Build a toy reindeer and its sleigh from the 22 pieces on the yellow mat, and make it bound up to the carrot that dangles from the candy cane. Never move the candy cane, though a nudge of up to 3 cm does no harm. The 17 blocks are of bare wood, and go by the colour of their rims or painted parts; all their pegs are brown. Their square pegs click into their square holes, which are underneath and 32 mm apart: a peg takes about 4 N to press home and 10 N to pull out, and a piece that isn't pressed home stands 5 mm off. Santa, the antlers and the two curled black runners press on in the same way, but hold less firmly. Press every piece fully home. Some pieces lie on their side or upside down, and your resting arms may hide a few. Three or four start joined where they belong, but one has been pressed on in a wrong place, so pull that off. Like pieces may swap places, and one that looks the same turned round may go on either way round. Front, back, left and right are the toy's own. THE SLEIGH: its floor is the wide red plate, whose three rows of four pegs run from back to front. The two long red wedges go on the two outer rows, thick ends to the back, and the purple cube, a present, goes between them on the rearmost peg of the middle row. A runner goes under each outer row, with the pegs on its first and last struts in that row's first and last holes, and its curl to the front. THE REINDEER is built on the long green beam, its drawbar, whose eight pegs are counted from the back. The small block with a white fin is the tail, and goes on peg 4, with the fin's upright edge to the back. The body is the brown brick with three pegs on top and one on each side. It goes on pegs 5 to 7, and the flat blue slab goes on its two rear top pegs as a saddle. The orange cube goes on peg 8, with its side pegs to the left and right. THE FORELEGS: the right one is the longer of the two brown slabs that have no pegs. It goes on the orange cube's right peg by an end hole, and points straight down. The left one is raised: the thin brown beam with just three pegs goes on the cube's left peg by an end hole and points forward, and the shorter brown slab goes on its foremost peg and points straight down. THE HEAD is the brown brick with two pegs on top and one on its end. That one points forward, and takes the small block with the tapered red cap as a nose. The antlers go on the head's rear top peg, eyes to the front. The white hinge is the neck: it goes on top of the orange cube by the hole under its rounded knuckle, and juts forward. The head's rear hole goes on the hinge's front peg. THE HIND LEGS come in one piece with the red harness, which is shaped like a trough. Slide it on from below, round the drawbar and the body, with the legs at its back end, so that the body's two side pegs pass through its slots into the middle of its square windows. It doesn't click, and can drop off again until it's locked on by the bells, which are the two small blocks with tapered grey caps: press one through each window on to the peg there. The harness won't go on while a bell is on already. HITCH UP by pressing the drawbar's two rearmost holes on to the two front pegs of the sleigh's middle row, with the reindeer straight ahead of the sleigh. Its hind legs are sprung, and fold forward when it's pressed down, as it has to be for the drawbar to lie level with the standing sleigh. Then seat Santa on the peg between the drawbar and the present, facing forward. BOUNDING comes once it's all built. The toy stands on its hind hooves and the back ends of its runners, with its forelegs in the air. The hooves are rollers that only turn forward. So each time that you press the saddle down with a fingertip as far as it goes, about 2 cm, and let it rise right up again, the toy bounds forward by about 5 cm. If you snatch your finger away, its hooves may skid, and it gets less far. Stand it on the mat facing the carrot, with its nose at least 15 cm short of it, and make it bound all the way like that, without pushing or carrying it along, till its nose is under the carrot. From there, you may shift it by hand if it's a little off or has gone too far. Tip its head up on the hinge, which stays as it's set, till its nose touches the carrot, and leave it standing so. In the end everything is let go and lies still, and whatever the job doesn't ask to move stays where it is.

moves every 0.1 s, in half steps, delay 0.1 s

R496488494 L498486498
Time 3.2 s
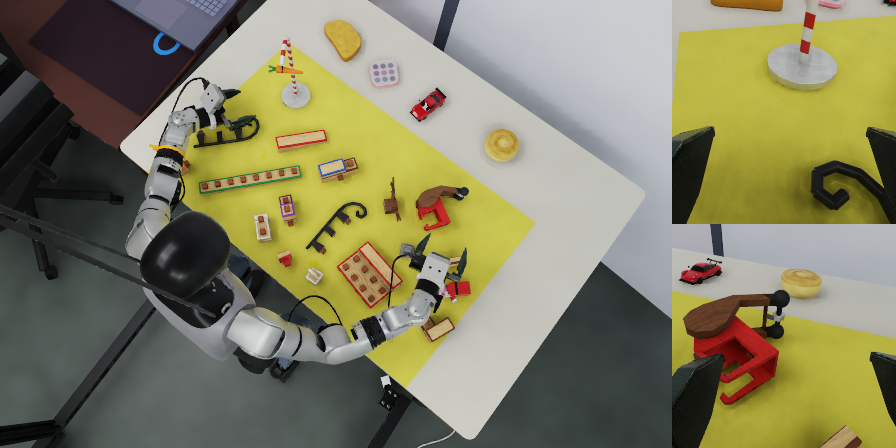C574 R563799328542513590591492458080e500791272 L444811425584530545549493413080e403787358

R492476488 L496470494
R481456475492500504500 L492434490
R473440467486498506500 L490400490
R467444463478498509500 L483396482500500502500
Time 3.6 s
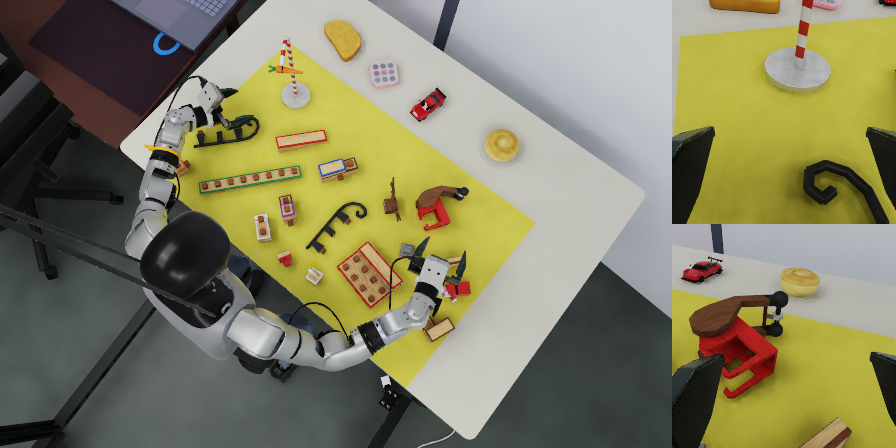C574 R561794325542517589591491459080e500790268 L443806424584532544548493413080e399788356

R465456463476496513500 L477408475496500506500
R473470469478498513500 L477432477496498508500
R473474465476498513500 L467444471492498514500
R471474459470498515500 L455452463491498524500
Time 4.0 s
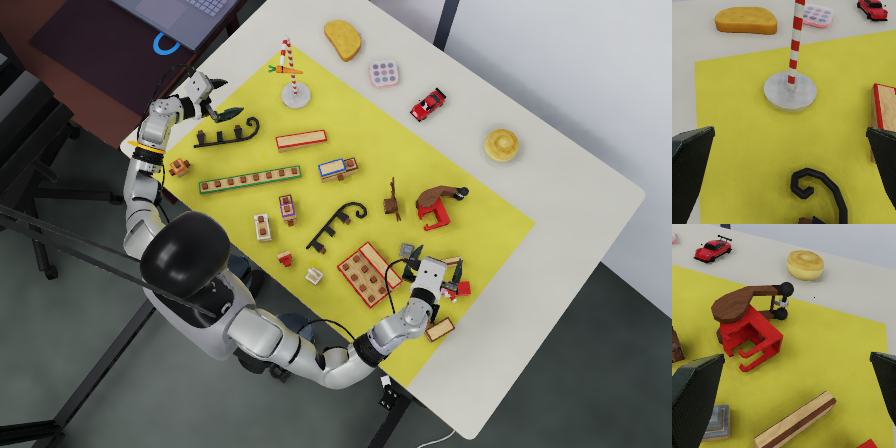C574 R557787319540530587592489461080e501785260 L440792421582536544548495413080e393785356

R477480465476500513500 L459462469493498520500
R475480463476500515500 L459466463491498522500
R473478457472500515500 L451464461489498526500
R479478461476500511500 L455468467493498524500
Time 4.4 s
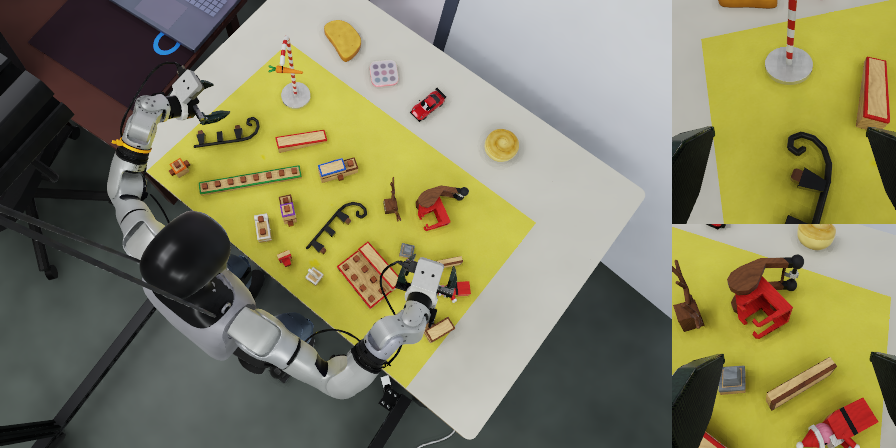C574 R552783314535546581593490465080e503777256 L433786415576550542549498413080e386779356

R477480463476500513500 L455470465491498522500
R477478461474500515500 L451468465491498524500
R479476461476502511500 L453466469493496522500
R483482466482504513500 L463472473492498516500
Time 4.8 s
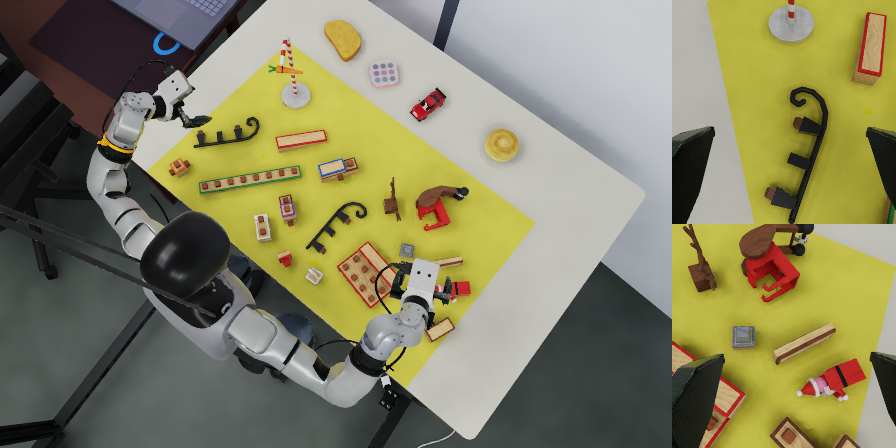C574 R547778307531562572595489469080e504766253 L424780409565565539549504413080e380769355

R487484470486504510500 L467476477494496514500
R489482476488502506500 L471476483496496512500
R493488478490504506500 L478478487496496508500
R497488482492504504500 L480480491498496506500
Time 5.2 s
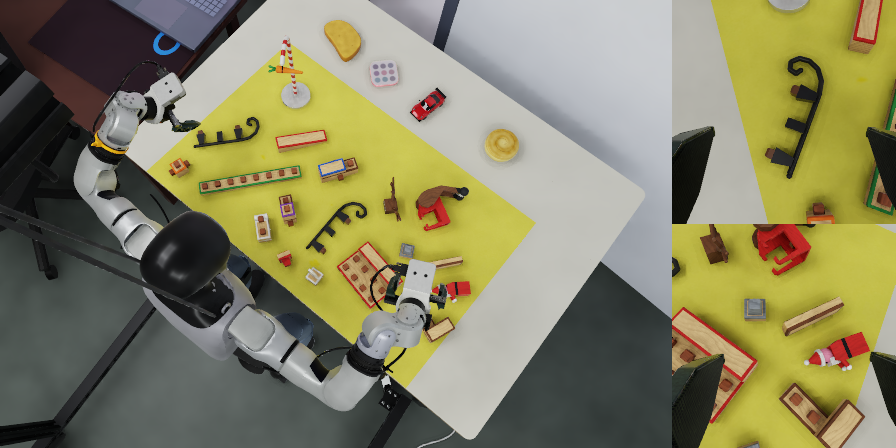C574 R543775303526573564596491472080e503759251 L419776404556575536548506412080e378761353

R502488484494504504500 L482484495498496506500
R502488484496504502500 L484484496
R504488484496506502500 L484484496500496504500
R502488484496506502500 L480484497500496506500
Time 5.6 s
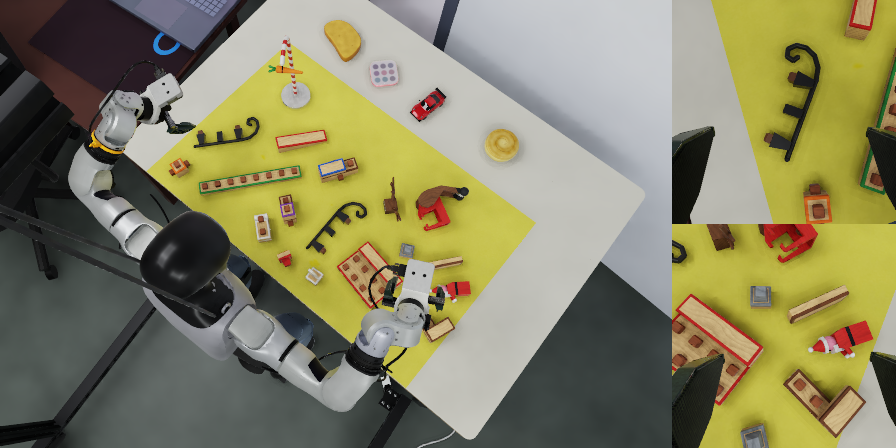C574 R542774301523576560596492473080e503756251 L417775402553578534547506412080e377758352

R502488486496504502500 L480480499502496506500
R506492488 L486484502
R508492492 L490486506504494500500
R508492494 L492490508504494500500
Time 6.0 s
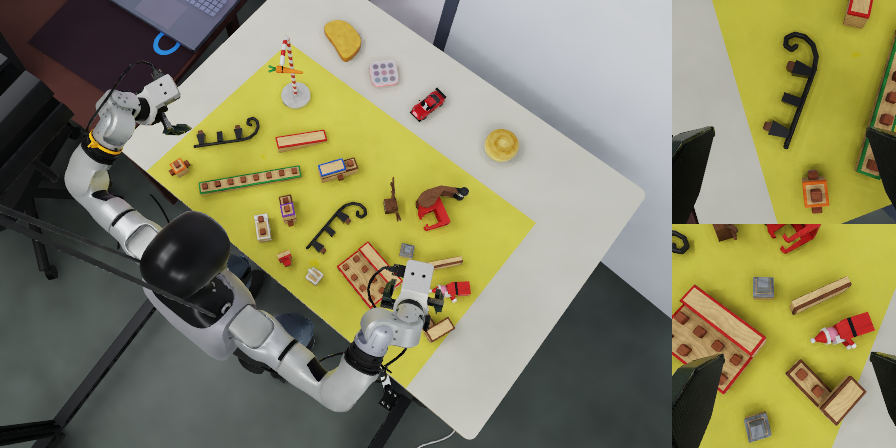C574 R541773300522579558596493474080e502754251 L415774400551580532547506412080e376756351

R508494494 L492490508504496500500
R510494494500506498500 L492490508
R508496494 L492490506
R504498496 L494492506
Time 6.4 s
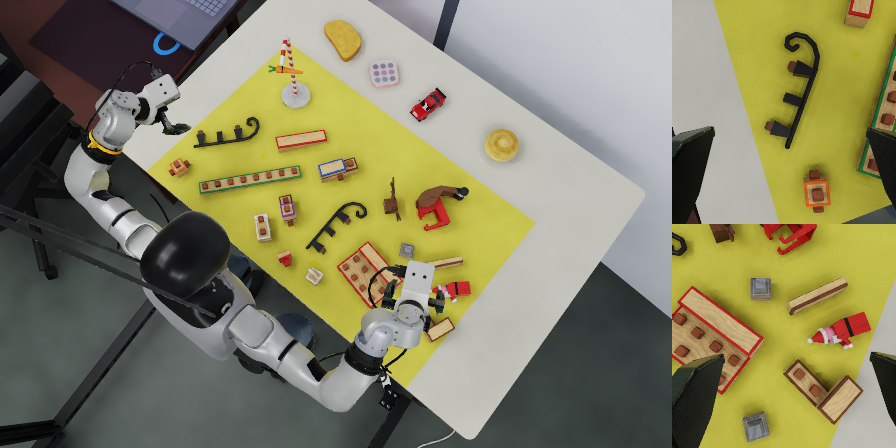C574 R541773300523578558596492473080e502754251 L415773401550580533547507412080e376756351

L496496504
L496498502
hold
hold
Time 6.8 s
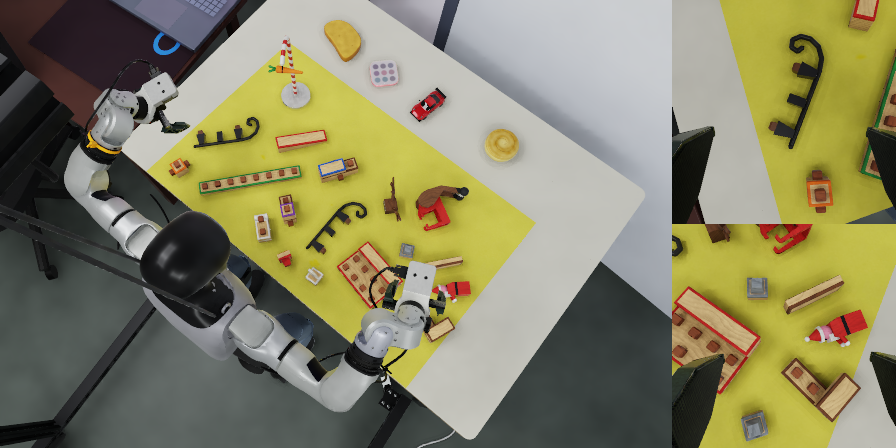C574 R542772299524578557595492471080e502754251 L415773401550579534548508413080e376756351

hold
hold
R474498515506486502500 L521498477500512494500
R447496532512472504500 L543496455500526490500
R447494530510474502500 L543496455500526490500
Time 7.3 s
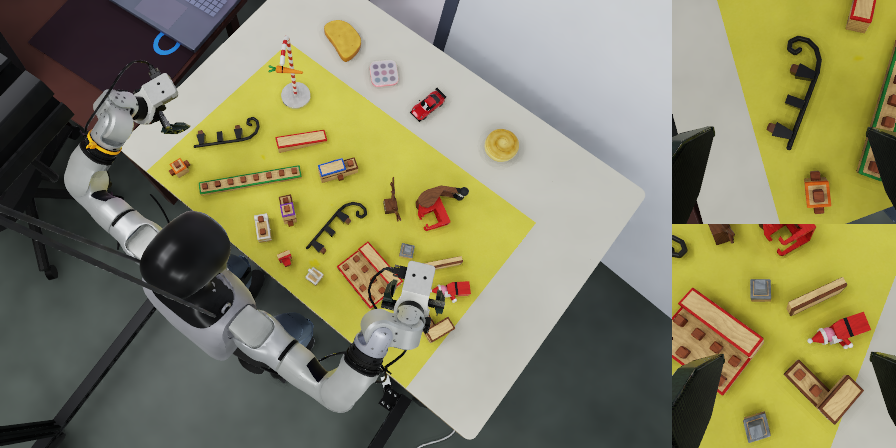C574 R541772299523578558596493472080e502754251 L415772401551579534548507412080e376756351

R443492534510472502500 L547496451500530488500
R435492538512466504500 L554496442498534486500
R443494532510470504500 L547498451498530488500
R443494532510470502500 L547498451498530490500
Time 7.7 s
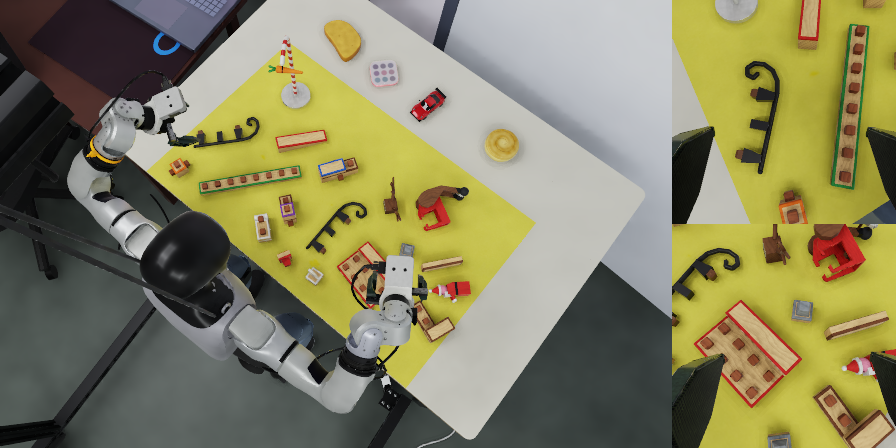C574 R530771306509573568600496491080e502758250 L424771392563574524530505405080e376760351

R443494532512472502500 L545500451498530490500
R443496532512472504500 L545500449498530490500e500506500
R463500519506482504500 L529506465496520494500e498502498
R468502517502484504500 L525500469496518494500
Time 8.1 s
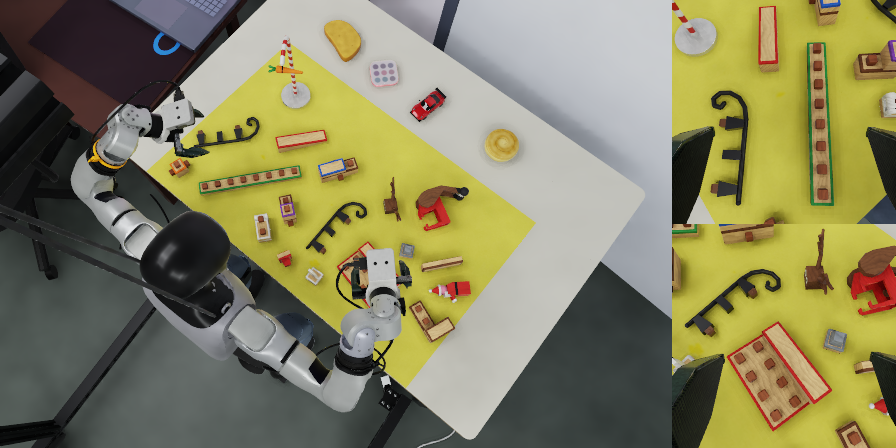C574 R521770311497568573600496507080e503760251 L431770384570571514515504401080e376761352

R470500517504486502500e498496498 L525498473500516492500
R468500517504484502500e498496498 L525500473498516494500
R472498513504486502500 L521504475496514496500
R478496513504488502500 L517506477496512496500
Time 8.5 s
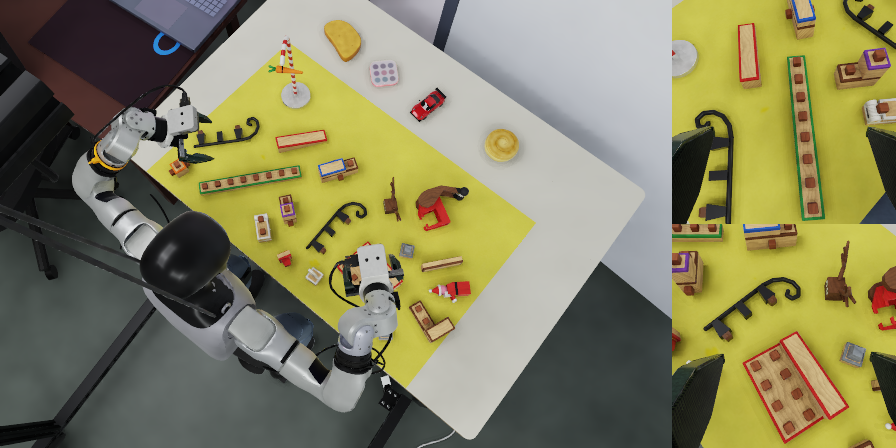C574 R517771313492567574599498513080e503760251 L435769381573568509508504400080e377762352

R480498511504490502500 L515506480498512496500
R480500511504490502500 L515504480498512496500
R480500511504490502500 L515502482498512496500e498496498
R482500509502490502500 L513504482496510498500e498494498
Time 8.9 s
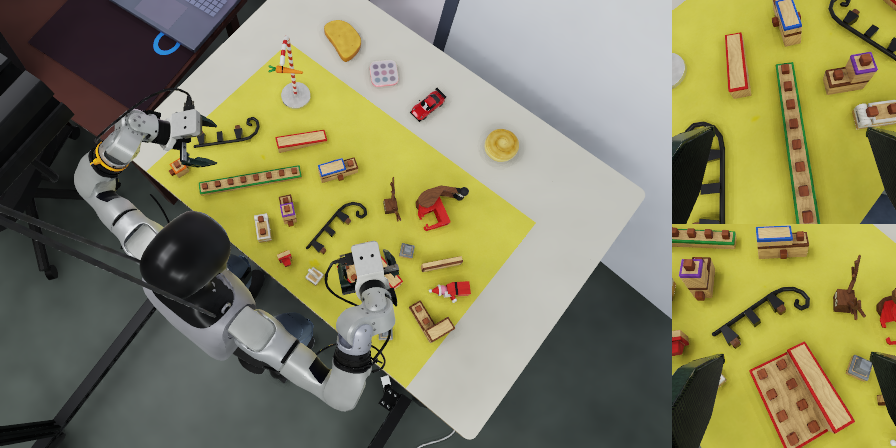C574 R514770315487565575598497519080e503760251 L437769378575566505502504400080e377762353

R488500506502494502500 L510502486496506498500
R492502504 L508498494
R494500502 L504502496
R496502502 L502502494
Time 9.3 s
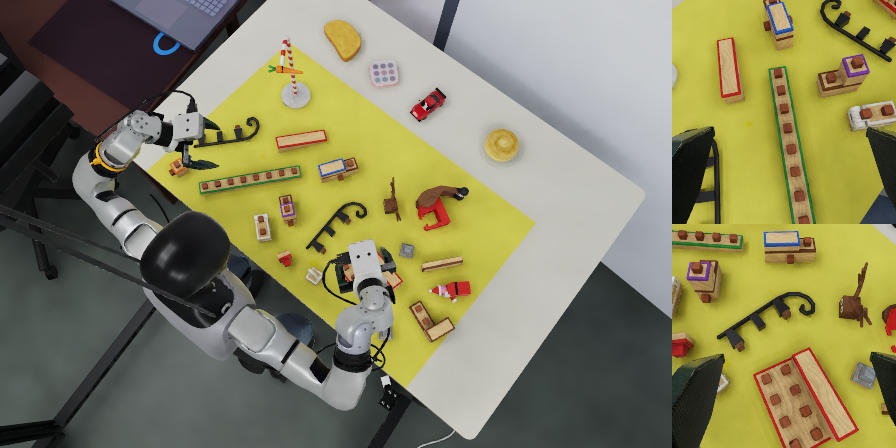C574 R513770316485564575598497522080e503761252 L439769377575566503500504400080e377762353

L502504494
R496500502 L502504494
L502502496
hold
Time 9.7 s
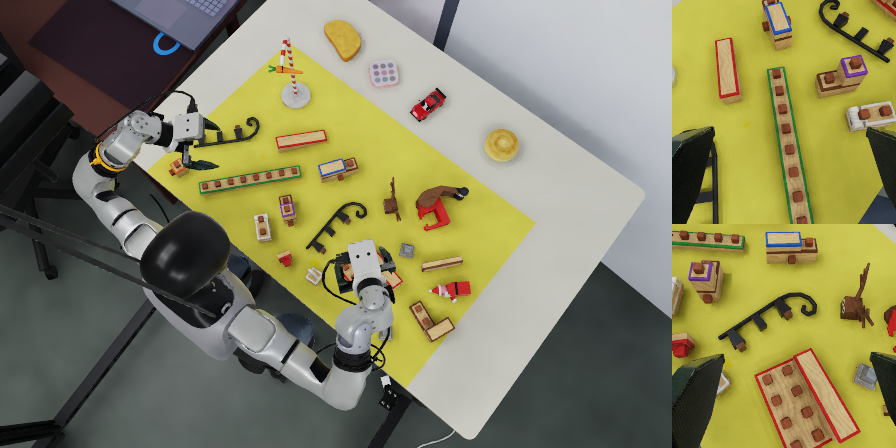C574 R513770316485564575597497522080e503761252 L439769376575566502500503400080e377762353

hold
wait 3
L498506504498498504500
L494512506494496506500
L486528514488488514500
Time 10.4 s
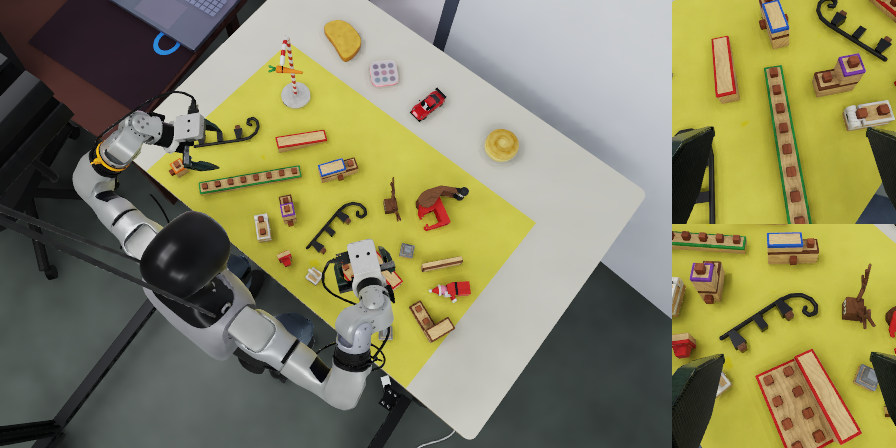C574 R513770316484564575597497523080e503761252 L439770376574567501499502400080e377761353

L479538521483482523500
L469552525479476531477
L463558525479476533477
L457562523481474533488
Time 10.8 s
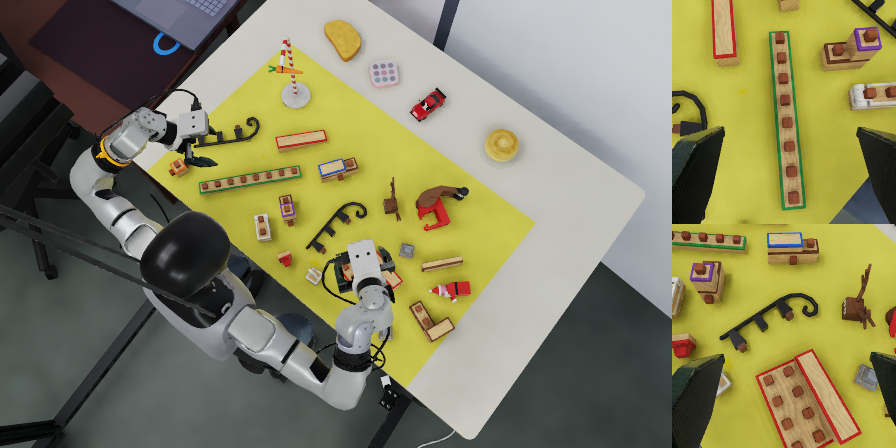C574 R513770316484564575597497523080e503761252 L435778380564577500510493401064e377758353

L453562523483474535500
L449564519485474534500e504466494
L442566518485472536500e506466496
L442564514487474534500
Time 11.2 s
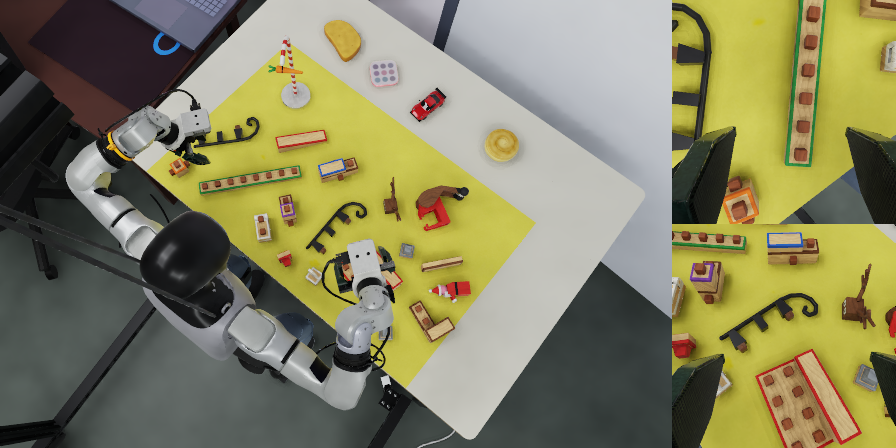C574 R513770316484564575597497523080e503761252 L427789383546589501527487404058e378754353

L440562514487474534500
L450546507491482528500
L446544510493482530500
L444542510495482530500
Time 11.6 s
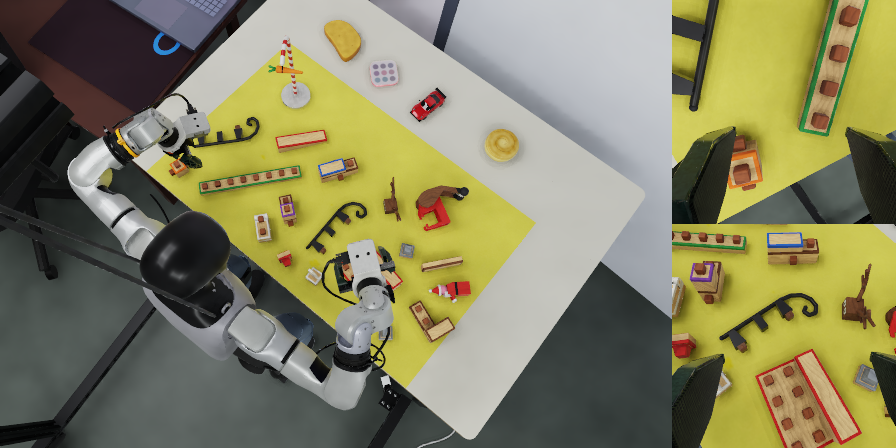C574 R513770316484564575597497523080e503761252 L420798385532595499539486409058e379753354

L450536511497482526500
L454530509499484522500
L460524509501488520500
L464520509501490518500
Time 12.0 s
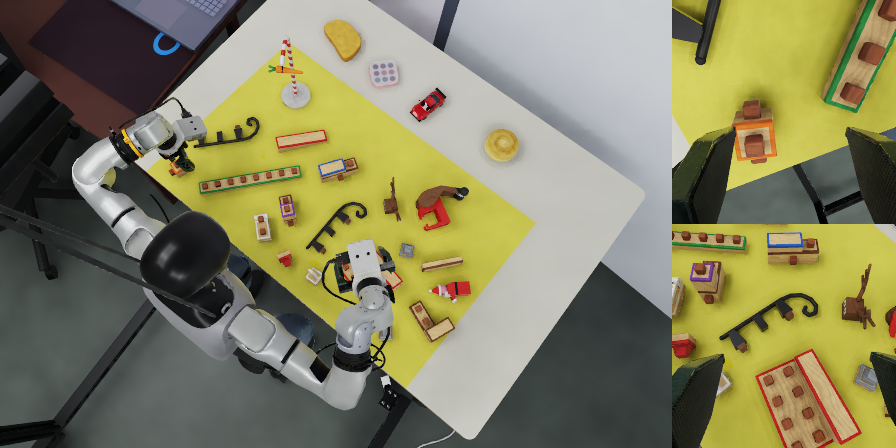C574 R513770316484564575597497523080e503761252 L412805385518598497548489413058e380755355

L470518507500490514500e502494502
L476512509502492512500e502490500
L484510500498494508500
L482510501498494508500
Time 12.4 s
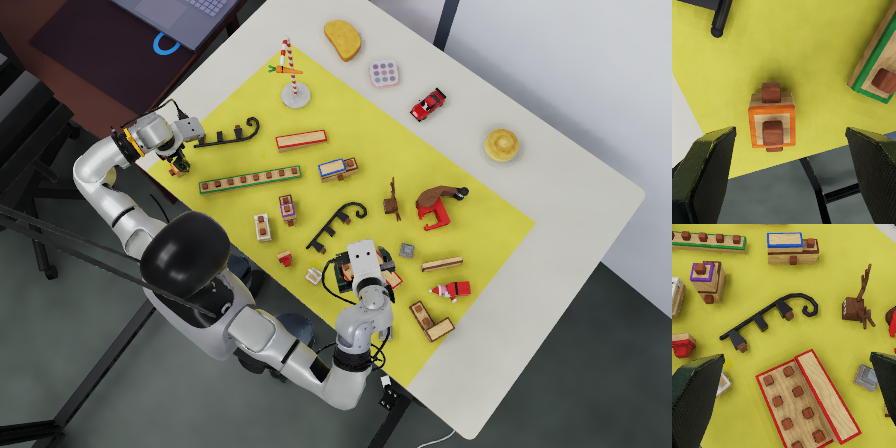C574 R513770316484564575597497523080e503761252 L407808386508600498553494415058e381755355

L480508503500494508500
L482508505500494508500
L484508502500494508500
L488504504500496506500
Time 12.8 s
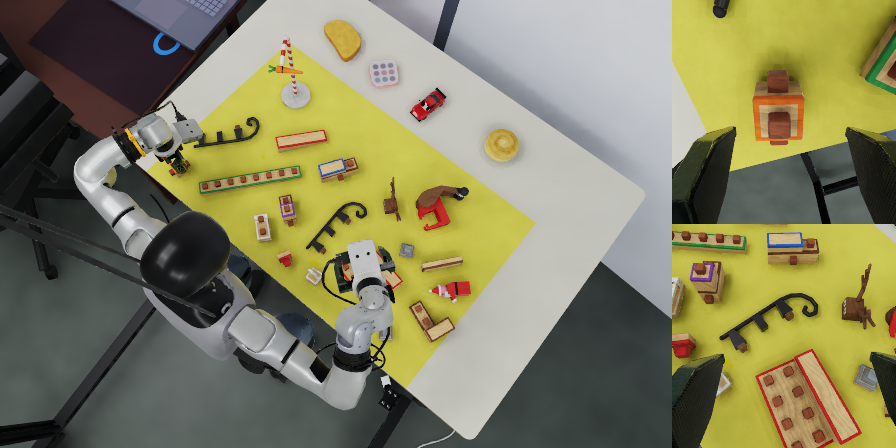C574 R513770316484564575597497523080e503761252 L405810386505600496555494417058e381756355

L490500508
L492498506
L496498506
L496496506
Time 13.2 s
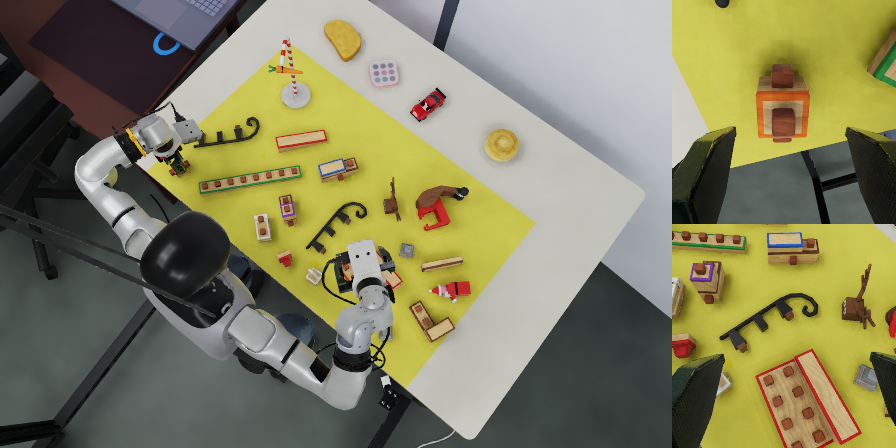C574 R513770316484564575597497523080e503761252 L404811386503600496556495417058e381756356

L496498506
L498498504
L498498504
hold
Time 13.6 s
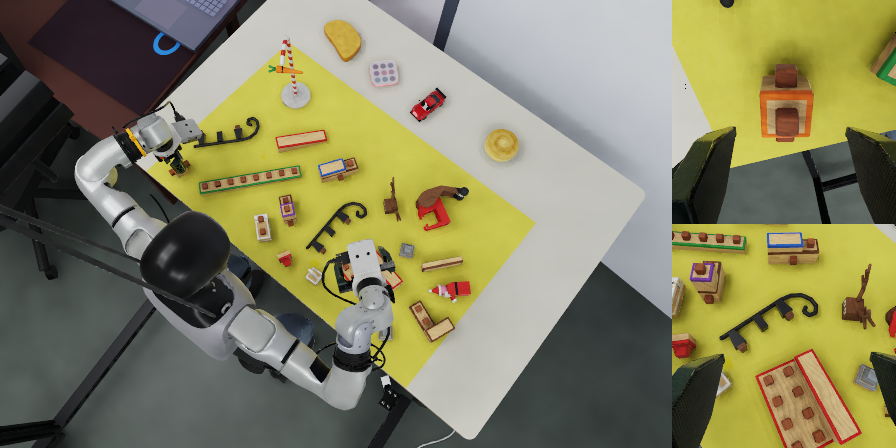C574 R513770316484564575597497523080e503761252 L403811386503600496556496417058e381756356

hold
hold
hold
L500510500
L498522498
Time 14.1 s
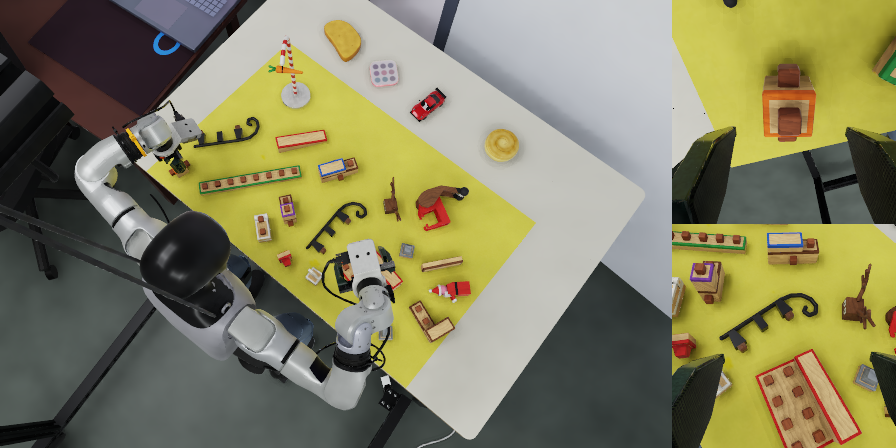C574 R512770316484564575597497523080e503761252 L403811386502600497556496417058e381756356

L500530498
L506528496
L504524498
L504516498
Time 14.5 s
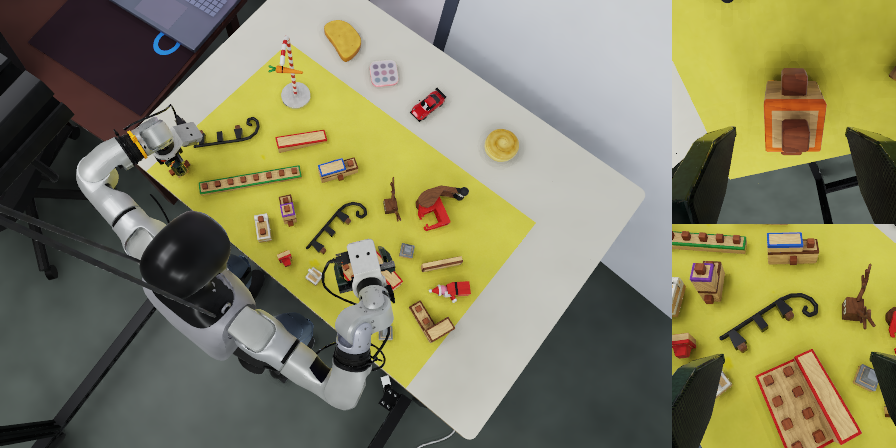C574 R512770316484564575597497523080e503761252 L402816386501600497556497417058e381758356

L504514498
L504516498e500494500
L504518496e500494500
L500520492
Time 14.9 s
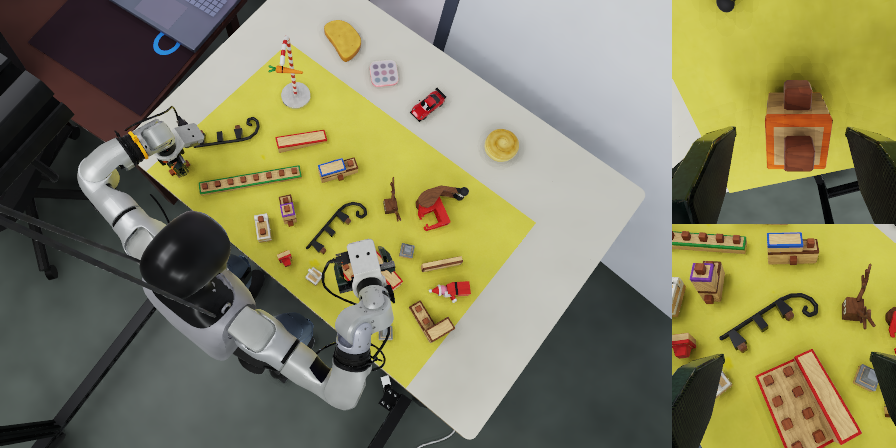C574 R512770316484564575597497523080e503761252 L403818387502600499556498417058e381759356

L496518490
L500512494
L502508494
L500506494
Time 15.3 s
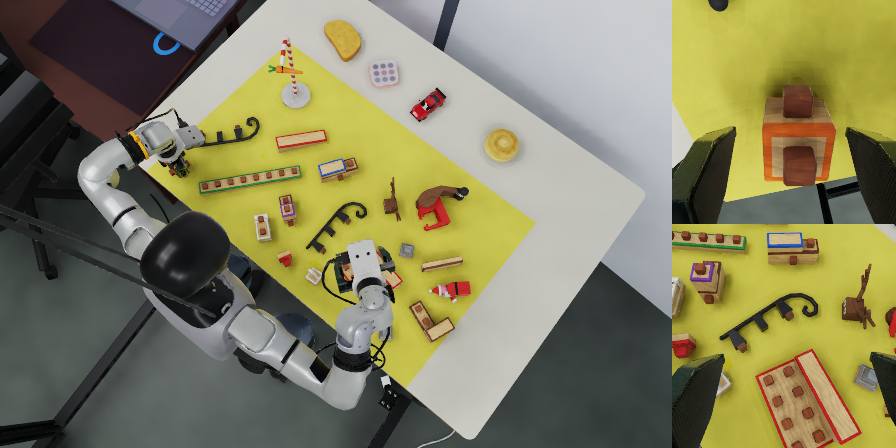C574 R512770316484564575597497523080e503761252 L403820387502600498556497417058e381759356

L500504494
L502504494
L500504494
L500502494500500498460
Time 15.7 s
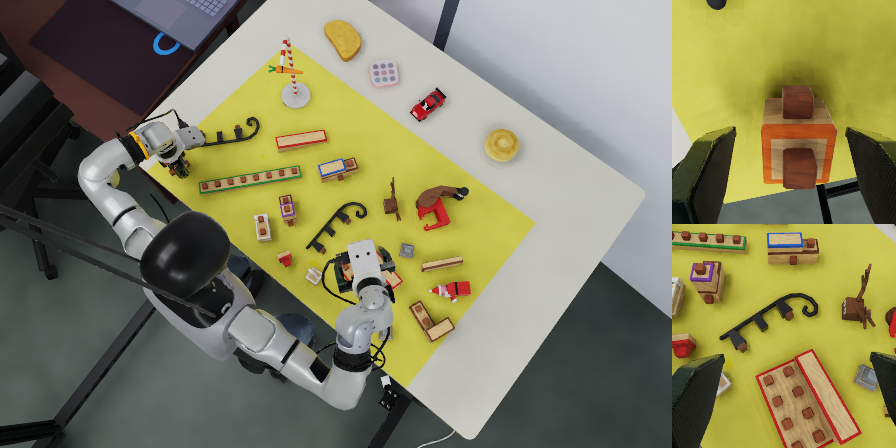C574 R512770316484564575597497523080e503761252 L403820387502600498556497417058e381759356

L502502496500500498460
L504498500502500498474
L502496502502500500487
L502498500500500500487
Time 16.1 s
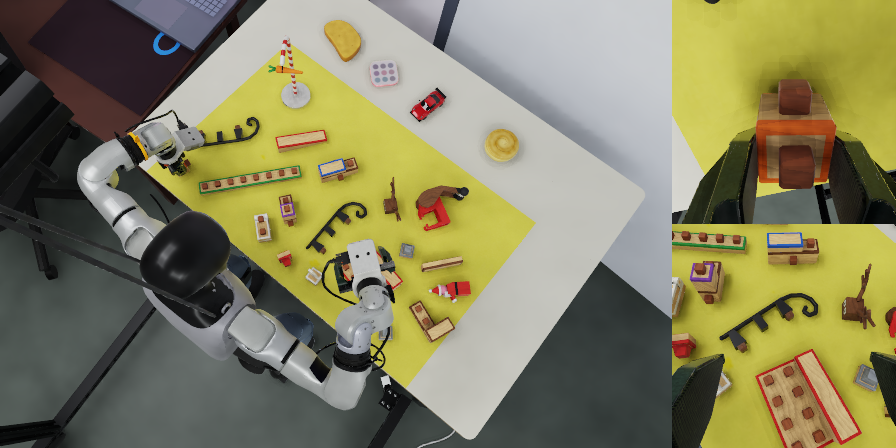C574 R512770316484564575597497523080e503761252 L403821386503600498557497418031e381759356

L500500500500500500487
hold
hold
hold
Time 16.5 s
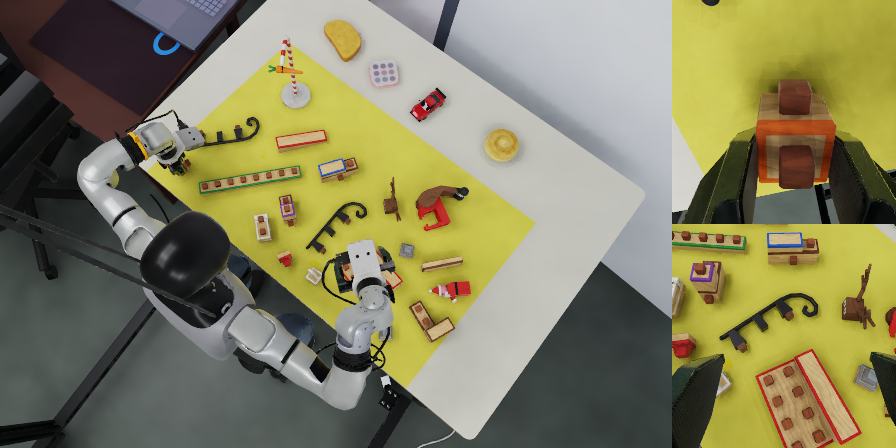C574 R512770316484564575597497523080e503761252 L403820386503600498557497418031e381759356

hold
L500494500
L500486500
L508474500500508500490
L518466499500516502490
L528470501502528504490
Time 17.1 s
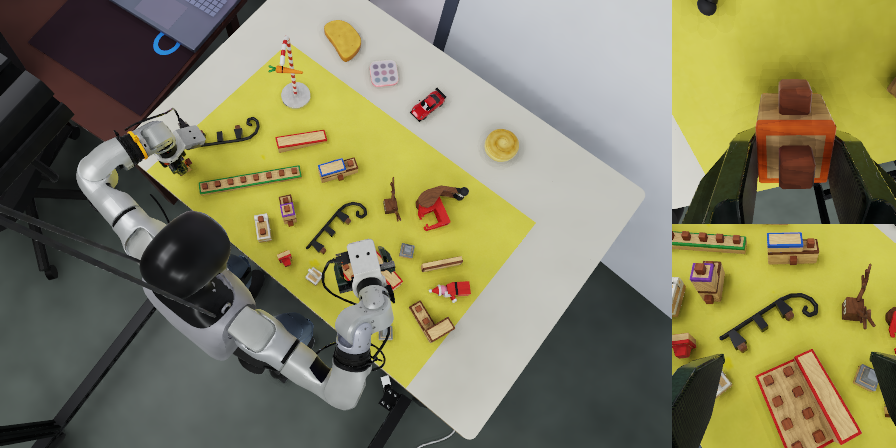C574 R512770316484564575597497523080e503761252 L405817386505600497554495416031e381758356

L534478497500536506490
L542486495500542506490
L542488495500544508490
L544490497500544508490
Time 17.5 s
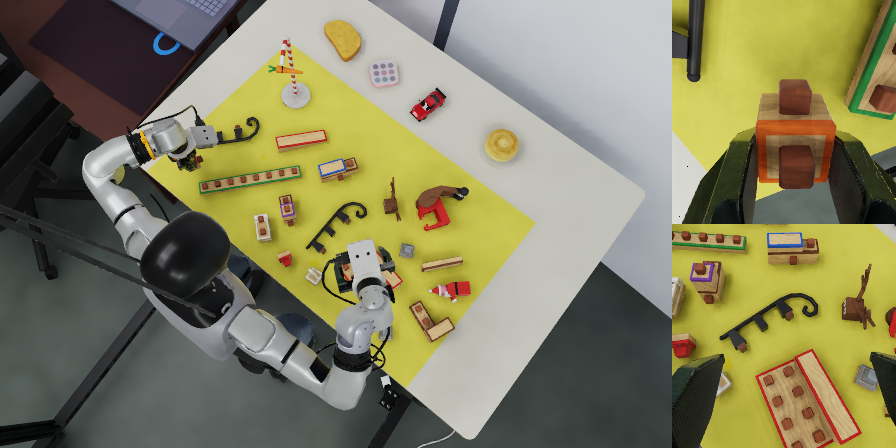C574 R512770316484564575597497523080e503761252 L414812386504600497534496406031e385757359

L546492499500544506490
L546494499500544506490
L546492499500544506490
L548492499502546506490
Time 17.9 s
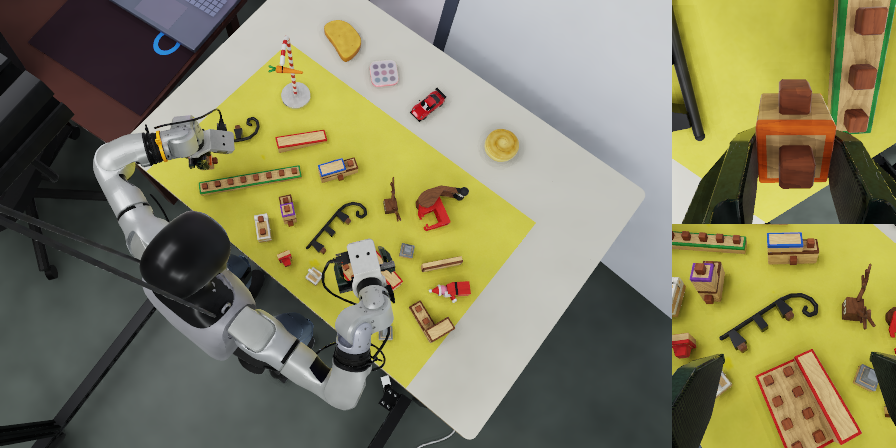C574 R512770316484564575597497523080e503761252 L424810385502600496508496400031e390757362

L548492499502546504490
L552492501502546504490
L554492500502546502490
L552492505502544502490
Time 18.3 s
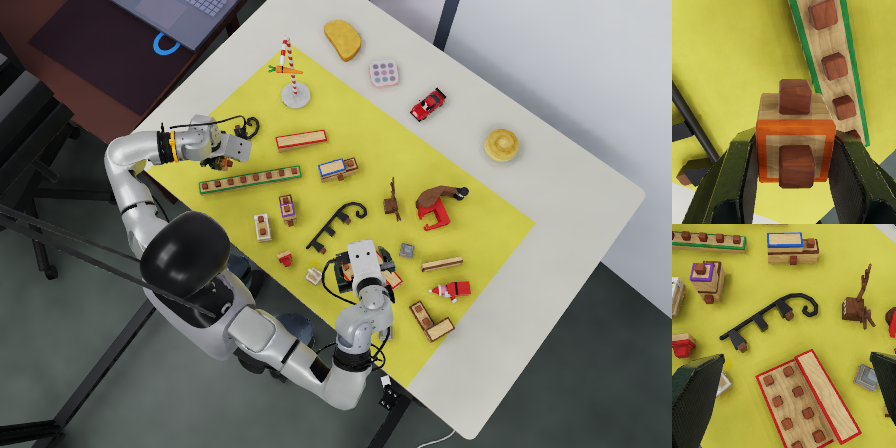C574 R512770316484564575597497523080e503761252 L434808383500600496479496402031e396756364

L552490505502544502490
L556490504504544502490
L556490504504544502490
L556492504504544502490
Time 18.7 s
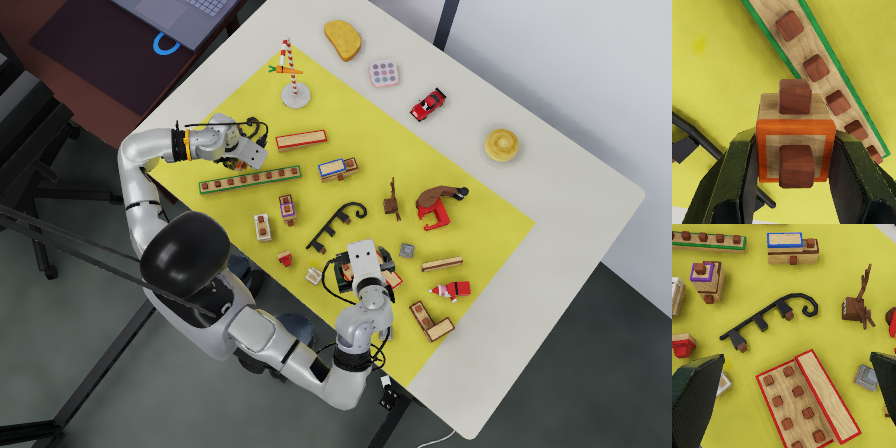C574 R512770316484564575597497523080e503761252 L444807382498600496454495411031e403756366

L556490504504544502490e546484503
L556490504504546502490e546482501
L556494502502544502490
L556498500500544500490
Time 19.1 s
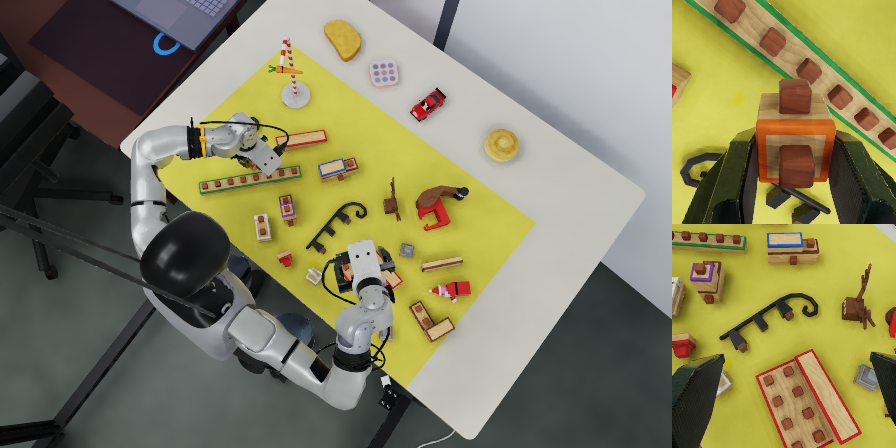C574 R512770316484564575597497523080e503761252 L453806382497600498434496425031e410754367

L556492502502544500490
L558490506504546500490
L560490506504546500490
L558490506504544500490e560492484
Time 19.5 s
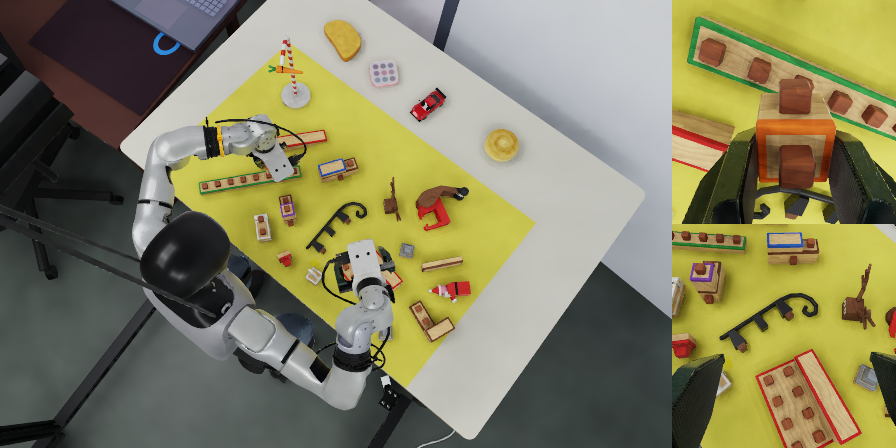C574 R512770316484564575597497523080e503761252 L465807380496600497414495449031e420755366

L556490506504542500490e559490480
L536492505502528500490
L530498505502524498490
L530500505502522498490
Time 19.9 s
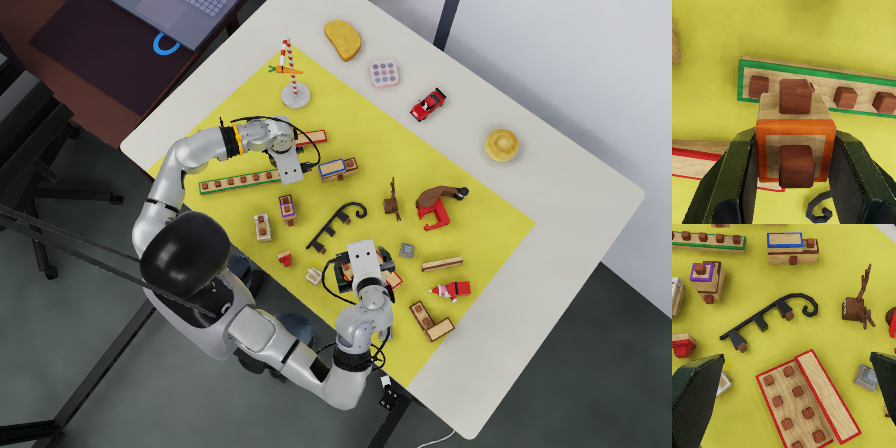C574 R512770316484564575597497523080e503761252 L472807379494600498405494469031e429756363

L530500503502520498490
L518504507504512500490
L510506510504506500490
L508510506504506500490
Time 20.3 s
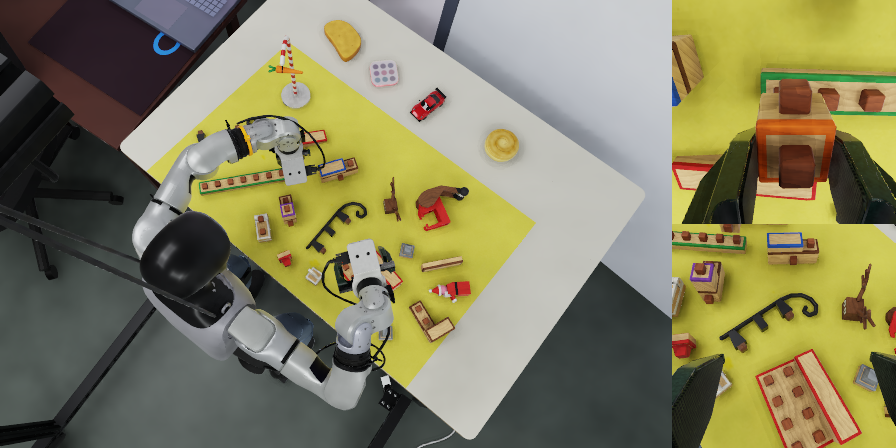C574 R512770316484564575597497523080e503761252 L476808379495600498402495480031e434758361

L508510506504504500490
L508504504
L506504504
L502506506
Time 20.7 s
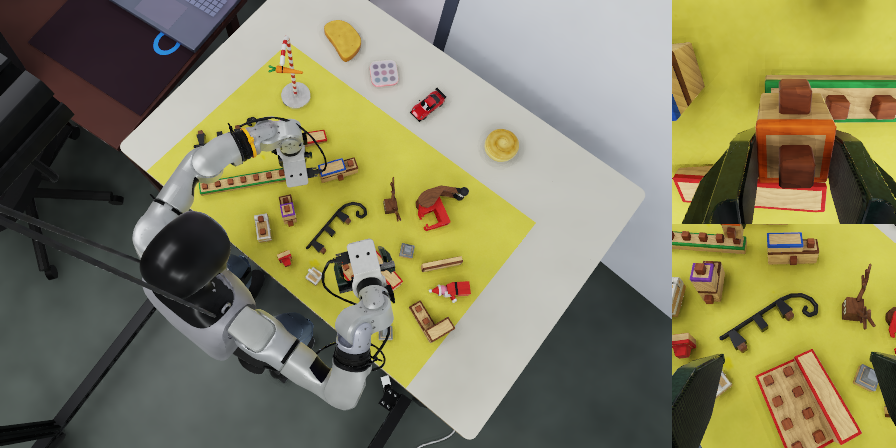C574 R512770316484564575597497523080e503761252 L477811379495600498402495482031e436760360

L502506504
L504500506
L504496504e508488496
L502494504e506486496
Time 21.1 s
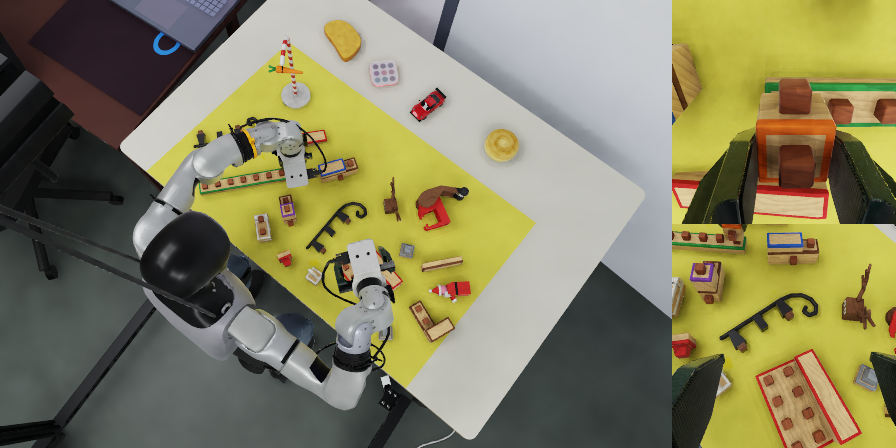C574 R512770316484564575597497523080e503761252 L477812379495600498402495482031e436760360

L504492502
L504492504
L504492504
L504494502
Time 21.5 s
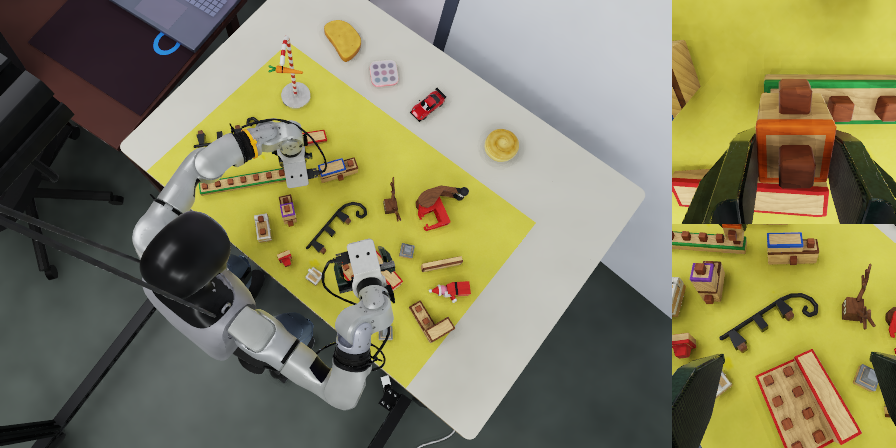C574 R512770316484564575597497523080e503761252 L477812379495600499402495482031e436759359

hold
hold
hold
hold
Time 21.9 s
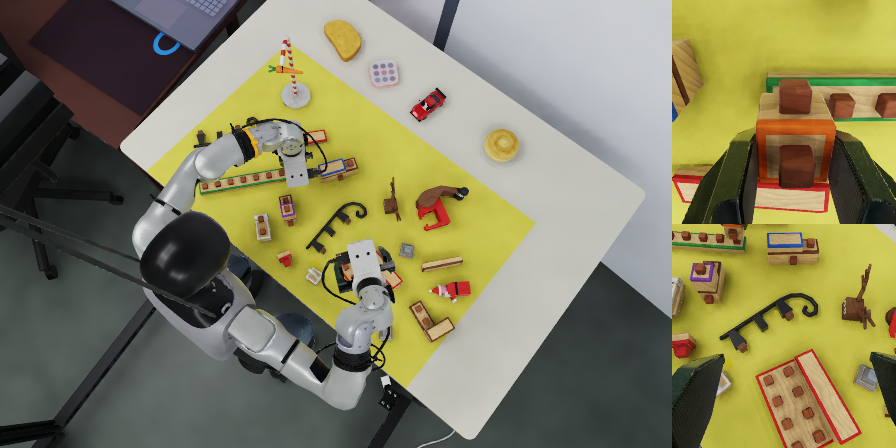C574 R512770316484564575597497523080e503761252 L478812379495600500402495483031e437759359

hold
L498506502
L496512502498500498490
L496514502
L494512500
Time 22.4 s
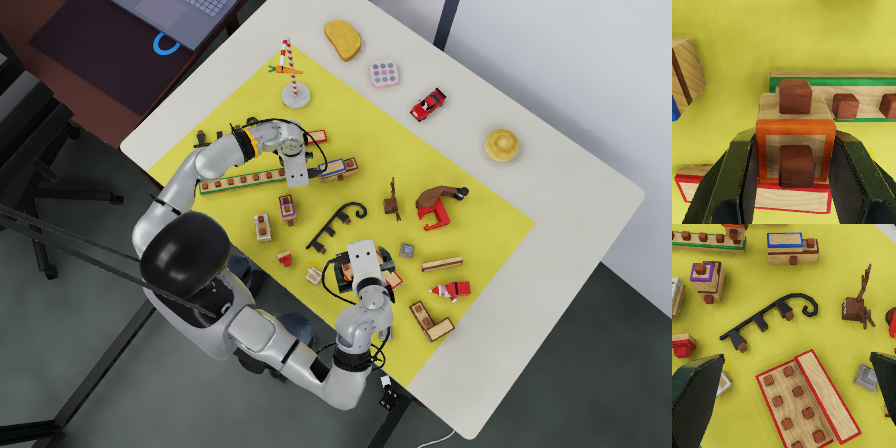C574 R512770316484564575597497523080e503761252 L478812380496600500402496483031e437759359

L494506502
L496506500
L496504500
L494504502
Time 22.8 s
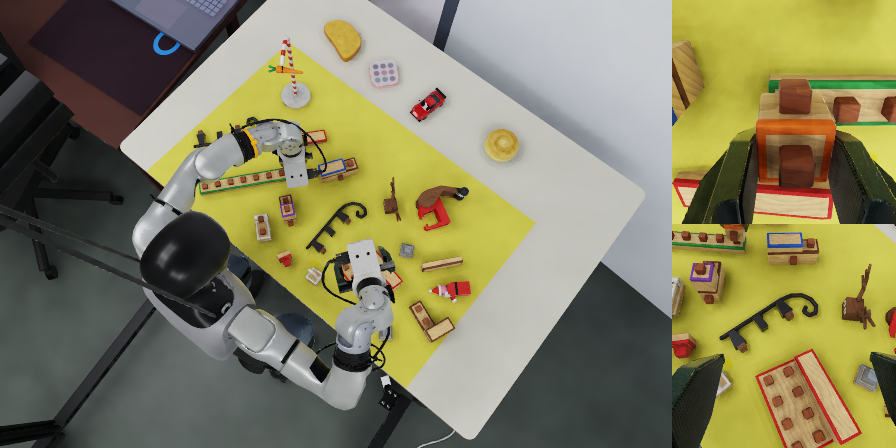C574 R512770316484564575597497523080e503761252 L478813380497600499402496483031e436760359

L496504500
L496504500
hold
hold
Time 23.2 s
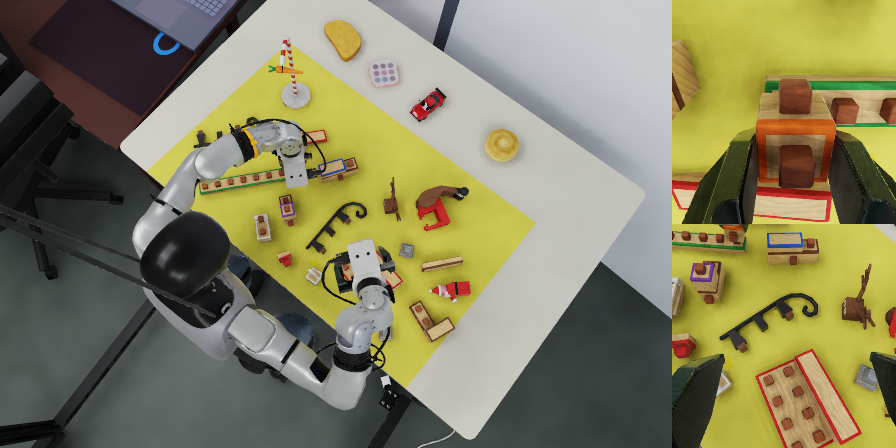C574 R512770316484564575597497523080e503761252 L477813379496600499402496483031e436760360

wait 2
L498502502
L498504504
L498506502
L500506504
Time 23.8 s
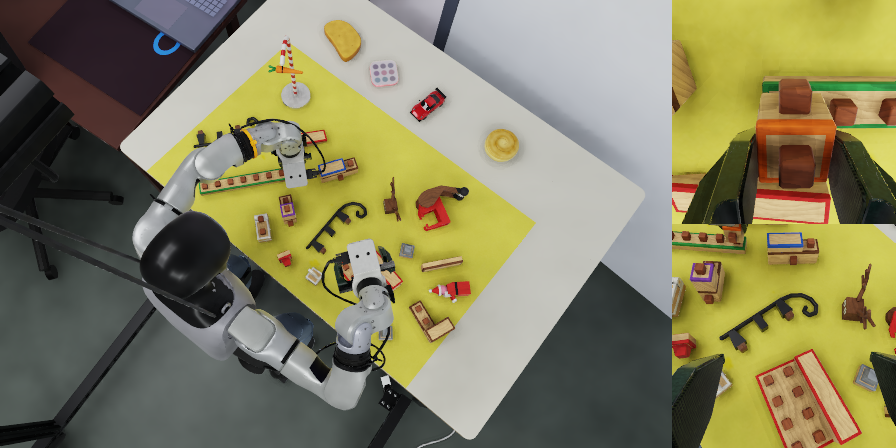C574 R512770316484564575597497523080e503761252 L477814380496600499402496482031e436760360

L502506500
L500506500
L500506498
L498506498
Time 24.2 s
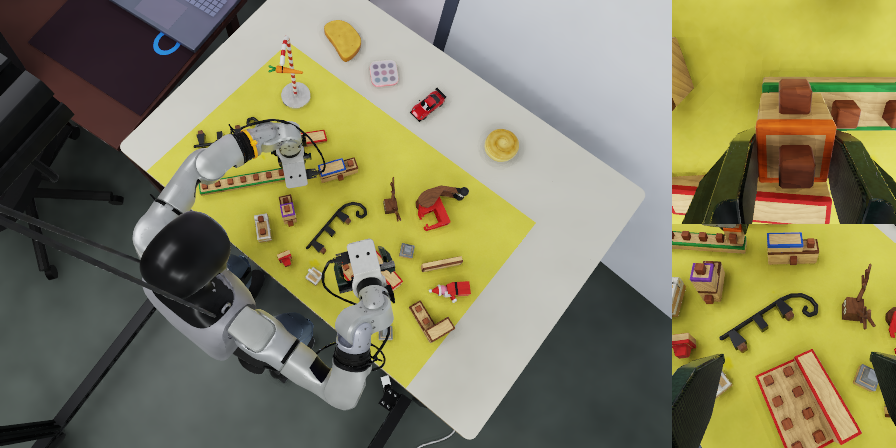C574 R512770316484564575597497523080e503761252 L477815380496600499402496482031e436761360

L498504498
hold
hold
hold
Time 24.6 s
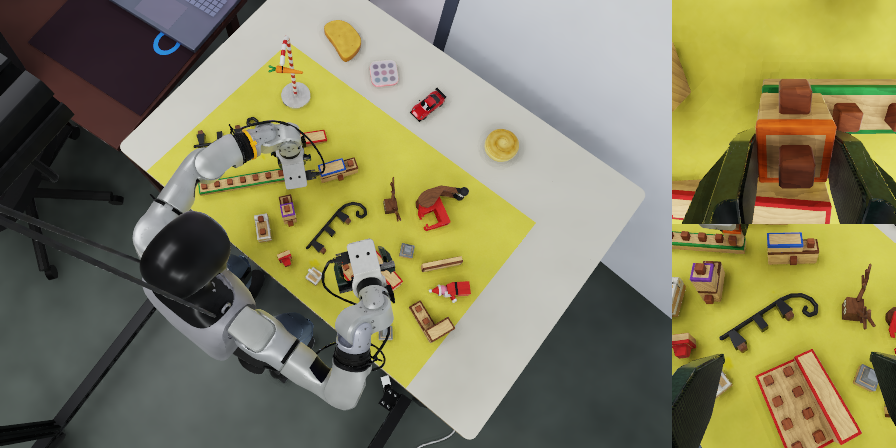C574 R512770316484564575597497523080e503761252 L477816380496600499402496483031e436761360

hold
L498504500
L496506498500500502490
L496510496
L494514496498500504490
L494516496
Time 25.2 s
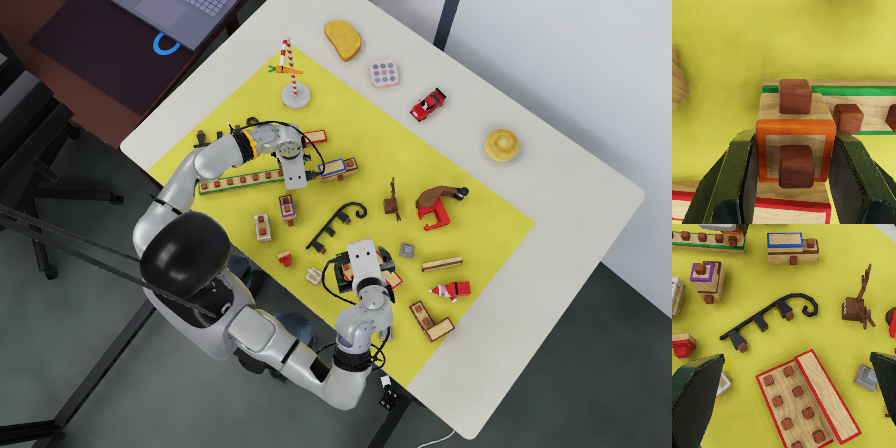C574 R512770316484564575597497523080e503761252 L477816380496600499402496482031e436761360

L494518496
L496514496
L496512496
L496512496
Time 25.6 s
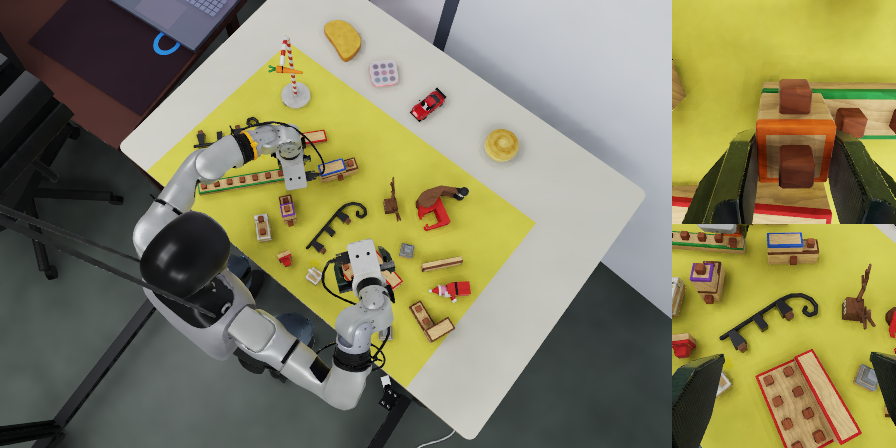C574 R512770316484564575597497523080e503761252 L476817380496600499402496482031e436762360

L496512496
L496512496
L496512496
L496512496
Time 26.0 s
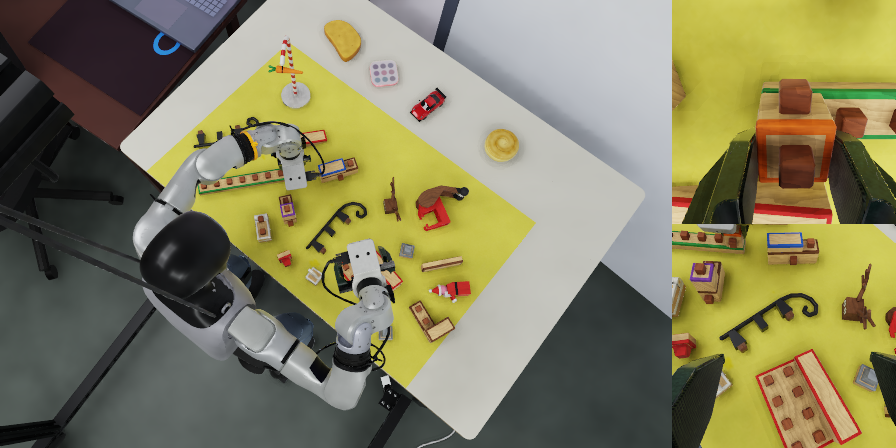C574 R512770316484564575597497523080e503761252 L477817380496600499402496483031e436762360

L496512496
L496510496
L496508496
L498506498
L500502498
L500502498500500500514
L500502498500498498514
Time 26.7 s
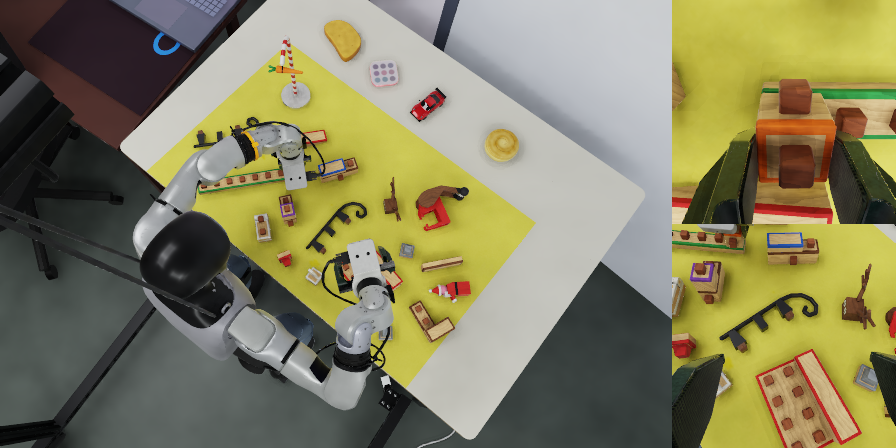C574 R512770316484564575597497523080e503761252 L477817380495600499402495483031e437762359

L502502496500500498510
hold
L500492500
L500486500
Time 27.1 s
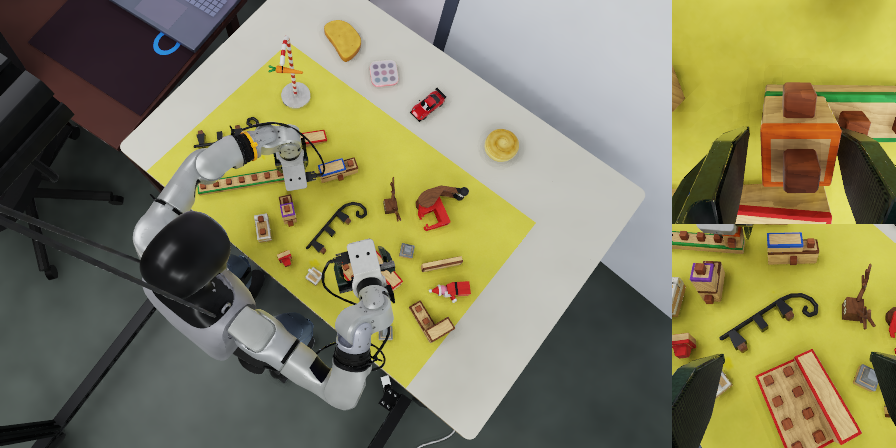C574 R512770316484564575597497523080e503761252 L476817379496600499402496482044e436761360

L502468500
L506452498498498498500
L512448496494488494500
L516450492492482488500
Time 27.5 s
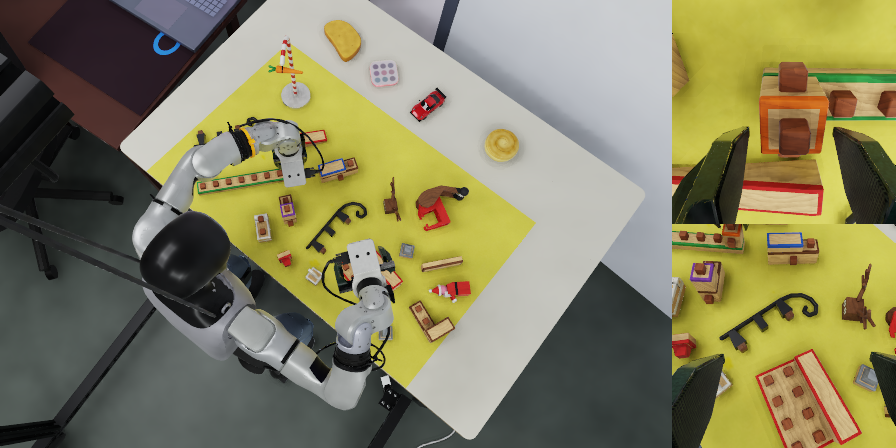C574 R512770316484564575597497523080e503761252 L476812380495600500402495481044e435759361

L520460491490472484500
L524468491487466480500
L530476489485462478513
L530476491485460476513
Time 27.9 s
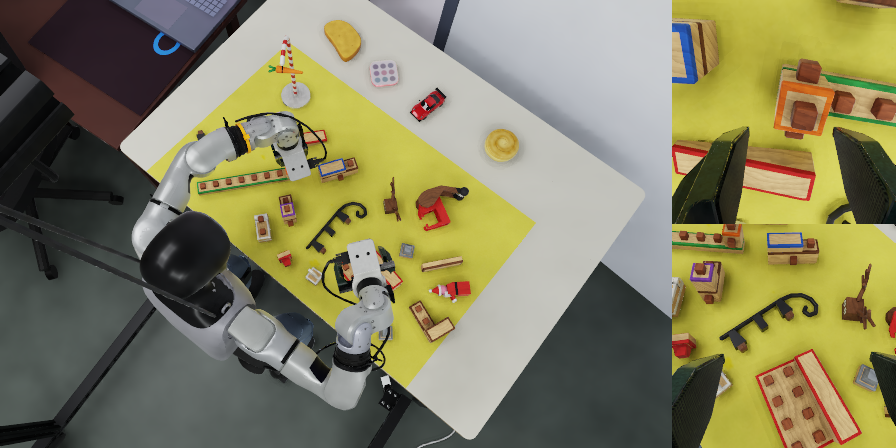C574 R512770316484564575597497523080e503761252 L478806381503600495407501464047e433755361

L530476491487460476507
L530476491487460476500
L530480491487460476500
L530482491485460476500
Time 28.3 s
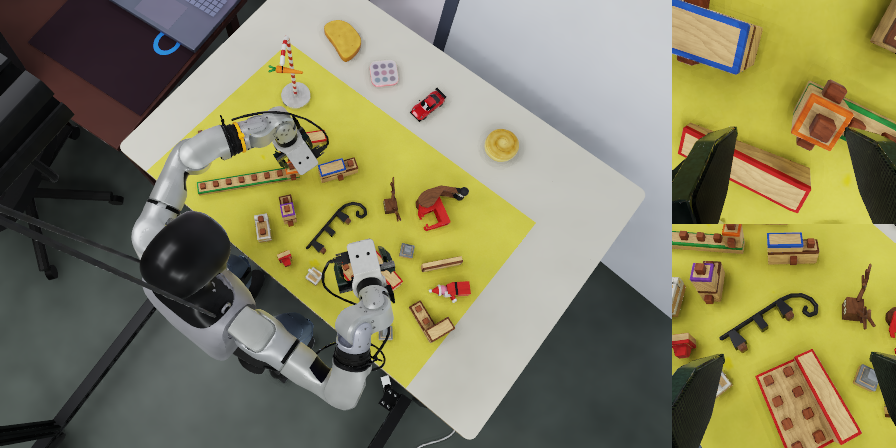C574 R512770316484564575597497523080e503761252 L482803381517598491419509442057e430754363

L530484491485460476500
L530486491485460476500
L528490491485460476500
L528490491485462476500
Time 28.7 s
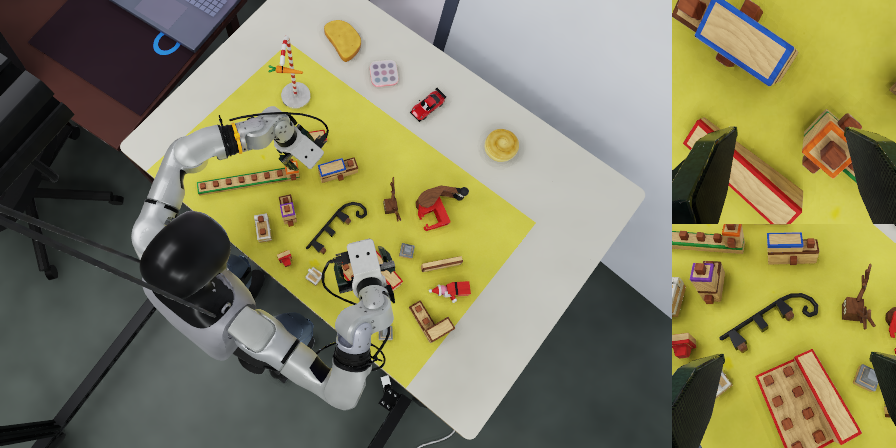C574 R512770316484564575597497523080e503761252 L485801381531594491438513423057e428754363

L528492491485462476500
L528492491487462476500
L528494491487460476500
L528494491485462476500
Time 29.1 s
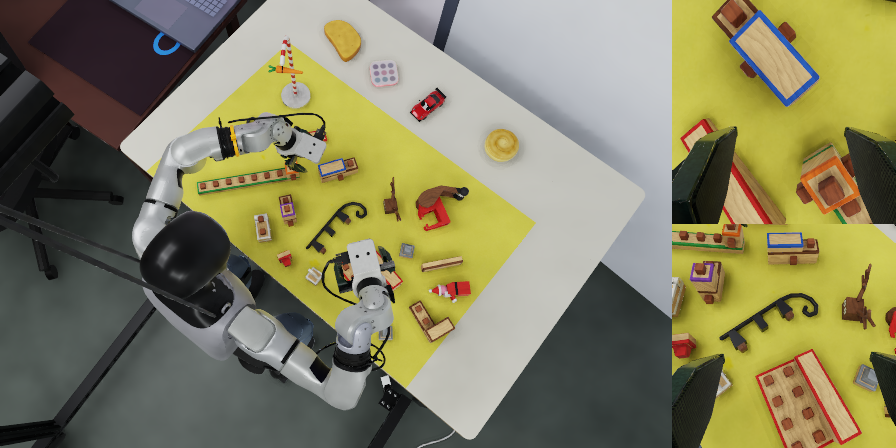C574 R512770316484564575597497523080e503761252 L488801382543590494457514411057e427755364

L530494491485462476500
L530494493487462476500
L530496489487462476500
L532498487485464474500
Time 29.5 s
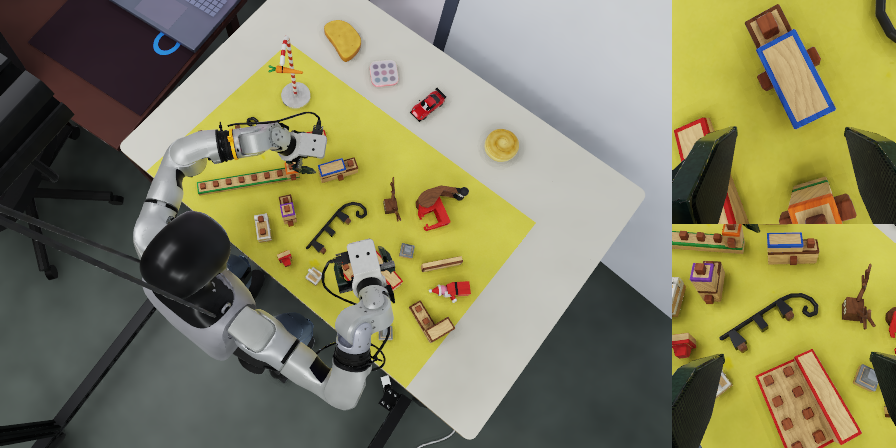C574 R512770316484564575597497523080e503761252 L491803383554584501483512402057e425759365

L532498487485464474500
L532496489487466476500
L526492489491478482500
L522492489492482484500
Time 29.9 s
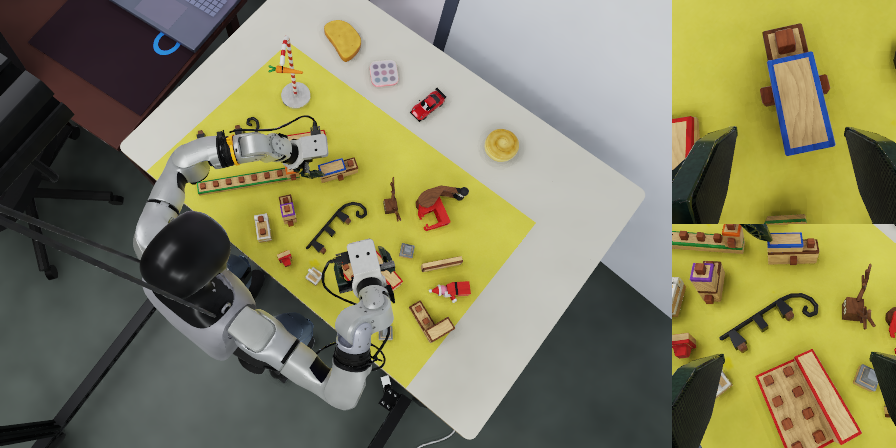C574 R512770316484564575597497523080e503761252 L494806383563577510510506401057e425766364

L520494491492482484500
L522498487491482482500
L520490489494488484500
L520488489496492486500
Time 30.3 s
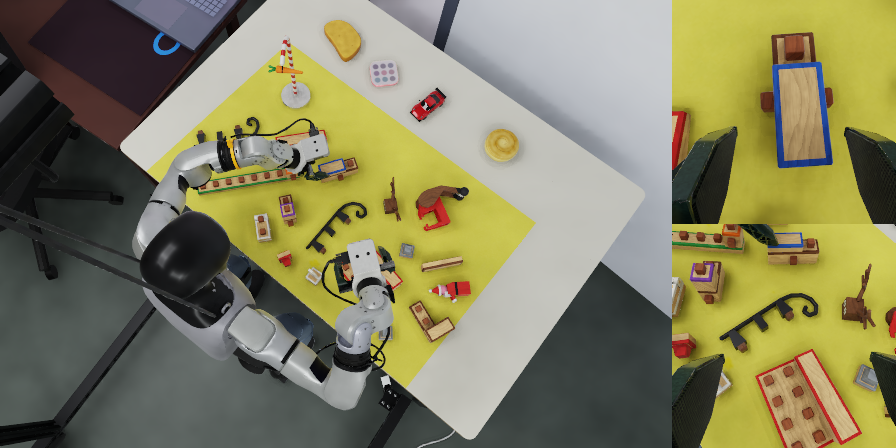C574 R512770316484564575597497523080e503761252 L495808383565574516522501402057e425770364

L518490491496492488500
L516492490496494490500
L514488490496498492500
L512488490498502492500
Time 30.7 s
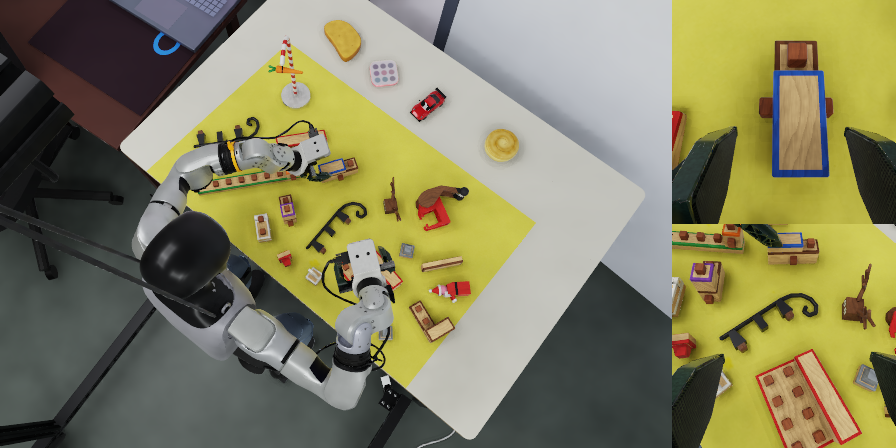C574 R512770316484564575597497523080e503761252 L496808383567572519528499404057e425772363

L510488490498502494500
L510488490498502494500
L510488492498502494500
L508490492
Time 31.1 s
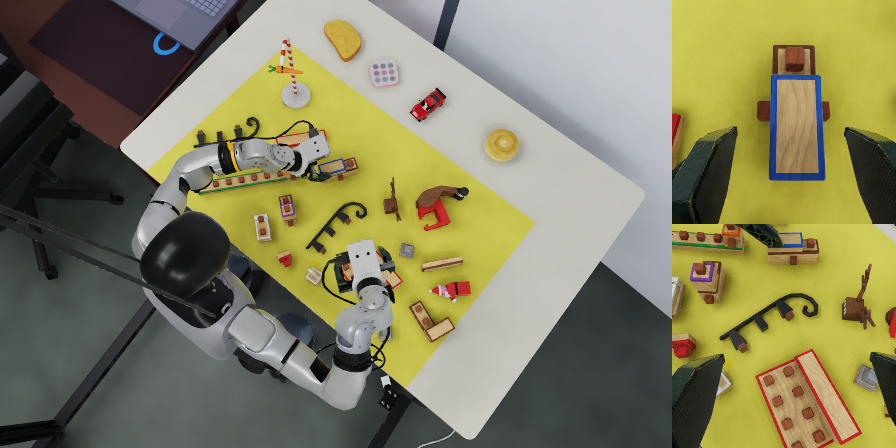C574 R512770316484564575597497523080e503761252 L496808382568571519528498404057e425773363

L506494494
L504496496
hold
hold
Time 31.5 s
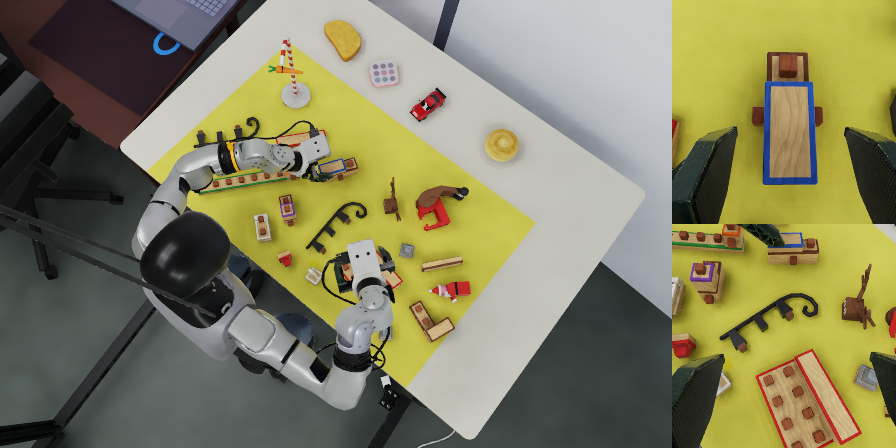C574 R512770316484564575597497523080e503761252 L497807382569570518527498404057e425773363

L508510502
L514518504
L516528512
L515526520504498504500
L515520518504498504500
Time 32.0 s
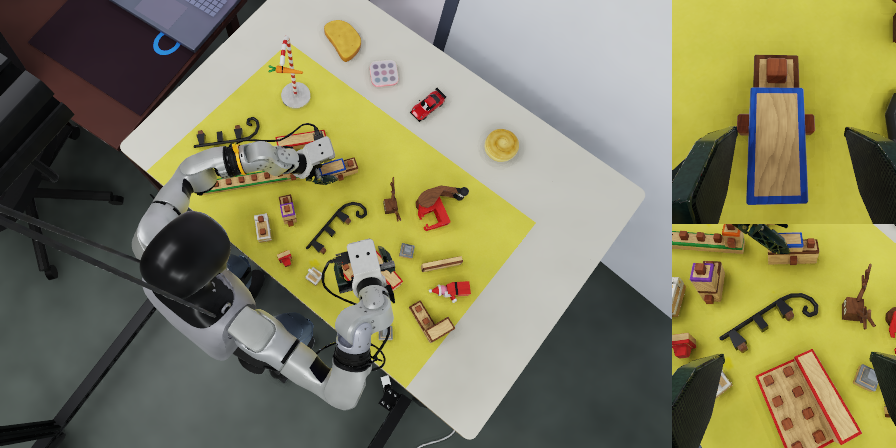C574 R512770316484564575597497523080e503761252 L500810381570570515526495404057e427774362

L506514516506498504500
L504514514506498502500
L506512512
L508514512
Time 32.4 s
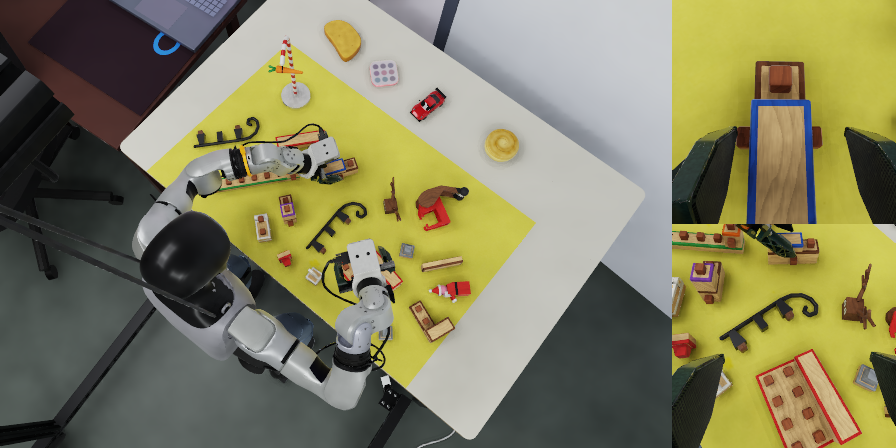C574 R512770316484564575597497523080e503761252 L502812382570570516527495404057e430774360

L506514514
L504510514
L502506512
L500504510
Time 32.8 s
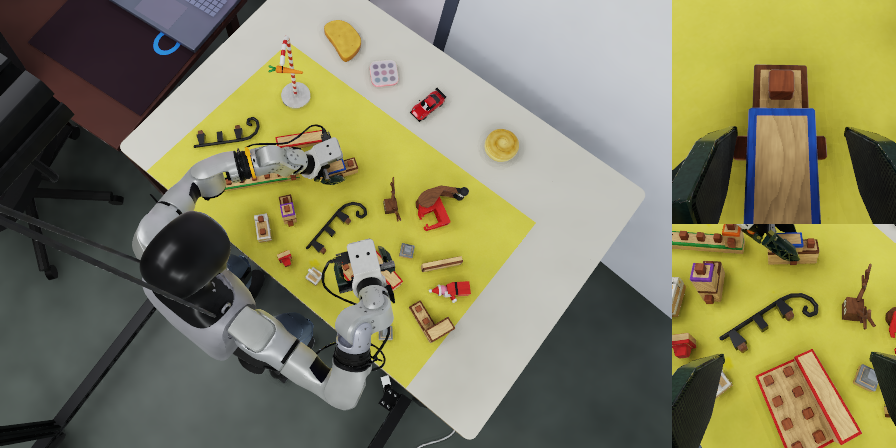C574 R512770316484564575597497523080e503761252 L504814382570570516527495404057e432774359

L500502508
L498502508
L498500506
L498500506
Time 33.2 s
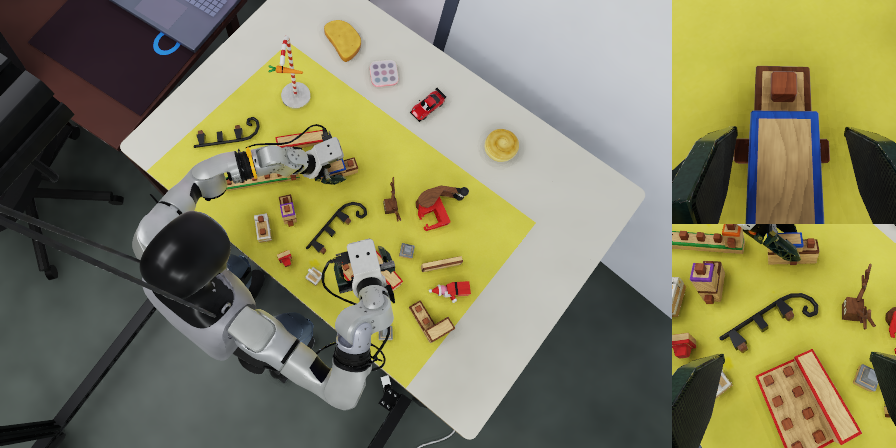C574 R512770316484564575597497523080e503761252 L504815383570570516527495404057e433774359

L498500506504500504461
L498502504502500504461
L496502504502500502475
L496504500500500502487
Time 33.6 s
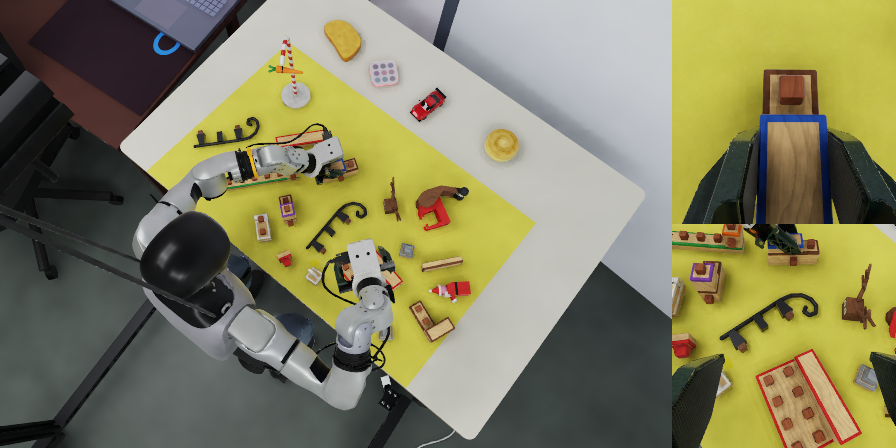C574 R512770316484564575597497523080e503761252 L504814383569570517527497404031e433774359

L498504500500500502487
L498504500500500502487
hold
L498502500
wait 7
L498494500
L498486500
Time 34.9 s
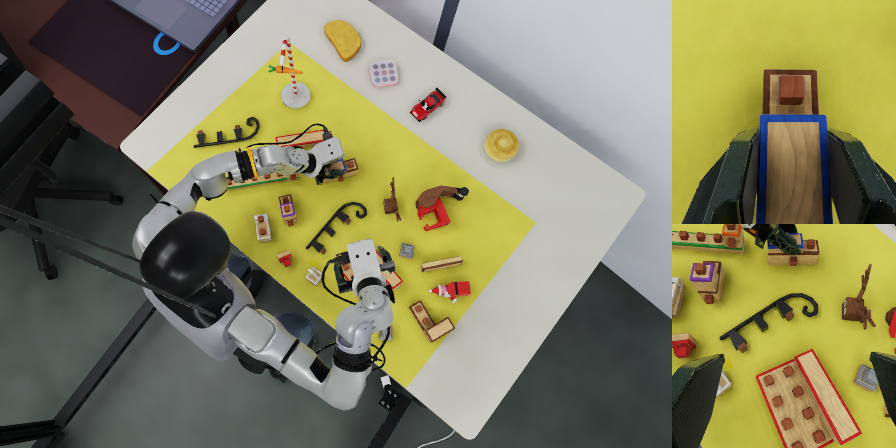C574 R512770316484564575597497523080e503761252 L504814383569570517527498404031e433773359

L488458496494500498490
L482432495488502492490
L470400487482504485490
L465384477477508481490
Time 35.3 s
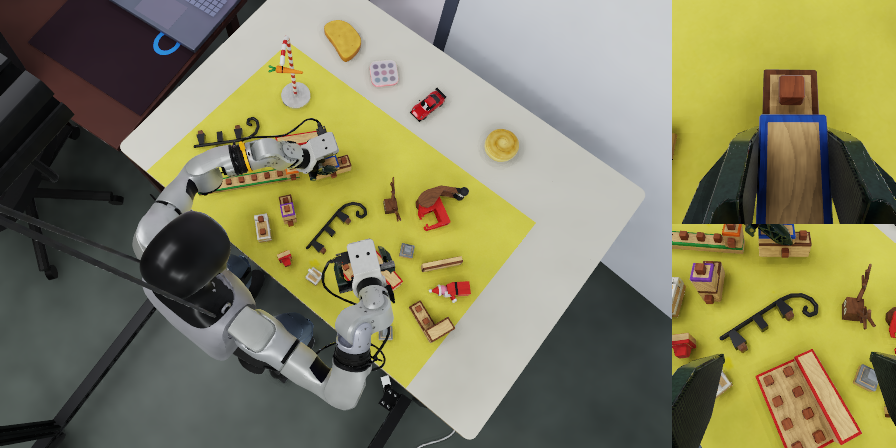C574 R512770316484564575597497523080e503761252 L499809384567573516528495404031e429771362

L445384476477510481490
L435390474481512479490
L431416476489512480490
L433444476496512484490
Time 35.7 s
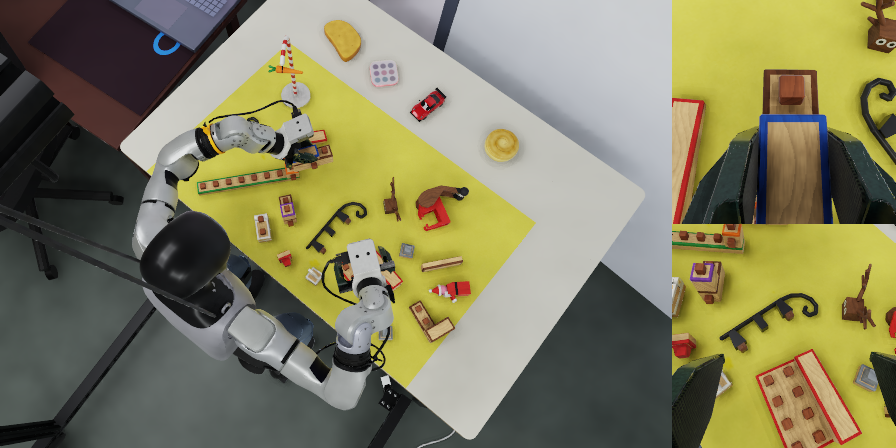C574 R512770316484564575597497523080e503761252 L487793384571570507525484405031e416766366

L441458480500510486490
L442476484506510490490
L440492486510510492490
L442502488514508494490e429508480
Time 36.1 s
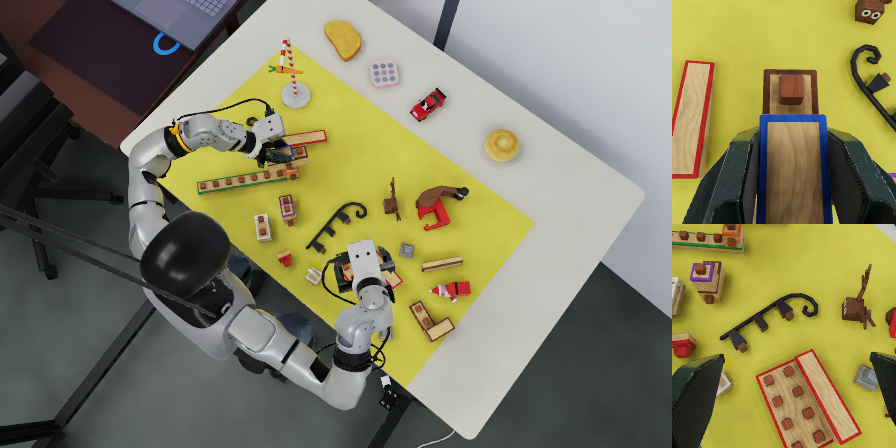C574 R512770316484564575597497523080e503761252 L475791382572569504521483404031e404764366

L454508491518508493490e441510480
L468510495518508493490
L476508501518506495490
L484504500514504494490
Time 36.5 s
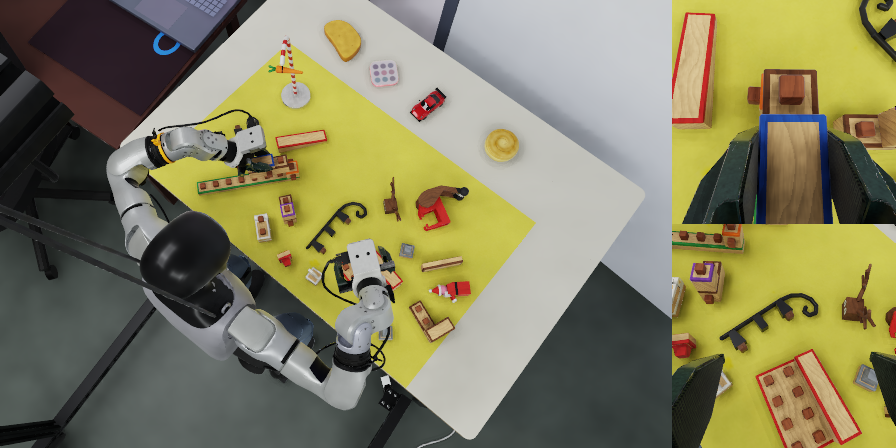C574 R512770316484564575597497523080e503761252 L462798380570571505517490402031e391766362

L492504502510502494490
L500504504508502494490
L502502506508500494490
L502506504506500494490
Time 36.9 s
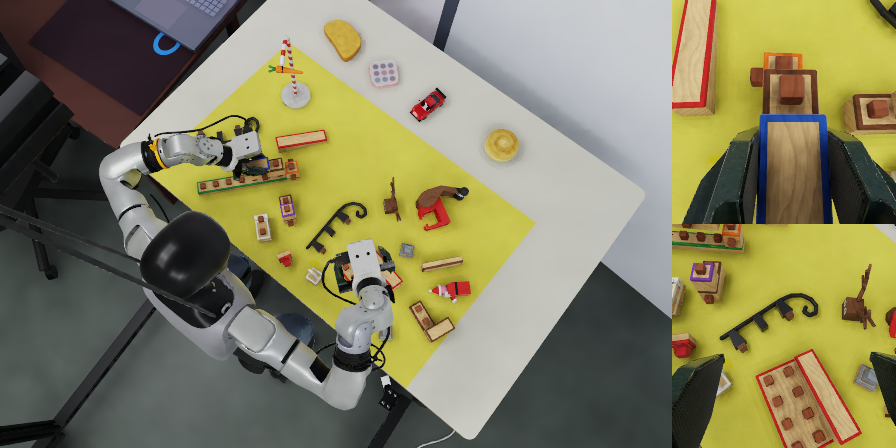C574 R512770316484564575597497523080e503761252 L460801379570571507516495401031e388767360

L502506500504500494490
L504500504504500494490
L504500502504502494490
L506504504502502494490
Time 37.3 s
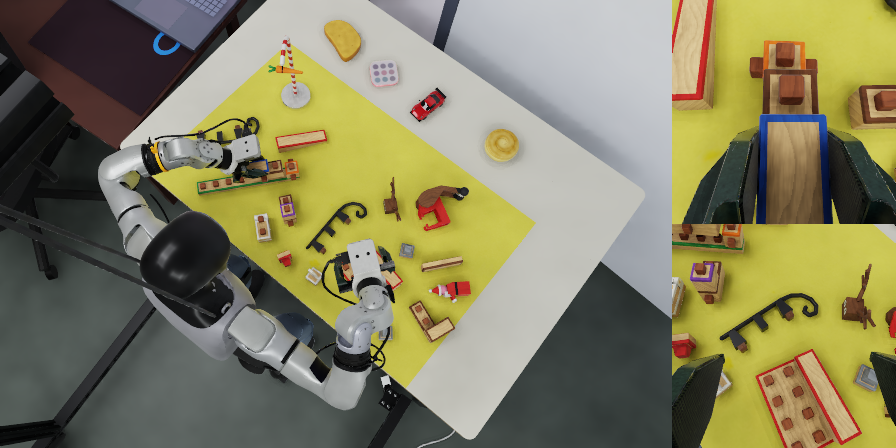C574 R512770316484564575597497523080e503761252 L459803379570571508516496401031e387768360

L506502502
L506496504
L504492506
L504490504
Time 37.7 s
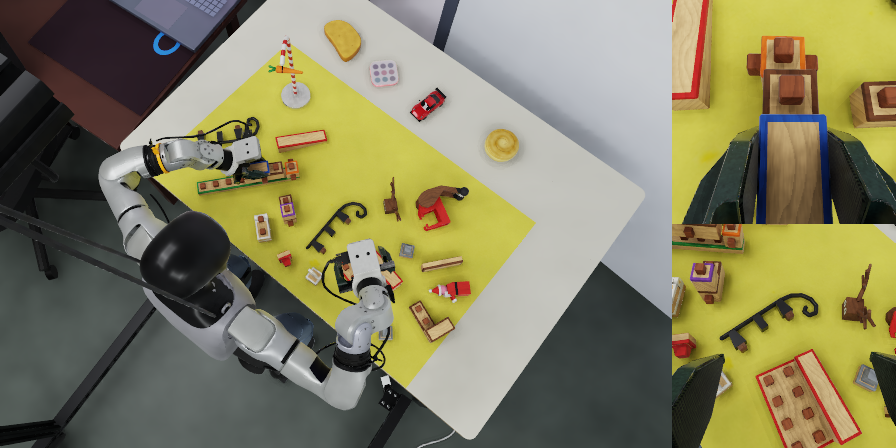C574 R512770316484564575597497523080e503761252 L459805379570571508515496401031e387769360

L504490504
L504490504
L504490504
L502492504
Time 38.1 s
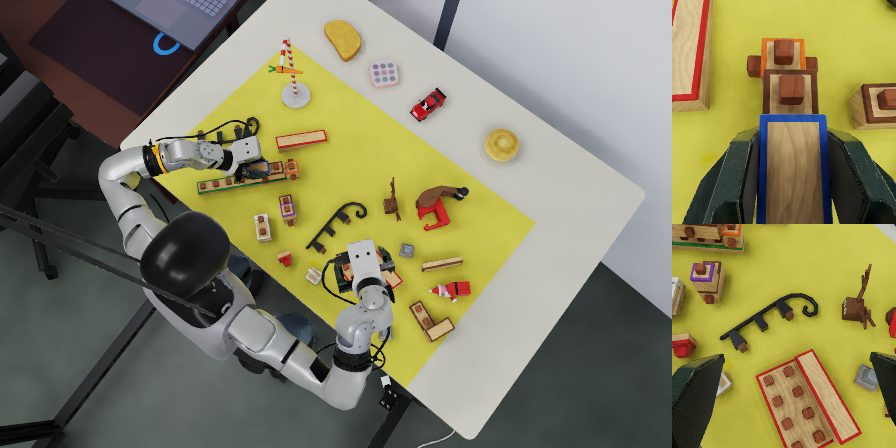C574 R512770316484564575597497523080e503761252 L460805379571570508515496401031e387769360

L500494502
hold
hold
hold
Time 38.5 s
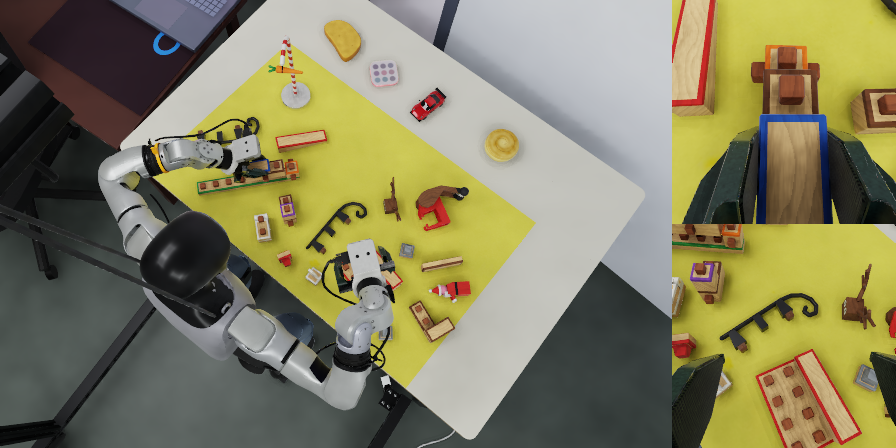C574 R512770316484564575597497523080e503761252 L460804380572569508515496401031e387769360

hold
L500506500
L498510500
L498514502
L498516502502500502490
L498512502
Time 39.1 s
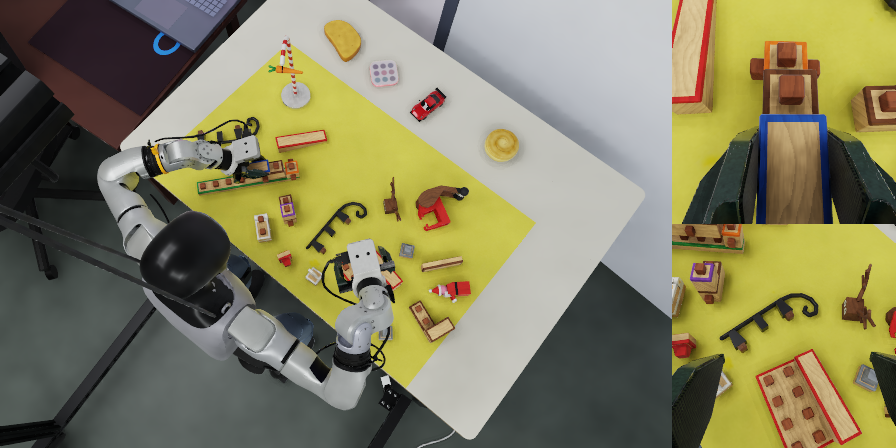C574 R512770316484564575597497523080e503761252 L459805380572569508515496401031e387769359

L500508500
L500506500
L500506500
L500504500
L500504500
hold
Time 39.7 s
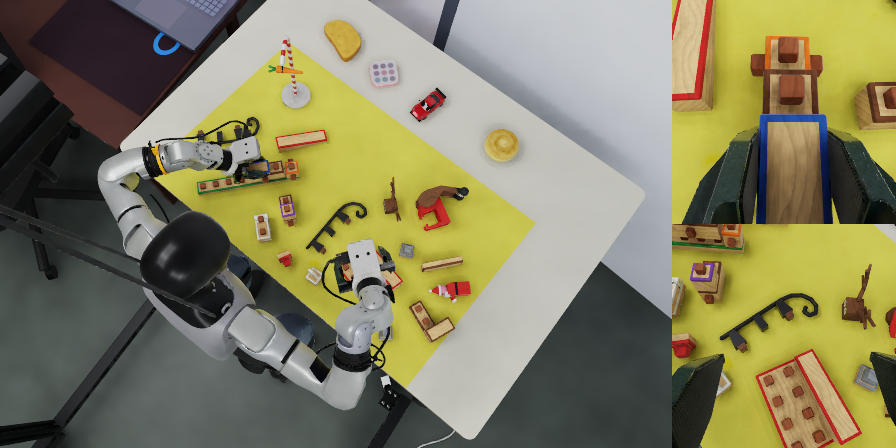C574 R512770316484564575597497523080e503761252 L459806380572569508515497401031e387769359

hold
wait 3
L502502502
L504502502
L506504502
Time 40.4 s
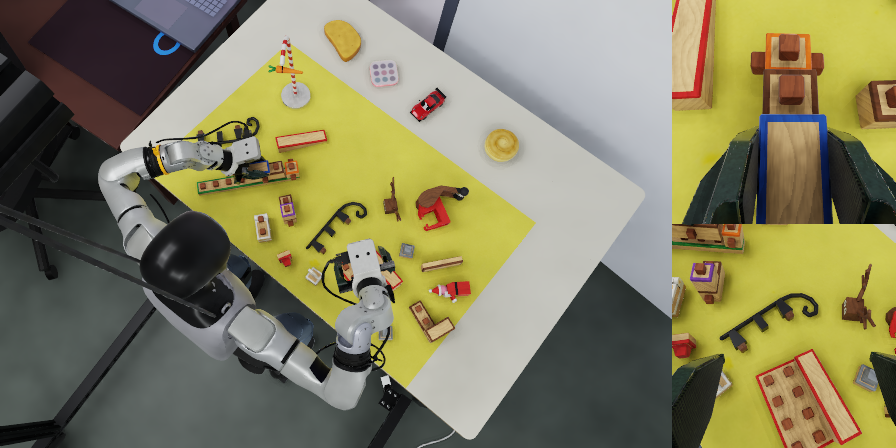C574 R512770316484564575597497523080e503761252 L459807380571569509515497401031e387770359

L506504502
L504504502
L502504502
L500504500
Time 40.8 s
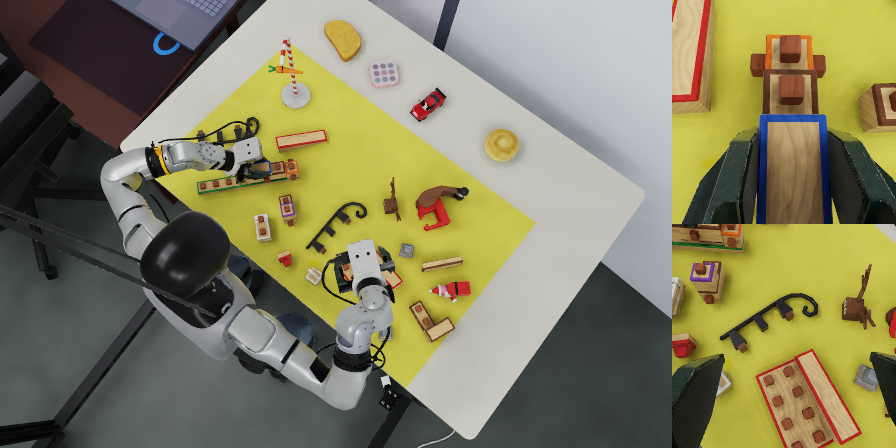C574 R512770316484564575597497523080e503761252 L460808380571569508515496401031e388771359

L500504500
L498504498
L498506498
L498504498
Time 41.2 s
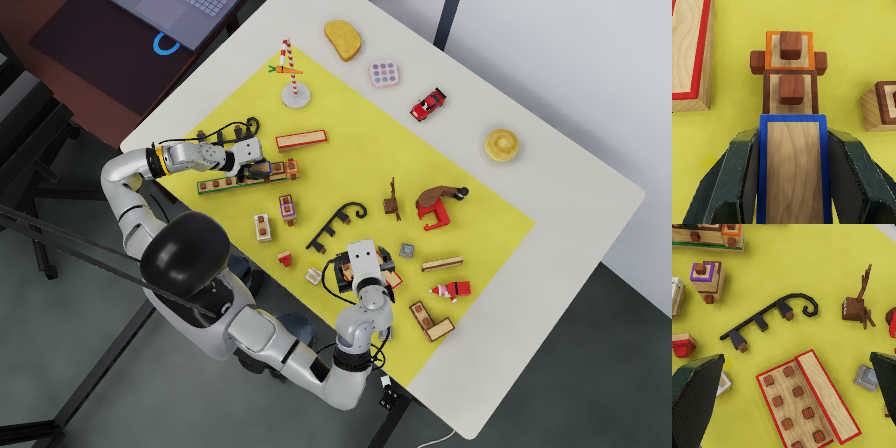C574 R512770316484564575597497523080e503761252 L460808380572569509515497401031e388771359

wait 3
L494508496498500504490
L490514494496500506490
L488520490494500508490
L484524490492500510490
L480528489492500512490
L478532487490500514490
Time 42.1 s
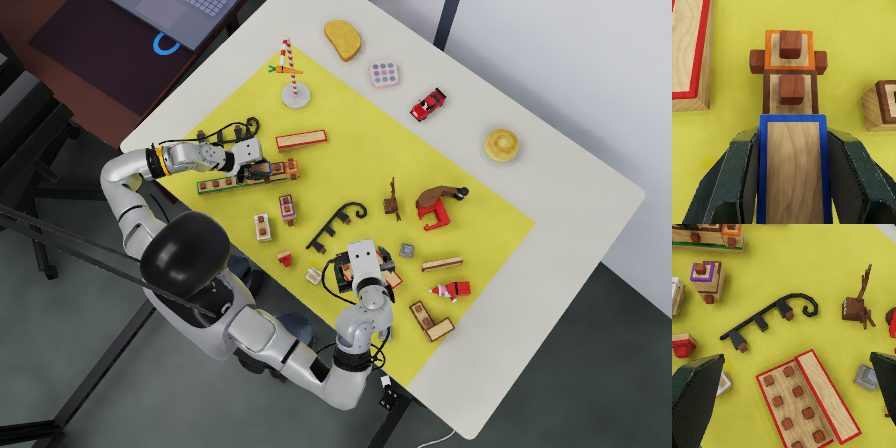C574 R512770316484564575597497523080e503761252 L460809380572569509515497401031e387771359

L478532487490500514490
L478538487490500514490
L476542487490500514490
L476544487490500514490
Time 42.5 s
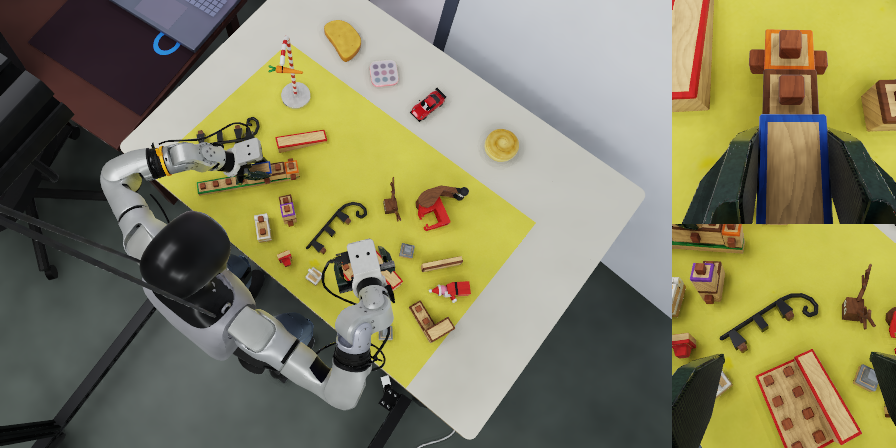C574 R512770316484564575597497523080e503761252 L460809380572569509515497401031e387771359

L476546485490498516490
L476544485490498516490
L476542485488498516490
L476538485490500514490
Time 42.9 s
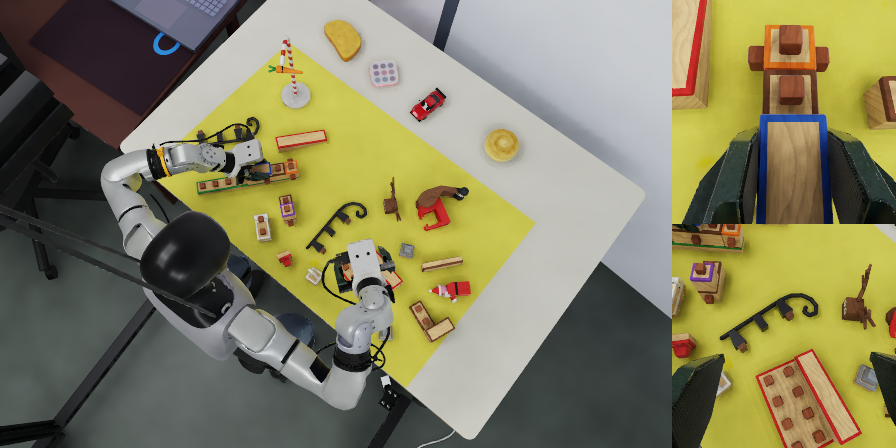C574 R512770316484564575597497523080e503761252 L460810380572569509515497401031e387771359

L476538485490500514490
L476538485490500514490
L476538485490498514490
L476538485488498514490
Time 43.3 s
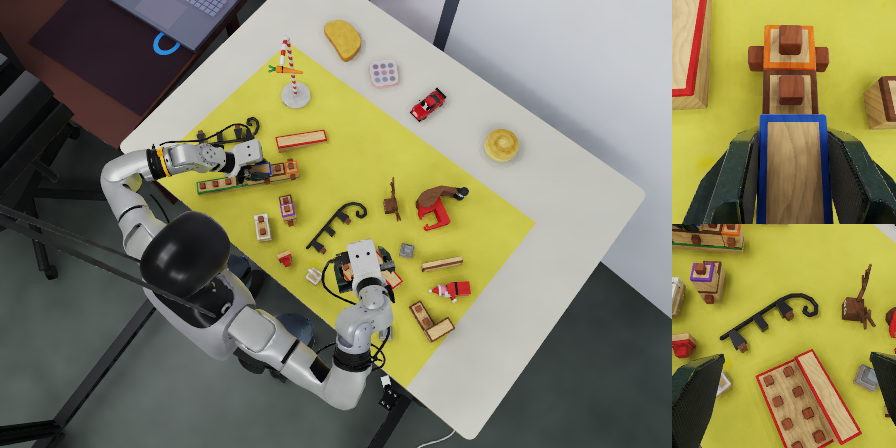C574 R512770316484564575597497523080e503761252 L460810380572569509515497401031e387771359

L476538485488498516490
L478534487490500514490
L482530489492500512490
L488520492494500508490
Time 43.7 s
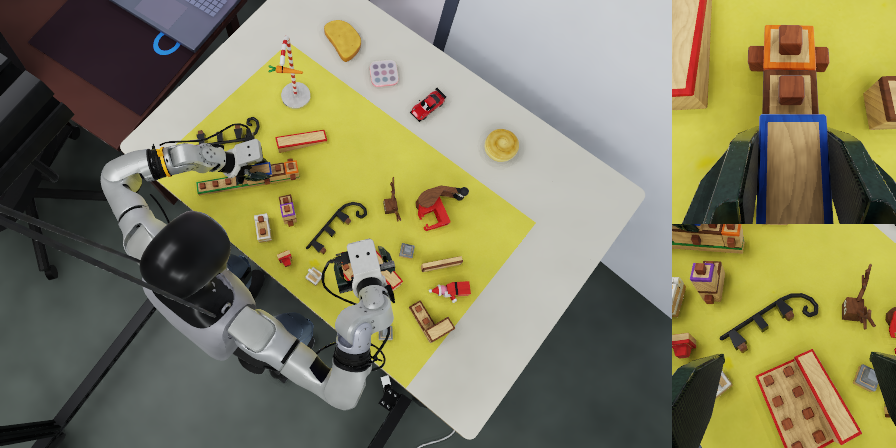C574 R512770316484564575597497523080e503761252 L460810380572569509515497401031e387771359

L494510494496500504490
L496508496496500502524
L500504498498500502524
L502500500500500500516
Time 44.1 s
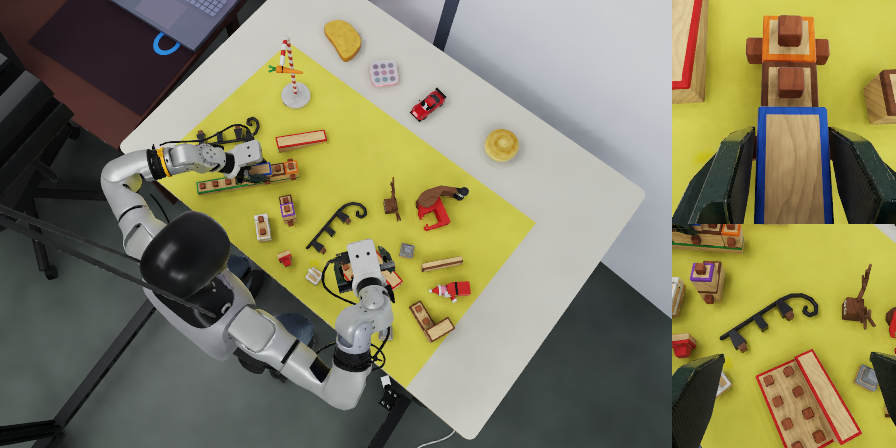C574 R512770316484564575597497523080e503761252 L459811380571570508515496401045e387772359

L504494500
L500494500
L498494500
L488482496
L478472495
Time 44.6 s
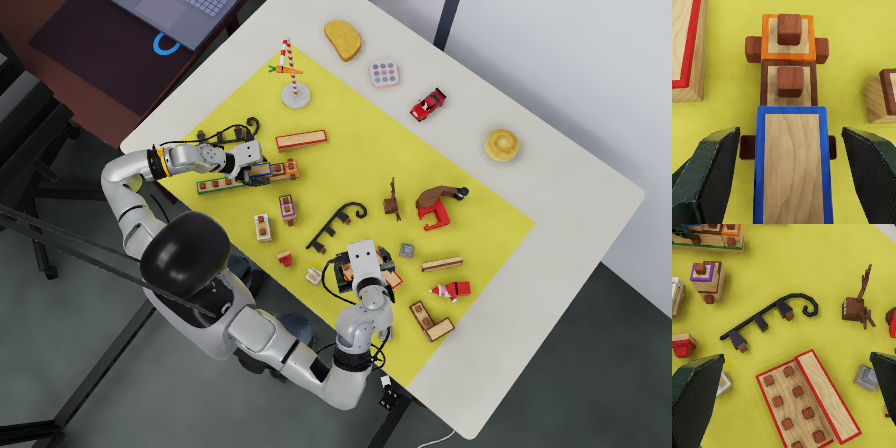C574 R512770316484564575597497523080e503761252 L459811380570571508515497401054e387771359

L483458478496506498500
L495450462492510496500
L516454444488516496479
L532462431486520496479
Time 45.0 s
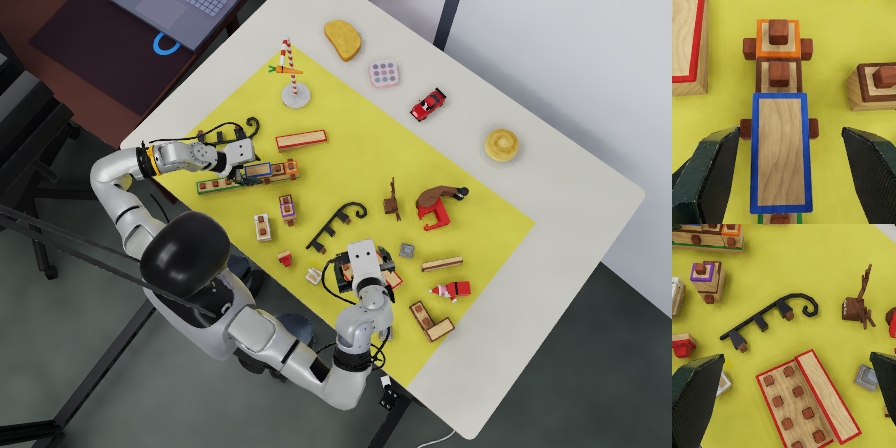C574 R512770316484564575597497523080e503761252 L456805377571571505512495401049e385767358

L536472435488520498488
L534484433488522500500
L534492427490524502500
L536498423490526502500
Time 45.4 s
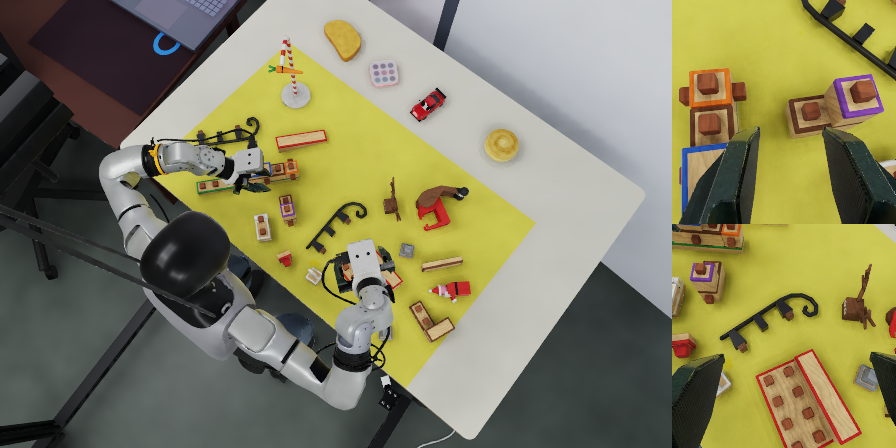C574 R512770316484564575597497523080e503761252 L464799366573568492499490400033e389767361

L534502421492526504500
L532506421494528504500
L530508421494528504500
L528514421498530504500
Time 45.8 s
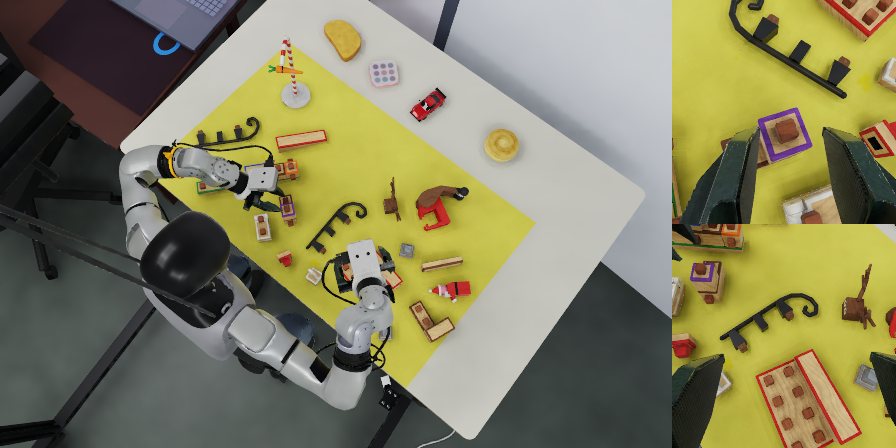C574 R512770316484564575597497523080e503761252 L472798353571567479482487402033e398771364

L528518421500530504500
L524520427502530502500
L522526431506530502500
L522530431508530500500
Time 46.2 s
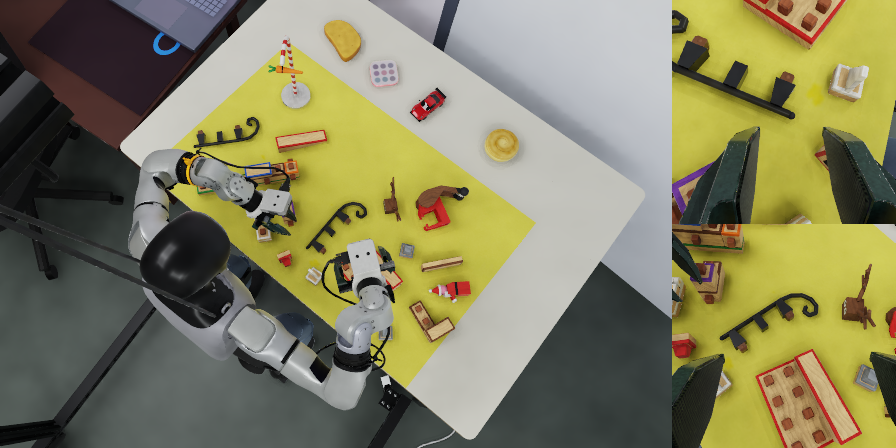C574 R512770316484564575597497523080e503761252 L478800339565567466465487407033e408774364

L518528435508528500500
L514528448510524500500
L511526456508520500500
L509524464506518500500
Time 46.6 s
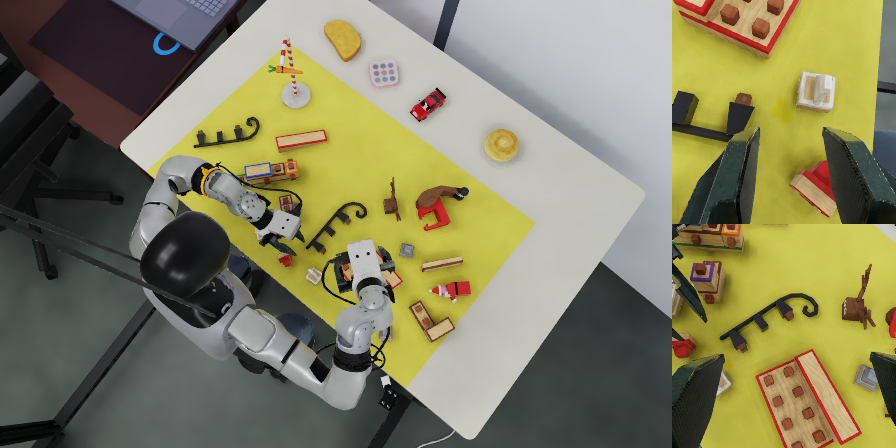C574 R512770316484564575597497523080e503761252 L481804329561568459452491413033e416778363

L507520472506514500500
L507516476506512500500
L503512480504510500500
L504510484504508500500
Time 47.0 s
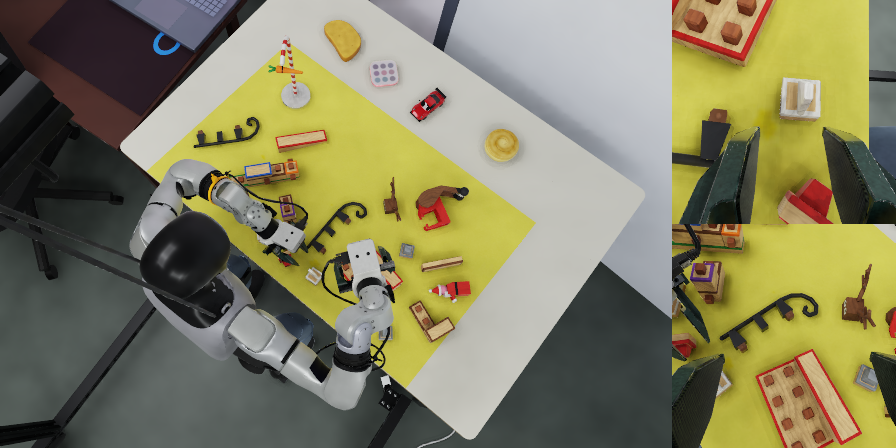C574 R512770316484564575597497523080e503761252 L483808323557569456445494417033e420779362

L504508484502508500500
L504510484502508500500
L503510482502508498500
L502508486504508498500
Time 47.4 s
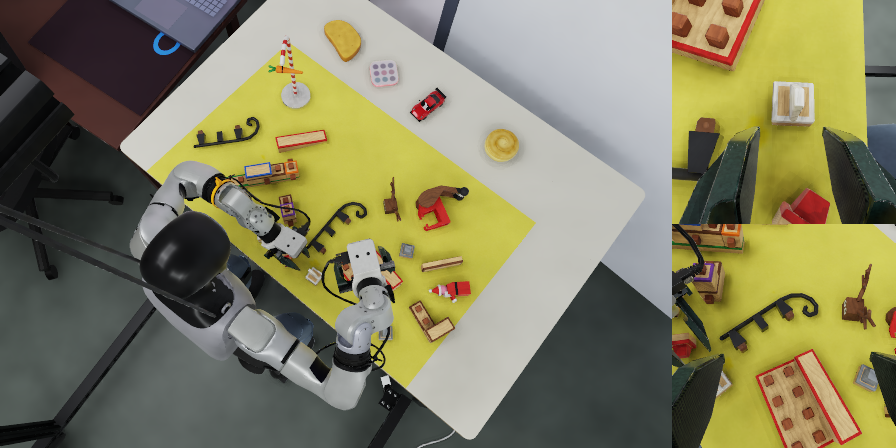C574 R512770316484564575597497523080e503761252 L484809321556570455441495419033e421780361

L500504490
L500502492
L500498492
L500498494
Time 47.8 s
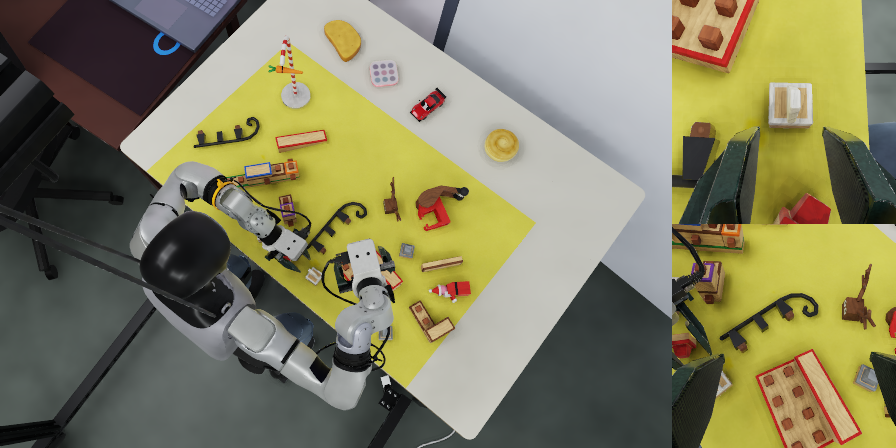C574 R512770316484564575597497523080e503761252 L484810320555570455440497420033e422780361

L498500496
L498500496
hold
hold
hold
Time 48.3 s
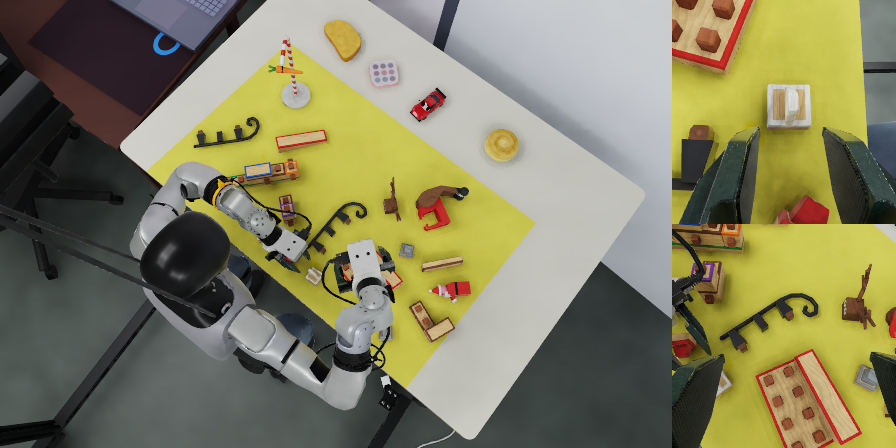C574 R512770316484564575597497523080e503761252 L484810320555570455439497421033e422780361

hold
L506508494
L514516488
L522522487
L522524493
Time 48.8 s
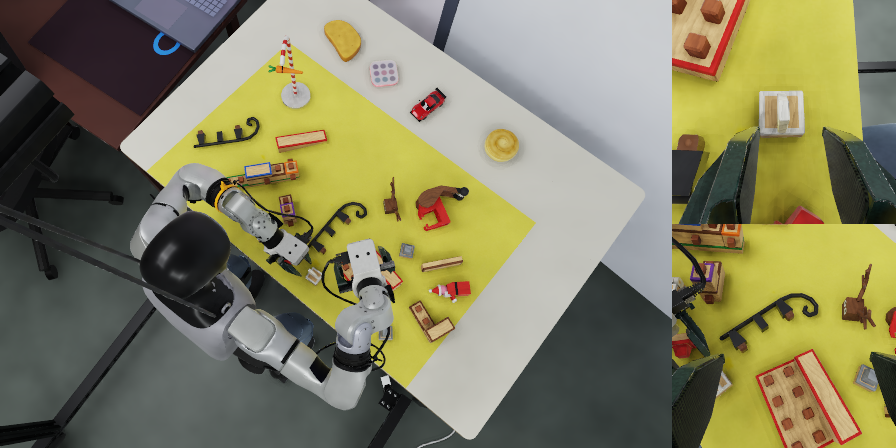C574 R512770316484564575597497523080e503761252 L485812317554570453438496422033e424781360

L520522495
L512516498
L510514500
L510514498
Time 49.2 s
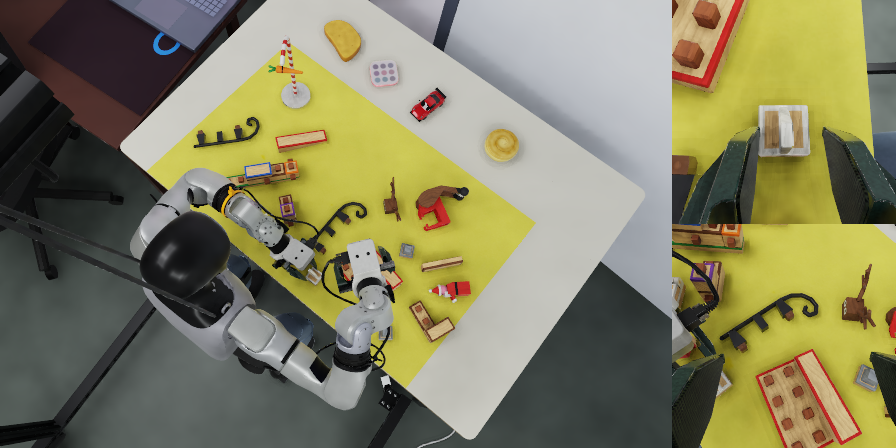C574 R512770316484564575597497523080e503761252 L487814316554570454438496422033e426783358

L512514498
L512514496
L510512498
L506510498
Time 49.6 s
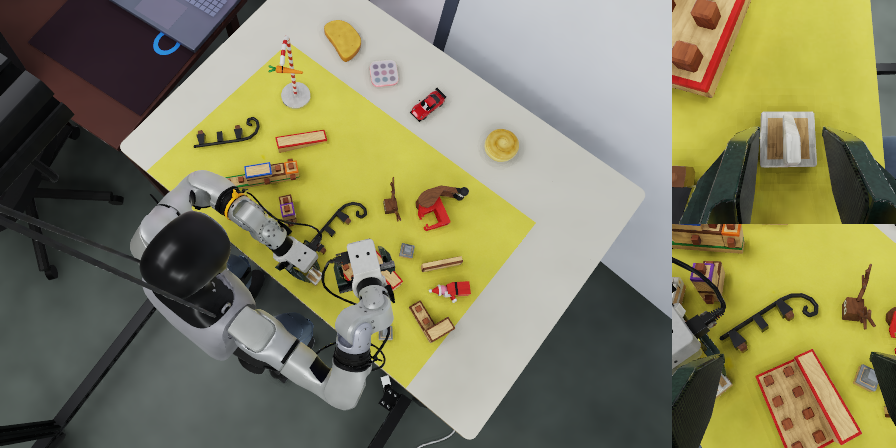C574 R512770316484564575597497523080e503761252 L489816315555570454438497421033e428784357

L504508500
L504506500
L502504500
hold
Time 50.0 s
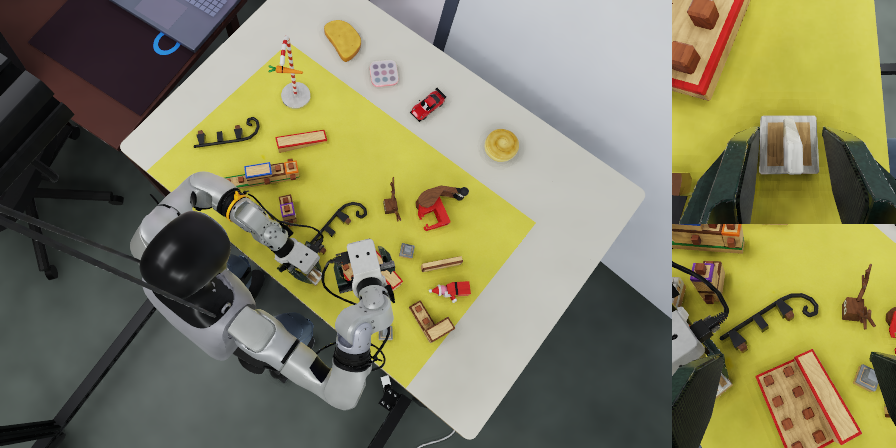C574 R512770316484564575597497523080e503761252 L490817314555570455438497421033e428784356

hold
L502502502498500500467
L502500502498500500467
L500500502500500500482
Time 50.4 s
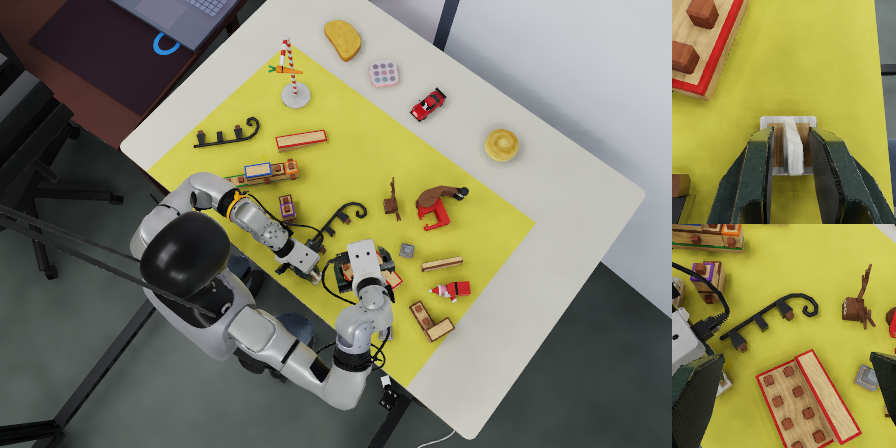C574 R512770316484564575597497523080e503761252 L490818314555570454438496421012e428784356

L500500502500498500495
L500500500500500500495
L500500500500500500495
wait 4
L498492502
L498484502
L490460508494494500495
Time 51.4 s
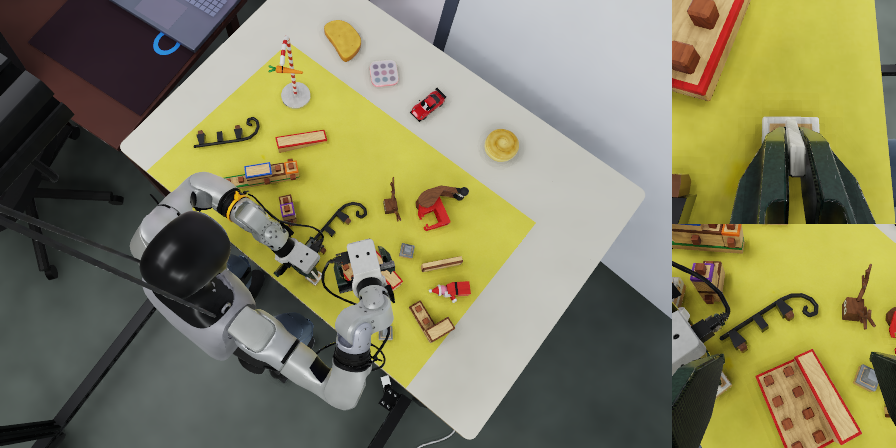C574 R512770316484564575597497523080e503761252 L490817315555570454438496421006e428784357

L485438518488488498495
L471424533480478497495
L459420541474474497495
L451422551472468495495
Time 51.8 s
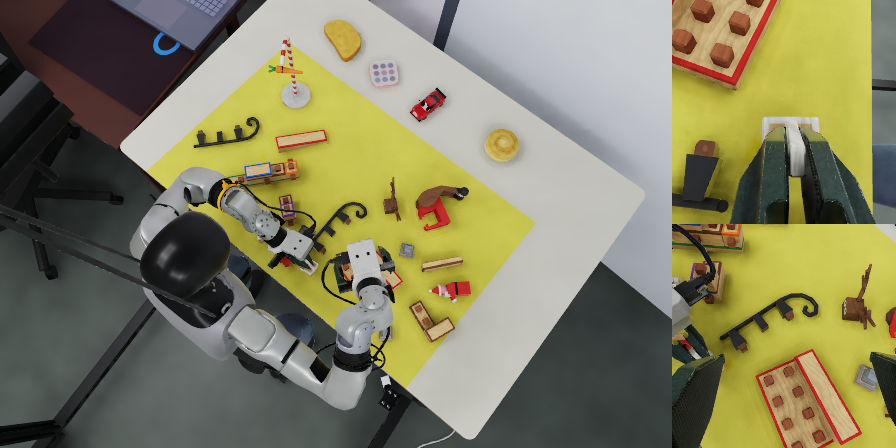C574 R512770316484564575597497523080e503761252 L486808320560567456447491415006e423782359

L450422555474466495495
L449432551478468495495
L453440547482472495495
L463452539486476494495
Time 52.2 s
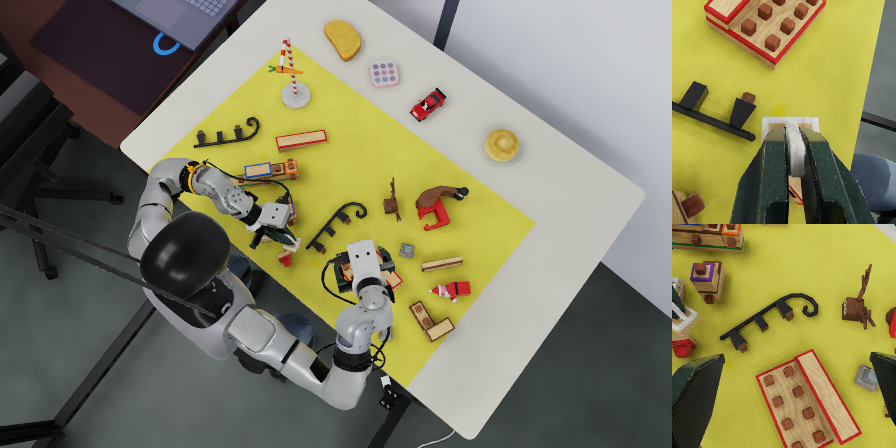C574 R512770316484564575597497523080e503761252 L477797332570561462467481408006e408779362

L463458545490476494495
L457464549490474496495
L456468553492472496495
L458472553496474498495
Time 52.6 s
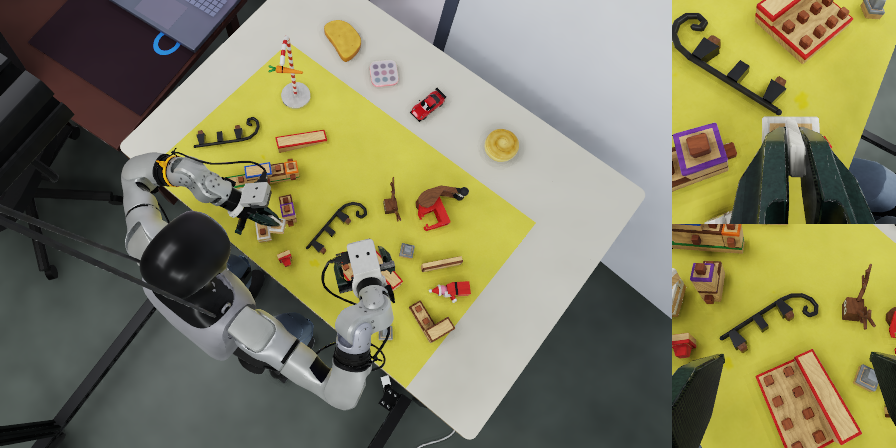C574 R512770316484564575597497523080e503761252 L468792342576559472483476404006e395774361

L458478557500476498495
L454482561504476500495
L454490565508478500495e441460464
L456496571514480502495e453470465
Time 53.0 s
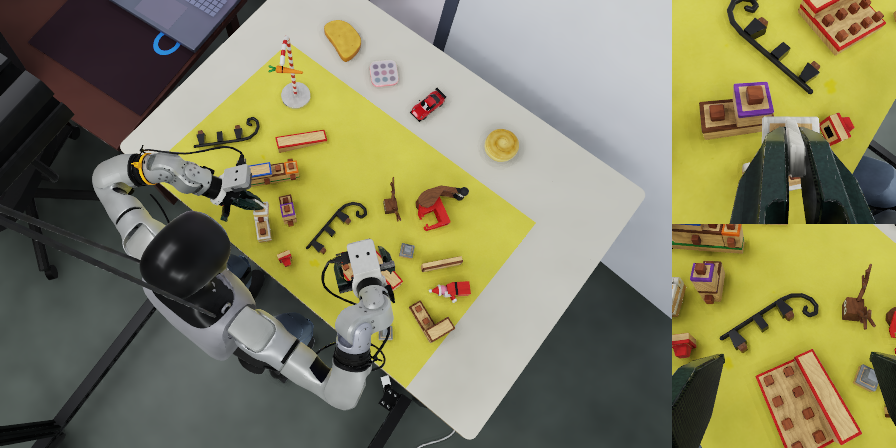C574 R512770316484564575597497523080e503761252 L460791351578560482497474403006e383769357

L458500573516482504495
L476494553514486500495
L472506553514488504495
L464518557514490508495
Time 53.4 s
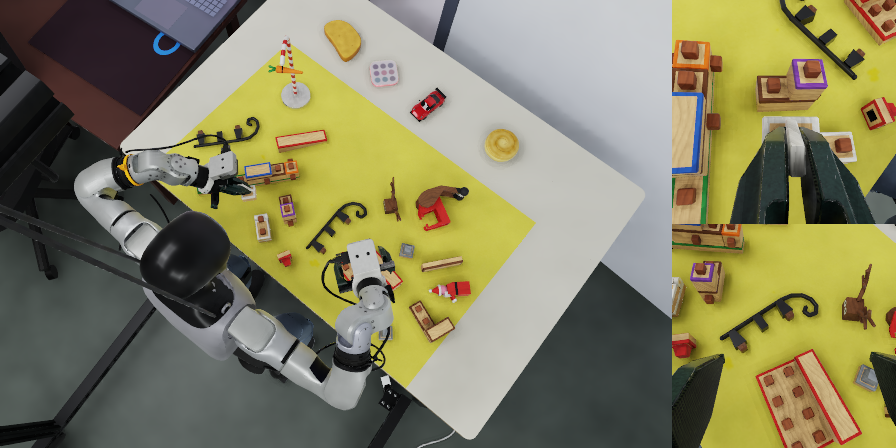C574 R512770316484564575597497523080e503761252 L452792361577563494508481402006e376766352

L452530569516488512495
L467518551514492508495
L473522545512494508495
L477528539510496508495
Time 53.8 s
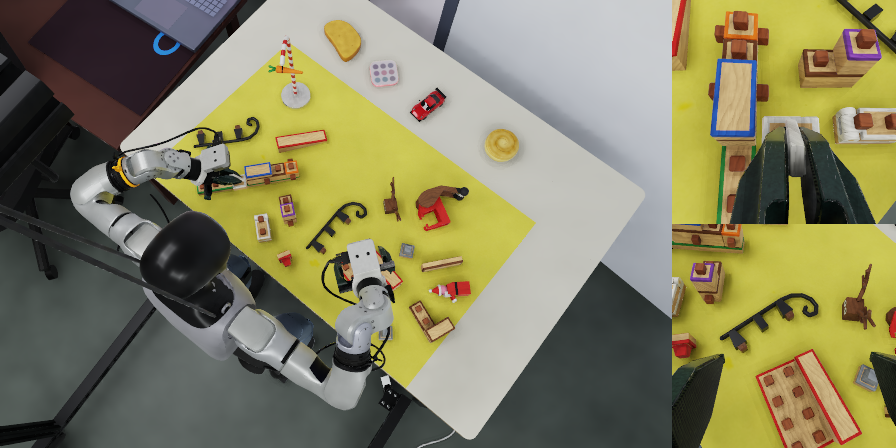C574 R512770316484564575597497523080e503761252 L446796369574567502513489402006e374768349

L475534541510496508495
L479532533508498508495
L487528524506498506495
L494526516
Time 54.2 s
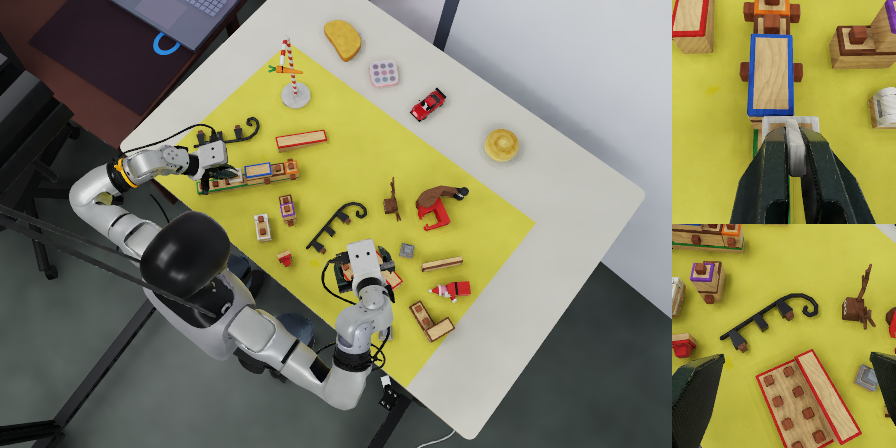C574 R512770316484564575597497523080e503761252 L442801374572569507514495401006e373769347

L496526510
L498522510
L498520508502498502495
L498514506
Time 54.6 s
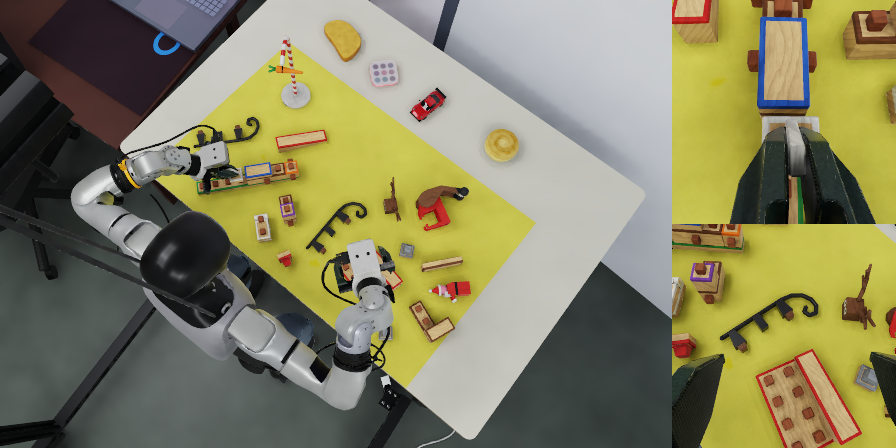C574 R512770316484564575597497523080e503761252 L442805376571570508515496401006e373771347

L500514506
L502514506
L500512506
L498508504
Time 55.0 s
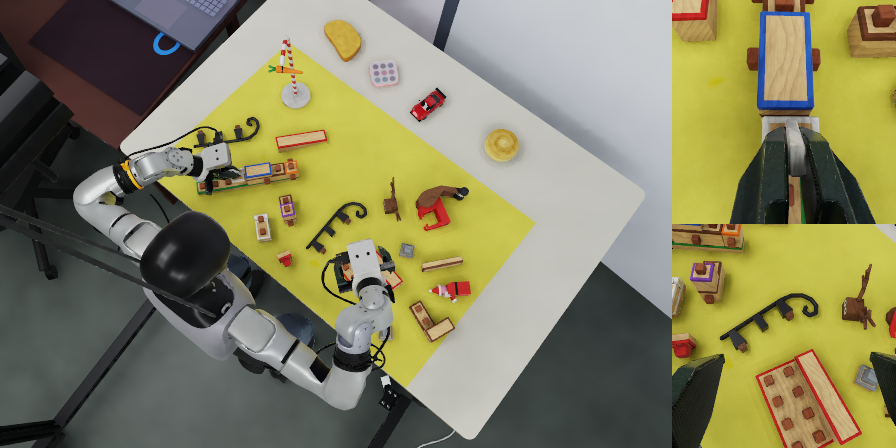C574 R512770316484564575597497523080e503761252 L443807376571570508515497401006e374772348

L498504504
L498502504
L496502504
L496502504
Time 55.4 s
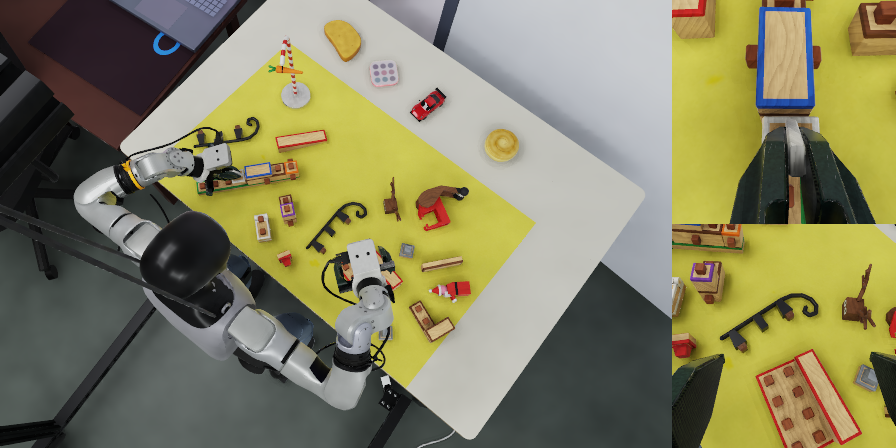C574 R512770316484564575597497523080e503761252 L443808376571570508515497401006e374772348

L498502504
hold
hold
hold
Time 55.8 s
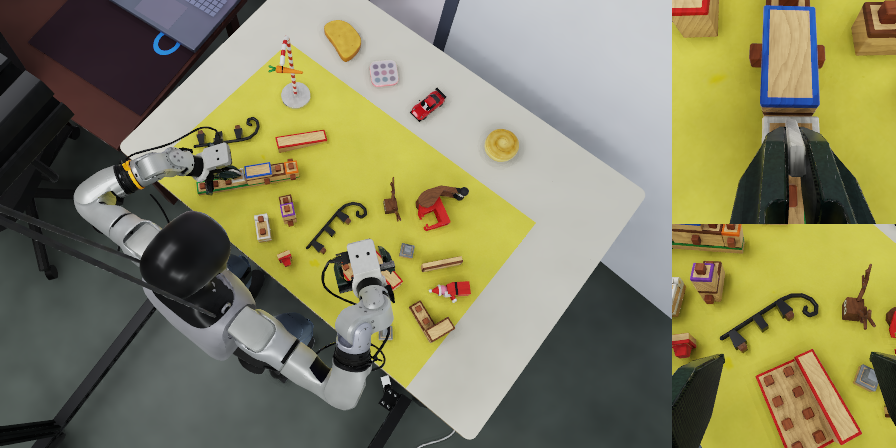C574 R512770316484564575597497523080e503761252 L443808377571570509516497401006e374772348

hold
L498504500
L498508502
L500510502
L500514500
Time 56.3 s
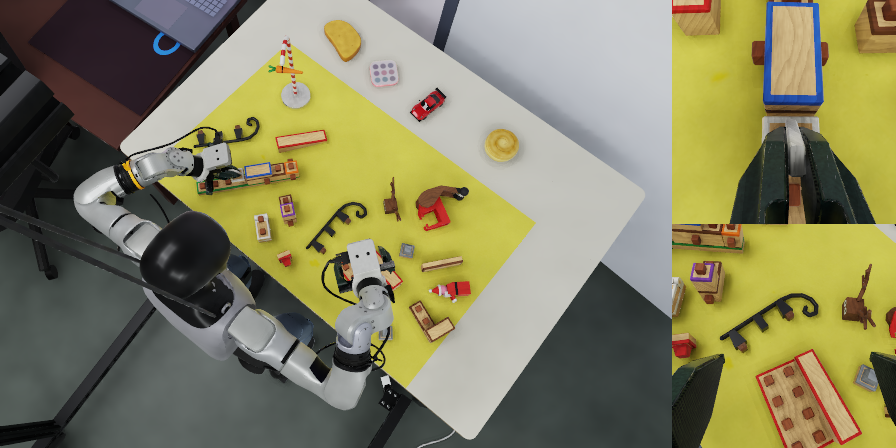C574 R512770316484564575597497523080e503761252 L442809377570571510516498401006e374772348

L502508500
L502504498
hold
hold
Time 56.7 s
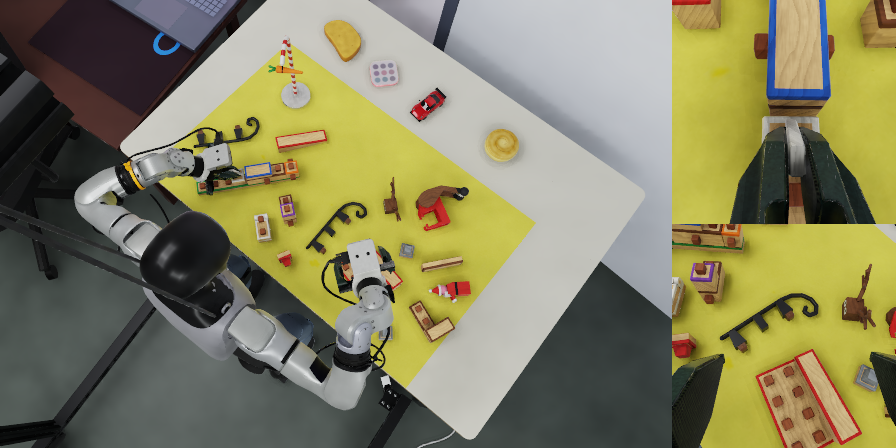C574 R512770316484564575597497523080e503761252 L442810378570571510516498401006e374773348

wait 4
L504500498
L506500498
L508502498
L506504498
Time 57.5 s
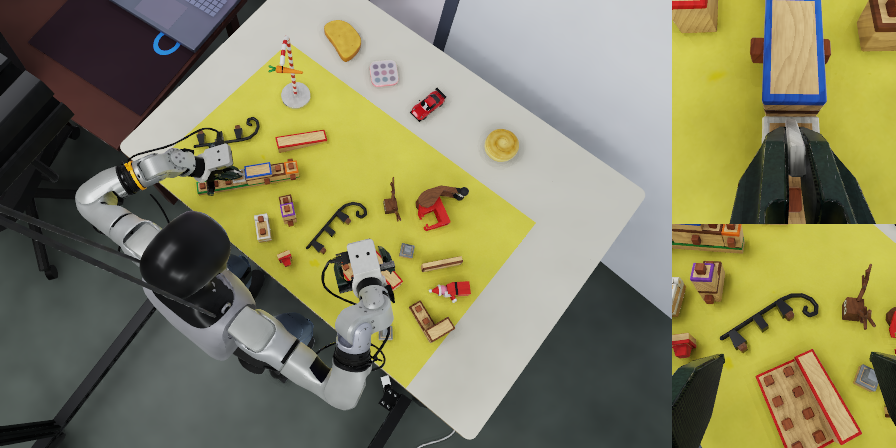C574 R512770316484564575597497523080e503761252 L443810377570570509515497401006e374773348

L504506498
L502506500
L500506500
L500506502
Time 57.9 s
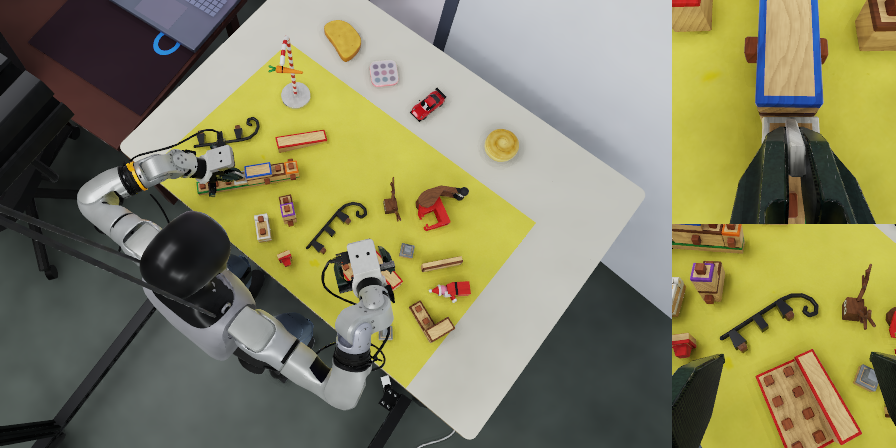C574 R512770316484564575597497523080e503761252 L444811377570571509515497401006e375774348

L498506500
L496508500
L494508500
L494508500
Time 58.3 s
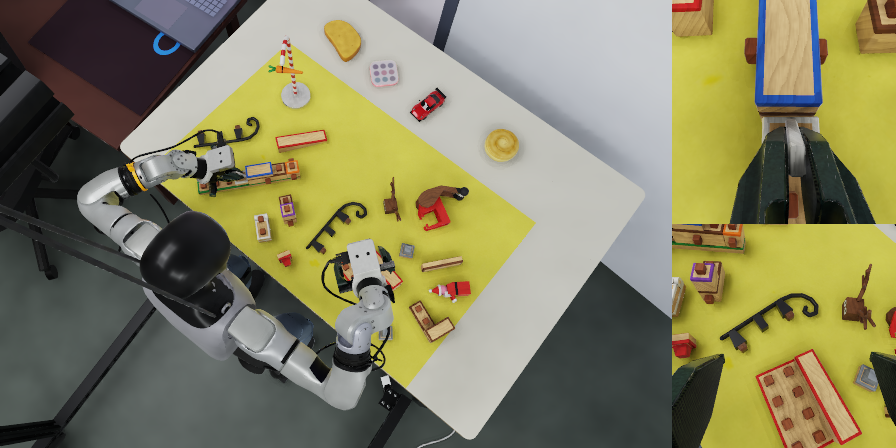C574 R512770316484564575597497523080e503761252 L444811377571570509515498401006e375774348

L494508500
L494508500
L494508500
L494508500
L494508500
L494508500
L494506500
L496504500
L496500502
L496496502
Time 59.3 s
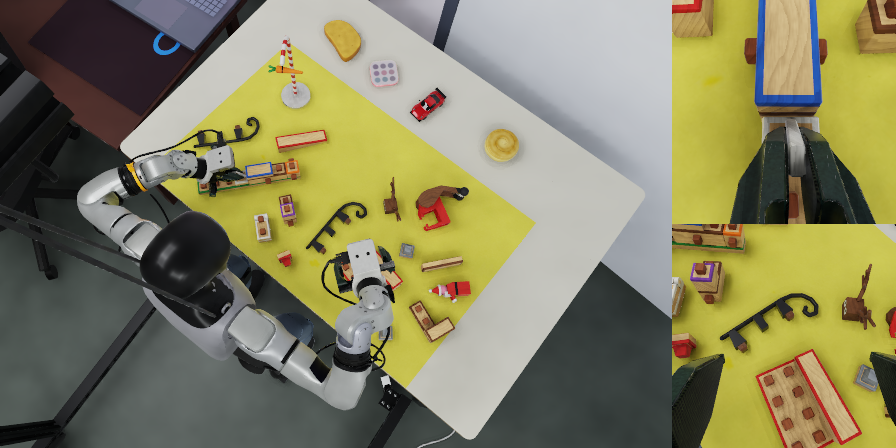C574 R512770316484564575597497523080e503761252 L444811377571570509515498401006e375774348

L496496502
L498494502
L500498502
L500500502
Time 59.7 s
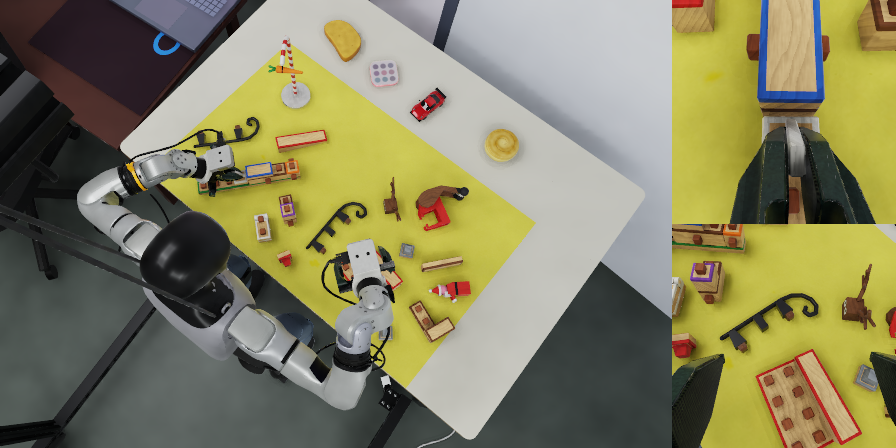C574 R512770316484564575597497523080e503761252 L444811377570570509515498401006e375774348

L500502502
L500504502
L498506500
L496508500
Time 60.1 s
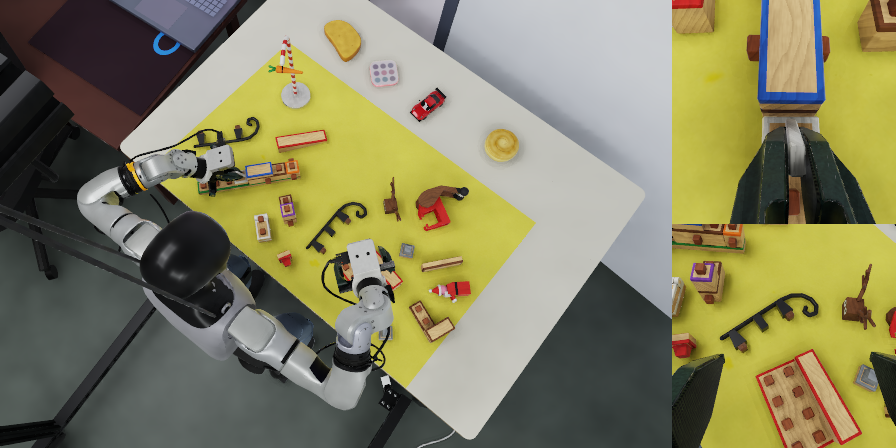C574 R512770316484564575597497523080e503761252 L444811377571570509515498401006e375774348

L496506500
L496506498
hold
hold
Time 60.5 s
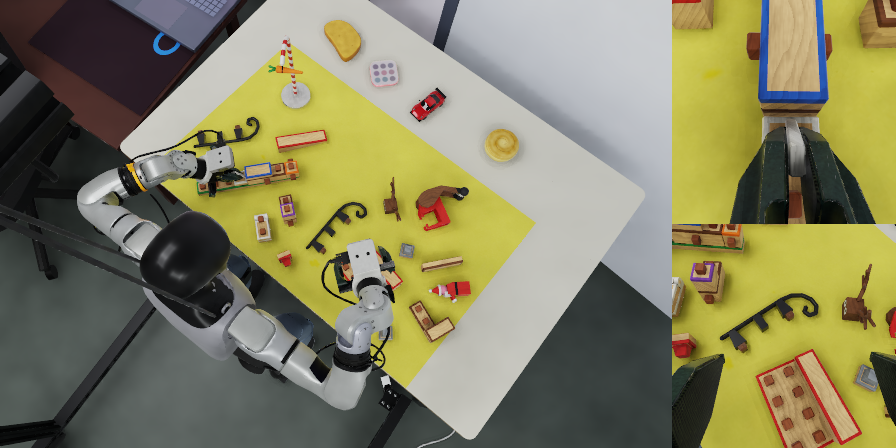C574 R512770316484564575597497523080e503761252 L443812377570570509515497401006e375774348

hold
hold
L496504500
L494508498498500502495
L494510498
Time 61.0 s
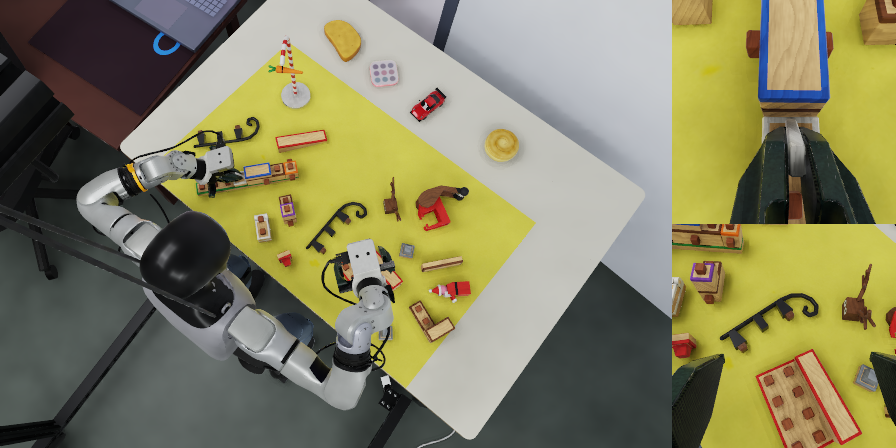C574 R512770316484564575597497523080e503761252 L443812377570571509516497401006e375774347

L492514498496498504495
L492518498496498504495
L492522496496498506495
L492520496496498506495
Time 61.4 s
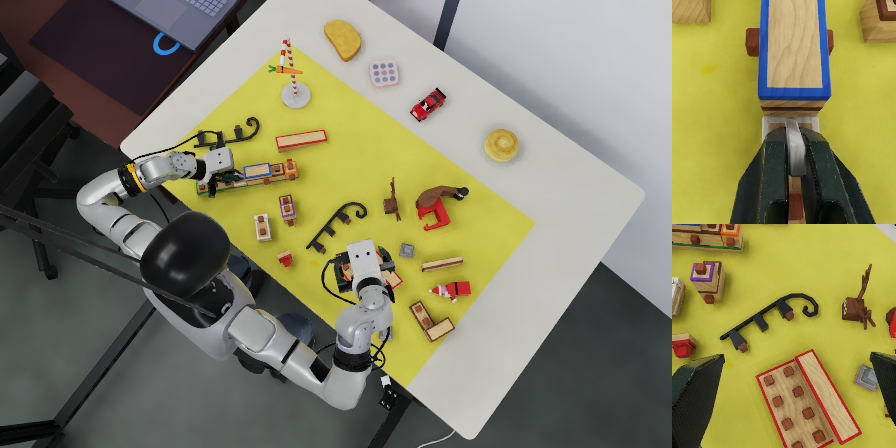C574 R512770316484564575597497523080e503761252 L443813377571570509515497401006e374775347

L492516496496498504495
L492514496
L492512496
L494512496
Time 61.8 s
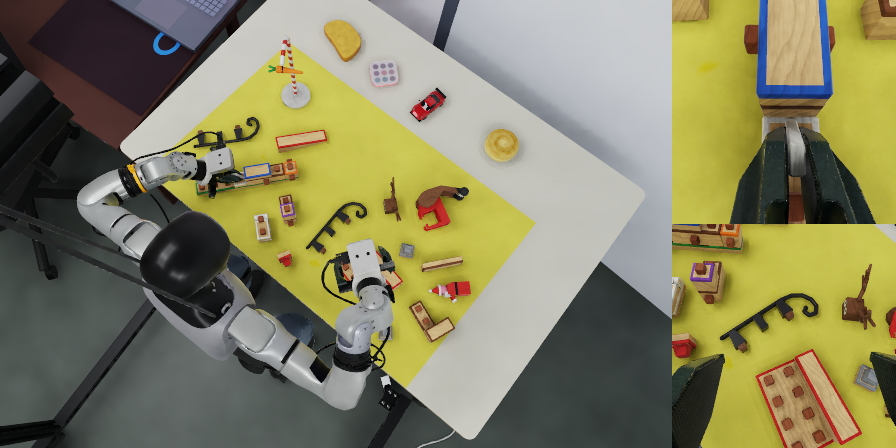C574 R512770316484564575597497523080e504761252 L443814377570570509515497401006e375775347

L492512496496498504495
L492514496496498504495
L492512496496498504495
R490508506 L494512498
R482516513 L496510498
R463534525496500502500 L496506498498500502495
R451546533494502504500 L498502498
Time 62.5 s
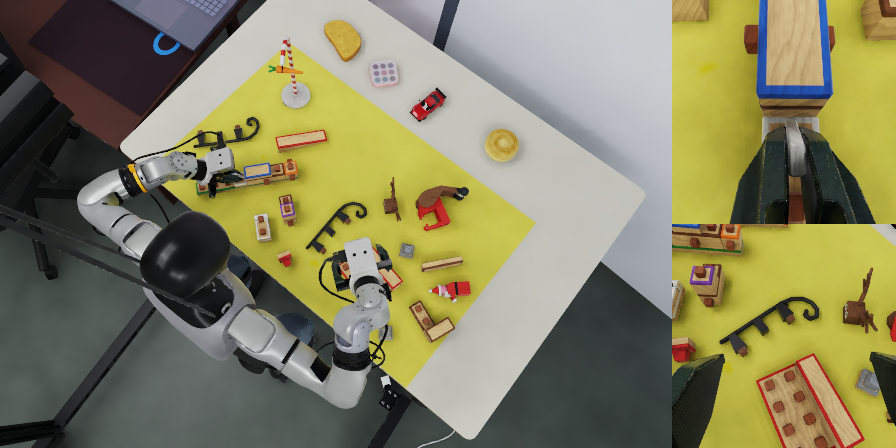C574 R511771318485563576597496522080e504762253 L443814377570571509515497401006e375775347

R451548529492500506500 L498502500500500500495
R449556525488500506477e506502512 L498502500500500500524
R449558529490502504477e502486502 L500500500500500500524
R439552536494498508488 L502498502500500500517
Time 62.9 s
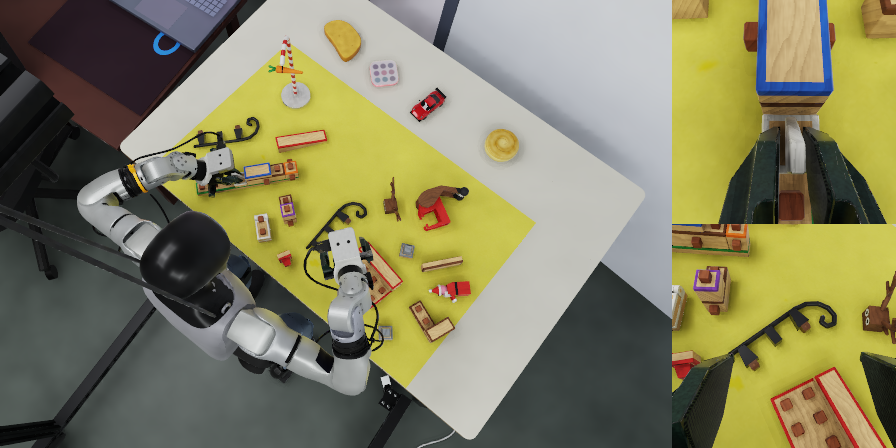C574 R504777324486565575598497521069e507766258 L443814377570571509515497401012e375775347

R435548540496498510500
R439550538494500508500
R439556536494502508500
R441558534492502508500 L498494498
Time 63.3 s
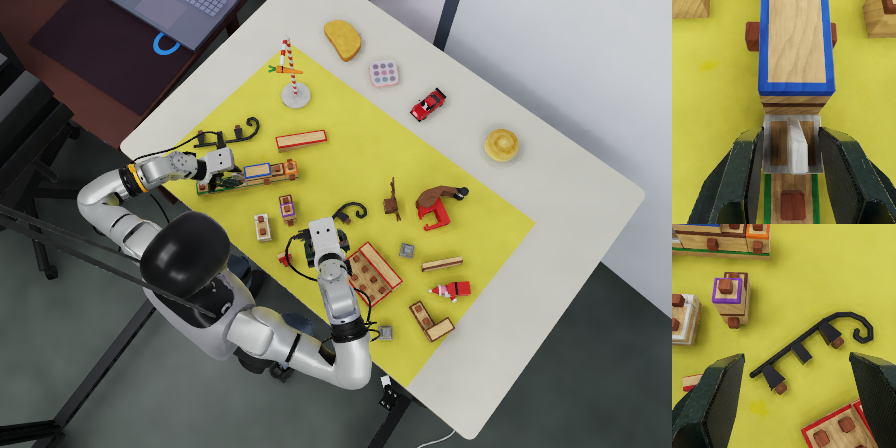C574 R494785331485566574598498522057e508763261 L443814377570571509515498401029e375775347

R441558534492502506500e514518556 L494490498
R443556532492500504500 L492488498
R462542517492500504500 L498488498
R466536515494500504500 L494482498
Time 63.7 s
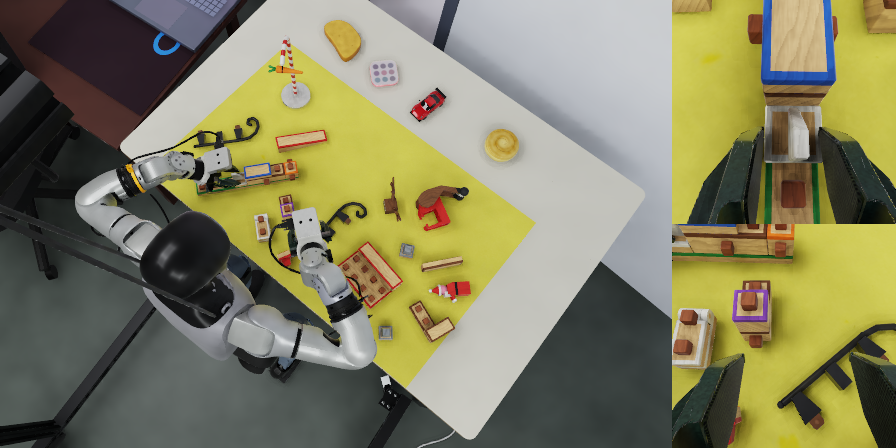C574 R484794338483567572598502521057e510767271 L441814377569571509516497401029e374774347

R473528519 L490480496
R469526521 L490478496
R479522519498502500500 L494476498
R484516516e499504528 L496480498
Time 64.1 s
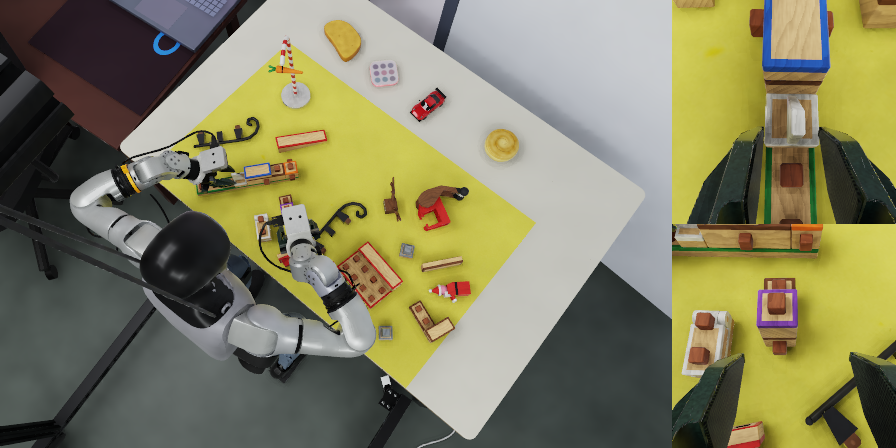C574 R478799341481568571598505521057e510772277 L439812377569572509516497401029e372772345

R486512514e499500522 L496482498
R488510510 L498484498
R488510510 L498486500
R486506510 L498486498
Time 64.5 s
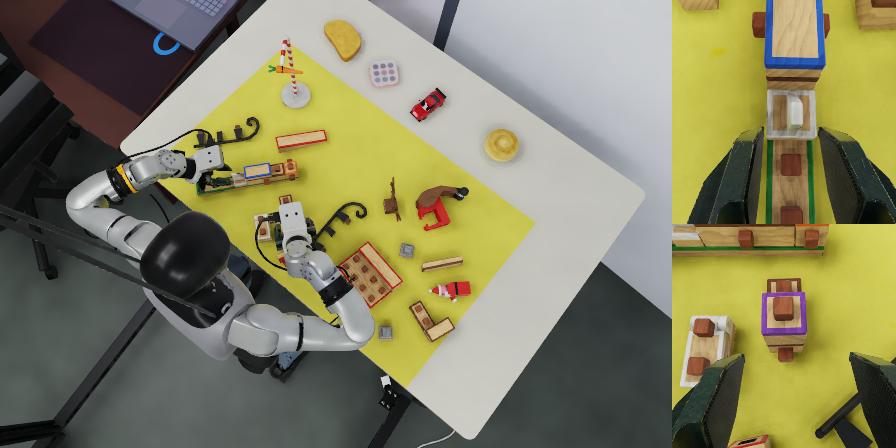C574 R476802343482569570598505520057e510773280 L438810376569571509516497401029e371771344

R486506512 L496488498
R488504512 L496488498
R492500508 L498490498
R496498506 L502492498
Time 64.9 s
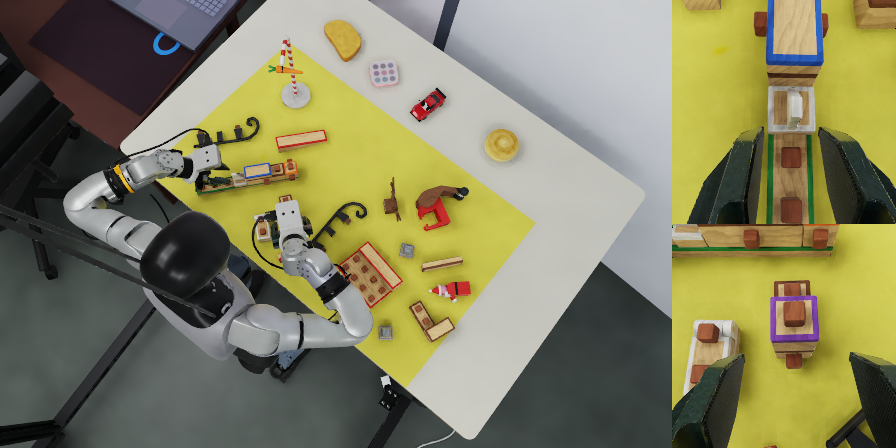C574 R474804344482569570598505520057e509775283 L437809376570571509516497401029e370770344

R496496504 L504494500
R496496504 L504494498
R496496504 L502496498
R496496504
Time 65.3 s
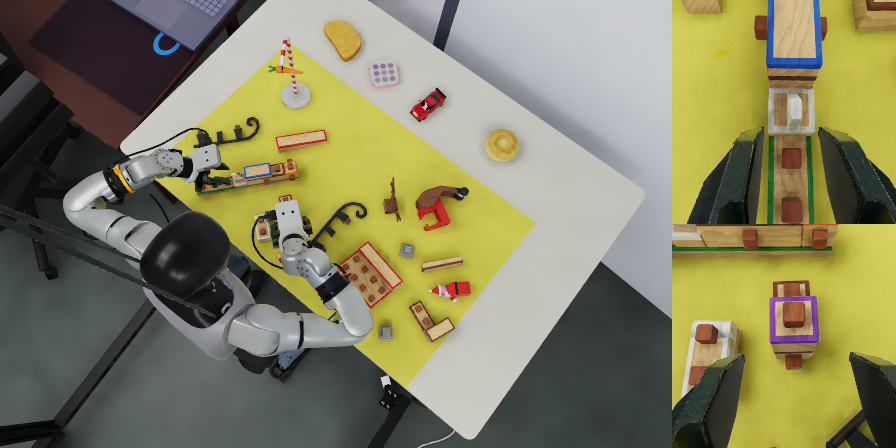C574 R474804344483569570598505519057e509775283 L437808376570571509516497401029e370770343

R498496502
hold
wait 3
R496506508498500500500
R496516516498498498500
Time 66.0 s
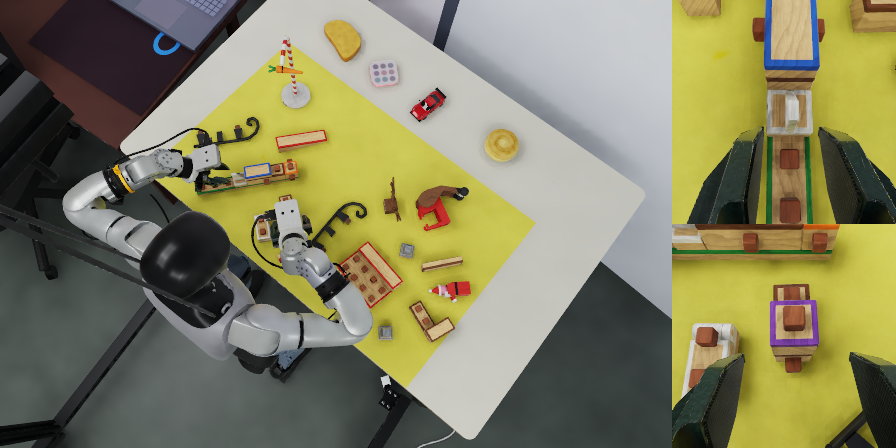C574 R474804345483569570598504520057e508775284 L437808376570571509515497401029e370770343

R497526522
R501528520
R500524516
R502518510
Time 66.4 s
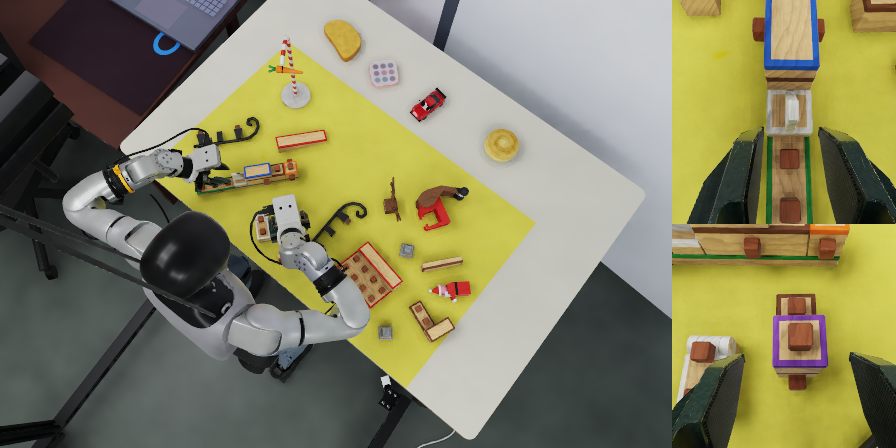C574 R473807349482569570598504521057e507777287 L437808376570571509515497401029e370770343

R500516508
R498516508
R498516508
R498516508
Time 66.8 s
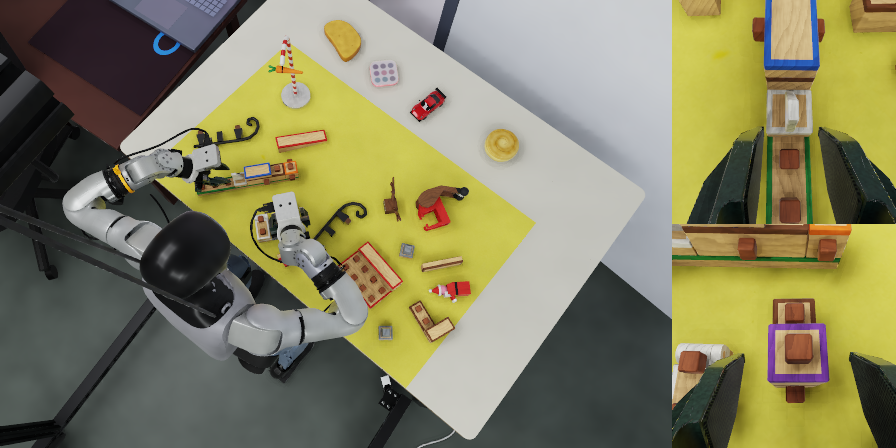C574 R472809351483569570598503521057e506779288 L437808376570571509515497401029e370770343

R500514506
R500512504
R500510502
R498506500
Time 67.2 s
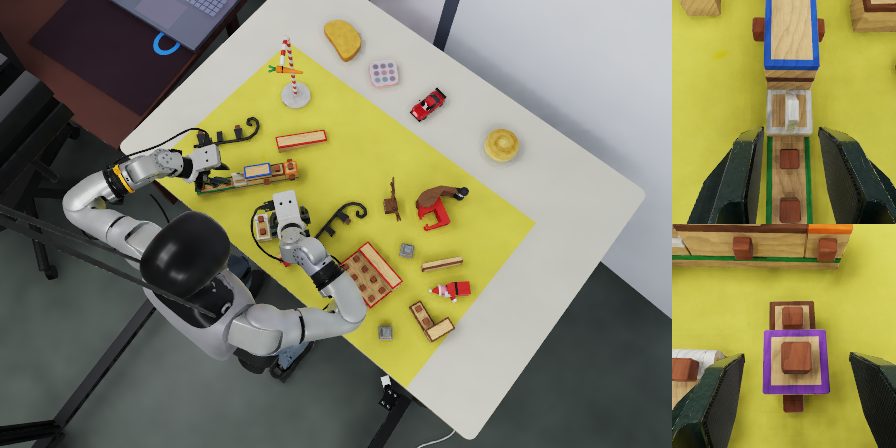C574 R472810352483569570598503521057e506779289 L437808376570571509515497401029e370770343

R498504498
R498504498
R498504498
R498504498498500500460
R498502498498500500460
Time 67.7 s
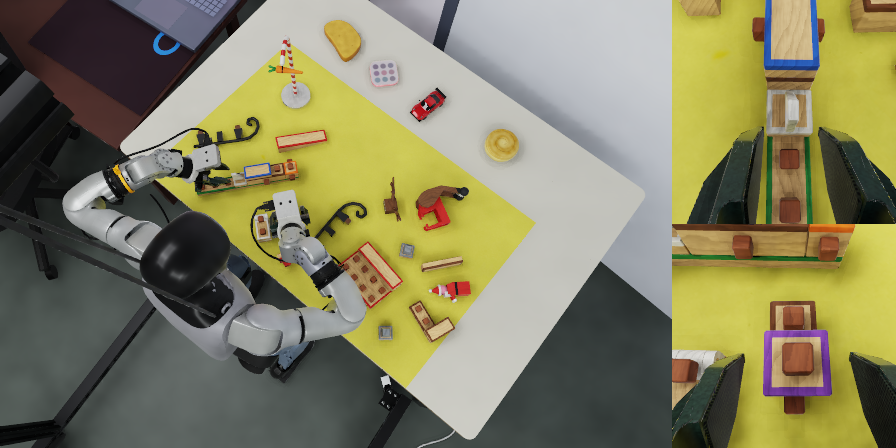C574 R472811352483569570598503521050e506780289 L437808376570571509515497401029e370770343

R498502498500500500475
R500502500500500500487e496508498
R500500500500500500487
R500500498500500498487
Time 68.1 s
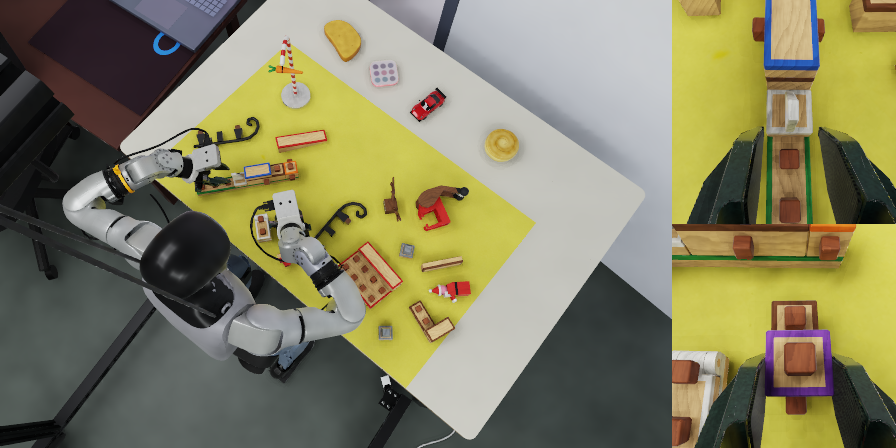C574 R472811352483569570598504520031e505780289 L437808376570571509515497401029e370770343

R502500498
hold
hold
hold
R500494500 L512488500502504496500
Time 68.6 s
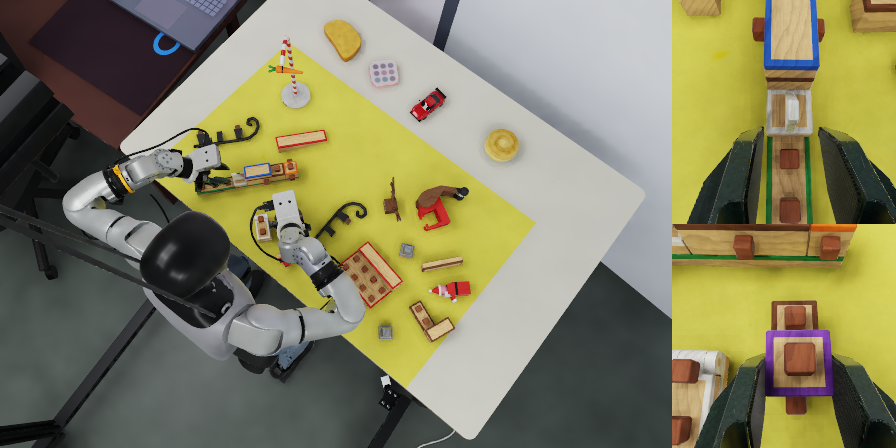C574 R472811352483569570598503520031e505781290 L437808376570571509515497401029e370770343

R500486500 L522476497504508492500
R502474498502496498490 L540458491504516488500
R504464498506494496490 L550450487504522486500
R504462500508492496490 L548454485504522486500
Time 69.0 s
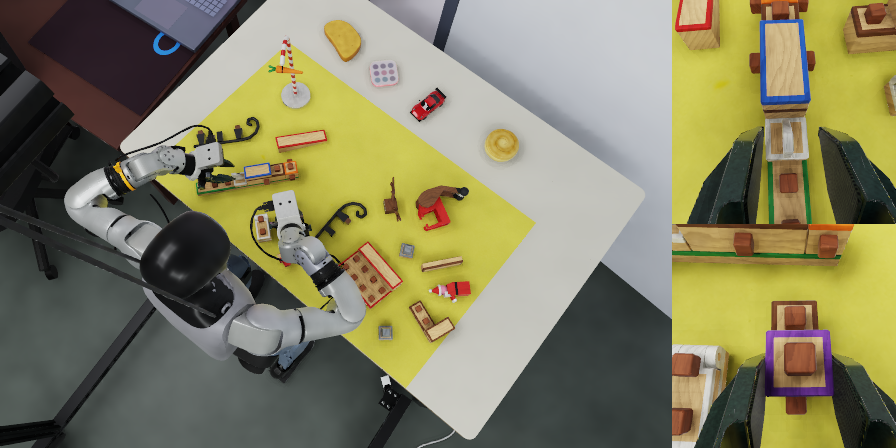C574 R473809351484570569598502521031e506779289 L442802376574566507509500400029e372769346

R504460496510488494490 L546456483504524488517
R506454494512486490490 L548452483506524488517
R506454492514486488490 L546452485506524490509
R508440490516480486490 L549448477506528490500
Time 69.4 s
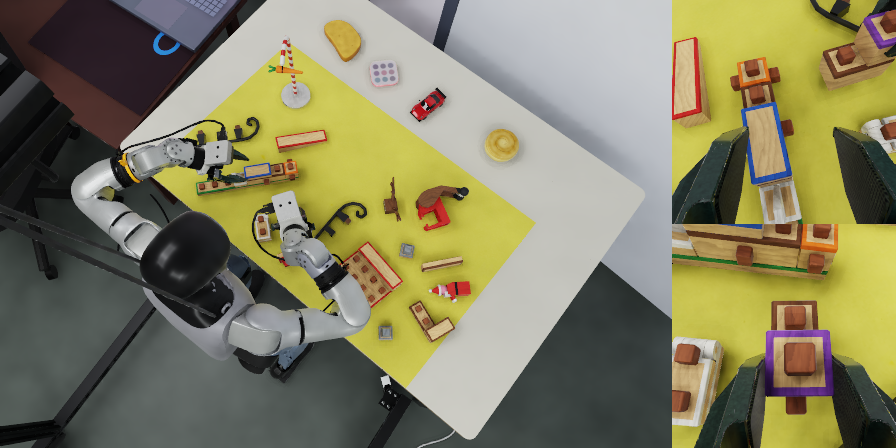C574 R475803350484568571596495527031e508775287 L452791373580559497492506401045e376766351

R514430486517476481490 L555438472510534490500
R516416486519474479490 L557434468514536492500
R514410486521474479490 L553442466514534498500
R516404488521476479490 L547448467518534501500
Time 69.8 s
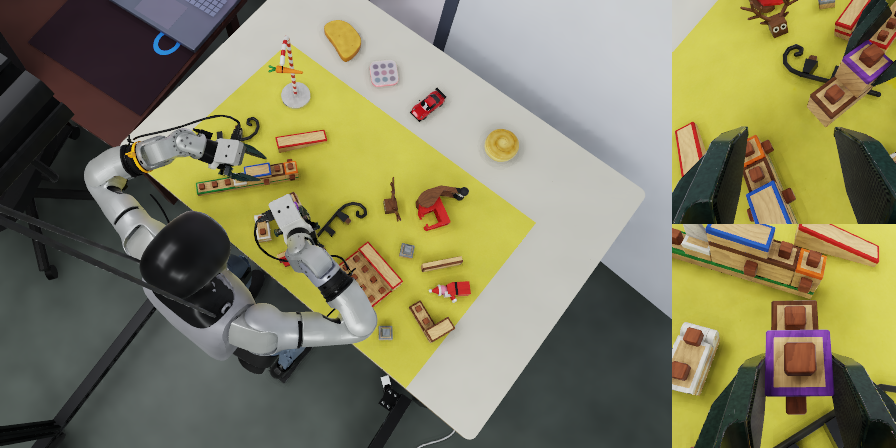C574 R477794347481565574591484538031e510768283 L462778368584553486473516405045e382764357

R516402488519478479490 L543452469520532503500
R516400488519480481490 L539454469524530505500
R516402488518480483490 L539454469526528505500
R516400490518482483490e495468480 L535454469530526507500
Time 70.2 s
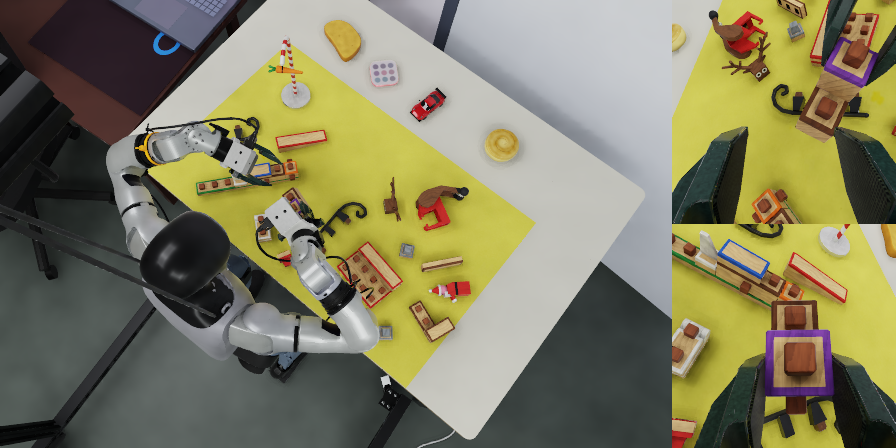C574 R479776343477559577580466550031e511757277 L472765358579555473450532420045e395759364

R516398492518482485490e496470484 L531456471532522507500
R520400493516486488490 L527460473534518507500
R522404495516488488490 L525464475534516507500
R516426498512492492490 L520474483526510507500
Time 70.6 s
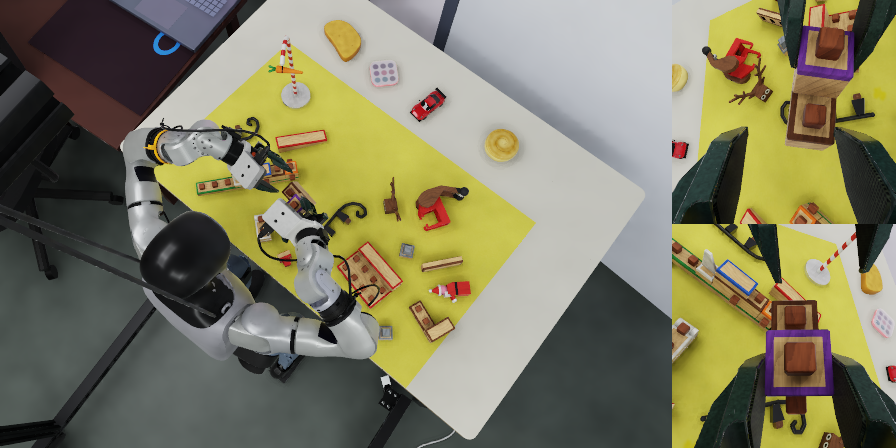C574 R481760340473556578569454556031e510751273 L477755350573563472437546438045e405752366

R514446500510496496490 L516482492518504505500
R510470502506498500490 L510492502508500504500
R508482504 L508496506
R506488506 L506496508
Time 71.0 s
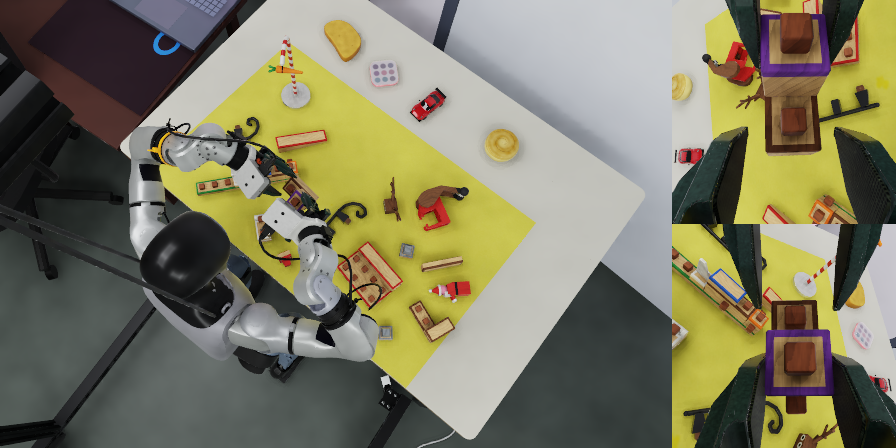C574 R482753339472554579565449557031e510749272 L478753347569568475432550446045e409747365

R508492506 L506496506
R508490506 L506496504
R506490506 L506494504
R506494504 L504496504
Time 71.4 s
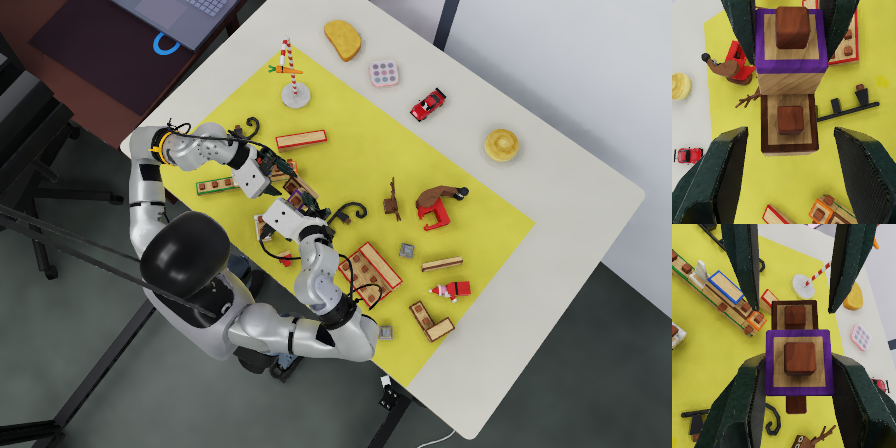C574 R483752340472553580565449557031e510749272 L479753347569568475432550446045e409747365

R502496502 L502498504
hold
hold
hold
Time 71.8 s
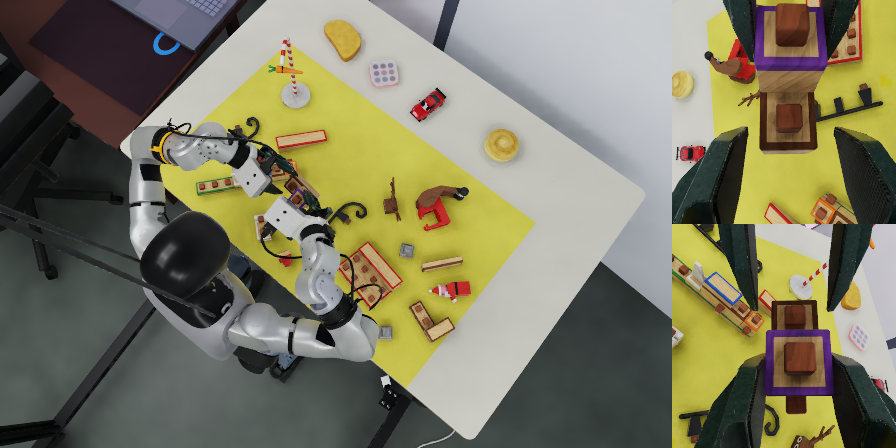C574 R483751340472553580565449556031e510748272 L479752348570568476433550446045e410746365

hold
L510506496502498498500
L520514493
L524520491
L522522493
L518520495
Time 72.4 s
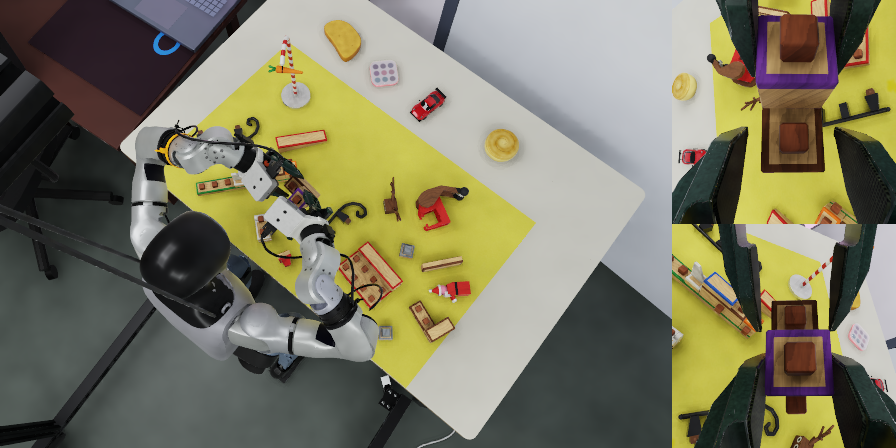C574 R483751340472553580565449556031e510748272 L482754346571567477434552446045e412747365

L510514498
L508510498
L508512498
L510514496
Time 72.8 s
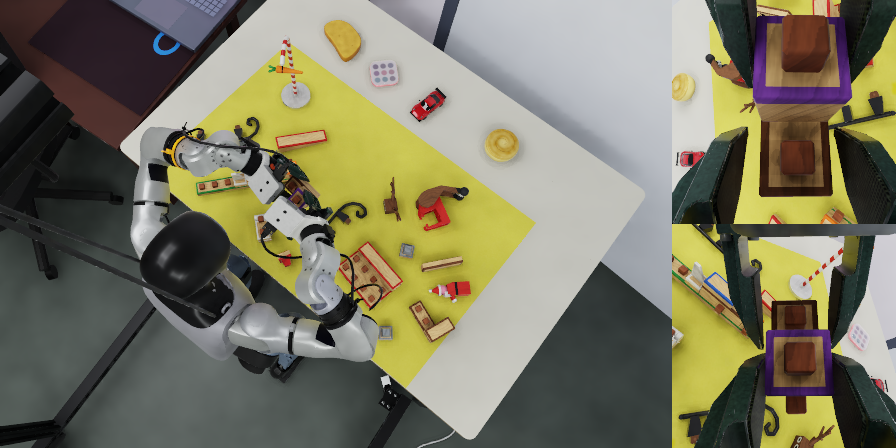C574 R483751340472553580565449556031e510748272 L485756346571567477434552446045e414748366

L510514496
L508510496
L506506498
L504506498
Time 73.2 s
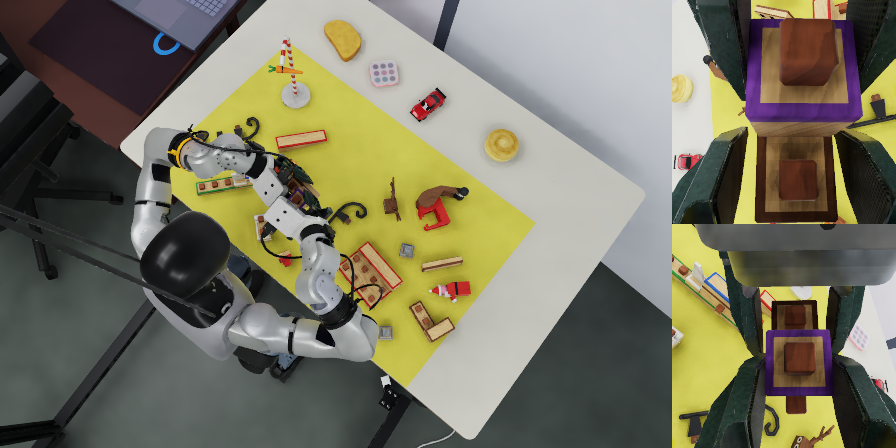C574 R483751340472553580565449556031e510748272 L487758345571567477434551446045e416749366

L502504500
hold
hold
hold
L500502500500498500472
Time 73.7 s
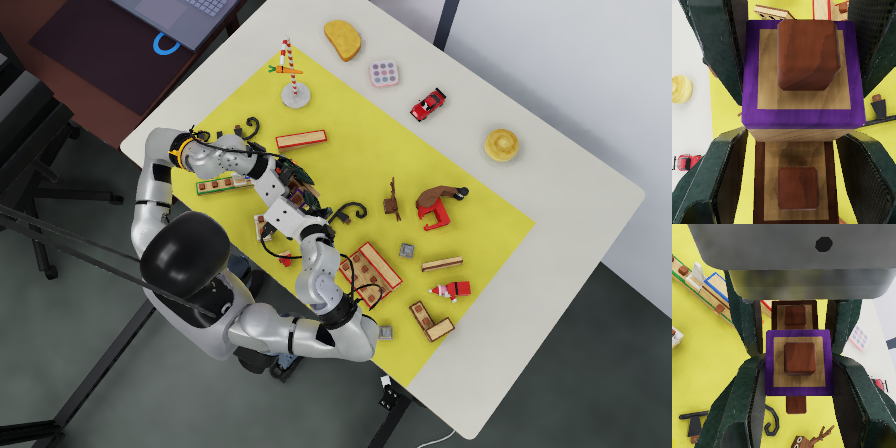C574 R483751340472553580565449556031e510748272 L487759345570567477434551446045e416749366

L500500500502498500472
L500500498502500500484
L500500498500500500487
L500500498500502500487
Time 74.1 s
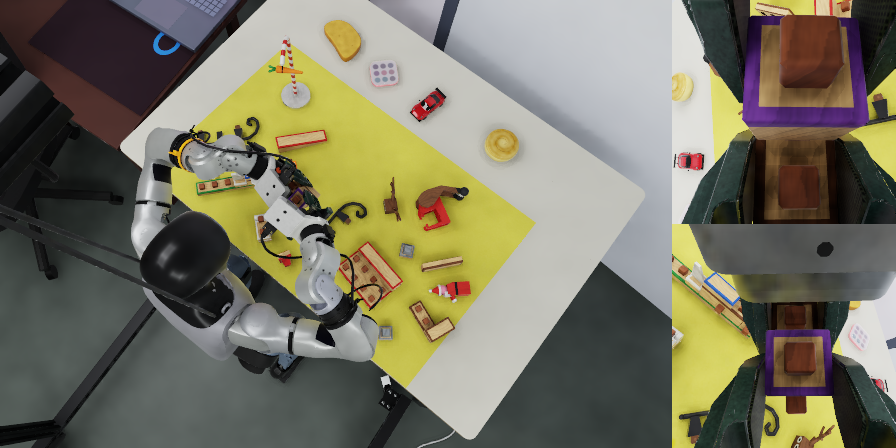C574 R483751340472553580565449556031e510748272 L487759345571567478434552445031e416749366

L500500498500500500487
hold
hold
hold
hold
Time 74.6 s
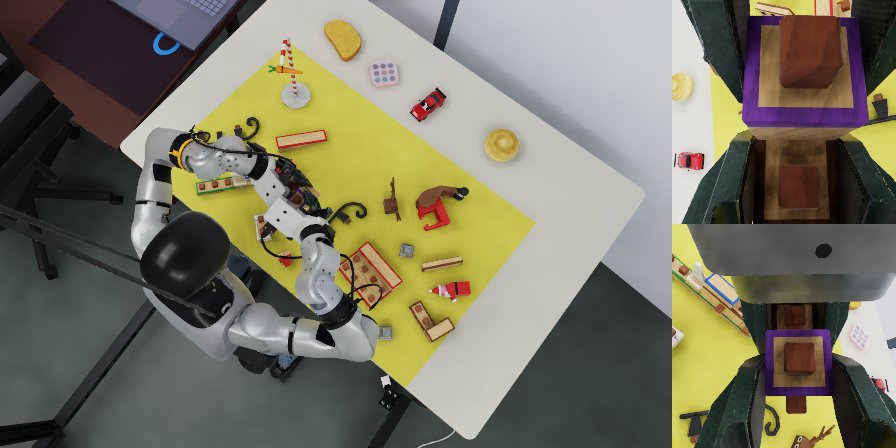C574 R483751340472553580565449556031e510748272 L487759345571567479434552445031e417749366

R498496500 L498502502
R496492500504498500490 L498506504500498502490
R494490500 L498510508498496504490
R492488502506496500490 L498514512498494506490
R490484502508494498490 L496516514498492508490
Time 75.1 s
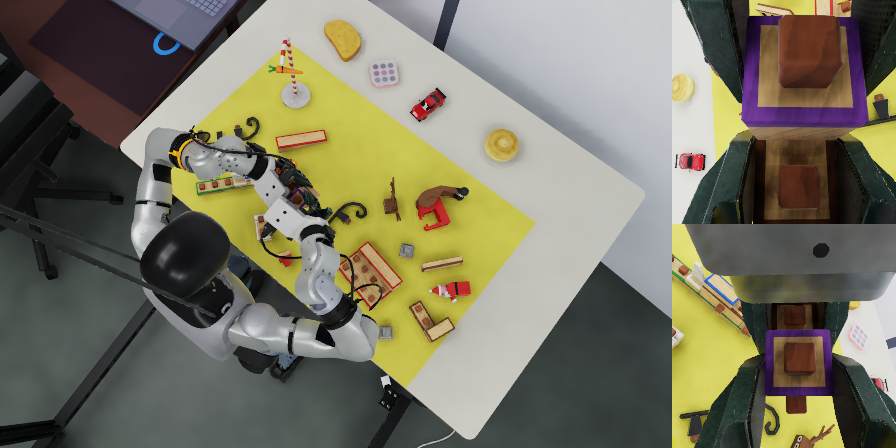C574 R483751340472553580566449556031e510748272 L487759345571567478434552446031e416749366

R488482502508494498490 L497520518496492508490
R488478500508494498490 L496518516496492508490
R486474498508494498490 L496518516496492506490
R486476498508494500490 L496518516496490508490
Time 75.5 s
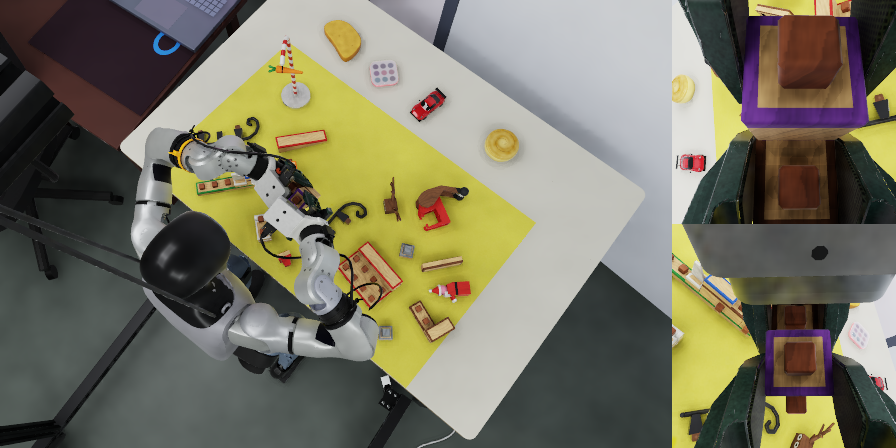C574 R483751339473553580566449556031e510748272 L487758345571567478434552446031e417749366

R486478500508494500490 L497520518496490508490
R494490500 L498512508
L500500506
R500504500 L500500506
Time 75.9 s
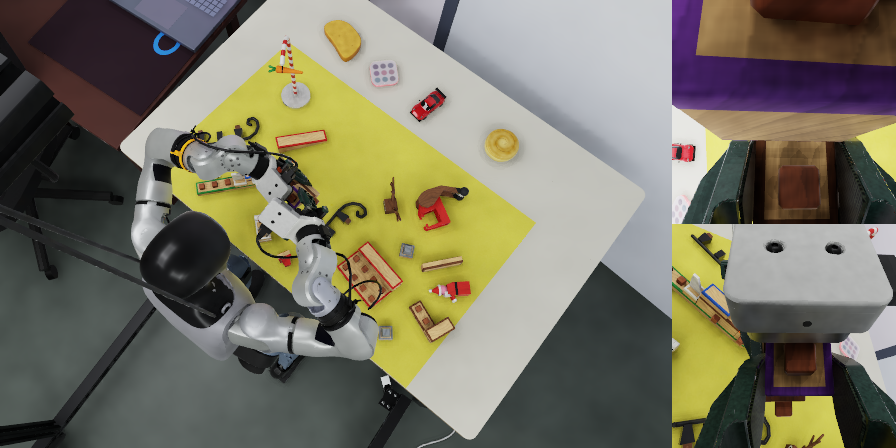C574 R481747339471549582563446555031e509747272 L487761347569570480434549443031e416750366

R500504500 L500500504
R500504500
hold
hold
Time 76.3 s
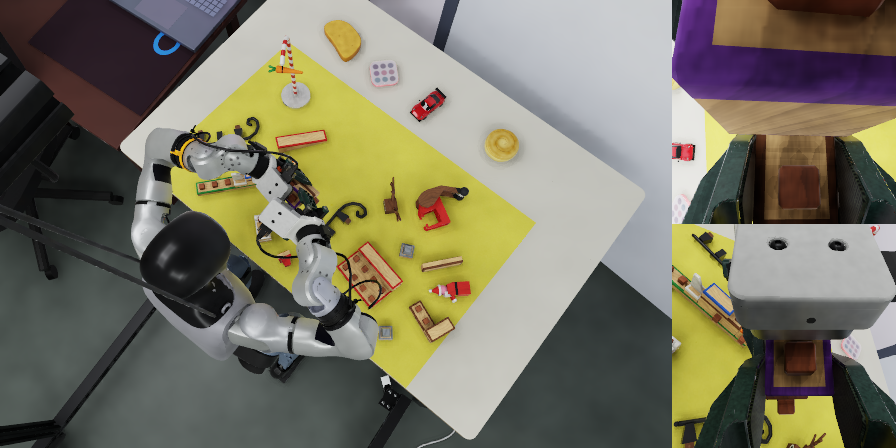C574 R481747339471550582564447556031e509747272 L487761347569570480434549442031e416750366

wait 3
R504500496
R510500490
R517502479
R525502473504504500490
R529518469504512504490
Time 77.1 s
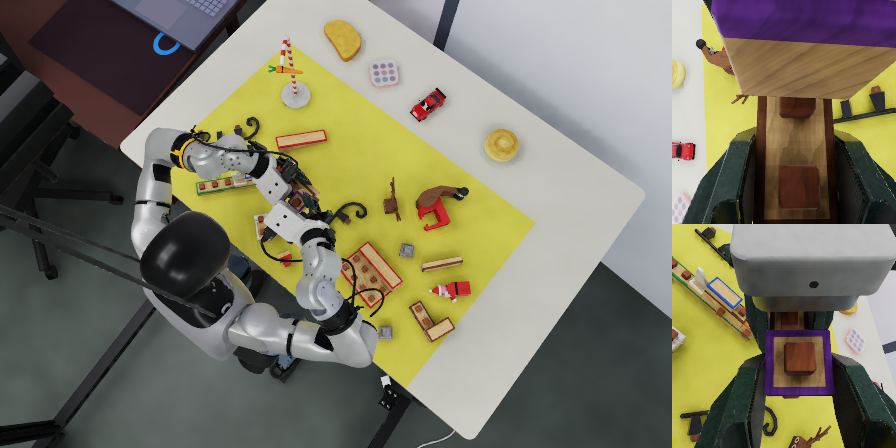C574 R484749337471551581566449555031e509749268 L487761347569570480435549442031e416750366

R523532469504518506490
R519542471504524508490
R517538475508530506490
R514518484508522502490
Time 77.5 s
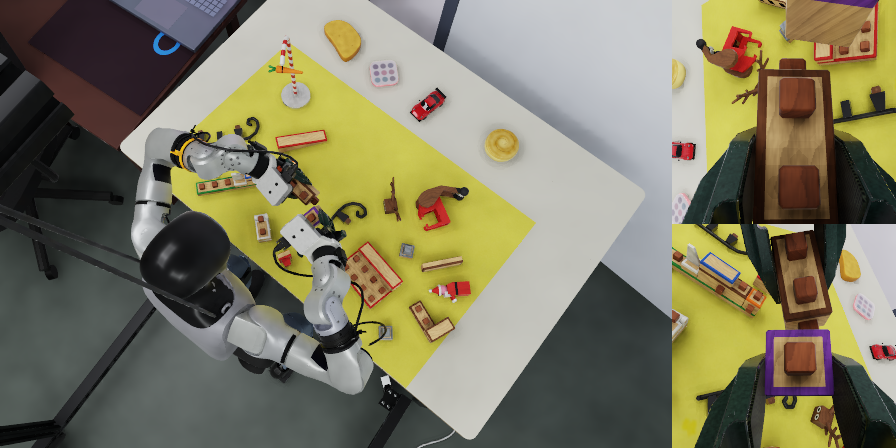C574 R490758332479551584577456546031e506754258 L487761347569570480435549442031e416750366

R521530479502526502490
R531548477500532508490
R535566473496538514490
R537562471496540512490e479542467
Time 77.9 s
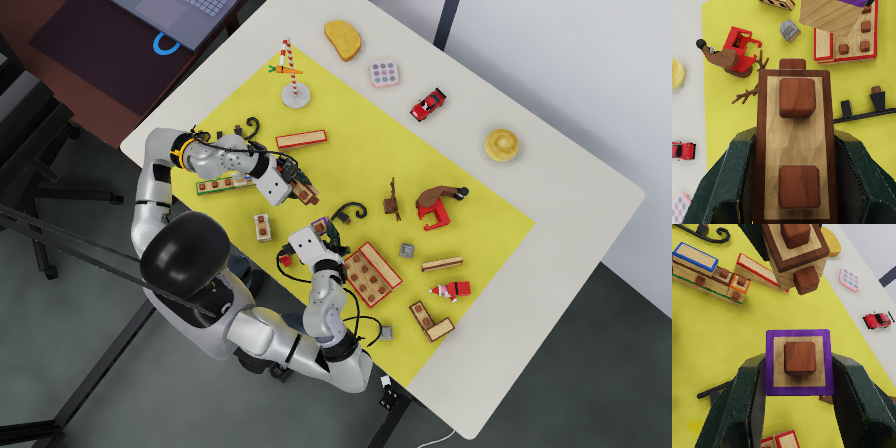C574 R495766329491548587587461530031e507764258 L487761347569570480435549442031e416750366

R535560471496540512490e473528455
R533554473498540512490
R531546479502538510490
R531550477500538512490
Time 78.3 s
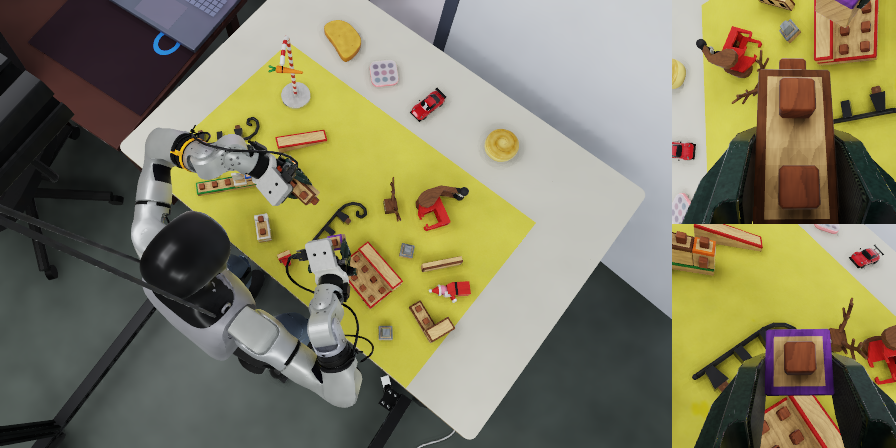C574 R502777323510550586596471506031e502772251 L487761347569570480435549442031e416750366

R531552475498538514490e469518467
R531552473496536514490e471510467
R531546475496536514490
R533542479500538512490
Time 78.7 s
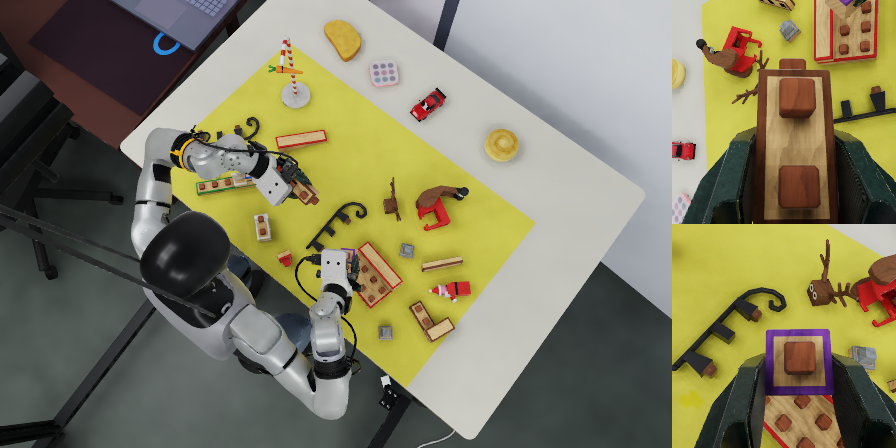C574 R508787318526553581597481482031e497776246 L487761347569570480435549442031e416750366

R531546477498538516490
R529548475497538518490
R529544473497538518490
R527544473497538518490
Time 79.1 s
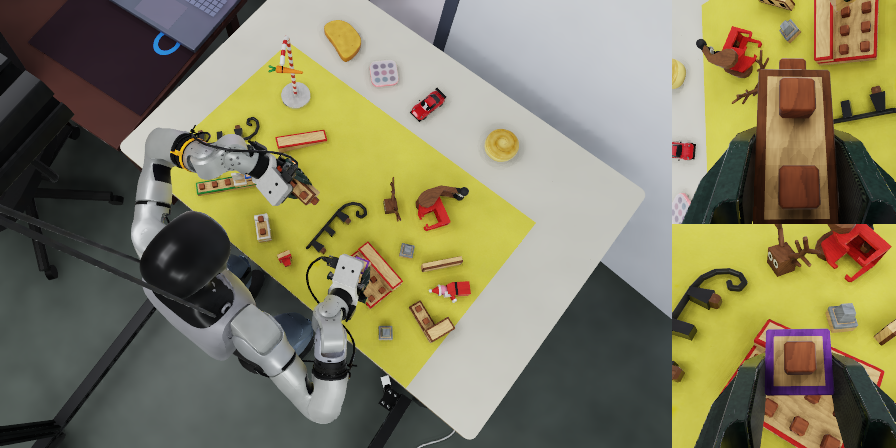C574 R514794315539556573591489460031e494779245 L487761347569570480435549442031e416750366

R529542473497538518490e492498490
R527540473497536518490e496494492
R516524484498522512490
R514518486498520510490
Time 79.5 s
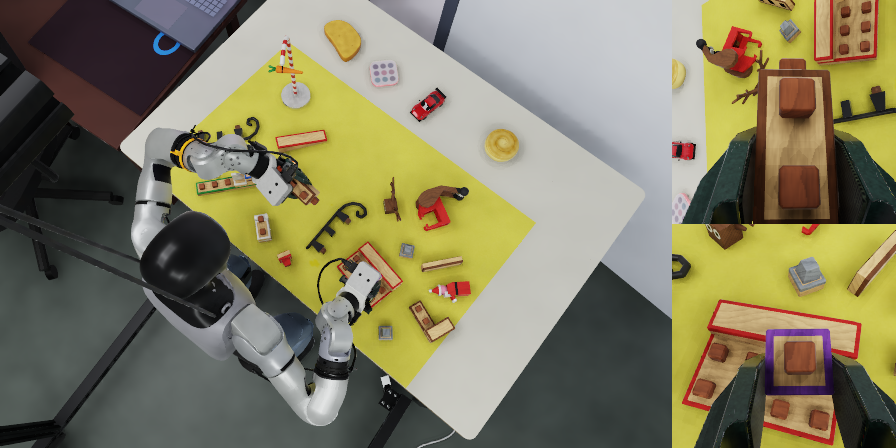C574 R521802309550563560578498437031e492780244 L487761347569570480435549442031e416750366

R514520486498522510490
R516520486498522512490
R506510492500512508490
R504508494500508504490
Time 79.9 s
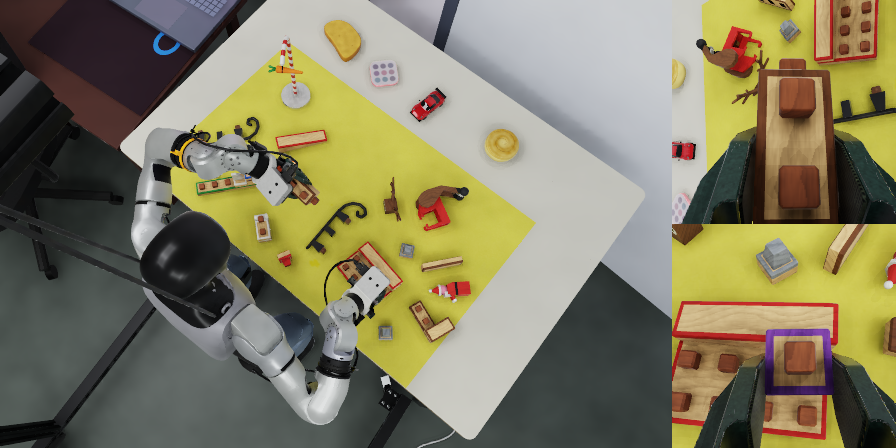C574 R525805306553567552568502427031e492781244 L487761347569570480435549442031e416750366

R502508496500508504490
R504510494498510504490
R504508496500510504490
R502506498500506504490
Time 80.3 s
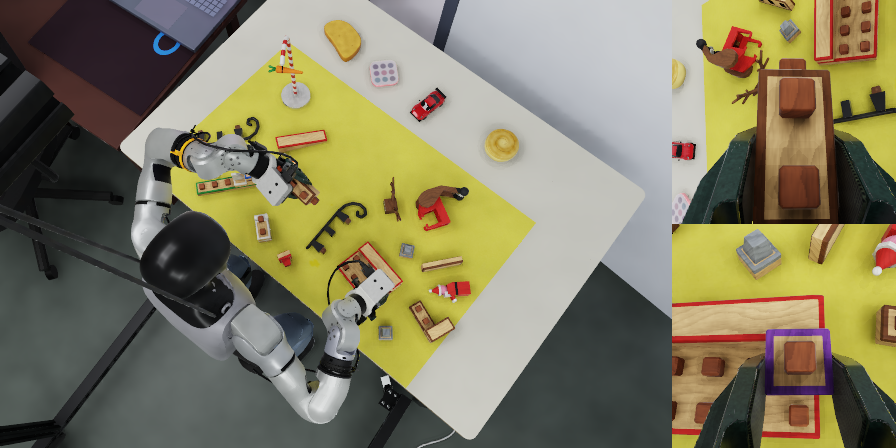C574 R526807305555569547563504422031e492782245 L487761347569570480435549442031e416750366

R500506498500504502490e500494496
R498508500500502502490
R498504500
hold
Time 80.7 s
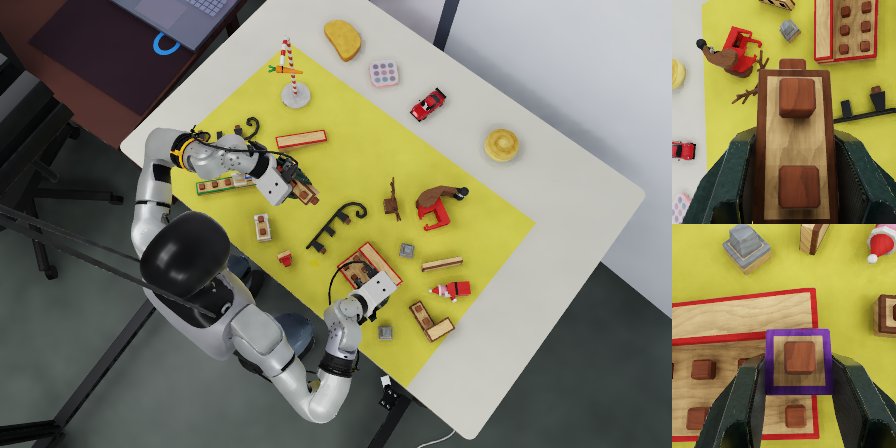C574 R527809304555570545559505419031e492782245 L487761347569570480435549442031e416750366

R496496502
R494496502
R494496502
R496496502
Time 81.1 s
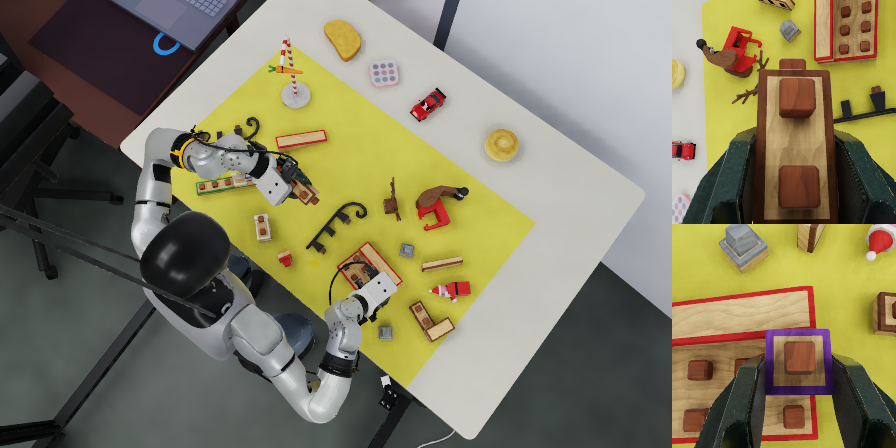C574 R527810304555571545559505419031e492782245 L487761347569570480435549442031e416750366

R498496502
hold
hold
hold
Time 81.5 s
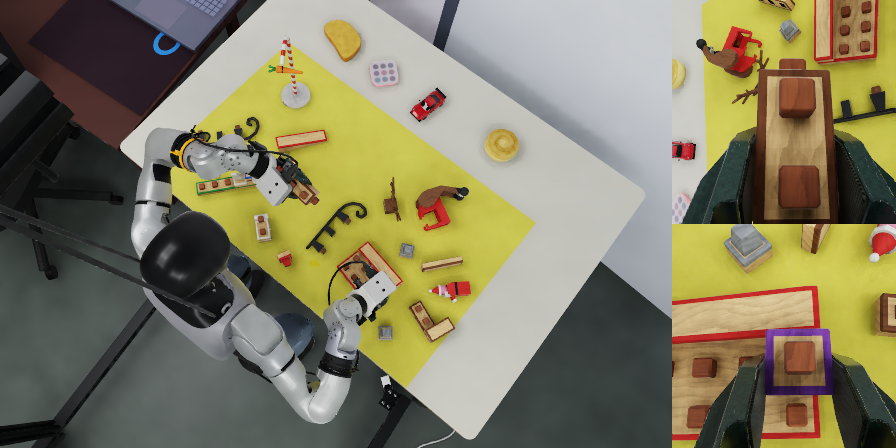C574 R527809304555570545560505420031e492782245 L487761347569570480435549442031e416750366

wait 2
R500506500498498498490
R498512500498496496490
R498512500
R498508500
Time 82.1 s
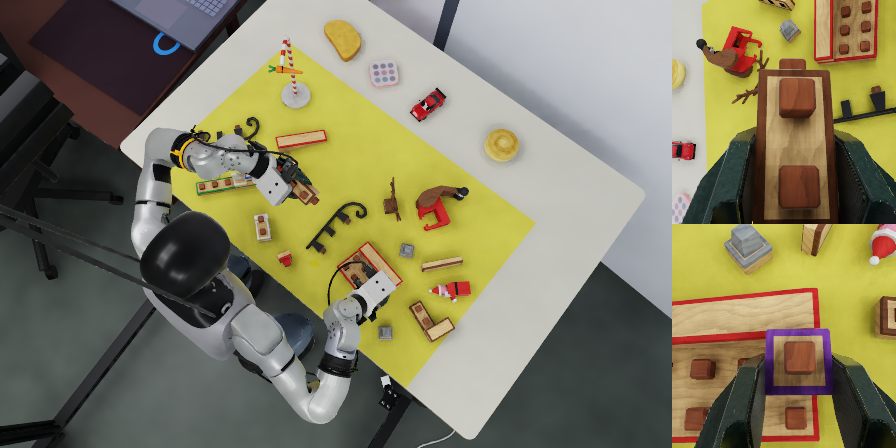C574 R527810304556569546560504420031e492782245 L487761347569570480435549442031e416750366

R498504500
R498504500
R498504500
R498504500
hold
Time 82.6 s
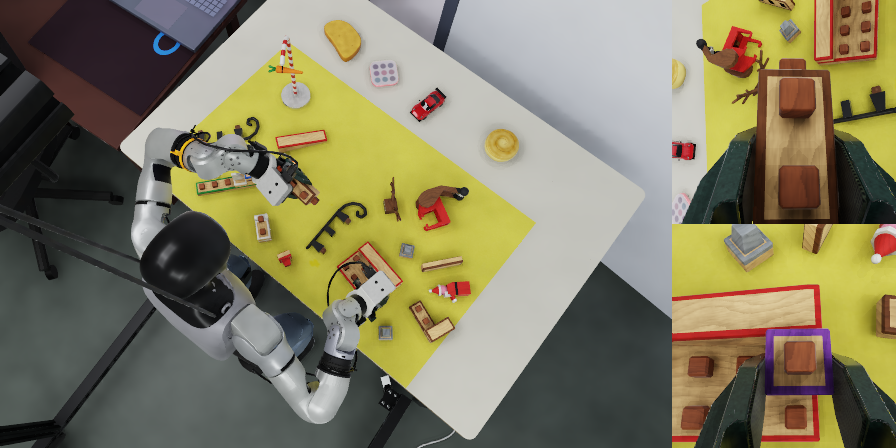C574 R527810304556569546561503421031e492782245 L487761347569570480435549442031e416750366

hold
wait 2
R502502500
R504504502
R504506502
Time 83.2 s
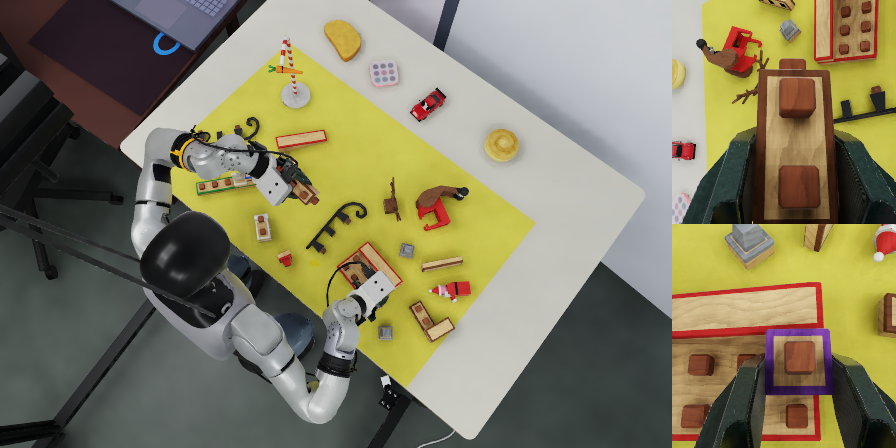C574 R526811304555569546561503421031e491782245 L487761347569570480435549442031e416750366

R504506502
R504506500
R502506500
R502508498
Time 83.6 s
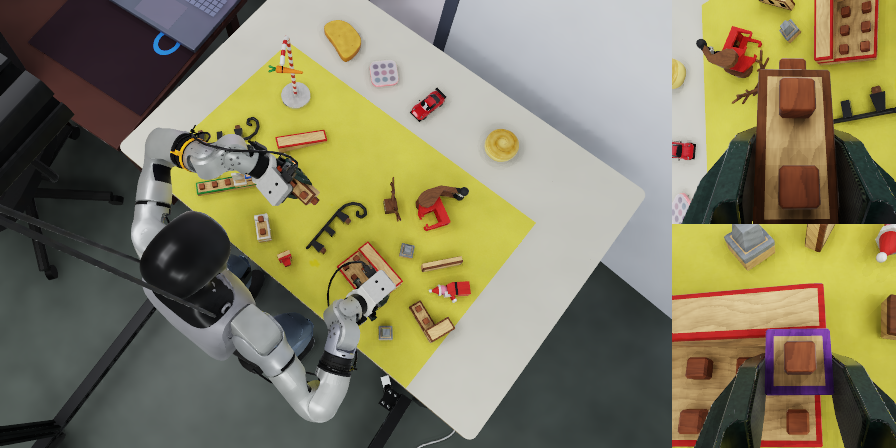C574 R527812305555569546561503421031e491783245 L487761347569570480435549442031e416750366

R500508498
R500508498
R498508496
R498506496
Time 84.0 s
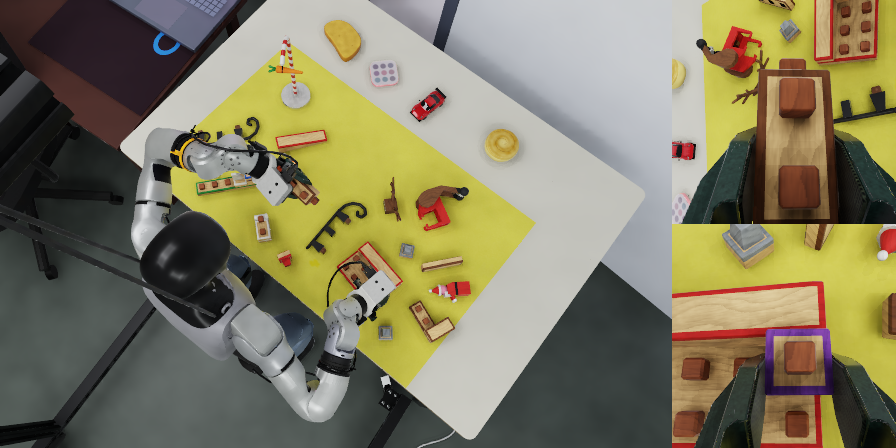C574 R527812305556569546561503421031e491784245 L487761347569570480435549442031e416750366

R498504496
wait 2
R498504496498502502490
R494508494
R492512494496500504490
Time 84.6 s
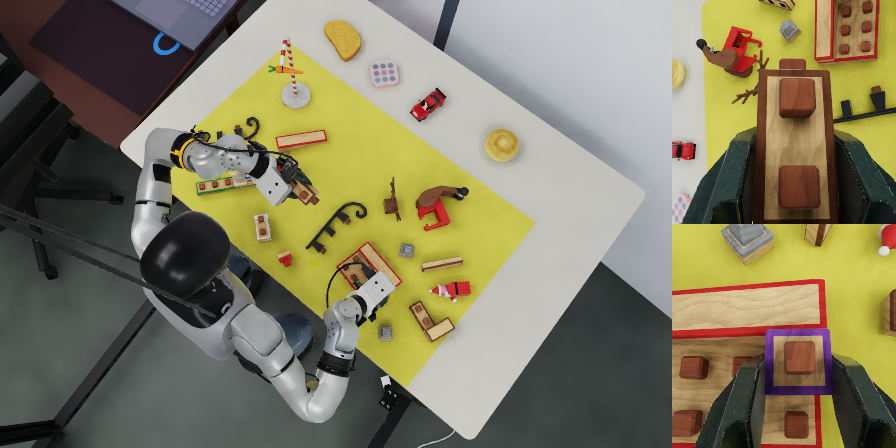C574 R527813305556569546561503421031e491784245 L487761347569570480435549442031e416750366

R494514496
R492520496496498504490
R492524494494498504490
R492520494496498504490
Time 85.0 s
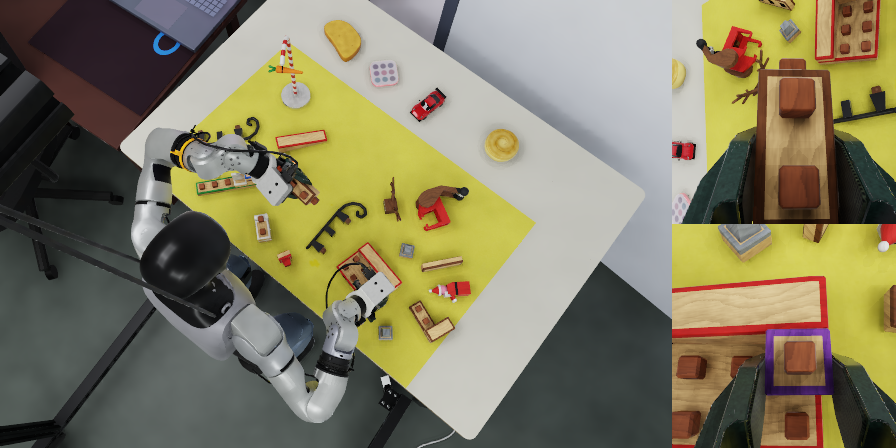C574 R527814304556569545560503420031e490784245 L487761347569570480435549442031e416750366

R492516494496498506490
R492514494496500506490
R494514494494500504490
R494512494494500504490
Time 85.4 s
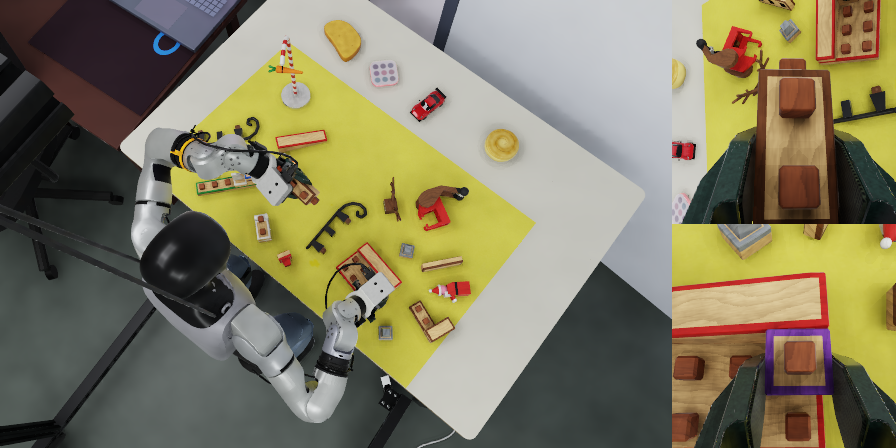C574 R527815304556569545560503420031e490784245 L487761347569570480435549442031e416750366

R494512494496498504490
R494514494496498504490
R494512494496498504490
R494512494496498504490
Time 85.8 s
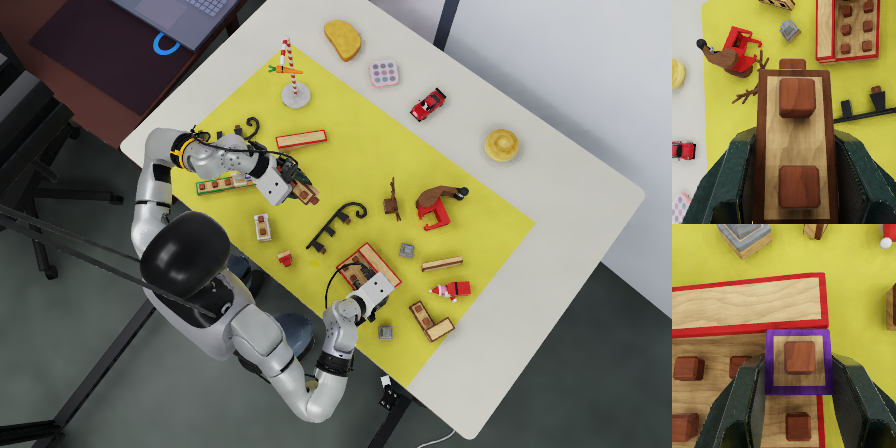C574 R527815304556569545560503420031e490785245 L487761347569570480435549442031e416750366

R494512494496498504490
R494510494
R496510494
R498506496496500502490
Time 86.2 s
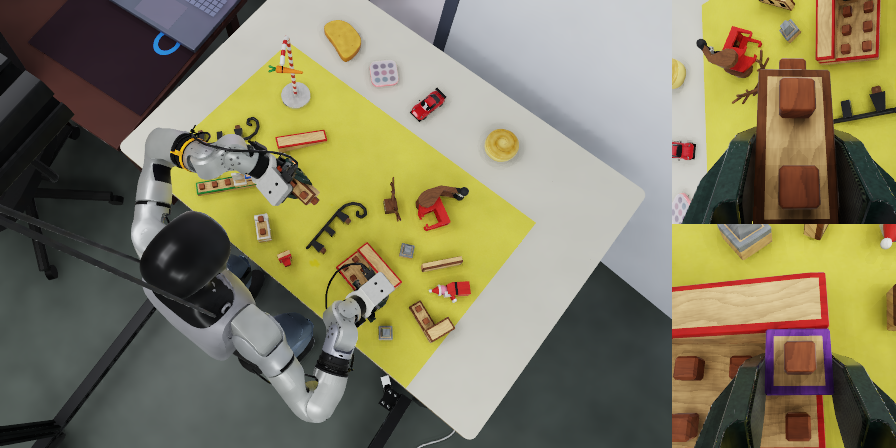C574 R527815304556569546561503421031e490785245 L487761347569570480435549442031e416750366

R500502496498502500490
R502502496498502500524
R502500498500502498524
R502500500500500500516
hold
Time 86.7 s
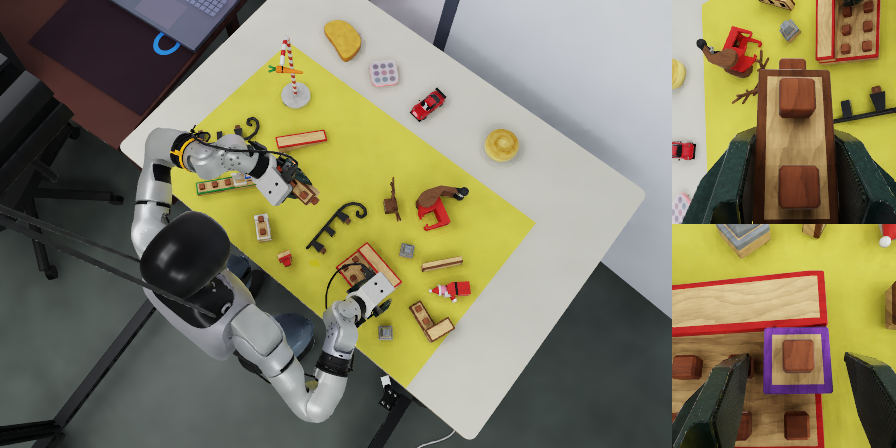C574 R527815304556570545560503420053e490785245 L487761347569570480435549442031e416750366

R496494496
R494490494
R482476489
R474466485502496498500
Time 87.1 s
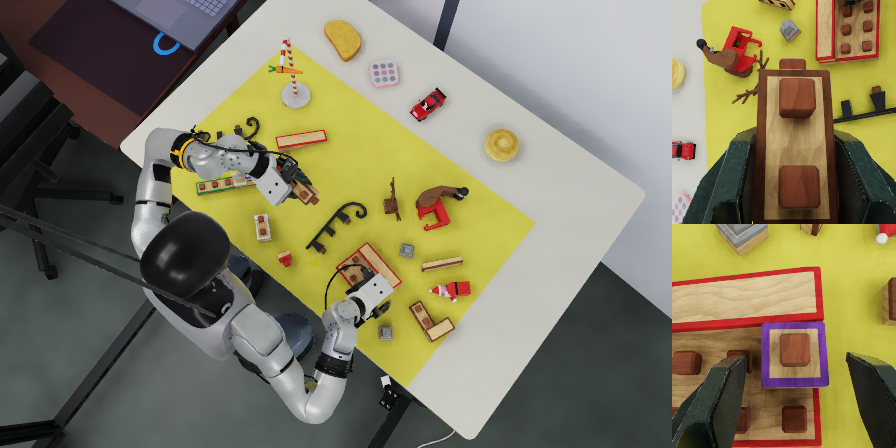C574 R526815304556570545560503420054e490784244 L487761347569570480435549442031e416750366

R460464491506488498500
R456466501510480496500
R450476513514468496500
R446484518518462495500
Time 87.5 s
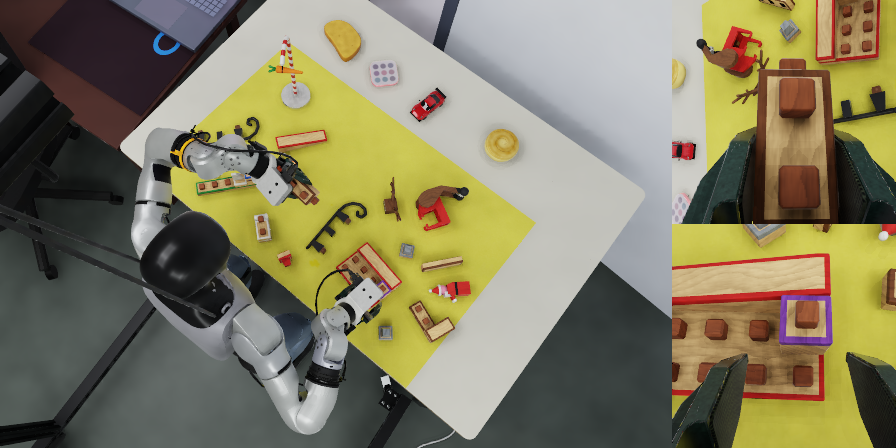C574 R520810301554569549564504423054e486781240 L487761347569570480435549442031e416750366

R449490519518460493500
R449492521518458491500
R447496522516456492500
R447500520516458492500
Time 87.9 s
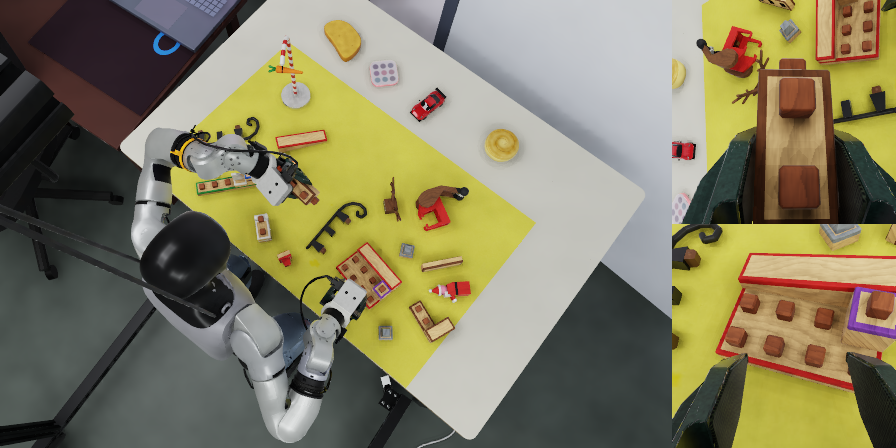C574 R510808305539560570582512444054e476783236 L487761347569570480435549442031e416750366

R445502520518458493500
R441504522518456493500
R441506522518456493500e480480487
R441508520518458495500e490482490
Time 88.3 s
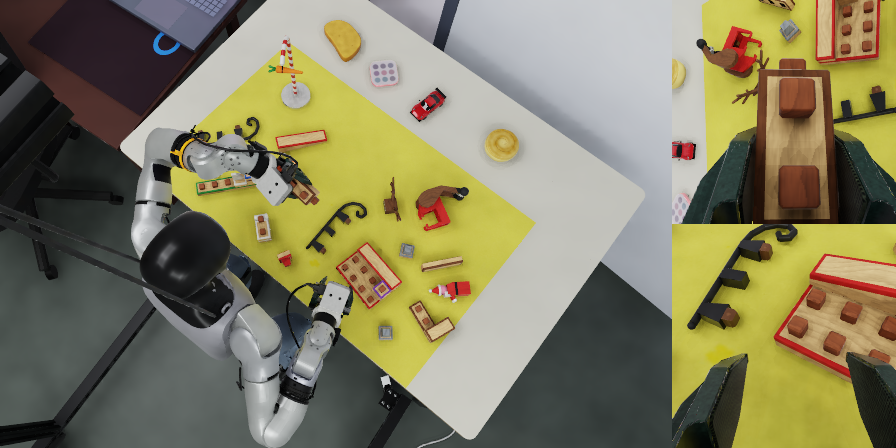C574 R501809308522550584594512468054e469782233 L487761347569570480435549442031e416750366

R439510520520458497500
R437512520520458497500
R436516516518458497500
R436516516518456497500
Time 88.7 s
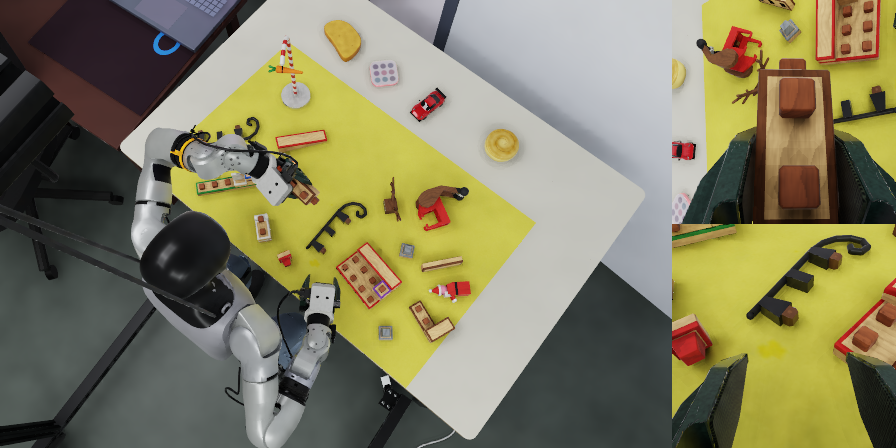C574 R493810311503542591599511491054e468781233 L487761347569570480435549442031e416750366

R438518516518458497500
R442518514516462500500
R452514509512472500500
R460512507510478502500
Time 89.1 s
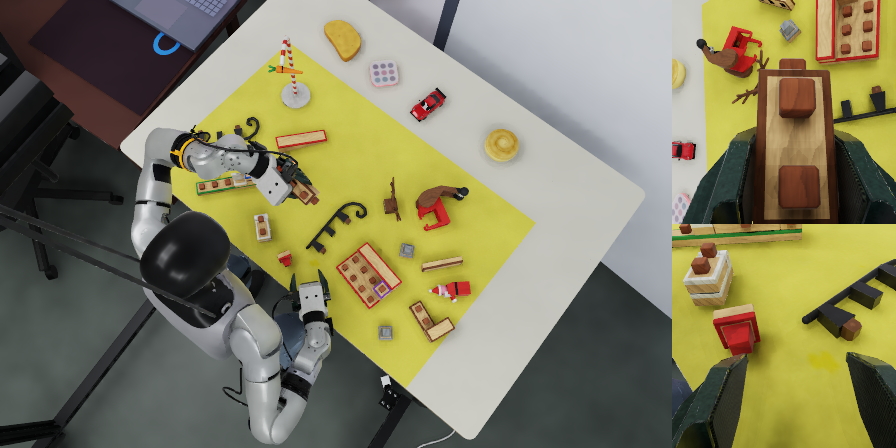C574 R483813315480532593598507519054e469785235 L487761347569570480435549442031e416750366

R464510505508480502500
R468510505508482502500
R472508505506486502500
R474508505506488504500
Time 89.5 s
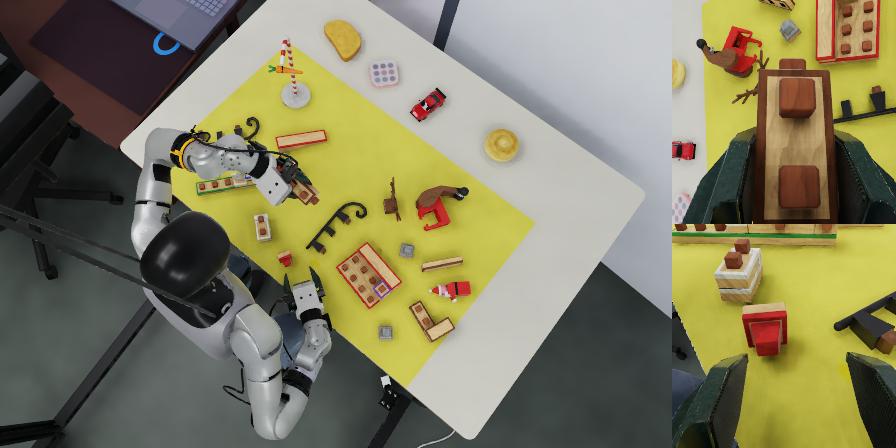C574 R478815316470528591595504531054e470787237 L487761347569570480435549442031e416750366

R480504503504490504500
R480504503504490504500
R478504503504490502500
R480504503504490502500
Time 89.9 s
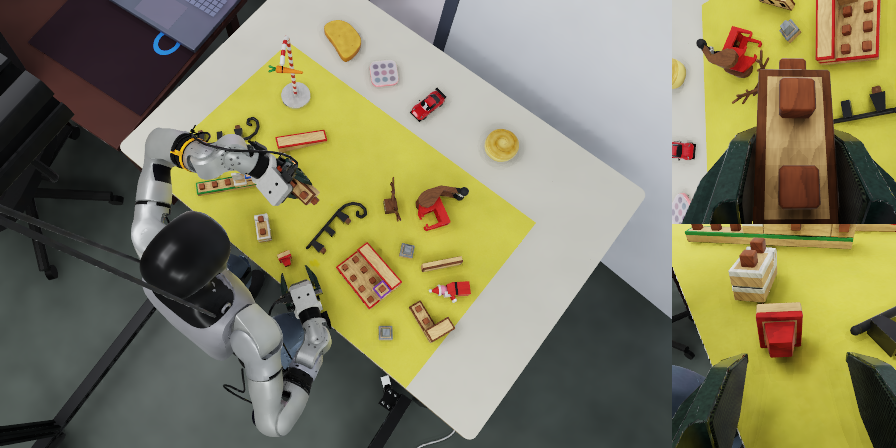C574 R476817317464526590593503536054e470789238 L487761347569570480435549442031e416750366

R484502502502494504500
R488500500
R490498500
R492498500
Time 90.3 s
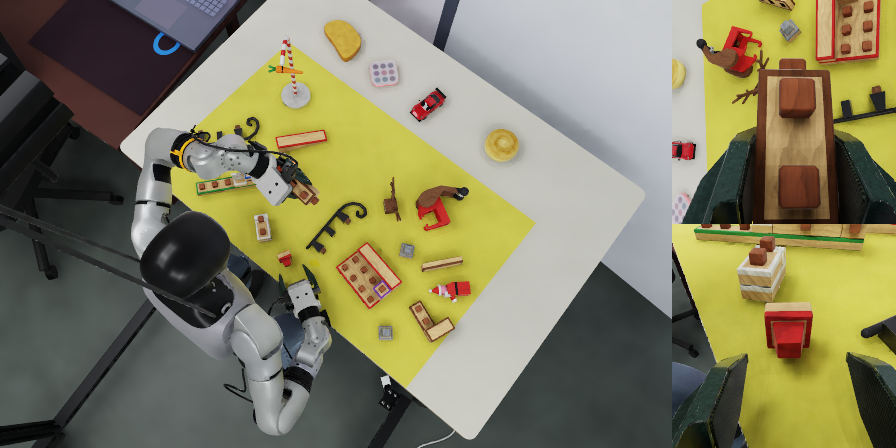C574 R475817317462525589592503539054e471789239 L487761347569570480435549442031e416750366

R492498500
R492498500
R496498500
hold
hold
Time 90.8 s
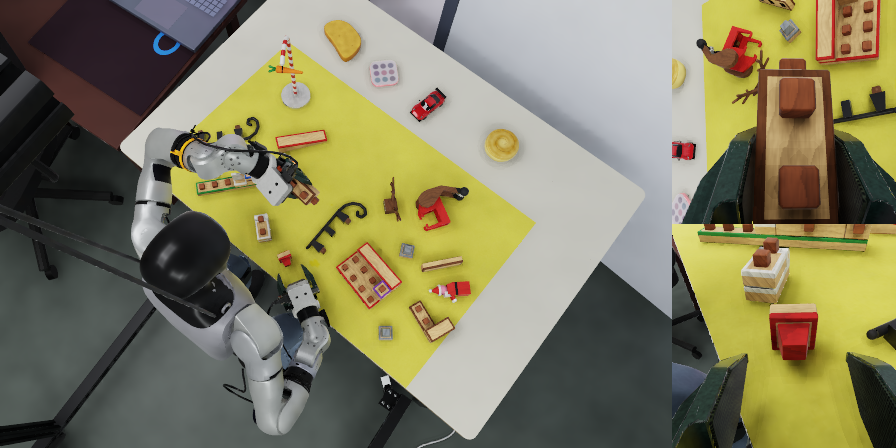C574 R474817317461524589592504539054e471789239 L487761347569570480435549442031e416750366

hold
hold
R494504510
R491508520
R487512526498498498500
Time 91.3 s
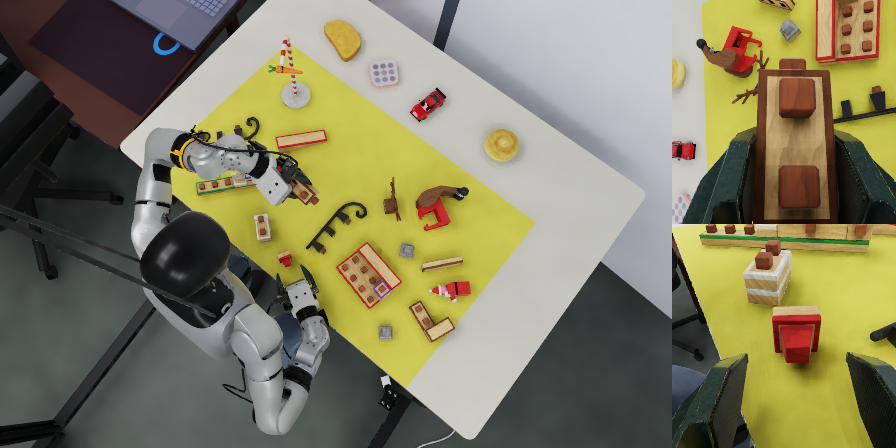C574 R473817318461523589592505539054e471790239 L487761347569570480435549442031e416750366

R489512524
R491512520
R492508516
R494508514
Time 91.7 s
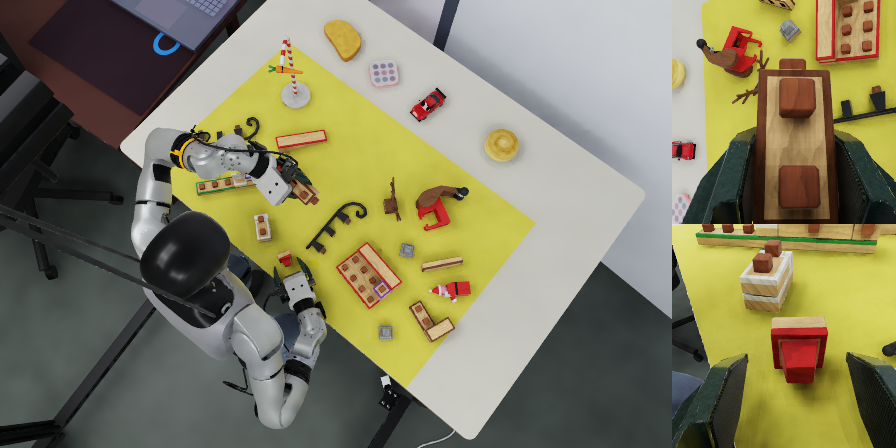C574 R471818322460524589592505540054e471793242 L487761347569570480435549442031e416750366

R494508514
R494508514
R494510514
R496508510
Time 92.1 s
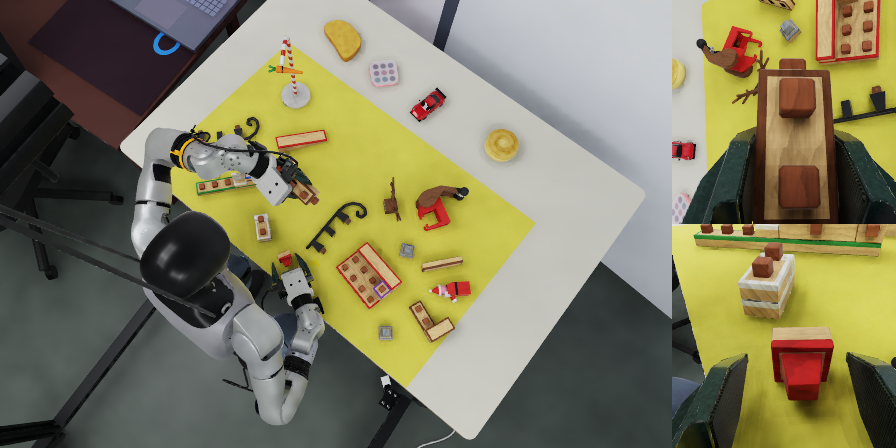C574 R470819324460524589591504540054e471794243 L487761347569570480435549442031e416750366

R498506506
R500506504
R500504504
R502504504
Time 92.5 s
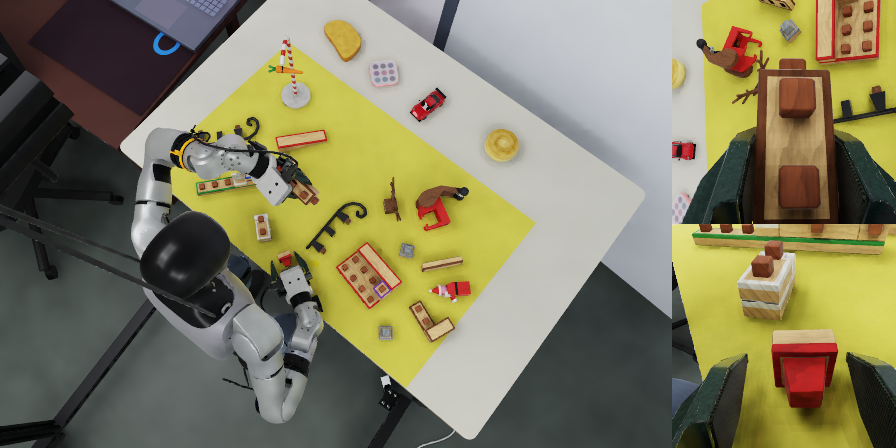C574 R470820325460524588591505540054e471795244 L487761347569570480435549442031e416750366

R502504502
hold
R500502502500500500463
R500500502500500500463
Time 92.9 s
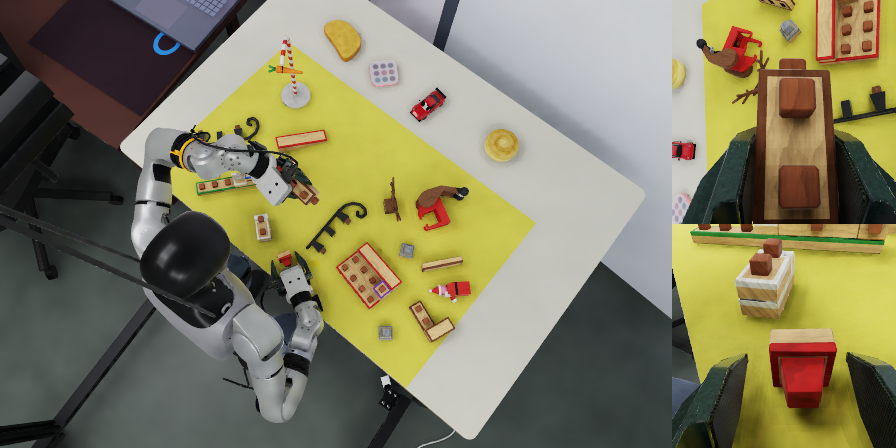C574 R470820326460525588592504540047e471795244 L487761347569570480435549442031e416750366

R500500500500500500477
R500500500500500500487
R500500500500500500487
R500500500500500500487
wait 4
R500492500 L498514500500504504490
R500486500 L494528500500508508490
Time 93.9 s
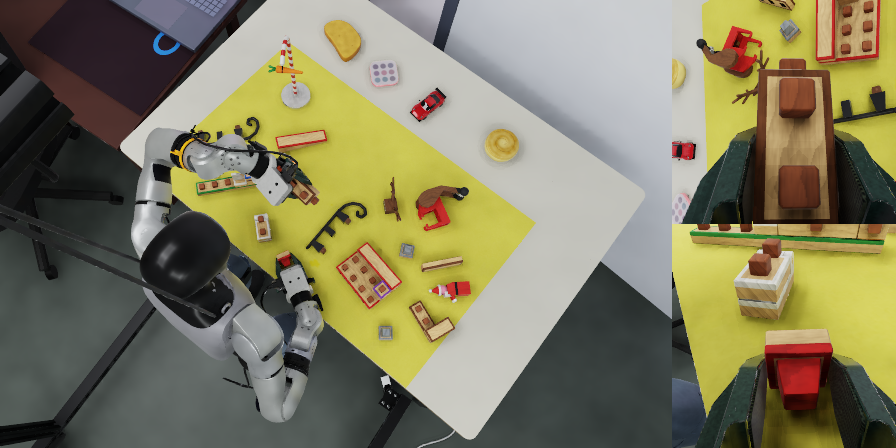C574 R470820326460525588592504540031e471795244 L487761347569570480434549442031e416750366

R506470500506500498490 L488554500502514516490
R512458504512500498490 L484572500503518522490
R512464502512500498490 L486562500503518518490
R518460503520502495490 L482564501503520518490
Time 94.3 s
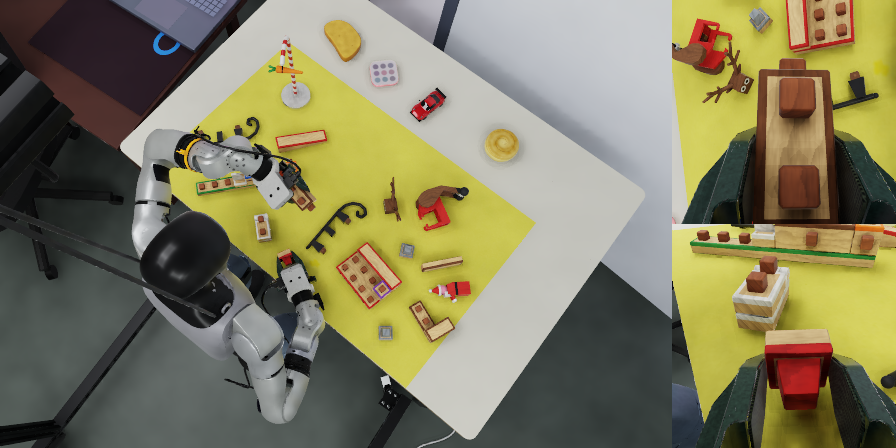C574 R471816326461523589592502540031e472795244 L485771347560576475425542448031e415753366

R526454505526502493490 L478570499503522522490
R526458505526502495490 L478566497503520522490
R532458503528502493490 L476564497503520522490
R534454505532502493490 L474564493501522520490
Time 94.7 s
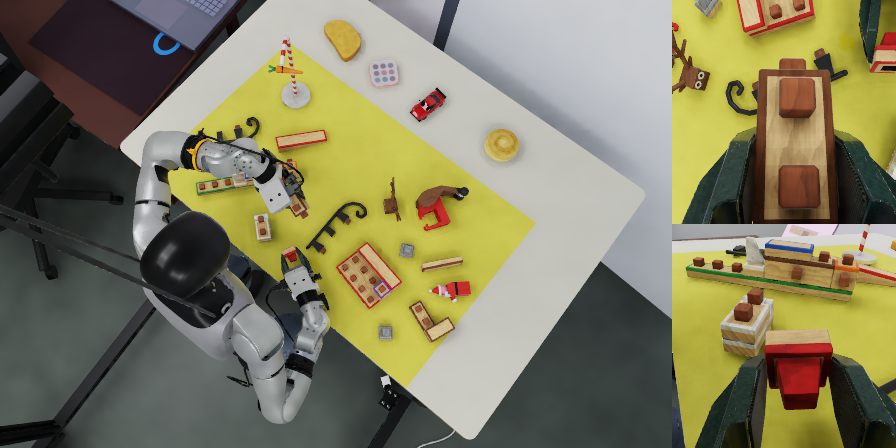C574 R475810327462512592592494539031e472795244 L481782347547583469415533458031e414756367

R532458505528504493490 L476556493501520518490
R526462507526504493490 L482540493500516514490
R522464509524502493490 L486530494500512510490
R520468511520502495490 L488524494500508508490
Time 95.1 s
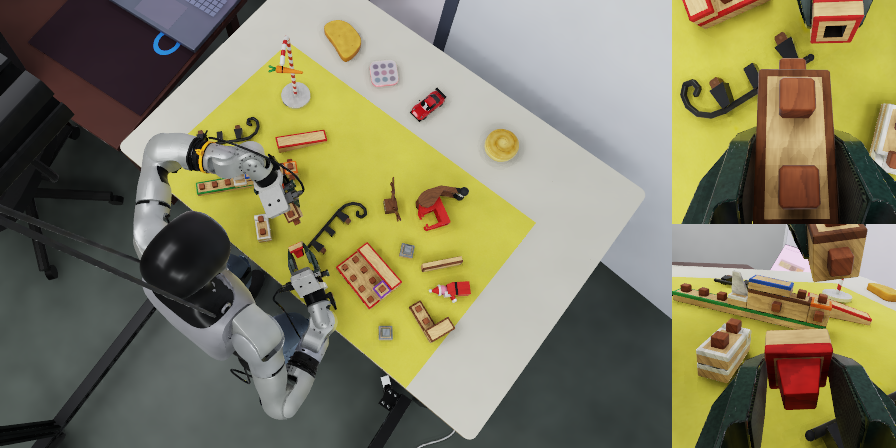C574 R479804328463501593592485537031e473796246 L478790346536587466409525466031e414758367

R514480506512502498490 L492514494500506506490
R506486508508502500490 L496506496
R502486510506502500490 L498504496
R502486514 L500502496
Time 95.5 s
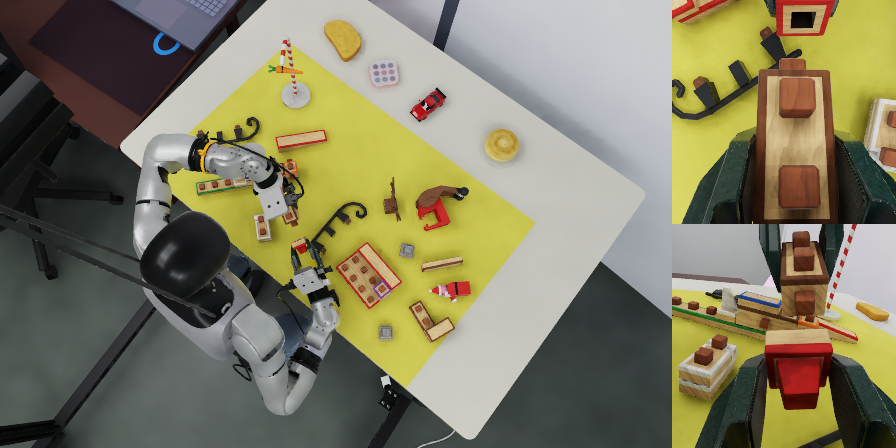C574 R480800329463494593591480535031e474798248 L477793346532588465407522469031e414759367

R498488514504500498490 L500502494
R498488512 L500502494
R496490510
R496490512
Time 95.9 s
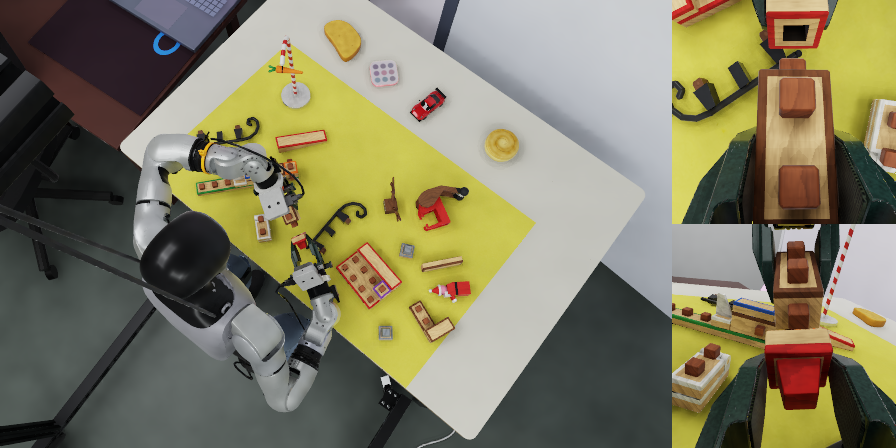C574 R480799332463492593592479534031e474798249 L477793345532588465407522470031e414759367

R496492510
R498494506
R500494502
R500494502
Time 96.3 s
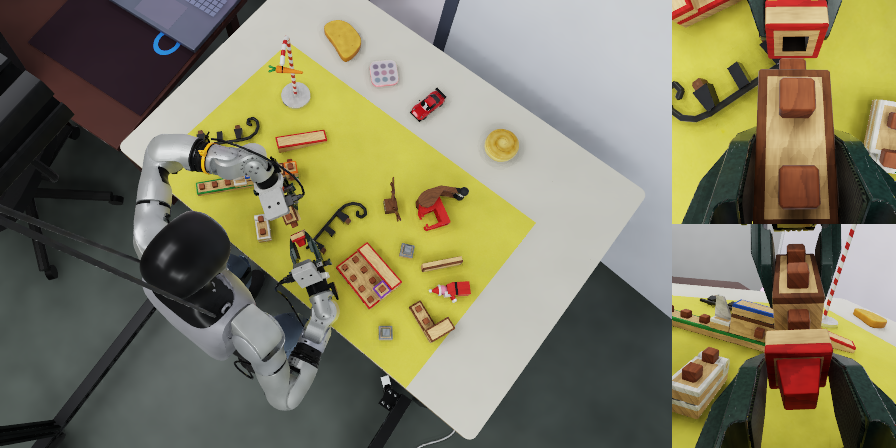C574 R480798333463492593592479534031e475799250 L477793345532588465407521470031e414759367

R500494500
R500496500
R500496500
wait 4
R500498504500502500490
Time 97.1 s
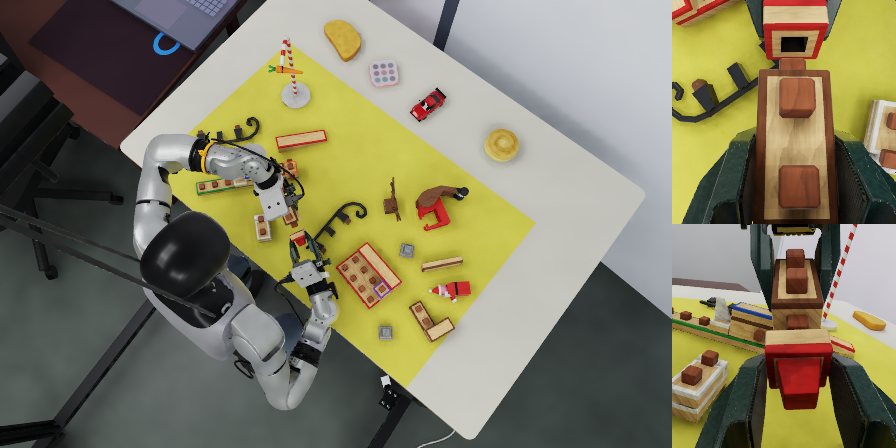C574 R480798333463492593591478534031e475799250 L477794345532588465407521470031e414759367

R498494506500504500490
R496494510498504502490
R494496510496504502490
R496500506
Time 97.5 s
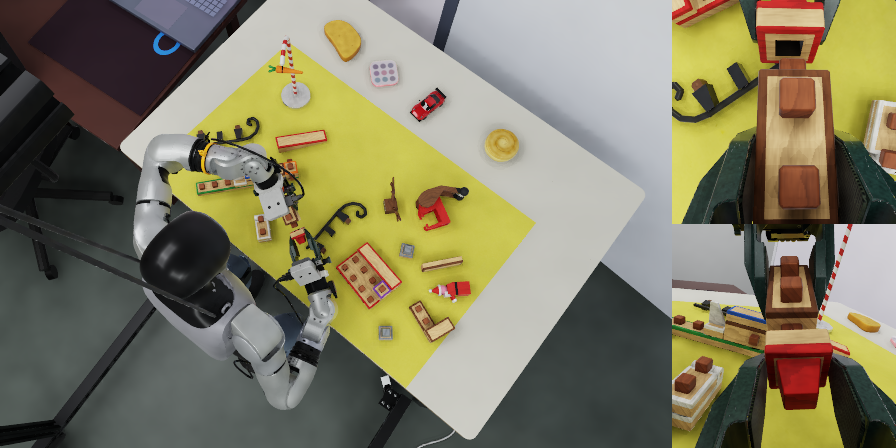C574 R480796334466491594592478532031e474799250 L477794345532588465407521470031e414759367

R496502502
R498504500
R498504500
R498504500
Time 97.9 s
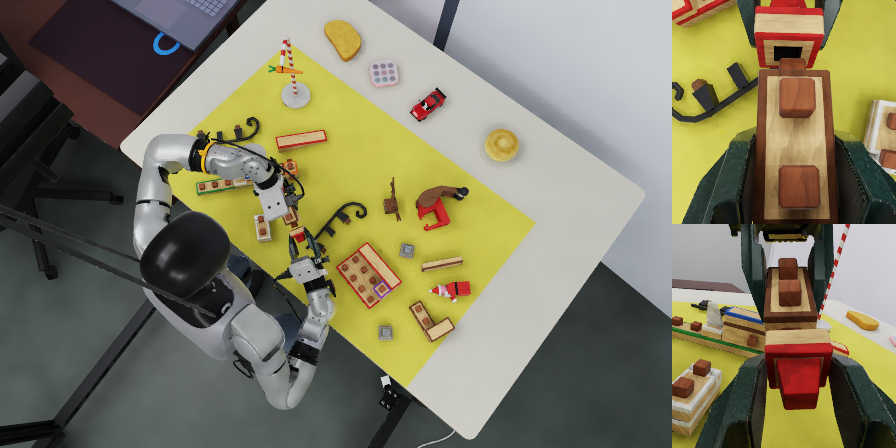C574 R480796335466492594593479531031e474799251 L477794345532588465407521470031e414759367

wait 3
R498502502
R498502502496500498490
R498500504
R496498506
R496498506
R496496506
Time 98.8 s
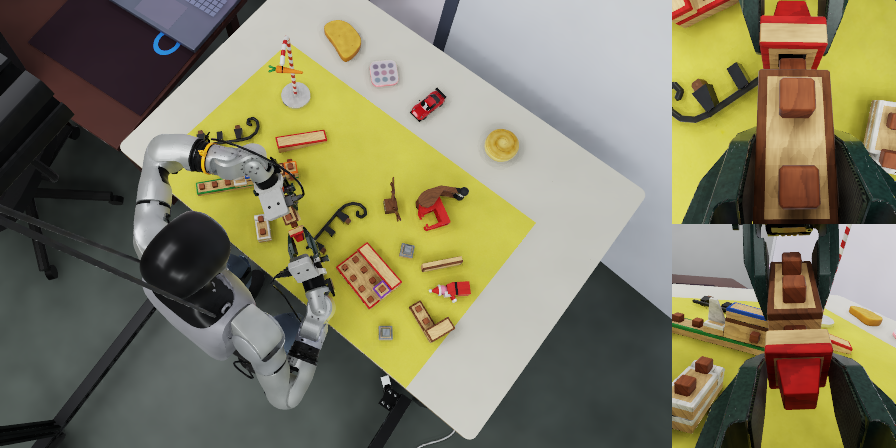C574 R479797335466494594593479532031e475799251 L477794345532588465407521470031e414759367

R498494506
R498494508
R498496506
R498496504
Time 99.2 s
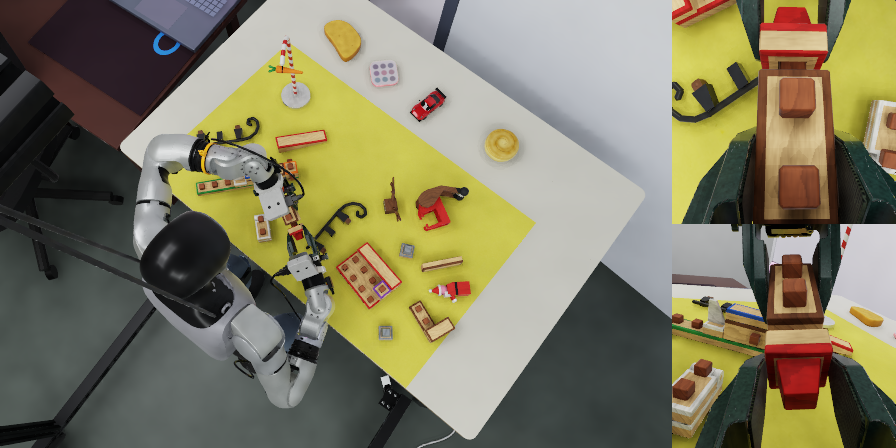C574 R479796336466494594592479532031e475799251 L477794345532588465407521470031e414759367

hold
hold
R500496502 L500500496
R498492502504500500490 L500500494498502500490
R498492504 L500500492
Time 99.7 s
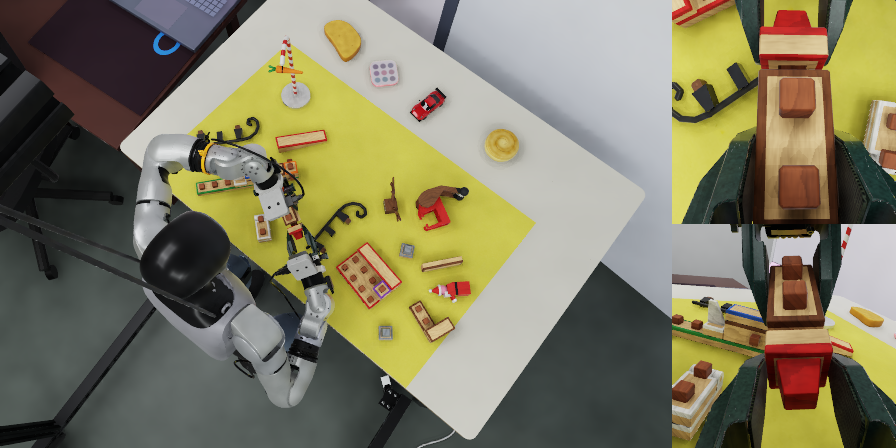C574 R478796336466494594592479532031e475800251 L477794345532588465407521470031e414759367

R496490506 L500500490496504500490
R494488508 L500500490496504500490
R492486512506498500490 L500500488496506500490
R494486510506498500490 L500498488496506500490
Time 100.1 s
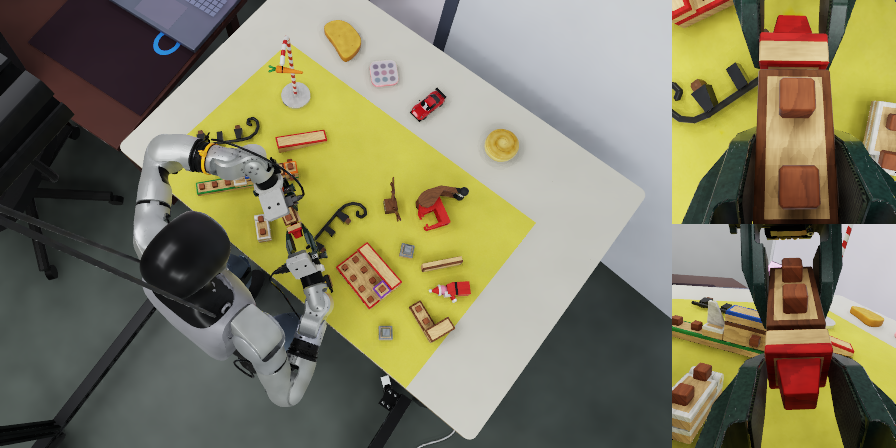C574 R478796337466495594593480532031e475800252 L477794345532588465407521470031e414760367

R498490506 L500500490
R498490502 L500500490
R498490502 L500500490
R498490502 L500500490
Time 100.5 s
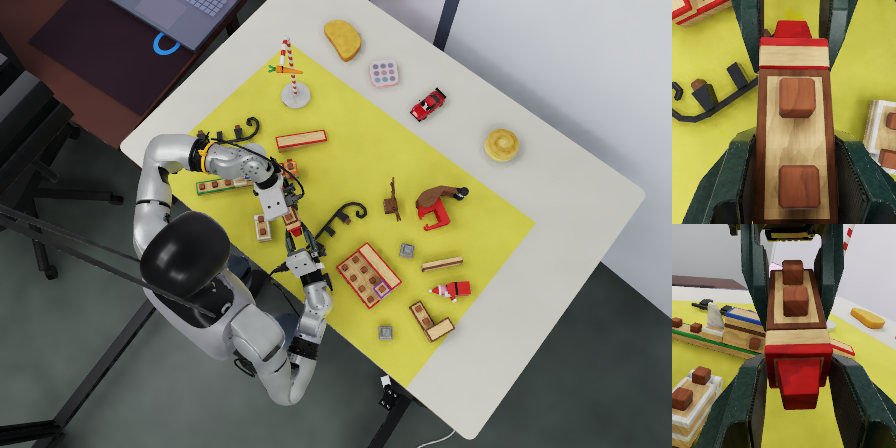C574 R478796338466494594592479532031e475800253 L477794345532588465407521470031e414760367

R498490502 L498500490
R498490502 L498500490
R498490502 L500500488
R498492502 L500500490498504500490
R498492502 L500500492
R498496502502500500490 L500500496500502500490
R500498500 L500498502500500498490
R500500500500500500524 L502498502
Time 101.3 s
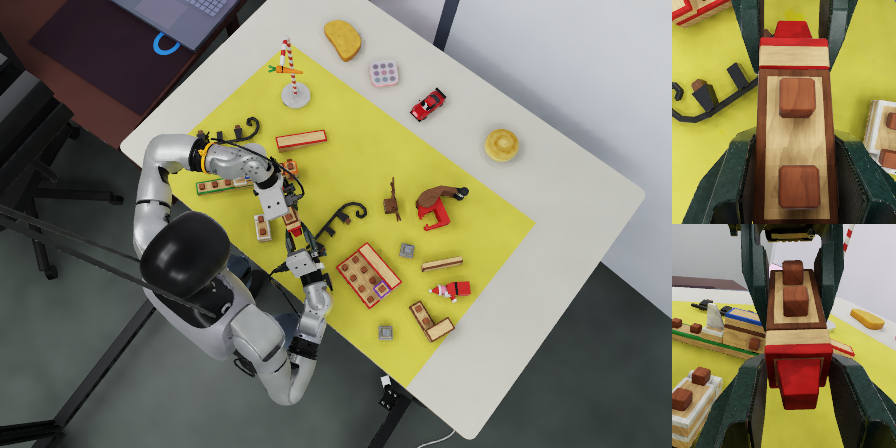C574 R478796338466494594592479532031e475800253 L477794345532588464407521470031e414760367

R500500500500500500524 L502498502502500498490
R500502500498500500516 L502498504
L502498506
R502502494 L502498506
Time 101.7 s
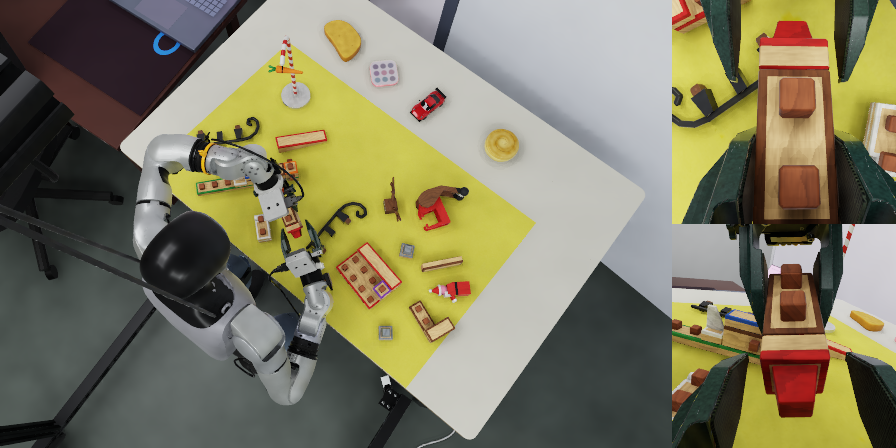C574 R478795338466493594592479532053e475800253 L477794344531588464407521471031e414760367

R504502488 L502498506
R509506470 L500498504
R515506454 L498498504500498500490
R510516442494496508500 L488504494492502504490
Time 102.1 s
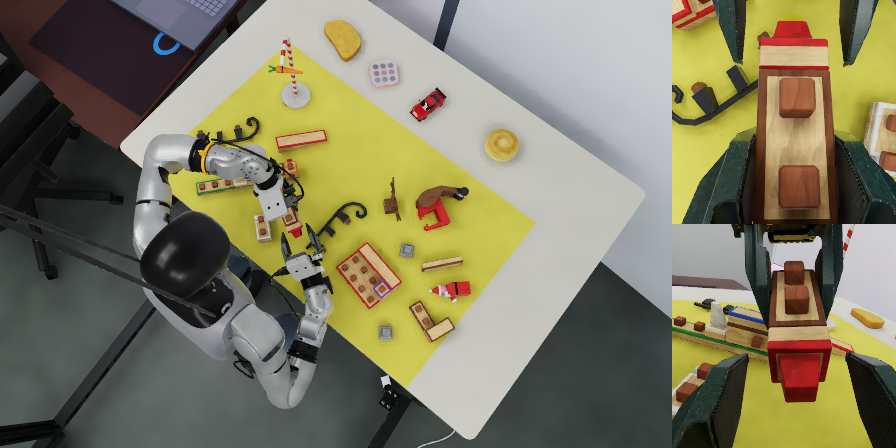C574 R478796335466494594592479532053e474799250 L477794345532588464407522470031e414760367

R504524438488494512500 L480508487484506506490
R494534434483490521526 L463516473474512511490
R486540432479486525526 L455518467466516513490
R491530456485490518514 L467512475476512509490
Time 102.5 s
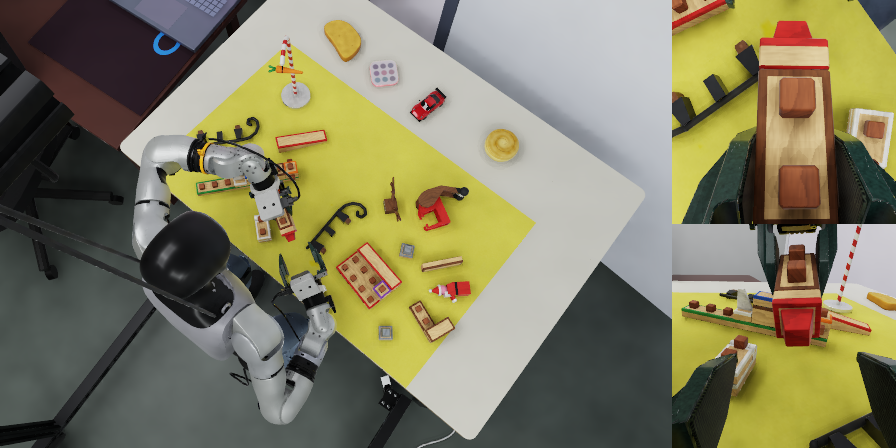C574 R477800324461498592592490539072e472794243 L472796342526585455405514473031e412762367

R491530458484492516500 L465510473474512509490
R489534456483490519500 L461512471472512511490
R491530460482492515500 L465510475474512509490
R497522472488496510500 L471512479478510507490
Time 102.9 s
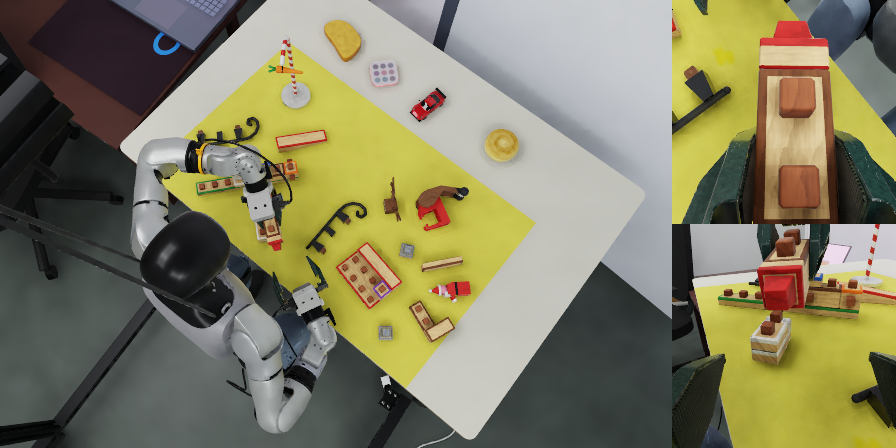C574 R475805317455502589589503545079e471790239 L466799338517579441402504478031e409765367

R497518478490496508500 L473516481480508507490
R499516480490498508500 L473516481480508507490
R500512484492500506500 L480518485484506506490
R502510490494500504500 L486518490490504504490e498498500
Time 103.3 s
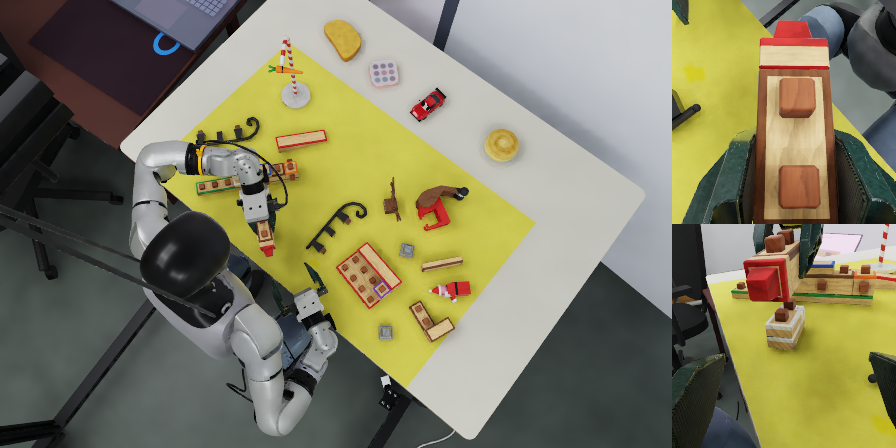C574 R474807314452503588588509547079e471789238 L462802335512573432402500483031e407768366

R502508494 L492518490492504504490e500496500
R502508494 L492518490492502504490
R502506494 L494514492492502502490
R502506494 L494514492494502502490
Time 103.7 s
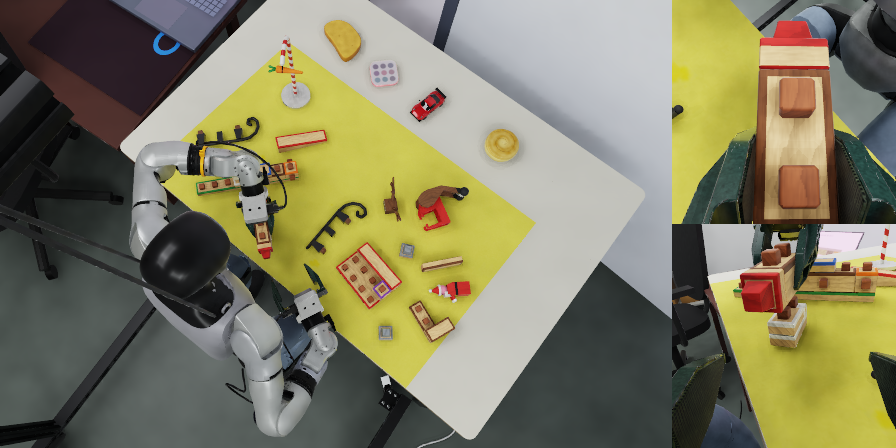C574 R474808313452503588587510547079e471789238 L461805335509571430401498484031e407768366

R502506496 L496516494
R502504498 L496514494
R502502498 L498508496
L498504496
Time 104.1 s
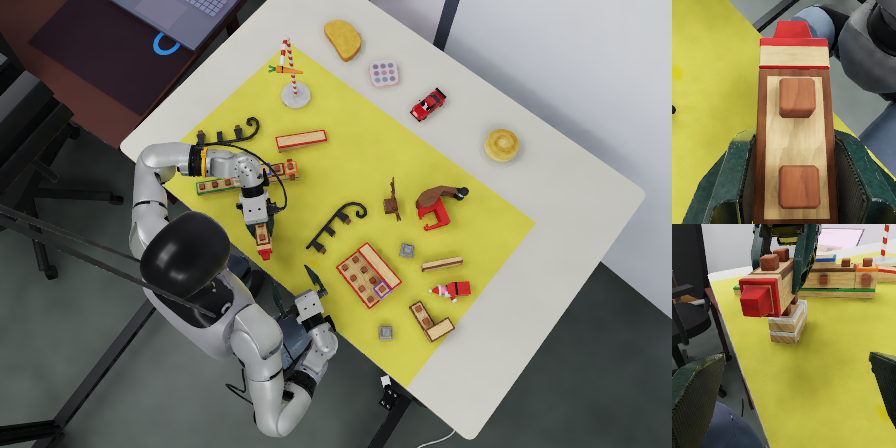C574 R474808313452504588587511547079e471788238 L460806335509570429401497485031e407769366

L498504496
L496504494
L496504494
L498502496
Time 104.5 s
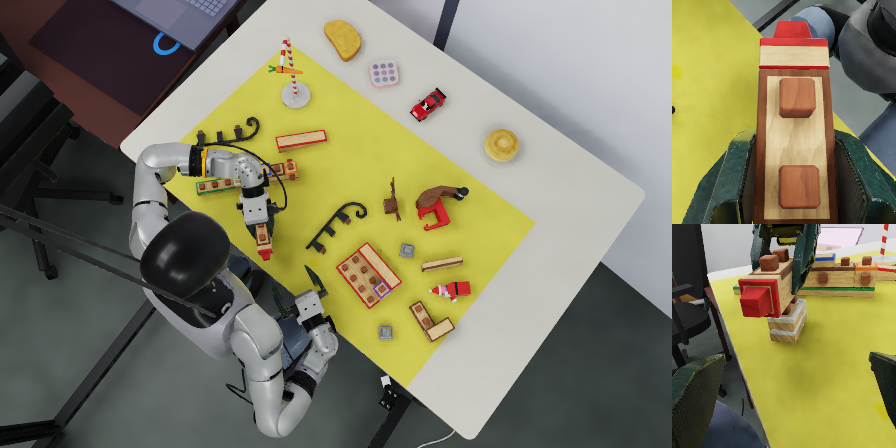C574 R474808313452504588588511547079e471788238 L460807334509570429401497485031e407769366

hold
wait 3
L498504498
L498508496
L500510496
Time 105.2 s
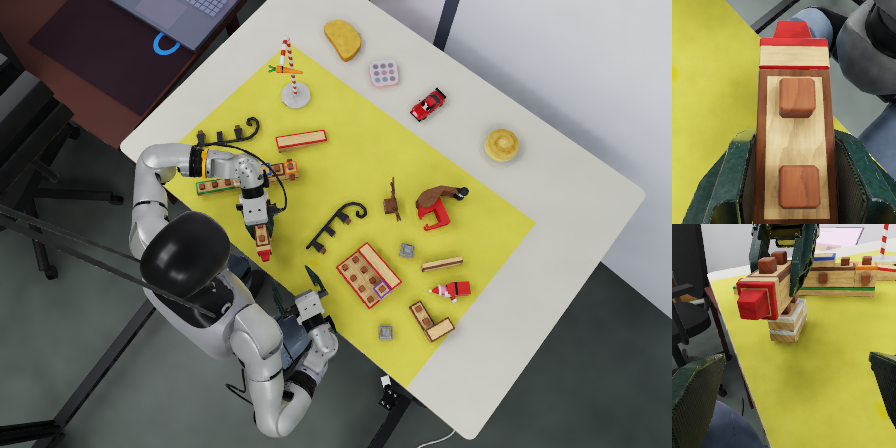C574 R474808313452504588588511547079e471788238 L460807334508570429401496485031e407770366

L502512498
L500508500
L500504502
L502502504
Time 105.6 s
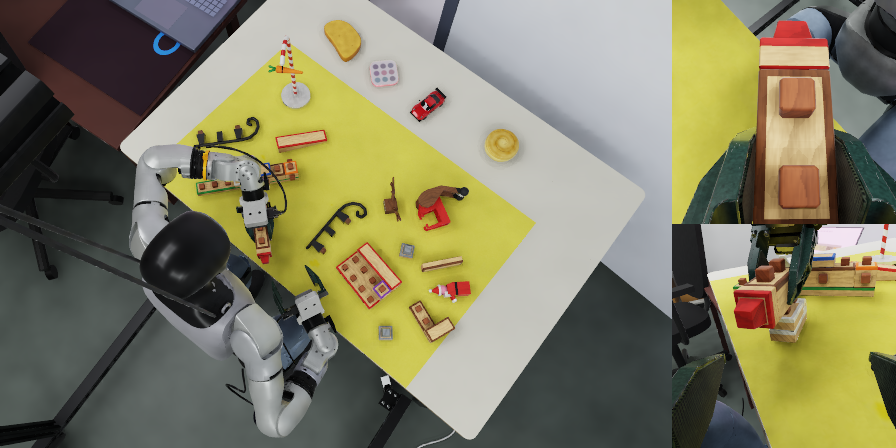C574 R474808313452504588588511547079e471788238 L460809333508569428401496486031e407771366

L502502504
L500502504
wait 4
L500502502502498500490
L502504502
L502506500
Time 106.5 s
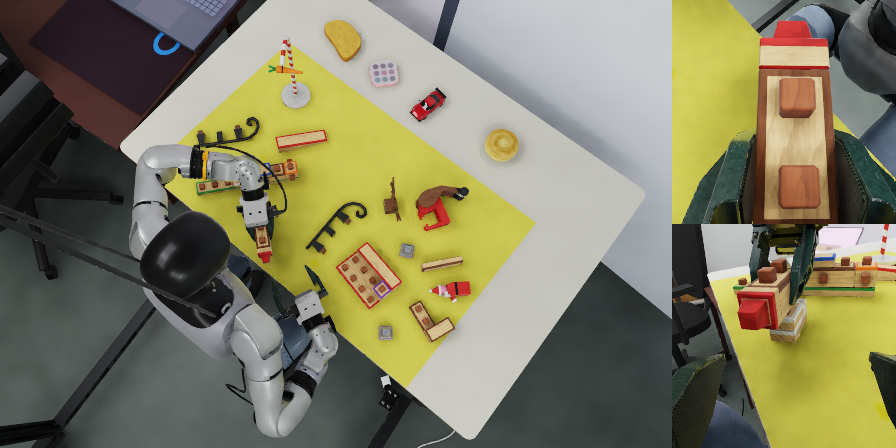C574 R474808313452504588588511547079e471788238 L460809333509570429401497485031e407770366

L500506498
L500508498
L500508500
L500508500
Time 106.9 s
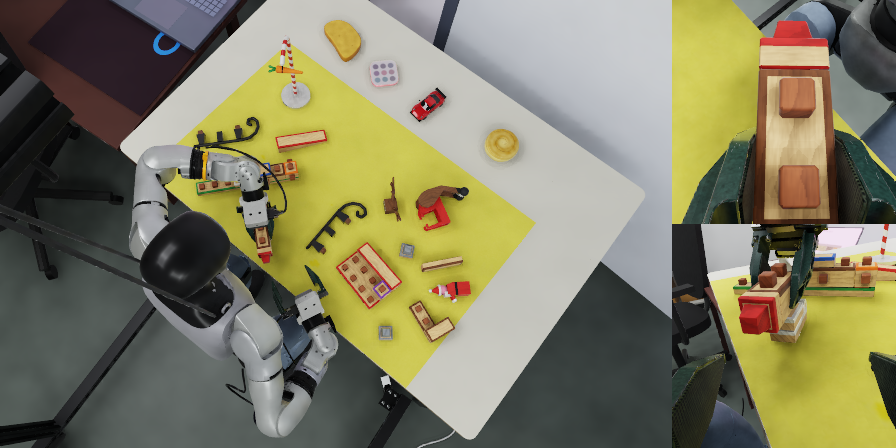C574 R474808313452504588588511547079e471788238 L460810334509570429401496484031e407771365

L498508500
hold
hold
hold
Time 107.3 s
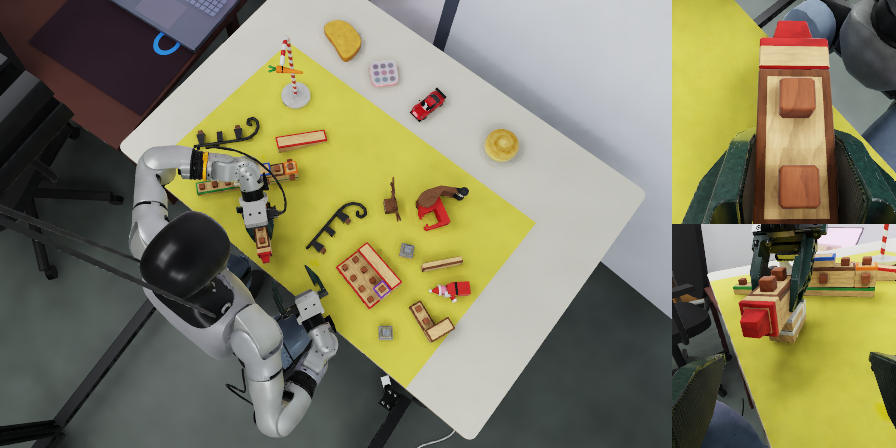C574 R474808313452504588588511547079e471788238 L460811334509570429401497484031e407771365

hold
L502498498
L502494496
L502492496
L502488494498502500490
L502488494
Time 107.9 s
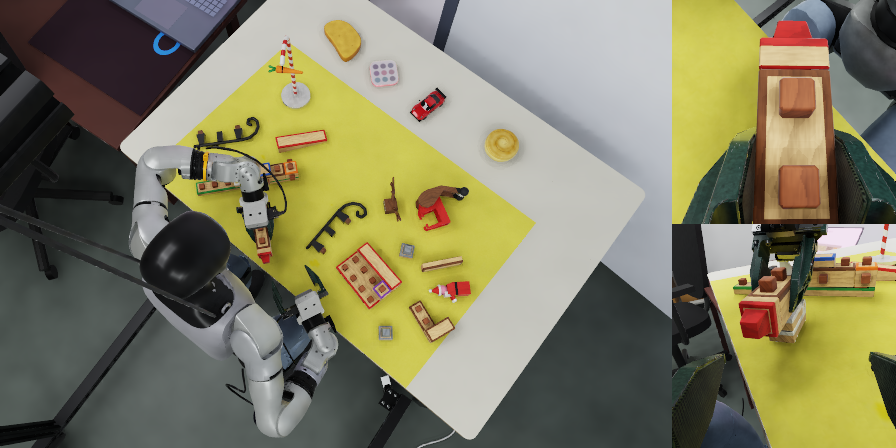C574 R474808313452504588588511547079e471788238 L460811334509571430401496484031e407771365

L502490494
L502494496
L502496496
L502498496
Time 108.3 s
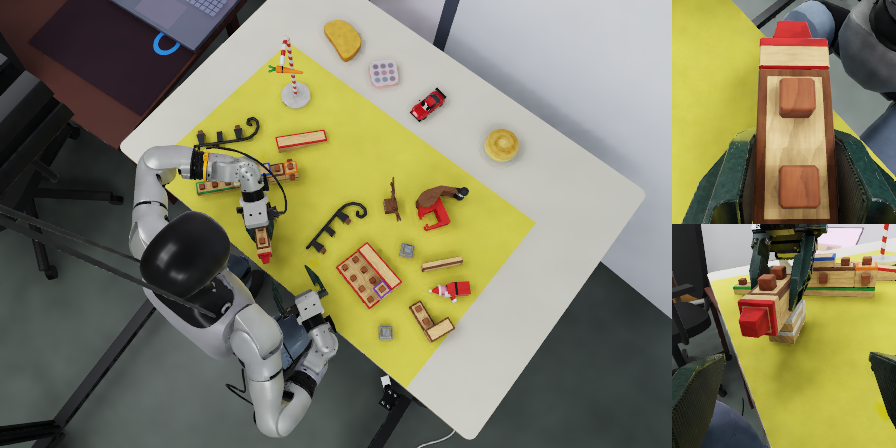C574 R474808313452504588588511547079e471788238 L460811333508570429401496484031e407771365

L502502498
L500504498
L498506500
L498504500
Le502492502
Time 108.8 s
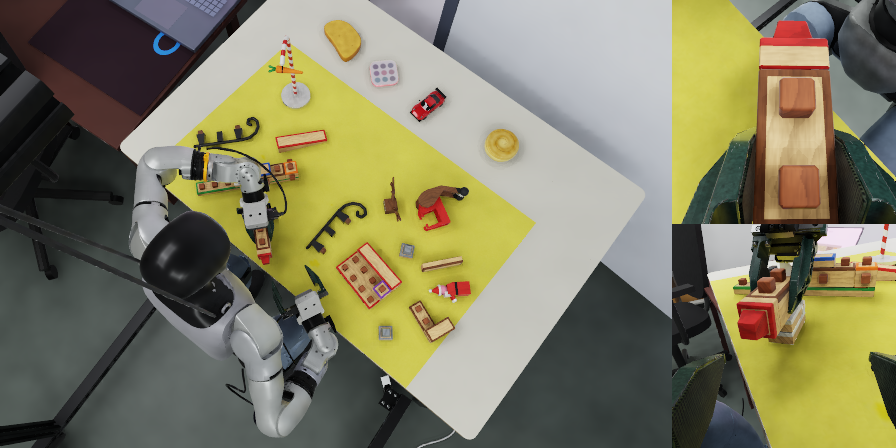C574 R474808313452504588588511547079e471788238 L460811333508570429401496485031e407771365

Le502490502
hold
hold
hold
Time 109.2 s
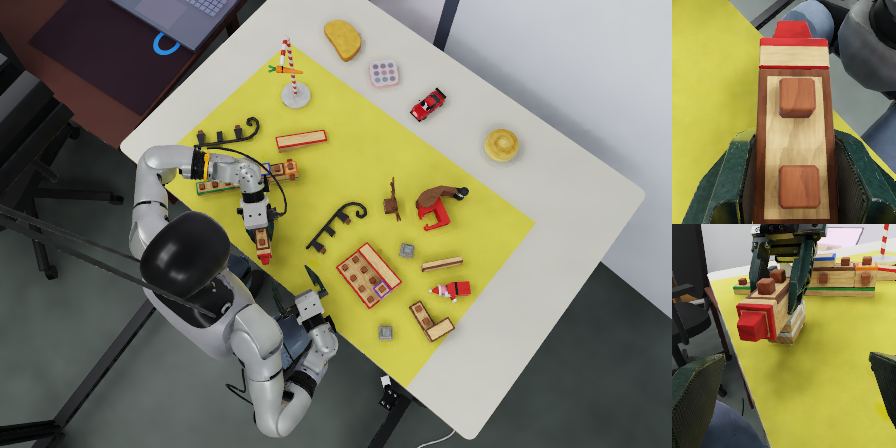C574 R474808313452504588588511547079e471788238 L460811333508570429401497486031e408771366

hold
hold
hold
L498502502
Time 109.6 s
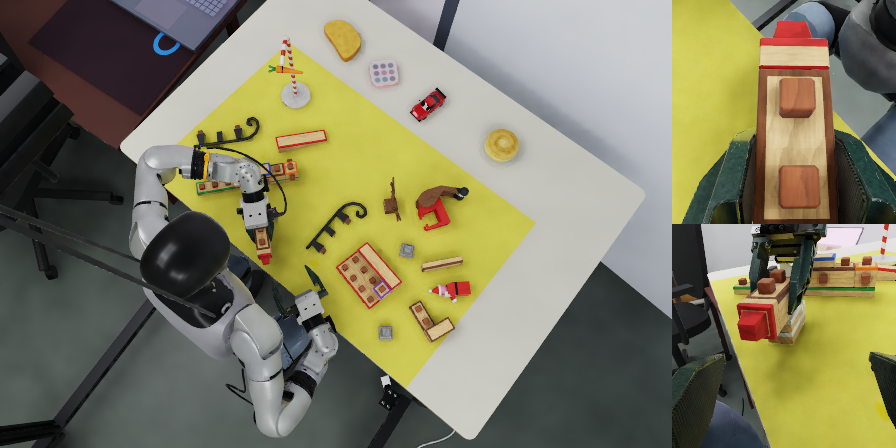C574 R474808313452504588588511547079e471788238 L460811333508570429401496485031e408771366

L496504502
L496506502502500502490
L496510504
L496514504
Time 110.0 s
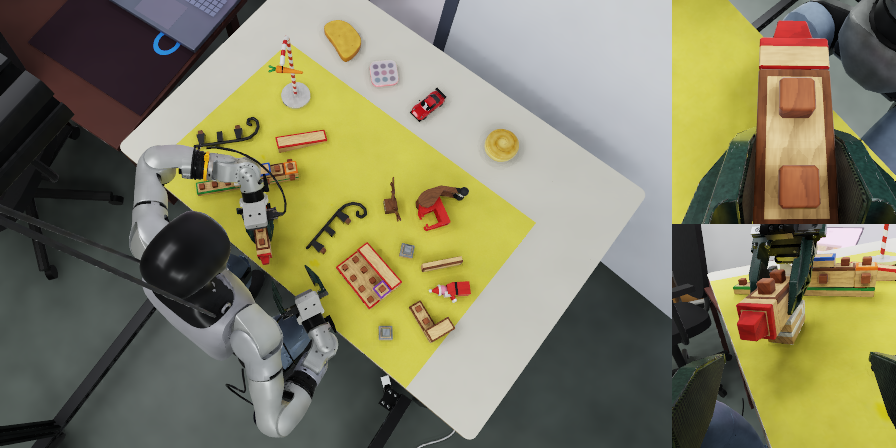C574 R474808313452504588588511547079e471788238 L460811333508569429401497485031e407771366

L496516502
L496514502
L496512502
L496508500
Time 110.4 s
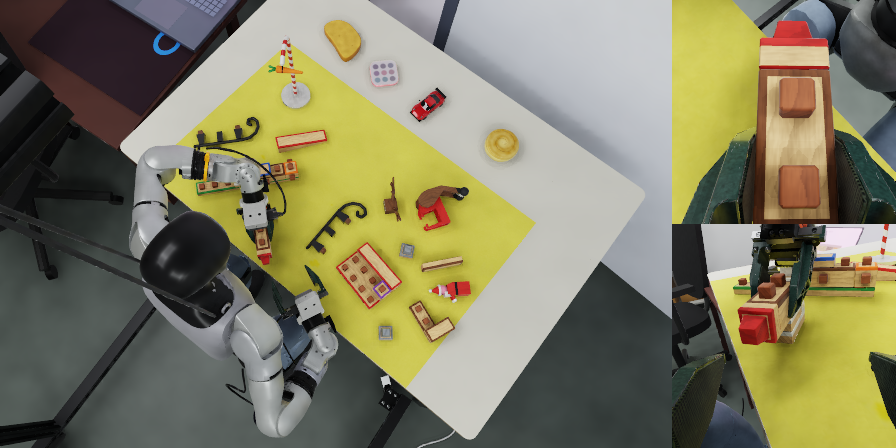C574 R474808313452504588588511547079e471788238 L460813333509569429401497485031e407771365

L496508500
L496508500
L496508502
L496508502
L498508502
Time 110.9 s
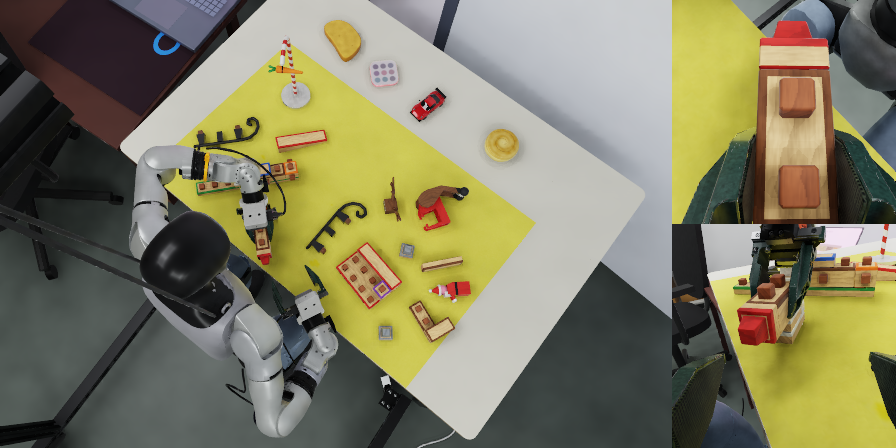C574 R474808313452504588588511547079e471788238 L459813333508569429401497485031e407771365

L498506500
L498504500
L500502498
L500500498500500500490
L500498498498500500524
L500498498498500498524
L502496498500502498516
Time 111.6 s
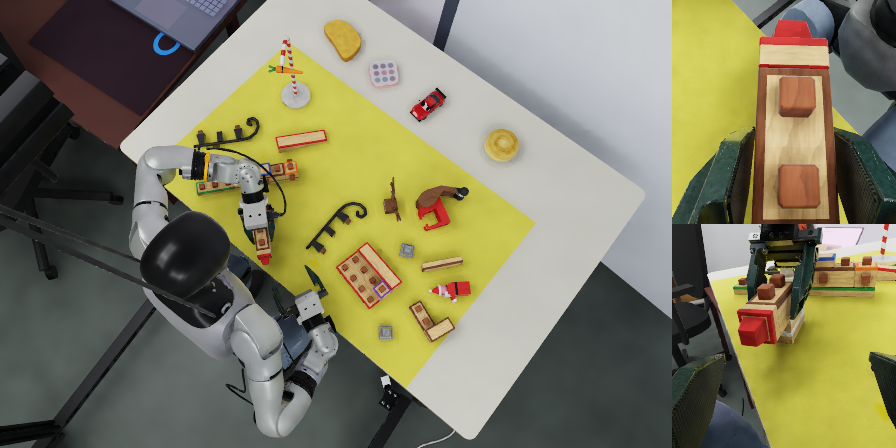C574 R474808313452504588588511547079e471788238 L459813333508569429401496485045e407771365

L504496498
L502492504
L502488508
L501472520
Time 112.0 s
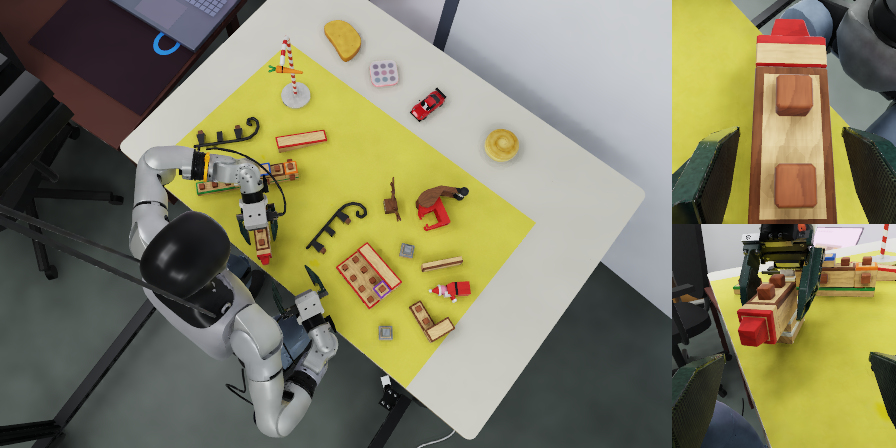C574 R474808313452504588588511547079e471788238 L459813333508569428401495485054e407771365

L501460532500498496500
L503444542500488496500
L505436546500480498500
L509432550502470500500
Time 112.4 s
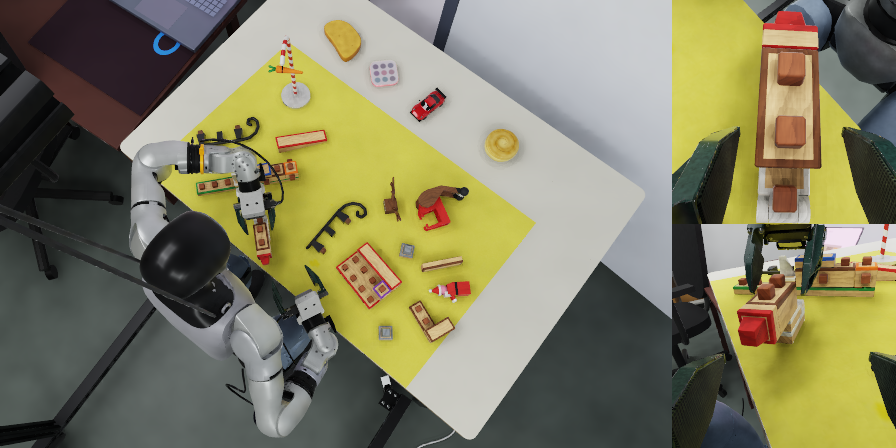C574 R474808313452504588588511547079e471788238 L458807340510570430402495481054e405767366

L511434550502464502500
L511442552502458504500
L511448550502458504500
L511456550502458502500
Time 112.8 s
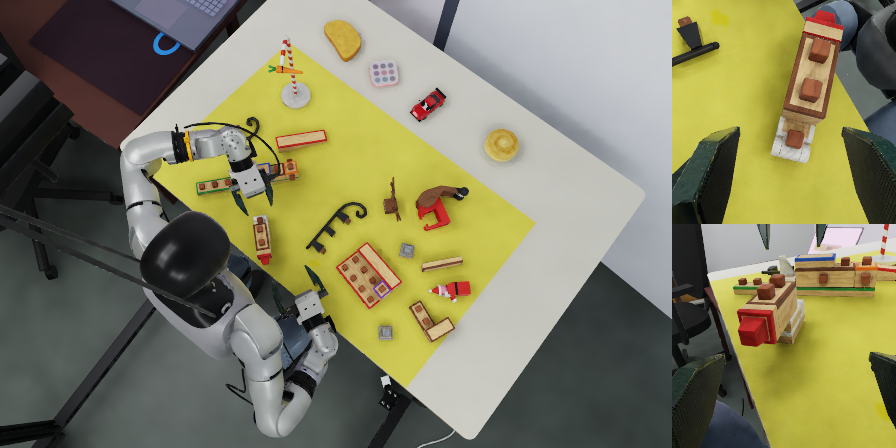C574 R474808313452504588588511547079e471788238 L459798350523573436409492459054e401761366

L514460554504456502500
L514466556504456502500e492468496
L514468558504456504500e494470496
L510480556502454506500
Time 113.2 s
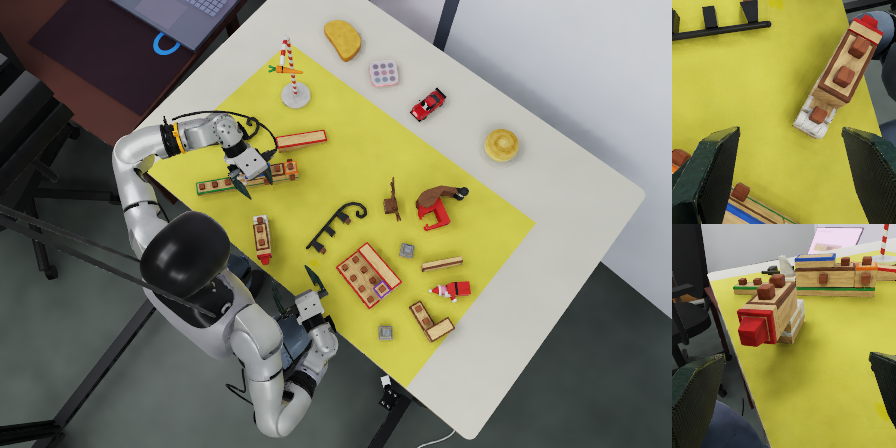C574 R474808313452504588588511547079e471788238 L460792359535575444421492439054e399756365

L508490556502454506500
L508494560504454504500
L510496562506454504500
L510502562506454504500
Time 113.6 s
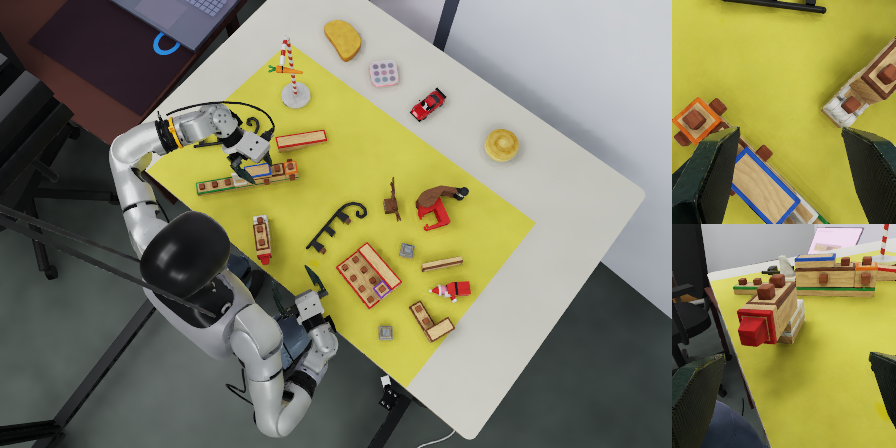C574 R474808313452504588588511547079e471788238 L461791370546579459443490418054e399753365

L508506562506454504500
L510512560504454504500
L510516560504454504500
L510524560506454504500
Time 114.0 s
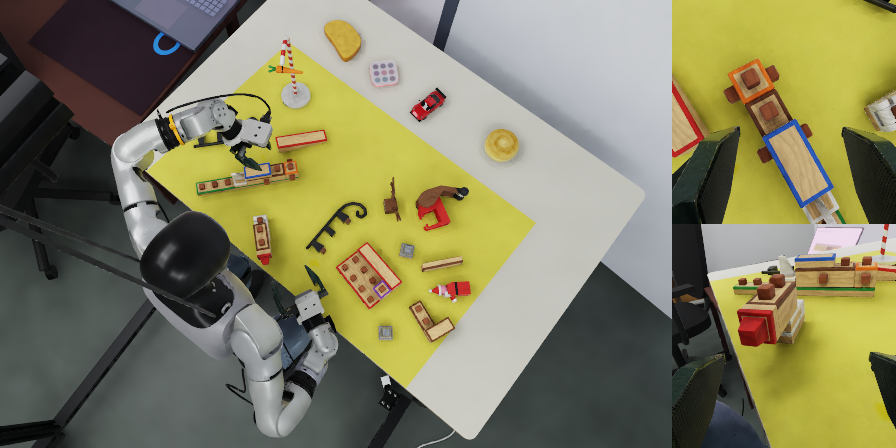C574 R474808313452504588588511547079e471788238 L462793381551582475469491406054e400754365

L508530560506454504500
L510534560506456504500
L510530556506460502500
L507520542504470500500
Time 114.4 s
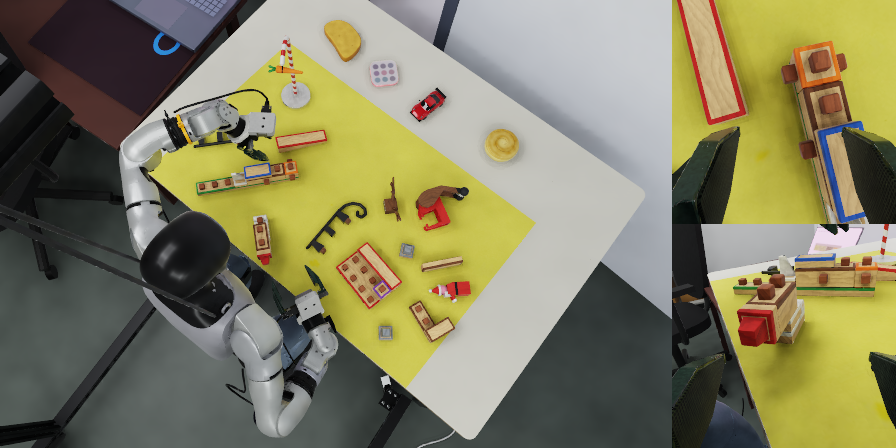C574 R474808313452504588588511547079e471788238 L462800389552585490492493401054e403756366

L507516536504476500500
L509514530504480500500
L507514528504482500500
L505510524504484498500
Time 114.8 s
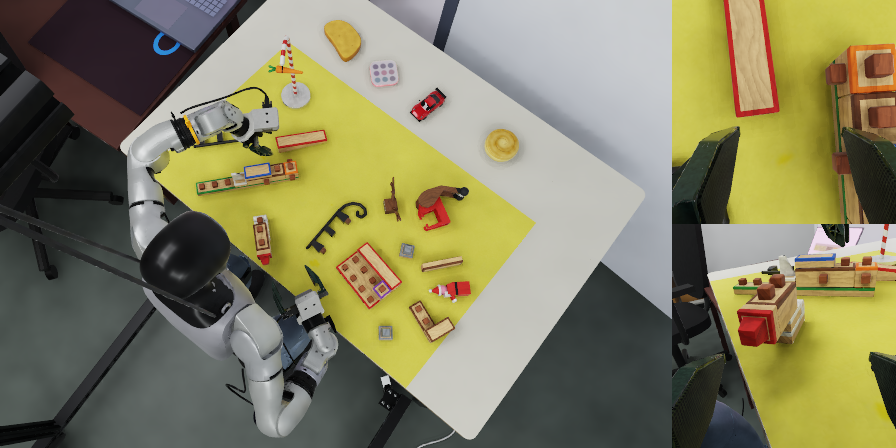C574 R474808313452504588588511547079e471788238 L463805395551586499508494401054e406759367

L507508520504488498500
L508502514502492498500
L508500514502492498500
L506502514504492498500
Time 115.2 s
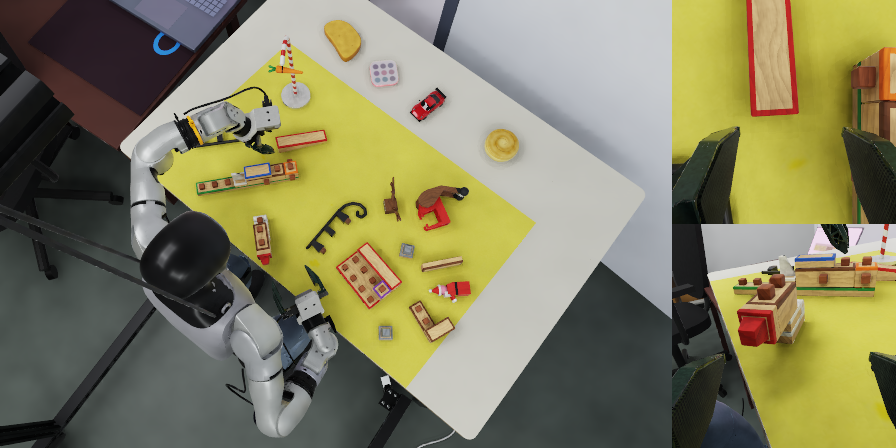C574 R474808313452504588588511547079e471788238 L462809398549587504517495401054e408761367

L506504514504492498500
L506504512502492498500
L508498510
L506494506
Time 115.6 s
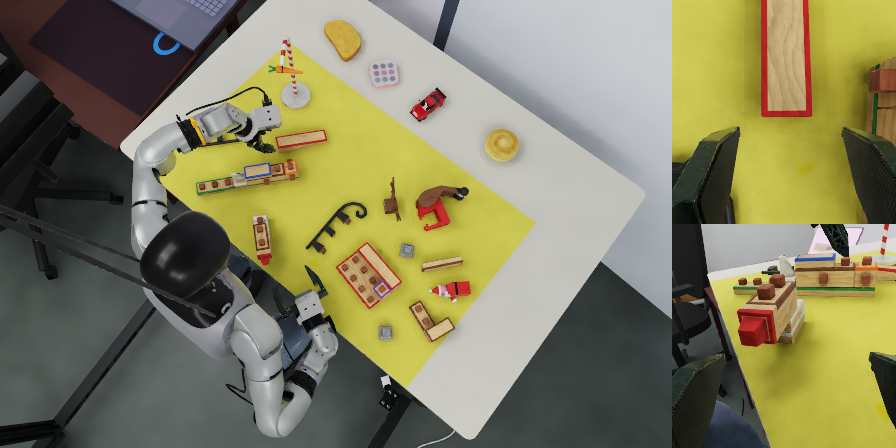C574 R474808313452504588588511547079e471788238 L462810400549587507521496402054e409762367

L506492504
L506492504
L506492504
L506492504
L506492504
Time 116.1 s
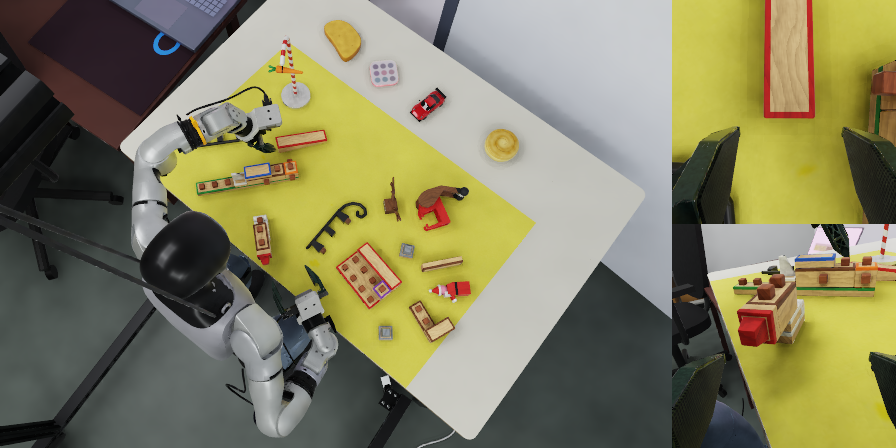C574 R474808313452504588588511547079e471788238 L462811400549587507522496403054e409762367

L506494502
L504496502
L502496502
hold
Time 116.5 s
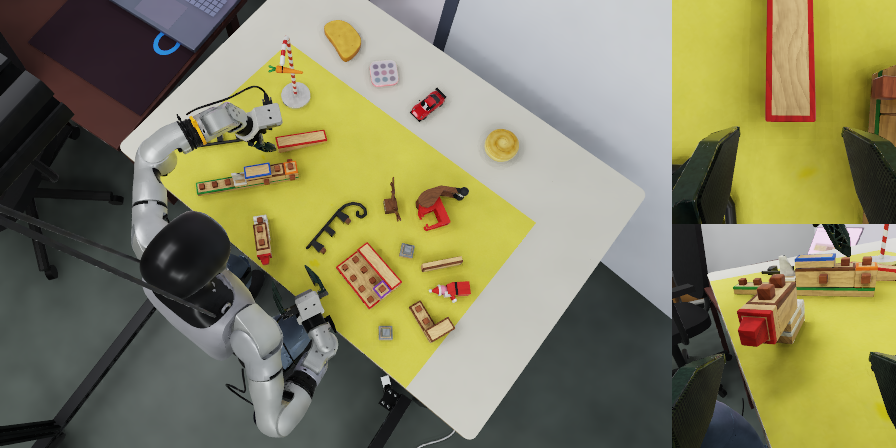C574 R474808313452504588588511547079e471788238 L463810401549587508522496403054e409762367

hold
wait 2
L506510500
L512520502
L514528504
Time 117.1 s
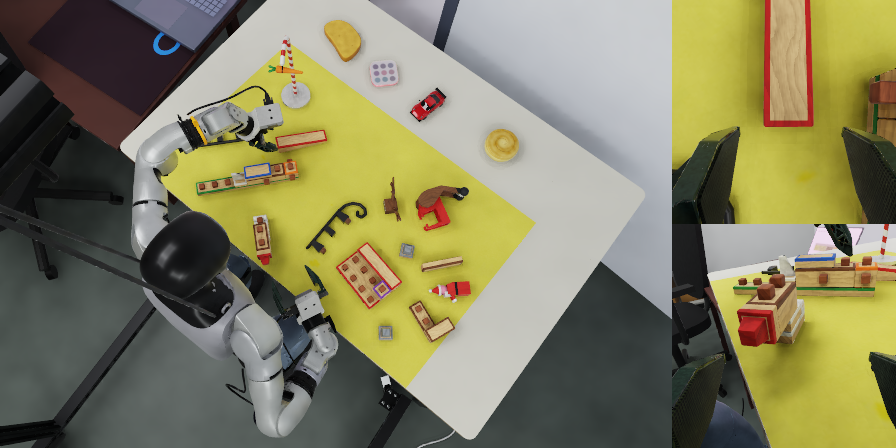C574 R474808313452504588588511547079e471788238 L464810400550586507522496402054e410762367

L508530508
L504528506
L500522504
L500520504
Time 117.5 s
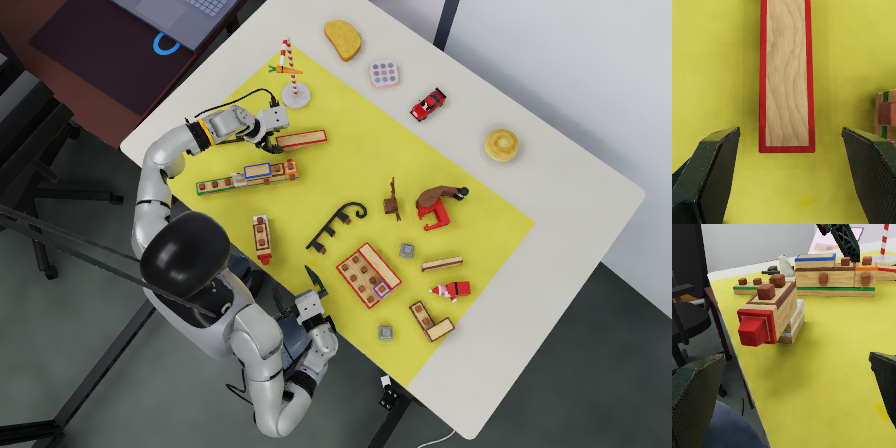C574 R474808313452504588588511547079e471788238 L467814401551586508522496402054e413764367

L502520504
L502522504
L500522502
L498518502
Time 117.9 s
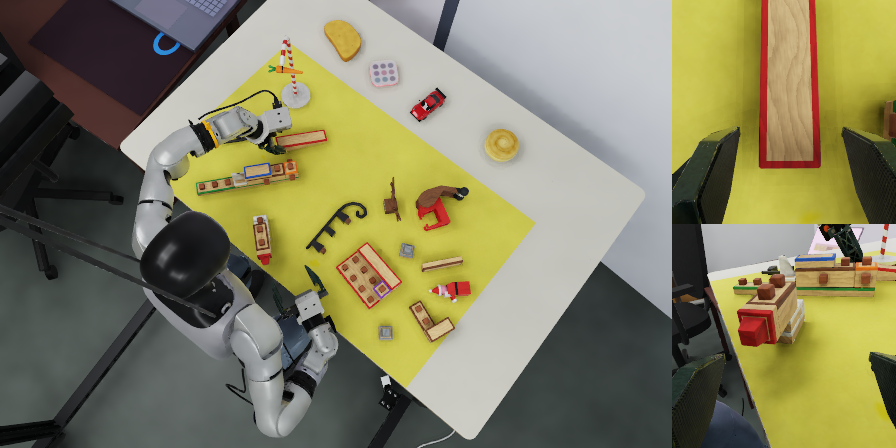C574 R474808313452504588588511547079e471788238 L468816402551586508522496403054e415766366

L496514500
L496512500
L496510500
L496510500
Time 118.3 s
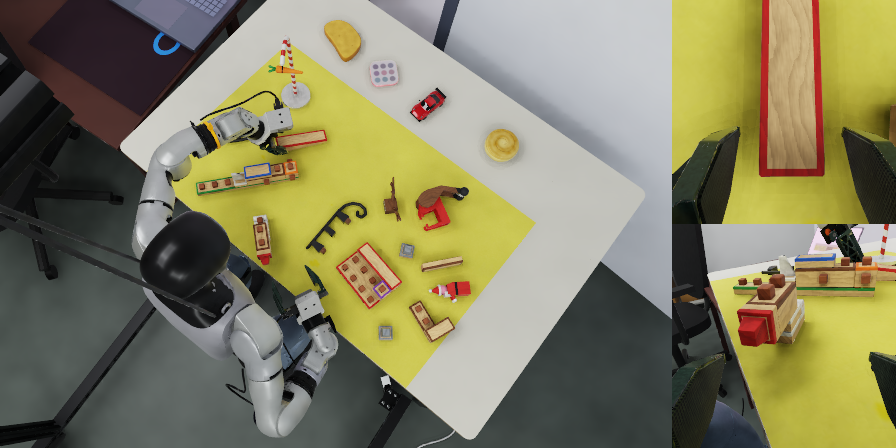C574 R474808313452504588588511547079e471788238 L469817402551586508522496403054e416766366

L494508498
L496508498
L494508498500500502463
L494508498500500502463
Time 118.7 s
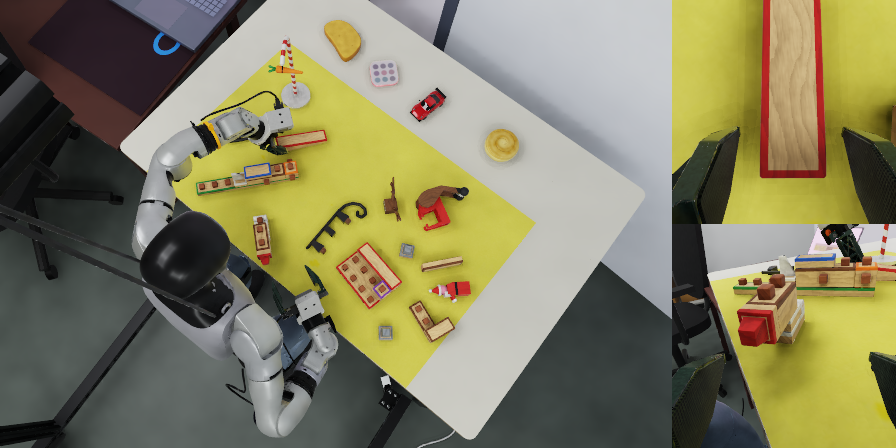C574 R474808313452504588588511547079e471788238 L469818402551586508522496403047e416767366

L496504500502500502477
L498502500500500502487
L496502500500500500487
L496502500500500500487
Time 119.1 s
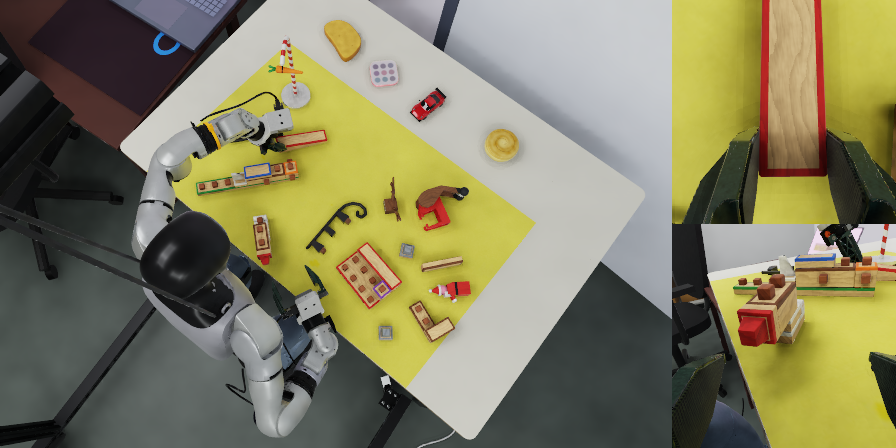C574 R474808313452504588588511547079e471788238 L469818402550586509522497403031e416767366

hold
hold
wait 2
R500490502504496496500 L498494500
R500480502506492494500 L498486498
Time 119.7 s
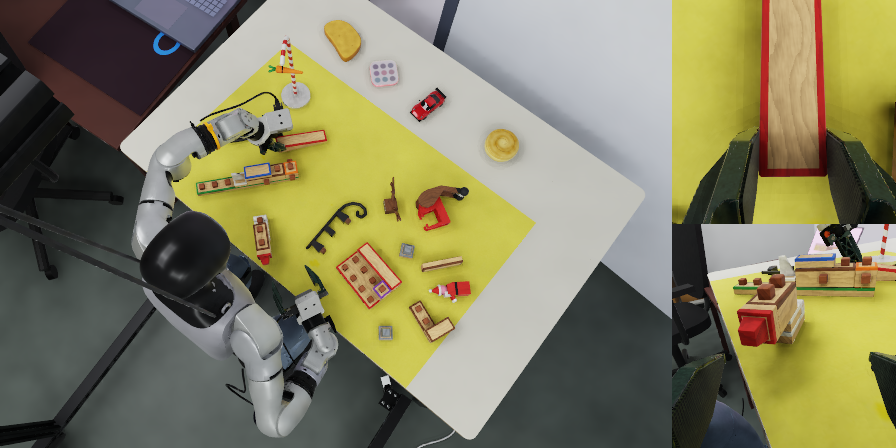C574 R474808313452504588587511547079e472788238 L468818402550586509522497402031e415767366

R502456506514484488500 L502470494500504500490
R504438510520478483500 L508454490502510498490
R504430512523472479500 L517448479504518494490
R502430510523470477500 L519452471504524492490
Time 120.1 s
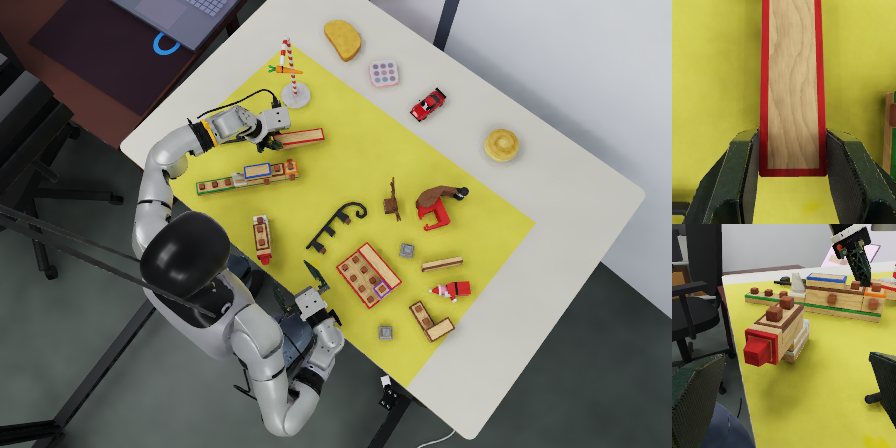C574 R475803314445503584584502555079e475787238 L467815402549587509521498402031e414765367

R504434510523470475500 L521456467504526492490
R504438510523470475500 L523458467506528492490
R506442510523472475466 L523458467508528490490
R506446508523472475466 L521460471508528492490
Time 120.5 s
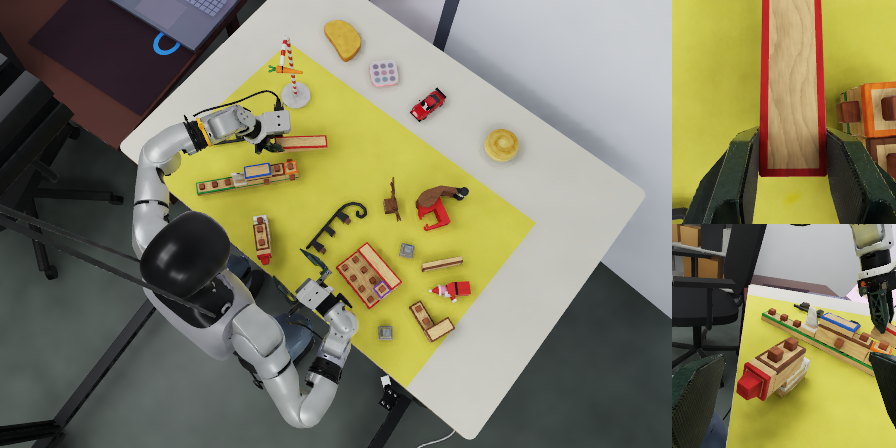C574 R475790316428502569568479571072e485786243 L469808396553585502506499400031e411761367

R506450508523472475480 L521460471508530492490
R508452510521474475500 L521462471508530492490
R510456510521474473500 L519464471510528490490
R510458510521474473500 L519466471508528490490
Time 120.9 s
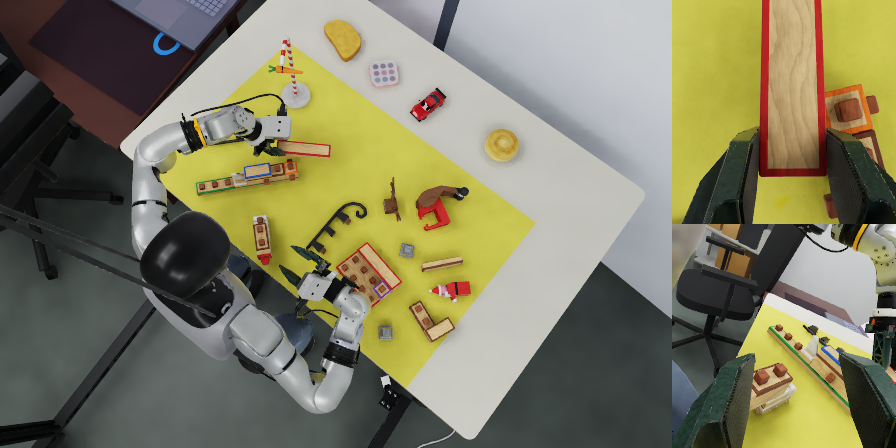C574 R475781318418505557551461577046e493786249 L471803391555584497492502400031e409759367

R510462510521474473500 L519466469508528490490
R510464510519474471500e543470547 L521466471510528492490
R510466512519476471500e541464545 L519466471510528492490
R510468512521476471500 L519468471508528492490
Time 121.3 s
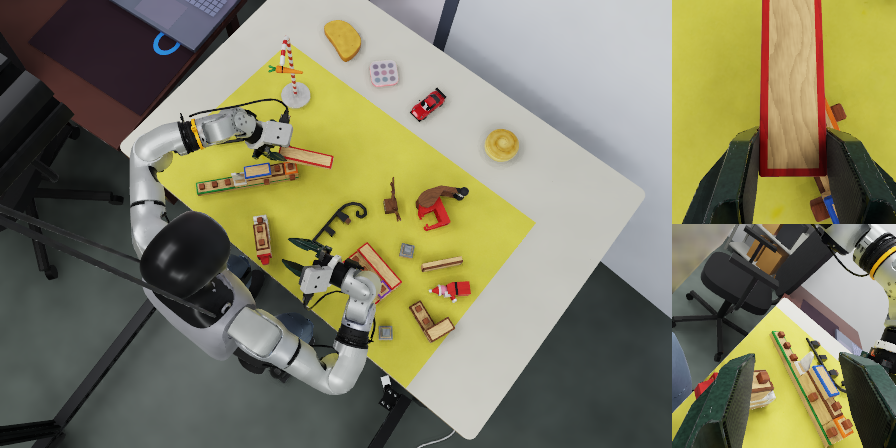C574 R476773320410516541525441577046e501783259 L474799385557582490475506403031e408757367

R510470512521476473500 L517470471508528490490
R510472512521476471500 L517472471508528490490
R510474512519478471500e525462547 L517474469508530490490
R510476514521478469500e525444539 L519474469508530492490
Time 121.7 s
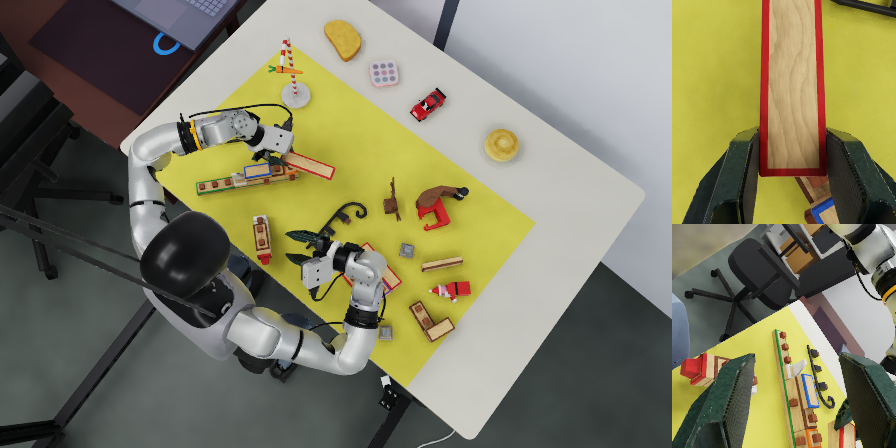C574 R476768322408528528500429571046e507778268 L476796380557580484460510409031e407757367

R512478514521478469500 L519474471510528492490
R510480514521476469500 L519476471510528490490
R510484514519478469500 L519480467508530490490
R512488514519480471500 L519482465508530490490
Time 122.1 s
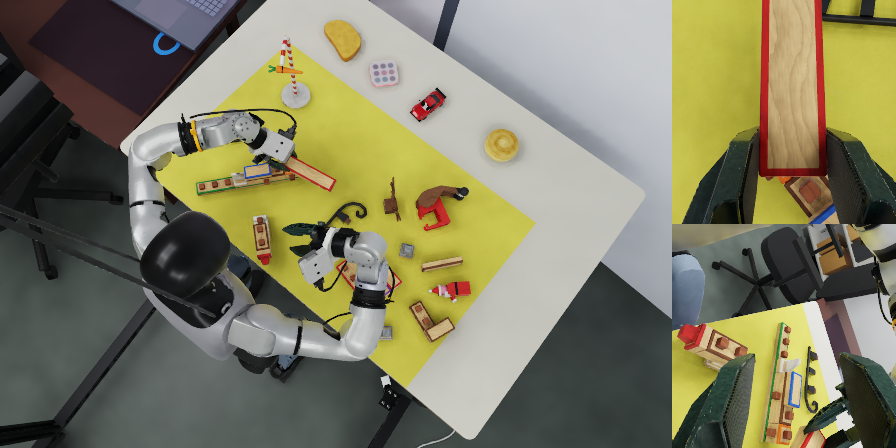C574 R477765323412543519476424561046e511767274 L477794376557579479449514415031e408756367

R512492514519480471500 L519484465508530492490
R512494516519480469500 L519484465508530492490
R512500516517482469500 L517486467508528492490
R514504516517484469500 L517486469506528490490
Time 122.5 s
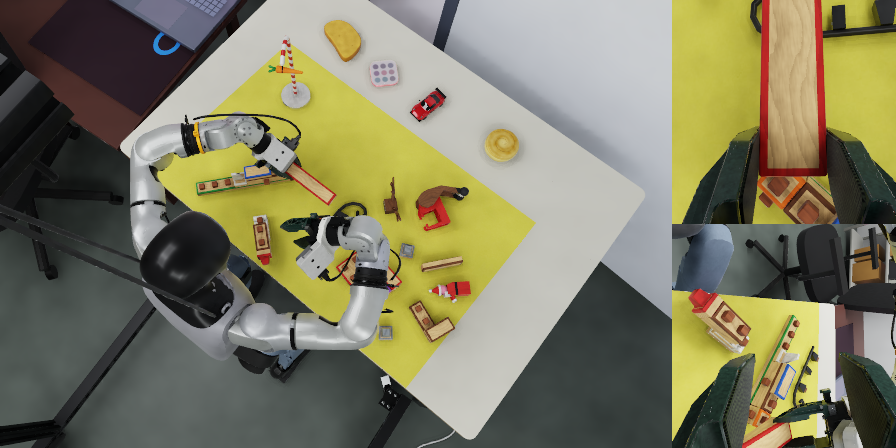C574 R477762325422561511449426543046e510750280 L480793370555578471435519426031e409756367

R514504516519484467500 L517488467506530490490
R515500518521484465500 L519490467506530490490
R513502518521484465500 L515494472508528492490
R513502518523484463500 L515494470508526492490
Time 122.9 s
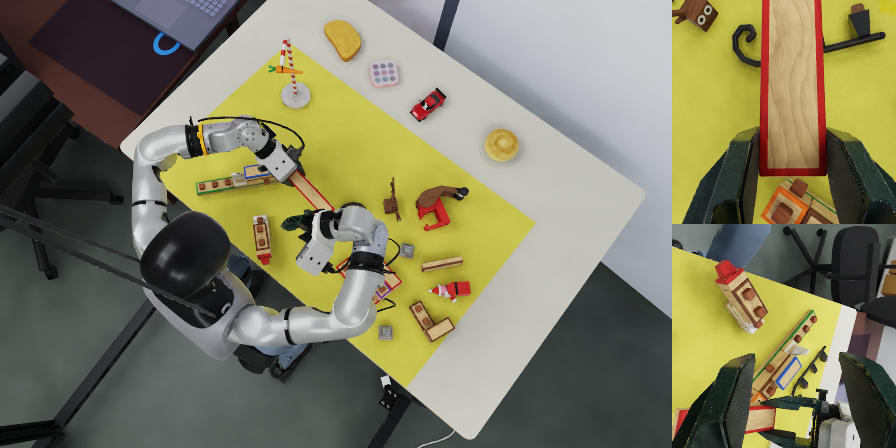C574 R478764327434574509430434529046e508742285 L482792364553577465425524439031e411757367

R513502520525484461500 L515496470506526492490
R511498522527484459500 L515498468506528492490
R511500524527484459500 L515500468506528492490
R511502524529484459500 L513502472506528492490
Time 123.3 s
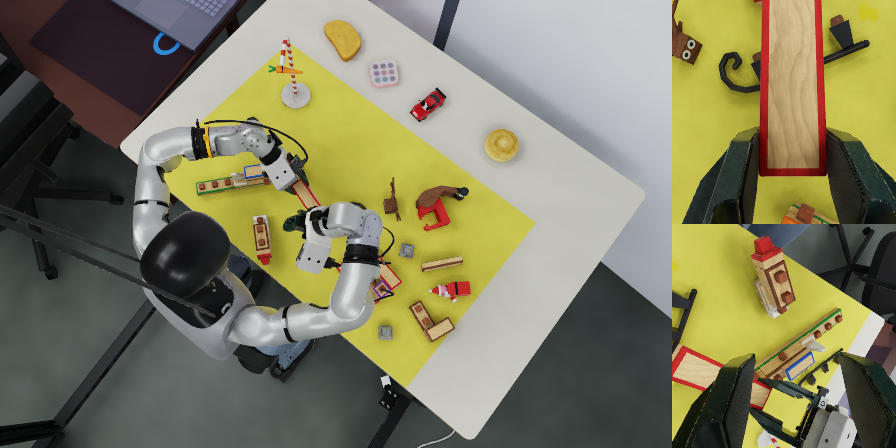C574 R479766328450586510415449514046e507740287 L483793358550577459417528452031e413758367

R509506522529482459500 L513504472506528492490e518520499
R509508522527484457500e494488504 L515504472506528492490
R509510524527486457500e494490502 L517500471506526490490
R511512524527486455500 L517498475506524488490
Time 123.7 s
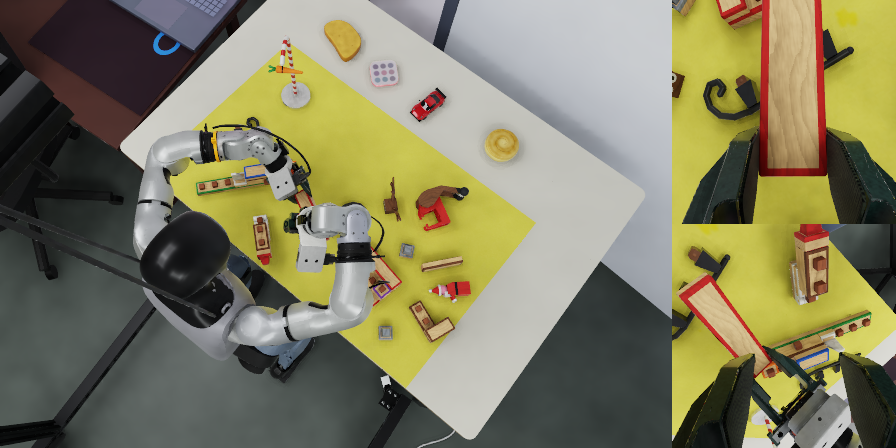C574 R480770330470594517405470498046e506740288 L485796353544577454411531466031e416761367

R509516524527486457500 L513500480504518490490
R509514526527488457500 L510500484504514492490
R509516528527488459500 L508496490502508494490
R509518528529488459500 L508494494500506496490
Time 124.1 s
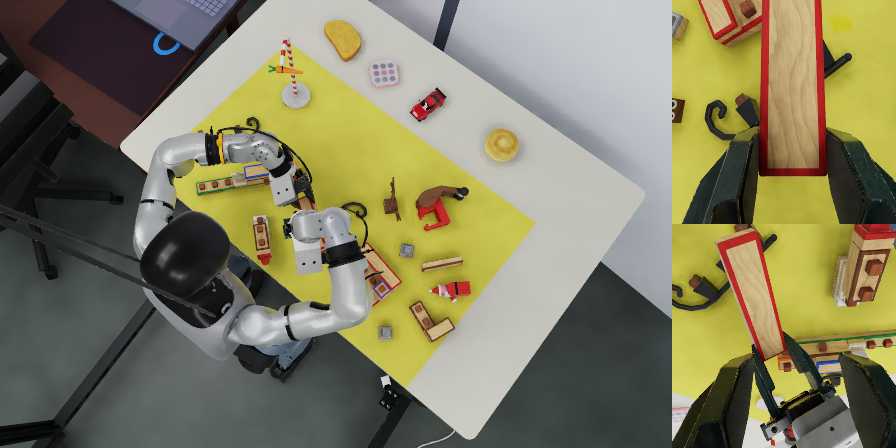C574 R482776332492596526401495487046e507742289 L486797350542577452409535476031e418763366

R509522528529490457500 L506492496
R509520528529492459500 L506492496
R509508524521496471500e498496502 L504492496
R509504522519498477500e498492500 L506492496
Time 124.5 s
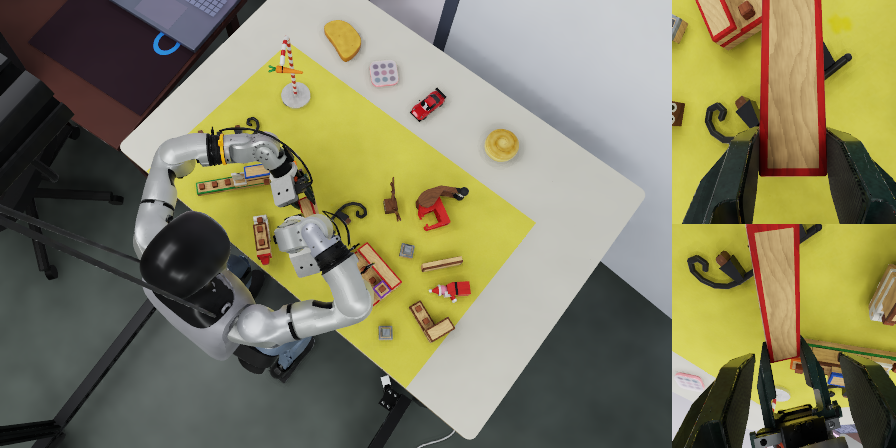C574 R482783334511592537404519480046e508745290 L486797350542577451409535477031e419763366

R509506518515498482500 L504492496
R507510518514498484500 L504492498
R505506518514498486500 L504492498
R507502518514500486500 L502496498
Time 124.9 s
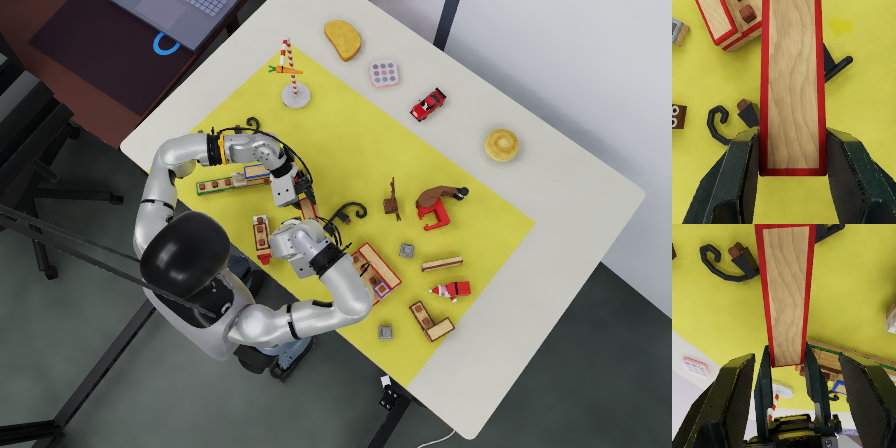C574 R482786335519588543407530478046e508746291 L486797350542576451409536478031e419763366

R506502516514500488500
R506502516512500488500e496492504
R506502516512500488500e496488504
R506496516510502492500
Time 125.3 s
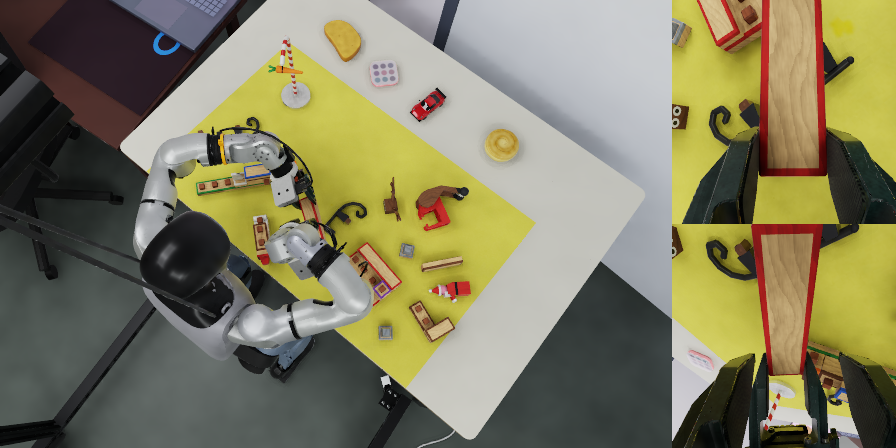C574 R483789336524585546410537478046e508747292 L487796350542576451409536478031e419763366

R504492514508502496500
R504486514508502498500
R502484514508502498500
R502484514508502498500
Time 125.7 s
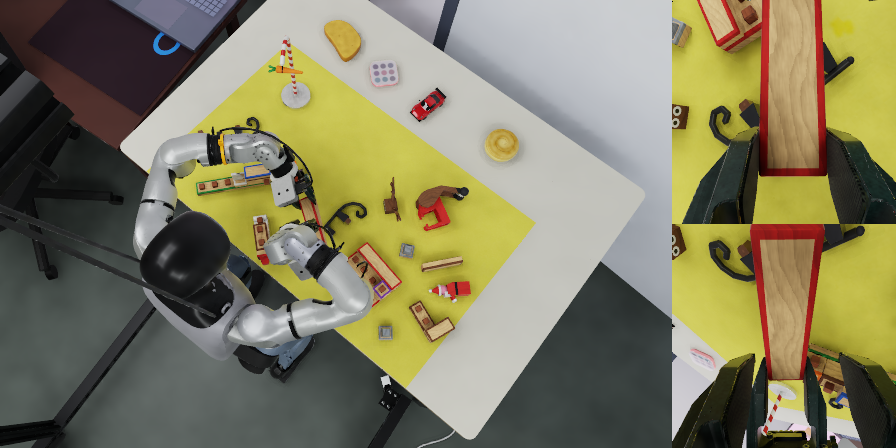C574 R483790336525585547410539478046e508747292 L487796350543576451409536478031e419763366

R504484514506502498500
R504488512
R502492508
R500496504
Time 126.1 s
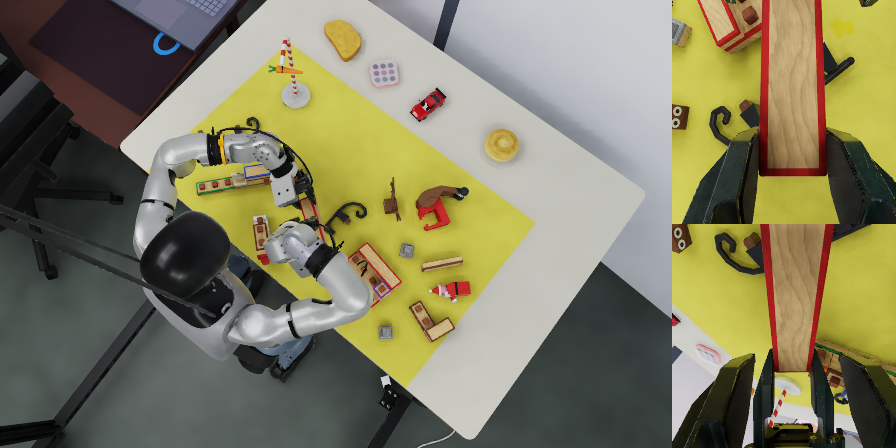C574 R483789337526583549411540480046e508746292 L487796349543576451410536478031e419763366

hold
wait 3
R502510506
R504520510
R508528514502500500500
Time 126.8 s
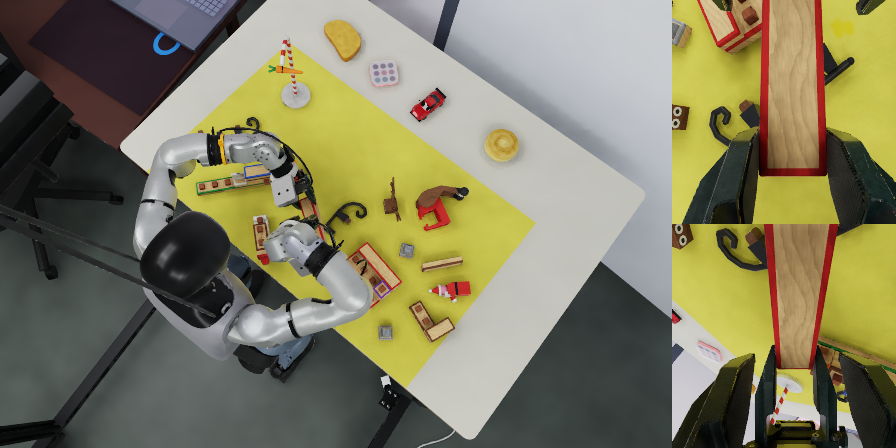C574 R483789338527583549411540480046e508746292 L487796349543576451410536478031e419763366

R508526514
R508520512
R504512508
R504512506
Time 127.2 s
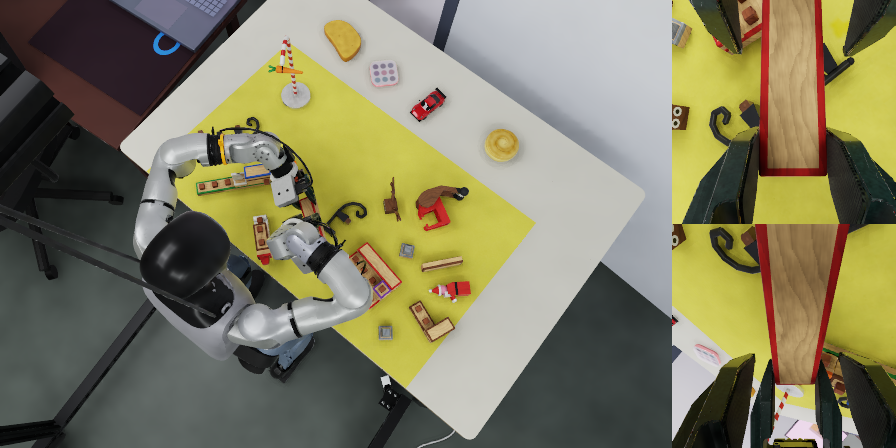C574 R485793340527582550411541481046e508750294 L487796349543576451410536478031e419763366

R504514506
R504516506
R504516506
R504514504
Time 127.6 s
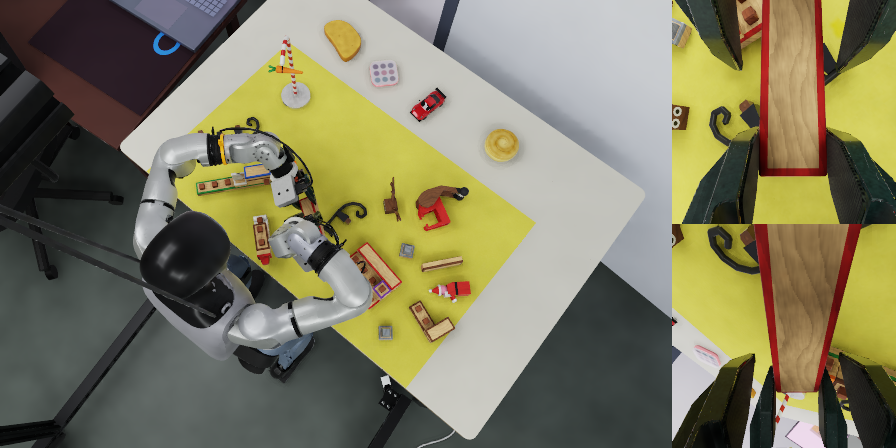C574 R485795342527582550411541481046e508751294 L487796349543576451410536478031e419763366

R504512502
R502508500
R500506498
R500506498
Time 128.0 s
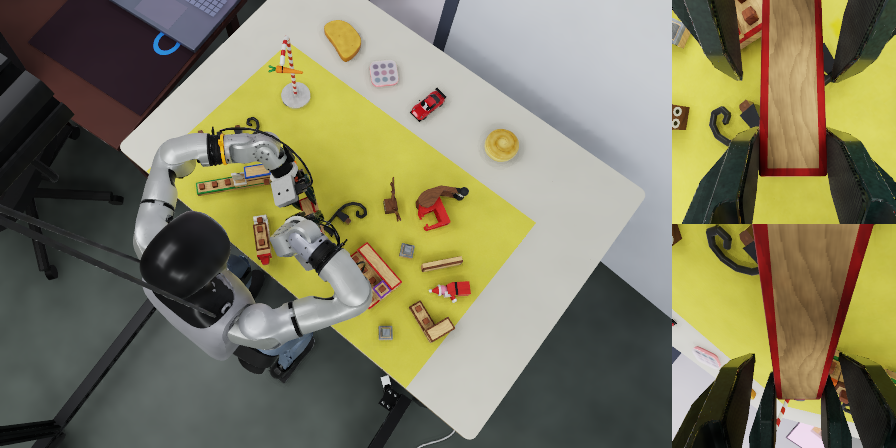C574 R486796343527582551411541481046e508753295 L487796349543576451410536478031e419763366

R498506498
R500504498498500500471
R500502498498500500471
R500500498500500500485
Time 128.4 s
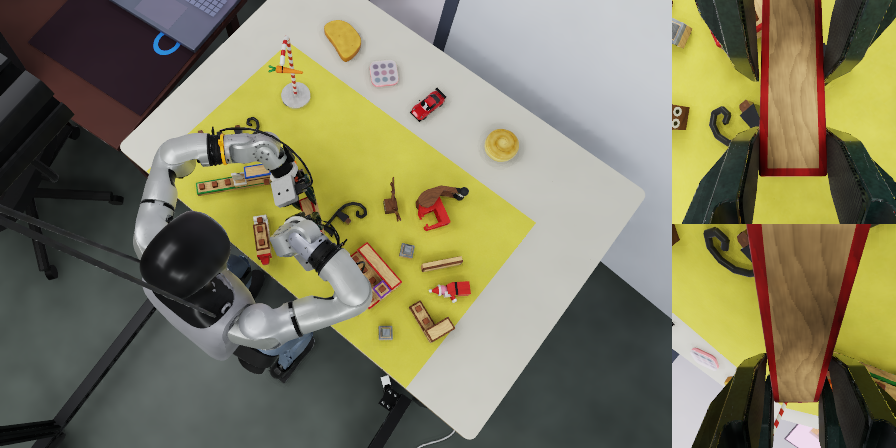C574 R485797343527582550411541480032e508753295 L487796349543576451410536477031e419763366

R500500500500500500487
R502500500500500500487
R500500498500500500487
R500500500
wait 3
L500500500500500500524
L500500500500500500524
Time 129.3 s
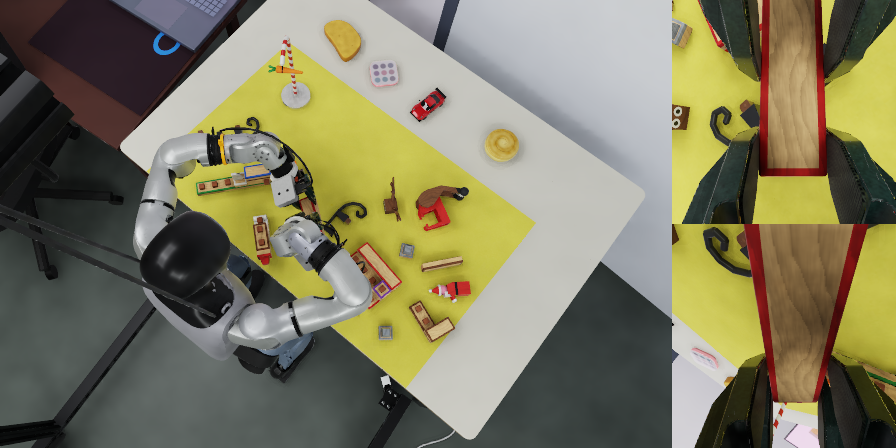C574 R485797343526582550411541480031e508753295 L487796349543576451410536477031e419763366

L500500502500500500516
hold
hold
hold
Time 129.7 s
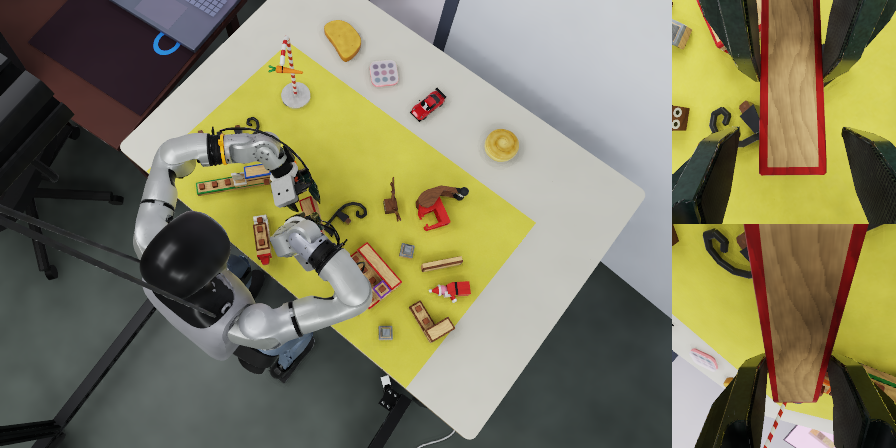C574 R486797342526583550411541480031e508753295 L487796349542576451409536478054e419763366

hold
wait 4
L496494502
L494490506
R500492500500502504490 L484478514
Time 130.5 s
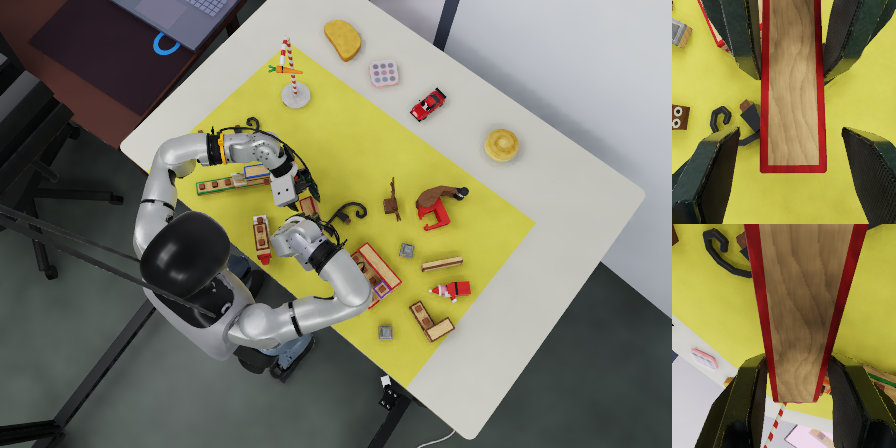C574 R485797342526583550411540480031e508753295 L486796350543576451409536478054e418763366

R498484498498504508490 L477470523500498500500
R496464498495510520490 L457474537498490498500
R492450496493512528490 L443482542496486496500
R494464496495510522490 L459492525496492496500
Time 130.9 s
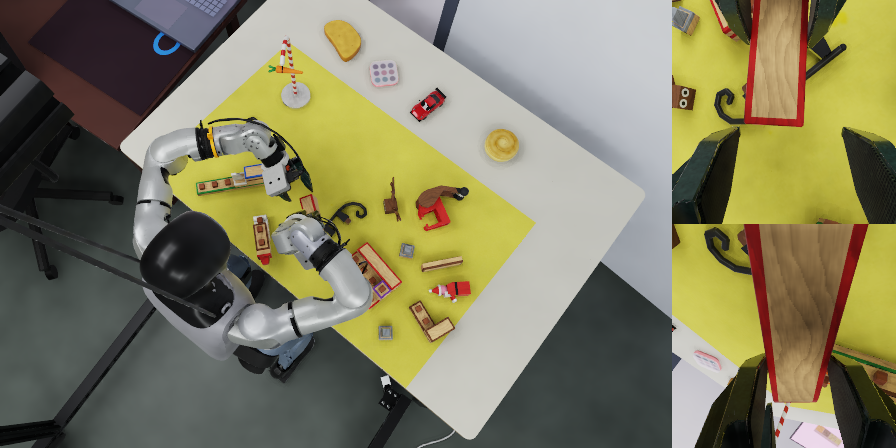C574 R486793343523585548408535484031e508750294 L481791356545576453411537473054e414761367

R492466496493510524490 L461502521496492496500
R492462496493514528490 L451510529494486496500
R494462496493514526490 L453510531496486496500
R492462494491516530490 L467504519496490496500
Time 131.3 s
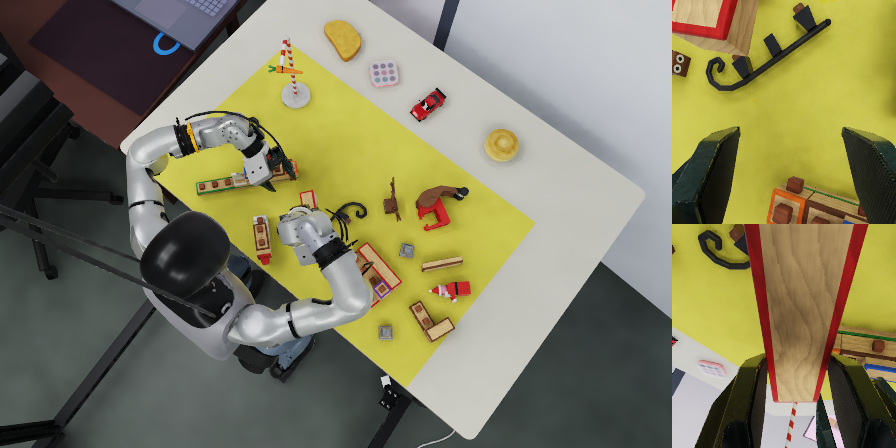C574 R485786342516588544403523489031e507746292 L473792361549574455413537466054e405761366

R492456496489520534490 L472504515498492496500
R492452496487524538490 L480504511498494498500
R490456496487526538490 L492502502
R490462498487530538490
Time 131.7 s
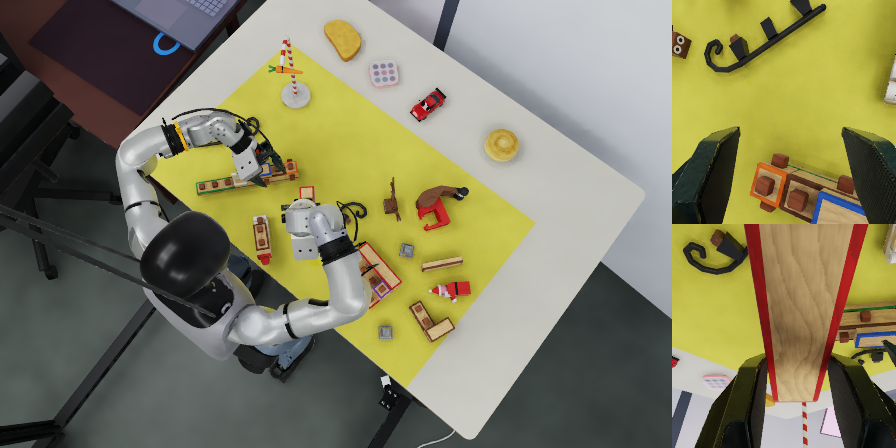C574 R484777342502592538400502502031e506740291 L468792365553573457416539461054e399760365

R488464500485532536490
R486468502485534534490 L498504500
R484472504485534534490
R482478507485536532490
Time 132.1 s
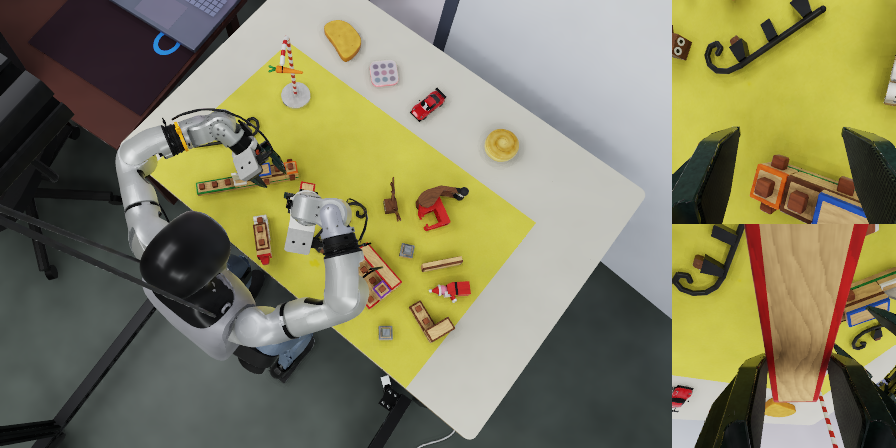C574 R483771343493594532403486519031e504737291 L468792365554572456416539461054e399760365

R480482509485536530490
R478488509485538526490
R478492511485540524490
R478498511485542520490
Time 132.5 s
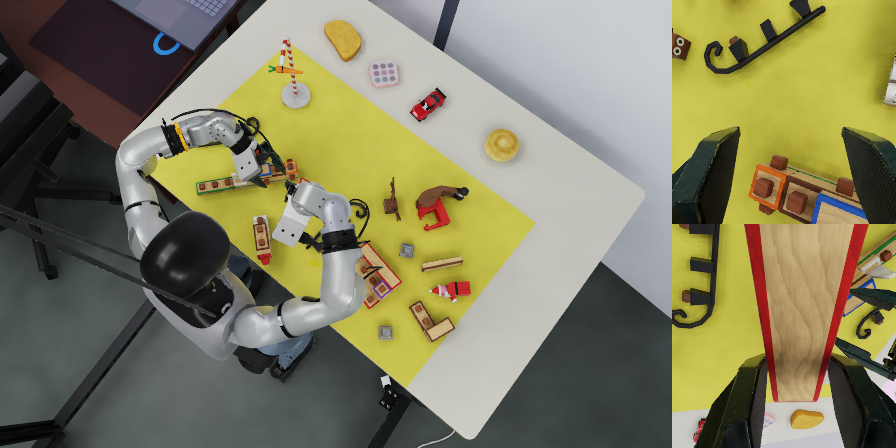C574 R480768344483595526415472544031e503734292 L468793365554572456416539461054e399761365

R476504509485542518490
R478510509484542514490
R478514507484542514490
R482520507484544510490
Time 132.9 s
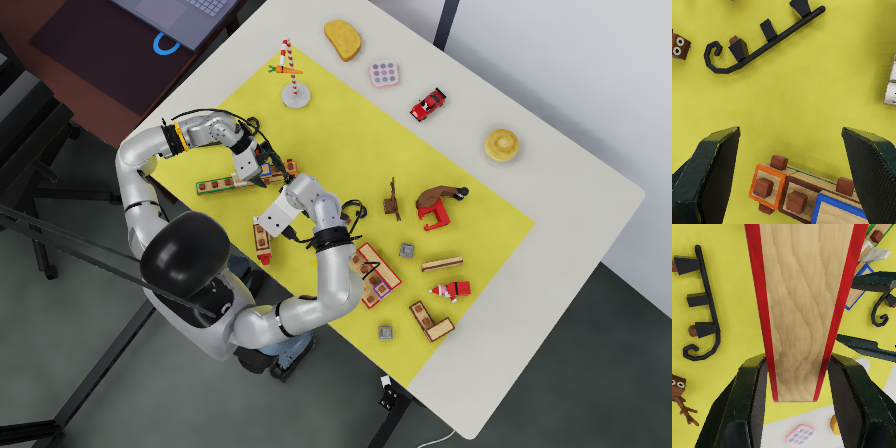C574 R477768346481595522431470566031e501733293 L468793365554572456416538461054e399761365

R486522504484544508490
R488526502486546506490
R492528500486546504490
R498532496486546500490
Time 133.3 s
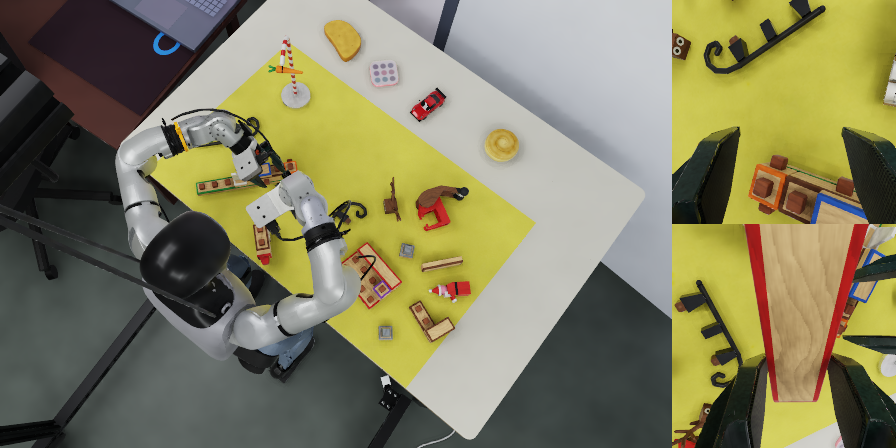C574 R475772347482597519452475584031e500731294 L468793365554572456416538461054e399761365

R502534494486546498490
R510536490486546496490
R514536488486546494490
R519536481486546492490
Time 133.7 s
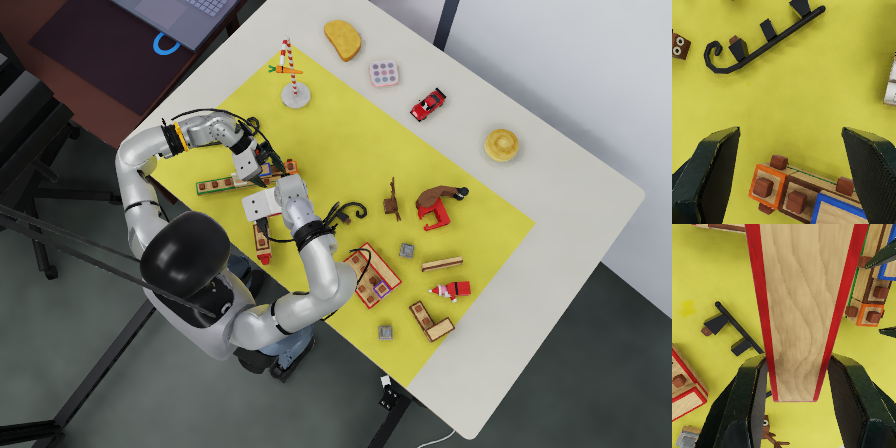C574 R475778345488598514477483596031e498729295 L468793365554572456416538461054e399761365

R523534479488544490490
R529534475488544488490
R533534471486544488490
R537534467486544486490
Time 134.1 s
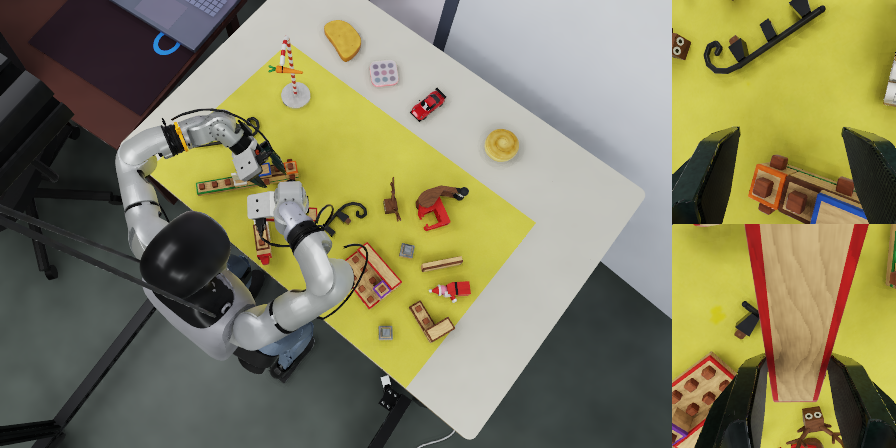C574 R478784342496599509498491600031e497729296 L468793365554572456416538461054e399761365

R541532465488544484490
R547530459487542482490
R551528457485542482490
R555528452485542480490
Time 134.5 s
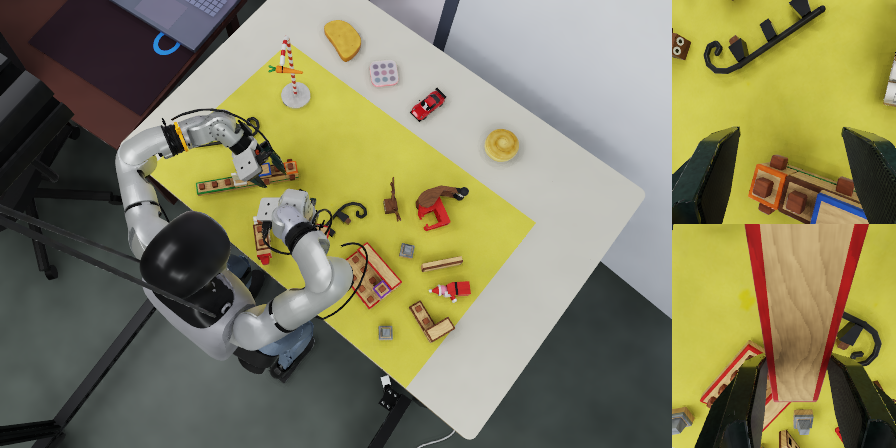C574 R485790335507600499526499596031e496729297 L468793365554572456416538461054e399761365

R557528448485542480490
R558528442483542480490
R560526440483542478490
R562524440483540478490
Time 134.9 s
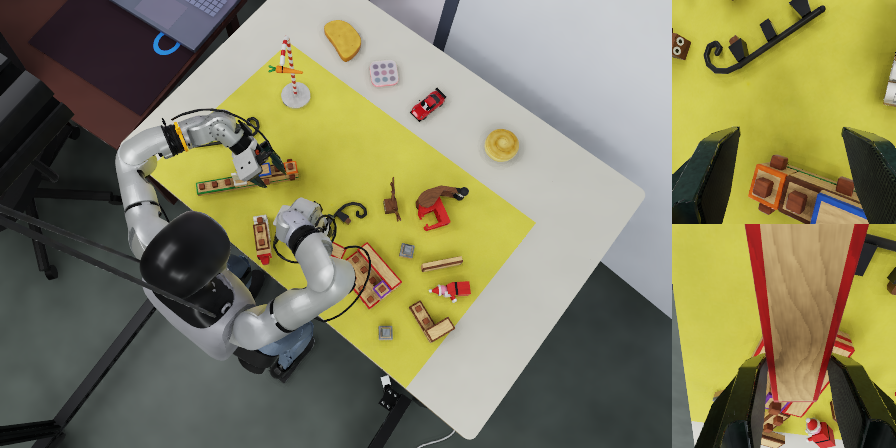C574 R493794328515598489547502588031e497730297 L468793365554572456416538461054e399761365

R562522436483538478490
R543514457490526484490
R543514455488524484490
R547516451487528482490
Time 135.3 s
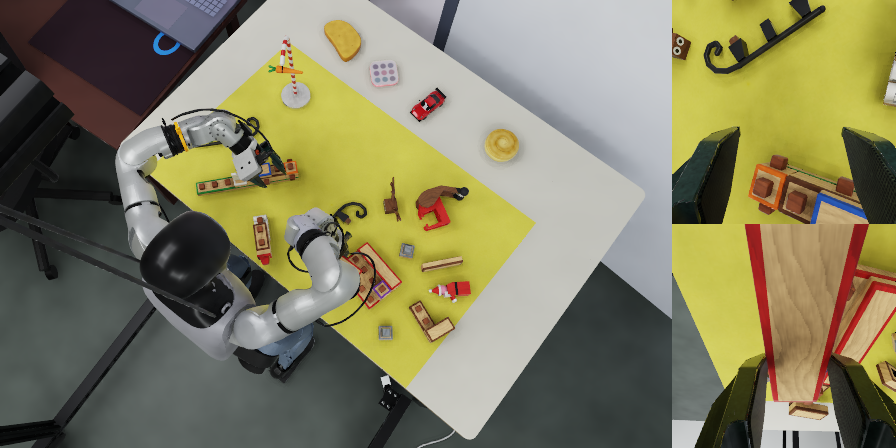C574 R503798318523594476566503575031e499733297 L468793365554572456416538461054e399761365

R543516457488524484490
R539516463490522486490
R535518465492518488490
R533518467492518488490
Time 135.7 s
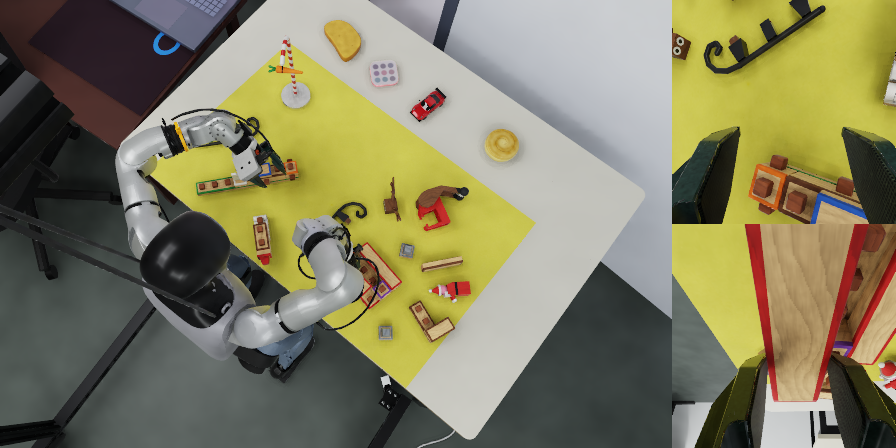C574 R510801311526591467575502566031e501735297 L468793365554572456416538461054e399761365

R525512475494514490490e498502506
R520514483496510492490e494500510
R512518486496506496490
R512520488498504496490
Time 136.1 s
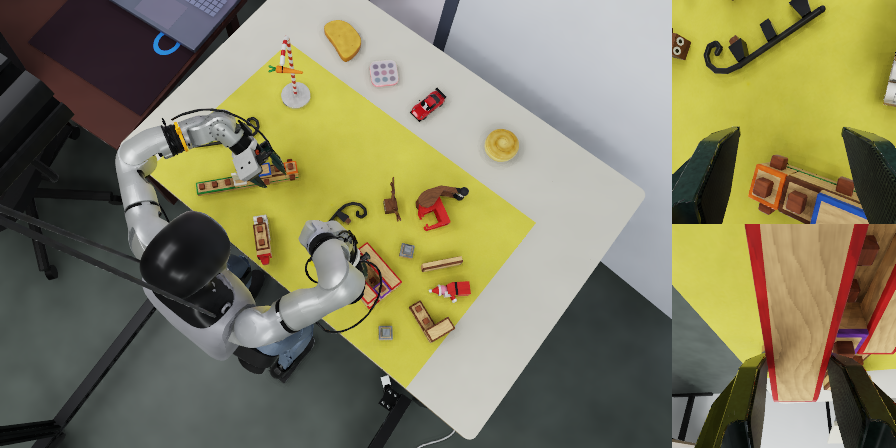C574 R513804307527588462580501560031e502737297 L468793365554572456416538461054e399761365

R510518490496504496490
R510516492498504496490
R508514496
R506514498e494500512
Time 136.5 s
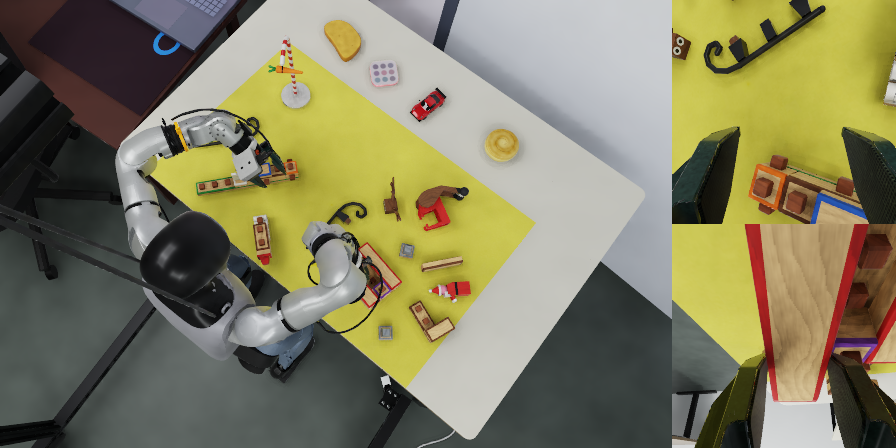C574 R514807306528588461581500559031e503739298 L468793365554572456416538461054e399761365

R506510498e490496514
R504506496
R506504496
R506500498
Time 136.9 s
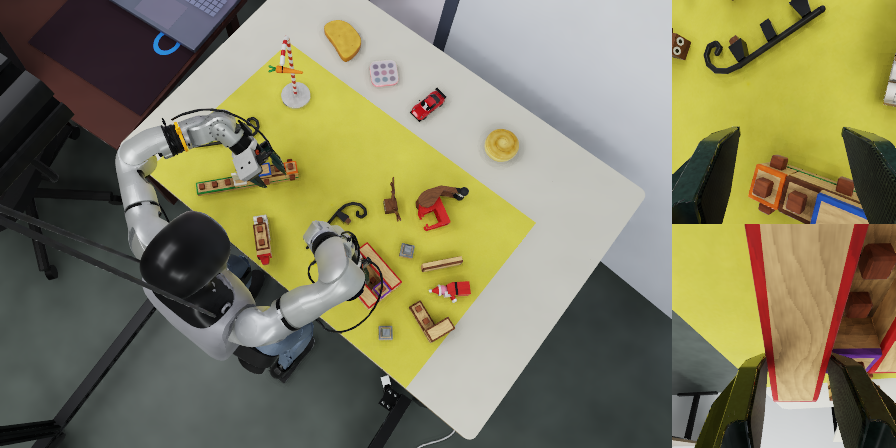C574 R514809306528588461581500558031e502739299 L468793365554572456416538461054e399761365

R506500498
R506500496
R504500498
hold
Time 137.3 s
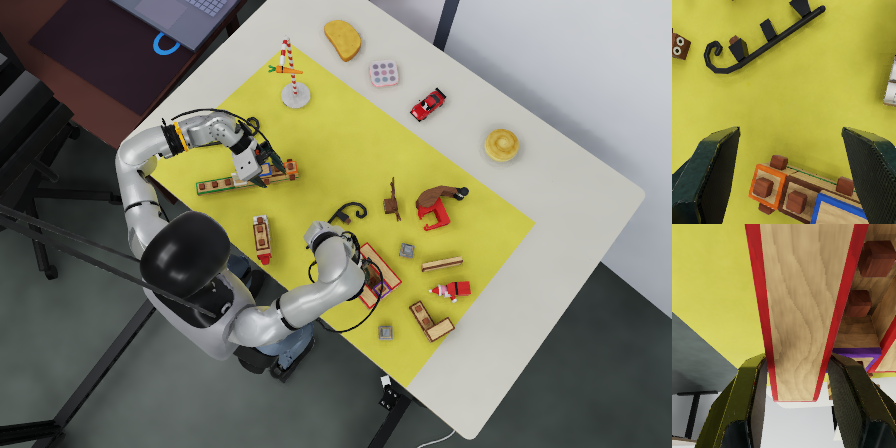C574 R514809306528588461581500558031e502739299 L468793365554572456416538461054e399761365

hold
hold
R502504502
R504510504498498498490
R504512504
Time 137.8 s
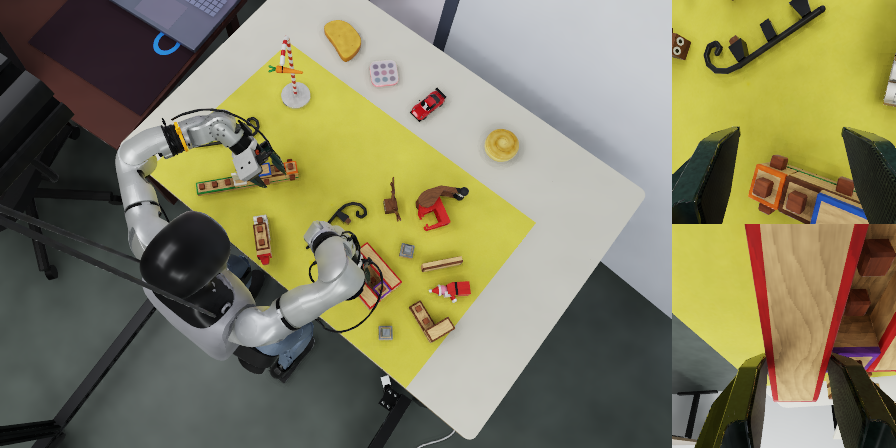C574 R515809306529587461581499558031e502739300 L468793365554572456416538461054e399761365

R502508500
R502504500
hold
hold
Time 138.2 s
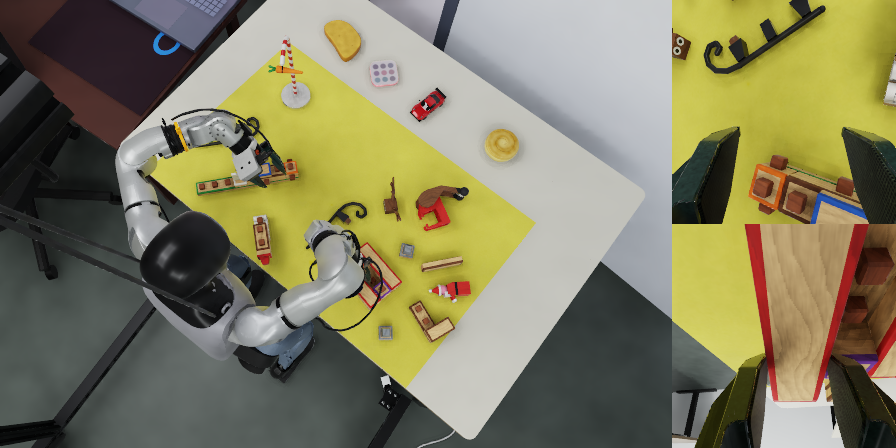C574 R515810306529587460581500558031e502740301 L468793365554572456416538461054e399761365

hold
hold
hold
hold
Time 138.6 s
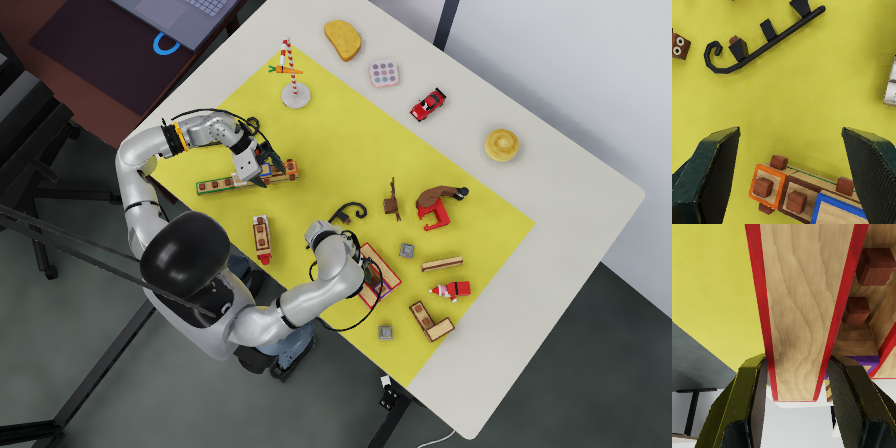C574 R515810306529587460581500558031e502740301 L468793365554572456416538461054e399761365

R502502502
R504502502
R504504504
R504504502
R502506500
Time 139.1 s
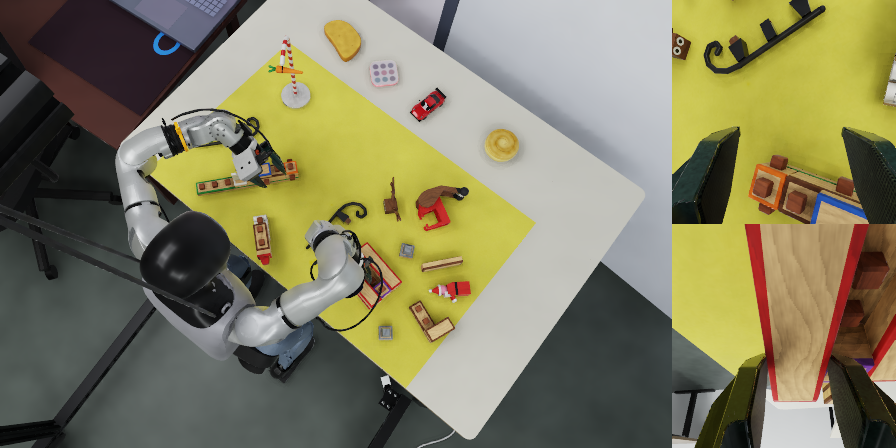C574 R516811307529587460581500559031e502741301 L468793365554572456416538461054e399761365

R502506500
R500506500
R498508500
R496508498
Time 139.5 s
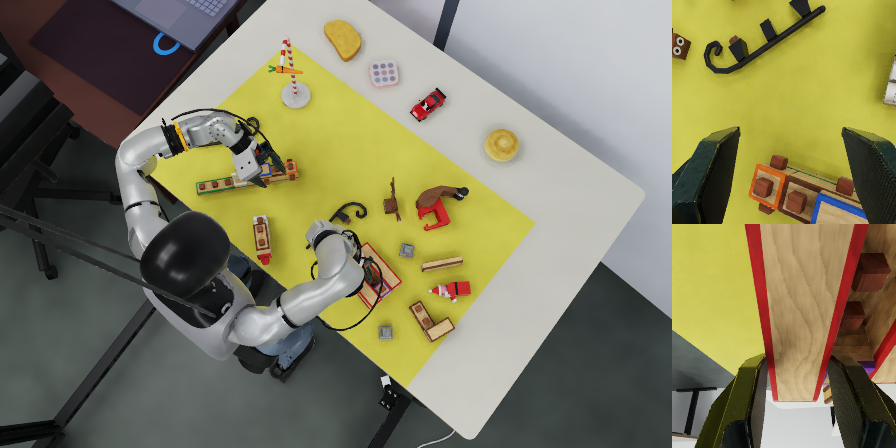C574 R516811307529587460581500558031e502741302 L468793365554572456416538461054e399761365

R496510498
R496510498
R496510498
R496510498
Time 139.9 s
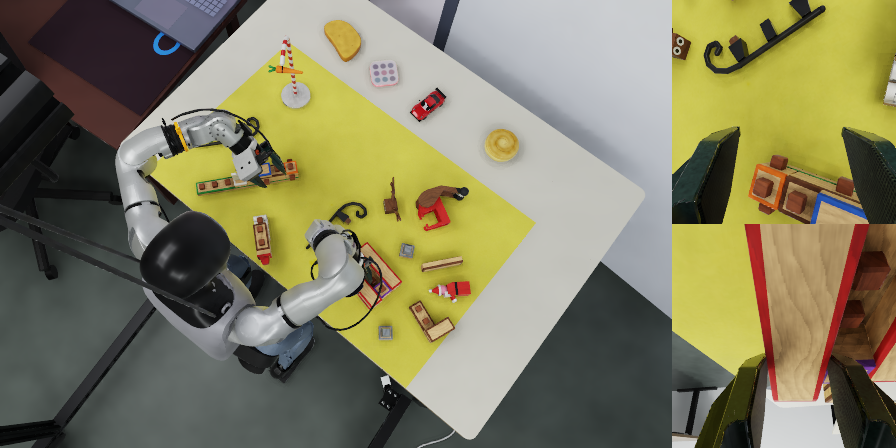C574 R516811307530586460582498558031e502742302 L468793365554572456416538461054e399761365

R496510498
R496510498
R496510498
R496508498
R496510498
R496506498
R498504498
R498502500
R498498500
R498498500
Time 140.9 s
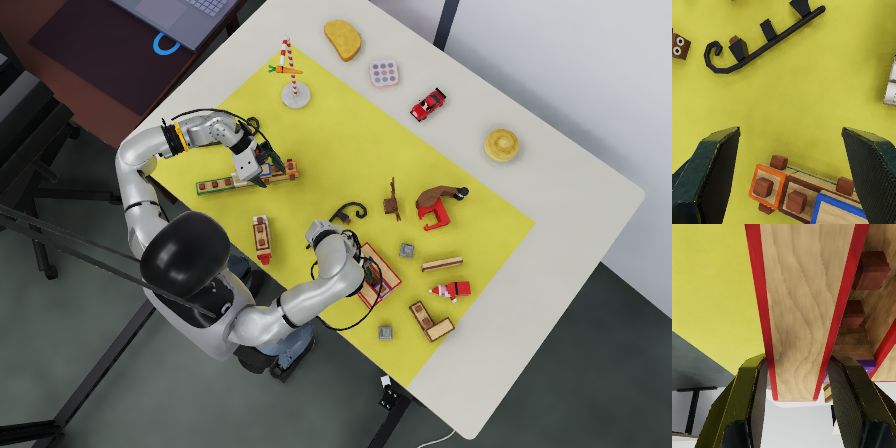C574 R516811307530586459581499558031e502742302 L468793365554572456416538461054e399761365

R498498502
R500500502
R500504502
R498506502
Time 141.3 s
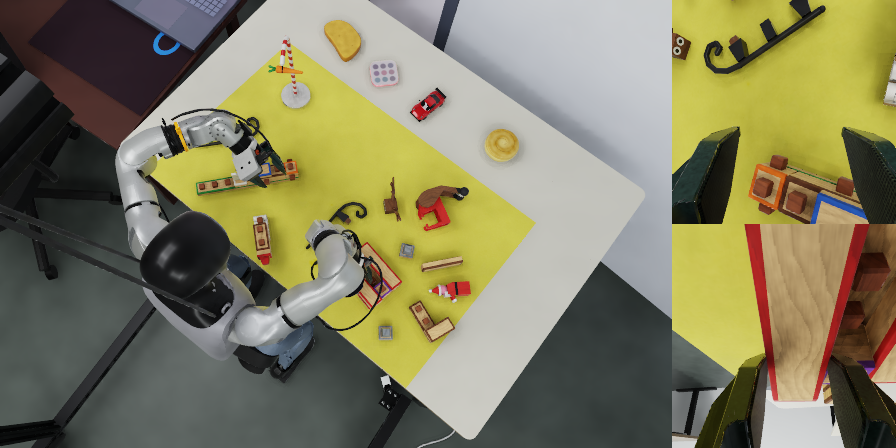C574 R516811307530586460581499558031e502741302 L468793365554572456416538461054e399761365

R498508502
R496508500
R494510498
R494510498
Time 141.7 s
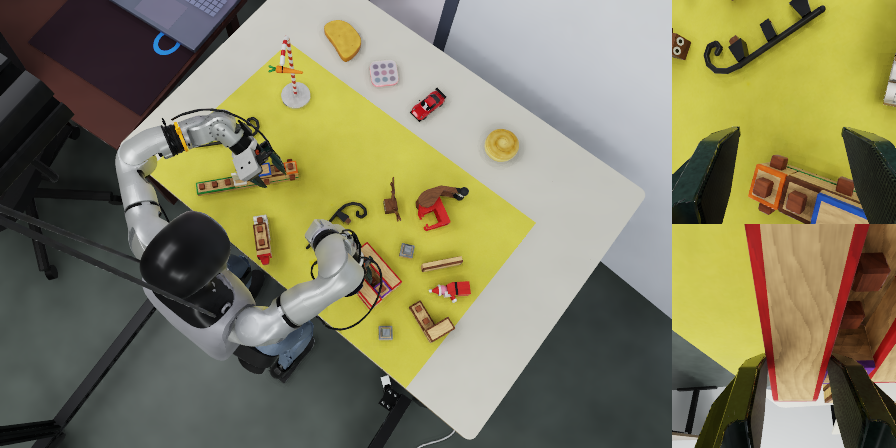C574 R516811307530586459581499558031e502742302 L468793365554572456416538461054e399761365

R494510498
R494510498
R496510498
R496510498
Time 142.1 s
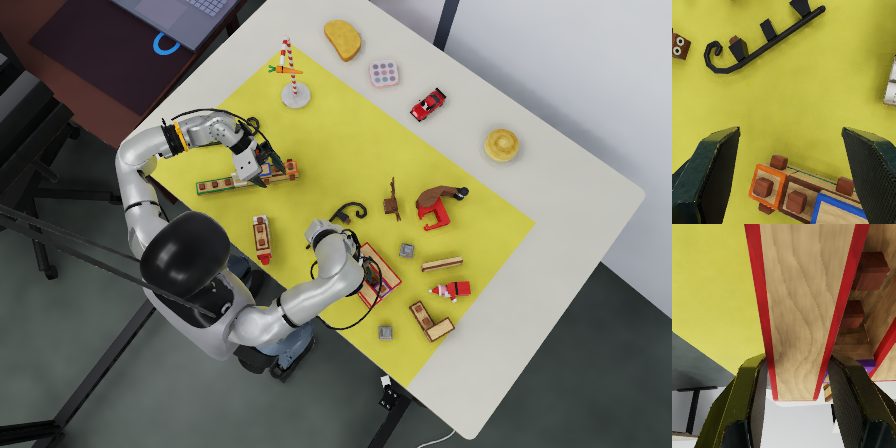C574 R516811307531586459582498558031e502742302 L468793365554572456416538461054e399761365

R496510498
R496510498
R496508498
R496506500
R496504500
R496502500
R498498500
hold
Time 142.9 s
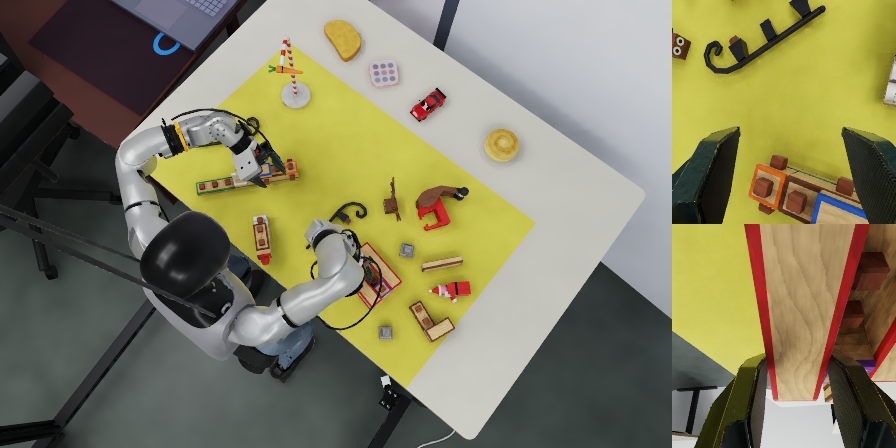C574 R516811307530586459581499558031e502742302 L468793365554572456416538461054e399761365

R498498502
R498500502
R498504502
R498506502
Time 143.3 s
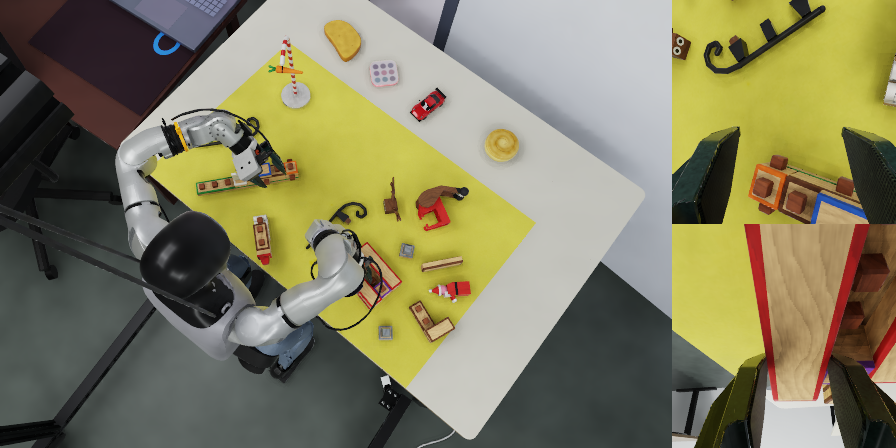C574 R516811307530586460581499558031e502741302 L468793365554572456416538461054e399761365

R496508500
R494508500
R494510498
R494510498
R494510500
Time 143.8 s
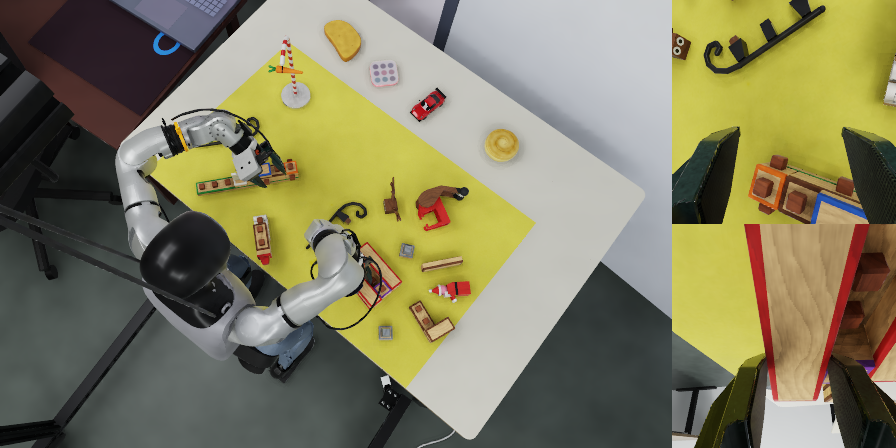C574 R516811307531586459581498558031e502742302 L468793365554572456416538461054e399761365

R494508500
R494508498
R494510498
R494510500
R494510498
R494508498
R494508498500496506490
R496506498500496506490
R498504498500496508490
R500502498500496508490
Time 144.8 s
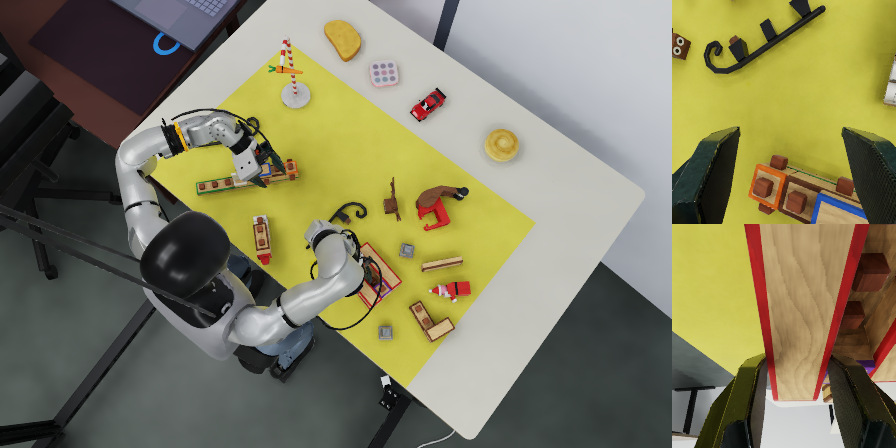C574 R516811307531586460581499559031e502742302 L468793365554572456416538461054e399761365

R502502500500496506490
R504502500
R502504502
R502504506
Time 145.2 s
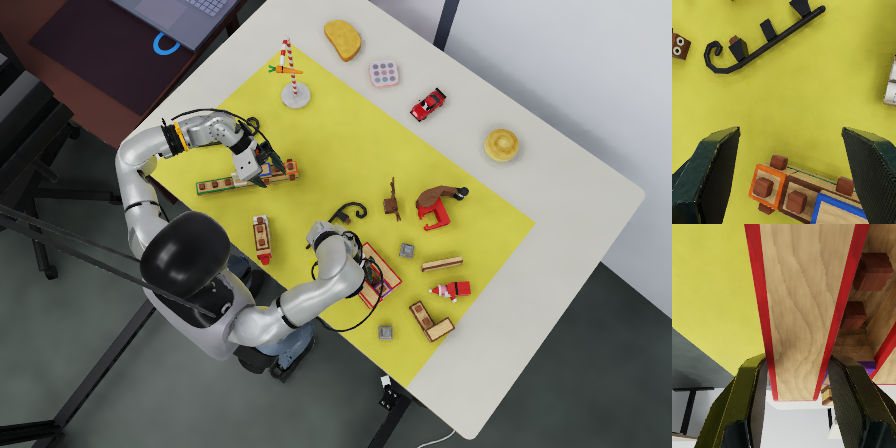C574 R516811307529587460580501560031e502741301 L468793365554572456416538461054e399761365

R500502506
R498502508
R496504506
R494504506
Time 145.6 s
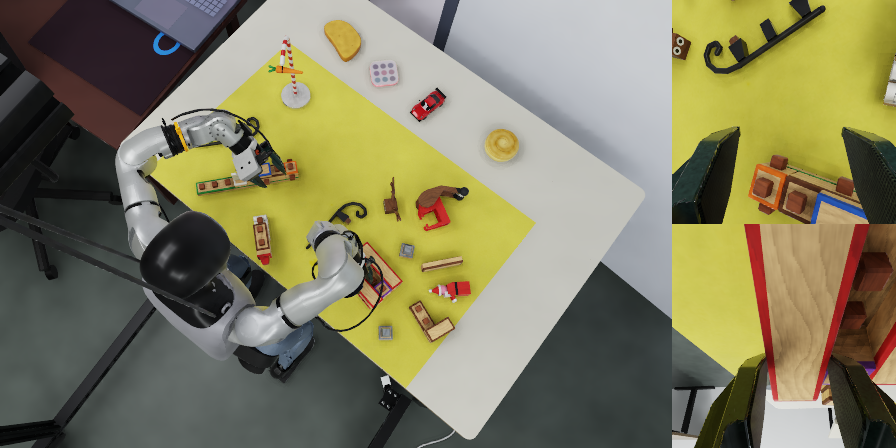C574 R516811307529587459580502560031e502741301 L468793365554572456416538461054e399761365

R494502502
R494502500
R496502500
R498502500
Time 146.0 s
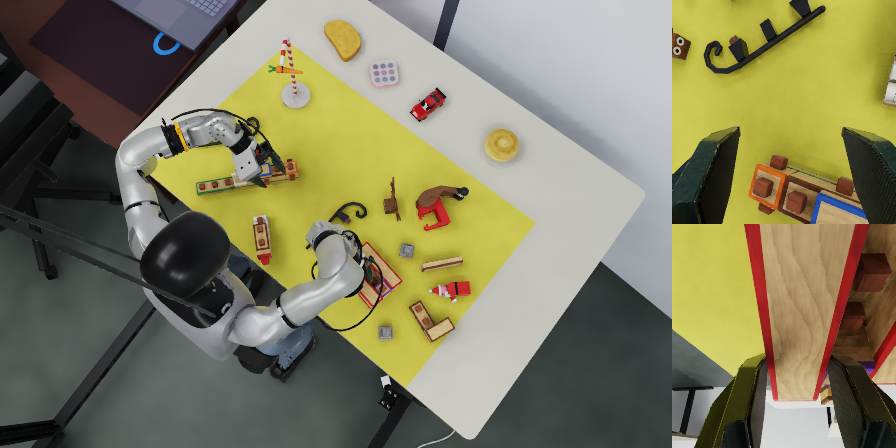C574 R516811307529587460580501560031e502741301 L468793365554572456416538461054e399761365

hold
R498504502
R498504502
R498502502
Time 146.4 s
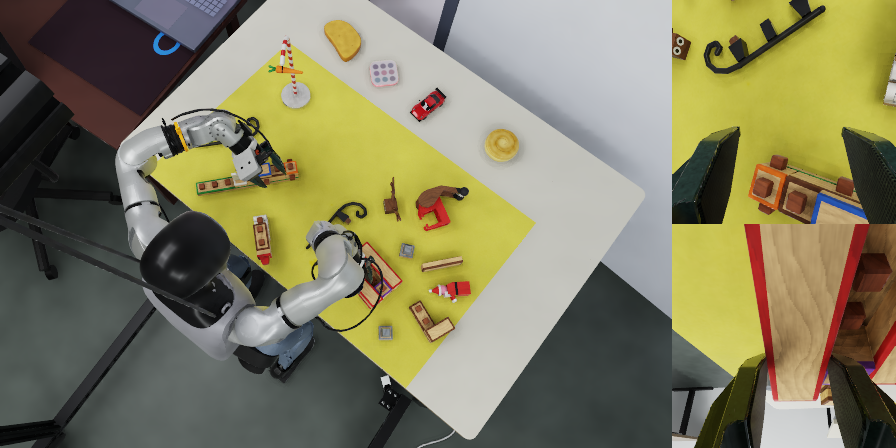C574 R516811307529587460580501560031e502741301 L468793365554572456416538461054e399761365

hold
hold
R498502502
R498504502
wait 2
R498502502
R498500502
R496498502500502500490
R496498502
R496498502502502498490
R496498502
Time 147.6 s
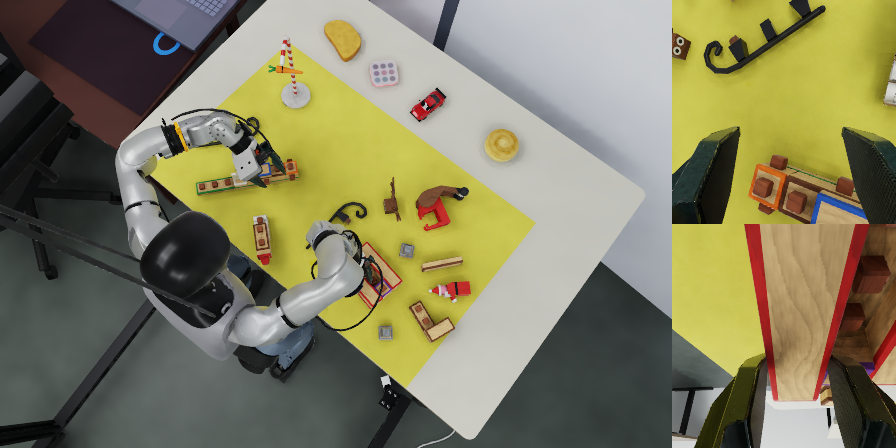C574 R516811307529587460580501560031e501741301 L468793365554572456416538461054e399761365

R496500500
R498502496
R498506496
R498506496
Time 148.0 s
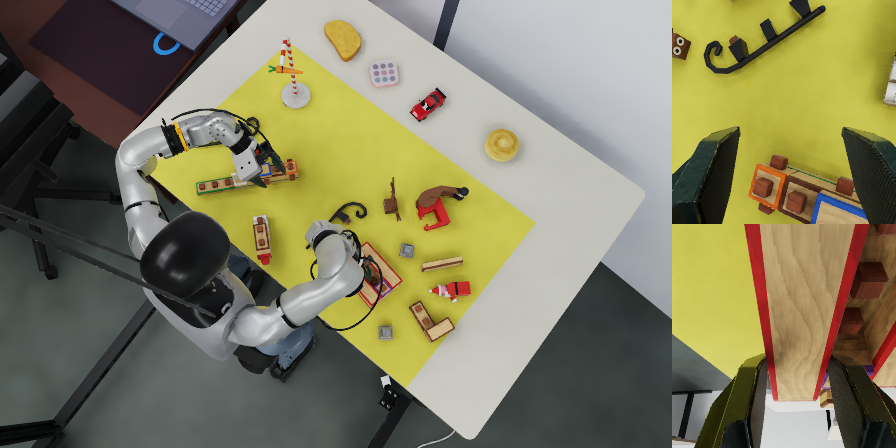C574 R516812308530587461580500560031e502741302 L468793365554572456416538461054e399761365

R496504496
R496502496
R496502496
R496500496
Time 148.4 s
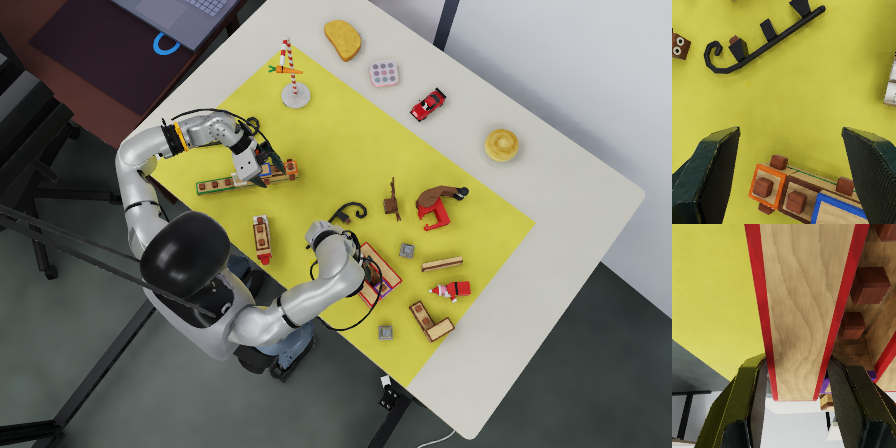C574 R515813308530587462580499560031e502742302 L468793365554572456416538461054e399761365

R496500496
R496500496
R496500496
hold
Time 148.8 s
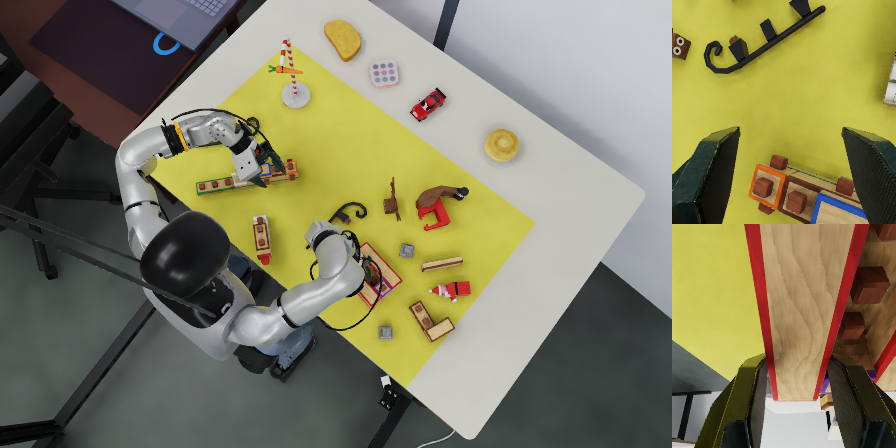C574 R515813308530587462580499560031e502742302 L468793365554572456416538461054e399761365

hold
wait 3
R500498500
R502496500
R504492500
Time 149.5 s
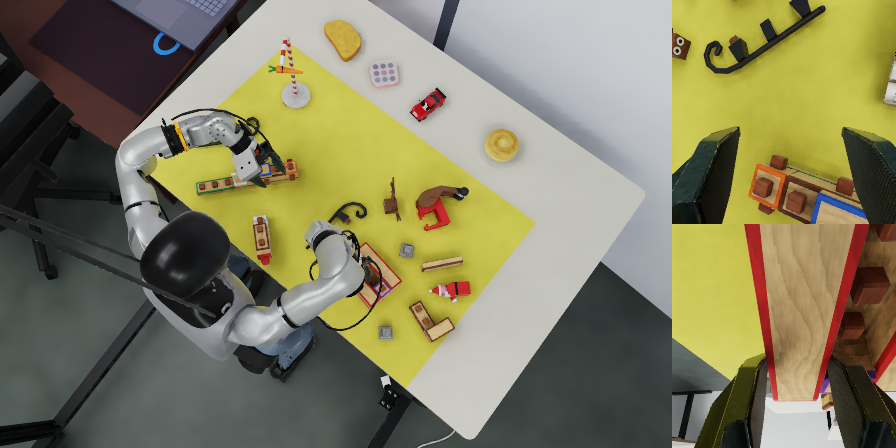C574 R515813307530587461580500560031e502742302 L468793365554572456416538461054e399761365

R506488502498498498490
R508490504
R508494504
R508498504
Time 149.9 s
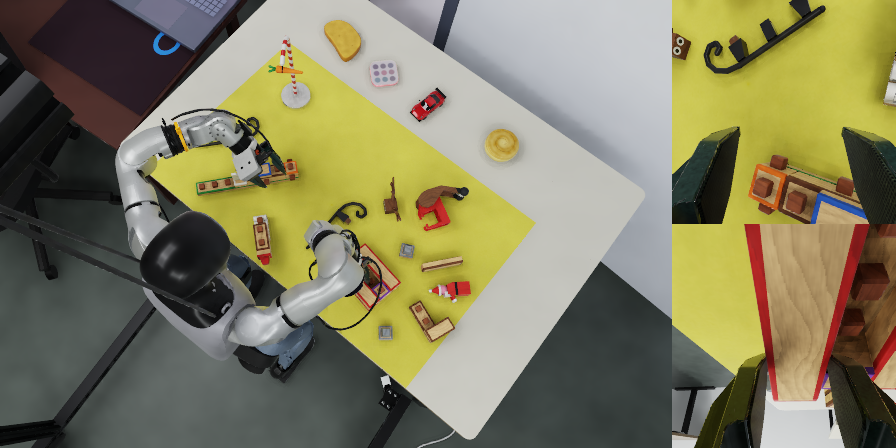C574 R515812307528587459580502560031e502741302 L468793365554572456416538461054e399761365

R508500506
R508502504
R506504504
R504506504
R502504504
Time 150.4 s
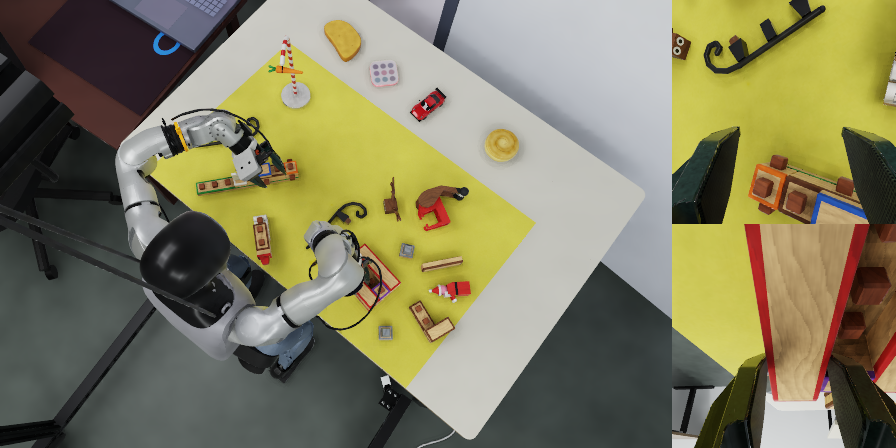C574 R515813307529587459580502560031e502742302 L468793365554572456416538461054e399761365

R504502504
R504500504
R504500504
R504500504
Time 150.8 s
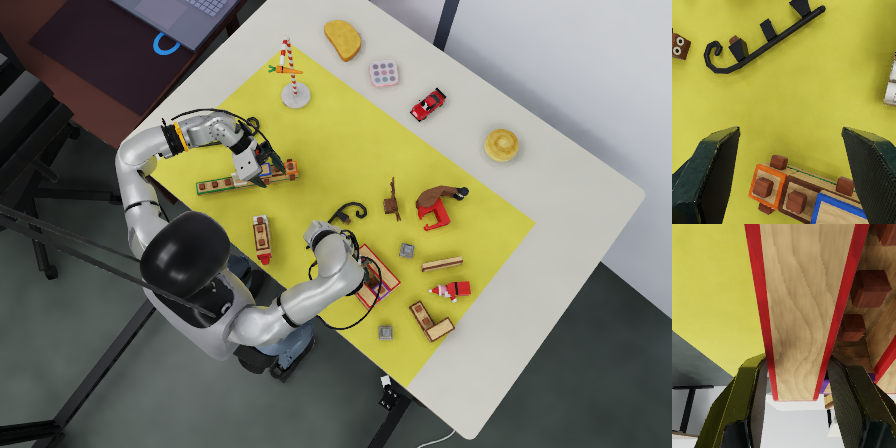C574 R515813307529586459580501560031e502742302 L468793365554572456416538461054e399761365

R504500504
R504500504
R502500504
R504500502502498498490
R506500504
R506500504504496498490
R506500504504496498490
R502500502
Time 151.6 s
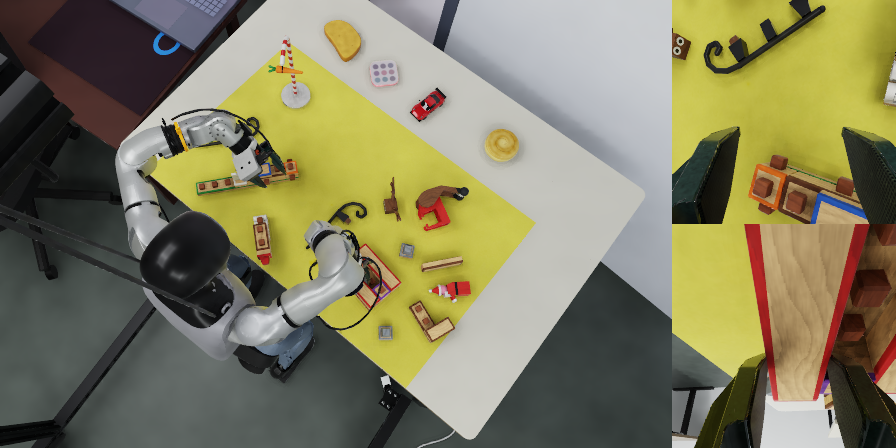C574 R515813307530587460580501560031e502742302 L468793365554572456416538461054e399761365

R498500502
R496500500
R494500496
R494500494
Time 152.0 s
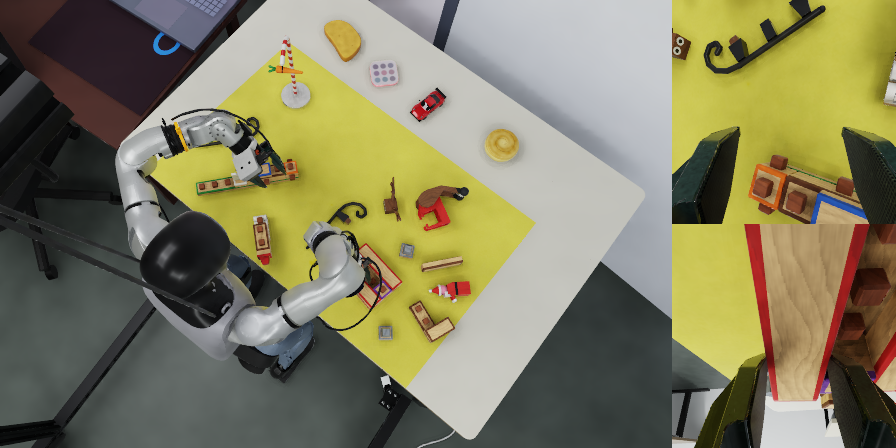C574 R515813307531587461579498561031e502742302 L468793365554572456416538461054e399761365

R496500492e496492502
R498500492e496492502
R502500492
R502502492
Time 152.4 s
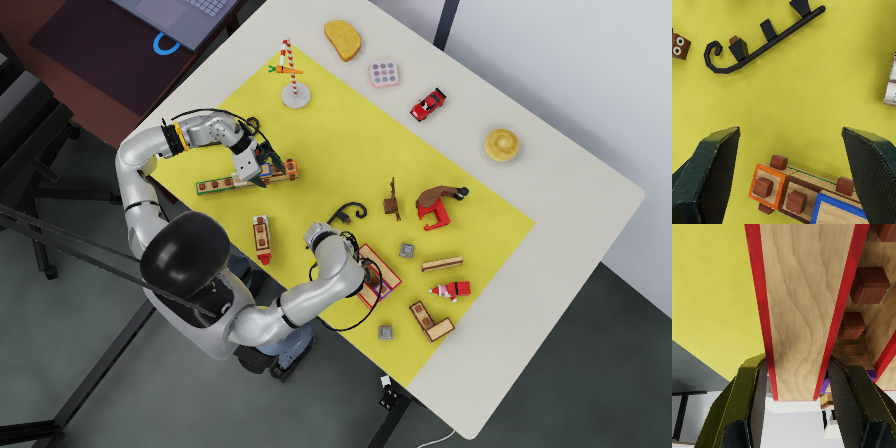C574 R515813307532587463579497561031e502741301 L468793365554572456416538461054e399761365

R504500494
R506500496
R506500498
R504500500
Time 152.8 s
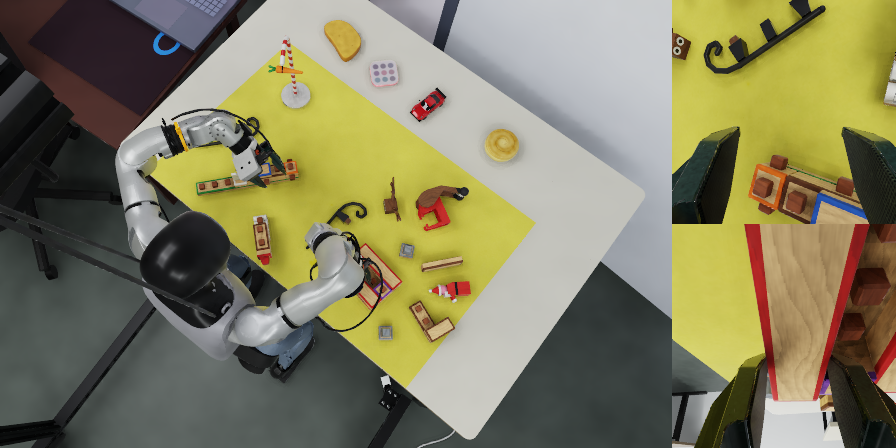C574 R515813307531587463579498561031e502741301 L468793365554572456416538461054e399761365

R502500502
hold
R498500500
hold
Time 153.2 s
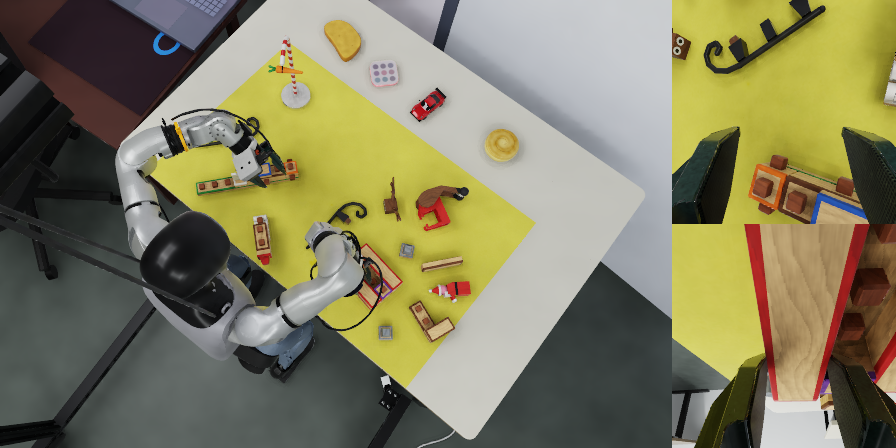C574 R516813307531587461579499561031e501741302 L468793365554572456416538461054e399761365

R496500496
R496500496
R496500496
R498500496
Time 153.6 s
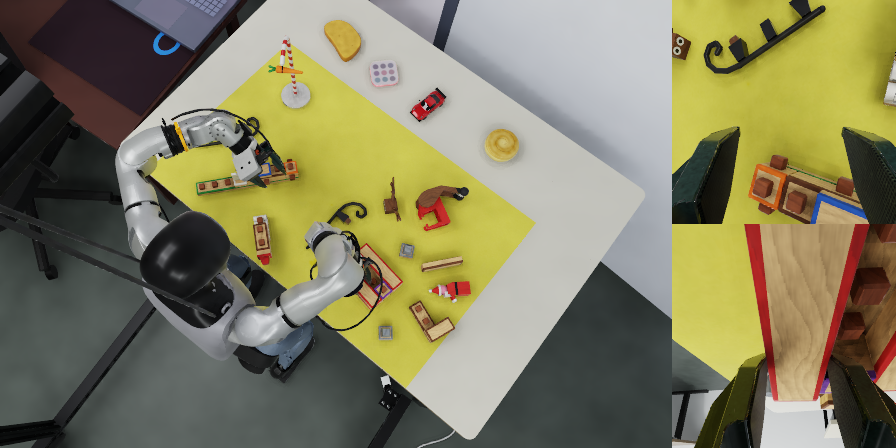C574 R516813307532587462579498561031e502741302 L468793365554572456416538461054e399761365

hold
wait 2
R500490500
R500480500
R502472500
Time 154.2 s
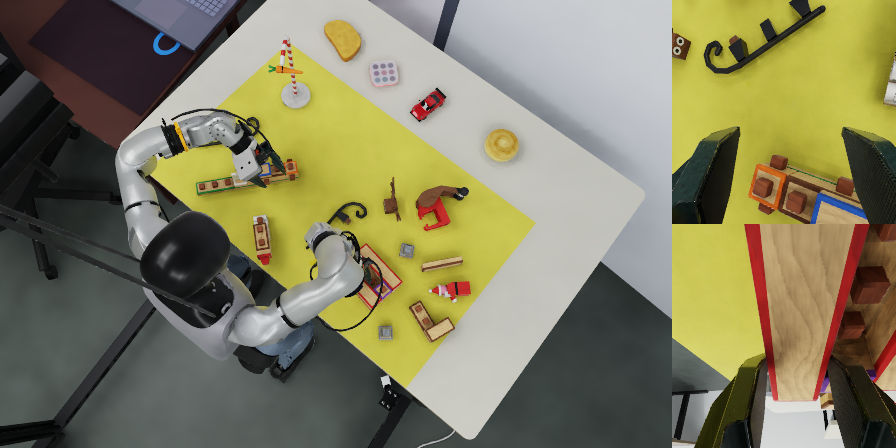C574 R515812306531587462579499561031e501741301 L468793365554572456416538461054e399761365

R504468502
R504478502
R504490500
R504496500
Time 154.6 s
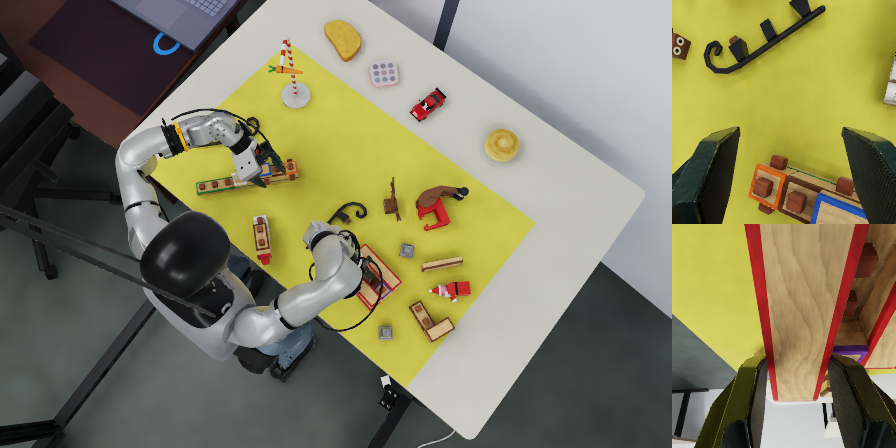C574 R515808306531587462579499561031e501737300 L468793365554572456416538461054e399761365

R504496502
R504496502
R504496502
R504496502
R502496502
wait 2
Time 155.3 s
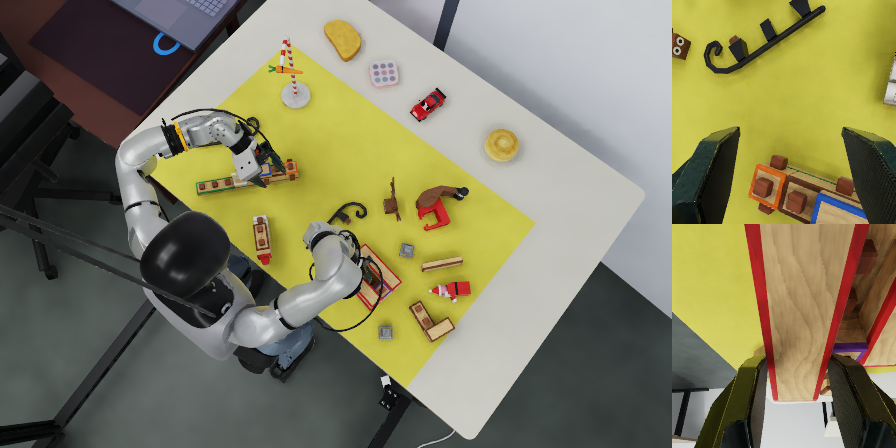C574 R515808306531587462579499561031e500737300 L468793365554572456416538461054e399761365

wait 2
R500506500
R500512500
R500512500
R498514500500500502490
R496516500498498502490
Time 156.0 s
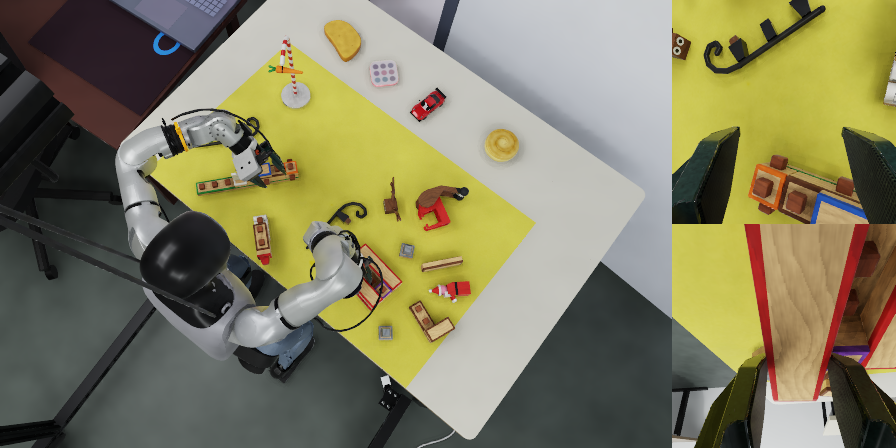C574 R516809306532587461579499561031e501738300 L468793365554572456416538461054e399761365

R496514500
R496508502
R496504500
R496504500
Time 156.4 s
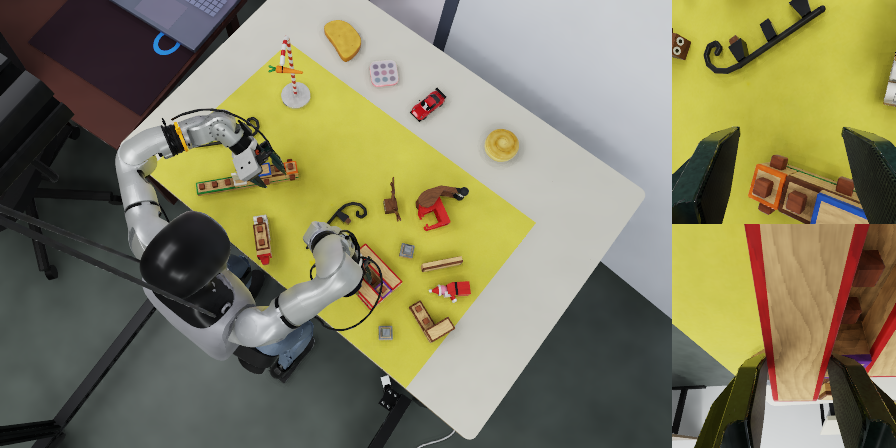C574 R516810306532586461578499562031e501739301 L468793365554572456416538461054e399761365

R496504500
R496504500
R498504500
hold
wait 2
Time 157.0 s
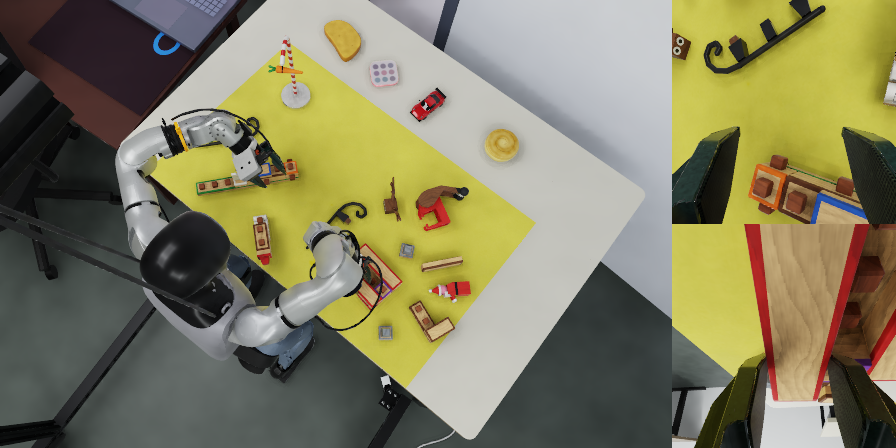C574 R515811307531587461578499562031e501740301 L468793365554572456416538461054e399761365

hold
R500502498
R502504498
R502506500
R502506500
R502506500
R500506500
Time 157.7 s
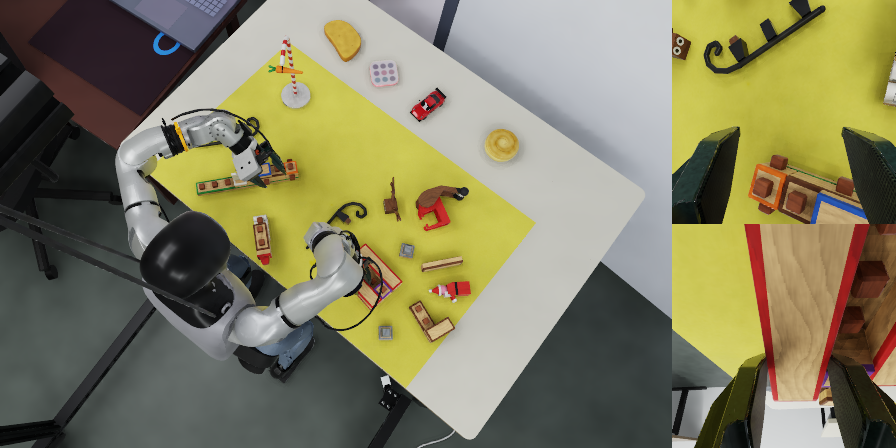C574 R516812306531587461578500562031e501740302 L468793365554572456416538461054e399761365

R498506500
R496504498
hold
hold
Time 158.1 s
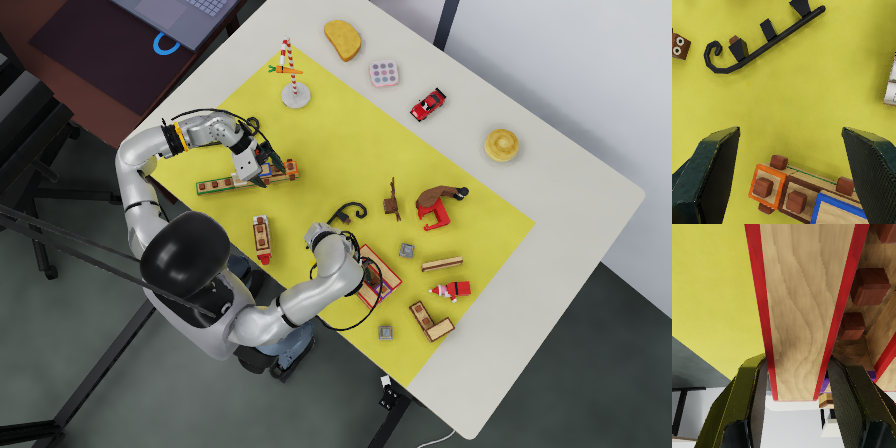C574 R515813306532587461578499562031e501741302 L468793365554572456416538461054e399761365

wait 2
R494506498498498504490
R490510496498498506490
R490510498500498506490
R488514498500498508490
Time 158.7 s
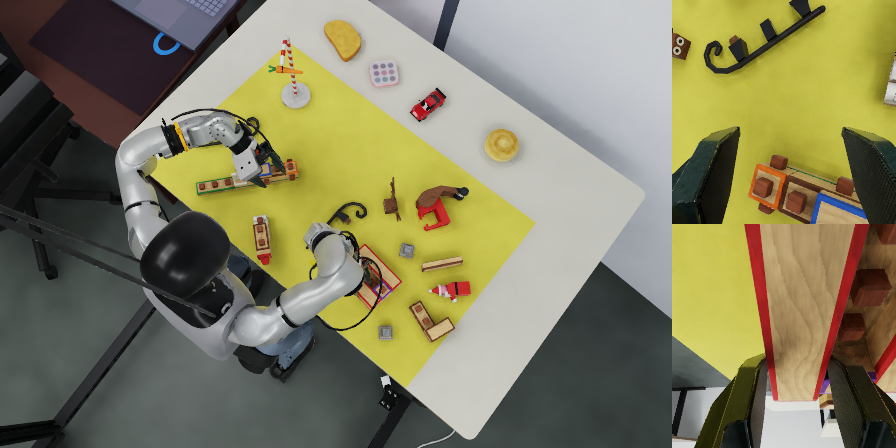C574 R515813306532587461578499562031e501741302 L468793365554572456416538461054e399761365

R488518498500498508490
R490522498498498508490
R488524496498498508490
R488522496498498508490
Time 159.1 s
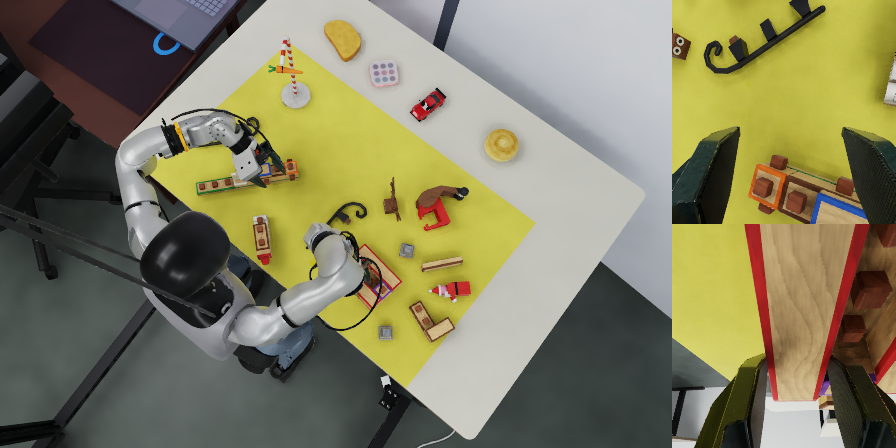C574 R515813306532586461578499563031e502742302 L468793365554572456416538461054e399761365

R488520496500498508490
R486518496498500510490
R486518496498500510490
R488518496500500508490
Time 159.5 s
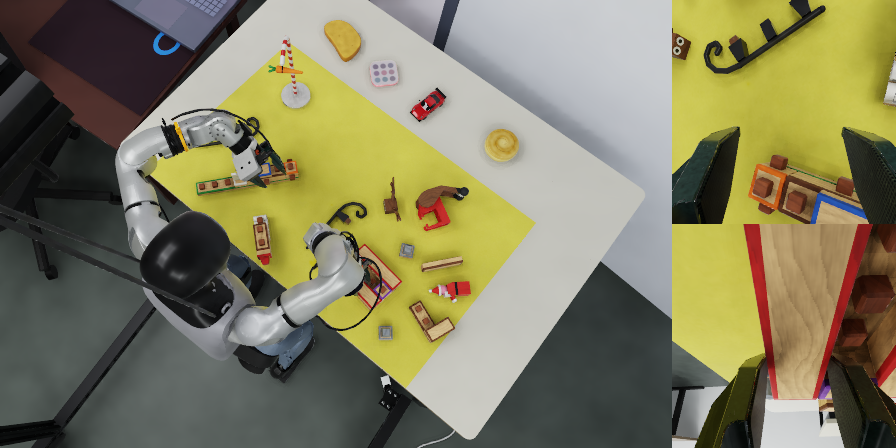C574 R515814306532586461578499563031e502742302 L468793365554572456416538461054e399761365

R488516496500498508490
R486516494500500508490
R488514494498500508490
R488514496500500508490
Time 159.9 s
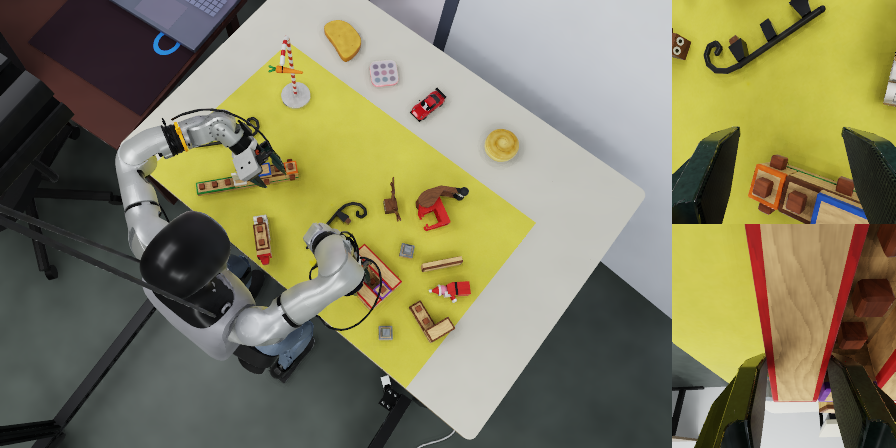C574 R515814306532586461578499563031e502743302 L468793365554572456416538461054e399761365

R490512496500500508490 L504502496498498502500
R492510498500500506490 L508506494498496504500
R496506500500500504490 L518514485496492508500
R500504502500498500490 L527518479496490512500
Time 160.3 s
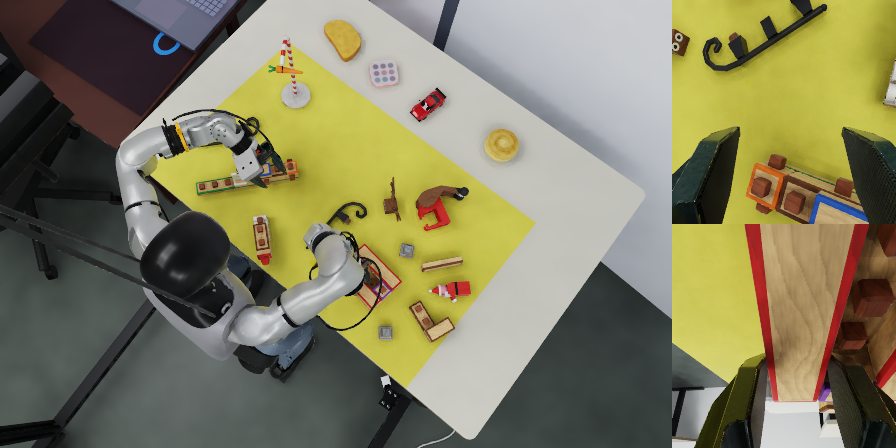C574 R515814306532586461578499563031e502743302 L468793365554572457417537459054e399761365

R500502502500498500524 L533524475496486516486
R502500502500498500524 L533528475497484518486
R502498500500500500516 L533530475497482518492
L533530477497482518500
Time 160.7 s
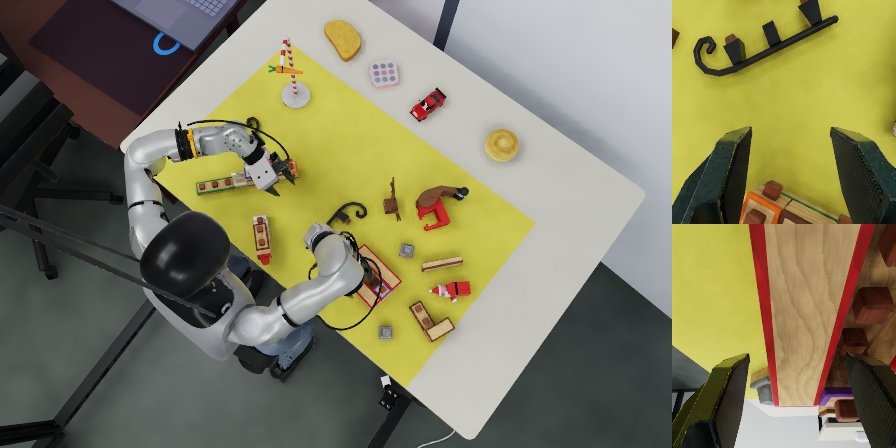C574 R515815307531587462577500563053e502743302 L475797360550576458417528451041e405761366

R502494504 L533528475495482518500
R500488506 L533528475494482516500
R494474512 L533528475494482516500
R489462518 L533526477495482518500
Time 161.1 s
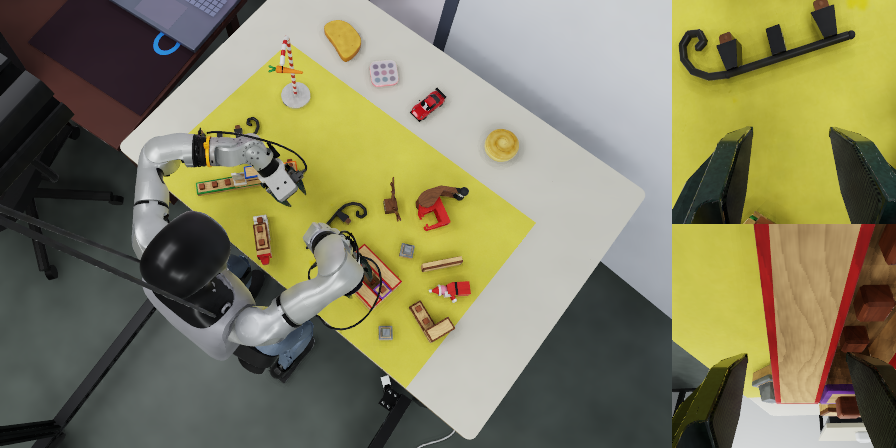C574 R514814307531587462577501563054e501741302 L481802356547579461421518442040e412762367

R486462516508500506500 L535526477495482518500
R488470512514500512500 L536526483497480518500
R492486508523498519500 L532526483496480516500
R498496506525496521500 L528522487498482514500
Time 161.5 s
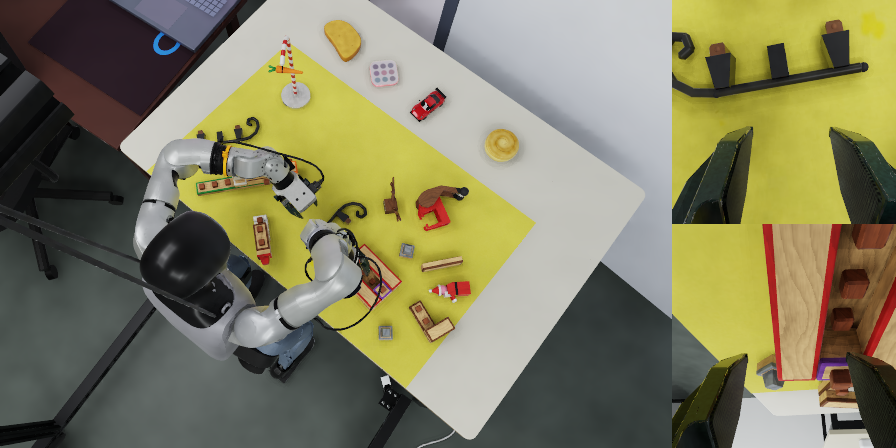C574 R512808309527590465578500562054e500737300 L487807351542582462424509435040e421764366

R502500504521496517500 L522516491498486512500
R502500506518494515500 L520512493500490510500
R502500506516494514500 L516510494500492508500
R502500504516496512500e515510456 L514508494500492506500
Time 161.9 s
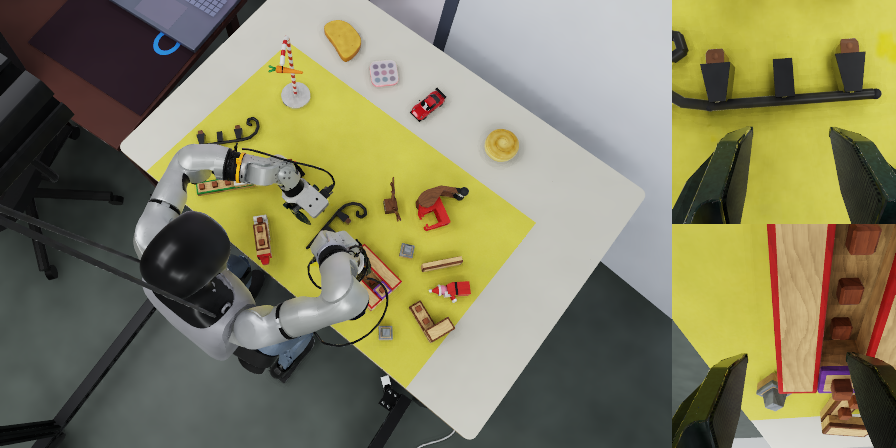C574 R512807309515597479578502562054e504735290 L492811348539585464430501428040e428765363

R502500504514496510500e513512460 L514506496500494506500
R502498508512496508500 L512504496500496504500
R502496510518494511500 L512504496500496504500
R500498508525496519500 L512506494500494504500
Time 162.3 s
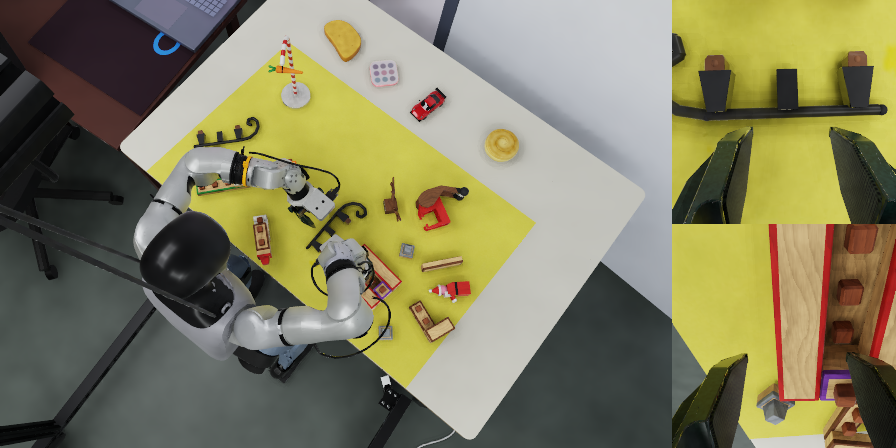C574 R513808308508599487578502562054e506736282 L494812347537586464433498426040e431766362

R502498506518496513500 L510504496
R500500506512494508500 L506500500
R502498508512494506500e503516474 L504496500
R502498506510496504500e503514478 L504496498
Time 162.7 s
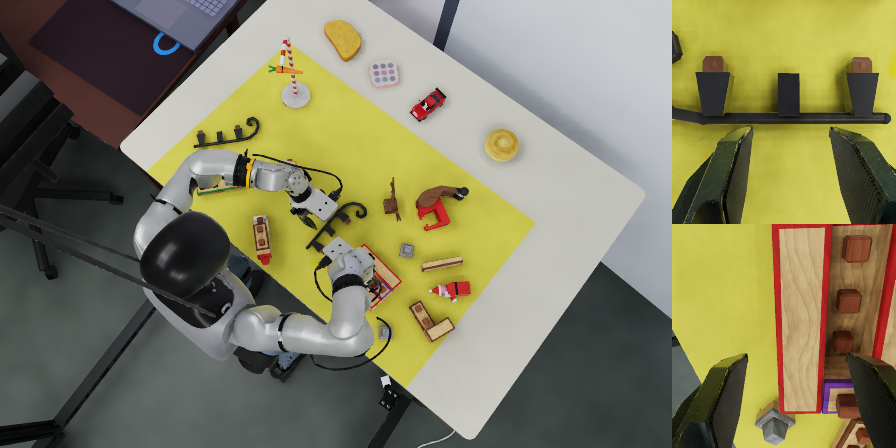C574 R513808308499600496578503563054e506738275 L494814347536586465435496424040e433766361

R502496510506496500500 L504496498
R500494512502494498500 L504496498
R502496508 L504496500
R502496506 L502496500
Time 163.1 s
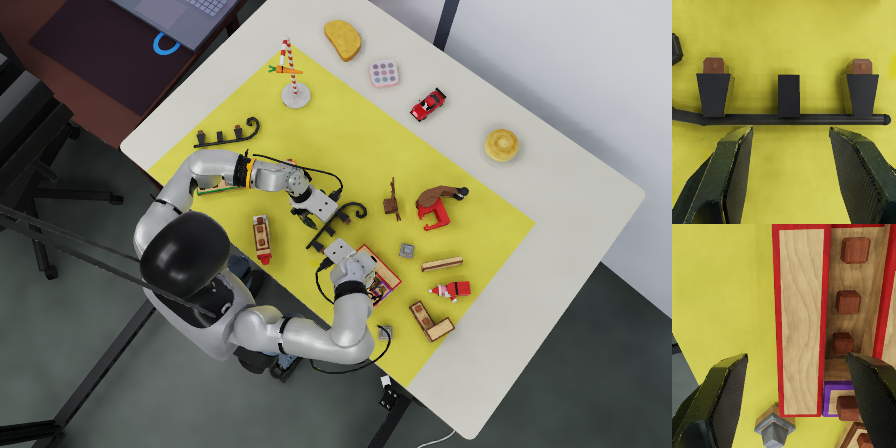C574 R513808308497600499578503563054e507739272 L495813346536586465435497424040e433766361

R504496508
R502498506
R502498504
hold
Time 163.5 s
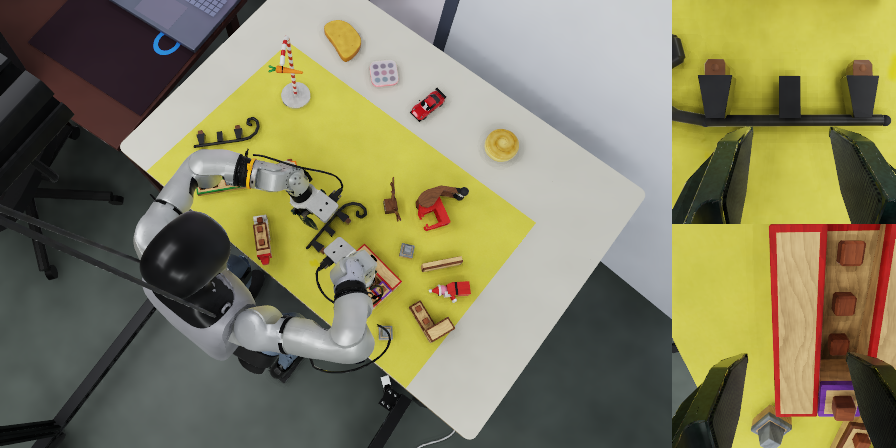C574 R513807309497600499577502564054e507739273 L495813346537586465435497424040e433766361

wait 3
R500512500 L506510496
R502522500 L510520490
R500532500 L514530488
R500530500 L510534494500496502500
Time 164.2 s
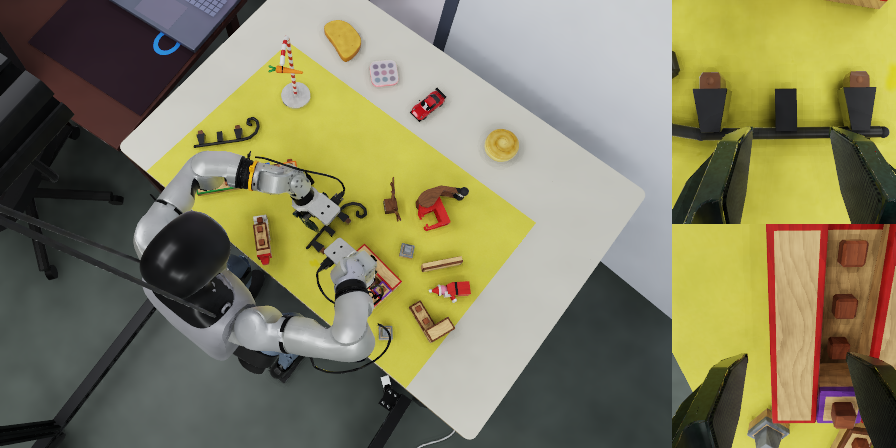C574 R513810309498600499576502564054e507740274 L496814344537586464434497425040e434767360

R498528500502502500500 L508532496
R500516500 L504524500
R498514500 L502522500
R498514500 L502522500
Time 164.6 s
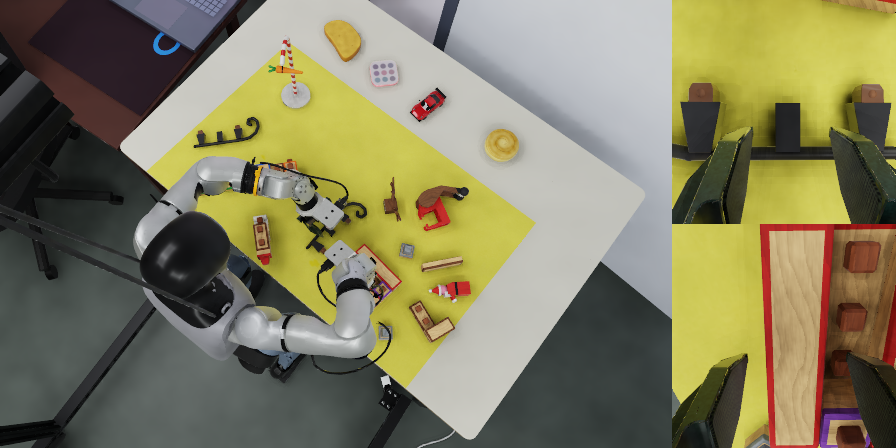C574 R513814309499600500577501564054e508742275 L498818343537586464435496424040e436769358

R498518498 L504522498
R498516500 L504522498
R498514500 L502520498
R498510498 L500518500
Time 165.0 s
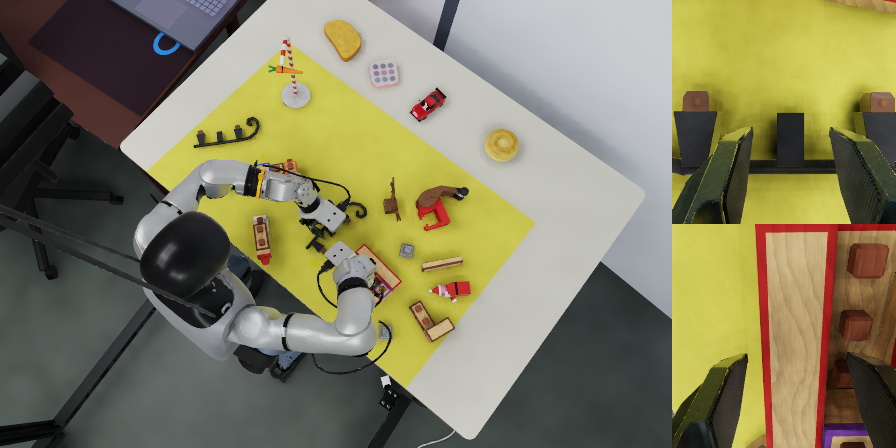C574 R514816309499600500577501564054e508743276 L499820342537586465436496424040e437771357

R498506498 L498516500
R496504498 L498514500
R496504496 L496512500
R496504496 L496510502
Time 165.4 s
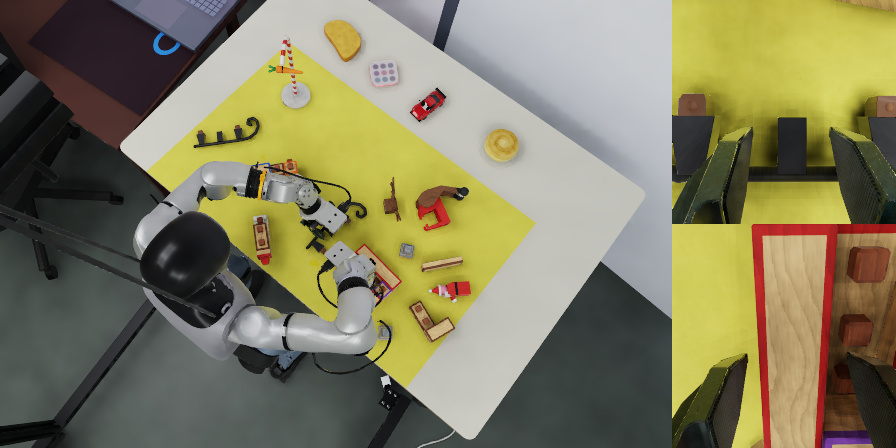C574 R514817309499600500577501564054e509743277 L500821342538586465436497423040e438771357

R498502496 L496508502
R498502496498502502463 L496508502502500502460
R498502498498502502463 L496508500500500502460
R498502498500502500477 L496508500500500502475
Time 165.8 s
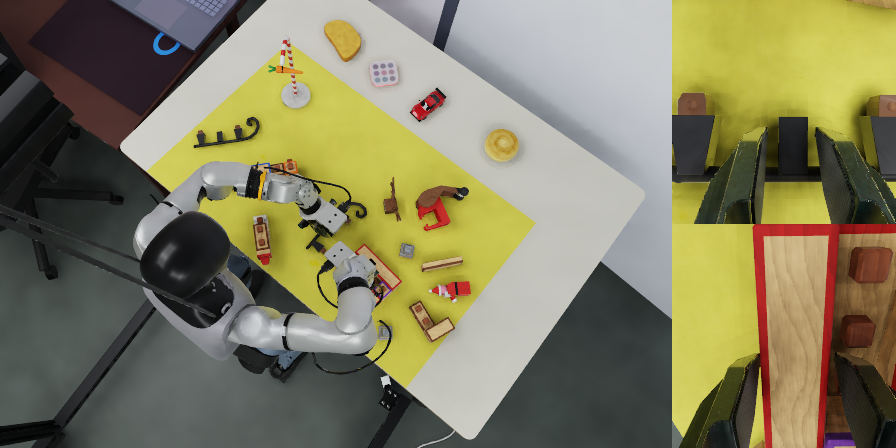C574 R513817309499600500577501564040e509743277 L500822342537586465436497423025e438772356

R500500500500500500487 L498506500500502502487
R500500500500500500487 L496506500500500502487
R500502500500498500487 L496506500500500502487
L496504500
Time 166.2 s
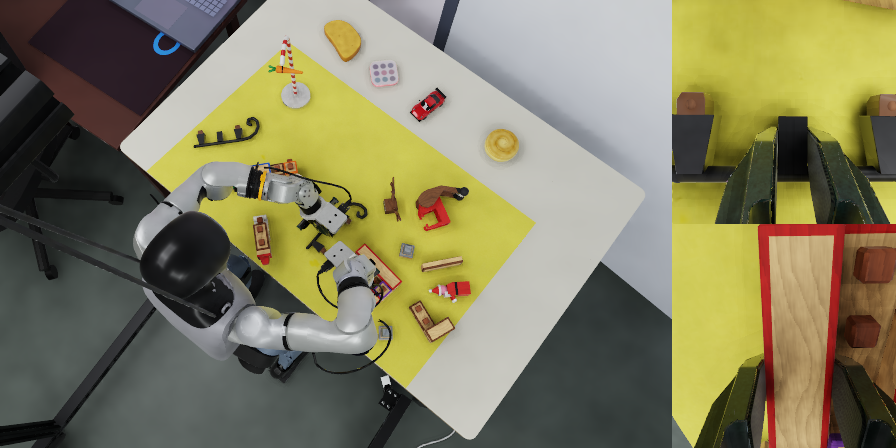C574 R513817309498600500577502563031e509743277 L500822342537586464435497424014e438772356

L496504500
L496504500
L496506502
L496504500
L496504500
L496504500
L496504500
R500494500 L496498502
R500486500 L496490502
R498476510506504504490 L498474504504500494490
R503468520512506506490 L502456508504500488490
R503468536522512513490 L514442510507502472490
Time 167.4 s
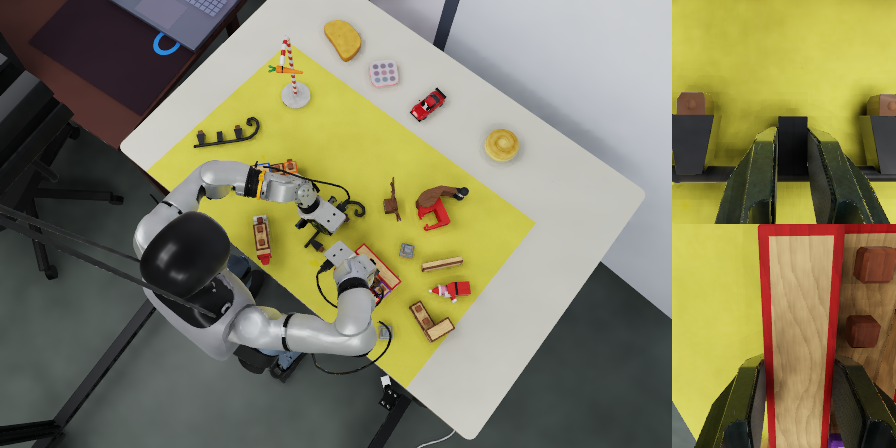C574 R513816309496600500577503563031e508743276 L499822343537587466436497424014e437771357

R503470550531514517490 L522436509509504464490
R504468558537518519490 L522436511511504456490
R502466560537518521490 L522438511511504454490
R502460560537518521490 L524438513513504452490
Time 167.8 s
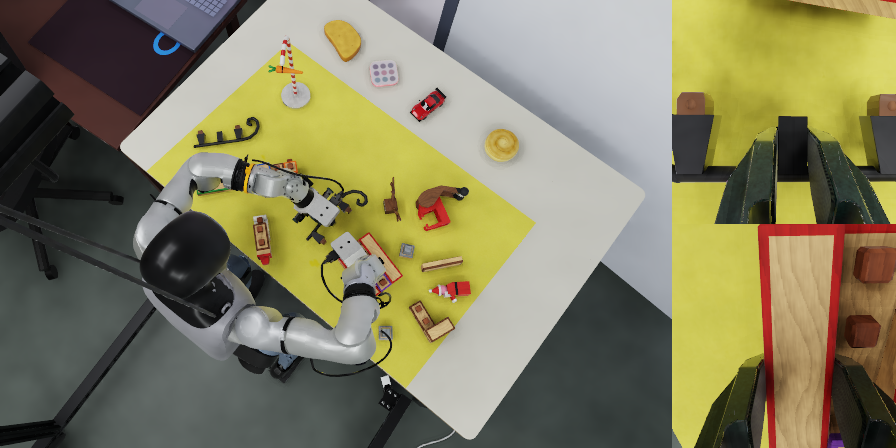C574 R513812314488598515582502557031e508743272 L500814346550581471436512424014e432770361

R504456562539518521490 L526436513513504452490
R504448562539518523490 L524438515515504452490
R502444562539518523490 L525438517515504452490
R504438564539518521490 L523438517515506452490
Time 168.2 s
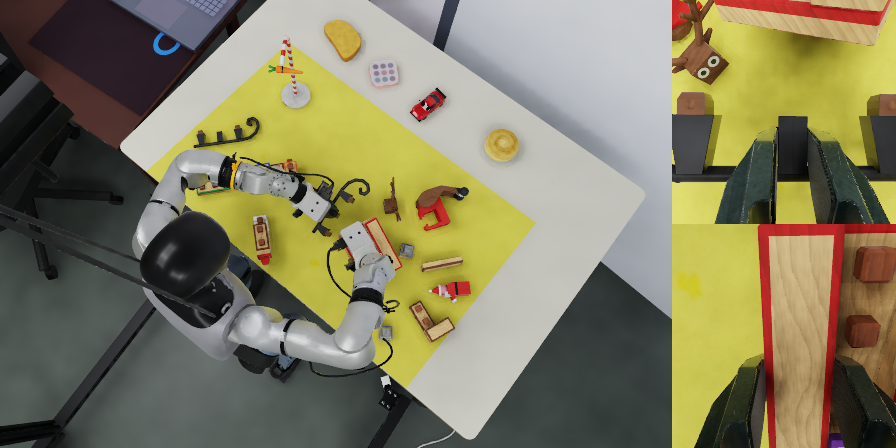C574 R513806324477590538589504546031e508744270 L502805350571567477443536426014e424772363

R504434562539518521490 L523438519515504452490
R504428562541518523490 L521440519517504450490
R504422562541518523490 L521442519517504450490
R504414562541518523490 L521442519517504450490
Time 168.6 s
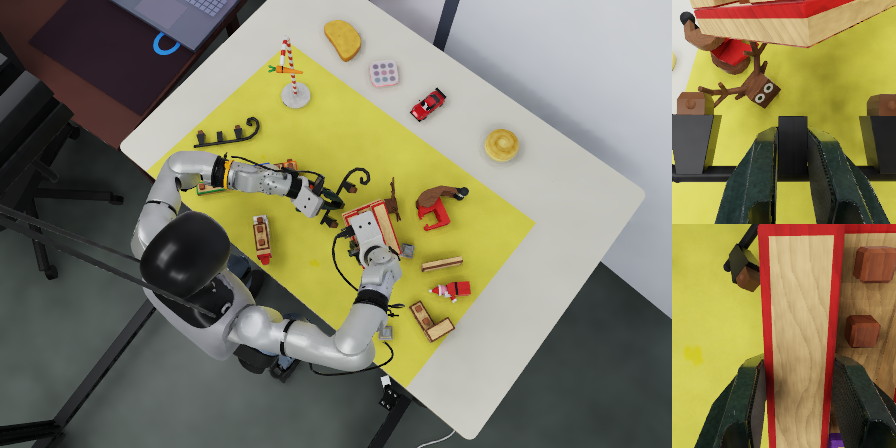C574 R514799331471578555592507538031e508744269 L504800353584551481452553430014e420774364

R504410562541520521490 L519444525515502452490
R501434544530514513490 L513456518511502466490
R501432540528512513490 L512458516511502468490
R503428540528510513490 L512458514509502466490
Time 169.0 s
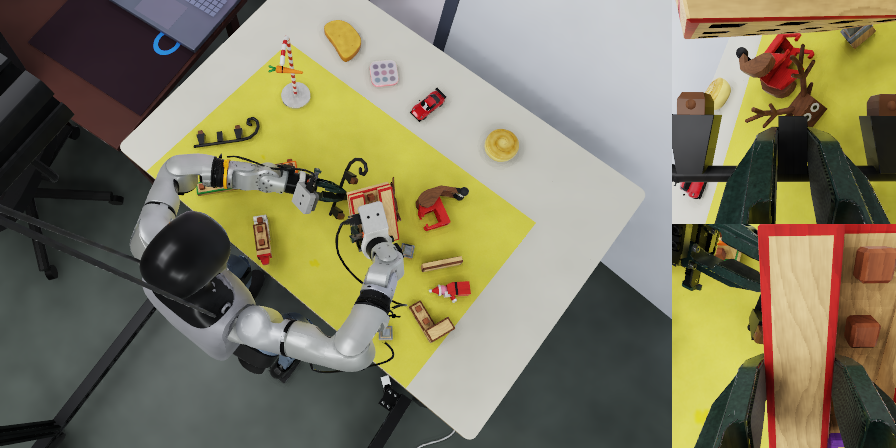C574 R514788340469562572595513529031e508744269 L506794356594529483467570437014e418777363

R503430538526510511490 L510464514507502468490
R503438532524508507490e502506498 L511462518509502466490
R501442528522506505490e502506496 L513458520513502460490
R501450522518502503490 L513456518513502458490
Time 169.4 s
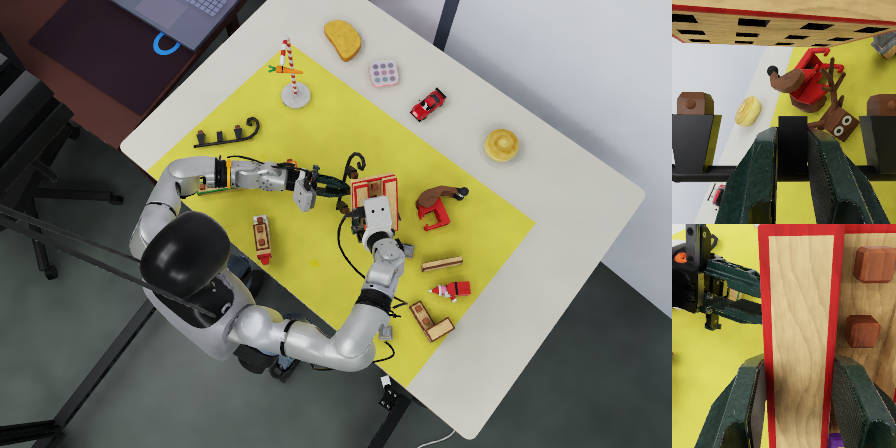C574 R514782344470553579595517525031e508744269 L507791358597516483477577440014e418779362

R500458516514500500490 L510458512511502462490
R500472510508500500490 L508464502507500474490
R498476508508500500490 L506470496504500484490
R500476508508500500490 L506472492502500488490
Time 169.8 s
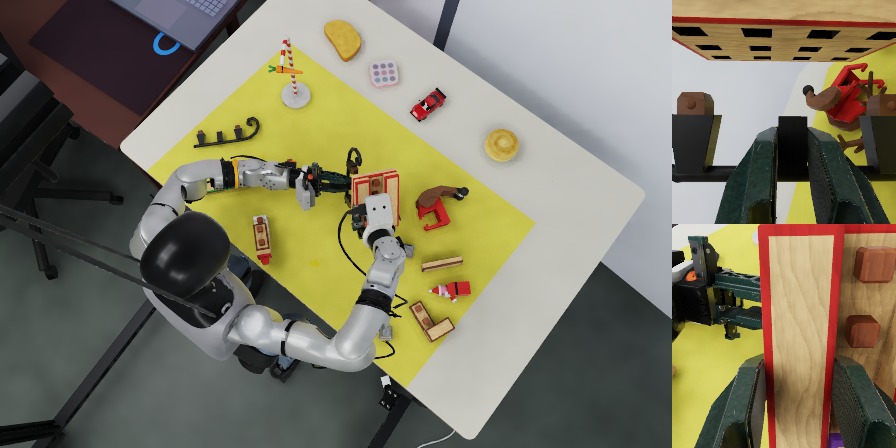C574 R515779345471550582596517524031e508745269 L509786360599497483493584447014e422782360

R500476508508500498490 L508472486500502490490
R500480506506500498490 L508470484498502492490
R500486504 L506470486498500494490
R500494502 L504472490500500494490
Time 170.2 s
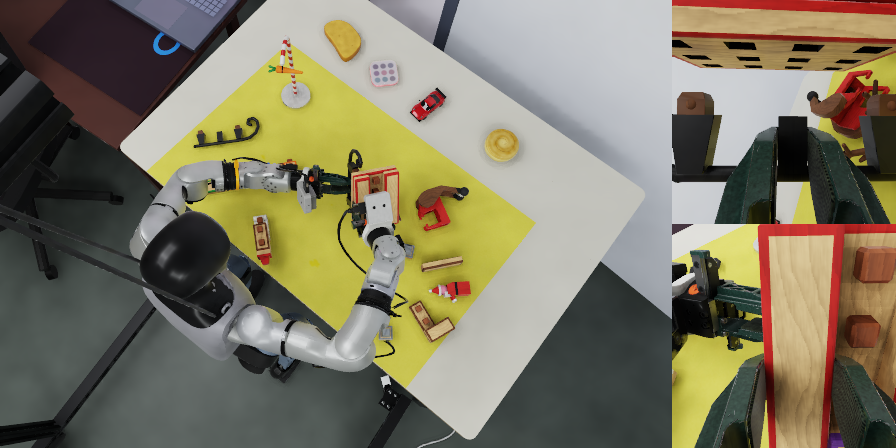C574 R515777346471548583596516524031e508744269 L510785358598495483495585447014e422782360

L502476496500500494490
L502478502500500494490
L500478500500500494490
L500480500500502494490
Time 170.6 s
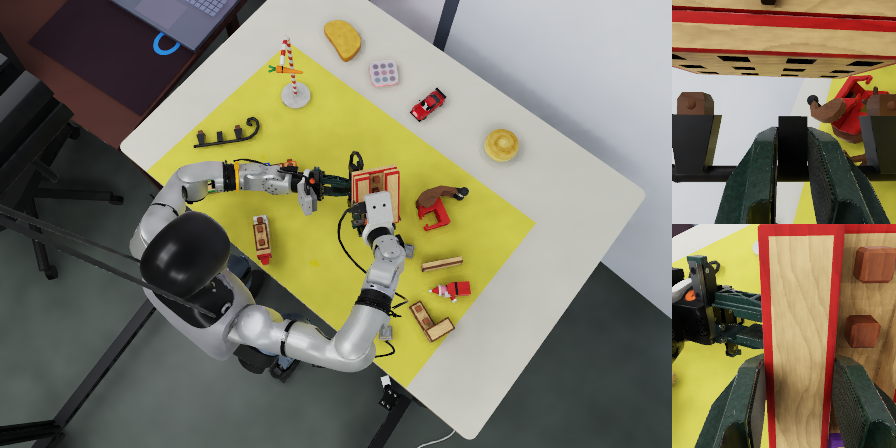C574 R515776346471547583596516524031e508744269 L510784357598495483495585447014e422782360

L500480500500502494490
L500484500
L500490504
L500494502
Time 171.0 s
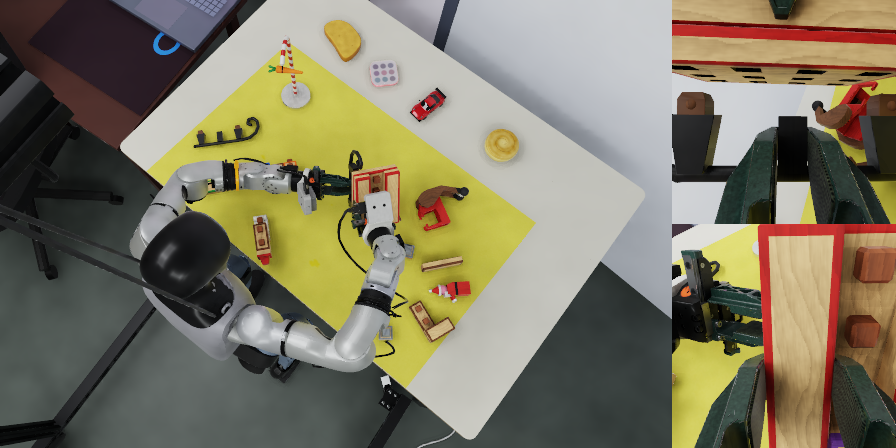C574 R515776346471547583596516524031e508744269 L510783356598493482497585447014e422782360

hold
hold
hold
hold
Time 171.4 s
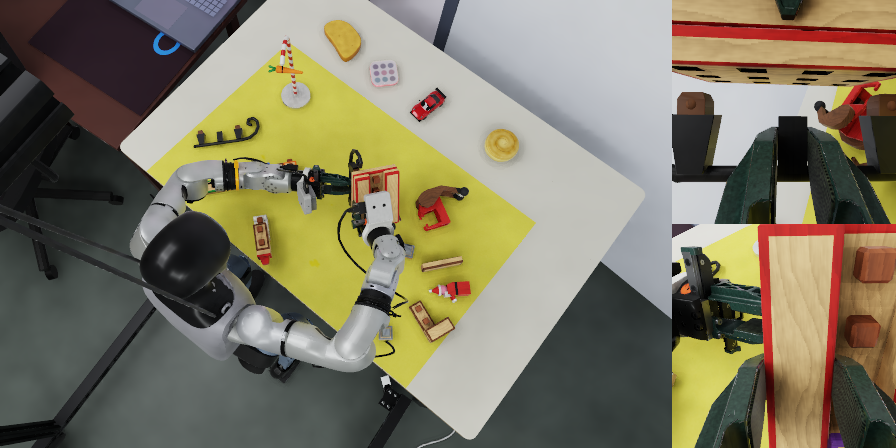C574 R515776346471547583596516524031e508744269 L510782357598493483497585448014e422781360

L502496498
L504492496502498500490
L504490494504498500490
L502490494
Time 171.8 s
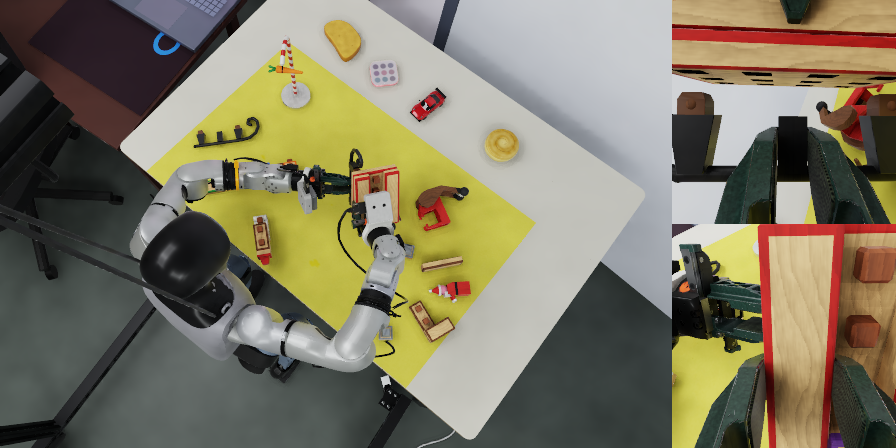C574 R515776346471547583596516524031e508744269 L511781356598492483498585448014e422781360

L502494496
L502498498
hold
hold
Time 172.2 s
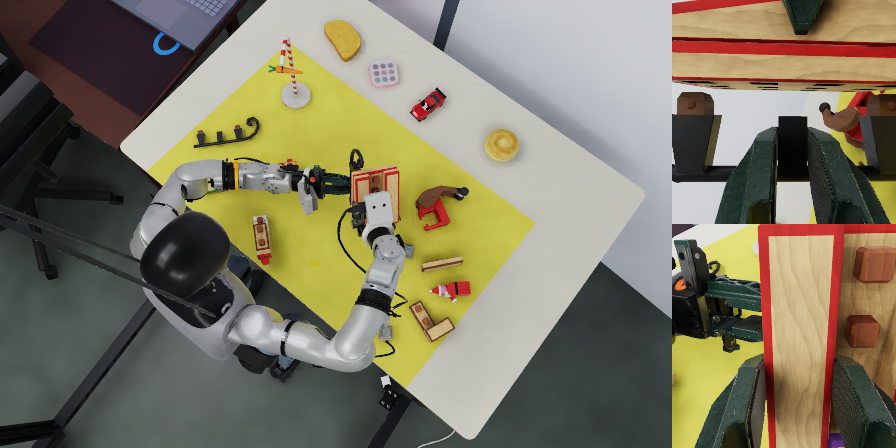C574 R515776346471547583596516524031e508744269 L511780356598492484498586448014e422781360

hold
L500500494
L500500492502502500490
L500498490
L500498492
L502498490
L502498492
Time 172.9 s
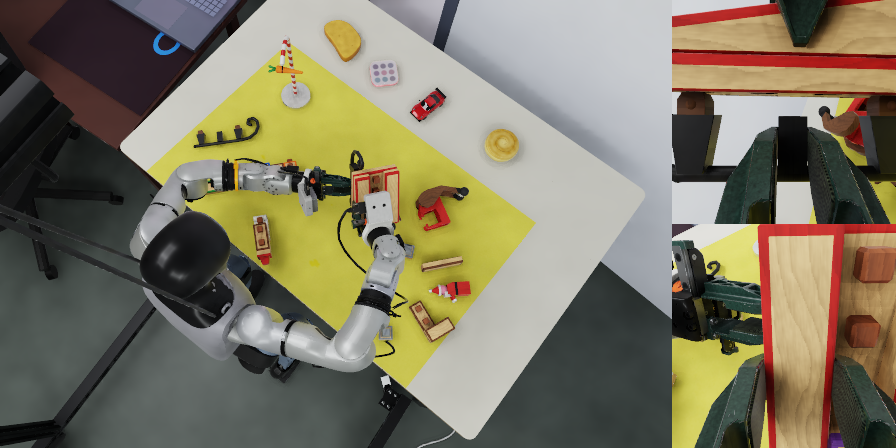C574 R515776346471547583596516524031e508744269 L511779355598492483498586448014e422781360

L502498492
L502496490
L502496492
L500498492
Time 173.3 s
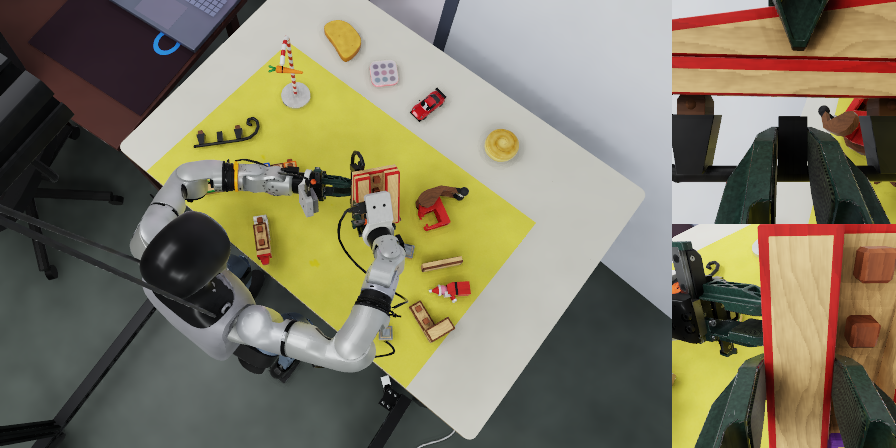C574 R515776346471547583596516524031e508744269 L511779355598493484498586449014e422781360

L500498494
L500498494
L500498494
L500498494
L500498494
L500498496
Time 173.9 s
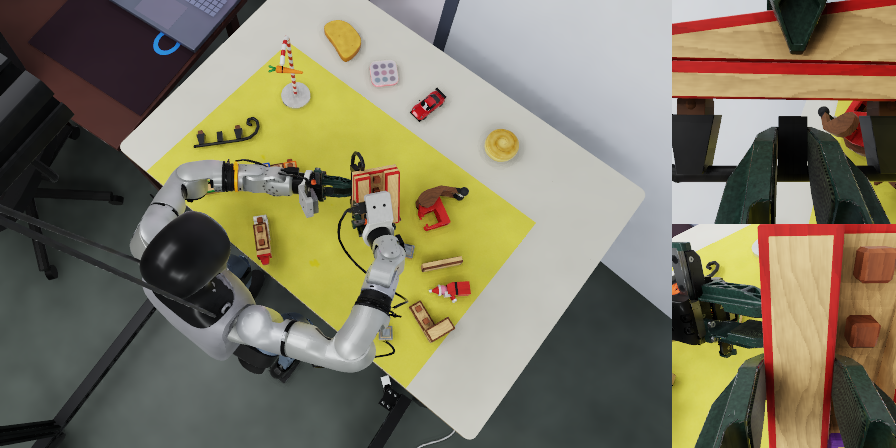C574 R515776346472547583596516524031e508744269 L511779354598493484498586449014e422781361

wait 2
R498502500 L502496492500504498490
R496504502498498500490 L502492486500506496490
R494506502 L501488480500508496490
R496506502 L501484476500510494490
R496506502 L501482470500512494490
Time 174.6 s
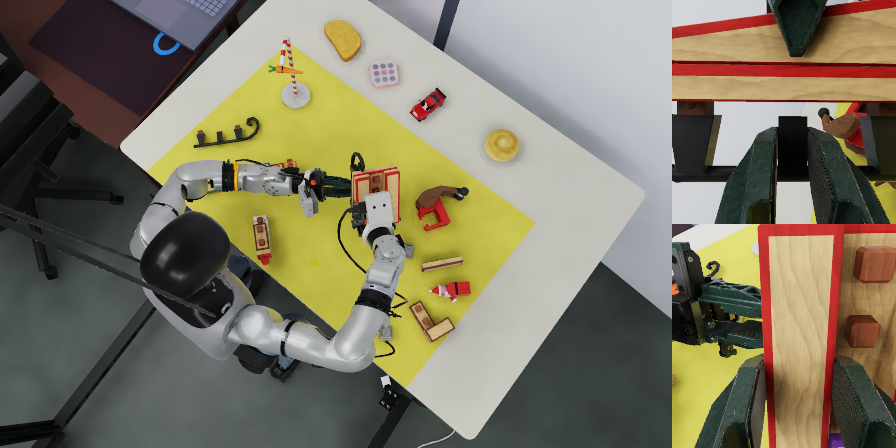C574 R515776346471547583596516524031e508744269 L511779354598493483498586449014e422781361

R496506502 L503478466500514492490
R496506502 L503478466500514492490
R496506500 L503476462500516492490
R496506500 L503474456500516492490
R496508500 L505472452500516490490
R496508502 L505470448500516490490
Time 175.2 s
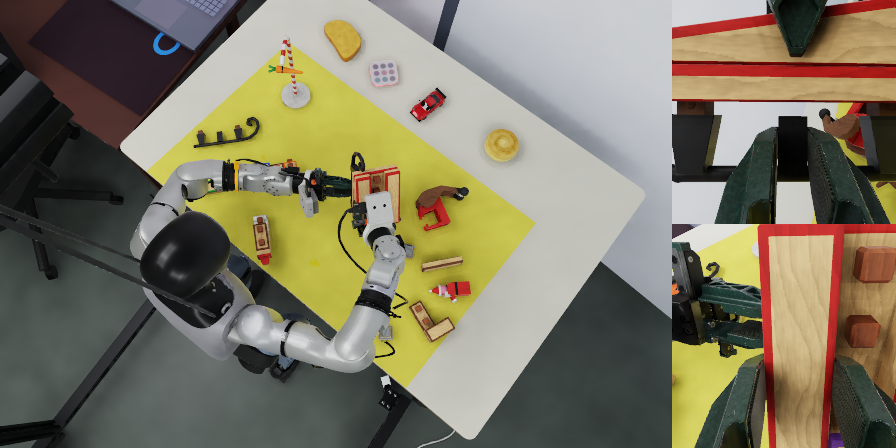C574 R515776346472547584596516524031e508744269 L511779354598493483498586450014e423780361

R494508502 L505470450500518490490
R494508502 L503470450498518490490
R496508502 L501474456498516492490
R496508502 L501474456498516492490
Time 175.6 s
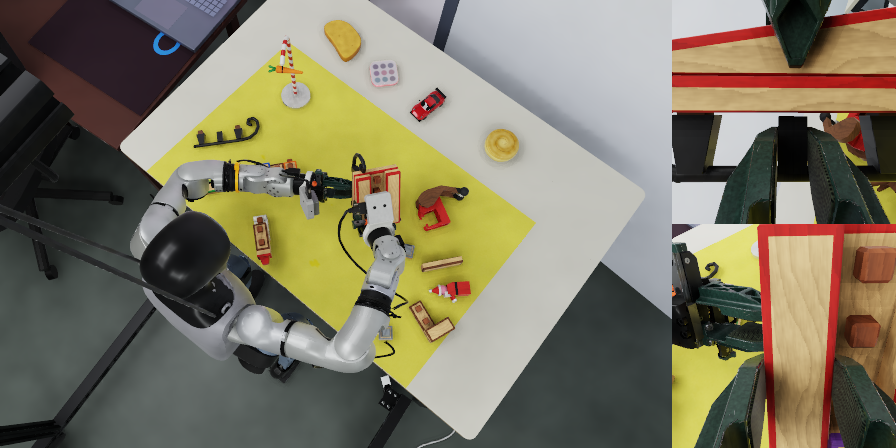C574 R515776346472547584596516523031e508744269 L512778353598492483498587450014e423780361

R496508502 L501474456498516492490
R494508502 L501474456498516490490
R494508502 L501476456498518490490
R494508502 L501476458498518490490
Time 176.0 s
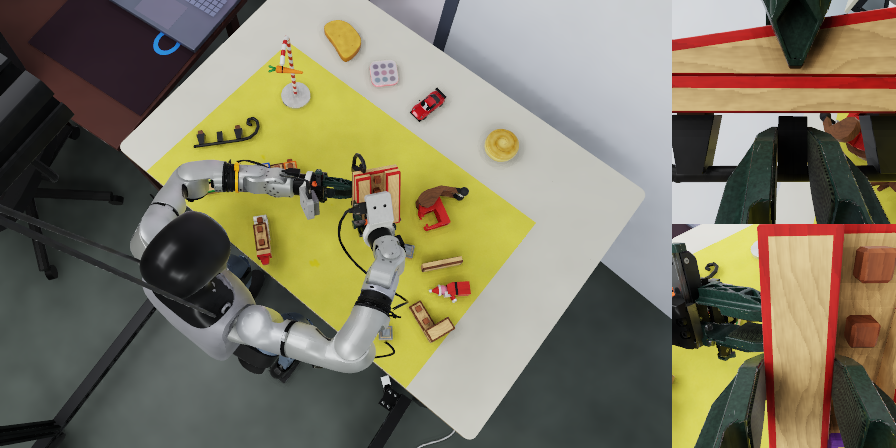C574 R515776346472547584596516523031e508744269 L512778353598493483498587450014e423780361

R492510502496496502490 L501472452498520490490
R492510502 L500468446498522488490
R490510502 L500468446498522488490
R488512502 L500466442498524486490
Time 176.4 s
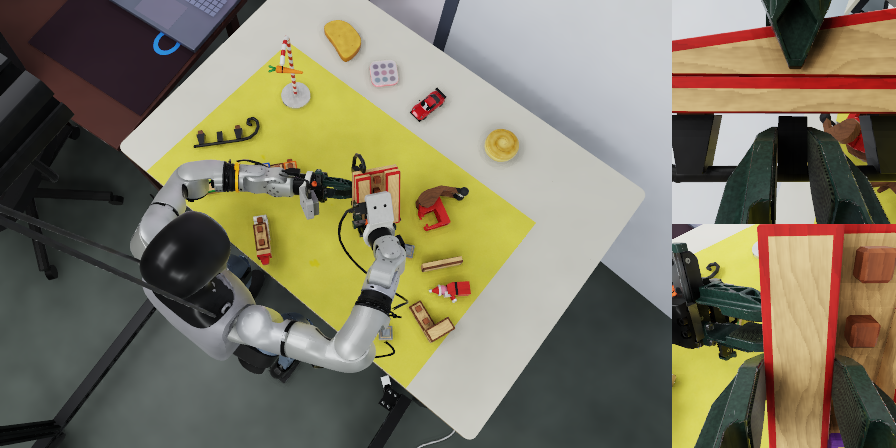C574 R515776346471547584596516524031e508744269 L512778353598492482498587450014e423780360

R488512504 L500462438498524486490
R490512504 L500462436498524486490
R490512504 L500460434498526486490
R490512504 L500460434498524486490
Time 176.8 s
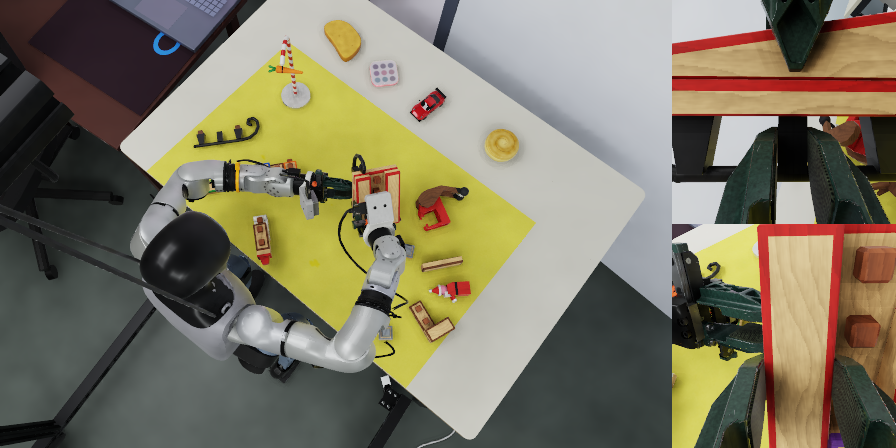C574 R515776346471547583596516524031e508744269 L512778352598492481498587450014e423780360

R490512504 L500460434498524486490
R490512504 L500460434498524486490
R490512504 L500460434498526486490
R488512504 L500460434498526486490
R488512504 L500460436498526486490
R488512504496496500490 L500460436498524486490
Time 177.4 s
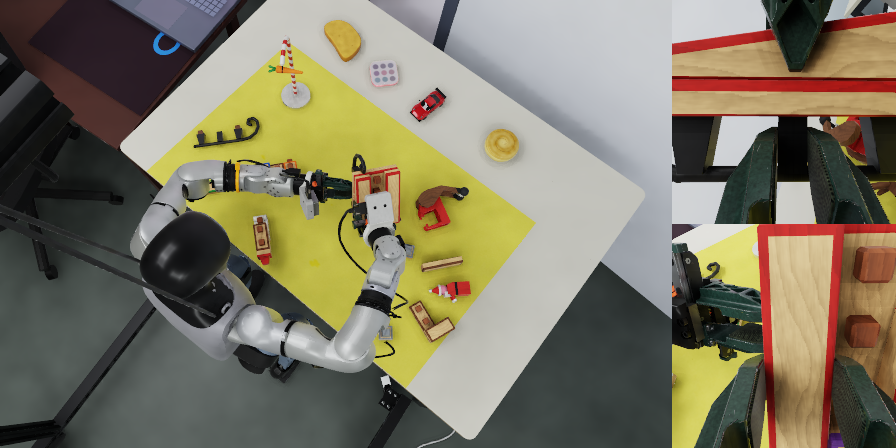C574 R515776346471547583596516524031e508744269 L512778352598492482498587450014e423780360

R488512502496496500490 L500462434498524486490
R488512502496496500490 L500460434498524486490
R488512504496494500490 L498458430496528484490
R486514504496494502490 L498454424495530482490
R486514504496494500490 L498454426495530482490
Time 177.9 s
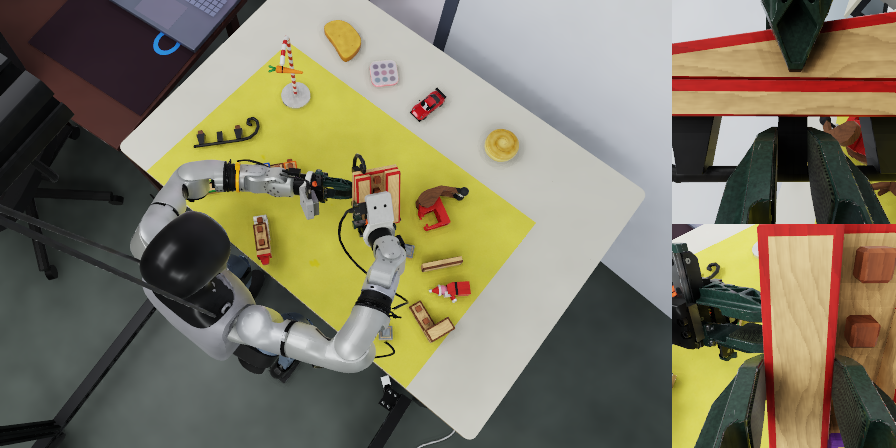C574 R515776346471547584596516524031e508744269 L512778352598492481498587450014e423780360

R484514506496494500490 L496452420493532480490
R484516506496494500490 L496448416493536478490
R484514506496494500490 L496448416493534478490
R484514506496494502490 L496448418493534480490
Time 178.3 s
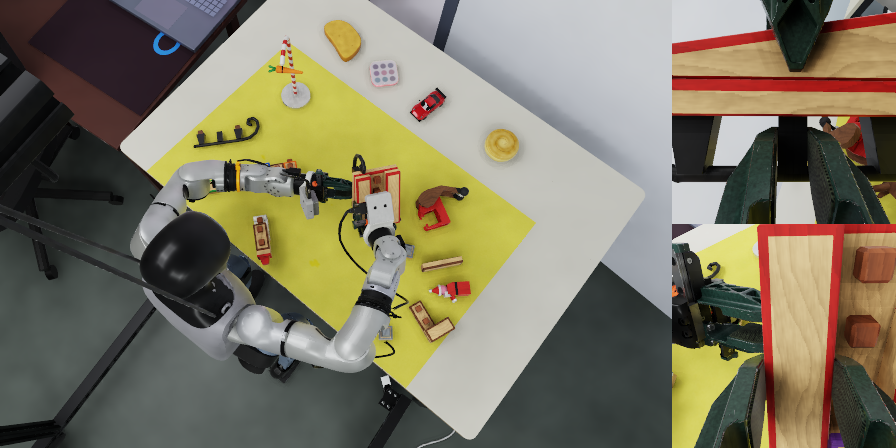C574 R515776346471547583596516524031e508744269 L512778352598491480498586450014e423780360

R484514506496494502490 L496448418493532480490
R484514506496494502490 L496448418495532480490
R484514506496496500490 L496448418495532480490
R484514506496496500490 L496448418495532480490
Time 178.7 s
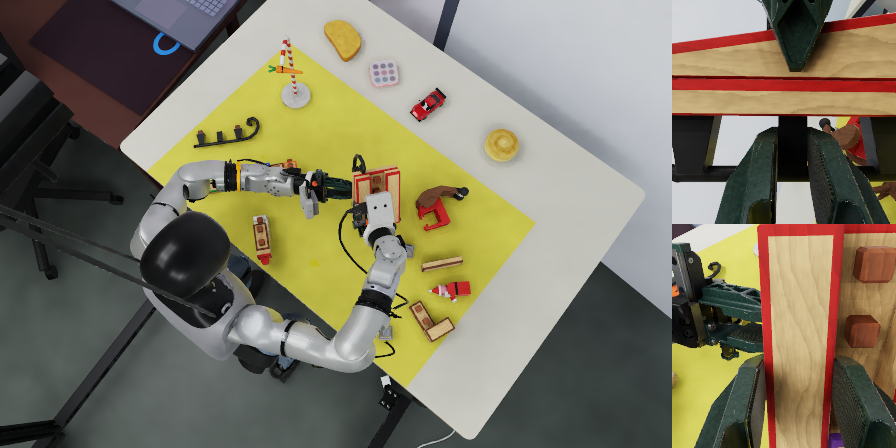C574 R515776346471547583596516524031e508744269 L512778352598491480498586450014e424780360

R482514507496494502490 L496448418495532480490
R482514507496494502490 L496448418495532480490
R484514506496494502490 L496448418495532480490
R486512504 L496450422495530482490
R488510504498496500490 L496454426495528482490
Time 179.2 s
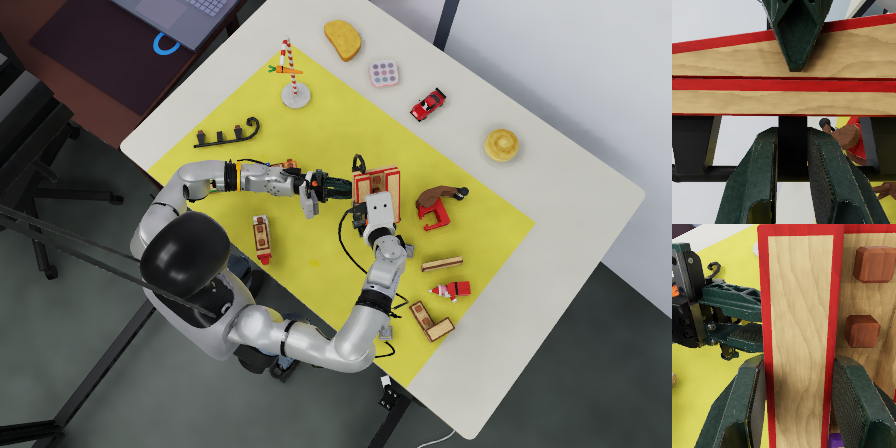C574 R515776346471547583596516524031e508744269 L512778352597490480498586450014e424780360

R494504504500498500490 L496460438496524486490
R498500502500500500490 L499468450496520488490
R500498502 L499476462498514490490
R500498504502500498490 L501484476498510494490
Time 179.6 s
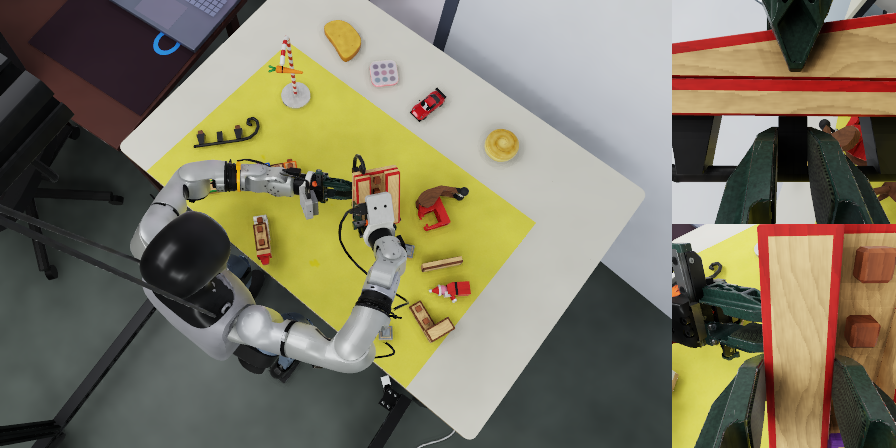C574 R515776346470547583596517525031e508744269 L512778352597490479498586450014e424780360

R498500504 L502490486498506496490
R498500504 L502496494498502498490
R498500504 L504498494498502498524
R498500504 L504498496498502500524
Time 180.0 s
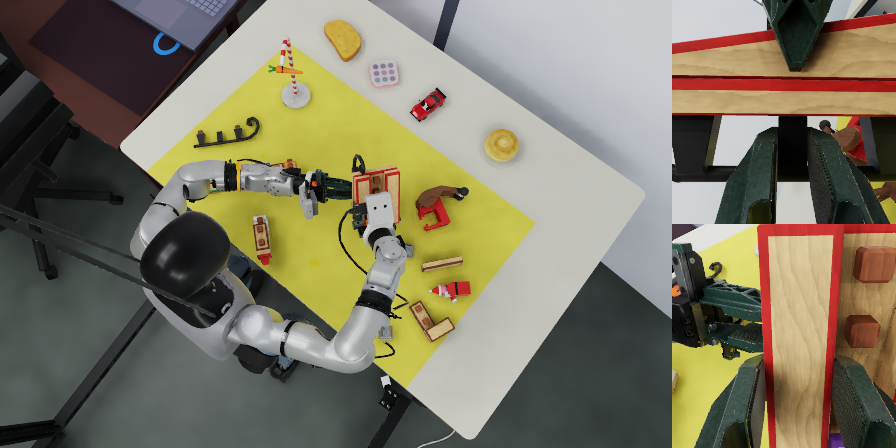C574 R515776346471547583596516525031e508744269 L512777352597489479498586449016e424780360

L504500500500500500518
hold
L492504502
L484504502
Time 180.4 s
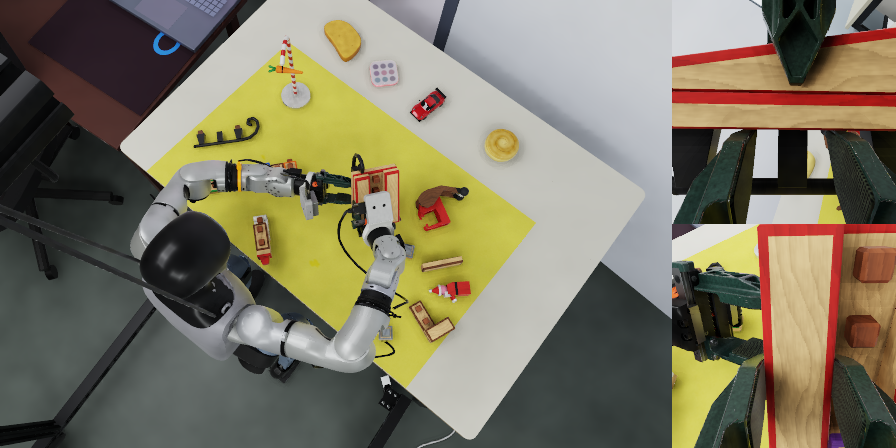C574 R515776346471547583596515525031e508744269 L512777351597489478499586449036e423780360

L466506505500502504500
L450510509
R506500500 L441512522502498516500
R504500498 L437510534507496524500
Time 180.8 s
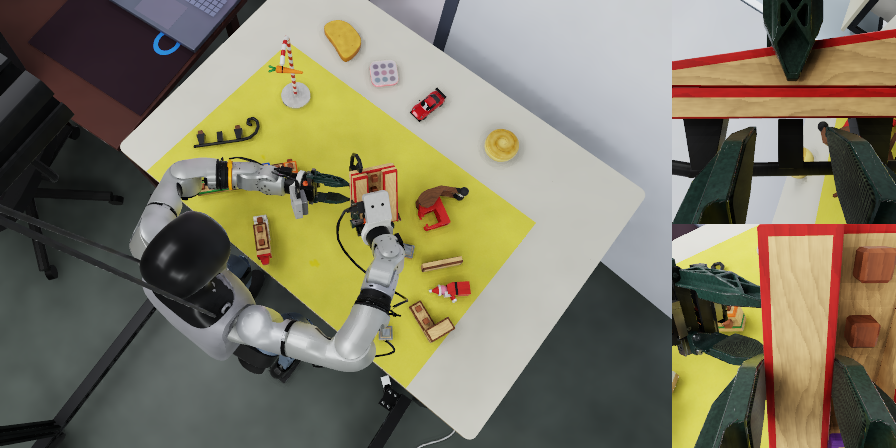C574 R514776347470547583595515526031e508744269 L505777352597491477497587451037e417779362

R504498498 L437510540509496534500
L437514542509496540500
L437516544511494544500
L437514546511494544500
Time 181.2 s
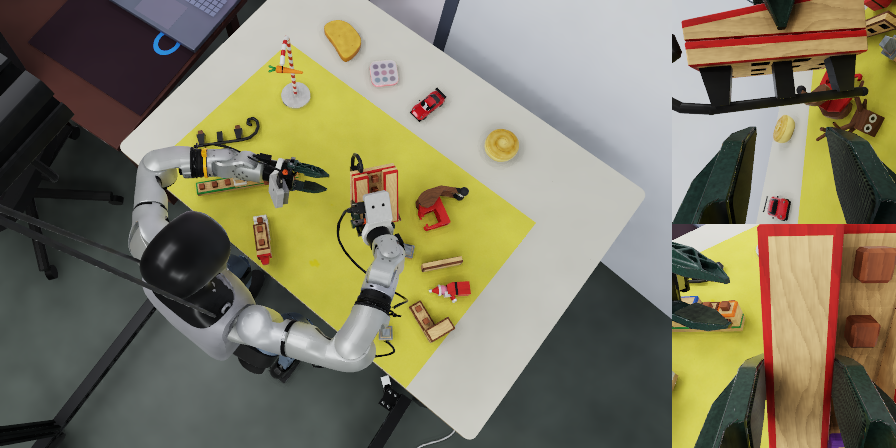C574 R514776346470547583595515526031e508744269 L495779358597509478482589458037e407773365

L437520546511494544500
Re502510498 L435522550511494544500
Re502510498 L433524550511494542500
L431524550511494544500
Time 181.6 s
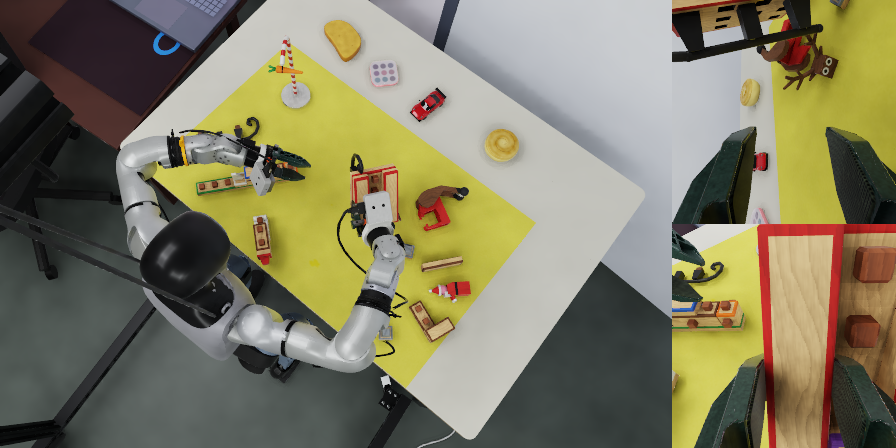C574 R514776346470547583595516525031e508745269 L484781365590539482458585468037e398764365

R500492504 L432528554513492544500
L430532558513490544500e478484491
R502504500 L428536558513490544500
R500504500 L426530560515490544500
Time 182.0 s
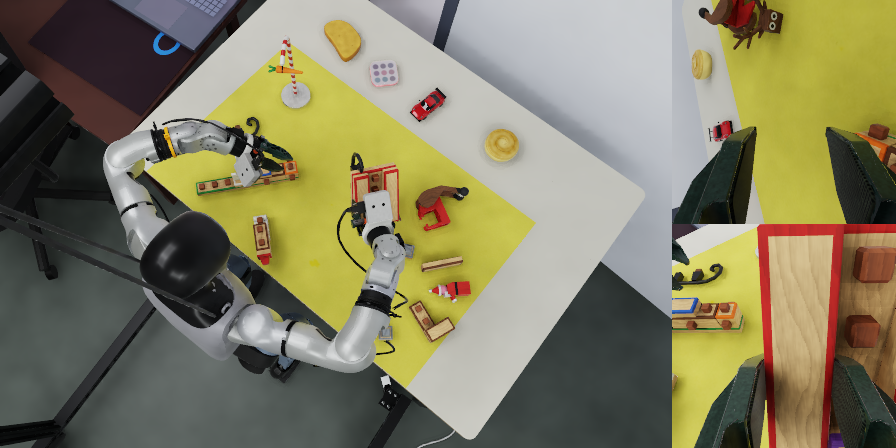C574 R514775347470546584596515525031e508745269 L473785371578562487437574475037e393759363

L424532562517490544500
L424536562515490544500
L422542560515490546500
L420542560515488546500
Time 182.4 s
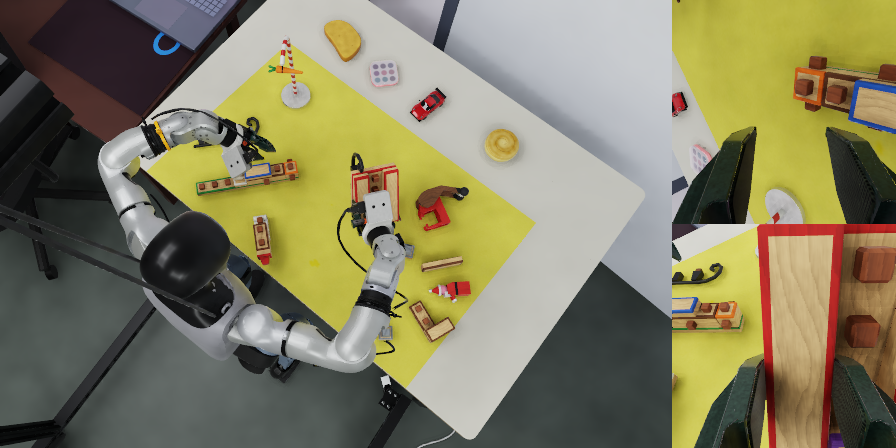C574 R514776347470546583595515525031e508745269 L462790379560580495421559483037e392757363

L441530546511488532500
L441530546511488532500
L433534548513490536500
L443528542509490528500
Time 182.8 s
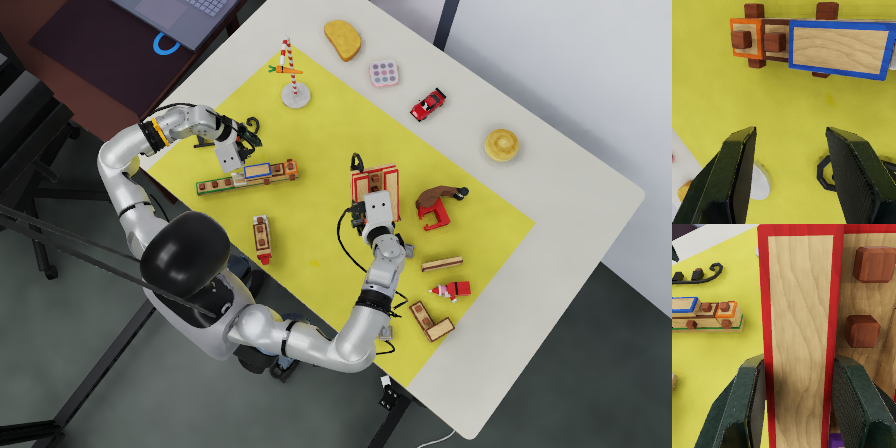C574 R514776347470547583595515525031e508746269 L454796385543590504411543486037e392756363

L441532540509490530500
L435538544511490534500
L445532538509490528500
L441532540511490530500
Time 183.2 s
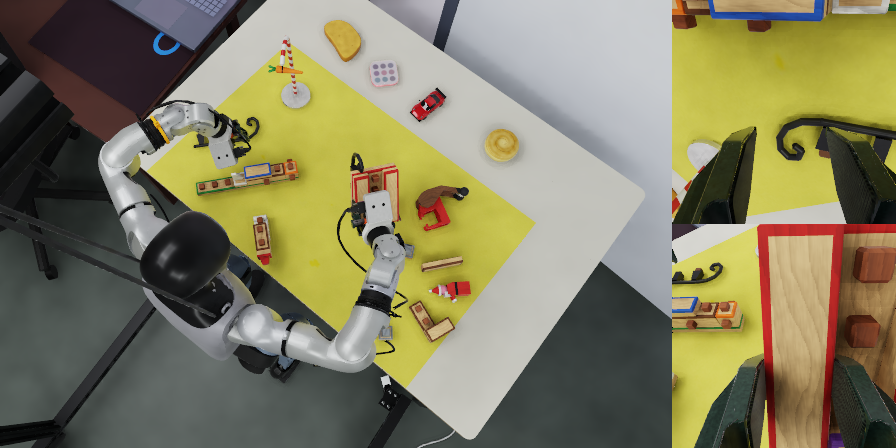C574 R514776347470547583595515525031e508746269 L447800390529595510405530487037e392756363

L439534540511490532500
L443534538511490530500
L447530534509490526500
L451526529507490522500
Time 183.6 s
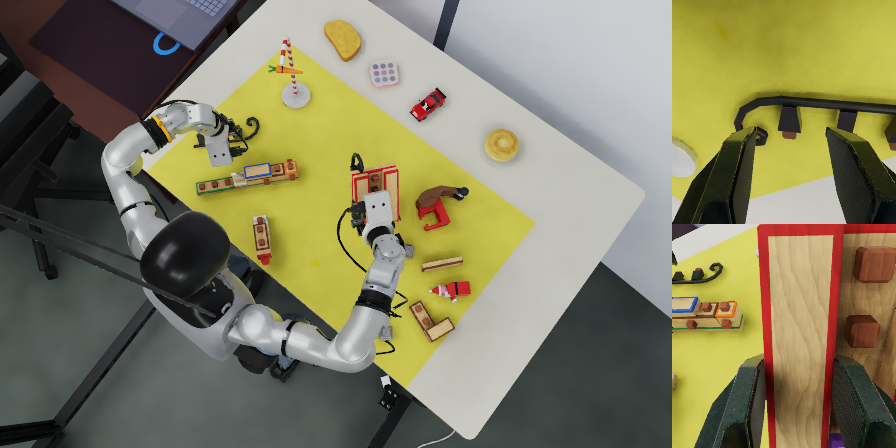C574 R514776347470547583595515525031e508746269 L439806396512598518402514489037e394757363

L453526527507490522500
L457522523505490518500
L461520519504490516500
L466518515502490512500
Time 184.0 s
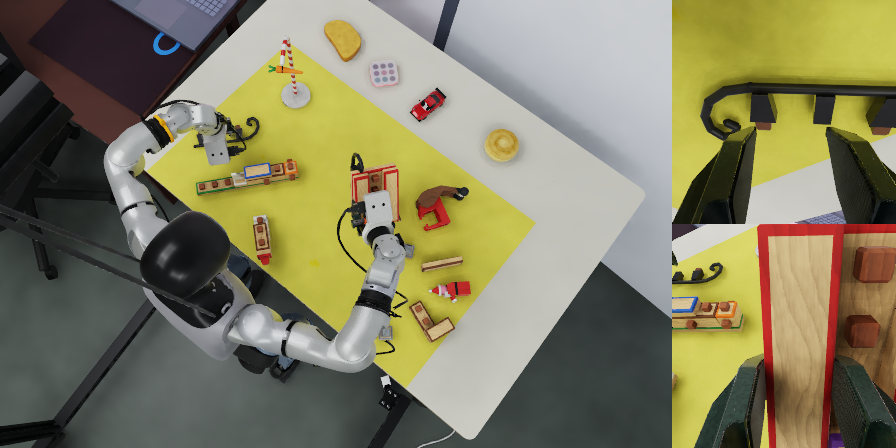C574 R514776347470547583595515525031e508746269 L435809399503598522401506489037e395758364

L468516515502490512500
L468516515502490512500
Re502510498 L466516515502490512500
Re502510498 L468516515502490512500
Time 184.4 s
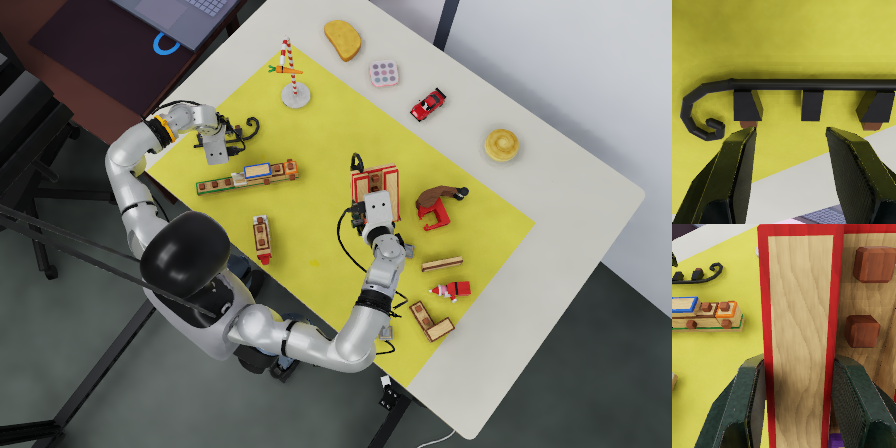C574 R514776346470547583595516525031e508746269 L433811400499597524401501488037e395758364

R500496500 L472514511500490510500
R500490502 L476510509500492506500
L476508507500492504500
L476508507500492504500
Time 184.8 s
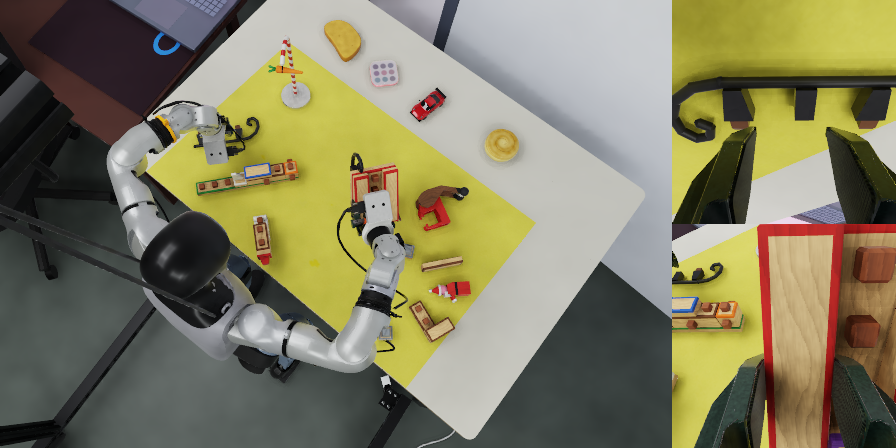C574 R514776347470547583595515526031e508747269 L432812401496597525401499488037e396759364

L478506507500490504500
L478506507500490506500
L482504507500492504500
L488502504
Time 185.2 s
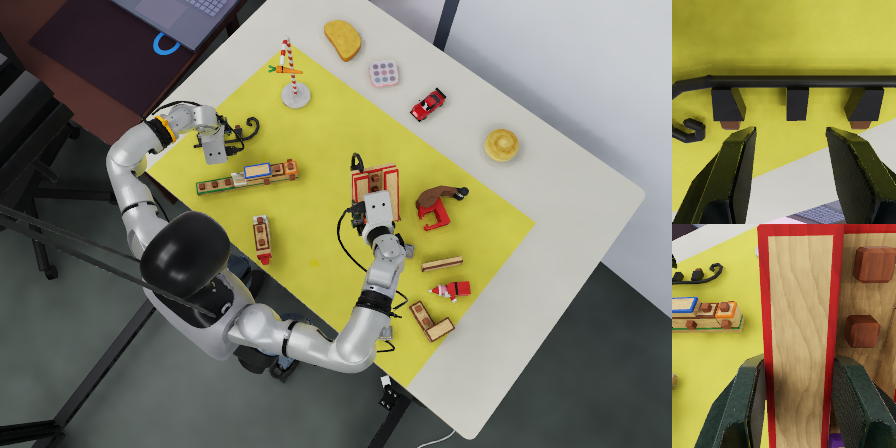C574 R514776347470546583595515526031e508747269 L430813402494597525401498486037e395759364

L494502502
hold
hold
hold
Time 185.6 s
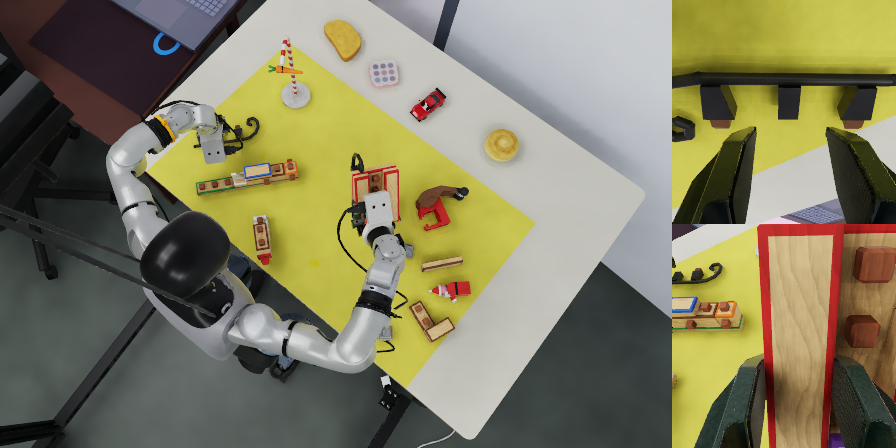C574 R514776346470547583596515525031e508747268 L429813402493597524401497484037e395759364

hold
L500512502
L498522506
L498530510
L502530508500500502500
L500526508
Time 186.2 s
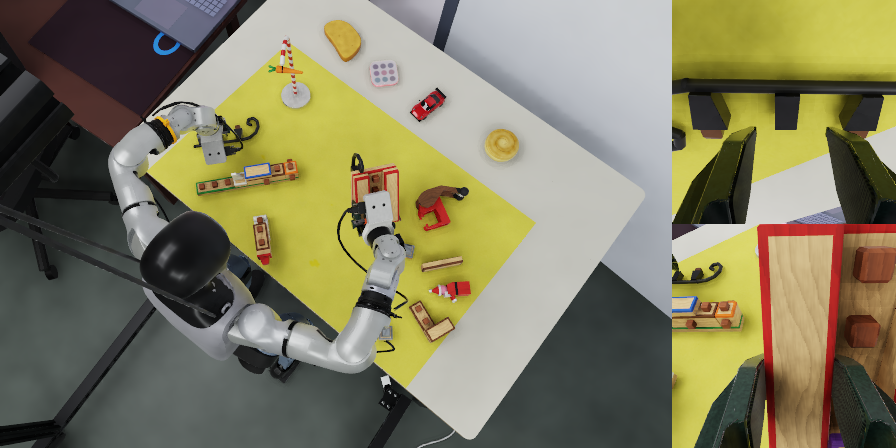C574 R514776346470547583595515525031e508747268 L429817403493597524401497484037e396760364

L500516506
L500514504
L502516502
L502518504
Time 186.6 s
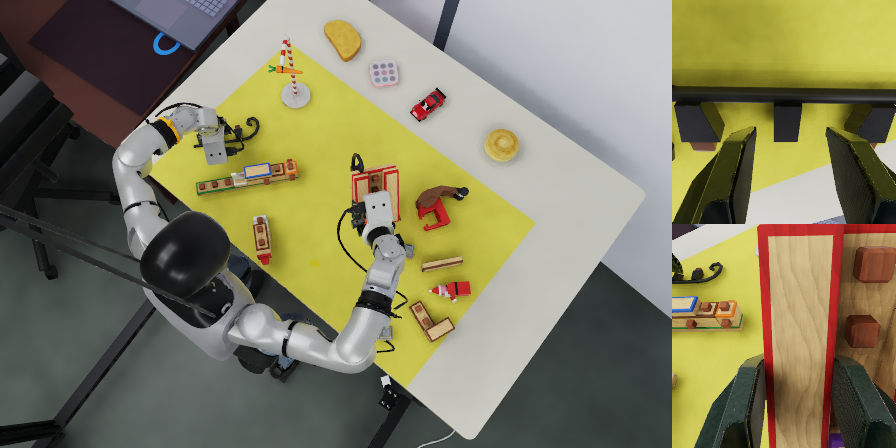C574 R514776346470547583595515525031e508747268 L428820404492597524401496483037e397762365

L502518504
L502514504
L502510502
L502506500
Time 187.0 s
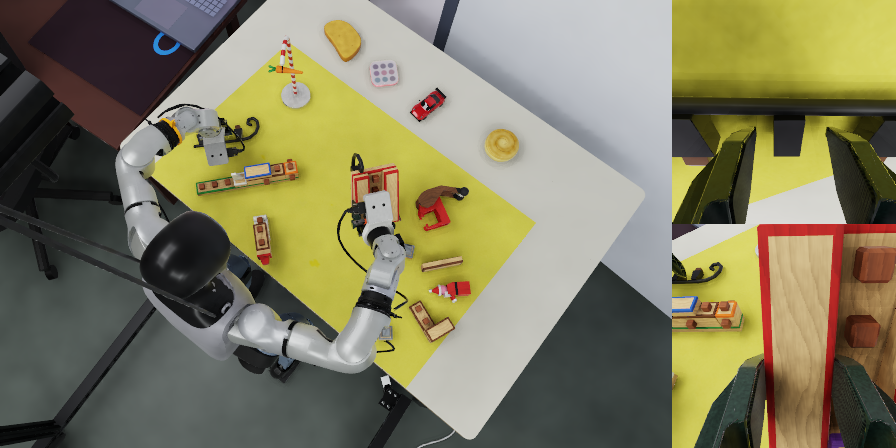C574 R514776346470547583595515525031e508747268 L428822405492597524401497483037e399763365

L502504500
L504504500
hold
L504502498
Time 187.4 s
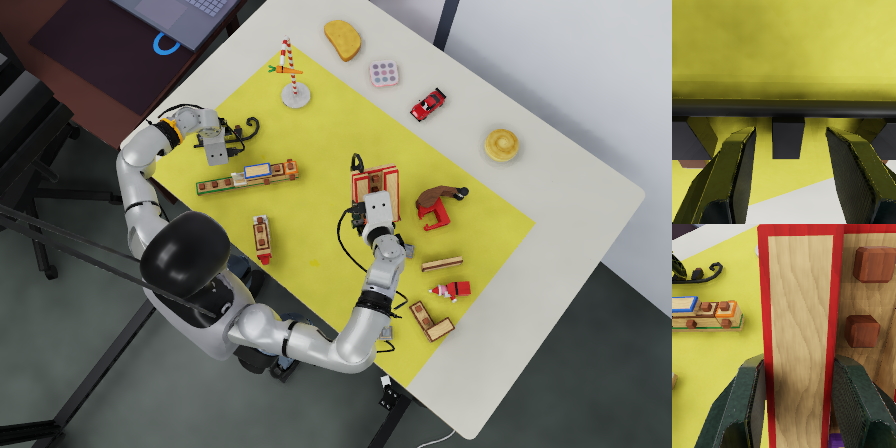C574 R514776346470547583595515525031e508747268 L428823405492597524402496483037e399764365

L502500498500500500463
L502500498500500500463
L502500500500500500479
L500500500500500500487
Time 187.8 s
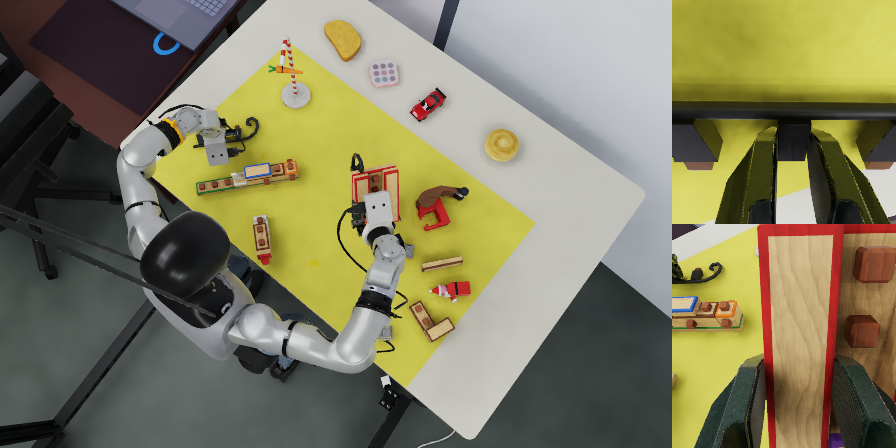C574 R514776346470547583595515525031e508747268 L429823405492597524401497483014e399764365

L500500500500500500487
L500500500500500500487
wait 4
R496496500502496498490 L500492498
R492494498504492494490 L500482498
R486488496510484488490 L506458492502508496490
R480482497515478482490 L512438486502516492490
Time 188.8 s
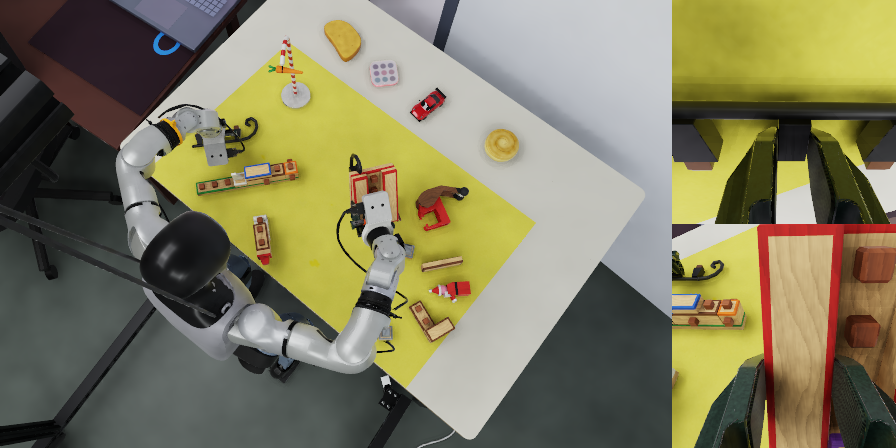C574 R514775346469546583595513529031e508747268 L428822405491597525401495484014e398763365

R476480495519472477490 L521426473504528488490
R474480495521470475490 L529426465506536486490
R482486497515480482490 L523446471504528490490
R480486499515478482490 L527448467504532488490
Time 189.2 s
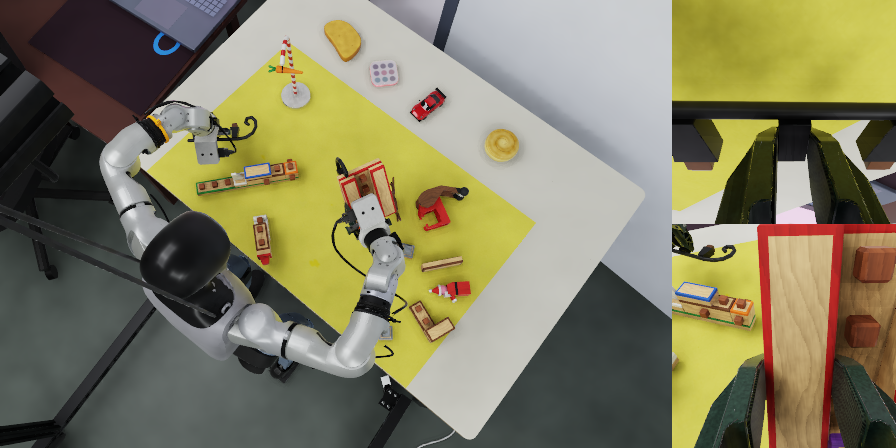C574 R510773345461542582590498544031e508747266 L429810401500596528400500499014e392757363

R476486497517474477490 L529440463506536486490
R472486495521470473490 L531430457508542484490
R472486493523468473490 L535432453507546482490
R472486493523468473490 L533436453506548484490
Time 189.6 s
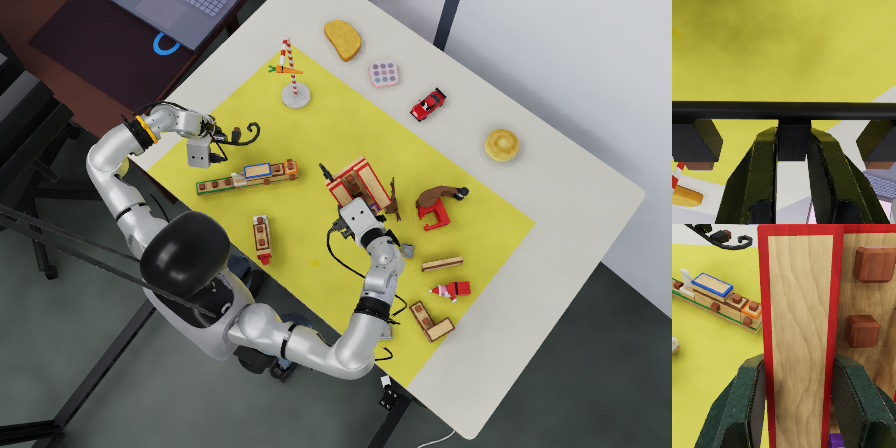C574 R506771344453540579581482556031e508748266 L432800394512594531402506520014e388752360

R472486495523468473490 L531438453508546484490
R474488495523470473490 L531442453508546484490
R474490495523470475490 L527444453508546486490
R476492495523470475490 L527448455510546486490
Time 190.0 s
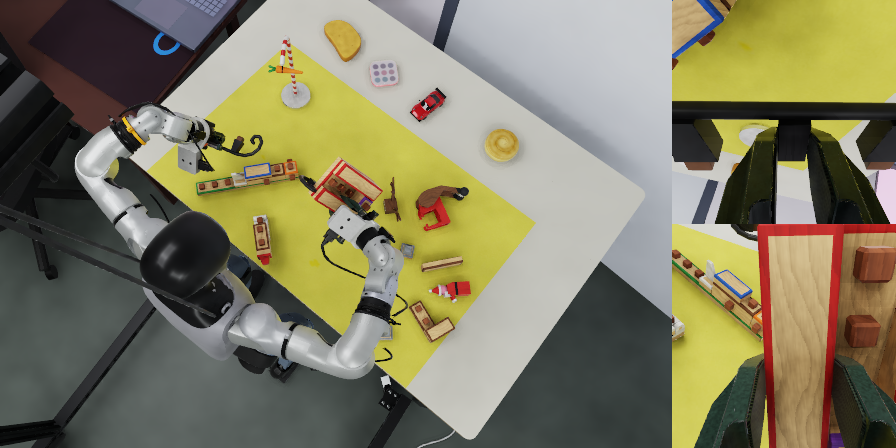C574 R501769343444538574564462567031e508748266 L436790386529591528413514547014e384748356

R474492495523470475490 L523452455510546486490
R474494495523470475490 L523456457510544486490
R474496495523470475490 L523458457510544486490
R474498495521470475490 L523462457510544486490
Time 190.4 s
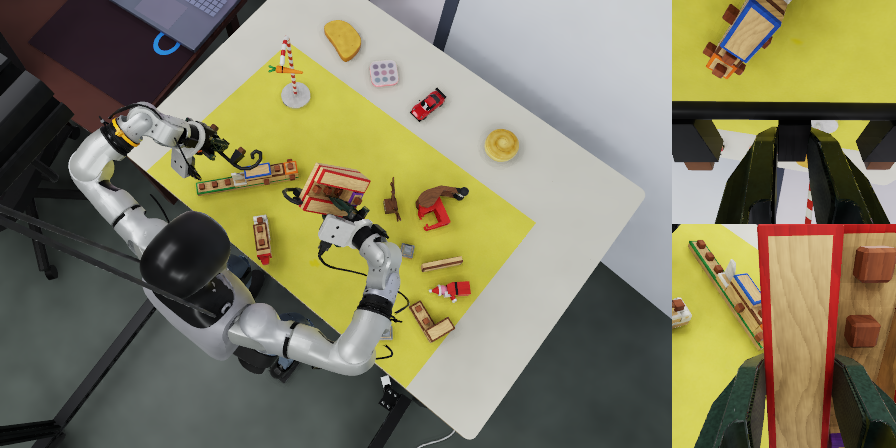C574 R496768341436538567542445572031e509749268 L440782378544587523430518569014e383747354

R476498495521470475490 L521464457510544488490
R476500495521470475490 L521468457510544488490
R476502495523470475490 L521470459510544486490
R474502495523470477490 L521476459512544486490
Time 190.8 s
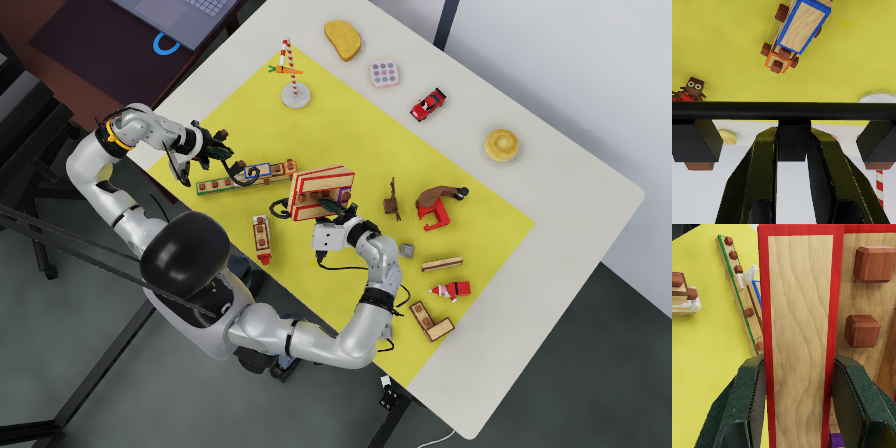C574 R491768340430541558518431570031e510751271 L443776370556582513453519586014e382746354

R474504495523470477490 L519478461512542488490
R474504495523470477490 L521482461512542486490
R476506495521472477490 L521484461512542486490
R474508495521472479490e505518518 L521490461512542486490
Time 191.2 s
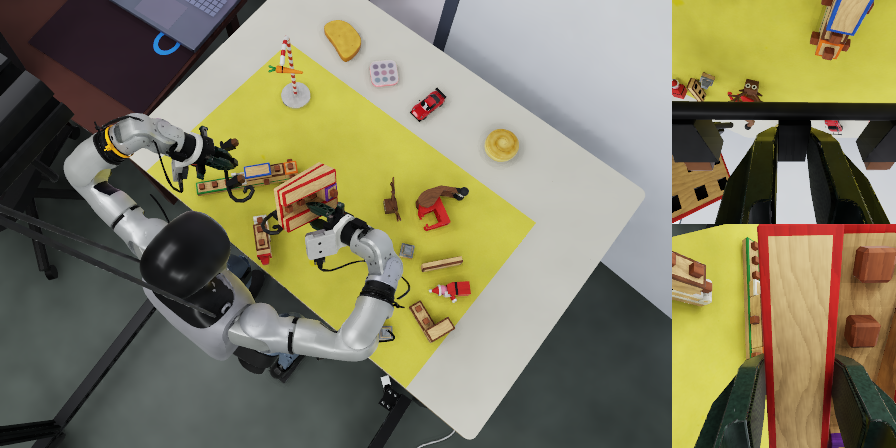C574 R486769339426545550495422563031e510752274 L445773363564577502476518595014e381745353

R474508497521472479490e505518520 L523490461512544486490
R474506497523470477490 L521494461512544486490
R474506497523470477490 L521496461512544486490
R474510495521472479490 L521502459510544486490
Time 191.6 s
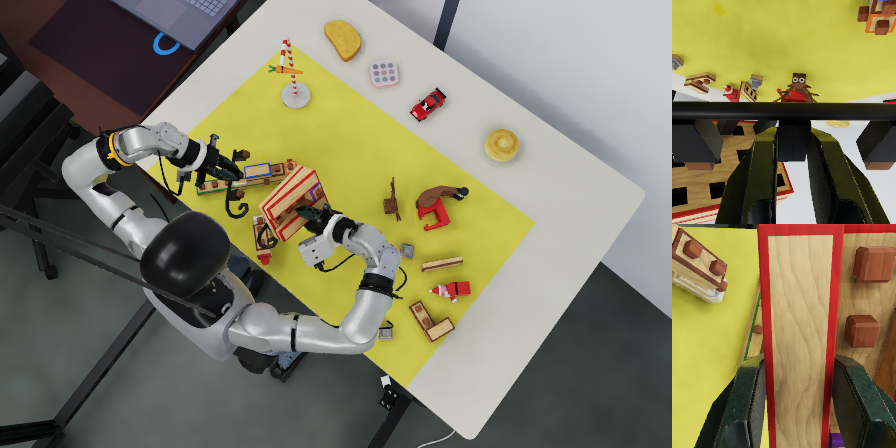C574 R481772337424551540469418548031e511754278 L448772355569571486507512599014e380745352

R474512497519472481490 L523506459510544484490
R480510499516480486490 L523510461508540486490
R486506500510486494490 L521510465508534488490
R492500500506494498490 L517506475506524492490
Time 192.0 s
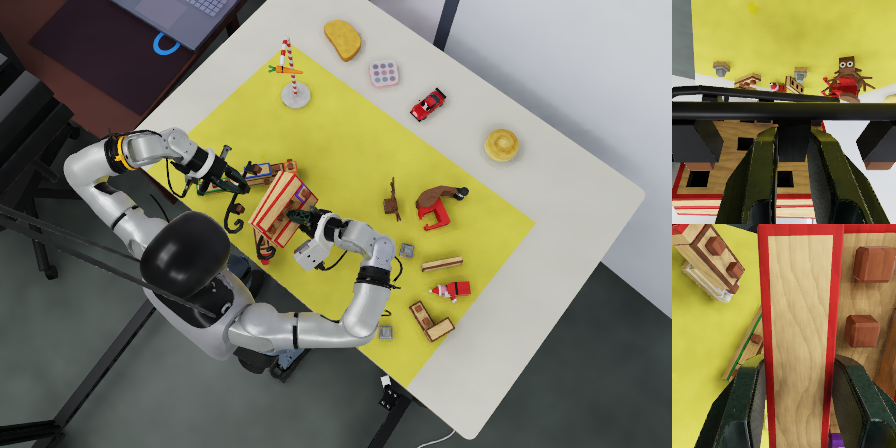C574 R478775336426557534452418532031e511756281 L451774349569566472533506594014e381746353

R492496500 L516502484504514496490
R496496502 L516496490502508498490
R496496502500502506490 L514496494
R496496502500502506490 L514494496500502498490
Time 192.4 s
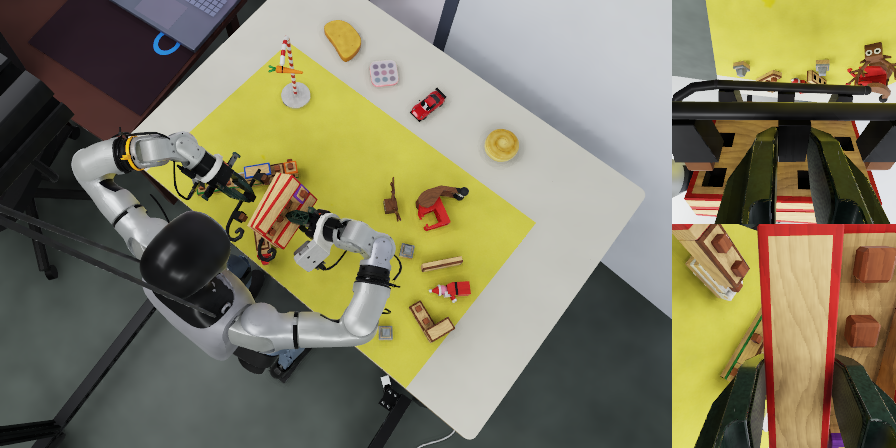C574 R477775336426559534449419529031e511756281 L454774345568565466542503591014e384748356

R494494502500502506490 L510494498
R496496502 L512490498
R496496502 L512488498e516510516
R498498502 L512488498
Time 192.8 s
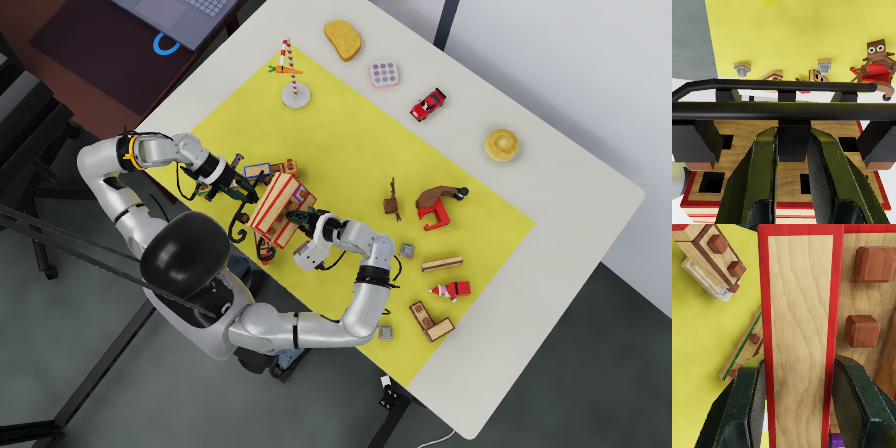C574 R477775336426557534450418529031e511756281 L455774345568566466543502590014e385749357

L506490502
L504492504
L504494502
L502494502
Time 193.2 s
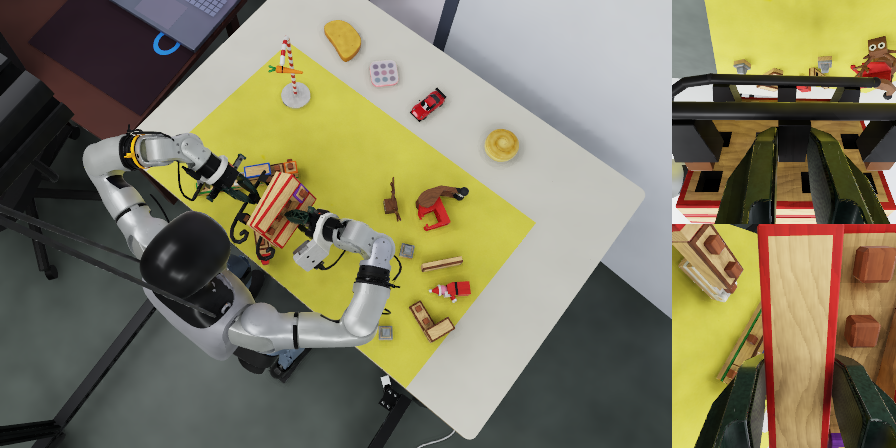C574 R477775336425557534451418530031e511756281 L457773344568566466543502590014e387750359

L502494500
L502496500
hold
hold
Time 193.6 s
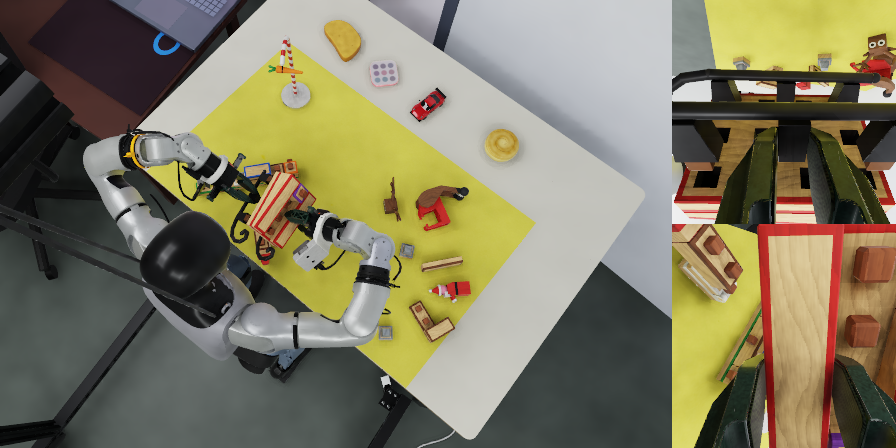C574 R477775336425557534451418530031e511756281 L457772344568565466543502590014e387750359

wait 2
L502494498502500500490
L506490496
L506488494
L506490494502498502490
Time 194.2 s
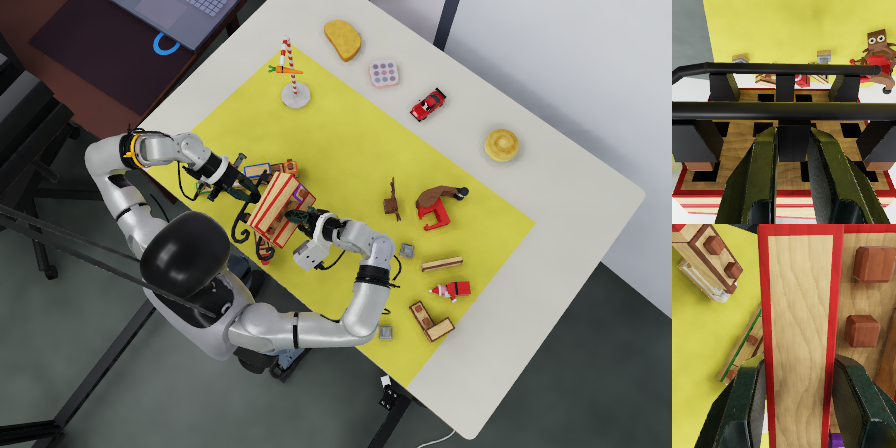C574 R477775336425557534451418530032e511756281 L458771344569565467543501590014e388750360

L502494498
hold
hold
hold
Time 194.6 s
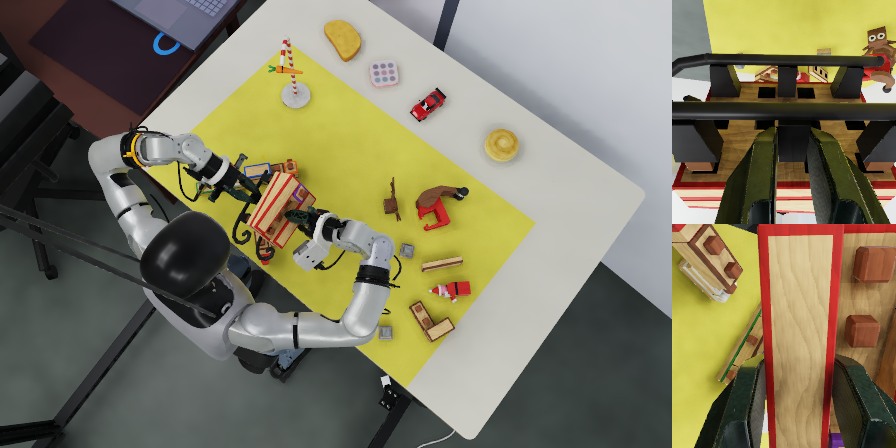C574 R477775336425557534451418530032e511756281 L458770343568565467542501591014e390749360

hold
L502498500
L502498498
L504498496
L504498496
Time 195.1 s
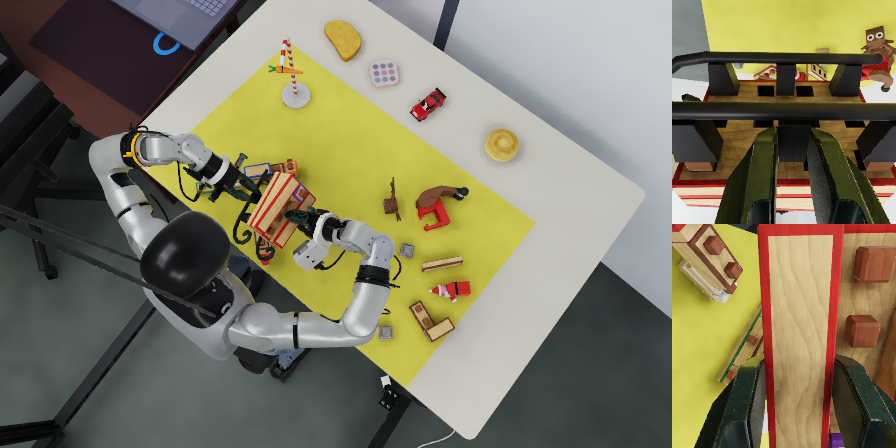C574 R477775336425557534451418530032e511756281 L458770343569565468542500591014e390749360

L504498498
L504498498
L506496498
L506494498
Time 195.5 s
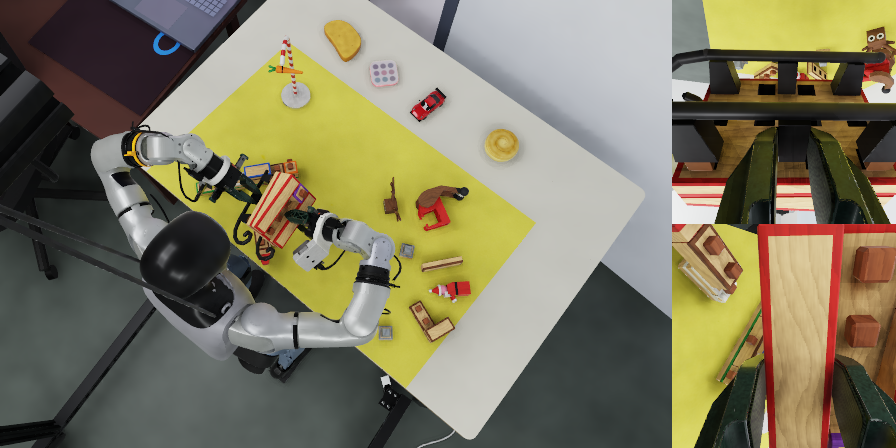C574 R477775336425557534451418529032e511756281 L459769343568566468542501591014e391749361

L506494498
L506494498
L506494498
L506494500
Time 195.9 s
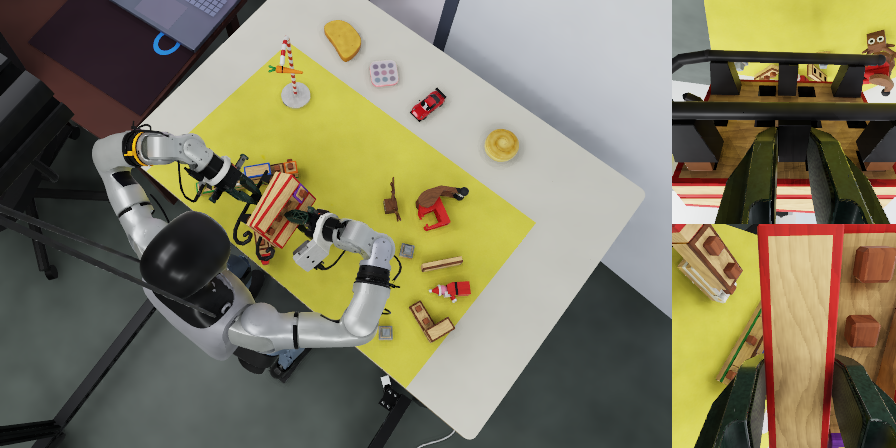C574 R477775336425556534452418529032e511756281 L459769343567567468542502591014e391749361

L506494498
L506494500
L506494500
L506496500
L504498500
L502498500
L500500500
L498502500
L498504502
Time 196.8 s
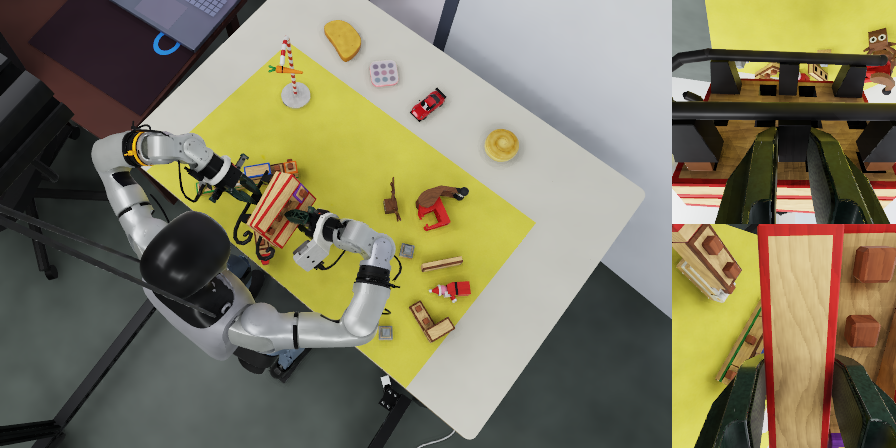C574 R477774336425556534452417529032e511756281 L459769343568566467542502591014e391749361

L498506502
L498504500
L500502500
L502500500
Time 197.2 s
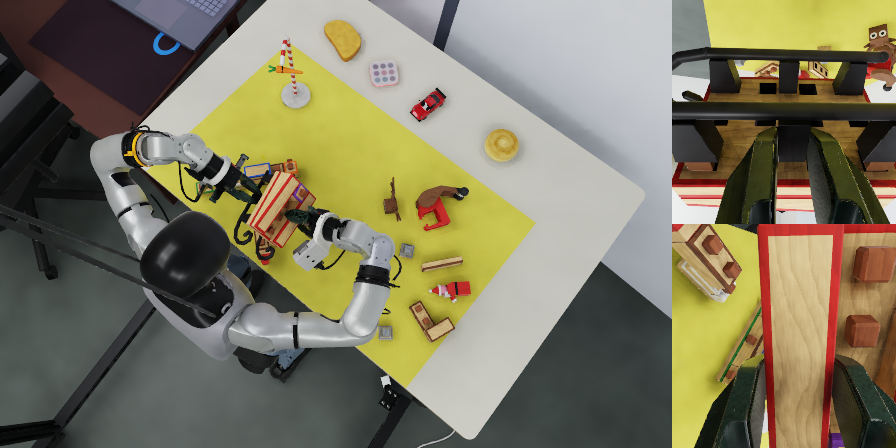C574 R477774337425556534452418530032e511756281 L459770343569565467542502591014e390749361

L502498498
L502498498
L502496498
hold
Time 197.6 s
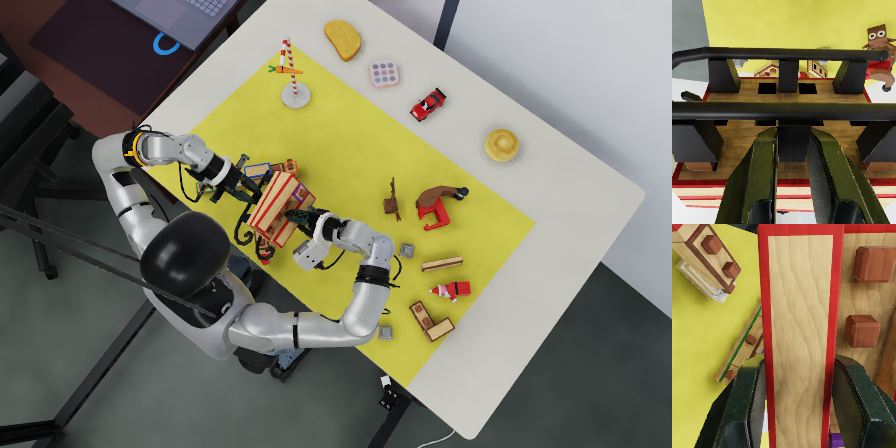C574 R477774337425556534452417530032e511756281 L459769342568566468542501591014e391749361

hold
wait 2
R500504498498498498490 L504494498500504496490
R498508496 L508488494500504494490
R498508496 L508488496500504494490
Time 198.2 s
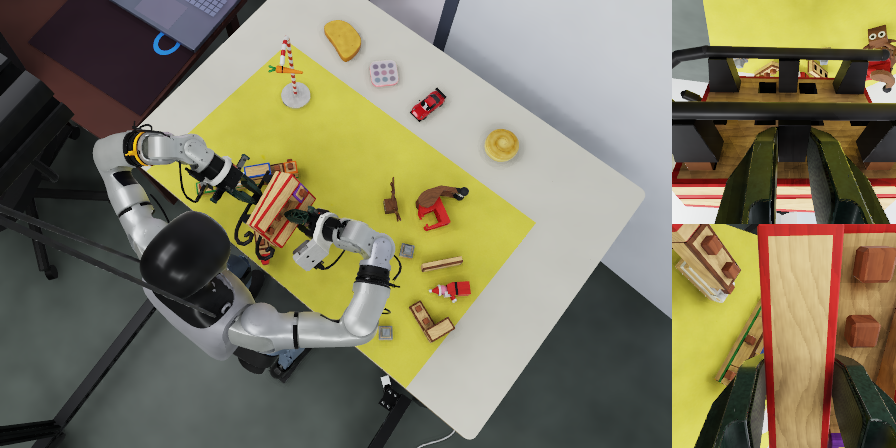C574 R476774336424556534452417529032e511756281 L459769342568566468542501591014e392749361

R496510498498498498490 L510486494500504492490
R496512496496496496490 L512482492500504492490
R496510496496496496490 L512482492500504492490
R496512496496496496490 L514480490500504490490
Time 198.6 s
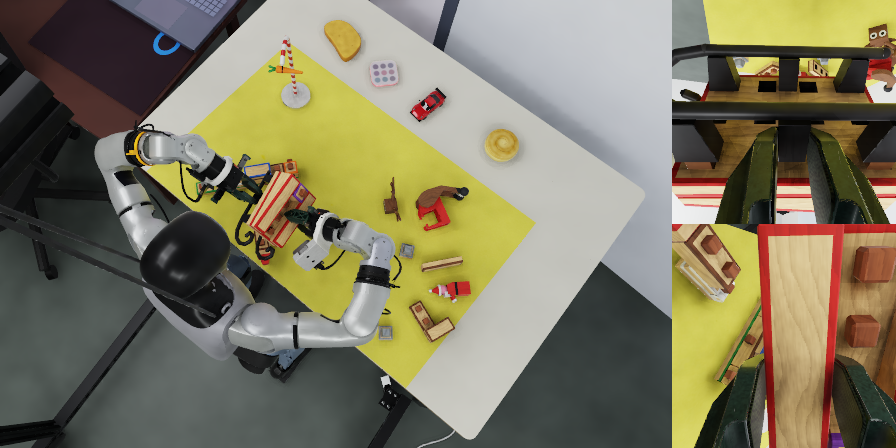C574 R477774336425556534452417529032e511756281 L460769342568566468542501591014e393749362

R494512496 L518476487500506488490
R496512496 L516476490500506490490
R496512496 L510482492500504492490
R496512496 L508482492500504490490
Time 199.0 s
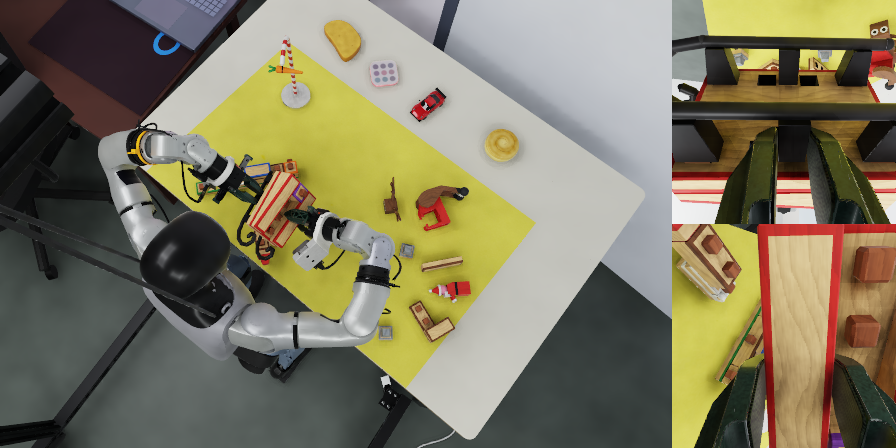C574 R477774337425556534452418529032e511756282 L461768342568566468543501590014e394749362

R496510496 L510482492500504490490
R496510496 L510482492500504490490
R496512496 L508482492500504490490
R496512496 L508482492500506490490
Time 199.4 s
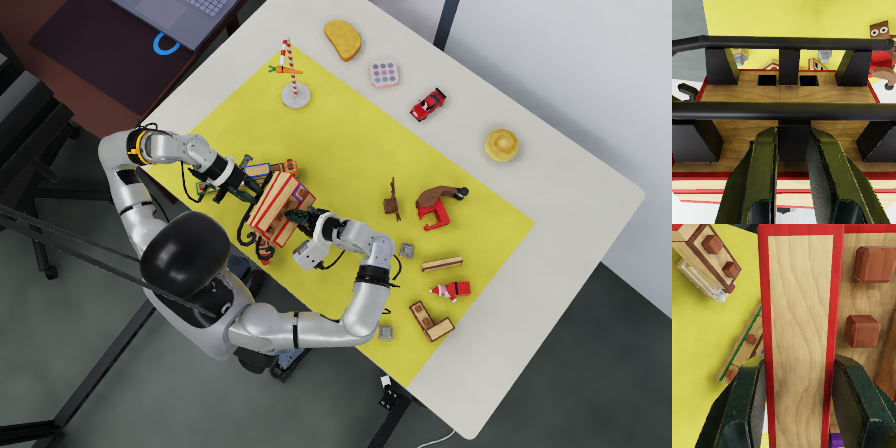C574 R477774337425556534452418529031e511756282 L461768342568566468542501591014e394749362

R496512496 L510482492500506490490
R494512496496496498490 L512480492500506488490
R492512496496494498490 L512476490500506486490
R492514496496494498490 L514474490502506486490
R492514496496494498490 L514474488502508484490
R494514494496496498490 L514472488502506484490
R494516494496496496490 L516472488500508484490
R492516494496494496490 L516472486500508484490
R492516494496494498490 L514472488502506484490
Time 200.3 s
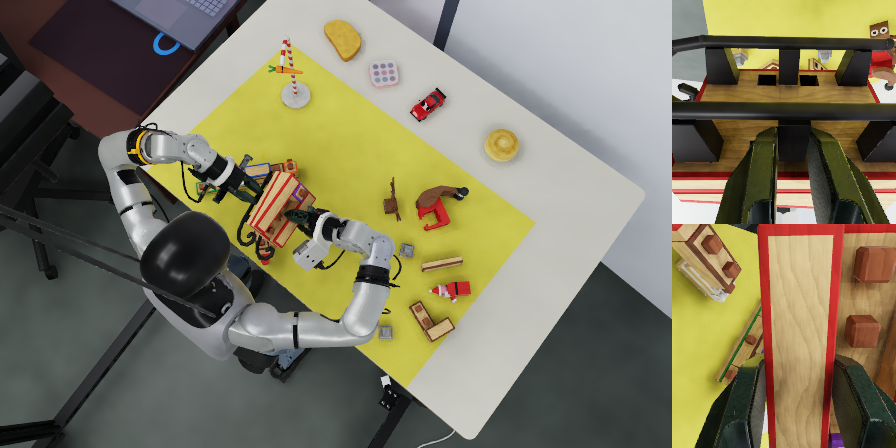C574 R477774337425556534452418529031e511756282 L461768342568566468542501591014e394749362

R492514494496494498490 L514472490502506484490
R492514494496494498490 L514472488500508484490
R494514494494494498490 L514472488500508484490
R492514496496494498490 L514472490502508484490
R494514496496496498490 L514472490502506484490
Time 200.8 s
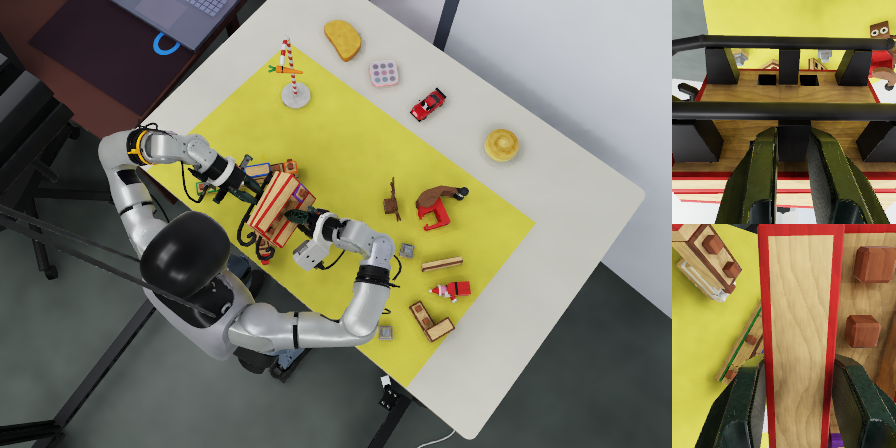C574 R477774337425556534452418529031e511756282 L461768342568566468542501591014e394749362

R494514494496496496490 L514472490502506484490
R492514494496496496490 L514472488502508484490
R492512496496494498490 L512476490500506486490
R492508496 L510480492502504488490
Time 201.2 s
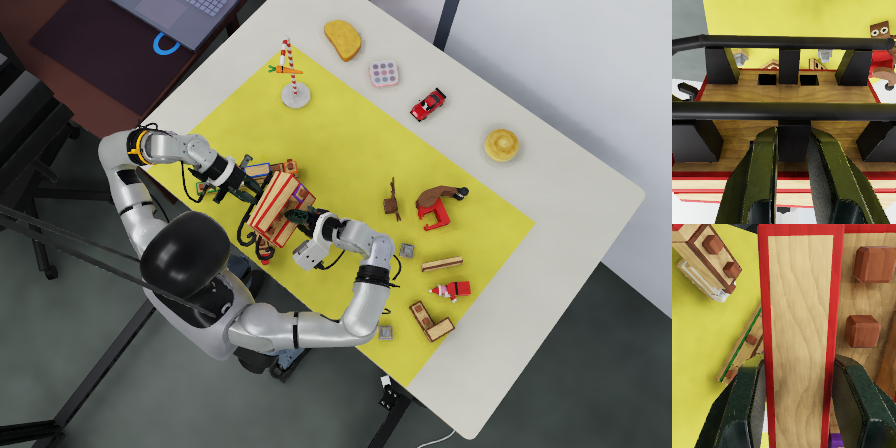C574 R477775337425556534452418529031e511756282 L461768342568566467543501591014e394749362

R496502498498498502490 L508486496502504492490
R496496500500498502490 L504494498500502496490
R494496500502498502490 L502496500502502498524
R496496500 L502498500502500498524
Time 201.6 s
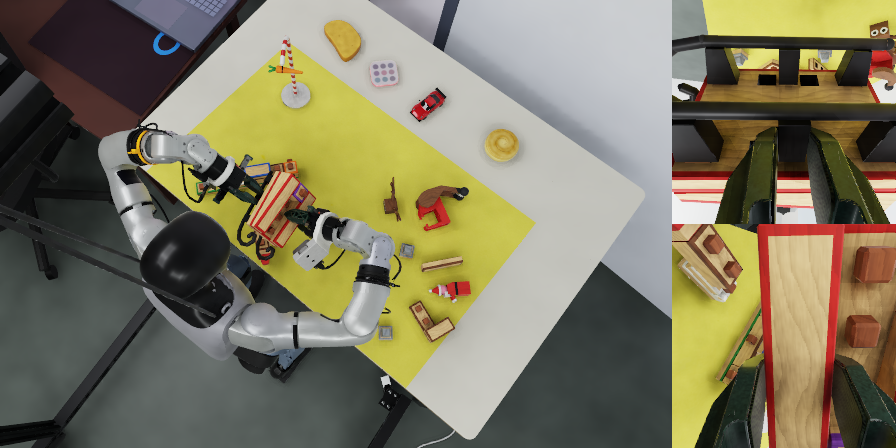C574 R477775337425557534451418530031e511756282 L461768341568565467543501590016e394749362

R494494502 L498504502502500502518
R492494498502496504490 L500504504
R492494498502498506490 L494500504
R492492500502498506490 L490494508
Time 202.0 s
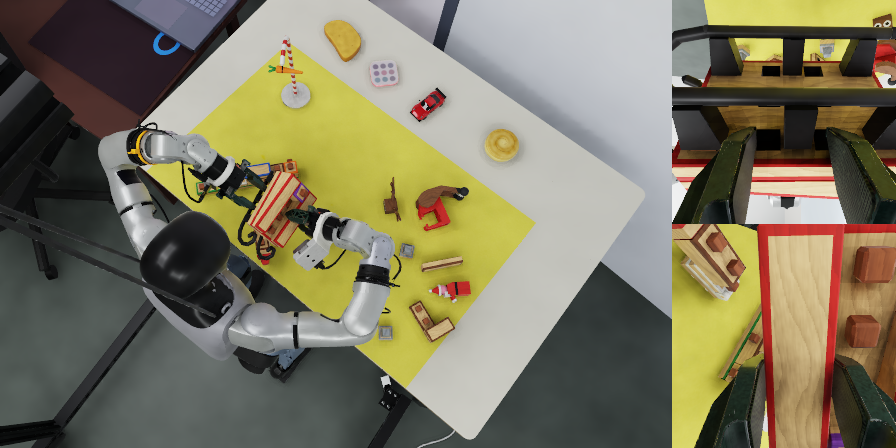C574 R477775337426557534451418530031e511756282 L461767341568565466544501590037e394748362

R494494500 L478482515
R500498500500502502490 L469474521
R506510496494512500490 L471478521
R512522492488520498490 L476486517
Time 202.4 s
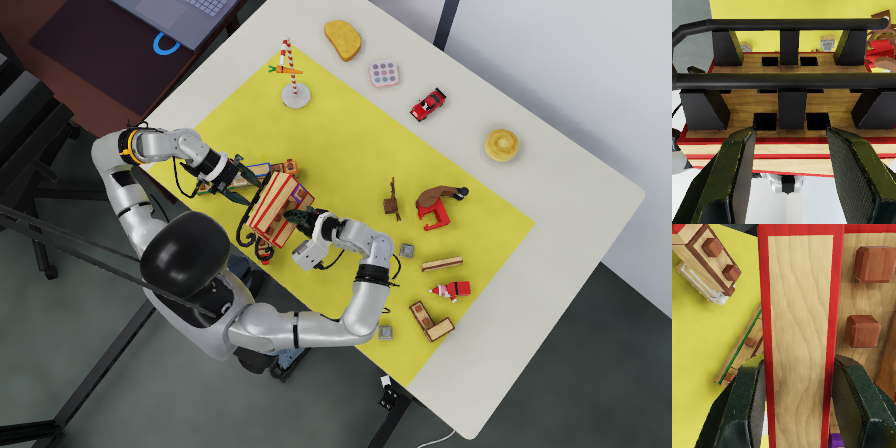C574 R476775336424556533451417529031e511756282 L459764342569564466544500590037e392747361

R518536489480530497490 L486494512
R518540487476534495490 L492500508
R520544485474538495490 L496504506
R520544483474538495490 L496504506
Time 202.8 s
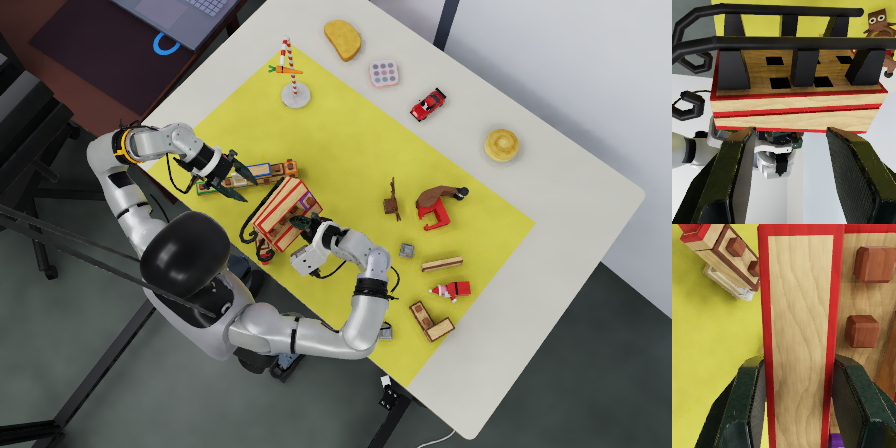C574 R479779334431561539456422544031e511755275 L456761344569564466544500590037e390747360

R520544483474538495490 L496504506
R522542483474538495490 L496506506
R521542481474538495490 L498504506
R521540481472538497490 L498504502
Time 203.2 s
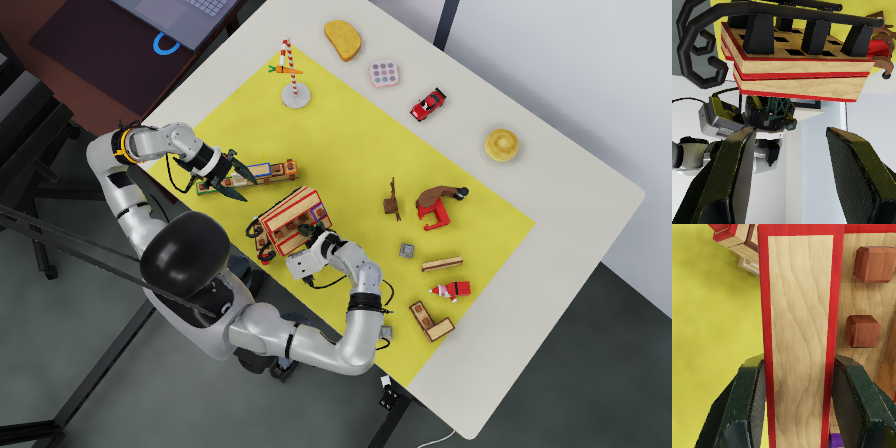C574 R482787331445571544467433566031e509753267 L456762344569565467544500590037e390747360

R521538479472538497490
R521538479472540497490
R523536477472540495490
R523536475472540495490
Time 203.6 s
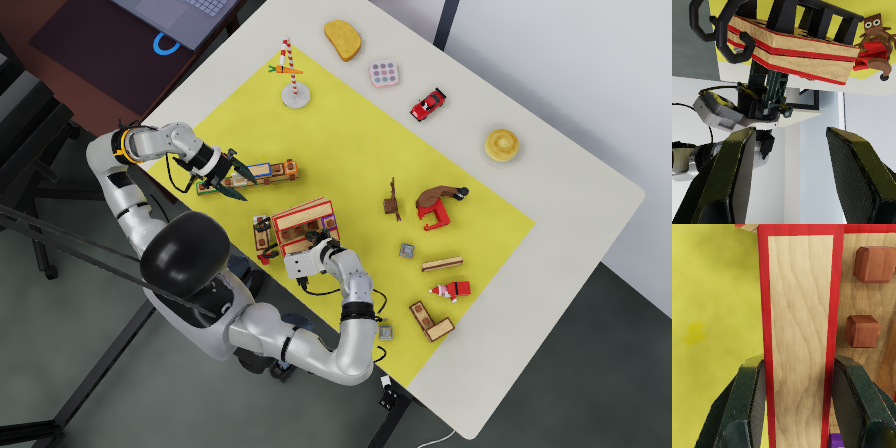C574 R486792328456579544482445581031e508751263 L456762345568565467543500590037e390747360

R523534475472540495490
R525530477472540495490
R525528477472538493490
R527526475472540493490
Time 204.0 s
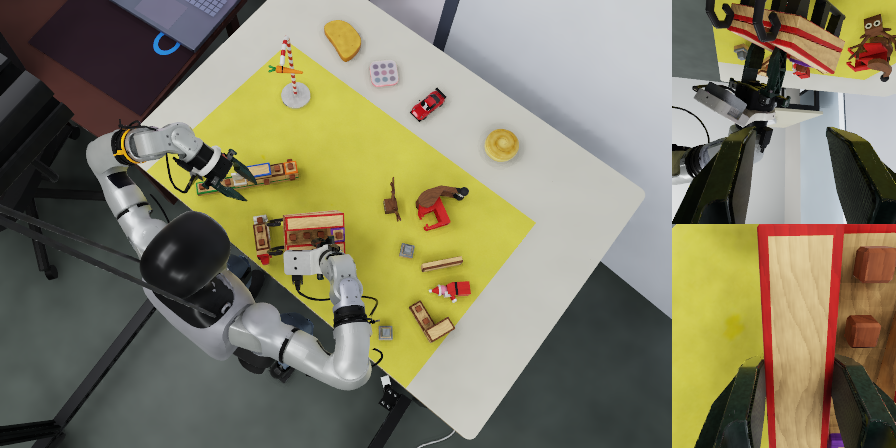C574 R489797325468586540501459591031e507750261 L456762344568565467543500590037e390747360

R527524473472540493490
R527524473472540493490
R527522473472540493490
R527520473472540493490
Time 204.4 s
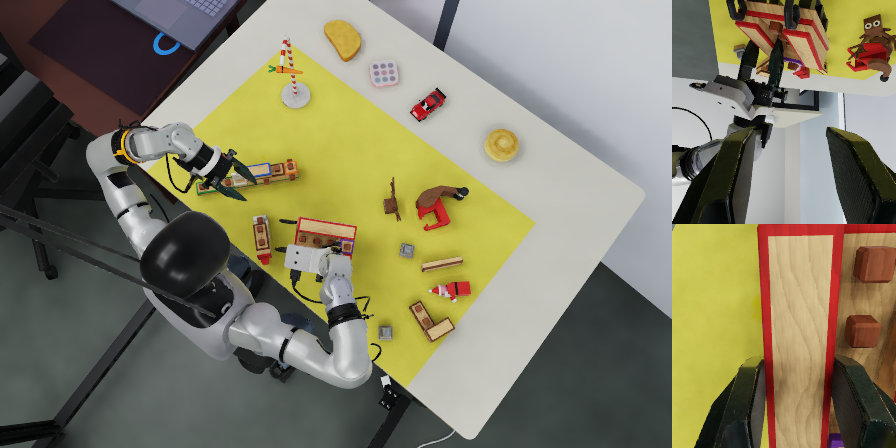C574 R492800322478592533519471594031e507749262 L456762345568565467543500590037e390747360

R527518473472540493490
R527516473472540493490
R529514473472540493490
R529510473472540493490e511514528
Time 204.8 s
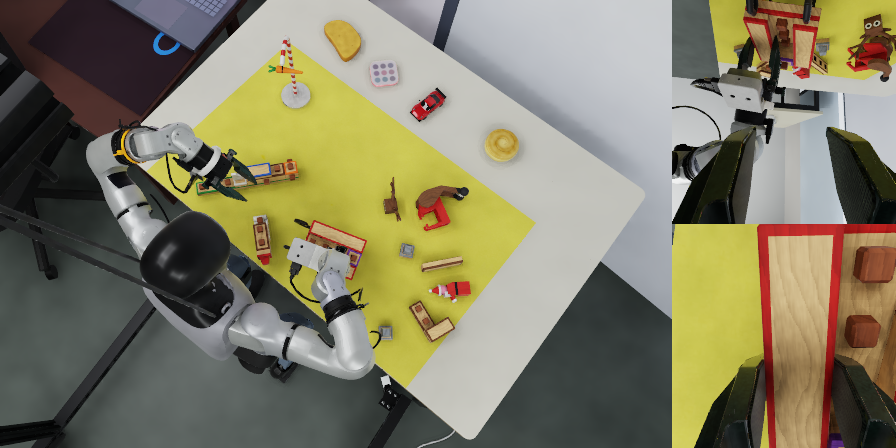C574 R495803319487597521542486590031e509750266 L456762344568565467543500590037e390747360

R529508471472540493490e509514530
R531504477474542491490
R534506483480536489490
R528512485484528490490
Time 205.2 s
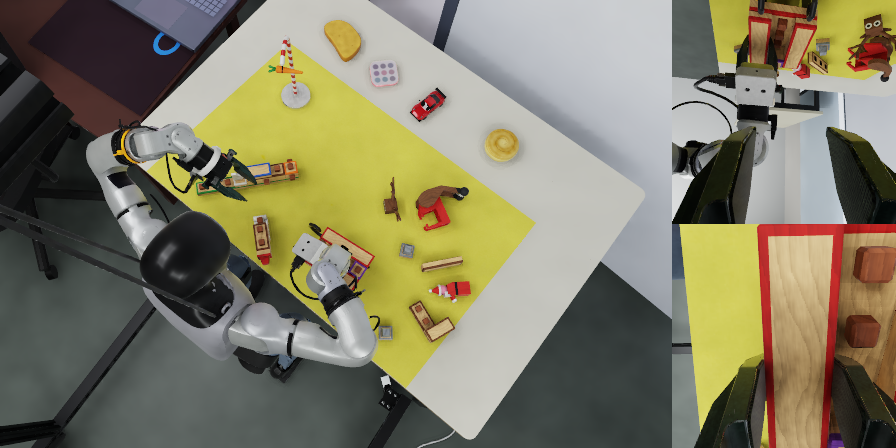C574 R498804315492600506560500580031e510752272 L456762344568565467543500590037e390747360

R522512487490520492490
R516512494496512494490
R514514498498508494490
R510518496498504498490
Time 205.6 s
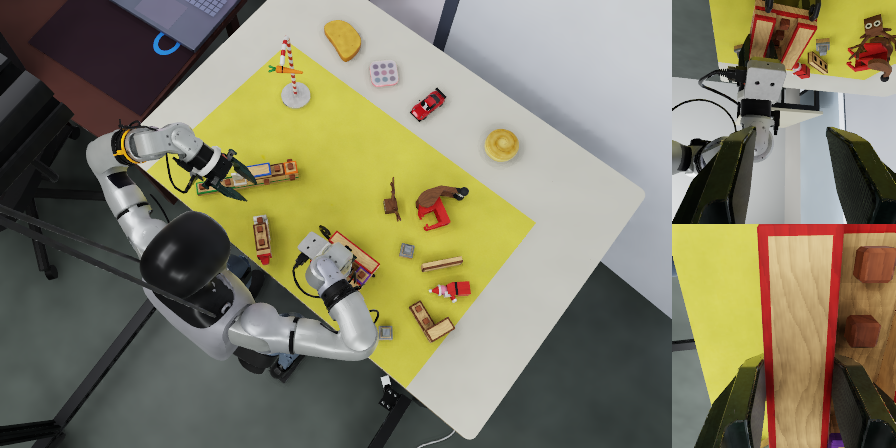C574 R500806313495600501567502574031e511753274 L456762344568565467543500590037e390747360

R510512498
R510510498
R510508500
R510506498
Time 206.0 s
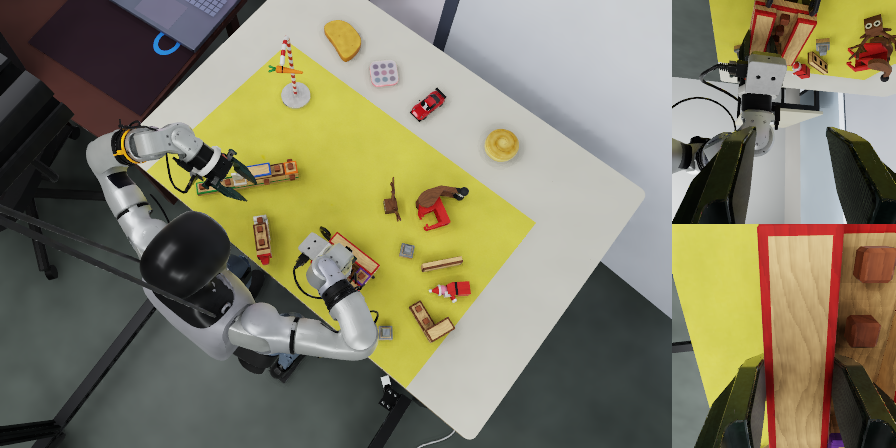C574 R500808313495600501568503573031e511754275 L456762344568565467543500590037e390747360

R510504498
R510502498
R510502498
R510502498
R508502498
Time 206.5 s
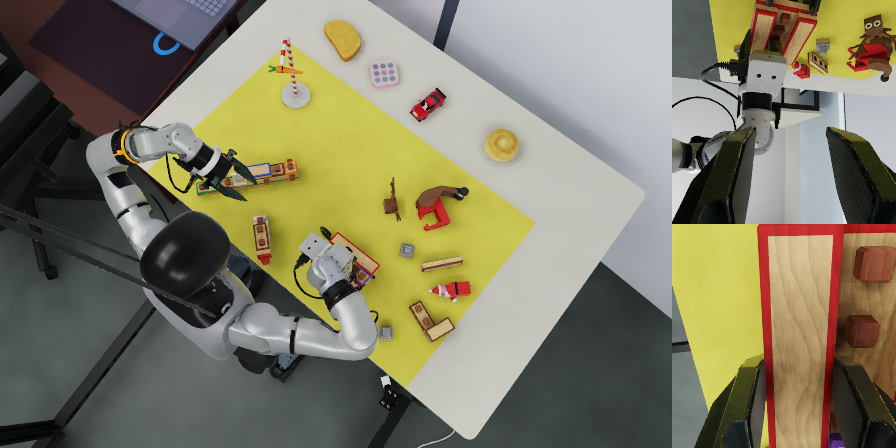C574 R500809313495600501568503573031e511754275 L456762344568565467543500590037e390747360

R504502498
hold
hold
L500506502498496504500
R500502500 L500514502494492506500
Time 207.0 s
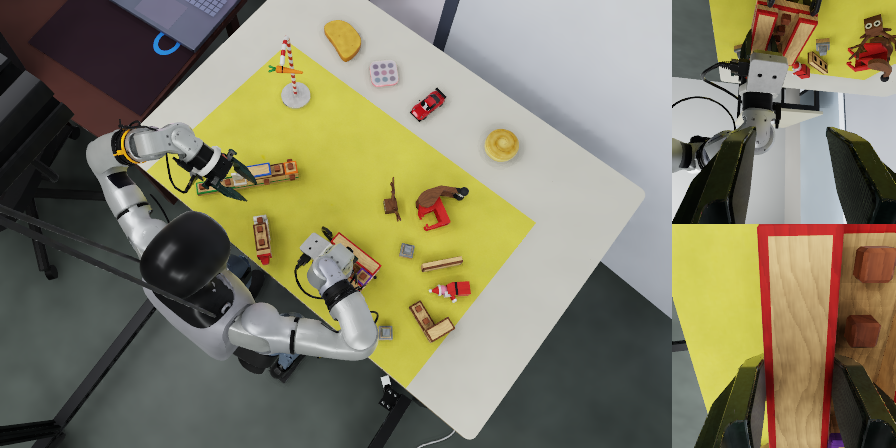C574 R501809313496600501568502573031e511755275 L456762345568565467543500590037e390747360

R500504500498500500524 L498530502488484516500
R498504502498500500524 L498542500483480523500
R496502500498498500516 L496548500479474529500
L498548502477472529500
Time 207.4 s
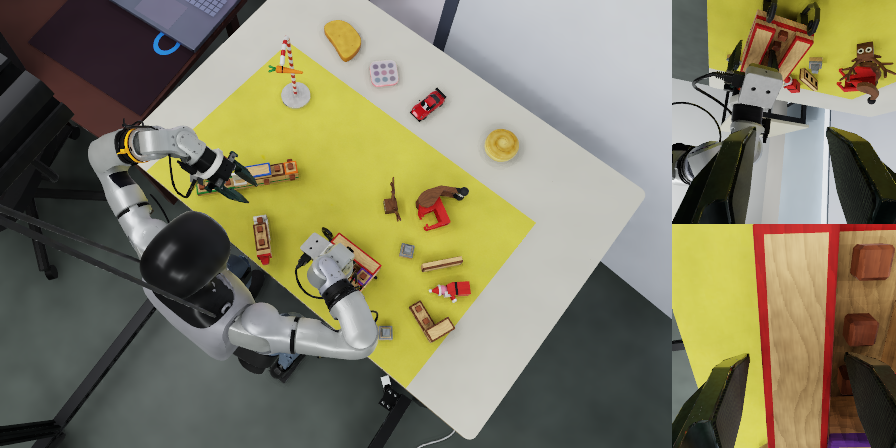C574 R501809313497600500569502573053e511755275 L456767345565570470533509594037e391747360

R498494500 L496550500475472531520
R498488500 L496550500475472531520
R498470502 L496548498475472531511
R500456504 L498546498475472529500
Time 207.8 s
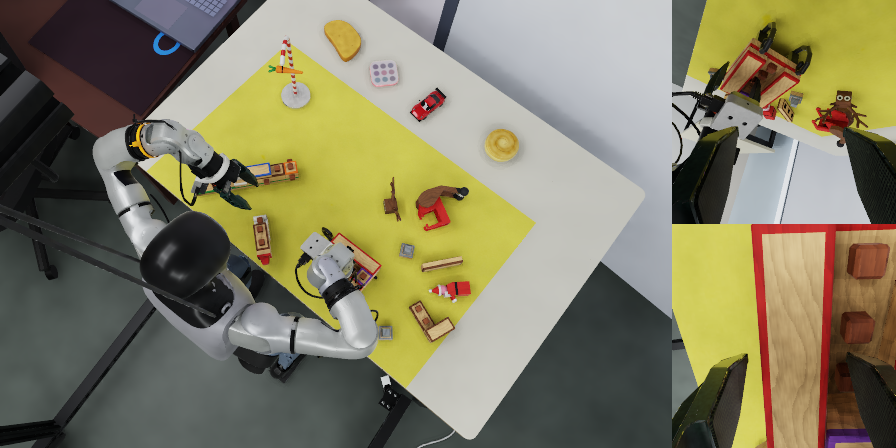C574 R502808313497600500569502573054e511754275 L455775346558577473512525596056e393747361

R505452518504494498500 L498544498475472529500
R511456530508490496500 L498544498475472529500
R519466551514484492500 L498542496475472531500
R526474567516480488500 L498540496475470529500
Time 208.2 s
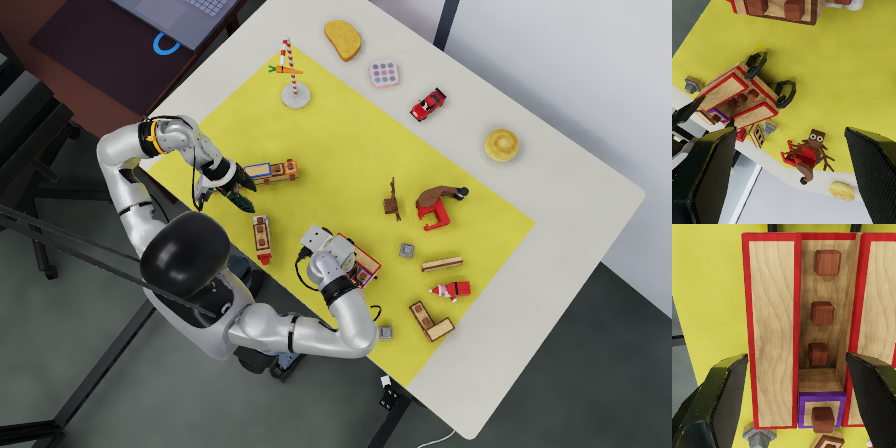C574 R503800317499600504566497575054e510750276 L455782346548583472490537592057e395747362

R519484549512486490500 L500524496483480519500
R523486549512484488500 L500524498483480519500
R528488559512480484500 L500528498481478523500
R532488571511476478500 L500532498477474527500
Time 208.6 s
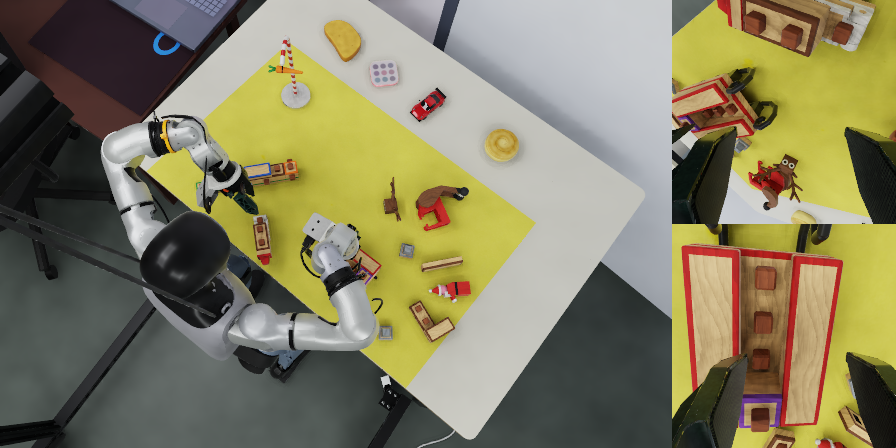C574 R506798325504599510559489580054e510749279 L455787346542586470474543586057e397747363

R534490569511476474500 L500534498475472529500
R534494563507478472500 L500532498477470529500
R534496561505478472500 L500530500477470529500
R534500555501478472500 L500528498477470527500
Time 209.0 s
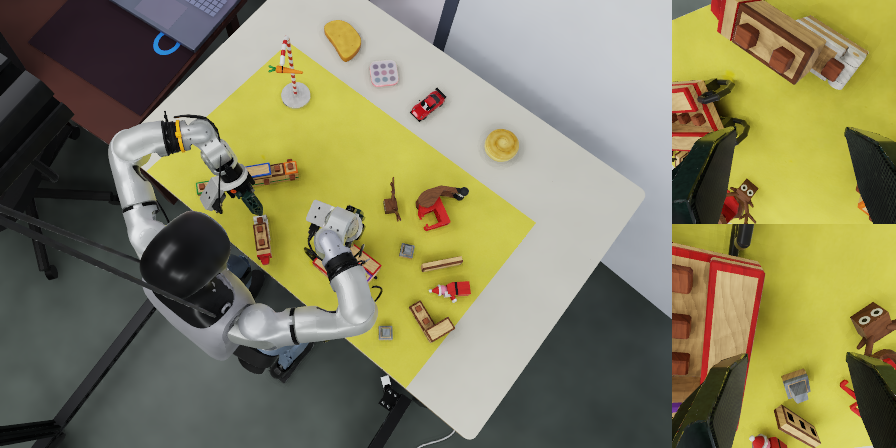C574 R511797337516597517544477587054e510750286 L455793346532588465452547574057e401748364

R533502551499480470500 L502528500477470527500
R531506547497480470500 L500526500477470529500
R529508543495482468500 L500526500477470529500
R529510539491482468500 L500524500475468529500
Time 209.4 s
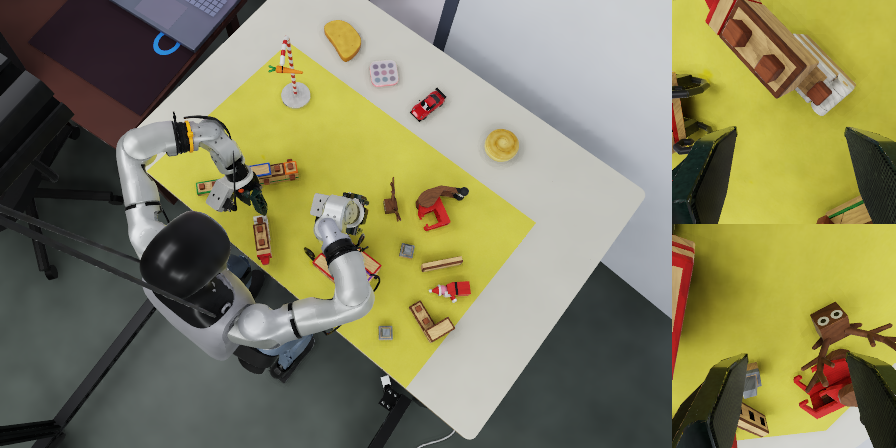C574 R516800346531593519526473593054e508751294 L455799347522588458430544556057e405749365

R527510535489484468500 L502524498477468527500
R527512531489484470500 L502522500477470527500
R527512529487486470500 L502520500477470529500
R525512525485486470500 L502520500477468529500
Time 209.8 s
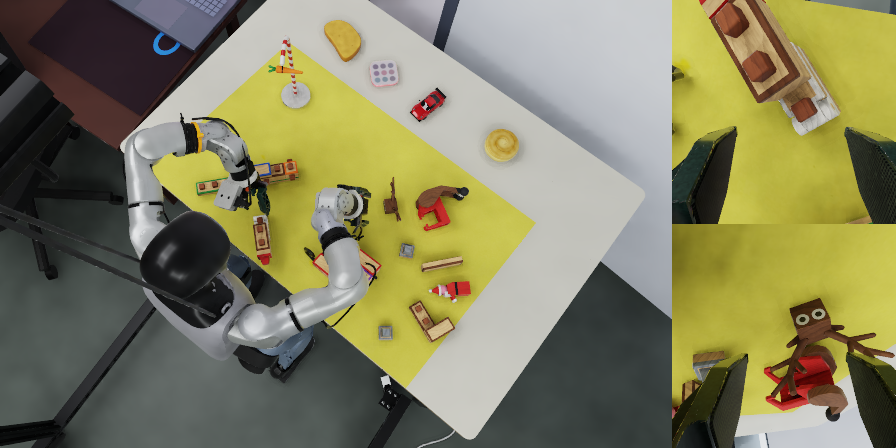C574 R519804352545588516511477597054e505753301 L456804348515585450414536536057e409751366

R525514523485488470500 L502518502477468527500
R525516519483488470500 L502516502477470527500
R522516515483490472500 L504514502479472525500
R518510509487494480500 L504508500486480516500
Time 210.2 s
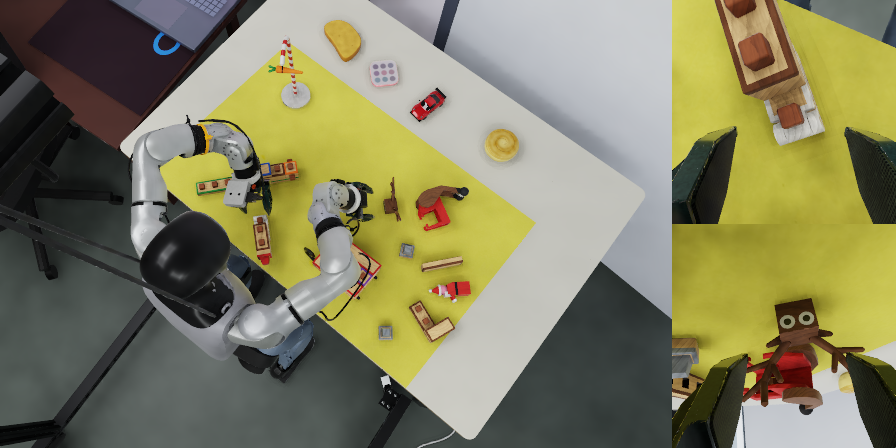C574 R522809356558581512499487599054e501756307 L456808349510580441404523515057e412754367

R516506506490496484500 L504506502488482514500
R512506506492496484500 L502504500488484514500
R510506508490496484500 L504506500486482514500
R512504506492496486500 L504504500490486512500
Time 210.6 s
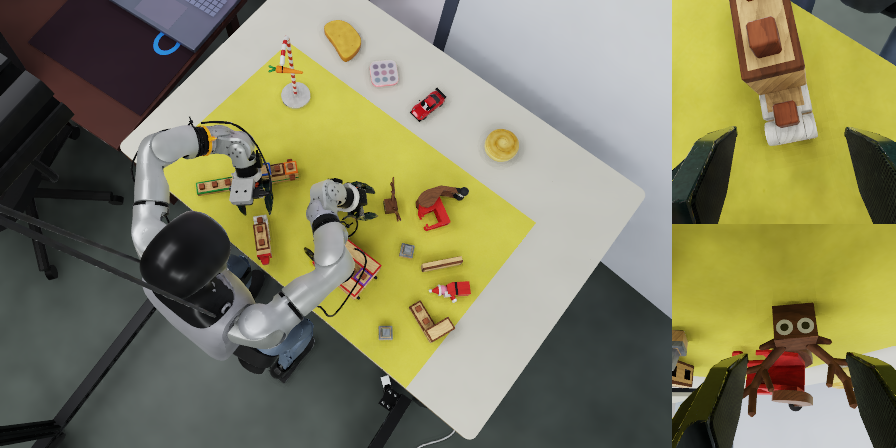C574 R523812357564576509494494600054e498759311 L456810349509577437401513503057e413756367

R512502504494498488500 L504504502486482516500
R510502504494498488500 L504506502485478520500
R508500504496498492500 L504504502485480518500
R508494504 L504502502490484512500
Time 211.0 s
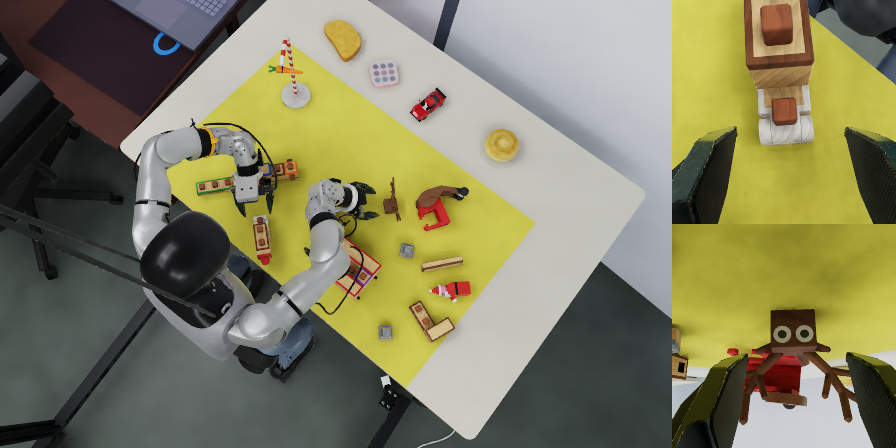C574 R524814358569573507492499600054e497761313 L456812350508573432400502491057e414758367

R506492502 L506498502494492506500
R506492502 L504496500
R504492502 L504496500
R504492502 L504496498
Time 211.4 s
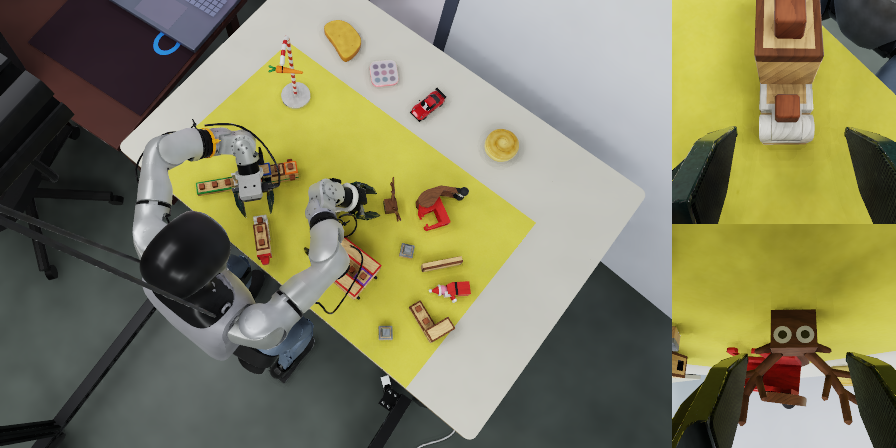C574 R524814358569572506491500600054e496761313 L456813350508571430401497486057e415759367

R504492502 L504496498
R502494502 L504496498
R502494502 L502496500
R500496502 L502498500
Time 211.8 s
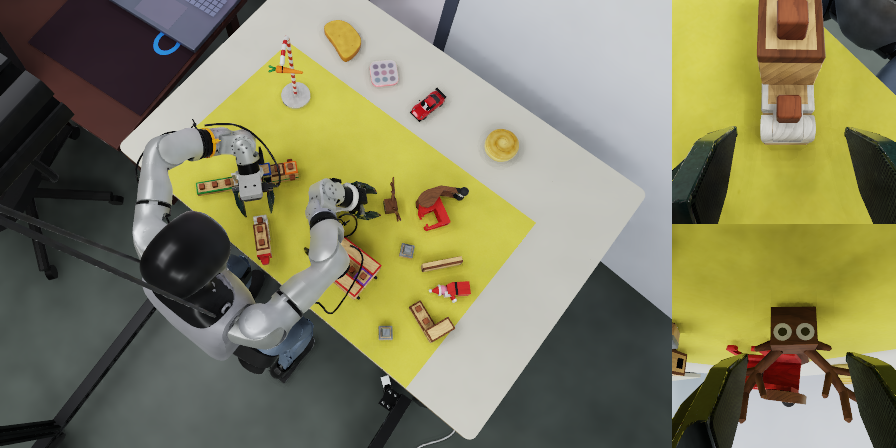C574 R524813358569572506491500600054e496761313 L456812350508570429401497485057e415759367

hold
hold
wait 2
R510508502500504500500 L502508492
R520514503500506500500 L503514482
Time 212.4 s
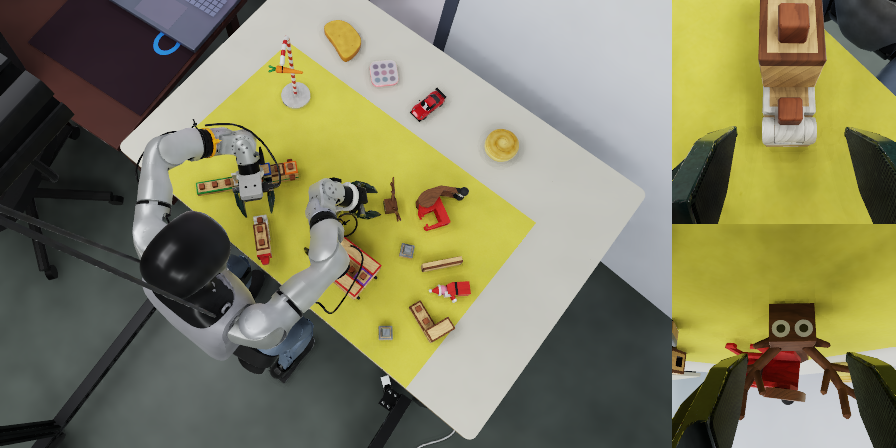C574 R525813358570571507491499600054e496761313 L457812350508570429401497486057e415759367

R526524501498508502500 L503522474
R524526497498506502500 L499526474
R522524497 L499524478502500500500
R516516496 L496518486
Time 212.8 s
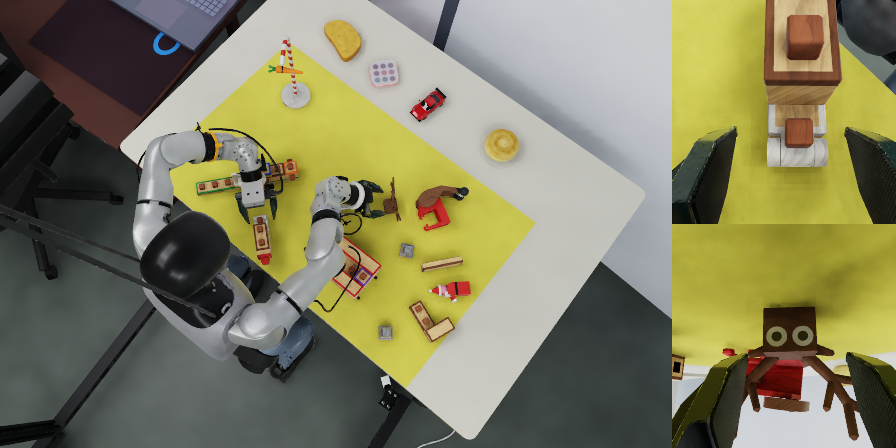C574 R528815359570571504495499600054e494764314 L458814347509570429401498485057e416759367

R512516498 L496516488
R510518496 L496516490
R514518496 L496518488
R512518496 L498518486
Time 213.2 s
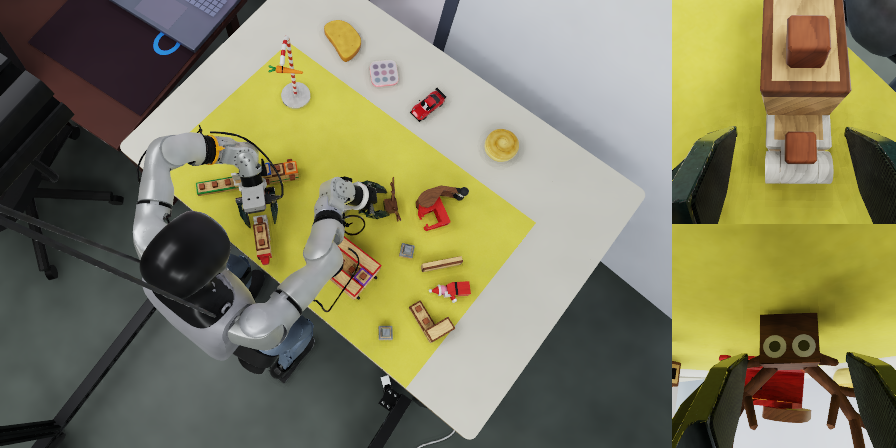C574 R531818359570571504495499600054e493767315 L458817344510571430401499485057e416760367

R510516496 L496516488
R510514494 L496512490
R508512494 L494510492
R504510494 L494508494
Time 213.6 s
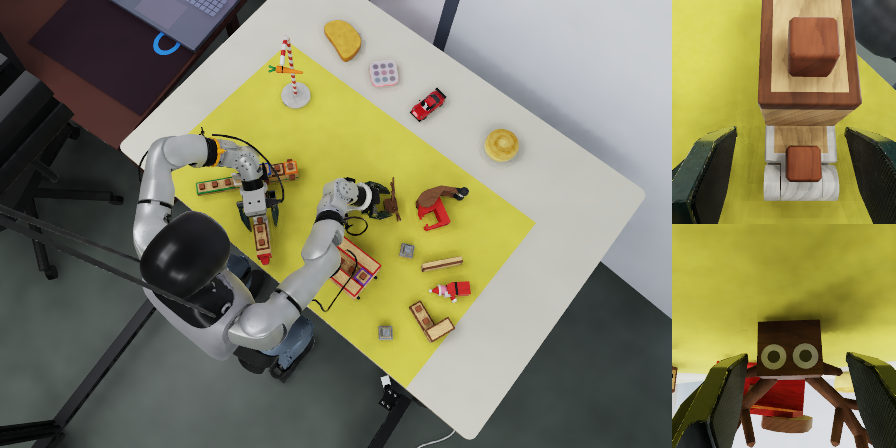C574 R532819359570571504496499600054e492769315 L459818343510571430401499485057e416761367

R502508496 L494508496
R500508496 L496506496
R500508494 L496506496
R500510494496502502462 L496504498500500502460
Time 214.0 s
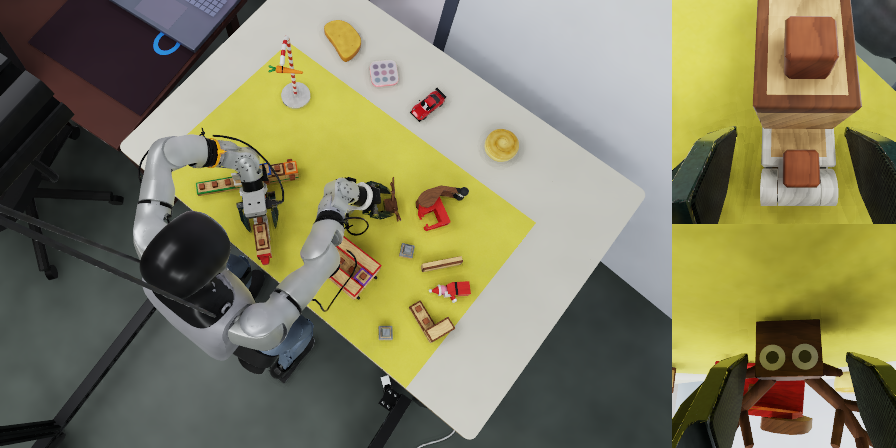C574 R533819360570571504496498600054e492769315 L458819343510571430401499485057e416761367

R500508496498502502462 L498502498500500502460
R502502496498502500476 L498502500500500500475
R502500498500500500485 L500500500500500500487
R500500500500500500485 L500500500500500500487
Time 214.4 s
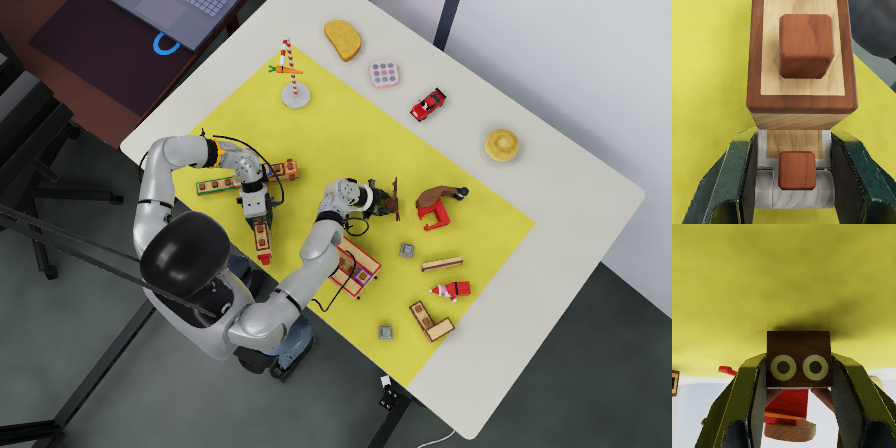C574 R533820359570572503496500600031e491770315 L458819342509571430401498485031e416761367

R500500500500500500485 L500500500500500500487
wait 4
R498492500 L500492500
R498484500 L500486500
R490458506500492506490 L500478500
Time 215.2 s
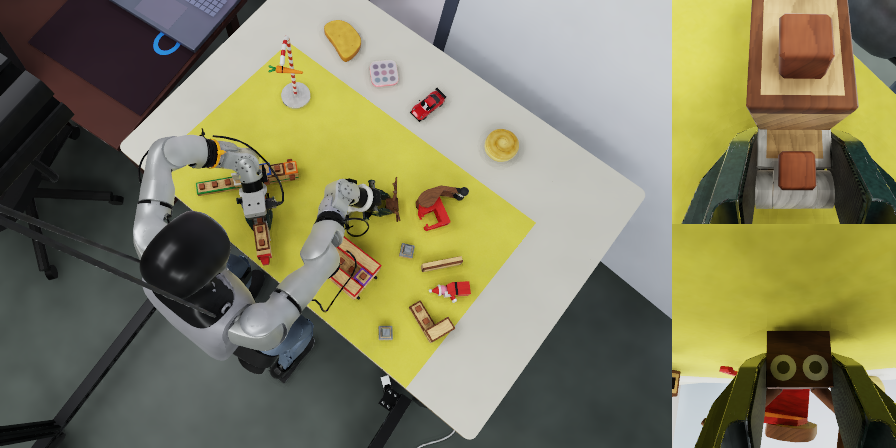C574 R533820359569572503496500600031e492768315 L458819342509571430401497485031e416761367

R482434511500486510490 L502470500
R468426513498480516490 L504476500
R452434515497472522490 L506482498
R456448513497476520490 L506488500
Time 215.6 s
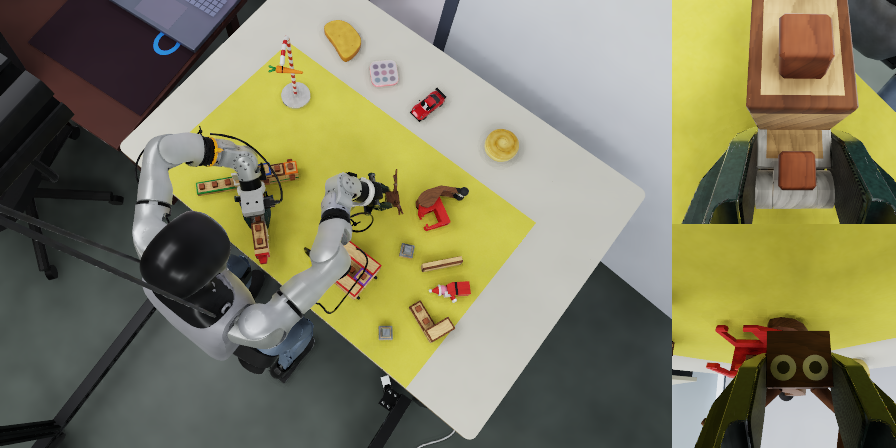C574 R532808359566575507489500599031e497758312 L457816342508571430401497486031e415759367

R452446513499472520490 L506490500
R448440517501470522490 L506490502
R454444515503472518490 L508490502
R450446515503470518490 L506492500
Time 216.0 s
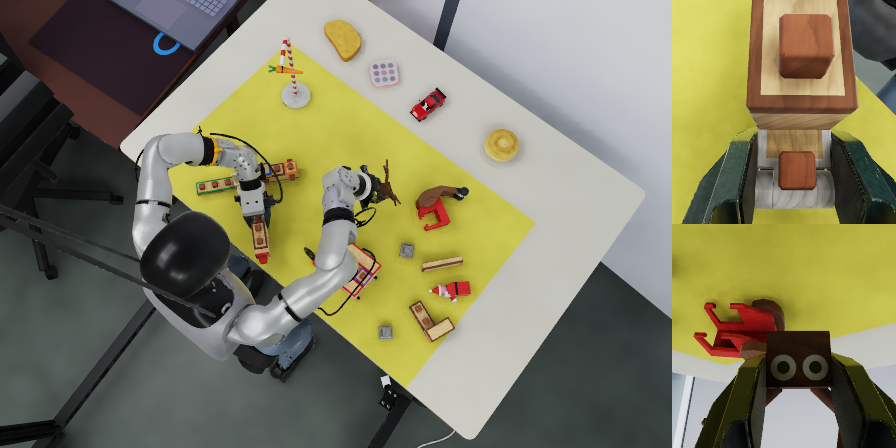C574 R526797361556581515474500597031e500749308 L457816342508571430401497485031e415758367

R448440515503466518490 L504496500
R454444515502470516490
R450444513504468514490
R448436511506466514490
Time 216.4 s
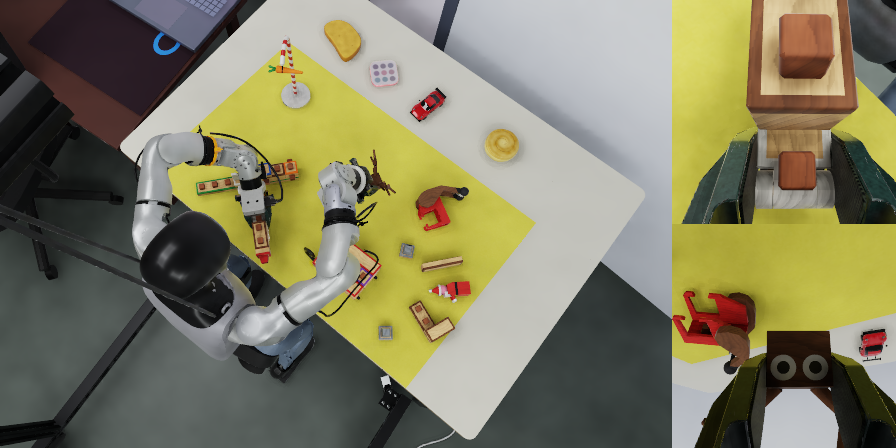C574 R519788362546586524458497591031e500743304 L458815342509571430401498485031e415758367

R456442509506472512490
R448444509506466512490
R446436508506464510490
R456444507508470508490
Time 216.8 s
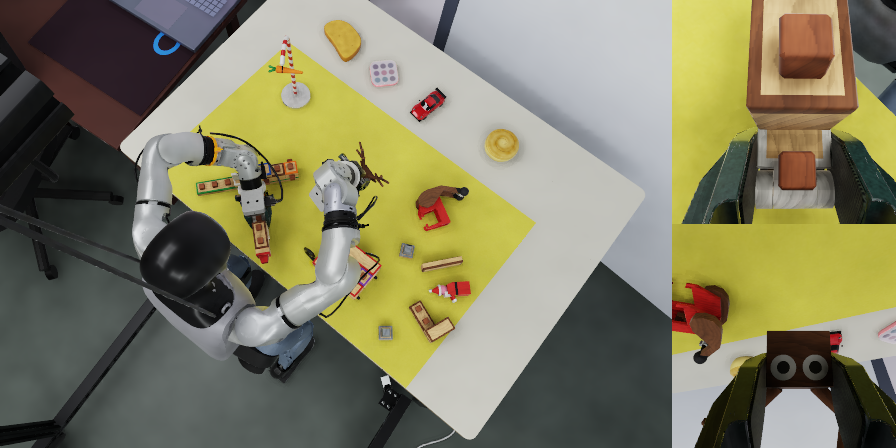C574 R513778362536587533443493582031e500738301 L458815342509571430401498485031e415758367

R452446503508468508490
R450438501508462508490
R456448501508470506490
R456450499508468504490e502494490
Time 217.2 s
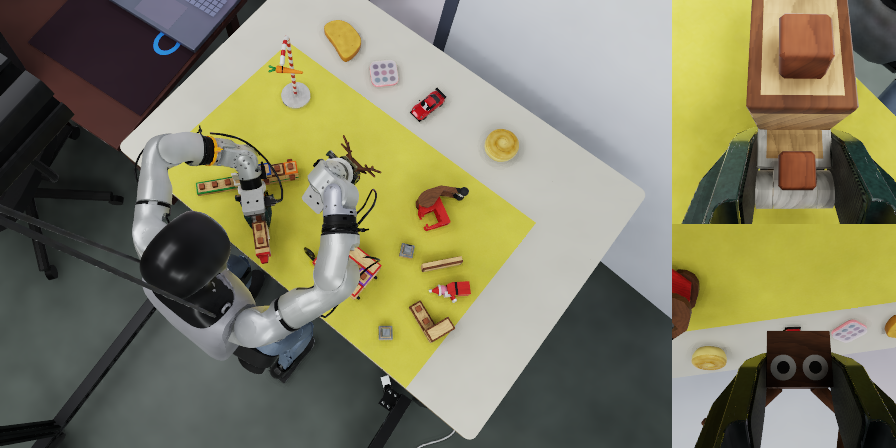C574 R507769362527587541429489569031e500735299 L458815342509571430401498485031e415758367

R450444495510462502490e502492488
R442436490510452498490
R446438484510454496490
R445444482512454494490
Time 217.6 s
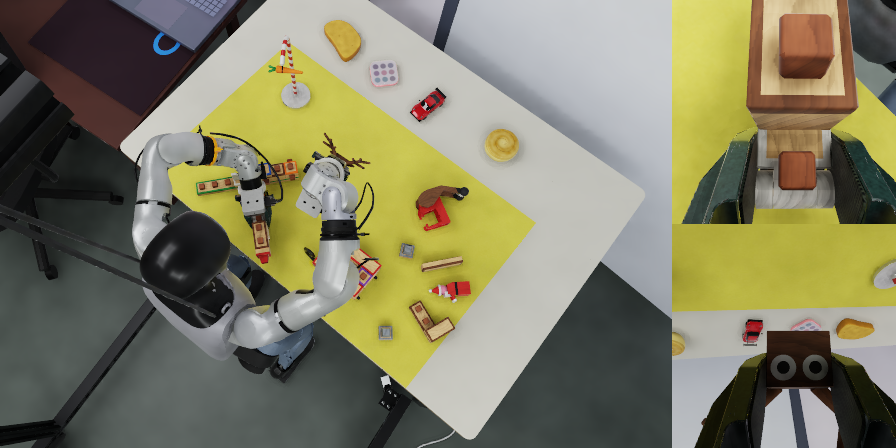C574 R499760360518585549415488552031e499733296 L458815342509571430401498485031e415758367

R447452480512454492490
R447460476510452486490
R449464471510454484490
R453470469509456480490
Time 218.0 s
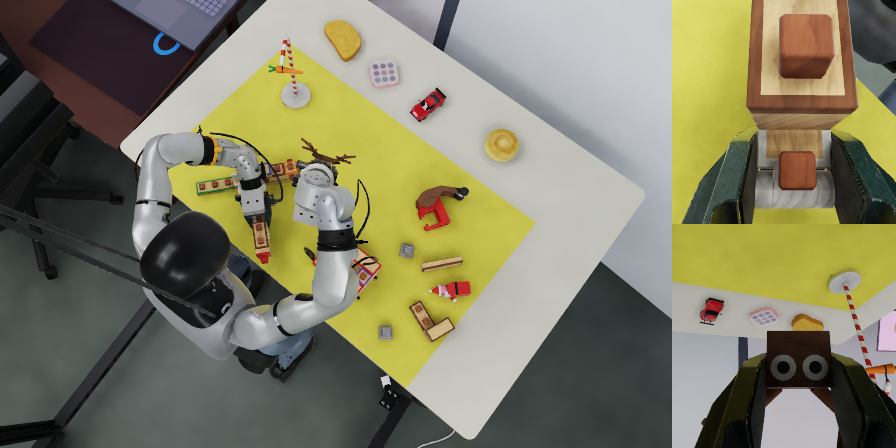C574 R492753356510581557404492528031e499730293 L458815342509571430401498485031e415758367

R457476467509458478490
R461484467509458476490 L510492500500498496490
R465490465509460474490 L522486499500496492490
R469496467509464474490 L542470501500494484490
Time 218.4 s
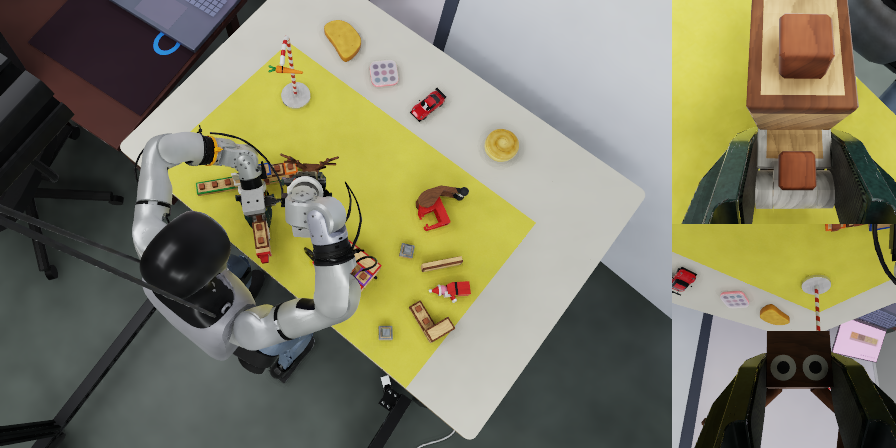C574 R487749350506577563400504504031e500729288 L459814342510571430401499485031e415758367

R473502469507468474490 L560460500501492480490
R479504477505474478490 L560460500501492480490
R483506478505478478490 L562460502501490478490
R485510478505480478490 L564456504501490476490
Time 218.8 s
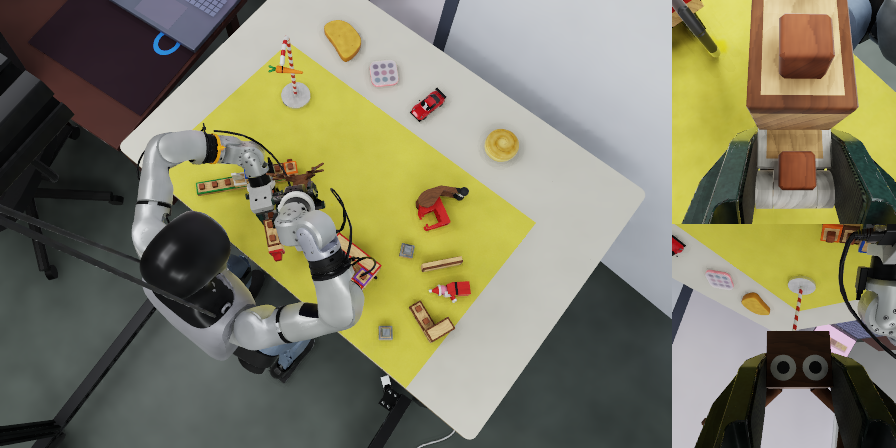C574 R483750344506574567403519488031e502731285 L468808342520569431402510481031e417756366

R487510476505480478490 L572450506503488474490
R490508484504486486490 L550466505501490482490
R492510484504488484490 L552466505501490482490
R491516482503486480490 L560460504501490478490
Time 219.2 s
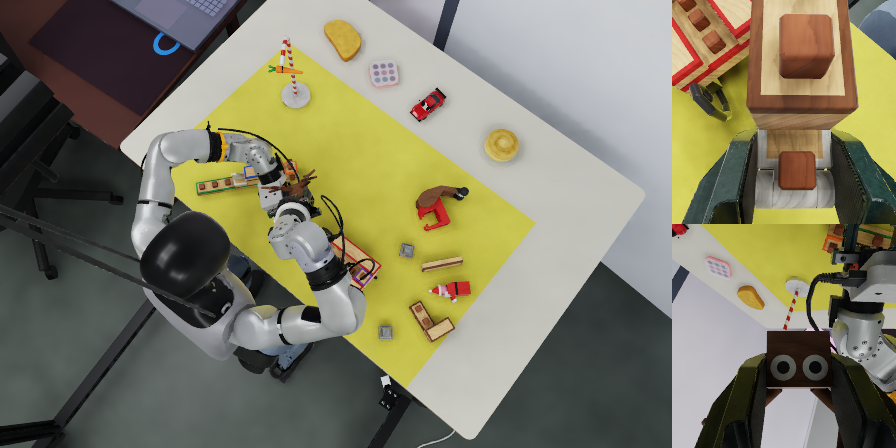C574 R482752341509572569407531479031e503732283 L477801343532567433405522477031e419754366

R493520478505484476490 L574448506501488472490
R496514486504488484490 L552462507501492480490
R496514488504490486490 L552462509501492480490
R498518488504490484490 L560454508501490478490
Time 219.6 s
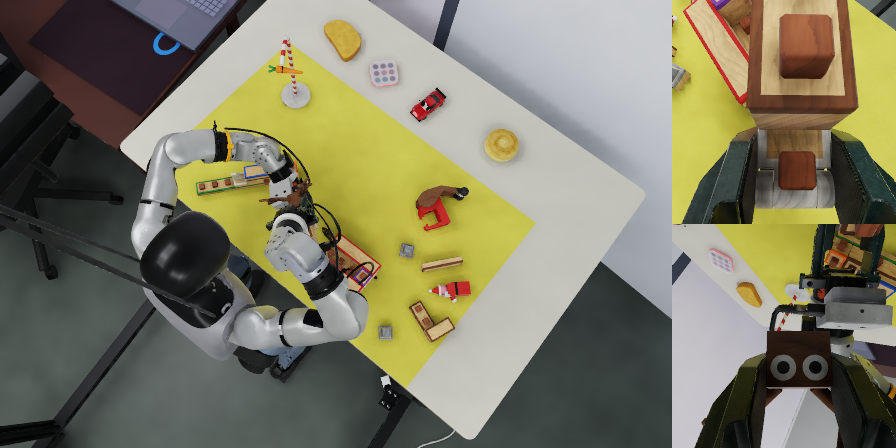C574 R481755337512569571413542474031e504733280 L487795343543563435410534473031e423754365

R498520488504490484490 L564450506501488476490
R504522494504494488490 L556456508501488478490
R508528500504496494490e508514486 L546464509501490482490
R516534504e512522484 L530474507502494488490
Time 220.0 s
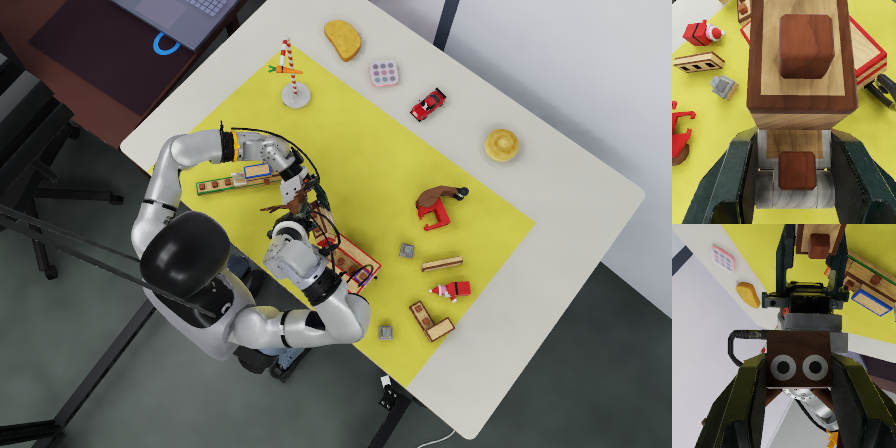C574 R482758335514568572418549470031e505735279 L495789343552558437415543470031e426754364

R518532507 L516484506502496492490
R514526508 L508490506
R510516506 L506492504
R510512506 L506492504
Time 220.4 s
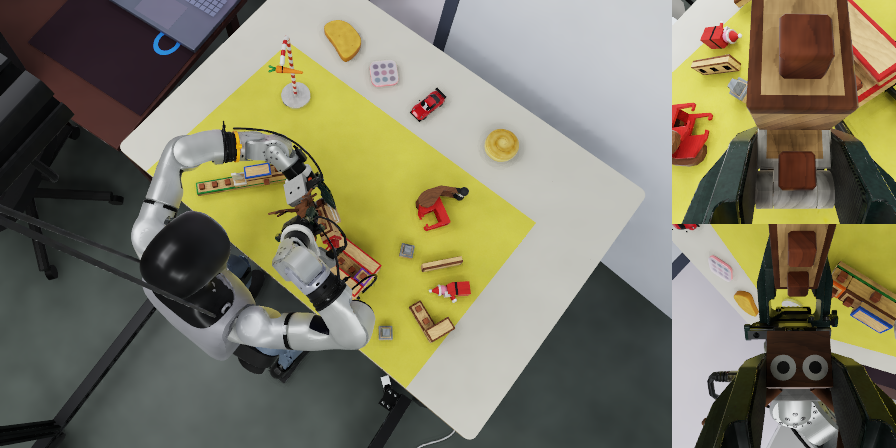C574 R485765336514568572418549470031e507739277 L498787343556556439418547468031e427754364

R508512506 L506492504
R508510506 L504494504
R506508504
R506508504e500504488
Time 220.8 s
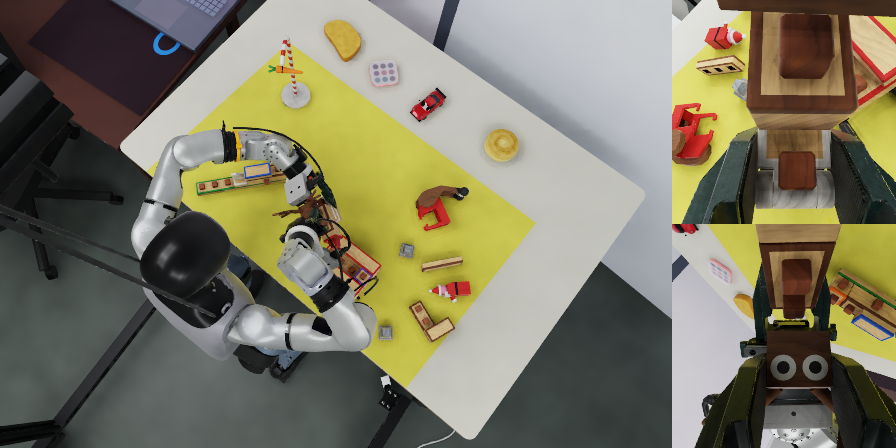C574 R486768336514568572419549470031e508742277 L498786344556556439418548468031e427753364

R506508504e500502486
R506508504
R500504504
hold
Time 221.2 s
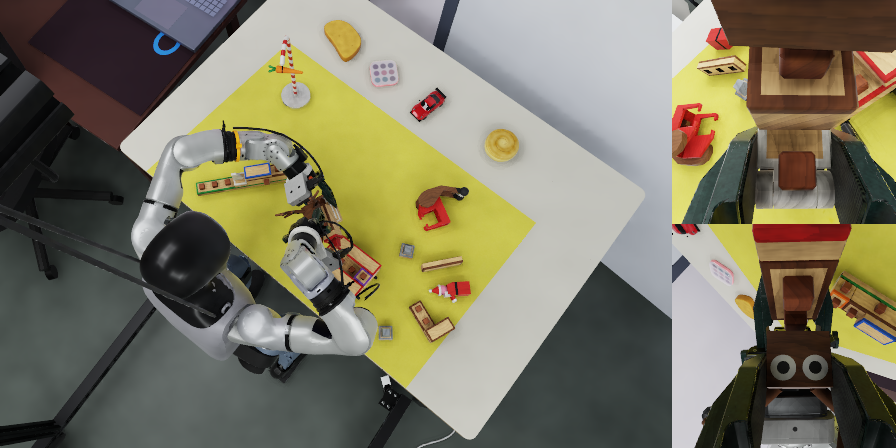C574 R488770337514567573419550470031e508743275 L498786344557556439418548468031e427753364

hold
hold
hold
R500502504500496500490
R502506508500492500490
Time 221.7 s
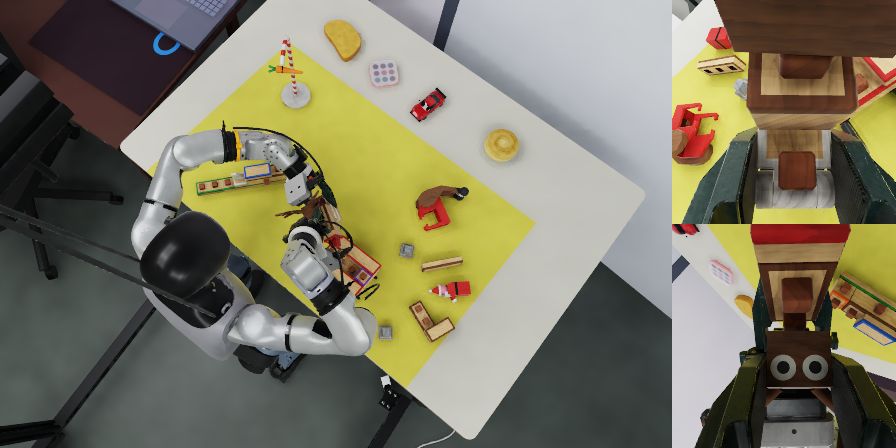C574 R488770337514567573419550470031e508743275 L498786344557556439418548468031e427753364

R502506508500494500490
R502498506
R500496502
hold
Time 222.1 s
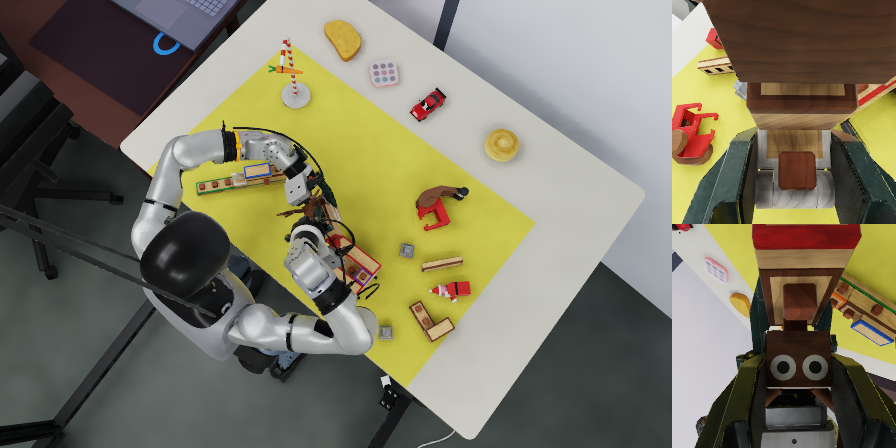C574 R488771338512567573419549468031e509745275 L498786344557556439418548468031e427753364

hold
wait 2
R500502500
R500502500502498502490
R502504500504498504490
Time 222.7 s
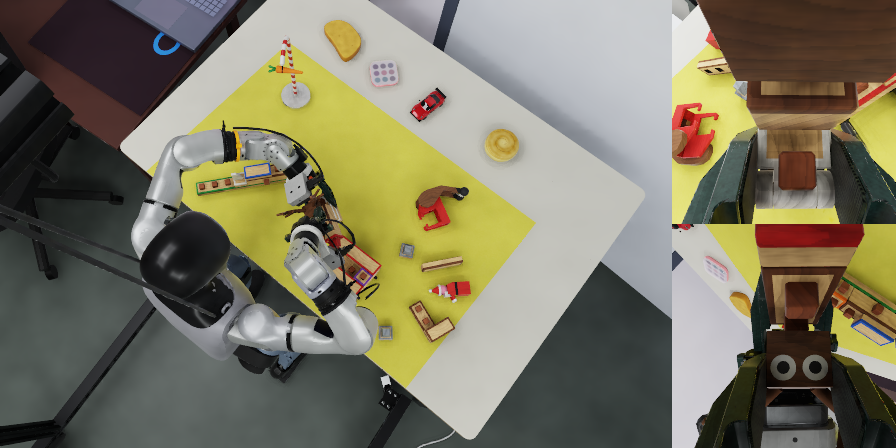C574 R488771338511567573419549467031e509745275 L498786344557556439418548468031e427753364

R502502502506496504490
R502500502506498502490
R502500502
R502502500
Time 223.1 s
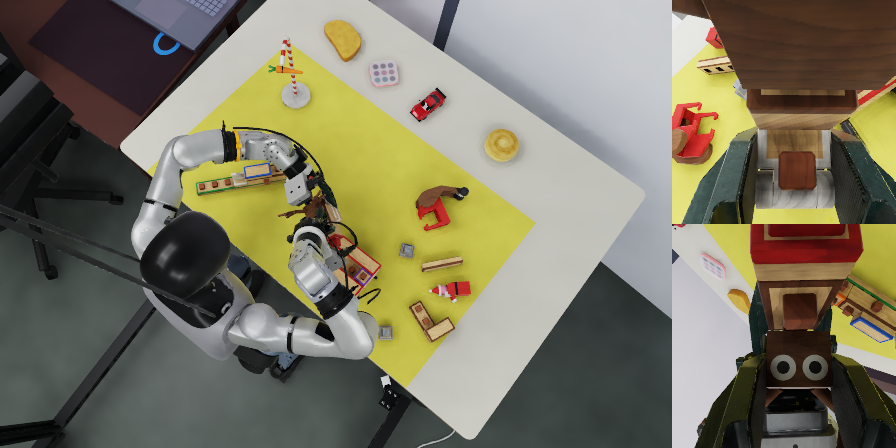C574 R489772338509566575419548467031e509747273 L498786344557556439418548468031e427753364

R502506500
R502506500
R502508500
R502506498
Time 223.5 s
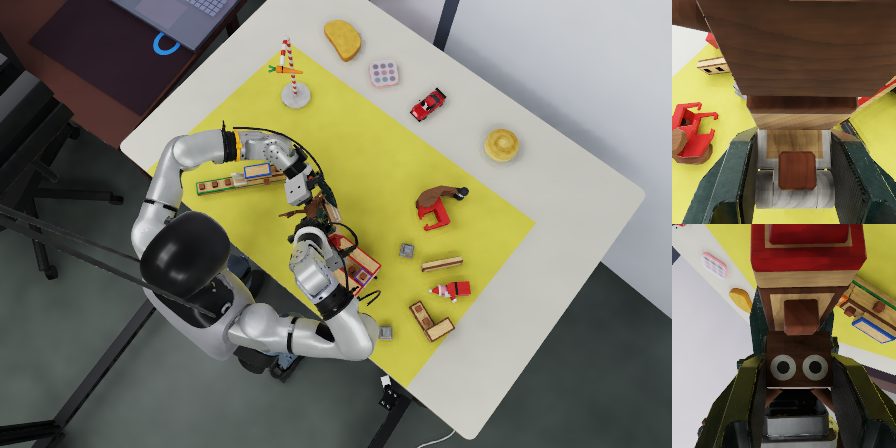C574 R489772338509565575419548468031e509747273 L498786344557556439418548468031e427753364

R500504498e498494490
R500504498
R500504498
R502504498
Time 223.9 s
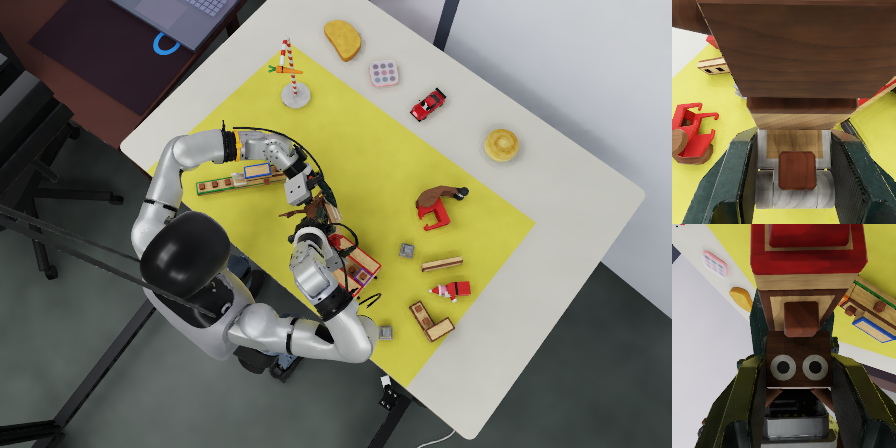C574 R489772338509565576419549468031e509747272 L498786344557556440418548468031e427753364

R500504498
R500504498
R500504498
R500504498
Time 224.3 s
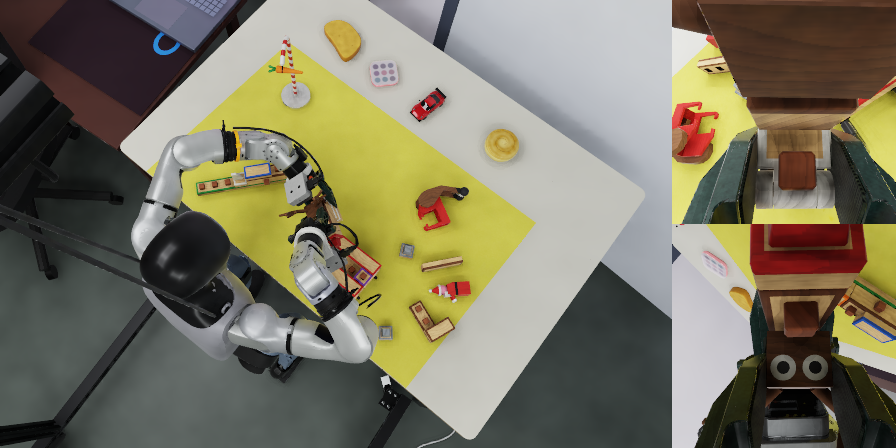C574 R489773338509565576419549468031e509747272 L498786344557556440418548468031e427753364

R500504498
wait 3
R502502498496502498490
R504502498492506494490 L500498498
R508504500492506494490
R510508500492508494490 L500498496
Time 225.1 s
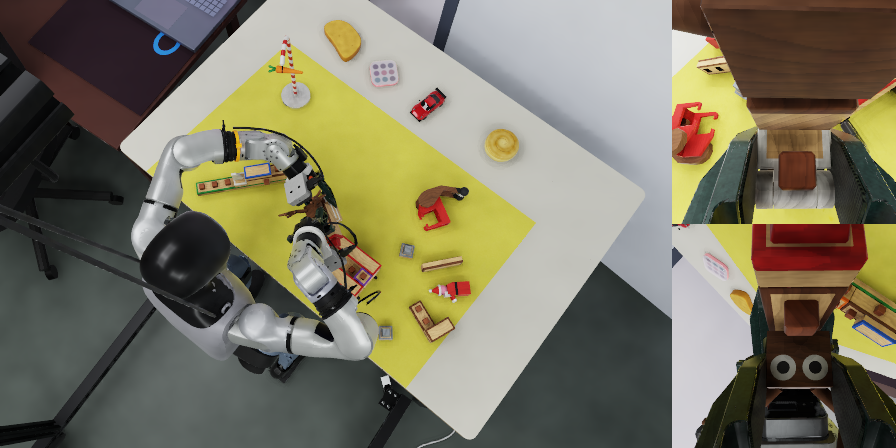C574 R489773338511566574419550468031e509746273 L498786344557556440418548468031e427753364

R512512500496506496490 L500496496498502498490
R514516498496504498490 L500494496
R512510500 L500494498
R510504500 L502492498
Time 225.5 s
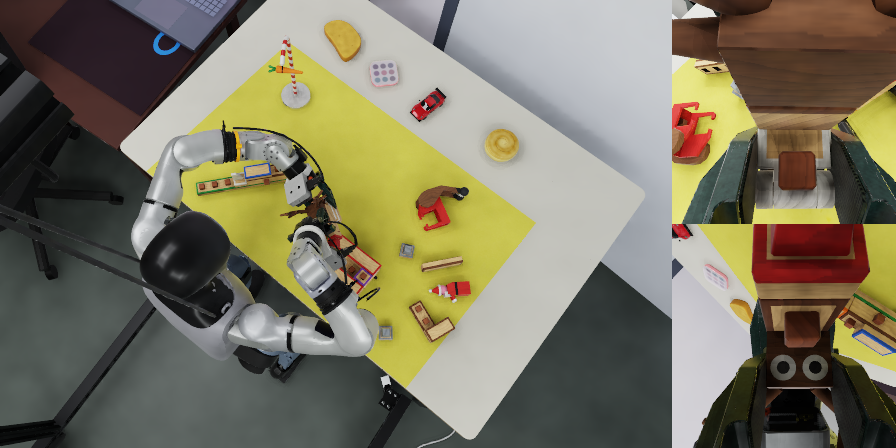C574 R489774338513568572419549468031e509746275 L498786344556556439418548468031e427754364

R510504498 L502490496
R510504498 L502490496
R510502498 L502490496
R510504498 L502492496
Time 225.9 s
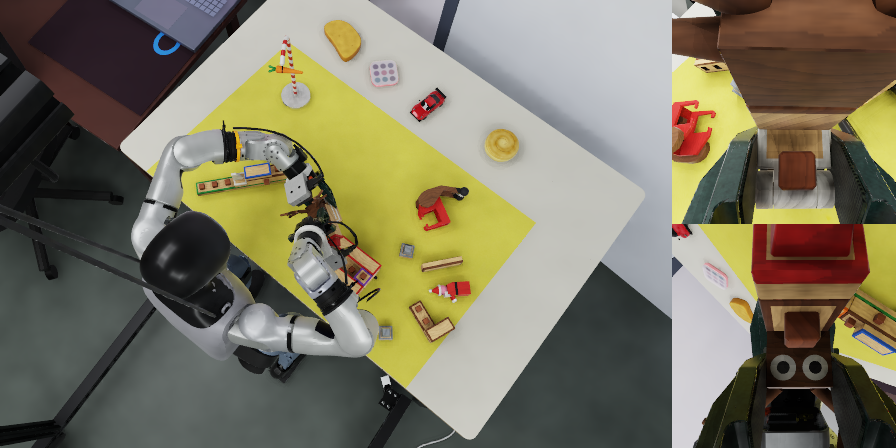C574 R490774338512567573419549468031e509746275 L498786344556556440418547468031e427754364

R510504496 L500492496
R510504496 L500492496
R510504496 L500494496
R508506498 L500494498
R510506498 L500496498
R510506496 L500496498
R510506496 L502498496
R510508496 L500498498
R508506498 L500500498
R508504498 L500502500500500500490
R504500500500502498490 L500506502502500502490
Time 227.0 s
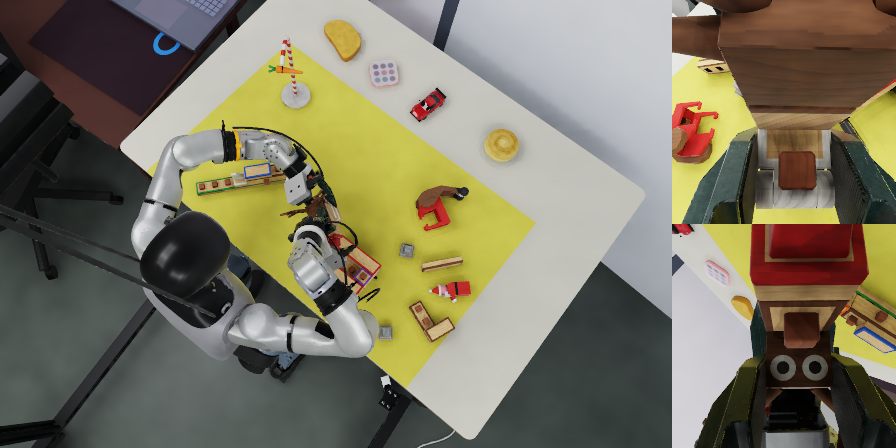C574 R490774339512567573419550468031e509746274 L498786344557556439418548468031e427754364

R502498502502500500490 L498510504502498504490
R502498502502500500524 L498512504
R502498502502500500524 L498514504502498506490
R500494504504500500516 L498520510504496508490
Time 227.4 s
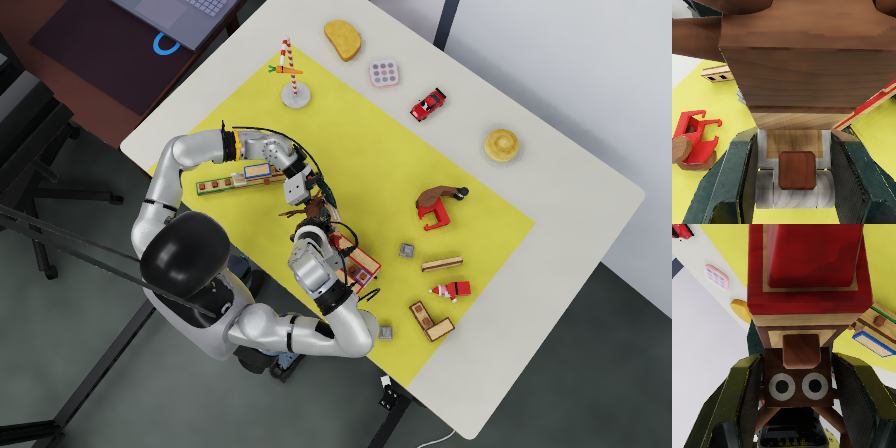C574 R490775338513568572419550468045e509746275 L498783343557553437419550469031e427753364

R498490508 L496532516506492514490
R498484502 L496530516504492512490
R498478494 L496532516504492512490
R493468480 L496528512504494510490
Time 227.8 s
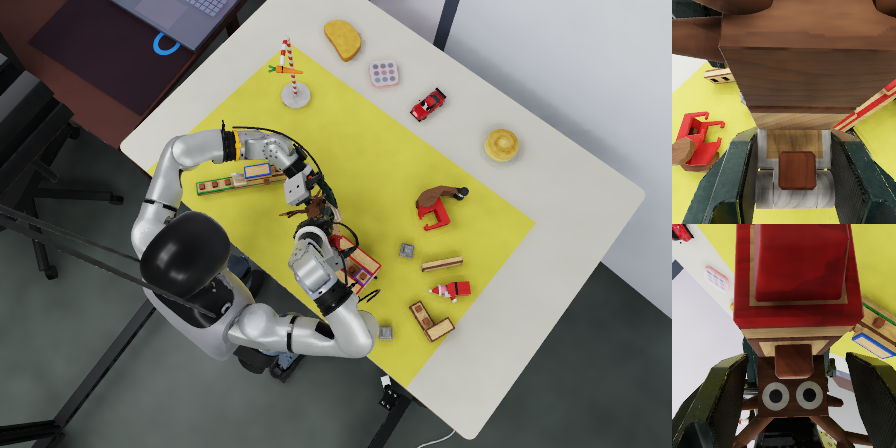C574 R490774338513568572419550468054e509746274 L499784343557554438419550468031e427753364

R491464470 L498522512502494508490
R491468474 L502516514494488502490
R491476480 L508512516488480500490
R494486490 L513510522482470499490
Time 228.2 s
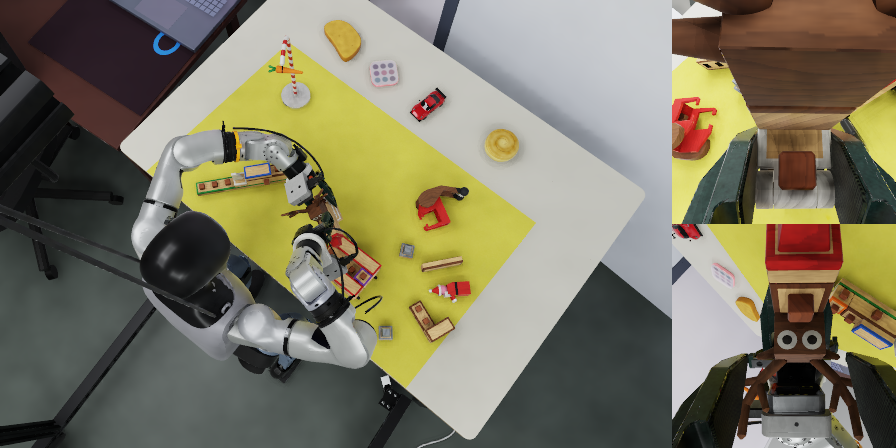C574 R490770333514567573419550469054e508744269 L498787345558556440419547466031e427754364

R496490496 L515508524476464497490
R496494502 L513508528474462499490
R498494502 L511506530474462499490
R498494504e496490494 L509502534476462499490
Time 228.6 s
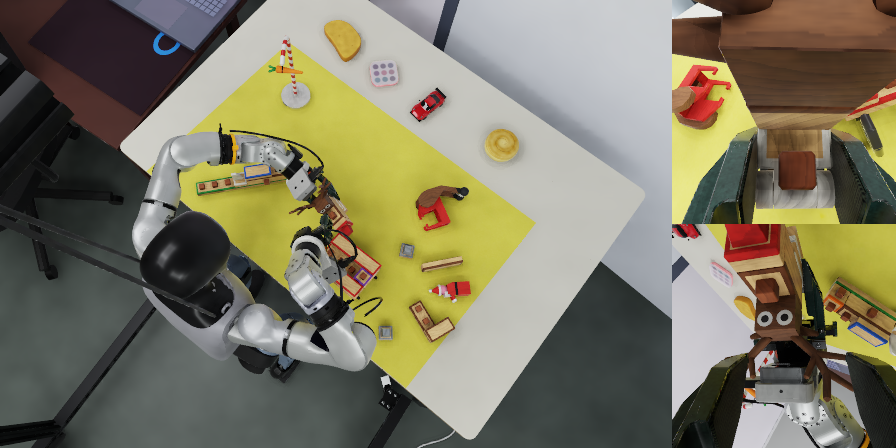C574 R489769332513567573419550468054e507743268 L501790350571548448429541442031e424757365

R498494504e494490494 L505504536476462501490
R500498504 L501506536476462503490
L499506538476460505490
R494508510500500504500 L493506538476460505490
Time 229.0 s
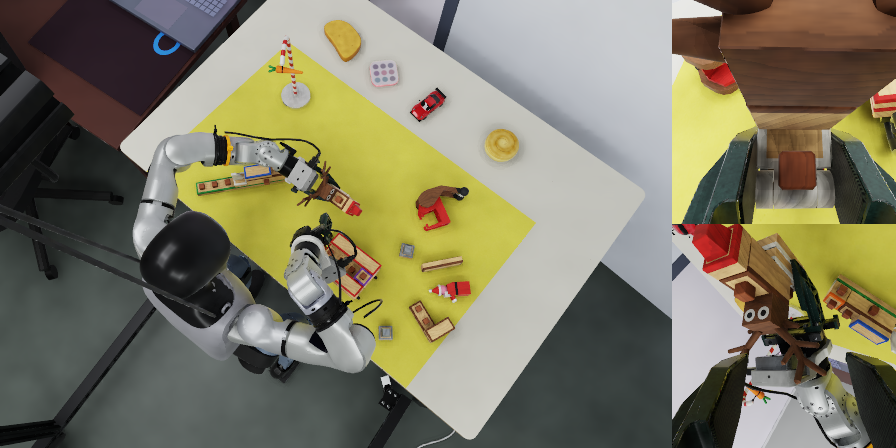C574 R489768332513567573419550469054e507742267 L501792357580544459443533424031e421758366

R489514518500500506500 L489506538476462507490
R475534533500500512526 L485506536478466509490
R467546541498500516526 L485506532482468509490
R467546541498502516514 L487506524484474508490
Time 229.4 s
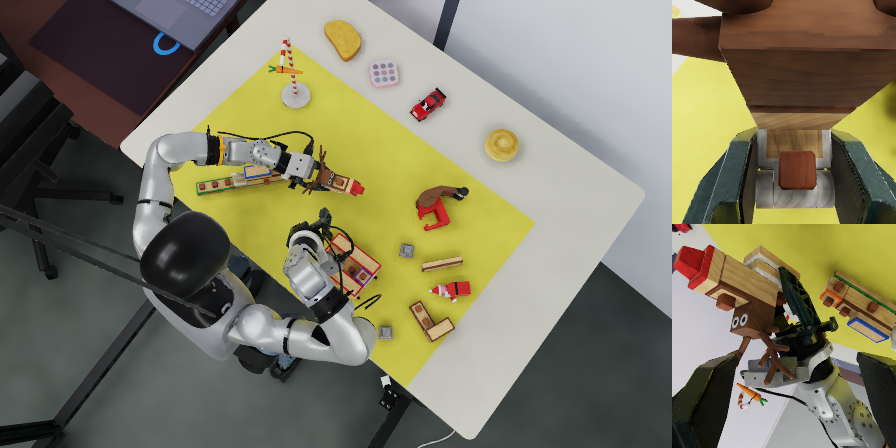C574 R486772336510567574418547468072e508743272 L499794366587544475464519408031e417758367

R471544541496504512500 L485506522486478508490
R471546547496508512500 L483504523486478508490
R467552549494508512500 L479502527488476508490
R483534533496508508500 L486500514492484506490
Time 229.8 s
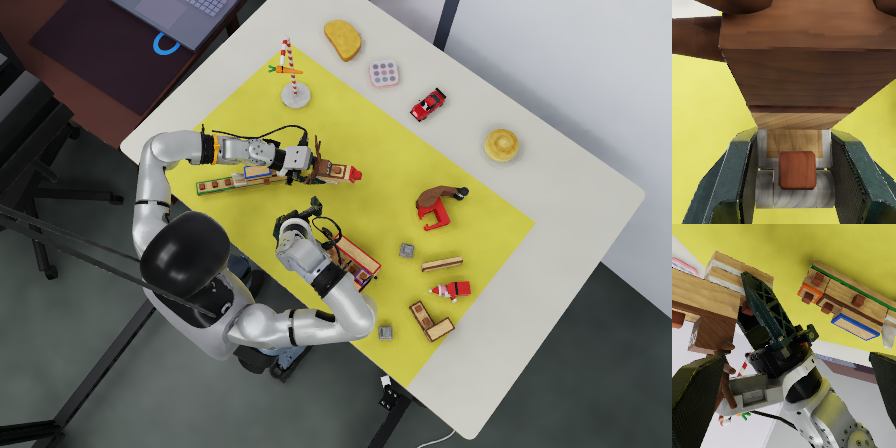C574 R480780343505569572415540467079e509747283 L496795370587547484477511403031e415757367

R485532532496510504500 L482498515492484508490
R479538541496510502500 L477498521490480510490
R469544545494508504500 L473498525490478512490
R483534539496510500500 L463498527490476516490
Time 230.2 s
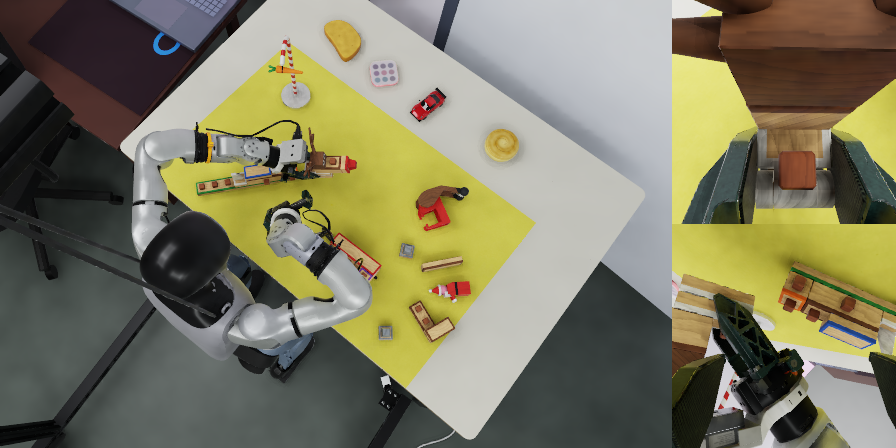C574 R474788350503572569412535468079e508751294 L492796375585552493489504401031e412756367

R489524532498510498500 L457496527491474520490
R495512520498506498500 L465496519492480514490
R502502510 L468502513492484514490
R504496504 L470502513494486512490
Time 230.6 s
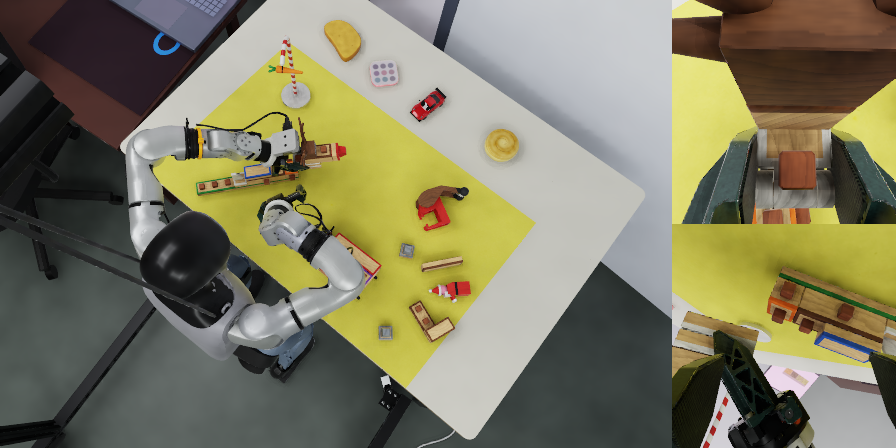C574 R471794356506575566410533472079e505754302 L484797380579562503505499400031e408752366

R500494502 L470500515496486512490
R500494502 L480500507498492508490
R500492502 L488506502498496506490
R500492502 L494510502e494516502
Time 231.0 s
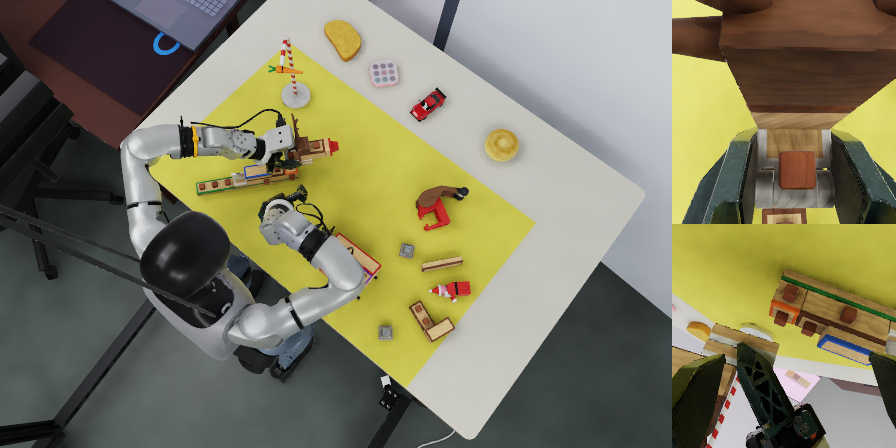C574 R471794356507575566410533472079e505754302 L480797382574567507512497401031e406751366

R500494502 L494512504500496502490e494518502
L494508508
L500504508
L500510504
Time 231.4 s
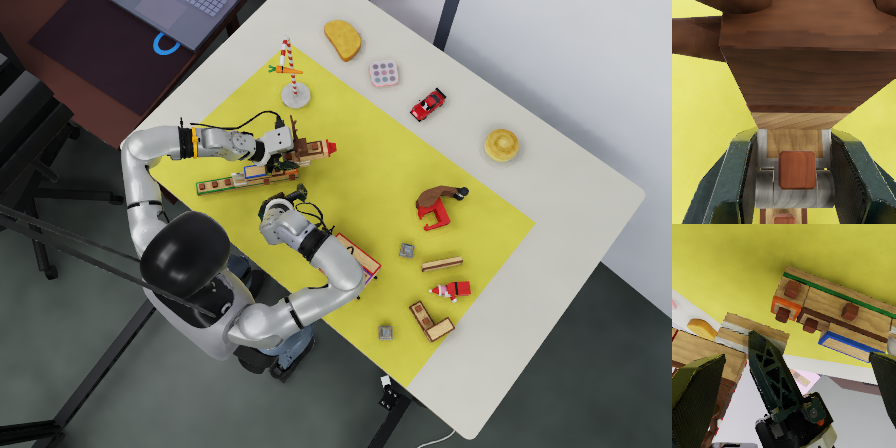C574 R471793356507574567410533472079e505754302 L478800382572569508515496401031e406753366

L502508504
L502502502
hold
hold
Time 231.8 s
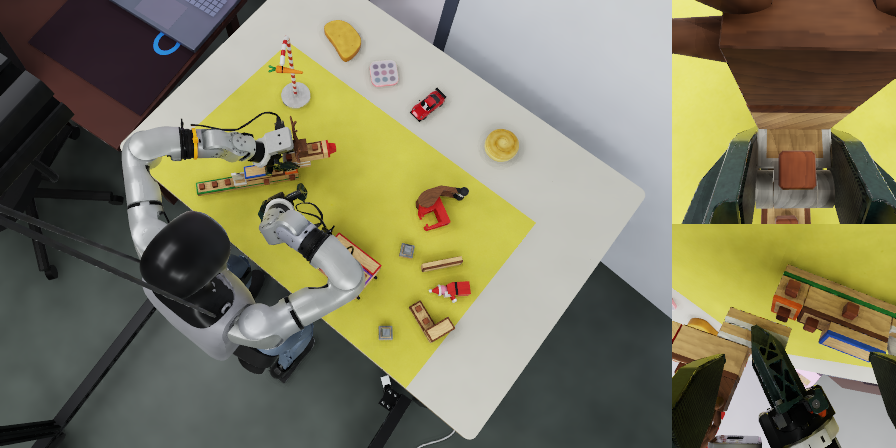C574 R471793356507574567410533472079e505754302 L478801383573568508515496401031e405754366

hold
L500506502502502502490
L500510502
L498512502
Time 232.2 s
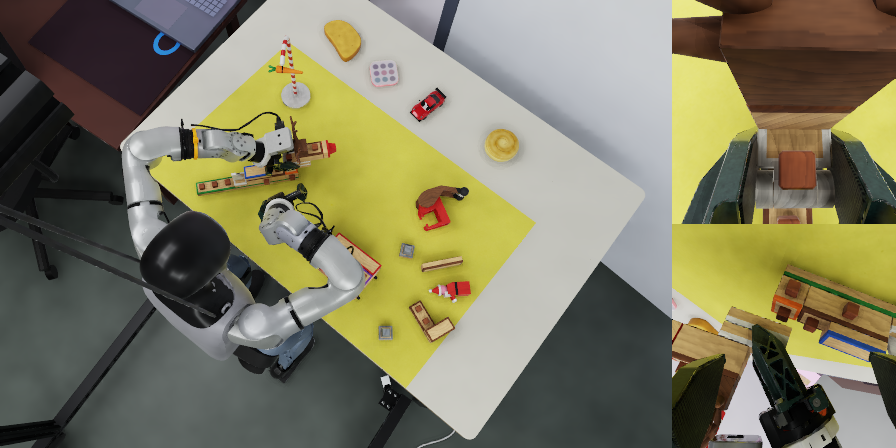C574 R471793356507574567410533472079e505754302 L478801383573568509515497401031e405754366

L496514500498504502490
L498510500
L500506502
hold
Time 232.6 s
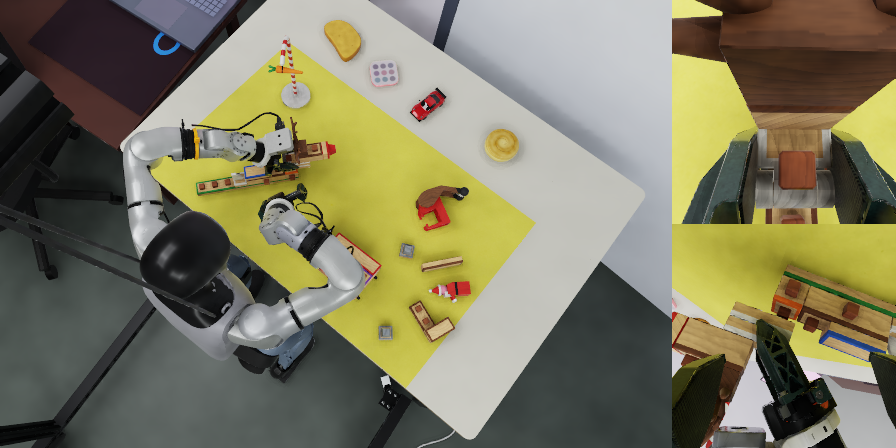C574 R471793356507574567410533472079e505754302 L478803383572569507513496401031e406755366

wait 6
L500502498
L500504496
L500504496
L500506496
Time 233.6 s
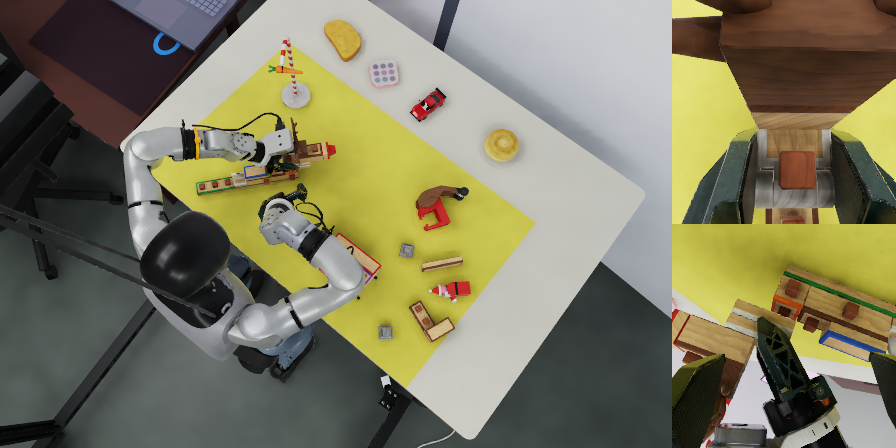C574 R471793356507574567410533472079e505754302 L478804383572569507513496401031e406755366

L500506496
L500506498
L500506498
L498508496
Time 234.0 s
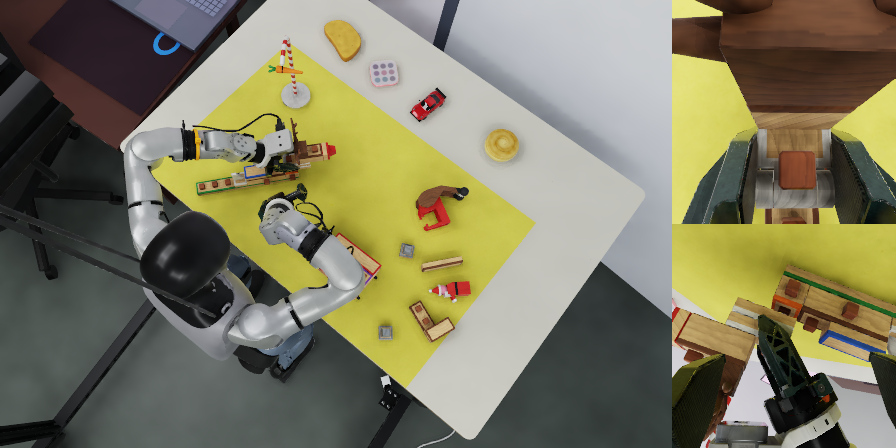C574 R471793356507574567410533472079e505754302 L478805383572569507513496401031e406756366

L496510496
L496510496
L496510496
L494510496
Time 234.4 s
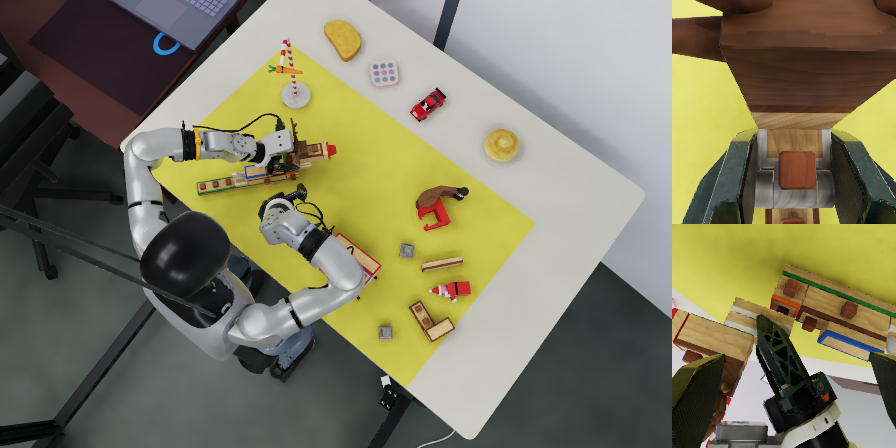C574 R471793356507574567410533472079e505754302 L478804383573568507513497401031e406756366

L494510494
L494510496
L494510496
L494510496
L496506496
L496504496
L496502496
L498498496
L500494496
L502492498
L502494498
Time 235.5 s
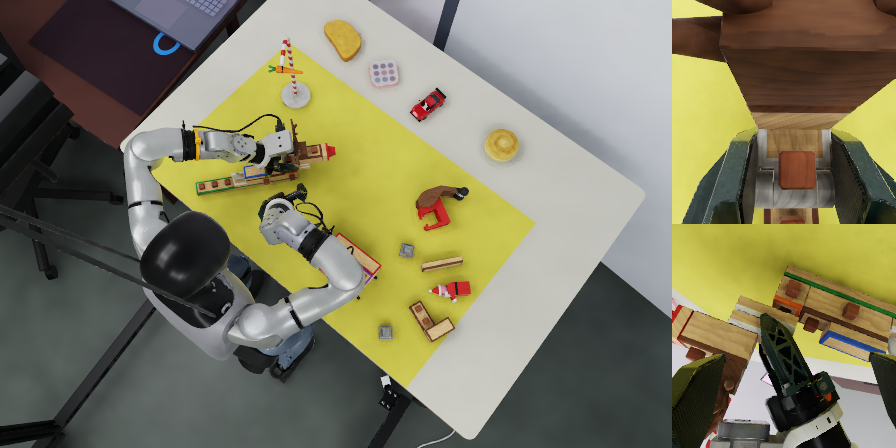C574 R471793356507574567410533472079e505754302 L478805383572569507513497401031e406756366

L502496498
L502500498
L502502498
L502502496
L500502496
hold
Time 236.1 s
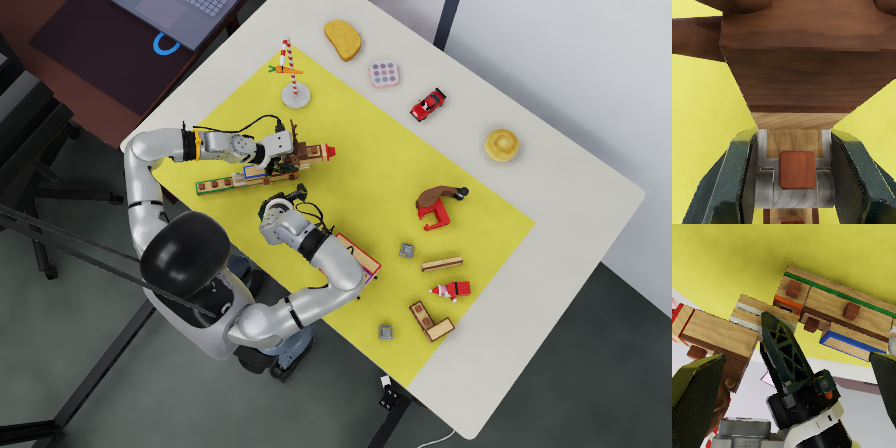C574 R471793356507574567410533472079e505753302 L478806383572569507513497401031e406756366

hold
hold
hold
hold
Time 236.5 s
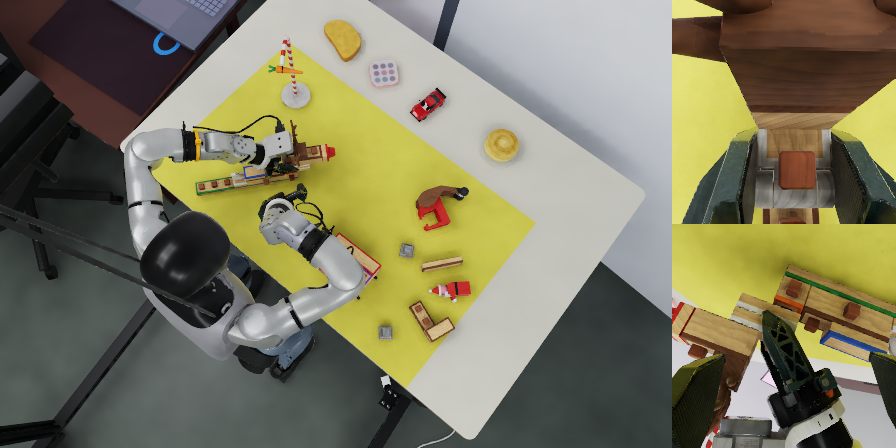C574 R471793356507574567410533472079e505753302 L478806383572569507513496401031e406756366

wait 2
L496506498500500502490
L492512498500498504490
L494512498
L492516496498500504490
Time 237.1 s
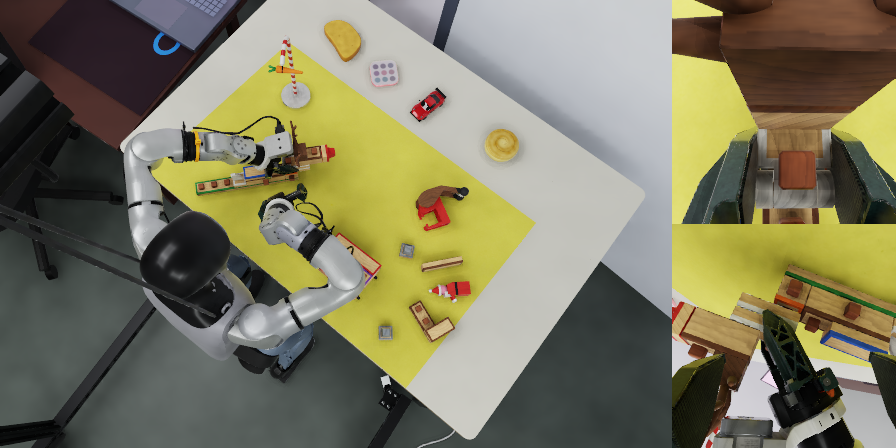C574 R471793356507574567410533472079e505753302 L477806382572569508513497401031e406756366

L488520496496500506490
L490520496496500506490
L488524496496500508490
L488528494496500508490
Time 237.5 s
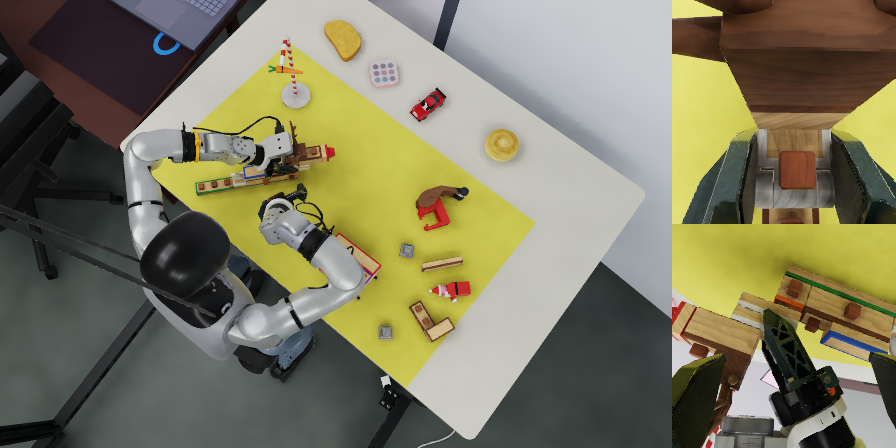C574 R471793356507574567410533472079e505753302 L477806383572569508514497401031e406756366

L488528494496500508490
L488526494496502508490
L488524494496502508490
L490520494498502508490
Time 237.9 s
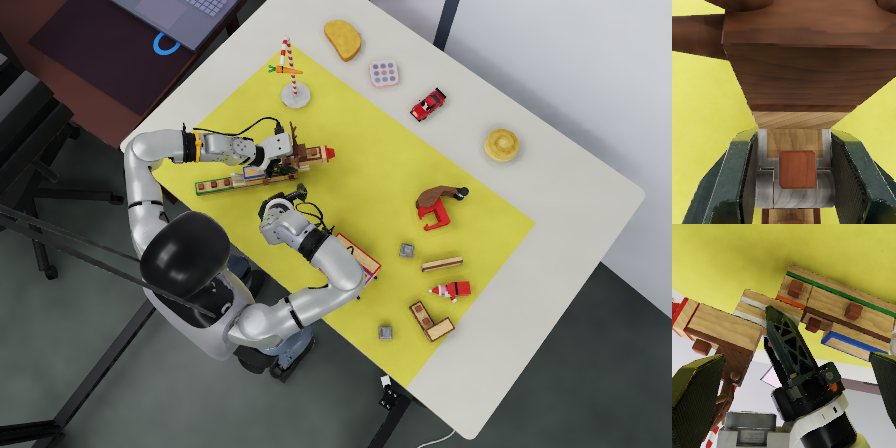C574 R471793356507574567410533472079e505753302 L477807382572569508514496401031e406757366

L490520494498500508490
L490520494498500508490
L490520494498500508490
L490520496498500508490
L490518496498500506490
L492514496498500506490
L496510496498500504490
L498504498500500502490
L500504500500500502524
L500502500500500500524
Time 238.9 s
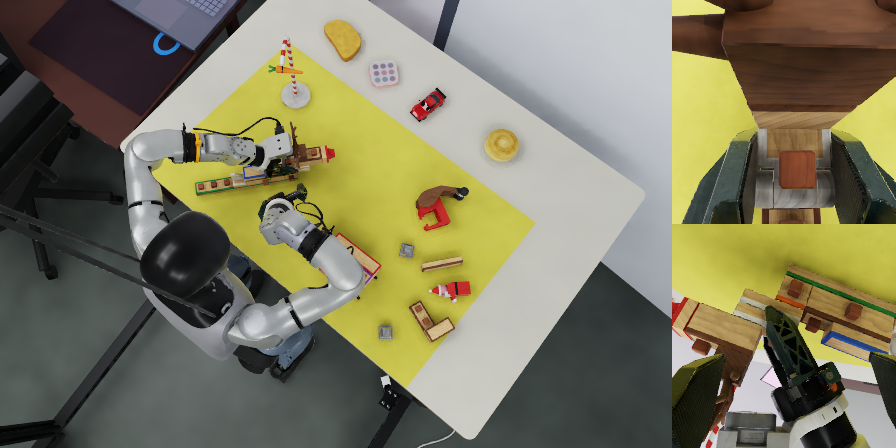C574 R471793356507574567410533472079e505753302 L477807382572569507513497401035e406757366

L500502500500500500516
hold
L494496500
L488490498
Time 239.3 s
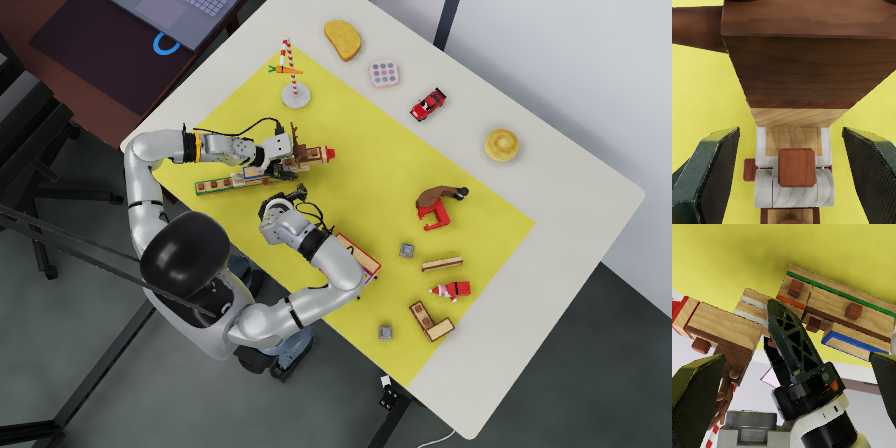C574 R471793356507574567410533472079e505753302 L477808382572569507513496401054e406757367

R502500498 L478476497
L470464493504502500500
R512496496498506502500 L474460493514504496500
R522492493496512504500 L482464489522506493500
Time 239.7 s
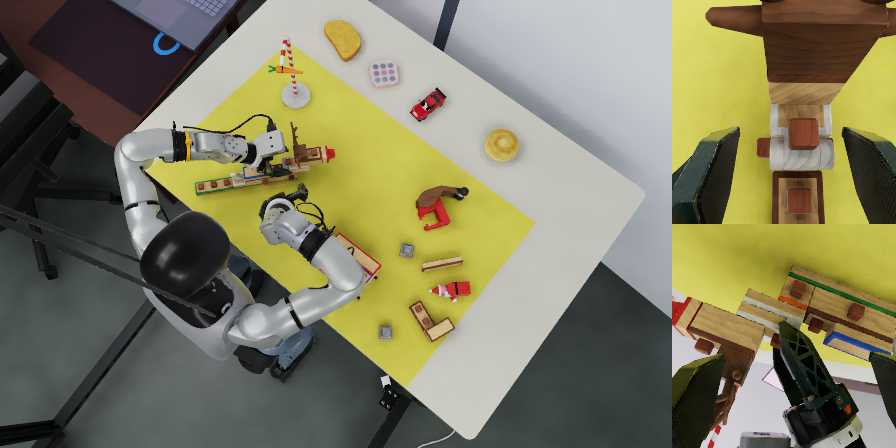C574 R472793356507574567410533473079e505753302 L473804383572569509514499401054e401754366

R534488491494518508500 L494466494534510491500
R542486489494520510500 L500466498542510489500
R546488487492522510500 L502470498546512487500
R544490485492522510500 L502472498546512487500
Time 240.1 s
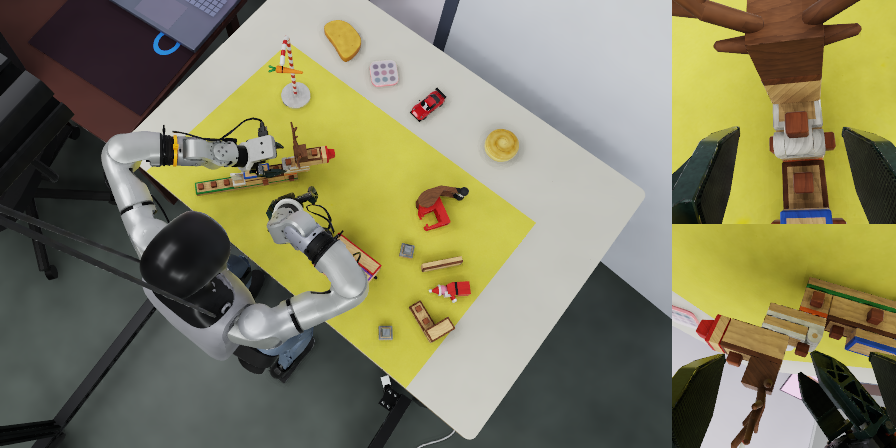C574 R478791354511577563406529481079e507752298 L471797381576562519510518402054e396752363

R542492485492522512460 L500478498544514489500
R544494483492522512460 L500480498544514489500
R545496481492522512463 L498482500544514489500
R545496479492522510482 L498482498544516489500
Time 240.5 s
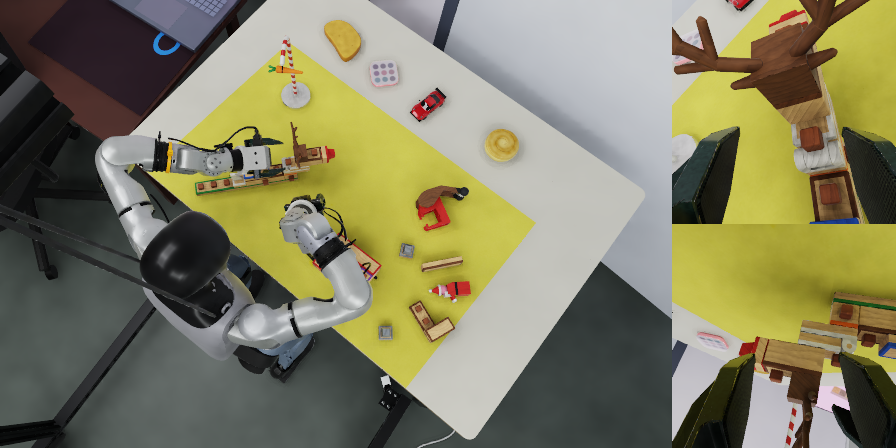C574 R485790352514580559403523492046e508750294 L471792381582551527506539408054e393752362

R543498479492522510493 L498484498544518489500
R543502477492522512500 L498486498544518489500
R545504475492522512500 L500486496542520489500
R545506471490524512500 L498486498542520489500
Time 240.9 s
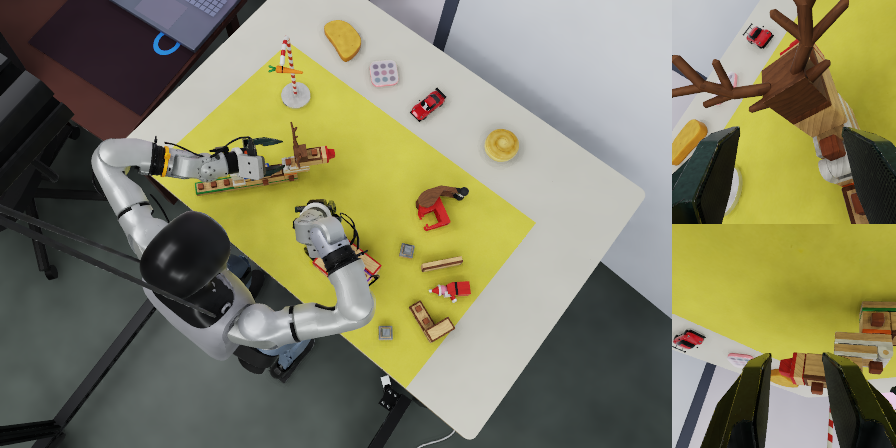C574 R494789348518583553402517506028e509749288 L471788380589535529500564423054e390754361

R543508469490522512500 L496488502542520489500e488516496
R543510467490524512500 L496488502542522491500e490516496
R545512467490524510500 L498480502544524489500
R543512465490524510500 L500476500544524489500
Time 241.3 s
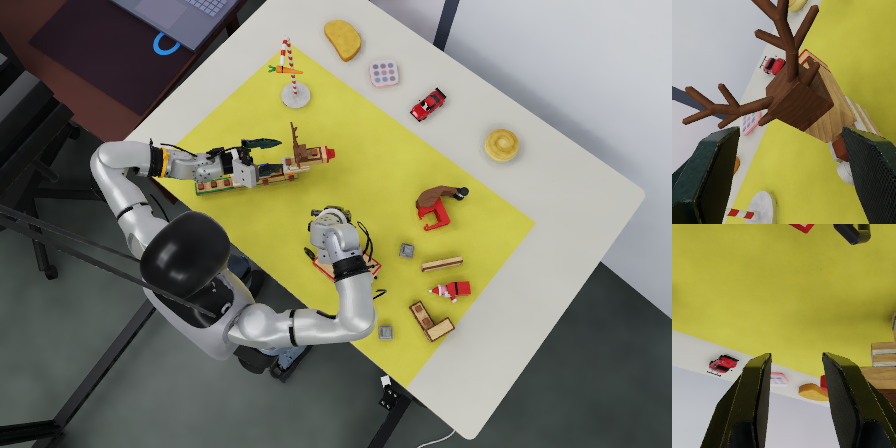C574 R503789343520586546403512520028e510748283 L470786379595522523496580440054e389756361

R545514463490524512500 L498488500540524491500
R543516461492524512500 L498492500540526493500
R543516461492524512500 L498494498538528495500
R541516459492522510500 L496496498538528495500
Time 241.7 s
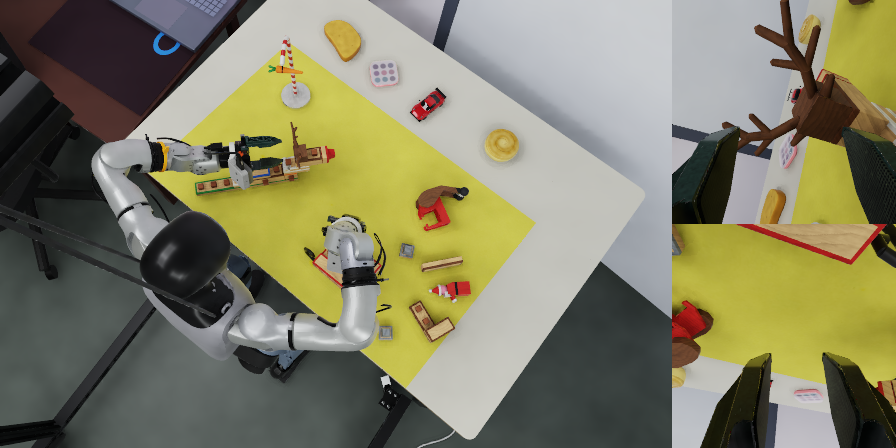C574 R510791338521589540406508532028e510748279 L470783378598512514494591460054e389757361

R541516459492524510500 L496496498536528495500
R541518455492524510500 L496496500536528497500
R541520455492524512500 L496498500536528499500
R541520453494524510500 L498496502536528499500
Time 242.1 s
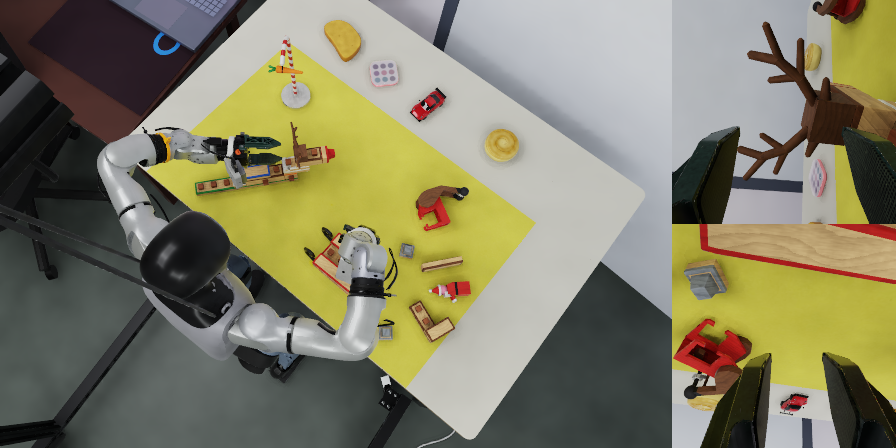C574 R518793330522592533411504546028e510748274 L469782377600508496492599486054e392758363

R543520453494524508500 L498498502534530501500
R543520451494526508500 L496500502534530503500
R541520449492526508500 L494502502534530505500
R540522447492526508500 L494504504532528505500
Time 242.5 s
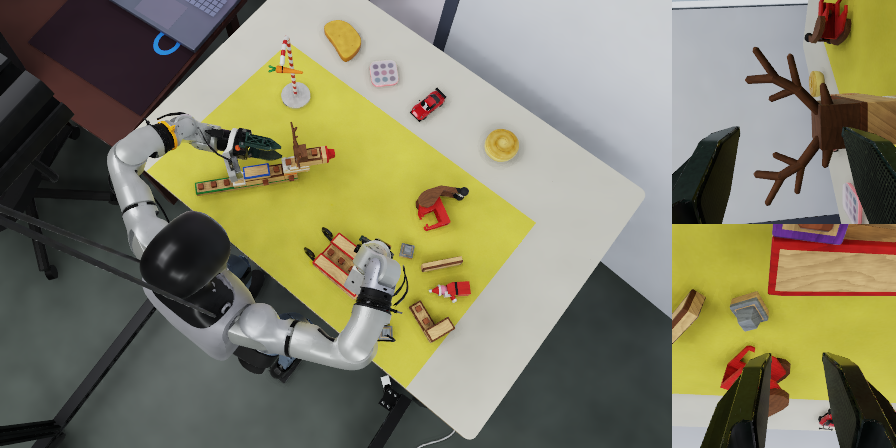C574 R525796323521594527419501559028e509749269 L469782376597511478491599509054e397759365

R538522445494524506500 L494506504532528507500
R538524445494526506500 L494506506532528509500
R538522445494526506500 L494508506532528511500
R536522445494526506500 L492514506532528515500
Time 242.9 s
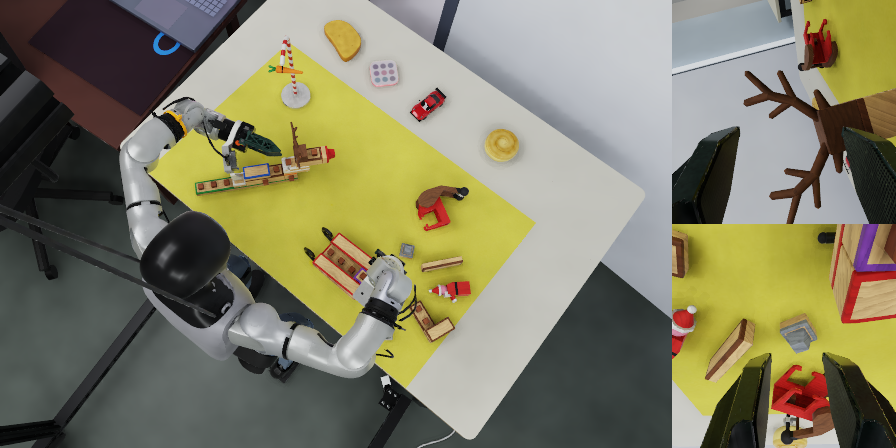C574 R532799314522595521429500570028e508749266 L469782375590520462492595530054e404758366

R536522441494526504500 L490520504533526517500
R536524441496524504500 L490520506533526519500
R536524441496524504500 L492520506533524521500
R536524439496526502500 L492520506533524523500
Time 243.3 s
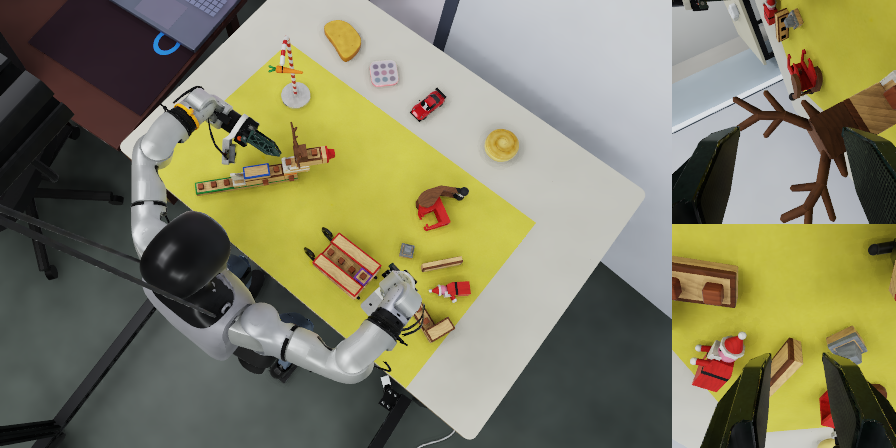C574 R538802305521596516439500580028e508749264 L468784375580536451492586550054e411755367

R532524441496526502500 L490522506533524523500
R530526443496524502500 L490524506533524525500
R523520455496518500500 L490526508535522527500
R519516461496514500500 L490524508535520527500
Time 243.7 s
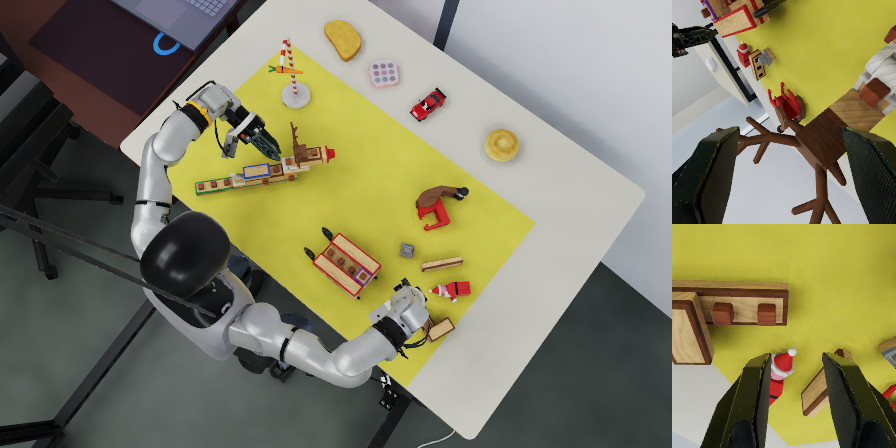C574 R543806297522597512450500587028e507750262 L468786374566554448491574566054e418752366

R509510476498508500500 L490526508535518529500
R505508482496506500500 L490526508535518531500
R502506488 L490530506535516533500
R500506488 L488530508535514533500
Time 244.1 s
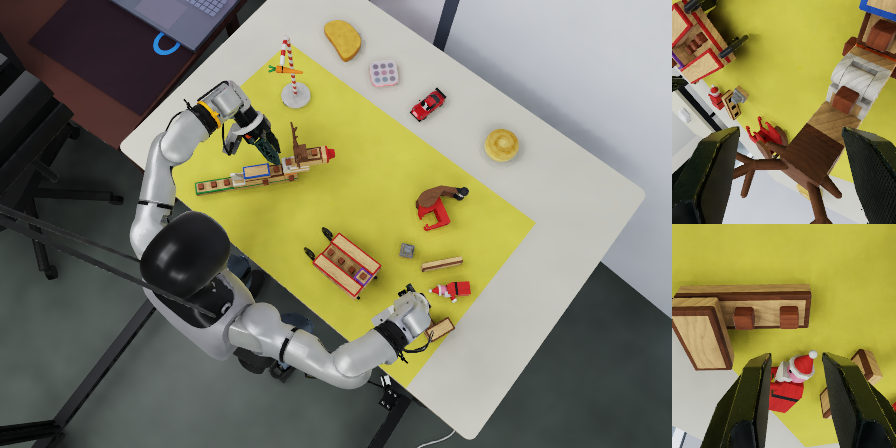C574 R545807295523597511454501589028e507750262 L467790375550573454490558581054e422749364

R500506490 L488530508535512533500
R500506490 L490530508535510533500
R500504492 L488530510537508535500e529472481
R500502494 L488532510537506535500e531474479
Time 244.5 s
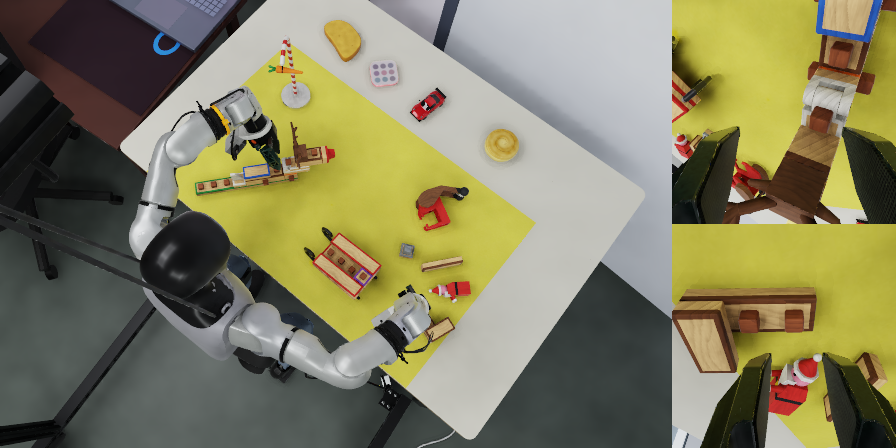C574 R545807294523597510454502589028e507750262 L466794375531589467488538592054e426746362

L488534508535502533500
L486534512533498531500
L490522510525498521500
L492516510520498515500
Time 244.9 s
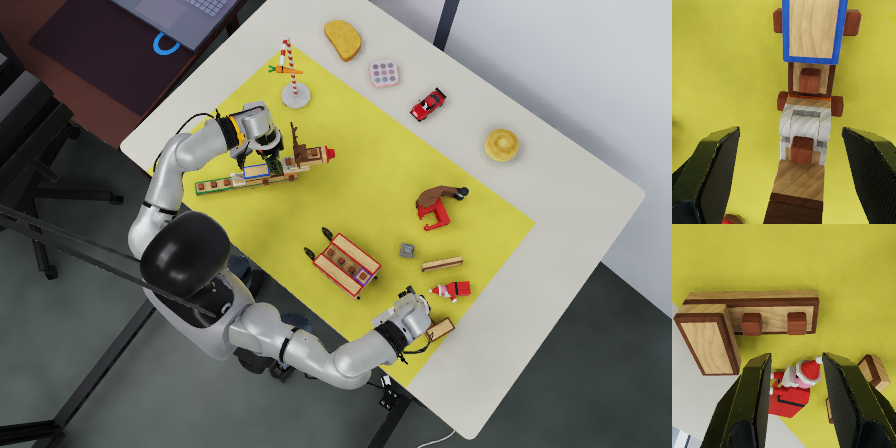C574 R545807293523597510455502589028e507750262 L466799375514598484487518597054e431743360

L494514510518498513500
L498514506518498513500
L498512508518498513500
L496512508516496512500
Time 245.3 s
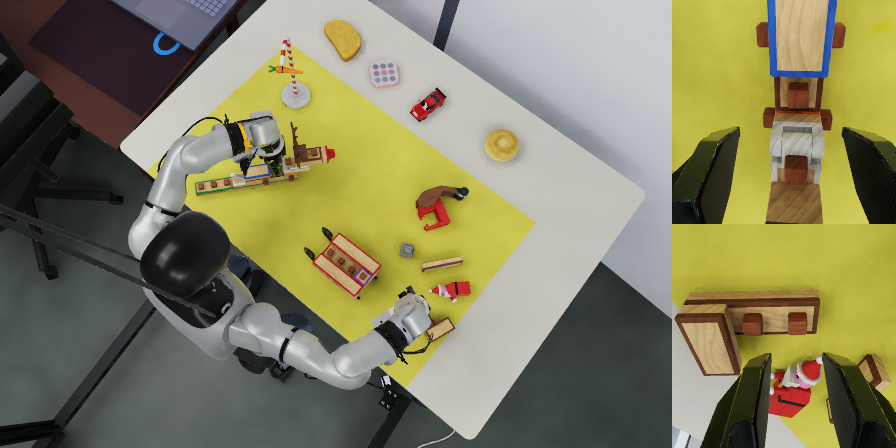C574 R545807293523597510455502589028e507750261 L465803375505600496486505599054e434743358

L496512508516496512500
L496508508510496508500
L496504506506498504500
L496500510
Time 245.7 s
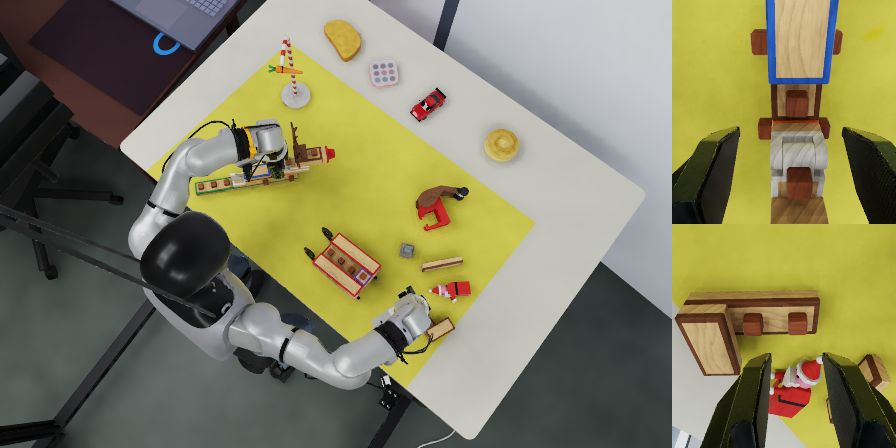C574 R545807293523597510455502589028e507750261 L465805375499600502485498599054e436744357

L496500508
L496500508
L496500508
L496500508
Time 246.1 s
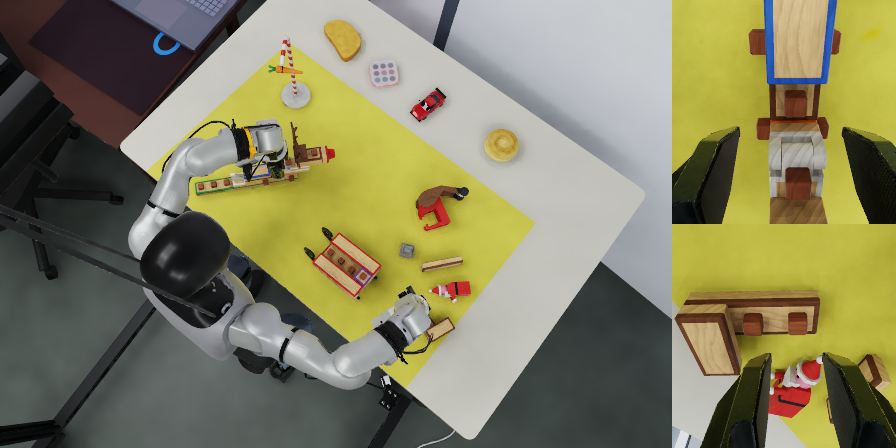C574 R545807293523597510455502589028e507750261 L465805375499600503485497599054e436744357

L498500506
L500500504
hold
hold
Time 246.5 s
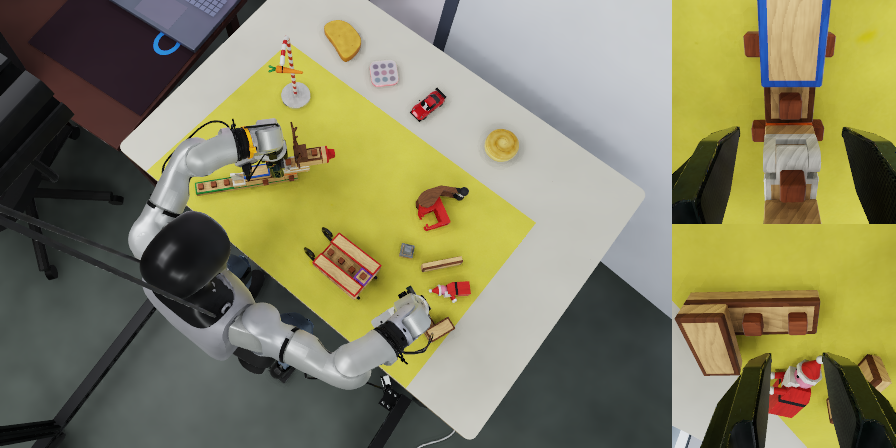C574 R545807293523597510455502589028e507750262 L465805376499600504484496599054e436744357

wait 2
R502512504 L500510500
R504522506 L500522500498498500500
R508530506 L500532498
R510528504 L502530498
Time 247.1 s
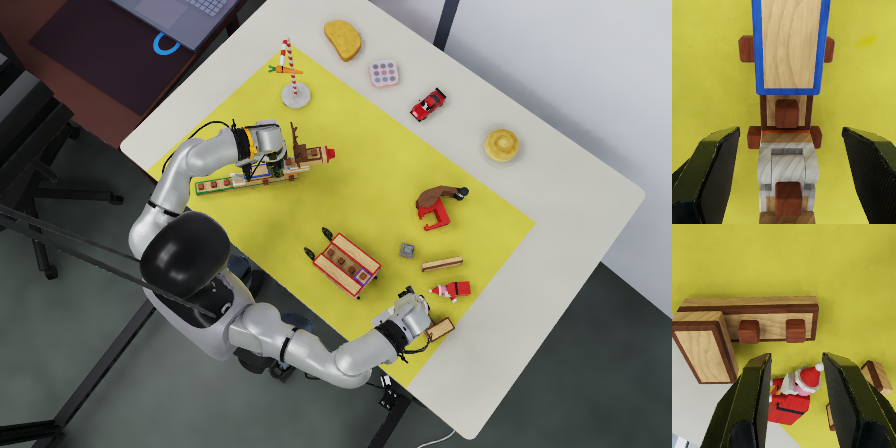C574 R545810294522597510455501589028e507751262 L464807376498600504483496599054e436745358

R510524504 L504526496
R508514504 L506516498
R506512502 L506514496
R506514500 L504514498
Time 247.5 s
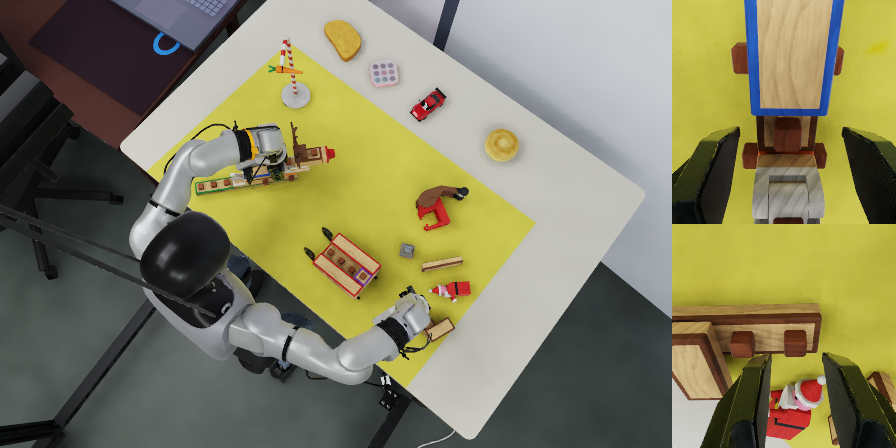C574 R546814295522597510455501589028e508753264 L464812376498600503483496598054e436748358

R506516502 L504516496
R506516504 L504516496
R506512502 L504512496
R504508500 L504510496
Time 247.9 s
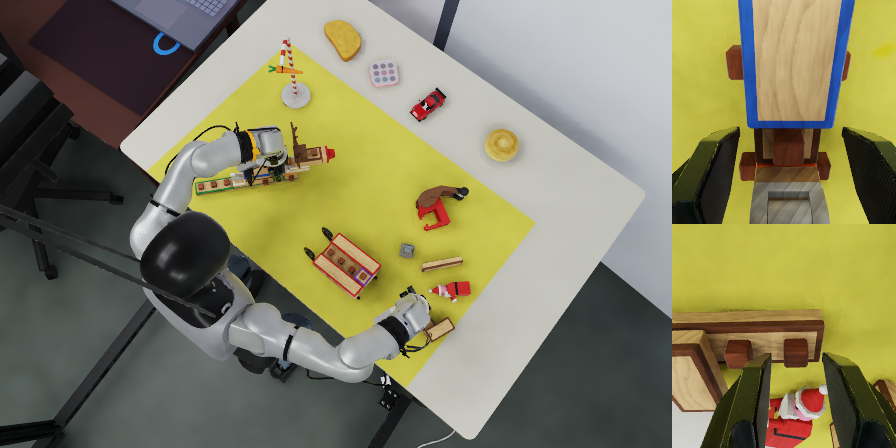C574 R547816295522597510455501589028e509754265 L464814376498600504483496598054e436749359

R504504500 L504506496
R504504500 L504504496
L504502496
L502502496
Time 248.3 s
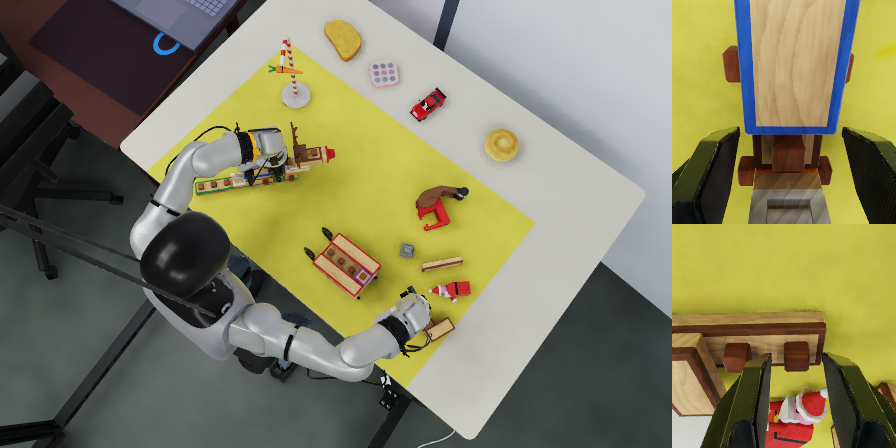C574 R547817295522597510455501589028e509755265 L464815377499600504483496598054e436750359

L502502496
R500500498500498500472 L502502496498500498463
R500500498500498500472 L502502496498500498463
R500500500500500500487 L500502496498500500477
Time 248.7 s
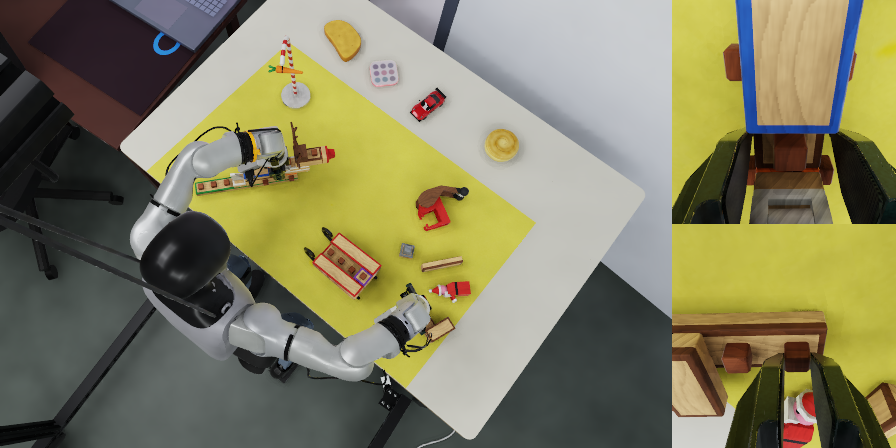C574 R547817295522597510455501589014e509755265 L464815376499600504483496598041e436750359

R500500500500500500488 L498500500500500500487
R500500500500500500488 L498500500500500500487
R500500500500500500488 L500500500500500500487
hold
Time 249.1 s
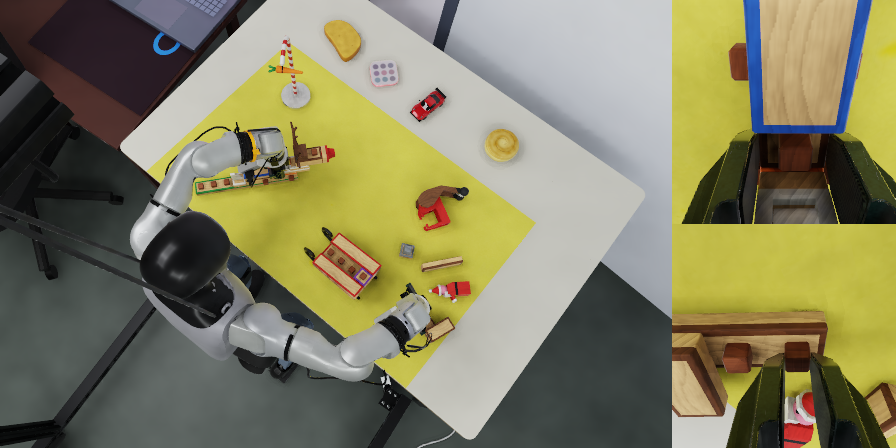C574 R547817295522597510455501589013e509755265 L465815376499600503483497598031e436750359

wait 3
R500492500 L500492500
R500484502 L500486498
R498472514506498500490 L502472492492498496490
R499460532514496500490 L508460486488496490490
R496458556524494497490 L513456478479492483490
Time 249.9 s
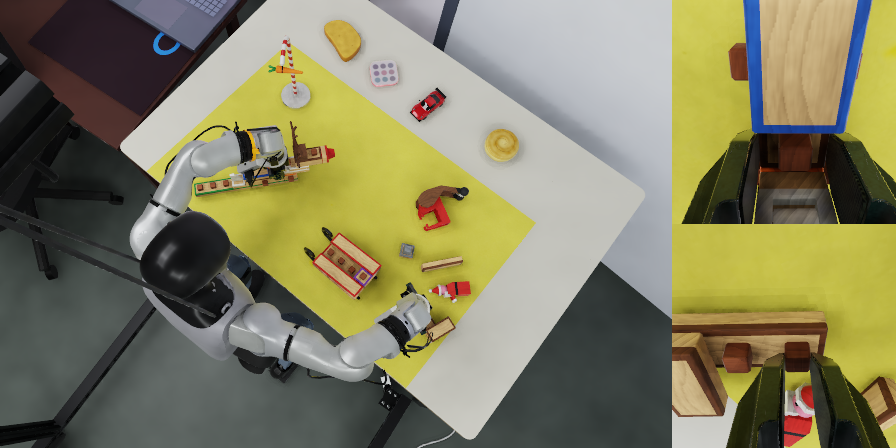C574 R547816295522597510454501589013e509754265 L464814375499600501483499598031e436749359

R492460572530492497490 L519460467471488479490
R490458582536490497490 L527458457467486473490
R490454586538488497490 L531454457467484473490
R494464560528492497490 L523464471477490481490
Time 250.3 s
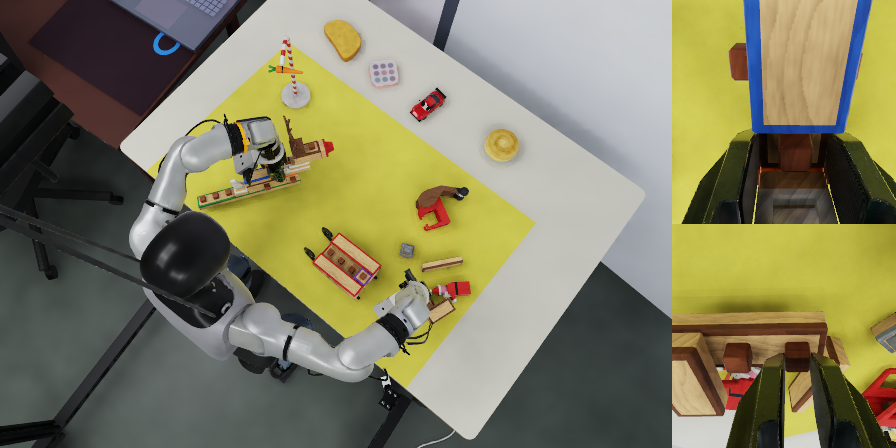C574 R546809306523594527450487586013e509753265 L467807370512598485475518595031e432746360

R492464560526492497490 L525462469477492479490
R486458570530490499490 L527454471475486475490
R488464560526492499490 L523460475479490479490
R482464565528490499490 L525456471477490479490
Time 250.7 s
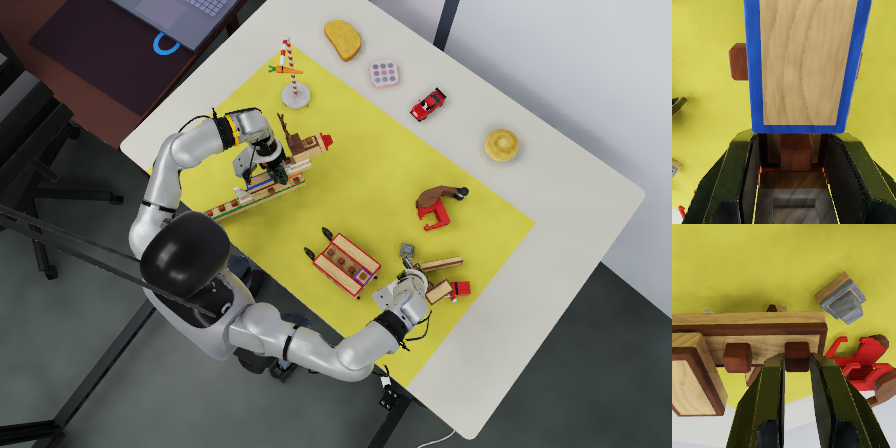C574 R545804315522589541447476581013e509752265 L469802366524593473470534589031e428745362

R476460573532488499490 L527448469475488475490
R480466561526490499490 L525452473479490479490
R474468563526488501490 L527450471479488477490
R470464569528486501490 L529442469475486475490
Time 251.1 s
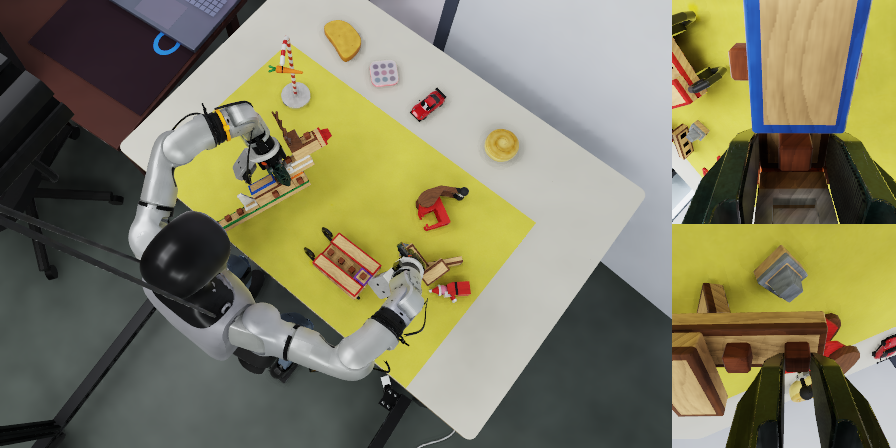C574 R542800324520582554443465574013e509752265 L472796363536587465466547582031e424744363

R474468559524488499490 L525448473477490477490
R468470559526488501490 L525446473477490477490
R460468567530486503490 L525438473475486473490
R466472557524488503490 L523444477477488477490
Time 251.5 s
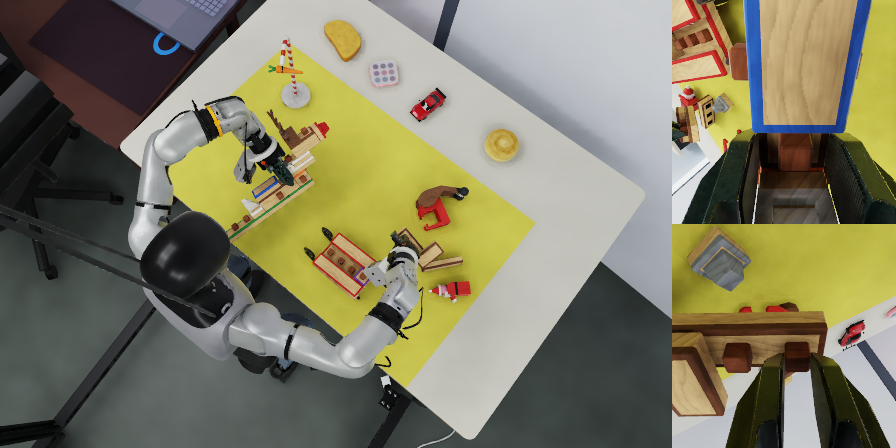C574 R538797331517576563439458567013e509753266 L474790361546579460465557574031e421743363

R460472557524488503490 L527442475475488475490
R452474561526486505490 L527436475473486473490
R459476551524488505490 L523442479477488475490
R455480551524488507490 L521442479475488477490
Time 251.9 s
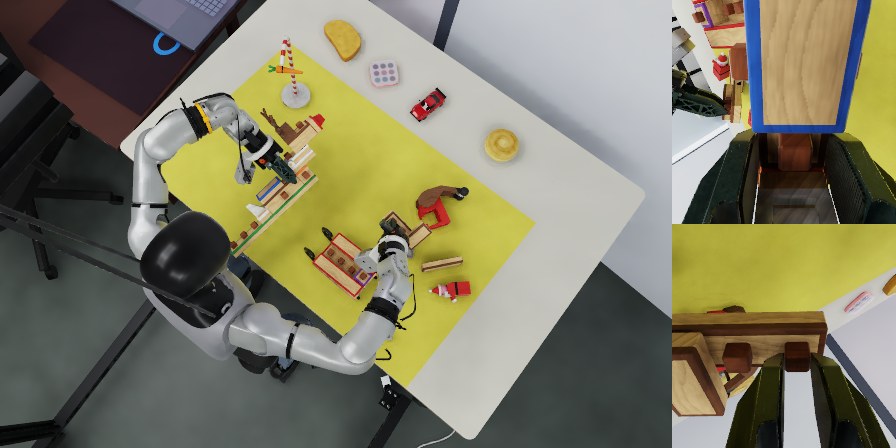C574 R532795340510568573436448556013e510755268 L477783359559568456465571562031e417743364

R446482556526488509490 L521436481473486475490
R451482547522490507490 L520442485477488477490
R449480543522490509490 L520442485475488477490
R439482548526488511490 L520438487471484475490
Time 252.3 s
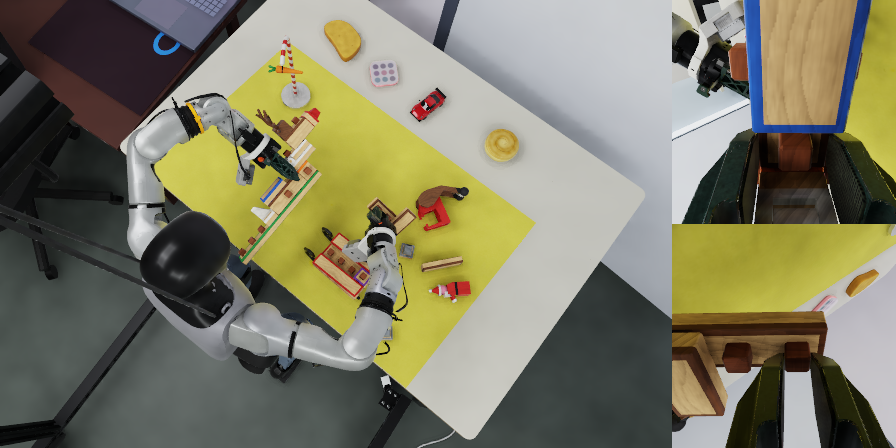C574 R523795348501559581435439545013e510758270 L479776357570555454468582548031e412743364

R447484542522490509490 L518444489475486479490
R445480540524492511490 L518444489473486479490
R437478542526492515490 L518440489469484477490
R447480534522492513490e500530508 L514446492475488479490
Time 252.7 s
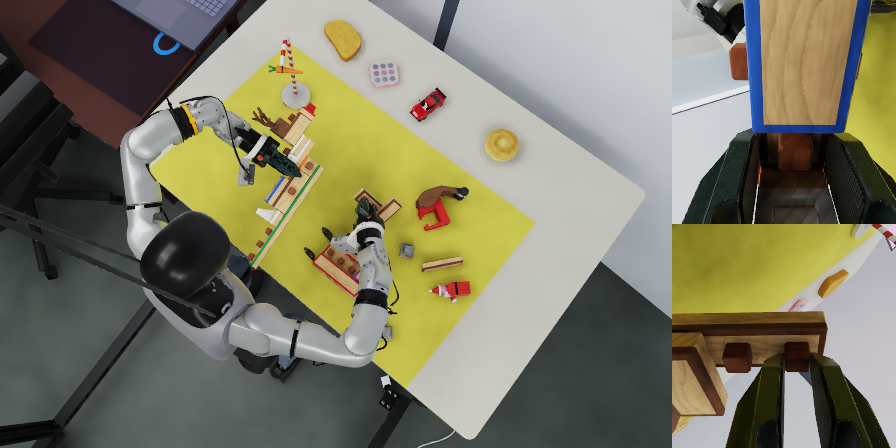C574 R515795354494550587438430536013e511761272 L481770357579542455471590533031e409742364

R449472531524494513490e498530506 L514448494473488479490
R439472532526492515490 L514444496467484477490
R427470532531492521490 L516438500459480475490
R433466526533494523490 L514440502457480475490
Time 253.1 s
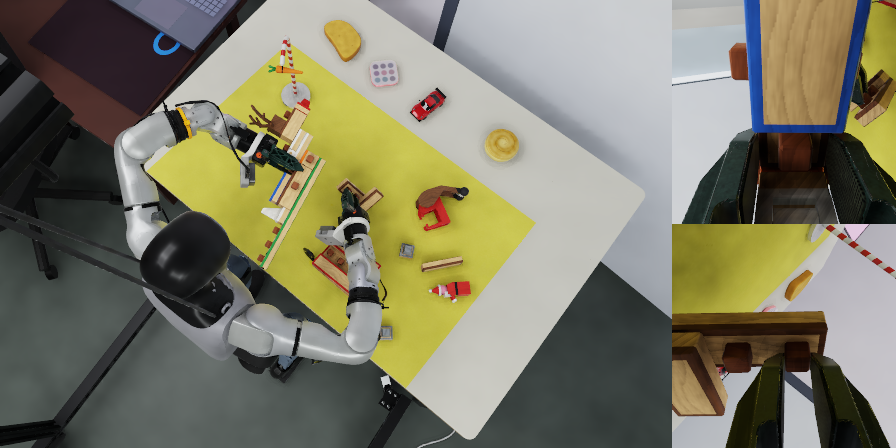C574 R505794358487537592445420524013e511767273 L482763357586528458477596516031e406743364

R441460520533498523490 L514444504457480477490e480516501
R446456516533500523490 L512444508455480477490e480516501
R456446511533502523490 L512442506457482477490
R464438509535504521490 L512440506457482477490
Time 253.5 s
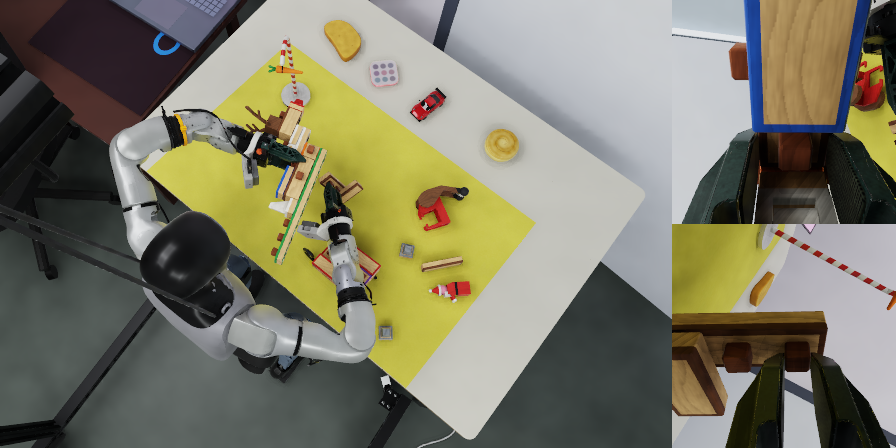C574 R496791361483520596457410511013e509773274 L484759360593511466484598489031e403745364

R470438503533504523490 L510448510455482479490
R476438501533506523490 L508454512453482481490
R484438496533508523490 L508460514454484483490
R488436492533508523490 L506464516454484485490
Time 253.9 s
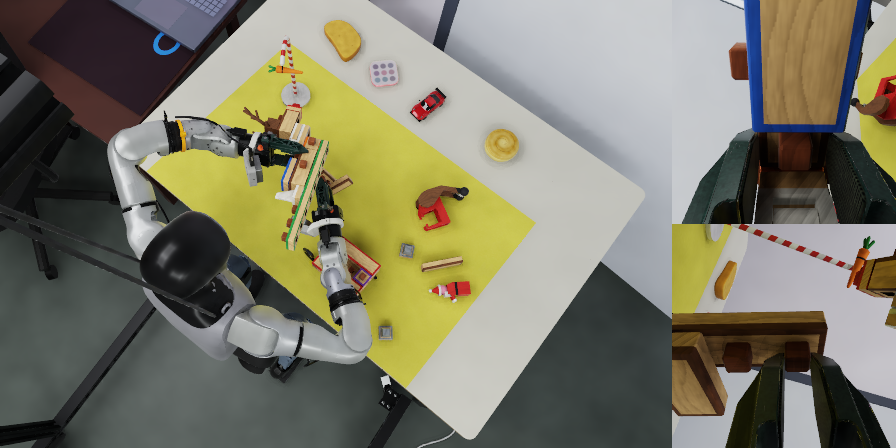C574 R492785361486503599470405498013e508777273 L486754362597497476493593464031e402746364

R494436486533510523490 L506468516454486485490
R498436484533512521490 L506472514454488487490
R503438480531512521490 L506474516454488487490
R509438478531514521490 L508476512452488489490
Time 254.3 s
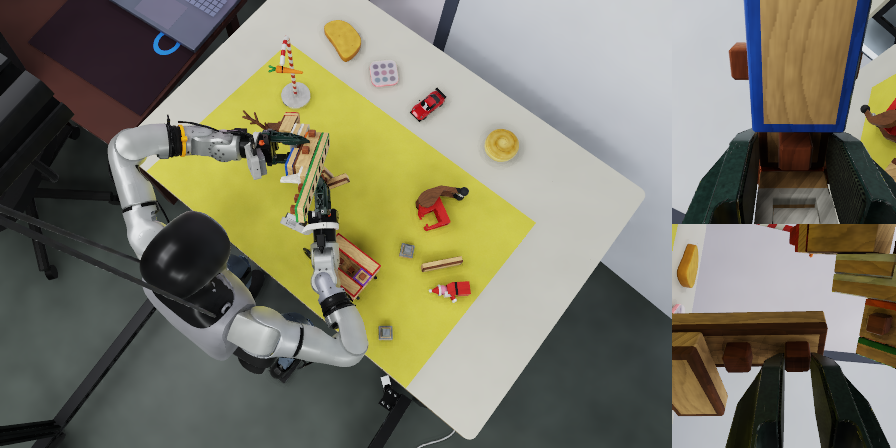C574 R493778359495486599483403486013e506781272 L487752367599489488502580441031e401747364

R509442480529512519490 L508480512452490491490
R508444484527512517490 L508482512454492491490
R504458490520506509490 L506480506468496491490
R498466500514502506490 L506478502472498491490
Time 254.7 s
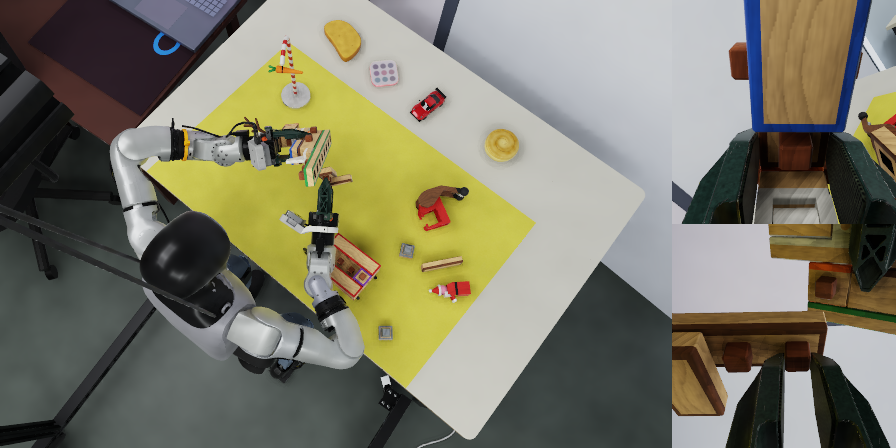C574 R495772356506474596492404475013e504784272 L488753370599487499507562422031e402747364

R494472510510500504490 L506478502474498491490
R492472514508500504490 L506482500474498491490
R494476510508500502490 L504480498480500491490
R492480508506500500490 L506480498476500491490
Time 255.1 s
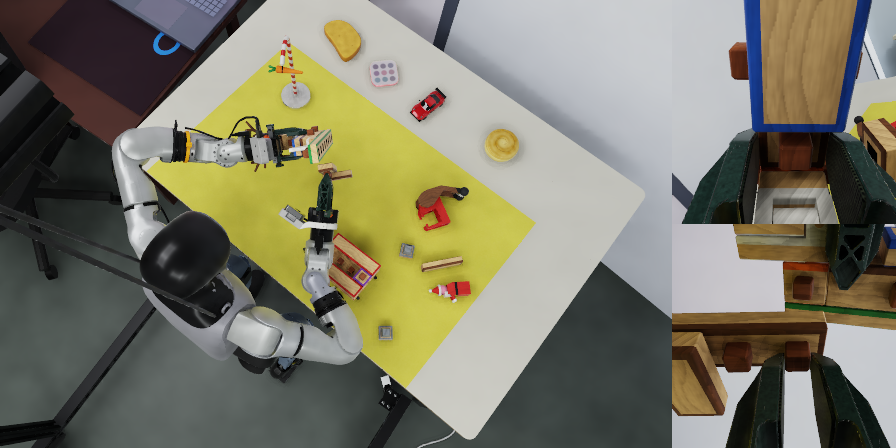C574 R496769358509471595494404471013e504786274 L489754372599487504510549414031e403748365

R490480510 L506482500472500491490
R490478508506498498490 L506482496474500493490
R492482504506498498490 L506480496480502493490
R492484500506498498490 L506480494484502492490e500510502
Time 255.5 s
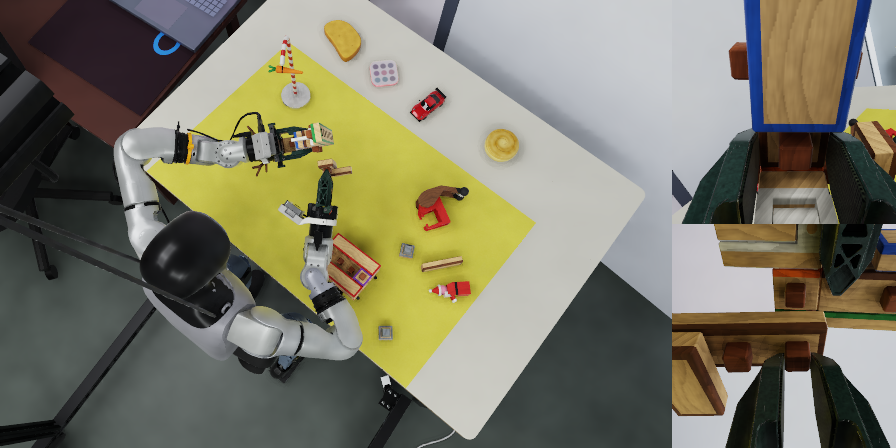C574 R495769360510471595494404471013e504786276 L489756374599488509512538408031e403749365

R490482498506496498490 L506476494490502490490e500510502
R490480498506496498490 L504472492496502490490
R490480498506496500490 L504466488500504488490
R492482498506498500490e496508502 L502470488500504490490
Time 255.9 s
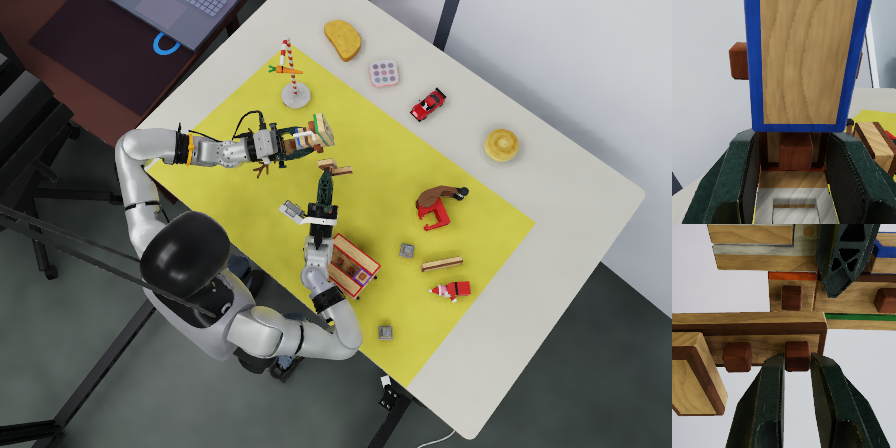C574 R496769360510471595494404472013e504786276 L490757375599490511513531406031e403750365

R494488498 L502470488500504490490
R498494498 L502472490500504490490
L500476492500504492490
L500484496
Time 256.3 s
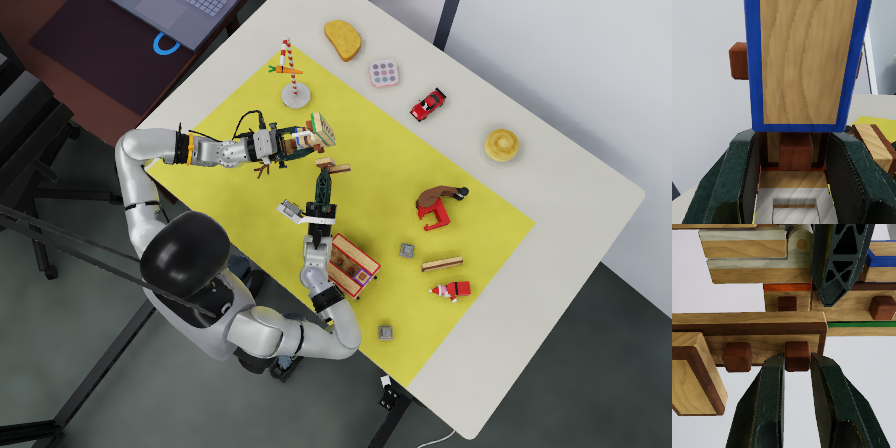C574 R494767360509468594494405469013e503787277 L490755374599487509513530406031e404750365

L500494498
L500496500
hold
hold
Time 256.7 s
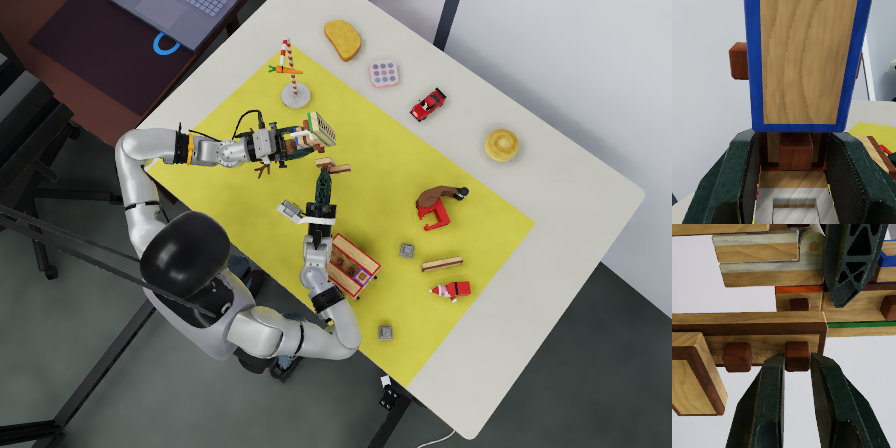C574 R495767360509469595494405469013e503787277 L490753373599486508512530405031e404750365

hold
R498496504
R496494506
R496490508500502498490
R498488508
R496492506
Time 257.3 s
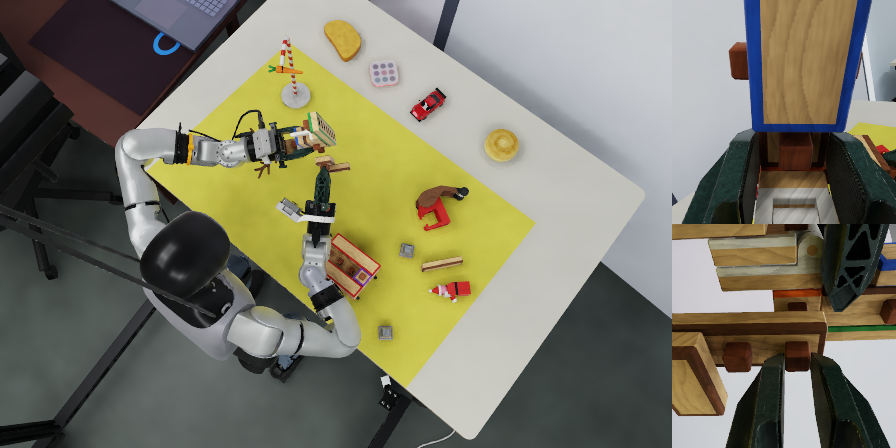C574 R494766360509469595494405469013e503787277 L490753373599486508512530405031e404750365

R498496502
hold
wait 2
R498496502
R498494504
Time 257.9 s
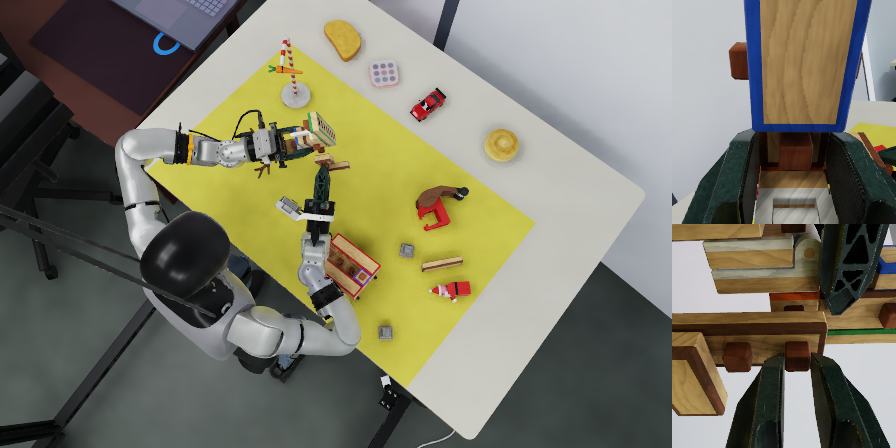C574 R494765361509469595493405469013e503787278 L490753373599486508512530405031e404750365

R500494506
R498496506
R500498508
R502502508
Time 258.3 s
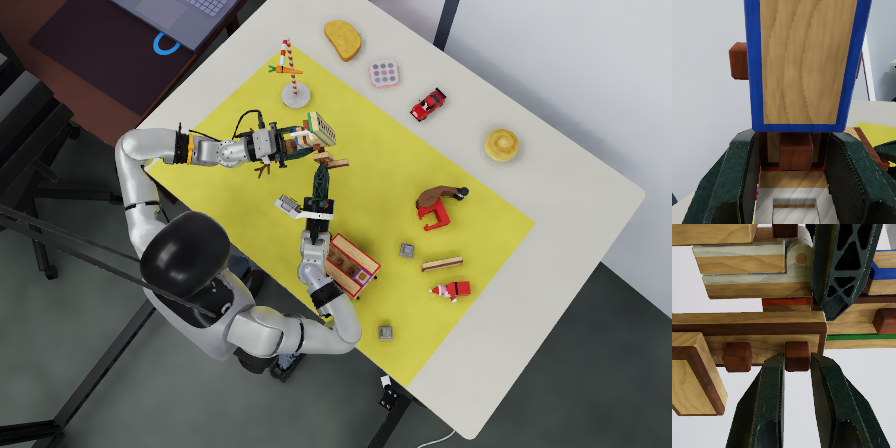C574 R493764362509468594493405469013e503787279 L490753374599486508512530405031e404750365

R502502508
R500500508
R498500506
R500500504 L502500496
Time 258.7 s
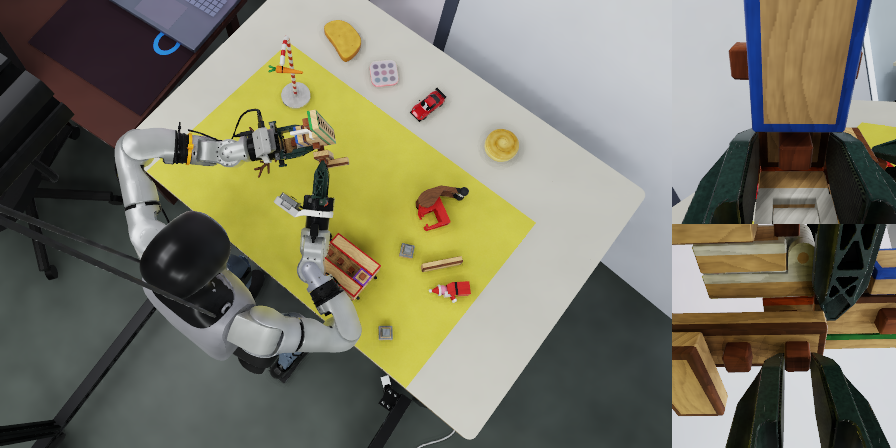C574 R493764363509468594493405469013e503787280 L490753374598485509513530405031e403750365

L502502494
L502502496
L500502496
L500502496
L500502496
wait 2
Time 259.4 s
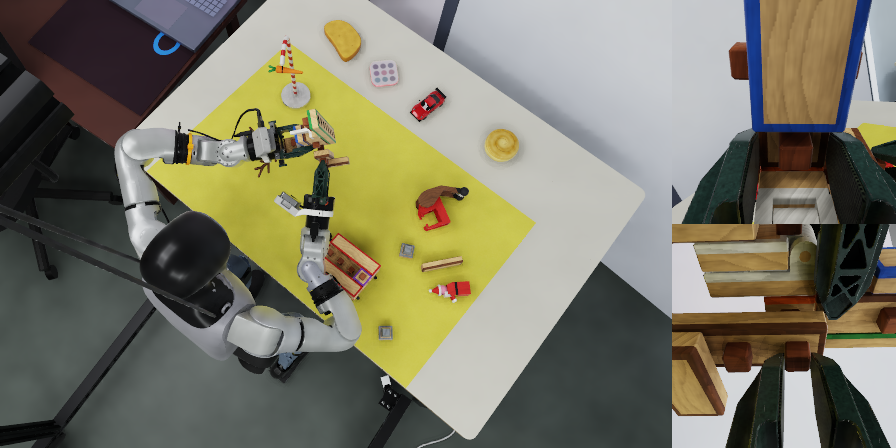C574 R494764363510469595493405469013e503787281 L490753374598485510514530406031e403750365

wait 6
R500502498
R500502496
R502504494
R502506492
R500504492
R502504492
R500504496
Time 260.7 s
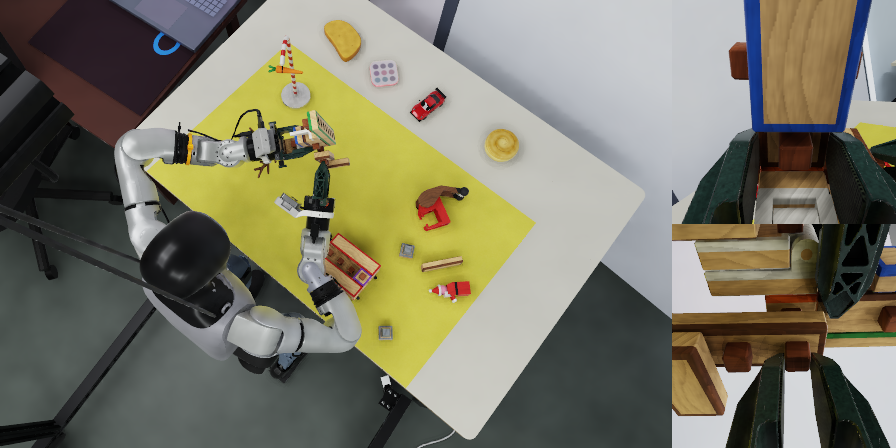C574 R494764362509469594493405469013e503787280 L490753374599486509513530405031e403750365

R500502500 L500498504
R500502502 L500498504
R498500504 L500498504
R498500506
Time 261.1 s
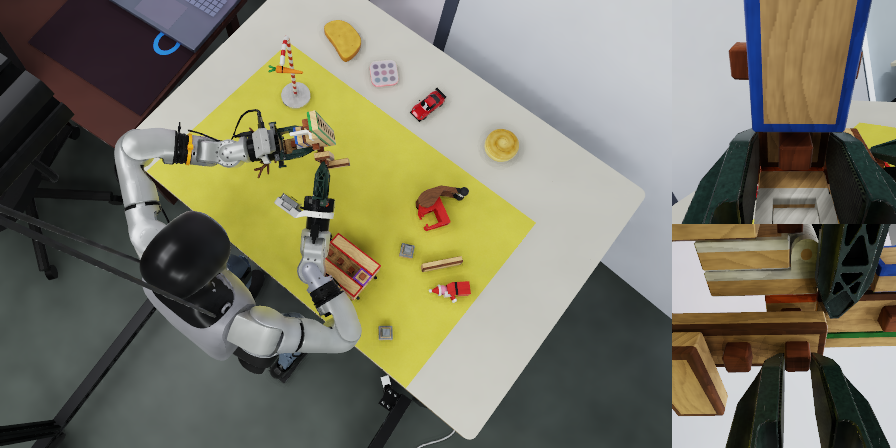C574 R494764362510468594493405469013e503787280 L490753374599485509513529405031e403750365

R498500506
hold
hold
hold
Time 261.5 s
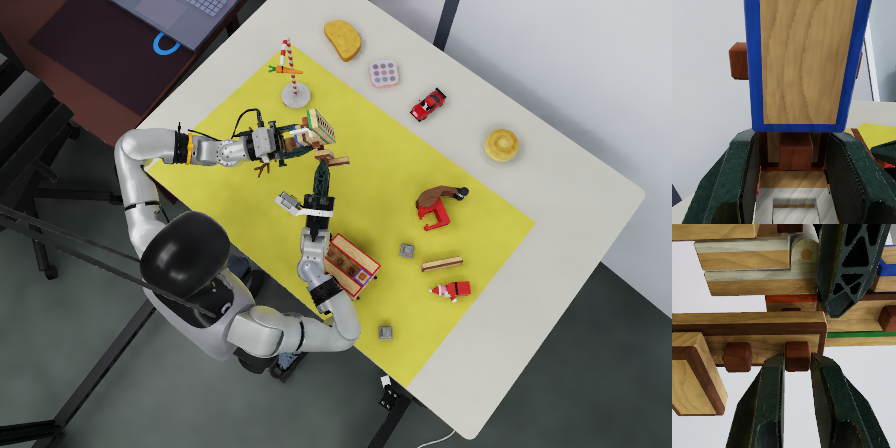C574 R494764363510469594493405469013e503787281 L490753375598485510514529405031e403750365

hold
R498502498
R498502496
R500502494
R500504490
R500504490
R500504492
R500502498
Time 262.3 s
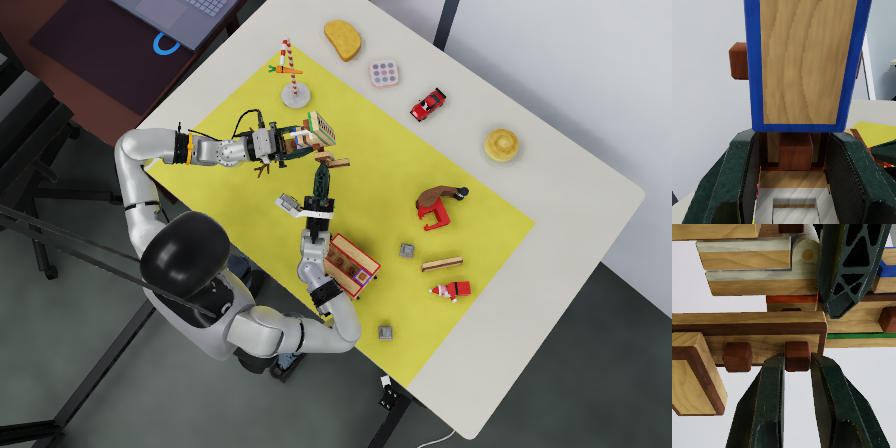C574 R494765362510469594493405469013e503787280 L490753374599486508512530405031e403750365

R500500500 L500498504
R498500502 L500498504
R500500504 L500500504
R500498504 L498500510
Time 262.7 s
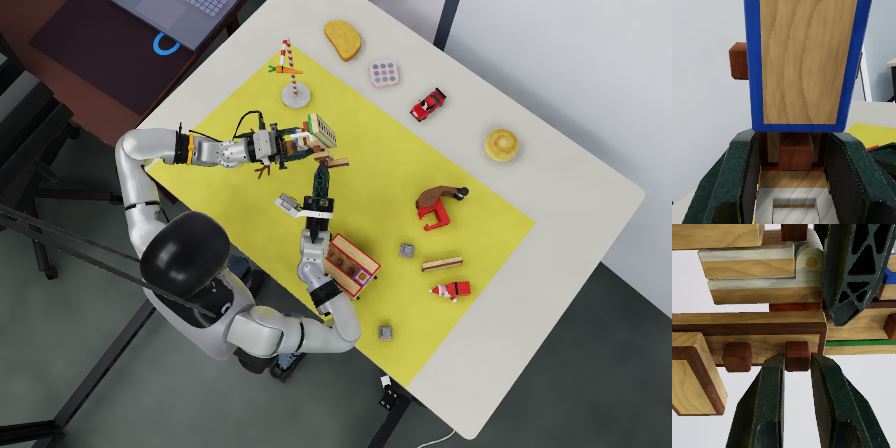C574 R494765362509469595493405469013e503787280 L490753373599486507511529405031e404750365

R498500504 L496500508
L498500506
L498500504
hold
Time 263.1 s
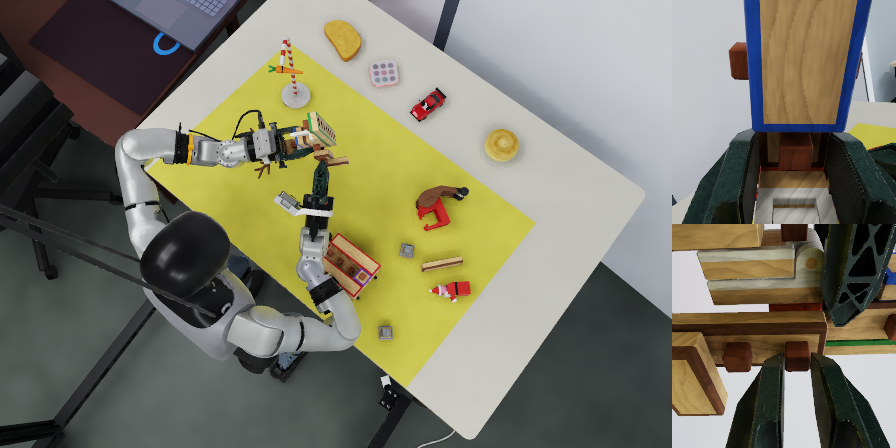C574 R493764363510469594493405469013e503787281 L490753373599485508512530405031e404750365

hold
R500498500 L500502498
L502506492500502502490
R498496502 L504506488500504502490
R498494504 L504508486502506504490
R496494506 L504508484502506502490
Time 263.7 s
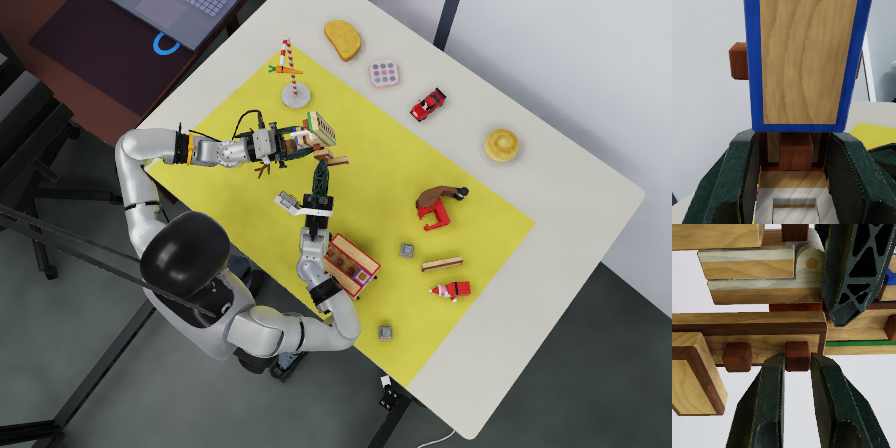C574 R493764363510469595493405470013e503787281 L490753373599485509513529405031e404750365

R496492508 L505508482502508504490
R496494506 L505508482500508504490
R498496502 L505508482500508504490
R498496500 L505508482500508502490
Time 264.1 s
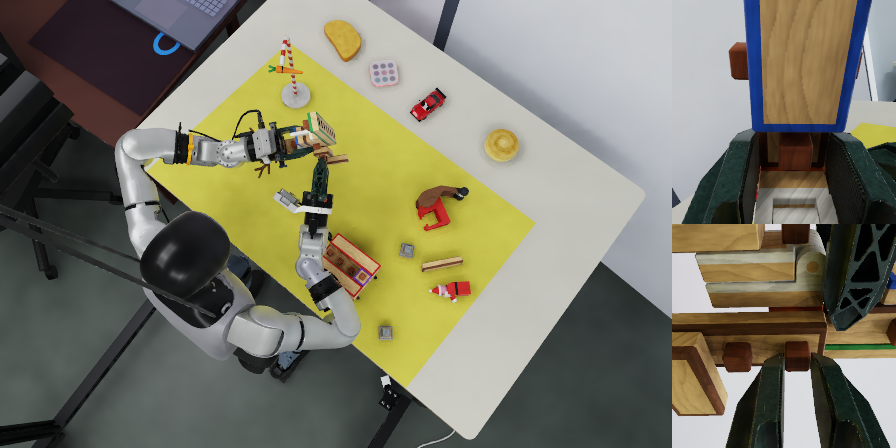C574 R493764364510469595493405470013e503787283 L490753374599485509513530406031e404750365

R498494500 L505508482500508502490
R498494500 L505508482500508502490
R498496500 L504508486500506502490
R498496500 L504506486500506502490
R498496500 L504506486500506502490
R496496500502498498490 L504508484500508502490
R496494500 L503508480500508502490
R496496502 L503508480500508502490
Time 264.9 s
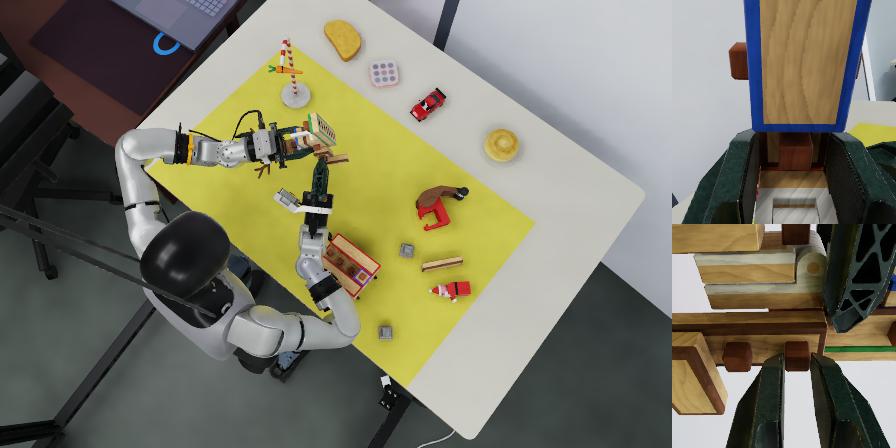C574 R493764364510469595493405470013e503787283 L490753373599485508512530406031e404750365

R494496502 L505508478500510504490
R494496502 L505510478500510504490
R494494502 L505510476500510504490
R494496502 L505510476500510504490
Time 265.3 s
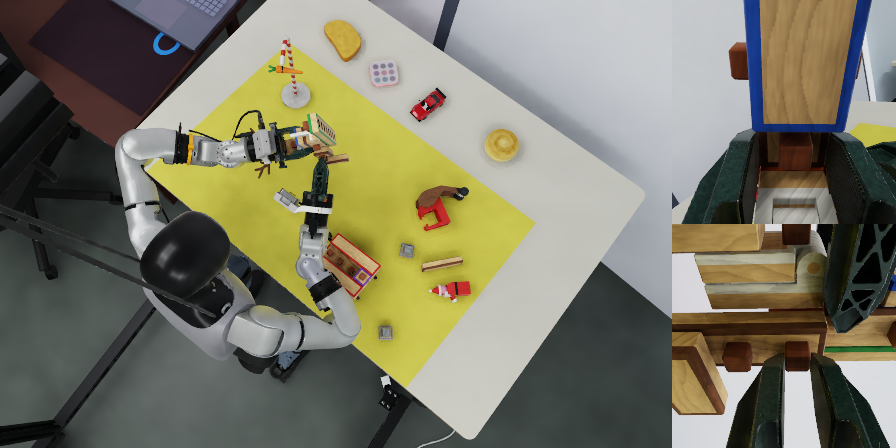C574 R493764365510469595492405470013e503787283 L490753373599485508512530406031e404750365

R494496502 L505510476500510504490
R496494502 L505510476500510504490
R496496502 L505510476500510504490
R496496502 L505510476500510504490
R494496502 L505510476500510504490
R494496502 L505510476500510504490
R496496502 L505510476500512504490
R496496500 L505508480500510504490
R498498500 L504506484500508502490
R500498500 L502502492500504500490
R500500500500500500490 L500496500500500498490
R500502500500500500514 L500496502500498498490
R502502500500500502514 L498494506
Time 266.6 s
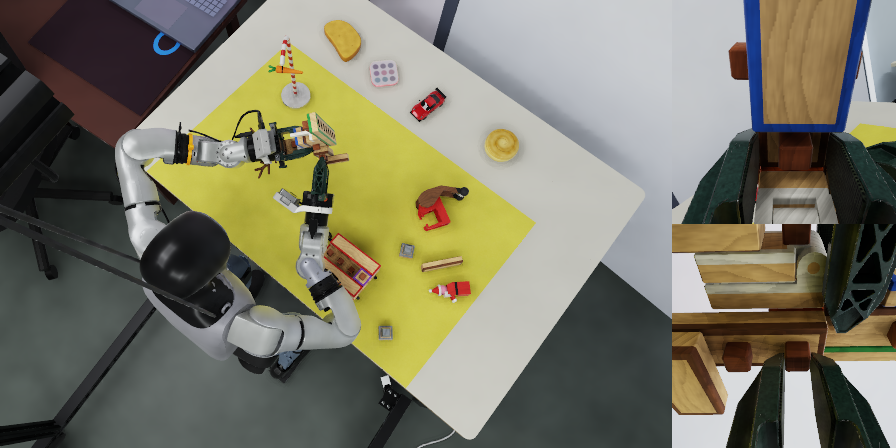C574 R493764365510469594492405469014e503787283 L490753373599485508512530406031e404750365

R502502500500500502510 L498494506
R502504500 L498494506
R502508492 L498494506
R502510484 L498494506
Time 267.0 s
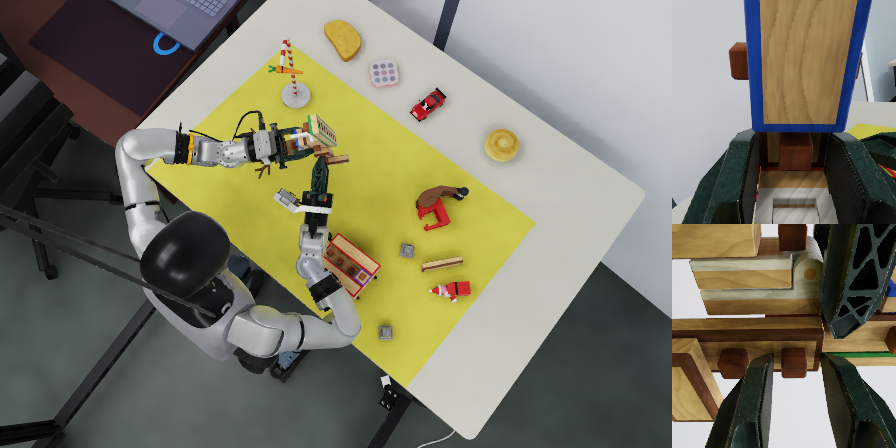C574 R493763365509468594492405469025e503787282 L490753373599485507511531405031e404750365

R505516470 L498494506
R511516460500502504500 L498492510498494496490
R541510471506504514500 L498492510498494496490
R566502488511504522500 L498496506
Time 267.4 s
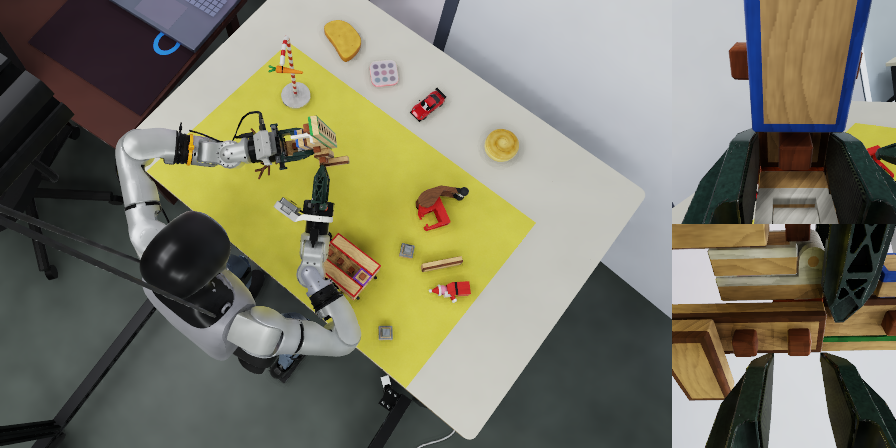C574 R494766360510468594494405468025e503787278 L491753372599485507511531405031e404750365

R558504498507504518500 L498498504
R564506504505506520500
R574504506507506526500
R588504509507508530500
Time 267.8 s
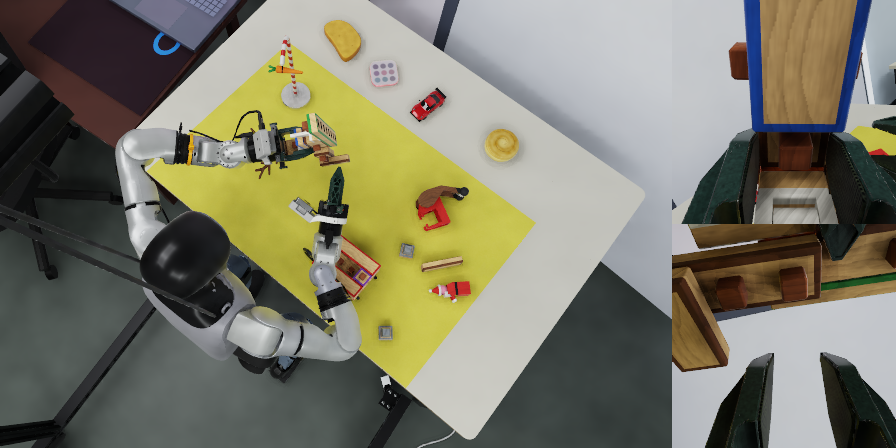C574 R502765359514464592502407463025e503787276 L490752373598484508512530405031e404750365

R590500507509508532516
R592500503509508534516
R586500502507508532509
R586500500507508534500
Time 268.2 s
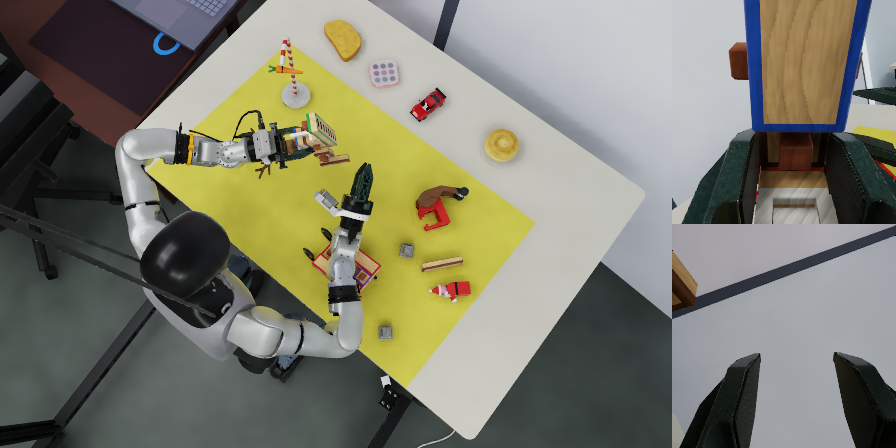C574 R518765361525462589518411457041e504786278 L490752373598484508512530405031e404750365

R588500497507510536500
R576504496505510532500
R578504494505512534500
R582502492505512538500
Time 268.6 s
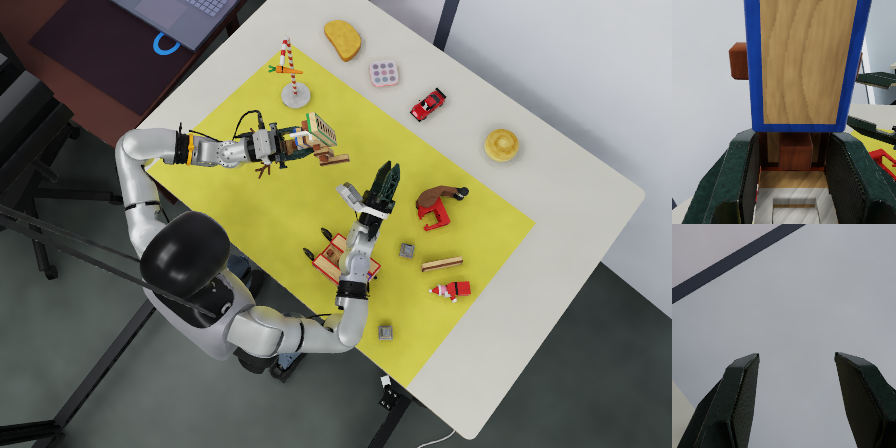C574 R531764362536464586532418452041e504786280 L490752373598484508512530405031e404750365

R566502492503510530500
R566504490501512532500
R574506490501514538500
R582508488501518546500
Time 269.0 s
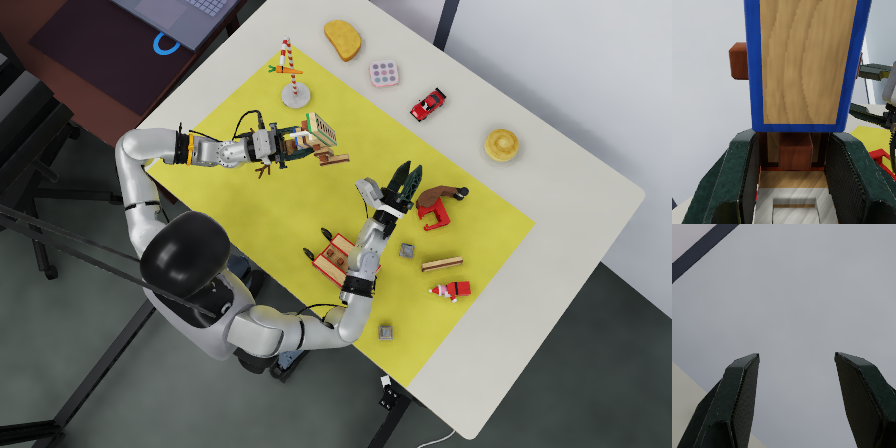C574 R542763361548469582543427448041e505784283 L490752373598484508512530405031e404750365

R582512484499518546500
R574514482497520546500
R565516480495522546500
R555522478495524546500
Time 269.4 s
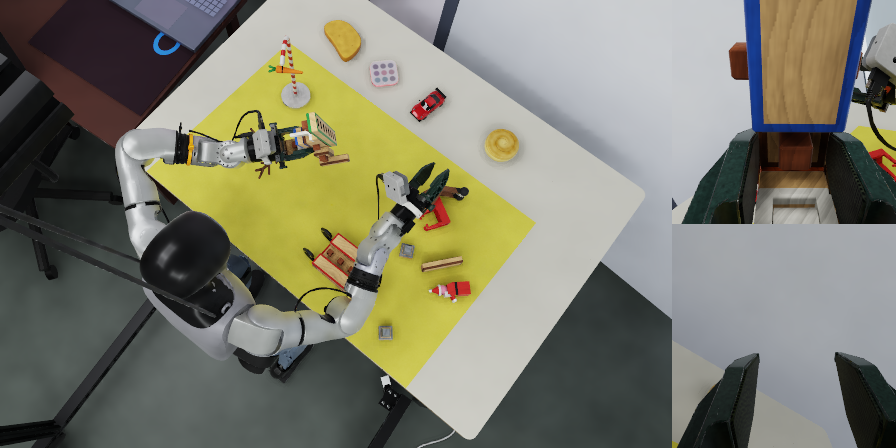C574 R554763359561481577554438442041e505782287 L490752373598484508512530405031e404750365

R551528477493524546500
R543532475493524544500
R537536471493524542500
R527542467493526542500
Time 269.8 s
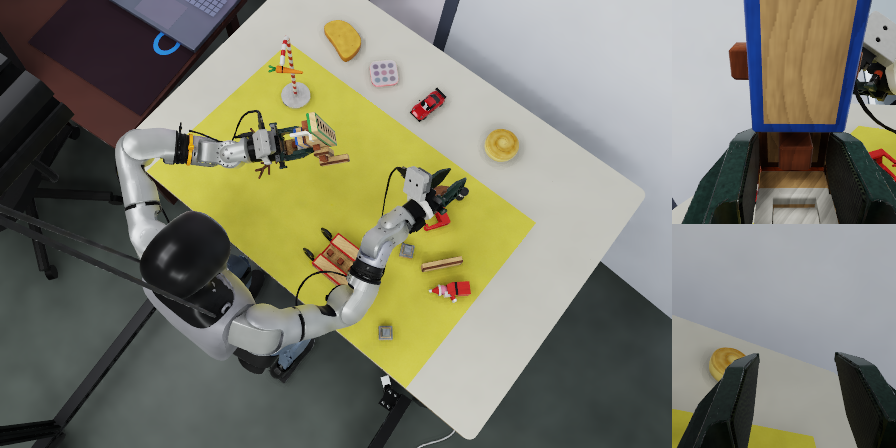C574 R563766355575502566560454434041e506777292 L490752373598484508512530405031e404750365

R523544465493528542500
R515548464493528540500
R511554460495528538500
R503560456495528538500
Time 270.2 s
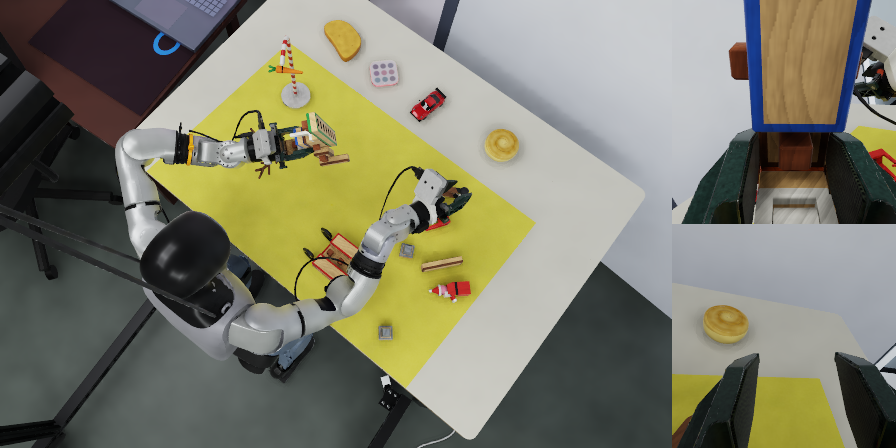C574 R567773350582523552557467425041e505775295 L490752373598484508512530405031e404750365

R497562454497530538500
R491564452499530536500
R487566450501528534500
R489548462499518522500
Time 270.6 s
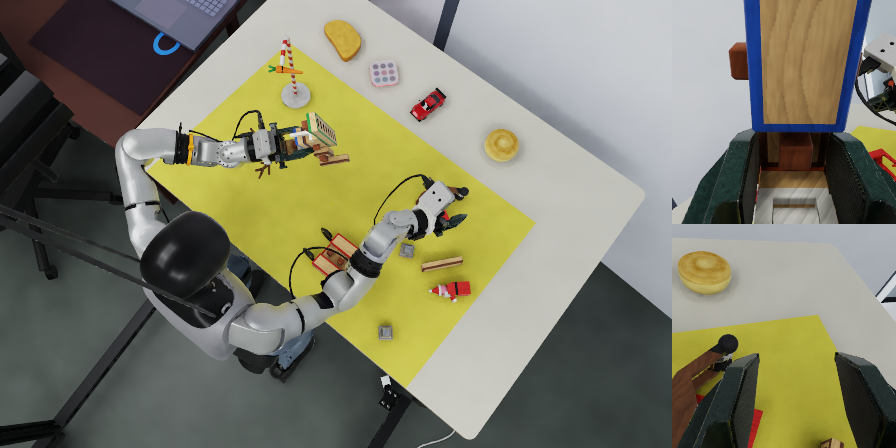C574 R566784342583542536548479415041e504777298 L490753373598484508512530405031e404750365

R485544464501516520500
R481550463503518520500
R479552465503516520500
R479548461505516518500
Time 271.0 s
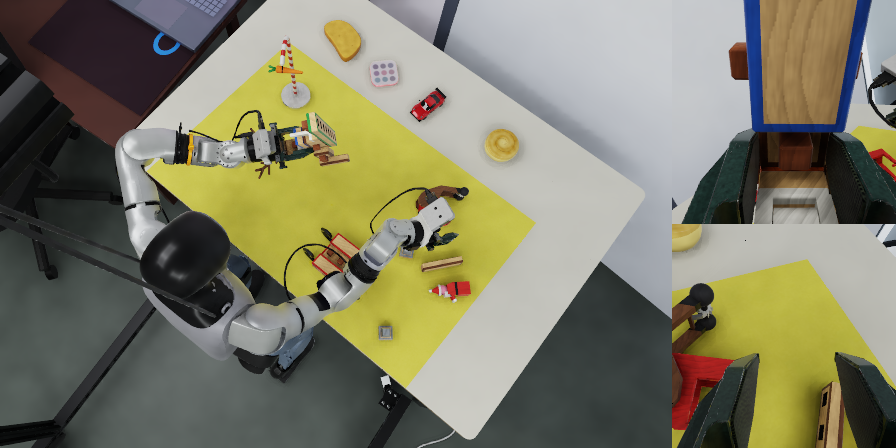C574 R564793335580554526538487409041e501782298 L490753373598484508512530405031e404750365

R475550459505516518500
R473554459507516520500
R473544463506514516500
R475536467506510512500
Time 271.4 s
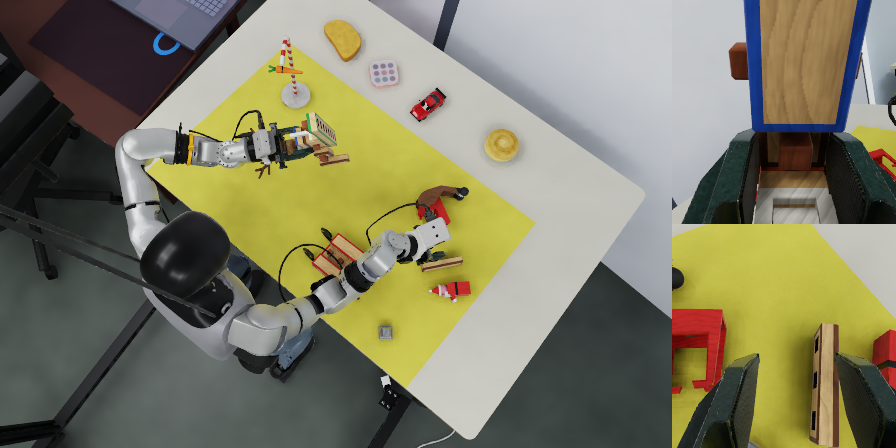C574 R560803328576562520529495405041e498787297 L490753373598484508512530405031e404750365

R477528475504506508500
R481520481504504506500
R484516488502502504500
R488512494
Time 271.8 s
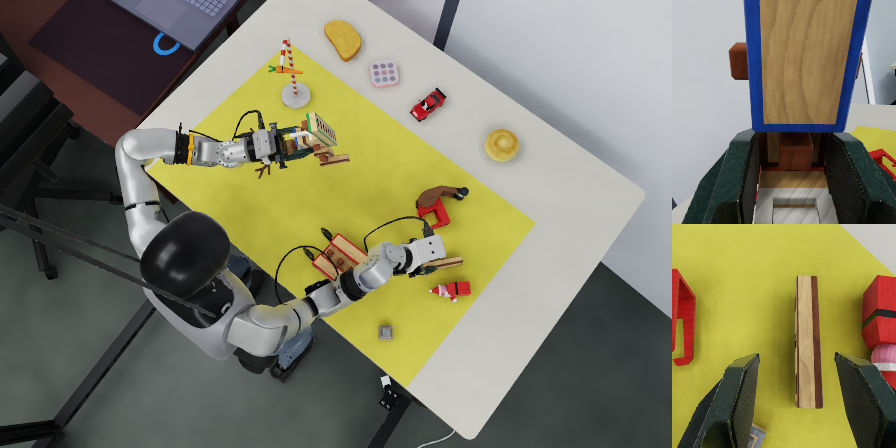C574 R556810321572568516520502402041e494792296 L490753373598484508512530405031e404750365

R490508496500498502500
R490508496
R488508498500496502500
R488508498
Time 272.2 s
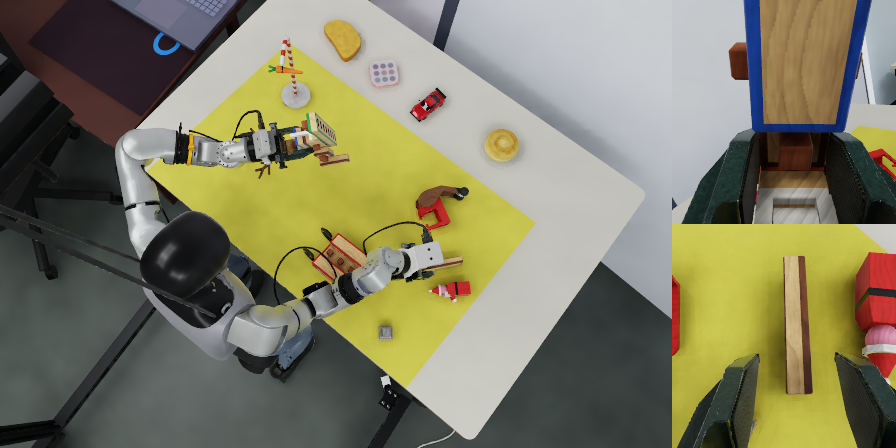C574 R555812319571569515517504402041e493794295 L490753373598484508512530405031e404750365

R488506498500496500500
R490506500
R492500506
R494498508498494498500
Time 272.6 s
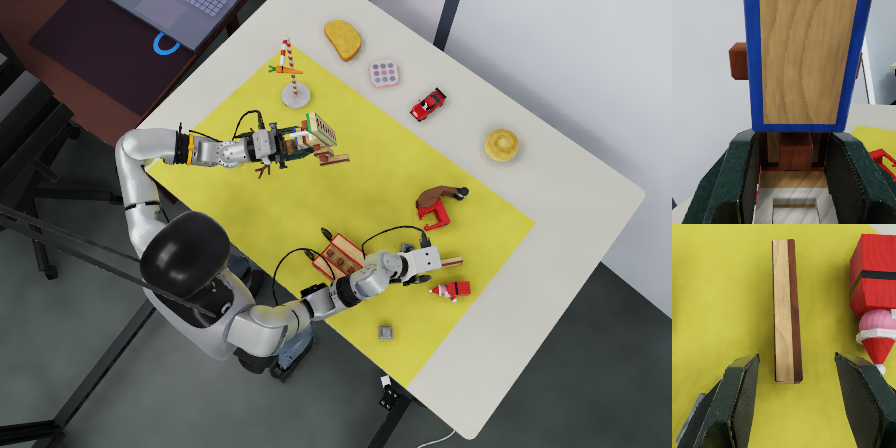C574 R553814317570570515516505401041e491795294 L490753373598484508512530405031e404750365

R494496508498494498500
R494496510498494498500e506500490
R496496510498492498500e506500490
R496498510500494498500
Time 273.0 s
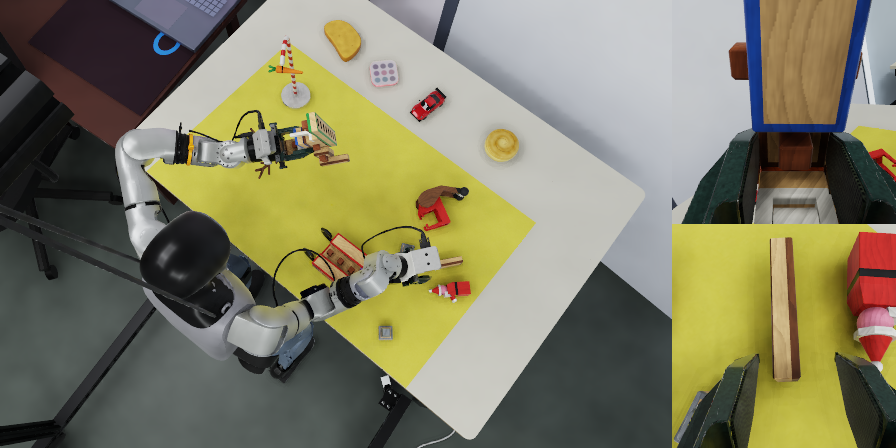C574 R553814318570570515516505401041e491795294 L490753373598484508512530405031e404750365

R498502504
hold
hold
hold
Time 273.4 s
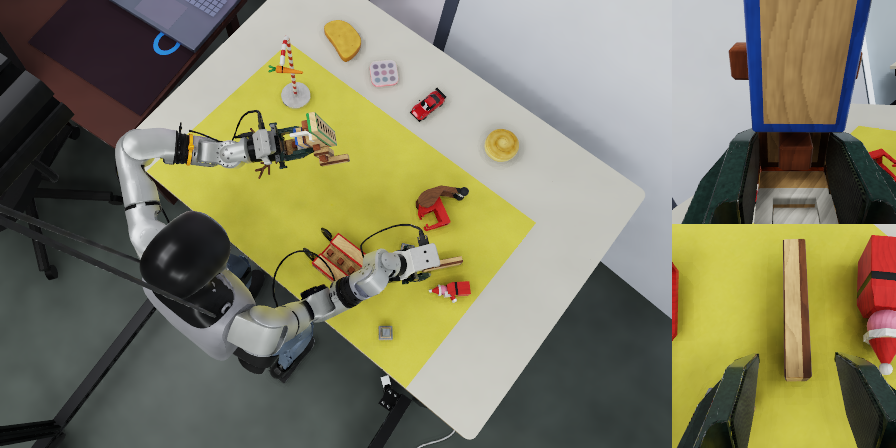C574 R553813319570569517518505402041e492795293 L490753373598484508512530405031e404750365

hold
hold
hold
R508508502
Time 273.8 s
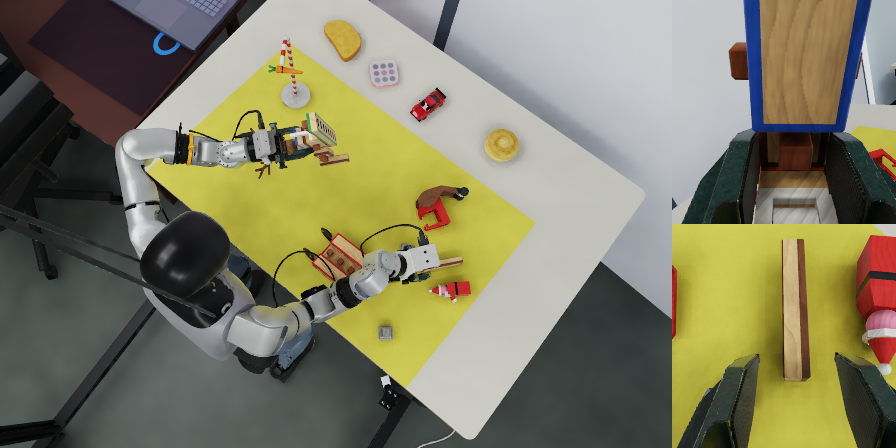C574 R553813319570569516518505402041e492795293 L490753373598484508512530405031e404750365

R516516504
R520522503
R520522503
R518518503
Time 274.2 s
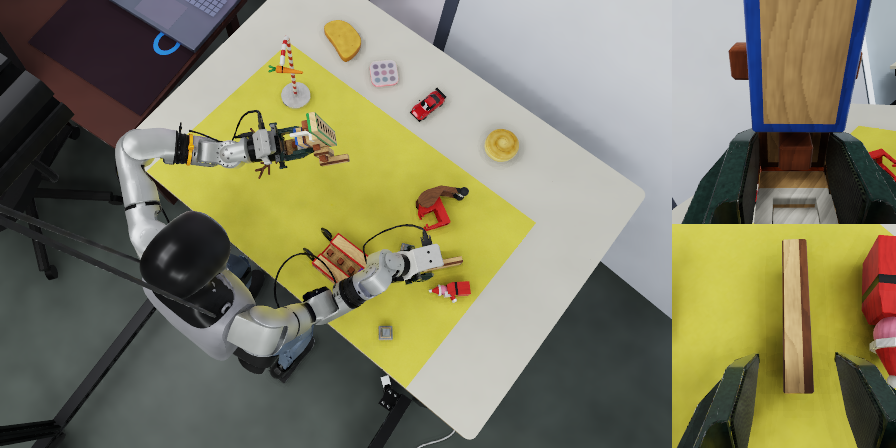C574 R555816319570570517518505402041e493795292 L490753373598484508512530405031e404750365

R512514502
R512508502
R514506502
R514510502
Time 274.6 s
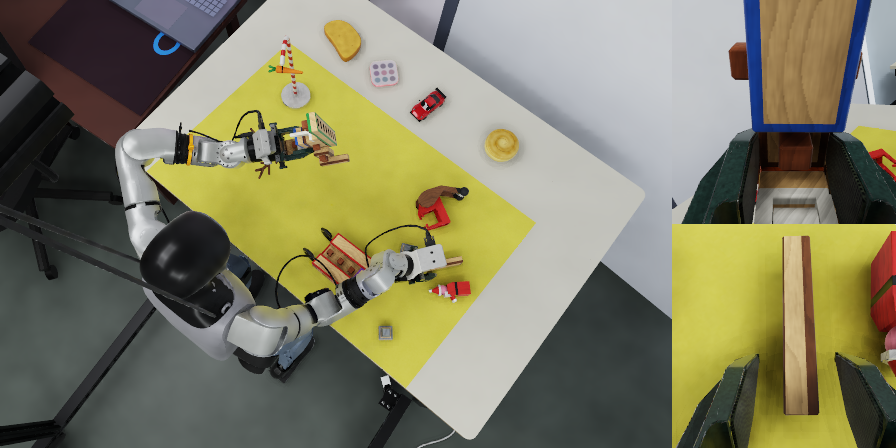C574 R557819320570570517518505402041e494795291 L490753373598484508512530405031e404750365

R514508506
R512502506
R510496504
R508494502
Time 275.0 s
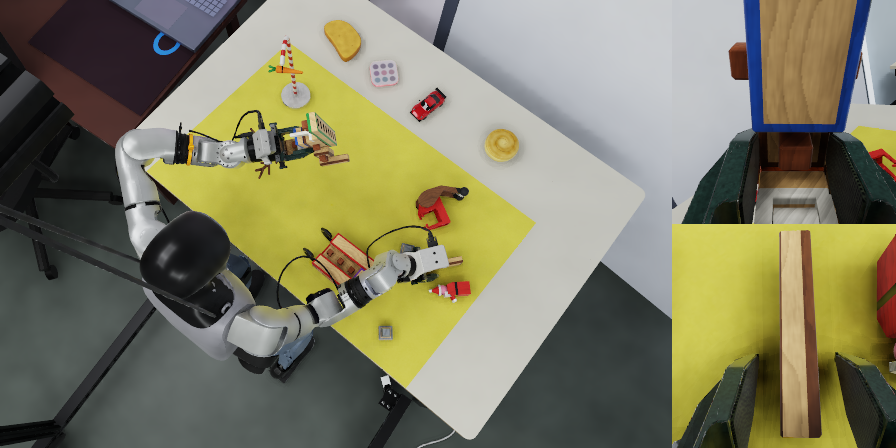C574 R559822320569570516518504402041e495794291 L490752373598484508512530405031e404750365

R506494502
R504494502
R504492502
R504492502
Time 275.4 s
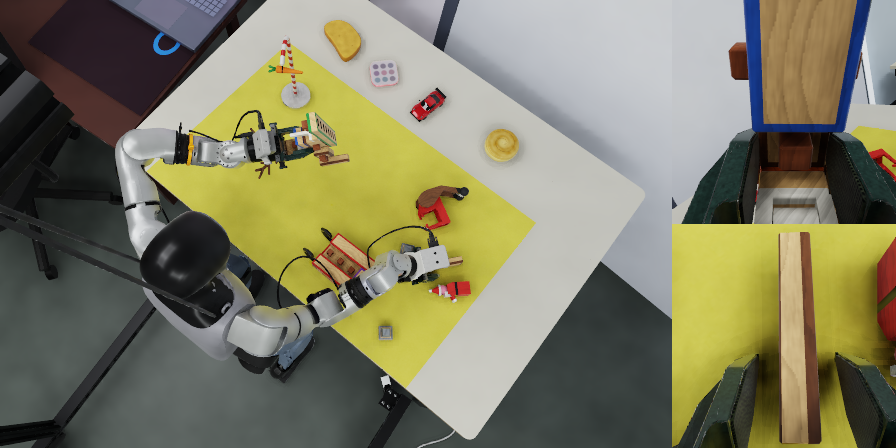C574 R559822320570570516518504402041e495794291 L490752373598484508512530405031e404750365

R502494502500500498464
R502496502500500500464
R502498500500500500478
R500500500500500500491
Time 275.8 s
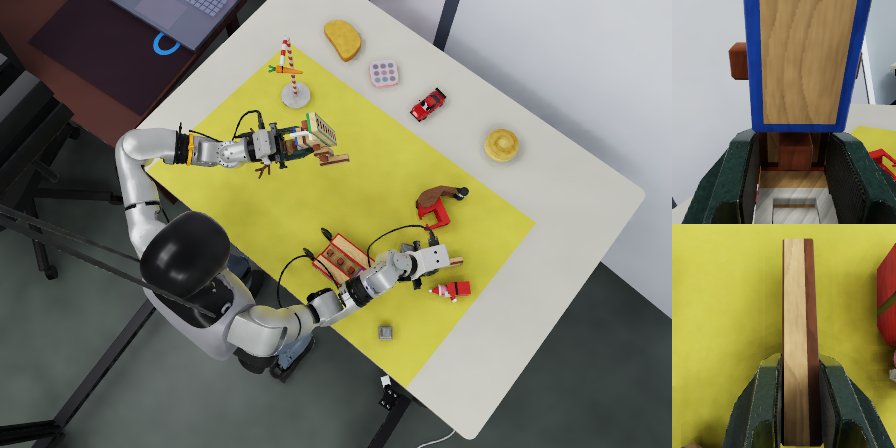C574 R560821320570570516518504402016e495793291 L490752373598484508512530405031e404750365

R500500500500500500491
R500500498500500500491
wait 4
R500494500 L502500496502502502490
R500486500 L504500494504506504490
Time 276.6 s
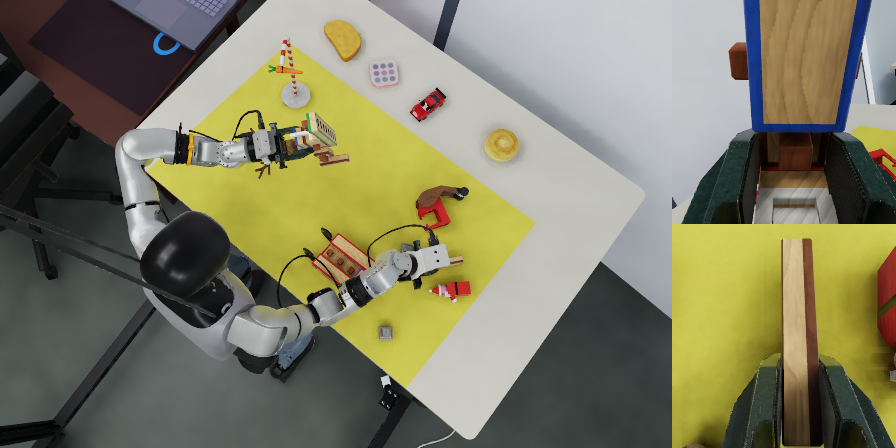C574 R560821320570569516519504402016e495793291 L490753373598484508512530405031e404750365

R494470504500492496490 L506498484508512506490
R490456508502484492490 L507494478512516506490
R482452515504472488490 L507494474514518508490
R474458517504464486490 L509498474514520510490
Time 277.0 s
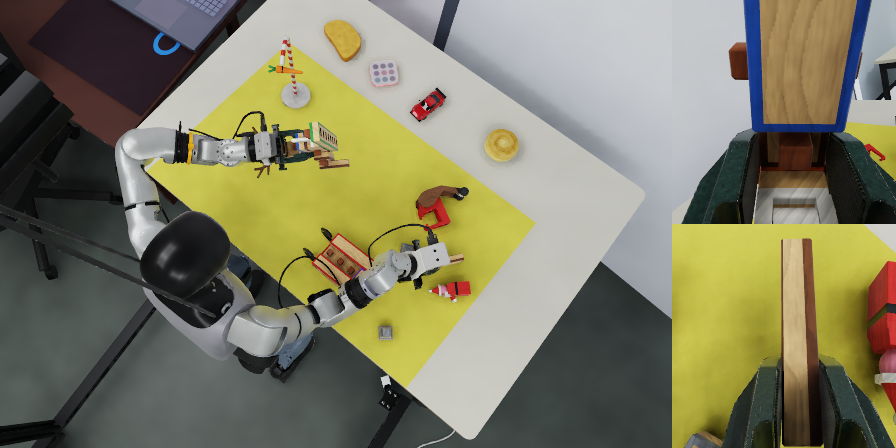C574 R559816320571568519522504402016e496793291 L491752370599487501506533406031e404749365

R469458523503460482490 L509500470516522512490
R467458525505458480490 L511502472516520512490
R467458525505456482490 L511504470516520512490
R469456523505456482490 L511506470516522512490
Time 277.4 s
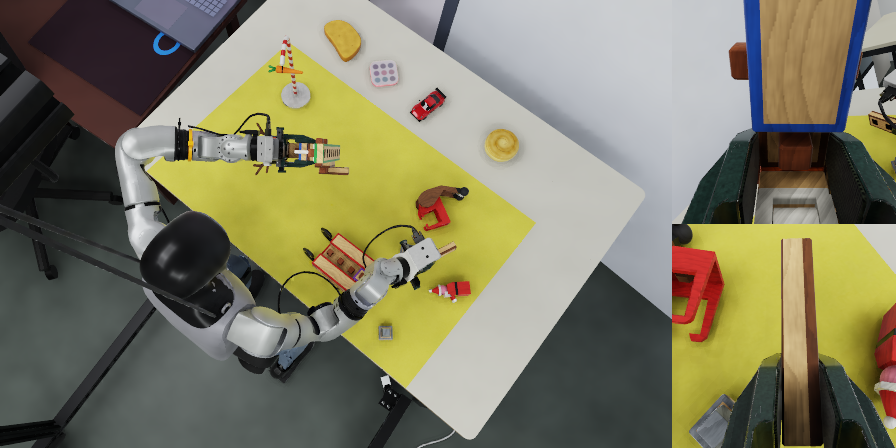C574 R555809322572559538546500411016e496795282 L493752365599494486490541410031e405748365

R467458525505456482490 L511506472516522510490
R467460523507458482490 L511506472514520510490
R469458523507458482490 L509504472514520510490
R471456521507458482490 L509504472516520510490
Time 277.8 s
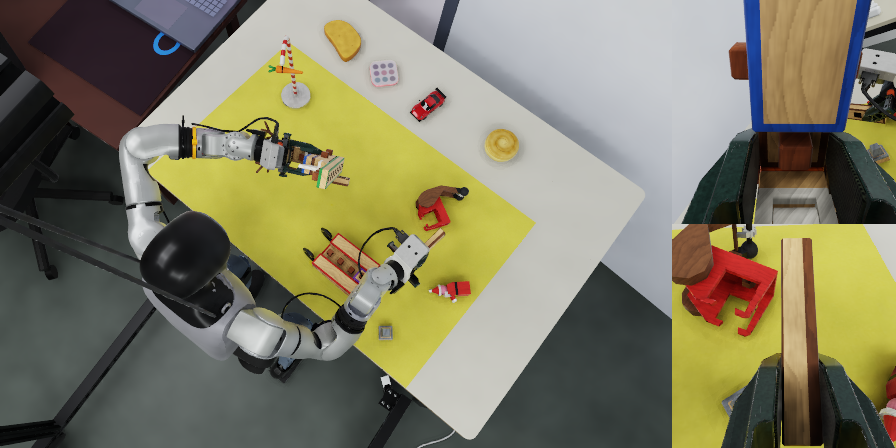C574 R549802325565550557568495427016e497794273 L495753359596502473475548416031e407746365

R471456519507460482490 L511508474516520510490
R471456519507460482490 L511508474514520510490
R472454517509460482490 L509508474514520510490
R476452515509460480490 L509506474516520510490
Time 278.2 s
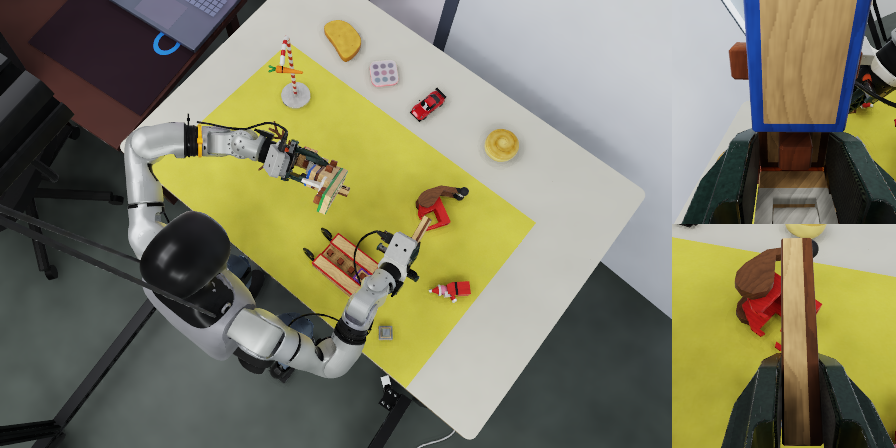C574 R544795329552542574584488448016e499790265 L497754353591511460461553424031e411745365

R478452513509462480490 L511508474516520510490
R480450513507462480490 L511510476514520510490
R480450511507464480490 L511510476514520510490
R482452509507464480490 L509508476514520510490
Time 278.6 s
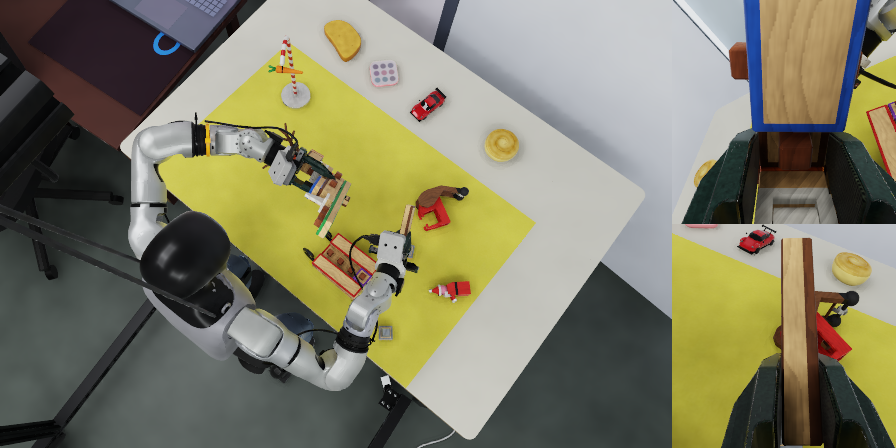C574 R538789332536536586593480469016e500786260 L498757348585519451449555434031e414745365

R484454506507464480490 L509508476516520508490
R484454506507464480490 L509508476516518508490
R486454506507464480490 L511510476514518508490
R484452506507464480490 L511510476514520508490e530506495
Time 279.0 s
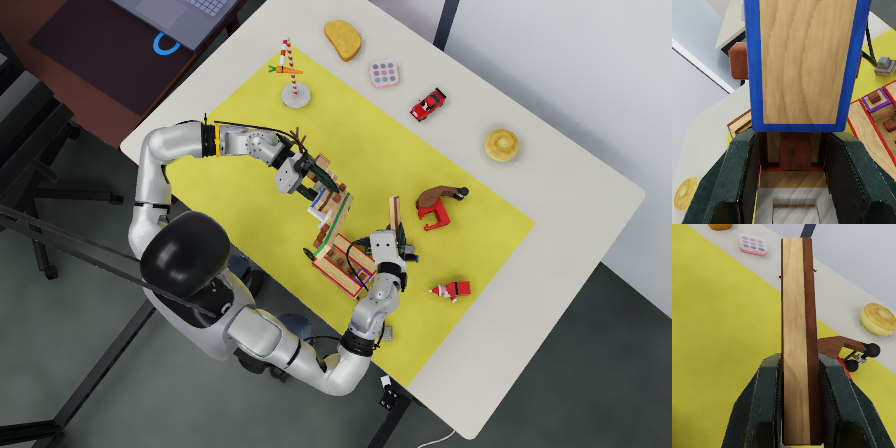C574 R532781335514530594595469496016e502781258 L500759342575530441436557448031e420744364

R486450506509464478490 L511512478514518508490
R486450506507464480490 L509512482514516508490
R486452506507464480490 L508512488510512508490
R486454506507466480490 L508506494508508504490
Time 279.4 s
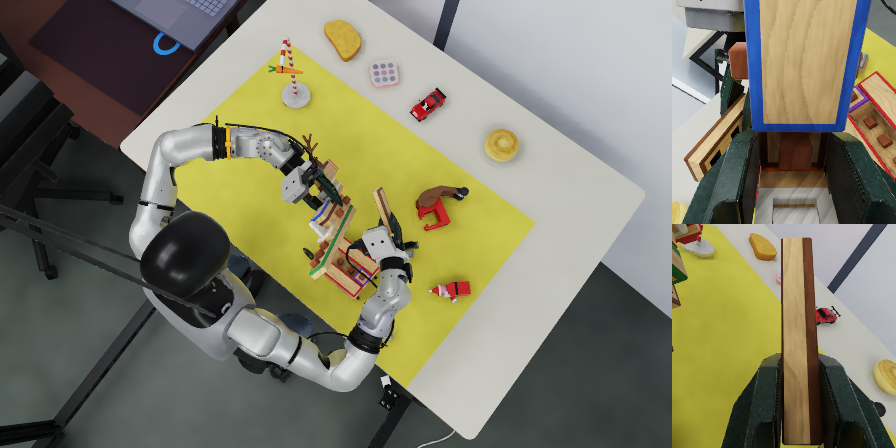C574 R528775338495527596589458516016e504779259 L501762337566538435428557461031e425745363

R496470500506480488490 L506498498
R496474498506482490490 L504496500
R492474498506482490490 L504494502
R496474498506486490490 L504494502
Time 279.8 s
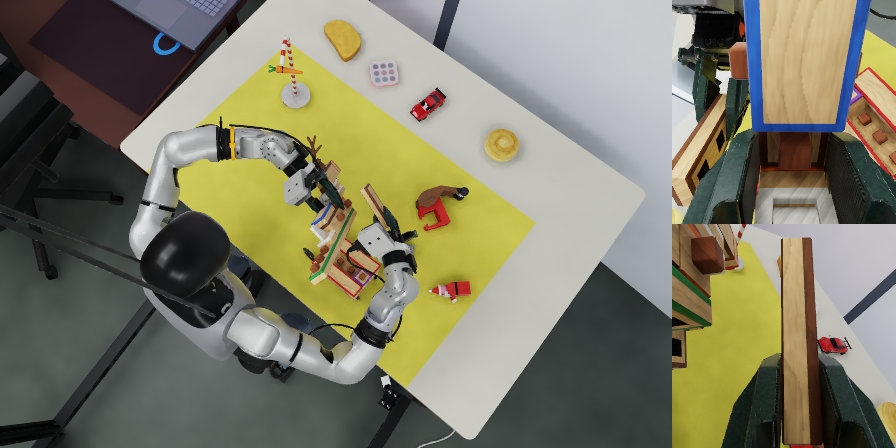C574 R523770339477526594579449533016e506776263 L502764336562541434425557465031e427745362

R496486494506492494490 L504494502
R498492492506498498490 L504494502
R496492490506500498490 L502496500
R494490492506500498490
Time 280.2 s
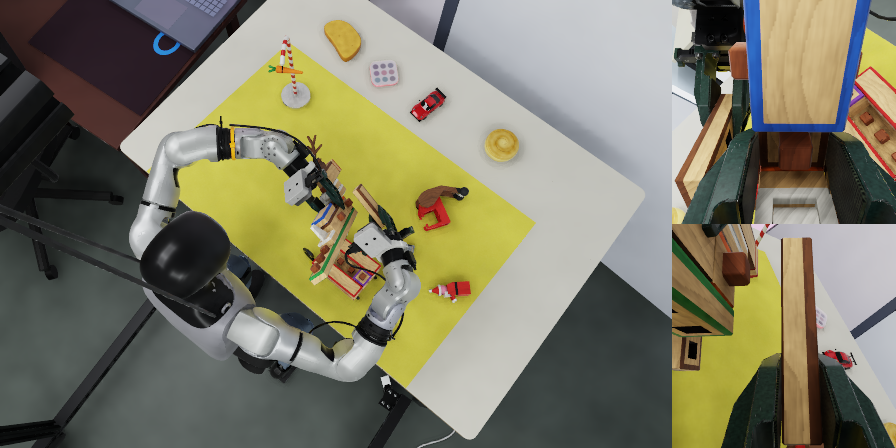C574 R521769339472528592575446539016e506776264 L502763336563542434426557466031e427745362

R496490492508502500490
R498492490508502500490
R502490492508504502490
R506484494508504500490
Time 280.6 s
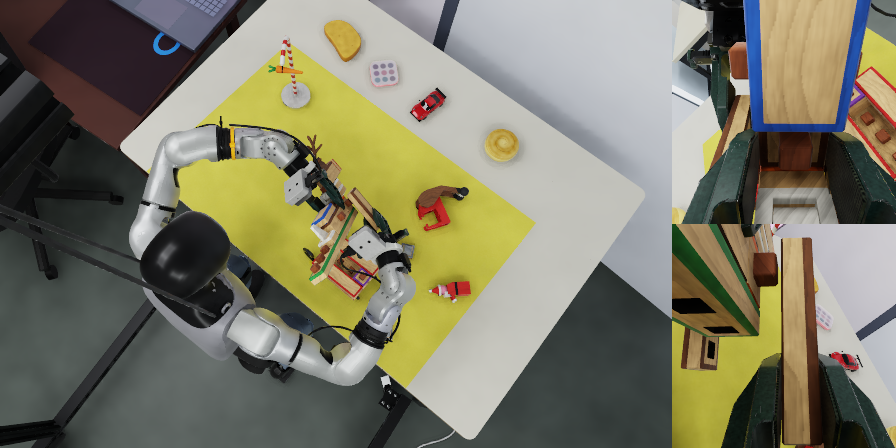C574 R518771338470528591573446540016e506777262 L502763336563542434426557466031e427745362

R510482496506504502490
R512486496506504502490
R512486496506504502490
R512486496506504502490
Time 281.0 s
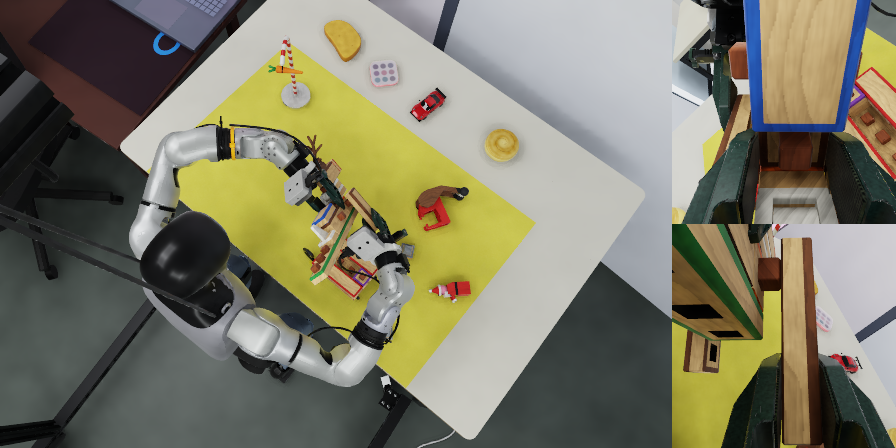C574 R518771338470527592573445540016e505777262 L502763336563541434426557465031e427745362

R510490498
R506494498
R504498498
hold
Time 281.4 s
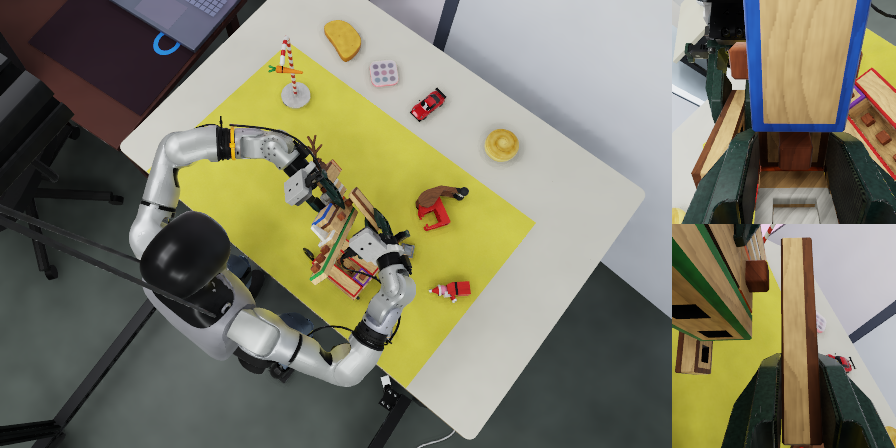C574 R519769338472525593574445538016e505777262 L502763336563541434426557465031e427745362

hold
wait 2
R494502500504496498490
R490502500508494498490
R494502500506496498490
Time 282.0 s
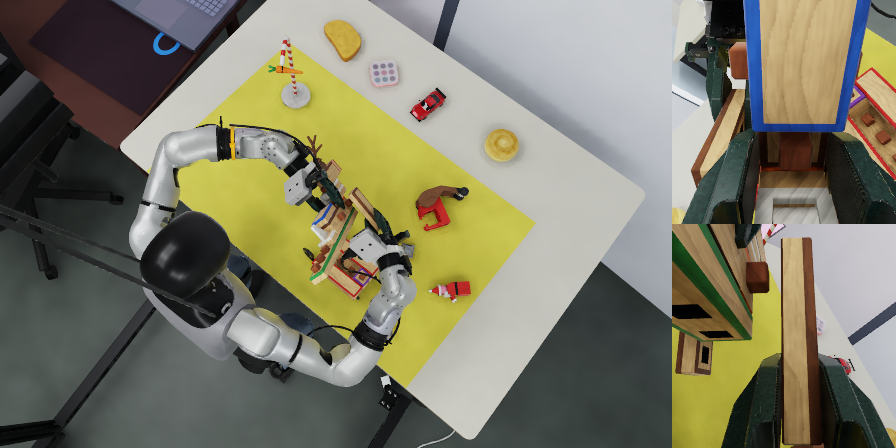C574 R519769338470523593574444538016e505778262 L502763336563541434426557465031e427745362

R498500498
hold
hold
hold
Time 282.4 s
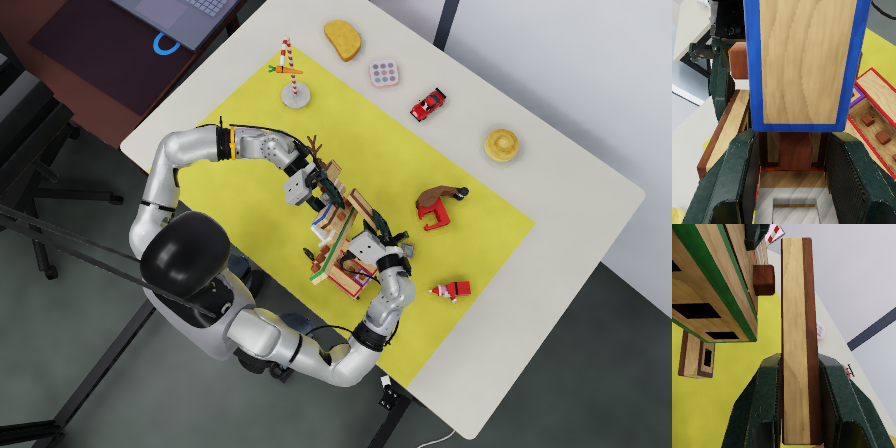C574 R518769337470521593574443537016e505779262 L502763336563541434426557465031e427745362

hold
R498502500
R498504498
R498504498
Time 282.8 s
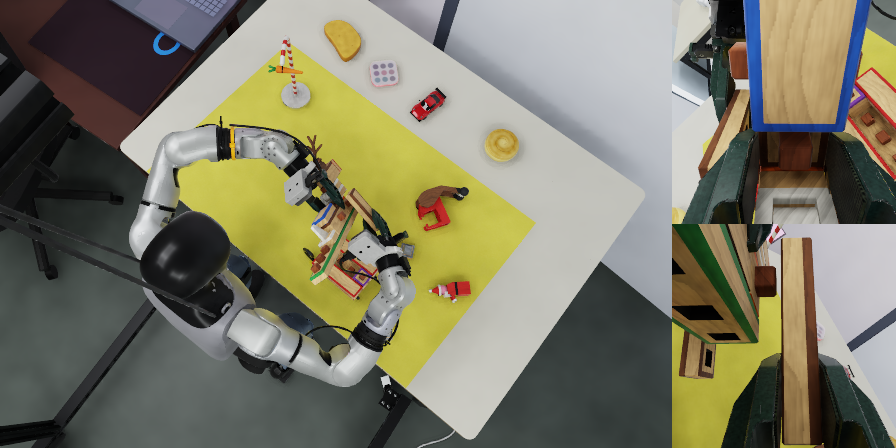C574 R518769337469522593573443537016e505779262 L502763336563541434426557465031e427745362

R496502498
R496502498
R496502498
R496504498
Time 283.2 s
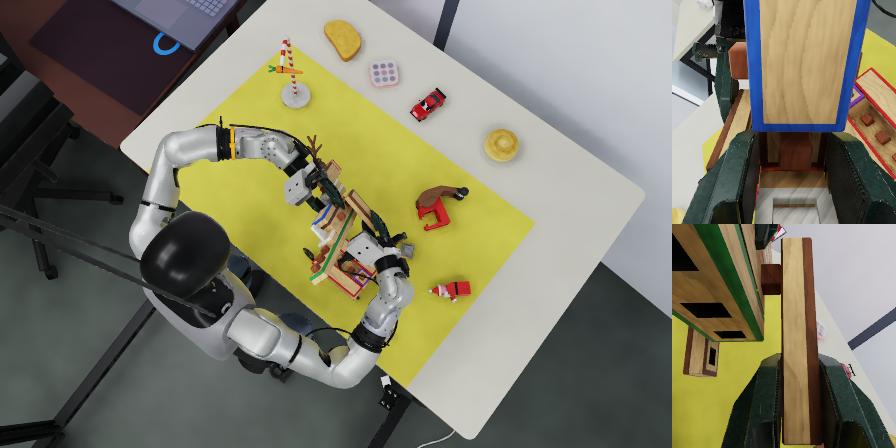C574 R517770337470522593573443537016e504779261 L502763336563541434426557465031e427745362

R494506498
R496506498
R496504500
R498504500
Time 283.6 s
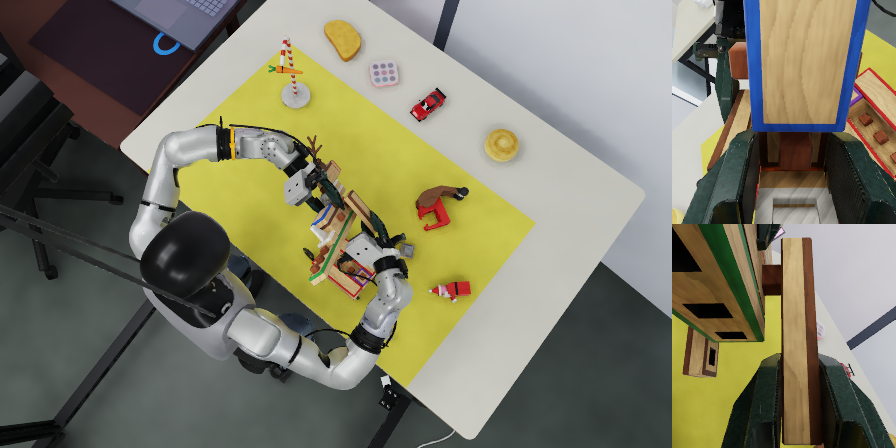C574 R517770337470522593573443537016e504780260 L502763335562542434425557466031e427745362

R498504500
R498504500
hold
hold
hold
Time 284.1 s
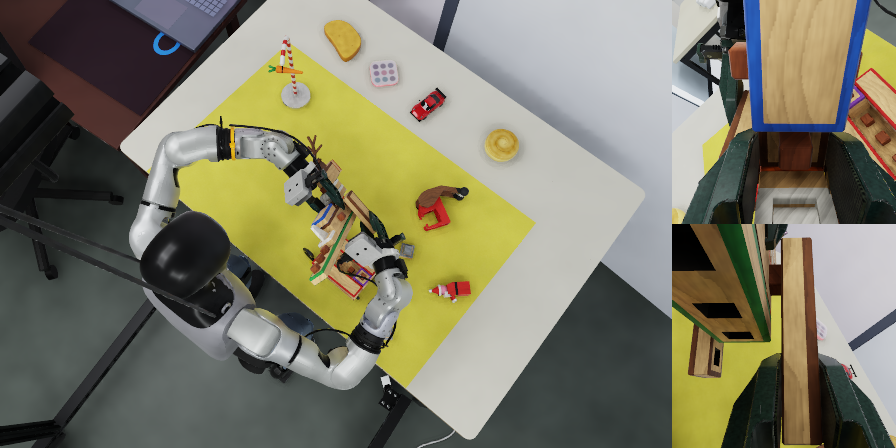C574 R517771337470522593573443538016e504780260 L502763336563541434426557465031e427745362

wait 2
R498502498498498500490 L502496502500498500490
R494506498 L504492504498498498490
R490508496496496500490 L506488504498498496490
R488512496496494500490 L506486506498496494490
R484514494496494500490 L506484506498496494490
R482518493494494500490 L508484506498496492490
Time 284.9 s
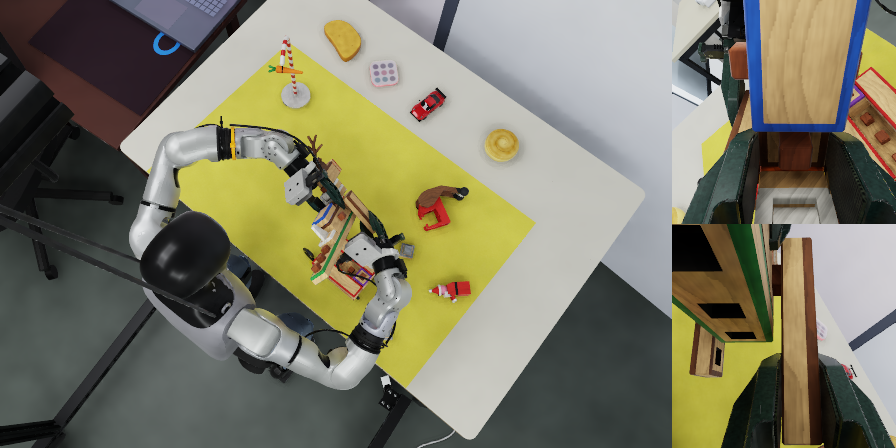C574 R516771337470522593573442537016e504780260 L502763336562542434425557465031e427745362

R484516492494494500490 L506484506498496494490
R488512494494494500490 L506482506498496492490
R488510496496494500490 L506484506498496494490
R488510496496494500490 L506484506498496494490
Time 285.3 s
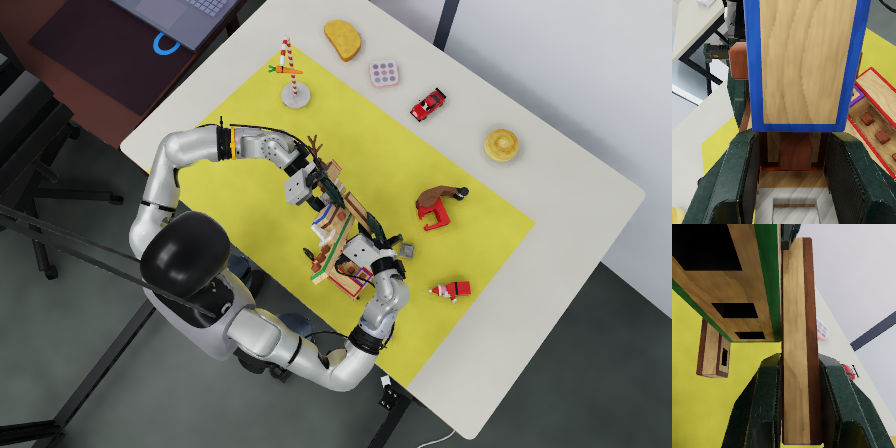C574 R516772336469522593573443537016e503780260 L502763336562542434425557465031e427745362

R488510494494494500490 L506484506498496492490
R488510494494494500490 L506484504498496494490
R488512494494494500490 L506486504498496494490
R488514496494494500490 L506488506498496494490
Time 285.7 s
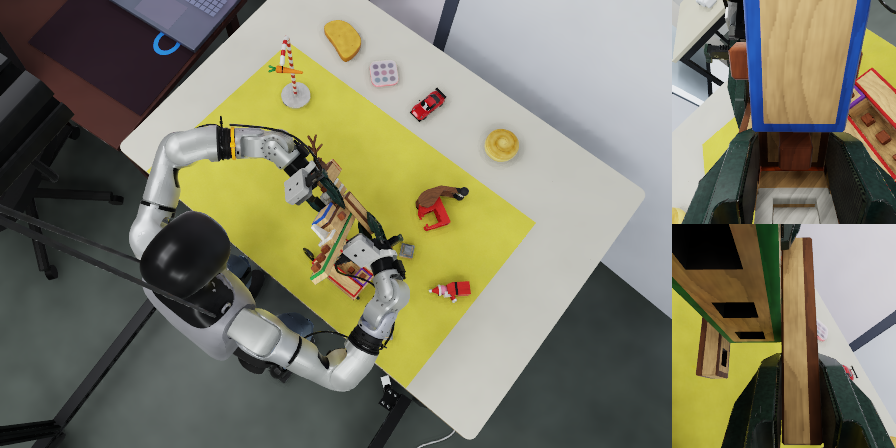C574 R516771336470521593573442537016e503780260 L502762336563541434426557465031e427745362

R488514496494494500490 L506488504498496496490
R488516494494494500490 L504490504
R488516494492494500490 L504492504
R488512496494494500490 L502494502
R490512496494494502490 L502496502500498498490
R492508498496496500490 L500500498500500500490
R496504498498498500490 L498504496502502502490
R496502498498498500524 L498506496
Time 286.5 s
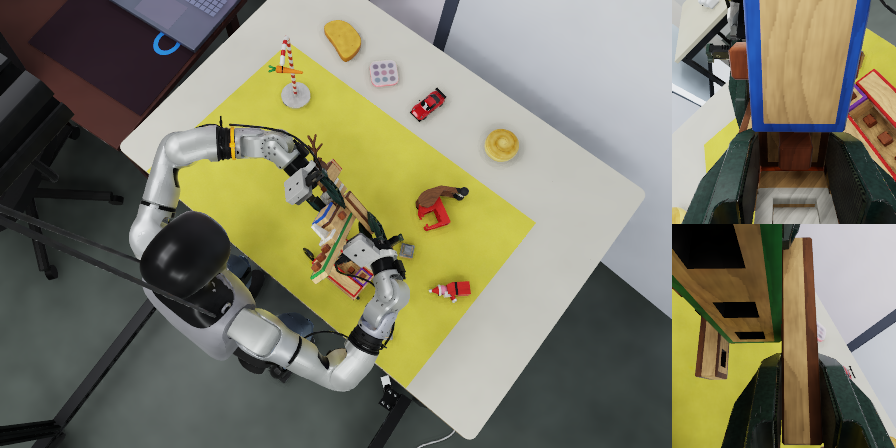C574 R516771336470521593573442536016e503780260 L503762336563541434426557465031e427745362

R496500498500498500524 L498508496
R498502498500498500516 L496510494502504504490
L492514492504506506490
R502498492 L492514490504508506490
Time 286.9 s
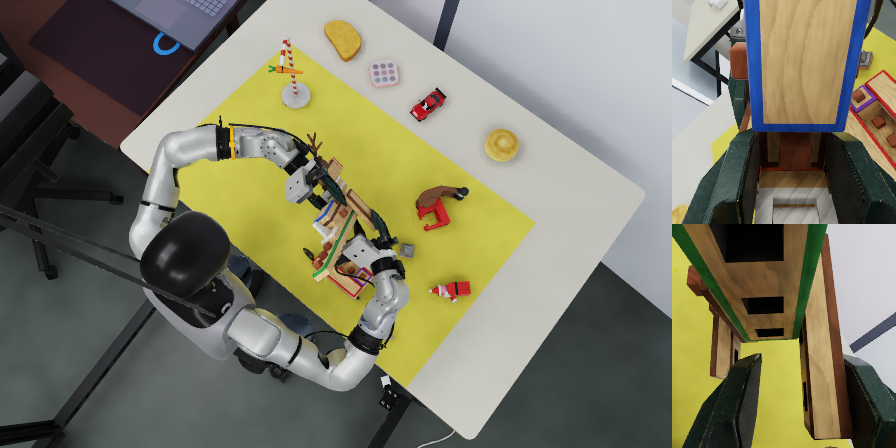C574 R515771336469521593572442537039e503780259 L503761337565539435428559463031e427745362

R504498486 L492516490502508508490
R509494472 L490516494502506508490
R513490460498500498500 L490516496502506506490
R519486465496500488500 L480512507502504506490
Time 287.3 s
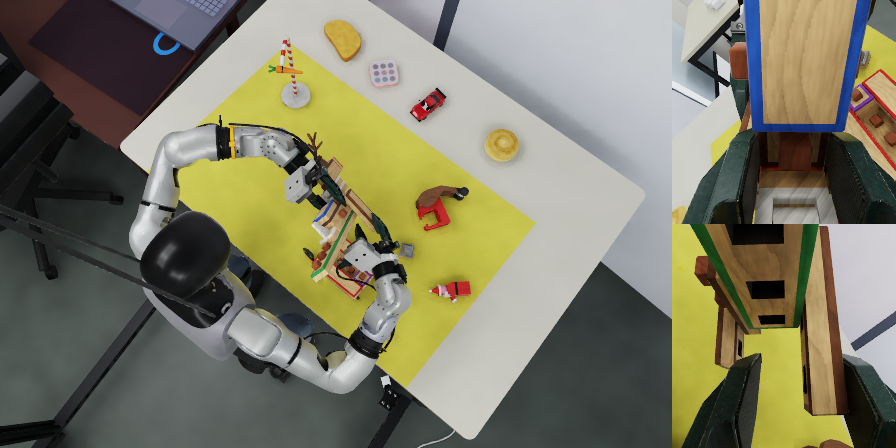C574 R516771334469522592572442538039e503780258 L503761336565540435428559464031e427745362

R519486477491500478500 L470510517502504506490
R522494497487502468500 L459510529502504506490
R524502509483502462500 L453512527500506506490
R525510517479502461526 L451510531500506506490
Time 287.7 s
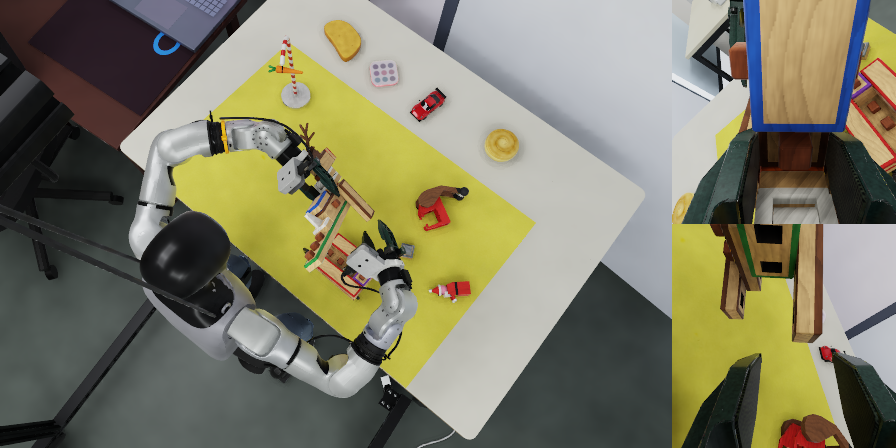C574 R520770330473532591564435541039e504776257 L499760342566540436429560463031e423745363

R525516517477502461526 L451510529498508506490
R525520517477502461514 L451508531498508506490
R527520517477502459500 L453506535500506506490
R526520515477504459500 L455506533500506506490
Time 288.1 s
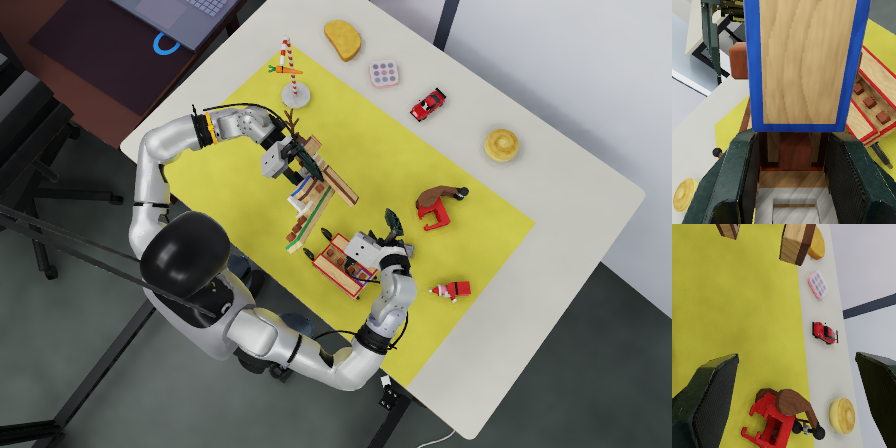C574 R523771333482546587549428549064e506772260 L492759349565540436428559464031e417746365

R528522515479504459500 L457508531500506506490
R527524517479504459500 L465510523498504506490
R525522517479502459500 L474510515498504506490
R527522517477502459500 L484512502498506506490
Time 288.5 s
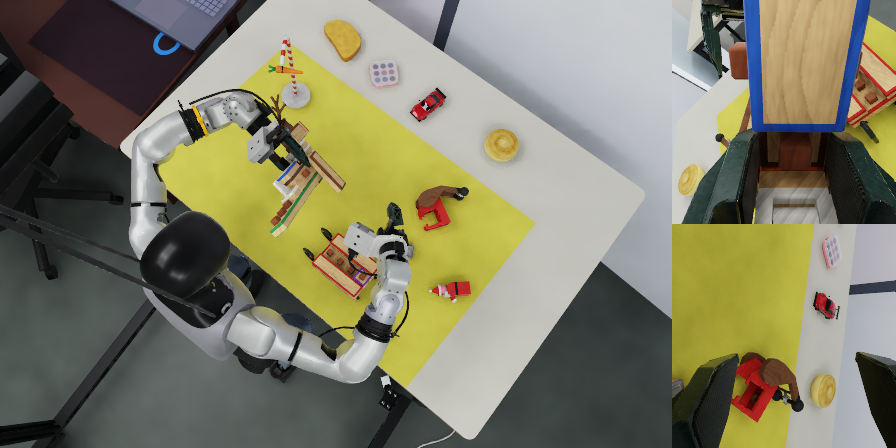C574 R527774337496560580531425558064e508768263 L485758356566540436428560464031e414747365

R529524517477504459500 L492514496500506506490
R529526517477504459500 L494514492500506506490
R526530515477504459500 L494516492498504506490
R527526517479502457500 L494516492498504506490
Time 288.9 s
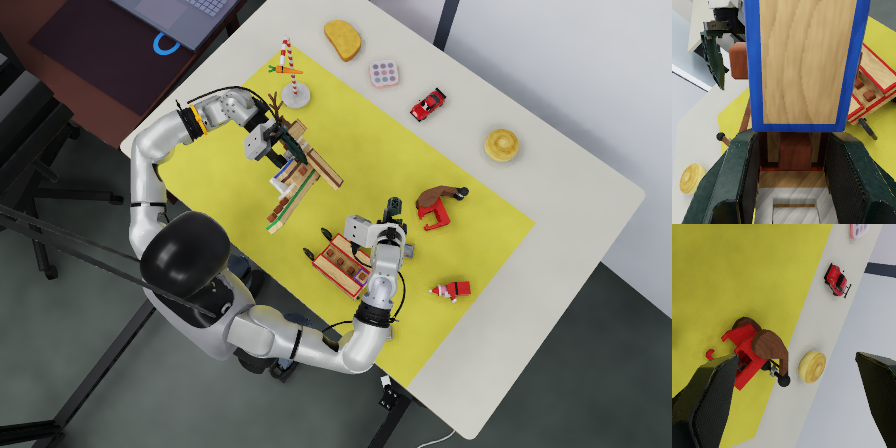C574 R531778341515570570511428569064e510766269 L484757357566540436429560464031e413747365

R527526517479502457500 L496516492498504506490
R529526517479502457500 L498514492500504506490
R529526517481502457500 L498512494500504506490
R529526519481504457500 L498510496
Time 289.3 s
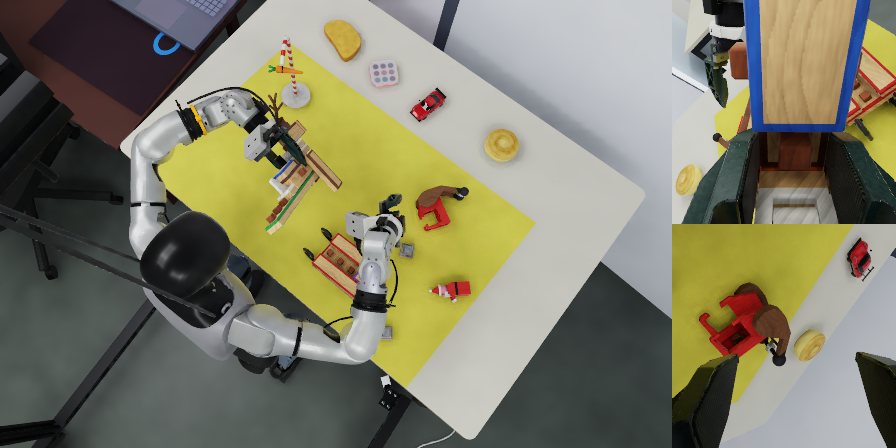C574 R534784344534572560494438578064e511767273 L483758357564540435427559464031e413747365

R529524519481504457500 L500506498
R531524519481504457500
R532526515481504457500
R531526517481504455500
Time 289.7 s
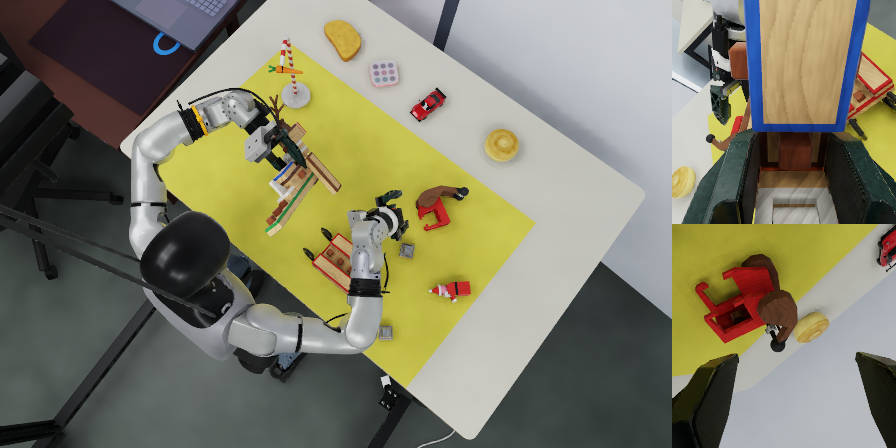C574 R538790348551569551481452585064e510769279 L483759356563541434426558465031e413747365

R531524519481502455500
R531522521481502455500
R531520517483502458500
R524510513489502468500
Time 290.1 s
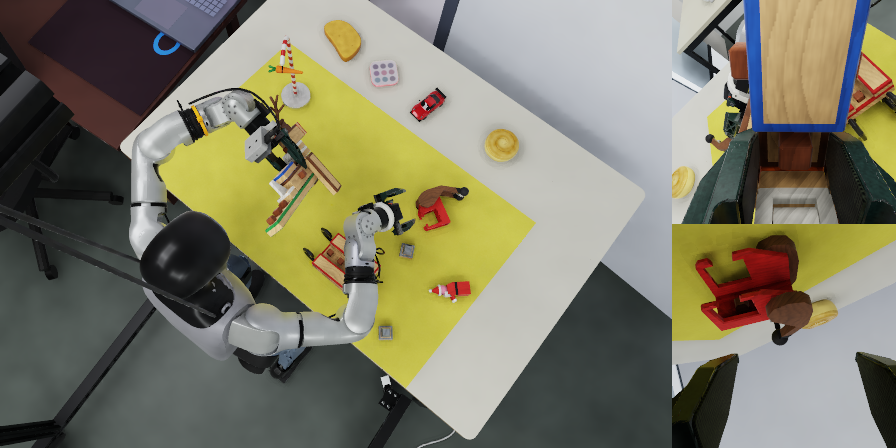C574 R541797351566562543472467590064e509772284 L483759356563541434426557465031e413747365

R520506511493502474500
R516502514495502476500
R514502514495500478500
R512498512495500480500
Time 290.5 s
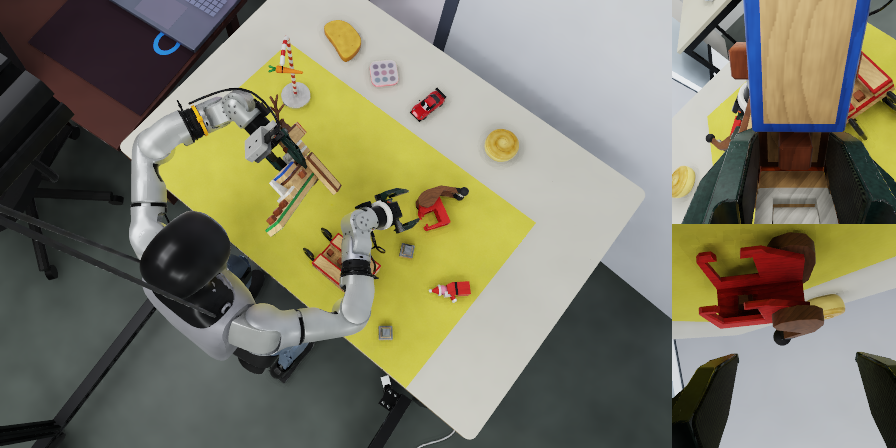C574 R544802353576553537468480593064e508775289 L483759356563542434426557465031e413747365

R510496512498500484500
R510496512498500484500
R510496512498500484500
R508494512498500486500
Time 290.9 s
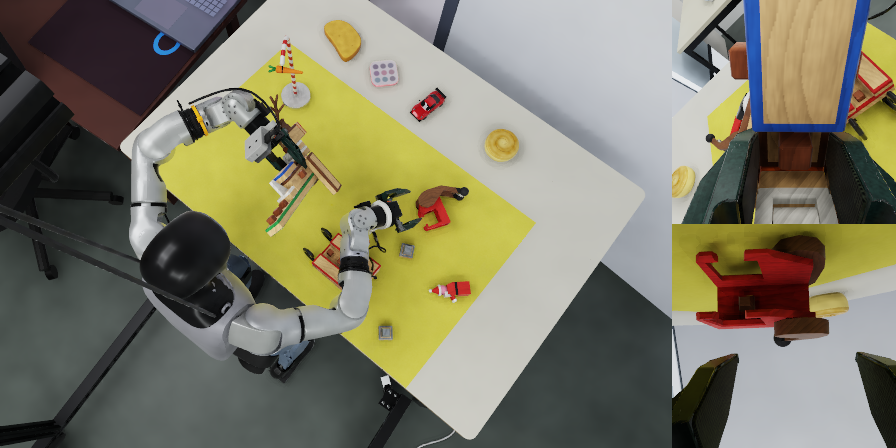C574 R545804353579549535467485593064e507776291 L483759356563542434426557465031e413747365

R506488510500500490500
R504486508502500494500
R502484508
R500484508
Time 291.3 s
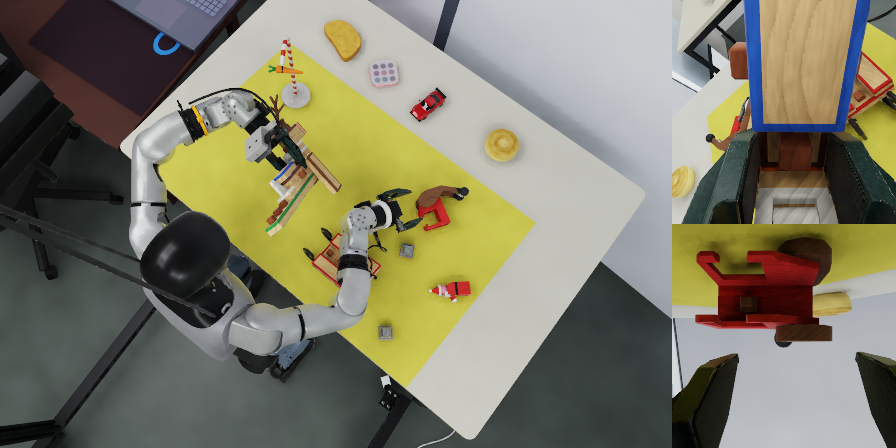C574 R546805354582547534468489594064e506777292 L483759356563542434426557465031e413747365

R500484508
R500488506
R500494504
R500496502
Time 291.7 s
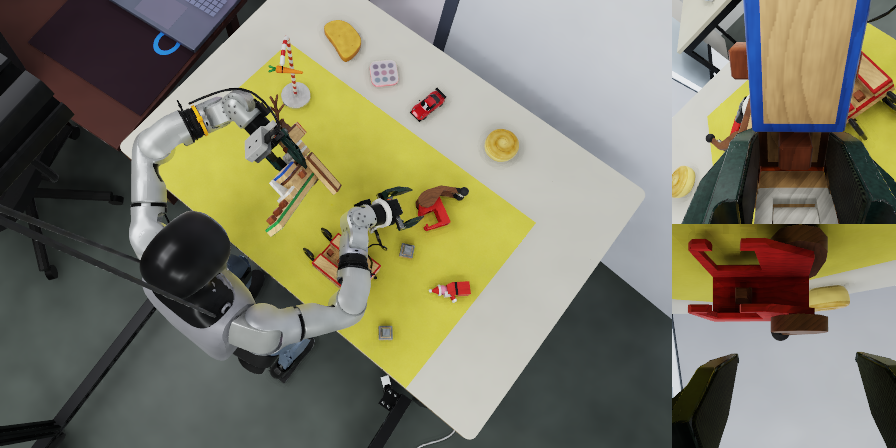C574 R546804354582545534467488594064e506777292 L483759356563542434426557465031e413747365

hold
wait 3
R508506506
R516512512502498500500
R524516511
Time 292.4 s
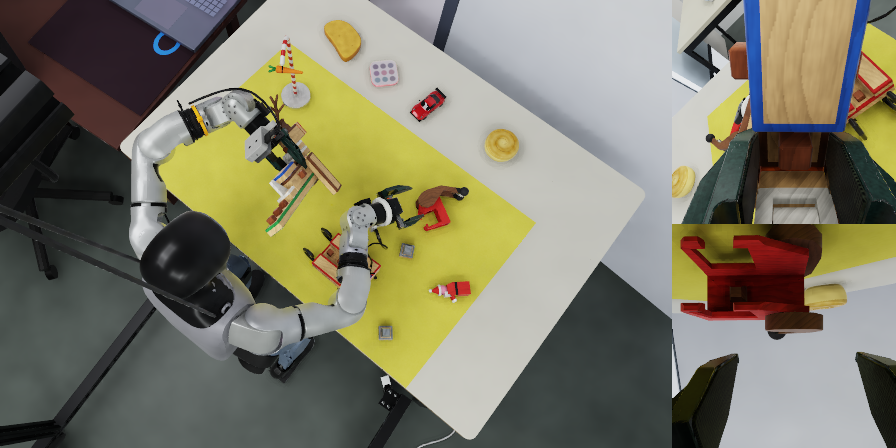C574 R547804356582545536466487593064e506777293 L483759356563542434426557465031e413747365

R526516507
R524512507
R518510501
R516510502
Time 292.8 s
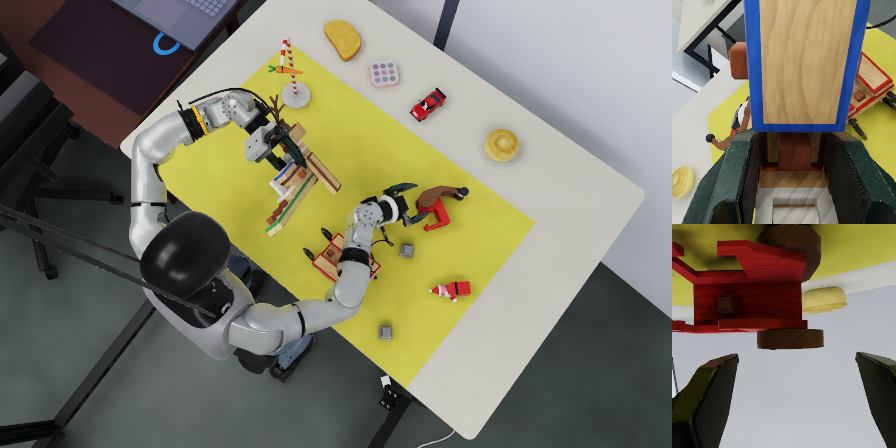C574 R550806358582544536466486593064e504777296 L483759356563542434426557465031e413747365

R514510504
R516510504
R516510502
R512506500
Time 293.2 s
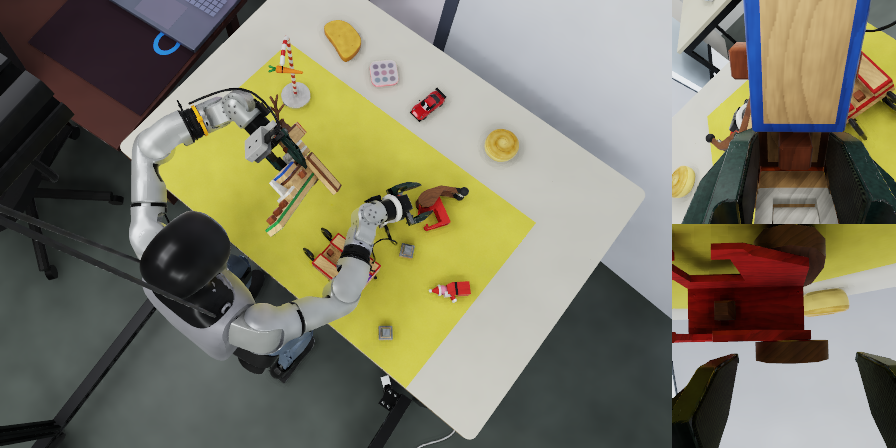C574 R553807359582545536466486593064e503777298 L483759356563542434426557465031e413747365

R508504500
R506504500
R504504500
hold
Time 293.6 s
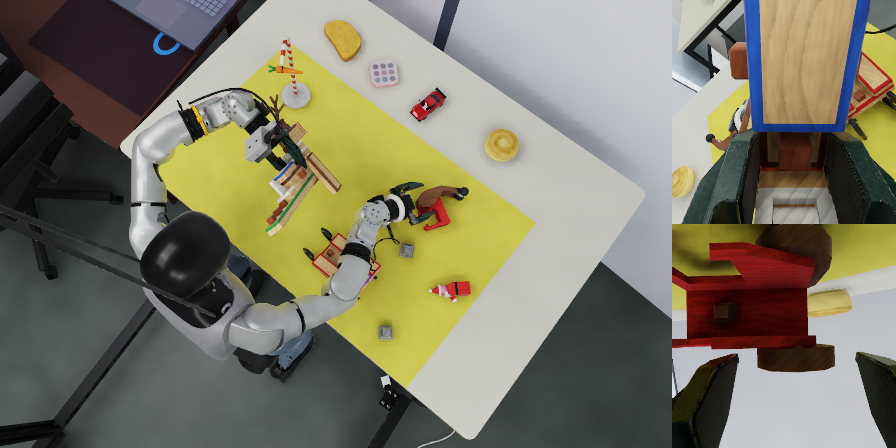C574 R554808359582545536466486593064e502777300 L483759356563542434426557465031e413747365

hold
hold
R500502500498498500461
R500502500498498500461
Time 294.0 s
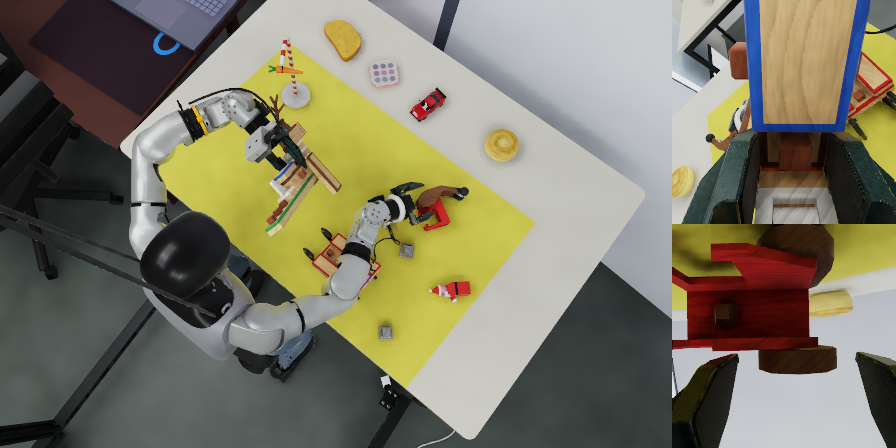C574 R554808359582545536466487593057e502777300 L483759356563542434426557465031e413747365

R500500500500500500475
R500500498500500500487
R500500498500500500487
R500500500500500500487
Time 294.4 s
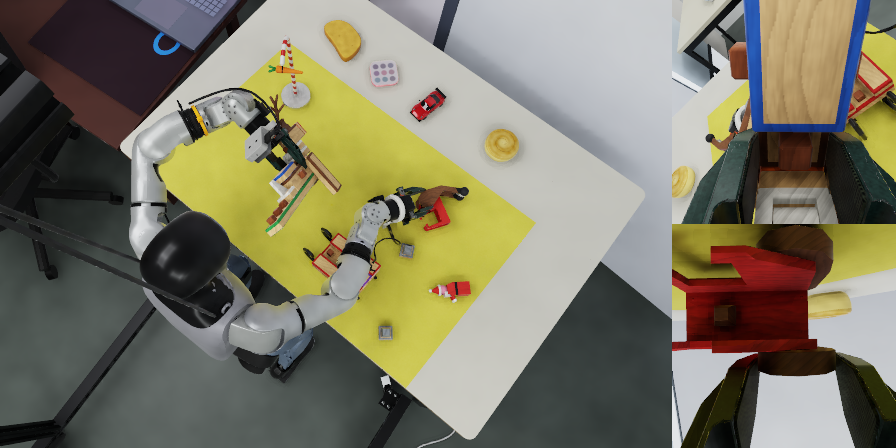C574 R554808359582545536466487593039e502777300 L483759356563542434426557465031e413747365

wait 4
R500492500 L494498504498498500490
R498486500 L490498508498494500490
R482464505500500502490 L479494519496490500490
R468446509500498504490 L473494525494486500490
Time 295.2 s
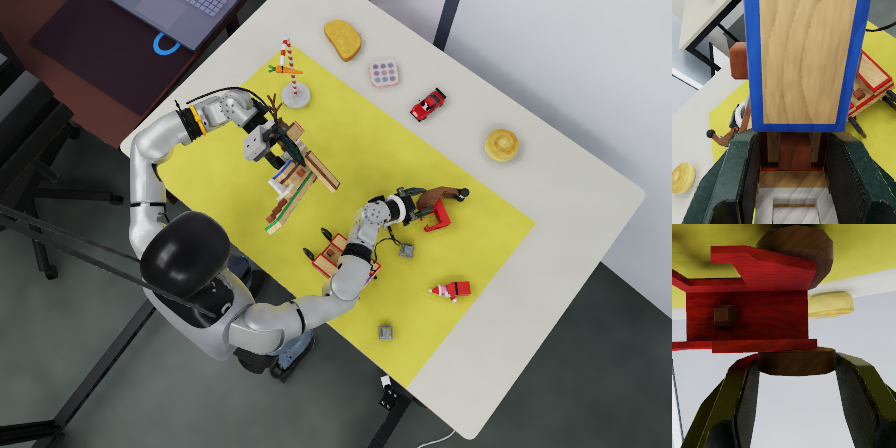C574 R554807358582545535467488594039e503776299 L482759358564541436427557463031e412747365

R450436513500498506490 L469492527492484498490
R438440518498498508490 L471494525492484500490
R438446518498498510490 L475494521492486500490
R440446516498498510490 L475494521494486500490
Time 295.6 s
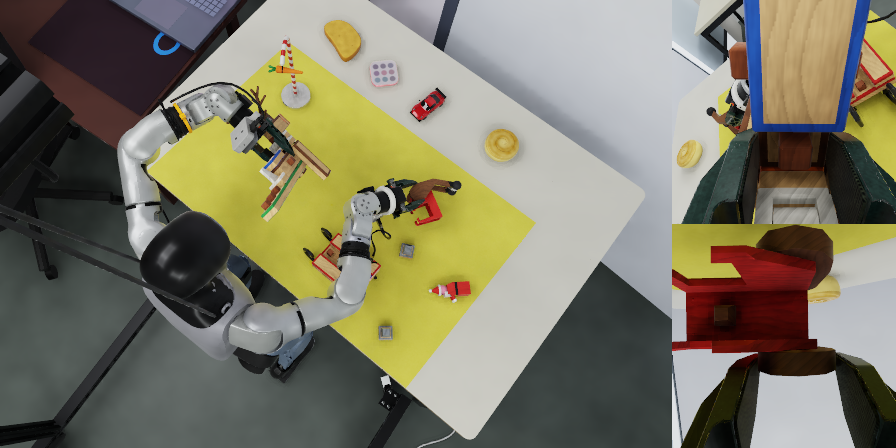C574 R548798360581547534467489594039e505773297 L477758362570539440430556456031e406747365

R438446512498500510490 L473494521494486498490
R436446514496500510490 L473494523494486500490
R432450512496500510490 L475494521492486500490
R428454512496498512490 L475496523492486500490
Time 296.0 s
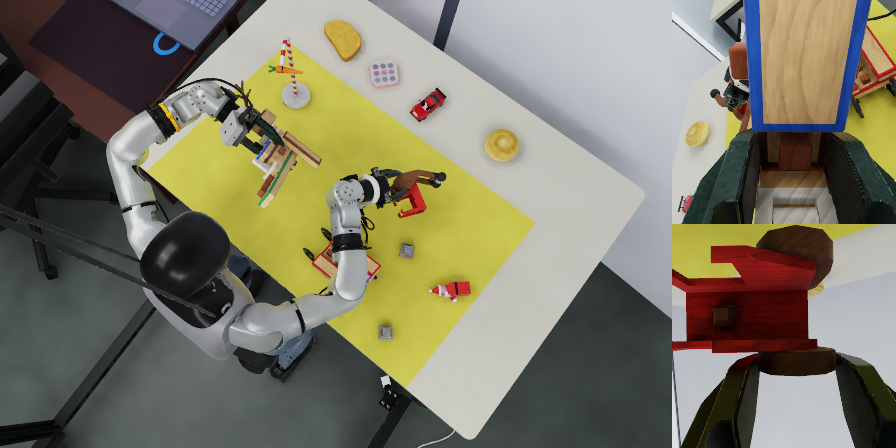C574 R537789362579552533468489594039e505768300 L472756367575537446435555448031e401746364

R430456510496498510490 L473496521492488500490
R428460506496498510490 L473496523492488500490
R424466502496498510490 L471496523494486500490
R424470500496498510490 L473496523494486500490
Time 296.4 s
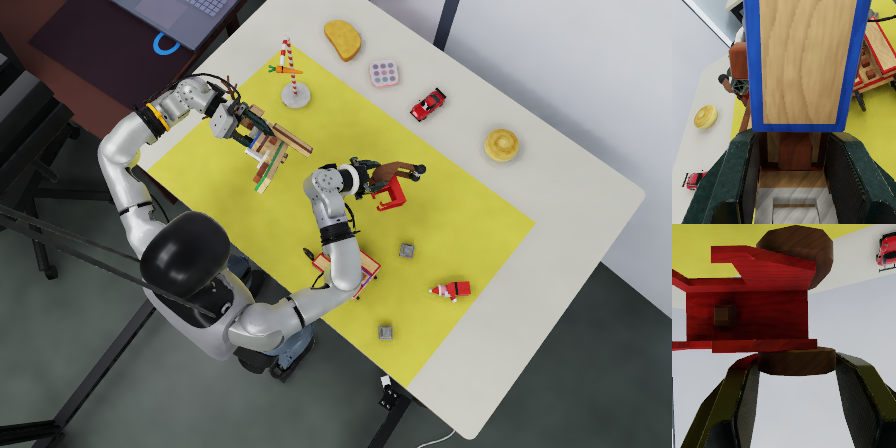C574 R523780364575558532467490594039e503763304 L467755372580535452441553439031e396746362

R424494490494500510490 L473496521494486500490
R421524482490502510490 L477496519492488500490
R429526478492502508490 L477498519494490500490
R437540478494500504490 L482500515494492500490
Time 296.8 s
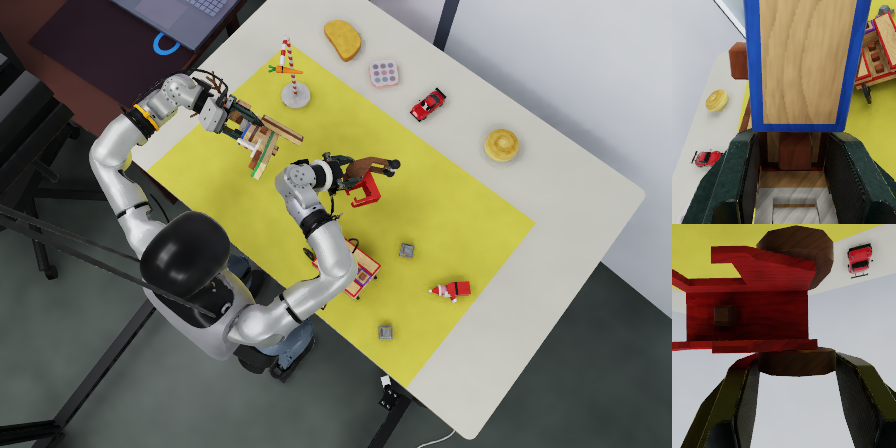C574 R509775364573560533465490593039e500749308 L463754376584534458446551433031e392746361

R441554478496498500490 L484500514496492500490
R451550481498498496490 L488500510496494500490
R482556491502498490490 L492502506
R506568500504496484490 L496502504
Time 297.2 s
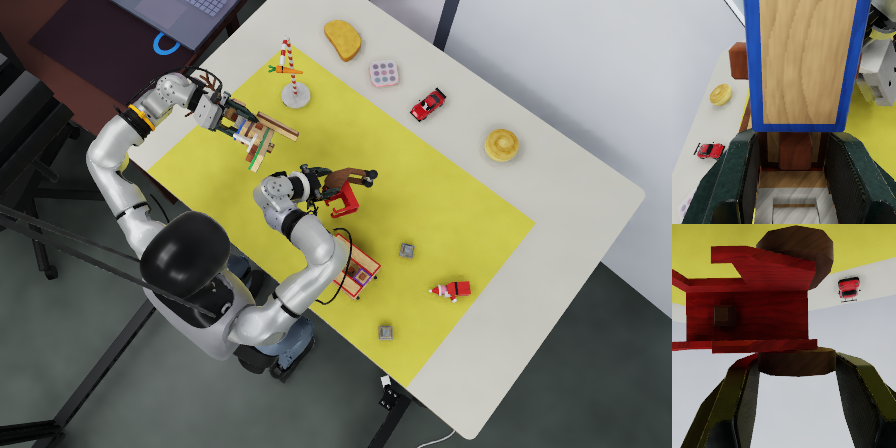C574 R499784360572560533463494593039e495745312 L461753378586533460449550430031e391746360

R512558506506494486490 L496502502
R530548513506494484490e486520516 L496502502
R547544519508496484490e488520512 L496502502
R552548516504498484490
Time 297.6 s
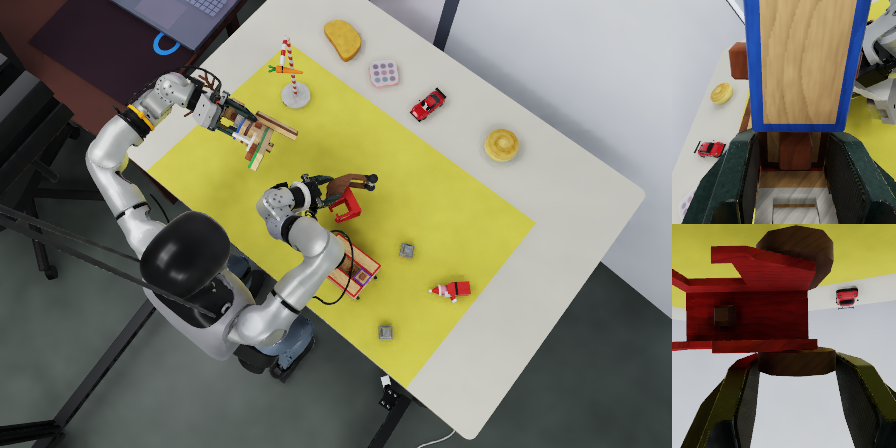C574 R501795361576554537458496591039e493750315 L460754378586533461449550430031e391746360

R540530513504500490490
R530524511504500492490
R524524511504498494490
R524526511504498494490
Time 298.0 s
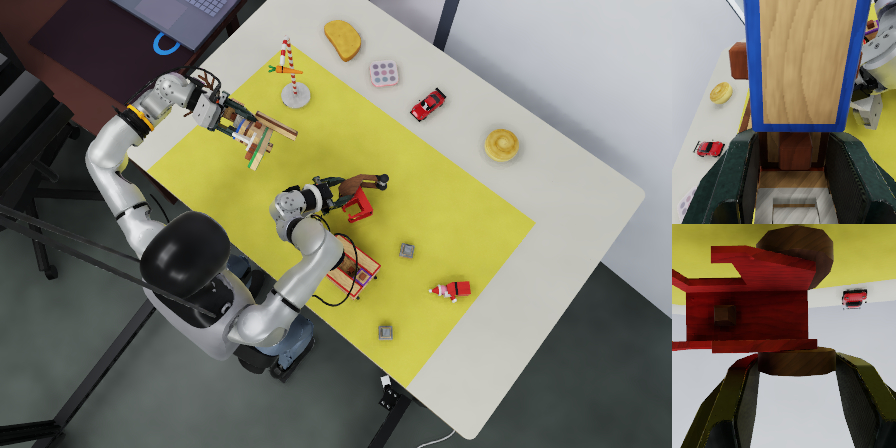C574 R507801363578549538457497590039e493754316 L460754378586533461449549430031e391746360

R520518511504498494490
R516514510502498494490e494510506
R510508506e492504506
R512512500
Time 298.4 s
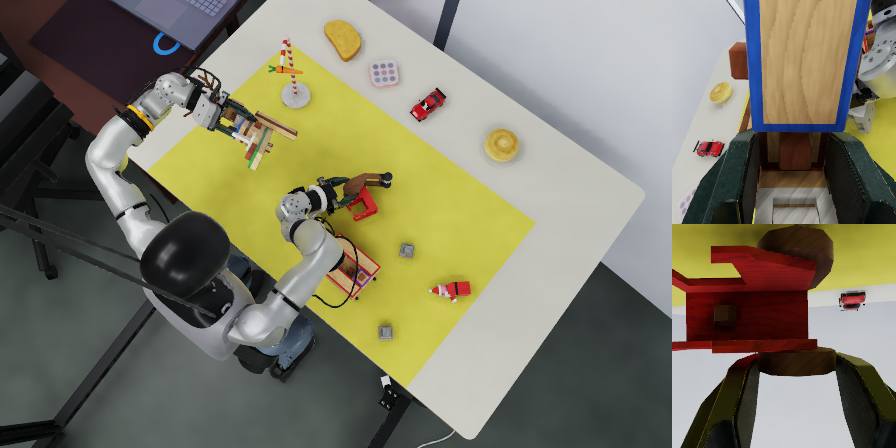C574 R509805364579547541455497589039e492758316 L460754378586533461449549429031e391746360

R512510502
R508514502
R506514500
R506510502
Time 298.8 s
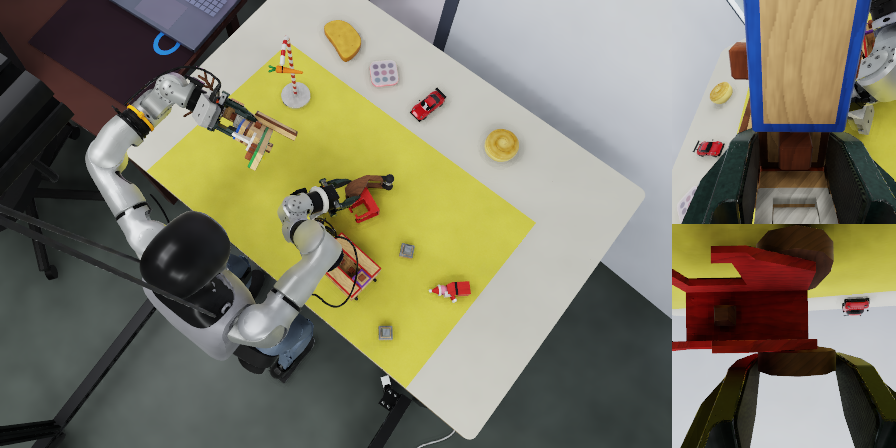C574 R510807364579547540456498590039e492759317 L460754378586533461449549429031e391746360

R504508502
R504504502
R504502502
hold
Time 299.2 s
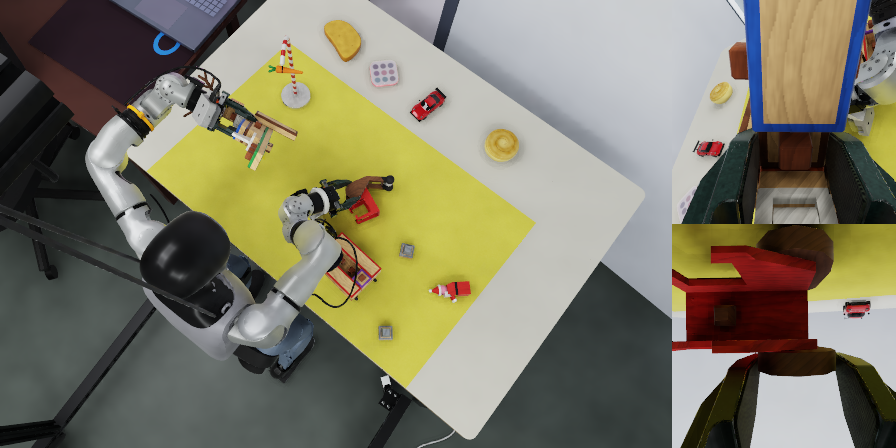C574 R511808364579547540456498590039e492760317 L460754378586533461449549429031e391746360

hold
hold
hold
hold
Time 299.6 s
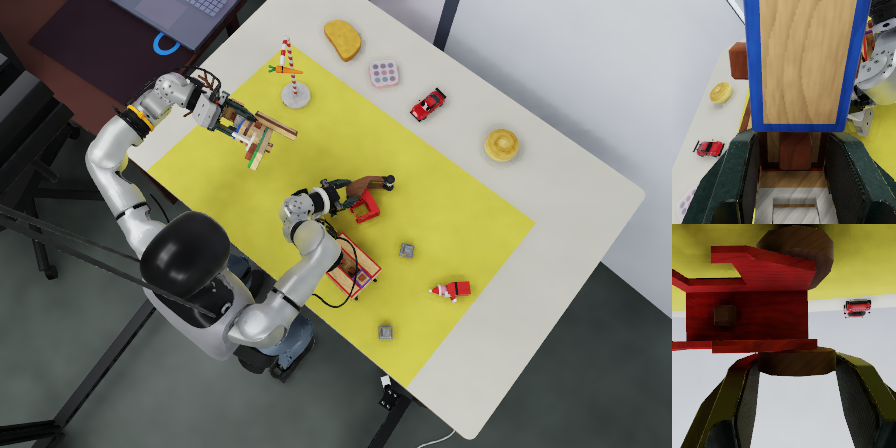C574 R511808364579546540456497590039e492760317 L460754378586533461449549429031e391746360

hold
R500502500
R498502500
R498502500500498500524
R498500500500498500524
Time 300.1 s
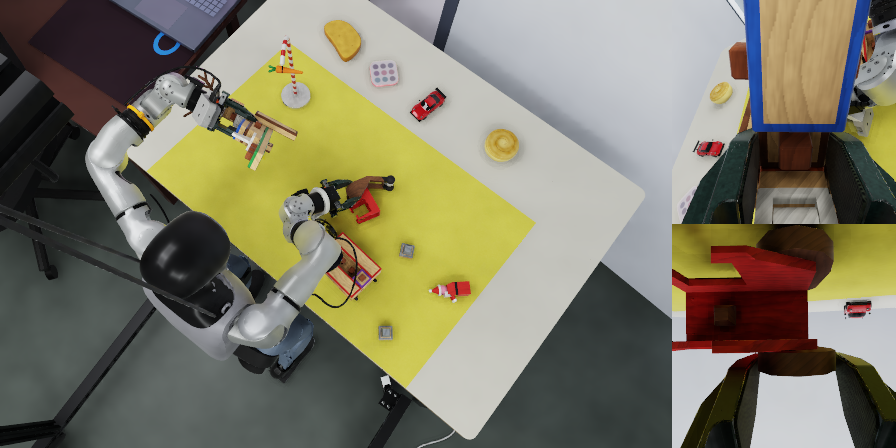C574 R511809365579546540456498590043e492761317 L460754378586533461449549429031e391746360

R500500498500500500516
hold
R496498496
R490498494
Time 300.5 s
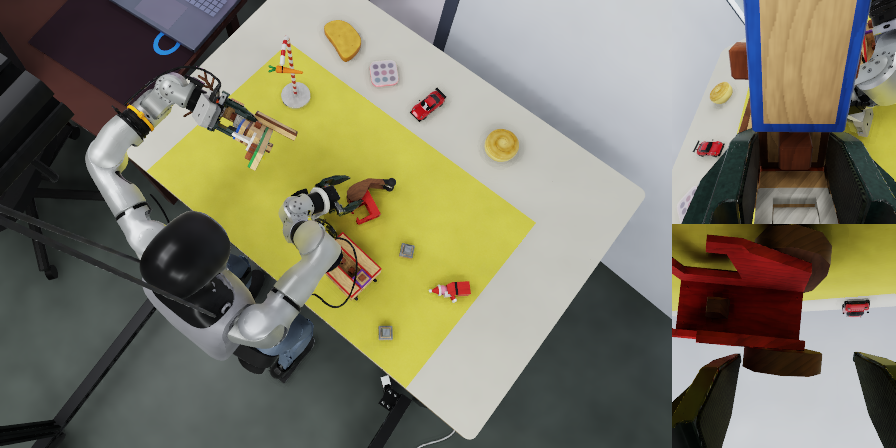C574 R511808365579546540456497590062e492760317 L460754378586533461449549429031e391746360

R478490487
R468482485500498502500
R466480485494498510500
R472482485490500516500
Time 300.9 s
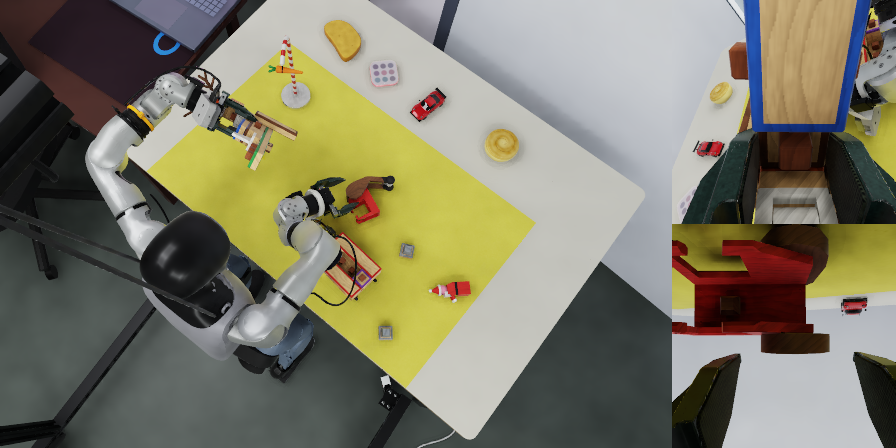C574 R507806363579546541456497590062e492758317 L460754378586533461449549429031e391746360

R484486490485500526500
R490490496481498535500
R494492502477498541500
R490492504477496543500
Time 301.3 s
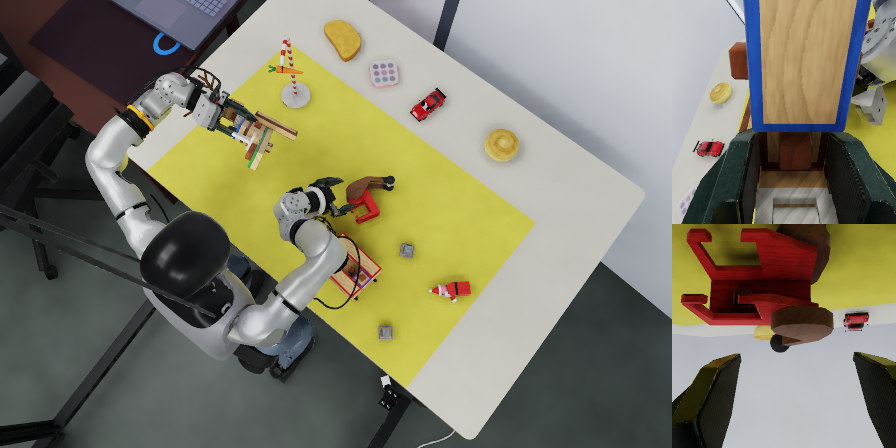C574 R507803361571561535457498590062e495752313 L460754378586533461449549429031e391746360

R492492506477496543500
R492490506479496543500
R492488508479496543500
R492484508479498543500
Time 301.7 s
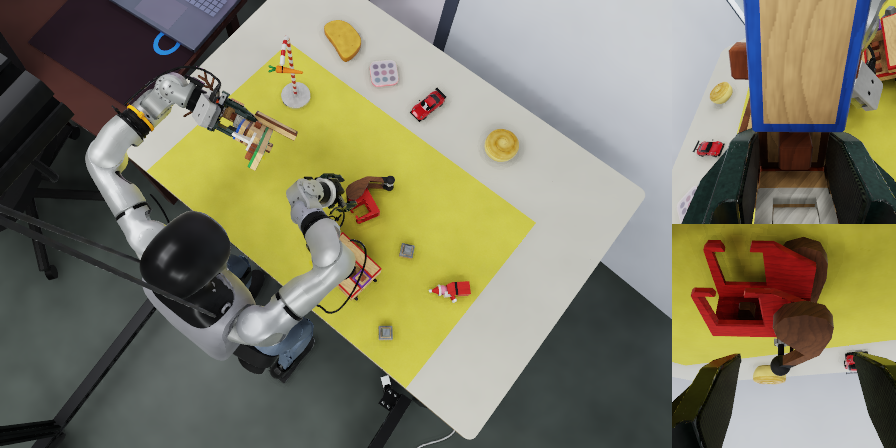C574 R507802361554580525457501590062e498748309 L460754378586533461449549429031e391746360

R494484508481498541500
R494482508483498541500
R492486506487498532500
R492490504491498524500
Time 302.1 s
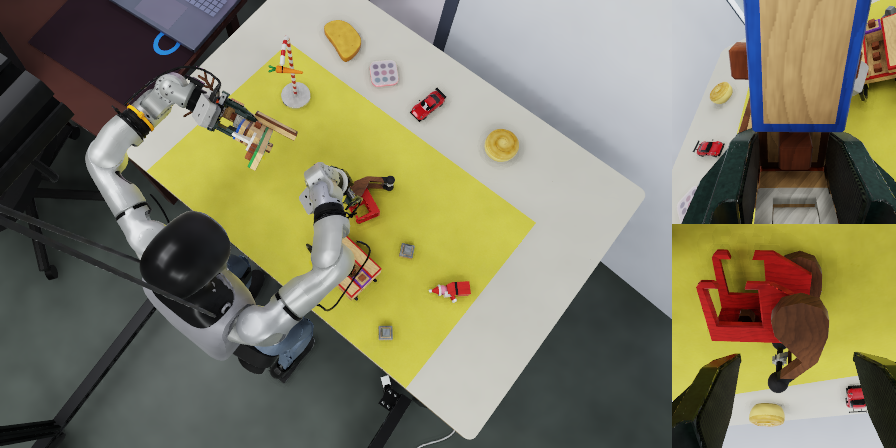C574 R508799362536592515456502590062e498747309 L460754378586533461449549429031e391746360

R494494502496498514500
R492496502500500508500
R492498502
R494498502
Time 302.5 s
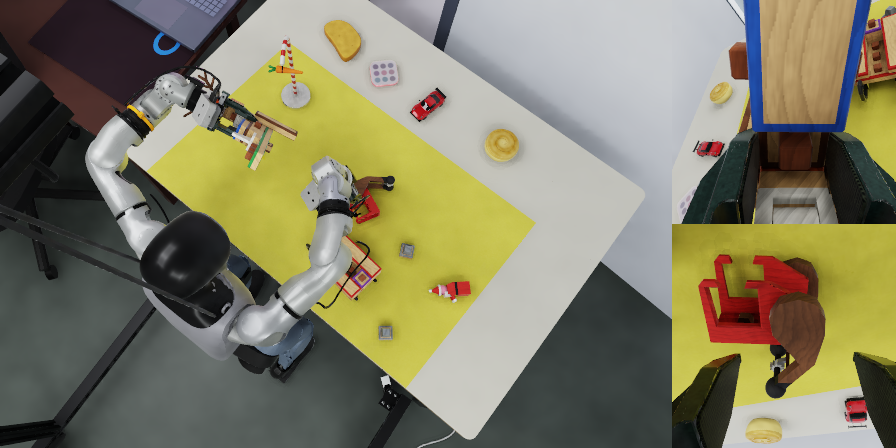C574 R508798362530595512455502589062e497748311 L460754378586533461449549429031e391746360

R492498502
R494498502
hold
hold
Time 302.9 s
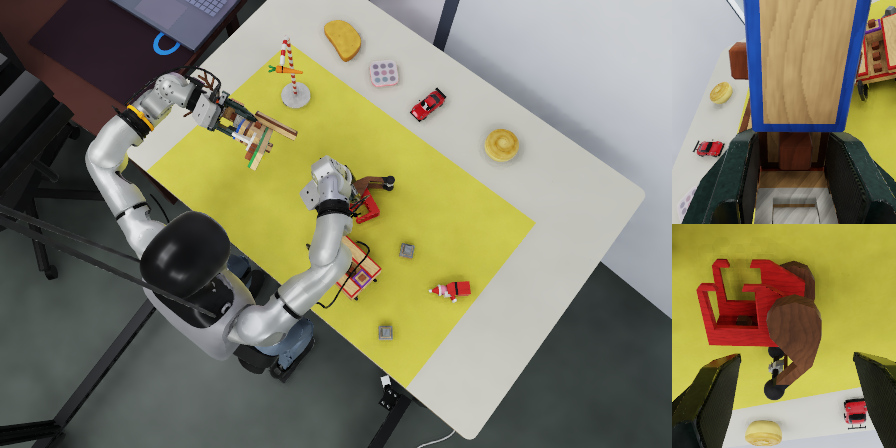C574 R508798363528595512455502589062e497748311 L460754378586533461449549429031e391746360

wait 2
R504512502
R508522504502502502500
R512530504
R514528504
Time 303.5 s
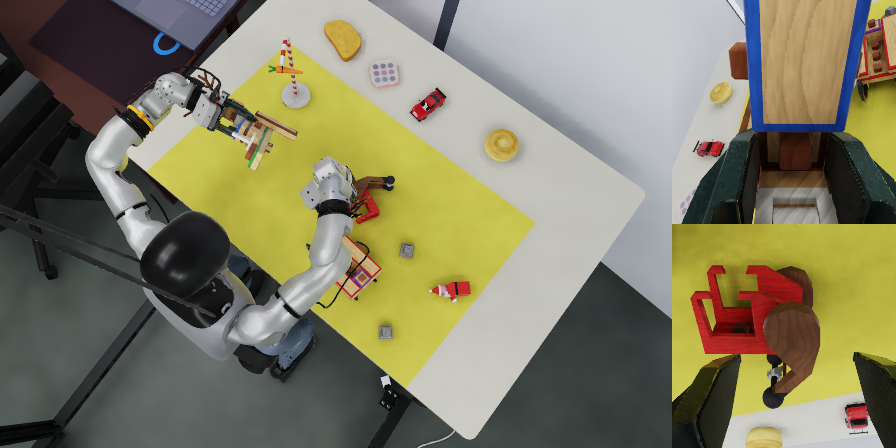C574 R508800363526596513456500590062e497749311 L460754378586533461449549429031e391746360

R512526504
R510516502500502498500
R510514502
R508514502
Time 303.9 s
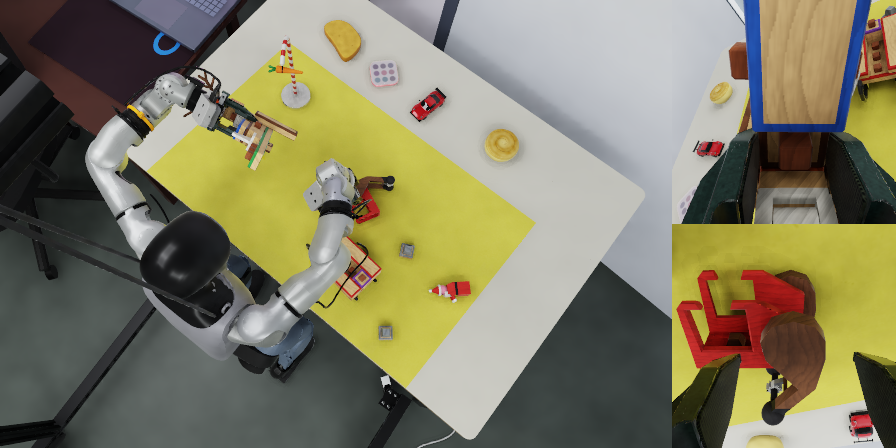C574 R509804364526596513457499590062e497752312 L460754378586533461449549429031e391746360

R508516502
R510516500
R508514500
R508510500
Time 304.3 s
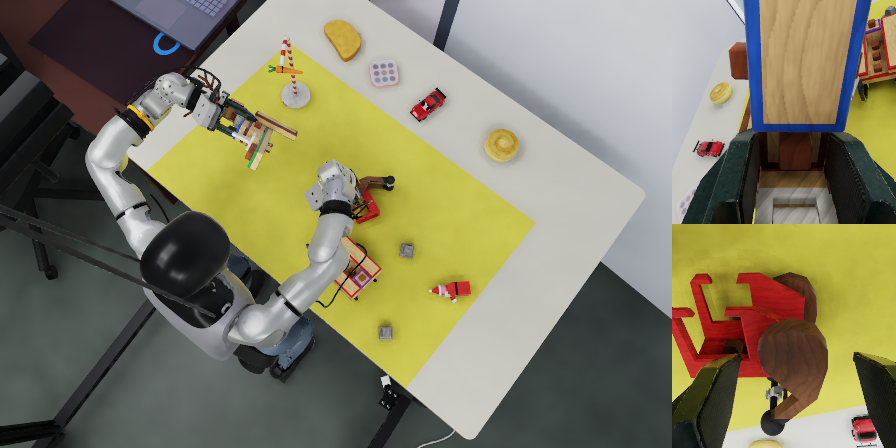C574 R510807364526596513458499591062e496754313 L460754378586533461449549429031e391746360

R506506500
R506504498
R504504498
R504504498
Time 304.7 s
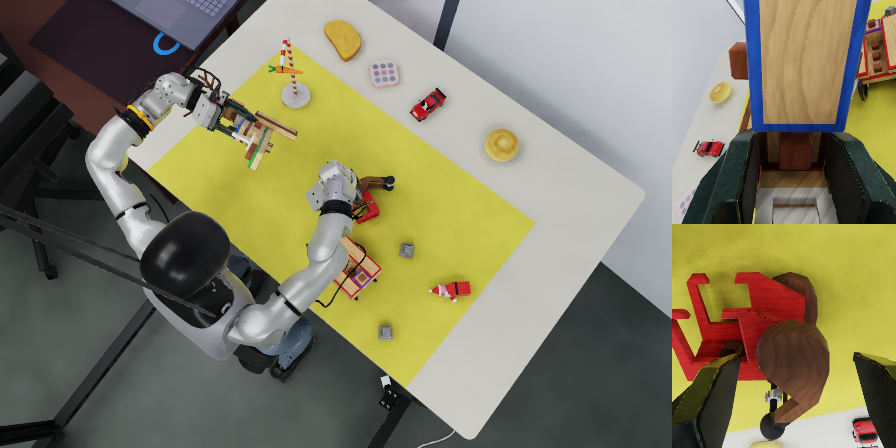C574 R510808365526596513458499591062e496754313 L460754378586533461449549429031e391746360

R504502498
R504502498500498498463
R502502498500498498463
R500502498500500498478
R500500498498500500487
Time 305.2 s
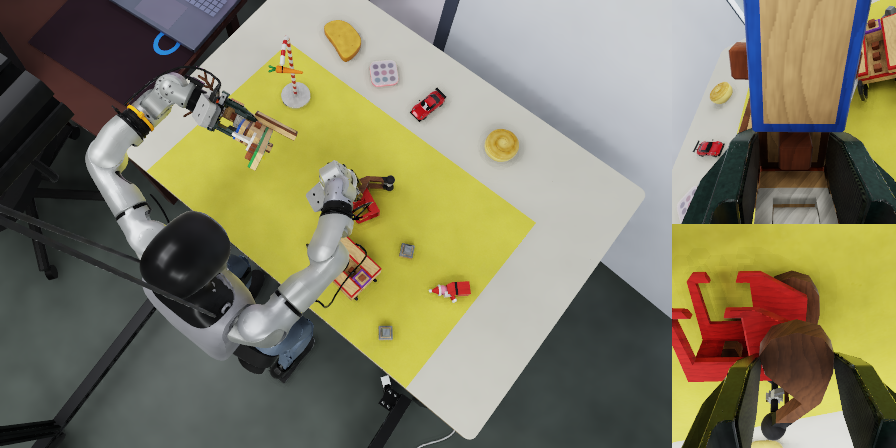C574 R511808364527595513457499590039e496754313 L460754378586533461449549429031e391746360

R500502498498500500487
R500502498500500500487
R502500500
hold
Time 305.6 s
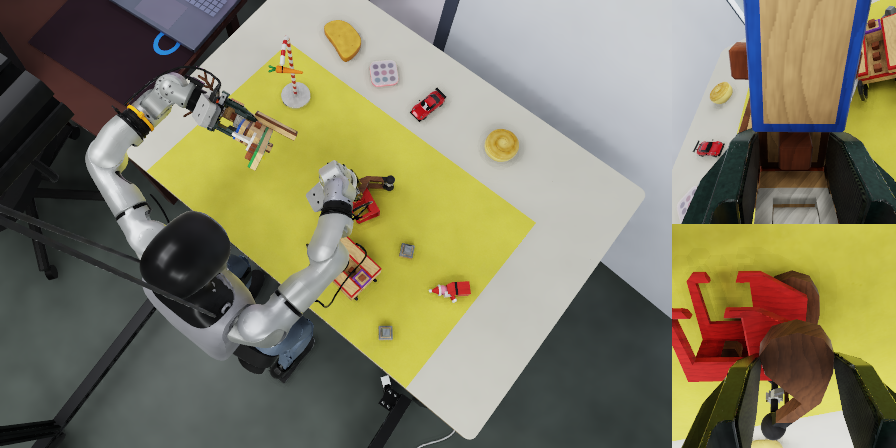C574 R511808364527595513457499590039e496754313 L460754378586533461449549429031e391746360

hold
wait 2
R500492500 L504506506498496502490
R498484500 L506512512496494504490
R492468502502504508490 L511526522488486508490
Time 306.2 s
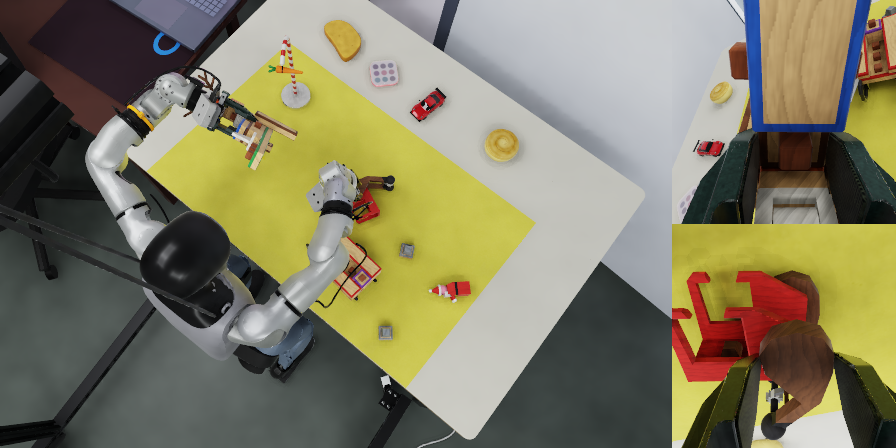C574 R511808364527595513457499590039e496754313 L460754378586533461449549429031e391746360

R486452508508510514490 L513536528482482513490
R477446519515516524490 L511542532480478517490
R473450521517522530490 L509544534478478517490
R465456523519526533490 L505544536479478521490
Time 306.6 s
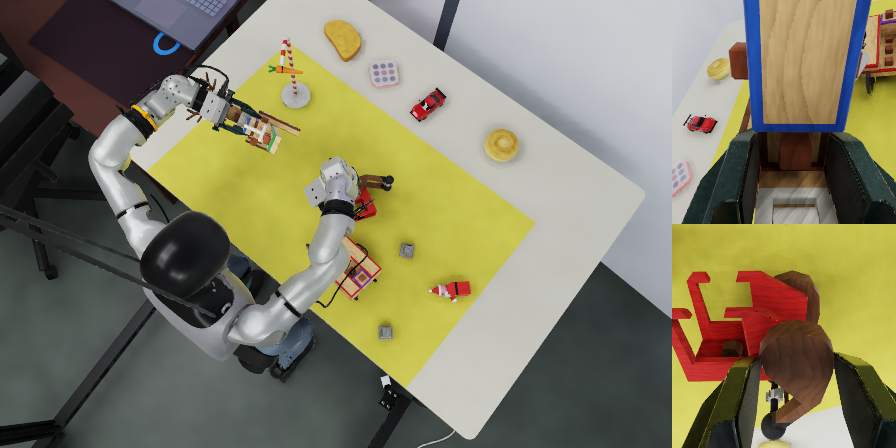C574 R509803364522597513462496593039e496752312 L462759383587535466454540421031e392747361

R467456525519528535490 L503542536479478523490
R465458525521528535490 L501536540481478525490
R463458525521528535490 L499532540483478525490
R463462523521528535490 L497528540485480526490
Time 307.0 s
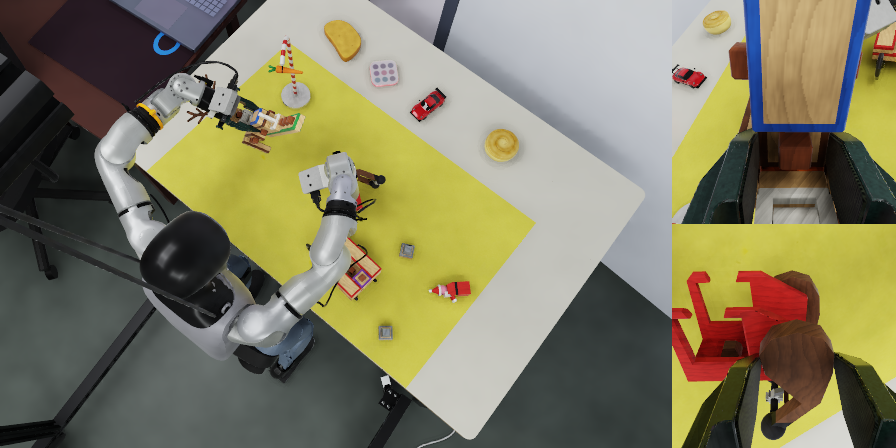C574 R504797367503598521483480597039e497751311 L463768390586544474462521410031e395747362

R459464527521526537490 L493526540485482528490
R459466527521526537490 L491524538487482530490
R461470525519528537490 L487522538489482532490
R461474523519528537490 L483520535491482534490
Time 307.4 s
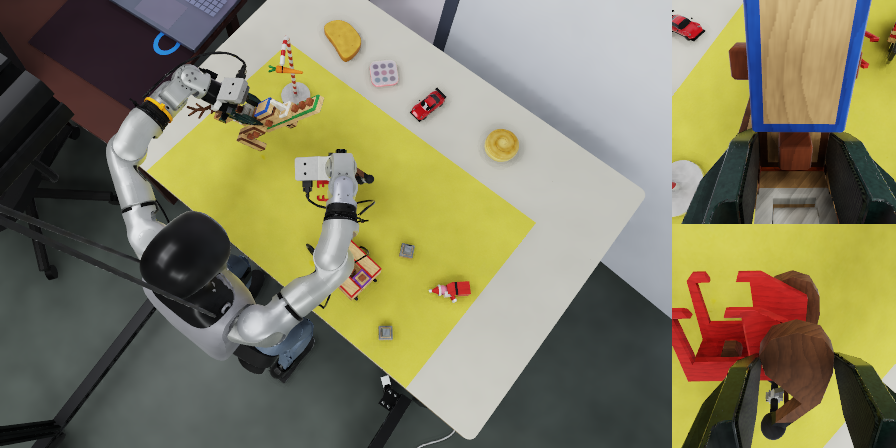C574 R499793371490595530502470595039e499750310 L463772396581554478468508406031e400747364

R461474523519526537490 L483518531493482536490
R459476523519526537490 L481514527495482536490
R459476523521526535490 L479514523495482538490
R461478523521526535490 L476512517497482538490
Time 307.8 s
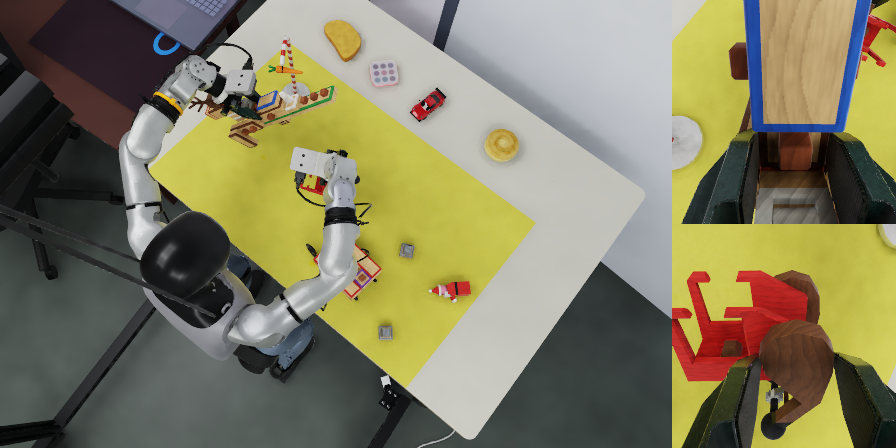C574 R494791374475587544529464589039e501751307 L461776401570569482478497402031e408745365

R461478521521526537490 L474508515497480538490
R461480523521526537490 L474506509499480538490
R461480523521526537490 L474504507499480540490
R461480523521526535490 L472502499499480540490
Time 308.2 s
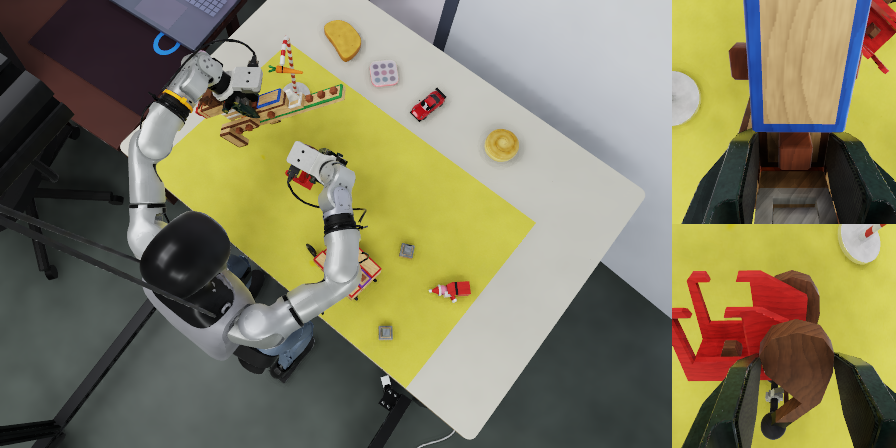C574 R490790376468577555549463579039e503754305 L460777403558580486488492401031e413743364

R463480523521526535490 L470500499501480540490
R461482523521526535490e504542496 L468498493501480542490
R461482523521526535490e500548496 L468498489501480542490
R461480525523524535490 L470496485503480542490
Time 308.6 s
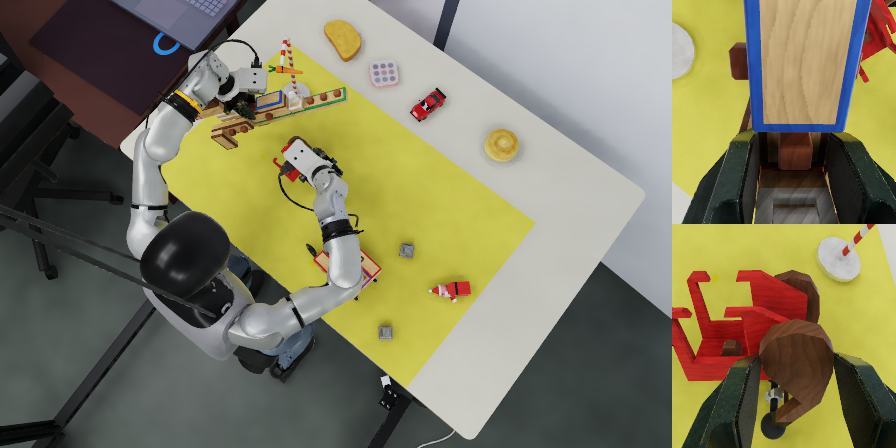C574 R484793380464563569572471563039e504761304 L457776401539591490500489401031e418739362

R463476525525524535490 L466494485503478542490
R463480525525526535490 L465492483505478542490
R463484523525526535490 L465490481505478542490
R465484523525524535490 L465494481507478538490
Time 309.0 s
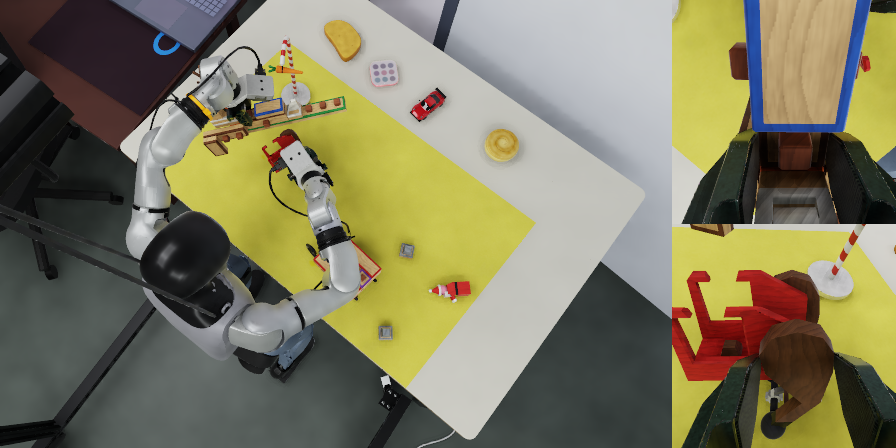C574 R478795383466548581586482547039e502771303 L454776396520598493512490401031e422735359

R469482521525522531490 L468498485507480534490
R474480517519516523490 L474498491507486524490
R480482513517512518490 L478504503509490518490
R482484511515510518490 L482506505508492512490
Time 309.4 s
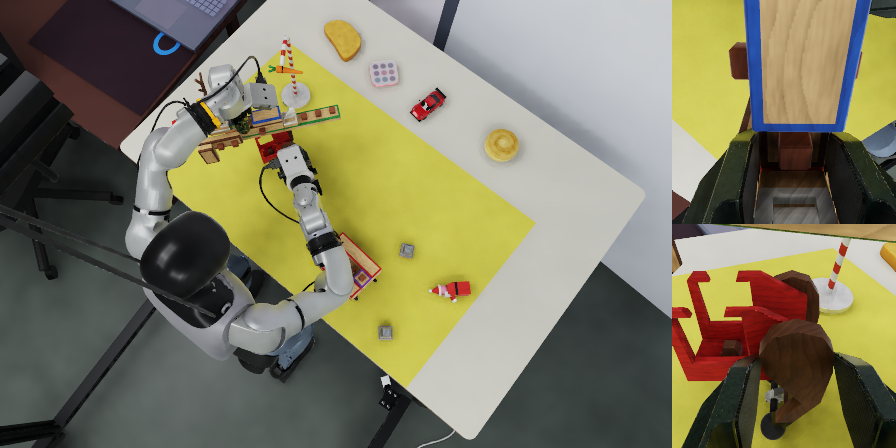C574 R474797385470536588594492535039e499779303 L452776392507600494520493402031e424733357

R482486511514510516490 L484508508508492510490
R484488510512510514490 L488508504504494508490
R490486508510508512490 L490506506504494506490
R492488508510506510490 L490508506504496506490
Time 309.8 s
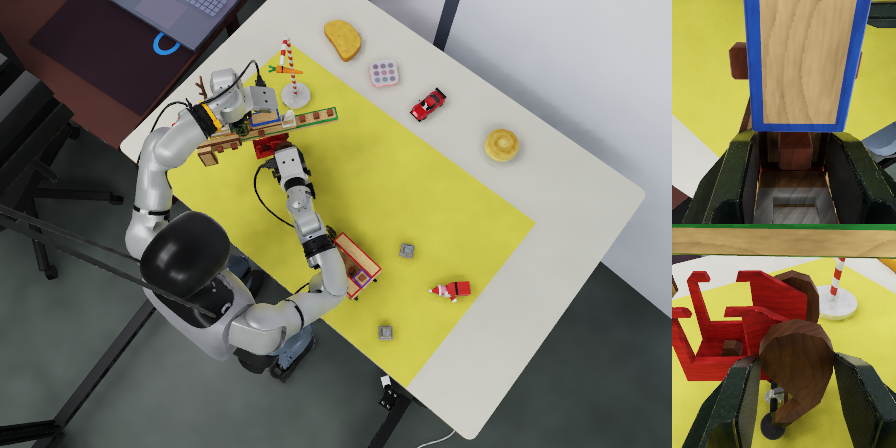C574 R471798386474529592596500527039e496784303 L451778392504600495522495403031e424733357

R490490508510508512490 L490510506504496506490
R492490506510506508490 L490508508506496506490
R494488502506502504490 L488502508506496506490
R496486502 L488498508504496504490
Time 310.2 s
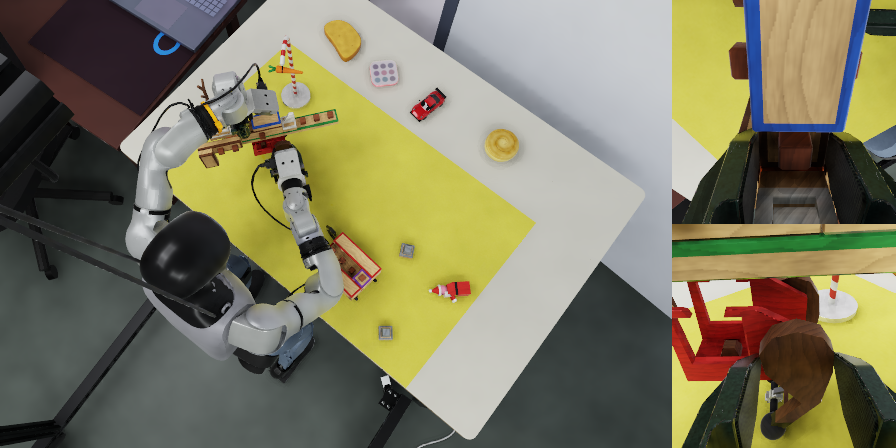C574 R470799387476525594597504523039e494786303 L451780392503600496522495403031e424733358

R496486502 L488496508504496504490
R496486502 L490496508504496504490
R494486500 L488496508504496506490
R494486500 L490496508504498504490
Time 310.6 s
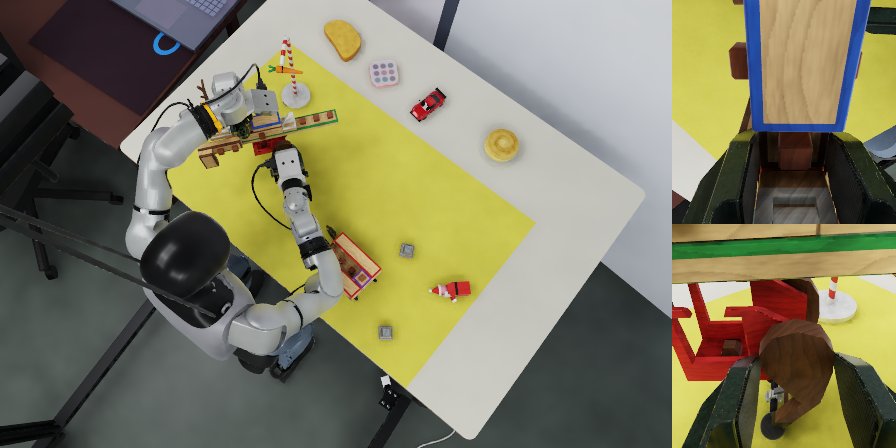C574 R470799387477525594597504523039e494786303 L450780392503600495523495403031e424733358

R494486500 L492496508506498504490
R498490502 L498496506
R498494502 L498496504
R498496502
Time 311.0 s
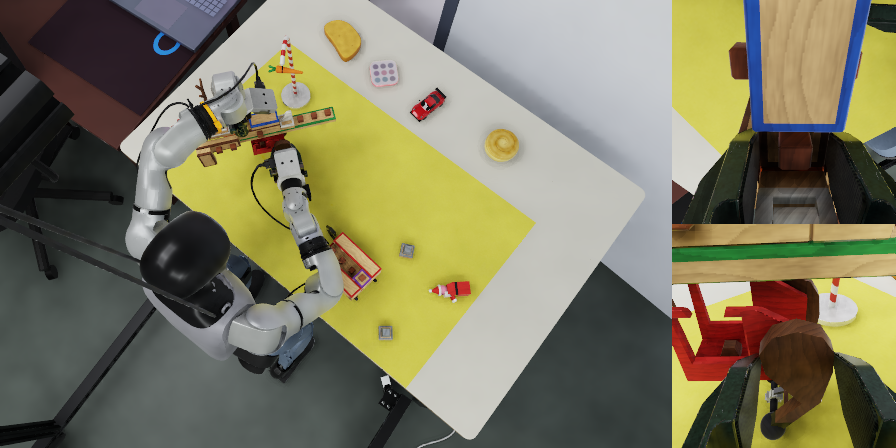C574 R470798387476524594597504523039e494786303 L449780393501600497524497403031e424733358

R500496502
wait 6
L500506500
L500512500498498502490
L500514498
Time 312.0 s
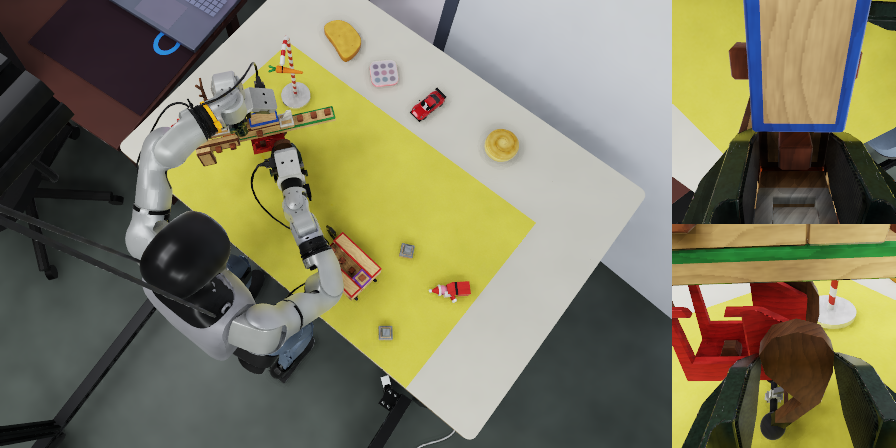C574 R470798387477524594597504523039e494786303 L449780393501600498524498403031e424733358

L500516498
L500512498
L502512496
L502512496
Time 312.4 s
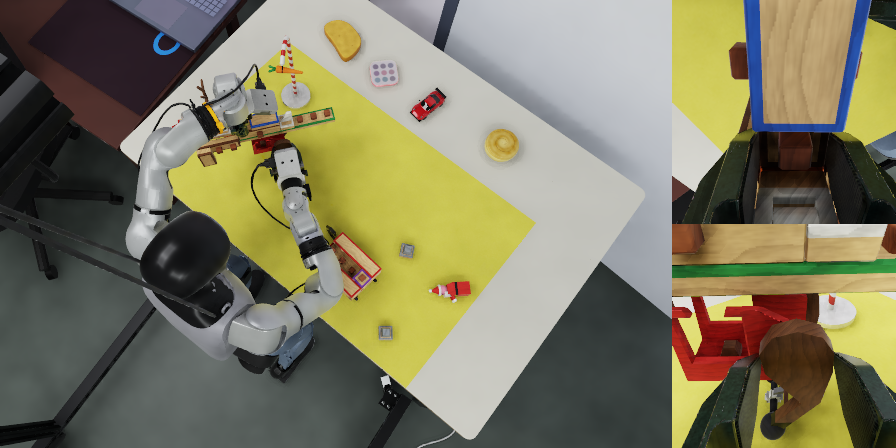C574 R470798387477524594597504523039e494786303 L449781393499600499524499403031e424734358

L500512496
L500512496
L500512494
L500510496
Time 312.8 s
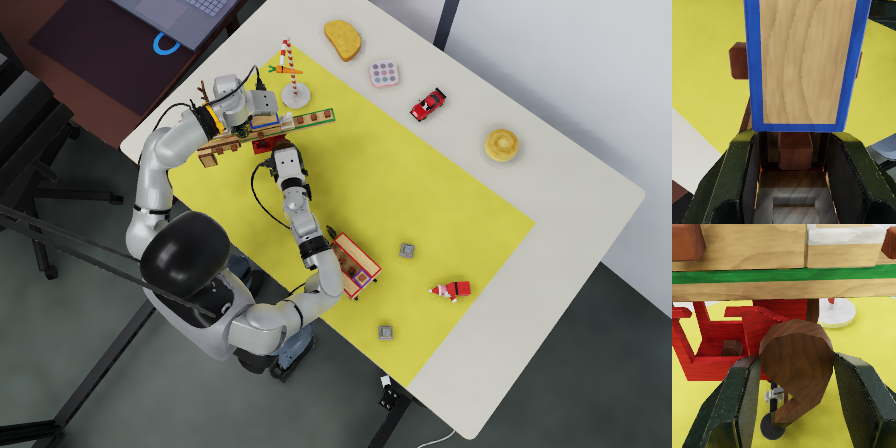C574 R470798387477524594597504523039e494786303 L449782393500600499524499403031e424734358

L500508496
L500508496
L500508496
L500508496
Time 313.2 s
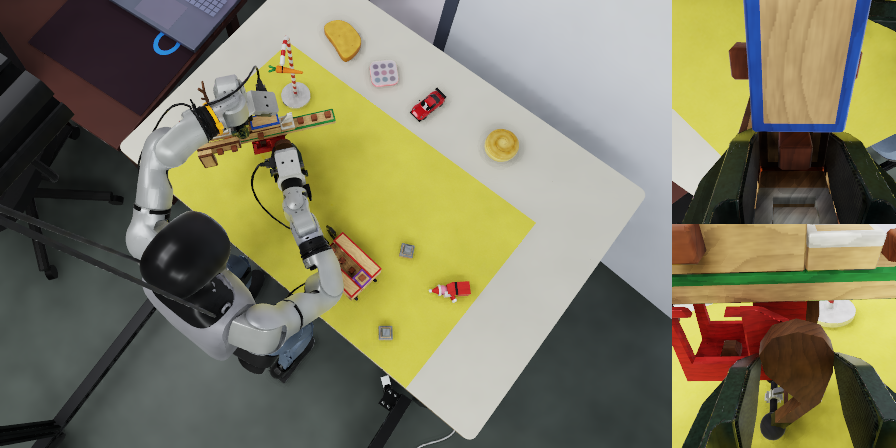C574 R470798387477524594597504523039e494786303 L449783393500600498524498403031e424734358

L498506498
hold
hold
hold
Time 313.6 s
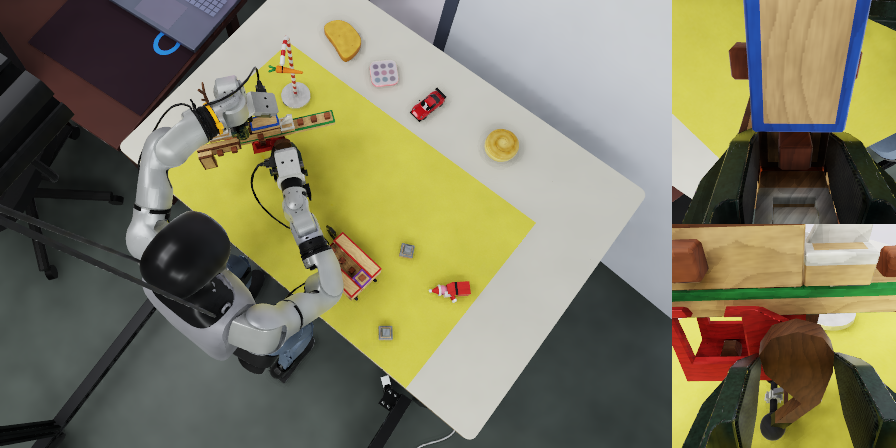C574 R470797388477523594597504523039e494786303 L449784393500600497525497403031e424735359

hold
L502504500
L502510502
L504514502
L504516504502502500490
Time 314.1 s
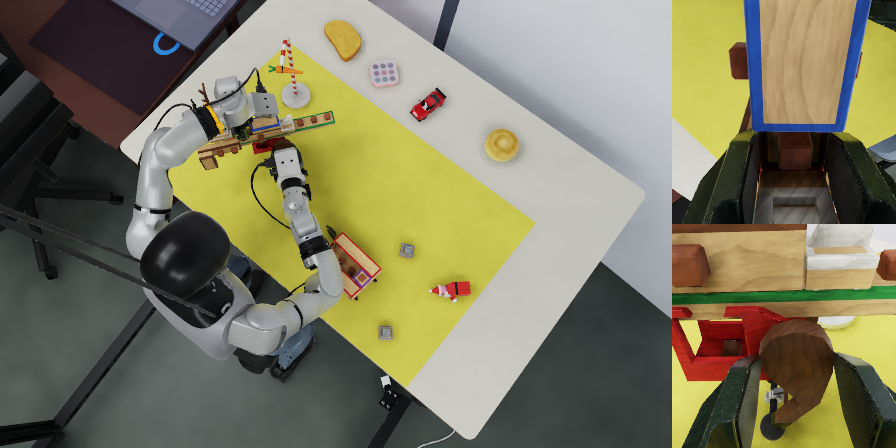C574 R470798387477524594597504523039e494786303 L449785393500600497524497403031e424735359

L504518502
L502520502
L500520500
L500518502
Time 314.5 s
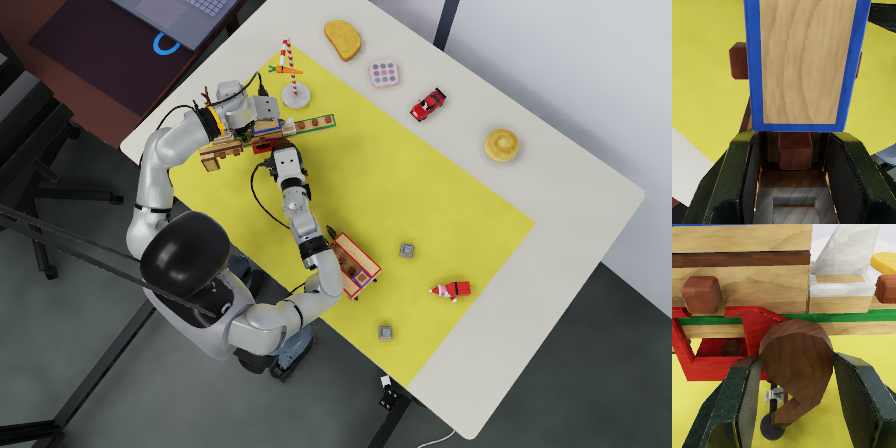C574 R470798387477524594597504523039e494786303 L450788393500600497524498403031e424737360

L502512502
L502510502
L500512502
L500512502
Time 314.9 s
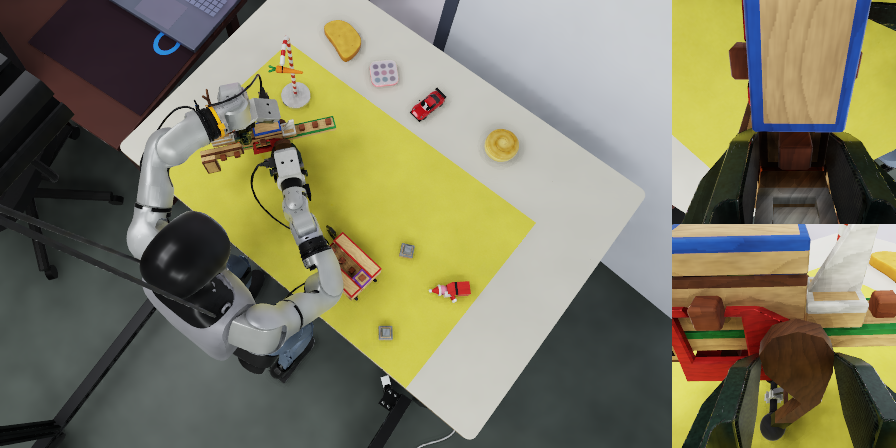C574 R470798387477524594597504523039e494786303 L450791393500600497524497403031e424738360

L500512502
L502512502
L502508502
hold
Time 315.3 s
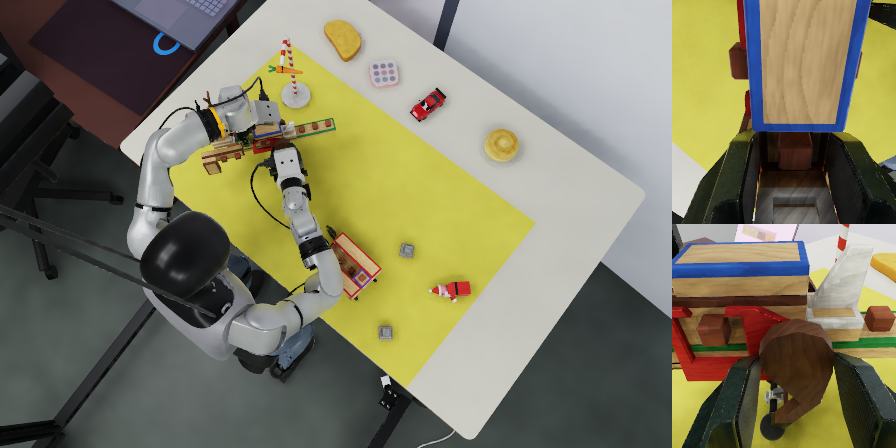C574 R470798387477524594597504523039e494786303 L450793393500600497524497403031e423739361

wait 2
L500502502
L500504500500502500490
L498504500
L498506500498502500490
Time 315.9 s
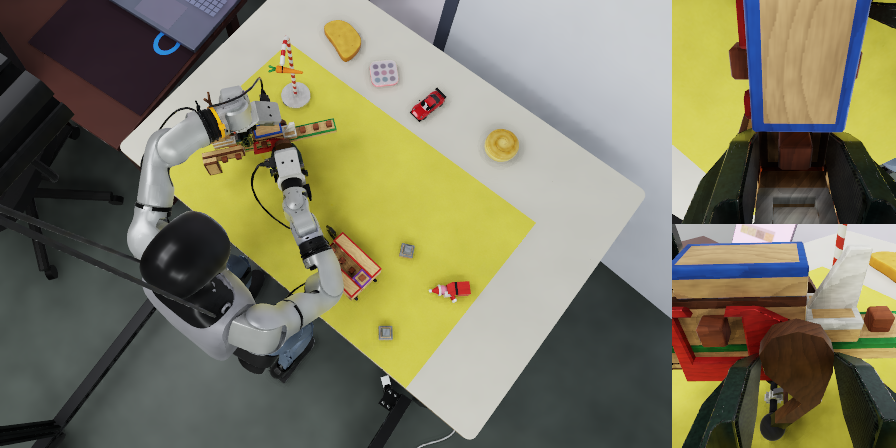C574 R470798387477524594597504523039e494786303 L450794393500600497524497403031e423740361

L498508500
L500508498498500500490
L500506498
L500506498498500500490
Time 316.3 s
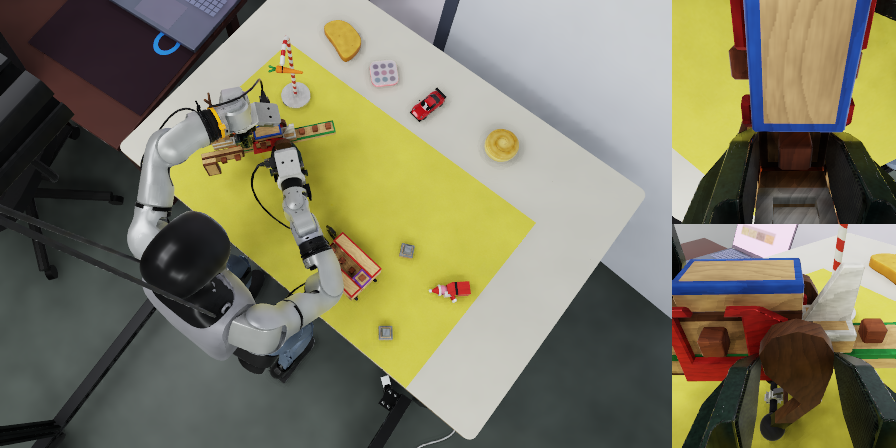C574 R470798387477523594597504523039e494786303 L449795393500600497523497403031e423740362

L500504498
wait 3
R500502500 L500502498
L500504498
R500506500 L500508500
R502508500 L500510500
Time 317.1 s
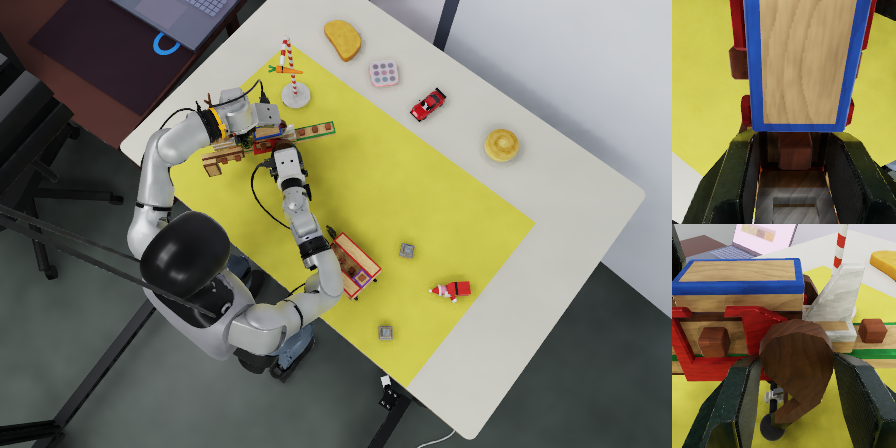C574 R470798387477524594597504523039e494786303 L449796392500600496523496403031e423741362

R502506500502500500524 L502508500
R502504500502500500524 L502504500
R504510498498502498516
R504514498
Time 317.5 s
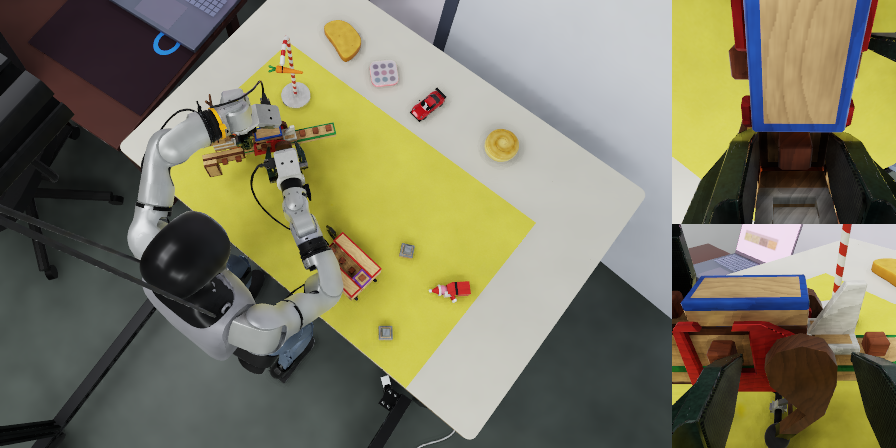C574 R470797388476521595597504524060e494787303 L450797393500600496522496403031e423741362

R506514490
R507512482
R505506474
R505502472
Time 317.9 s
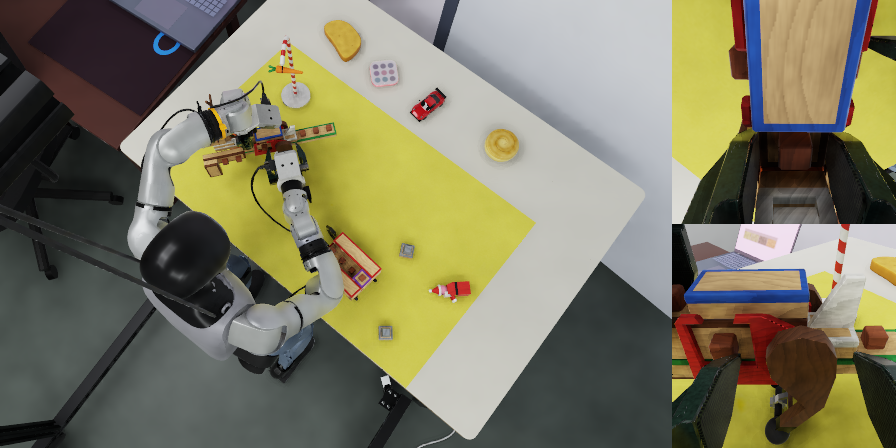C574 R470798386476521595597503524061e495787301 L450797393500600496522496403031e423741362

R503502474
R503502478
R505504482
R506504484
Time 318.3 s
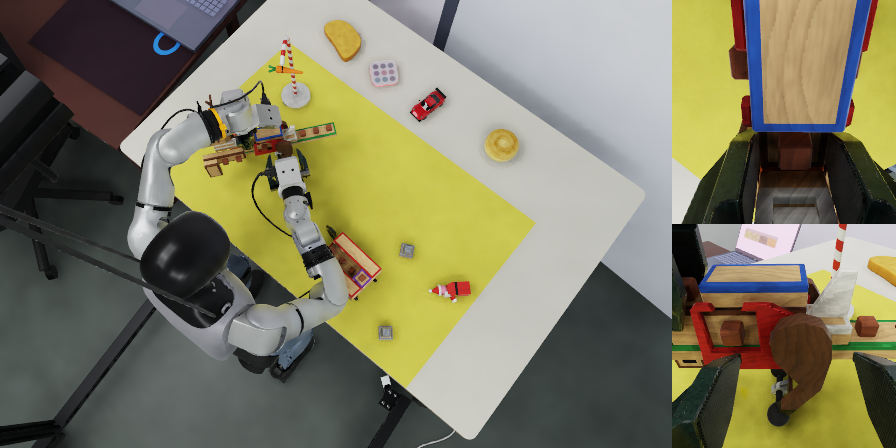C574 R471797382476521595597503524061e497787298 L450797392500600496523496403031e423741362

R505504482
R505506482
R506506488
R504508494
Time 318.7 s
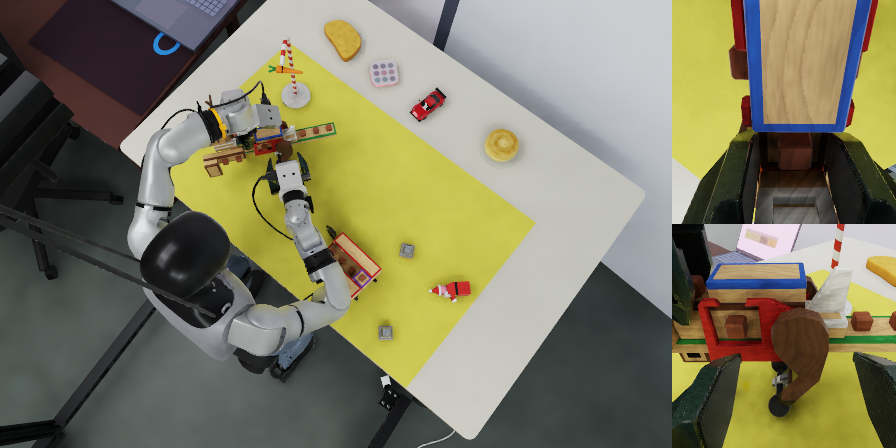C574 R471796380476521595597503524061e498787296 L450797392500600496523496403031e423741362

R504510498
R506510498
R506510498
R504510498
R504510498
R504506498
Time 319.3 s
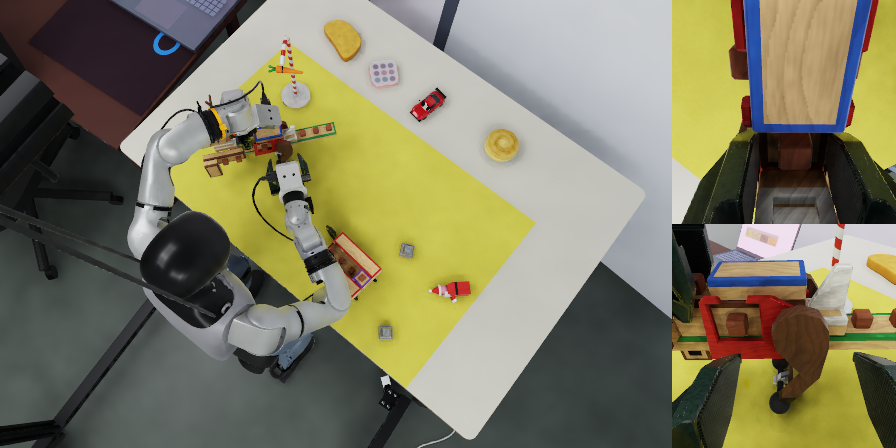C574 R471796379476522595597503524061e498787296 L450797392500600496523496403031e423741362

R502504498
hold
hold
hold
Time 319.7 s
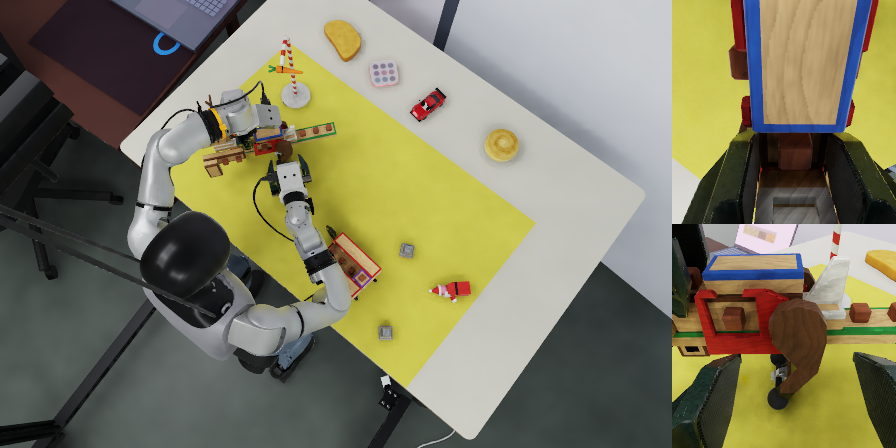C574 R472797379477523594597504523061e499787295 L450797392500600496523496403031e423741362

hold
R512502492496502500500
R524504483490504500500
R541508469482506503500
R551510457476508503500
R545506461478506503500
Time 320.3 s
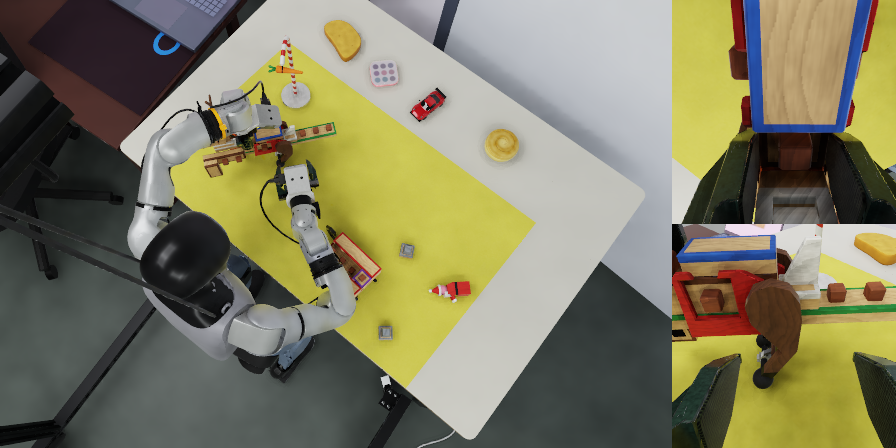C574 R476798376479528594598505520061e501786293 L450797392500600496523496403031e423741362

R543506461478506503496
R551510457476508503500
R557508454474510501500
R557508454474510503500
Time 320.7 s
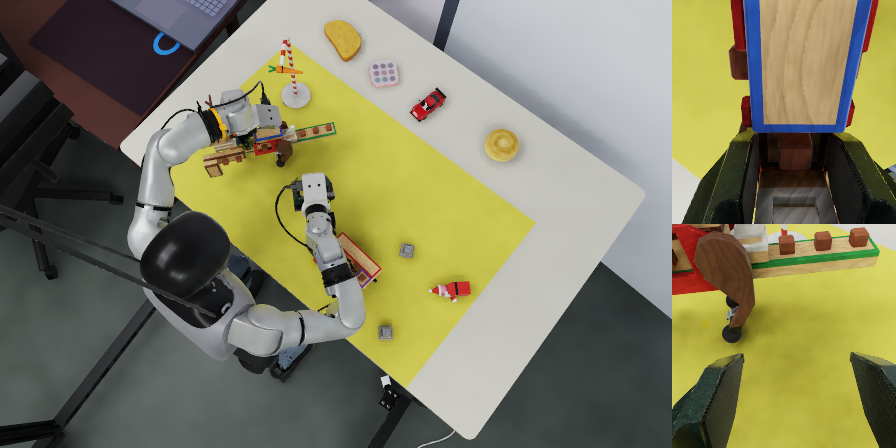C574 R488800367485544589599508513058e506781287 L450797392500600496523496403031e423741362

R559510452472510503500
R559506456474510503500
R561508456474510503500
R565510454474512503500
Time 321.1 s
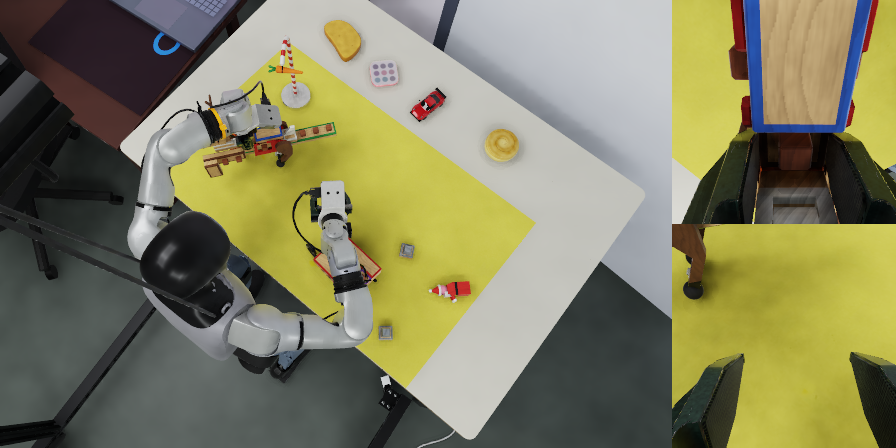C574 R497802360490557582599509506058e509776282 L450797392500600496523496403031e423741362

R565508454474512501500
R565508454474512501500
R567510452472512501500
R567512450472512503500
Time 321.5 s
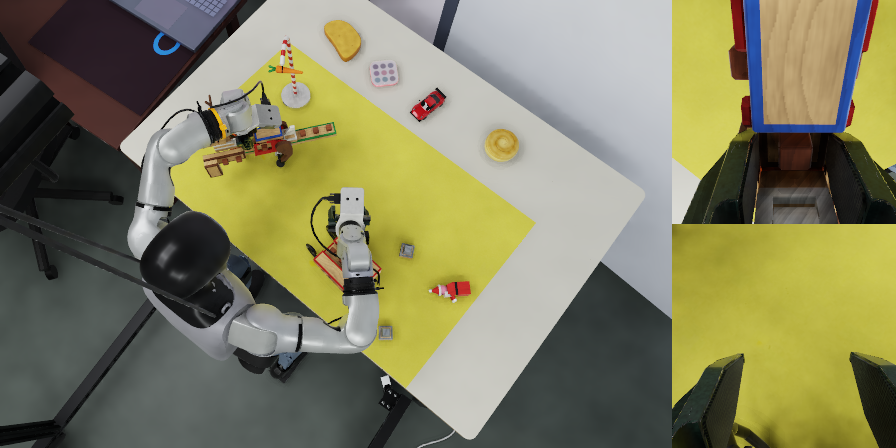C574 R509804351495571571600509497058e510769279 L450797392500600496523496403031e423741362

R567514448472512503500
R573514448472514501500
R571514448472514499500
R572514446472516499500
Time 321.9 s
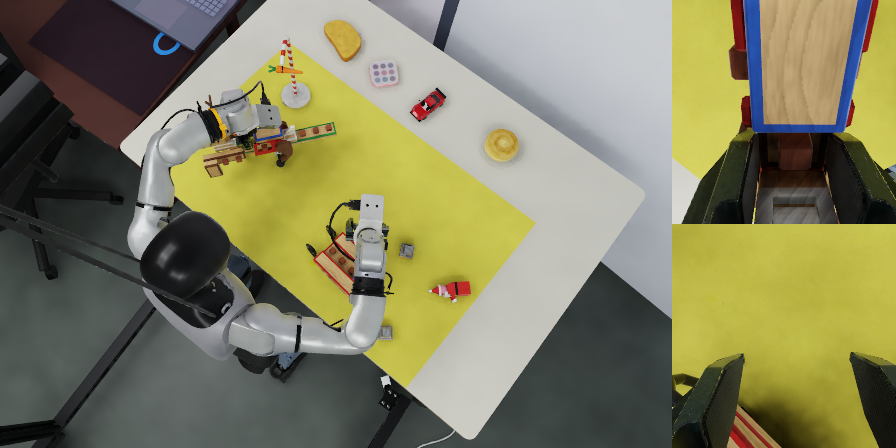C574 R518805343497580560599510492058e511765278 L450797392500600496523496403031e423741362

R574516442470516499500
R574514444470516499500
R569514448474514499500
R557514454478512499500
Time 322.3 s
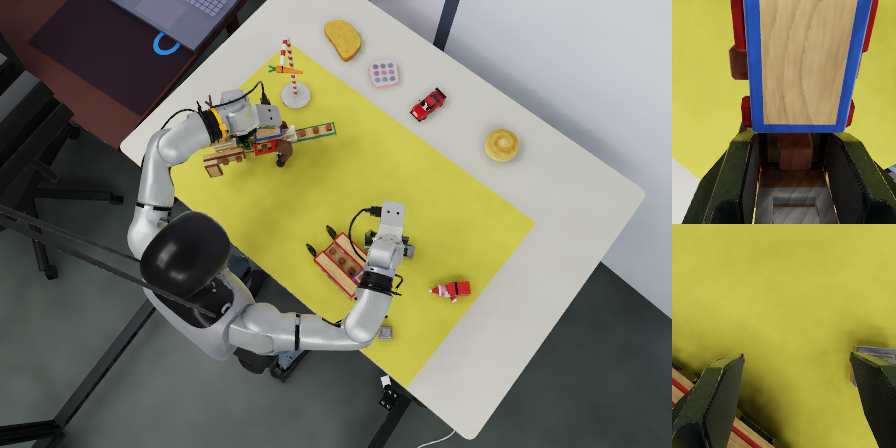C574 R530807334501590544598507483058e511761280 L450797392500600496523496403031e423741362

R547512463482510499500
R539506471484508498500
R535504475488508498500
R529504479490508498500
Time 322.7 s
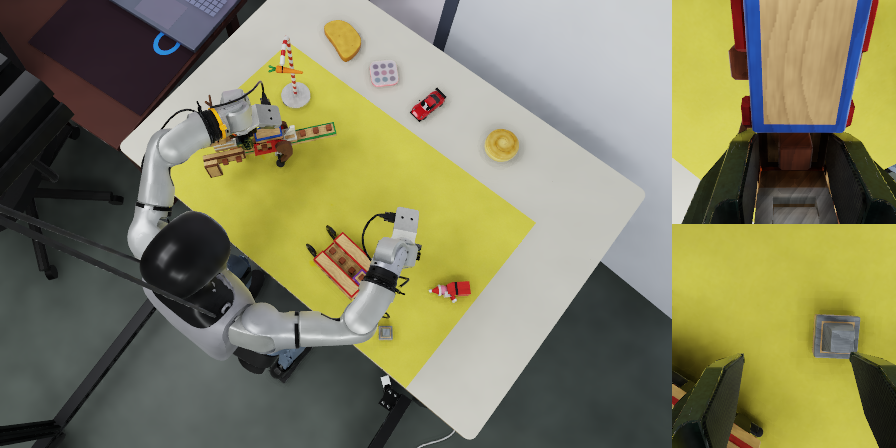C574 R536809330502594535597506478058e511759283 L450797392500600496523496403031e423741362

R525502481492506498500
R524500485494504496500
R524500485494506496500
R522500485494506496500
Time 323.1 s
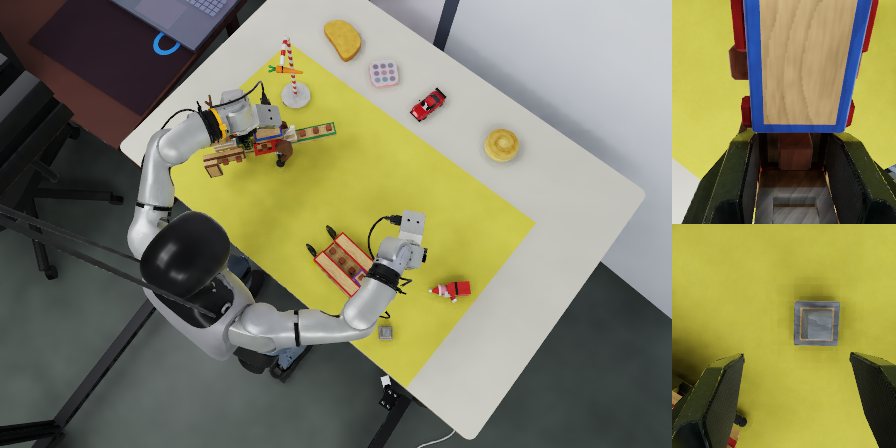C574 R539810327503595530597505476058e511758284 L450797392500600496523496403031e423741362

R522498487494506498500
R518496489
R514496494
R510496494
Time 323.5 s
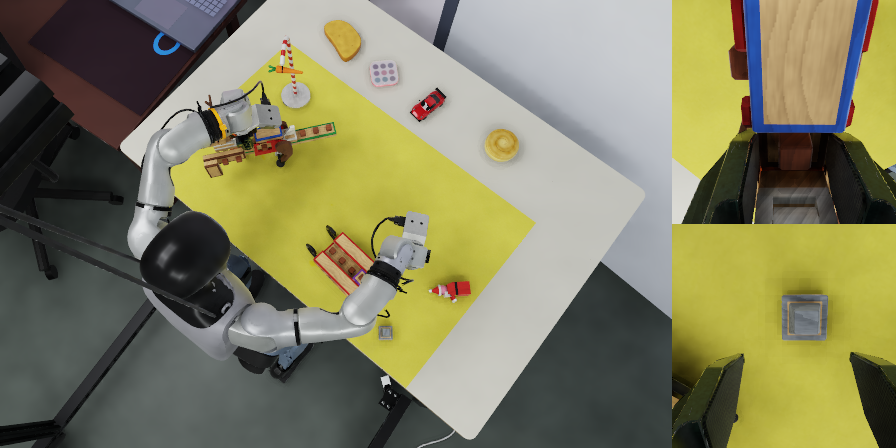C574 R541810326503596528597504474058e511758286 L450797392500600496523496403031e423741362

R512496496
R510496496
R510496496
R508496496
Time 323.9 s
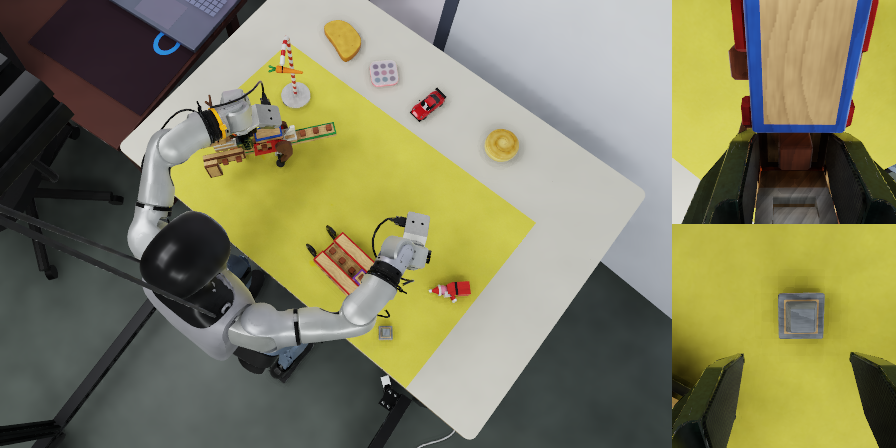C574 R541810325503596527596504474058e511758286 L450797392500600496523496403031e423741362

R506498498
R504498498
hold
hold
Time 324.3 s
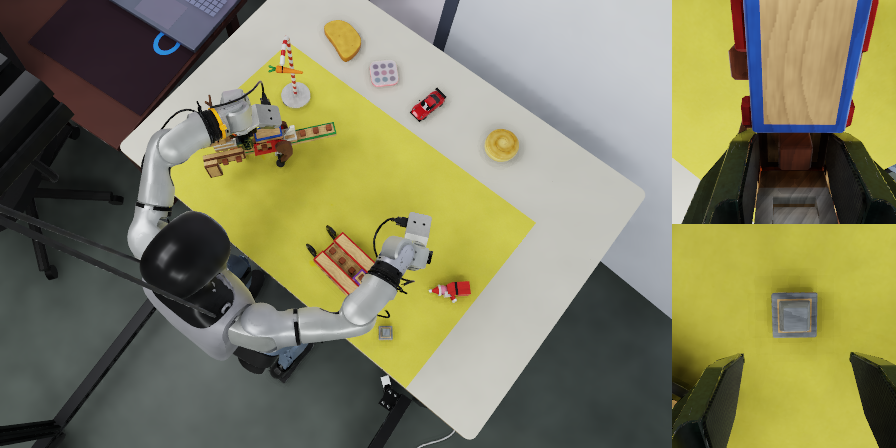C574 R542810325504596527596503473058e511758286 L450797392500600496523496403031e423741362

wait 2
R500512502
R502522504
R502532508
R502532508
R504528506
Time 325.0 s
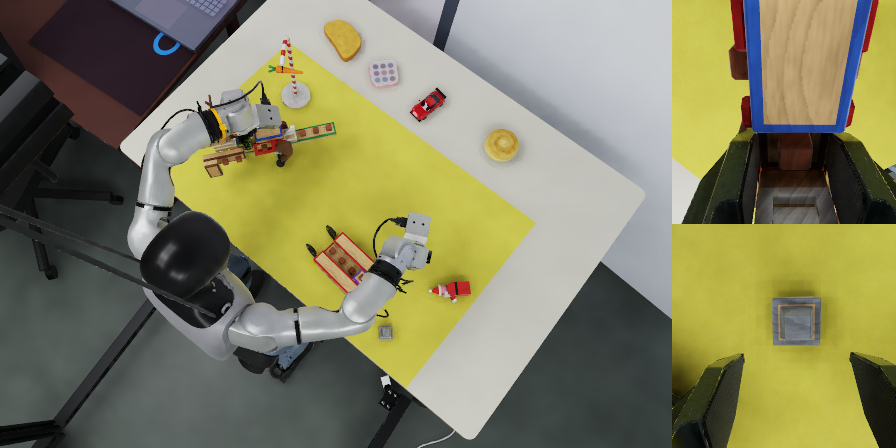C574 R542813326504596527596504474058e511760287 L450797392500600496523496403031e423741362

R504520504
R502518502
R500520502
R500522502
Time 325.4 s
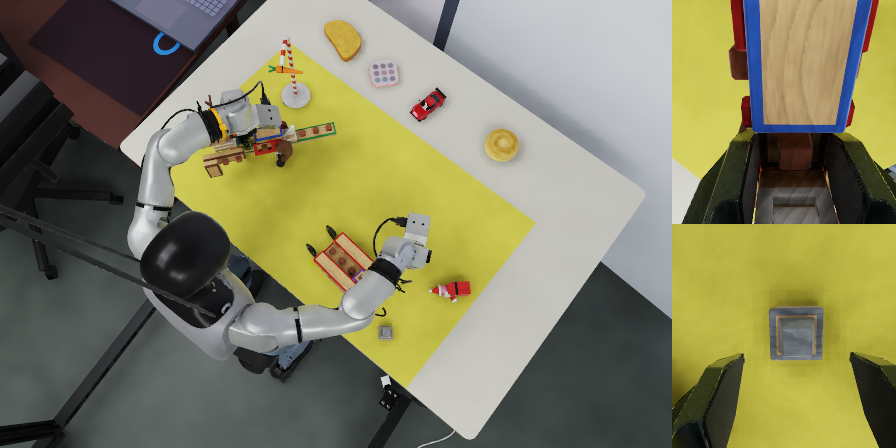C574 R543816327504596527596503473058e510762289 L450797392500600496523496403031e423741362

R500520504
R502516502
R502512500
R500510498
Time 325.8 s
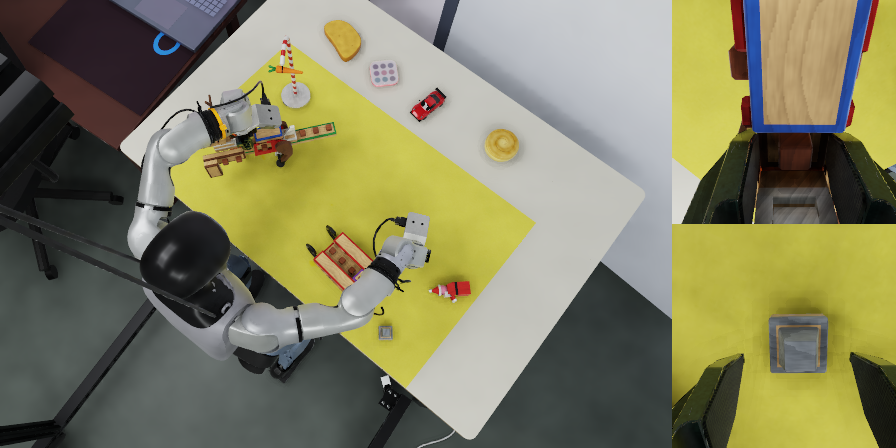C574 R543819328504596528596503473058e510763290 L450797392500600496523496403031e423741362

R498510496
R498508498
R498506500
R498506500
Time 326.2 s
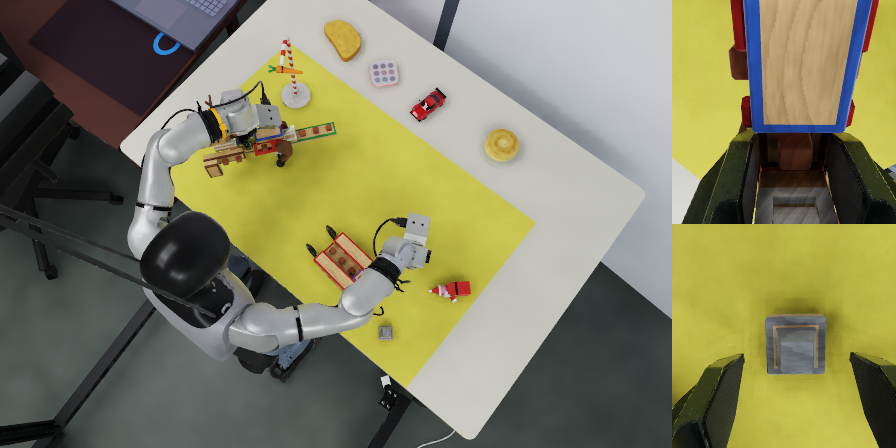C574 R543819328505596528596503473058e510764290 L450797392500600496523496403031e423741362

R498504498500500500460
R498504498500500500460
R498502500500500500474
R498502500500500502487
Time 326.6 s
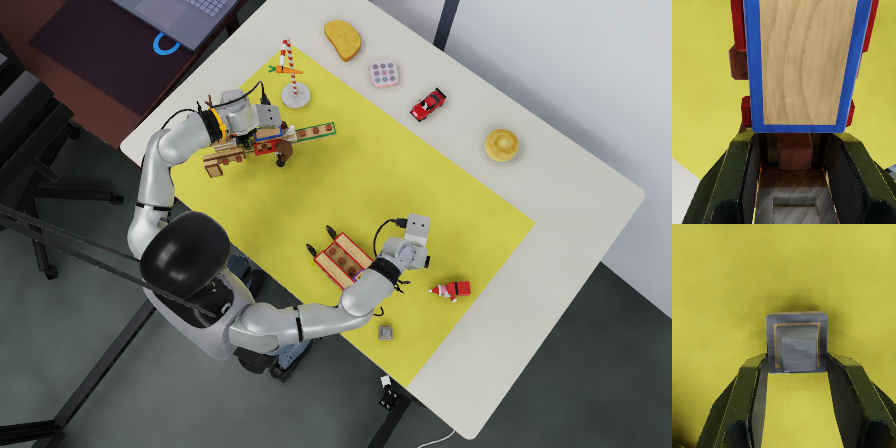C574 R543820327505596527596502473031e510764290 L450797392500600496523496403031e423741362

R498502500500500502487
R498502502500498500487
hold
hold
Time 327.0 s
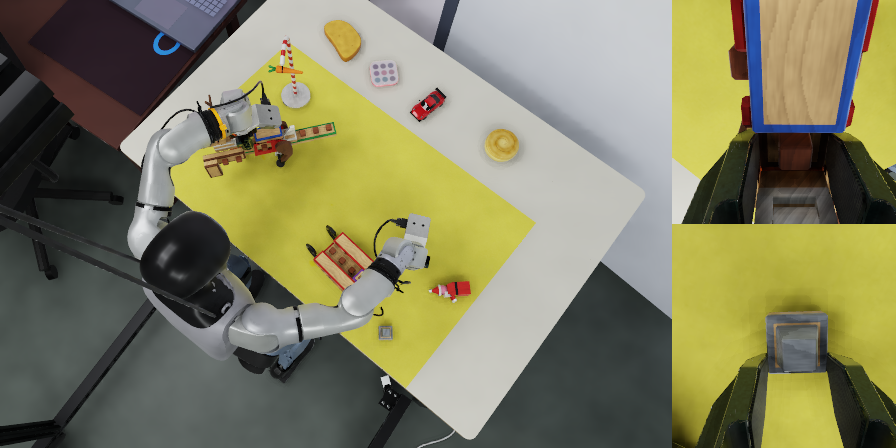C574 R543820327505596527596503473031e510764290 L450797392500600496523496403031e423741362

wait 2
R498494500
R498486500
R488470506506494496490
R484456510510490490490
R469454525518482483490
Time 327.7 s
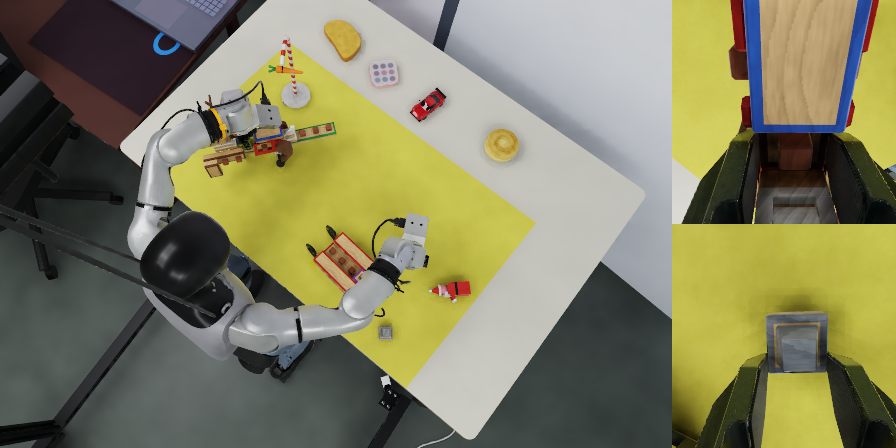C574 R542818327505596527597503474031e510763289 L450797392500600496523496403031e423741362

R453462533521474481490
R445462540527470477490
R443458546529468475490
R443458550531468475490
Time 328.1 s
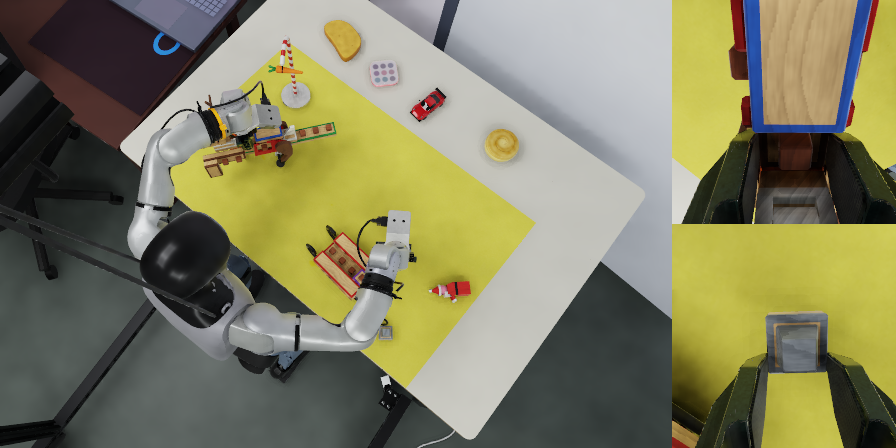C574 R535812331512591539599492489031e511761279 L450797392500600496523496403031e423741362

R445458548531468475490
R447458544531468473490
R447458544531468473490
R447460544531470473490
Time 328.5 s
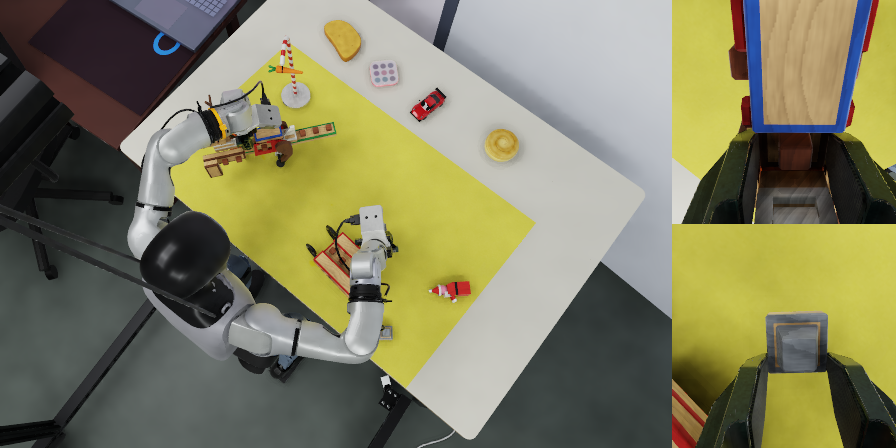C574 R525808337515582555597478506031e511762273 L450797392500600496523496403031e423741362

R449462541531470473490
R453464539531470471490
R453464539531470471490
R451466537531470471490
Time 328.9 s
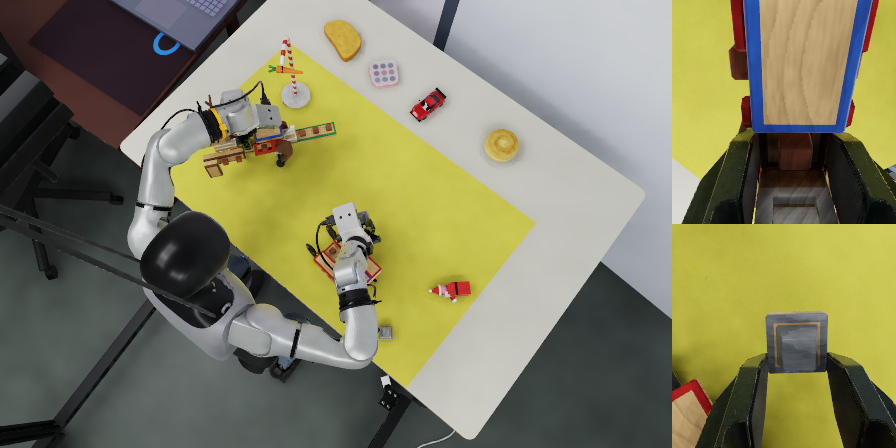C574 R515804343514569571591463519031e511763271 L450797392500600496523496403031e423741362

R449470535531470471490
R449472535529470471490
R447474538529470471490
R449476535529470471490e496530510
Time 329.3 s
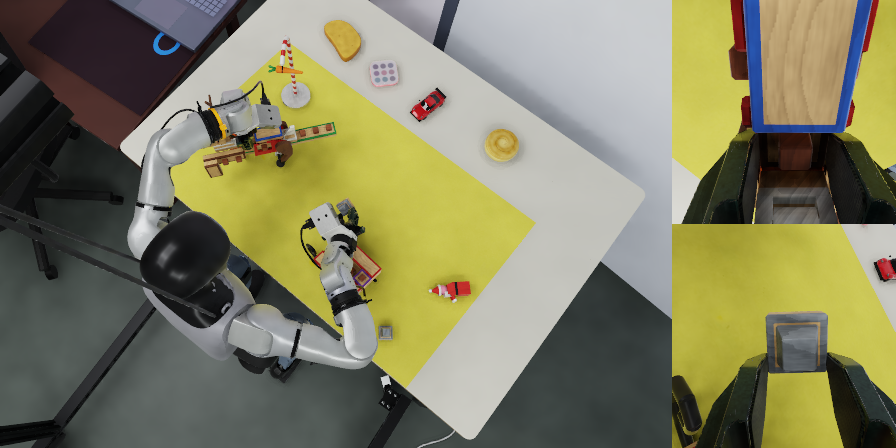C574 R507801348510557582581448526031e510765271 L450797392500600496523496403031e423741362

R449478533529470471490e496532510
R451476533531470471490
R447474534531470471490
R447480532529470471490
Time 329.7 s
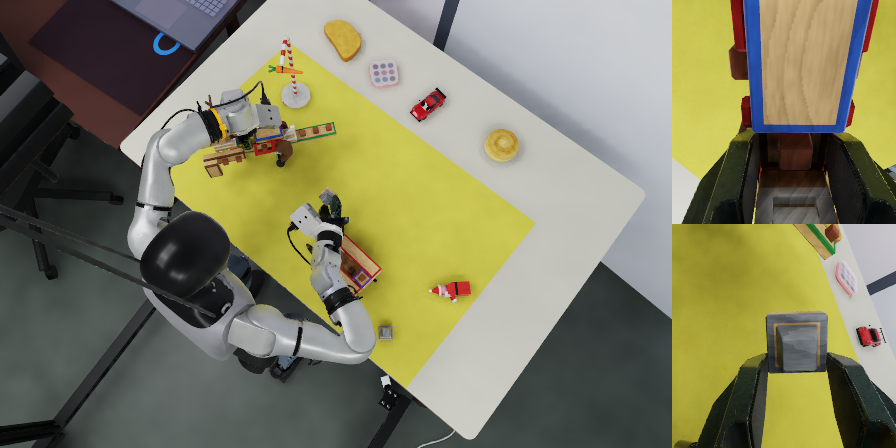C574 R497799354502542591567432530031e510771273 L450797392500600496523496403031e423741362

R451484531527470471490
R451484533529470471490
R449484533529470471490
R447486532529470471490
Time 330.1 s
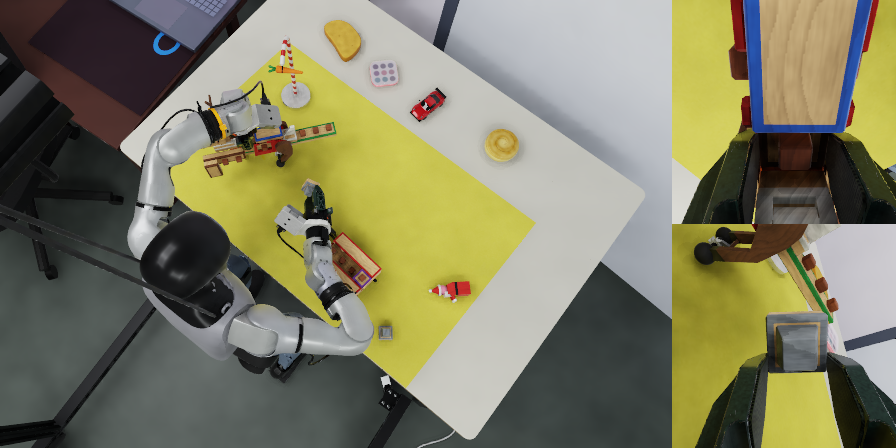C574 R488798360489528595549418530031e509775278 L450797392500600496523496403031e423741362

R449486531529470473490
R449488529529470473490
R449490529529470473490
R449492529529472473490
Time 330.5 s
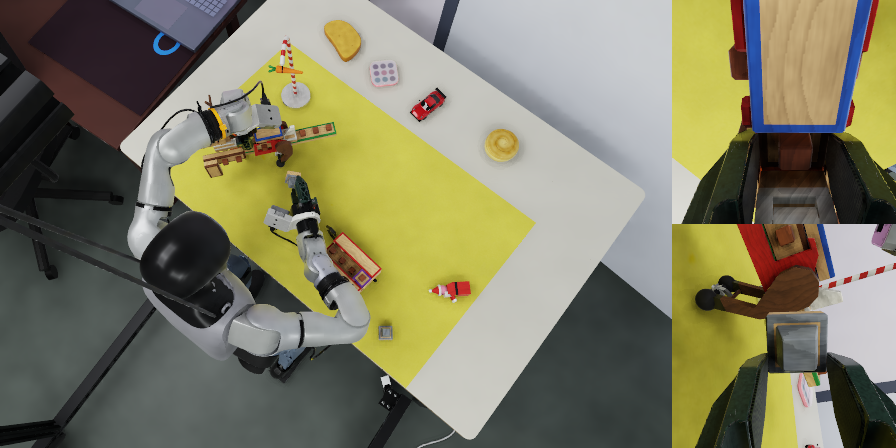C574 R476797366473515595528407522031e507778285 L450797392500600496523496403031e423741362

R449494529529472473490
R455494529527474475490
R465496527521478479490
R475496523518484485490
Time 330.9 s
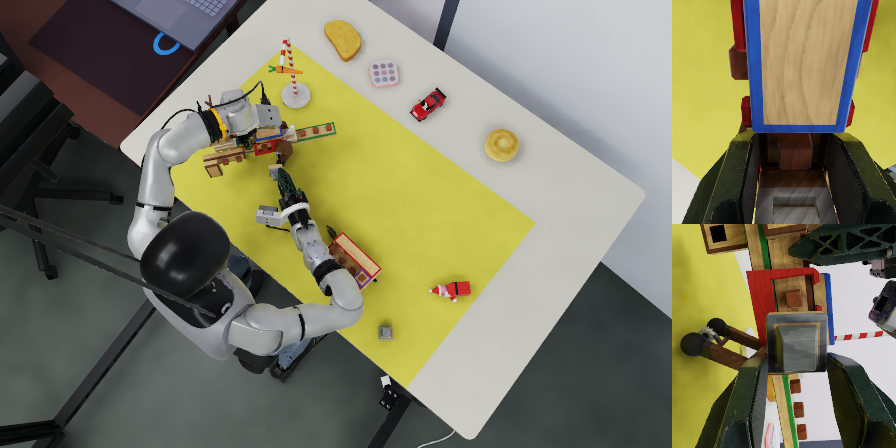C574 R467797371458506591511401511031e504780293 L450797392500600496523496403031e423741362

R485494522512492492490
R491492522508496496490
R495490520508498498490
R495488518506498498490
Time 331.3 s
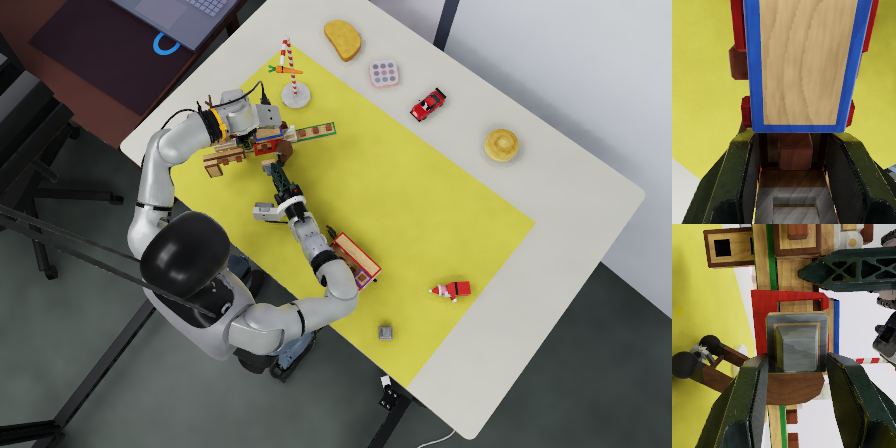C574 R464798375453504588505400507031e502780297 L450797392500600496523496403031e423741362

R496488516506498498490
R497488518
R499488518
R498486514
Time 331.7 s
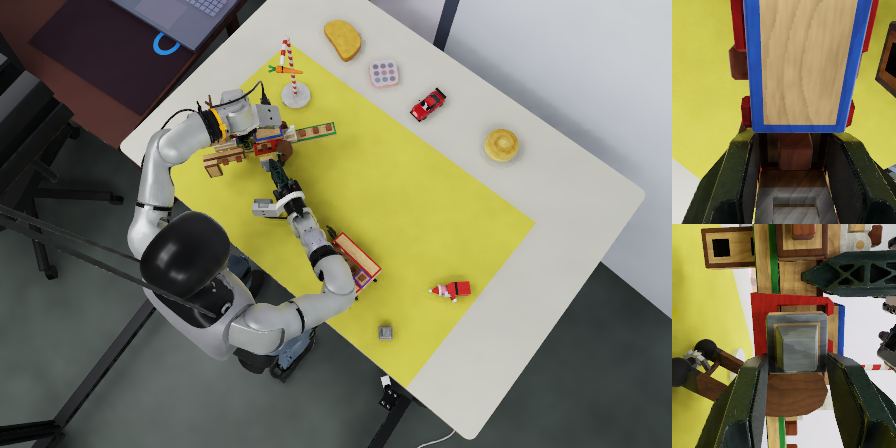C574 R463799377452504588503400506031e501781300 L450797392500600496523496403031e423741362

R500486510
R500486506
R500484504
R500484504
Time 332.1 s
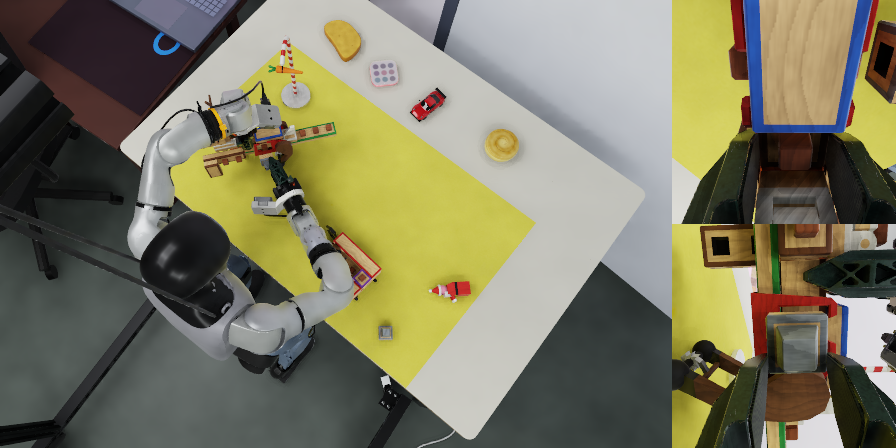C574 R462799378452504587503400506031e500781301 L450797392500600496523496403031e423741362

R500484504
R500486502
R500490502
R500494500
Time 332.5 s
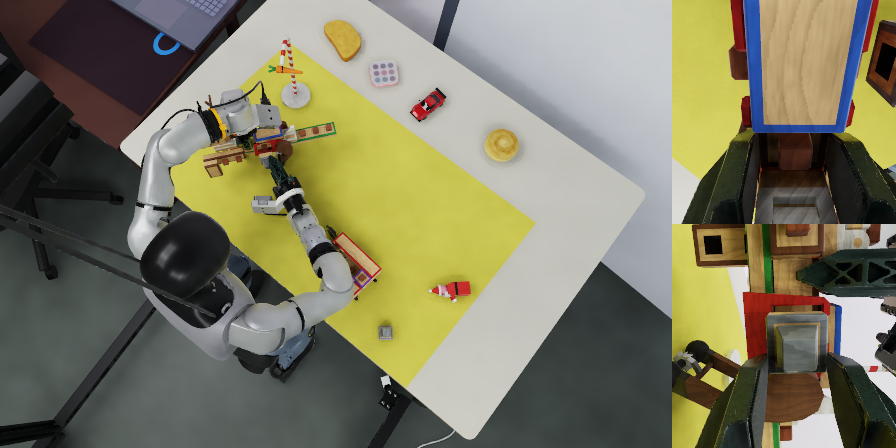C574 R462798379452502587503400504031e500780301 L450797392500600496523496403031e423741362

hold
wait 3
R500500506
R498500510
R498500514
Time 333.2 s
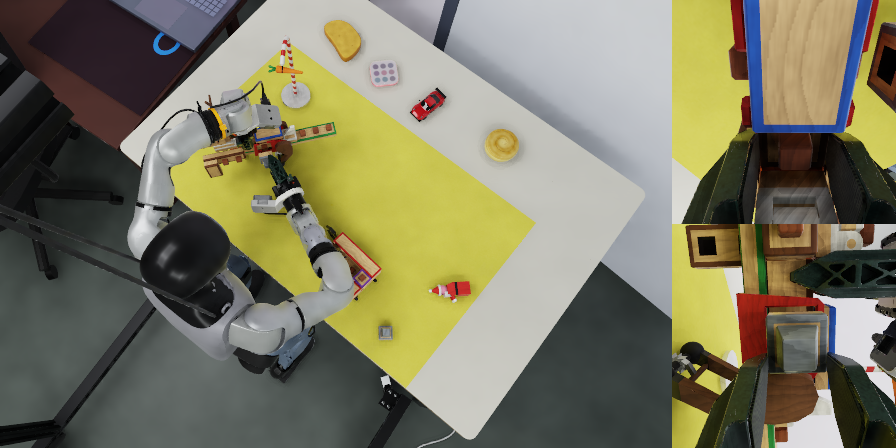C574 R462797379452502587503400504031e500780301 L450797392500600496523496403031e423741362

R498502514498500498490
R500502510
R500504504
hold
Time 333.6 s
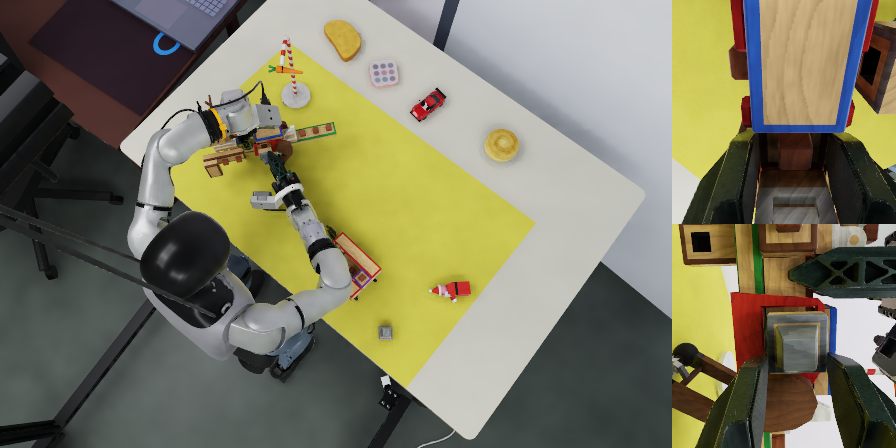C574 R462797381451502587502400504031e499780303 L450797392500600496523496403031e423741362

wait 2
R498504502
R500504504496498500490
R500504506
R498502506
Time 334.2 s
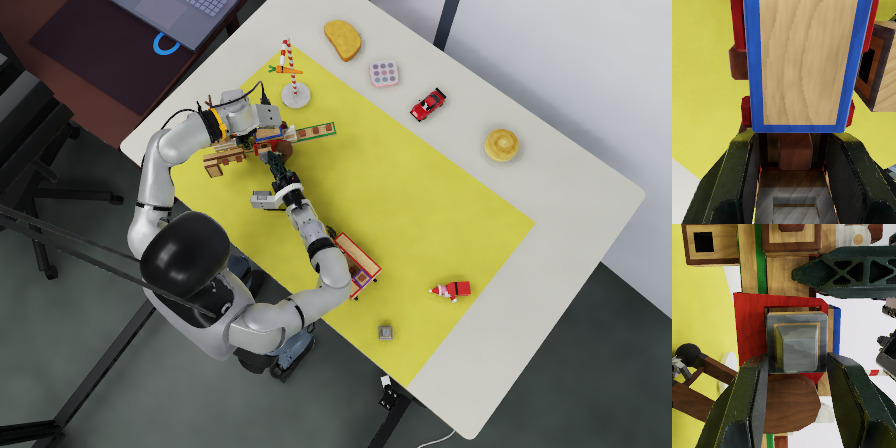C574 R462797382451503587502400505031e499780303 L450797392500600496523496403031e423741362

R498502506
R498500508
R498500508
R498498506
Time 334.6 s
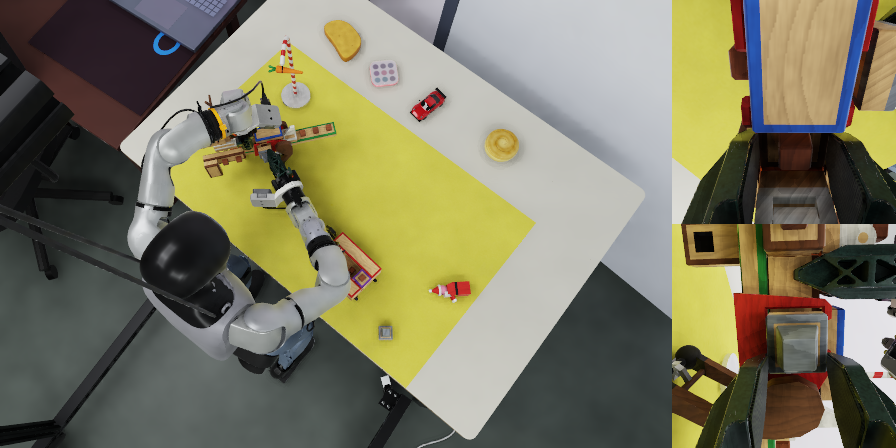C574 R462797383451504587502400506031e498780304 L450797392500600496523496403031e423741362

R500498504
hold
hold
hold
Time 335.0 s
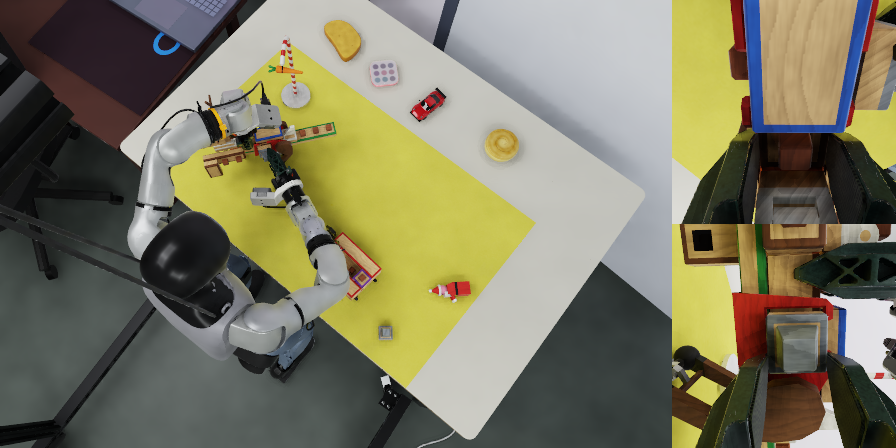C574 R462797383451504587502400506031e497780305 L450797392500600496523496403031e423741362

hold
L502502496498500500490
R500496502502502500490 L506502490494502498490
R500496506 L508502488494502498490
R500494508 L508504484492502498490
R498494510 L508504484492502498490
R498494512 L510504484492502498490
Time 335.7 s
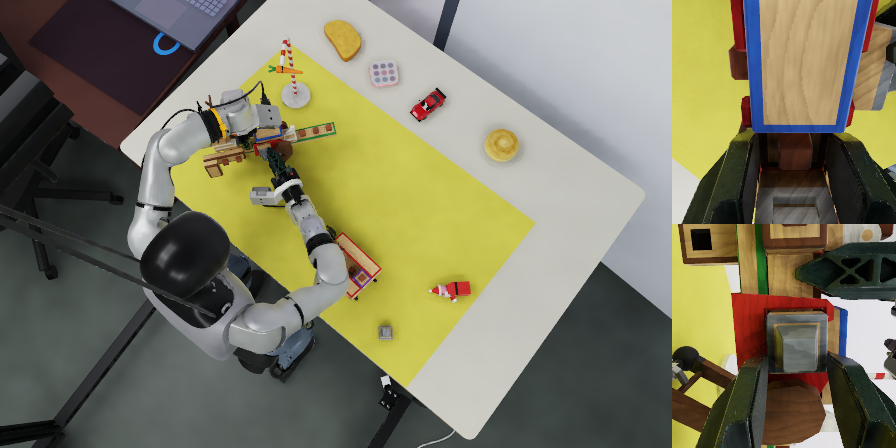C574 R461797384451504587502400506031e497780305 L450797392500600496523496403031e423741362

R502494510 L508504484492502498490
R502494506 L508504484492502498490
R500494504 L508504484492502498490
R500494504 L508504484492502498490
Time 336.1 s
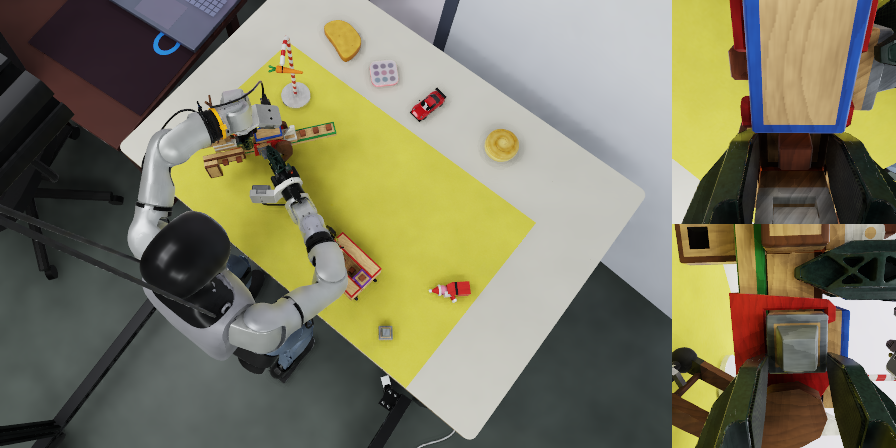C574 R461797385451504587502400506031e496780306 L450797392500600495523496403031e423741362

R500494504 L508504484492502498490
R502494504 L508504486492502498490
R502496504 L508504486492502498490
R502494504 L508504486492502498490
R502496504 L508504484494504498490
R502496504 L508504484494504498490
R502496502 L508502488494504498490
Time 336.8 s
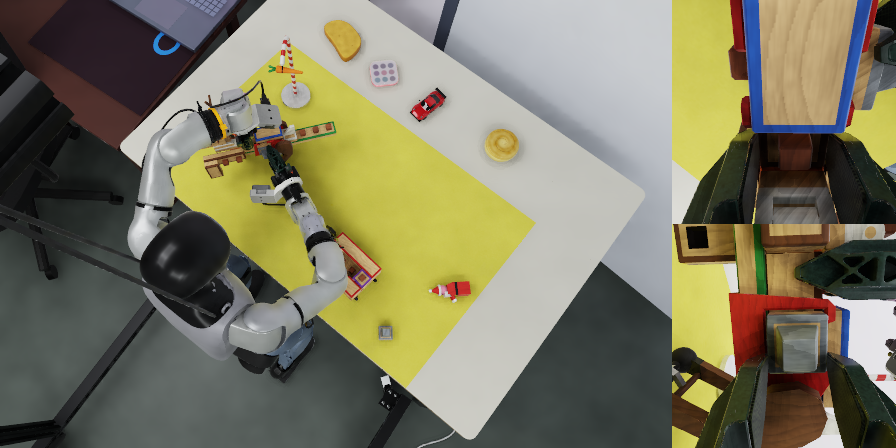C574 R461797385451504587502400506031e496780306 L450797392500600495524495403031e423741362

R502496502 L506502490494502498490
R500498500 L504500494498502498490
R498500500 L502498500500500500490
R498500498500500500524 L502498500
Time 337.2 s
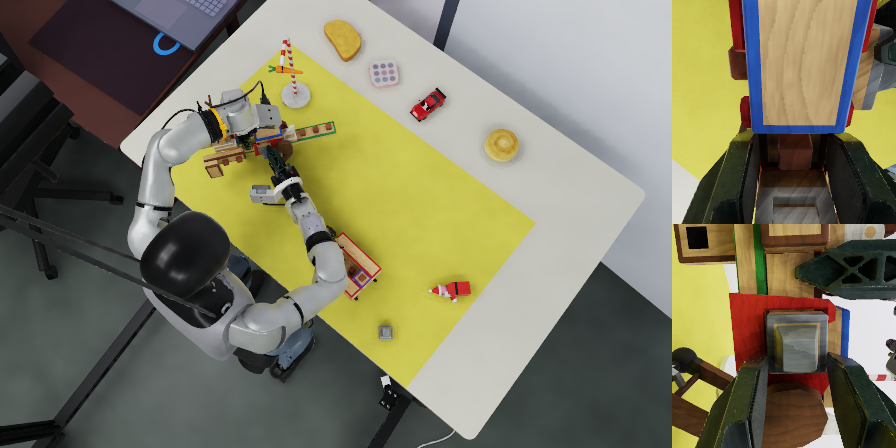C574 R461797385451504587502400506031e496780306 L450797392500600495523496403031e423741362

R498502498500500500524 L502498502502500500490
R496502496498498500516
R498504498
R502504490
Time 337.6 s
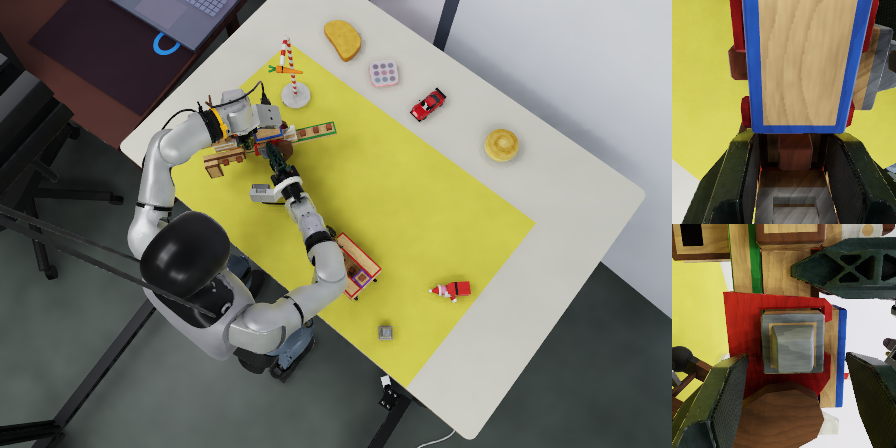C574 R461797385452503587502400505053e497779306 L450797392500600495523496403031e424741362

R507504482
R517500461
R524500445494500498500
R530490435486502496500
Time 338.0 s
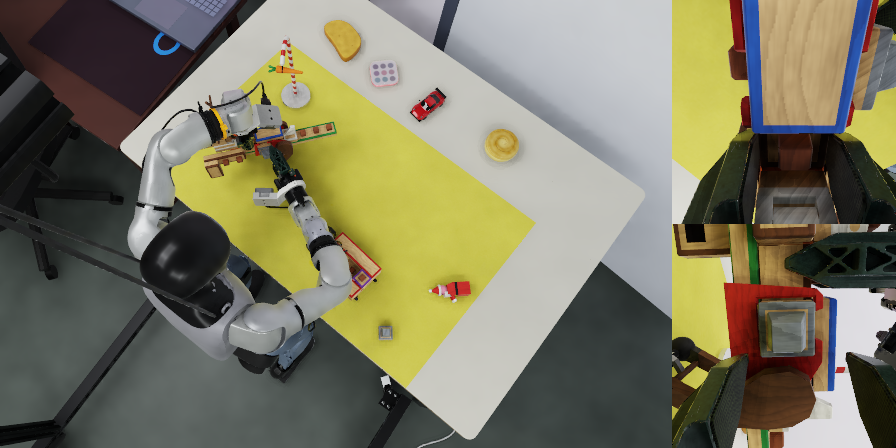C574 R465796382452504588502400506054e500778303 L450797392500600496523496403031e424741362

R526480431480502497500
R520476439478502499500
R520476439476502499500
R524476437474502497500
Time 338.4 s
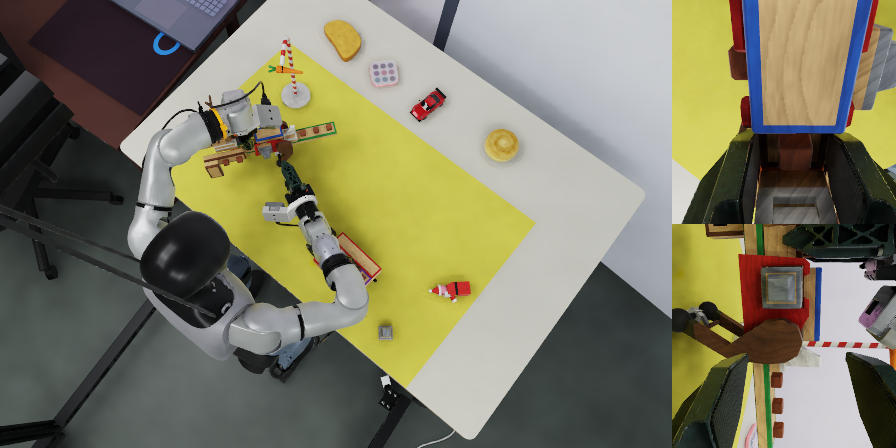C574 R472793371455516588499401517054e508772291 L450797392500600496523496403031e424741362

R532474433472504495500
R528478431470504495500
R530484429468504495500
R528488431468504497500
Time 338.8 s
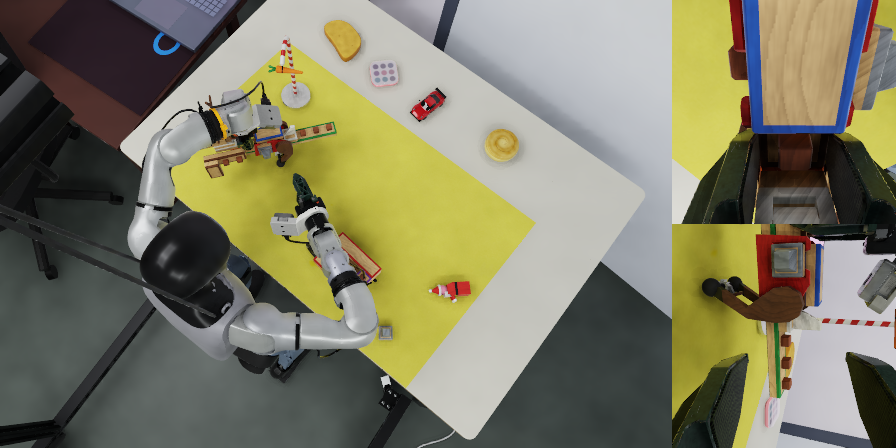C574 R479787359461533586495406533054e511762279 L450797392500600496523496403031e424741362

R532492431468504497500
R532494431468504497500
R532498433470504495500
R534502431468504495500
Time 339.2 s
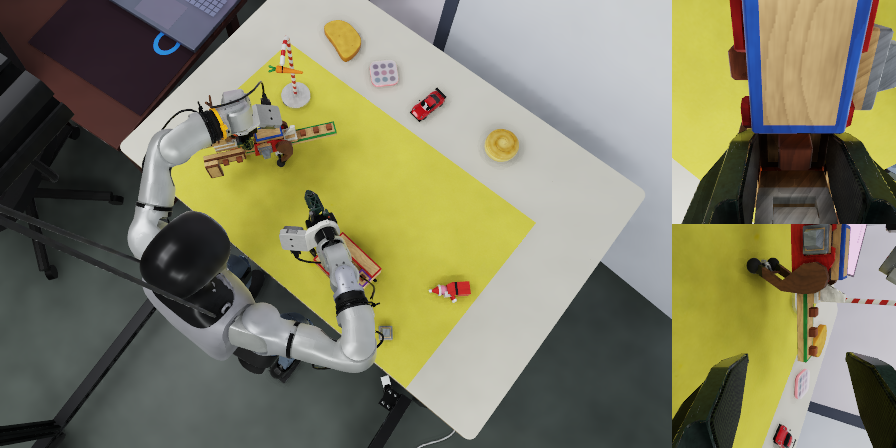C574 R487784348466549580493414550054e509753268 L450797392500600496523496403031e424741362

R538506429468506495500
R538508431468506497500
R540512431468506497500
R544514431468508495500
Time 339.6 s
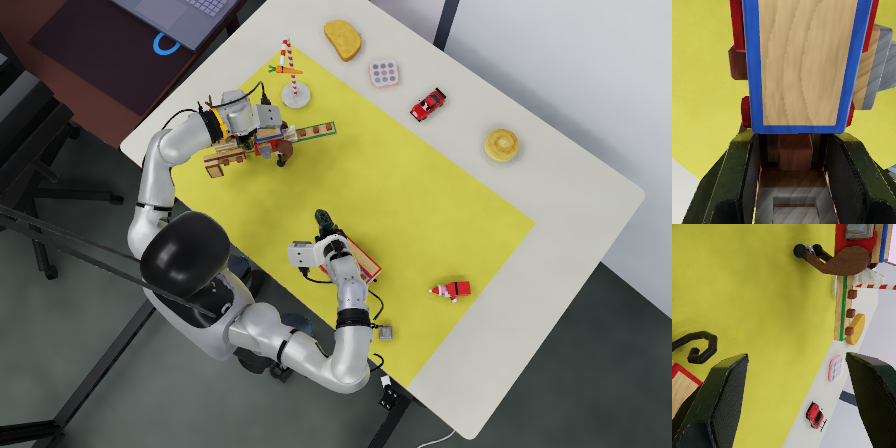C574 R493784336471565570490425565054e505748259 L450797392500600496523496403031e424741362

R544514433468508495500
R546518431468508495500
R548522429468510495500
R548522429468510495500
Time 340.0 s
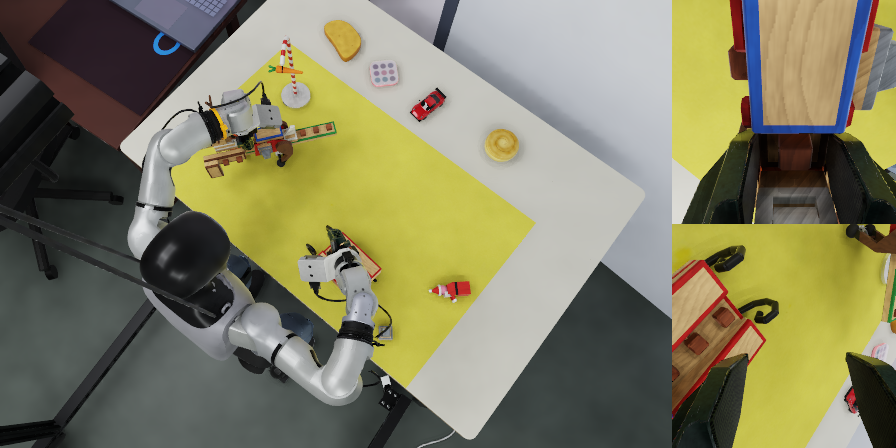C574 R499785326476576560489436576054e502746255 L450797392500600496523496403031e424741362

R546530427468510495500
R548534425466510495500
R548536425466512495500
R550538425466512495500
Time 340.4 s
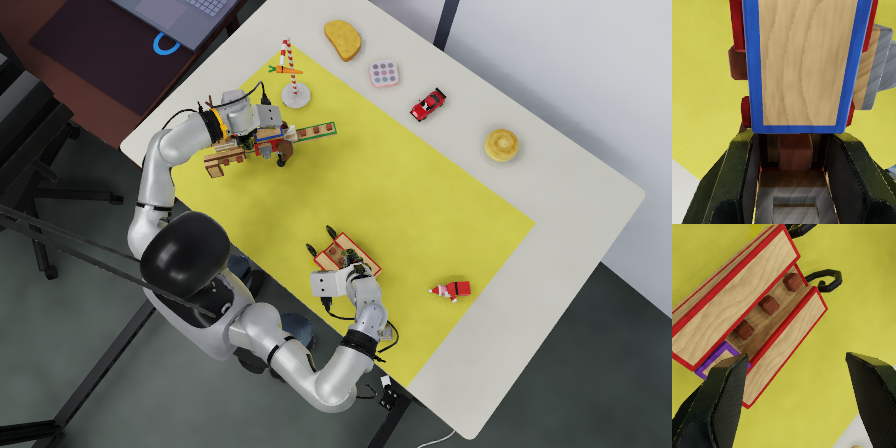C574 R506788315482587547490451587054e499744252 L450797392500600496523496403031e424741362

R550542423466512495500
R550544421466512493500
R534532441476510495500
R532534441476510497500
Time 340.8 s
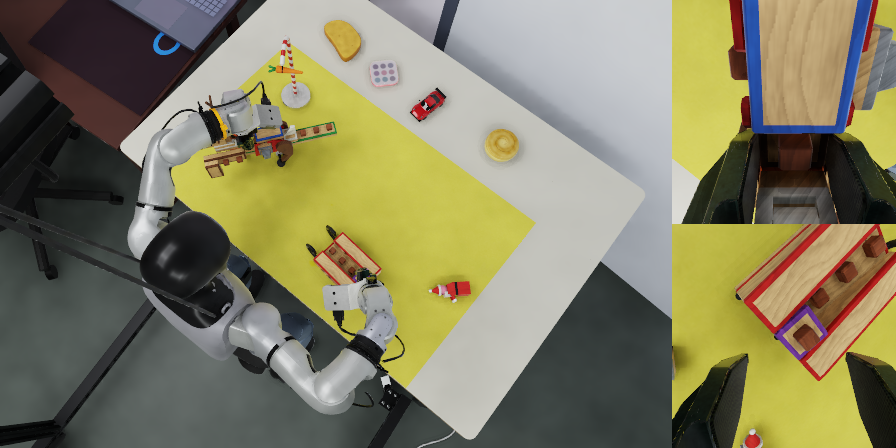C574 R515794304489595530492469595054e499744251 L450797392500600496523496403031e424741362

R538540433472510497500
R546548423468512495500
R532536441476508495500
R528536445478508497500
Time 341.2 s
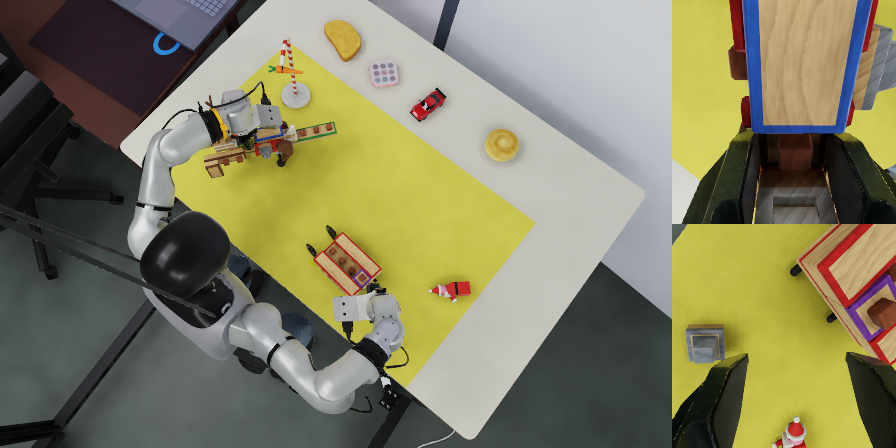C574 R521799295493598518494481598054e499745251 L450797392500600496523496403031e424741362

R524536447478508497500
R526538445478510497500
R523532449480508497500
R519528455482508499500
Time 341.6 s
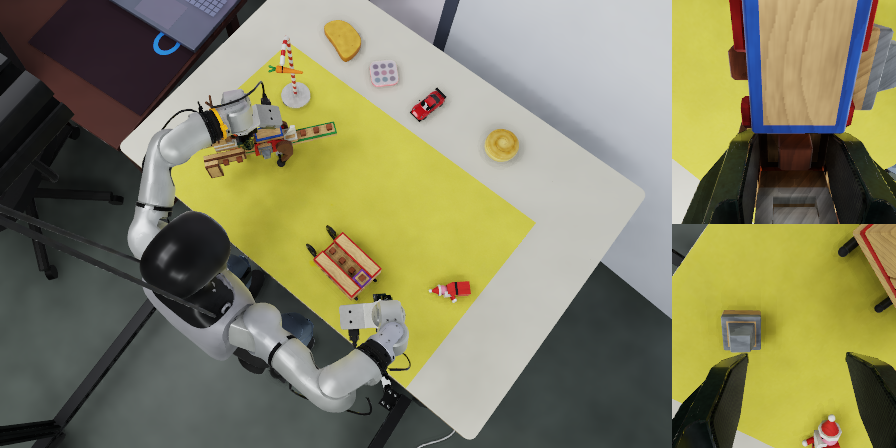C574 R525804290497600509496491599054e500745252 L450797392500600496523496403031e424741362

R513522462486506500500
R511520466488506500500
R509520466488506500500
R509520468488506500500
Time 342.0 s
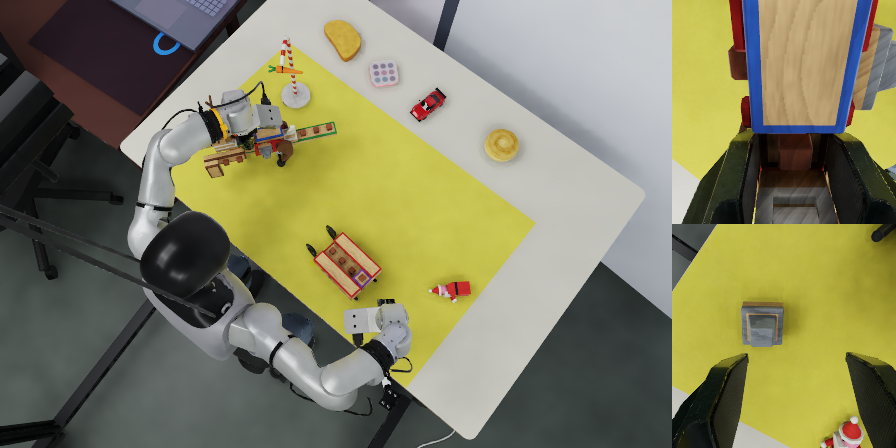C574 R527807287498600505497495600054e501746253 L450797392500600496523496403031e424741362

R509518468488506500500
R509518468488506500500
R507516468488506500500
R503514472490506500500
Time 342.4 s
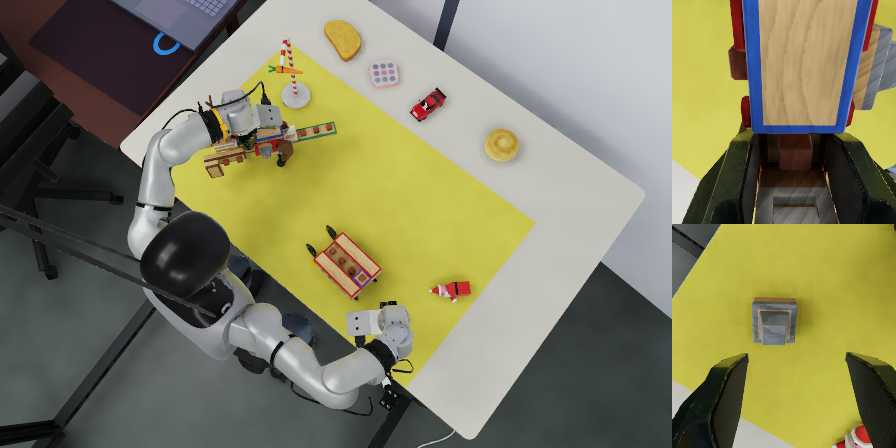C574 R528808285499600501498499600054e502747254 L450797392500600496523496403031e424741362

R501510476492504500500
R501510478494504500500
R499508478494504502500
R499508478492506502500
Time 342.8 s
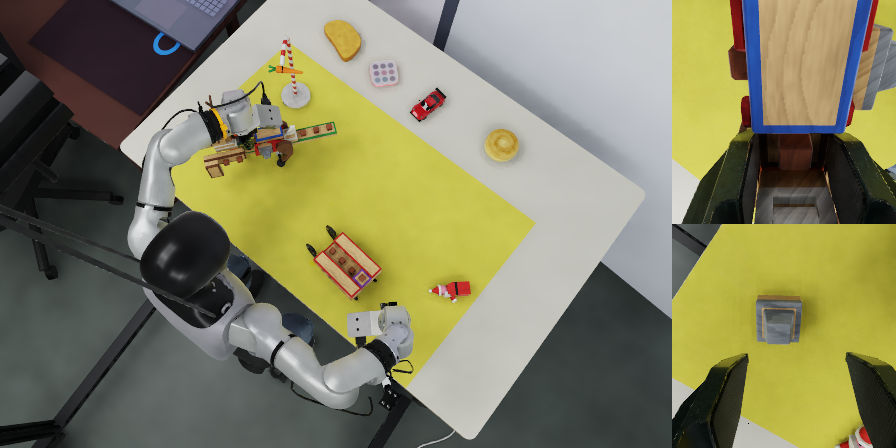C574 R529809284499600501498499600054e502747254 L450797392500600496523496403031e424741362

R502504484494504500500
R500502490
R500502494
hold
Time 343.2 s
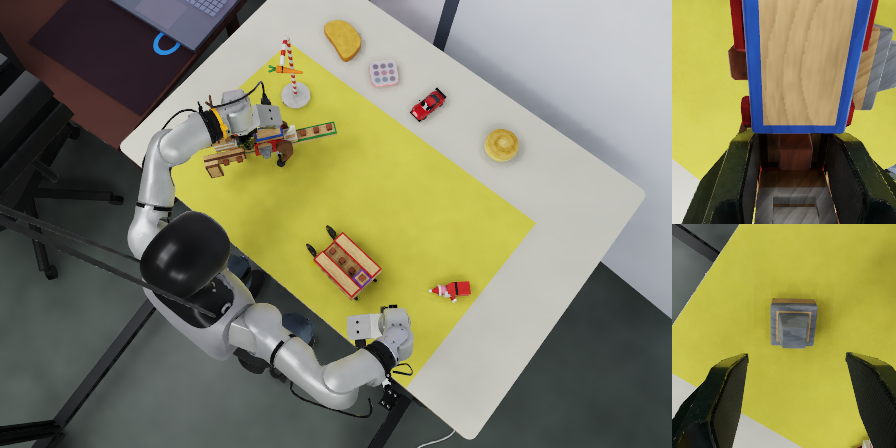C574 R529810282499600498500502600054e502747253 L450797392500600496523496403031e424741362

hold
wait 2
R498512502500502500500
R498522502500506502500
R498530502
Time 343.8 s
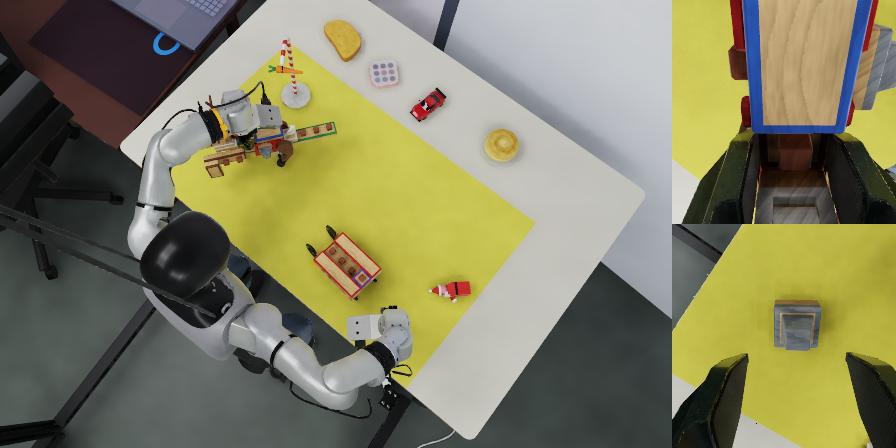C574 R528811282499600498501502600054e502747254 L450797392500600496523496403031e424741362

R500530502
R504526500
R504518500
R504514500
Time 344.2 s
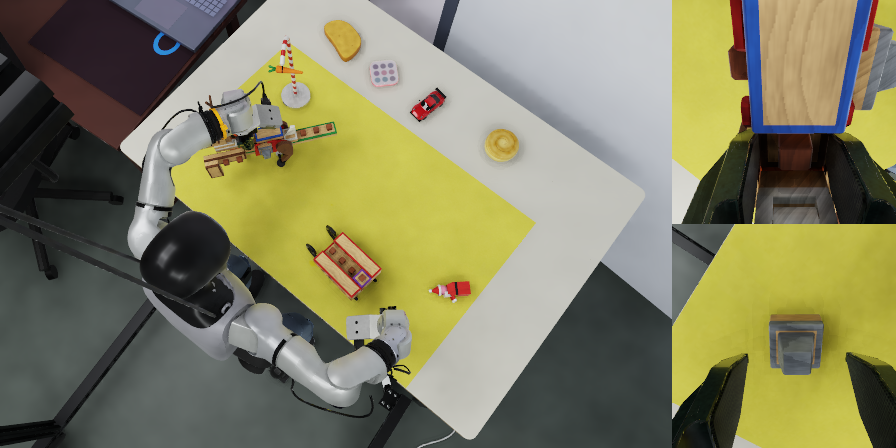C574 R528816282498600498502502600054e503749255 L450797392500600496523496403031e424741362

R502514500
R502516500
R502518500
R502512500
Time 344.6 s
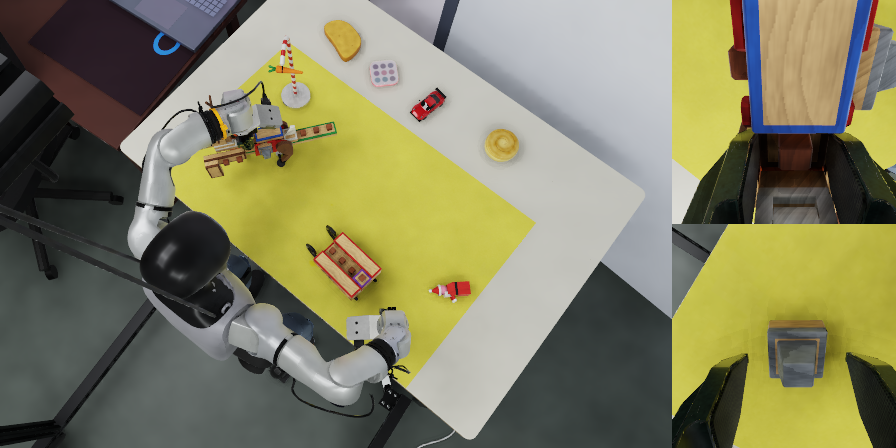C574 R528819282498600498503502600054e504749255 L450797392500600496523496403031e424741362

R504508498
R504506500
R502504500
hold
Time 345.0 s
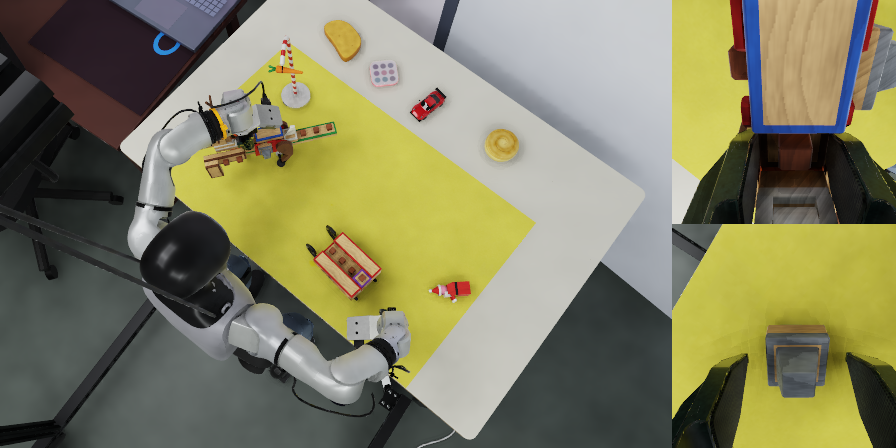C574 R528820282498600498503502600054e504750256 L450797392500600496523496403031e424741362

hold
hold
R500500498500502500464
R500500498500502500464
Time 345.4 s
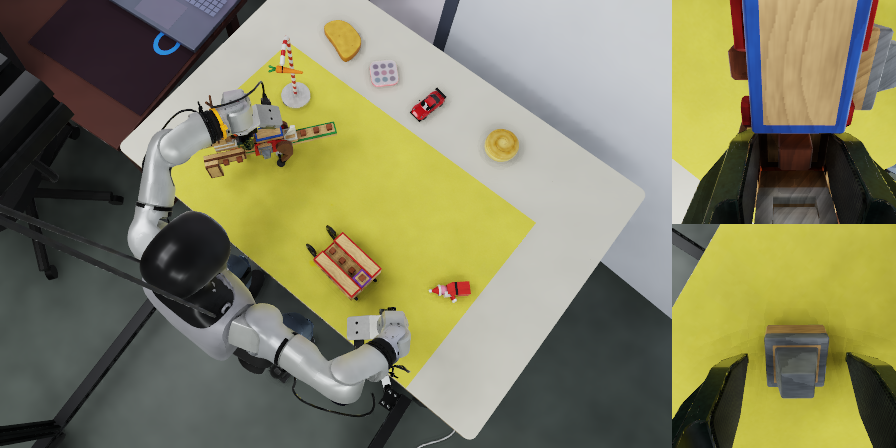C574 R528820282498600498503502600047e504750256 L450797392500600496523496403031e424741362

R500500500500502500478
R500500500500500500487
R500500500500500500488
R500500500500500500488
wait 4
R498490500 L500496498500506498490
R498482502 L502494496502512496490
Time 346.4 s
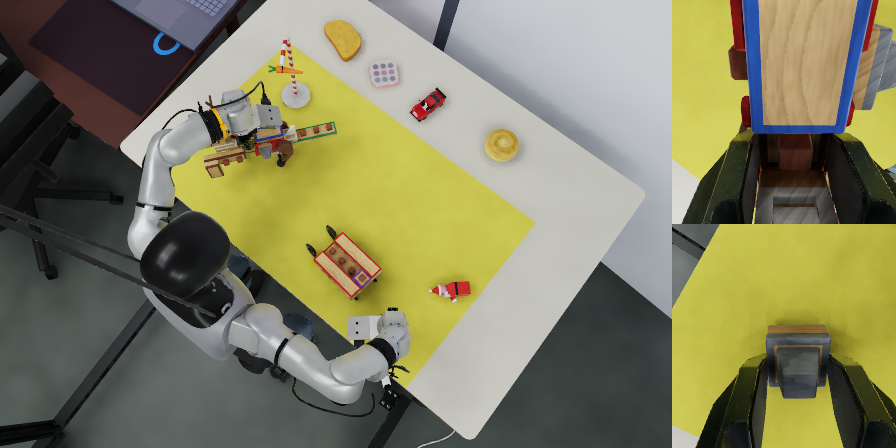C574 R529820282498600498503502600031e504750256 L450797392500600496523496403031e423741362

R492462510504494502490 L506492492504524494490
R487446520506490502490 L510488488508534490490
R473436529508484504490 L512486484508542488490
R463436537510478508490 L512488484508546488490
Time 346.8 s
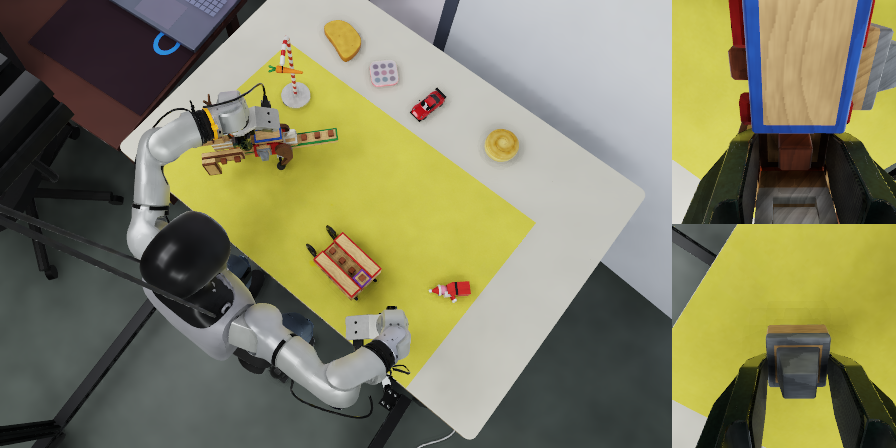C574 R527813283498600499501502600031e502748254 L450795391504600498510497401031e419739362

R471456531508482506490 L512494488506534494490
R469456533510480508490 L512494488508534494490
R463450537512476508490 L512492488508538492490
R469458533510480506490 L510492490506530492490
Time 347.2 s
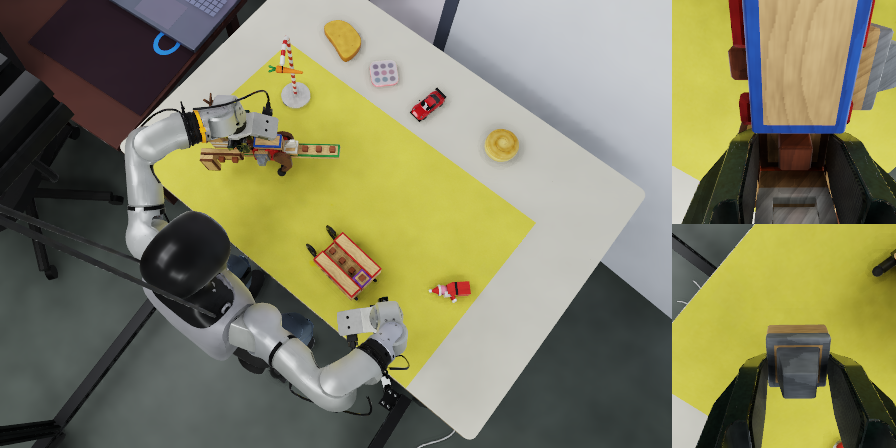C574 R522806286494600501491498600031e500746252 L451793389509600499492500400031e414737362

R465458535512480508490 L512494488506534492490
R459452541516478510490 L512494486506538492490
R467460535514482508490 L510494488506532494490
R465462535516482510490 L512494486506534494490
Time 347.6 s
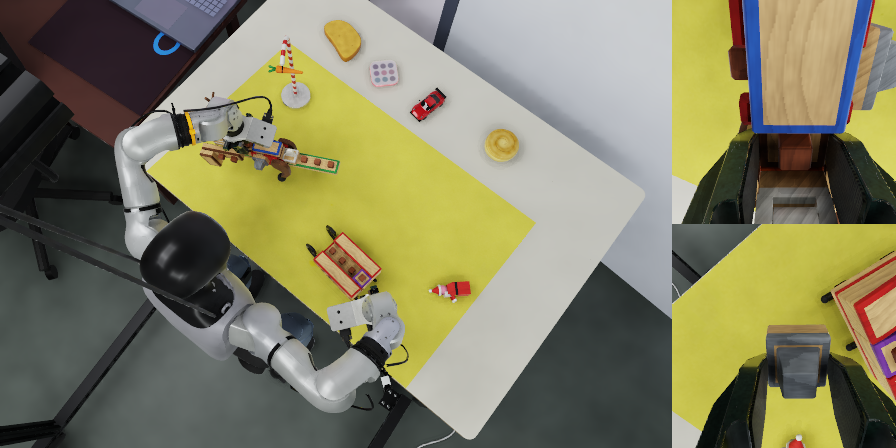C574 R515797292488599508478490597031e500745252 L453792386515599500471504404031e409736361

R459458541518478511490 L512494486506540494490
R449452549524476515490 L512492484506546492490
R445454552526476515490 L511494482508550492490
R445458550529478517490 L511494480508550492490
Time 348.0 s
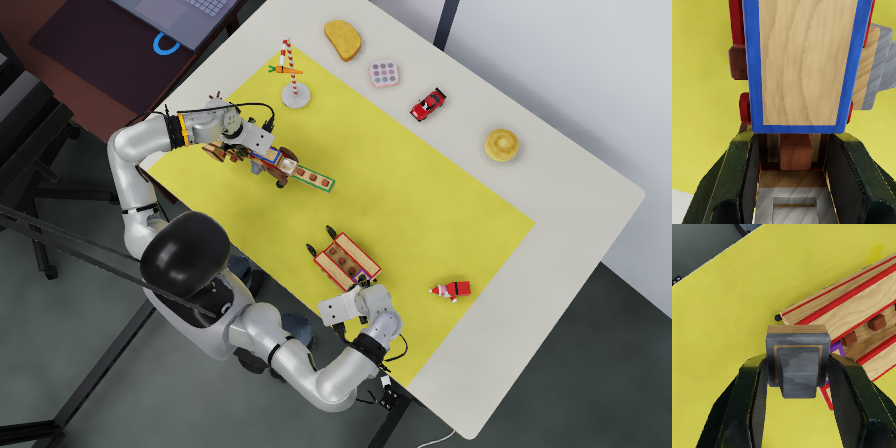C574 R510792298481597515470480593031e500745252 L454791384518598499454508412031e406736361

R447462550531480517490 L513494480508552494490
R447466550531482519490 L513494480506552494490
R447470550531484519490 L513494480506552494490e488516504
R447474550533486519490 L511498480506550494490e488518506
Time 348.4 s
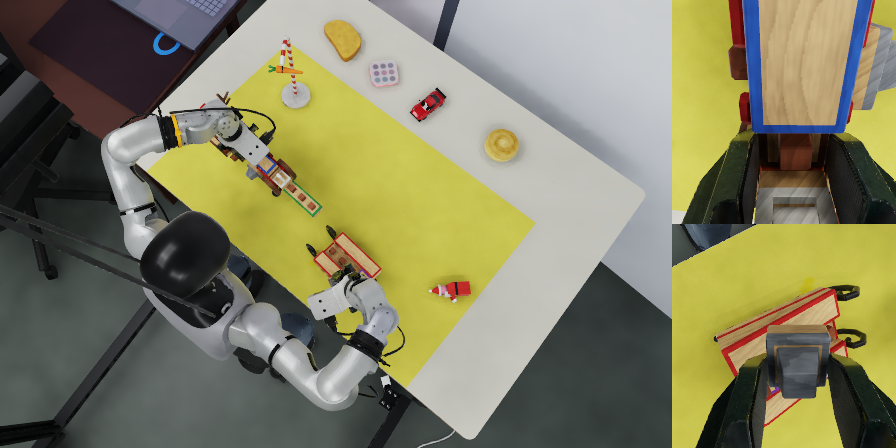C574 R500785306467590529463460584031e500745253 L455789380522598496429513431031e402737361

R449478547533486517490 L515494480508550492490
R451484545532488515490 L519490477508552492490
R451486543533490517490 L515494478506552494490
R453492541533494517490 L513496480506550496490
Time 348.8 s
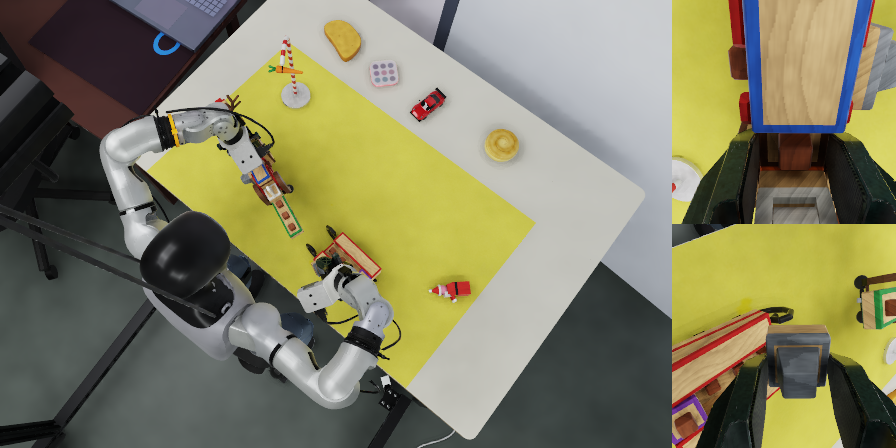C574 R492782313456579543463441571031e501745253 L456789377523597493413517455031e401739361

R453498541531496517490 L515496480508550496490
R453502541531498517490 L515498478508550496490
R455504541533500517490 L513500478506550496490
R457508539533502517490 L513500478506550498490
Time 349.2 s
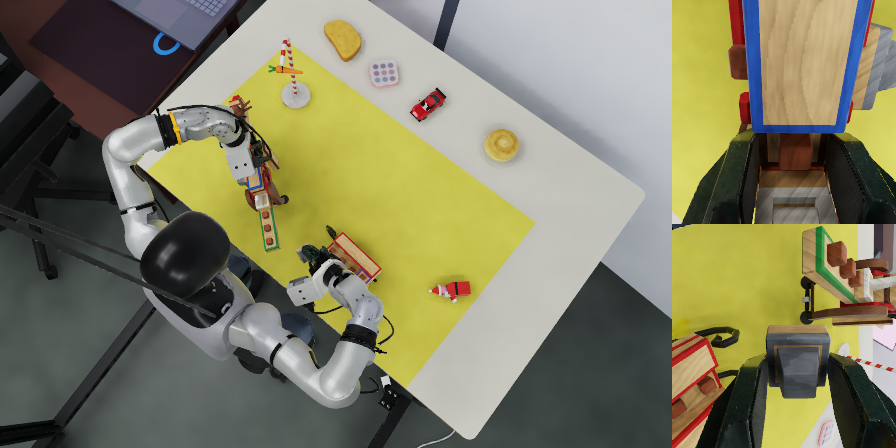C574 R485781319448566554468426560031e501745253 L457789374522597491404519478031e402740362

R455510539533502517490 L513500478506550498490
R455514539532504515490 L513502478506550498490
R457514539532506513490 L511502478506550498490
R457516537532508513490 L513502478506548500490
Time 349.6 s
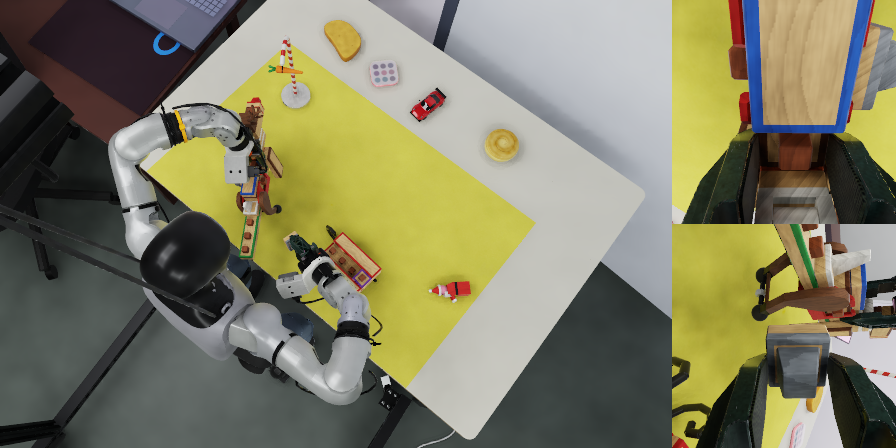C574 R478784326443548567479413545031e503747255 L458790370518598490402519508031e404740363

R457518537532508513490 L513504478506548500490
R457520537534510513490 L513506478506548500490
R459522537534512511490 L511506480508548500490
R461524535534514509490 L511506478508548502490
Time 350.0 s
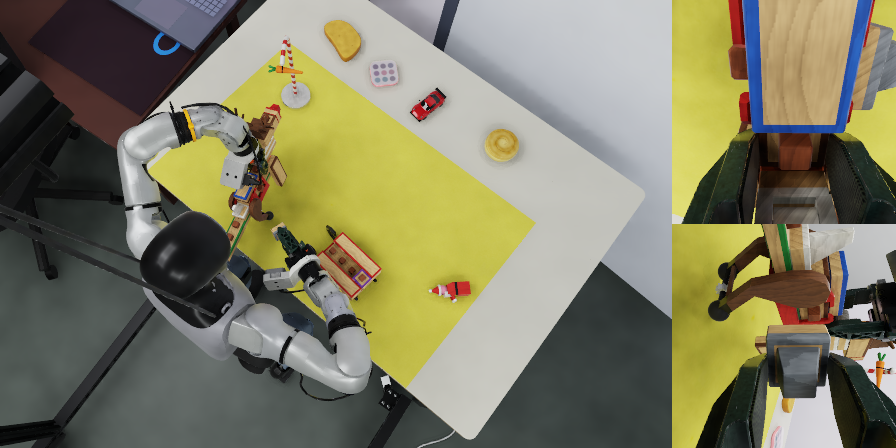C574 R469789333444527578491404527031e507756261 L458791367513599491410515540031e409741363

R461526535534516507490 L511508478508546504490e524516507
R463524533530516505490e493606530 L509508478506544504490e524518505
R471520531526514503490e483594523 L509506482506540502490
R483510529522510499490 L510502484506532500490
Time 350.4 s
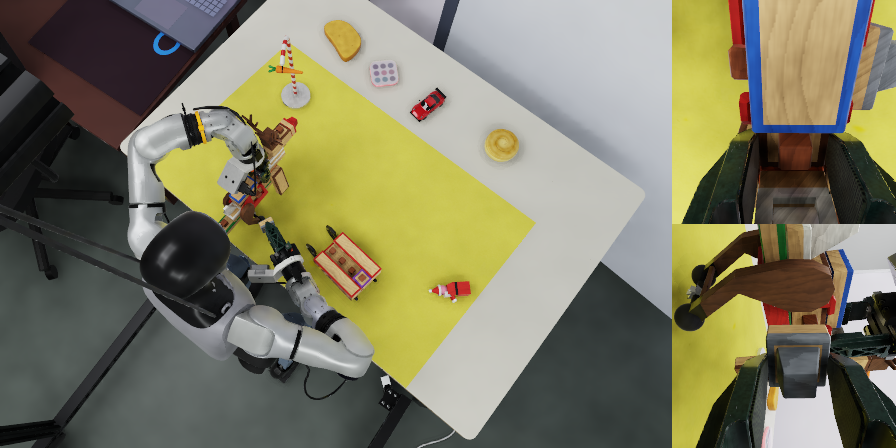C574 R462796338450510586501401512031e508772267 L459793364507600494423509563031e413743364

R485500528518506497490 L508506484504528502490
R485498522512502500490 L508506484504526502490
R483498519508500500490 L508506484502524502490
R484498514 L506506486502520500490
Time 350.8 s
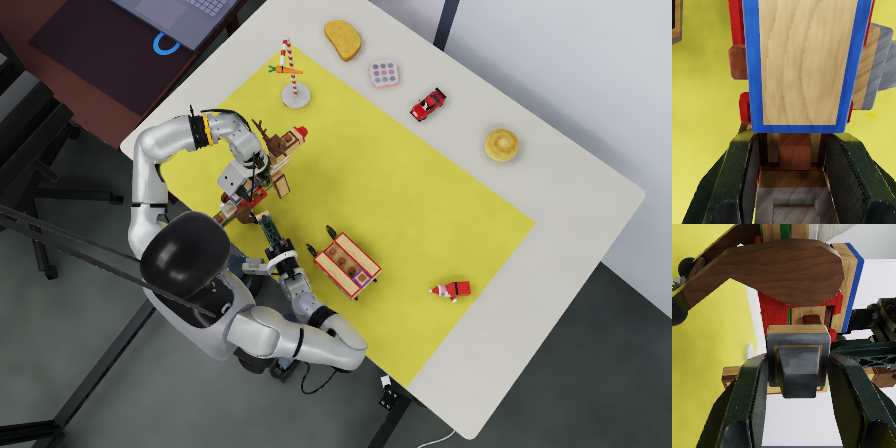C574 R460798343455503589502400504031e506781271 L459794362504600498435504576031e416744364

R484494510 L506504486500514500490
R486490510 L506506484502520502490
R484488512 L507510480502528504490
R486488510 L507510482502528504490
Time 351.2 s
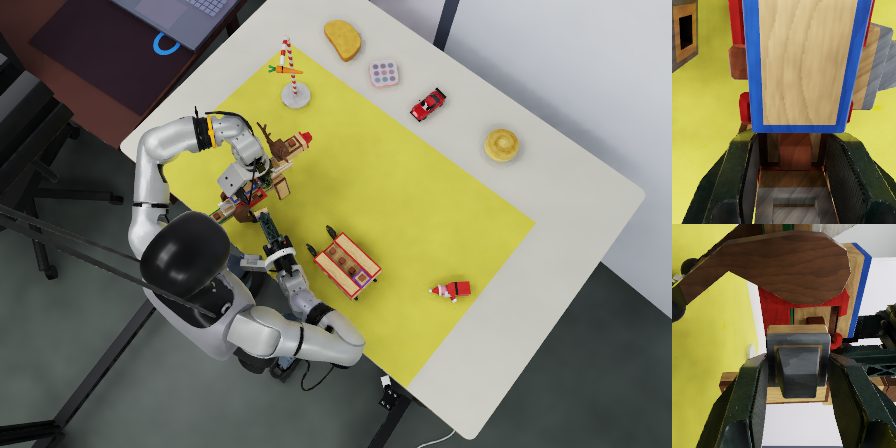C574 R459799345455504589501400504031e505783273 L459795362502600501442500582031e418744364

R488488506 L506510486502522504490
R490488502 L504508488502518502490
R490486502506498502490 L504506488500512500490
R490486502506498502490 L502502488498506500490
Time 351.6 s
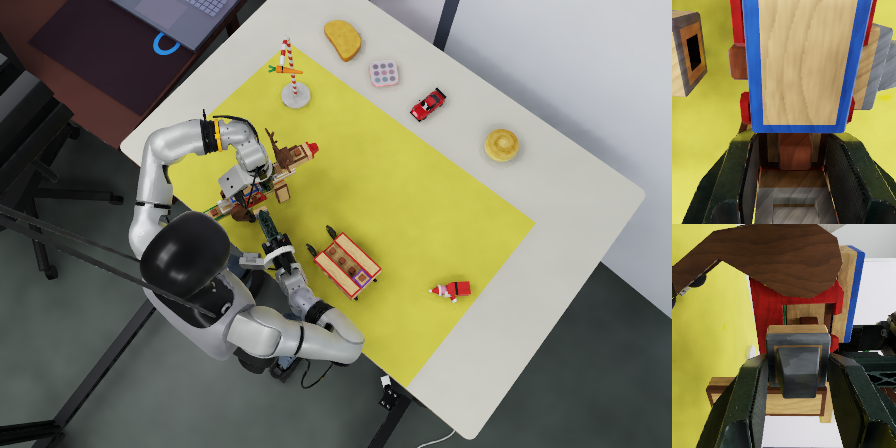C574 R458799346455504589501400505031e505784274 L460797361500600505453496588031e420745364

R490486500506498502490 L502502488496504500490
R492488498 L502504488496504500490
R494490498 L502502488494504500490
R496492500 L502502488
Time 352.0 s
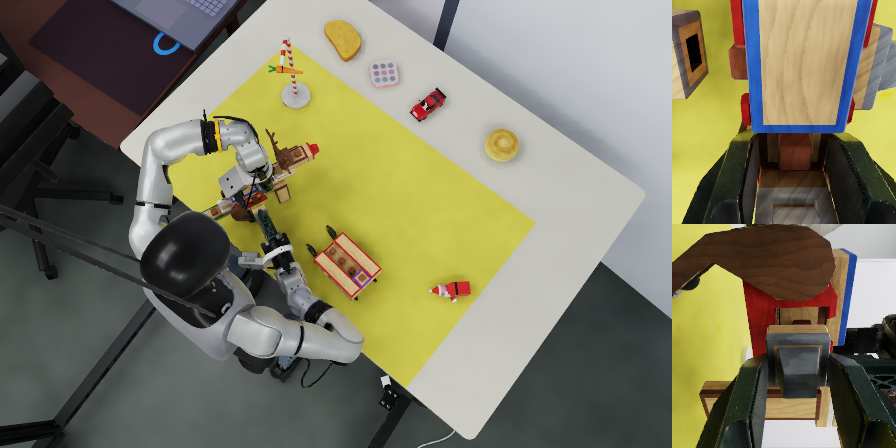C574 R458799346455502589501400503031e505784274 L460797361501600505454495588031e420745364

R498496500 L502502490
L502502494
L502502494
hold
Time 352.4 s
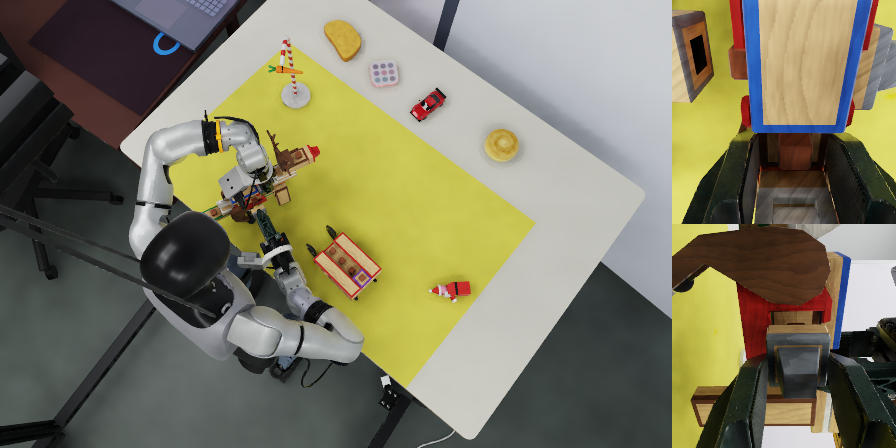C574 R457798346455501589501400502031e505784274 L460797360500600504455497589031e421745364

hold
R500502500 L500502498
R500504500 L500504500
R500504500
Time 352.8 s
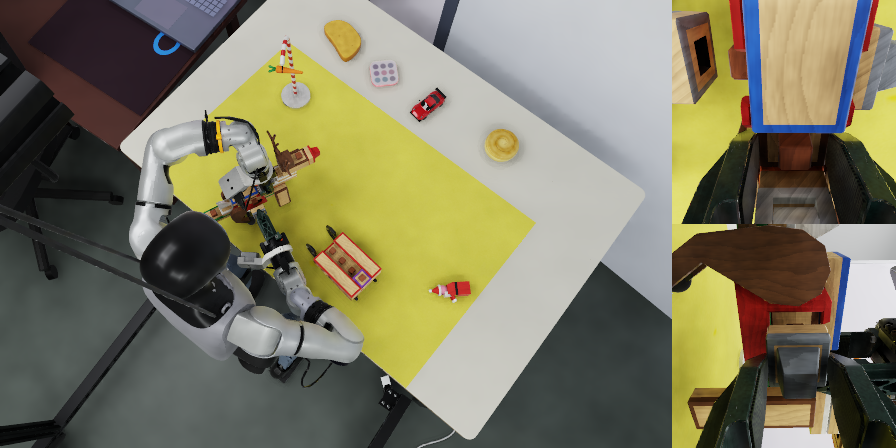C574 R457798346455501589502400502031e505785274 L460797359500600503455497589031e421746364

R502506500
R502506500
R502506500
R502506500
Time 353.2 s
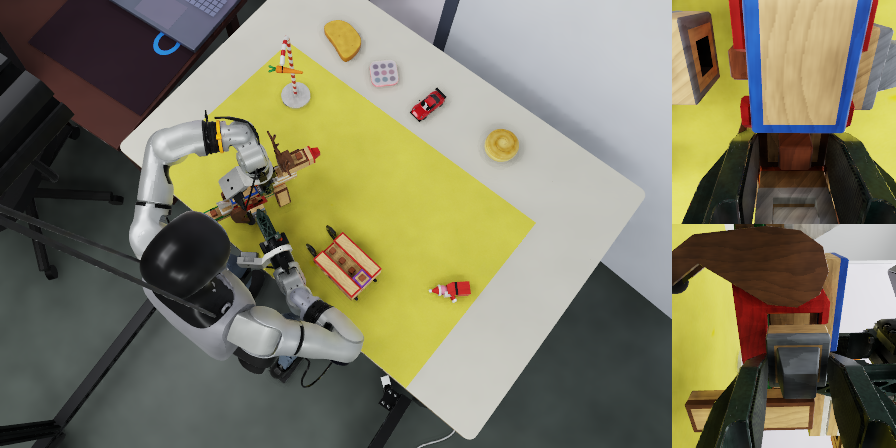C574 R457797346455500589502400501031e504785274 L460797359501600503456498590031e421746364

R502506500
hold
hold
hold
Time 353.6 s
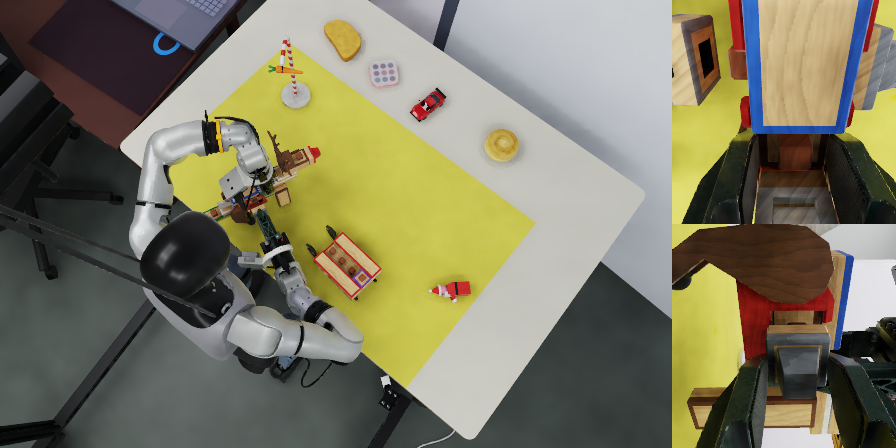C574 R457798347455501589501400502031e504785274 L460797359501600503456498590031e421746364

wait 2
R498498504498500500490
R496496510496500500490
R494494512
R496490510
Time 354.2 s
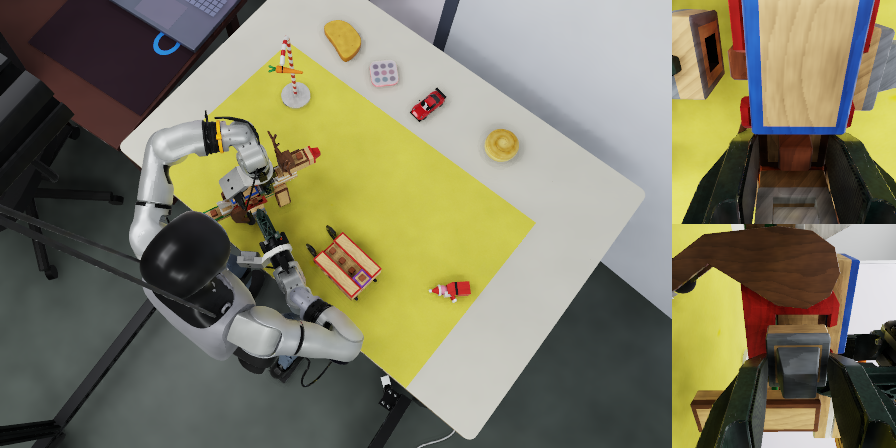C574 R457799347455503589501400504031e504785275 L460797359501600503455498589031e421746364

R498492506
R500494504
R500494502
R500494502
R500494502
R500494502
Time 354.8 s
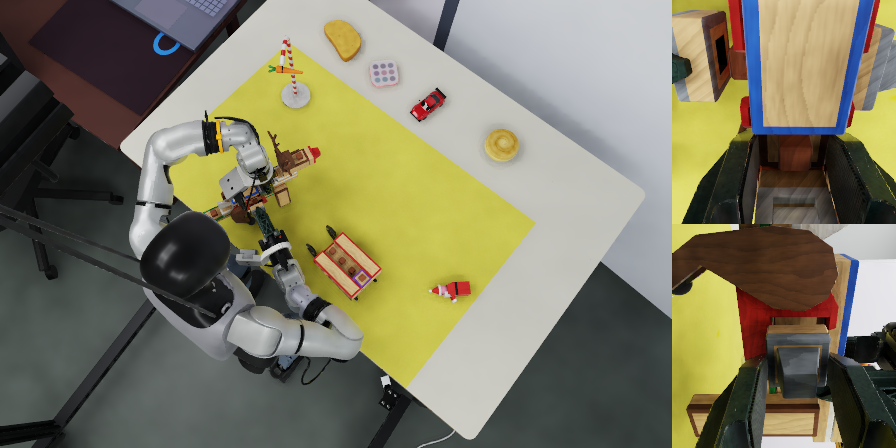C574 R456798348455503589501400504031e504785276 L460797359501600503455498589031e421746364

hold
hold
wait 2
R502500502500498502490
R502500504
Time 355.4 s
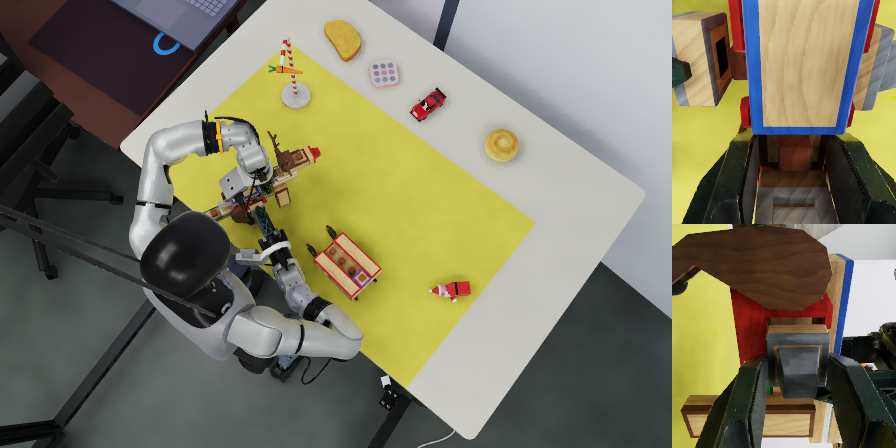C574 R456797348455503589501400504031e504785276 L460797359501600503455498589031e421746364

R500502506
R500502506
R498502508
R500502508
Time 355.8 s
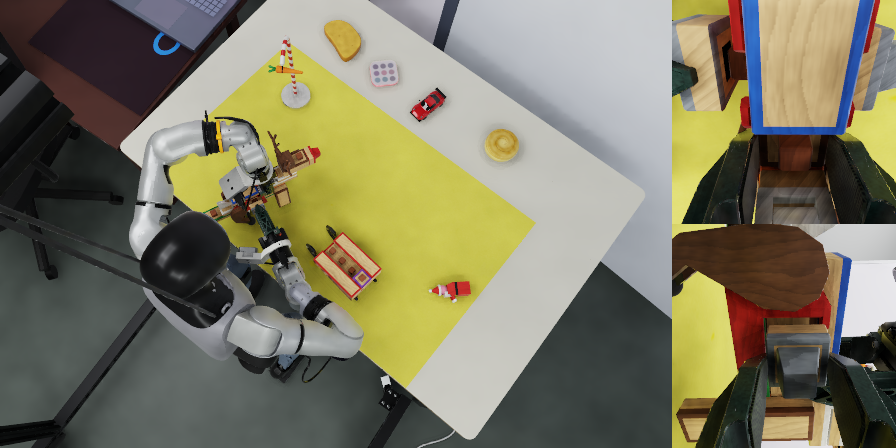C574 R456797349454502589503400503031e504785277 L460797359501600503455498589031e421746364

R498502508
R498502508
R500502508
R500502506 L502498496
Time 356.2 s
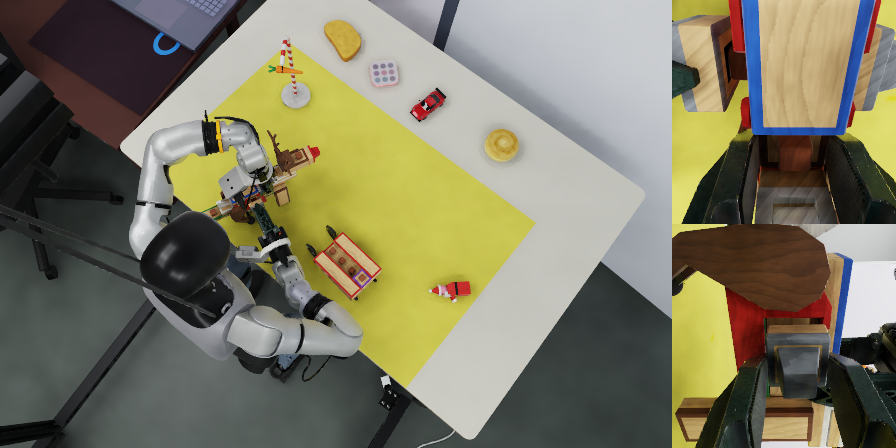C574 R456797350454502589502400503031e504785277 L460798360500600504455497589031e421746364

R500502504 L502498496
R502502504 L504498496
R502502504 L504498496
L504498494
L504498496
L502498496
R502500502 L502498496
R502502500 L504498496
R502502496 L502498496
R504502494 L502498496
R504502494 L502500496
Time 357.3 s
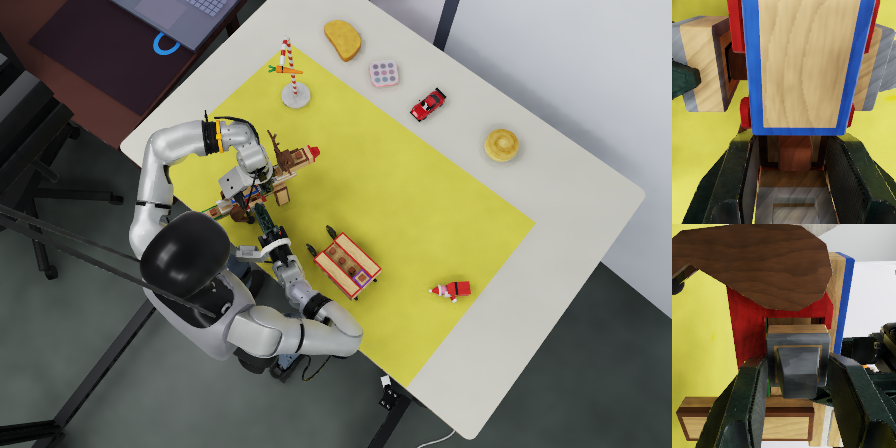C574 R456797350454502589502400504031e504785277 L460797360500600504455497589031e421746364

R502502494
R500502498
R498502500
R496502502
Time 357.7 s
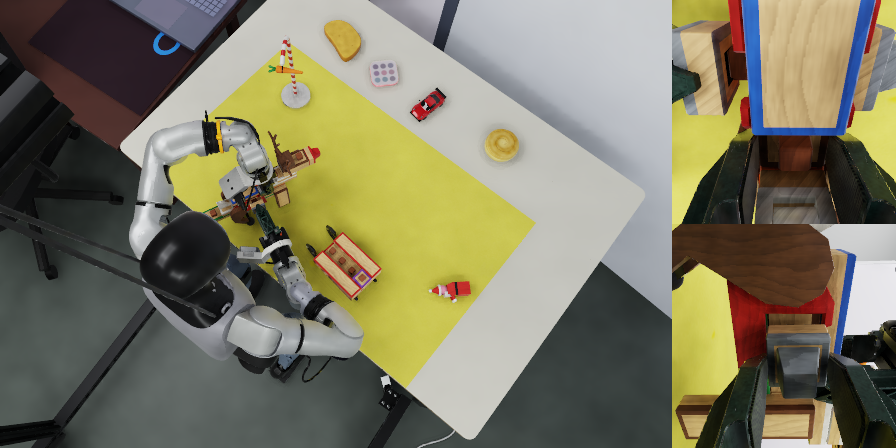C574 R456797349454502589502400503031e504785277 L460798359500600503455497589031e421746364

R496502504
R496502506
R496504508
R496502506
R498502504
R498502504
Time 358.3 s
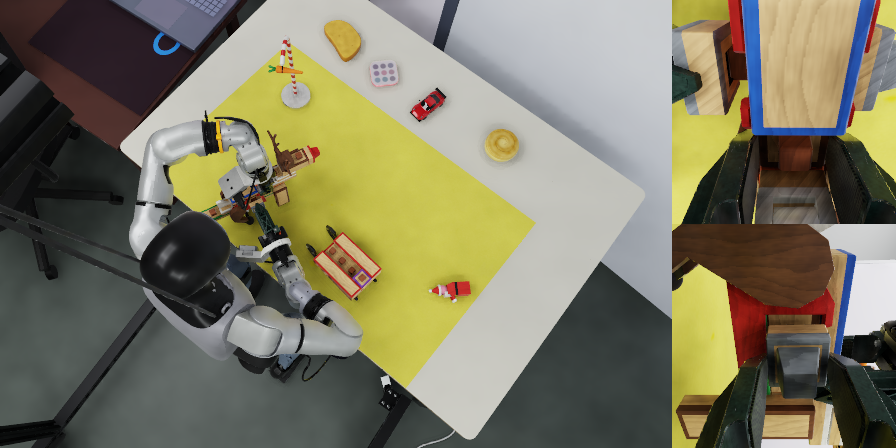C574 R456797350454502589502400503031e504785277 L459798360500600504455496589031e421746364

R500502504
R498502504
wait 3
R500502500
R500502498
R500502496
R500502494 L502500498
R500502492 L502500498
R500502492
R498502496
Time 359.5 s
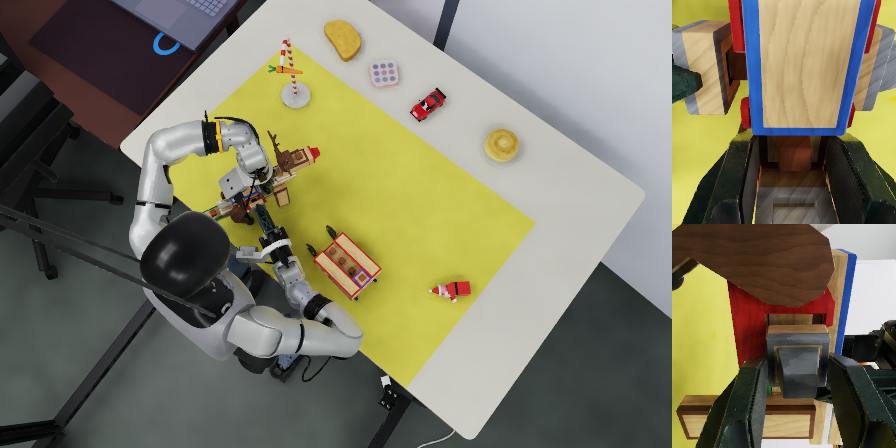C574 R456797349454502589502400504031e504785277 L460797359500600503455498589031e421746364

R496502500
R496502502
R494502504
R494504506
R496504508
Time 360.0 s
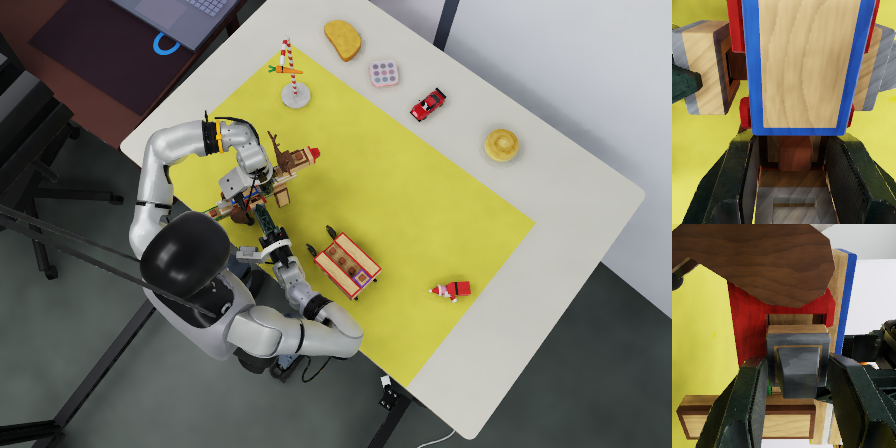C574 R456797349454502589502400504031e504785277 L460797359500600503455498589031e421746364

R498502506
R498502504
R498502504
R498502504
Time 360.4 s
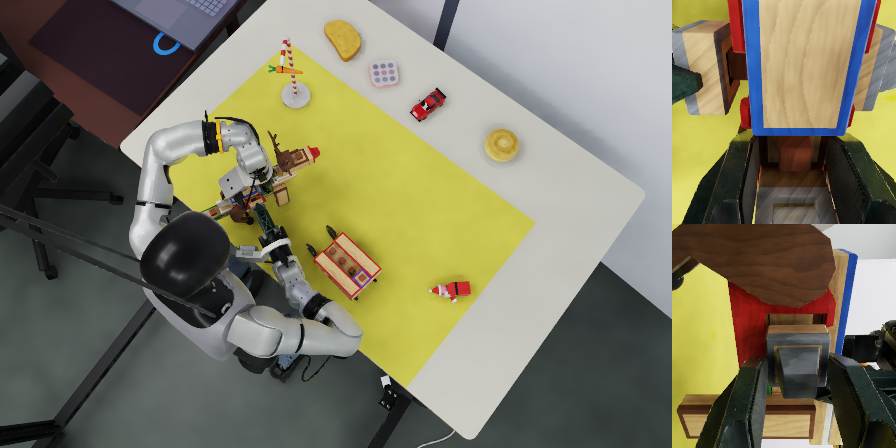C574 R456798350455502589502400503031e504785277 L459798360500600504455496589031e421746364

R498502504
R498502502
R498502502
R498502502
hold
R500502498
R500502496
R498502494
R500502492
R500502492
R498502496
R494502500
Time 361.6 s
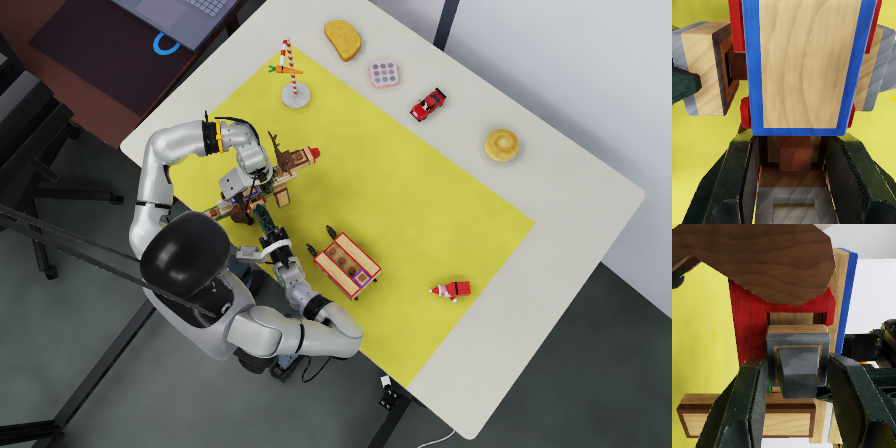C574 R457798349455502589502400503031e504785277 L460798359500600503455497589031e421746364

R494502502
R496504504
R496502504
R496500506
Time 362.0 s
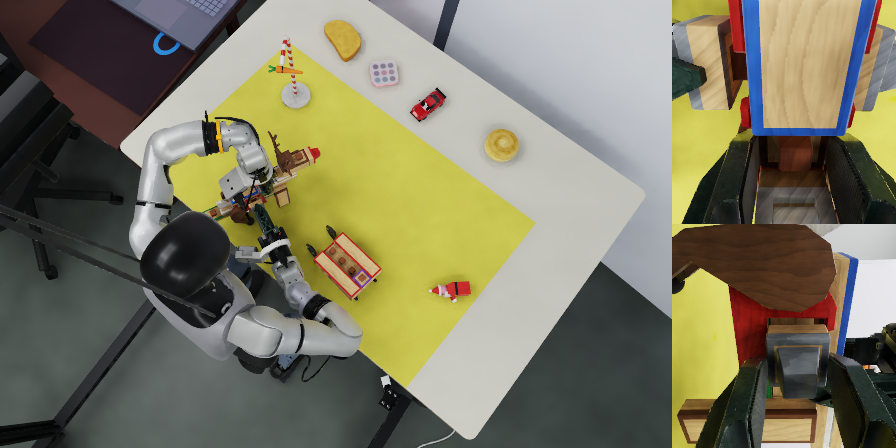C574 R456798350454502589503400504031e504786277 L460798359500600503455498590031e421746364

R498500504
hold
hold
hold
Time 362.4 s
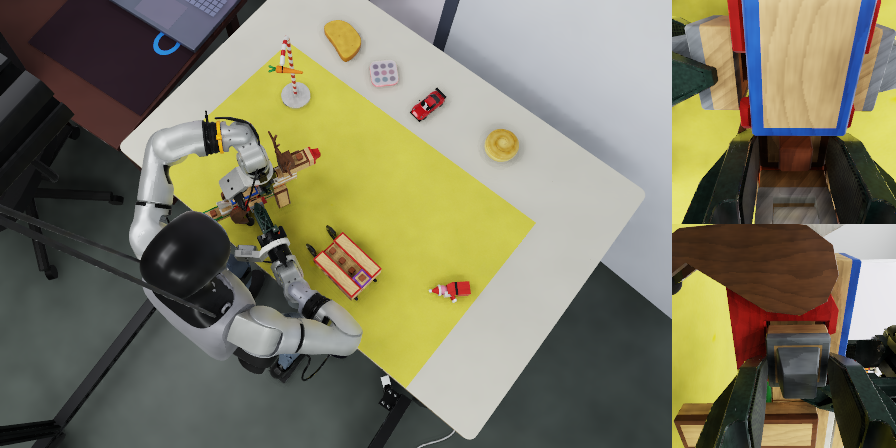C574 R455798350454502589502400504031e504786278 L460798359501600502455498590031e421746364

L502498498
L504498492498500498490
R498500504 L506498490
R496498504 L506496486494502496490
R494498508 L508496486492502496490
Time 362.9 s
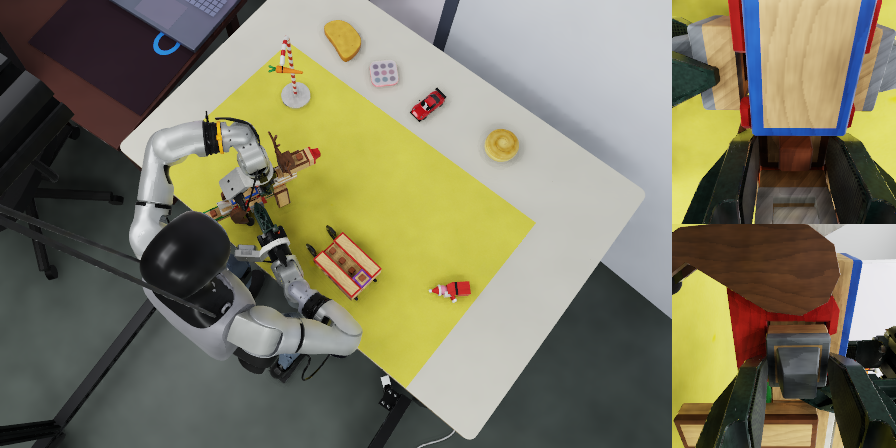C574 R455798350454502589502400504031e504786278 L460798359500600503455497589031e421746364

R494498510 L508496484492502496490
R496498508 L508496484492502496490
R498498504 L509496480490500494490
R500498504 L511496480490500494490
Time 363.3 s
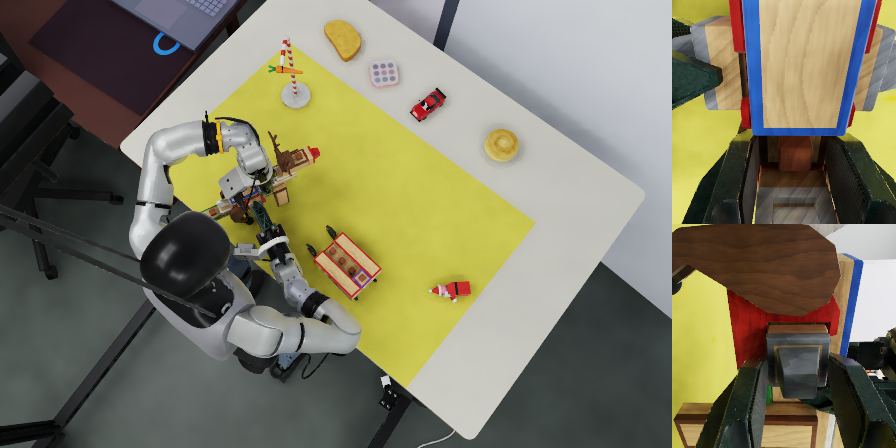C574 R455798351454502589502400504031e503786279 L459798360499600504455496589031e421746364

L511496480490502494490
L511496480490502494490
L509498480490502494490
L509498478490502494490
L511496480490502494490
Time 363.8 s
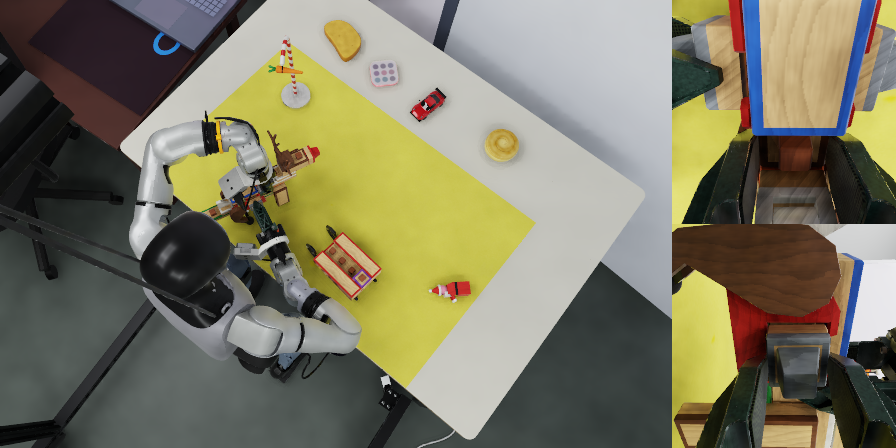C574 R455798351454503589502400504031e503786279 L459798360500600504455496589031e420746364

L511496480490502496490
L511498480490502496490
L509496480490502496490
R498498502502498502490 L511496478490502494490
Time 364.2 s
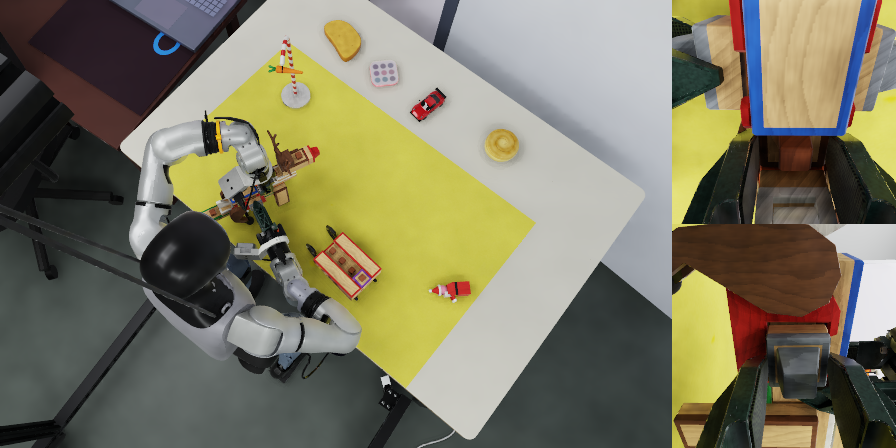C574 R455798351454503589502400504031e503786279 L459798360500600504455496589031e420746364

R496496504 L511496478490502494490
R496496504 L511496476488502494490
R494496506 L513496474488502494490
R494496508 L513496472488504494490
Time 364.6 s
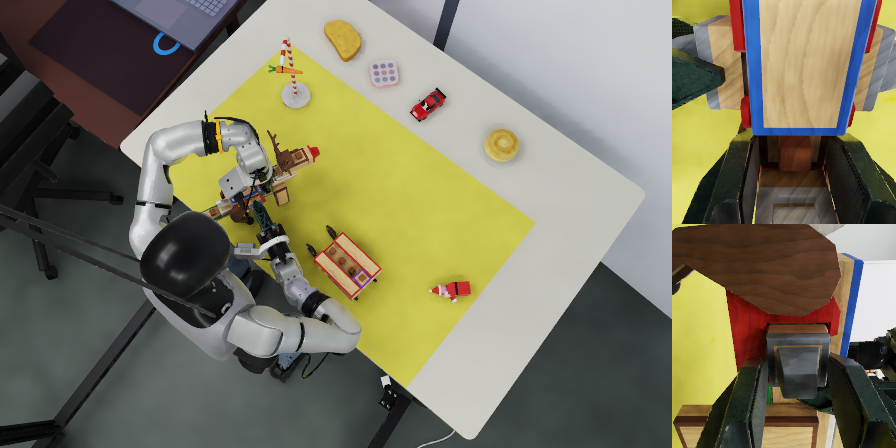C574 R455798351454502589503400503031e503787279 L459798360500600504455496589031e420746364

R494496508 L513496472488502494490
R494496506 L513496472486502494490
R496496504 L513496472486502494490
R496496504 L513496472486502492490
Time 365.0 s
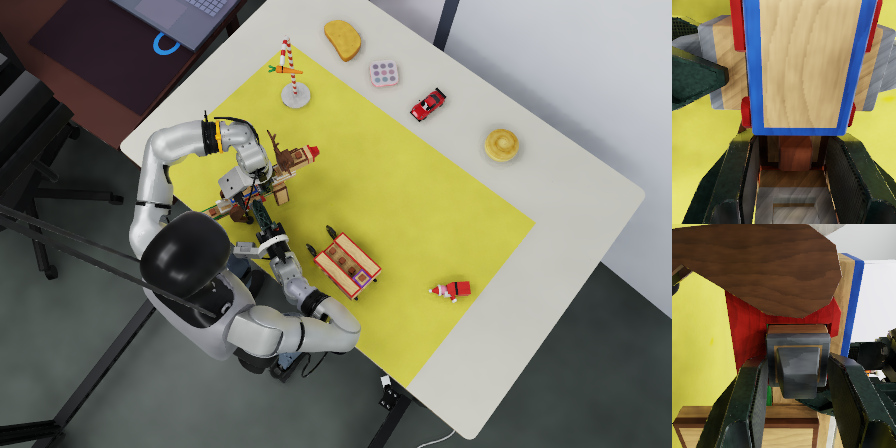C574 R455798352454502589503400503031e503787280 L459798360500600505454496589031e420746364

R496496504 L513496472486504494490
R496496504 L515496472486504494490
R496496504 L515496472486504494490
R496496504 L513496472486502492490
R496496504 L513496472486502492490
R496496504 L515496470486502492490
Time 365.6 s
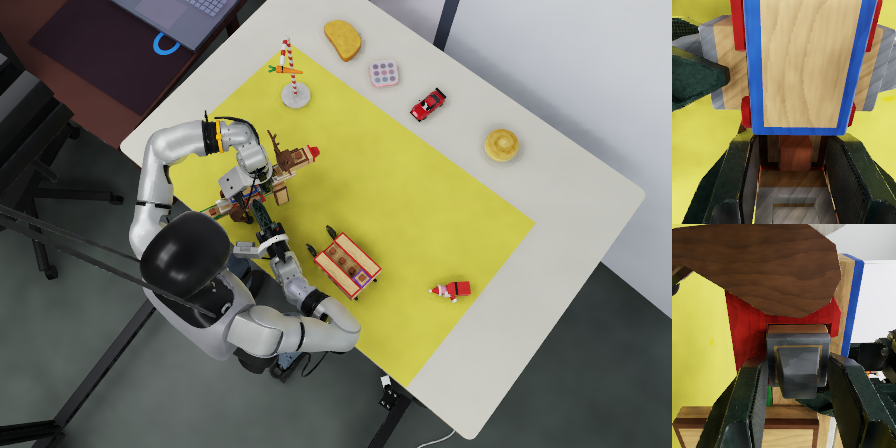C574 R454798352454502589503400503031e503787280 L459798360499600504455496589031e421746364

R498496502 L515496472488502494490
R498496502 L515496472488502494490
R498494504504500502490 L515496472486502494490
R498494504 L515496470486504494490
R496494504 L515496470486504492490
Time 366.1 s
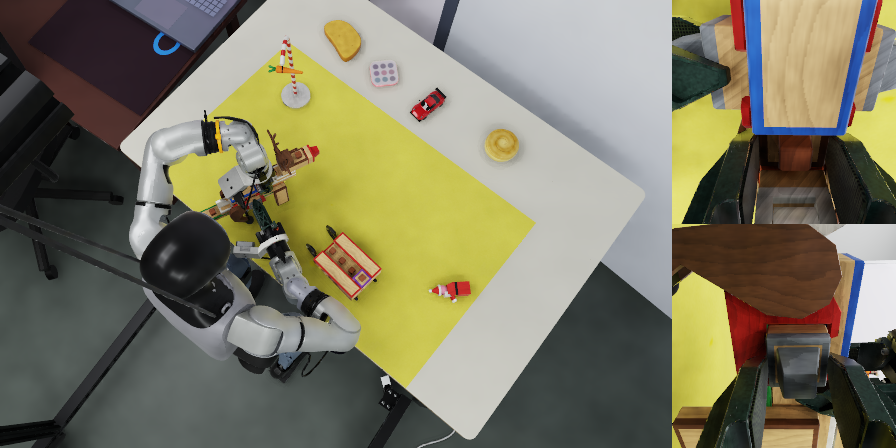C574 R454798352454502589503400503031e503787280 L459797360500600504454496589031e420746364

R496492504504500502490 L515496468486504492490
R496492504 L515496466486504492490
R496492504 L515496466484504492490
R496492504 L517496465484504492490
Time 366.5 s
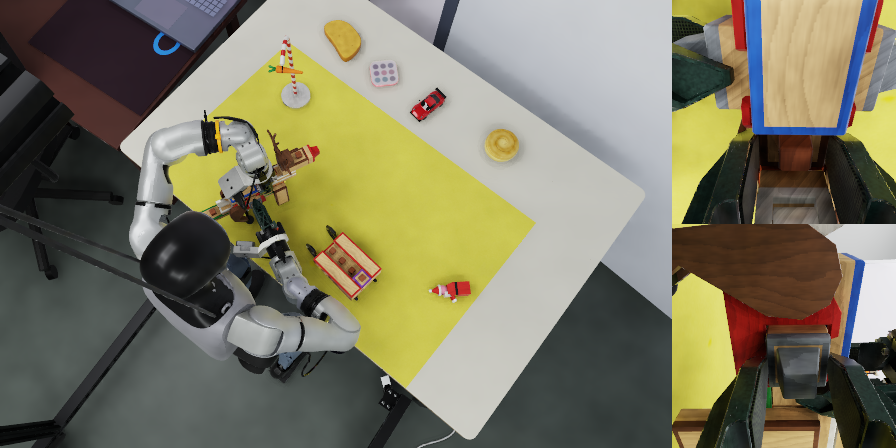C574 R454798352454501589503400503030e503787280 L459797360500600504454496589031e420746364

R496492504 L517496465484504492490
R496492504 L517496465484504492490
R496492504 L517496465484504492490
R496492504 L517496465484504492490
R496492504 L517496465484504492490
R496492504 L517496465484504492490
R496492504 L517496465484504492490
R496496502 L513496474488504494490
R498498502 L509498480492502496490
L511498480490504496490
R498500500500500500490 L508500486494502496490
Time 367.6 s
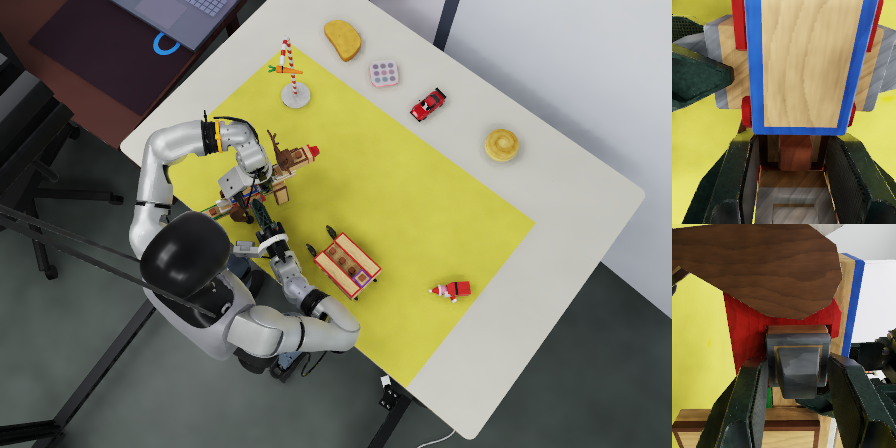C574 R454798353454500589503400502030e503787280 L459797360500600505454496589031e420746364

R500502500 L506500490496502498490
L504502492
L502502498500502498490
L500502502502502500490
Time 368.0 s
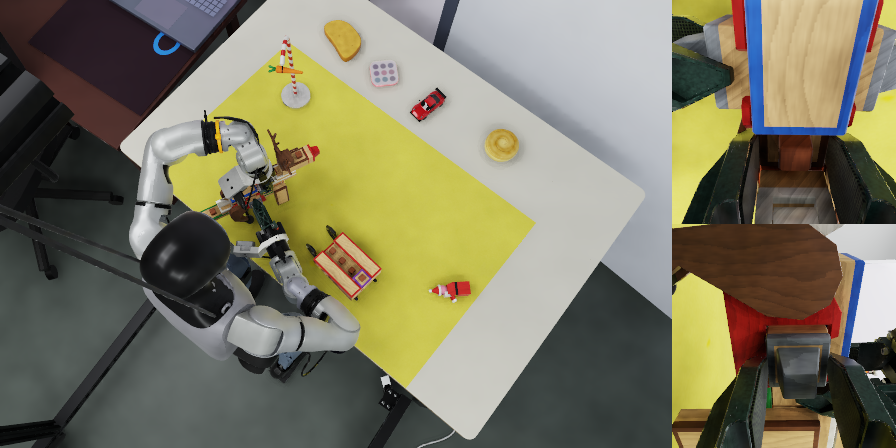C574 R454798353454500589503400502030e503787280 L459797360500600505454496589031e420746364

L500504506
L500504504
L498504504
L498504502
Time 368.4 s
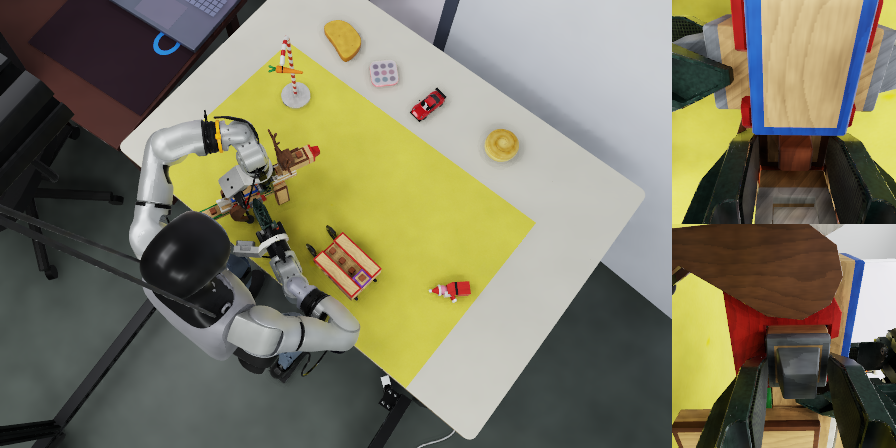C574 R455798353454500589503400502030e503787280 L460797360500600505454496589031e420746364

L498504502
L498504502
L498504502
L498504502
L498504502
hold
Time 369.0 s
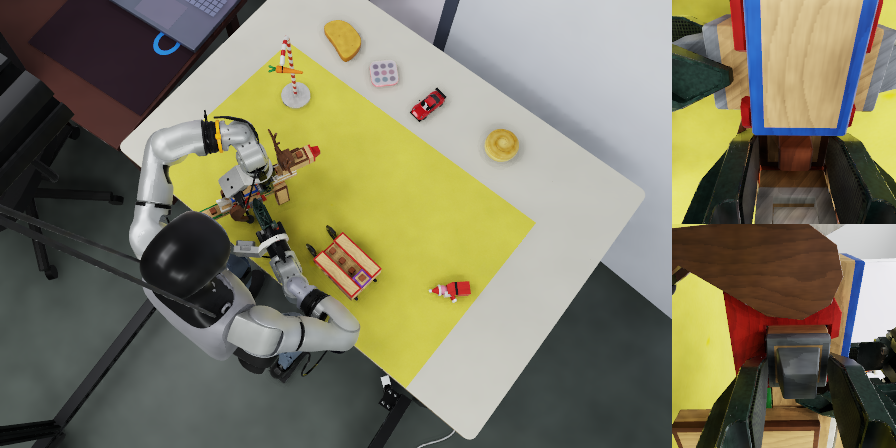C574 R455798353455500589503400502030e503787280 L460797361501600505455496589031e420746364

R500502498 L496504508506500504490
R500504498498500500490 L492504512508500504490
L490506516508498504490
R502504498 L489506520510498506490
R502504498498502500490 L487506524512498508490
R502504498 L485508526514498508490
R502504498 L485506526514498508490
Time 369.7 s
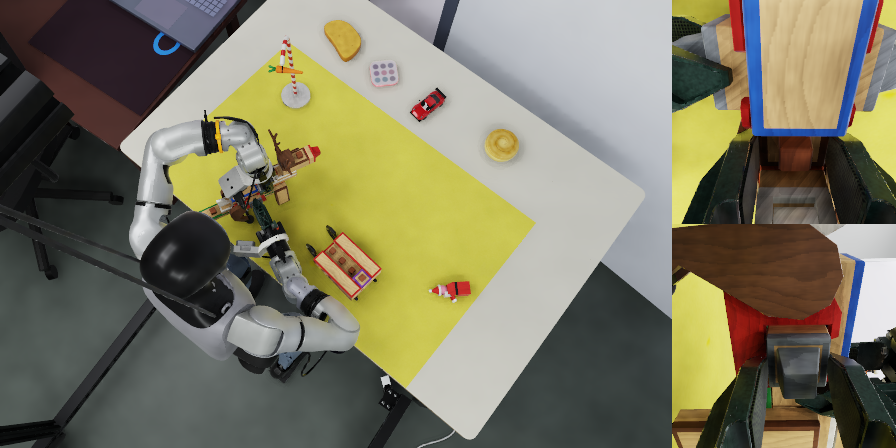C574 R455798353455500589504400502030e503788280 L460798361501600505455496589031e420746364

R502504498 L487506526512498508490
R502504498 L485506526512496508490
R502502498 L485506526512496506490
L485506526512496506490
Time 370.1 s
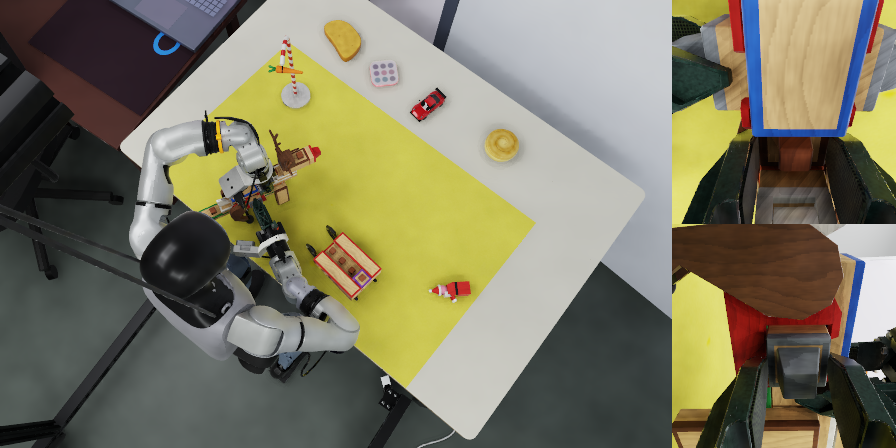C574 R455798353455500589504400502030e502788280 L460798361501600506456495590031e421746364

L485506526512496506490
L487506526512496508490
L485506526512496508490
L487504522510496506490
R500500498 L489502520510498506490
R500498500 L494498512506498502490
R500496500 L498496504502498500490
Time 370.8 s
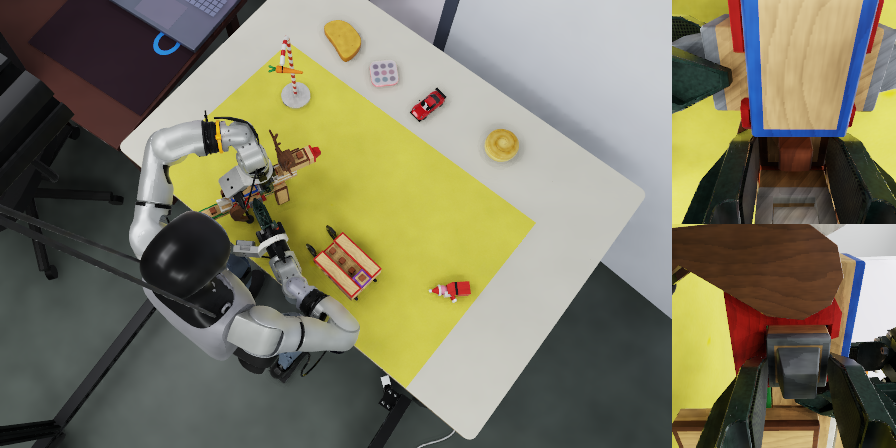C574 R455798353455500589504400502030e502788280 L460798361501600506456495590031e420746364

R500496500502500500514 L502494500500500498490
R500496500502500502514 L504492498
R500496500502500502509 L504492498
R500496500 L502492498
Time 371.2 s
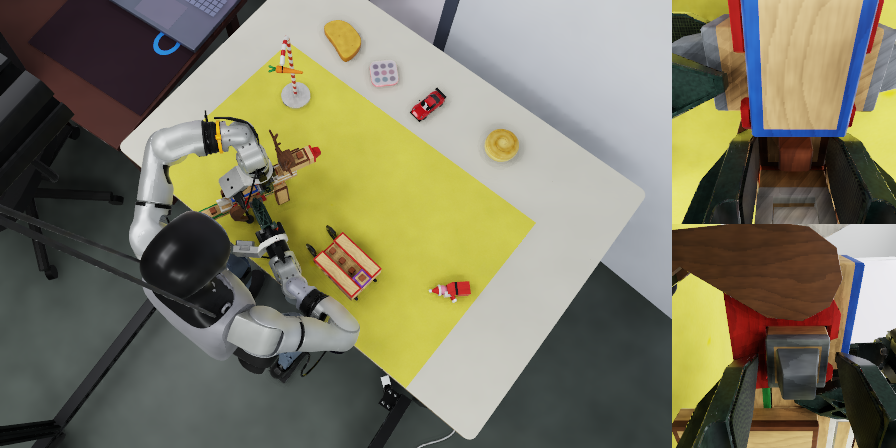C574 R454798353455500589504400502042e503788280 L460798361501600506456495590031e420746364

R506496494 L502492498
R508498488 L502494500
R513496472 L502492502
R515496460 L500492502
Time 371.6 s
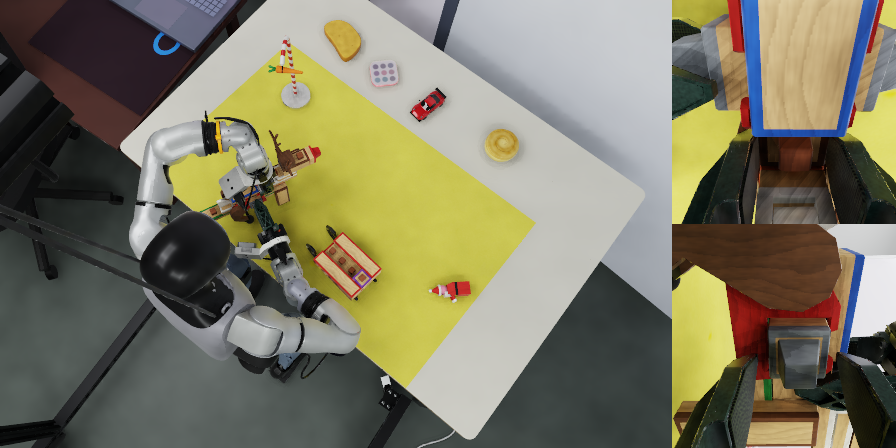C574 R456798352456500590504400502043e503787279 L460798360501600505455495589031e420746364

R519490459496496496500 L492476506504494496490
R519482463492494492500 L484462510508488494490
R521472473484492486500 L476442515514478492490
R525468479479490483500 L474434515516474490490
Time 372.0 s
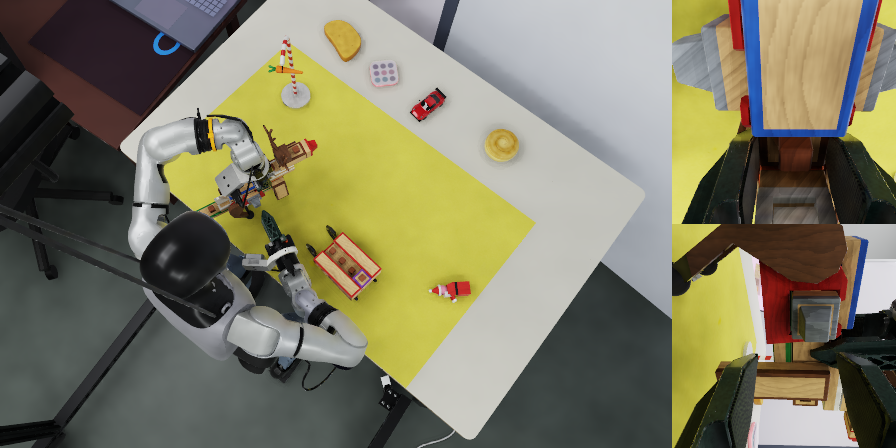C574 R461797344455506589498400506043e506780272 L459792362504599510451493587031e417742363

R514474488486492488500 L482456509510480494490
R514480488484492488460 L488470510508476494490
R520478485480492485460 L494470514508468490490
R532474483475490479472 L499472522510458488490
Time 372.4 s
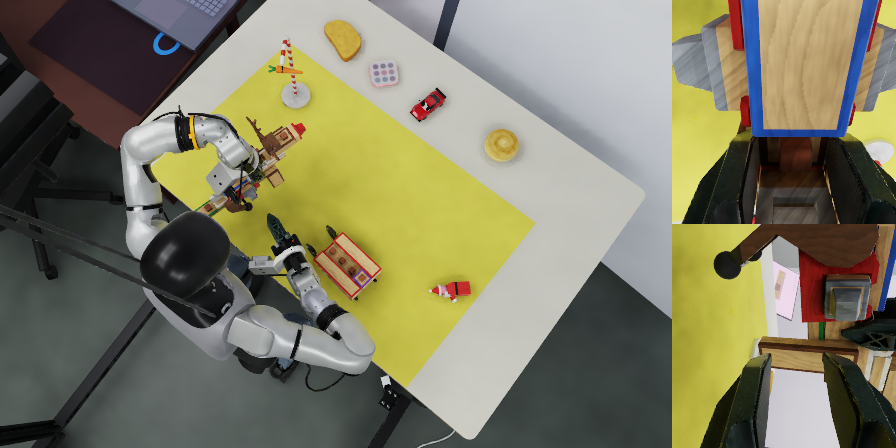C574 R465792342452521585486402516018e509769268 L456783364508598518439490578031e411737362

R527476481473488481492 L505486522506456488490
R529480481471490481500 L511500522502454490490
R533482481471492481500 L513506522502454490490e502488494
R538484483471492479500 L515512518500454490490e506488494
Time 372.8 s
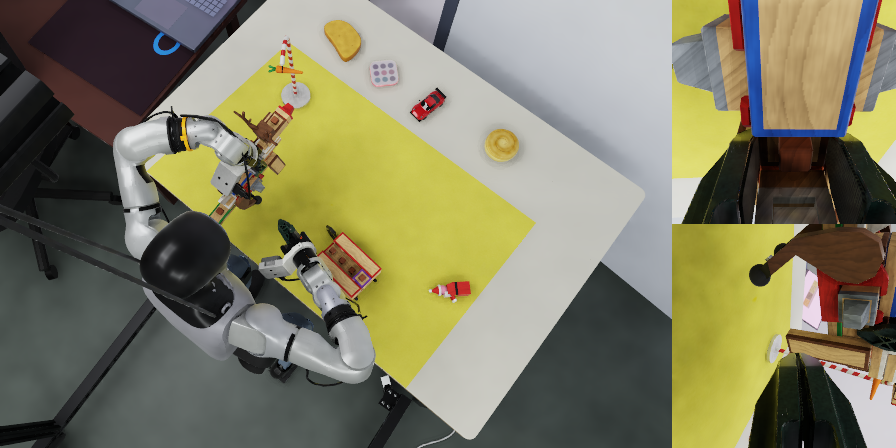C574 R471788338452541577470409530000e509756264 L458781367510597524420493560031e409735361

R540484483473492479500 L514518514498454490490
R542484483473494479500 L512522512496452492490
R542486483473494479500 L512518510496452492490
R542486485473494479500 L510518506496452494490
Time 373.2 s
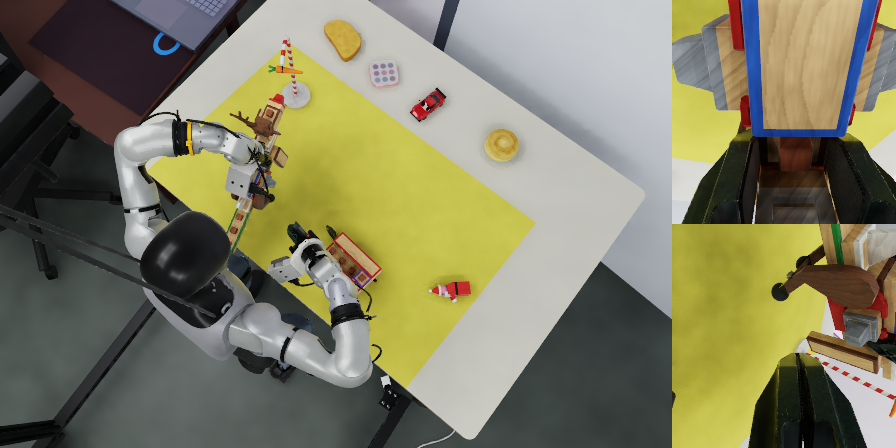C574 R476786335455561565454422541000e507751262 L461783369508596526407498536031e410734360

R544486485475494479500 L510518504496452494490
R542488485475494479500 L508516500494452496490
R542490485475494479500 L506514498494452496490
R542490485475494479500 L504510494494452496490
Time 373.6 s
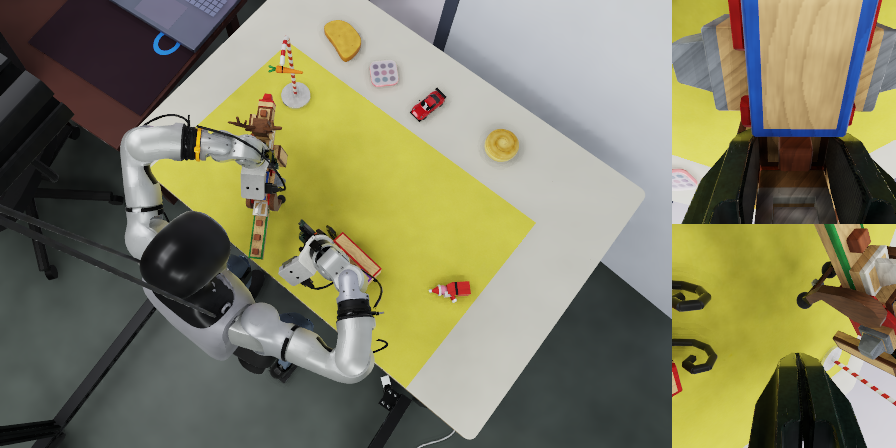C574 R483785331463578551439438550000e508749265 L464786369504597524400502509031e413734360

R544490485475494479500 L502510492494452496490
R542494485475494479500 L500506490494452498490
R542496483475494479500 L502502488496452498490
R542498483477496479500 L502498484496454498490
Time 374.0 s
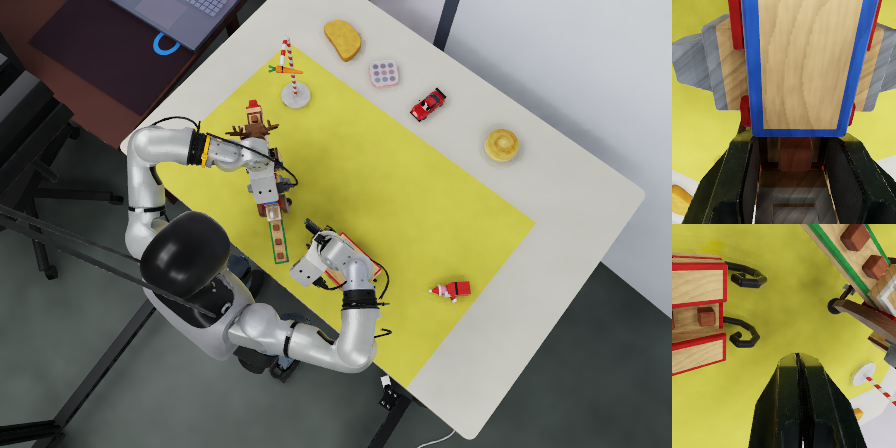C574 R489785328474590535427458554000e509748269 L464788367498598520402502480031e417734359

R542500483477496479500e505504526 L501496482496454496490
R540502485477494479500e505504526 L501496480496454496490
R536500489479494481500 L501494480496454496490
R530498491486496484500 L503492476496454498490
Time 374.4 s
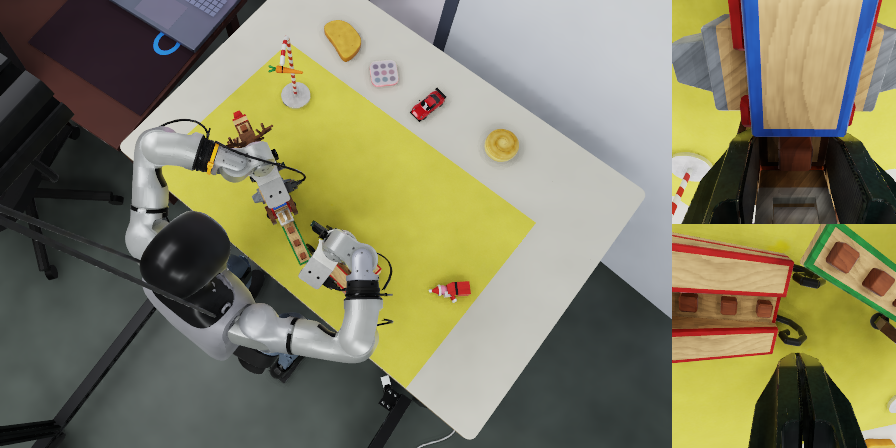C574 R496787325487597519419479555000e510749273 L464788364493599514411500454031e421733358

R520500493490500490500 L503492474496452498490
R512496500 L507494476496456498490
R504494504 L507496482498460496490
R502492506e496480502 L508498488500472496490
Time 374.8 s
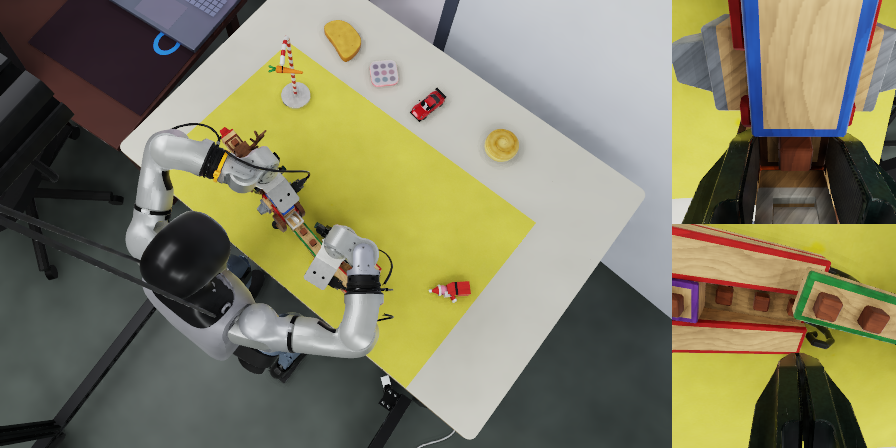C574 R499788323495599512417489555000e510748275 L464788359489599508426497433031e426732356

R500492506e494478500 L506504496500482498490
R504496504 L506510500502488498490
R502500502500504504500 L508512502502490498490
R500494506 L506510504502492498490
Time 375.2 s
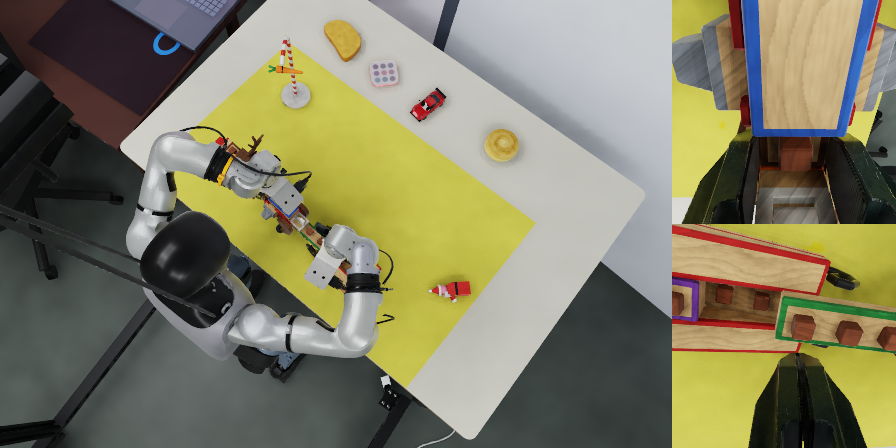C574 R499787323494599512417489554000e509746275 L464788357488599506433496426031e428733356

R498492504 L506510506
R498494504 L506510508
L506508506
L506502506
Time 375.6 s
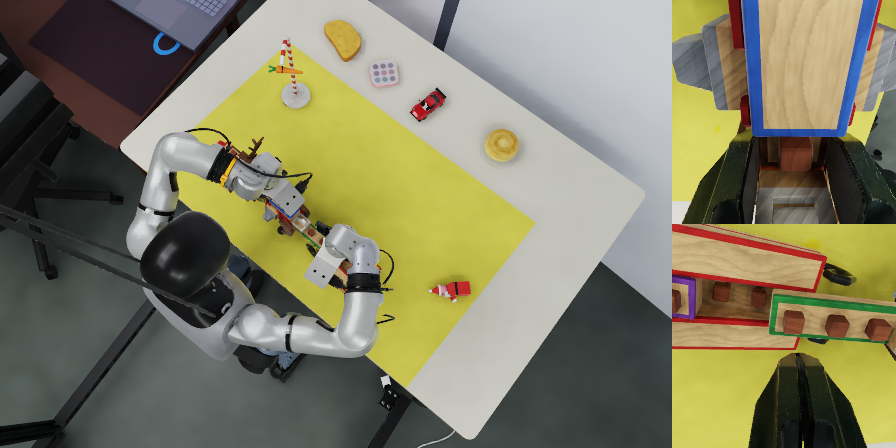C574 R499787324494599513417487555000e509746275 L465791356487599505435496424031e429734356

L504500506
L504500508
L504500508
L504500508
L504498506
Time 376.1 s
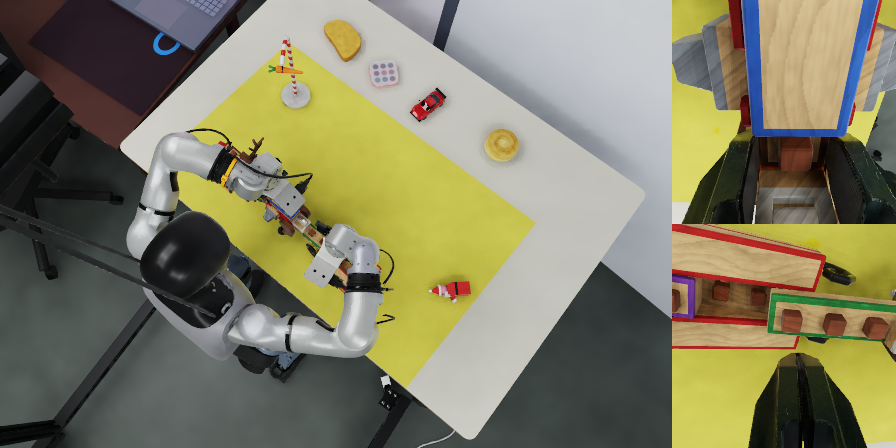C574 R499787324494599513418487555000e509746275 L465791356487599505436496424031e429735356

L504498506
L502498504
hold
hold
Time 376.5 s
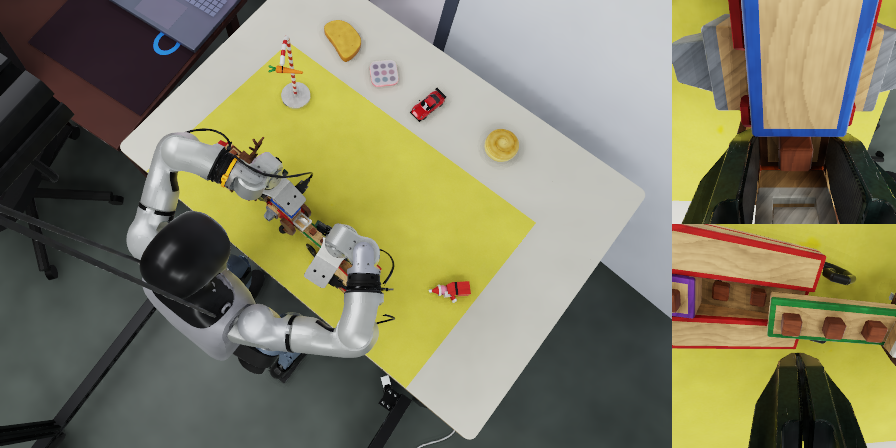C574 R499787324494599513418487555000e509746275 L465791357488599506435497424031e429735356

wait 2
L504502504500504498490
L508506508500506498490
L512508512500508498490
L512508512500508500490
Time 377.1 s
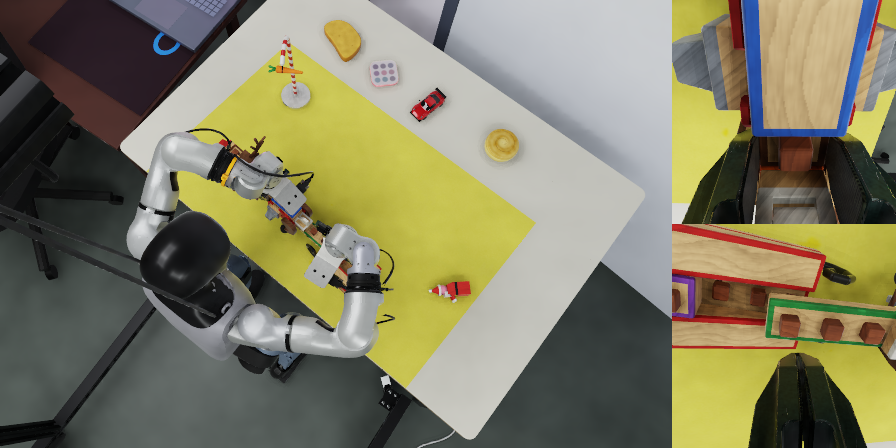C574 R499787324494599513418487555000e509746275 L466791358490599507434498425031e429735357

L506506508500506502490
L506506506500506502490
L506508508500506502490
Re496486500 L506508506
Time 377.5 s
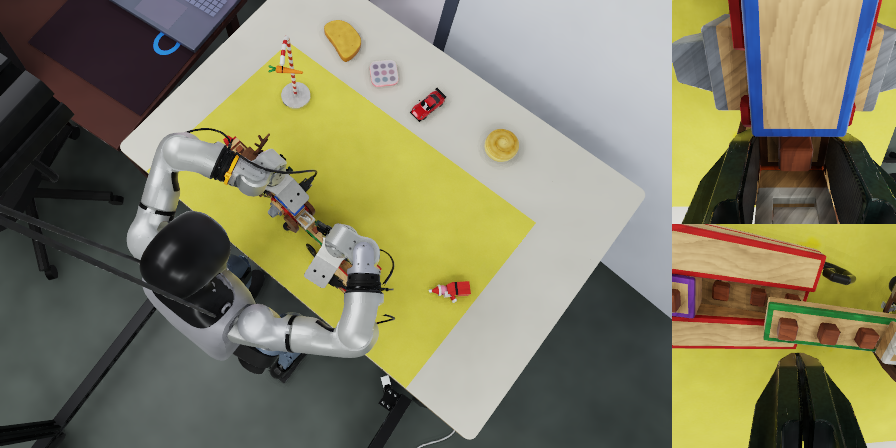C574 R499787324494599513418487555000e509746275 L468792359491599507432499427031e430736357

Re496486500 L506508506500506500490
R504504496 L508508506500508500490
R502508496 L506506506500506500490
L502502504
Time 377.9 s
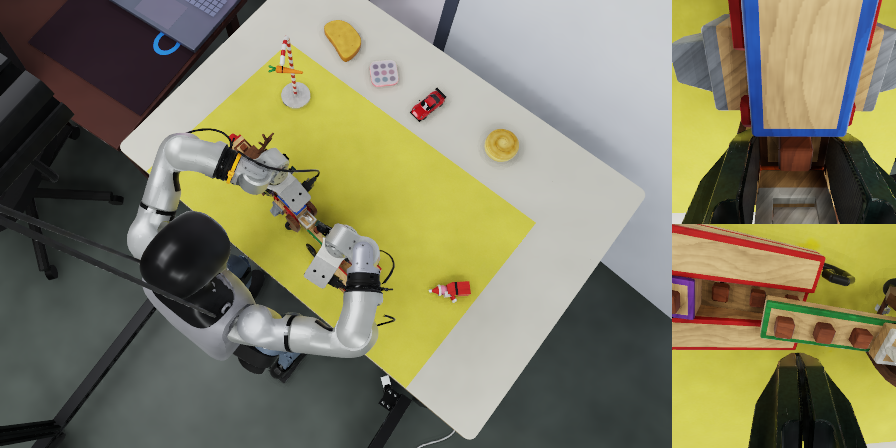C574 R499787324493599513418487555000e509744275 L469793360492599507429499430031e430737357

hold
hold
hold
hold
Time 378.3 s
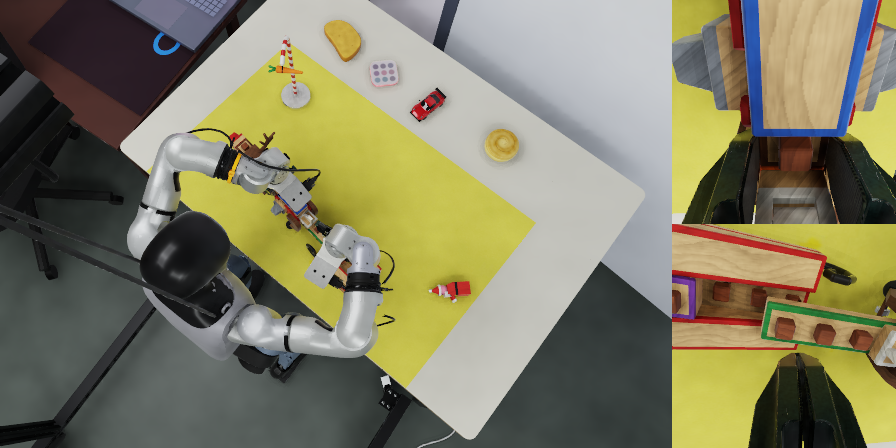C574 R499787324493599513418487555000e509744275 L470793361492599507428499430031e430737357

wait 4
L500502498
L500504498
L500508498
L500510498
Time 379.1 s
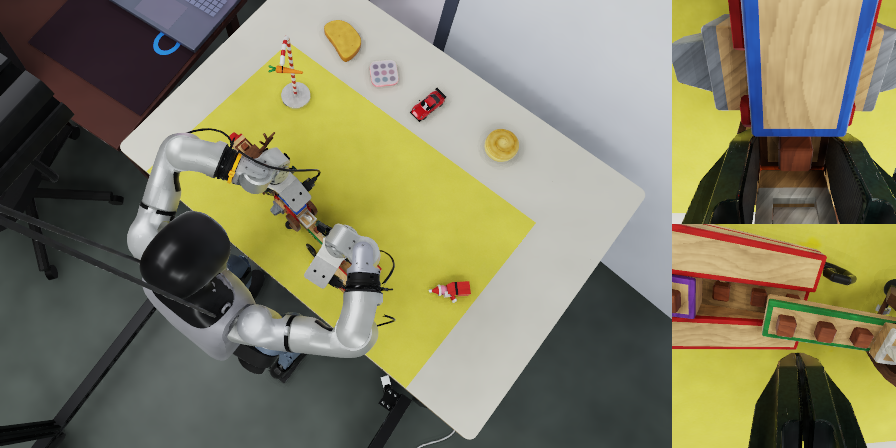C574 R499787324494599513418487555000e509744275 L470794361491599508428499430031e430737357

L500510496
L500508496
L498508496
L498510498
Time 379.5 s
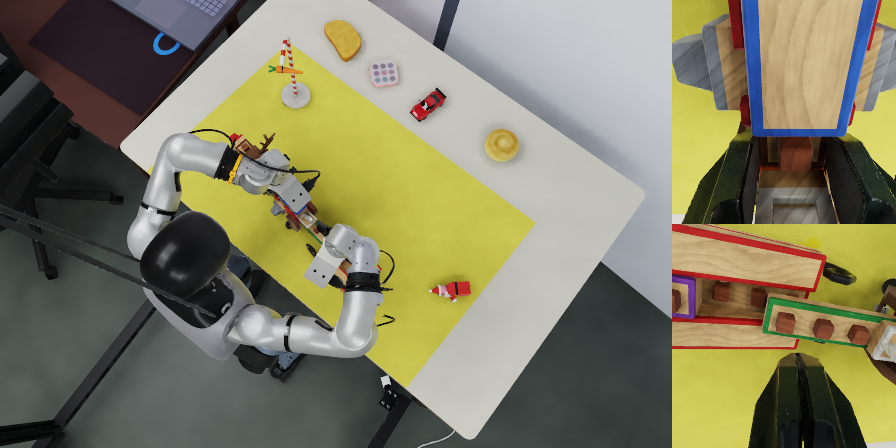C574 R499787324494599513418487555000e509744275 L470795361491599508428499430031e431738357

L496508496
L498506496
L498504496
L498504496
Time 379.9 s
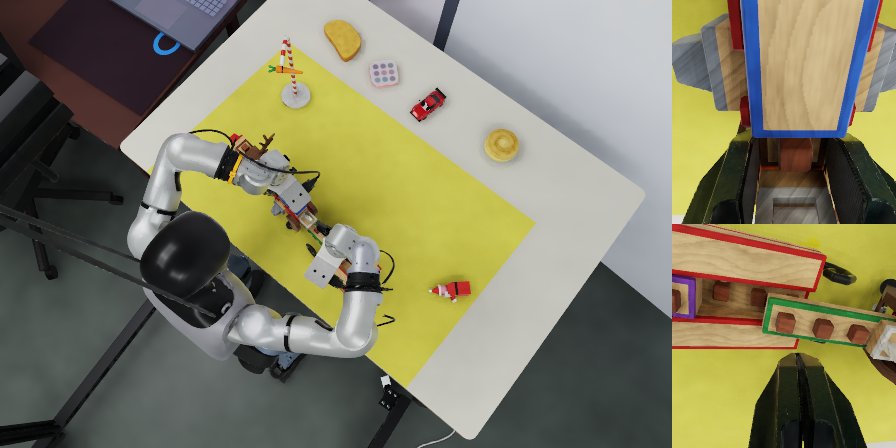C574 R499787324494599513418487555000e509744275 L470796361492599509428500430031e431738358

L496504496
L498504496
L498502496
hold
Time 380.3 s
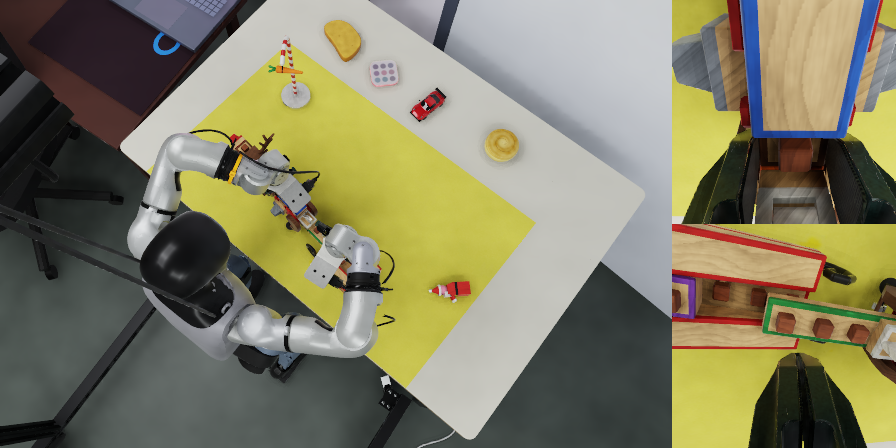C574 R499787324494599513418487555000e509744275 L469796361492599508428500430031e430738358

hold
hold
hold
hold
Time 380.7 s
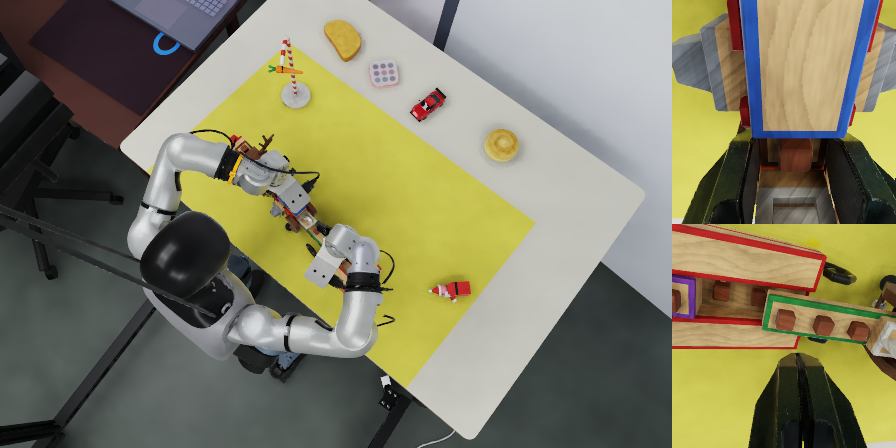C574 R499787324494599513418487555000e509744275 L469796360491599507428499430031e430738358

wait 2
L502496500
L502494500
L502492500
L502490500
L502490500
L502492500
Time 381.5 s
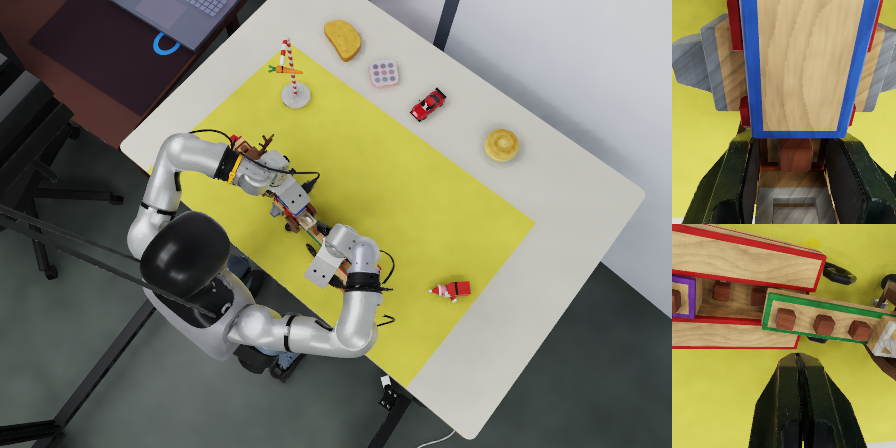C574 R499787324494599513418487555000e509744275 L469796360491599507428498430031e430738358

L502496500
L502500500
L502502500
L500504502
L498506502
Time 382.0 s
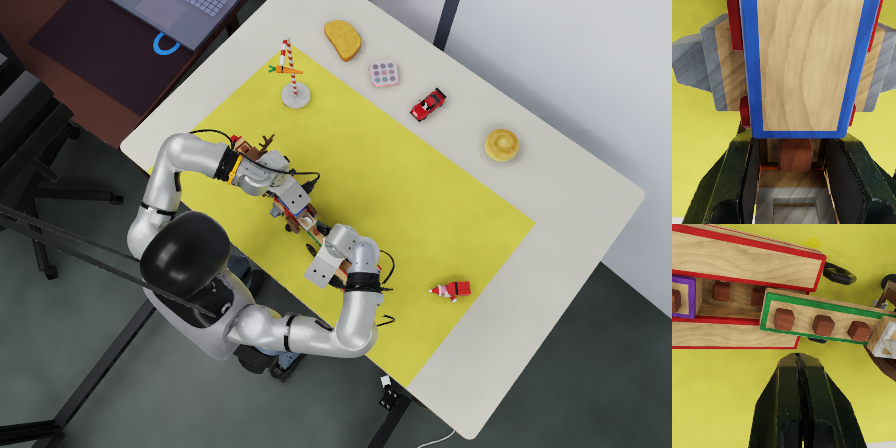C574 R499787324494599513418487555000e509744275 L469795360491599507428499431031e431738357

L498508502
L498506502
Re496490502
Re496490502
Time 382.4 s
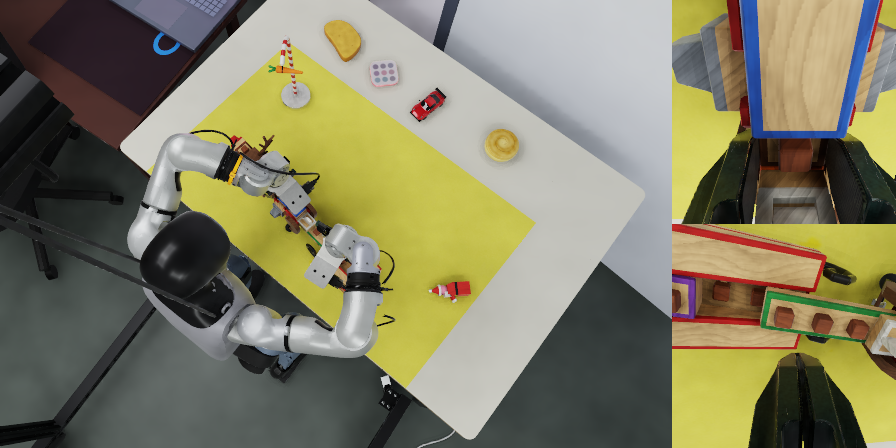C574 R499787324493599514418487555000e509744275 L469796360491599507428499431031e431738358

R502502498
R502504498
hold
hold
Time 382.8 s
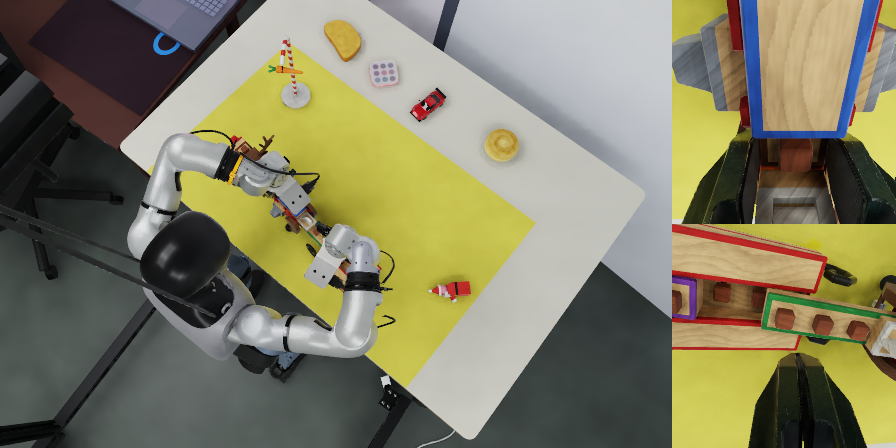C574 R499787324494599513418488555000e508743275 L469796360491599507428499430031e431738358

hold
hold
L500496500
L500494500502500502490
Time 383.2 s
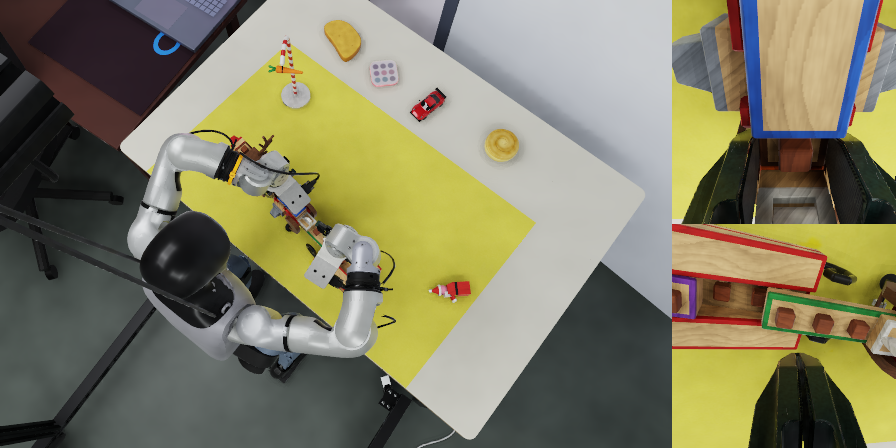C574 R499787324493599513418487555000e508743275 L469796360491599507428499430031e431738358

L500490500
L502488502
L502492504
L502496504504502502490
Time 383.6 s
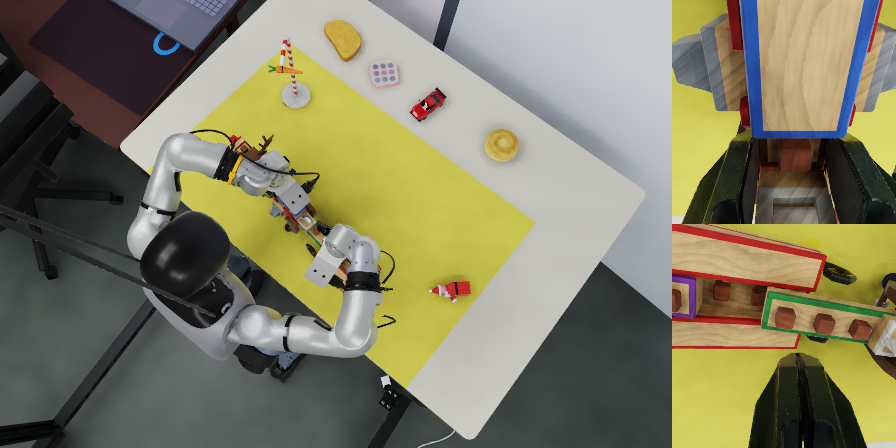C574 R499787324493599513418487555000e508743275 L469795360490599507428498430031e431738357

L502500504
L502502504
L502504504
L502506504
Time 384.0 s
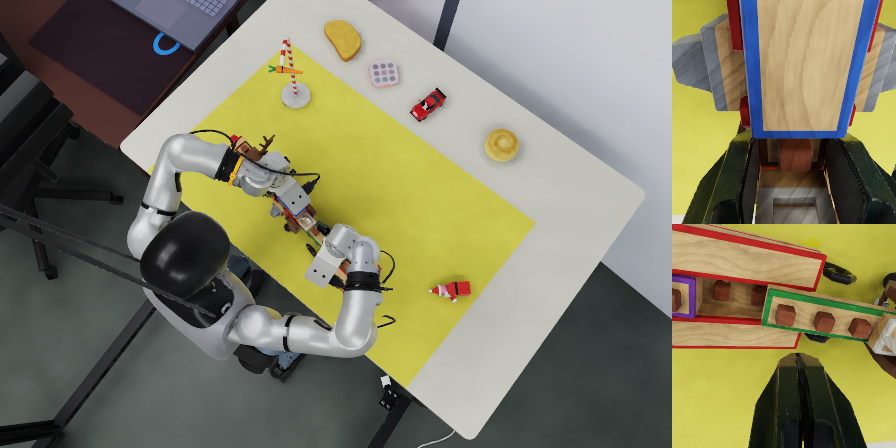C574 R499787324493599513418487555000e508743275 L469795360490599508428498431031e431738357

L500508504
L500510504
L500508504
L500506504
L498504502
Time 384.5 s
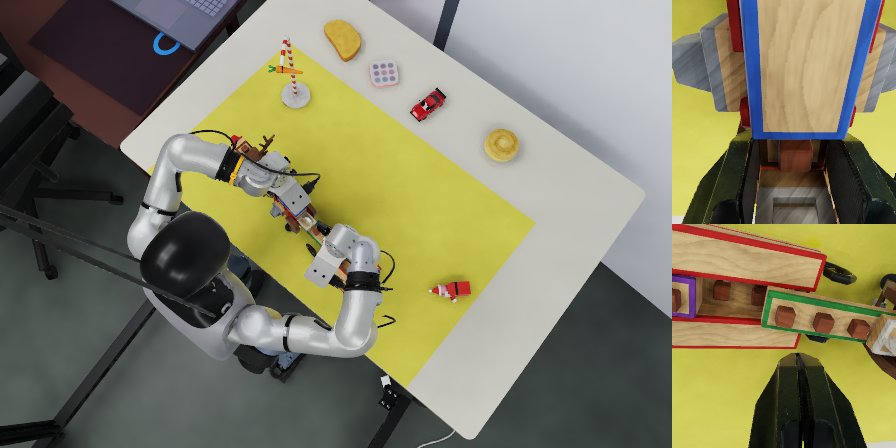C574 R499787324494599513418487555000e508743275 L469796360490599508428499431031e431738357

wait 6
L500498498
L500494498
L502492500
L502488500502500502490
L504488500
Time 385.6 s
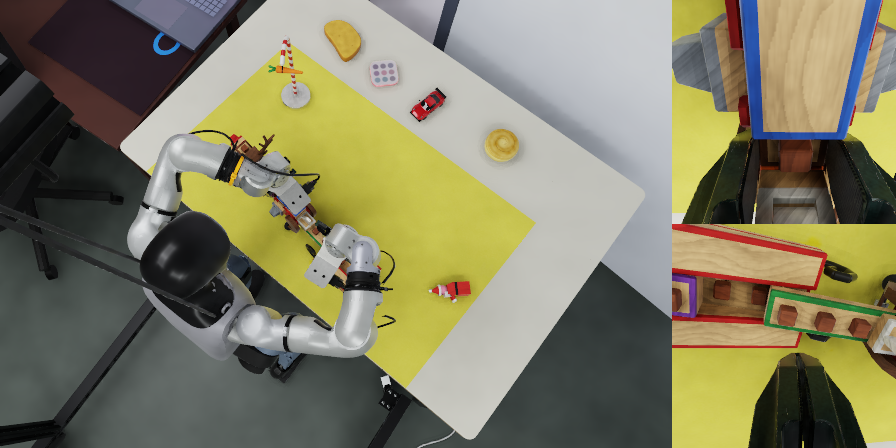C574 R499787324494599513418487555000e508743275 L469796361489599509428499431031e431738357

L504490502
L504496502
L504500502
L504502502
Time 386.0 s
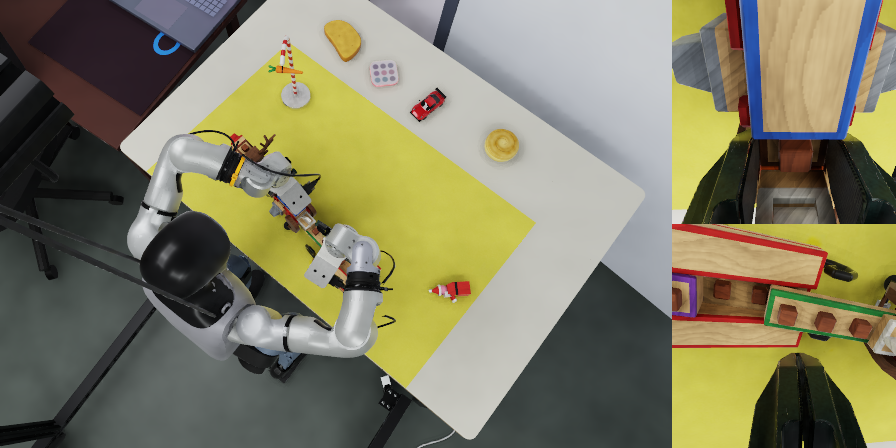C574 R499787324494599513418487555000e508743275 L469795360488599510428498431031e432738357

L502504502
L502504502
L500504502
hold
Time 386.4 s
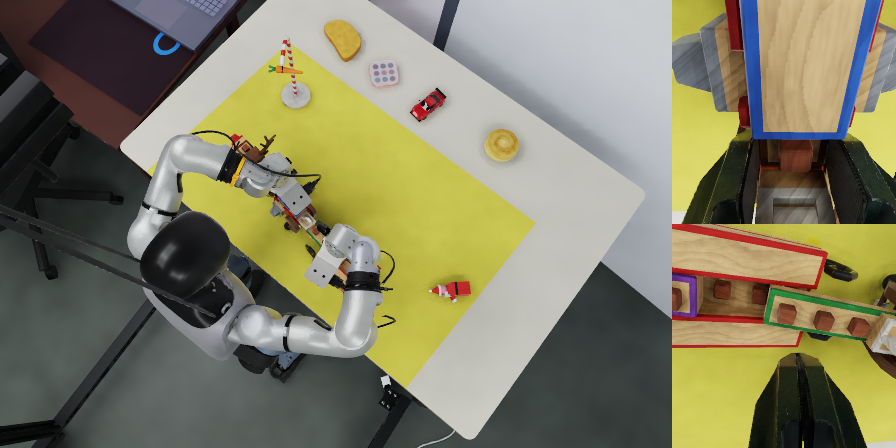C574 R499787324494599513418487555000e508743275 L469796361488599510428499431031e432738357

hold
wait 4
L500500498
L500500496500496500490
L498502496
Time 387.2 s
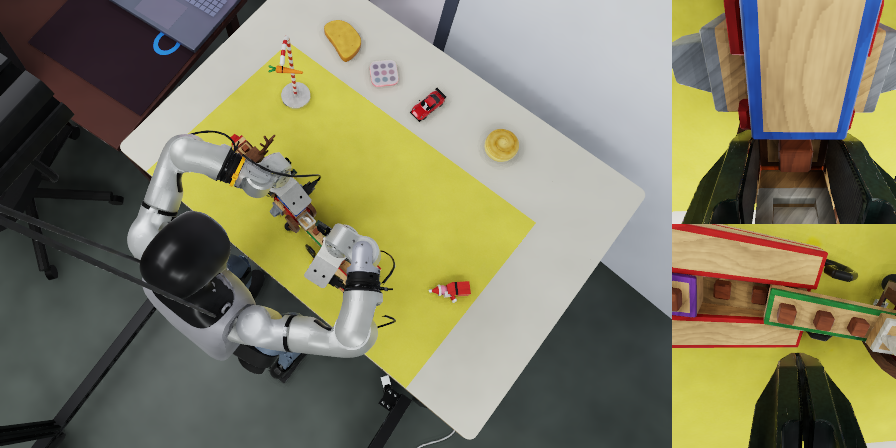C574 R499787324494599513418487555000e508743275 L469796361489599510428499431031e432738357

L498502494498496500490
L502504490
L506508488496500500490
L508510486494500500490
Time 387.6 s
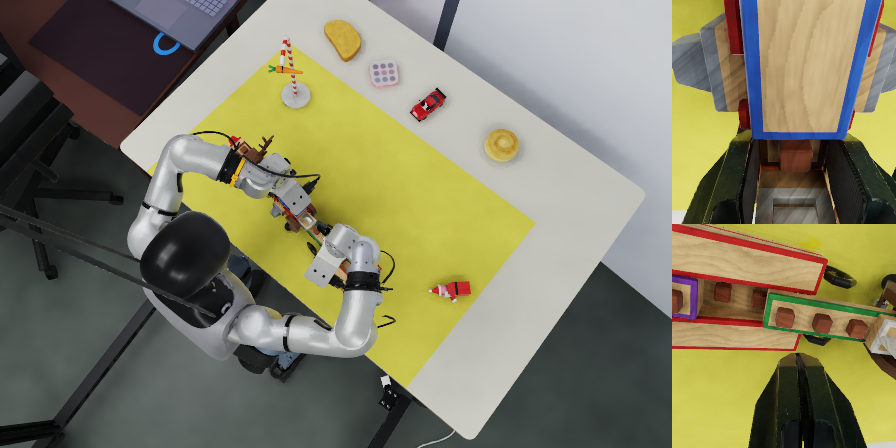C574 R499787324494599513418487555000e508743275 L469796360489599510429499429031e432738357

L508512484
L508514484494500500490
L506516484494502500490
L504516486494502500490
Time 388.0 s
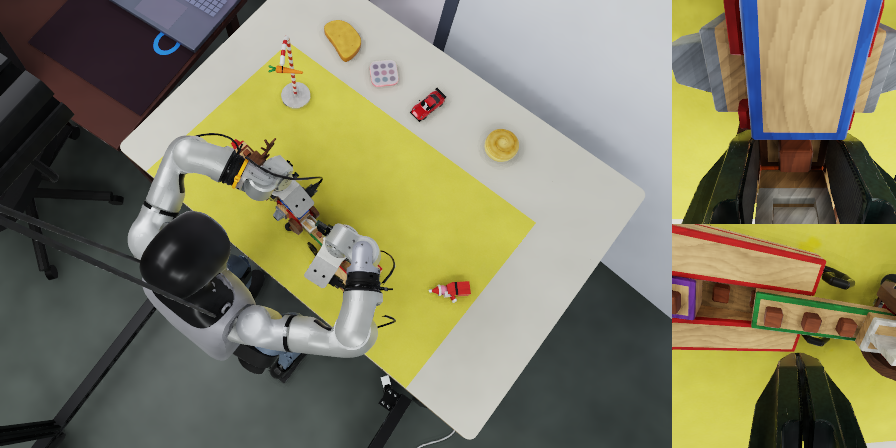C574 R499787324494599513418487555000e508743275 L471798359491599508430499429031e433740357

L502514486
L500512490
L498510490
L498508492
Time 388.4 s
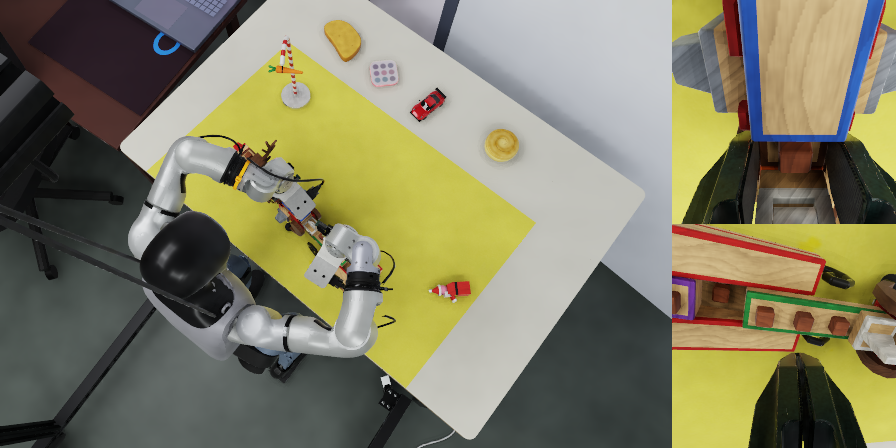C574 R499787324494599513418487555000e508743275 L472799358492599507429500429031e434741357

L498506492
L496506492
L496506492
L496506494
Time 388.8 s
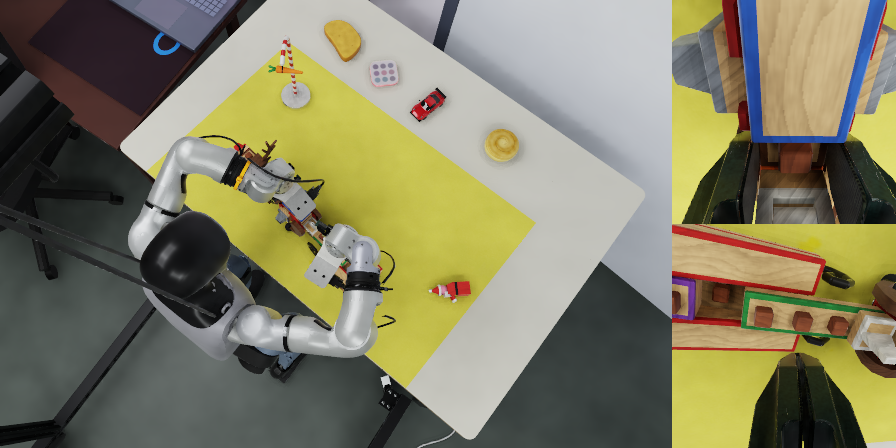C574 R499787324494599513418487555000e508743275 L472799358492599507429499429031e434741357

L496504494
L496504494
L496504496
L500502498
L502502500496504506490
L506504502498506508490
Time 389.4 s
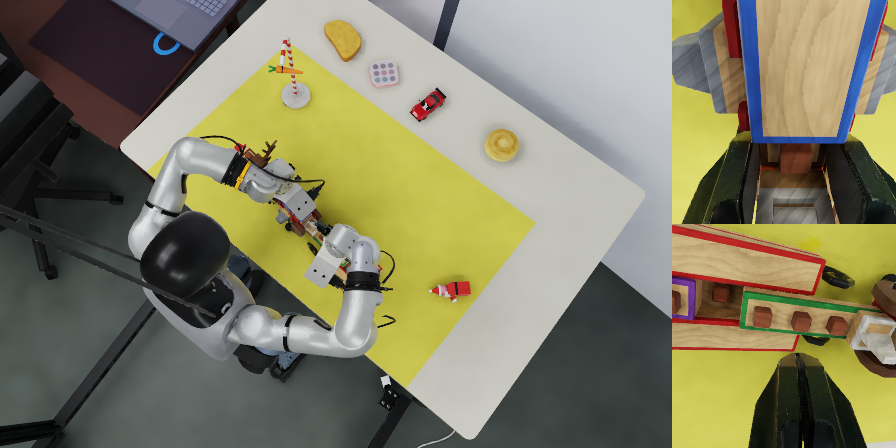C574 R499787324494599513418487555000e508743275 L472799357491599507429499429031e434741357

L506504504500506508490
L504506504500504504490
L502510504
L500512504
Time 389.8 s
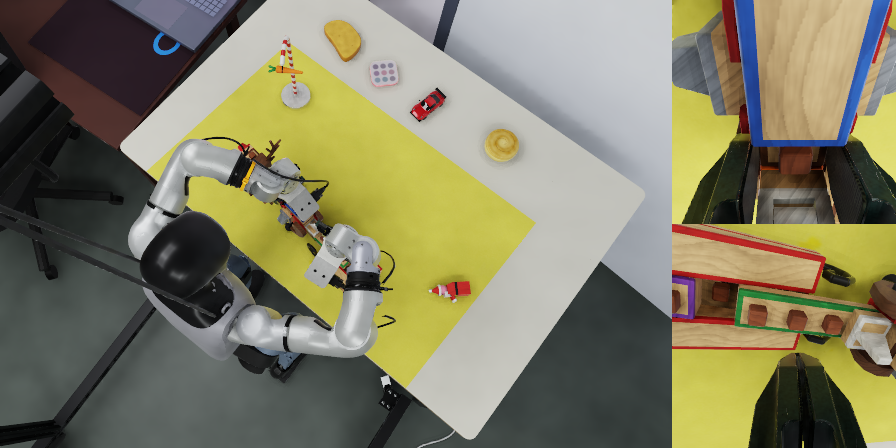C574 R499787324494599513418487555000e508743275 L473800357488599505428495431031e436742356

L500512504
L498508504
L498504504
L498502504
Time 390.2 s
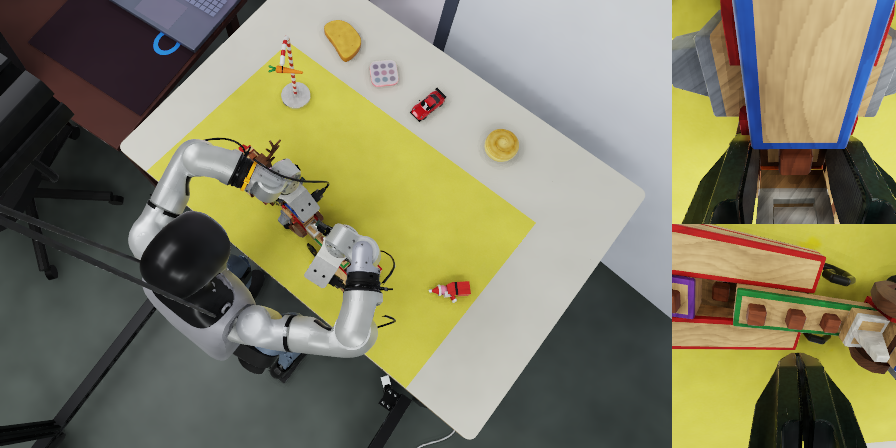C574 R499787324494599513418487555000e508743275 L473802357488599505427495431031e436742356

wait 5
L498498504504502502490
L498494504508502504490
L496488506512502506490
L496484506512500506490
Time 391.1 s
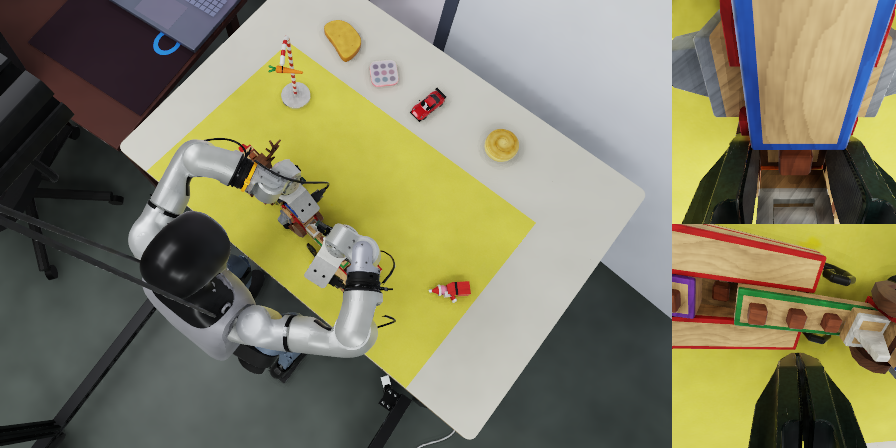C574 R499787324494599513418487555000e508743275 L473802357487599507427495431031e437742356

L498490506510500504490
L500496504508500504490
L500504506506500502490
L500508506
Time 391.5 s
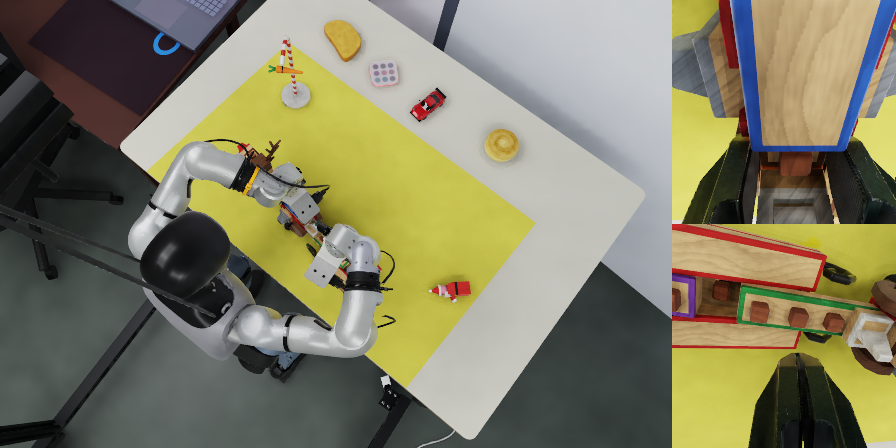C574 R499787324494599513418487555000e508743275 L473800357485598511427497431031e438741354

L500510506
L500510506
L500506504
L500502504
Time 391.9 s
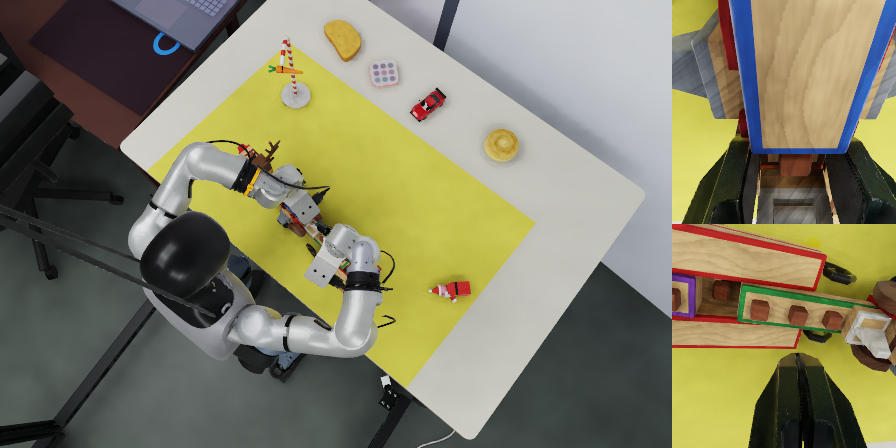C574 R499787324494599513418487555000e508743275 L473802357484598512428497431031e439742354

L500500504
L500500504
L500500504
L502500504
L500500504
L500500504
L500496504504502500490
L500492504506502502490
L500486504508502504490
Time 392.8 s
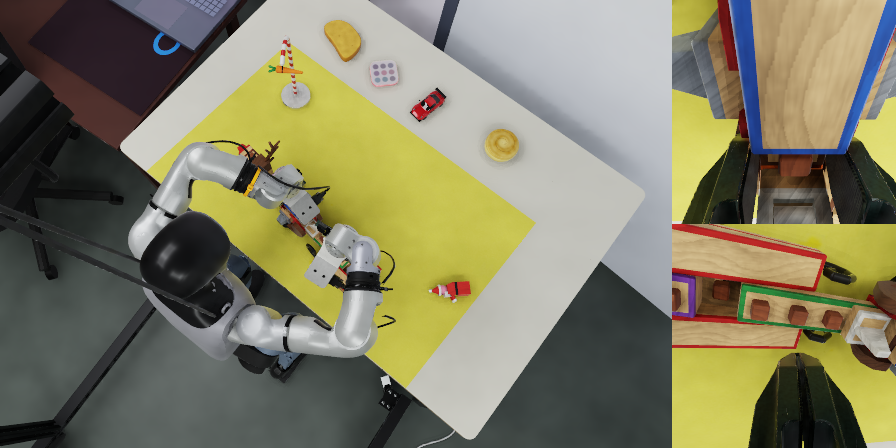C574 R499787324494599513418487555000e508743275 L472802358484598512428497431031e439742354

L502482504508500504490
L502488504506500502490
L502496504
L502502504
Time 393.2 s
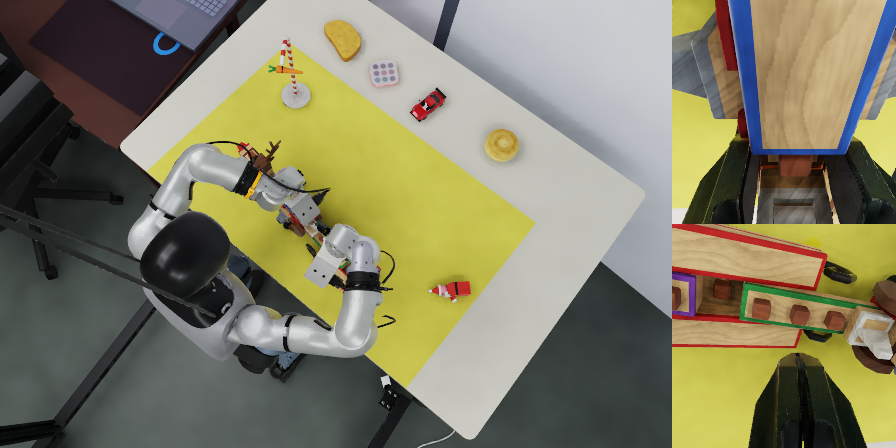C574 R499787324494599513418487555000e508743275 L472800358482597515427497431031e440741353

L502508504
L502510504
L502510504
L502506504
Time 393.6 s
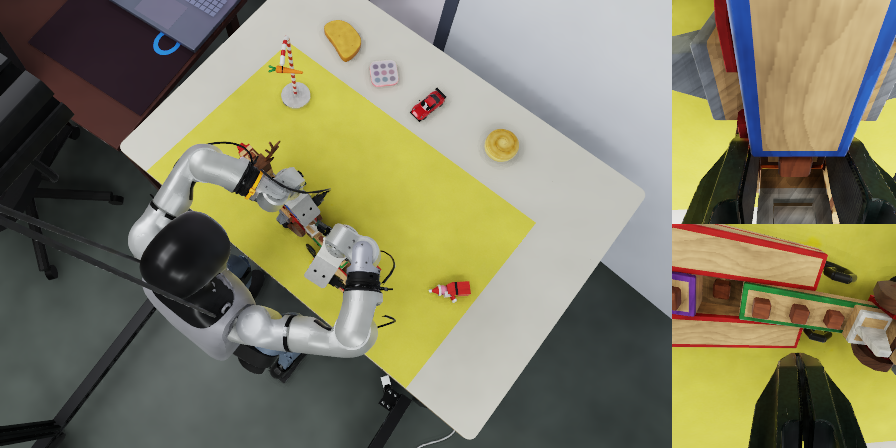C574 R499787324494599513418487555000e508743275 L472801358482597516427497431031e440741353

L502502504
L502500502
L502498504
L502498502
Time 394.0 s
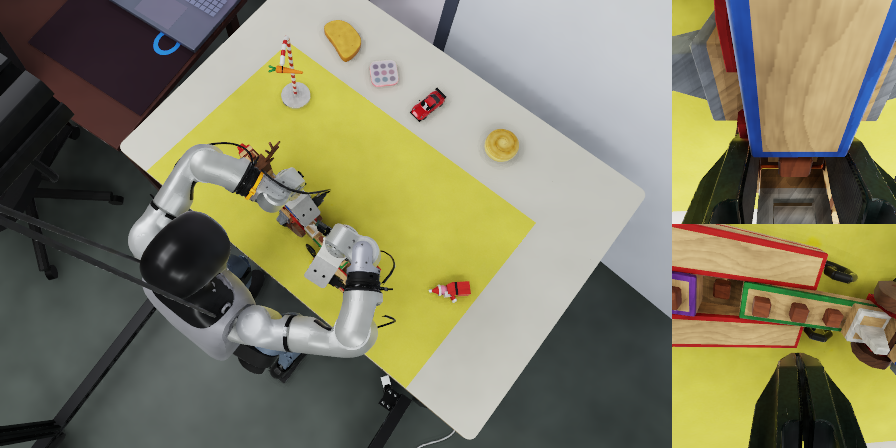C574 R499787324494599513418487555000e508743275 L472802358482597516427497431031e440742353

L502498502
L502498502
L502498502
R500512500
R500524500
R502538500
R502544502
R502548502
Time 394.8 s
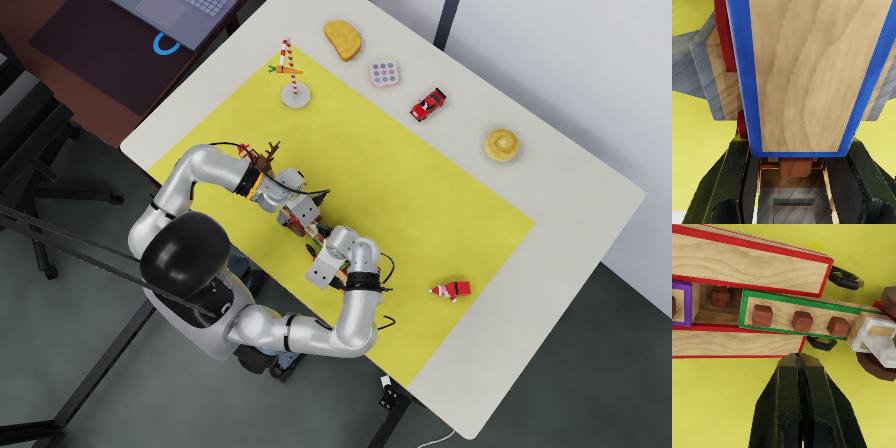C574 R499790324493599513418487555000e509744275 L472802358482597516427497431031e440742353

R502546502
R502540502
R502534504
R502526502
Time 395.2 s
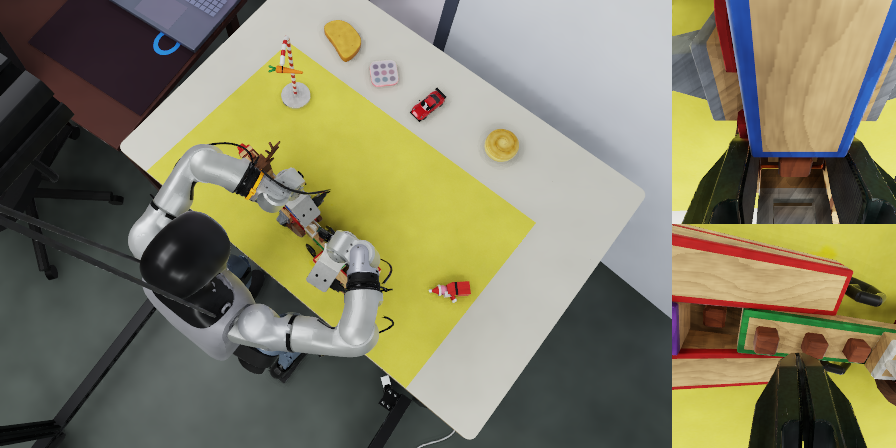C574 R500799324493599513418487555000e510747276 L472802358482597516427497431031e440742353

R502522502
R502518498498500500500
R502518496
R502518492496500500500
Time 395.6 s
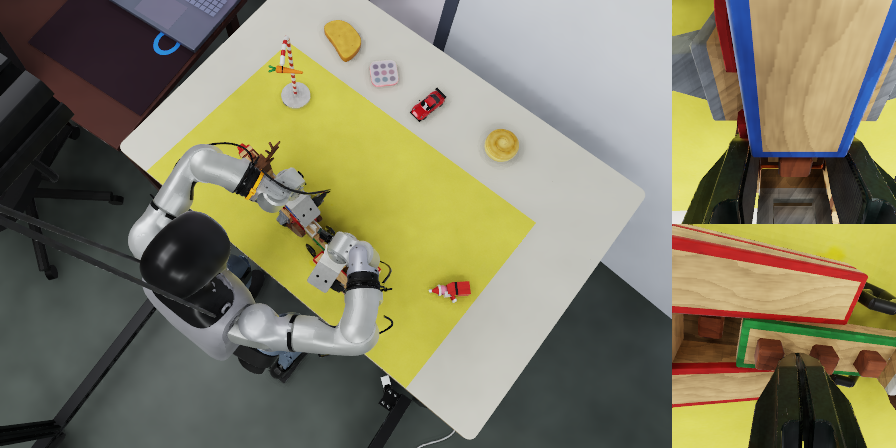C574 R500803324493599513417487555000e510749277 L472802358482597516427497431031e440742353

R504518490
R504514490496500498500
R506516486494500496500 L502502502
R508520484492500496500 L500504500502500500490
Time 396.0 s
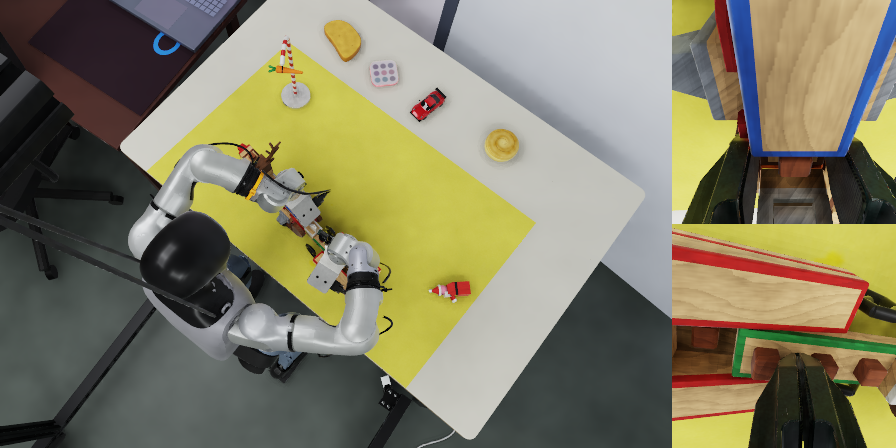C574 R499804324491599513418486555000e510749277 L472802358482597516427498431031e440742353

R507520482492500496500
R507522480490500496500 L500504500502498502490
R509524478490500496500 L500506500
R509522478490502496500 L500506500
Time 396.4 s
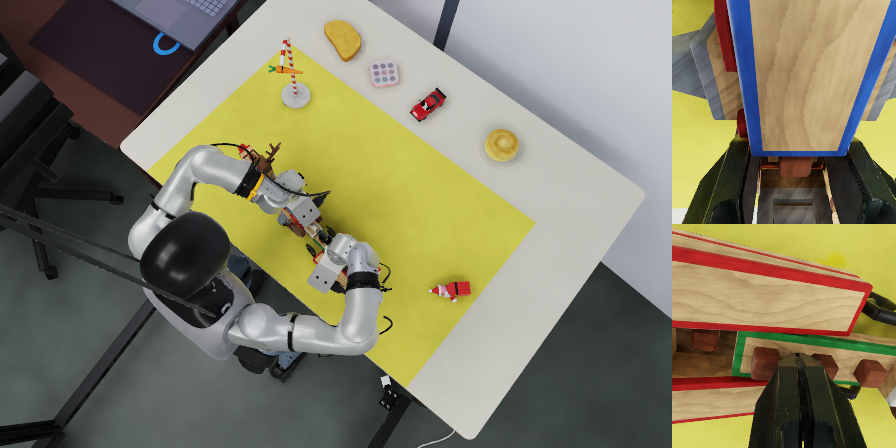C574 R499805324492599513417486554000e510750277 L473802358481597517427498431031e441742353

R507518480490502496500 L498504502
R507518480490502496500 L498504502
R507518480490502496500 L498504500
R507516480490500496500
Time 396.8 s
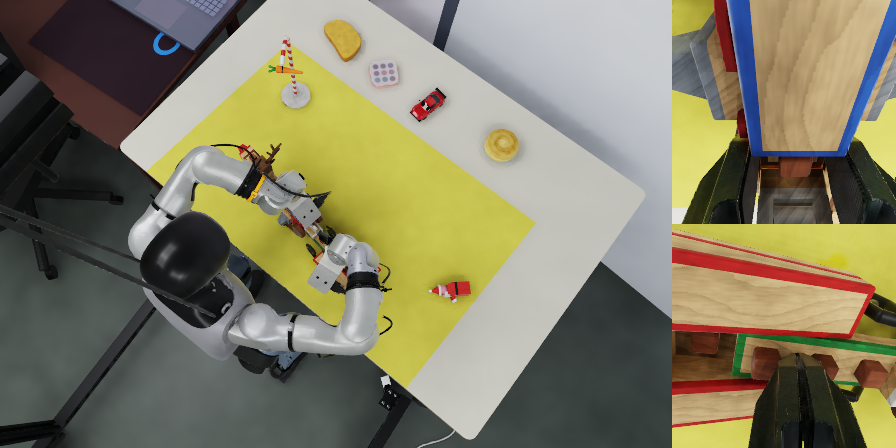C574 R499806324492599512417486555000e510750277 L473803357481597518427498431031e441742352

R507516482490500496500
R507516480490500496500
R507516480492500498500
R507514480492502498500
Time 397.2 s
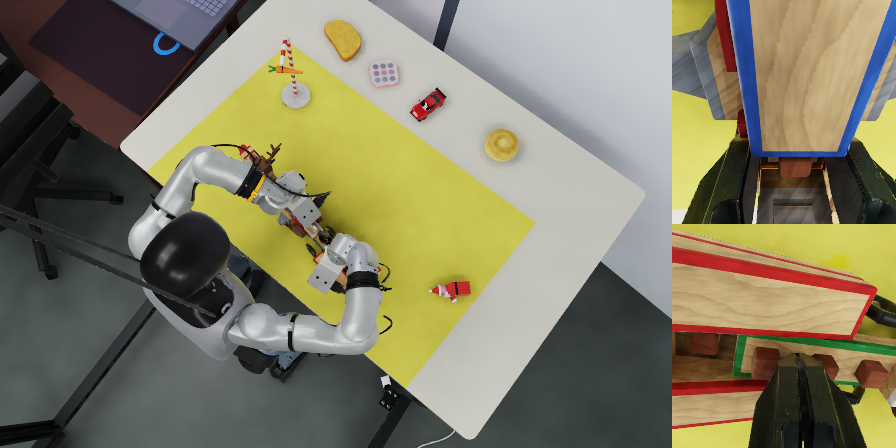C574 R499806324492599512417487555000e510750277 L473803358481597517427498431031e441743353

R507516480492502498500
R507516480490502496500
R507516480490502496500
R507512482492502496500
R506510484492500498500
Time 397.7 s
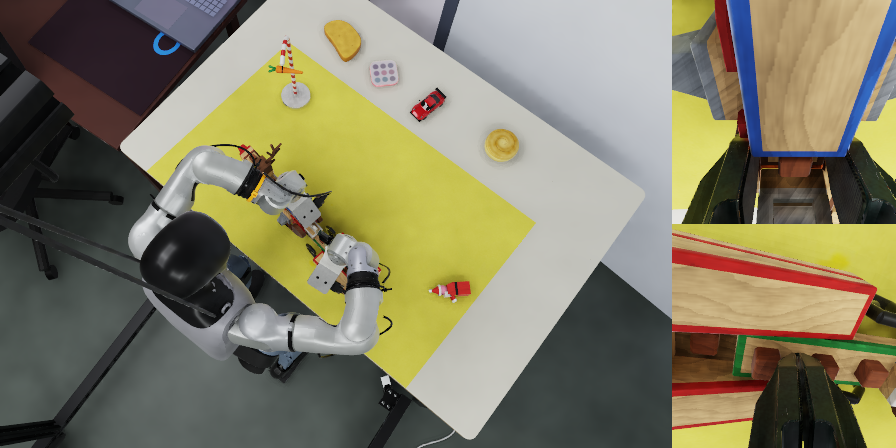C574 R499806324492599512418486555000e510750277 L473803358481597517427498431031e441743353

R506504488496500498500
R504496494
R504486498500502498500 L498498502502500502490
R502476502 L496494504
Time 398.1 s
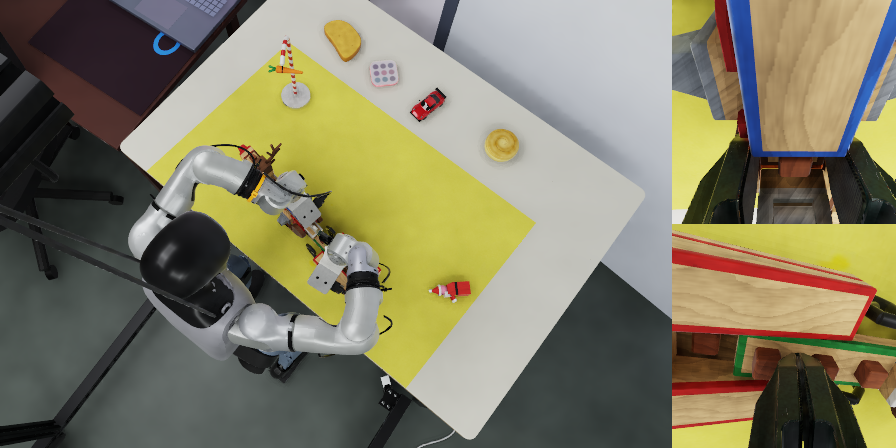C574 R500805324492599511417487555000e510750277 L473803358481597518427498431031e441742353

R500460504504502500500 L490490508502500504490
R498450504 L488486510502500506490
R498448500 L486484512504502506490
R498456500 L488486510504504506490
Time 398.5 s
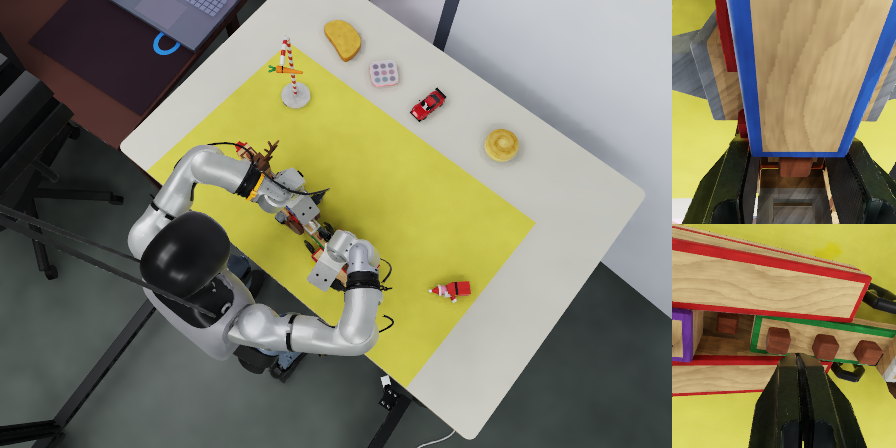C574 R500800324494599513417488555000e510747276 L471801359479596519429498430031e441741352

R500466496 L490490510502504504490
R500476496 L490488512502504504490
R500478496 L488486514504504504490
R500486498 L488486514504504504490
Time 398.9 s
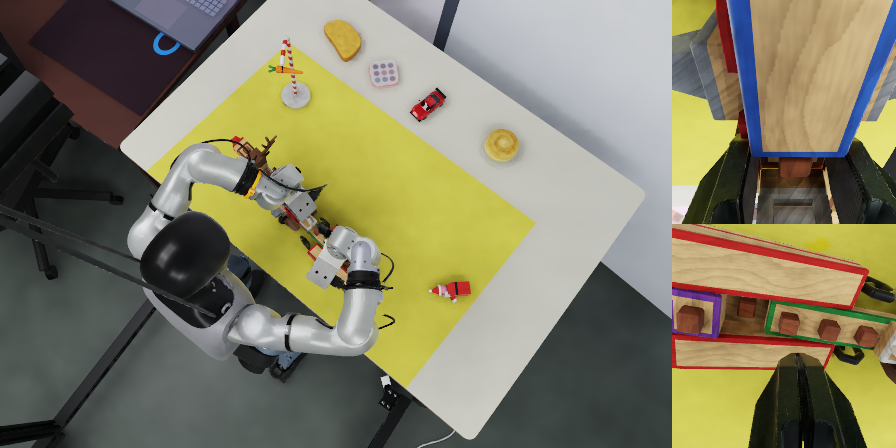C574 R500792324494599513417488555000e509745276 L469799361476595521429498430031e439739352

R500494498 L490490512502504502490
L492492510502504502490
L494492508
L496494506502506502490
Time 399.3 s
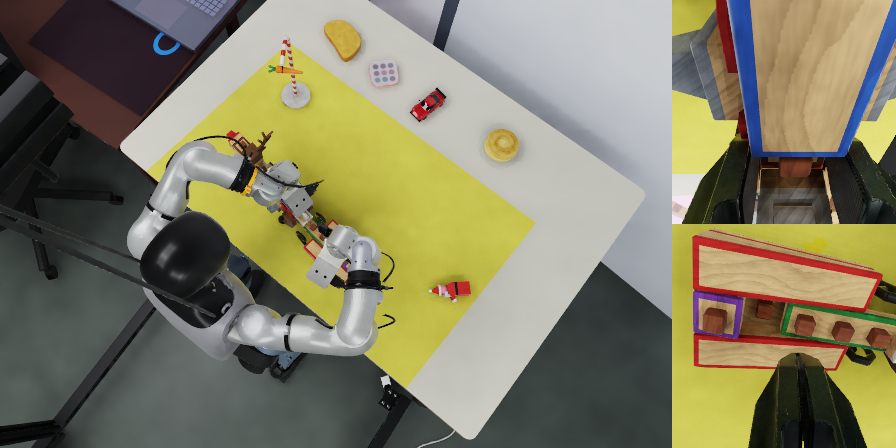C574 R500791324494599513417488555000e509744276 L467797364474594523429498429031e438737352

L500496504
hold
hold
hold
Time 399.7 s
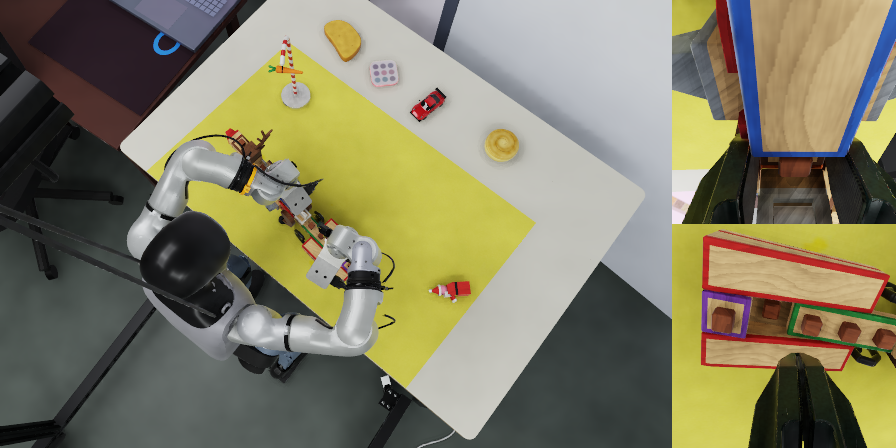C574 R500791324493599513418487555000e509744276 L466796364473593524429498430031e437737352

hold
hold
hold
hold
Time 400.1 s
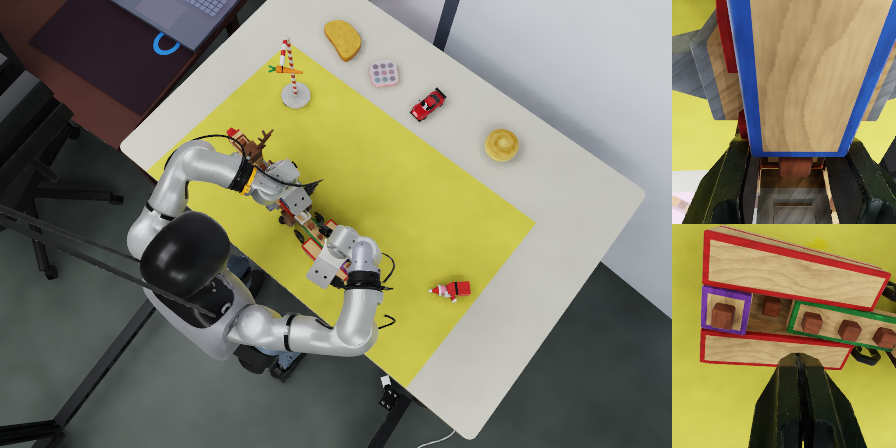C574 R500791324493599513418487555000e509744276 L466796364474593524428497431031e437737352

hold
hold
R512504498502504498500 L500500500500500500524
R524508493502510494500 L500500500500500500524
R550516489506520486500 L500500500500500500516
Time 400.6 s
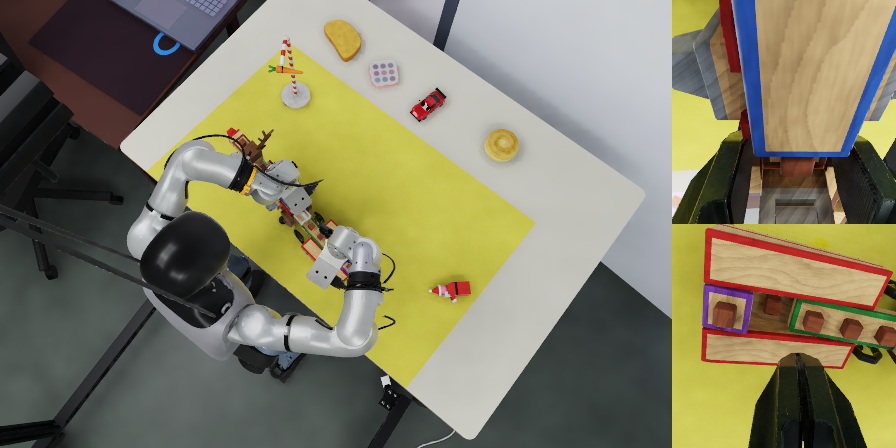C574 R501791324494599513418488556000e509744275 L467796364474593524427498431045e437737352

R568520484507526480500
R550516489506518484500
R552516491506518484540
R562520488505522480540
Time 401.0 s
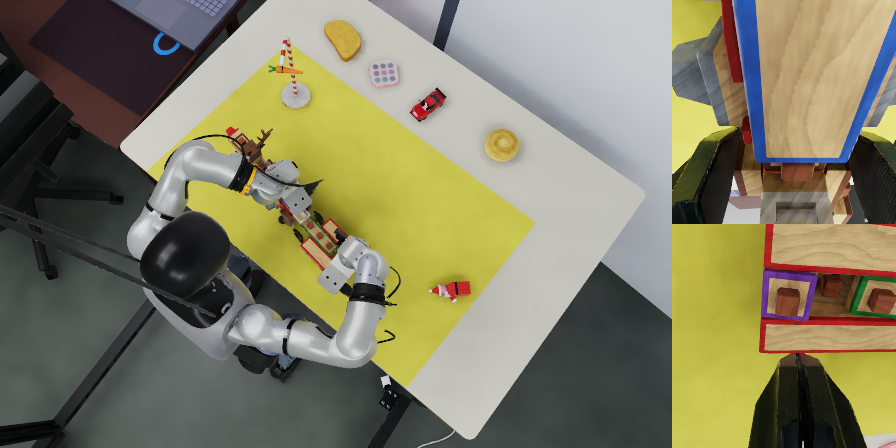C574 R510794321505599516426492567006e508745270 L467796364474593524427498431054e437737352

R560518488505522482540
R562516488505522480525 L500492498
R570518486507526480511 L502486496
R564516486505522482500 L504486496
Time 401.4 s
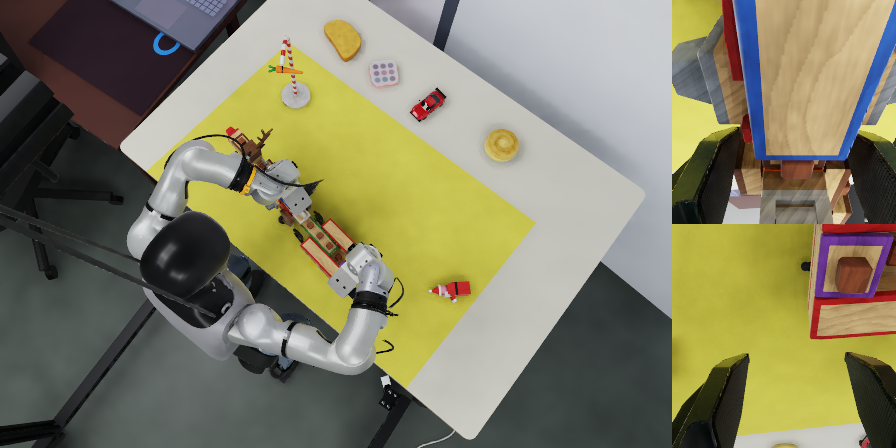C574 R520797319517597518435497576054e508747267 L467796364474593524427498431054e437736352

R566518486505524480500 L506478492
R574520482505528478500 L510468490
R564516484505524480500 L510470490
R568516484507524480500 L506480494
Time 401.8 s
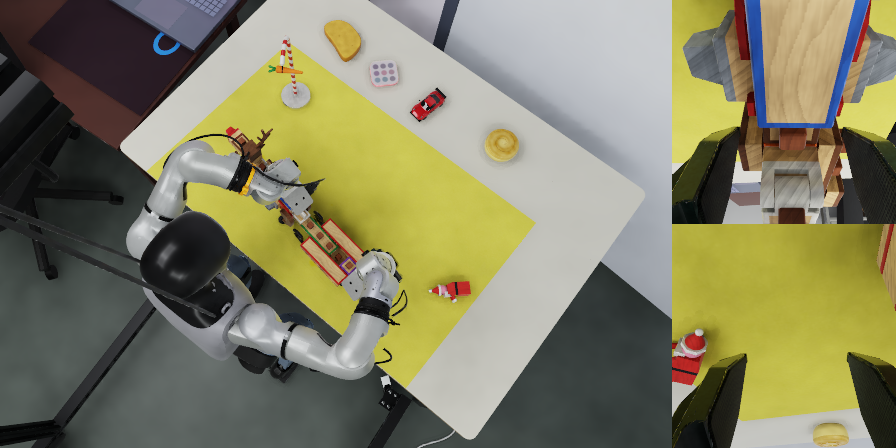C574 R531801316530594518448501585055e508748266 L468791363474593525427498431054e437734351

R574518482507528478500 L504484496
R566516482505524480500 L504486498e503484482
R568514484505524480500 L504492500e504486484
R574516482505526478500
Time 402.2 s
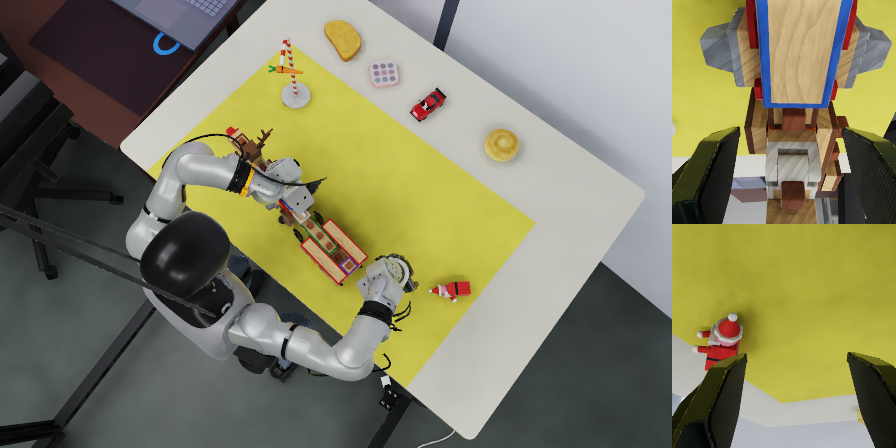C574 R541804313542589516461502592055e508749265 L469788362475593525427499432054e437731349

R566514482505524480500 L498504500
R568512482505524478500
R570514482505526478500
R566512482505524480500
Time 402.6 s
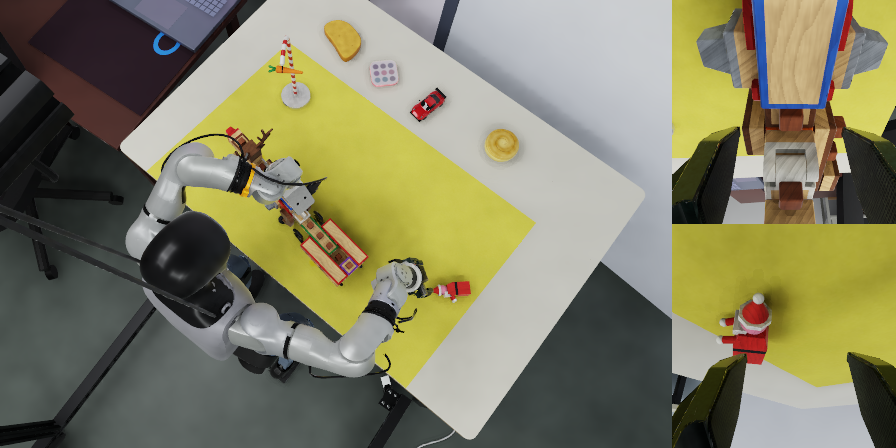C574 R551807311552585512474502596055e509751267 L468788362474593525427498432054e437731348

R560508482505520482500
R552506483504516484500
R544506485502514486500 Le504492490
R538502487502512488500e502522506 Le504492488
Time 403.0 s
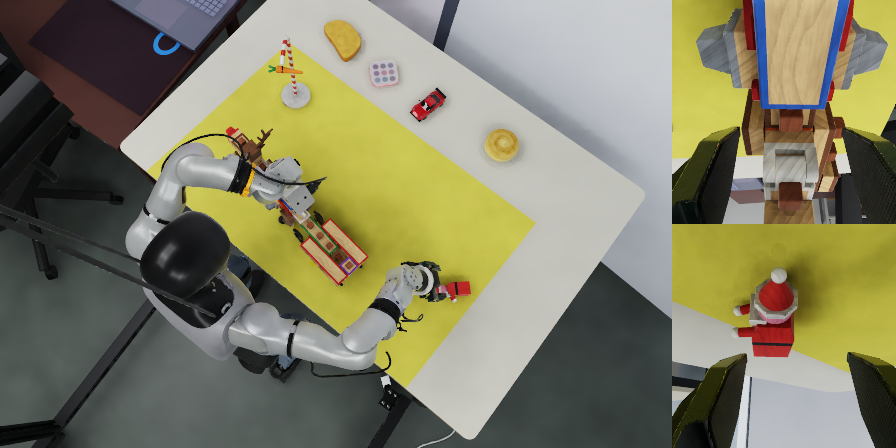C574 R561810309561579507488500599055e510755270 L469788362474593525427498431054e438731347

R532502489502510490500e502520504
R526494497504508490500
R524492497502506490500
R522498493500506492500
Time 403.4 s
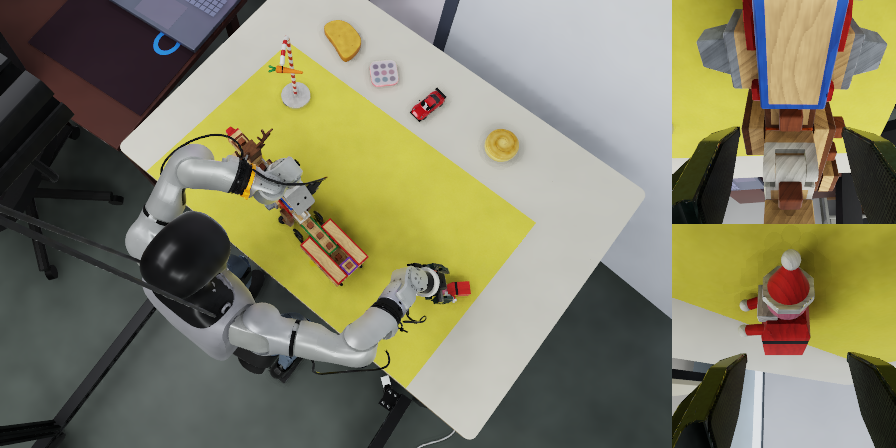C574 R565812308564577505493499600055e511758271 L469788362474593524427498431054e438730346

R522500491500506492500
R522500491500506492500
R518498491500504492500
R512498494
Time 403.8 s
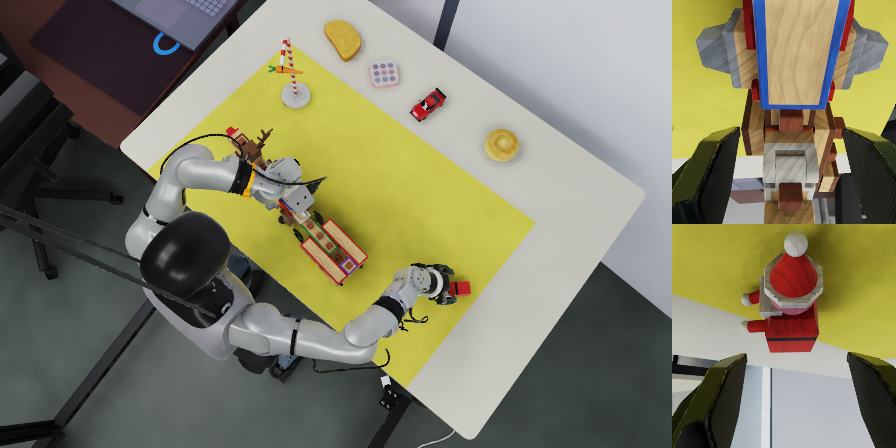C574 R567812307566575503497499600055e511759273 L468788362474593524428498431054e438730346

R508498494
R506498496
R504498496
R504498496
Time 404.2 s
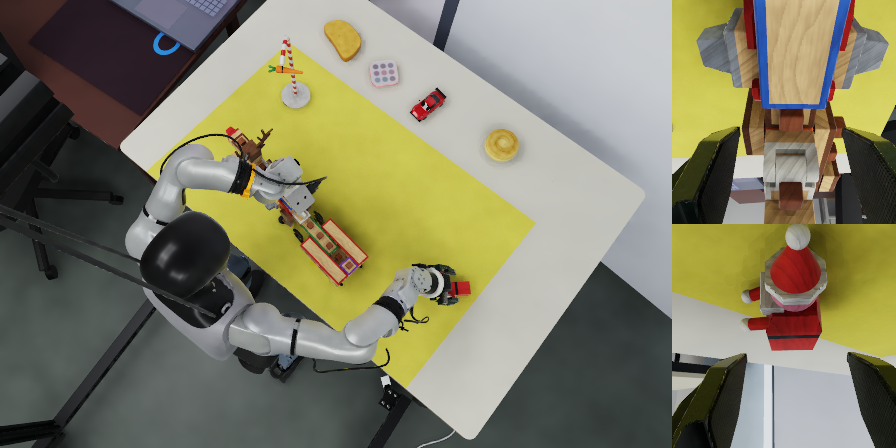C574 R568812307568574503498498600055e511760273 L468788362474593524428498431054e438730346

R504498496
hold
hold
hold
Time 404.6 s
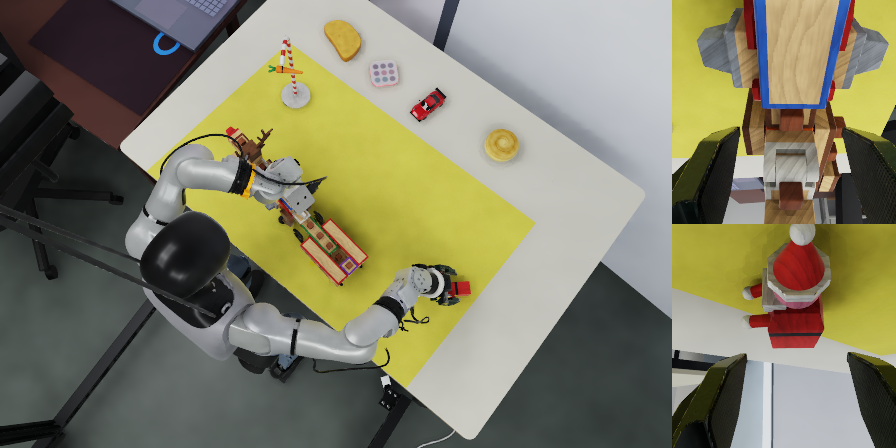C574 R569812307568573502497499600055e511760273 L468788362474593524428498431054e438730346

R508508498498502508500
R514516500496502514500
R520522499496502514500
R518520499498500510500
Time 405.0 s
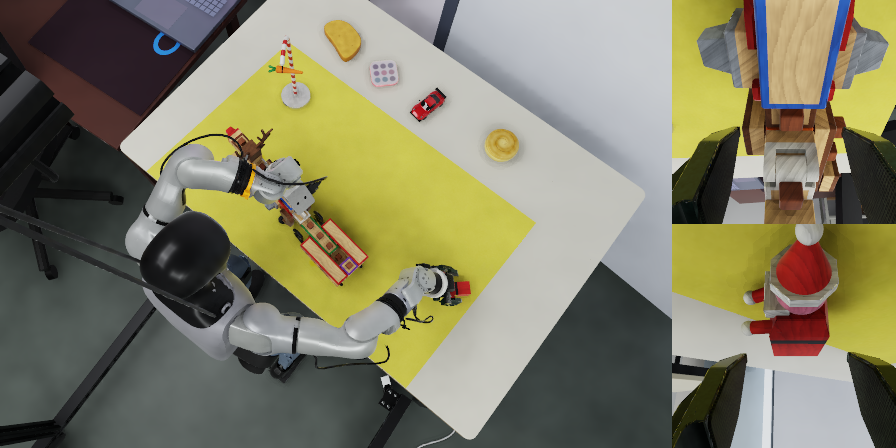C574 R570814307565576501498501600055e511761276 L468788362474593524428498431054e438730346

R518516495500502506500
R514508498
R512506500
R510508500
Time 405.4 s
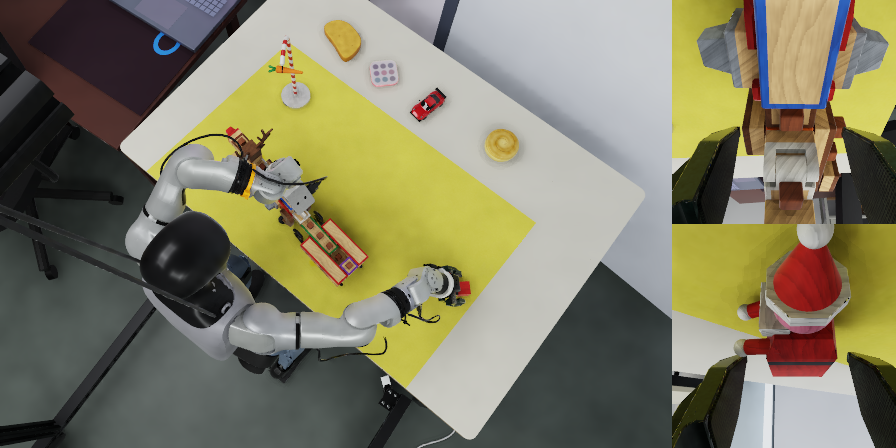C574 R573817307562578500498501600055e511764282 L468788362474593524428498431054e438730346

R512510500
R512510496
R510508492
R504506494e493514524
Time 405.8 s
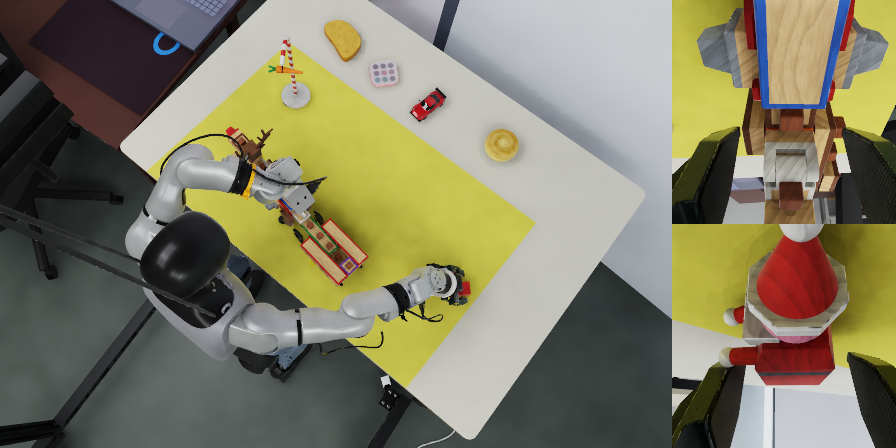C574 R575819307562578501499500600055e510767286 L468788362474593524428498431054e438730346

R502506496
R500504496
hold
Re496504512
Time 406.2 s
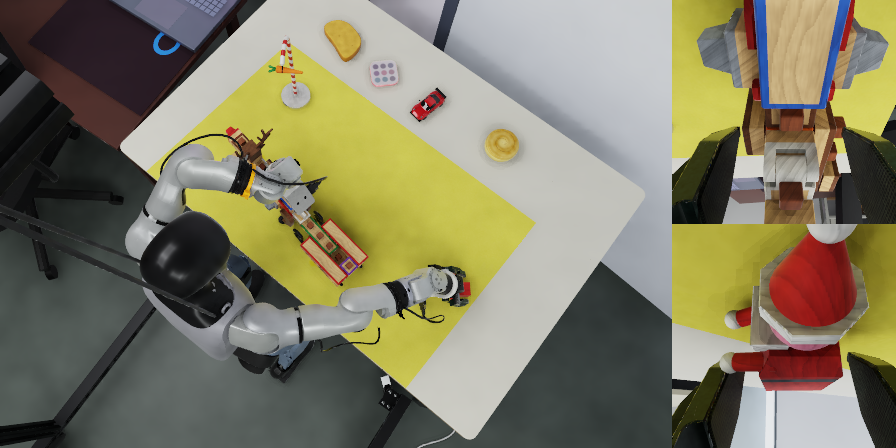C574 R576820307562578501499500600055e509769289 L468788362474593524428498431054e438730346

Re496506514
R500500500498500500461e494506514
R502496504500500500461e494506514
R502496504500500500475e496504514
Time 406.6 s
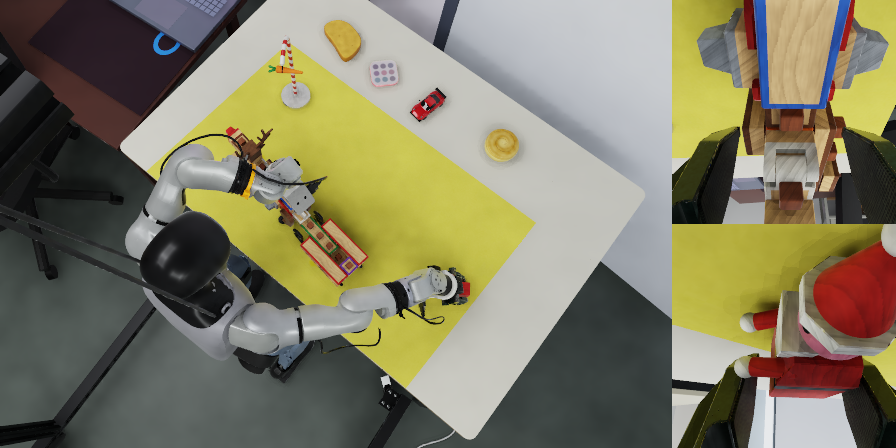C574 R575820306562579500499502600041e509769289 L468788362474593524428498431054e438730346

R502496500500500500485
R502498500500498500485
R502498500500500500485
hold
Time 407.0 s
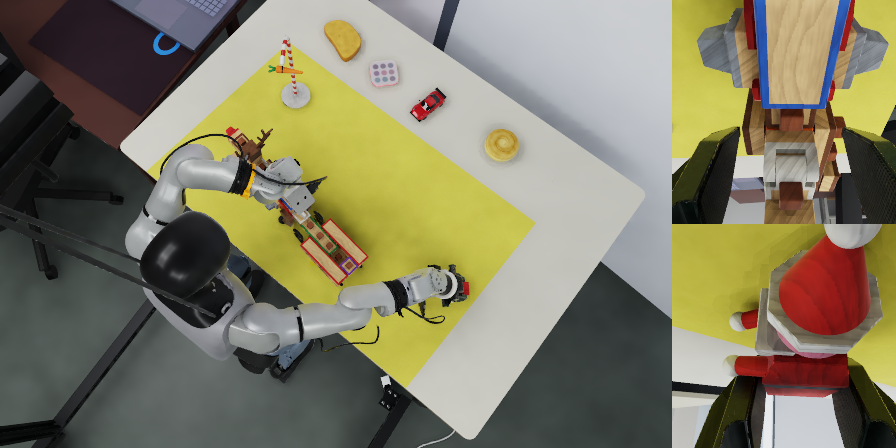C574 R575820307561579500498501600031e509769290 L468788362474593524428498431054e438730346

hold
hold
hold
hold
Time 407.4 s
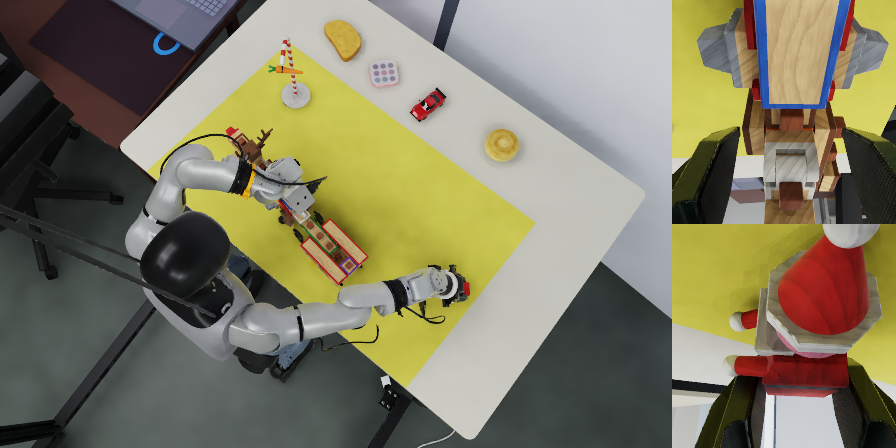C574 R575820307562579500499501600031e509769291 L468788362474593524428498431054e438730346

R500492502
R498486500
R492478500504504506490
R486476500510508510490
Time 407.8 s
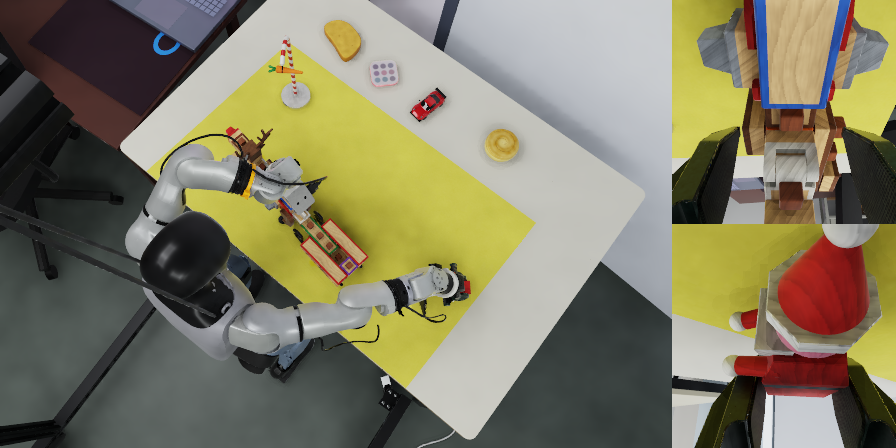C574 R576818307562579500498501600031e509769291 L468788362474593524428498431054e438730346

R474484513521512517490
R465494521527516523490
R462496515529522527490
R462496515531524529490
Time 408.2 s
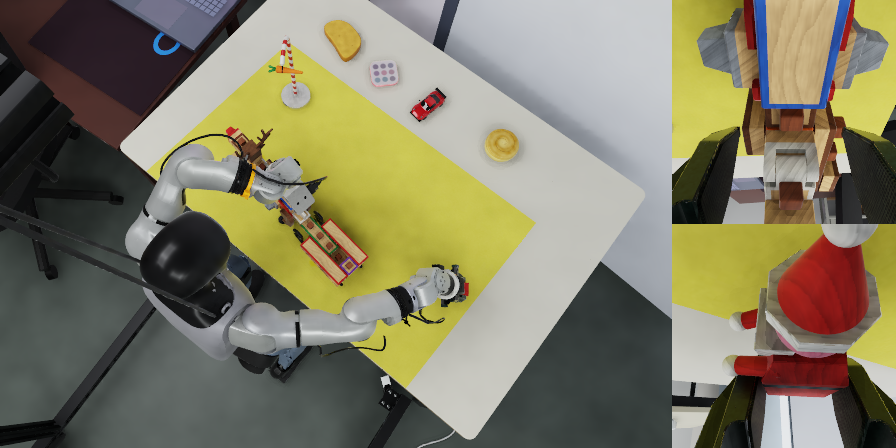C574 R573814306556583501507494600031e511763284 L468788362474593524428498431054e438730346

R460500515529524529490
R460500513529526529490
R460500513529526529490
R462500515531526531490
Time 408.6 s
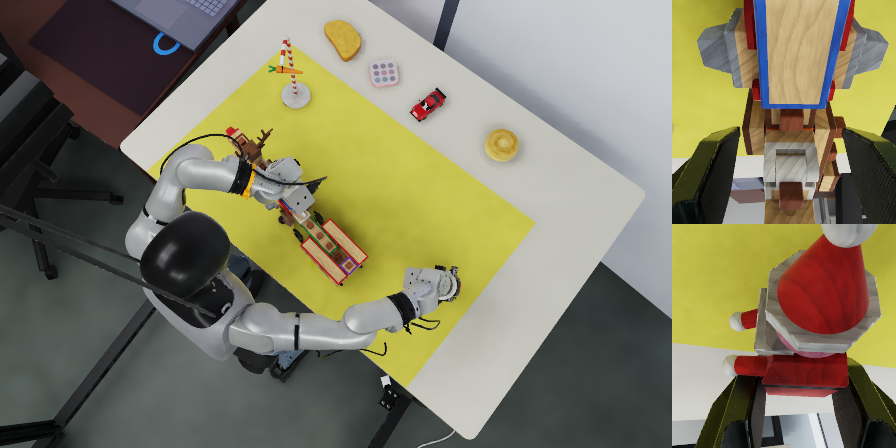C574 R567813306541591507527481594031e511761280 L468788362474593524428498431054e438730346

R462500515529526531490
R462498515529526531490
R464496511529528529490
R462498515529526531490
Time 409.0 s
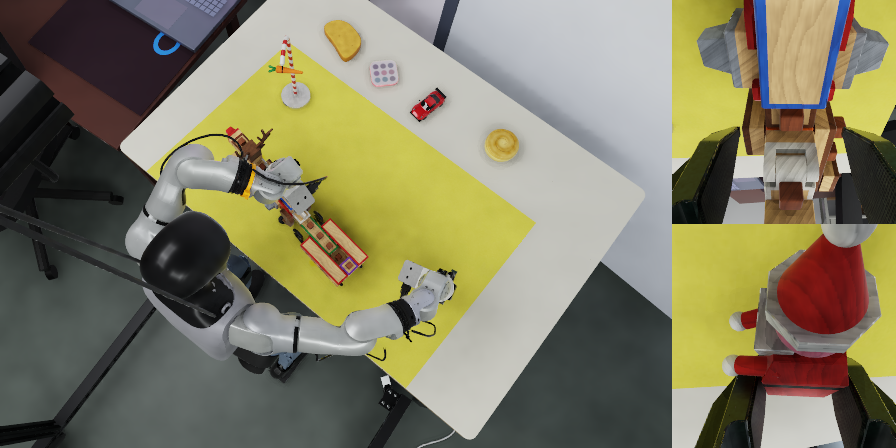C574 R562813306527595514546474585031e511761277 L468788362474593524428498431054e438730346

R462498517529526531490
R462496517529526531490
R462496515529526531490
R460496517529524533490
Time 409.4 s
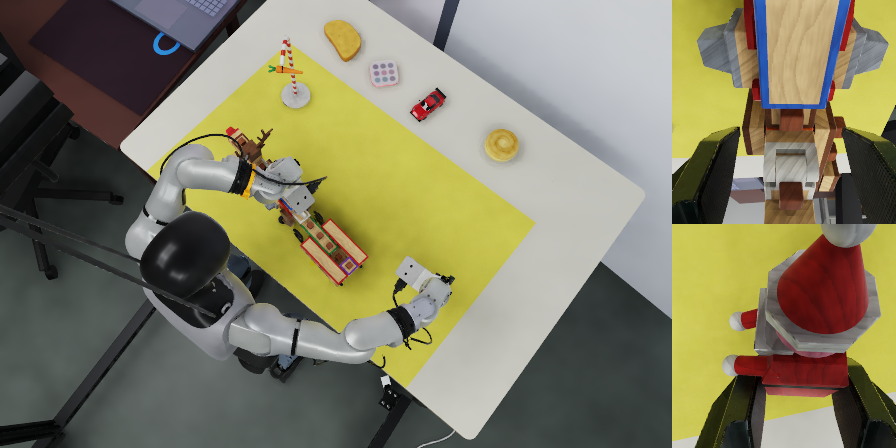C574 R557813307515596523562473574031e511761273 L468788362474593524428498431054e438730346

R463496519531524533490
R462496517531524533490
R462496517531522531490
R462494517531522531490
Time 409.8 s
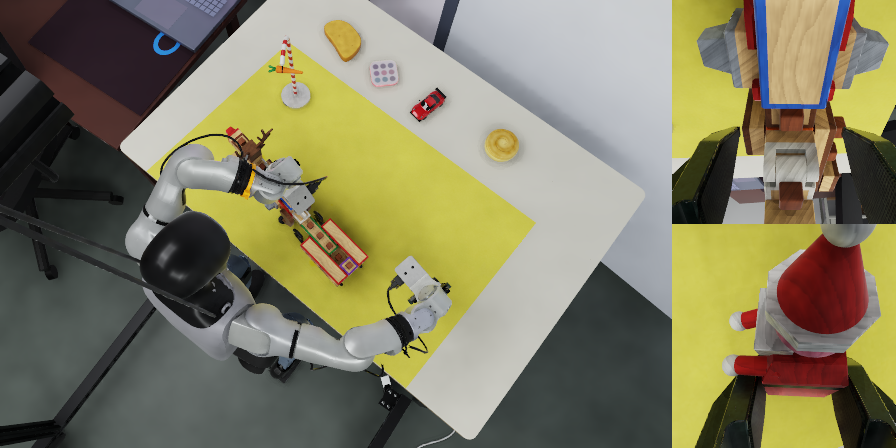C574 R551814307500593536579477557031e510762269 L468788362474593524428498431054e438730346

R463494519533520531490
R463494519535520533490
R463494521535520533490
R463492521537518531490
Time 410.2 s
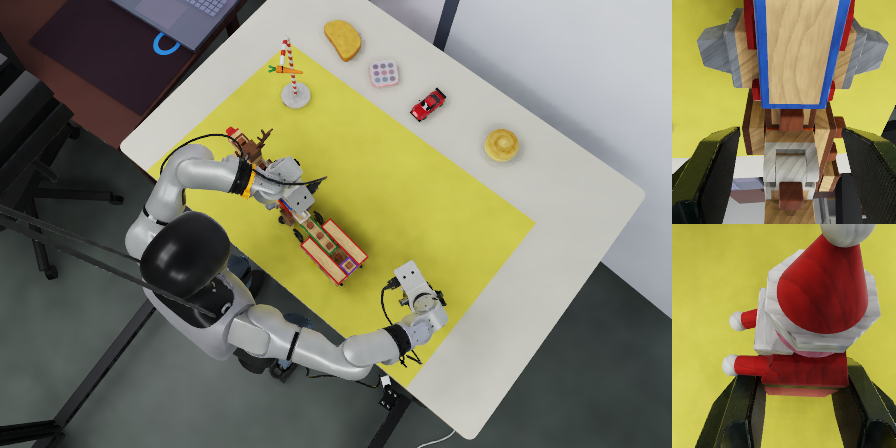C574 R545816307490587548588485545031e509763266 L468788362474593524428498431054e438730346

R463492519537516529490
R465494519539514527490
R479488519529510517490
R486492516524508511490
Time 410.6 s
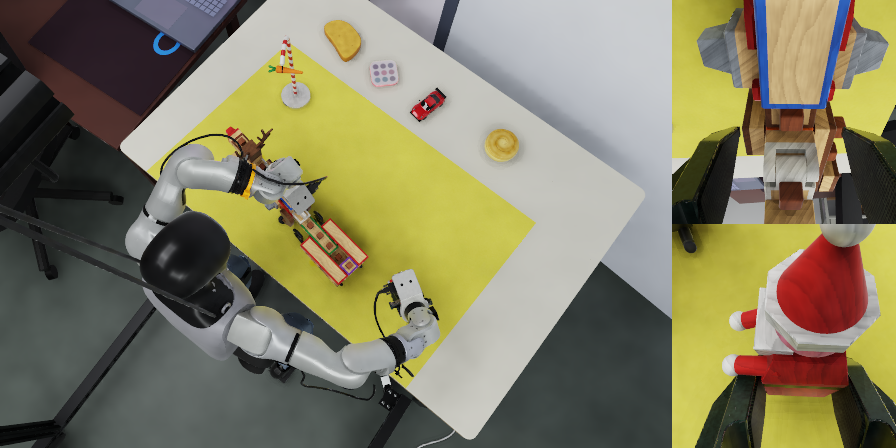C574 R538818308480573565594497533031e508766262 L468788362474593524428498431054e438730346

R488500514518504509490
R488504510518504511490
R496498508514504508490
R500498504510504504490
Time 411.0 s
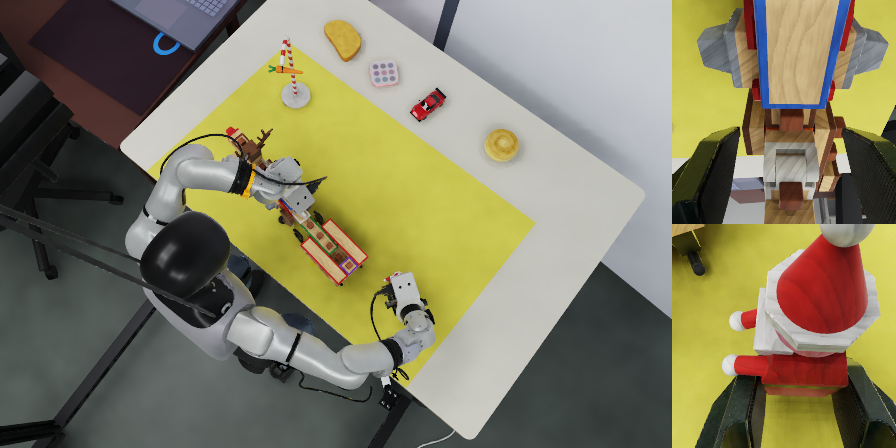C574 R536820310477566572595500530031e508768262 L468788362474593524428498431054e438730346

R500502504506502502490
R500508502506502502490
R500506502
R502502500
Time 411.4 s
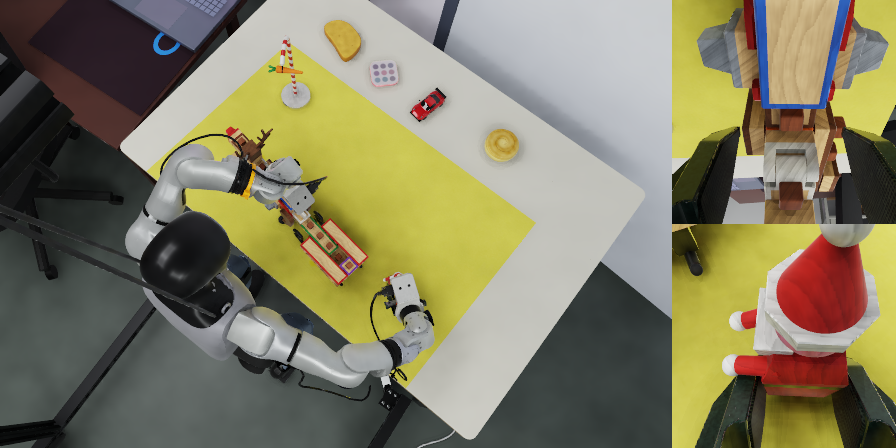C574 R536822310477564573596501530031e507771262 L468788362474593524428498431054e438730346

R500502500
hold
hold
hold
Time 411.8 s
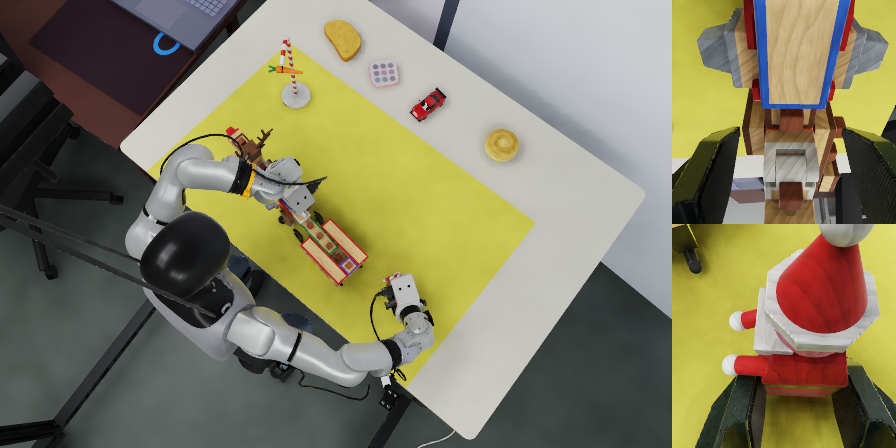C574 R536822310477563574595500530031e507771263 L468788362474593524428498431054e438730346

hold
hold
hold
hold
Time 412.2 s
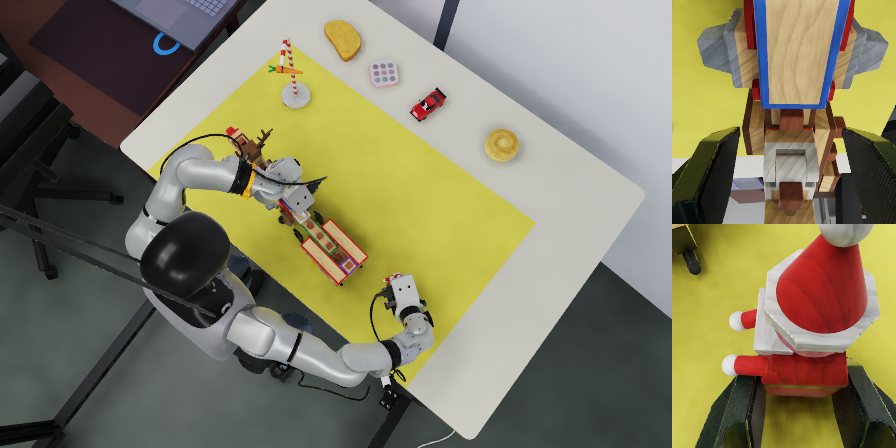C574 R536822310477563575596500529031e507772262 L468788362474593524428498431054e438730346

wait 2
R500500498
R500500498498498498490
hold
R500500498498498498524
R500498498498498498524
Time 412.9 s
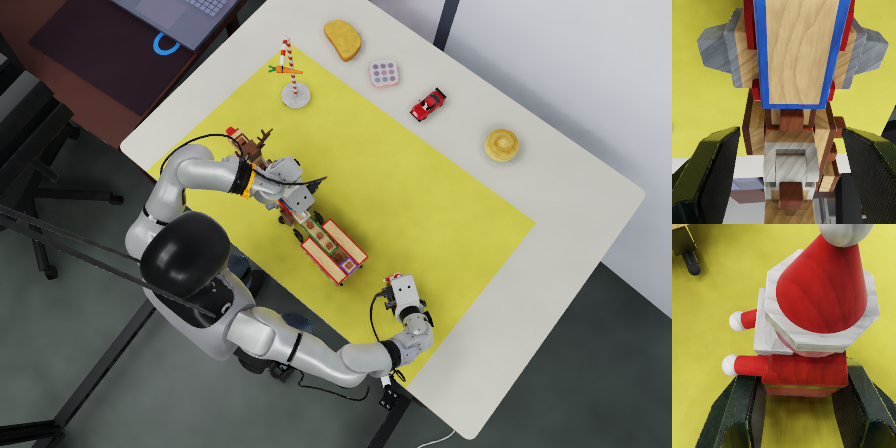C574 R536822310478563575596500529034e507772262 L468788362474593524428498431054e438730346

R500498498500498500517
R498498500
R502490492
R504482484
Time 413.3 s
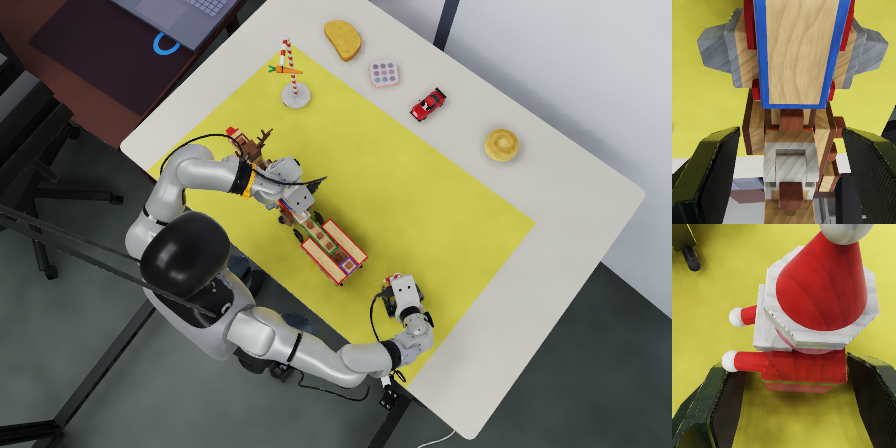C574 R536822310477563574596500529054e507771262 L468788362474593524428498431054e438730346

R511468474500498496500
R517456471500494492500
R519452475496488484500
R521454477491482478500
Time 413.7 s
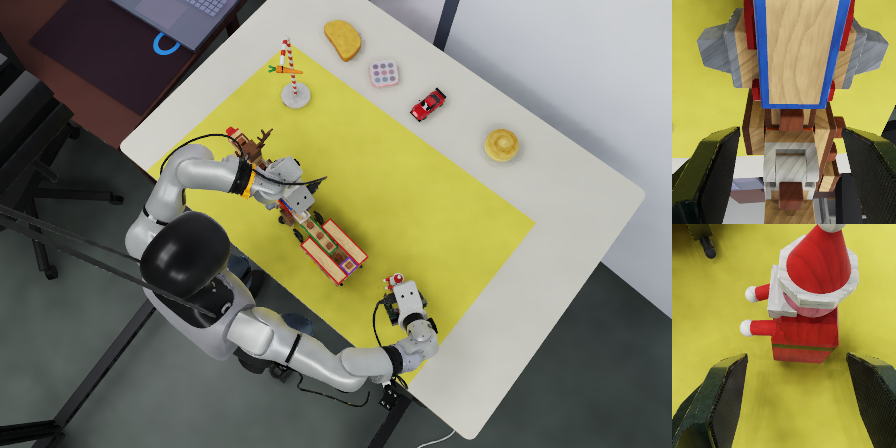C574 R537818305476566571595499532054e507768260 L468788362474593524428498431054e438730346

R522458483485476472500
R518464485481474471500
R519468481479474469500
R515472482477470471500
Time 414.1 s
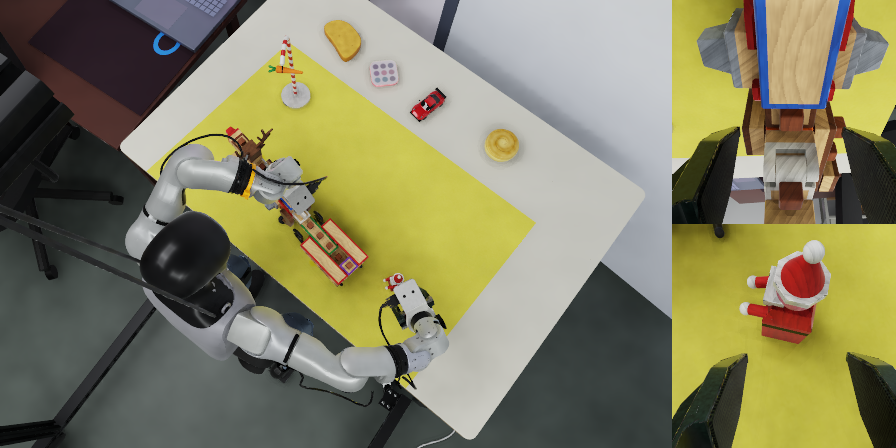C574 R540811302478576562588489545054e508763260 L468788362474593524428498431054e438730346

R512476486479468473500
R514476486477470471500
R512478488479468473500
R508480494479466475500
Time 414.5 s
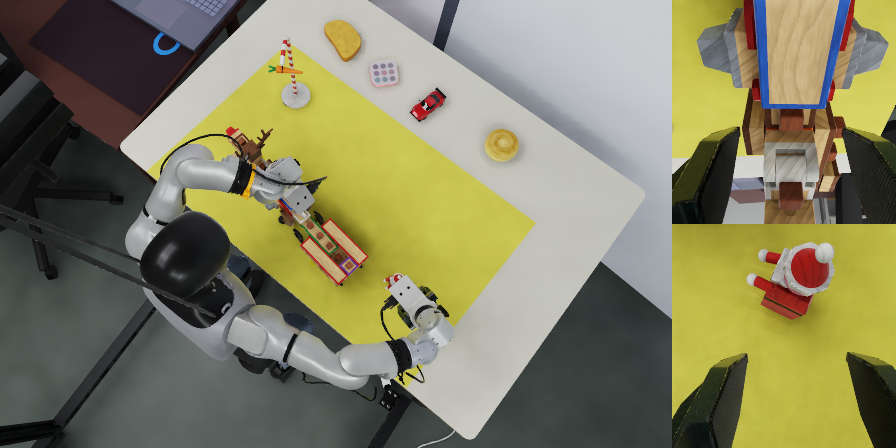C574 R542807300481585549577482561054e508760261 L468788362474593524428498431054e438730346

R504482500483464476500
R504482502483464476500
R500482510485462476500
R496482516485460478500
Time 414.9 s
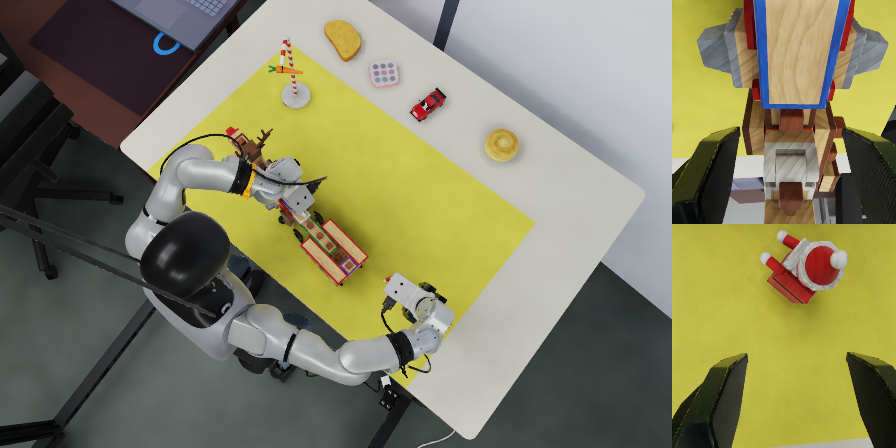C574 R543803300486593533557480579054e509757264 L468788362474593524428498431054e438730346

R493484520487458480500
R493484522487456480500
R491486524489456482500
R491486526489456482500
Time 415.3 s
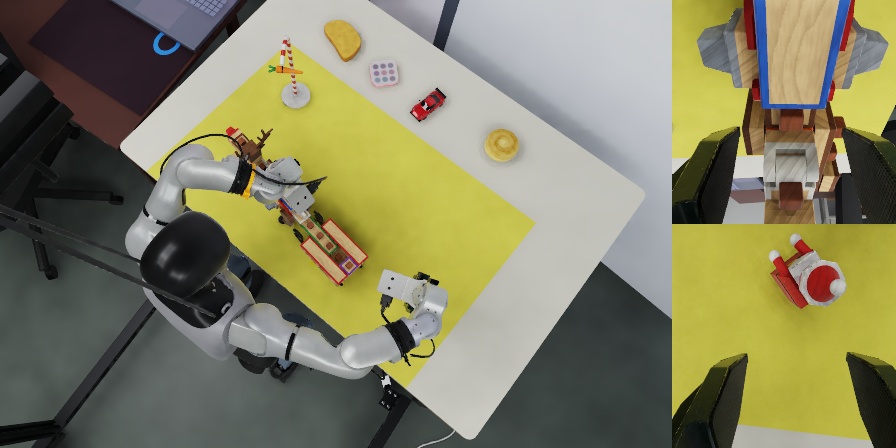C574 R542800303491597522534482592054e510756267 L468788362474593524428498431054e438730346

R491488526489456482500
R489490528488456484500
R487500524486456486500
R485506520486458488500
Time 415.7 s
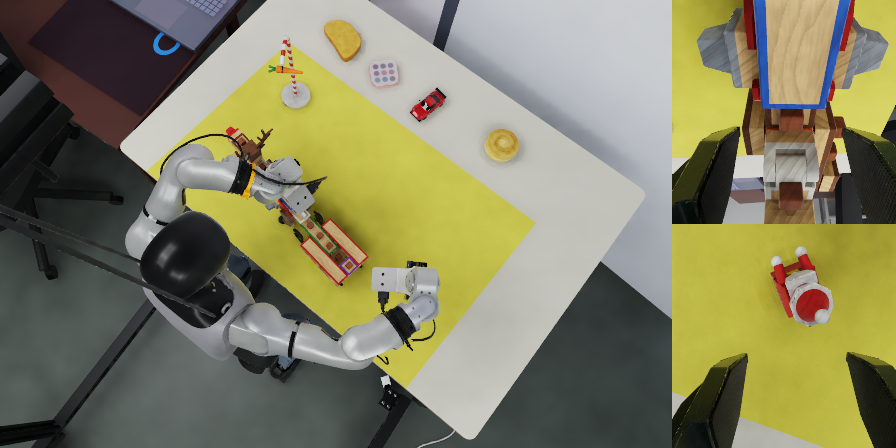C574 R540799307495599513511487599054e510756270 L468788362474593524428498431054e438730346

R490504512490472492500
R490504510492478494500
R490506510494482496500
R488508510494480498500e500488514
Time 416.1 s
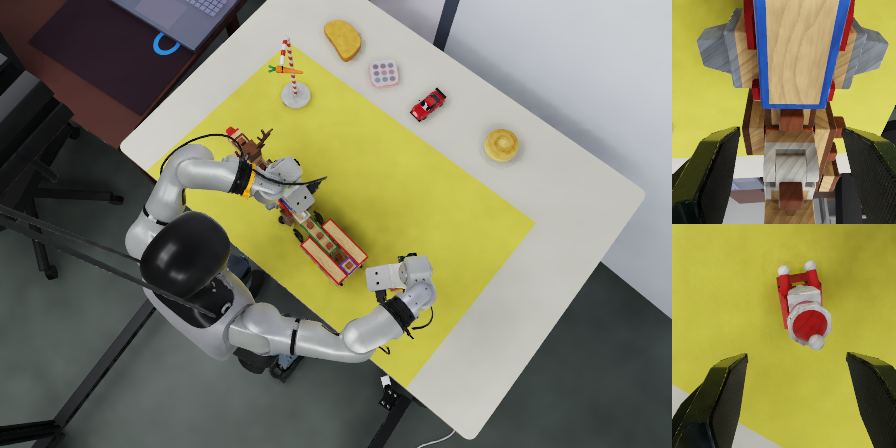C574 R538801309498600504492495600054e511757274 L468788362474593524428498431054e438730346

R488508512494480498500e500488516
R490508506494486500500
R490512504494488500500
R490508508496486500500
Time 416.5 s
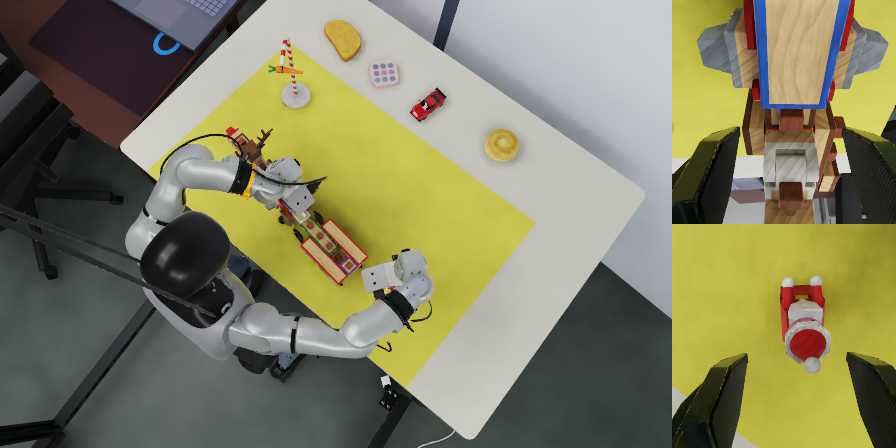C574 R536803309499600498482501598054e511756276 L468788362474593524428498431054e438730346

R492502510498488500500
R496498508500492500500
R498496508
R500494508
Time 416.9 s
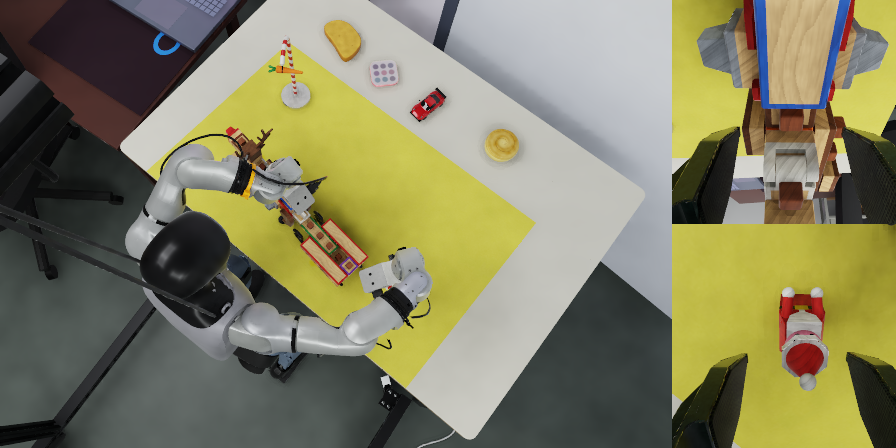C574 R535805310499600496477503597054e511756277 L468788362474593524428498431054e438730346

R500494508
R498494508
R500496506
R500496506
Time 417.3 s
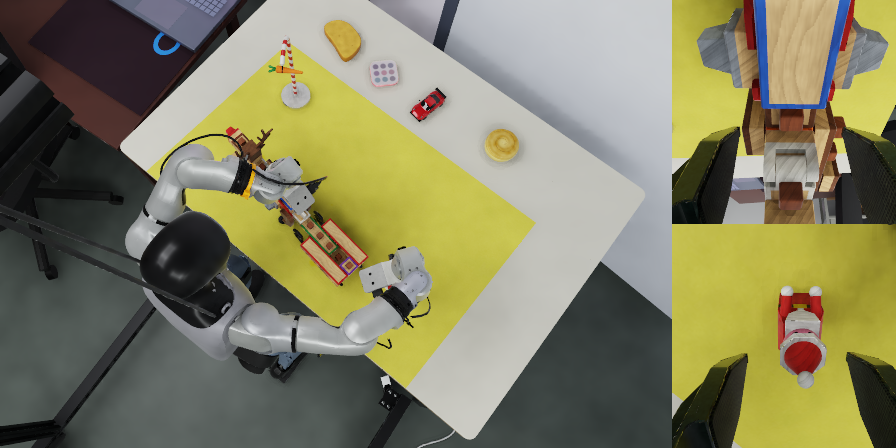C574 R535805310499600496476503597054e511756277 L468788362474593524428498431054e438730346

R500498504
hold
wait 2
R498510500502504500500
R498522498502506498500
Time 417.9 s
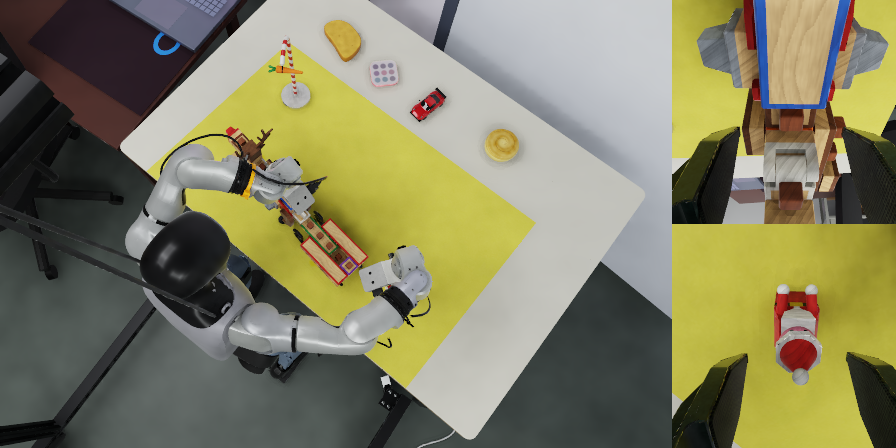C574 R535804311499600497476503597054e511756277 L468788362474593524428498431054e438730346

R498532498
R498530498
R500526500
R498520500
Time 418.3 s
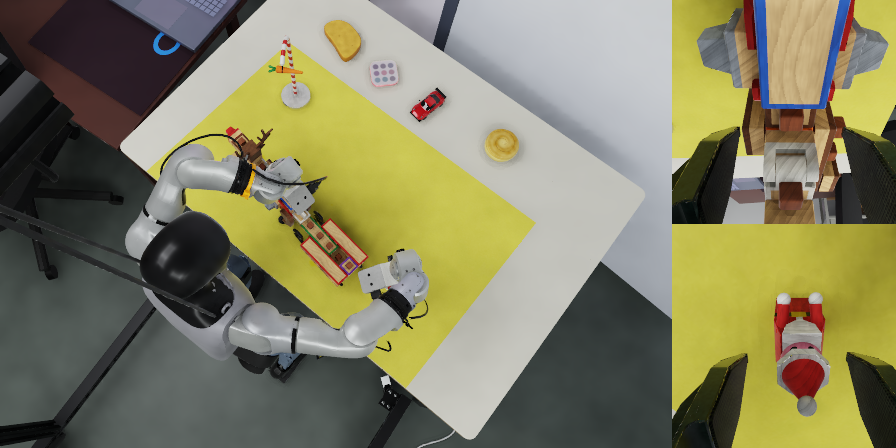C574 R535809310500600498478502598054e511757276 L468788362474593524428498431054e438730346

R500518500
R500518498
R500518498
R500518498
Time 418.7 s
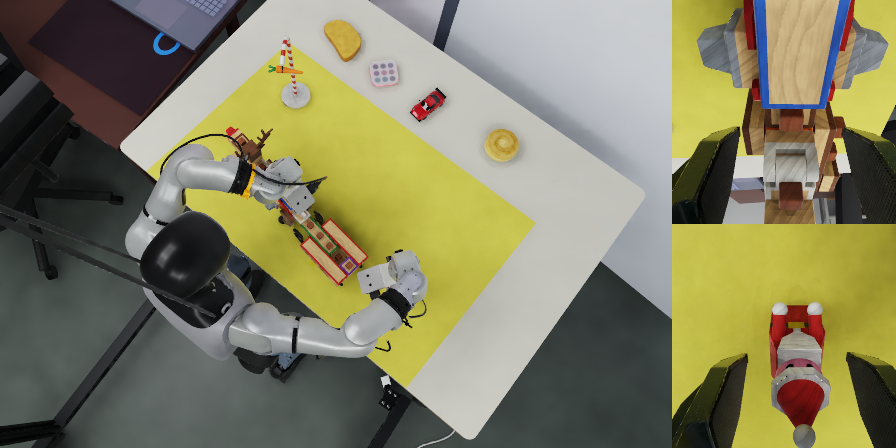C574 R535812311500600498478502597054e511759276 L468788362474593524428498431054e438730346

R500514498
R500510498
R500508498
R500506498
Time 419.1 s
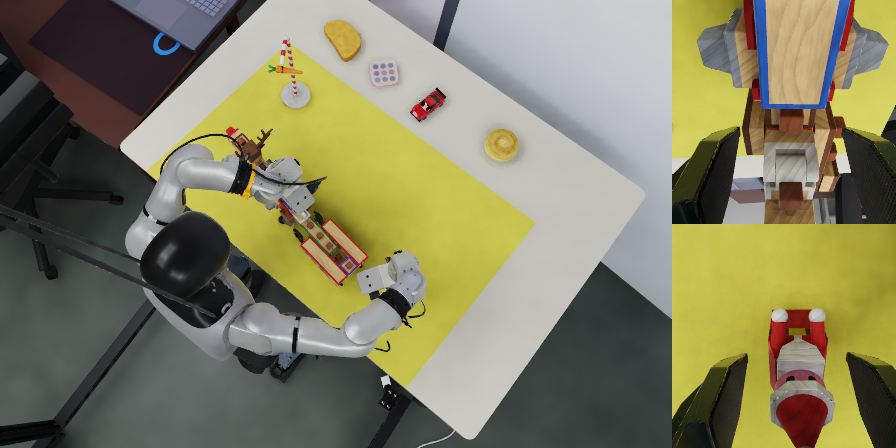C574 R535813311500600498478502597054e511759276 L468788362474593524428498431054e438730346

R500504498
R500504498
R500504496
R500504498498502500462
R500502498498502500462
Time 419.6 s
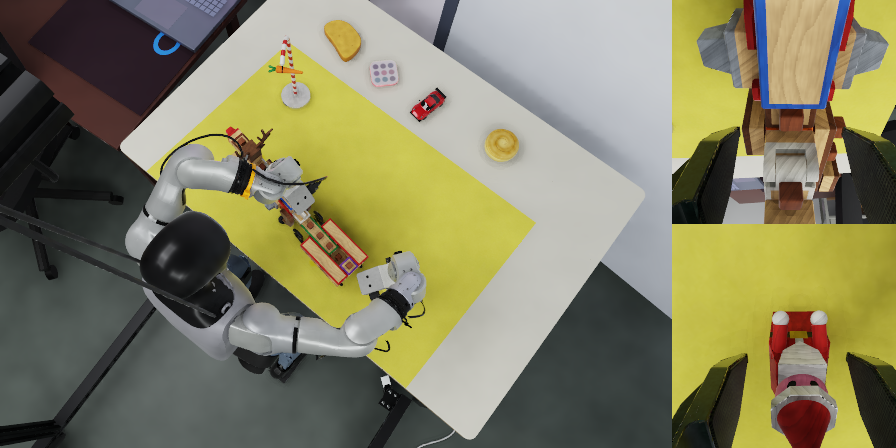C574 R535814310500600498478502597054e511759276 L468788362474593524428498431054e438730346

R500500500500502500476
R500500500500500502487
R498500500500500502487
R500500498500500500487
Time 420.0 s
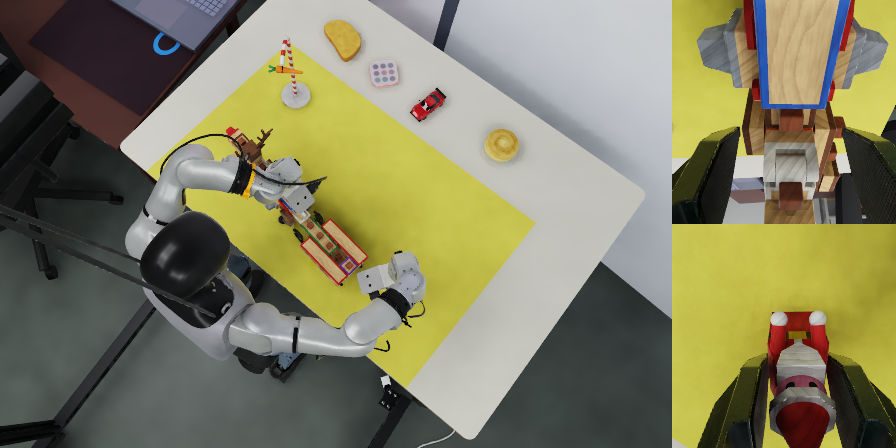C574 R535814311500600498479502598030e511760276 L468788362474593524428498431054e438730346

hold
hold
hold
hold
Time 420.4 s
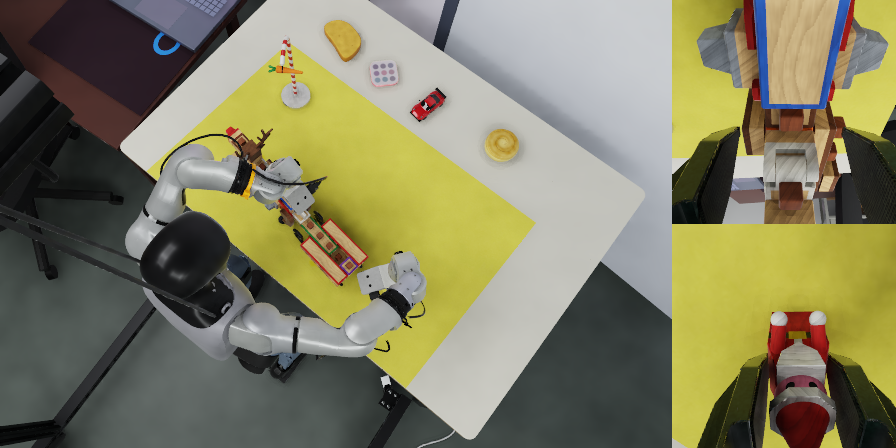C574 R535814310500600498479502598030e511760276 L468788362474593524428498431054e438729346

R500492500 L506494502500498494500
R500486500 L512488504500498488500
R498474514504504500490 L524472511501496474500
R495464528508508500490 L533460517503496464500
R489462546512512502490 L537448521503494458500
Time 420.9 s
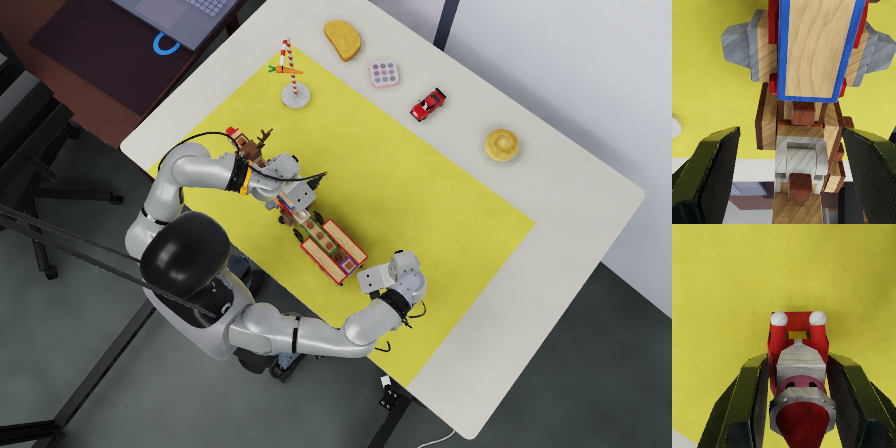C574 R535812311500600498480502598030e511759276 L471785364483595524429505430054e435728347

R486464558516516502490 L537444519501494456500
R482466567518520501490 L535440521501492454500
R478466569520520503490 L533438523501492454500
R472466569518522505490 L529436523501492454500
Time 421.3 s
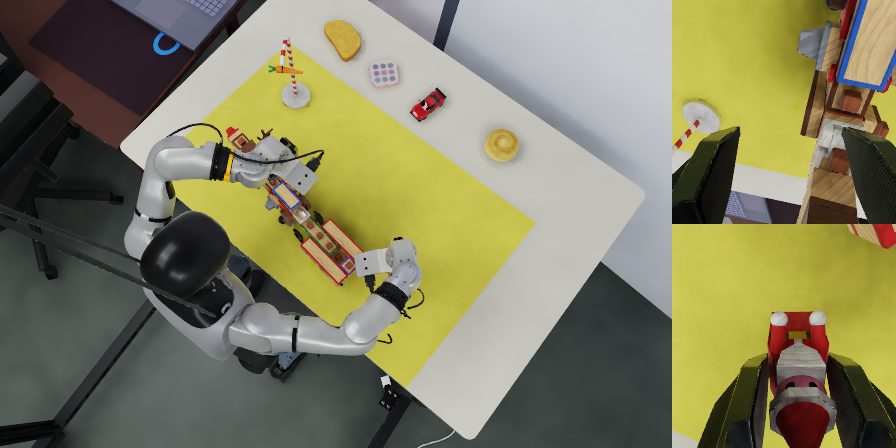C574 R533806319500600505490495599030e511757277 L476775368507597525436524427054e429726349

R470464567518522507490 L525434523501490454500
R468462559516524508490 L517434526501488454500
R466462553514526508490 L513432530499488454500
R463462547512526510490 L505434532499488454500
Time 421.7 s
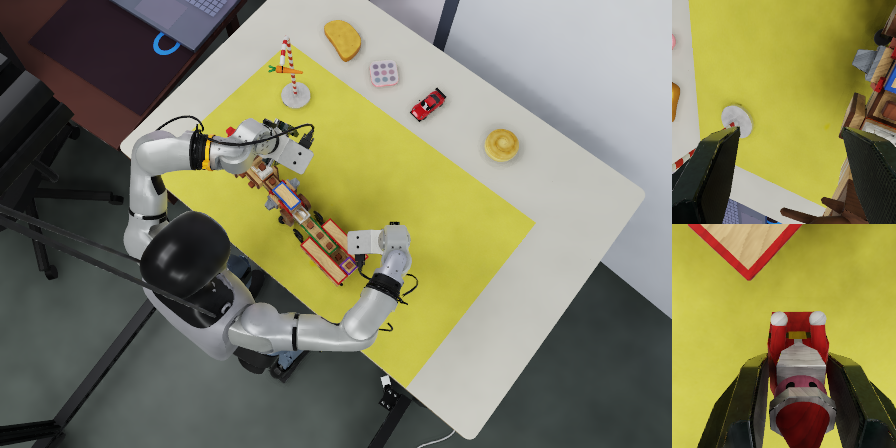C574 R528801329498599514505486599030e511756279 L479763374531591527451540422054e421725352

R461462541510526510490 L501434532499488454500
R461462533508526510490 L491438536499486456500
R461464529506524510490 L485444538499484458500
R461466521504524512490 L475452545499482460500
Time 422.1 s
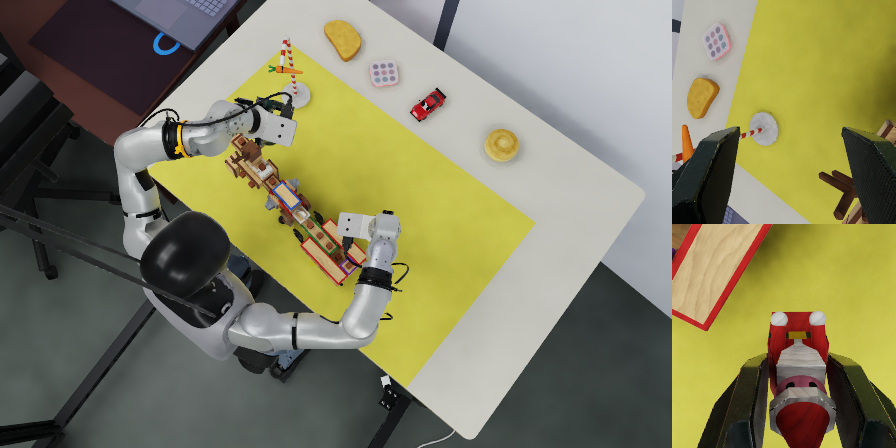C574 R523796335496598519522483596030e511754280 L476751382552580531473549417054e412726354

R460468515502526512490e496474504 L467462549497480462500
R464472507502524510490e496472500 L459480551497478468500
R470480499498524508490 L457494549497478474500
R476490495496518506490 L467502537497484482500
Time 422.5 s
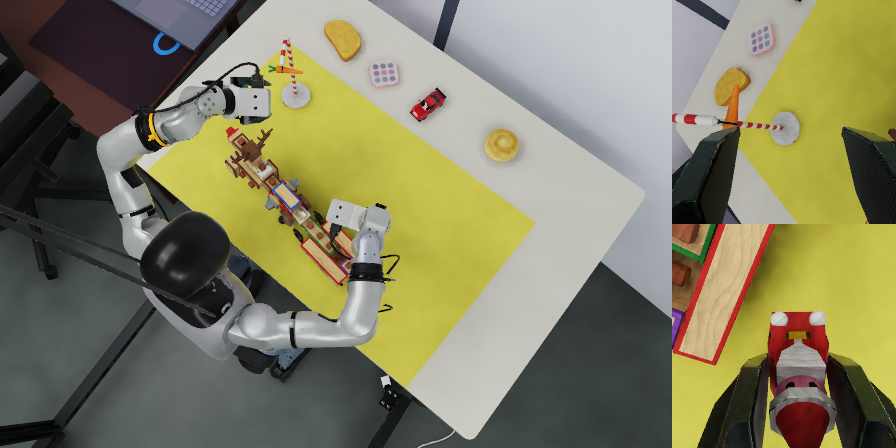C574 R517791337493598521538484591030e510750281 L468746393562568539498551414054e403730356

R478486497498516506490 L467516533498486488500e472530511
R478486495498516504490 L463528533498486492500e470532511
R478484493498516504490 L455530535498484492500
R478482491498516504490 L457532531500486496500
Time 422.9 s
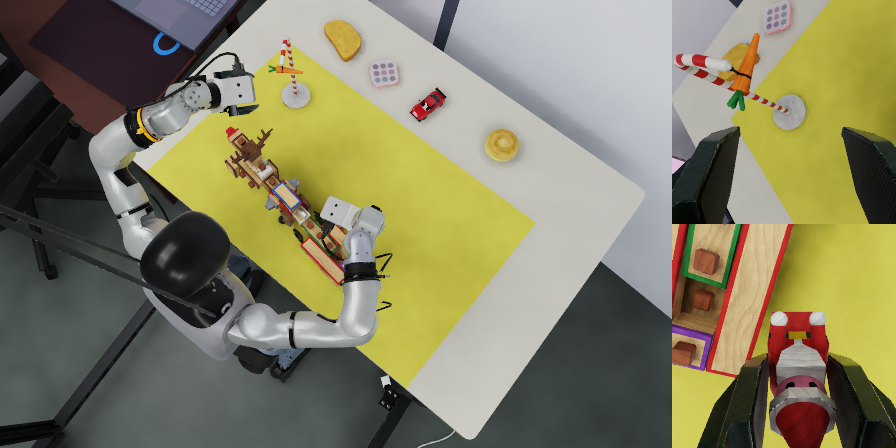C574 R514790335492598518547488587030e510749281 L460751399562566542511547412054e397734358

R478484489496516504490 L461546525498488500500
R480484491496516504490 L463554519494490504500
R486488494498510502490e494478500 L478538511496494502500
R486488492498510502490e494478498 L478538507496496504500
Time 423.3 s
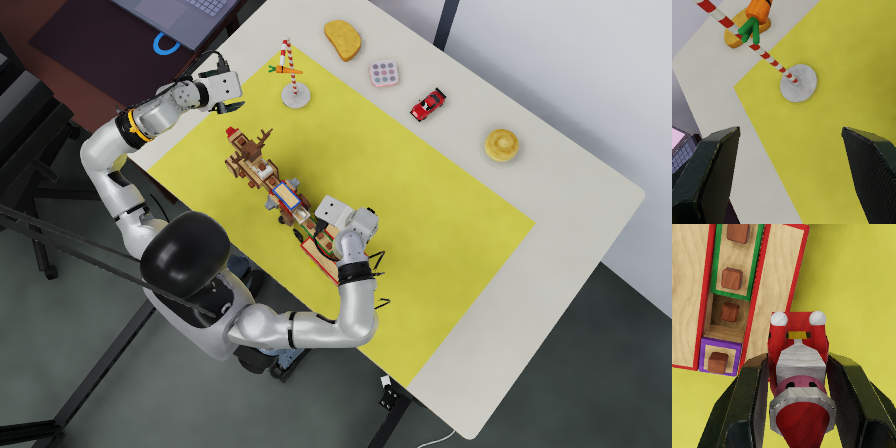C574 R510788332491598516557492582030e510747280 L450760406556567548522544413054e391739357

R484494486496514502490 L472550505494494506500
R481498483494516504490 L462562505492492508500
R488494490496510502490 L478542503494496504500
R488492488496510500490 L478540497494498504500
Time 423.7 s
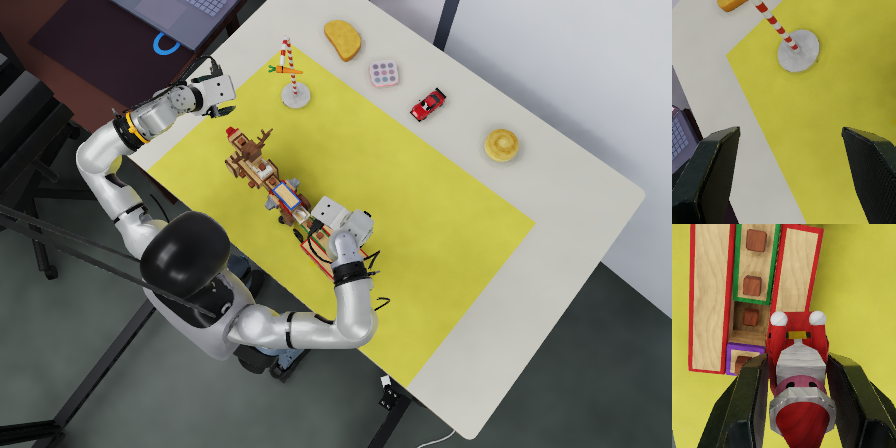C574 R507787329490599514564496577030e509744280 L443769408550572548525541412054e388741357

R486490484496512500490 L470550495494496506500
R483490480494514500490 L462564495490494510500
R490492488496510500490 L478544495494498506500
R490496490496508500490 L480538493494498504500
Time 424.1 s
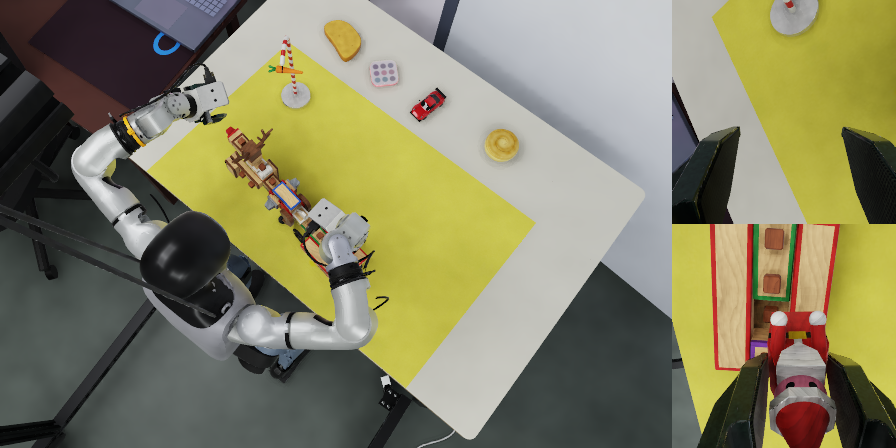C574 R505786326490599511569499572030e509743279 L436778408544577546528538412054e385744355

R490500490498508500490e494486498 L478538489494498504500
R490500490498508500490e494484498 L476540489494498506500
R492504490496508500490 L482534489494498506500
R494506492496506500490 L490524490
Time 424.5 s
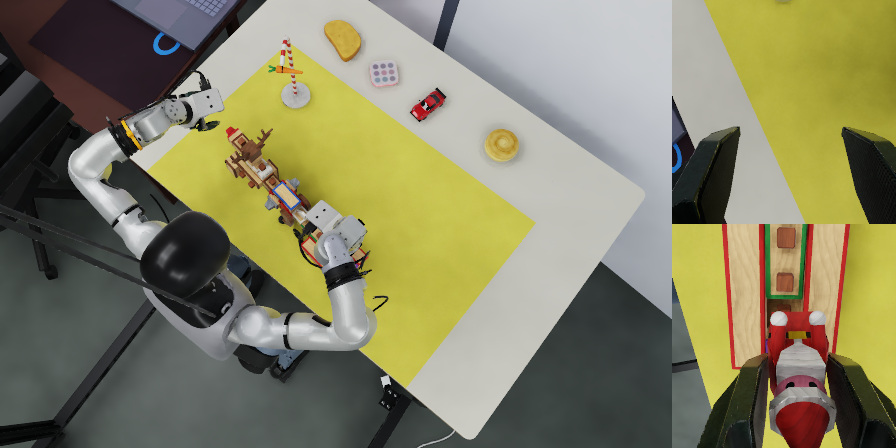C574 R503786324490599509573501568030e508741278 L431786407540580545529535411054e383745354

R496506498 L492520492496500502500
R496510502500502498490 L494516492
R498510502 L494516492498500502500
R496510502 L496514492
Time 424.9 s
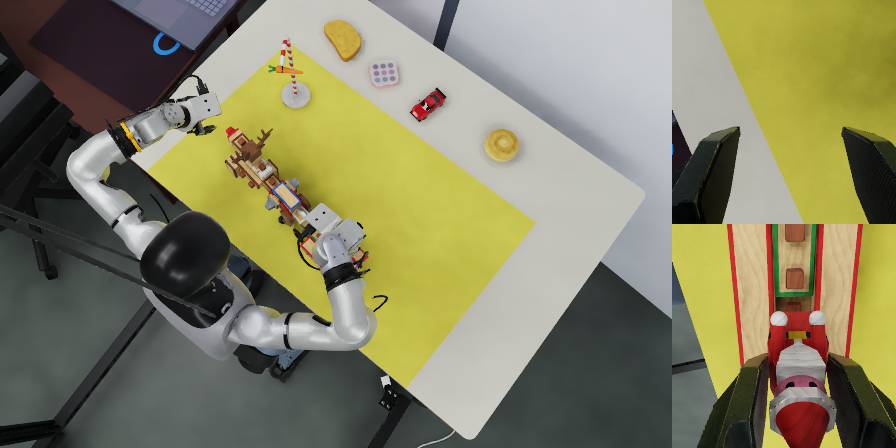C574 R503788323490599507575503566030e508741278 L428789407538582543530534411054e382745354

R496508504 L498512494498502502500
R498510504 L502506496
R498512506 L504502496
R498508506 L506500498
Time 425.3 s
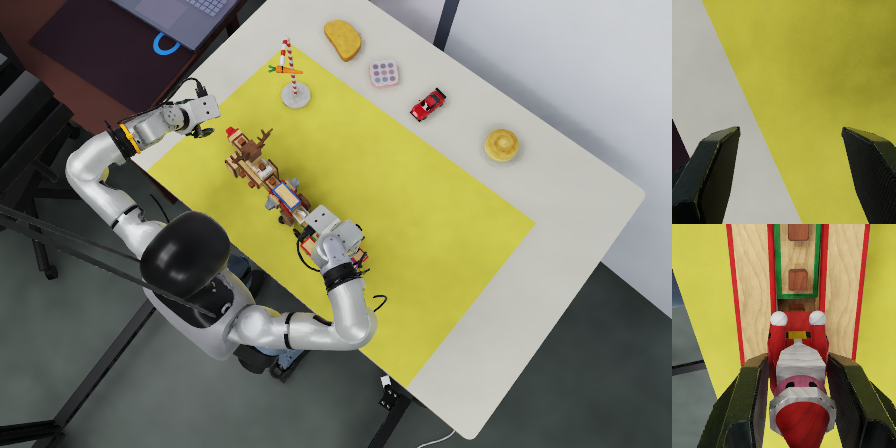C574 R502791322490599507576503565030e508742279 L427791406536583543530533411054e382746353

R498502506 L506498498
R500498506 L506498498
R500498506 L506500498
R500498506 L506498498
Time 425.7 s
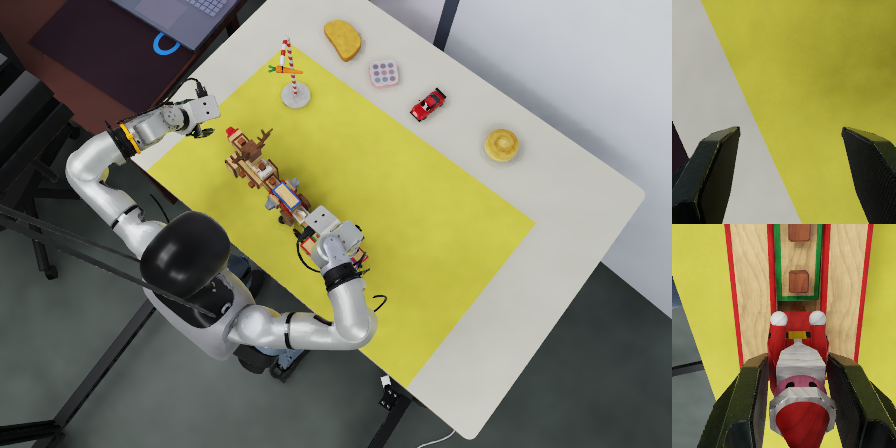C574 R502791322490599507576503565030e509743279 L427792406536583542530532410054e382746353

R500498506 L504496498
R500498504 L504498500
R502498504
hold
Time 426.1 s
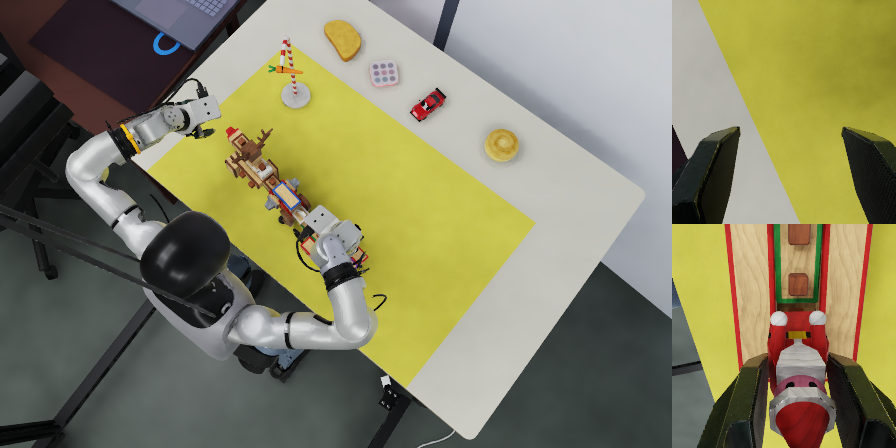C574 R502791323490599508575502566030e509743279 L427791405537583542530533410054e382746353

hold
hold
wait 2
R500506500
R502512502
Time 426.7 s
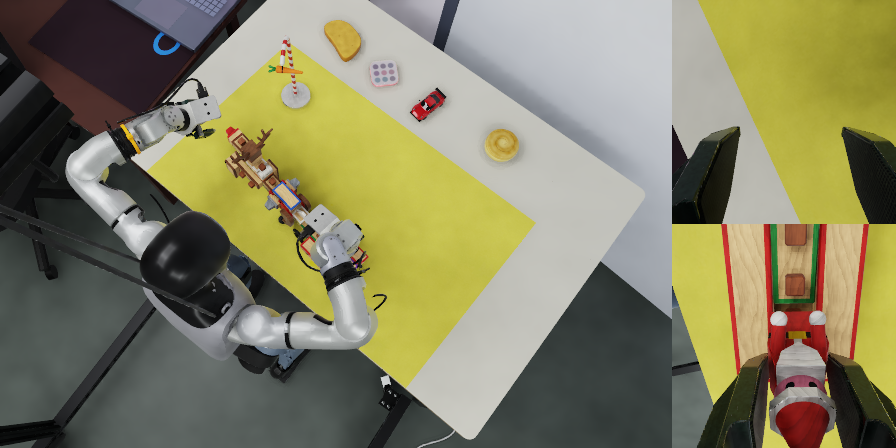C574 R502791323491599508575502566030e509743279 L427791405537583542529533410054e382746353

R502514502
R500506502
hold
hold
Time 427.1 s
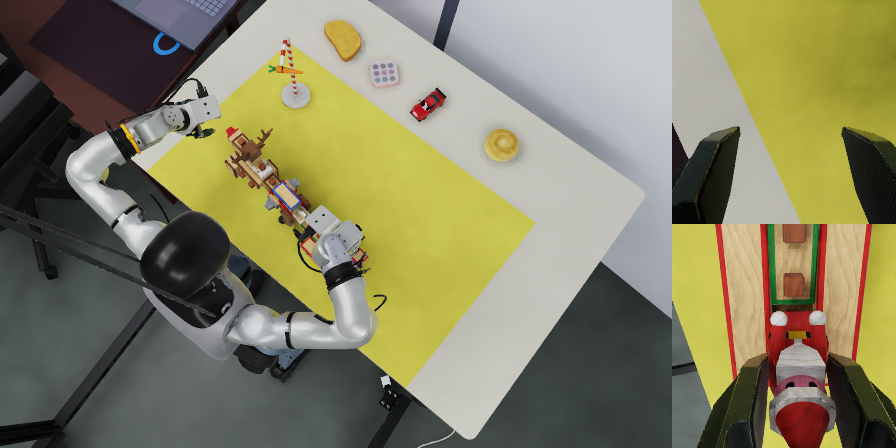C574 R503793323491599508575502566030e509744279 L427791406537583542530533410054e382746353

hold
R500500500
R500502498
R502504496
R502506496
R500508496
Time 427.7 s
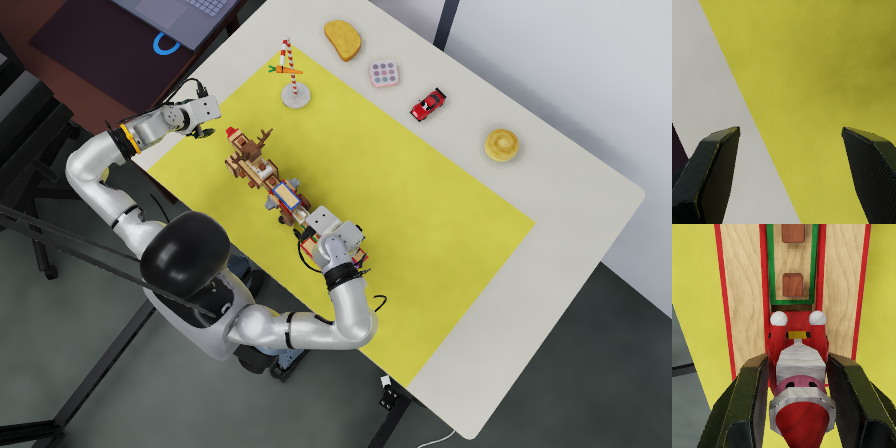C574 R503793323491599508575502566030e509744279 L427791406537583542530533410054e382746353

R498508498
R498506496
R498506496
R496506494
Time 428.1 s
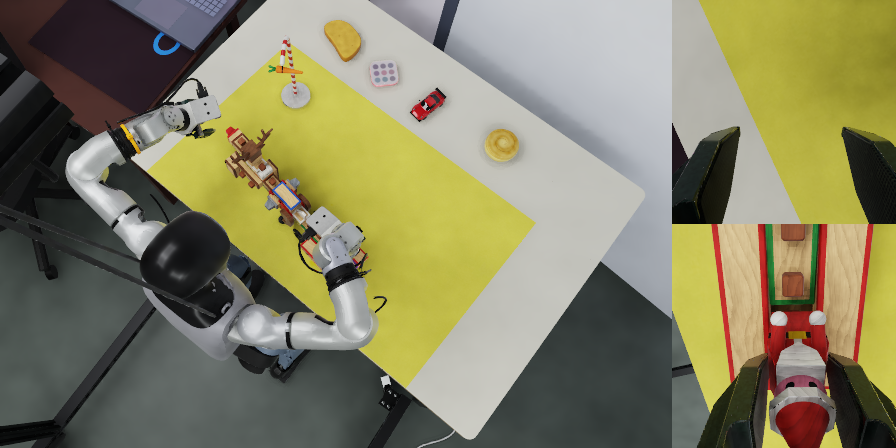C574 R503794323491599508575502566030e509745279 L427791406537583542530533410054e382746353

R496506494
R498504494
R500502496
R500502496
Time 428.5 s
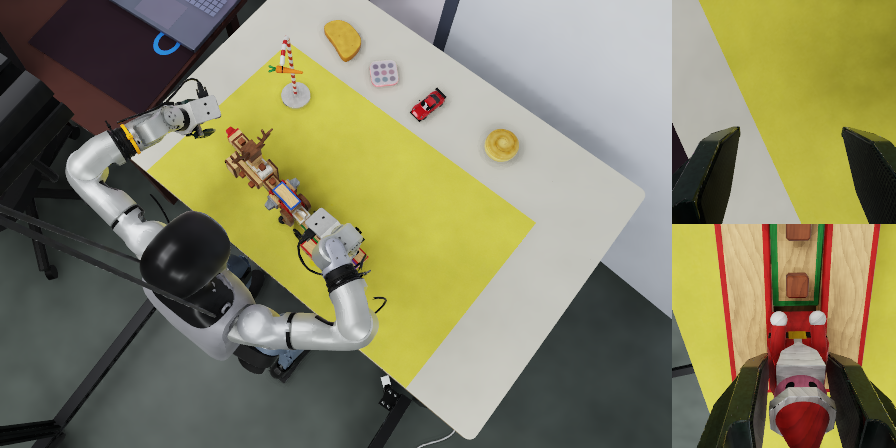C574 R502795323491599508575502566030e509745279 L427791406537583542530533410054e382746353

R498502496
hold
hold
hold
hold
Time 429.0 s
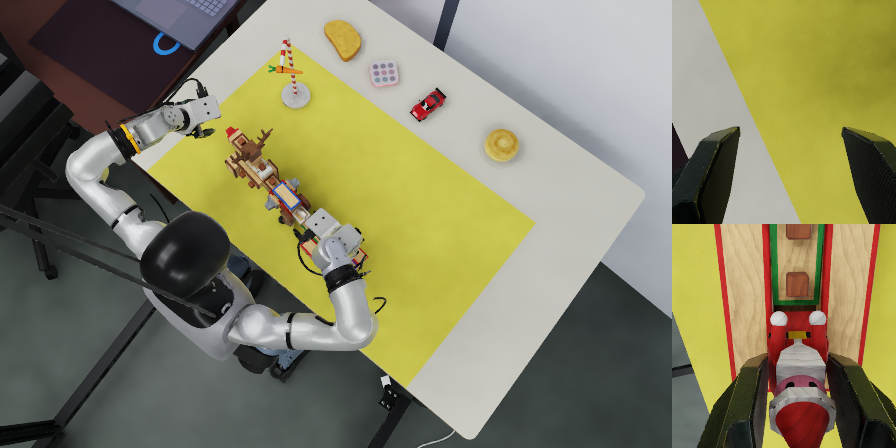C574 R502795323491599509575501566030e509745279 L427791406537583542530533410054e382746353

R500506500
R502512504
R500510504
R500508504498500500490
R500508504
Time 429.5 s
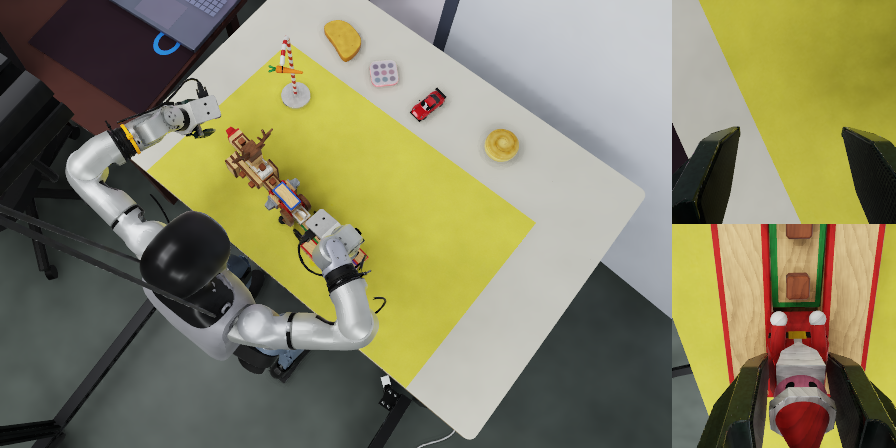C574 R502797323491599508575502566030e509746279 L427791406537583542530533410054e382746353

R502508504
R502508502
R500508502
R500508500
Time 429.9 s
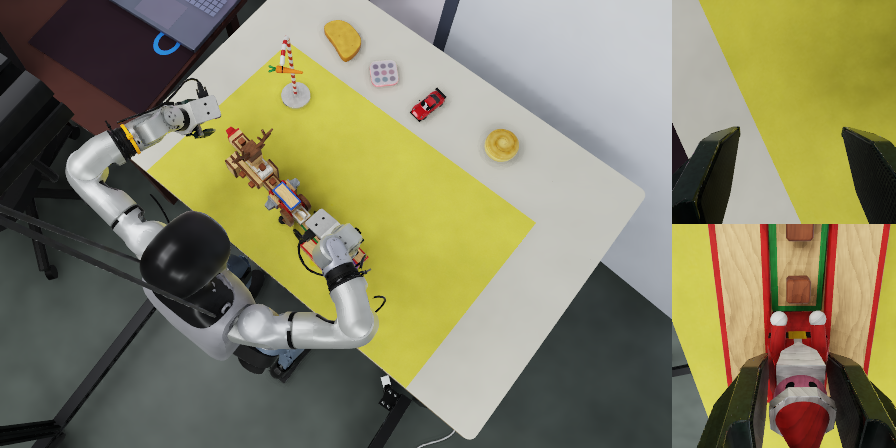C574 R502798323490599507575503566030e510746280 L427791406537583542530533410054e382746353

R498506500
R498506496
R498504496
hold
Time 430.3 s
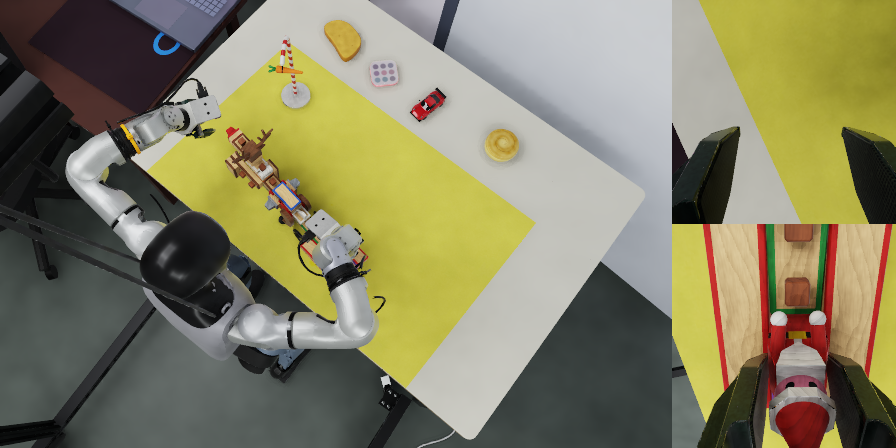C574 R502799323491599508575502566030e510747280 L427791406537583542530533410054e382746353

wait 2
R500502498
R500504498
R500506498
R500510498
R498514496
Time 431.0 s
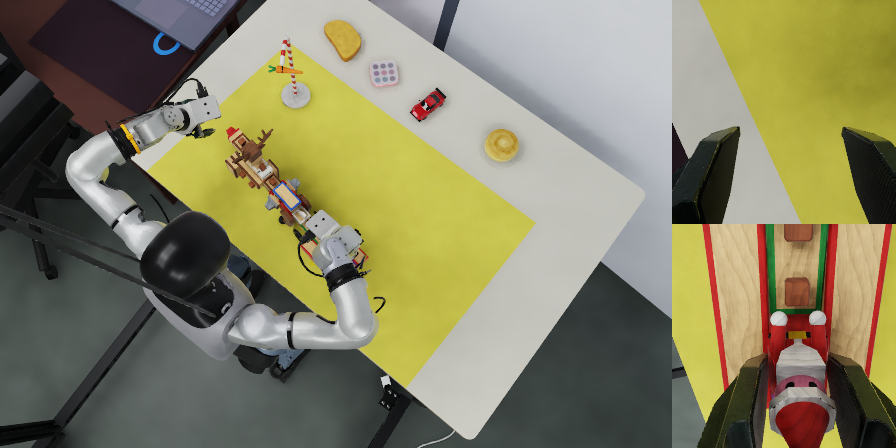C574 R502799323491599508575501566030e510747280 L427791406537583542530533410054e382746353

R498516496
R498512496
R498508496
R498506496
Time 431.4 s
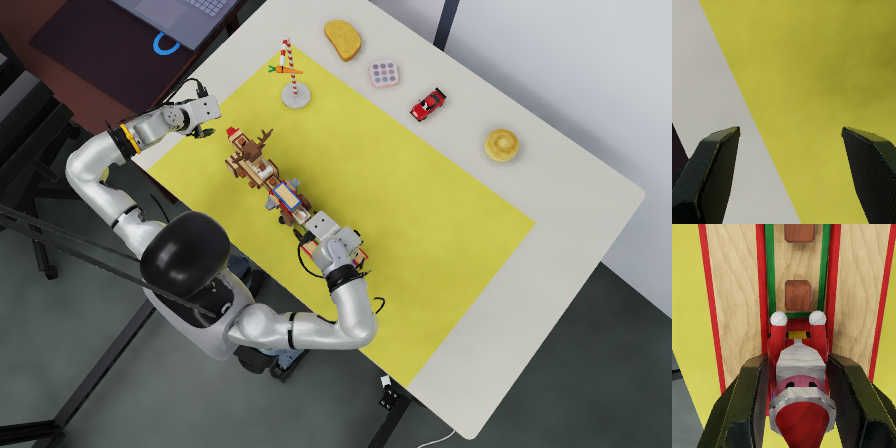C574 R502801323491599509575501566030e510748279 L427791406537583542530533410054e382746353

R498506496
R498506496
R498506496
R498506496
R498506496
R498506496496500500490
R498508496
R498508496
R498508496496500502490
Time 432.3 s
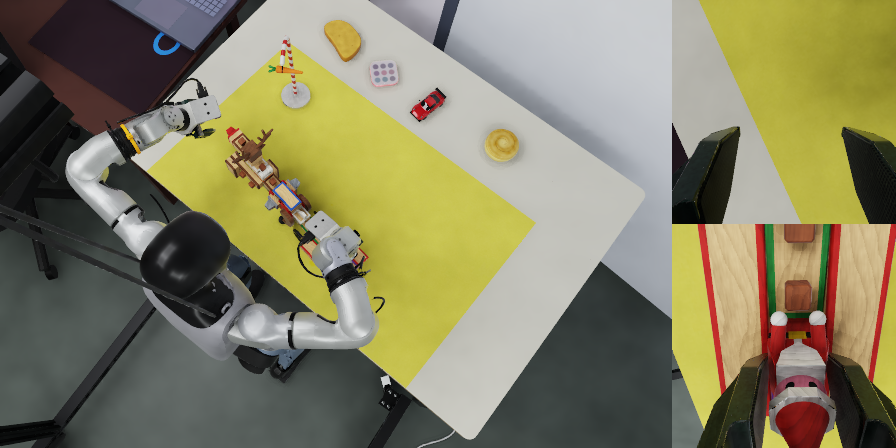C574 R502801323492599509575501566030e510748280 L427791406537583542530533410054e382746353

R498508494
R496510494494500502490
R498510494
R498510494
R498510494
R496510494
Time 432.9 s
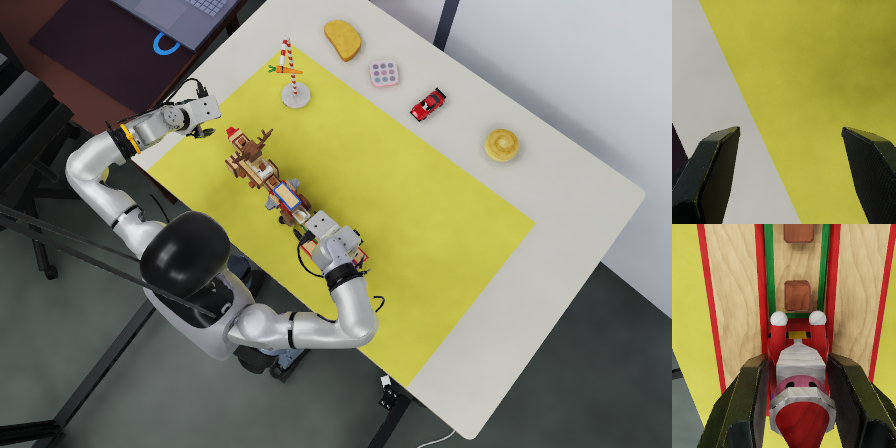C574 R502801323492599508575501566030e510748280 L427791406537583542530533410054e382746353

R496510492
R498510492
R498510494
R498510494
R498508494
R498506496496498502490
R500504498498500500490
R500502500500500500490
R500500500500500500524
R502500502502500498524
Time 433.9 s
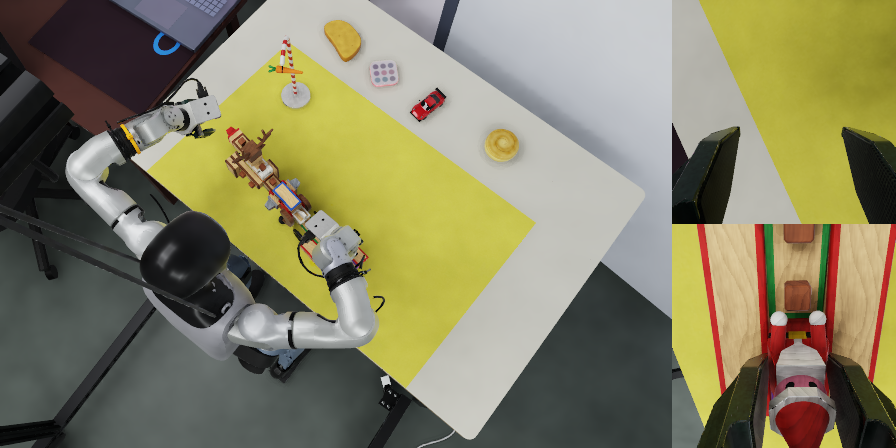C574 R502801323491599508575501566033e510748280 L427791406537583542530533410054e382746353

R502500502502500498516
hold
R502494504
R502488502
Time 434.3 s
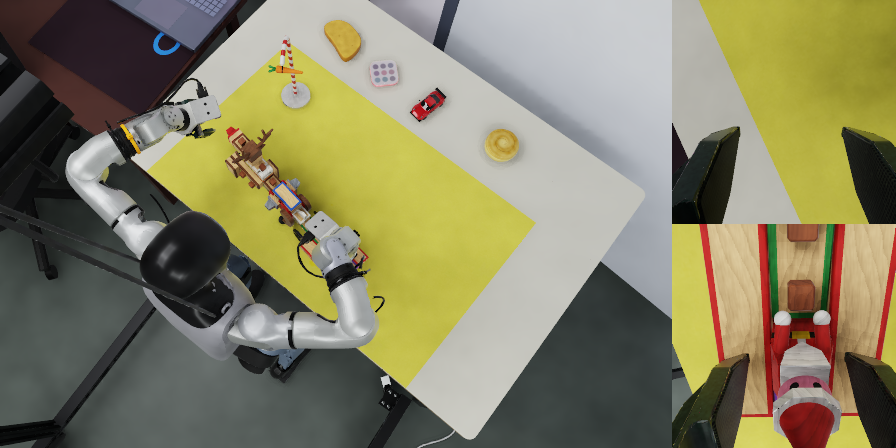C574 R502801323491599508576502566052e510748280 L427791406537583542530533410054e382746353

R502472502
R504460502
R496460508508500504500
R490466514512500510500
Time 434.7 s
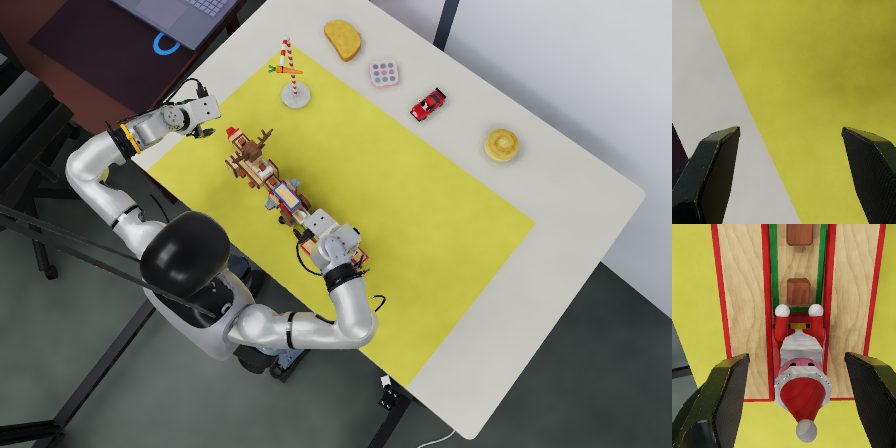C574 R502797323491599508575501566052e509746280 L427791406537583542530533410054e382746353

R475478533523500519527
R465490545529498525527
R457498551533500529514
R458496555535500529500
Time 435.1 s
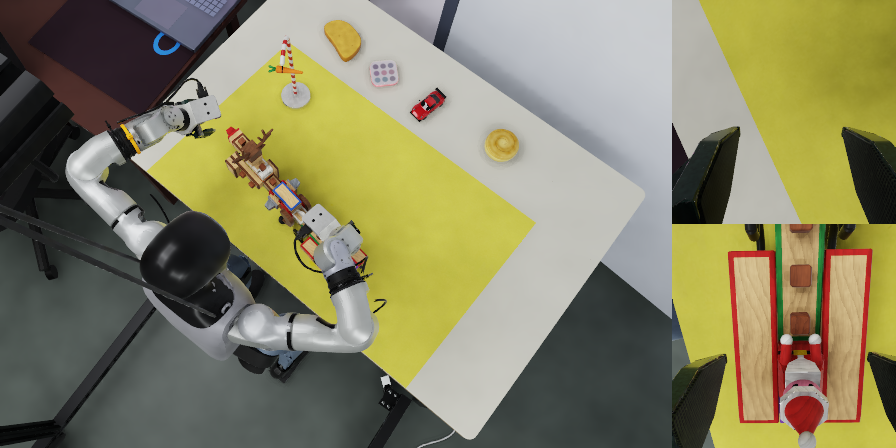C574 R498794326481597517575503566077e510746278 L427791406537583542530533410054e382746353

R456494557537500531500
R456494557537498531500
R456492557537498529500
R461490551535500525500
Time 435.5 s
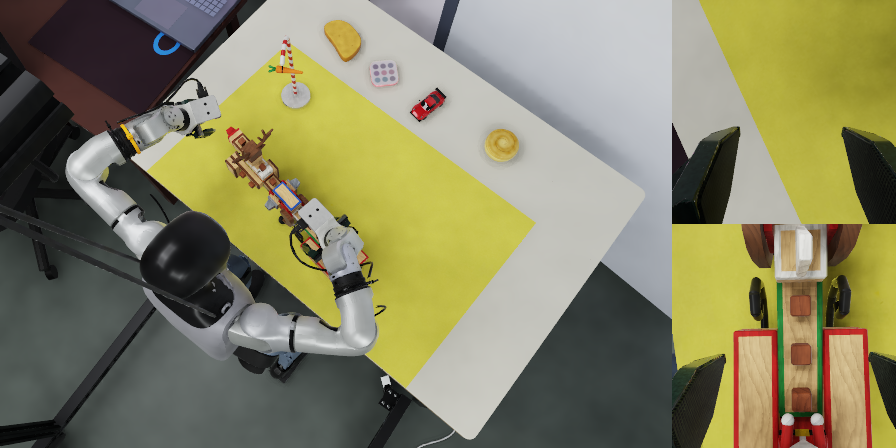C574 R490796335462585537575505566079e511752276 L427791406537583542530533410054e382746353

R471490541527500519500
R475490535522500515500
R479492531518500513500
R483492525516500514500
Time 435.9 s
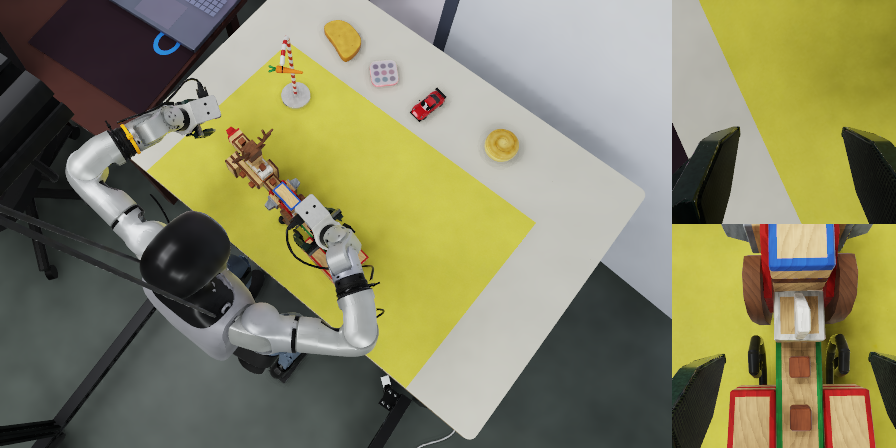C574 R485796341453574548574504567079e511756276 L427791406537583542530533410054e382746353

R487492522514500510500
R487492520514500510500
R490492514510500506500
R490492514510500506500
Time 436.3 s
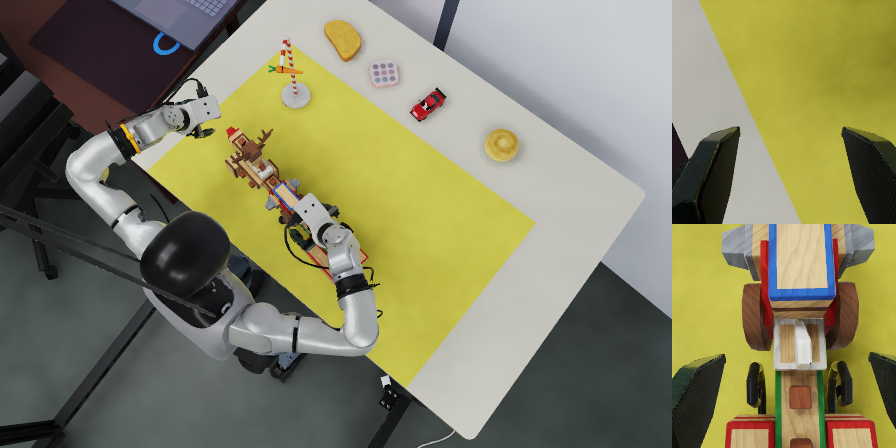C574 R483796343449568552574504567079e511758277 L427791406537583542530533410054e382746353

R490494516510500508500
R490494514510500508500
R494494510508500504500
R498492508
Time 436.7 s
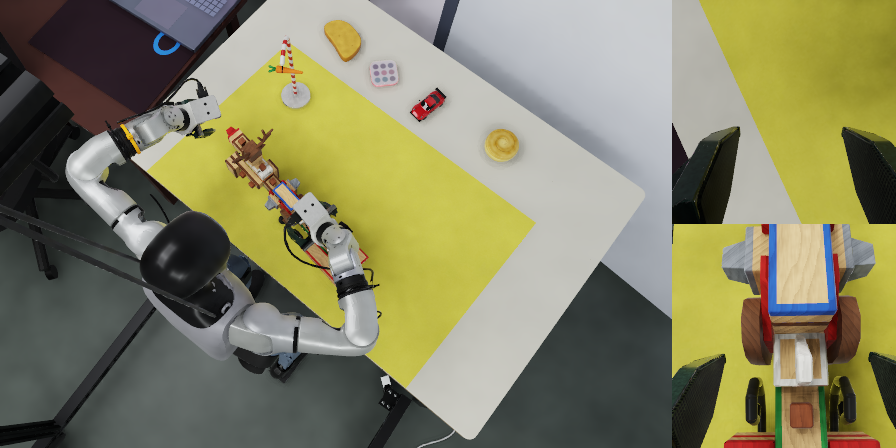C574 R481796345446563555574505567079e511760277 L427791406537583542530533410054e382746353

R498494506
R498494504
R498494504
R500496504
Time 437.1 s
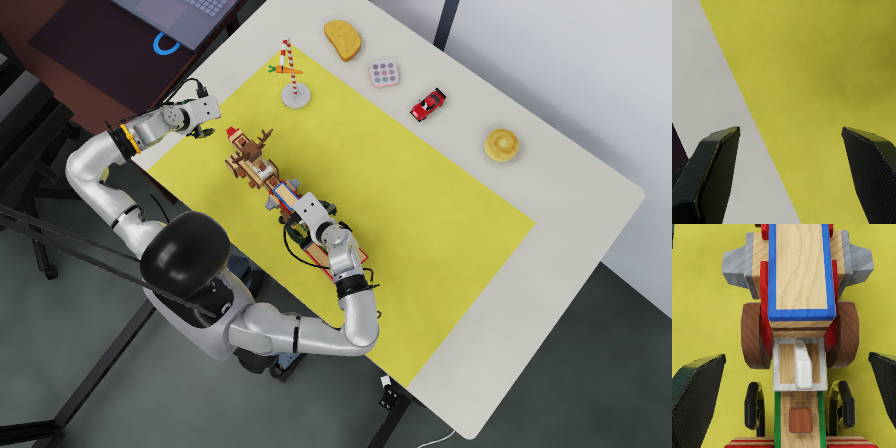C574 R481796346446563556574504567079e511760277 L427791406537583542530533410054e382746353

hold
hold
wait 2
R494506506
R488514512
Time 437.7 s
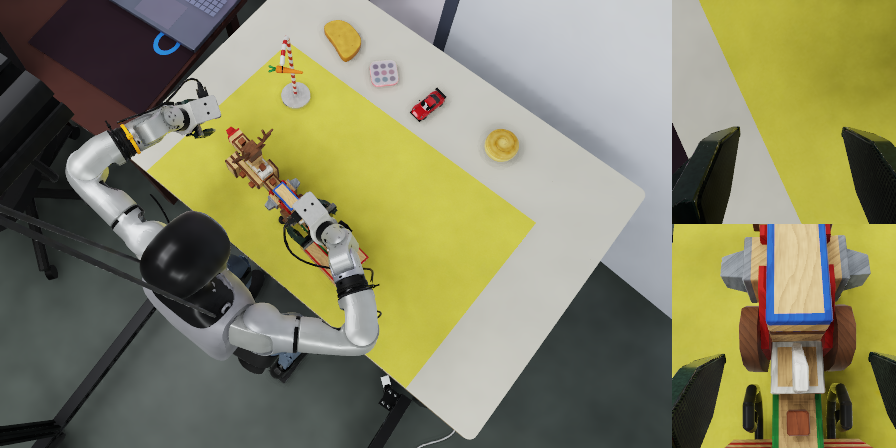C574 R481796346445562556574504567079e511760277 L427791406537583542530533410054e382746353

R486522516
R488526516
R490524512
R496518506
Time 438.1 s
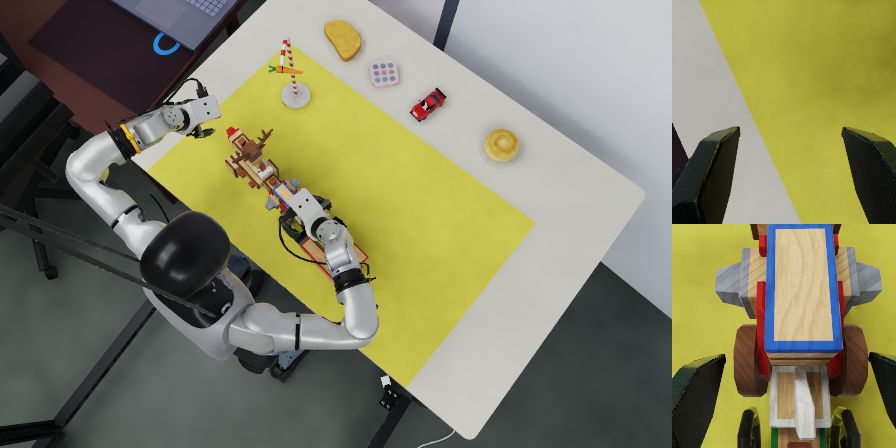C574 R478798349445561557573503568079e511762281 L427791406537583542530533410054e382746353

R498516504
R496516506
R492516506
R494516506
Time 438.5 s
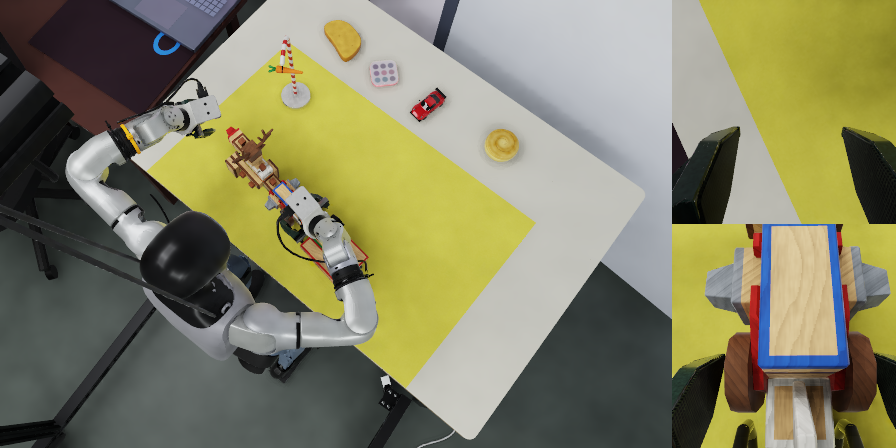C574 R477800351445561557574503568079e511764283 L427791406537583542530533410054e382746353

R496514504
R498512502
R498510500
R500508498
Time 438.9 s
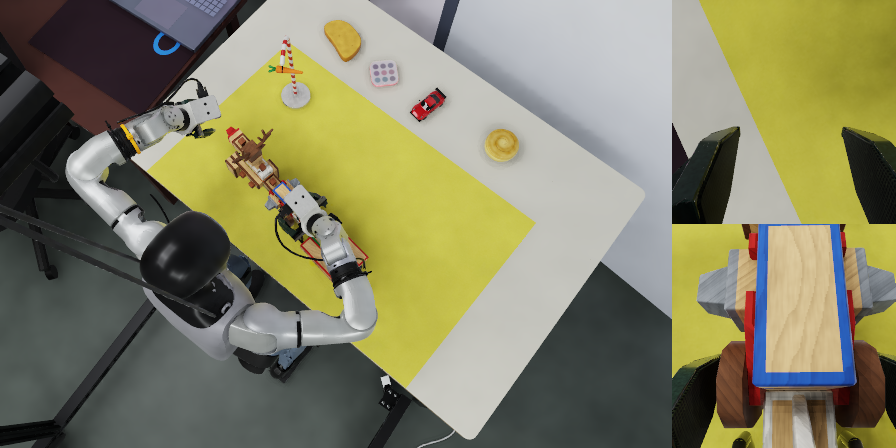C574 R476801352445561557574503568079e511765284 L427791406537583542530533410054e382746353

R500506498
R500506498
R500506498
R500504498498500500469
R500502498500500500469
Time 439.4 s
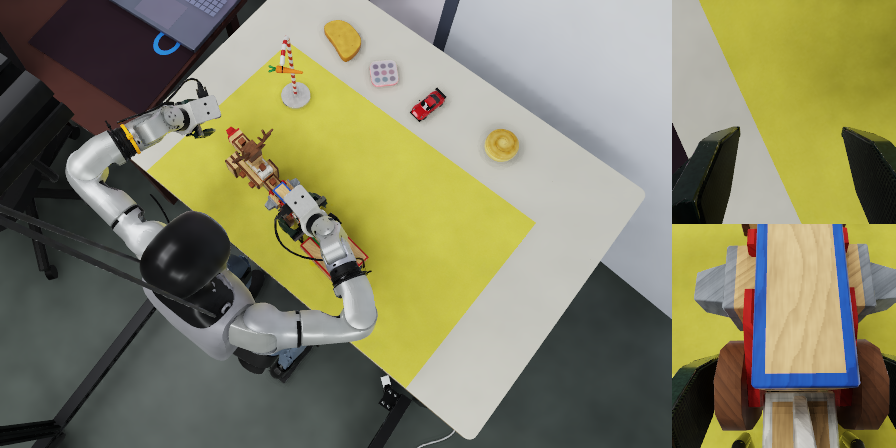C574 R476802352445562557574503567079e511765285 L427791406537583542530533410054e382746353

R500502498500500500482
R502500500500502500486
R504500500500502500486
R502500500500502500485
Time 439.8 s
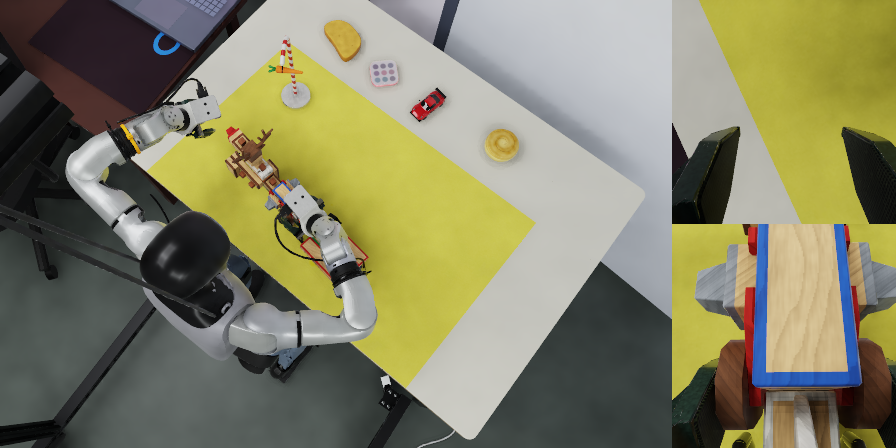C574 R476802352445562557574503568063e511765284 L427791406537583542530533410054e382746353

hold
hold
hold
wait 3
R504494500
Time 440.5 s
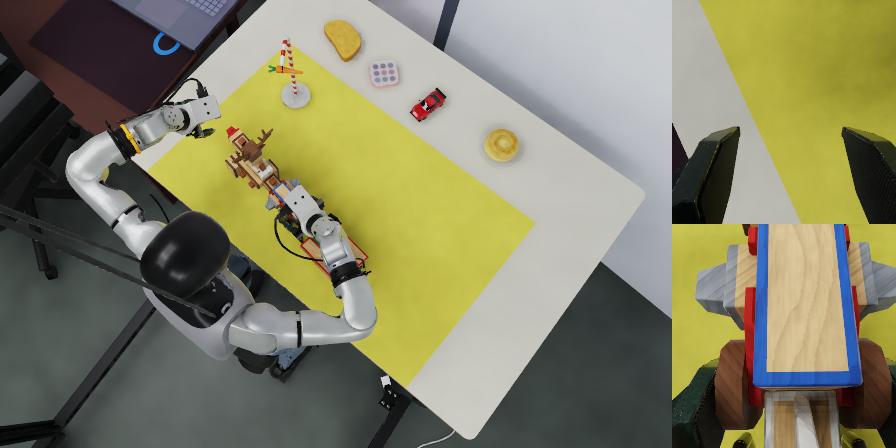C574 R476802352445561557574504567063e511765284 L427791406537583542530533410054e382746353

R506486498
R526476487500504500490
R543466479502506500490
R555464474506506500490
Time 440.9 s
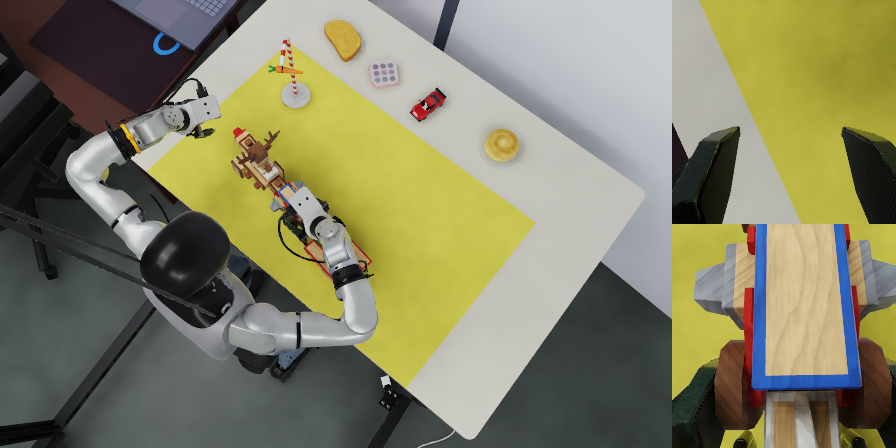C574 R480802350449564557577504564063e511764282 L427791406537583542530533410054e382746353

R549464477510504504490
R547462479514502504490
R530464493516498504490
R536466493514500502490
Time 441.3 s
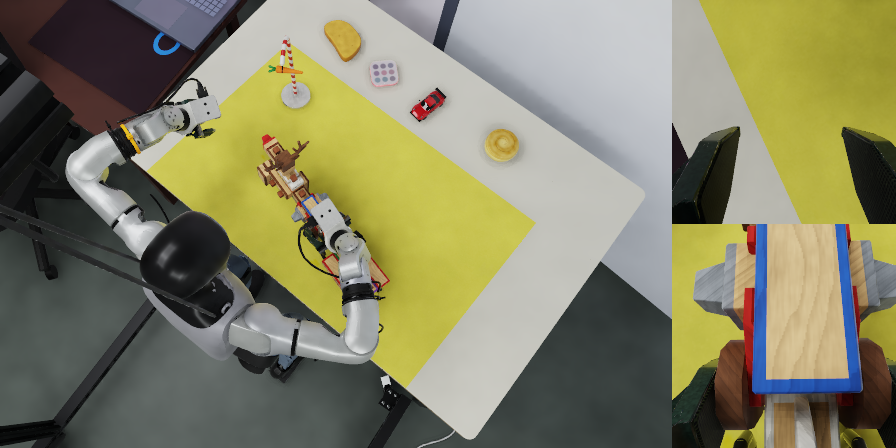C574 R492801343454566560582505557063e511760272 L427791406537583542530533410054e382746353

R544468489514500502490
R561468480514504502490
R546470491514502500490
R542468491514500500490
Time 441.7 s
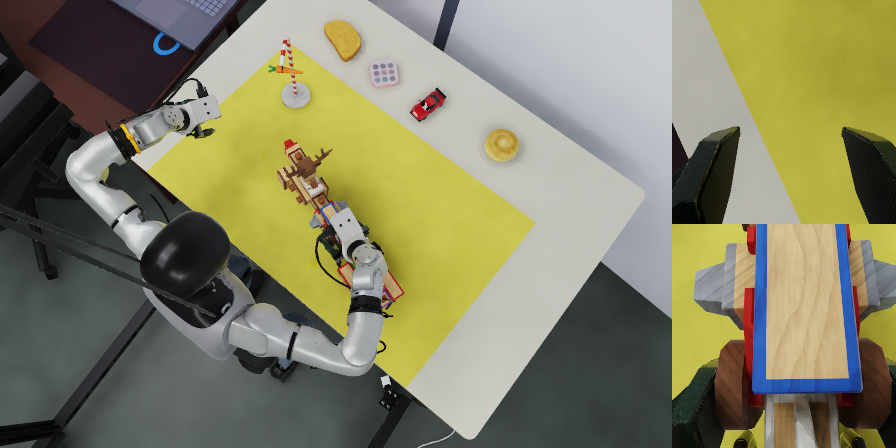C574 R502800338457565563585506552063e510758267 L427791406537583542530533410054e382746353

R550466487514502500490
R561468480514506500490
R552470489514504498490
R536474493514500500490
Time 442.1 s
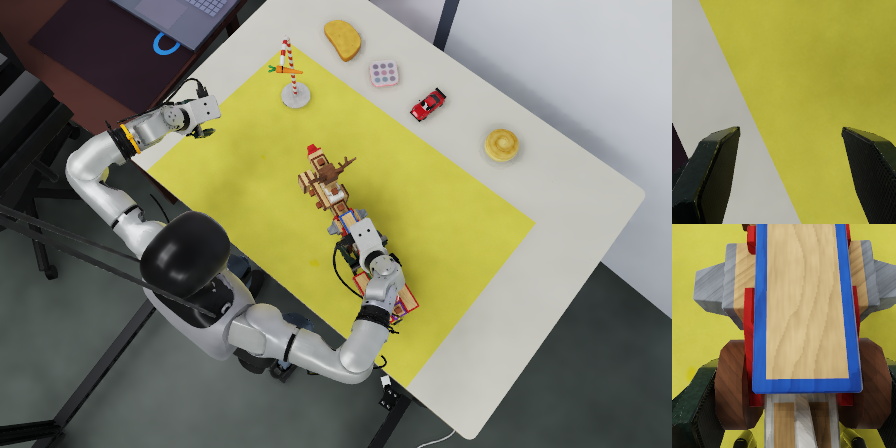C574 R512799333461564566588505547063e509757264 L427791406537583542530533410054e382746353

R530478495512498500490
R530484495510500498490
R526484497510500498490
R518482499510498498490
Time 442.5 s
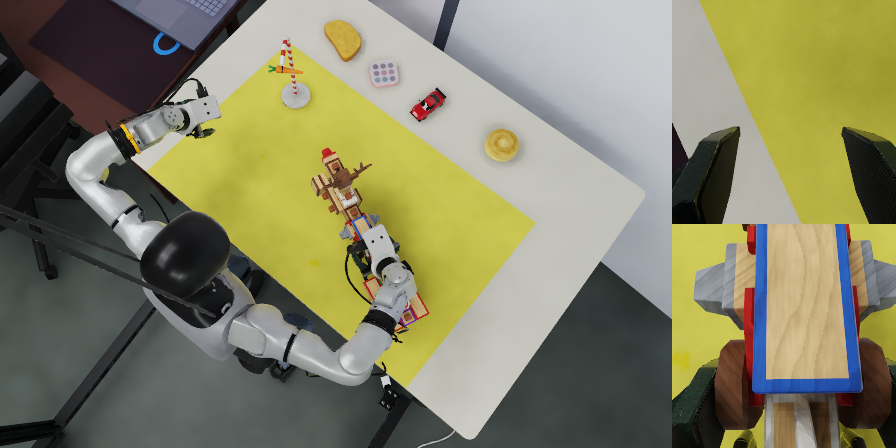C574 R518799330463563568589505545063e509757263 L427791406537583542530533410054e382746353

R510480504510496498490
R504486506510496498490
R502490508510496500490
R502496508510496500490
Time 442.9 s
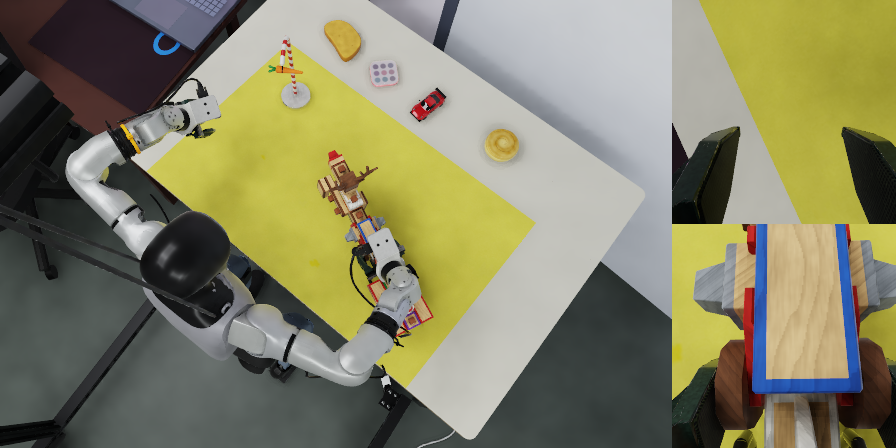C574 R520799329464563569590504544063e509757263 L427791406537583542530533410054e382746353

R502492510510496498490
R500490510510494498490
R498490510508494498490
R496488508508496500490
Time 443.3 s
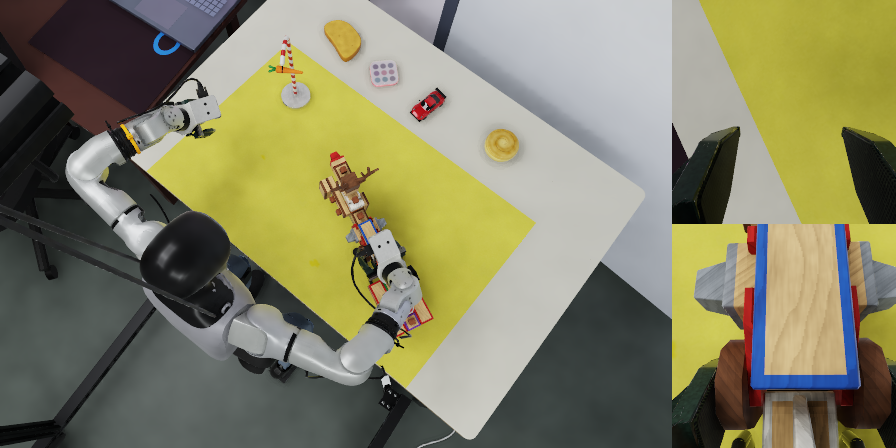C574 R521801329464562569590504544063e509758263 L427791406537583542530533410054e382746353

R496486508508496500490
R496484508508496500490
R496484508508496500490
R496484508508496500490
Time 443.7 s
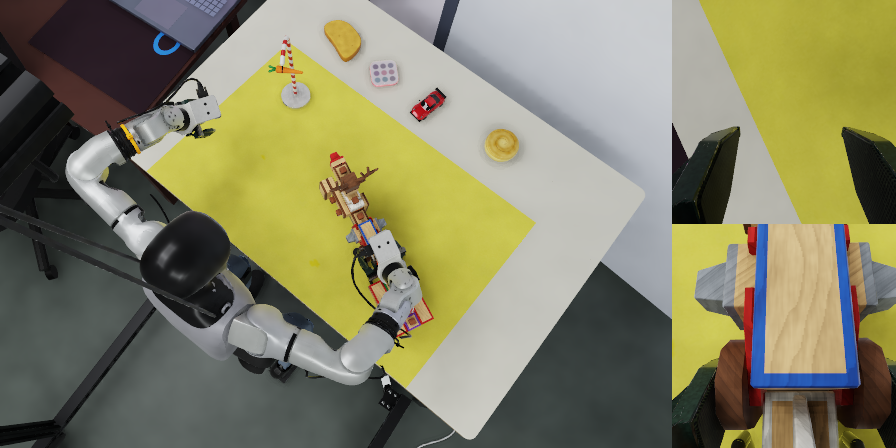C574 R521802329464562569590504544063e509759263 L427791406537583542530533410054e382746353

R496484508506496500490
R498488508506496500490
R500490506
R500492506
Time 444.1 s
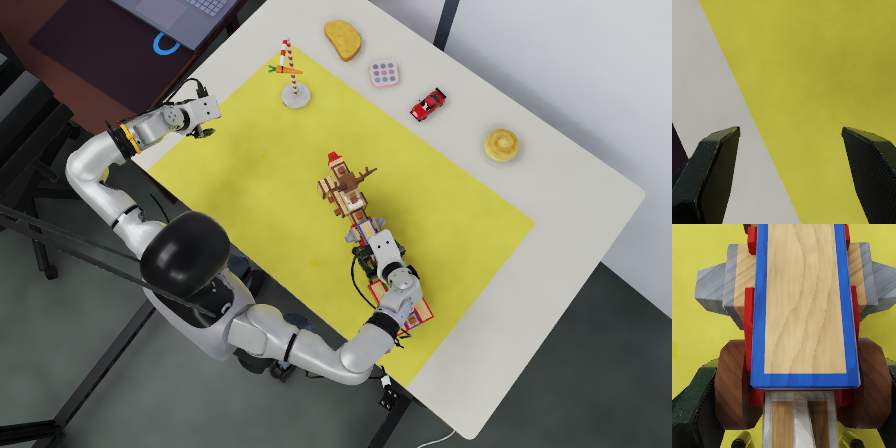C574 R521801329462561570589503545063e509759263 L427791406537583542530533410054e382746353

R498494504
R498496504
R498496502
hold
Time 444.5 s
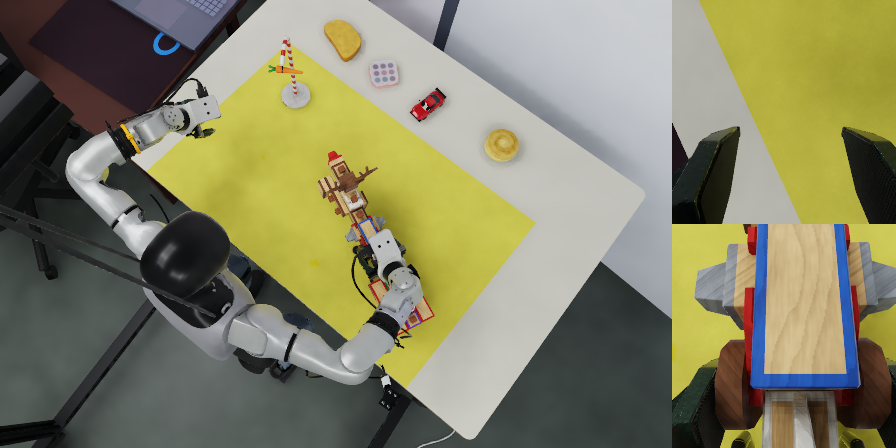C574 R521800329462560570589502546063e509759264 L427791406537583542530533410054e382746353

hold
R500504500498500500490
R500510500496502500490
R500514500494500500490
R500518498492500500490
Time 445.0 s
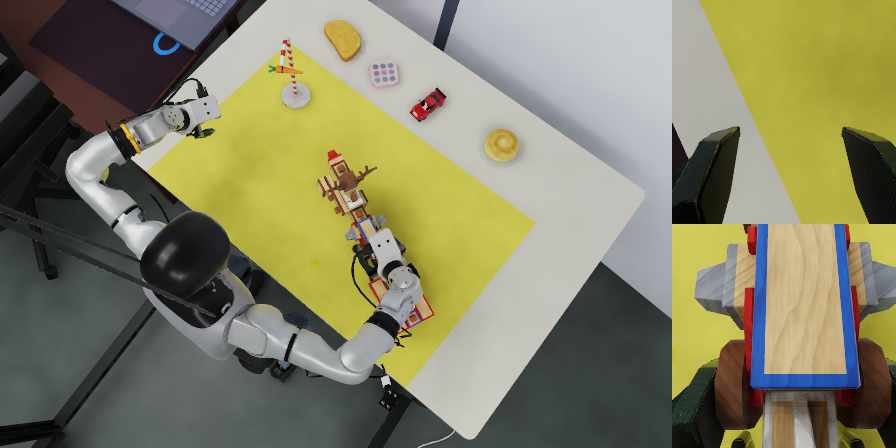C574 R521800330462560571589502546063e509759264 L427791406537583542530533410054e382746353

R500516496492500500490
R502512494494502500490
R502510494
R502510494
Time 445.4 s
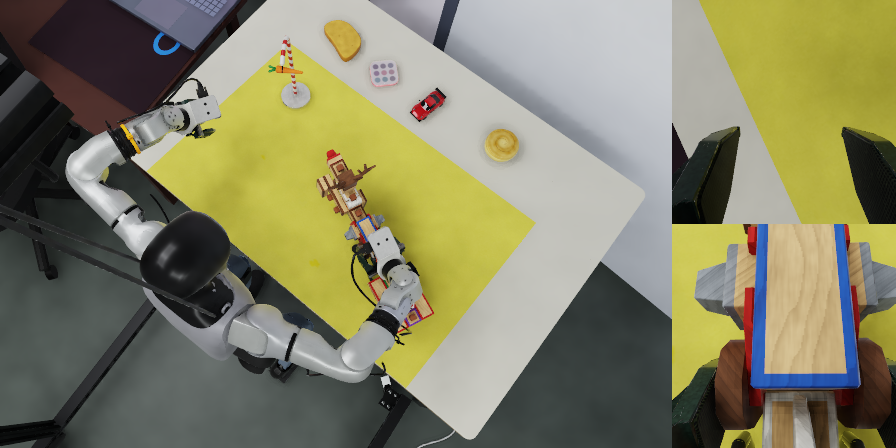C574 R521801331462561569589503546063e509759264 L427791406537583542530533410054e382746353

R502510494
R502510494
R502510494
R502508494
R500504496
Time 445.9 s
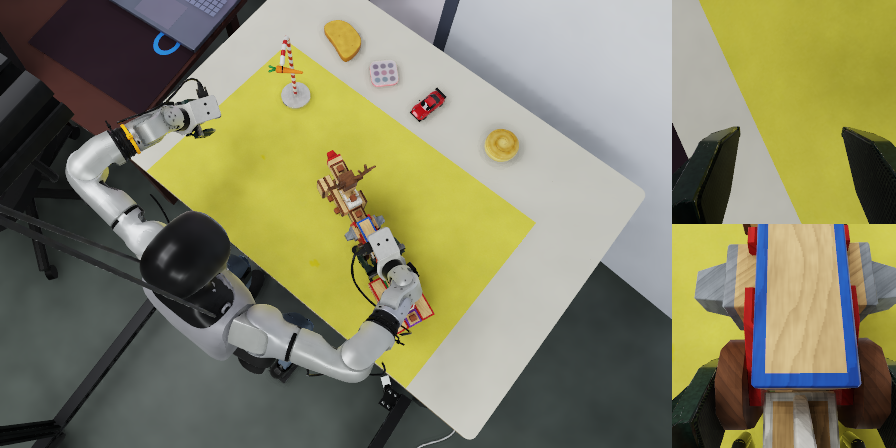C574 R521802330462562569589503546063e509759265 L427791406537583542530533410054e382746353

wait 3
R500504498
R502508498496500500490
R502508498
R500508498
R500508498
R500508498
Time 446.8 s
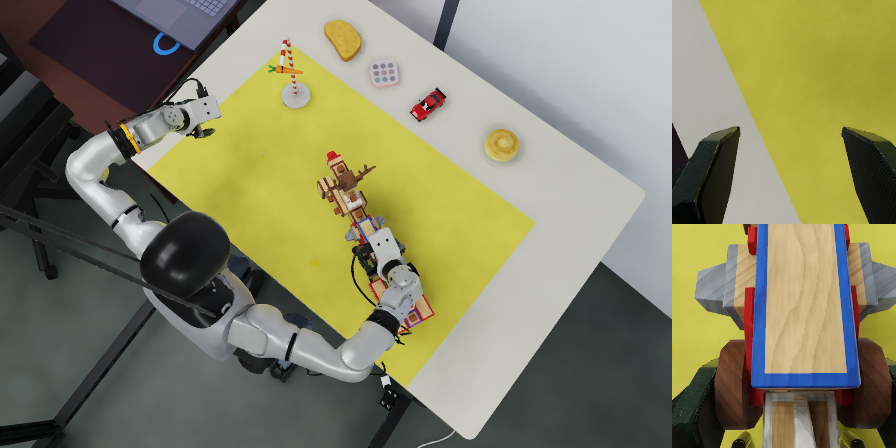C574 R521802330462562568589504546063e509759265 L427791406537583542530533410054e382746353

R500508498
R500506498
R500506498
R500506498
R500506498
R500506498
R500504498
hold
R500502500
R500500500500500500490
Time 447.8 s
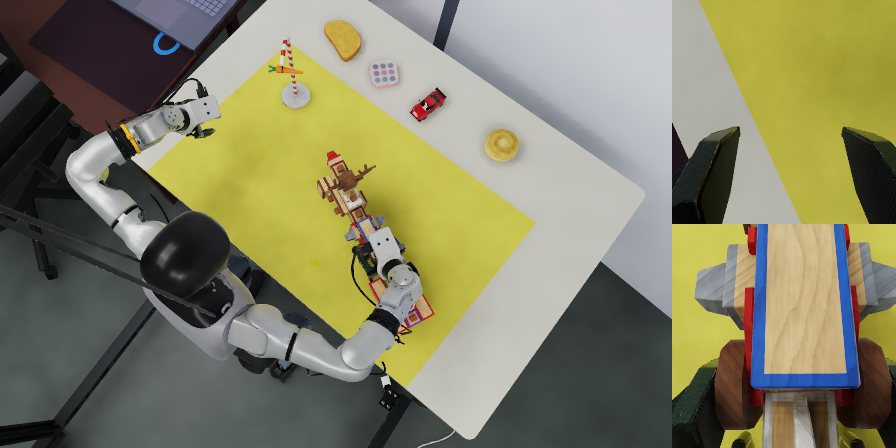C574 R521802330462562568589504546063e509759265 L427791406537583542530533410054e382746353

R500498500
R500498500502500500517
R500498500502500500517
R498496500502500502512
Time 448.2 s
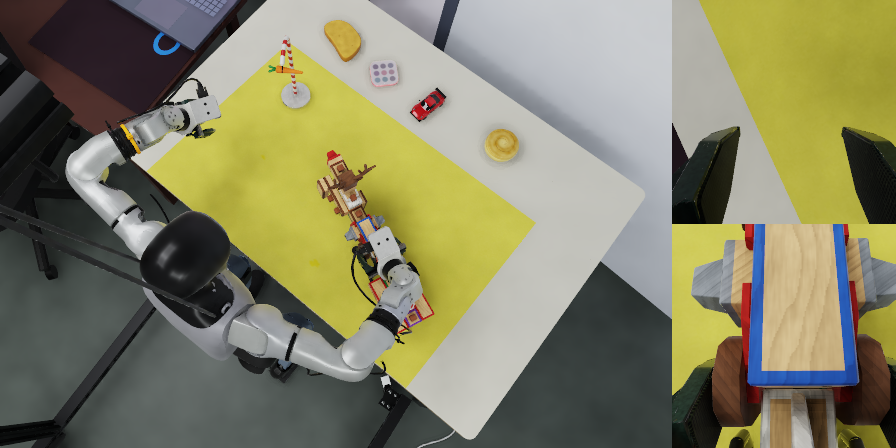C574 R521802330462563568589503546072e509759265 L427791406537583542530533410054e382746353

R498492500
R502486492
R506478484
R511458478502498498500
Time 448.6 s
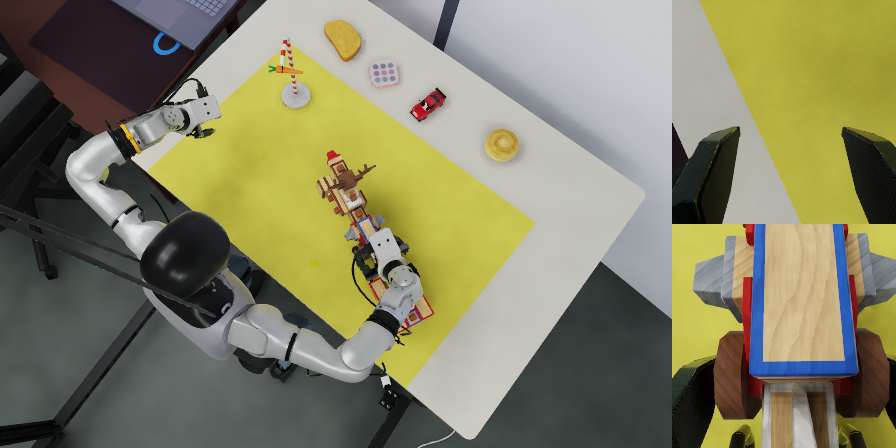C574 R521802330463563568589504546079e509759265 L427791406537583542530533410054e382746353

R513442474500496494500
R508416484498492486500
R498400496495490478500
R490398506493486470460
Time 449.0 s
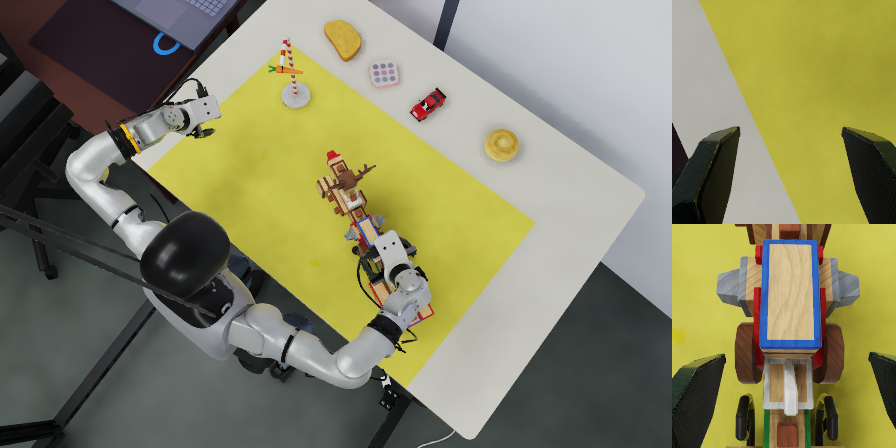C574 R524790326465565567588498547079e508753262 L427791406537583542530533410054e382746353

R488404510489484464460
R488426512487484460460
R490444512487486458460
R492476510487484460467
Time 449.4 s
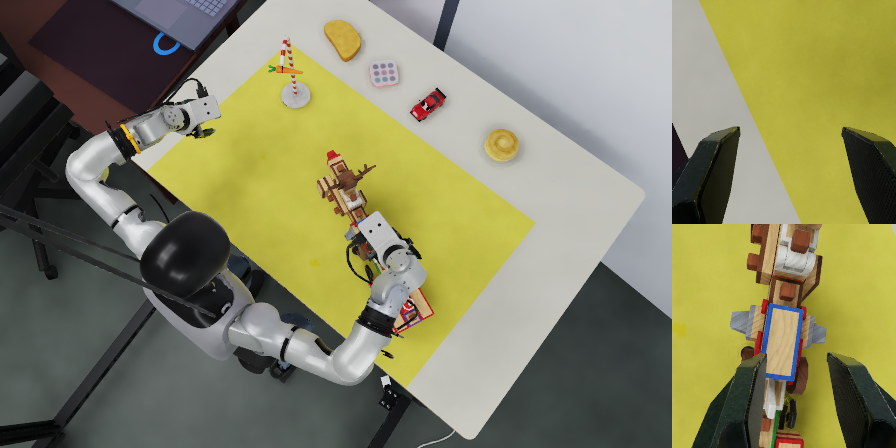C574 R521773328474575561580482557024e507748263 L427791406537583542530533410054e382746353

R492494514487484458485
R492522514489484458500
R494538514489484458500
R494534510493488472500
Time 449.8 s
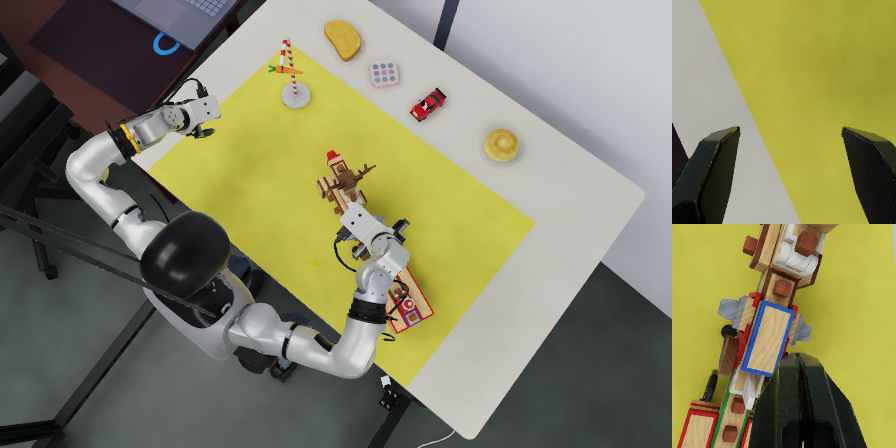C574 R520771331486583554569469565000e508747266 L427791406537583542530533410054e382746353

R498530508495492480500
R498530506498494486500
R498530504498496488500
R498524504498496490500
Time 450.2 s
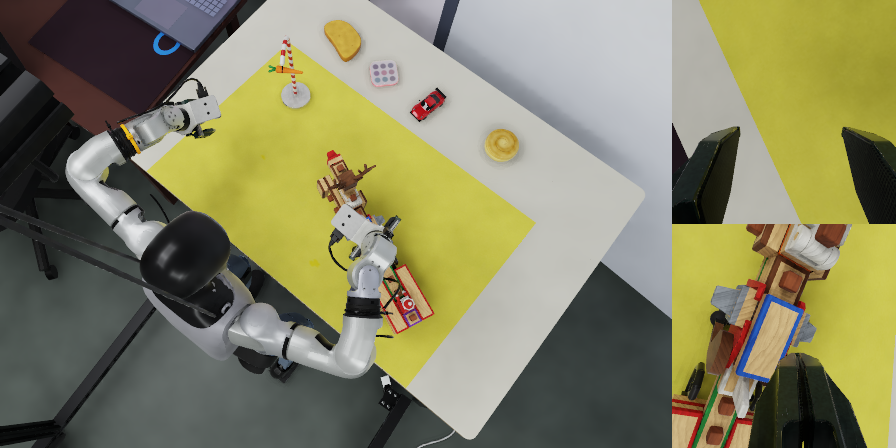C574 R519778332496586551560462570000e508748266 L427791406537583542530533410054e382746353

R500520504498496492500
R500518504498498492500
R498516504498496494500
R498516502
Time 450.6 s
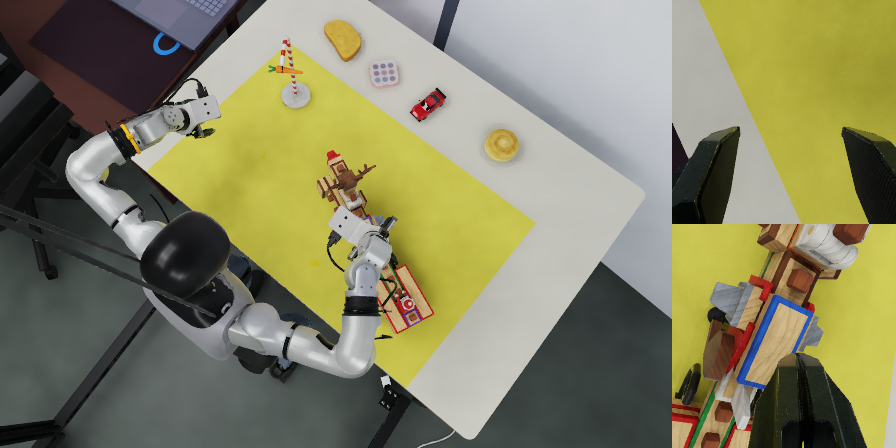C574 R518781333498587550557460572000e508749266 L427791406537583542530533410054e382746353

R500516502
R500510502
R500504502
hold
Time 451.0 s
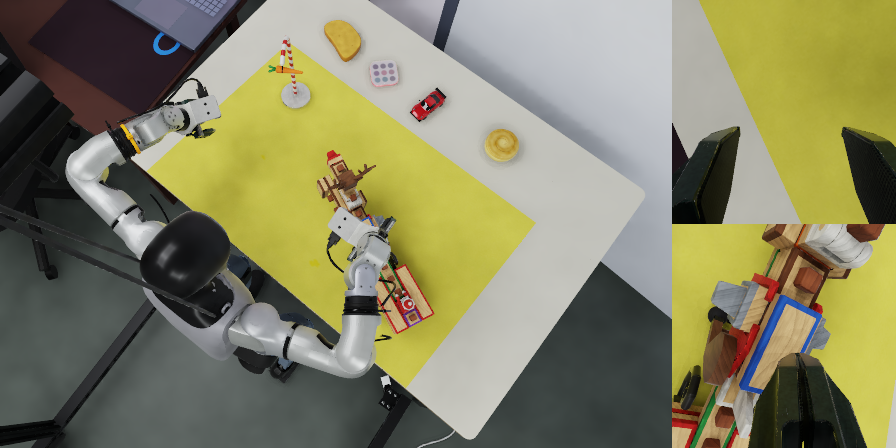C574 R518784333499587549557460572000e508749266 L427791406537583542530533410054e382746353

hold
R498512502
R498524502
R496532502498500498500
R492534504496498500500
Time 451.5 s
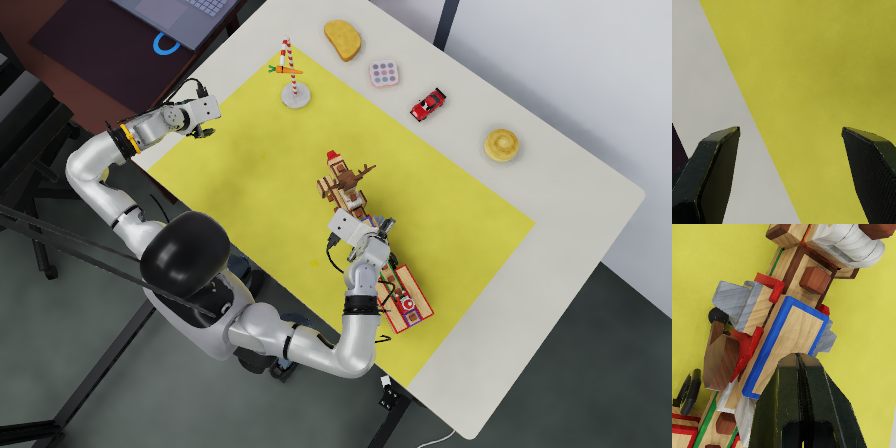C574 R518786333499587549557460572000e509750266 L427791406537583542530533410054e382746353

R490536502494500500500
R490542500492500502500
R490546494490502504500
R490548492488502506500
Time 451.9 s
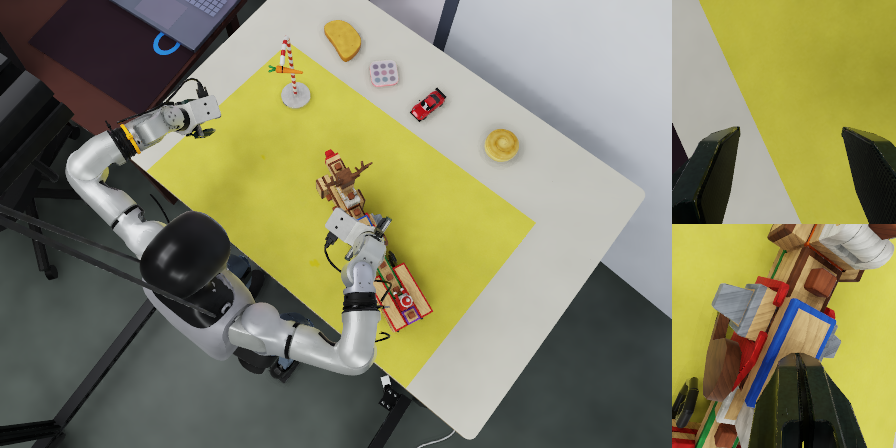C574 R517791335499587550556459572000e509751268 L427791406537583542530533410054e382746353

R490538490490500506500
R492526490492500504500
R492522490492500504500
R494520490492500504500
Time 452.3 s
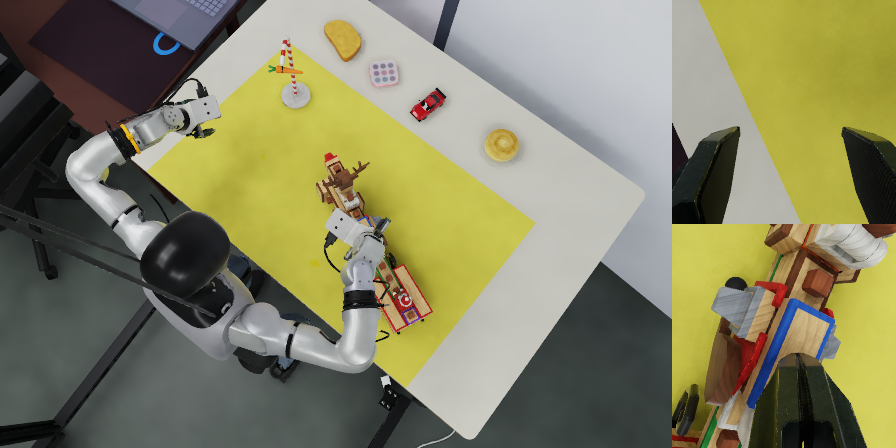C574 R517793336499587549557460572000e510752269 L427791406537583542530533410054e382746353

R496512494494498502500
R498504500498498500500
R496496506500500500500
R494488512
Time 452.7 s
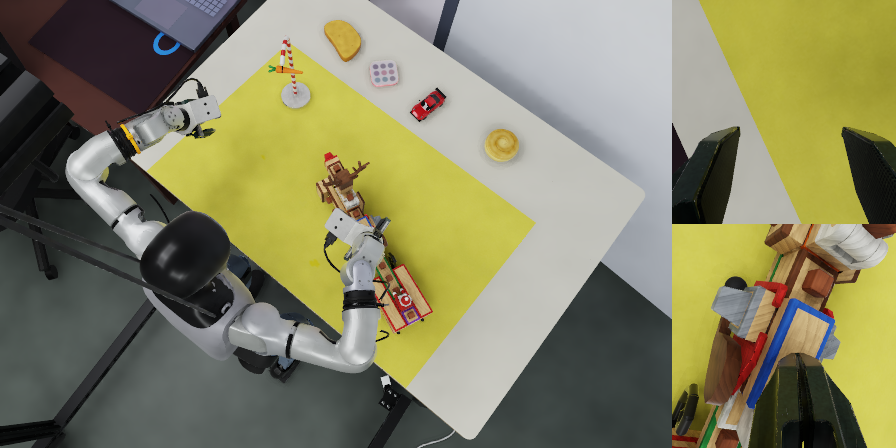C574 R517793336499587549556460572000e510752269 L427791406537583542530533410054e382746353

R491482518
R489478522
R489480522
R491484522
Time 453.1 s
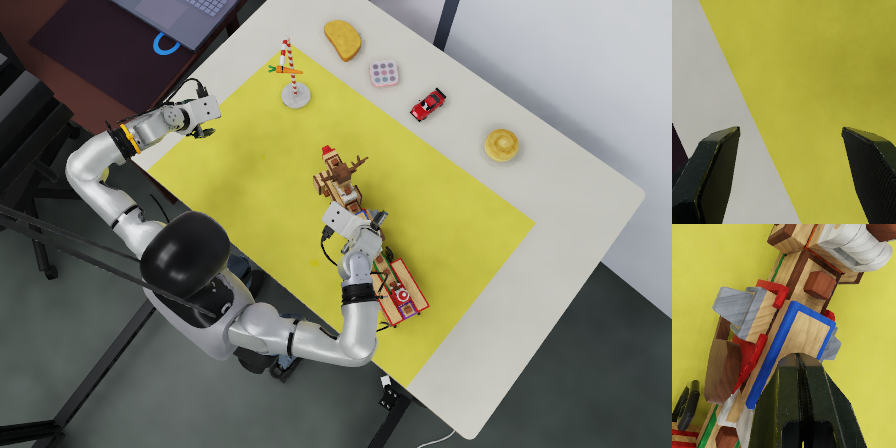C574 R515790339499587549556460573000e510752272 L427791406537583542530533410054e382746353

R491484520500500498500
R493484520
R496480512
R500478508
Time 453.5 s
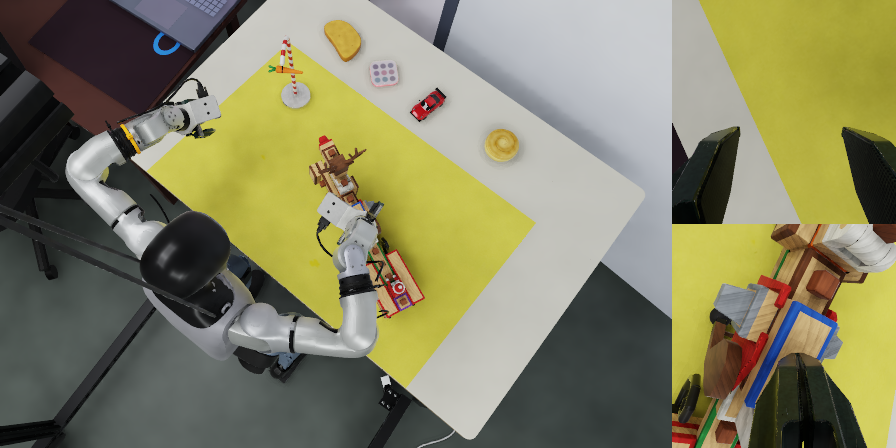C574 R513788342499587549556460573000e511752276 L427791406537583542530533410054e382746353

R504482504
R504488504
R504494502
R502492502
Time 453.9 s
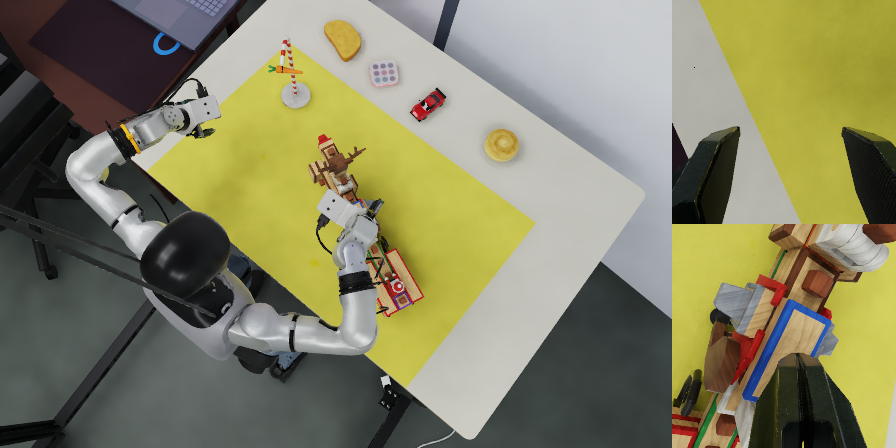C574 R513786343498588548556461573000e511751277 L427791406537583542530533410054e382746353

R500492504
R502494504
R502496502
hold
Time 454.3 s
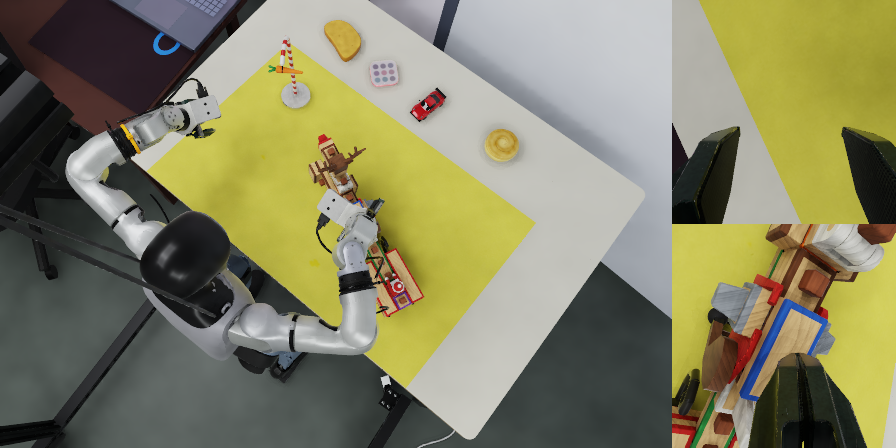C574 R513786343499588548556460573000e511751277 L427791406537583542530533410054e382746353

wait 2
R498508500
R498518498
R494530496498500502500
R490538496494500504500
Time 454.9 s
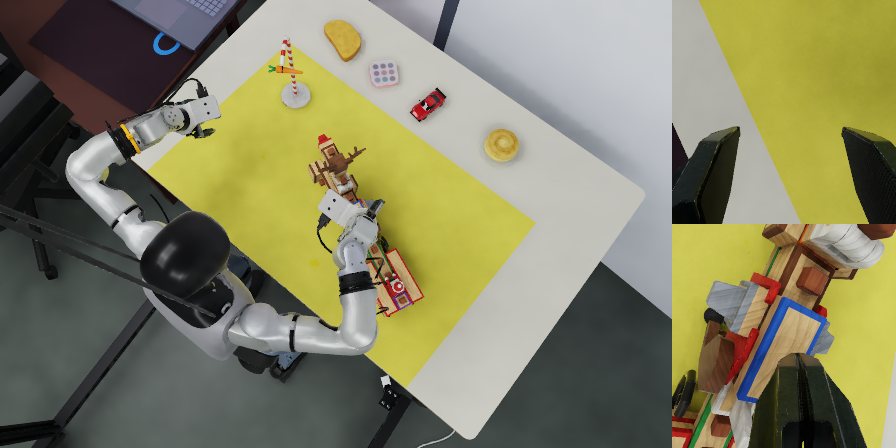C574 R514787343500587549556459572000e511751277 L427791406537583542530533410054e382746353

R488542498492500504500
R486550496490500506500
R486554490488500506500
R486552486486500508500
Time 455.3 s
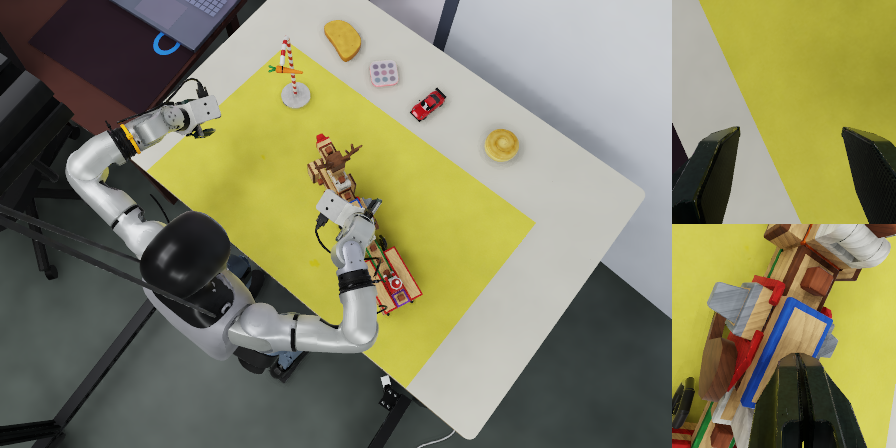C574 R513791345500587550556459572000e511753278 L427791406537583542530533410054e382746353

R488542486488500506500
R490530486490500506500
R492524486490500504500
R492522488492500504500
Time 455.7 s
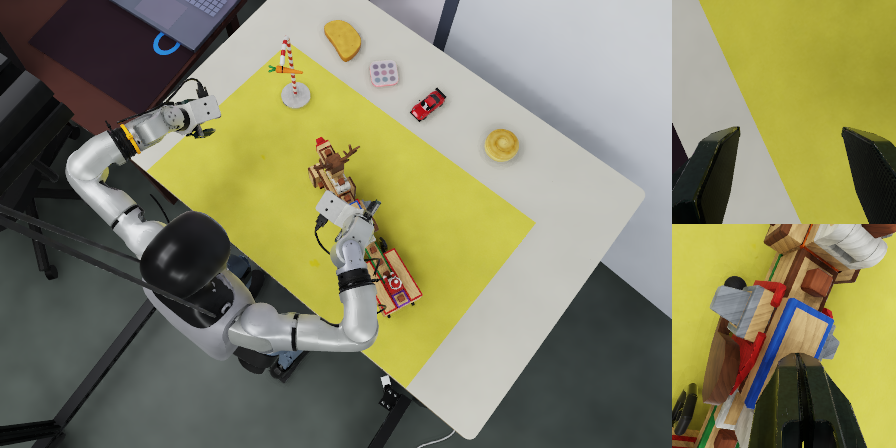C574 R512793345499587549556460572000e511754279 L427791406537583542530533410054e382746353

R496512494496500502500
R498502500500500500500
R496496506
R494488510500500500500
R490484516
R490486516
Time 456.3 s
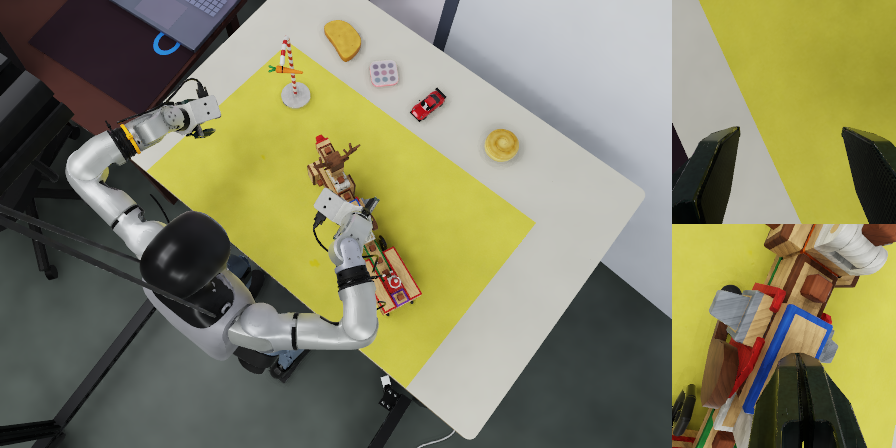C574 R511792347499587549556459573000e511754280 L427791406537583542530533410054e382746353

R489488520
R491492518
R494498510
R496498508
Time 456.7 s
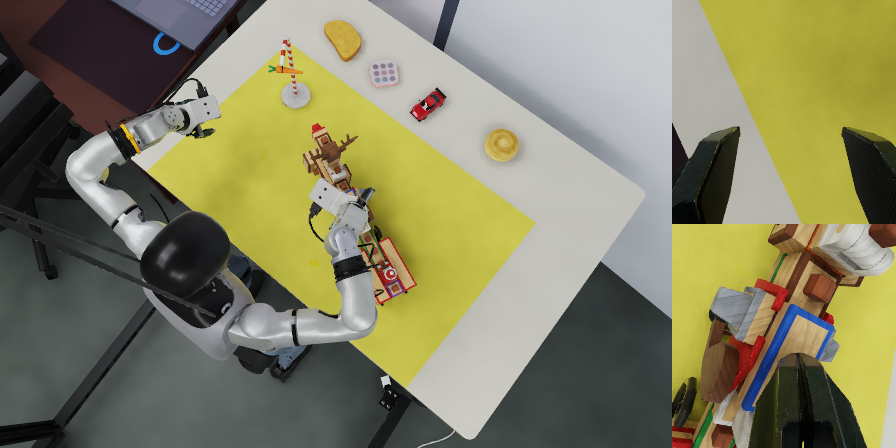C574 R509788351499587550555459573000e511753284 L427791406537583542530533410054e382746353

R494492510
R496486510
R502482504500502498500
R504488500
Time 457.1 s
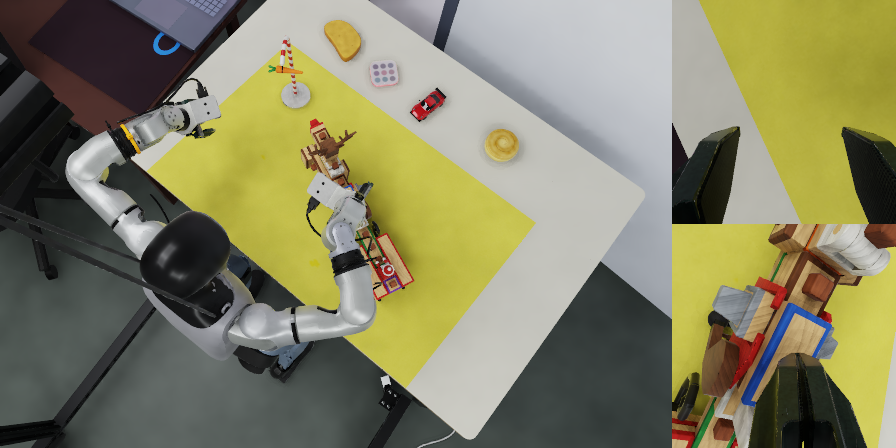C574 R508786353499587549556460573000e510752287 L427791406537583542530533410054e382746353

R502496500
hold
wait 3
R500512496
R498522494
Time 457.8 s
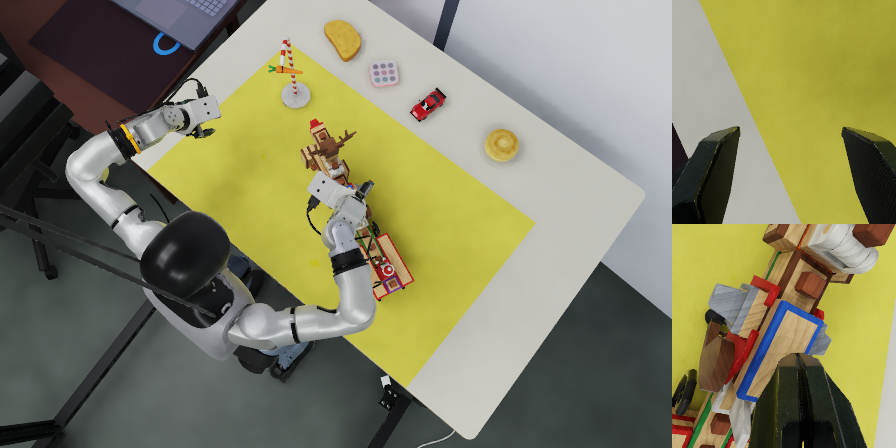C574 R508785353500587549556459572000e510751287 L427791406537583542530533410054e382746353

R494532494496500502500
R490536496494498504500
R488540498492500504500
R486552494490500506500
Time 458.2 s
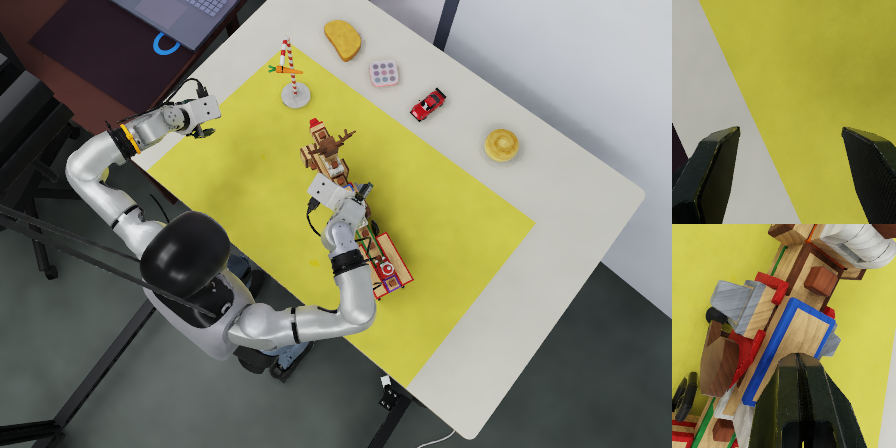C574 R508788353500587550556459572000e510753287 L427791406537583542530533410054e382746353

R486554490488500506500
R486552488486500508500
R488540488488500506500
R492528488490500506500
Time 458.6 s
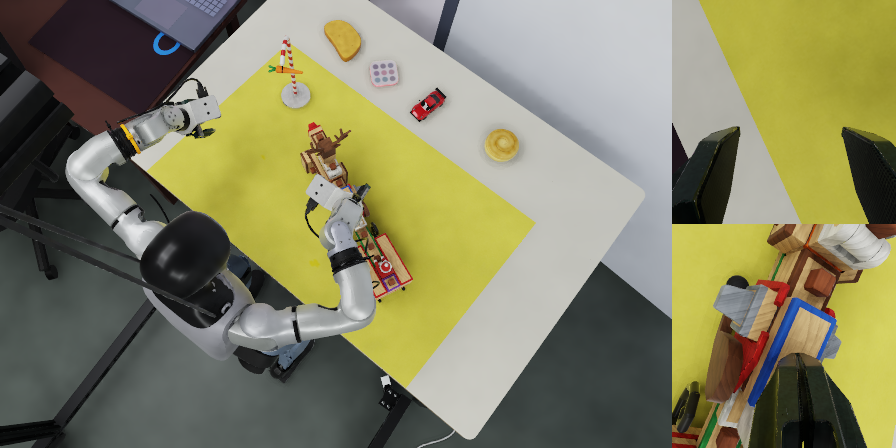C574 R507793354500588548556460573000e510755289 L427791406537583542530533410054e382746353

R494526486490500506500
R494524488492500504500
R496514494496500502500
R500504500500500500500
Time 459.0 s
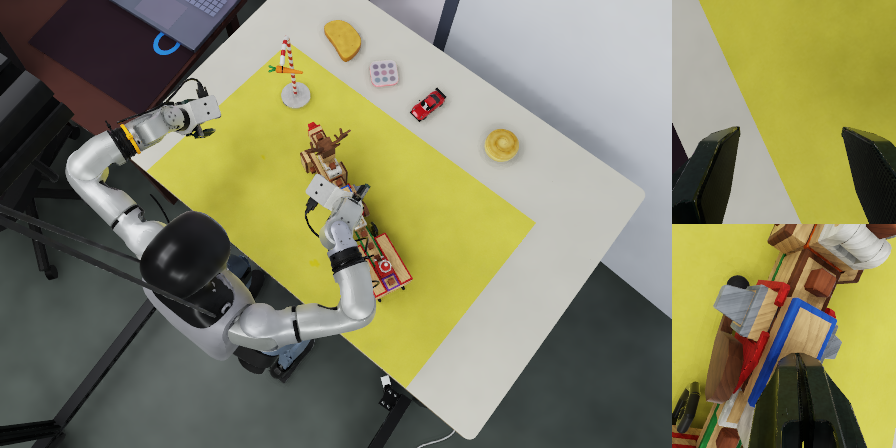C574 R507794354499588548556461573000e510755289 L427791406537583542530533410054e382746353

R496496506
R494490512500498500500
R492484516
R491484518
R491486520
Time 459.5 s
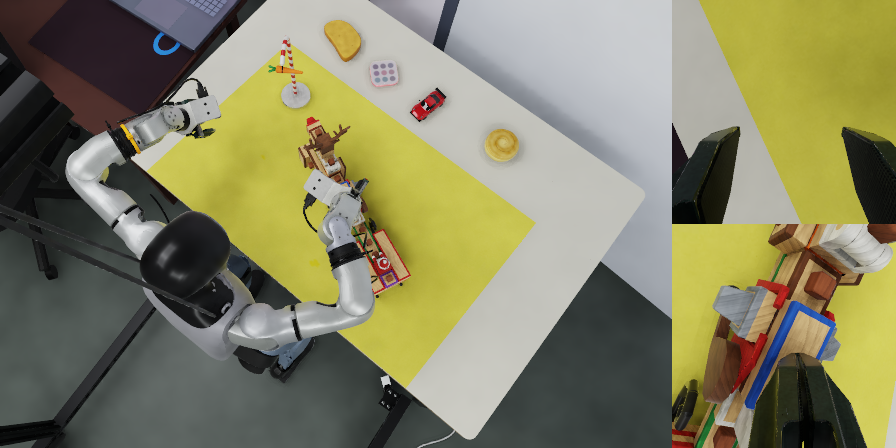C574 R506791356499587549555460573000e509754291 L427791406537583542530533410054e382746353

R491488520
R493488518
R495486518
R498482512502502498500
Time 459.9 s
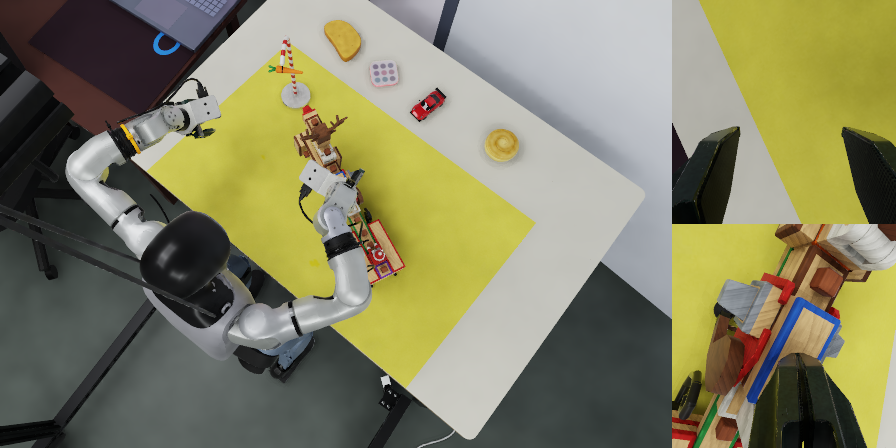C574 R504788361499588548555460573000e508752295 L427791406537583542530533410054e382746353

R502478506
R502486502
R500492500
hold
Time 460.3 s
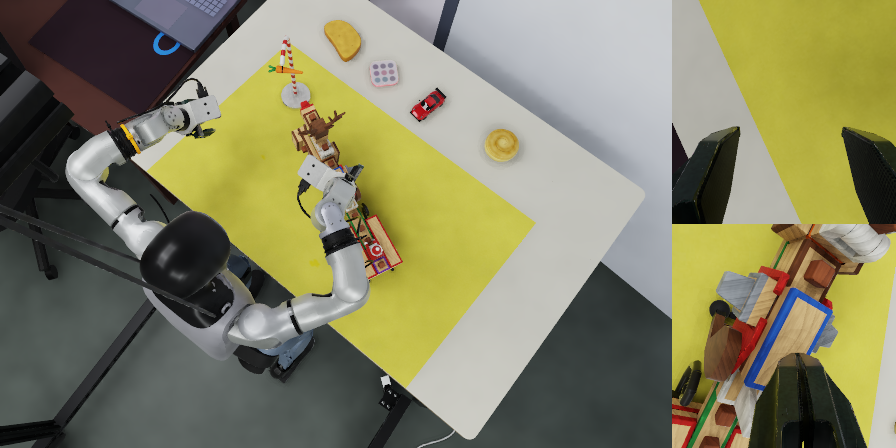C574 R503785362500587549555459573000e507751297 L427791406537583542530533410054e382746353

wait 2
R496506506
R492514510
R492524510498500502500
R494534504494502502500
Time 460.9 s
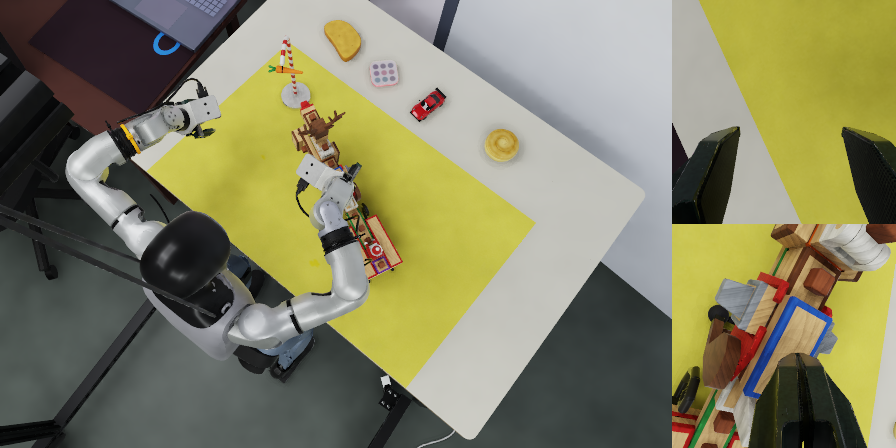C574 R502786363500587549555459573000e507751298 L427791406537583542530533410054e382746353

R496540500494502502500
R494544498492502504500
R494554492488502506500
R492556490486502506500
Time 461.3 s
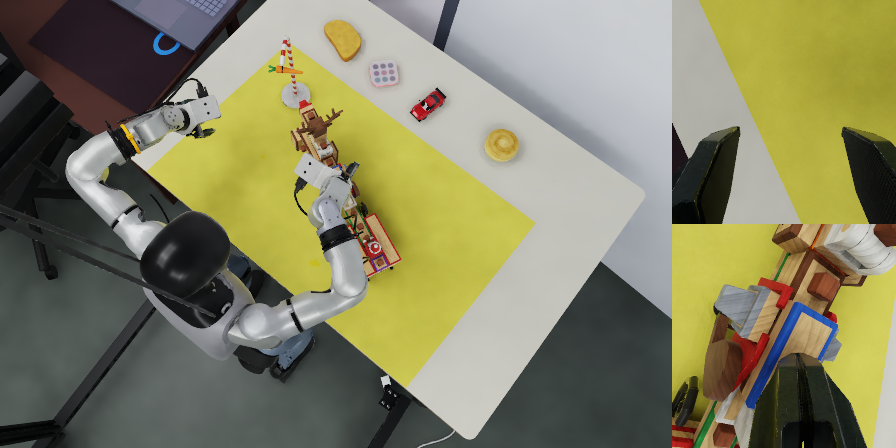C574 R501790365499587550555459573000e506754300 L427791406537583542530533410054e382746353

R494548488488502504500
R494538488490500504500
R494530488490500504500
R494528488490500504500
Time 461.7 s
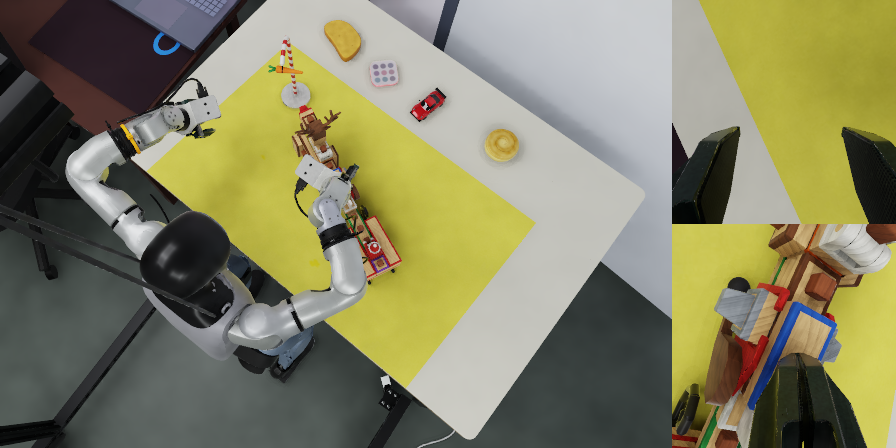C574 R501794365499588548556461573000e506756300 L427791406537583542530533410054e382746353

R496524490492500504500
R498518492494500502500
R500508498498500500500
R502500504500500498500
R498492508
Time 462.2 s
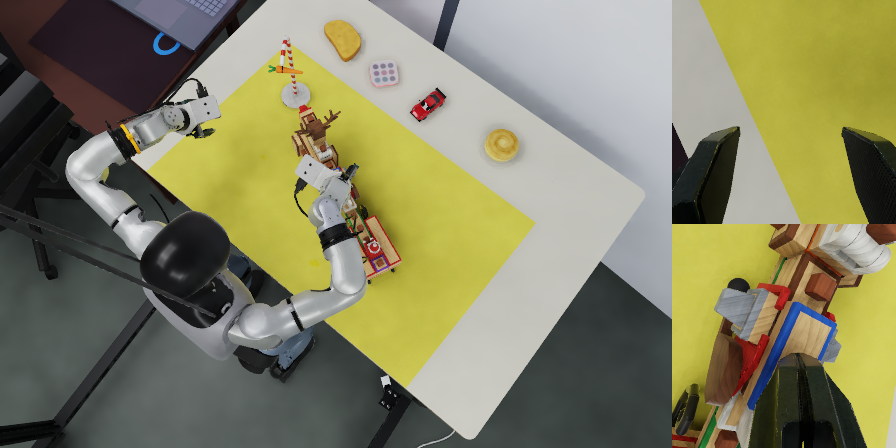C574 R501794365499588548556461573000e506755301 L427791406537583542530533410054e382746353

R494486514
R491486518
R491488518
R491490520
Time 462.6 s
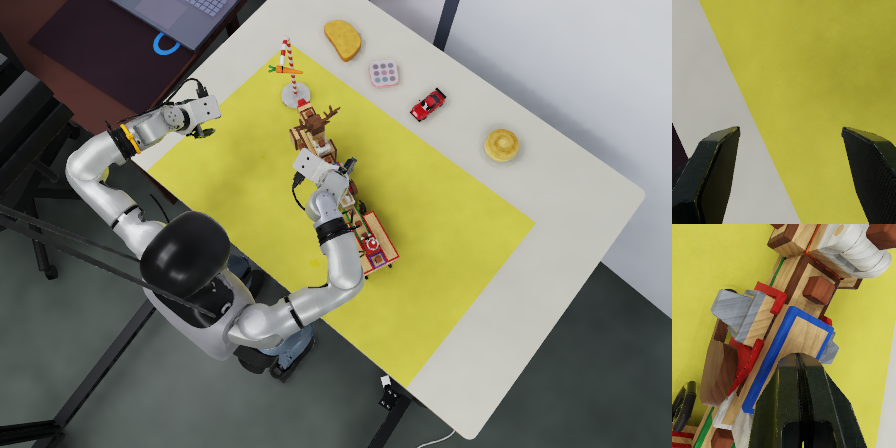C574 R500790368499587549555460573000e504754303 L427791406537583542530533410054e382746353

R493490520
R496494514
R498492510500502500500
R496490512
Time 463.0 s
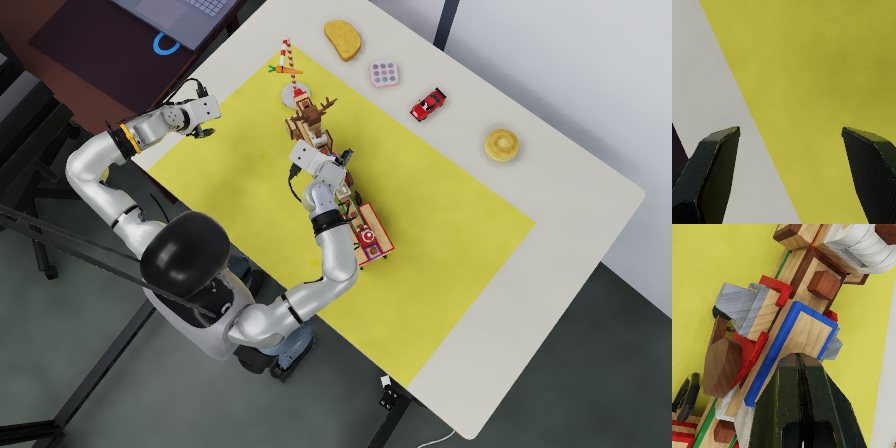C574 R498788372499588548555460573000e502753307 L427791406537583542530533410054e382746353

R498484510502500498500
R500480506
R502486502
R502494500
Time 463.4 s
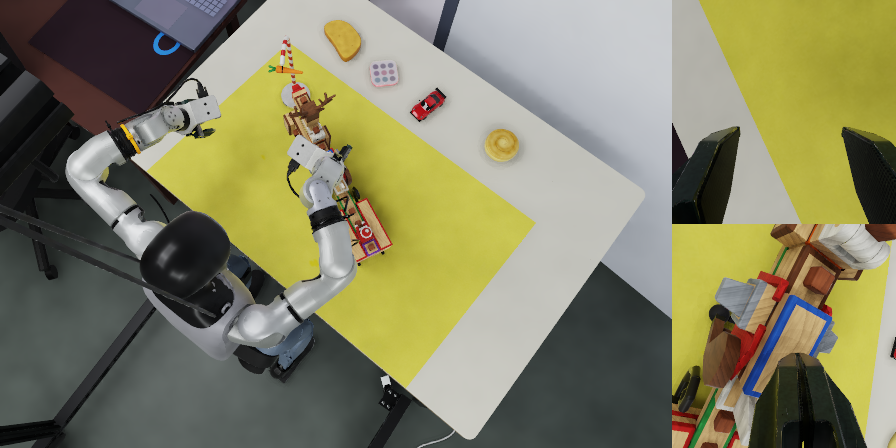C574 R498786373499587549556460573000e500751308 L427791406537583542530533410054e382746353

hold
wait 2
R500510502
R496522504
R492534504496500502500
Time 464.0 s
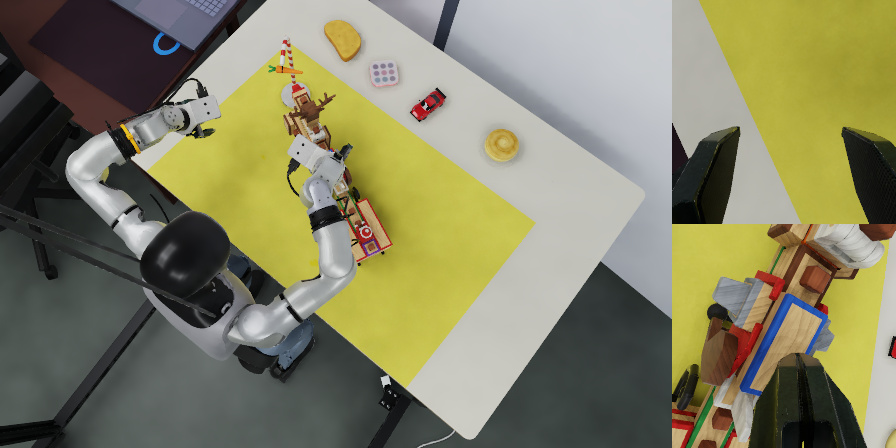C574 R498786373500587549556459572000e500751308 L427791406537583542530533410054e382746353

R490540500494500502500
R494542500494502502500
R492552496490502504500
R494554492488502506500
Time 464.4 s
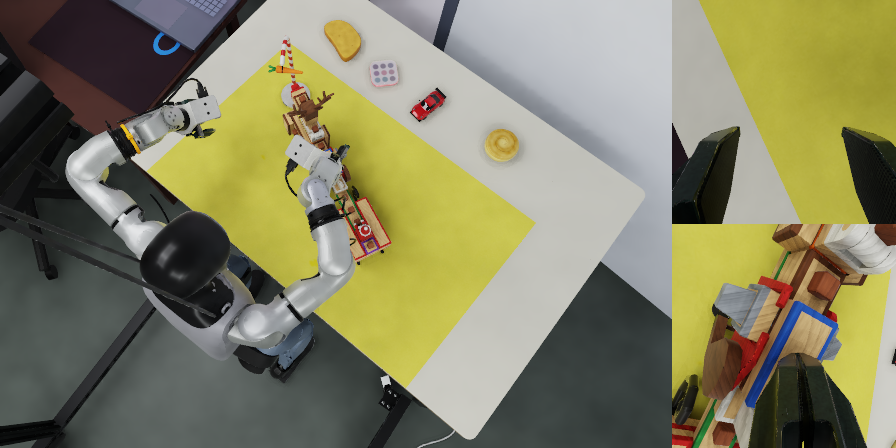C574 R496790375500587550555459572000e500753309 L427791406537583542530533410054e382746353

R492554490486502506500
R494542490488500504500
R494530490492500504500
R494526488492500504500
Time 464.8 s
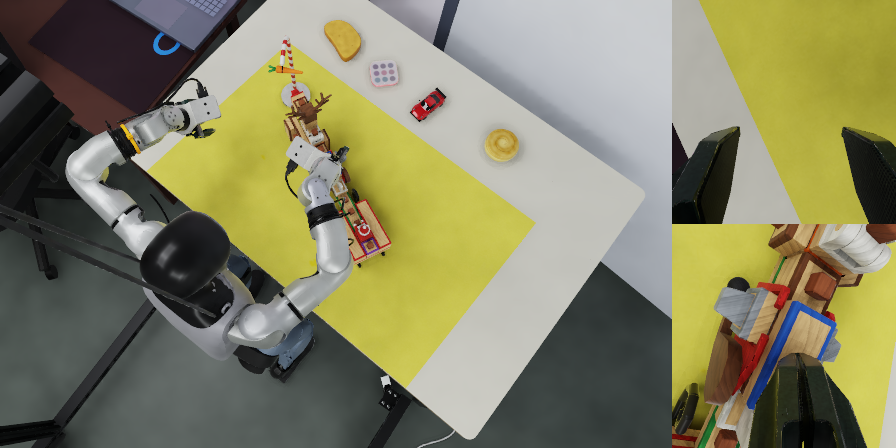C574 R496794376499588548556461573000e499756310 L427791406537583542530533410054e382746353

R496524488492500502500
R498516494496500502500
R500506500500500500500
R500496506
R498488512502500498500
R493484518
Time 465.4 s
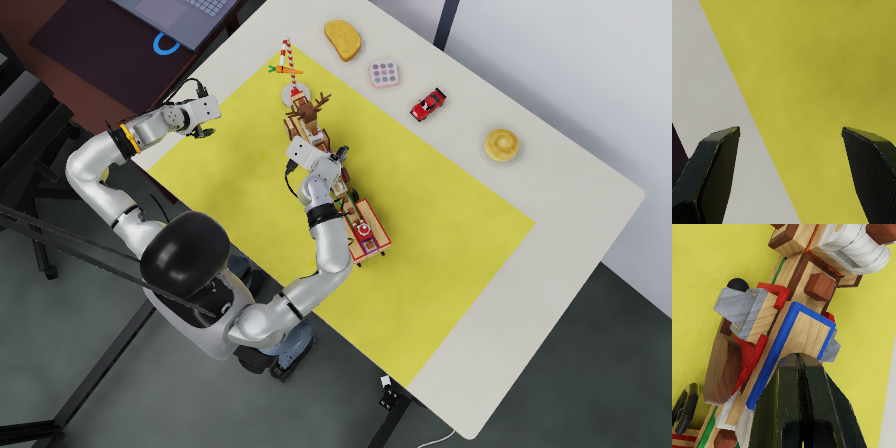C574 R496793376499588548556460573000e498755311 L427791406537583542530533410054e382746353

R491484520
R491488522
R491492520
R494498512
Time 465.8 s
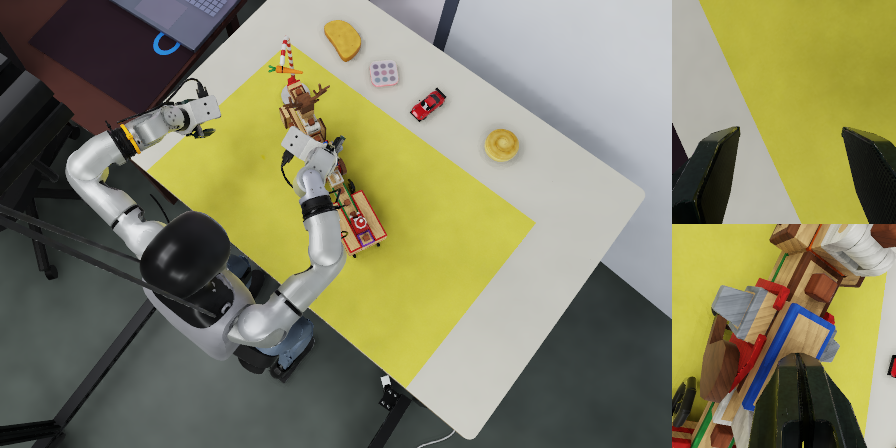C574 R494789380500587550555459572000e495753314 L427791406537583542530533410054e382746353

R496496510
R494492512
R496484512
R502480508
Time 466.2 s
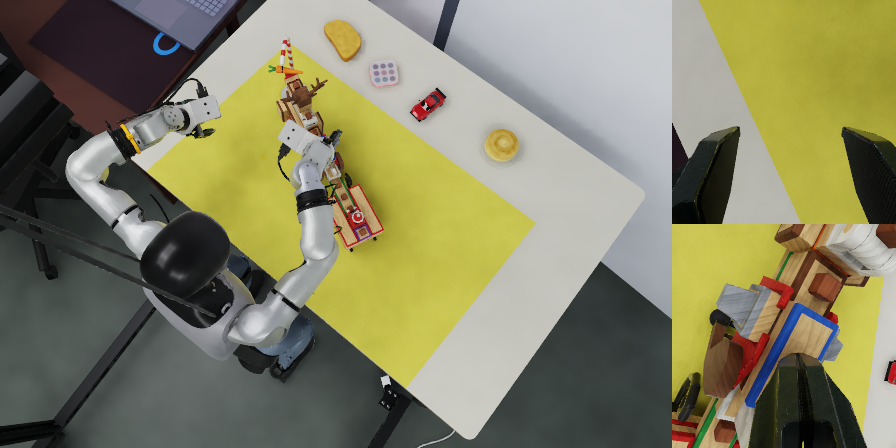C574 R492787383499587549555460573000e491752316 L427791406537583542530533410054e382746353

R506488502
R504496500
hold
hold
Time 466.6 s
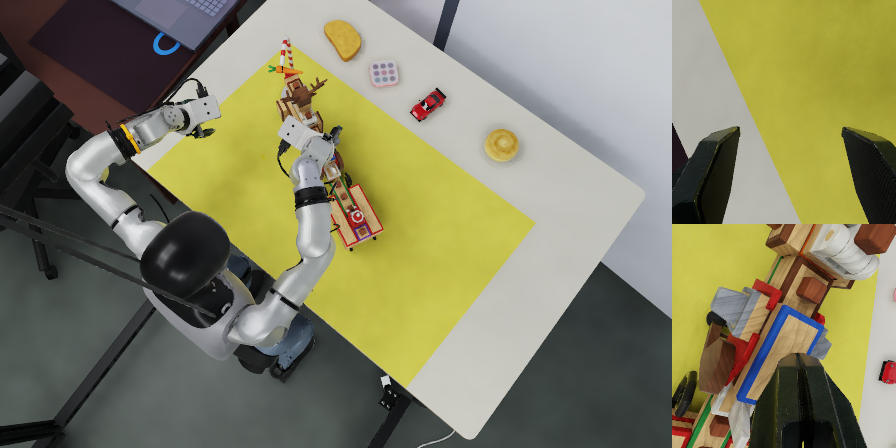C574 R492785384499587549556460573000e490751317 L427791406537583542530533410054e382746353

hold
hold
R500490498 L510498504502502496500
R500482496 L520496507506506494500
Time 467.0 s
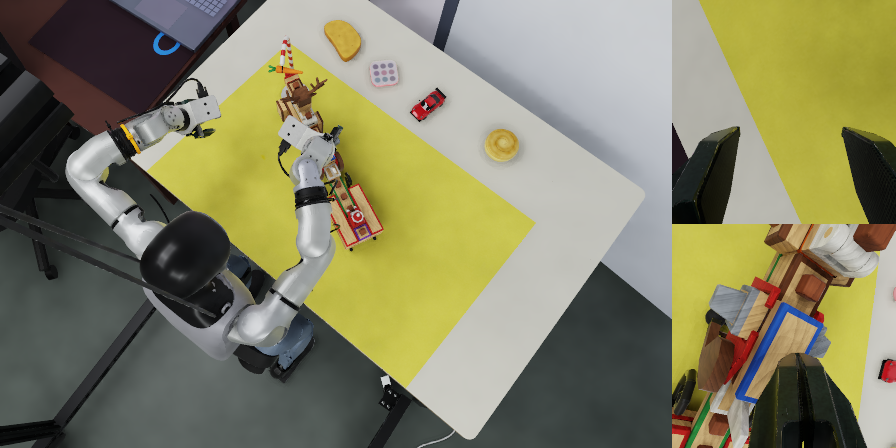C574 R493785384499587549556460573000e490751317 L427791406537583542530533410054e382746353

R500462490 L544492517512514486500
R500448484 L561490522515522480500
R496438484502500500500 L575484524515526474460
R492438484 L579478524517526469460
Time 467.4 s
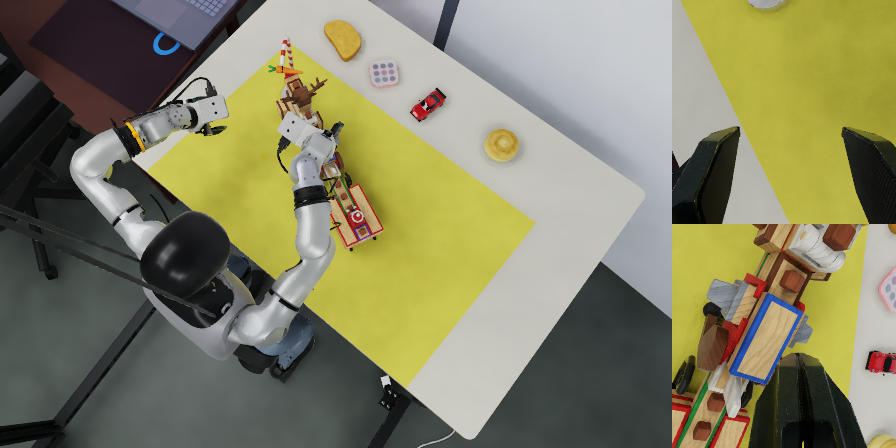C574 R493777382501587550556458572000e490746316 L436790408548576543523536410047e384746355

R494462490 L550482517513516478460
R488468498508496502500 L550480513511516476479
R484466504516494502500 L560478510509518470500
R472456513526488499540 L568474510507520462500
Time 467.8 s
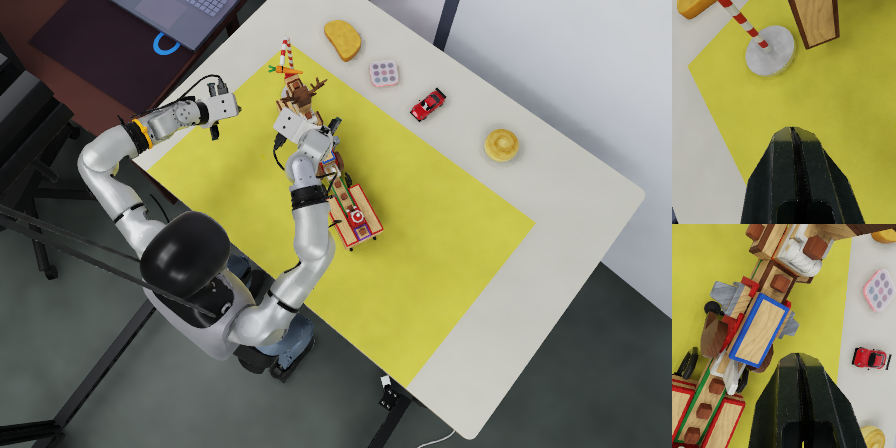C574 R492768381501585552554456571000e490742314 L447788410564565540517539410000e387748358

R463458519530486499540 L568468506505520458500
R461460521532486499540 L562462506501518456500
R463464521532486501540 L558458506499516452500
R463464521534486501535 L546458513497510450500
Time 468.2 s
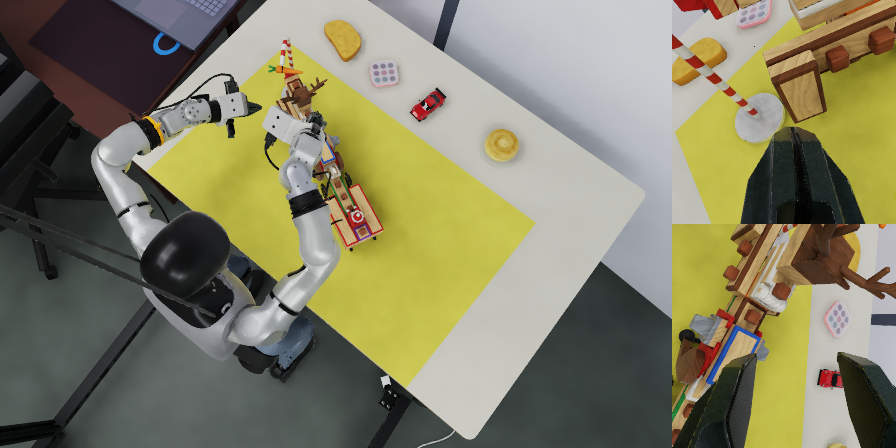C574 R487760384498574567548442566052e492741312 L459787410582549531513536408000e392751362

R463462521534486501519 L536458515495506450500
R463460521534486499506 L527460519491500450500
R467462519532486499500 L517462520491498454500
R476474513522490499500 L507466518493496466500
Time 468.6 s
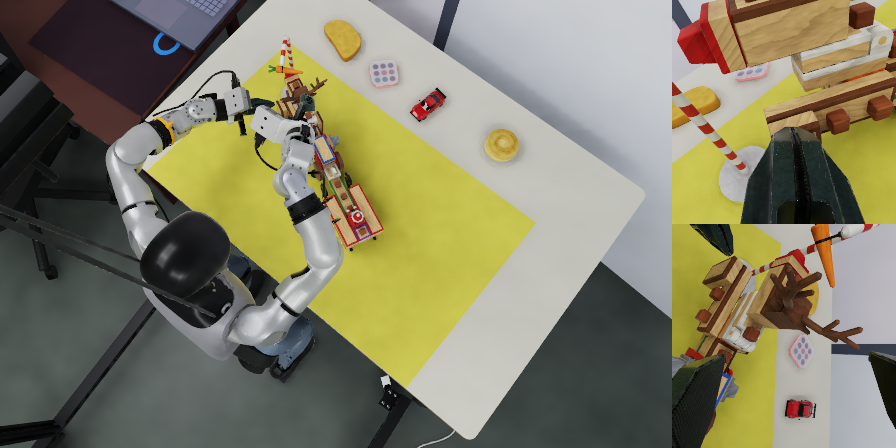C574 R481754388492559580542429556079e494743312 L465784411593528524517526405000e396757364

R482476511520492499500 L501472520493494470500
R484478510518494501500 L497480518491492472500
R482480511518494501500 L495484518489490474500
R486484508514494502500 L494480516493492478500
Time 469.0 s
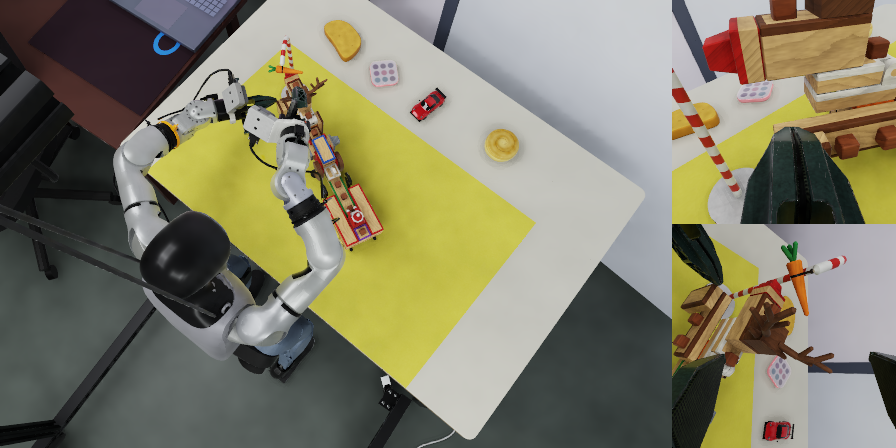C574 R478750389489549586539422549079e495744312 L465783413596514526523517404000e398762365

R486488506510494502500 L492484516491492480500
R490490506508496502500 L491490518489490480500
R490490504508496502500 L487492520487488478500
R492494504506498502500 L490490514491490482500e494522496
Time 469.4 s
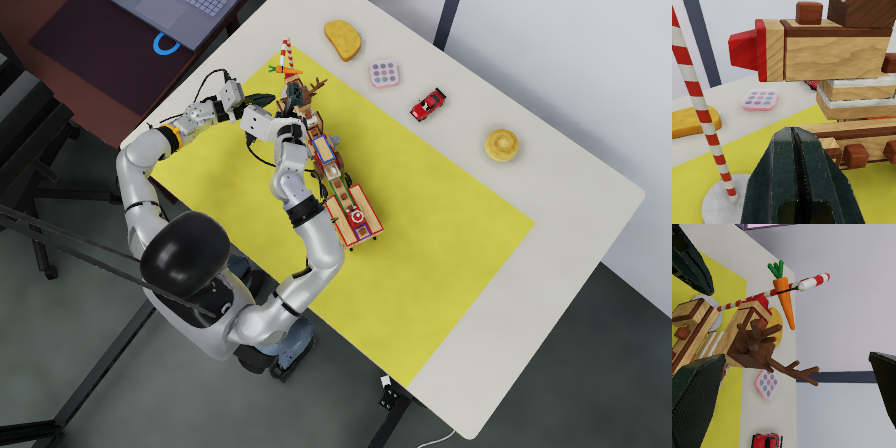C574 R476748390487544589538419545079e495745312 L464784415595506529529507405000e399765365

R496498502 L488488514494492486500e492520494
L490486512496492488500
L496482510500496490500
L498488506500498494500
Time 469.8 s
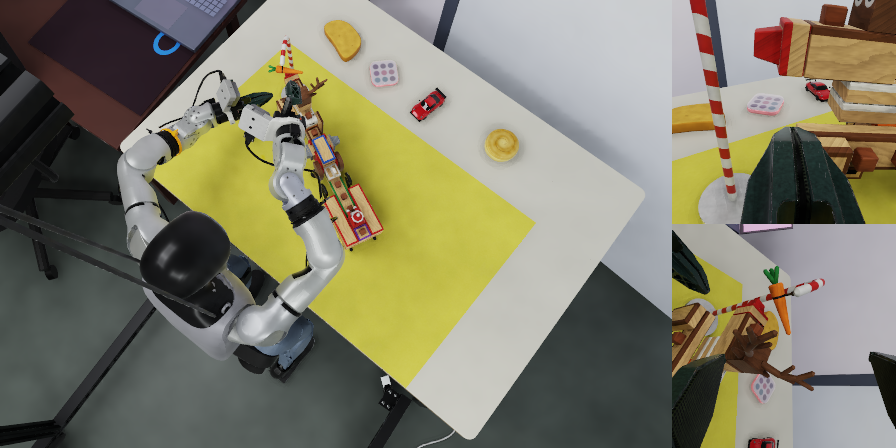C574 R475747391487542590537418544079e494745312 L463784416594501534534500406000e398768364

L498488504
L496490504
L496490504
L496490504
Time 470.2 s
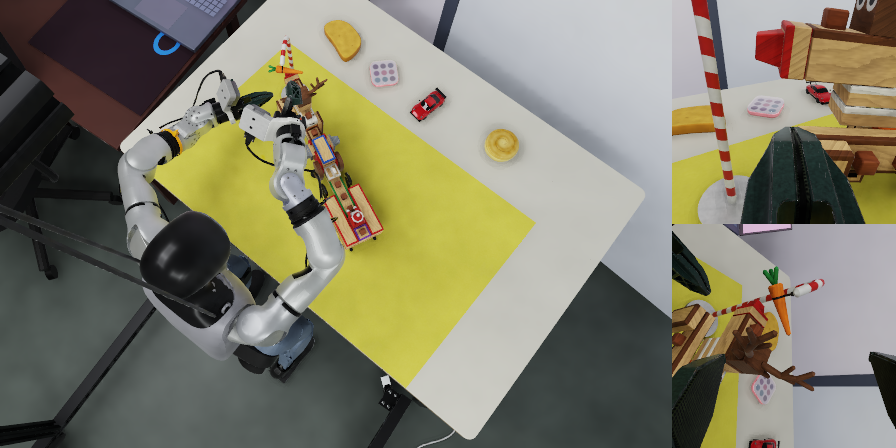C574 R475747391486542590538419544079e495745312 L463784416594500534534499406000e398769364

L496492504
L498494502
L500494500
L500496500
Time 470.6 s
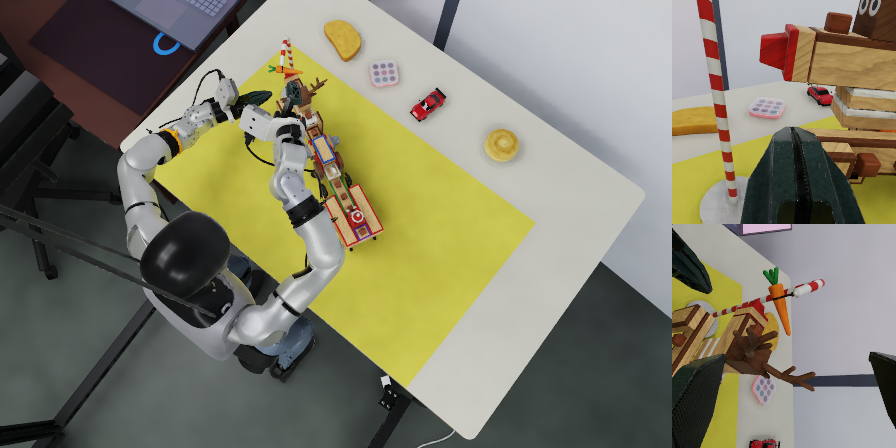C574 R475747391486542590538419544079e495745312 L462784417594499534534499406000e398769364

hold
hold
hold
L504500502
L510500504
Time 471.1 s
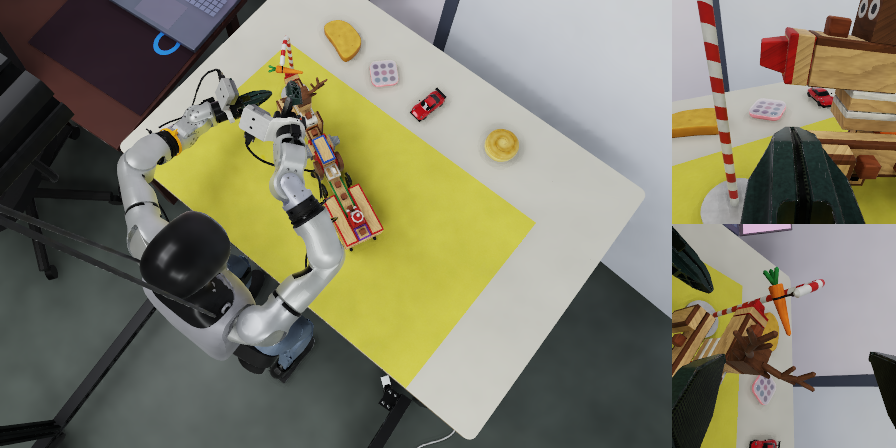C574 R475747391486542590538419544079e495745312 L462783417594499534534499406000e398768364

L520500507
L528504511
L534506515
L535506517
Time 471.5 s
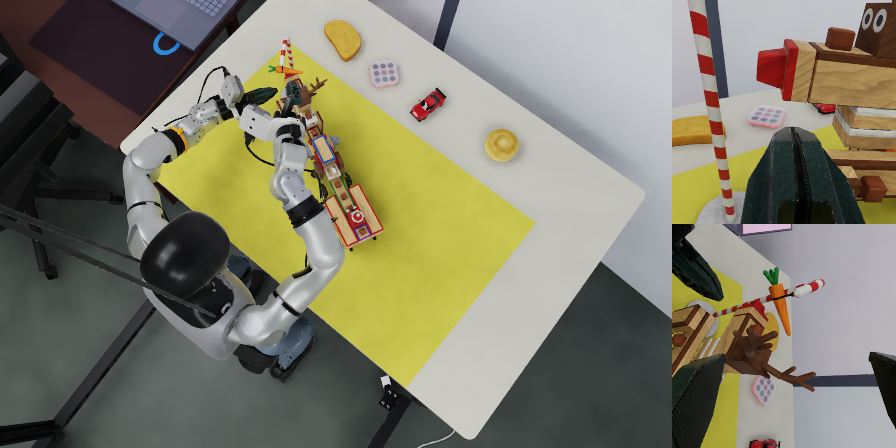C574 R475747391486542590538419544079e495745312 L466782418594498534534499406000e401769365

L530504513
L524500511
L518494503
L512492500
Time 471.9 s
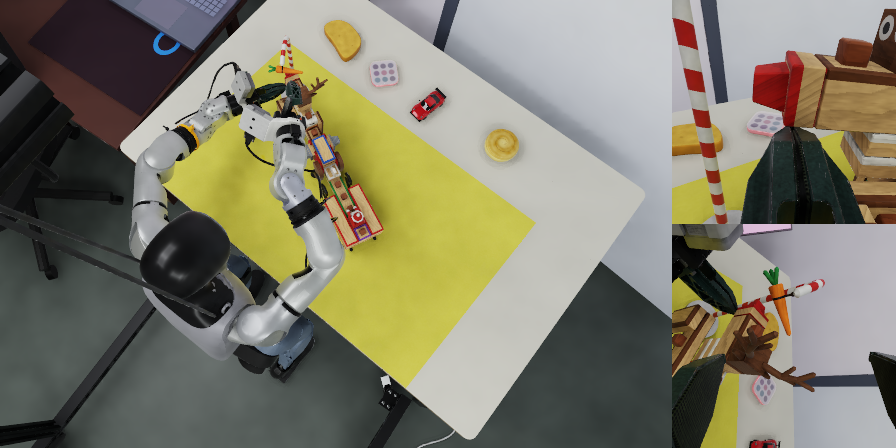C574 R475747391486542590538419544079e495745312 L472781420594498535535499406000e407770366

L508484494
L508480492
L510480488e486494500
L510482486e486496498
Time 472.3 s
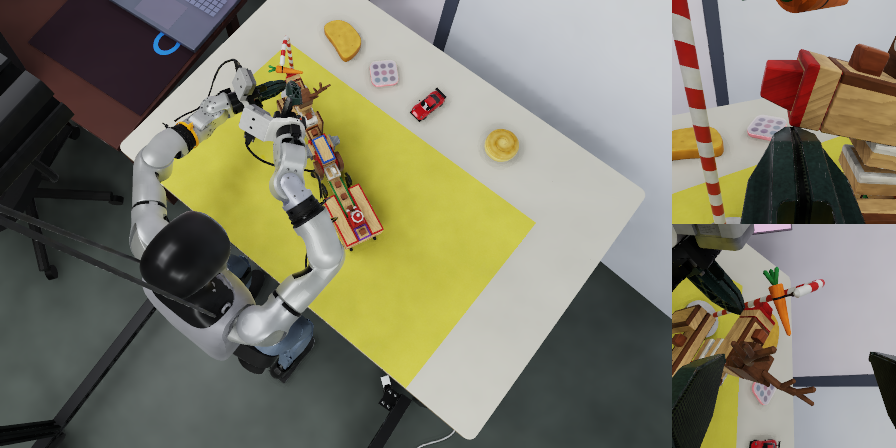C574 R475747391486542590538419544079e495745312 L472778420593499536536498407000e406768366

L510476484
L510478486
L510486488
L510486490
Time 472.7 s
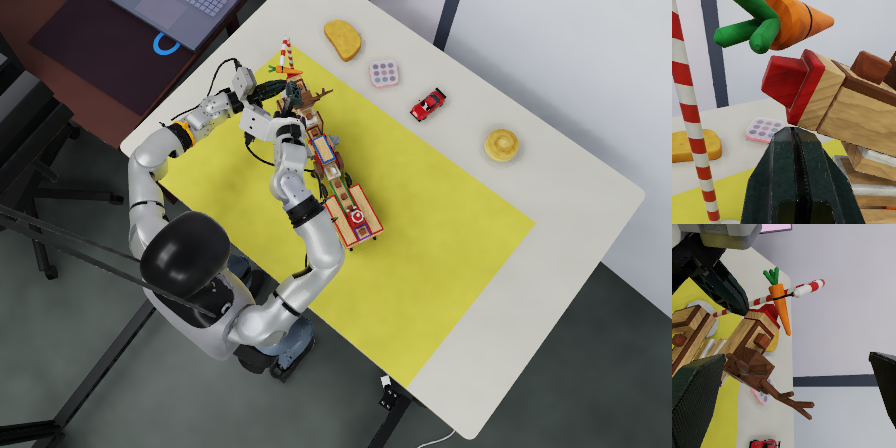C574 R475747391486542590538419544079e495745312 L473776419593499536536498407000e404767366

L508490492
L508494494
L506496494
L506496494
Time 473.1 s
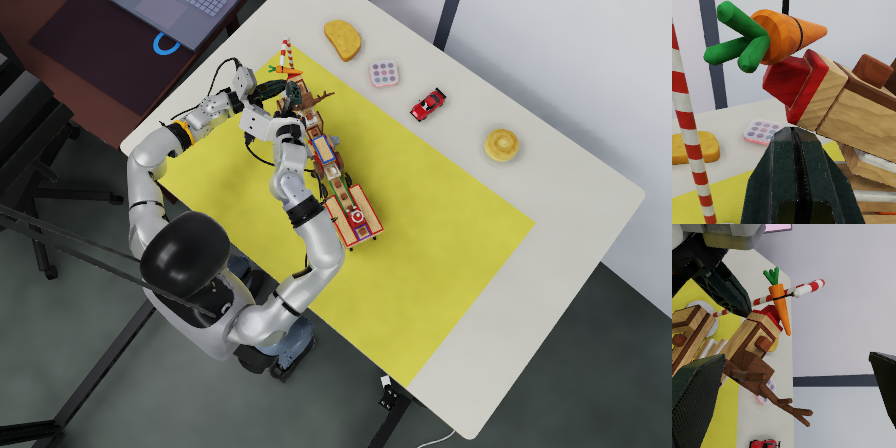C574 R475747391486542590538419544079e495745312 L473775419593499535535498407000e404766366

L506496494
L506496496
L506496496
L504498496
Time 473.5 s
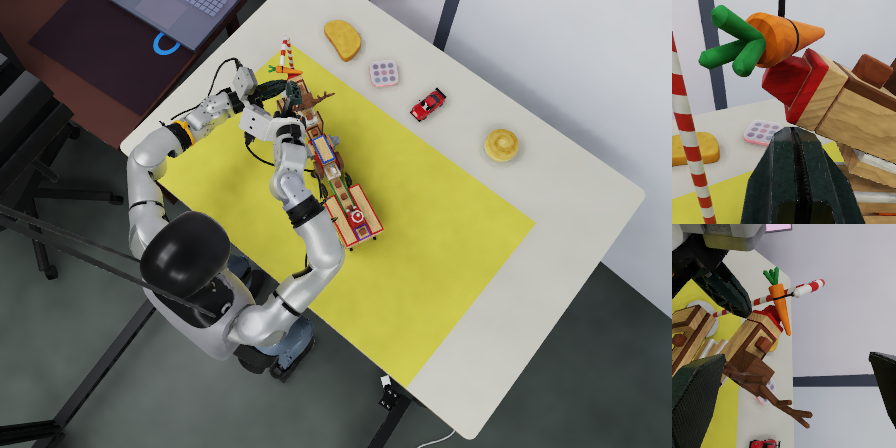C574 R475747391486542590538419544079e495745312 L473774418594499535535499406000e404766366

hold
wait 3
L502498498
L502496496
L502496498
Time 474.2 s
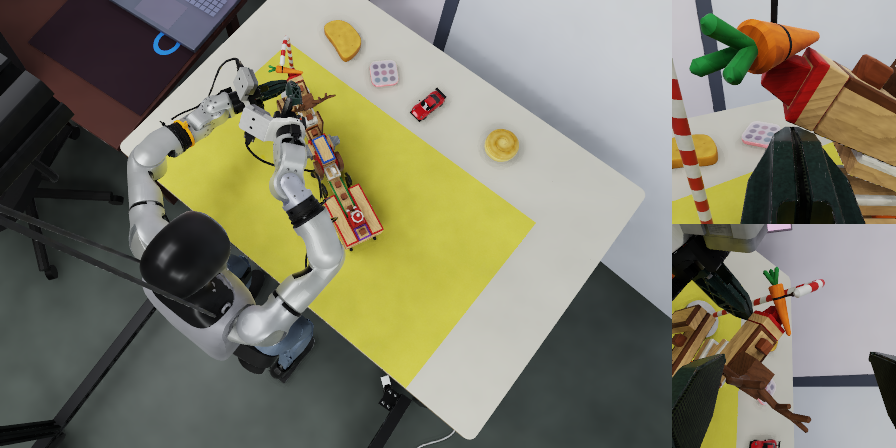C574 R475747391486542590538419544079e495745312 L474774418594499534534499406000e404766366

hold
L496498502
L496498502
L496498502
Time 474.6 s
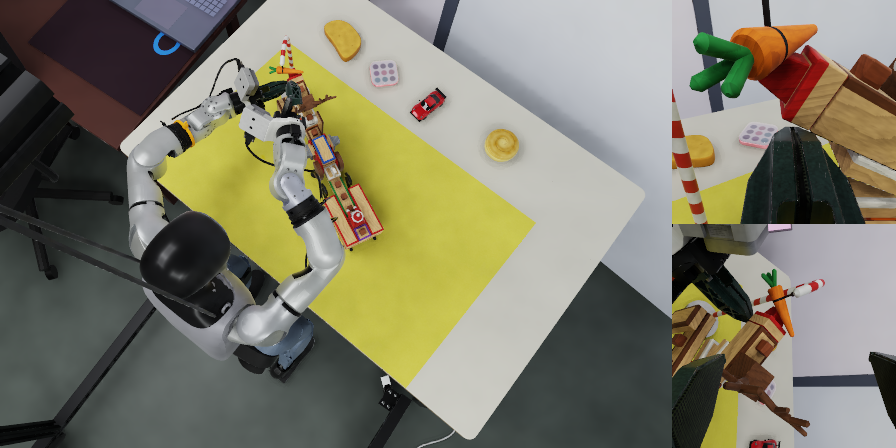C574 R475747391486542590538419544079e495745312 L475774417594499534534499406000e404766366

L496498504
L498498504
hold
L498502504
L496504506
L490506504
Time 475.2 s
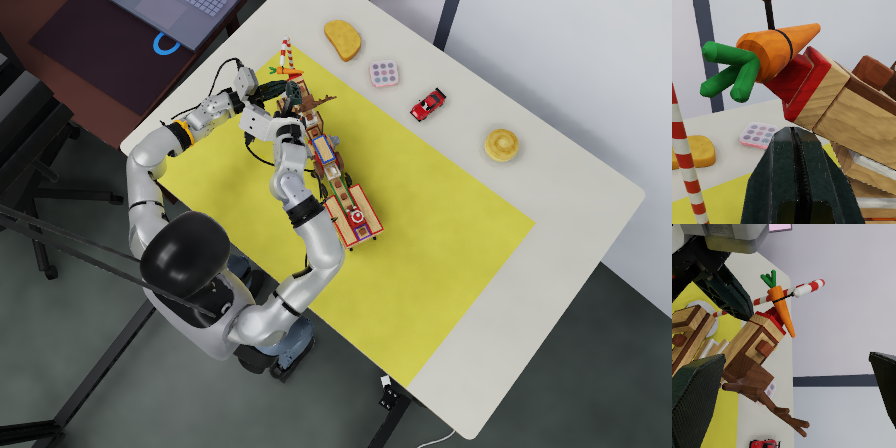C574 R475747391486542590538419544079e495745312 L474773418594499534534499406000e403766366

L484510502
L468512495
L454510487
L449508479
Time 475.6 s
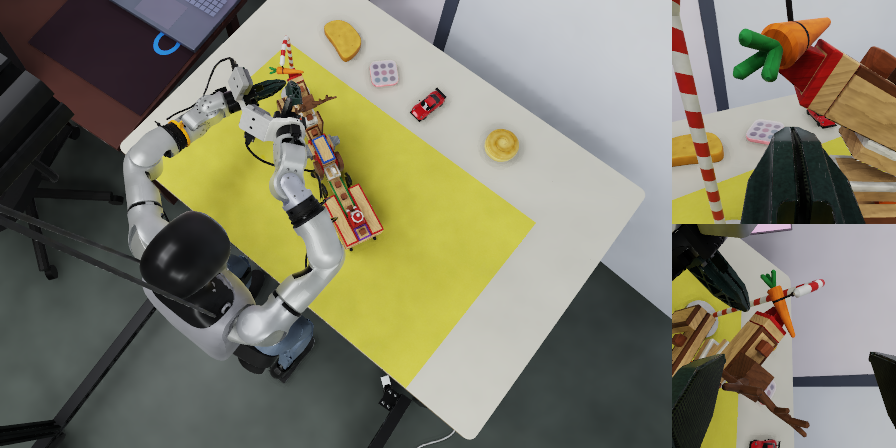C574 R475747391486542590538419544079e495745312 L470774418594499535535501406000e401766365

L455504475
L465502479
L471502483
L474504489
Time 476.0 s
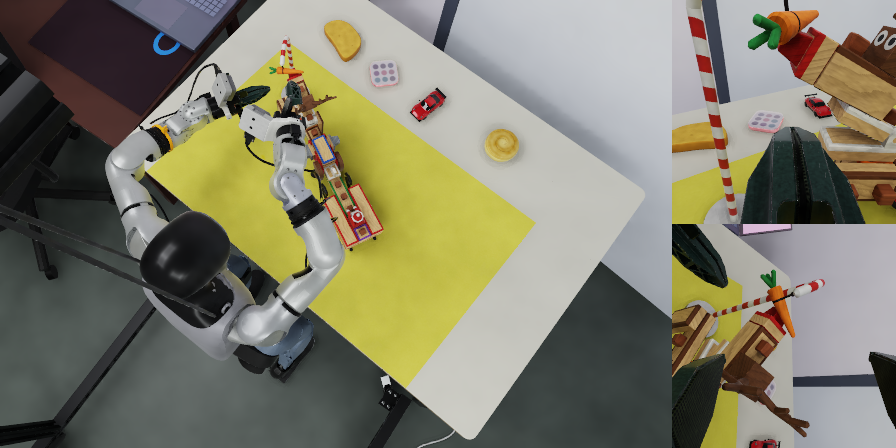C574 R475747391486542590538419544079e495745312 L462774415594499534534501406000e393764363

L476504491
L480504493
L482506493
L486506496
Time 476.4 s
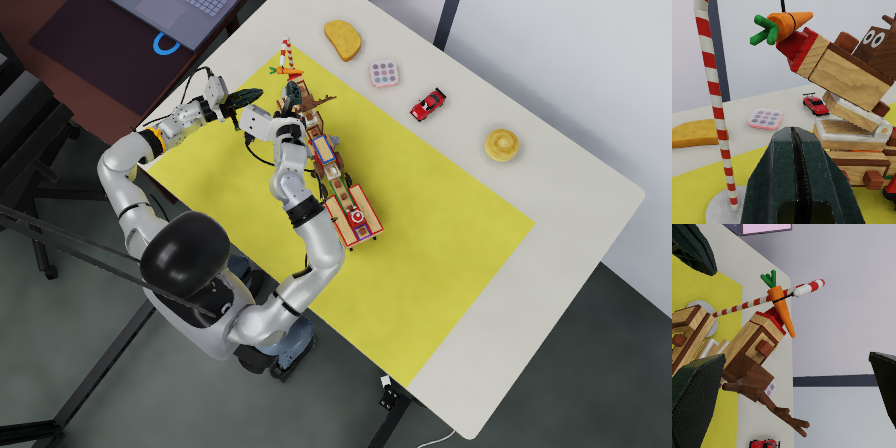C574 R475747391486542590538419544079e495745312 L458774413594499534534501406000e389762361

L486506496
L484506496
L482506497
L488506498
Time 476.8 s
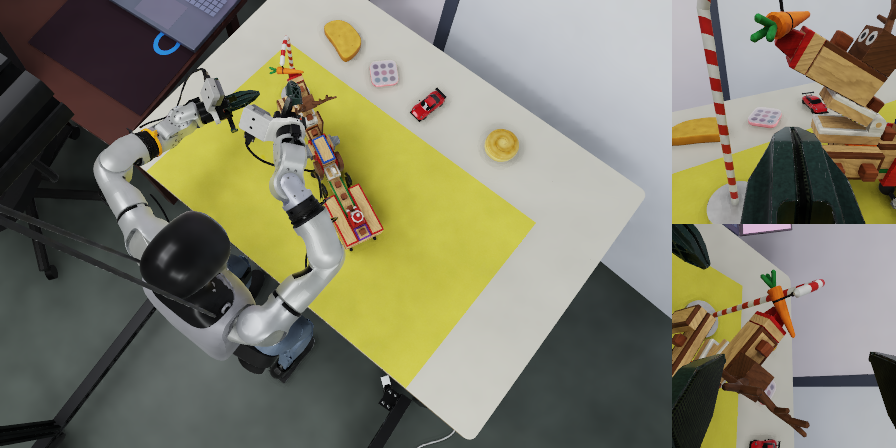C574 R475747391486542590538419544079e495745312 L456774412594499534534501406000e388762361

L494506500
L496508502
L494508504
L494508504
L496508502
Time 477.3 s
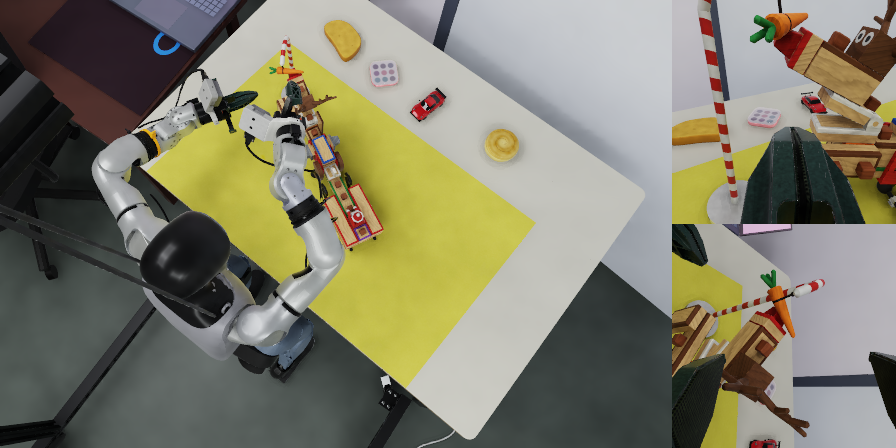C574 R475747391486542590538419544079e495745312 L456774411594498534534500406000e387761360

L496506502
L498504502
hold
hold
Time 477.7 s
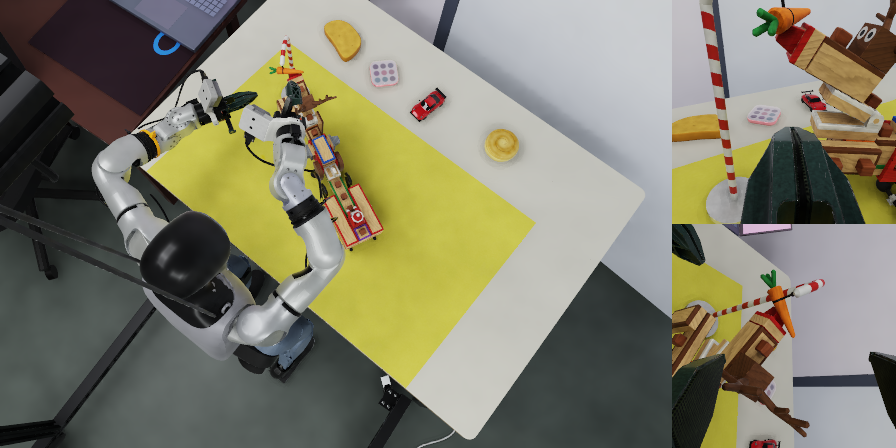C574 R475747391486542590538419544079e495745312 L455775411594499534534499406000e387762360

hold
L500502500500498500540
L500502500500498500540
L500500500500500500540
L500498498502502500540
L500500498500502500536
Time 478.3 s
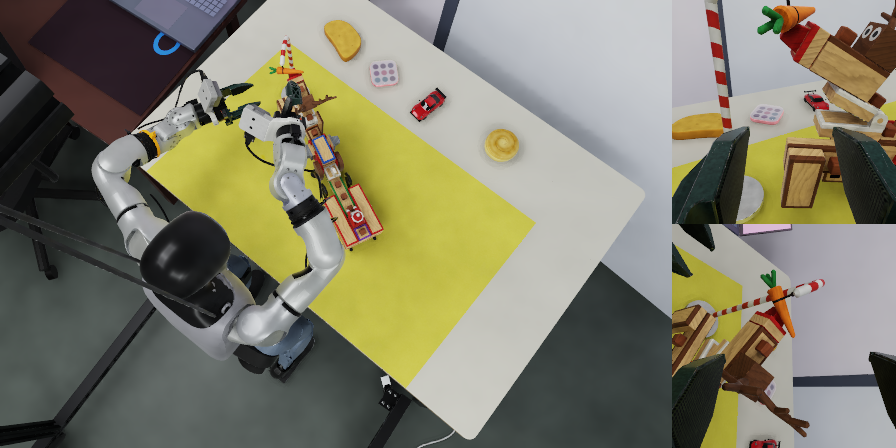C574 R475747391486542590538419544079e495745312 L455775412594499535535499406051e387762360

L500498500500500500520
L500500500500500500506
hold
hold
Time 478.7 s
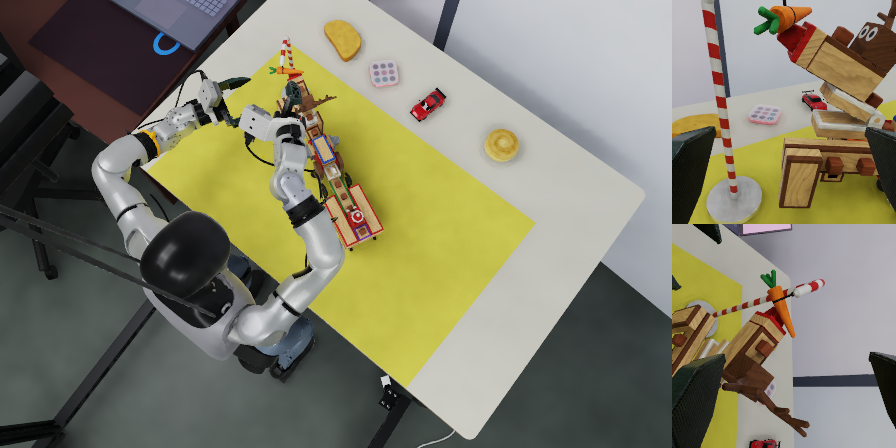C574 R475747391486542590538419544079e495745312 L455775411594499534534499406079e387762360

hold
hold
hold
hold
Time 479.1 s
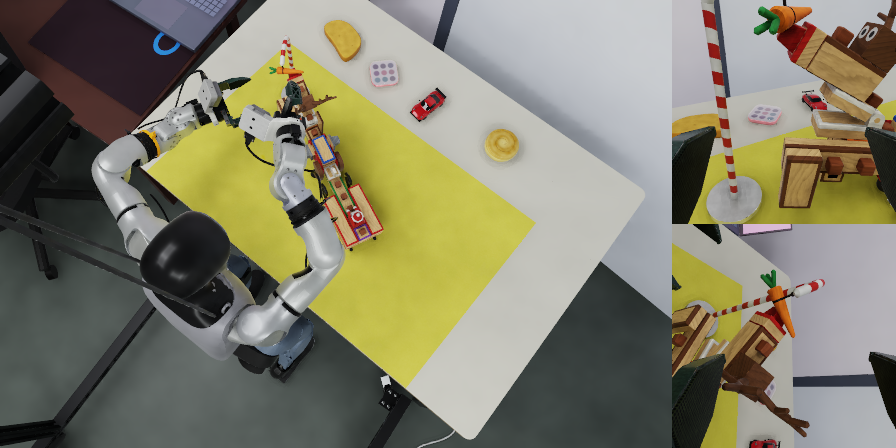C574 R475747391486542590538419544079e495745312 L455775411594499534534499406079e387762360

hold
hold
hold
hold
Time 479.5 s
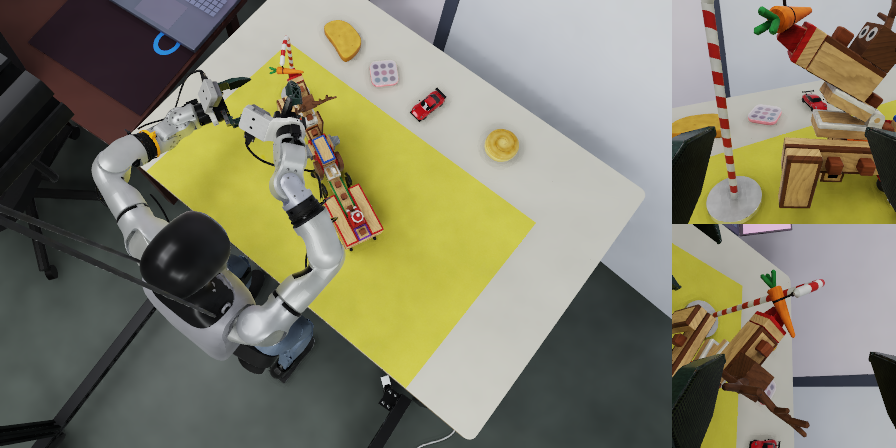C574 R475747391486542590538419544079e495745312 L455775411594499534534499406079e387762360

hold
hold
hold
hold
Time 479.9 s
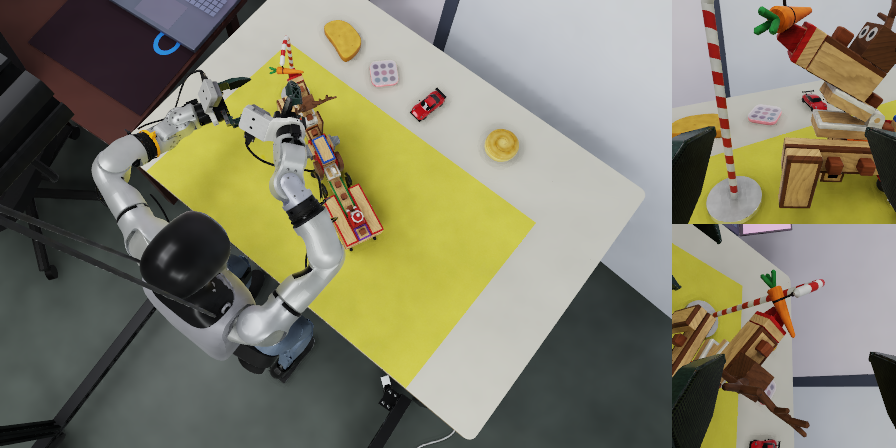C574 R475747391486542590538419544079e495745312 L455775411594499534534499406079e387762360

done
